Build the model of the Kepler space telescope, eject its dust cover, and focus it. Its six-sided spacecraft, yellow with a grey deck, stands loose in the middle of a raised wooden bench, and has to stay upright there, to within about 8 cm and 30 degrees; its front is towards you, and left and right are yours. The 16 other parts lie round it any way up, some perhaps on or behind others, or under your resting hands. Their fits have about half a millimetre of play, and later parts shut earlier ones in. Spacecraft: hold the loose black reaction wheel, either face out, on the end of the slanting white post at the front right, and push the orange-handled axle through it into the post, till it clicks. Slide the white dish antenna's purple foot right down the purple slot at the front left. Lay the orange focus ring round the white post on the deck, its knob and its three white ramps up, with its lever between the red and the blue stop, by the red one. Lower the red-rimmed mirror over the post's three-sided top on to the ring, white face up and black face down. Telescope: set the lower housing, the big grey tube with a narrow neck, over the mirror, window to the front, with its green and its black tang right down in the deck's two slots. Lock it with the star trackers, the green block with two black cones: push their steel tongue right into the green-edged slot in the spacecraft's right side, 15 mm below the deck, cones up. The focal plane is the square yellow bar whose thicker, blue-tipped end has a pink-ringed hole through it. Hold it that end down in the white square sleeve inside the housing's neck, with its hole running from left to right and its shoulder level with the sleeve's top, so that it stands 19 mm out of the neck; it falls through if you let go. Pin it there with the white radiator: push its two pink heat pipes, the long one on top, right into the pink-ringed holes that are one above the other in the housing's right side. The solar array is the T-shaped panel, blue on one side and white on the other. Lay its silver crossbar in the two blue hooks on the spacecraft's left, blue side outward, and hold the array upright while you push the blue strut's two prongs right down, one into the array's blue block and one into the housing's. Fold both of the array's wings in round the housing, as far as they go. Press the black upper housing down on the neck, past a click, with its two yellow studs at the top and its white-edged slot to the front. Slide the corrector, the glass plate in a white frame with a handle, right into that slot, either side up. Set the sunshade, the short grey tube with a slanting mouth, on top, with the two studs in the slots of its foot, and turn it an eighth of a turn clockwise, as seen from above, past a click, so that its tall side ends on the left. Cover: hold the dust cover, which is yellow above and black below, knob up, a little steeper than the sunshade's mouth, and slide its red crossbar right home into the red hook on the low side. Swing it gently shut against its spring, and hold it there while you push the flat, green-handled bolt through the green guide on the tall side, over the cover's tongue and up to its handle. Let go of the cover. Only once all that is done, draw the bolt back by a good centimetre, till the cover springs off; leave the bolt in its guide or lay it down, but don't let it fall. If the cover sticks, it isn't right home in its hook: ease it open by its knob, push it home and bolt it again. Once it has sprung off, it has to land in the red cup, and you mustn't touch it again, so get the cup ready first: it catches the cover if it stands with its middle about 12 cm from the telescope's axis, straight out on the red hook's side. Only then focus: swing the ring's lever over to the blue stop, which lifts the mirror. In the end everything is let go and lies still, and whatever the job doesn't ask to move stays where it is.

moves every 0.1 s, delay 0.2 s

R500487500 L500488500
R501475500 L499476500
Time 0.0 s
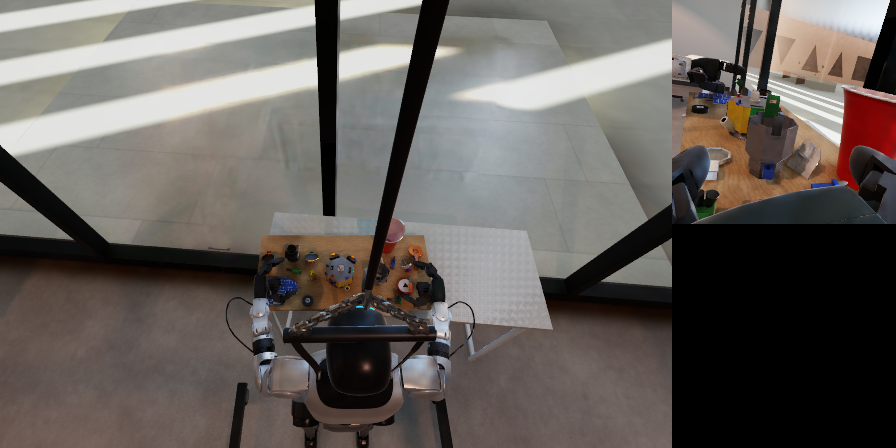C558 R559744361408492539540479589097e568740286 L466743363590489541457480588095e458741288

R501461499 L499460499
R501454499 L499452499
R503467492500499500500 L496463497499500504500
R505483485500498499500 L492478496498501508500
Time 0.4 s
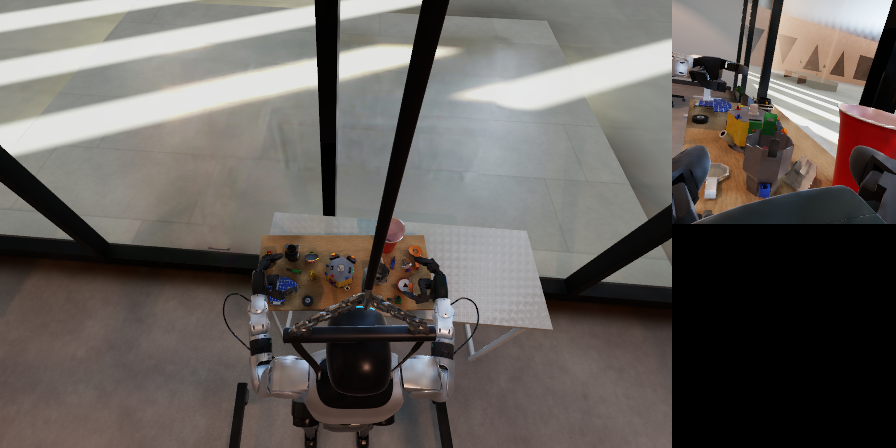C558 R559735361408493538539479590097e570739285 L466734363590490541457480588095e456740288

R506497477502495493460 L485488495497501514500
R505501473504491488460 L481491494497502518500
R498504474506487484468 L480492493496502520500
R492506477506486482482 L479494493496501521500
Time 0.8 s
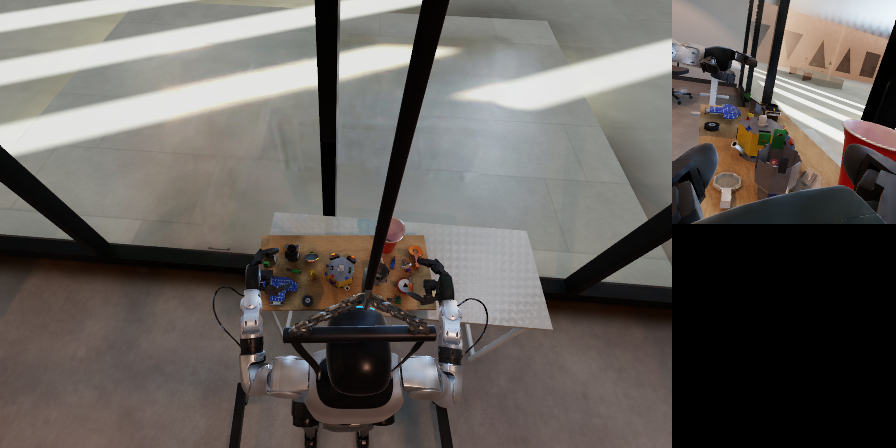C558 R560730355406497534534478591081e574737281 L464726362592502540462477589095e450736288

R485508481506486482492 L477493493496501521500
R480510483505486482500 L476493493497501521500
R476509486506486482500 L476492493497501521500
R475510488505486482500 L475493493497500521500
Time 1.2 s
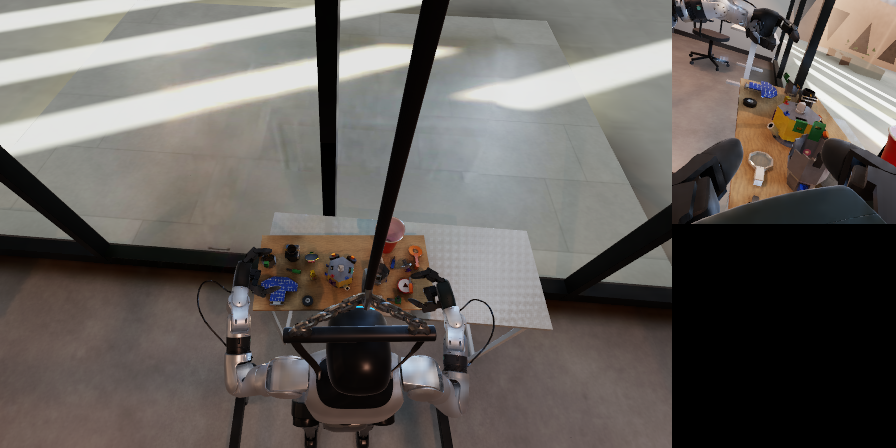C558 R556733346403516516510466593056e576735276 L457724359589530534474473593095e442728286

R473510490505486482500 L475492493498500522500
R472511492505486481500 L474491493498500522500
R471511493506486481500 L474490494498500522500
R470511494506486481500 L474490494498500522500
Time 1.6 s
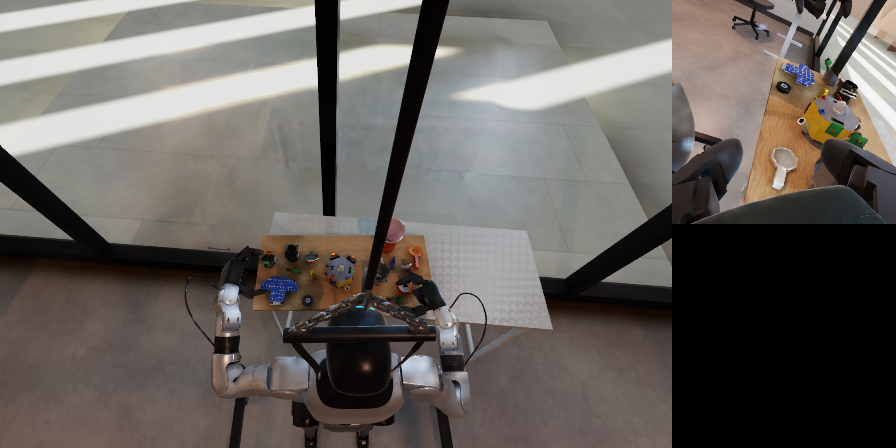C558 R546737343407536501486461591056e577734277 L450722356579553529485471595095e437721285

R470511494505487482500 L475490494498500521500
R469512495505487482500 L475489494498500521500
R469512496504487482500 L482491497499499513500
R468512496505487482500 L488493499501499507500
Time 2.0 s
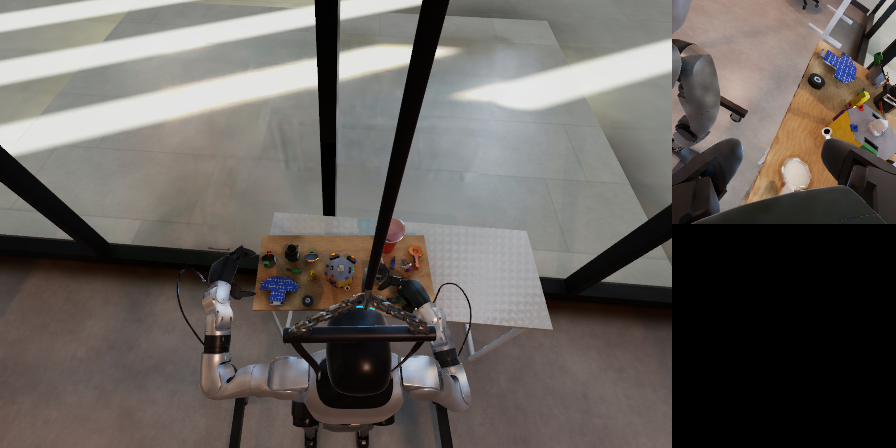C558 R535740340418555488461460583056e578734281 L444720354564573524495473596095e434715284

R468513496504487481500 L492494500502498502500
R467513497504487481500 L492494500502498502500
R466513499505487482500 L492494500501497501500
R465514500504488482500 L493495501501497501500
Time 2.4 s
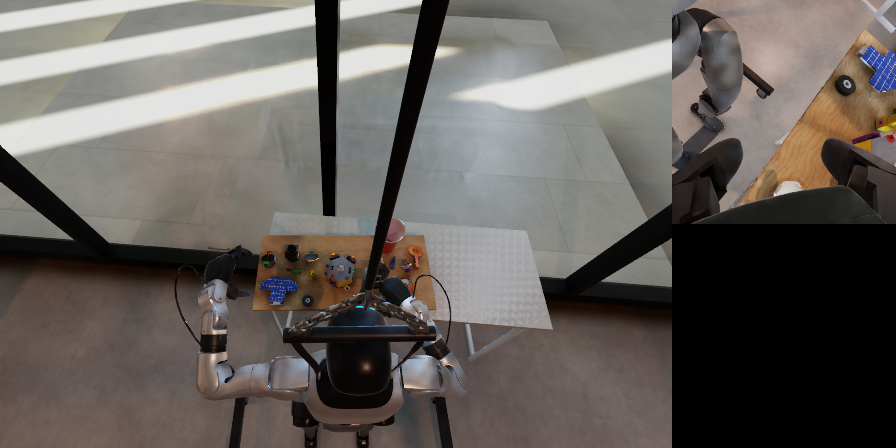C558 R523744339435573479439466572056e576735290 L443720353561576523498473596095e433713283

R464515501504488482500 L494496501
R463515503504488481500 L496498500
R463515505504489482500 L498498500
R463514507504490483500
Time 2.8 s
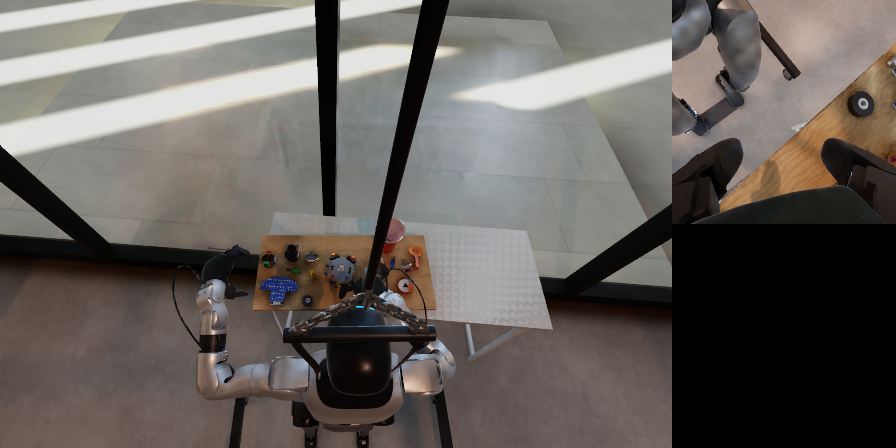C558 R510747340455585474422476558056e569735301 L441719354560576525496472596095e433713283

R472511507503493487500
R473510510503494488500
R471508513503494488500
R468507515503493489500
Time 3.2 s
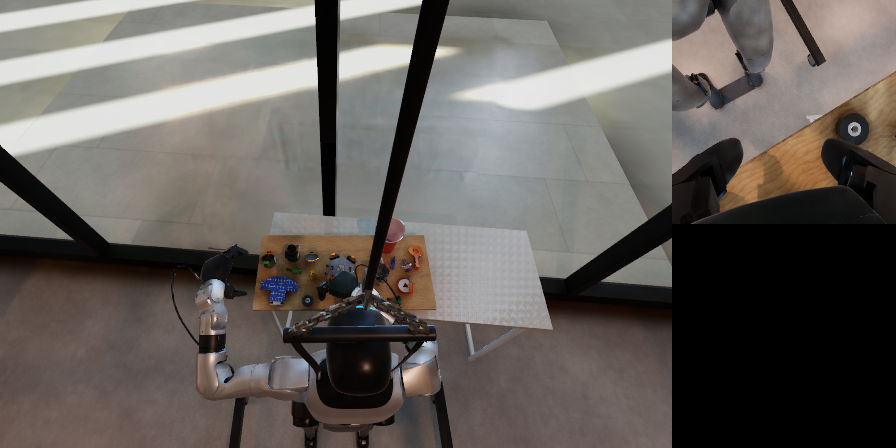C558 R499750341471592474413486547056e560734311 L441719354560576525495472596095e433712283

R480507512502496492500
R484507511502497494500
R484503511502498496500
R483501511502497496500
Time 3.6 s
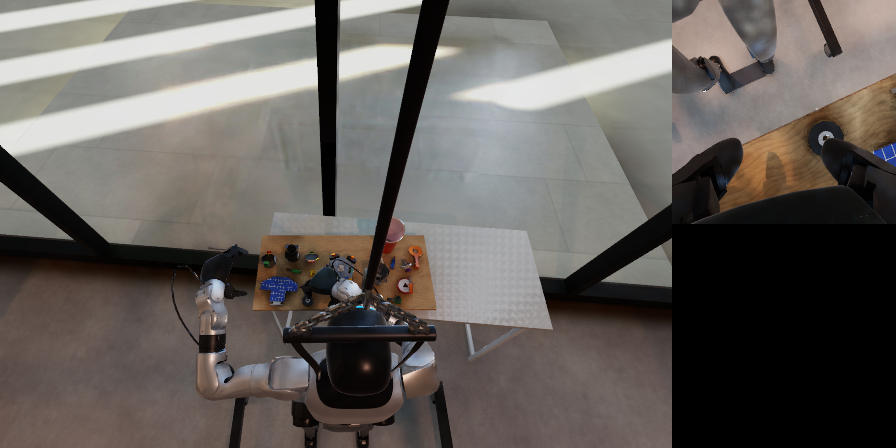C558 R490753345484595474408496540056e550730318 L441718354560576525496472596095e433712283

R487502509501498497500
R489501508501499498500
R491499505
R492500505
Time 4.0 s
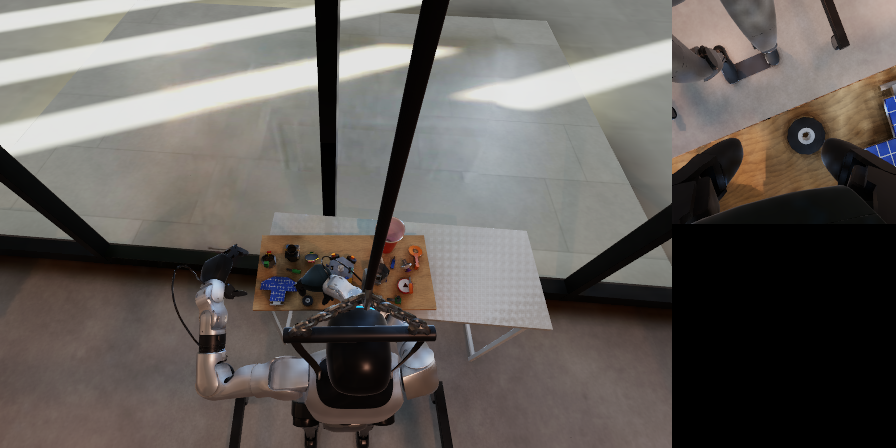C558 R485754348491596475407500536056e544727321 L441718354560576525496472596095e433712283

R492501504
R492502504
R492501504
R493500504
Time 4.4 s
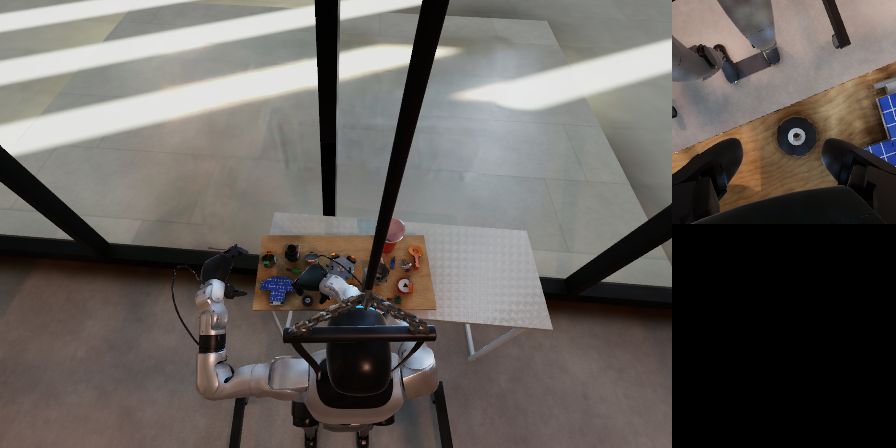C558 R483756349491596475407501536056e542726321 L441718354560576525496472596095e433712283

R495498503
R496497502
R496495501
R496495501
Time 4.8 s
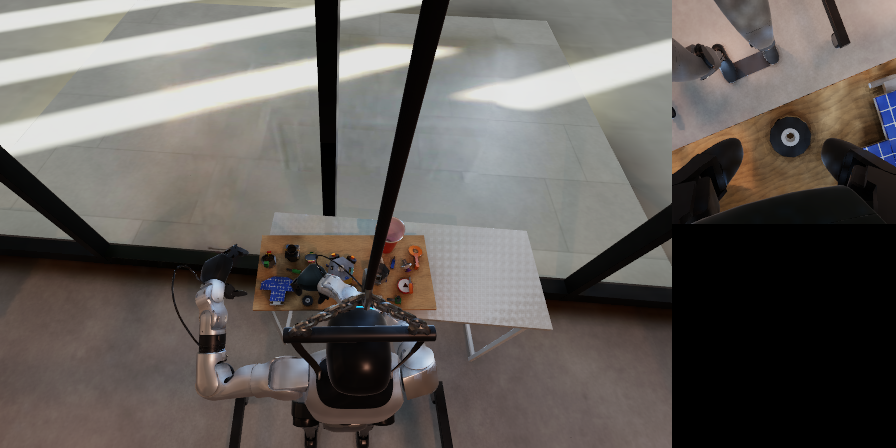C558 R482757349491597475407501537056e541726321 L441718354560576525496472596095e433712283

R496495501
R496495501
R498496501
R499498501
R499498501
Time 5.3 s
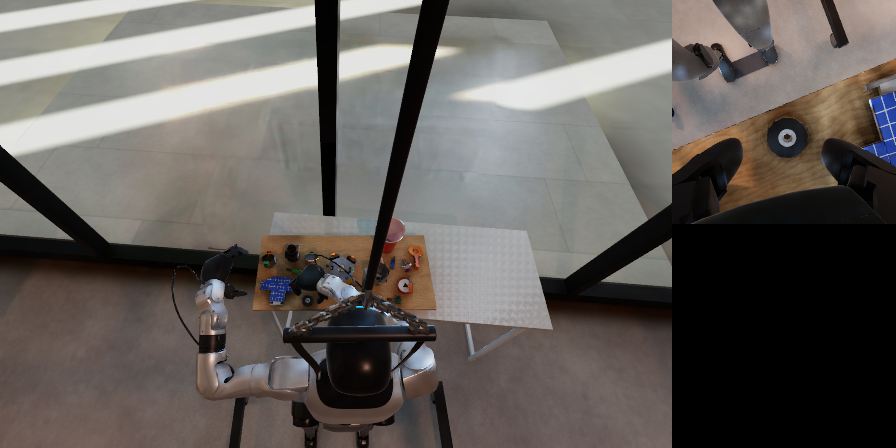C558 R481756349491597476407500536056e540726321 L441718354560576525496472596095e433712283

hold
hold
hold
hold
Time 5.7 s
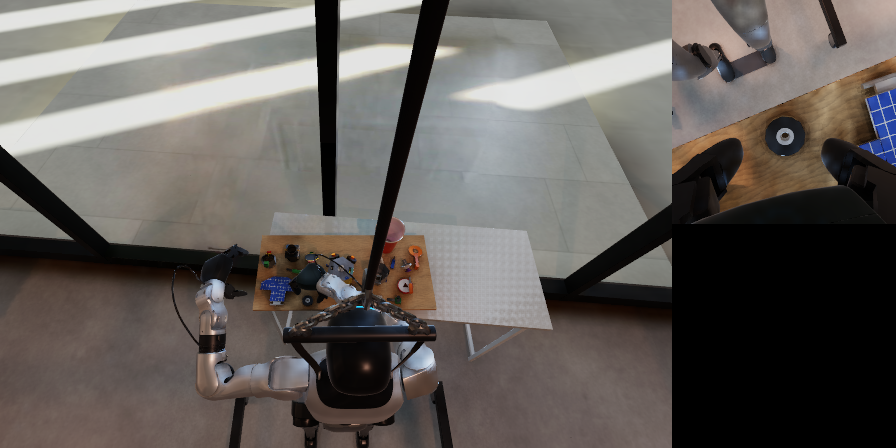C558 R481756349490597476407500536056e540725321 L441718354560576525496472596095e433712283

R499506499
R499509498
R499512497
R500509497501500499500
R500509497
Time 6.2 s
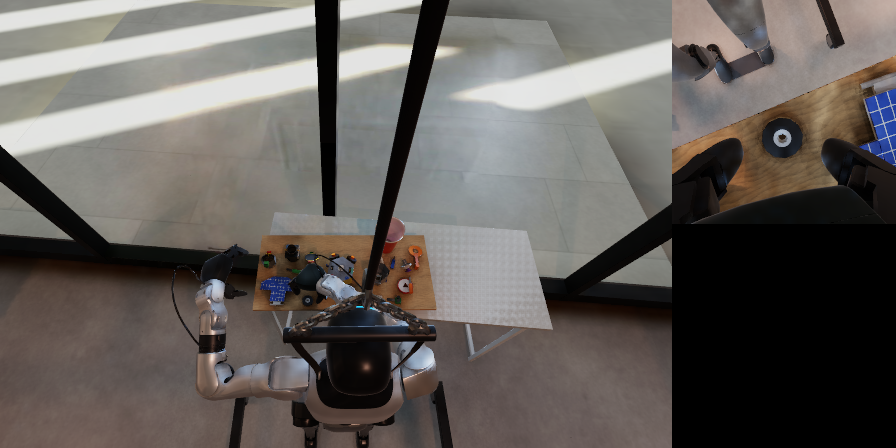C558 R480757349489596476407499537056e540726321 L441718354560576525496472596095e433712283

R500509498
R500510498
R500511498
R501510498
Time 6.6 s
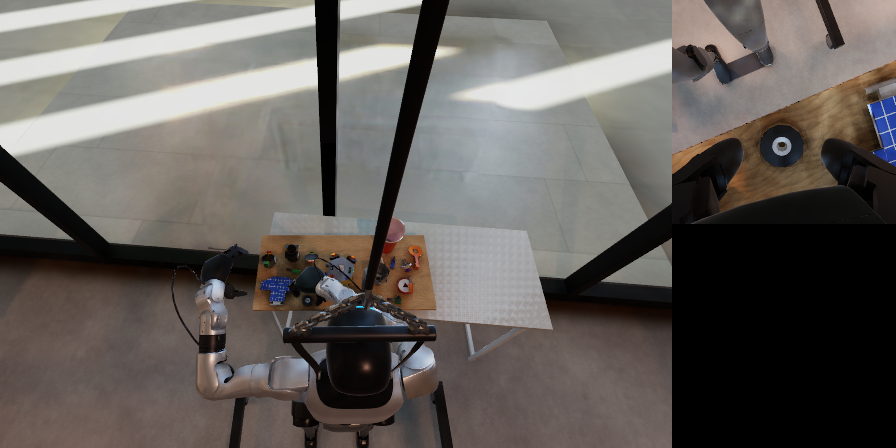C558 R480760348489597476407499537056e539727320 L441718354560576525496472596095e433712283

R501506498
R501504498
R501503499500499499460
R501503499500499499460
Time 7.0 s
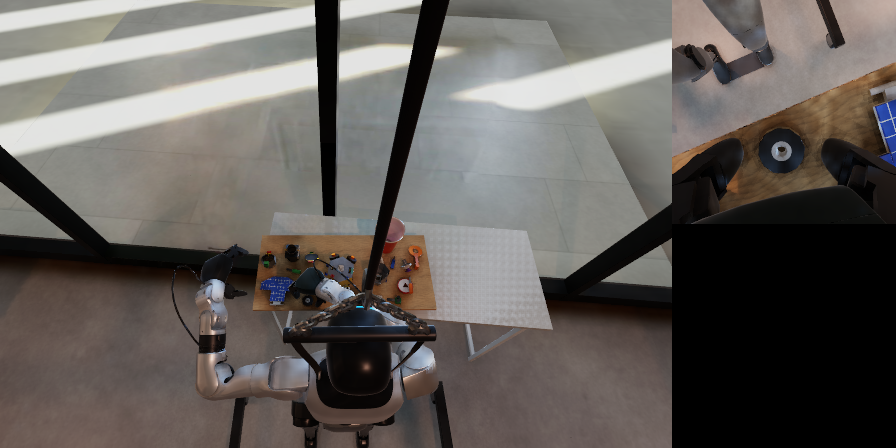C558 R480761348489597476407499537056e539727320 L441718354560576525496472596095e433712283

R501503499500500499460
R501502499500500499471
R501501499500500499471
R500501499500500499471
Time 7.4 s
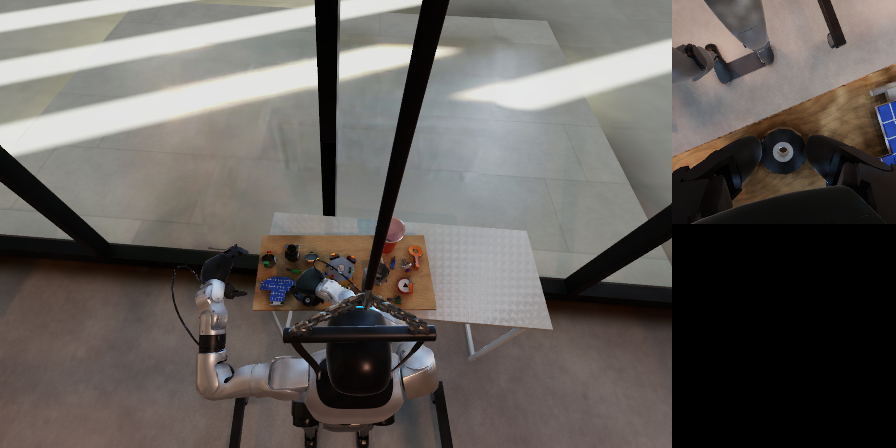C558 R480762348490597476407499537032e539727320 L441718354560576525496472596095e433712283

hold
hold
hold
hold
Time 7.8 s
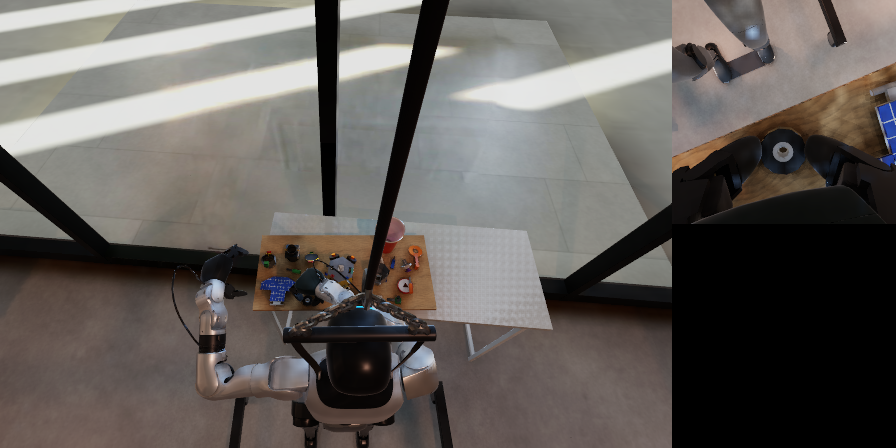C558 R480762348490597477407499537032e539727319 L441718354560576525496472596095e433712283

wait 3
R501489499
R502478500
R504466501495500505490
R507460503490500510490
R510458501485500513490 L512497498506505498460
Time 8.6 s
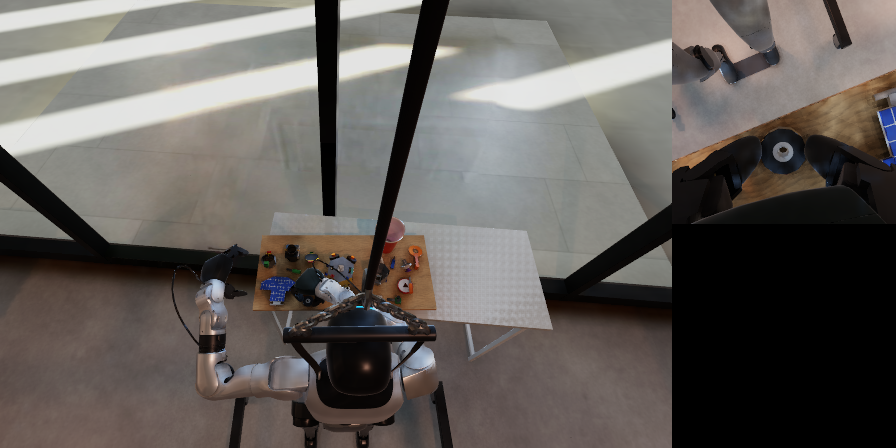C558 R481757347492596475407501536032e540727320 L441718354560576525496472596095e433713283

R511456500483500515490 L524493496512511497460
R512455500482500516490 L533489495517514496469
R513454501481500516490 L535486495518515496483
R513456501481500516490 L535487494518515496493
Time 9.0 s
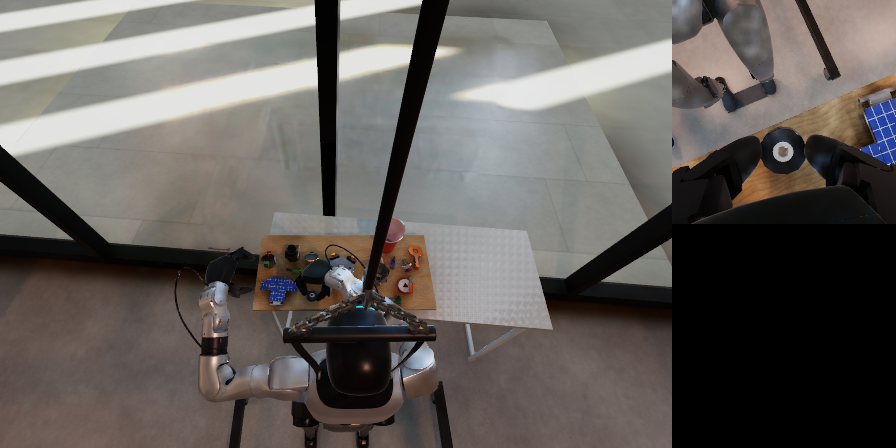C558 R485745347478587456408496538032e545725322 L447717353564572527504462592062e434716282

R513457501481501516490 L535488494518515496500
R514459501482501516490 L536489494518516496500
R514460501482501516490 L537490493517516496500
R514463501482500516490 L536491493517516496500
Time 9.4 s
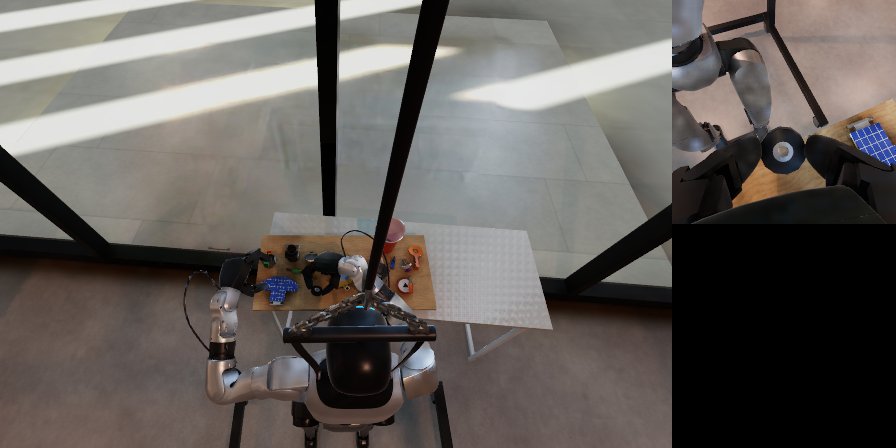C558 R490732347465570438409490541032e548724323 L459713351573562529516443580056e437722282

R515465500481500516490 L536491493517516496500
R515468501481501516490 L536492493517516496500
R516470501481501515490 L537492493517515496500
R516472500481501515490 L537493493517515496500
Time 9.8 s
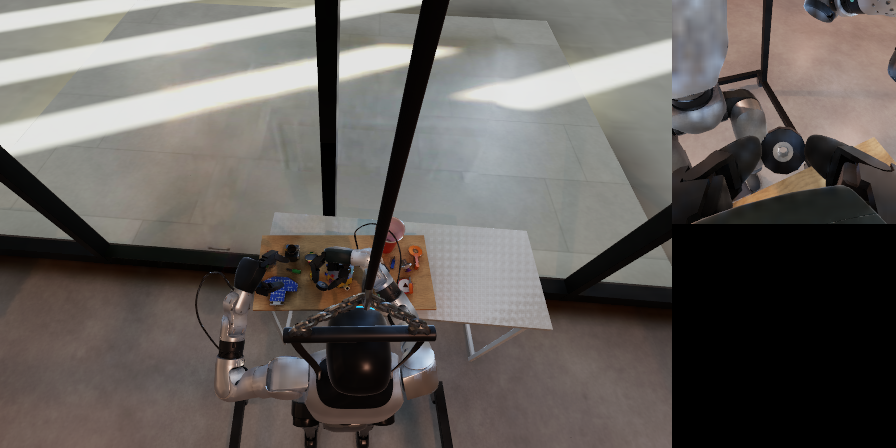C558 R495722346454547425412485544032e549724323 L471709349581551527526426562056e440726285

R516474500482500515490 L537493493516516496500
R515476500482500516490 L537493493516516496500
R515478500482500516490 L537494493516516496500
R515481500481500515490 L537494493516516496500
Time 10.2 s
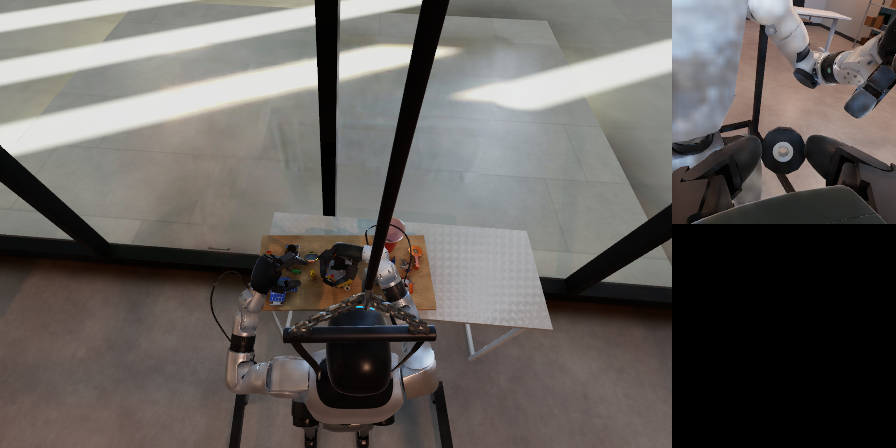C558 R500714346448521417415481549032e551725323 L483705347588542522531414540056e444731290

R515482499481500515490 L537494493516516496500
R510486499488500511490 L525498495510511498500
R510488499488500511490 L523499495509511498500
R510489499488499511490 L522498495510511497500
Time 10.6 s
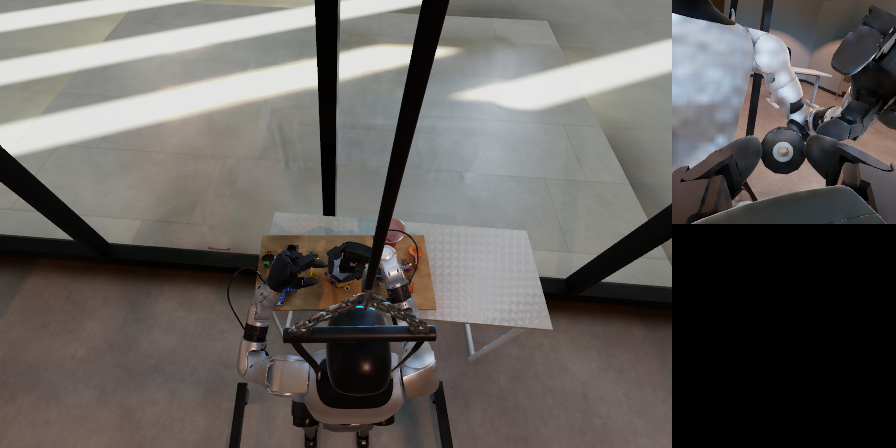C558 R504710346445494417419480555032e551727321 L494702345593534515531407517056e449733297

R510490498489499510490 L521497496509510497500
R509490499491499509490 L518502497504506499500
R508491499491499508490 L517503497501504500500
R508491499491499508490 L517503497
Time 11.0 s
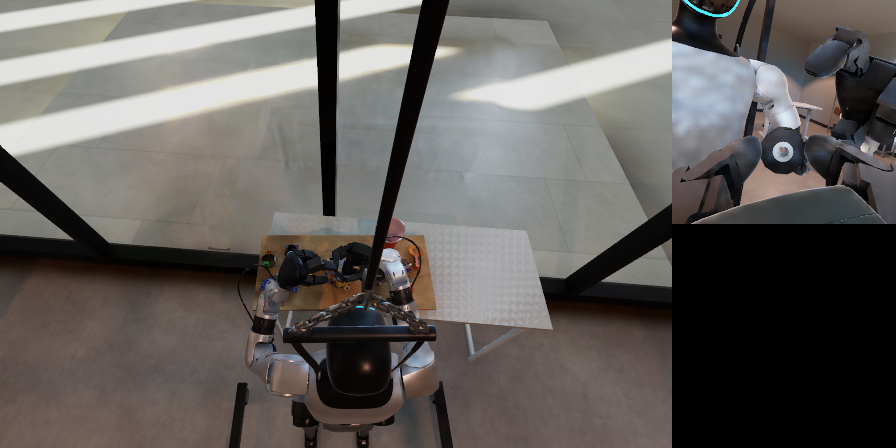C558 R507708346446478419421479558032e552729319 L499701344595531510530405506056e453734302

R507492499493500507490 L516501497
R505493499495500506490 L512500497
R505493499494500506490 L508499497
R507493499493499507490 L506499497
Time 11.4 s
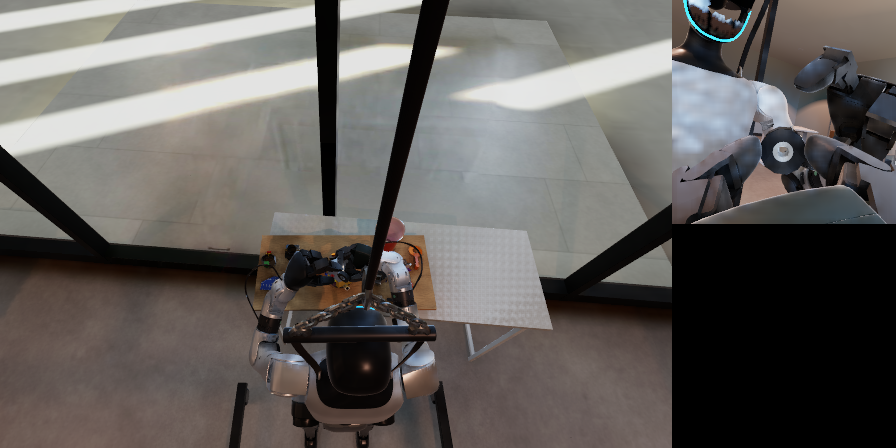C558 R509706346448466422423479560032e552730318 L503702344594531509531405505056e455735302

R508493498491499508490 L505499497
R507493498492499508490 L505499497
R505494499495500506490 L505499497
R502495499499500503490 L504499498
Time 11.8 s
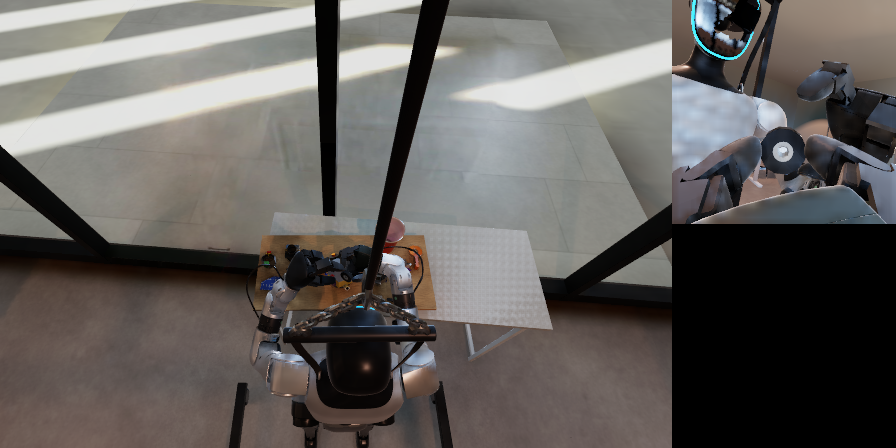C558 R511705346450456425424480562032e552731317 L504702344594531509531405505056e455735303

R501496499 L502500498
R500496499
R500496499
R500497499
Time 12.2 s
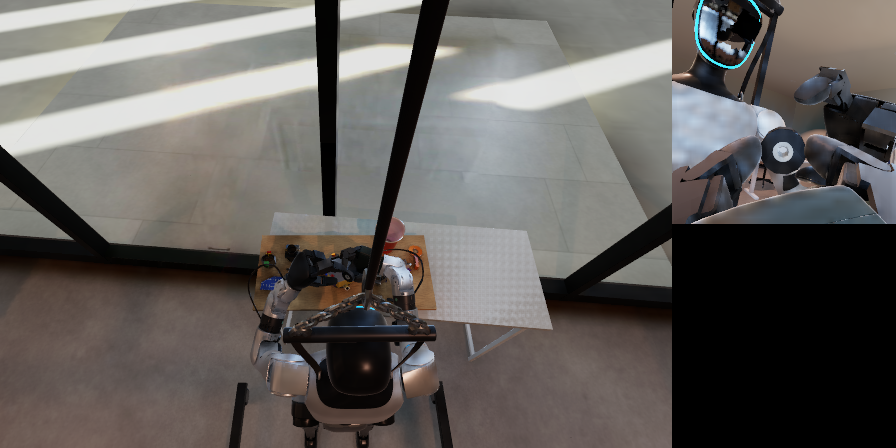C558 R512705346451452427425480563032e551732316 L505702343595531508531405504056e455735303

R500497499
R500498499
hold
hold
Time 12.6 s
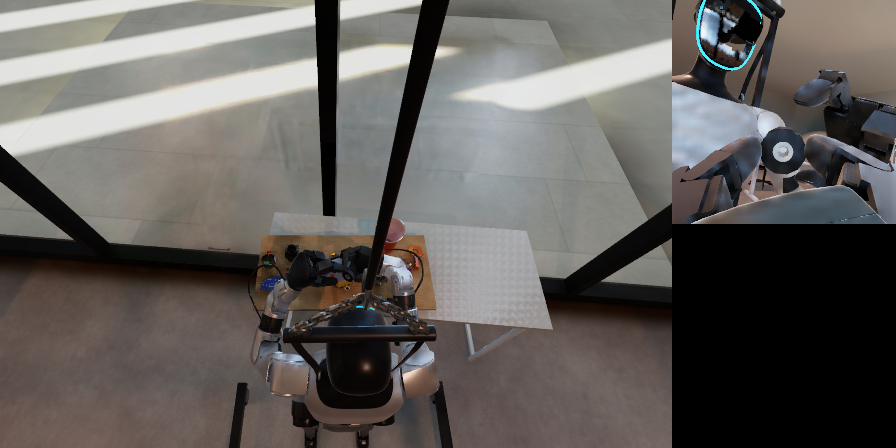C558 R512704346452452427425479563032e551732316 L505702343595531508531405504056e455735303

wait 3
L505501499499498499500
L509503499498497499500
L510503498498496500500
L506502499
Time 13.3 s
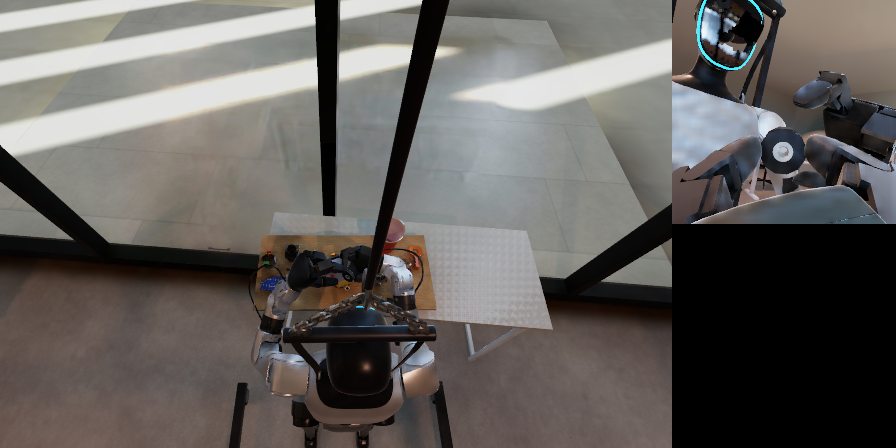C558 R512704346452452426425479562032e552732316 L506702343595529508529405506056e456736302

L505502500
L506502501
L508503502
L509503502
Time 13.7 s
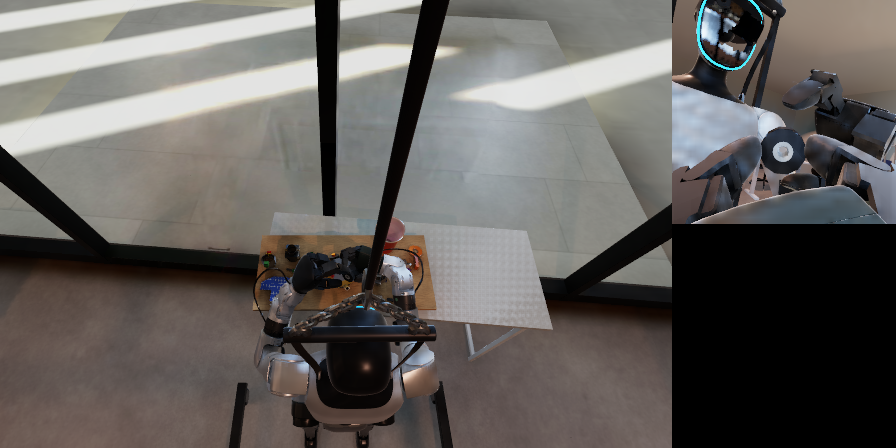C558 R512704346452452426425479562032e552732316 L508703343595530510529405507056e458737301

L506502502
L503502501
hold
L501500501500500500460
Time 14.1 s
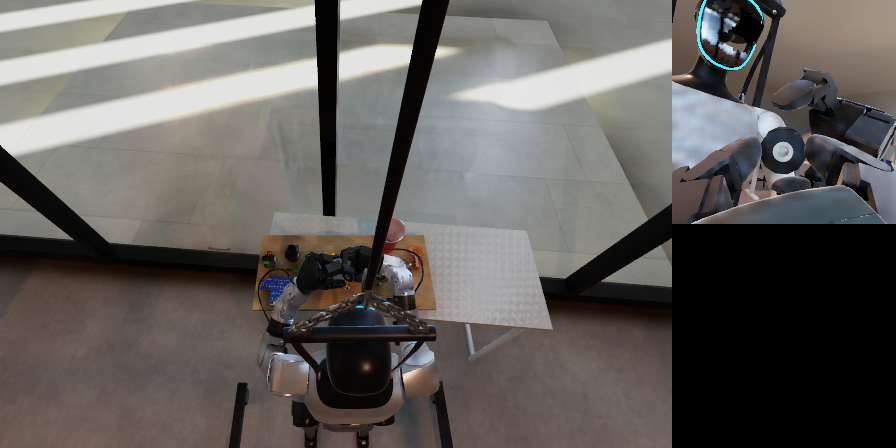C558 R512704346452452426425479562032e552732316 L510704343595530510529405507056e459738302

L501500501500500500460
L501500501500500500460
L500499501500500500470
L500499500500500500471
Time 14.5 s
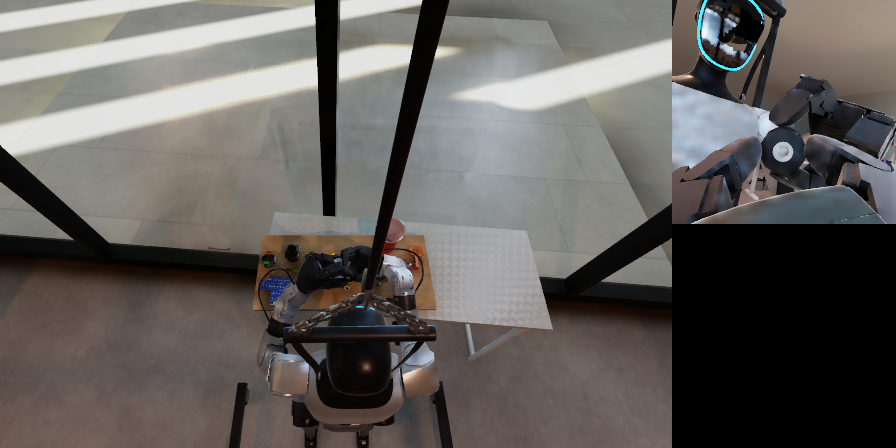C558 R512704346452452426425479562032e552732316 L510704343595531511530405507033e459738302

L500499500500500500471
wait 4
R500500500499500500526
R500500500500500500526
R500500500500500500521
R500500500500500500514
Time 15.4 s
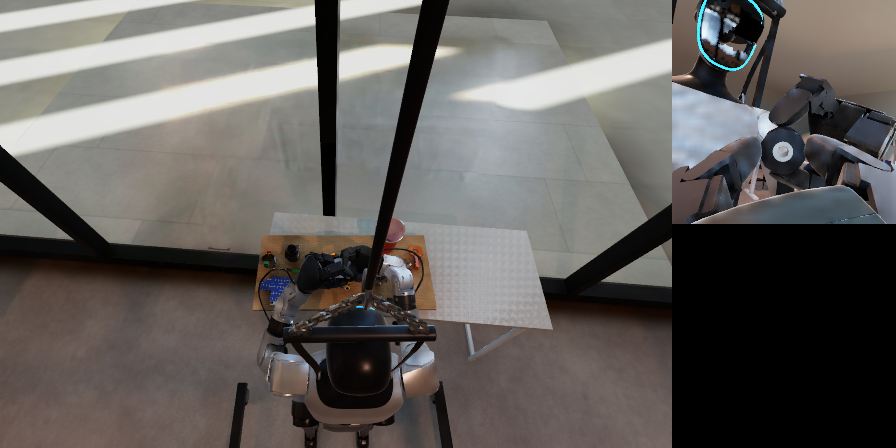C558 R512704346452452426425479562039e552732316 L510704343595531511530405508033e459738302

R500500500500500500510
R500500501500500500508
R500500500500500500507
R500500500500500500506
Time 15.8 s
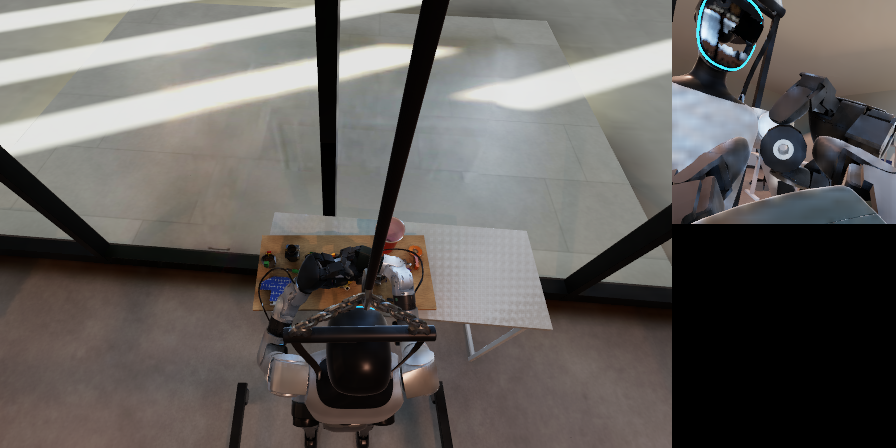C558 R512704346452452426425479562047e552732316 L510704343595531511530405507033e459738302

R500500500500500500505
R500500500500500500505 L493508500496495505490
R500500500500500500505 L486515499493491511490
R500500500500500500505 L480519500491487515490
R500500500500500500505 L478518501491486516490
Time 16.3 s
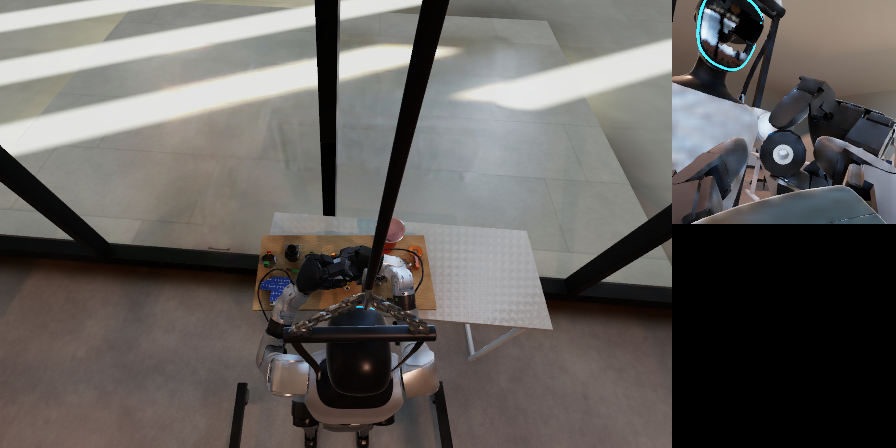C558 R512704346452452426425479562048e552732316 L508707343592536513535407513033e457738299

R500500500500500500505 L475517504491485516490
R500500500500500500505 L473516507491484516490
R500500500500500500505 L470516511491483515490
R500500500500500500505 L468515514490483515490
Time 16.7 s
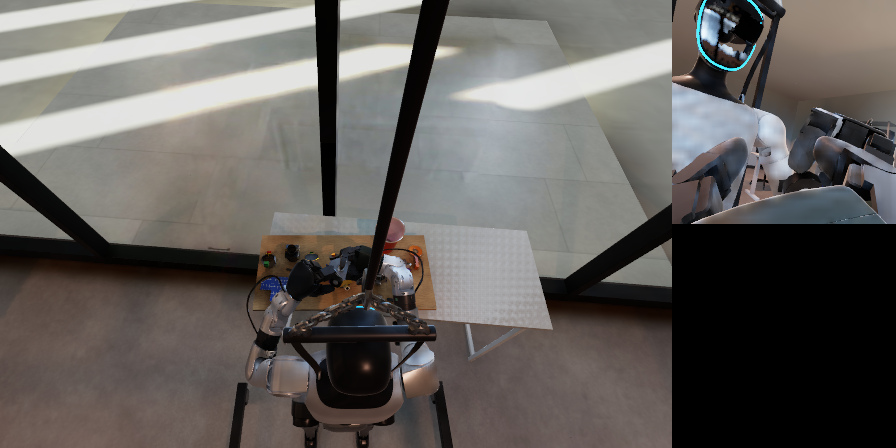C558 R512704346452452426425479562048e552732316 L500713343581555521548418530033e452736293

R500500500500500500505 L465513519490483515490
R500500500500500500505 L464511523491483514490
L473508518494487509490
L472507520494487509490
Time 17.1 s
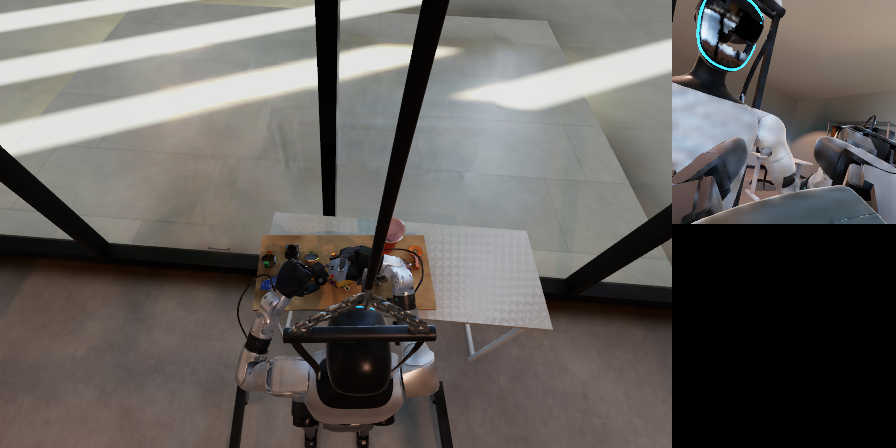C558 R512704346452452426425479562049e552732316 L490718348565571527555431548033e447733292

L469506523493486510490
L470505522494487509490
L469505523494486509490
L467505526494486509490
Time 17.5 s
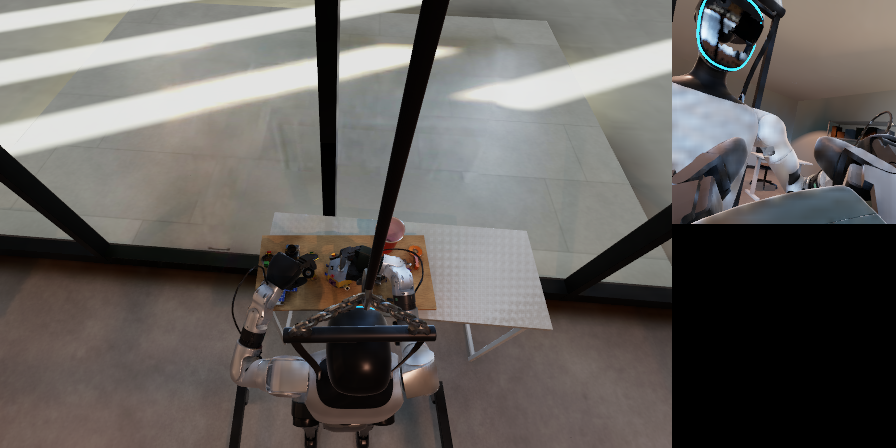C558 R512704346452452426425479562049e552732316 L482720355554579529554441560033e444730294

L474503520495489507490
L480504514496491505490
L483502512497492505490
L486500510498494504490
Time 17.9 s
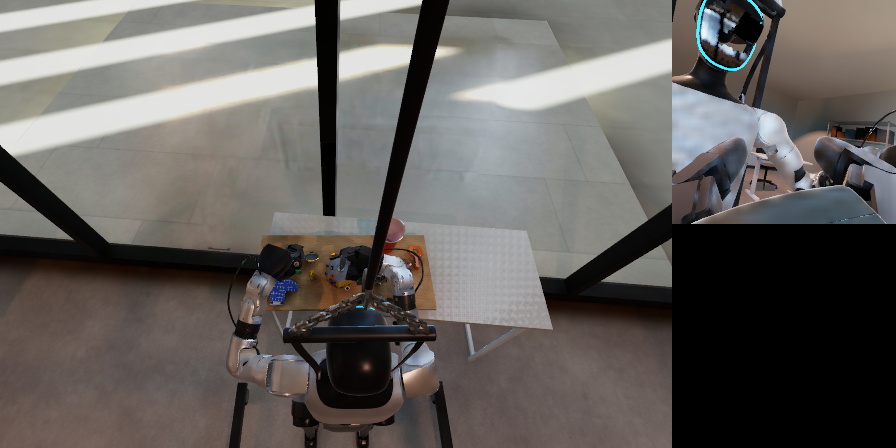C558 R512704346452452426425479562049e552732316 L474721361545584530551449569033e443727297

L490500506499496503490
L494500503500497502490
L495499502
R506505509 L495498502
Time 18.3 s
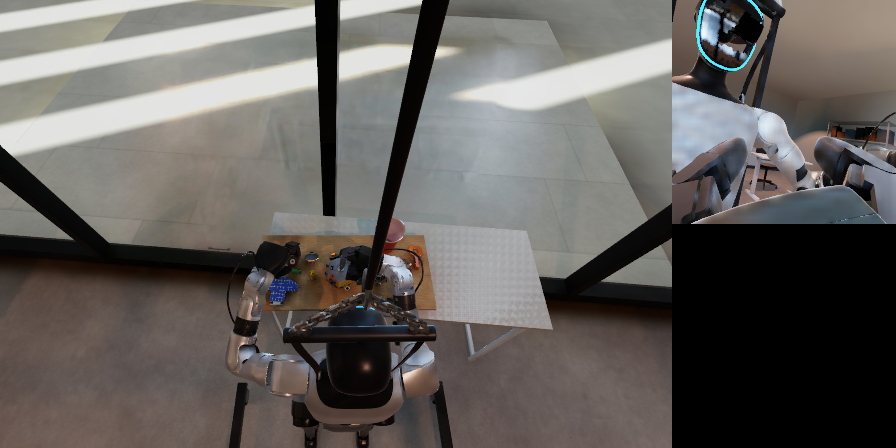C558 R512704346452452426425479562049e552732316 L472722363542586530550451572033e443726298

R512510517 L496498502
R515512516501505497500 L496498501
R516512511503509494500 L497498501
R515509504505514490482 L497499501
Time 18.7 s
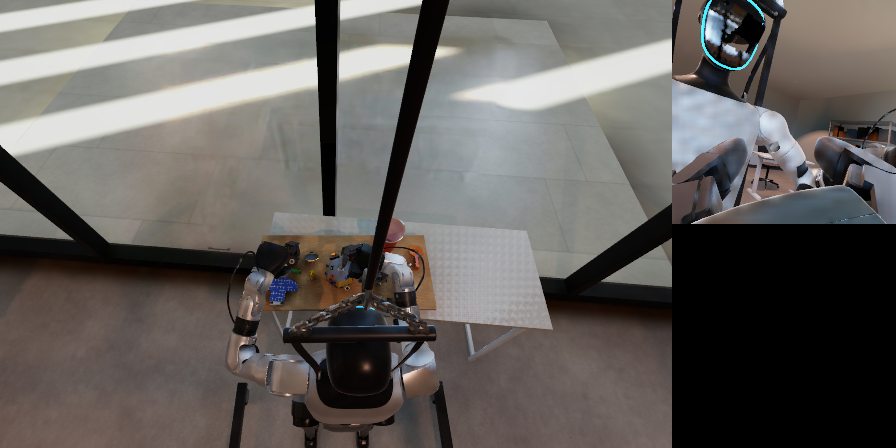C558 R514706349452453426425479562049e553730317 L472722363540586530550452572033e442726298

R515507503506517487482
R515506501507518486487
R515506501508517486494
R516507500508517486500
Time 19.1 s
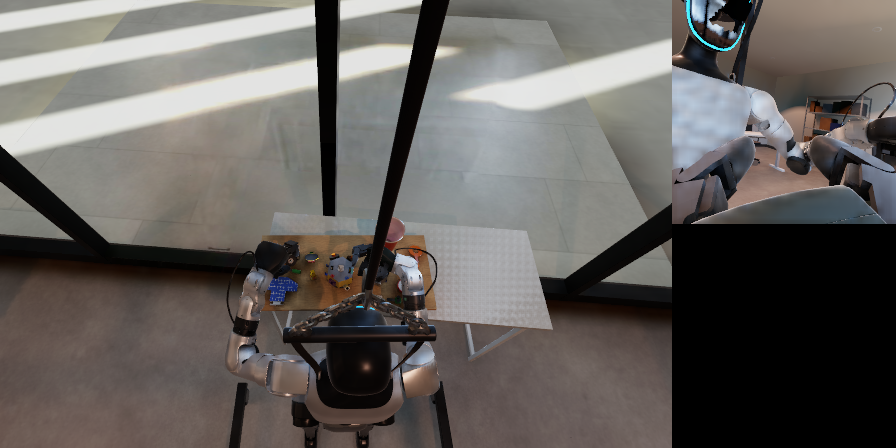C558 R520710351433466434435485574036e558732314 L471721364540586531549452572033e442726298

R516507501508517486500
R517507501509518486500
R517507502509518486500
R512505502506512491500
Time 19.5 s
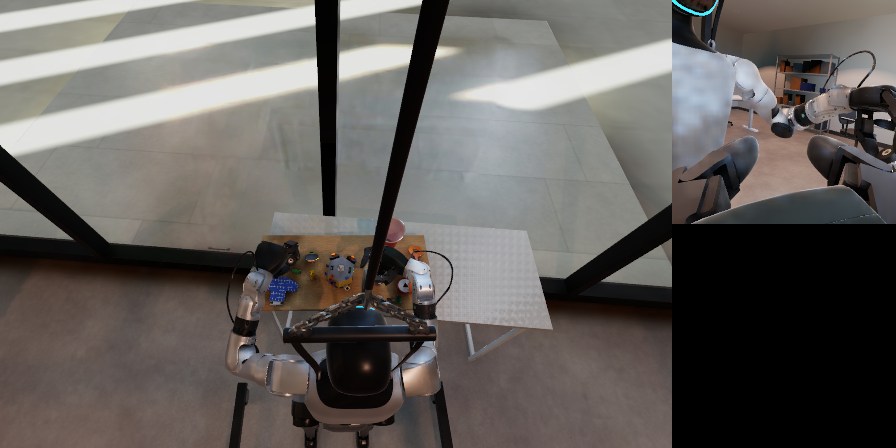C558 R525713350418484446447487584035e564733310 L471721364540586531549452572033e442726298

R511504502505510492500
R511505502505511491500
R512506502506511490500
R509504502504508494500
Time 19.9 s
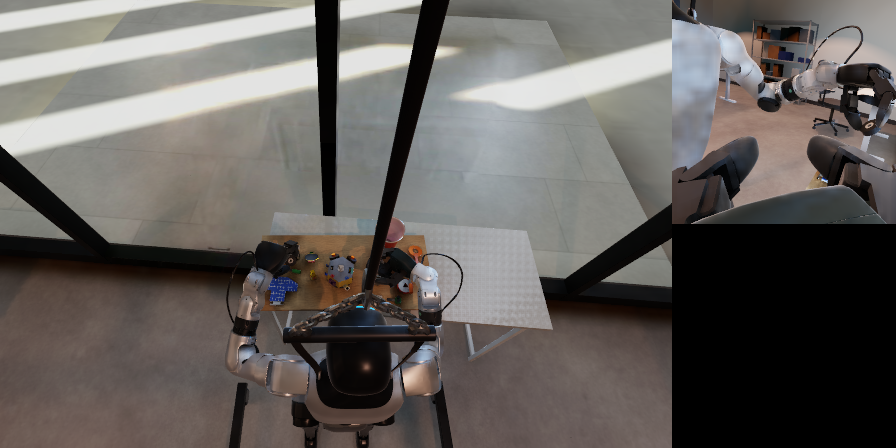C558 R528714350411496455455486588035e566734307 L471721364540586531549452572033e442726298

R509503502504507494500
R510504502504508493500
R511505502505509492500
R511505502506510492500
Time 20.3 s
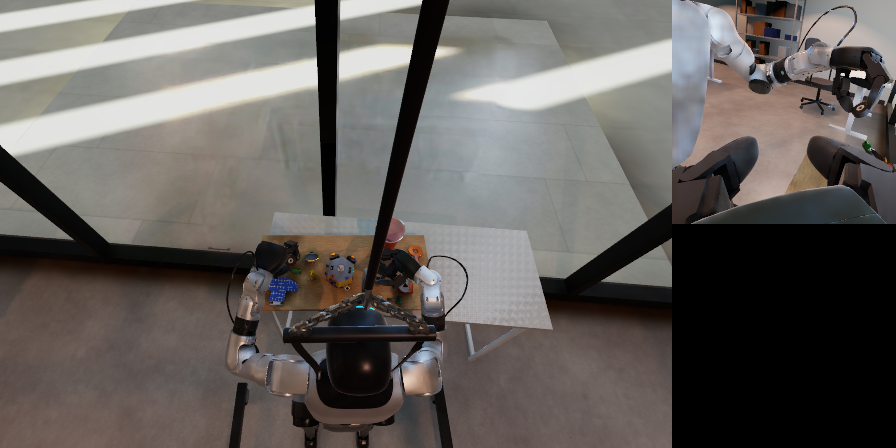C558 R530715350408506462461485591035e569734305 L471721364540586531549452572033e442726298

R509503502504507495500
R507501502502505497500
R505501502500503499500
R505502502500503499500
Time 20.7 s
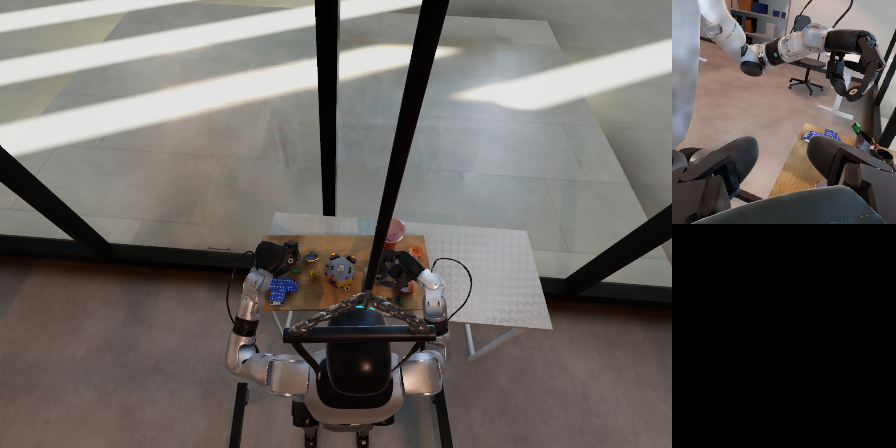C558 R532716350406514469467482593035e570734303 L471721364540586531549452572033e442726298

R505502502500503499500
R505502502
R503501502
R502501501
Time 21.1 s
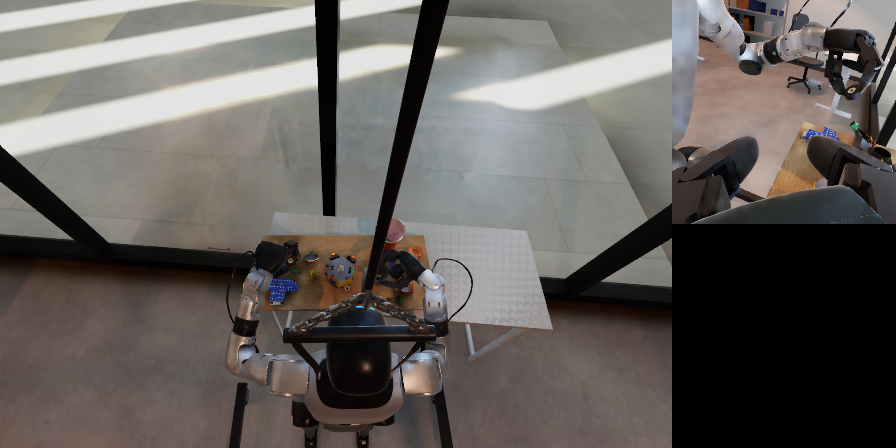C558 R532717350406515470468482593035e570734303 L471721364540586531549452572033e442726298

hold
hold
R506503500504505494500 L501499500
R511506500507509489500
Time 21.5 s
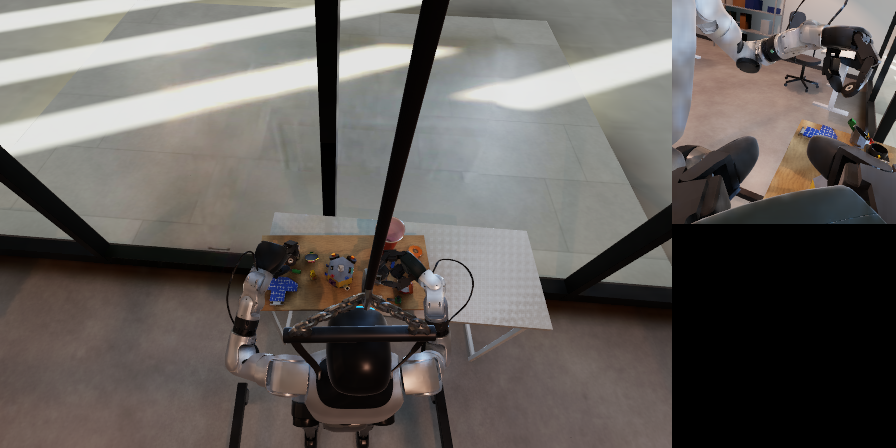C558 R533717350405515471469482593035e571734302 L471721364540586531549452572033e442726298

R514507500511512485500
R513507500512512485500
R513507500513512484500
R513507500513511483500
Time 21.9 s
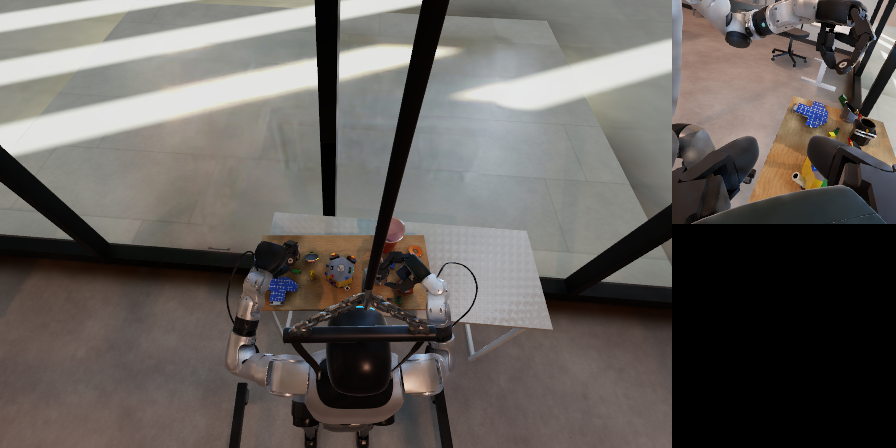C558 R537720351406529483476479595035e573734299 L471721364540586531549452573033e442726298

R513507500514510483500
R512508500514509483500
R512508500514508483500
R512507500514508482500
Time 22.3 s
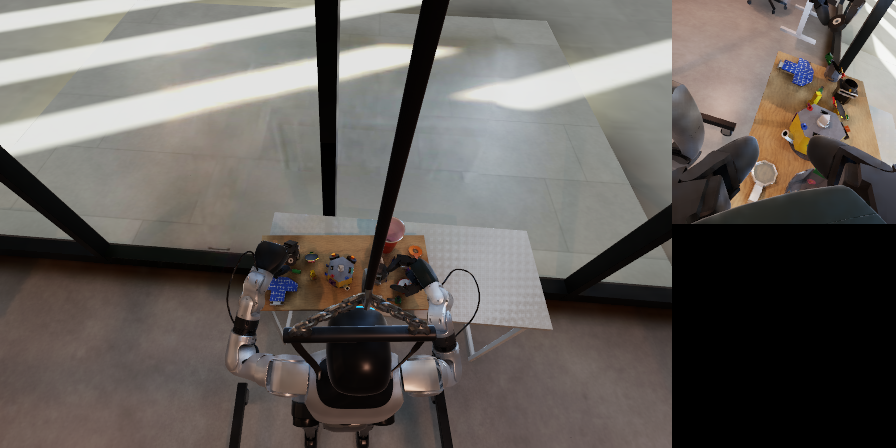C558 R542723351413549502484468594035e576734293 L471721364540586531549451572033e442726298

R512507500514507482500
R512508500514506482500
R512509500514505481500
R512509500514504481500
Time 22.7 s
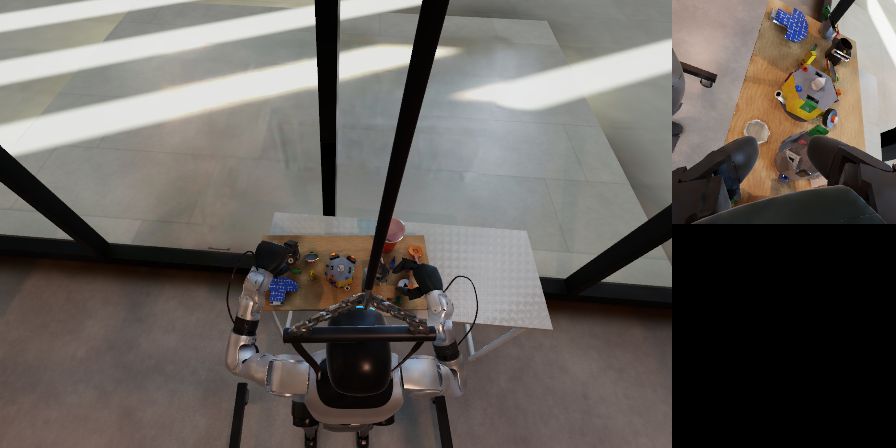C558 R547726351426565518485457589035e578734287 L471721364540586531549451572033e442726298

R512509500515503480500
R511509500515502481500
R511510501514501480500
R511510500513500480500
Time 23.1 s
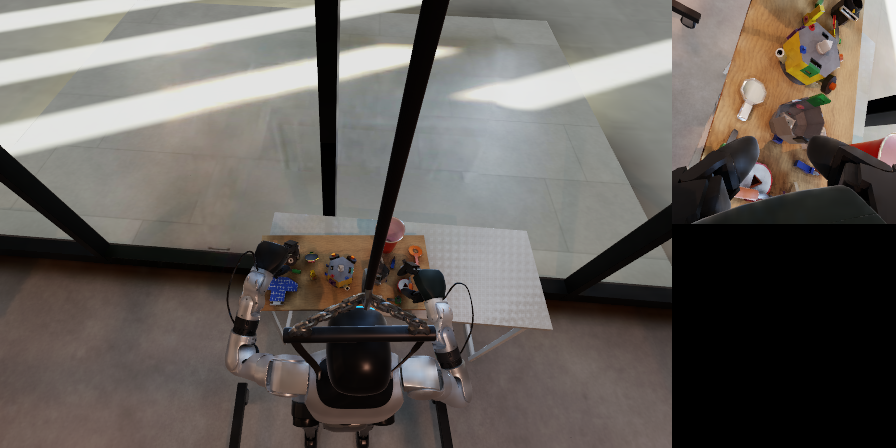C558 R551729351443575534478447582035e579733281 L471721364540586531549452572033e442726298

R511511500513499480500
R510512500512498480500
R510512500512497480500
R510512499511496480500
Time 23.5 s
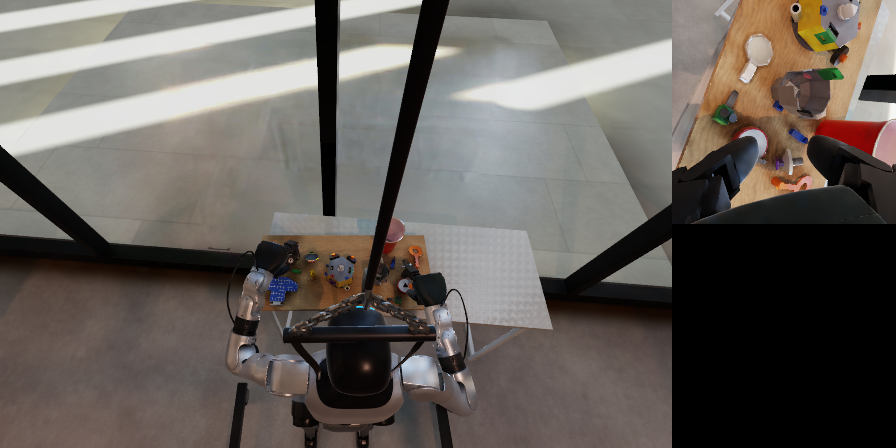C558 R555733351462580546464441572035e581731276 L471721364540586531549452572033e442726298

R509513499510494480500
R509513499509493480500
R508513499508492480500
R508513499508491480500
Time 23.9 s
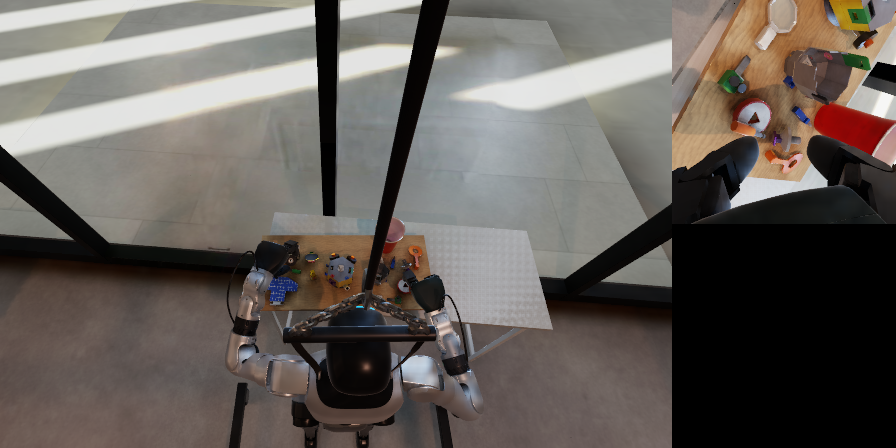C558 R558736351478580556446443561035e583728274 L471721364540586531549452572033e442726298

R508513499507490480500
R508513499505490481500
R507513499503489481500
R506513499503488482500
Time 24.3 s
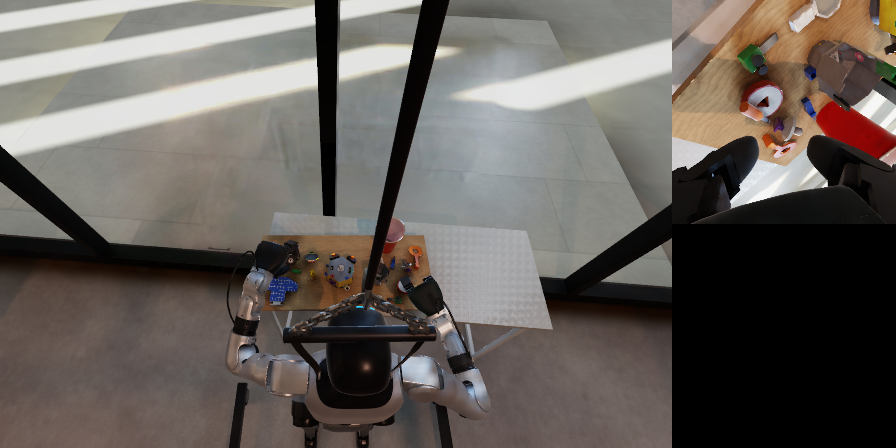C558 R560740351490578562426453548035e585725275 L471721364540586531549452572033e442726298

R506513500502487482500
R506514499500487482500
R506514499498486482500
R506514499497486483500
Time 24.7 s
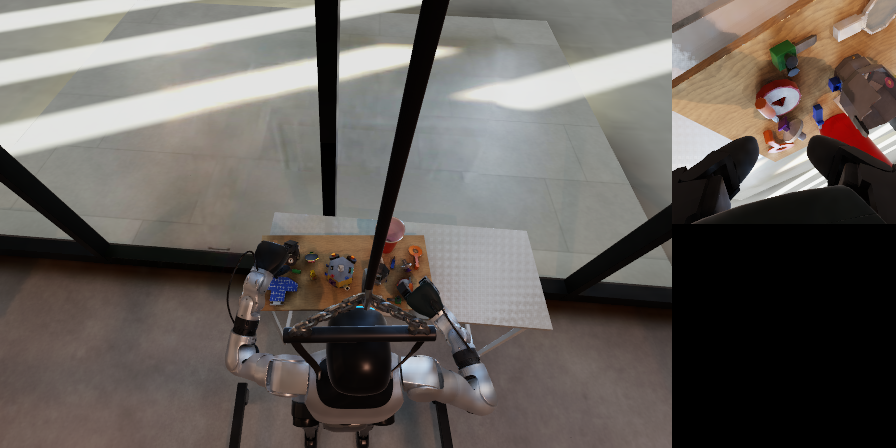C558 R561744351497577563410470533035e588721277 L471721364540586531549452572033e442726298

R506513500495486484500
R506513499494488486500
R505510499495492490500
R504509500497496494500
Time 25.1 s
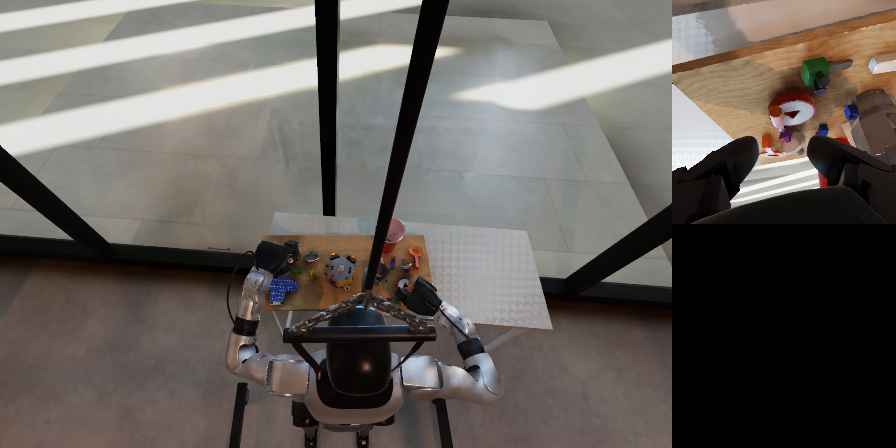C558 R562748351502579561402491515035e590717282 L471721364540586531549452572033e442726298

R504507503498498497500
R504507505499499498500
R504507505499499498500
R503505503
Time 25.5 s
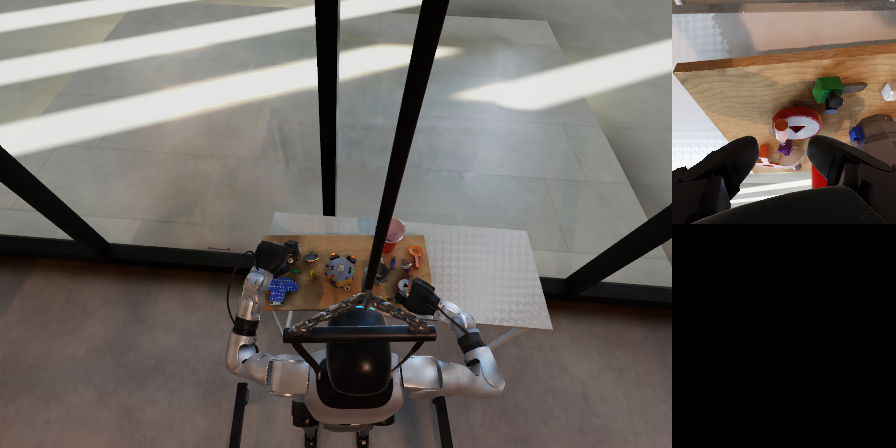C558 R563751351504581558400500508035e591716285 L471721364540586531549452572033e442726298

R503502502
R502500502
R502499502
R502499502
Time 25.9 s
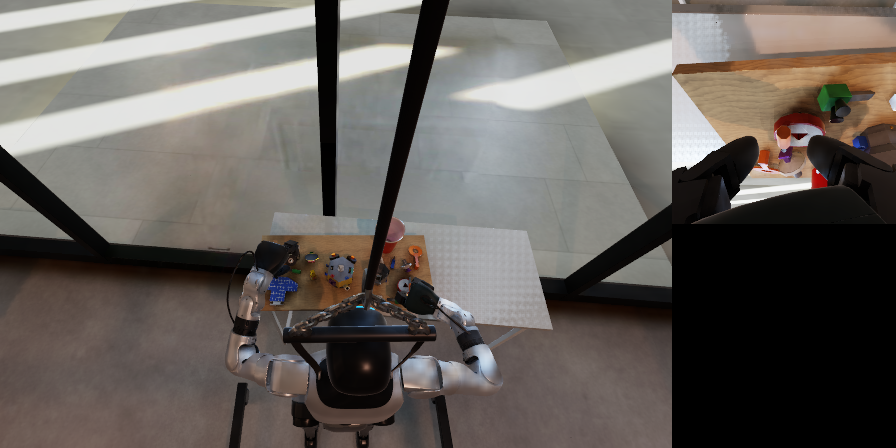C558 R563753351505582557400502506035e590717287 L471721364540586531549452572033e442726298

R502499502
R502498502
R501498502
R500498501
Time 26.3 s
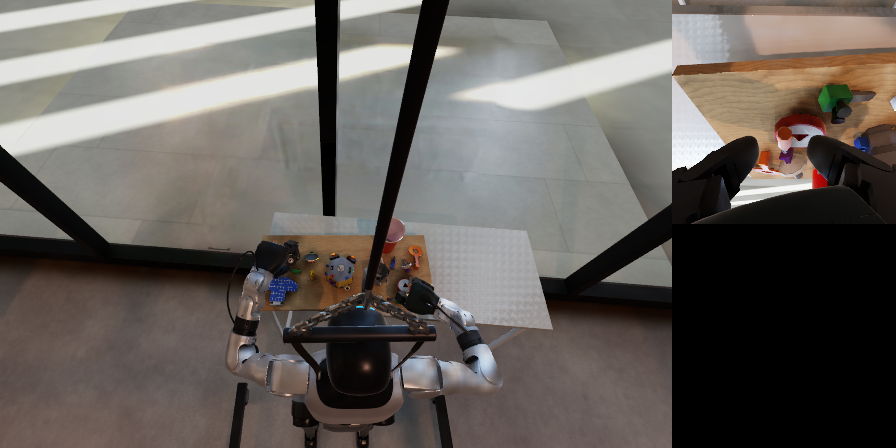C558 R564753352505582557400502507035e590717287 L471721364540586531549452572033e442726298

hold
hold
hold
hold
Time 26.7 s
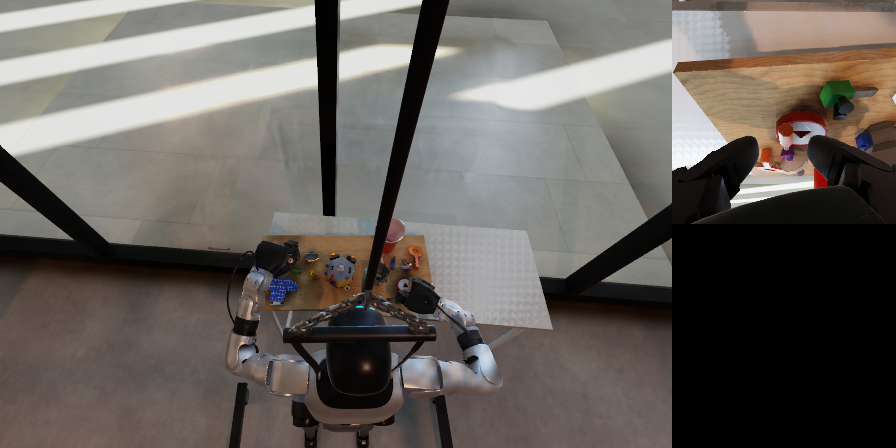C558 R564753352505582558400501507035e590717287 L471721364540586531549452572033e442726298

hold
R500505502
R500508505499500500500
R500510506
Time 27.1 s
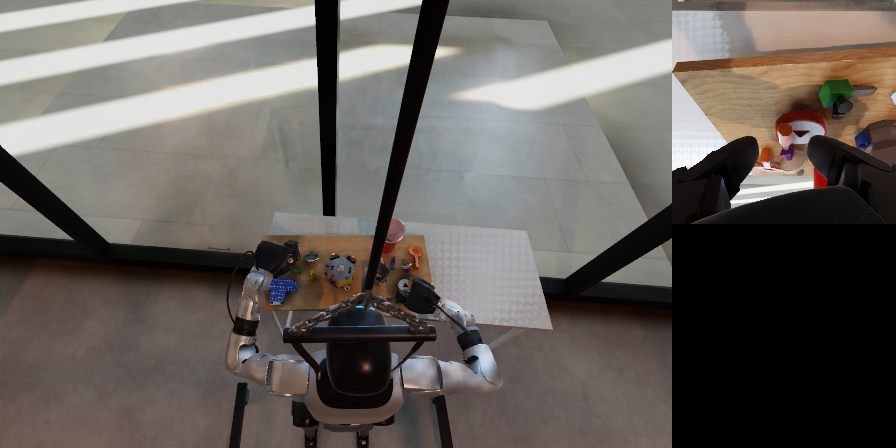C558 R564753352505582557400501508035e590717287 L471721364540586531549452572033e442726298

R501508503
R501508502
R501508503
R501508504
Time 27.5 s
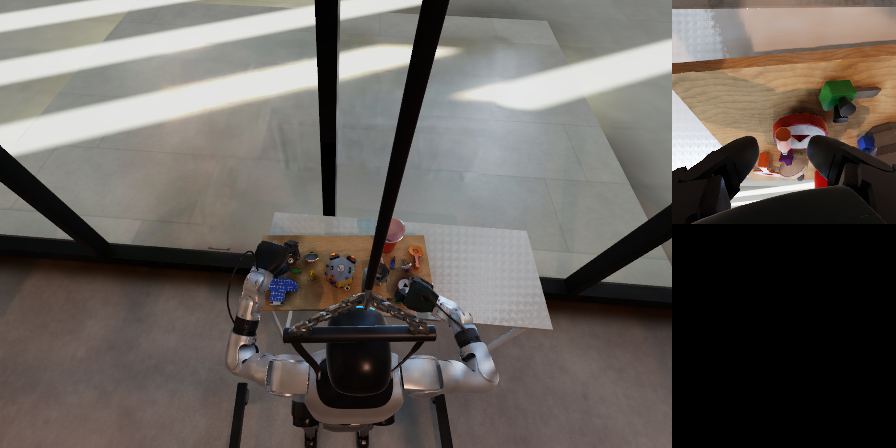C558 R564755354505582557400500508035e589719289 L471721364540586531549452572033e442726298

R501509504
R501507503
R501504502
hold
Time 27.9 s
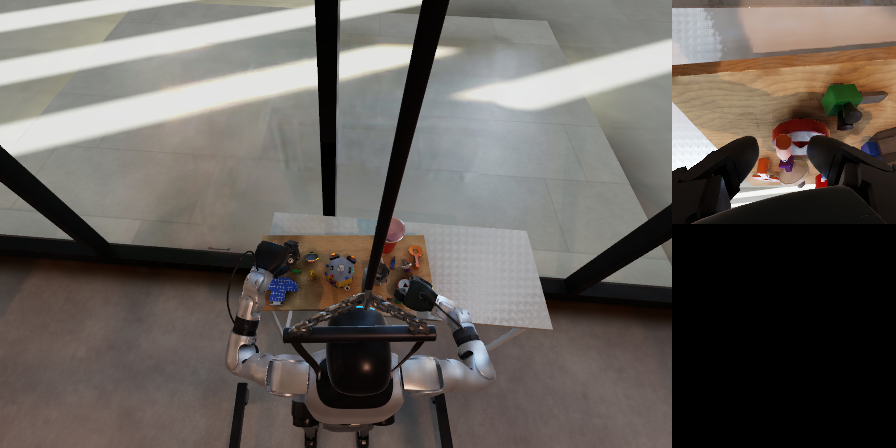C558 R564758355505582557400500508035e589720290 L471721364540586531549452572033e442726298

R500501501500499499466
R500501500500499499466
R500501500500499499478
R500501500500499499492
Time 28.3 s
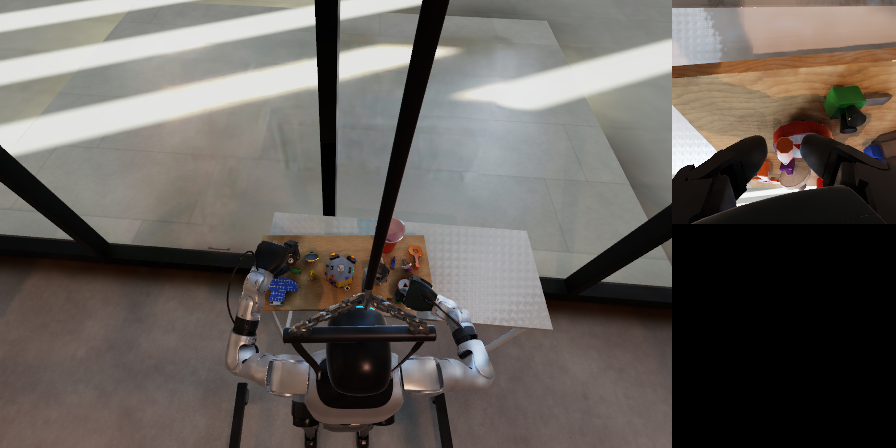C558 R564758355505582557400500508018e588720290 L471721364540586531549452572033e442726298

R500501500500499500492
R500501500500500500492
hold
hold
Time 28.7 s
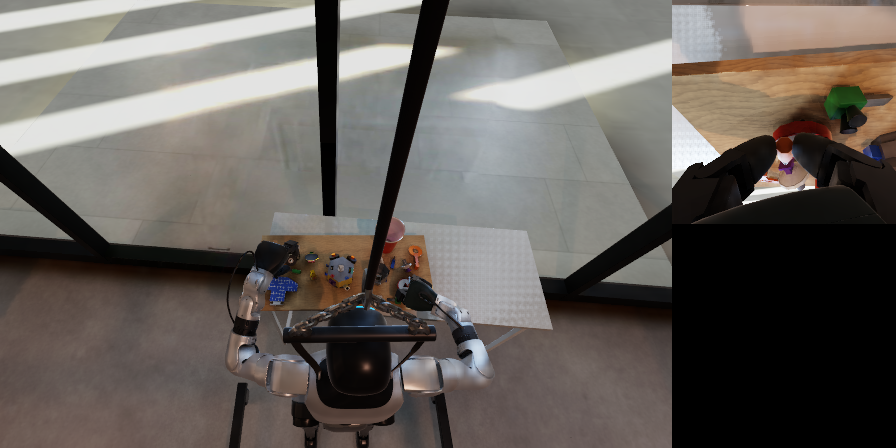C558 R564758356505582557400501507011e588720291 L471721364540586531549452572033e442726298

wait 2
R500492499 L512509497
R500484499 L524517494500501499490
R499478499 L531522492
R497479502499501506492 L532522491
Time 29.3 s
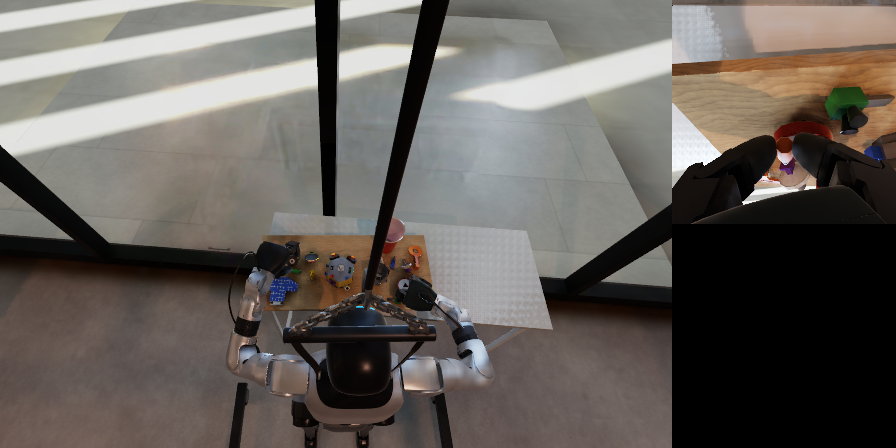C558 R564757355506583556400503507011e589719291 L475724363541586530549451572033e444728298

R495484502497503510492 L533523491
R495486504495504513492 L533523491
R496486505495505514492 L534524492501500501490
R495486505495506515492 L534524491
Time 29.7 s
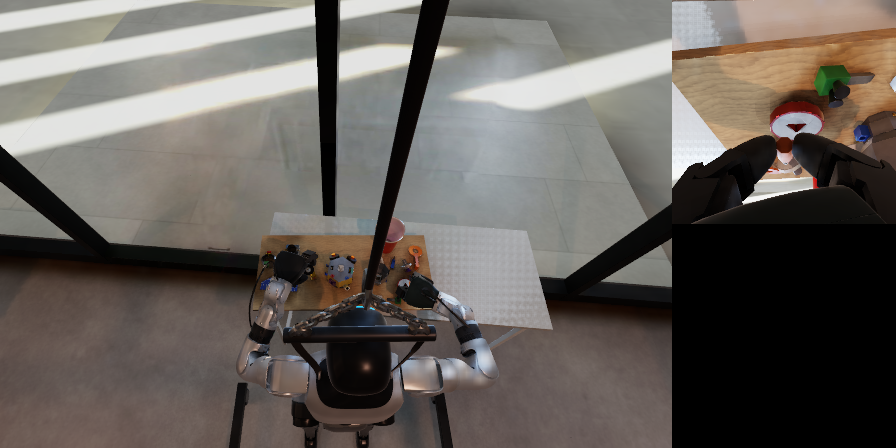C558 R563752355501585553401495510011e590718291 L486732360542586530549451572033e450734296

R494487504495506516492 L534524491
R494486504496505516492 L534524490501501501490
R494486504496505516492 L535525490
R494486505495505516492 L534526490
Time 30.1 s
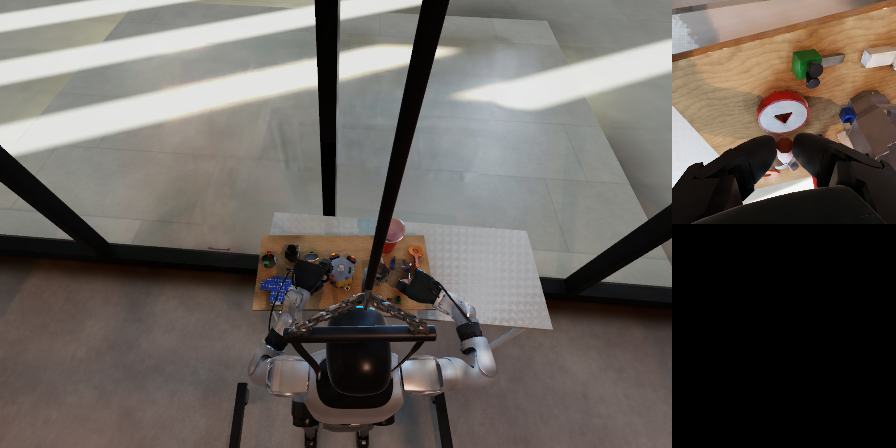C558 R561749356492587548403482516011e589718292 L496738357542585531548450572033e456738295

R494484506494506518492 L535525490501501501490
R493483506494507519492 L536525490
R495486504496506515492 L526519491
R494485504496506516492 L518516495501502501490
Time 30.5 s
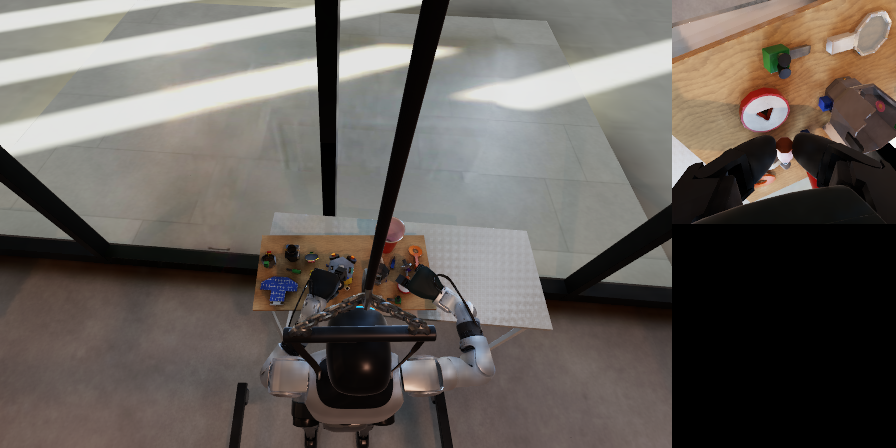C558 R559746357479588542409467524011e589719293 L508746355542585531548449572033e463742293

R494484505495507519492 L514514499
R493483505493508522492 L511510499
R493482505492508523492 L508505497
R493482505492508523492 L506501496
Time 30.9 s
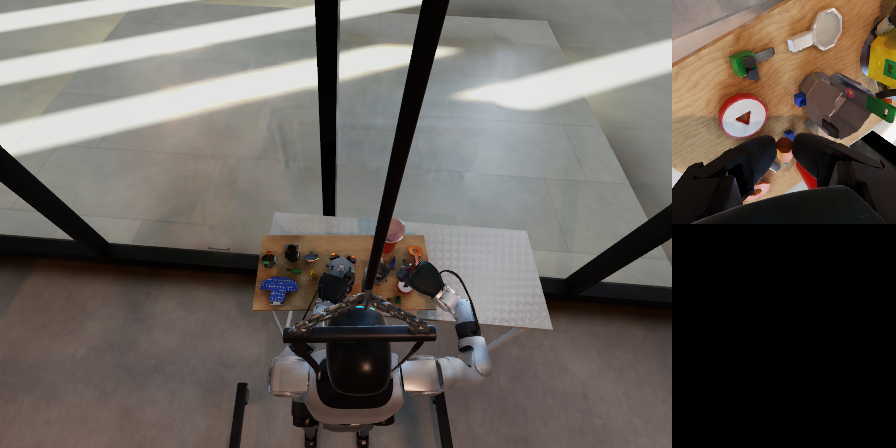C558 R556742358463585537421450535011e587721293 L513753355542585532548450572033e467743292

R492481505492508523492 L506500496
R492481505492508523492 L506500496
R492481505493508523492 L505500496
R493481505493508522492 L504500497
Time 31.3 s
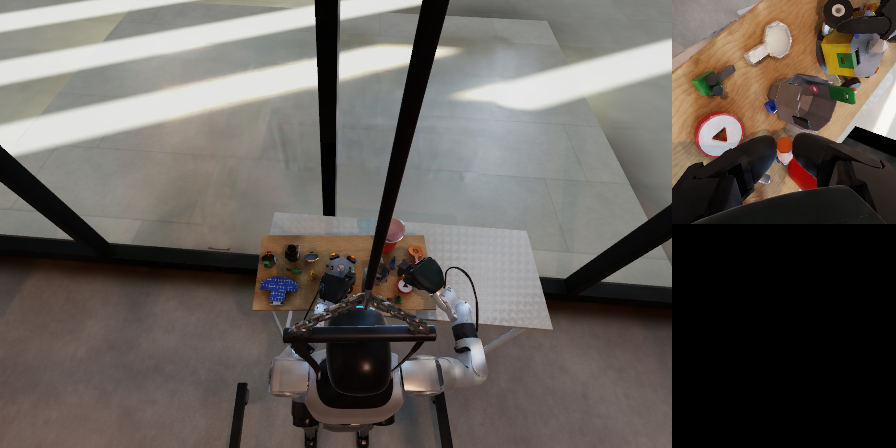C558 R553738360448579533437438547011e586723293 L514753354542585532549449571033e467743292

R493481505493508522492 L503499498
R492481505492508522492
R492481505492508522492
R492482505492508522492
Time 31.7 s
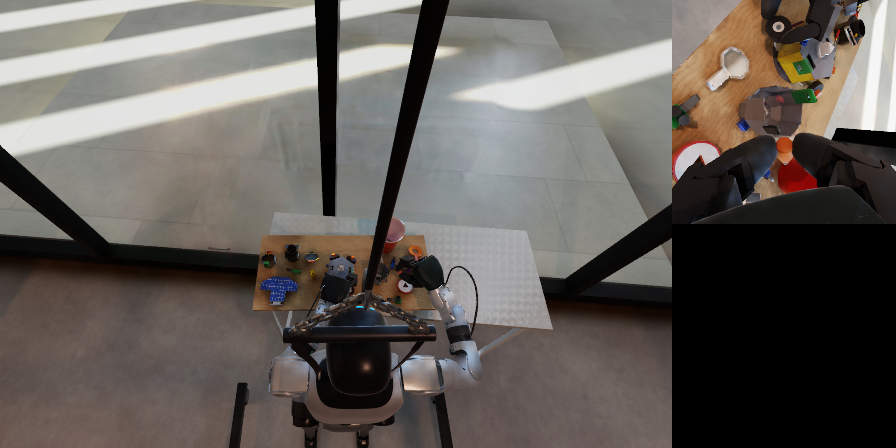C558 R550733361432566532459430558011e584726292 L515753354542585532550449570033e468743292

R493482504492508522492
R494483504493507520492
R494485503494506517492
R495488503496505513492
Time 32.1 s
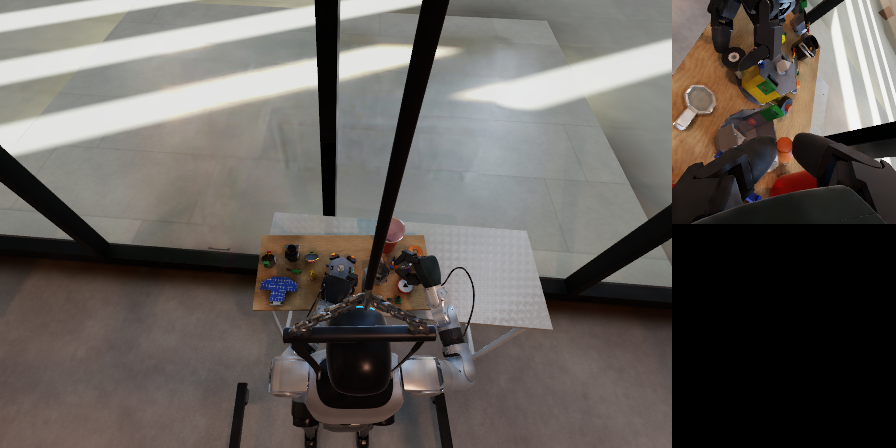C558 R547728363420551533483429569011e581730291 L515753354542585532550449570033e468743292

R496490502498504509492
R497490502498503509492
R496489502498504510492
R495489502497504511492
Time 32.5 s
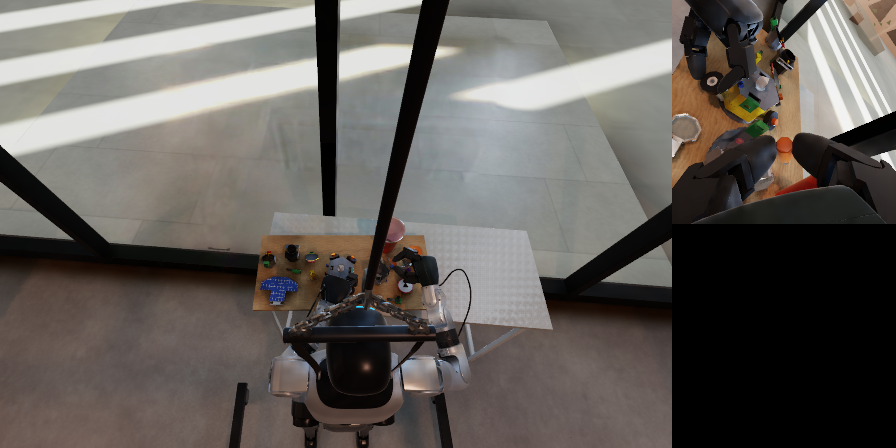C558 R545725364415540535499433574011e579732291 L515753354542585532550449570033e468743292

R495489502497504510492
R497491502499502507492
R498494501501501503492
R499496500
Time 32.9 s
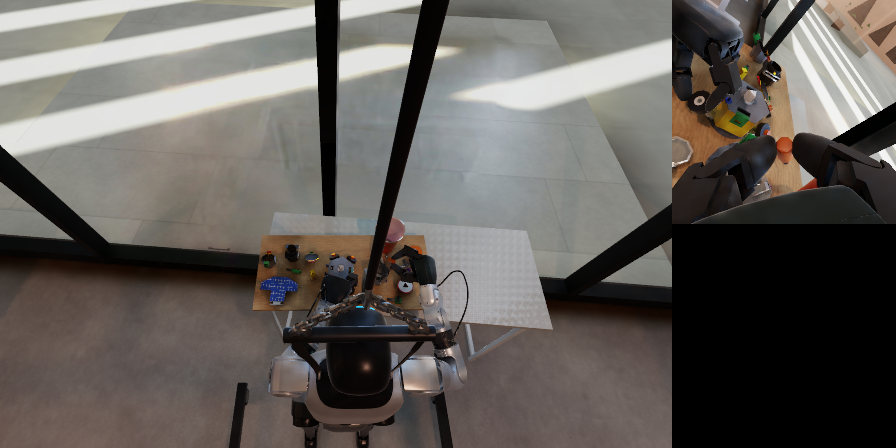C558 R544723364413533537509437577011e578733292 L515753354542585532550449570033e468743292

R499496500
R499496500
R499496500
R499497500
R499498500
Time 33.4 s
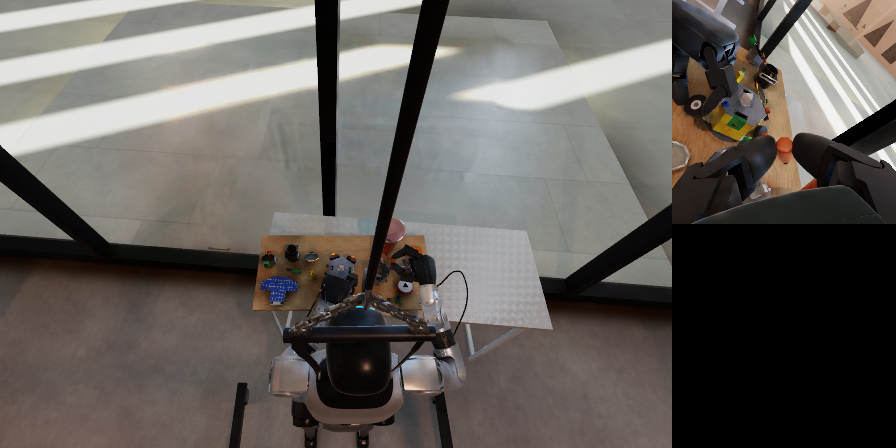C558 R544722364413531538510436576011e577733292 L515753354542585532550449570033e468744292

hold
hold
hold
hold
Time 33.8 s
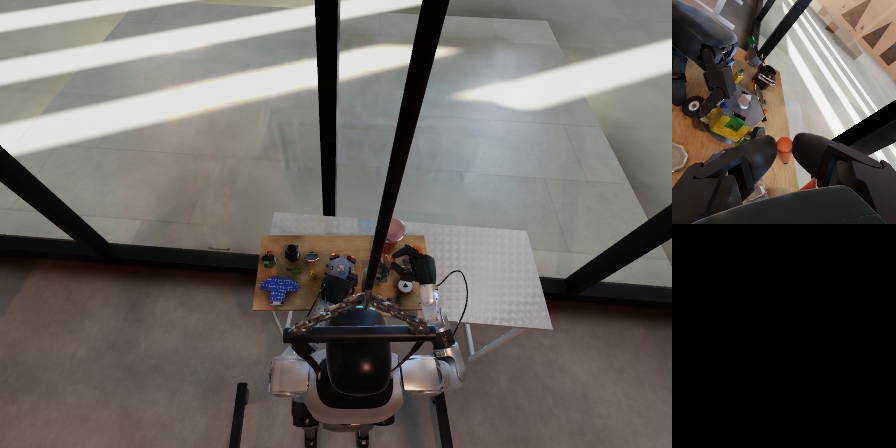C558 R544721364413531538510436576011e577733292 L515753354542585532550449570033e468744292

L499501500
L498502500499499500490
L498503502
L498503503
L497504504
L498503505
L498502504
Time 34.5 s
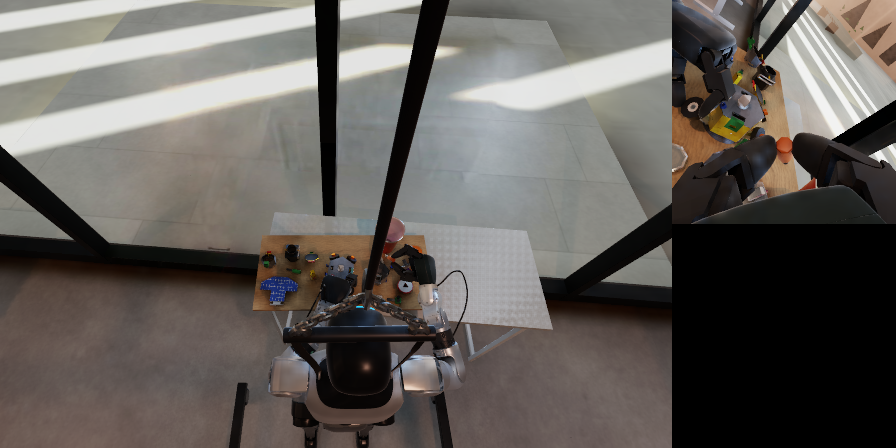C558 R544721364413531538510436576011e577733292 L514754354542585531550450571033e468744292

L498502504
L499501503
L499501502
hold
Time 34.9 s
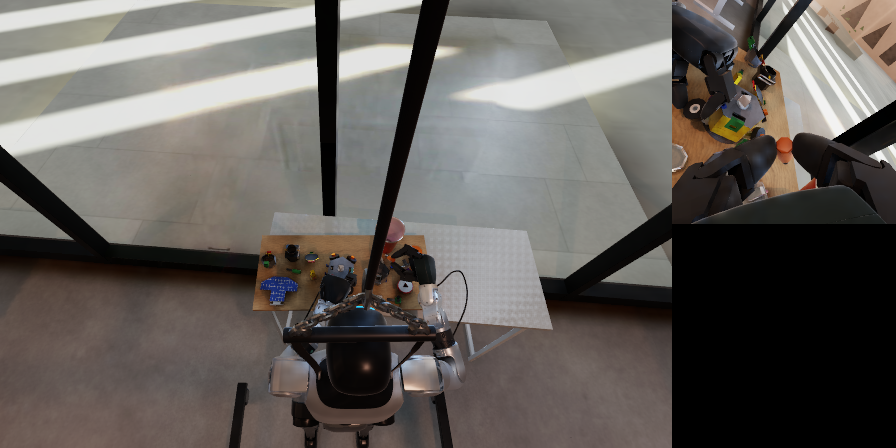C558 R544721364413531538510436576011e577733292 L514754355542585531550450571033e468743293

hold
hold
hold
hold
hold
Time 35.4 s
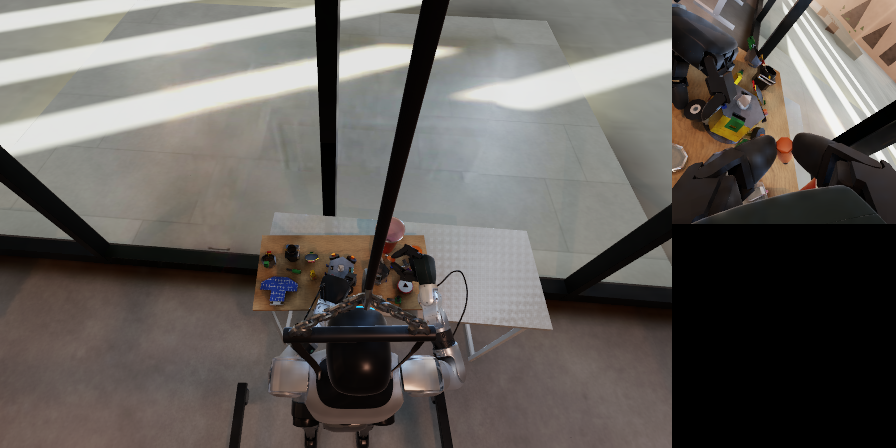C558 R544721364413531538510436576011e577733292 L514755355542585531549450571033e468743293

hold
R495509489499500500492
R489517478498501500492
R487521473
R485520473499501498492
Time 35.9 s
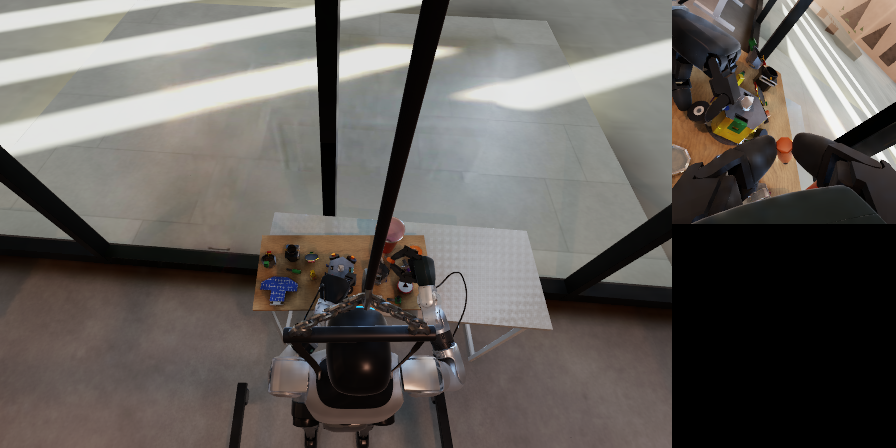C558 R543723362412530538511437577011e577734290 L514755355542585531549450571033e468743293

R483522472
R482521473500500497492
R479521475
R476522476
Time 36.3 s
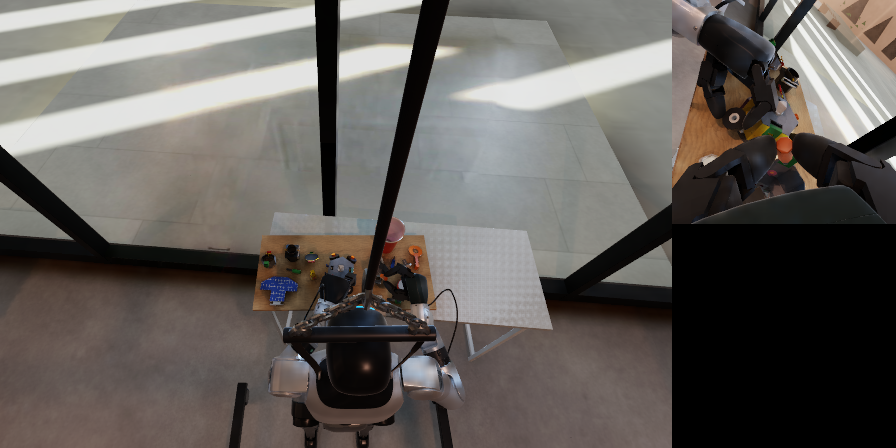C558 R537732351413532538512439578011e574736279 L514755355542585531549450571033e468743293

R479520479
R476518484
R475516489500499500492
R479514492
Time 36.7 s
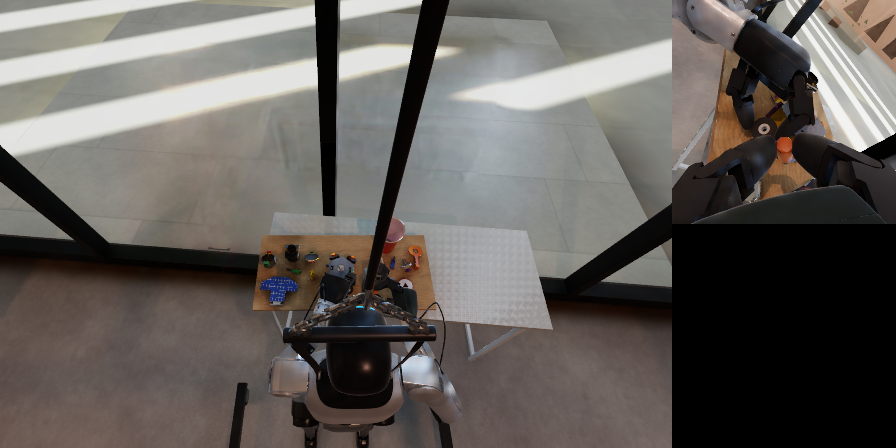C558 R531737345414532539511437577011e571737274 L514755355542585531549450571033e467743293

R481512496500498500492
R482509498501498501492
R482509499
R485508498
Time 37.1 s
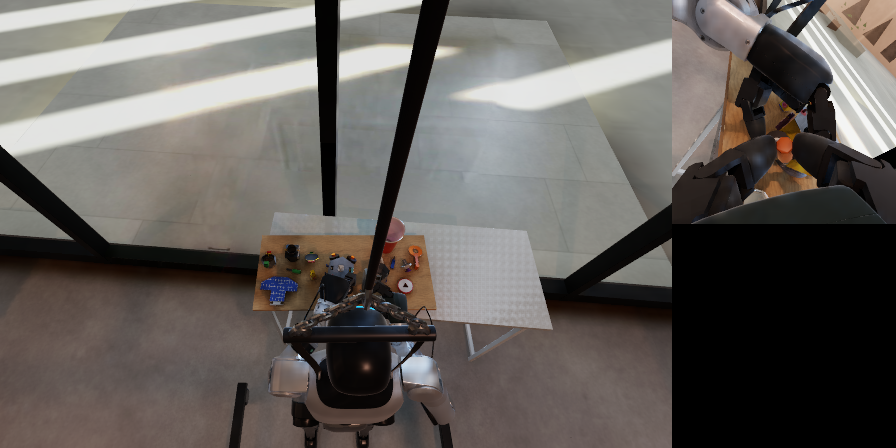C558 R523741344413530539512436576011e567740274 L514755355542585531549450571032e467743293

R487507498500499500492
R490507499
R491508501
R491507501499499501492
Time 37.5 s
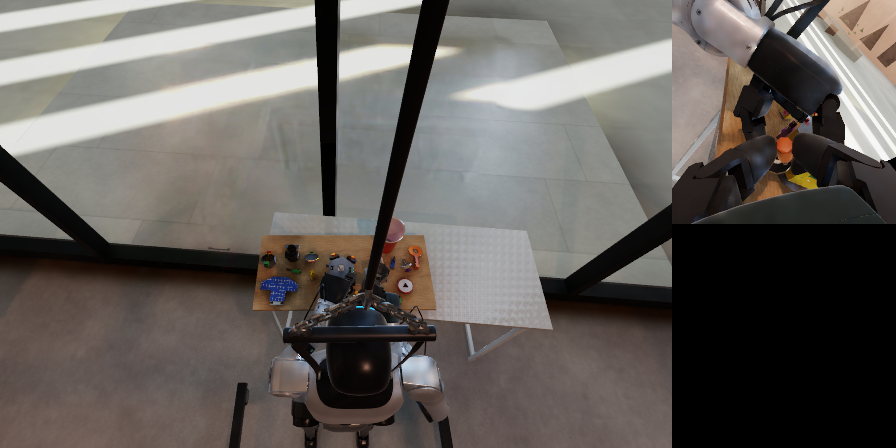C558 R520742345413529539512435575011e565741275 L514755355542585531549450571032e467743293

R491507501
R493506499
R495505498
R496503497
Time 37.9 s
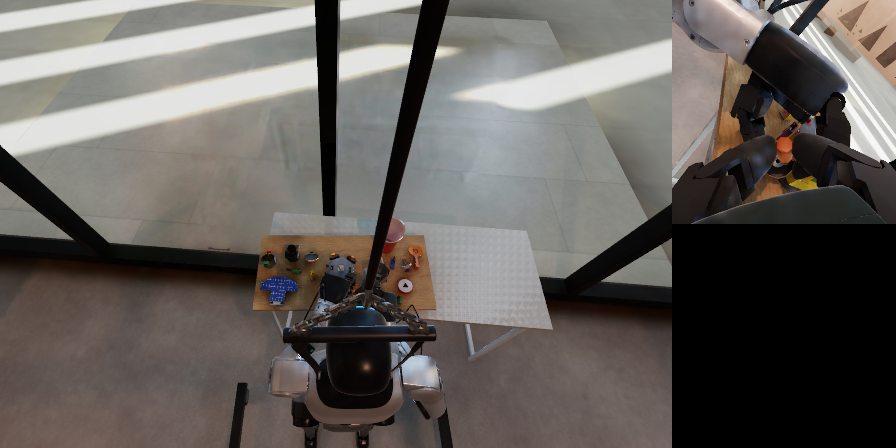C558 R518743346412529539512436575011e563742277 L514755355542585531549450571032e467743293

R496502497
R496502497
R496502497
R498502498
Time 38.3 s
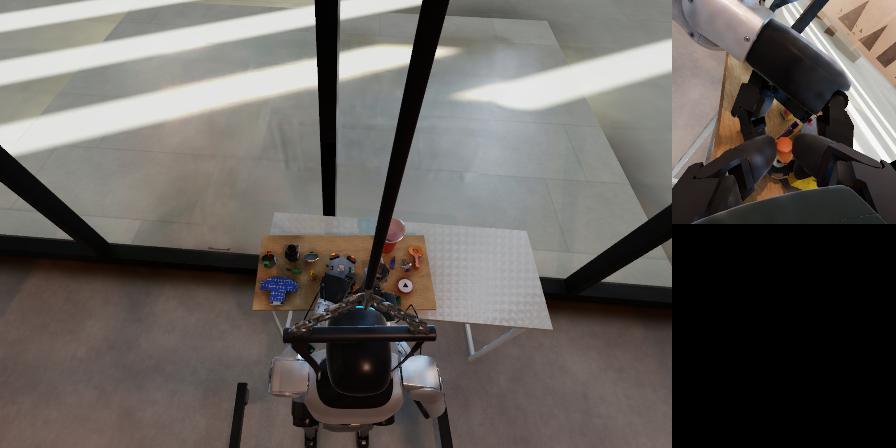C558 R517744346412529539512436576011e563742277 L514755355542585531549450571032e467743293

R499502498
R499502499
R500501499
hold
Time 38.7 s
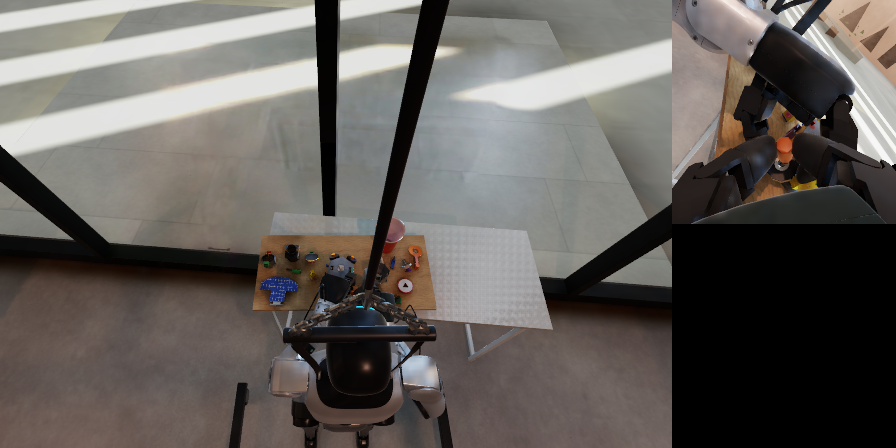C558 R517744346412529538512436576011e563742277 L514755355542585531549450571032e467743293

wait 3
R500500500
R499501499
R499502501
R498503502
R498503503
R498502503
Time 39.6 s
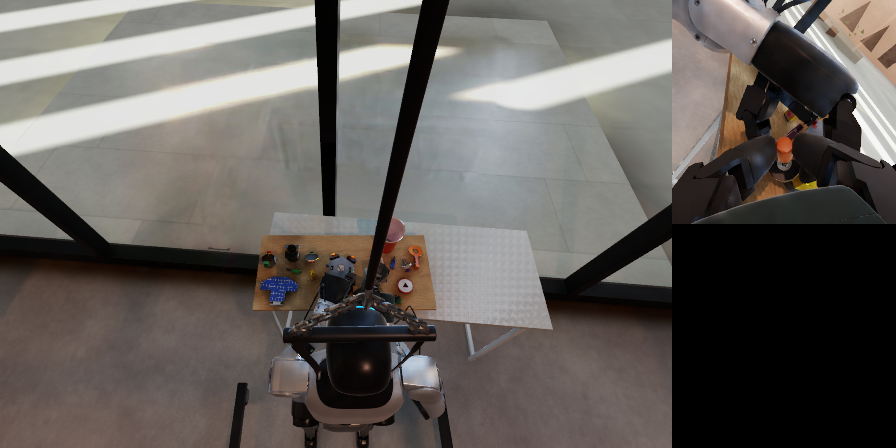C558 R517745346412529538512436576011e563742277 L514755355542585531549450571032e467743293

R498502503
R498502503
R498503503
R498504504
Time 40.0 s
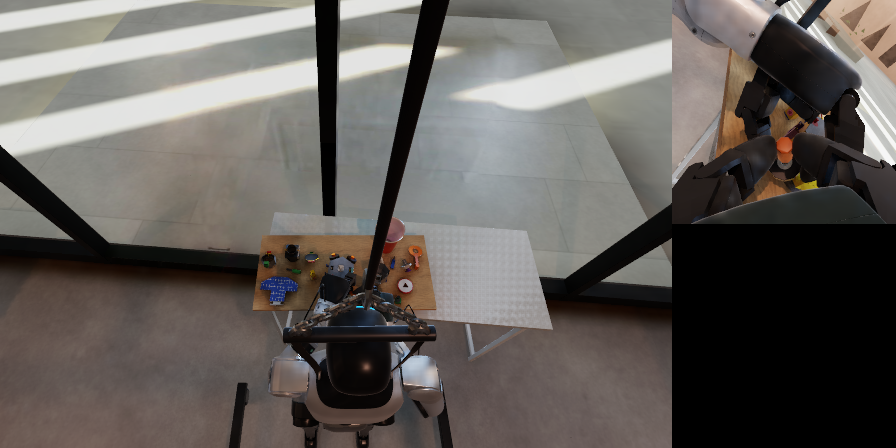C558 R516746347412529538512436576011e562742278 L514755355542585531549450571032e467743293

R498503504
R498503503
R499502503
R498502503
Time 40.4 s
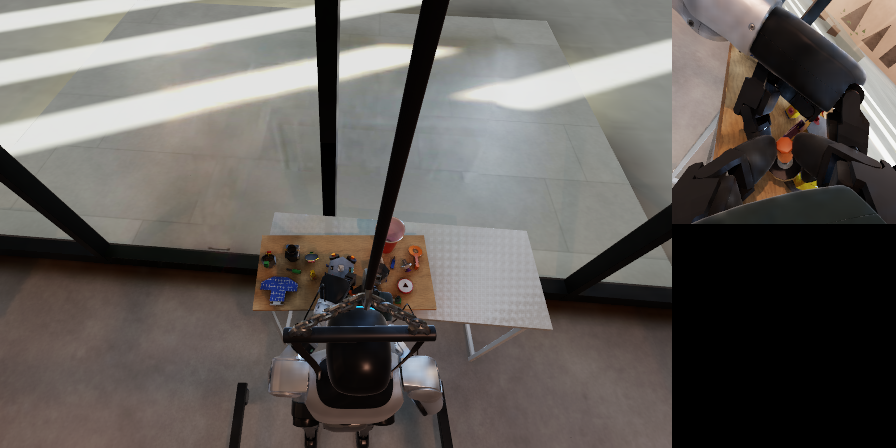C558 R516747347412529538511436576011e562742279 L514755355542585531549450571032e467743293

R498502503
R498502503
R498503504
R498504505
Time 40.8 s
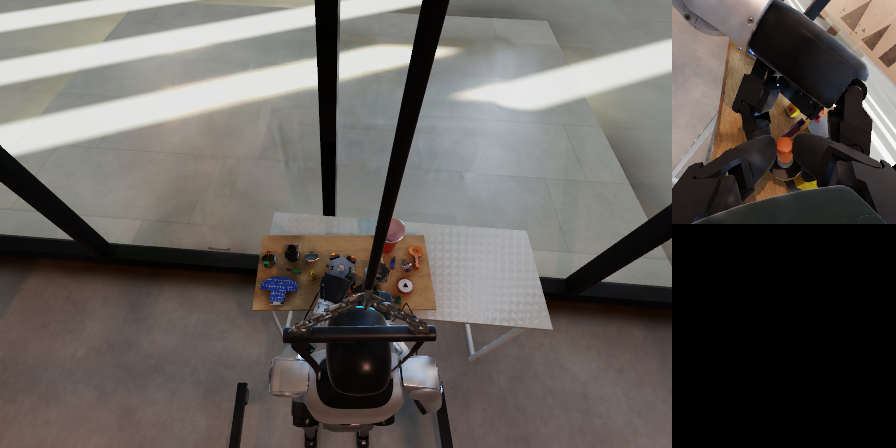C558 R515748348412529538512436576011e562743280 L514755355542585531549450571032e467743293

R498504505
R498504505
R497505505
R498504504
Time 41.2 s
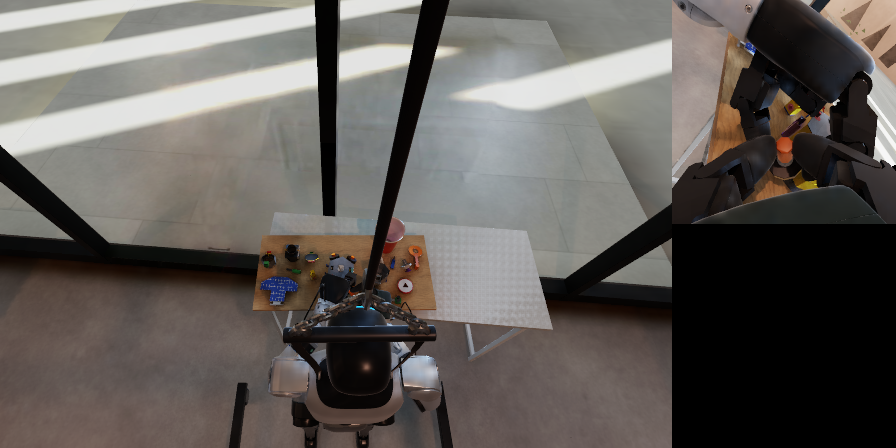C558 R515749349412529538511436576011e561743281 L514754355542585531549450571032e467743293

R498503503
R499502503
R499503503
R499503503
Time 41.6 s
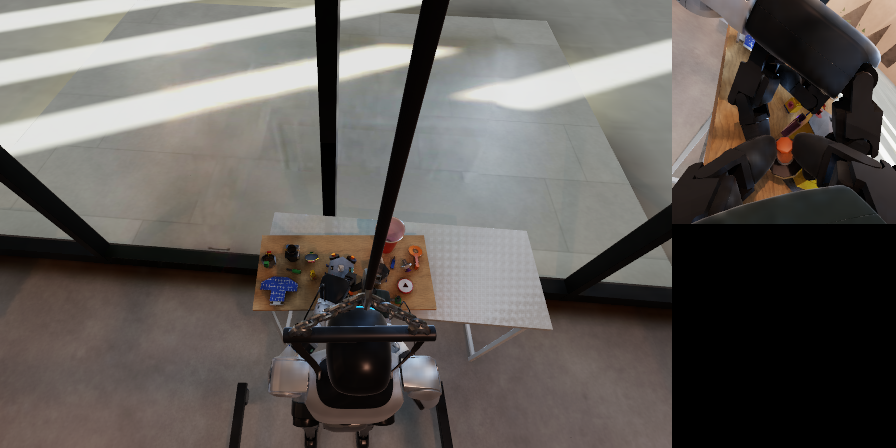C558 R514750351412529538511436576011e560743282 L514755355542585531549450571032e467743293

R499502502
R500500500500500500492
hold
hold
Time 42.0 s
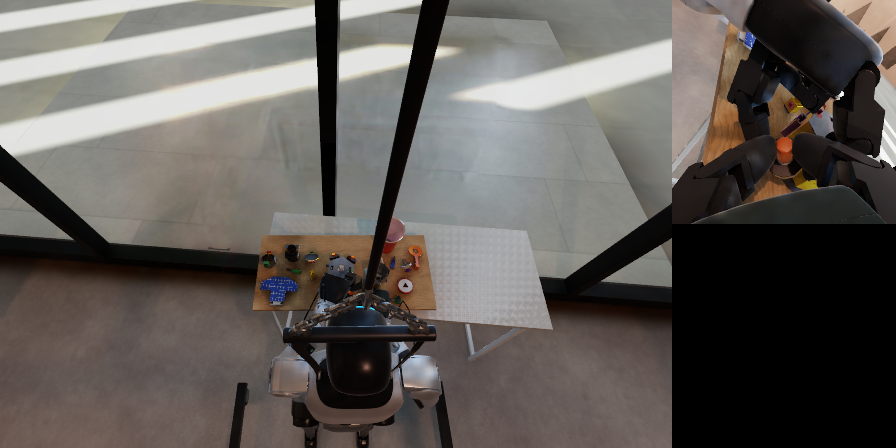C558 R514751351412529538511435575011e560743283 L514755355542585531549450571032e467743293

hold
hold
R500500500500500500519 L500499500500500500519
R500500500500500500519 L500500500500500500519
R500500500500500500514 L500500500500500500516
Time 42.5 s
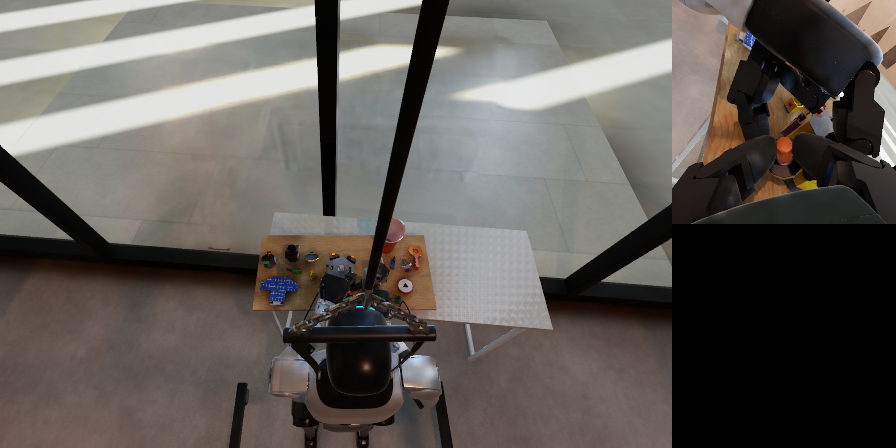C558 R514751351412529538511435575011e560743283 L514755355542585531549450571032e467743293

R500500501500500500510 L500499500500500500511
R500500501500500500508 L500499500500500500508
R500500501500500500507 L500500500500500500506
R500500500500500500506 L500500500500500500505
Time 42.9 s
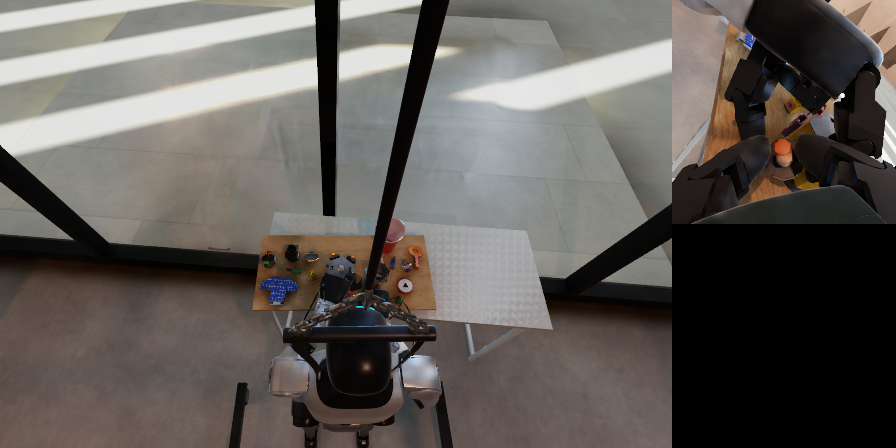C558 R514751351412529538511435575019e560743283 L514755355542585531549450571041e467743293

R500500500500500500506 L500500501500500500505
R500500500500500500505 L500500501500500500505
R500500500500500500505 L500500501500500500505
R500500500500500500505
R500500500500500500505
R500500500500500500505
R500500500500500500505
R500500500500500500505
R500500500500500500505 L495491497
R500500500500500500505 L489483493
R500500500500500500505 L480479493500499499500
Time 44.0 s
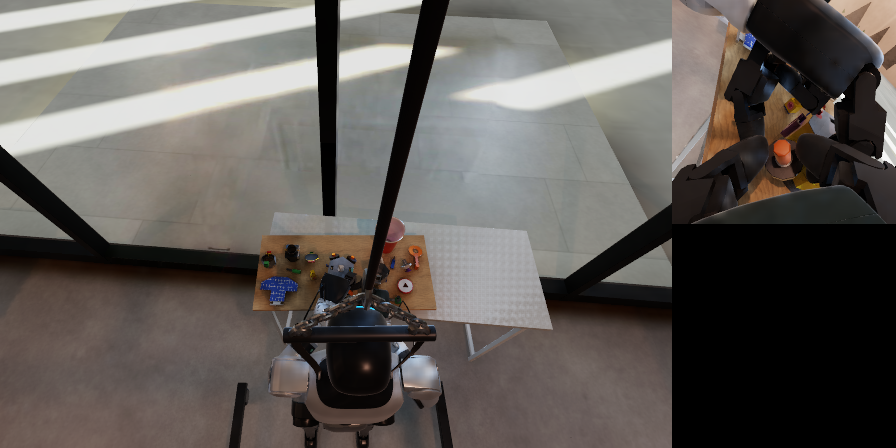C558 R514751351412529538511435575020e560743283 L514754355542585531549450571042e467743293

R500500500500500500505 L474481494499498498500
R507498497500500500505 L467484497497496497500
R513496495500500500505 L463485498496496495500
R518493493500500501505 L461486499496495495500
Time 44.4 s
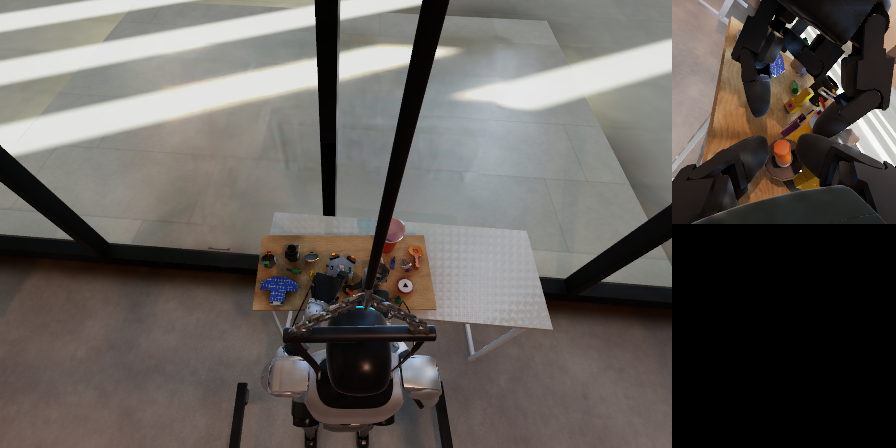C558 R515751351412529538511435575020e561743282 L505748353542586531548451573042e461742290

R511493495500500501505 L474490499498497496500
R516489499499502501509 L474490500498497496500
R522485502497504500509 L468490500497496496500
R529481504495505499508 L459488500496495495500
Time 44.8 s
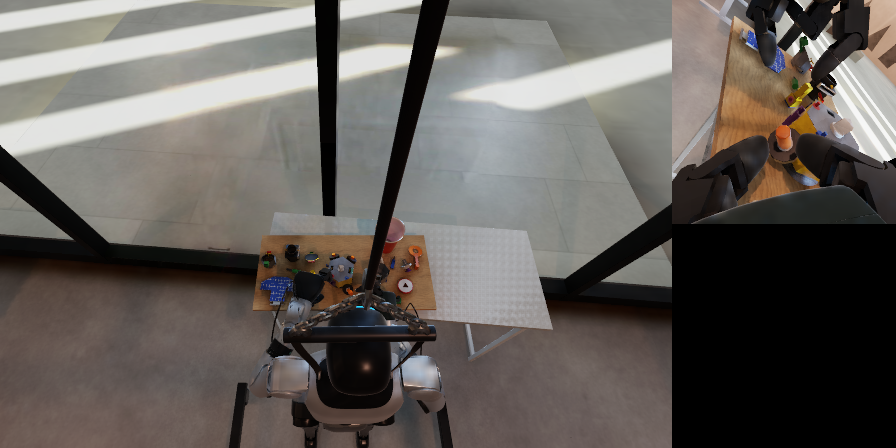C558 R520749349412529538511436576021e565741279 L494745353544585529542451577042e455739288

R520486503497504500507 L472490500497496496500
R521487506495507500506 L472489500497496496500
R525487508492509499506 L467488500496495496500
R531483510490512499505 L459487499496494496500
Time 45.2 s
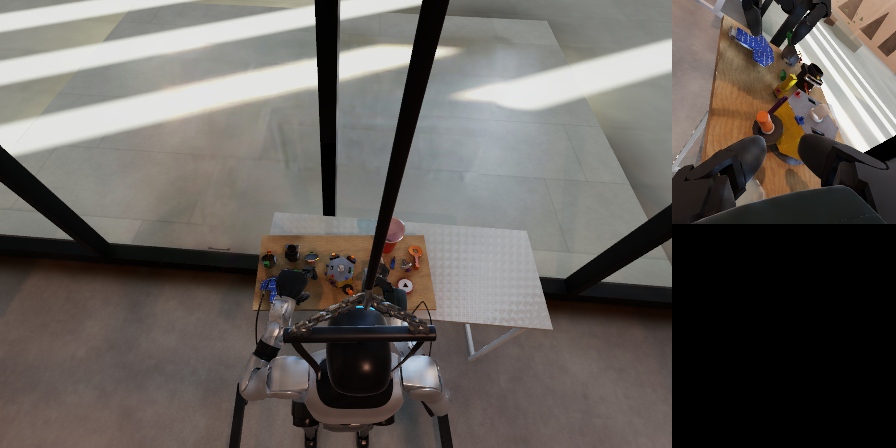C558 R527744350415532542515439578024e567740278 L483741353547584528536453581042e450736285

R523489507493509499505 L470491500497495496500
R520493508493509499505 L470489500497495496500
R520494509492510498505 L465487500496494496500
R523493511491512498505 L458485500494493495500
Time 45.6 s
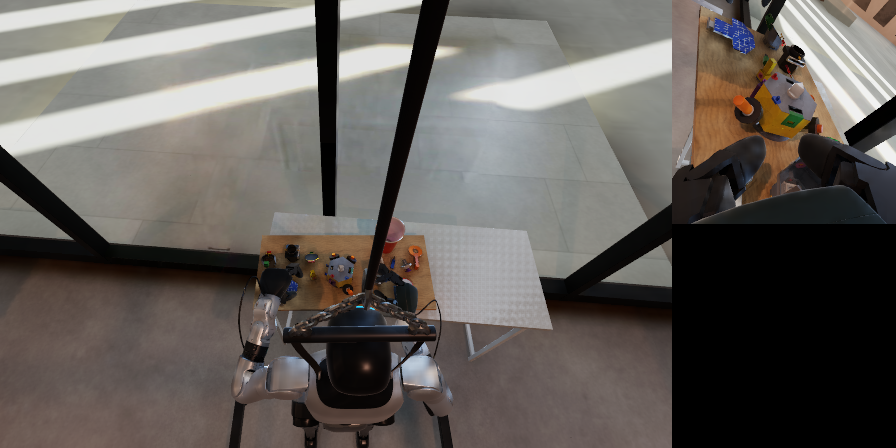C558 R535740353420537547524447581024e568740278 L473738353549583527530455584042e446733284

R517496507493509499505 L470489500496494496500
R517498507493509499505 L470486500496493495500
R518498508492510499505 L466482500495492494500
R521496510491512499505 L459479500494491493500
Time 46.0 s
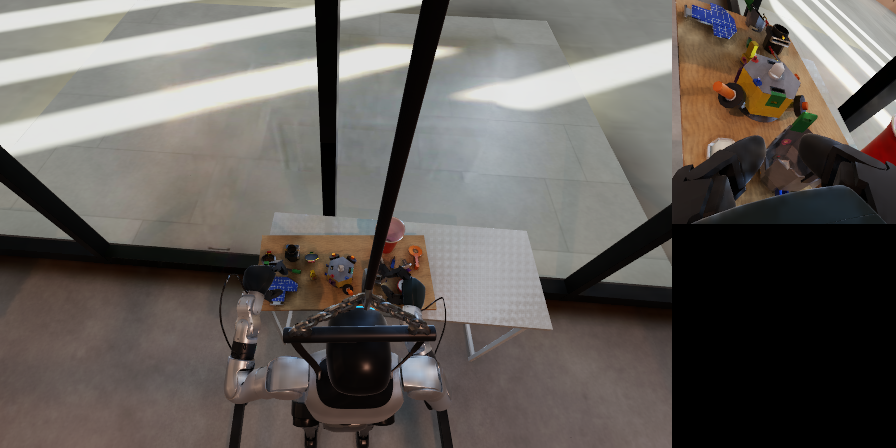C558 R540738356425542552531454583025e568740281 L463734353552582525523458588042e443730283

R516498507493509499505 L470484500496493495500
R517500508492510498505 L472482500495492494500
R520500510491512497505 L469477500493490493500
R521499510491513497505 L467476500493489492500
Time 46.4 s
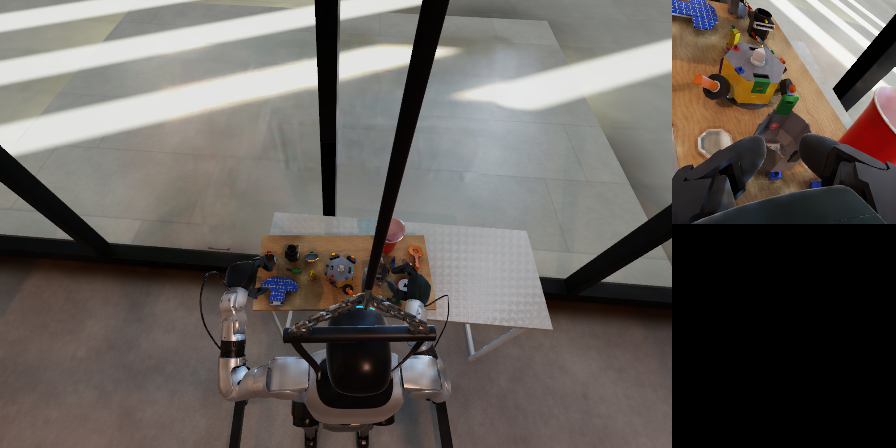C558 R545738359431548554540463584025e568740287 L452728354556580524513463592042e440726285

R524501511488516497505 L471479499494490492500
R526502513486518497505 L476481499495491493500
R528503516484520496505 L483486499497493496500
R529507515483521497505 L490492499498496498500
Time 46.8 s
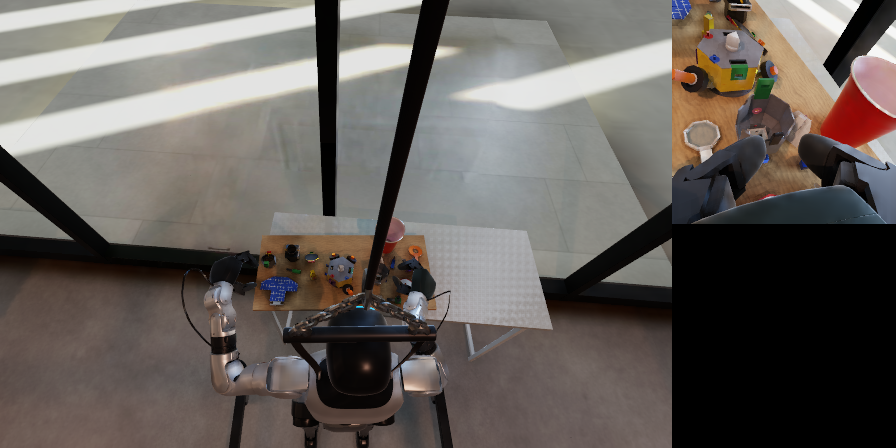C558 R551736364441556558552471581025e568738296 L444721354560577524500471596042e437722287

R528507515483521497505 L494496499
R527508514483521497505 L495496500
R528507515484523495505 L495496500
R528506515484523493505 L495496499
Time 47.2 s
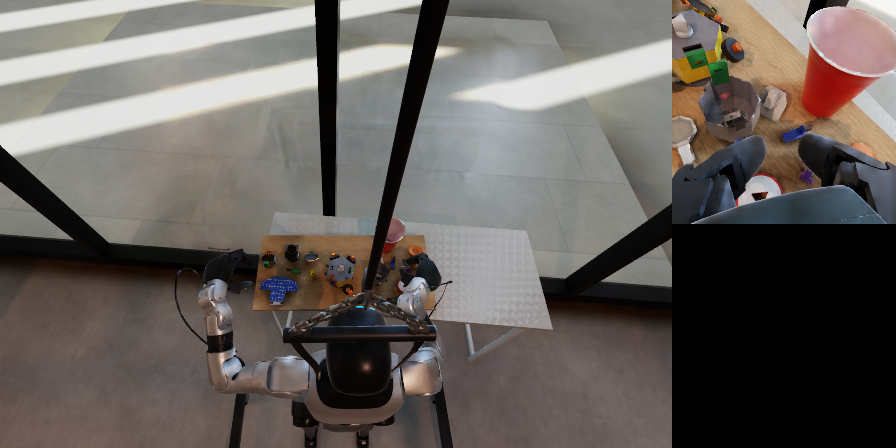C558 R557738369451567556565486575025e565734307 L442720354561576524497472596042e437721287

R523510515484522494505 L496497499
R517514515484521495505 L498498500
R508519512486517496505
R503520508489514496505
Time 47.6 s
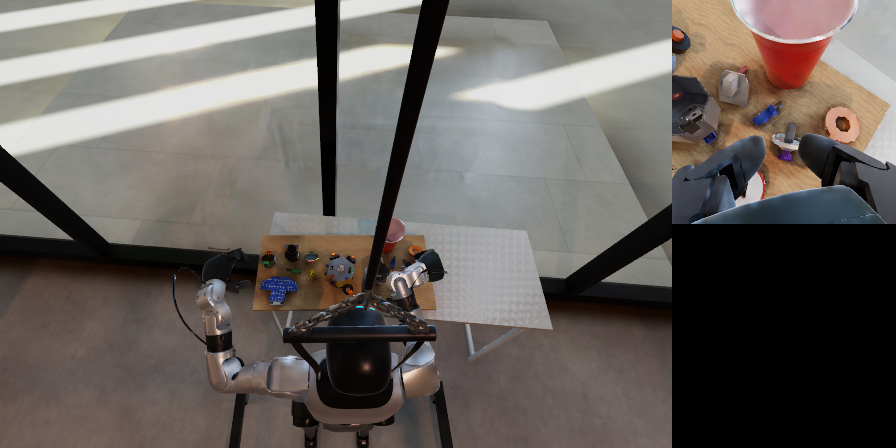C558 R563741375467579552581495559025e555730317 L441719354560576524496472596043e436720288

R498518506491510497505e469488509
R499512506494507497505
R502508505497504496505
R503505504499502496505
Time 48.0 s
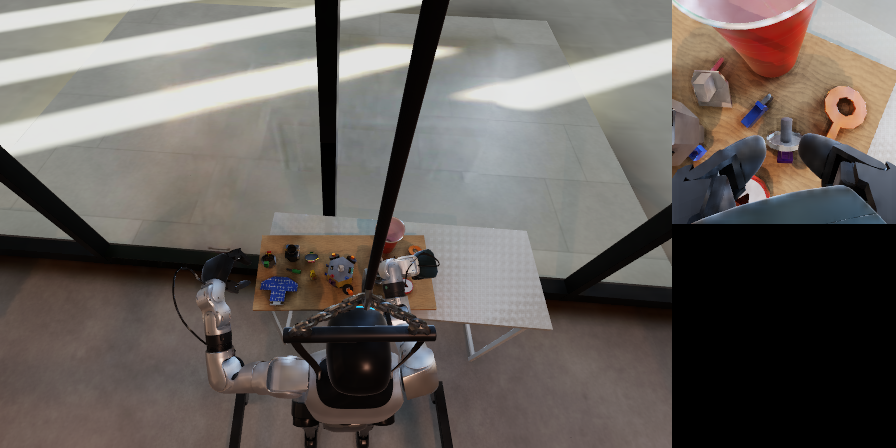C558 R562748378475586545589502546025e545726322 L441719354560576525496472596043e436720288

R497504505500500498505
R496502506501499498505
R495502506501499498505
R495501507501499498505e490493503
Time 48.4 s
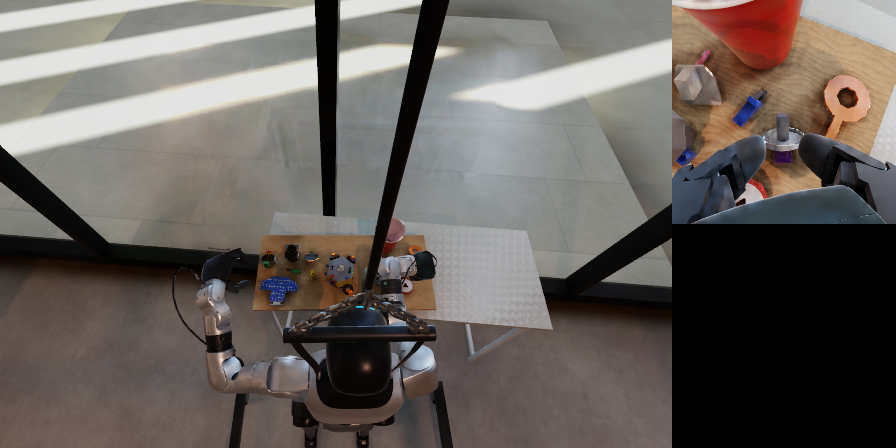C558 R563752378479588543591502542025e541724323 L441719354560576525496472596043e436720288

R496499506501499498505e491493503
R500496504501499497505
R503494503501499496505
R500492504501499496505
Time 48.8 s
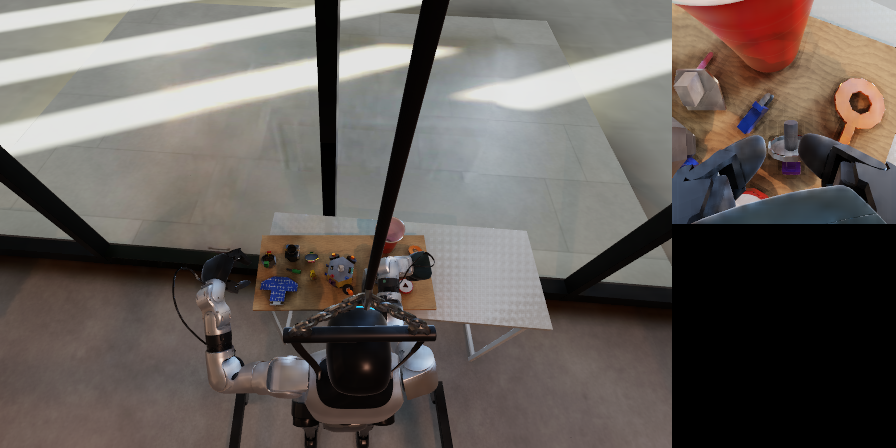C558 R562755379478588543591503541025e539722323 L441719354560576525496472596043e436720288

R499493504501499496505
R499492504501499496505
R500494503501499497505
R500496502501499498505
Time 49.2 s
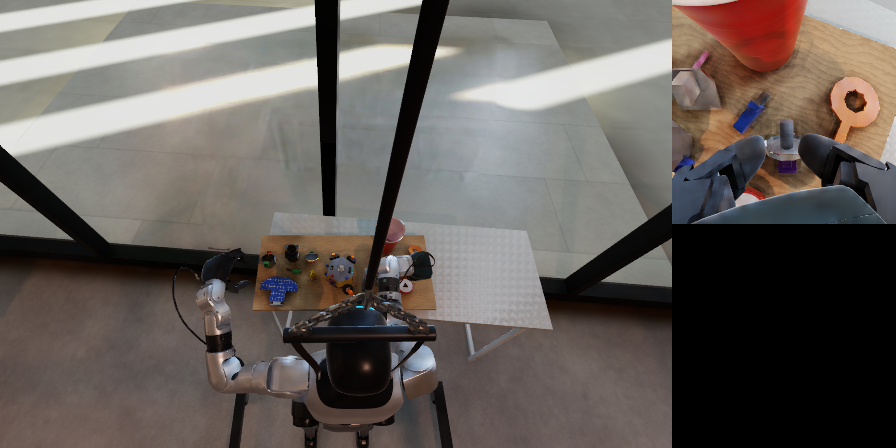C558 R562754379479588543591502541025e539722324 L441719354560576524496472596043e436720288

R499497502501499499505
R500498501501499500505
R500499500500500500505
R500500500500500500505
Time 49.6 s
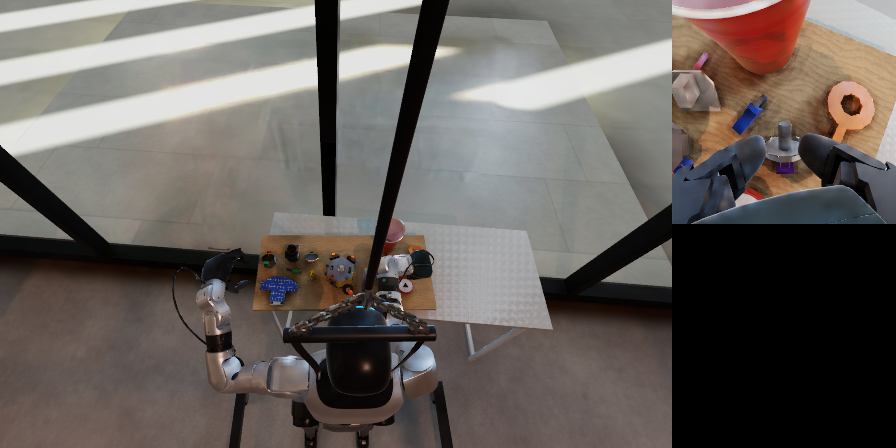C558 R562753380480588543591500542025e539722324 L441719354560576524496472596043e436720288

R500501499500500500505
R500501500500500500505
R500501500500500500505
R500501500499500500505
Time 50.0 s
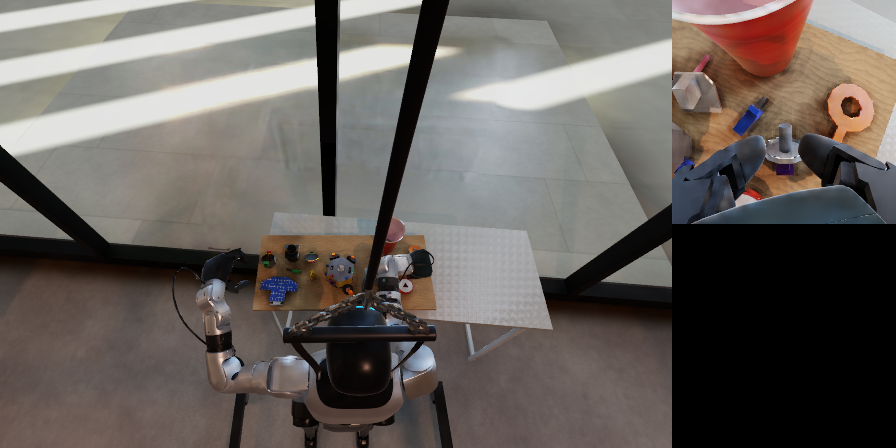C558 R562753380480588544591499542025e539722324 L441719354560576524496472596043e436720288

R500501500500500501505
R500500500500500501505
R500499500500500501505
R500501500500500500505
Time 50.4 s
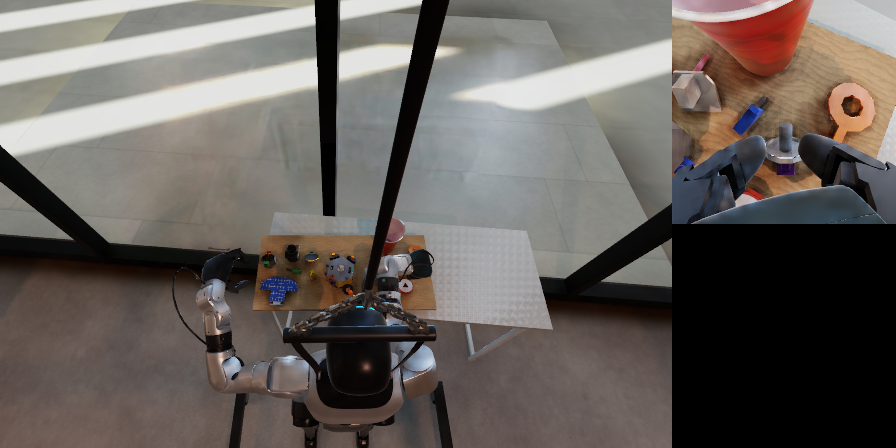C558 R562753380480588543590499543025e539722324 L441719354560576524496472596043e436720288

R501500500500500500505
R501500500500500500505
R500501500500500500505
R500501500500500500505
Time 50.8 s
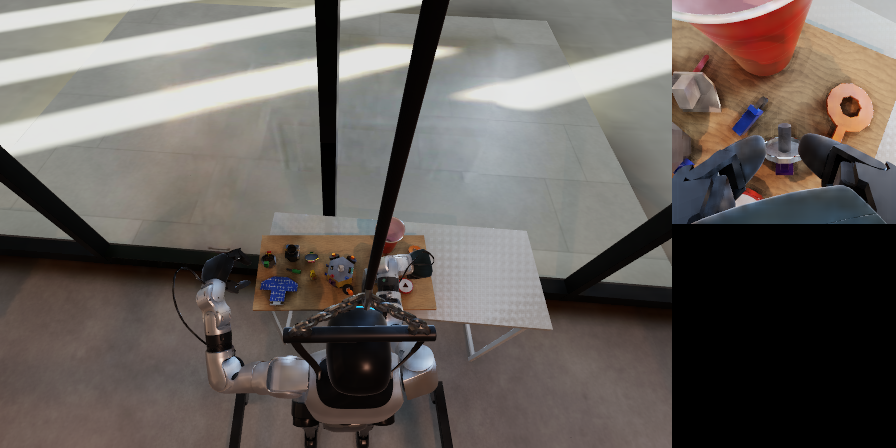C558 R562753380480588543591499543025e539722324 L441719354560576524496472596043e436720288

R500500500500500500505
R499501500500500500505
R500501499500500500505
R499505502500500500505
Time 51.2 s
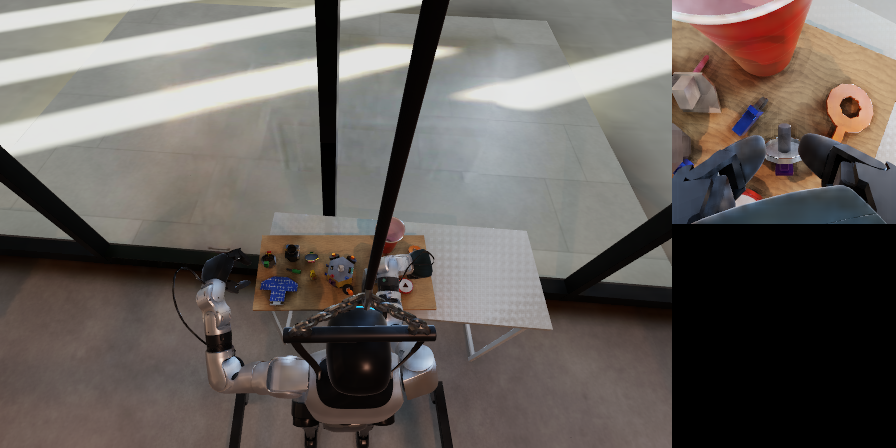C558 R562753380480588544591499542025e539722324 L441719354560576524496472596043e436720288

R498507504500500500505
R497509506500500500505
R498505504501500500505
R498505504501500501505
R499504504501500500505
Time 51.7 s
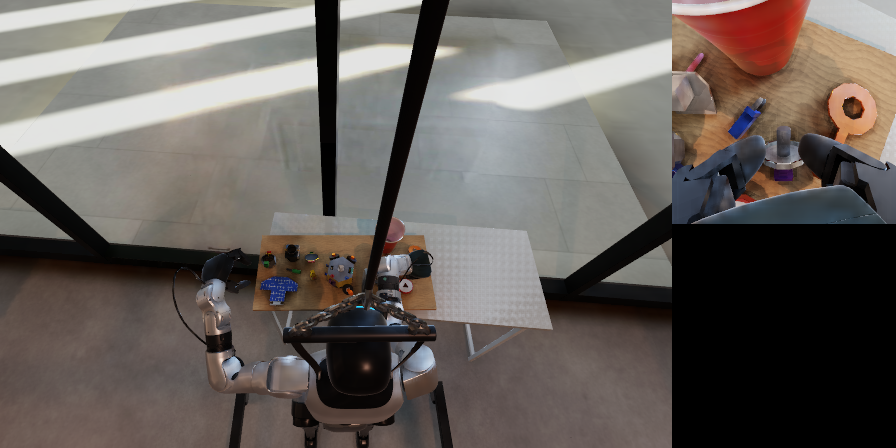C558 R561755381481588543591499542025e539721324 L441719354560576524496472596043e436720288

R498507504500500500505
R499506505500500500505
R499503504500500500505
R499501503500500501505
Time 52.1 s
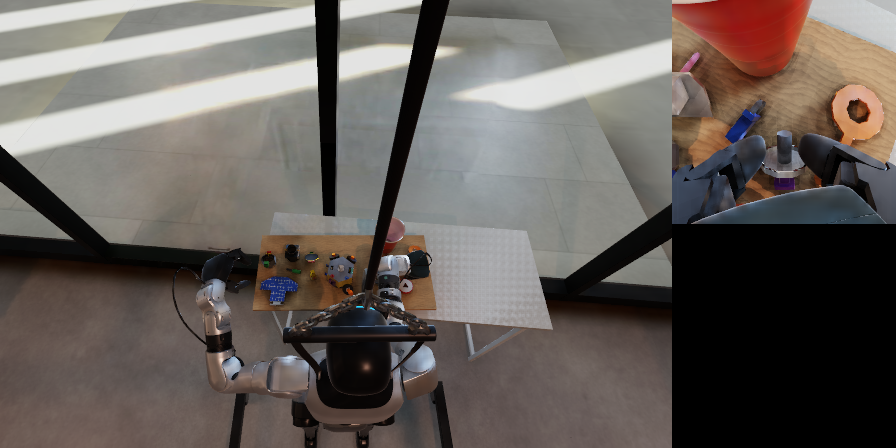C558 R561758382481588543591499542025e539720325 L441719354560576524496472596043e436720288

R499499502501500500505
R500498502501500500474
R500498501501500500474
R499498501501500500484
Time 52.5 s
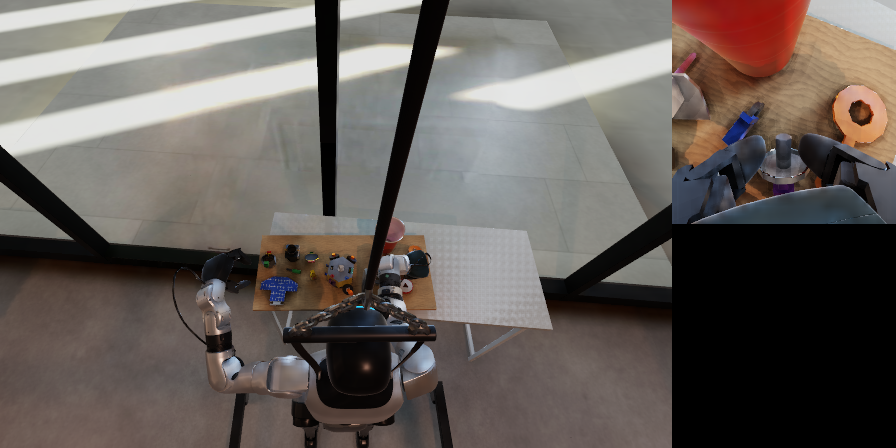C558 R561759382481588543591499542019e540719326 L441719354560576524496472596043e436720288

R499498501501500500493
R499500500500500500493
R500500500500500500493
hold
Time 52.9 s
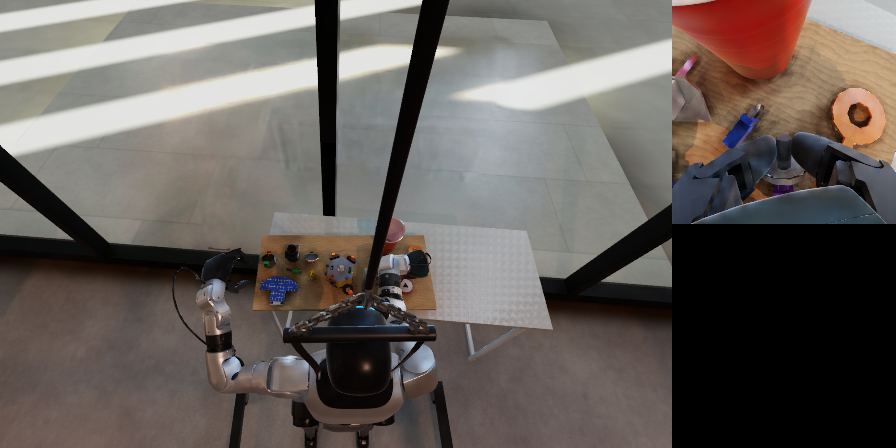C558 R561758382480588544591499542011e539719326 L441719354560576524496472596043e436720288

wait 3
R500489500
R500479499
R509467494502498498493
R518460490505496497493
R522451489509492494493
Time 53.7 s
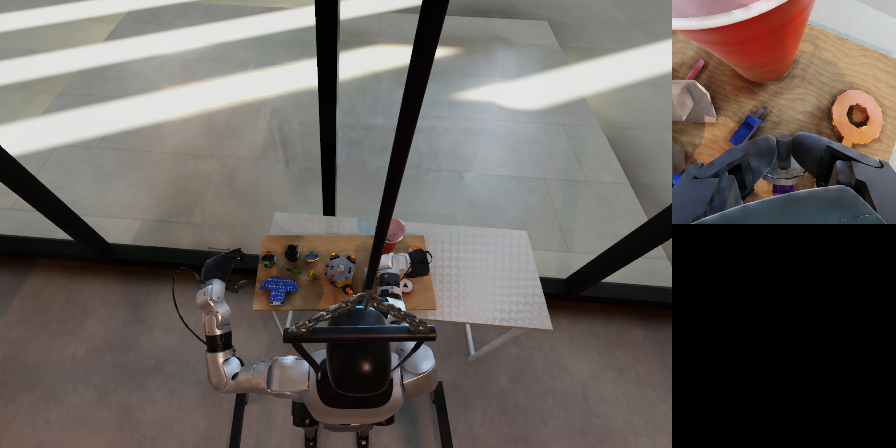C558 R561755382479588543590501543011e540720325 L441719354560576524496472596043e436720288

R519443492513488492493
R507446498514484492493
R497452502513482493493
R489460505511481493493
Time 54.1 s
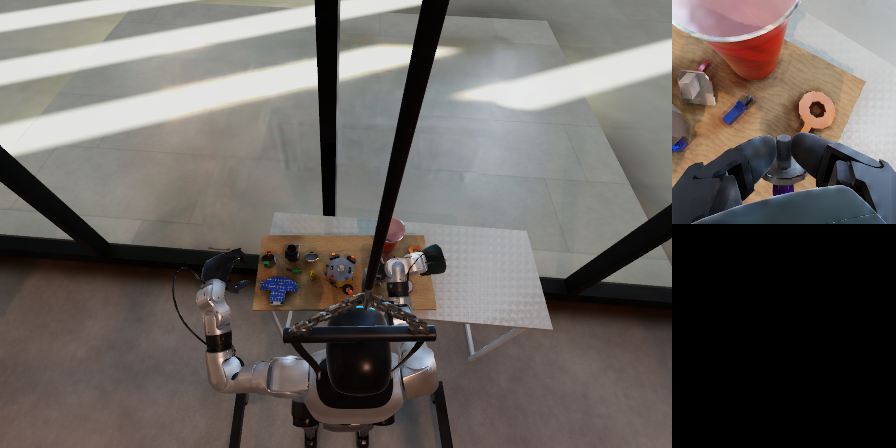C558 R569737379478583552584489553011e548726322 L441719354560576524496472596043e436720288

R488464504510481493493
R483470503508481493493
R481473502507480493493
R476479501505480493493
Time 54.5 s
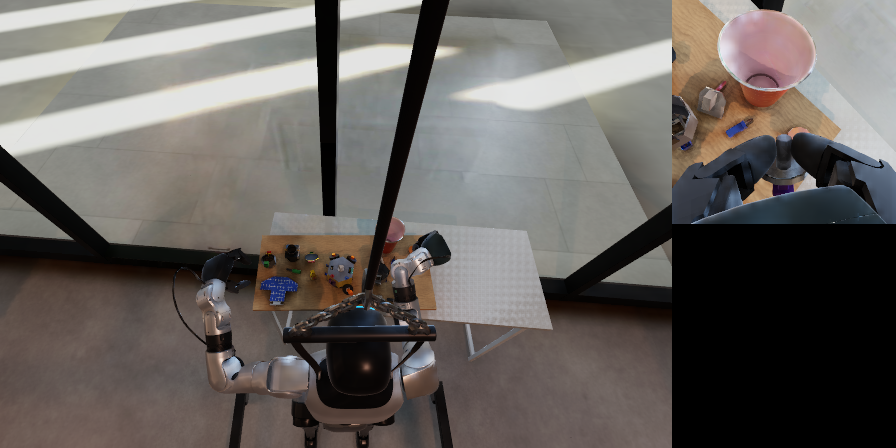C558 R565724381473578556570476567011e552726321 L441719354560576524496472596043e436720288

R474481499505480493493
R471486497503480492493
R471488496503480492493
R470493493501480492493
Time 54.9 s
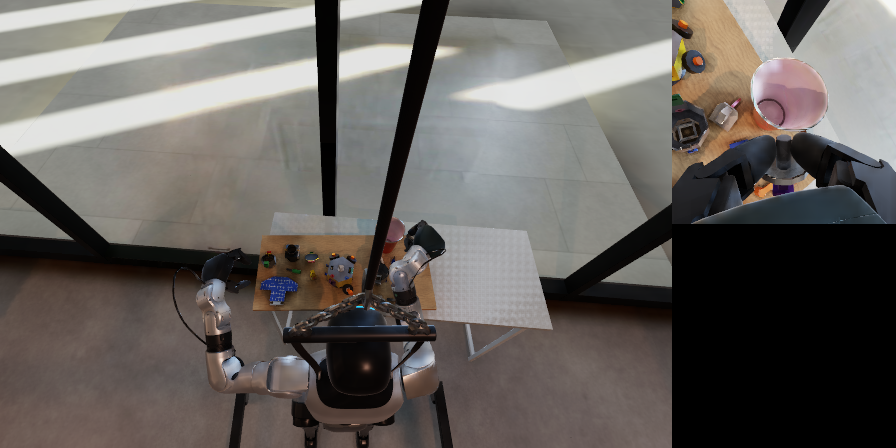C558 R555716381466577555549465580011e553726321 L441719354560576524496472596043e436720288

R469496492500480492493
R468499489499480491493
R468501488499480491493
R469504486498481491493
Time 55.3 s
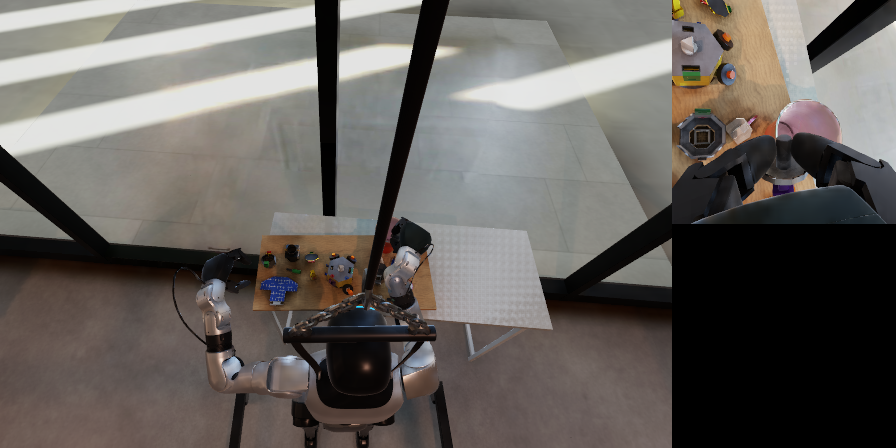C558 R542713379462580546519458589011e553727321 L441719354560576524496472596043e436720288

R469507485498481491493
R469510483497481491493
R470512481496481491493
R471514480495482490493
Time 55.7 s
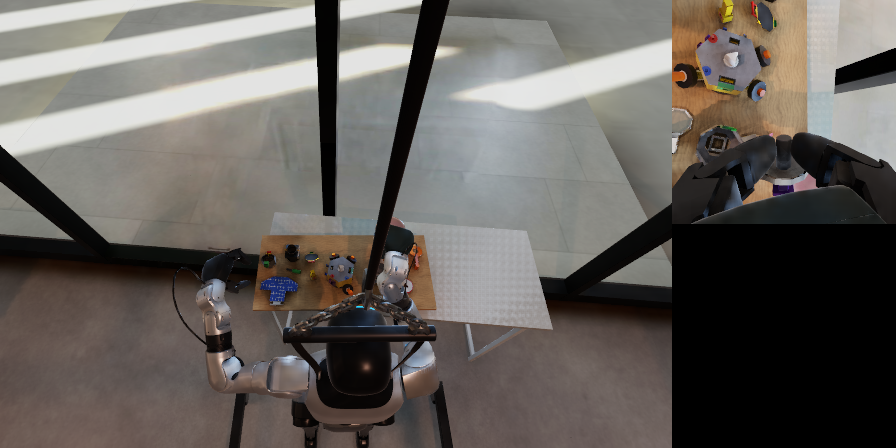C558 R531714374462585537495459591011e553728320 L441719354560576524496472596043e436720288

R472516480495482490493
R473519479495483490493
R474521479495483490493
R484514486496489494493
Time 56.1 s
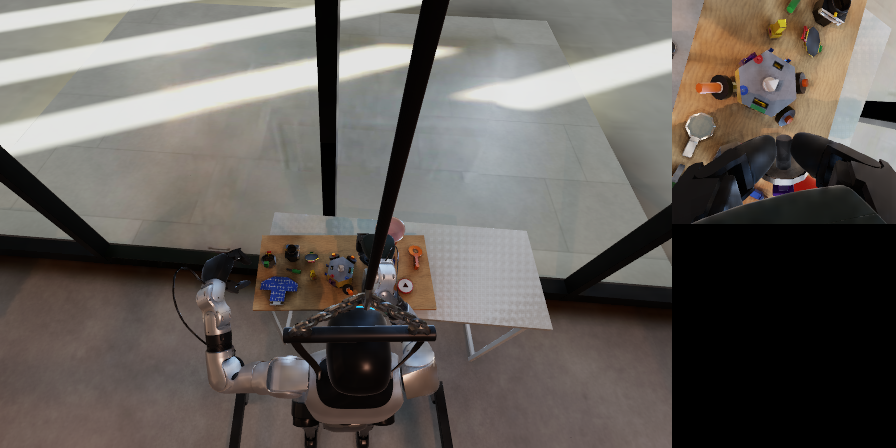C558 R518720366469592523465466587011e552729319 L441719354560576524496472596043e436720288

R486516487496490493493
R483520485495488492493
R487516488495491494493
R486518488495491494493
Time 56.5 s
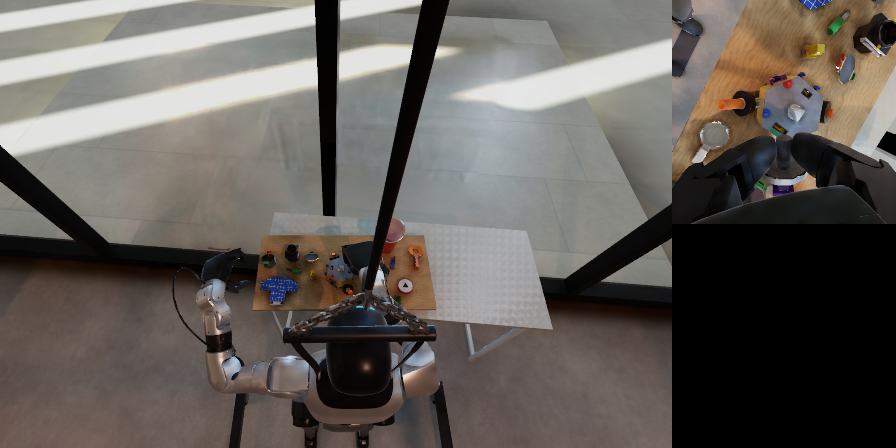C558 R512725361475596516449474582011e551730317 L441719354560576524496472596043e436720288

R484523487494490492493
R487520490495491494493
R485521493496491493493
R483524495495491493493
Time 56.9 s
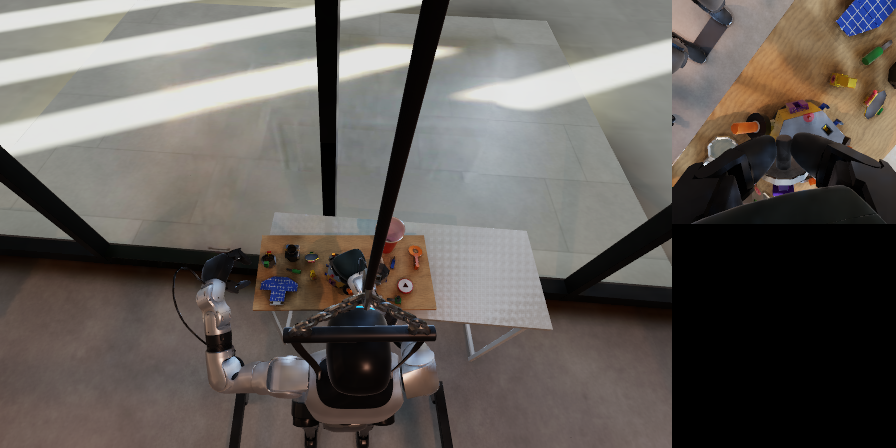C558 R506732355484598508435484574011e550732316 L441719354560576524496472596043e436720288

R483524496495492493493
R486520500496494495493
R488516503497495496493
R490514504497496497493
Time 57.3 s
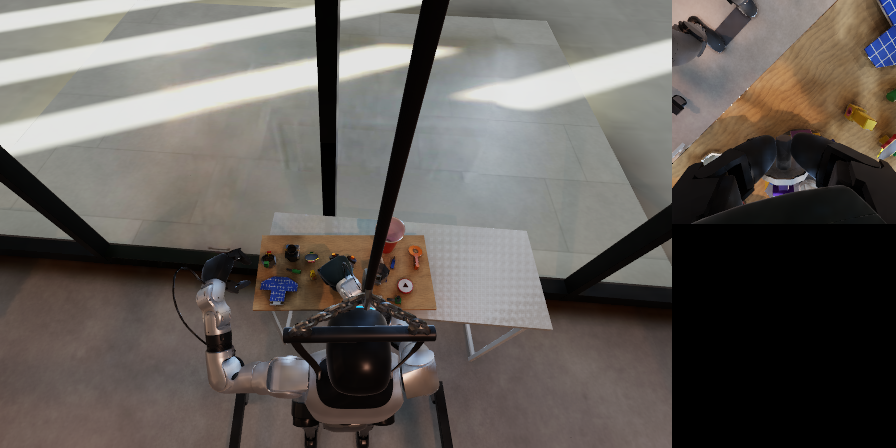C558 R500740353494600502425494566011e547732316 L441719354560576524496472596043e436720288

R492511504497498498493
R494509503497499500493
R497504503
R499503504
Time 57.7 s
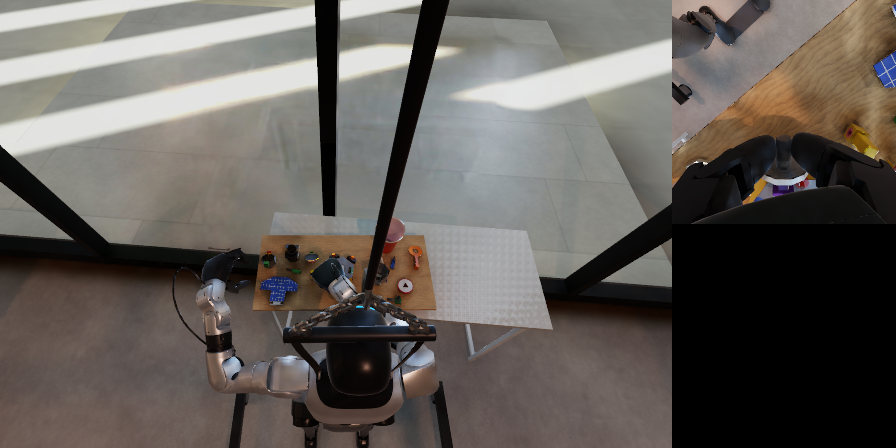C558 R495746353501600500421501561011e545732316 L441719354560576524496472596043e436720288

R499503505499502502493
R499505506499502502493
R499505506499502503493
R499505505498502503493
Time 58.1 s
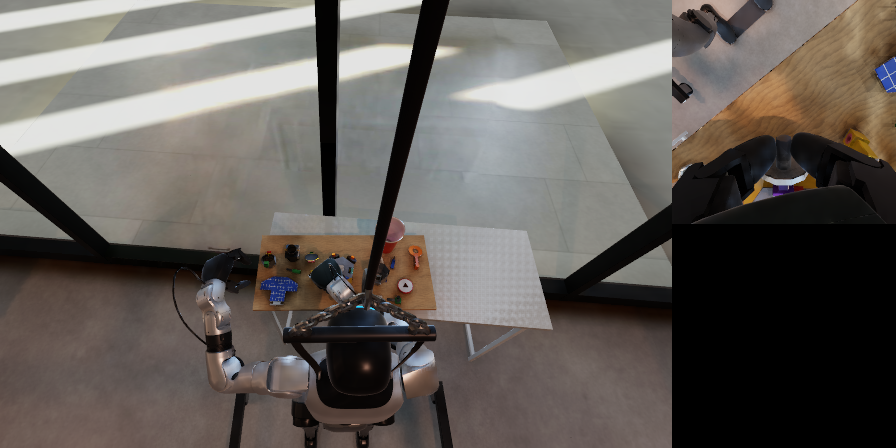C558 R495748354502600500420502560011e544732316 L441719354560576524496472596043e436720288

R500503503498502503493
R500501502498502503493
R501499502498502503493
R501499502498502503493
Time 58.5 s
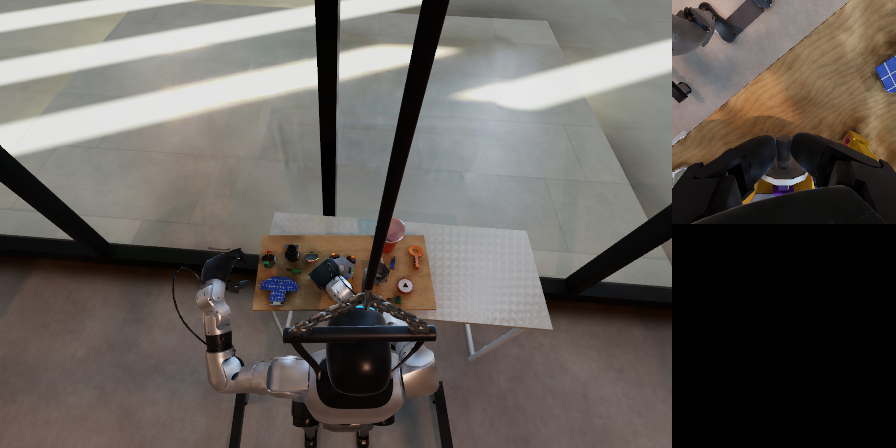C558 R494750354502600500420502560011e544732316 L441719354560576524496472596043e436720288

R501498502498502503493
R501498503498503503493
R501498502499502502493
hold
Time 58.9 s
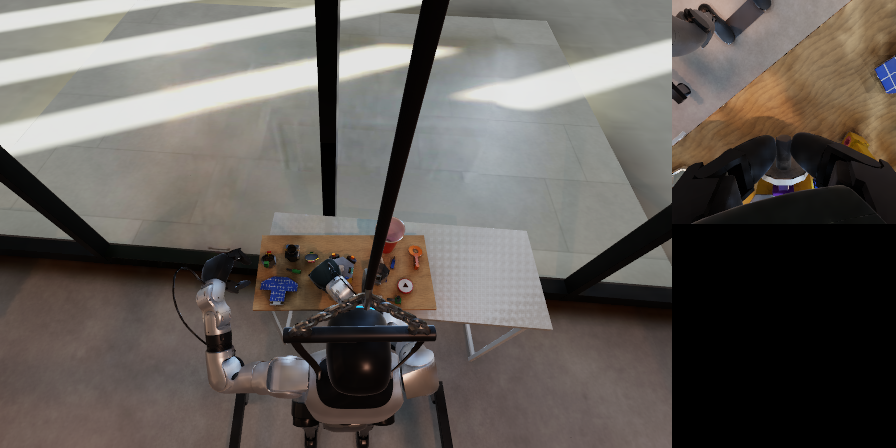C558 R494750355500600499420501561011e544732316 L441719354560576524496472596043e436720288

hold
hold
hold
hold
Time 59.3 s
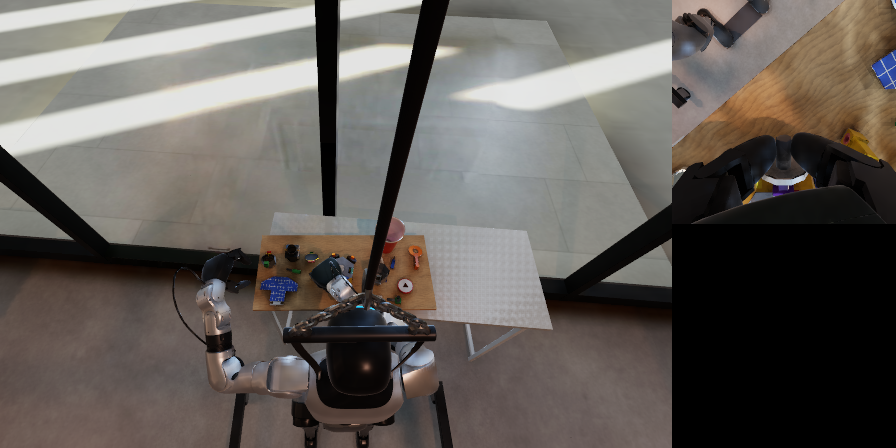C558 R495750355500600498421501561011e544732316 L441719354560576524496472596043e436720288

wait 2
R502500503499498501493
R504500505499496501493
R503500505499496501493
R501500503
R500499503
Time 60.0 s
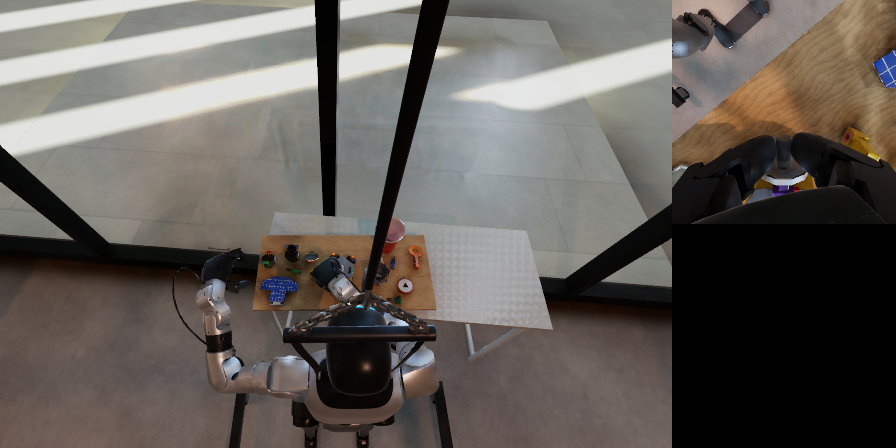C558 R495750356499600497420501560011e545732316 L441719354560576524496472596043e436720288

R500499502
R501499502
R501499502
R500499502
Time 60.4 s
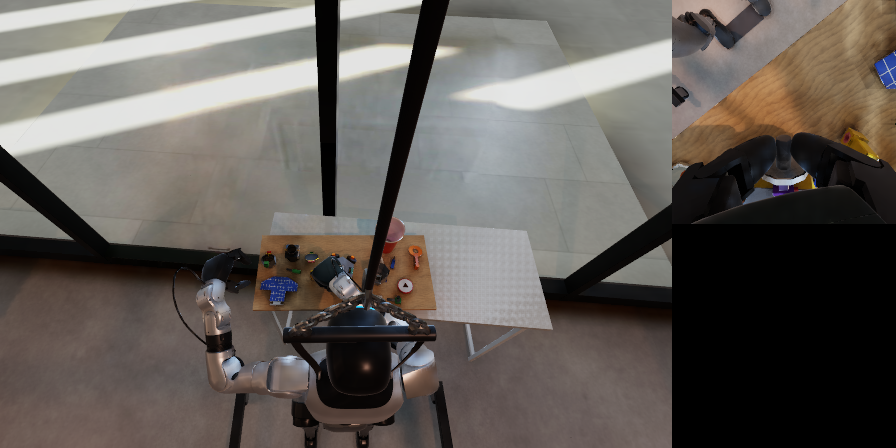C558 R495750356498600497419501559010e545732316 L441719354560576524496472596043e436720288

hold
hold
hold
hold
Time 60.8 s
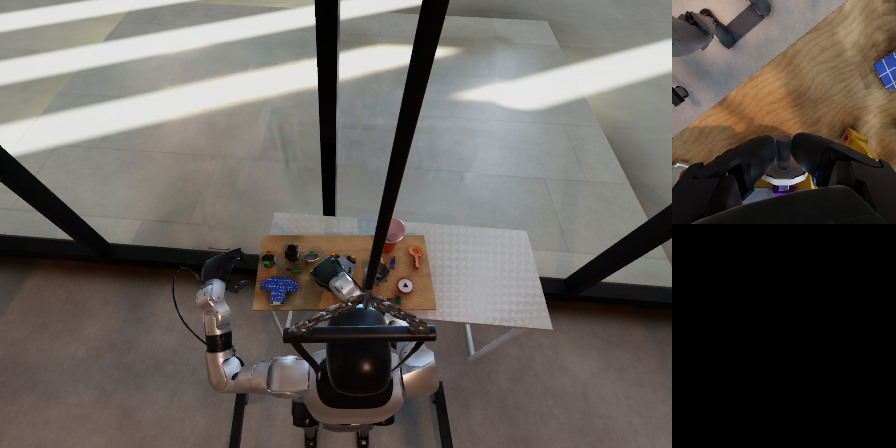C558 R495750356498600497419501558010e545731316 L441719354560576524496472596043e436720288

R501501501
R502502501501500500493
R502503500
R501504500
R502505499
R502506499
R502506499
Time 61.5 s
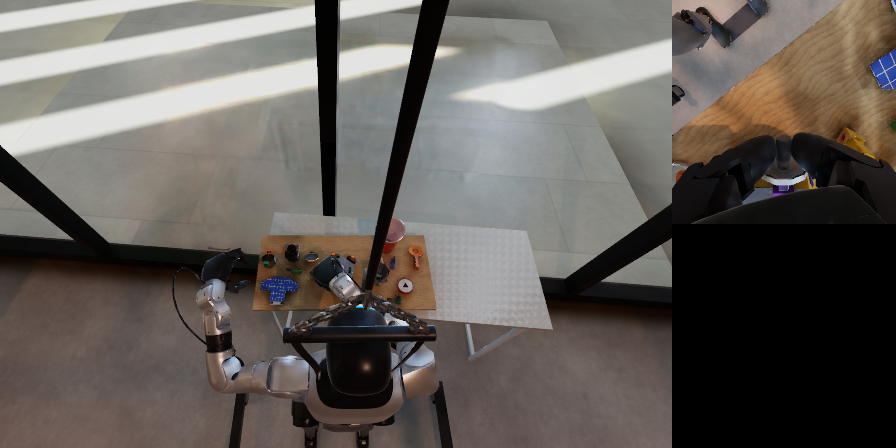C558 R495750356497600498418499558010e545732316 L441719354560576524496472596043e436720288

R502507499
R502508499
R502509499
R502507499
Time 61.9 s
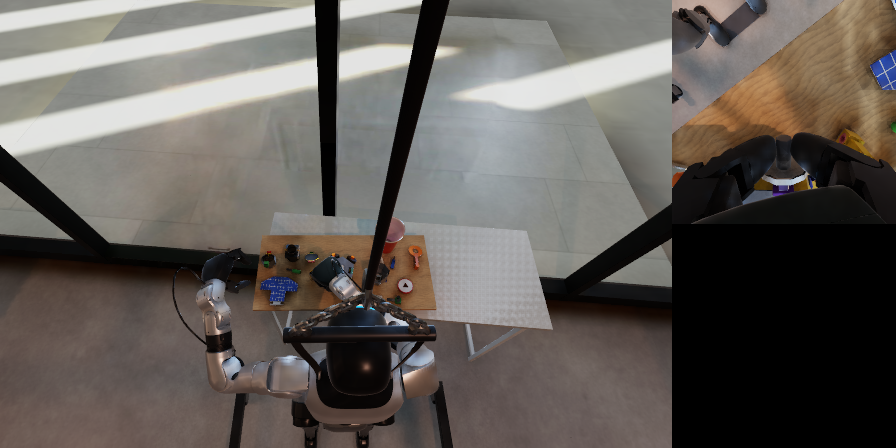C558 R495751356497600498418498558010e545732316 L441719354560576524496472596043e436720288

R502506499
R500500500500500500493
hold
hold
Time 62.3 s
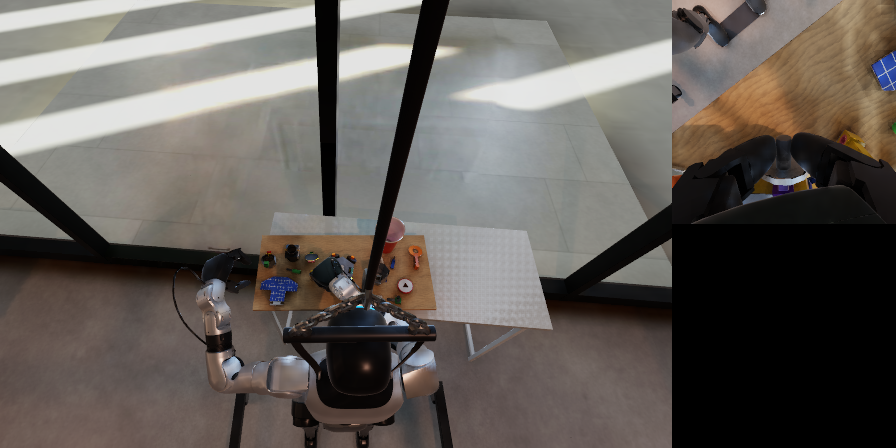C558 R495751356497600499418498558010e545732316 L441719354560576524496472596043e436720288

hold
R501499500498500501493
R503497500496500501493
R503496500494500502493
R504495499493499502493
R503496500495500502493
R502498500
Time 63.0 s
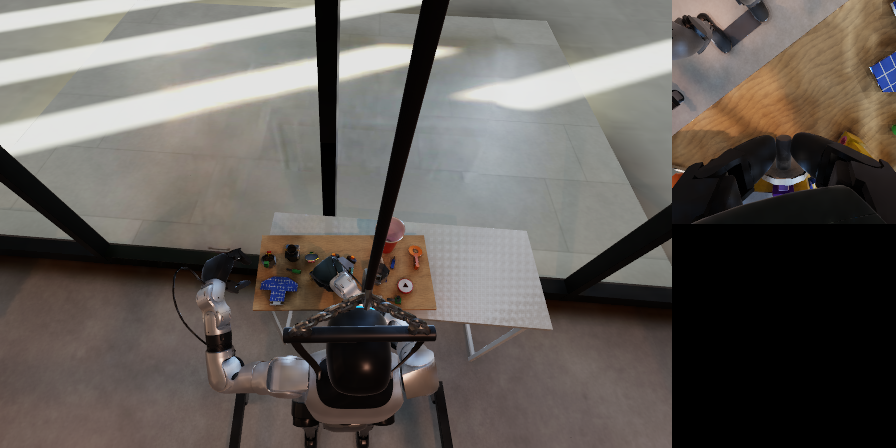C558 R495750356495600494418499557010e545732316 L441719354560576524496472596043e436720288

R502499501
R502500501
R502500501
R502500501
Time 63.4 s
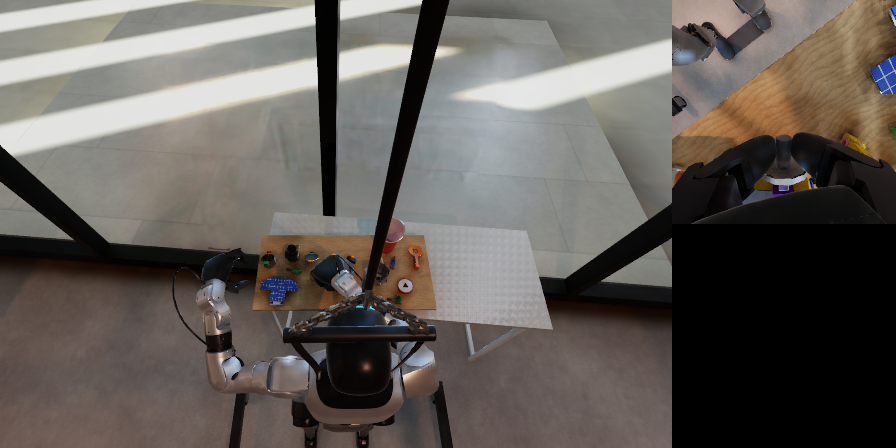C558 R495750356494599491418500557010e546731317 L441719354560576524496472596043e436720288

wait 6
R501501500503501498493
R501502499506501497493
R501503499509501495493
R501504499510502494493
R501504499510502494493
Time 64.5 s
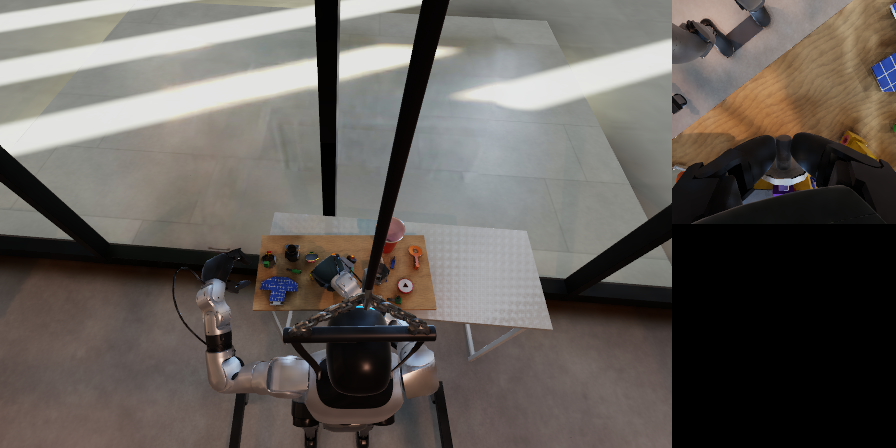C558 R495750356495600494418499558010e546731316 L441719354560576524496472596043e436720288

R501504499509502495493
R500504499506501496493
R500504499503501498493
R500505499
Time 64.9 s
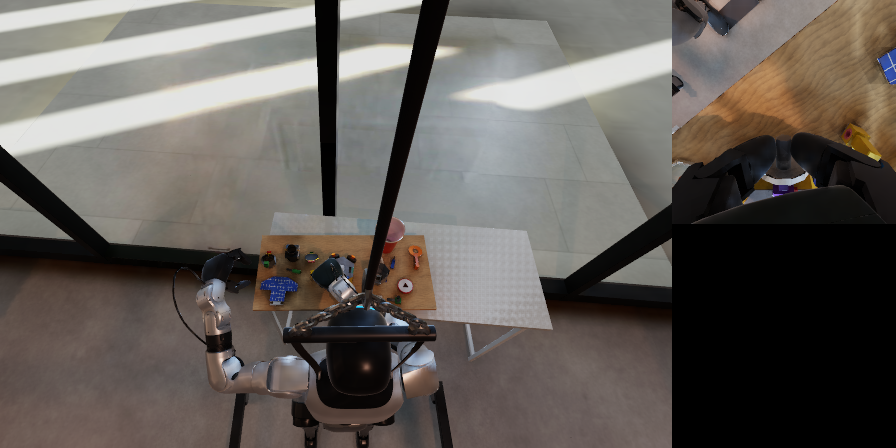C558 R496751356501600504419498559010e546732315 L441719354560576524496472596043e436720288

R500505499
R500507499
R501508500
R501507499
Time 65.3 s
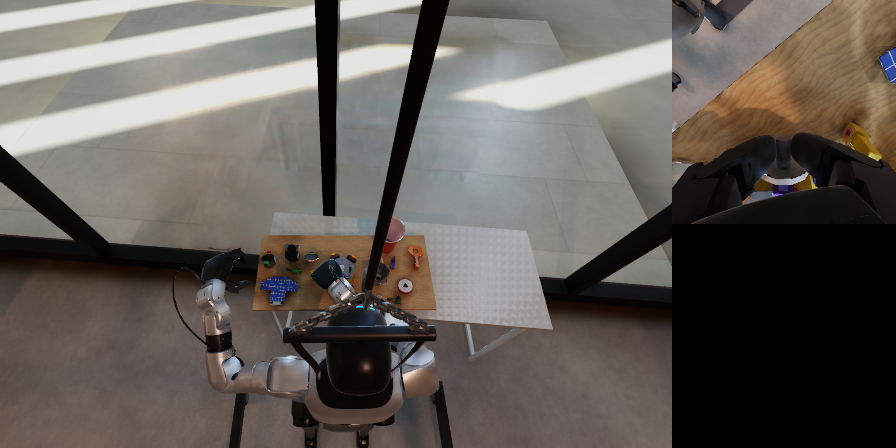C558 R496751356502600506420498559010e546733315 L441719354560576524496472596043e436720288

R501506499
R501505499
R501504499
R501504499
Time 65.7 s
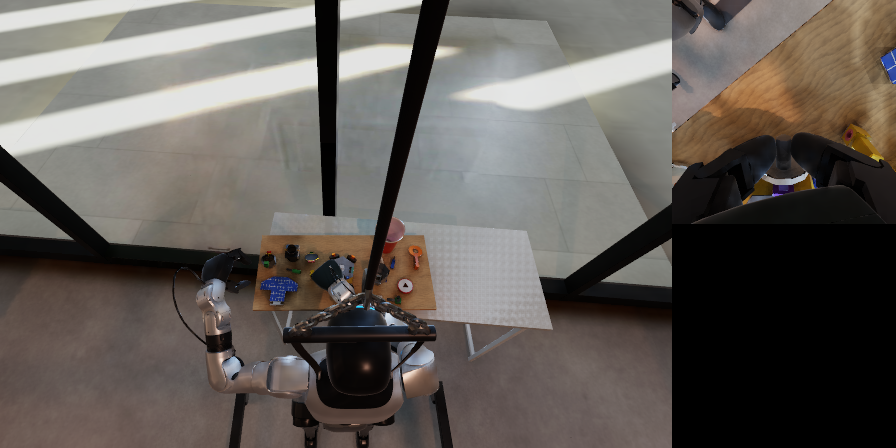C558 R496752356502600506420498559010e546733315 L441719354560576524496472596043e436720288

R501504499
R501504499
R500503499
R500503499
R500502499
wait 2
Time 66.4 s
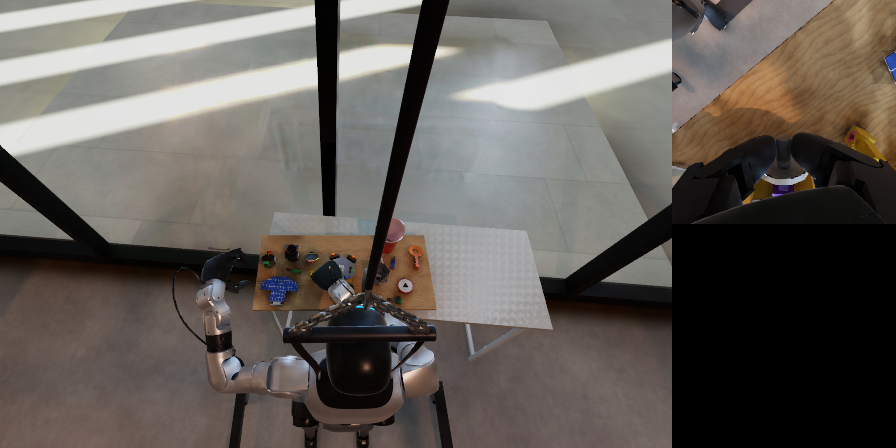C558 R496753356503600506420498560010e546733314 L441719354560576524496472596043e436720288

hold
R500500501
R501500502
R501501502
R501501502
R501502502
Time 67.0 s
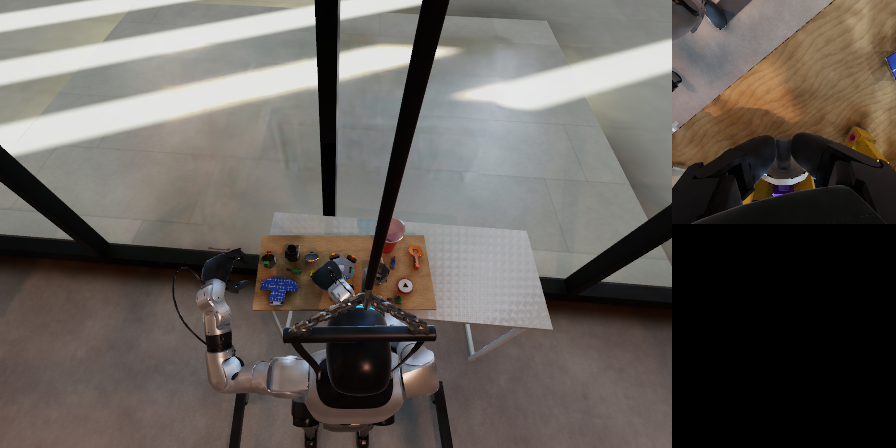C558 R496753356503600506420499559010e545733314 L441719354560576524496472596043e436720288

R500503501
R500500500
R500500500
R499499499
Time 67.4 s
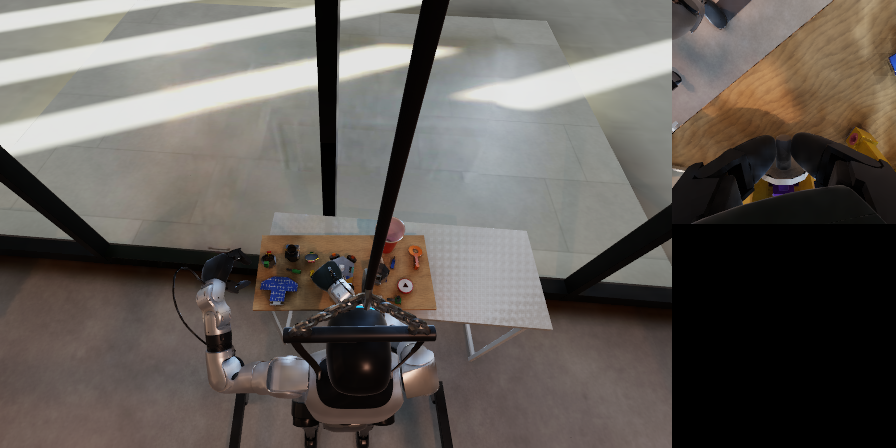C558 R496754356503600506420499559010e545733314 L441719354560576524496472596043e436720288

R499499499
R499499499
R498500499
hold
hold
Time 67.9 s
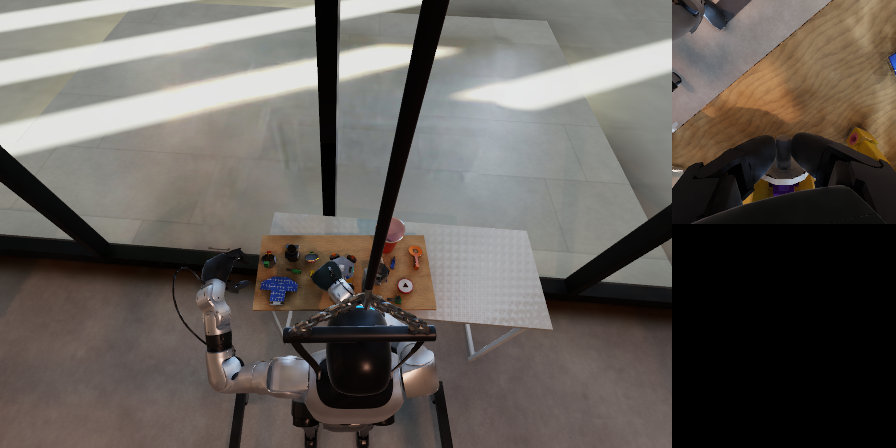C558 R496754356503600506420498560010e545733314 L441719354560576524496472596043e436720288

hold
hold
hold
hold
R500500500
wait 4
R499497499
R498494499
R498495499
R498495499
R498496499
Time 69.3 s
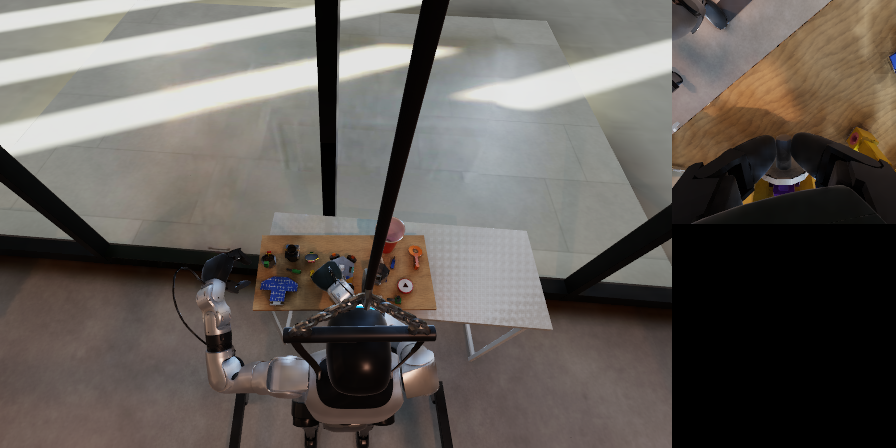C558 R496754356504600506420499560010e545733314 L441719354560576524496472596043e436720288

R498496499
R498496499
R498496499
R498497499
R498498499
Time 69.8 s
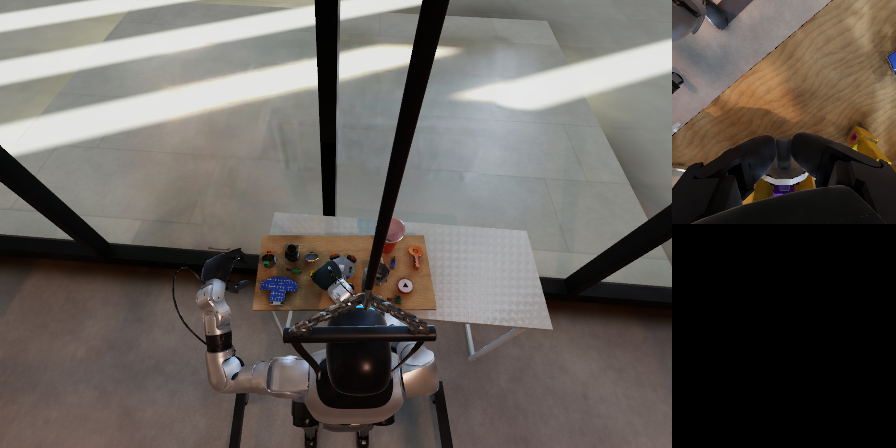C558 R496753356503600506420499560010e545733314 L441719354560576524496472596043e436720288

R499499499
hold
hold
hold
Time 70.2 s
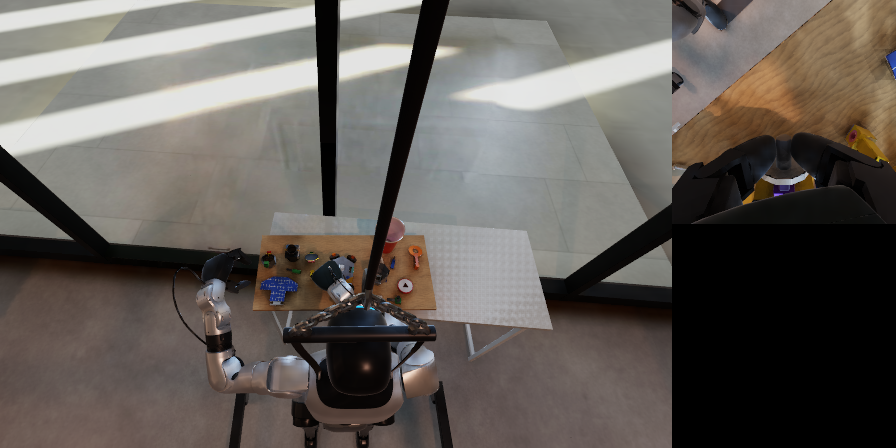C558 R496753356503600506420499560010e545733314 L441719354560576524496472596043e436720288

hold
R499500500497499502493
R500500501494499505493
R500500501491500507493
R500501501490500508493
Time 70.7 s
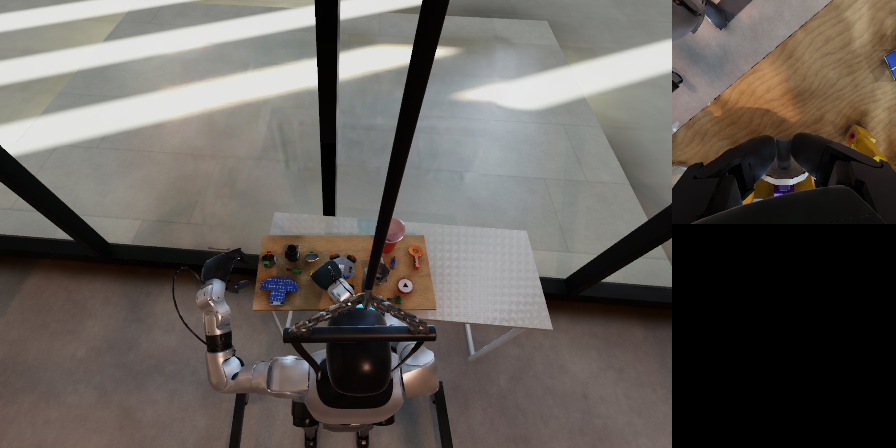C558 R496753356502600505420499560010e545733314 L441719354560576524496472596043e436720288

R500501501493500505493
R500501501496500503493
hold
hold
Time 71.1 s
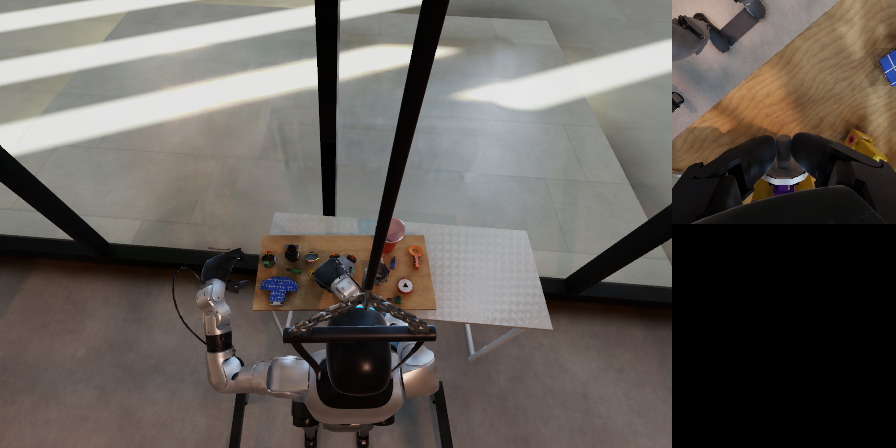C558 R496753356495600496420498560010e546733315 L441719354560576524496472596043e436720288

hold
hold
R501501501
R502501501
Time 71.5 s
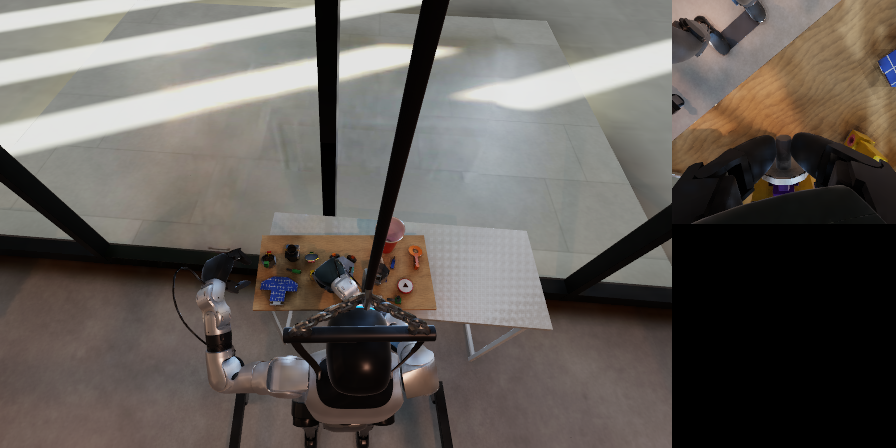C558 R496753356495600495420498560010e546733315 L441719354560576524496472596043e436720288

R502501501
hold
hold
hold
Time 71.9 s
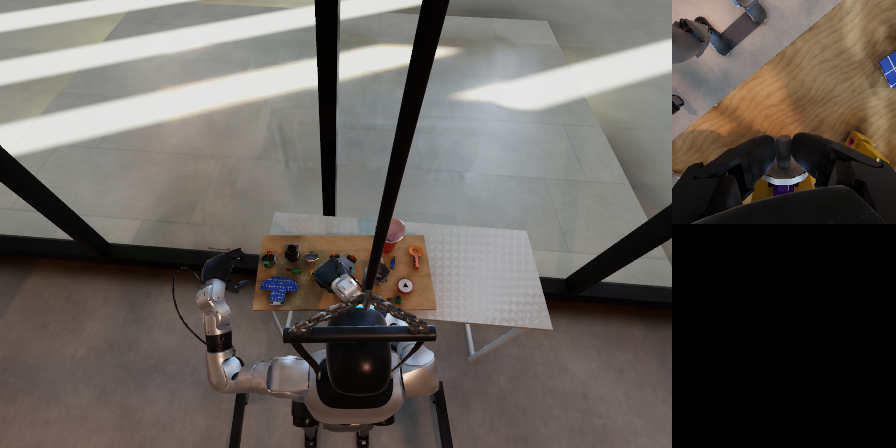C558 R496753356494600495420498560010e546733315 L441719354560576524496472596043e436720288

hold
hold
R501502500
R501503500
R501503500
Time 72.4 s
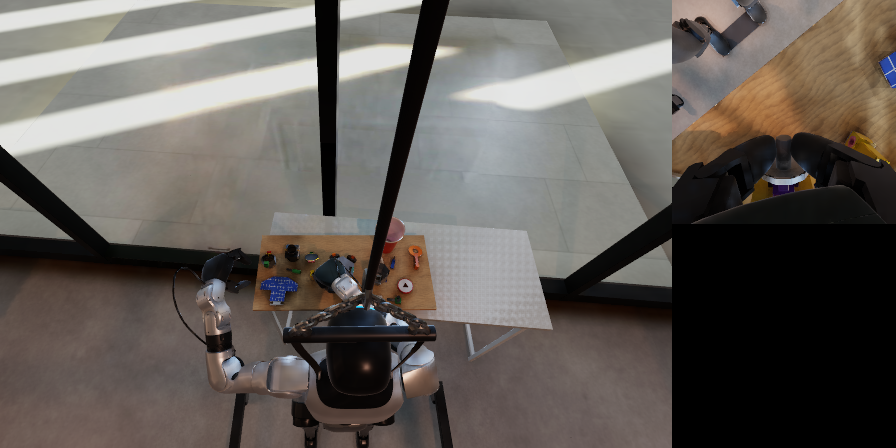C558 R496753356494600495420498560010e546733315 L441719354560576524496472596043e436720288

R501502500
R501502500
hold
hold
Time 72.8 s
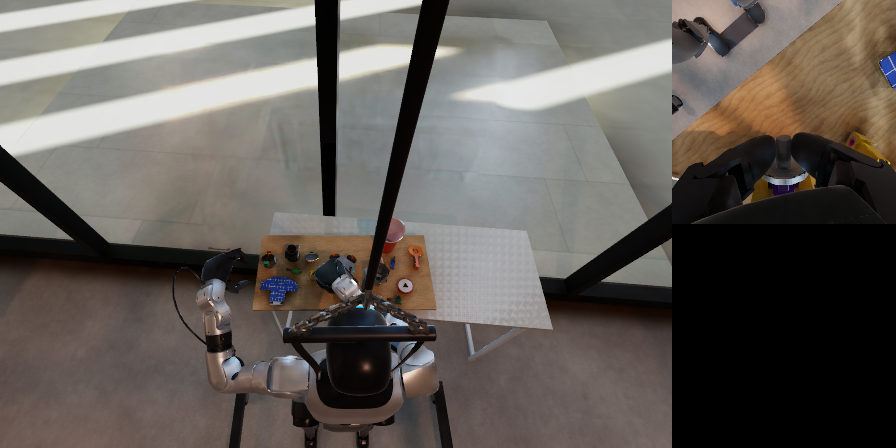C558 R496753356494600495420498560010e546733315 L441719354560576524496472596043e436720288

R500501499
R500501498
R500501498
hold
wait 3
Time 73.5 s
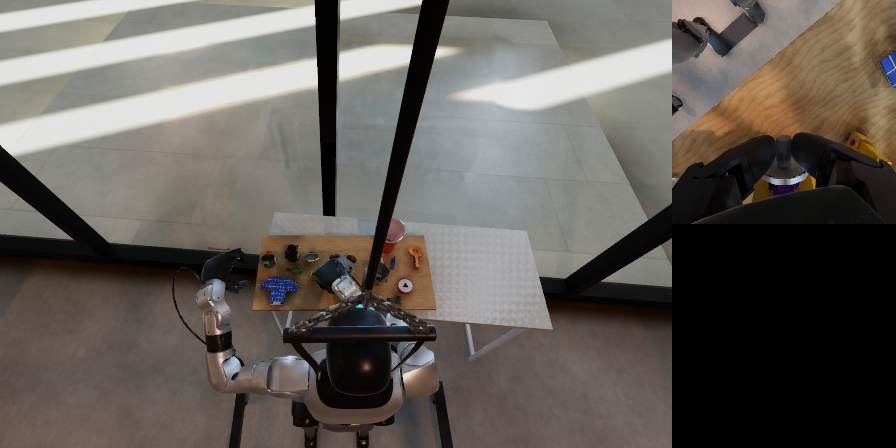C558 R496754356494600495420498560010e546733314 L441719354560576524496472596043e436720288

hold
hold
R499500499
R498499500
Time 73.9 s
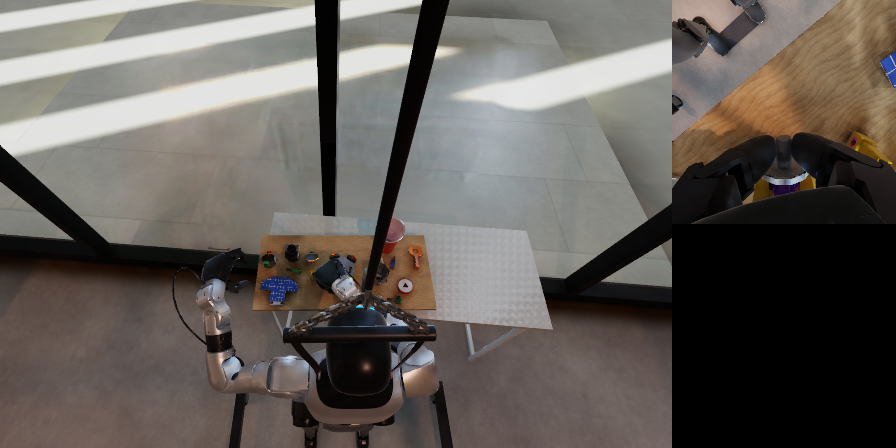C558 R496754356494600496420498560010e546733314 L441719354560576524496472596043e436720288

hold
hold
hold
hold
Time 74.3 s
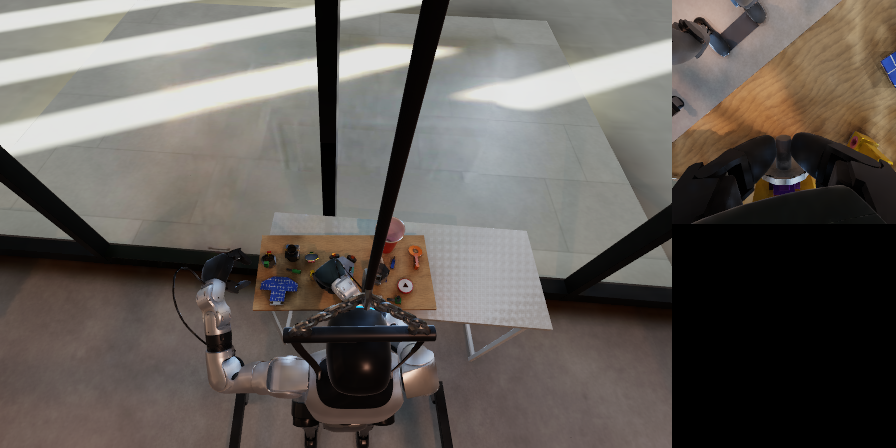C558 R496754356494600495421498561010e546733314 L441719354560576524496472596043e436720288

hold
hold
hold
hold
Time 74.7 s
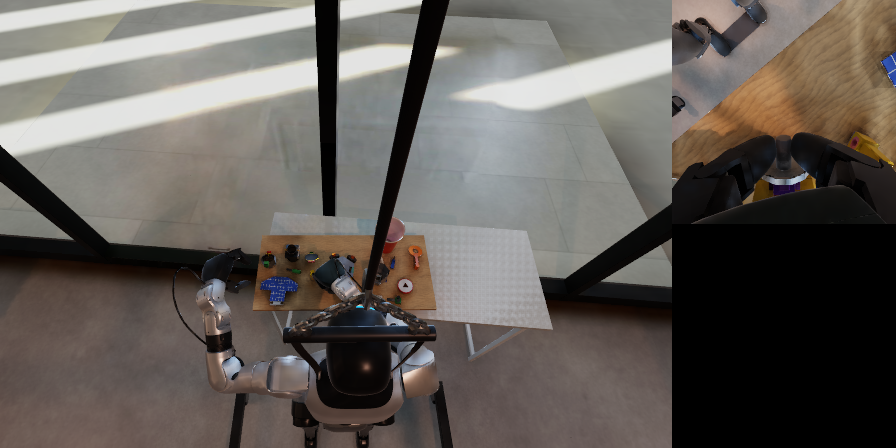C558 R496754356495600495421499561010e546733314 L441719354560576524496472596043e436720288

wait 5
R500499501
R501499502
R501499502
R501499502
R501499502
R501499502
R501500501
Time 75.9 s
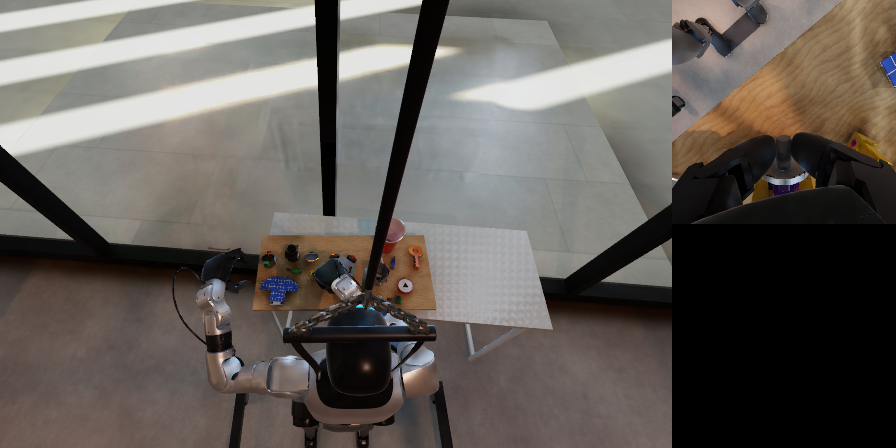C558 R496754356494600494420499560010e546733315 L441719354560576524496472596043e436720288

R501500501
hold
R502500501
R502501500
hold
R502501500
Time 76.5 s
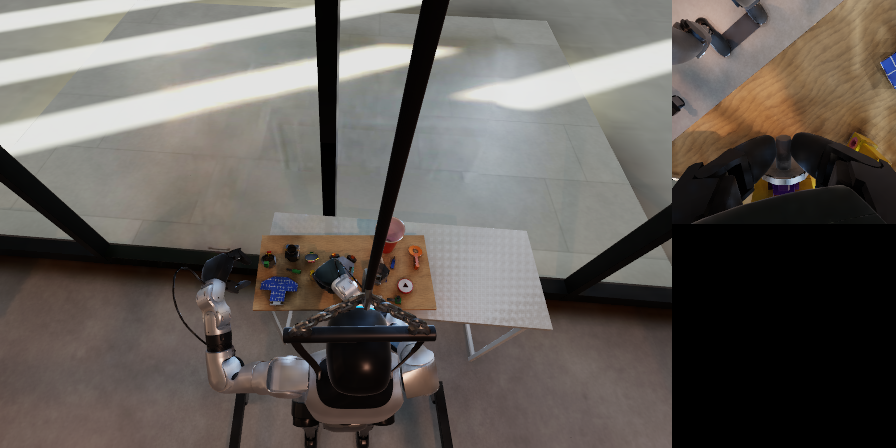C558 R496754356494600495420499560010e546733315 L441719354560576524496472596043e436720288

hold
R502501500
R502502500
R502501500
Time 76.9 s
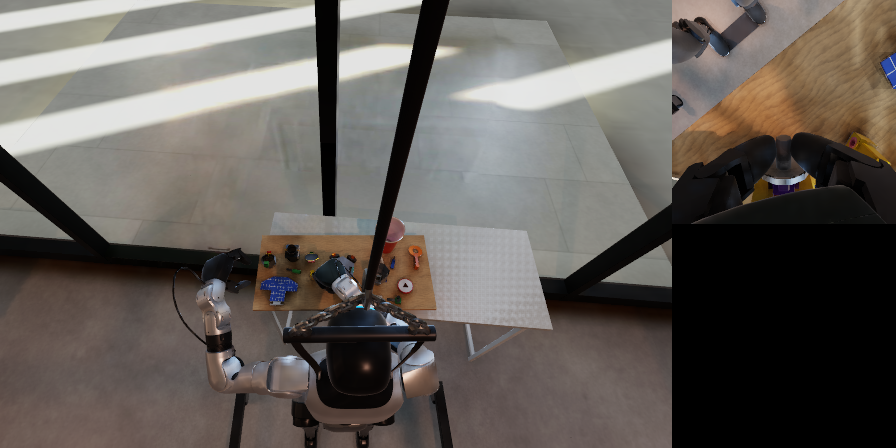C558 R496753356494600495420498560010e546733314 L441719354560576524496472596043e436720288

R501501500
R501502500
R501502500
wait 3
R501502500
R501503500
R500503500
R500504500500499499493
R500504500
R500503500
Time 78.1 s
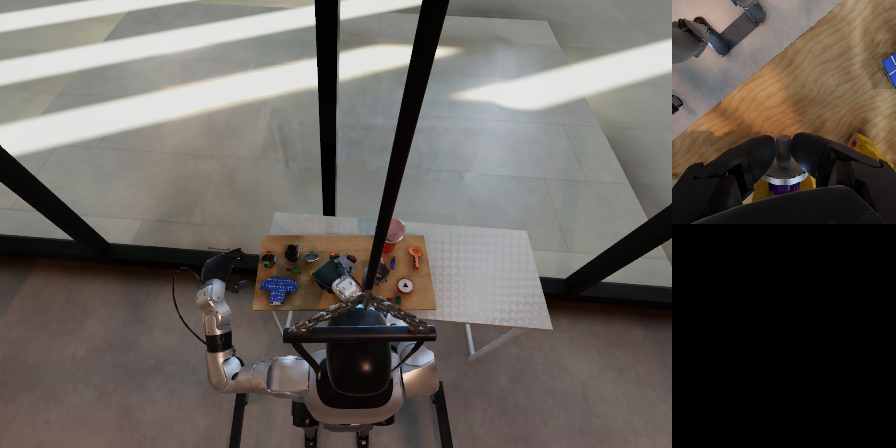C558 R496754356494600495420498560010e546733314 L441719354560576524496472596043e436720288

hold
hold
hold
hold
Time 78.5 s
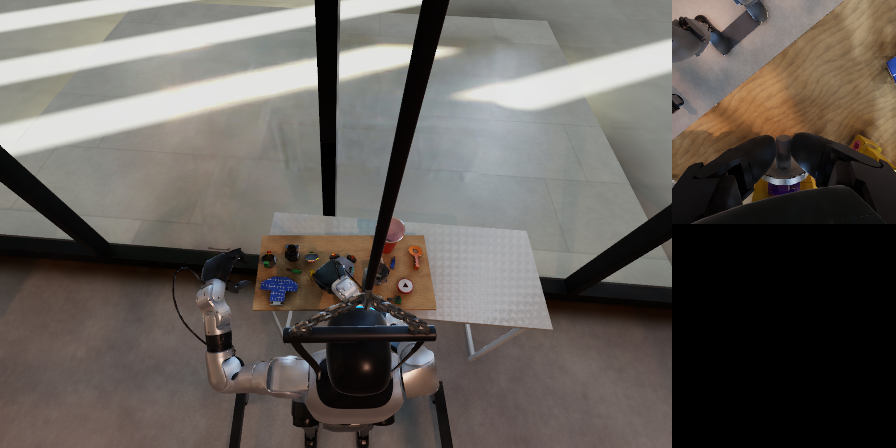C558 R496755356495600495420499559010e546733314 L441719354560576524496472596043e436720288

R500501500500500500526
R500500499500500500526
R500500499500500500519
R499499499500500500514
R499499499500500500510
R499500499500500500508
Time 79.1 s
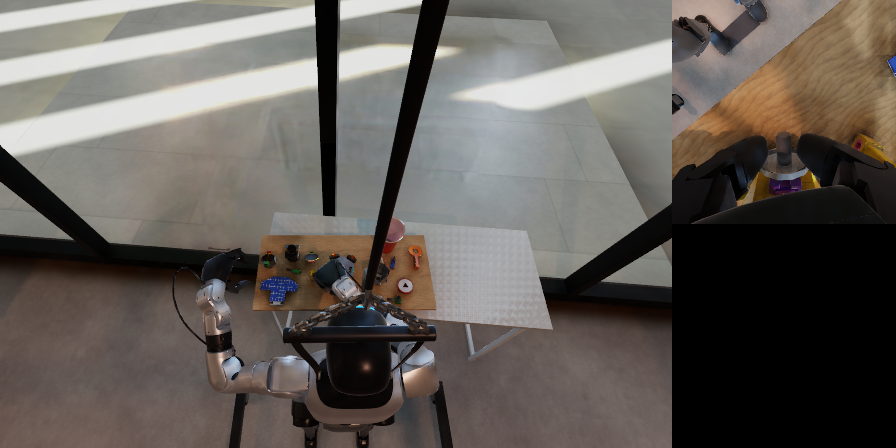C558 R496755356495600495420499560023e546733314 L441719354560576524496472596043e436720288

R498499499500499500507
R499499499500499501506
R499500499500499500506
R499499499500500501505
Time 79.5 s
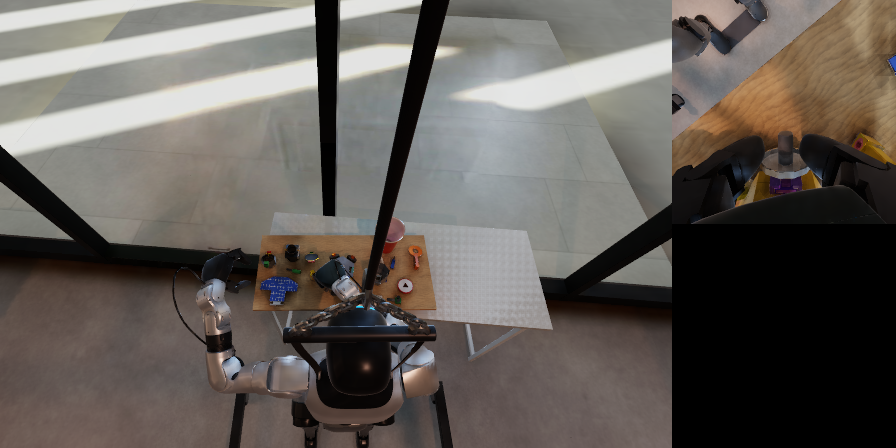C558 R497755356495600495420499560026e546734314 L441719354560576524496472596043e436720288

R500500500499500500505
R500500500500500500505
R500500500500500500505
R500489501500500500505
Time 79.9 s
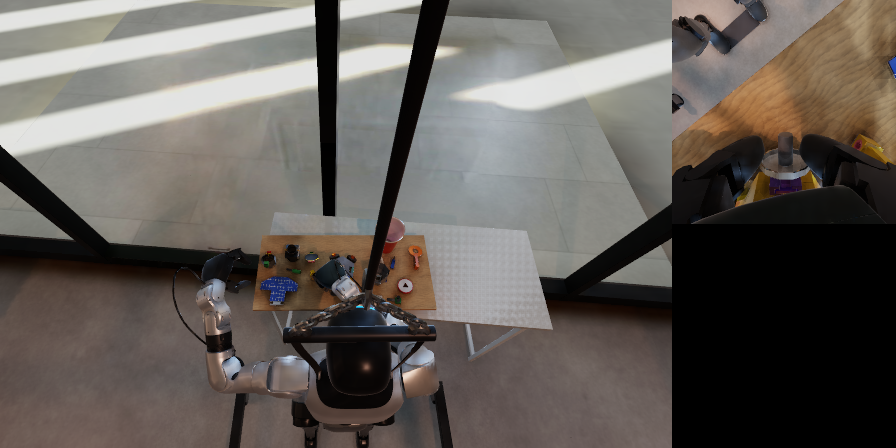C558 R496755356495600495420499560027e546733314 L441719354560576524496472596043e436720288

R501477502500500500505
R505473506500505504505
R509476509500509507505
R513480512500515510500
R515480514500518512500
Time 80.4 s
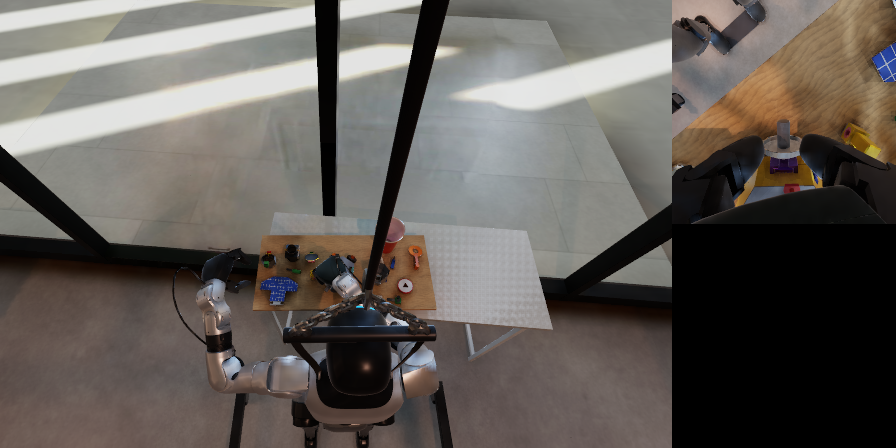C558 R497749357493600496421497562027e546732316 L441719354560576524496472596043e436720288

R519480516501521512500
R522480516502521512500
R524481516502521512500
R525482516502521512500
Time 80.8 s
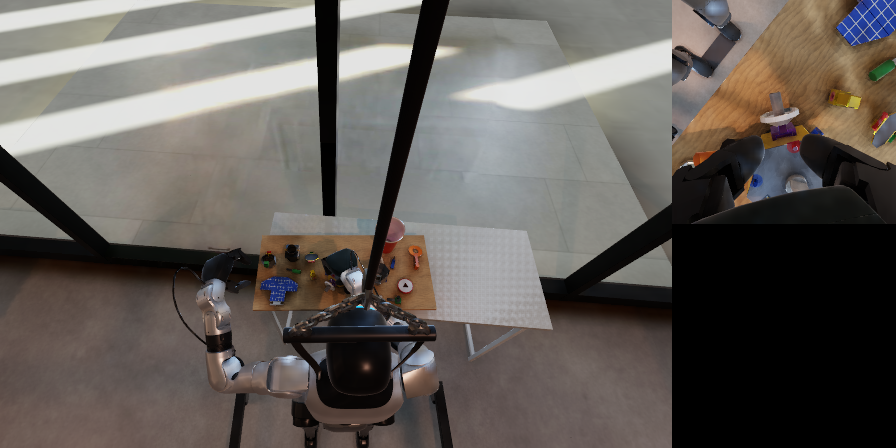C558 R503741362477597499439486578027e547733315 L441719354560576524496472596043e436720288

R528484516501522512500
R530485515501522511500
R532487514501522511500
R534488514501522510500
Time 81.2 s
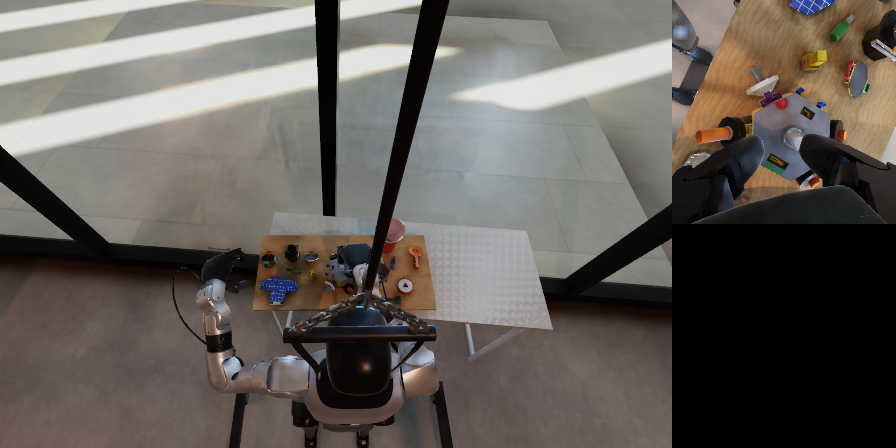C558 R510736367465593507460479589027e548733315 L441719354560576524496472596043e436720288

R535491513501523510500
R536492512501523510500
R536495511500523509500
R536496511500522509500
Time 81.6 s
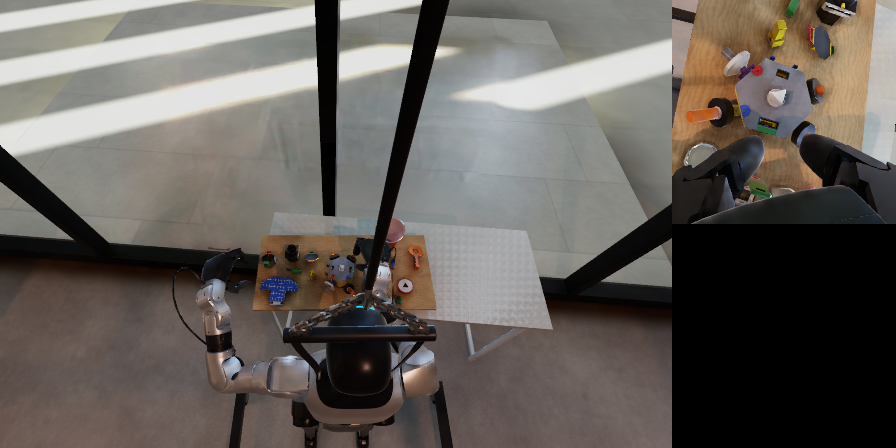C558 R520732371455588518488475596027e548733314 L441719354560576524496472596043e436720288

R538499510500523509500
R538501509499523508500
R538503508499523508500
R537505507498522508500
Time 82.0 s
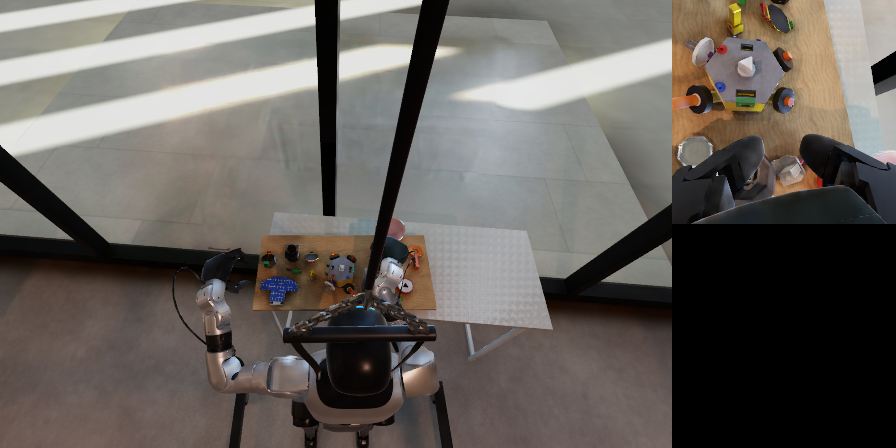C558 R532731375451582529517476596027e549733314 L441719354560576524496472596043e436720288

R537506506498522508500
R536508505498522508500
R536510505497523507500
R534513504496522507500
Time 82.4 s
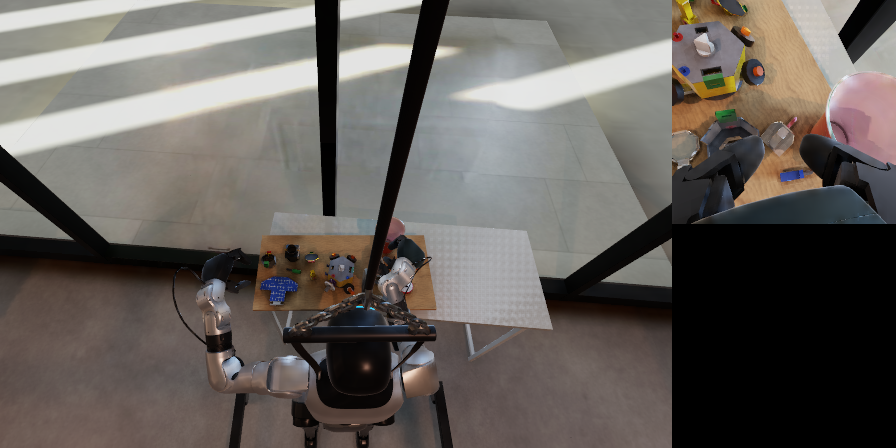C558 R545733377451577540544483588027e549733315 L441719354560576524496472596043e436720288

R533516502496522507500
R531517501495521508500
R529518500495521508500
R528520499494521508500
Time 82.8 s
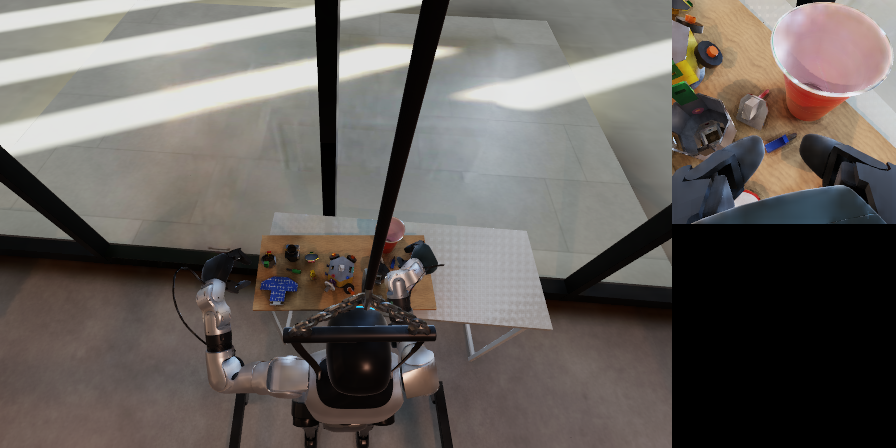C558 R558739378456574551571494570027e549732316 L441719354560576524496472596043e436720288

R526522497493520507500
R522520496493518507500
R515515497495512504500
R511512498495511504500
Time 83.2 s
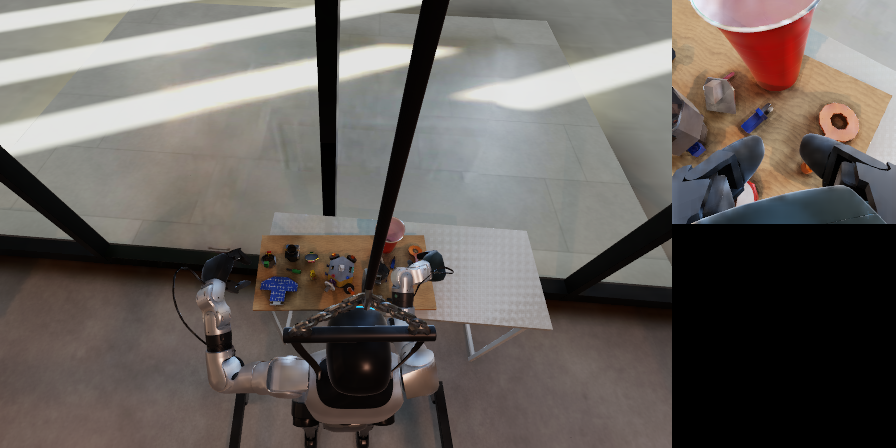C558 R568746377462574555586507550027e548730318 L441719354560576524496472596043e436720288

R509510499495510503500
R508509499495509503500
R507508499496507502500e493492506
R504506501498504500500e492494505
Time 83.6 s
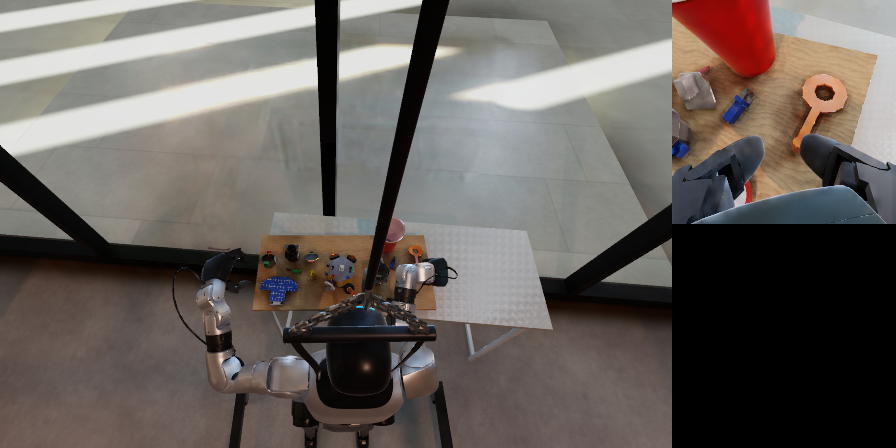C558 R571751375464575556591515538027e547729319 L441719354560576524496472596043e436720288

R505505502499502497500
R506504503499501496500
R503503505500499497500
R500502506
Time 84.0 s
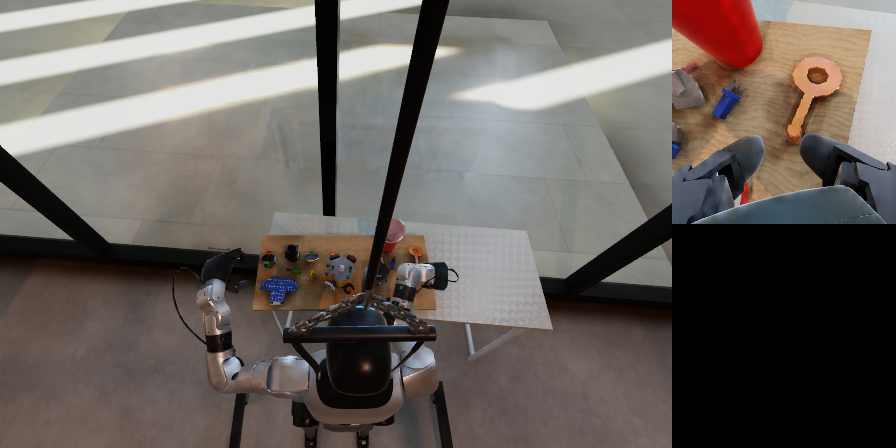C558 R573755375466576556593519531027e545727321 L441719354560576524496472596043e436720288

R500499505501498497500
R500496504501499497500
R499494505501498497500
R499494505501498497500
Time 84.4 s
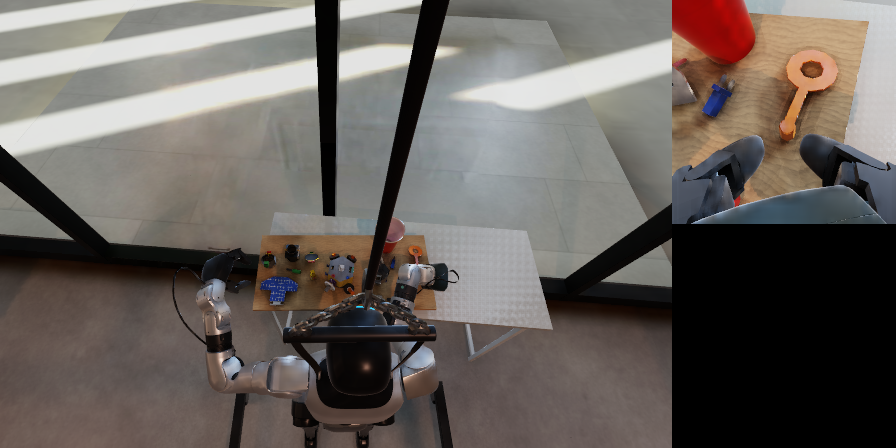C558 R573757375466576556593520530027e545727321 L441719354560576524496472596043e436720288

R499494504501498497500
R500495503501499497500
R501496502
R501497501
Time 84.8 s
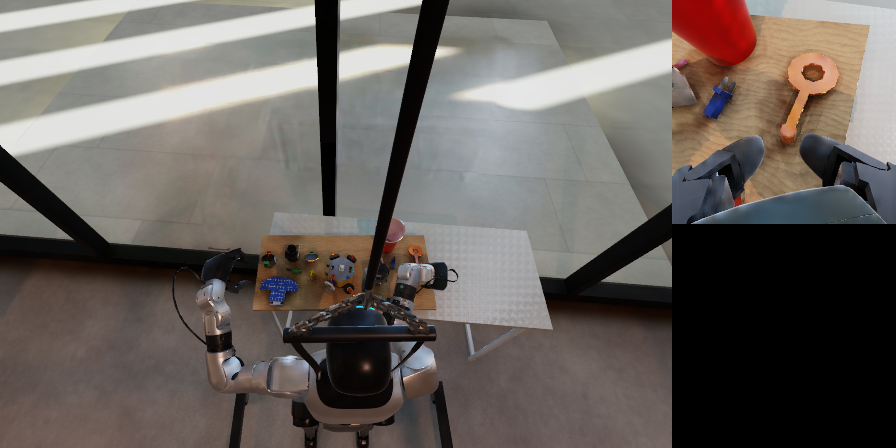C558 R573756376466576555593518532027e545727321 L441719354560576524496472596043e436720288

hold
hold
hold
hold
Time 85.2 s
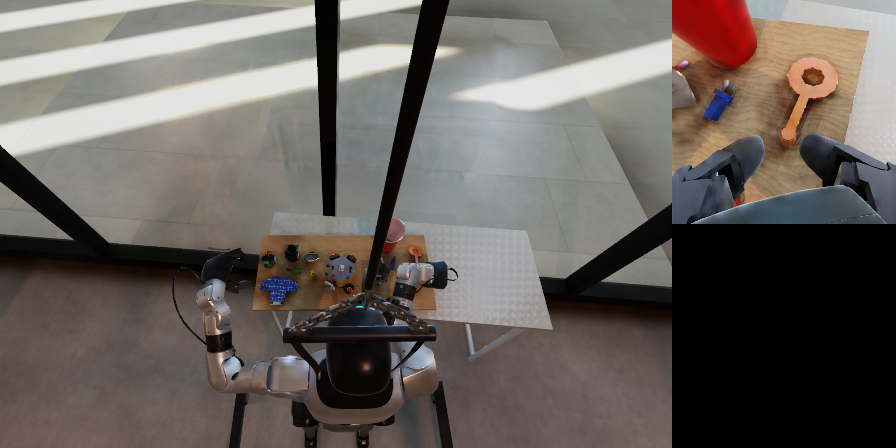C558 R573755376467576556593517532027e545727321 L441719354560576524496472596043e436720288

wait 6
R500504503
R501508505
R499511506
R497512505500499502500
R496509505
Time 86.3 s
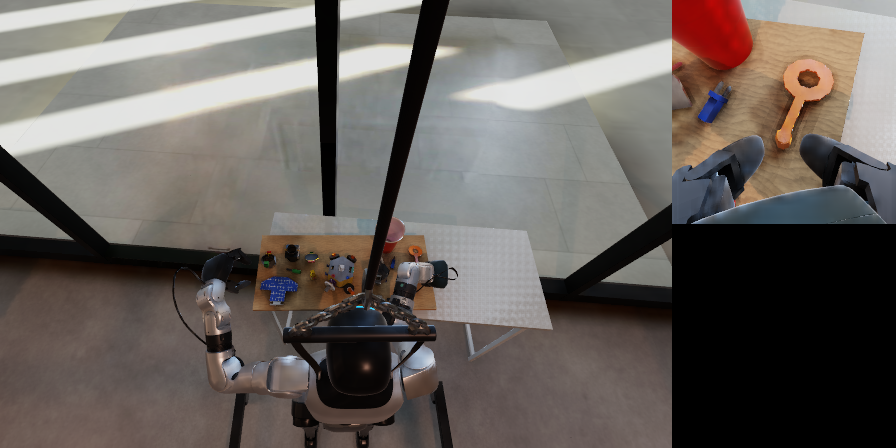C558 R573756377468577556594516531027e545726322 L441719354560576524496472596044e436720288

R496508505
R496508505
R495509505
R496507503
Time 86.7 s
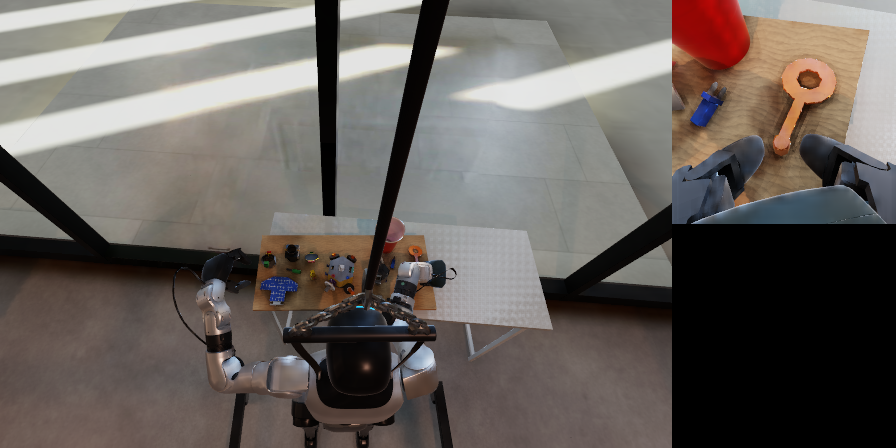C558 R573759379467576556593516532027e545725323 L441719354560576524496472596044e436720288

R497504501
R499502500500500501472
R499502500500500501472
R498502500500500501482
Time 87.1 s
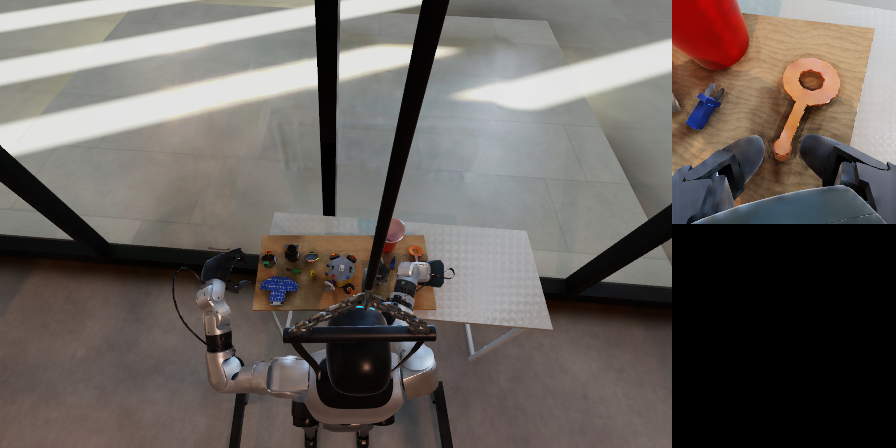C558 R572760379467576556593517532021e545724323 L441719354560576524496472596044e436720288

R498502500500500501491
R499501500500500501491
R498501500500500501491
hold
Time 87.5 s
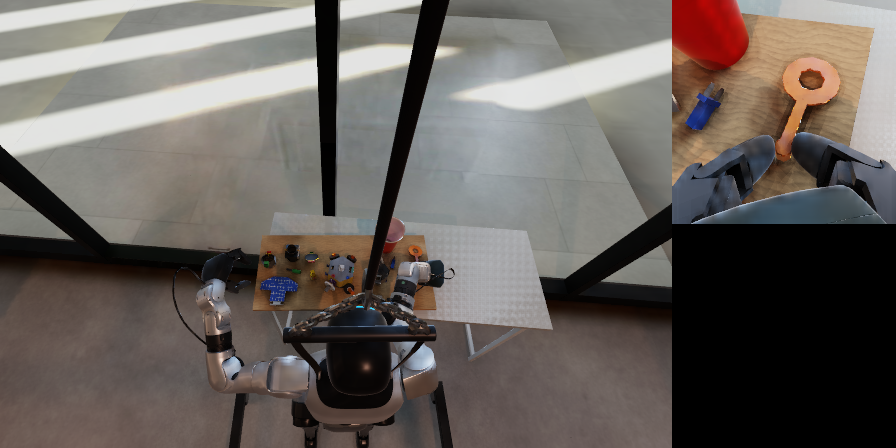C558 R572760380467576556593517532012e545724323 L441719354560576524496472596044e436720288

hold
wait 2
R500490500 L513501501497503494478
R500479500 L526502502493506488478
R506472498500495496491 L538503502489509484485
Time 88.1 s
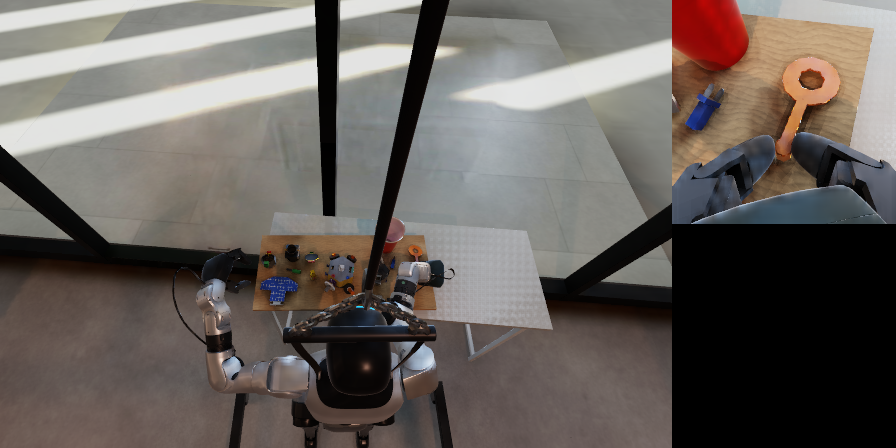C558 R571760380466576556593519532012e545724323 L442719354561575524496473596041e436720289

R514470496500492492491 L540505501487511484493
R515472494500486489491 L541506501486512485500
R511474493499482488491 L541507502485513486500
R505475493500480486491 L542507502484515488500
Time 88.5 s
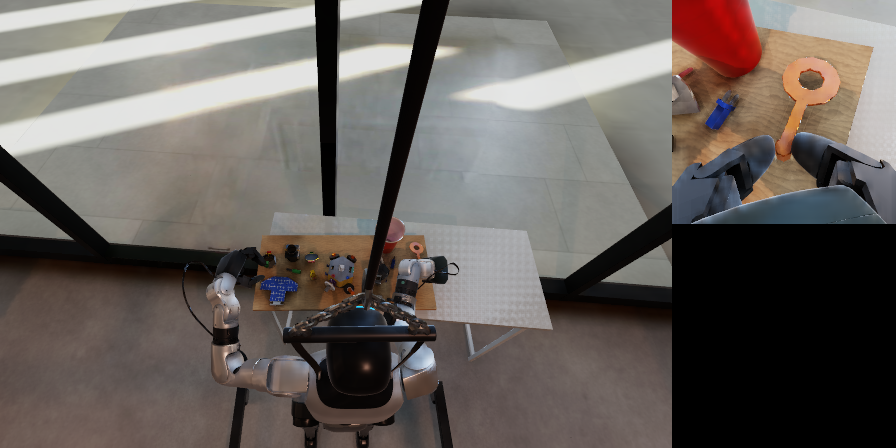C558 R574752378463577552590516541012e548726322 L455719355576565507504485599026e438721294

R500476494500479486491 L542507502484516490500
R496478494500479486491 L542508501484516493500
R496479493500479487491 L542508501484517495500
R497486495500487491491 L528507500489511497500
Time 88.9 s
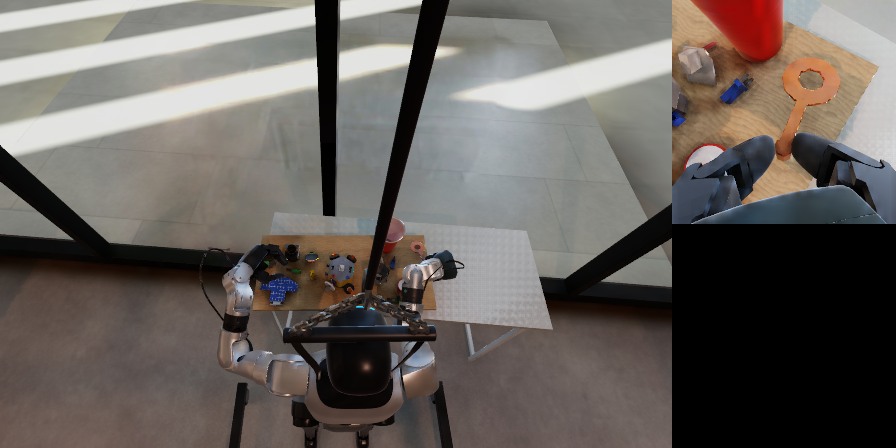C558 R574746376462582543580506559012e553729319 L467720356582556486518498598026e440720300

R497487494500487491491 L528507501489511499500
R497487493500486490491 L533506501488513500500
R499489494500488491491 L528504502490511501500
R497487494501488492491 L528507501490511504500
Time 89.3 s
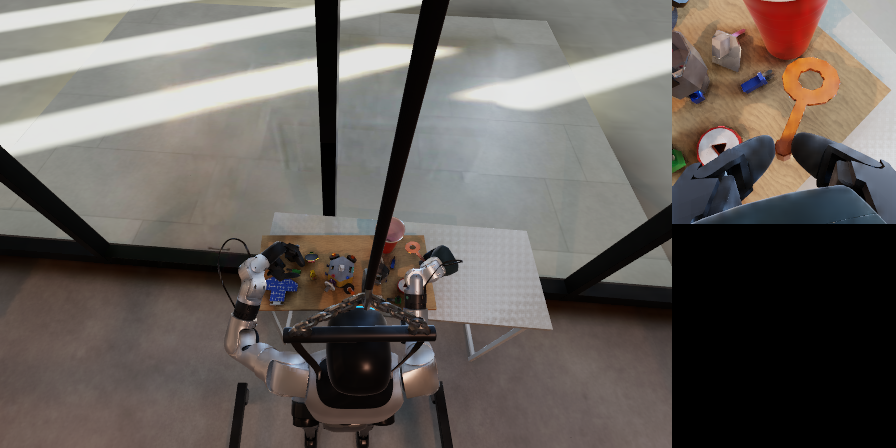C558 R572741374463586535567499575012e557731316 L479721357580550466534509594026e443719308

R496487493500486491491 L534506502489513505500
R499490494500489492491 L529504503492511505500
R497490494500488492491 L528506502492510508500
R495490493500486492491 L533507502491511510500
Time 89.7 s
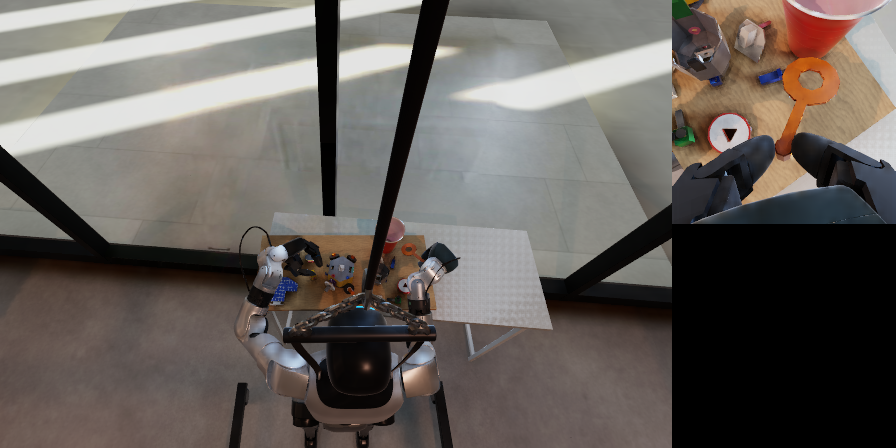C558 R570737372467590527550492586012e561732313 L492722357571547447549522584026e450715317

R497490493500488493491 L529504502493509509500
R495490493500487493491 L528506503494508512500
R495489493500486492491 L532505503494508514500
R497491494500488494491 L529504503496507512500
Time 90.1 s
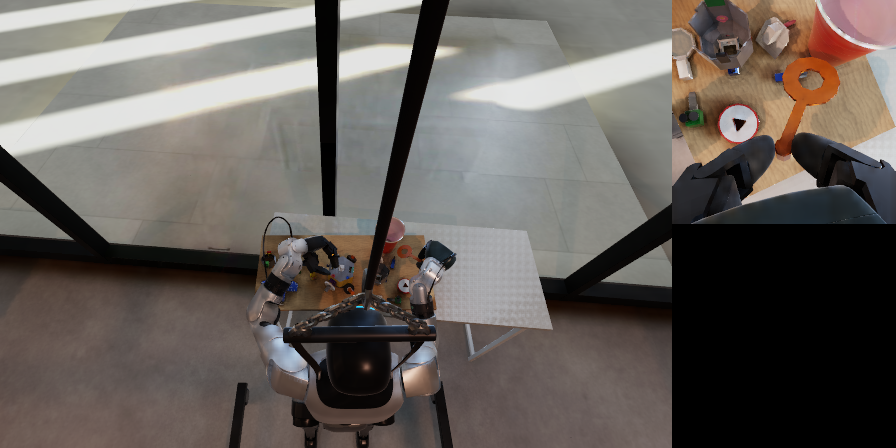C558 R567735370470593522536489593012e563732312 L501723358560548437555533577026e456712324

R495490493500487493491 L525506502497505514500
R494489492500485492491 L528507502498505516500
R492487491500482489491 L526507497499504512500
R491486491500481489491 L515511493499501507500
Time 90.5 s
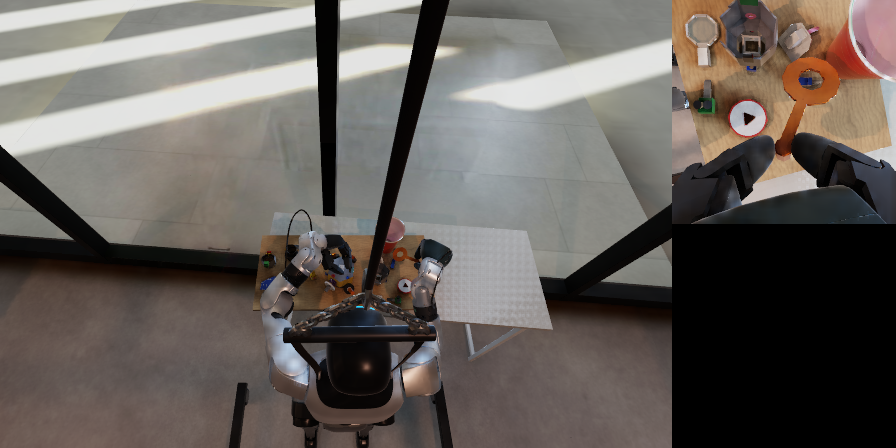C558 R564731368476596516515487598012e567731311 L513724358545553428556546569026e466708329

R491486490500480490491 L506507494
R490486491500480490491 L506502497
R490486491500480490491 L503499500
R489486491500481490491 L503499500
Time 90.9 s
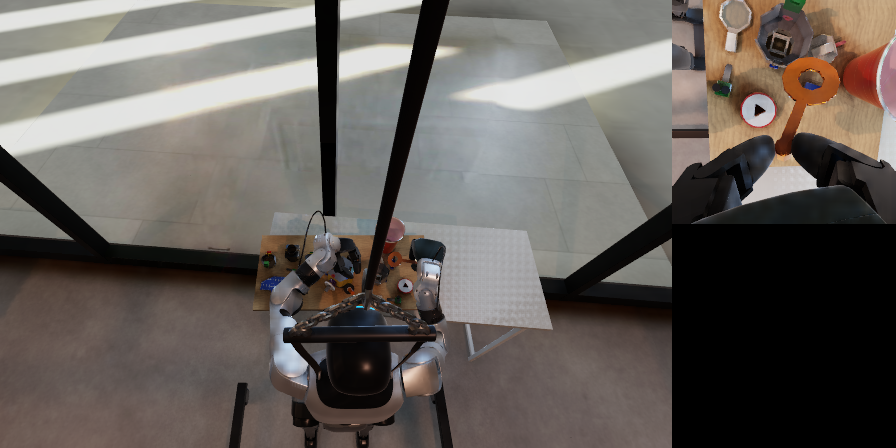C558 R560727366485598511491488599012e570729310 L516727356542554427554550567026e471707330

R489485491500481490491 L502499500
R489486492500481490491 L502499500
R489486492500480490491 L502498500
R488487492500480490491 L501498501
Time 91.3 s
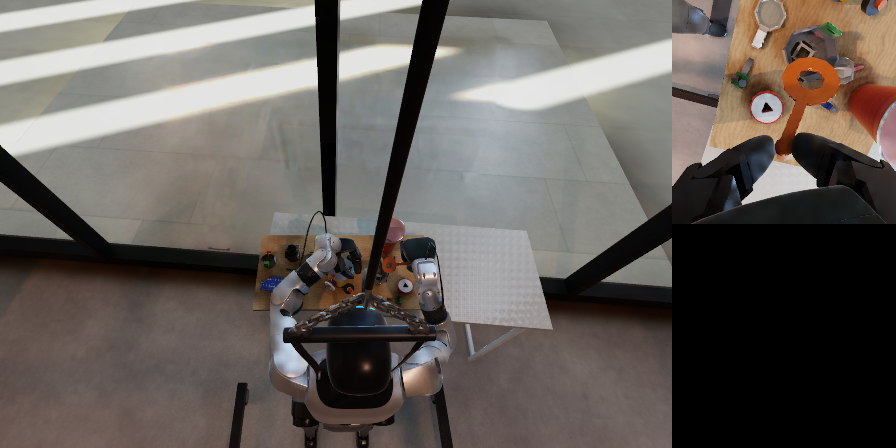C558 R555723363496600507465492593012e573726311 L517727356541554427554550567025e471707331

R487487491500481490491
R486488491500481490491
R485488492500481490491
R484489492500481490491
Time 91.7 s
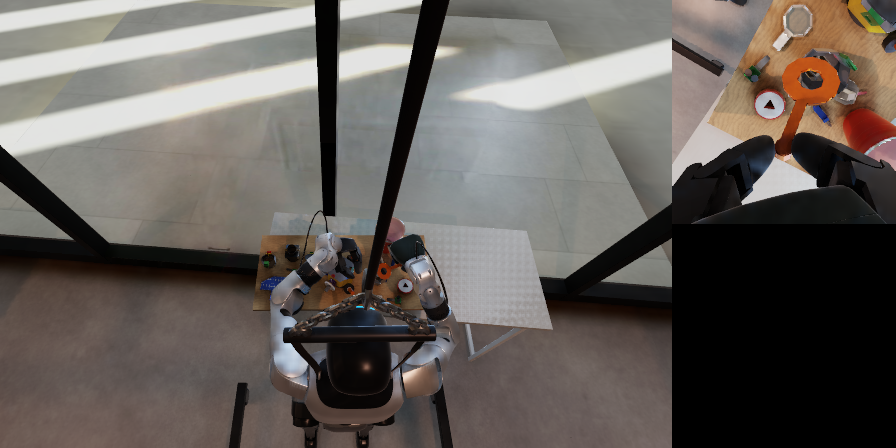C558 R548719359510599507439501579012e574722315 L517727356541555427554550568025e471707331

R481491493500481491491
R481494493499483492491
R486496495499488495491
R488497497499492497491
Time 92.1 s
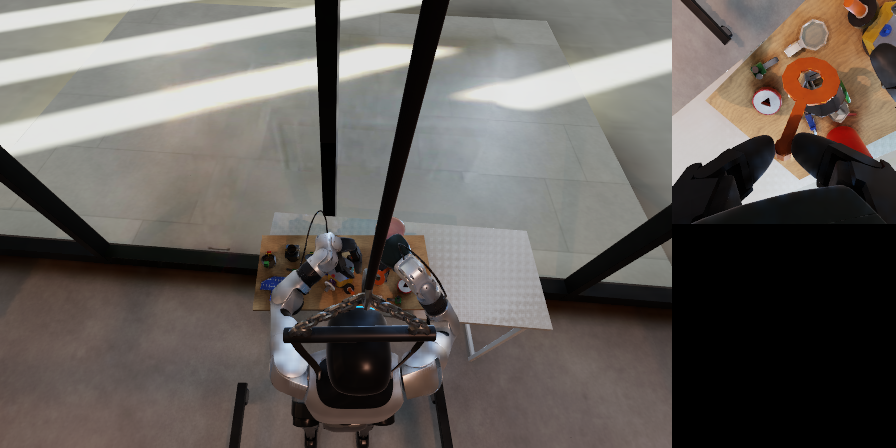C558 R540716357521597510421510561012e573718318 L517727356541555427554550568025e471707331

R489497498500494498491
R490496499501495498491
R494497500501497499491e500494503
R495497501501498500491e501494502
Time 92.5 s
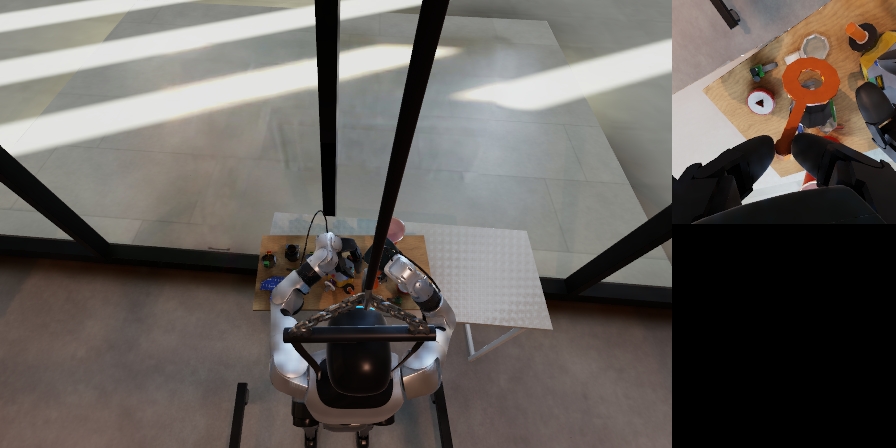C558 R536716355525596512416516552012e571716321 L517727356540555427554550568025e471707331

R495496501500498501491
R494495501501498502491
R494495501501498502491
R496496501
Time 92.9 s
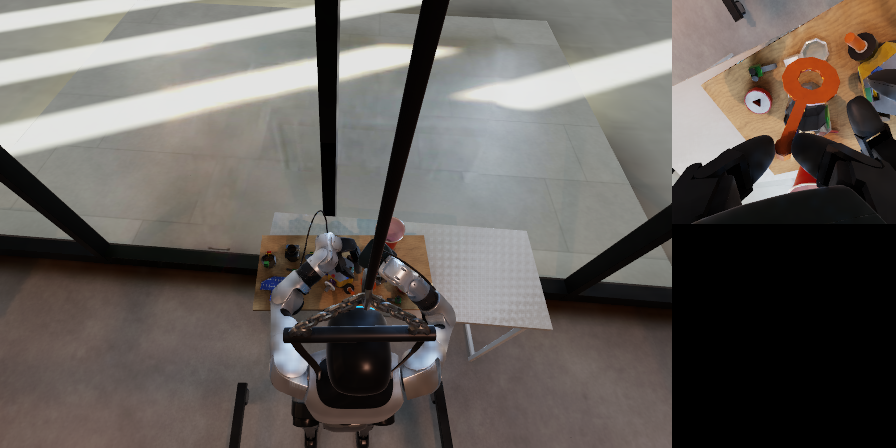C558 R533717355528595513414519547012e570715322 L517727356540555427554550568025e471707331

R499495502
R501495503
R502494503501502503491
R502494503501502503491
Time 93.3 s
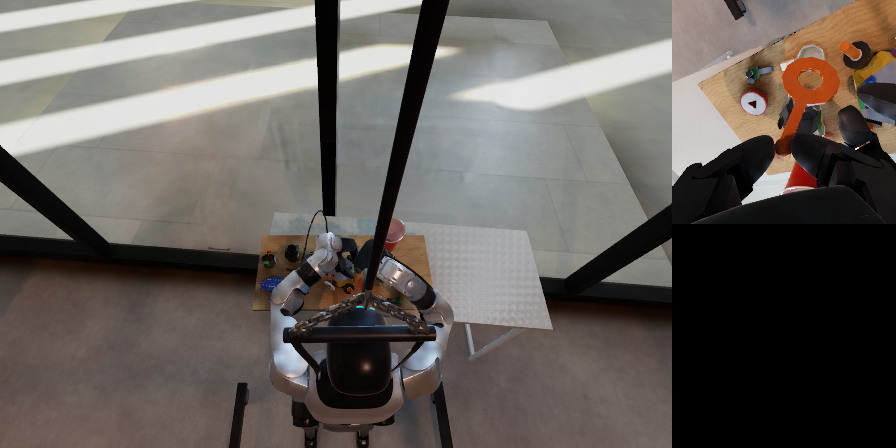C558 R531717354529595513413520544012e569715323 L517727356540555427554550568025e471707331

R503494503501502503491
R503495503501502503491
R502495502501502502491
R501497502
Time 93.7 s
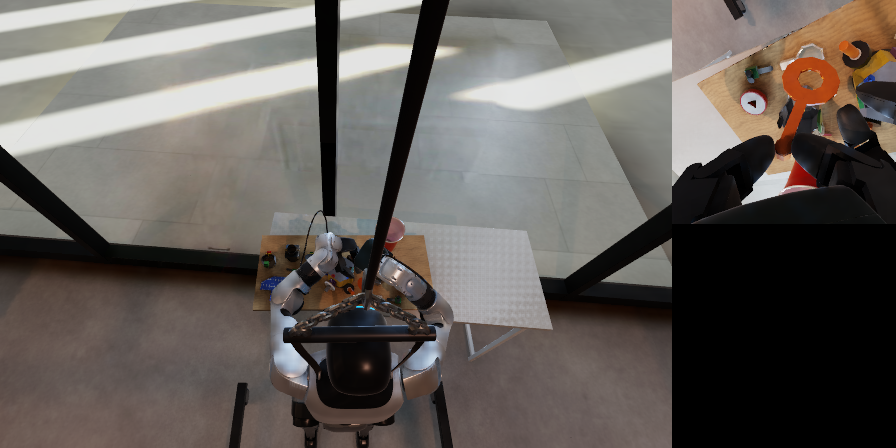C558 R531716354528595513413519545012e569714323 L517727356540555427554550568025e471707331

hold
hold
hold
hold
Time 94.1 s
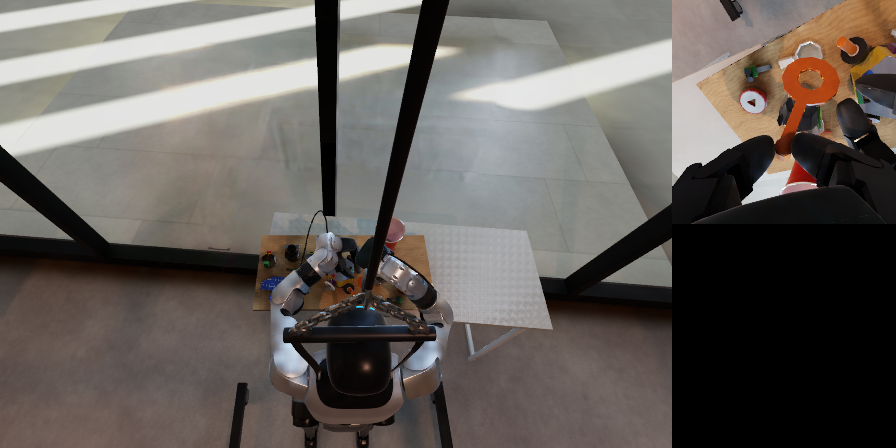C558 R531716355527595513413518546012e569714323 L517727356540555427554550568025e471707331

L503502496501497500500
L506505493501494500500
L507506491502494500500
L506506492501495500500
L505505493501496500500
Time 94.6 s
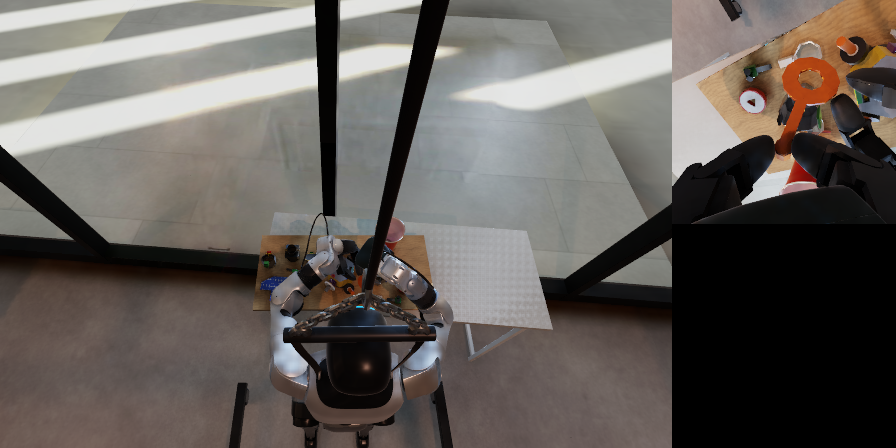C558 R531716355527595513413518546012e569714323 L518728355543556429552549570025e471708330

L504505494
L504505494
L504506494
L503505495
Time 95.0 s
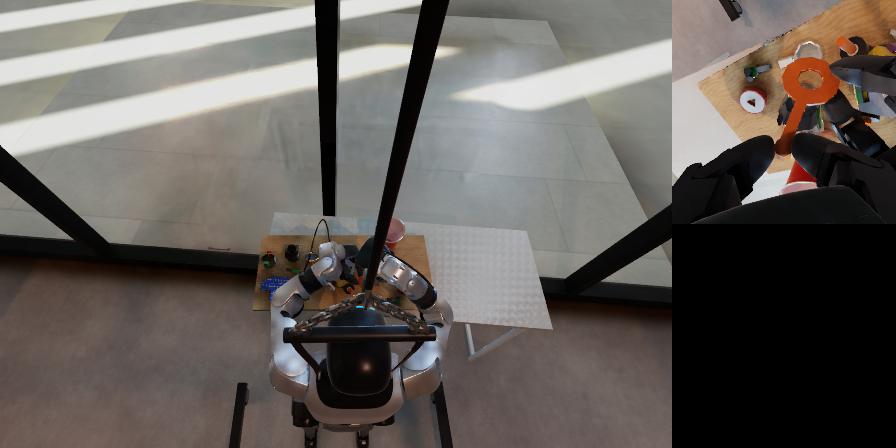C558 R531716355527595513413518546012e569714323 L520729352546556431549549572025e471710330

L501504498
L500502499
L500502500500500500476
L500502500500500500476
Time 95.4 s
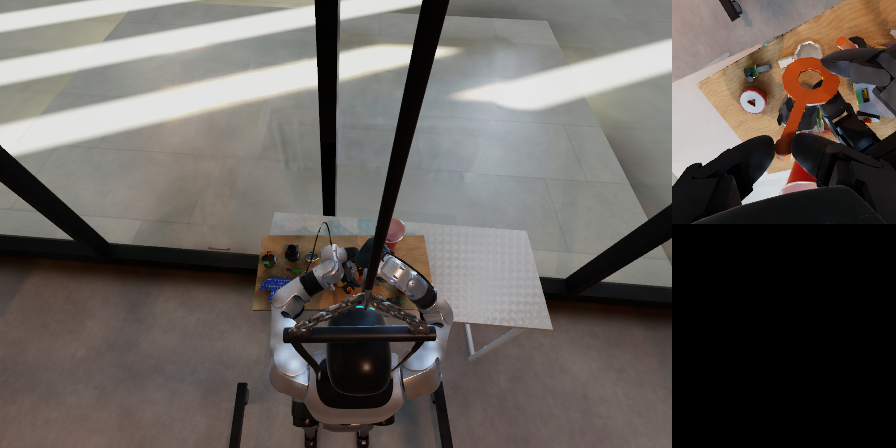C558 R531716355527595513413518546012e569714323 L521730351546557432549548573025e472711330

L500502500500500500486
hold
hold
hold
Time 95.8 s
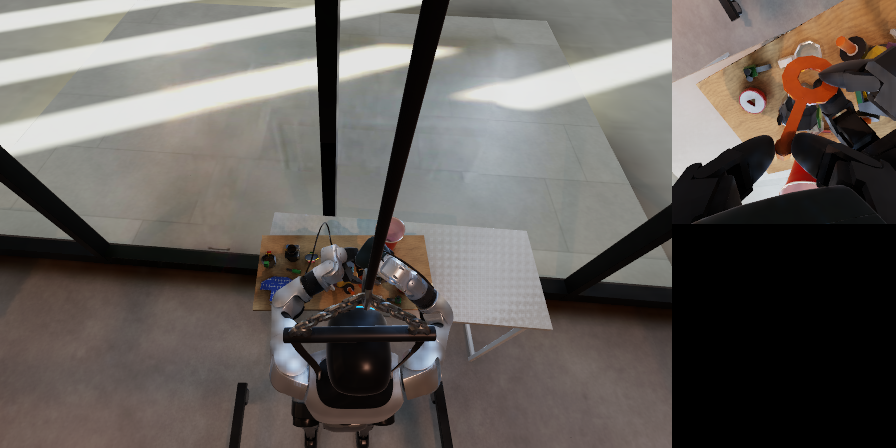C558 R531715355527595513413518546012e569714323 L521731351546557432549548573003e472711329

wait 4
R501500500500500500526
R501500500500500500526
R501500500500500500519
R501500500500500500514
R500500499500500500510
R500500499500500500508
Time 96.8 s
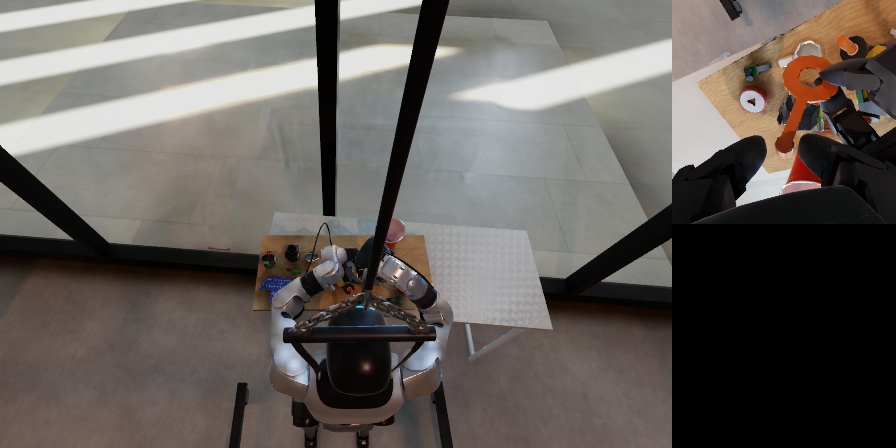C558 R531715355527595514413518546026e569714323 L521731351546556431549549573003e472711329

R500500499500500500507
R500500500500500500506
R500500500500500500506
R497490498500500500505
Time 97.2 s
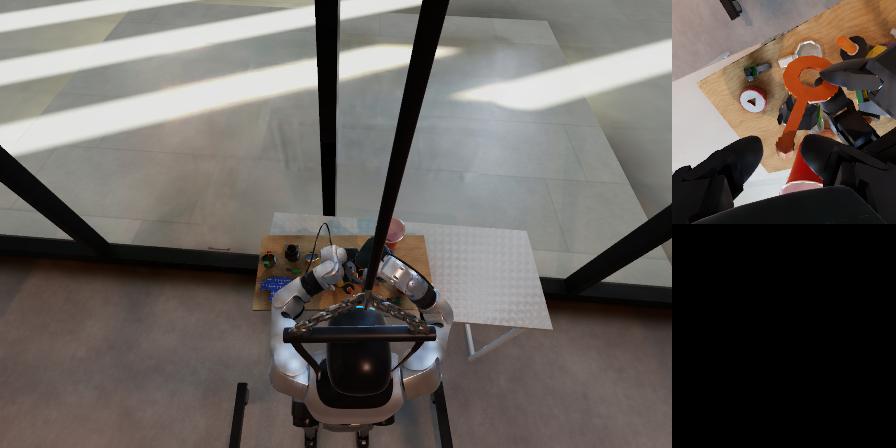C558 R531715355527595514413518546028e569713323 L521731351546556431549549573003e472711329

R494479496499500501505
R494481496499499501505
R496492498498499501505
R498500499499500500505 L501500502505501495500
R498500500500500500505 L502500503511502490500
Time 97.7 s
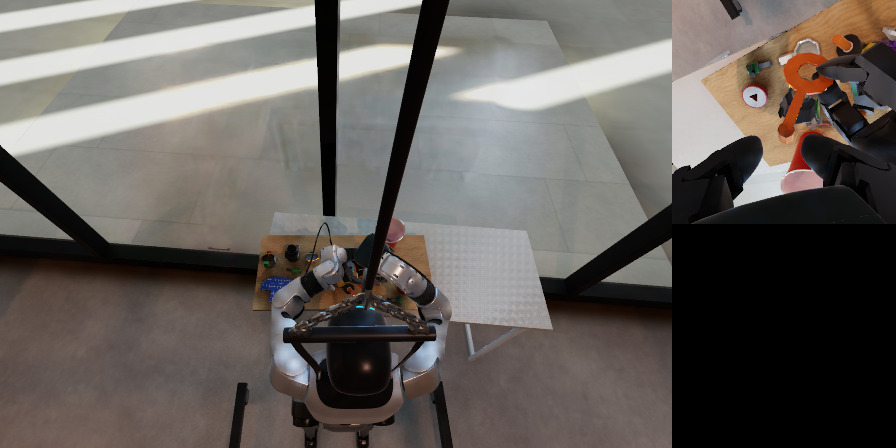C558 R530710354527595514413518547029e568711325 L521731351546557431549548573003e471712329

R498499499500499500505e504494500 L503500504516503486500
R498499499500499500505e506493499 L504499504517503485500
R498500499500499501505 L505498504517503485500
R498501500500499501505 L505497504518503485500
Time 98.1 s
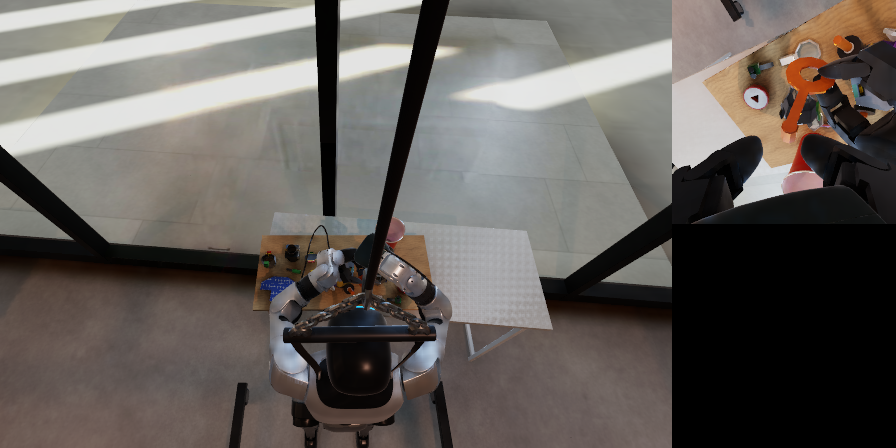C558 R530710354527595514414518547029e568710325 L521732352553559438555531577003e469717326

R499498499498499506500 L505497504518504485500
R499497497495498512500 L505497504518504485500
R500497495492497518500 L505498504517504485500
R500496495492497520500 L506498503517504485500
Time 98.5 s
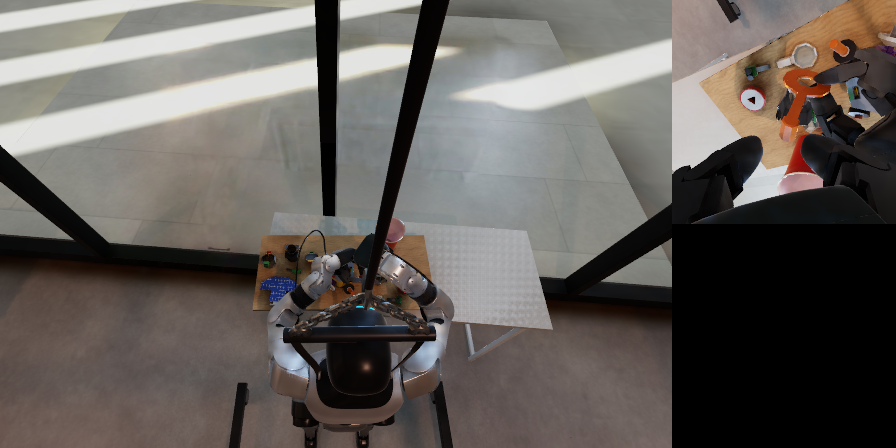C558 R529710354521597512412514545029e569710324 L522732354562560449560506579003e467724322

R499496495492496521500 L506498503517504484500
R499496495492496521500 L505499503517503484500
R499497495492496521500 L505499503517503484500
R499496494492496521500 L506499502517504485500
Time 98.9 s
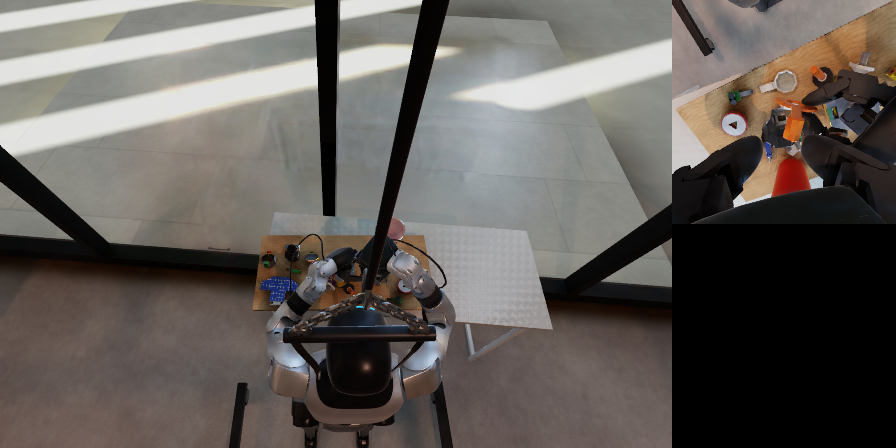C558 R529710352500600503409499541029e570714322 L524732356569558457562483577003e466729318

R498496494492496521500 L506499502517504485500
R498496494492495521500 L506499501517504485500
R498498495492495521500 L505499501517504484500
R498498495492495520500 L505499500516505484500
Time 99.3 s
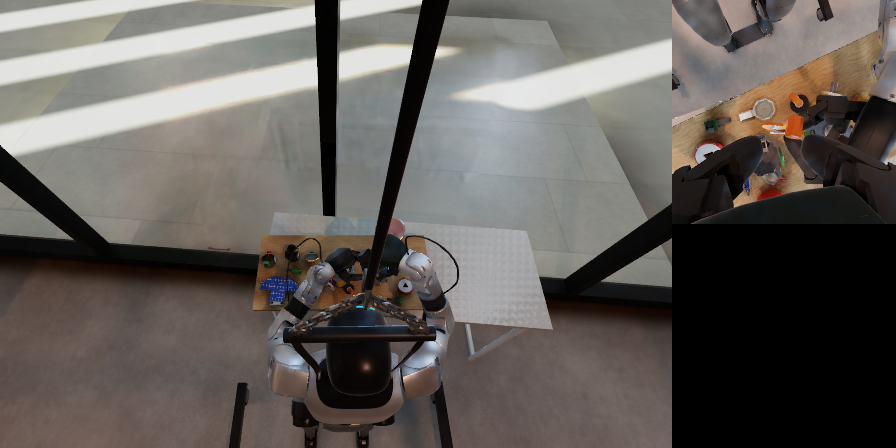C558 R528709350475596493410479538029e571719319 L525732358578553466558458569003e466732314

R497501495495497513500e503508492 L504500499510504489500
R496504496498498506500e504504494 L503500497505502495500
R495506497 L503498497502501498500
R494507496 L503497496
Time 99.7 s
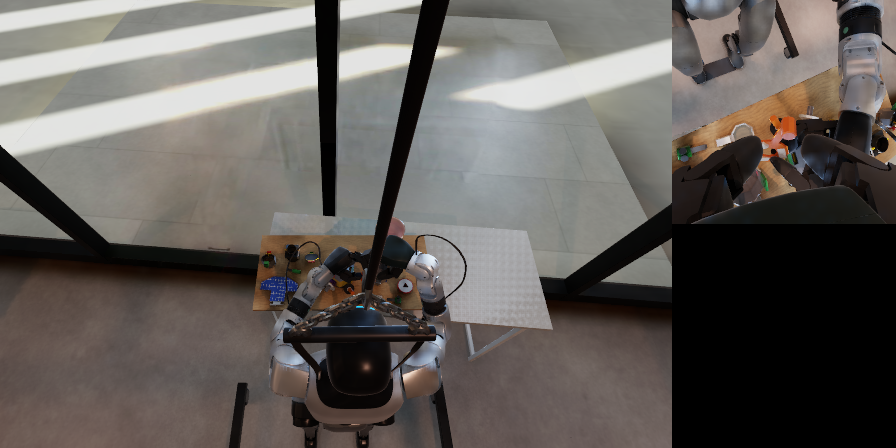C558 R527709349456588484415464538029e570723316 L526732359584546472553440560003e468733314

R495507497 L503498496
R497505498 L503498496
R498503499 L502499497
R498502499 L502500497
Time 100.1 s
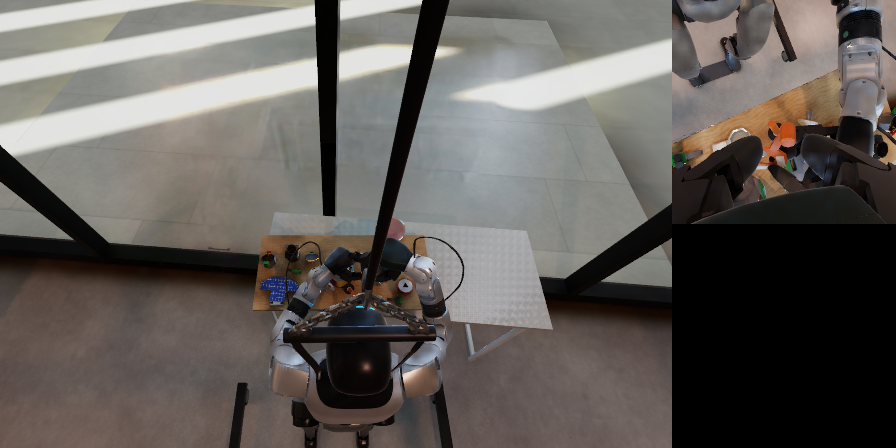C558 R526711348455588483415463537029e571725315 L526732359584546473553438559003e468733314

R499501499 L501500498
R499501499
R499501499
hold
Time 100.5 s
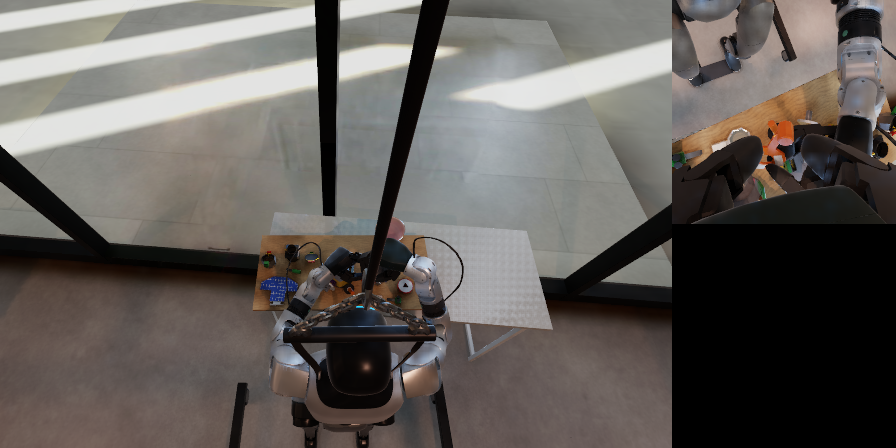C558 R526711348455588483415463537029e571725315 L526732358584546472553438558003e468733314

hold
hold
hold
R497504498501501499500
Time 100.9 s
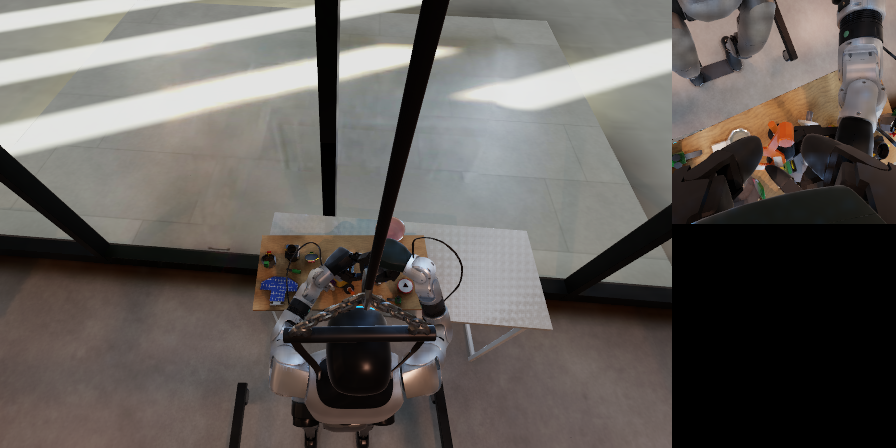C558 R526711348455588483414463536029e571725315 L526732358584546472553438558003e468733314

R495508497
R496506498
R496506499502501499500
R496506499
R495507499
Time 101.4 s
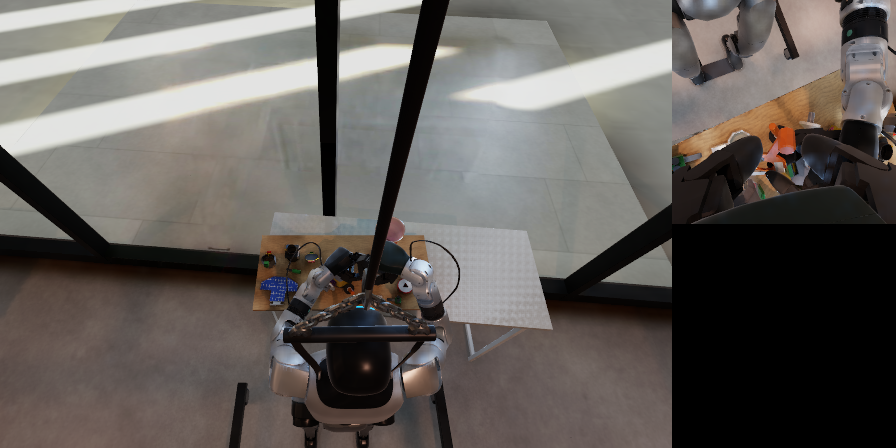C558 R525713347456589485414464537029e571726314 L526732358584546472553438558003e468733314

R495507499
R496507499
R496508499
R497505499
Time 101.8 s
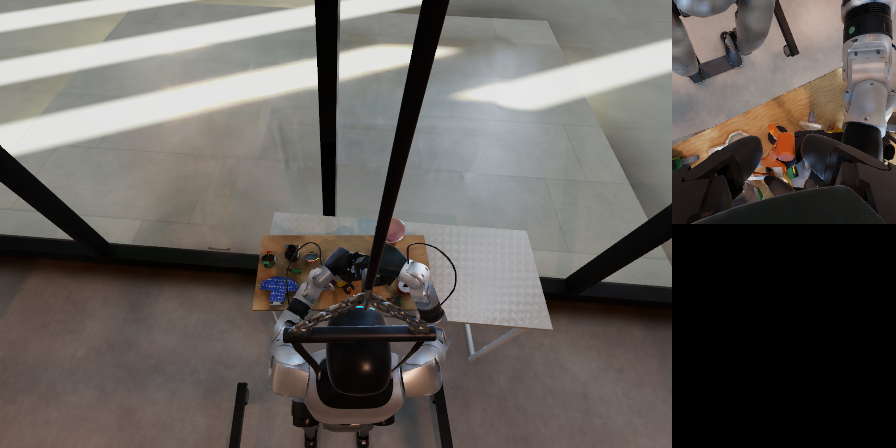C558 R523716347457589485414464537029e570727313 L526732358584546472553438558003e468733314

R498502500
hold
R499500500500500500470
R499500500500500500470
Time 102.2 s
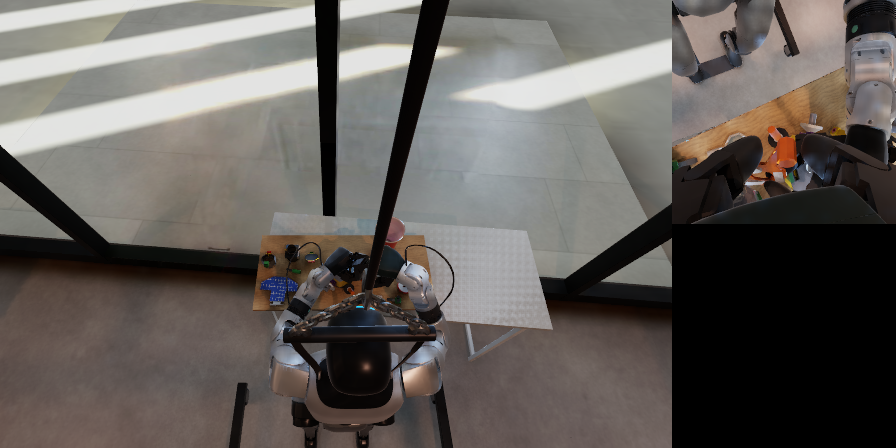C558 R523717346457589486414464537029e570728312 L526732358584546472553438558003e468733314

R499500500500500500481
R499500500500500500492
R499500500500500500492
R500500500500499500492
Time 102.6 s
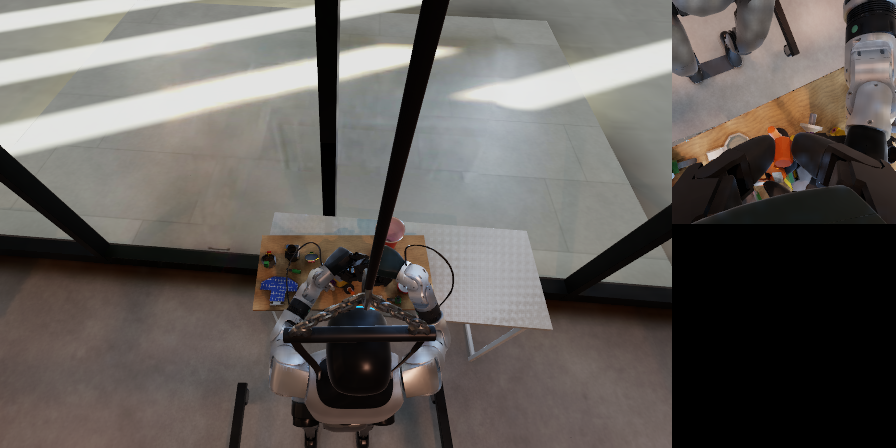C558 R523717346457589486414464537012e570728312 L526732358584546472553438558003e468733314

hold
hold
hold
hold
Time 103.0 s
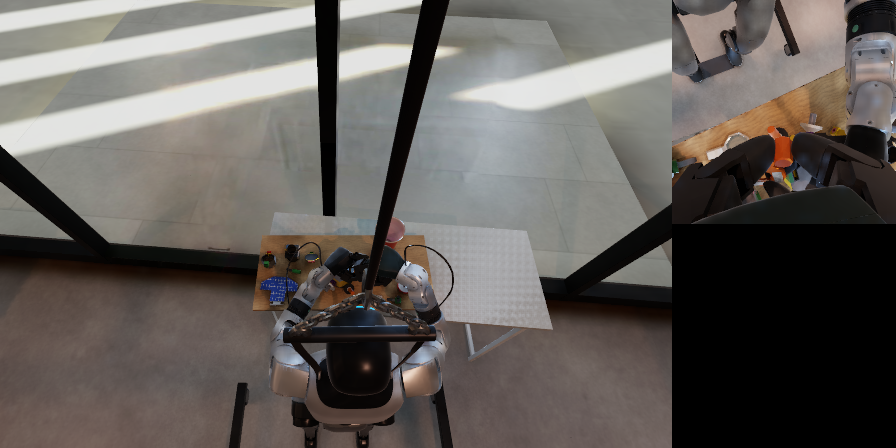C558 R522717346457589486414465537012e570728312 L526732358584546472553438558003e468733314

L501500499500501499526
L501500499500500499526
L500500500500500500519
L500500500500500500513
L500500500500500500509
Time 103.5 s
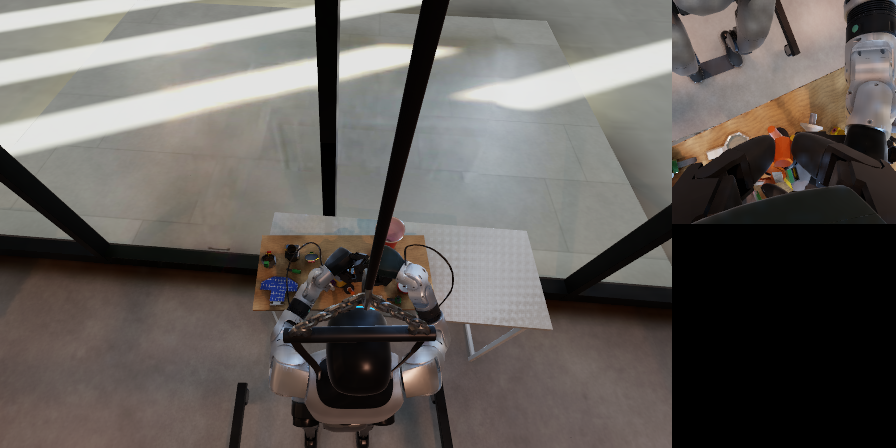C558 R522718347457589485414465537012e570728312 L526732358585545471553438558015e468734314

L500500500500500500507
L500500500500500500506
L500500500500500500505
L500500500500500500505
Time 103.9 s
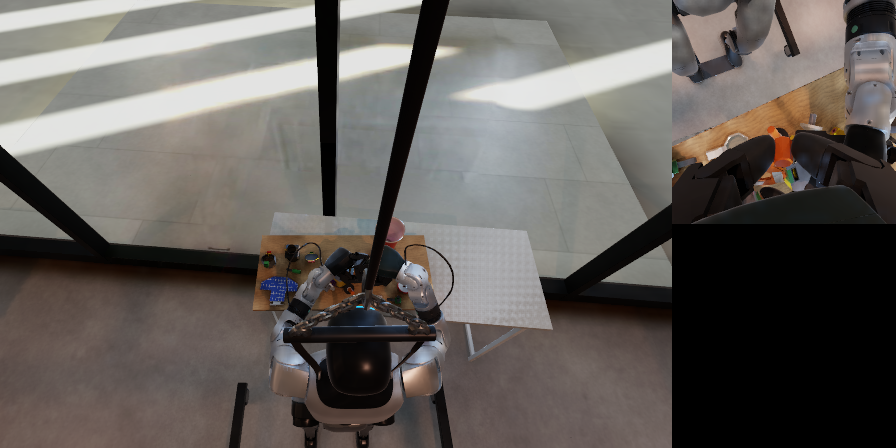C558 R523717347457589485414464537012e570728312 L526732358585545471553438558020e468733314

L491494503500500500505
L482489506
L470488505499497500500
L463490503497493499500
R508497502504500497492 L459492499495489500500
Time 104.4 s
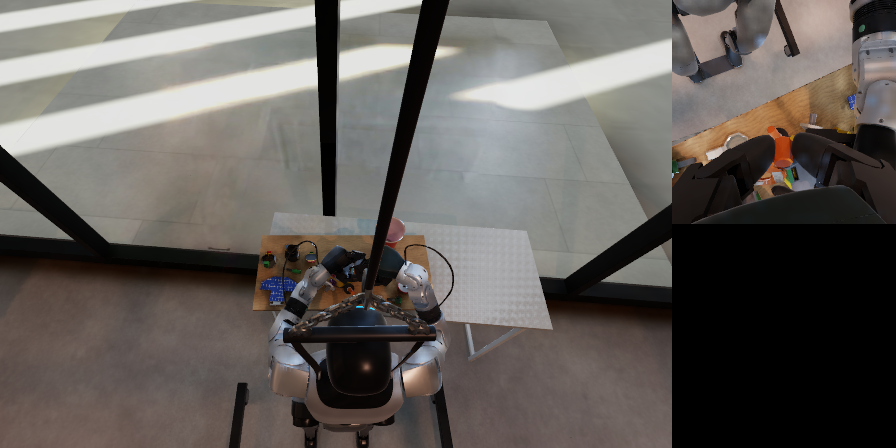C558 R523717347457589485414464537011e570728312 L521730359584546472553439559021e464733312

R516495504507500494492 L459492498494486500500
R519495505508500493492 L465492498495487500500
R512499505508499494492 L464492499495487500500
R505502505508499494492 L461492499495487501500
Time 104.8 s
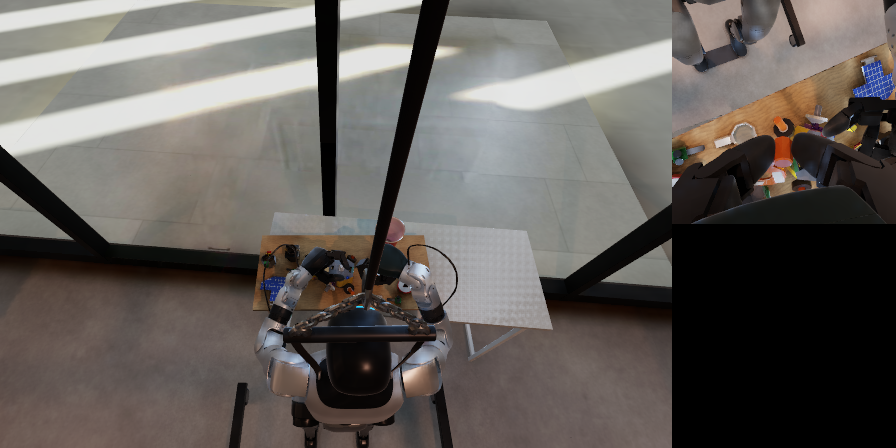C558 R526716347461592490412467535012e572727312 L508729359587545480546444569021e457733307

R501504505508499493492 L457493499495486502500
R497507507509500492492 L458493498496486502500
R494509507510500492492 L457493498496486502500
R493509506509500493492 L460493498496487502500
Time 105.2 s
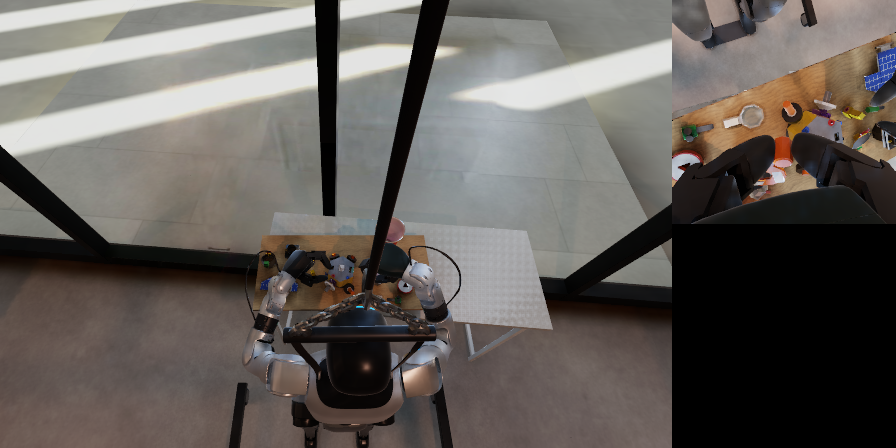C558 R528717349468595498409470530011e573725312 L495728358588546490535449579021e450732301

R495506504507500495492 L471494500497490502500
R495505504506500496492 L475495500498492502500
R494506504506500496492 L477497500498492502500
R494506504505500496492 L477498499498492503500
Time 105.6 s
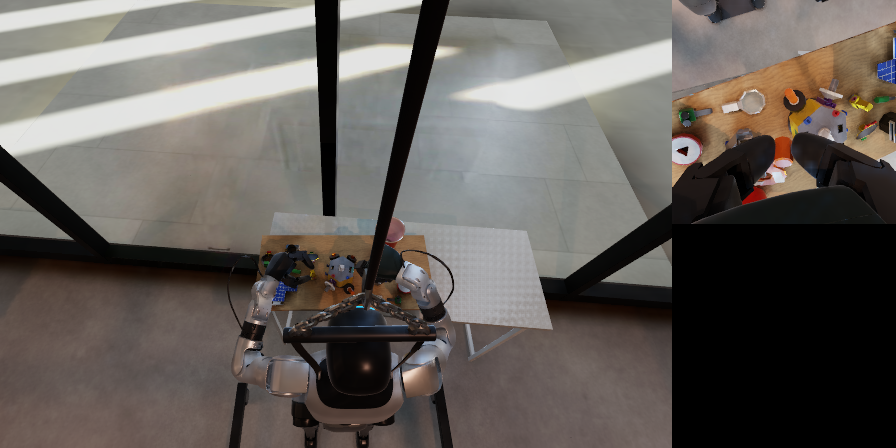C558 R526719350476597508407475527011e572726313 L483726357588548500525454585021e445730295

R495505503504500496492 L480497499498494502500
R496504503504500497492 L482497500498495502500
R496503502503500498492 L485498500498495502500
R497503502503500499492 L486500500498495502500
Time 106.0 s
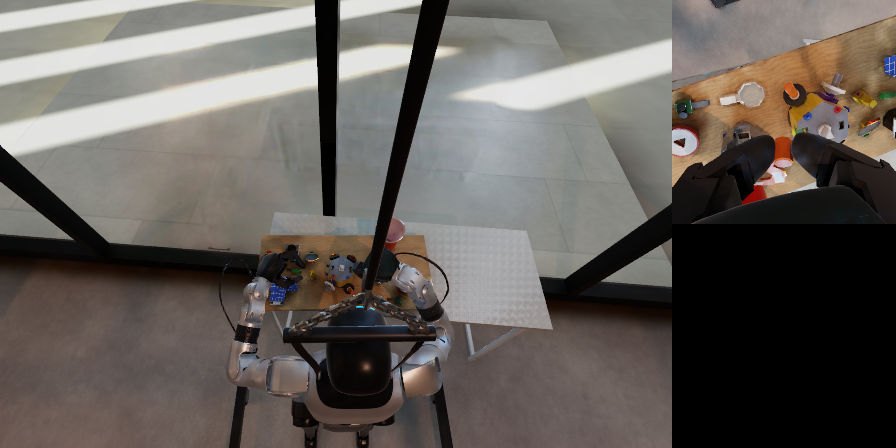C558 R525721351481597512406478525011e572726313 L477725357586550504521456587021e443729293

R497503502503500499492 L486500500499495502500
R497503502503500498492 L486499500499496502500
R497503501 L487499500499496502500
R498502501 L490500500499496501500
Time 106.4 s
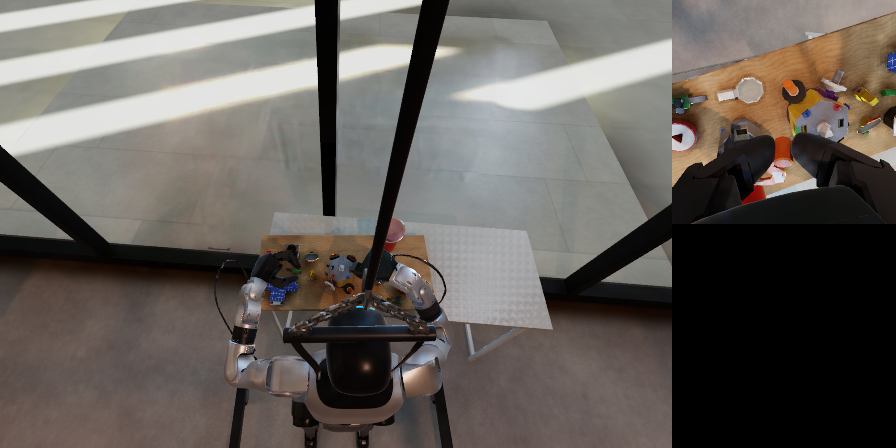C558 R524722352483597515405480524011e571726313 L474725357585552507518458589021e442728292

R498500501 L492501500499497501500
L494500500
L495500500
L495500500
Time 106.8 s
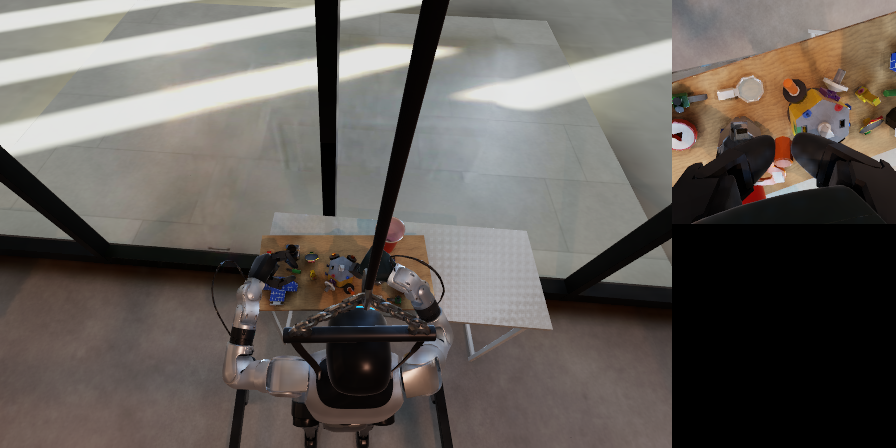C558 R524722352484597516405480524011e571726313 L473725357585552508517458589021e442728291

L494500500
L496500501
L497500500
L498501500
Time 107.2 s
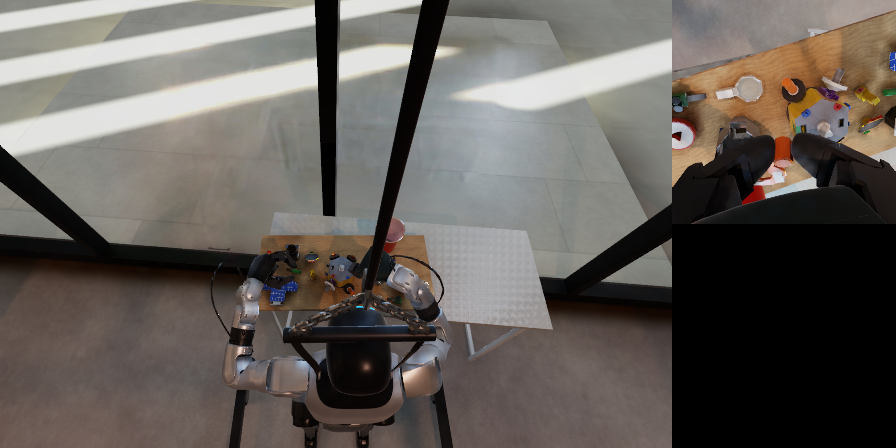C558 R523722352484597516405480524011e571726313 L472724357585552509517458589021e441727291

hold
R499500500e505496500
R498499500501499500492e515485500
R499500499500500500492e524476499
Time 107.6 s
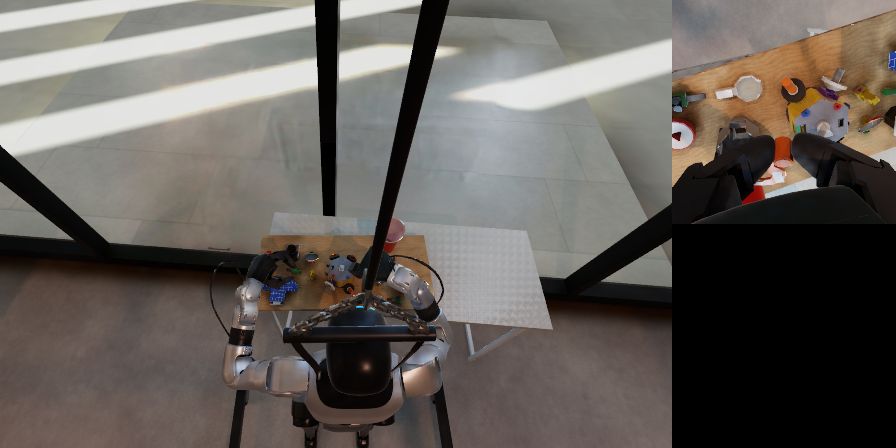C558 R523722352484597516405480524011e571725313 L472724357585553509516459590021e441727291

R499502498e521477499
R498502498e510488499
R498501498
hold
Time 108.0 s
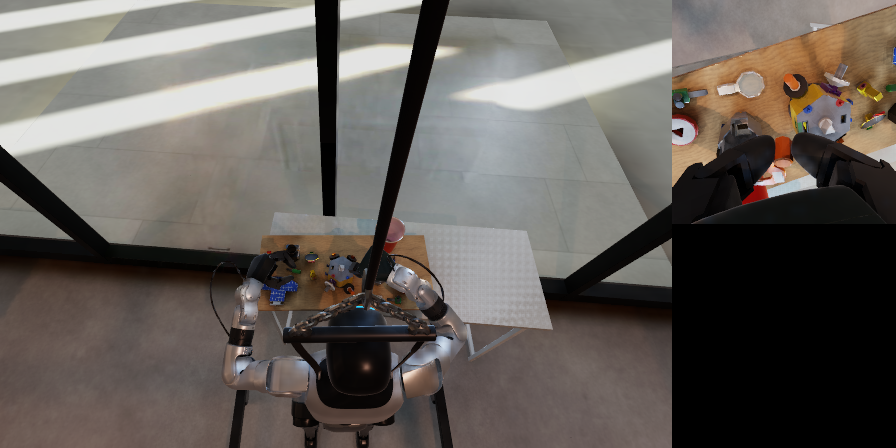C558 R524722353485597518405481525011e577719313 L472725357585553509516459590021e441727291

hold
hold
hold
L485498499499495502500
L471496498497490505500
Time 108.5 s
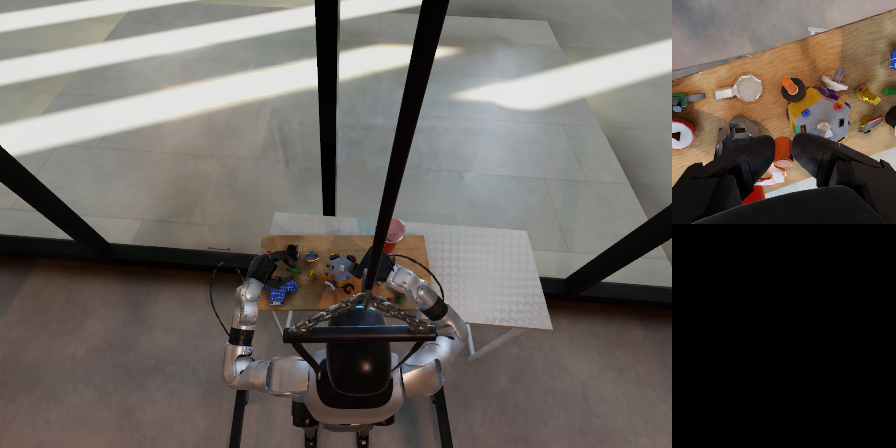C558 R523723352484597517405480524011e578719313 L472725357585553509516459590021e441727291

L464494498496488505500
R494505503505500496492 L463492497496487506500
R487511506509500492492 L461492497496487507500
R486512507511500491492 L467493497496489507500
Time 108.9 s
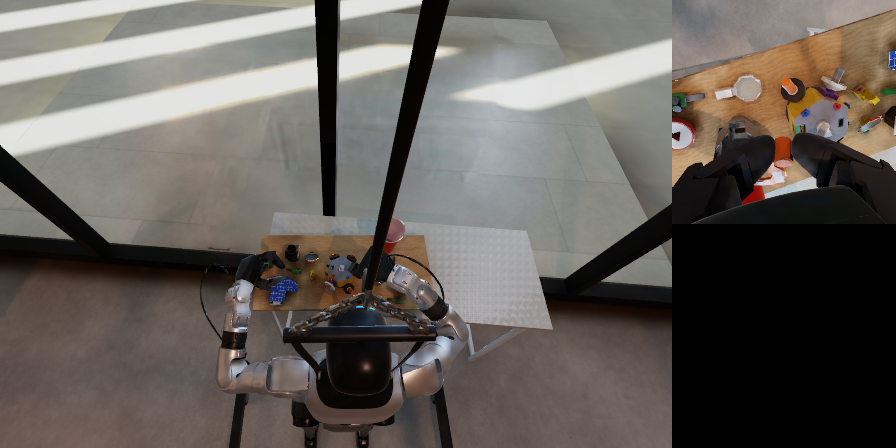C558 R523723352484597517405480524011e577719314 L461724356579559517508464593021e438724288

R483515508512500490492 L467492497496489508500
R479518509514499488492 L463491496496488511500
R483515507511499490492 L471493496497491509500
R481517507511500490492 L478494498498493508500
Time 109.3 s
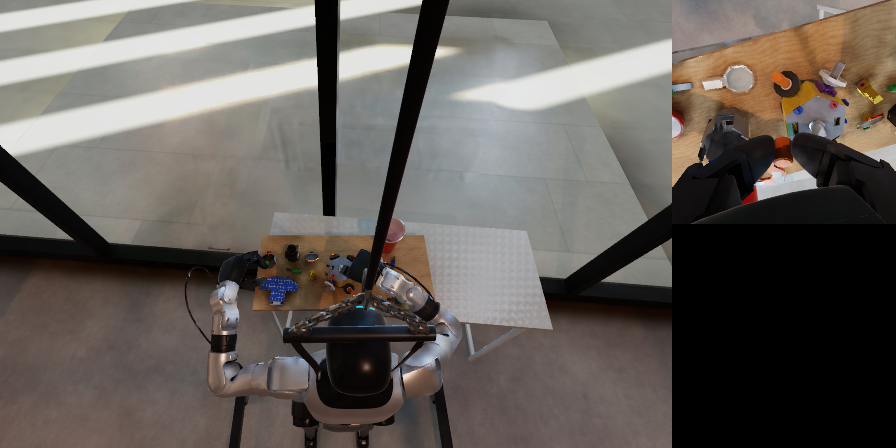C558 R516727354494595530403488520011e573721316 L449721354569569523500469595021e435719285

R476519507511500491492 L483496498498495506500
R473518507511500491492 L483496498498496506500
R478517506509501492492 L488498499499497504500
R482514504508500494492 L494498500
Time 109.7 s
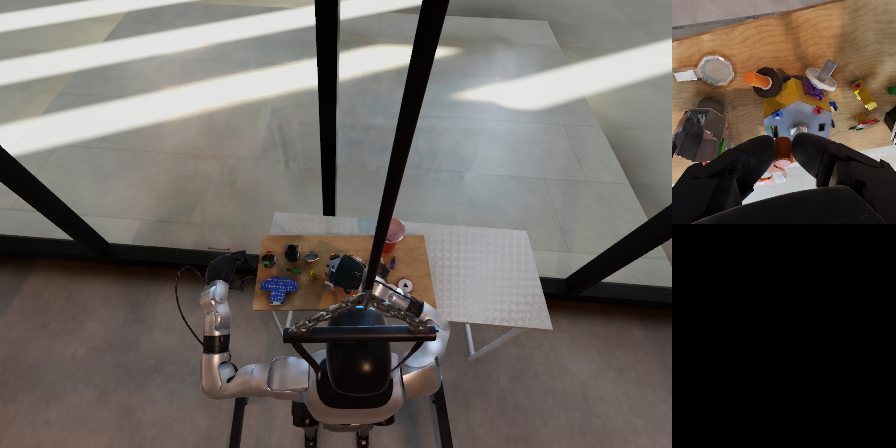C558 R509733356502592539402494518011e567723318 L443720354563574524497471596021e434716284

R484511503506500496492 L497499500
R487508503505500496492 L497499500
R489505502505500497492 L497499500
R492505502504500498492 L498499500
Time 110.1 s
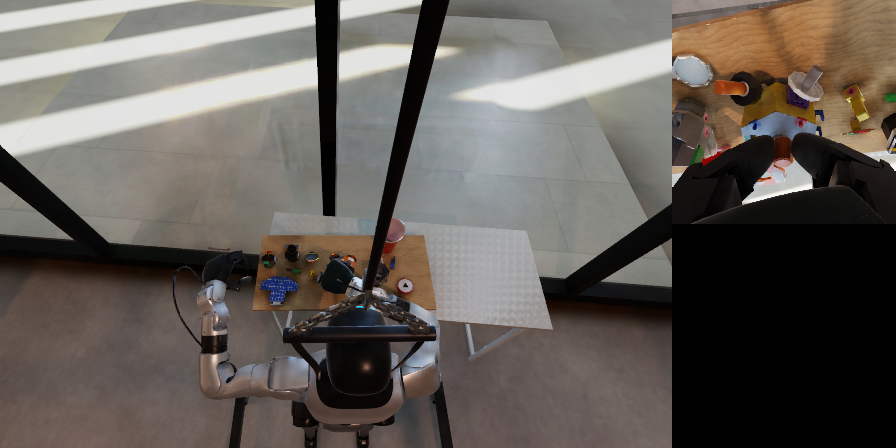C558 R503738357508589545402500518011e561725320 L442719354561575525496472596021e434715284

R493505501
R493505501
R493506500
R493506500
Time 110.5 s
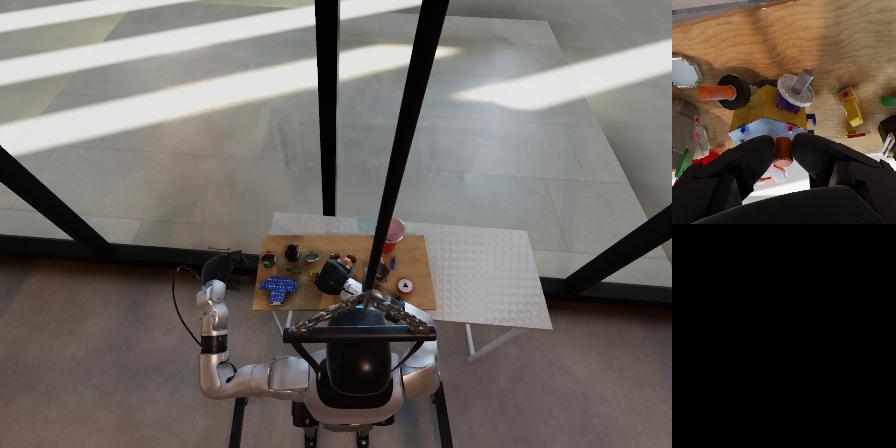C558 R501740358510588547402501519011e558726320 L441719354560576525496472596021e434715284

R495504499
R497501499
R498500499
R498500499
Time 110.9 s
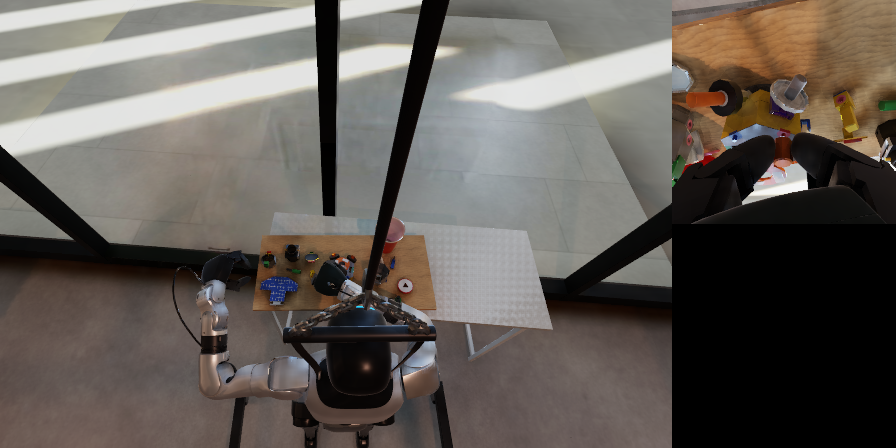C558 R499742358510588547402501519011e557727320 L441719354560576525496472596021e434715284

R498499499
R498499499
R498500499
hold
hold
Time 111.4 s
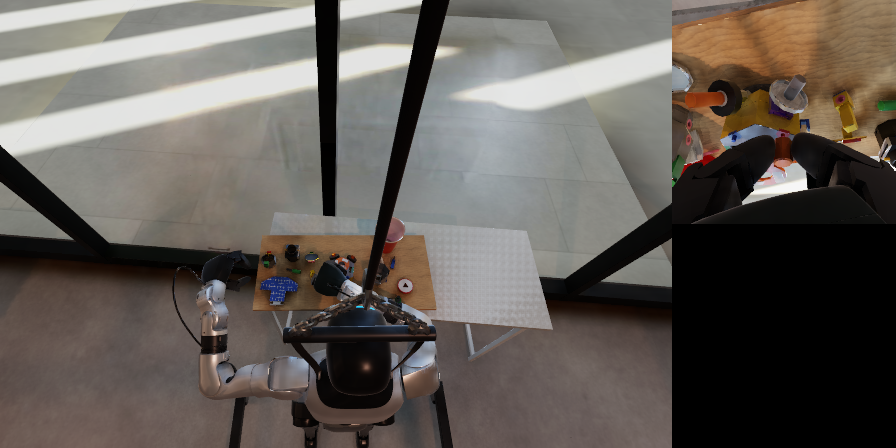C558 R499742358510587548402501519011e557727320 L441719354560576525496472596021e434715284

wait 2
R499503500
R499506500499502500492
R500506500
R500507500500503500492
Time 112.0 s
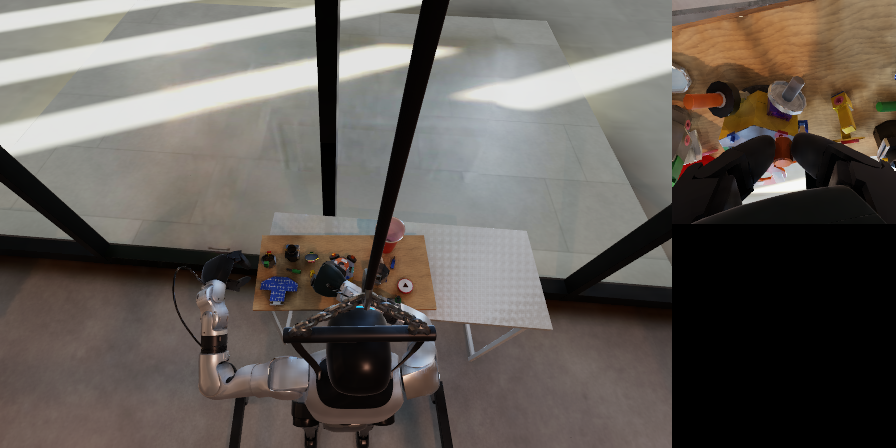C558 R499742358510587548402501518011e557727319 L441719354560576525496472596021e434715284

R501508501500503500492
R500508501500503499492
R500505500
R500502500
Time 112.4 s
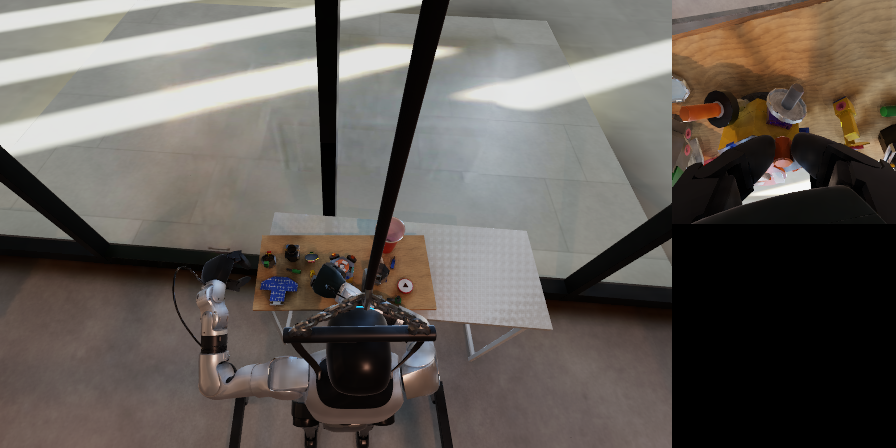C558 R499745358511587547402501522011e556729318 L441719354560576525496472596021e434715284

hold
hold
hold
R500502500
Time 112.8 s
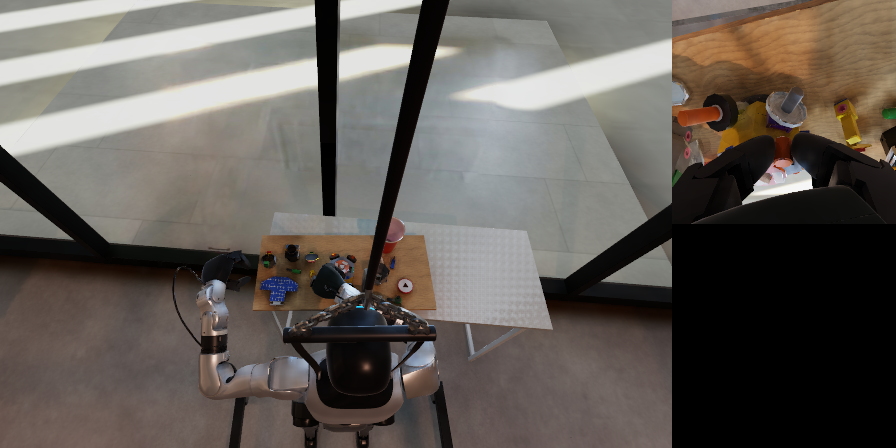C558 R499745358512587548403501523011e556729318 L441719354560576525496472596021e434715284

R500503500499500501492
R500503500
R499503500
R500503500
R500503500
R499503500
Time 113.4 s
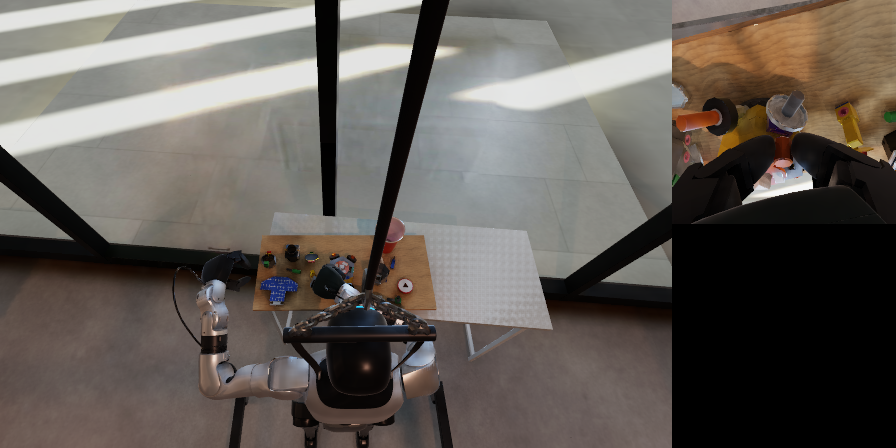C558 R499747358512588547403501523011e556729318 L441719354560576525496472596021e434715284

R500503501
R500503500
R500503500
R500502500
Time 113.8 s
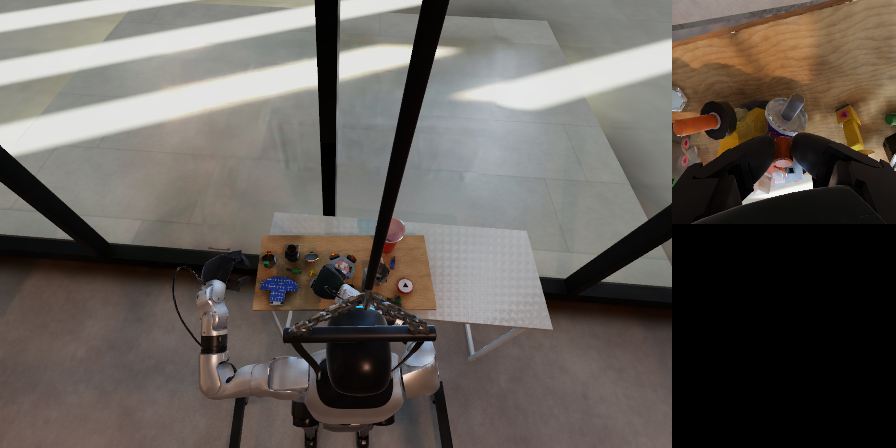C558 R499748358512588547403501523011e556730317 L441719354560576525496472596021e434715284

hold
hold
hold
R500501499499500500526
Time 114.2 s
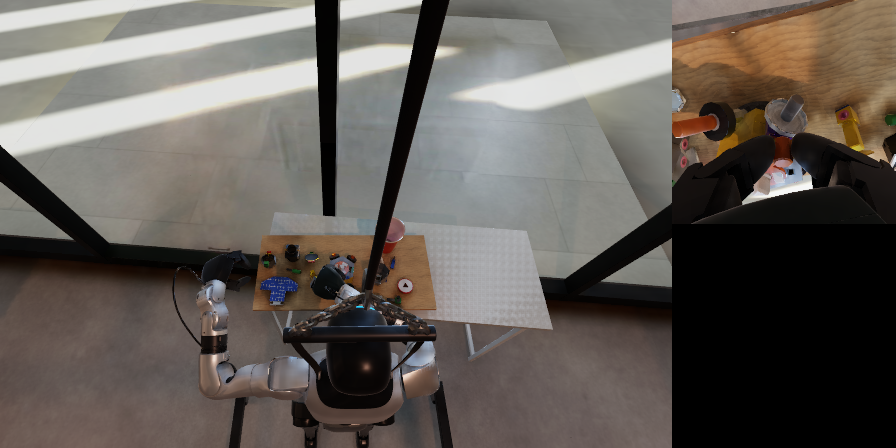C558 R499748358511588547403500523011e556730317 L441719354560576525496472596021e434715284

R500501500499500500526
R500501500499500500520
R499500499500500500514
R499499499500500500510
R499499500500500500508
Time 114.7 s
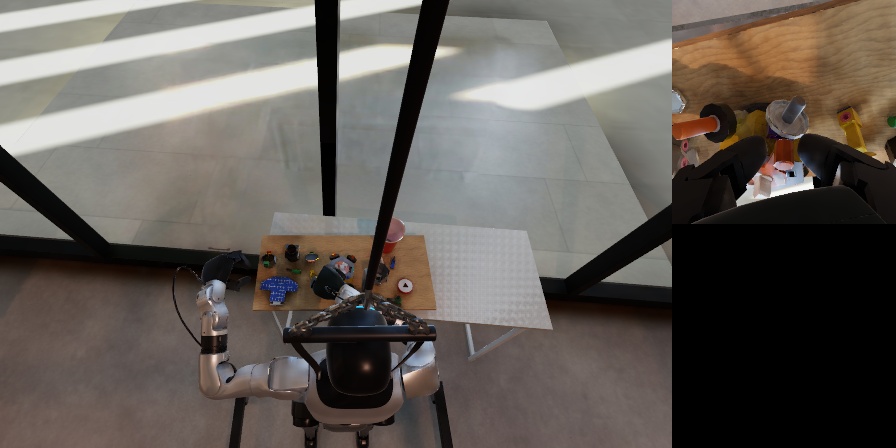C558 R499748358512588547403501523025e556730317 L441719354560576525496472596021e434715284

R500499500500500500507
R500499500500500500506
R500499500500500500505
R500499500500500500505
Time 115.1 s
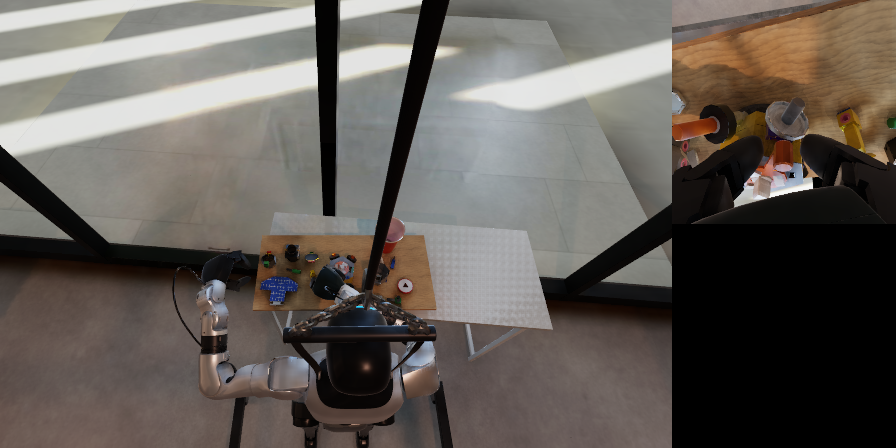C558 R499748358512588546403501523028e556730317 L441719354560576525496472596021e434715284

R500499501500500500505
R500499501501500500505
R500499501500500500505
R500500500500500500505
R500500500500500500505
R500500500500500500505
R500500500500500500505
R499492496500500500505
R498483491500500500505
R505478492500500501505
R513479496500500501505
R525481502495505504540
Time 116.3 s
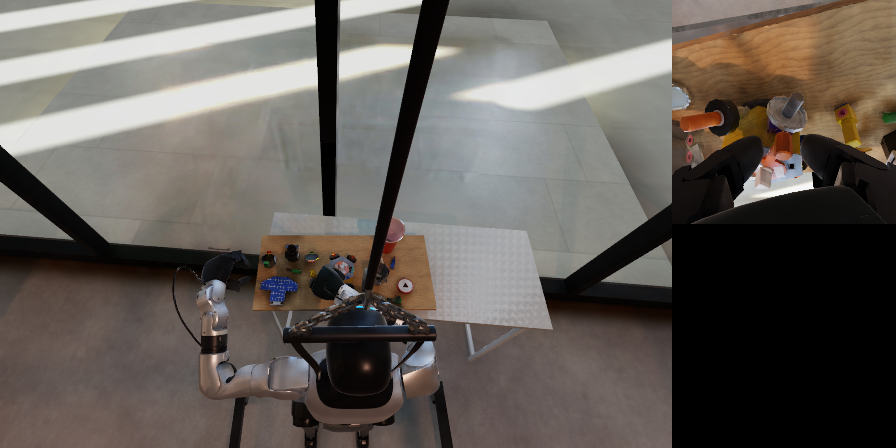C558 R499744356512588547403501523028e557729318 L441719354560576525496472596021e434715284

R531481505491510508540
R522487503492508507533
R523489505492510508522
R530490508490512509515
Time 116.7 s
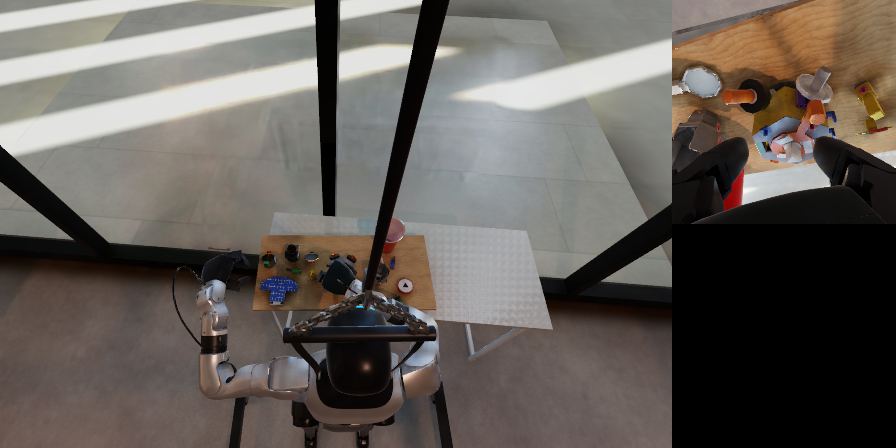C558 R507738357511591541405498530051e562727318 L441719354560576525496472596021e434715284

R526493507492510507511
R525494507492511508508
R528496508490513509507
R534498510488516511506
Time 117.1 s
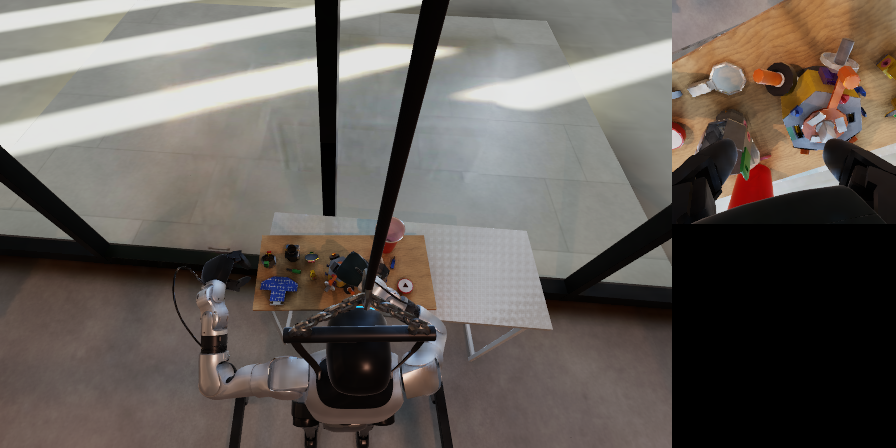C558 R516735359507595530410493542063e567726316 L441719354560576525496472596021e434715284

R534499510488517512505
R534502509489518512505
R534503509489518511505
R534503508490518511505
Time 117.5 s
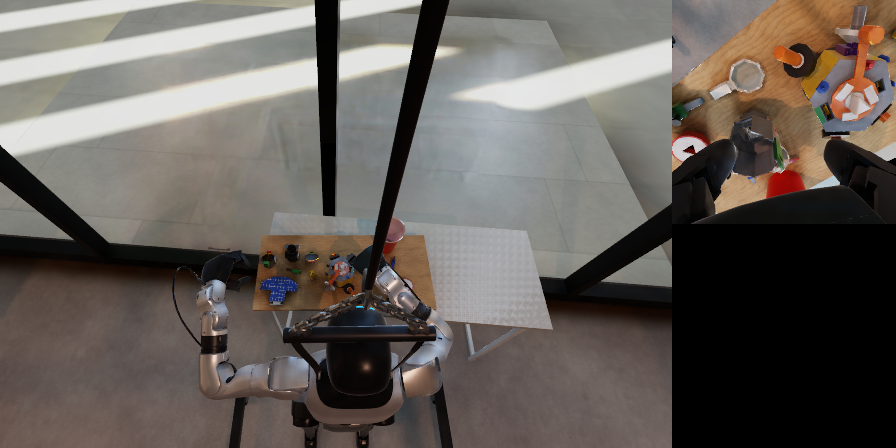C558 R527735362498599516421488561063e571727313 L441719354560576525496472596021e434715284

R534504508490518511505
R535506506490518512505
R535506505490518511505
R535507503491519511505
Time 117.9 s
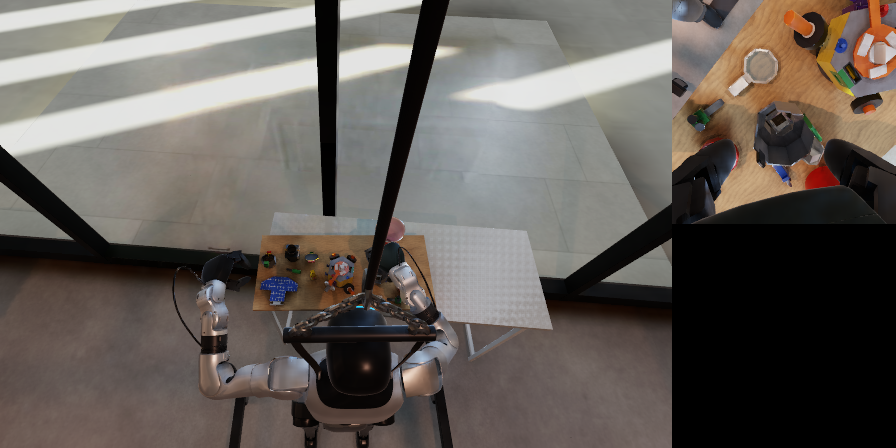C558 R537736364488599507435487575063e574727309 L441719354560576525496472596021e434715284

R535507503491519511505
R535508501491519511505
R535509500492519511505
R533511498492520511505
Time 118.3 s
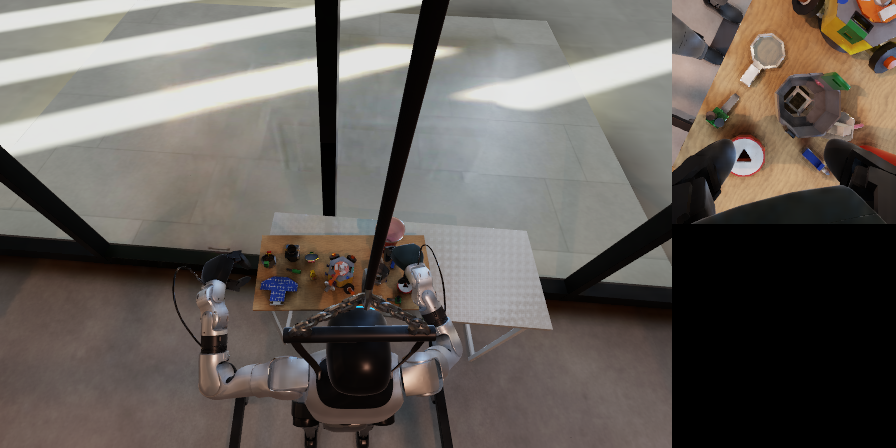C558 R548739365475597500455488589063e576728306 L441719354560576525496472596021e434715284

R531512498493520511505
R527515497493520510505
R523519495494519510505
R515514497496513506505
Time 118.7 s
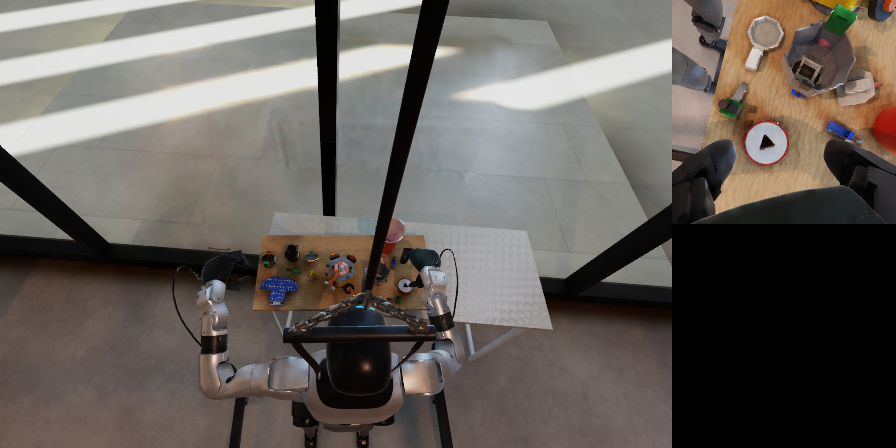C558 R559743364460592498481494598063e577730302 L441719354560576525496472596021e434715284

R509514497497512505505
R505516497497511505505
R504518496496511505505
R505513497497509502505
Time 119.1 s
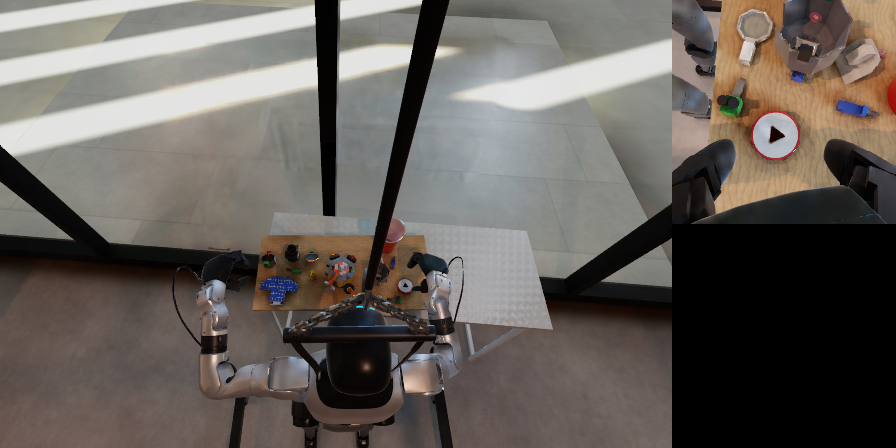C558 R562749362451587501497497600063e576732299 L441719354560576525496472596021e434715284

R504511498498505500505
R502511498499502498505
R500511498500501498505
R499511498500500498505
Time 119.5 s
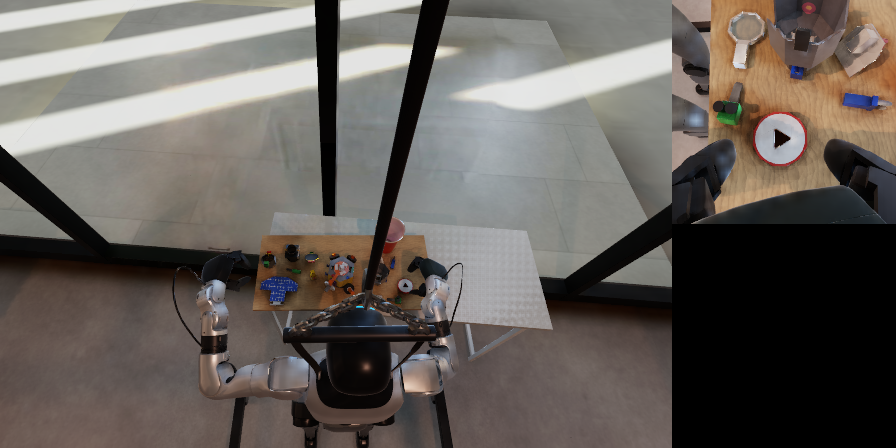C558 R562752362448585502504500600063e574734298 L441719354560576525496472596021e434715284

R498511498500500498505
R499510498499499497505
R500508498499499497505
R501505498499499497505
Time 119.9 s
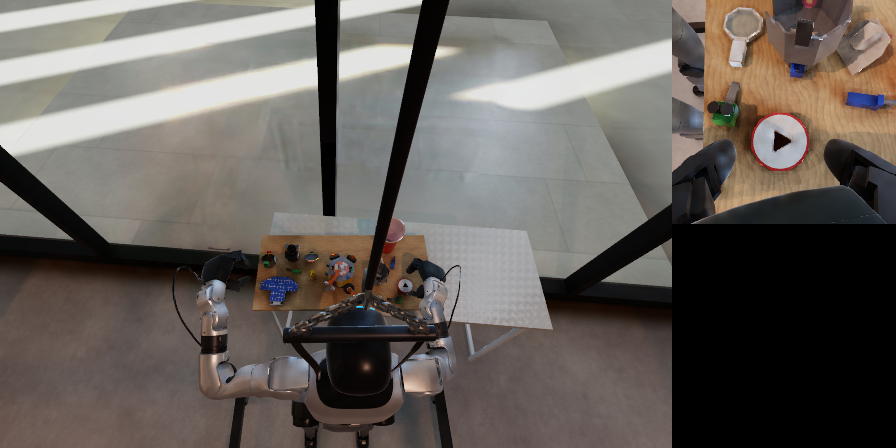C558 R561755362448585503505499600063e573735297 L441719354560576525496472596021e434715284

R501503498500500498505
R501503498499500498505
R501503498500500498505
R502502499500500498505
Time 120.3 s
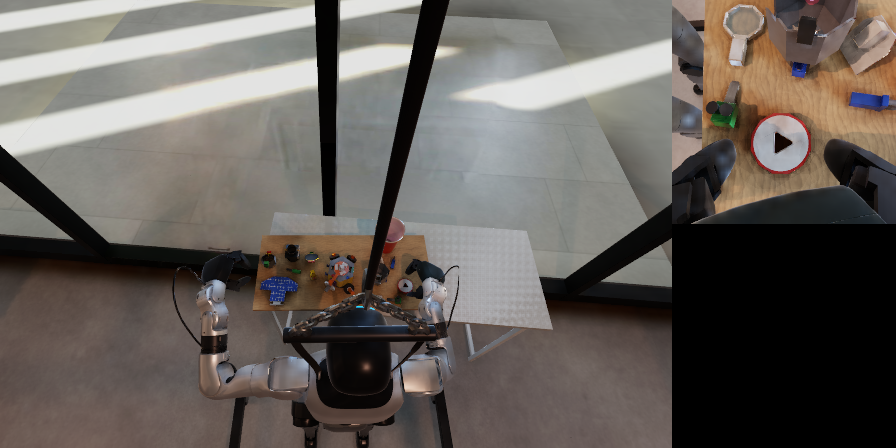C558 R561756362448585503505499600064e573735297 L441719354560576525496472596021e434715284

R502501499500500498505
R501501499500499499505
R501500500500500499505
R498504500500499499505
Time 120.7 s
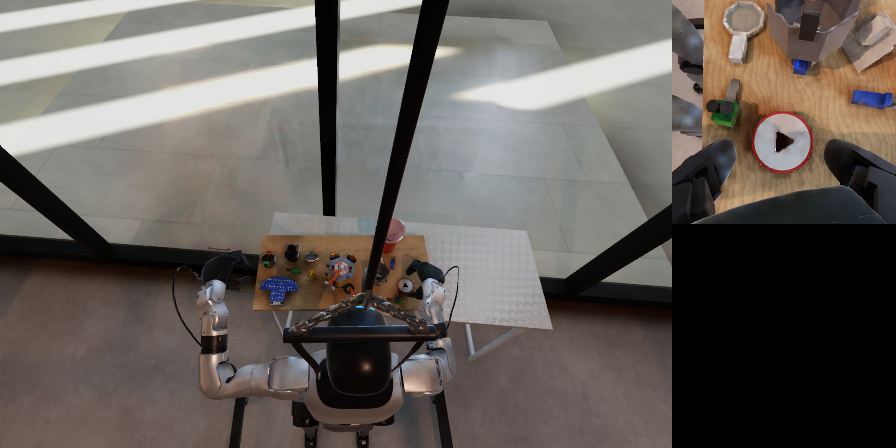C558 R561756361449586503505500600064e573735297 L441719354560576525496472596021e434715284

R496508500499499500505
R497507500499499500505
R496508500499499500505
R496507500500499500505
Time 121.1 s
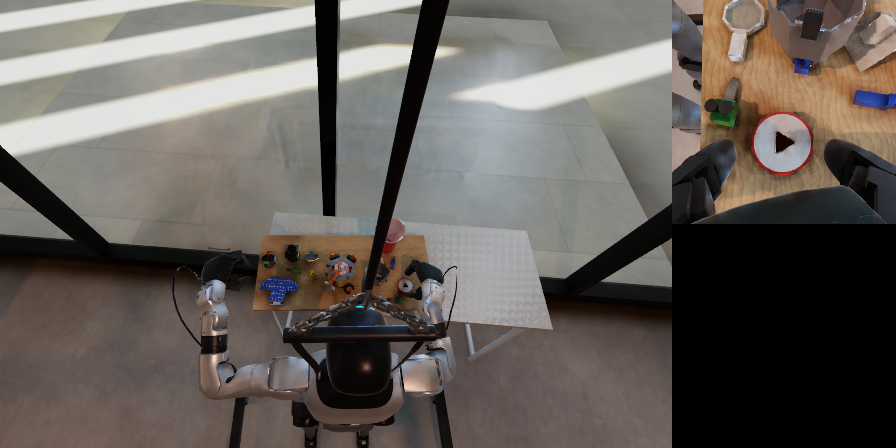C558 R561757361450587502504500600064e572736296 L441719354560576525496472596021e434715284

R496508500500500500505
R496508500500500500505
R495509500500500501505
R495509500499500501505
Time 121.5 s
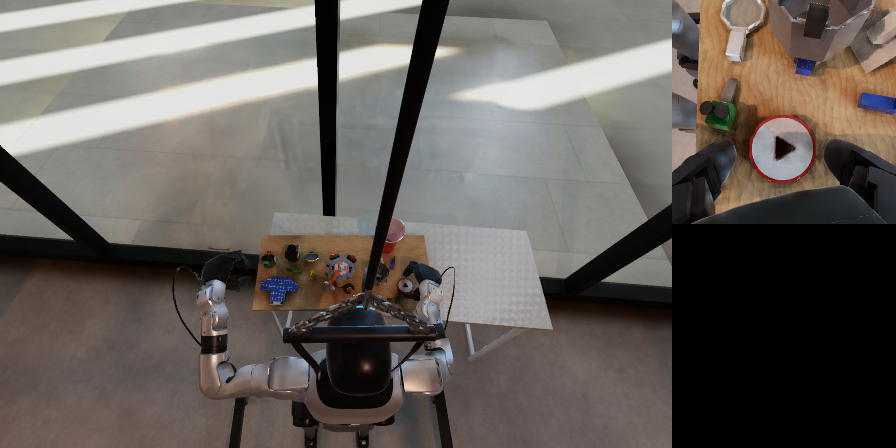C558 R560759361450587502503499600064e572736296 L441719354560576525496472596021e434715284

R497506500499500501505
R498503500499500500505
R498501500500500500460
R499501500500500500460
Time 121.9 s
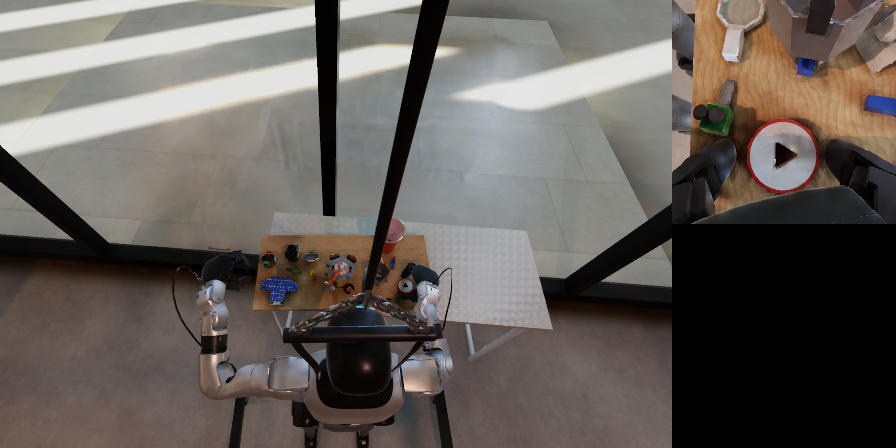C558 R559762361450587501503500600064e571737296 L441719354560576525496472596021e434715284

R499500500500500501460
R499500500500500501460
R499500500500500501460
R499500500500500501460
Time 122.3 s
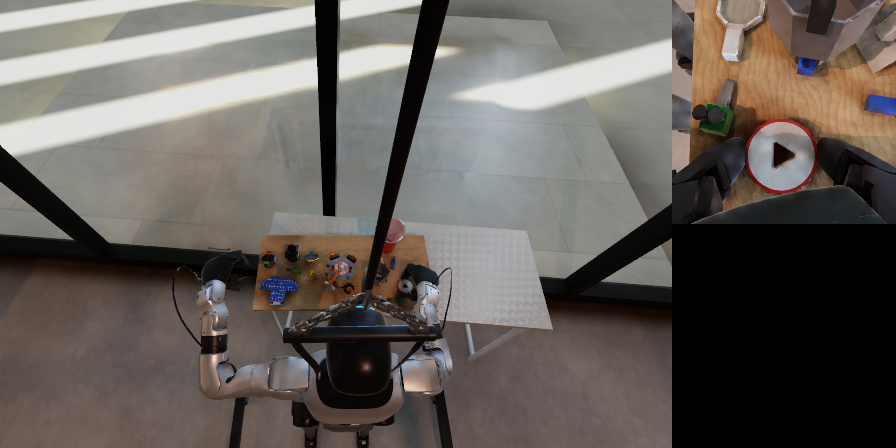C558 R559762361450587501503500600049e571737296 L441719354560576525496472596021e434715284

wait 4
R500488500
R501477501
R504462502500495501490
R507454504500490502490
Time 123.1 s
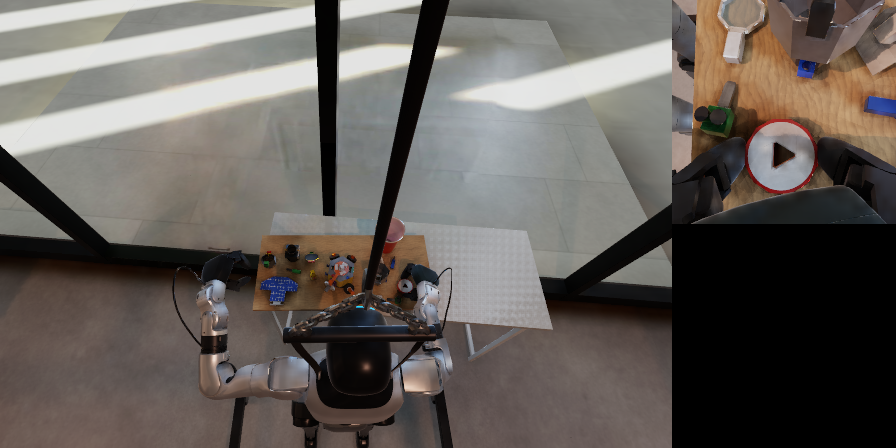C558 R558760361449586501503501600049e571736297 L441719354560576525496472596021e434715284

R500456504499485503490
R491462504499482505490
R480471504499480504490
R473477505498479504490
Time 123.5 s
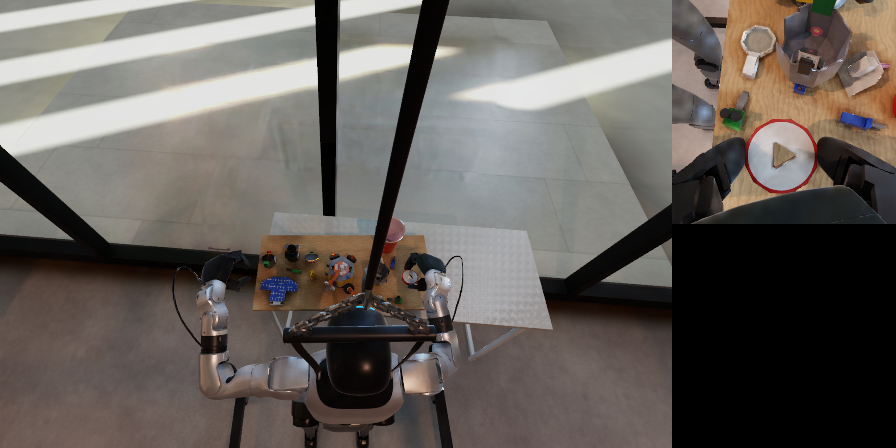C558 R559745363448585495490500600049e575731302 L441719354560576525496472596021e434715284

R467482505498478502490
R464485505498478502490
R475492502499485501490
R474494502499485500490
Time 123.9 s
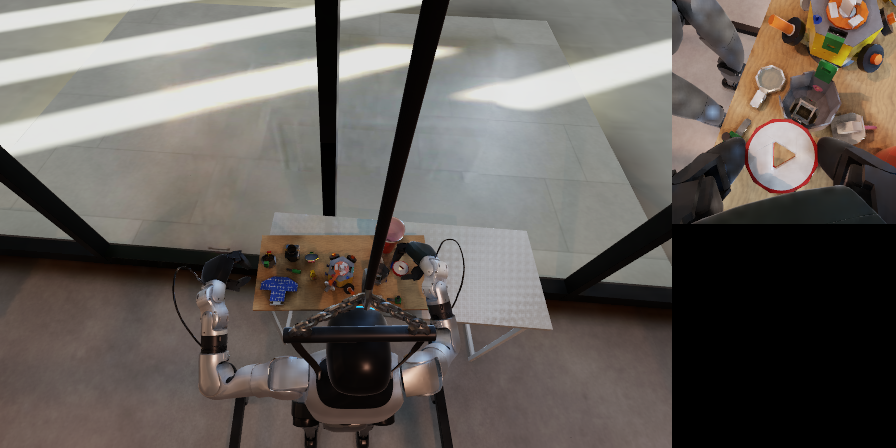C558 R548736366448583479462499593049e574726310 L441719354560576525496472596021e434715284

R469493503500483499490
R471492504500485500490
R470495504500486499490
R466496504501485498490
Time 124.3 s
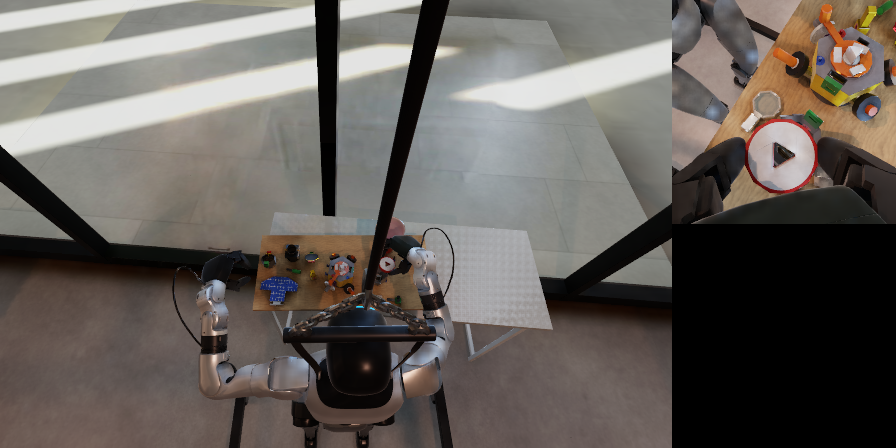C558 R538733367453583470446499584049e570723316 L441719354560576525496472596021e434715284

R466496505501485498490
R466502504501487498490
R464506504501488498490
R462507504502488497490
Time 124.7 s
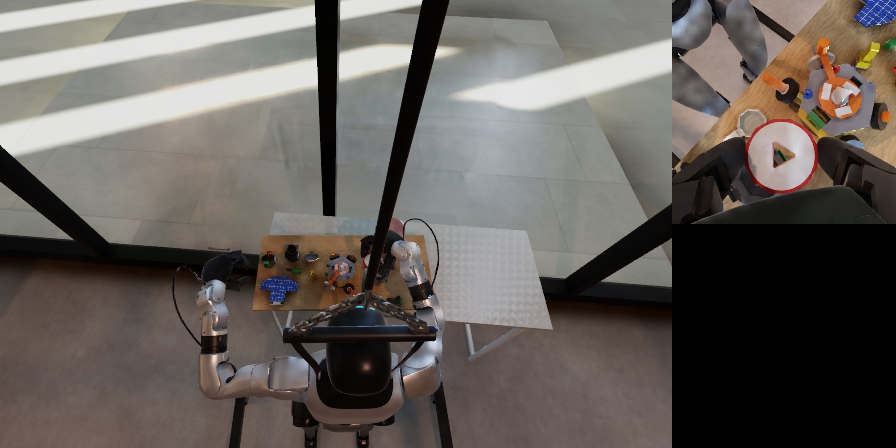C558 R526733368460584464432500574049e564721322 L441719354560576525496472596021e434715284

R473505504502492497490
R479507504502494497490
R482508503502495498490
R482507503502495498490
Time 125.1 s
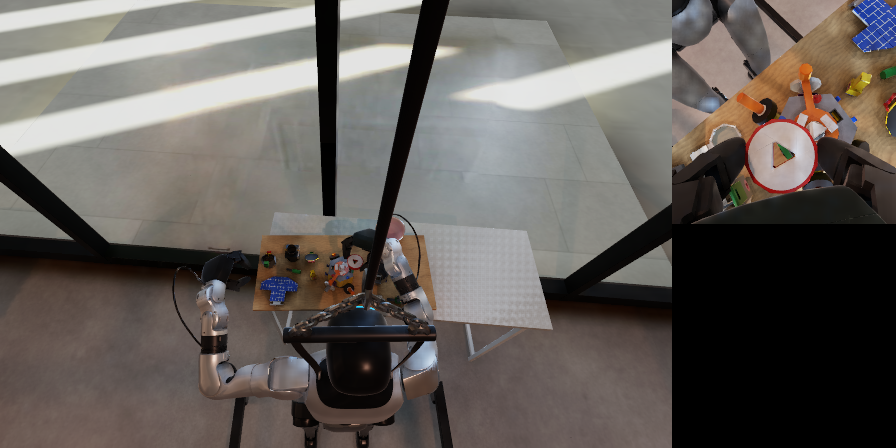C558 R515736369466585460424500565049e557719325 L441719354560576525496472596021e434715284

R485505503502496498490
R488503503502497498490
R491503502
R492503502
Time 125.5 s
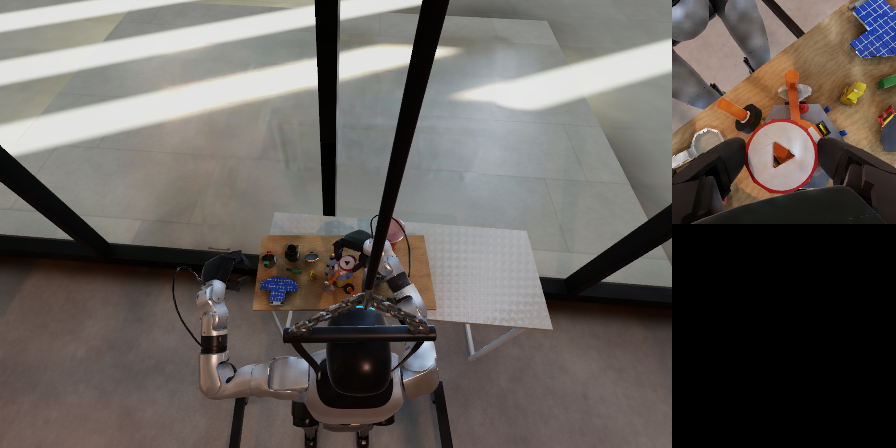C558 R510739369469586459421501562049e553718326 L441719354560576525496472596021e434715284

R493502502
R493502502
R493502502
R494501502
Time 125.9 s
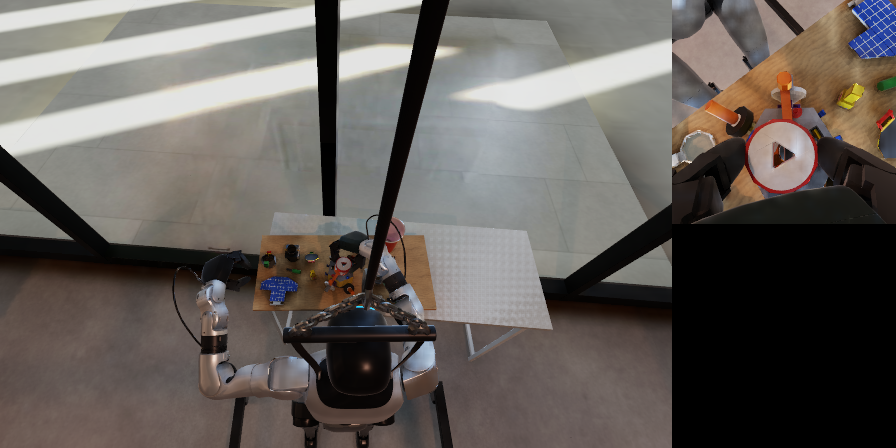C558 R508741370470586459421501561049e551718326 L441719354560576525496472596021e434715284

R496498502
R497496502
R497496502
R498496502
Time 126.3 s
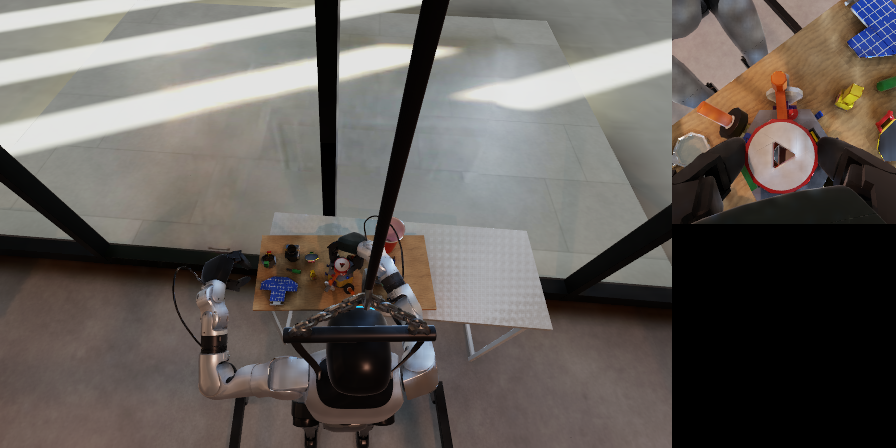C558 R507743370470586459421501561049e550718326 L441719354560576525496472596021e434715284

R498496501
R498497500
R499497500
hold
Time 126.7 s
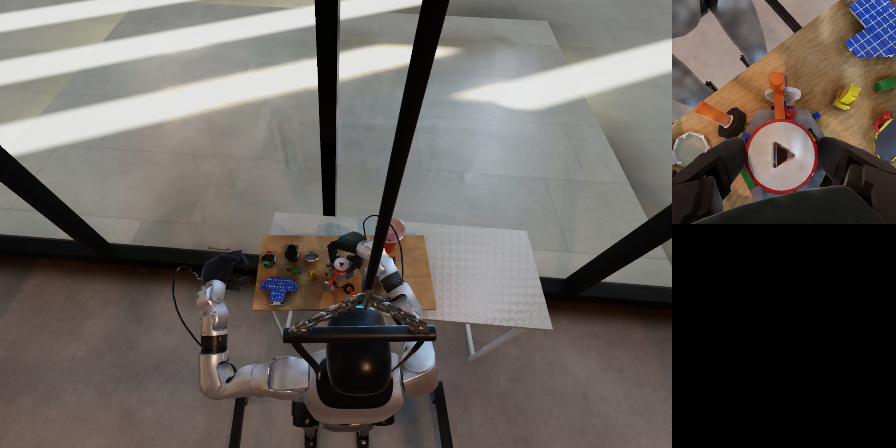C558 R506742370470586460421501561049e550718327 L441719354560576525496472596021e434715284

hold
hold
hold
R501500501500499500490
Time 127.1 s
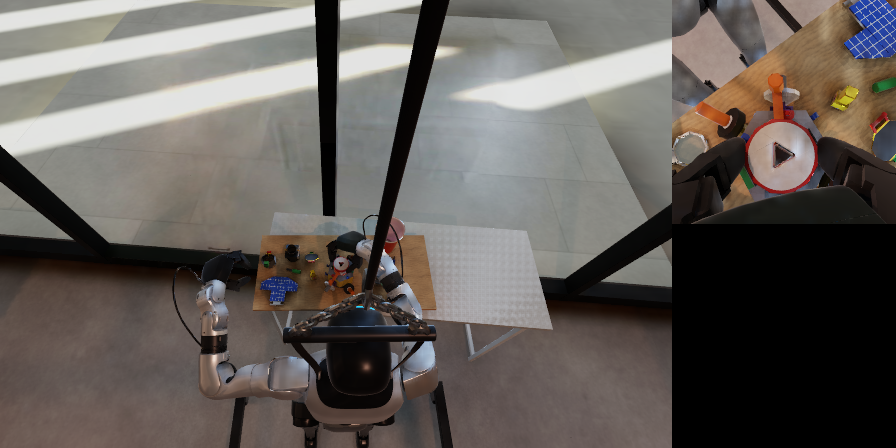C558 R506741370470587460420501561049e550718327 L441719354560576525496472596021e434715284

R502501502501497500490
R502504501
R501506500
R501506500
R501506500
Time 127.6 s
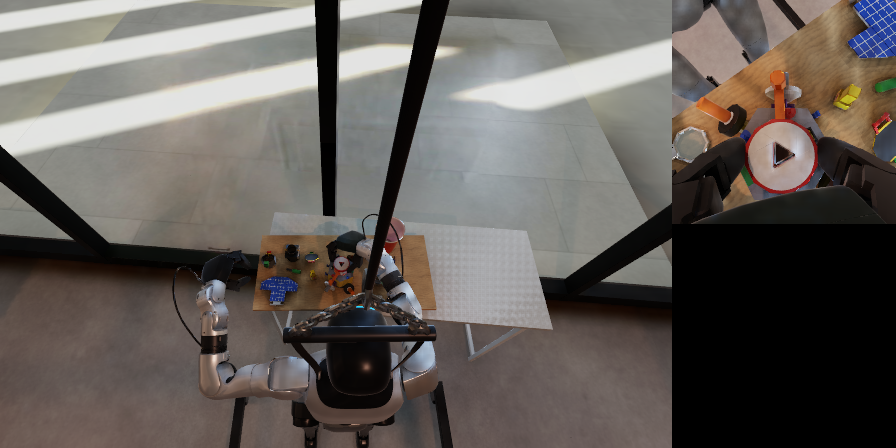C558 R506742370472587460419500558049e550717327 L441719354560576525496472596021e434715284

R501506499
R501506499
R500506499
R500506500
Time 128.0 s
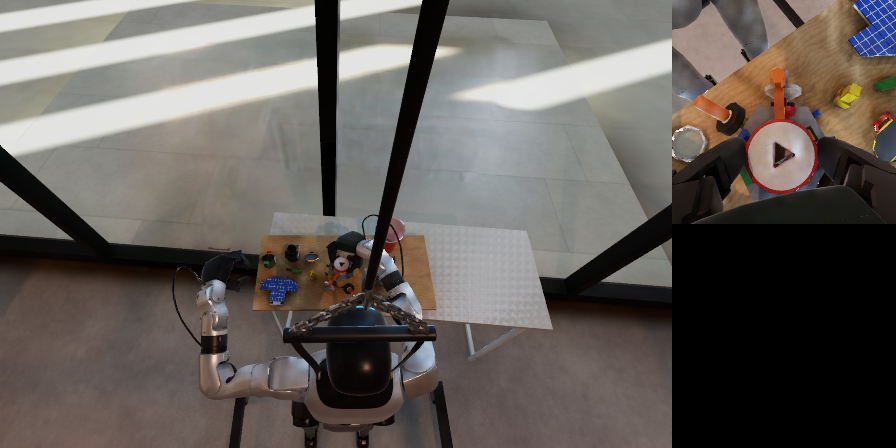C558 R506743370472587460419500558049e550717327 L441719354560576525496472596021e434715284

R500508500
R500510499
R500508499
R500507500
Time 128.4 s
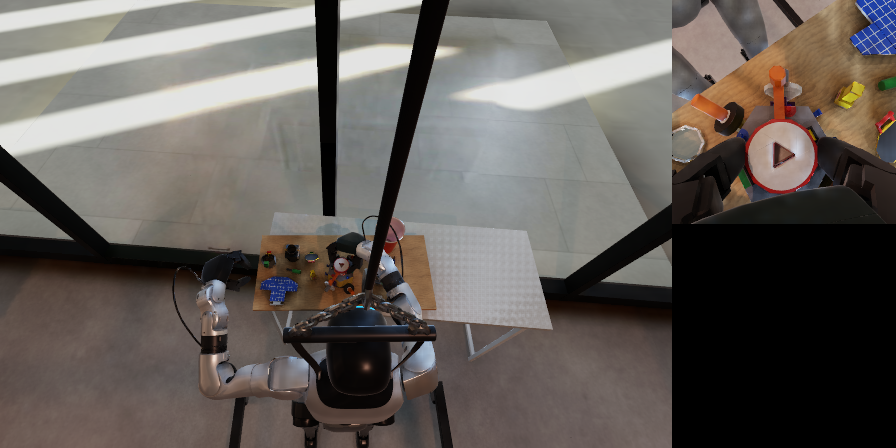C558 R506745370472587460419500558049e550718327 L441719354560576525496472596021e434715284

R500505500
R500505500
R500503500
R500503500
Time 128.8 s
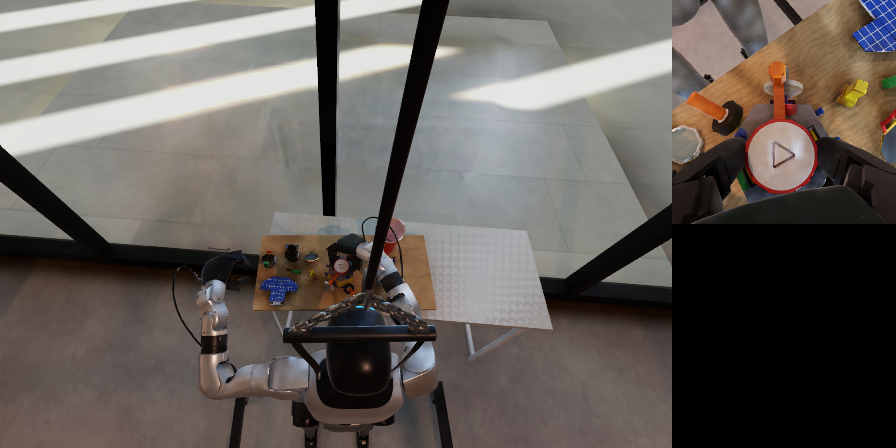C558 R506746370471587460419500558049e550718327 L441719354560576525496472596021e434715284

R500500500
hold
hold
hold
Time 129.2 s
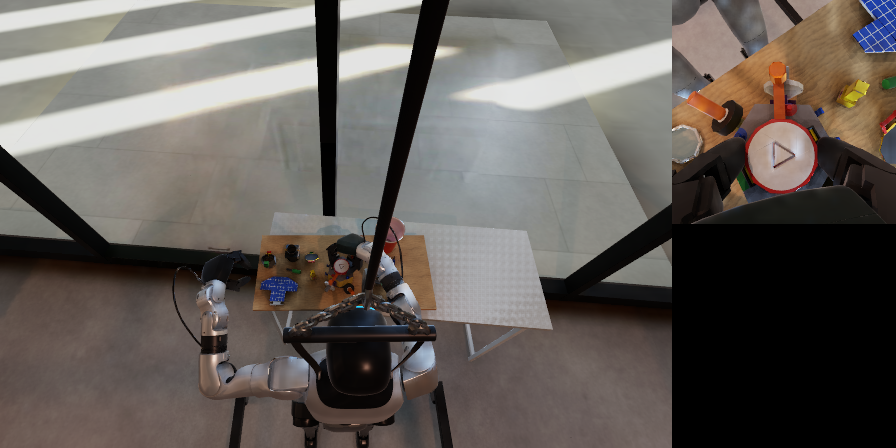C558 R506746370472587460419500558049e550718327 L441719354560576525496472596021e434715284

R500500500500500500526
R500500500500500500526
R500500500500500500521
R500500500500499500515
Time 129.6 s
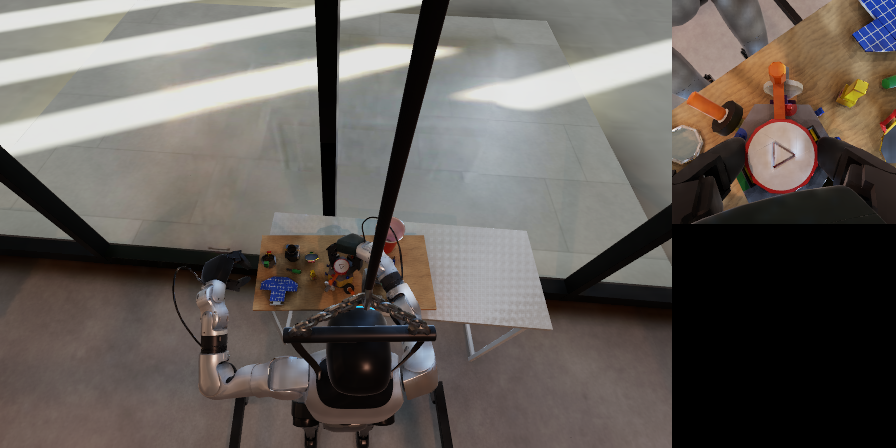C558 R506746370471587460419500558052e550718327 L441719354560576525496472596021e434715284

R500500500500499500511
R500500500500499500509
R500500500501500500507
R500499500501500500506
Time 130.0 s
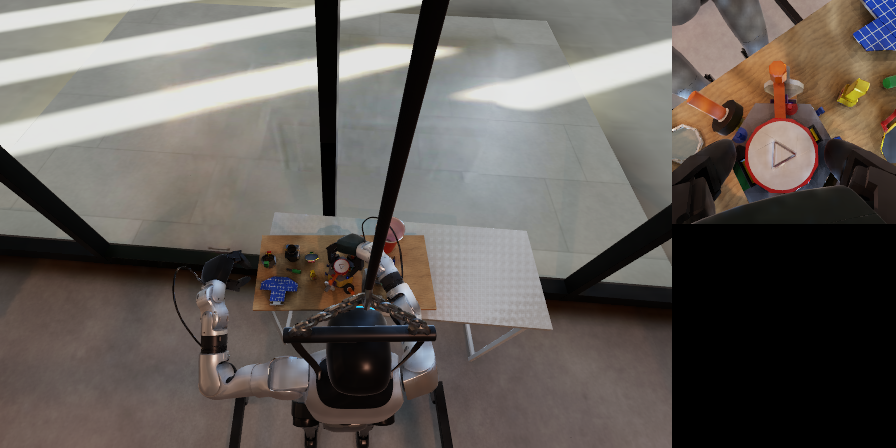C558 R507746370472587460419500558064e550718327 L441719354560576525496472596021e434715284

R500499500500500500506
R501501500499500500505
R501502500499500500505
R500500500500500500505
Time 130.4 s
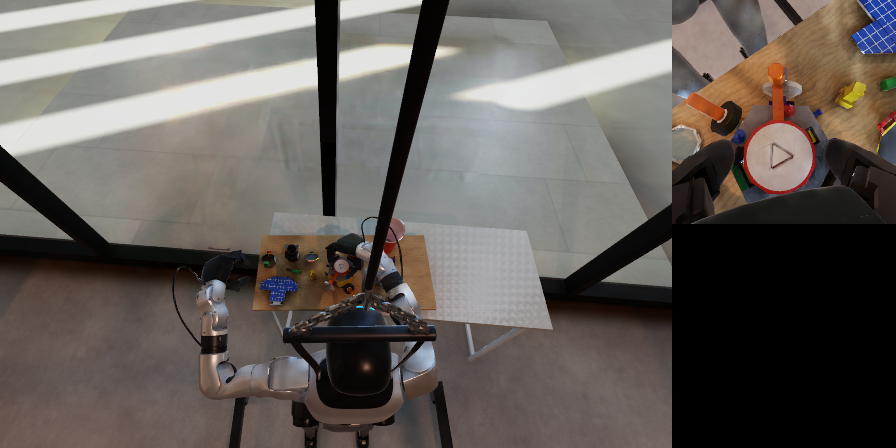C558 R506746370471587460418500558065e550718327 L441719354560576525496472596021e434715284

R500499500501500500505
R499499500501500500505
R500500500500500500505
R501502500499500500505
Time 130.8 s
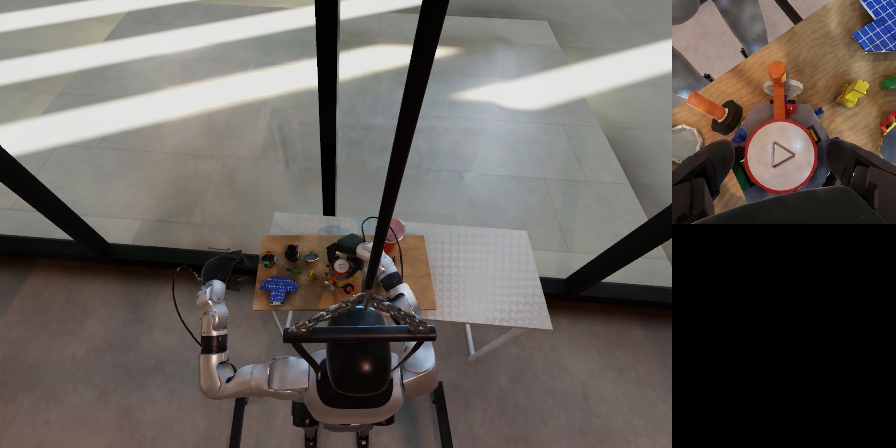C558 R506746370472587460418500558065e550718327 L441719354560576525496472596021e434715284

R501501500499500500505
R500500500500500500505
R499499500501500500505
R499499500501500500505
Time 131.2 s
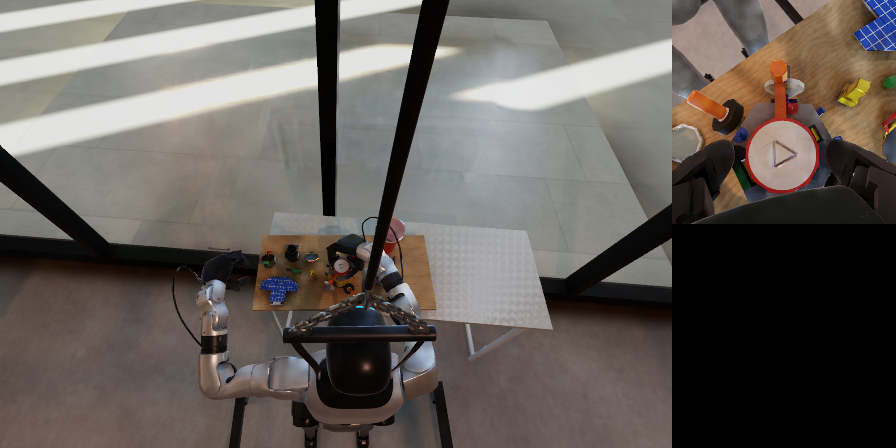C558 R507746370472587460418500558065e550718327 L441719354560576525496472596021e434715284

R500500500500500500505
R501501500499500500505
R501501500499500500505
R500500500500500500505
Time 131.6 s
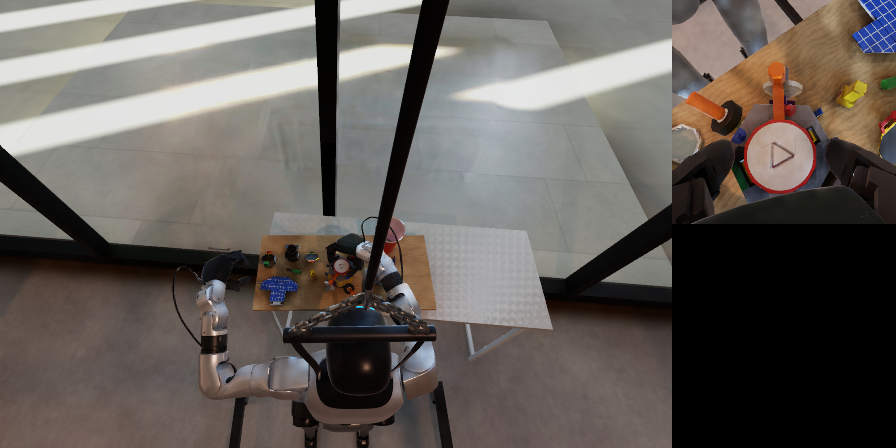C558 R506746370472587460418500558065e550718327 L441719354560576525496472596021e434715284

R499499500501500500505
R499499500501500500505
R500500500500500500505
R501501500499500500505
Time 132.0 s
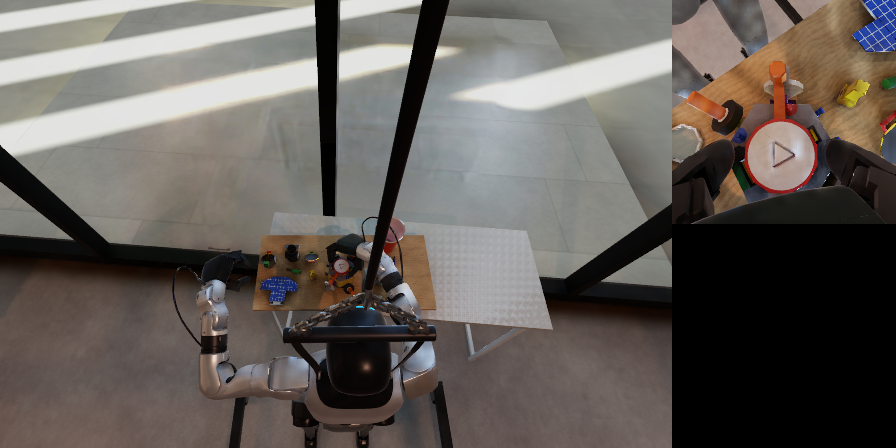C558 R506746370472587460418500558065e550718327 L441719354560576525496472596021e434715284

R501501500499500500505
R500500500500500500505
R499499500501500500505
R499499500501500500505
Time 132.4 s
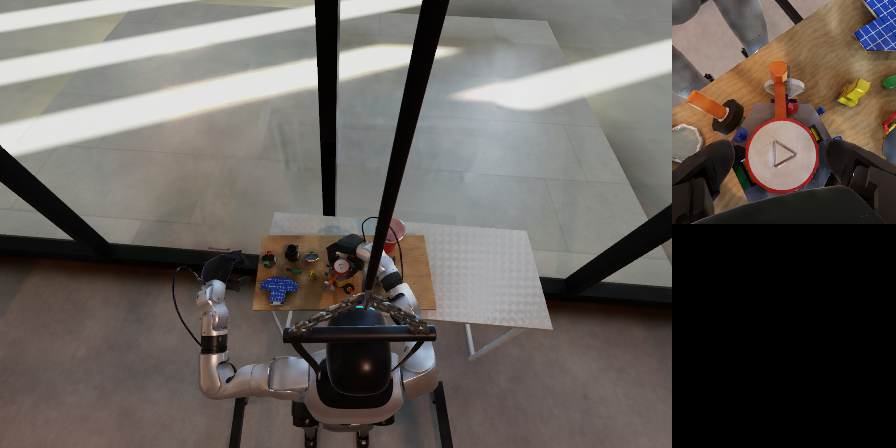C558 R507746370472587460418500558065e550718327 L441719354560576525496472596021e434715284

R500500500500500500505
R500501500499500500505
R501501500499500500505
R500500500500500500505
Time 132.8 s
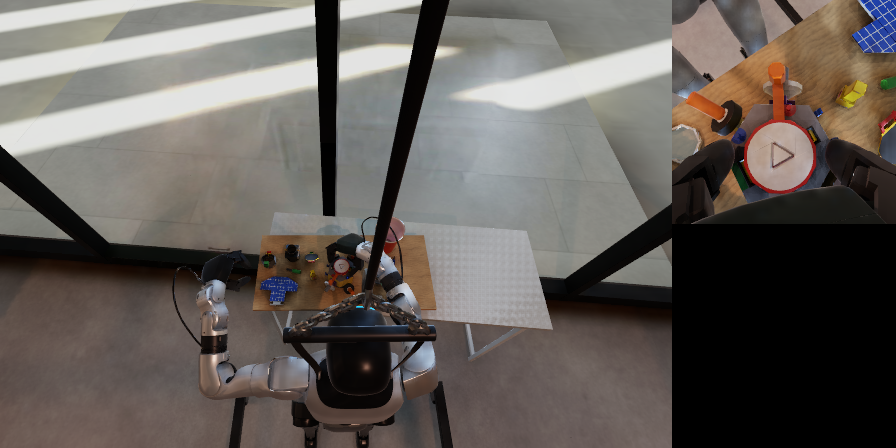C558 R506746370472587460418500558065e550718327 L441719354560576525496472596021e434715284

R499499500501500500505
R499499500501500500505
R500500500500500500505
R500501500499500500505
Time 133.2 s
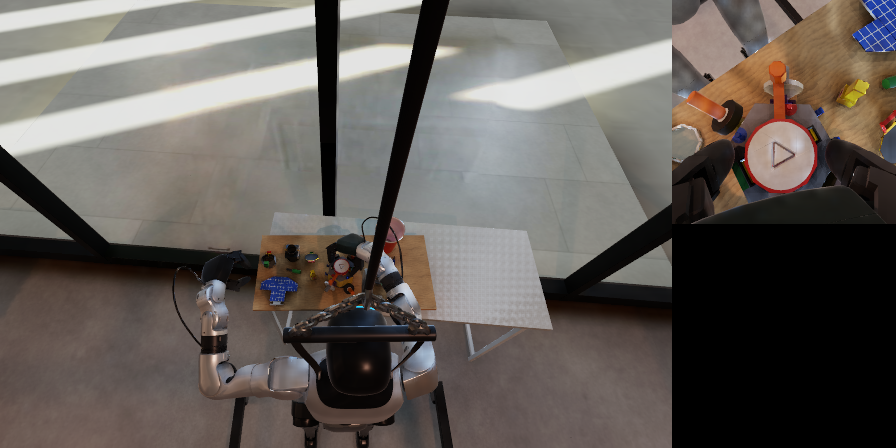C558 R506746370472587460418500558065e550718327 L441719354560576525496472596021e434715284

R501501500499500500505
R500500500500500500505
R499499500501500500505
R499499500501500500505
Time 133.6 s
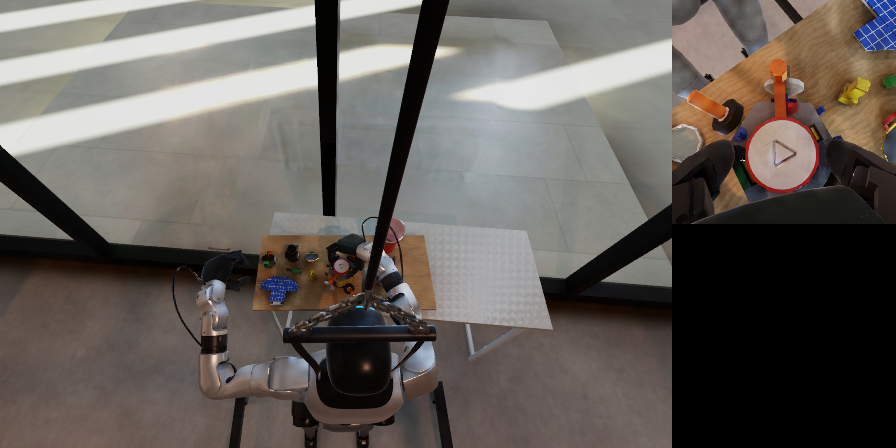C558 R507746370472587460419501558065e550718327 L441719354560576525496472596021e434715284

R500500500500500500505
R501501500499500500505
R501501500499500500505
R500500500500500500505
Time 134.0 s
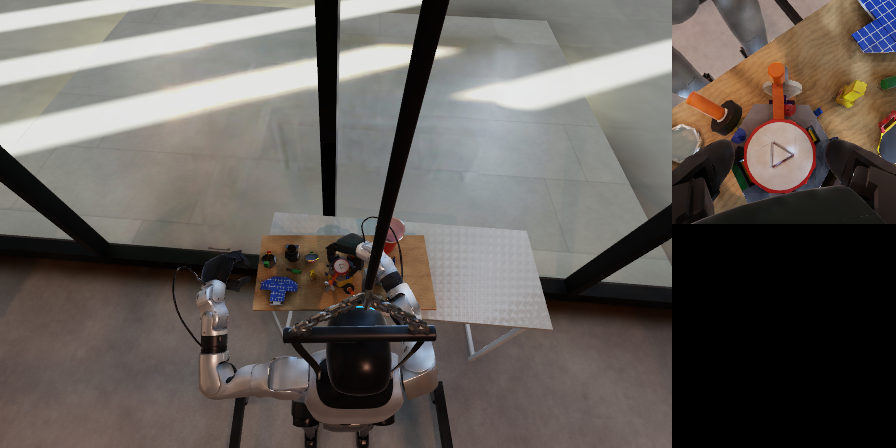C558 R506746370472587460418500558066e550718327 L441719354560576525496472596021e434715284

R499499500501500500505
R499499500501500500505
R500500500500500500505
R501501500499500500505
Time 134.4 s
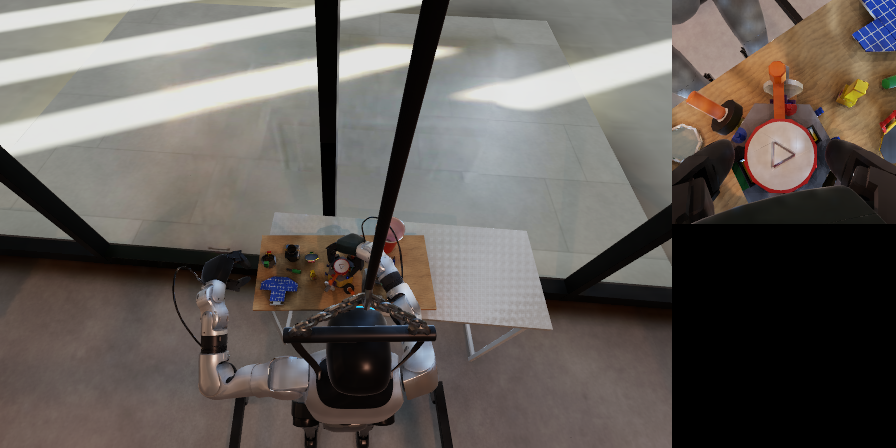C558 R506746370472587460418500558066e550718327 L441719354560576525496472596021e434715284

R501501500499500500505
R500500500500500500505
R500499500500500500505
R499499500501500500505
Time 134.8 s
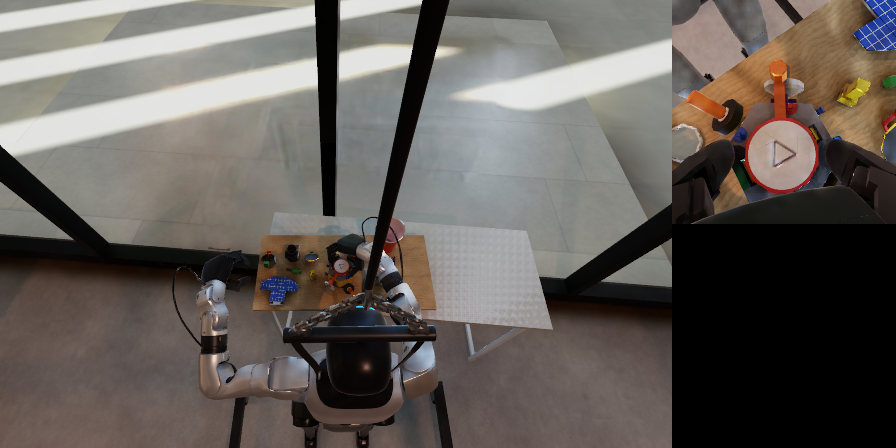C558 R507746370472587460419500558066e550718327 L441719354560576525496472596021e434715284

R500500500500500500505
R500500500500500500505
R501501500500500500505
R500500500500500500505
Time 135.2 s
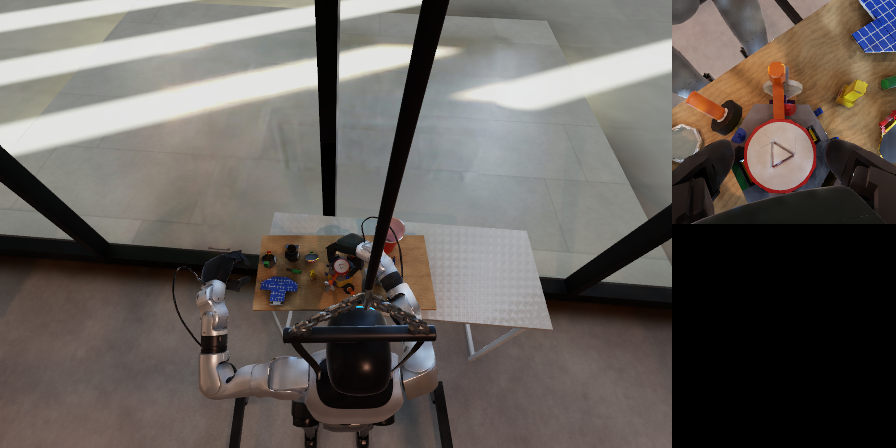C558 R506746370472587460418500558066e550718327 L441719354560576525496472596022e434715284

R500500500500500500505
R504491504500500500505
R507481508500500500505
R513478502503499500511
R516482494505498500511
R521483484511495499510
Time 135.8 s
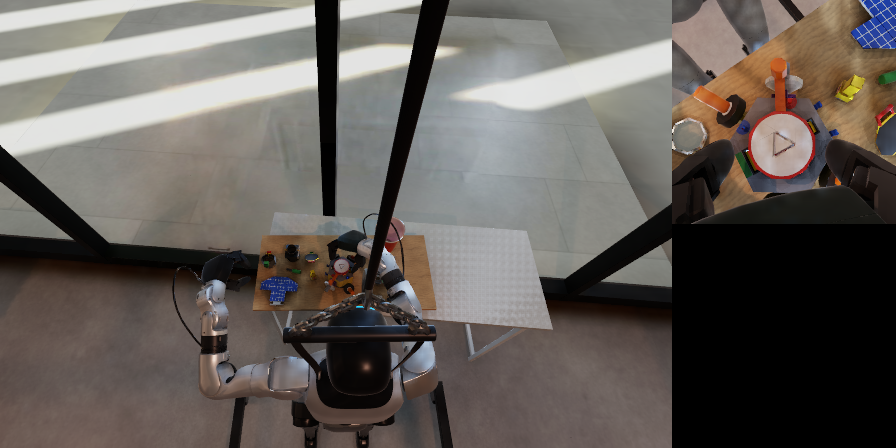C558 R508743372473588461418501558066e551717327 L441719354560576525496472596022e434715284

R523482478515493498508
R518485480514493498507
R519488483515491497506
R526491485516490495505
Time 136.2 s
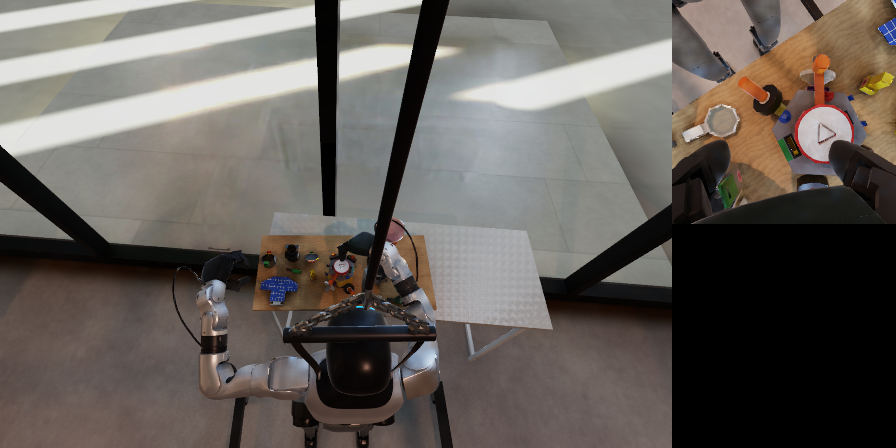C558 R517738367477593470416496553071e560720323 L441719354560576525496472596022e434715284

R533500491517488493505
R530506497516486493505
R519506501510490495505
R517510504507492495505
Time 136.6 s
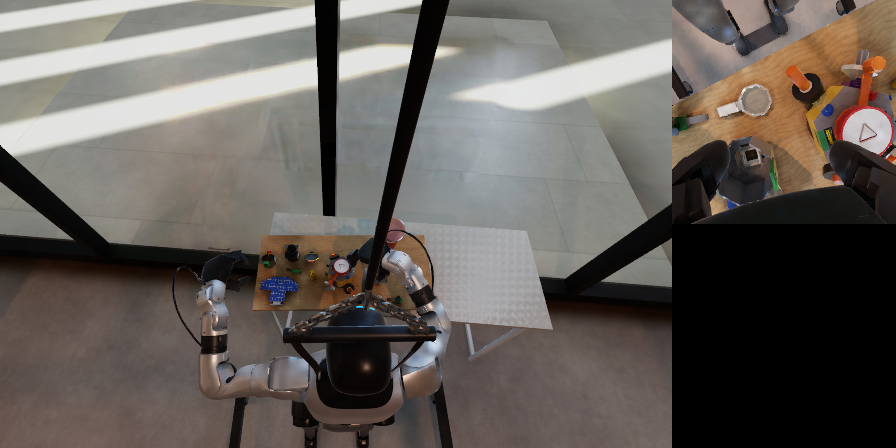C558 R526737363487598486409494541071e569722318 L441719354560576525496472596022e434715284

R515512507506493496505
R517513508505493495505
R514510507504493496505
R511507505503496497505
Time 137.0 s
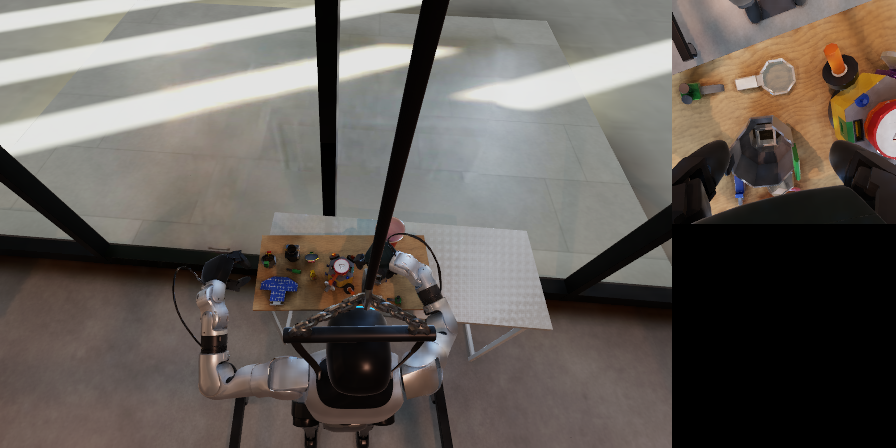C558 R532741364495600495405497530071e573720317 L441719354560576525496472596022e434715284

R509507504502498498505
R506507503501499499505
R506507503501499499505
R505506503501499500505
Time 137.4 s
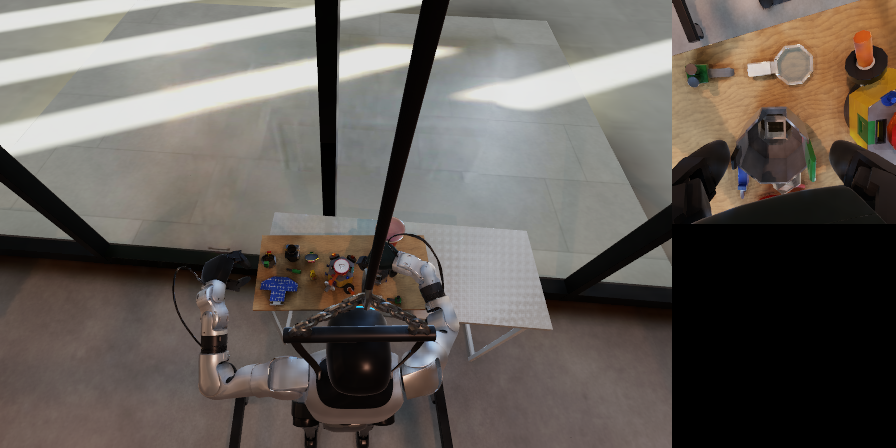C558 R535744365499600498403499524071e573718318 L441719354560576525496472596022e434715284

R504506503501499500505
R504506503501500500505
R503503503501500500505
R501501502500501501505
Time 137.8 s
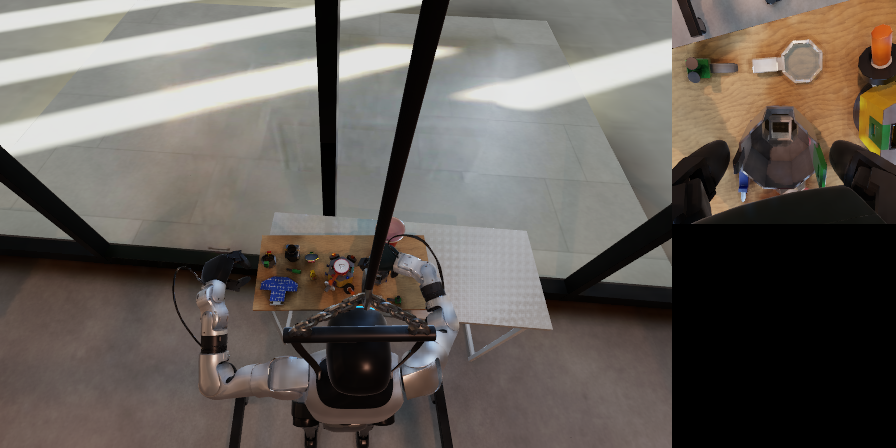C558 R536747366500600499402501522071e573718318 L441719354560576525496472596022e434715284

R501499501500501501505
R500499501500501501505
R501499501500501501505
R501499501500501501505
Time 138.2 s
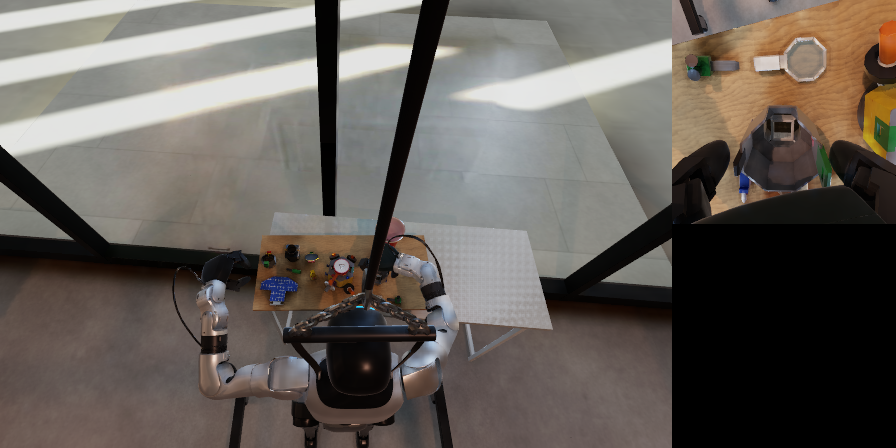C558 R537747366501600499402501522072e573718318 L441719354560576525496472596022e434715284

R501499501500501501505
R501499501500501501505
R500499501500501501505
R500499500500500501505
R500500500500500501505
R500500499500500500505
R500500499500500500505
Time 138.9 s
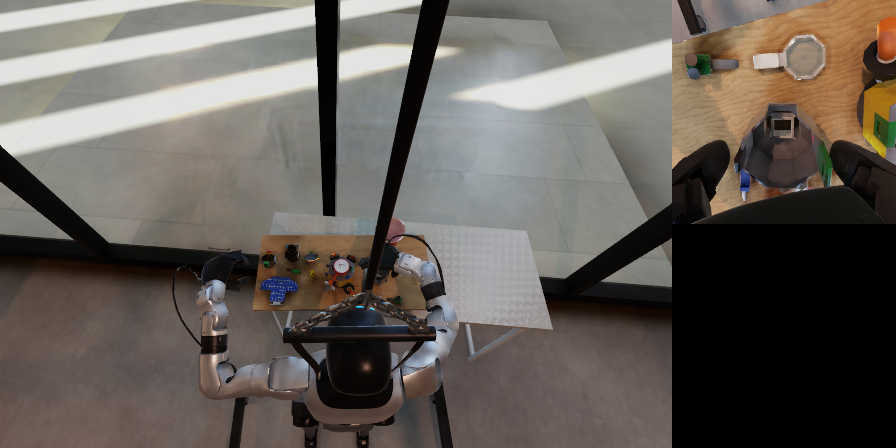C558 R537747367500600500402500522072e573718318 L441719354560576525496472596022e434715284

R500500500500500500505
R500500500500500500505
R501500500500500500505
R500499500500500500505
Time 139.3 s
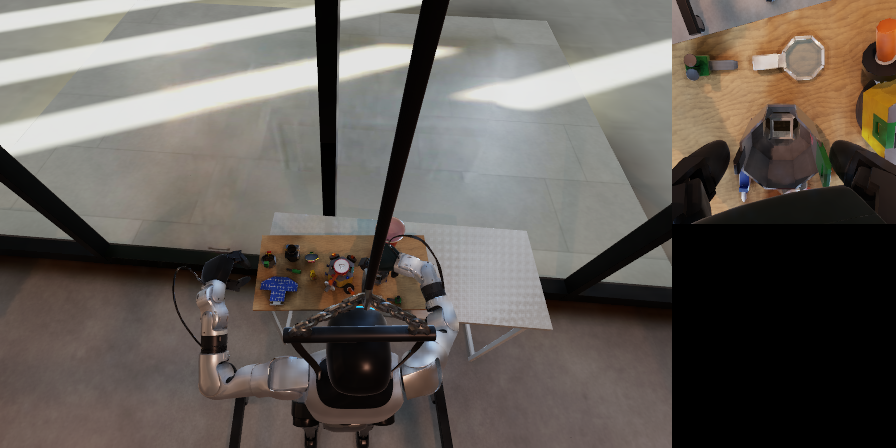C558 R537747366500600499403500522072e573718318 L441719354560576525496472596022e434715284

R500499500500500500505
R500505500500500500505
R500509500500500500505
R500512500500500500505
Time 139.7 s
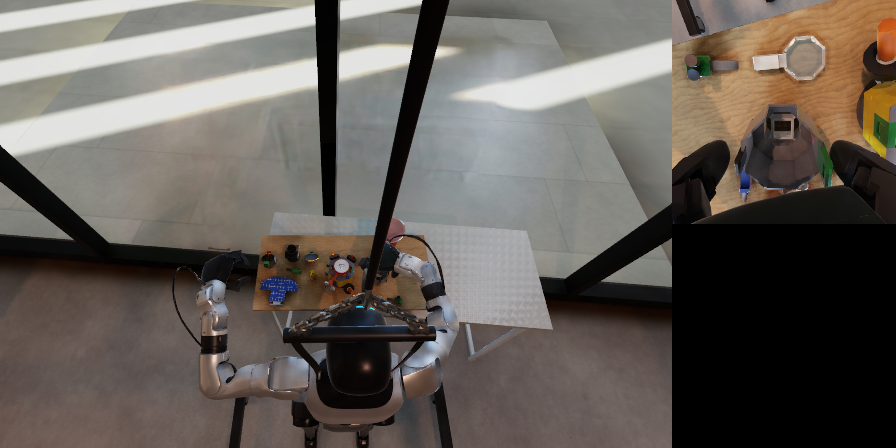C558 R537747366499600499403500522072e573718318 L441719354560576525496472596022e434715284

R500510499499500499505
R500509499499500499505
R500510500500500499505
R500512500500499499505
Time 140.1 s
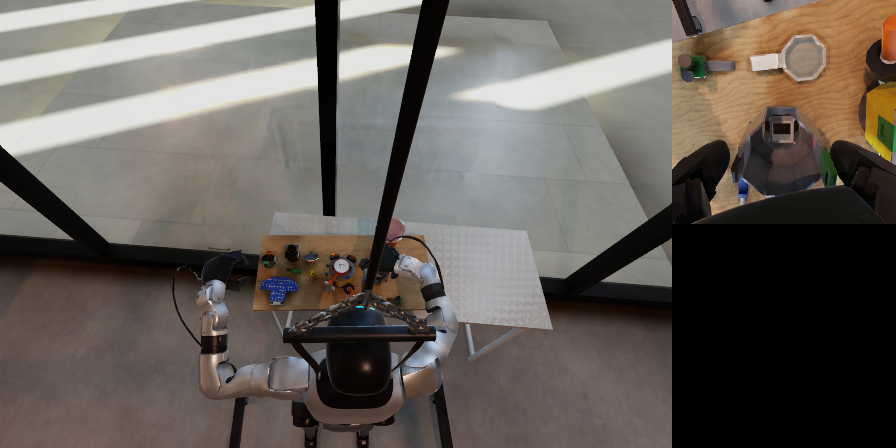C558 R537749367499600499403499523072e572719318 L441719354560576525496472596022e434715284

R500512499500499499505
R500510499499499499505
R499506499500500499505
R500504499500500499505
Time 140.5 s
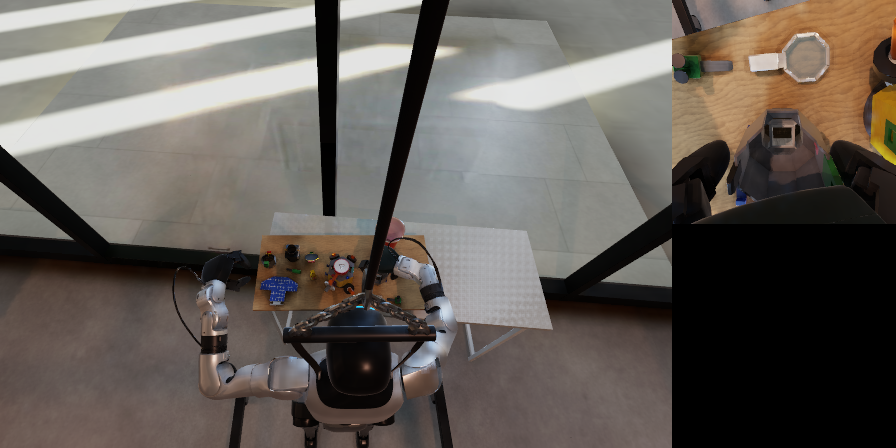C558 R537752367499600500403499522072e572719318 L441719354560576525496472596022e434715284

R499502500500500499460
R500502500500500499460
R500502500500500499460
R500502500500500499460
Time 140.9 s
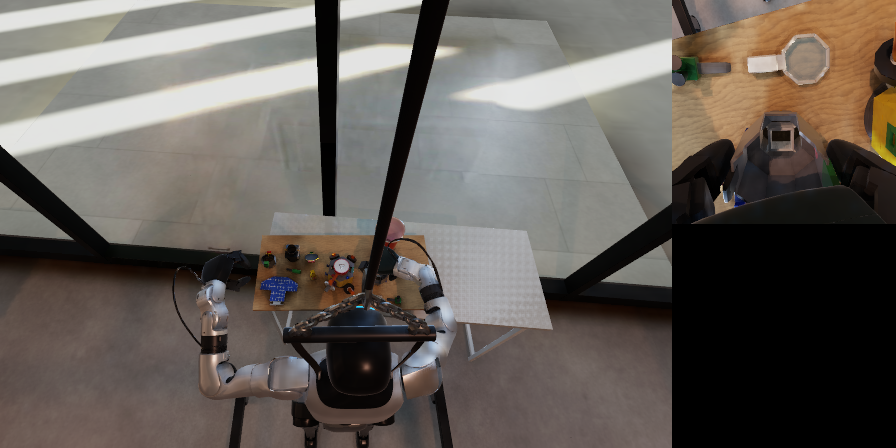C558 R537753367499600500403499523057e572720318 L441719354560576525496472596022e434715284

R500502500500500499460
R500502499499500499460
hold
hold
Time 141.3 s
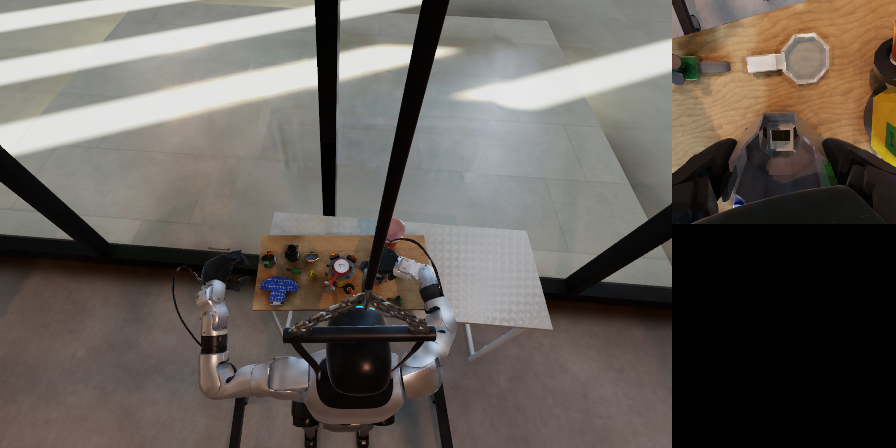C558 R537753367499600500403499522057e572720318 L441719354560576525496472596022e434715284

hold
R501502500
hold
hold
hold
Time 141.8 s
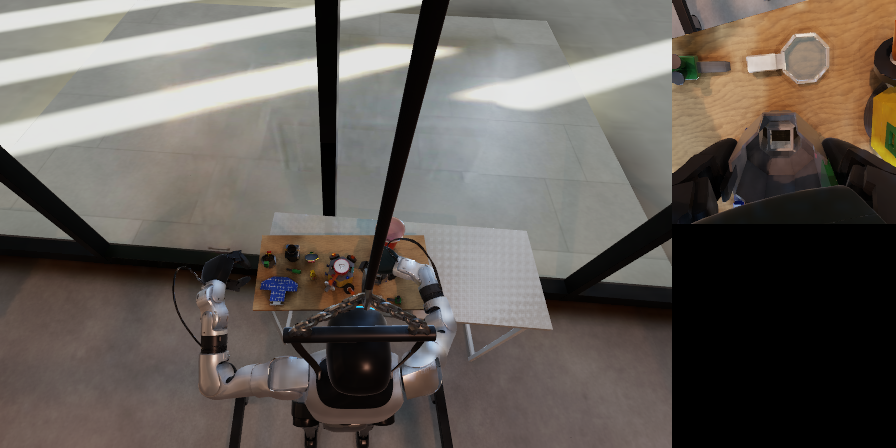C558 R537753367499600500403499522057e572720318 L441719354560576525496472596022e434715284

hold
R500490499 L514499502499500492540
R500479499 L529499505499500485540
R500480499 L527499504500501486533
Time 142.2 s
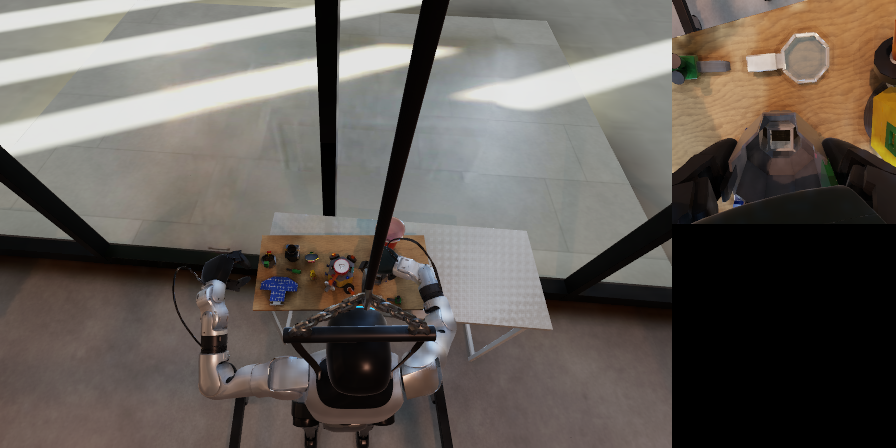C558 R537753367501600499403501523057e572719318 L442719354561575526495472596029e434715284

R494478501500500509490 L530501503499501486522
R491480501498500514490 L534500504499501483514
R492483501498500512490 L529499503499501486510
R491483500496501515490 L530500503498501486508
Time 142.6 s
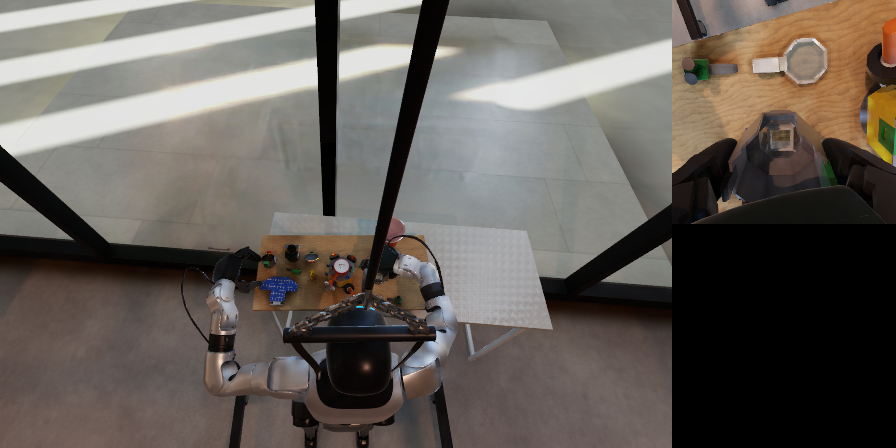C558 R536748366496600496403497523057e572719318 L452718356574562526490473596055e435719287

R488481499495501519490 L534501504498501484506
R490483500496501516490 L529501503499501487505
R490483500495501517490 L530501503498501486505
R488482500494501519490 L535500504499501484505
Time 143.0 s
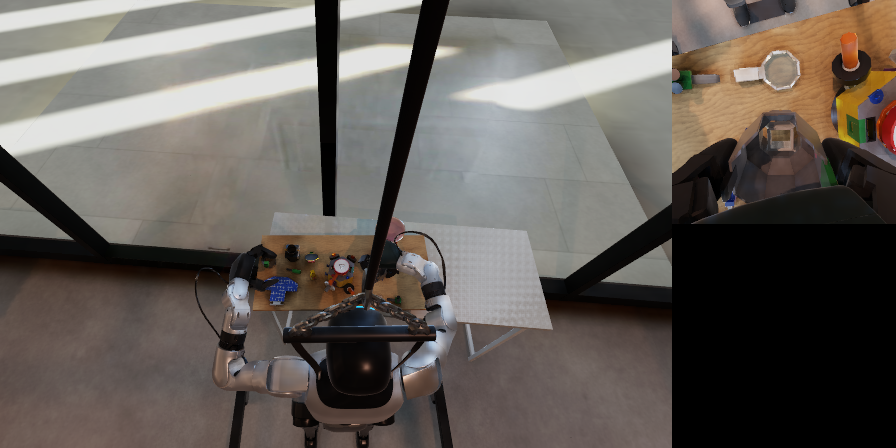C558 R534744366482598491404485525057e572719319 L461717357583550525486475596058e438723290

R490484500496501516490 L529500503499502487505
R491482501496502517490 L530501502498502487500
R489481500495502520490 L535500503499501484500
R491485500496502516490 L531500502499502487500
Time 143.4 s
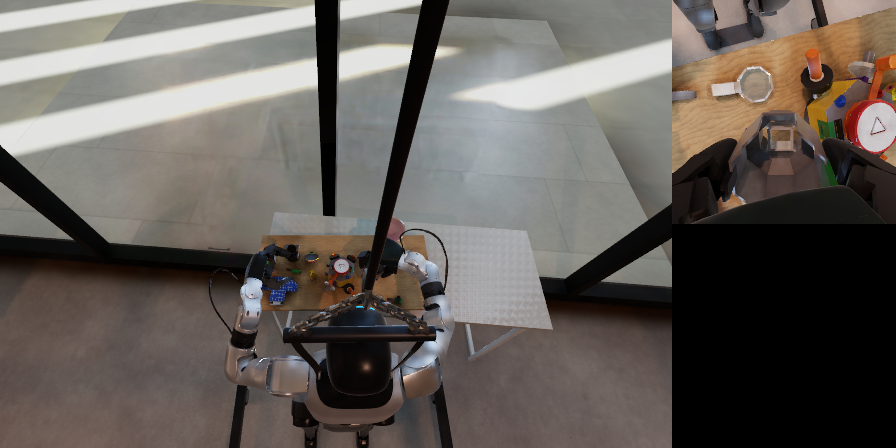C558 R530740366464592485409469529057e570719319 L471717358591534526481479596058e444729295

R492484500495502517490 L532500502499502487500
R490482500494502519490 L537500503499502485500
R492484500496501516490 L531499502499503487500
R492484500496502517490 L530500502499503488500
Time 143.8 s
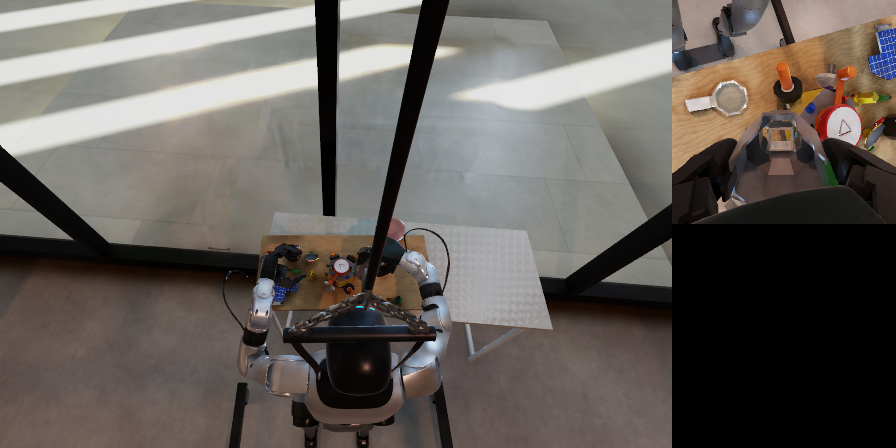C558 R527737365449584481416456533057e569721319 L480717360595518526477483596058e449733298

R490481499495502520490 L534499503500503485500
R487478499493502524490 L538499504500503488500
R487476500493502525490 L534499504500502495500
R487476500493502524490 L524499501
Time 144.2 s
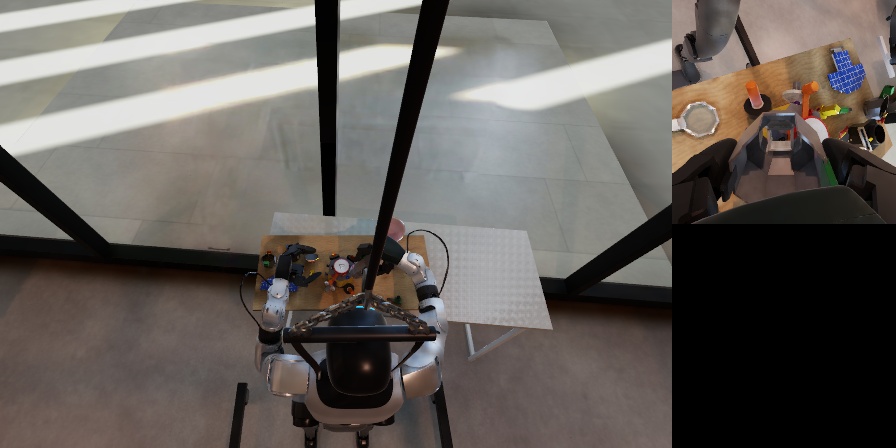C558 R523732365430567476430441540057e567723318 L491717362597498526474489596059e459738301

R488477499493502524490 L514501499
R488476499493503525490 L509500498
R488476499494503525490 L509499498501503500500
R493482500497502517490 L508499498501503500500
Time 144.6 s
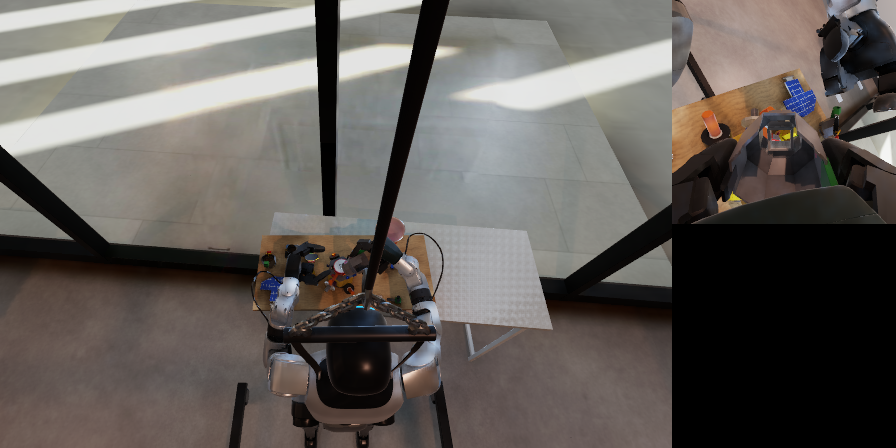C558 R518727365416546473446431548057e564726318 L495717363596498526474490596059e463739302

R494484500497501514490 L508499498501503500500
R493485499497501514490 L506499498
R492485498496501515490 L504499499
R495488499498501511490 L502499499
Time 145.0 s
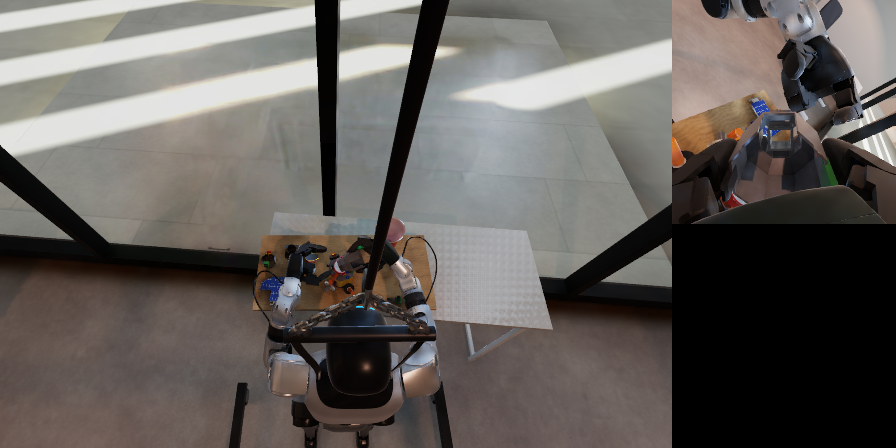C558 R514721365407525473464424555057e561729316 L497717362597498525475489596059e463739302

R496489499499501509490
R496489498499500509490
R495489498498500510490
R495489498498500511490
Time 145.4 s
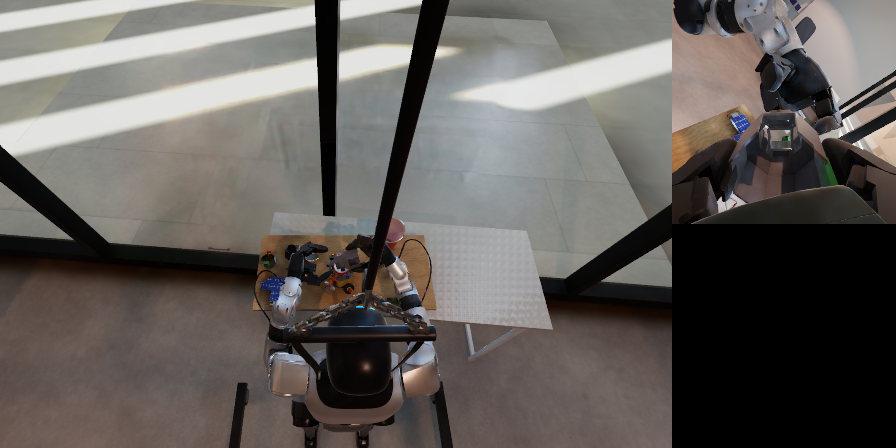C558 R513719365404513474473423558057e559731315 L497717362597498524476489596059e463739302

R495489498498500510490
R497492498499500507490
R498494498500500504490
R499495498
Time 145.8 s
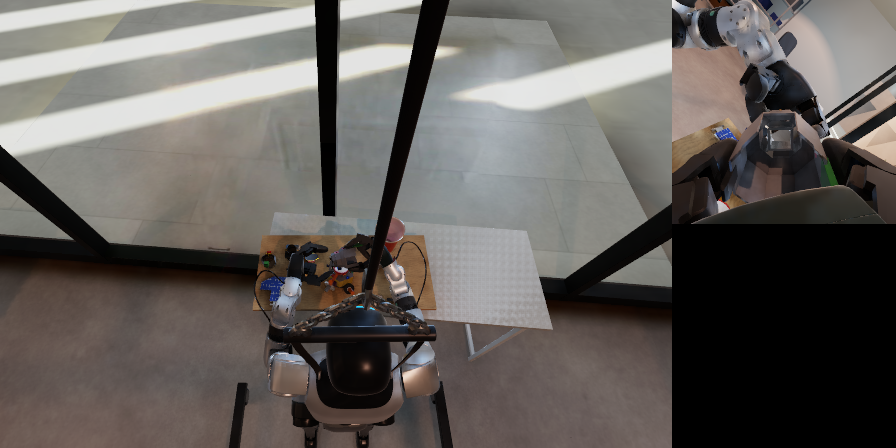C558 R511717365403504474481423561057e557732314 L497716362597498524476489596059e463739302

R499495498
R499496498
R499496498
R499497498
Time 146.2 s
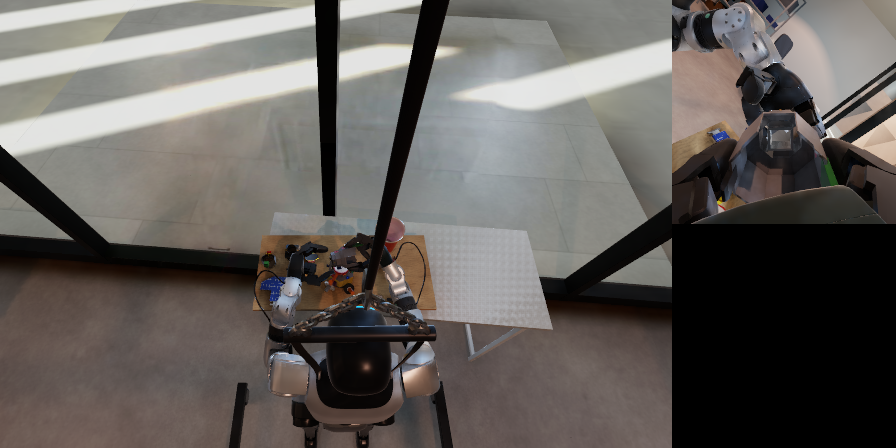C558 R511716365403502475482423562057e557732314 L497716362597498524476489596059e463739302

R499498498
hold
hold
hold
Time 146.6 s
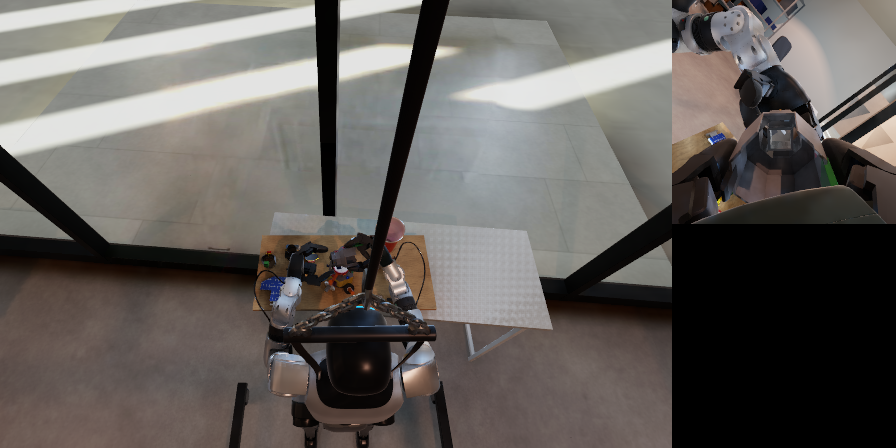C558 R511715364403501475483423561057e557732314 L497716362597498524476489596059e463739302

hold
L504499501
L509498501499500501500
L507498501
L507500502
L507501503
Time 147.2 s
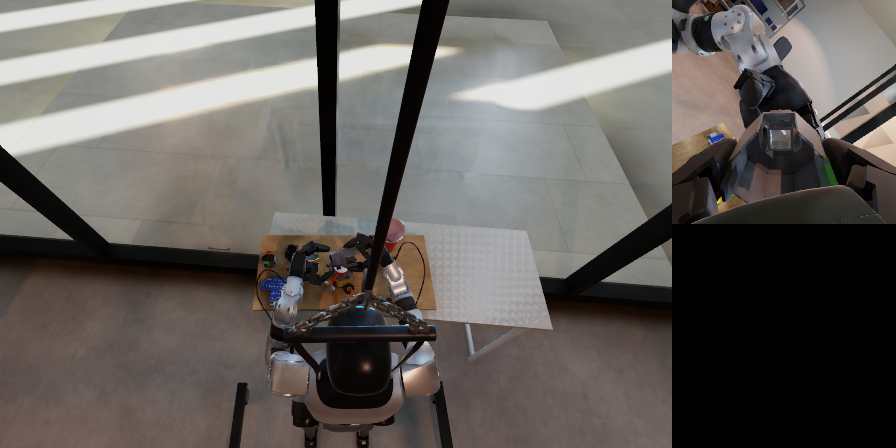C558 R511715364403501474483422561057e557732314 L499716362597498523476489597059e464739303

L507501503
L507502503
L507502503
L508501503
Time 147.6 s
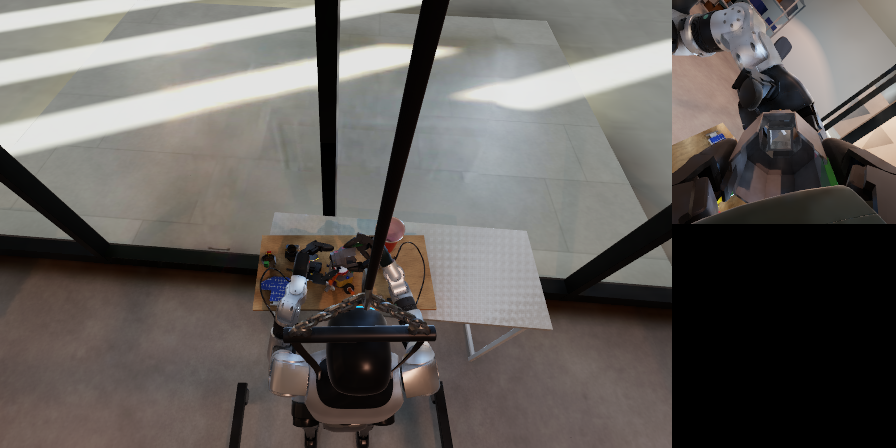C558 R511715364403501474483422561057e557732314 L501715363597498523477489597059e466739305

L505501502
L503501502
L501501501499500501460
L500501501499500501460
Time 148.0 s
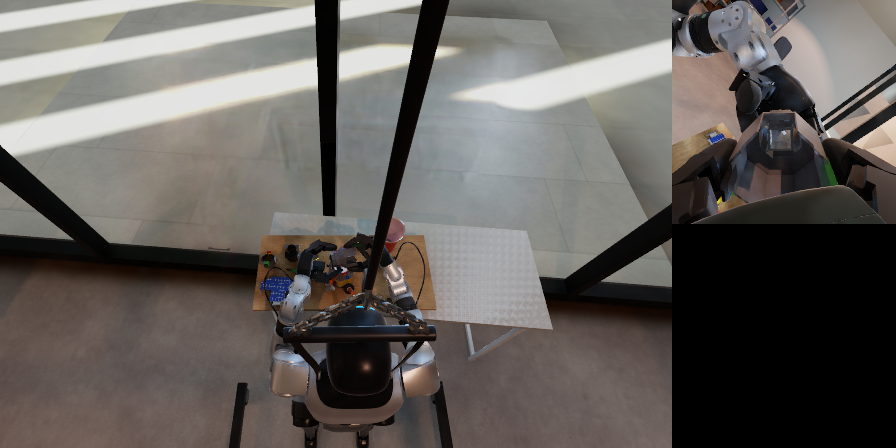C558 R511715364403501474483422561057e557732314 L504715363597499523477489597059e467739305

L500501501499500500460
L500501501499500500460
L500501501499500500460
L500501500500500500460
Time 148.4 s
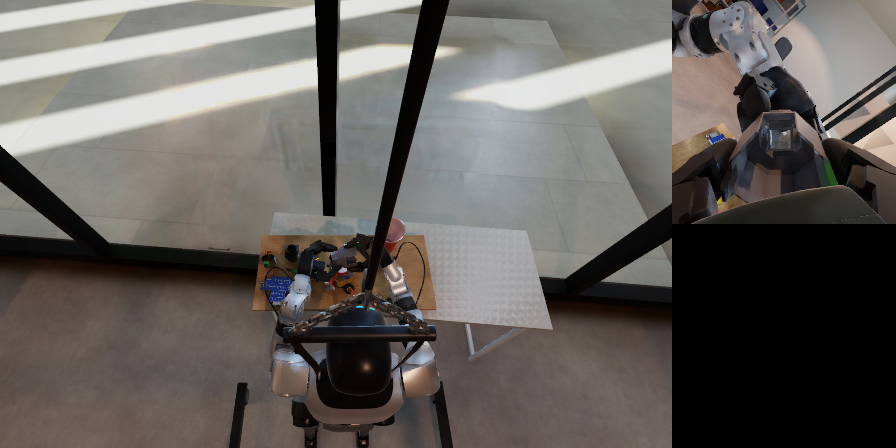C558 R511715364403501474483422561057e557732314 L504716363597499524476489597043e467739306

hold
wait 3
R500500501501500500526
R500500501501500500526
R500500501500500500523
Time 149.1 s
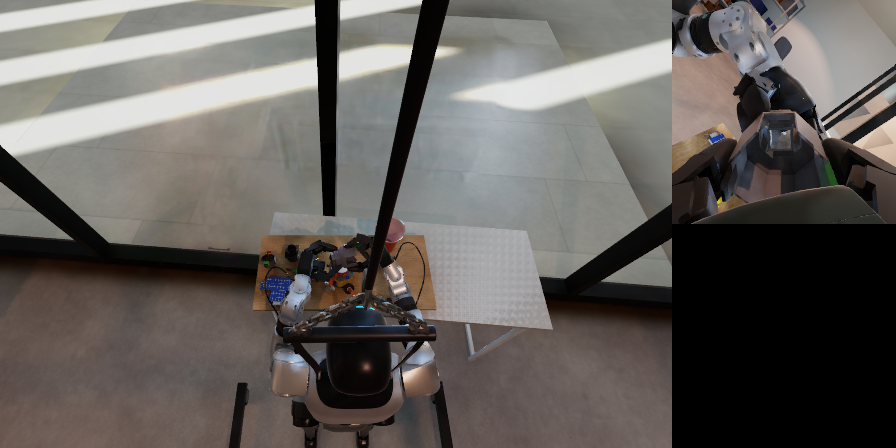C558 R511716364403501474483422561057e557732314 L504716364597499524476489597043e467739306

R500500500500500500515
R500500500500500500511
R500500499500500500508
R500500499500500500507
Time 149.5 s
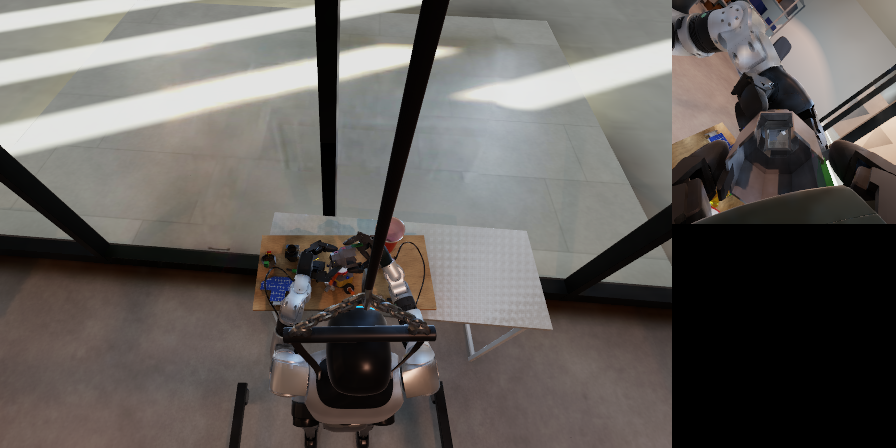C558 R511715364403501475483422560072e557732314 L504716363597499524476490597043e467739305

R500500500500500499506
R500501500500500499505
R500501500500500499505
R511501503500500499505
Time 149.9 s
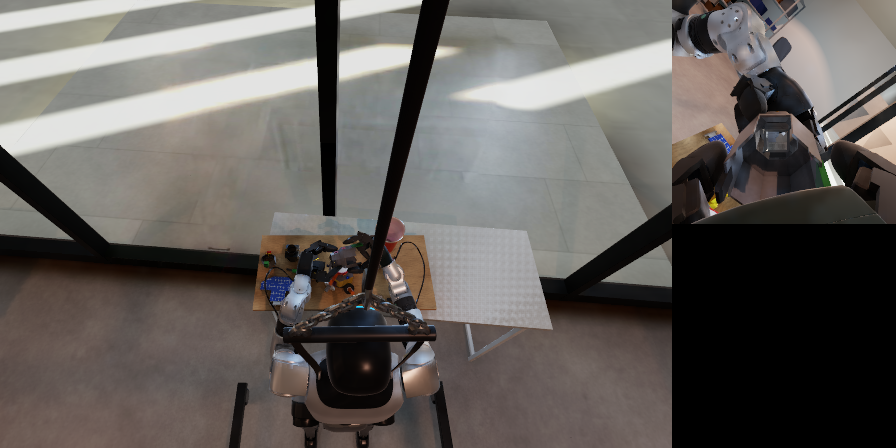C558 R511715364403501474483422560074e557732314 L504716363597499524476490597043e467739305

R522500505500500500505
R530494504498503498505
R532488500497506495505
R533483495495509491505 L495500501503505504490
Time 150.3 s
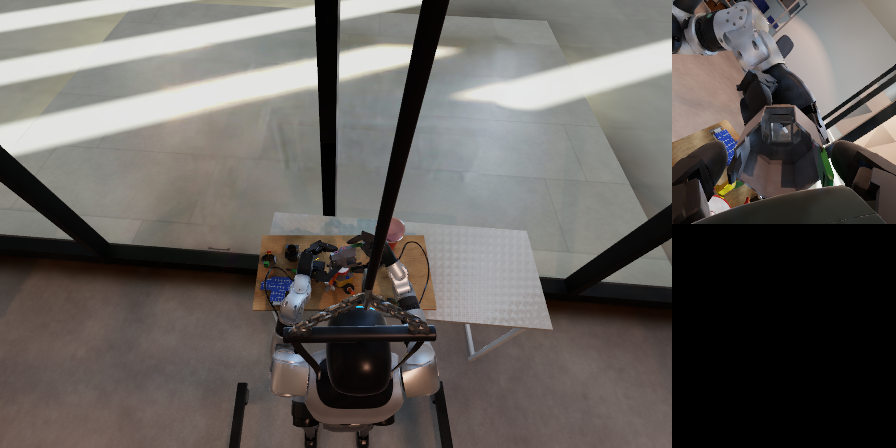C558 R517716366403503476483423561074e561731313 L504716363597499524476490597043e466738305

R533479494493511489505 L491501502507510508490
R524482495495509492505 L492501503507509507490
R525483495494509492505 L494500502508511507490
R531484495493511491505 L492499503510512508490
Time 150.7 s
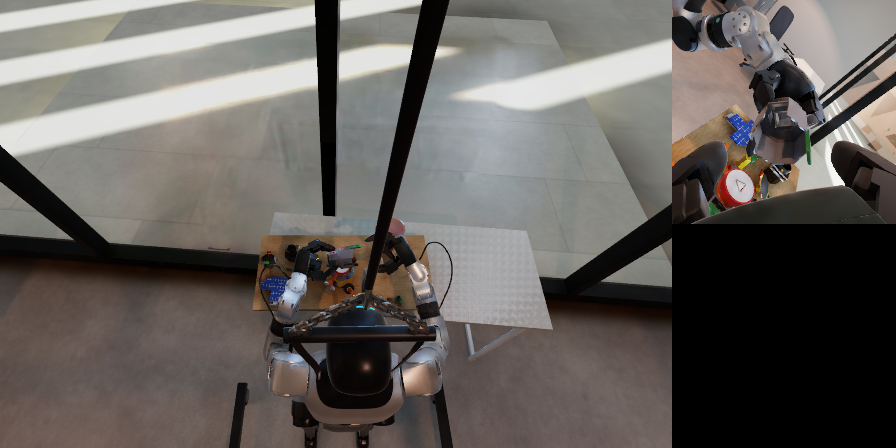C558 R527712364402514485480429568074e571730309 L501717364598505518483484597043e462737306

R526488496495509492500 L492500503508509507490
R527489495495510492500 L493499502508510508490
R534490495493512490500 L491499502510511510490
R542492493492515486500 L489500504511512514490
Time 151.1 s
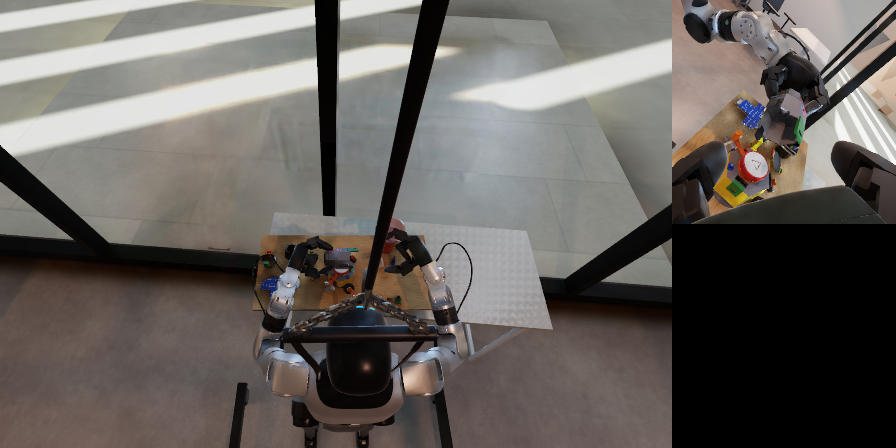C558 R537707362403525495480437575075e580725303 L499717364599514504500474597043e455733306

R542494493492515487500 L490500504512513514490
R543498494493515487500 L492500504511513515490
R544501494493515486500 L492501504511512515490
R542504495493514487500 L494500504510510515490
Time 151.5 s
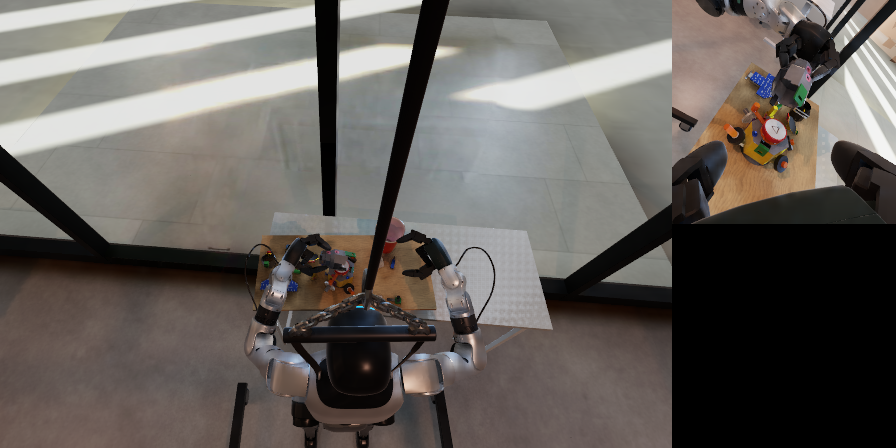C558 R549707360409541506482448583075e587719297 L496718365595529492518465592043e452729308

R538505496495513488500 L495500504509508514490
R533505497496512490500 L496499504508507511490
R523502500498509494500 L496499503505503506490
R519501500499507495500 L497498503504502505490
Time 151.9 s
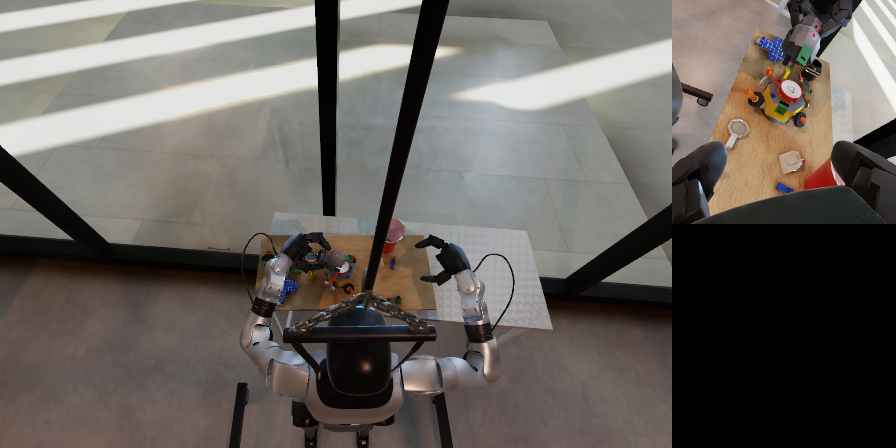C558 R561710357417554513487458590075e591714291 L495719366587547484537460584043e450725311

R519503500499506494500 L498496502504502505490
R520504499498507493500 L497496503504502505490
R518502499499506494500 L497496503504501504490
R516501499499506495500 L497496503503501503490
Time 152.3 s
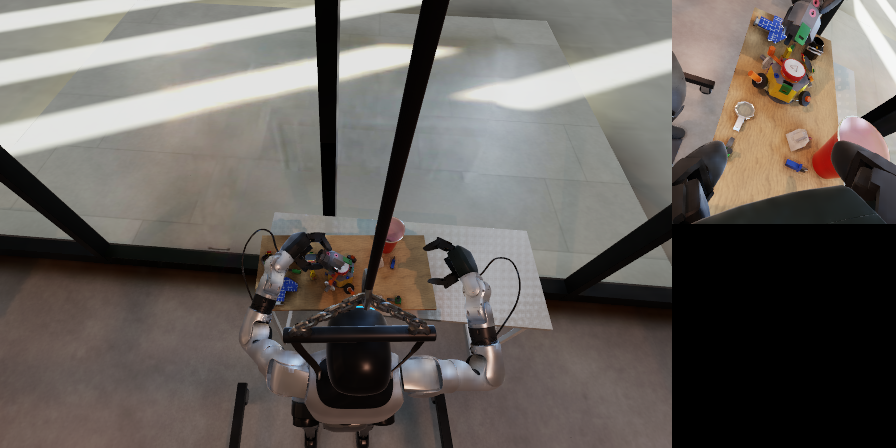C558 R566712357421560517490462592075e592713289 L495719366582554482544460580043e449723312

R515501500499505496500 L498495503503501503490
R515501500500505496500 L498495503503501502490
R515502500500505496500 L497496503503500502490
R514501499500505495500 L497496503503500502490
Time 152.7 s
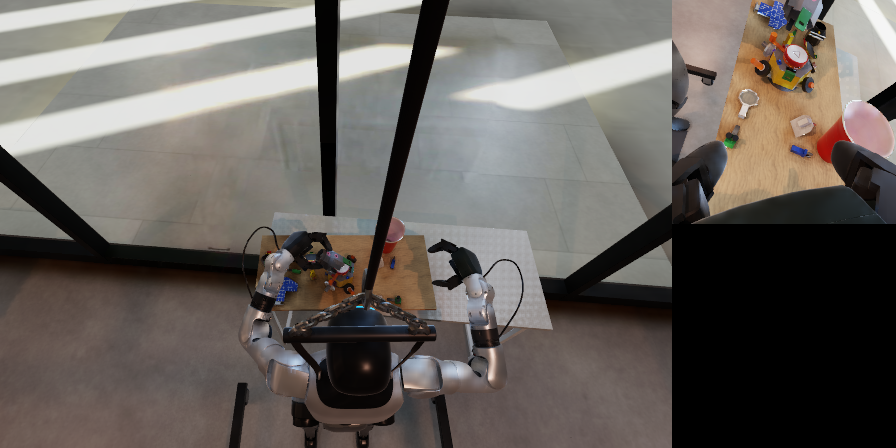C558 R569713356424563518492464593075e592712287 L495720366579559481548460578043e449722313

R511499500500504496500 L497495503
R509498501500503497500 L497494503
R507497501501502498500 L497494503
R507497501 L497494502
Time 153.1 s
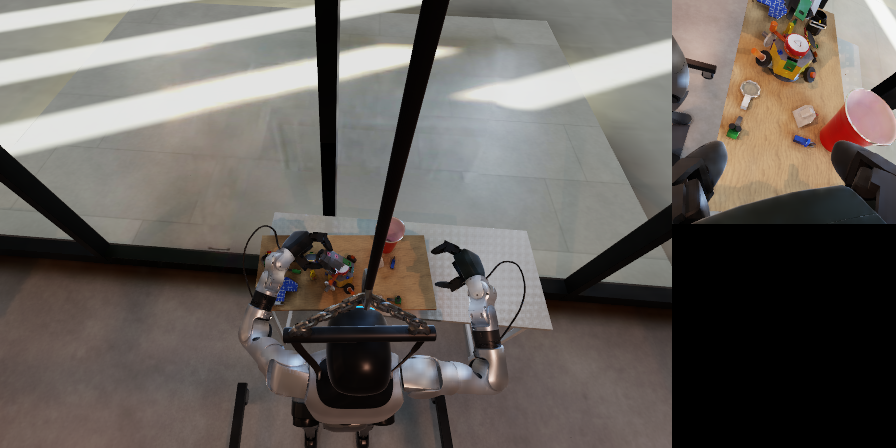C558 R572714356427565519494465593075e592712286 L495720366577561481550461577043e449722313

R507498501 L498495502
R507498501 L498496501
R505498500 L499497501
R503498500
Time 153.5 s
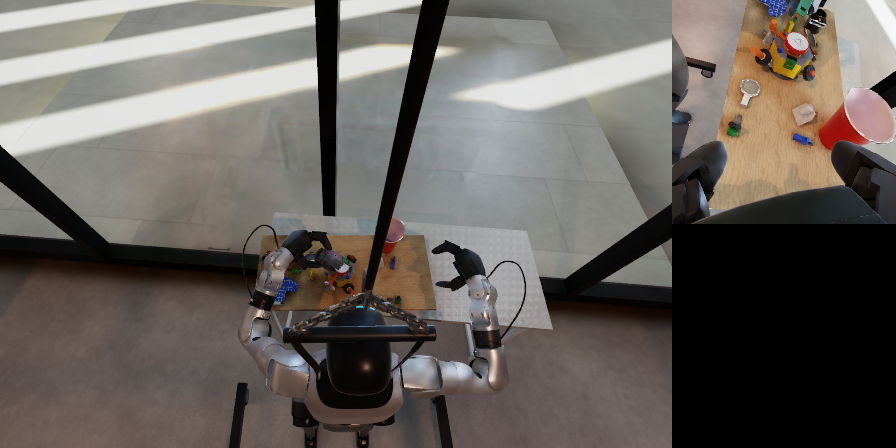C558 R573714356427566520494465593075e592712286 L494719367577561482550460577043e449721314

R502499500
hold
hold
L501500500e497496500
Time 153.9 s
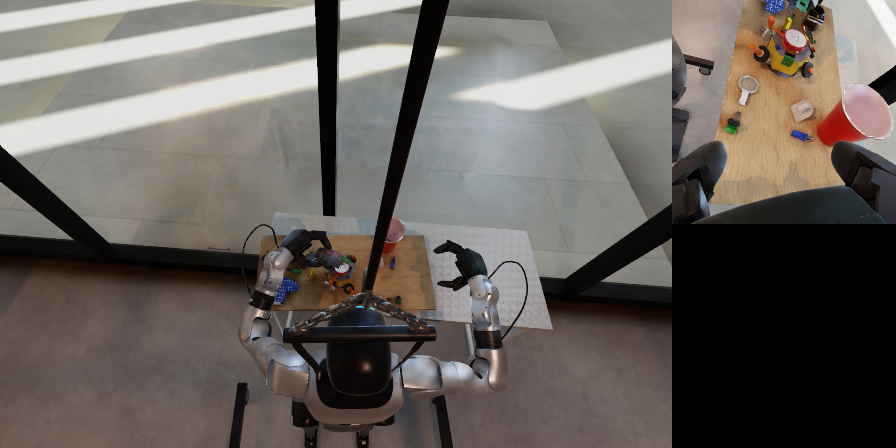C558 R573714356428566521495464593075e592712286 L494719367577561483549459577043e449721314

L502500499501501500490e491487500
L503501499e486479499
L502503499498501499490e488480499
L502504499497500498490e494489499
L502504499
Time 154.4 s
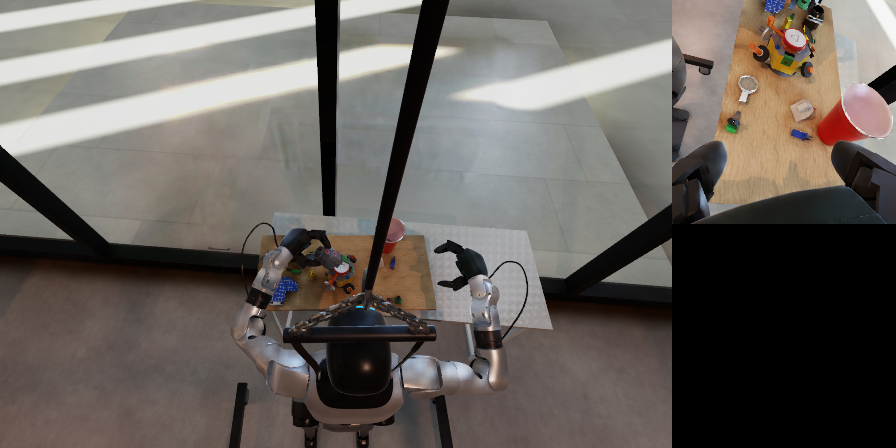C558 R573714356428566521495464593075e592712286 L494718367576563484550458576043e446717314

hold
hold
hold
hold
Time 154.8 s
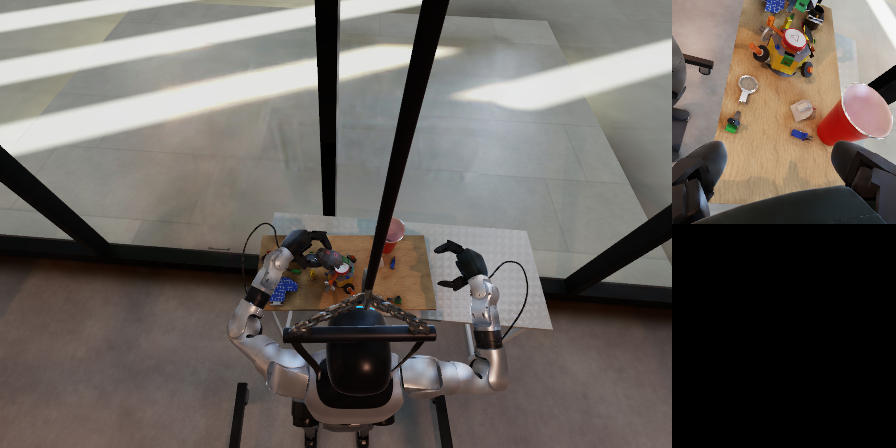C558 R573714356428566521495464593075e592712286 L495719367577561483550459577043e445715313

R512508498497505496500
R524515496495509491500
R526516496495509491500 L501501501503503507490
R521511498497508493500 L503502502506505513490
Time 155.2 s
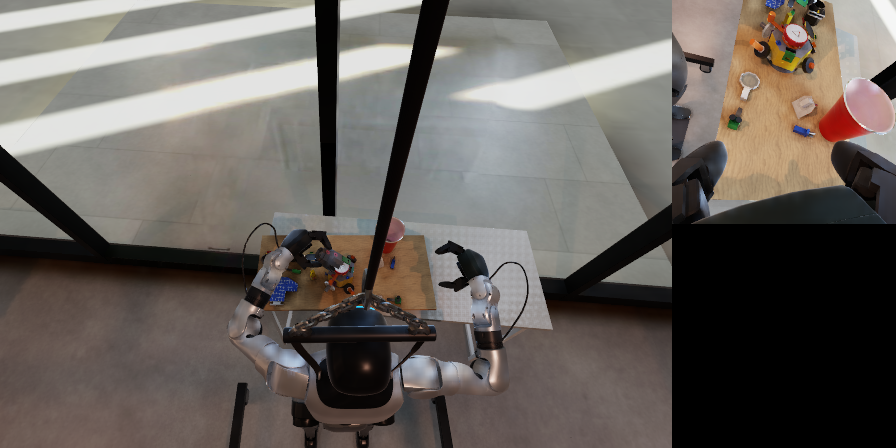C558 R576715355431569522496467594075e593711285 L495719367577561483549459577043e445714314

R512505499498504496500 L505503502508506519490
R505502500499502498500 L506505502507506520490
R502500500 L507505503507505521490
L509505503507505521490
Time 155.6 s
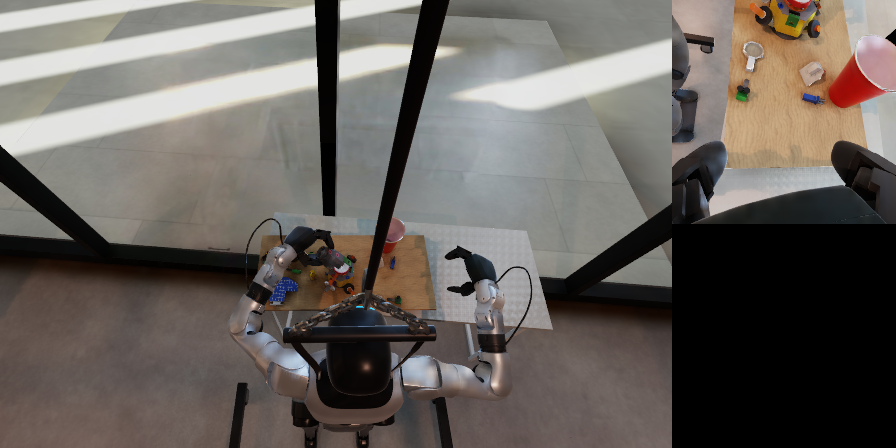C558 R582719354438575523501471596075e593711283 L496718368567572483559461571043e446712316

L510506503507503521490
L511506502507503521490
L512505503506502522490
L512504504506501522490
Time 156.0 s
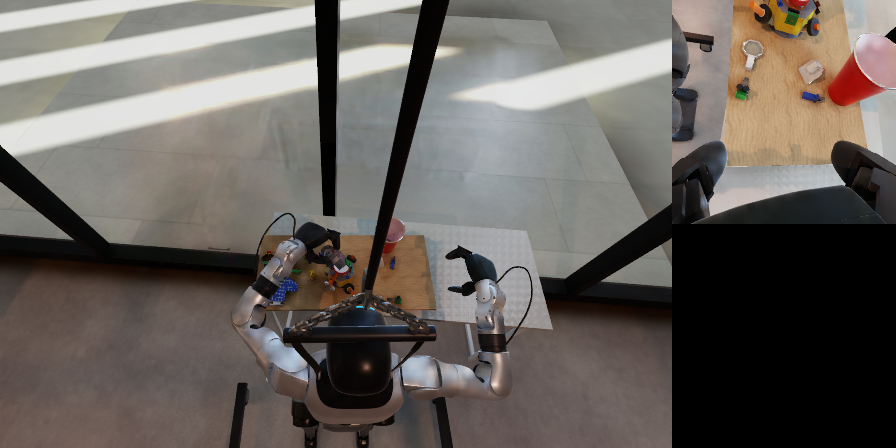C558 R582719354438575524501471596075e593710283 L499719368547587487571471564043e448708320

L513504504506500522490
L512505504506499521490
L507504503504499515490
L505504504504498514490
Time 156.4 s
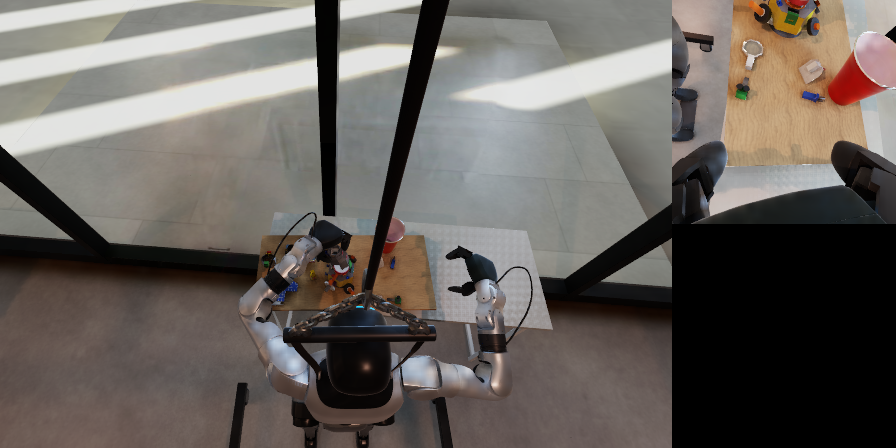C558 R582719354438575524502471596075e593710283 L505720369521598493579487559043e454703325

L505502504504497514490
L507501504505497514490
L504504504504497510490
L503506503503498506490
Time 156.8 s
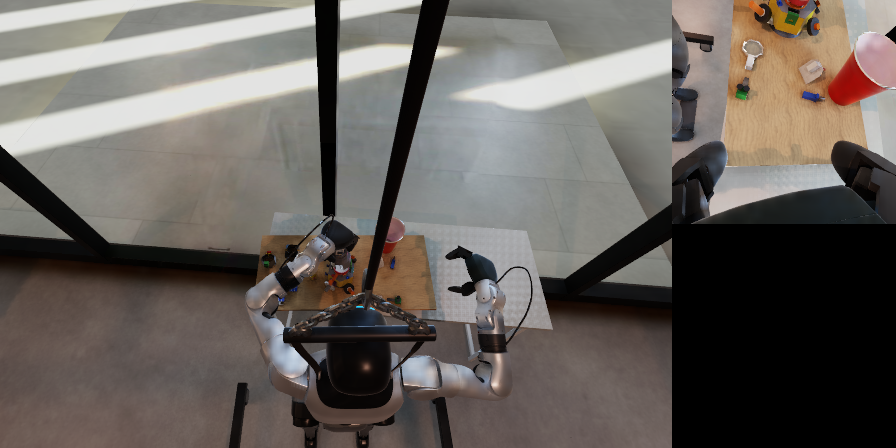C558 R582719354438575524502471596075e593710283 L508721370507600496580496560043e457701327

L503506503502499504490
L502503503502499502490
L501501503
L500499503
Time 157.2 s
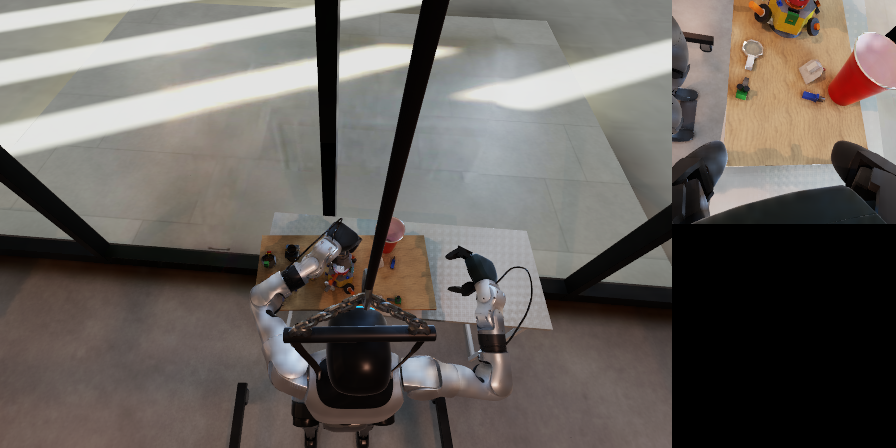C558 R582719354438575524502471596075e593710283 L509724370500600498580501560043e460701328

L500499503
L500499502
L500499502
L500499502
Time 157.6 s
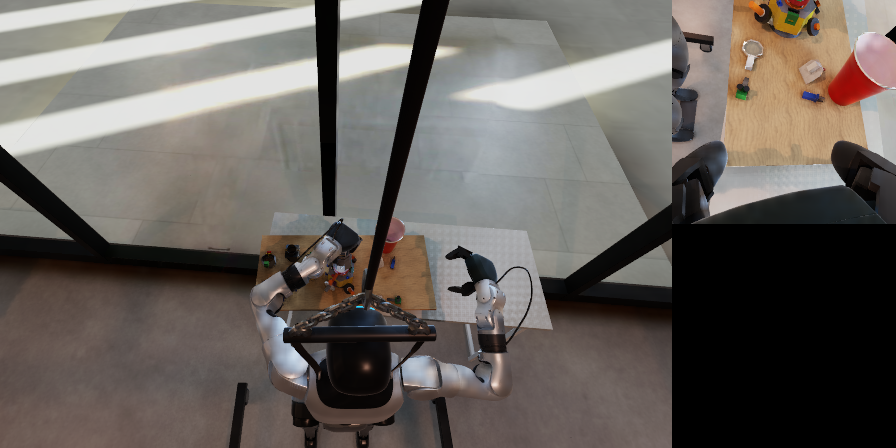C558 R582719354438575524502471596075e593710283 L509724370500600498580501561043e460701328

hold
hold
hold
hold
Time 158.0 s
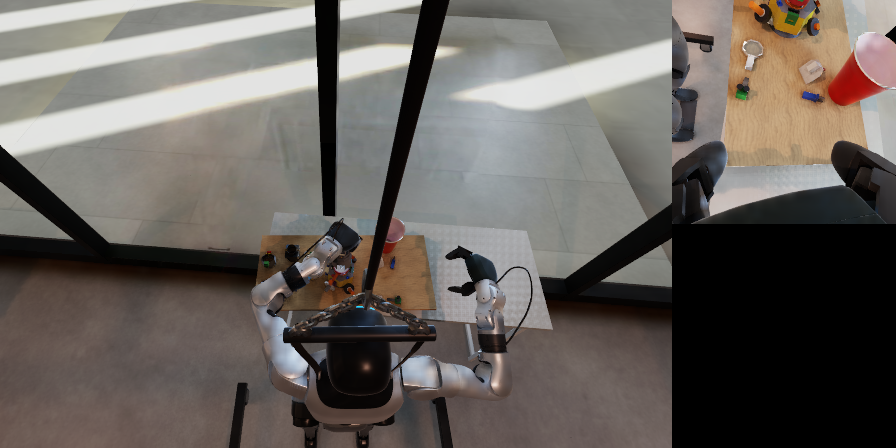C558 R582719354438575524502471596075e593710283 L509724370499600499579501561043e460701328

L501500499
L501501498499499500490
L501504498
L500507499
L500507499
L500508499
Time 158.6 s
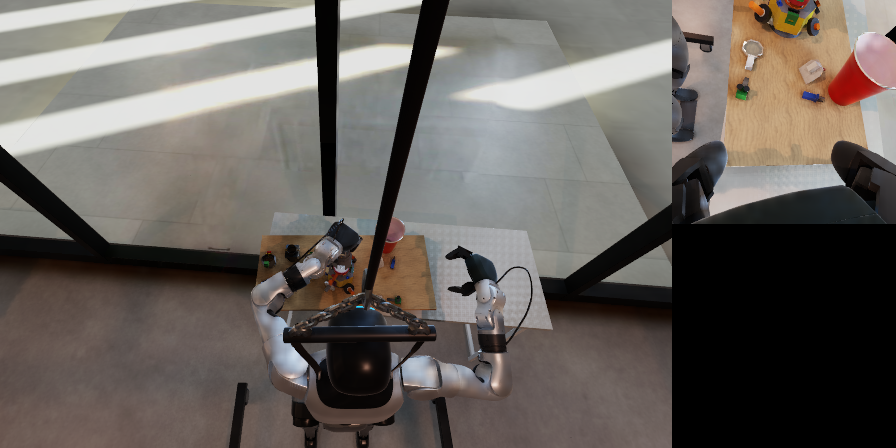C558 R582719354438575524502471596075e593710283 L509724370500600499578501562043e460702328

L500509499
L500508499
L500507499
L500508500
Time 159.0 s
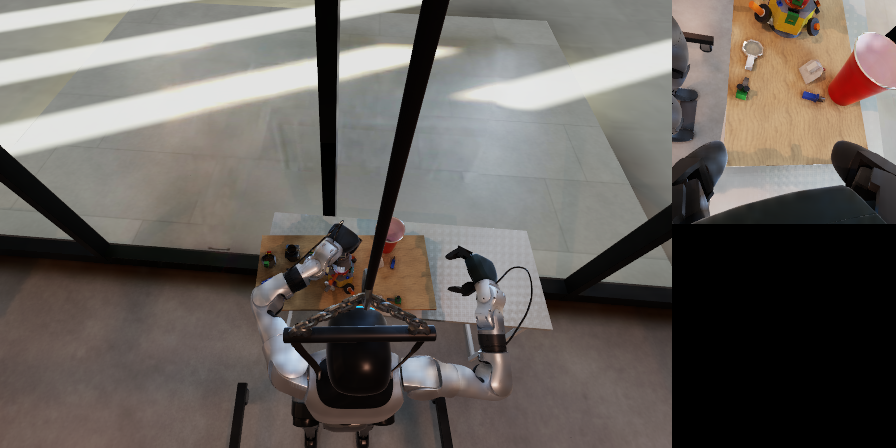C558 R582719354438575524502471596075e593710283 L509726370500600499578501562043e460703328

L500508500
L500506500
L500506499
L500506499
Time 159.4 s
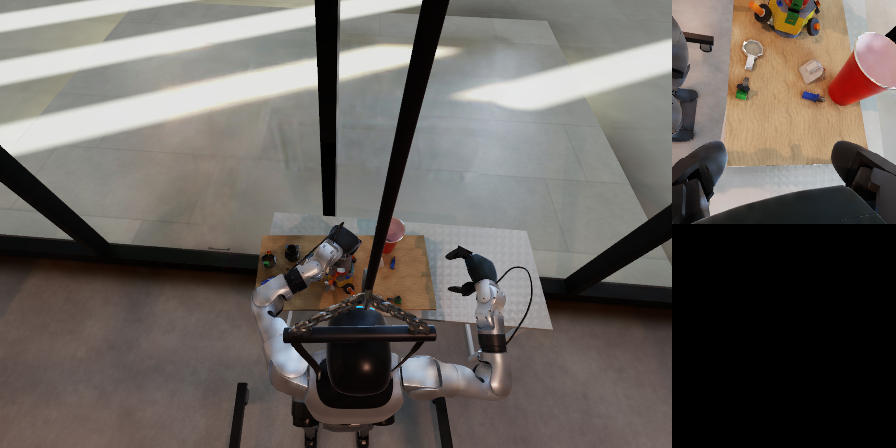C558 R582719354438575524502471596075e593710283 L509728370500600499578501562043e460704328

L499506499
L500505500
L500505500
L499506500
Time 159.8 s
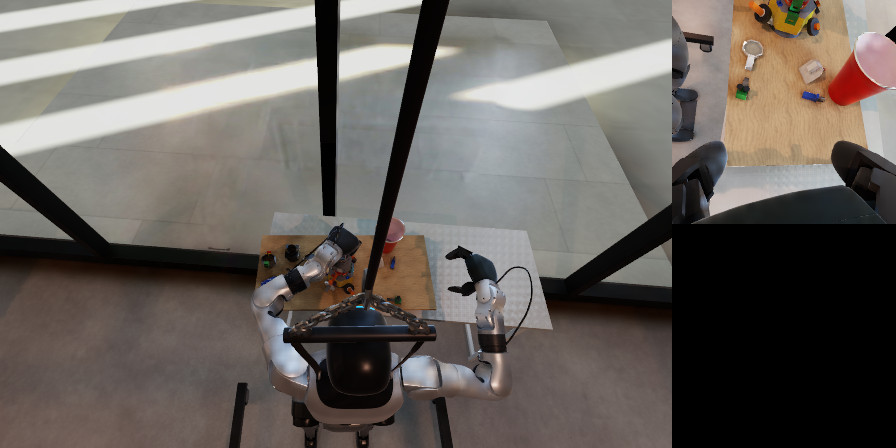C558 R582719354438575524502471596075e593710283 L509730370500600499578501562043e460704328

L499507499
L500507499
L500507499
L500506499
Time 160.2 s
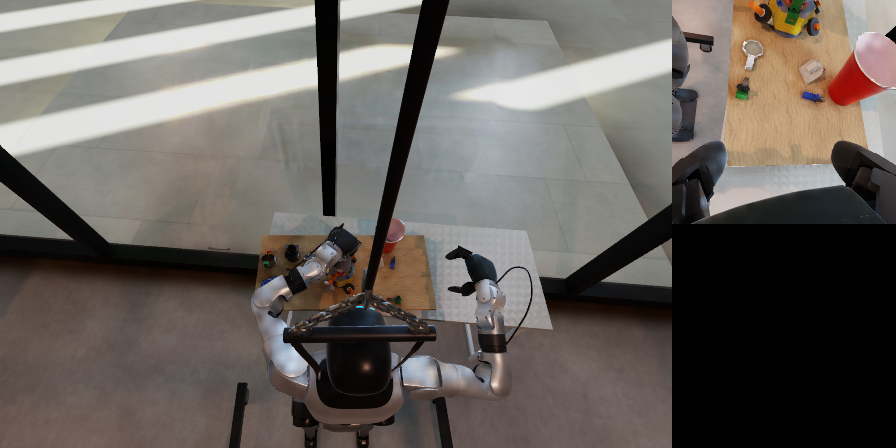C558 R582719354438575524502471596075e593710283 L509731370500600499578501562043e460705328

L500505499
L500506499
L500507499
L500509499
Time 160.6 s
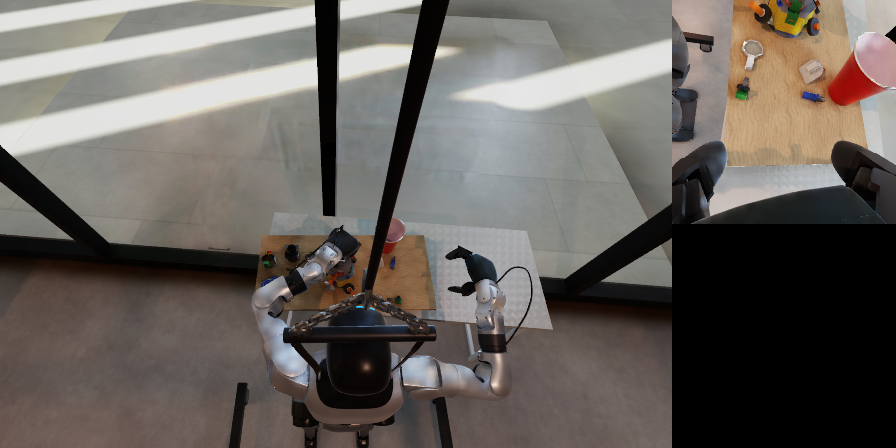C558 R582719354438575524502471596075e593710283 L509732370500600499578501562043e460706328

L500510499
L500509499
L500506499
L500505499
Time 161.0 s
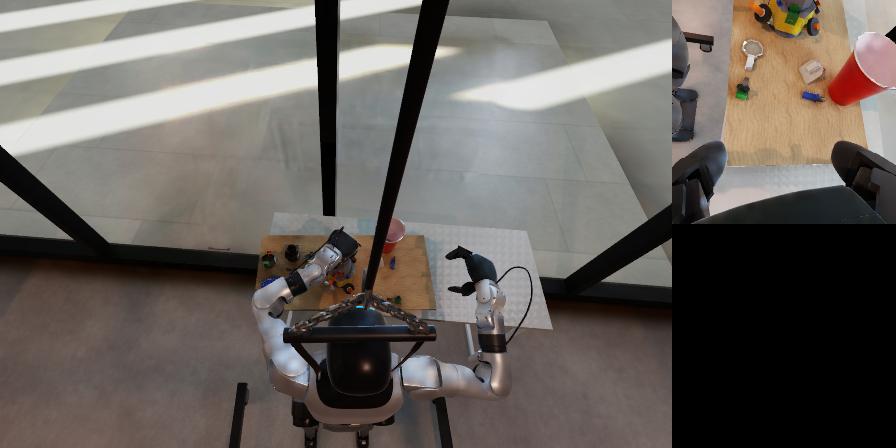C558 R582719354438575524502471596075e593710283 L509735370500600499579501562043e460707327

L500505499
L500504499
L500503499
L500503499
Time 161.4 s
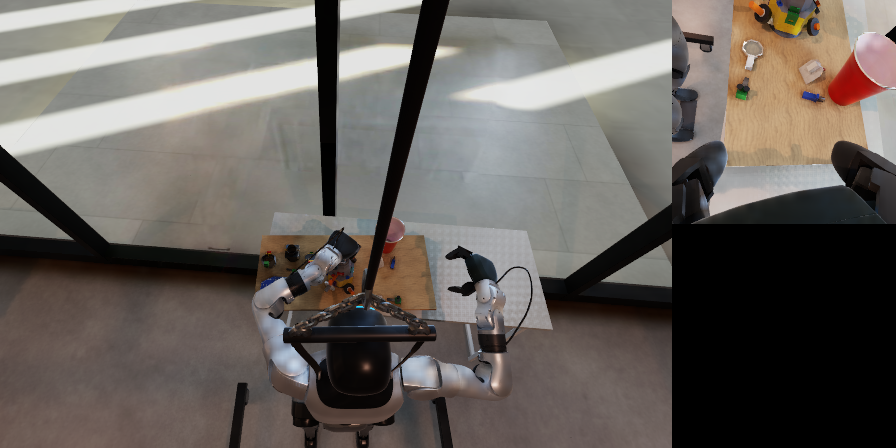C558 R582719354438575524502471596075e593710283 L509735370500600499579501562043e460707327

L500502499
L500502499
L500502499
L500502499
L500500500
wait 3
L500500500500500500526
L500500500500500500526
L500500500500500500523
L500499500500500500515
L500499500500500500510
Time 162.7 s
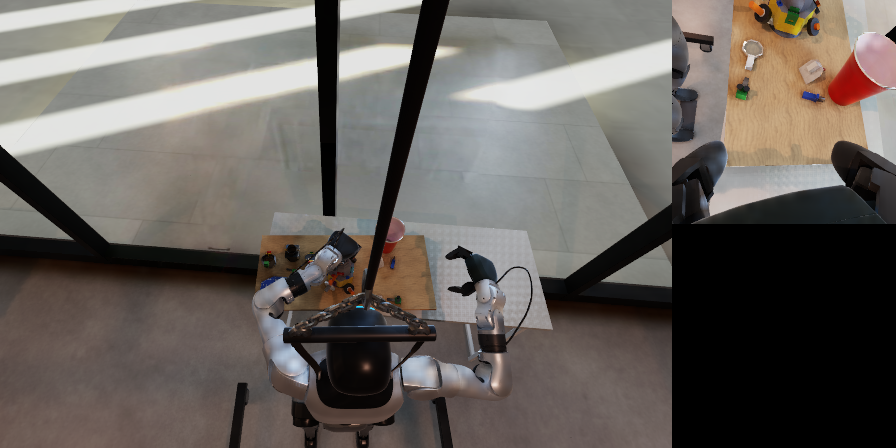C558 R582719354438575524502471596075e593710283 L509736370499600499579501562054e460707327

L500499500500500500507
L500499500500500500506
L500499500500500500505
L500499500500500500505
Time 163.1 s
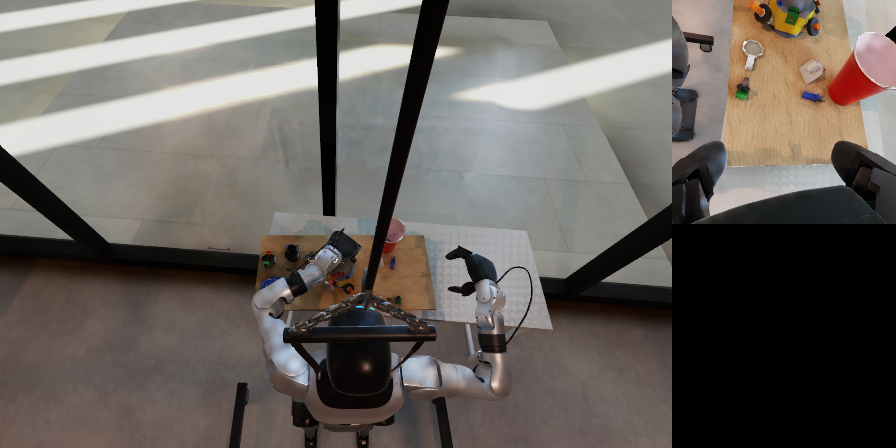C558 R582719354438575524502471596075e593711283 L509736370499600499579501562060e460707327

L500499500500500499505
L500499500500500500505
L500499500500500499505
hold
R492513498497502499461 L500492500
R484525496494504499461 L500485500
R479532494493505498472 L500480500
R478533494493506498486 L496484498500498499500
R477534494492506498495 L491488497500497497500
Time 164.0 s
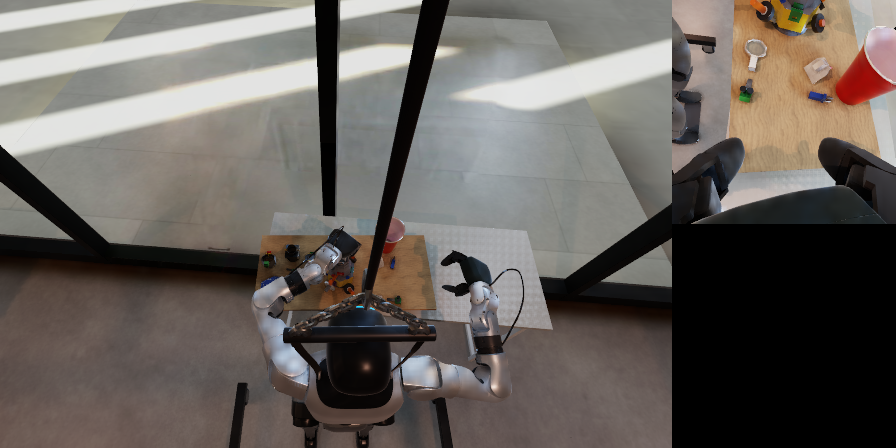C558 R579724353439576522504475597049e592712282 L509733371500600499578501562060e460706327

R477534494492506498500 L488490496500496496500
R477534494492506498500 L481490494499494494500
R477535493492506498500 L475488492499491491500
R478535493492506497500 L473487491500490490500
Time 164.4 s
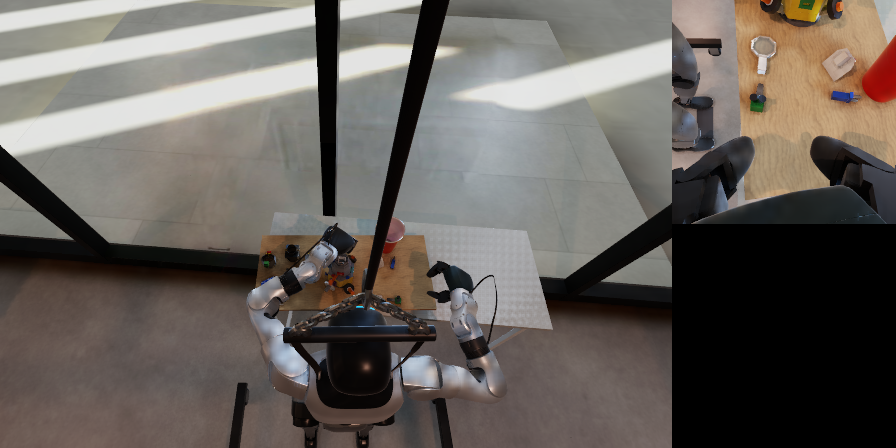C558 R570737351441579519512485598040e591716283 L505728370504600499575498566060e455704325

R478535493491506497500 L472486490500490489500
R478535493491506497500 L469485490500489488500
R482530494492505497500 L472487491500490489500
R486524495495502497500 L471487491501490488500
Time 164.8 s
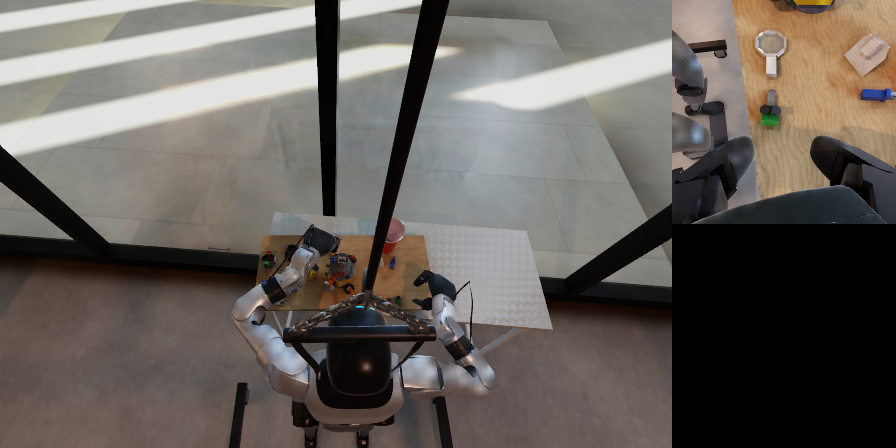C558 R562748349443581515519495598040e588722286 L493724367515599500564490576060e447704319

R489519497498501498500 L468488490501489488500
R491515499 L470489491501490489500
R495509500 L471489492501490488500
R498503501 L468491492501489488500
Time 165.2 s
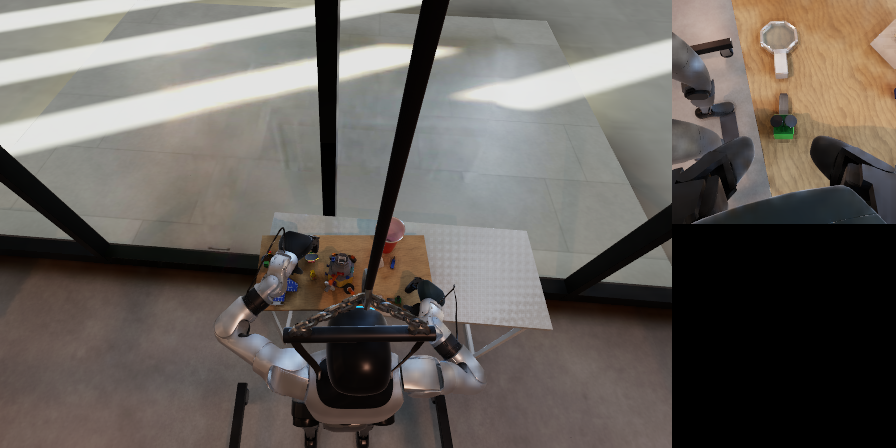C558 R557756348445582512522500598040e585726288 L481720363528596503551483584060e439704309

R498501501 L471493492500490489500
R498500501 L471493492501490489500
R498500501 L467494492502489488500
R498500501 L470495493501489490500
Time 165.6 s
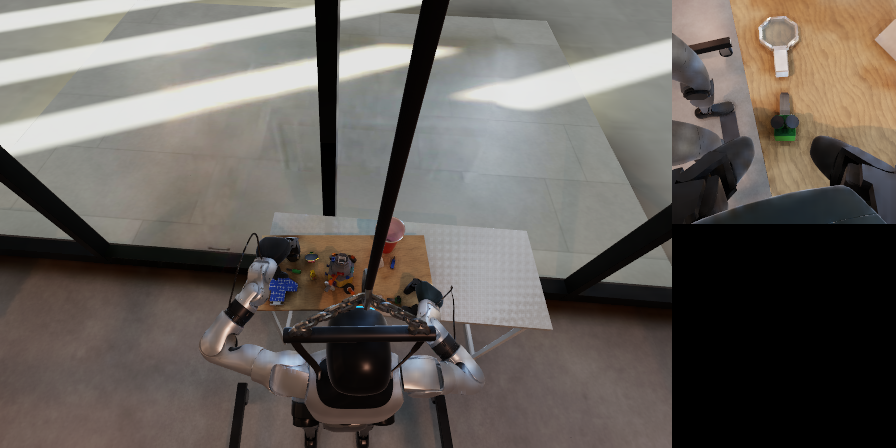C558 R557757348445583512522500597040e584727288 L471719361538592506538479590060e434702300

L470493495502489489500
L467494494503488488500
L468497494502489489500
L473493496503491490500
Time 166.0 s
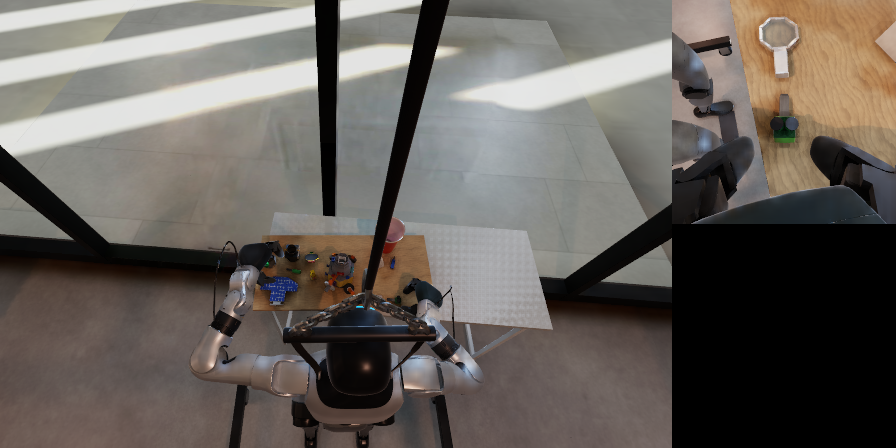C558 R557757348446583513522499598040e584727289 L458720357549587511520476595060e432700291

L476492498503492492500
L476498496501492493500
L480499496501493495500
L484500496500495496500
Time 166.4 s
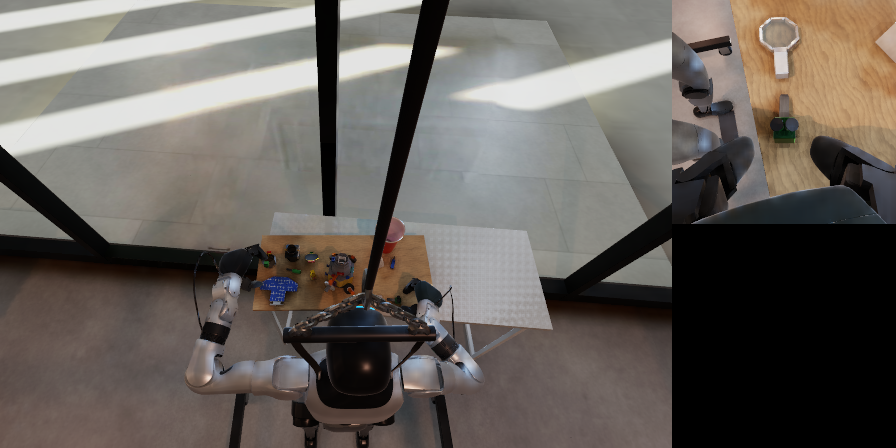C558 R557757348446583513521499598040e584727289 L450719356556581518509473596060e431701285

L489500497500497498500
L491501497500497498500
L491502497499497498500
L490503497499497498500
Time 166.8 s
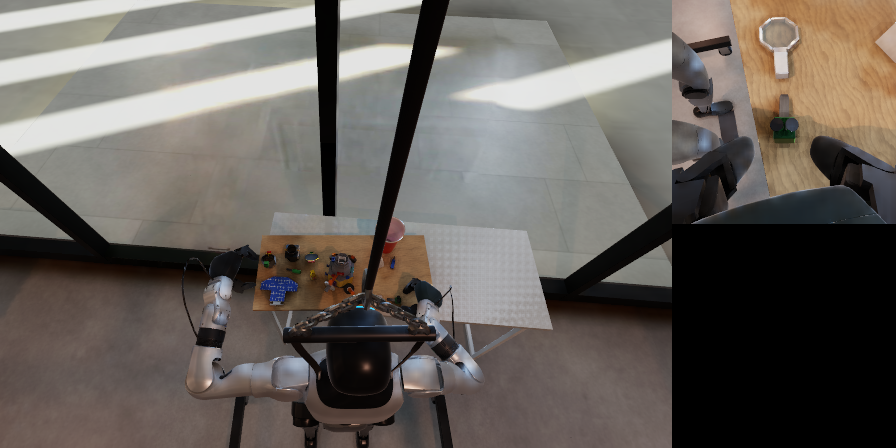C558 R557757348446583513521499598040e584727289 L446718355558578522502471596060e431702283

L489503497499497498500
L489504497498496498500
L491503497498497498500
L494503498
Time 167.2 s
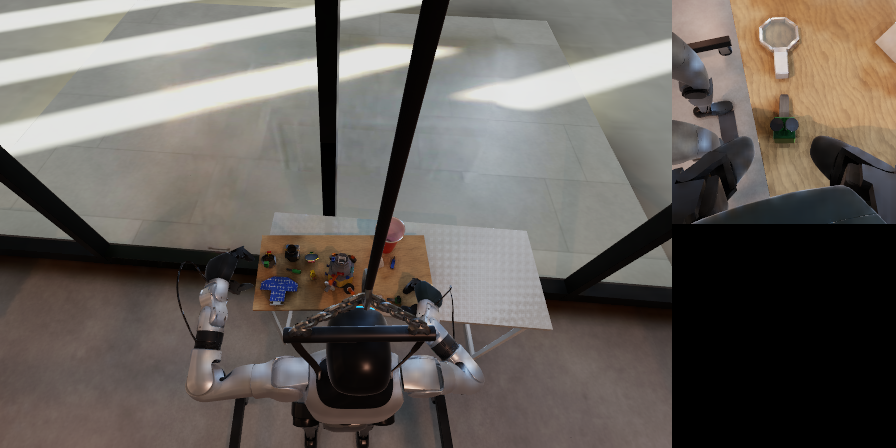C558 R557757348446583513521499598040e584727289 L443718354560576524498471596060e431704282

L496503498
L498503498
L498503498
L498503498
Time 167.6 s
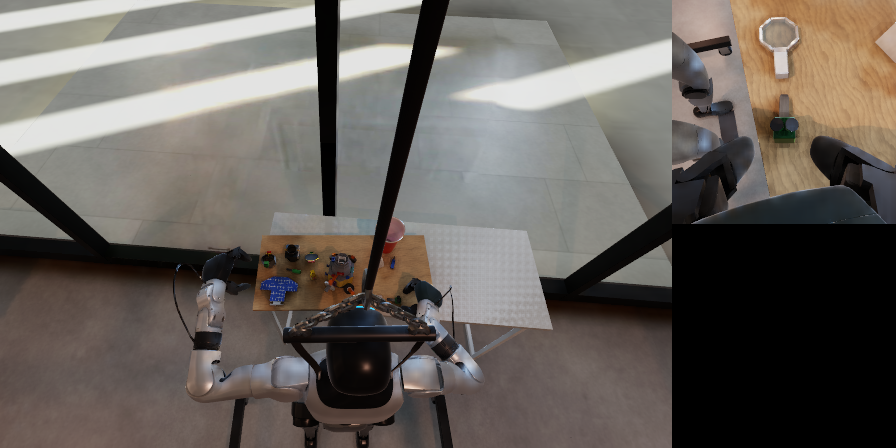C558 R557757348446583513521499598040e584727289 L441719354560576525496471596060e431704282

L499502499
hold
hold
hold
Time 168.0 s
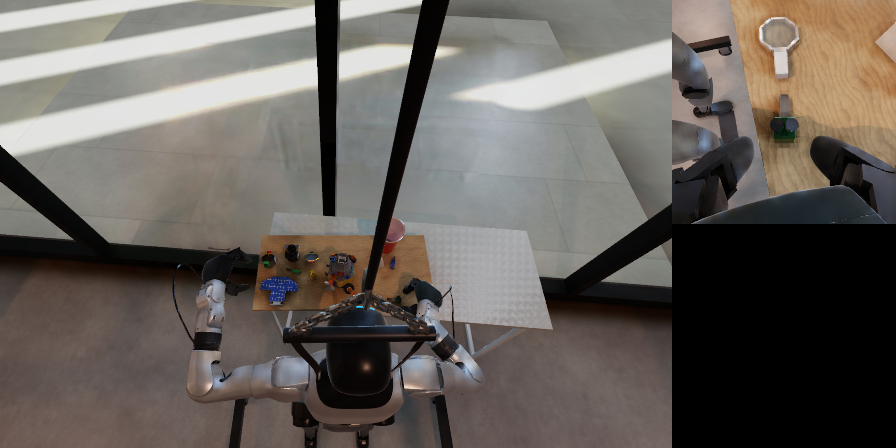C558 R557757348446583513521499598040e584727289 L441719354561576524496472596060e431704281

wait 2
R497504500
R495507501
R494509501
R496506501
R497506501
R497506501
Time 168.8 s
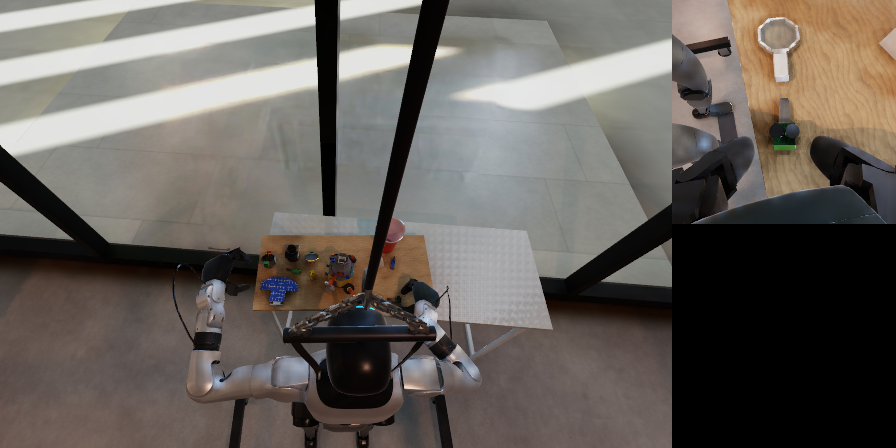C558 R555759348445583513522499598040e583728289 L441719354561576524496472596060e431704281

R496507500
R496507500
R496506500
R498503500
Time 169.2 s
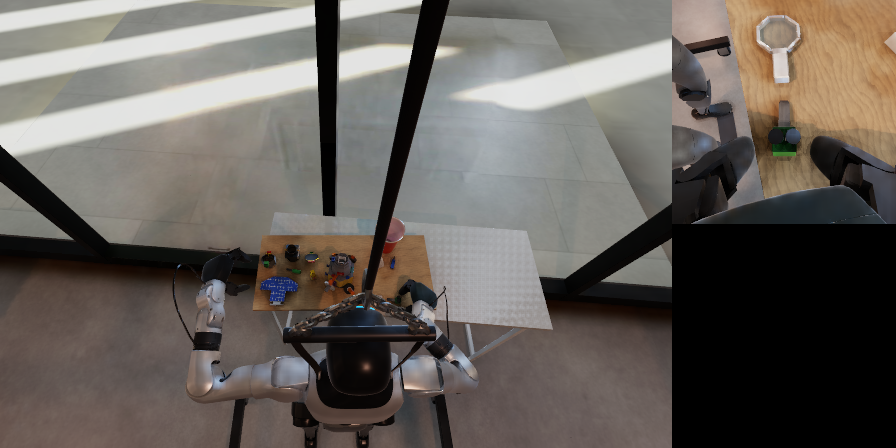C558 R554761348445583513522499598040e582729289 L441719354560576524496472596060e431704281

hold
R500500500500500500461
R500500500500500500461
R500500500500500500475
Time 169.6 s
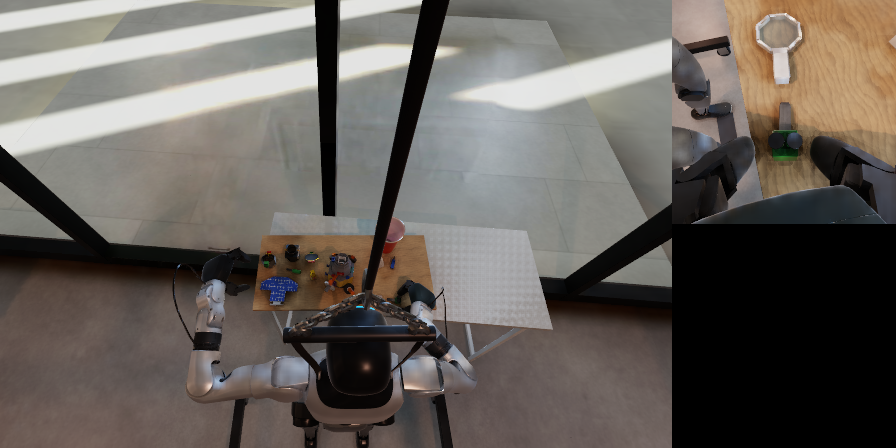C558 R553762349445583513522499598028e581730289 L441719354560576524496472596060e431704281

R500500500500500500487
R500500500500500500487
R500500500500500500487
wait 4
R500491500
R500481500
R497481502500499501490
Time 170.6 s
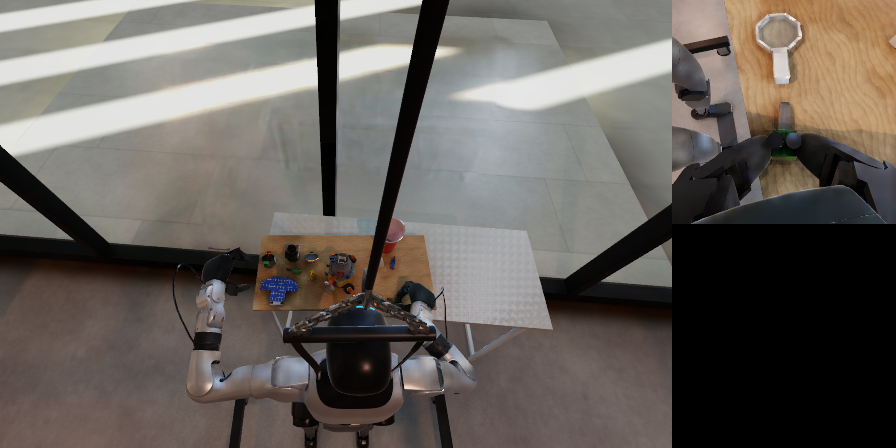C558 R553762349446583513522499598017e582730290 L441719354560576524496472596060e431704281

R494487504499499503490
R485495513499499506490
R478498522499499508490
R473501525499498509490
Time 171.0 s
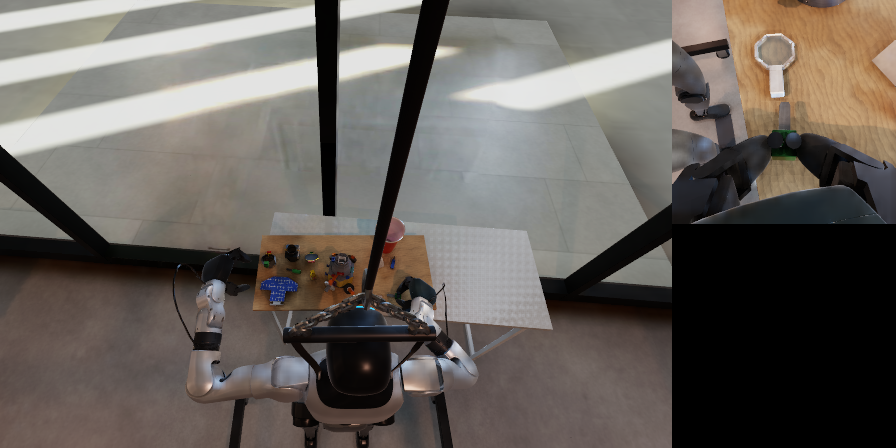C558 R551755352444581514520497598017e581729294 L441719354560576524496472596060e431704281

R471502524498497508490
R472501521498496507490
R474500517498496506490
R478500513498496505490
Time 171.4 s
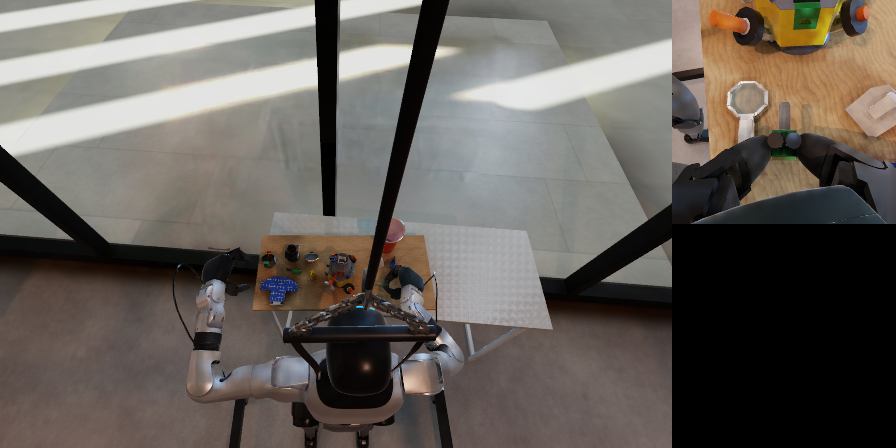C558 R542754360436576513518498598017e576731302 L441719354560576524496472596060e431704281

R480499510499496504490
R483498508499497503490
R485498506499497503490
R490499503499498502490
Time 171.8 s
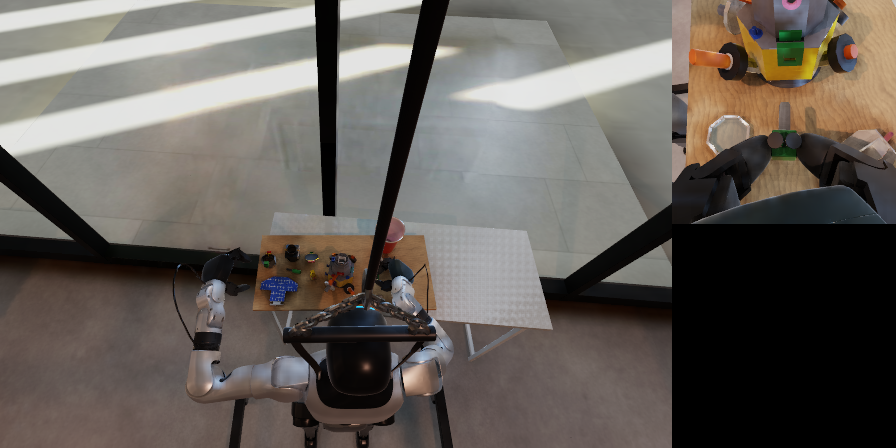C558 R534754366432573511515499599017e570731308 L441719354560576524496472596060e431704281

R491499502
R490499502
R489498503500499502490
R491498503
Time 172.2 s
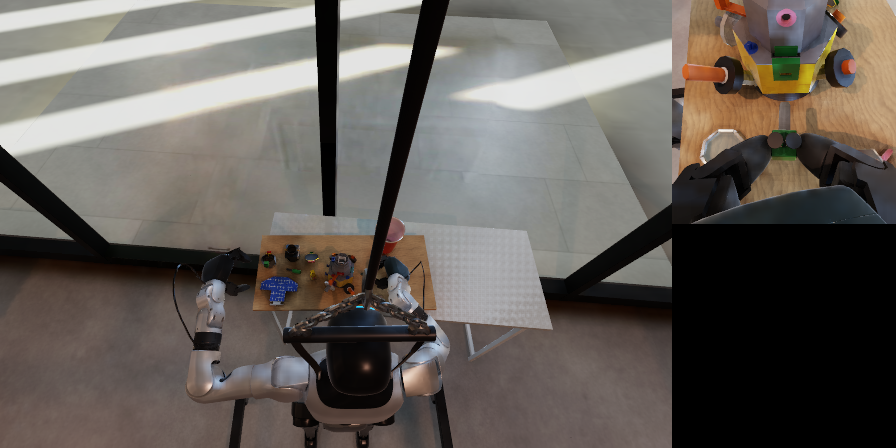C558 R531753367431572509513500599017e568731310 L441719354560576524496472596060e431704281

R491498503
R492498503
R495499501
R497498501
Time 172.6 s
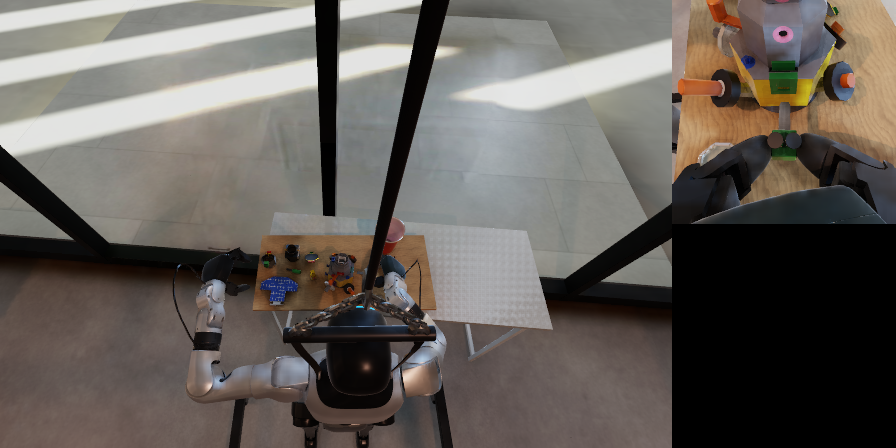C558 R529753368430571509513500599017e567731311 L441719354560576524496472596060e431704281

R498498500
R498498500
R498498500
R498498500
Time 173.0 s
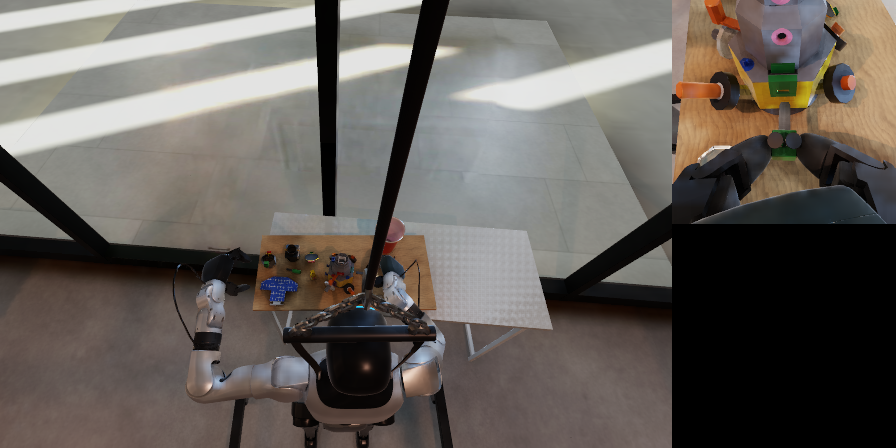C558 R529753368430571509513500599017e566731311 L441719354560576524496472596060e431704281

R498498501
R498498501
hold
hold
hold
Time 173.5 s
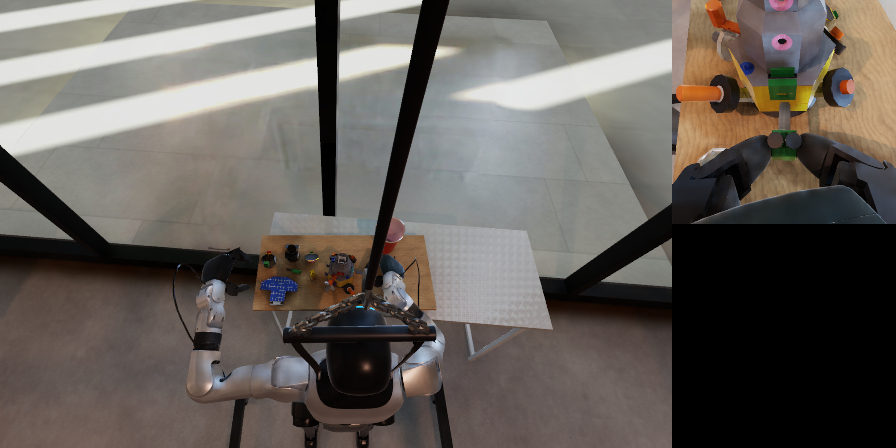C558 R528753368430571509513500599017e566731312 L441719354560576524496472596060e431704281

hold
R499500499500498500490
R497499499
R497500500
R497500501
R497501500
R497500501
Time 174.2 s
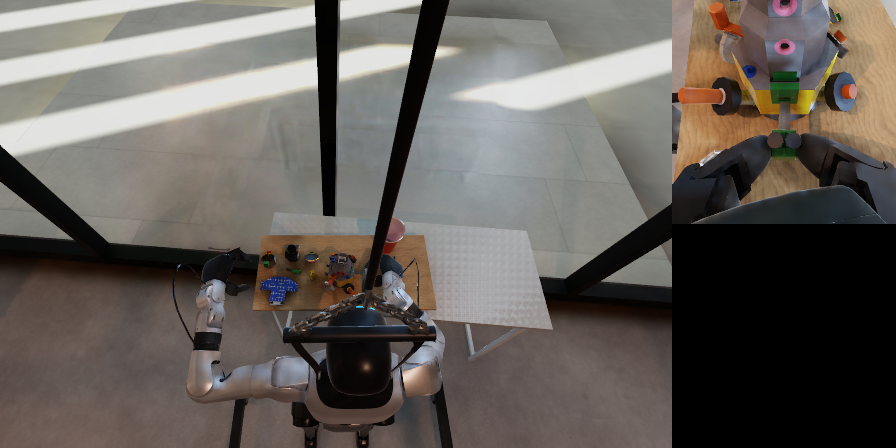C558 R527753368430571508511500599017e566731312 L441719354560576524496472596060e431704281

R497500501
R498500501
R497500501
R496500501
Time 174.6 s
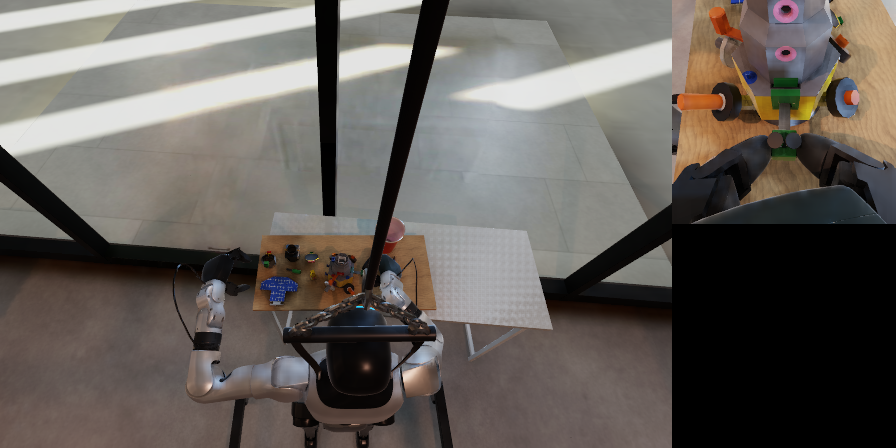C558 R526753368429570508511500599017e565731312 L441719354560576524496472596060e431704281

R496500501
R497500501
R497500501
R497500500
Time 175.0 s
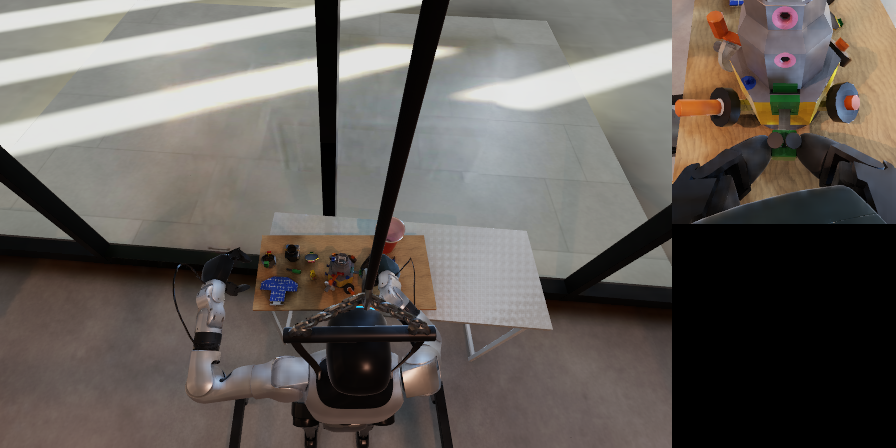C558 R524753369430571508511500599017e564731313 L441719354560576524496472596060e431704281

R497500500
R497500501
R495500501
R494500501
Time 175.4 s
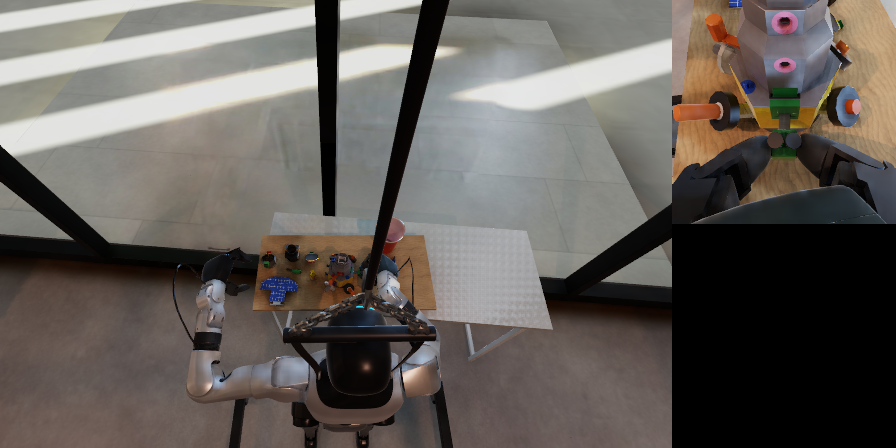C558 R523753369430571508511500599017e563731313 L441719354560576524496472596060e431704281

R493500501
R492500501
R494500501
R496500501
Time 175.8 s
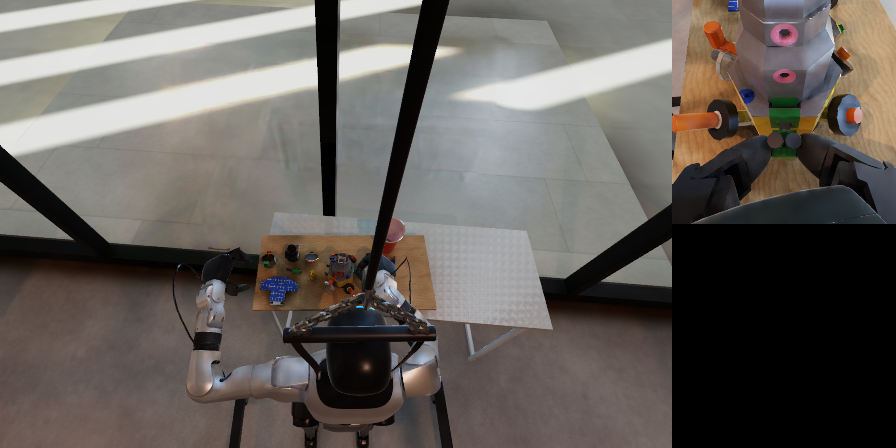C558 R521753369430571508511500599017e561731314 L441719354560576524496472596060e431704281

R496500500
R496500500
R496500500
R500500500
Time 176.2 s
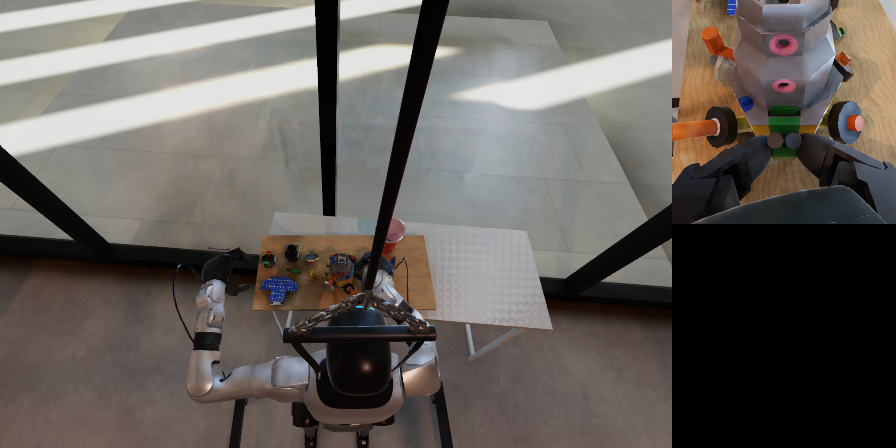C558 R520753369430571508511500599017e560731314 L441719354560576524496472596060e431704281

R500500500
hold
hold
R499500500500500500526
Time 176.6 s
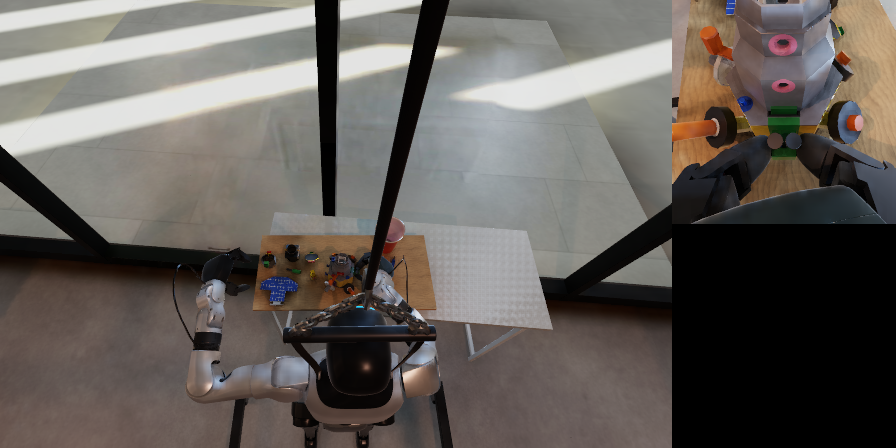C558 R520753369430571508511500599017e560731314 L441719354560576524496472596060e431704281

R499500500500500500526
R499500500500500500519
R500500500500500500514
R500500500500500500510
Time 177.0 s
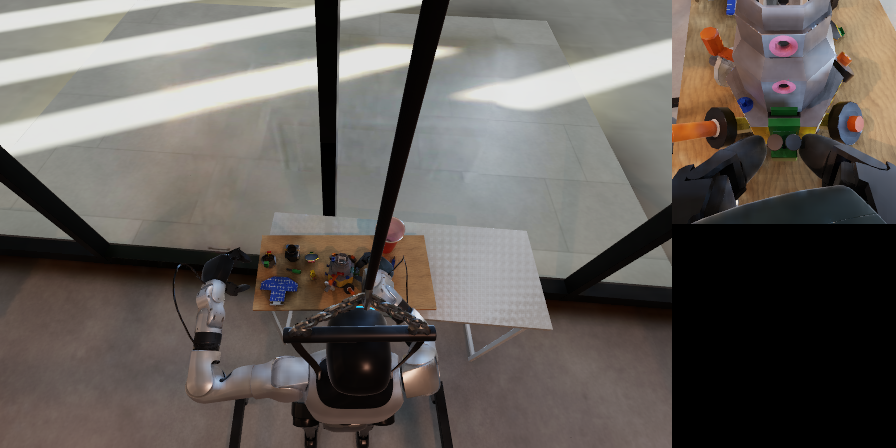C558 R520753369430571508511500599026e560731314 L441719354560576524496472596060e431704281

R500500500500500500508
R500500500500500500507
R500500500500500500506
R500500500500500500506
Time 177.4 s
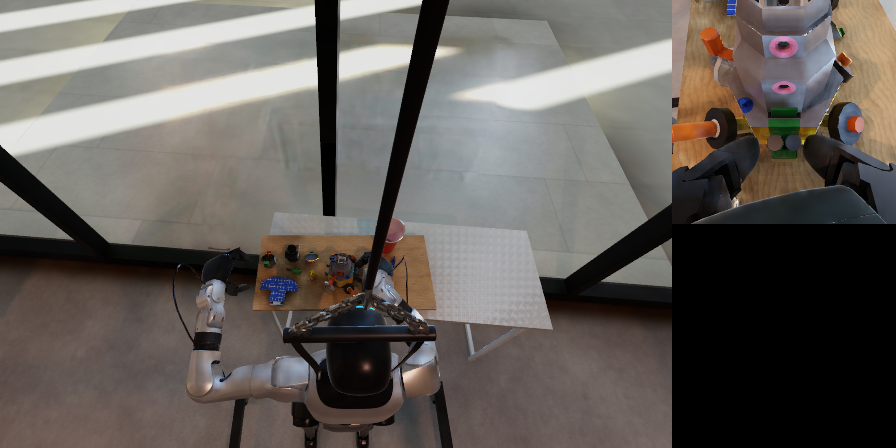C558 R520753369430571508511500599032e560731314 L441719354560576524496472596060e431704281

R500500500500500500505
R500500500500500500505
R500500500500500500505
R500500500500500500505
R507493499500500500505
R514485498500500500505
R518485498501503502496
R518489499502507503500
R520495501504512504500
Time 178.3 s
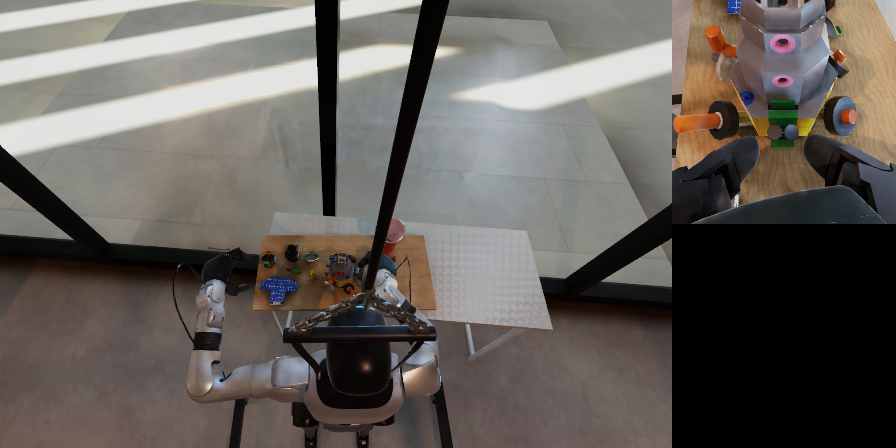C558 R523750369431571509512499599033e562731314 L441719354560576524496472596060e431704281

R525498503506517504500
R528498505507520504500
R528497505506520504500
R527498505505521503500
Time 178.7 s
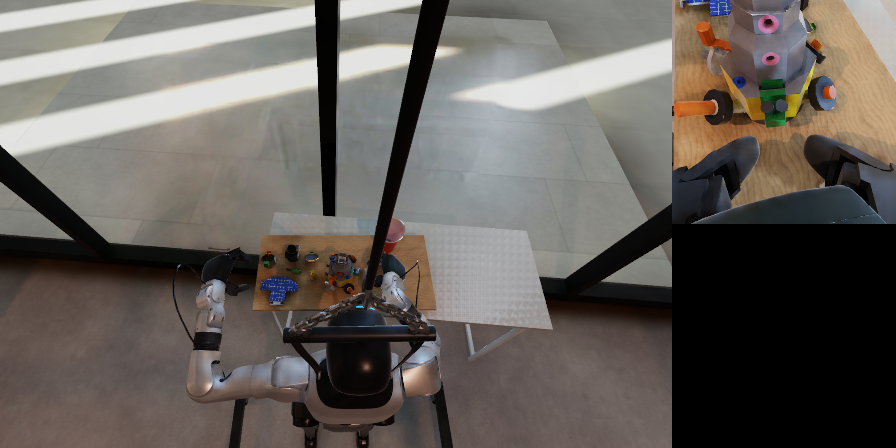C558 R530749369430568522526496596033e563733311 L441719354560576524496472596060e431704281

R525499504504519502500
R518500503502514501500
R516500503501513500500
R513501502500512501500
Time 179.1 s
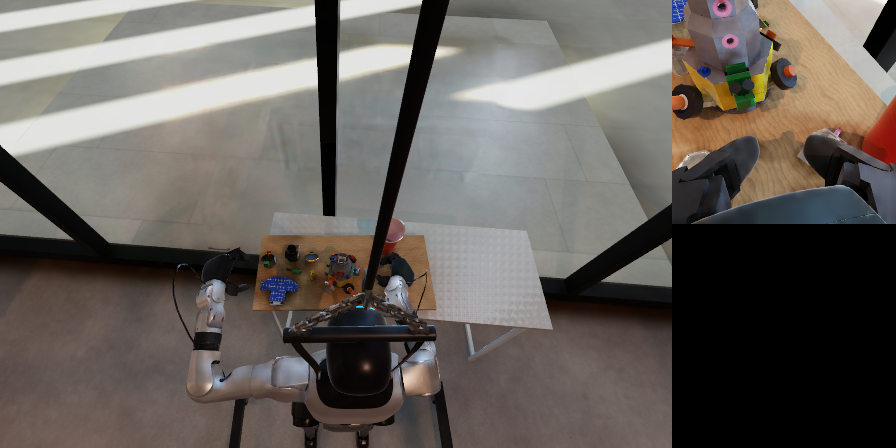C558 R537748371434563542547492588033e561736307 L441719354560576524496472596060e431704281

R513502502500512501500
R512503501499510500500
R510504501498510500500
R510504501498511500500
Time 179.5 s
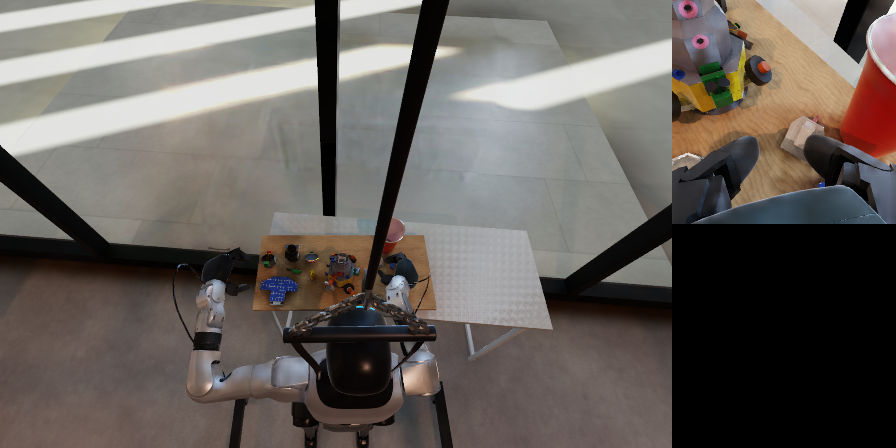C558 R541747373440561551559491580033e558737307 L441719354560576524496472596060e431704281

R509502502498512500500
R508502501498510499500
R505502500498505499500
R502502499
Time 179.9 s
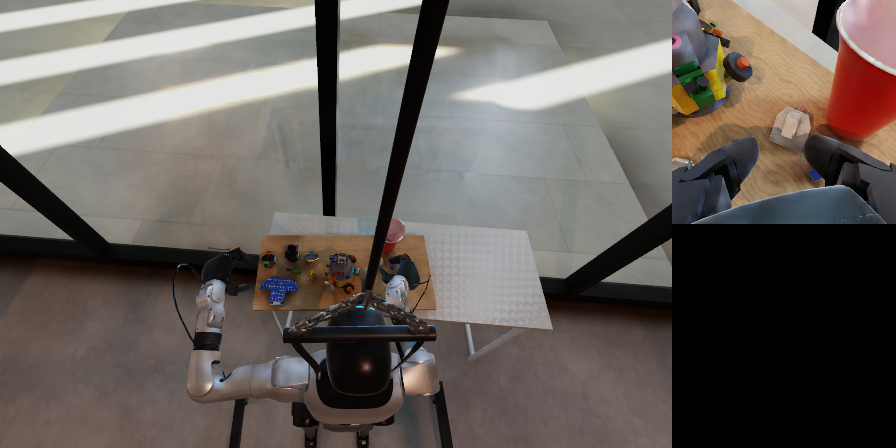C558 R544748373446561558569493572033e554738307 L441719354560576524496472596060e431704281

hold
hold
hold
hold
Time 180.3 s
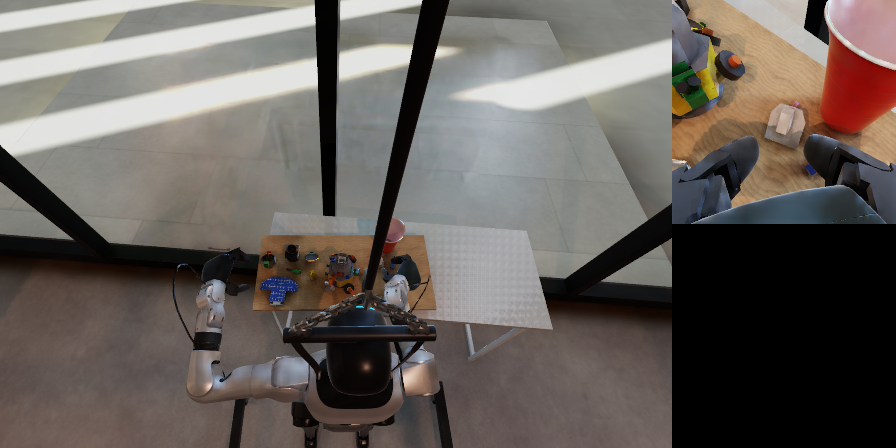C558 R545748374448562559571494570033e553738308 L441719354560576524496472596060e431704281

Re501500500
Re504499500
R500501500e508498501
R498500500e510497502
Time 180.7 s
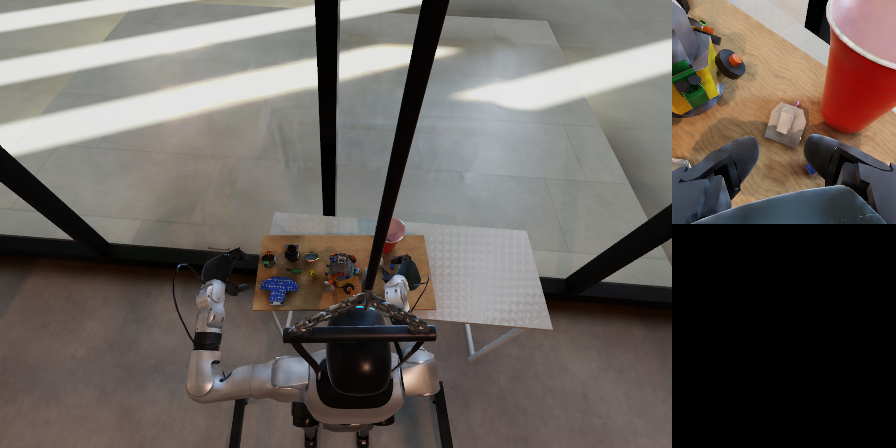C558 R546748373449563559572493569033e554737308 L441719354560576524496472596060e431704281

R498499500e510497502
Re508497502
Re505498501
hold
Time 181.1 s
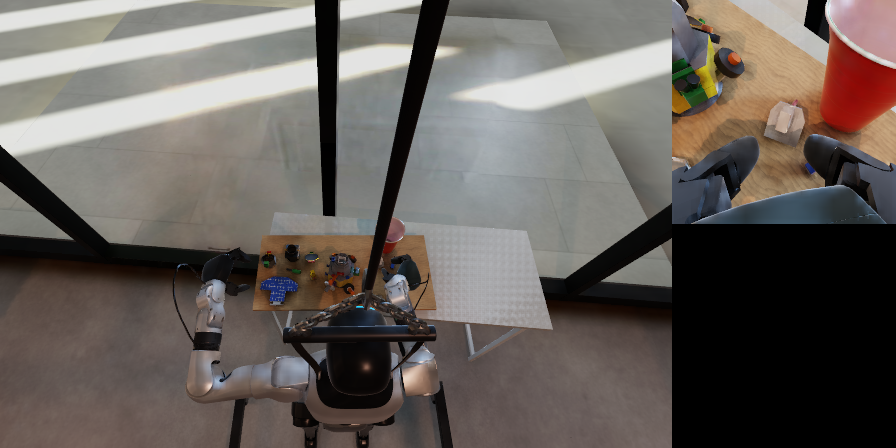C558 R545749373448563558571494570033e556737308 L441719354560576524496472596060e431704281

hold
hold
hold
hold
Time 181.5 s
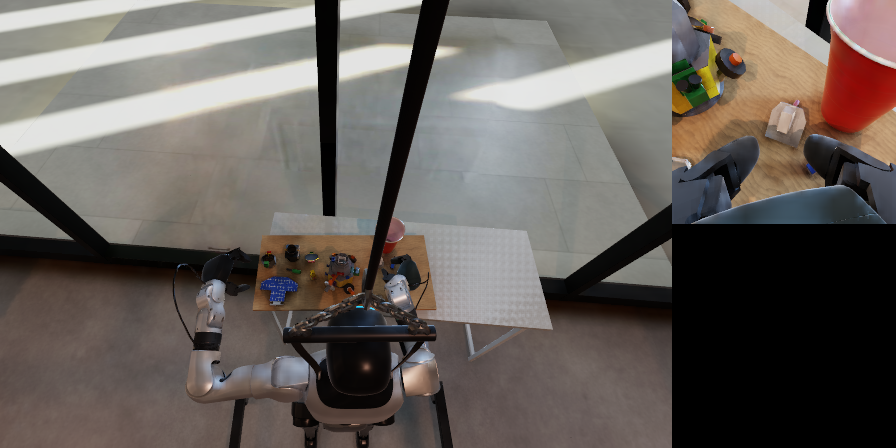C558 R545748373448563558571494570033e557737309 L441719354560576524496472596060e431704281

hold
R501501500
R502501502498508499500
R504501504496516499500
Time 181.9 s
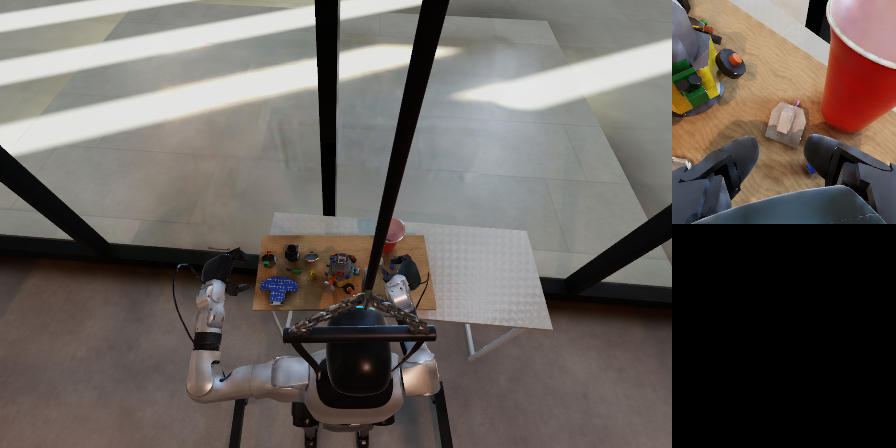C558 R545748373448563558571494570033e556736309 L441719354560576524496472596061e431704281

R502503505491521498500
R502504504488522496500
R497505503486518495500
R496507502486514494500
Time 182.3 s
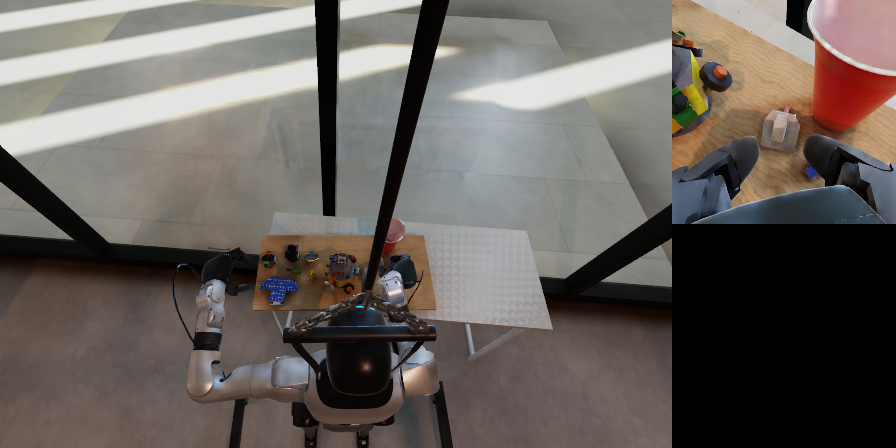C558 R543747376460566563583498556033e547734313 L441719354560576524496472596061e431704281

R496507501487511495500
R497506500490507496500
R498506500493504496500
R498507502496502497500
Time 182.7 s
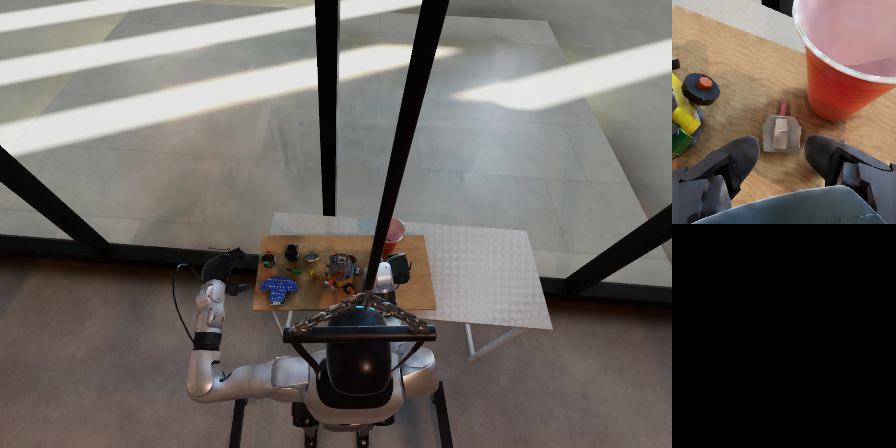C558 R541748377470575559590501544033e538729318 L441719354560576524496472596061e431704281

R495506504497501497500
R494506505498500497500
R495504503
R497502501
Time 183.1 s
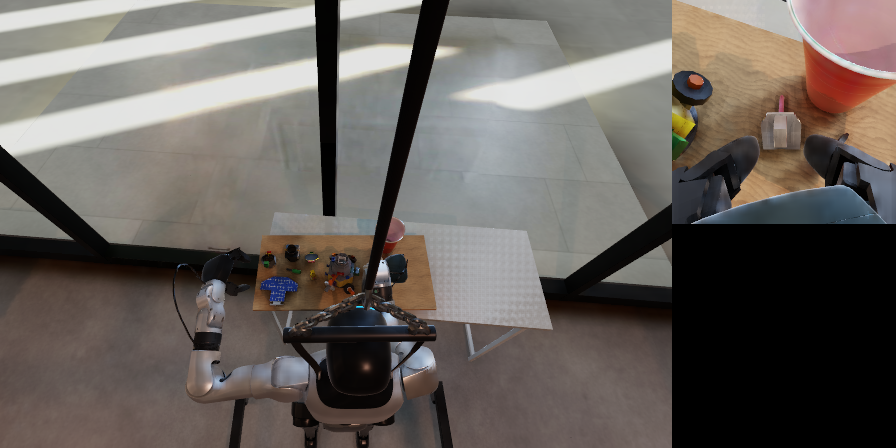C558 R541750378474579556591502540033e536726320 L441719354560576524496472596061e431704281

R497499500
R497499500
R498499500
R498498500
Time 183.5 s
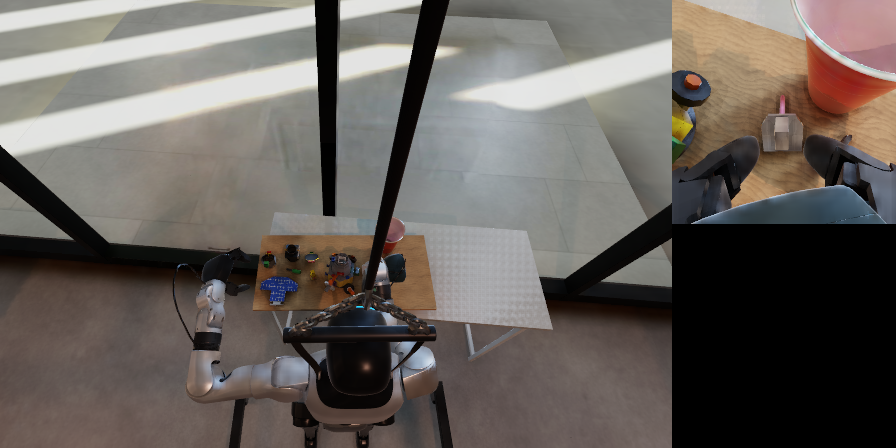C558 R540751378474579555591502540033e535726320 L441719354560576524496472596061e431704281

R498499500
hold
hold
hold
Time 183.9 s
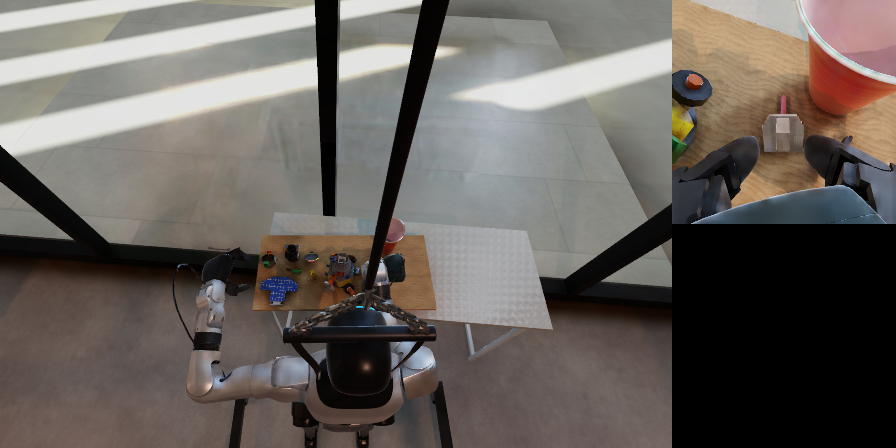C558 R540751378475580555591500541033e535726320 L441719354560576524496472596061e431704281

hold
R498504503
R498507506500501501500
R497509507
R499506504
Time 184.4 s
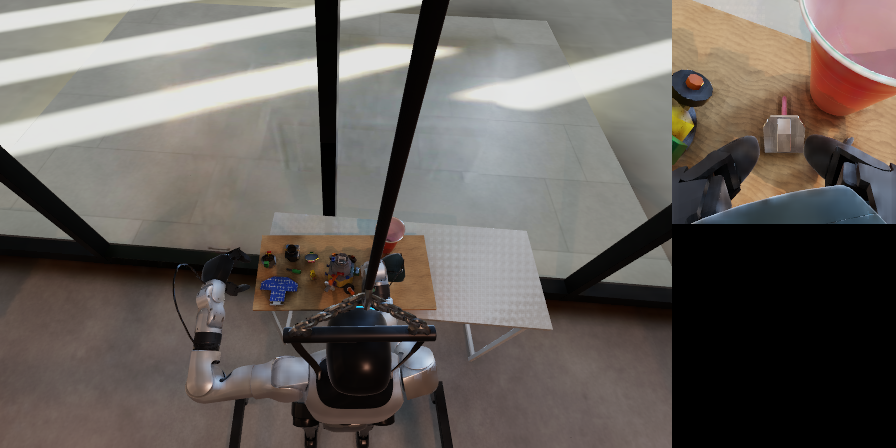C558 R540752379475580555591500541033e535725320 L441719354560576524496472596061e431704281

R499505504
R499505505
R498506505
R499507505
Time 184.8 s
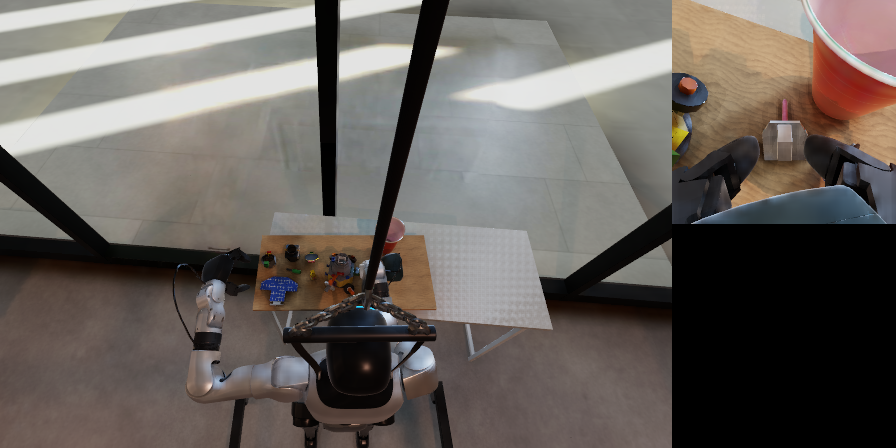C558 R539754381475580555591501541033e535724321 L441719354560576524496472596061e431704281

R500505504
R501502503
R502500502
R502499501501501500469
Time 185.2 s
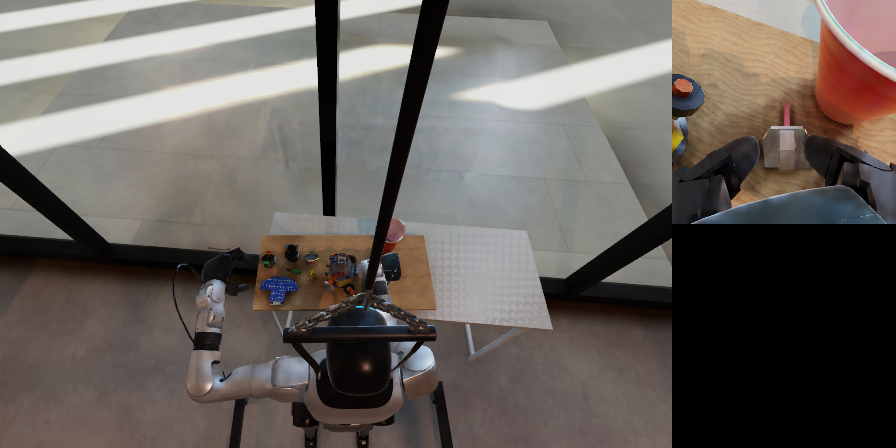C558 R538756382475580555591500541033e535723322 L441719354560576524496472596061e431704281

R501499501501500500469
R501499501500500501480
R501500500500500501493
R500501500500500501493
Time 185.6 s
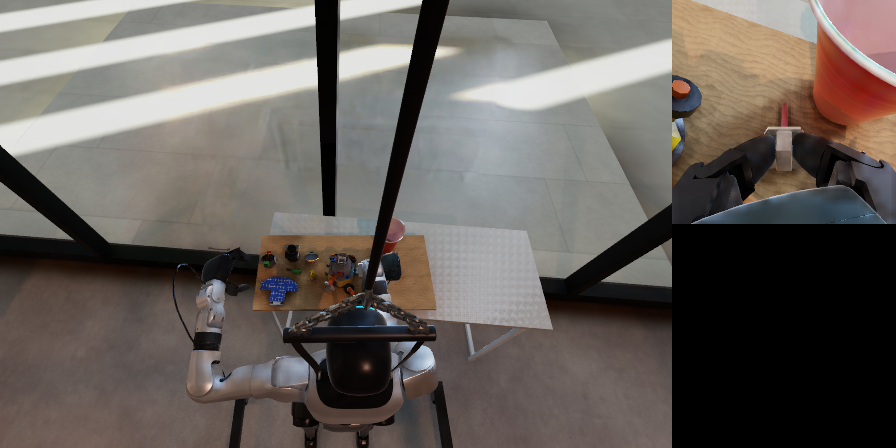C558 R538756382476580555591500541010e535723322 L441719354560576524496472596061e431704281

R500500500500500500493
hold
hold
hold
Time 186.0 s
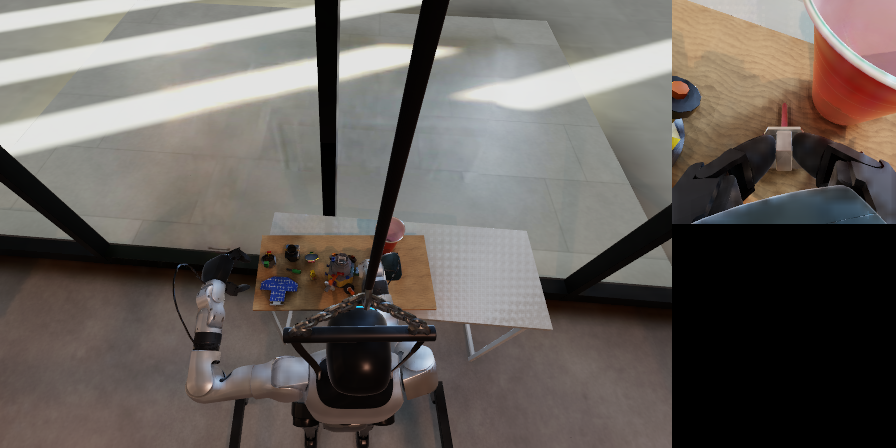C558 R539756382475579555591500541010e535723322 L441719354560576524496472596061e431704282

hold
R499488500 L510506504500507504469
R499476500 L520512509499514508469
R499463500 L523516511499517509478
R499459499 L520520508497515508490
R499459499500501501493 L518521506497514508500
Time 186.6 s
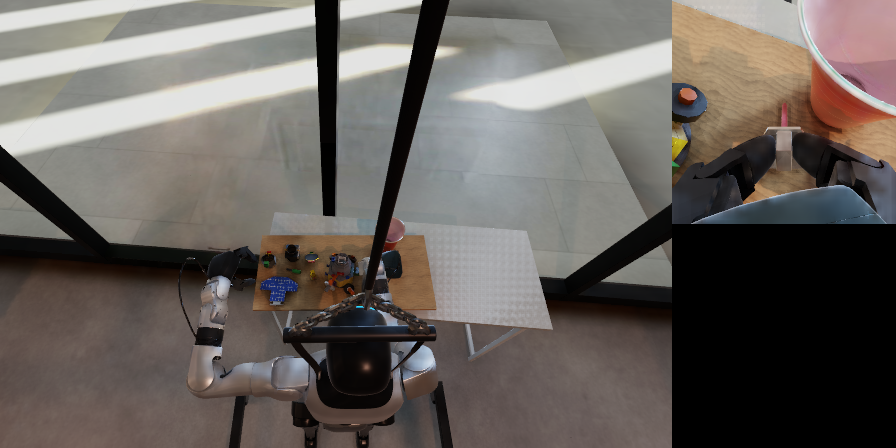C558 R538751382475580555591500541010e535721323 L446720356559578519507471595039e431704284

R500474497 L511516503497509505500
R501489497 L505510500498504503500
R503483497e477485497 L507510502498506504500
R502467498e470473498 L514510506499510506500
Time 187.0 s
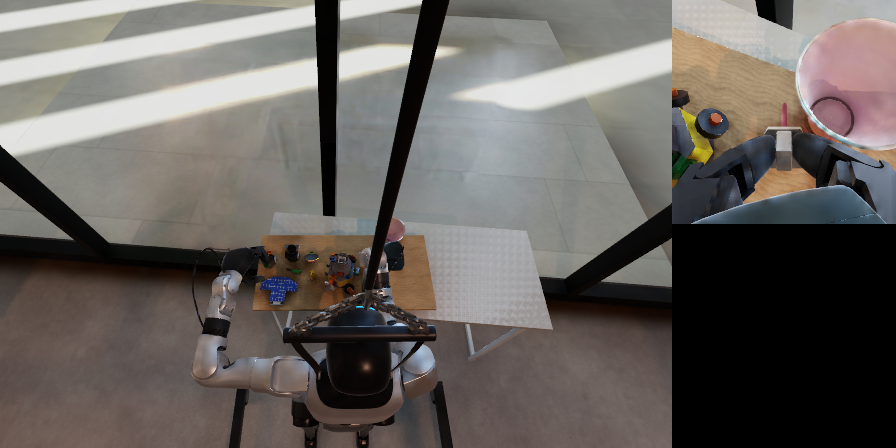C558 R538739383474579556591501541010e532716325 L451725358556582510523473594034e432705290

R508456496500502496493 L518512508499513507500
R512469496499503495493 L511512504498509506500
R511472497498503496493 L515515505498512507500
R506470498498501498493 L522517509498516509500
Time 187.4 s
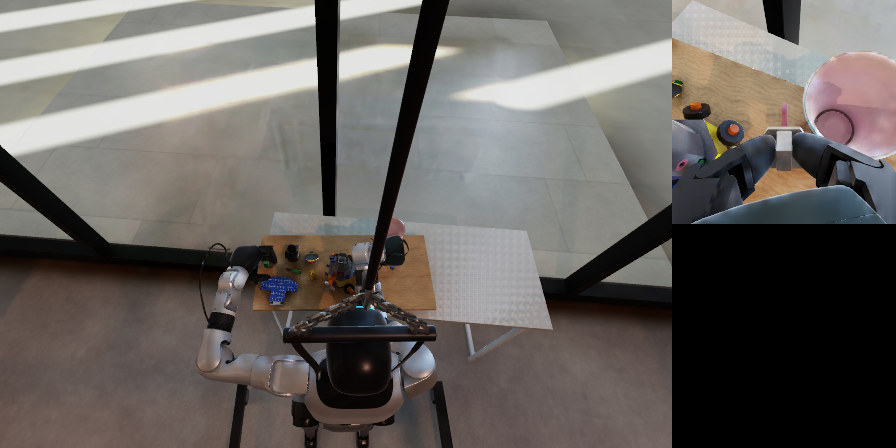C558 R537727382473578556591502541010e525708325 L456728360551586503535476590034e434708295

R510481499501502501493 L528519512498520510500
R518502499502503504493 L527522511497521512500
R525511500506503510493 L526523510497521512500
R528506502510503514493 L527523511498521513500
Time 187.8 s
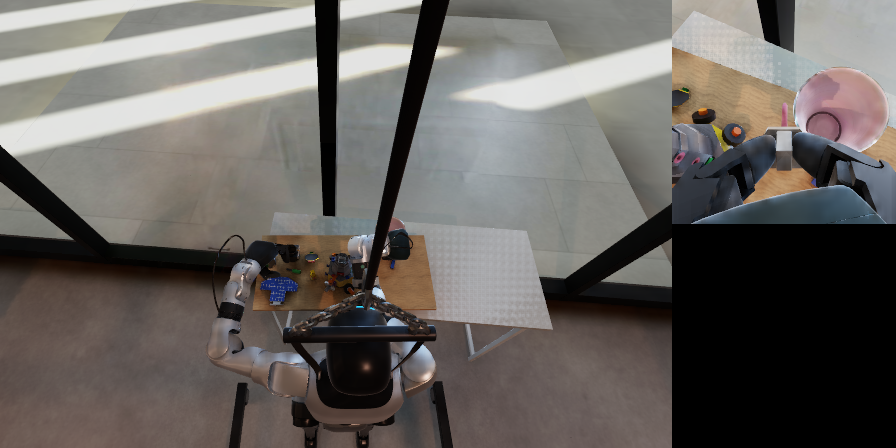C558 R540723382471578556592506539010e525704326 L465733364543590492556481581034e438711304

R533500502514502514493 L527522511498521513500
R532498501517501514493 L527521511498521513500
R533494500519499512493e511520497 L526521511498521512500
R533489500521497510493e513517497 L525521511498521512500
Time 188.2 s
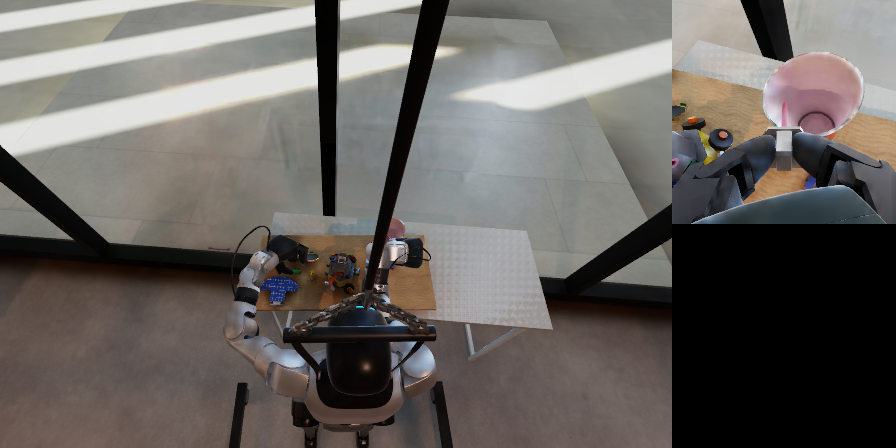C558 R549727382461566564591519537010e529711326 L474739368529594483574489567034e445713314

R531485499521494507493 L519521507498516509500
R529484498521492505493 L511521502499510507500
R520480498521488502493 L504514499499505504500
R515479497521486500493 L504504500501503502500
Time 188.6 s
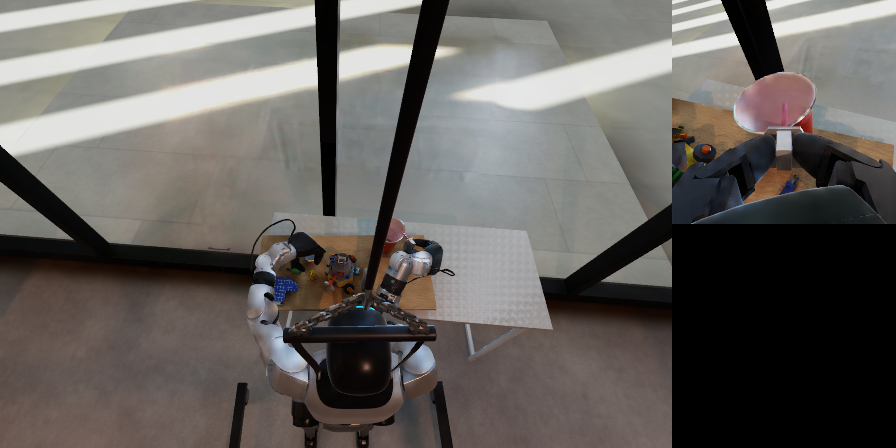C558 R563724381452541577588520544010e534719324 L483748371513596476587500549034e456712324

R506480496519483498493 L504498501
R500481495517481497493 L505496501
R492484495514479495493 L505497501
R487486494512478494493 L505497501
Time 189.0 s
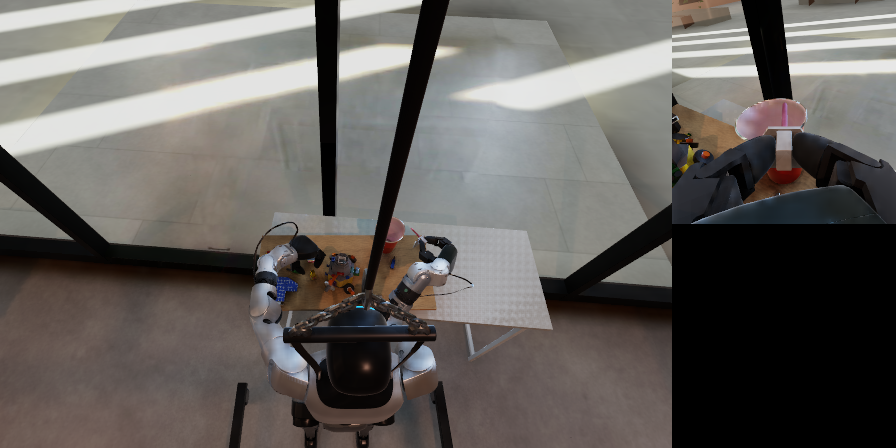C558 R567718379439524576579509561010e540724323 L483749371511596476588502548034e457712324

R481491493509477494493 L504497501
R478493491507477494493 L503497501
R475497490505476494493e510511491 L503498501
R473500488504476495493e510511491 L502499501
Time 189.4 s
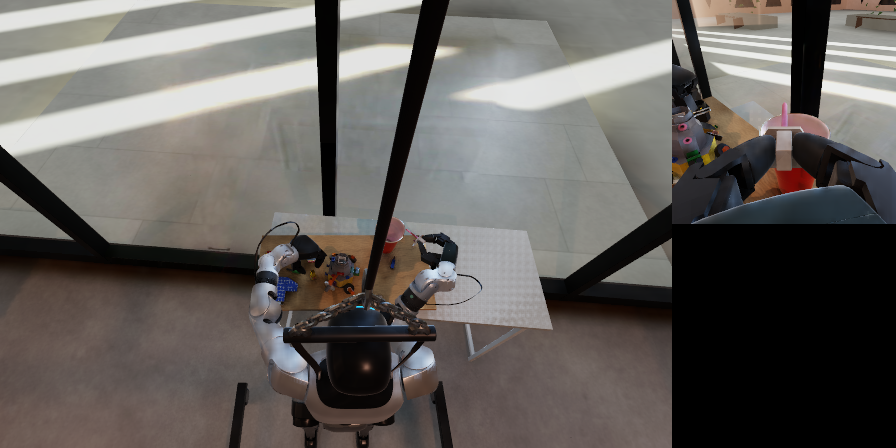C558 R564715377425520563565499576010e543727321 L483749371510597476588502547034e457712325

R470504486502476496493
R469505485500476497493
R479504490500483497493
R482505490499486498493
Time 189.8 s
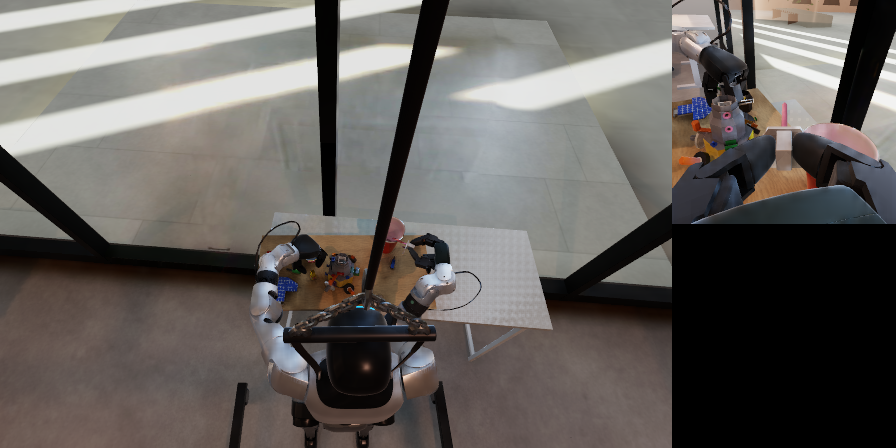C558 R554717371411523540539494592010e545730318 L484749371510597476589502546034e458712325

R484506490498487499493
R485506489498488499493
R486505490499489499493
R490504493499492500493
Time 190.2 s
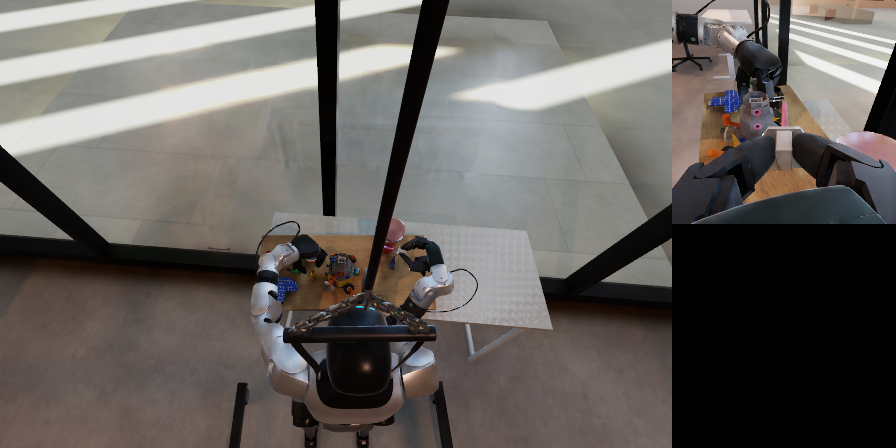C558 R550718369407525527527495596010e545732316 L484749371511597476589502546034e458712325

R491503494499493500493
R492503494499493500493
R492504494498493500493
R492504493499493500493
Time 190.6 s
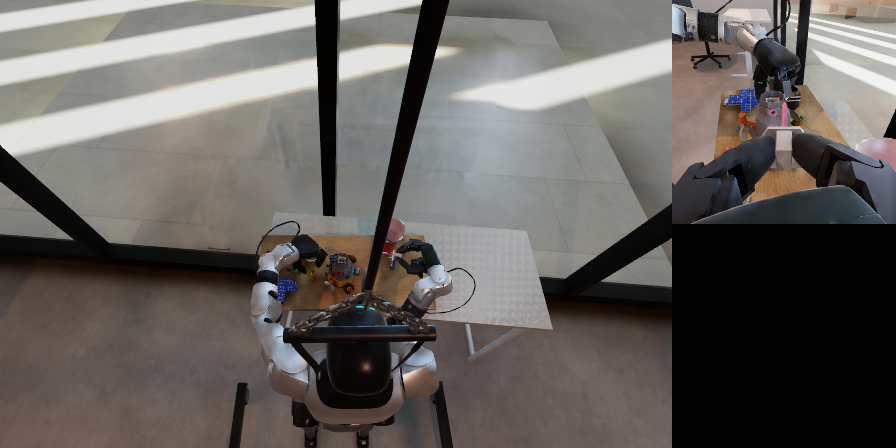C558 R547720366405526519518497598010e545733315 L484749372511597476589502546034e458712325

R492504493499493500493
R494503495499495500493
R496501497500497500493e506503497
R497501498e506503497
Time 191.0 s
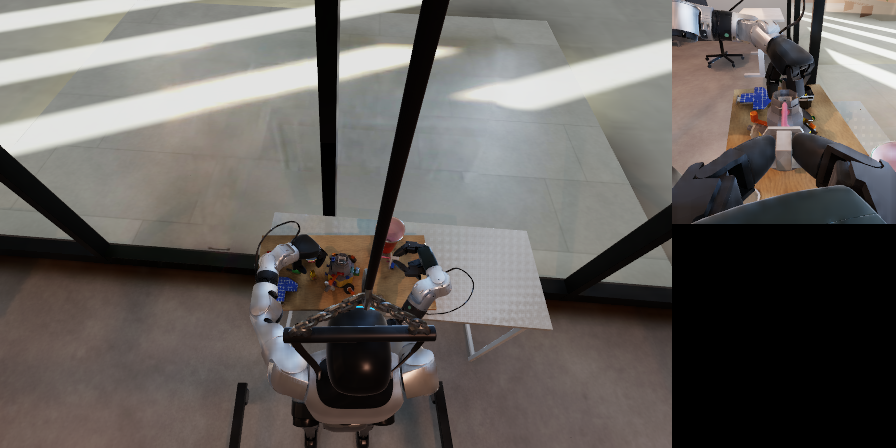C558 R545721365404526513513498599010e545733315 L484749371511597476589502546034e458712325

R498500499
hold
hold
hold
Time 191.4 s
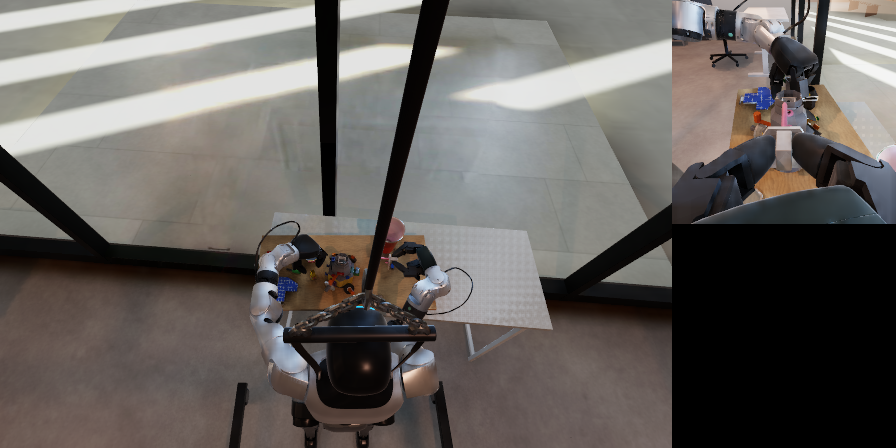C558 R544721364404526512512498599010e546734314 L484749372511597476589502546034e458712325

hold
hold
L501505498499501500500
L501509497
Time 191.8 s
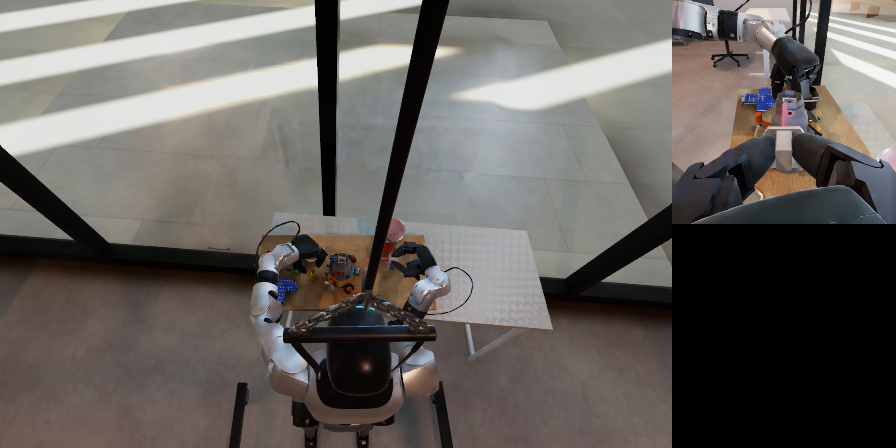C558 R544721364404526511511498599010e547734314 L484749372511597476589502546034e458712325

L500510497499502501500
L499508497
L498509497
L499508498
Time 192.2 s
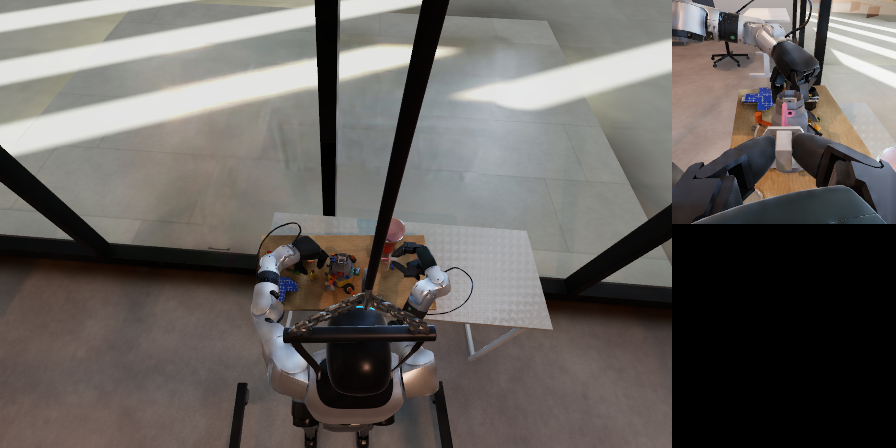C558 R544721364404526511511498599010e547734314 L485751371511596475589501545034e459712325

L498511497
L498512497
L499510497
L498507498
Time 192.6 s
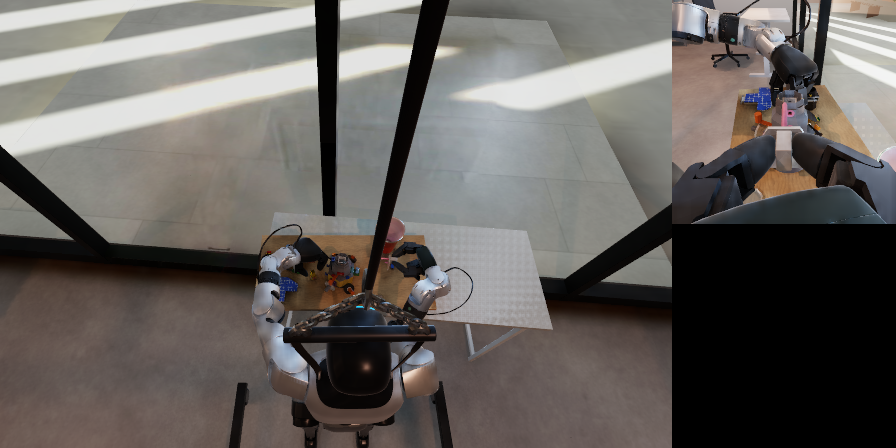C558 R544721364404526511511498599010e547734314 L485753370511596476590501545034e459713325

L498504498
L498503498500500501468
L498503498500500501468
L498502499500500501480
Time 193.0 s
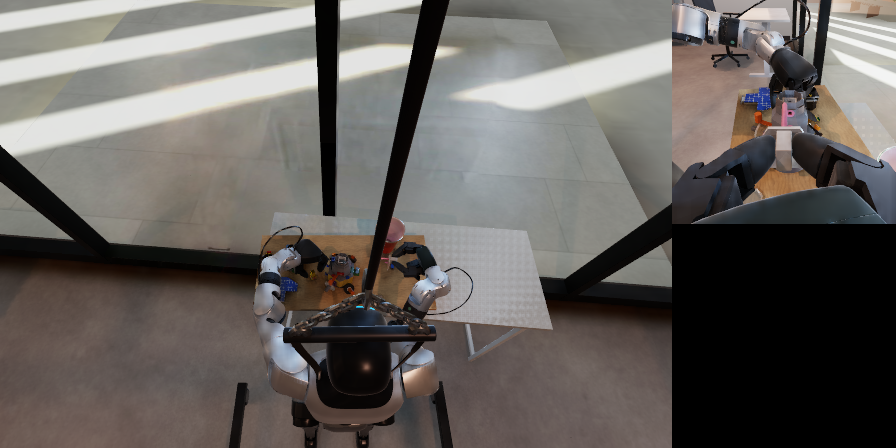C558 R544721364404526511511498599010e547734314 L485754370511596476590501544028e459713325

L498502499500499501492
L498502499500499501492
L499501499500500501493
hold
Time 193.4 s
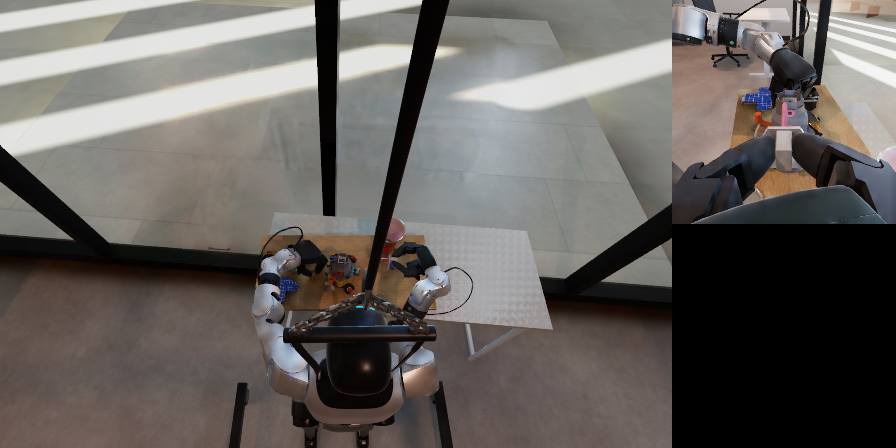C558 R544721364404526511511498599010e547734314 L485755370511597476590501544011e459714325

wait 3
L499490500
L499478501
L506472507501496501493
L513471514503492503493
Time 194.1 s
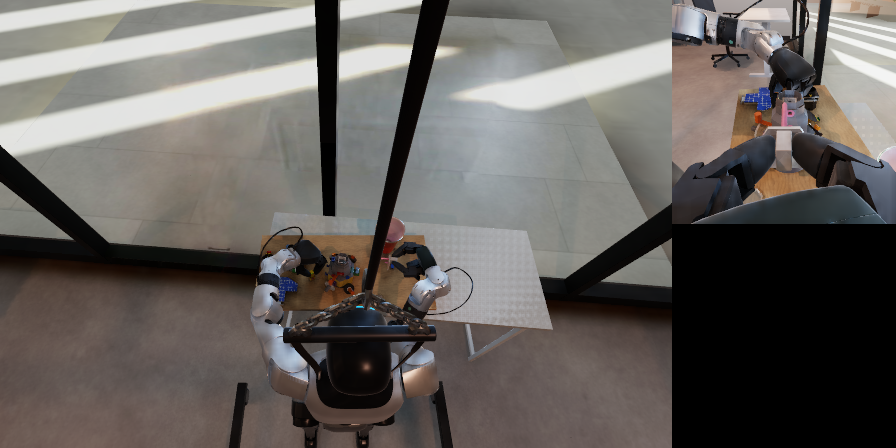C558 R544721364404526511511498599010e547734314 L483753369507596475589506545011e458713324

L515470520504487507493
L514469523505483509493
L515467522505481509493
L514467519506480509493
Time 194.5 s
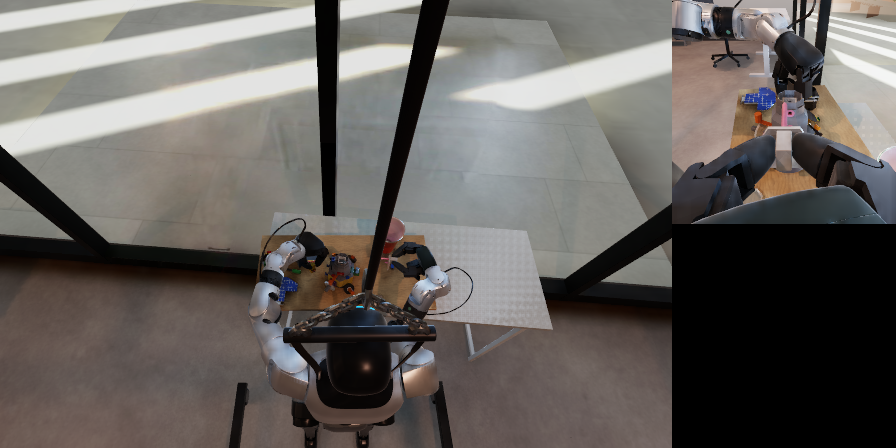C558 R544721364404526511511498599010e547734314 L486744375502597477582512556011e458711325

L515467515506479507493
L515467512507479506493
L517467508507478503493
L517468504508478501493
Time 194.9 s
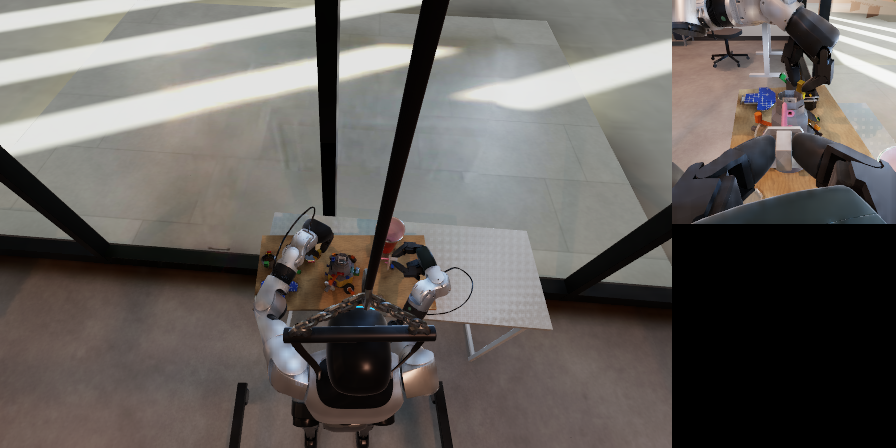C558 R544721364404526511511498599010e547734314 L491735380497598481566516573011e461708328

L519471498508478498493
L519473495508478496493
L521476491507479492493
L520480489507480491493
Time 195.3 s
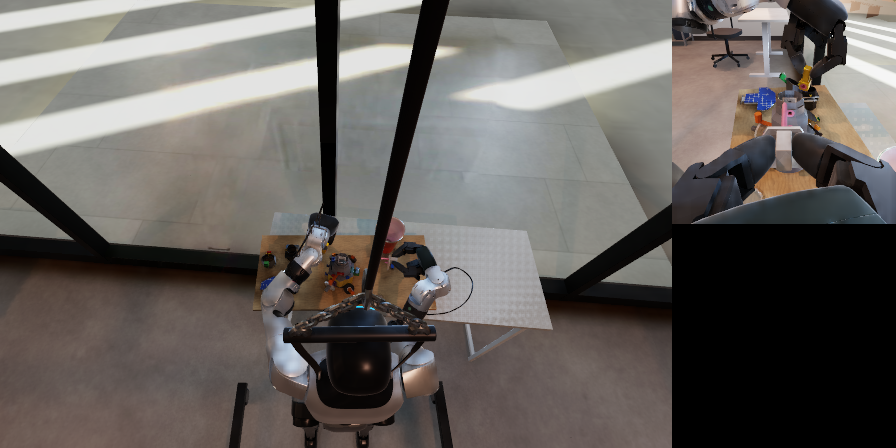C558 R544721364404526511511498599010e547734314 L497726380500599486545513589011e466706330

L514485492506487493493
L511488493506490494493
L511491492505492494493
L512492492505493493493
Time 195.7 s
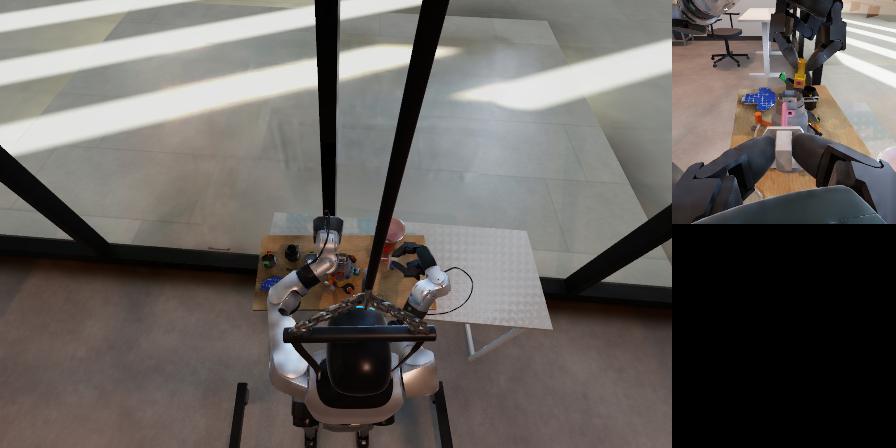C558 R544721364404526511511498599010e547734314 L503721376512599490526506596011e470706331

L510492494505494494493
L508492495504495495493
L506493498504497498493
L505496499504498498493
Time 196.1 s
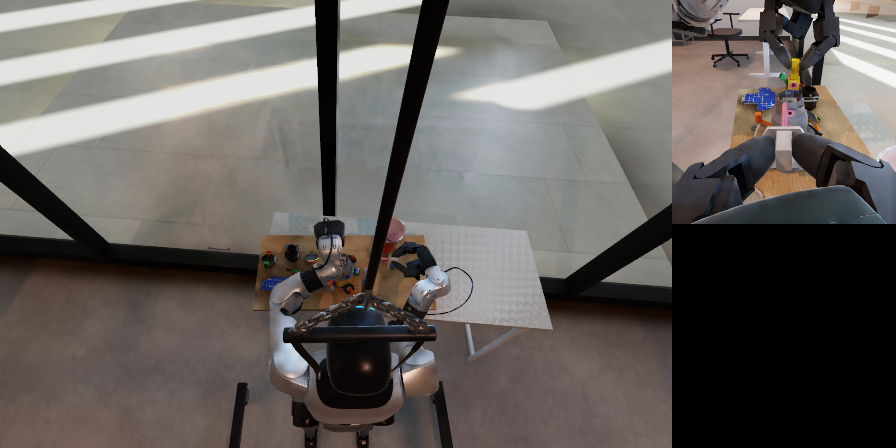C558 R544721364404526511511498599010e547734314 L506720372522597493517503599011e471706331

L504499498504498498493
L505501497504498498493
L504501498503498498493
L503500500503499499493
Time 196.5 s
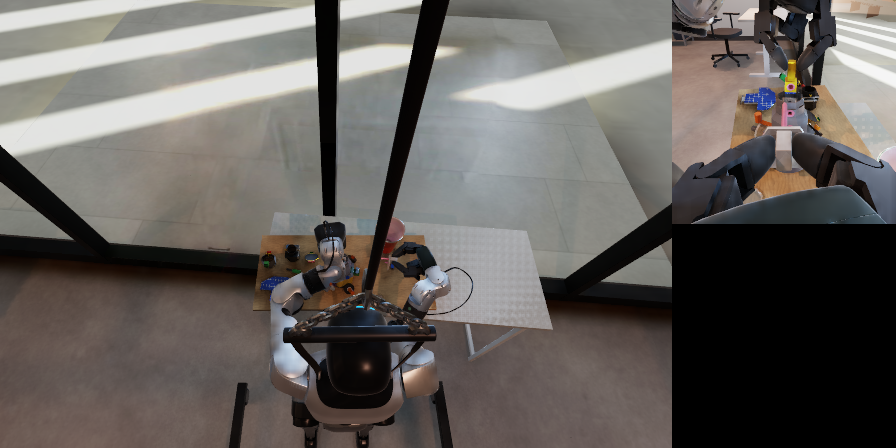C558 R544721364404526511511498599010e547734314 L507720371524597494514502599011e472706331

L502498501503500500493
L502497501503501501493
L501497502503500501493
L501497502503500501493
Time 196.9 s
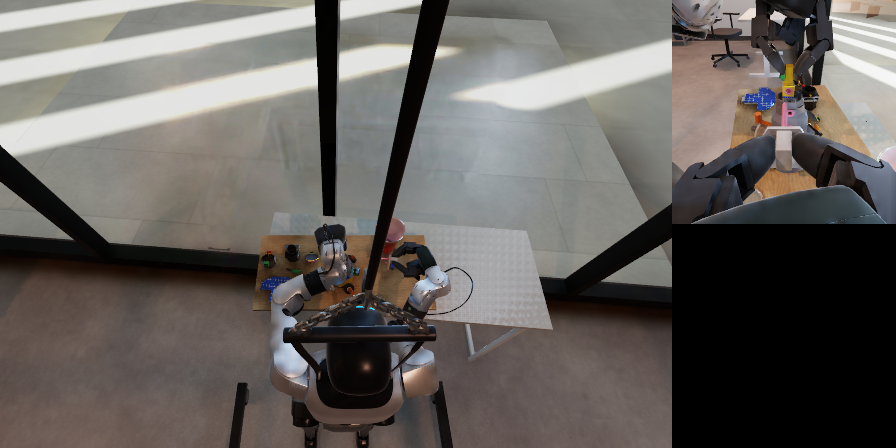C558 R544721364404526511511498599010e547734314 L508722371526596495513502599011e472707331

L501496502503500500493
L501496502503500500493
L501497501
L501498501
L500498500
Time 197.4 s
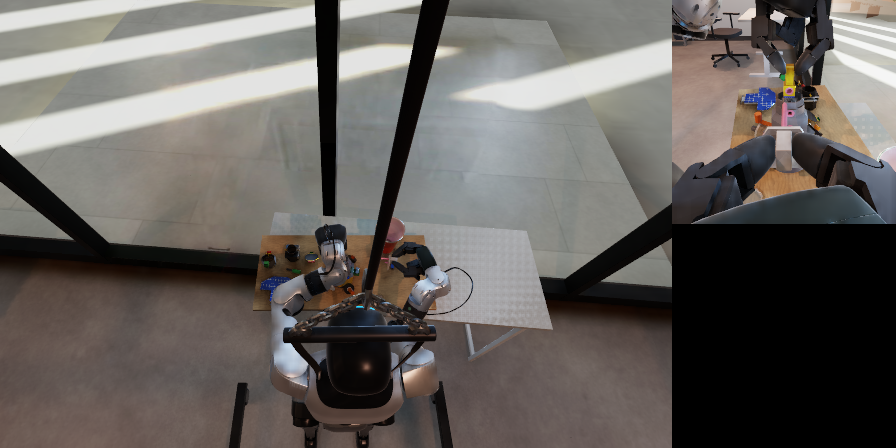C558 R544721364404526511511498599010e547734314 L508721371526597497513500599011e472707331

hold
hold
hold
hold
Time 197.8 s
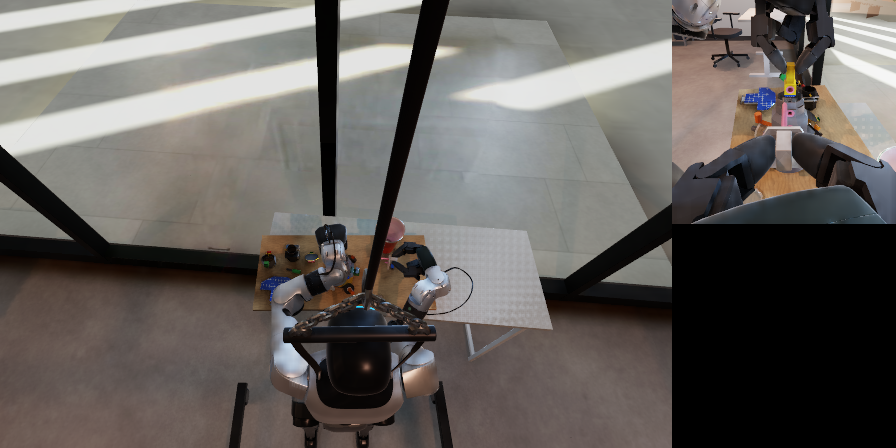C558 R544721364404526511511498599010e547734314 L508721371526597498513499599011e472707331

L499501501499500499493
L499502501498500497493
L500505501
L500509500
L500508499
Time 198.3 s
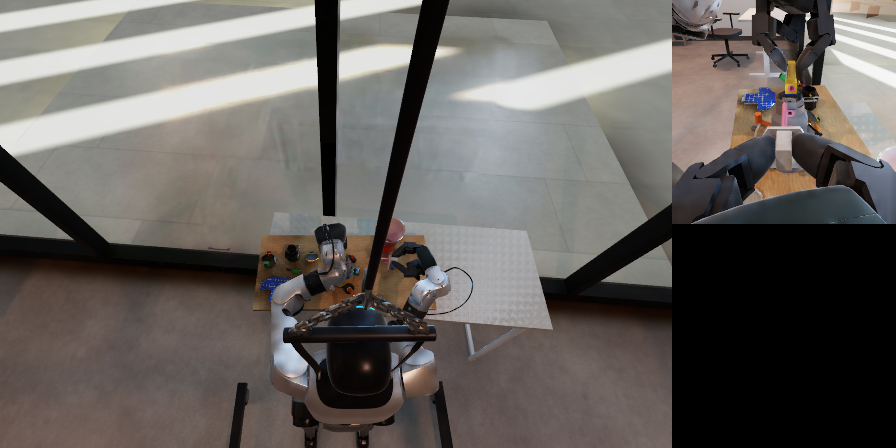C558 R544721364404526511511498599010e547734314 L508721371528596497513499599011e472708331

L501507499
L501506499
L501507499
L500507499
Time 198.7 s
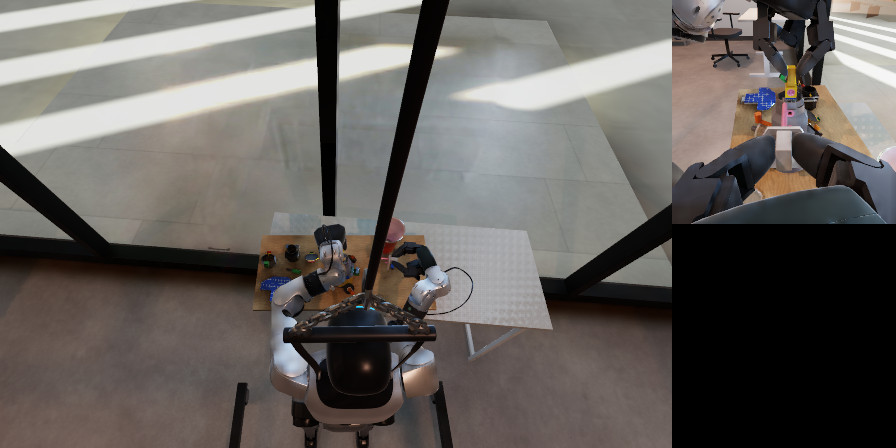C558 R544721364404526511511498599010e547734314 L508722372528596497513499599011e472709330

L501506499
L501505499e503509498
L501506499e503510497
L500506500
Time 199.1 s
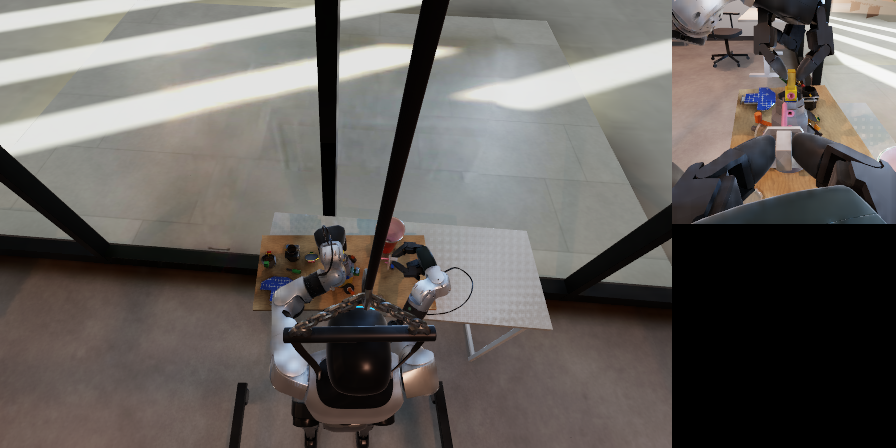C558 R544721364404526511511498599010e547734314 L508724371528596497513500599011e472710330

L499507500
L500509500
L500508500
L501508500
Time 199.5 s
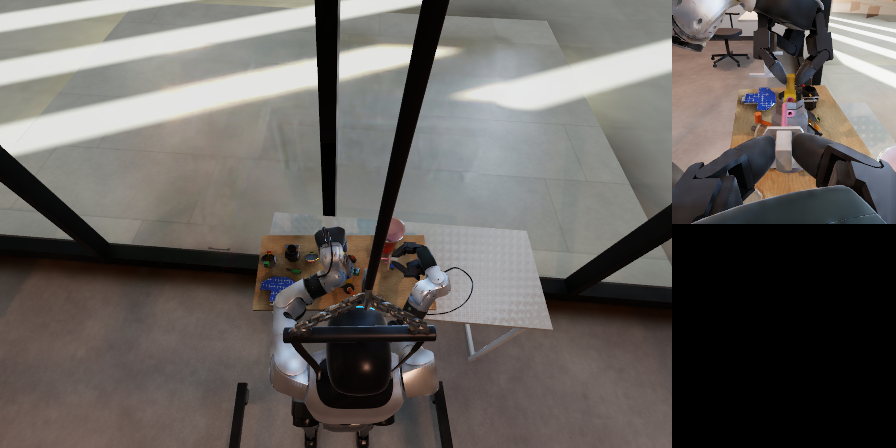C558 R544721364404526511511498599010e547734314 L508725371529596496513500599011e473713329

L500509500
L500508500
L500505499
L501503499
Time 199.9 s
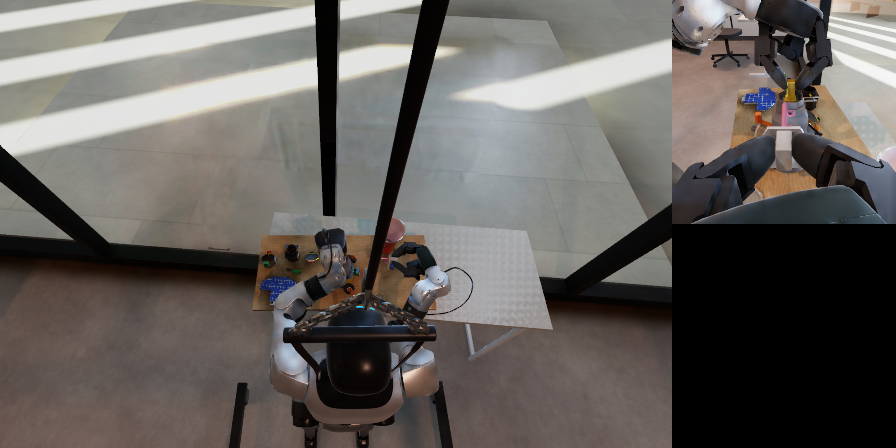C558 R544721364404526511511498599010e547734314 L508727371529596496513500599011e473714329

L501503499
L500503499
L500503499
L500502499
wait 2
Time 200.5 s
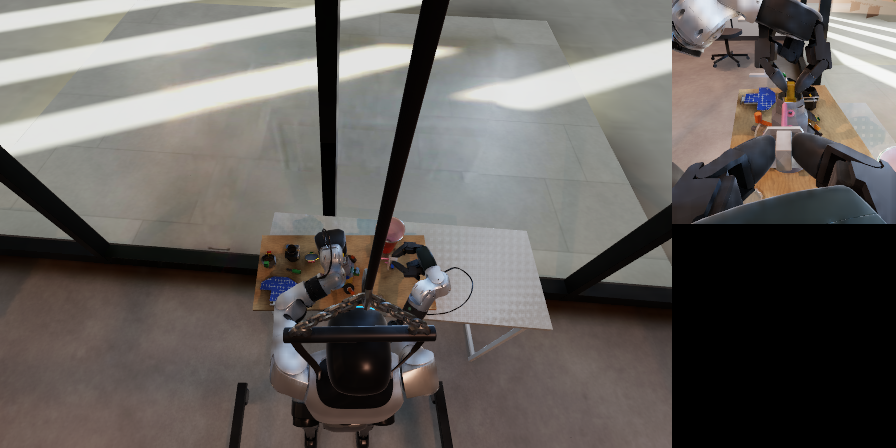C558 R544721364404526511511498599010e547734314 L508728371529596496513500599011e473715328

hold
R507506502501500499493
R514511503
R515512503502498499493
R512509503
R507509503
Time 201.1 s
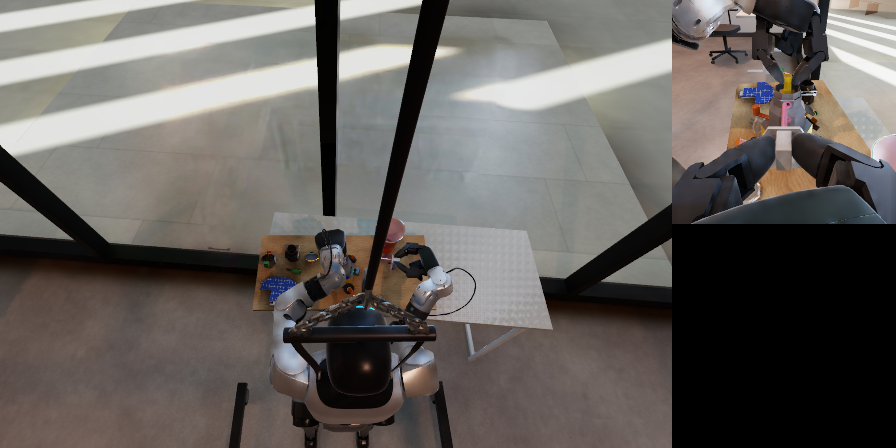C558 R548724365405527512511497599010e548735313 L508728371529596496513500599011e473715328

R505509503
R503509502502499501493
R502505501
R500504501
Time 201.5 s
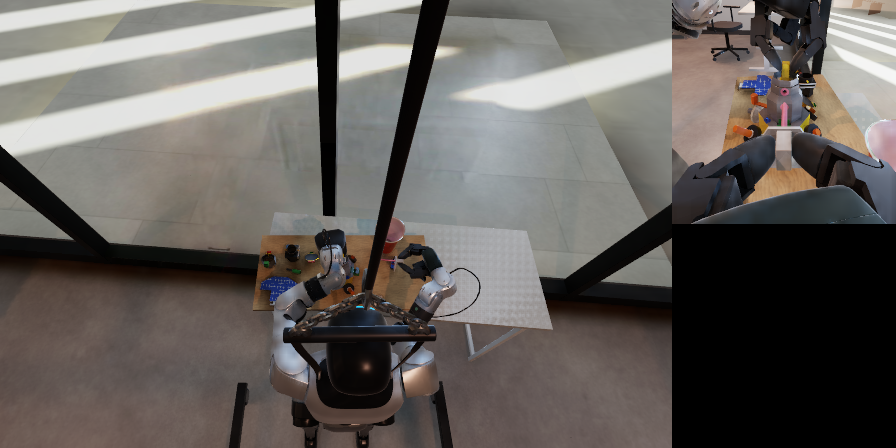C558 R550726366404527511510496599010e550735312 L508728371529596496513500599011e473715328

R497505501
R495507502
R495505501
R497502501
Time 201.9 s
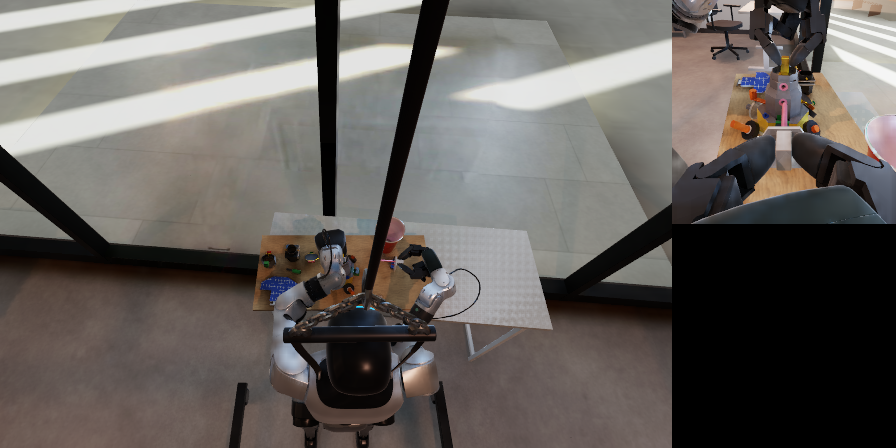C558 R550729366404527511510495599010e550736311 L508728371529596496513500599011e473715328

hold
hold
hold
hold
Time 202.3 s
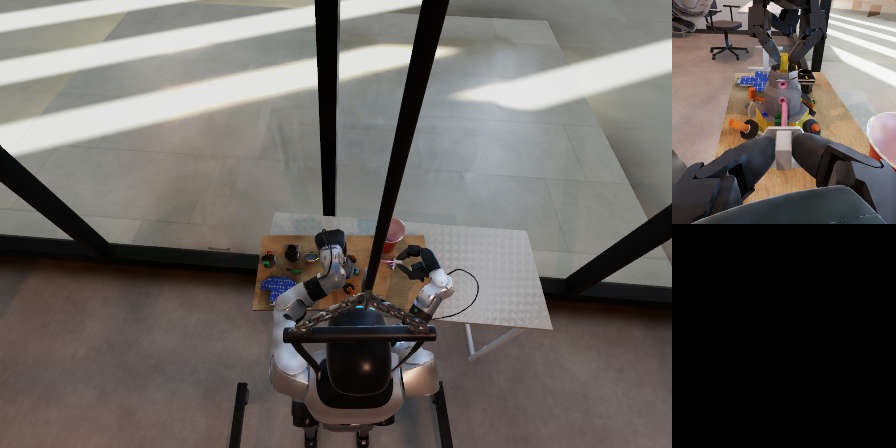C558 R549729366404527511510495599010e549736311 L508728371529596496513500599011e473715328

R499499501e501500500
R502496502503500500493e506500499
R504491504506501500493e513501497
R506488505508502500493e520501495
R504487505508501500493e524501493
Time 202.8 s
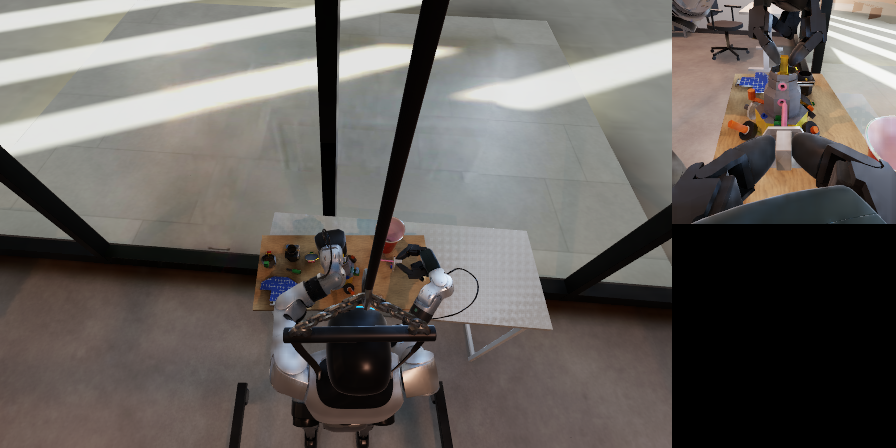C558 R550728367404527512510492599010e552736310 L508728371529596496513500599011e473715328

R501488503507500501493e527499492
R498491501504499502493e529498490
R495497499500499502493e529496489
R494503498496499502493e527495489
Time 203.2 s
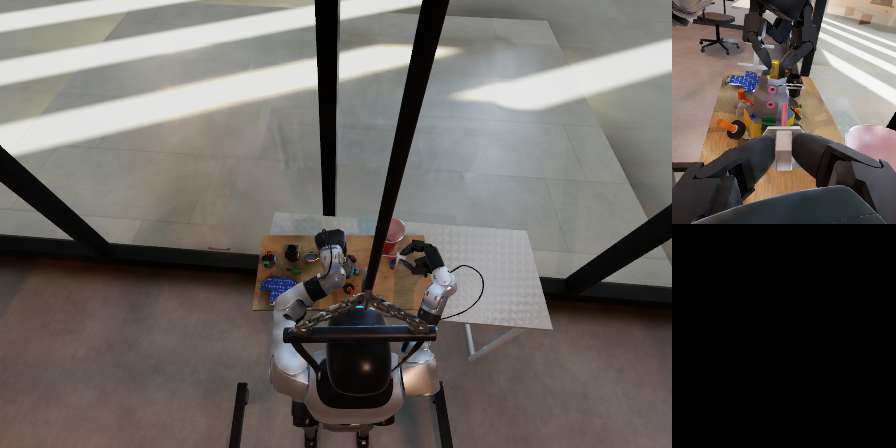C558 R551725368405527515511484598010e559736308 L508728371529596496513500599011e473715328

R494508496494499502493e524494490
R496510495493500502493e520494491
R498510495493500502493e516495492
R501506497495501501493e510496495
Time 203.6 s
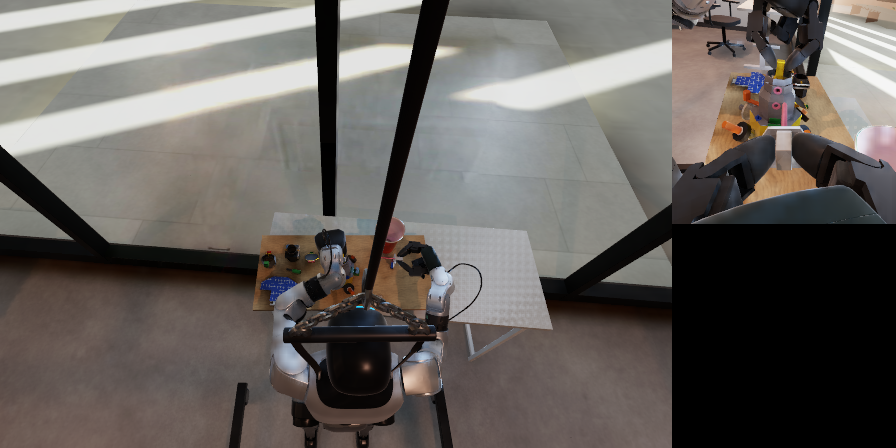C558 R549728367405527511509491599010e569734304 L508728371529596496513500599011e473715328

R504502499e505498498
R506499501
R507497501
R507497501
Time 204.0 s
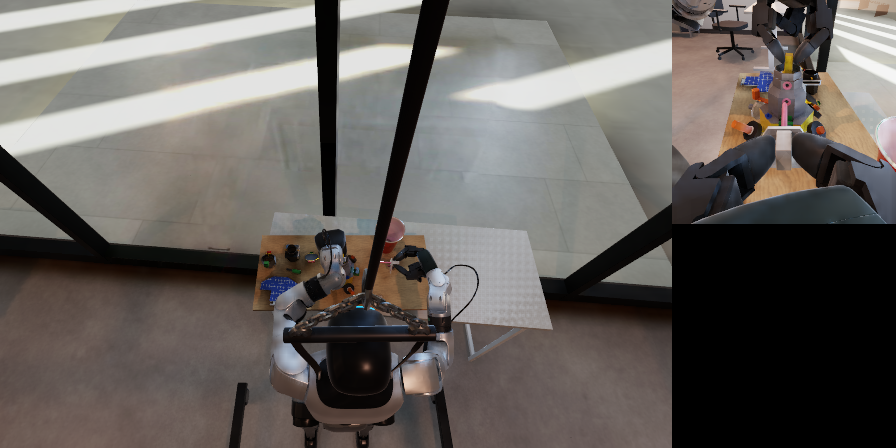C558 R547730366404527508507496600010e572733303 L508728371529596496513500599011e473715328

R507497502501503500493
R507496502
R506497501
R504498501
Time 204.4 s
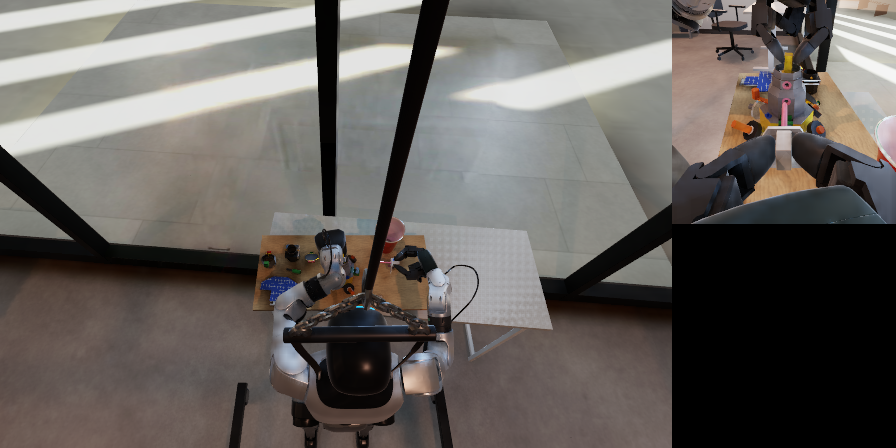C558 R548730366404527509508496600010e572733302 L508728371529596496513500599011e473715328

R503499501
hold
hold
hold
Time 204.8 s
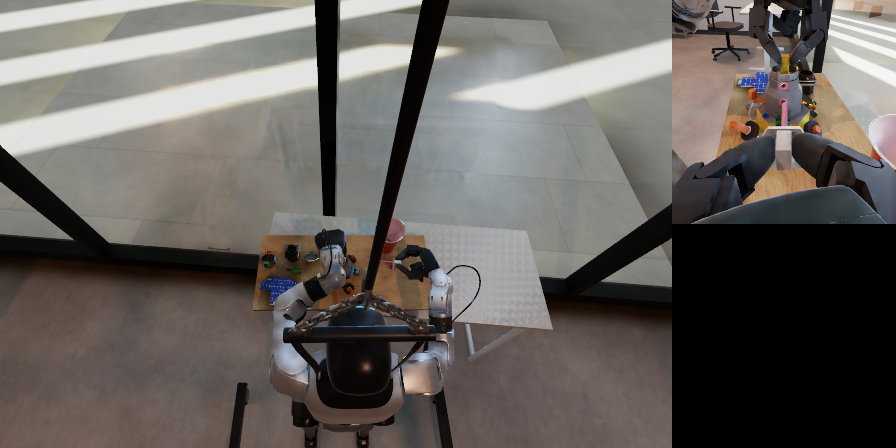C558 R549729366404527510510495599010e572734302 L508728371529596496513500599011e473715328

hold
R500500500
hold
R486506501499500501493
R473512503
R467514504498500501493
R469511503
R474508502498500500493
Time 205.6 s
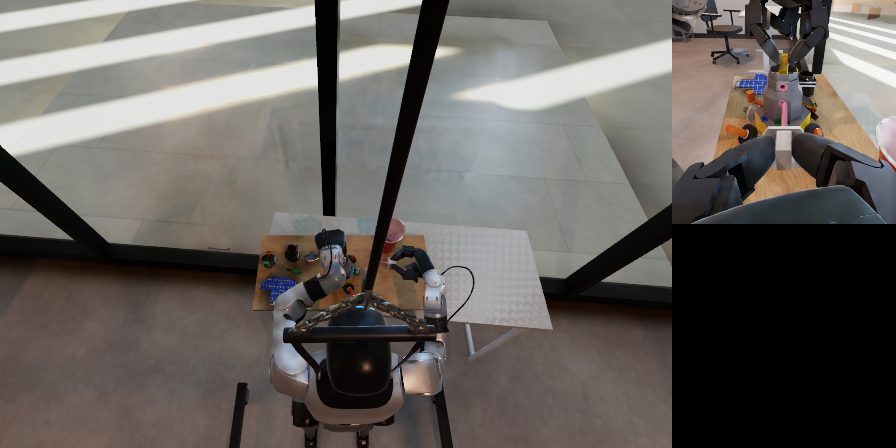C558 R542733367404525511510497599010e569735303 L508728371529596496513500599011e473715328

R477507501
R481505501
R483504501499499500493
R489501500
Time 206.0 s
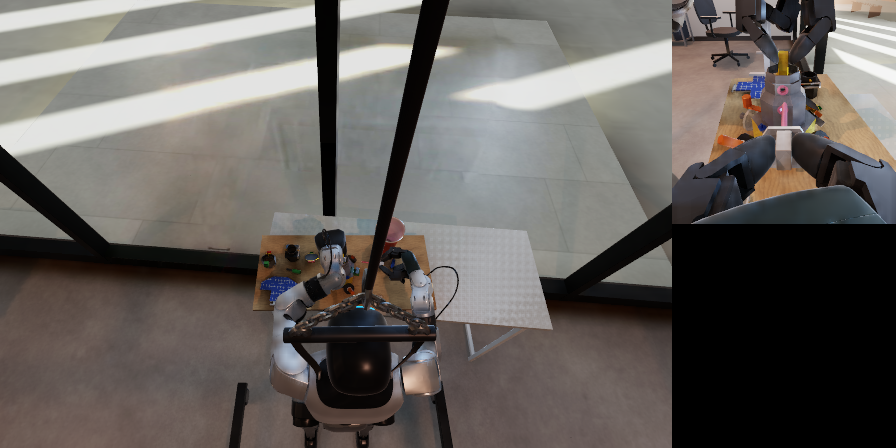C558 R535736368404525511511499599010e564737304 L508728371529596496513500599011e473715328

R490501500
R490502500
R488502501
R488502501499500500493
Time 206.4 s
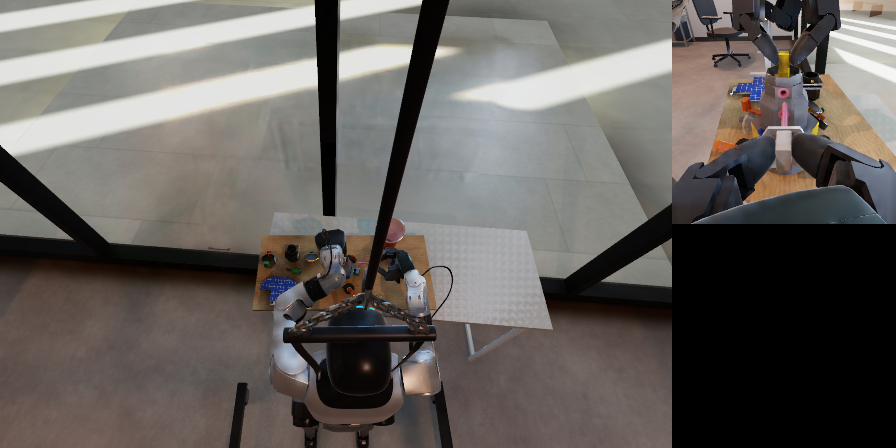C558 R532736368404525510510500599010e563737304 L508728371529596496513500599011e473715328

R488502500
R490501500
R493500500
R495499500
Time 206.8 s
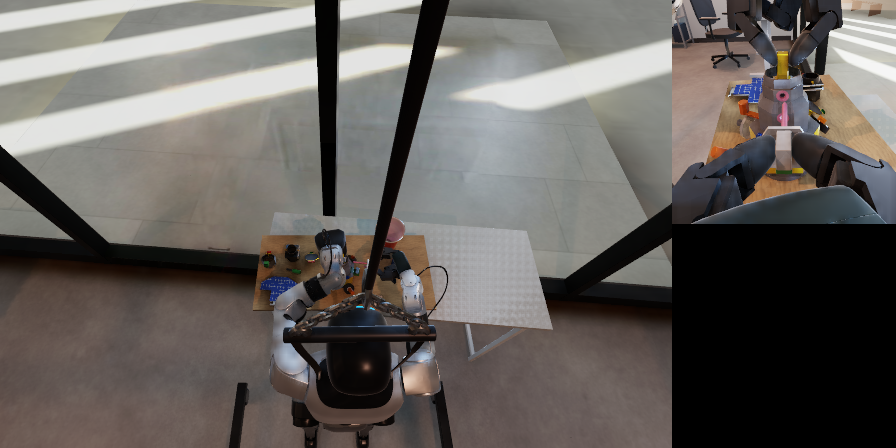C558 R529737368404525510511501599010e561738305 L508728371529596496513500599011e473715328

R496499499
R495500499
R495500499
R497499500
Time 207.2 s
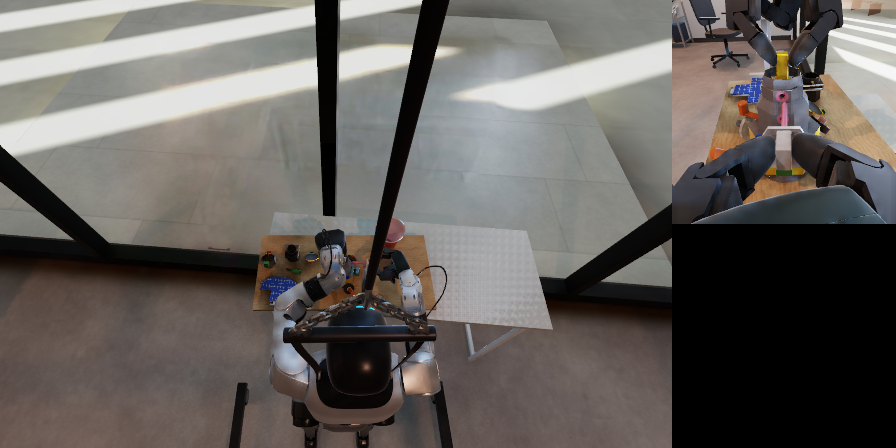C558 R529737368404525510511501599010e561738305 L508728371529596496513500599011e473715328

R498499500
hold
hold
hold
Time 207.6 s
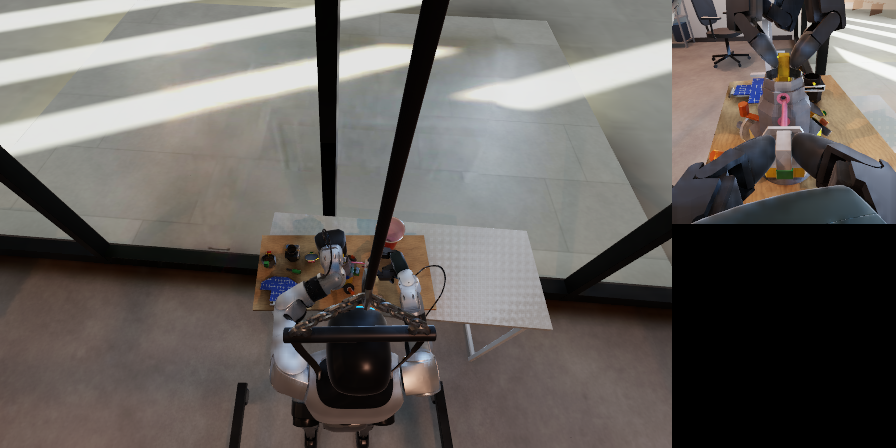C558 R528737368404525510510501599010e560738305 L508728371529596496513500599011e473715328

hold
R499499500
R498498500500500501493
R497498500
R496499500
R497500501
R497500501
R497500501
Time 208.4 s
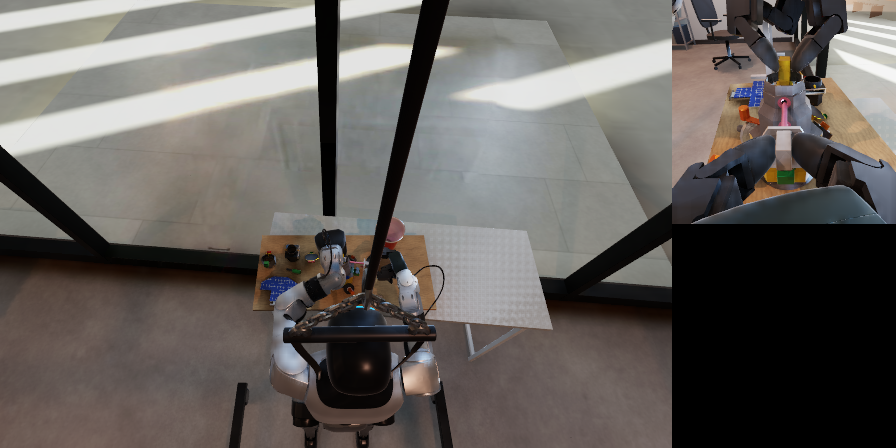C558 R527736368403524510510501599010e559738305 L508728371529596496513500599011e473715328

R497501500
R495501501
R493501501
R493501501
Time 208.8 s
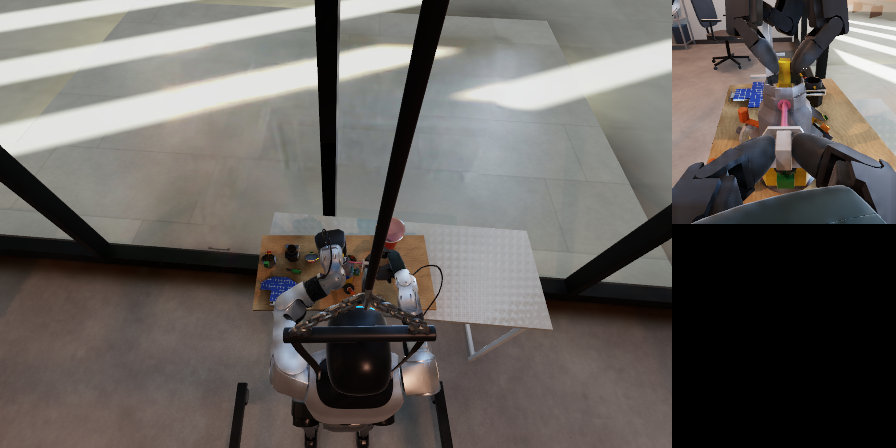C558 R526736368403524510510501599010e559738306 L508728371528596496513500599011e473715328

R494500501
R496500501
R496501501
R496501501
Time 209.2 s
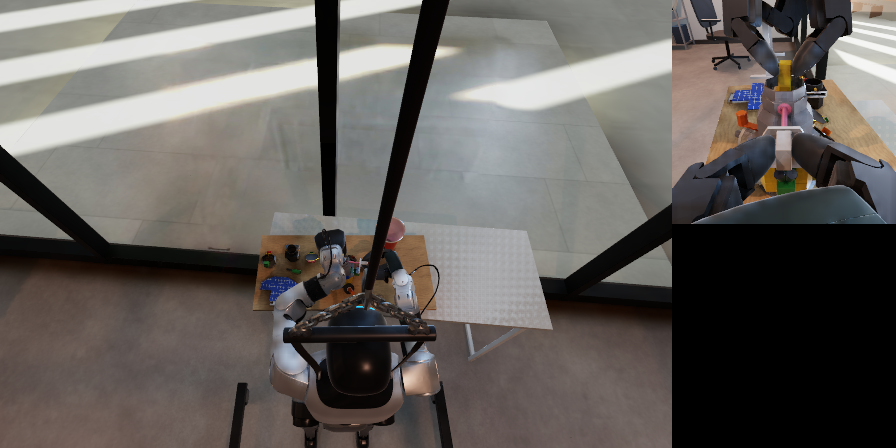C558 R524736369403524510510501599010e557738306 L508728371528596496513500599011e473715328

R496500501
R496500501
R494500501
R500500500
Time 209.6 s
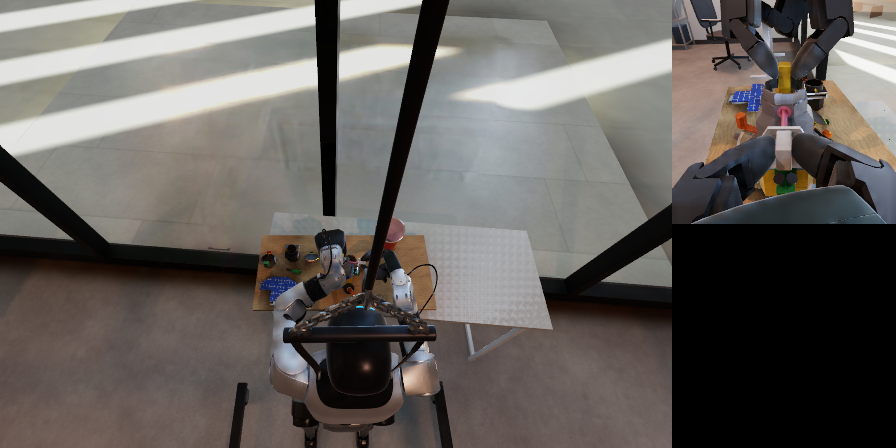C558 R522736369403524510510501599010e557738306 L508728371528596496513500599011e473715328

R500500500
hold
hold
hold
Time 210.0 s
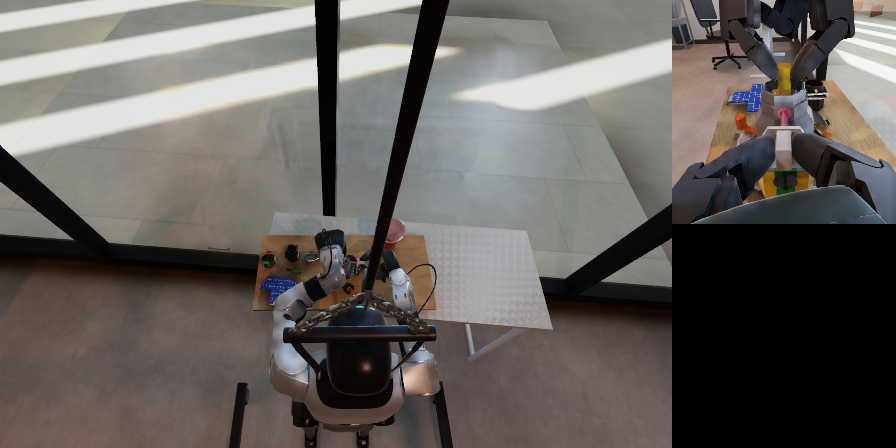C558 R522736369404524510510501599010e556738307 L508729371528596496513501599011e473715328

R498500500
R496499500
R494499501
R492500501
R493500501
R492500501
R492500501
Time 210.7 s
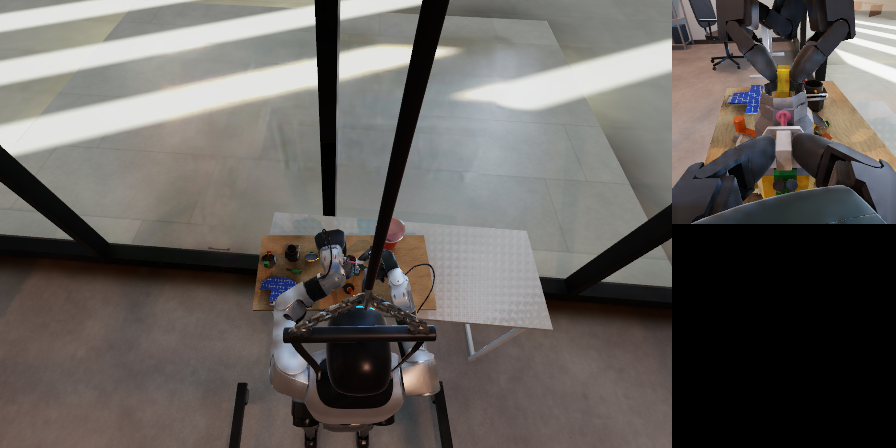C558 R520736369404524510511501599010e555738307 L508729371528596496513501599011e473715328

R493500501
R493500500
R494499500
R494499500
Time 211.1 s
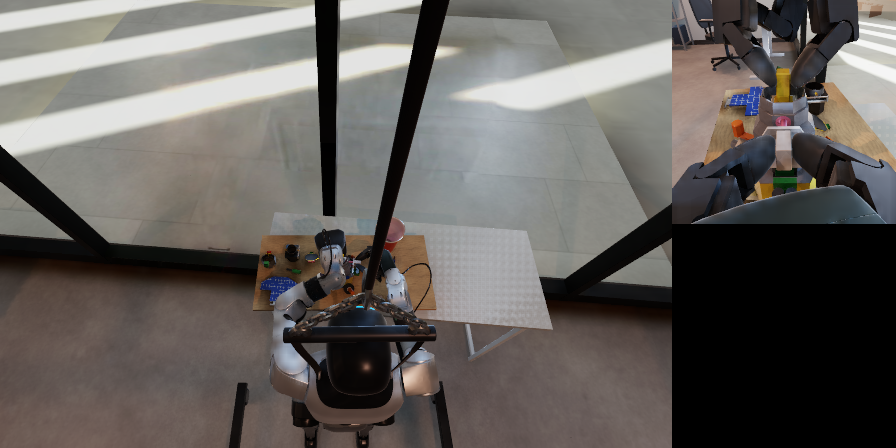C558 R519736369404524510511501599010e554738307 L508729371528596496513501599011e473715328

R494500500
R494499501
R494499501
R500500500
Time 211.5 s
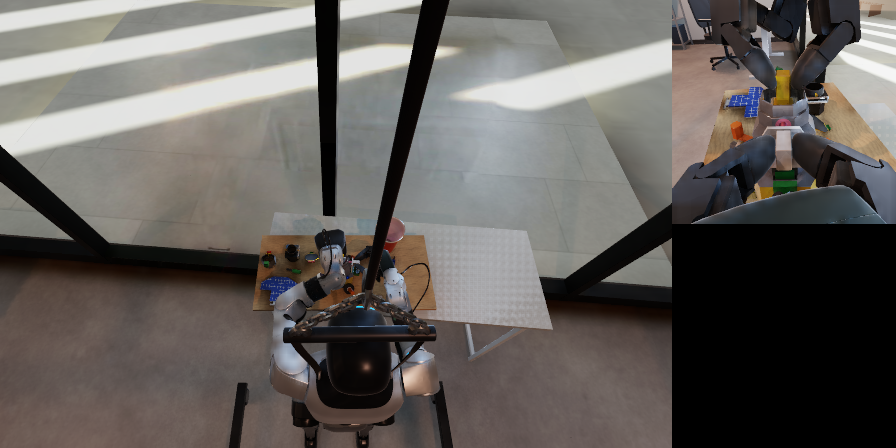C558 R518736370404525511511501599010e554738308 L508729371528596496513501599011e473715328

R500500500
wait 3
R498500500500500500519 L500500500500500500519
R498500500500500500519 L501500500500500500519
R499500500500500500514 L500500500500500500514
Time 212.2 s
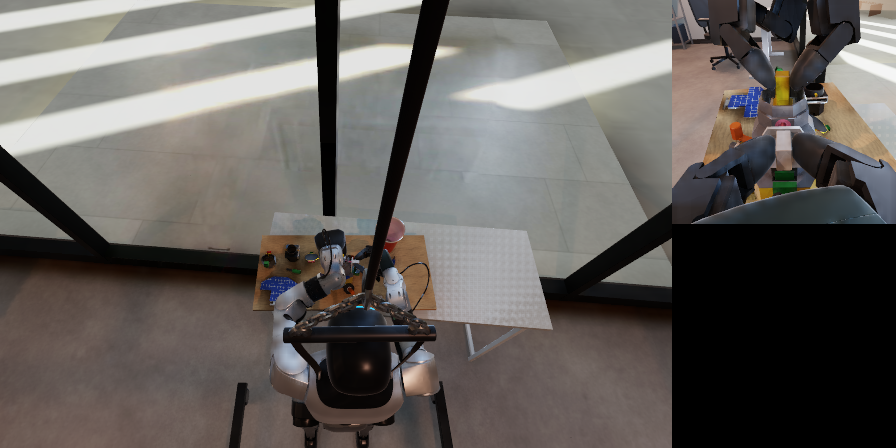C558 R518736370404525510511501599010e553738308 L508729371528596496513501599011e473715328

R500500500500500500510 L499501501501500501510
R501501500499500500508 L499501501501500501507
R501501500499500500507 L499501501500500501506
R500500500499500500506 L499501500500500500505
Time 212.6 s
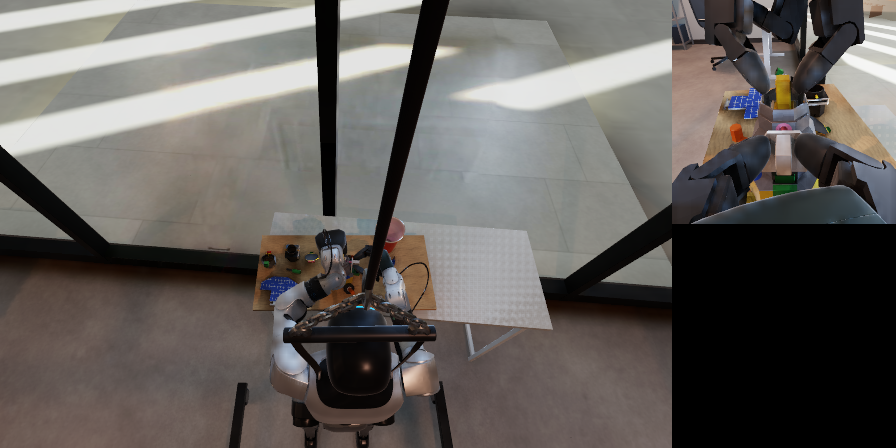C558 R517736370404524510511501599018e553738308 L508728371528596496513500599020e473715328

R500500500500500500506 L499501500500500500505
R500500500500500500505
R501500499500500500505
R500500499500500500505
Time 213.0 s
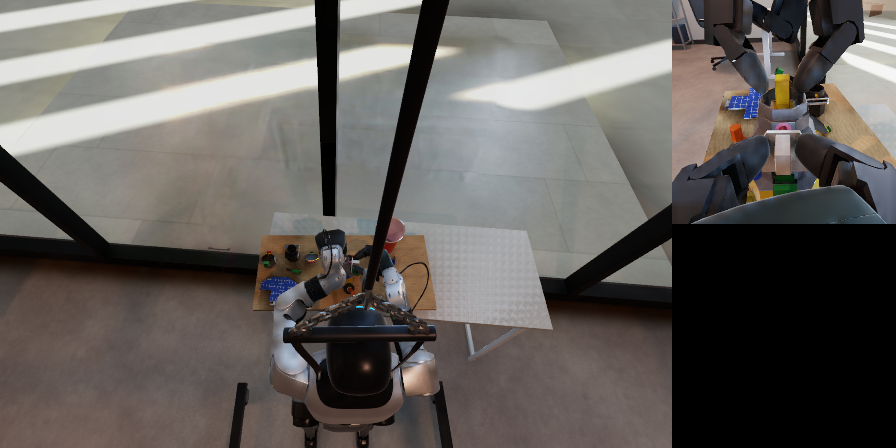C558 R517736370404524510511501599019e553738308 L508728371528596496513500599021e473715328

R500500500500500500505
R500501500500500500505
R500501500500500500505
R499501500500500500505
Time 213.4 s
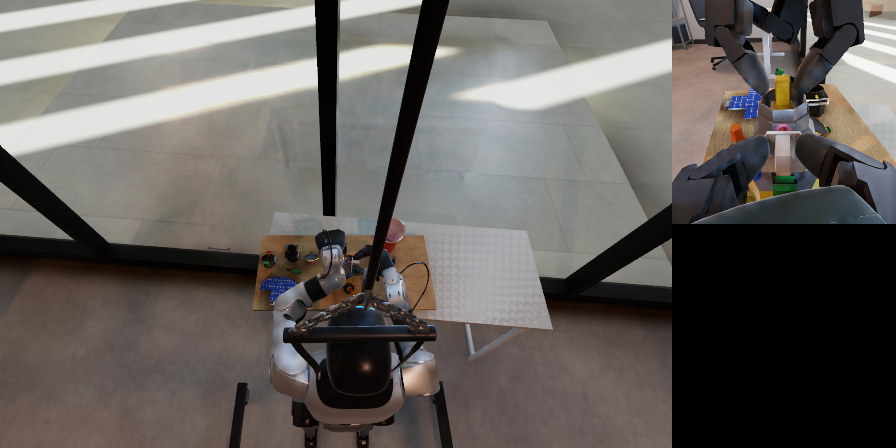C558 R517736370404524510511501599019e553738308 L508728371528596496513500599021e473715328

R497501500500500500505
R497501500500500500505
R496500500500500500505
R497500501500500500505
R497500501500500500505
R496500501500500500505
R495499500500500500505
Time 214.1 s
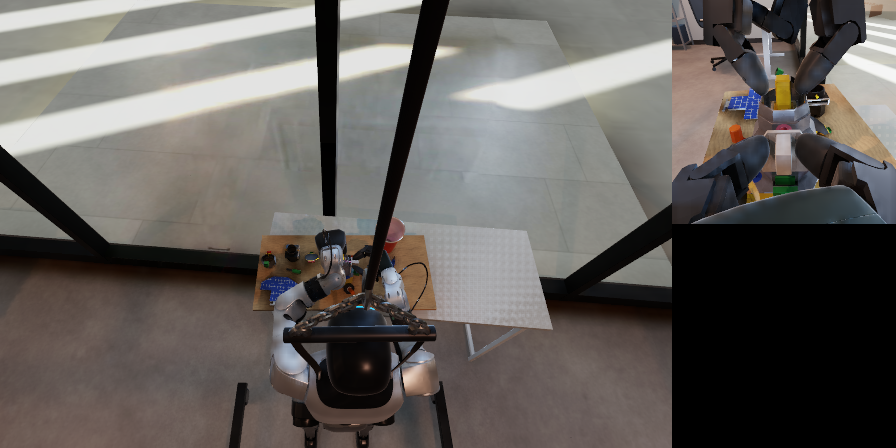C558 R516737370404524510511501599019e553738308 L508728371528596496513500599021e473715328

R500500500500500500505
R500500500500500500505
R499500500500499500505
R499500500500500500505
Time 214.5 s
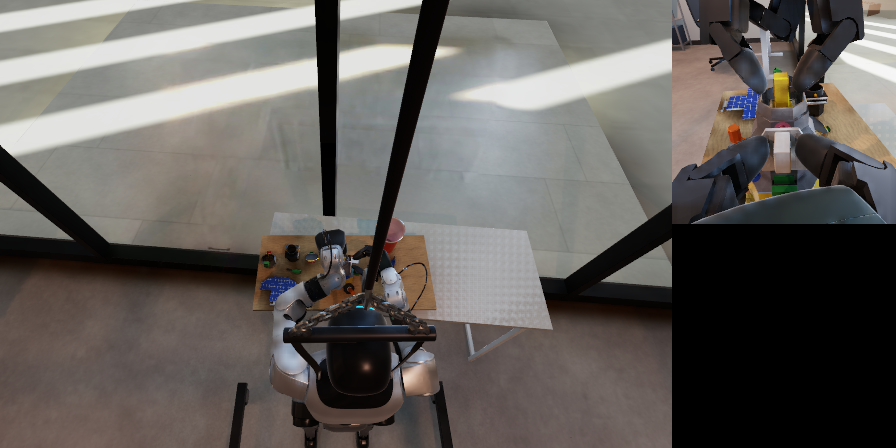C558 R516737370404524511512502599019e553738308 L508728371528596496513500599021e473714328

R510497498500500500505 L497490500
R521495497500500500505 L494480501
R532491494502501498505 L491483501501502501519
R536489492503503497505 L491492500501504502519
R538487491505504496505 L491498499502506502515
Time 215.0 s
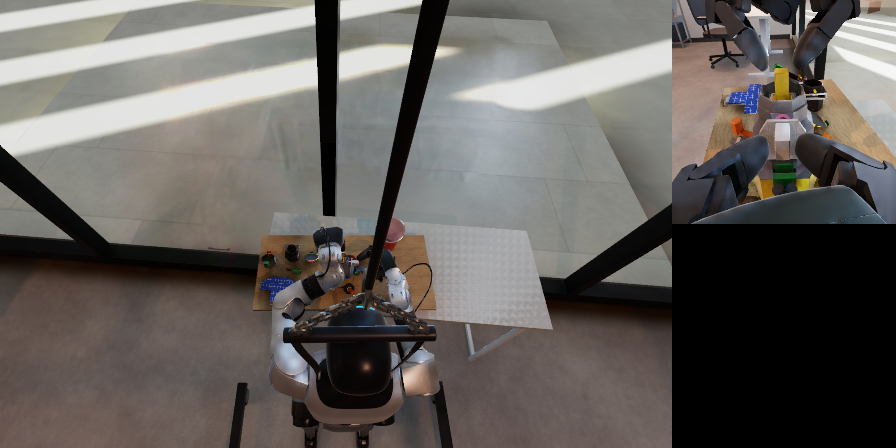C558 R523736369404526511512501599019e557737307 L506724372528596497513499599024e471713329

R538486491506504494505 L488501500503509503510
R538485490506504493505 L484504501505511504508
R538485490507503492505 L483505501506513505506
R525489493505502495505 L491502501504510503505
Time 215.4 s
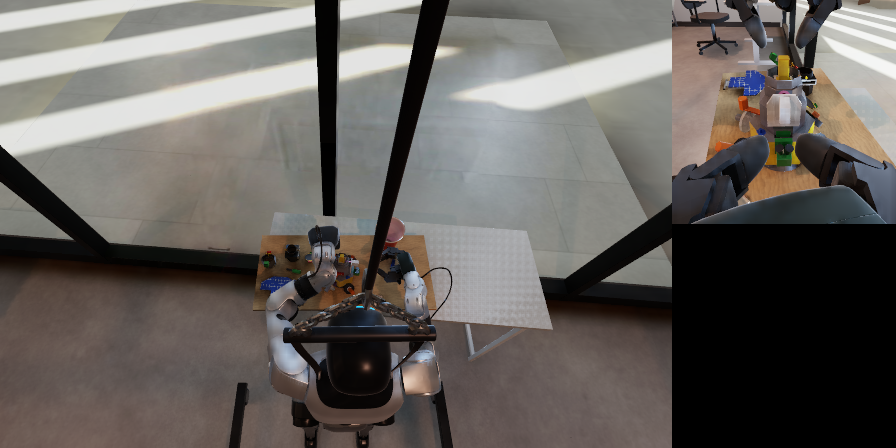C558 R536732366407533518517494598019e565737303 L501725372523597497522497598034e466714327

R526489494505502493505 L491502501504510503505
R532488493505502491505 L488504501505511503505
R541488491506502488505 L483506501506513505505
R527490494504501493505 L491502501504510503500
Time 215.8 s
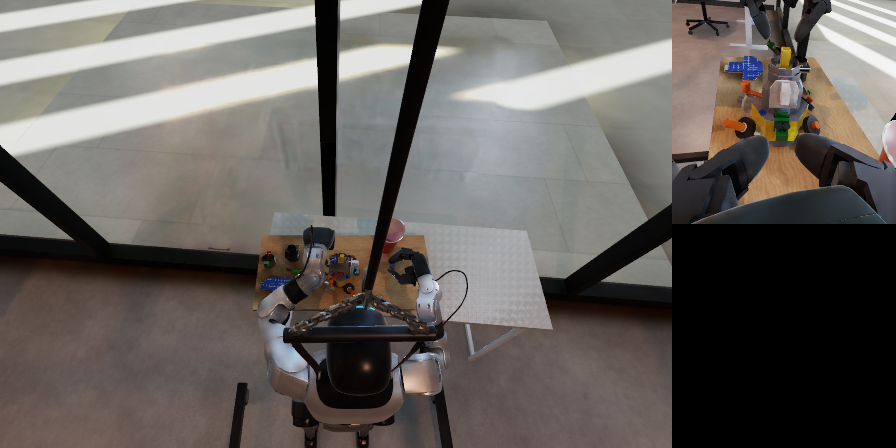C558 R547729363411541521518487598019e571735300 L495727372518598500534494594035e460716324

R527490494504500492505 L491502501505510503500
R533489493504500489505 L488505502505511503500
R539489492505501486505 L484507502505512504500
R540487492505500486505 L486506502506515505500
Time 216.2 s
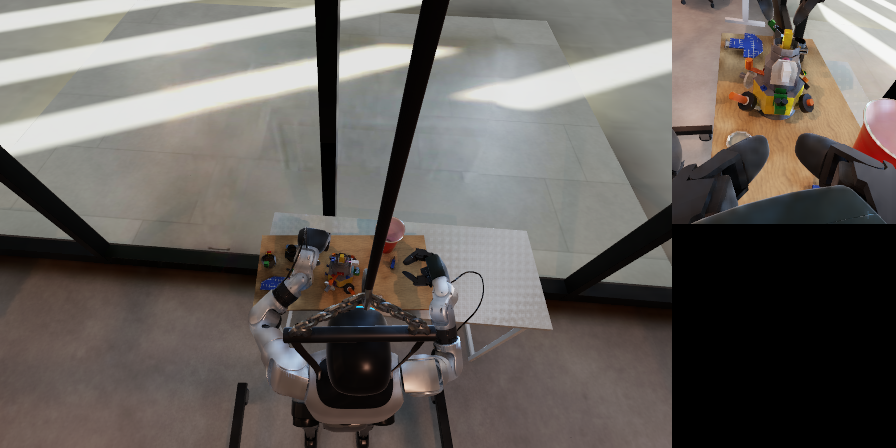C558 R555727361416549522515482597019e577732296 L491729372513599503544491589035e455717321

R541486491505499485505 L486508502507515505500
R536487492504499487505 L489506502506513504500
R535488492503499487505 L490508502506515505500
R537487492503498485505 L488509503507517506500
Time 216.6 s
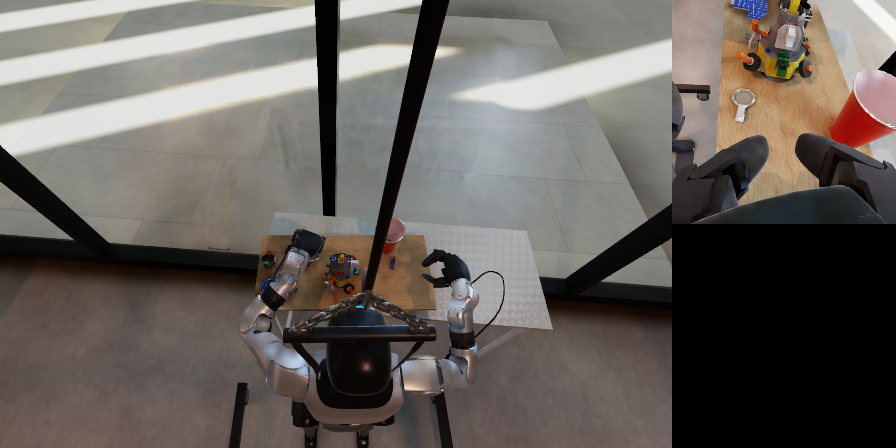C558 R568724358425562524510475596019e583727292 L486732373507599509559489580035e449717317

R534488493503498486505 L488512502507519507500
R528490494503499489505 L491512502507520508500
R517493497502500494505 L494513502507520508500
R511494498501501497505 L495513503508519508500
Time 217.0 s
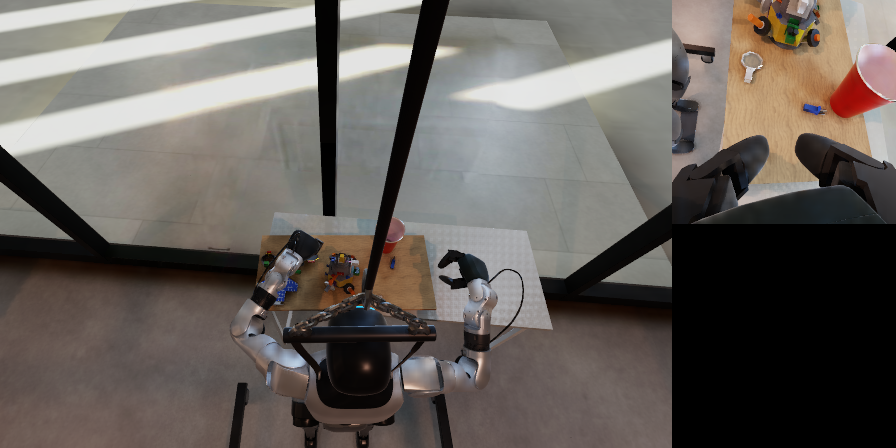C558 R578721355436573522501472596019e587723289 L482736374502599517575488565036e446716314

R507495499501502499505 L498513503509519508500
R506495499501502499505 L500513503509519508500
R506495499501502499505 L502513503508519509500
R506495499501502499505 L503513503508519509500
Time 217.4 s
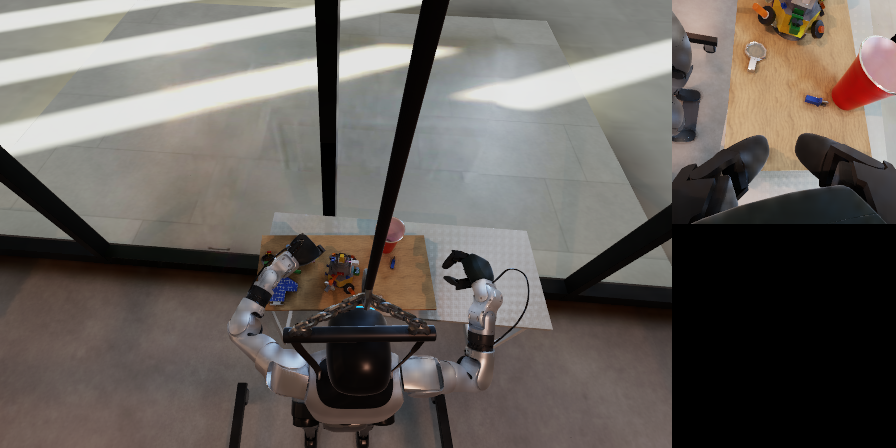C558 R581720355438575522499472596019e588721288 L481741375498596529591490540036e446714315

R504497500501502500505 L504513502507518508500
R503499500500501500505 L504512502507516507500
R502500500500501500505 L503509502505512506500
R501500500500500500505 L502507503503507504500
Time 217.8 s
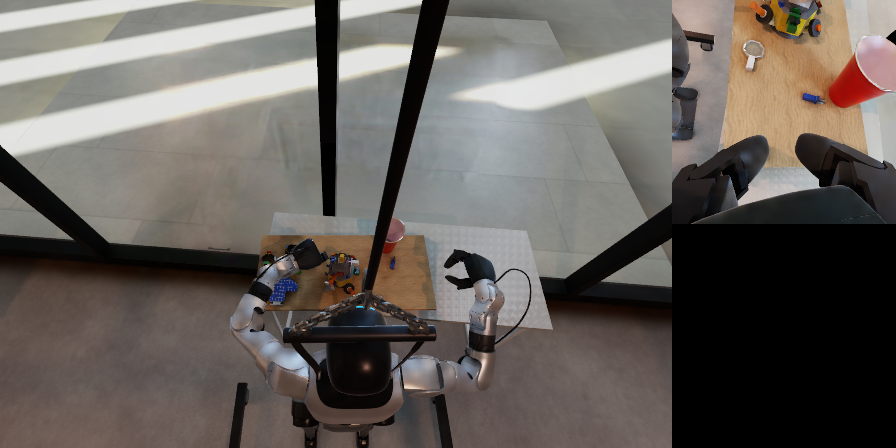C558 R582719354438575523501471596019e588721288 L483745375496592539598497518036e447713317

R500500500500500500505 L500506504502504502500
R500500500500500500505 L500507505502503501500
R500500500500500500505 L499507505
R500500500500500500505 L500505504501501500500
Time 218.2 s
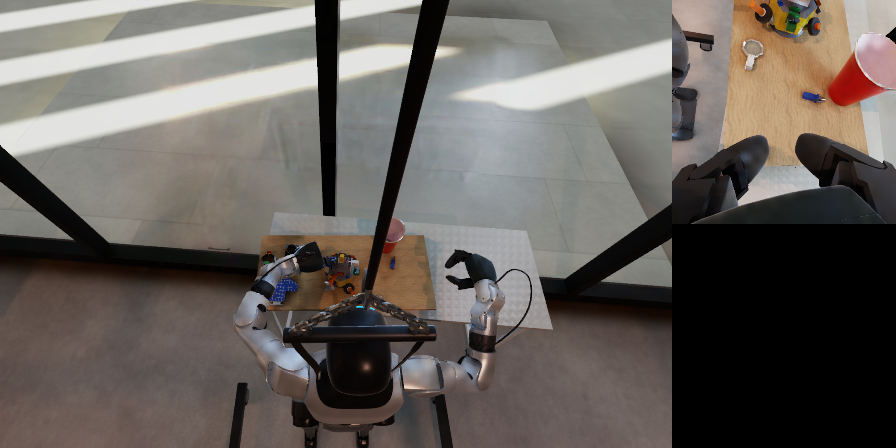C558 R582719354439575523501471596019e588721288 L484748376495591542600500510036e449713318

R500500500500500500505 L499501503
R500500500500500500505 L499498503
R500500500500500500505 L500498502
R500500500500500500505 L500498502
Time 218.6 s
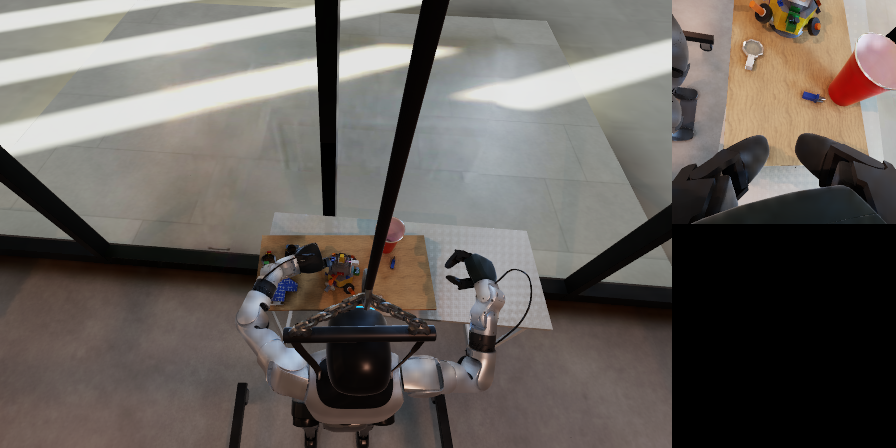C558 R582719354439575523501471596019e588721288 L484750376496590543600501508036e450713319

R500500500500500500505 L500498502
R500500500500500500505 L500498502
R500500500500500500505
R500500500500500500505
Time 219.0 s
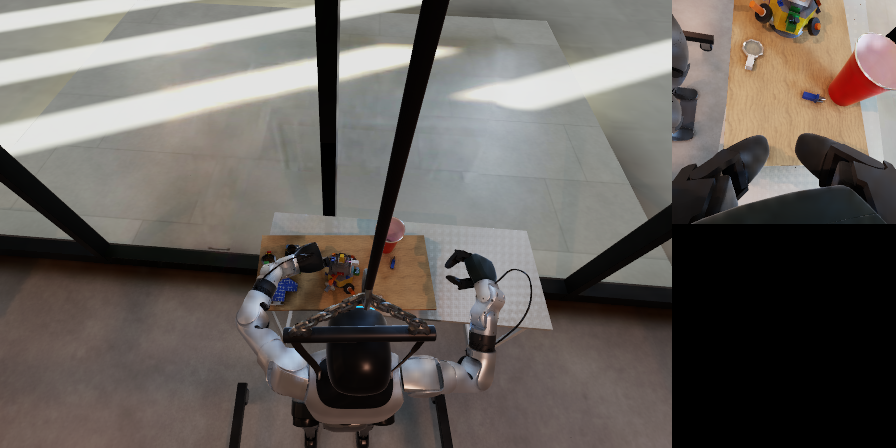C558 R582719354439575523501471596019e588721288 L483750377495590543600501508036e450713319

R500500500500500500505
R500500500500500500505 L501503502500499500500
R500500500500500500505 L500508503500498500500
R500500500500500500505 L500507503
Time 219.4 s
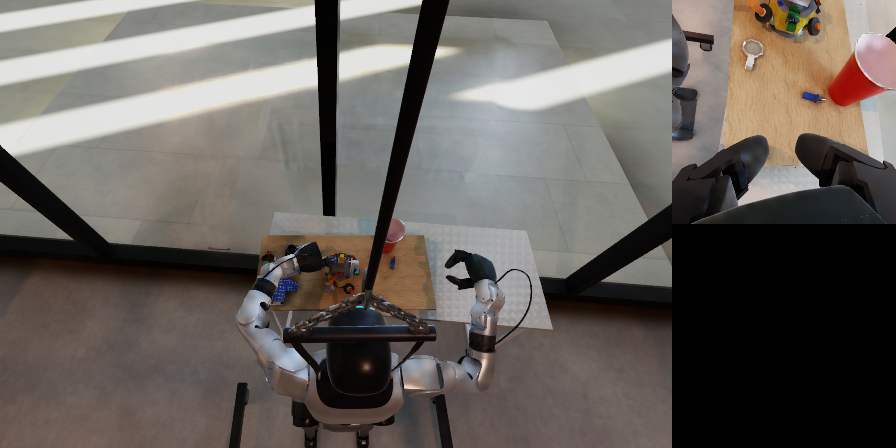C558 R582719354439575523501471596019e588721288 L484750377496590543600501508036e450713319

R500500500500500500505 L498507504501498501500
R500500500500500500505 L498508503
R500500500500500500505 L498508504
R500500500500500500505 L497509503
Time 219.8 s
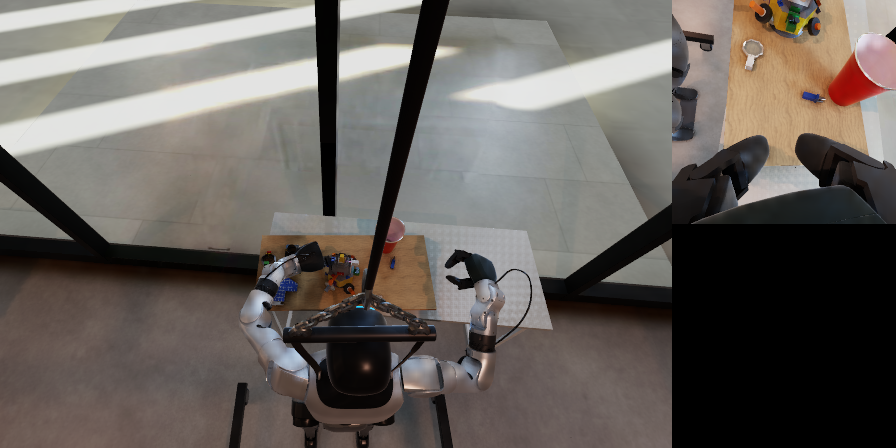C558 R582719354439575523501471596019e588721288 L484751378496590543599500510036e452714320

R500500500500500500505 L497509504
R500500500500500500505 L497508504
R500500500500500500505 L497506502
R500500500500500500505 L497503501
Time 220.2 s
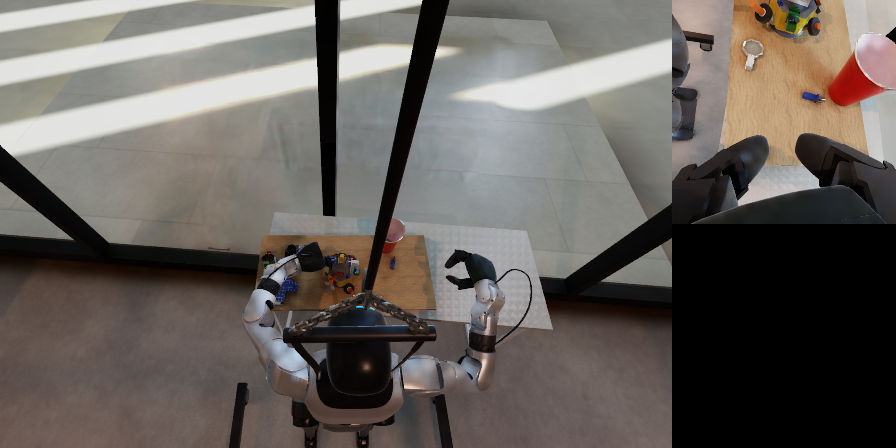C558 R582719354439575523501471596020e588721288 L484754379496590543599499511036e453715321

R500500500500500500505 L498502500500500502463
R500500500500500500505 L498502500500500502463
R500500500500500500505 L498502500500500501476
R500500500500500500505 L499501500500500501484
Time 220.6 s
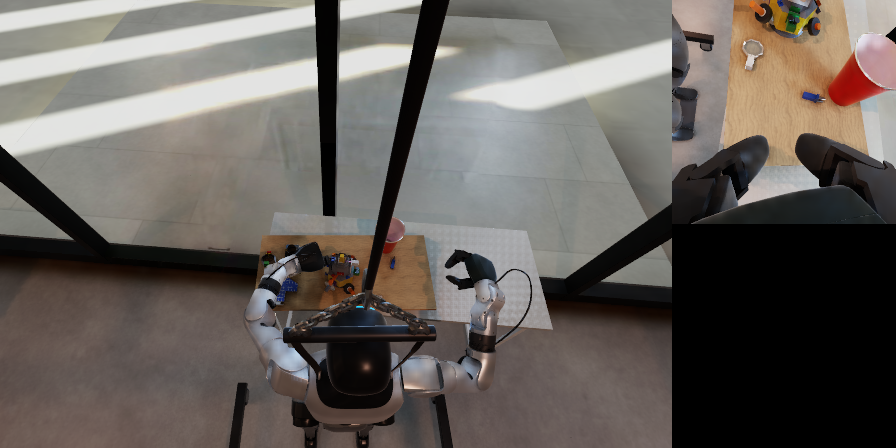C558 R582719354439575523501471596020e588721288 L484755380496590543599500511023e454715321

R500500500500500500505 L499501499500500501484
R500500500500500500505 L499501499500500501484
R500500500500500500505
R500500500500500500505
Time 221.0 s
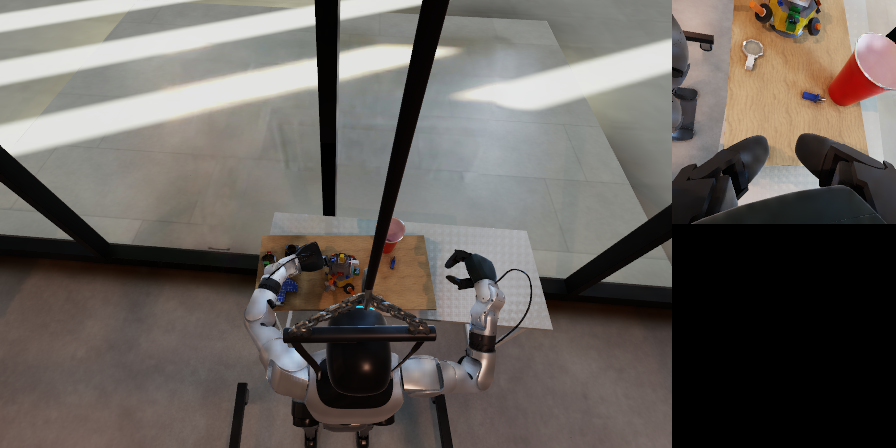C558 R582719354439575523501471596020e588721288 L484755380495590544599500511019e454715321

R500500500500500500505
R500500500500500500505
R500500500500500500505 L500489500
R500500500500500500505 L500477500
R500500500500500500505 L503464499497499497490
R500500500500500500505 L508456499496498494490
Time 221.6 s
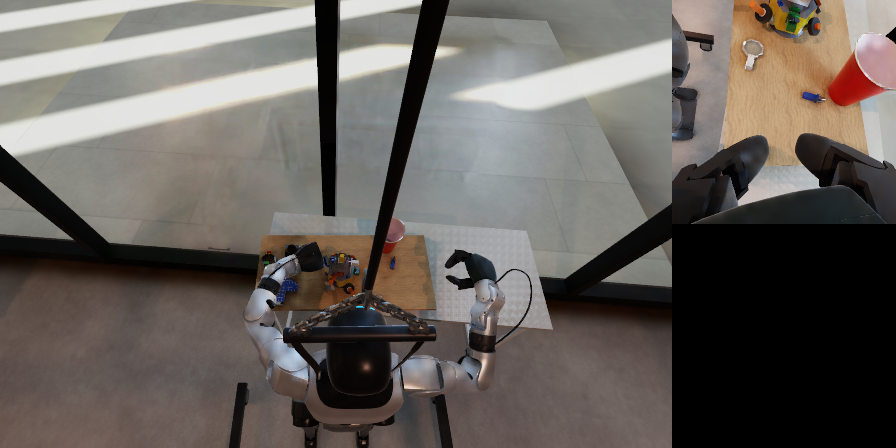C558 R582719354439575523501471596020e588721288 L482753380492590543599503511019e453713321

R500500500500500500505 L509454497494498493490
R500500500500500500505 L508467498495499494490
R500500500500500500505 L510467497492498492490
R500500500500500500505 L511463497489495491490
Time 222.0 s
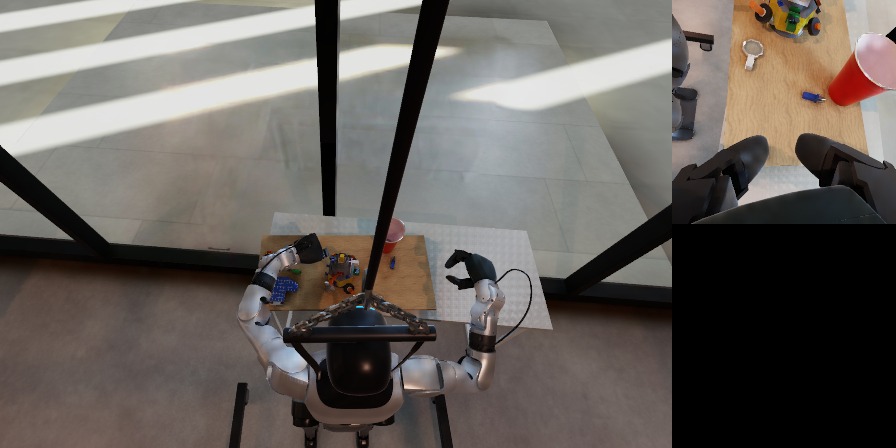C558 R582719354439575523501471596020e588721288 L484741379494592538599500514019e451709322

R500500500500500500505 L511463497489495490490
R500500500500500500505 L512465495487495488490
R500500500500500500505 L513465495485494487490
R500500500500500500505 L515464494483493486490
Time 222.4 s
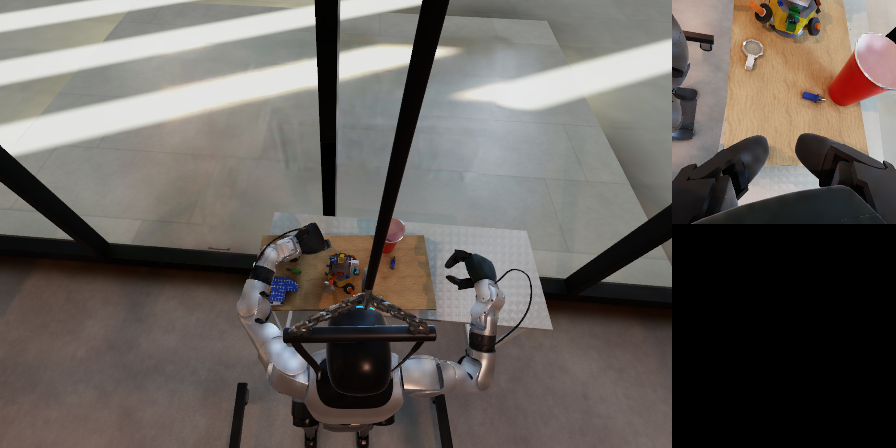C558 R582719354439575523501471596020e588721288 L486729378500597525598495521019e452704324

R500500500500500500505 L514466494482492486490
R500500500500500500505 L514470494481492485490
R500500500500500500505 L514471494482492485490
R500500500500500500505 L514473494482492485490
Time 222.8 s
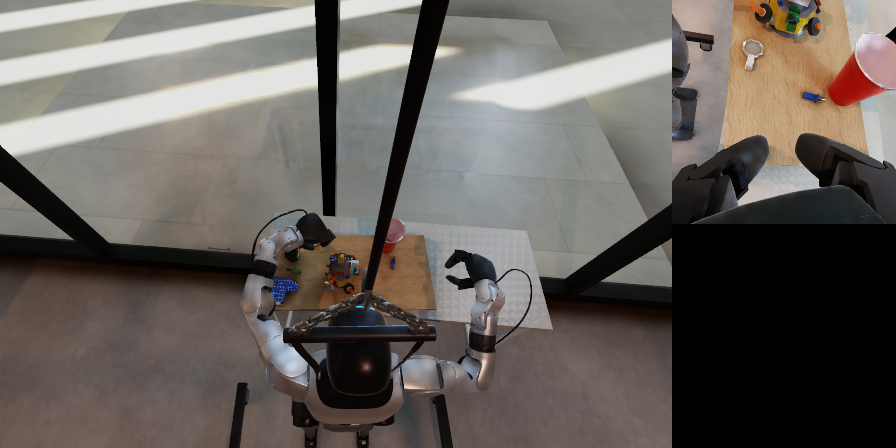C558 R582719354439575523501471596020e588721288 L491719376511599504594488532019e455701326

R500500500500500500505 L515473493482493486490
R485499501506496500511 L516475493482494486490
R470498502512492500511 L515476493483493487490
R471498502511492499509 L510482495489495490490
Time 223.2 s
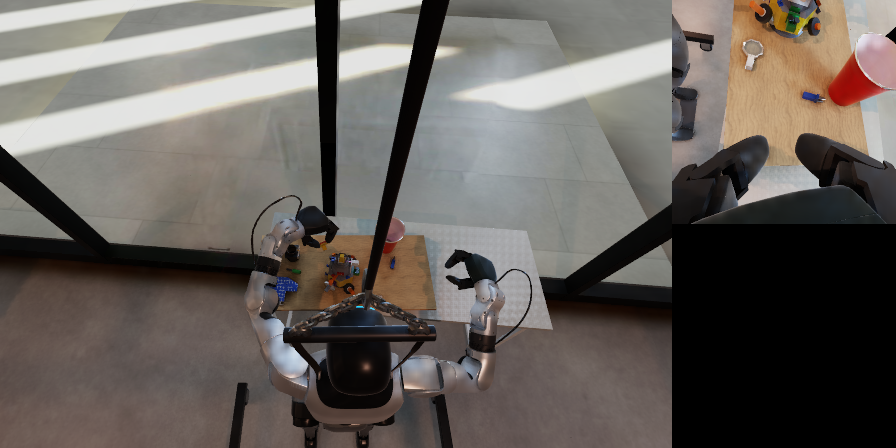C558 R581719355438575524501470595021e588722288 L495711374526595484588484545019e457700327

R470497502512491499508 L511483495489496490490
R466497503514490498507 L512482495487495489490
R472498502512492499506 L510485496489496491490
R470497502513492498505 L510486496489496491490
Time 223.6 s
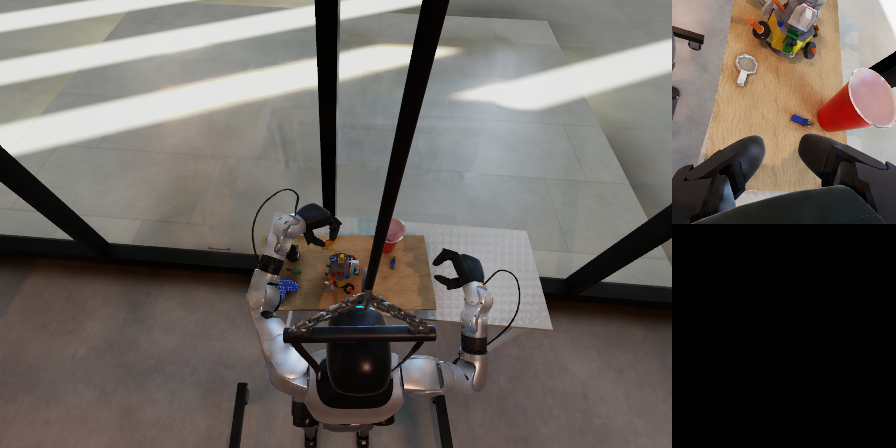C558 R570718356435570529491455589025e585726288 L498707373538588471582483555019e458699328

R465496503515490499505 L512486495487495490490
R470497502511492499505 L510487495490496492490
R469497502512491499505 L510489495489496491490
R464497503514490499505 L511491495487495490490
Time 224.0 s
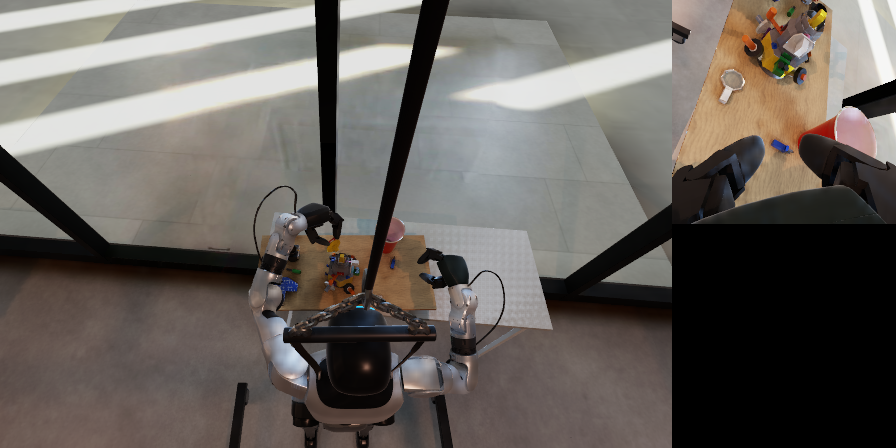C558 R560717356432566533482443580025e582730289 L501704372548579462576484563019e459699328

R470498502512491499505 L510493496490496492490
R468498502513491499505 L510498495489496492490
R463497502514490499505 L511502495487495490490
R468498502512491499505 L509501496490496491490
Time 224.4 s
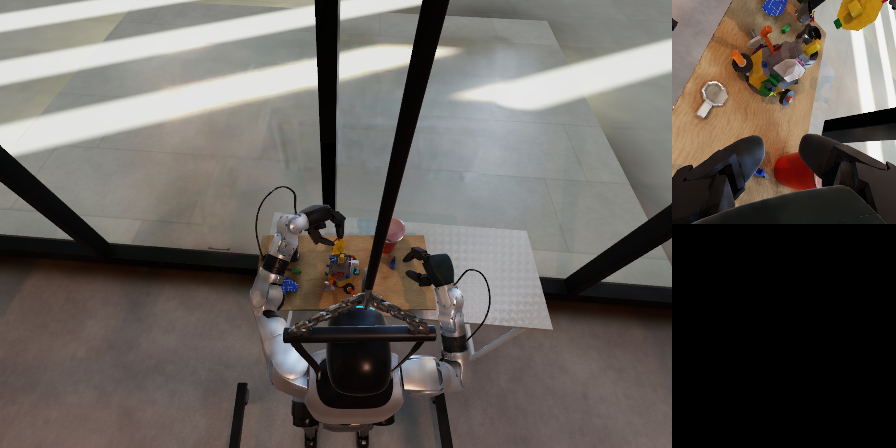C558 R552716357430562535476433570025e579732291 L503703371556570456571487569019e459700328

R468499502512491499505 L508506497492497493490
R463498502514490499505 L507513497493497494490
R469498501511491500505 L506511498495498495490
R467499501512490499505 L505508498497498496490
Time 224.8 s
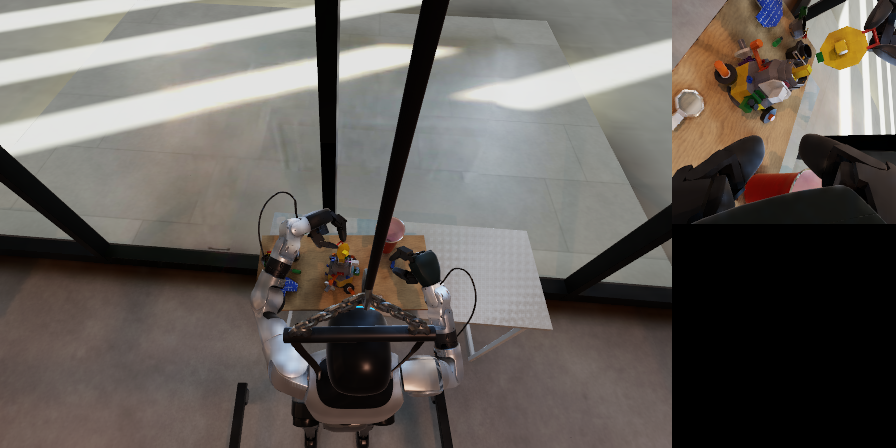C558 R540715359426556538468422554025e575734294 L506707369565558450566492575019e459703328

R466498501513490500505 L505507499498499496490
R468498501511491500505 L505506498498500497490
R472500500510492499505 L504501499
R474500500510492499505 L503497500
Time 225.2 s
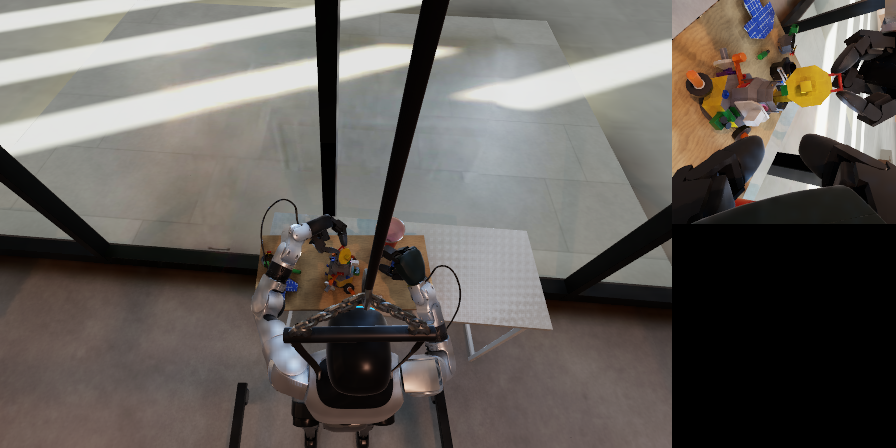C558 R531714360423552538464416541026e572735298 L507711369567554449564493577019e459707327

R475499500509492499505 L502497500
R479499499508493500505 L502497500
R485499499505495500505 L502496500
R487501499503497500505 L502496500
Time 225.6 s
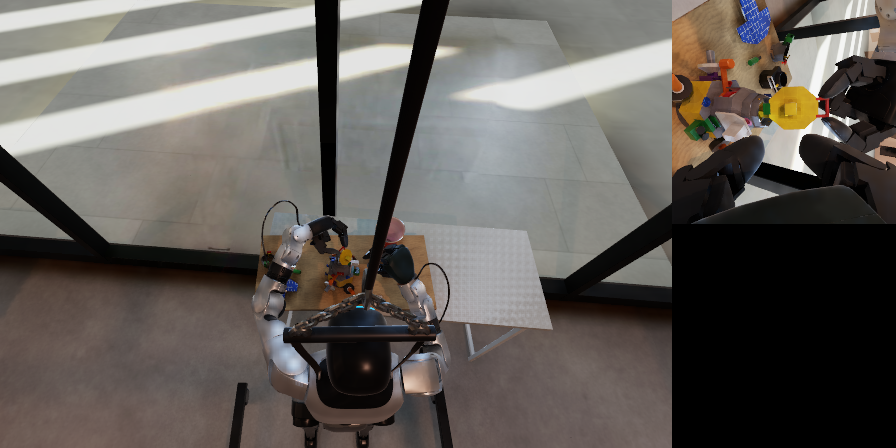C558 R523714361421548538460413528026e570736301 L507712369567553448564493577019e459707327

R487501500501498501505 L501497500
R486501501501498501505 L501497500
R486500501501498501505 L501498500
R487501501501499500505
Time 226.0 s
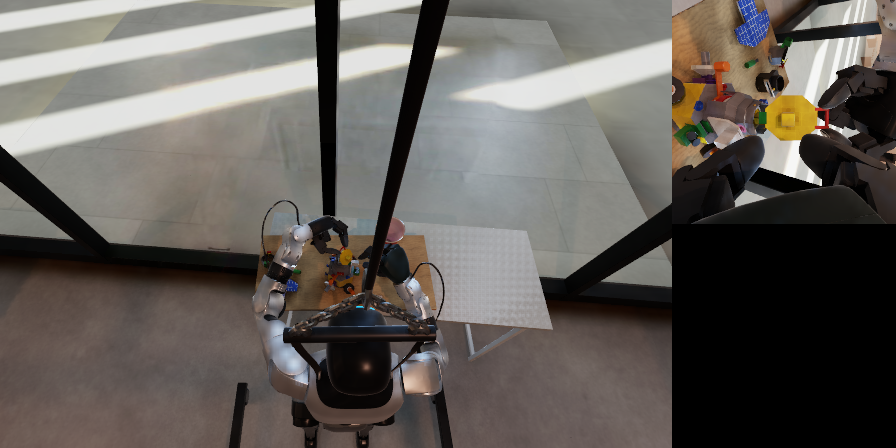C558 R521715361420548537460412526026e568736302 L507711369568552448564493576019e459707327

R488500501501499500505
R490499500501498500505
R492498499501498501505
R493498498501498501505
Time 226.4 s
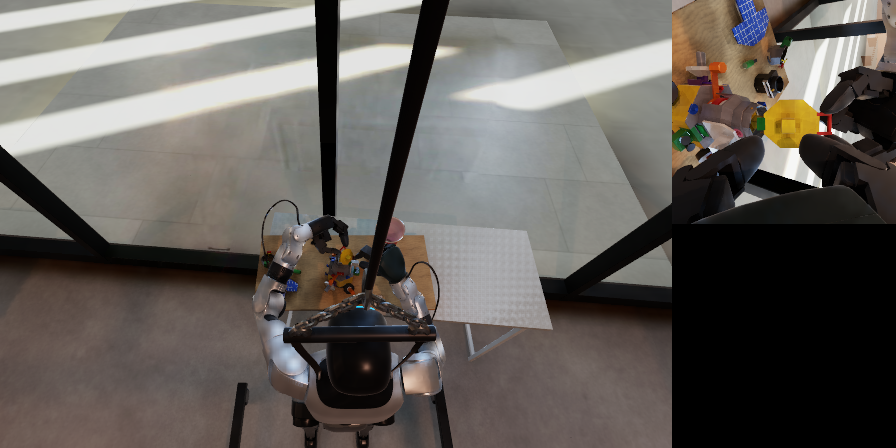C558 R519716362421548538459413526026e567736303 L507711369568552448564492576019e459707327

R493497497501498501505
R494497497501498500505
R494497497501498501505
R495498498501498500505
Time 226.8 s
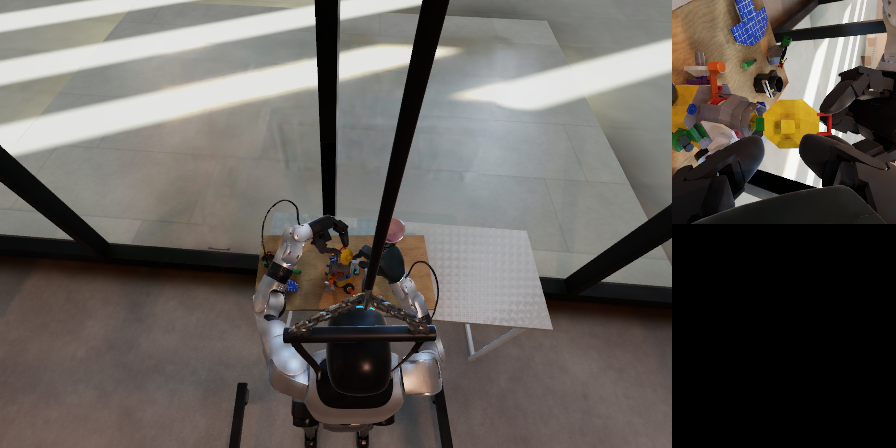C558 R518716362421548538460412526026e567736303 L507711369568552448564492576019e459707327

R497499499501499500505
R498499499500499500505
R499500500500500500505
R500500500500500500505
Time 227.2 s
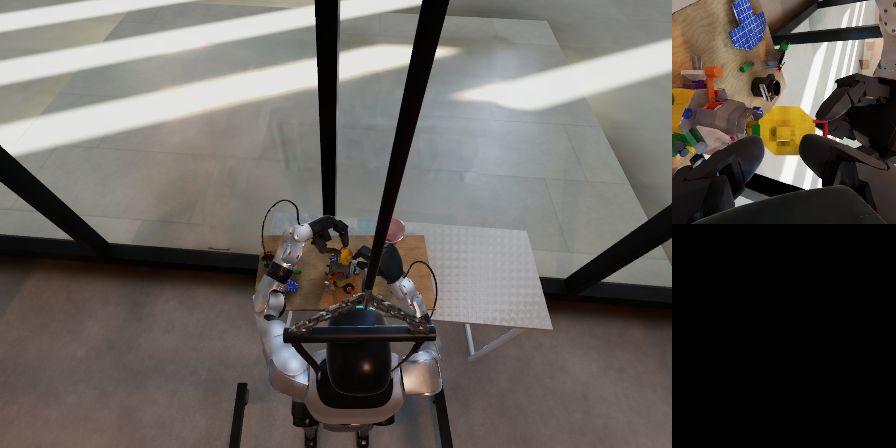C558 R517715362420547537459412525026e566736304 L507711369568552448564492576019e459707327

R496502501501501501505
R493505502501503501505
R495505502501503501505
R496506503500502500505
R495505503500501500505
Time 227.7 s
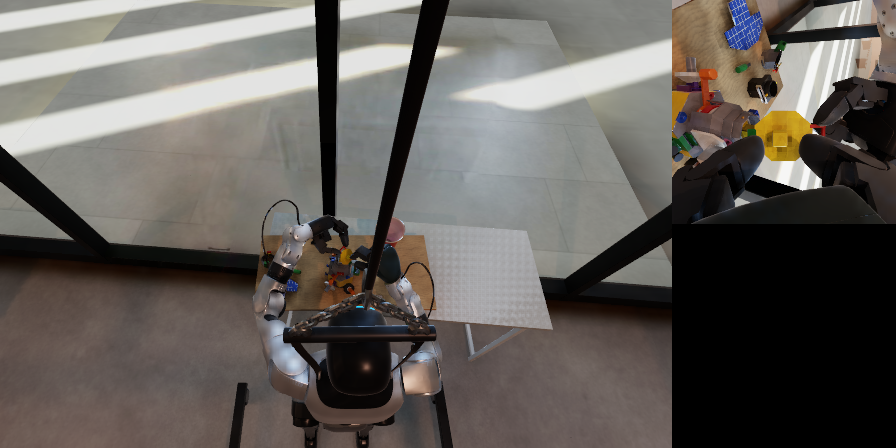C558 R515716362420546538461411524026e565737304 L507711369568552448564492576019e459707327

R494505504500501500505
R494504504500501500505
R494505504500501500505
R493505504500501500505
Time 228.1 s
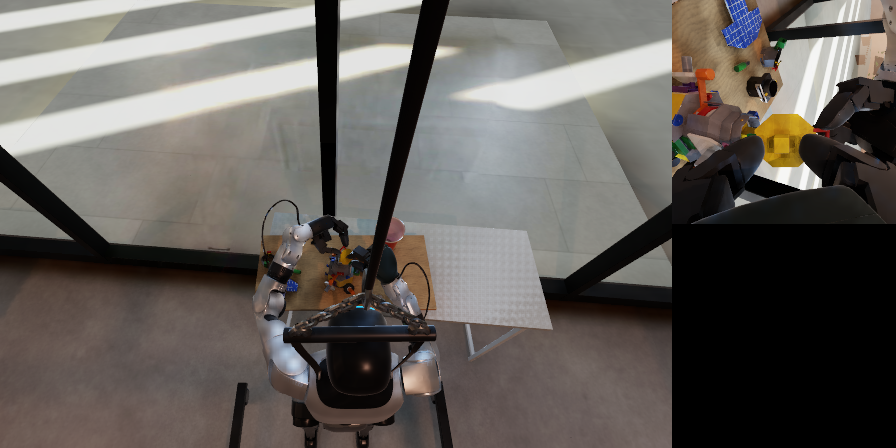C558 R513717363420546540461411524026e563737304 L507711369568552448564492576019e459707327

R495504503500500500505
R498502502500500500505
R500501501500500500505
R500500500500500500473
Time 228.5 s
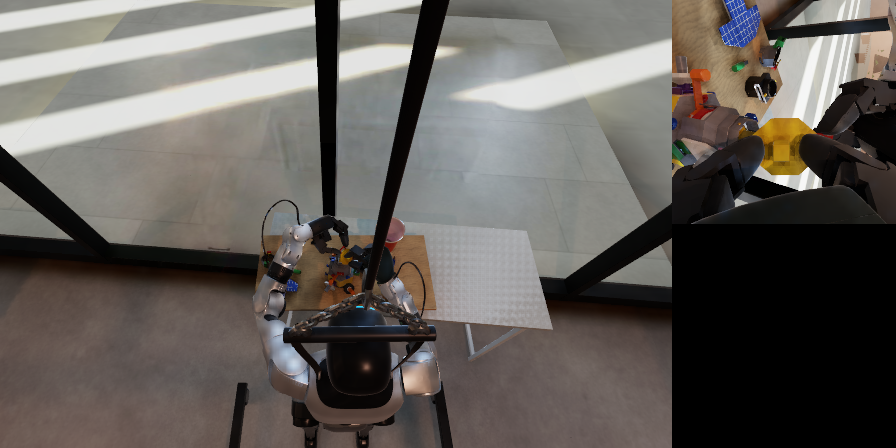C558 R512718364420545540461411524026e562737305 L507711369568552448564492576019e459707327

R500501500500500500473
R500500500500500500483
R500500500500500500492
R500500500500500500492
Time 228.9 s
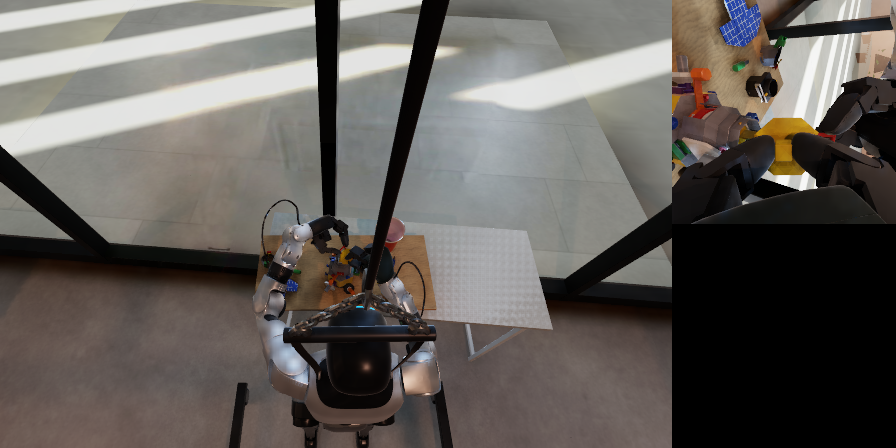C558 R512718364421546540461411525011e562737305 L507711369568552449564492576019e459707327

R500500500500500500492
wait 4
L500500500500500500526
L500500500500500500526
L500500500500500500519
L500500500500500500514
L500500500500500500510
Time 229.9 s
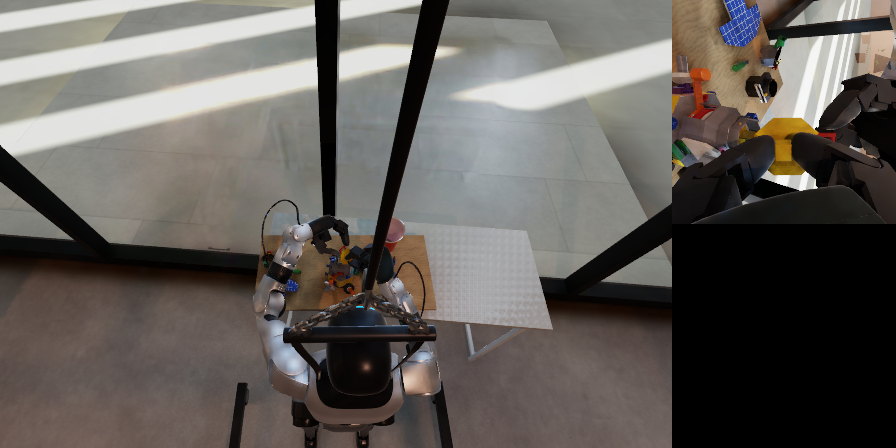C558 R512718364420546540461411524011e562737305 L507711369568552449564492576028e459707327

L500500500500500500507
L500500500500500500506
L500500500500500500505
L500500500500500500505
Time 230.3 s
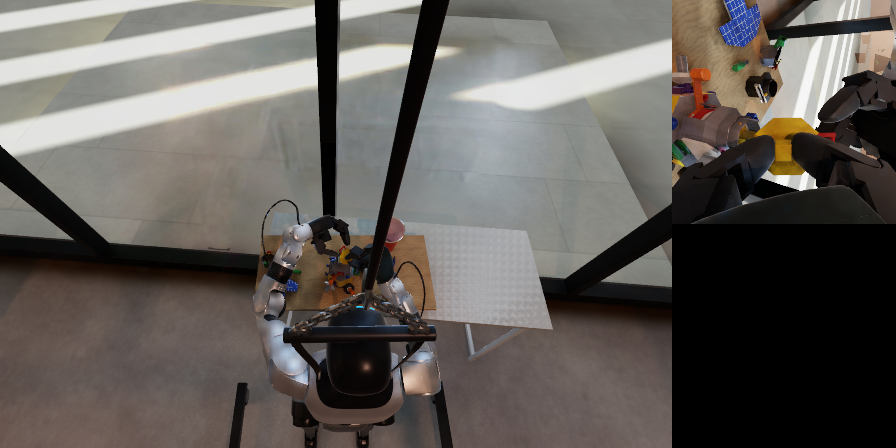C558 R512718364420546540461411524011e562737305 L507711369568552449564492576035e459707327

L492495505500499500505
L485489510501499500505
L479490508501497500500
L476495504502495501500
R506487502500504503493 L473501497503492502500
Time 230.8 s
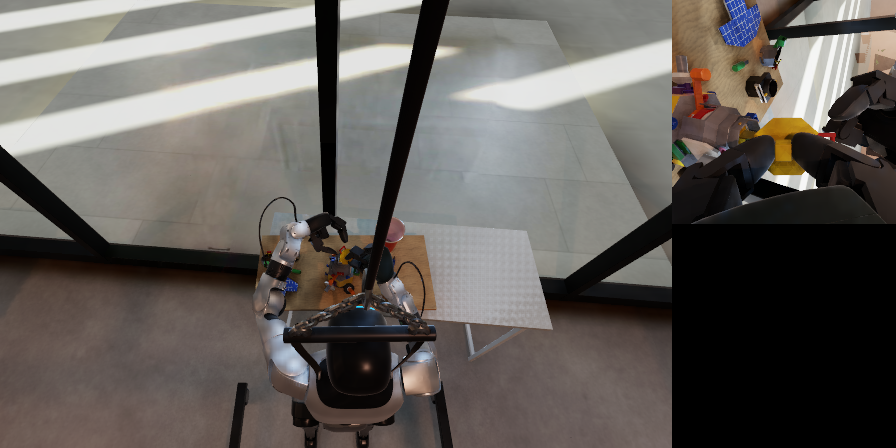C558 R512718364420546540461411524011e562737305 L505709370568553449564492577036e459706327

R513473504501508505493 L472504493504490503500
R518463505501511508493 L471504491505489504500
R513471504500508507493 L482501492504493502500
R516473506500509508493 L479501492504492502500
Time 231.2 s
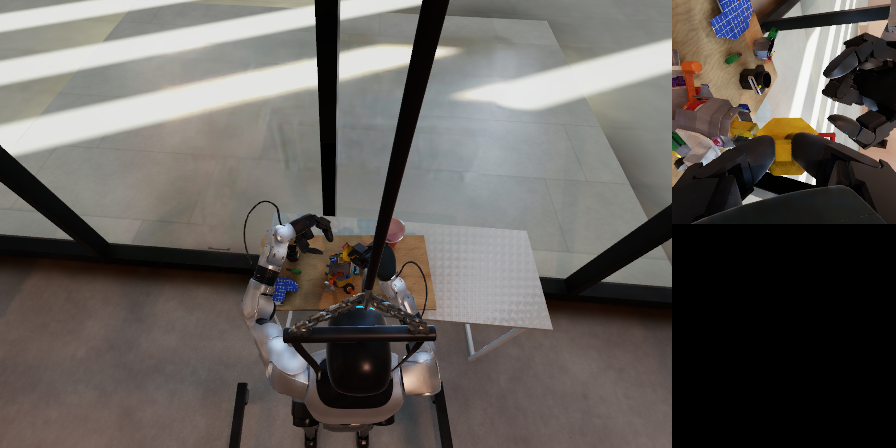C558 R514713365422543545465410526011e561737305 L494710370571557458555491583036e452706323

R520472509500511509493 L472503491505489503500
R522471510500513509493 L467503490505487504500
R524474512500513510493 L468502489506488503500
R526477513500514510493 L465502489507487503500
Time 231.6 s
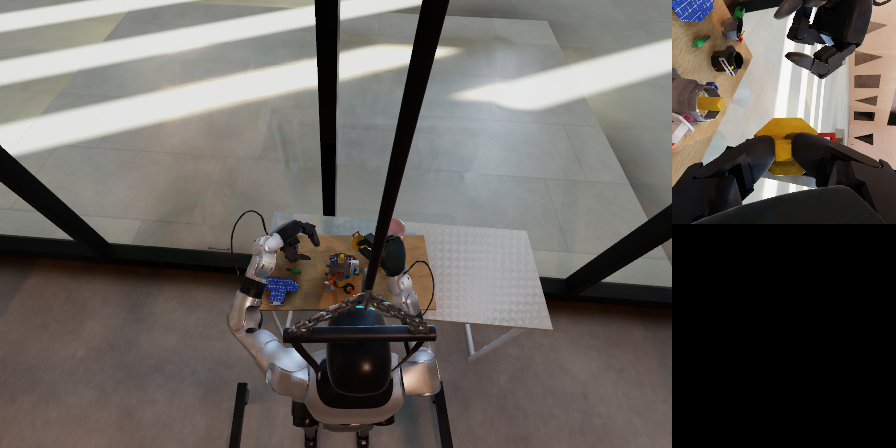C558 R520703368425536555477407529011e560737307 L485712367572562470546490588036e445708316

R525481513499514509493 L467502490507488503500
R526483513499514509493 L467500490507487504500
R527484514499514509493 L465500490508487504500e484492467
R525487512499513509493 L465501490507487504500e486491469
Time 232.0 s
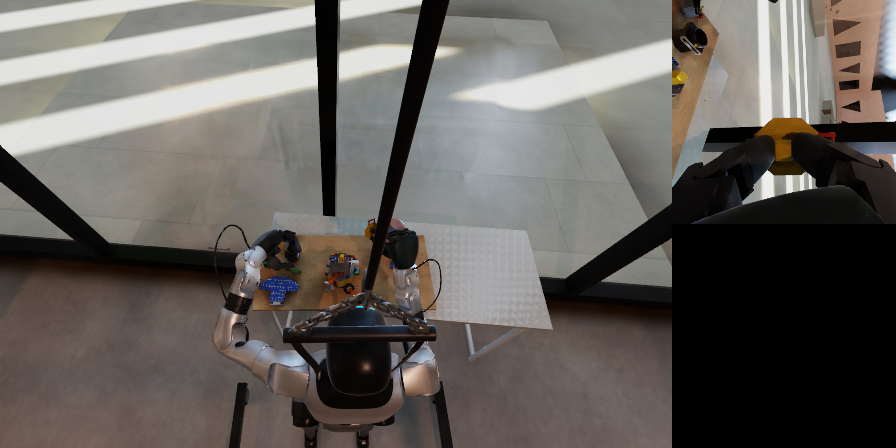C558 R530694372431526568494405531011e558735310 L472715362572568486531487594036e437708304

R526489512499513509493 L466500490508488504500
R529490512499514510493 L465500490508487504500
R527491511499513509493 L466499491508487505500
R528493511499514509493 L465497492508487505500
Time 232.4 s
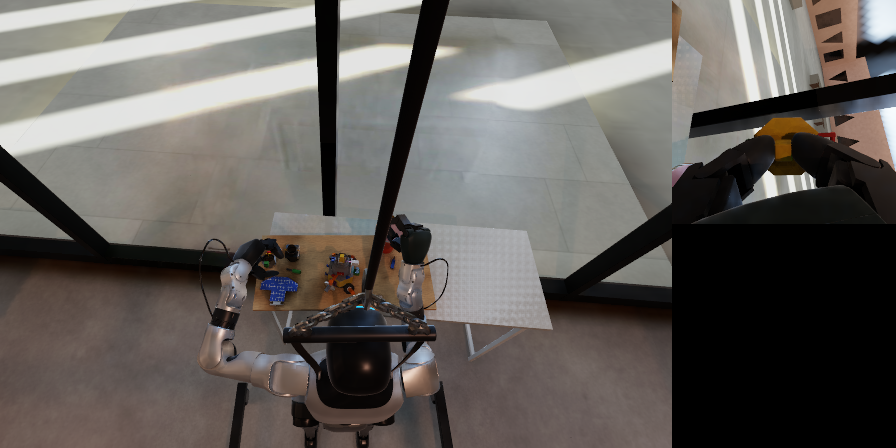C558 R538689376439520576508405531011e557734312 L461718359570572499518483597036e433707295

R530494511498515510493 L462498492509486505500
R525495509499513509493 L466498493508488505500
R529497508498515510493 L470497495507489505500
R533498508497517511493 L473497495506490505500
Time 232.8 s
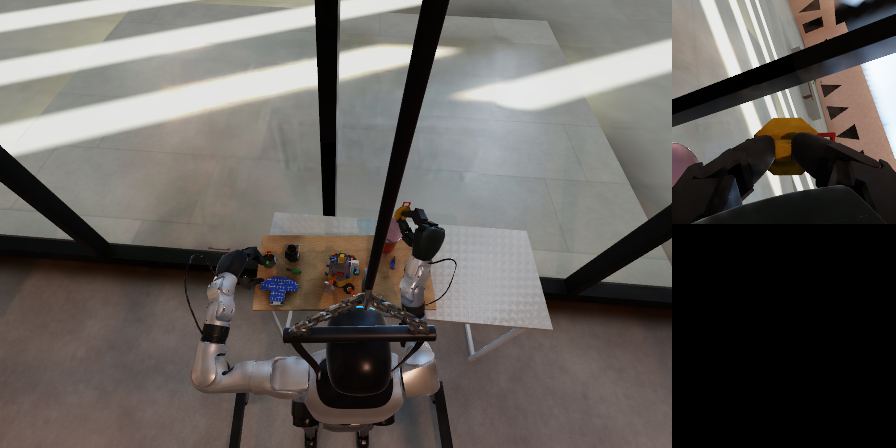C558 R549685380452513586526408529011e555732315 L448720355565574516502477597036e432707285

R537499508497519513493 L480499496503493504500
R538502507496519514493 L488498498502496503500
R537507506495519514493 L493498500501498503500
R536509504495519514493 L494499500
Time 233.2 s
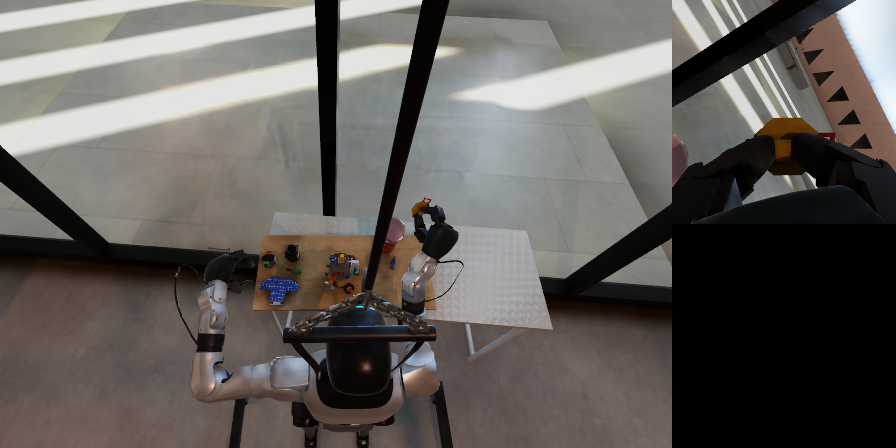C558 R560684382466510594543413525011e554730318 L443719354562575524496472596036e432708282

R533513503494519513493 L495500499
R531514501494518513493 L495500499
R528517499493518513493 L496500499
R527519498492518513493 L497500500
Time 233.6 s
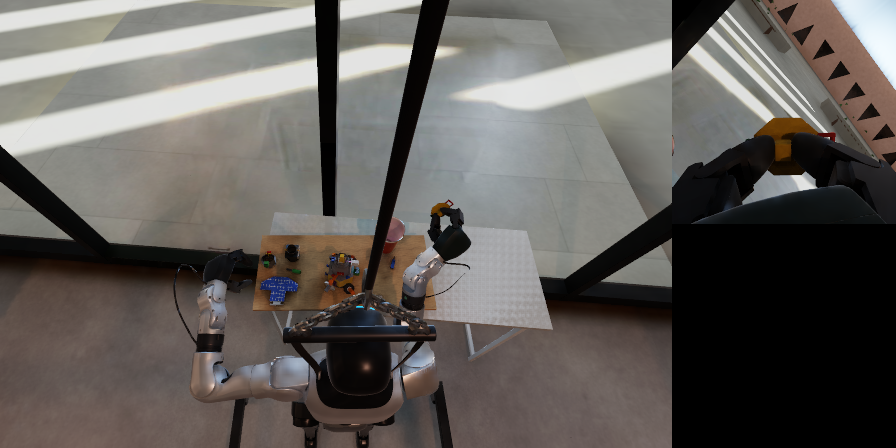C558 R573687383487511599563424517011e552727320 L442719354561575525496472596036e432708282

R523522497490517513493
R520524496490516513493
R516527494489516513493
R514527493488516512493
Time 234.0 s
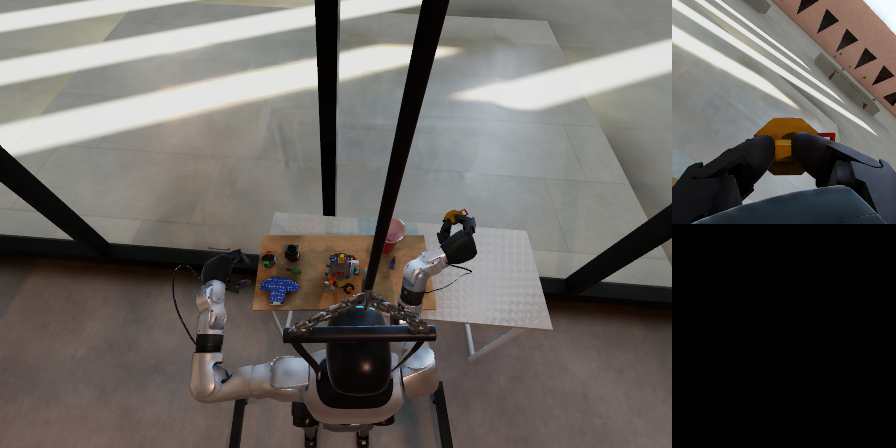C558 R584694382505519598578439508011e550725322 L441719354560576526495471596036e432708282

R509529492487515512493
R506530491486514512493
R501531490485513512493
R498531489485512511493
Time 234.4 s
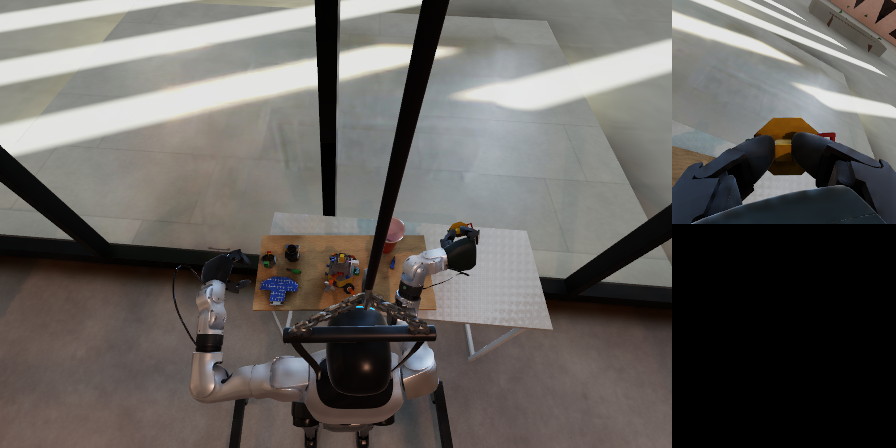C558 R589705379518535592589455500011e548723324 L441719354560576525495471596036e432707282

R493532489483510511493
R490532488483509511493
R485532488482508511493e482492503
R481533488481506510493e479492502
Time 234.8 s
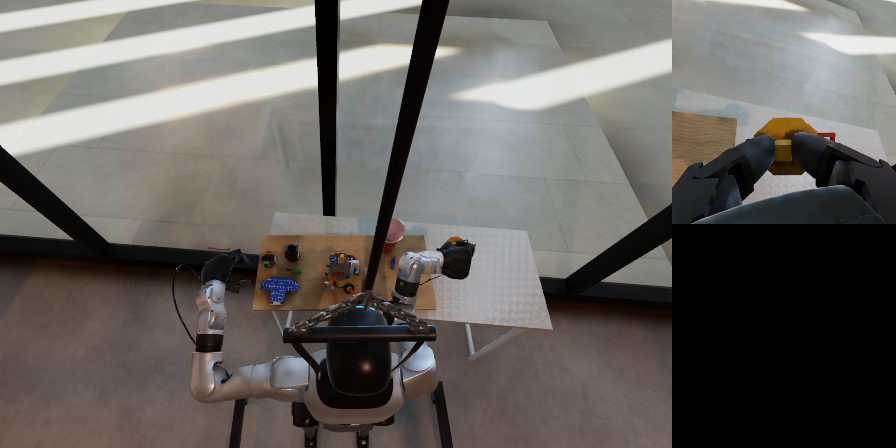C558 R589717374522554581595470494011e545721325 L441719354560576526495471596036e432707282

R480531488480505509493
R482529487479504507493
R485517493486502504493
R483517494486500503493
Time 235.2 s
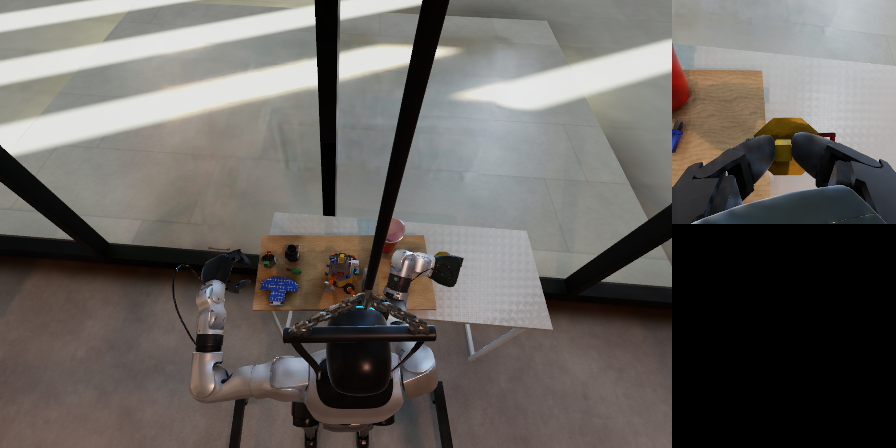C558 R581732369516577562599487491011e539719326 L441719354560576526495471596036e432707282

R480519493485500504493
R482516494486499502493
R484518497487498502493
R483522500486496502493
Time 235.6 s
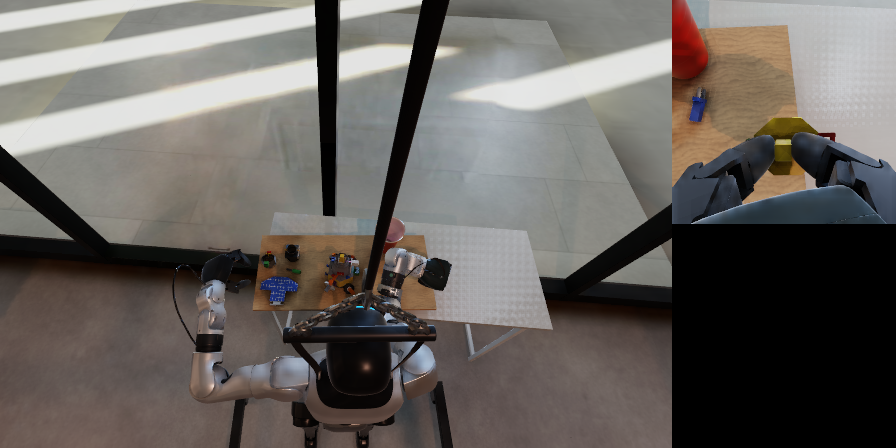C558 R574740366508587548600495492011e535716326 L441719354560576526495471596036e432707282

R479523503487495504493
R481523505489495503493e496485505
R485521507492495501493e500487505
R488520507494495500493
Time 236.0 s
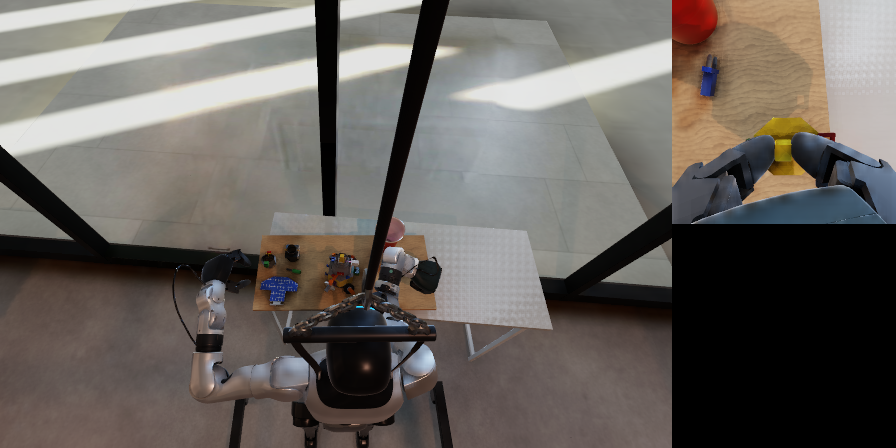C558 R569748365503593535600499494011e534713327 L441719354560576526495471596036e432707282

R492516506495496500493
R494508507497496499493
R496506507499497499493
R498505506501497498493
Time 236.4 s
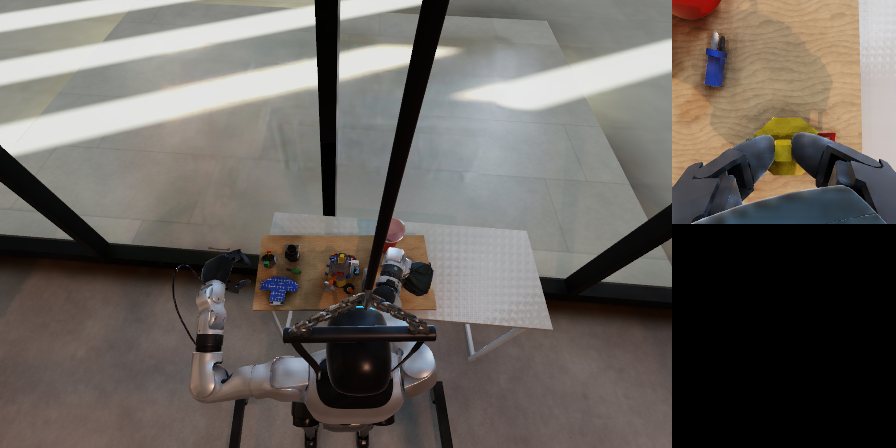C558 R565756366498596527600503497011e535711328 L441719354560576526495471596036e432707282

R500503505502497497493
R501503504501497496493
R500504504500497496493
R500504505500498497493
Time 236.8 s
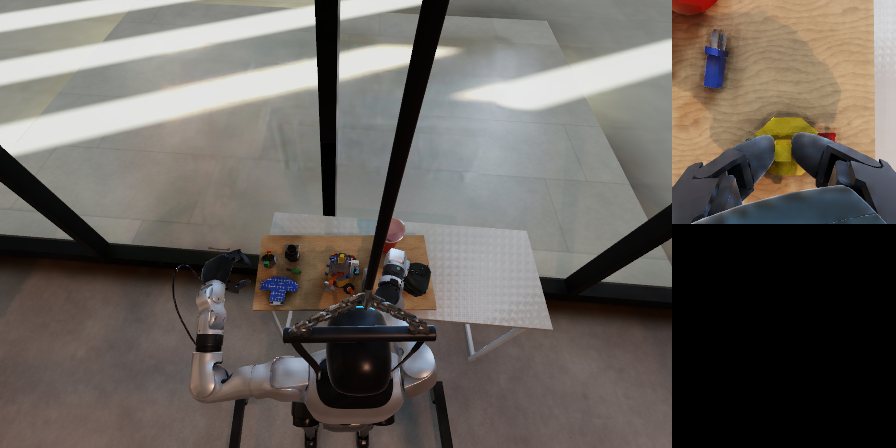C558 R564759366497596527600504497011e538711329 L441719354560576526495471596036e432707282

R501503504501498497493
R501500504501498498493
R501497503501497497493
R501497503500497497493
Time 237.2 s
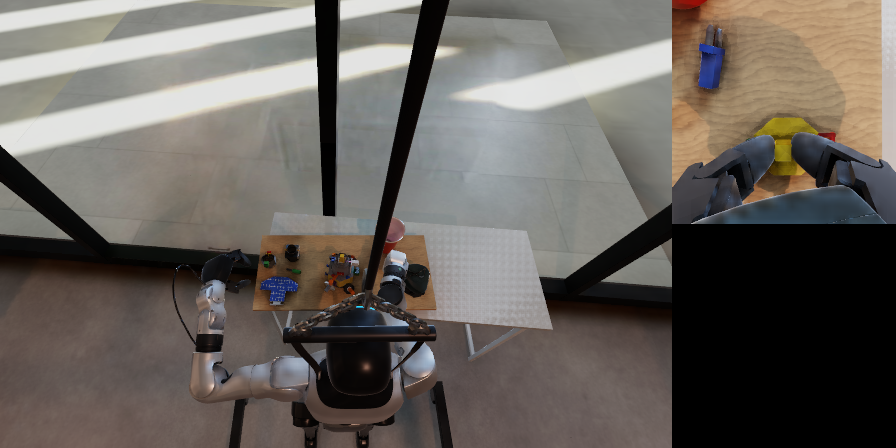C558 R564761367498596527600503497011e539711329 L441719354560576526495471596036e432707282

R501497503500497497493
R502497502500497497493
R502497502
R502497501
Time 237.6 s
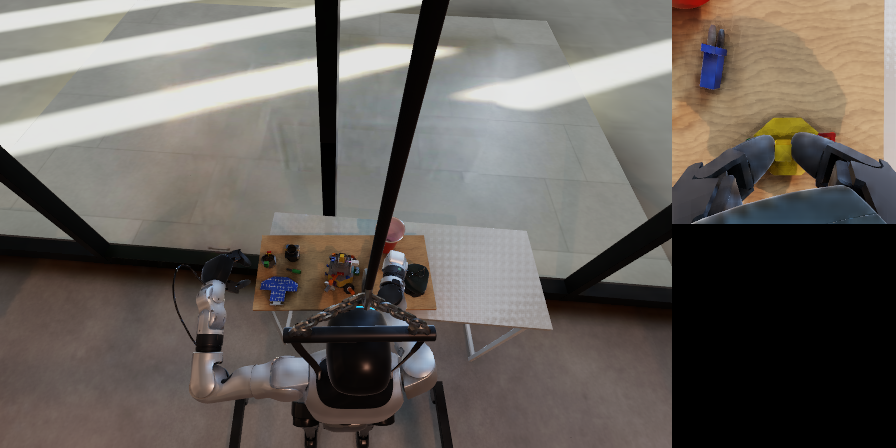C558 R564761367497596527600503499011e539711329 L441719354560576525495471596036e432707282

R501498501
hold
hold
hold
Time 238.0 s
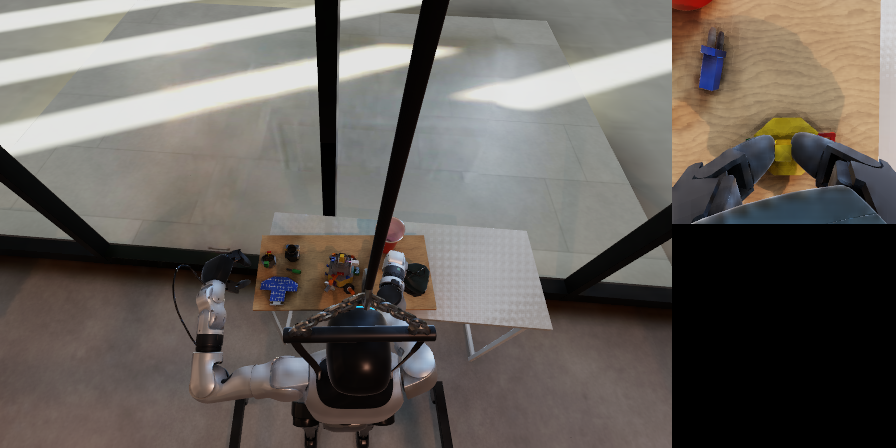C558 R564761367499596527600501500011e539711329 L441719354560576525495471596036e432707282

R500501500
R500502501
R500503501
R499505500
R499505500
R500504499
R499503499
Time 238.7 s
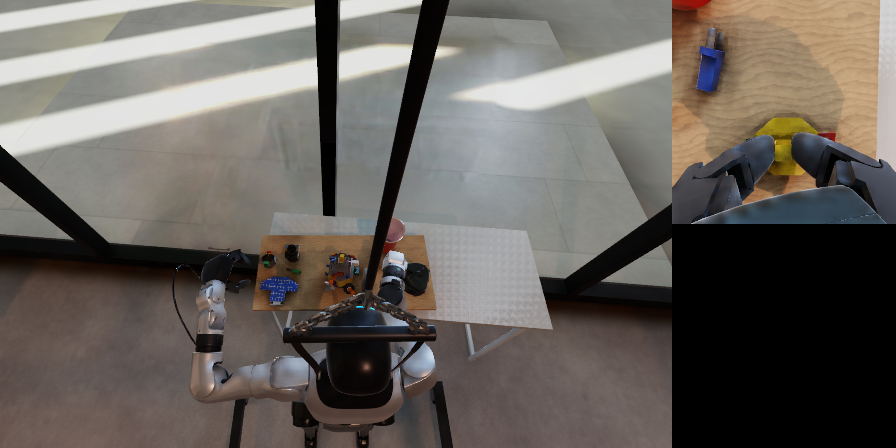C558 R565761368500596527600500501011e539712329 L441719354560576525495471596036e432707282

R499502499
R498502499
R498503499
R500500500500500500493
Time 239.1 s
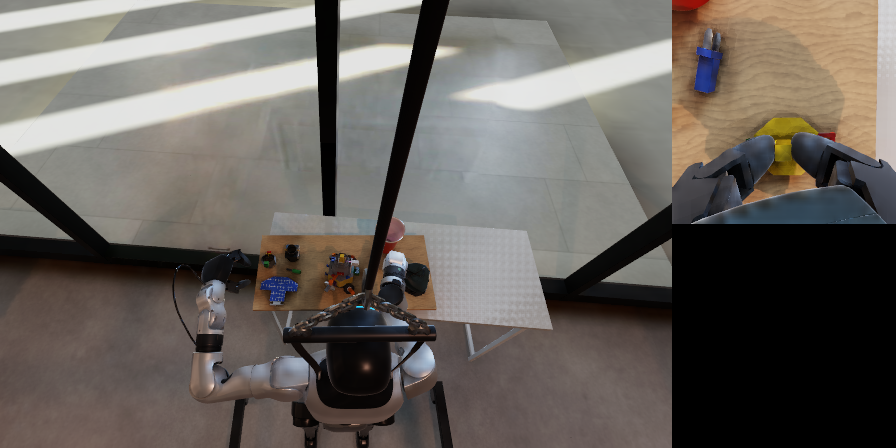C558 R565761368500596527600500500011e540712329 L441719354560576525495471596036e432707282

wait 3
R500500500500500500526
R500500500500500500526
R500500500500500500519
R500500500500500500514
R500500500500500500510
R500500500500500500508
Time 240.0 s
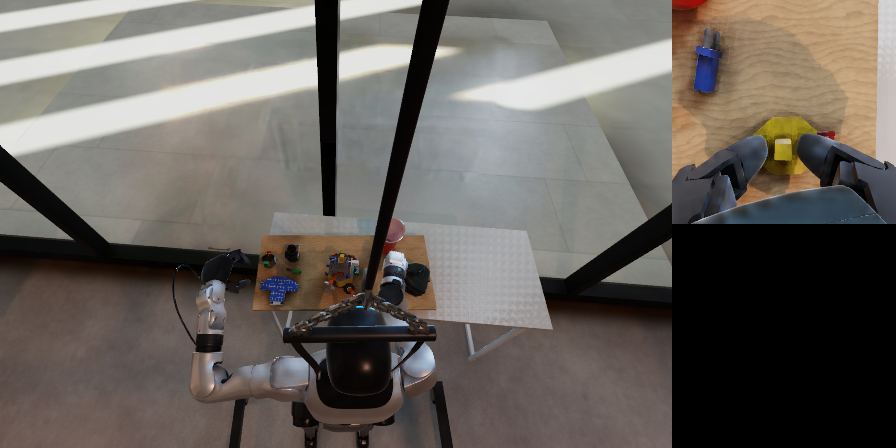C558 R565762368500596527600500500024e540712329 L441719354560576525495471596036e432707282

R500500500500500500507
R500500500500500500506
R500500500500500500506
R500500500500500500505
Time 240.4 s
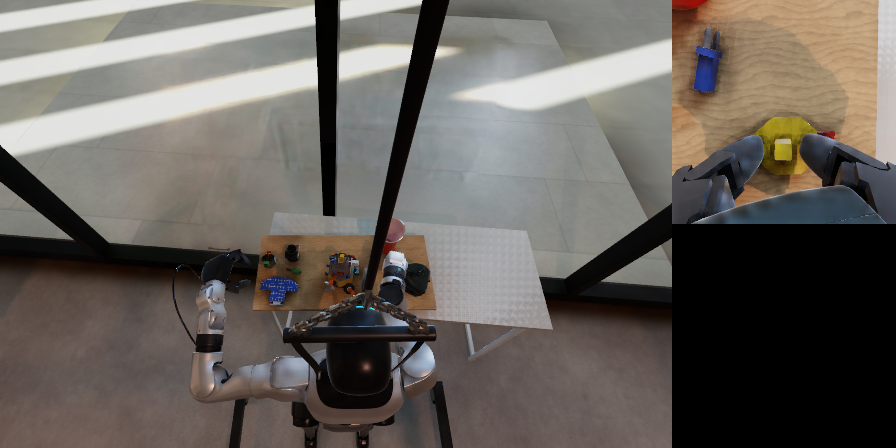C558 R565762368500596527600500500027e539712329 L441719354560576525495471596036e432707282

R500500500500500500505
R500500500500500500505
R500500500500500500505
R500491498500500500505
R499482496500500500505
R502474494500500498505
R506471494501501498505
R506479496501501498505
R505487498501501497505
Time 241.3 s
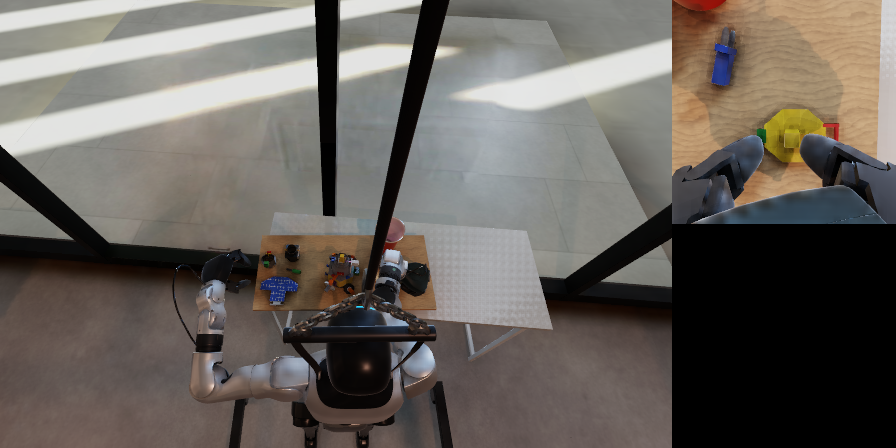C558 R563757366498596527600502501027e535712328 L441719354560576525495471596036e432707282

R503494500500501498505
R503496500500500498505
R502497500500500498505
R502497501501500498505
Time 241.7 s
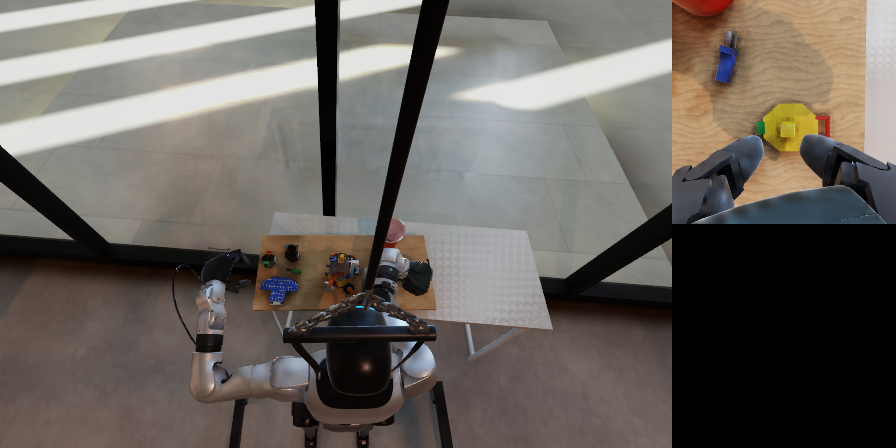C558 R564754365499596527600501500027e533711327 L441719354560576525495471596037e432707282

R502498500500500499505
R502499500500500499505
R501499500500500499505
R501500500500500499505
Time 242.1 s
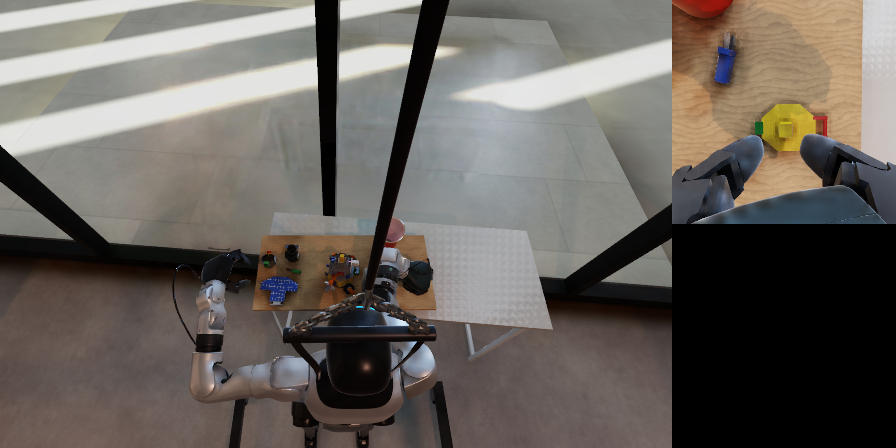C558 R565753365500596527600500500027e533711327 L441719354560576525495471596037e432707282

R501500500500500500505
R500500500500500500505
R500500500500500500505
R502495501500500500505 L488492498500493497528
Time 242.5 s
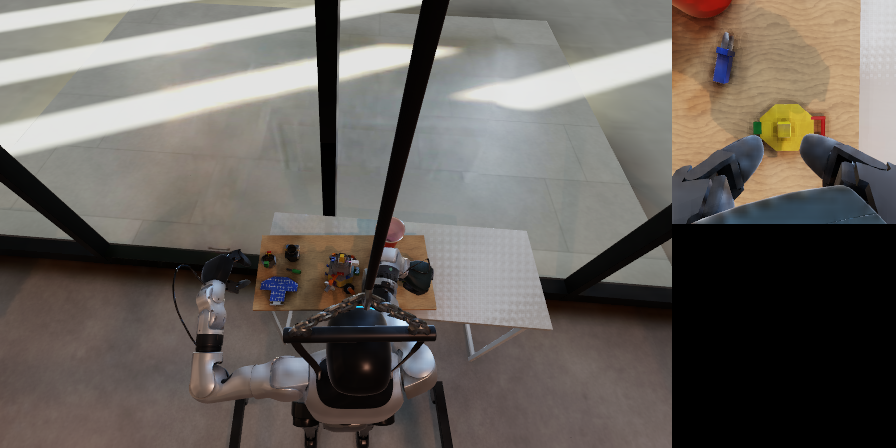C558 R565753365500596527600500500027e533711328 L441719354560576525495471596037e432707281

R503489502500500500505 L476484496500486494528
R502490502500500500505 L478483497501487494522
R509496504506503504505 L487490497502486494515
R517503506511505507505 L493499496502483493510
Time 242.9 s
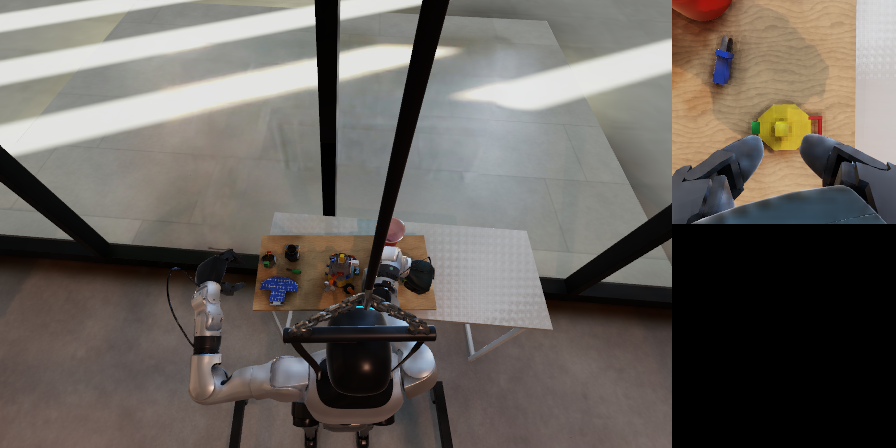C558 R566751366500596527600500500027e534711328 L436717353560574530486473595052e432707280

R528506509517507509505 L497504495503480492508
R532507511519507509505e512506501 L499506495503479492506
R536503513522505507505e514506501 L502510495502479492506
R538502512523504506505 L504513494501478492505
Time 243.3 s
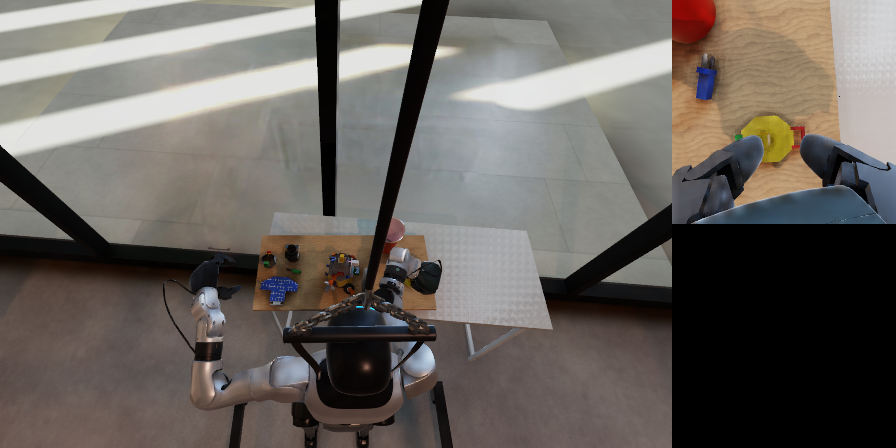C558 R574753368494590542599510493027e538713328 L433718351557568546461473588059e433710278

R526500508515502503505 L504510496501486495505
R526495508516501502505 L505511496500487496505
R528493509518499502505 L506515496500485495500
R526494506516500501505 L506513496500488495500
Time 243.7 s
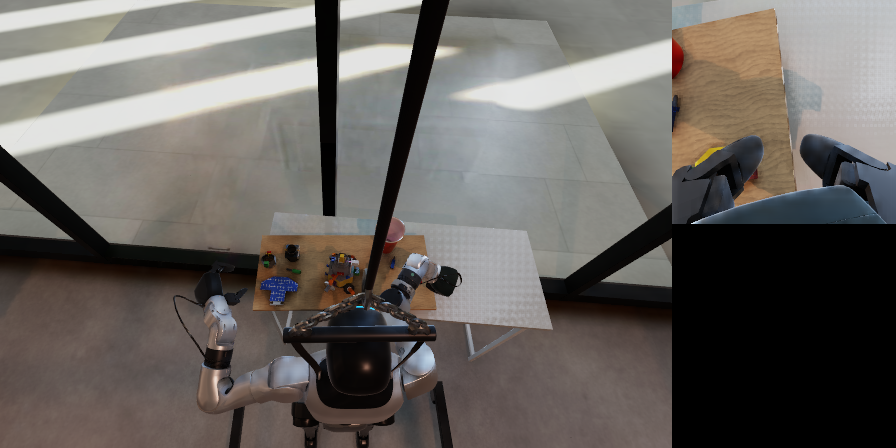C558 R584753371492581559598515492027e542715328 L434721350552563558443475578060e434716277

R526488507517498499505 L507515496499487495500
R529484507519496498505 L508517495499485495500
R526485505516497498505 L508515496499488495500
R524480505516494496505 L508516495499487496500
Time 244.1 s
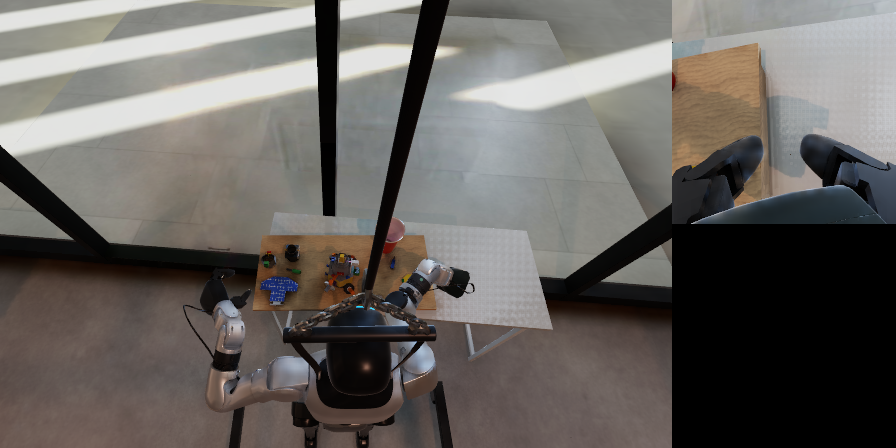C558 R595751372492567574598517496027e547718327 L436725349544558569427479565060e438723279

R525476504518492494505 L509519495500484495500
R521480502514494495505 L509515496500489496500
R518475503514492494505 L509516495499488497500
R518471501515489492505 L510520495499484496500
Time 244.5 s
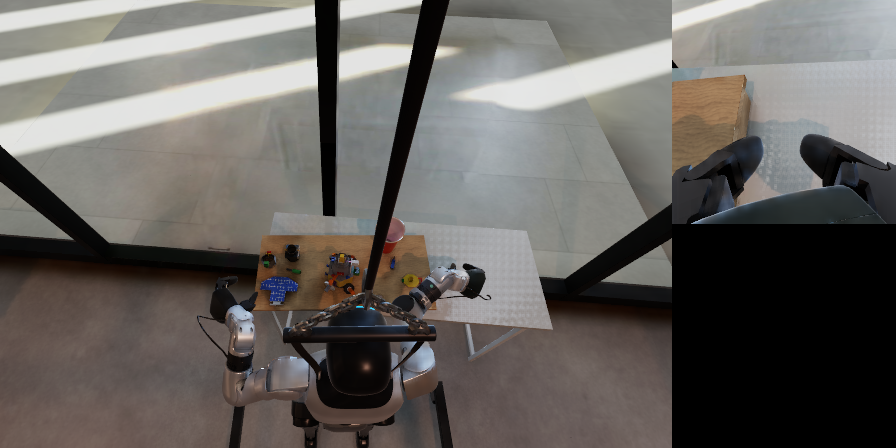C558 R603746373490555583599512504027e551721325 L438730347537554575416485552060e444731282

R519466498516487488505 L517526495500481493500
R514464499516485487505 L519527495500481494500
R507465499513484488505 L526529496500484494500
R504467497511483488505 L527531497500484495500
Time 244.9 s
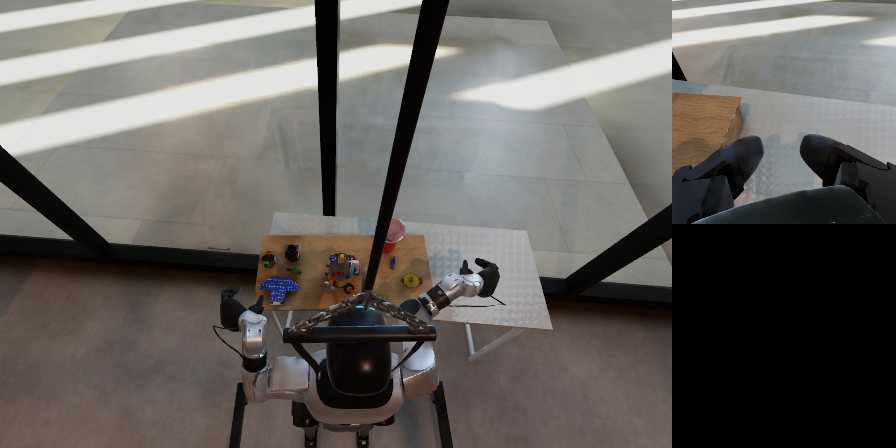C558 R609737373484543589599501517027e556723323 L440738345523552582406491532060e455739284

R501475498508487491505e513507491 L521522498500488498500e527508490
R498477497507487491505 L524522500501491498500e522504488
R494477497506486490505 L530525503502493496500
R495479497506488491505 L530524503502495495500
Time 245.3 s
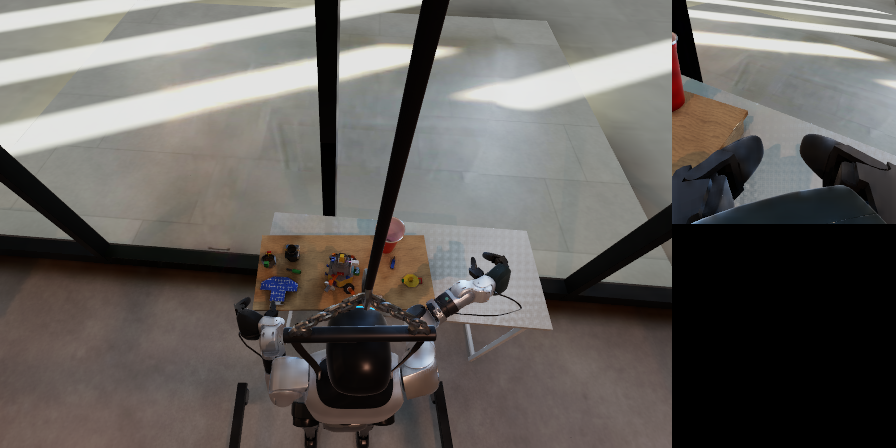C558 R611728372472537589593485535027e560726320 L446749343507552585401497510060e469745281

R493479495505486490505 L522516508
R490478494504483489505 L520512511
R486479491503481487505 L516508510501503500500e511501502
R483480491502480487505 L513502506501503500500e509500502
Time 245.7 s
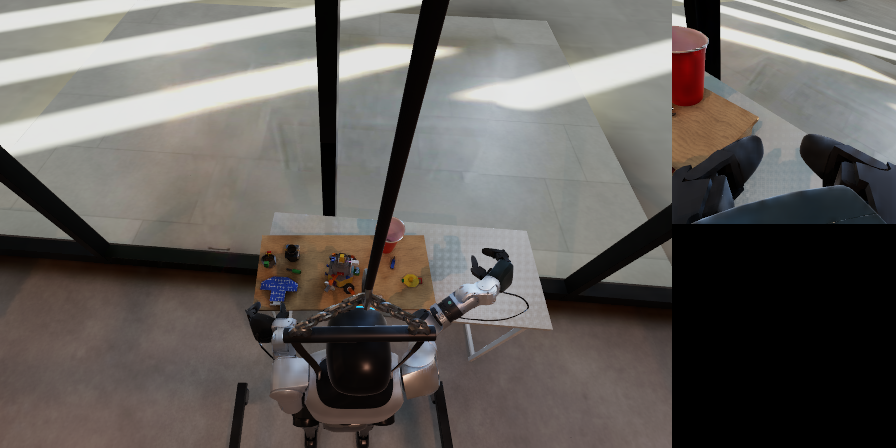C558 R609723371463538585585475547027e563727317 L452756343503551586400501503061e474745279

R481483490501480487505 L510498504502503500500
R480485490500480487505 L510498503502503499500
R478489489498480487505 L510498503501503499500
R478491487497480487505 L510498503501503499500
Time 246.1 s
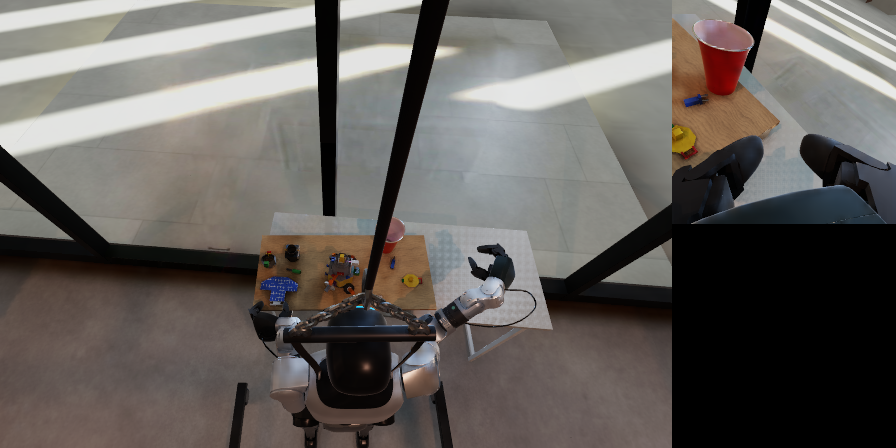C558 R602718368449546573564464568027e566729314 L453758345503551586400500503061e476745279

R477494486497480488505 L507498502
R477496485496480489505 L505498502
R478498484495480489505 L503499501
R480499483495481489505
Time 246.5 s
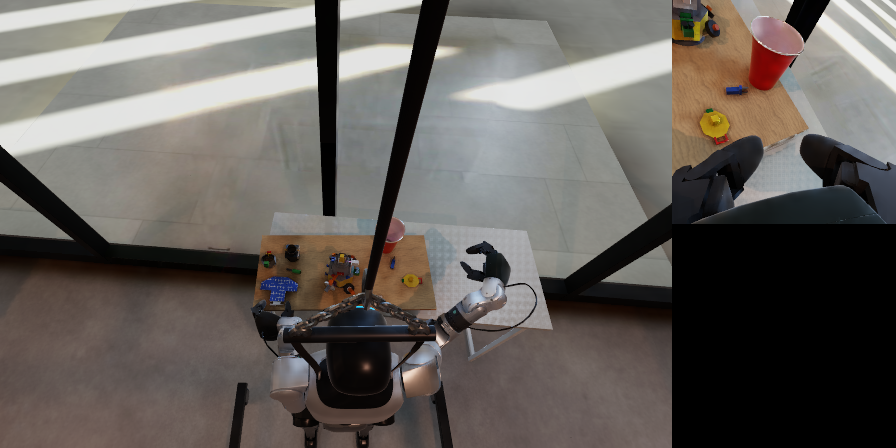C558 R593717364440558555540462583027e568730311 L456758345505550586400501505061e476745279

R486499487497487493505
R489499488498489494505
R491499489498491495505
R491500489498491495505
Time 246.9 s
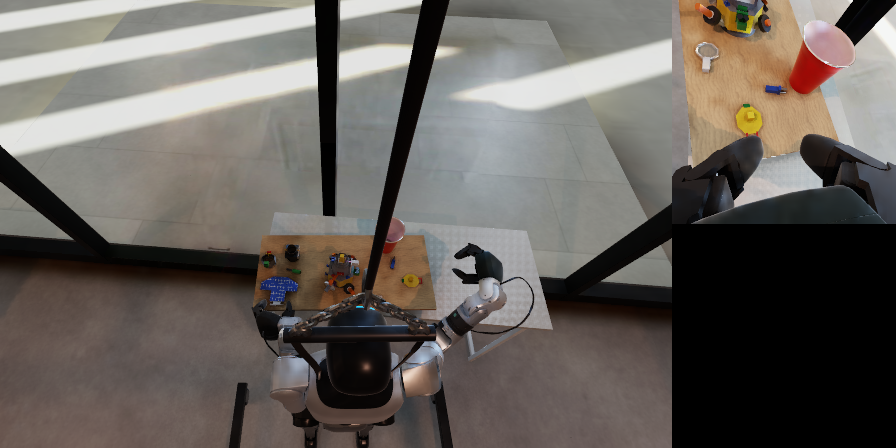C558 R588718360438567541522465591027e570731309 L456758345505550586400501506061e476745279

R493499490499493496505
R495499491499494497505
R496499491499494498505
R496499491499494498505
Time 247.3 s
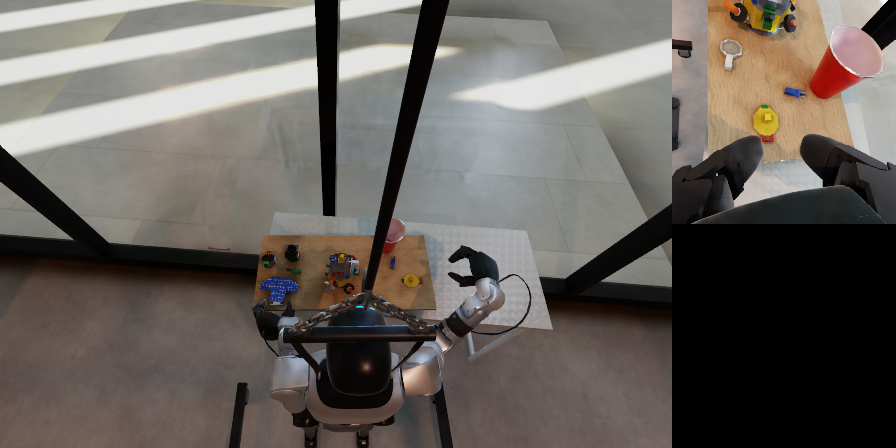C558 R584719357438573531510468594027e570731308 L456758345505550586400501506061e476745279

R496499491499495497505
R497499492499496498505
R500498494500497499505e506500493
R502498495501499500505e506500494
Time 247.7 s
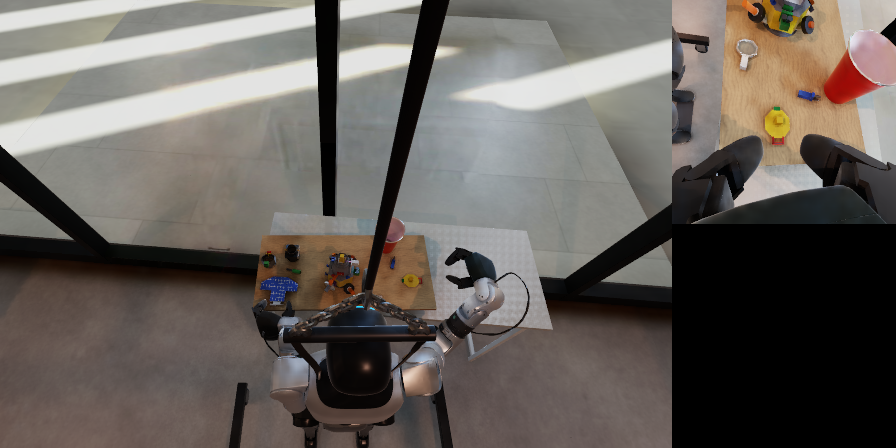C558 R582720356439575524503471596027e571731308 L456758345505550586400501506061e476745279

R502497497502500501505
R502497498503500501505
R502497497503500501505
R502497497503500501505
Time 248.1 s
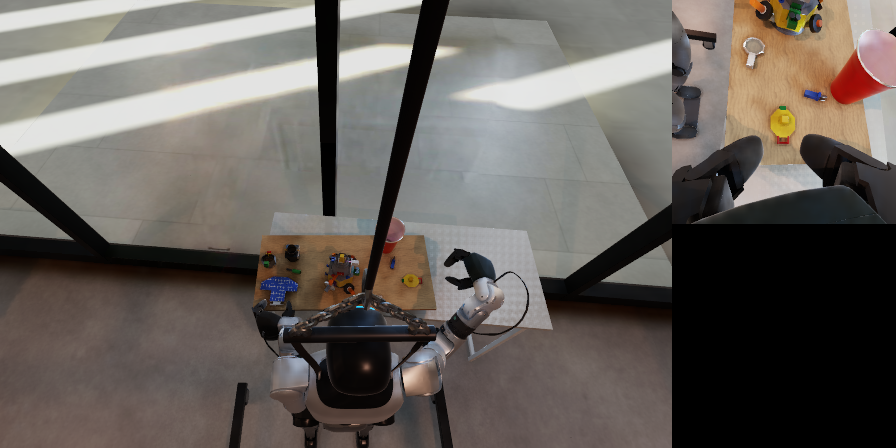C558 R582720355440577522501473596027e572731306 L456758345505550586400501506061e476745279

R502497497502501501505
R502498498501501501505
R501499499500500500505
R500500500500500500505
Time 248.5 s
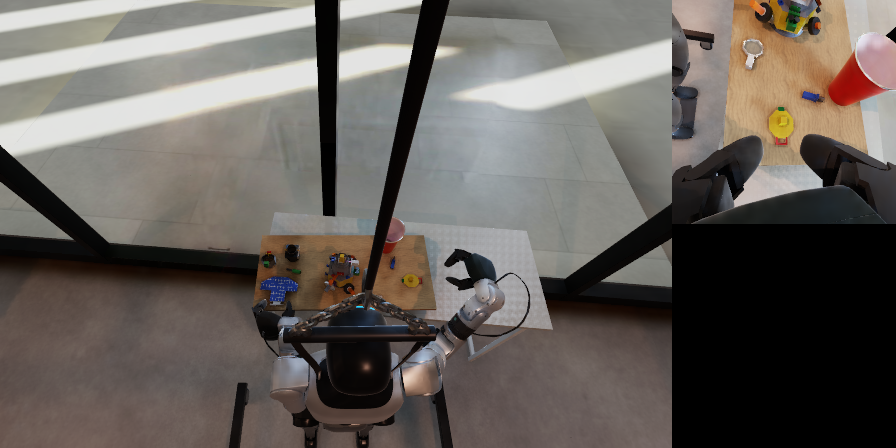C558 R582719355439576524501471596027e572731306 L456758345505550586400501506061e476745279

R500500500500500500505
R500501500500500500505
R500501500500500500505
R500500500500500500505
R500500500500500500505
R500500500500500500505
R500500500500500500505 L500502505
R500500500500500500505 L500504508
R500500500500500500505 L499505510
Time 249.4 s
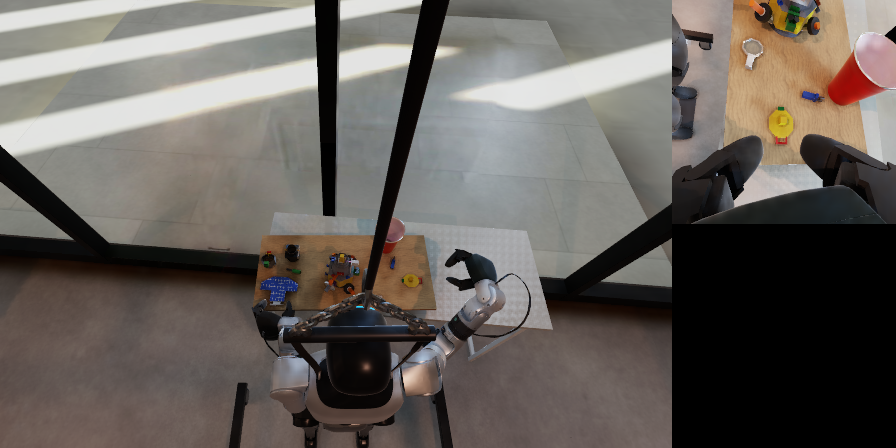C558 R582719354439576524501471596027e572731306 L456758346505550586400501506061e476745280

R500500500500500500505 L499504506
R500500500500500500505 L499503506
R500500500500500500505 L499503506
R500500500500500500505 L500504508
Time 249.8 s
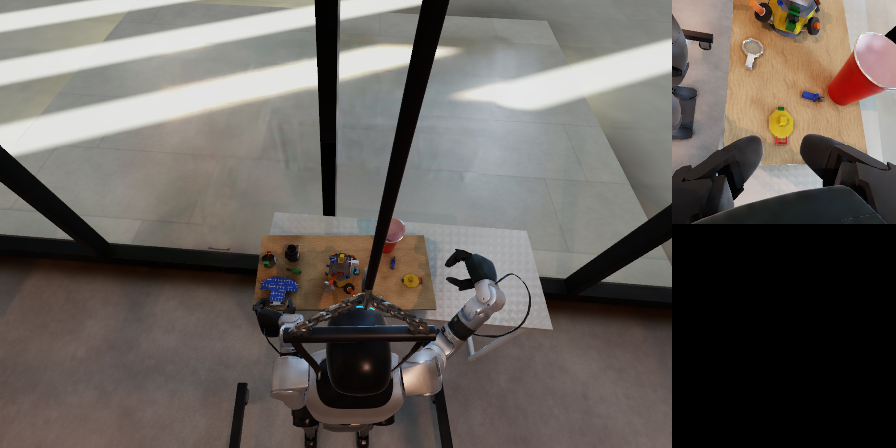C558 R582719354439576524501471596027e572731306 L456759348506550586400501506061e476745282

R500500500500500500505 L499504508
R500500500500500500505 L499503506
R500500500500500500505 L499502503
R500500500500500500505 L499500502
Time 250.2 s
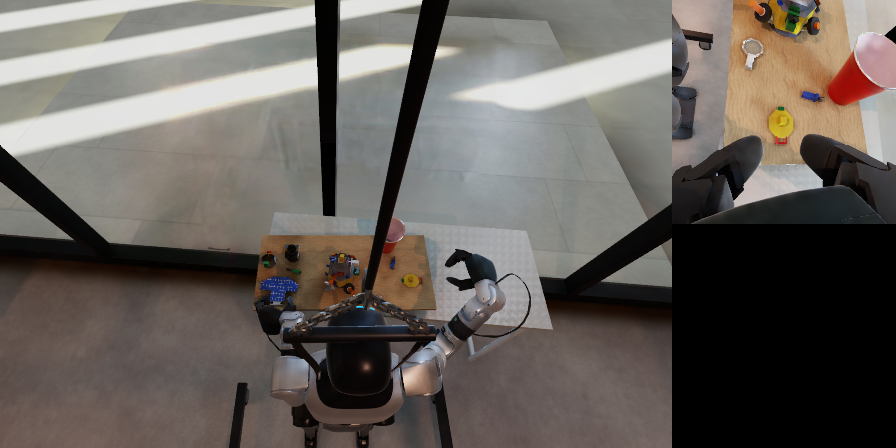C558 R582719354439576524501471596027e572731306 L457761351506550586400501506061e476745283

R500500500500500500505 L499499502500501500460
R500500500500500500505 L499499502500501500460
R500500500500500500505 L499500501500500500460
R500500500500500500505 L499500501501500500460
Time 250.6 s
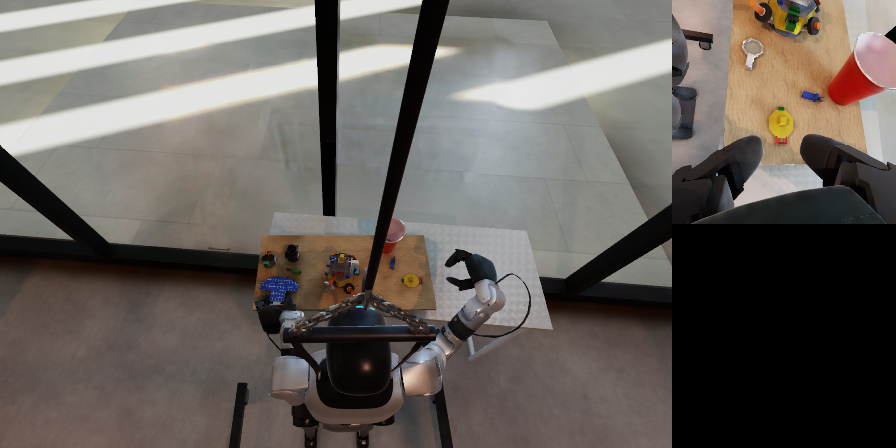C558 R582719354439576524501471596027e572731306 L456761351506550586400501506049e476745284

R500500500500500500505 L500500501501500500460
R500500500500500500505 L500500500500500500460
R500500500500500500505
R500500500500500500505
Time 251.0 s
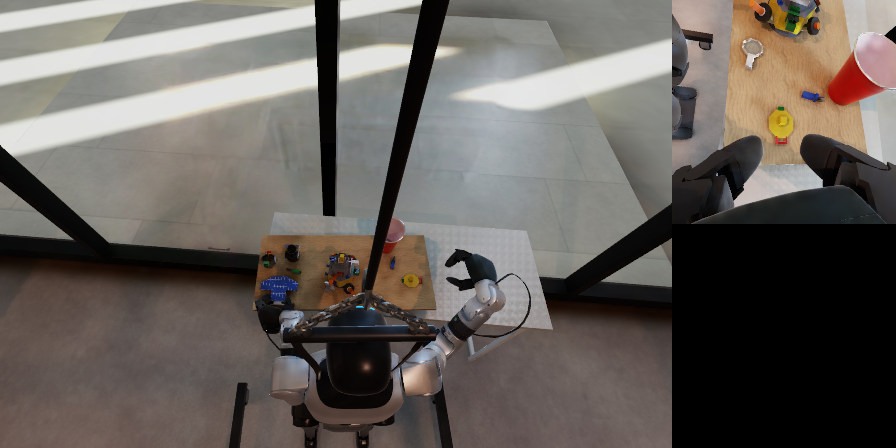C558 R582719354439576524501471596027e572731306 L456761351506550586400501506045e476745284

R500500500500500500505 L500489500
R500500500500500500505 L500479500
R500500500500500500505 L498480496501504500490
R500500500500500500505 L496488491500509499490
R500500500500500500505 L494495486500516499490
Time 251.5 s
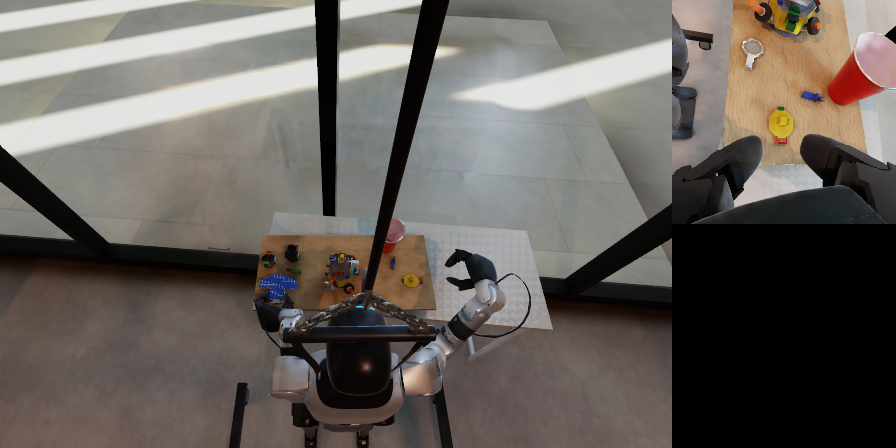C558 R582719354439576524501471596027e572731306 L456757351505550586400500506045e475745284

R500500500500500500505 L495497485500520499490
R500500500500500500505 L495498485501522499490
R500500500500500500505 L495497487501522498490
R500500500500500500505 L494497490502522497490
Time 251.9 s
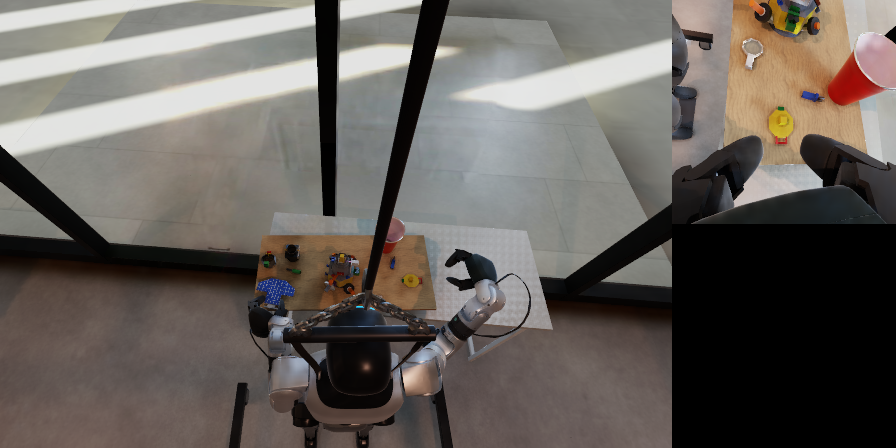C558 R582719354439576524501471596027e572731306 L453755346521552583403499525045e467744278

R500500500500500500505 L493497492502521497490
R500500500500500500505 L491498496502521498490
R500500500500500500505 L489498499501520499490
R500500500500500500505 L488497503501520499490
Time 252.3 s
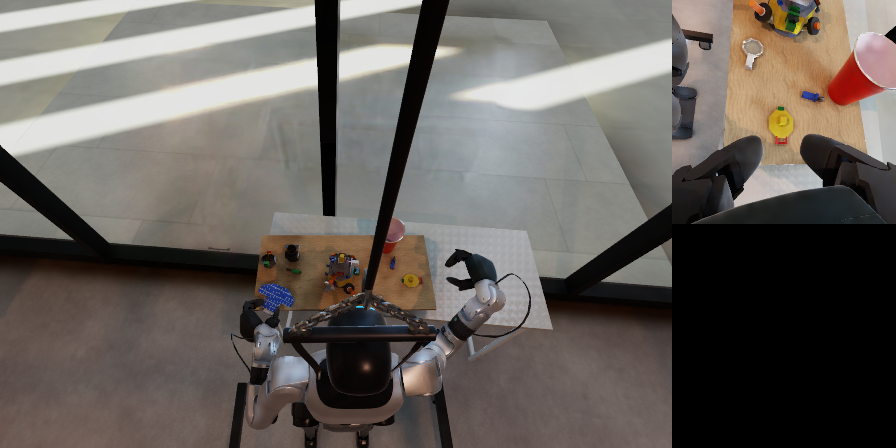C558 R582719354439576524501471596027e572731306 L451756341546552572415501553045e454737270

R500500500500500500505 L487497505501520499490
R500500500500500500505 L486497509501520500490
R500500500500500500505 L485498511501519501490
R500500500500500500505 L485498515501520501490
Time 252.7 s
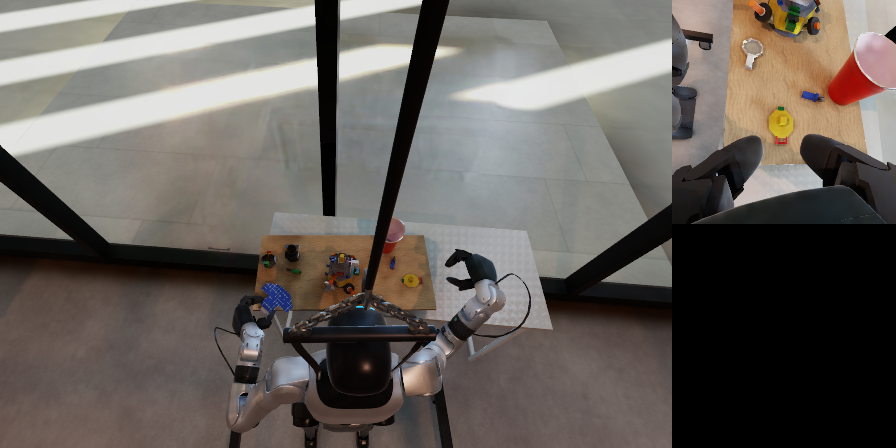C558 R582719354439576524501471596027e572731306 L449755343563551559431503572045e446731269

R500500500500500500505 L485499516501520501490
R500500500500500500505 L484498519501520501490
R500500500500500500505 L484499518501518501490
R500500500500500500505 L486499512500512501490
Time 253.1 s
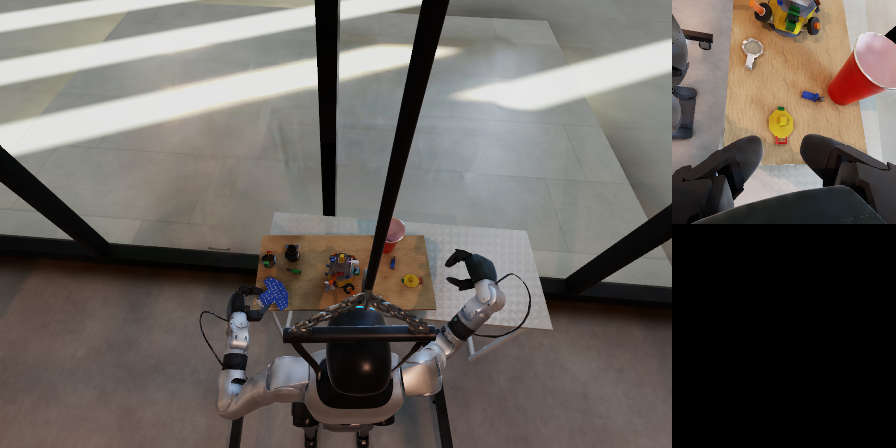C558 R582719354439576524501471596027e572731306 L446755349578550538455503589045e441727277

R500500500500500500505 L487502508500509501490
R500500500500500500505 L489502508500507501490
R500500500500500500505 L490500508501505501490
R500500500500500500505 L491503504
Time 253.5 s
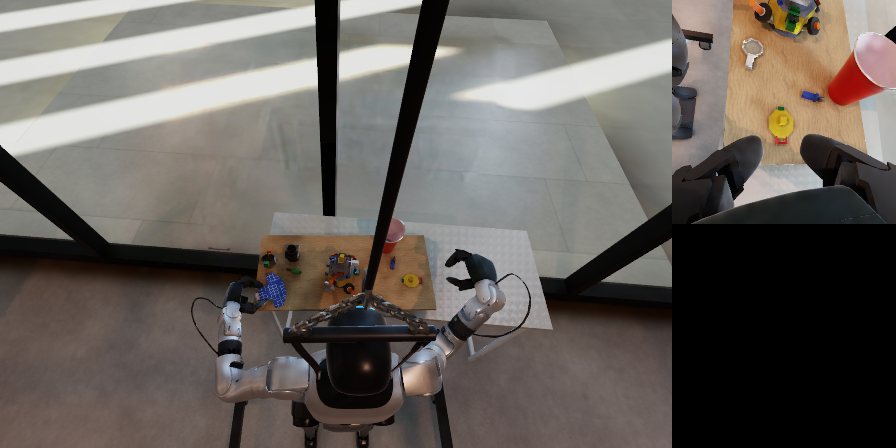C558 R582719354439576524501471596027e572731306 L444756354583550525469503595045e440726285

R500500500500500500505 L493504502
R500500500500500500505 L493503502
R500500500500500500505 L493502502
R500500500500500500505 L493502502502498501490
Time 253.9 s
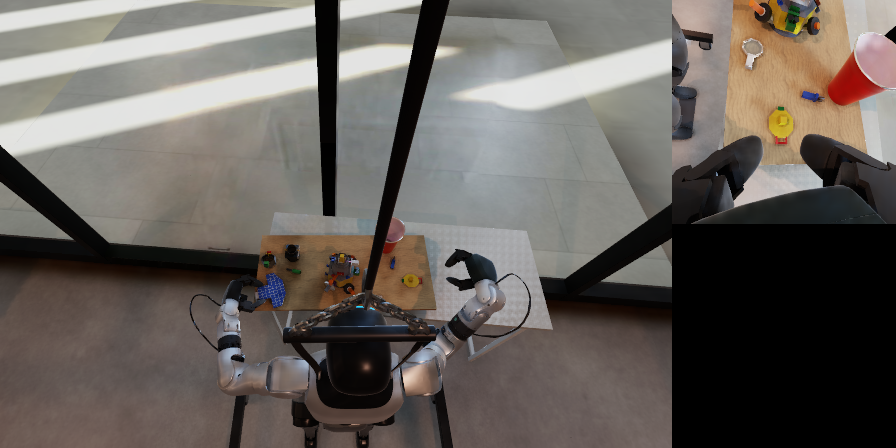C558 R582719354439576524501471596027e572731306 L444759354584550522472504596045e440727288

R500500500500500500505 L494499502503498501490
R500500500500500500505 L494496503503498500490
R500500500500500500505 L494496502
R500500500500500500505 L494496502
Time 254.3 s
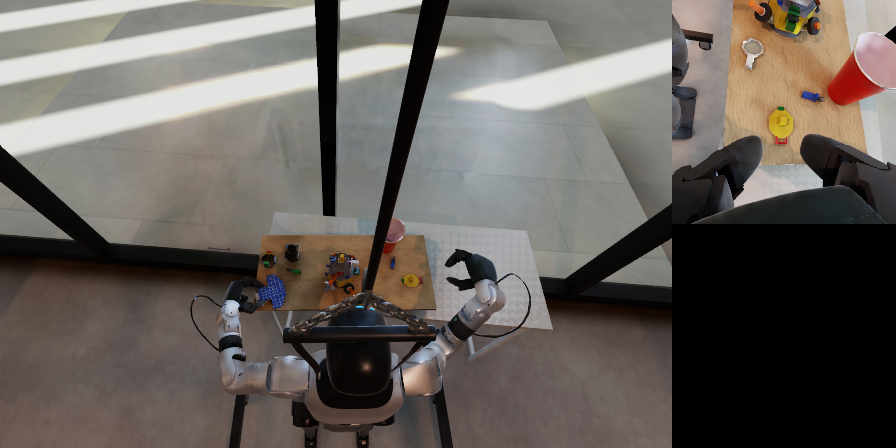C558 R582719354439576524501471596027e572731306 L444761354584550522473503596045e441727288

R500500500500500500505 L494496502
R500500500500500500505 L494496501
R500500500500500500505 L494496501
R500500500500500500505 L495496501
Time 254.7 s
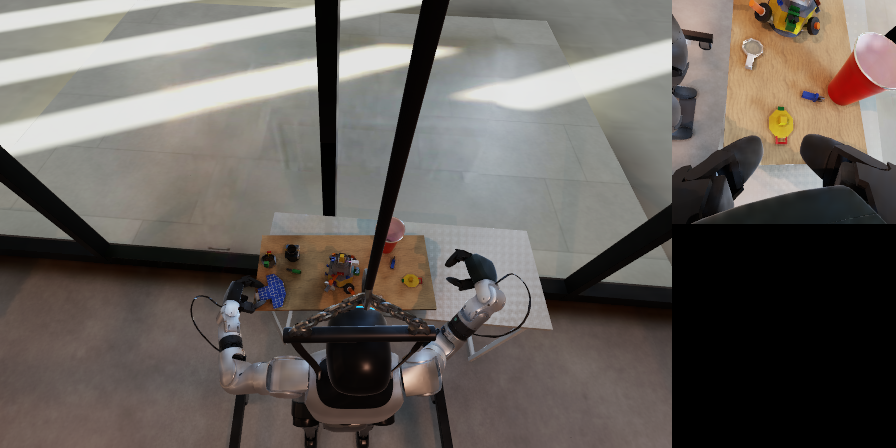C558 R582719354439576524501471596027e572731306 L444761354584550523472503596045e441728288

R500500500500500500505 L497497501
R500500500500500500505 L499498501
R500500500500500500505
R500500500500500500505
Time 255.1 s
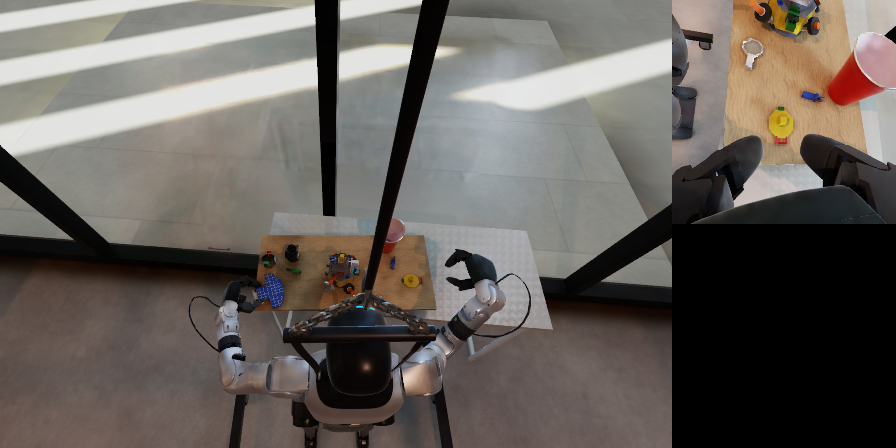C558 R582719354439576524501471596027e572731306 L442760354583550524471502596045e441727288

R500500500500500500505 L500500501
R500500500500500500505 L500501501
R500500500500500500505 L500502501
R500500500500500500505 L501504500
R500500500500500500505 L502504500
R500500500500500500505 L502505499
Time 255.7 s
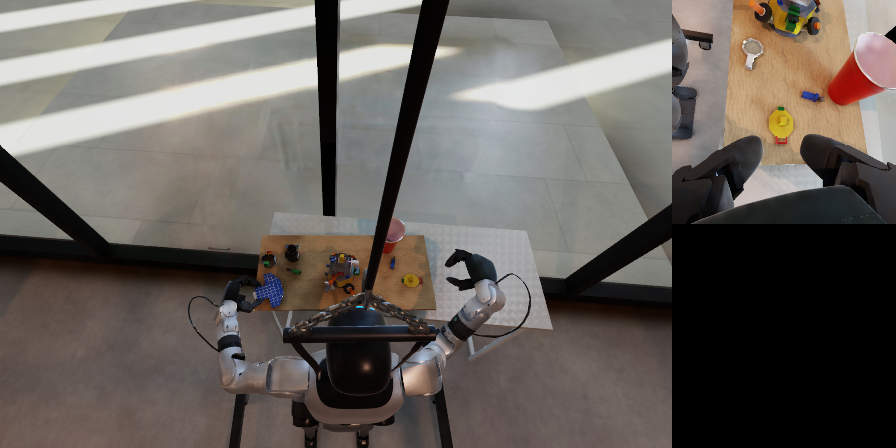C558 R582719354439576524501471596027e572731306 L442760355583550525470502595045e441727289

R500500500500500500505 L502504499
R500500500500500500505 L502504500
R500500500500500500505 L502503500
R500500500500500500505 L502503500
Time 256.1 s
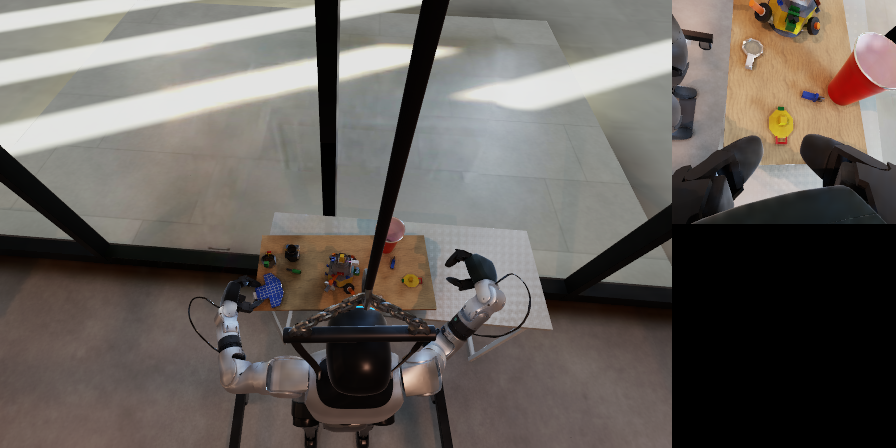C558 R582719354439576524501471596027e572731306 L442761355583549525470501595045e441728289

R500500500500500500505 L502503499
R500500500500500500505 L502503499
R500500500500500500505 L501502499
R500500500500500500505 L501502499
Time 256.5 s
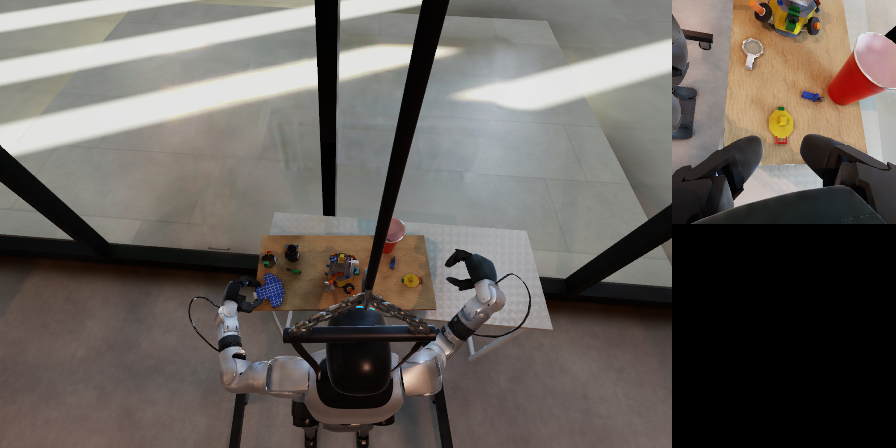C558 R582719354439576524501471596028e572731306 L442761355583549525470501595045e441728289

R500500500500500500505 L501502499
R500500500500500500505 L500502499
R500500500500500500505 L500500500
R500500500500500500505
R500500500500500500505
R500500500500500500505 L500499499
R500500500500500500505 L499498499
R500500500500500500505 L499498499
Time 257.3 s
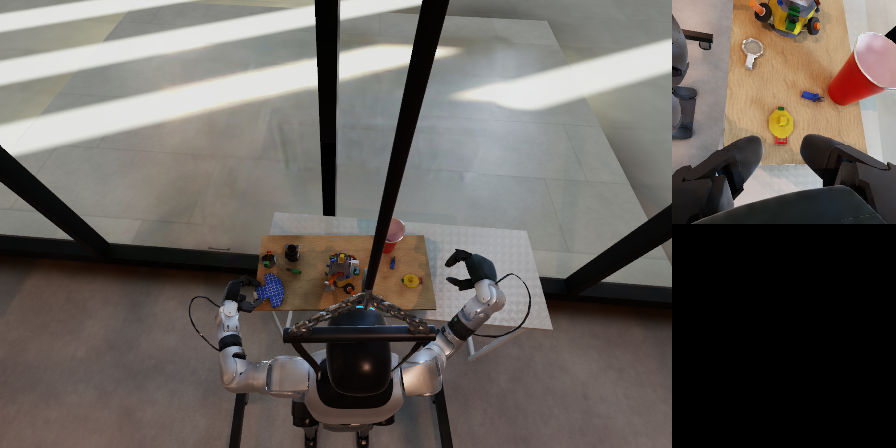C558 R582719354439576524501471596028e572731306 L442761355583550525471501596045e441728289

R500500500500500500505
R500500500500500500505 L499498500501500500526
R500500500500500500505 L499499500501500500526
R500500500500500500505 L499499500501500500522
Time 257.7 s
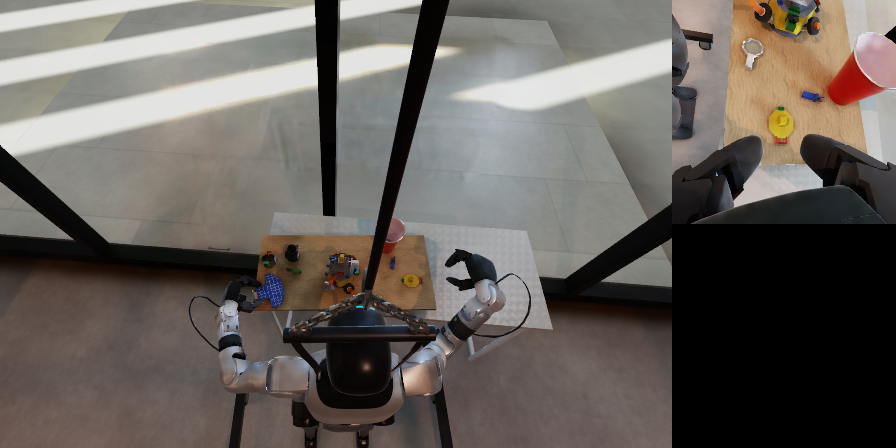C558 R582719354439576524501471596028e572731306 L442761355583550524471502596045e441728289

R500500500500500500505 L499498500501500500514
R500500500500500500505 L499498500501500500510
R500500500500500500505 L499498500501500500508
R500500500500500500505 L499498501501500500506
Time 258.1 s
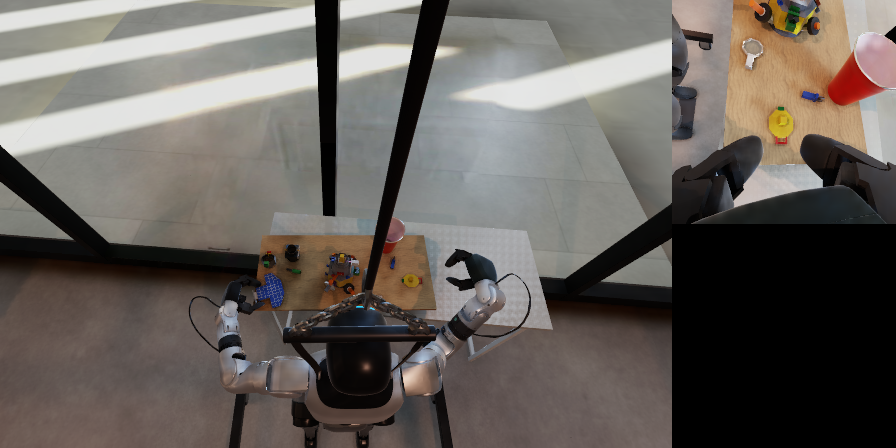C558 R582719354439576524501471596028e572731306 L442761354583550524471502596059e441728289

R500500500500500500505 L500499501501500500506
R500500500500500500505 L500499501500499500505
R500500500500500500505 L500499501500499500505
R500500500500500500505
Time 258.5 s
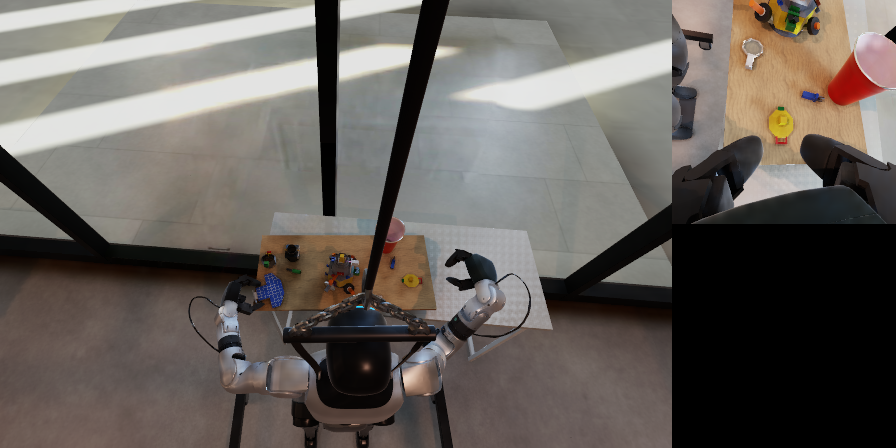C558 R582719354439576524501471596028e572731306 L442761355583550524471501596061e441728289

R500500500500500500505
R500500500500500500505
R500500500500500500505
R500500500500500500505 L494497498
L489494496
L487493495
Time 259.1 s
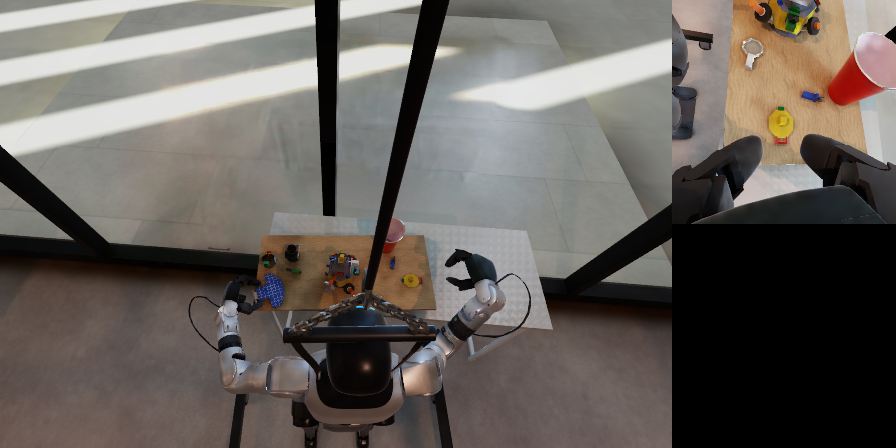C558 R582719354439576524501471596028e572731306 L442760355583550525470501596062e441727289

L492496496
L489494496
L484491495
L486492496
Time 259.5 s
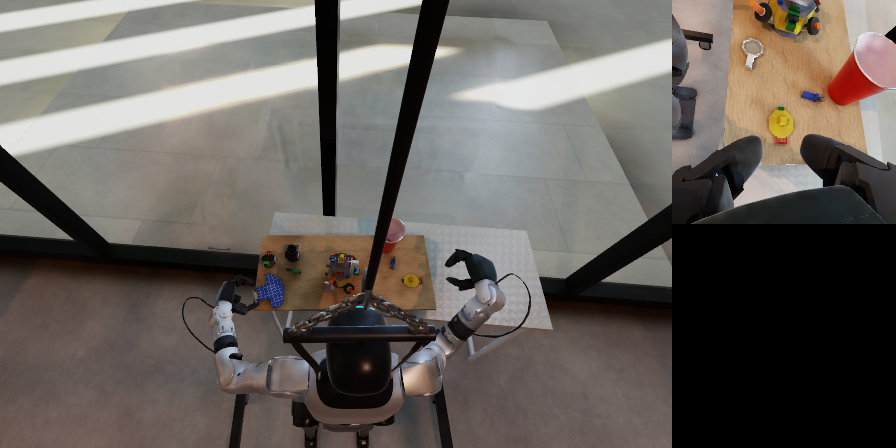C558 R582719354439576524501471596028e572731306 L438758354583550525471501596062e440726288

L494496499
hold
hold
hold
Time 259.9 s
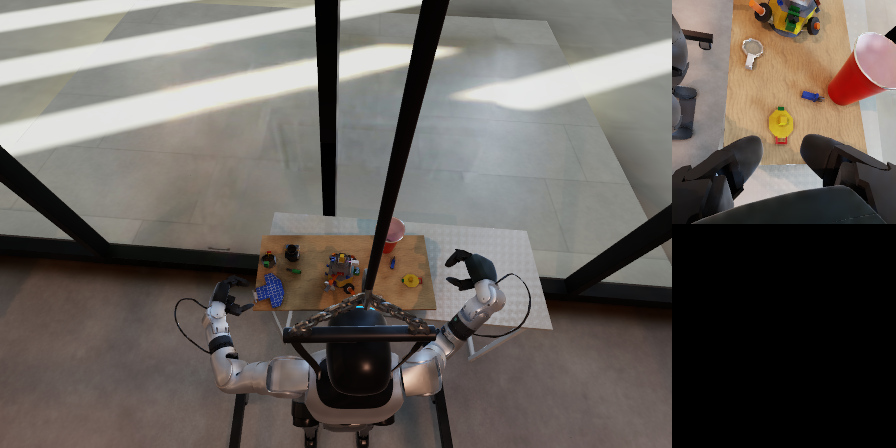C558 R582719354439576524501471596028e572731306 L435756353583550525470502595062e439725288

hold
R494483504501501493500 L500487500501501502500
R488465507502502486500 L501475500502502503500
R486470508503503481500 L506464500505504508500
R487485508502503481500 L509460502507505512500
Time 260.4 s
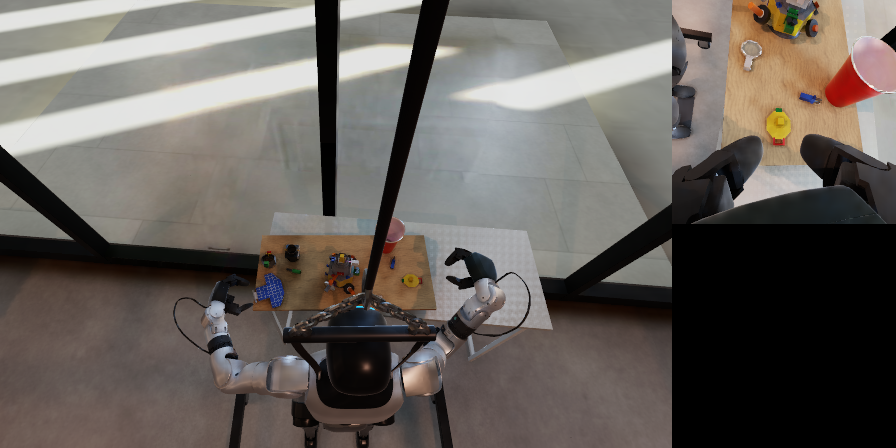C558 R580713356444579526499468595028e572730308 L434753352582552524472500596062e438723287

R489496506501502485500 L509466502507505511500
R489499508503500485500e501500499 L509465503508505512500
R489502508503499484500e501502496 L507463502508506513500
R490503507503498485500 L506466501507505512500
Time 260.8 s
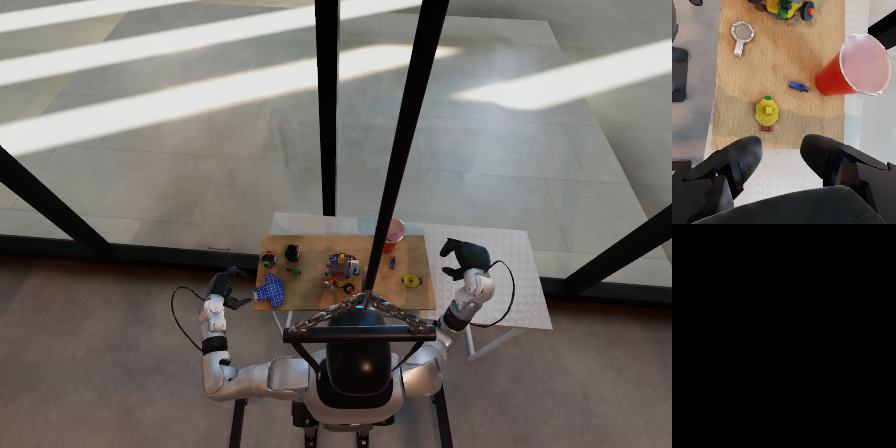C558 R576709358459587528494467594028e573727311 L437742352577560523478491597062e435717283

R491504507504498485500 L506465501507505512500
R491506507504497483500 L507462501508505514500
R492506506503497486500 L505466501507505512500
R490508507503495485500 L504472502506503510500
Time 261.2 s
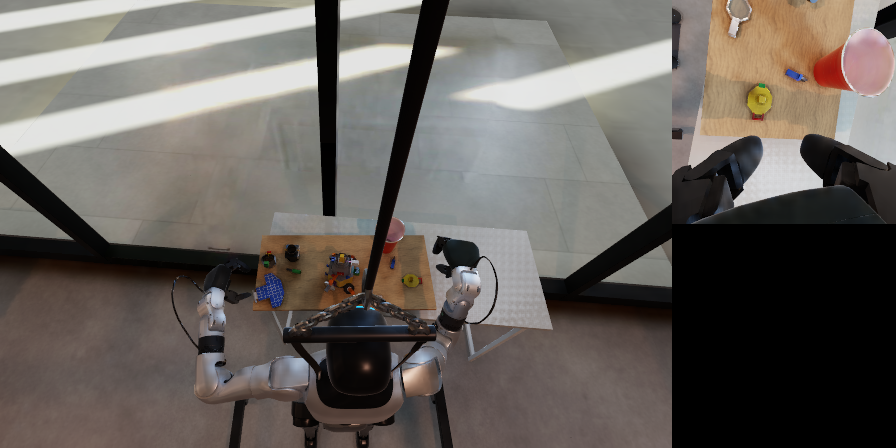C558 R573711360474592530484465592028e573728309 L439730353569569523488481597062e433712282

R488511509504493483500 L502475501505502509500
R487514510504491481500 L501484500504501506500
R488515510505490481500 L499492500502500503500
R488515510504488482500 L497497501
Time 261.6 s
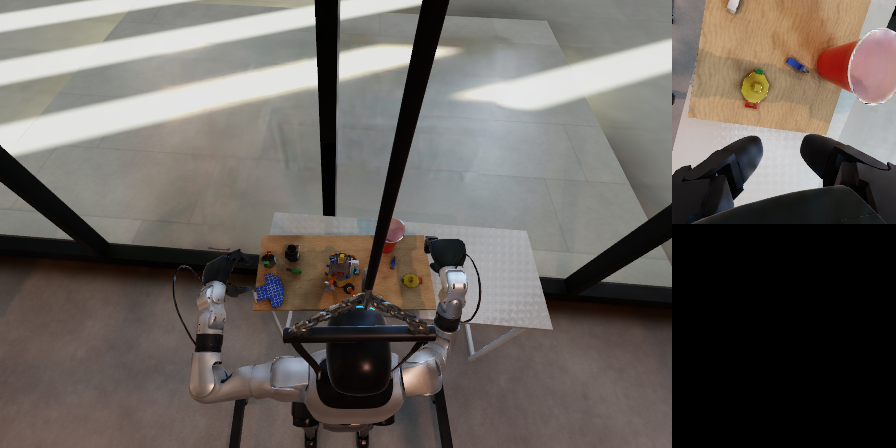C558 R569714363490594532470466589028e572730308 L441720353562575524496473596062e432707281

R488516510504487483500 L497499500
R488516510503486483500 L497500500
R489518509502485484500 L496500500
R489518509502484485500 L497499501
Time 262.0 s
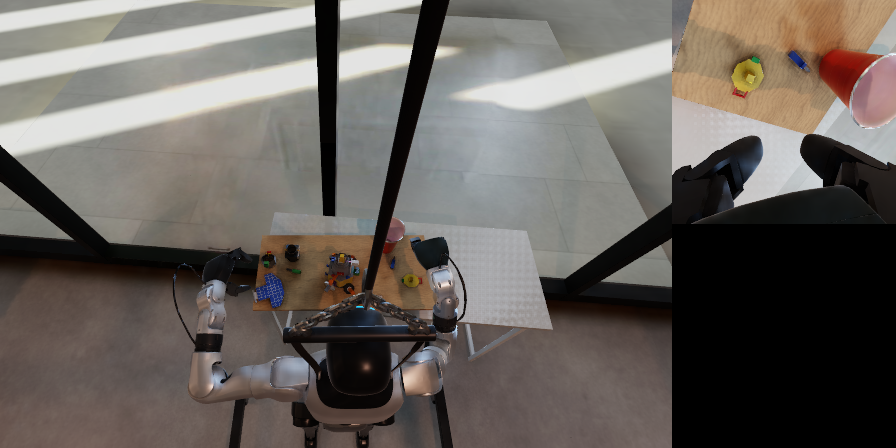C558 R563720367505593537446471579028e573731306 L442719353561575524497472596062e431706281

R489519510501484486500 L498500500
R489520510500483487500 L499500500
R490522510500483487500
R490524510499482489500
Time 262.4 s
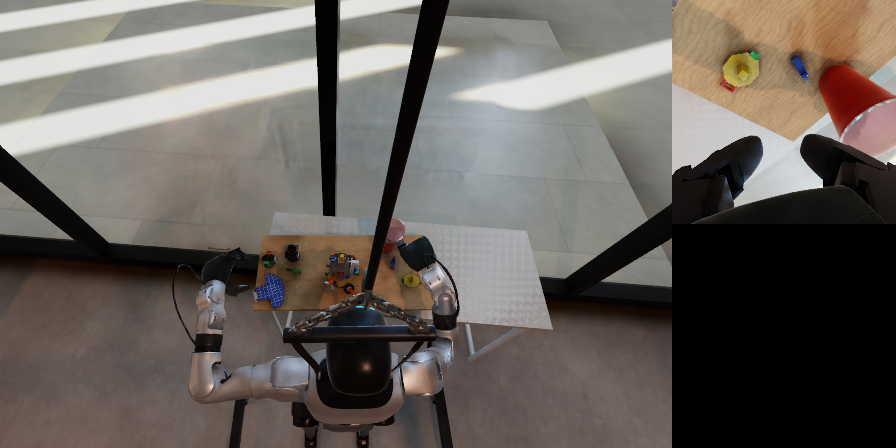C558 R558726369512591540429480567028e575730305 L441719353560576525496472596062e431706281

R490527510498482489500
R491532510497482491500
R492535509497484492500
R495528507497488494500
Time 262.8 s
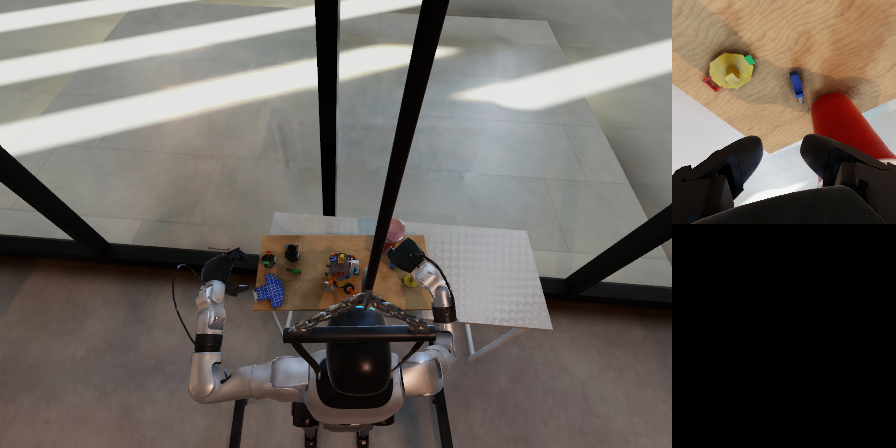C558 R554736372514590541413492549028e576728307 L441719353560576525496472596062e431706281

R497524506498491496500
R498520506499493497500
R499518506499495497500
R499514506500496498500
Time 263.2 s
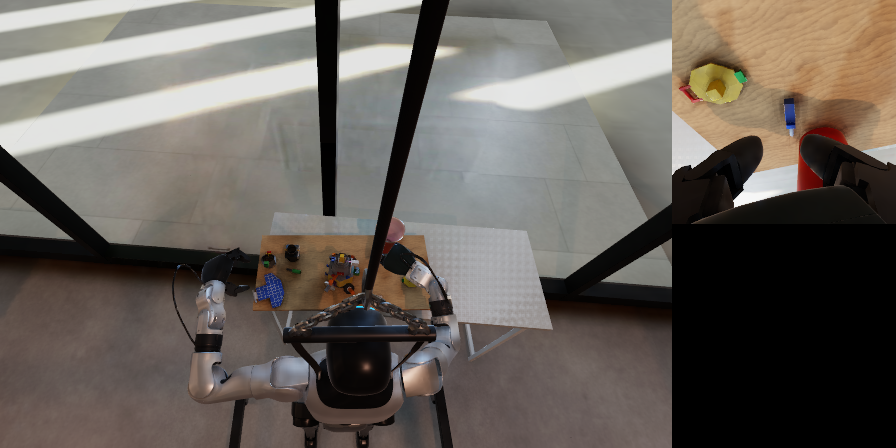C558 R551747374514591539406500534028e575726310 L441719353560576525496472596062e431706281

R499510505500497499500
R500507505
R500504506
R500503506
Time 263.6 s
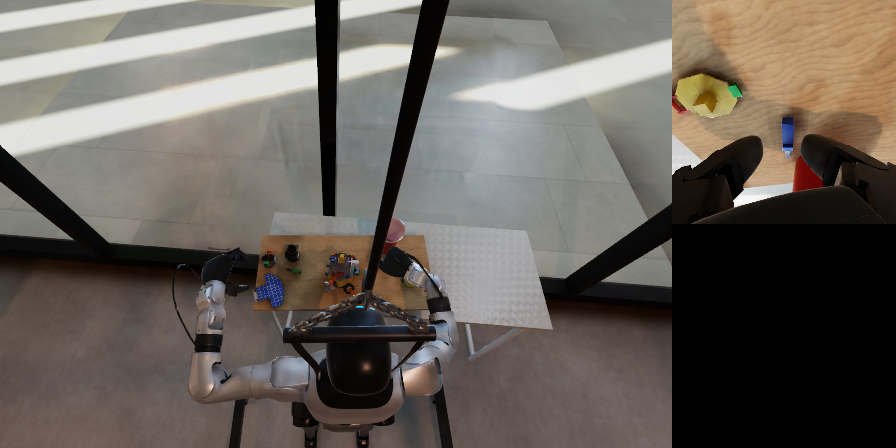C558 R551753375515591537404504528028e574726311 L441719353560576525496472596062e431706281

R500502507502501501500
R500502507503501501500
R501502507503501501500
R501499506503501501500
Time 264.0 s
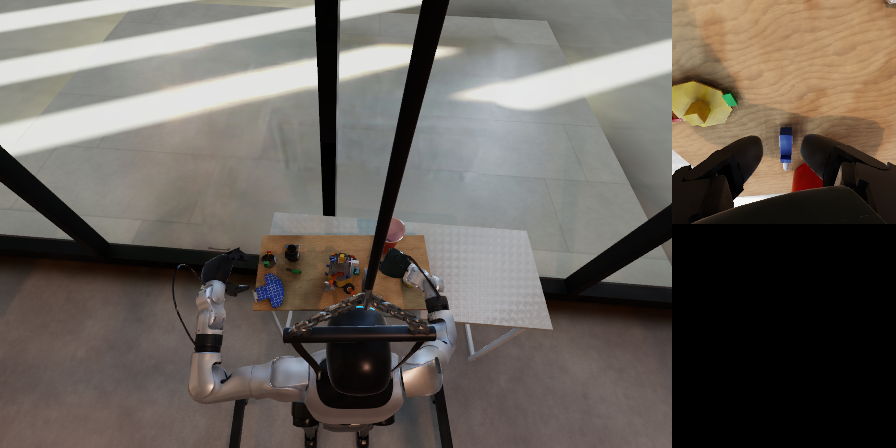C558 R550757375515592537404505527028e573726312 L441719353560576525496472596062e431706281

R501497505
R500494505502501502500
R500494505
R499494504
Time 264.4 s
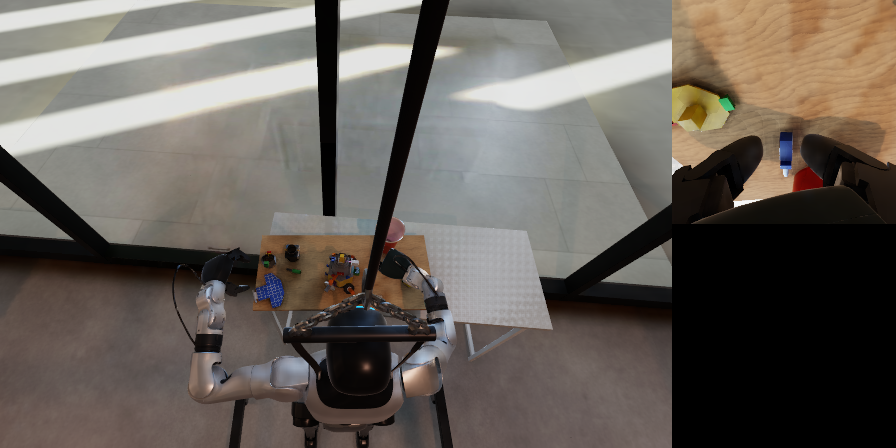C558 R551758375515591537404505528028e573726312 L441719353560576525496472596062e431706281

R499494504
R500494504
R500496503
R500498501
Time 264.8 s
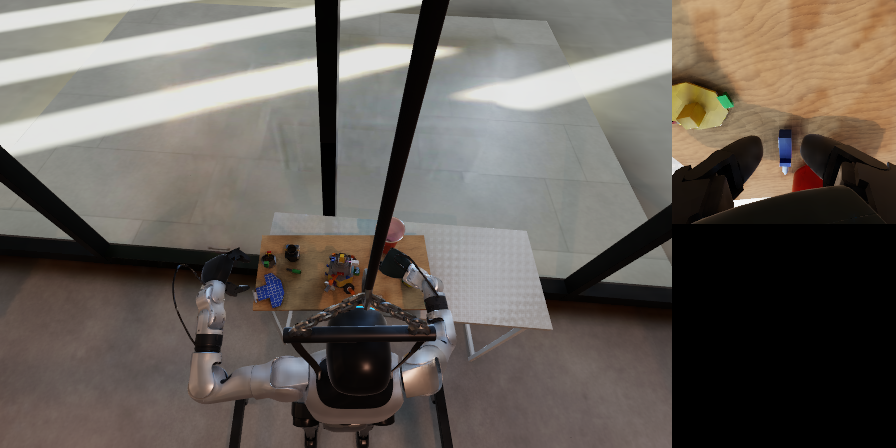C558 R550757376514591538404503528028e573726312 L441719353560576525496472596062e431706281

hold
hold
hold
hold
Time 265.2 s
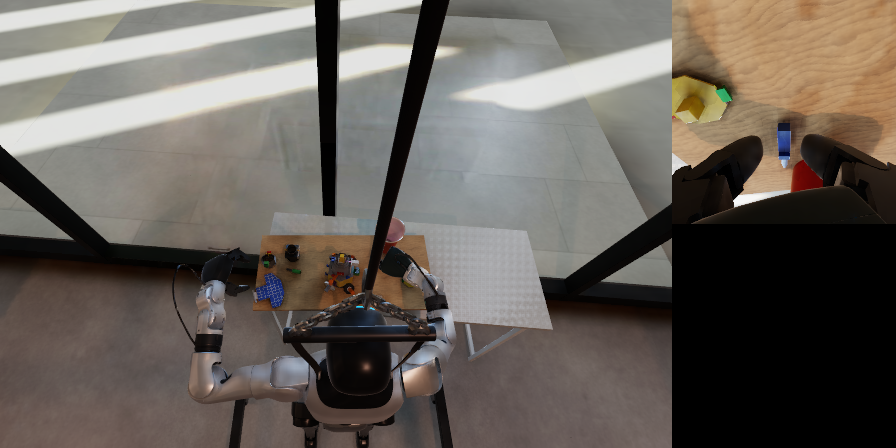C558 R550757377514591539404503528028e572726312 L441719353560576525496472596062e431706281

R501505502
R501509504
R502511505
R502509504
R502508504
R502508503
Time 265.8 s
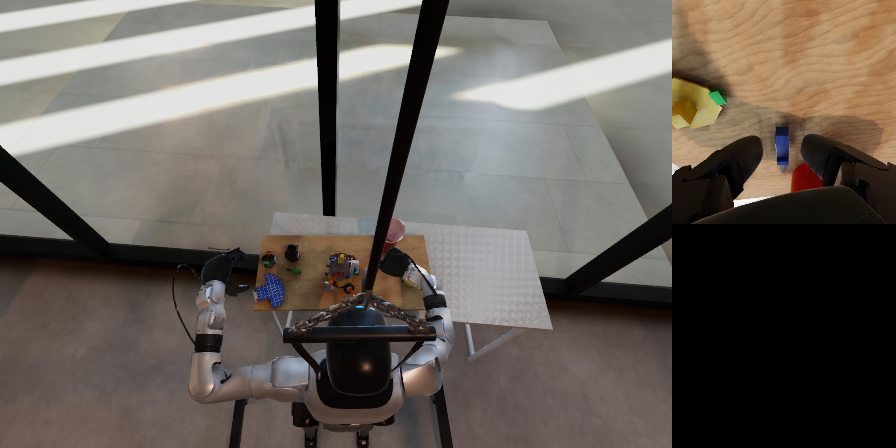C558 R551759378513591539404502529028e572726313 L441719353560576525496472596062e431706281

R502509503
R502506502
R501503501e503495502
Re504495501
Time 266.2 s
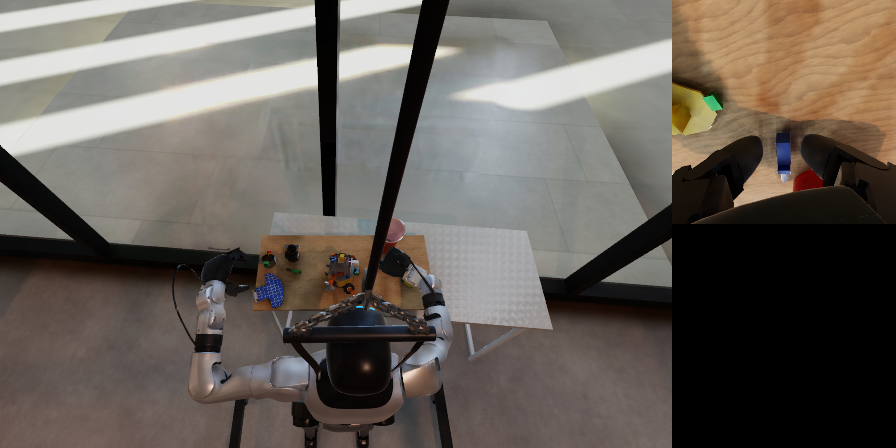C558 R551762379514591539404502529028e571725314 L441719353560576525496472596062e431706281

R499501501500500500486
R499502501500500500486
R501501501500500500490
R500500501500500500495
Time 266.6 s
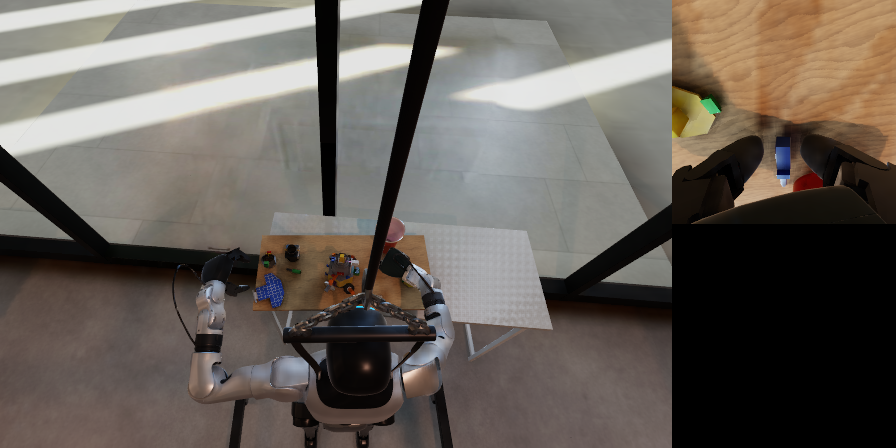C558 R551762379514591539404503529025e571724315 L441719353560576525496472596062e431706281

R500500501500500499483
R500500500500500499483
R500501500500500499491
R500500500500500500494
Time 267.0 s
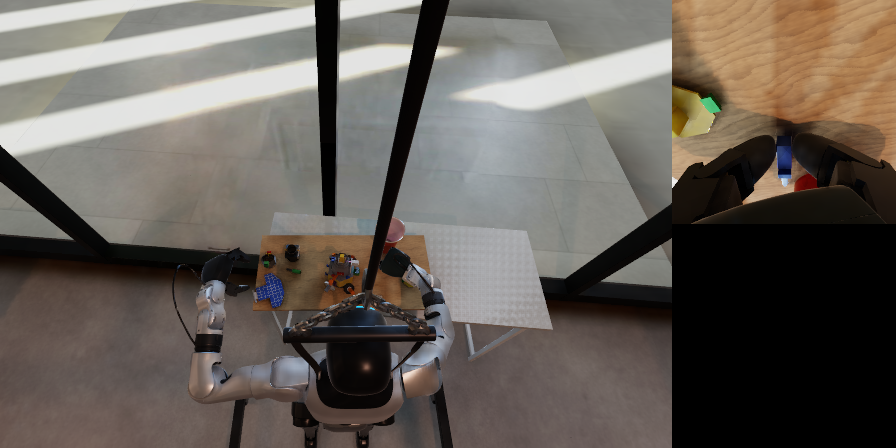C558 R551762379514591539404503529010e571724315 L441719353560576525496472596062e431706281

R500500500500500500494
R500501500500500500494
hold
hold
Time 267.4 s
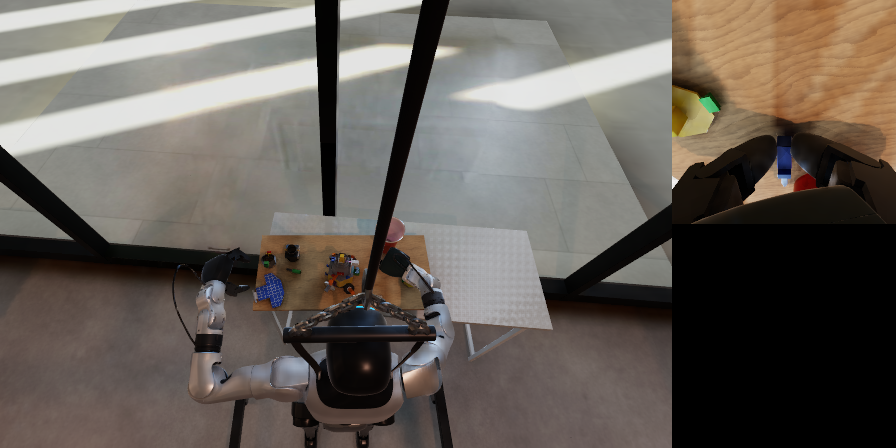C558 R551762379515591539404503529010e571724315 L441719353560576525496472596062e431706281

hold
hold
R500491499 L514498502496506499467
R500482498 L529496504492511498467
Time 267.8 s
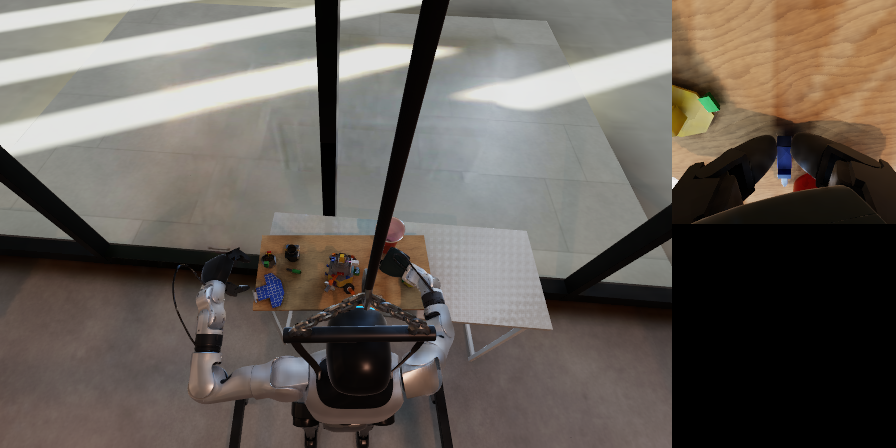C558 R551762379515591539404503529010e571724315 L441719353560576525496472596062e431706282

R499481499 L529497503491511497476
R494481496501496502494 L531500501489511497489
R490482492502493503494 L535500502487513497500
R490483492503493504494 L530500502489511498500
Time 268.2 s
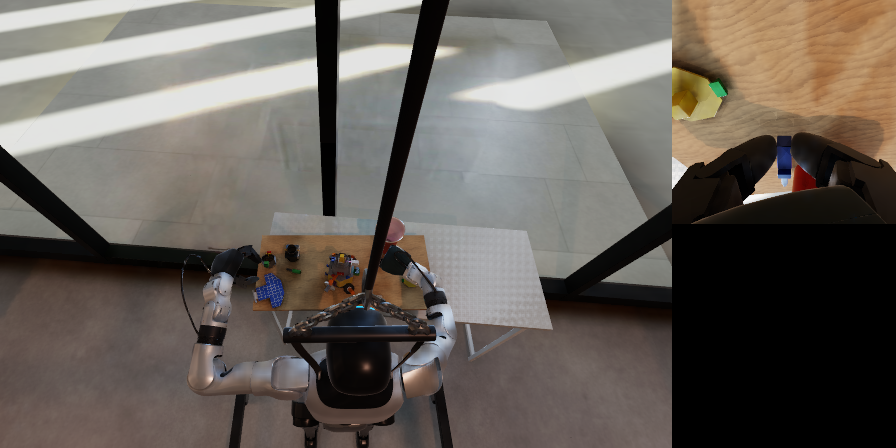C558 R551758379515591539404504528010e573723314 L450717355563577512507479597033e431703287

R486482489504489505494 L529504501488511497500
R482478485505486506494 L532504501486512497500
R484481487504487505494 L528500502489511498500
R482480486505486505494 L528503502487510499500
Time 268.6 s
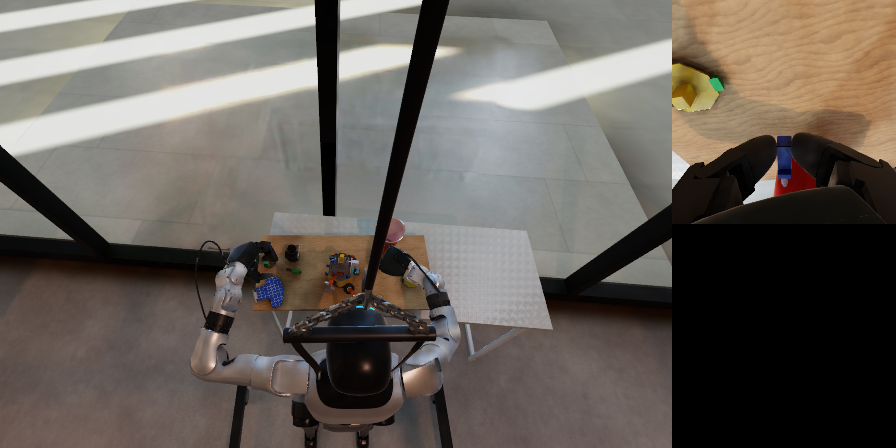C558 R547752375506590544401499516010e575723313 L463714356566575494523488597033e433701295

R480478484505485506494 L531503503487512499500
R483480486505487506494 L526500503490510499500
R482479485505487506494 L525502503489510500500
R481477484505485506494 L530500504488511500500
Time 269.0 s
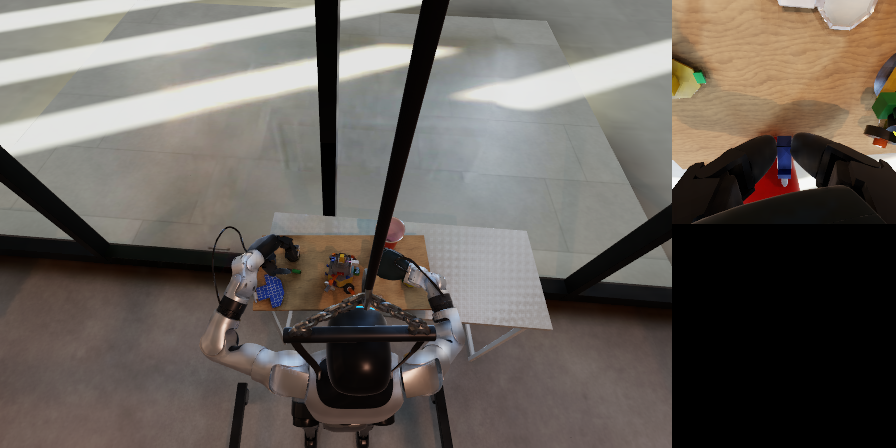C558 R541746371495588548400493501010e577722312 L473713357566571476536498593033e436702304

R484480486504487505494 L527497504491510500500
R483479485504486505494 L526499504490510500500
R480476484505485506494 L531498504490512499500
R483479486505487506494 L528496504492511499500
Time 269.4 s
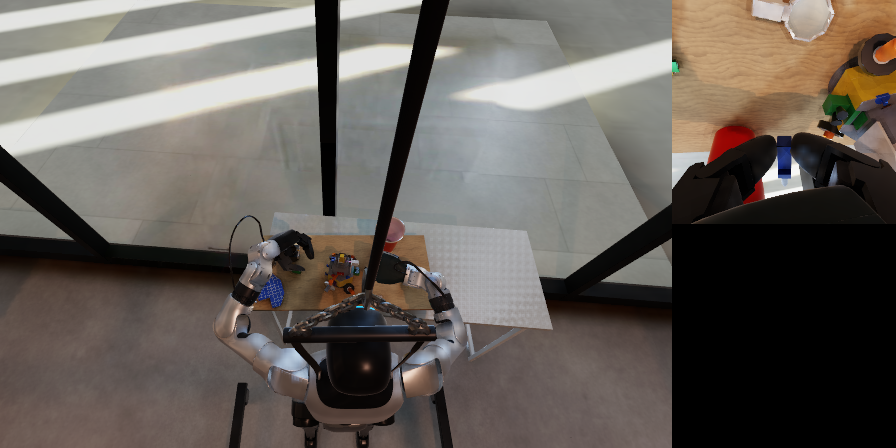C558 R534739366481584550402488483010e578721311 L484713358563565458549509587033e442703314

R483479485505487506494 L526496505491510500500
R481478484505485506494 L531495505490512500500
R484480486505487505494 L528495504492511500500
R482480485504486505494 L524498504492510500500
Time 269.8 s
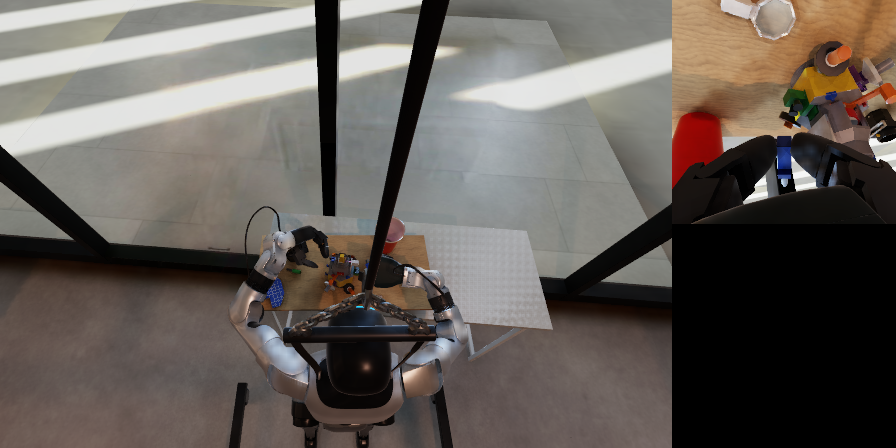C558 R527732361467580551408484465009e578720313 L496711360556558441563517576033e450702322

R481480483504485506494 L524498502493510500500
R483482485504487506494 L522497502494509499500
R486485487503489505494 L512499499497504500500
R487486489502490504494 L507500496
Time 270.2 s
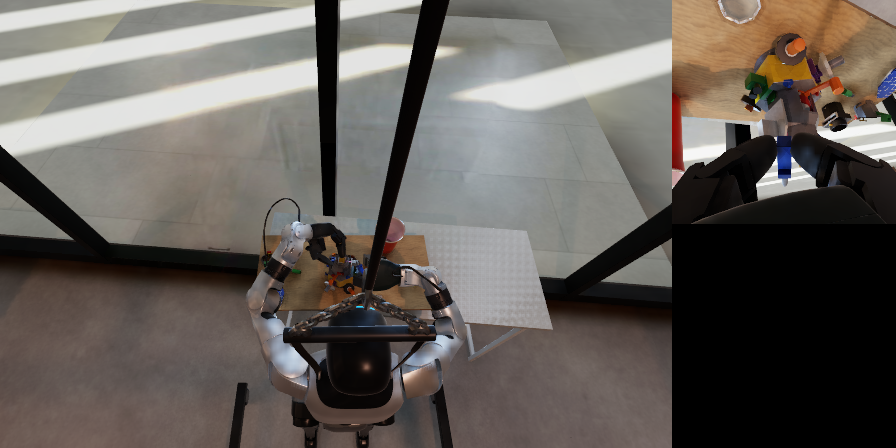C558 R521725356454575549416481450009e577718315 L505711360550550429571523566033e458701327

R488487490502491504494 L507500494
R490490491501492503494 L507500495
R492491492501494503494 L506499496
R495494495501496502494 L505498497
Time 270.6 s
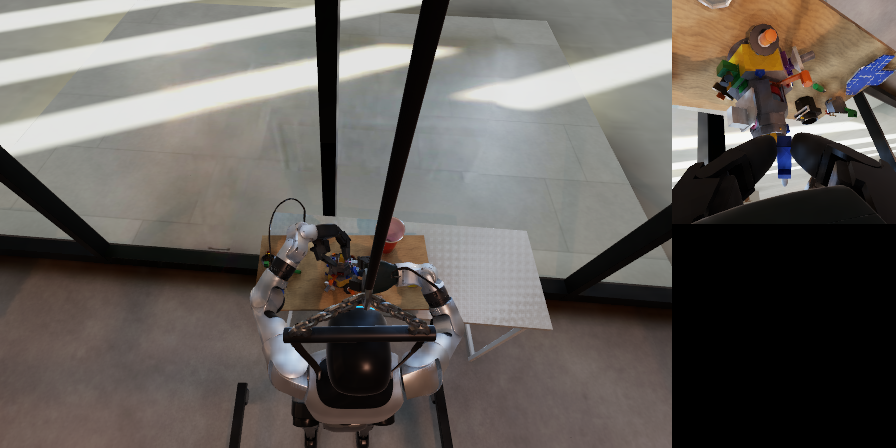C558 R517721353447572546422480441009e576717316 L506712359549550429571524566033e460701328

R496495496501497502494 L504497497
R495494496501496502494 L503497498
R494493495501496503494 L503497498
R495493495501495503494 L503497499
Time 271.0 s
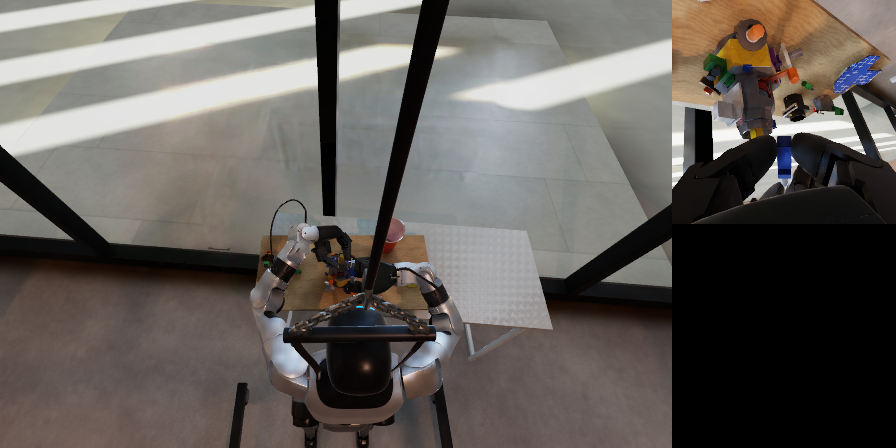C558 R515720351445570545424480438009e575717317 L507712359549550429571524566033e459702328

R496494496501496502494 L503497499
R497496498 L502497499
L502498499
hold
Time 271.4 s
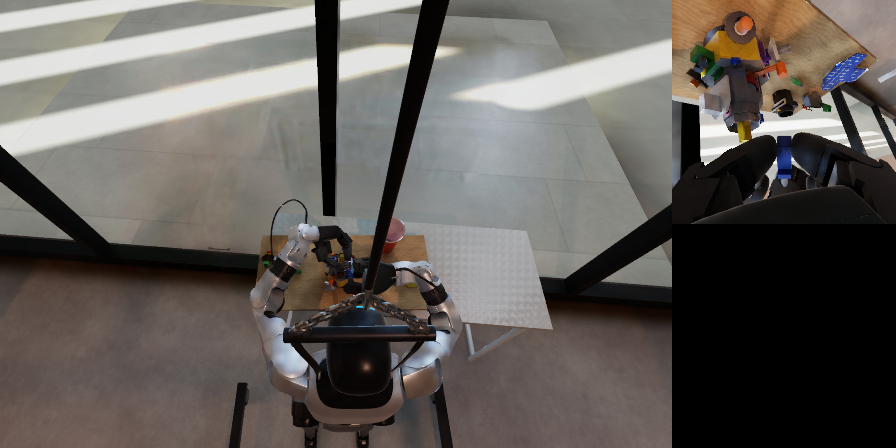C558 R514718350441569543428480434009e574717318 L507712359549550428572524565033e460701328

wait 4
L501502497501500499500
L503505494
L502504494
L502503495500499498500
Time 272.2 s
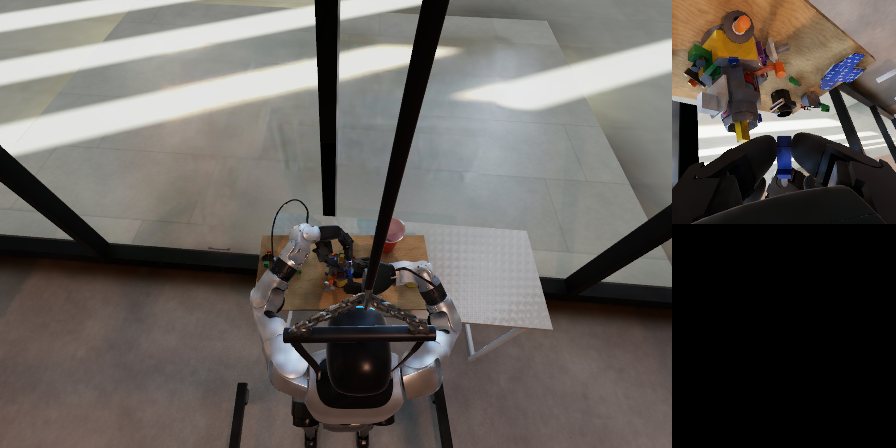C558 R513718350441568543428479434009e574717318 L508713357548551428572523565033e459702328

L502503496
L502504495
L502503495
L502503495
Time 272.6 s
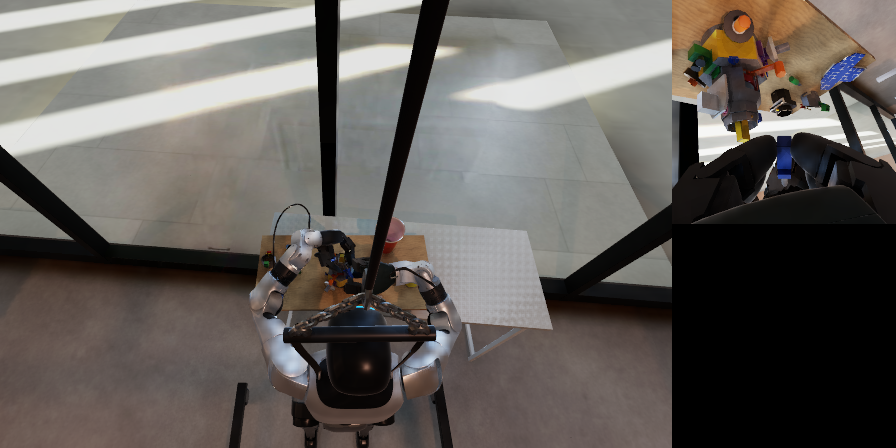C558 R513718350441568543428479434009e574717318 L509714356549550429573522565033e458703327

L503503495
L501502497
hold
L499500501500499499469
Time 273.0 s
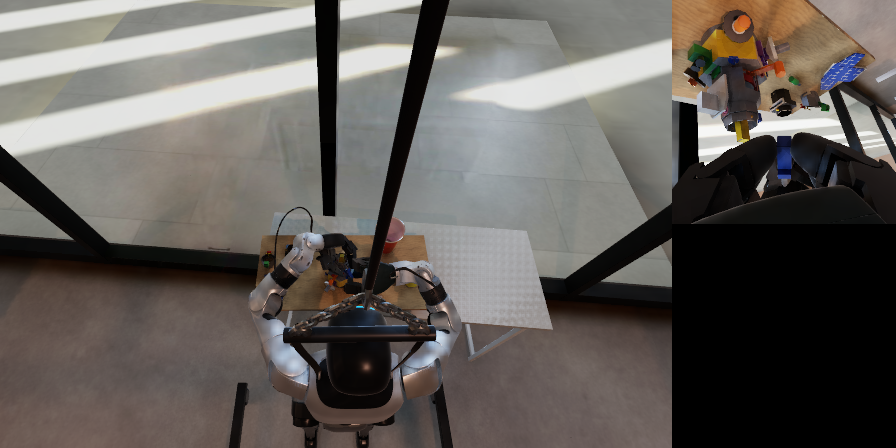C558 R513718350441568543428479433009e574717318 L511715353549550429573522565033e458705327

L499500501500499499469
L498500501500499499480
L499500501500500500494
L499500501500500500495
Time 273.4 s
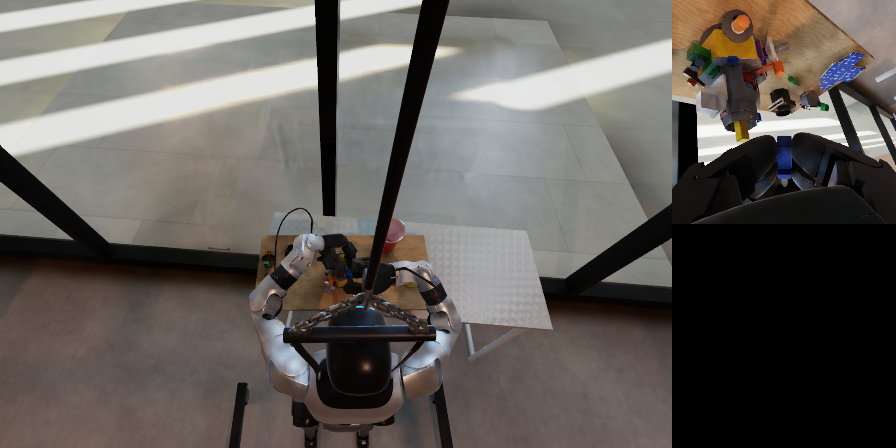C558 R513718350440568542429479433009e574717318 L511715353549550429573522565009e458705327

L499500501500500500495
hold
hold
hold
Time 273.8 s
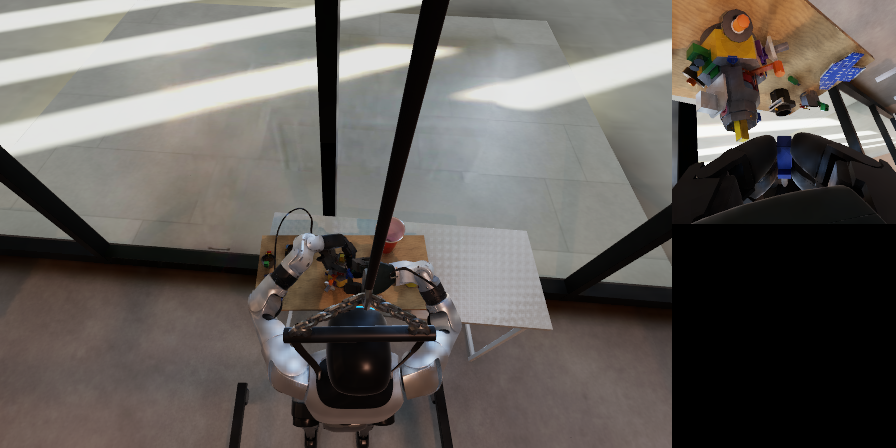C558 R513718350440568542429479433009e574717318 L511715353549550429573521565009e458705327

hold
R501501500500500500526
R501501500500500500526
R501501500500500500520
R500500500500500500514
R500500500500500500510
R500500500500500500508
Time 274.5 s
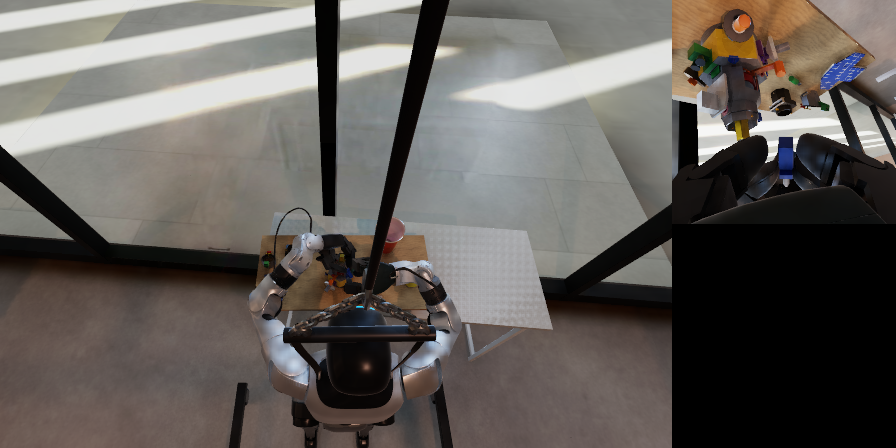C558 R513718350440568543428479433022e574717318 L510715354550549429573522565009e458705327

R500500500500500500507
R500500500500500500506
R500500500500500500505
R507493495500500500505
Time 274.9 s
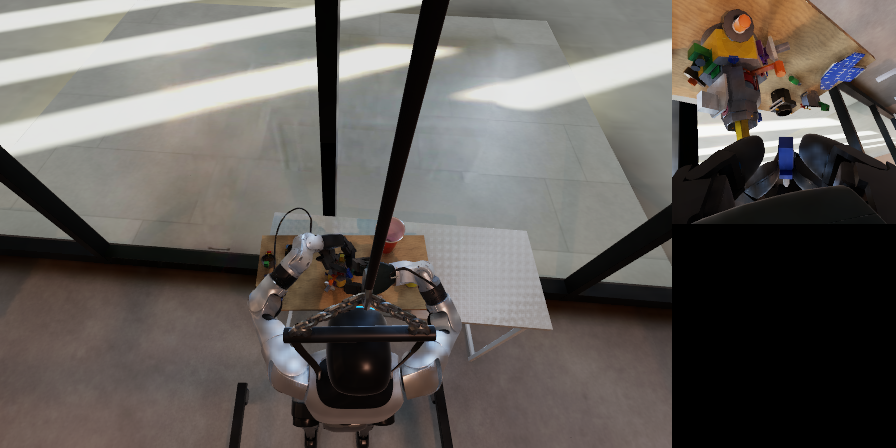C558 R514718350440568543428479433026e575716318 L510715354549549429573522565009e458705327

R513487490499500500505
R512483481497501503500
R508482475494502507500
R505481467491505511500 L500498498500497493495
R503478463489507514500 L500496497499494485495
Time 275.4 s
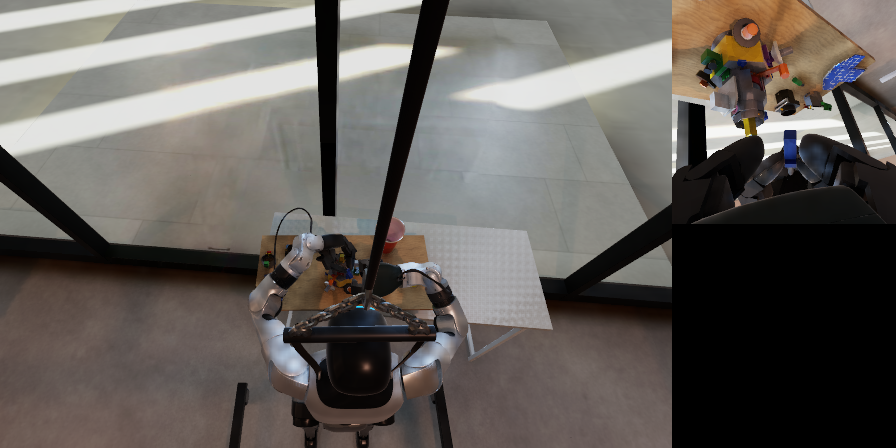C558 R518714345441569542426477436026e579716314 L511715354549550429573522565009e457706326

R502477466487507515500 L500494494499493479495
R502476473487507516500 L501491494500494477495
R503477486487508515500 L501490494500494477495
R503478494487508515500 L501489495500494477495
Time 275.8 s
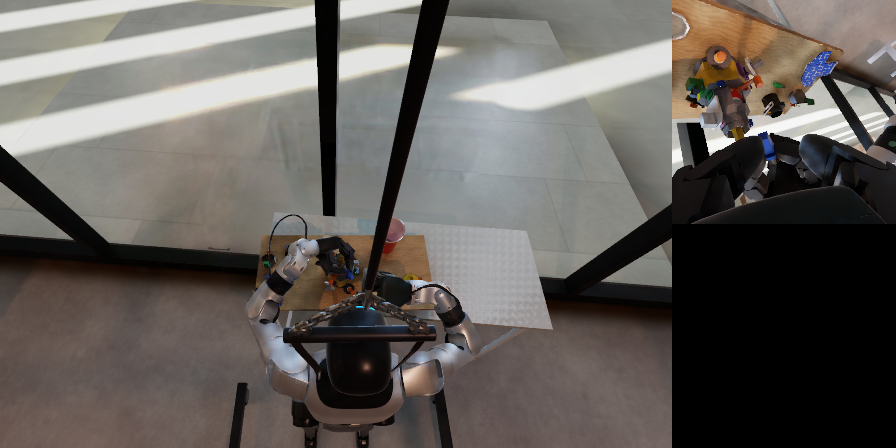C558 R520709335436566539426459447026e584718306 L510715353562539432570511570009e455711324

R504479507487508515500 L501489494501494477495
R504481515486508515500 L501489494501494477495
R503486520486508513500 L501490494501494477495
R501489521487507511500 L500490494500494477495
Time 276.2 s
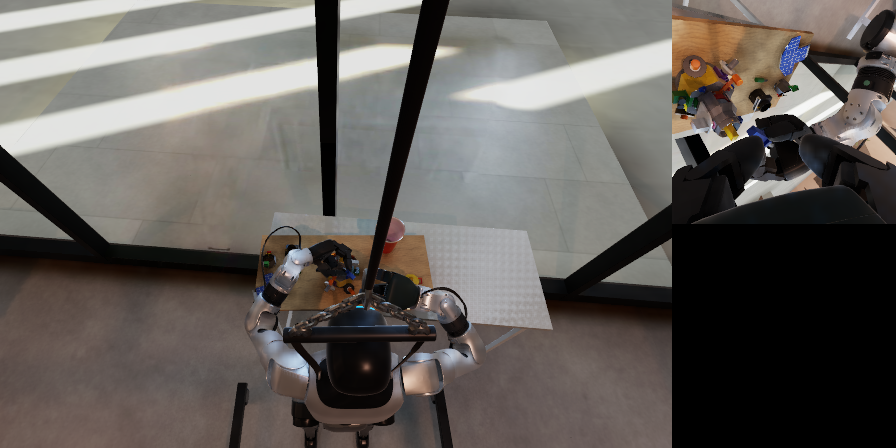C558 R521701335428559537431438463026e586719302 L511713351577518439563491577009e454721318

R499495514492504506500 L500492495500496485495
R495502509496502503500 L500492495501496485495
R491507506 L500493494500496483495
R493506505 L500496495500497486495
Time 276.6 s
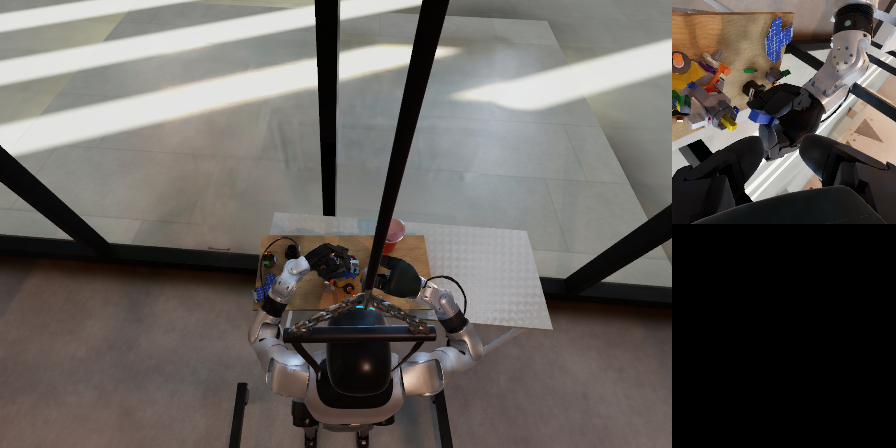C558 R521698340425555536435429473026e585719303 L511710350583502445555479581009e455727313

R496504503 L500494495500496486495
R499503502 L501494493500496483495
R499502501 L501494491499495478495
L501493492500494478495
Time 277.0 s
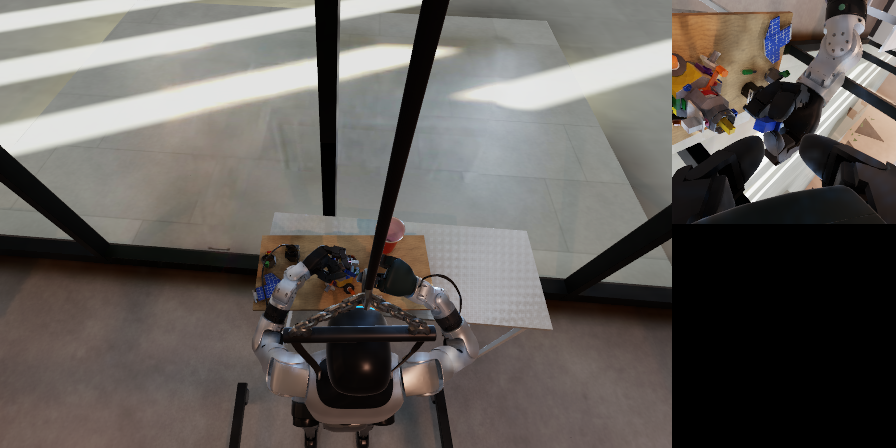C558 R519699341425555536435428474026e583721304 L510709349586487450545471585009e457732309

L501493492501494478495
L501493491501494478495
L501494491501495478495
L502494491500495479495
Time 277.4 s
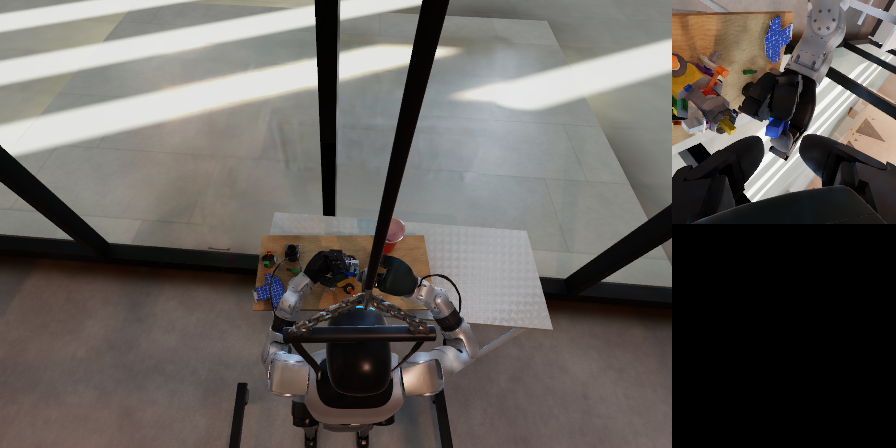C558 R519700341425555536435428474026e583721304 L510707348583463459527462588009e463739302

L503496493500497486495
L504500495500500494495
L505501495
L505502495
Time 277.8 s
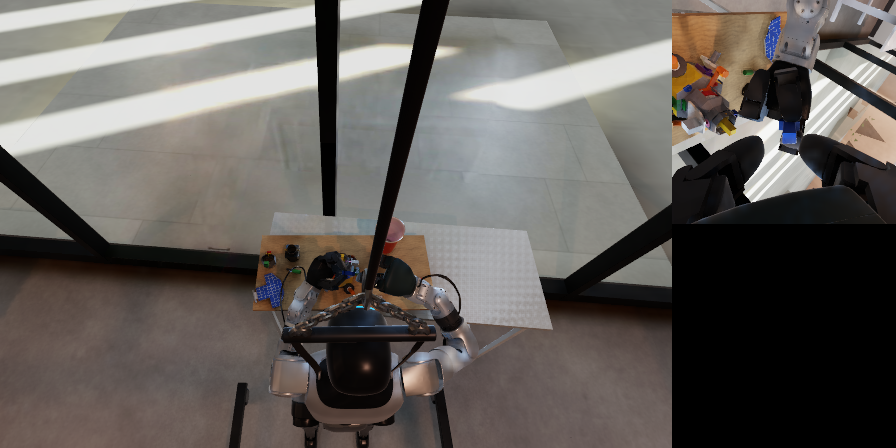C558 R519700341425555536435428474026e583721304 L509705347576446465511457590009e469743297

L506501494500503500495
L506501494500503500495
L504501495
L502500497
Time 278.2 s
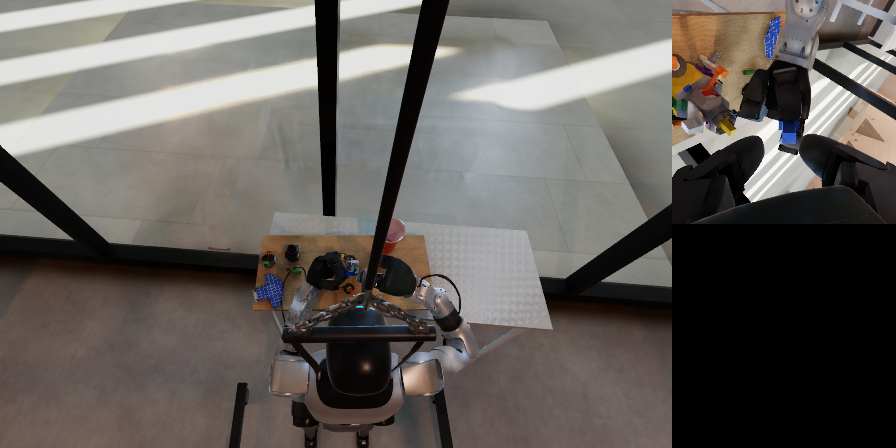C558 R519700341425555536435428474026e583721304 L510705346576446464512458590009e469743297

hold
hold
hold
hold
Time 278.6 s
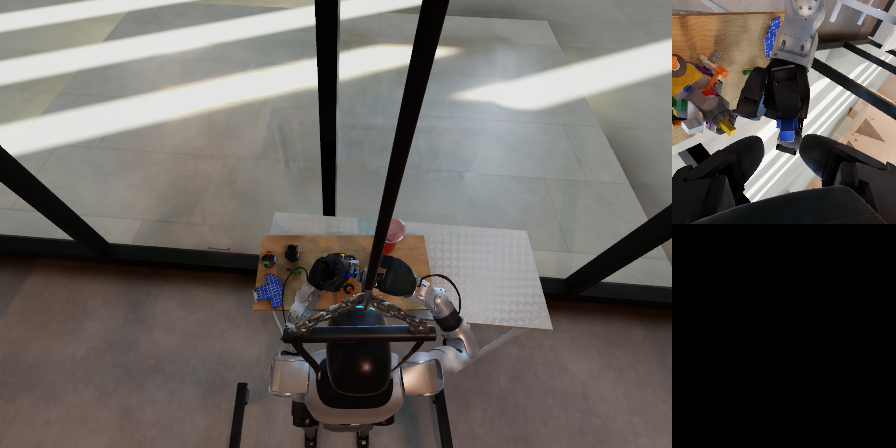C558 R519700341425555536435428474026e583721305 L510705345576446463513457590009e469743297

R496501501500499501500
R493503503501499501500
R494503503
R495505503
R495505503
R494504503
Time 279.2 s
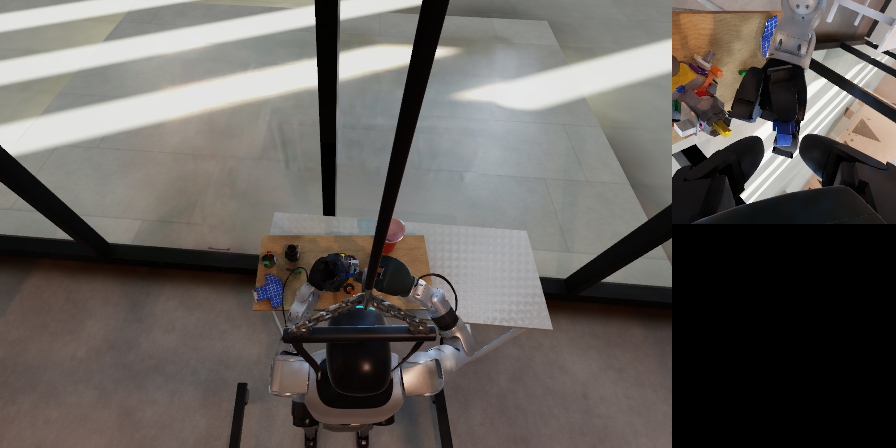C558 R517700342424554535436428473026e581722306 L510705345576446463513457590009e469743297

R494504503
R494505503
R494505503
R496504502
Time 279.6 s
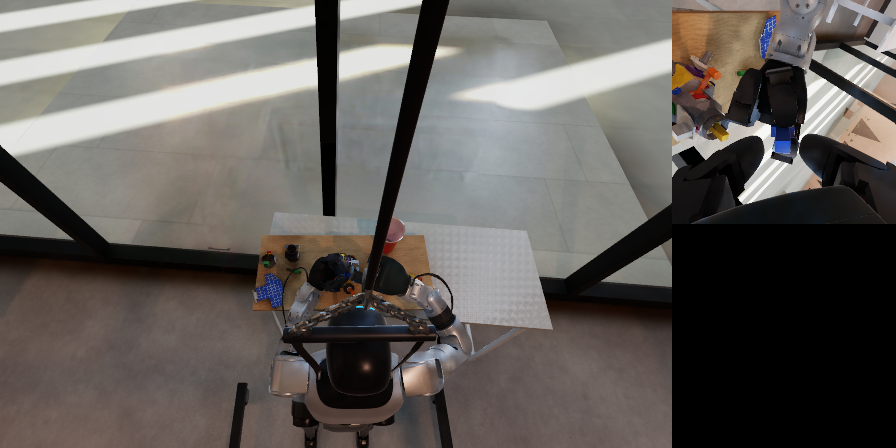C558 R515702343424554535436428473026e580723307 L510705345576446463513457590009e469743297

R498502501
R500500501501500500473
R500499500501499500473
R500500500501499500483
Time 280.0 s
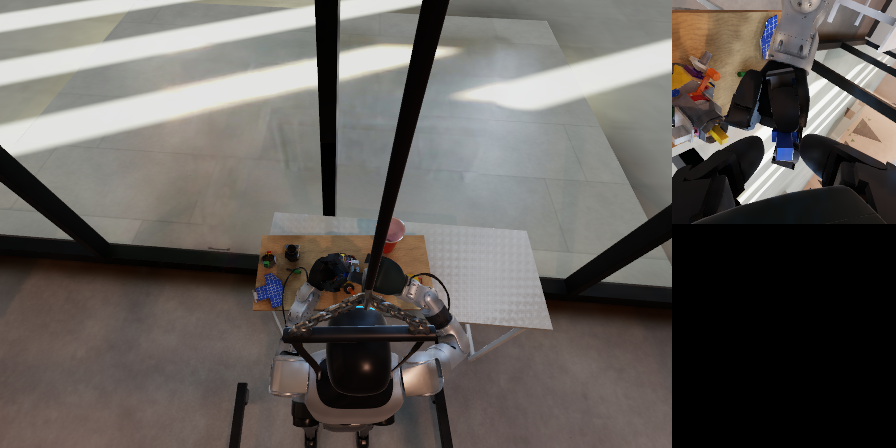C558 R514703344424554535436428473023e579724307 L510705345576446463513457590009e469743297

R500500500500500500492
R500500500500500500492
R500500500500500500492
hold
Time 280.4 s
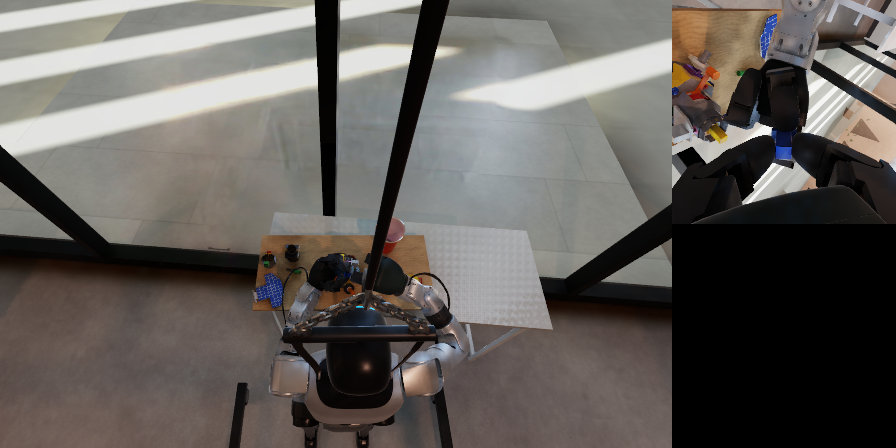C558 R514703344424554535436428473011e579724307 L510705345576446463513458590009e469743297

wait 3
L500500500500500500526
L500500500500500500526
L500500500500500500519
L500500500500500500513
L500500500500500500509
L500500500500500500507
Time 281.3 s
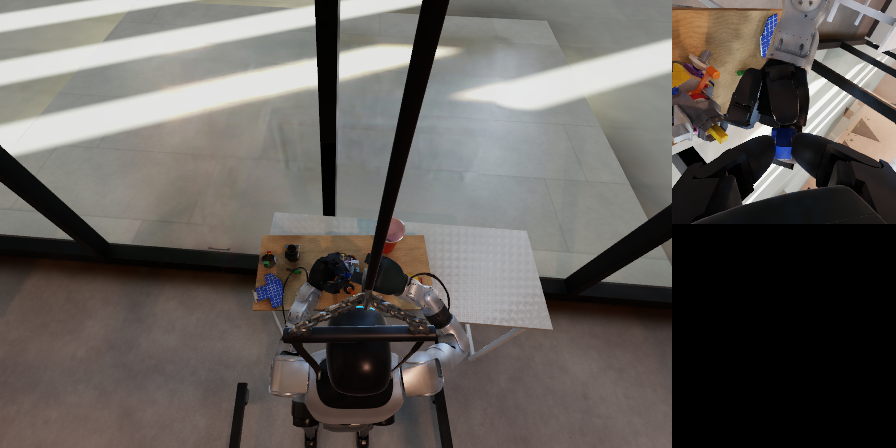C558 R514703344424554535436428472011e579724307 L510705345576446463513458590023e469743297

L500500500500500500506
L500500500500500500505
L500500500500500500505
R508505505496501494492
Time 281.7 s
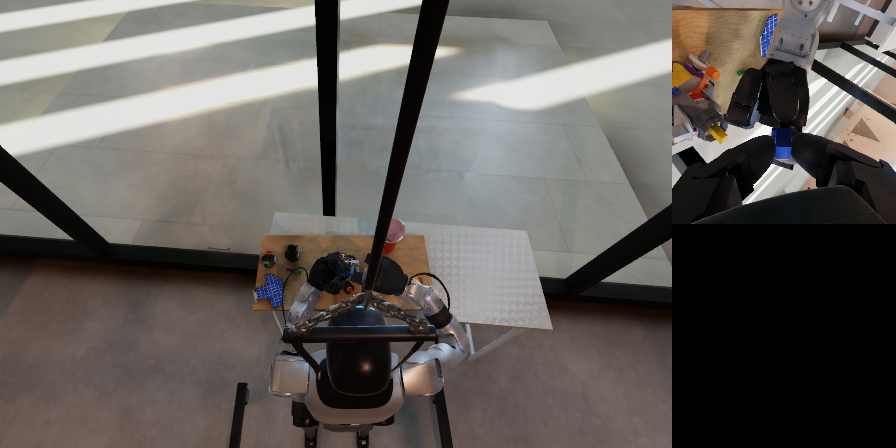C558 R514703344424554535436428472011e579723308 L510705345576446463513458590025e469743297

R515509511492503487492
R521512514489504483492
R522512514488504483492
R522513514487503484492
R522513514488503484492
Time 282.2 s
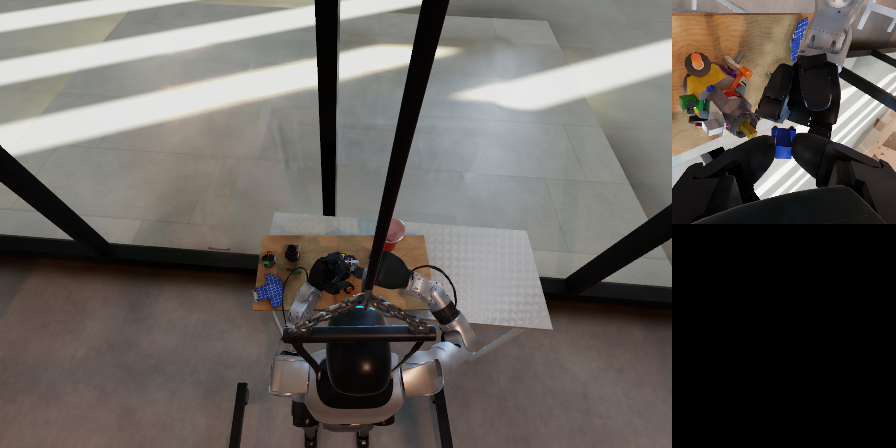C558 R520707348437571533422440483011e583717308 L510705345576446463513458590026e469743297

R523513515488504484492
R524513515488505483492
R524512515487505483492
R524513515487505483492
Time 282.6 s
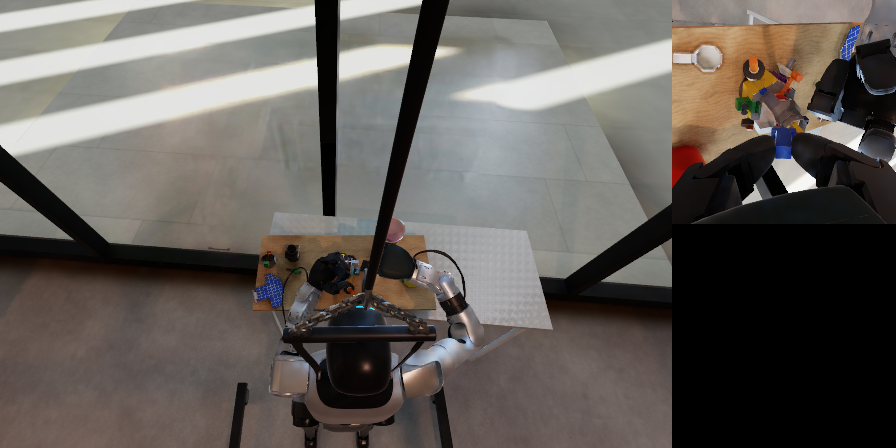C558 R528712353456586525410456494011e584710310 L510705345576446463513458590026e469743297

R524513515487504483492
R524513515488504483492
R524513516488505484492
R523513515488505484492
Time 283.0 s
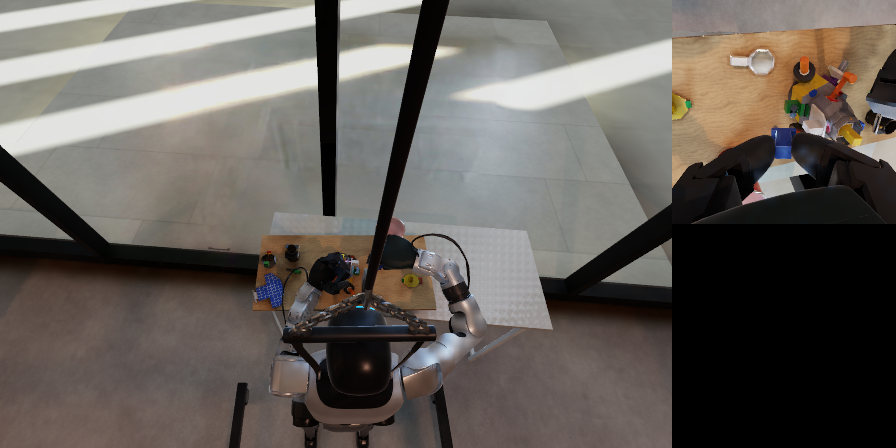C558 R535716358475596515403475502011e583705314 L510705345576446463513458590026e469743297

R521511514489505486492
R520509512491504487492
R513505507494503493492
R506501503497501498492
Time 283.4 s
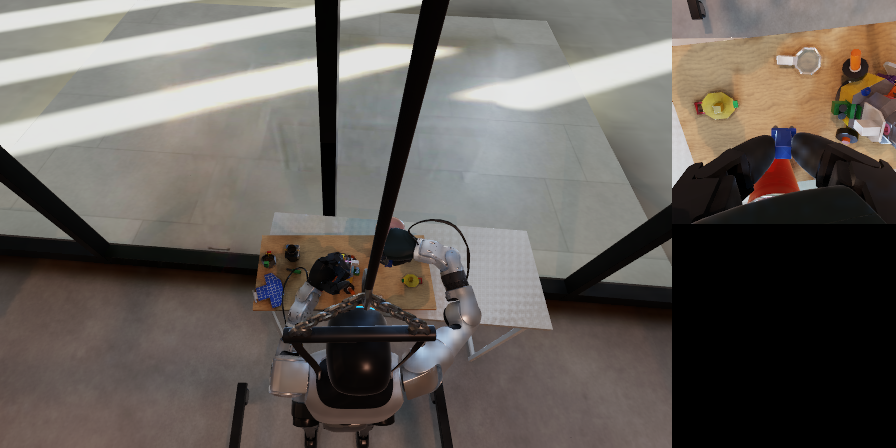C558 R543721363496600502401496509011e580701319 L510705345576446463513458590026e469743297

R501498500
R499495500
R499494501 L491506504
R499495501 L482512508
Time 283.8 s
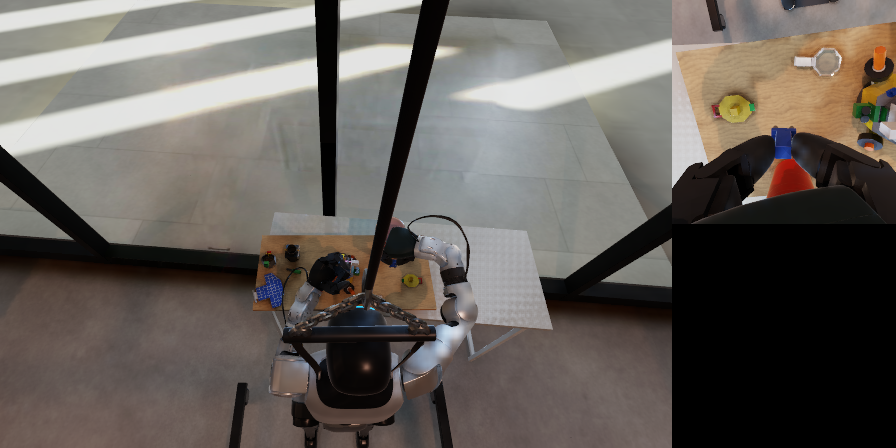C558 R545723364501600497401502511011e578701320 L510705345576446463513458590026e469743297

R500496501 L475515509499501505500
R499497500 L472514507498503510500
R500498500 L471512505496504515539
L471511505495505518539
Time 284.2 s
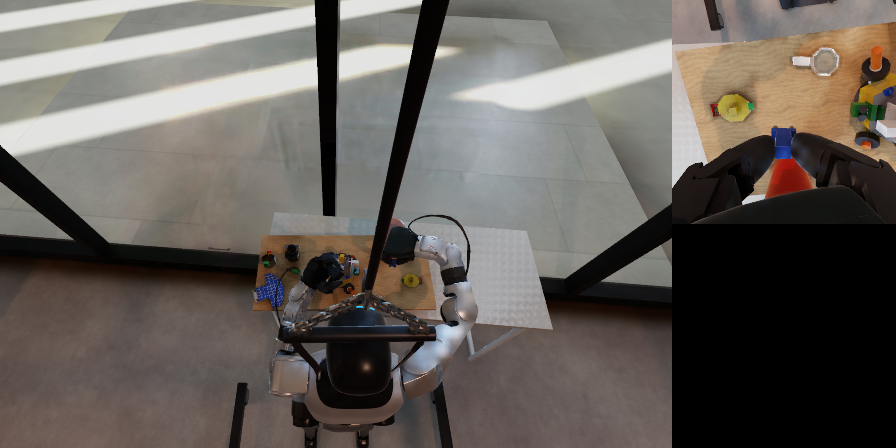C558 R545722364500600498401501510011e578700320 L505709347578450462516458589026e466742297

L471510504495504519531
L470510504495503519520
L469510504495502519513
L469510505495501520509
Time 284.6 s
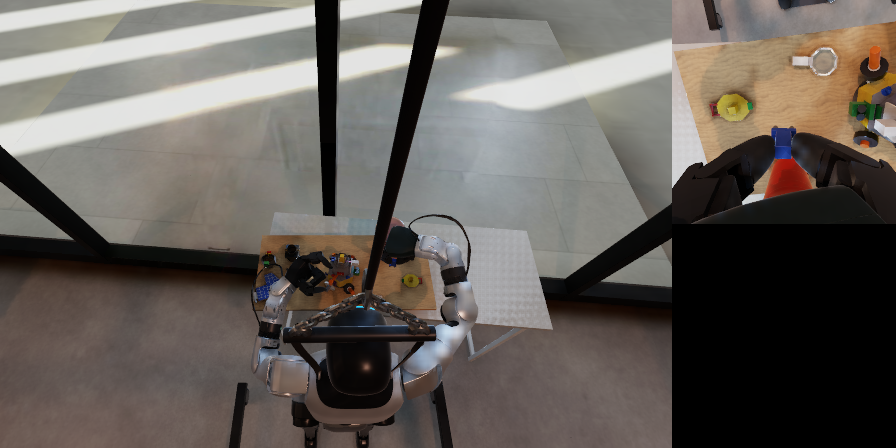C558 R545722364500600498401500511011e578700320 L495714348585467460530468590053e455737298

L470510506496500521507
L470511506496500521506
L470511506497499521505
L470512505497498522505
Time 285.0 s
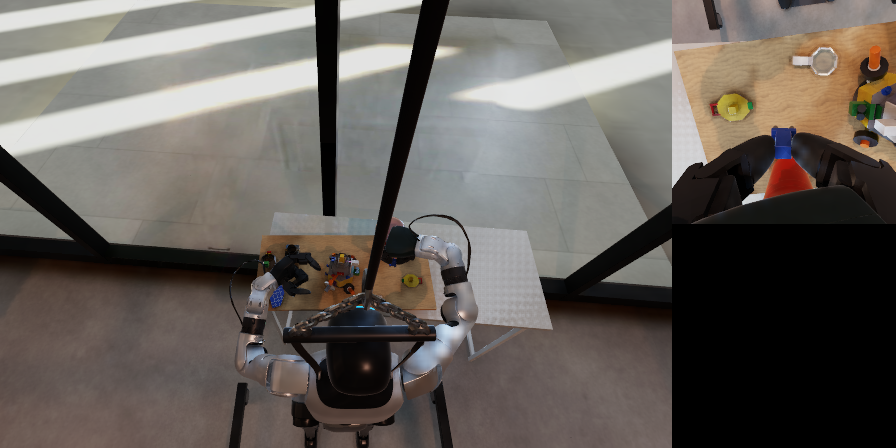C558 R545722364500600498401500511011e578700320 L486719349590487458540483590059e446730299

L471512505497497522505
L471511505498496522500
L472510505498496522500
L473510505499495522500
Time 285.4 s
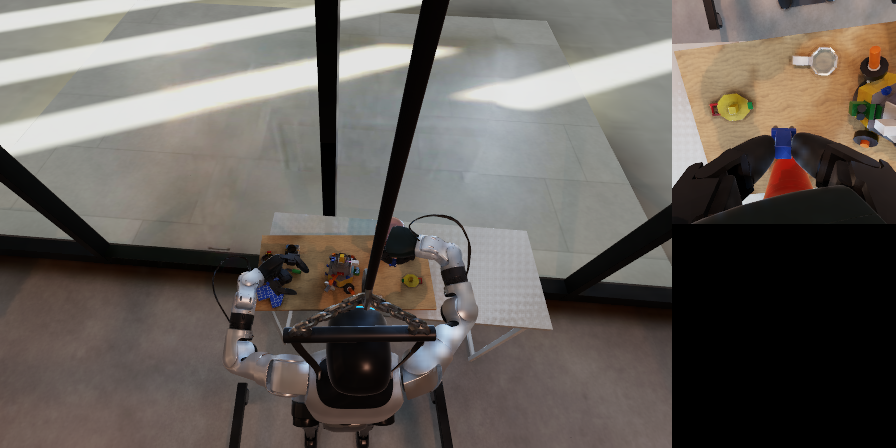C558 R545722364500600498401500511011e578700320 L476724350590512458542500591060e441723299

L474510506499494522500
L474511506500493522500
L475510506500493523500
L475510506501493523500
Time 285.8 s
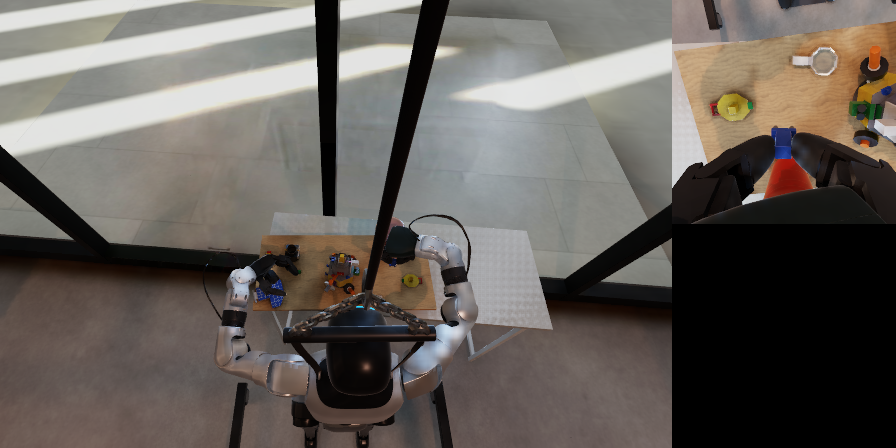C558 R545722364500600498401500511011e578700320 L468729351585535460538513592061e438718299

L477509507501492523500
L478509507502491523500
L478508507503491523500
L479508506503491523500
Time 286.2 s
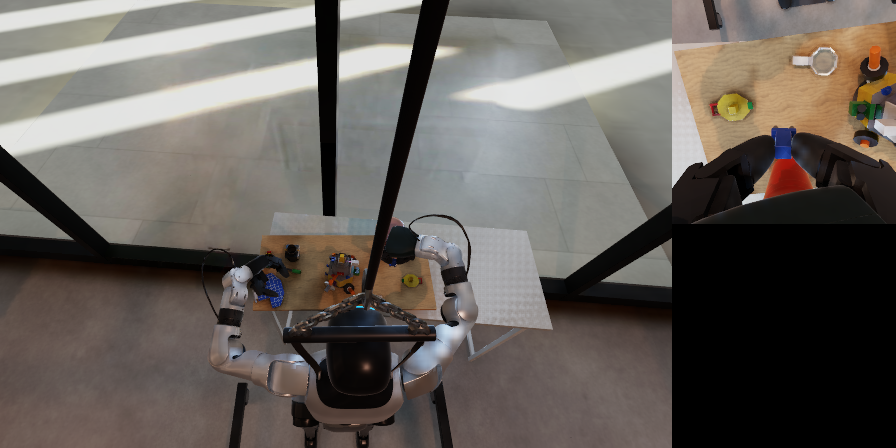C558 R545722364500600498401500511011e578700320 L463734351576553464529522593061e436714298

L479509506503490522500
L480508507504489522500
L481508507505489523500
L481508507506488523500
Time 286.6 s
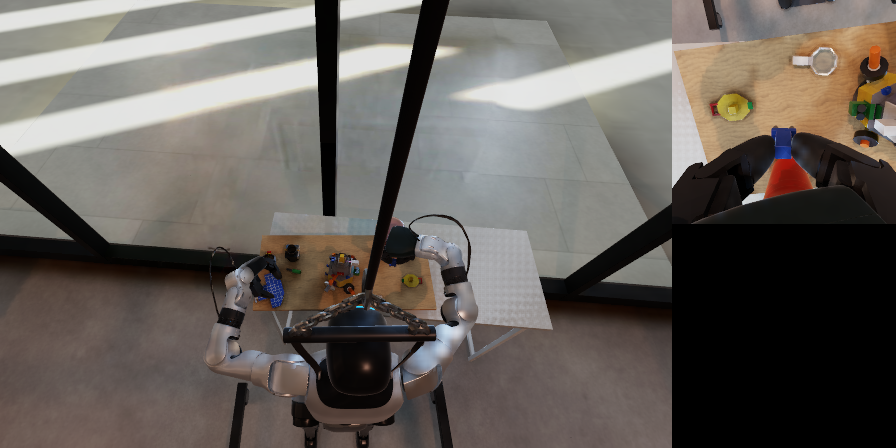C558 R545722364500600498401500511011e578700320 L457740352561574471514527595061e435712298

L482508508506488523500
L482507508507488523500
L482507508507487523500
L483508507508487523500
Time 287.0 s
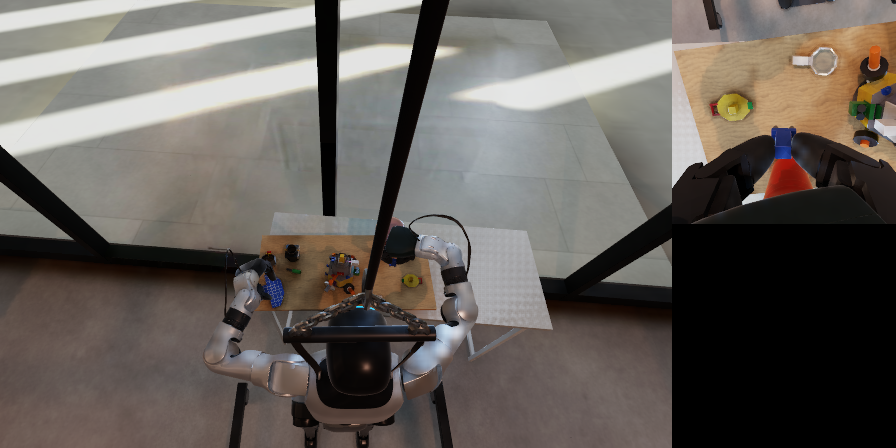C558 R545722364500600498401500511011e578700320 L454745353543588479497524597061e435712298

L483507508509487522500
L483507508509487522500
L483506508510487522500
L484504507509487521500
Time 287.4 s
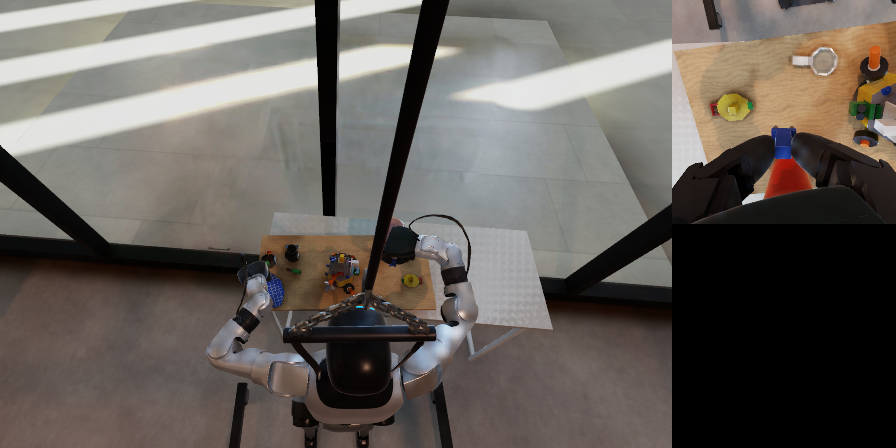C558 R545722364500600498401500511011e578700320 L451750355522597489482516597061e437713301

L485501505508490516500
L487500504506493511500
L488500504505495507500
L489501505504496505500
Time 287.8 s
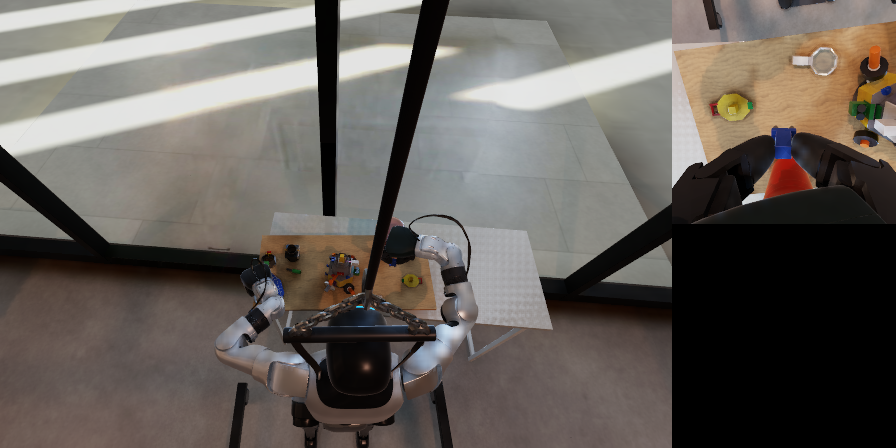C558 R545722364500600498401500511011e578700320 L449753355506600496472506596061e439716304

L489502505504496505500
L490502505504496505500
L490499504504496504500
L490495504503496503500
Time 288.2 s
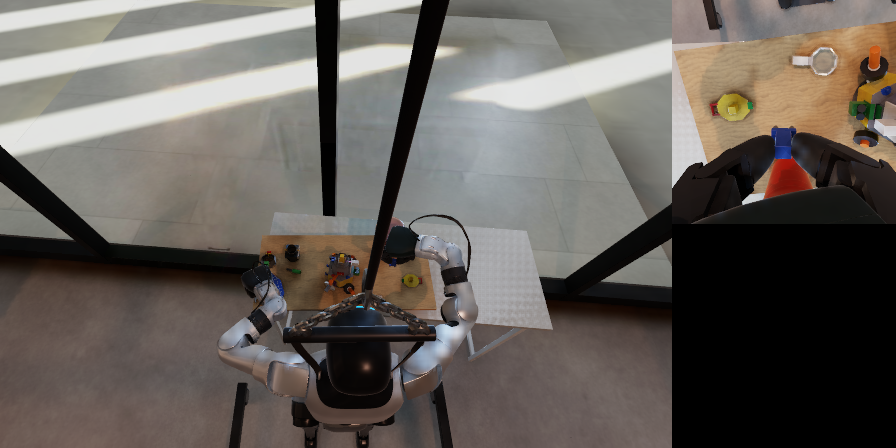C558 R545722364500600498401500511011e578700320 L449756355503600497470504595061e440718304

L490494504503497503500
L491493505503497503500
L491493504503497503500
L491493504503497502500
L493495504503498501500
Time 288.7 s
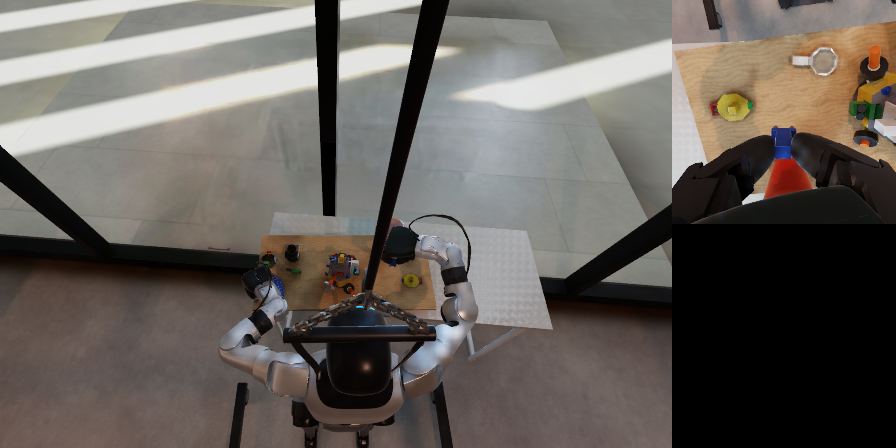C558 R545722364500600498401500511011e578700320 L448756355502600497469504595061e440718304

L496496503
L498498502
L499499501
hold
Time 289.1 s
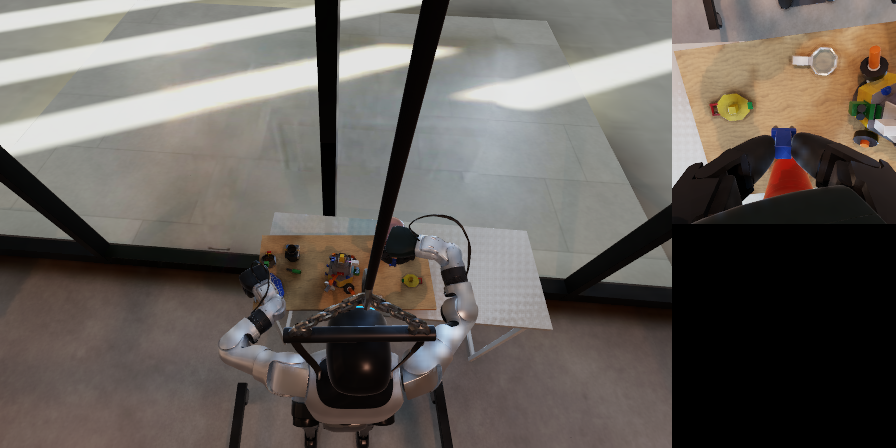C558 R545722364500600498401500511011e578700320 L447755356501600499467501595061e440718304

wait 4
L500505500
L500509499500500501500
L500511499
L500508500
L500507500
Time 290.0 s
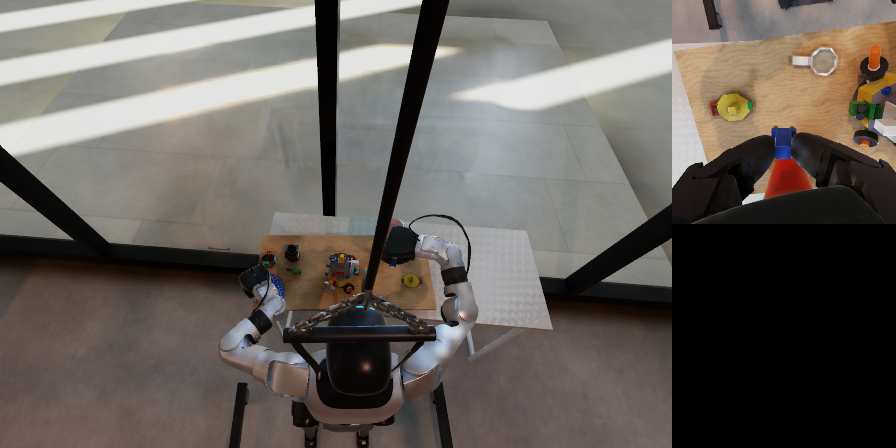C558 R545722364500600498401500511011e578700320 L446757356500600500467500594061e441719303

L500507500
L501509499
L501510499
L501507500
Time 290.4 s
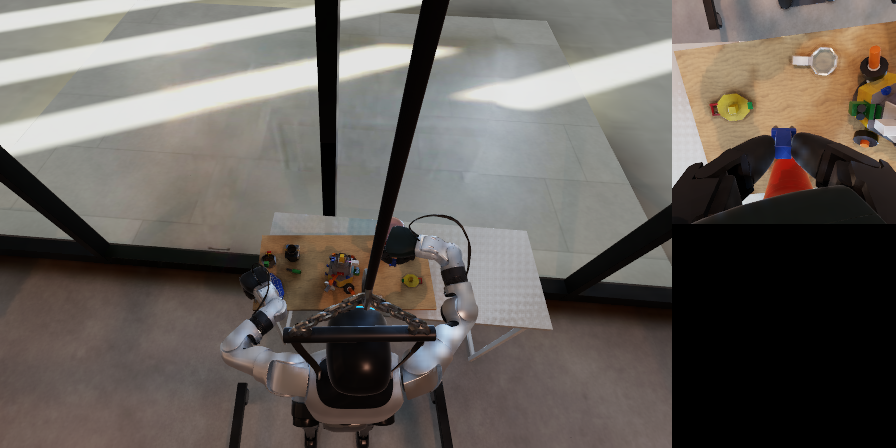C558 R545722364500600498401500511011e578700320 L446759357500600500467500594061e441721303

L501504500
L501502499
L502502499500500499460
L502502499500500499460
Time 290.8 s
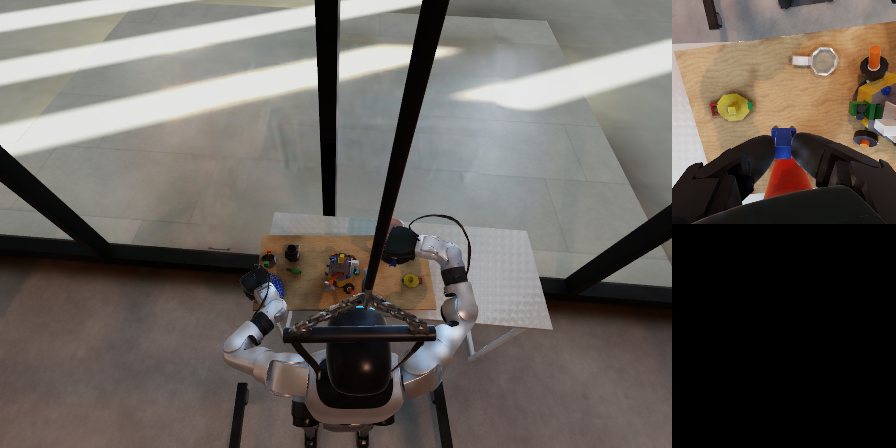C558 R545722364500600498401500511011e578700320 L446761357499600500467500594061e442722303

L502502499500500499460
L502502499499500499460
L502502499499500500460
L502502499499500500460
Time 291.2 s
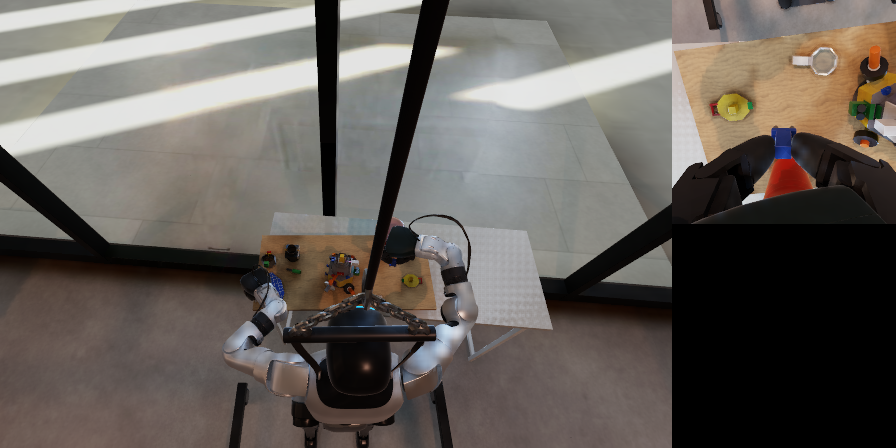C558 R545722364500600498401500511011e578700320 L446761357500600501467499594044e442722303

L501502499
L501502499
L501502499
hold
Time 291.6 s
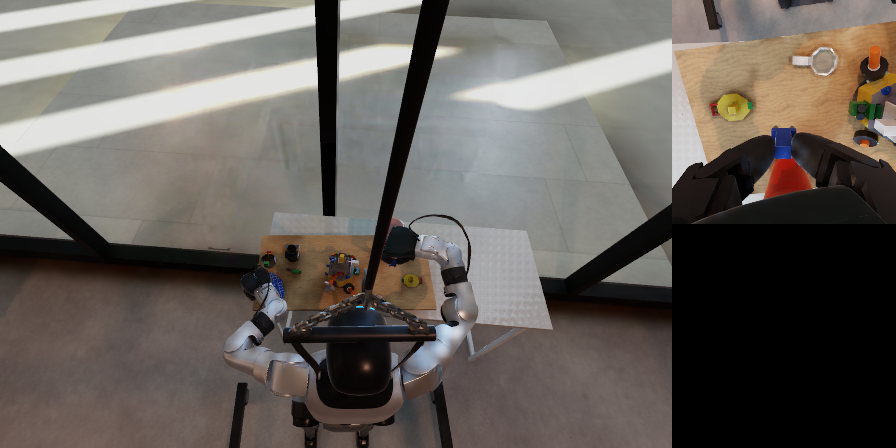C558 R545722364500600498401500511011e578700320 L446761357499600501466499594044e442722303

L501491499
L501481499
L506479502501501495490
L509482504502502492490
L515487507503503485490
L517487509504504482490
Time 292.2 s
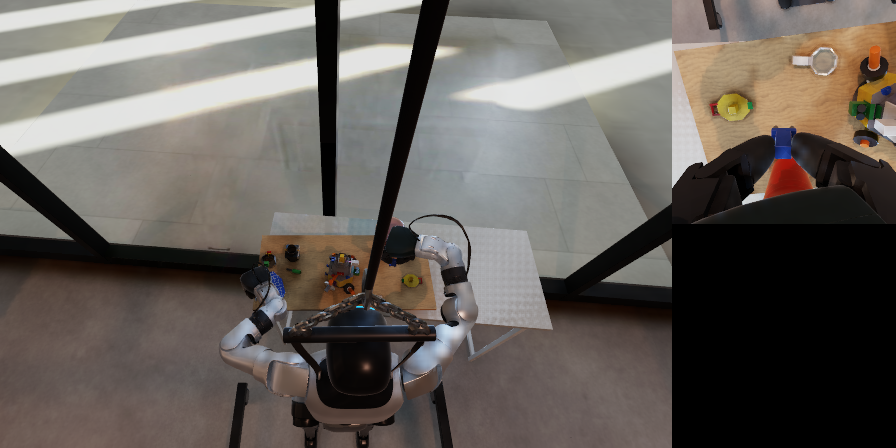C558 R545722364500600498401500511011e578700320 L448757356504600498468503595044e441720304

L520488511504504479490
L521487512504504478490
L521487512504504478490
L520487512504504478490
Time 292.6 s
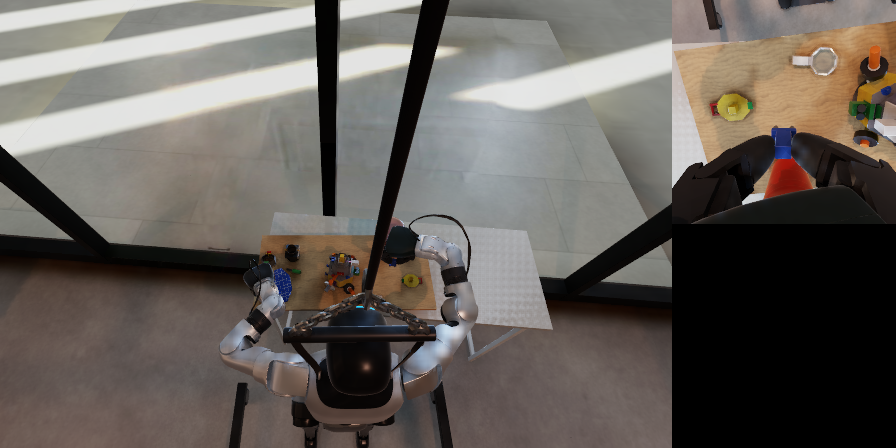C558 R545722364500600498401500511011e578700320 L455755358524597499474508596044e441720303

L520487512504504478490
L520487512505504478490
L520487511505504478490
L520487511504504478490
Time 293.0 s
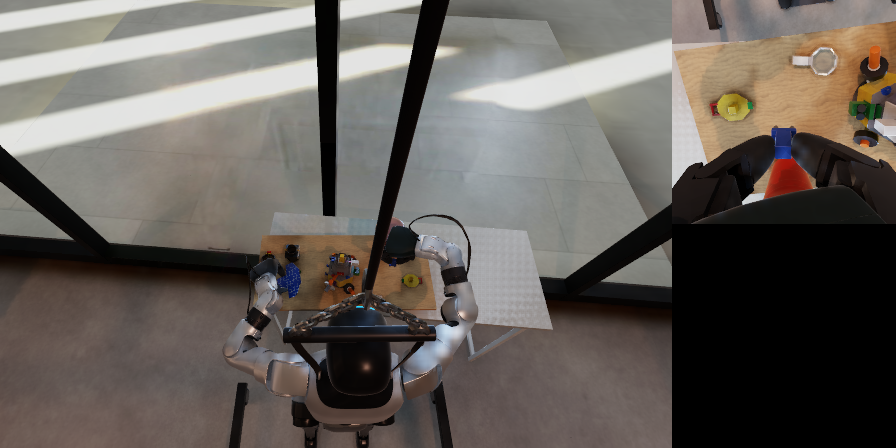C558 R545722364500600498401500511011e578700320 L464752362552585499483512598044e443723303

L519486512504504478490
L520486512504504478490
L520485512505505478490
L521485512505505478490
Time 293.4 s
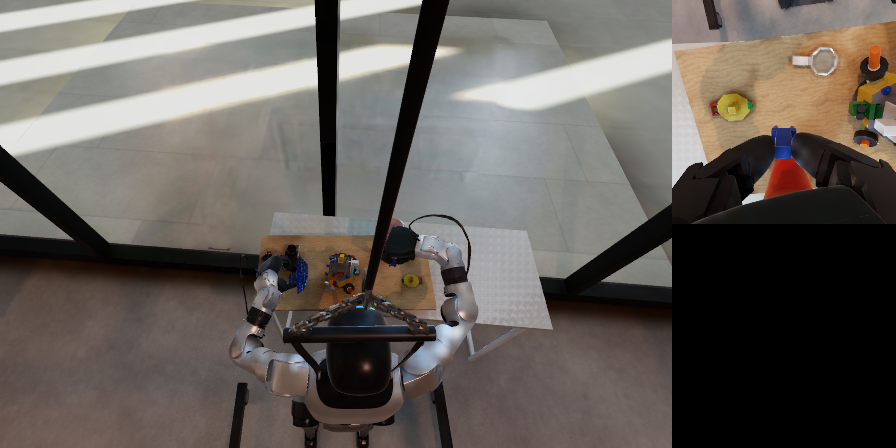C558 R545722364500600498401500511011e578700320 L471750364570571497490513599044e445726304

L520485512505505478490
L521485511504504478490
L520486511504504478490
L521486511504505477490
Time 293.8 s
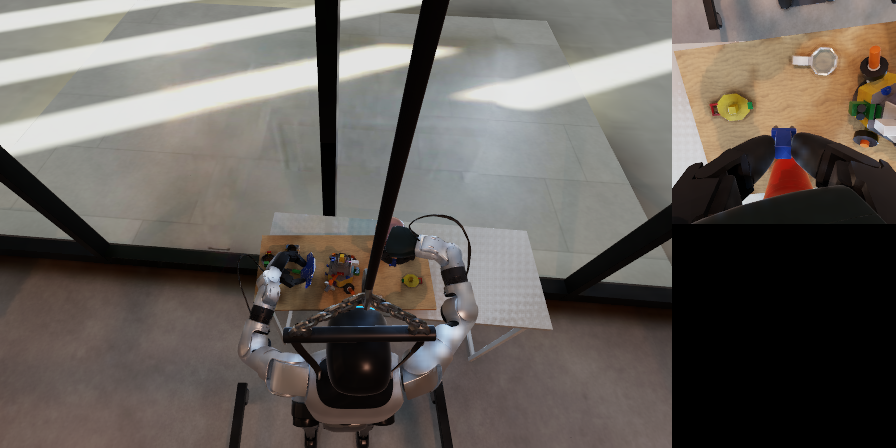C558 R545722364500600498401500511011e578700320 L479747367586550494499512599044e449729306

L520486511505505478490
L518486510504504480490
L513488507504503485490
L511488507504503486490
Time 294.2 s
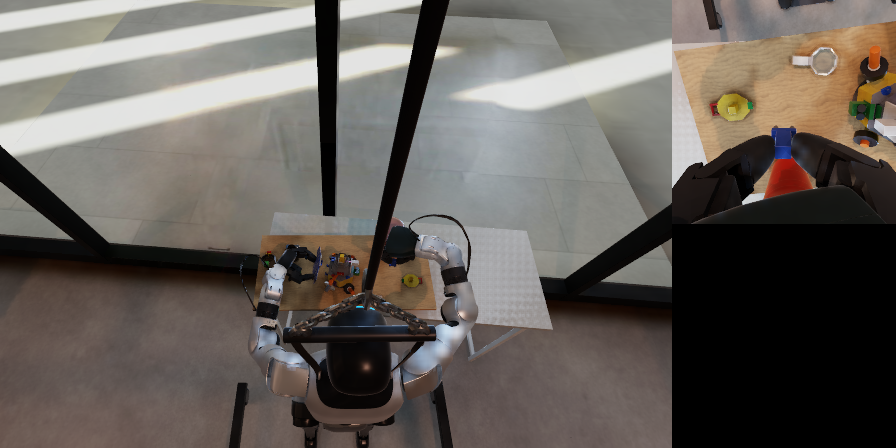C558 R545722364500600498401500511011e578700320 L487745370596527490508509599044e454731309

L510489506504503487490
L509489506503502487490
L507490505503502489490
L507493505503501492490
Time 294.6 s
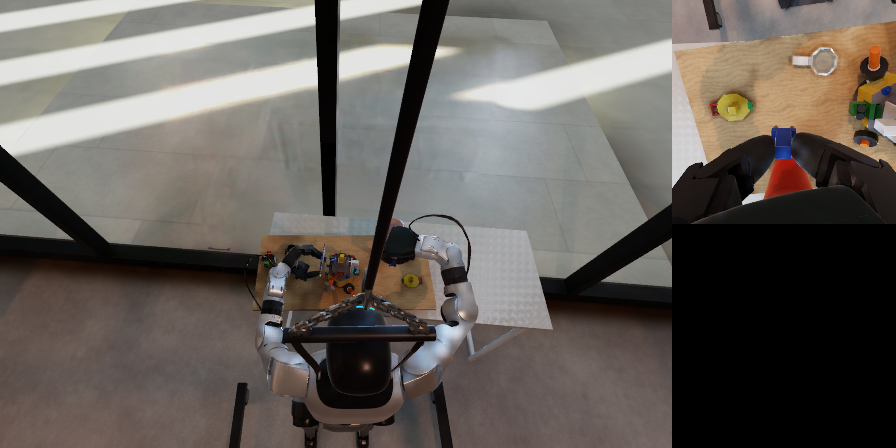C558 R545722364500600498401500511011e578700320 L491743372599512487512506599044e458732311

L507495504503501495490
L507497503503501497490
L506496503503501498490
L505495503502501498490
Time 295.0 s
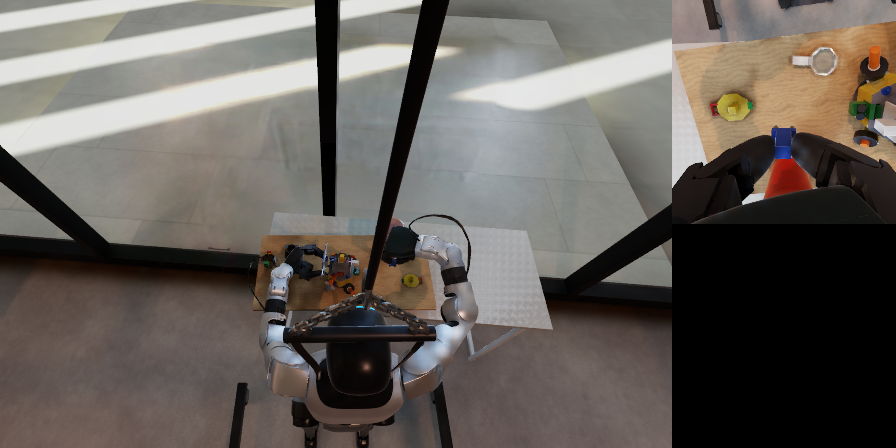C558 R545722364500600498401500511011e578700320 L493744373599504487513504599044e461732312

L504494502
L504493502
L504492501503501499490
L504492501503501499490
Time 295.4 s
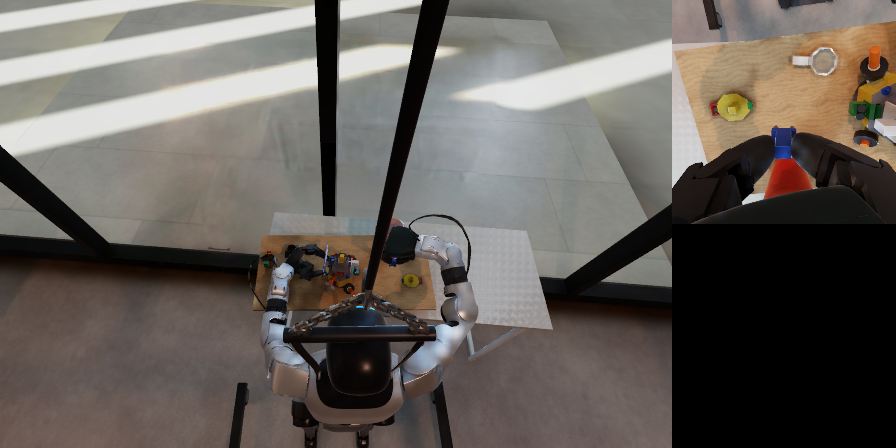C558 R545722364500600498401500511011e578700320 L493744373599503487513504599044e461732313

L504493501
L502496501
L500498501
hold
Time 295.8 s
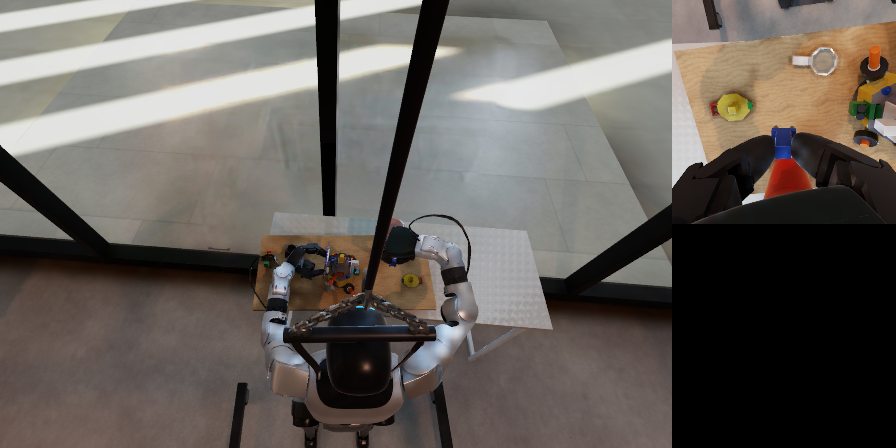C558 R545722364500600498401500511011e578700320 L495743373599503486514502599044e461732313

hold
hold
L500501500499499494490
L501501500498499488490
L500500500499499489490
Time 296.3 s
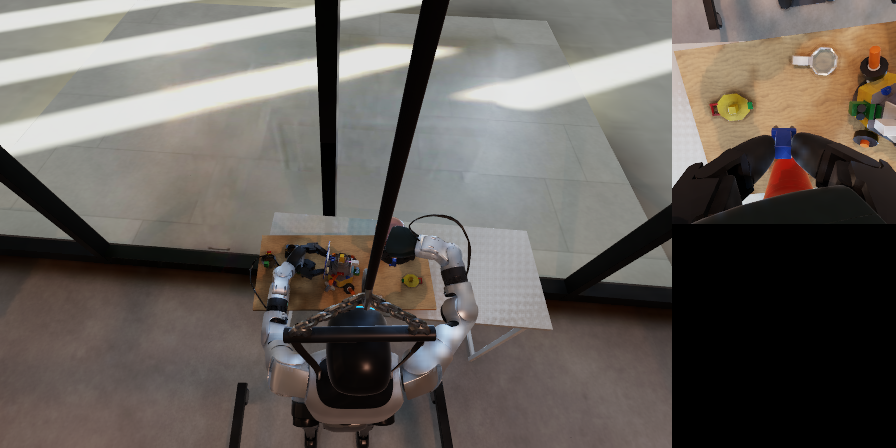C558 R545722364500600498401500511011e578700320 L495743374599501486514502599044e462732313

L498500500500499494490
hold
hold
hold
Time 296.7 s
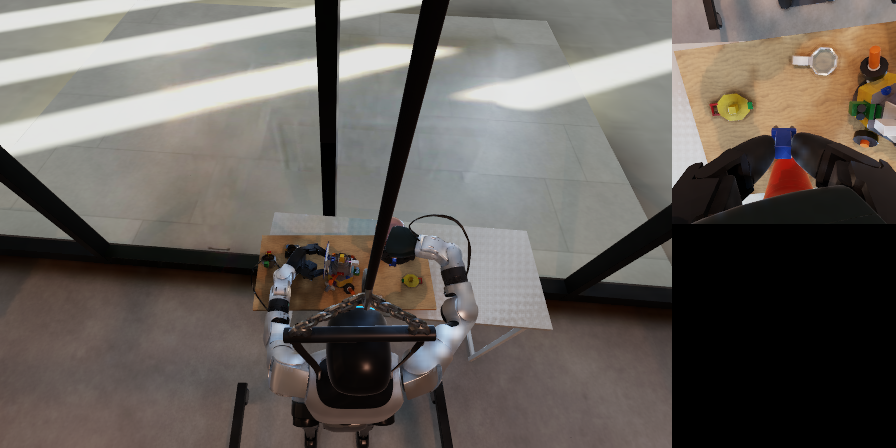C558 R545722364500600498401500511011e578700320 L495743374599492487514501599044e463732313

hold
L500502499
L500504499499500500490
L500504499
L500505500
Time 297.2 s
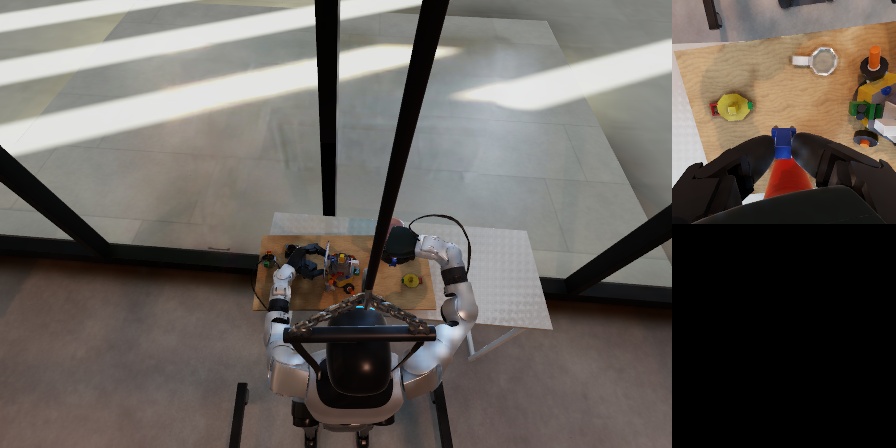C558 R545722364500600498401500511011e578700320 L495743374599491487514501599044e463732313

L501504500
L500505500
L500504500
L501504500
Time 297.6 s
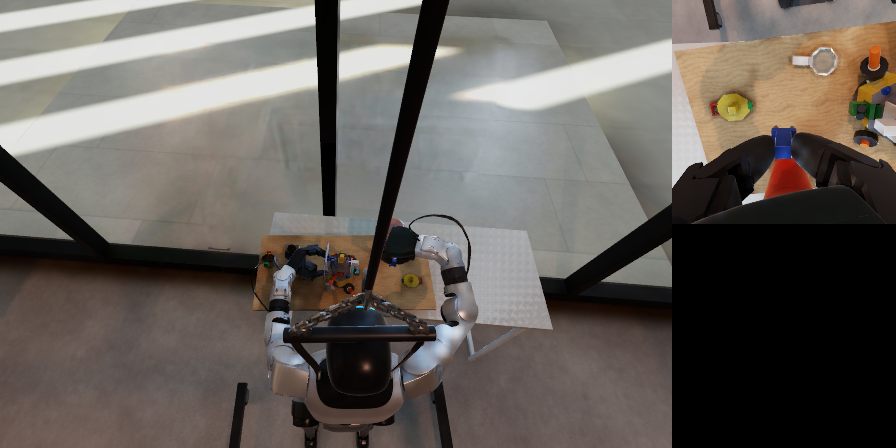C558 R545722364500600498401500511011e578700320 L495744373599491487513502599044e463732313

L501504500
L500504500
L501503500
L501502500
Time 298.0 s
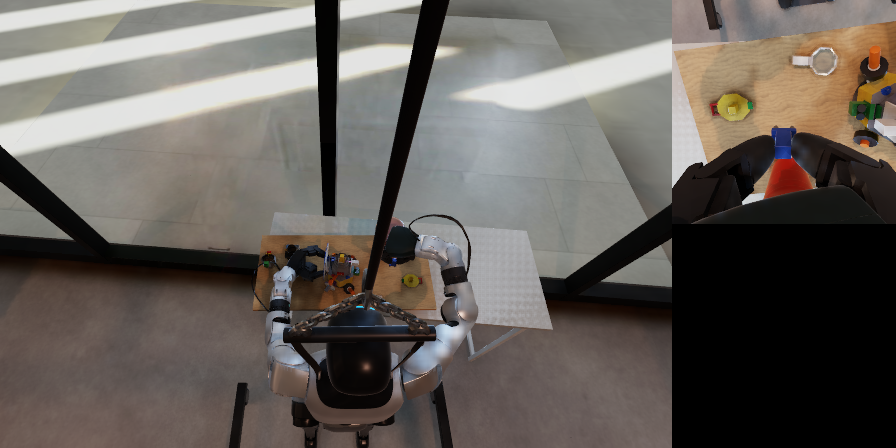C558 R545722364500600498401500511011e578700320 L495746373599490487513502599044e464732313

hold
hold
hold
R486495496
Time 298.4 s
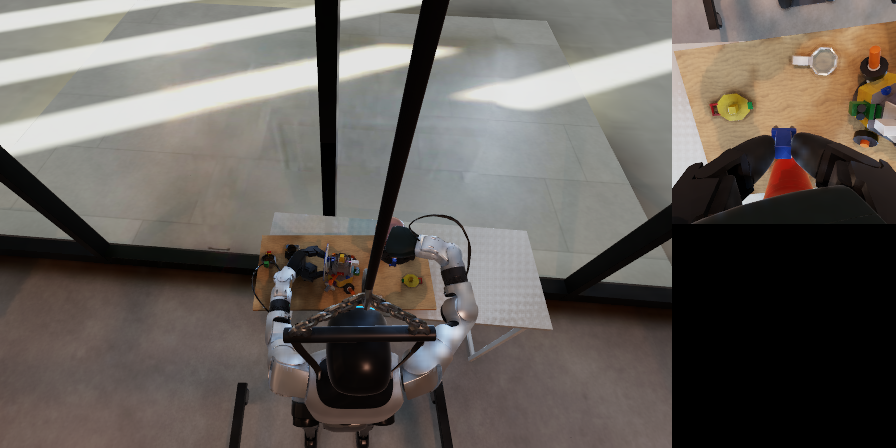C558 R545722364500600498401500511011e578700320 L495746373599490487513502599044e464732314

R473490491499500502493
R464487487498500503493
R461488490498501503493
R459491493
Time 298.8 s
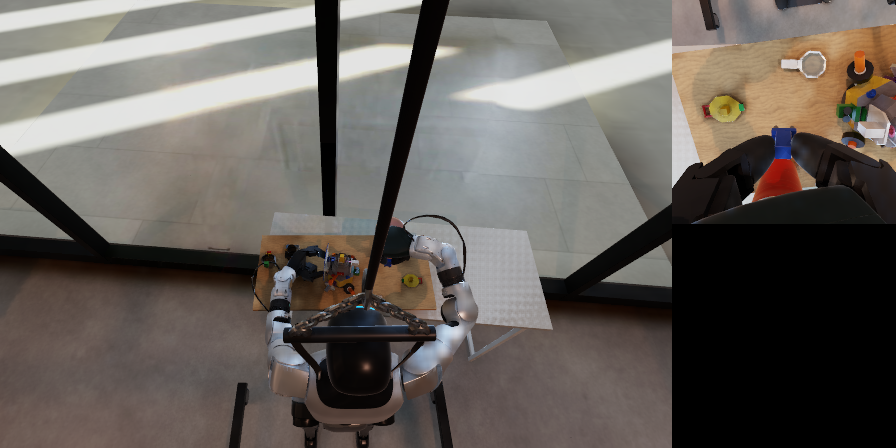C558 R540720363499600498401499510011e578700320 L495746373599491487513502599044e464732314

R463492495
R465496501
R464499507
R470501509
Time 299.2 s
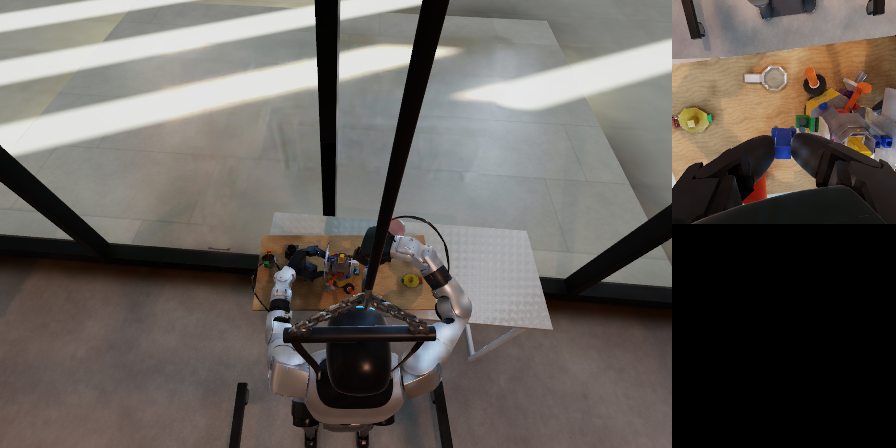C558 R524716360496600496401496510011e573701324 L495746373599491487513502599044e464732314

R473504514501502498493
R471507517502502498493
R468508518502501498493
R482506514502502498493
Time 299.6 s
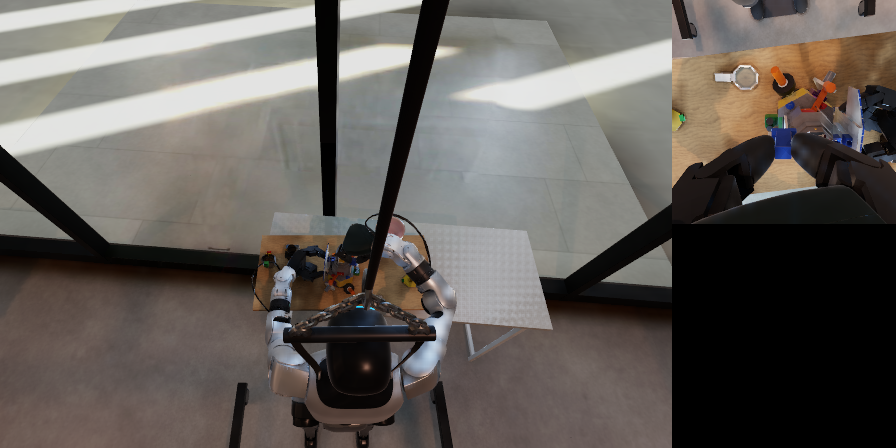C558 R514717363496600496401497510011e566701328 L495746373599491487513502599044e464732314

R486506513502501497493
R486506512502500497493
R484506512502500497493
R489505511502501498493
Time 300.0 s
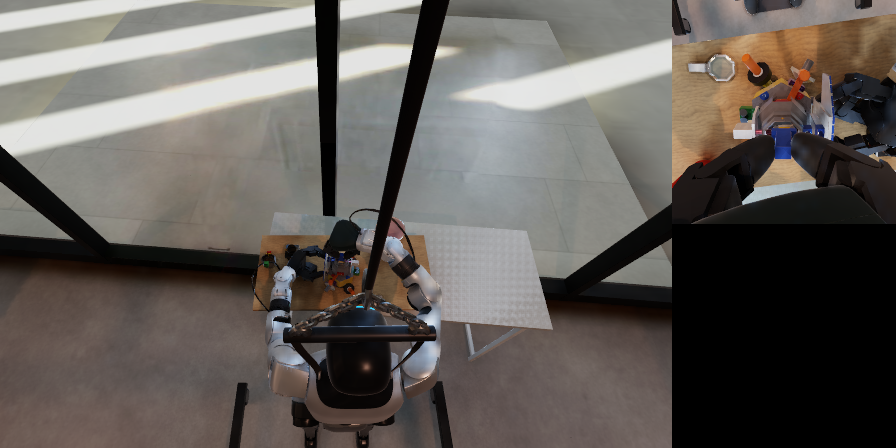C558 R506719367498600497401498511011e557700331 L495746373599491487513502599044e464732314

R491504509502500498493
R494503506
R495504505
R496505504
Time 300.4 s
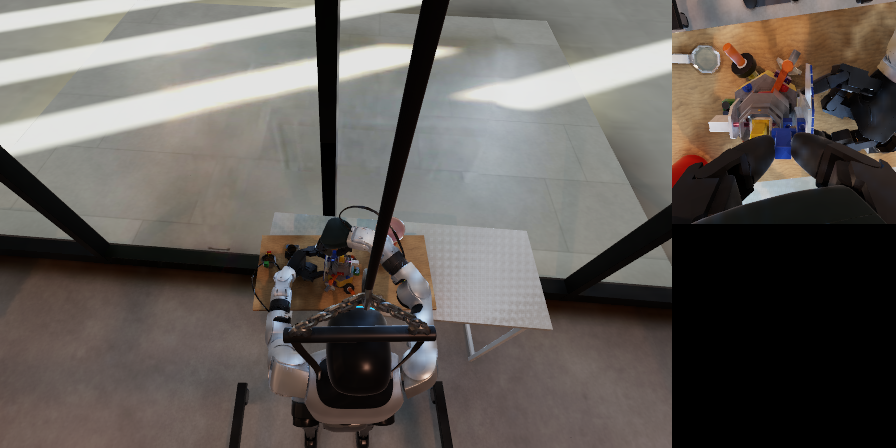C558 R501721371500600498401500511011e551699332 L495746373599491487513502599044e464732314

R495505503
R495505503
R495504503
R497502502
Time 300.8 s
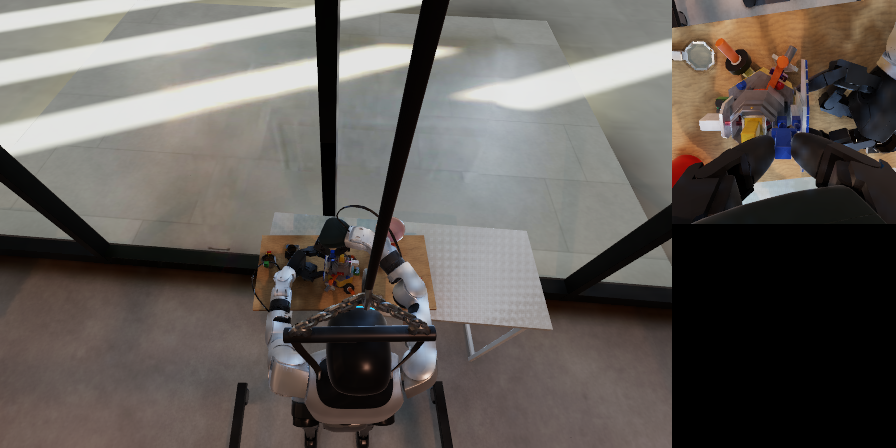C558 R500723372500600498401500511011e548698332 L495746373599491487513502599044e464732314

hold
hold
hold
R498501500502499498493
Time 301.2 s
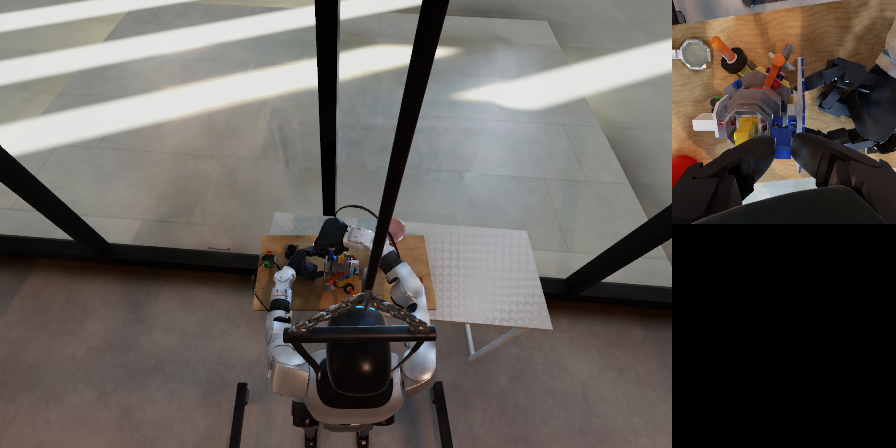C558 R499724372500600498401500511011e547698332 L495746373599491487513502599044e464732314

R498502500502499498493
R498503500
R499503500
R499503499
R499504499
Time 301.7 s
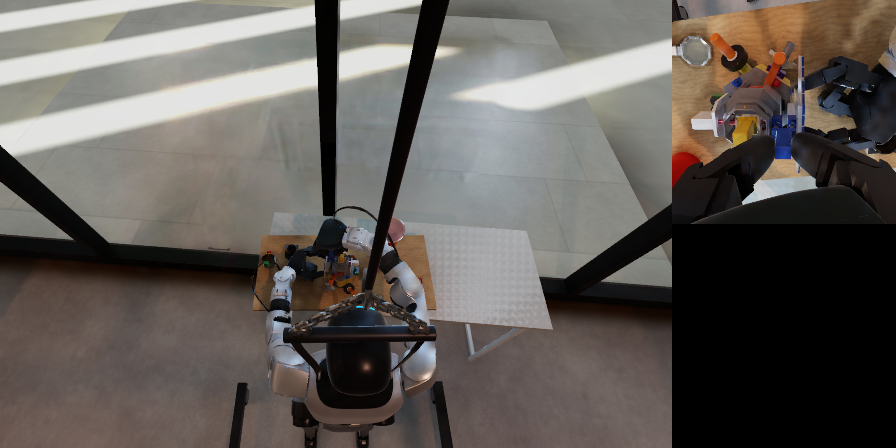C558 R499725372501600500401501510011e547698332 L495746373599491487513502599044e464732314

R500505499
R500505500
R500507500
R500510500
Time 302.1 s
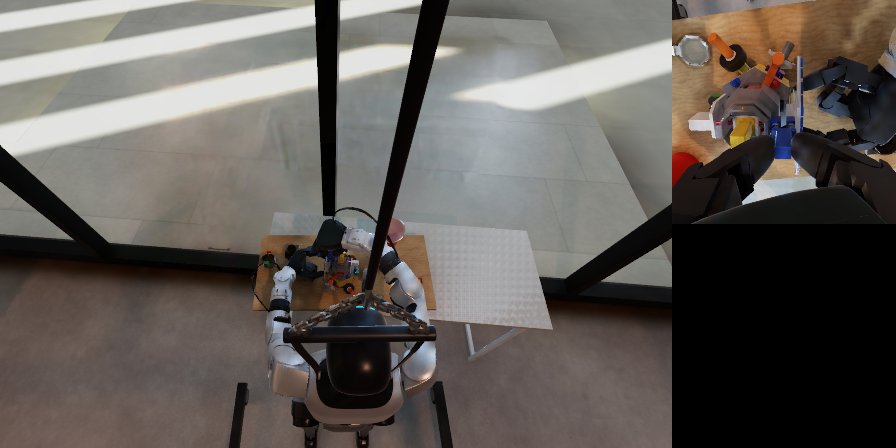C558 R499725372501600501400501510011e547699332 L495746373599491487513502599044e464732314

R500500500500500500493
R500500500
hold
R500498500
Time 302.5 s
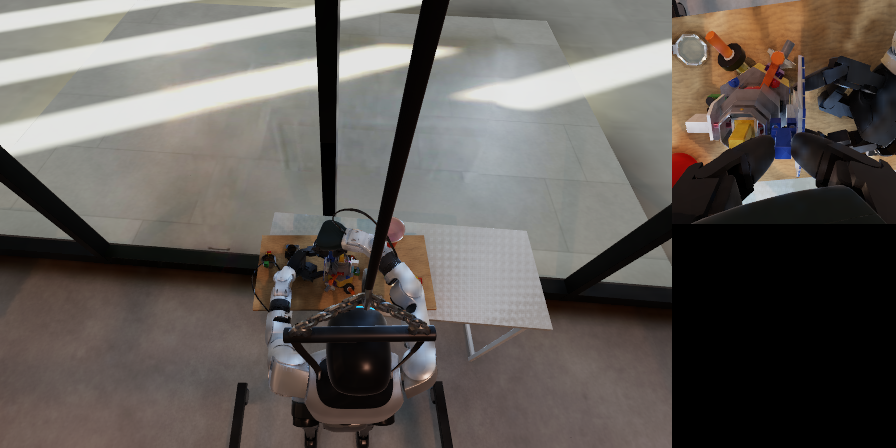C558 R499726372501600501400501510011e547699332 L495746373599491487513502599044e464732314

hold
R500500500
R500502500
R500504500
R500507500
R499506500
R499505500
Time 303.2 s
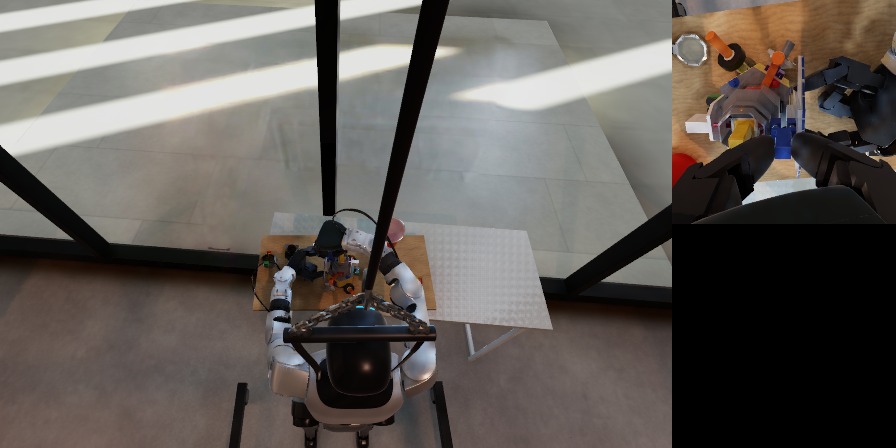C558 R499727372501600501400501510011e547700332 L495746373599491487513502599044e464732314

R500505500
R500505500
R500504500
R500503500
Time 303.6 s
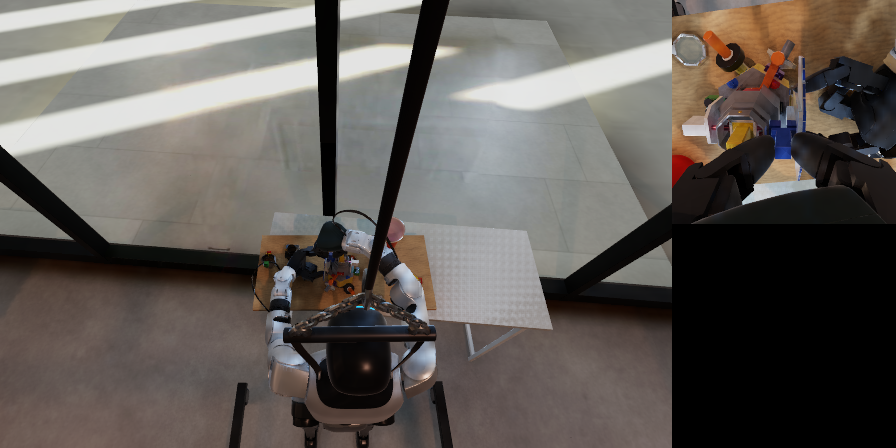C558 R499728372501600501400501510011e547700332 L495746373599491487513502599044e464732314

R499503500
R499503500
R500503500
R500500500
hold
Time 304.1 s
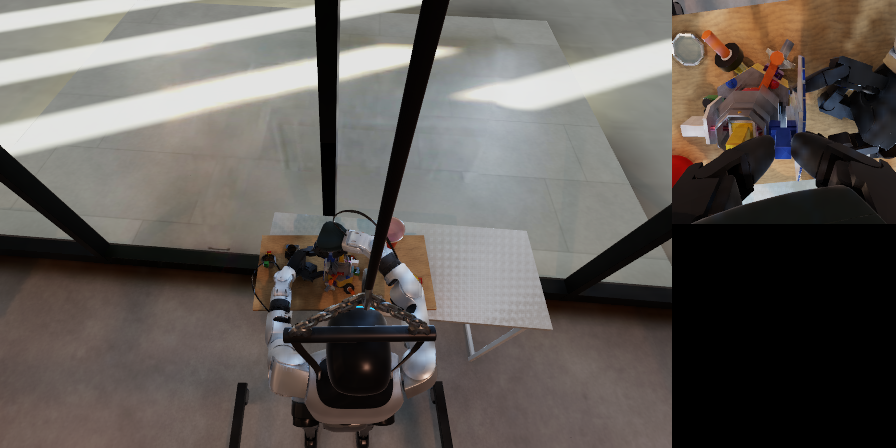C558 R499728372500600501400500510011e547700332 L495746373599491487513502599044e464732314

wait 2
R500500500500500500519 L500500500500500500519
R500500500500500500519 L500500500500500500519
R500500500500500500514 L500500500500500500516
R500500500500500500510 L498499501501499500511
R500500500500500500508 L497499501501499501508
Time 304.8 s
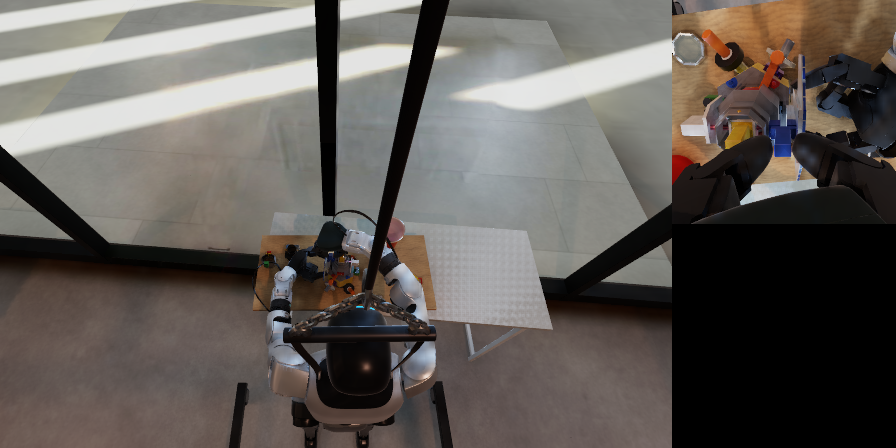C558 R499728373501600501400501510016e547700332 L496746373599491486514502599048e464732314

R500500500500500500507 L497499501501499500506
R500500500500500500506 L498499501501500500505
R500500500500500500506 L499499501500500500505
R500500500500500500505 L499499501500500500505
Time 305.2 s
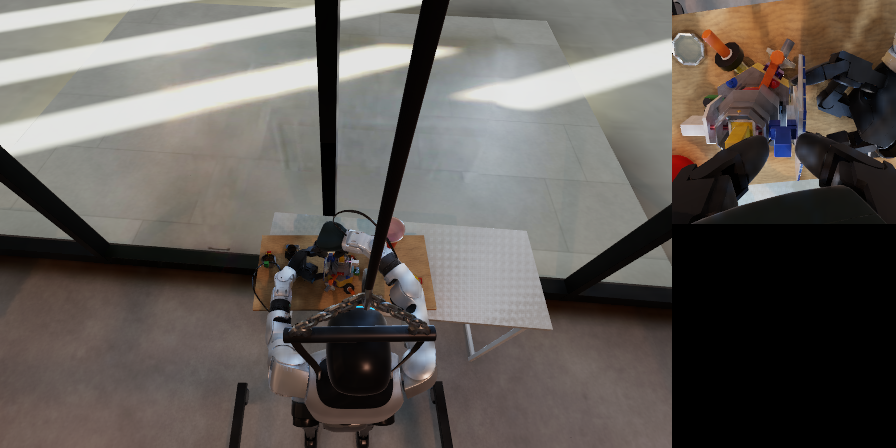C558 R499728373501600501400501510020e547700332 L495746373599491486514502599053e464732314

R500500500500500500505 L500498501500500500505
R500500500500500500505 L500498501
R500500500500500500505
R500500500500500500505
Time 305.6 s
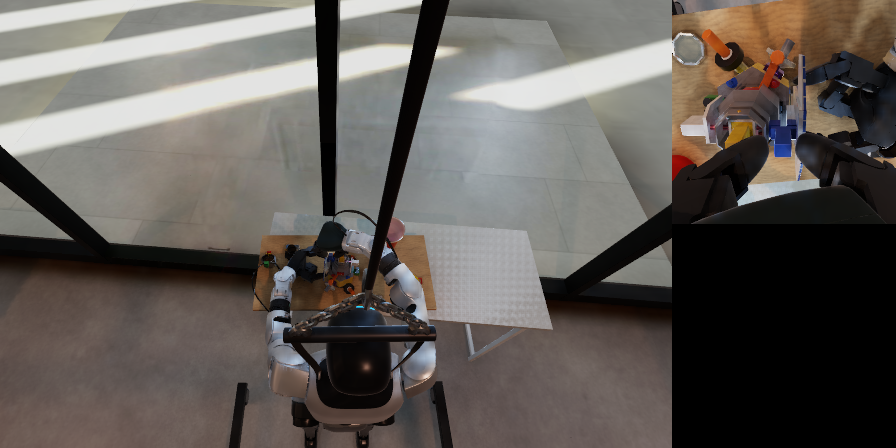C558 R499728373501600501400501510020e547700332 L495746373599491486514502599054e464732314

R500500500500500500505
R500500500500500500505
R500489499500500500505 L492494501
R500479499500500500505 L485488502500500501500
R505478497500502502505 L487488502501501509500
R511484497499505505505 L495490501501502515500
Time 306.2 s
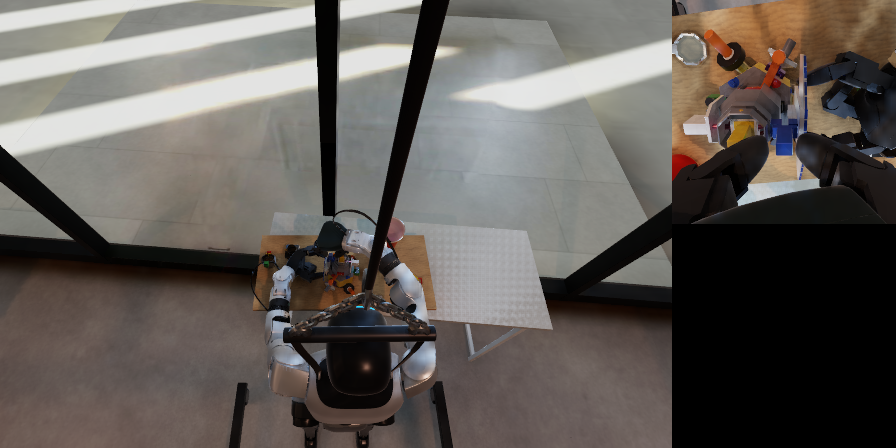C558 R499727373502600501401502510020e548700332 L493745374599493486514502599054e463732314

R523491493498510508505 L501493500502503521525
R531494490497514510505 L503494499502502523525
R520494491498510508505 L502497499501501515520
R518491491499509509505 L502497500502500514513
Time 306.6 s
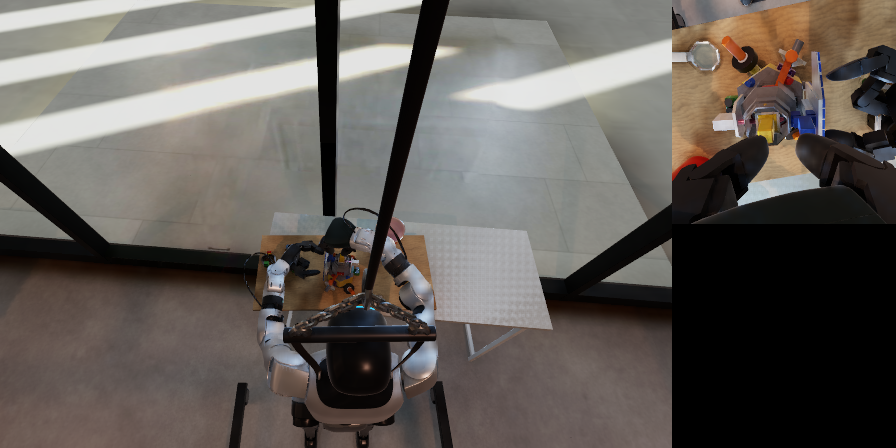C558 R508724371496600499403497523020e556702331 L490741374598514484516503599065e459729314

R525493492498512510505 L501497501502499516509
R524495493498511509505 L500497500502499514507
R523492492499511510505 L500497500503498515505
R529493492499514511505 L499497501504498518505
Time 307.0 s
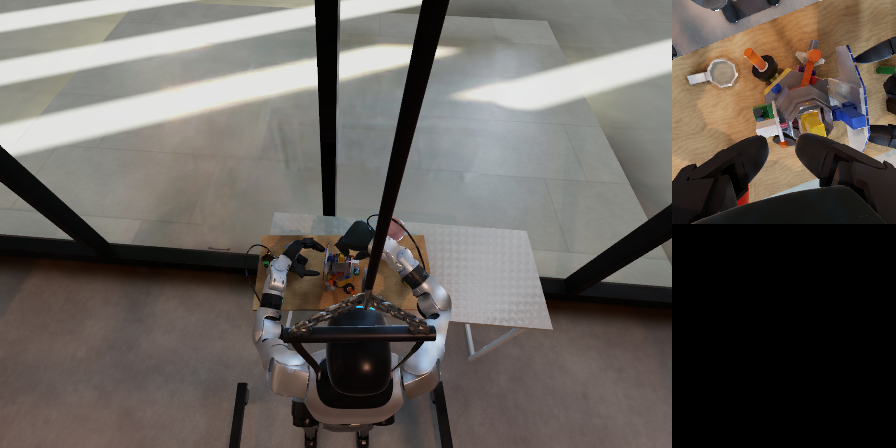C558 R517723369487599497408489537020e568707326 L491740374594531484515503599074e456727314

R525494494499511508505 L499497501504498515500
R523492494499511509505 L503499500503498510500
R529493493499514510505 L507500500502498507500
R526495494499512508505 L505500500502498505500
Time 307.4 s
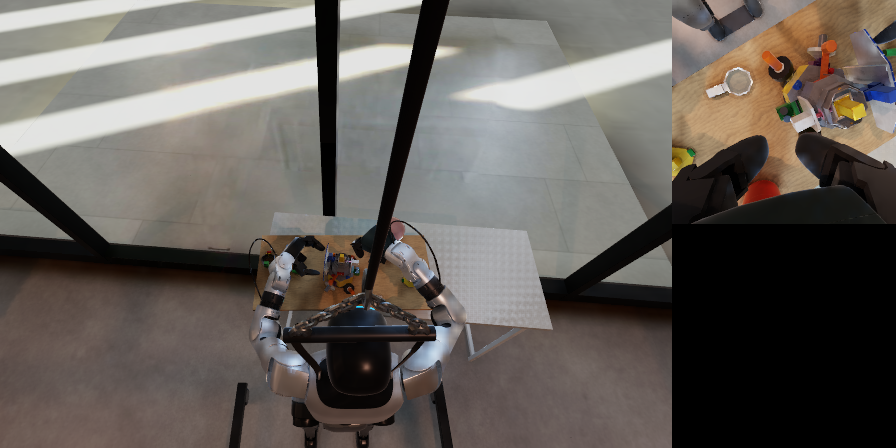C558 R525722367478598497415483549020e575710320 L491739374588546487514502599074e455726315

R525492494500512509505 L502500500501499503500
R530493494499514510505
R527496495499512508505
R526492495500512509505
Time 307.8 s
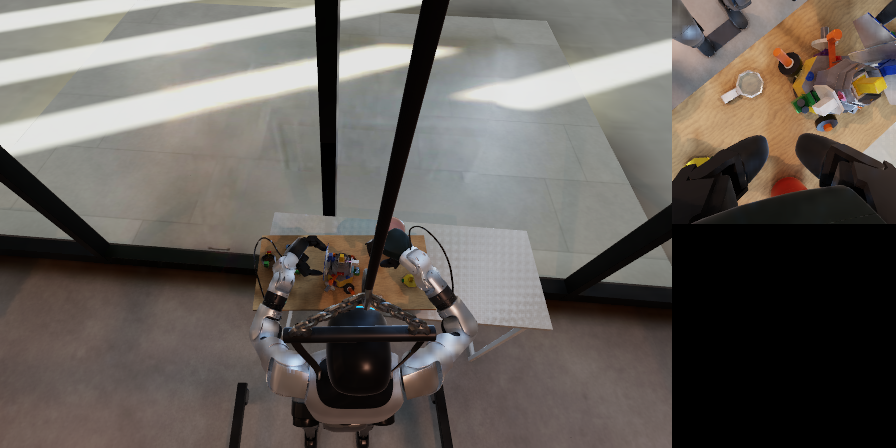C558 R535722364469595498426477563020e582711313 L493738374586550488513501599075e455726315

R532493494500515510505
R527495495499512507505
R526492495500512508505
R532493494500515509505
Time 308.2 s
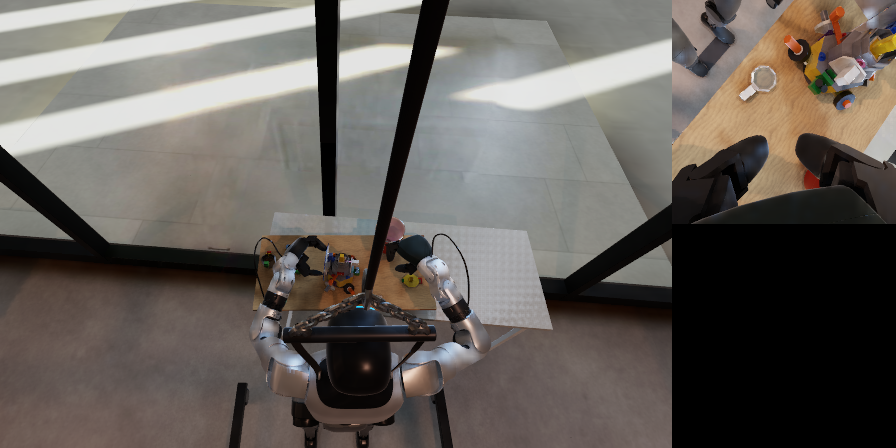C558 R546722362460592501440473575020e587712305 L493738374585551488513501599075e455726315

R528496495499513507505
R528492496500512507505
R533493495500514508505
R529496495499513507505
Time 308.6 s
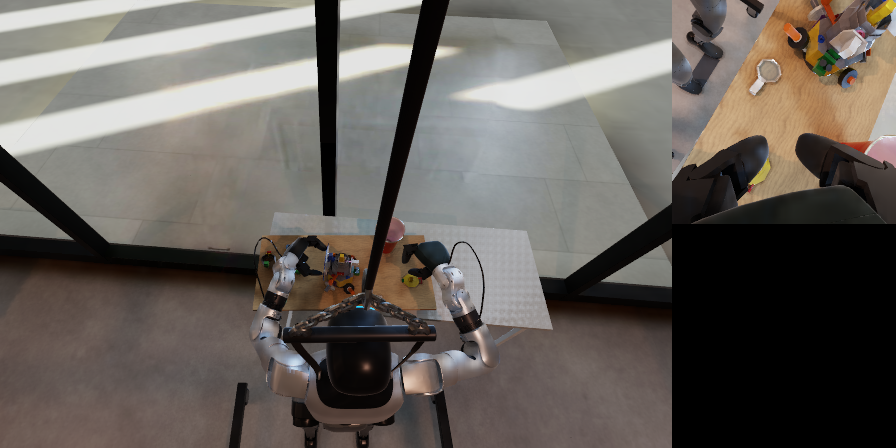C558 R556721360451587506456469584020e590712296 L493738374585551489513501599075e455726315

R530493496500513507505
R533493495499515508505
R529497495498513506505
R525494496499511505505
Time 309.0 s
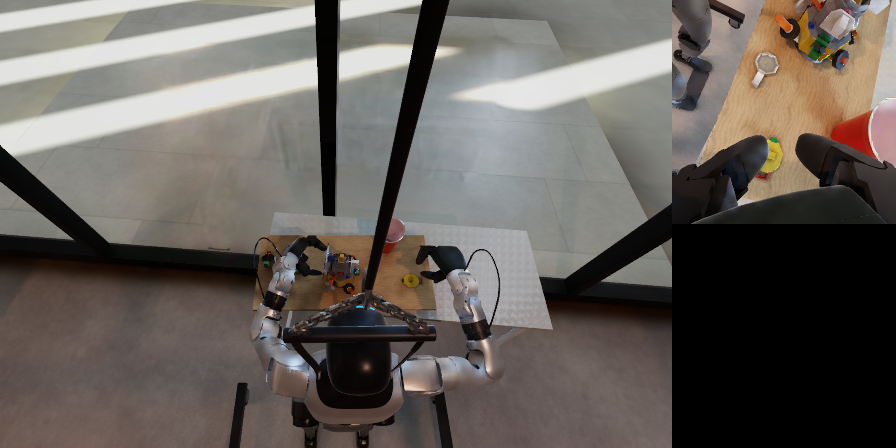C558 R567721357444582512475469592020e592712291 L493738374585551489513501599075e455726315

R523496496499510505505
R523498495499510505505
R519498496499508504505
R515499497499506503505
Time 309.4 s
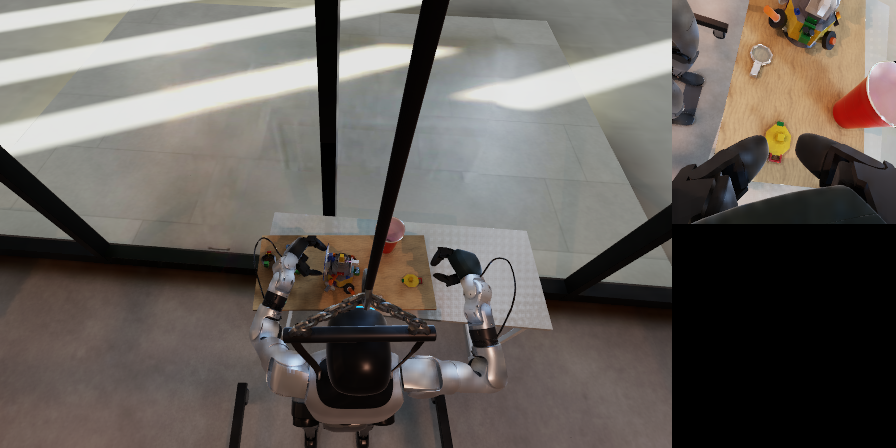C558 R575720356441578519489469594020e592713287 L493738374585551489513501599075e455726315

R512500497499505502505
R511500497499504502505
R510500497498504502505
R510500497498504502505
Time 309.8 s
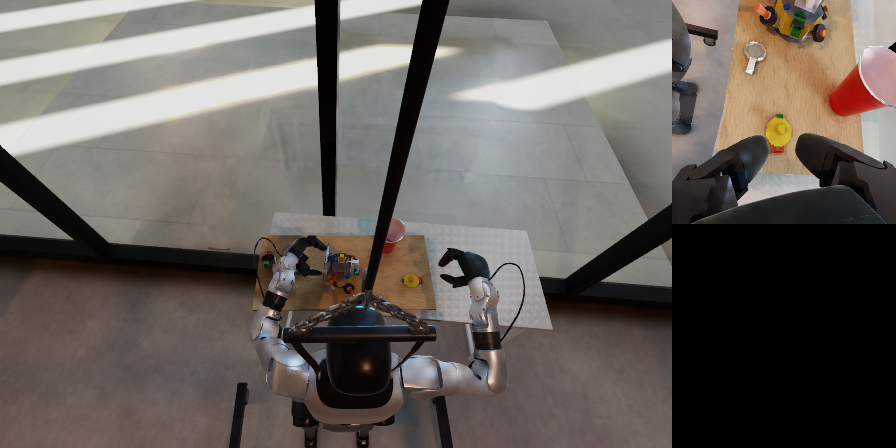C558 R578719356439577522495469595020e592713285 L493738374585551489513501599075e455726315

R510501497498504501505
R509501497499504501505
R506501497499502500505
R504501498499501500505
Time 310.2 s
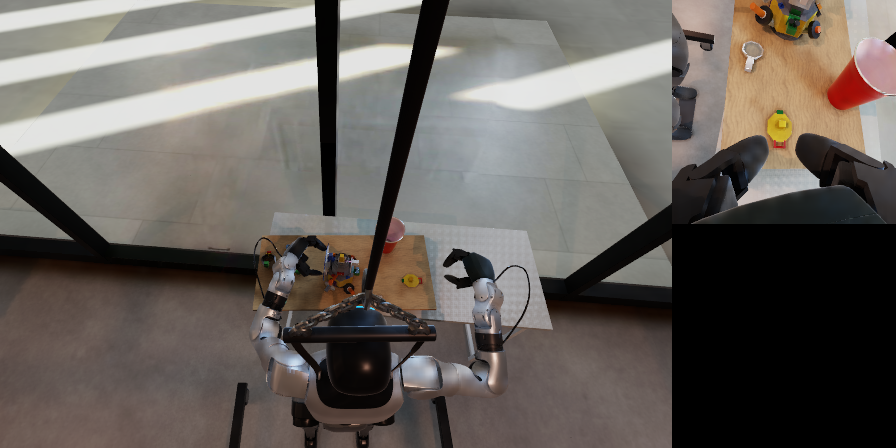C558 R581719355438575524500470595020e592713285 L493738374585551489513501599075e455726315

R502501498499501499505
R501500499500500499505
R501500499500500499505
R502500499500500499505
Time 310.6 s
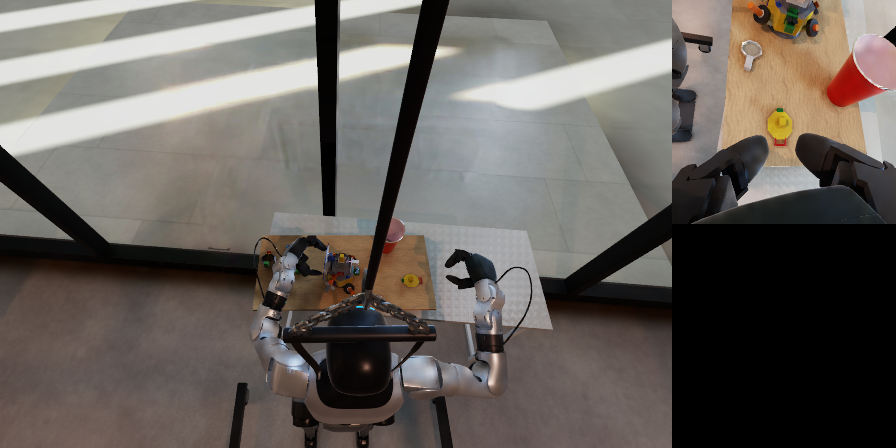C558 R582719355438575524501471596020e592713284 L493738374585551489513501599075e455726315

R502500499500501499505
R501500499500500499505
R500499500500500499505
R500500500500500500505
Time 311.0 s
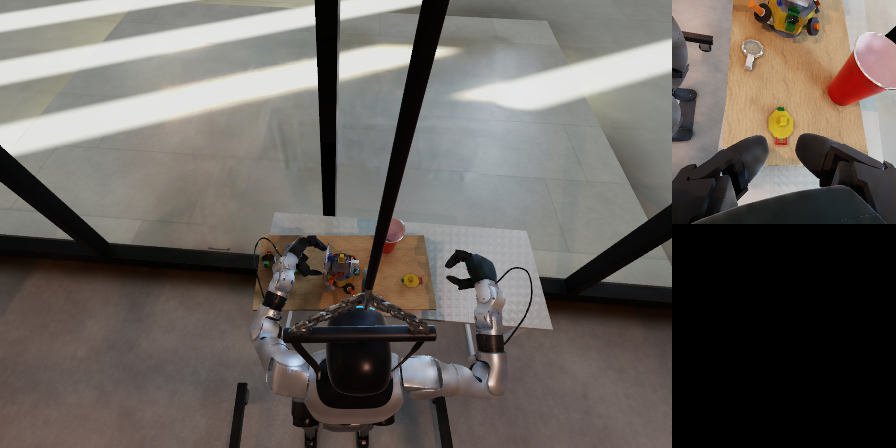C558 R582719354438575524501471596020e592713284 L493738374585551489513501599075e455726315

R500500500500500500505
R500500500500500500505
R500500500500500500505
R500500500500500500505 L503500500
R500500500500500500505 L507500500
R500501500500500500505 L507500500
R500501500500500500505 L508499499
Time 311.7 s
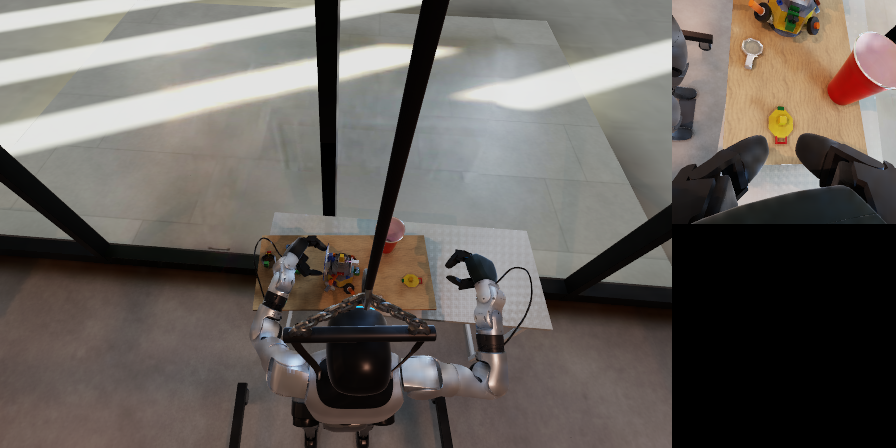C558 R582719354439575524501471596020e592713284 L493739374586550489512501599075e456726315

R500500500500500500505 L509498499
R500500500500500500505 L509498499
R500501500500500500505 L509498499
R500501500500500500505 L510498498
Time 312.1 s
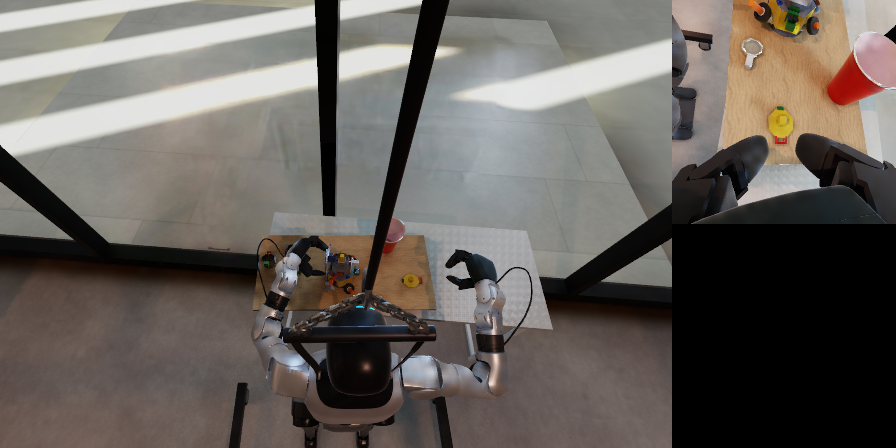C558 R582719355439575524501470596020e592713284 L495739374586550489511501599075e457727315

R500501500500500500505 L509498498
R500500500500500500505 L510498498
R500500500500500500505 L510498499
R500500500500500500505 L510498499
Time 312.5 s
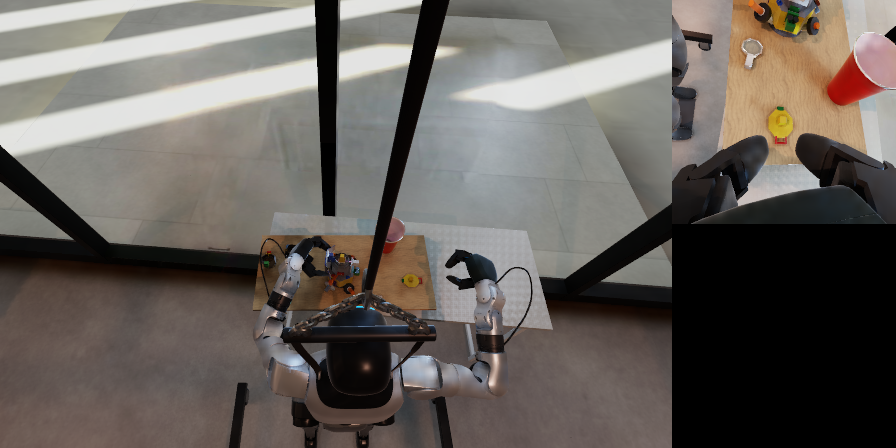C558 R582719355439575524501470595020e592713284 L497739373586550490511501599075e458727315

R500500500500500500505 L509499499
R500500500500500500505 L510499498
R500500500500500500505 L509499498
R500500500500500500505 L510498498
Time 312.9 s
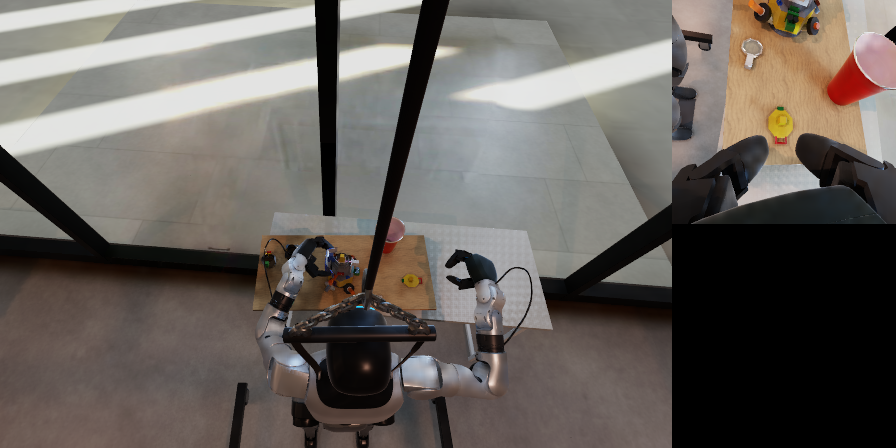C558 R582719355439575524501470595020e592713284 L500739373586550489511501599075e459727316

R500500500500500500505 L510498499
R500500500500500500505 L509498499
R500500500500500500505 L507499499
R500500500500500500505 L506498498
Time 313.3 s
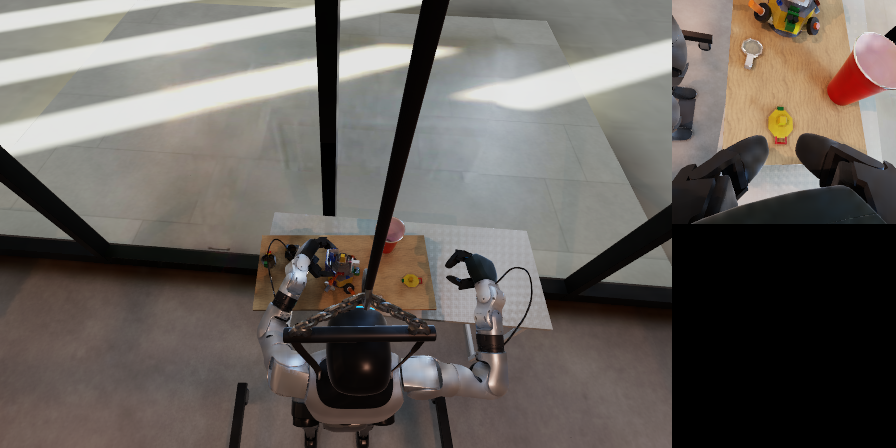C558 R582719355439575524501470595020e592713284 L502739373586551490510501599075e460728316

R500500500500500500505 L506498498
R500500500500500500505 L506498498
R500500500500500500505 L506498498
R500500500500500500505 L506498498
R500500500500500500505 L505498498
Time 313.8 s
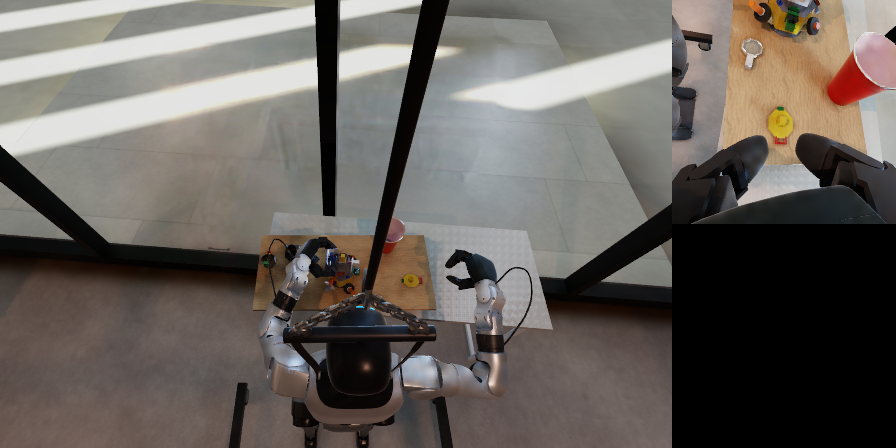C558 R582719355439575524501470595020e592713284 L502739373585551490510501599076e460728316

R500500500500500500505 L500500500500500500500
R500500500500500500505
R500500500500500500505
R500500500500500500505
R500500500500500500505 L501500500500500500489
R500500500500500500505 L501500500500500500489
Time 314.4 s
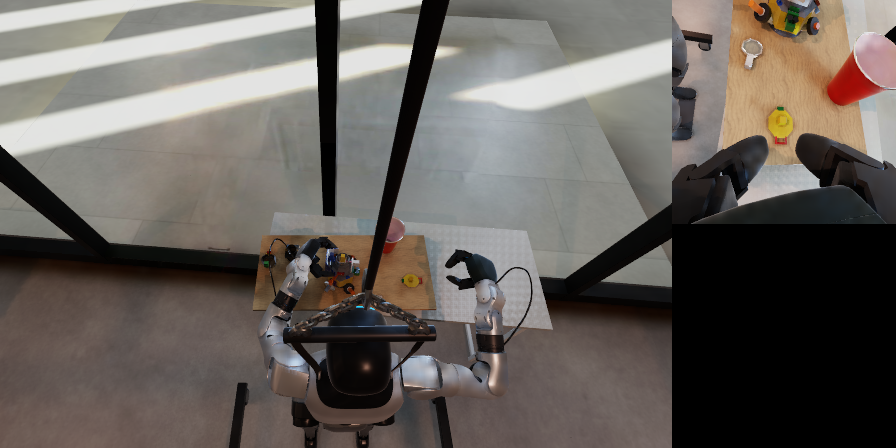C558 R582719355439575524501470595020e592713284 L502739373585552490511501599077e460728316

R500500500500500500505 L501500500500500500493
R500500500500500500505 L501500500500501500494
R500500500500500500505 L500500500500500500494
R500500500500500500505 L501500500500500500504
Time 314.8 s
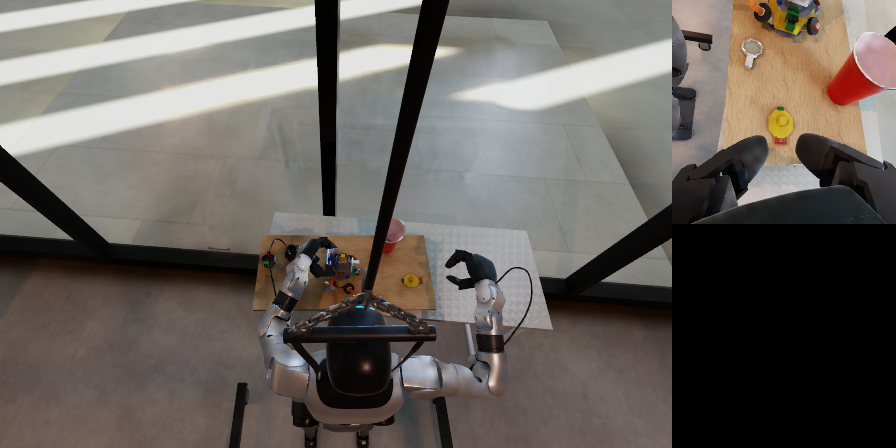C558 R582719355439575524501470595020e592713284 L502739373585552490510501599076e460728316

R500500500500500500505
R500500500500500500505
R500500500500500500505
R500500500500500500505 L500500500500500500514
R500500500500500500505 L500500500500500500513
R500500500500500500505 L500500500500500500507
R500500500500500500505 L499500500500500500506
R500500500500500500505 L498500500500500500505
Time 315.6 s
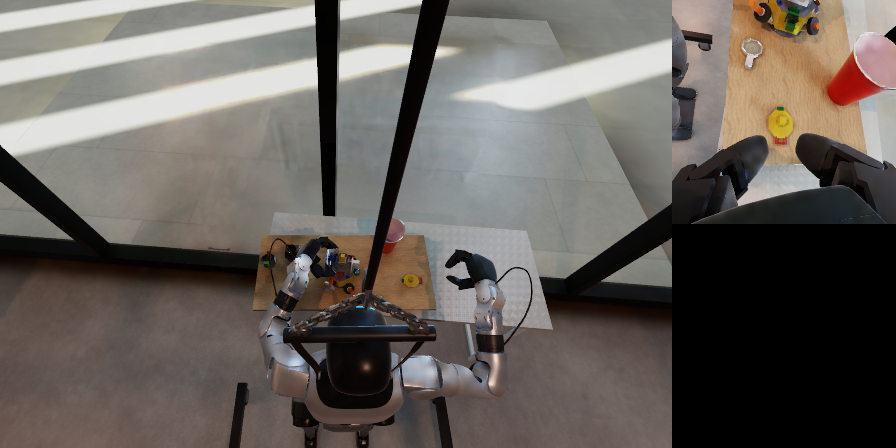C558 R582719355439575524501470595020e592713284 L503739373585551490511501599080e460728317

R500500500500500500505 L497500501
R500500500500500500505 L497500501
R500500500500500500505 L497500501
R500500500500500500505 L498500501
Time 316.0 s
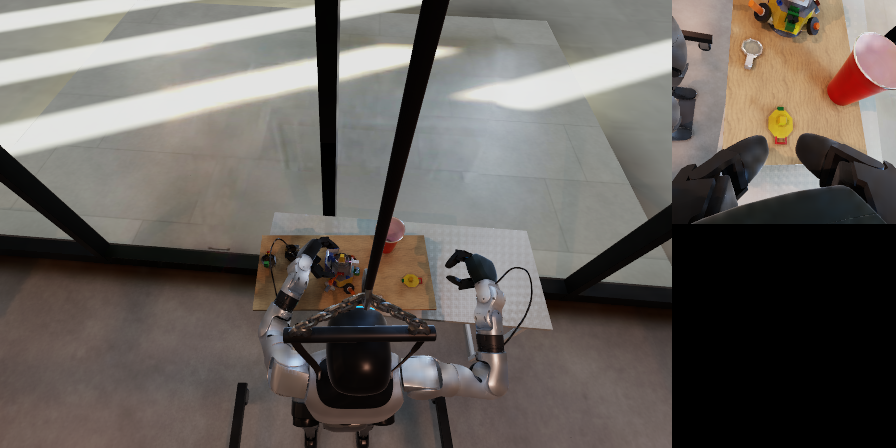C558 R582719355439575524501470595020e592713284 L503739373585551489512501599081e460728317

R500500500500500500505
R500500500499500500505
R500500500500500500505
R500500500500500500505
R500500500500500500505
R500500500500500500505
R496485501497501501510 L491500501
R493471502494503501510 L482501502
R492467502493504501509 L481501501
R491479502491505502508 L476499498500500500500
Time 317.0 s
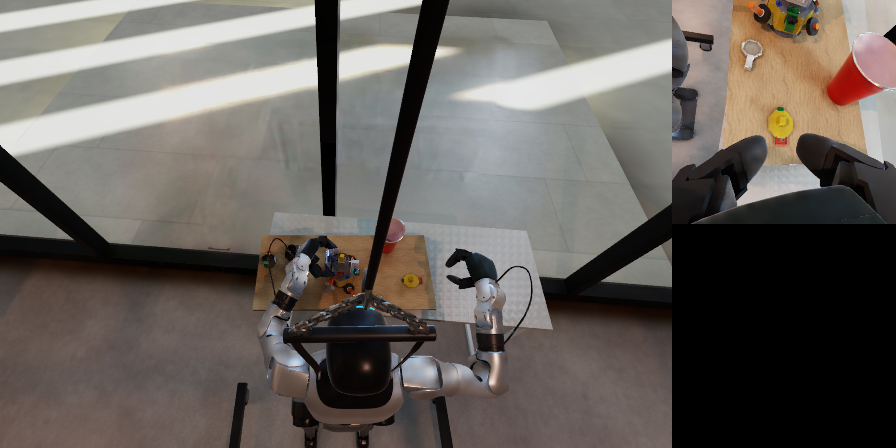C558 R581715355439576523502473596023e593710286 L499739374585552490511501599081e459727316

R488491502489506502507 L471496496501499502500
R485503502488506501506 L466491491504498504500
R484512501488505500505 L467487486506498505500
R484517501489505499505 L468484484507498506500
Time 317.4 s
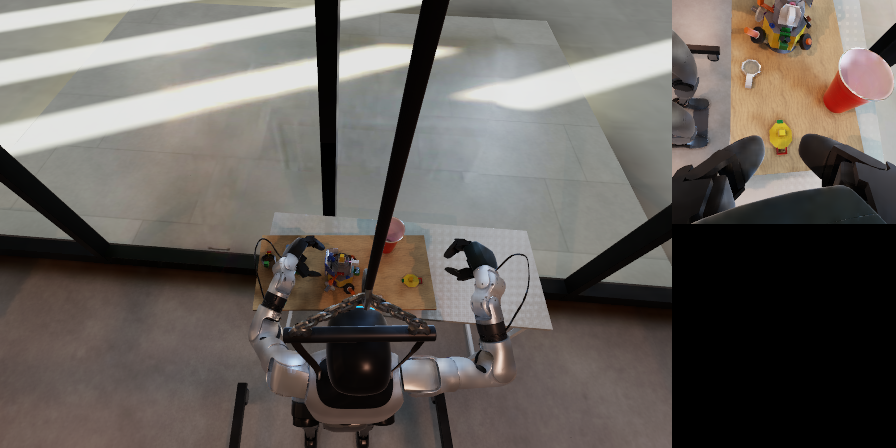C558 R577708356440578518507483598026e594703290 L489738373583555493508500600081e453725313

R479522500489505497505 L469483485507497506500
R474527499489505496505 L468484485507497506500
R472531498489506495505 L467484485507497506500
R481525498491505496505 L478488490505498503500
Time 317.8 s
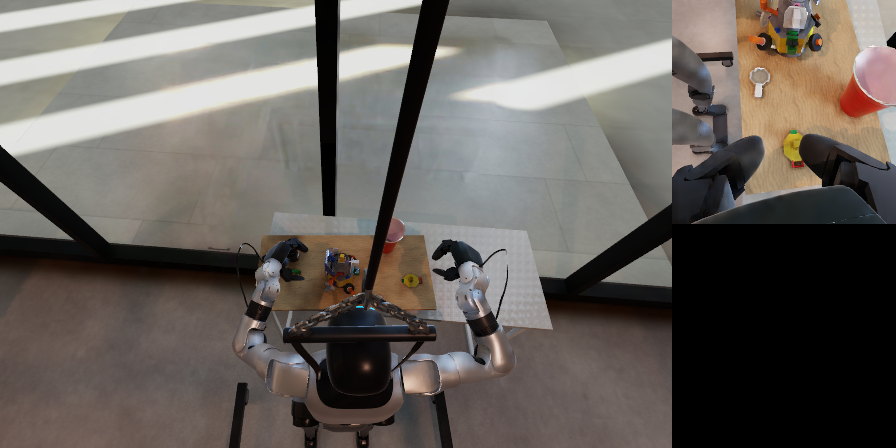C558 R570713357441580512510492599026e593701295 L478734368579562500505494600081e446724307

R481524496494504495505 L478488490505498503500
R478524496496503494505 L472487488505497505500
R471525496497502493505 L465486485506497507500
R482517498498503493505 L477488490505498504500
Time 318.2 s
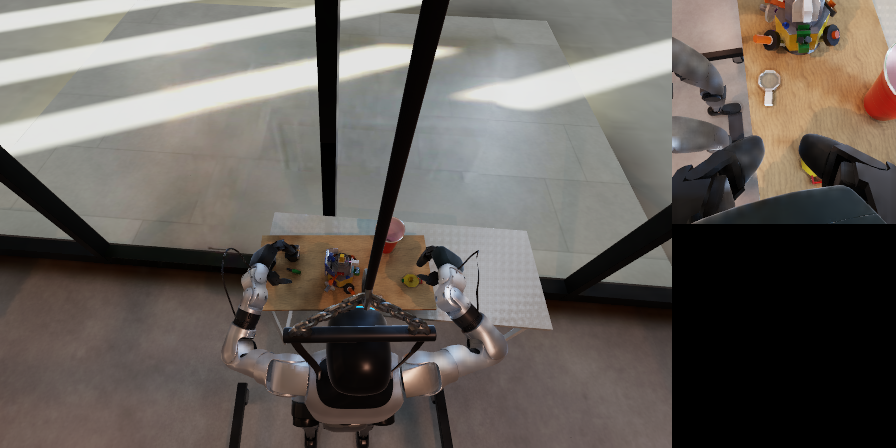C558 R559722355445583505513502599026e590703303 L467730364574567507502488599081e440721300

R485520496499503493505 L476488491506498504500
R483524496501502493505 L470486489506497506500
R473530492499501495505 L462485486506495507500
R479523490496500498505 L474488491505497504500
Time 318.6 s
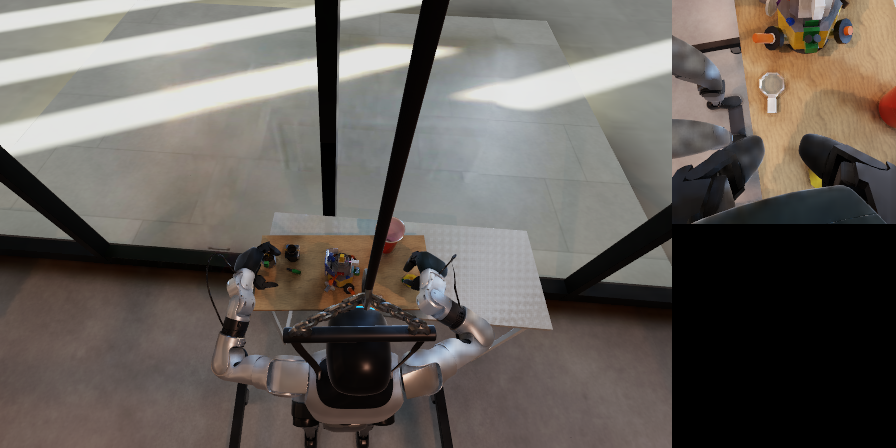C558 R553728355451587507515500599026e587706309 L459726360570570512500483599081e437719294

R485529490496500498505 L478489492505497504500
R489532495500500497505 L477490492504497505500
R487536497502500497505e492519502 L473491490504496505500
R493522500503500497505e497505502 L481492493503497503500
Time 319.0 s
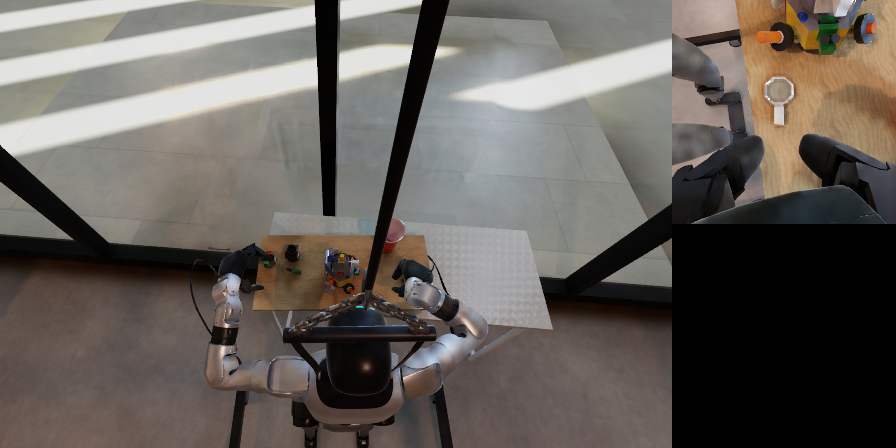C558 R546737352454589505515502599026e584707312 L450722357565573518498477597081e435717289

R494520500502500498505 L486494495502498503500
R495521499501500499505 L488496496501498503500
R495522501502500499505 L488498496501498503500
R497518502502500499505e498501501 L489498496
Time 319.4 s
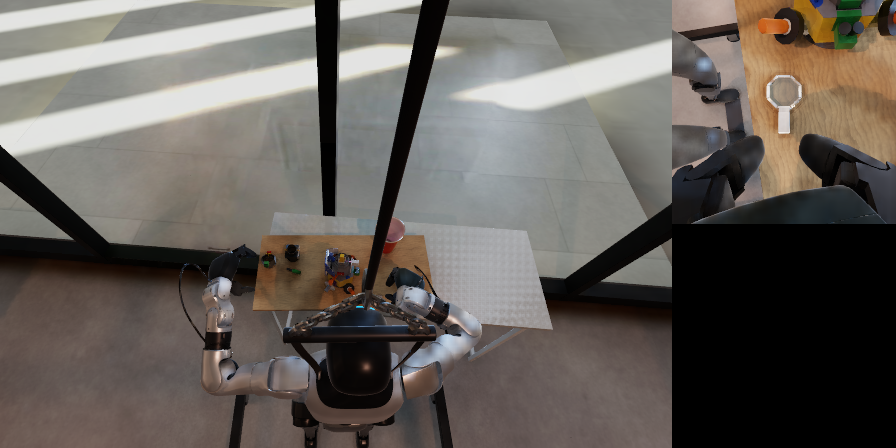C558 R542746351456589506515501599026e582711313 L445720355562575523497473596081e434716286

R497512502502500499505e499497503 L491498497
R498510501501500499505 L492500497
R497510500500499499505 L494501498
R497509501501499499505 L495501498
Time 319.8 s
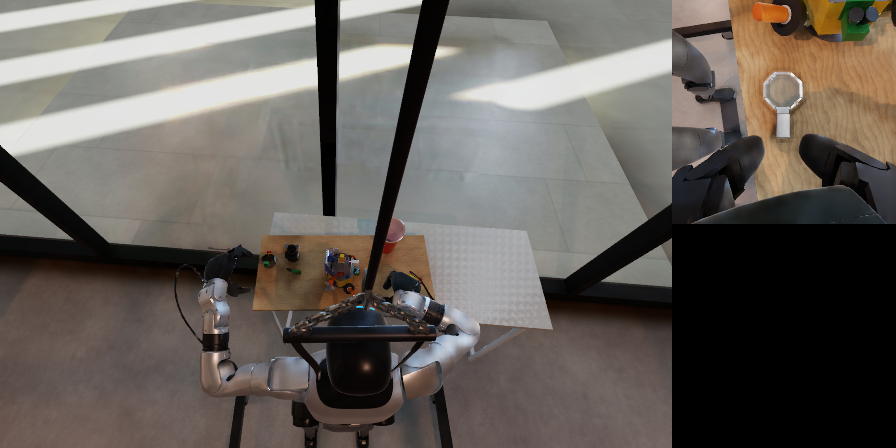C558 R541753351456590507515500599026e582713313 L442719354562575524497472596081e434715285

R497509502502499499505 L496501498
R497509501501500500505 L496501498
R497508502501500500505 L497501499
R498505501501500499505 L498501499
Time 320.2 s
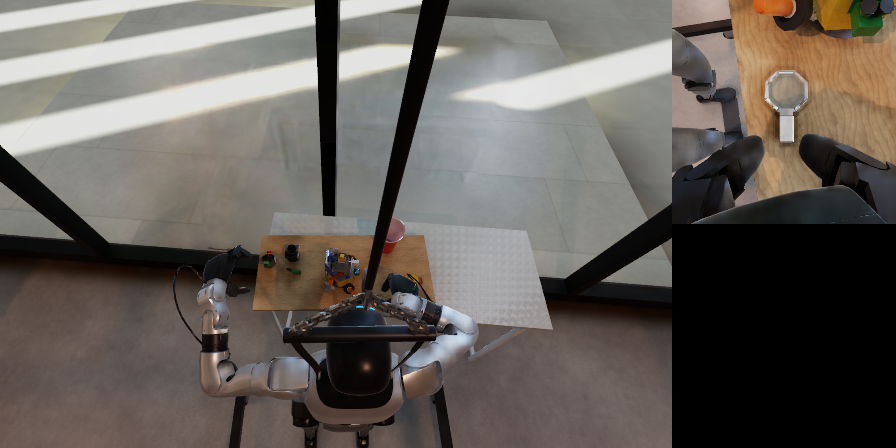C558 R541756351456590507515500599026e581714313 L442719354561576524497472596081e434715285

R499502501501499499505
R499501501501499499505
R499500501501499499505
R499500501501499499505
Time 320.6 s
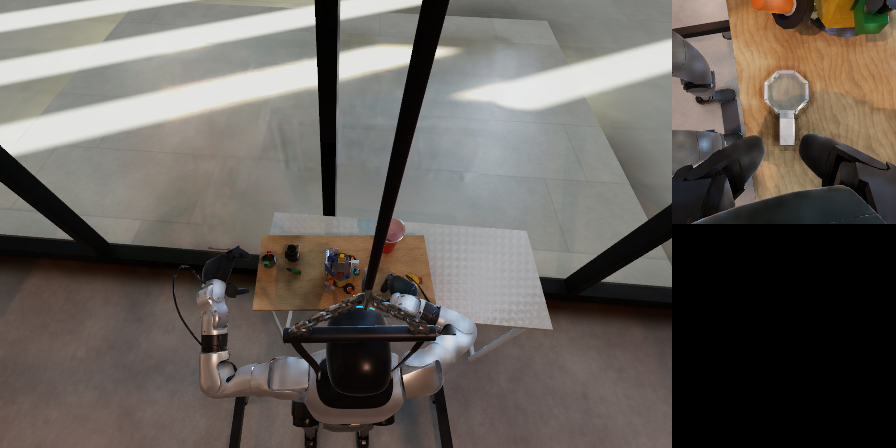C558 R540757351456590507515500599026e580715313 L441719354560576524496473596081e434715284

R499500501501499499505
R500500502501500499505
R500499501501500500505
R500499501501500500505
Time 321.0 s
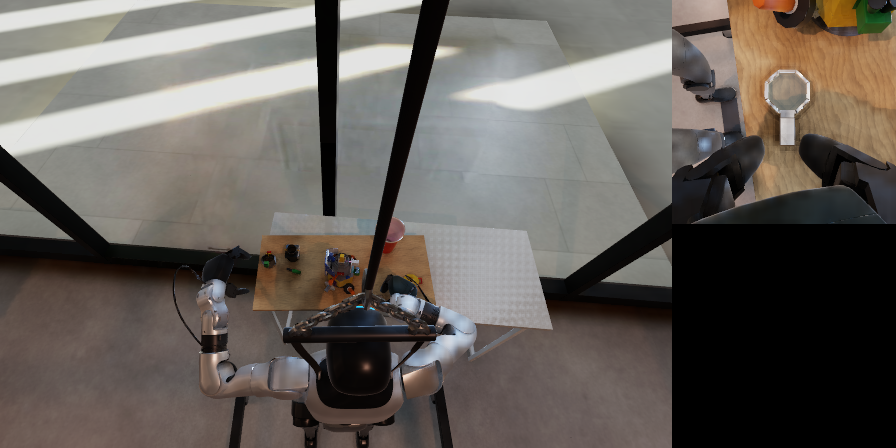C558 R540757351456590507514500599026e580715313 L441719354560576524496473596081e434715284

R500499501500500500505
R500499501500500500505
R500500500500500500505
R500501499500500500505
R500501499500500500505
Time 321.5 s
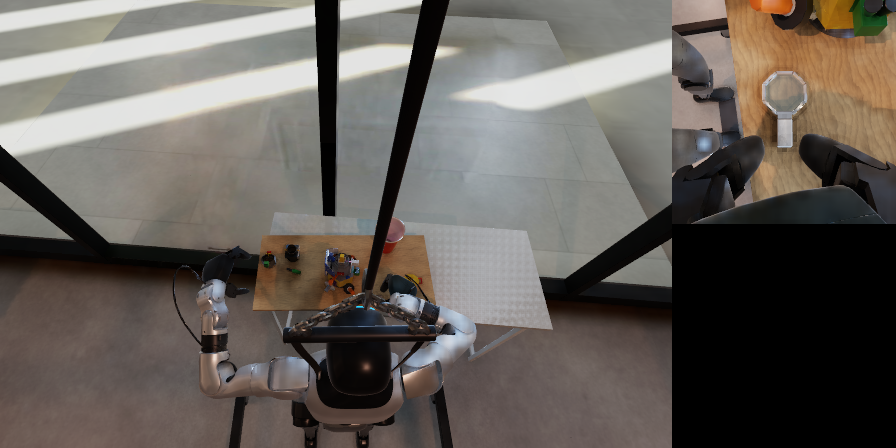C558 R540757351457590508514499599026e580715313 L441719354560576524496473596081e434715284

R498504500500500500505
R496508501500500500505
R497507501500500500505
R498507501500500500505
R497508500500500500505
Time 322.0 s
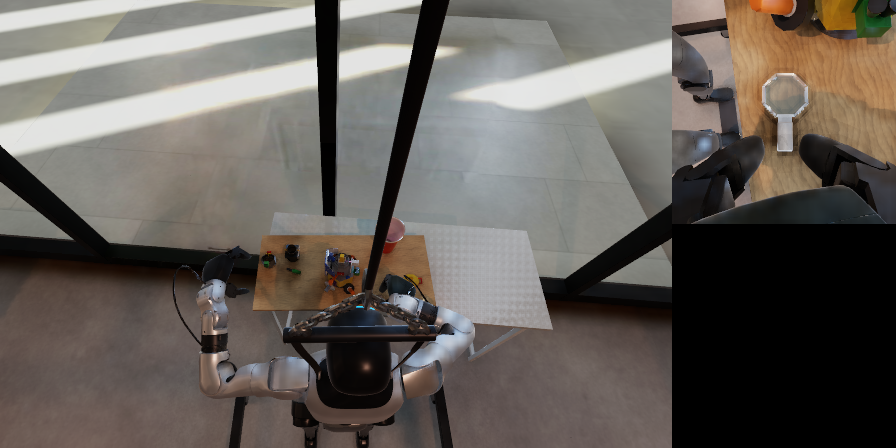C558 R539758351457590508514499599026e579716313 L441719354560576524496473596081e434715284

R497508500500500500505
R496508500500500500505
R497508501500500500505
R496509501500500500505
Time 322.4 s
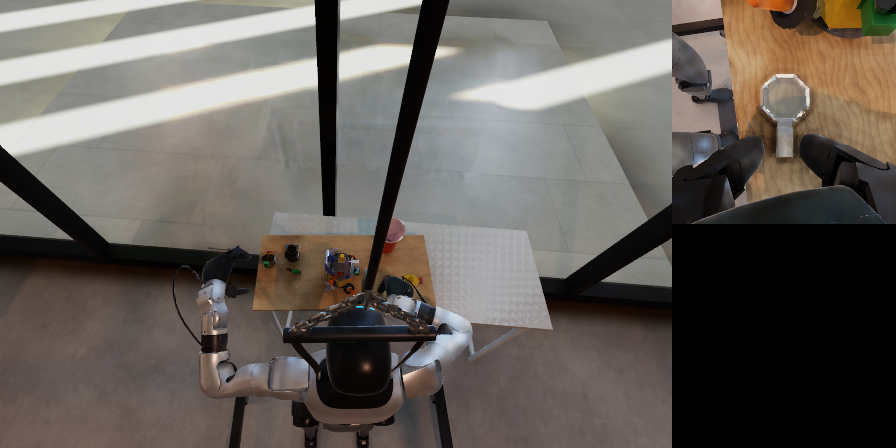C558 R538760351457590508514498599026e578717314 L441719354560576524496473596081e434715284

R498506500500500500505
R499503499500500500505
R500501499500500500473
R500501499500500500473
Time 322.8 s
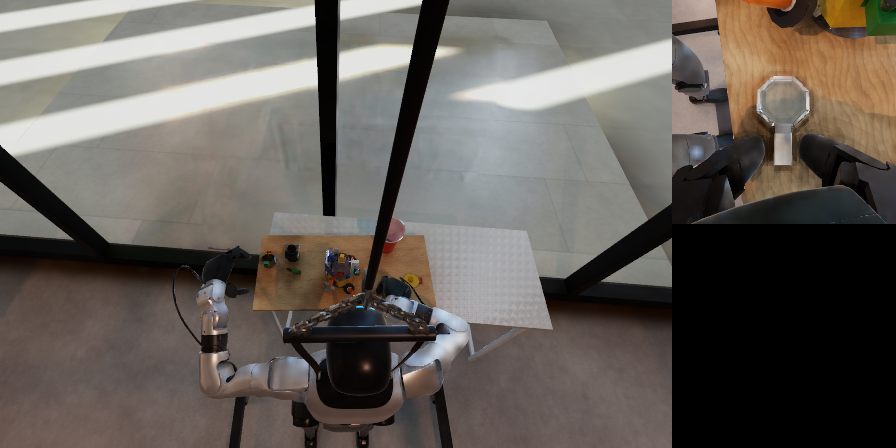C558 R537762352457590508514498599026e577718314 L441719354560576524496473596081e434715284

R500501499500500500483
R500501500500500500491
R500501500500500500491
R500501499499500500492
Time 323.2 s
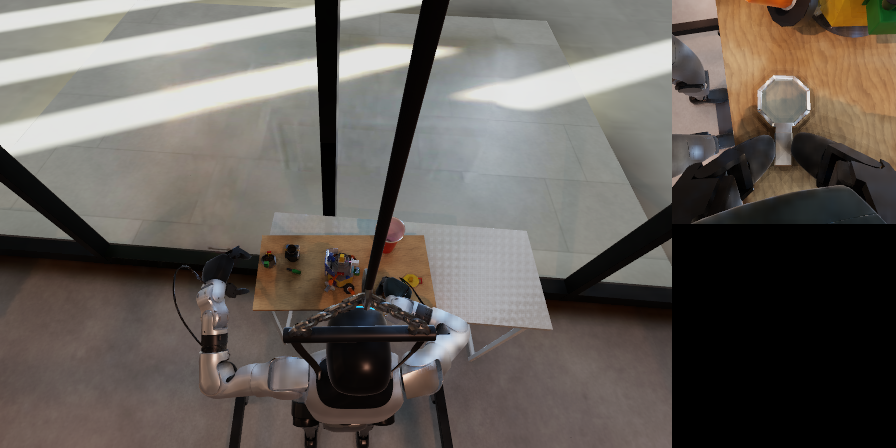C558 R537762352457590508514498599012e577719314 L441719354560576524496473596081e434715284

R500501499
R499501499
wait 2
R500494499 L514497505503504500460
R500486499 L528495509505508499460
R499480500 L539495512505512498460
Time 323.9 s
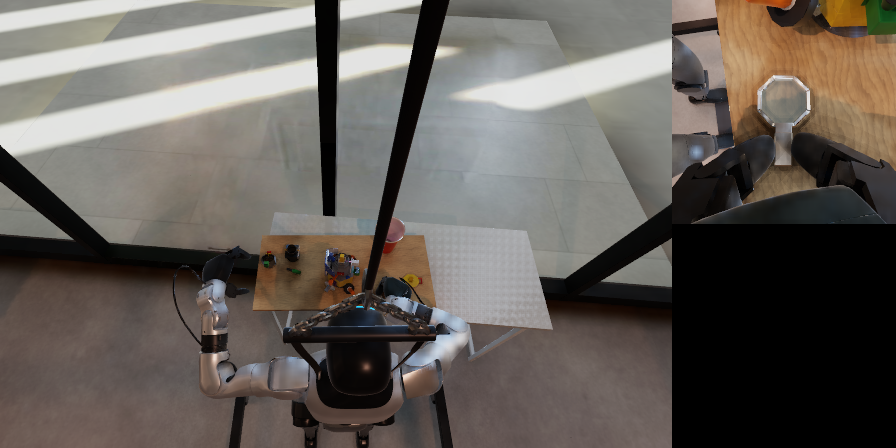C558 R537762352457590508514498599012e577718314 L442719354560576524497472596078e434715285

R499482502 L529499508502509498467
R497482501499499503492 L530498506502509498479
R495479501497499506492 L534497505503510499489
R492475501495498508492 L542493506505513499500
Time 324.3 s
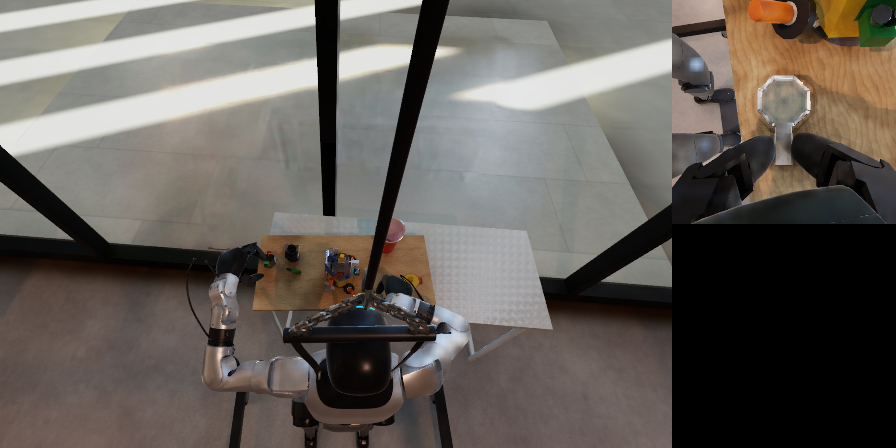C558 R537757351456590506514500599012e578716315 L453716357563575522508466594029e434716289

R493482500495498507492 L531497504503509499500
R493481500494498508492e504481505 L531497502503509499500
R492478500493498509492e504478505 L534496500503511499500
R490474500491498511492 L541492500505513499500
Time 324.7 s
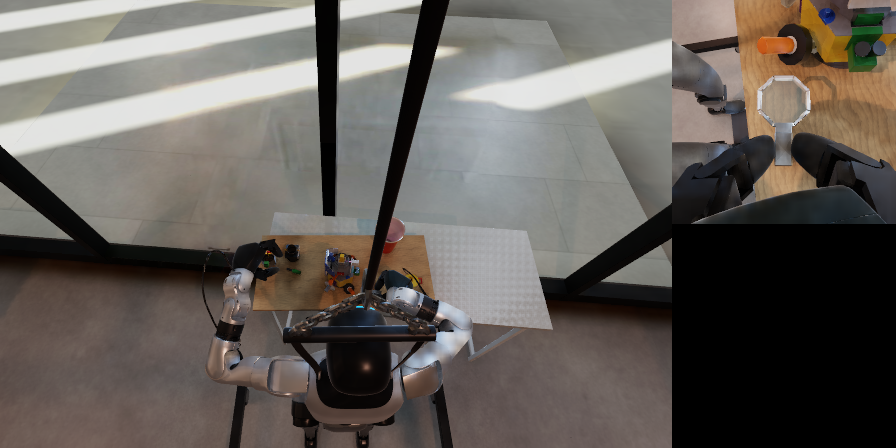C558 R535750352449586501512506599012e579712316 L464714359565573519519460590026e435716294

R492484498492499509492 L530496500503510499500
R492482500493499509492 L531496497503510500500
R491479501493498510492 L534495495504511501500
R490474502492498512492 L541492493506513501500
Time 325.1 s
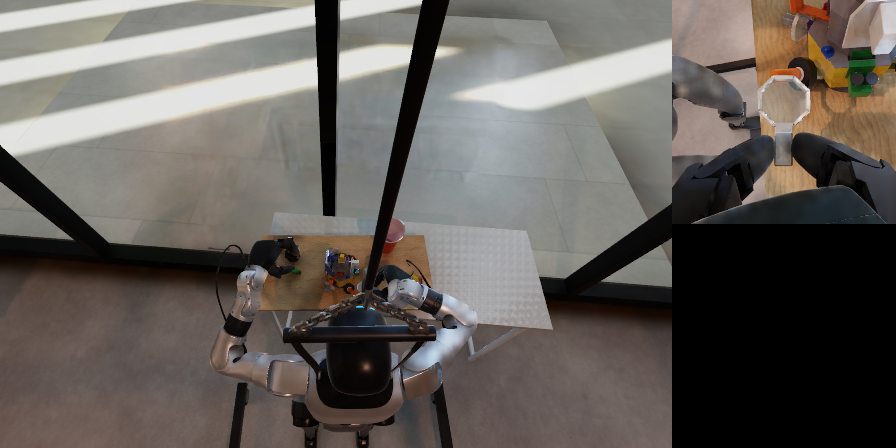C558 R532744351441580492508516598012e579706318 L476711359568572514530455584026e437716299

R494482501495499508492 L527496496503509501500
R493482501494499509492 L527497493503509501500
R491480501493498510492e500485502 L531495491504511501500
R490476503493498512492e500483502 L538492488506513502500
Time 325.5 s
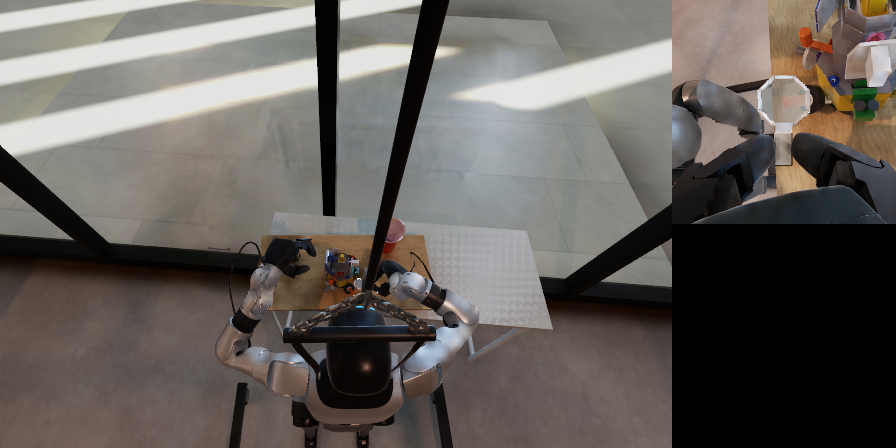C558 R529738351434573485504524597012e579703319 L486708357568572511541450577026e439716303

R487476502490497514492 L538494486506514503500
R486477500488497515492 L536498485506514503500
R489481502492498512492 L526500489504510502500
R488481501491497514492 L520505494502505501500
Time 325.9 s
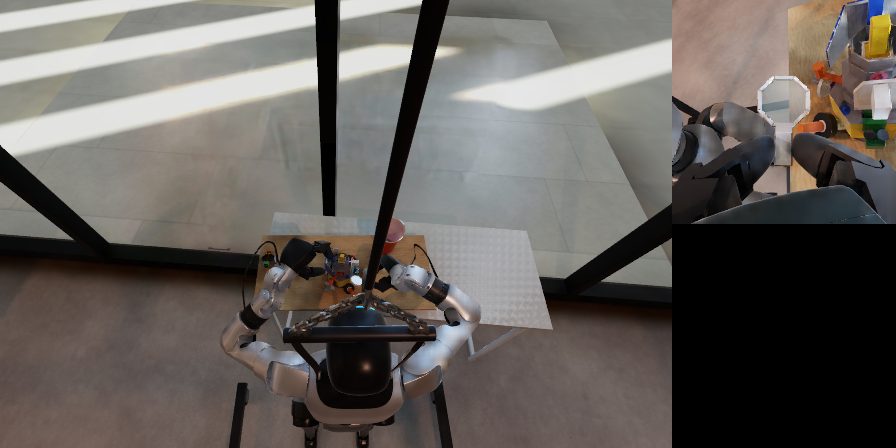C558 R526731352426562475497534594012e579699319 L498705352568573506553446565026e441716308

R486480501491497515492 L516509498
R489482503494498512492 L512508499
R490484504494498511492 L507504500
R489485503493497512492 L504501500
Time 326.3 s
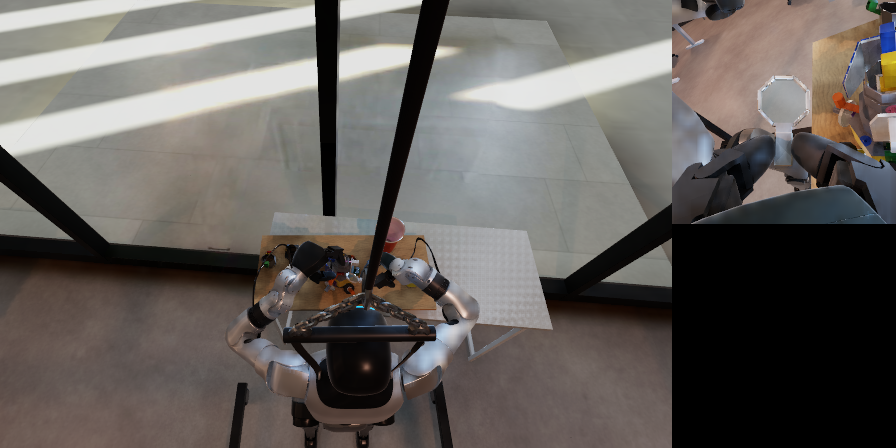C558 R522726351418545465487546588012e578698321 L505707350567574503557445561026e444717311

R489485503494498511492 L503500500
R493488503496499508492 L503500500
R494489502497499507492 L503500500
R493488502497498508492
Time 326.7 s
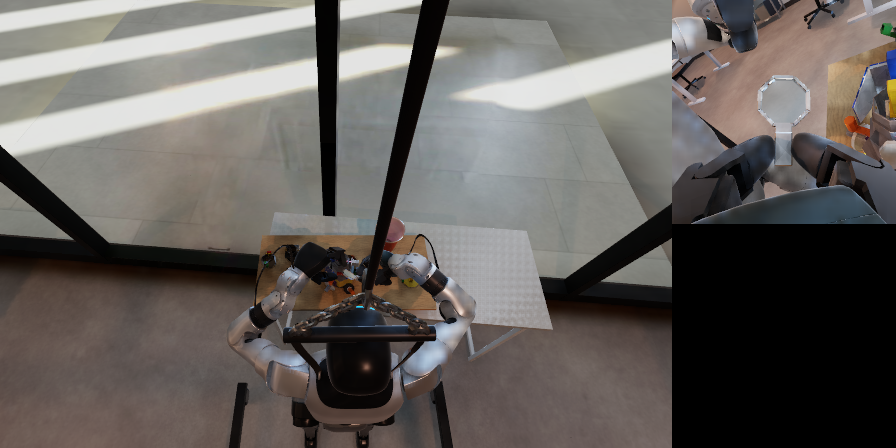C558 R519724351415534460481551584012e576698322 L505707350567574503558445561026e444717311

R492488502496498509492
R492488502496499509492
R493489502497499508492
R495490502498499506492
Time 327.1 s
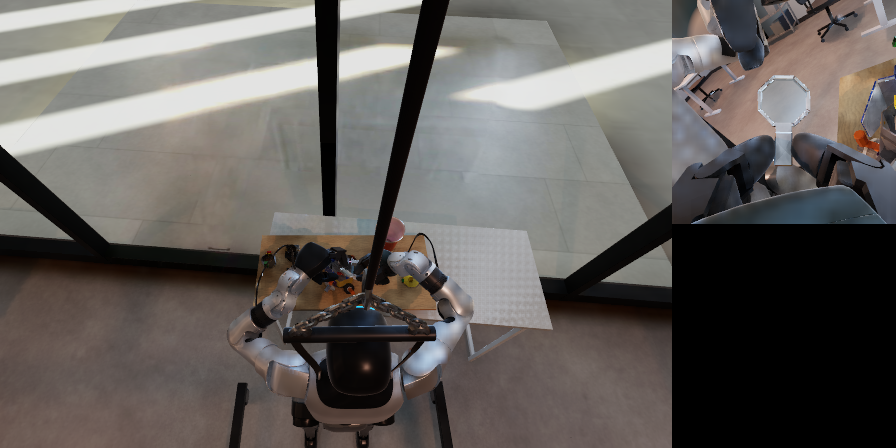C558 R517722351413525456475555580012e576698323 L506707350567574503558445560026e444717311

R496492501500499504492
R497493501
R498493501
R498493501
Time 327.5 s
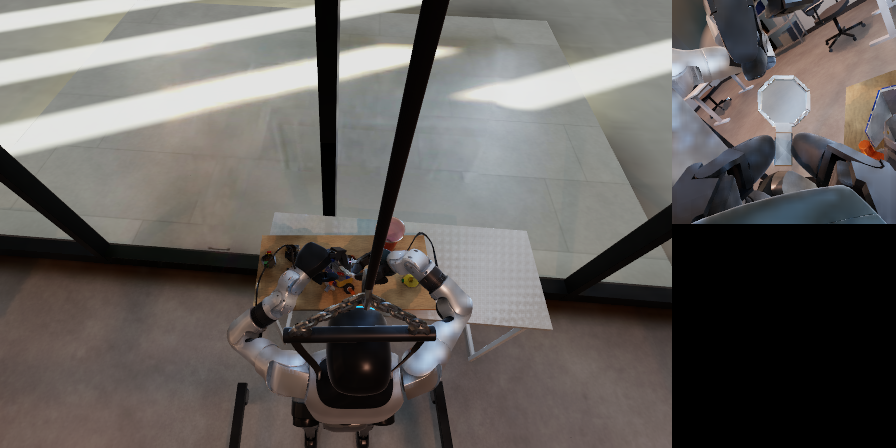C558 R516721352413519455472556578012e575699323 L506707350567574503558445560026e444717311

R498493501
R498494501
R499496501
hold
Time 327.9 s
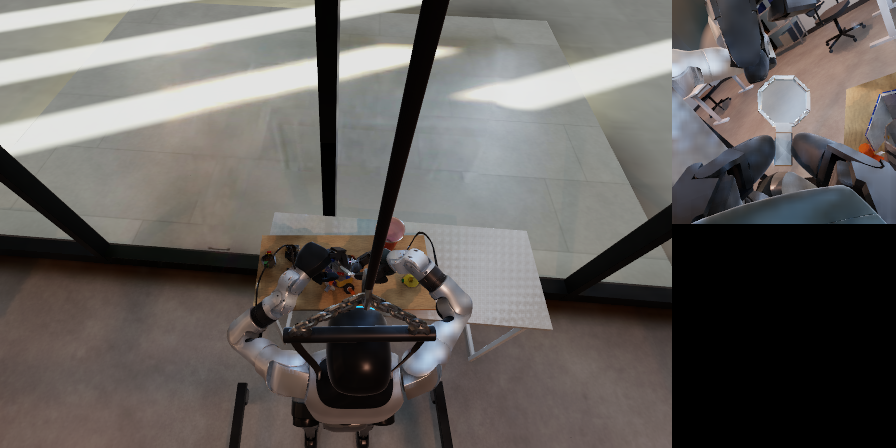C558 R516720352413519455472555579012e575699323 L506707350567574503558445560026e444717311

hold
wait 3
L502504500
L505507500
L506509501500500499500
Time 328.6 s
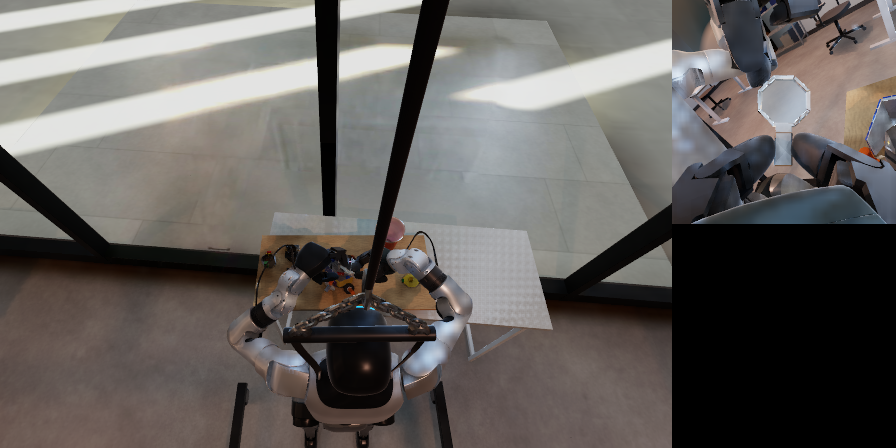C558 R516719352413519455471554579012e575698323 L506707350567574503558445560026e444717311

L506510501
L505509501
L505508500
L505507500
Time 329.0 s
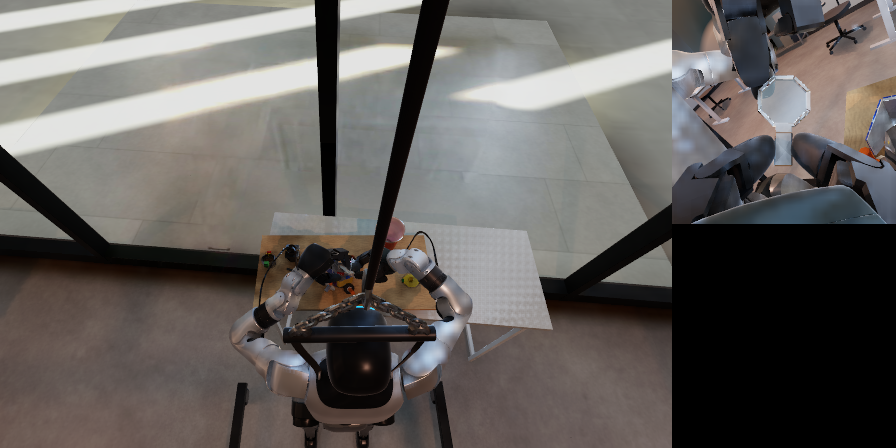C558 R516719352413519455471554579012e575698323 L508710350568573504557444560026e446719312

L505507500
L503506500
L501503500
hold
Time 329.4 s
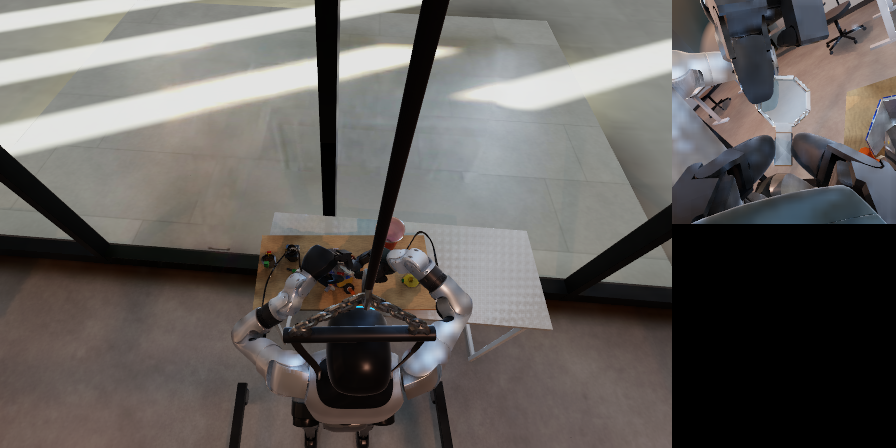C558 R516719352413519455471554579012e575698323 L510712351568573503557444560026e446720312

L500501500500500500475
L500501499500500500475
L500501499500500500485
hold
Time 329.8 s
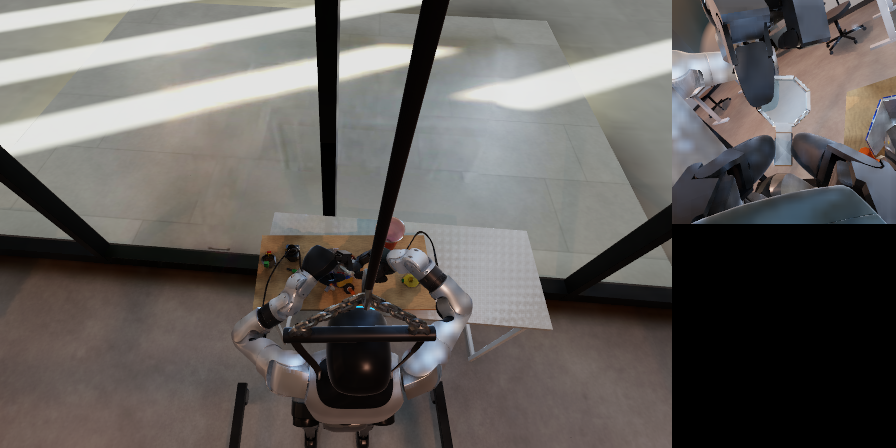C558 R516719352413519455471554579012e575698323 L510712351568573504557444560004e446720312

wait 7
R500500500500500500526
R500500500500500500526
R500500500500500500519
R500501500500500500514
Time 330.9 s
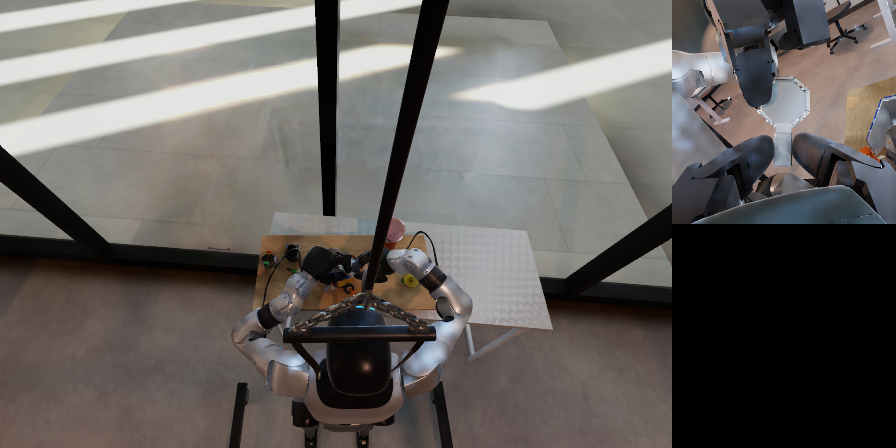C558 R516719352413519455471554579016e575698323 L510713350568573503557444560003e446720312

R500501500500500500510
R500500500500500500508
R500501499499500500507
R500501500499500500506
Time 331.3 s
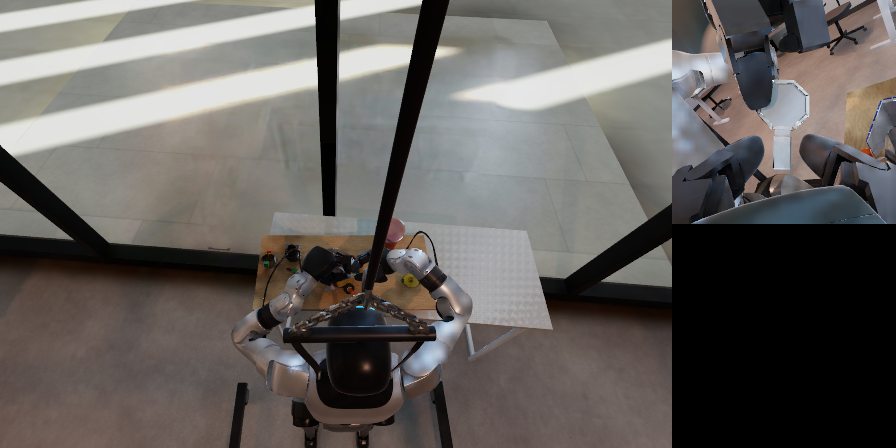C558 R516719352413518455471554579027e575698323 L510713350568573503557444560003e446720312

R500501500499500500506
R510498505500500499505
R519496509500500499505
R521496508506497498500
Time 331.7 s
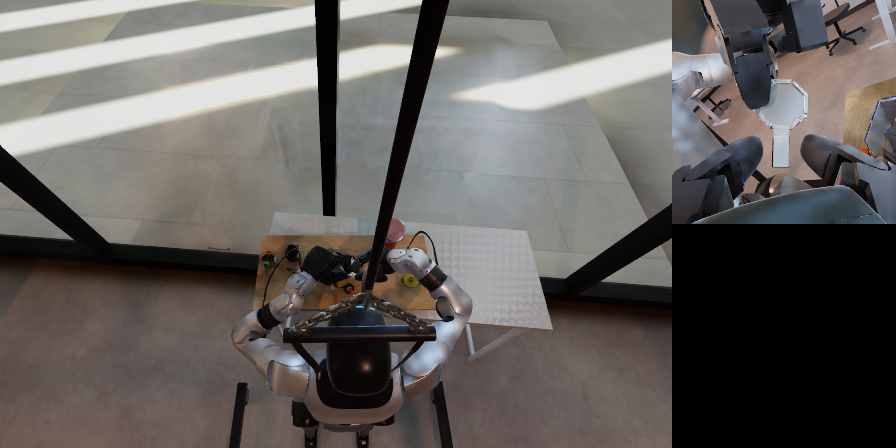C558 R516719352412518455471555579028e575698323 L510713350568573503557444560003e446720312

R517497503510494499500
R512497498515490498500 L500496500492502500500
R510497495518487498500 L500492499484504499500
R510497494519487498500 L500489497478506499500
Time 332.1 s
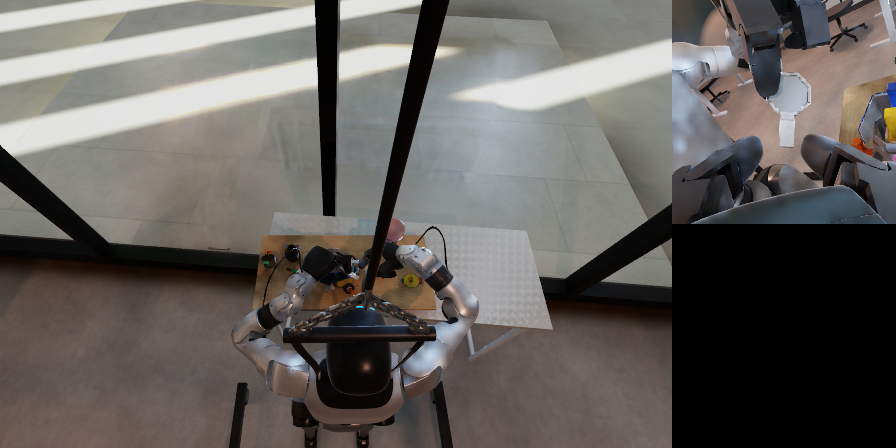C558 R523717354415523452467547582028e578696320 L510712350568574502558445560003e447719313

R510497494520486498500 L499489496477506499500
R509496494520486498500 L499489496477506499500
R508496495520486498500 L499490496476506498500
R508496495520487499500 L499489496476506498500
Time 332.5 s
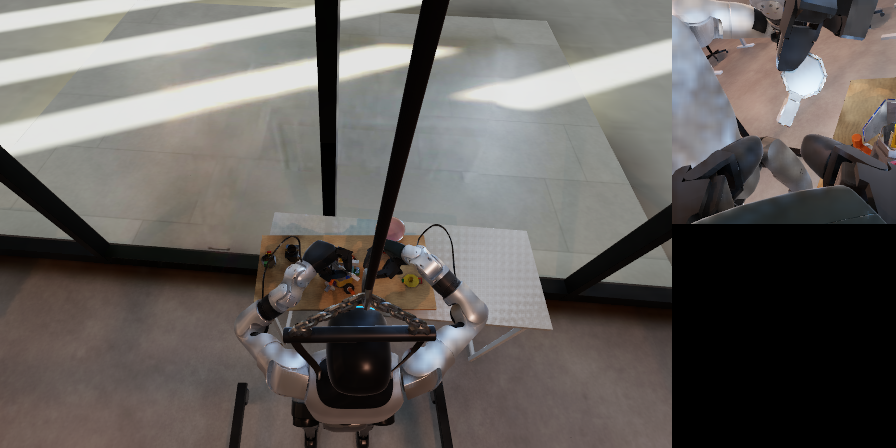C558 R526715352422534447456531584028e582695317 L510709350567572482562459567003e448716316

R508496494520487499500 L499489496476507499500
R508495494520487498500 L500489496477507499500
R507494494521486498500 L500490496477507499500
R507494494520486498500 L500490496476506499500
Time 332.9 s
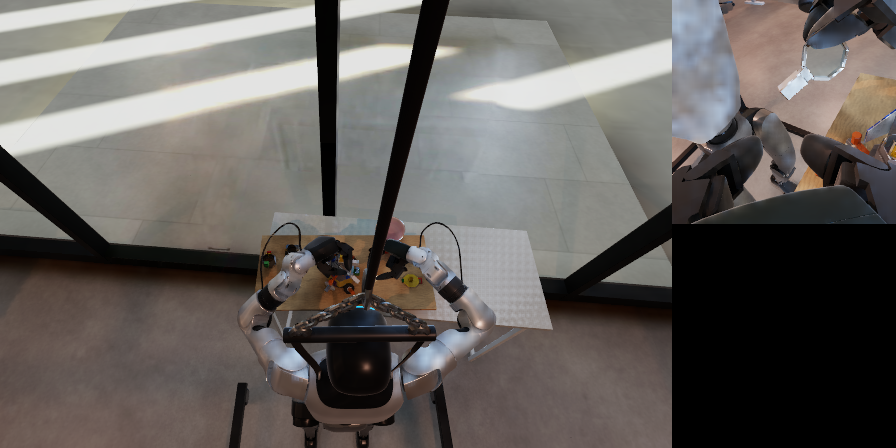C558 R529714351431547445444513582028e585694313 L510705349565563459567478571003e451711320

R507495494520486499500 L499490496476506499500
R506494494520486499500 L500494497484505500500
R506495494521487499500 L500498498492503500500
R505494495521487498500 L501500498497502500500
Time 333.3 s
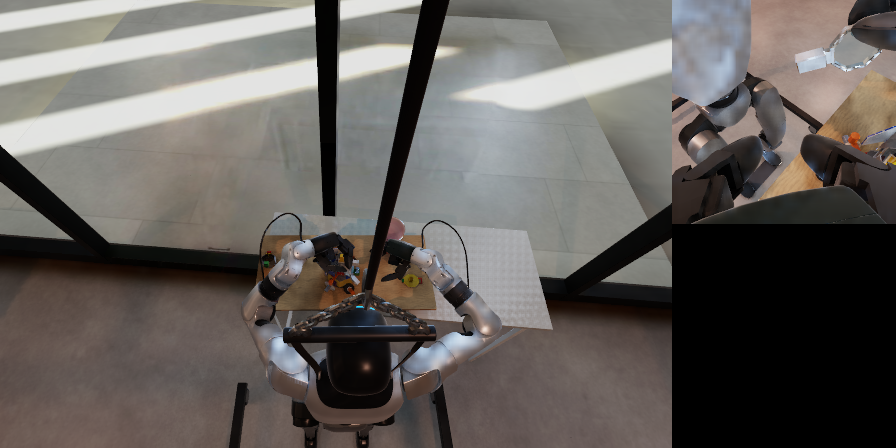C558 R532713349440561448431496573028e587694310 L510701348563550440571495570003e453707324

R504494495521487498500 L501499498
R503494496521487499500e503506496
R504495495520488499500e503506496
R503494496520488499500
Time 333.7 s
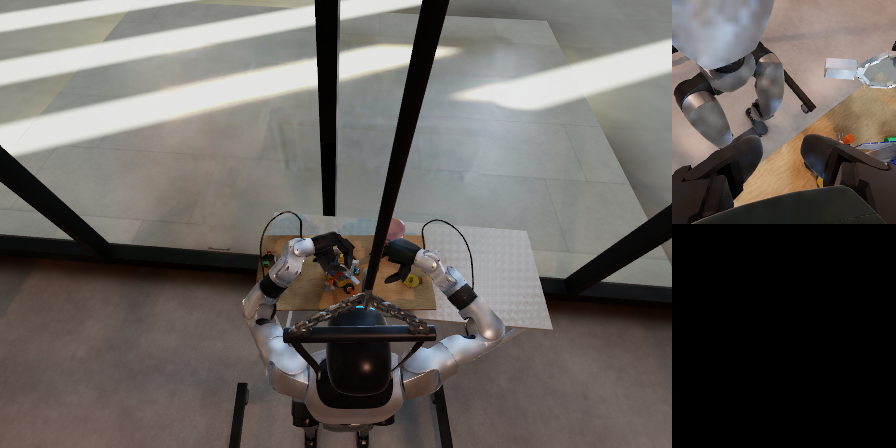C558 R533711347450575456419479556028e588695308 L509701348562547437572499569003e453707324

R502493495521487498500
R502494495520487498500
R501495495520488499500
R500496495519488499500
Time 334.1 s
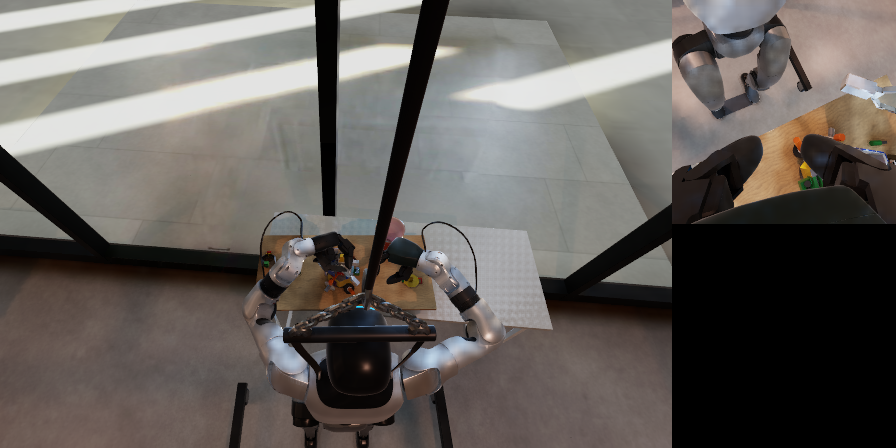C558 R534709345457584467413470539028e589696307 L510701347561547436573499569003e454707324

R499496494519488499500
R499496495519487499500
R498496494519487499500
R497496495519487499500
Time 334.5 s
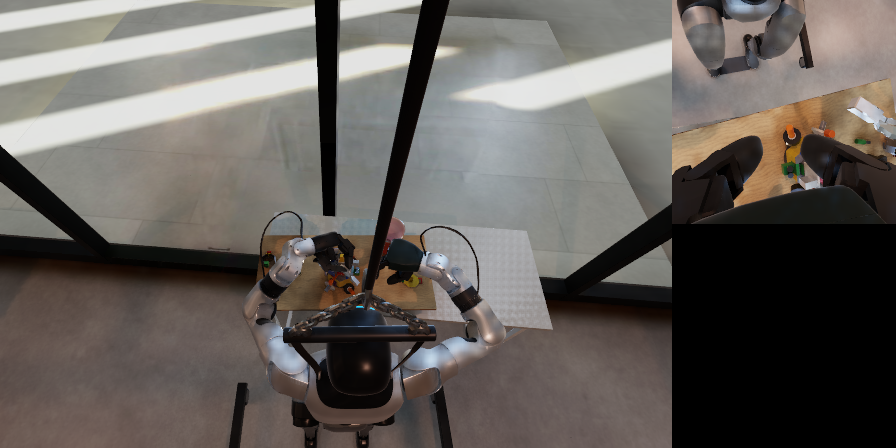C558 R533707343463591483407465514028e589696307 L510701347561546436573499569003e454707324

R496495495519488499500
R495495495519488499500
R494495494519488499500
R494495494519487499500
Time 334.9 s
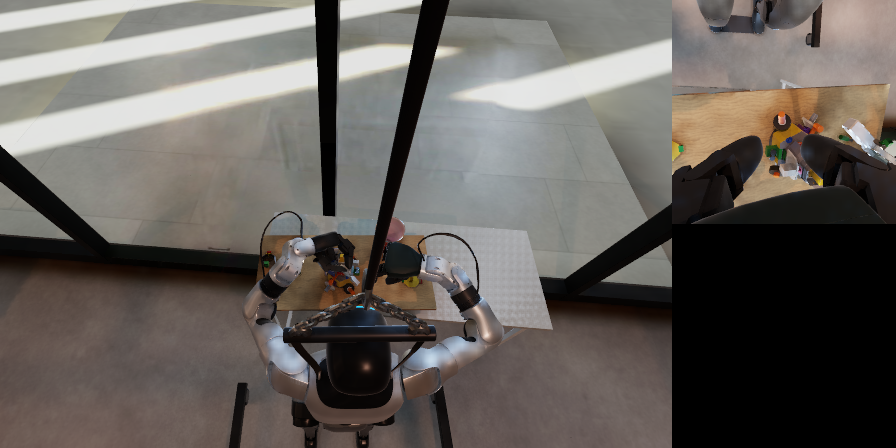C558 R532706342465594497406465494028e588697308 L510701347561546436573499569003e454707324

R493495494519487499500
R493495494519487499500
R493496494519487499500
R492496494519487499500
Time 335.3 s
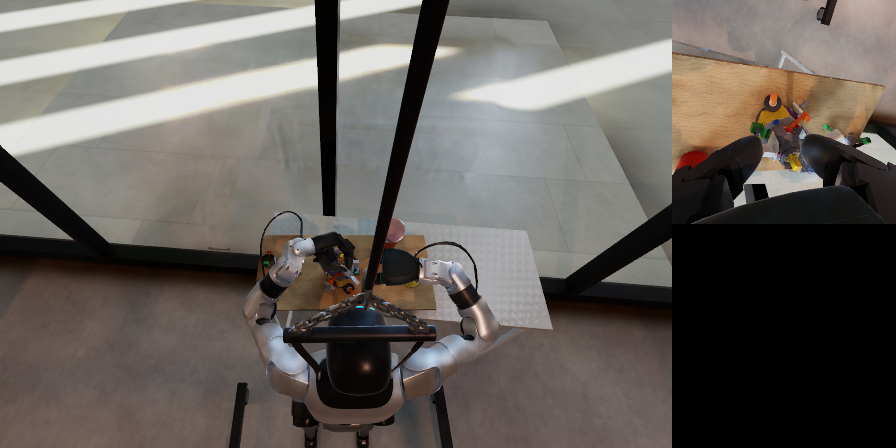C558 R529704340466593514409470472028e587698310 L510701347561546436573499569003e454707324

R492496494519487499500
R491496494519488499500
R491496494519488499500
R491496494519488498500
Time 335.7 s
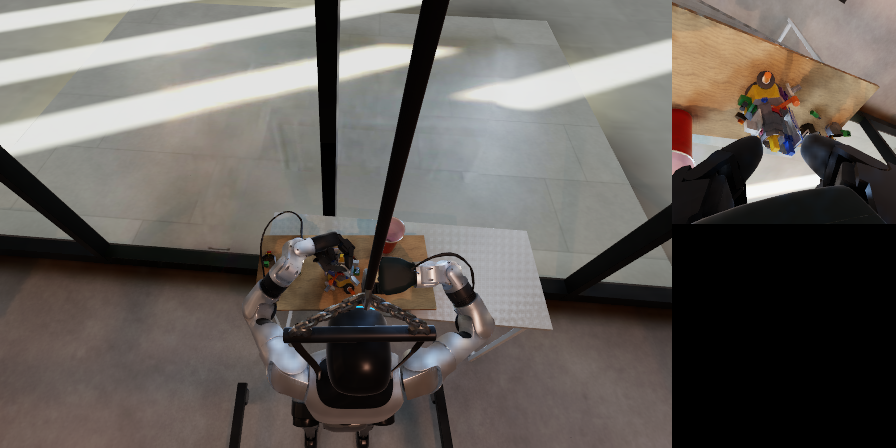C558 R526702338462587532415482450028e585700313 L510701347561546436573499569003e454707324

R491496495519487498500e488508513
R491498496518488498500e487509513
R492500498517489498500
R497501500511495498500
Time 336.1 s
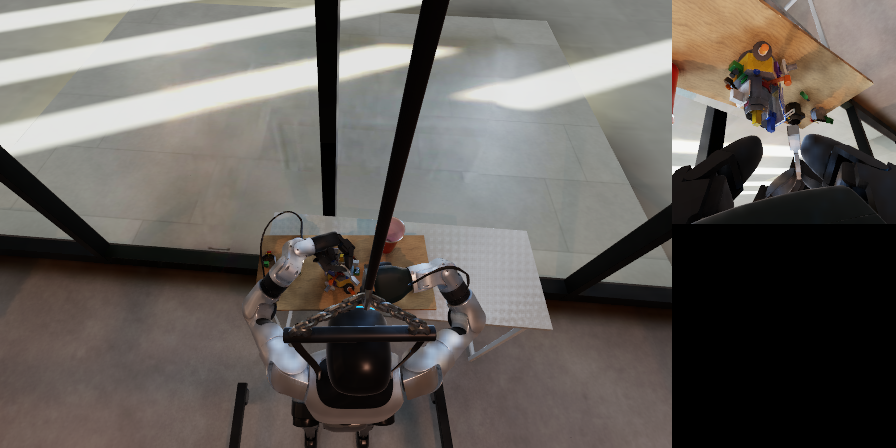C558 R522700336458579544424495436028e582701316 L510701347561546436573499569003e454707324

R498504501504497499500
R498506503
R496508504
R496509504
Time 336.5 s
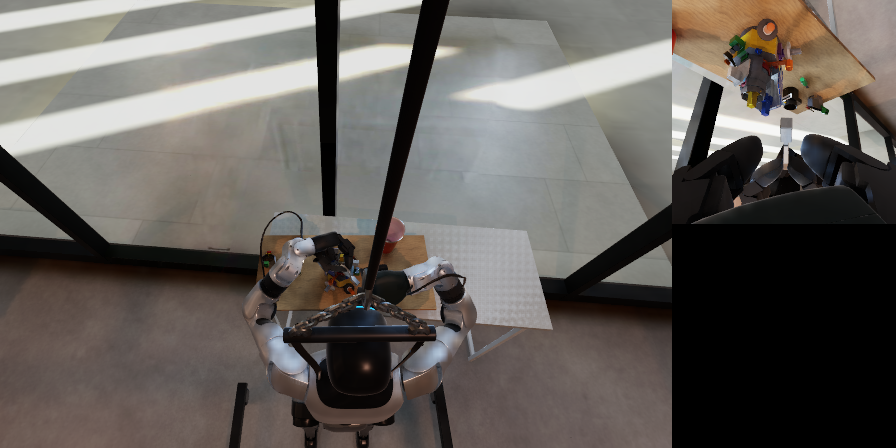C558 R520700336455574551429505430028e579703319 L510701347561546436573499569003e454707324

R497508503
R499506502
R500504501
R500503500
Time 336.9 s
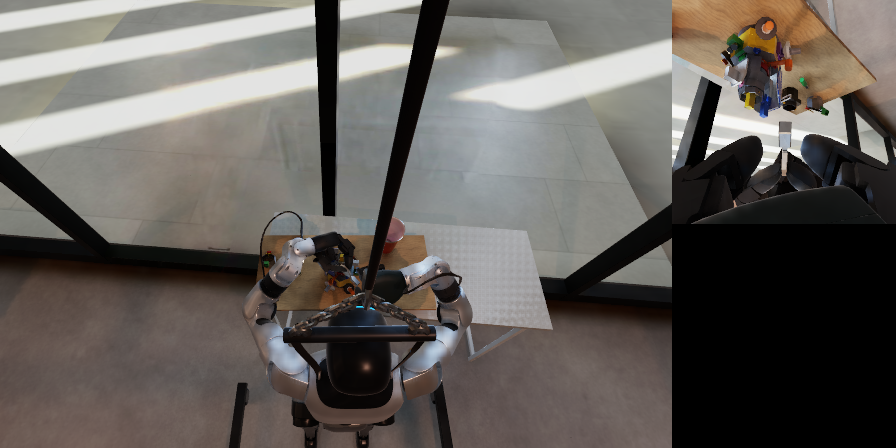C558 R519701338455574551429505430028e578705320 L510701347561546436573499569003e454707324

R500503499
R500503499
R499502499
hold
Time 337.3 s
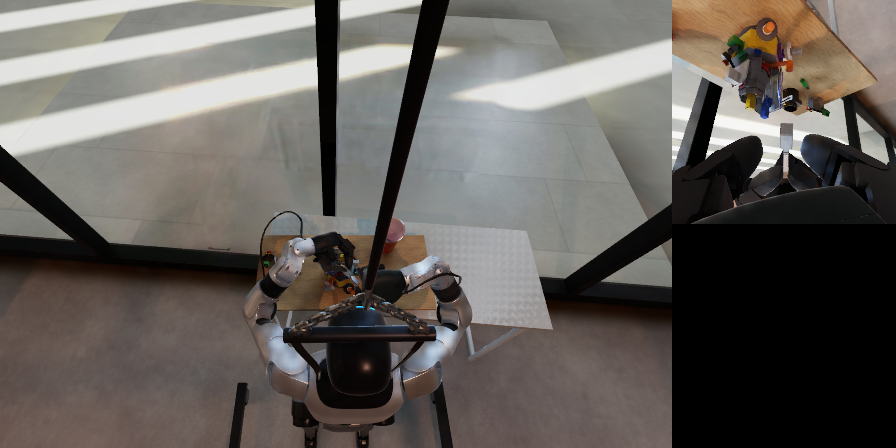C558 R519702338456574551428505430028e577705320 L510701347561546436573499569003e454707324

hold
hold
hold
R497503502498500501500
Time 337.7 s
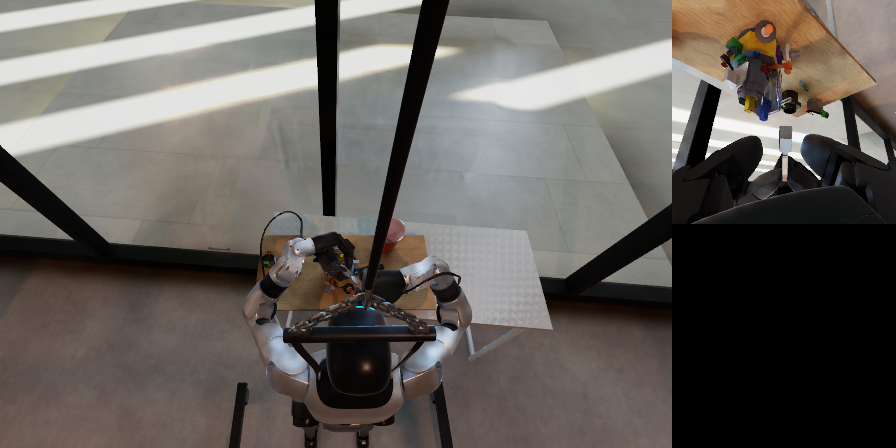C558 R519702338456575550429504430028e577706320 L510701347561546436573499569003e454707324

R495506504497500501500
R495508506
R498506505
R499506504
R498506504
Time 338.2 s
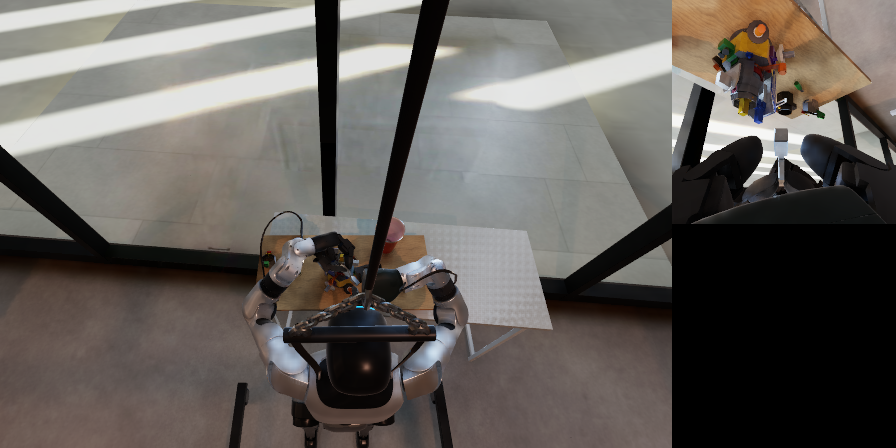C558 R518704338454575547429501430028e576707321 L510701347561546436573499569003e454707324

R497507505
R497507506
R499505505
R500502503
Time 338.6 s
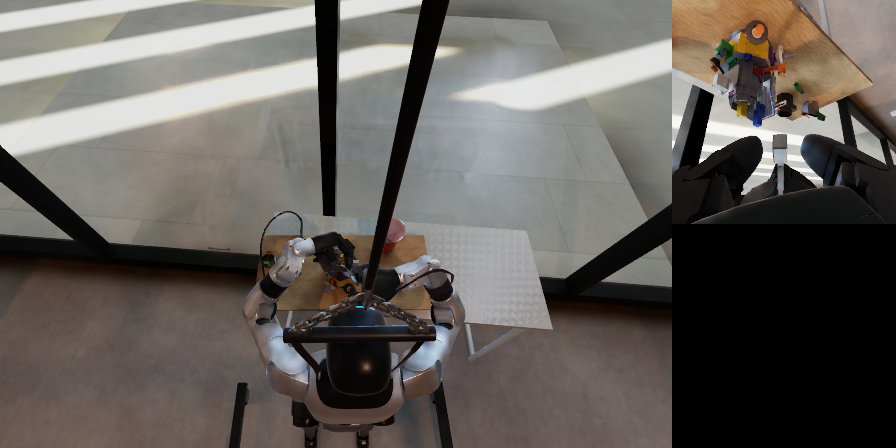C558 R516706340454576547429501430028e574709322 L510701347561546436573499569003e454707324

R501501502
R501500502501500500471
R501500502501500500471
R501500501501500500481e504497498
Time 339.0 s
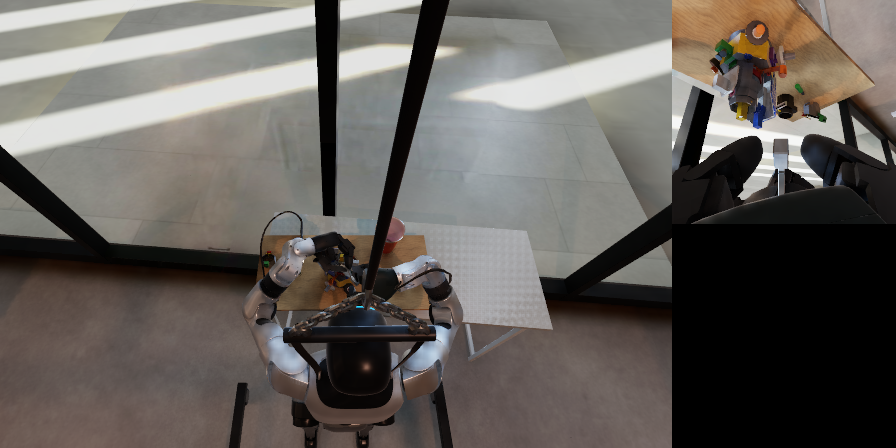C558 R516707340454576547429501430022e574709322 L510701347561546436573499569003e454707324

R500500500500500500493e504497498
R500500500500500500493
R500500500501500500493
hold
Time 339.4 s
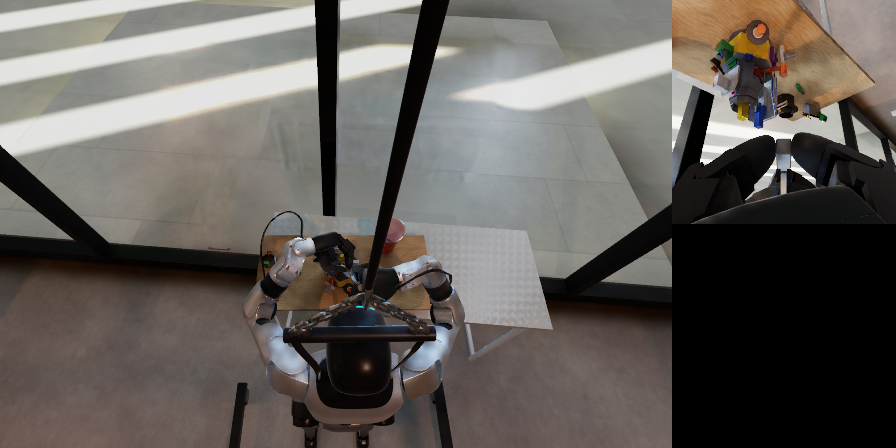C558 R516707340454575547429500430010e574709321 L510701347561546436573499568003e454707324

hold
hold
hold
L500500500500500500526
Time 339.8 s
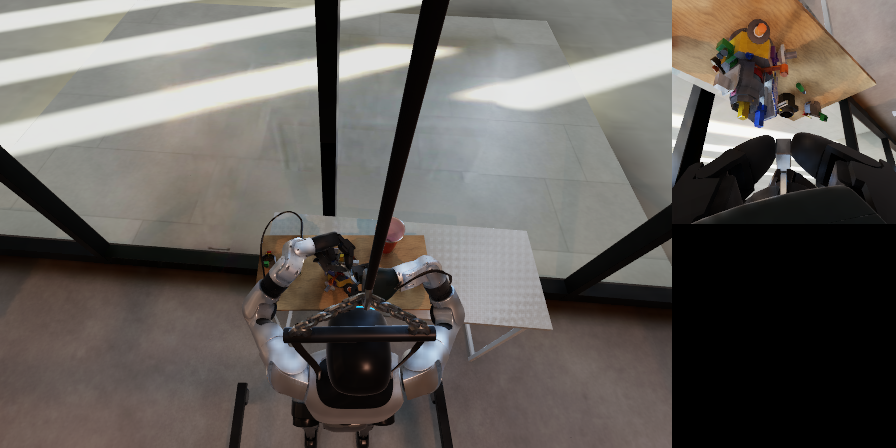C558 R516707340454575548429501430010e574709321 L510701347561546436573499568003e454707324

L500500500500500500526
L500500500500500500519
L500500500500500500513
L500500500500500500509
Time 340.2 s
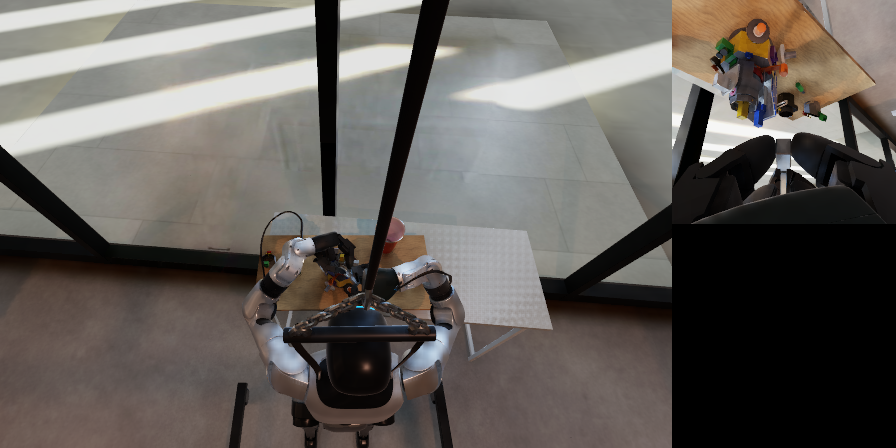C558 R516707340454575548429501430010e575709321 L510701347561546436573499568013e454707324

L500500500500500500507
L500500500500500500506
L500500500500500500505
L500500500500500500505
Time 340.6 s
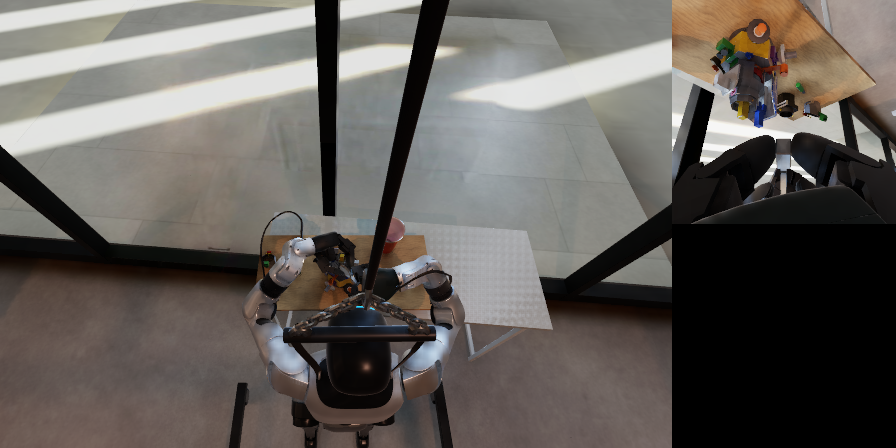C558 R516707340454575548429501430010e575709321 L510701347561546436573499568019e454707324

R504487495497502506493 L500500500500500500505
R508473490494505511493
R508470487493504513493
R508472488492504516493
R509474490491504519493
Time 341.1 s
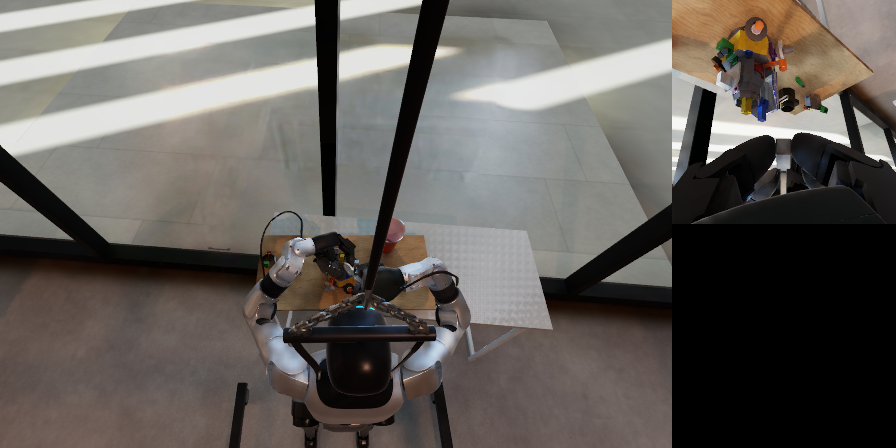C558 R519700338450573547425492434010e578708318 L510701347561546436573499568021e454706324

R512479495491506521493 L493496507
R512484499492506522493 L486491514
R512490503492507521493 L479496517501498503500
R512493505492506521493 L476505517503496507500
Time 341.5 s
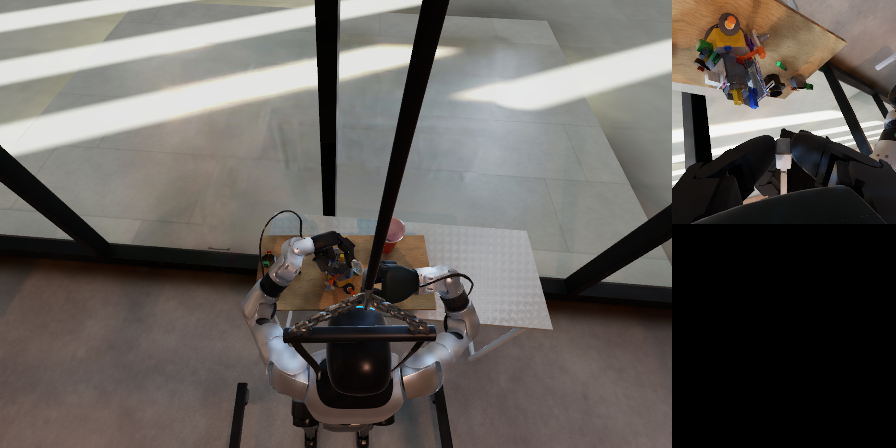C558 R522695337440567544425471441010e582710314 L508700348561546436573499568021e453706324

R512497507493506520493 L473514516505494512536
R513499508493507519493 L471519517506492516536
R509500507495506513493 L478516513505494513528
R509501507495505513493 L477518513505494513519
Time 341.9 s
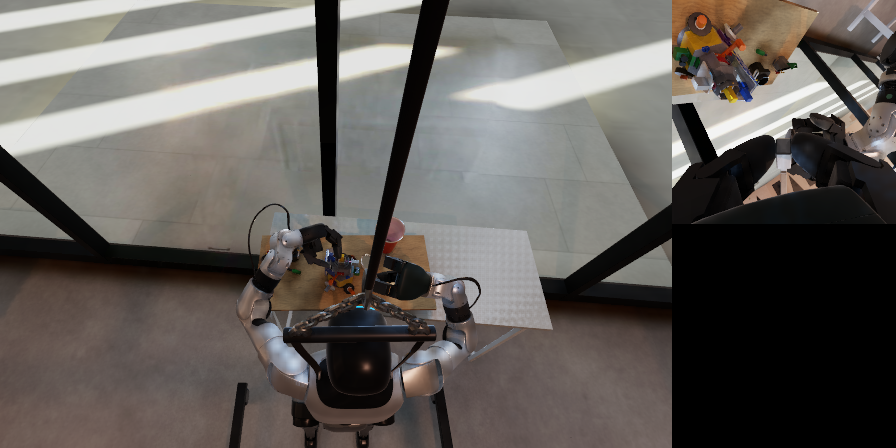C558 R527694339426553542432443453010e582719307 L498702355560556443568503573038e450703322

R509504508495505514493 L474520515506493514512
R508505508495505512493 L477517513505494513509
R509505509495505513493 L477518514506493514507
R510506509493505515493 L474520516507492516506
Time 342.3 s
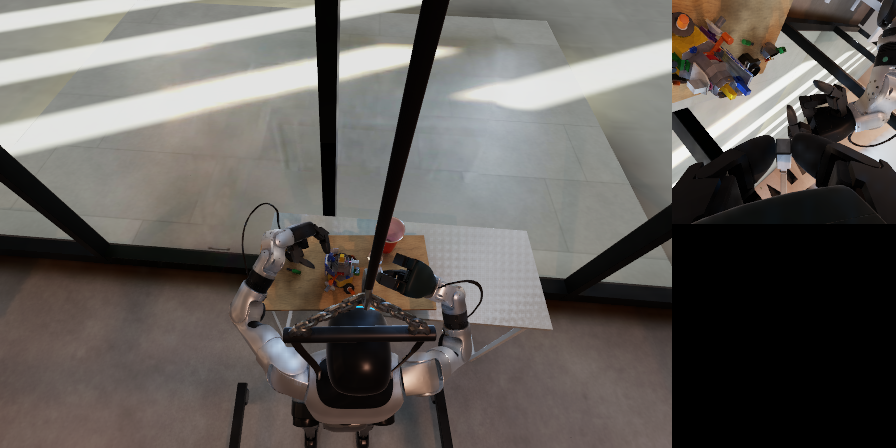C558 R530694341422544544439431461010e580725304 L491707359555567450562508578050e448702321

R507506508494504512493 L479516513506493513505
R508508509494505512493 L479518515506493514505
R509510511493506515493 L477521517506492516505
R512515514491507518493 L474525521508490519500
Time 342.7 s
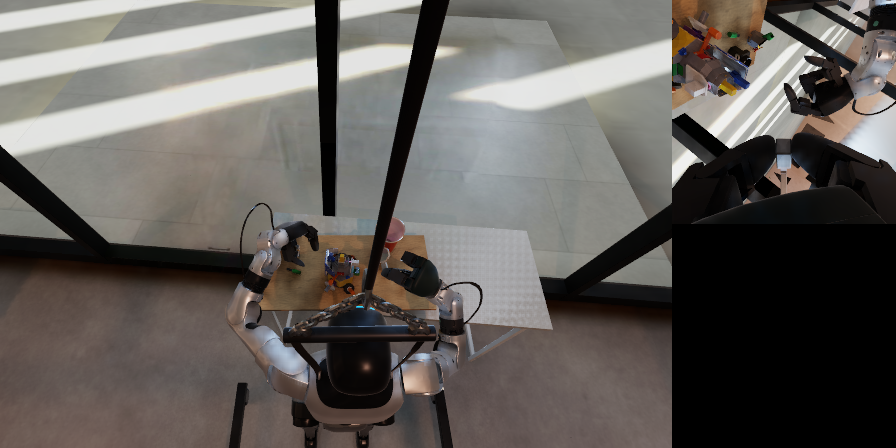C558 R534696345418533547451418471010e576731300 L483713364546579460553511584052e446702319

R512516515492507519493 L476526521508489520500
R511521518492507519493 L479525522509489520500
R510525520491506519493 L481525522509489521500
R508530521492505516493 L484523521509489520500
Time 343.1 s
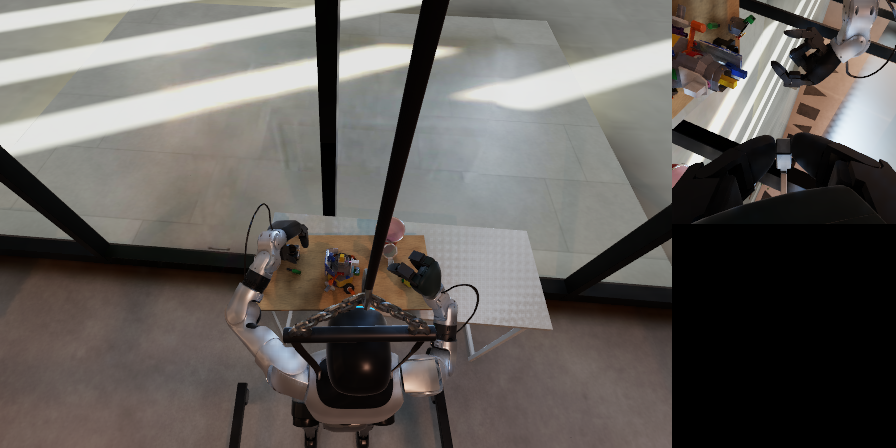C558 R539700350416519551468407483010e572736297 L476721371533590471542513590052e446702319

R506533522493504513493 L487521520509490519500
R502527517496502509493 L490514515507492514500
R499521512497500505493 L491515517507492515500
R497517508498499504493 L492518519508490518500
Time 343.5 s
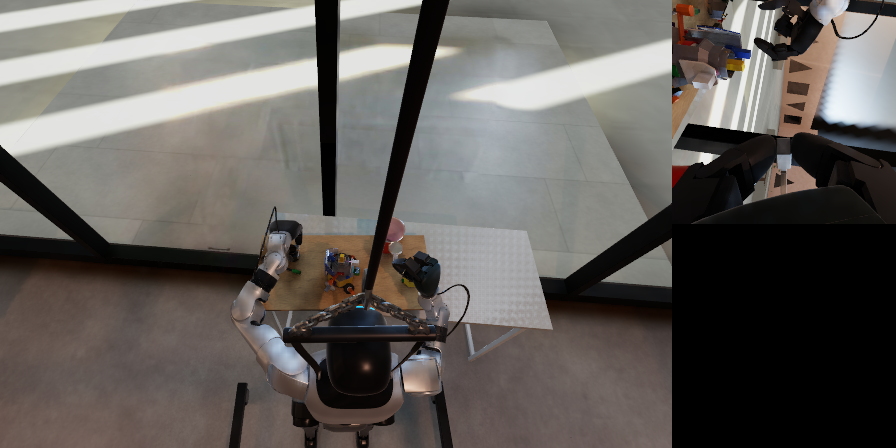C558 R544711359419505558490401495010e566739297 L472730378513598483528513595052e450704322

R497516508499499504493 L494521522509489521500
R496515508499499503493 L492520521510489520500
R495510505 L492512515508492515500
R495509504499498501493 L492509513507492514500
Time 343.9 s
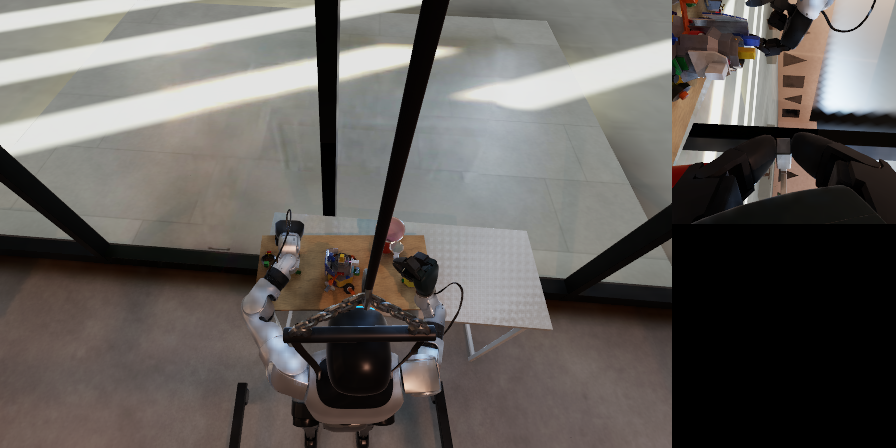C558 R545717363420502560496400498010e564739299 L471738384495600492516509598052e456707325

R495508504500498502493 L495508512506493514500
R494508504500498502493 L496509512506494514500
R493506502 L493505509506495511500
R492503499 L493503506504496507500
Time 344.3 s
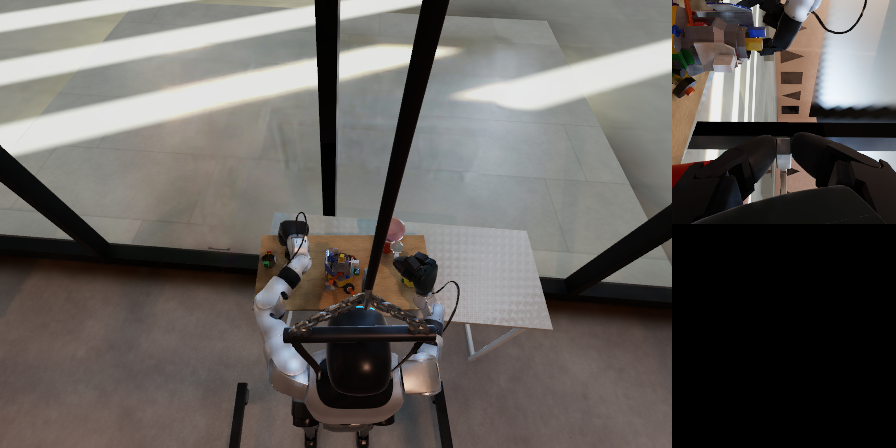C558 R546720365421500561499400499010e564738301 L471742387484599497509505599052e462709327

R492500498500497499493 L495503505503498505500
R492499498501497499493 L497505504502499504500
R492498498501497499493 L497506504501500504500
R493498498 L497507503501500504500
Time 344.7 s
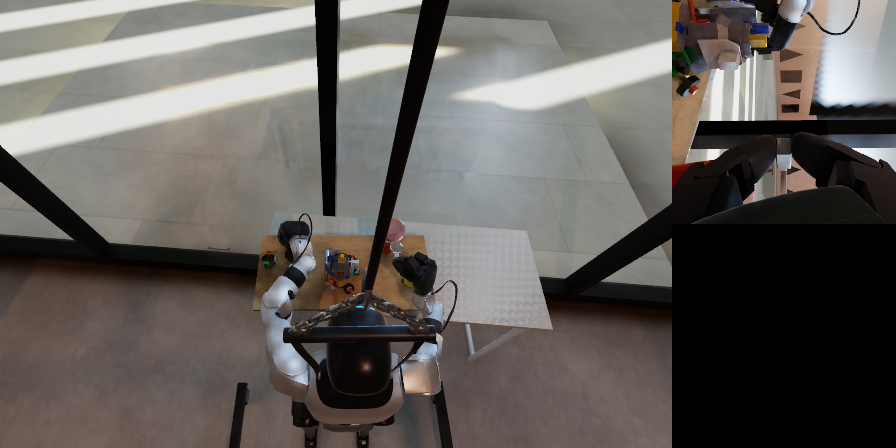C558 R546722365421500561500400500010e564738302 L470744389478597499504502600052e465711328

R494498498 L497506503501500503500
R496499499 L498503502
R498499499
hold
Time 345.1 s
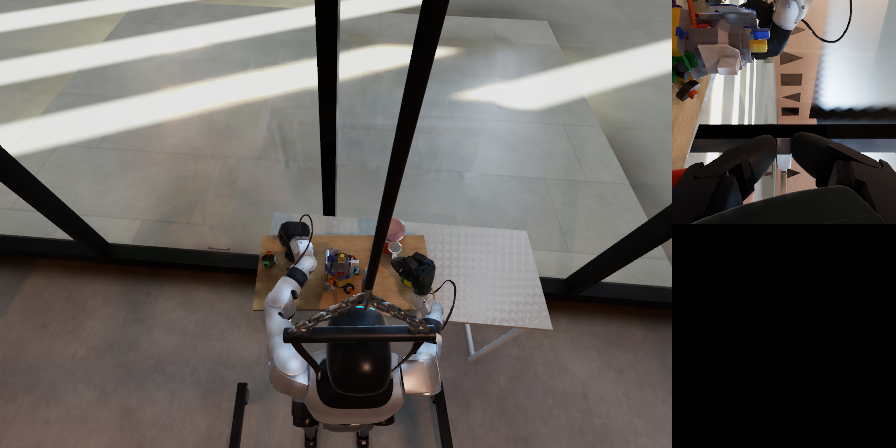C558 R544721365420500560499400499010e564738302 L469746390475597500504501600052e467712329

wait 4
L499504500
L498508500
L498507500
L497507500
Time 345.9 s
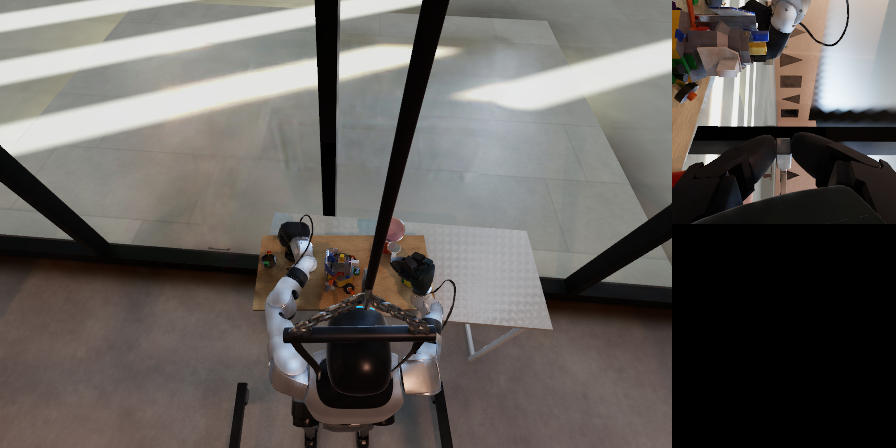C558 R544721365419500559499400499010e564738302 L469747391475597500504501600053e468712329

L498507500
L498508500
L498508500
L497508500
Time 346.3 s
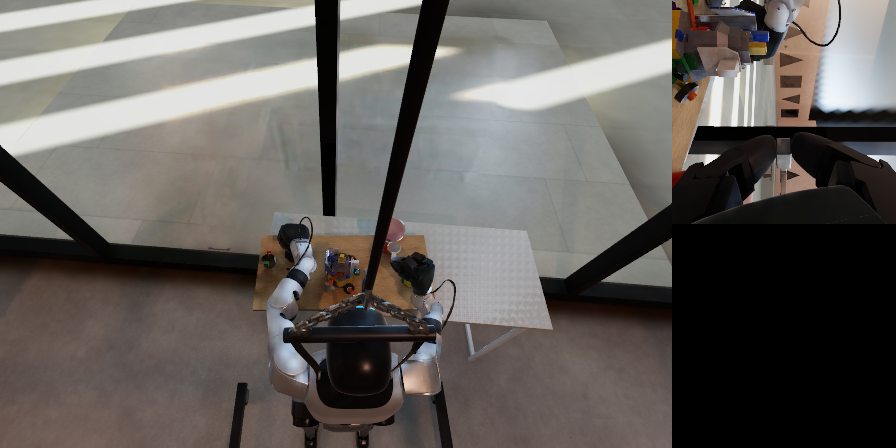C558 R544721365419500559499400499010e564738302 L468750391474596501505500600053e469713328

L497508499
L498506499
L500503500
L500501500499499500460
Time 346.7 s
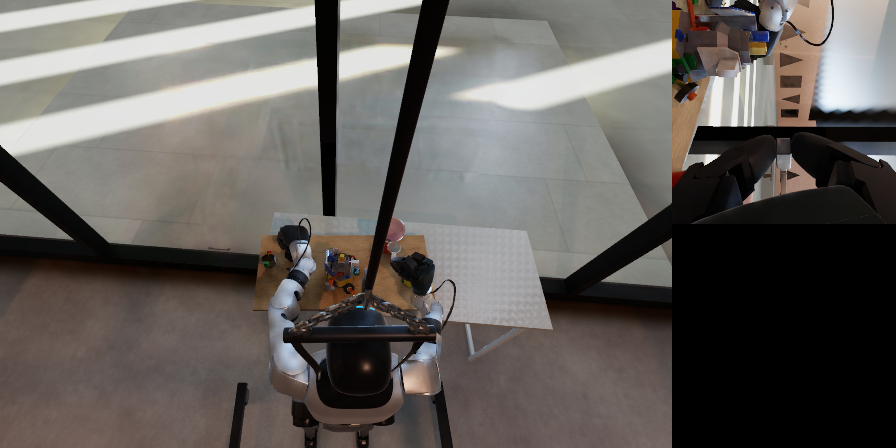C558 R544721365419500559499400499010e564738302 L467752391474596501505500600053e470714328

L500501500499499500460
L500499500500500500460
L500499500500500500461
L501500500500500500461
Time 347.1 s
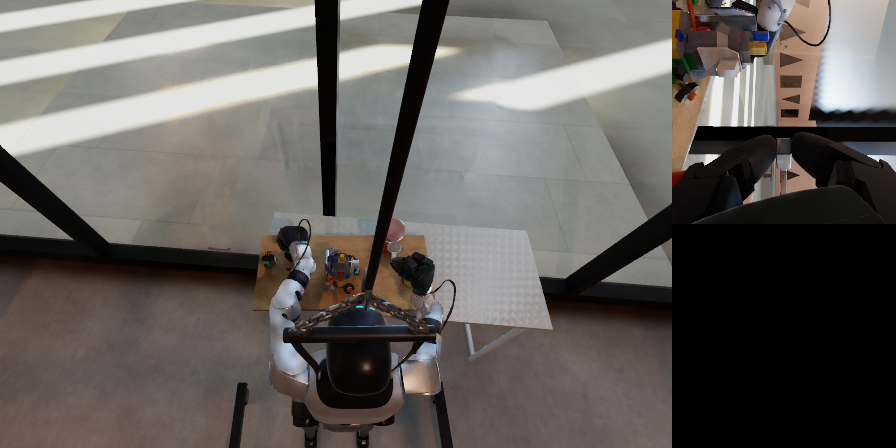C558 R544721365419500559499400499010e564738302 L467753391473596500504501600042e470714328

L500501499499500500462
L501501499499500500462
L501501499499500500463
hold
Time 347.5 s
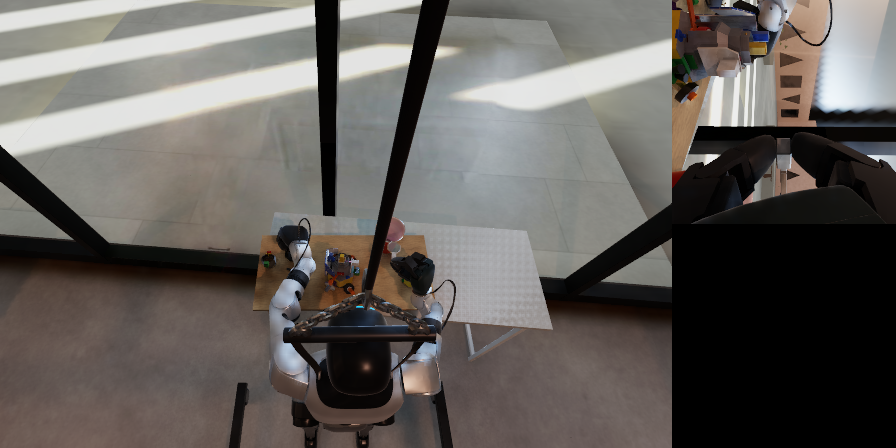C558 R544721365419500559499400499010e564738302 L467752391473596501504500600041e470714328

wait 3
L500501500500500500514
L500501500500500500509
L500501500500500500506
hold
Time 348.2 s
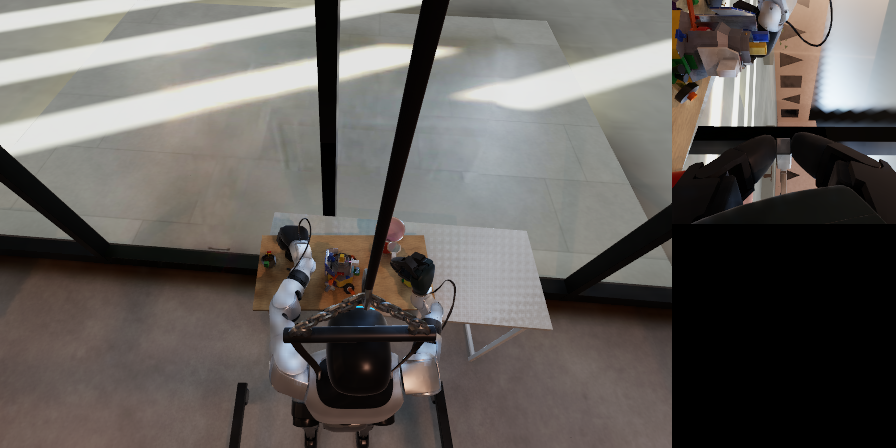C558 R544721365419500559499400499010e564738302 L467752391473596500504501600041e470714328

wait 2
L500498500
L500496500
L500496500
L499496501
L498497501502500500460
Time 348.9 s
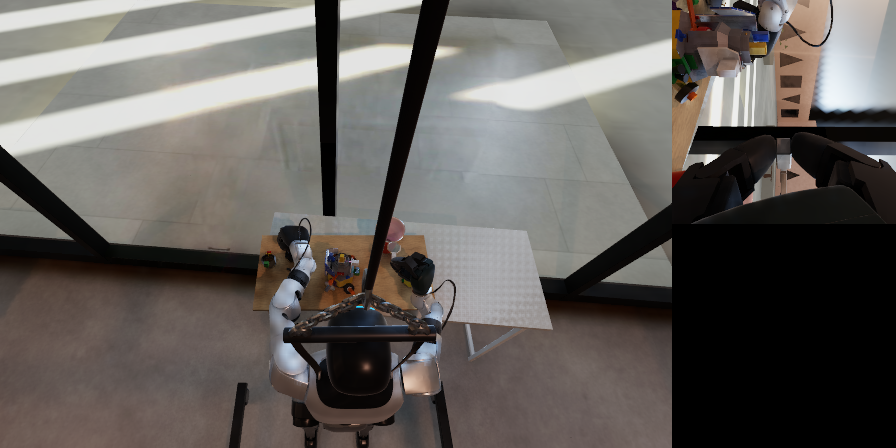C558 R544721365419500559499400499010e564738302 L468753390474597499504502600041e470714328

L498497501502500500460
L498497501501500500463
L499498501501500500467
L499499501500500501467
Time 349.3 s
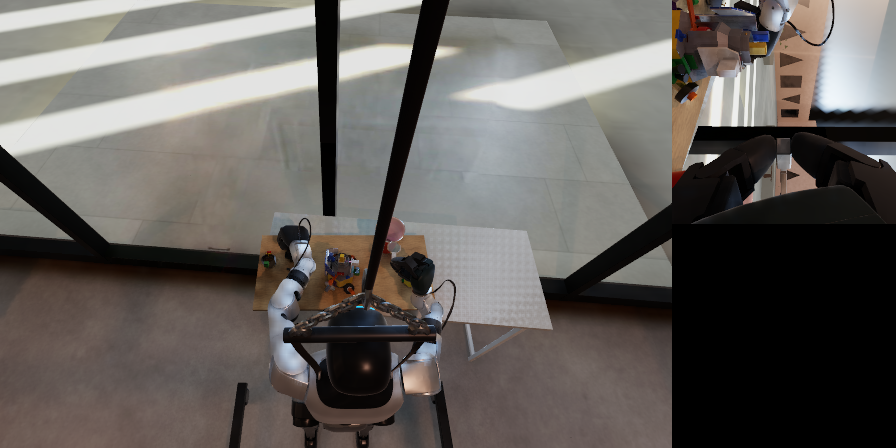C558 R544721365419500559499400499010e564738302 L468752390474597500504501600037e470714328

L499499501500500501467
L498499501
L500499500
L500499500
hold
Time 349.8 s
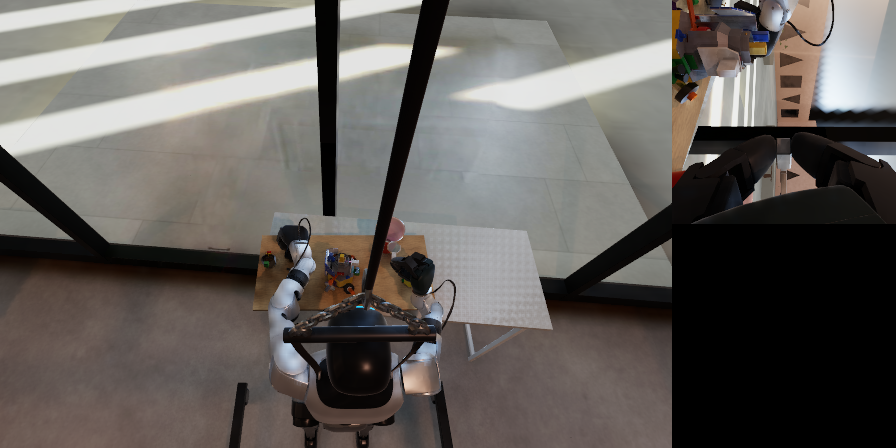C558 R544721365419500559499400499010e564738302 L467752390474597500504502600037e470714328

hold
hold
L500487500
L500475500
L507455498501506499490
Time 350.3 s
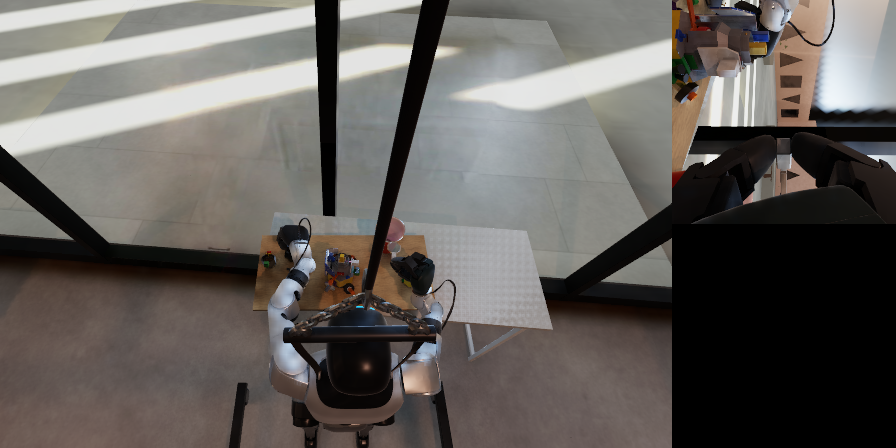C558 R544721365419500559499400499010e564738302 L467751390473596500504502600037e469713328

L515443496501512499490
L522443492501519499490
L528450490500523498490
L528461489499525498490
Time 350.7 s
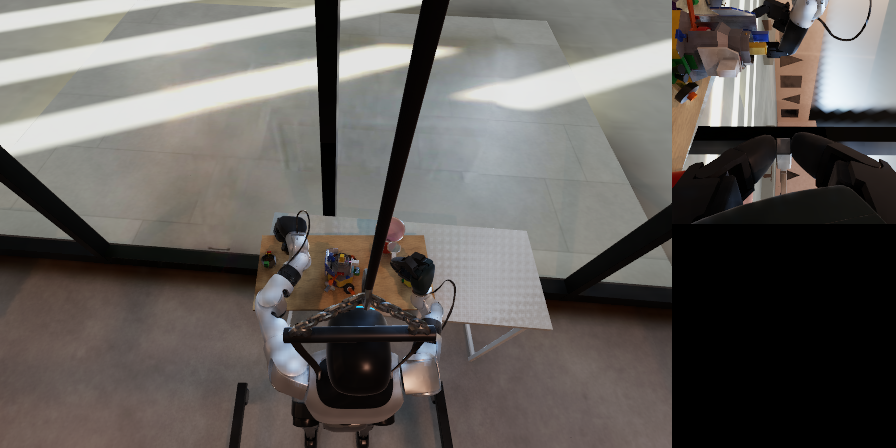C558 R544721365419500559499400499010e564738302 L469733389473596503514500599037e460706328

L529466489499526497490
L527471489500525497490
L526472490501525496490
L526474490501525496490
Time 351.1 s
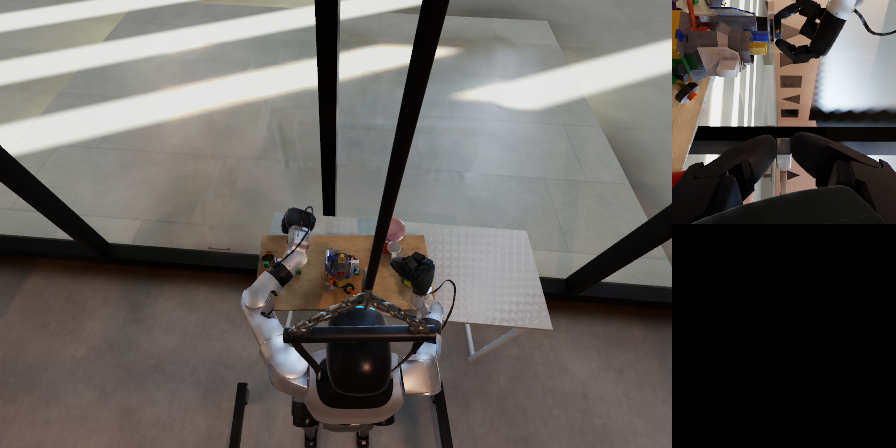C558 R544721365419500559499400499010e564738302 L475723386474596509538502593037e455699326

L526475490501525496490
L525477490501525497490
L524478490501525497490
L524479490501525496490
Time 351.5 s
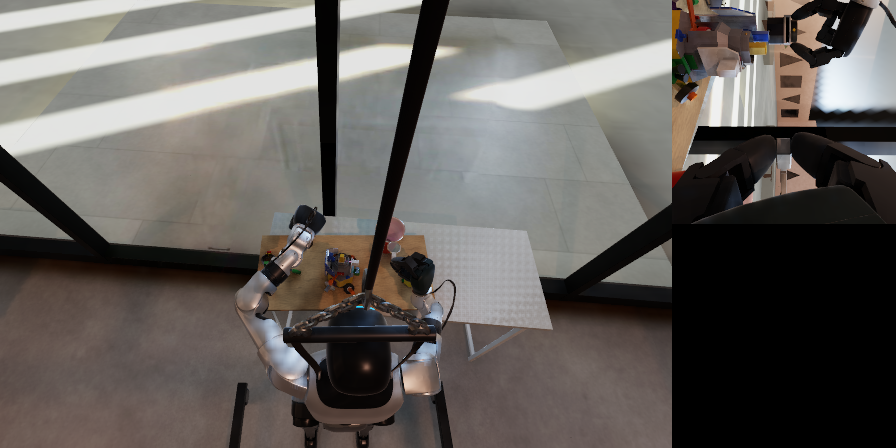C558 R544721365419500559499400499010e564738302 L482715382478596515562502578037e452696324

L524480490501524496490
L523481490500524496490
L523482490500524496490
L524484489500524496490
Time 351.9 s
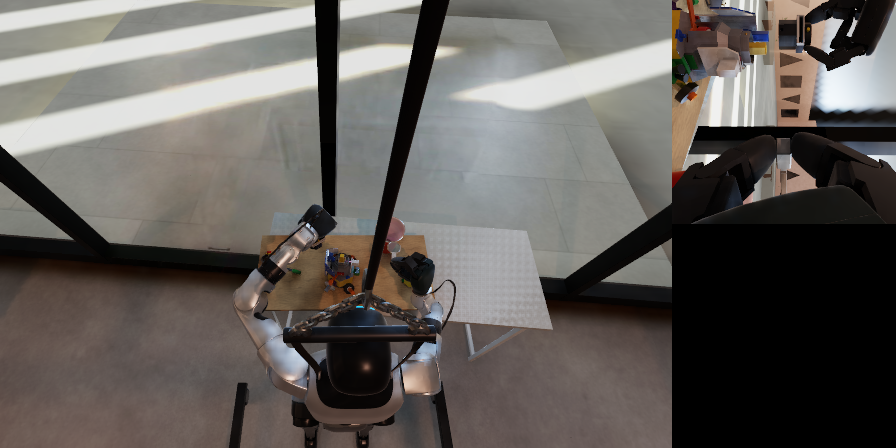C558 R544721365419500559499400499010e564738302 L490710379482596521582502557037e452693324

L524485489500524496490
L524488489500525496490
L523490489500525496490
L522496489500524497490
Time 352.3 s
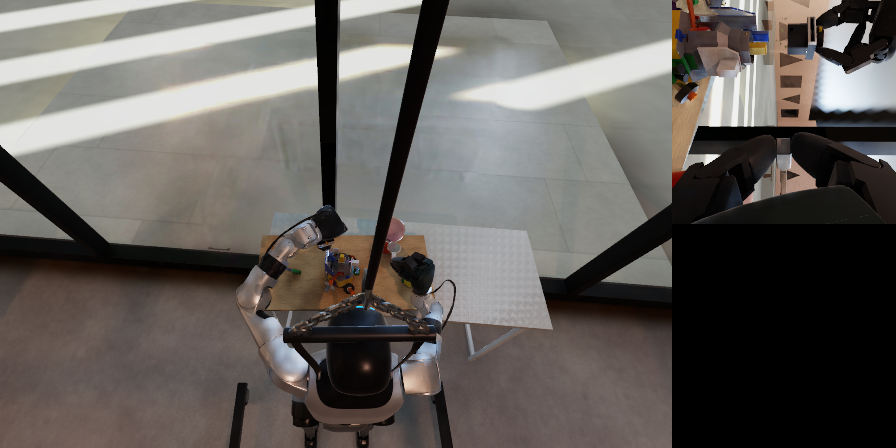C558 R544721365419500559499400499010e564738302 L498707375489596525596503528037e455691326

L522500489499524497490
L518508490499521497490
L512513493499516498490
L509513495500512498490
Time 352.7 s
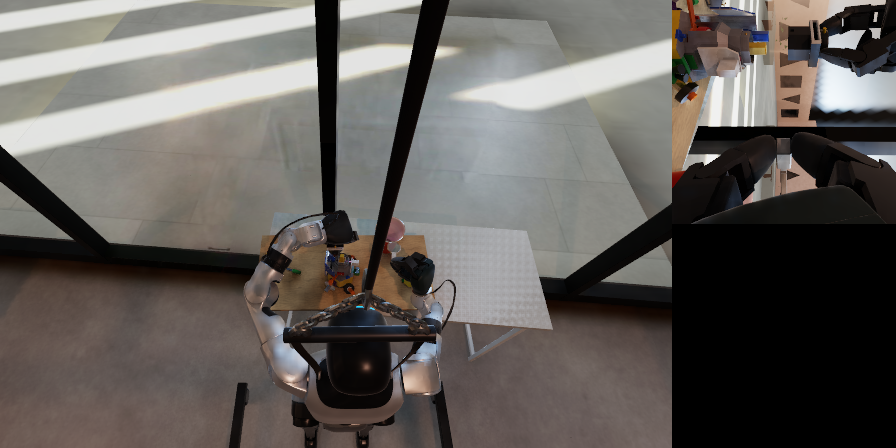C558 R544721365419500559499400499010e564738302 L505709372496596526600504500037e459690328

L509511496499509498490
L507508497499506497490
L505506498499503496490
L504505498500502496490
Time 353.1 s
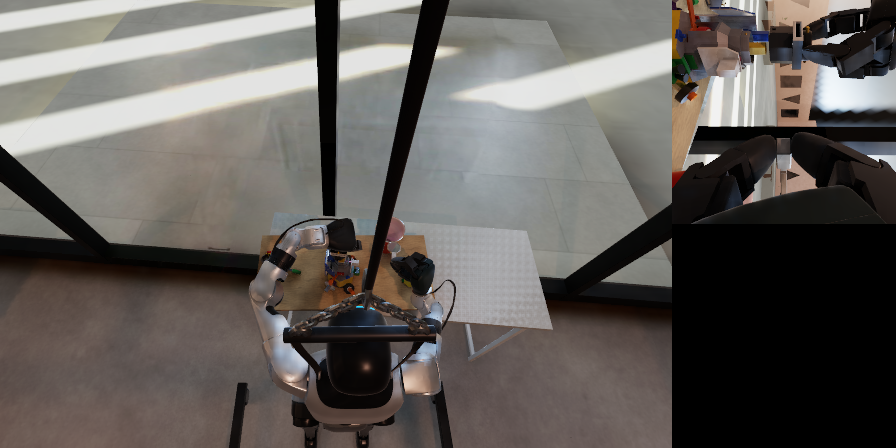C558 R544721365419500559499400499010e564738302 L507714370498596526599505490037e461692329

L504507498499501497490
L504510497498501498490
L504513496497501498490
L504513496497502499490
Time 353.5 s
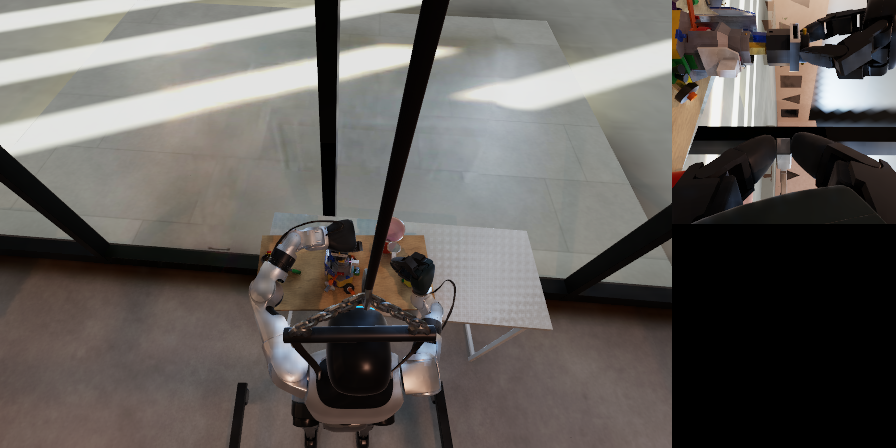C558 R544721365419500559499400499010e564738302 L507714371500596529599503488037e461693329

L503510496497501499490
L504497499499501496490
L504495499499501496490
L504495499499501496490
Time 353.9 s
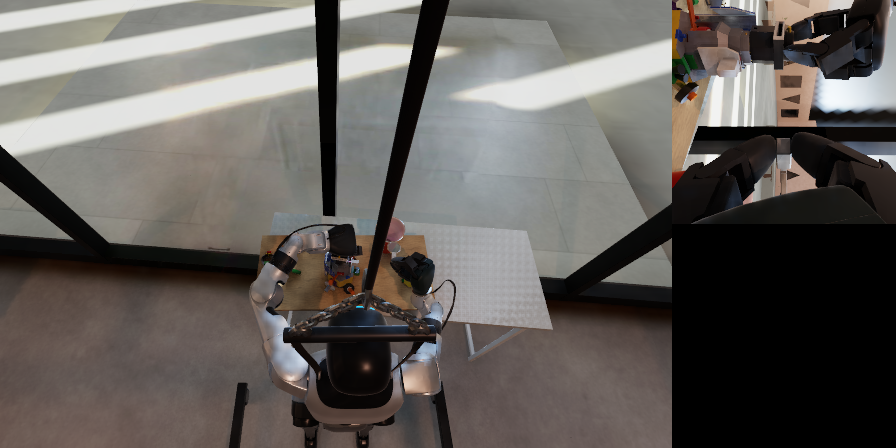C558 R544721365419500559499400499010e564738302 L507719370498596527599505487037e461695329

L504495498499500497490
L504495498499500497490
L503496499500500497490
L502498500
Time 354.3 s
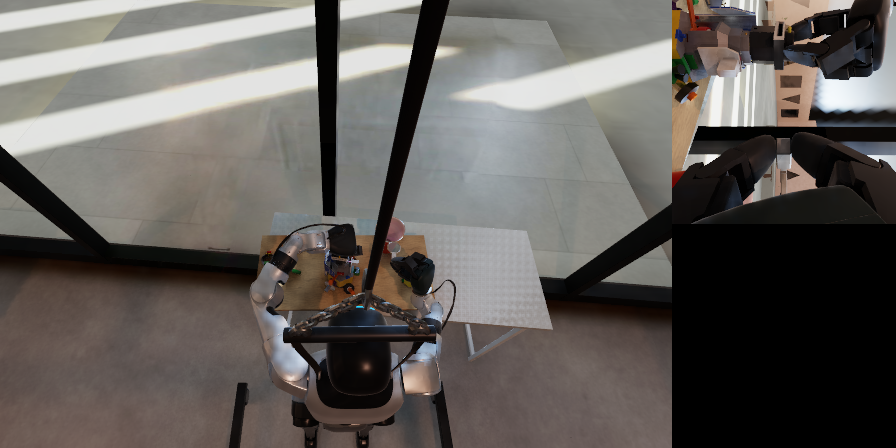C558 R544721365419500559499400499010e564738302 L508718370499597526599504487037e461695329

hold
hold
hold
hold
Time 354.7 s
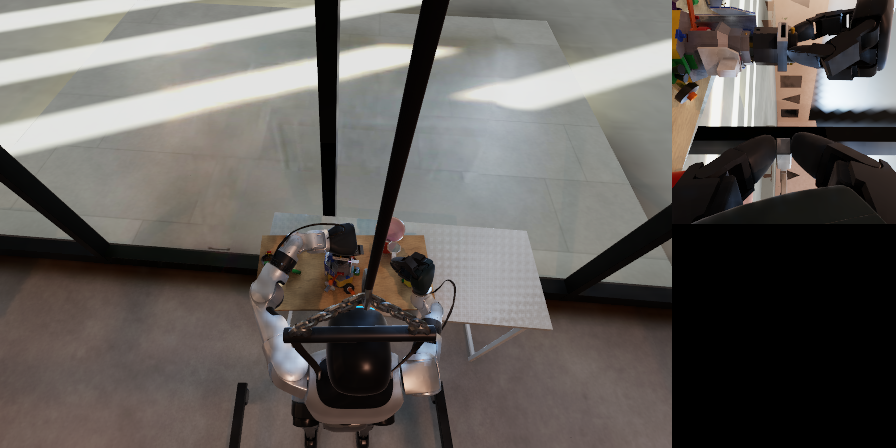C558 R544721365419500559499400499010e564738302 L508718370501597526599502487037e461695329

L500501500500499499490
L501502500501497499490
L501503500
L500503500
L499503501
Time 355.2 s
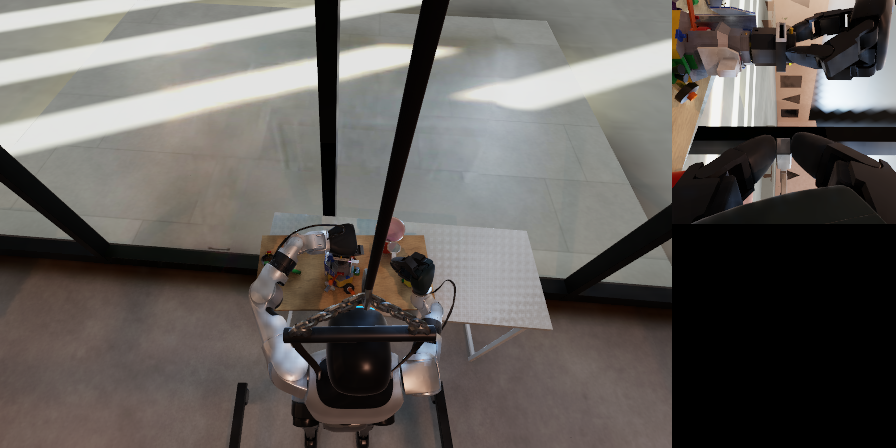C558 R544721365419500559499400499010e564738302 L509718370502596526599501489037e460695329

L498503501
L498503501
L499504501
L499506501
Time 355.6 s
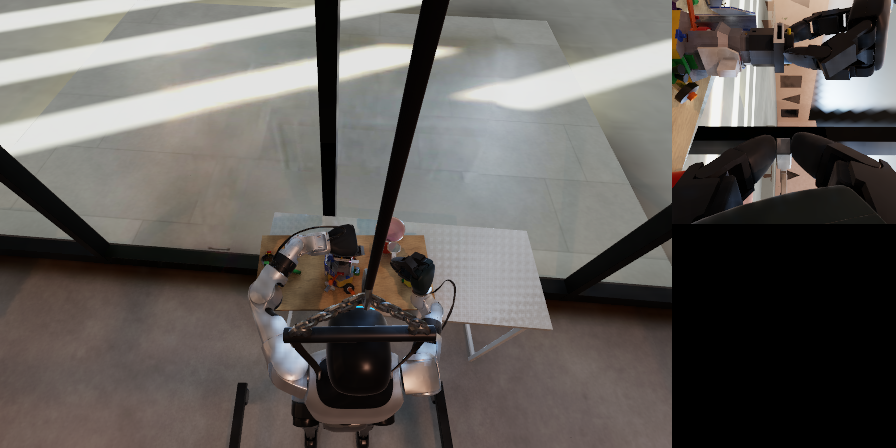C558 R544721365419500559499400499010e564738302 L509719370502596527599501490037e460696329

L499507500
L499509500
L500500500500500500490
hold
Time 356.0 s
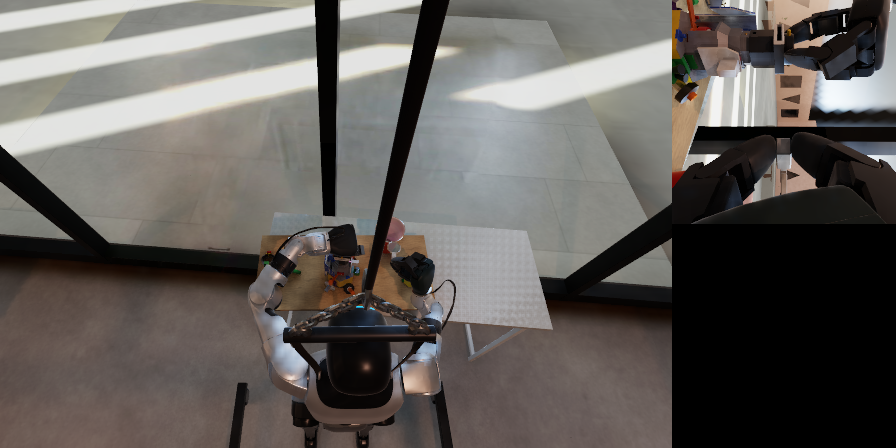C558 R544721365419500559499400499010e564738302 L509719370503596528599500490036e460696328

hold
hold
hold
L499501500
L498501499
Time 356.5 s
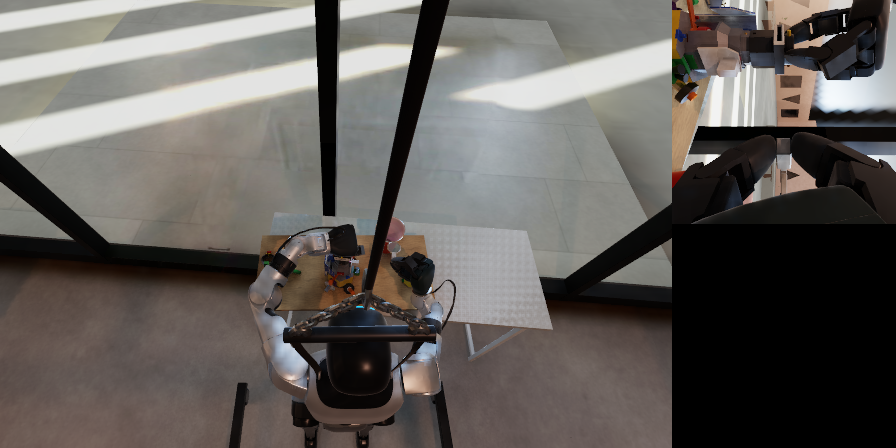C558 R544721365419500559499400499010e564738302 L509719370503596528599500490036e460696328

L497501499
L497501499
L498502500
L500503500
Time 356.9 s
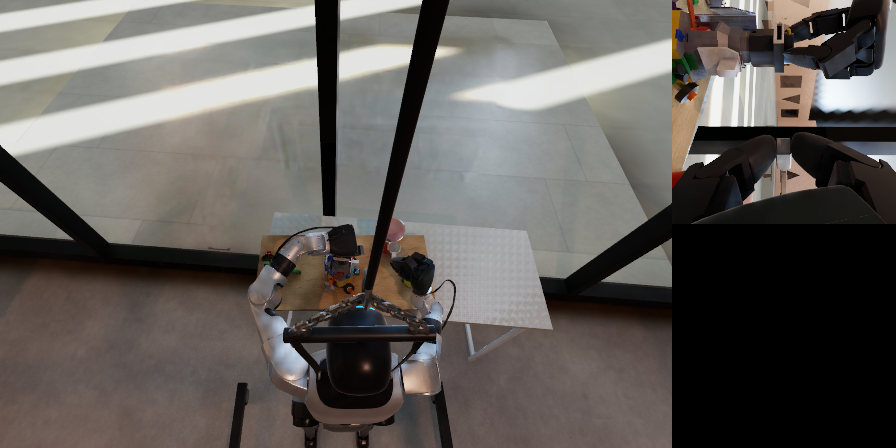C558 R544721365419500559499400499010e564738302 L508719370503596528599500490036e459696328

L500503500
L500503500
L500504500
L500505500
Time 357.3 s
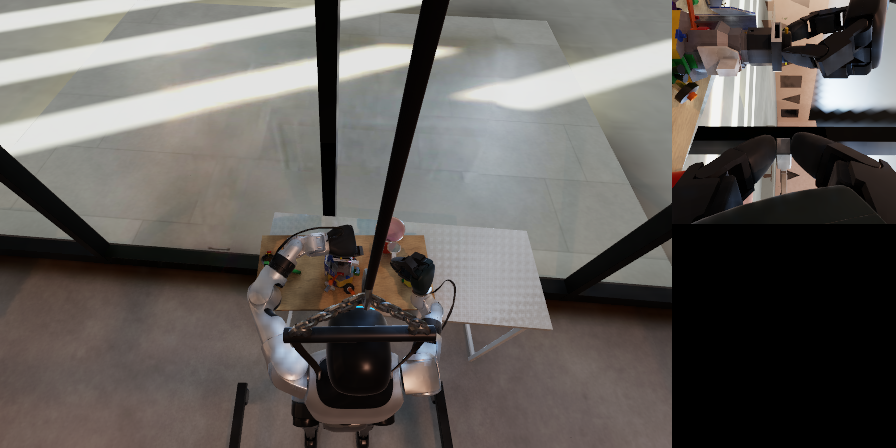C558 R544721365419500559499400499010e564738302 L508720370503596527599500490036e459697328

L500507500501500502490
L500508500
L500507500
L500506500
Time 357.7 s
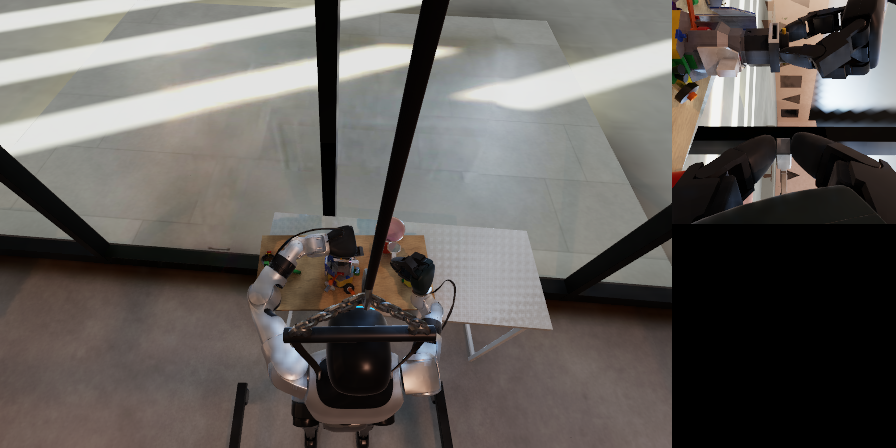C558 R544721365419500559499400499010e564738302 L508721370502596528599501490036e459697328

L500505501
L500506500
L500506500
L500506500
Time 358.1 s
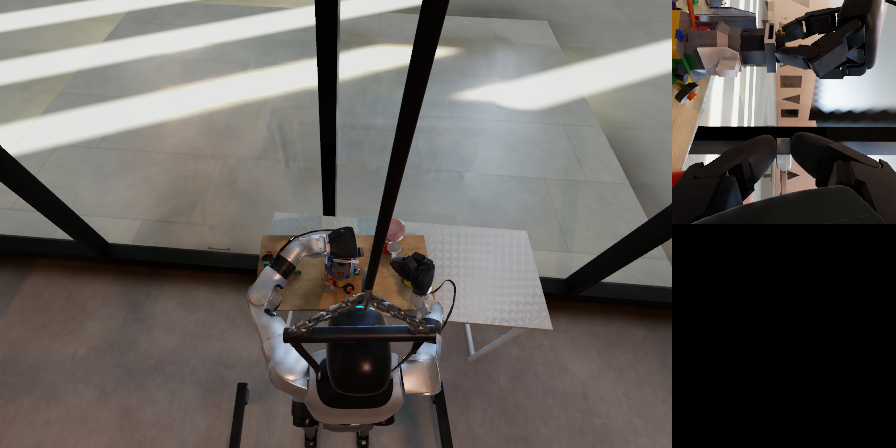C558 R544721365419500559499400499010e564738302 L509721370502596528599501490036e459698328

L500506500
L500506500
L500506500
L500500500500500500490
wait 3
R505479491
R510458481498500499493
R513439472499500500493
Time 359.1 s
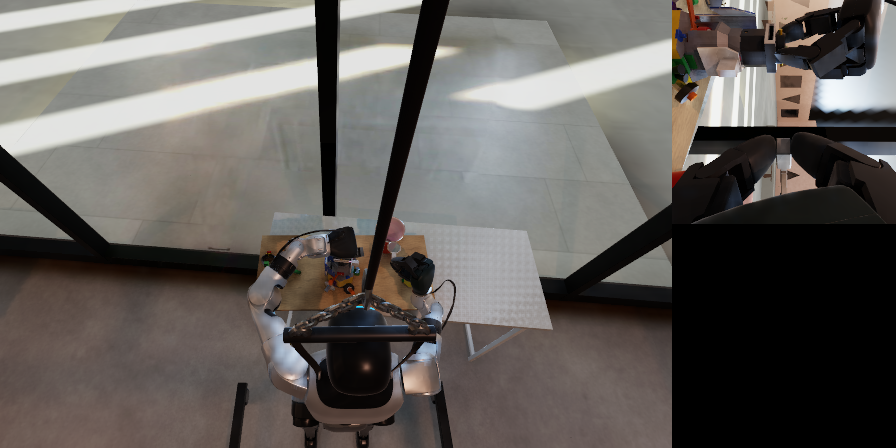C558 R544721364419503559497400501010e564738300 L509721370502596529599501490036e459698328

R511434470500499499493
R504442471499499499493
R498452473498499499493
R489468477497499499493
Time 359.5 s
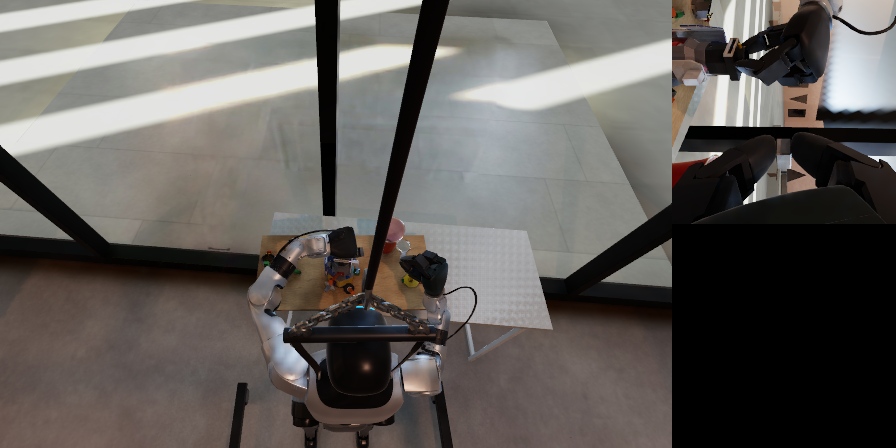C558 R548700355419505559495400502010e566740294 L509721370502596529599501490036e459698328

R485481481497499498493
R488492488
R488498492
R487501494
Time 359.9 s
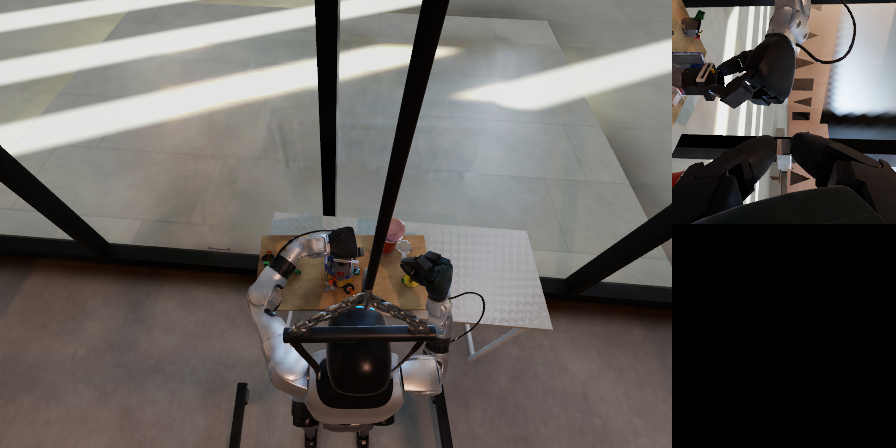C558 R544692348419507558494400504010e567740293 L509721370502596529599501490036e459698328

R487502495
R489502496
R491503497
R492503497
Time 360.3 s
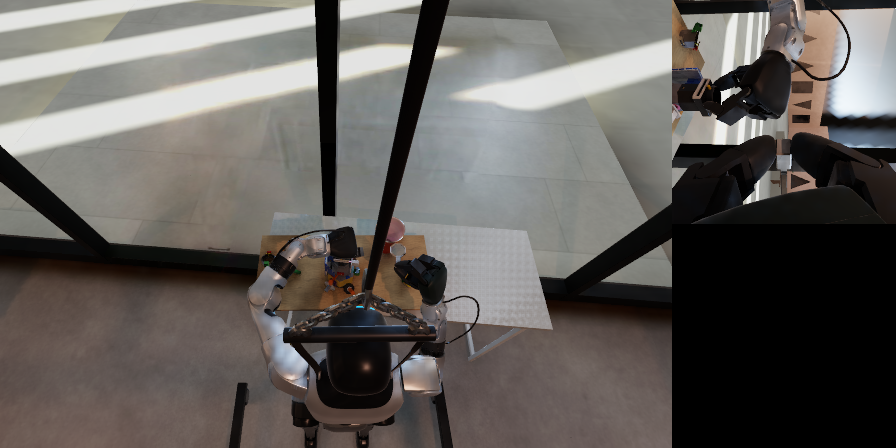C558 R540691345418507557495400504010e564741291 L509721370502596529600501490036e459698328

R492503497
R492503497499500498493
R493503498
R496503500
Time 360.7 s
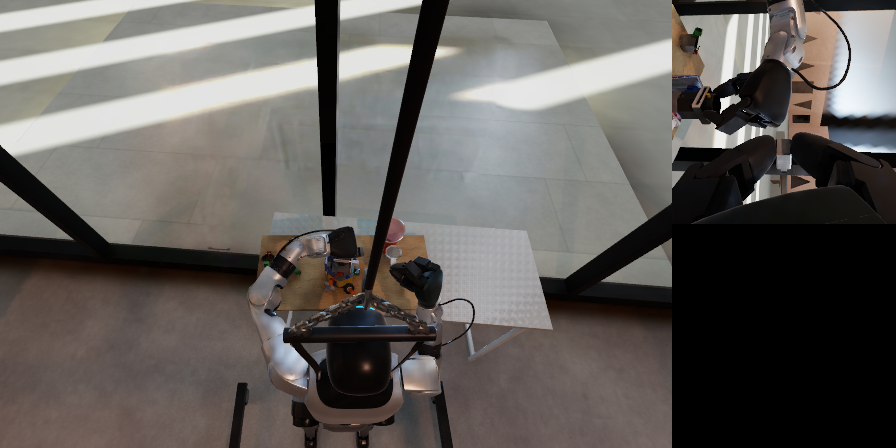C558 R537691344418507557494400504010e563742291 L509721370502596529600501490036e459698328

R498503501
R500503502
R500503502
R500503502
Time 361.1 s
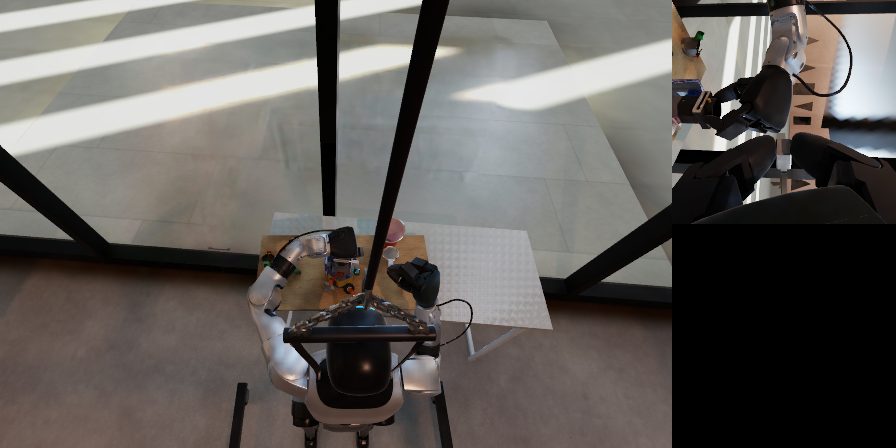C558 R536691343418508556493400504010e562742291 L509721370502596529600501490036e459698328

R500503502
R500503501
R500502501
hold
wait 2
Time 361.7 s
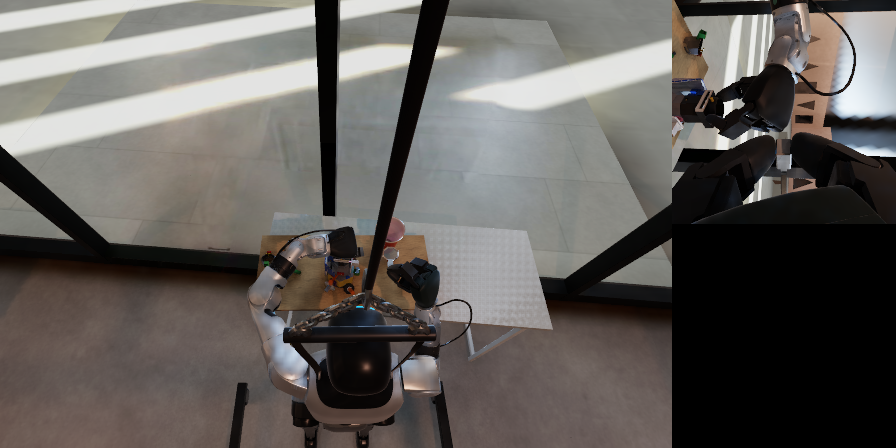C558 R536691344418509557493400505010e563742290 L509721370502596529600501490036e459698328

R500499500e506498499
R500499500e521493495
Re533486492
R500499499e530486493
Re517491496
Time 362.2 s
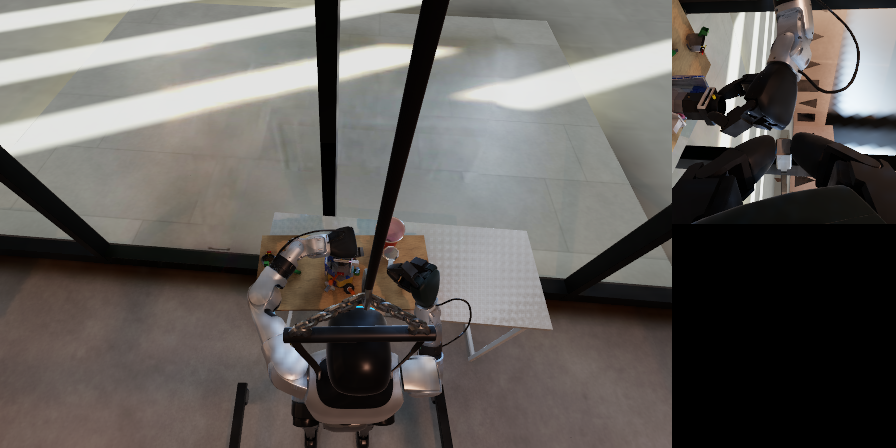C558 R536692344419510557491401505010e565741290 L509721370502596529600501490036e459698328

hold
hold
hold
hold
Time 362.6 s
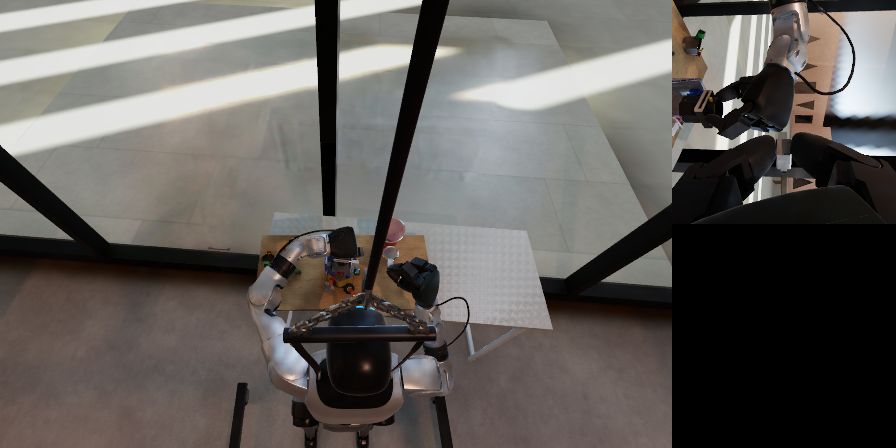C558 R536691344418509557493400505010e571738288 L509721370502596529600501490036e459698328

hold
hold
hold
R487504495501501501493
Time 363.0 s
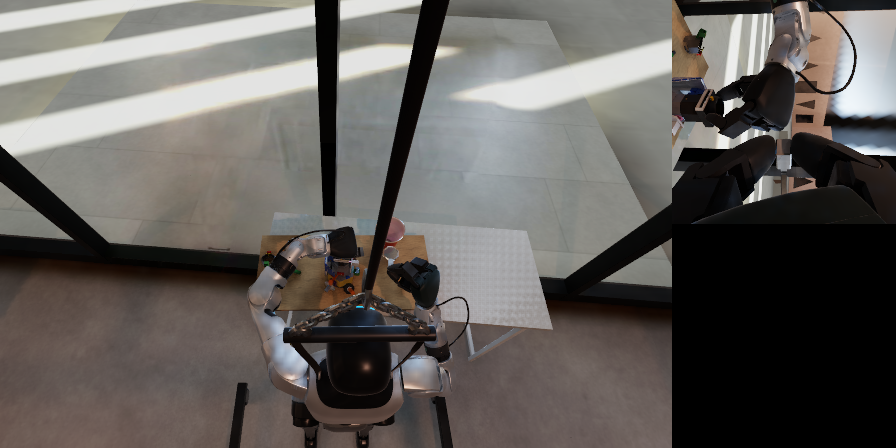C558 R536691344418509557493400505010e572738288 L509721370502596529600501490036e459698328

R473508490
R468510488502501501493
R468516492502501501493
R468523496502501501493
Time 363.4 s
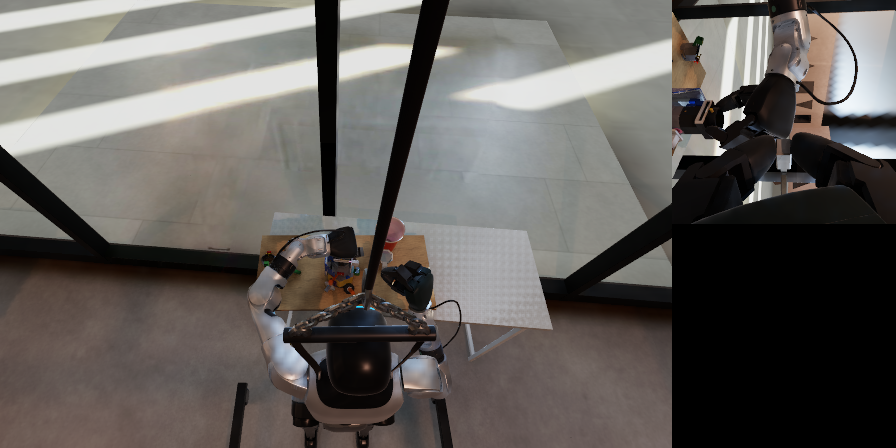C558 R531693342418507557495400505010e568740287 L509721370502596529600501490036e459698328

R472522499
R473525501502500500493
R474528504
R473533505501500501493
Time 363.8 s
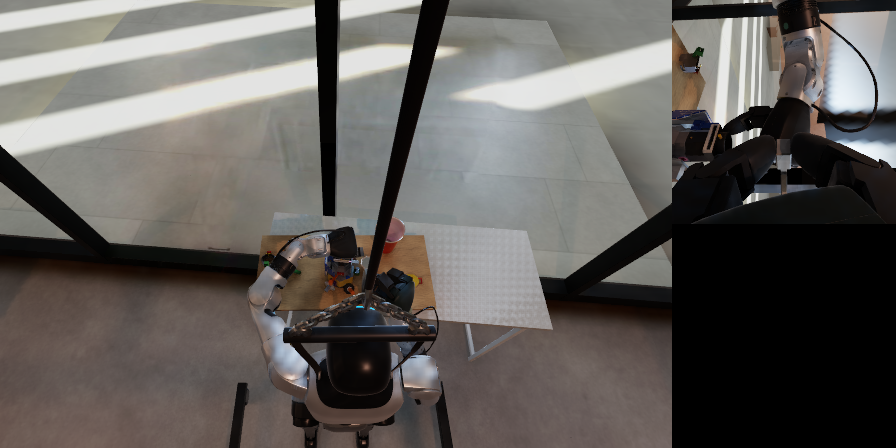C558 R520700341419503558498400503010e561743283 L509721370502596529600501490036e459698328

R473534506502499501493
R475534507
R477531507502499501493
R482523505e487502504
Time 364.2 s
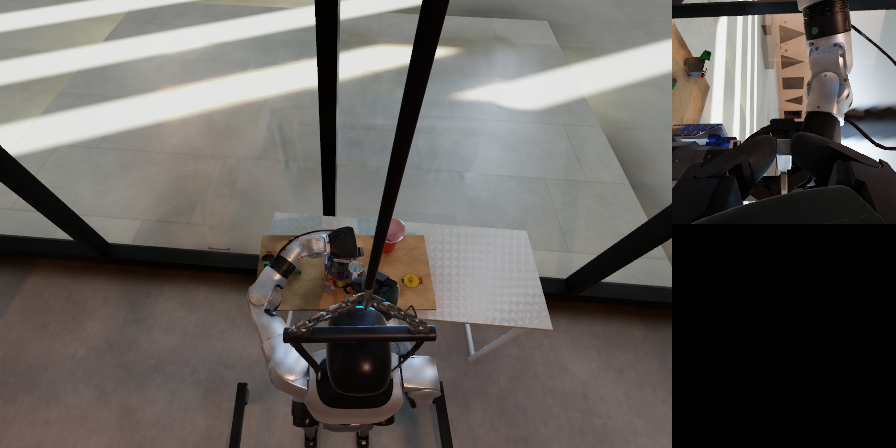C558 R513710343419501559501400502010e557744283 L509721370502596529600501490036e459698328

R485518504
R487514504
R489513504
R490510502
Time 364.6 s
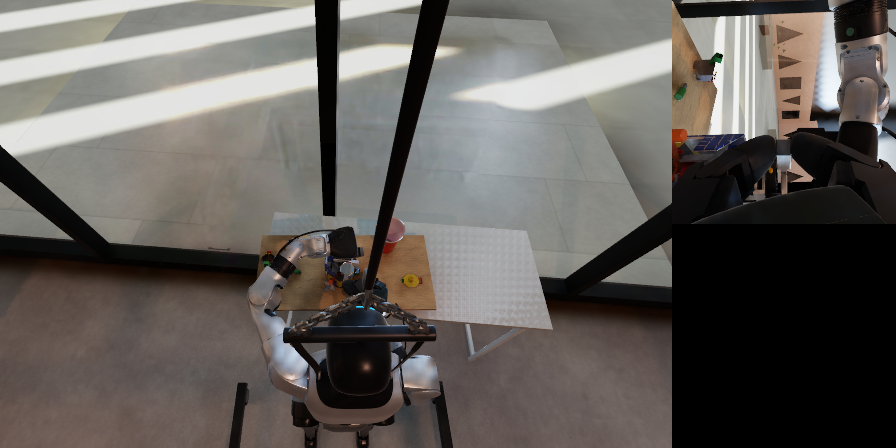C558 R508719346419500559502400502010e553744284 L509721370502596529600501490036e459698328

R492505500
R493503500
R493503501
R492504502
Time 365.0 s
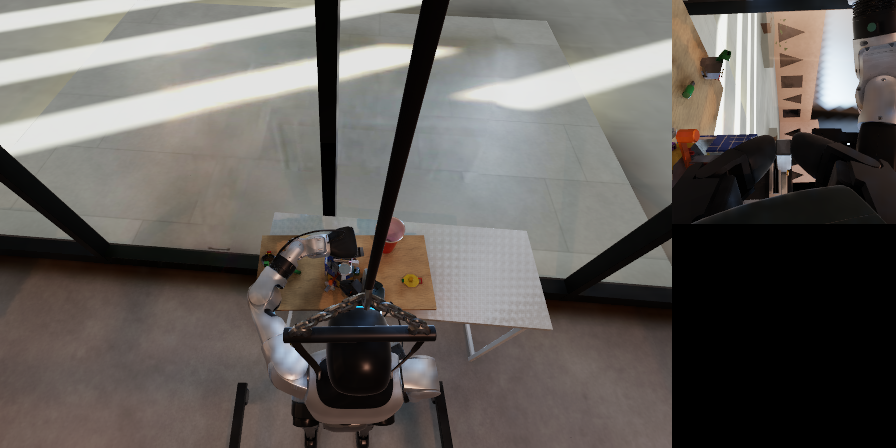C558 R507723348420500560501400502010e552744286 L509721370502596529600501490036e459698328

R492504502
R492504502
R493502501
R494500499
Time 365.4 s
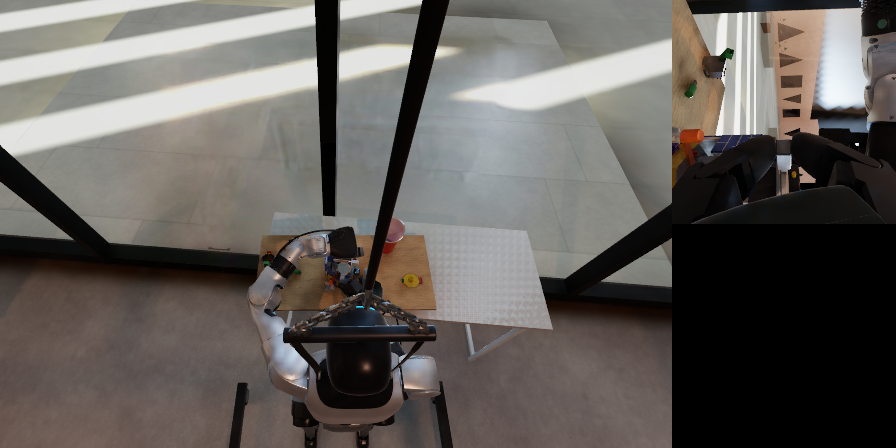C558 R506725349420500560501400502010e552744288 L509721370502596529600501490036e459698328

R494498498
R495497497
R495497498
R495497497
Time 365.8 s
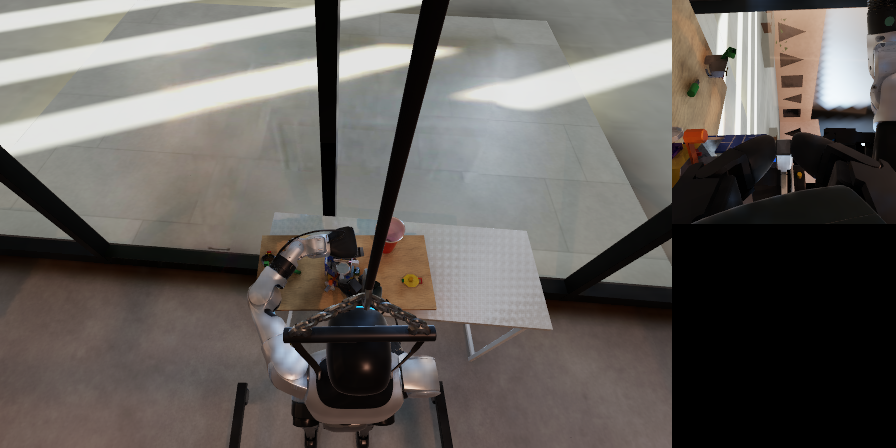C558 R506726350420500560501400502010e551744288 L509721370502596529600501490036e459698328

R496497498
R497498499
R499498499
hold
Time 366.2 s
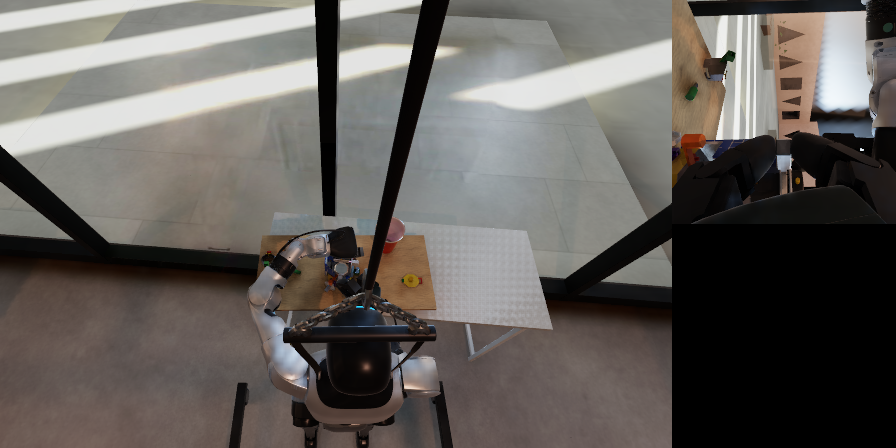C558 R505725349419500559501400501010e551744288 L509721370502596529600501490036e459698328

hold
hold
hold
R499502501499500499493
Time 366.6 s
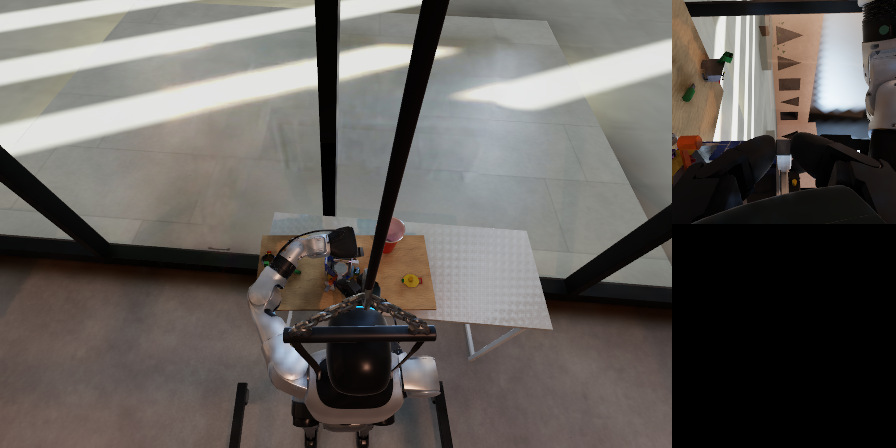C558 R504725349419499558501400500010e551744289 L509721370502596529600501490036e459698328

R499502502499499498493
R499502502
hold
hold
hold
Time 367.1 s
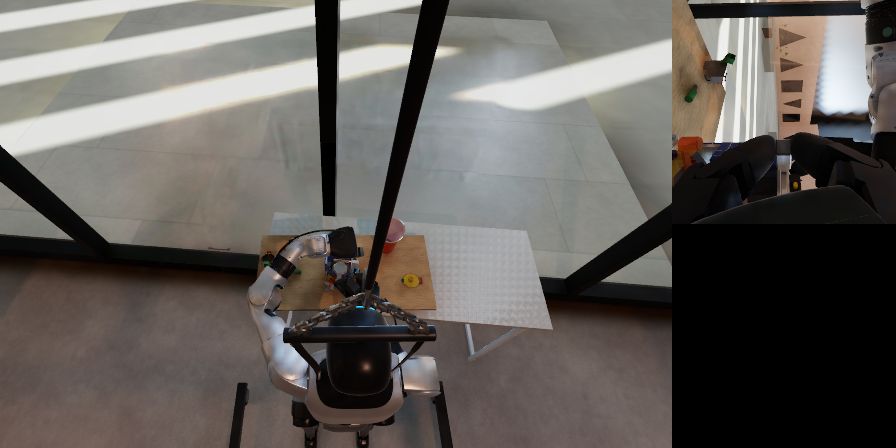C558 R504725349418501558500400501010e551744289 L509721370502596529600501490036e459698328

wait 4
R501500500
R501499501499501500493
R501499502
R501498503
R502499504
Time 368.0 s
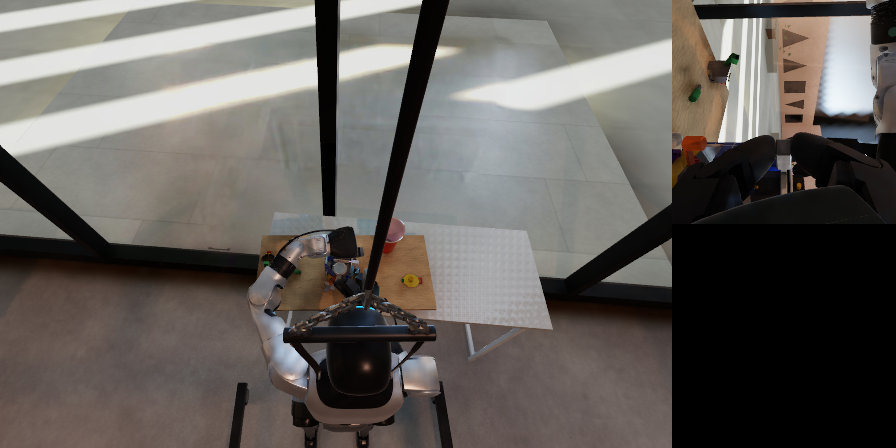C558 R504726349418502557499400502010e551744289 L509721370502596529600501490036e459698328

R502499505
R502499505
R502499505
R503500505
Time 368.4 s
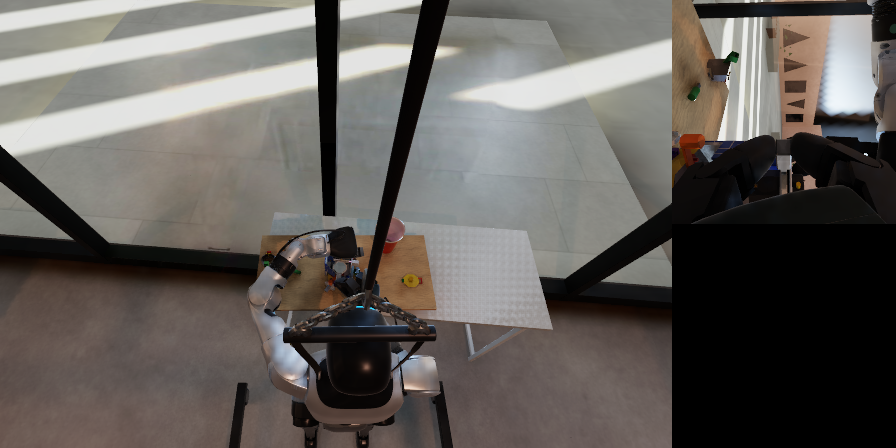C558 R504725350418502557498400502010e551744290 L509721370502596529600501490036e459698328

R503500506
R502500505
R502501505
R502501505
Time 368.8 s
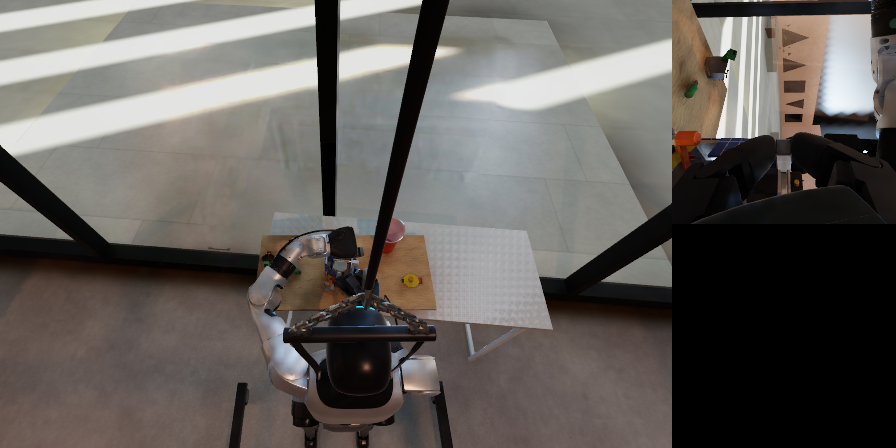C558 R504725352418502558499400501010e551744291 L509721370502596529600501490036e459698328

R502501505
R502500505
R503500505
R503500506
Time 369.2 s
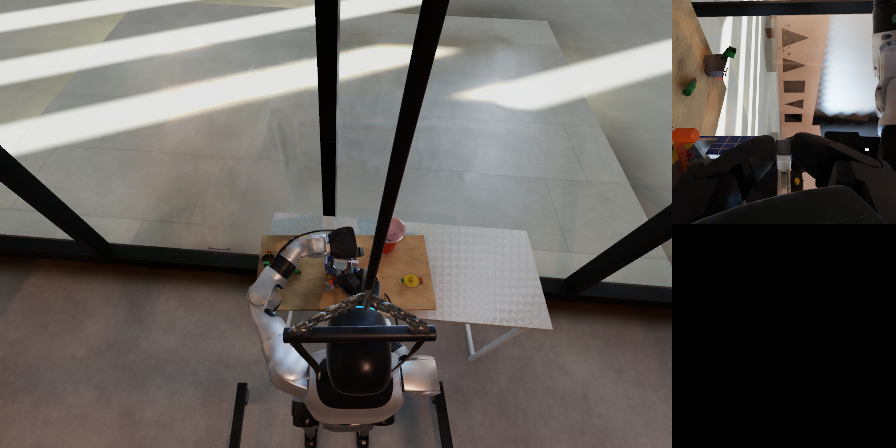C558 R504725353418502558499400501010e551744292 L509721370502596529600501490036e459698328

R500500500500500500493
R500500500
hold
hold
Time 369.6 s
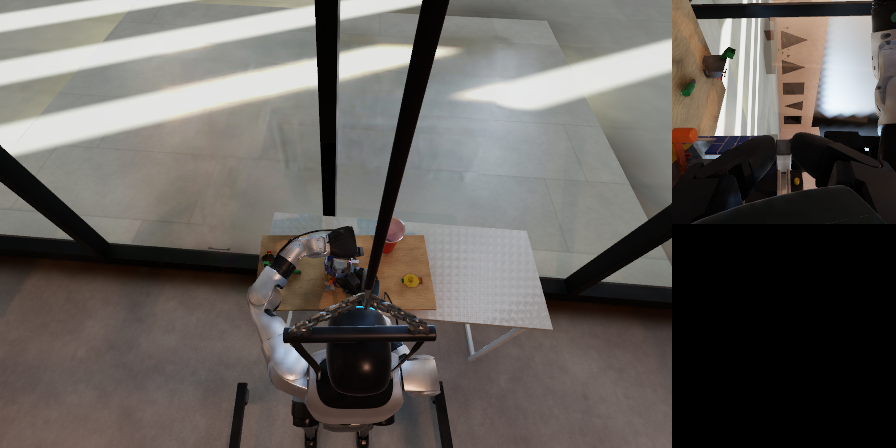C558 R504725353418501557499400501010e551743293 L509721370502596529600501490036e459698328

hold
R502500501
R503501501
R503501501
R504502501
R504501501
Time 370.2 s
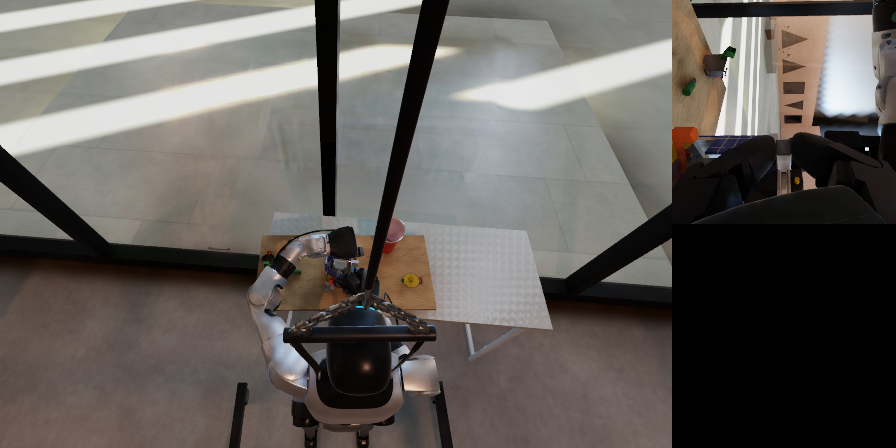C558 R504725353418502557499400501010e551743293 L509721370502596529600501490036e459698328

R503501502
R502501504
R502501505
R502501506
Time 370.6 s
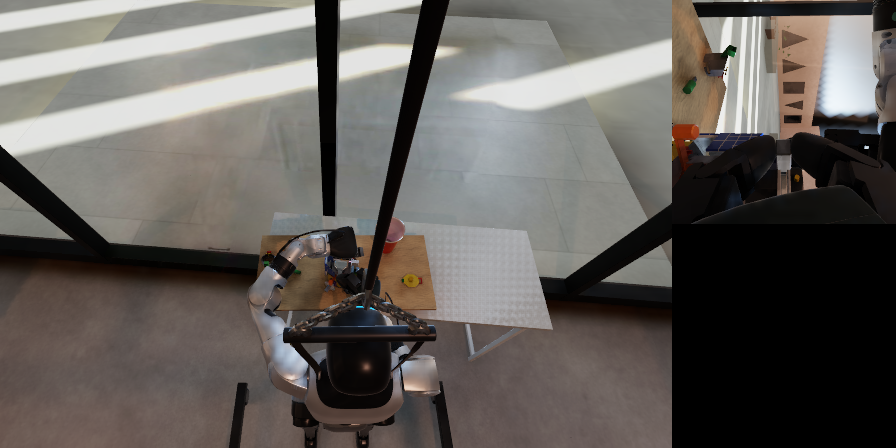C558 R505725353418502557498400501010e552743293 L509721370502596529600501490036e459698328

R502500506
R503500507
R503500507
R503501507
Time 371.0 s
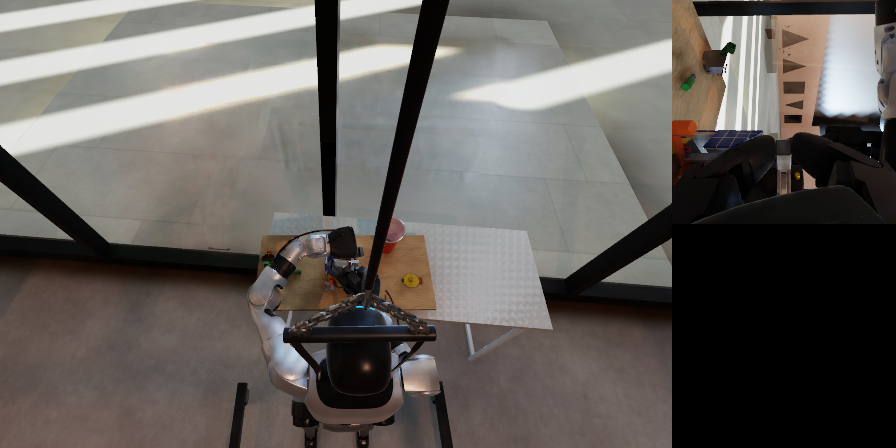C558 R505725355418502557498400501010e552743294 L509721370502596529600501490036e459698328

R502501507
R502500507
R503500507
R503500507500501501493
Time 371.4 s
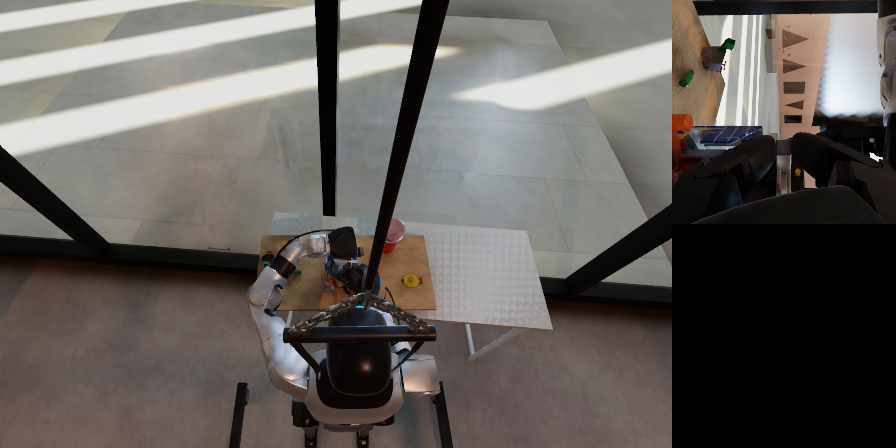C558 R505725357418502557498400501010e552743296 L509721370502596529600501490036e459698328

R502501507
R502500508
R502500507
R503500506
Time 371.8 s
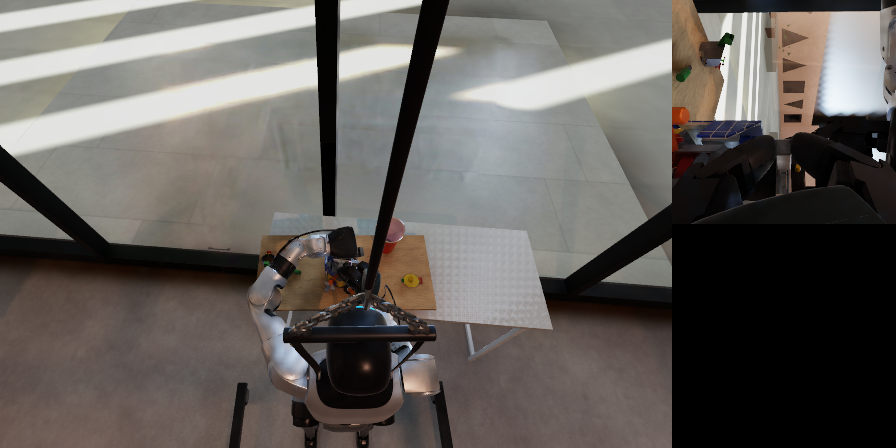C558 R505725359418502557498400500010e551742298 L509721370502596529600501490036e459698328

R502500505
R502500505
R502500505
R502500503
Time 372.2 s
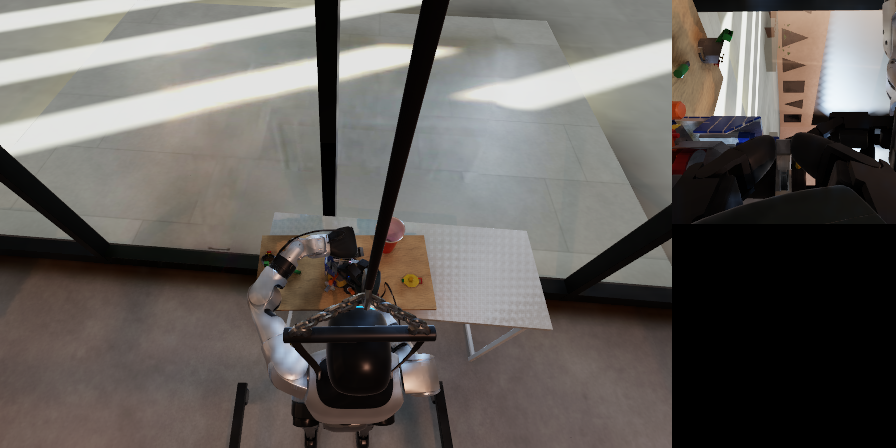C558 R505725361418502557498400500010e551742300 L509721370502596529600501490036e459698328

R502501503
R502501503
R502500503
R502500503
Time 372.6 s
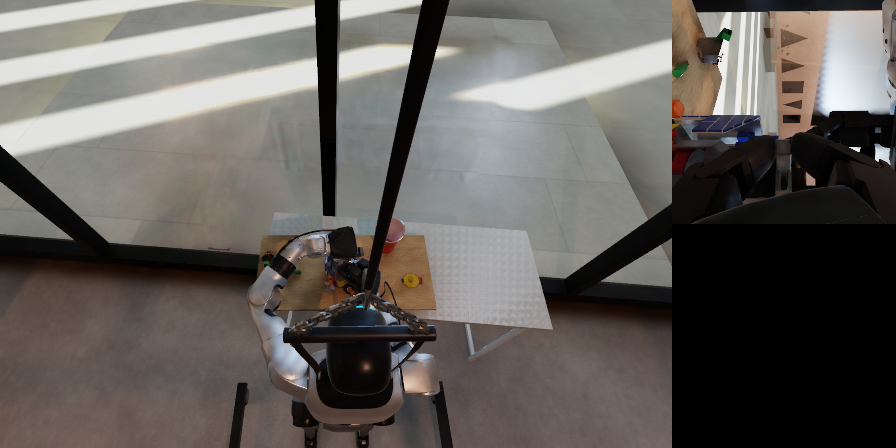C558 R505725361418501557499400500010e551741300 L509721370502596529600501490036e459698328

R502500502
R502500502
R502500502
R502500502
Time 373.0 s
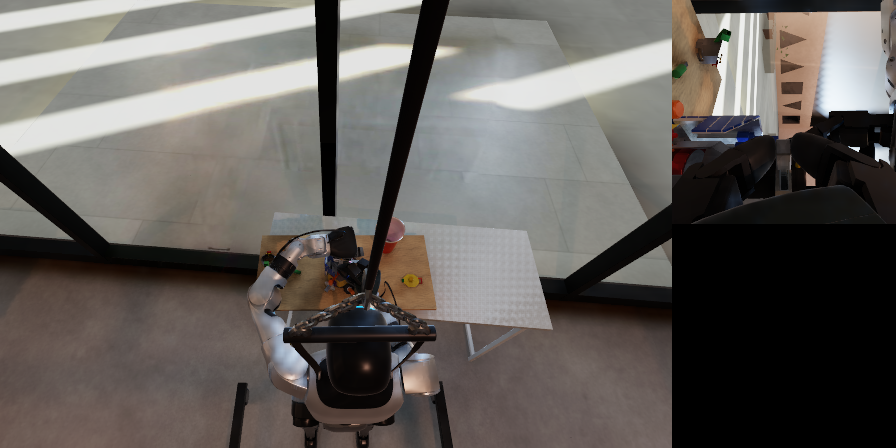C558 R505725361418501557500400500010e551741301 L509721370502596529600501490036e459698328

R502500502500501500519 L500500500500500500519
R501500502500501500519 L500500500500500500519
R501500501500501500513 L500500500500500500516
R498499497501499501510 L499500501500499500511
R498499497501499501508 L498500502500499500508
R498499497501499500507 L499499502500499500506
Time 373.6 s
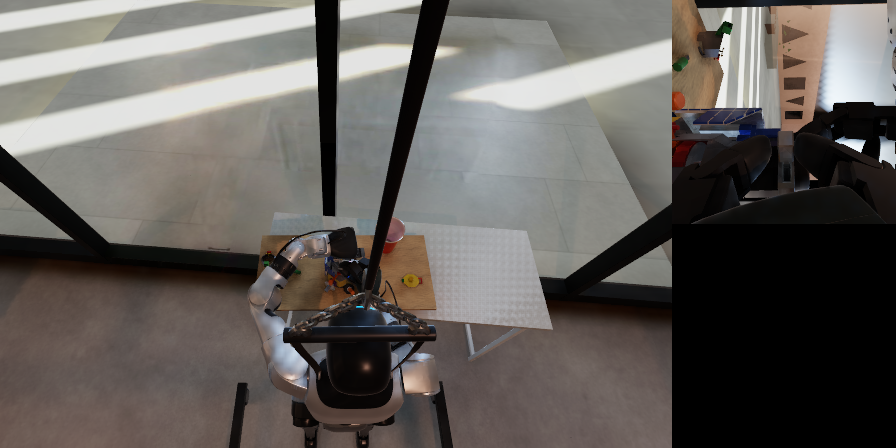C558 R506726362419502559499400502018e551741301 L509722370502596529599501489044e459698328

R498499498501499500506 L499497502501499499506
R499500498500499500505 L500496501501499499505
R500500499500500500505 L501496501501500499505
R500500500500500500505 L501497501501500500505
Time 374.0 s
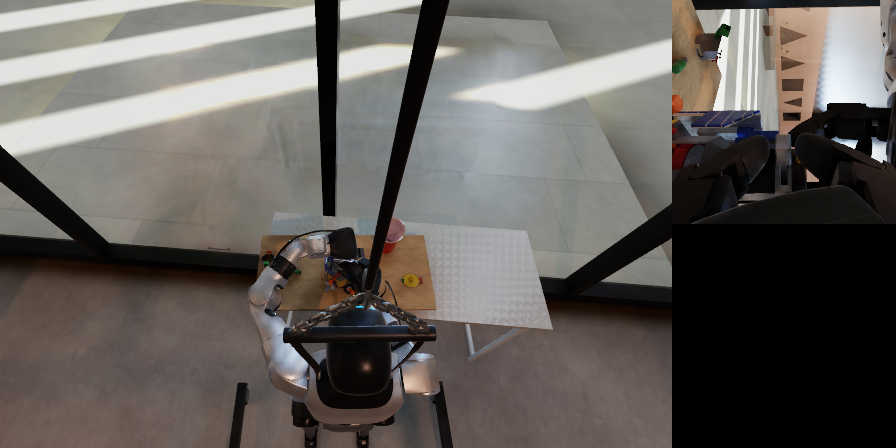C558 R506725362419501558500400501019e551741301 L508722370501596528600502490046e459698328

R500500500500500500505 L500498501
R500500501500500500505
R500500501500500500505
R509500494500500500505
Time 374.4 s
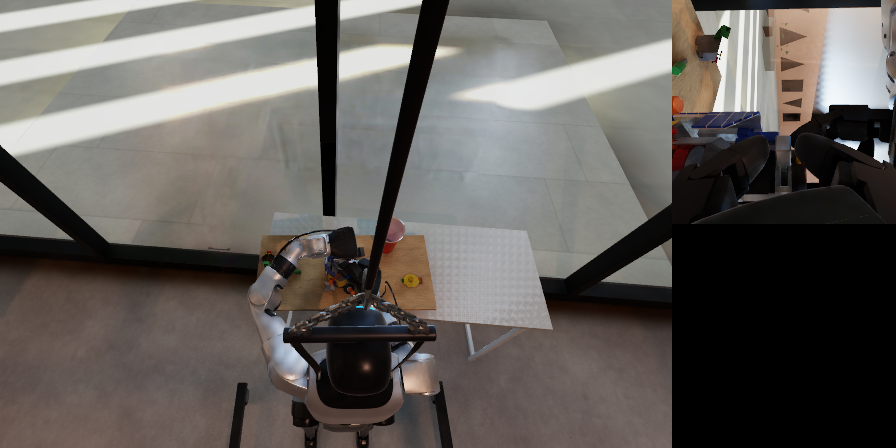C558 R506725362418501558500400501019e552741300 L509722370501596529600501490046e459698328

R519500488500500500505
R529498488495501499505
R534494493489503499505
R538492496484504499505 L500490497
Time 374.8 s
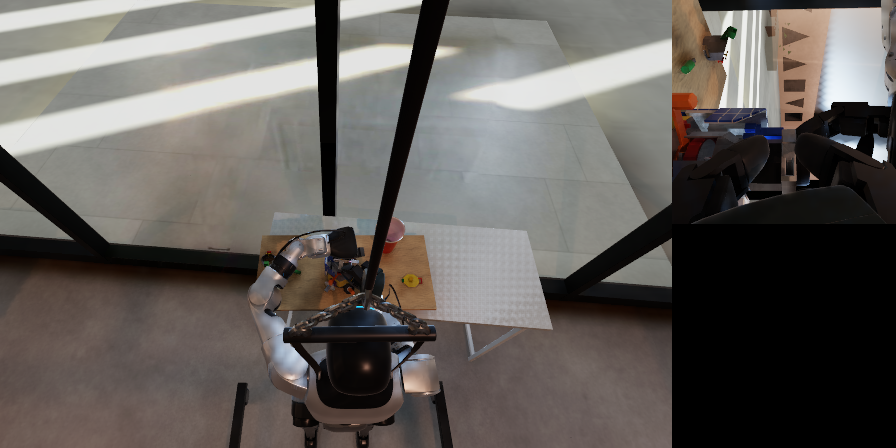C558 R511727359419504558498400503019e555742296 L509722370501596529600501490046e459697328

R541491498482505499505 L499480494
R529492499487503500505 L500482494
R529492500487503500505 L495489495500500498486
R535494500483504498505 L488493496501500499486
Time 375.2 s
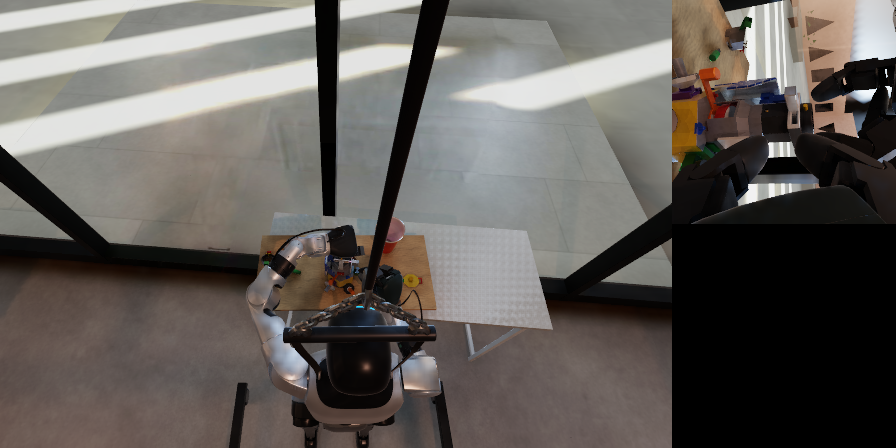C558 R522726357421516560496402521019e561743289 L508718369501595530600502491046e458696328

R529496499487504498505 L490495496501500499491
R527494499488503499505 L482498497503500499495
R528496500487503499505 L471499497506498499500
R531496499486504499505 L465499498508498500500
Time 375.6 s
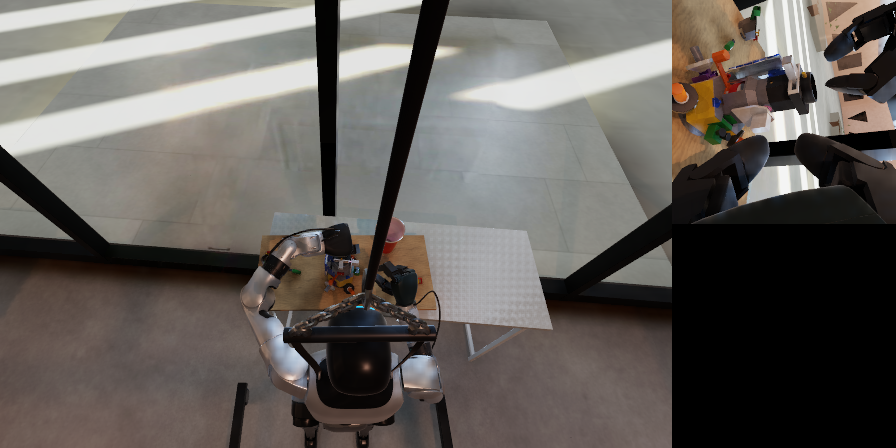C558 R531724357424527559495407537019e565741285 L504714369501595533600502492037e455695326

R530496499486504499505 L467501497508499500500
R530496499486504498505 L465504498508499500500
R531496499486504498505 L462506499509498500500
R523497499490504499505 L474505499507499500500
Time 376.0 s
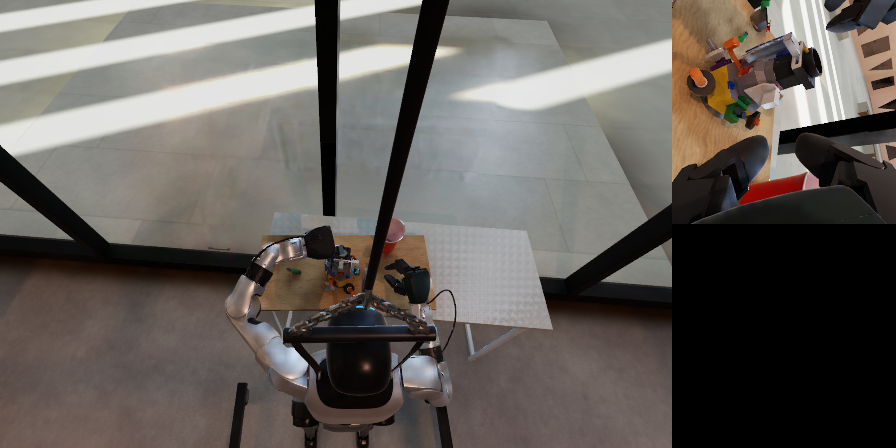C558 R542723356427540555494416554019e570739283 L490714368500591542600501496037e446695319

R524497499490504499505 L476509499507499500500
R526497499488504498505 L472514500507499500500
R531497499486504498505 L463518501508497500500
R524498499490503499505 L475512501507498500500
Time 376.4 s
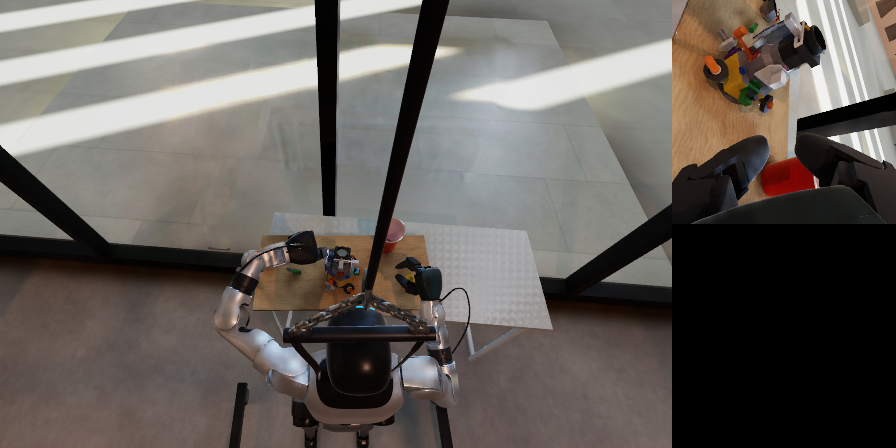C558 R548722356429547552495423563019e573737282 L481717368500587549600501498037e441696314

R524497499490504499505 L476515500506498500500
R527497499489504498505 L474519500507498500500
R532496500487505498505 L466525500507497501500
R525496500491504499505 L477517501506498501500
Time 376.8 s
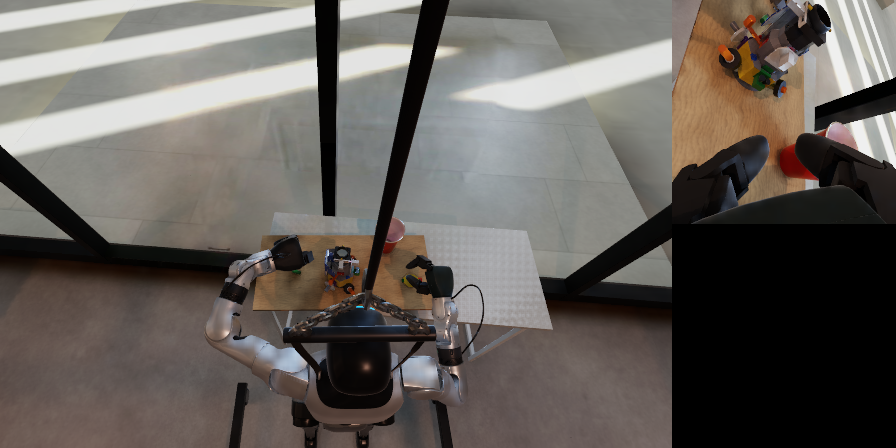C558 R557722356431556546496434575019e578734282 L469723368499583556600501502037e437698307

R526496500490504499505 L477519501506498500500
R528496499489504498505 L473524501506497500500
R533494500487505497505 L468530500506497501500
R525495500491504499505 L476522500505497501500
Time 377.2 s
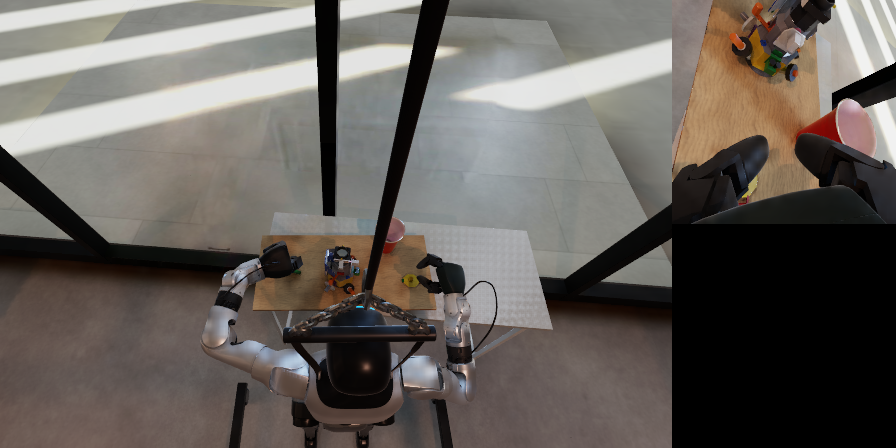C558 R563721355433562540496443582019e581731283 L463729368499579562600500502037e435700304

R525495500491504499505 L479522499503498501500
R525495499491504499505 L481522499503498501500
R526494499491505498505 L480523499502497501500
R522495499493504499505 L482520498502498501500
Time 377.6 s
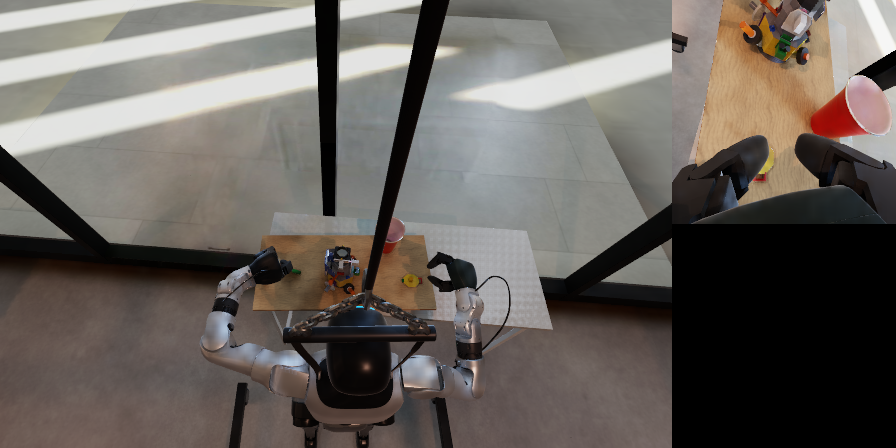C558 R572721355436569532497456590019e586726284 L454737369498573568600499505037e435704302

R519494500495504499505 L485517497
R515494500497503499505 L488514497500499502500
R514494500497503499505 L491513498
R514494499497503499505 L493513499
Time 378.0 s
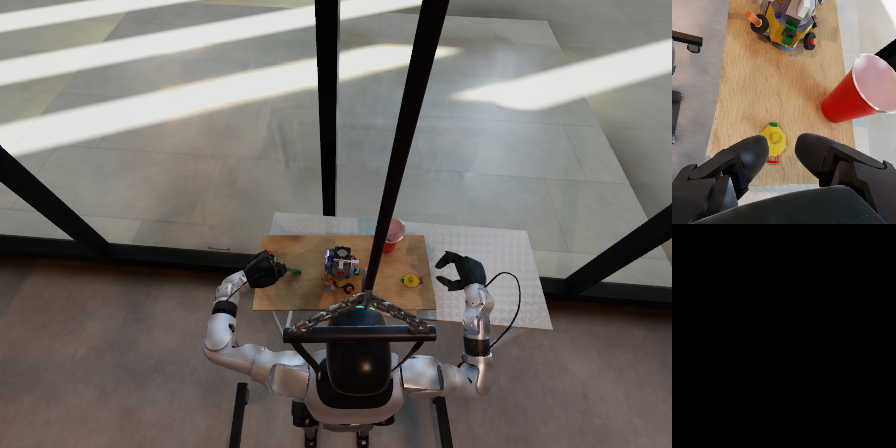C558 R576721355437572528499464593019e588722285 L450741369496571571600499506037e436707302

R515494499497503498505 L493514499499499501500
R515494500497503498505 L492512500
R515493500497503499505 L492512500
R513493500498502499505 L493511499
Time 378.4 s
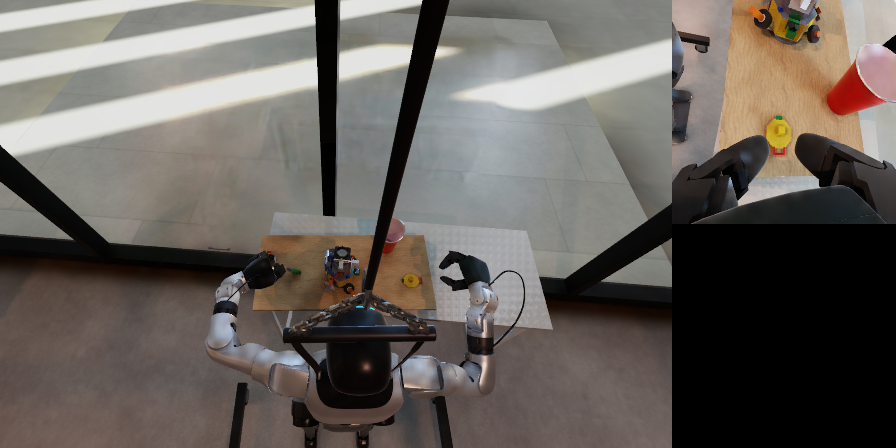C558 R579721355438574525500469595019e589720286 L449744370496570572600499506037e436708304

R509494499499502499505 L495508498
R507494500501502499505 L496507497
R506493500501502499505 L497506496
R506493500501501499505 L498506497
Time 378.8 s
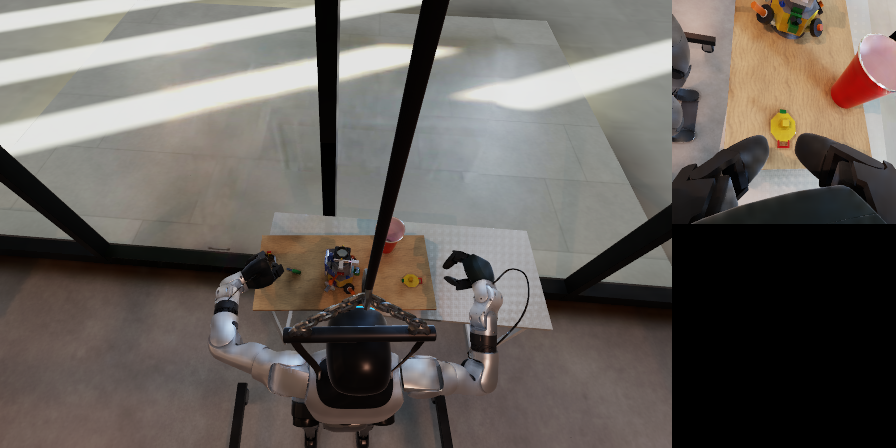C558 R581721354438575523501472596019e590719286 L448745371496570571600499507037e437709304

R506494500501501499505 L498505497
R504495500502501500505 L498505497
R503496500501501499505 L498504497
R501498500501501500505 L498502498
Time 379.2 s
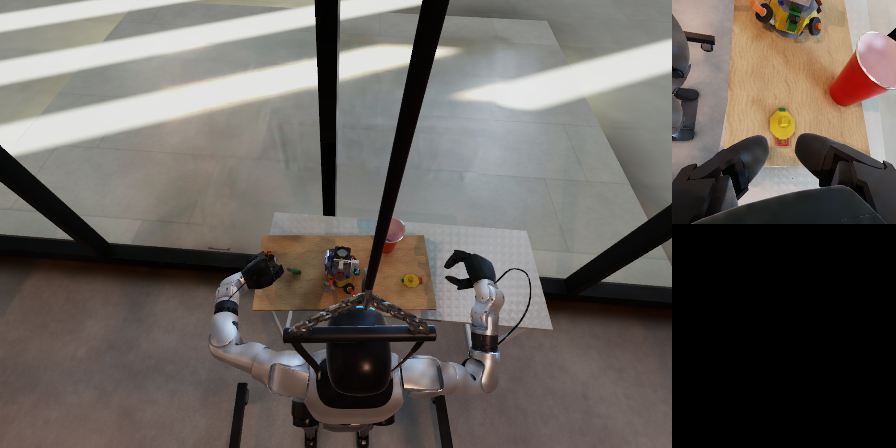C558 R582719355439575524501471596019e590718287 L448746371496571571600499507037e437709304

R501500500500500500505
R500500500500500500505
R500501500500500500505
R500501500500500500505
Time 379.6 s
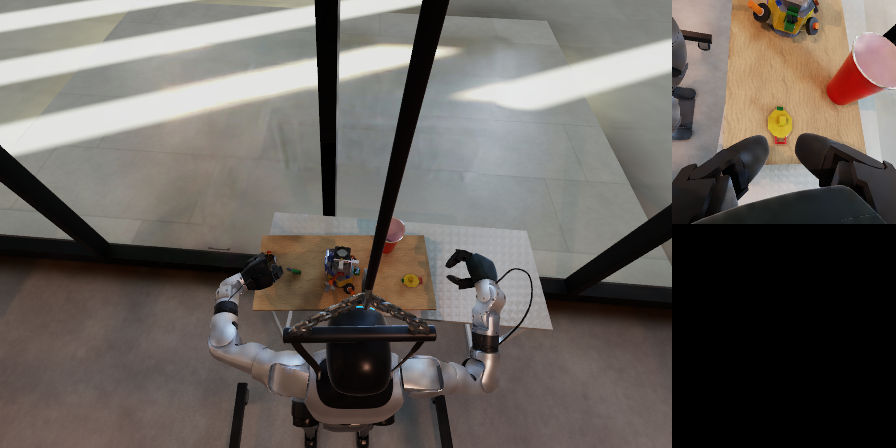C558 R582719355439575524501470595019e590718286 L447746370495571570600500507037e437709304

R500501500500500500505
R500501500500500500505 L500504504
R500501500500500500505 L500506507500499499500
R500501500500500500505 L499507508
R500501500500500500505 L498504505
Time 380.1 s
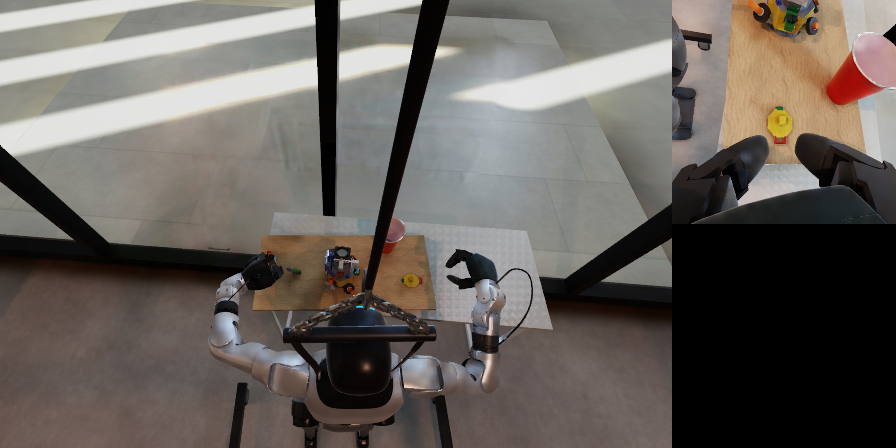C558 R582719355439575524501470595019e590718286 L448747371495571570600499507037e438710305

R500500500500500500505 L499504505
R500500500500500500505 L500504506
R500500500500500500505 L500505507
R500500500500500500505 L499505507
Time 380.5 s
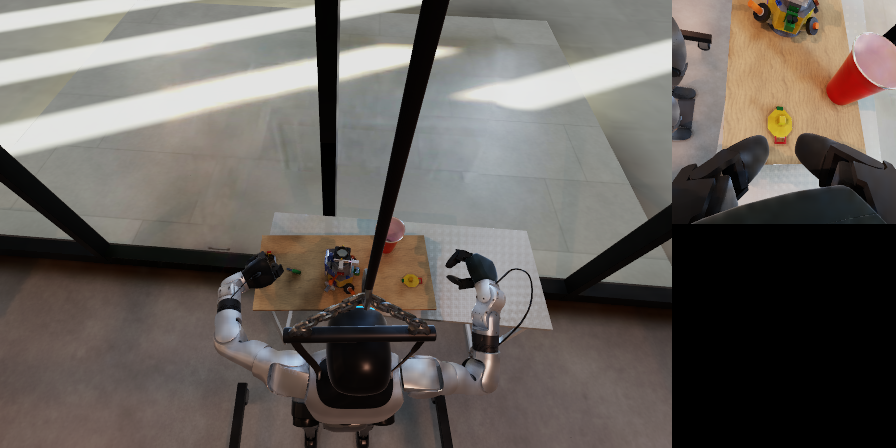C558 R582719355439575524501470595019e590718286 L447749373495571570600499508037e439711307

R500500500500500500505 L499504505
R500500500500500500505 L499503502
R500500500500500500505
R500500500500500500505 L502500501500501500465
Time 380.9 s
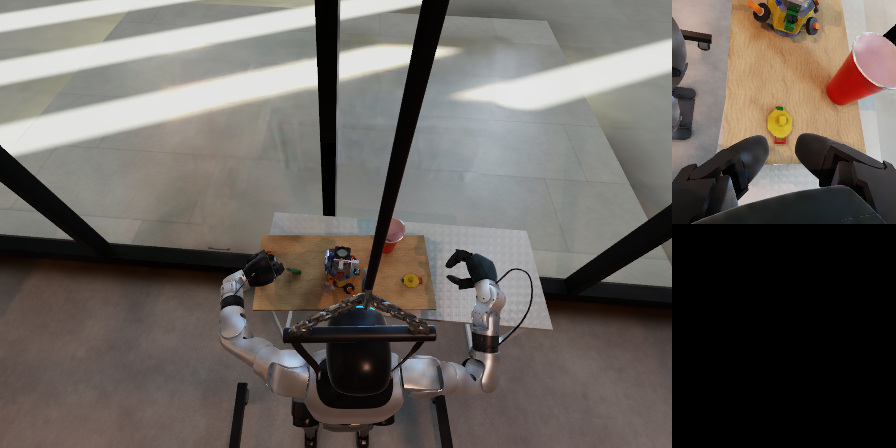C558 R582719355439575524501470595019e590718286 L447751375495571570600499508037e441713310

R500500500500500500505 L502500501500501500465
R500500500500500500505 L502500501500500500478
R500500500500500500505 L502500501500500500491
R500500500500500500505 L501500500500500500491
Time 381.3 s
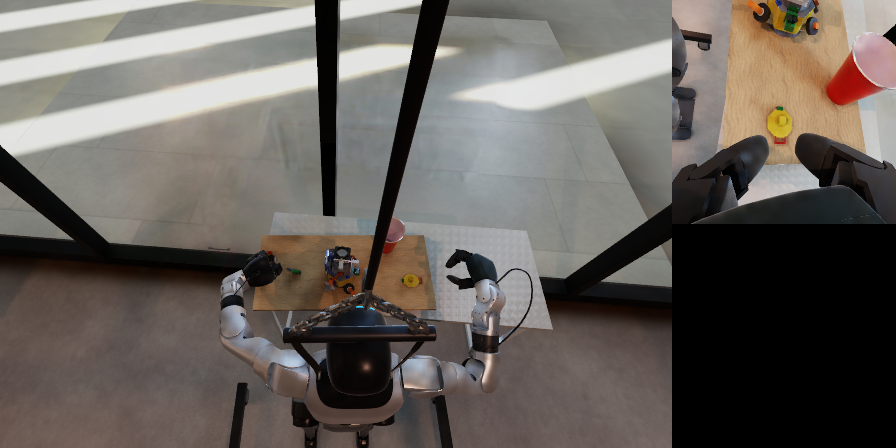C558 R582719355439575524501470595019e590718286 L447751375494571570600500508013e442713310

R500500500500500500505 L501500500500500500491
R500500500500500500505
R500500500500500500505
R500500500500500500505
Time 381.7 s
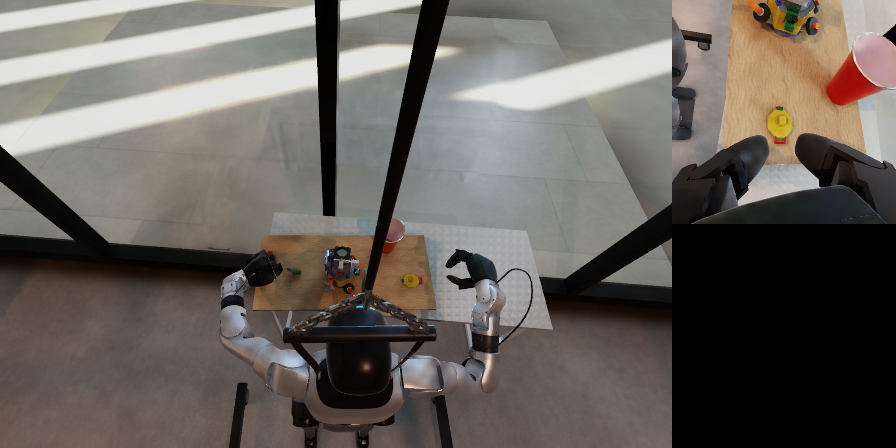C558 R582719355439575524501470595019e590718286 L447751375494571570600500508013e442713310

R500500500500500500505
R485491499497494504540 L499489500
R470482498495487508540 L499479500
R461478497494483509536 L507476496502502498491
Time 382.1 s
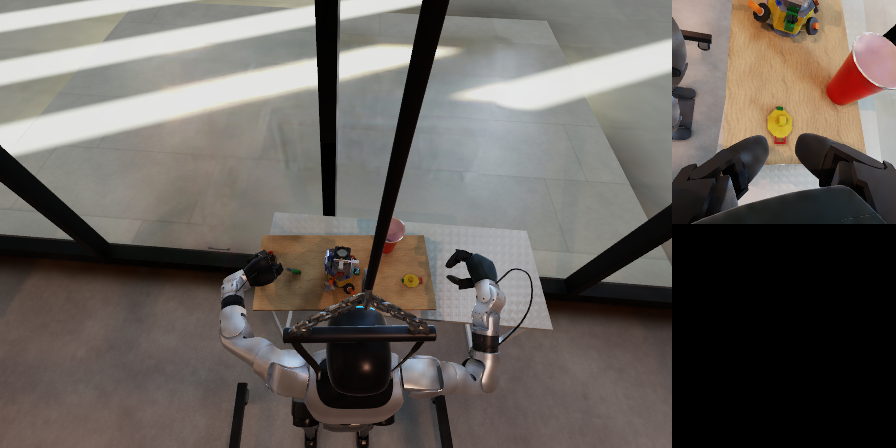C558 R582718355438575523501471596027e590718288 L447750375494571570600500508013e441712310

R461479496493482508525 L515478494505504495491
R471486496494486505517 L515484495505504495491
R473488497494487503512 L520481493508506494491
R472488497494487502509 L526478488511507493491
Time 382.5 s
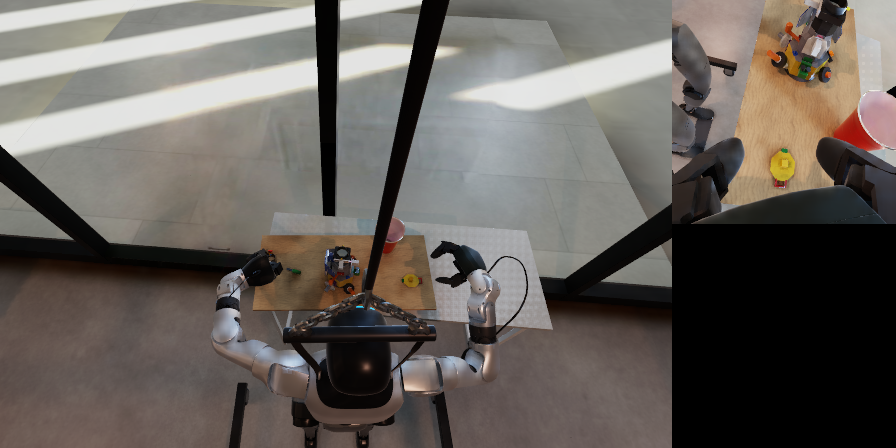C558 R569710354428569506484475595055e590714293 L449744372498570571600498505013e438709305

R472487498494487501507 L528478486512508493491
R472490497494486500506 L532474487513509492491
R471490497494486499506 L532473486513509491491
R473491498494486499505 L530474485512509491491
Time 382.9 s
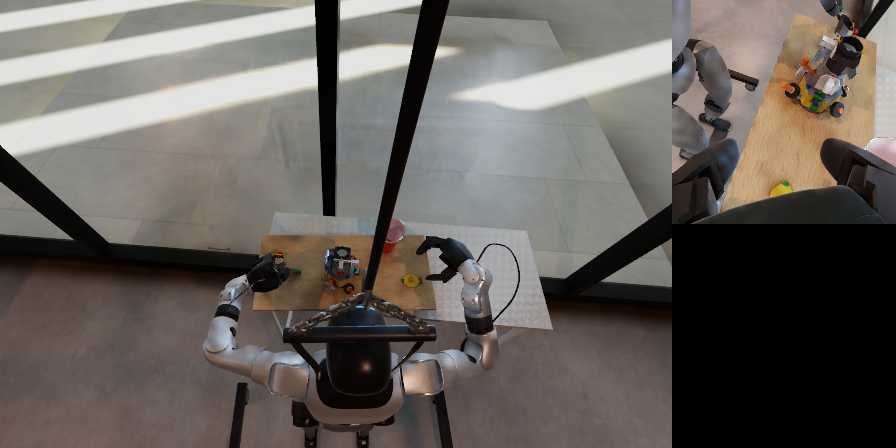C558 R560706354427568493471479593058e590711299 L457740367508564577600491497013e435708300

R473492498494487497505 L531474485513509492491
R472494499494487495505 L531473485513509492491
R472495499494488494505 L530475484513509492491
R472496499494488493505 L530475484513509492491
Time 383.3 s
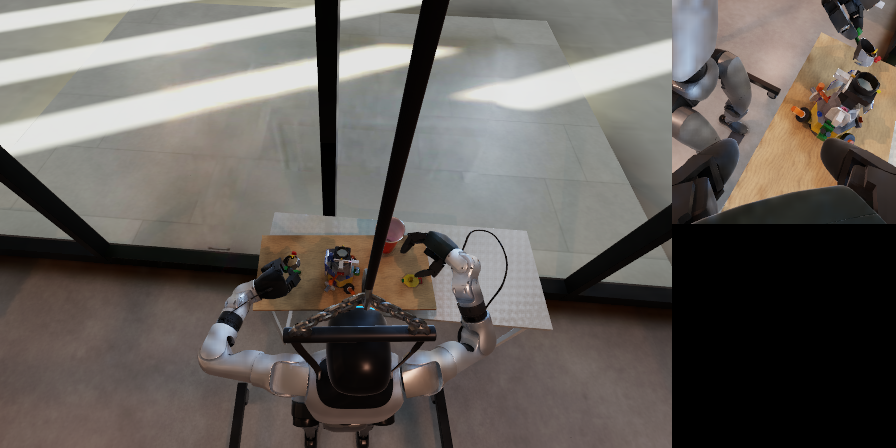C558 R548701353433570476452484586058e587706307 L468732361524551583597482483013e433707296

R471497499494489491505 L530476483513509492491
R473497500495490491505 L529476483512509493491
R473498500496492489505 L530477482512509493491
R472499500497492488505 L531477482513509493491
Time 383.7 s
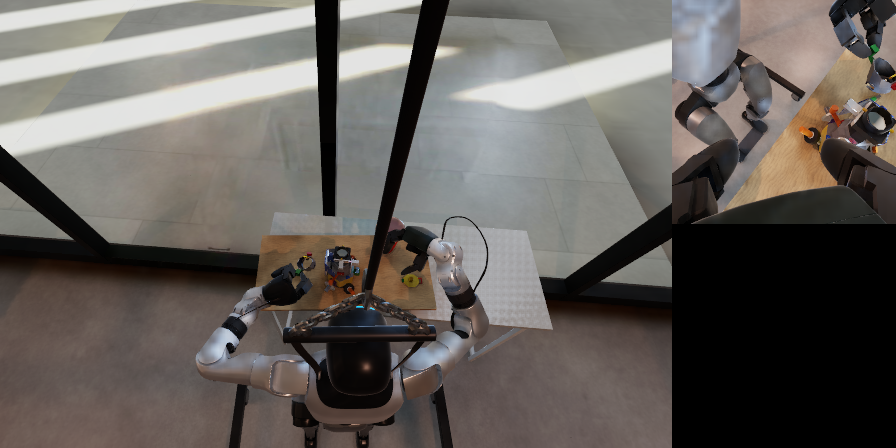C558 R537698352445574462437494578059e583701315 L479725355537537585592475471013e433707294

R473498500498493488505 L529479482512509493491
R473500501498495487505 L529479482512509493491
R473499501499496486505 L530479481512509493491
R474499502500497486505 L529479481512509493491
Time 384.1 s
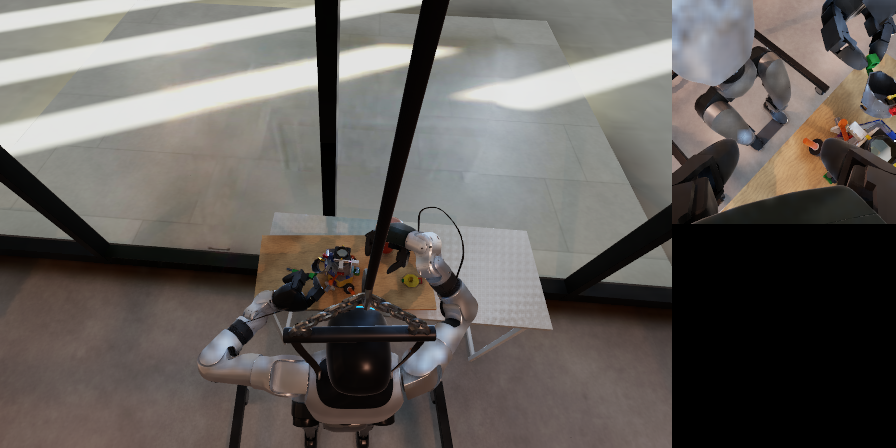C558 R527697351460579454429505570059e575695323 L489718349549523584586471458013e433710294

R479500502500498487505 L526482482511508495491
R484501502500500489505 L522486485509506496491
R487501502501501491505 L518489487507505496491
R489500502502501493505 L515491489506505497491
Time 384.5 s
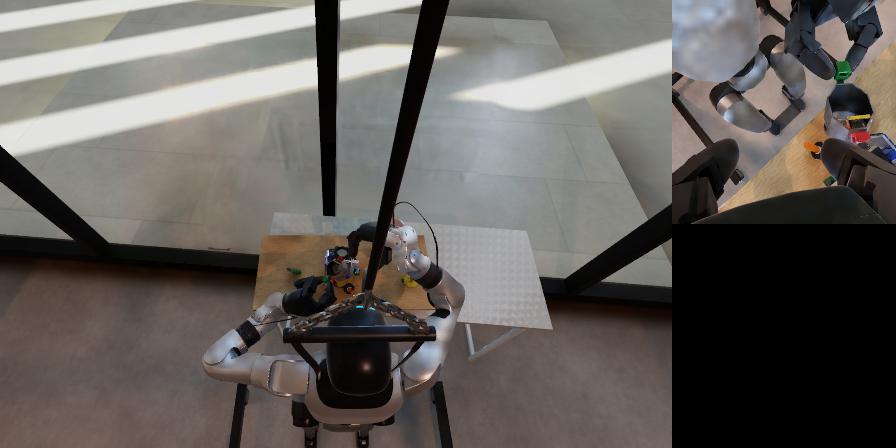C558 R519698350476584452427516566059e568690327 L498711343558508581579471447013e435713295

R491499502502501495505 L512493491505504498491
R494498501502501497505 L509494493504503498491
R496499500501501498505 L508496493503503498491
R496501499501501499505 L508496494503502498491
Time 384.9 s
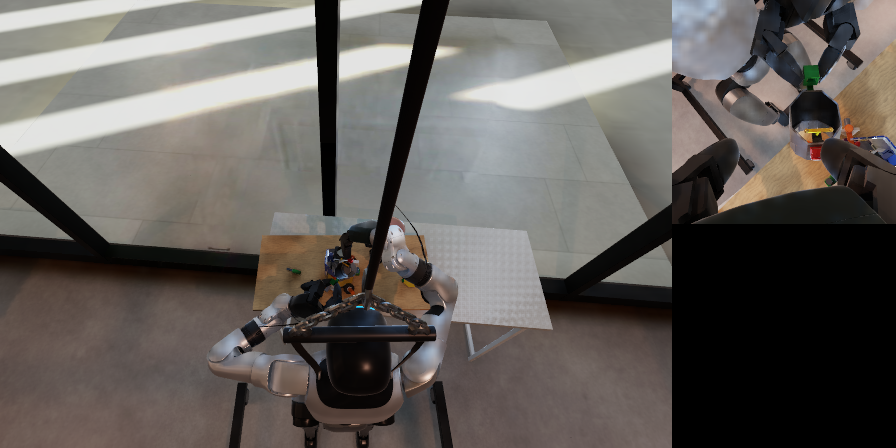C558 R516699350481586452427521566059e564688328 L502709341561503579576471442013e436716297

R496502498502501500505 L508495494503502499491
R496502498502501500505 L508495494503503499491
R497502499502501500505 L507496494503503499491
R498500501502501500505 L505498495
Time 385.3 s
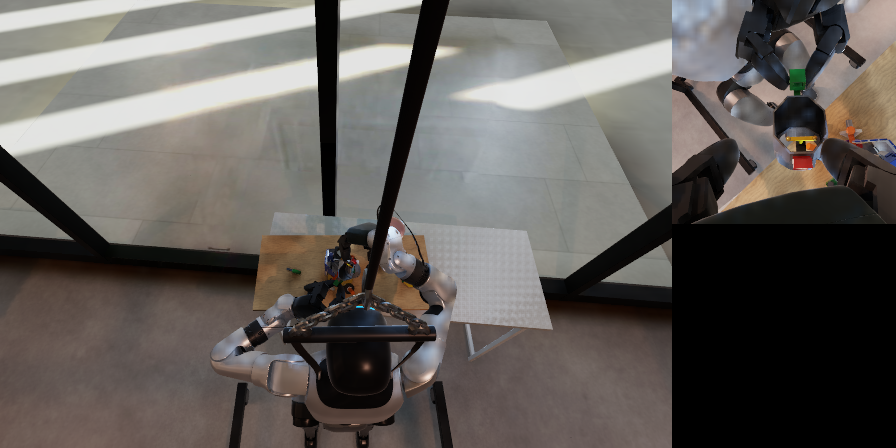C558 R515700349482586452428522566059e564688329 L504707340563499578574471440013e437717298

R498499501502500500505 L503499496
R499498502502501500505 L502500497
R499498502502501500505 L502500497
R499497502502501500505 L501500498
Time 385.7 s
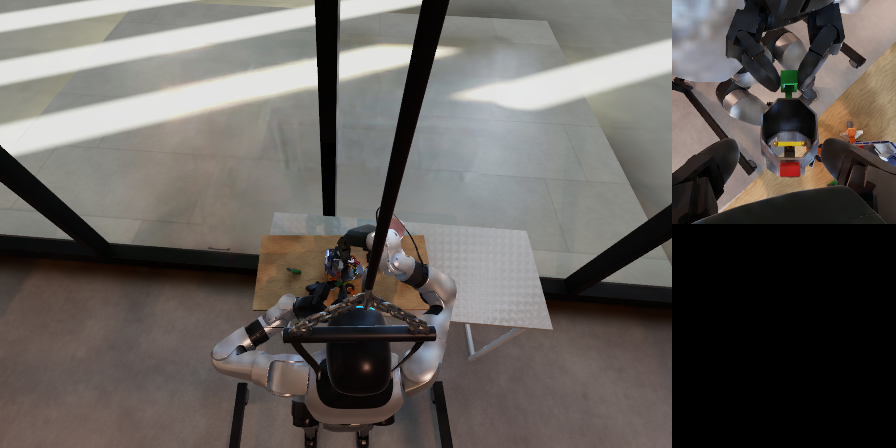C558 R514701349482586452428522566059e564689329 L505706339564498577573471438013e437718298

R499497502502501500505 L501500498
R499497502501501500505 L501500498
R499498501501500500505
R500499501500500500505
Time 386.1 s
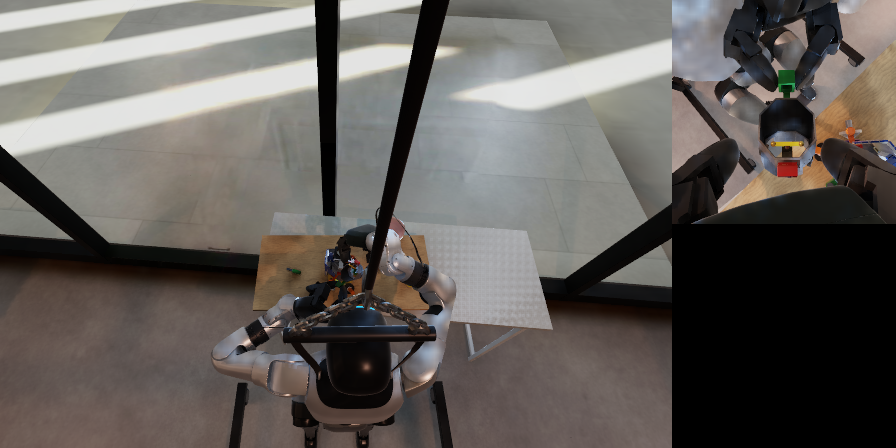C558 R514701349482586453428521566059e564689329 L506706339564497577573472438013e438718298

R500499500500500500505
R500499500500500500505
R500500500500500500505
R500500500500500500505
R500500500500500500505
R498504497500499500505
R497507495500499500505
R497509495500499500505
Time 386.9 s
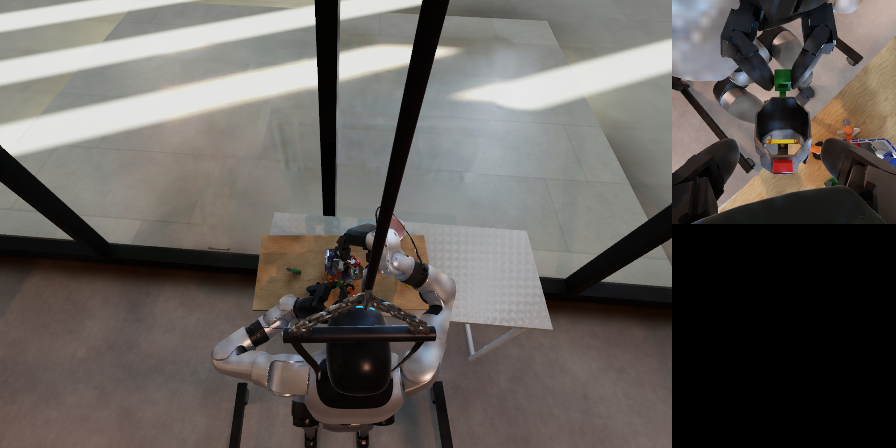C558 R514701349482587453428521567059e563689329 L506707338564497577573472438013e438718298

R498507497500500500505
R498507498500500500505
R499507497500500501505
R499508496500500501505
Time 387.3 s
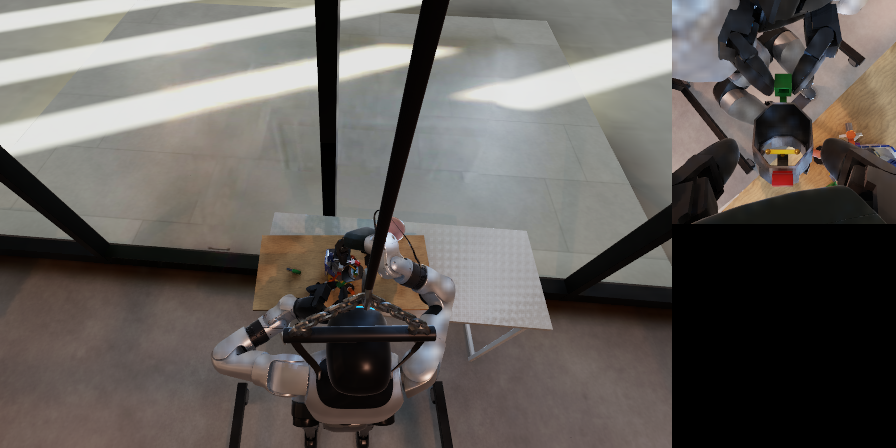C558 R513703348483587453428521566059e563690329 L506707338564497577573472438013e438718298

R499508496500500500505
R499505498500501500505
R500503500500501500505
R500502500500500500505
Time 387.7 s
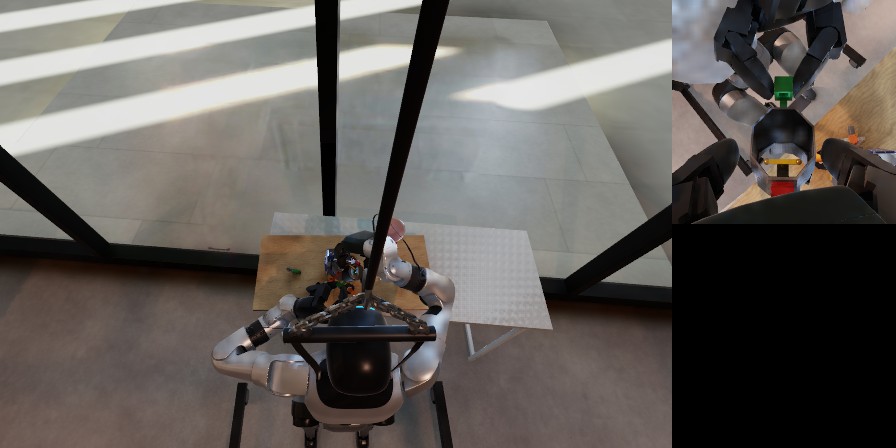C558 R513705347483586453428521566059e564691329 L506706338564497577573472438013e438718298

R500502500500500500460
R500502500500500500460
R500502500500500500460
R500502500500500500460
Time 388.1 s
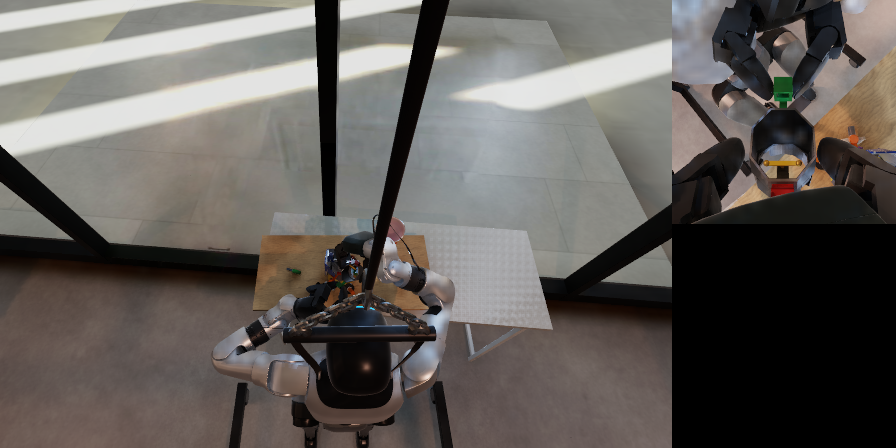C558 R513705346482586453428521566048e564691329 L506706338564497576573472438013e438718298

R500501500500500500460
R500501500500500500460
hold
hold
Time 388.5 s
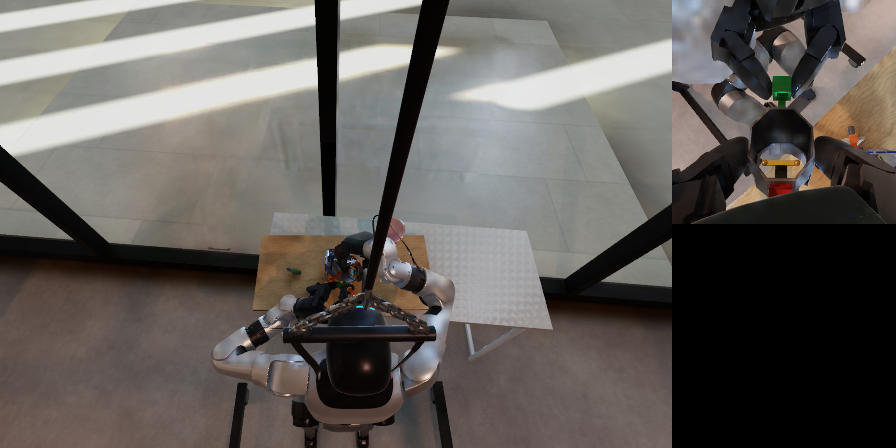C558 R513706346482586453428521566044e564692329 L506707338565498576573472438013e438718298

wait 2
L500499500500500500526
L500499500500500500526
L500500500500500500519
L500501500500500500513
L500501500500500500509
L500501500500500500507
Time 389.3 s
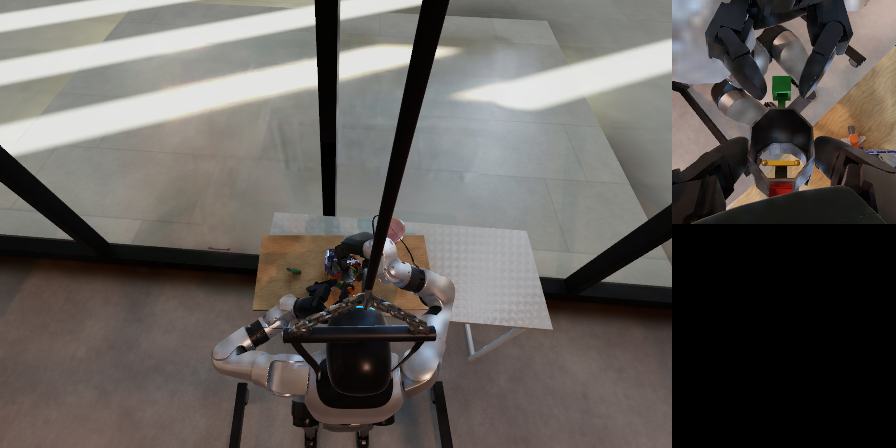C558 R513706346483586453428521566044e564692329 L506706338564497577573472438027e438718298

L500501500499500500506
L500501500499500500505
L500501500500500500505
L493501492500500500505
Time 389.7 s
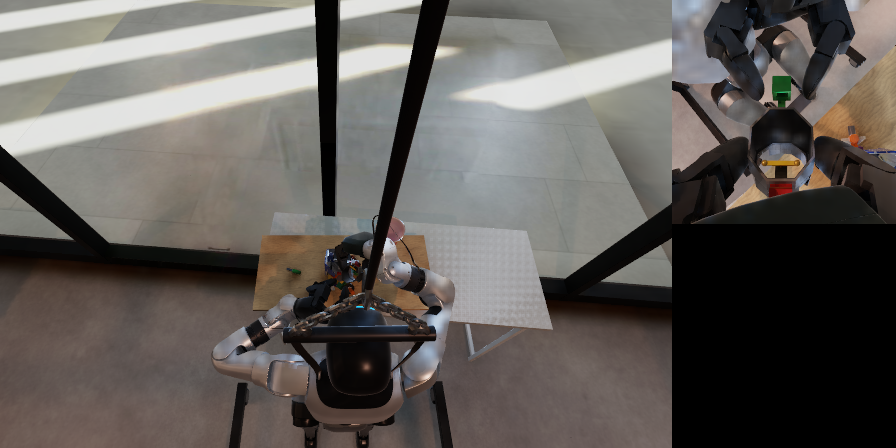C558 R513706346483586453428521566044e564692329 L506706338564497577573472438029e437717298

L485501483
L483499485496497499500
L486496492493493498500
L487497500488489496500
L486499503485487497500
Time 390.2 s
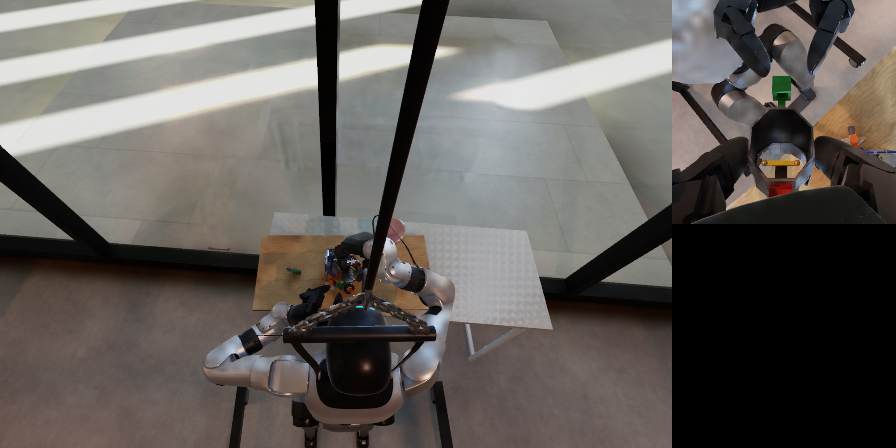C558 R513706346482586453428521566044e564692329 L500708334561502579576469442030e434713291

L486499504483486496500
L486500504483485496500
L486500504483485496500
L485500505483485496500
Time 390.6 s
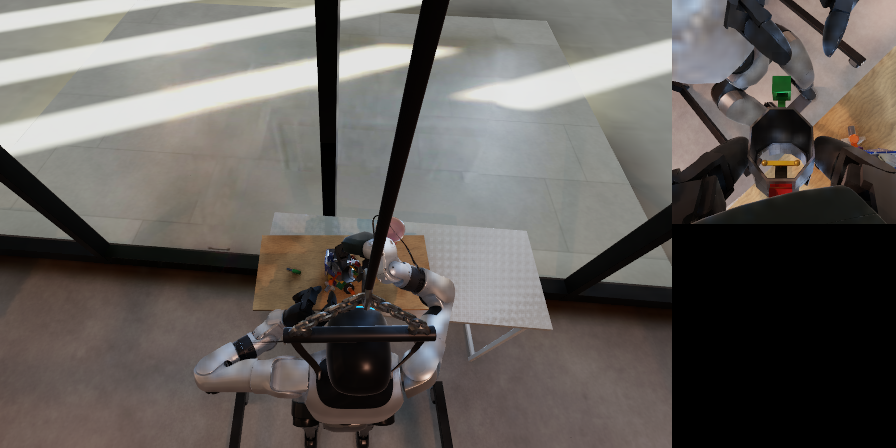C558 R513706346482586453428521566044e564692329 L496709335549515586583460461030e432709287

L485501505482485495500
L485501505482485494500
L485502505482486494500
L484502505483486495500
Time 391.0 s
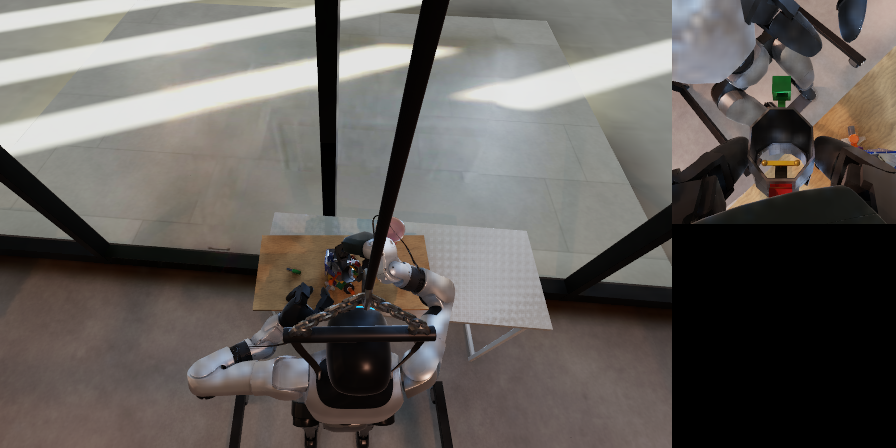C558 R513706346482586453428521566044e564692329 L490710337531535588586449490030e432706283

L486499503484487494500
L488495502486489496500
L489498501485490498500
L489502500483491498500
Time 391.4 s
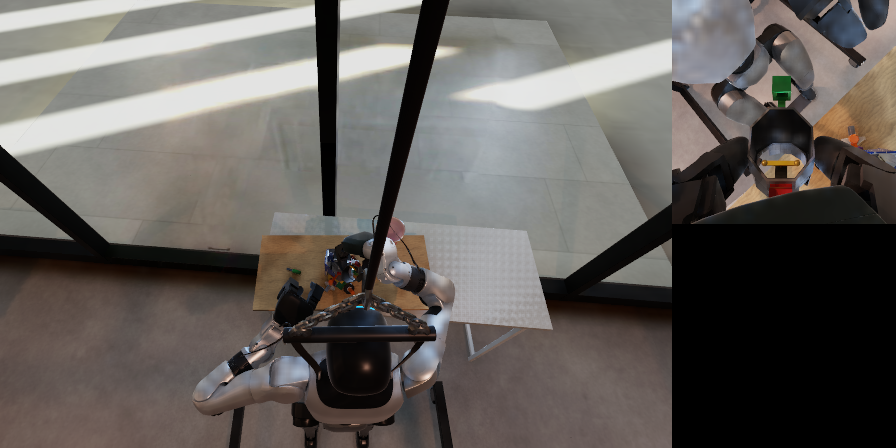C558 R513706346482586453428521566044e564692329 L483711340518551584578441519030e435716276

L488503500483490496500
L487504501483489495500e509513510
L486504502483489493500
L486504502483489492500
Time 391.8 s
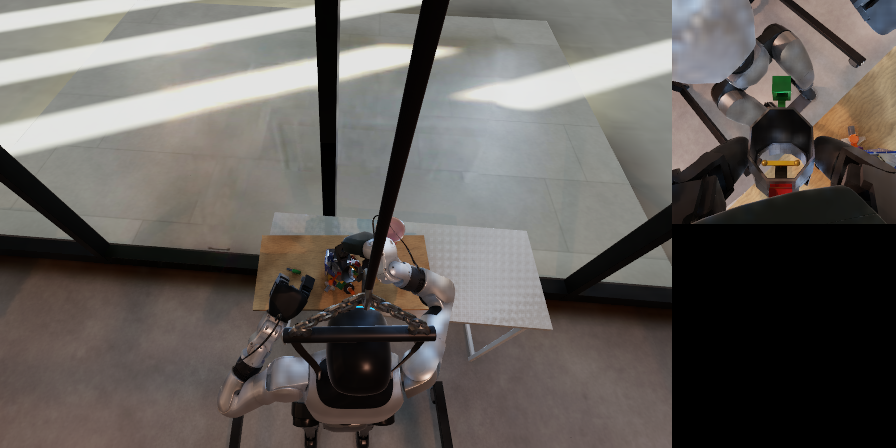C558 R513706346482586453428521566044e564692329 L477712342509567574571444543030e442728277

L484504503483488490500
L483505504484488489500
L481506505484488488500
L479506506484487487500e501502513
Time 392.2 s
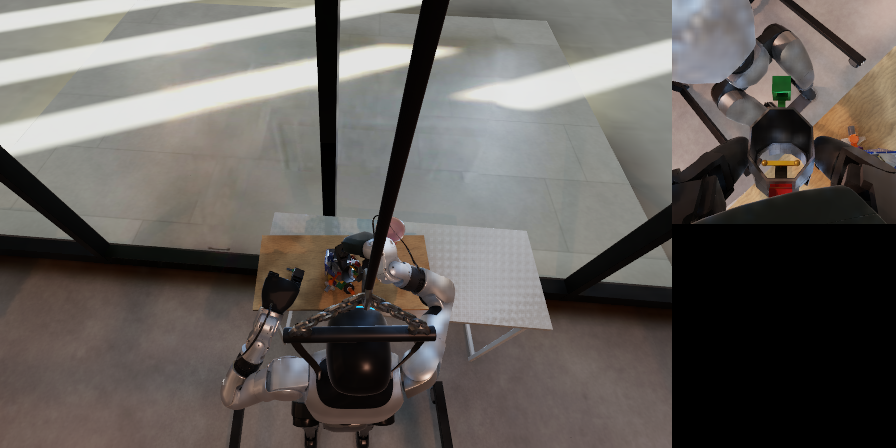C558 R513706346482586453428521566044e564692329 L471713343507579561557447563030e442729281

L478506507484487486500e502502514
L478506507484488486500
L477507507484489485500
L477506507486490484500
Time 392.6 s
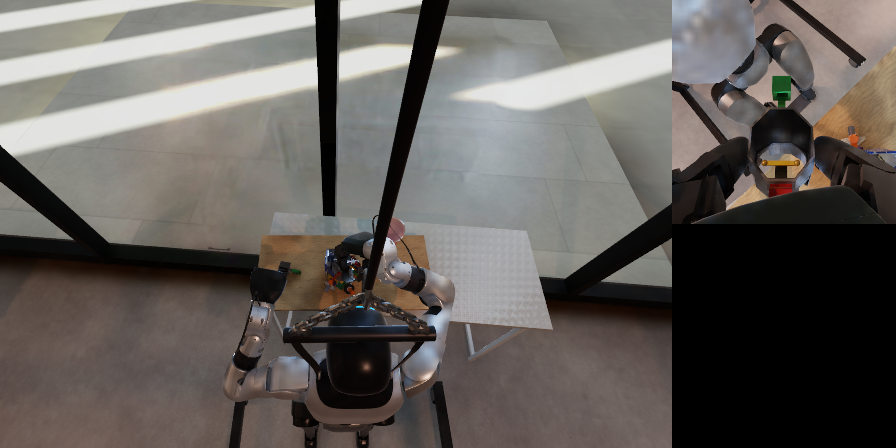C558 R513706346482586453428521566044e564692329 L464714346512588546538453579030e442729285

L476506508487490482500
L475505508488491481500
L475505508489492480500
L474505508490493480500
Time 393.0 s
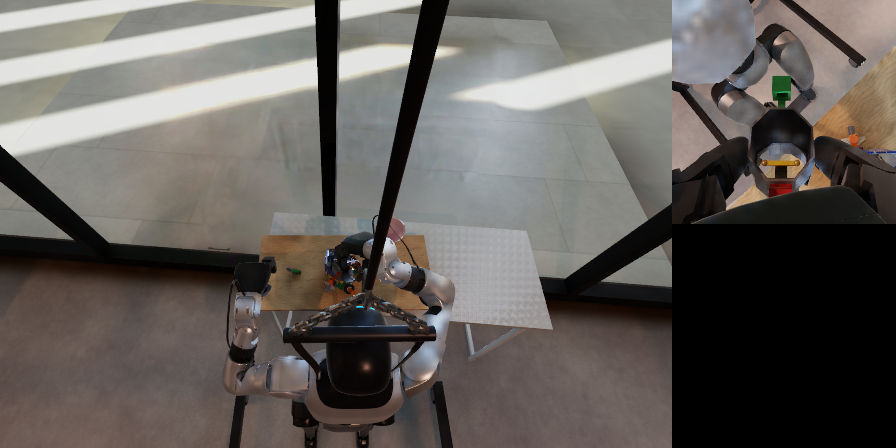C558 R513706346482586453428521566044e564692329 L457716348524591535521460589030e442729288

L474504509492495479500
L474504509493496478500
L475504508495498479500
L477504507496499480500
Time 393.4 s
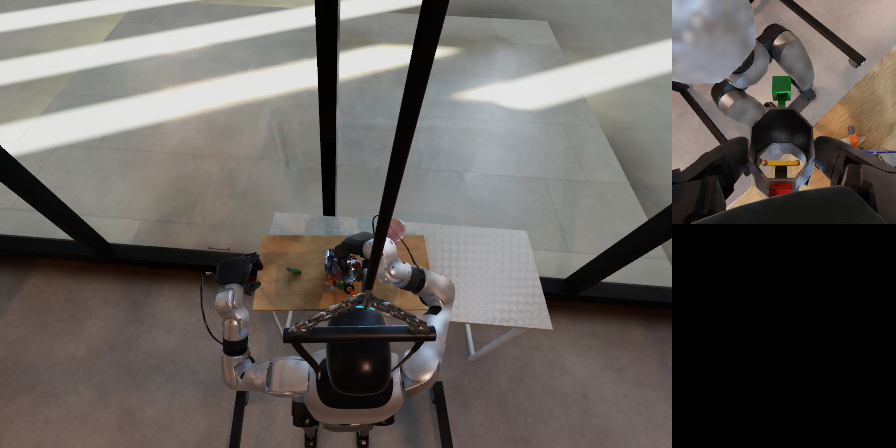C558 R513706346482586453428521566044e564692329 L448718351544586528504467594030e442728290

L485501505498500487500
L494499502500500494500
R498502508496502507490 L499498500
R496503515493504514490 L501497500
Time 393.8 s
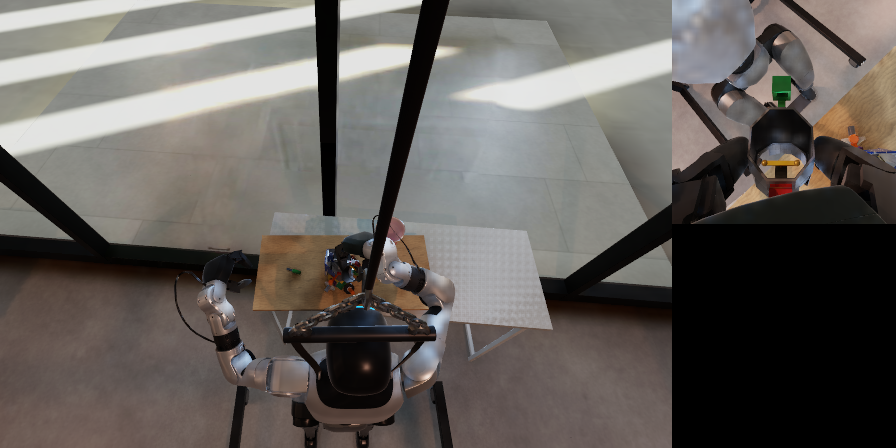C558 R513706346482586453428521566044e564693329 L441720354561575525495473596030e441727292

R495505521490505519490 L501497500
R496503522490506520490 L501497500
R496503523490506520490 L501498501
R496503523490506520490 L501498501
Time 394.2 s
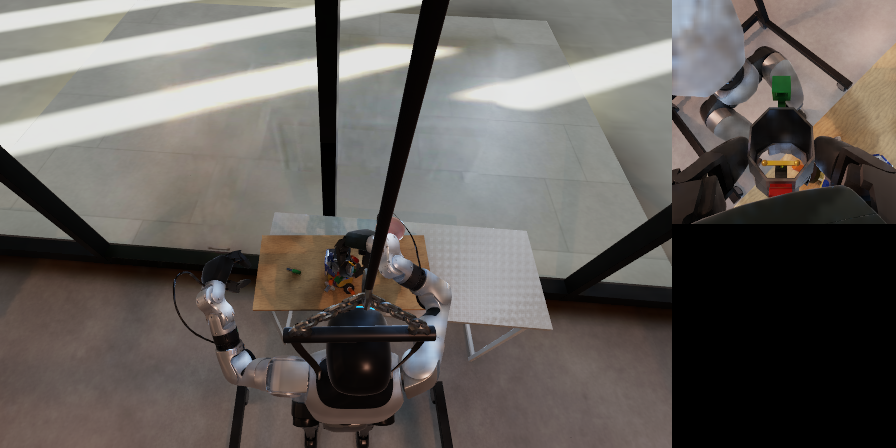C558 R511707351467578447428516568044e563698329 L441720354561575525495472596030e441727292

R495503522490505520490
R495503522490506520490
R496504522489506520490
R496504520490505519490
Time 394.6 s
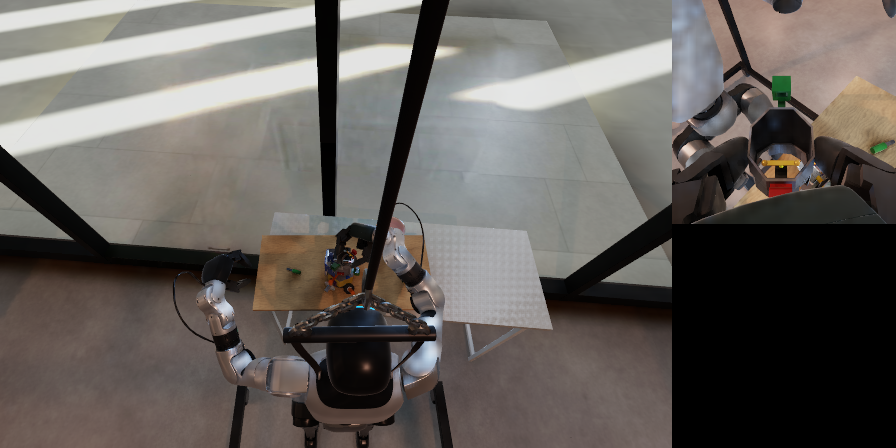C558 R509709359446560441431508572044e561704329 L441719354561575525495472596030e441727293

R498503513493503513490
R498502511495502511490
R497502510495502510490
R496503510495502511490
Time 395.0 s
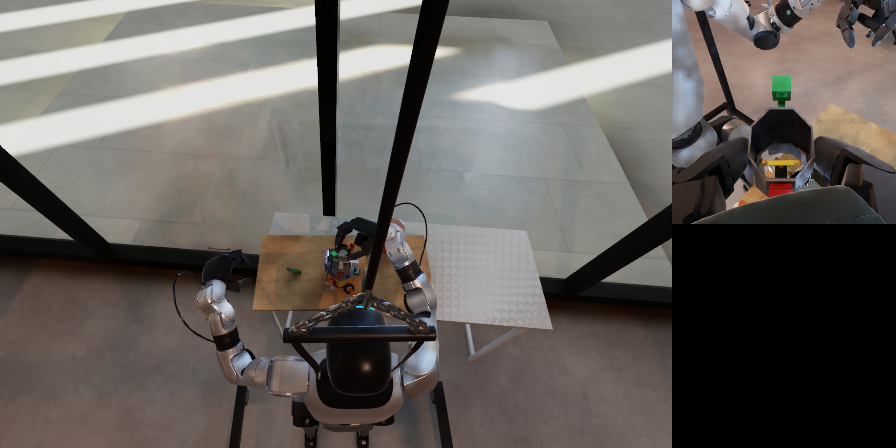C558 R508710366432542440435503576044e558708330 L441719354561575525495472596030e441727293

R498502508496502509490
R498503505497501507490
R498505503498500505490
R497506502498500504490
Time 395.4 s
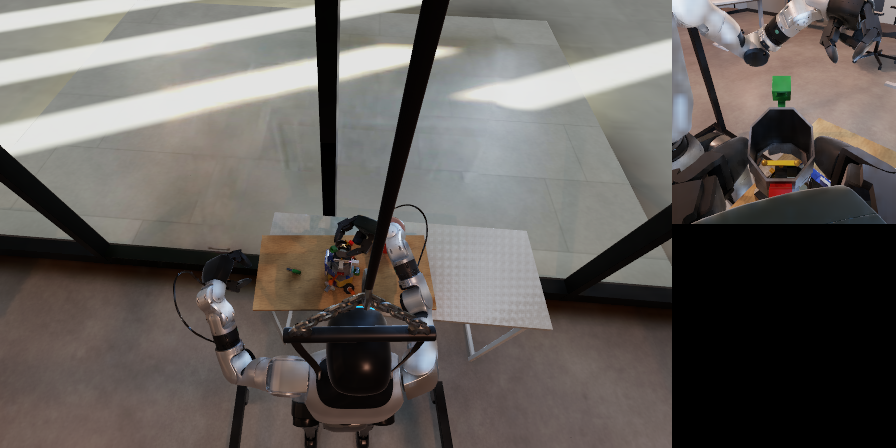C558 R507711370425529440438500578044e555709330 L441719354561575525495472596030e441727293

R497506502499500503490
R498503500
R498501499
R498500498
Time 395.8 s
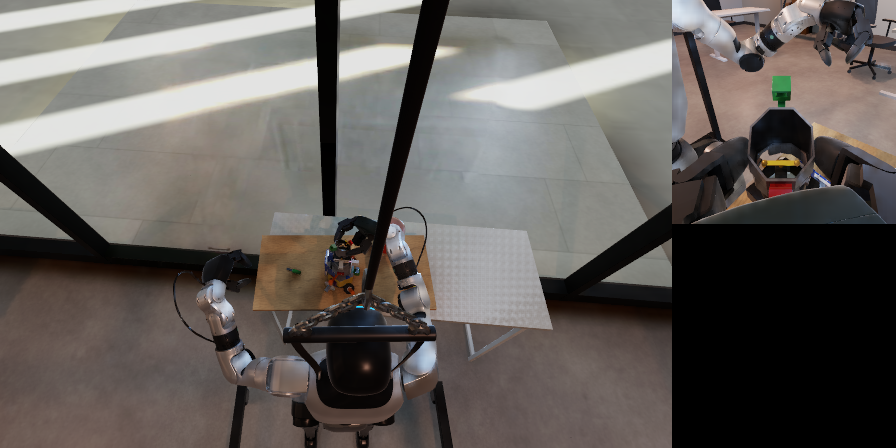C558 R507713371424525441438499579044e554709330 L441719354561575525495472596030e441727293

R498500498
R498499498
R498499498
R498500498
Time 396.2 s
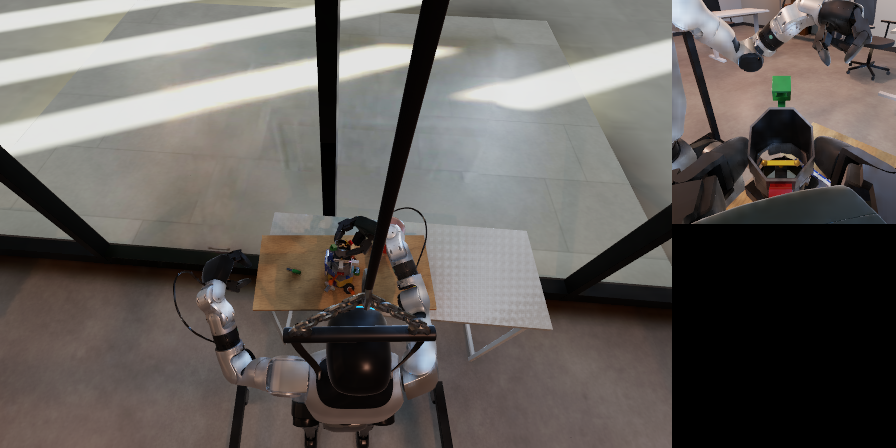C558 R507713371423525441439499579044e554710330 L441719354561575525495472596030e441727293

R499500498
hold
hold
hold
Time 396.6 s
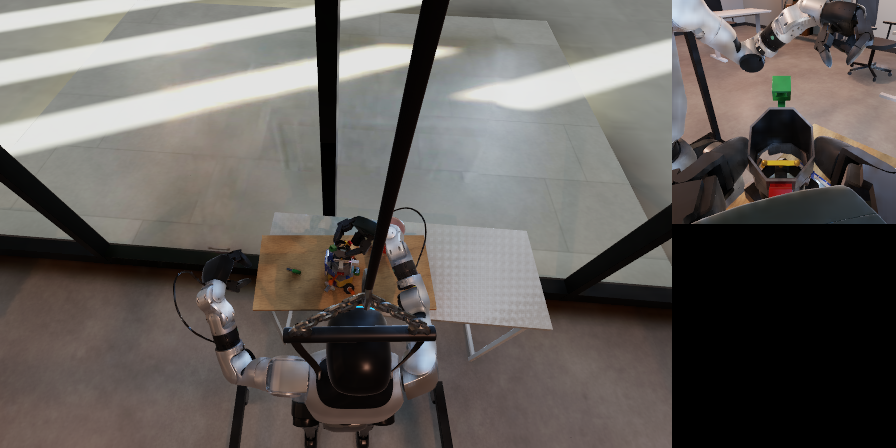C558 R506713370424525440438498578044e554710330 L441719354561575525495472596030e441727293

hold
R501501502
R501502503500500499490
R501502502
hold
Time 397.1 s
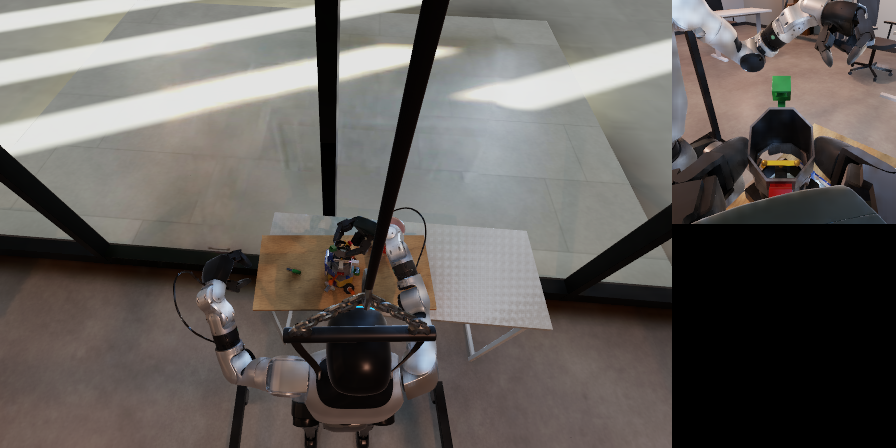C558 R507714371424525440438499578044e554710330 L441719354561575525495472596030e441727293

hold
R499499500
R499499500
hold
hold
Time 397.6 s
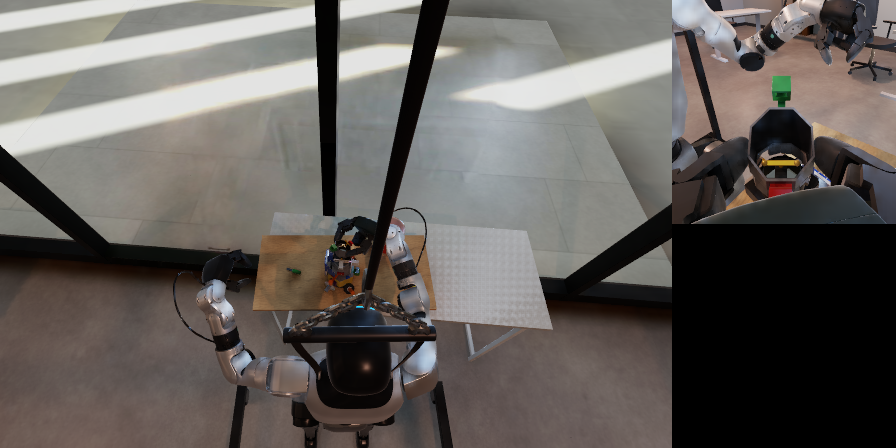C558 R507714371424525440438499578044e554709330 L441719354561575525495472596030e441727293

hold
hold
hold
R501500501
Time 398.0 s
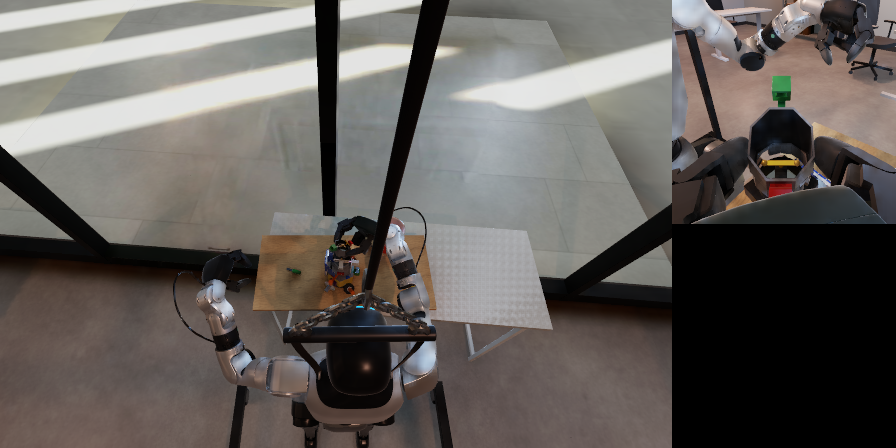C558 R507714371424525440438499578044e554709330 L441719354561575525495472596030e441727293

R501501501
R501502500
R500503500
R500503499
R500505500
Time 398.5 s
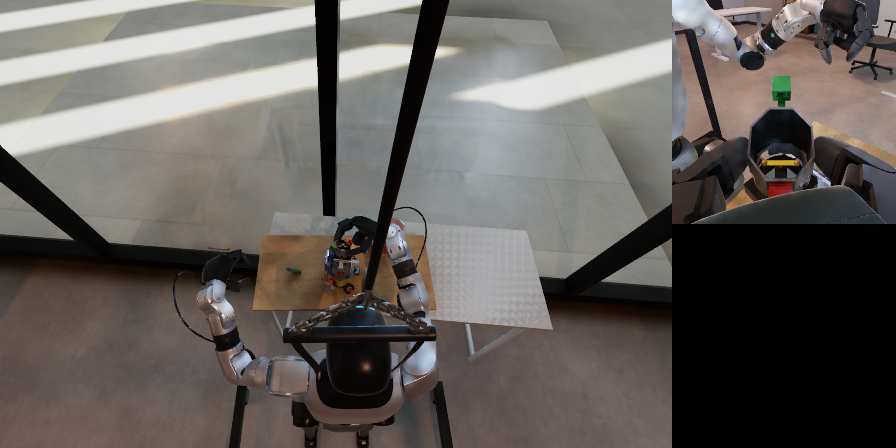C558 R507714371424526440437499578044e554709330 L441719354561575525495472596030e441727293

R500505500
R500505500
R501506500
R501506500
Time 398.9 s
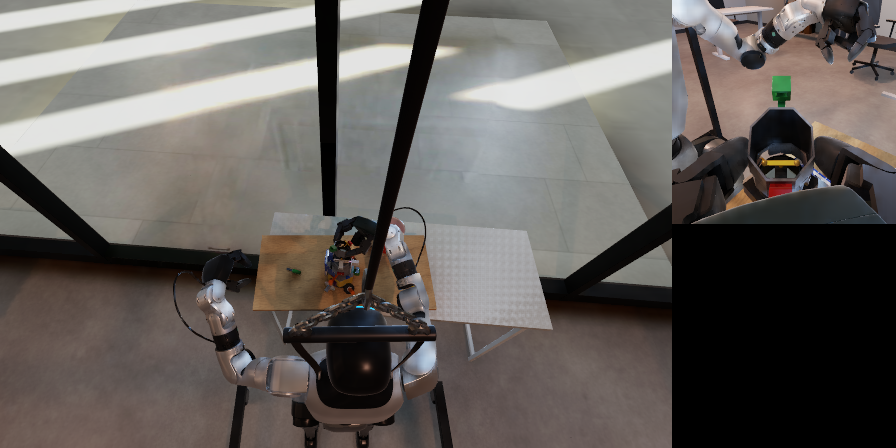C558 R507715371425526440437499578044e554709330 L441719354561575525495472596030e441727293

R500505500
R500506500
R501508501
R501508501
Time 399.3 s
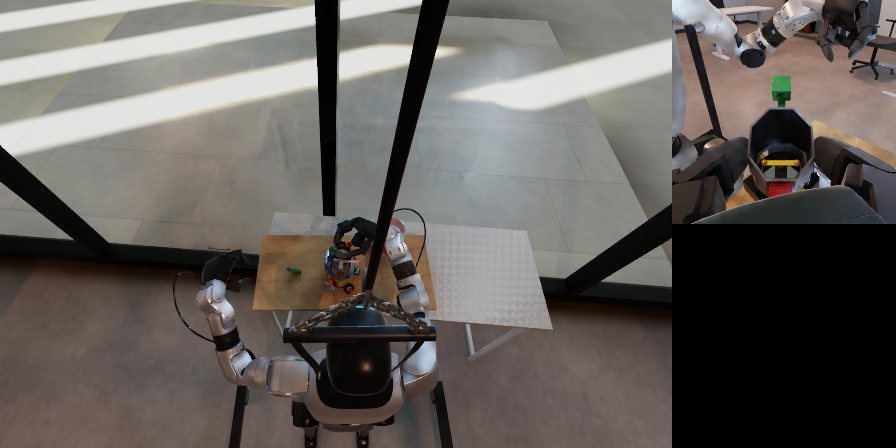C558 R507716371425526440437498578044e554710330 L441719354561575525495472596030e441727293

R501507501
R501505500
R501504500
R501503500
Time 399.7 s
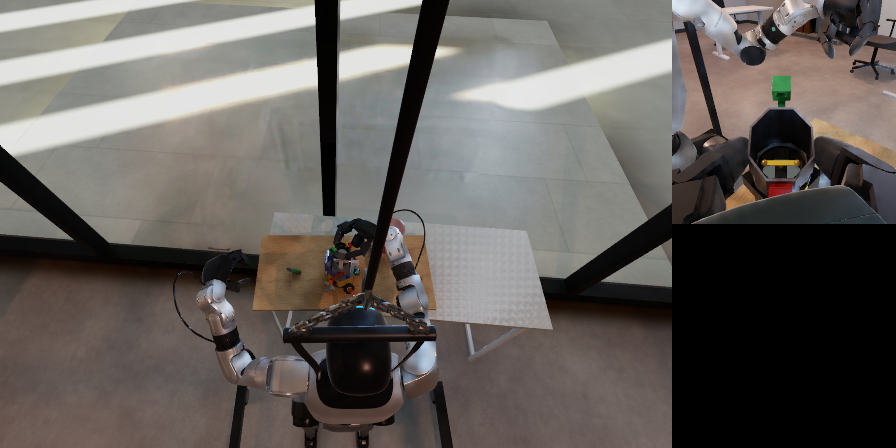C558 R507717371425526439437498578044e554711330 L441719354561575525495472596030e441727293

R501503501
R501503501
R501503501
R500500500500500500490
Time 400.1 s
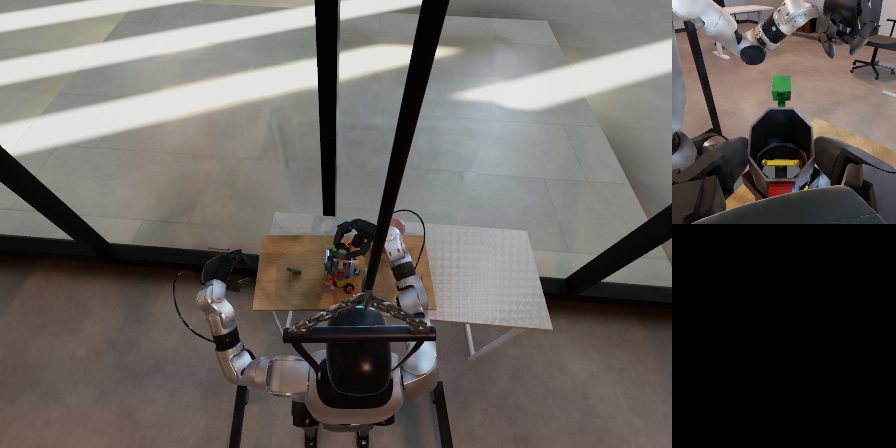C558 R507717371425526439437498578044e554711329 L441719354561575525495472596030e441727293

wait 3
R501500500500508500490
R501500500500517501490
R500500500500522500490
R500500500499524500490
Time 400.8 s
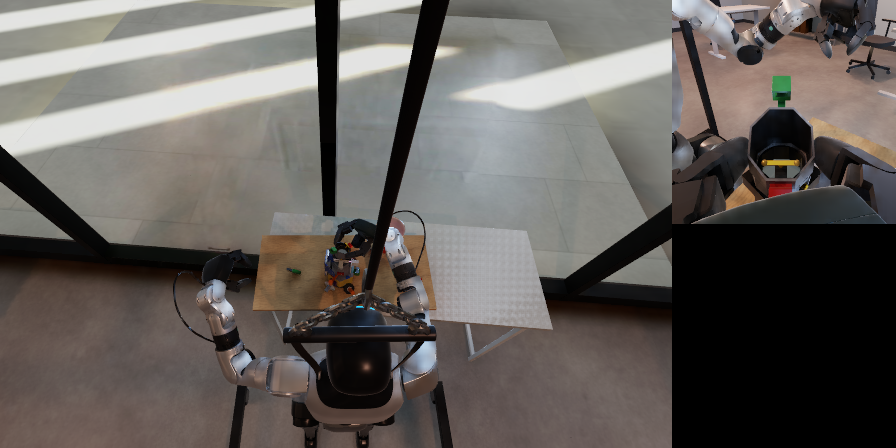C558 R507717371422526443441497580044e555712329 L441719354561575525495472596030e441727293

R500501500499524500490
R501500501499525500490
R501500501499525500490
R502500501500525500490
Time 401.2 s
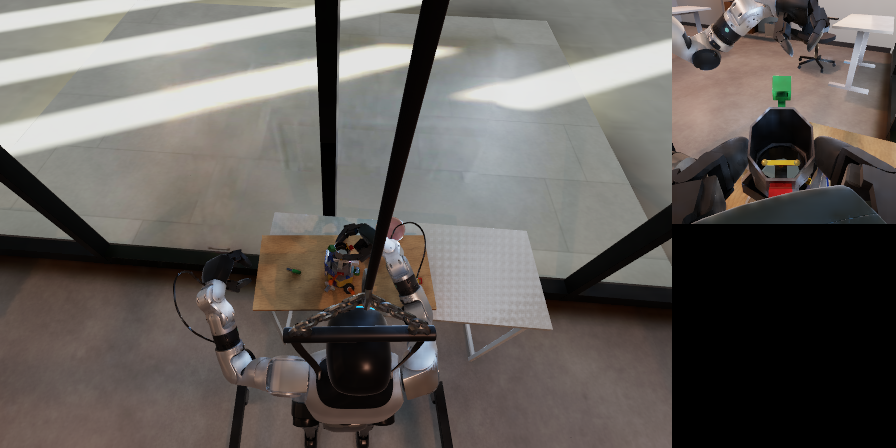C558 R507717371409525467465497594044e557720325 L441719354561575525495472596030e441727293

R503501501500525500490
R503501500500524500490
R503501500499524499490
R503501500499524499490
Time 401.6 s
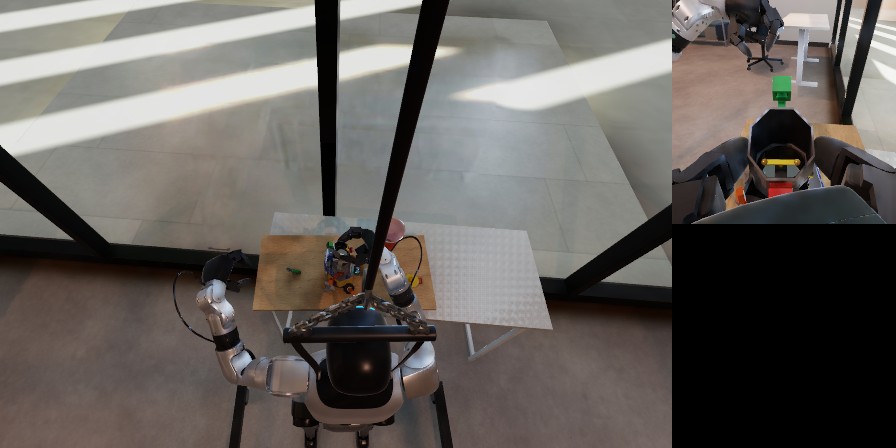C558 R506717371403524498498497600044e552726321 L441719354561575525495472596030e441727293

R503501500499516499490
R503501501500508499490
hold
hold
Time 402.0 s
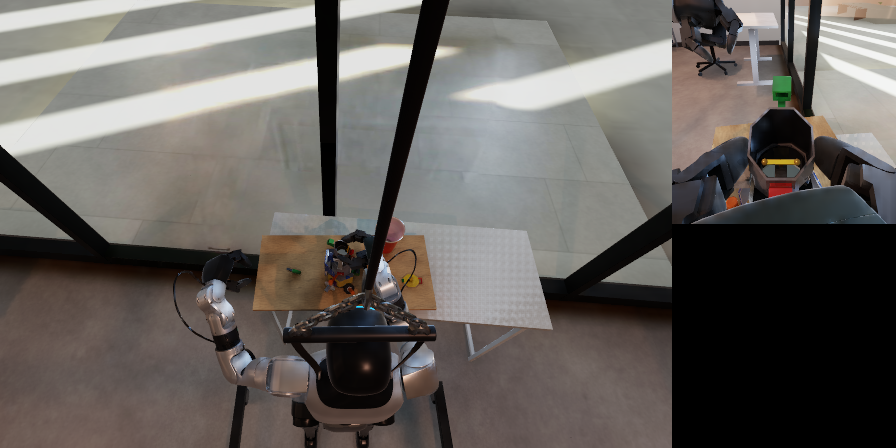C558 R507717371405525517517498598044e547728320 L441719354561575525495472596030e441727293

hold
R500501500500501499526
R500501500500501499526
R500501500500501499523
R498500498500499500515
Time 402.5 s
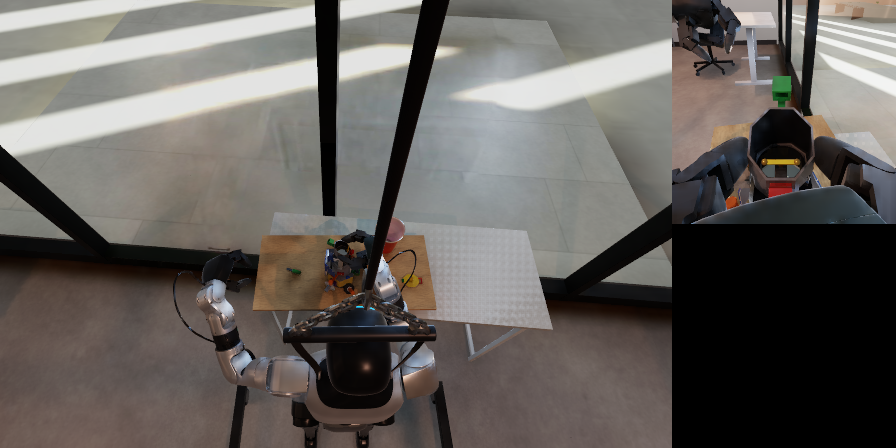C558 R507717372405525519519498598047e546728320 L441719354561575525495472596030e441727293

R498499499500499501511
R499499499500499501508
R499500499500499500507
R500500500500499500506
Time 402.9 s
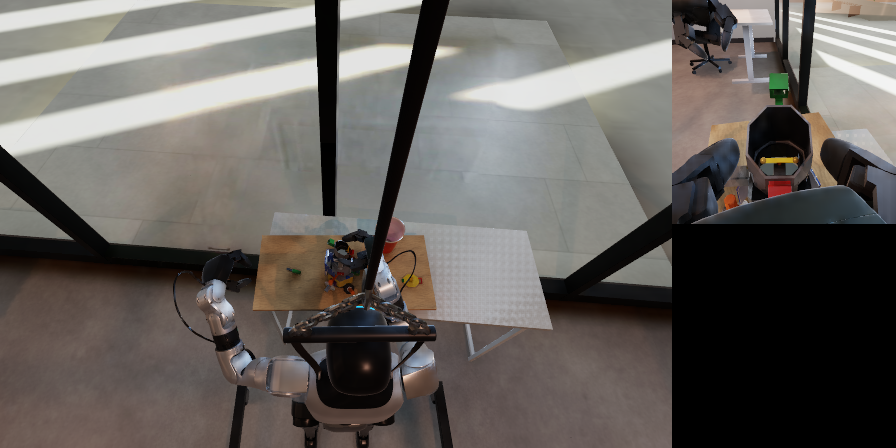C558 R507718372405526519519498598059e546728320 L441719354561575525495472596030e441727293

R500500500500500500506
R500499500500500500505
R500500500500500500505
R500500500500500500505
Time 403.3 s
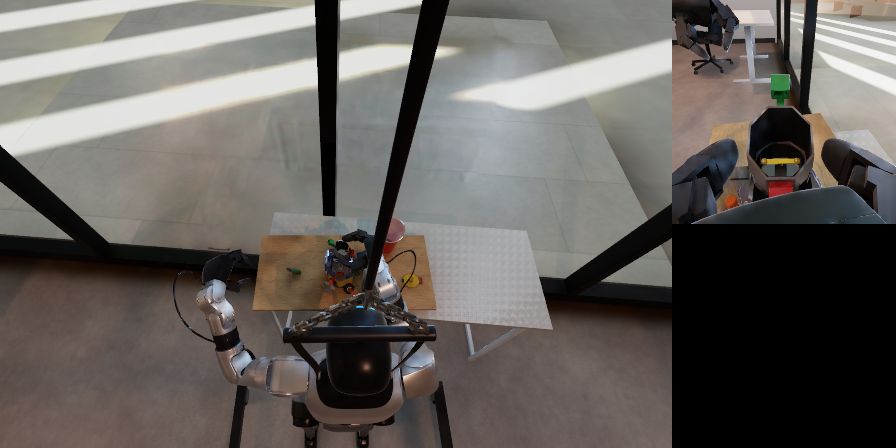C558 R507718372405526519519498598060e547728320 L441719354561575525495472596030e441727293

R500500500500500500505
R510497498500500500505
R521495496500500500505
R532497498500501498505
R536502501499502496505
R527503503499502496505
R527504504500502495505
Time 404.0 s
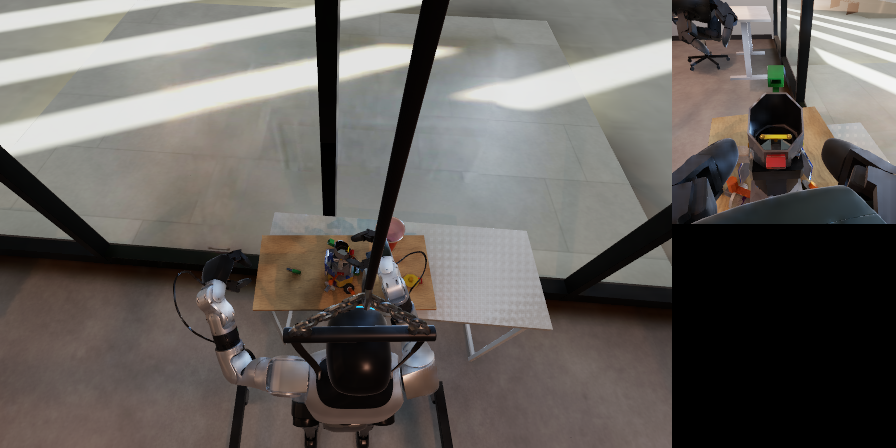C558 R515717371406528521521497598060e552728320 L441719354561575525495472596030e441727293

R531506507500503494505
R539508509500504492505
R525505506500503495505
R526506507500504494461
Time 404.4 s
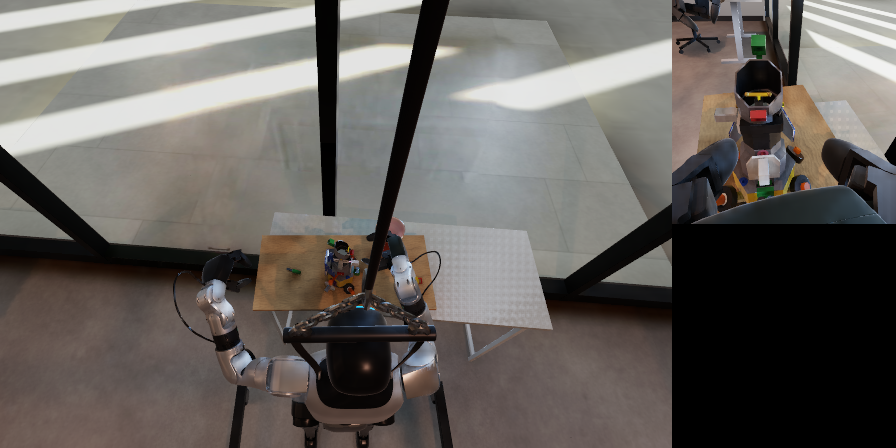C558 R528719374411537524524495597060e562727318 L441719354561575525495472596030e441727293

R531508510500505492461
R539511513500507489471
R535513515501508486485
R529512516502508485494
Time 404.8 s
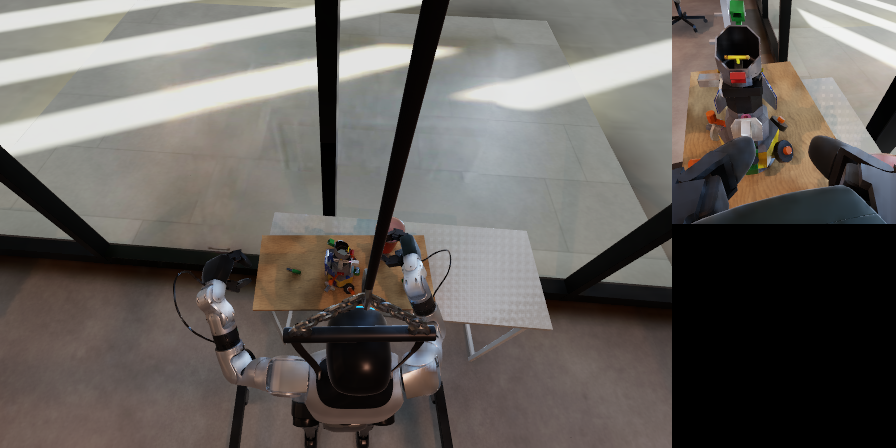C558 R538723376416546528528493596030e568725317 L441719354561575525495472596030e441727293

R523510514502507488500
R515509514502508488500
R510507513502508488500
R507507513502508488500
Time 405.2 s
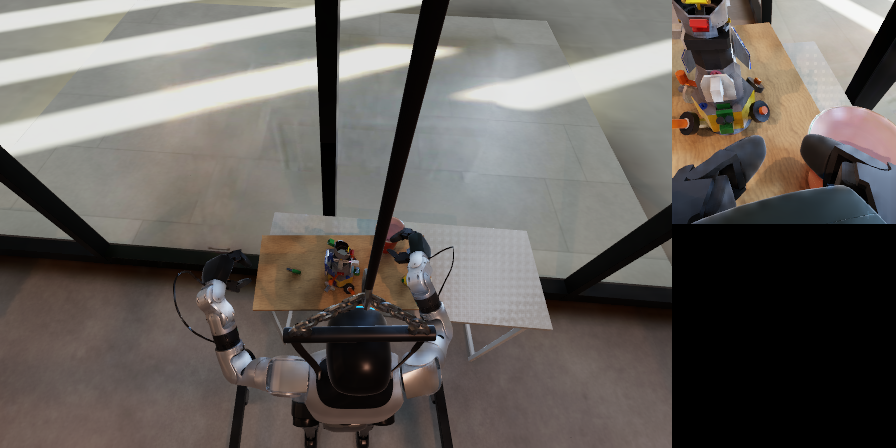C558 R545727380425557533533489594025e570724316 L441719354561575525495472596030e441727293

R506506509501506491500
R505504507501505494500
R503502507502504496500
R501502507502504497500
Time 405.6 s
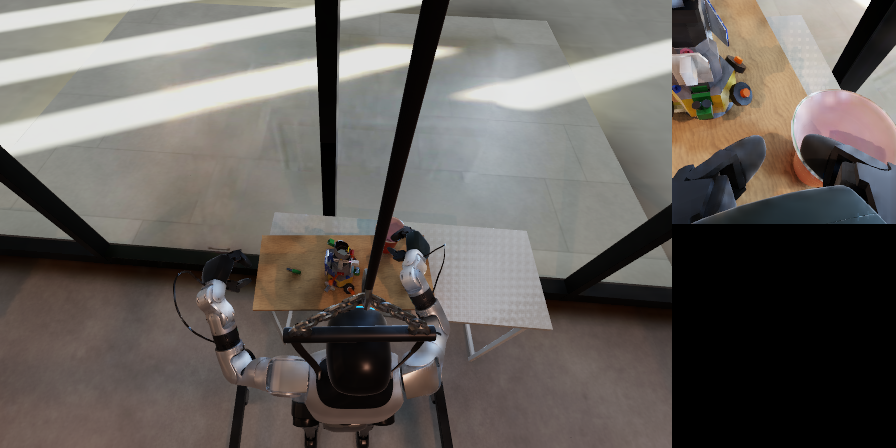C558 R546731384435566538537484592025e568723318 L441719354561575525495472596030e441727293

R501502507502503497500
R501501507502503497500
R501500506502503497500
R502498504502502498500
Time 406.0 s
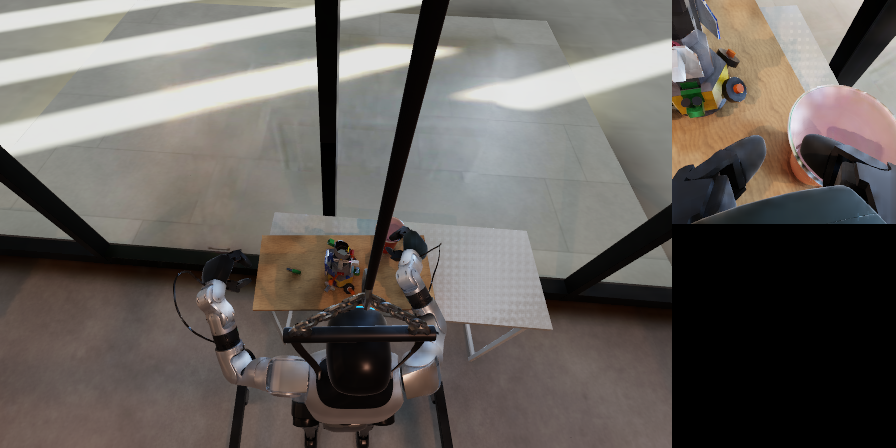C558 R545733385437567539538483591025e567723319 L441719354561575525495472596030e441727293

R504496503
R504496503
R505496503
R505495502
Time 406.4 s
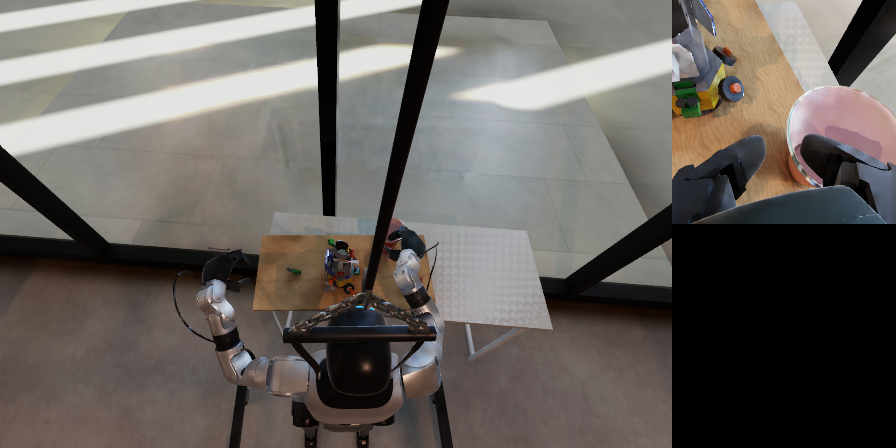C558 R544734386438568539538482591025e566724319 L441719354561575525495472596030e441727293

R504496502
R503497501
R502498501
hold
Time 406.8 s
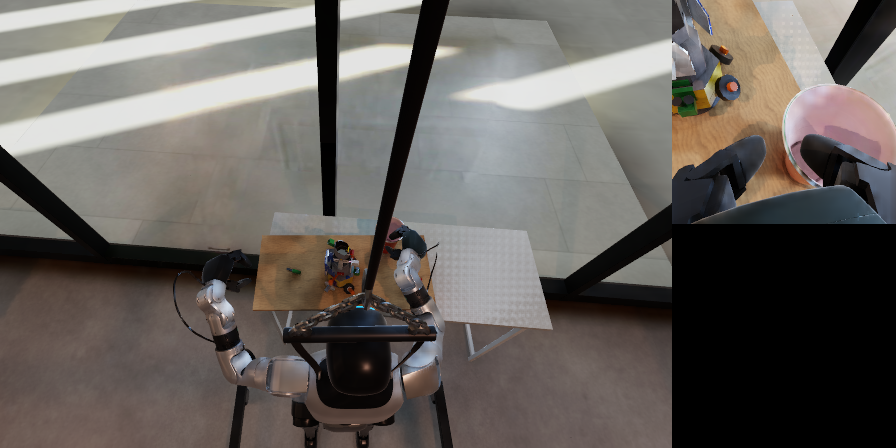C558 R545733386439568541539481590025e566723319 L441719354561575525495472596030e441727293

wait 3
R497502502500501501500
R493505504501502501500
R492507505
R493507504
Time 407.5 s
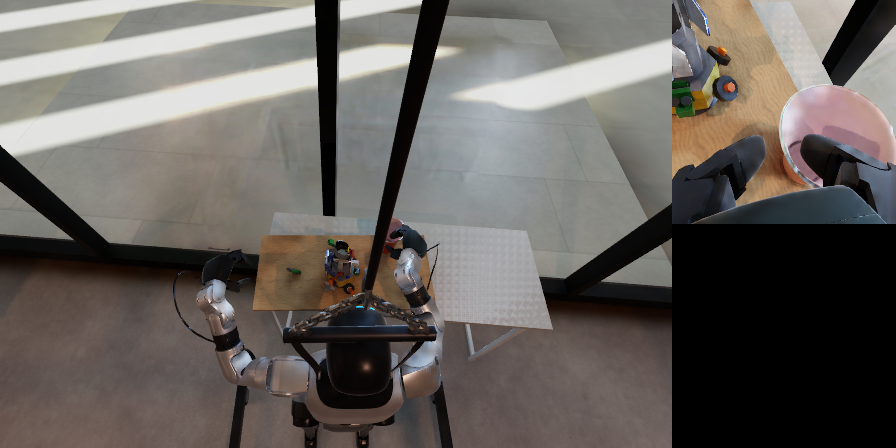C558 R545733387439567542540480589025e565724319 L441719354561575525495472596030e441727293

R495506503
R494506503
R493506503
R493507503
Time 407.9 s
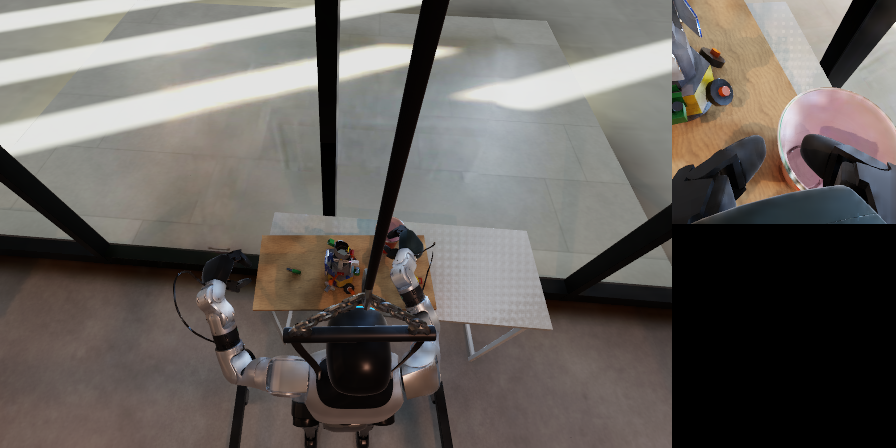C558 R543735388440567543542480589025e562725320 L441719354561575525495472596030e441727293

R495505502
R496503501
R497501500499500500477
R496501500499500500477
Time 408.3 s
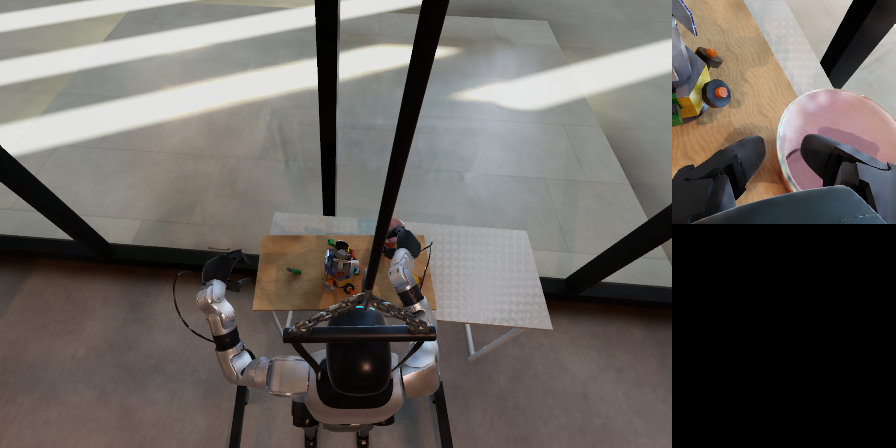C558 R542737389440567544542480589025e561725320 L441719354561575525495472596030e441727293

R497501499499500500486
R497502499
R498502499
R498501499
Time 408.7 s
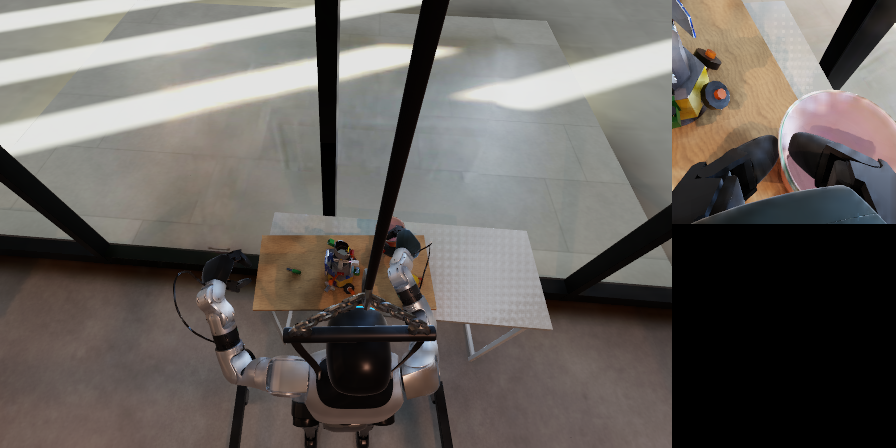C558 R542737389440567544542480588006e561725320 L441719354561575525495472596030e441727293

R498501499
hold
hold
hold
R499491499
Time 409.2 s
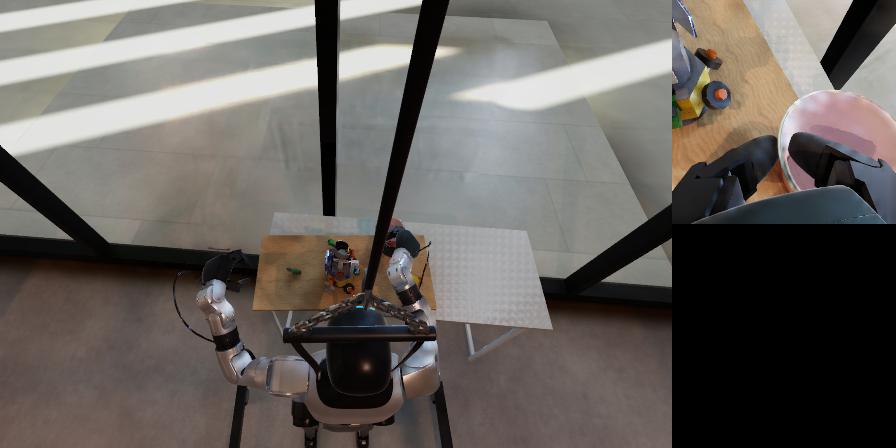C558 R541737389440567543542480589006e561725320 L441719354561575525495472596030e441727293

R499481499
R500481494500497500497
R501486490500495499497
R499494478500489499497
R496499468499484499497
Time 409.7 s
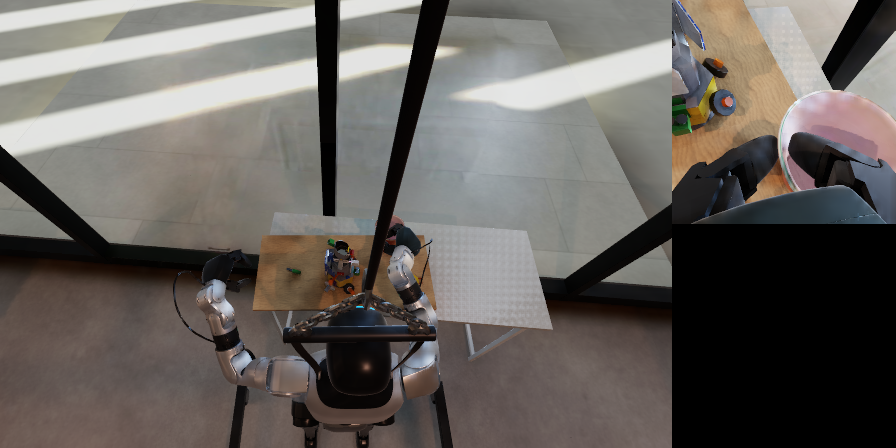C558 R541731387439568541539481590006e563723320 L441719354561575525495472596030e441727293

R495499460499480500497
R492496459500479500497
R494495472501485501497
R494495473501485501497
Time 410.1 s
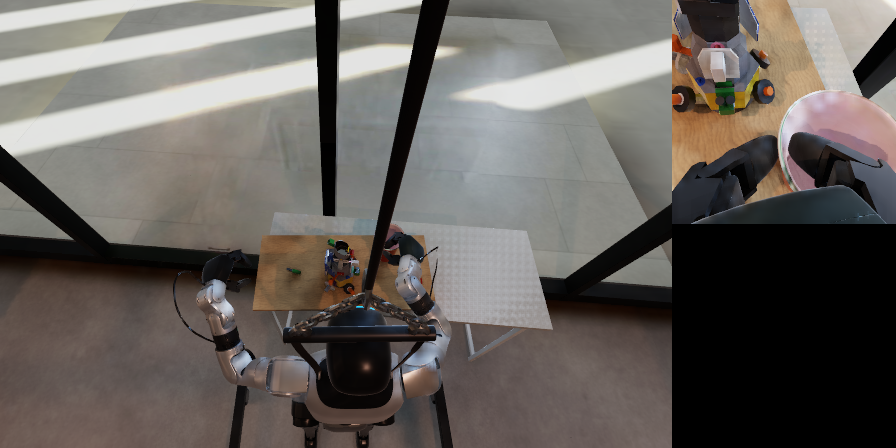C558 R540732375433570526520483596006e571724315 L441719354561575525495472596031e441727293

R497496472500485500497
R499497473500487500497
R497496478501488501497
R498497481501490501497
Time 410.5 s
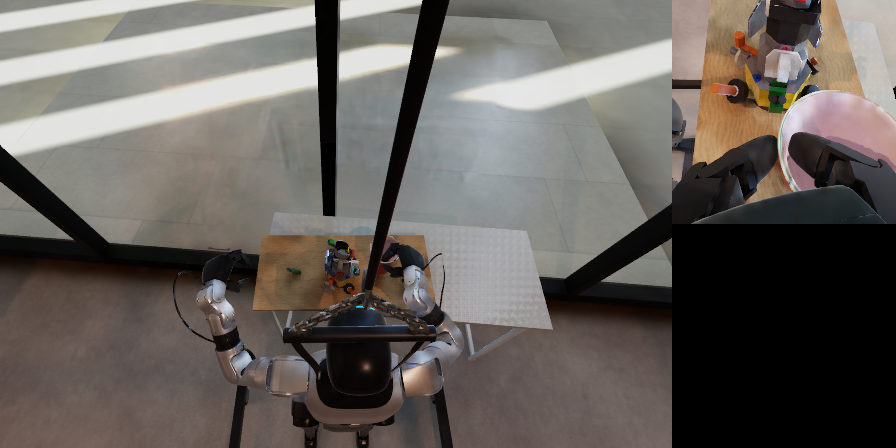C558 R539732366430570515505483598006e577725309 L441719354561575525495472596031e441727293

R500497483501491500497
R500497486501493500497
R501497489500495500497
R502498492500496500497
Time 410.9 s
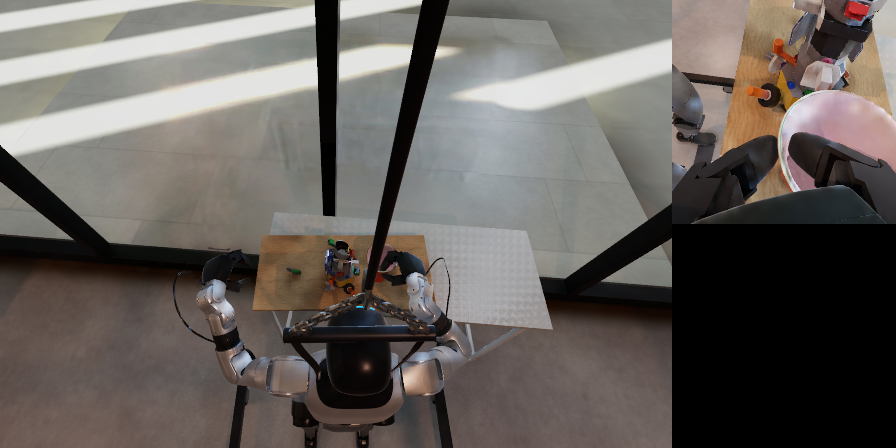C558 R538732359429570506492483598006e580725305 L441719354561575525495472596031e441727293

R502501494
R502503495500498500497
R502504495
R503504496501499500497
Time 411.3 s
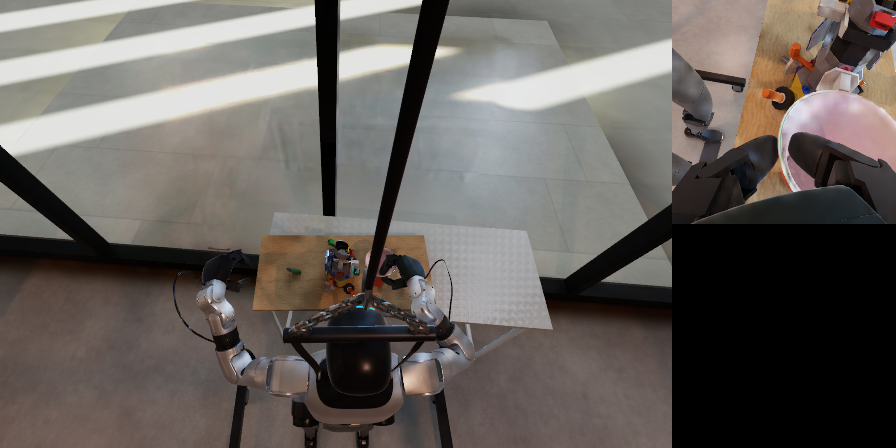C558 R537732356429570502487484598006e581724302 L441719354561575525495472596031e441727293

R503502498
R504499500
R504498502
R504499502
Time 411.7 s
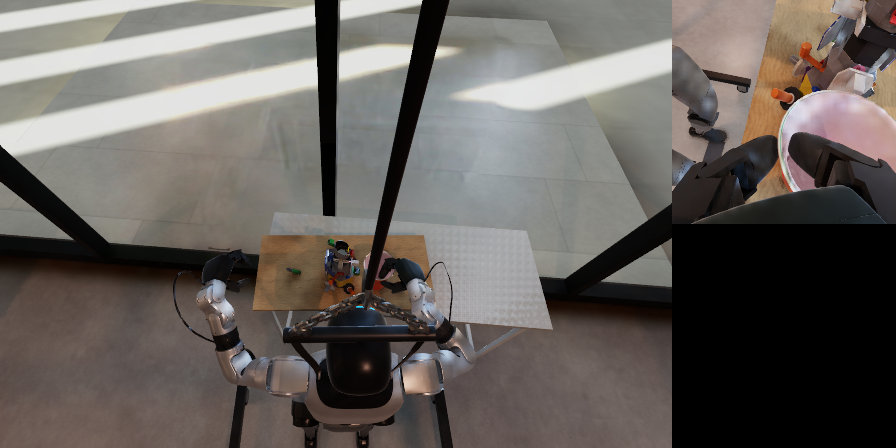C558 R537733354429570500485484598006e582725301 L441719354561575525495472596031e441727293

R504499502
R504499502
R504499501
R503500501
hold
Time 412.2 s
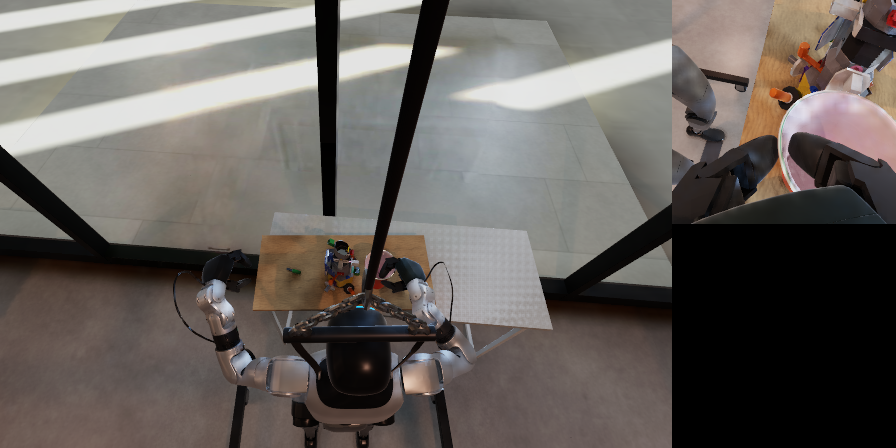C558 R537733354429570501485483597006e582725301 L441719354561575525495472596031e441727293

hold
hold
hold
R500503500
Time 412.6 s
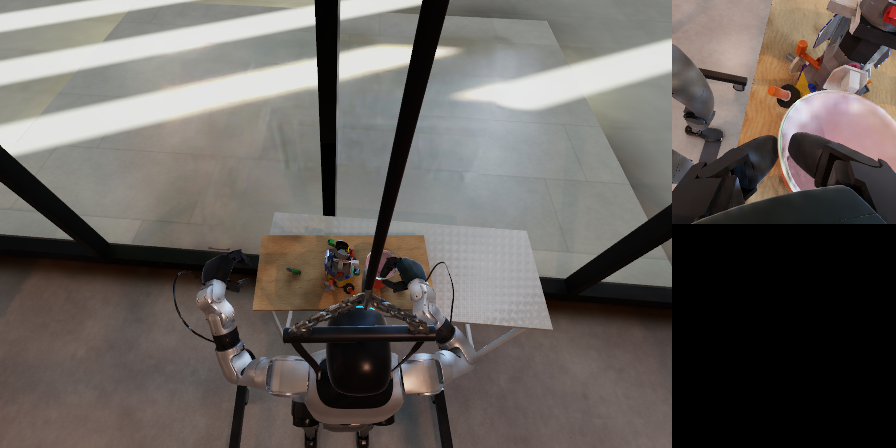C558 R538733354429570502486483598006e582725300 L441719354561575525495472596031e441727293

R500506500
R500506500
R499506500
R499507501
R499506501
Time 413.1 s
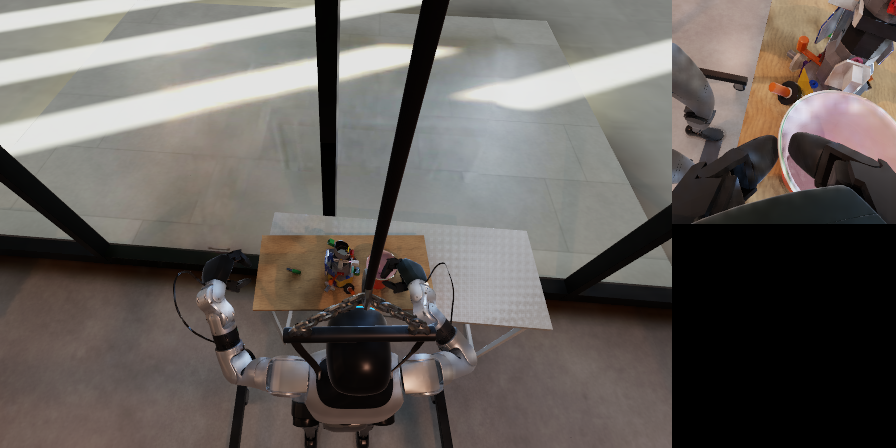C558 R538735354429570502486483598006e582725299 L441719354561575525495472596031e441727293

R499505501
R499504500
R499505500
R499506500
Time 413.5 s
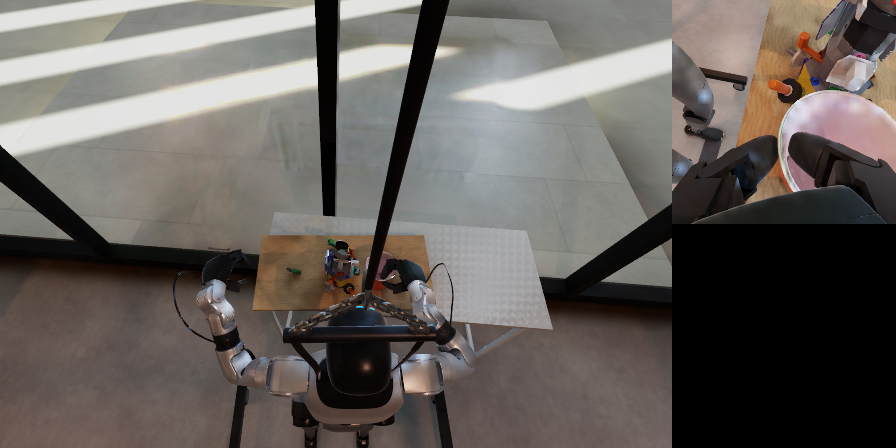C558 R538736355429570502486483598006e582726299 L441719354561575525495472596031e441727293

R500500500
R500500500500500500497
hold
hold
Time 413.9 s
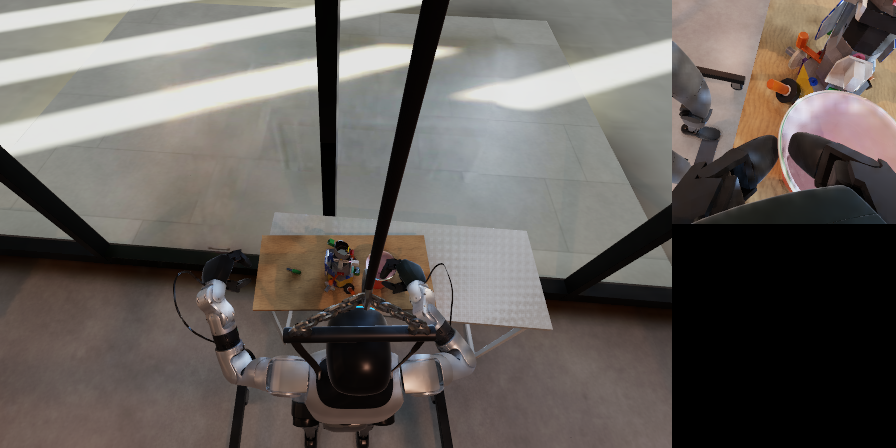C558 R538736355429570503486482597006e582726298 L441719354561575525495472596031e441727293

hold
R499500500500500500526
R499500500500500500526
R500500500500500500519
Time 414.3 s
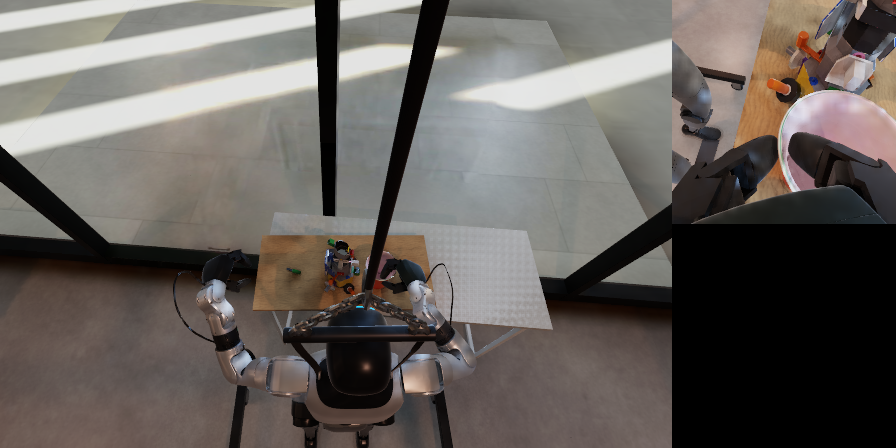C558 R538736355429570503486482597007e582726298 L441719354561575525495472596031e441727293

R500500500500500500514
R500500500500500500510
R500500500500500500508
R500500500500500500507
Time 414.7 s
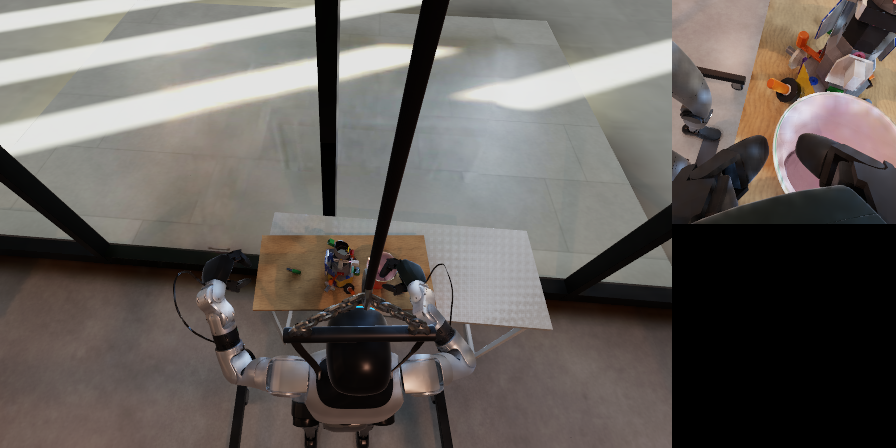C558 R538736355429570503486482597020e582726298 L441719354561575525495472596031e441727293

R500500500500500500506
R500500500500500500505
R500500500500500500505
R500500500500500500505
R500500500500500500505
R500500500500500500505
R508492499500500500505
R517485499500500500505
R524482499505500498508
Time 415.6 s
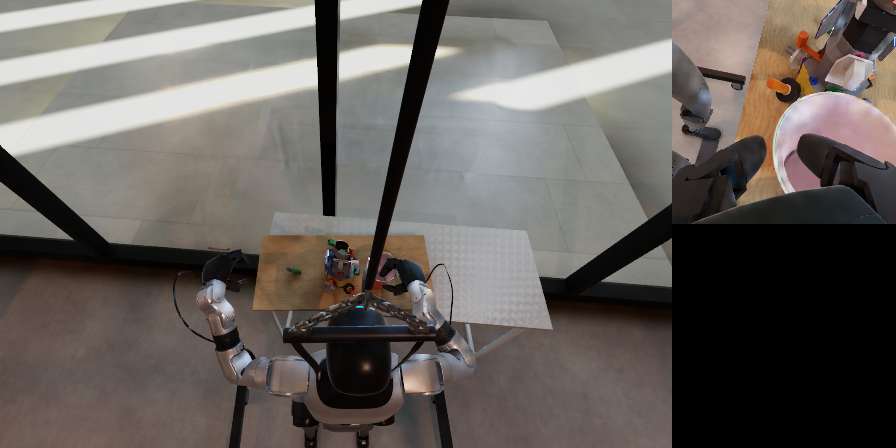C558 R539736355429570503486482597022e582726298 L441719354561575525495472596031e441727293

R525484500509501496508
R525488502515502493507
R525490504518502491506
R523493505521502488506
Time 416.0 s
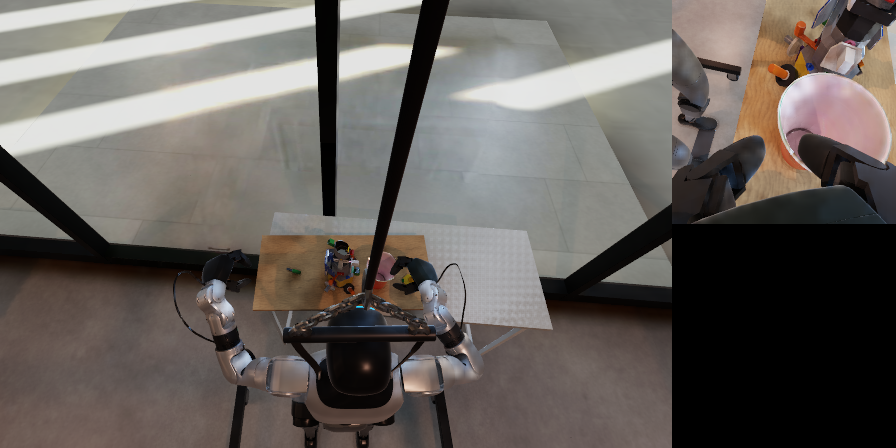C558 R547732355431572508487477596024e585724294 L441719354561575525495472596031e441727293

R520495505521502487506
R516497505521501487505
R515498505521500486505
R513500504520499486505
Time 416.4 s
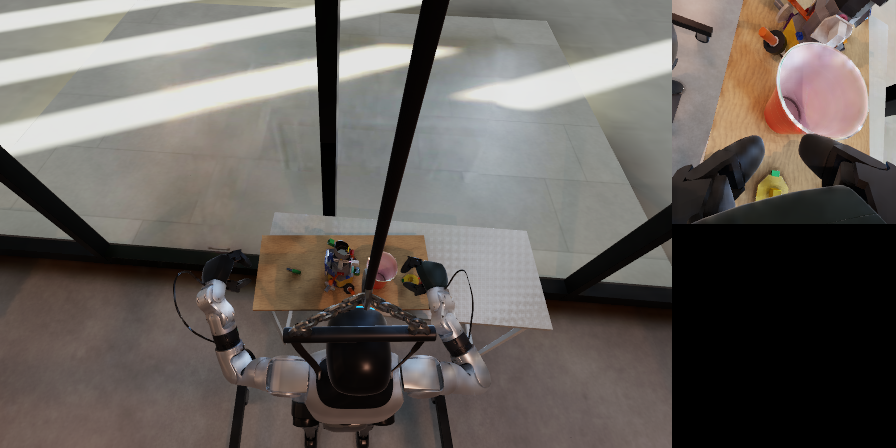C558 R555731356443577528484456588025e587723286 L441719354561575525495472596031e441727293

R512501504519498485505
R511502503518497485505
R511504503517496484505
R510505503516495484505
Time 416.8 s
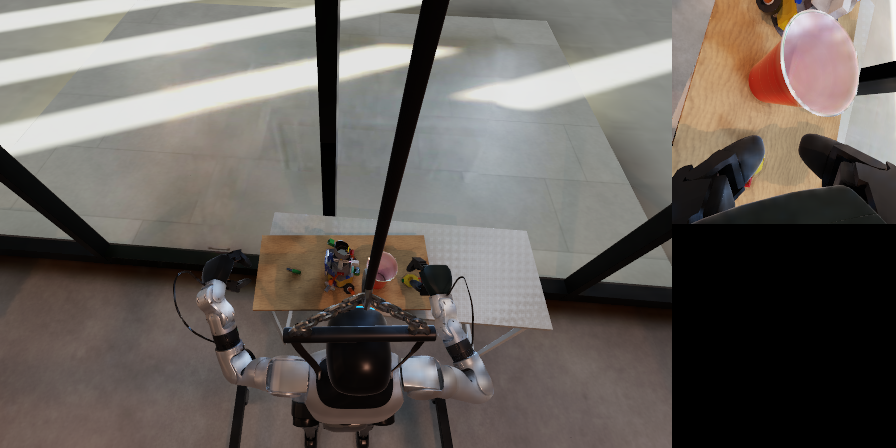C558 R559732357454577544476442578025e587723283 L441719354561575525495472596031e441727293

R510506503516494484505
R510506503515493484505
R509506503514492484505
R509507503512491483505
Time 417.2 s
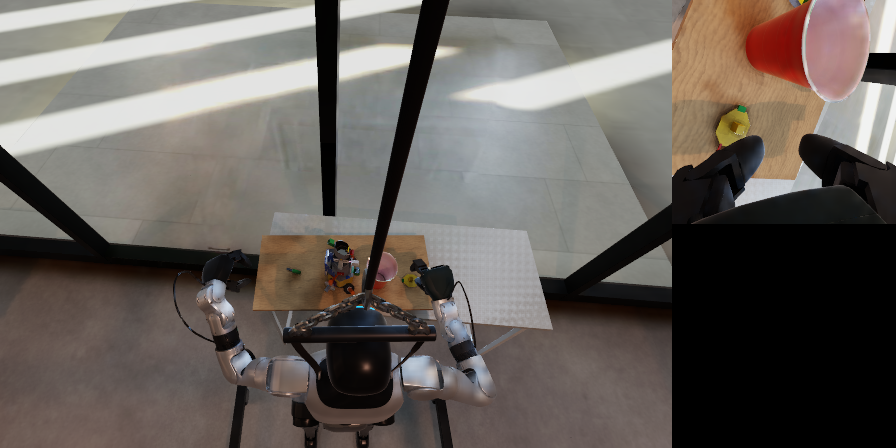C558 R563733359467574559457433561025e588721282 L441719354561575525495472596031e441727293

R509507503511490483505
R509507503509489483505
R509507503508489483505
R510508502507488482505
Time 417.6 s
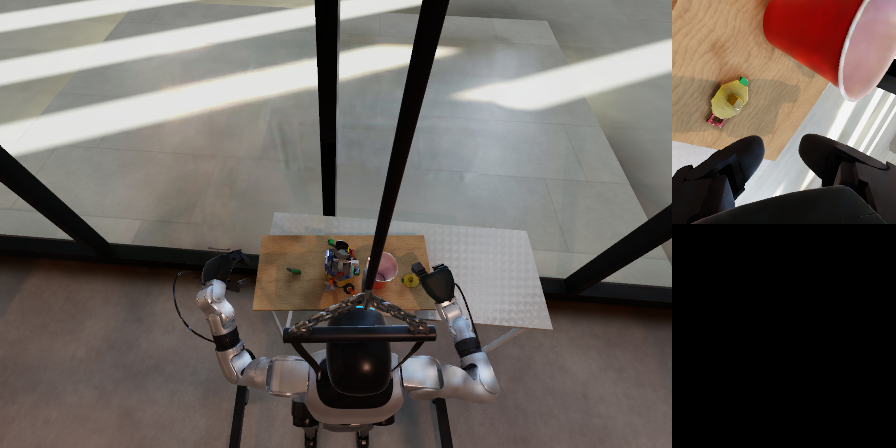C558 R565735360475571566437437545025e589719284 L441719354561575525495472596031e441727293

R510509502505488482505
R510509503502487483505
R510509503501487483505
R511510502498487483505
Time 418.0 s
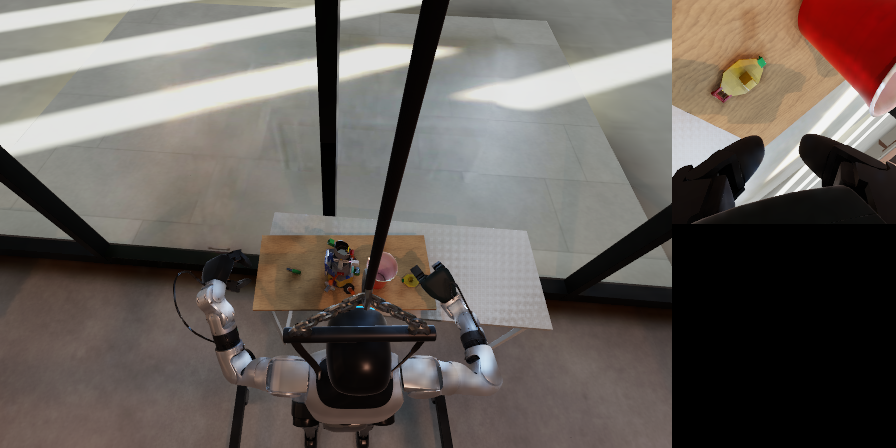C558 R568738362480571567418450529025e591716288 L441719354561575525495472596031e441727293

R511510502496487484505
R510510502493487484505
R509512502490487485505
R507513501487489486505
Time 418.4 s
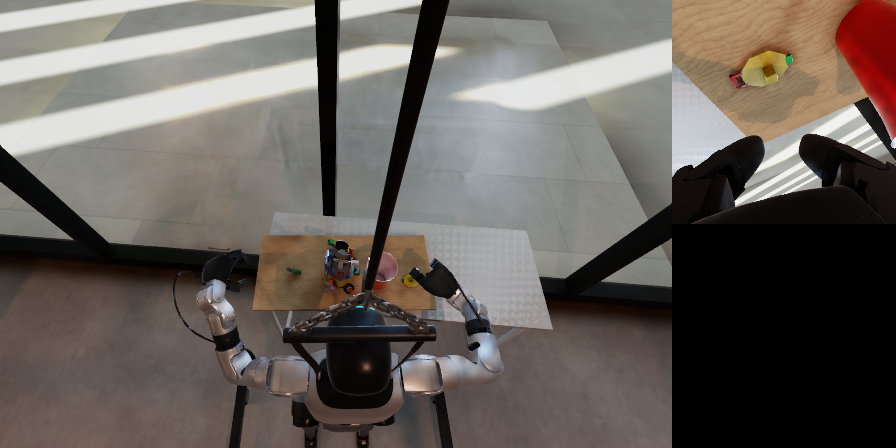C558 R570740363483575564407467515025e591713294 L441719354561575525495472596031e441727293

R507514501485490487505
R503516500483491488505
R502517500482493489505
R498518499481496491505
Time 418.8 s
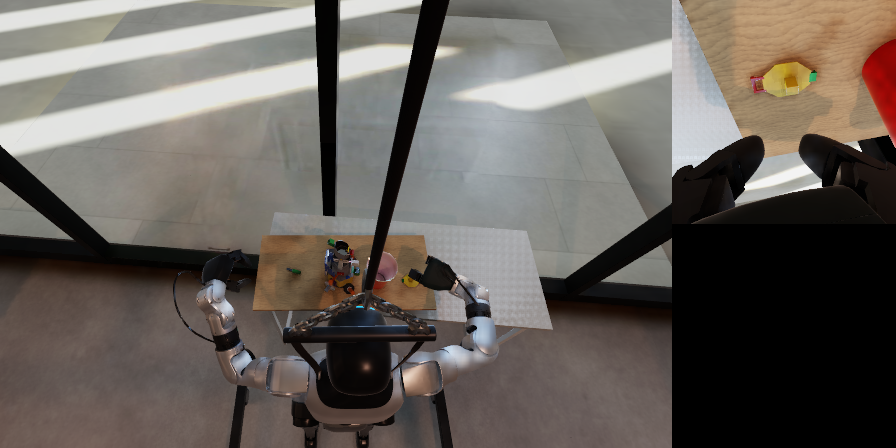C558 R571744365489586551401485503025e589709303 L441719354561575525495472596031e441727293

R495517499483498493505
R494514500486500495505
R497509500491501496505
R498506501495501498505
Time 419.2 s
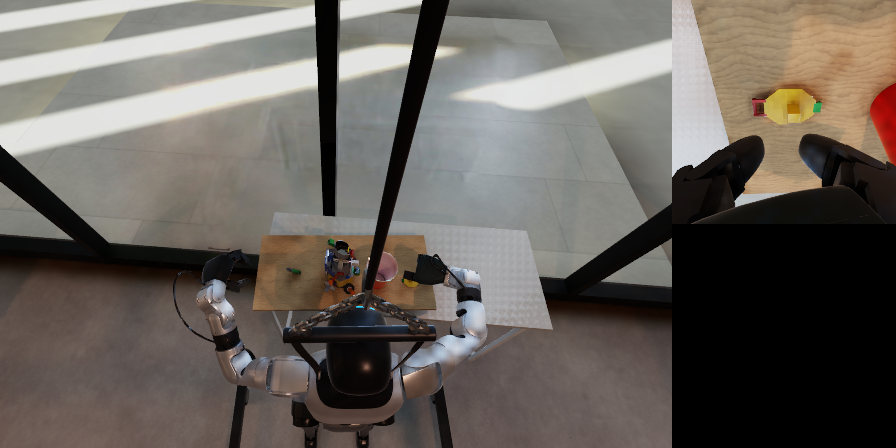C558 R568750365497595529400498497025e584708312 L441719354561575525495472596031e441727293

R498505502498501500505
R497504503499501501505
R496503504500501501505
R496503505500501501505
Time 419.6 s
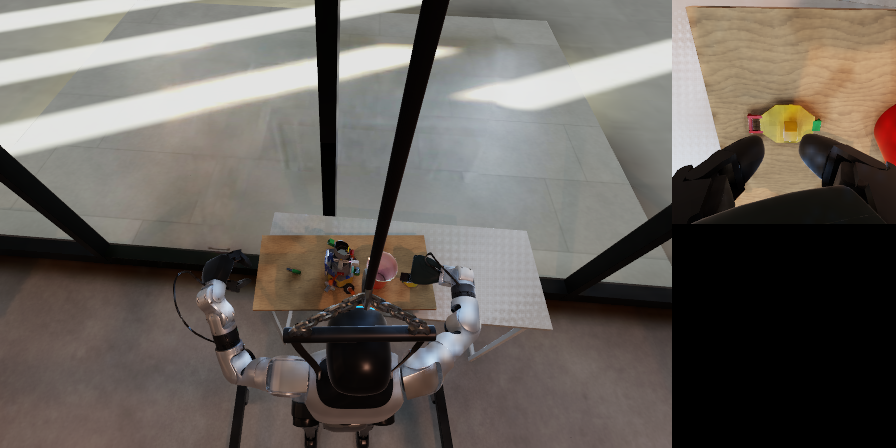C558 R567754364500597524400500497025e581709315 L441719354561575525495472596031e441727293

R496502505501501501505
R498500504501501501505
R499497503501501502505
R499497502501501502505
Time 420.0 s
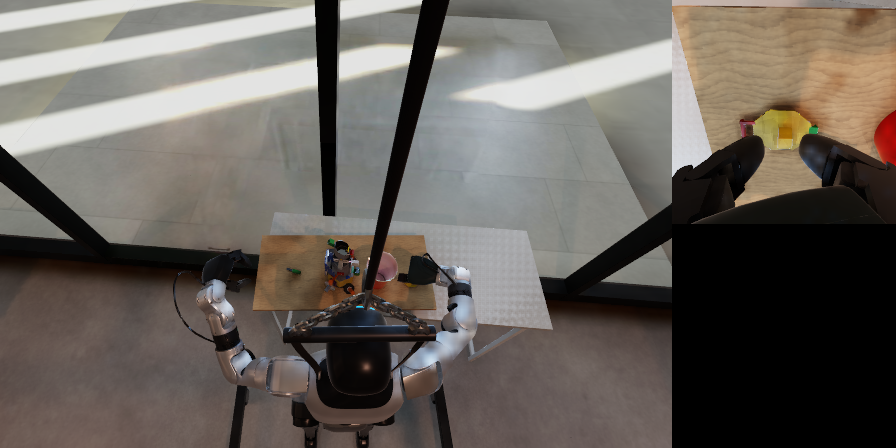C558 R566756365500597523400501497025e580710316 L441719354561575525495472596031e441727293

R499496502501501502505
R499496503501500502505
R500496503501501502505
R500497502501501501505
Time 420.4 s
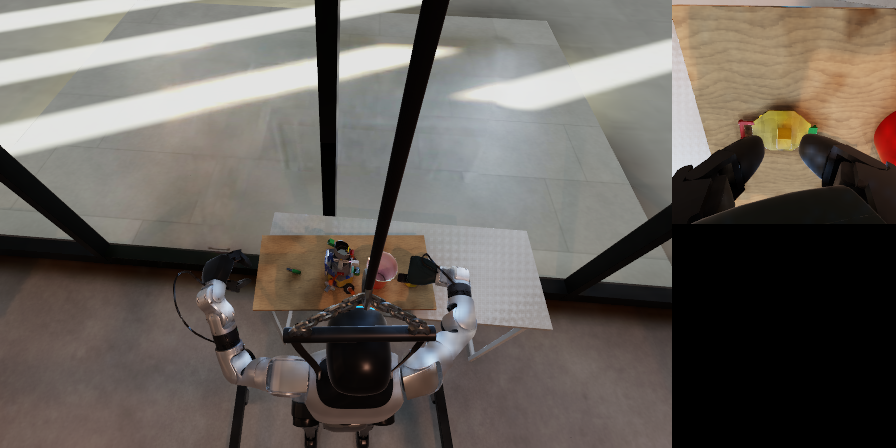C558 R566756365500597523400501497025e580710316 L441719354561575525495472596031e441727293

R500498501500500501505
R499498501500500501505
R500499501500501501505
R500501499500500500505
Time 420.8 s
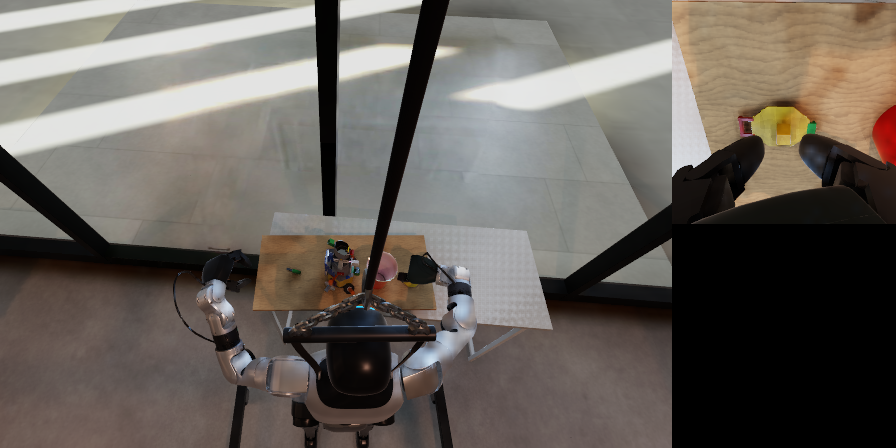C558 R566755366499597524400499498025e580710316 L441719354561575525495472596031e441727293

R499500500500500500505
R499499500500500500505
R500499500500500500505
R500499500500500500505
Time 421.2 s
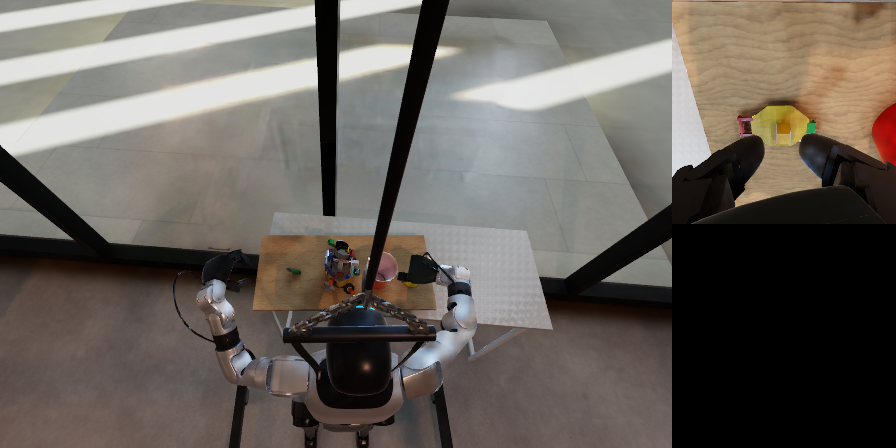C558 R566755365499597523400500498025e580710316 L441719354561575525495472596031e441727293

R501500500500500500505
R501500500500500500505
R501504502500500500505
R501508504500500500505
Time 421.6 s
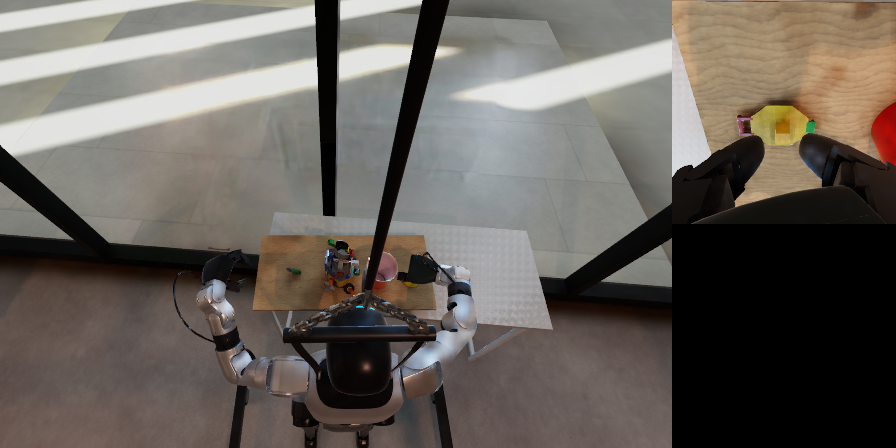C558 R565755365498597523400499498026e579710317 L441719354561575525495472596031e441727293

R501511504500500499505
R502509502499500499505
R502508501499500499505
R501508501499500499505
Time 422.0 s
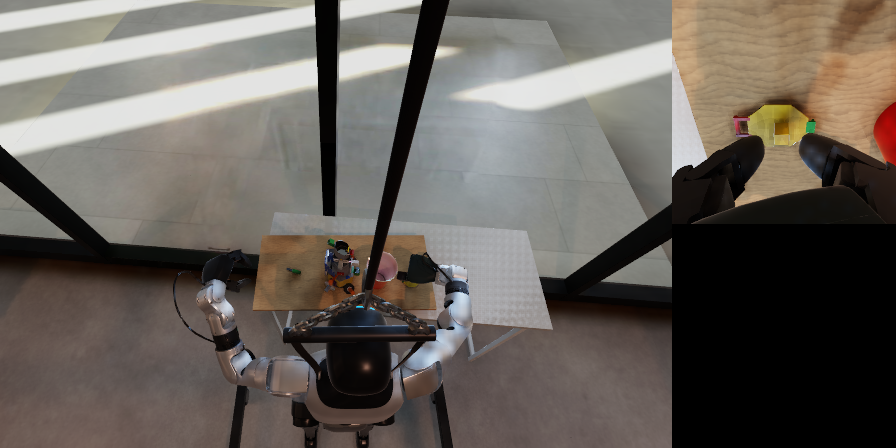C558 R565757367497597524400498498026e578710318 L441719354561575525495472596031e441727293

R501510501500499498505
R501510502500499498505
R501508501500499498505
R502505500499500498505
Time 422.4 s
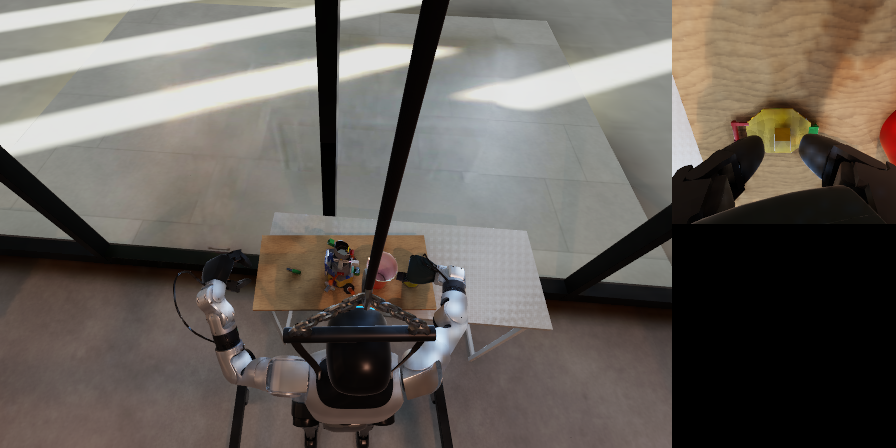C558 R565760367497597524400497498026e575711320 L441719354561575525495472596031e441727293

R502503499499500499505
R501502499499499499473
R500502499500499499473
R500502499500499498483
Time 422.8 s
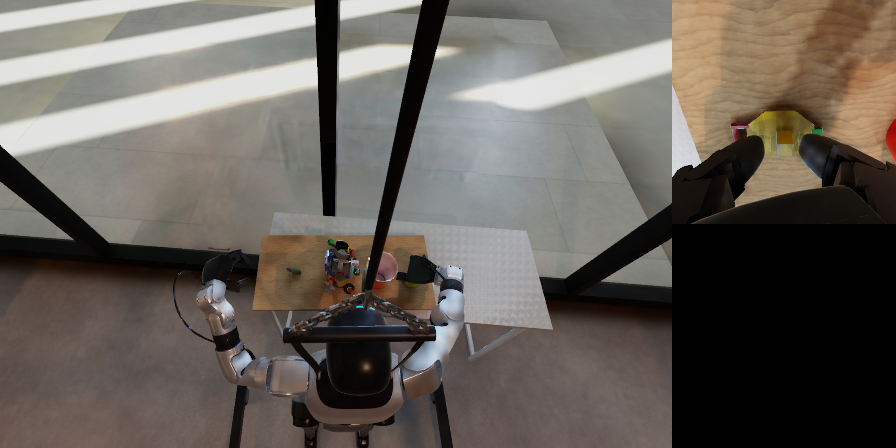C558 R566761368497597523400498499023e574711321 L441719354561575525495472596031e441727293

R499501499500499499493
R500502499499500500493
R500502499499500500493
R501501499
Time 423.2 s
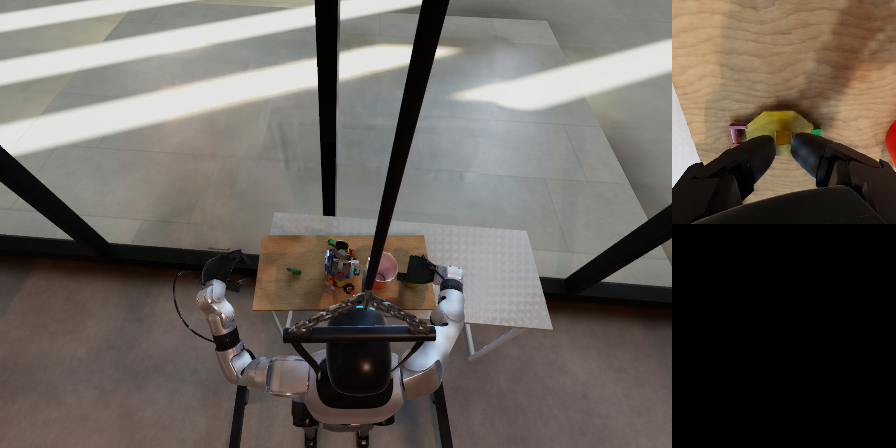C558 R565761368498597524400499497011e574711321 L441719354561575525495472596031e441727293

hold
hold
hold
hold
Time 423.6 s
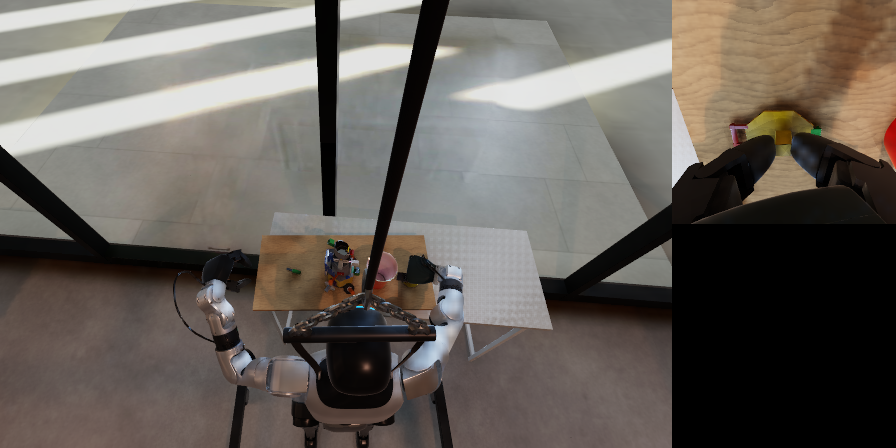C558 R565761368498597523400498497011e574711321 L441719354561575525495472596031e441727293

R501491499 L509510506499503507500
R501481498 L518520512498505514500
R498481499 L517519512498505514500
R492479496502501508493 L518521513498506515500
R492479490503503513493 L521524515497506516500
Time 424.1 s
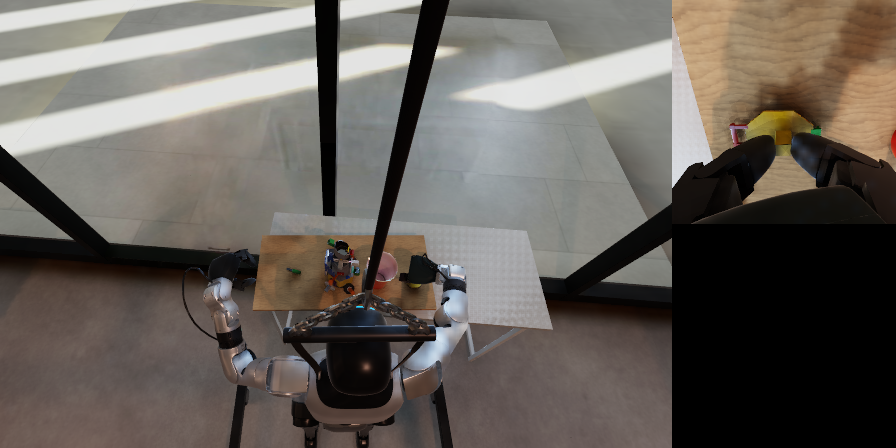C558 R567758366501598521400502498011e576710319 L445723356555580522501473596031e442728293

R492481492504503512493 L517520512497505513500
R487476491505502516493 L518522512497505514500
R488472487506504519493e519496474 L520525514497506517500
R491475488505504516493e517495477 L517521512498504514500
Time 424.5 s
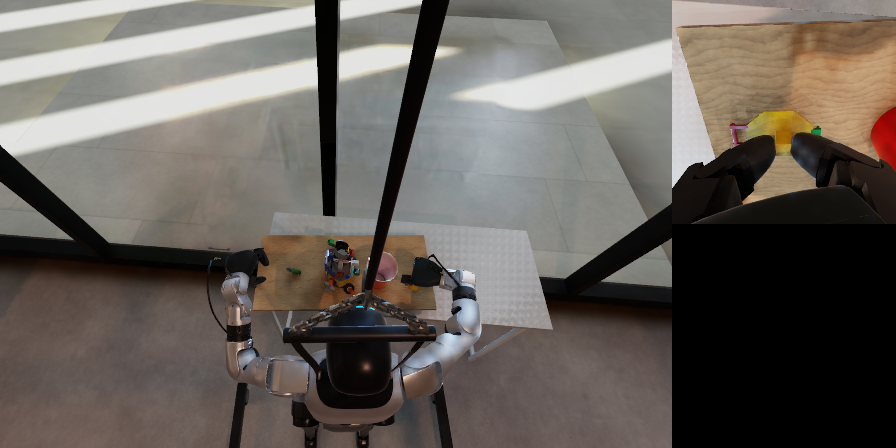C558 R566754362493597521400493501011e583710313 L451730360542589516512477597031e443728296

R487472491506503518493 L517522513498505515500
R487472489505504520493 L520525515497505516500
R492475491505504516493 L516520513498504514500
R490471495506504518493 L517522512497504515500
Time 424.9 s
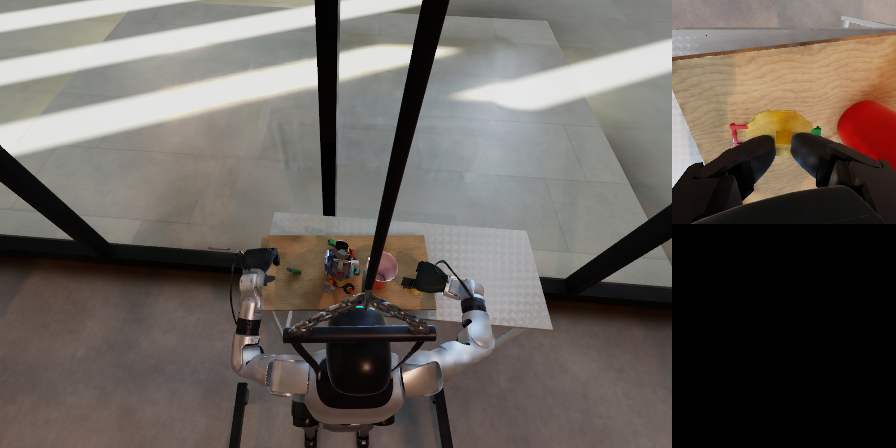C558 R564749356478595524403476505011e588709305 L458738365527596511522482596031e445729299

R491468495506505520493 L520524514497505517500
R494473496505505516493 L517520513498505513500
R492469500506504518493 L516522513498505515500
R492466502507505520493 L519524514497506518500
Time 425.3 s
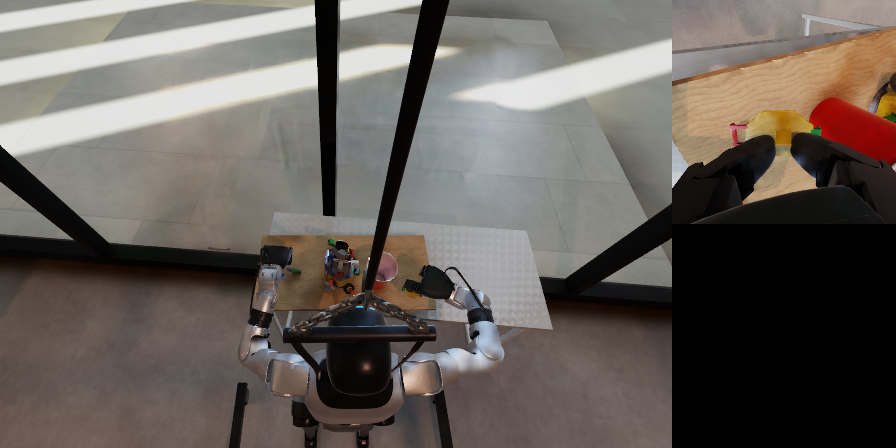C558 R562743351462589527409458509011e591708298 L465745369510599507531491595031e449730304

R495473502505504516493 L515517512498505514500
R495471506505504517493 L508517507499503509500
R494467510505504519493 L505517505500502505500
R495473509505504516493 L505512505501501503500
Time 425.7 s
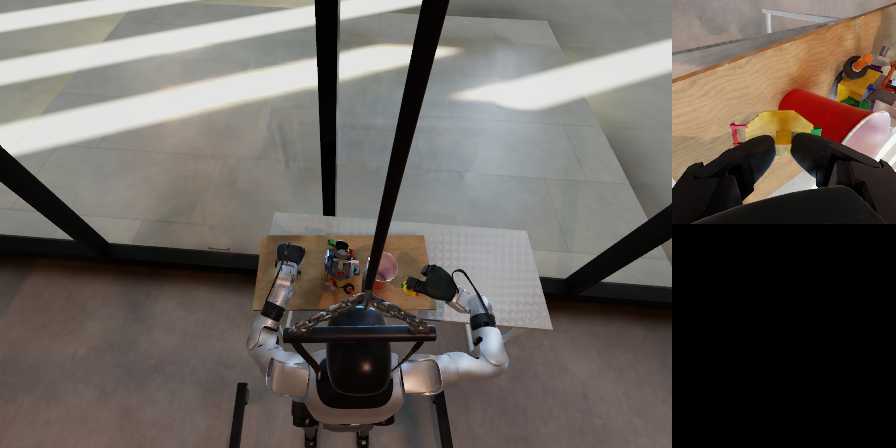C558 R559735350447579532419442511011e592708295 L470754373493600503538500593031e454730309

R496474510504503515493 L503504504
R496476511504503514493 L502498503
R497476512503502514493 L502497502
R498480510503502511493 L503497502
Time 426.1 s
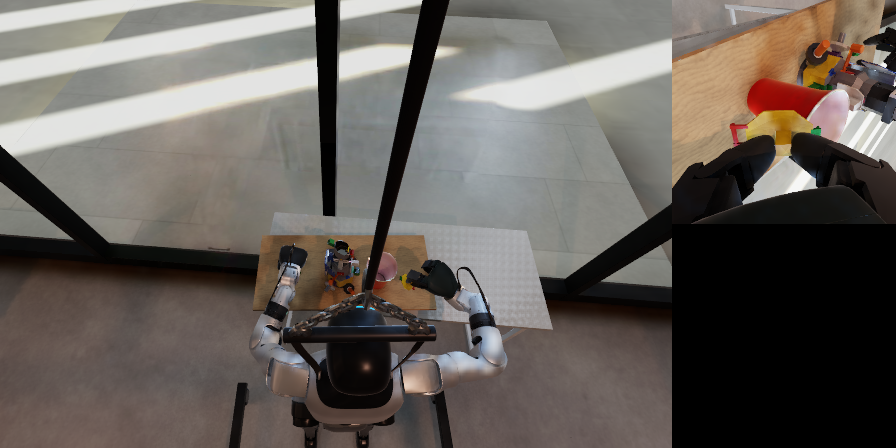C558 R556728353435568535431428511011e591709296 L471757373491600502538501592031e455731310

R500485507502502508493 L502497502
R500487506502502507493 L502497502
R500487507502502507493 L502498502
R500486507503502507493 L501499501
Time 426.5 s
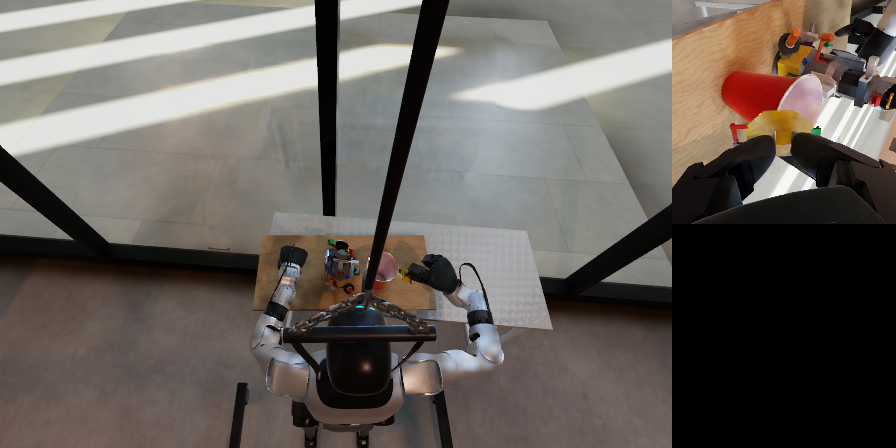C558 R555724355431562536437423511011e591710298 L471757373491600503538501592031e455731310

R500486507503501507493
R500486507503501507493
R500487506502501506493
R502490504502502504493
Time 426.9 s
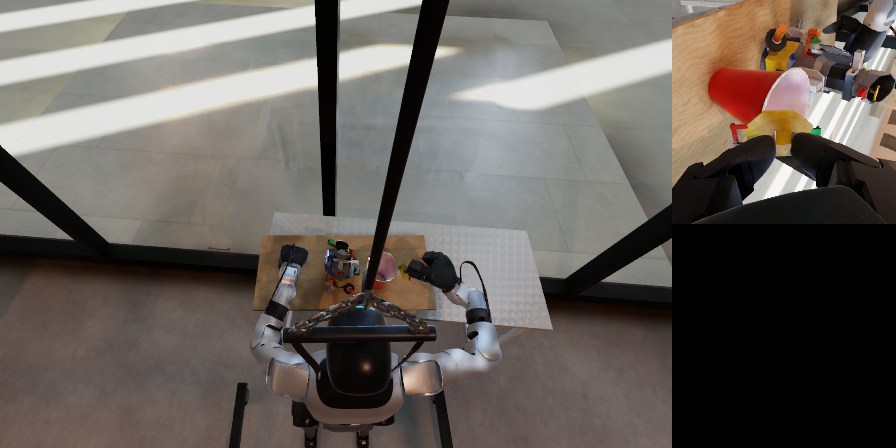C558 R554722357427557537442419510011e590710299 L471756374491600504539500592031e455731310

R502492503502502503493
R502493503502502503493
R502493502502501503493
R501493502502501503493
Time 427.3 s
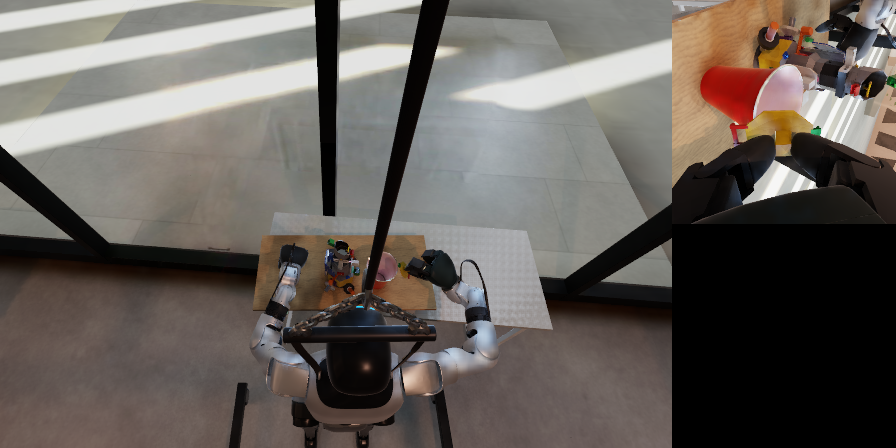C558 R554721358426556537443418510011e590711300 L471756374491600504539500592031e455731310

R502493502502501502493
R501494501
R500497500
hold
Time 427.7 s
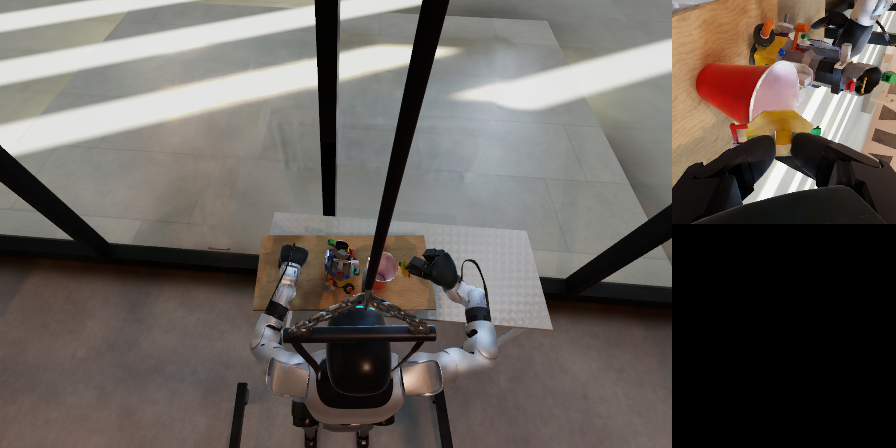C558 R554720358425554538445417510011e590711300 L471756374491600504539500592031e455731310

hold
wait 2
L500505500
L500509500
L499511500
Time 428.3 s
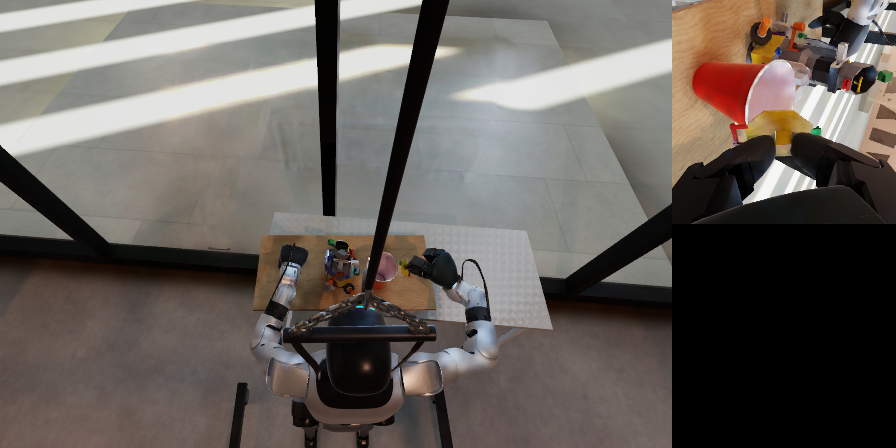C558 R554719358425554539445417509011e590711300 L471757374491600504539500592031e455731310

L498510500
L498509500
L499509500
L499509500
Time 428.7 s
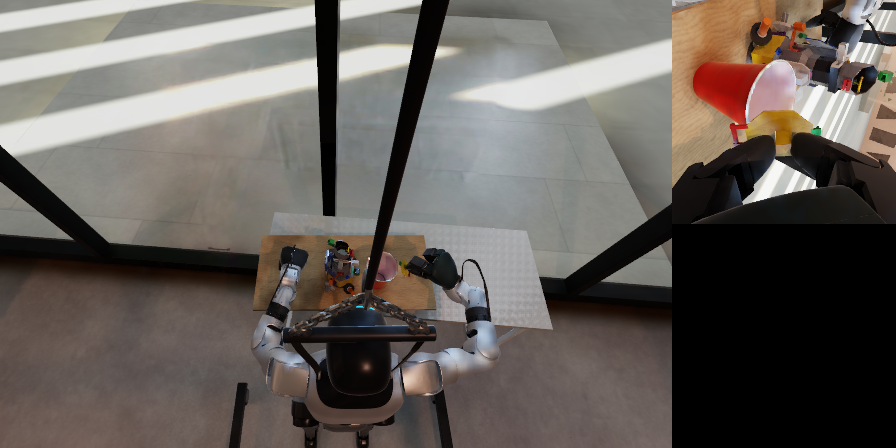C558 R554719358425554539445417509011e590711300 L471760374491600504539500592031e456731309

L499507500
L499504500
hold
L500502499499500501484
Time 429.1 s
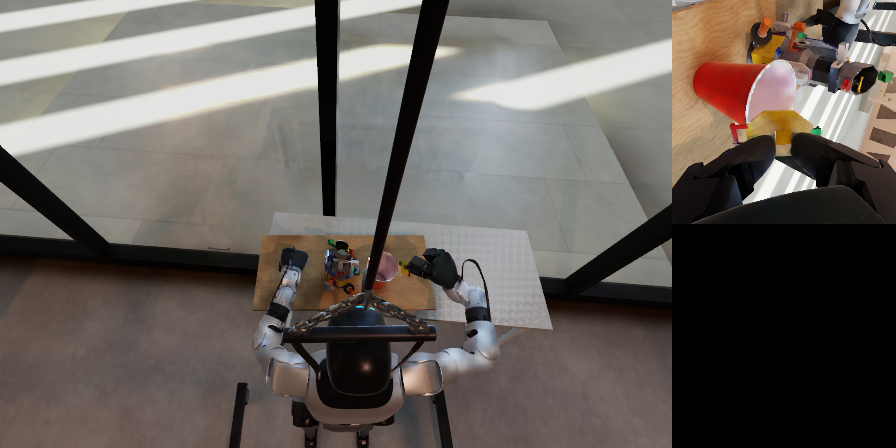C558 R554719358425554539445417509011e590711300 L471762374491600504539500592031e457732309

L500502500499500501484
L500502500500500501473
L499501500500500500478
L500500500500500500489
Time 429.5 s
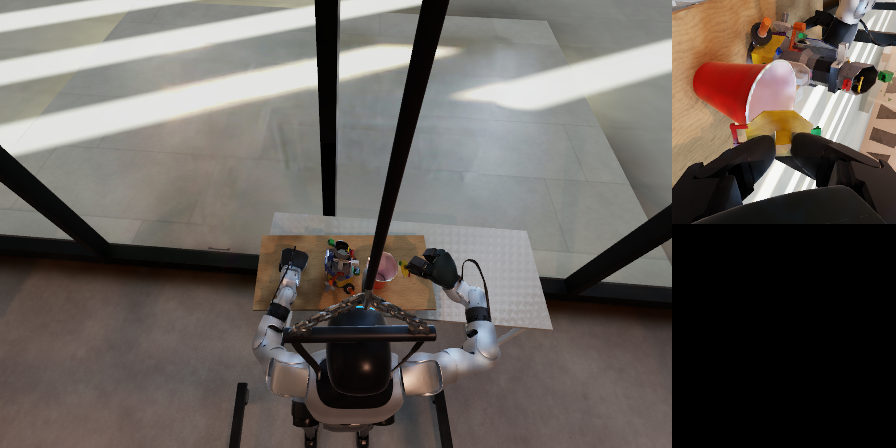C558 R554719358425554539445417509011e590711300 L471763374490599503539501592013e457732309

L500500500500500500493
L500500500500500500493
L500500500500500500493
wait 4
R487496505498498500493 L500492500
R473492510497496501493 L499483500
R465490512497494501493 L500477500
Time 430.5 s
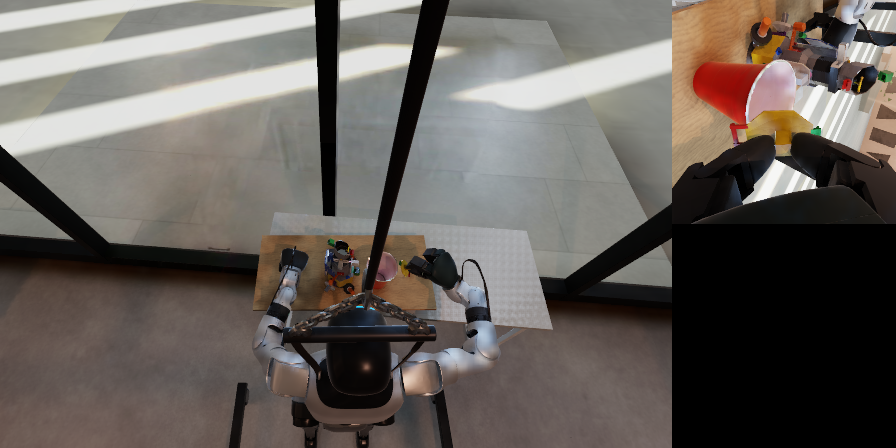C558 R554719359425554539445417509011e589711301 L470763374490599503539501592011e456732309

R463491511496494501493 L502479501499498494493
R462491512495494500493 L502484500497495490493
R463491511495495500493 L502488499496494488493
R463491512495495500493 L502489499496494486493
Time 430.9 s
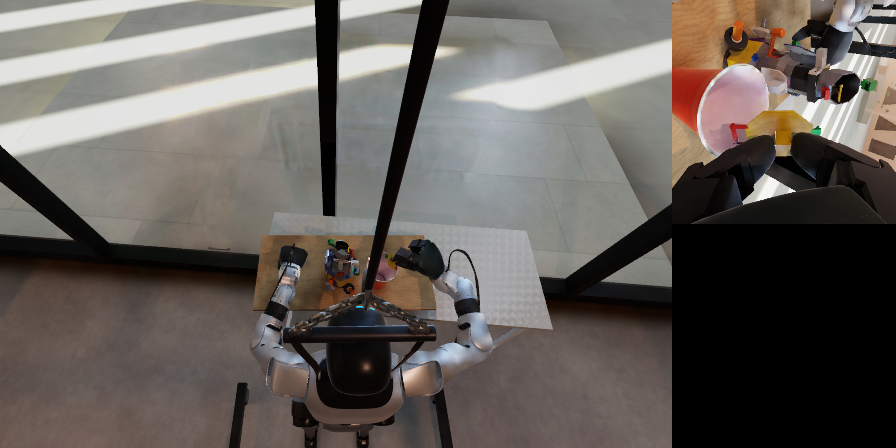C558 R541714363422554531445417508011e586712307 L470757374493600501537502593011e455731310

R463491512495494500493 L502488499496494485493
R463490512496494500493 L502489499496494485493
R464492513495494500493 L502488499495494484493
R463492512495494500493 L502488498494493482493
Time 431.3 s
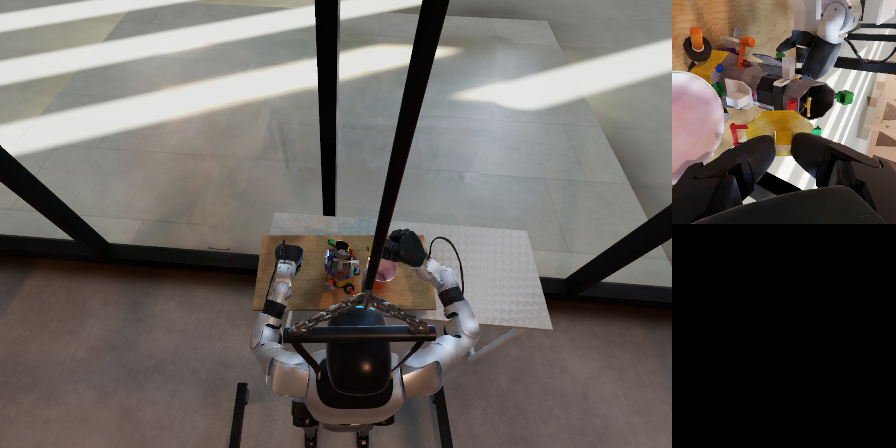C558 R530711367420555524445417508011e581712313 L470754373506600495531503595011e455730310

R472495509496495499493 L502490499495495486493
R480500506498498499493 L501490498495495485493
R483504505 L501489498494494482493
R486503502 L502487498493493478493
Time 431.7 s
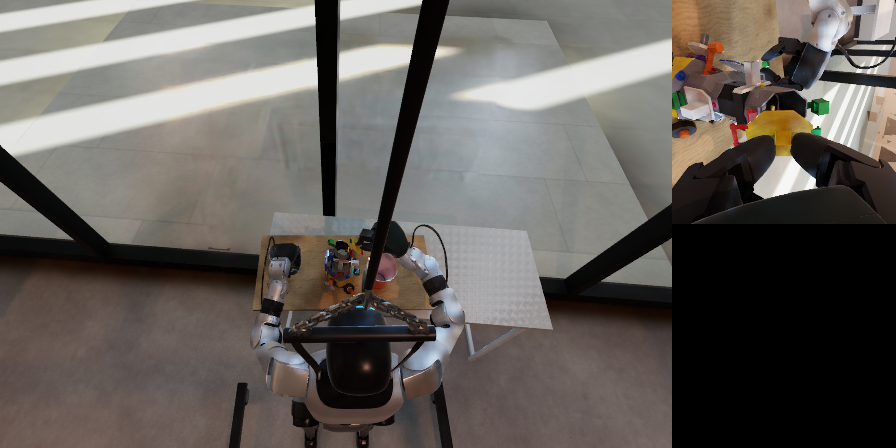C558 R519708371419556517445417510011e574712321 L471751372525596489524505597010e455730311

R491501501 L502486498493493477493
R495500500 L502486497493494477493
R495499499 L502486497493494478493
R495499498 L502486497493495477493
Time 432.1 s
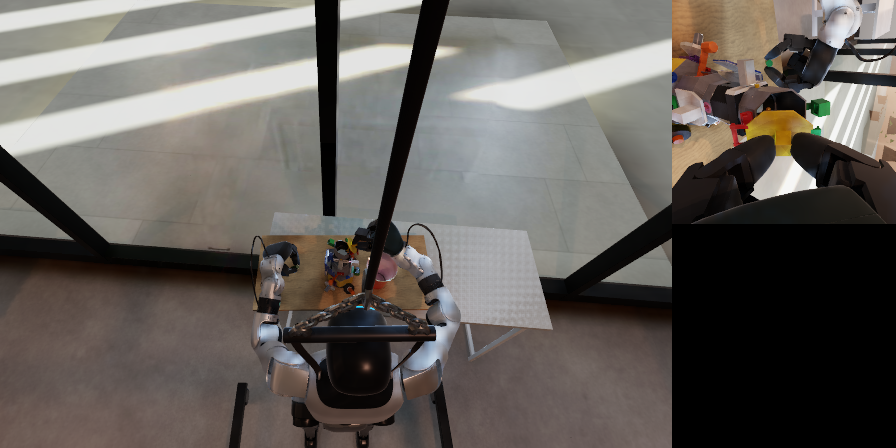C558 R516710372419556517446417511011e572712322 L471748371547587485517508598010e456729312

R494498498502498499493 L502486497494495477493
R496499498 L502486497494496477493
R498499499 L502486497494496477493
L502486497495496476493
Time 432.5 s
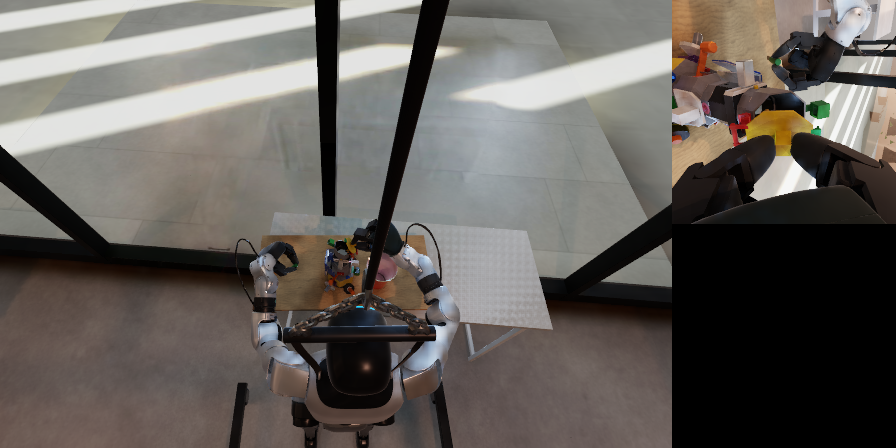C558 R515709372419556517445417510011e572712322 L471744370568571482512513598010e456729312

L503486497495497476493
L502485497496498476493
L502486497496498476493
L502485497497498476493
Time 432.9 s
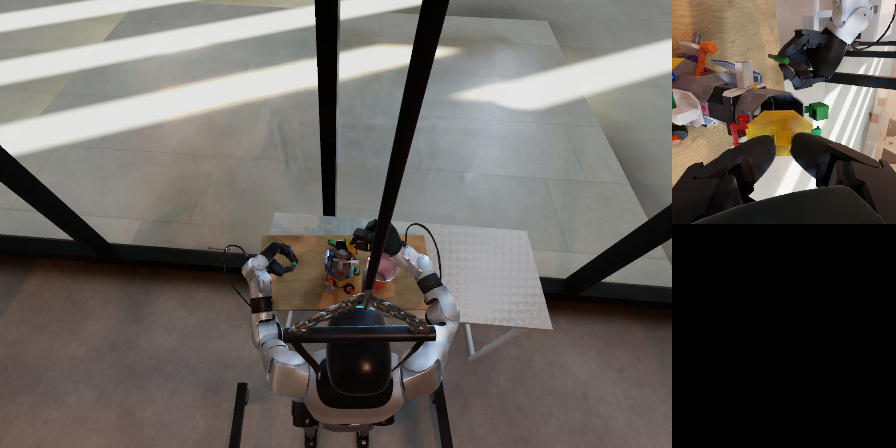C558 R515709372419556516445417509011e572712322 L471740369586549483510517598010e456729312

L502485497497499476493
L502486496497499476493
L502486496497500475493
L502486496498500475493e499501498
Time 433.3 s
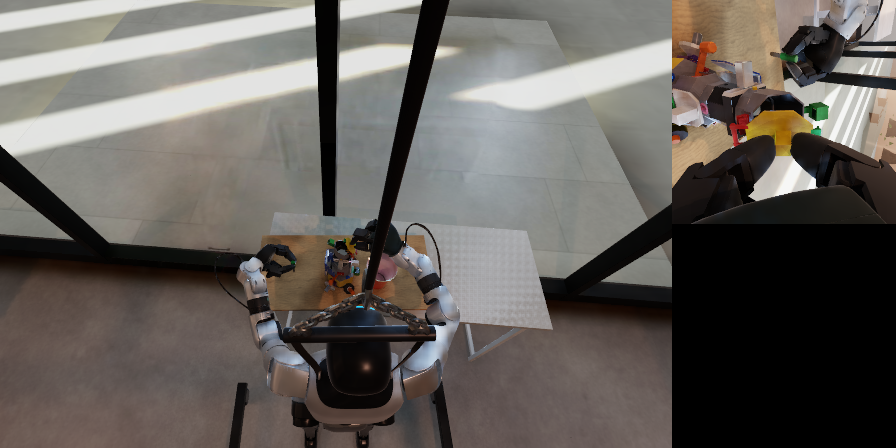C558 R515709372419556516445417509011e572712322 L471736368596523484511519598010e457729312

L501487496499500475493e499502497
L502486495500500476493
L501486496500500476493
L501486496500501476493
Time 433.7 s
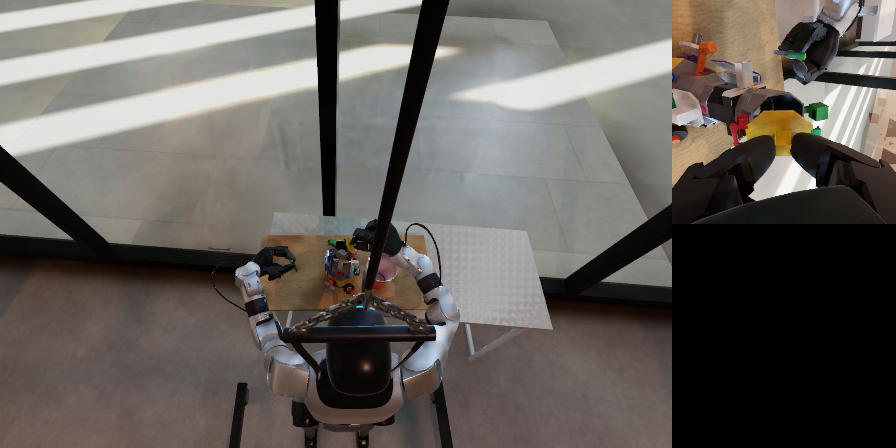C558 R515709372419556516445417509011e572712322 L471732367599494486515518597010e457730312

L501486496501501475493
L501486496502501475493
L500486495503501475493
L500487495503501477493
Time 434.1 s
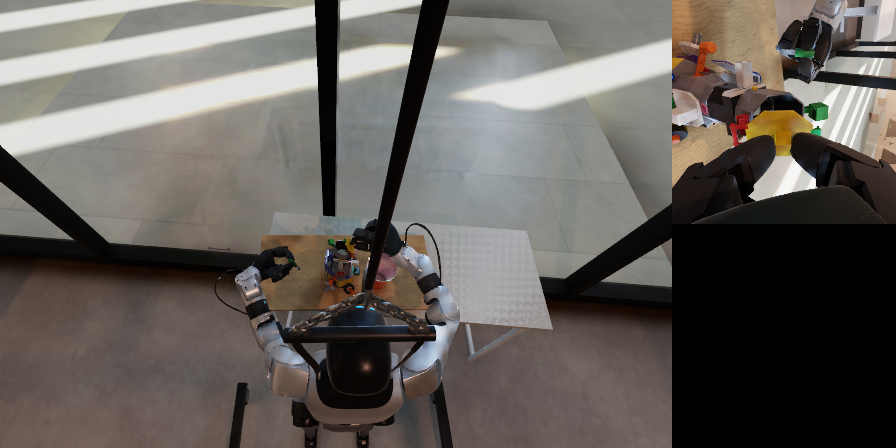C558 R515709372419556516445417509011e572712322 L471728366593467487518514597010e459732312

L500488495503501480493
L500490496503501484493
L501490497504501485493
L501489497504502484493
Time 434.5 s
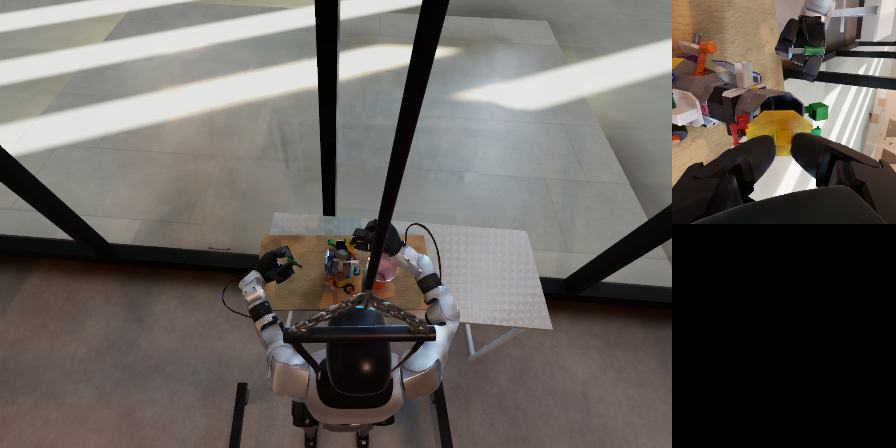C558 R515709372419556516445417509011e572712322 L471724365581443487520507598010e462733311

L502489496504502484493
L502492497503502489493
L502494498503502495493
L501496499503501498493
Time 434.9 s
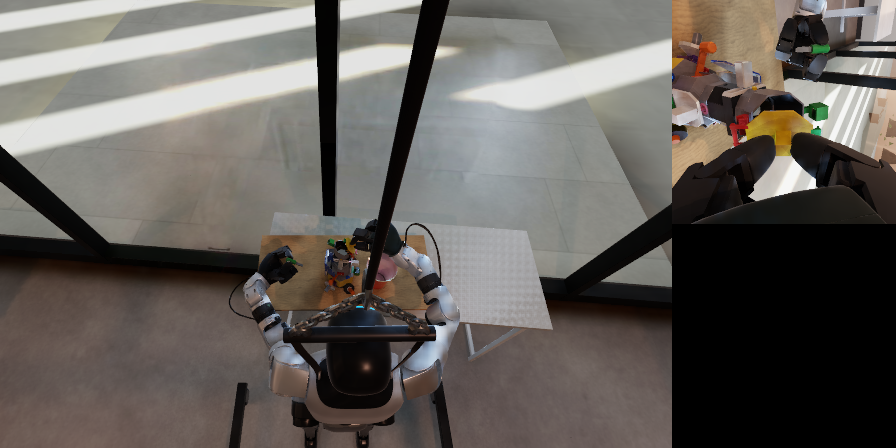C558 R515709372419556516445417509011e572712322 L471722364570430486520501598010e464734311

L502496499502502499493
L502496499
L503496499
L503497499
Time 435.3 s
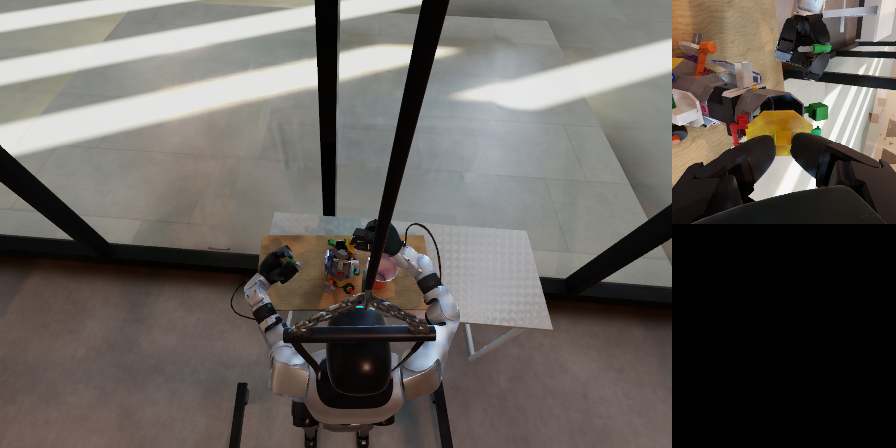C558 R515709372419556516445417509011e572712322 L470721364570430486520500598010e465734311

L502498499
hold
hold
hold
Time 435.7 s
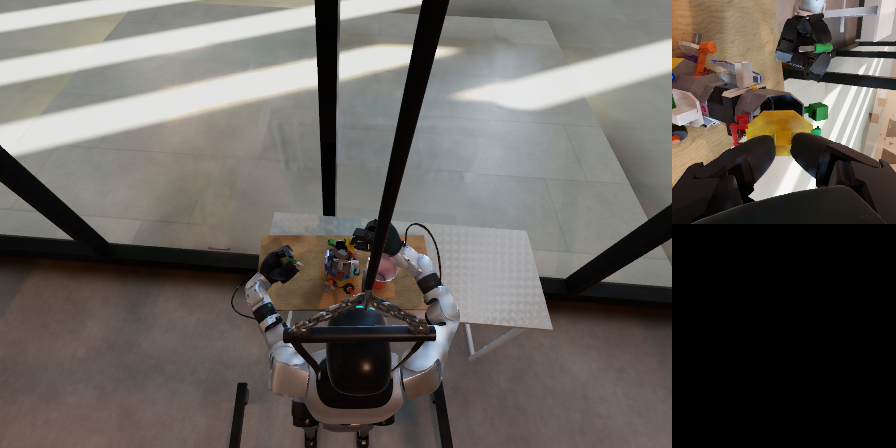C558 R515709372419556516445417509011e572712322 L471721364569430484522499598010e465734312

hold
R499501500499501500493
R499502500498502500493
R499503500498502499493
R499504501
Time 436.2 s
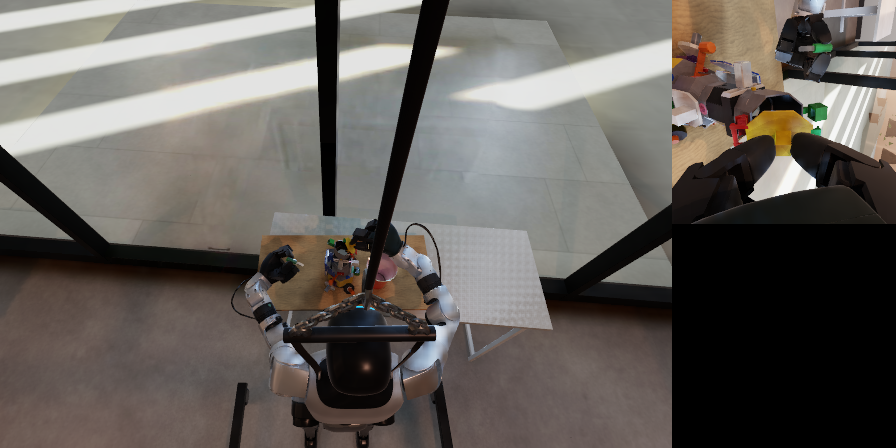C558 R515709372419556517445417509010e572712322 L471720364569430484522499598010e465734312

R500504501
R500505501
R500504501
R501504500
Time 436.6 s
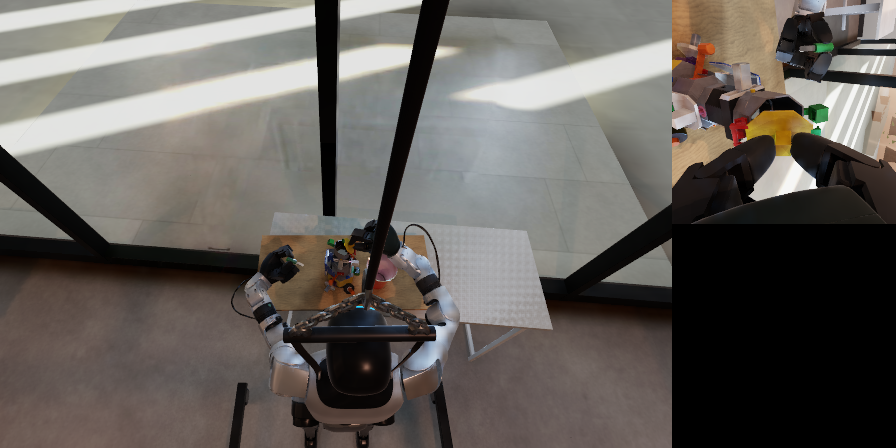C558 R514710371419557517444418510010e572713322 L471720364569430484522499598010e465734312

R501503500
R501502499
R501501499
R502501498
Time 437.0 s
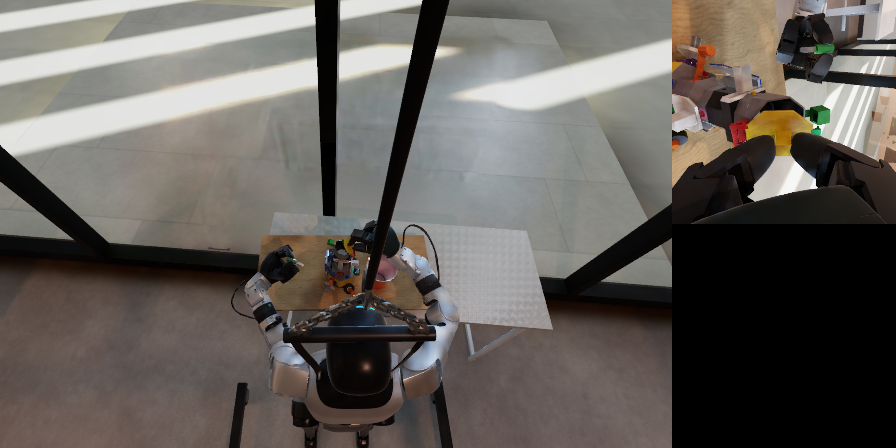C558 R514710371419557517444418511010e572713322 L471720364569430484522499598010e465734312

R502501499501503500493
R502501499502504500493
R501500499504505500493
R501500499504506499493
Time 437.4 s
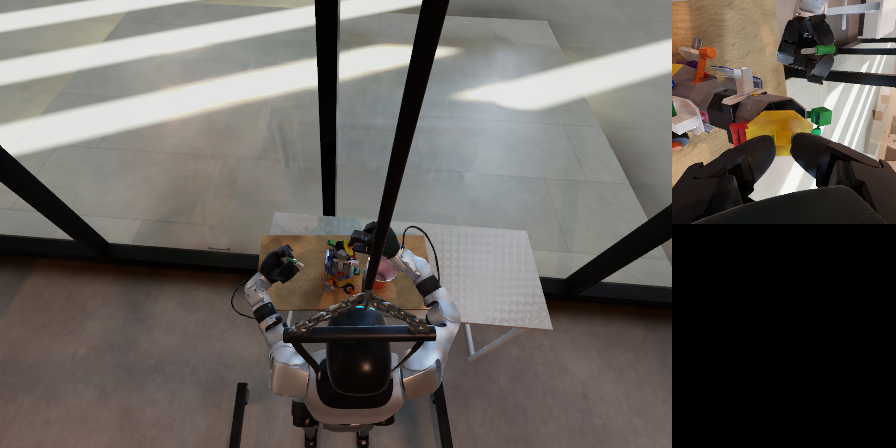C558 R514710371419557518445418511010e572713321 L471720364569430484522499598010e465734312

R501500499504507499493
R501500499504507499493
R501500500505506499493
R501500500505506499493
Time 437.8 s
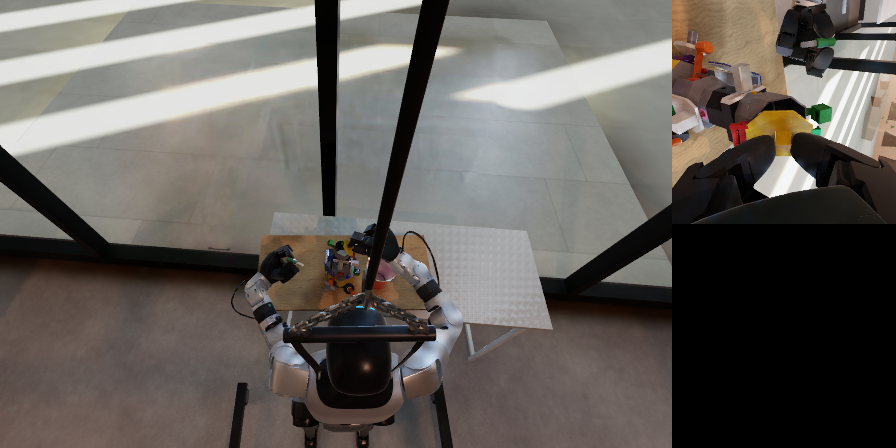C558 R514710370421556525445417512010e574715319 L471720364569430484522499598010e465734312

R501500500505507499493
R501500499504507499493
R501500500503505499493
R501501500502503499493
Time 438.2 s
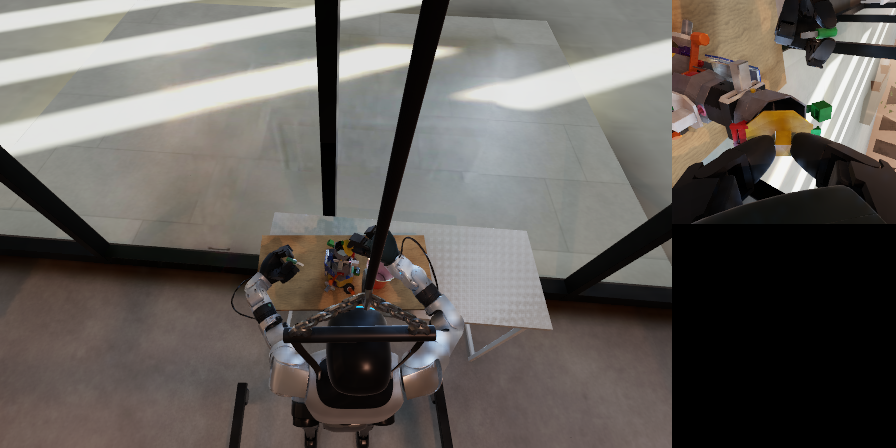C558 R513711370424555535445417511010e575716318 L471720364569430484522499598010e465734312

hold
hold
hold
hold
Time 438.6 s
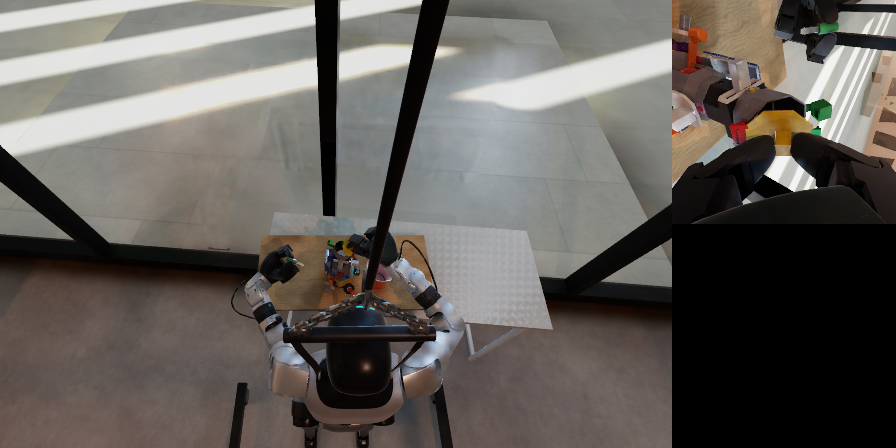C558 R513710370425555537445417511010e575717317 L471720364569430484522499598010e465734312

hold
hold
hold
hold
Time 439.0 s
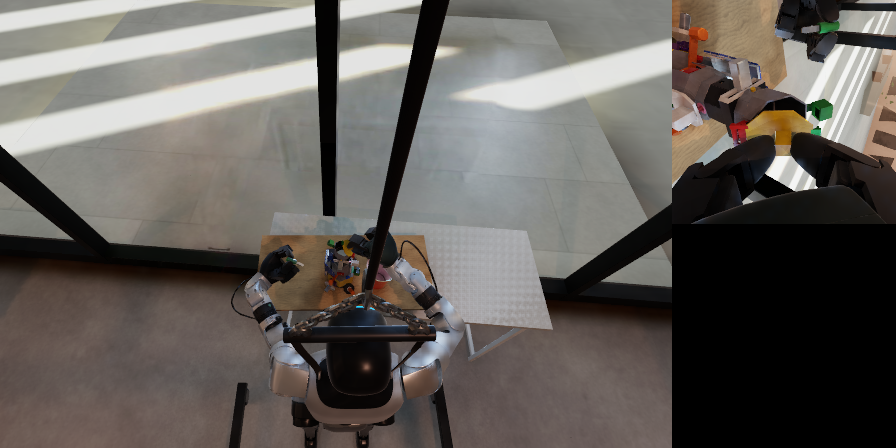C558 R514711370425555537445417511010e575717317 L471720364569430484522499598010e465734312

hold
R499500501501500501493
R499500502502499501493
R498499502
R497499501
R495498500
R495498500
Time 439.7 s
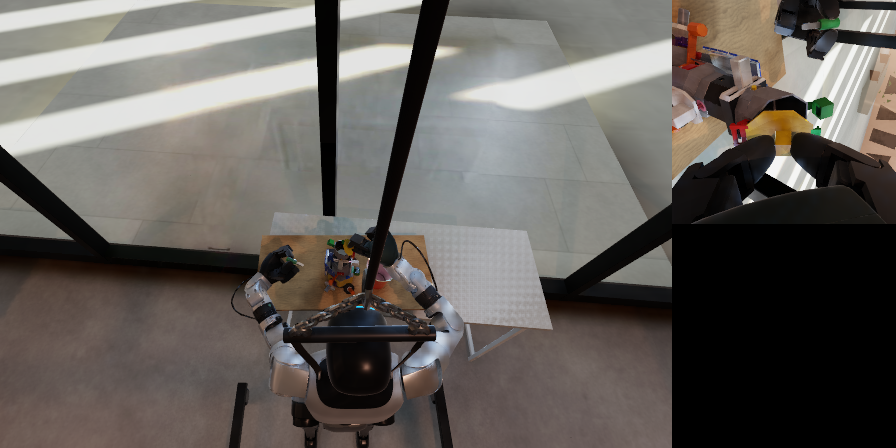C558 R514711370425554538446417510010e575717317 L471720364569430484522499598010e465734312

R495498500
R495498500
R496498500
R496498500
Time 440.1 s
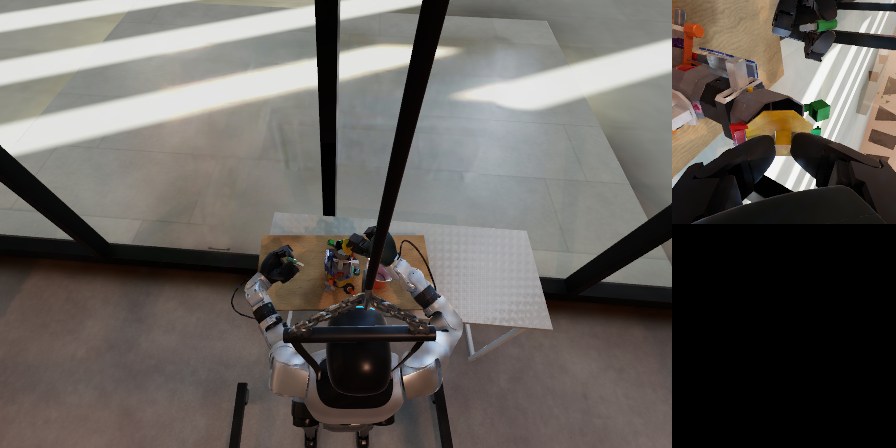C558 R513710370424553538446416510010e574717318 L471720364569430484522499598010e465734312

R497499499
R497499499
R498499499
R498499499
R498499499
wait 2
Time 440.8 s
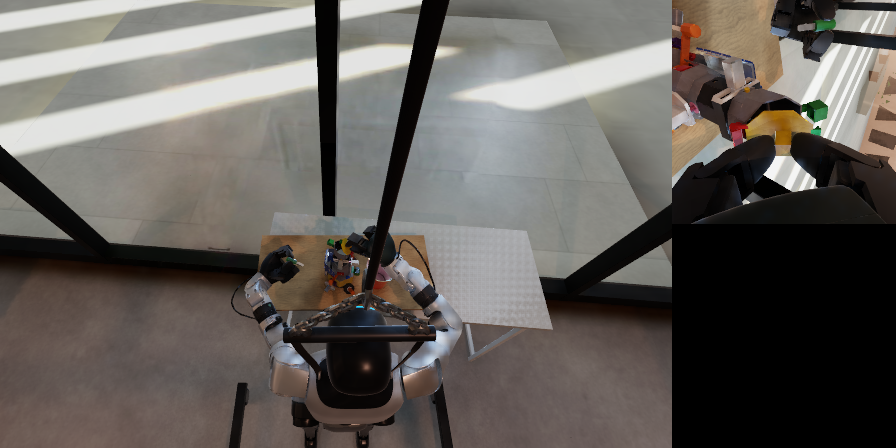C558 R512710371425554538446417510010e574717318 L471720364569430484522499598010e465734312

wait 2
R499501501499500494493
R498501501498501488493
R497502501497501484493
R497503502497501483493
R497504502497501483493
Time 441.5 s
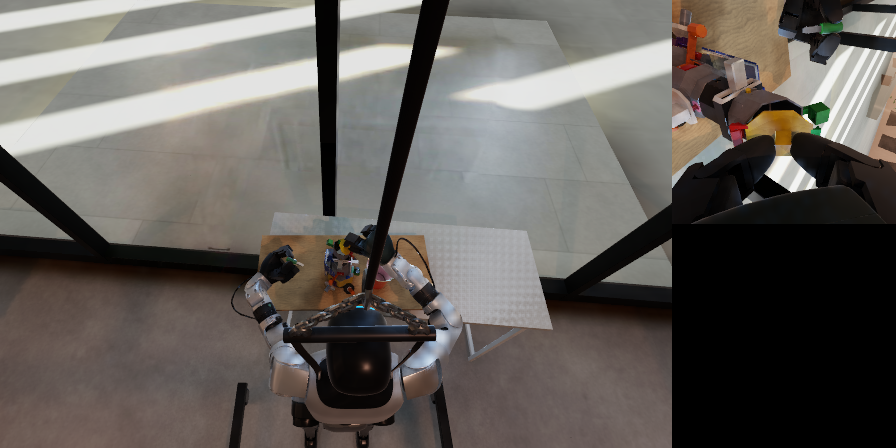C558 R511710370429560537438422510010e574715319 L471720364569430484522499598010e465734312

R497504503497501484493
R498504503497502487493
R499504503497502490493
R500504503498502491493
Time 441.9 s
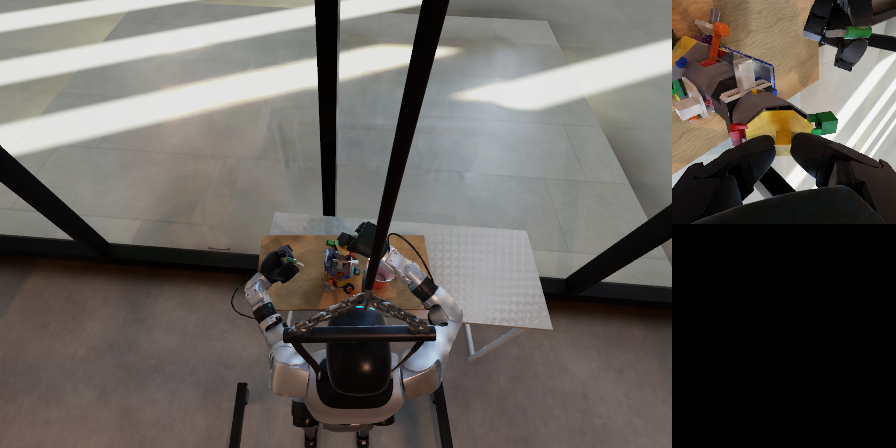C558 R509711371444576534423438512010e573711322 L471720364569430484522499598010e465734312

R499504502498501491493
R499504502498501490493
R499504502498501489493
R500503502498501493493
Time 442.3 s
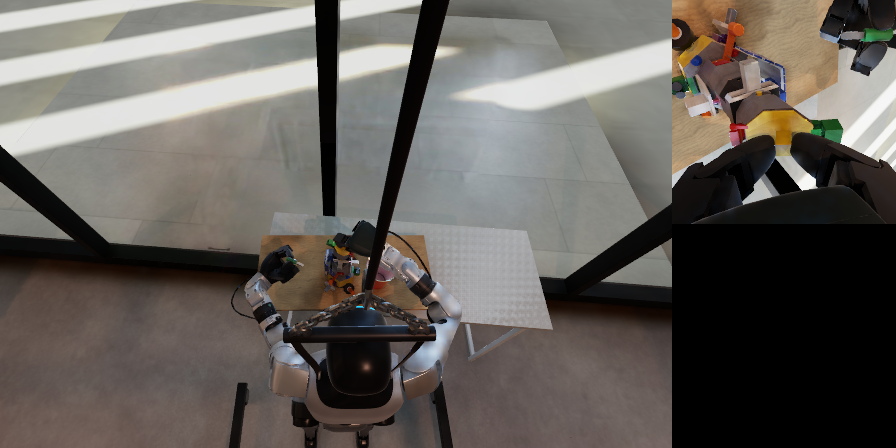C558 R508712371452581533417446514010e572708323 L471720364569430484522499598010e465734312

R501502503499501497493
R502502502
R502502502
R502502501
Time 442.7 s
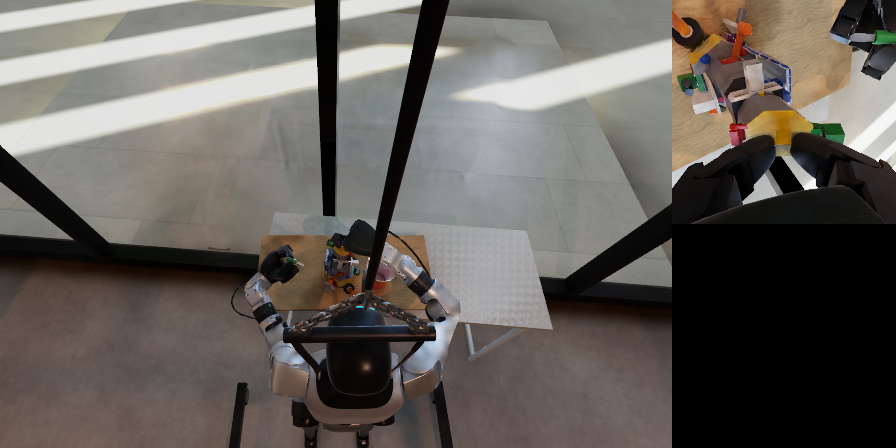C558 R508712371458585532414452514010e571707325 L471720364569430484522499598010e465734312

R502502502
R502502501
R502502501
R501502501
R501502501
R501502501
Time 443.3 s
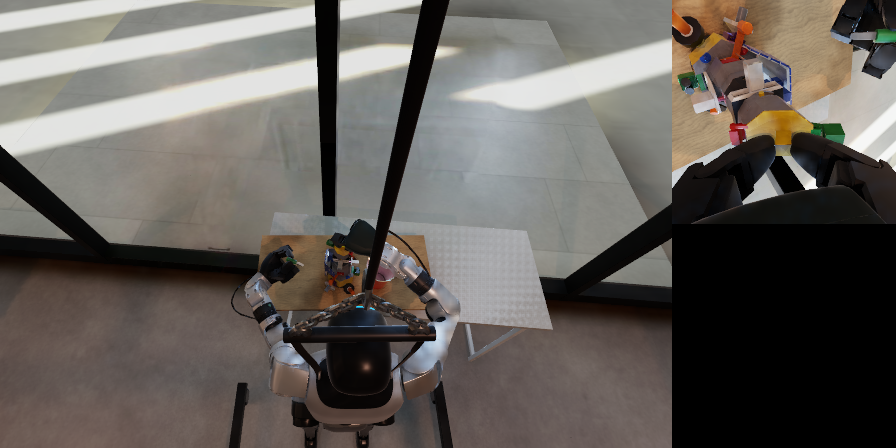C558 R508712371458585532413452515010e571707325 L471720364569430484522499598010e465735311

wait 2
L504481489498498500493
L507462477496497500493
L511451477494496500493
L513452483493496501493
L516461495489494501493
L517467503487493501493
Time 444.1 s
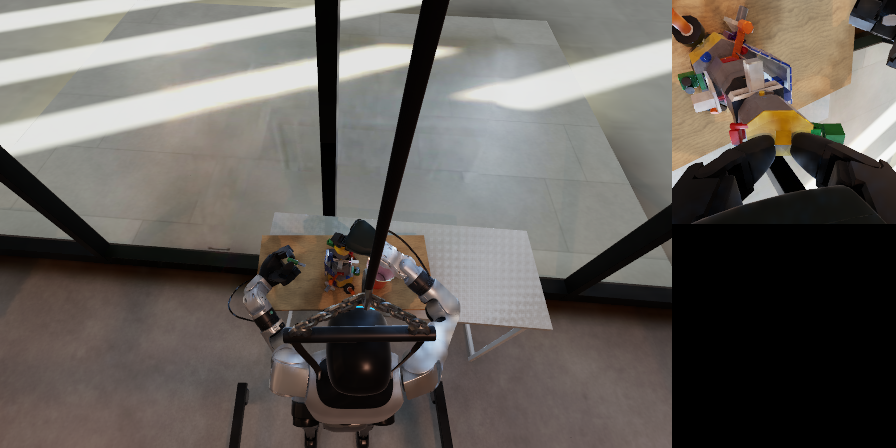C558 R508712371458585532413452515010e571707325 L474707358570429491518505598010e468736310

L519476512486493501493
L522480513487496500493e495492508
L521487516490498498493
L516495521492497498493
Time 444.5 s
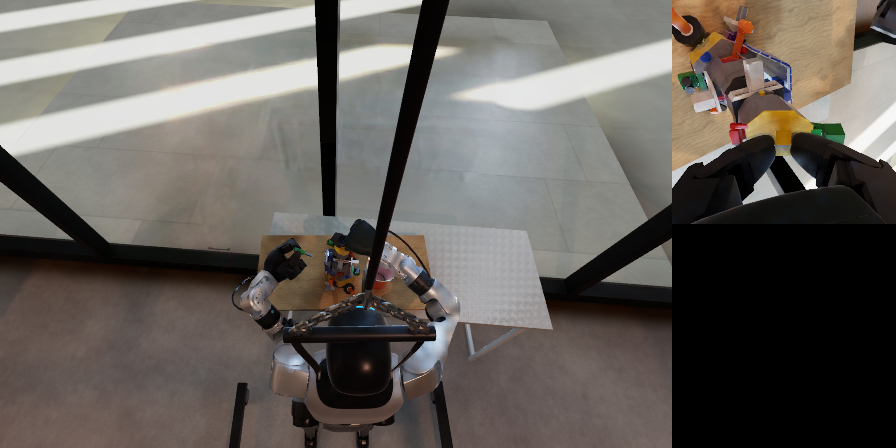C558 R508712371458585532413452515010e571707325 L481698362573432510506521598010e470734314

L509502517494498500493
L506507516496498500493e491500497
L504510516496498501493e488502494
L506510516497499499493
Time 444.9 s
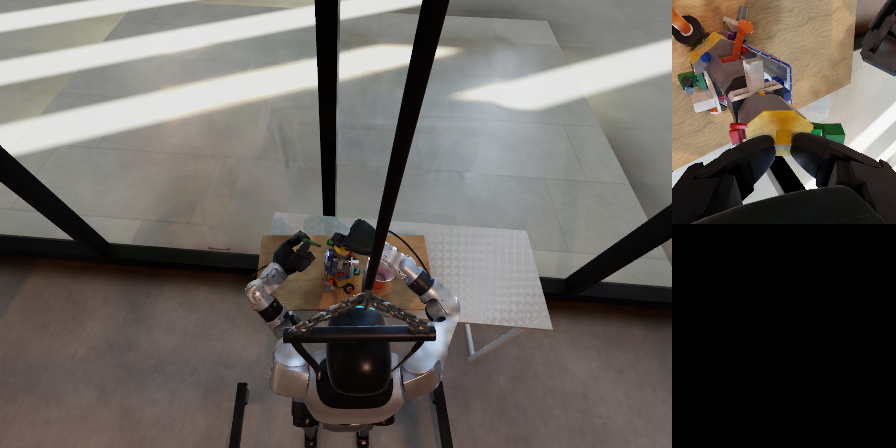C558 R508712371458585532413452515010e571707325 L484697367572433517503528596010e470732316

L506506513498500499493
L503508512
L503508509
L504507508
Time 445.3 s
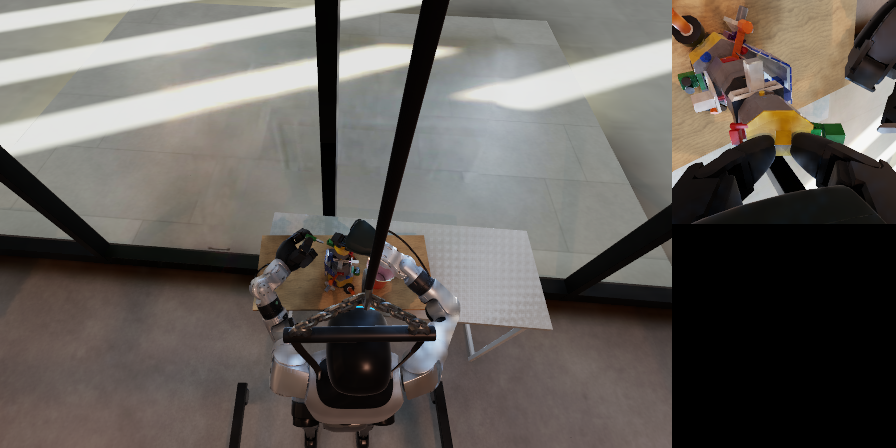C558 R508712371458585532413452515010e571707325 L486700372571433519503530595010e468733315

L504506507
L504507506
L503506505
L502504504
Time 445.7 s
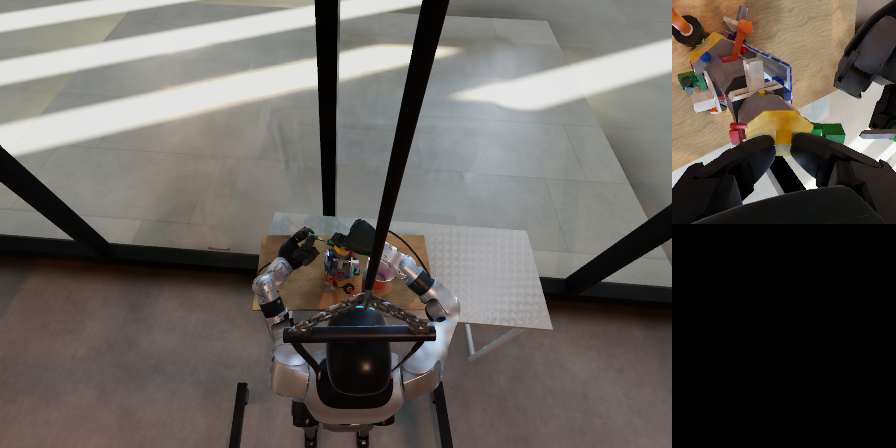C558 R508712371458585532413452515010e571707325 L487702373572433520502530595010e468733315

L501502502
L500501502
hold
hold
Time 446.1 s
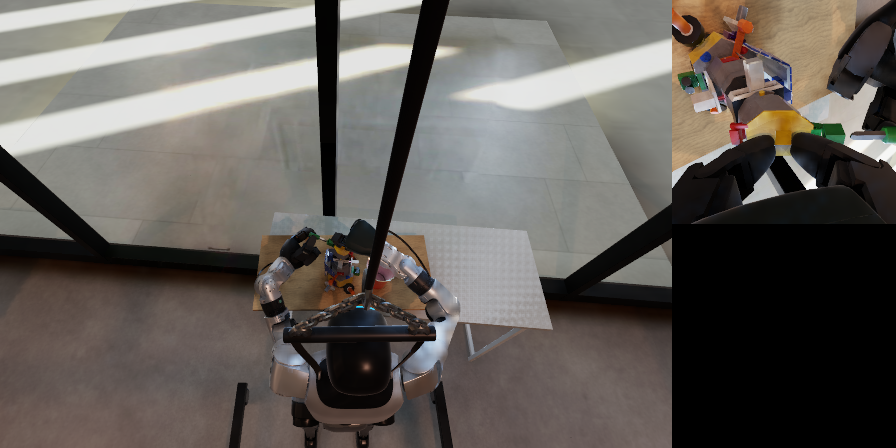C558 R508712371458585532413452515010e571707325 L488703374572433520502531595010e468733315

hold
hold
hold
L500500500506504499493
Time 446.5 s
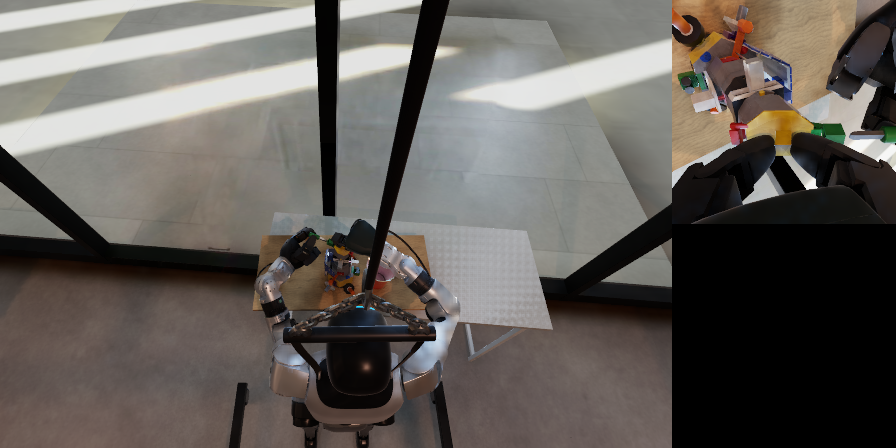C558 R508712371458585532414452515010e571707325 L488703375572433520502531595010e467732315

L500500501513507498493
L500501502516509498493
L501502502517509499493
L501502501511506499493
L500501500505502500493
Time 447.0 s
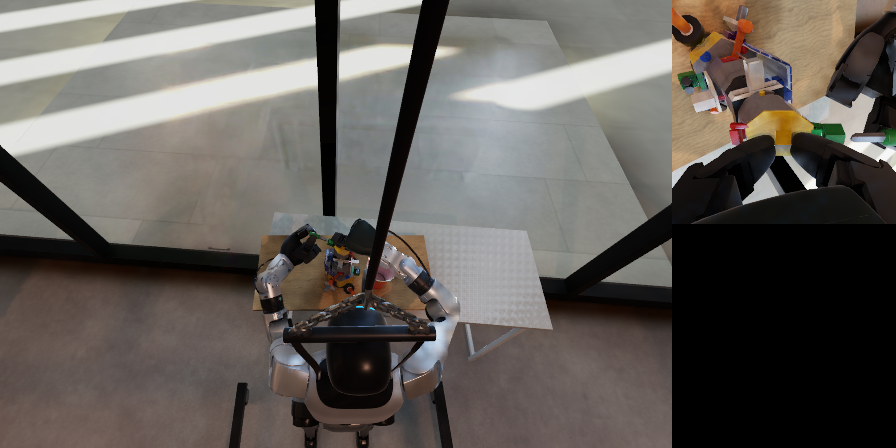C558 R508712371458585532414452515010e571707325 L488703375571429501513514598010e465731315

hold
hold
hold
hold
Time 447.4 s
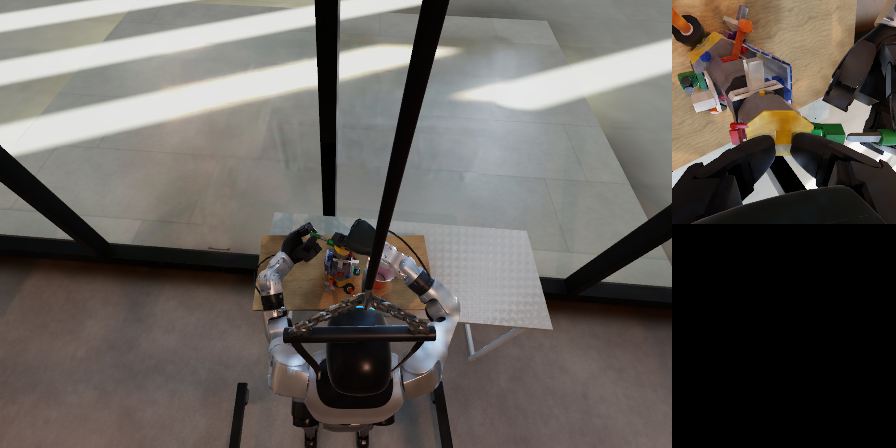C558 R508712371458585532414452515010e571707325 L489703375571429497515510598010e464731316

hold
hold
hold
hold
hold
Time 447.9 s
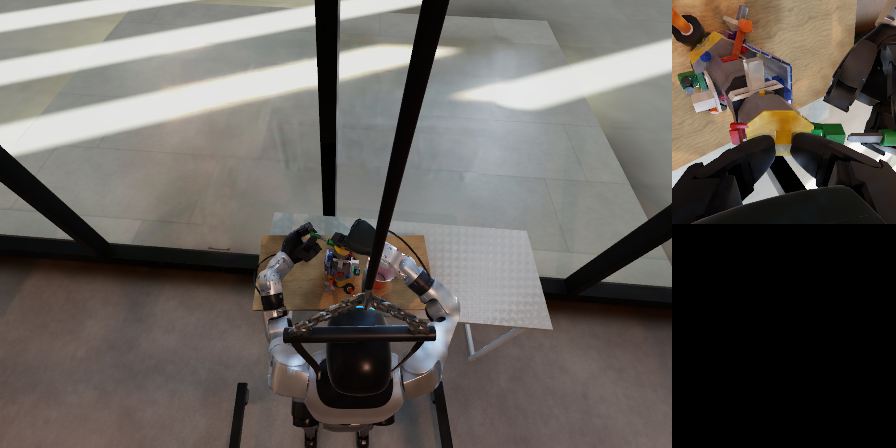C558 R508712371458585532414452515010e571707325 L488703375571429496515510598010e464731316

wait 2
L501501501499499501493
L501502501498497502493
L502502501498497501493
L503502500
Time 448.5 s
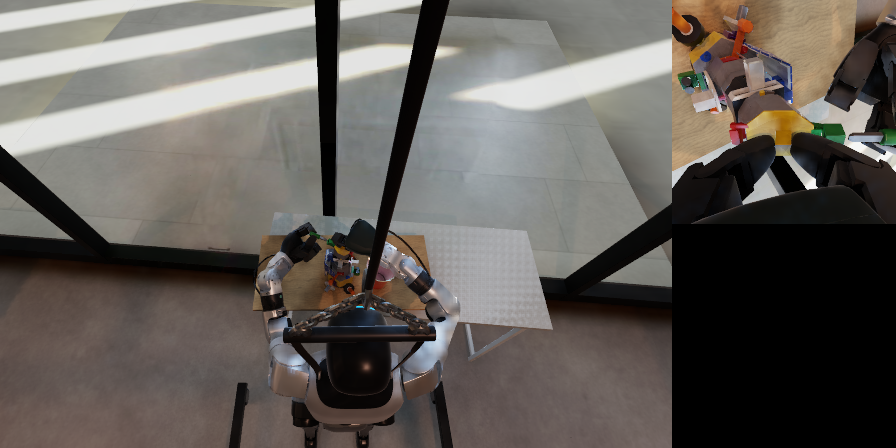C558 R508712371458585532414452515010e571707325 L488703375571430498514511598010e464731315

L504501499
L504501499
L504501499
L504501499
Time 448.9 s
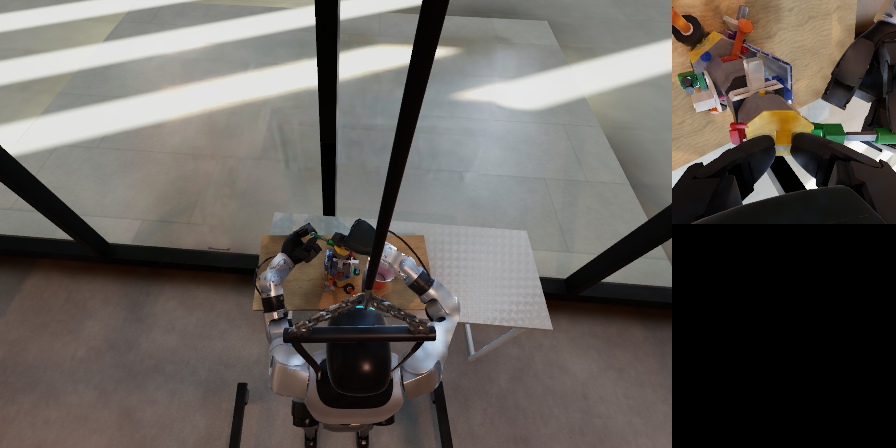C558 R508712371458585532414452515010e571707325 L489704375572430501511512599010e465732315

L505502499
L506503500
L507504500
L508505499
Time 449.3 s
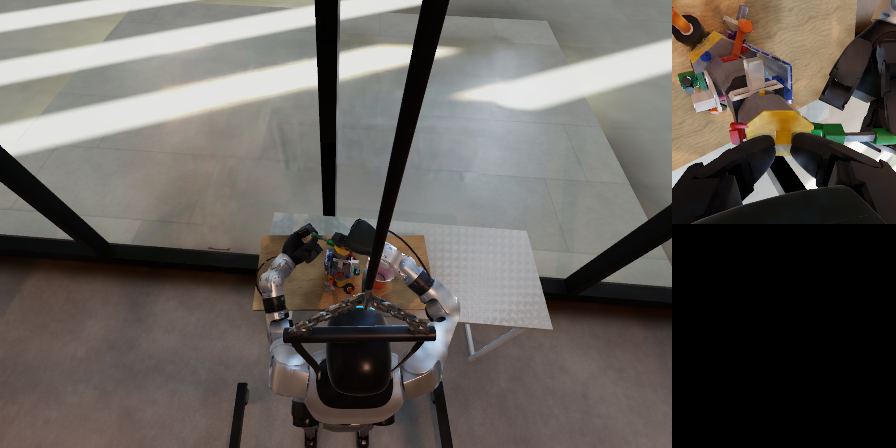C558 R508712372458585532414452515010e571707325 L490704375571430500511512599010e466732315

L508505499
L500500500500500500493
hold
hold
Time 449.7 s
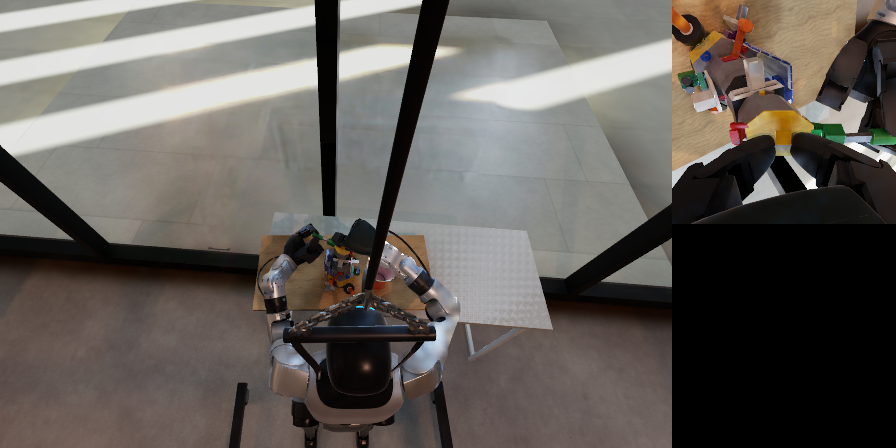C558 R508712372458585533414452515010e571707325 L490704375571429500510510599010e466733314

hold
hold
L502502501
L502503501
L504504500
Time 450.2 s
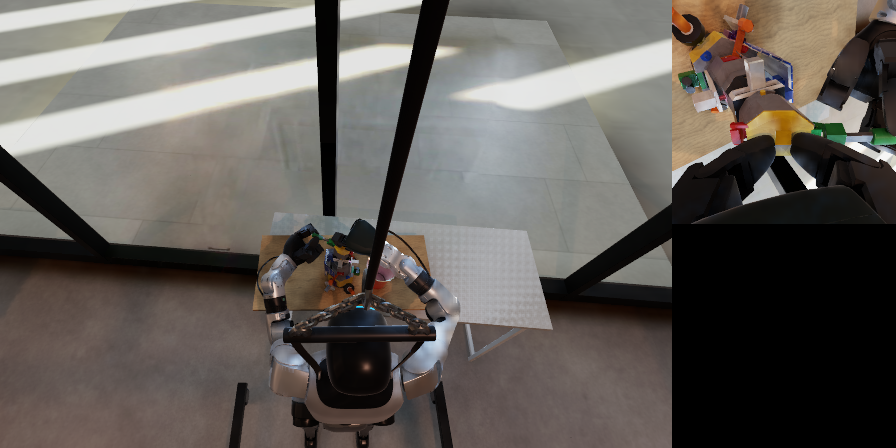C558 R508712372459585533414452515010e571707325 L490704375571430500511511599010e466732314

L506505500498499501493
L507505500
L500500500500500500493
R499500498 L500500500500500500493
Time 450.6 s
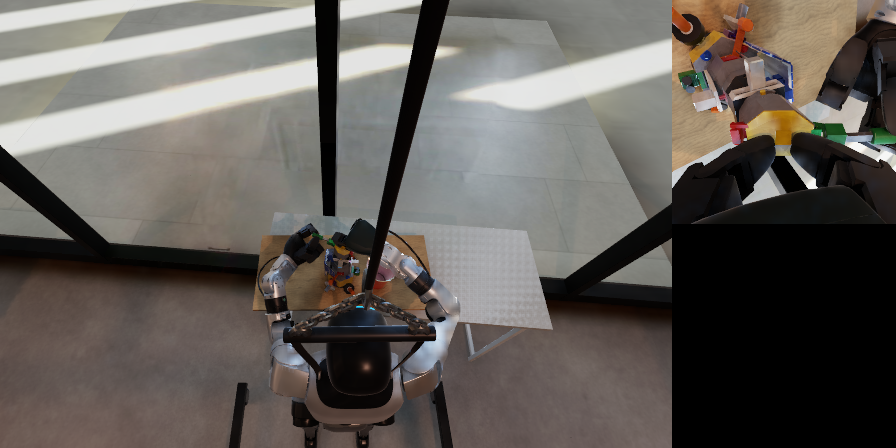C558 R508712372459585533414452516010e571707325 L490704375570429500510510599010e466733314

R499500498
R499500498
R498500498
R498500498
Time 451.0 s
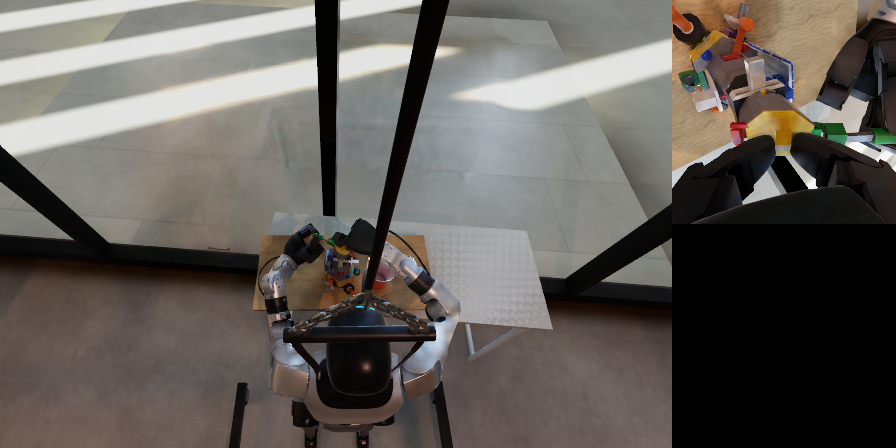C558 R509712372459585533414452516010e571707325 L490704375570429501510510599010e467733314

R499500498 L503502500
R498500498 L504503500
R498500498 L505504499
R498500498 L507504499
R498500498 L508505498
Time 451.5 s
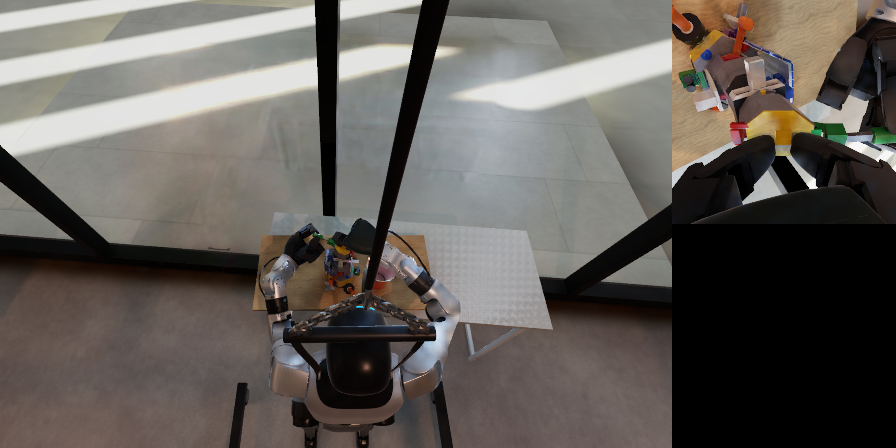C558 R509712372459585533414452516010e571707325 L490704375570429501508509599010e467733314

R498500498 L510506498
R498500497 L500500500500500500493
R498500497 L500500500
R498500497
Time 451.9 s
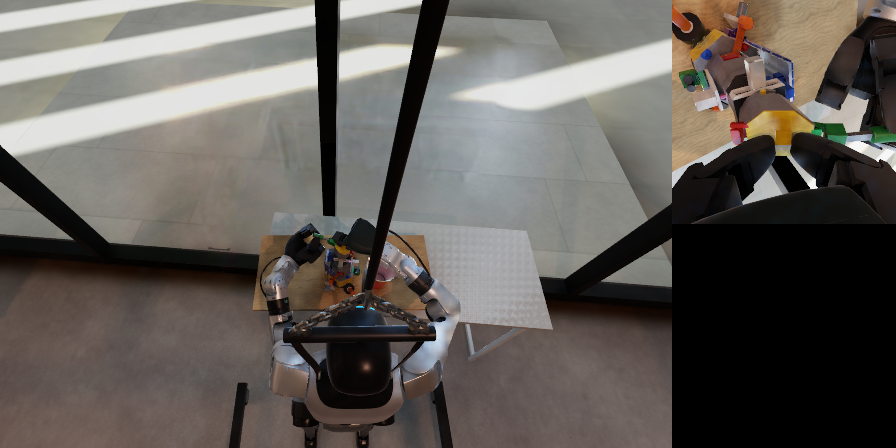C558 R509712372459585533414452516010e571707325 L491704375570428501507508599010e468734313

R498500497
R498500497
R498500497 L501502500
R498500497 L502502500
R498500498 L502502500
R498500497 L502501500
R498500497 L502501500
R498500497 L502501500
R498500497 L502501500
R498500497 L501501499
R498500497
R498500497
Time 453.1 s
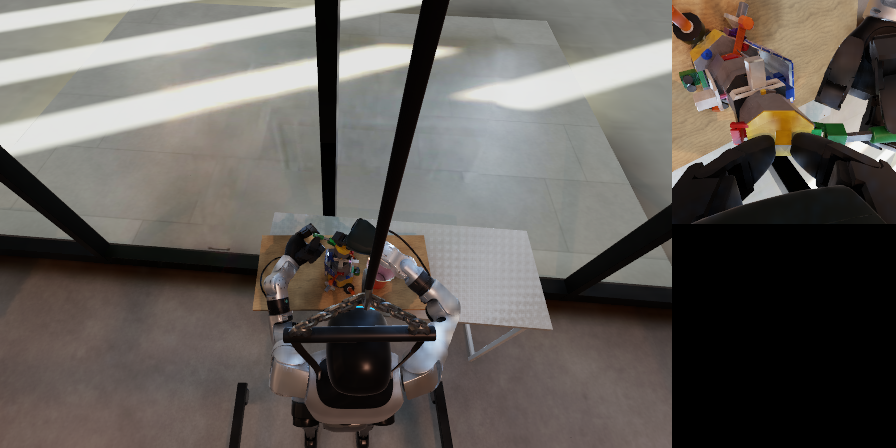C558 R509712372459585533414452516010e571707325 L491704375570428501507508599010e468734314

R498500497
R498500497
R498500497 L501500500500500500507
R498500498 L500500500
R498500497
R498500497
R498500497
R498500497
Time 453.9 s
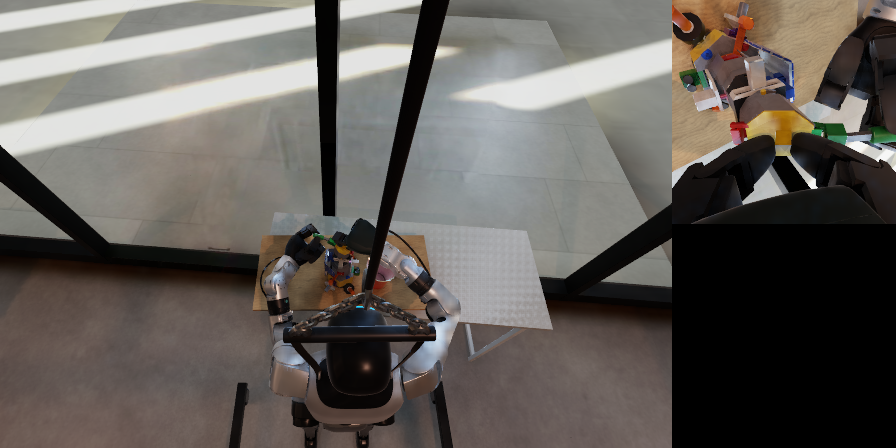C558 R509712372459585533414452516010e571707325 L491704375570428501507508599010e468734313

R497500497
R498500498
R498500498
R498500497
R498500497 L500499500
R498500498 L499499500
R497500498
R498500498
R498500498
R498500498
R498500498
R498500498
R498500498
R498500498
R498500498 L498499500
R498500498 L497499501
R498500498 L497499501
R498500498 L498499501
R498500498 L498499500
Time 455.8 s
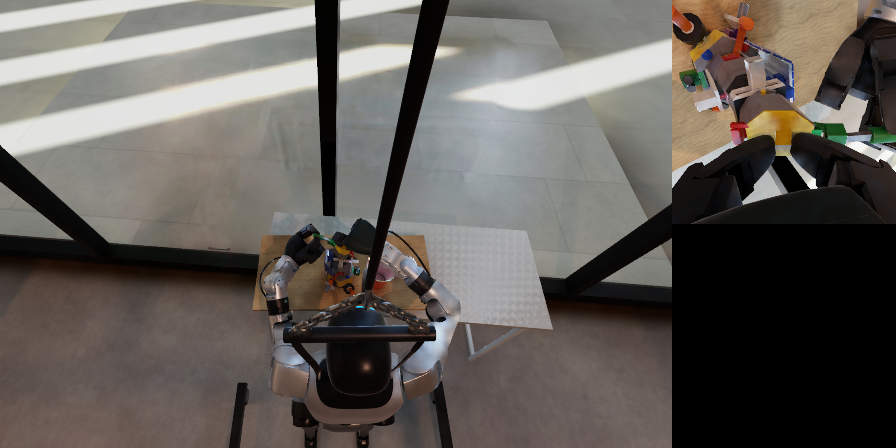C558 R509712372459585533414452516010e571707325 L491704375570429501508509599010e467733314

R498500498 L498499500
R498500498 L498499500
R498500498 L498499500
R498500498 L498499500
R498500498 L498499500
R498500498 L498499500
R498500498
R499500499
hold
L500499501496501502500
L501499502493501505500
L503500501493502505500
L504501501495501504500
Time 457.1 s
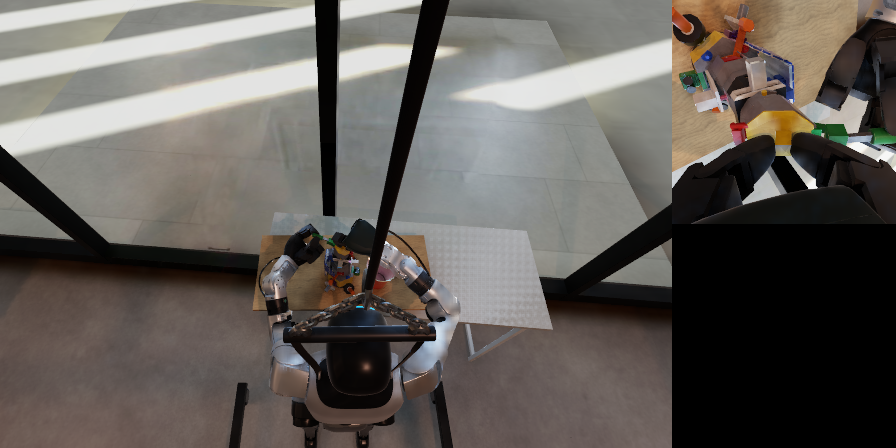C558 R508712372459585533414452515010e571707325 L490704375571430503508512599010e467733314

L505503500497501502500
L506504500
L500500500500500500500
hold
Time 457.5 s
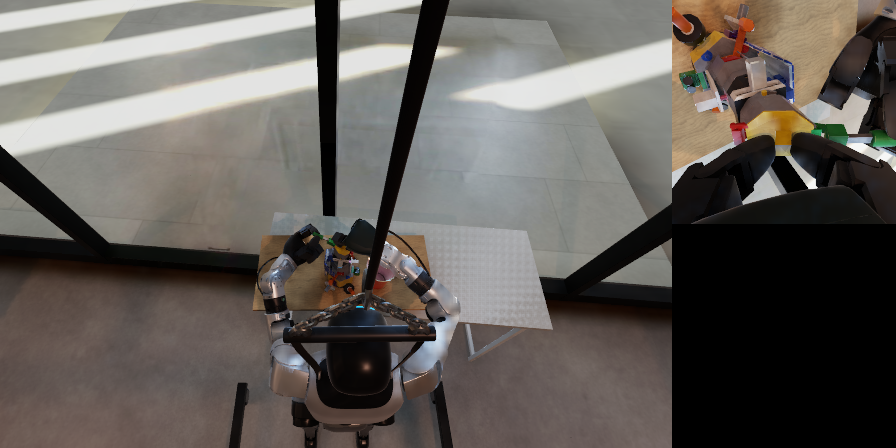C558 R509712372459585533414452516010e571707325 L490704375573432505508516598010e466732314

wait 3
L502502500
L503503500
L505503500
L507504499
L508505499
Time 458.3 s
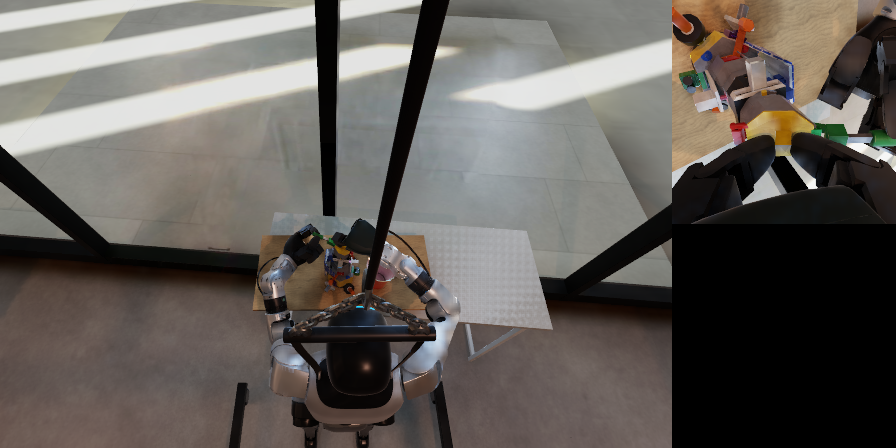C558 R509712372459585533414452516010e571707325 L490704375573431506507516598010e466733314

L500500500500500500500
hold
hold
hold
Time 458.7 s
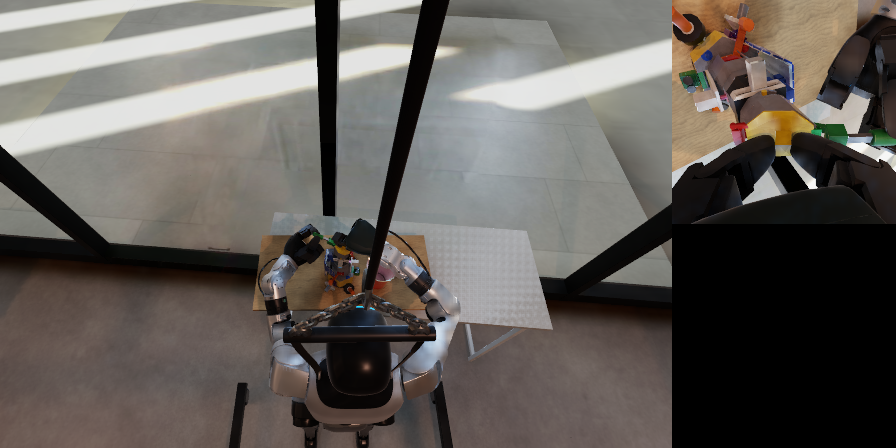C558 R509712372459585533414452516010e571707325 L490704375572431506506515599010e467733314

hold
L503502500
L504502499
L504502499
L504502499
L504502499
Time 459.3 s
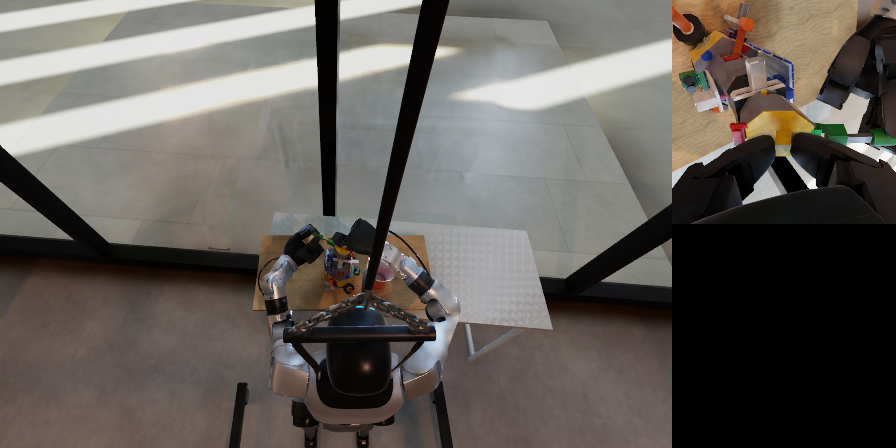C558 R509712372459585533414452516010e571707325 L490704375572431506506515599010e467733314

L504502499
L503502499
L503502499
L503501499
R499500499 L503501499
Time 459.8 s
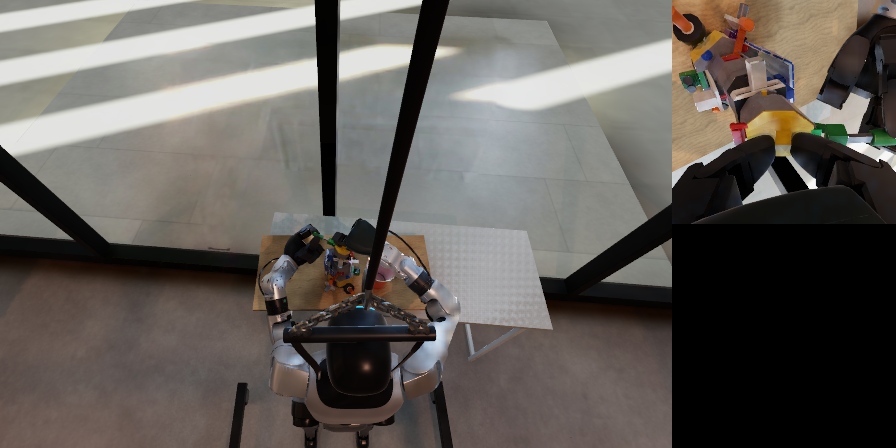C558 R509712372459585533414452516010e571707325 L490704375572431506506515599010e467733314

R499500498 L502501500
R499500499 L501502500
R498500498
R498500499
R498500499
R498500499
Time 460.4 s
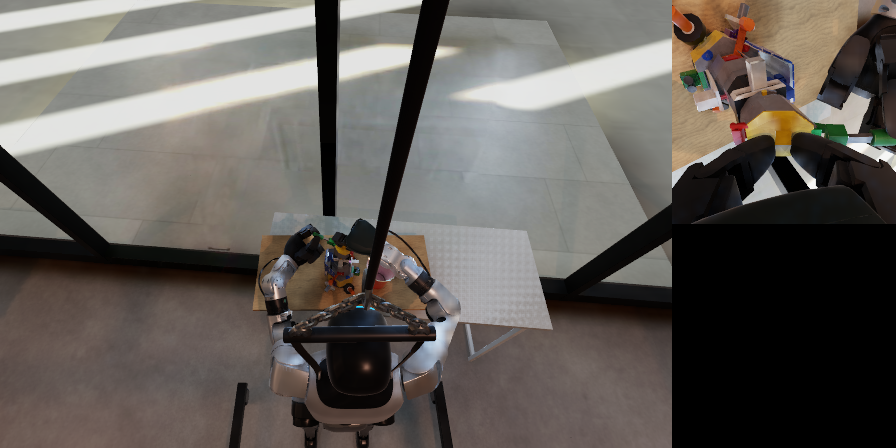C558 R509712372459585533414452516010e571707325 L491704375572431506506515599010e467733314

R498500499
R498500499
R498500499
R498500498
R498500498 L500501500
R498500499
R498500499
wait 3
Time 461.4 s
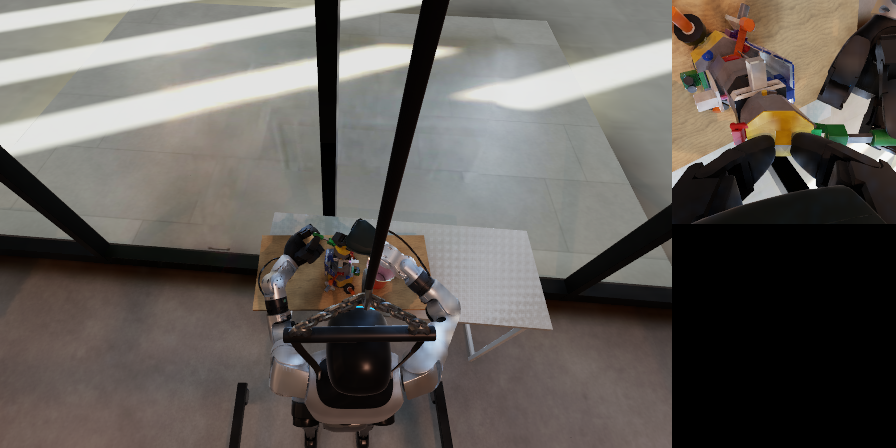C558 R509712372459585533413452516010e571707325 L491704375572431506506515599010e467733314

R498500499
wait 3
L498499501
L497499501
L498499501
L498499500
L498499500
L498499501
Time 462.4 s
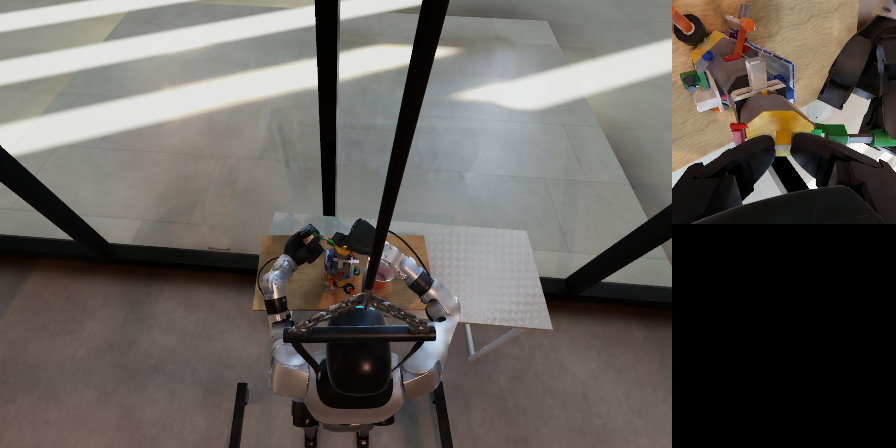C558 R509712372459585533413452516010e571707325 L491704375573431505507515599010e467733314

L498499501
L498499500
L498499500
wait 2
L500500501499499500500
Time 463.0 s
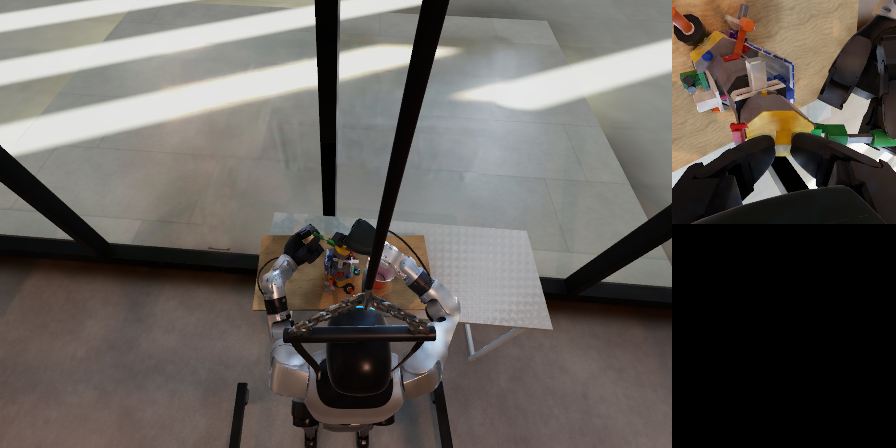C558 R509712372459585533413452516010e571707325 L491704375573431506507516598010e467733314

L500500501496498501500
L501501501496498501500
L502502501496498501500
L504504501
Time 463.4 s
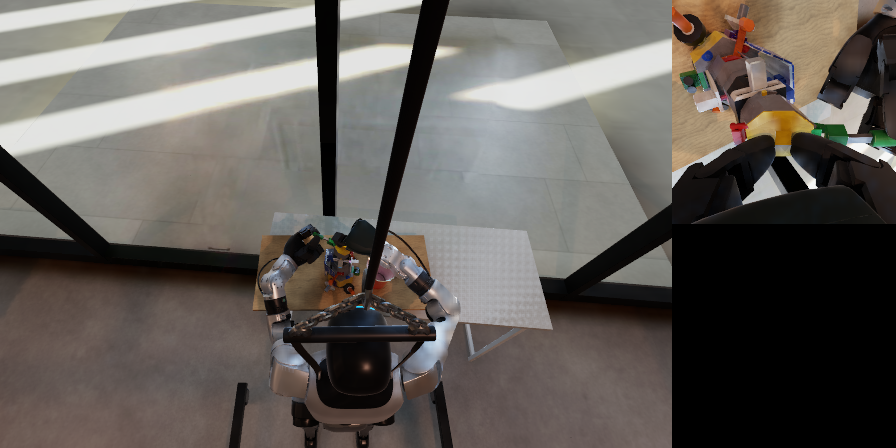C558 R509712372459585533414452516010e571707325 L491704375573432508506518598010e467733314

L505505500
R499500498 L500500500500500500500
R499500498
R498500498
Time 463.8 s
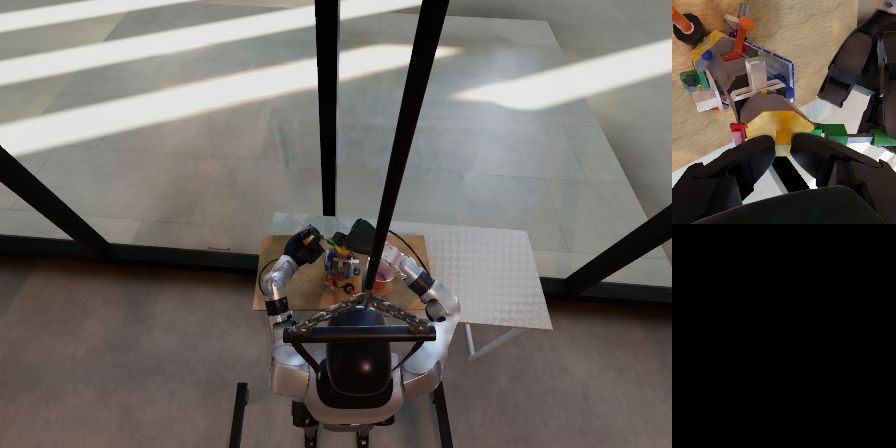C558 R509712372459585533414452516010e571707325 L491704375572432510504519598010e468733314

R499500498
R499500498
R499500498 L502502500
R499500498 L503503500
R499500498 L505504500
R498500498 L506504499
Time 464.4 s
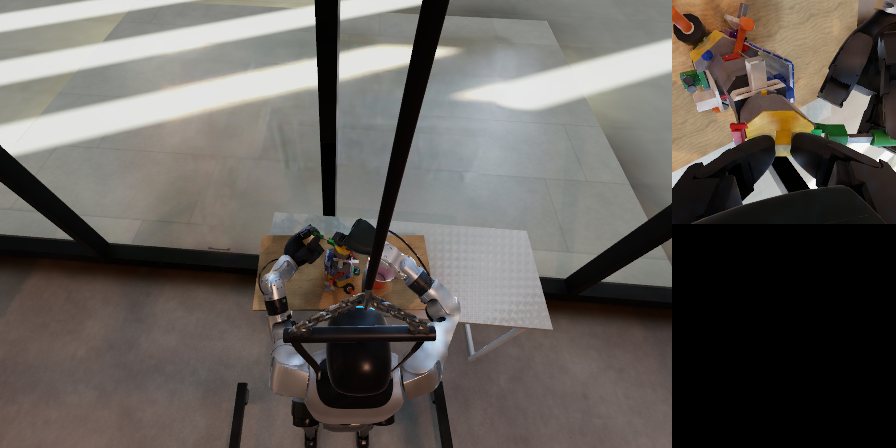C558 R509712372459585533414452516010e571707325 L491704375573432510504520598010e468733314

R498500498 L508505499
R498500498 L509506498
R498500498 L500500500500500500500
R498500498
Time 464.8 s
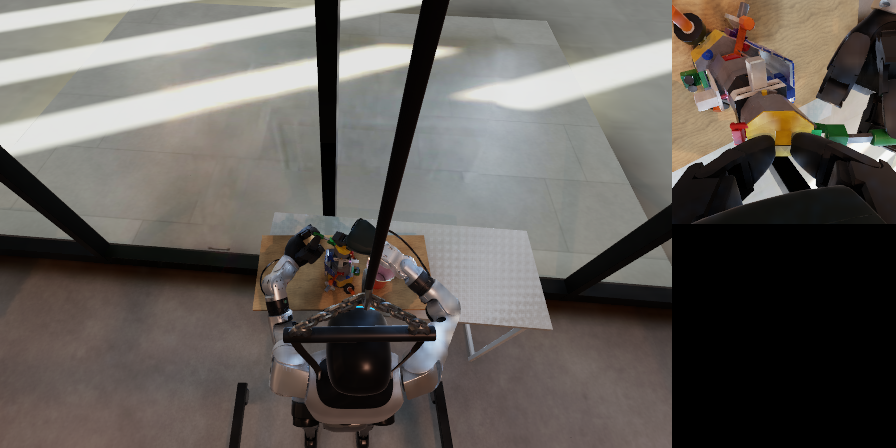C558 R509712372459585533414452517010e571707325 L491704375571431511503518598010e468734314

R498500498
R498500498
R498500498
R498500498 L501501500
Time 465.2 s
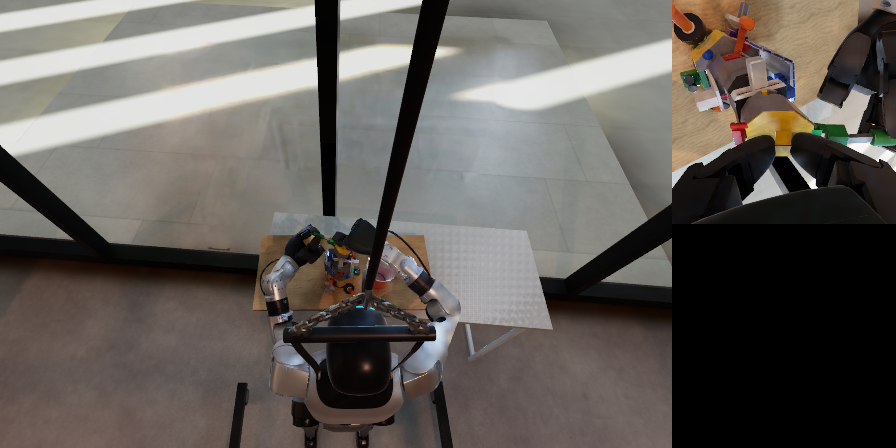C558 R509712372459585533414452516010e571707325 L491704375572431511503519598010e468734314

R498500498 L501500499
R498500498
R498500498
R498500498
R498500498
R498500498
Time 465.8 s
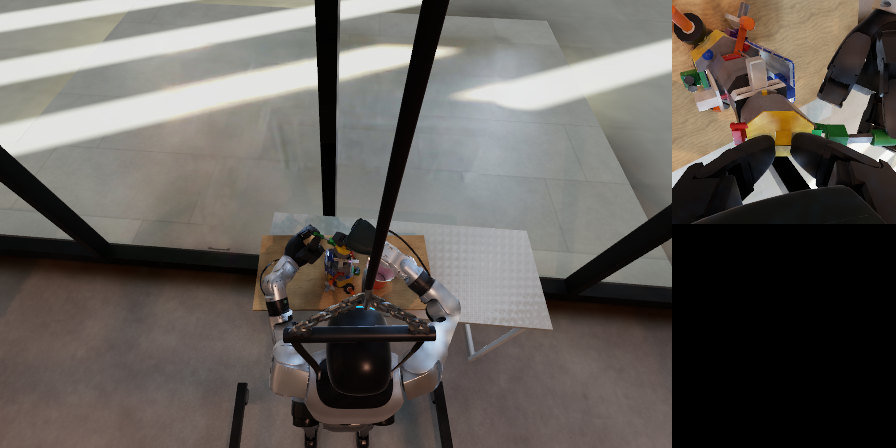C558 R509712372459585533414452516010e571707325 L491704375572431511503519598010e468734314

R498500498
R498500498
R498500498
R498500498
R498500498 L500499499
R498500498
R498500498
R498500498
R498500498
R498500498
R498500498
R498500498
R498500498
R498500498 L499499500
R498500498 L498499501500499500500
R498500498 L498499501
R498500498 L498499501
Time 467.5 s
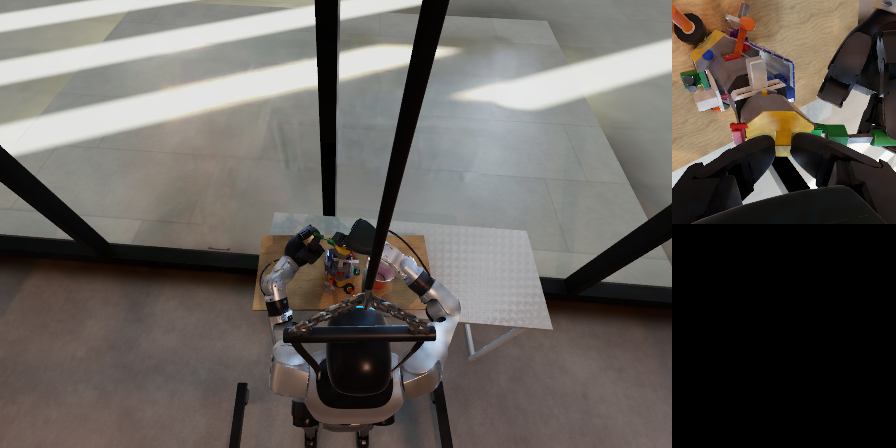C558 R509712372459585533413452516010e571707325 L491704375572431511503520598010e468734314

R498500498 L498499501
R498500499 L498499501
R498500499 L498499501
R498500499
R498500499
R499500499
R499500498 L500499501499500500500
R499500498 L501498500498500501500
R499500498 L502498499497500501500
R499500498 L503499499496501502500
R499500498 L504500499
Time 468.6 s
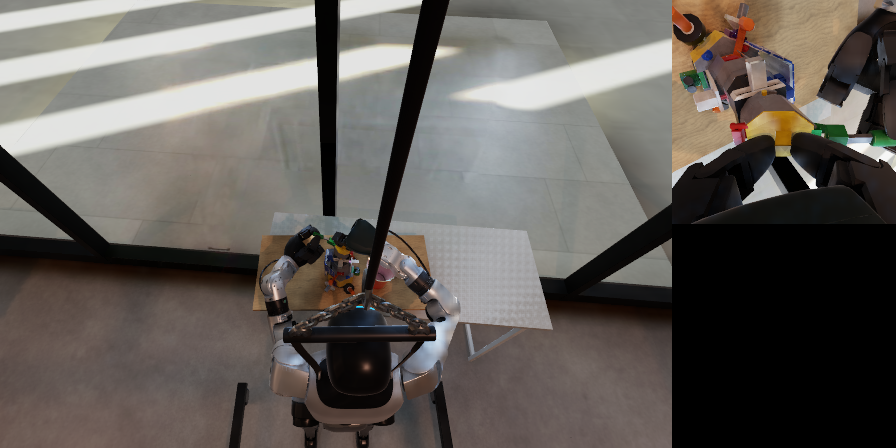C558 R509712372459585533414452516010e571707325 L491704375572432513503522597010e468733314

R499500498 L506502499
R499500498 L507503498
R498500498 L508504498
R498500498 L500500500500500500500
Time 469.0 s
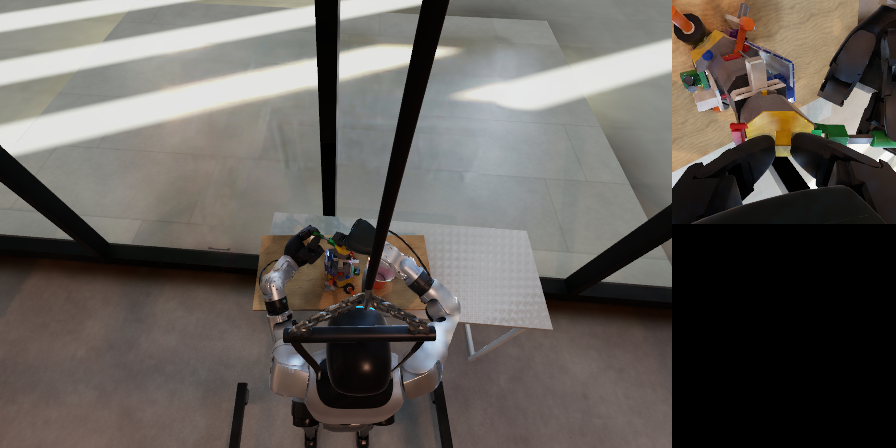C558 R509712372459585533414452516010e571707325 L491704375573433515502524597010e468733314

R498500498
R498500498
R498500498
R498500498
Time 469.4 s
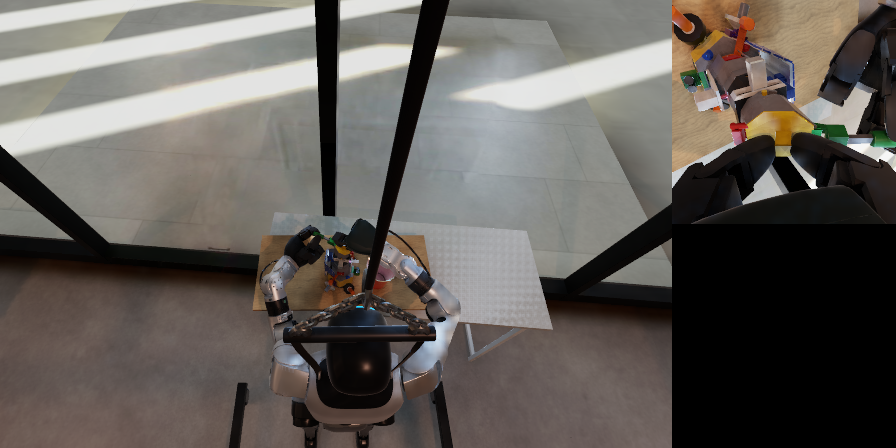C558 R509712372459585533414452516010e571707325 L491704375573433515502524597010e469733314

R498500498 L502502500
R498500498 L504503499
R498500498 L505504499
R498500498 L507504499
R498500498 L508505498
R498500498 L500500500500500500500
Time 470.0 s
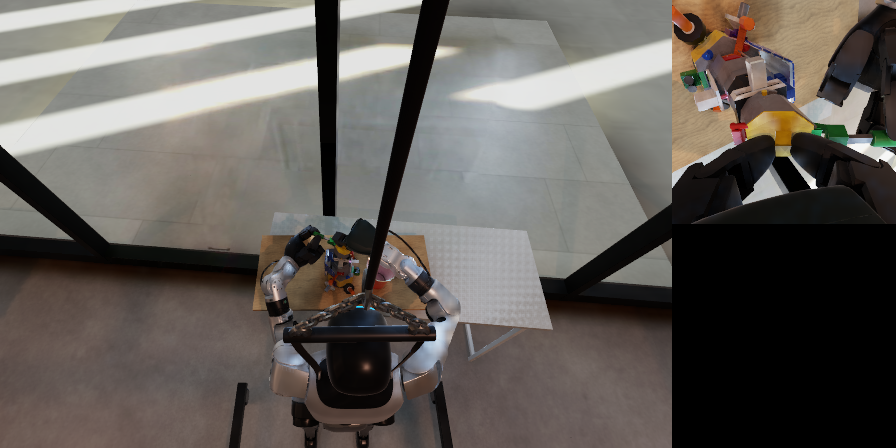C558 R509712372459585533414452517010e571707325 L491704375572432515501524597010e469734314

R498500497
R498500497
R498500498
R498500498
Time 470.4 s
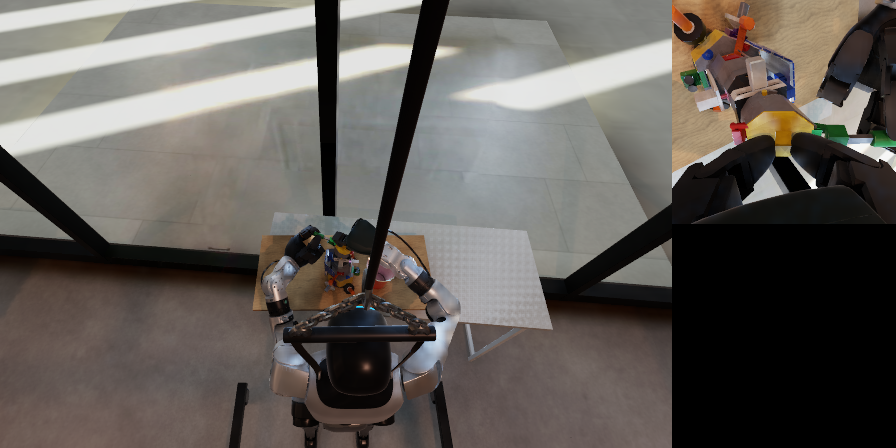C558 R509712372459585533414452517010e571707325 L491704375572432515501523597010e469734314

R498500498 L502501500
R498500498 L502502499
R498500498 L502501499
R498500498 L502501499
R498500498 L502501499
R498500498 L502501499
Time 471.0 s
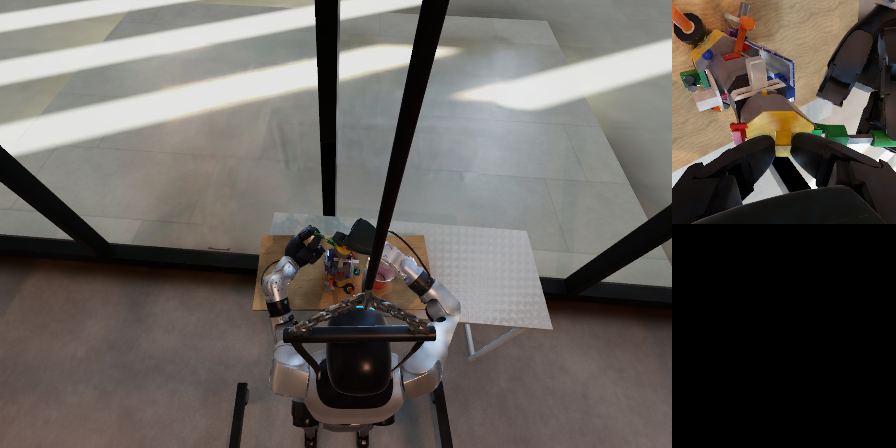C558 R509712372459585533414452517010e571707325 L491704376571432516501523597010e469734314

R498500498 L502501499
R498500498 L502501500
R498500498 L502501500
R498500498
R498500498
R498500497 L501501500
R498500497 L500502500
R498500498
R498500498
R498500498
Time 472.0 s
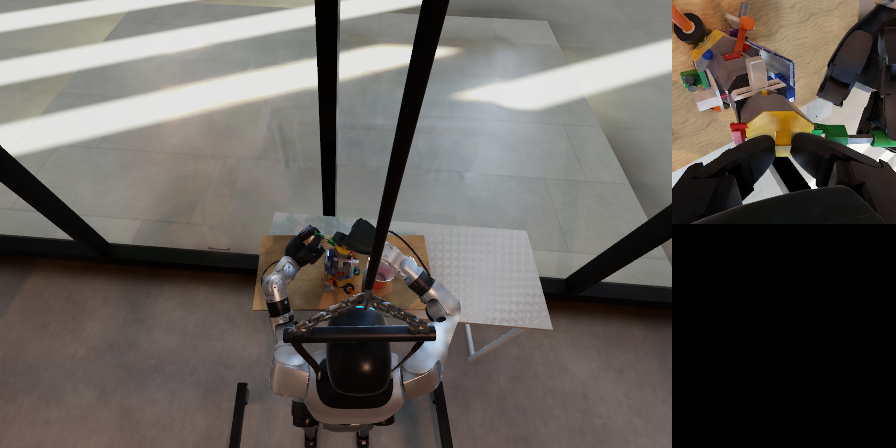C558 R509712372459585533414452517010e571707325 L491704375571432516501523597010e469734314

R498500498
R498500498
R498500498
R498500498
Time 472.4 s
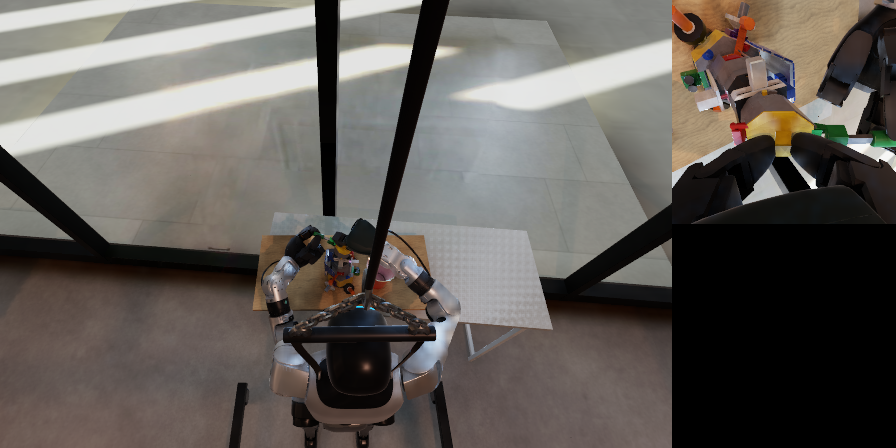C558 R509712372459585533413453516010e571707325 L491704375572432515501523597010e469734314

R498500498
R498500498 L499501500
R498500498
R498500498
R498500498
R498500498
R498500498
R498500498
R498500498
R498500498
R498500498
R498500498 L498499500
R498500498 L497499500
R498500498 L498499500
R498499499 L498499500
L498499501
hold
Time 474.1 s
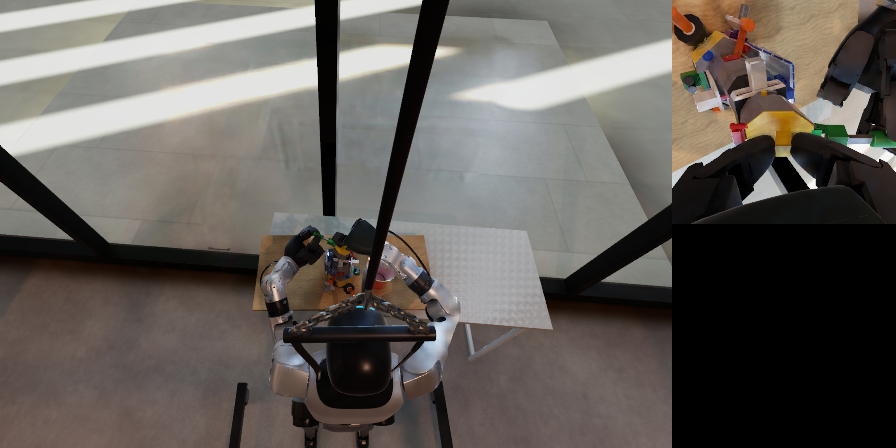C558 R509712372459585533413453516010e571707325 L491704375572432515502523597010e469734314

hold
hold
hold
L498498500
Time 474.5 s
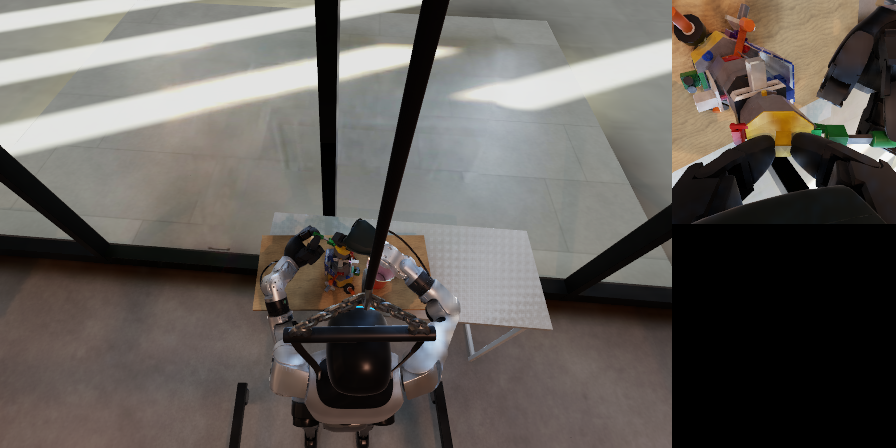C558 R509712372459585533413452516010e571707325 L491704375572432515502524597010e469733314

L496496501
L495495501
L494494501
L495494500
L495494500
L495494500503498499500
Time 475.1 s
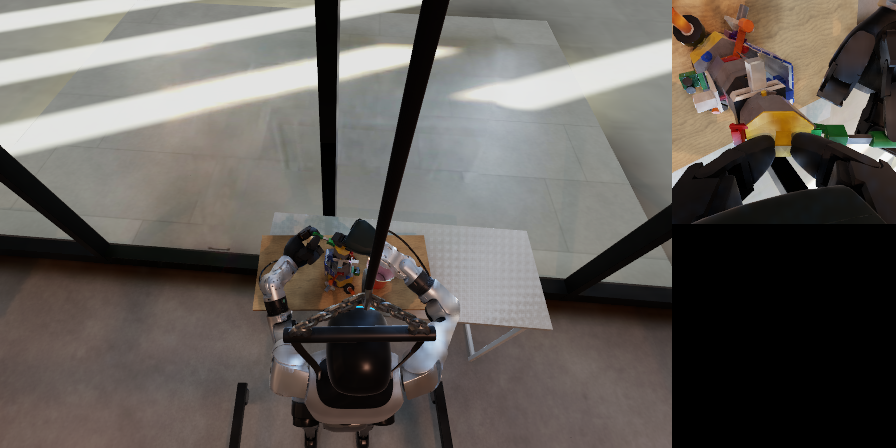C558 R508712372459585532414452516010e571707325 L490704375573433515503526597010e468733314

L496494500503498499500
L496494500503498499500
L496494500503498499500
L496495500503498499500
L496495501502498499500
L496495501
L498497500
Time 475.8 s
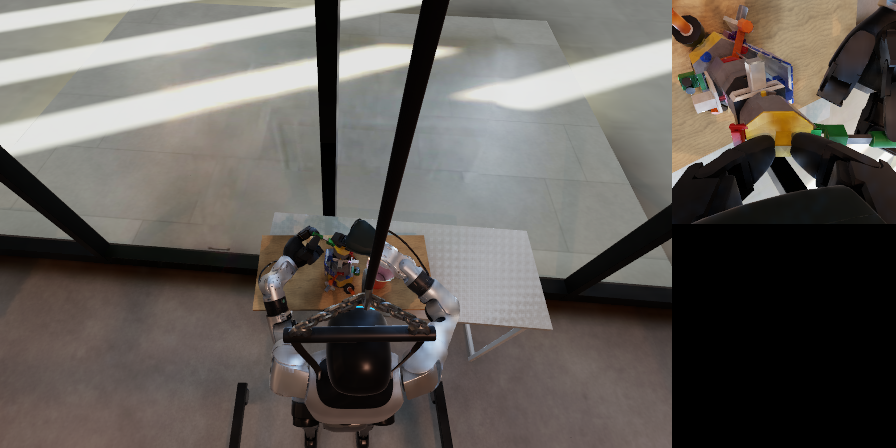C558 R508712372459585532414452516010e570707325 L490704375573433516503526597010e468733314

L500497500
L500498500506501499500
L501498500509503498500
L501498500514507497500
L502498500518510497500
L508503499511510500500
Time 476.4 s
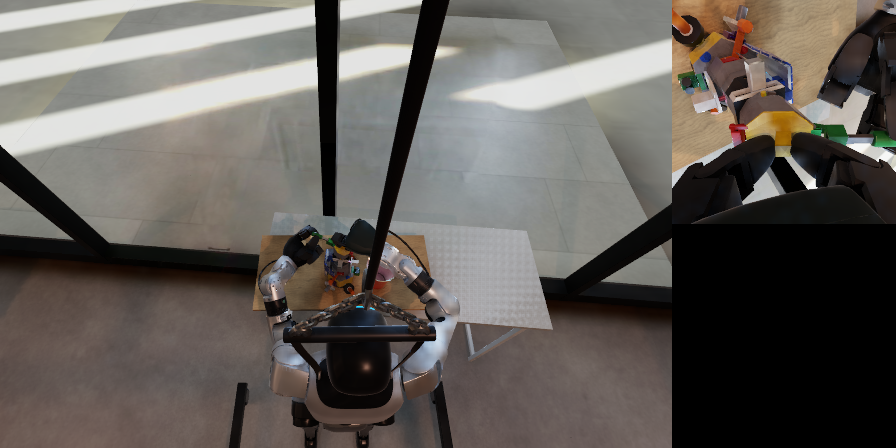C558 R508712372459585532414452515010e570707325 L489703375571430511503518598010e467733314

L507504499504506500500
L506502498500504501500
L506502498500504501500
L506502498499503501500
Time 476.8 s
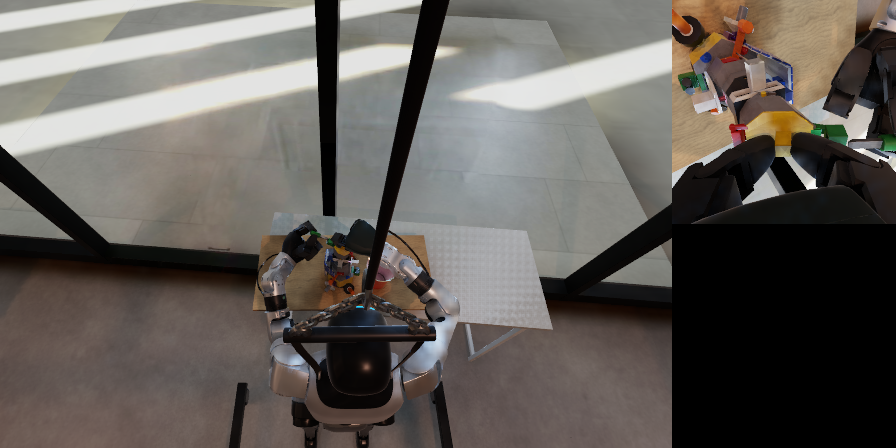C558 R508712371459585532413452515010e570707325 L489703376570428498509505599010e466732315

L506501498499503500500
L505500499
L504500499
L503501499
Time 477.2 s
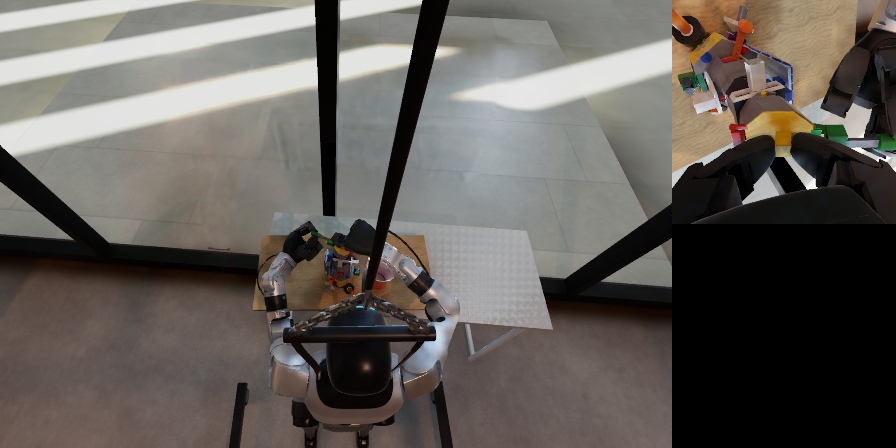C558 R508712371459585532413452515010e570707325 L489703376570429497510506599010e466732315

L503501499
L502501499
L502501499
L502501499
L499500500500500500500
L498499500500499500500
L496500500494497501500
L496501499489495502500
L496501499491496501500
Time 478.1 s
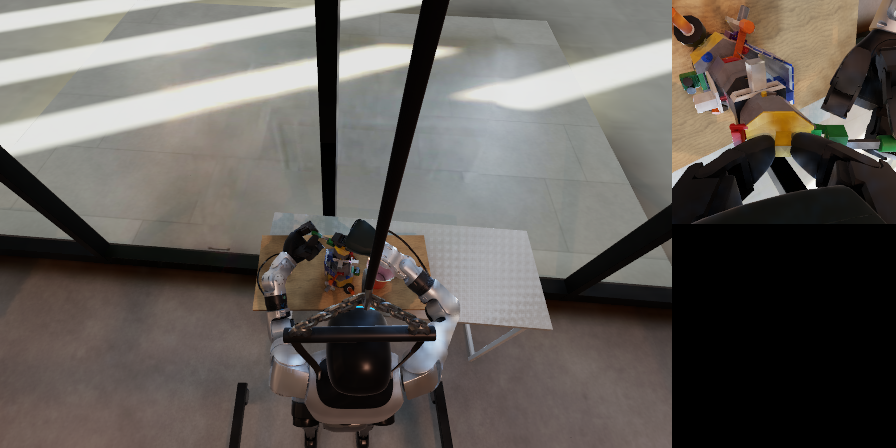C558 R508712371459585532413453515010e571707325 L490703376570429497511507599010e466732315

L496501499496497500500
L495499500
L495499500
L495499501
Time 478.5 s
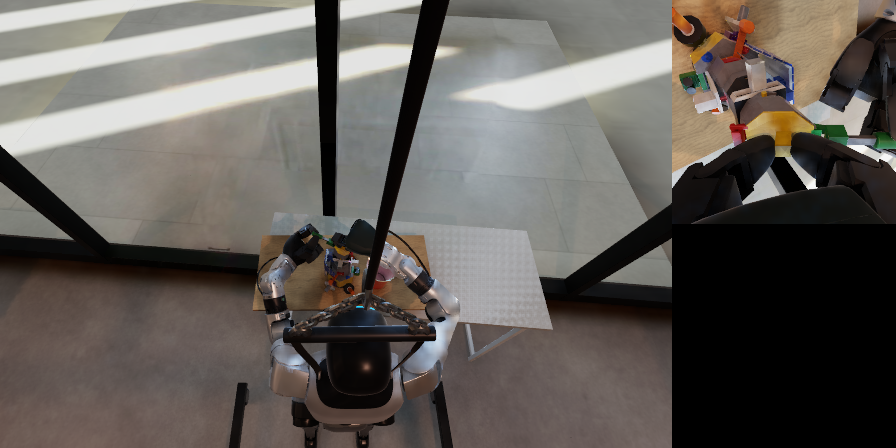C558 R508712371459585532413453515010e571707325 L490704375572431505508516598010e466732315

L495499501
L496499501
L497500500
hold
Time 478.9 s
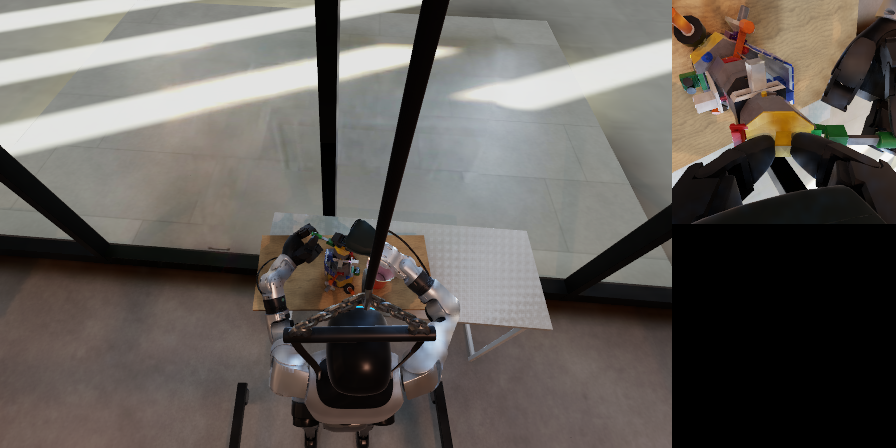C558 R508712371459585532413453515010e571707325 L489704375571430506507515599010e466733314

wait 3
R500498500
R500497500
R499496500
R499495500
R498495500
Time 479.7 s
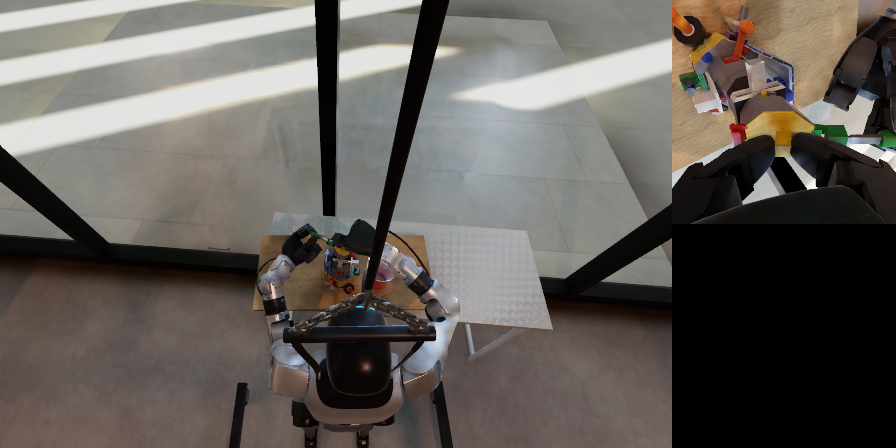C558 R508712371459585532413453515010e570707325 L489704375571430506506515599010e466733314

R498495501
R498495501
R499495501
R499495501
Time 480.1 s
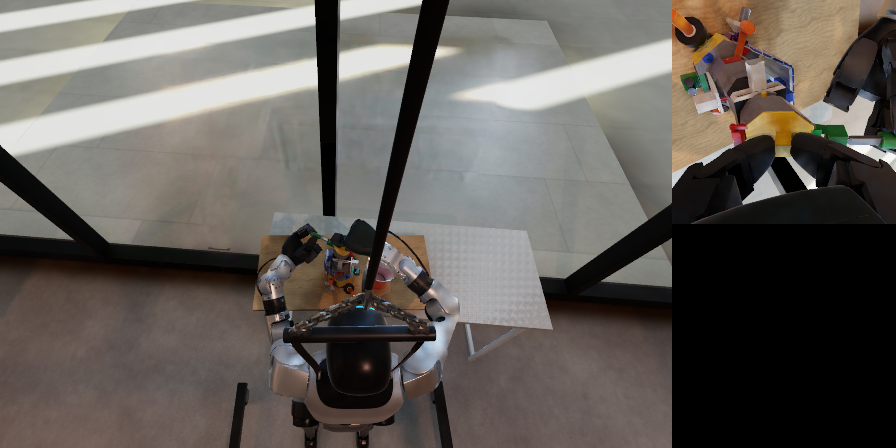C558 R508712371460586532413454516010e570707325 L489704375571430506506515599010e466733314

R499495501
R499495501
R499496500
R499496500
R499496500
R499496500
R500497501
R500498501
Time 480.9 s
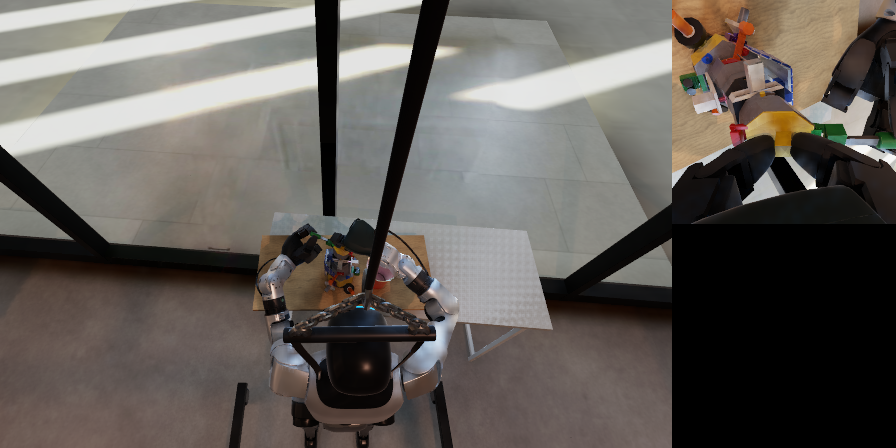C558 R508712371460586531413454515010e570707325 L489704375571430506506515599010e466733314

R501498501
hold
hold
R501500501
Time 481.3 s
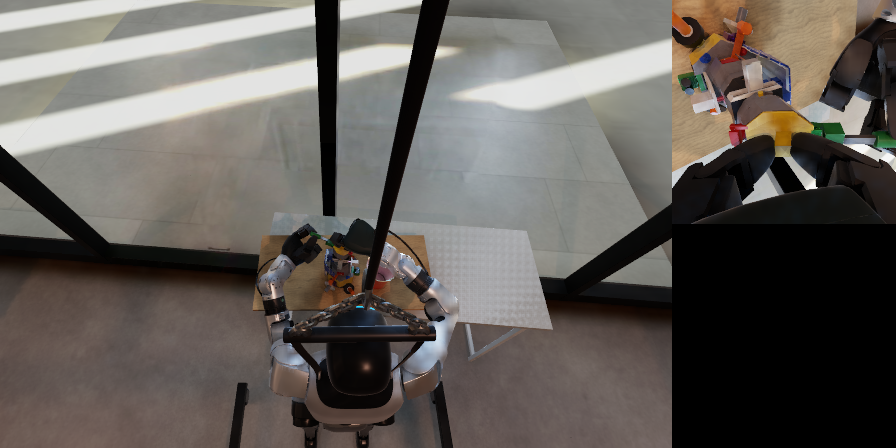C558 R507712371459586532413453515010e570706325 L489704375571430506506515599010e466733314

R500500501500501499493
R500501501
R500502501500501498493
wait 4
R500502500
R500503500
R500503500500499498493
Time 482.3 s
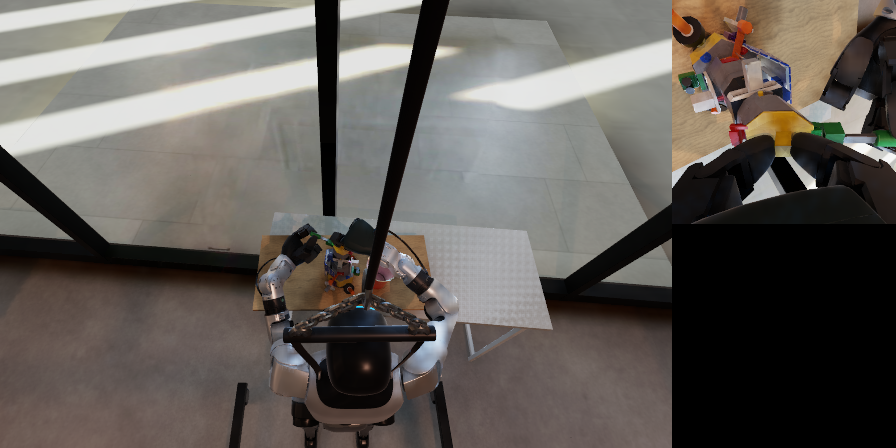C558 R507712372460586532413454516010e570706325 L489704375571430506506515599010e466733314

R500503500
R500503500
R500503500
R500503500
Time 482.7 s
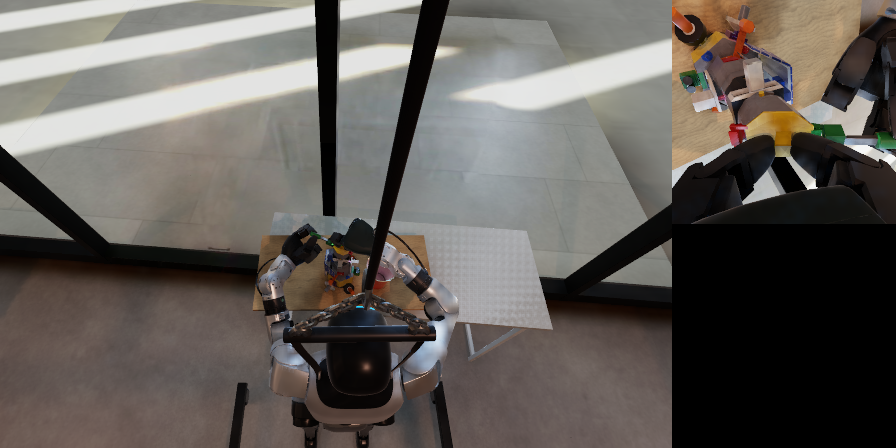C558 R507712372461586532412455515010e570706325 L489704375571430506506515599010e466733314

R500503500
R500502500
R500502500
R500502499
R500502499
R500502499
hold
L499501500499500499500
L499502500498500497500
L499502500498500497500
L500502500499500497500
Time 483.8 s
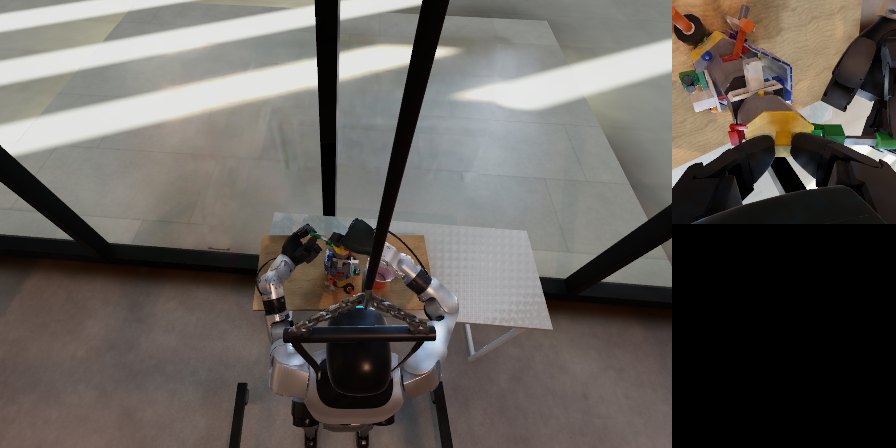C558 R507712372461586532412455515010e570706325 L488704375570429507506516599010e466733314

L501502500
L502502500
L503501500
L504502499
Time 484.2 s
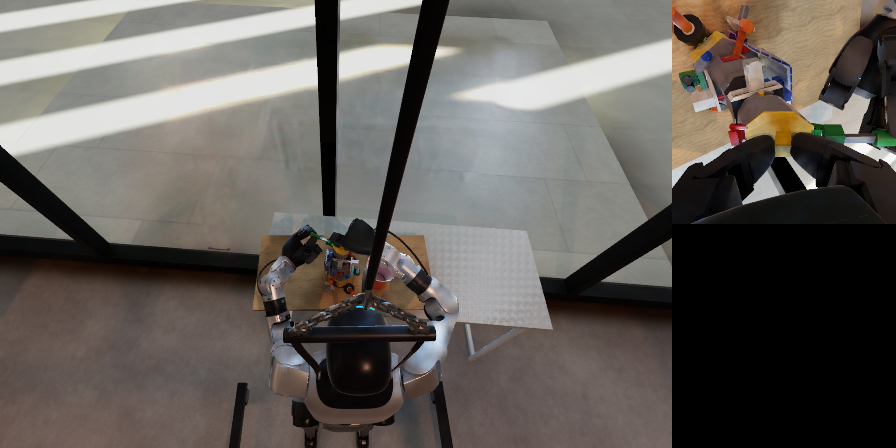C558 R507712372461586532412455515010e570706325 L488704375569428508506517598010e467733314

L506503499
L507503499
L508504500
L508504500
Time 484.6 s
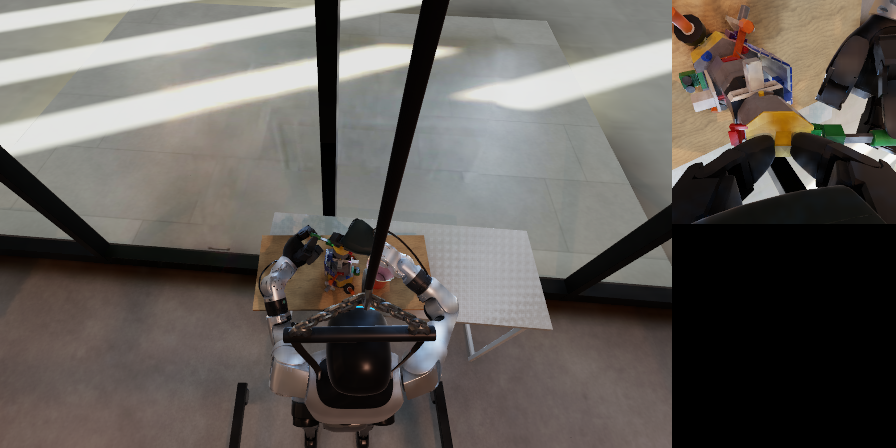C558 R507712372461586532412455515010e570706325 L489705375568427508507516598010e468734313

L507504500
L508504499
L508505499
L508505499
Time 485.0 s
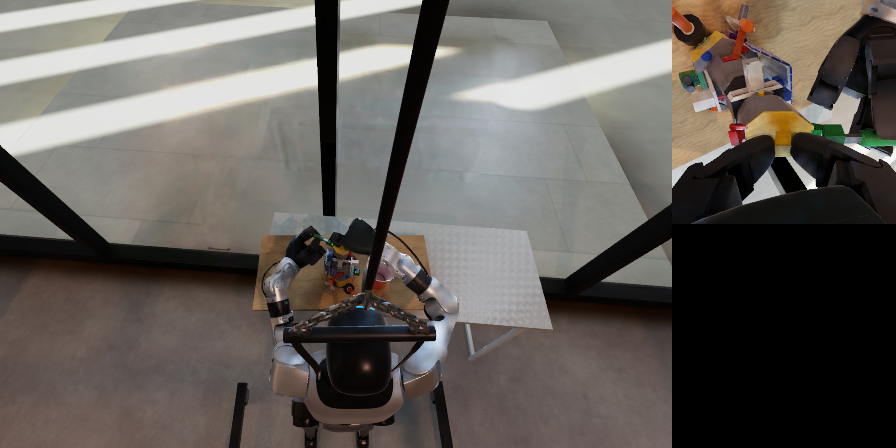C558 R507712372461586532412455515010e570706325 L491706375568427508507516598010e469735313

L508504500
L508505500
L508505500
L508505499
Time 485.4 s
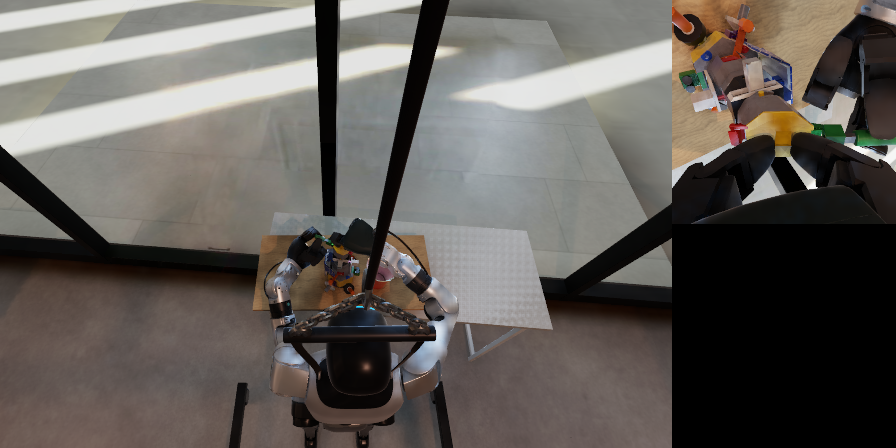C558 R507712372461586532412455515010e570706325 L492706374567427508506516599010e470735312

L507504499
L506504499
L505503500
L504503500
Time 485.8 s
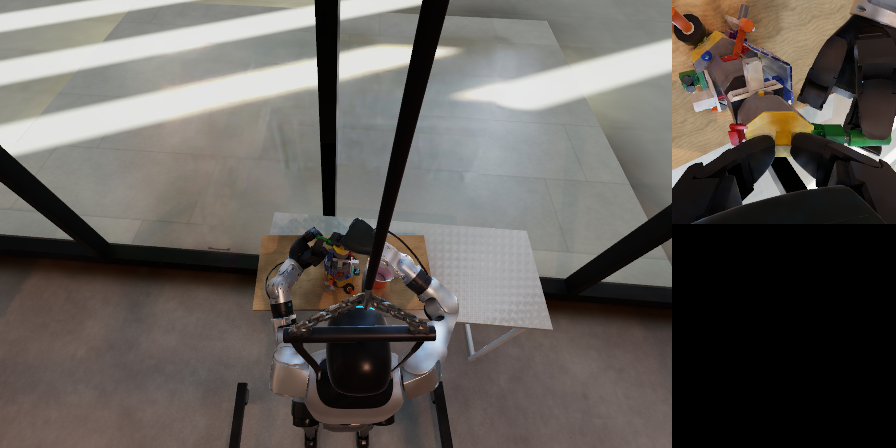C558 R507712372461586532412455515010e570706325 L493706374568427508506516599010e470735312

L504503500
L504503500
L503502500
L502502500
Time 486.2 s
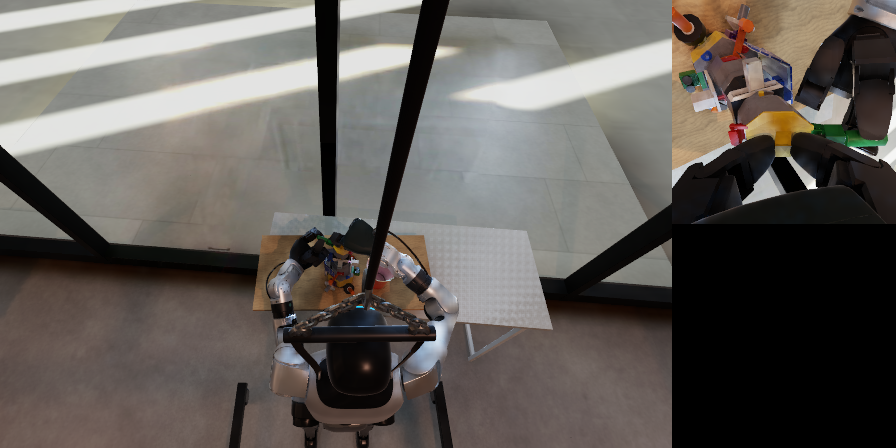C558 R507712372461586532412455515010e570706325 L494707374568427508506516599010e470736312

L502502500
hold
hold
L500500500
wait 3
R500501500499500499518
R500501500499500499518
R500501499499500499513
R500497501501500502509
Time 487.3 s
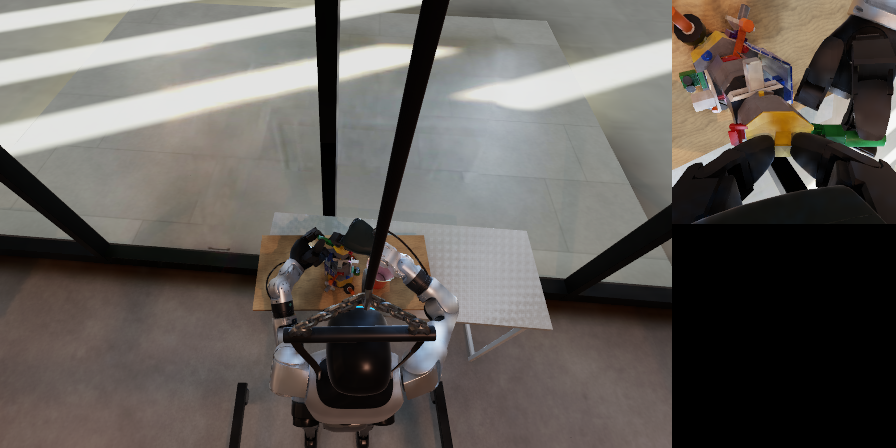C558 R507713372462587532412456515012e570706325 L494707374568427507507516598010e470736312

R500497501501500502508
R500497501501500501507
R500497501501500501506
R500497500500500500506
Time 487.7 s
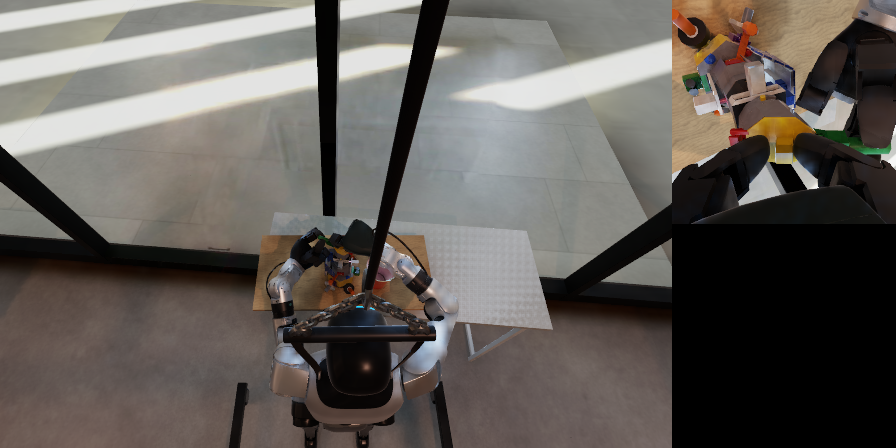C558 R507713371462587531412456515017e570706325 L494707374569428507507516598010e470735312

R500498500500500500506
R500498500501500500505 L499500500
R501498501501500500505
R500498501501500500505
R500499500500500500505
R501499500500501500505
R501500500500501500505
R500500500500500500505
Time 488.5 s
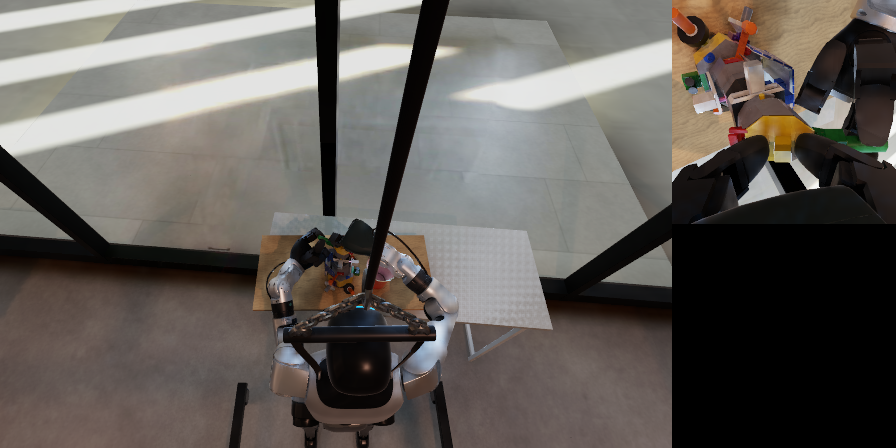C558 R507713372462587532412456515019e570706325 L494707374568427507507516598010e470735312

R500501500500500500505
R500501500500500500505
R500501500500500500505
R500501500500500500505
R504491496500500500505
R509481493500500500505
R517482491497503502505
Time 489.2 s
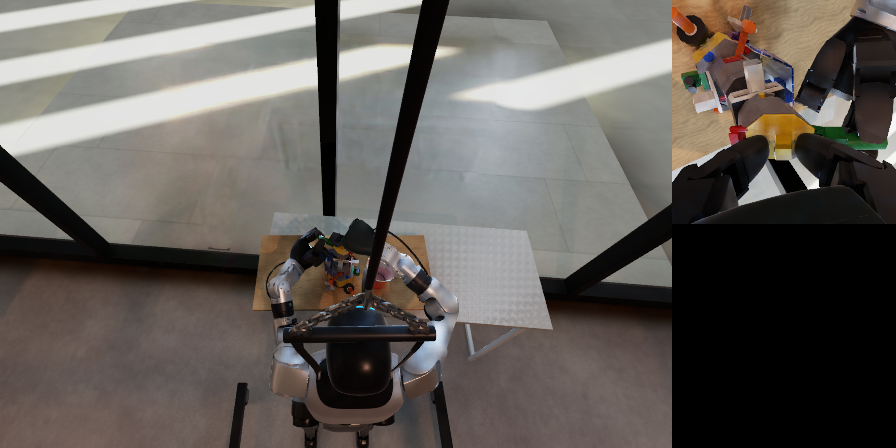C558 R508712371462587532412456515019e570706325 L494707374568427507507516598010e470735312

R522486490494506505505
R530492490491511508505
R535494490489514510505
R525495492492510508505
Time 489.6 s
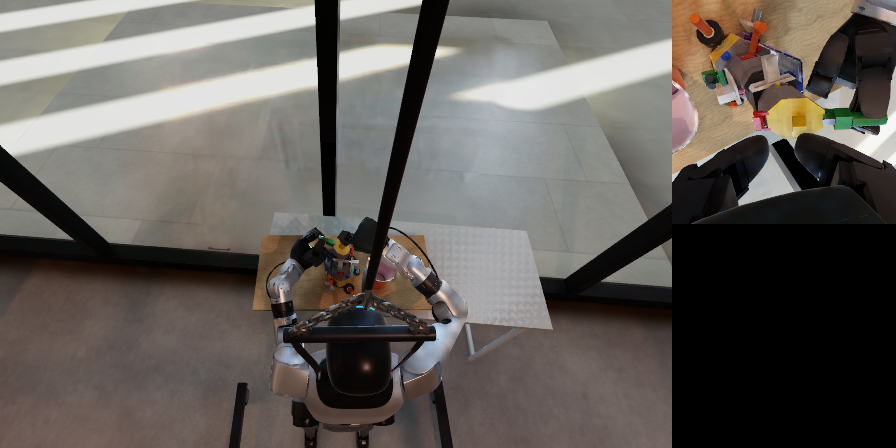C558 R515708369462587531414455522019e575705322 L494707374568427507507516598010e470735312

R525495492492510508505
R531496492491512509505
R527497494492510507505
R526497493493510508505
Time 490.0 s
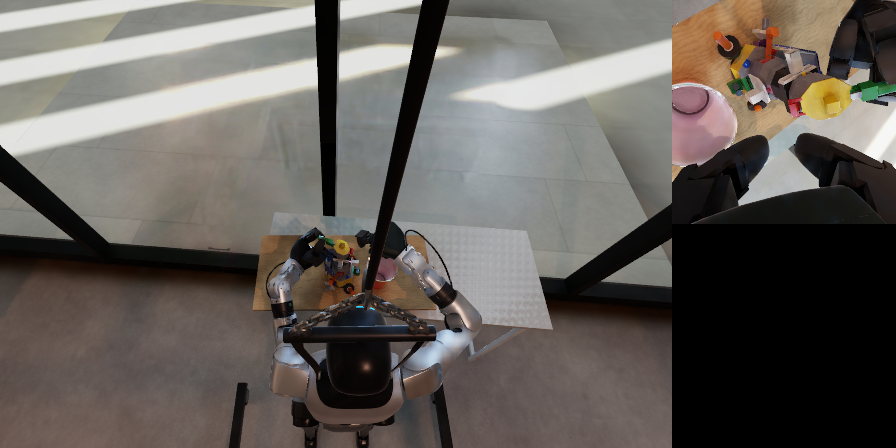C558 R526707366458587528423450540019e582705315 L494707374568427508507516598010e470735312

R531498493491512509505
R527500494492511507505
R526498494493511508505
R532501493492512509505
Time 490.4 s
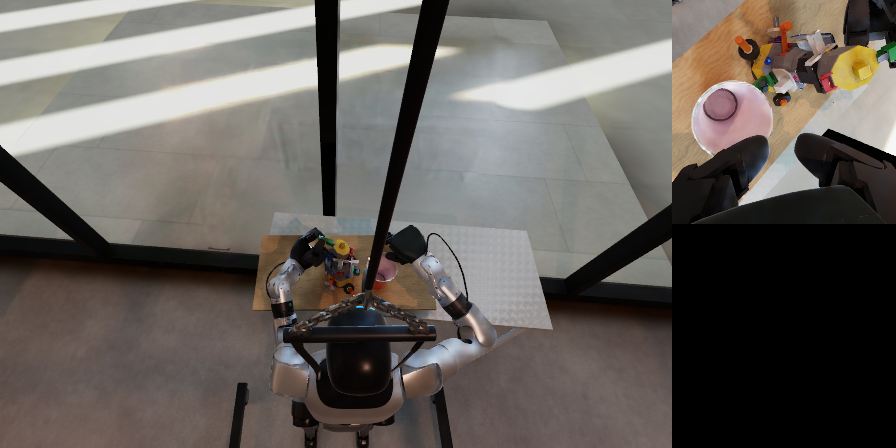C558 R537707364455586525435449557019e588704307 L494707374568427508507516598010e470735312

R528502495493511507505
R526500495494510508505e507499481
R531502495493512509505e506500479
R529504495493511507505
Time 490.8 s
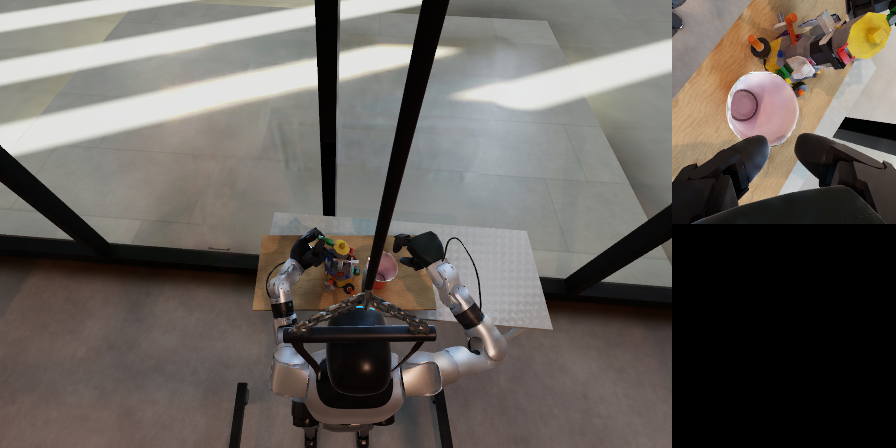C558 R547708362451584523448450569019e592703299 L494707374568427508507517598010e470735312

R530501496493511507505
R533504495492513508505
R529506495493511507505
R529505495494511507505
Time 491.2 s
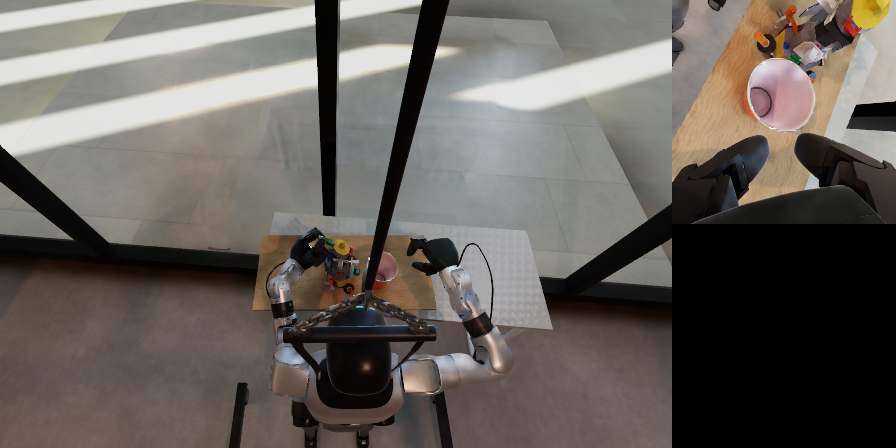C558 R559711359446581522465455582019e593703291 L494707374568427508507517598010e470735312

R532507495493512507505
R529508496492511507505
R526506497494510506505
R523507497494509505505
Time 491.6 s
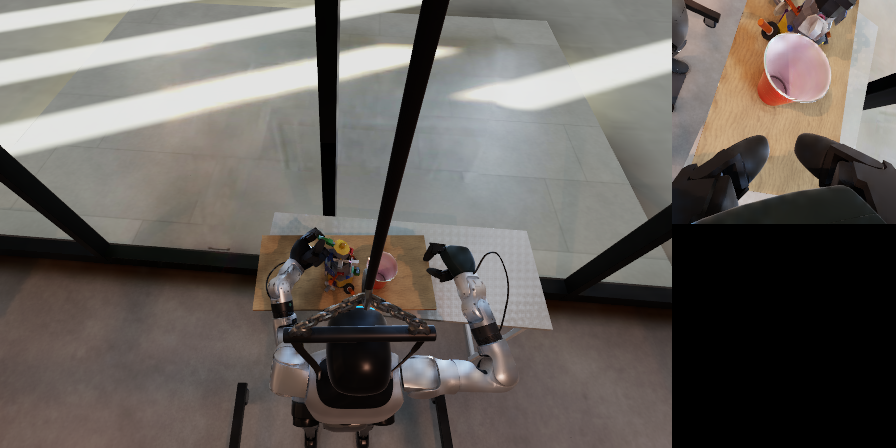C558 R568714357443579522479460589019e594704286 L494707374568427508507517598010e470735312

R522510496494509505505
R519508496495507504505
R515507497495506503505
R513505497496505503505
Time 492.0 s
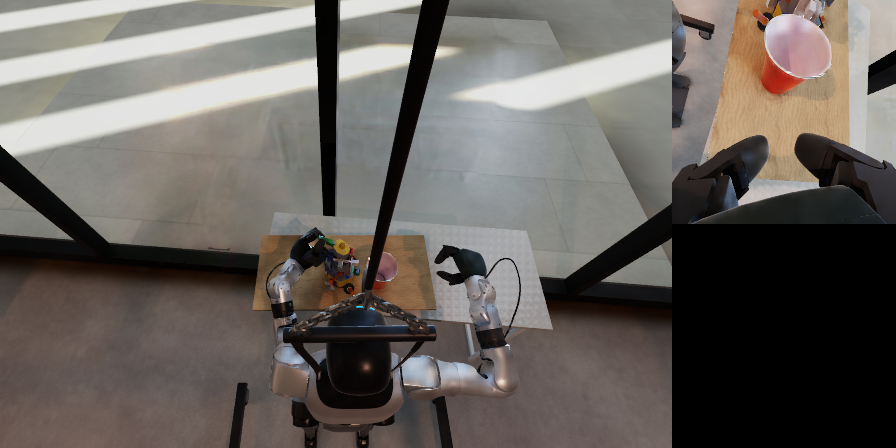C558 R576717356440577524492465593019e594705284 L494707374568427508507517598010e470735312

R511505497496504502505
R510506497497504502505
R509506498497503502505
R509506498497503502505
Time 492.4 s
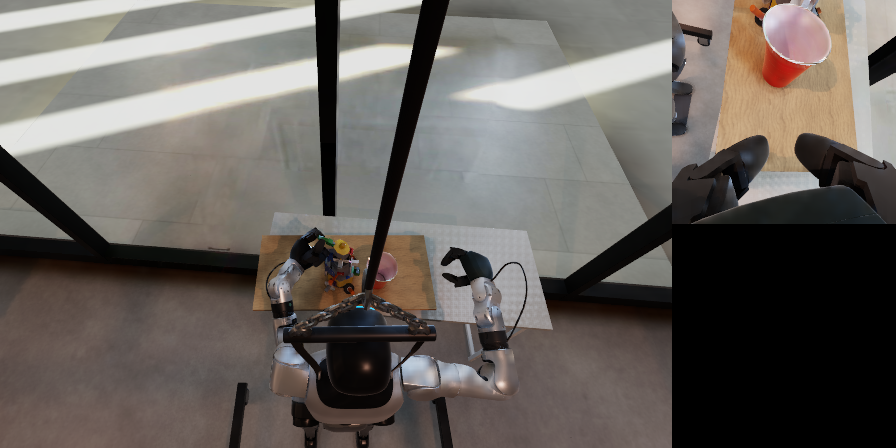C558 R579718355440576524497467594019e594705283 L494707374568427508507517598010e470735312

R509505497497503502505
R505504497497502501505
R503503498498501501505
R502503499498501500505
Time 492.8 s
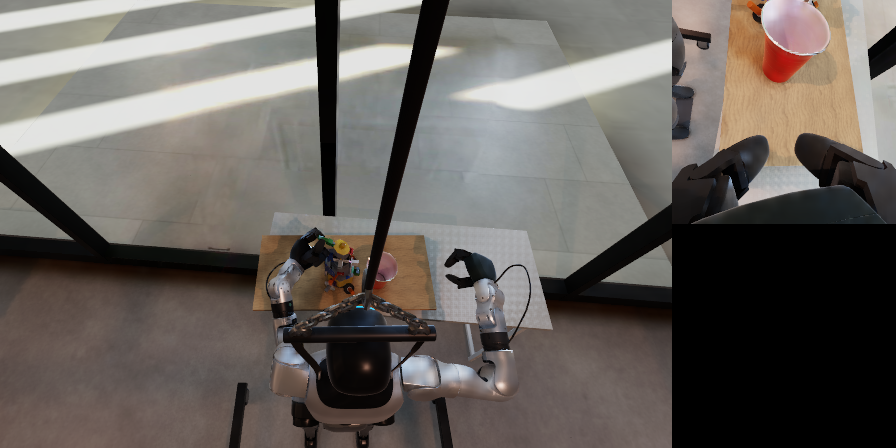C558 R582719355439575525501469595019e594706282 L494707374568427508507517598010e470735312

R501502499499500500505
R501502499499500500505
R501502499499500500505
R501502499499500500505
R500502499499500500505
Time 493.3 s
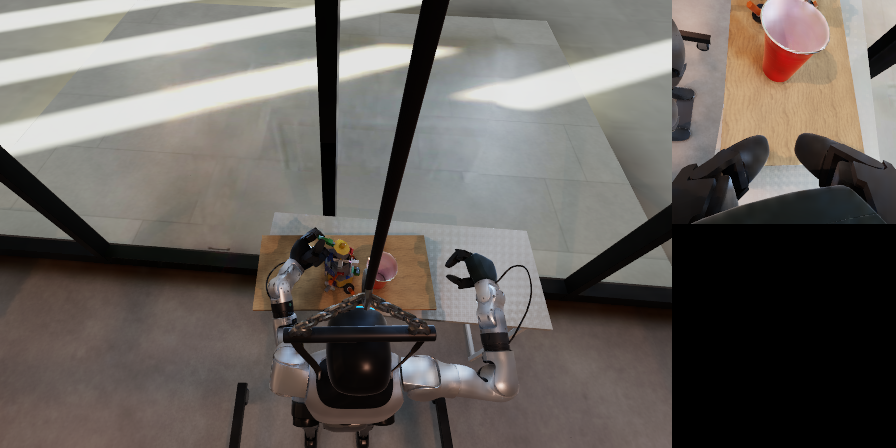C558 R582719355439575525502470595019e594706282 L494707374568427508507517598010e470735312

R500501499499500500505
R500501500499500500505
R500500500500500500505
R500500500500500500505
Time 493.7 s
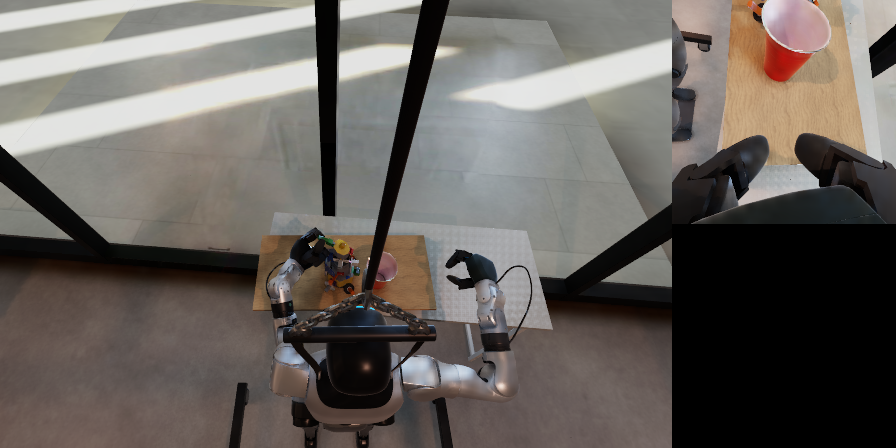C558 R582719355438575524502471596019e594706282 L494707374568428508507517598010e470735312

R500499500500500500505
R500499500500500500505
R500499500500500500505 L499499500
R500499500500500500505 L498499500
R500499500500500500505 L498498501
R500500500500500500505 L498498500501499500500
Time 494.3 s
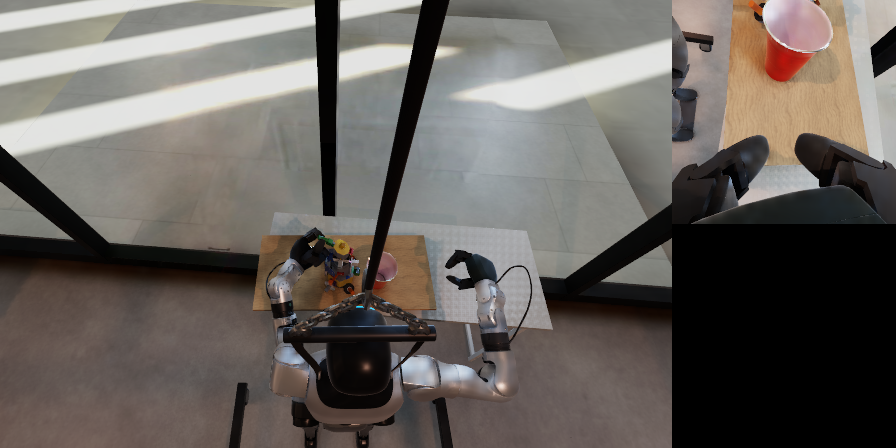C558 R582719354438575524502471596019e594706282 L494707374569428508507517598010e470735312

R500500500500500500505 L498498500
R500500500500500500505 L498498500
R500500500500500500505 L499498501
R500500500500500500505 L499498501
R500500500500500500505 L499498501
R500500500500500500505
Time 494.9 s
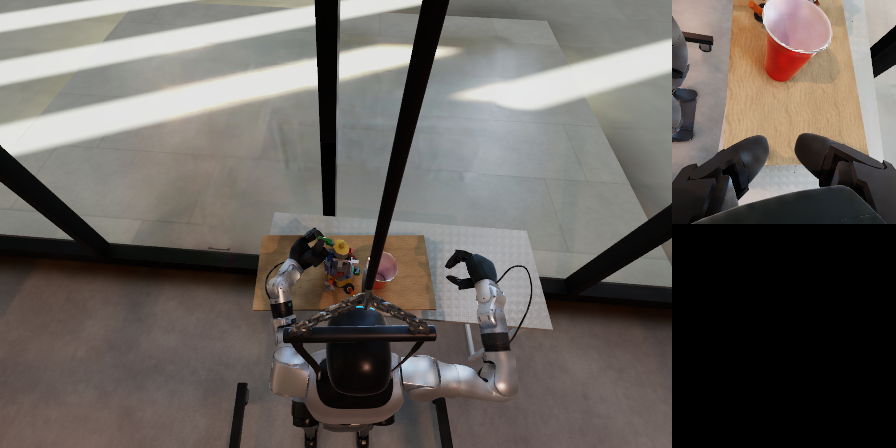C558 R582719354438575524502471596019e594706282 L493707374569428508506517598010e470735312

R500500500500500500505
R500500500500500500505
R500500500500500500505
R500500500500500500505 L499498500
R500500500500500500505 L498498500
R500500500500500500505 L498498500
R500500500500500500505 L498498500
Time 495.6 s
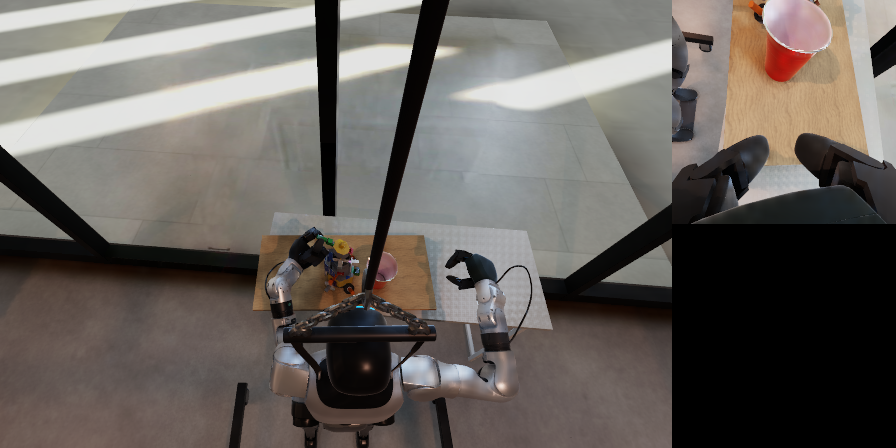C558 R582719354438575524502471596019e594706282 L493706374569428508505516599010e470735312

R500500500500500500505 L498498499
R500500500500500500505
R500500500500500500505
R500500500500500500505
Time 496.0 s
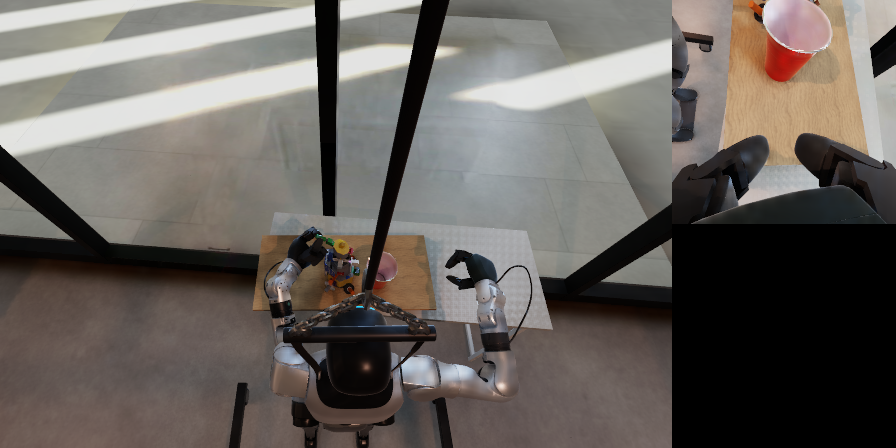C558 R582719354438575524502471596019e594706282 L492706375569428508505516599010e470735312

R500500500500500500505
R500500500500500500505
R500500500500500500505
R500500500500500500505
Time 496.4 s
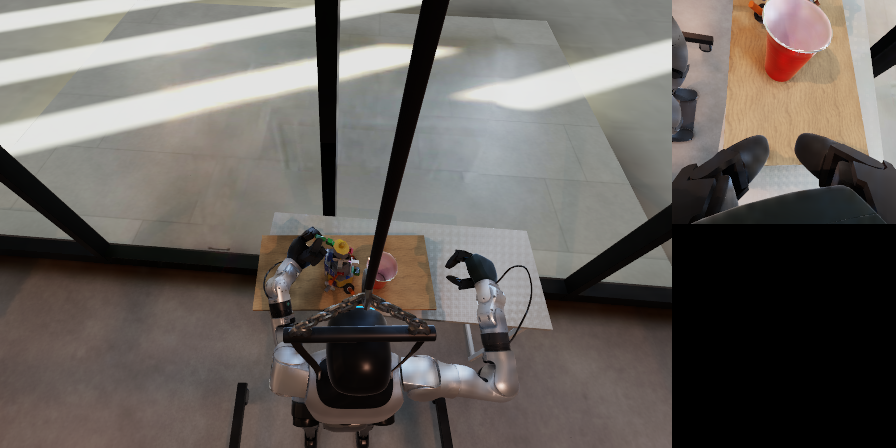C558 R582719354438575524502471596019e594706282 L492706374569428508505516599010e470735312

R500500500500500500505
R500500500500500500505
R500500500500500500505 L499499500
R500500500500500500505 L498499500
R500500500500500500505 L498498500
R500500500500500500505 L497498500
R500500500500500500505 L498498500
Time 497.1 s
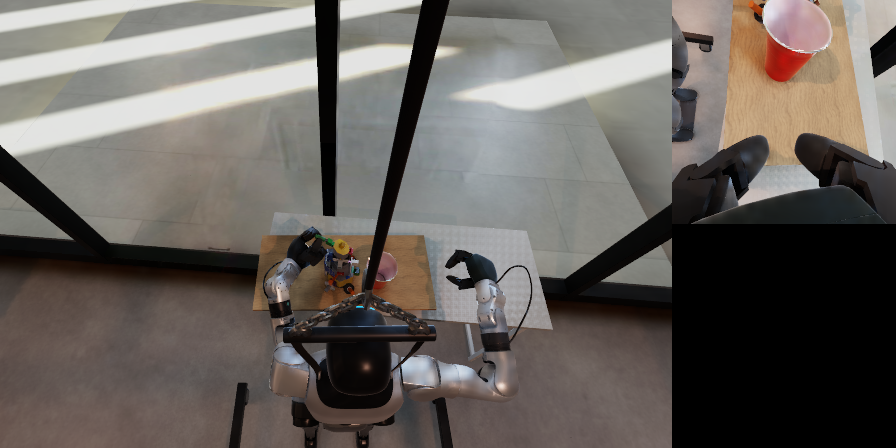C558 R582719354438575524502471596019e594706282 L492706374569428508505516599010e469735312

R500500500500500500505
R500500500500500500505
R500500500500500500505
R500500500500500500505
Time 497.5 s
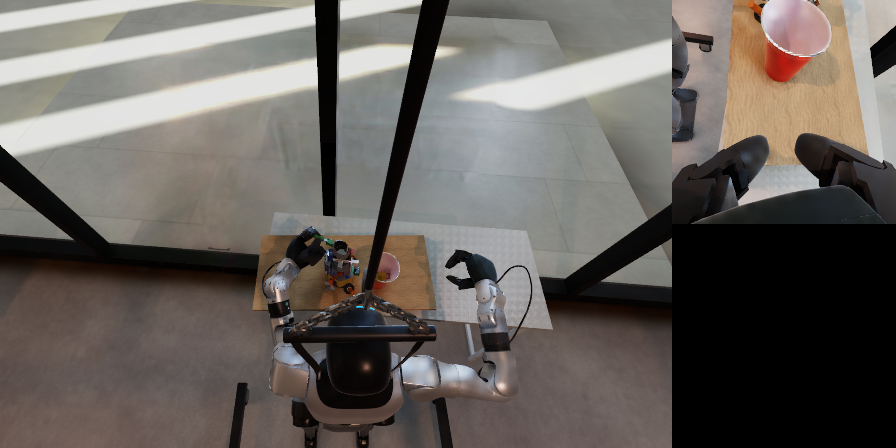C558 R582719354438575524502471596019e594706282 L491705374569428508505516599010e469735312

R500500500500500500505
R500500500500500500505 L500500501500500500522
R500500500500500500505 L500500501500500500522
R500500500500500500505 L500501500500500500515
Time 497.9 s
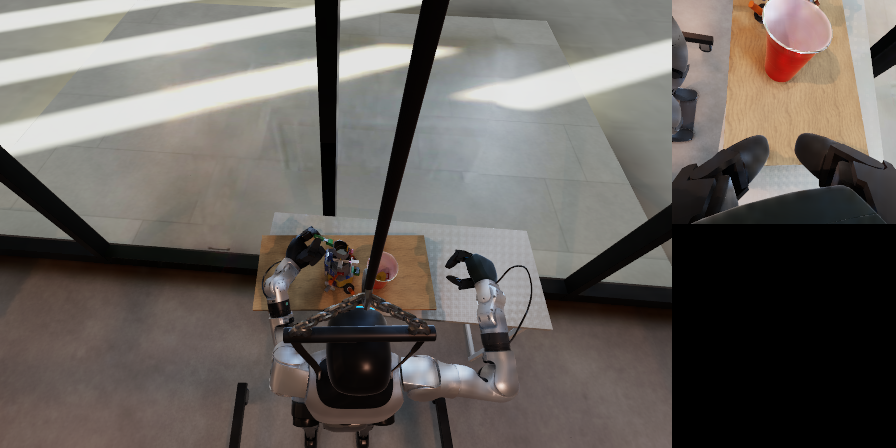C558 R582719354438575524502471596019e594706282 L491705374569428508506516599011e469735312

R500500500500500500505 L500502500499500500511
R500500500500500500505 L500502500499500500508
R500500500500500500505 L500502500499500500506
R500500500500500500505 L500501500500500500505
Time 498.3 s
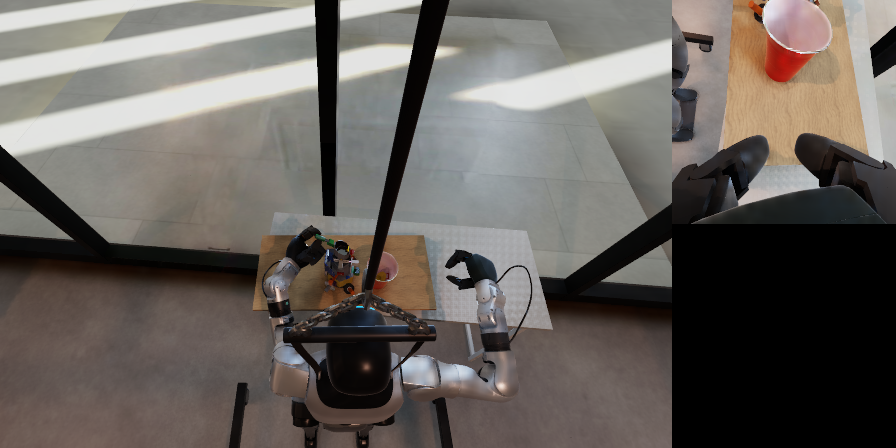C558 R582719354438575524502471596019e594706282 L491705374568427507506516599022e469735313

R500500500500500500505 L500501500500500500505
R500500500500500500505 L501501500500500500505
R500500500500500500505
R500500500500500500505
R500500500500500500505
R500500500500500500505
R502490500504495495500 L493509499
R503479500508490490500 L485517498
R497481499511487486500 L481517496500499506500
R489488498512487485500 L482510495502499511500
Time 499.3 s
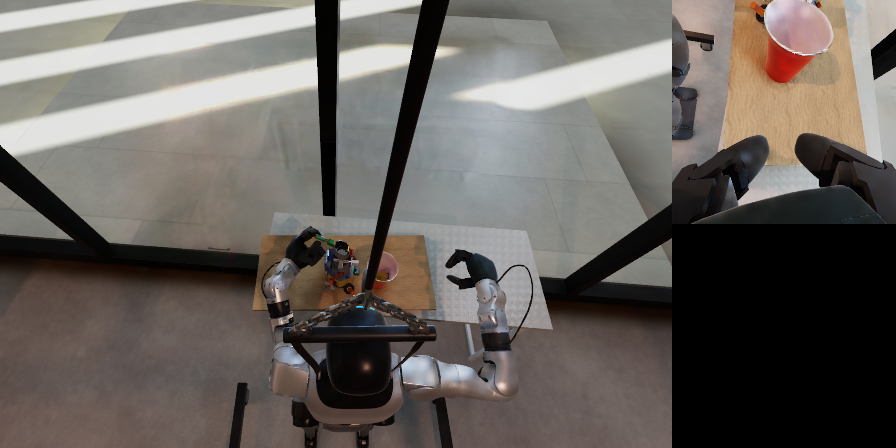C558 R583716354440577523495468595019e594705282 L489708374568427508506516599024e467735312

R480497498512486485500 L482505493504499517500
R476500498512486485500 L482503491505498520500
R473503498512485485500 L482503491505498522500
R471505498512485485500 L481502491505498522500
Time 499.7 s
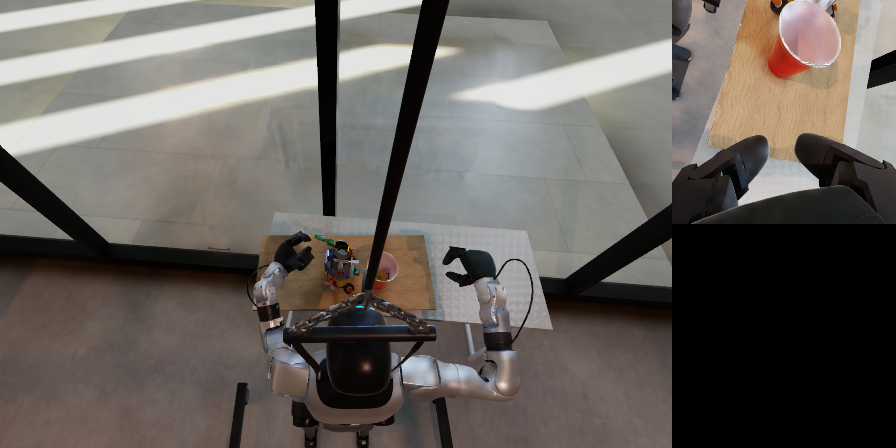C558 R578713354449582525477458588019e594704282 L483711372578438507502514599024e461734309

R470507498512486485500 L480503491505497523500
R469508498512486485500 L480503491505497523500
R468509498512486485500 L480502491505497523500
R467510498512486485500 L479502491505497522500
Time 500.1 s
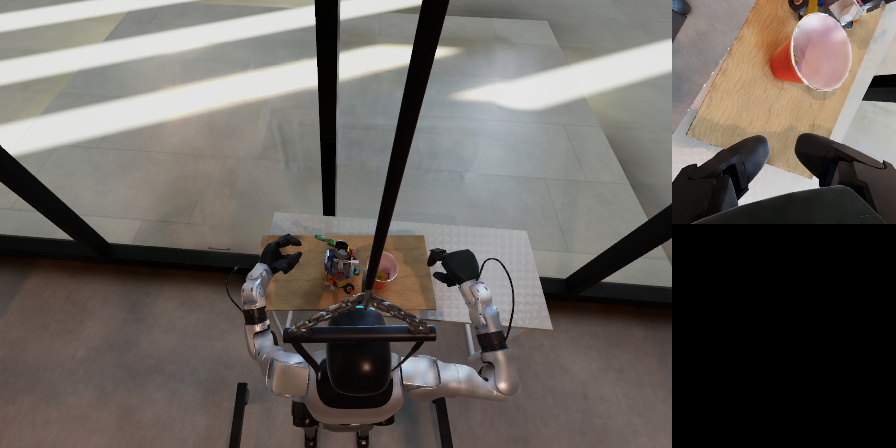C558 R569714354460587530454453575019e594705283 L476713369592461506497509600024e453731306

R466512498512486485500 L478502491506496522500
R466513498512486485500 L477502491506496523500
R466514497511486485500 L477501492506496523500
R465515497511486485500 L476501492506496523500
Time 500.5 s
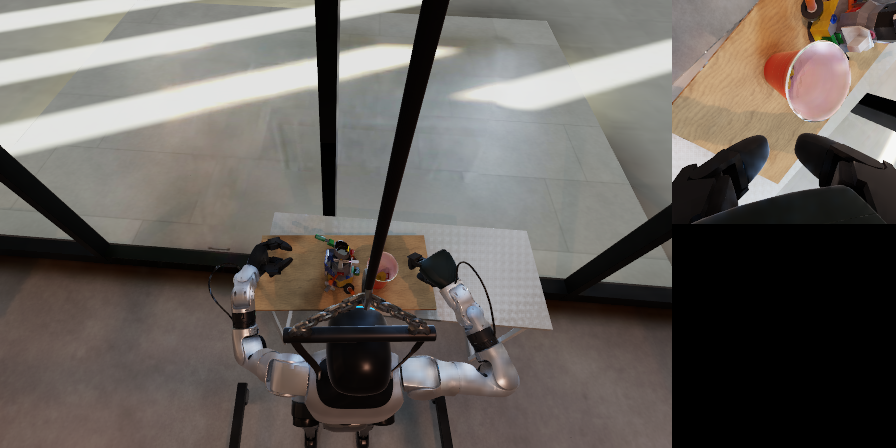C558 R557716354470588537434453558019e594705285 L470715365599487507493503600024e446727302

R465516497511486485500 L476500492506496523500
R465517497511486485500 L475500492507496523500
R464518496510486485500 L475499492507495523500
R463519496510486484500 L475499492507495524500
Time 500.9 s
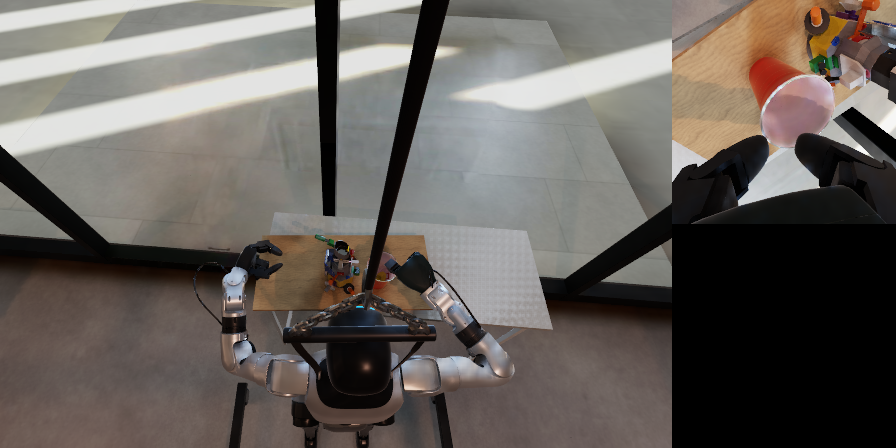C558 R543720353479586547415460535019e592707292 L462717362598517509492495599024e440723297

R462520496510486484500 L474497492508495524500
R461522497510486484500 L474497492508496524500
R474517497506491489500 L480495496506496516500
R475517497506492489500 L481494496506496515500
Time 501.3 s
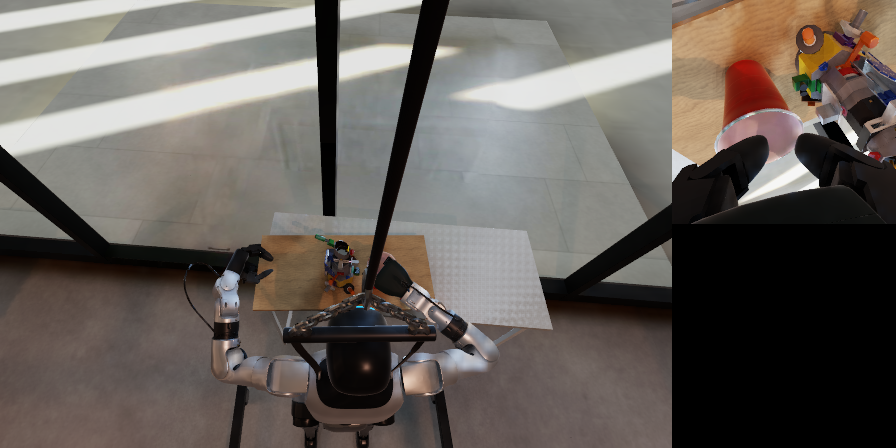C558 R531724353484582554406470518019e589713300 L456719359591539513492488599024e437719293

R470518497508490488500 L479495495507496517500
R471514497508490490500 L480495496506496516500
R472518497507491490500 L481493497506496515500
R468520497507491490500 L480493496506495516500
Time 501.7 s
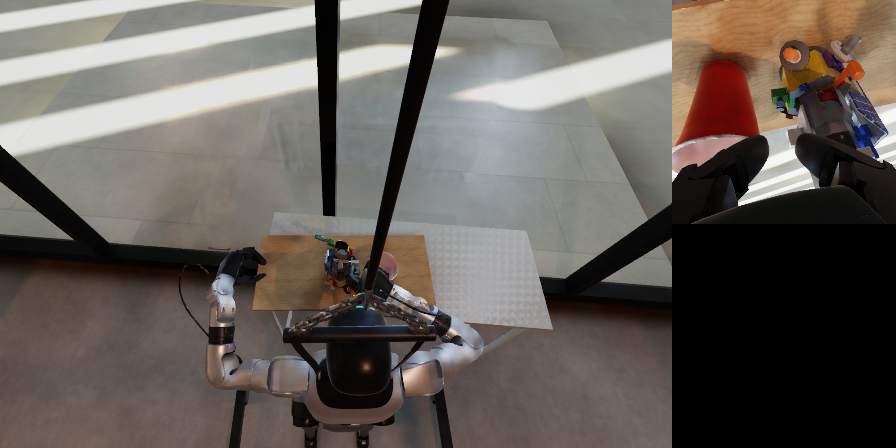C558 R521728353488579560402482505019e583718307 L451720357582555515493483598024e435717289

R463520497508490490500 L479495495506495517500
R469520498507492491500 L480493496507496516500
R474519498505493492500 L482492498507497514500
R478516498504494494500 L484492498506497512500
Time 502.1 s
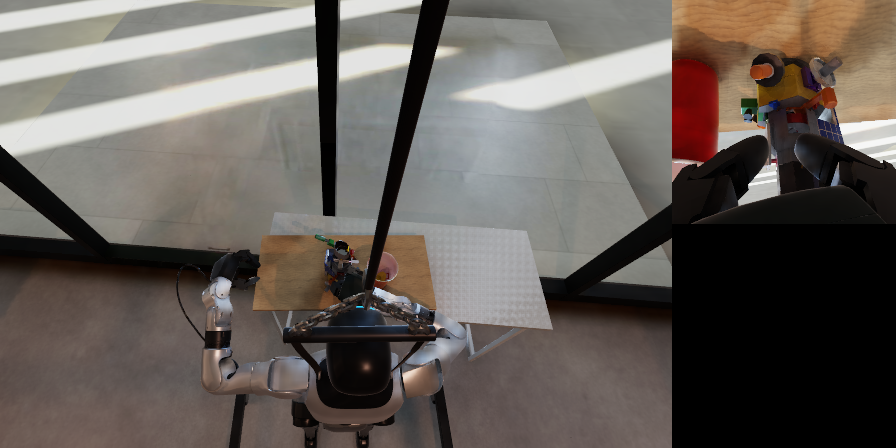C558 R511734352490575565400492494019e576722312 L447721355572567519495479598024e434715286

R481512497504494495500 L486493498505496510500
R484509497504495497500 L487493499504496508500
R487505496503496498500 L489492500504497506500
R489504498502497499500 L490491501504497504500
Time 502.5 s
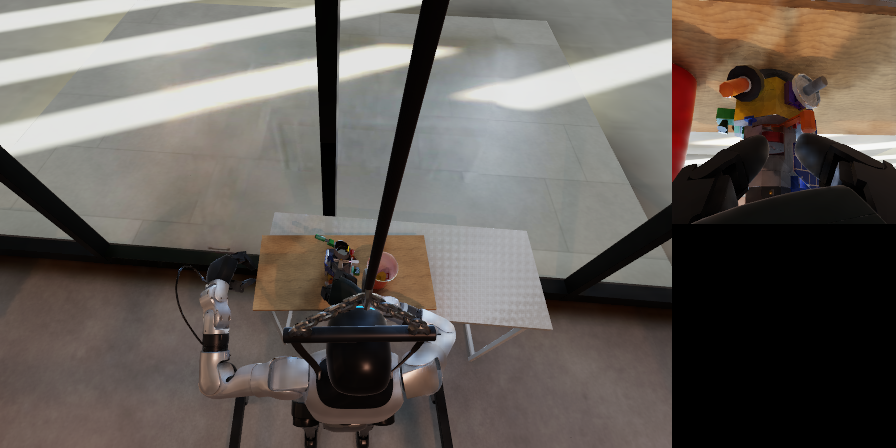C558 R505740353492573568401500489019e570725315 L444721354564574521497475597024e434715284

R489504499501497500500 L490492500503497503500
R489504500501497501500 L491493500503496503500
R489504499501497501500 L491493501503496503500
R489504499 L492492501503497502500
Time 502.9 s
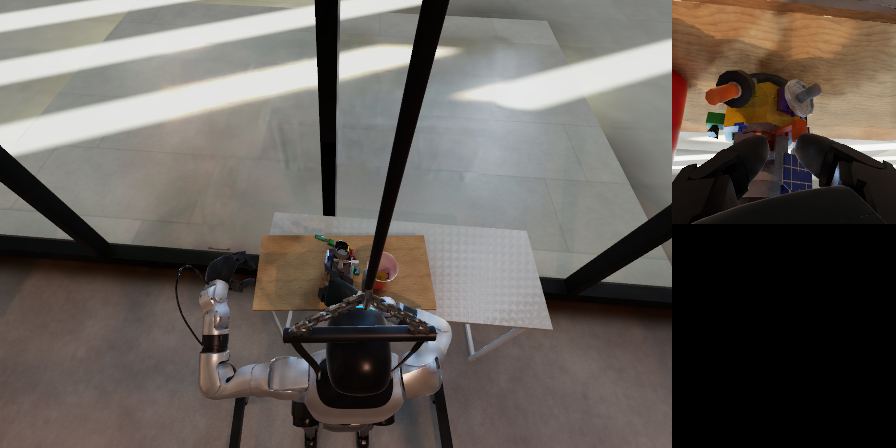C558 R503742353493573568401502488019e568726316 L443721353563575522498474597024e433714284

R490502499 L494494501502498501500
R492500498 L496496500
R493498497501498501500 L498499500
R493497496502498501500
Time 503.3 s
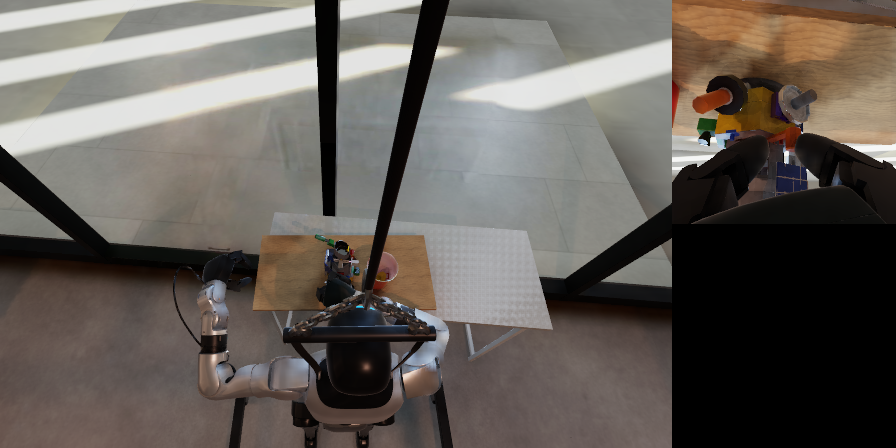C558 R501744354493573568401502488019e567726316 L441720354561575525496472596024e433714284

R493497496501497501500
R493497496501497501500
R494498496
R496499497
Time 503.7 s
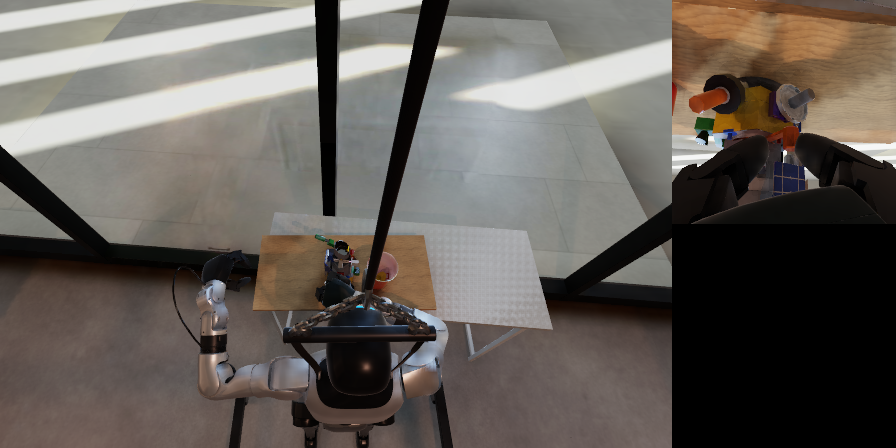C558 R501744354492572569401502487019e566726316 L441719354560576526496471596024e433714284

R498499498
hold
hold
hold
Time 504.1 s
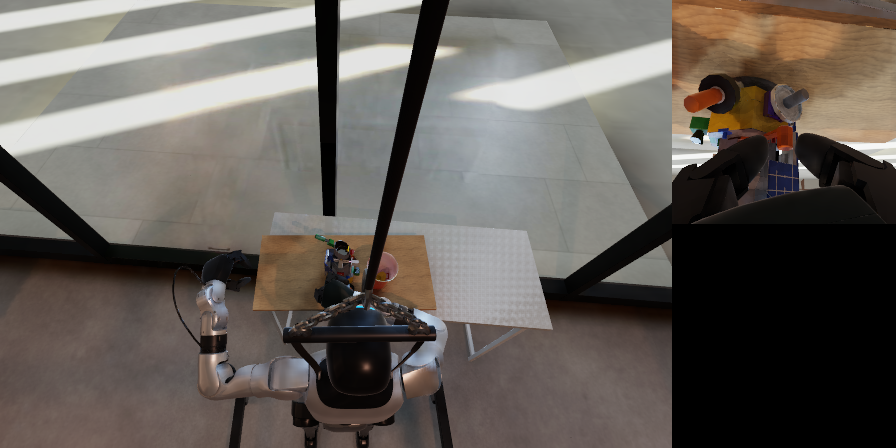C558 R500744353491572569401501486019e566726316 L441719354560576526496471596024e433714284

hold
R499503503
R499505506
R499507508
R500505506
R500504505
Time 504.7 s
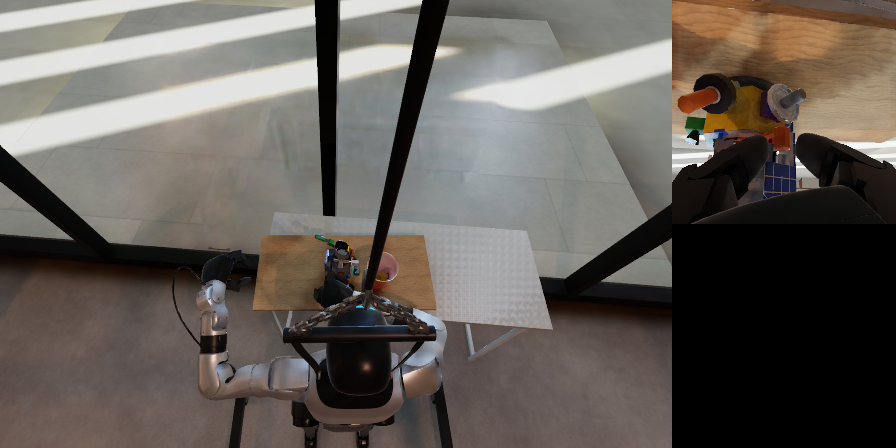C558 R499745355490572569401501485019e565727316 L441719354560576526496471596024e433714284

R500505506
R500506507
R500505507
R501503505
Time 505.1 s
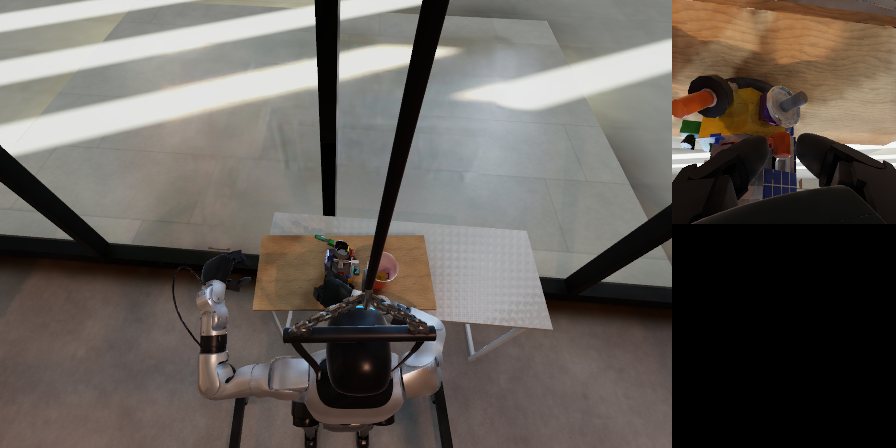C558 R499746356490572569401501485019e565727317 L441719354560576526496471596024e433714284

R500501503
hold
hold
hold
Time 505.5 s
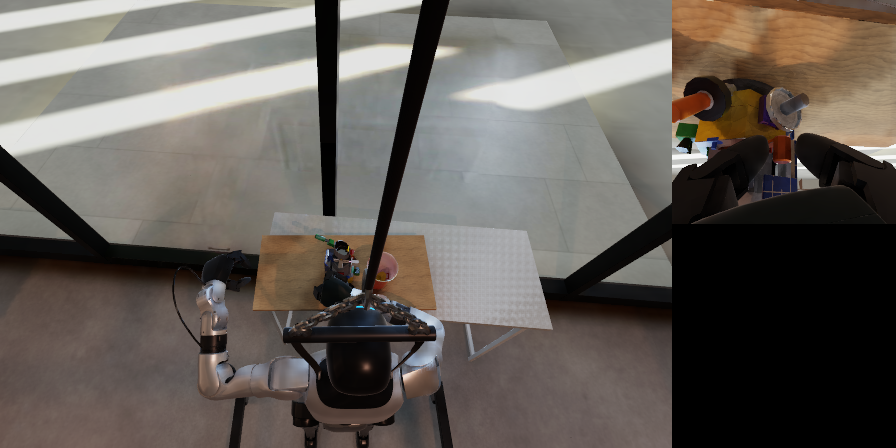C558 R499747357490572569401501485019e564727317 L441719354560576525496471596024e433714284

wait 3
R504500500501501501495
R506500499500501501495
R506500497
R507500497
R508500497
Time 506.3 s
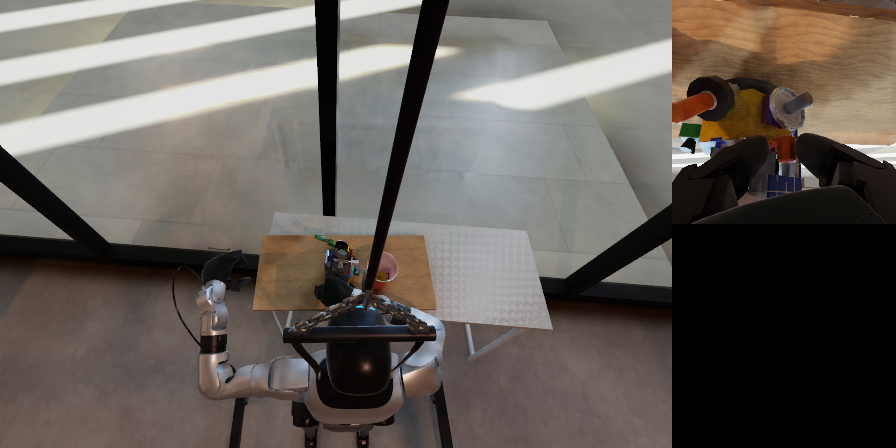C558 R500747357491571569401501486019e565727316 L441719354560576525496471596024e433714284

R507500498
R507500498
R508500497
R507500497
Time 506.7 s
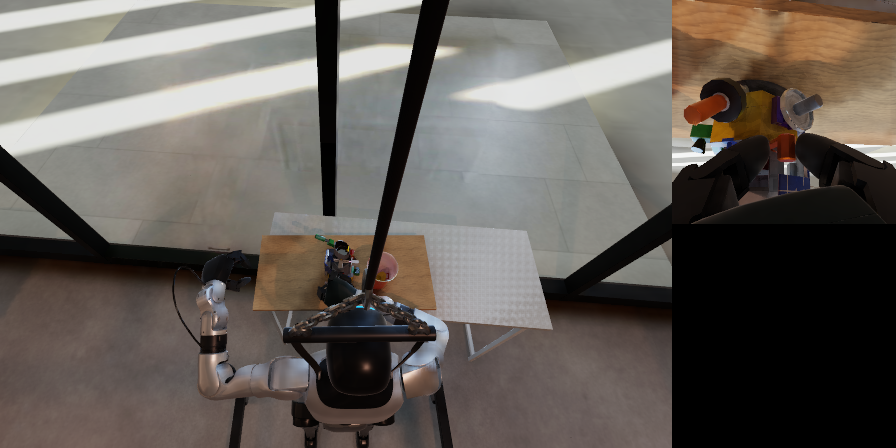C558 R502747357491571570401501486018e567727315 L441719354560576525496471596024e433714284

R507500497
R507500497
R507501497
R507501497
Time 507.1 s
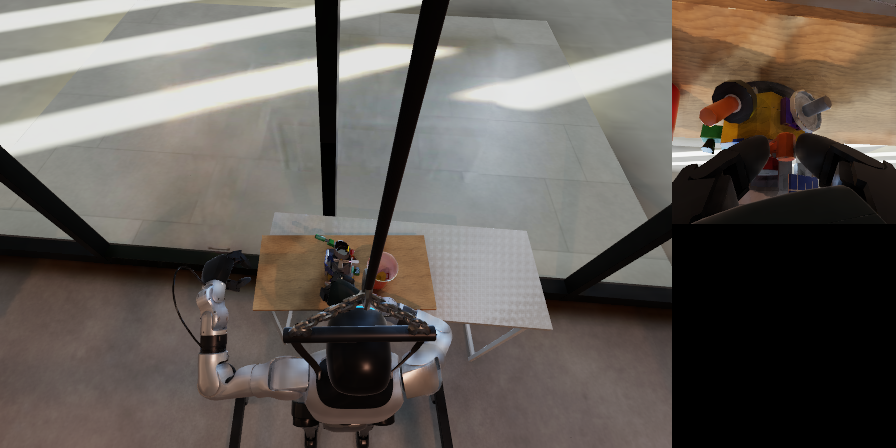C558 R504747356491571570401501486018e569726314 L441719354560576525496471596024e433714284

R508501498
R507500498
R507500498
R508501498
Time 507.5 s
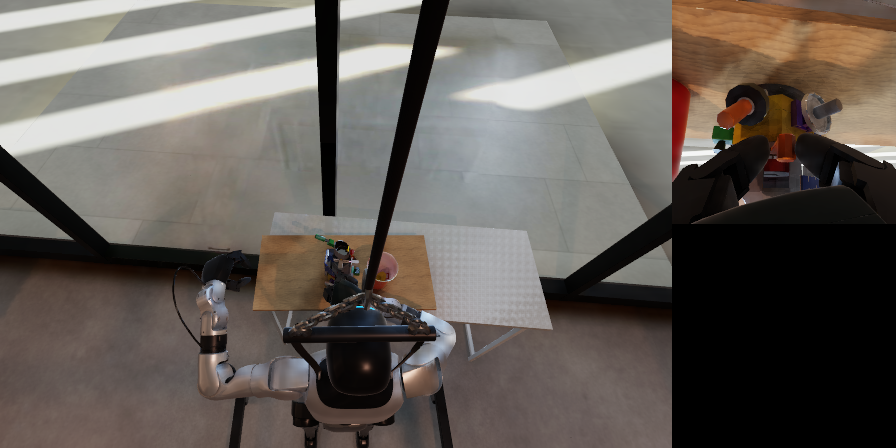C558 R507747355491571570401501486018e571726313 L441719354560576525496471596024e433714284

R508501499
R508501499
R508501499
R507501499
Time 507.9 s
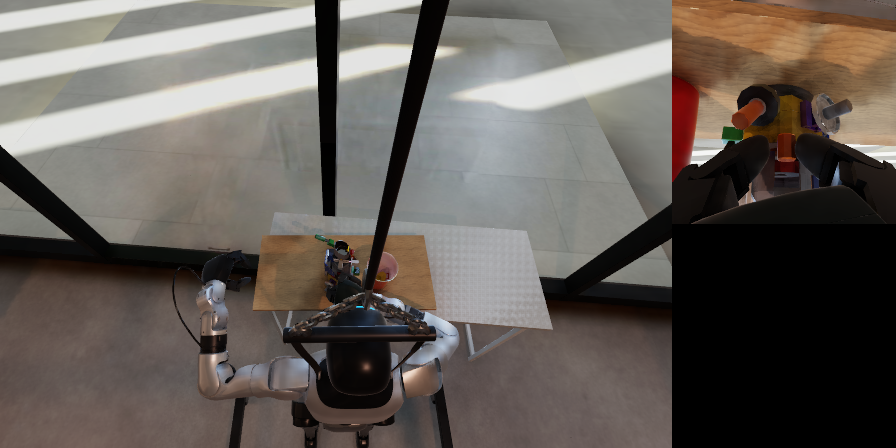C558 R509747355491571570401501486018e573725312 L441719354560576525496471596024e433714284

R507501499
R508501500
R507501500
R505501500
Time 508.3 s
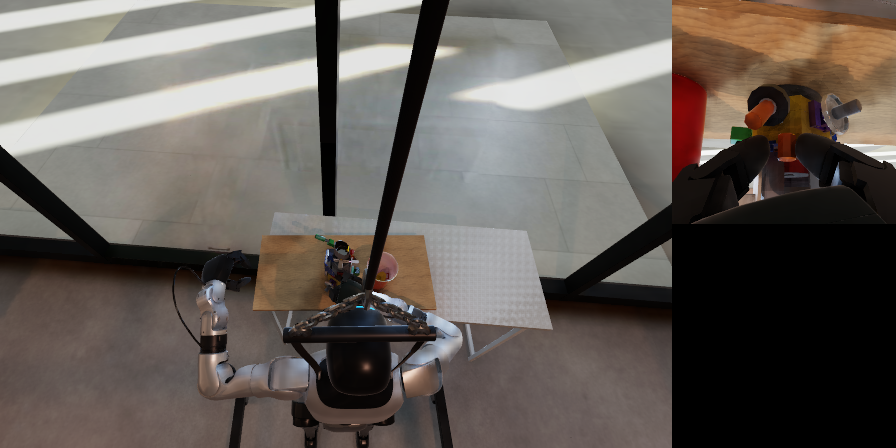C558 R511747356491571570401501486018e574724312 L441719354560576525496471596024e433714284

R505501499
R506502499
R506502500
R505502500
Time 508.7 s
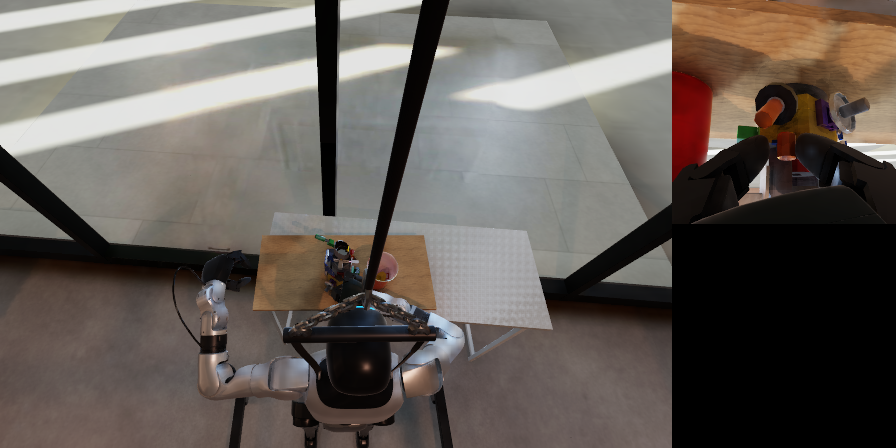C558 R513747356490570570401501486018e576724311 L441719354560576525496471596024e433714284

R505502500
R506502501
R506502501
R505503500
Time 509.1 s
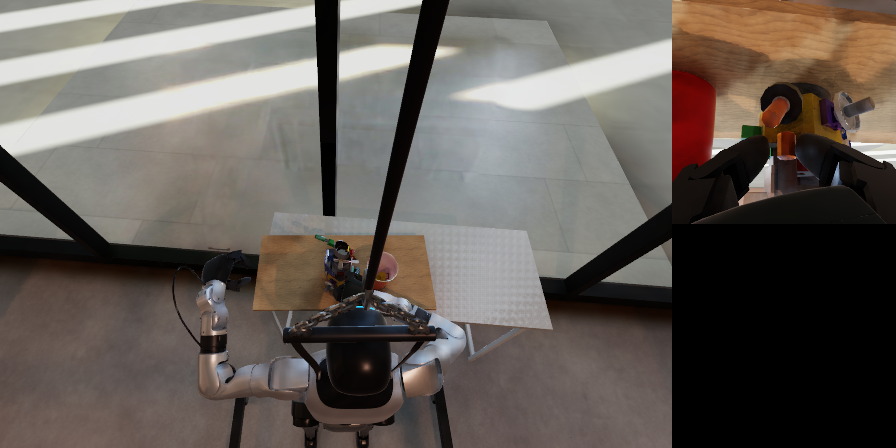C558 R514747356490570570401500485018e576723311 L441719354560576525496471596024e433714284

R504502500
R503502500
R503502500
R503502500
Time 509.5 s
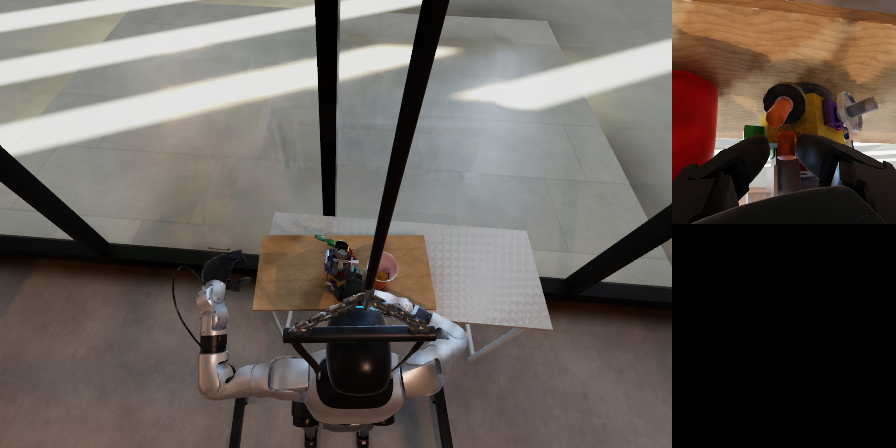C558 R514747356490571570401500485018e577723311 L441719354560576525496471596024e433714284

R503502500
R502502500
R502502500
R502501500
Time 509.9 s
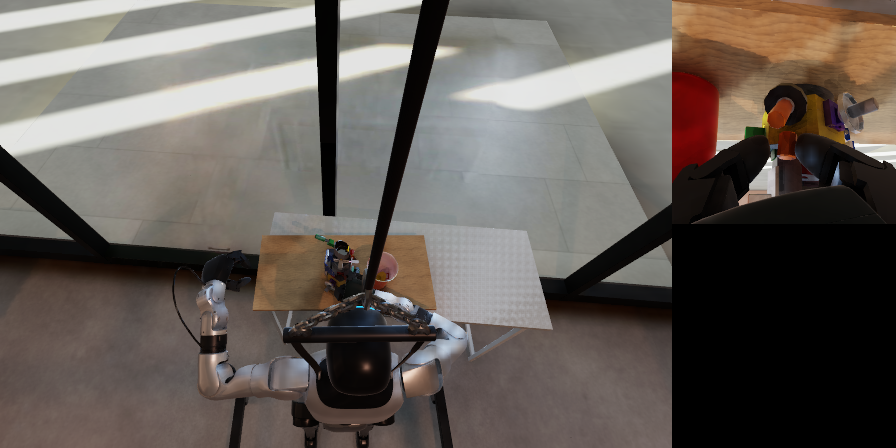C558 R514747356490571569401500486018e577723310 L441719354560576525496471596024e433714284

hold
R500500500
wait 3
R498500500500500500509
R497500499500500500509
R497500499500500500506
R497499500500499501506
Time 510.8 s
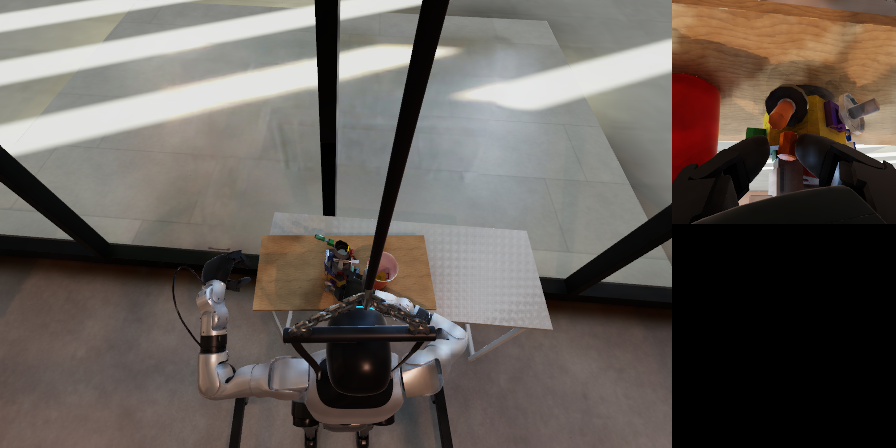C558 R515747356490572569401500486019e577723310 L441719354560576525496471596024e433714284

R497499500500499501505
R497499499500499501505
R497499499501499501505
R498499500501499501505
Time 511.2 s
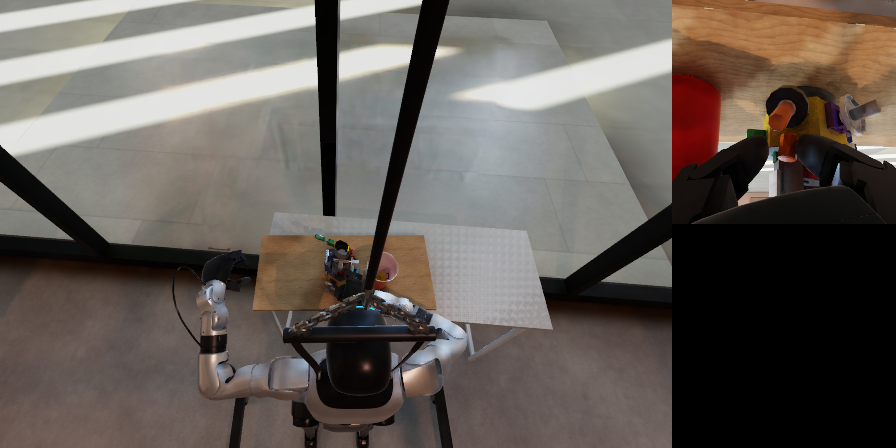C558 R515747356491572569401500487020e577723310 L441719354560576525496471596024e433714284

R498499500501499500505
R498499500500499500505
R499499500500500500505
R500500499500500500505
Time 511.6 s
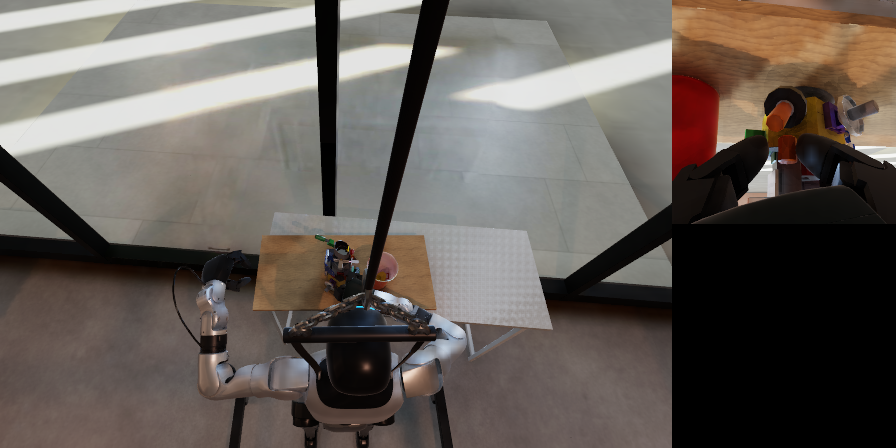C558 R514747356490572569401500486020e577723311 L441719354560576525496471596024e433714284

R500500499500500500505
R501492492500500500505
R503485485500500500505
R506473486499501502505
R508465490497503505505
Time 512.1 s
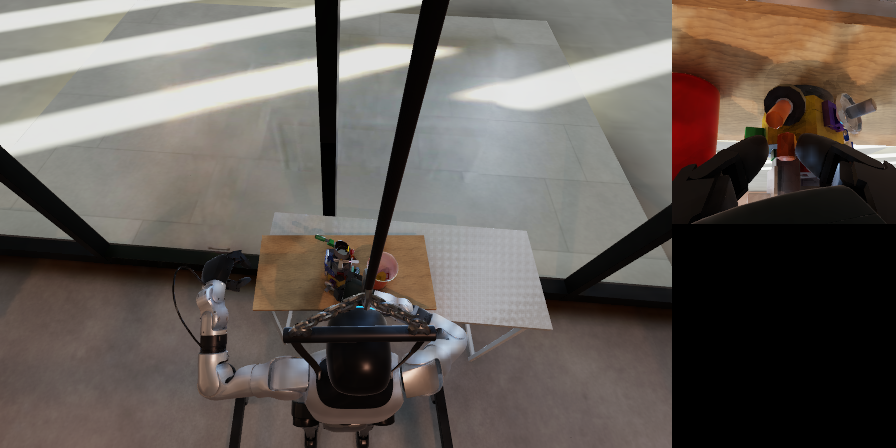C558 R515745354491571570401501486020e578722310 L441719354560576525496471596024e433714284

R514458495493507509505
R519454497490510512505
R523458499489512514505
R525463500488513515505
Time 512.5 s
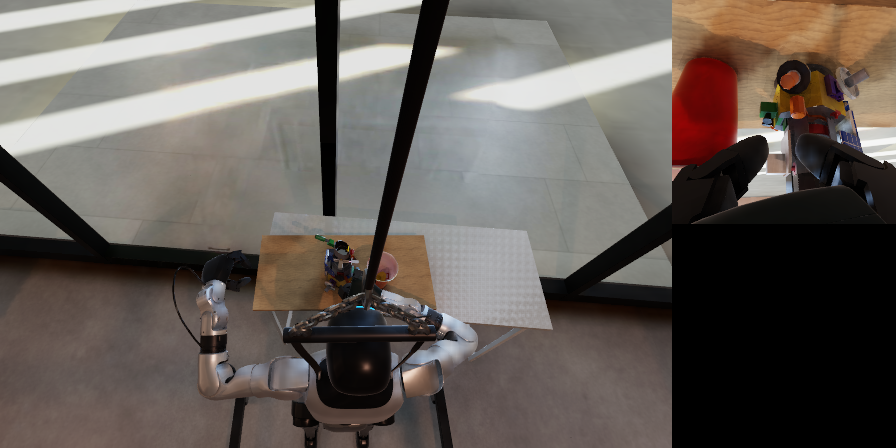C558 R519734352491574567400495492020e582717308 L441719354560576525496471596024e433714284

R526471501488514516505
R526474502488514516505
R527478502489514516505
R527479503489514516505
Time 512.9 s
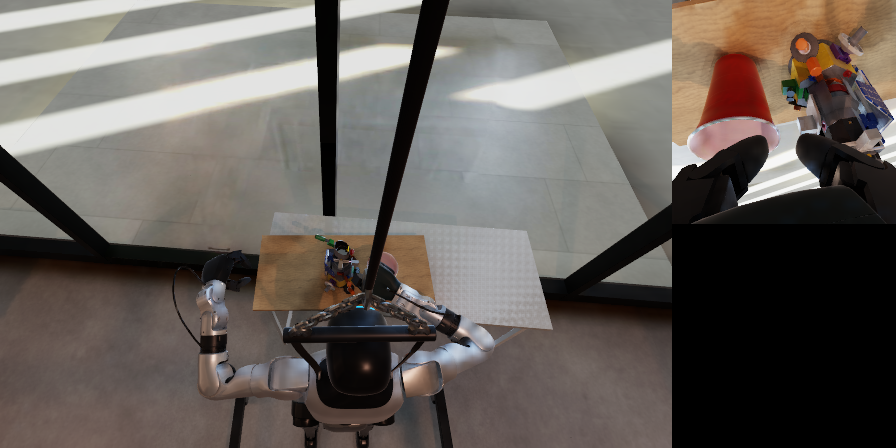C558 R528723352488581558403478510020e588710303 L441719354560576525496471596024e433714284

R527481503489514516505
R527481504489514516505
R528483504490514515505
R529483505490515515505e504494483
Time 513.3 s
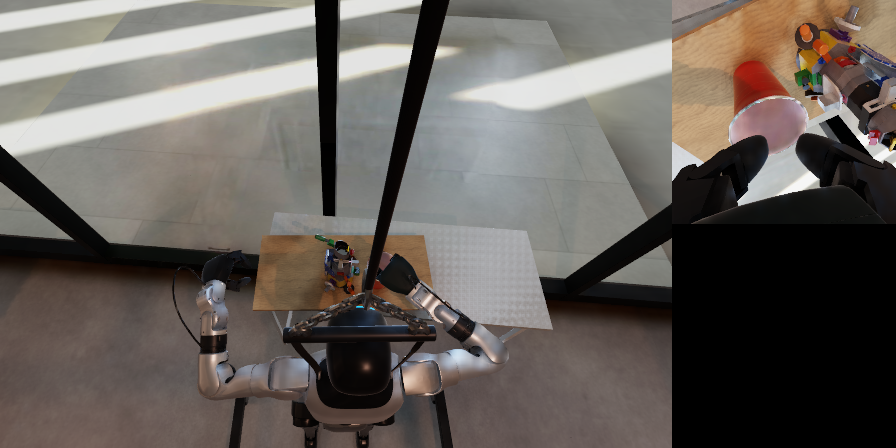C558 R538717352481587546413464532020e592705296 L441719354560576525496471596024e433714284

R529484505490515515505e503497484
R529484505490514515505
R530485504490514514505
R530485504490514514505
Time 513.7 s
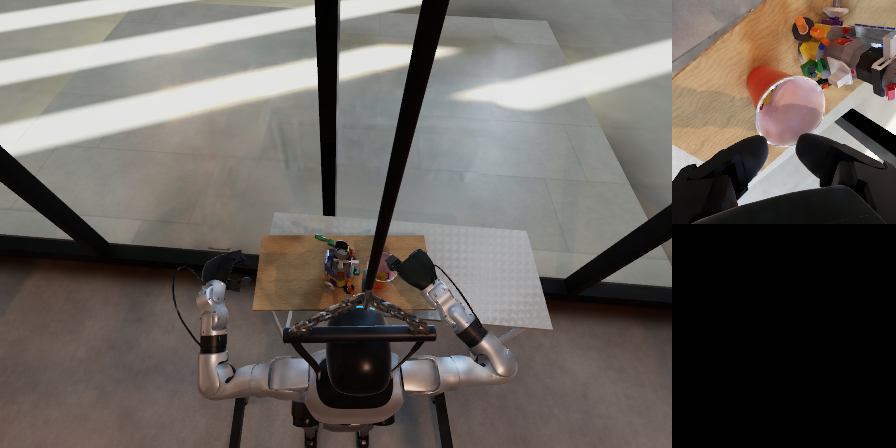C558 R546713352474588539425456550020e594703290 L441719354560576525496471596024e433714284

R530486504490515514500
R530488504490515515500
R531490504489515515500
R531492504489515514500
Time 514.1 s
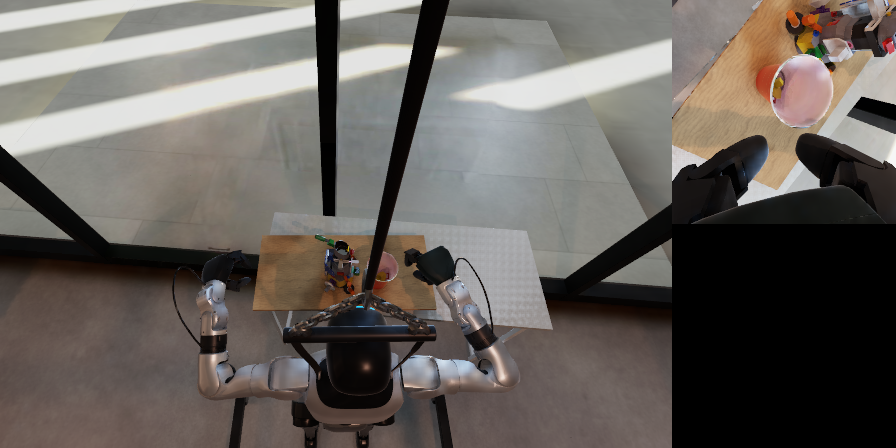C558 R556710353465588532443453567020e594703286 L441719354560576525496471596024e433714284

R531494503489515514500
R531496503489515514500
R531499503489515515500
R531502503488515514500
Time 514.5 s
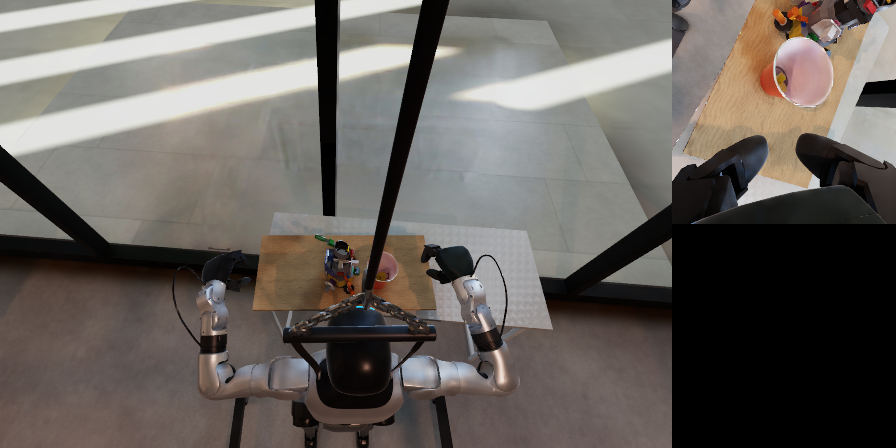C558 R565708354455585527463455581020e594704285 L441719354560576525496471596024e433714284

R531509502488515514500
R529512502489514513500
R521510501493510509500
R515510501495507506500
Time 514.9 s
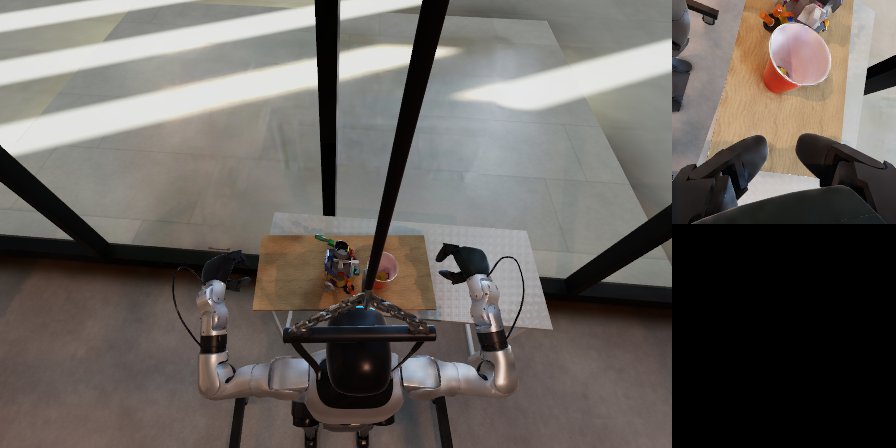C558 R575710354445580524485462591020e594705284 L441719354560576525496471596024e433714284

R511513501496505504500
R510513501497504503500
R509511501498504502500
R507507500499503501500
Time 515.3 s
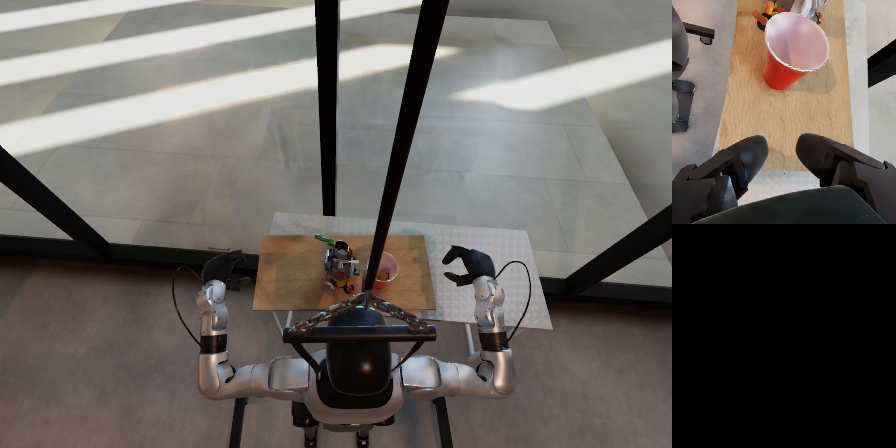C558 R579714354440576524495467594020e594707283 L441719354560576525496471596024e433714284

R506506500499502501500
R506507501499502500500
R507507501498502500500
R507507501499503500500
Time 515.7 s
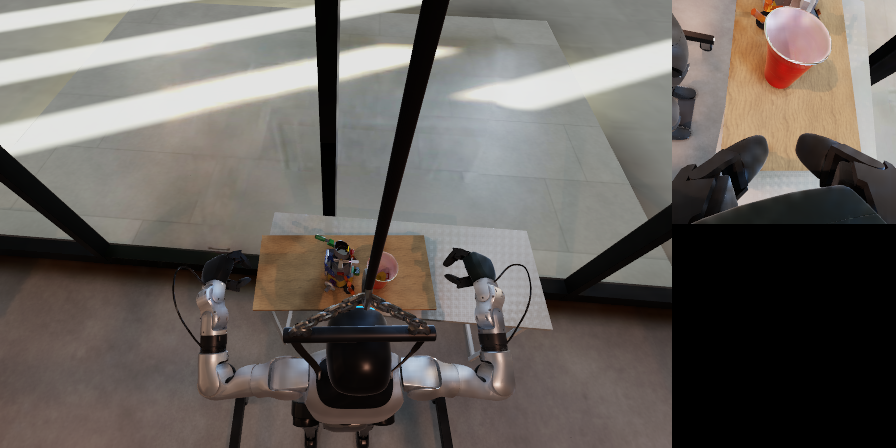C558 R580717354438575523499469595020e593709283 L441719354560576525496471596024e433714284

R506505501
R505502501
R505501500
R504500500
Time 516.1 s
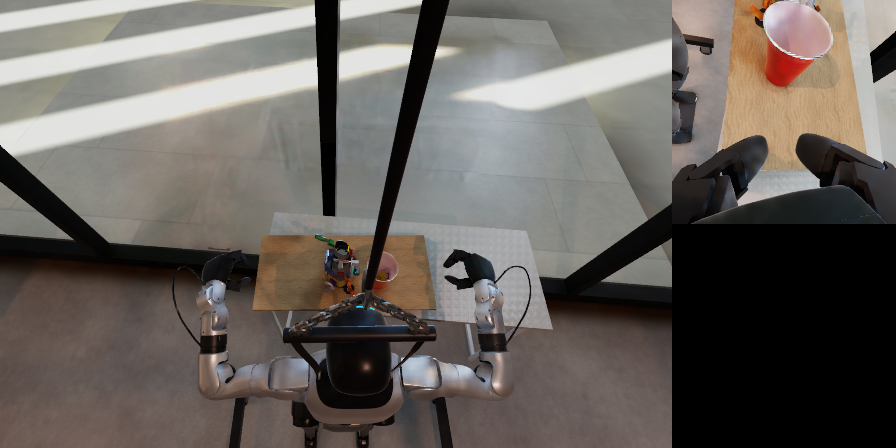C558 R581719355437574523501470595020e593709283 L441719354560576525496471596024e433714284

R504500500
R504500500
R504500500
R503499500
R502498500
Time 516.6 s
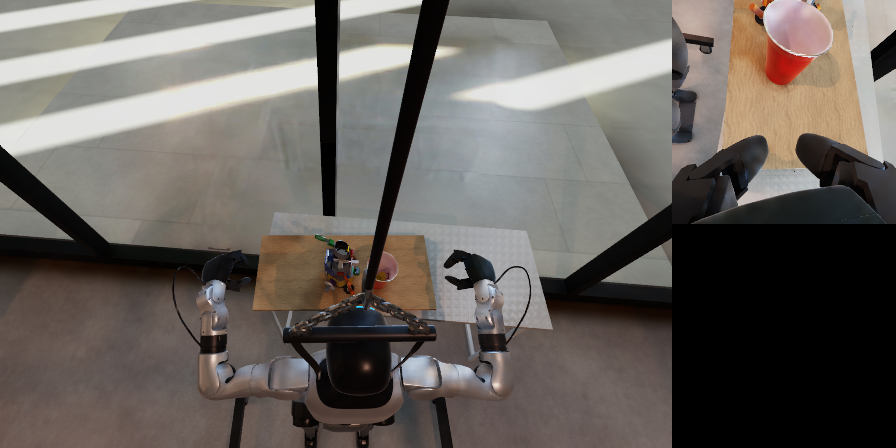C558 R582720355438574524501470596020e593709283 L441719354560576525496471596024e433714284

hold
hold
hold
hold
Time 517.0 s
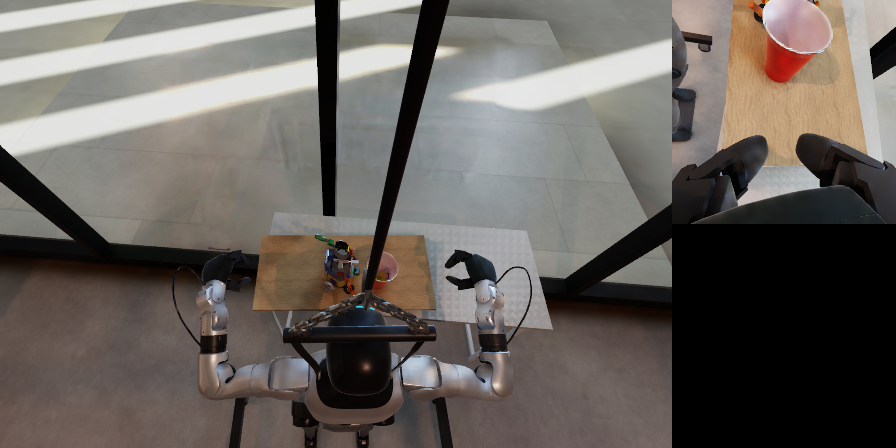C558 R582720355438575524501470595020e593709283 L441719354560576525496471596024e433714284

hold
hold
hold
hold
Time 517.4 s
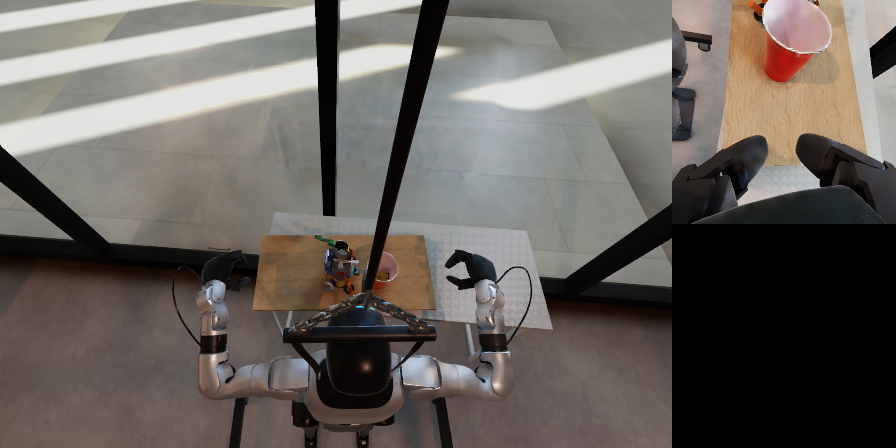C558 R582720355438575524501470595020e593709283 L441719354560576525496471596024e433714284

hold
hold
hold
hold
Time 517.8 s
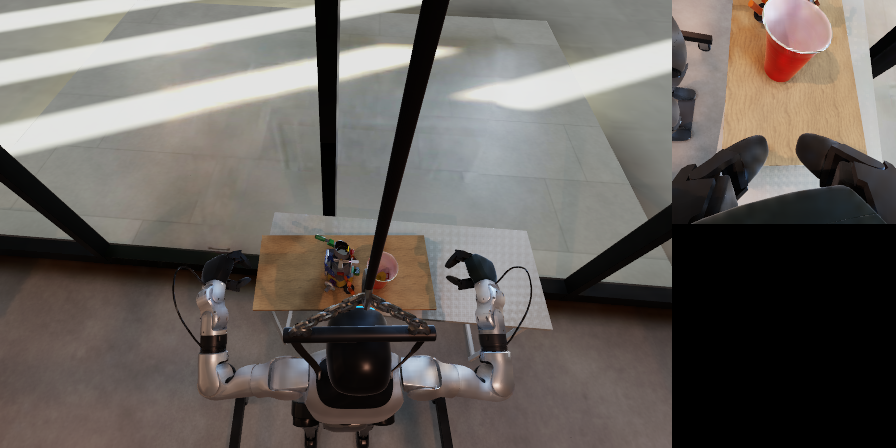C558 R582720355438575524501470595020e593709283 L441719354560576525496471596024e433714284

hold
hold
hold
hold
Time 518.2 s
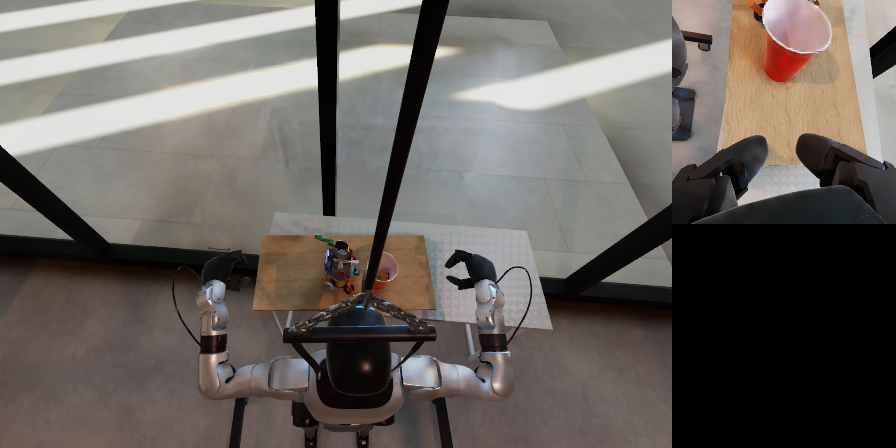C558 R582720355438575524501470595020e593709283 L441719354560576525496471596024e433714284

done
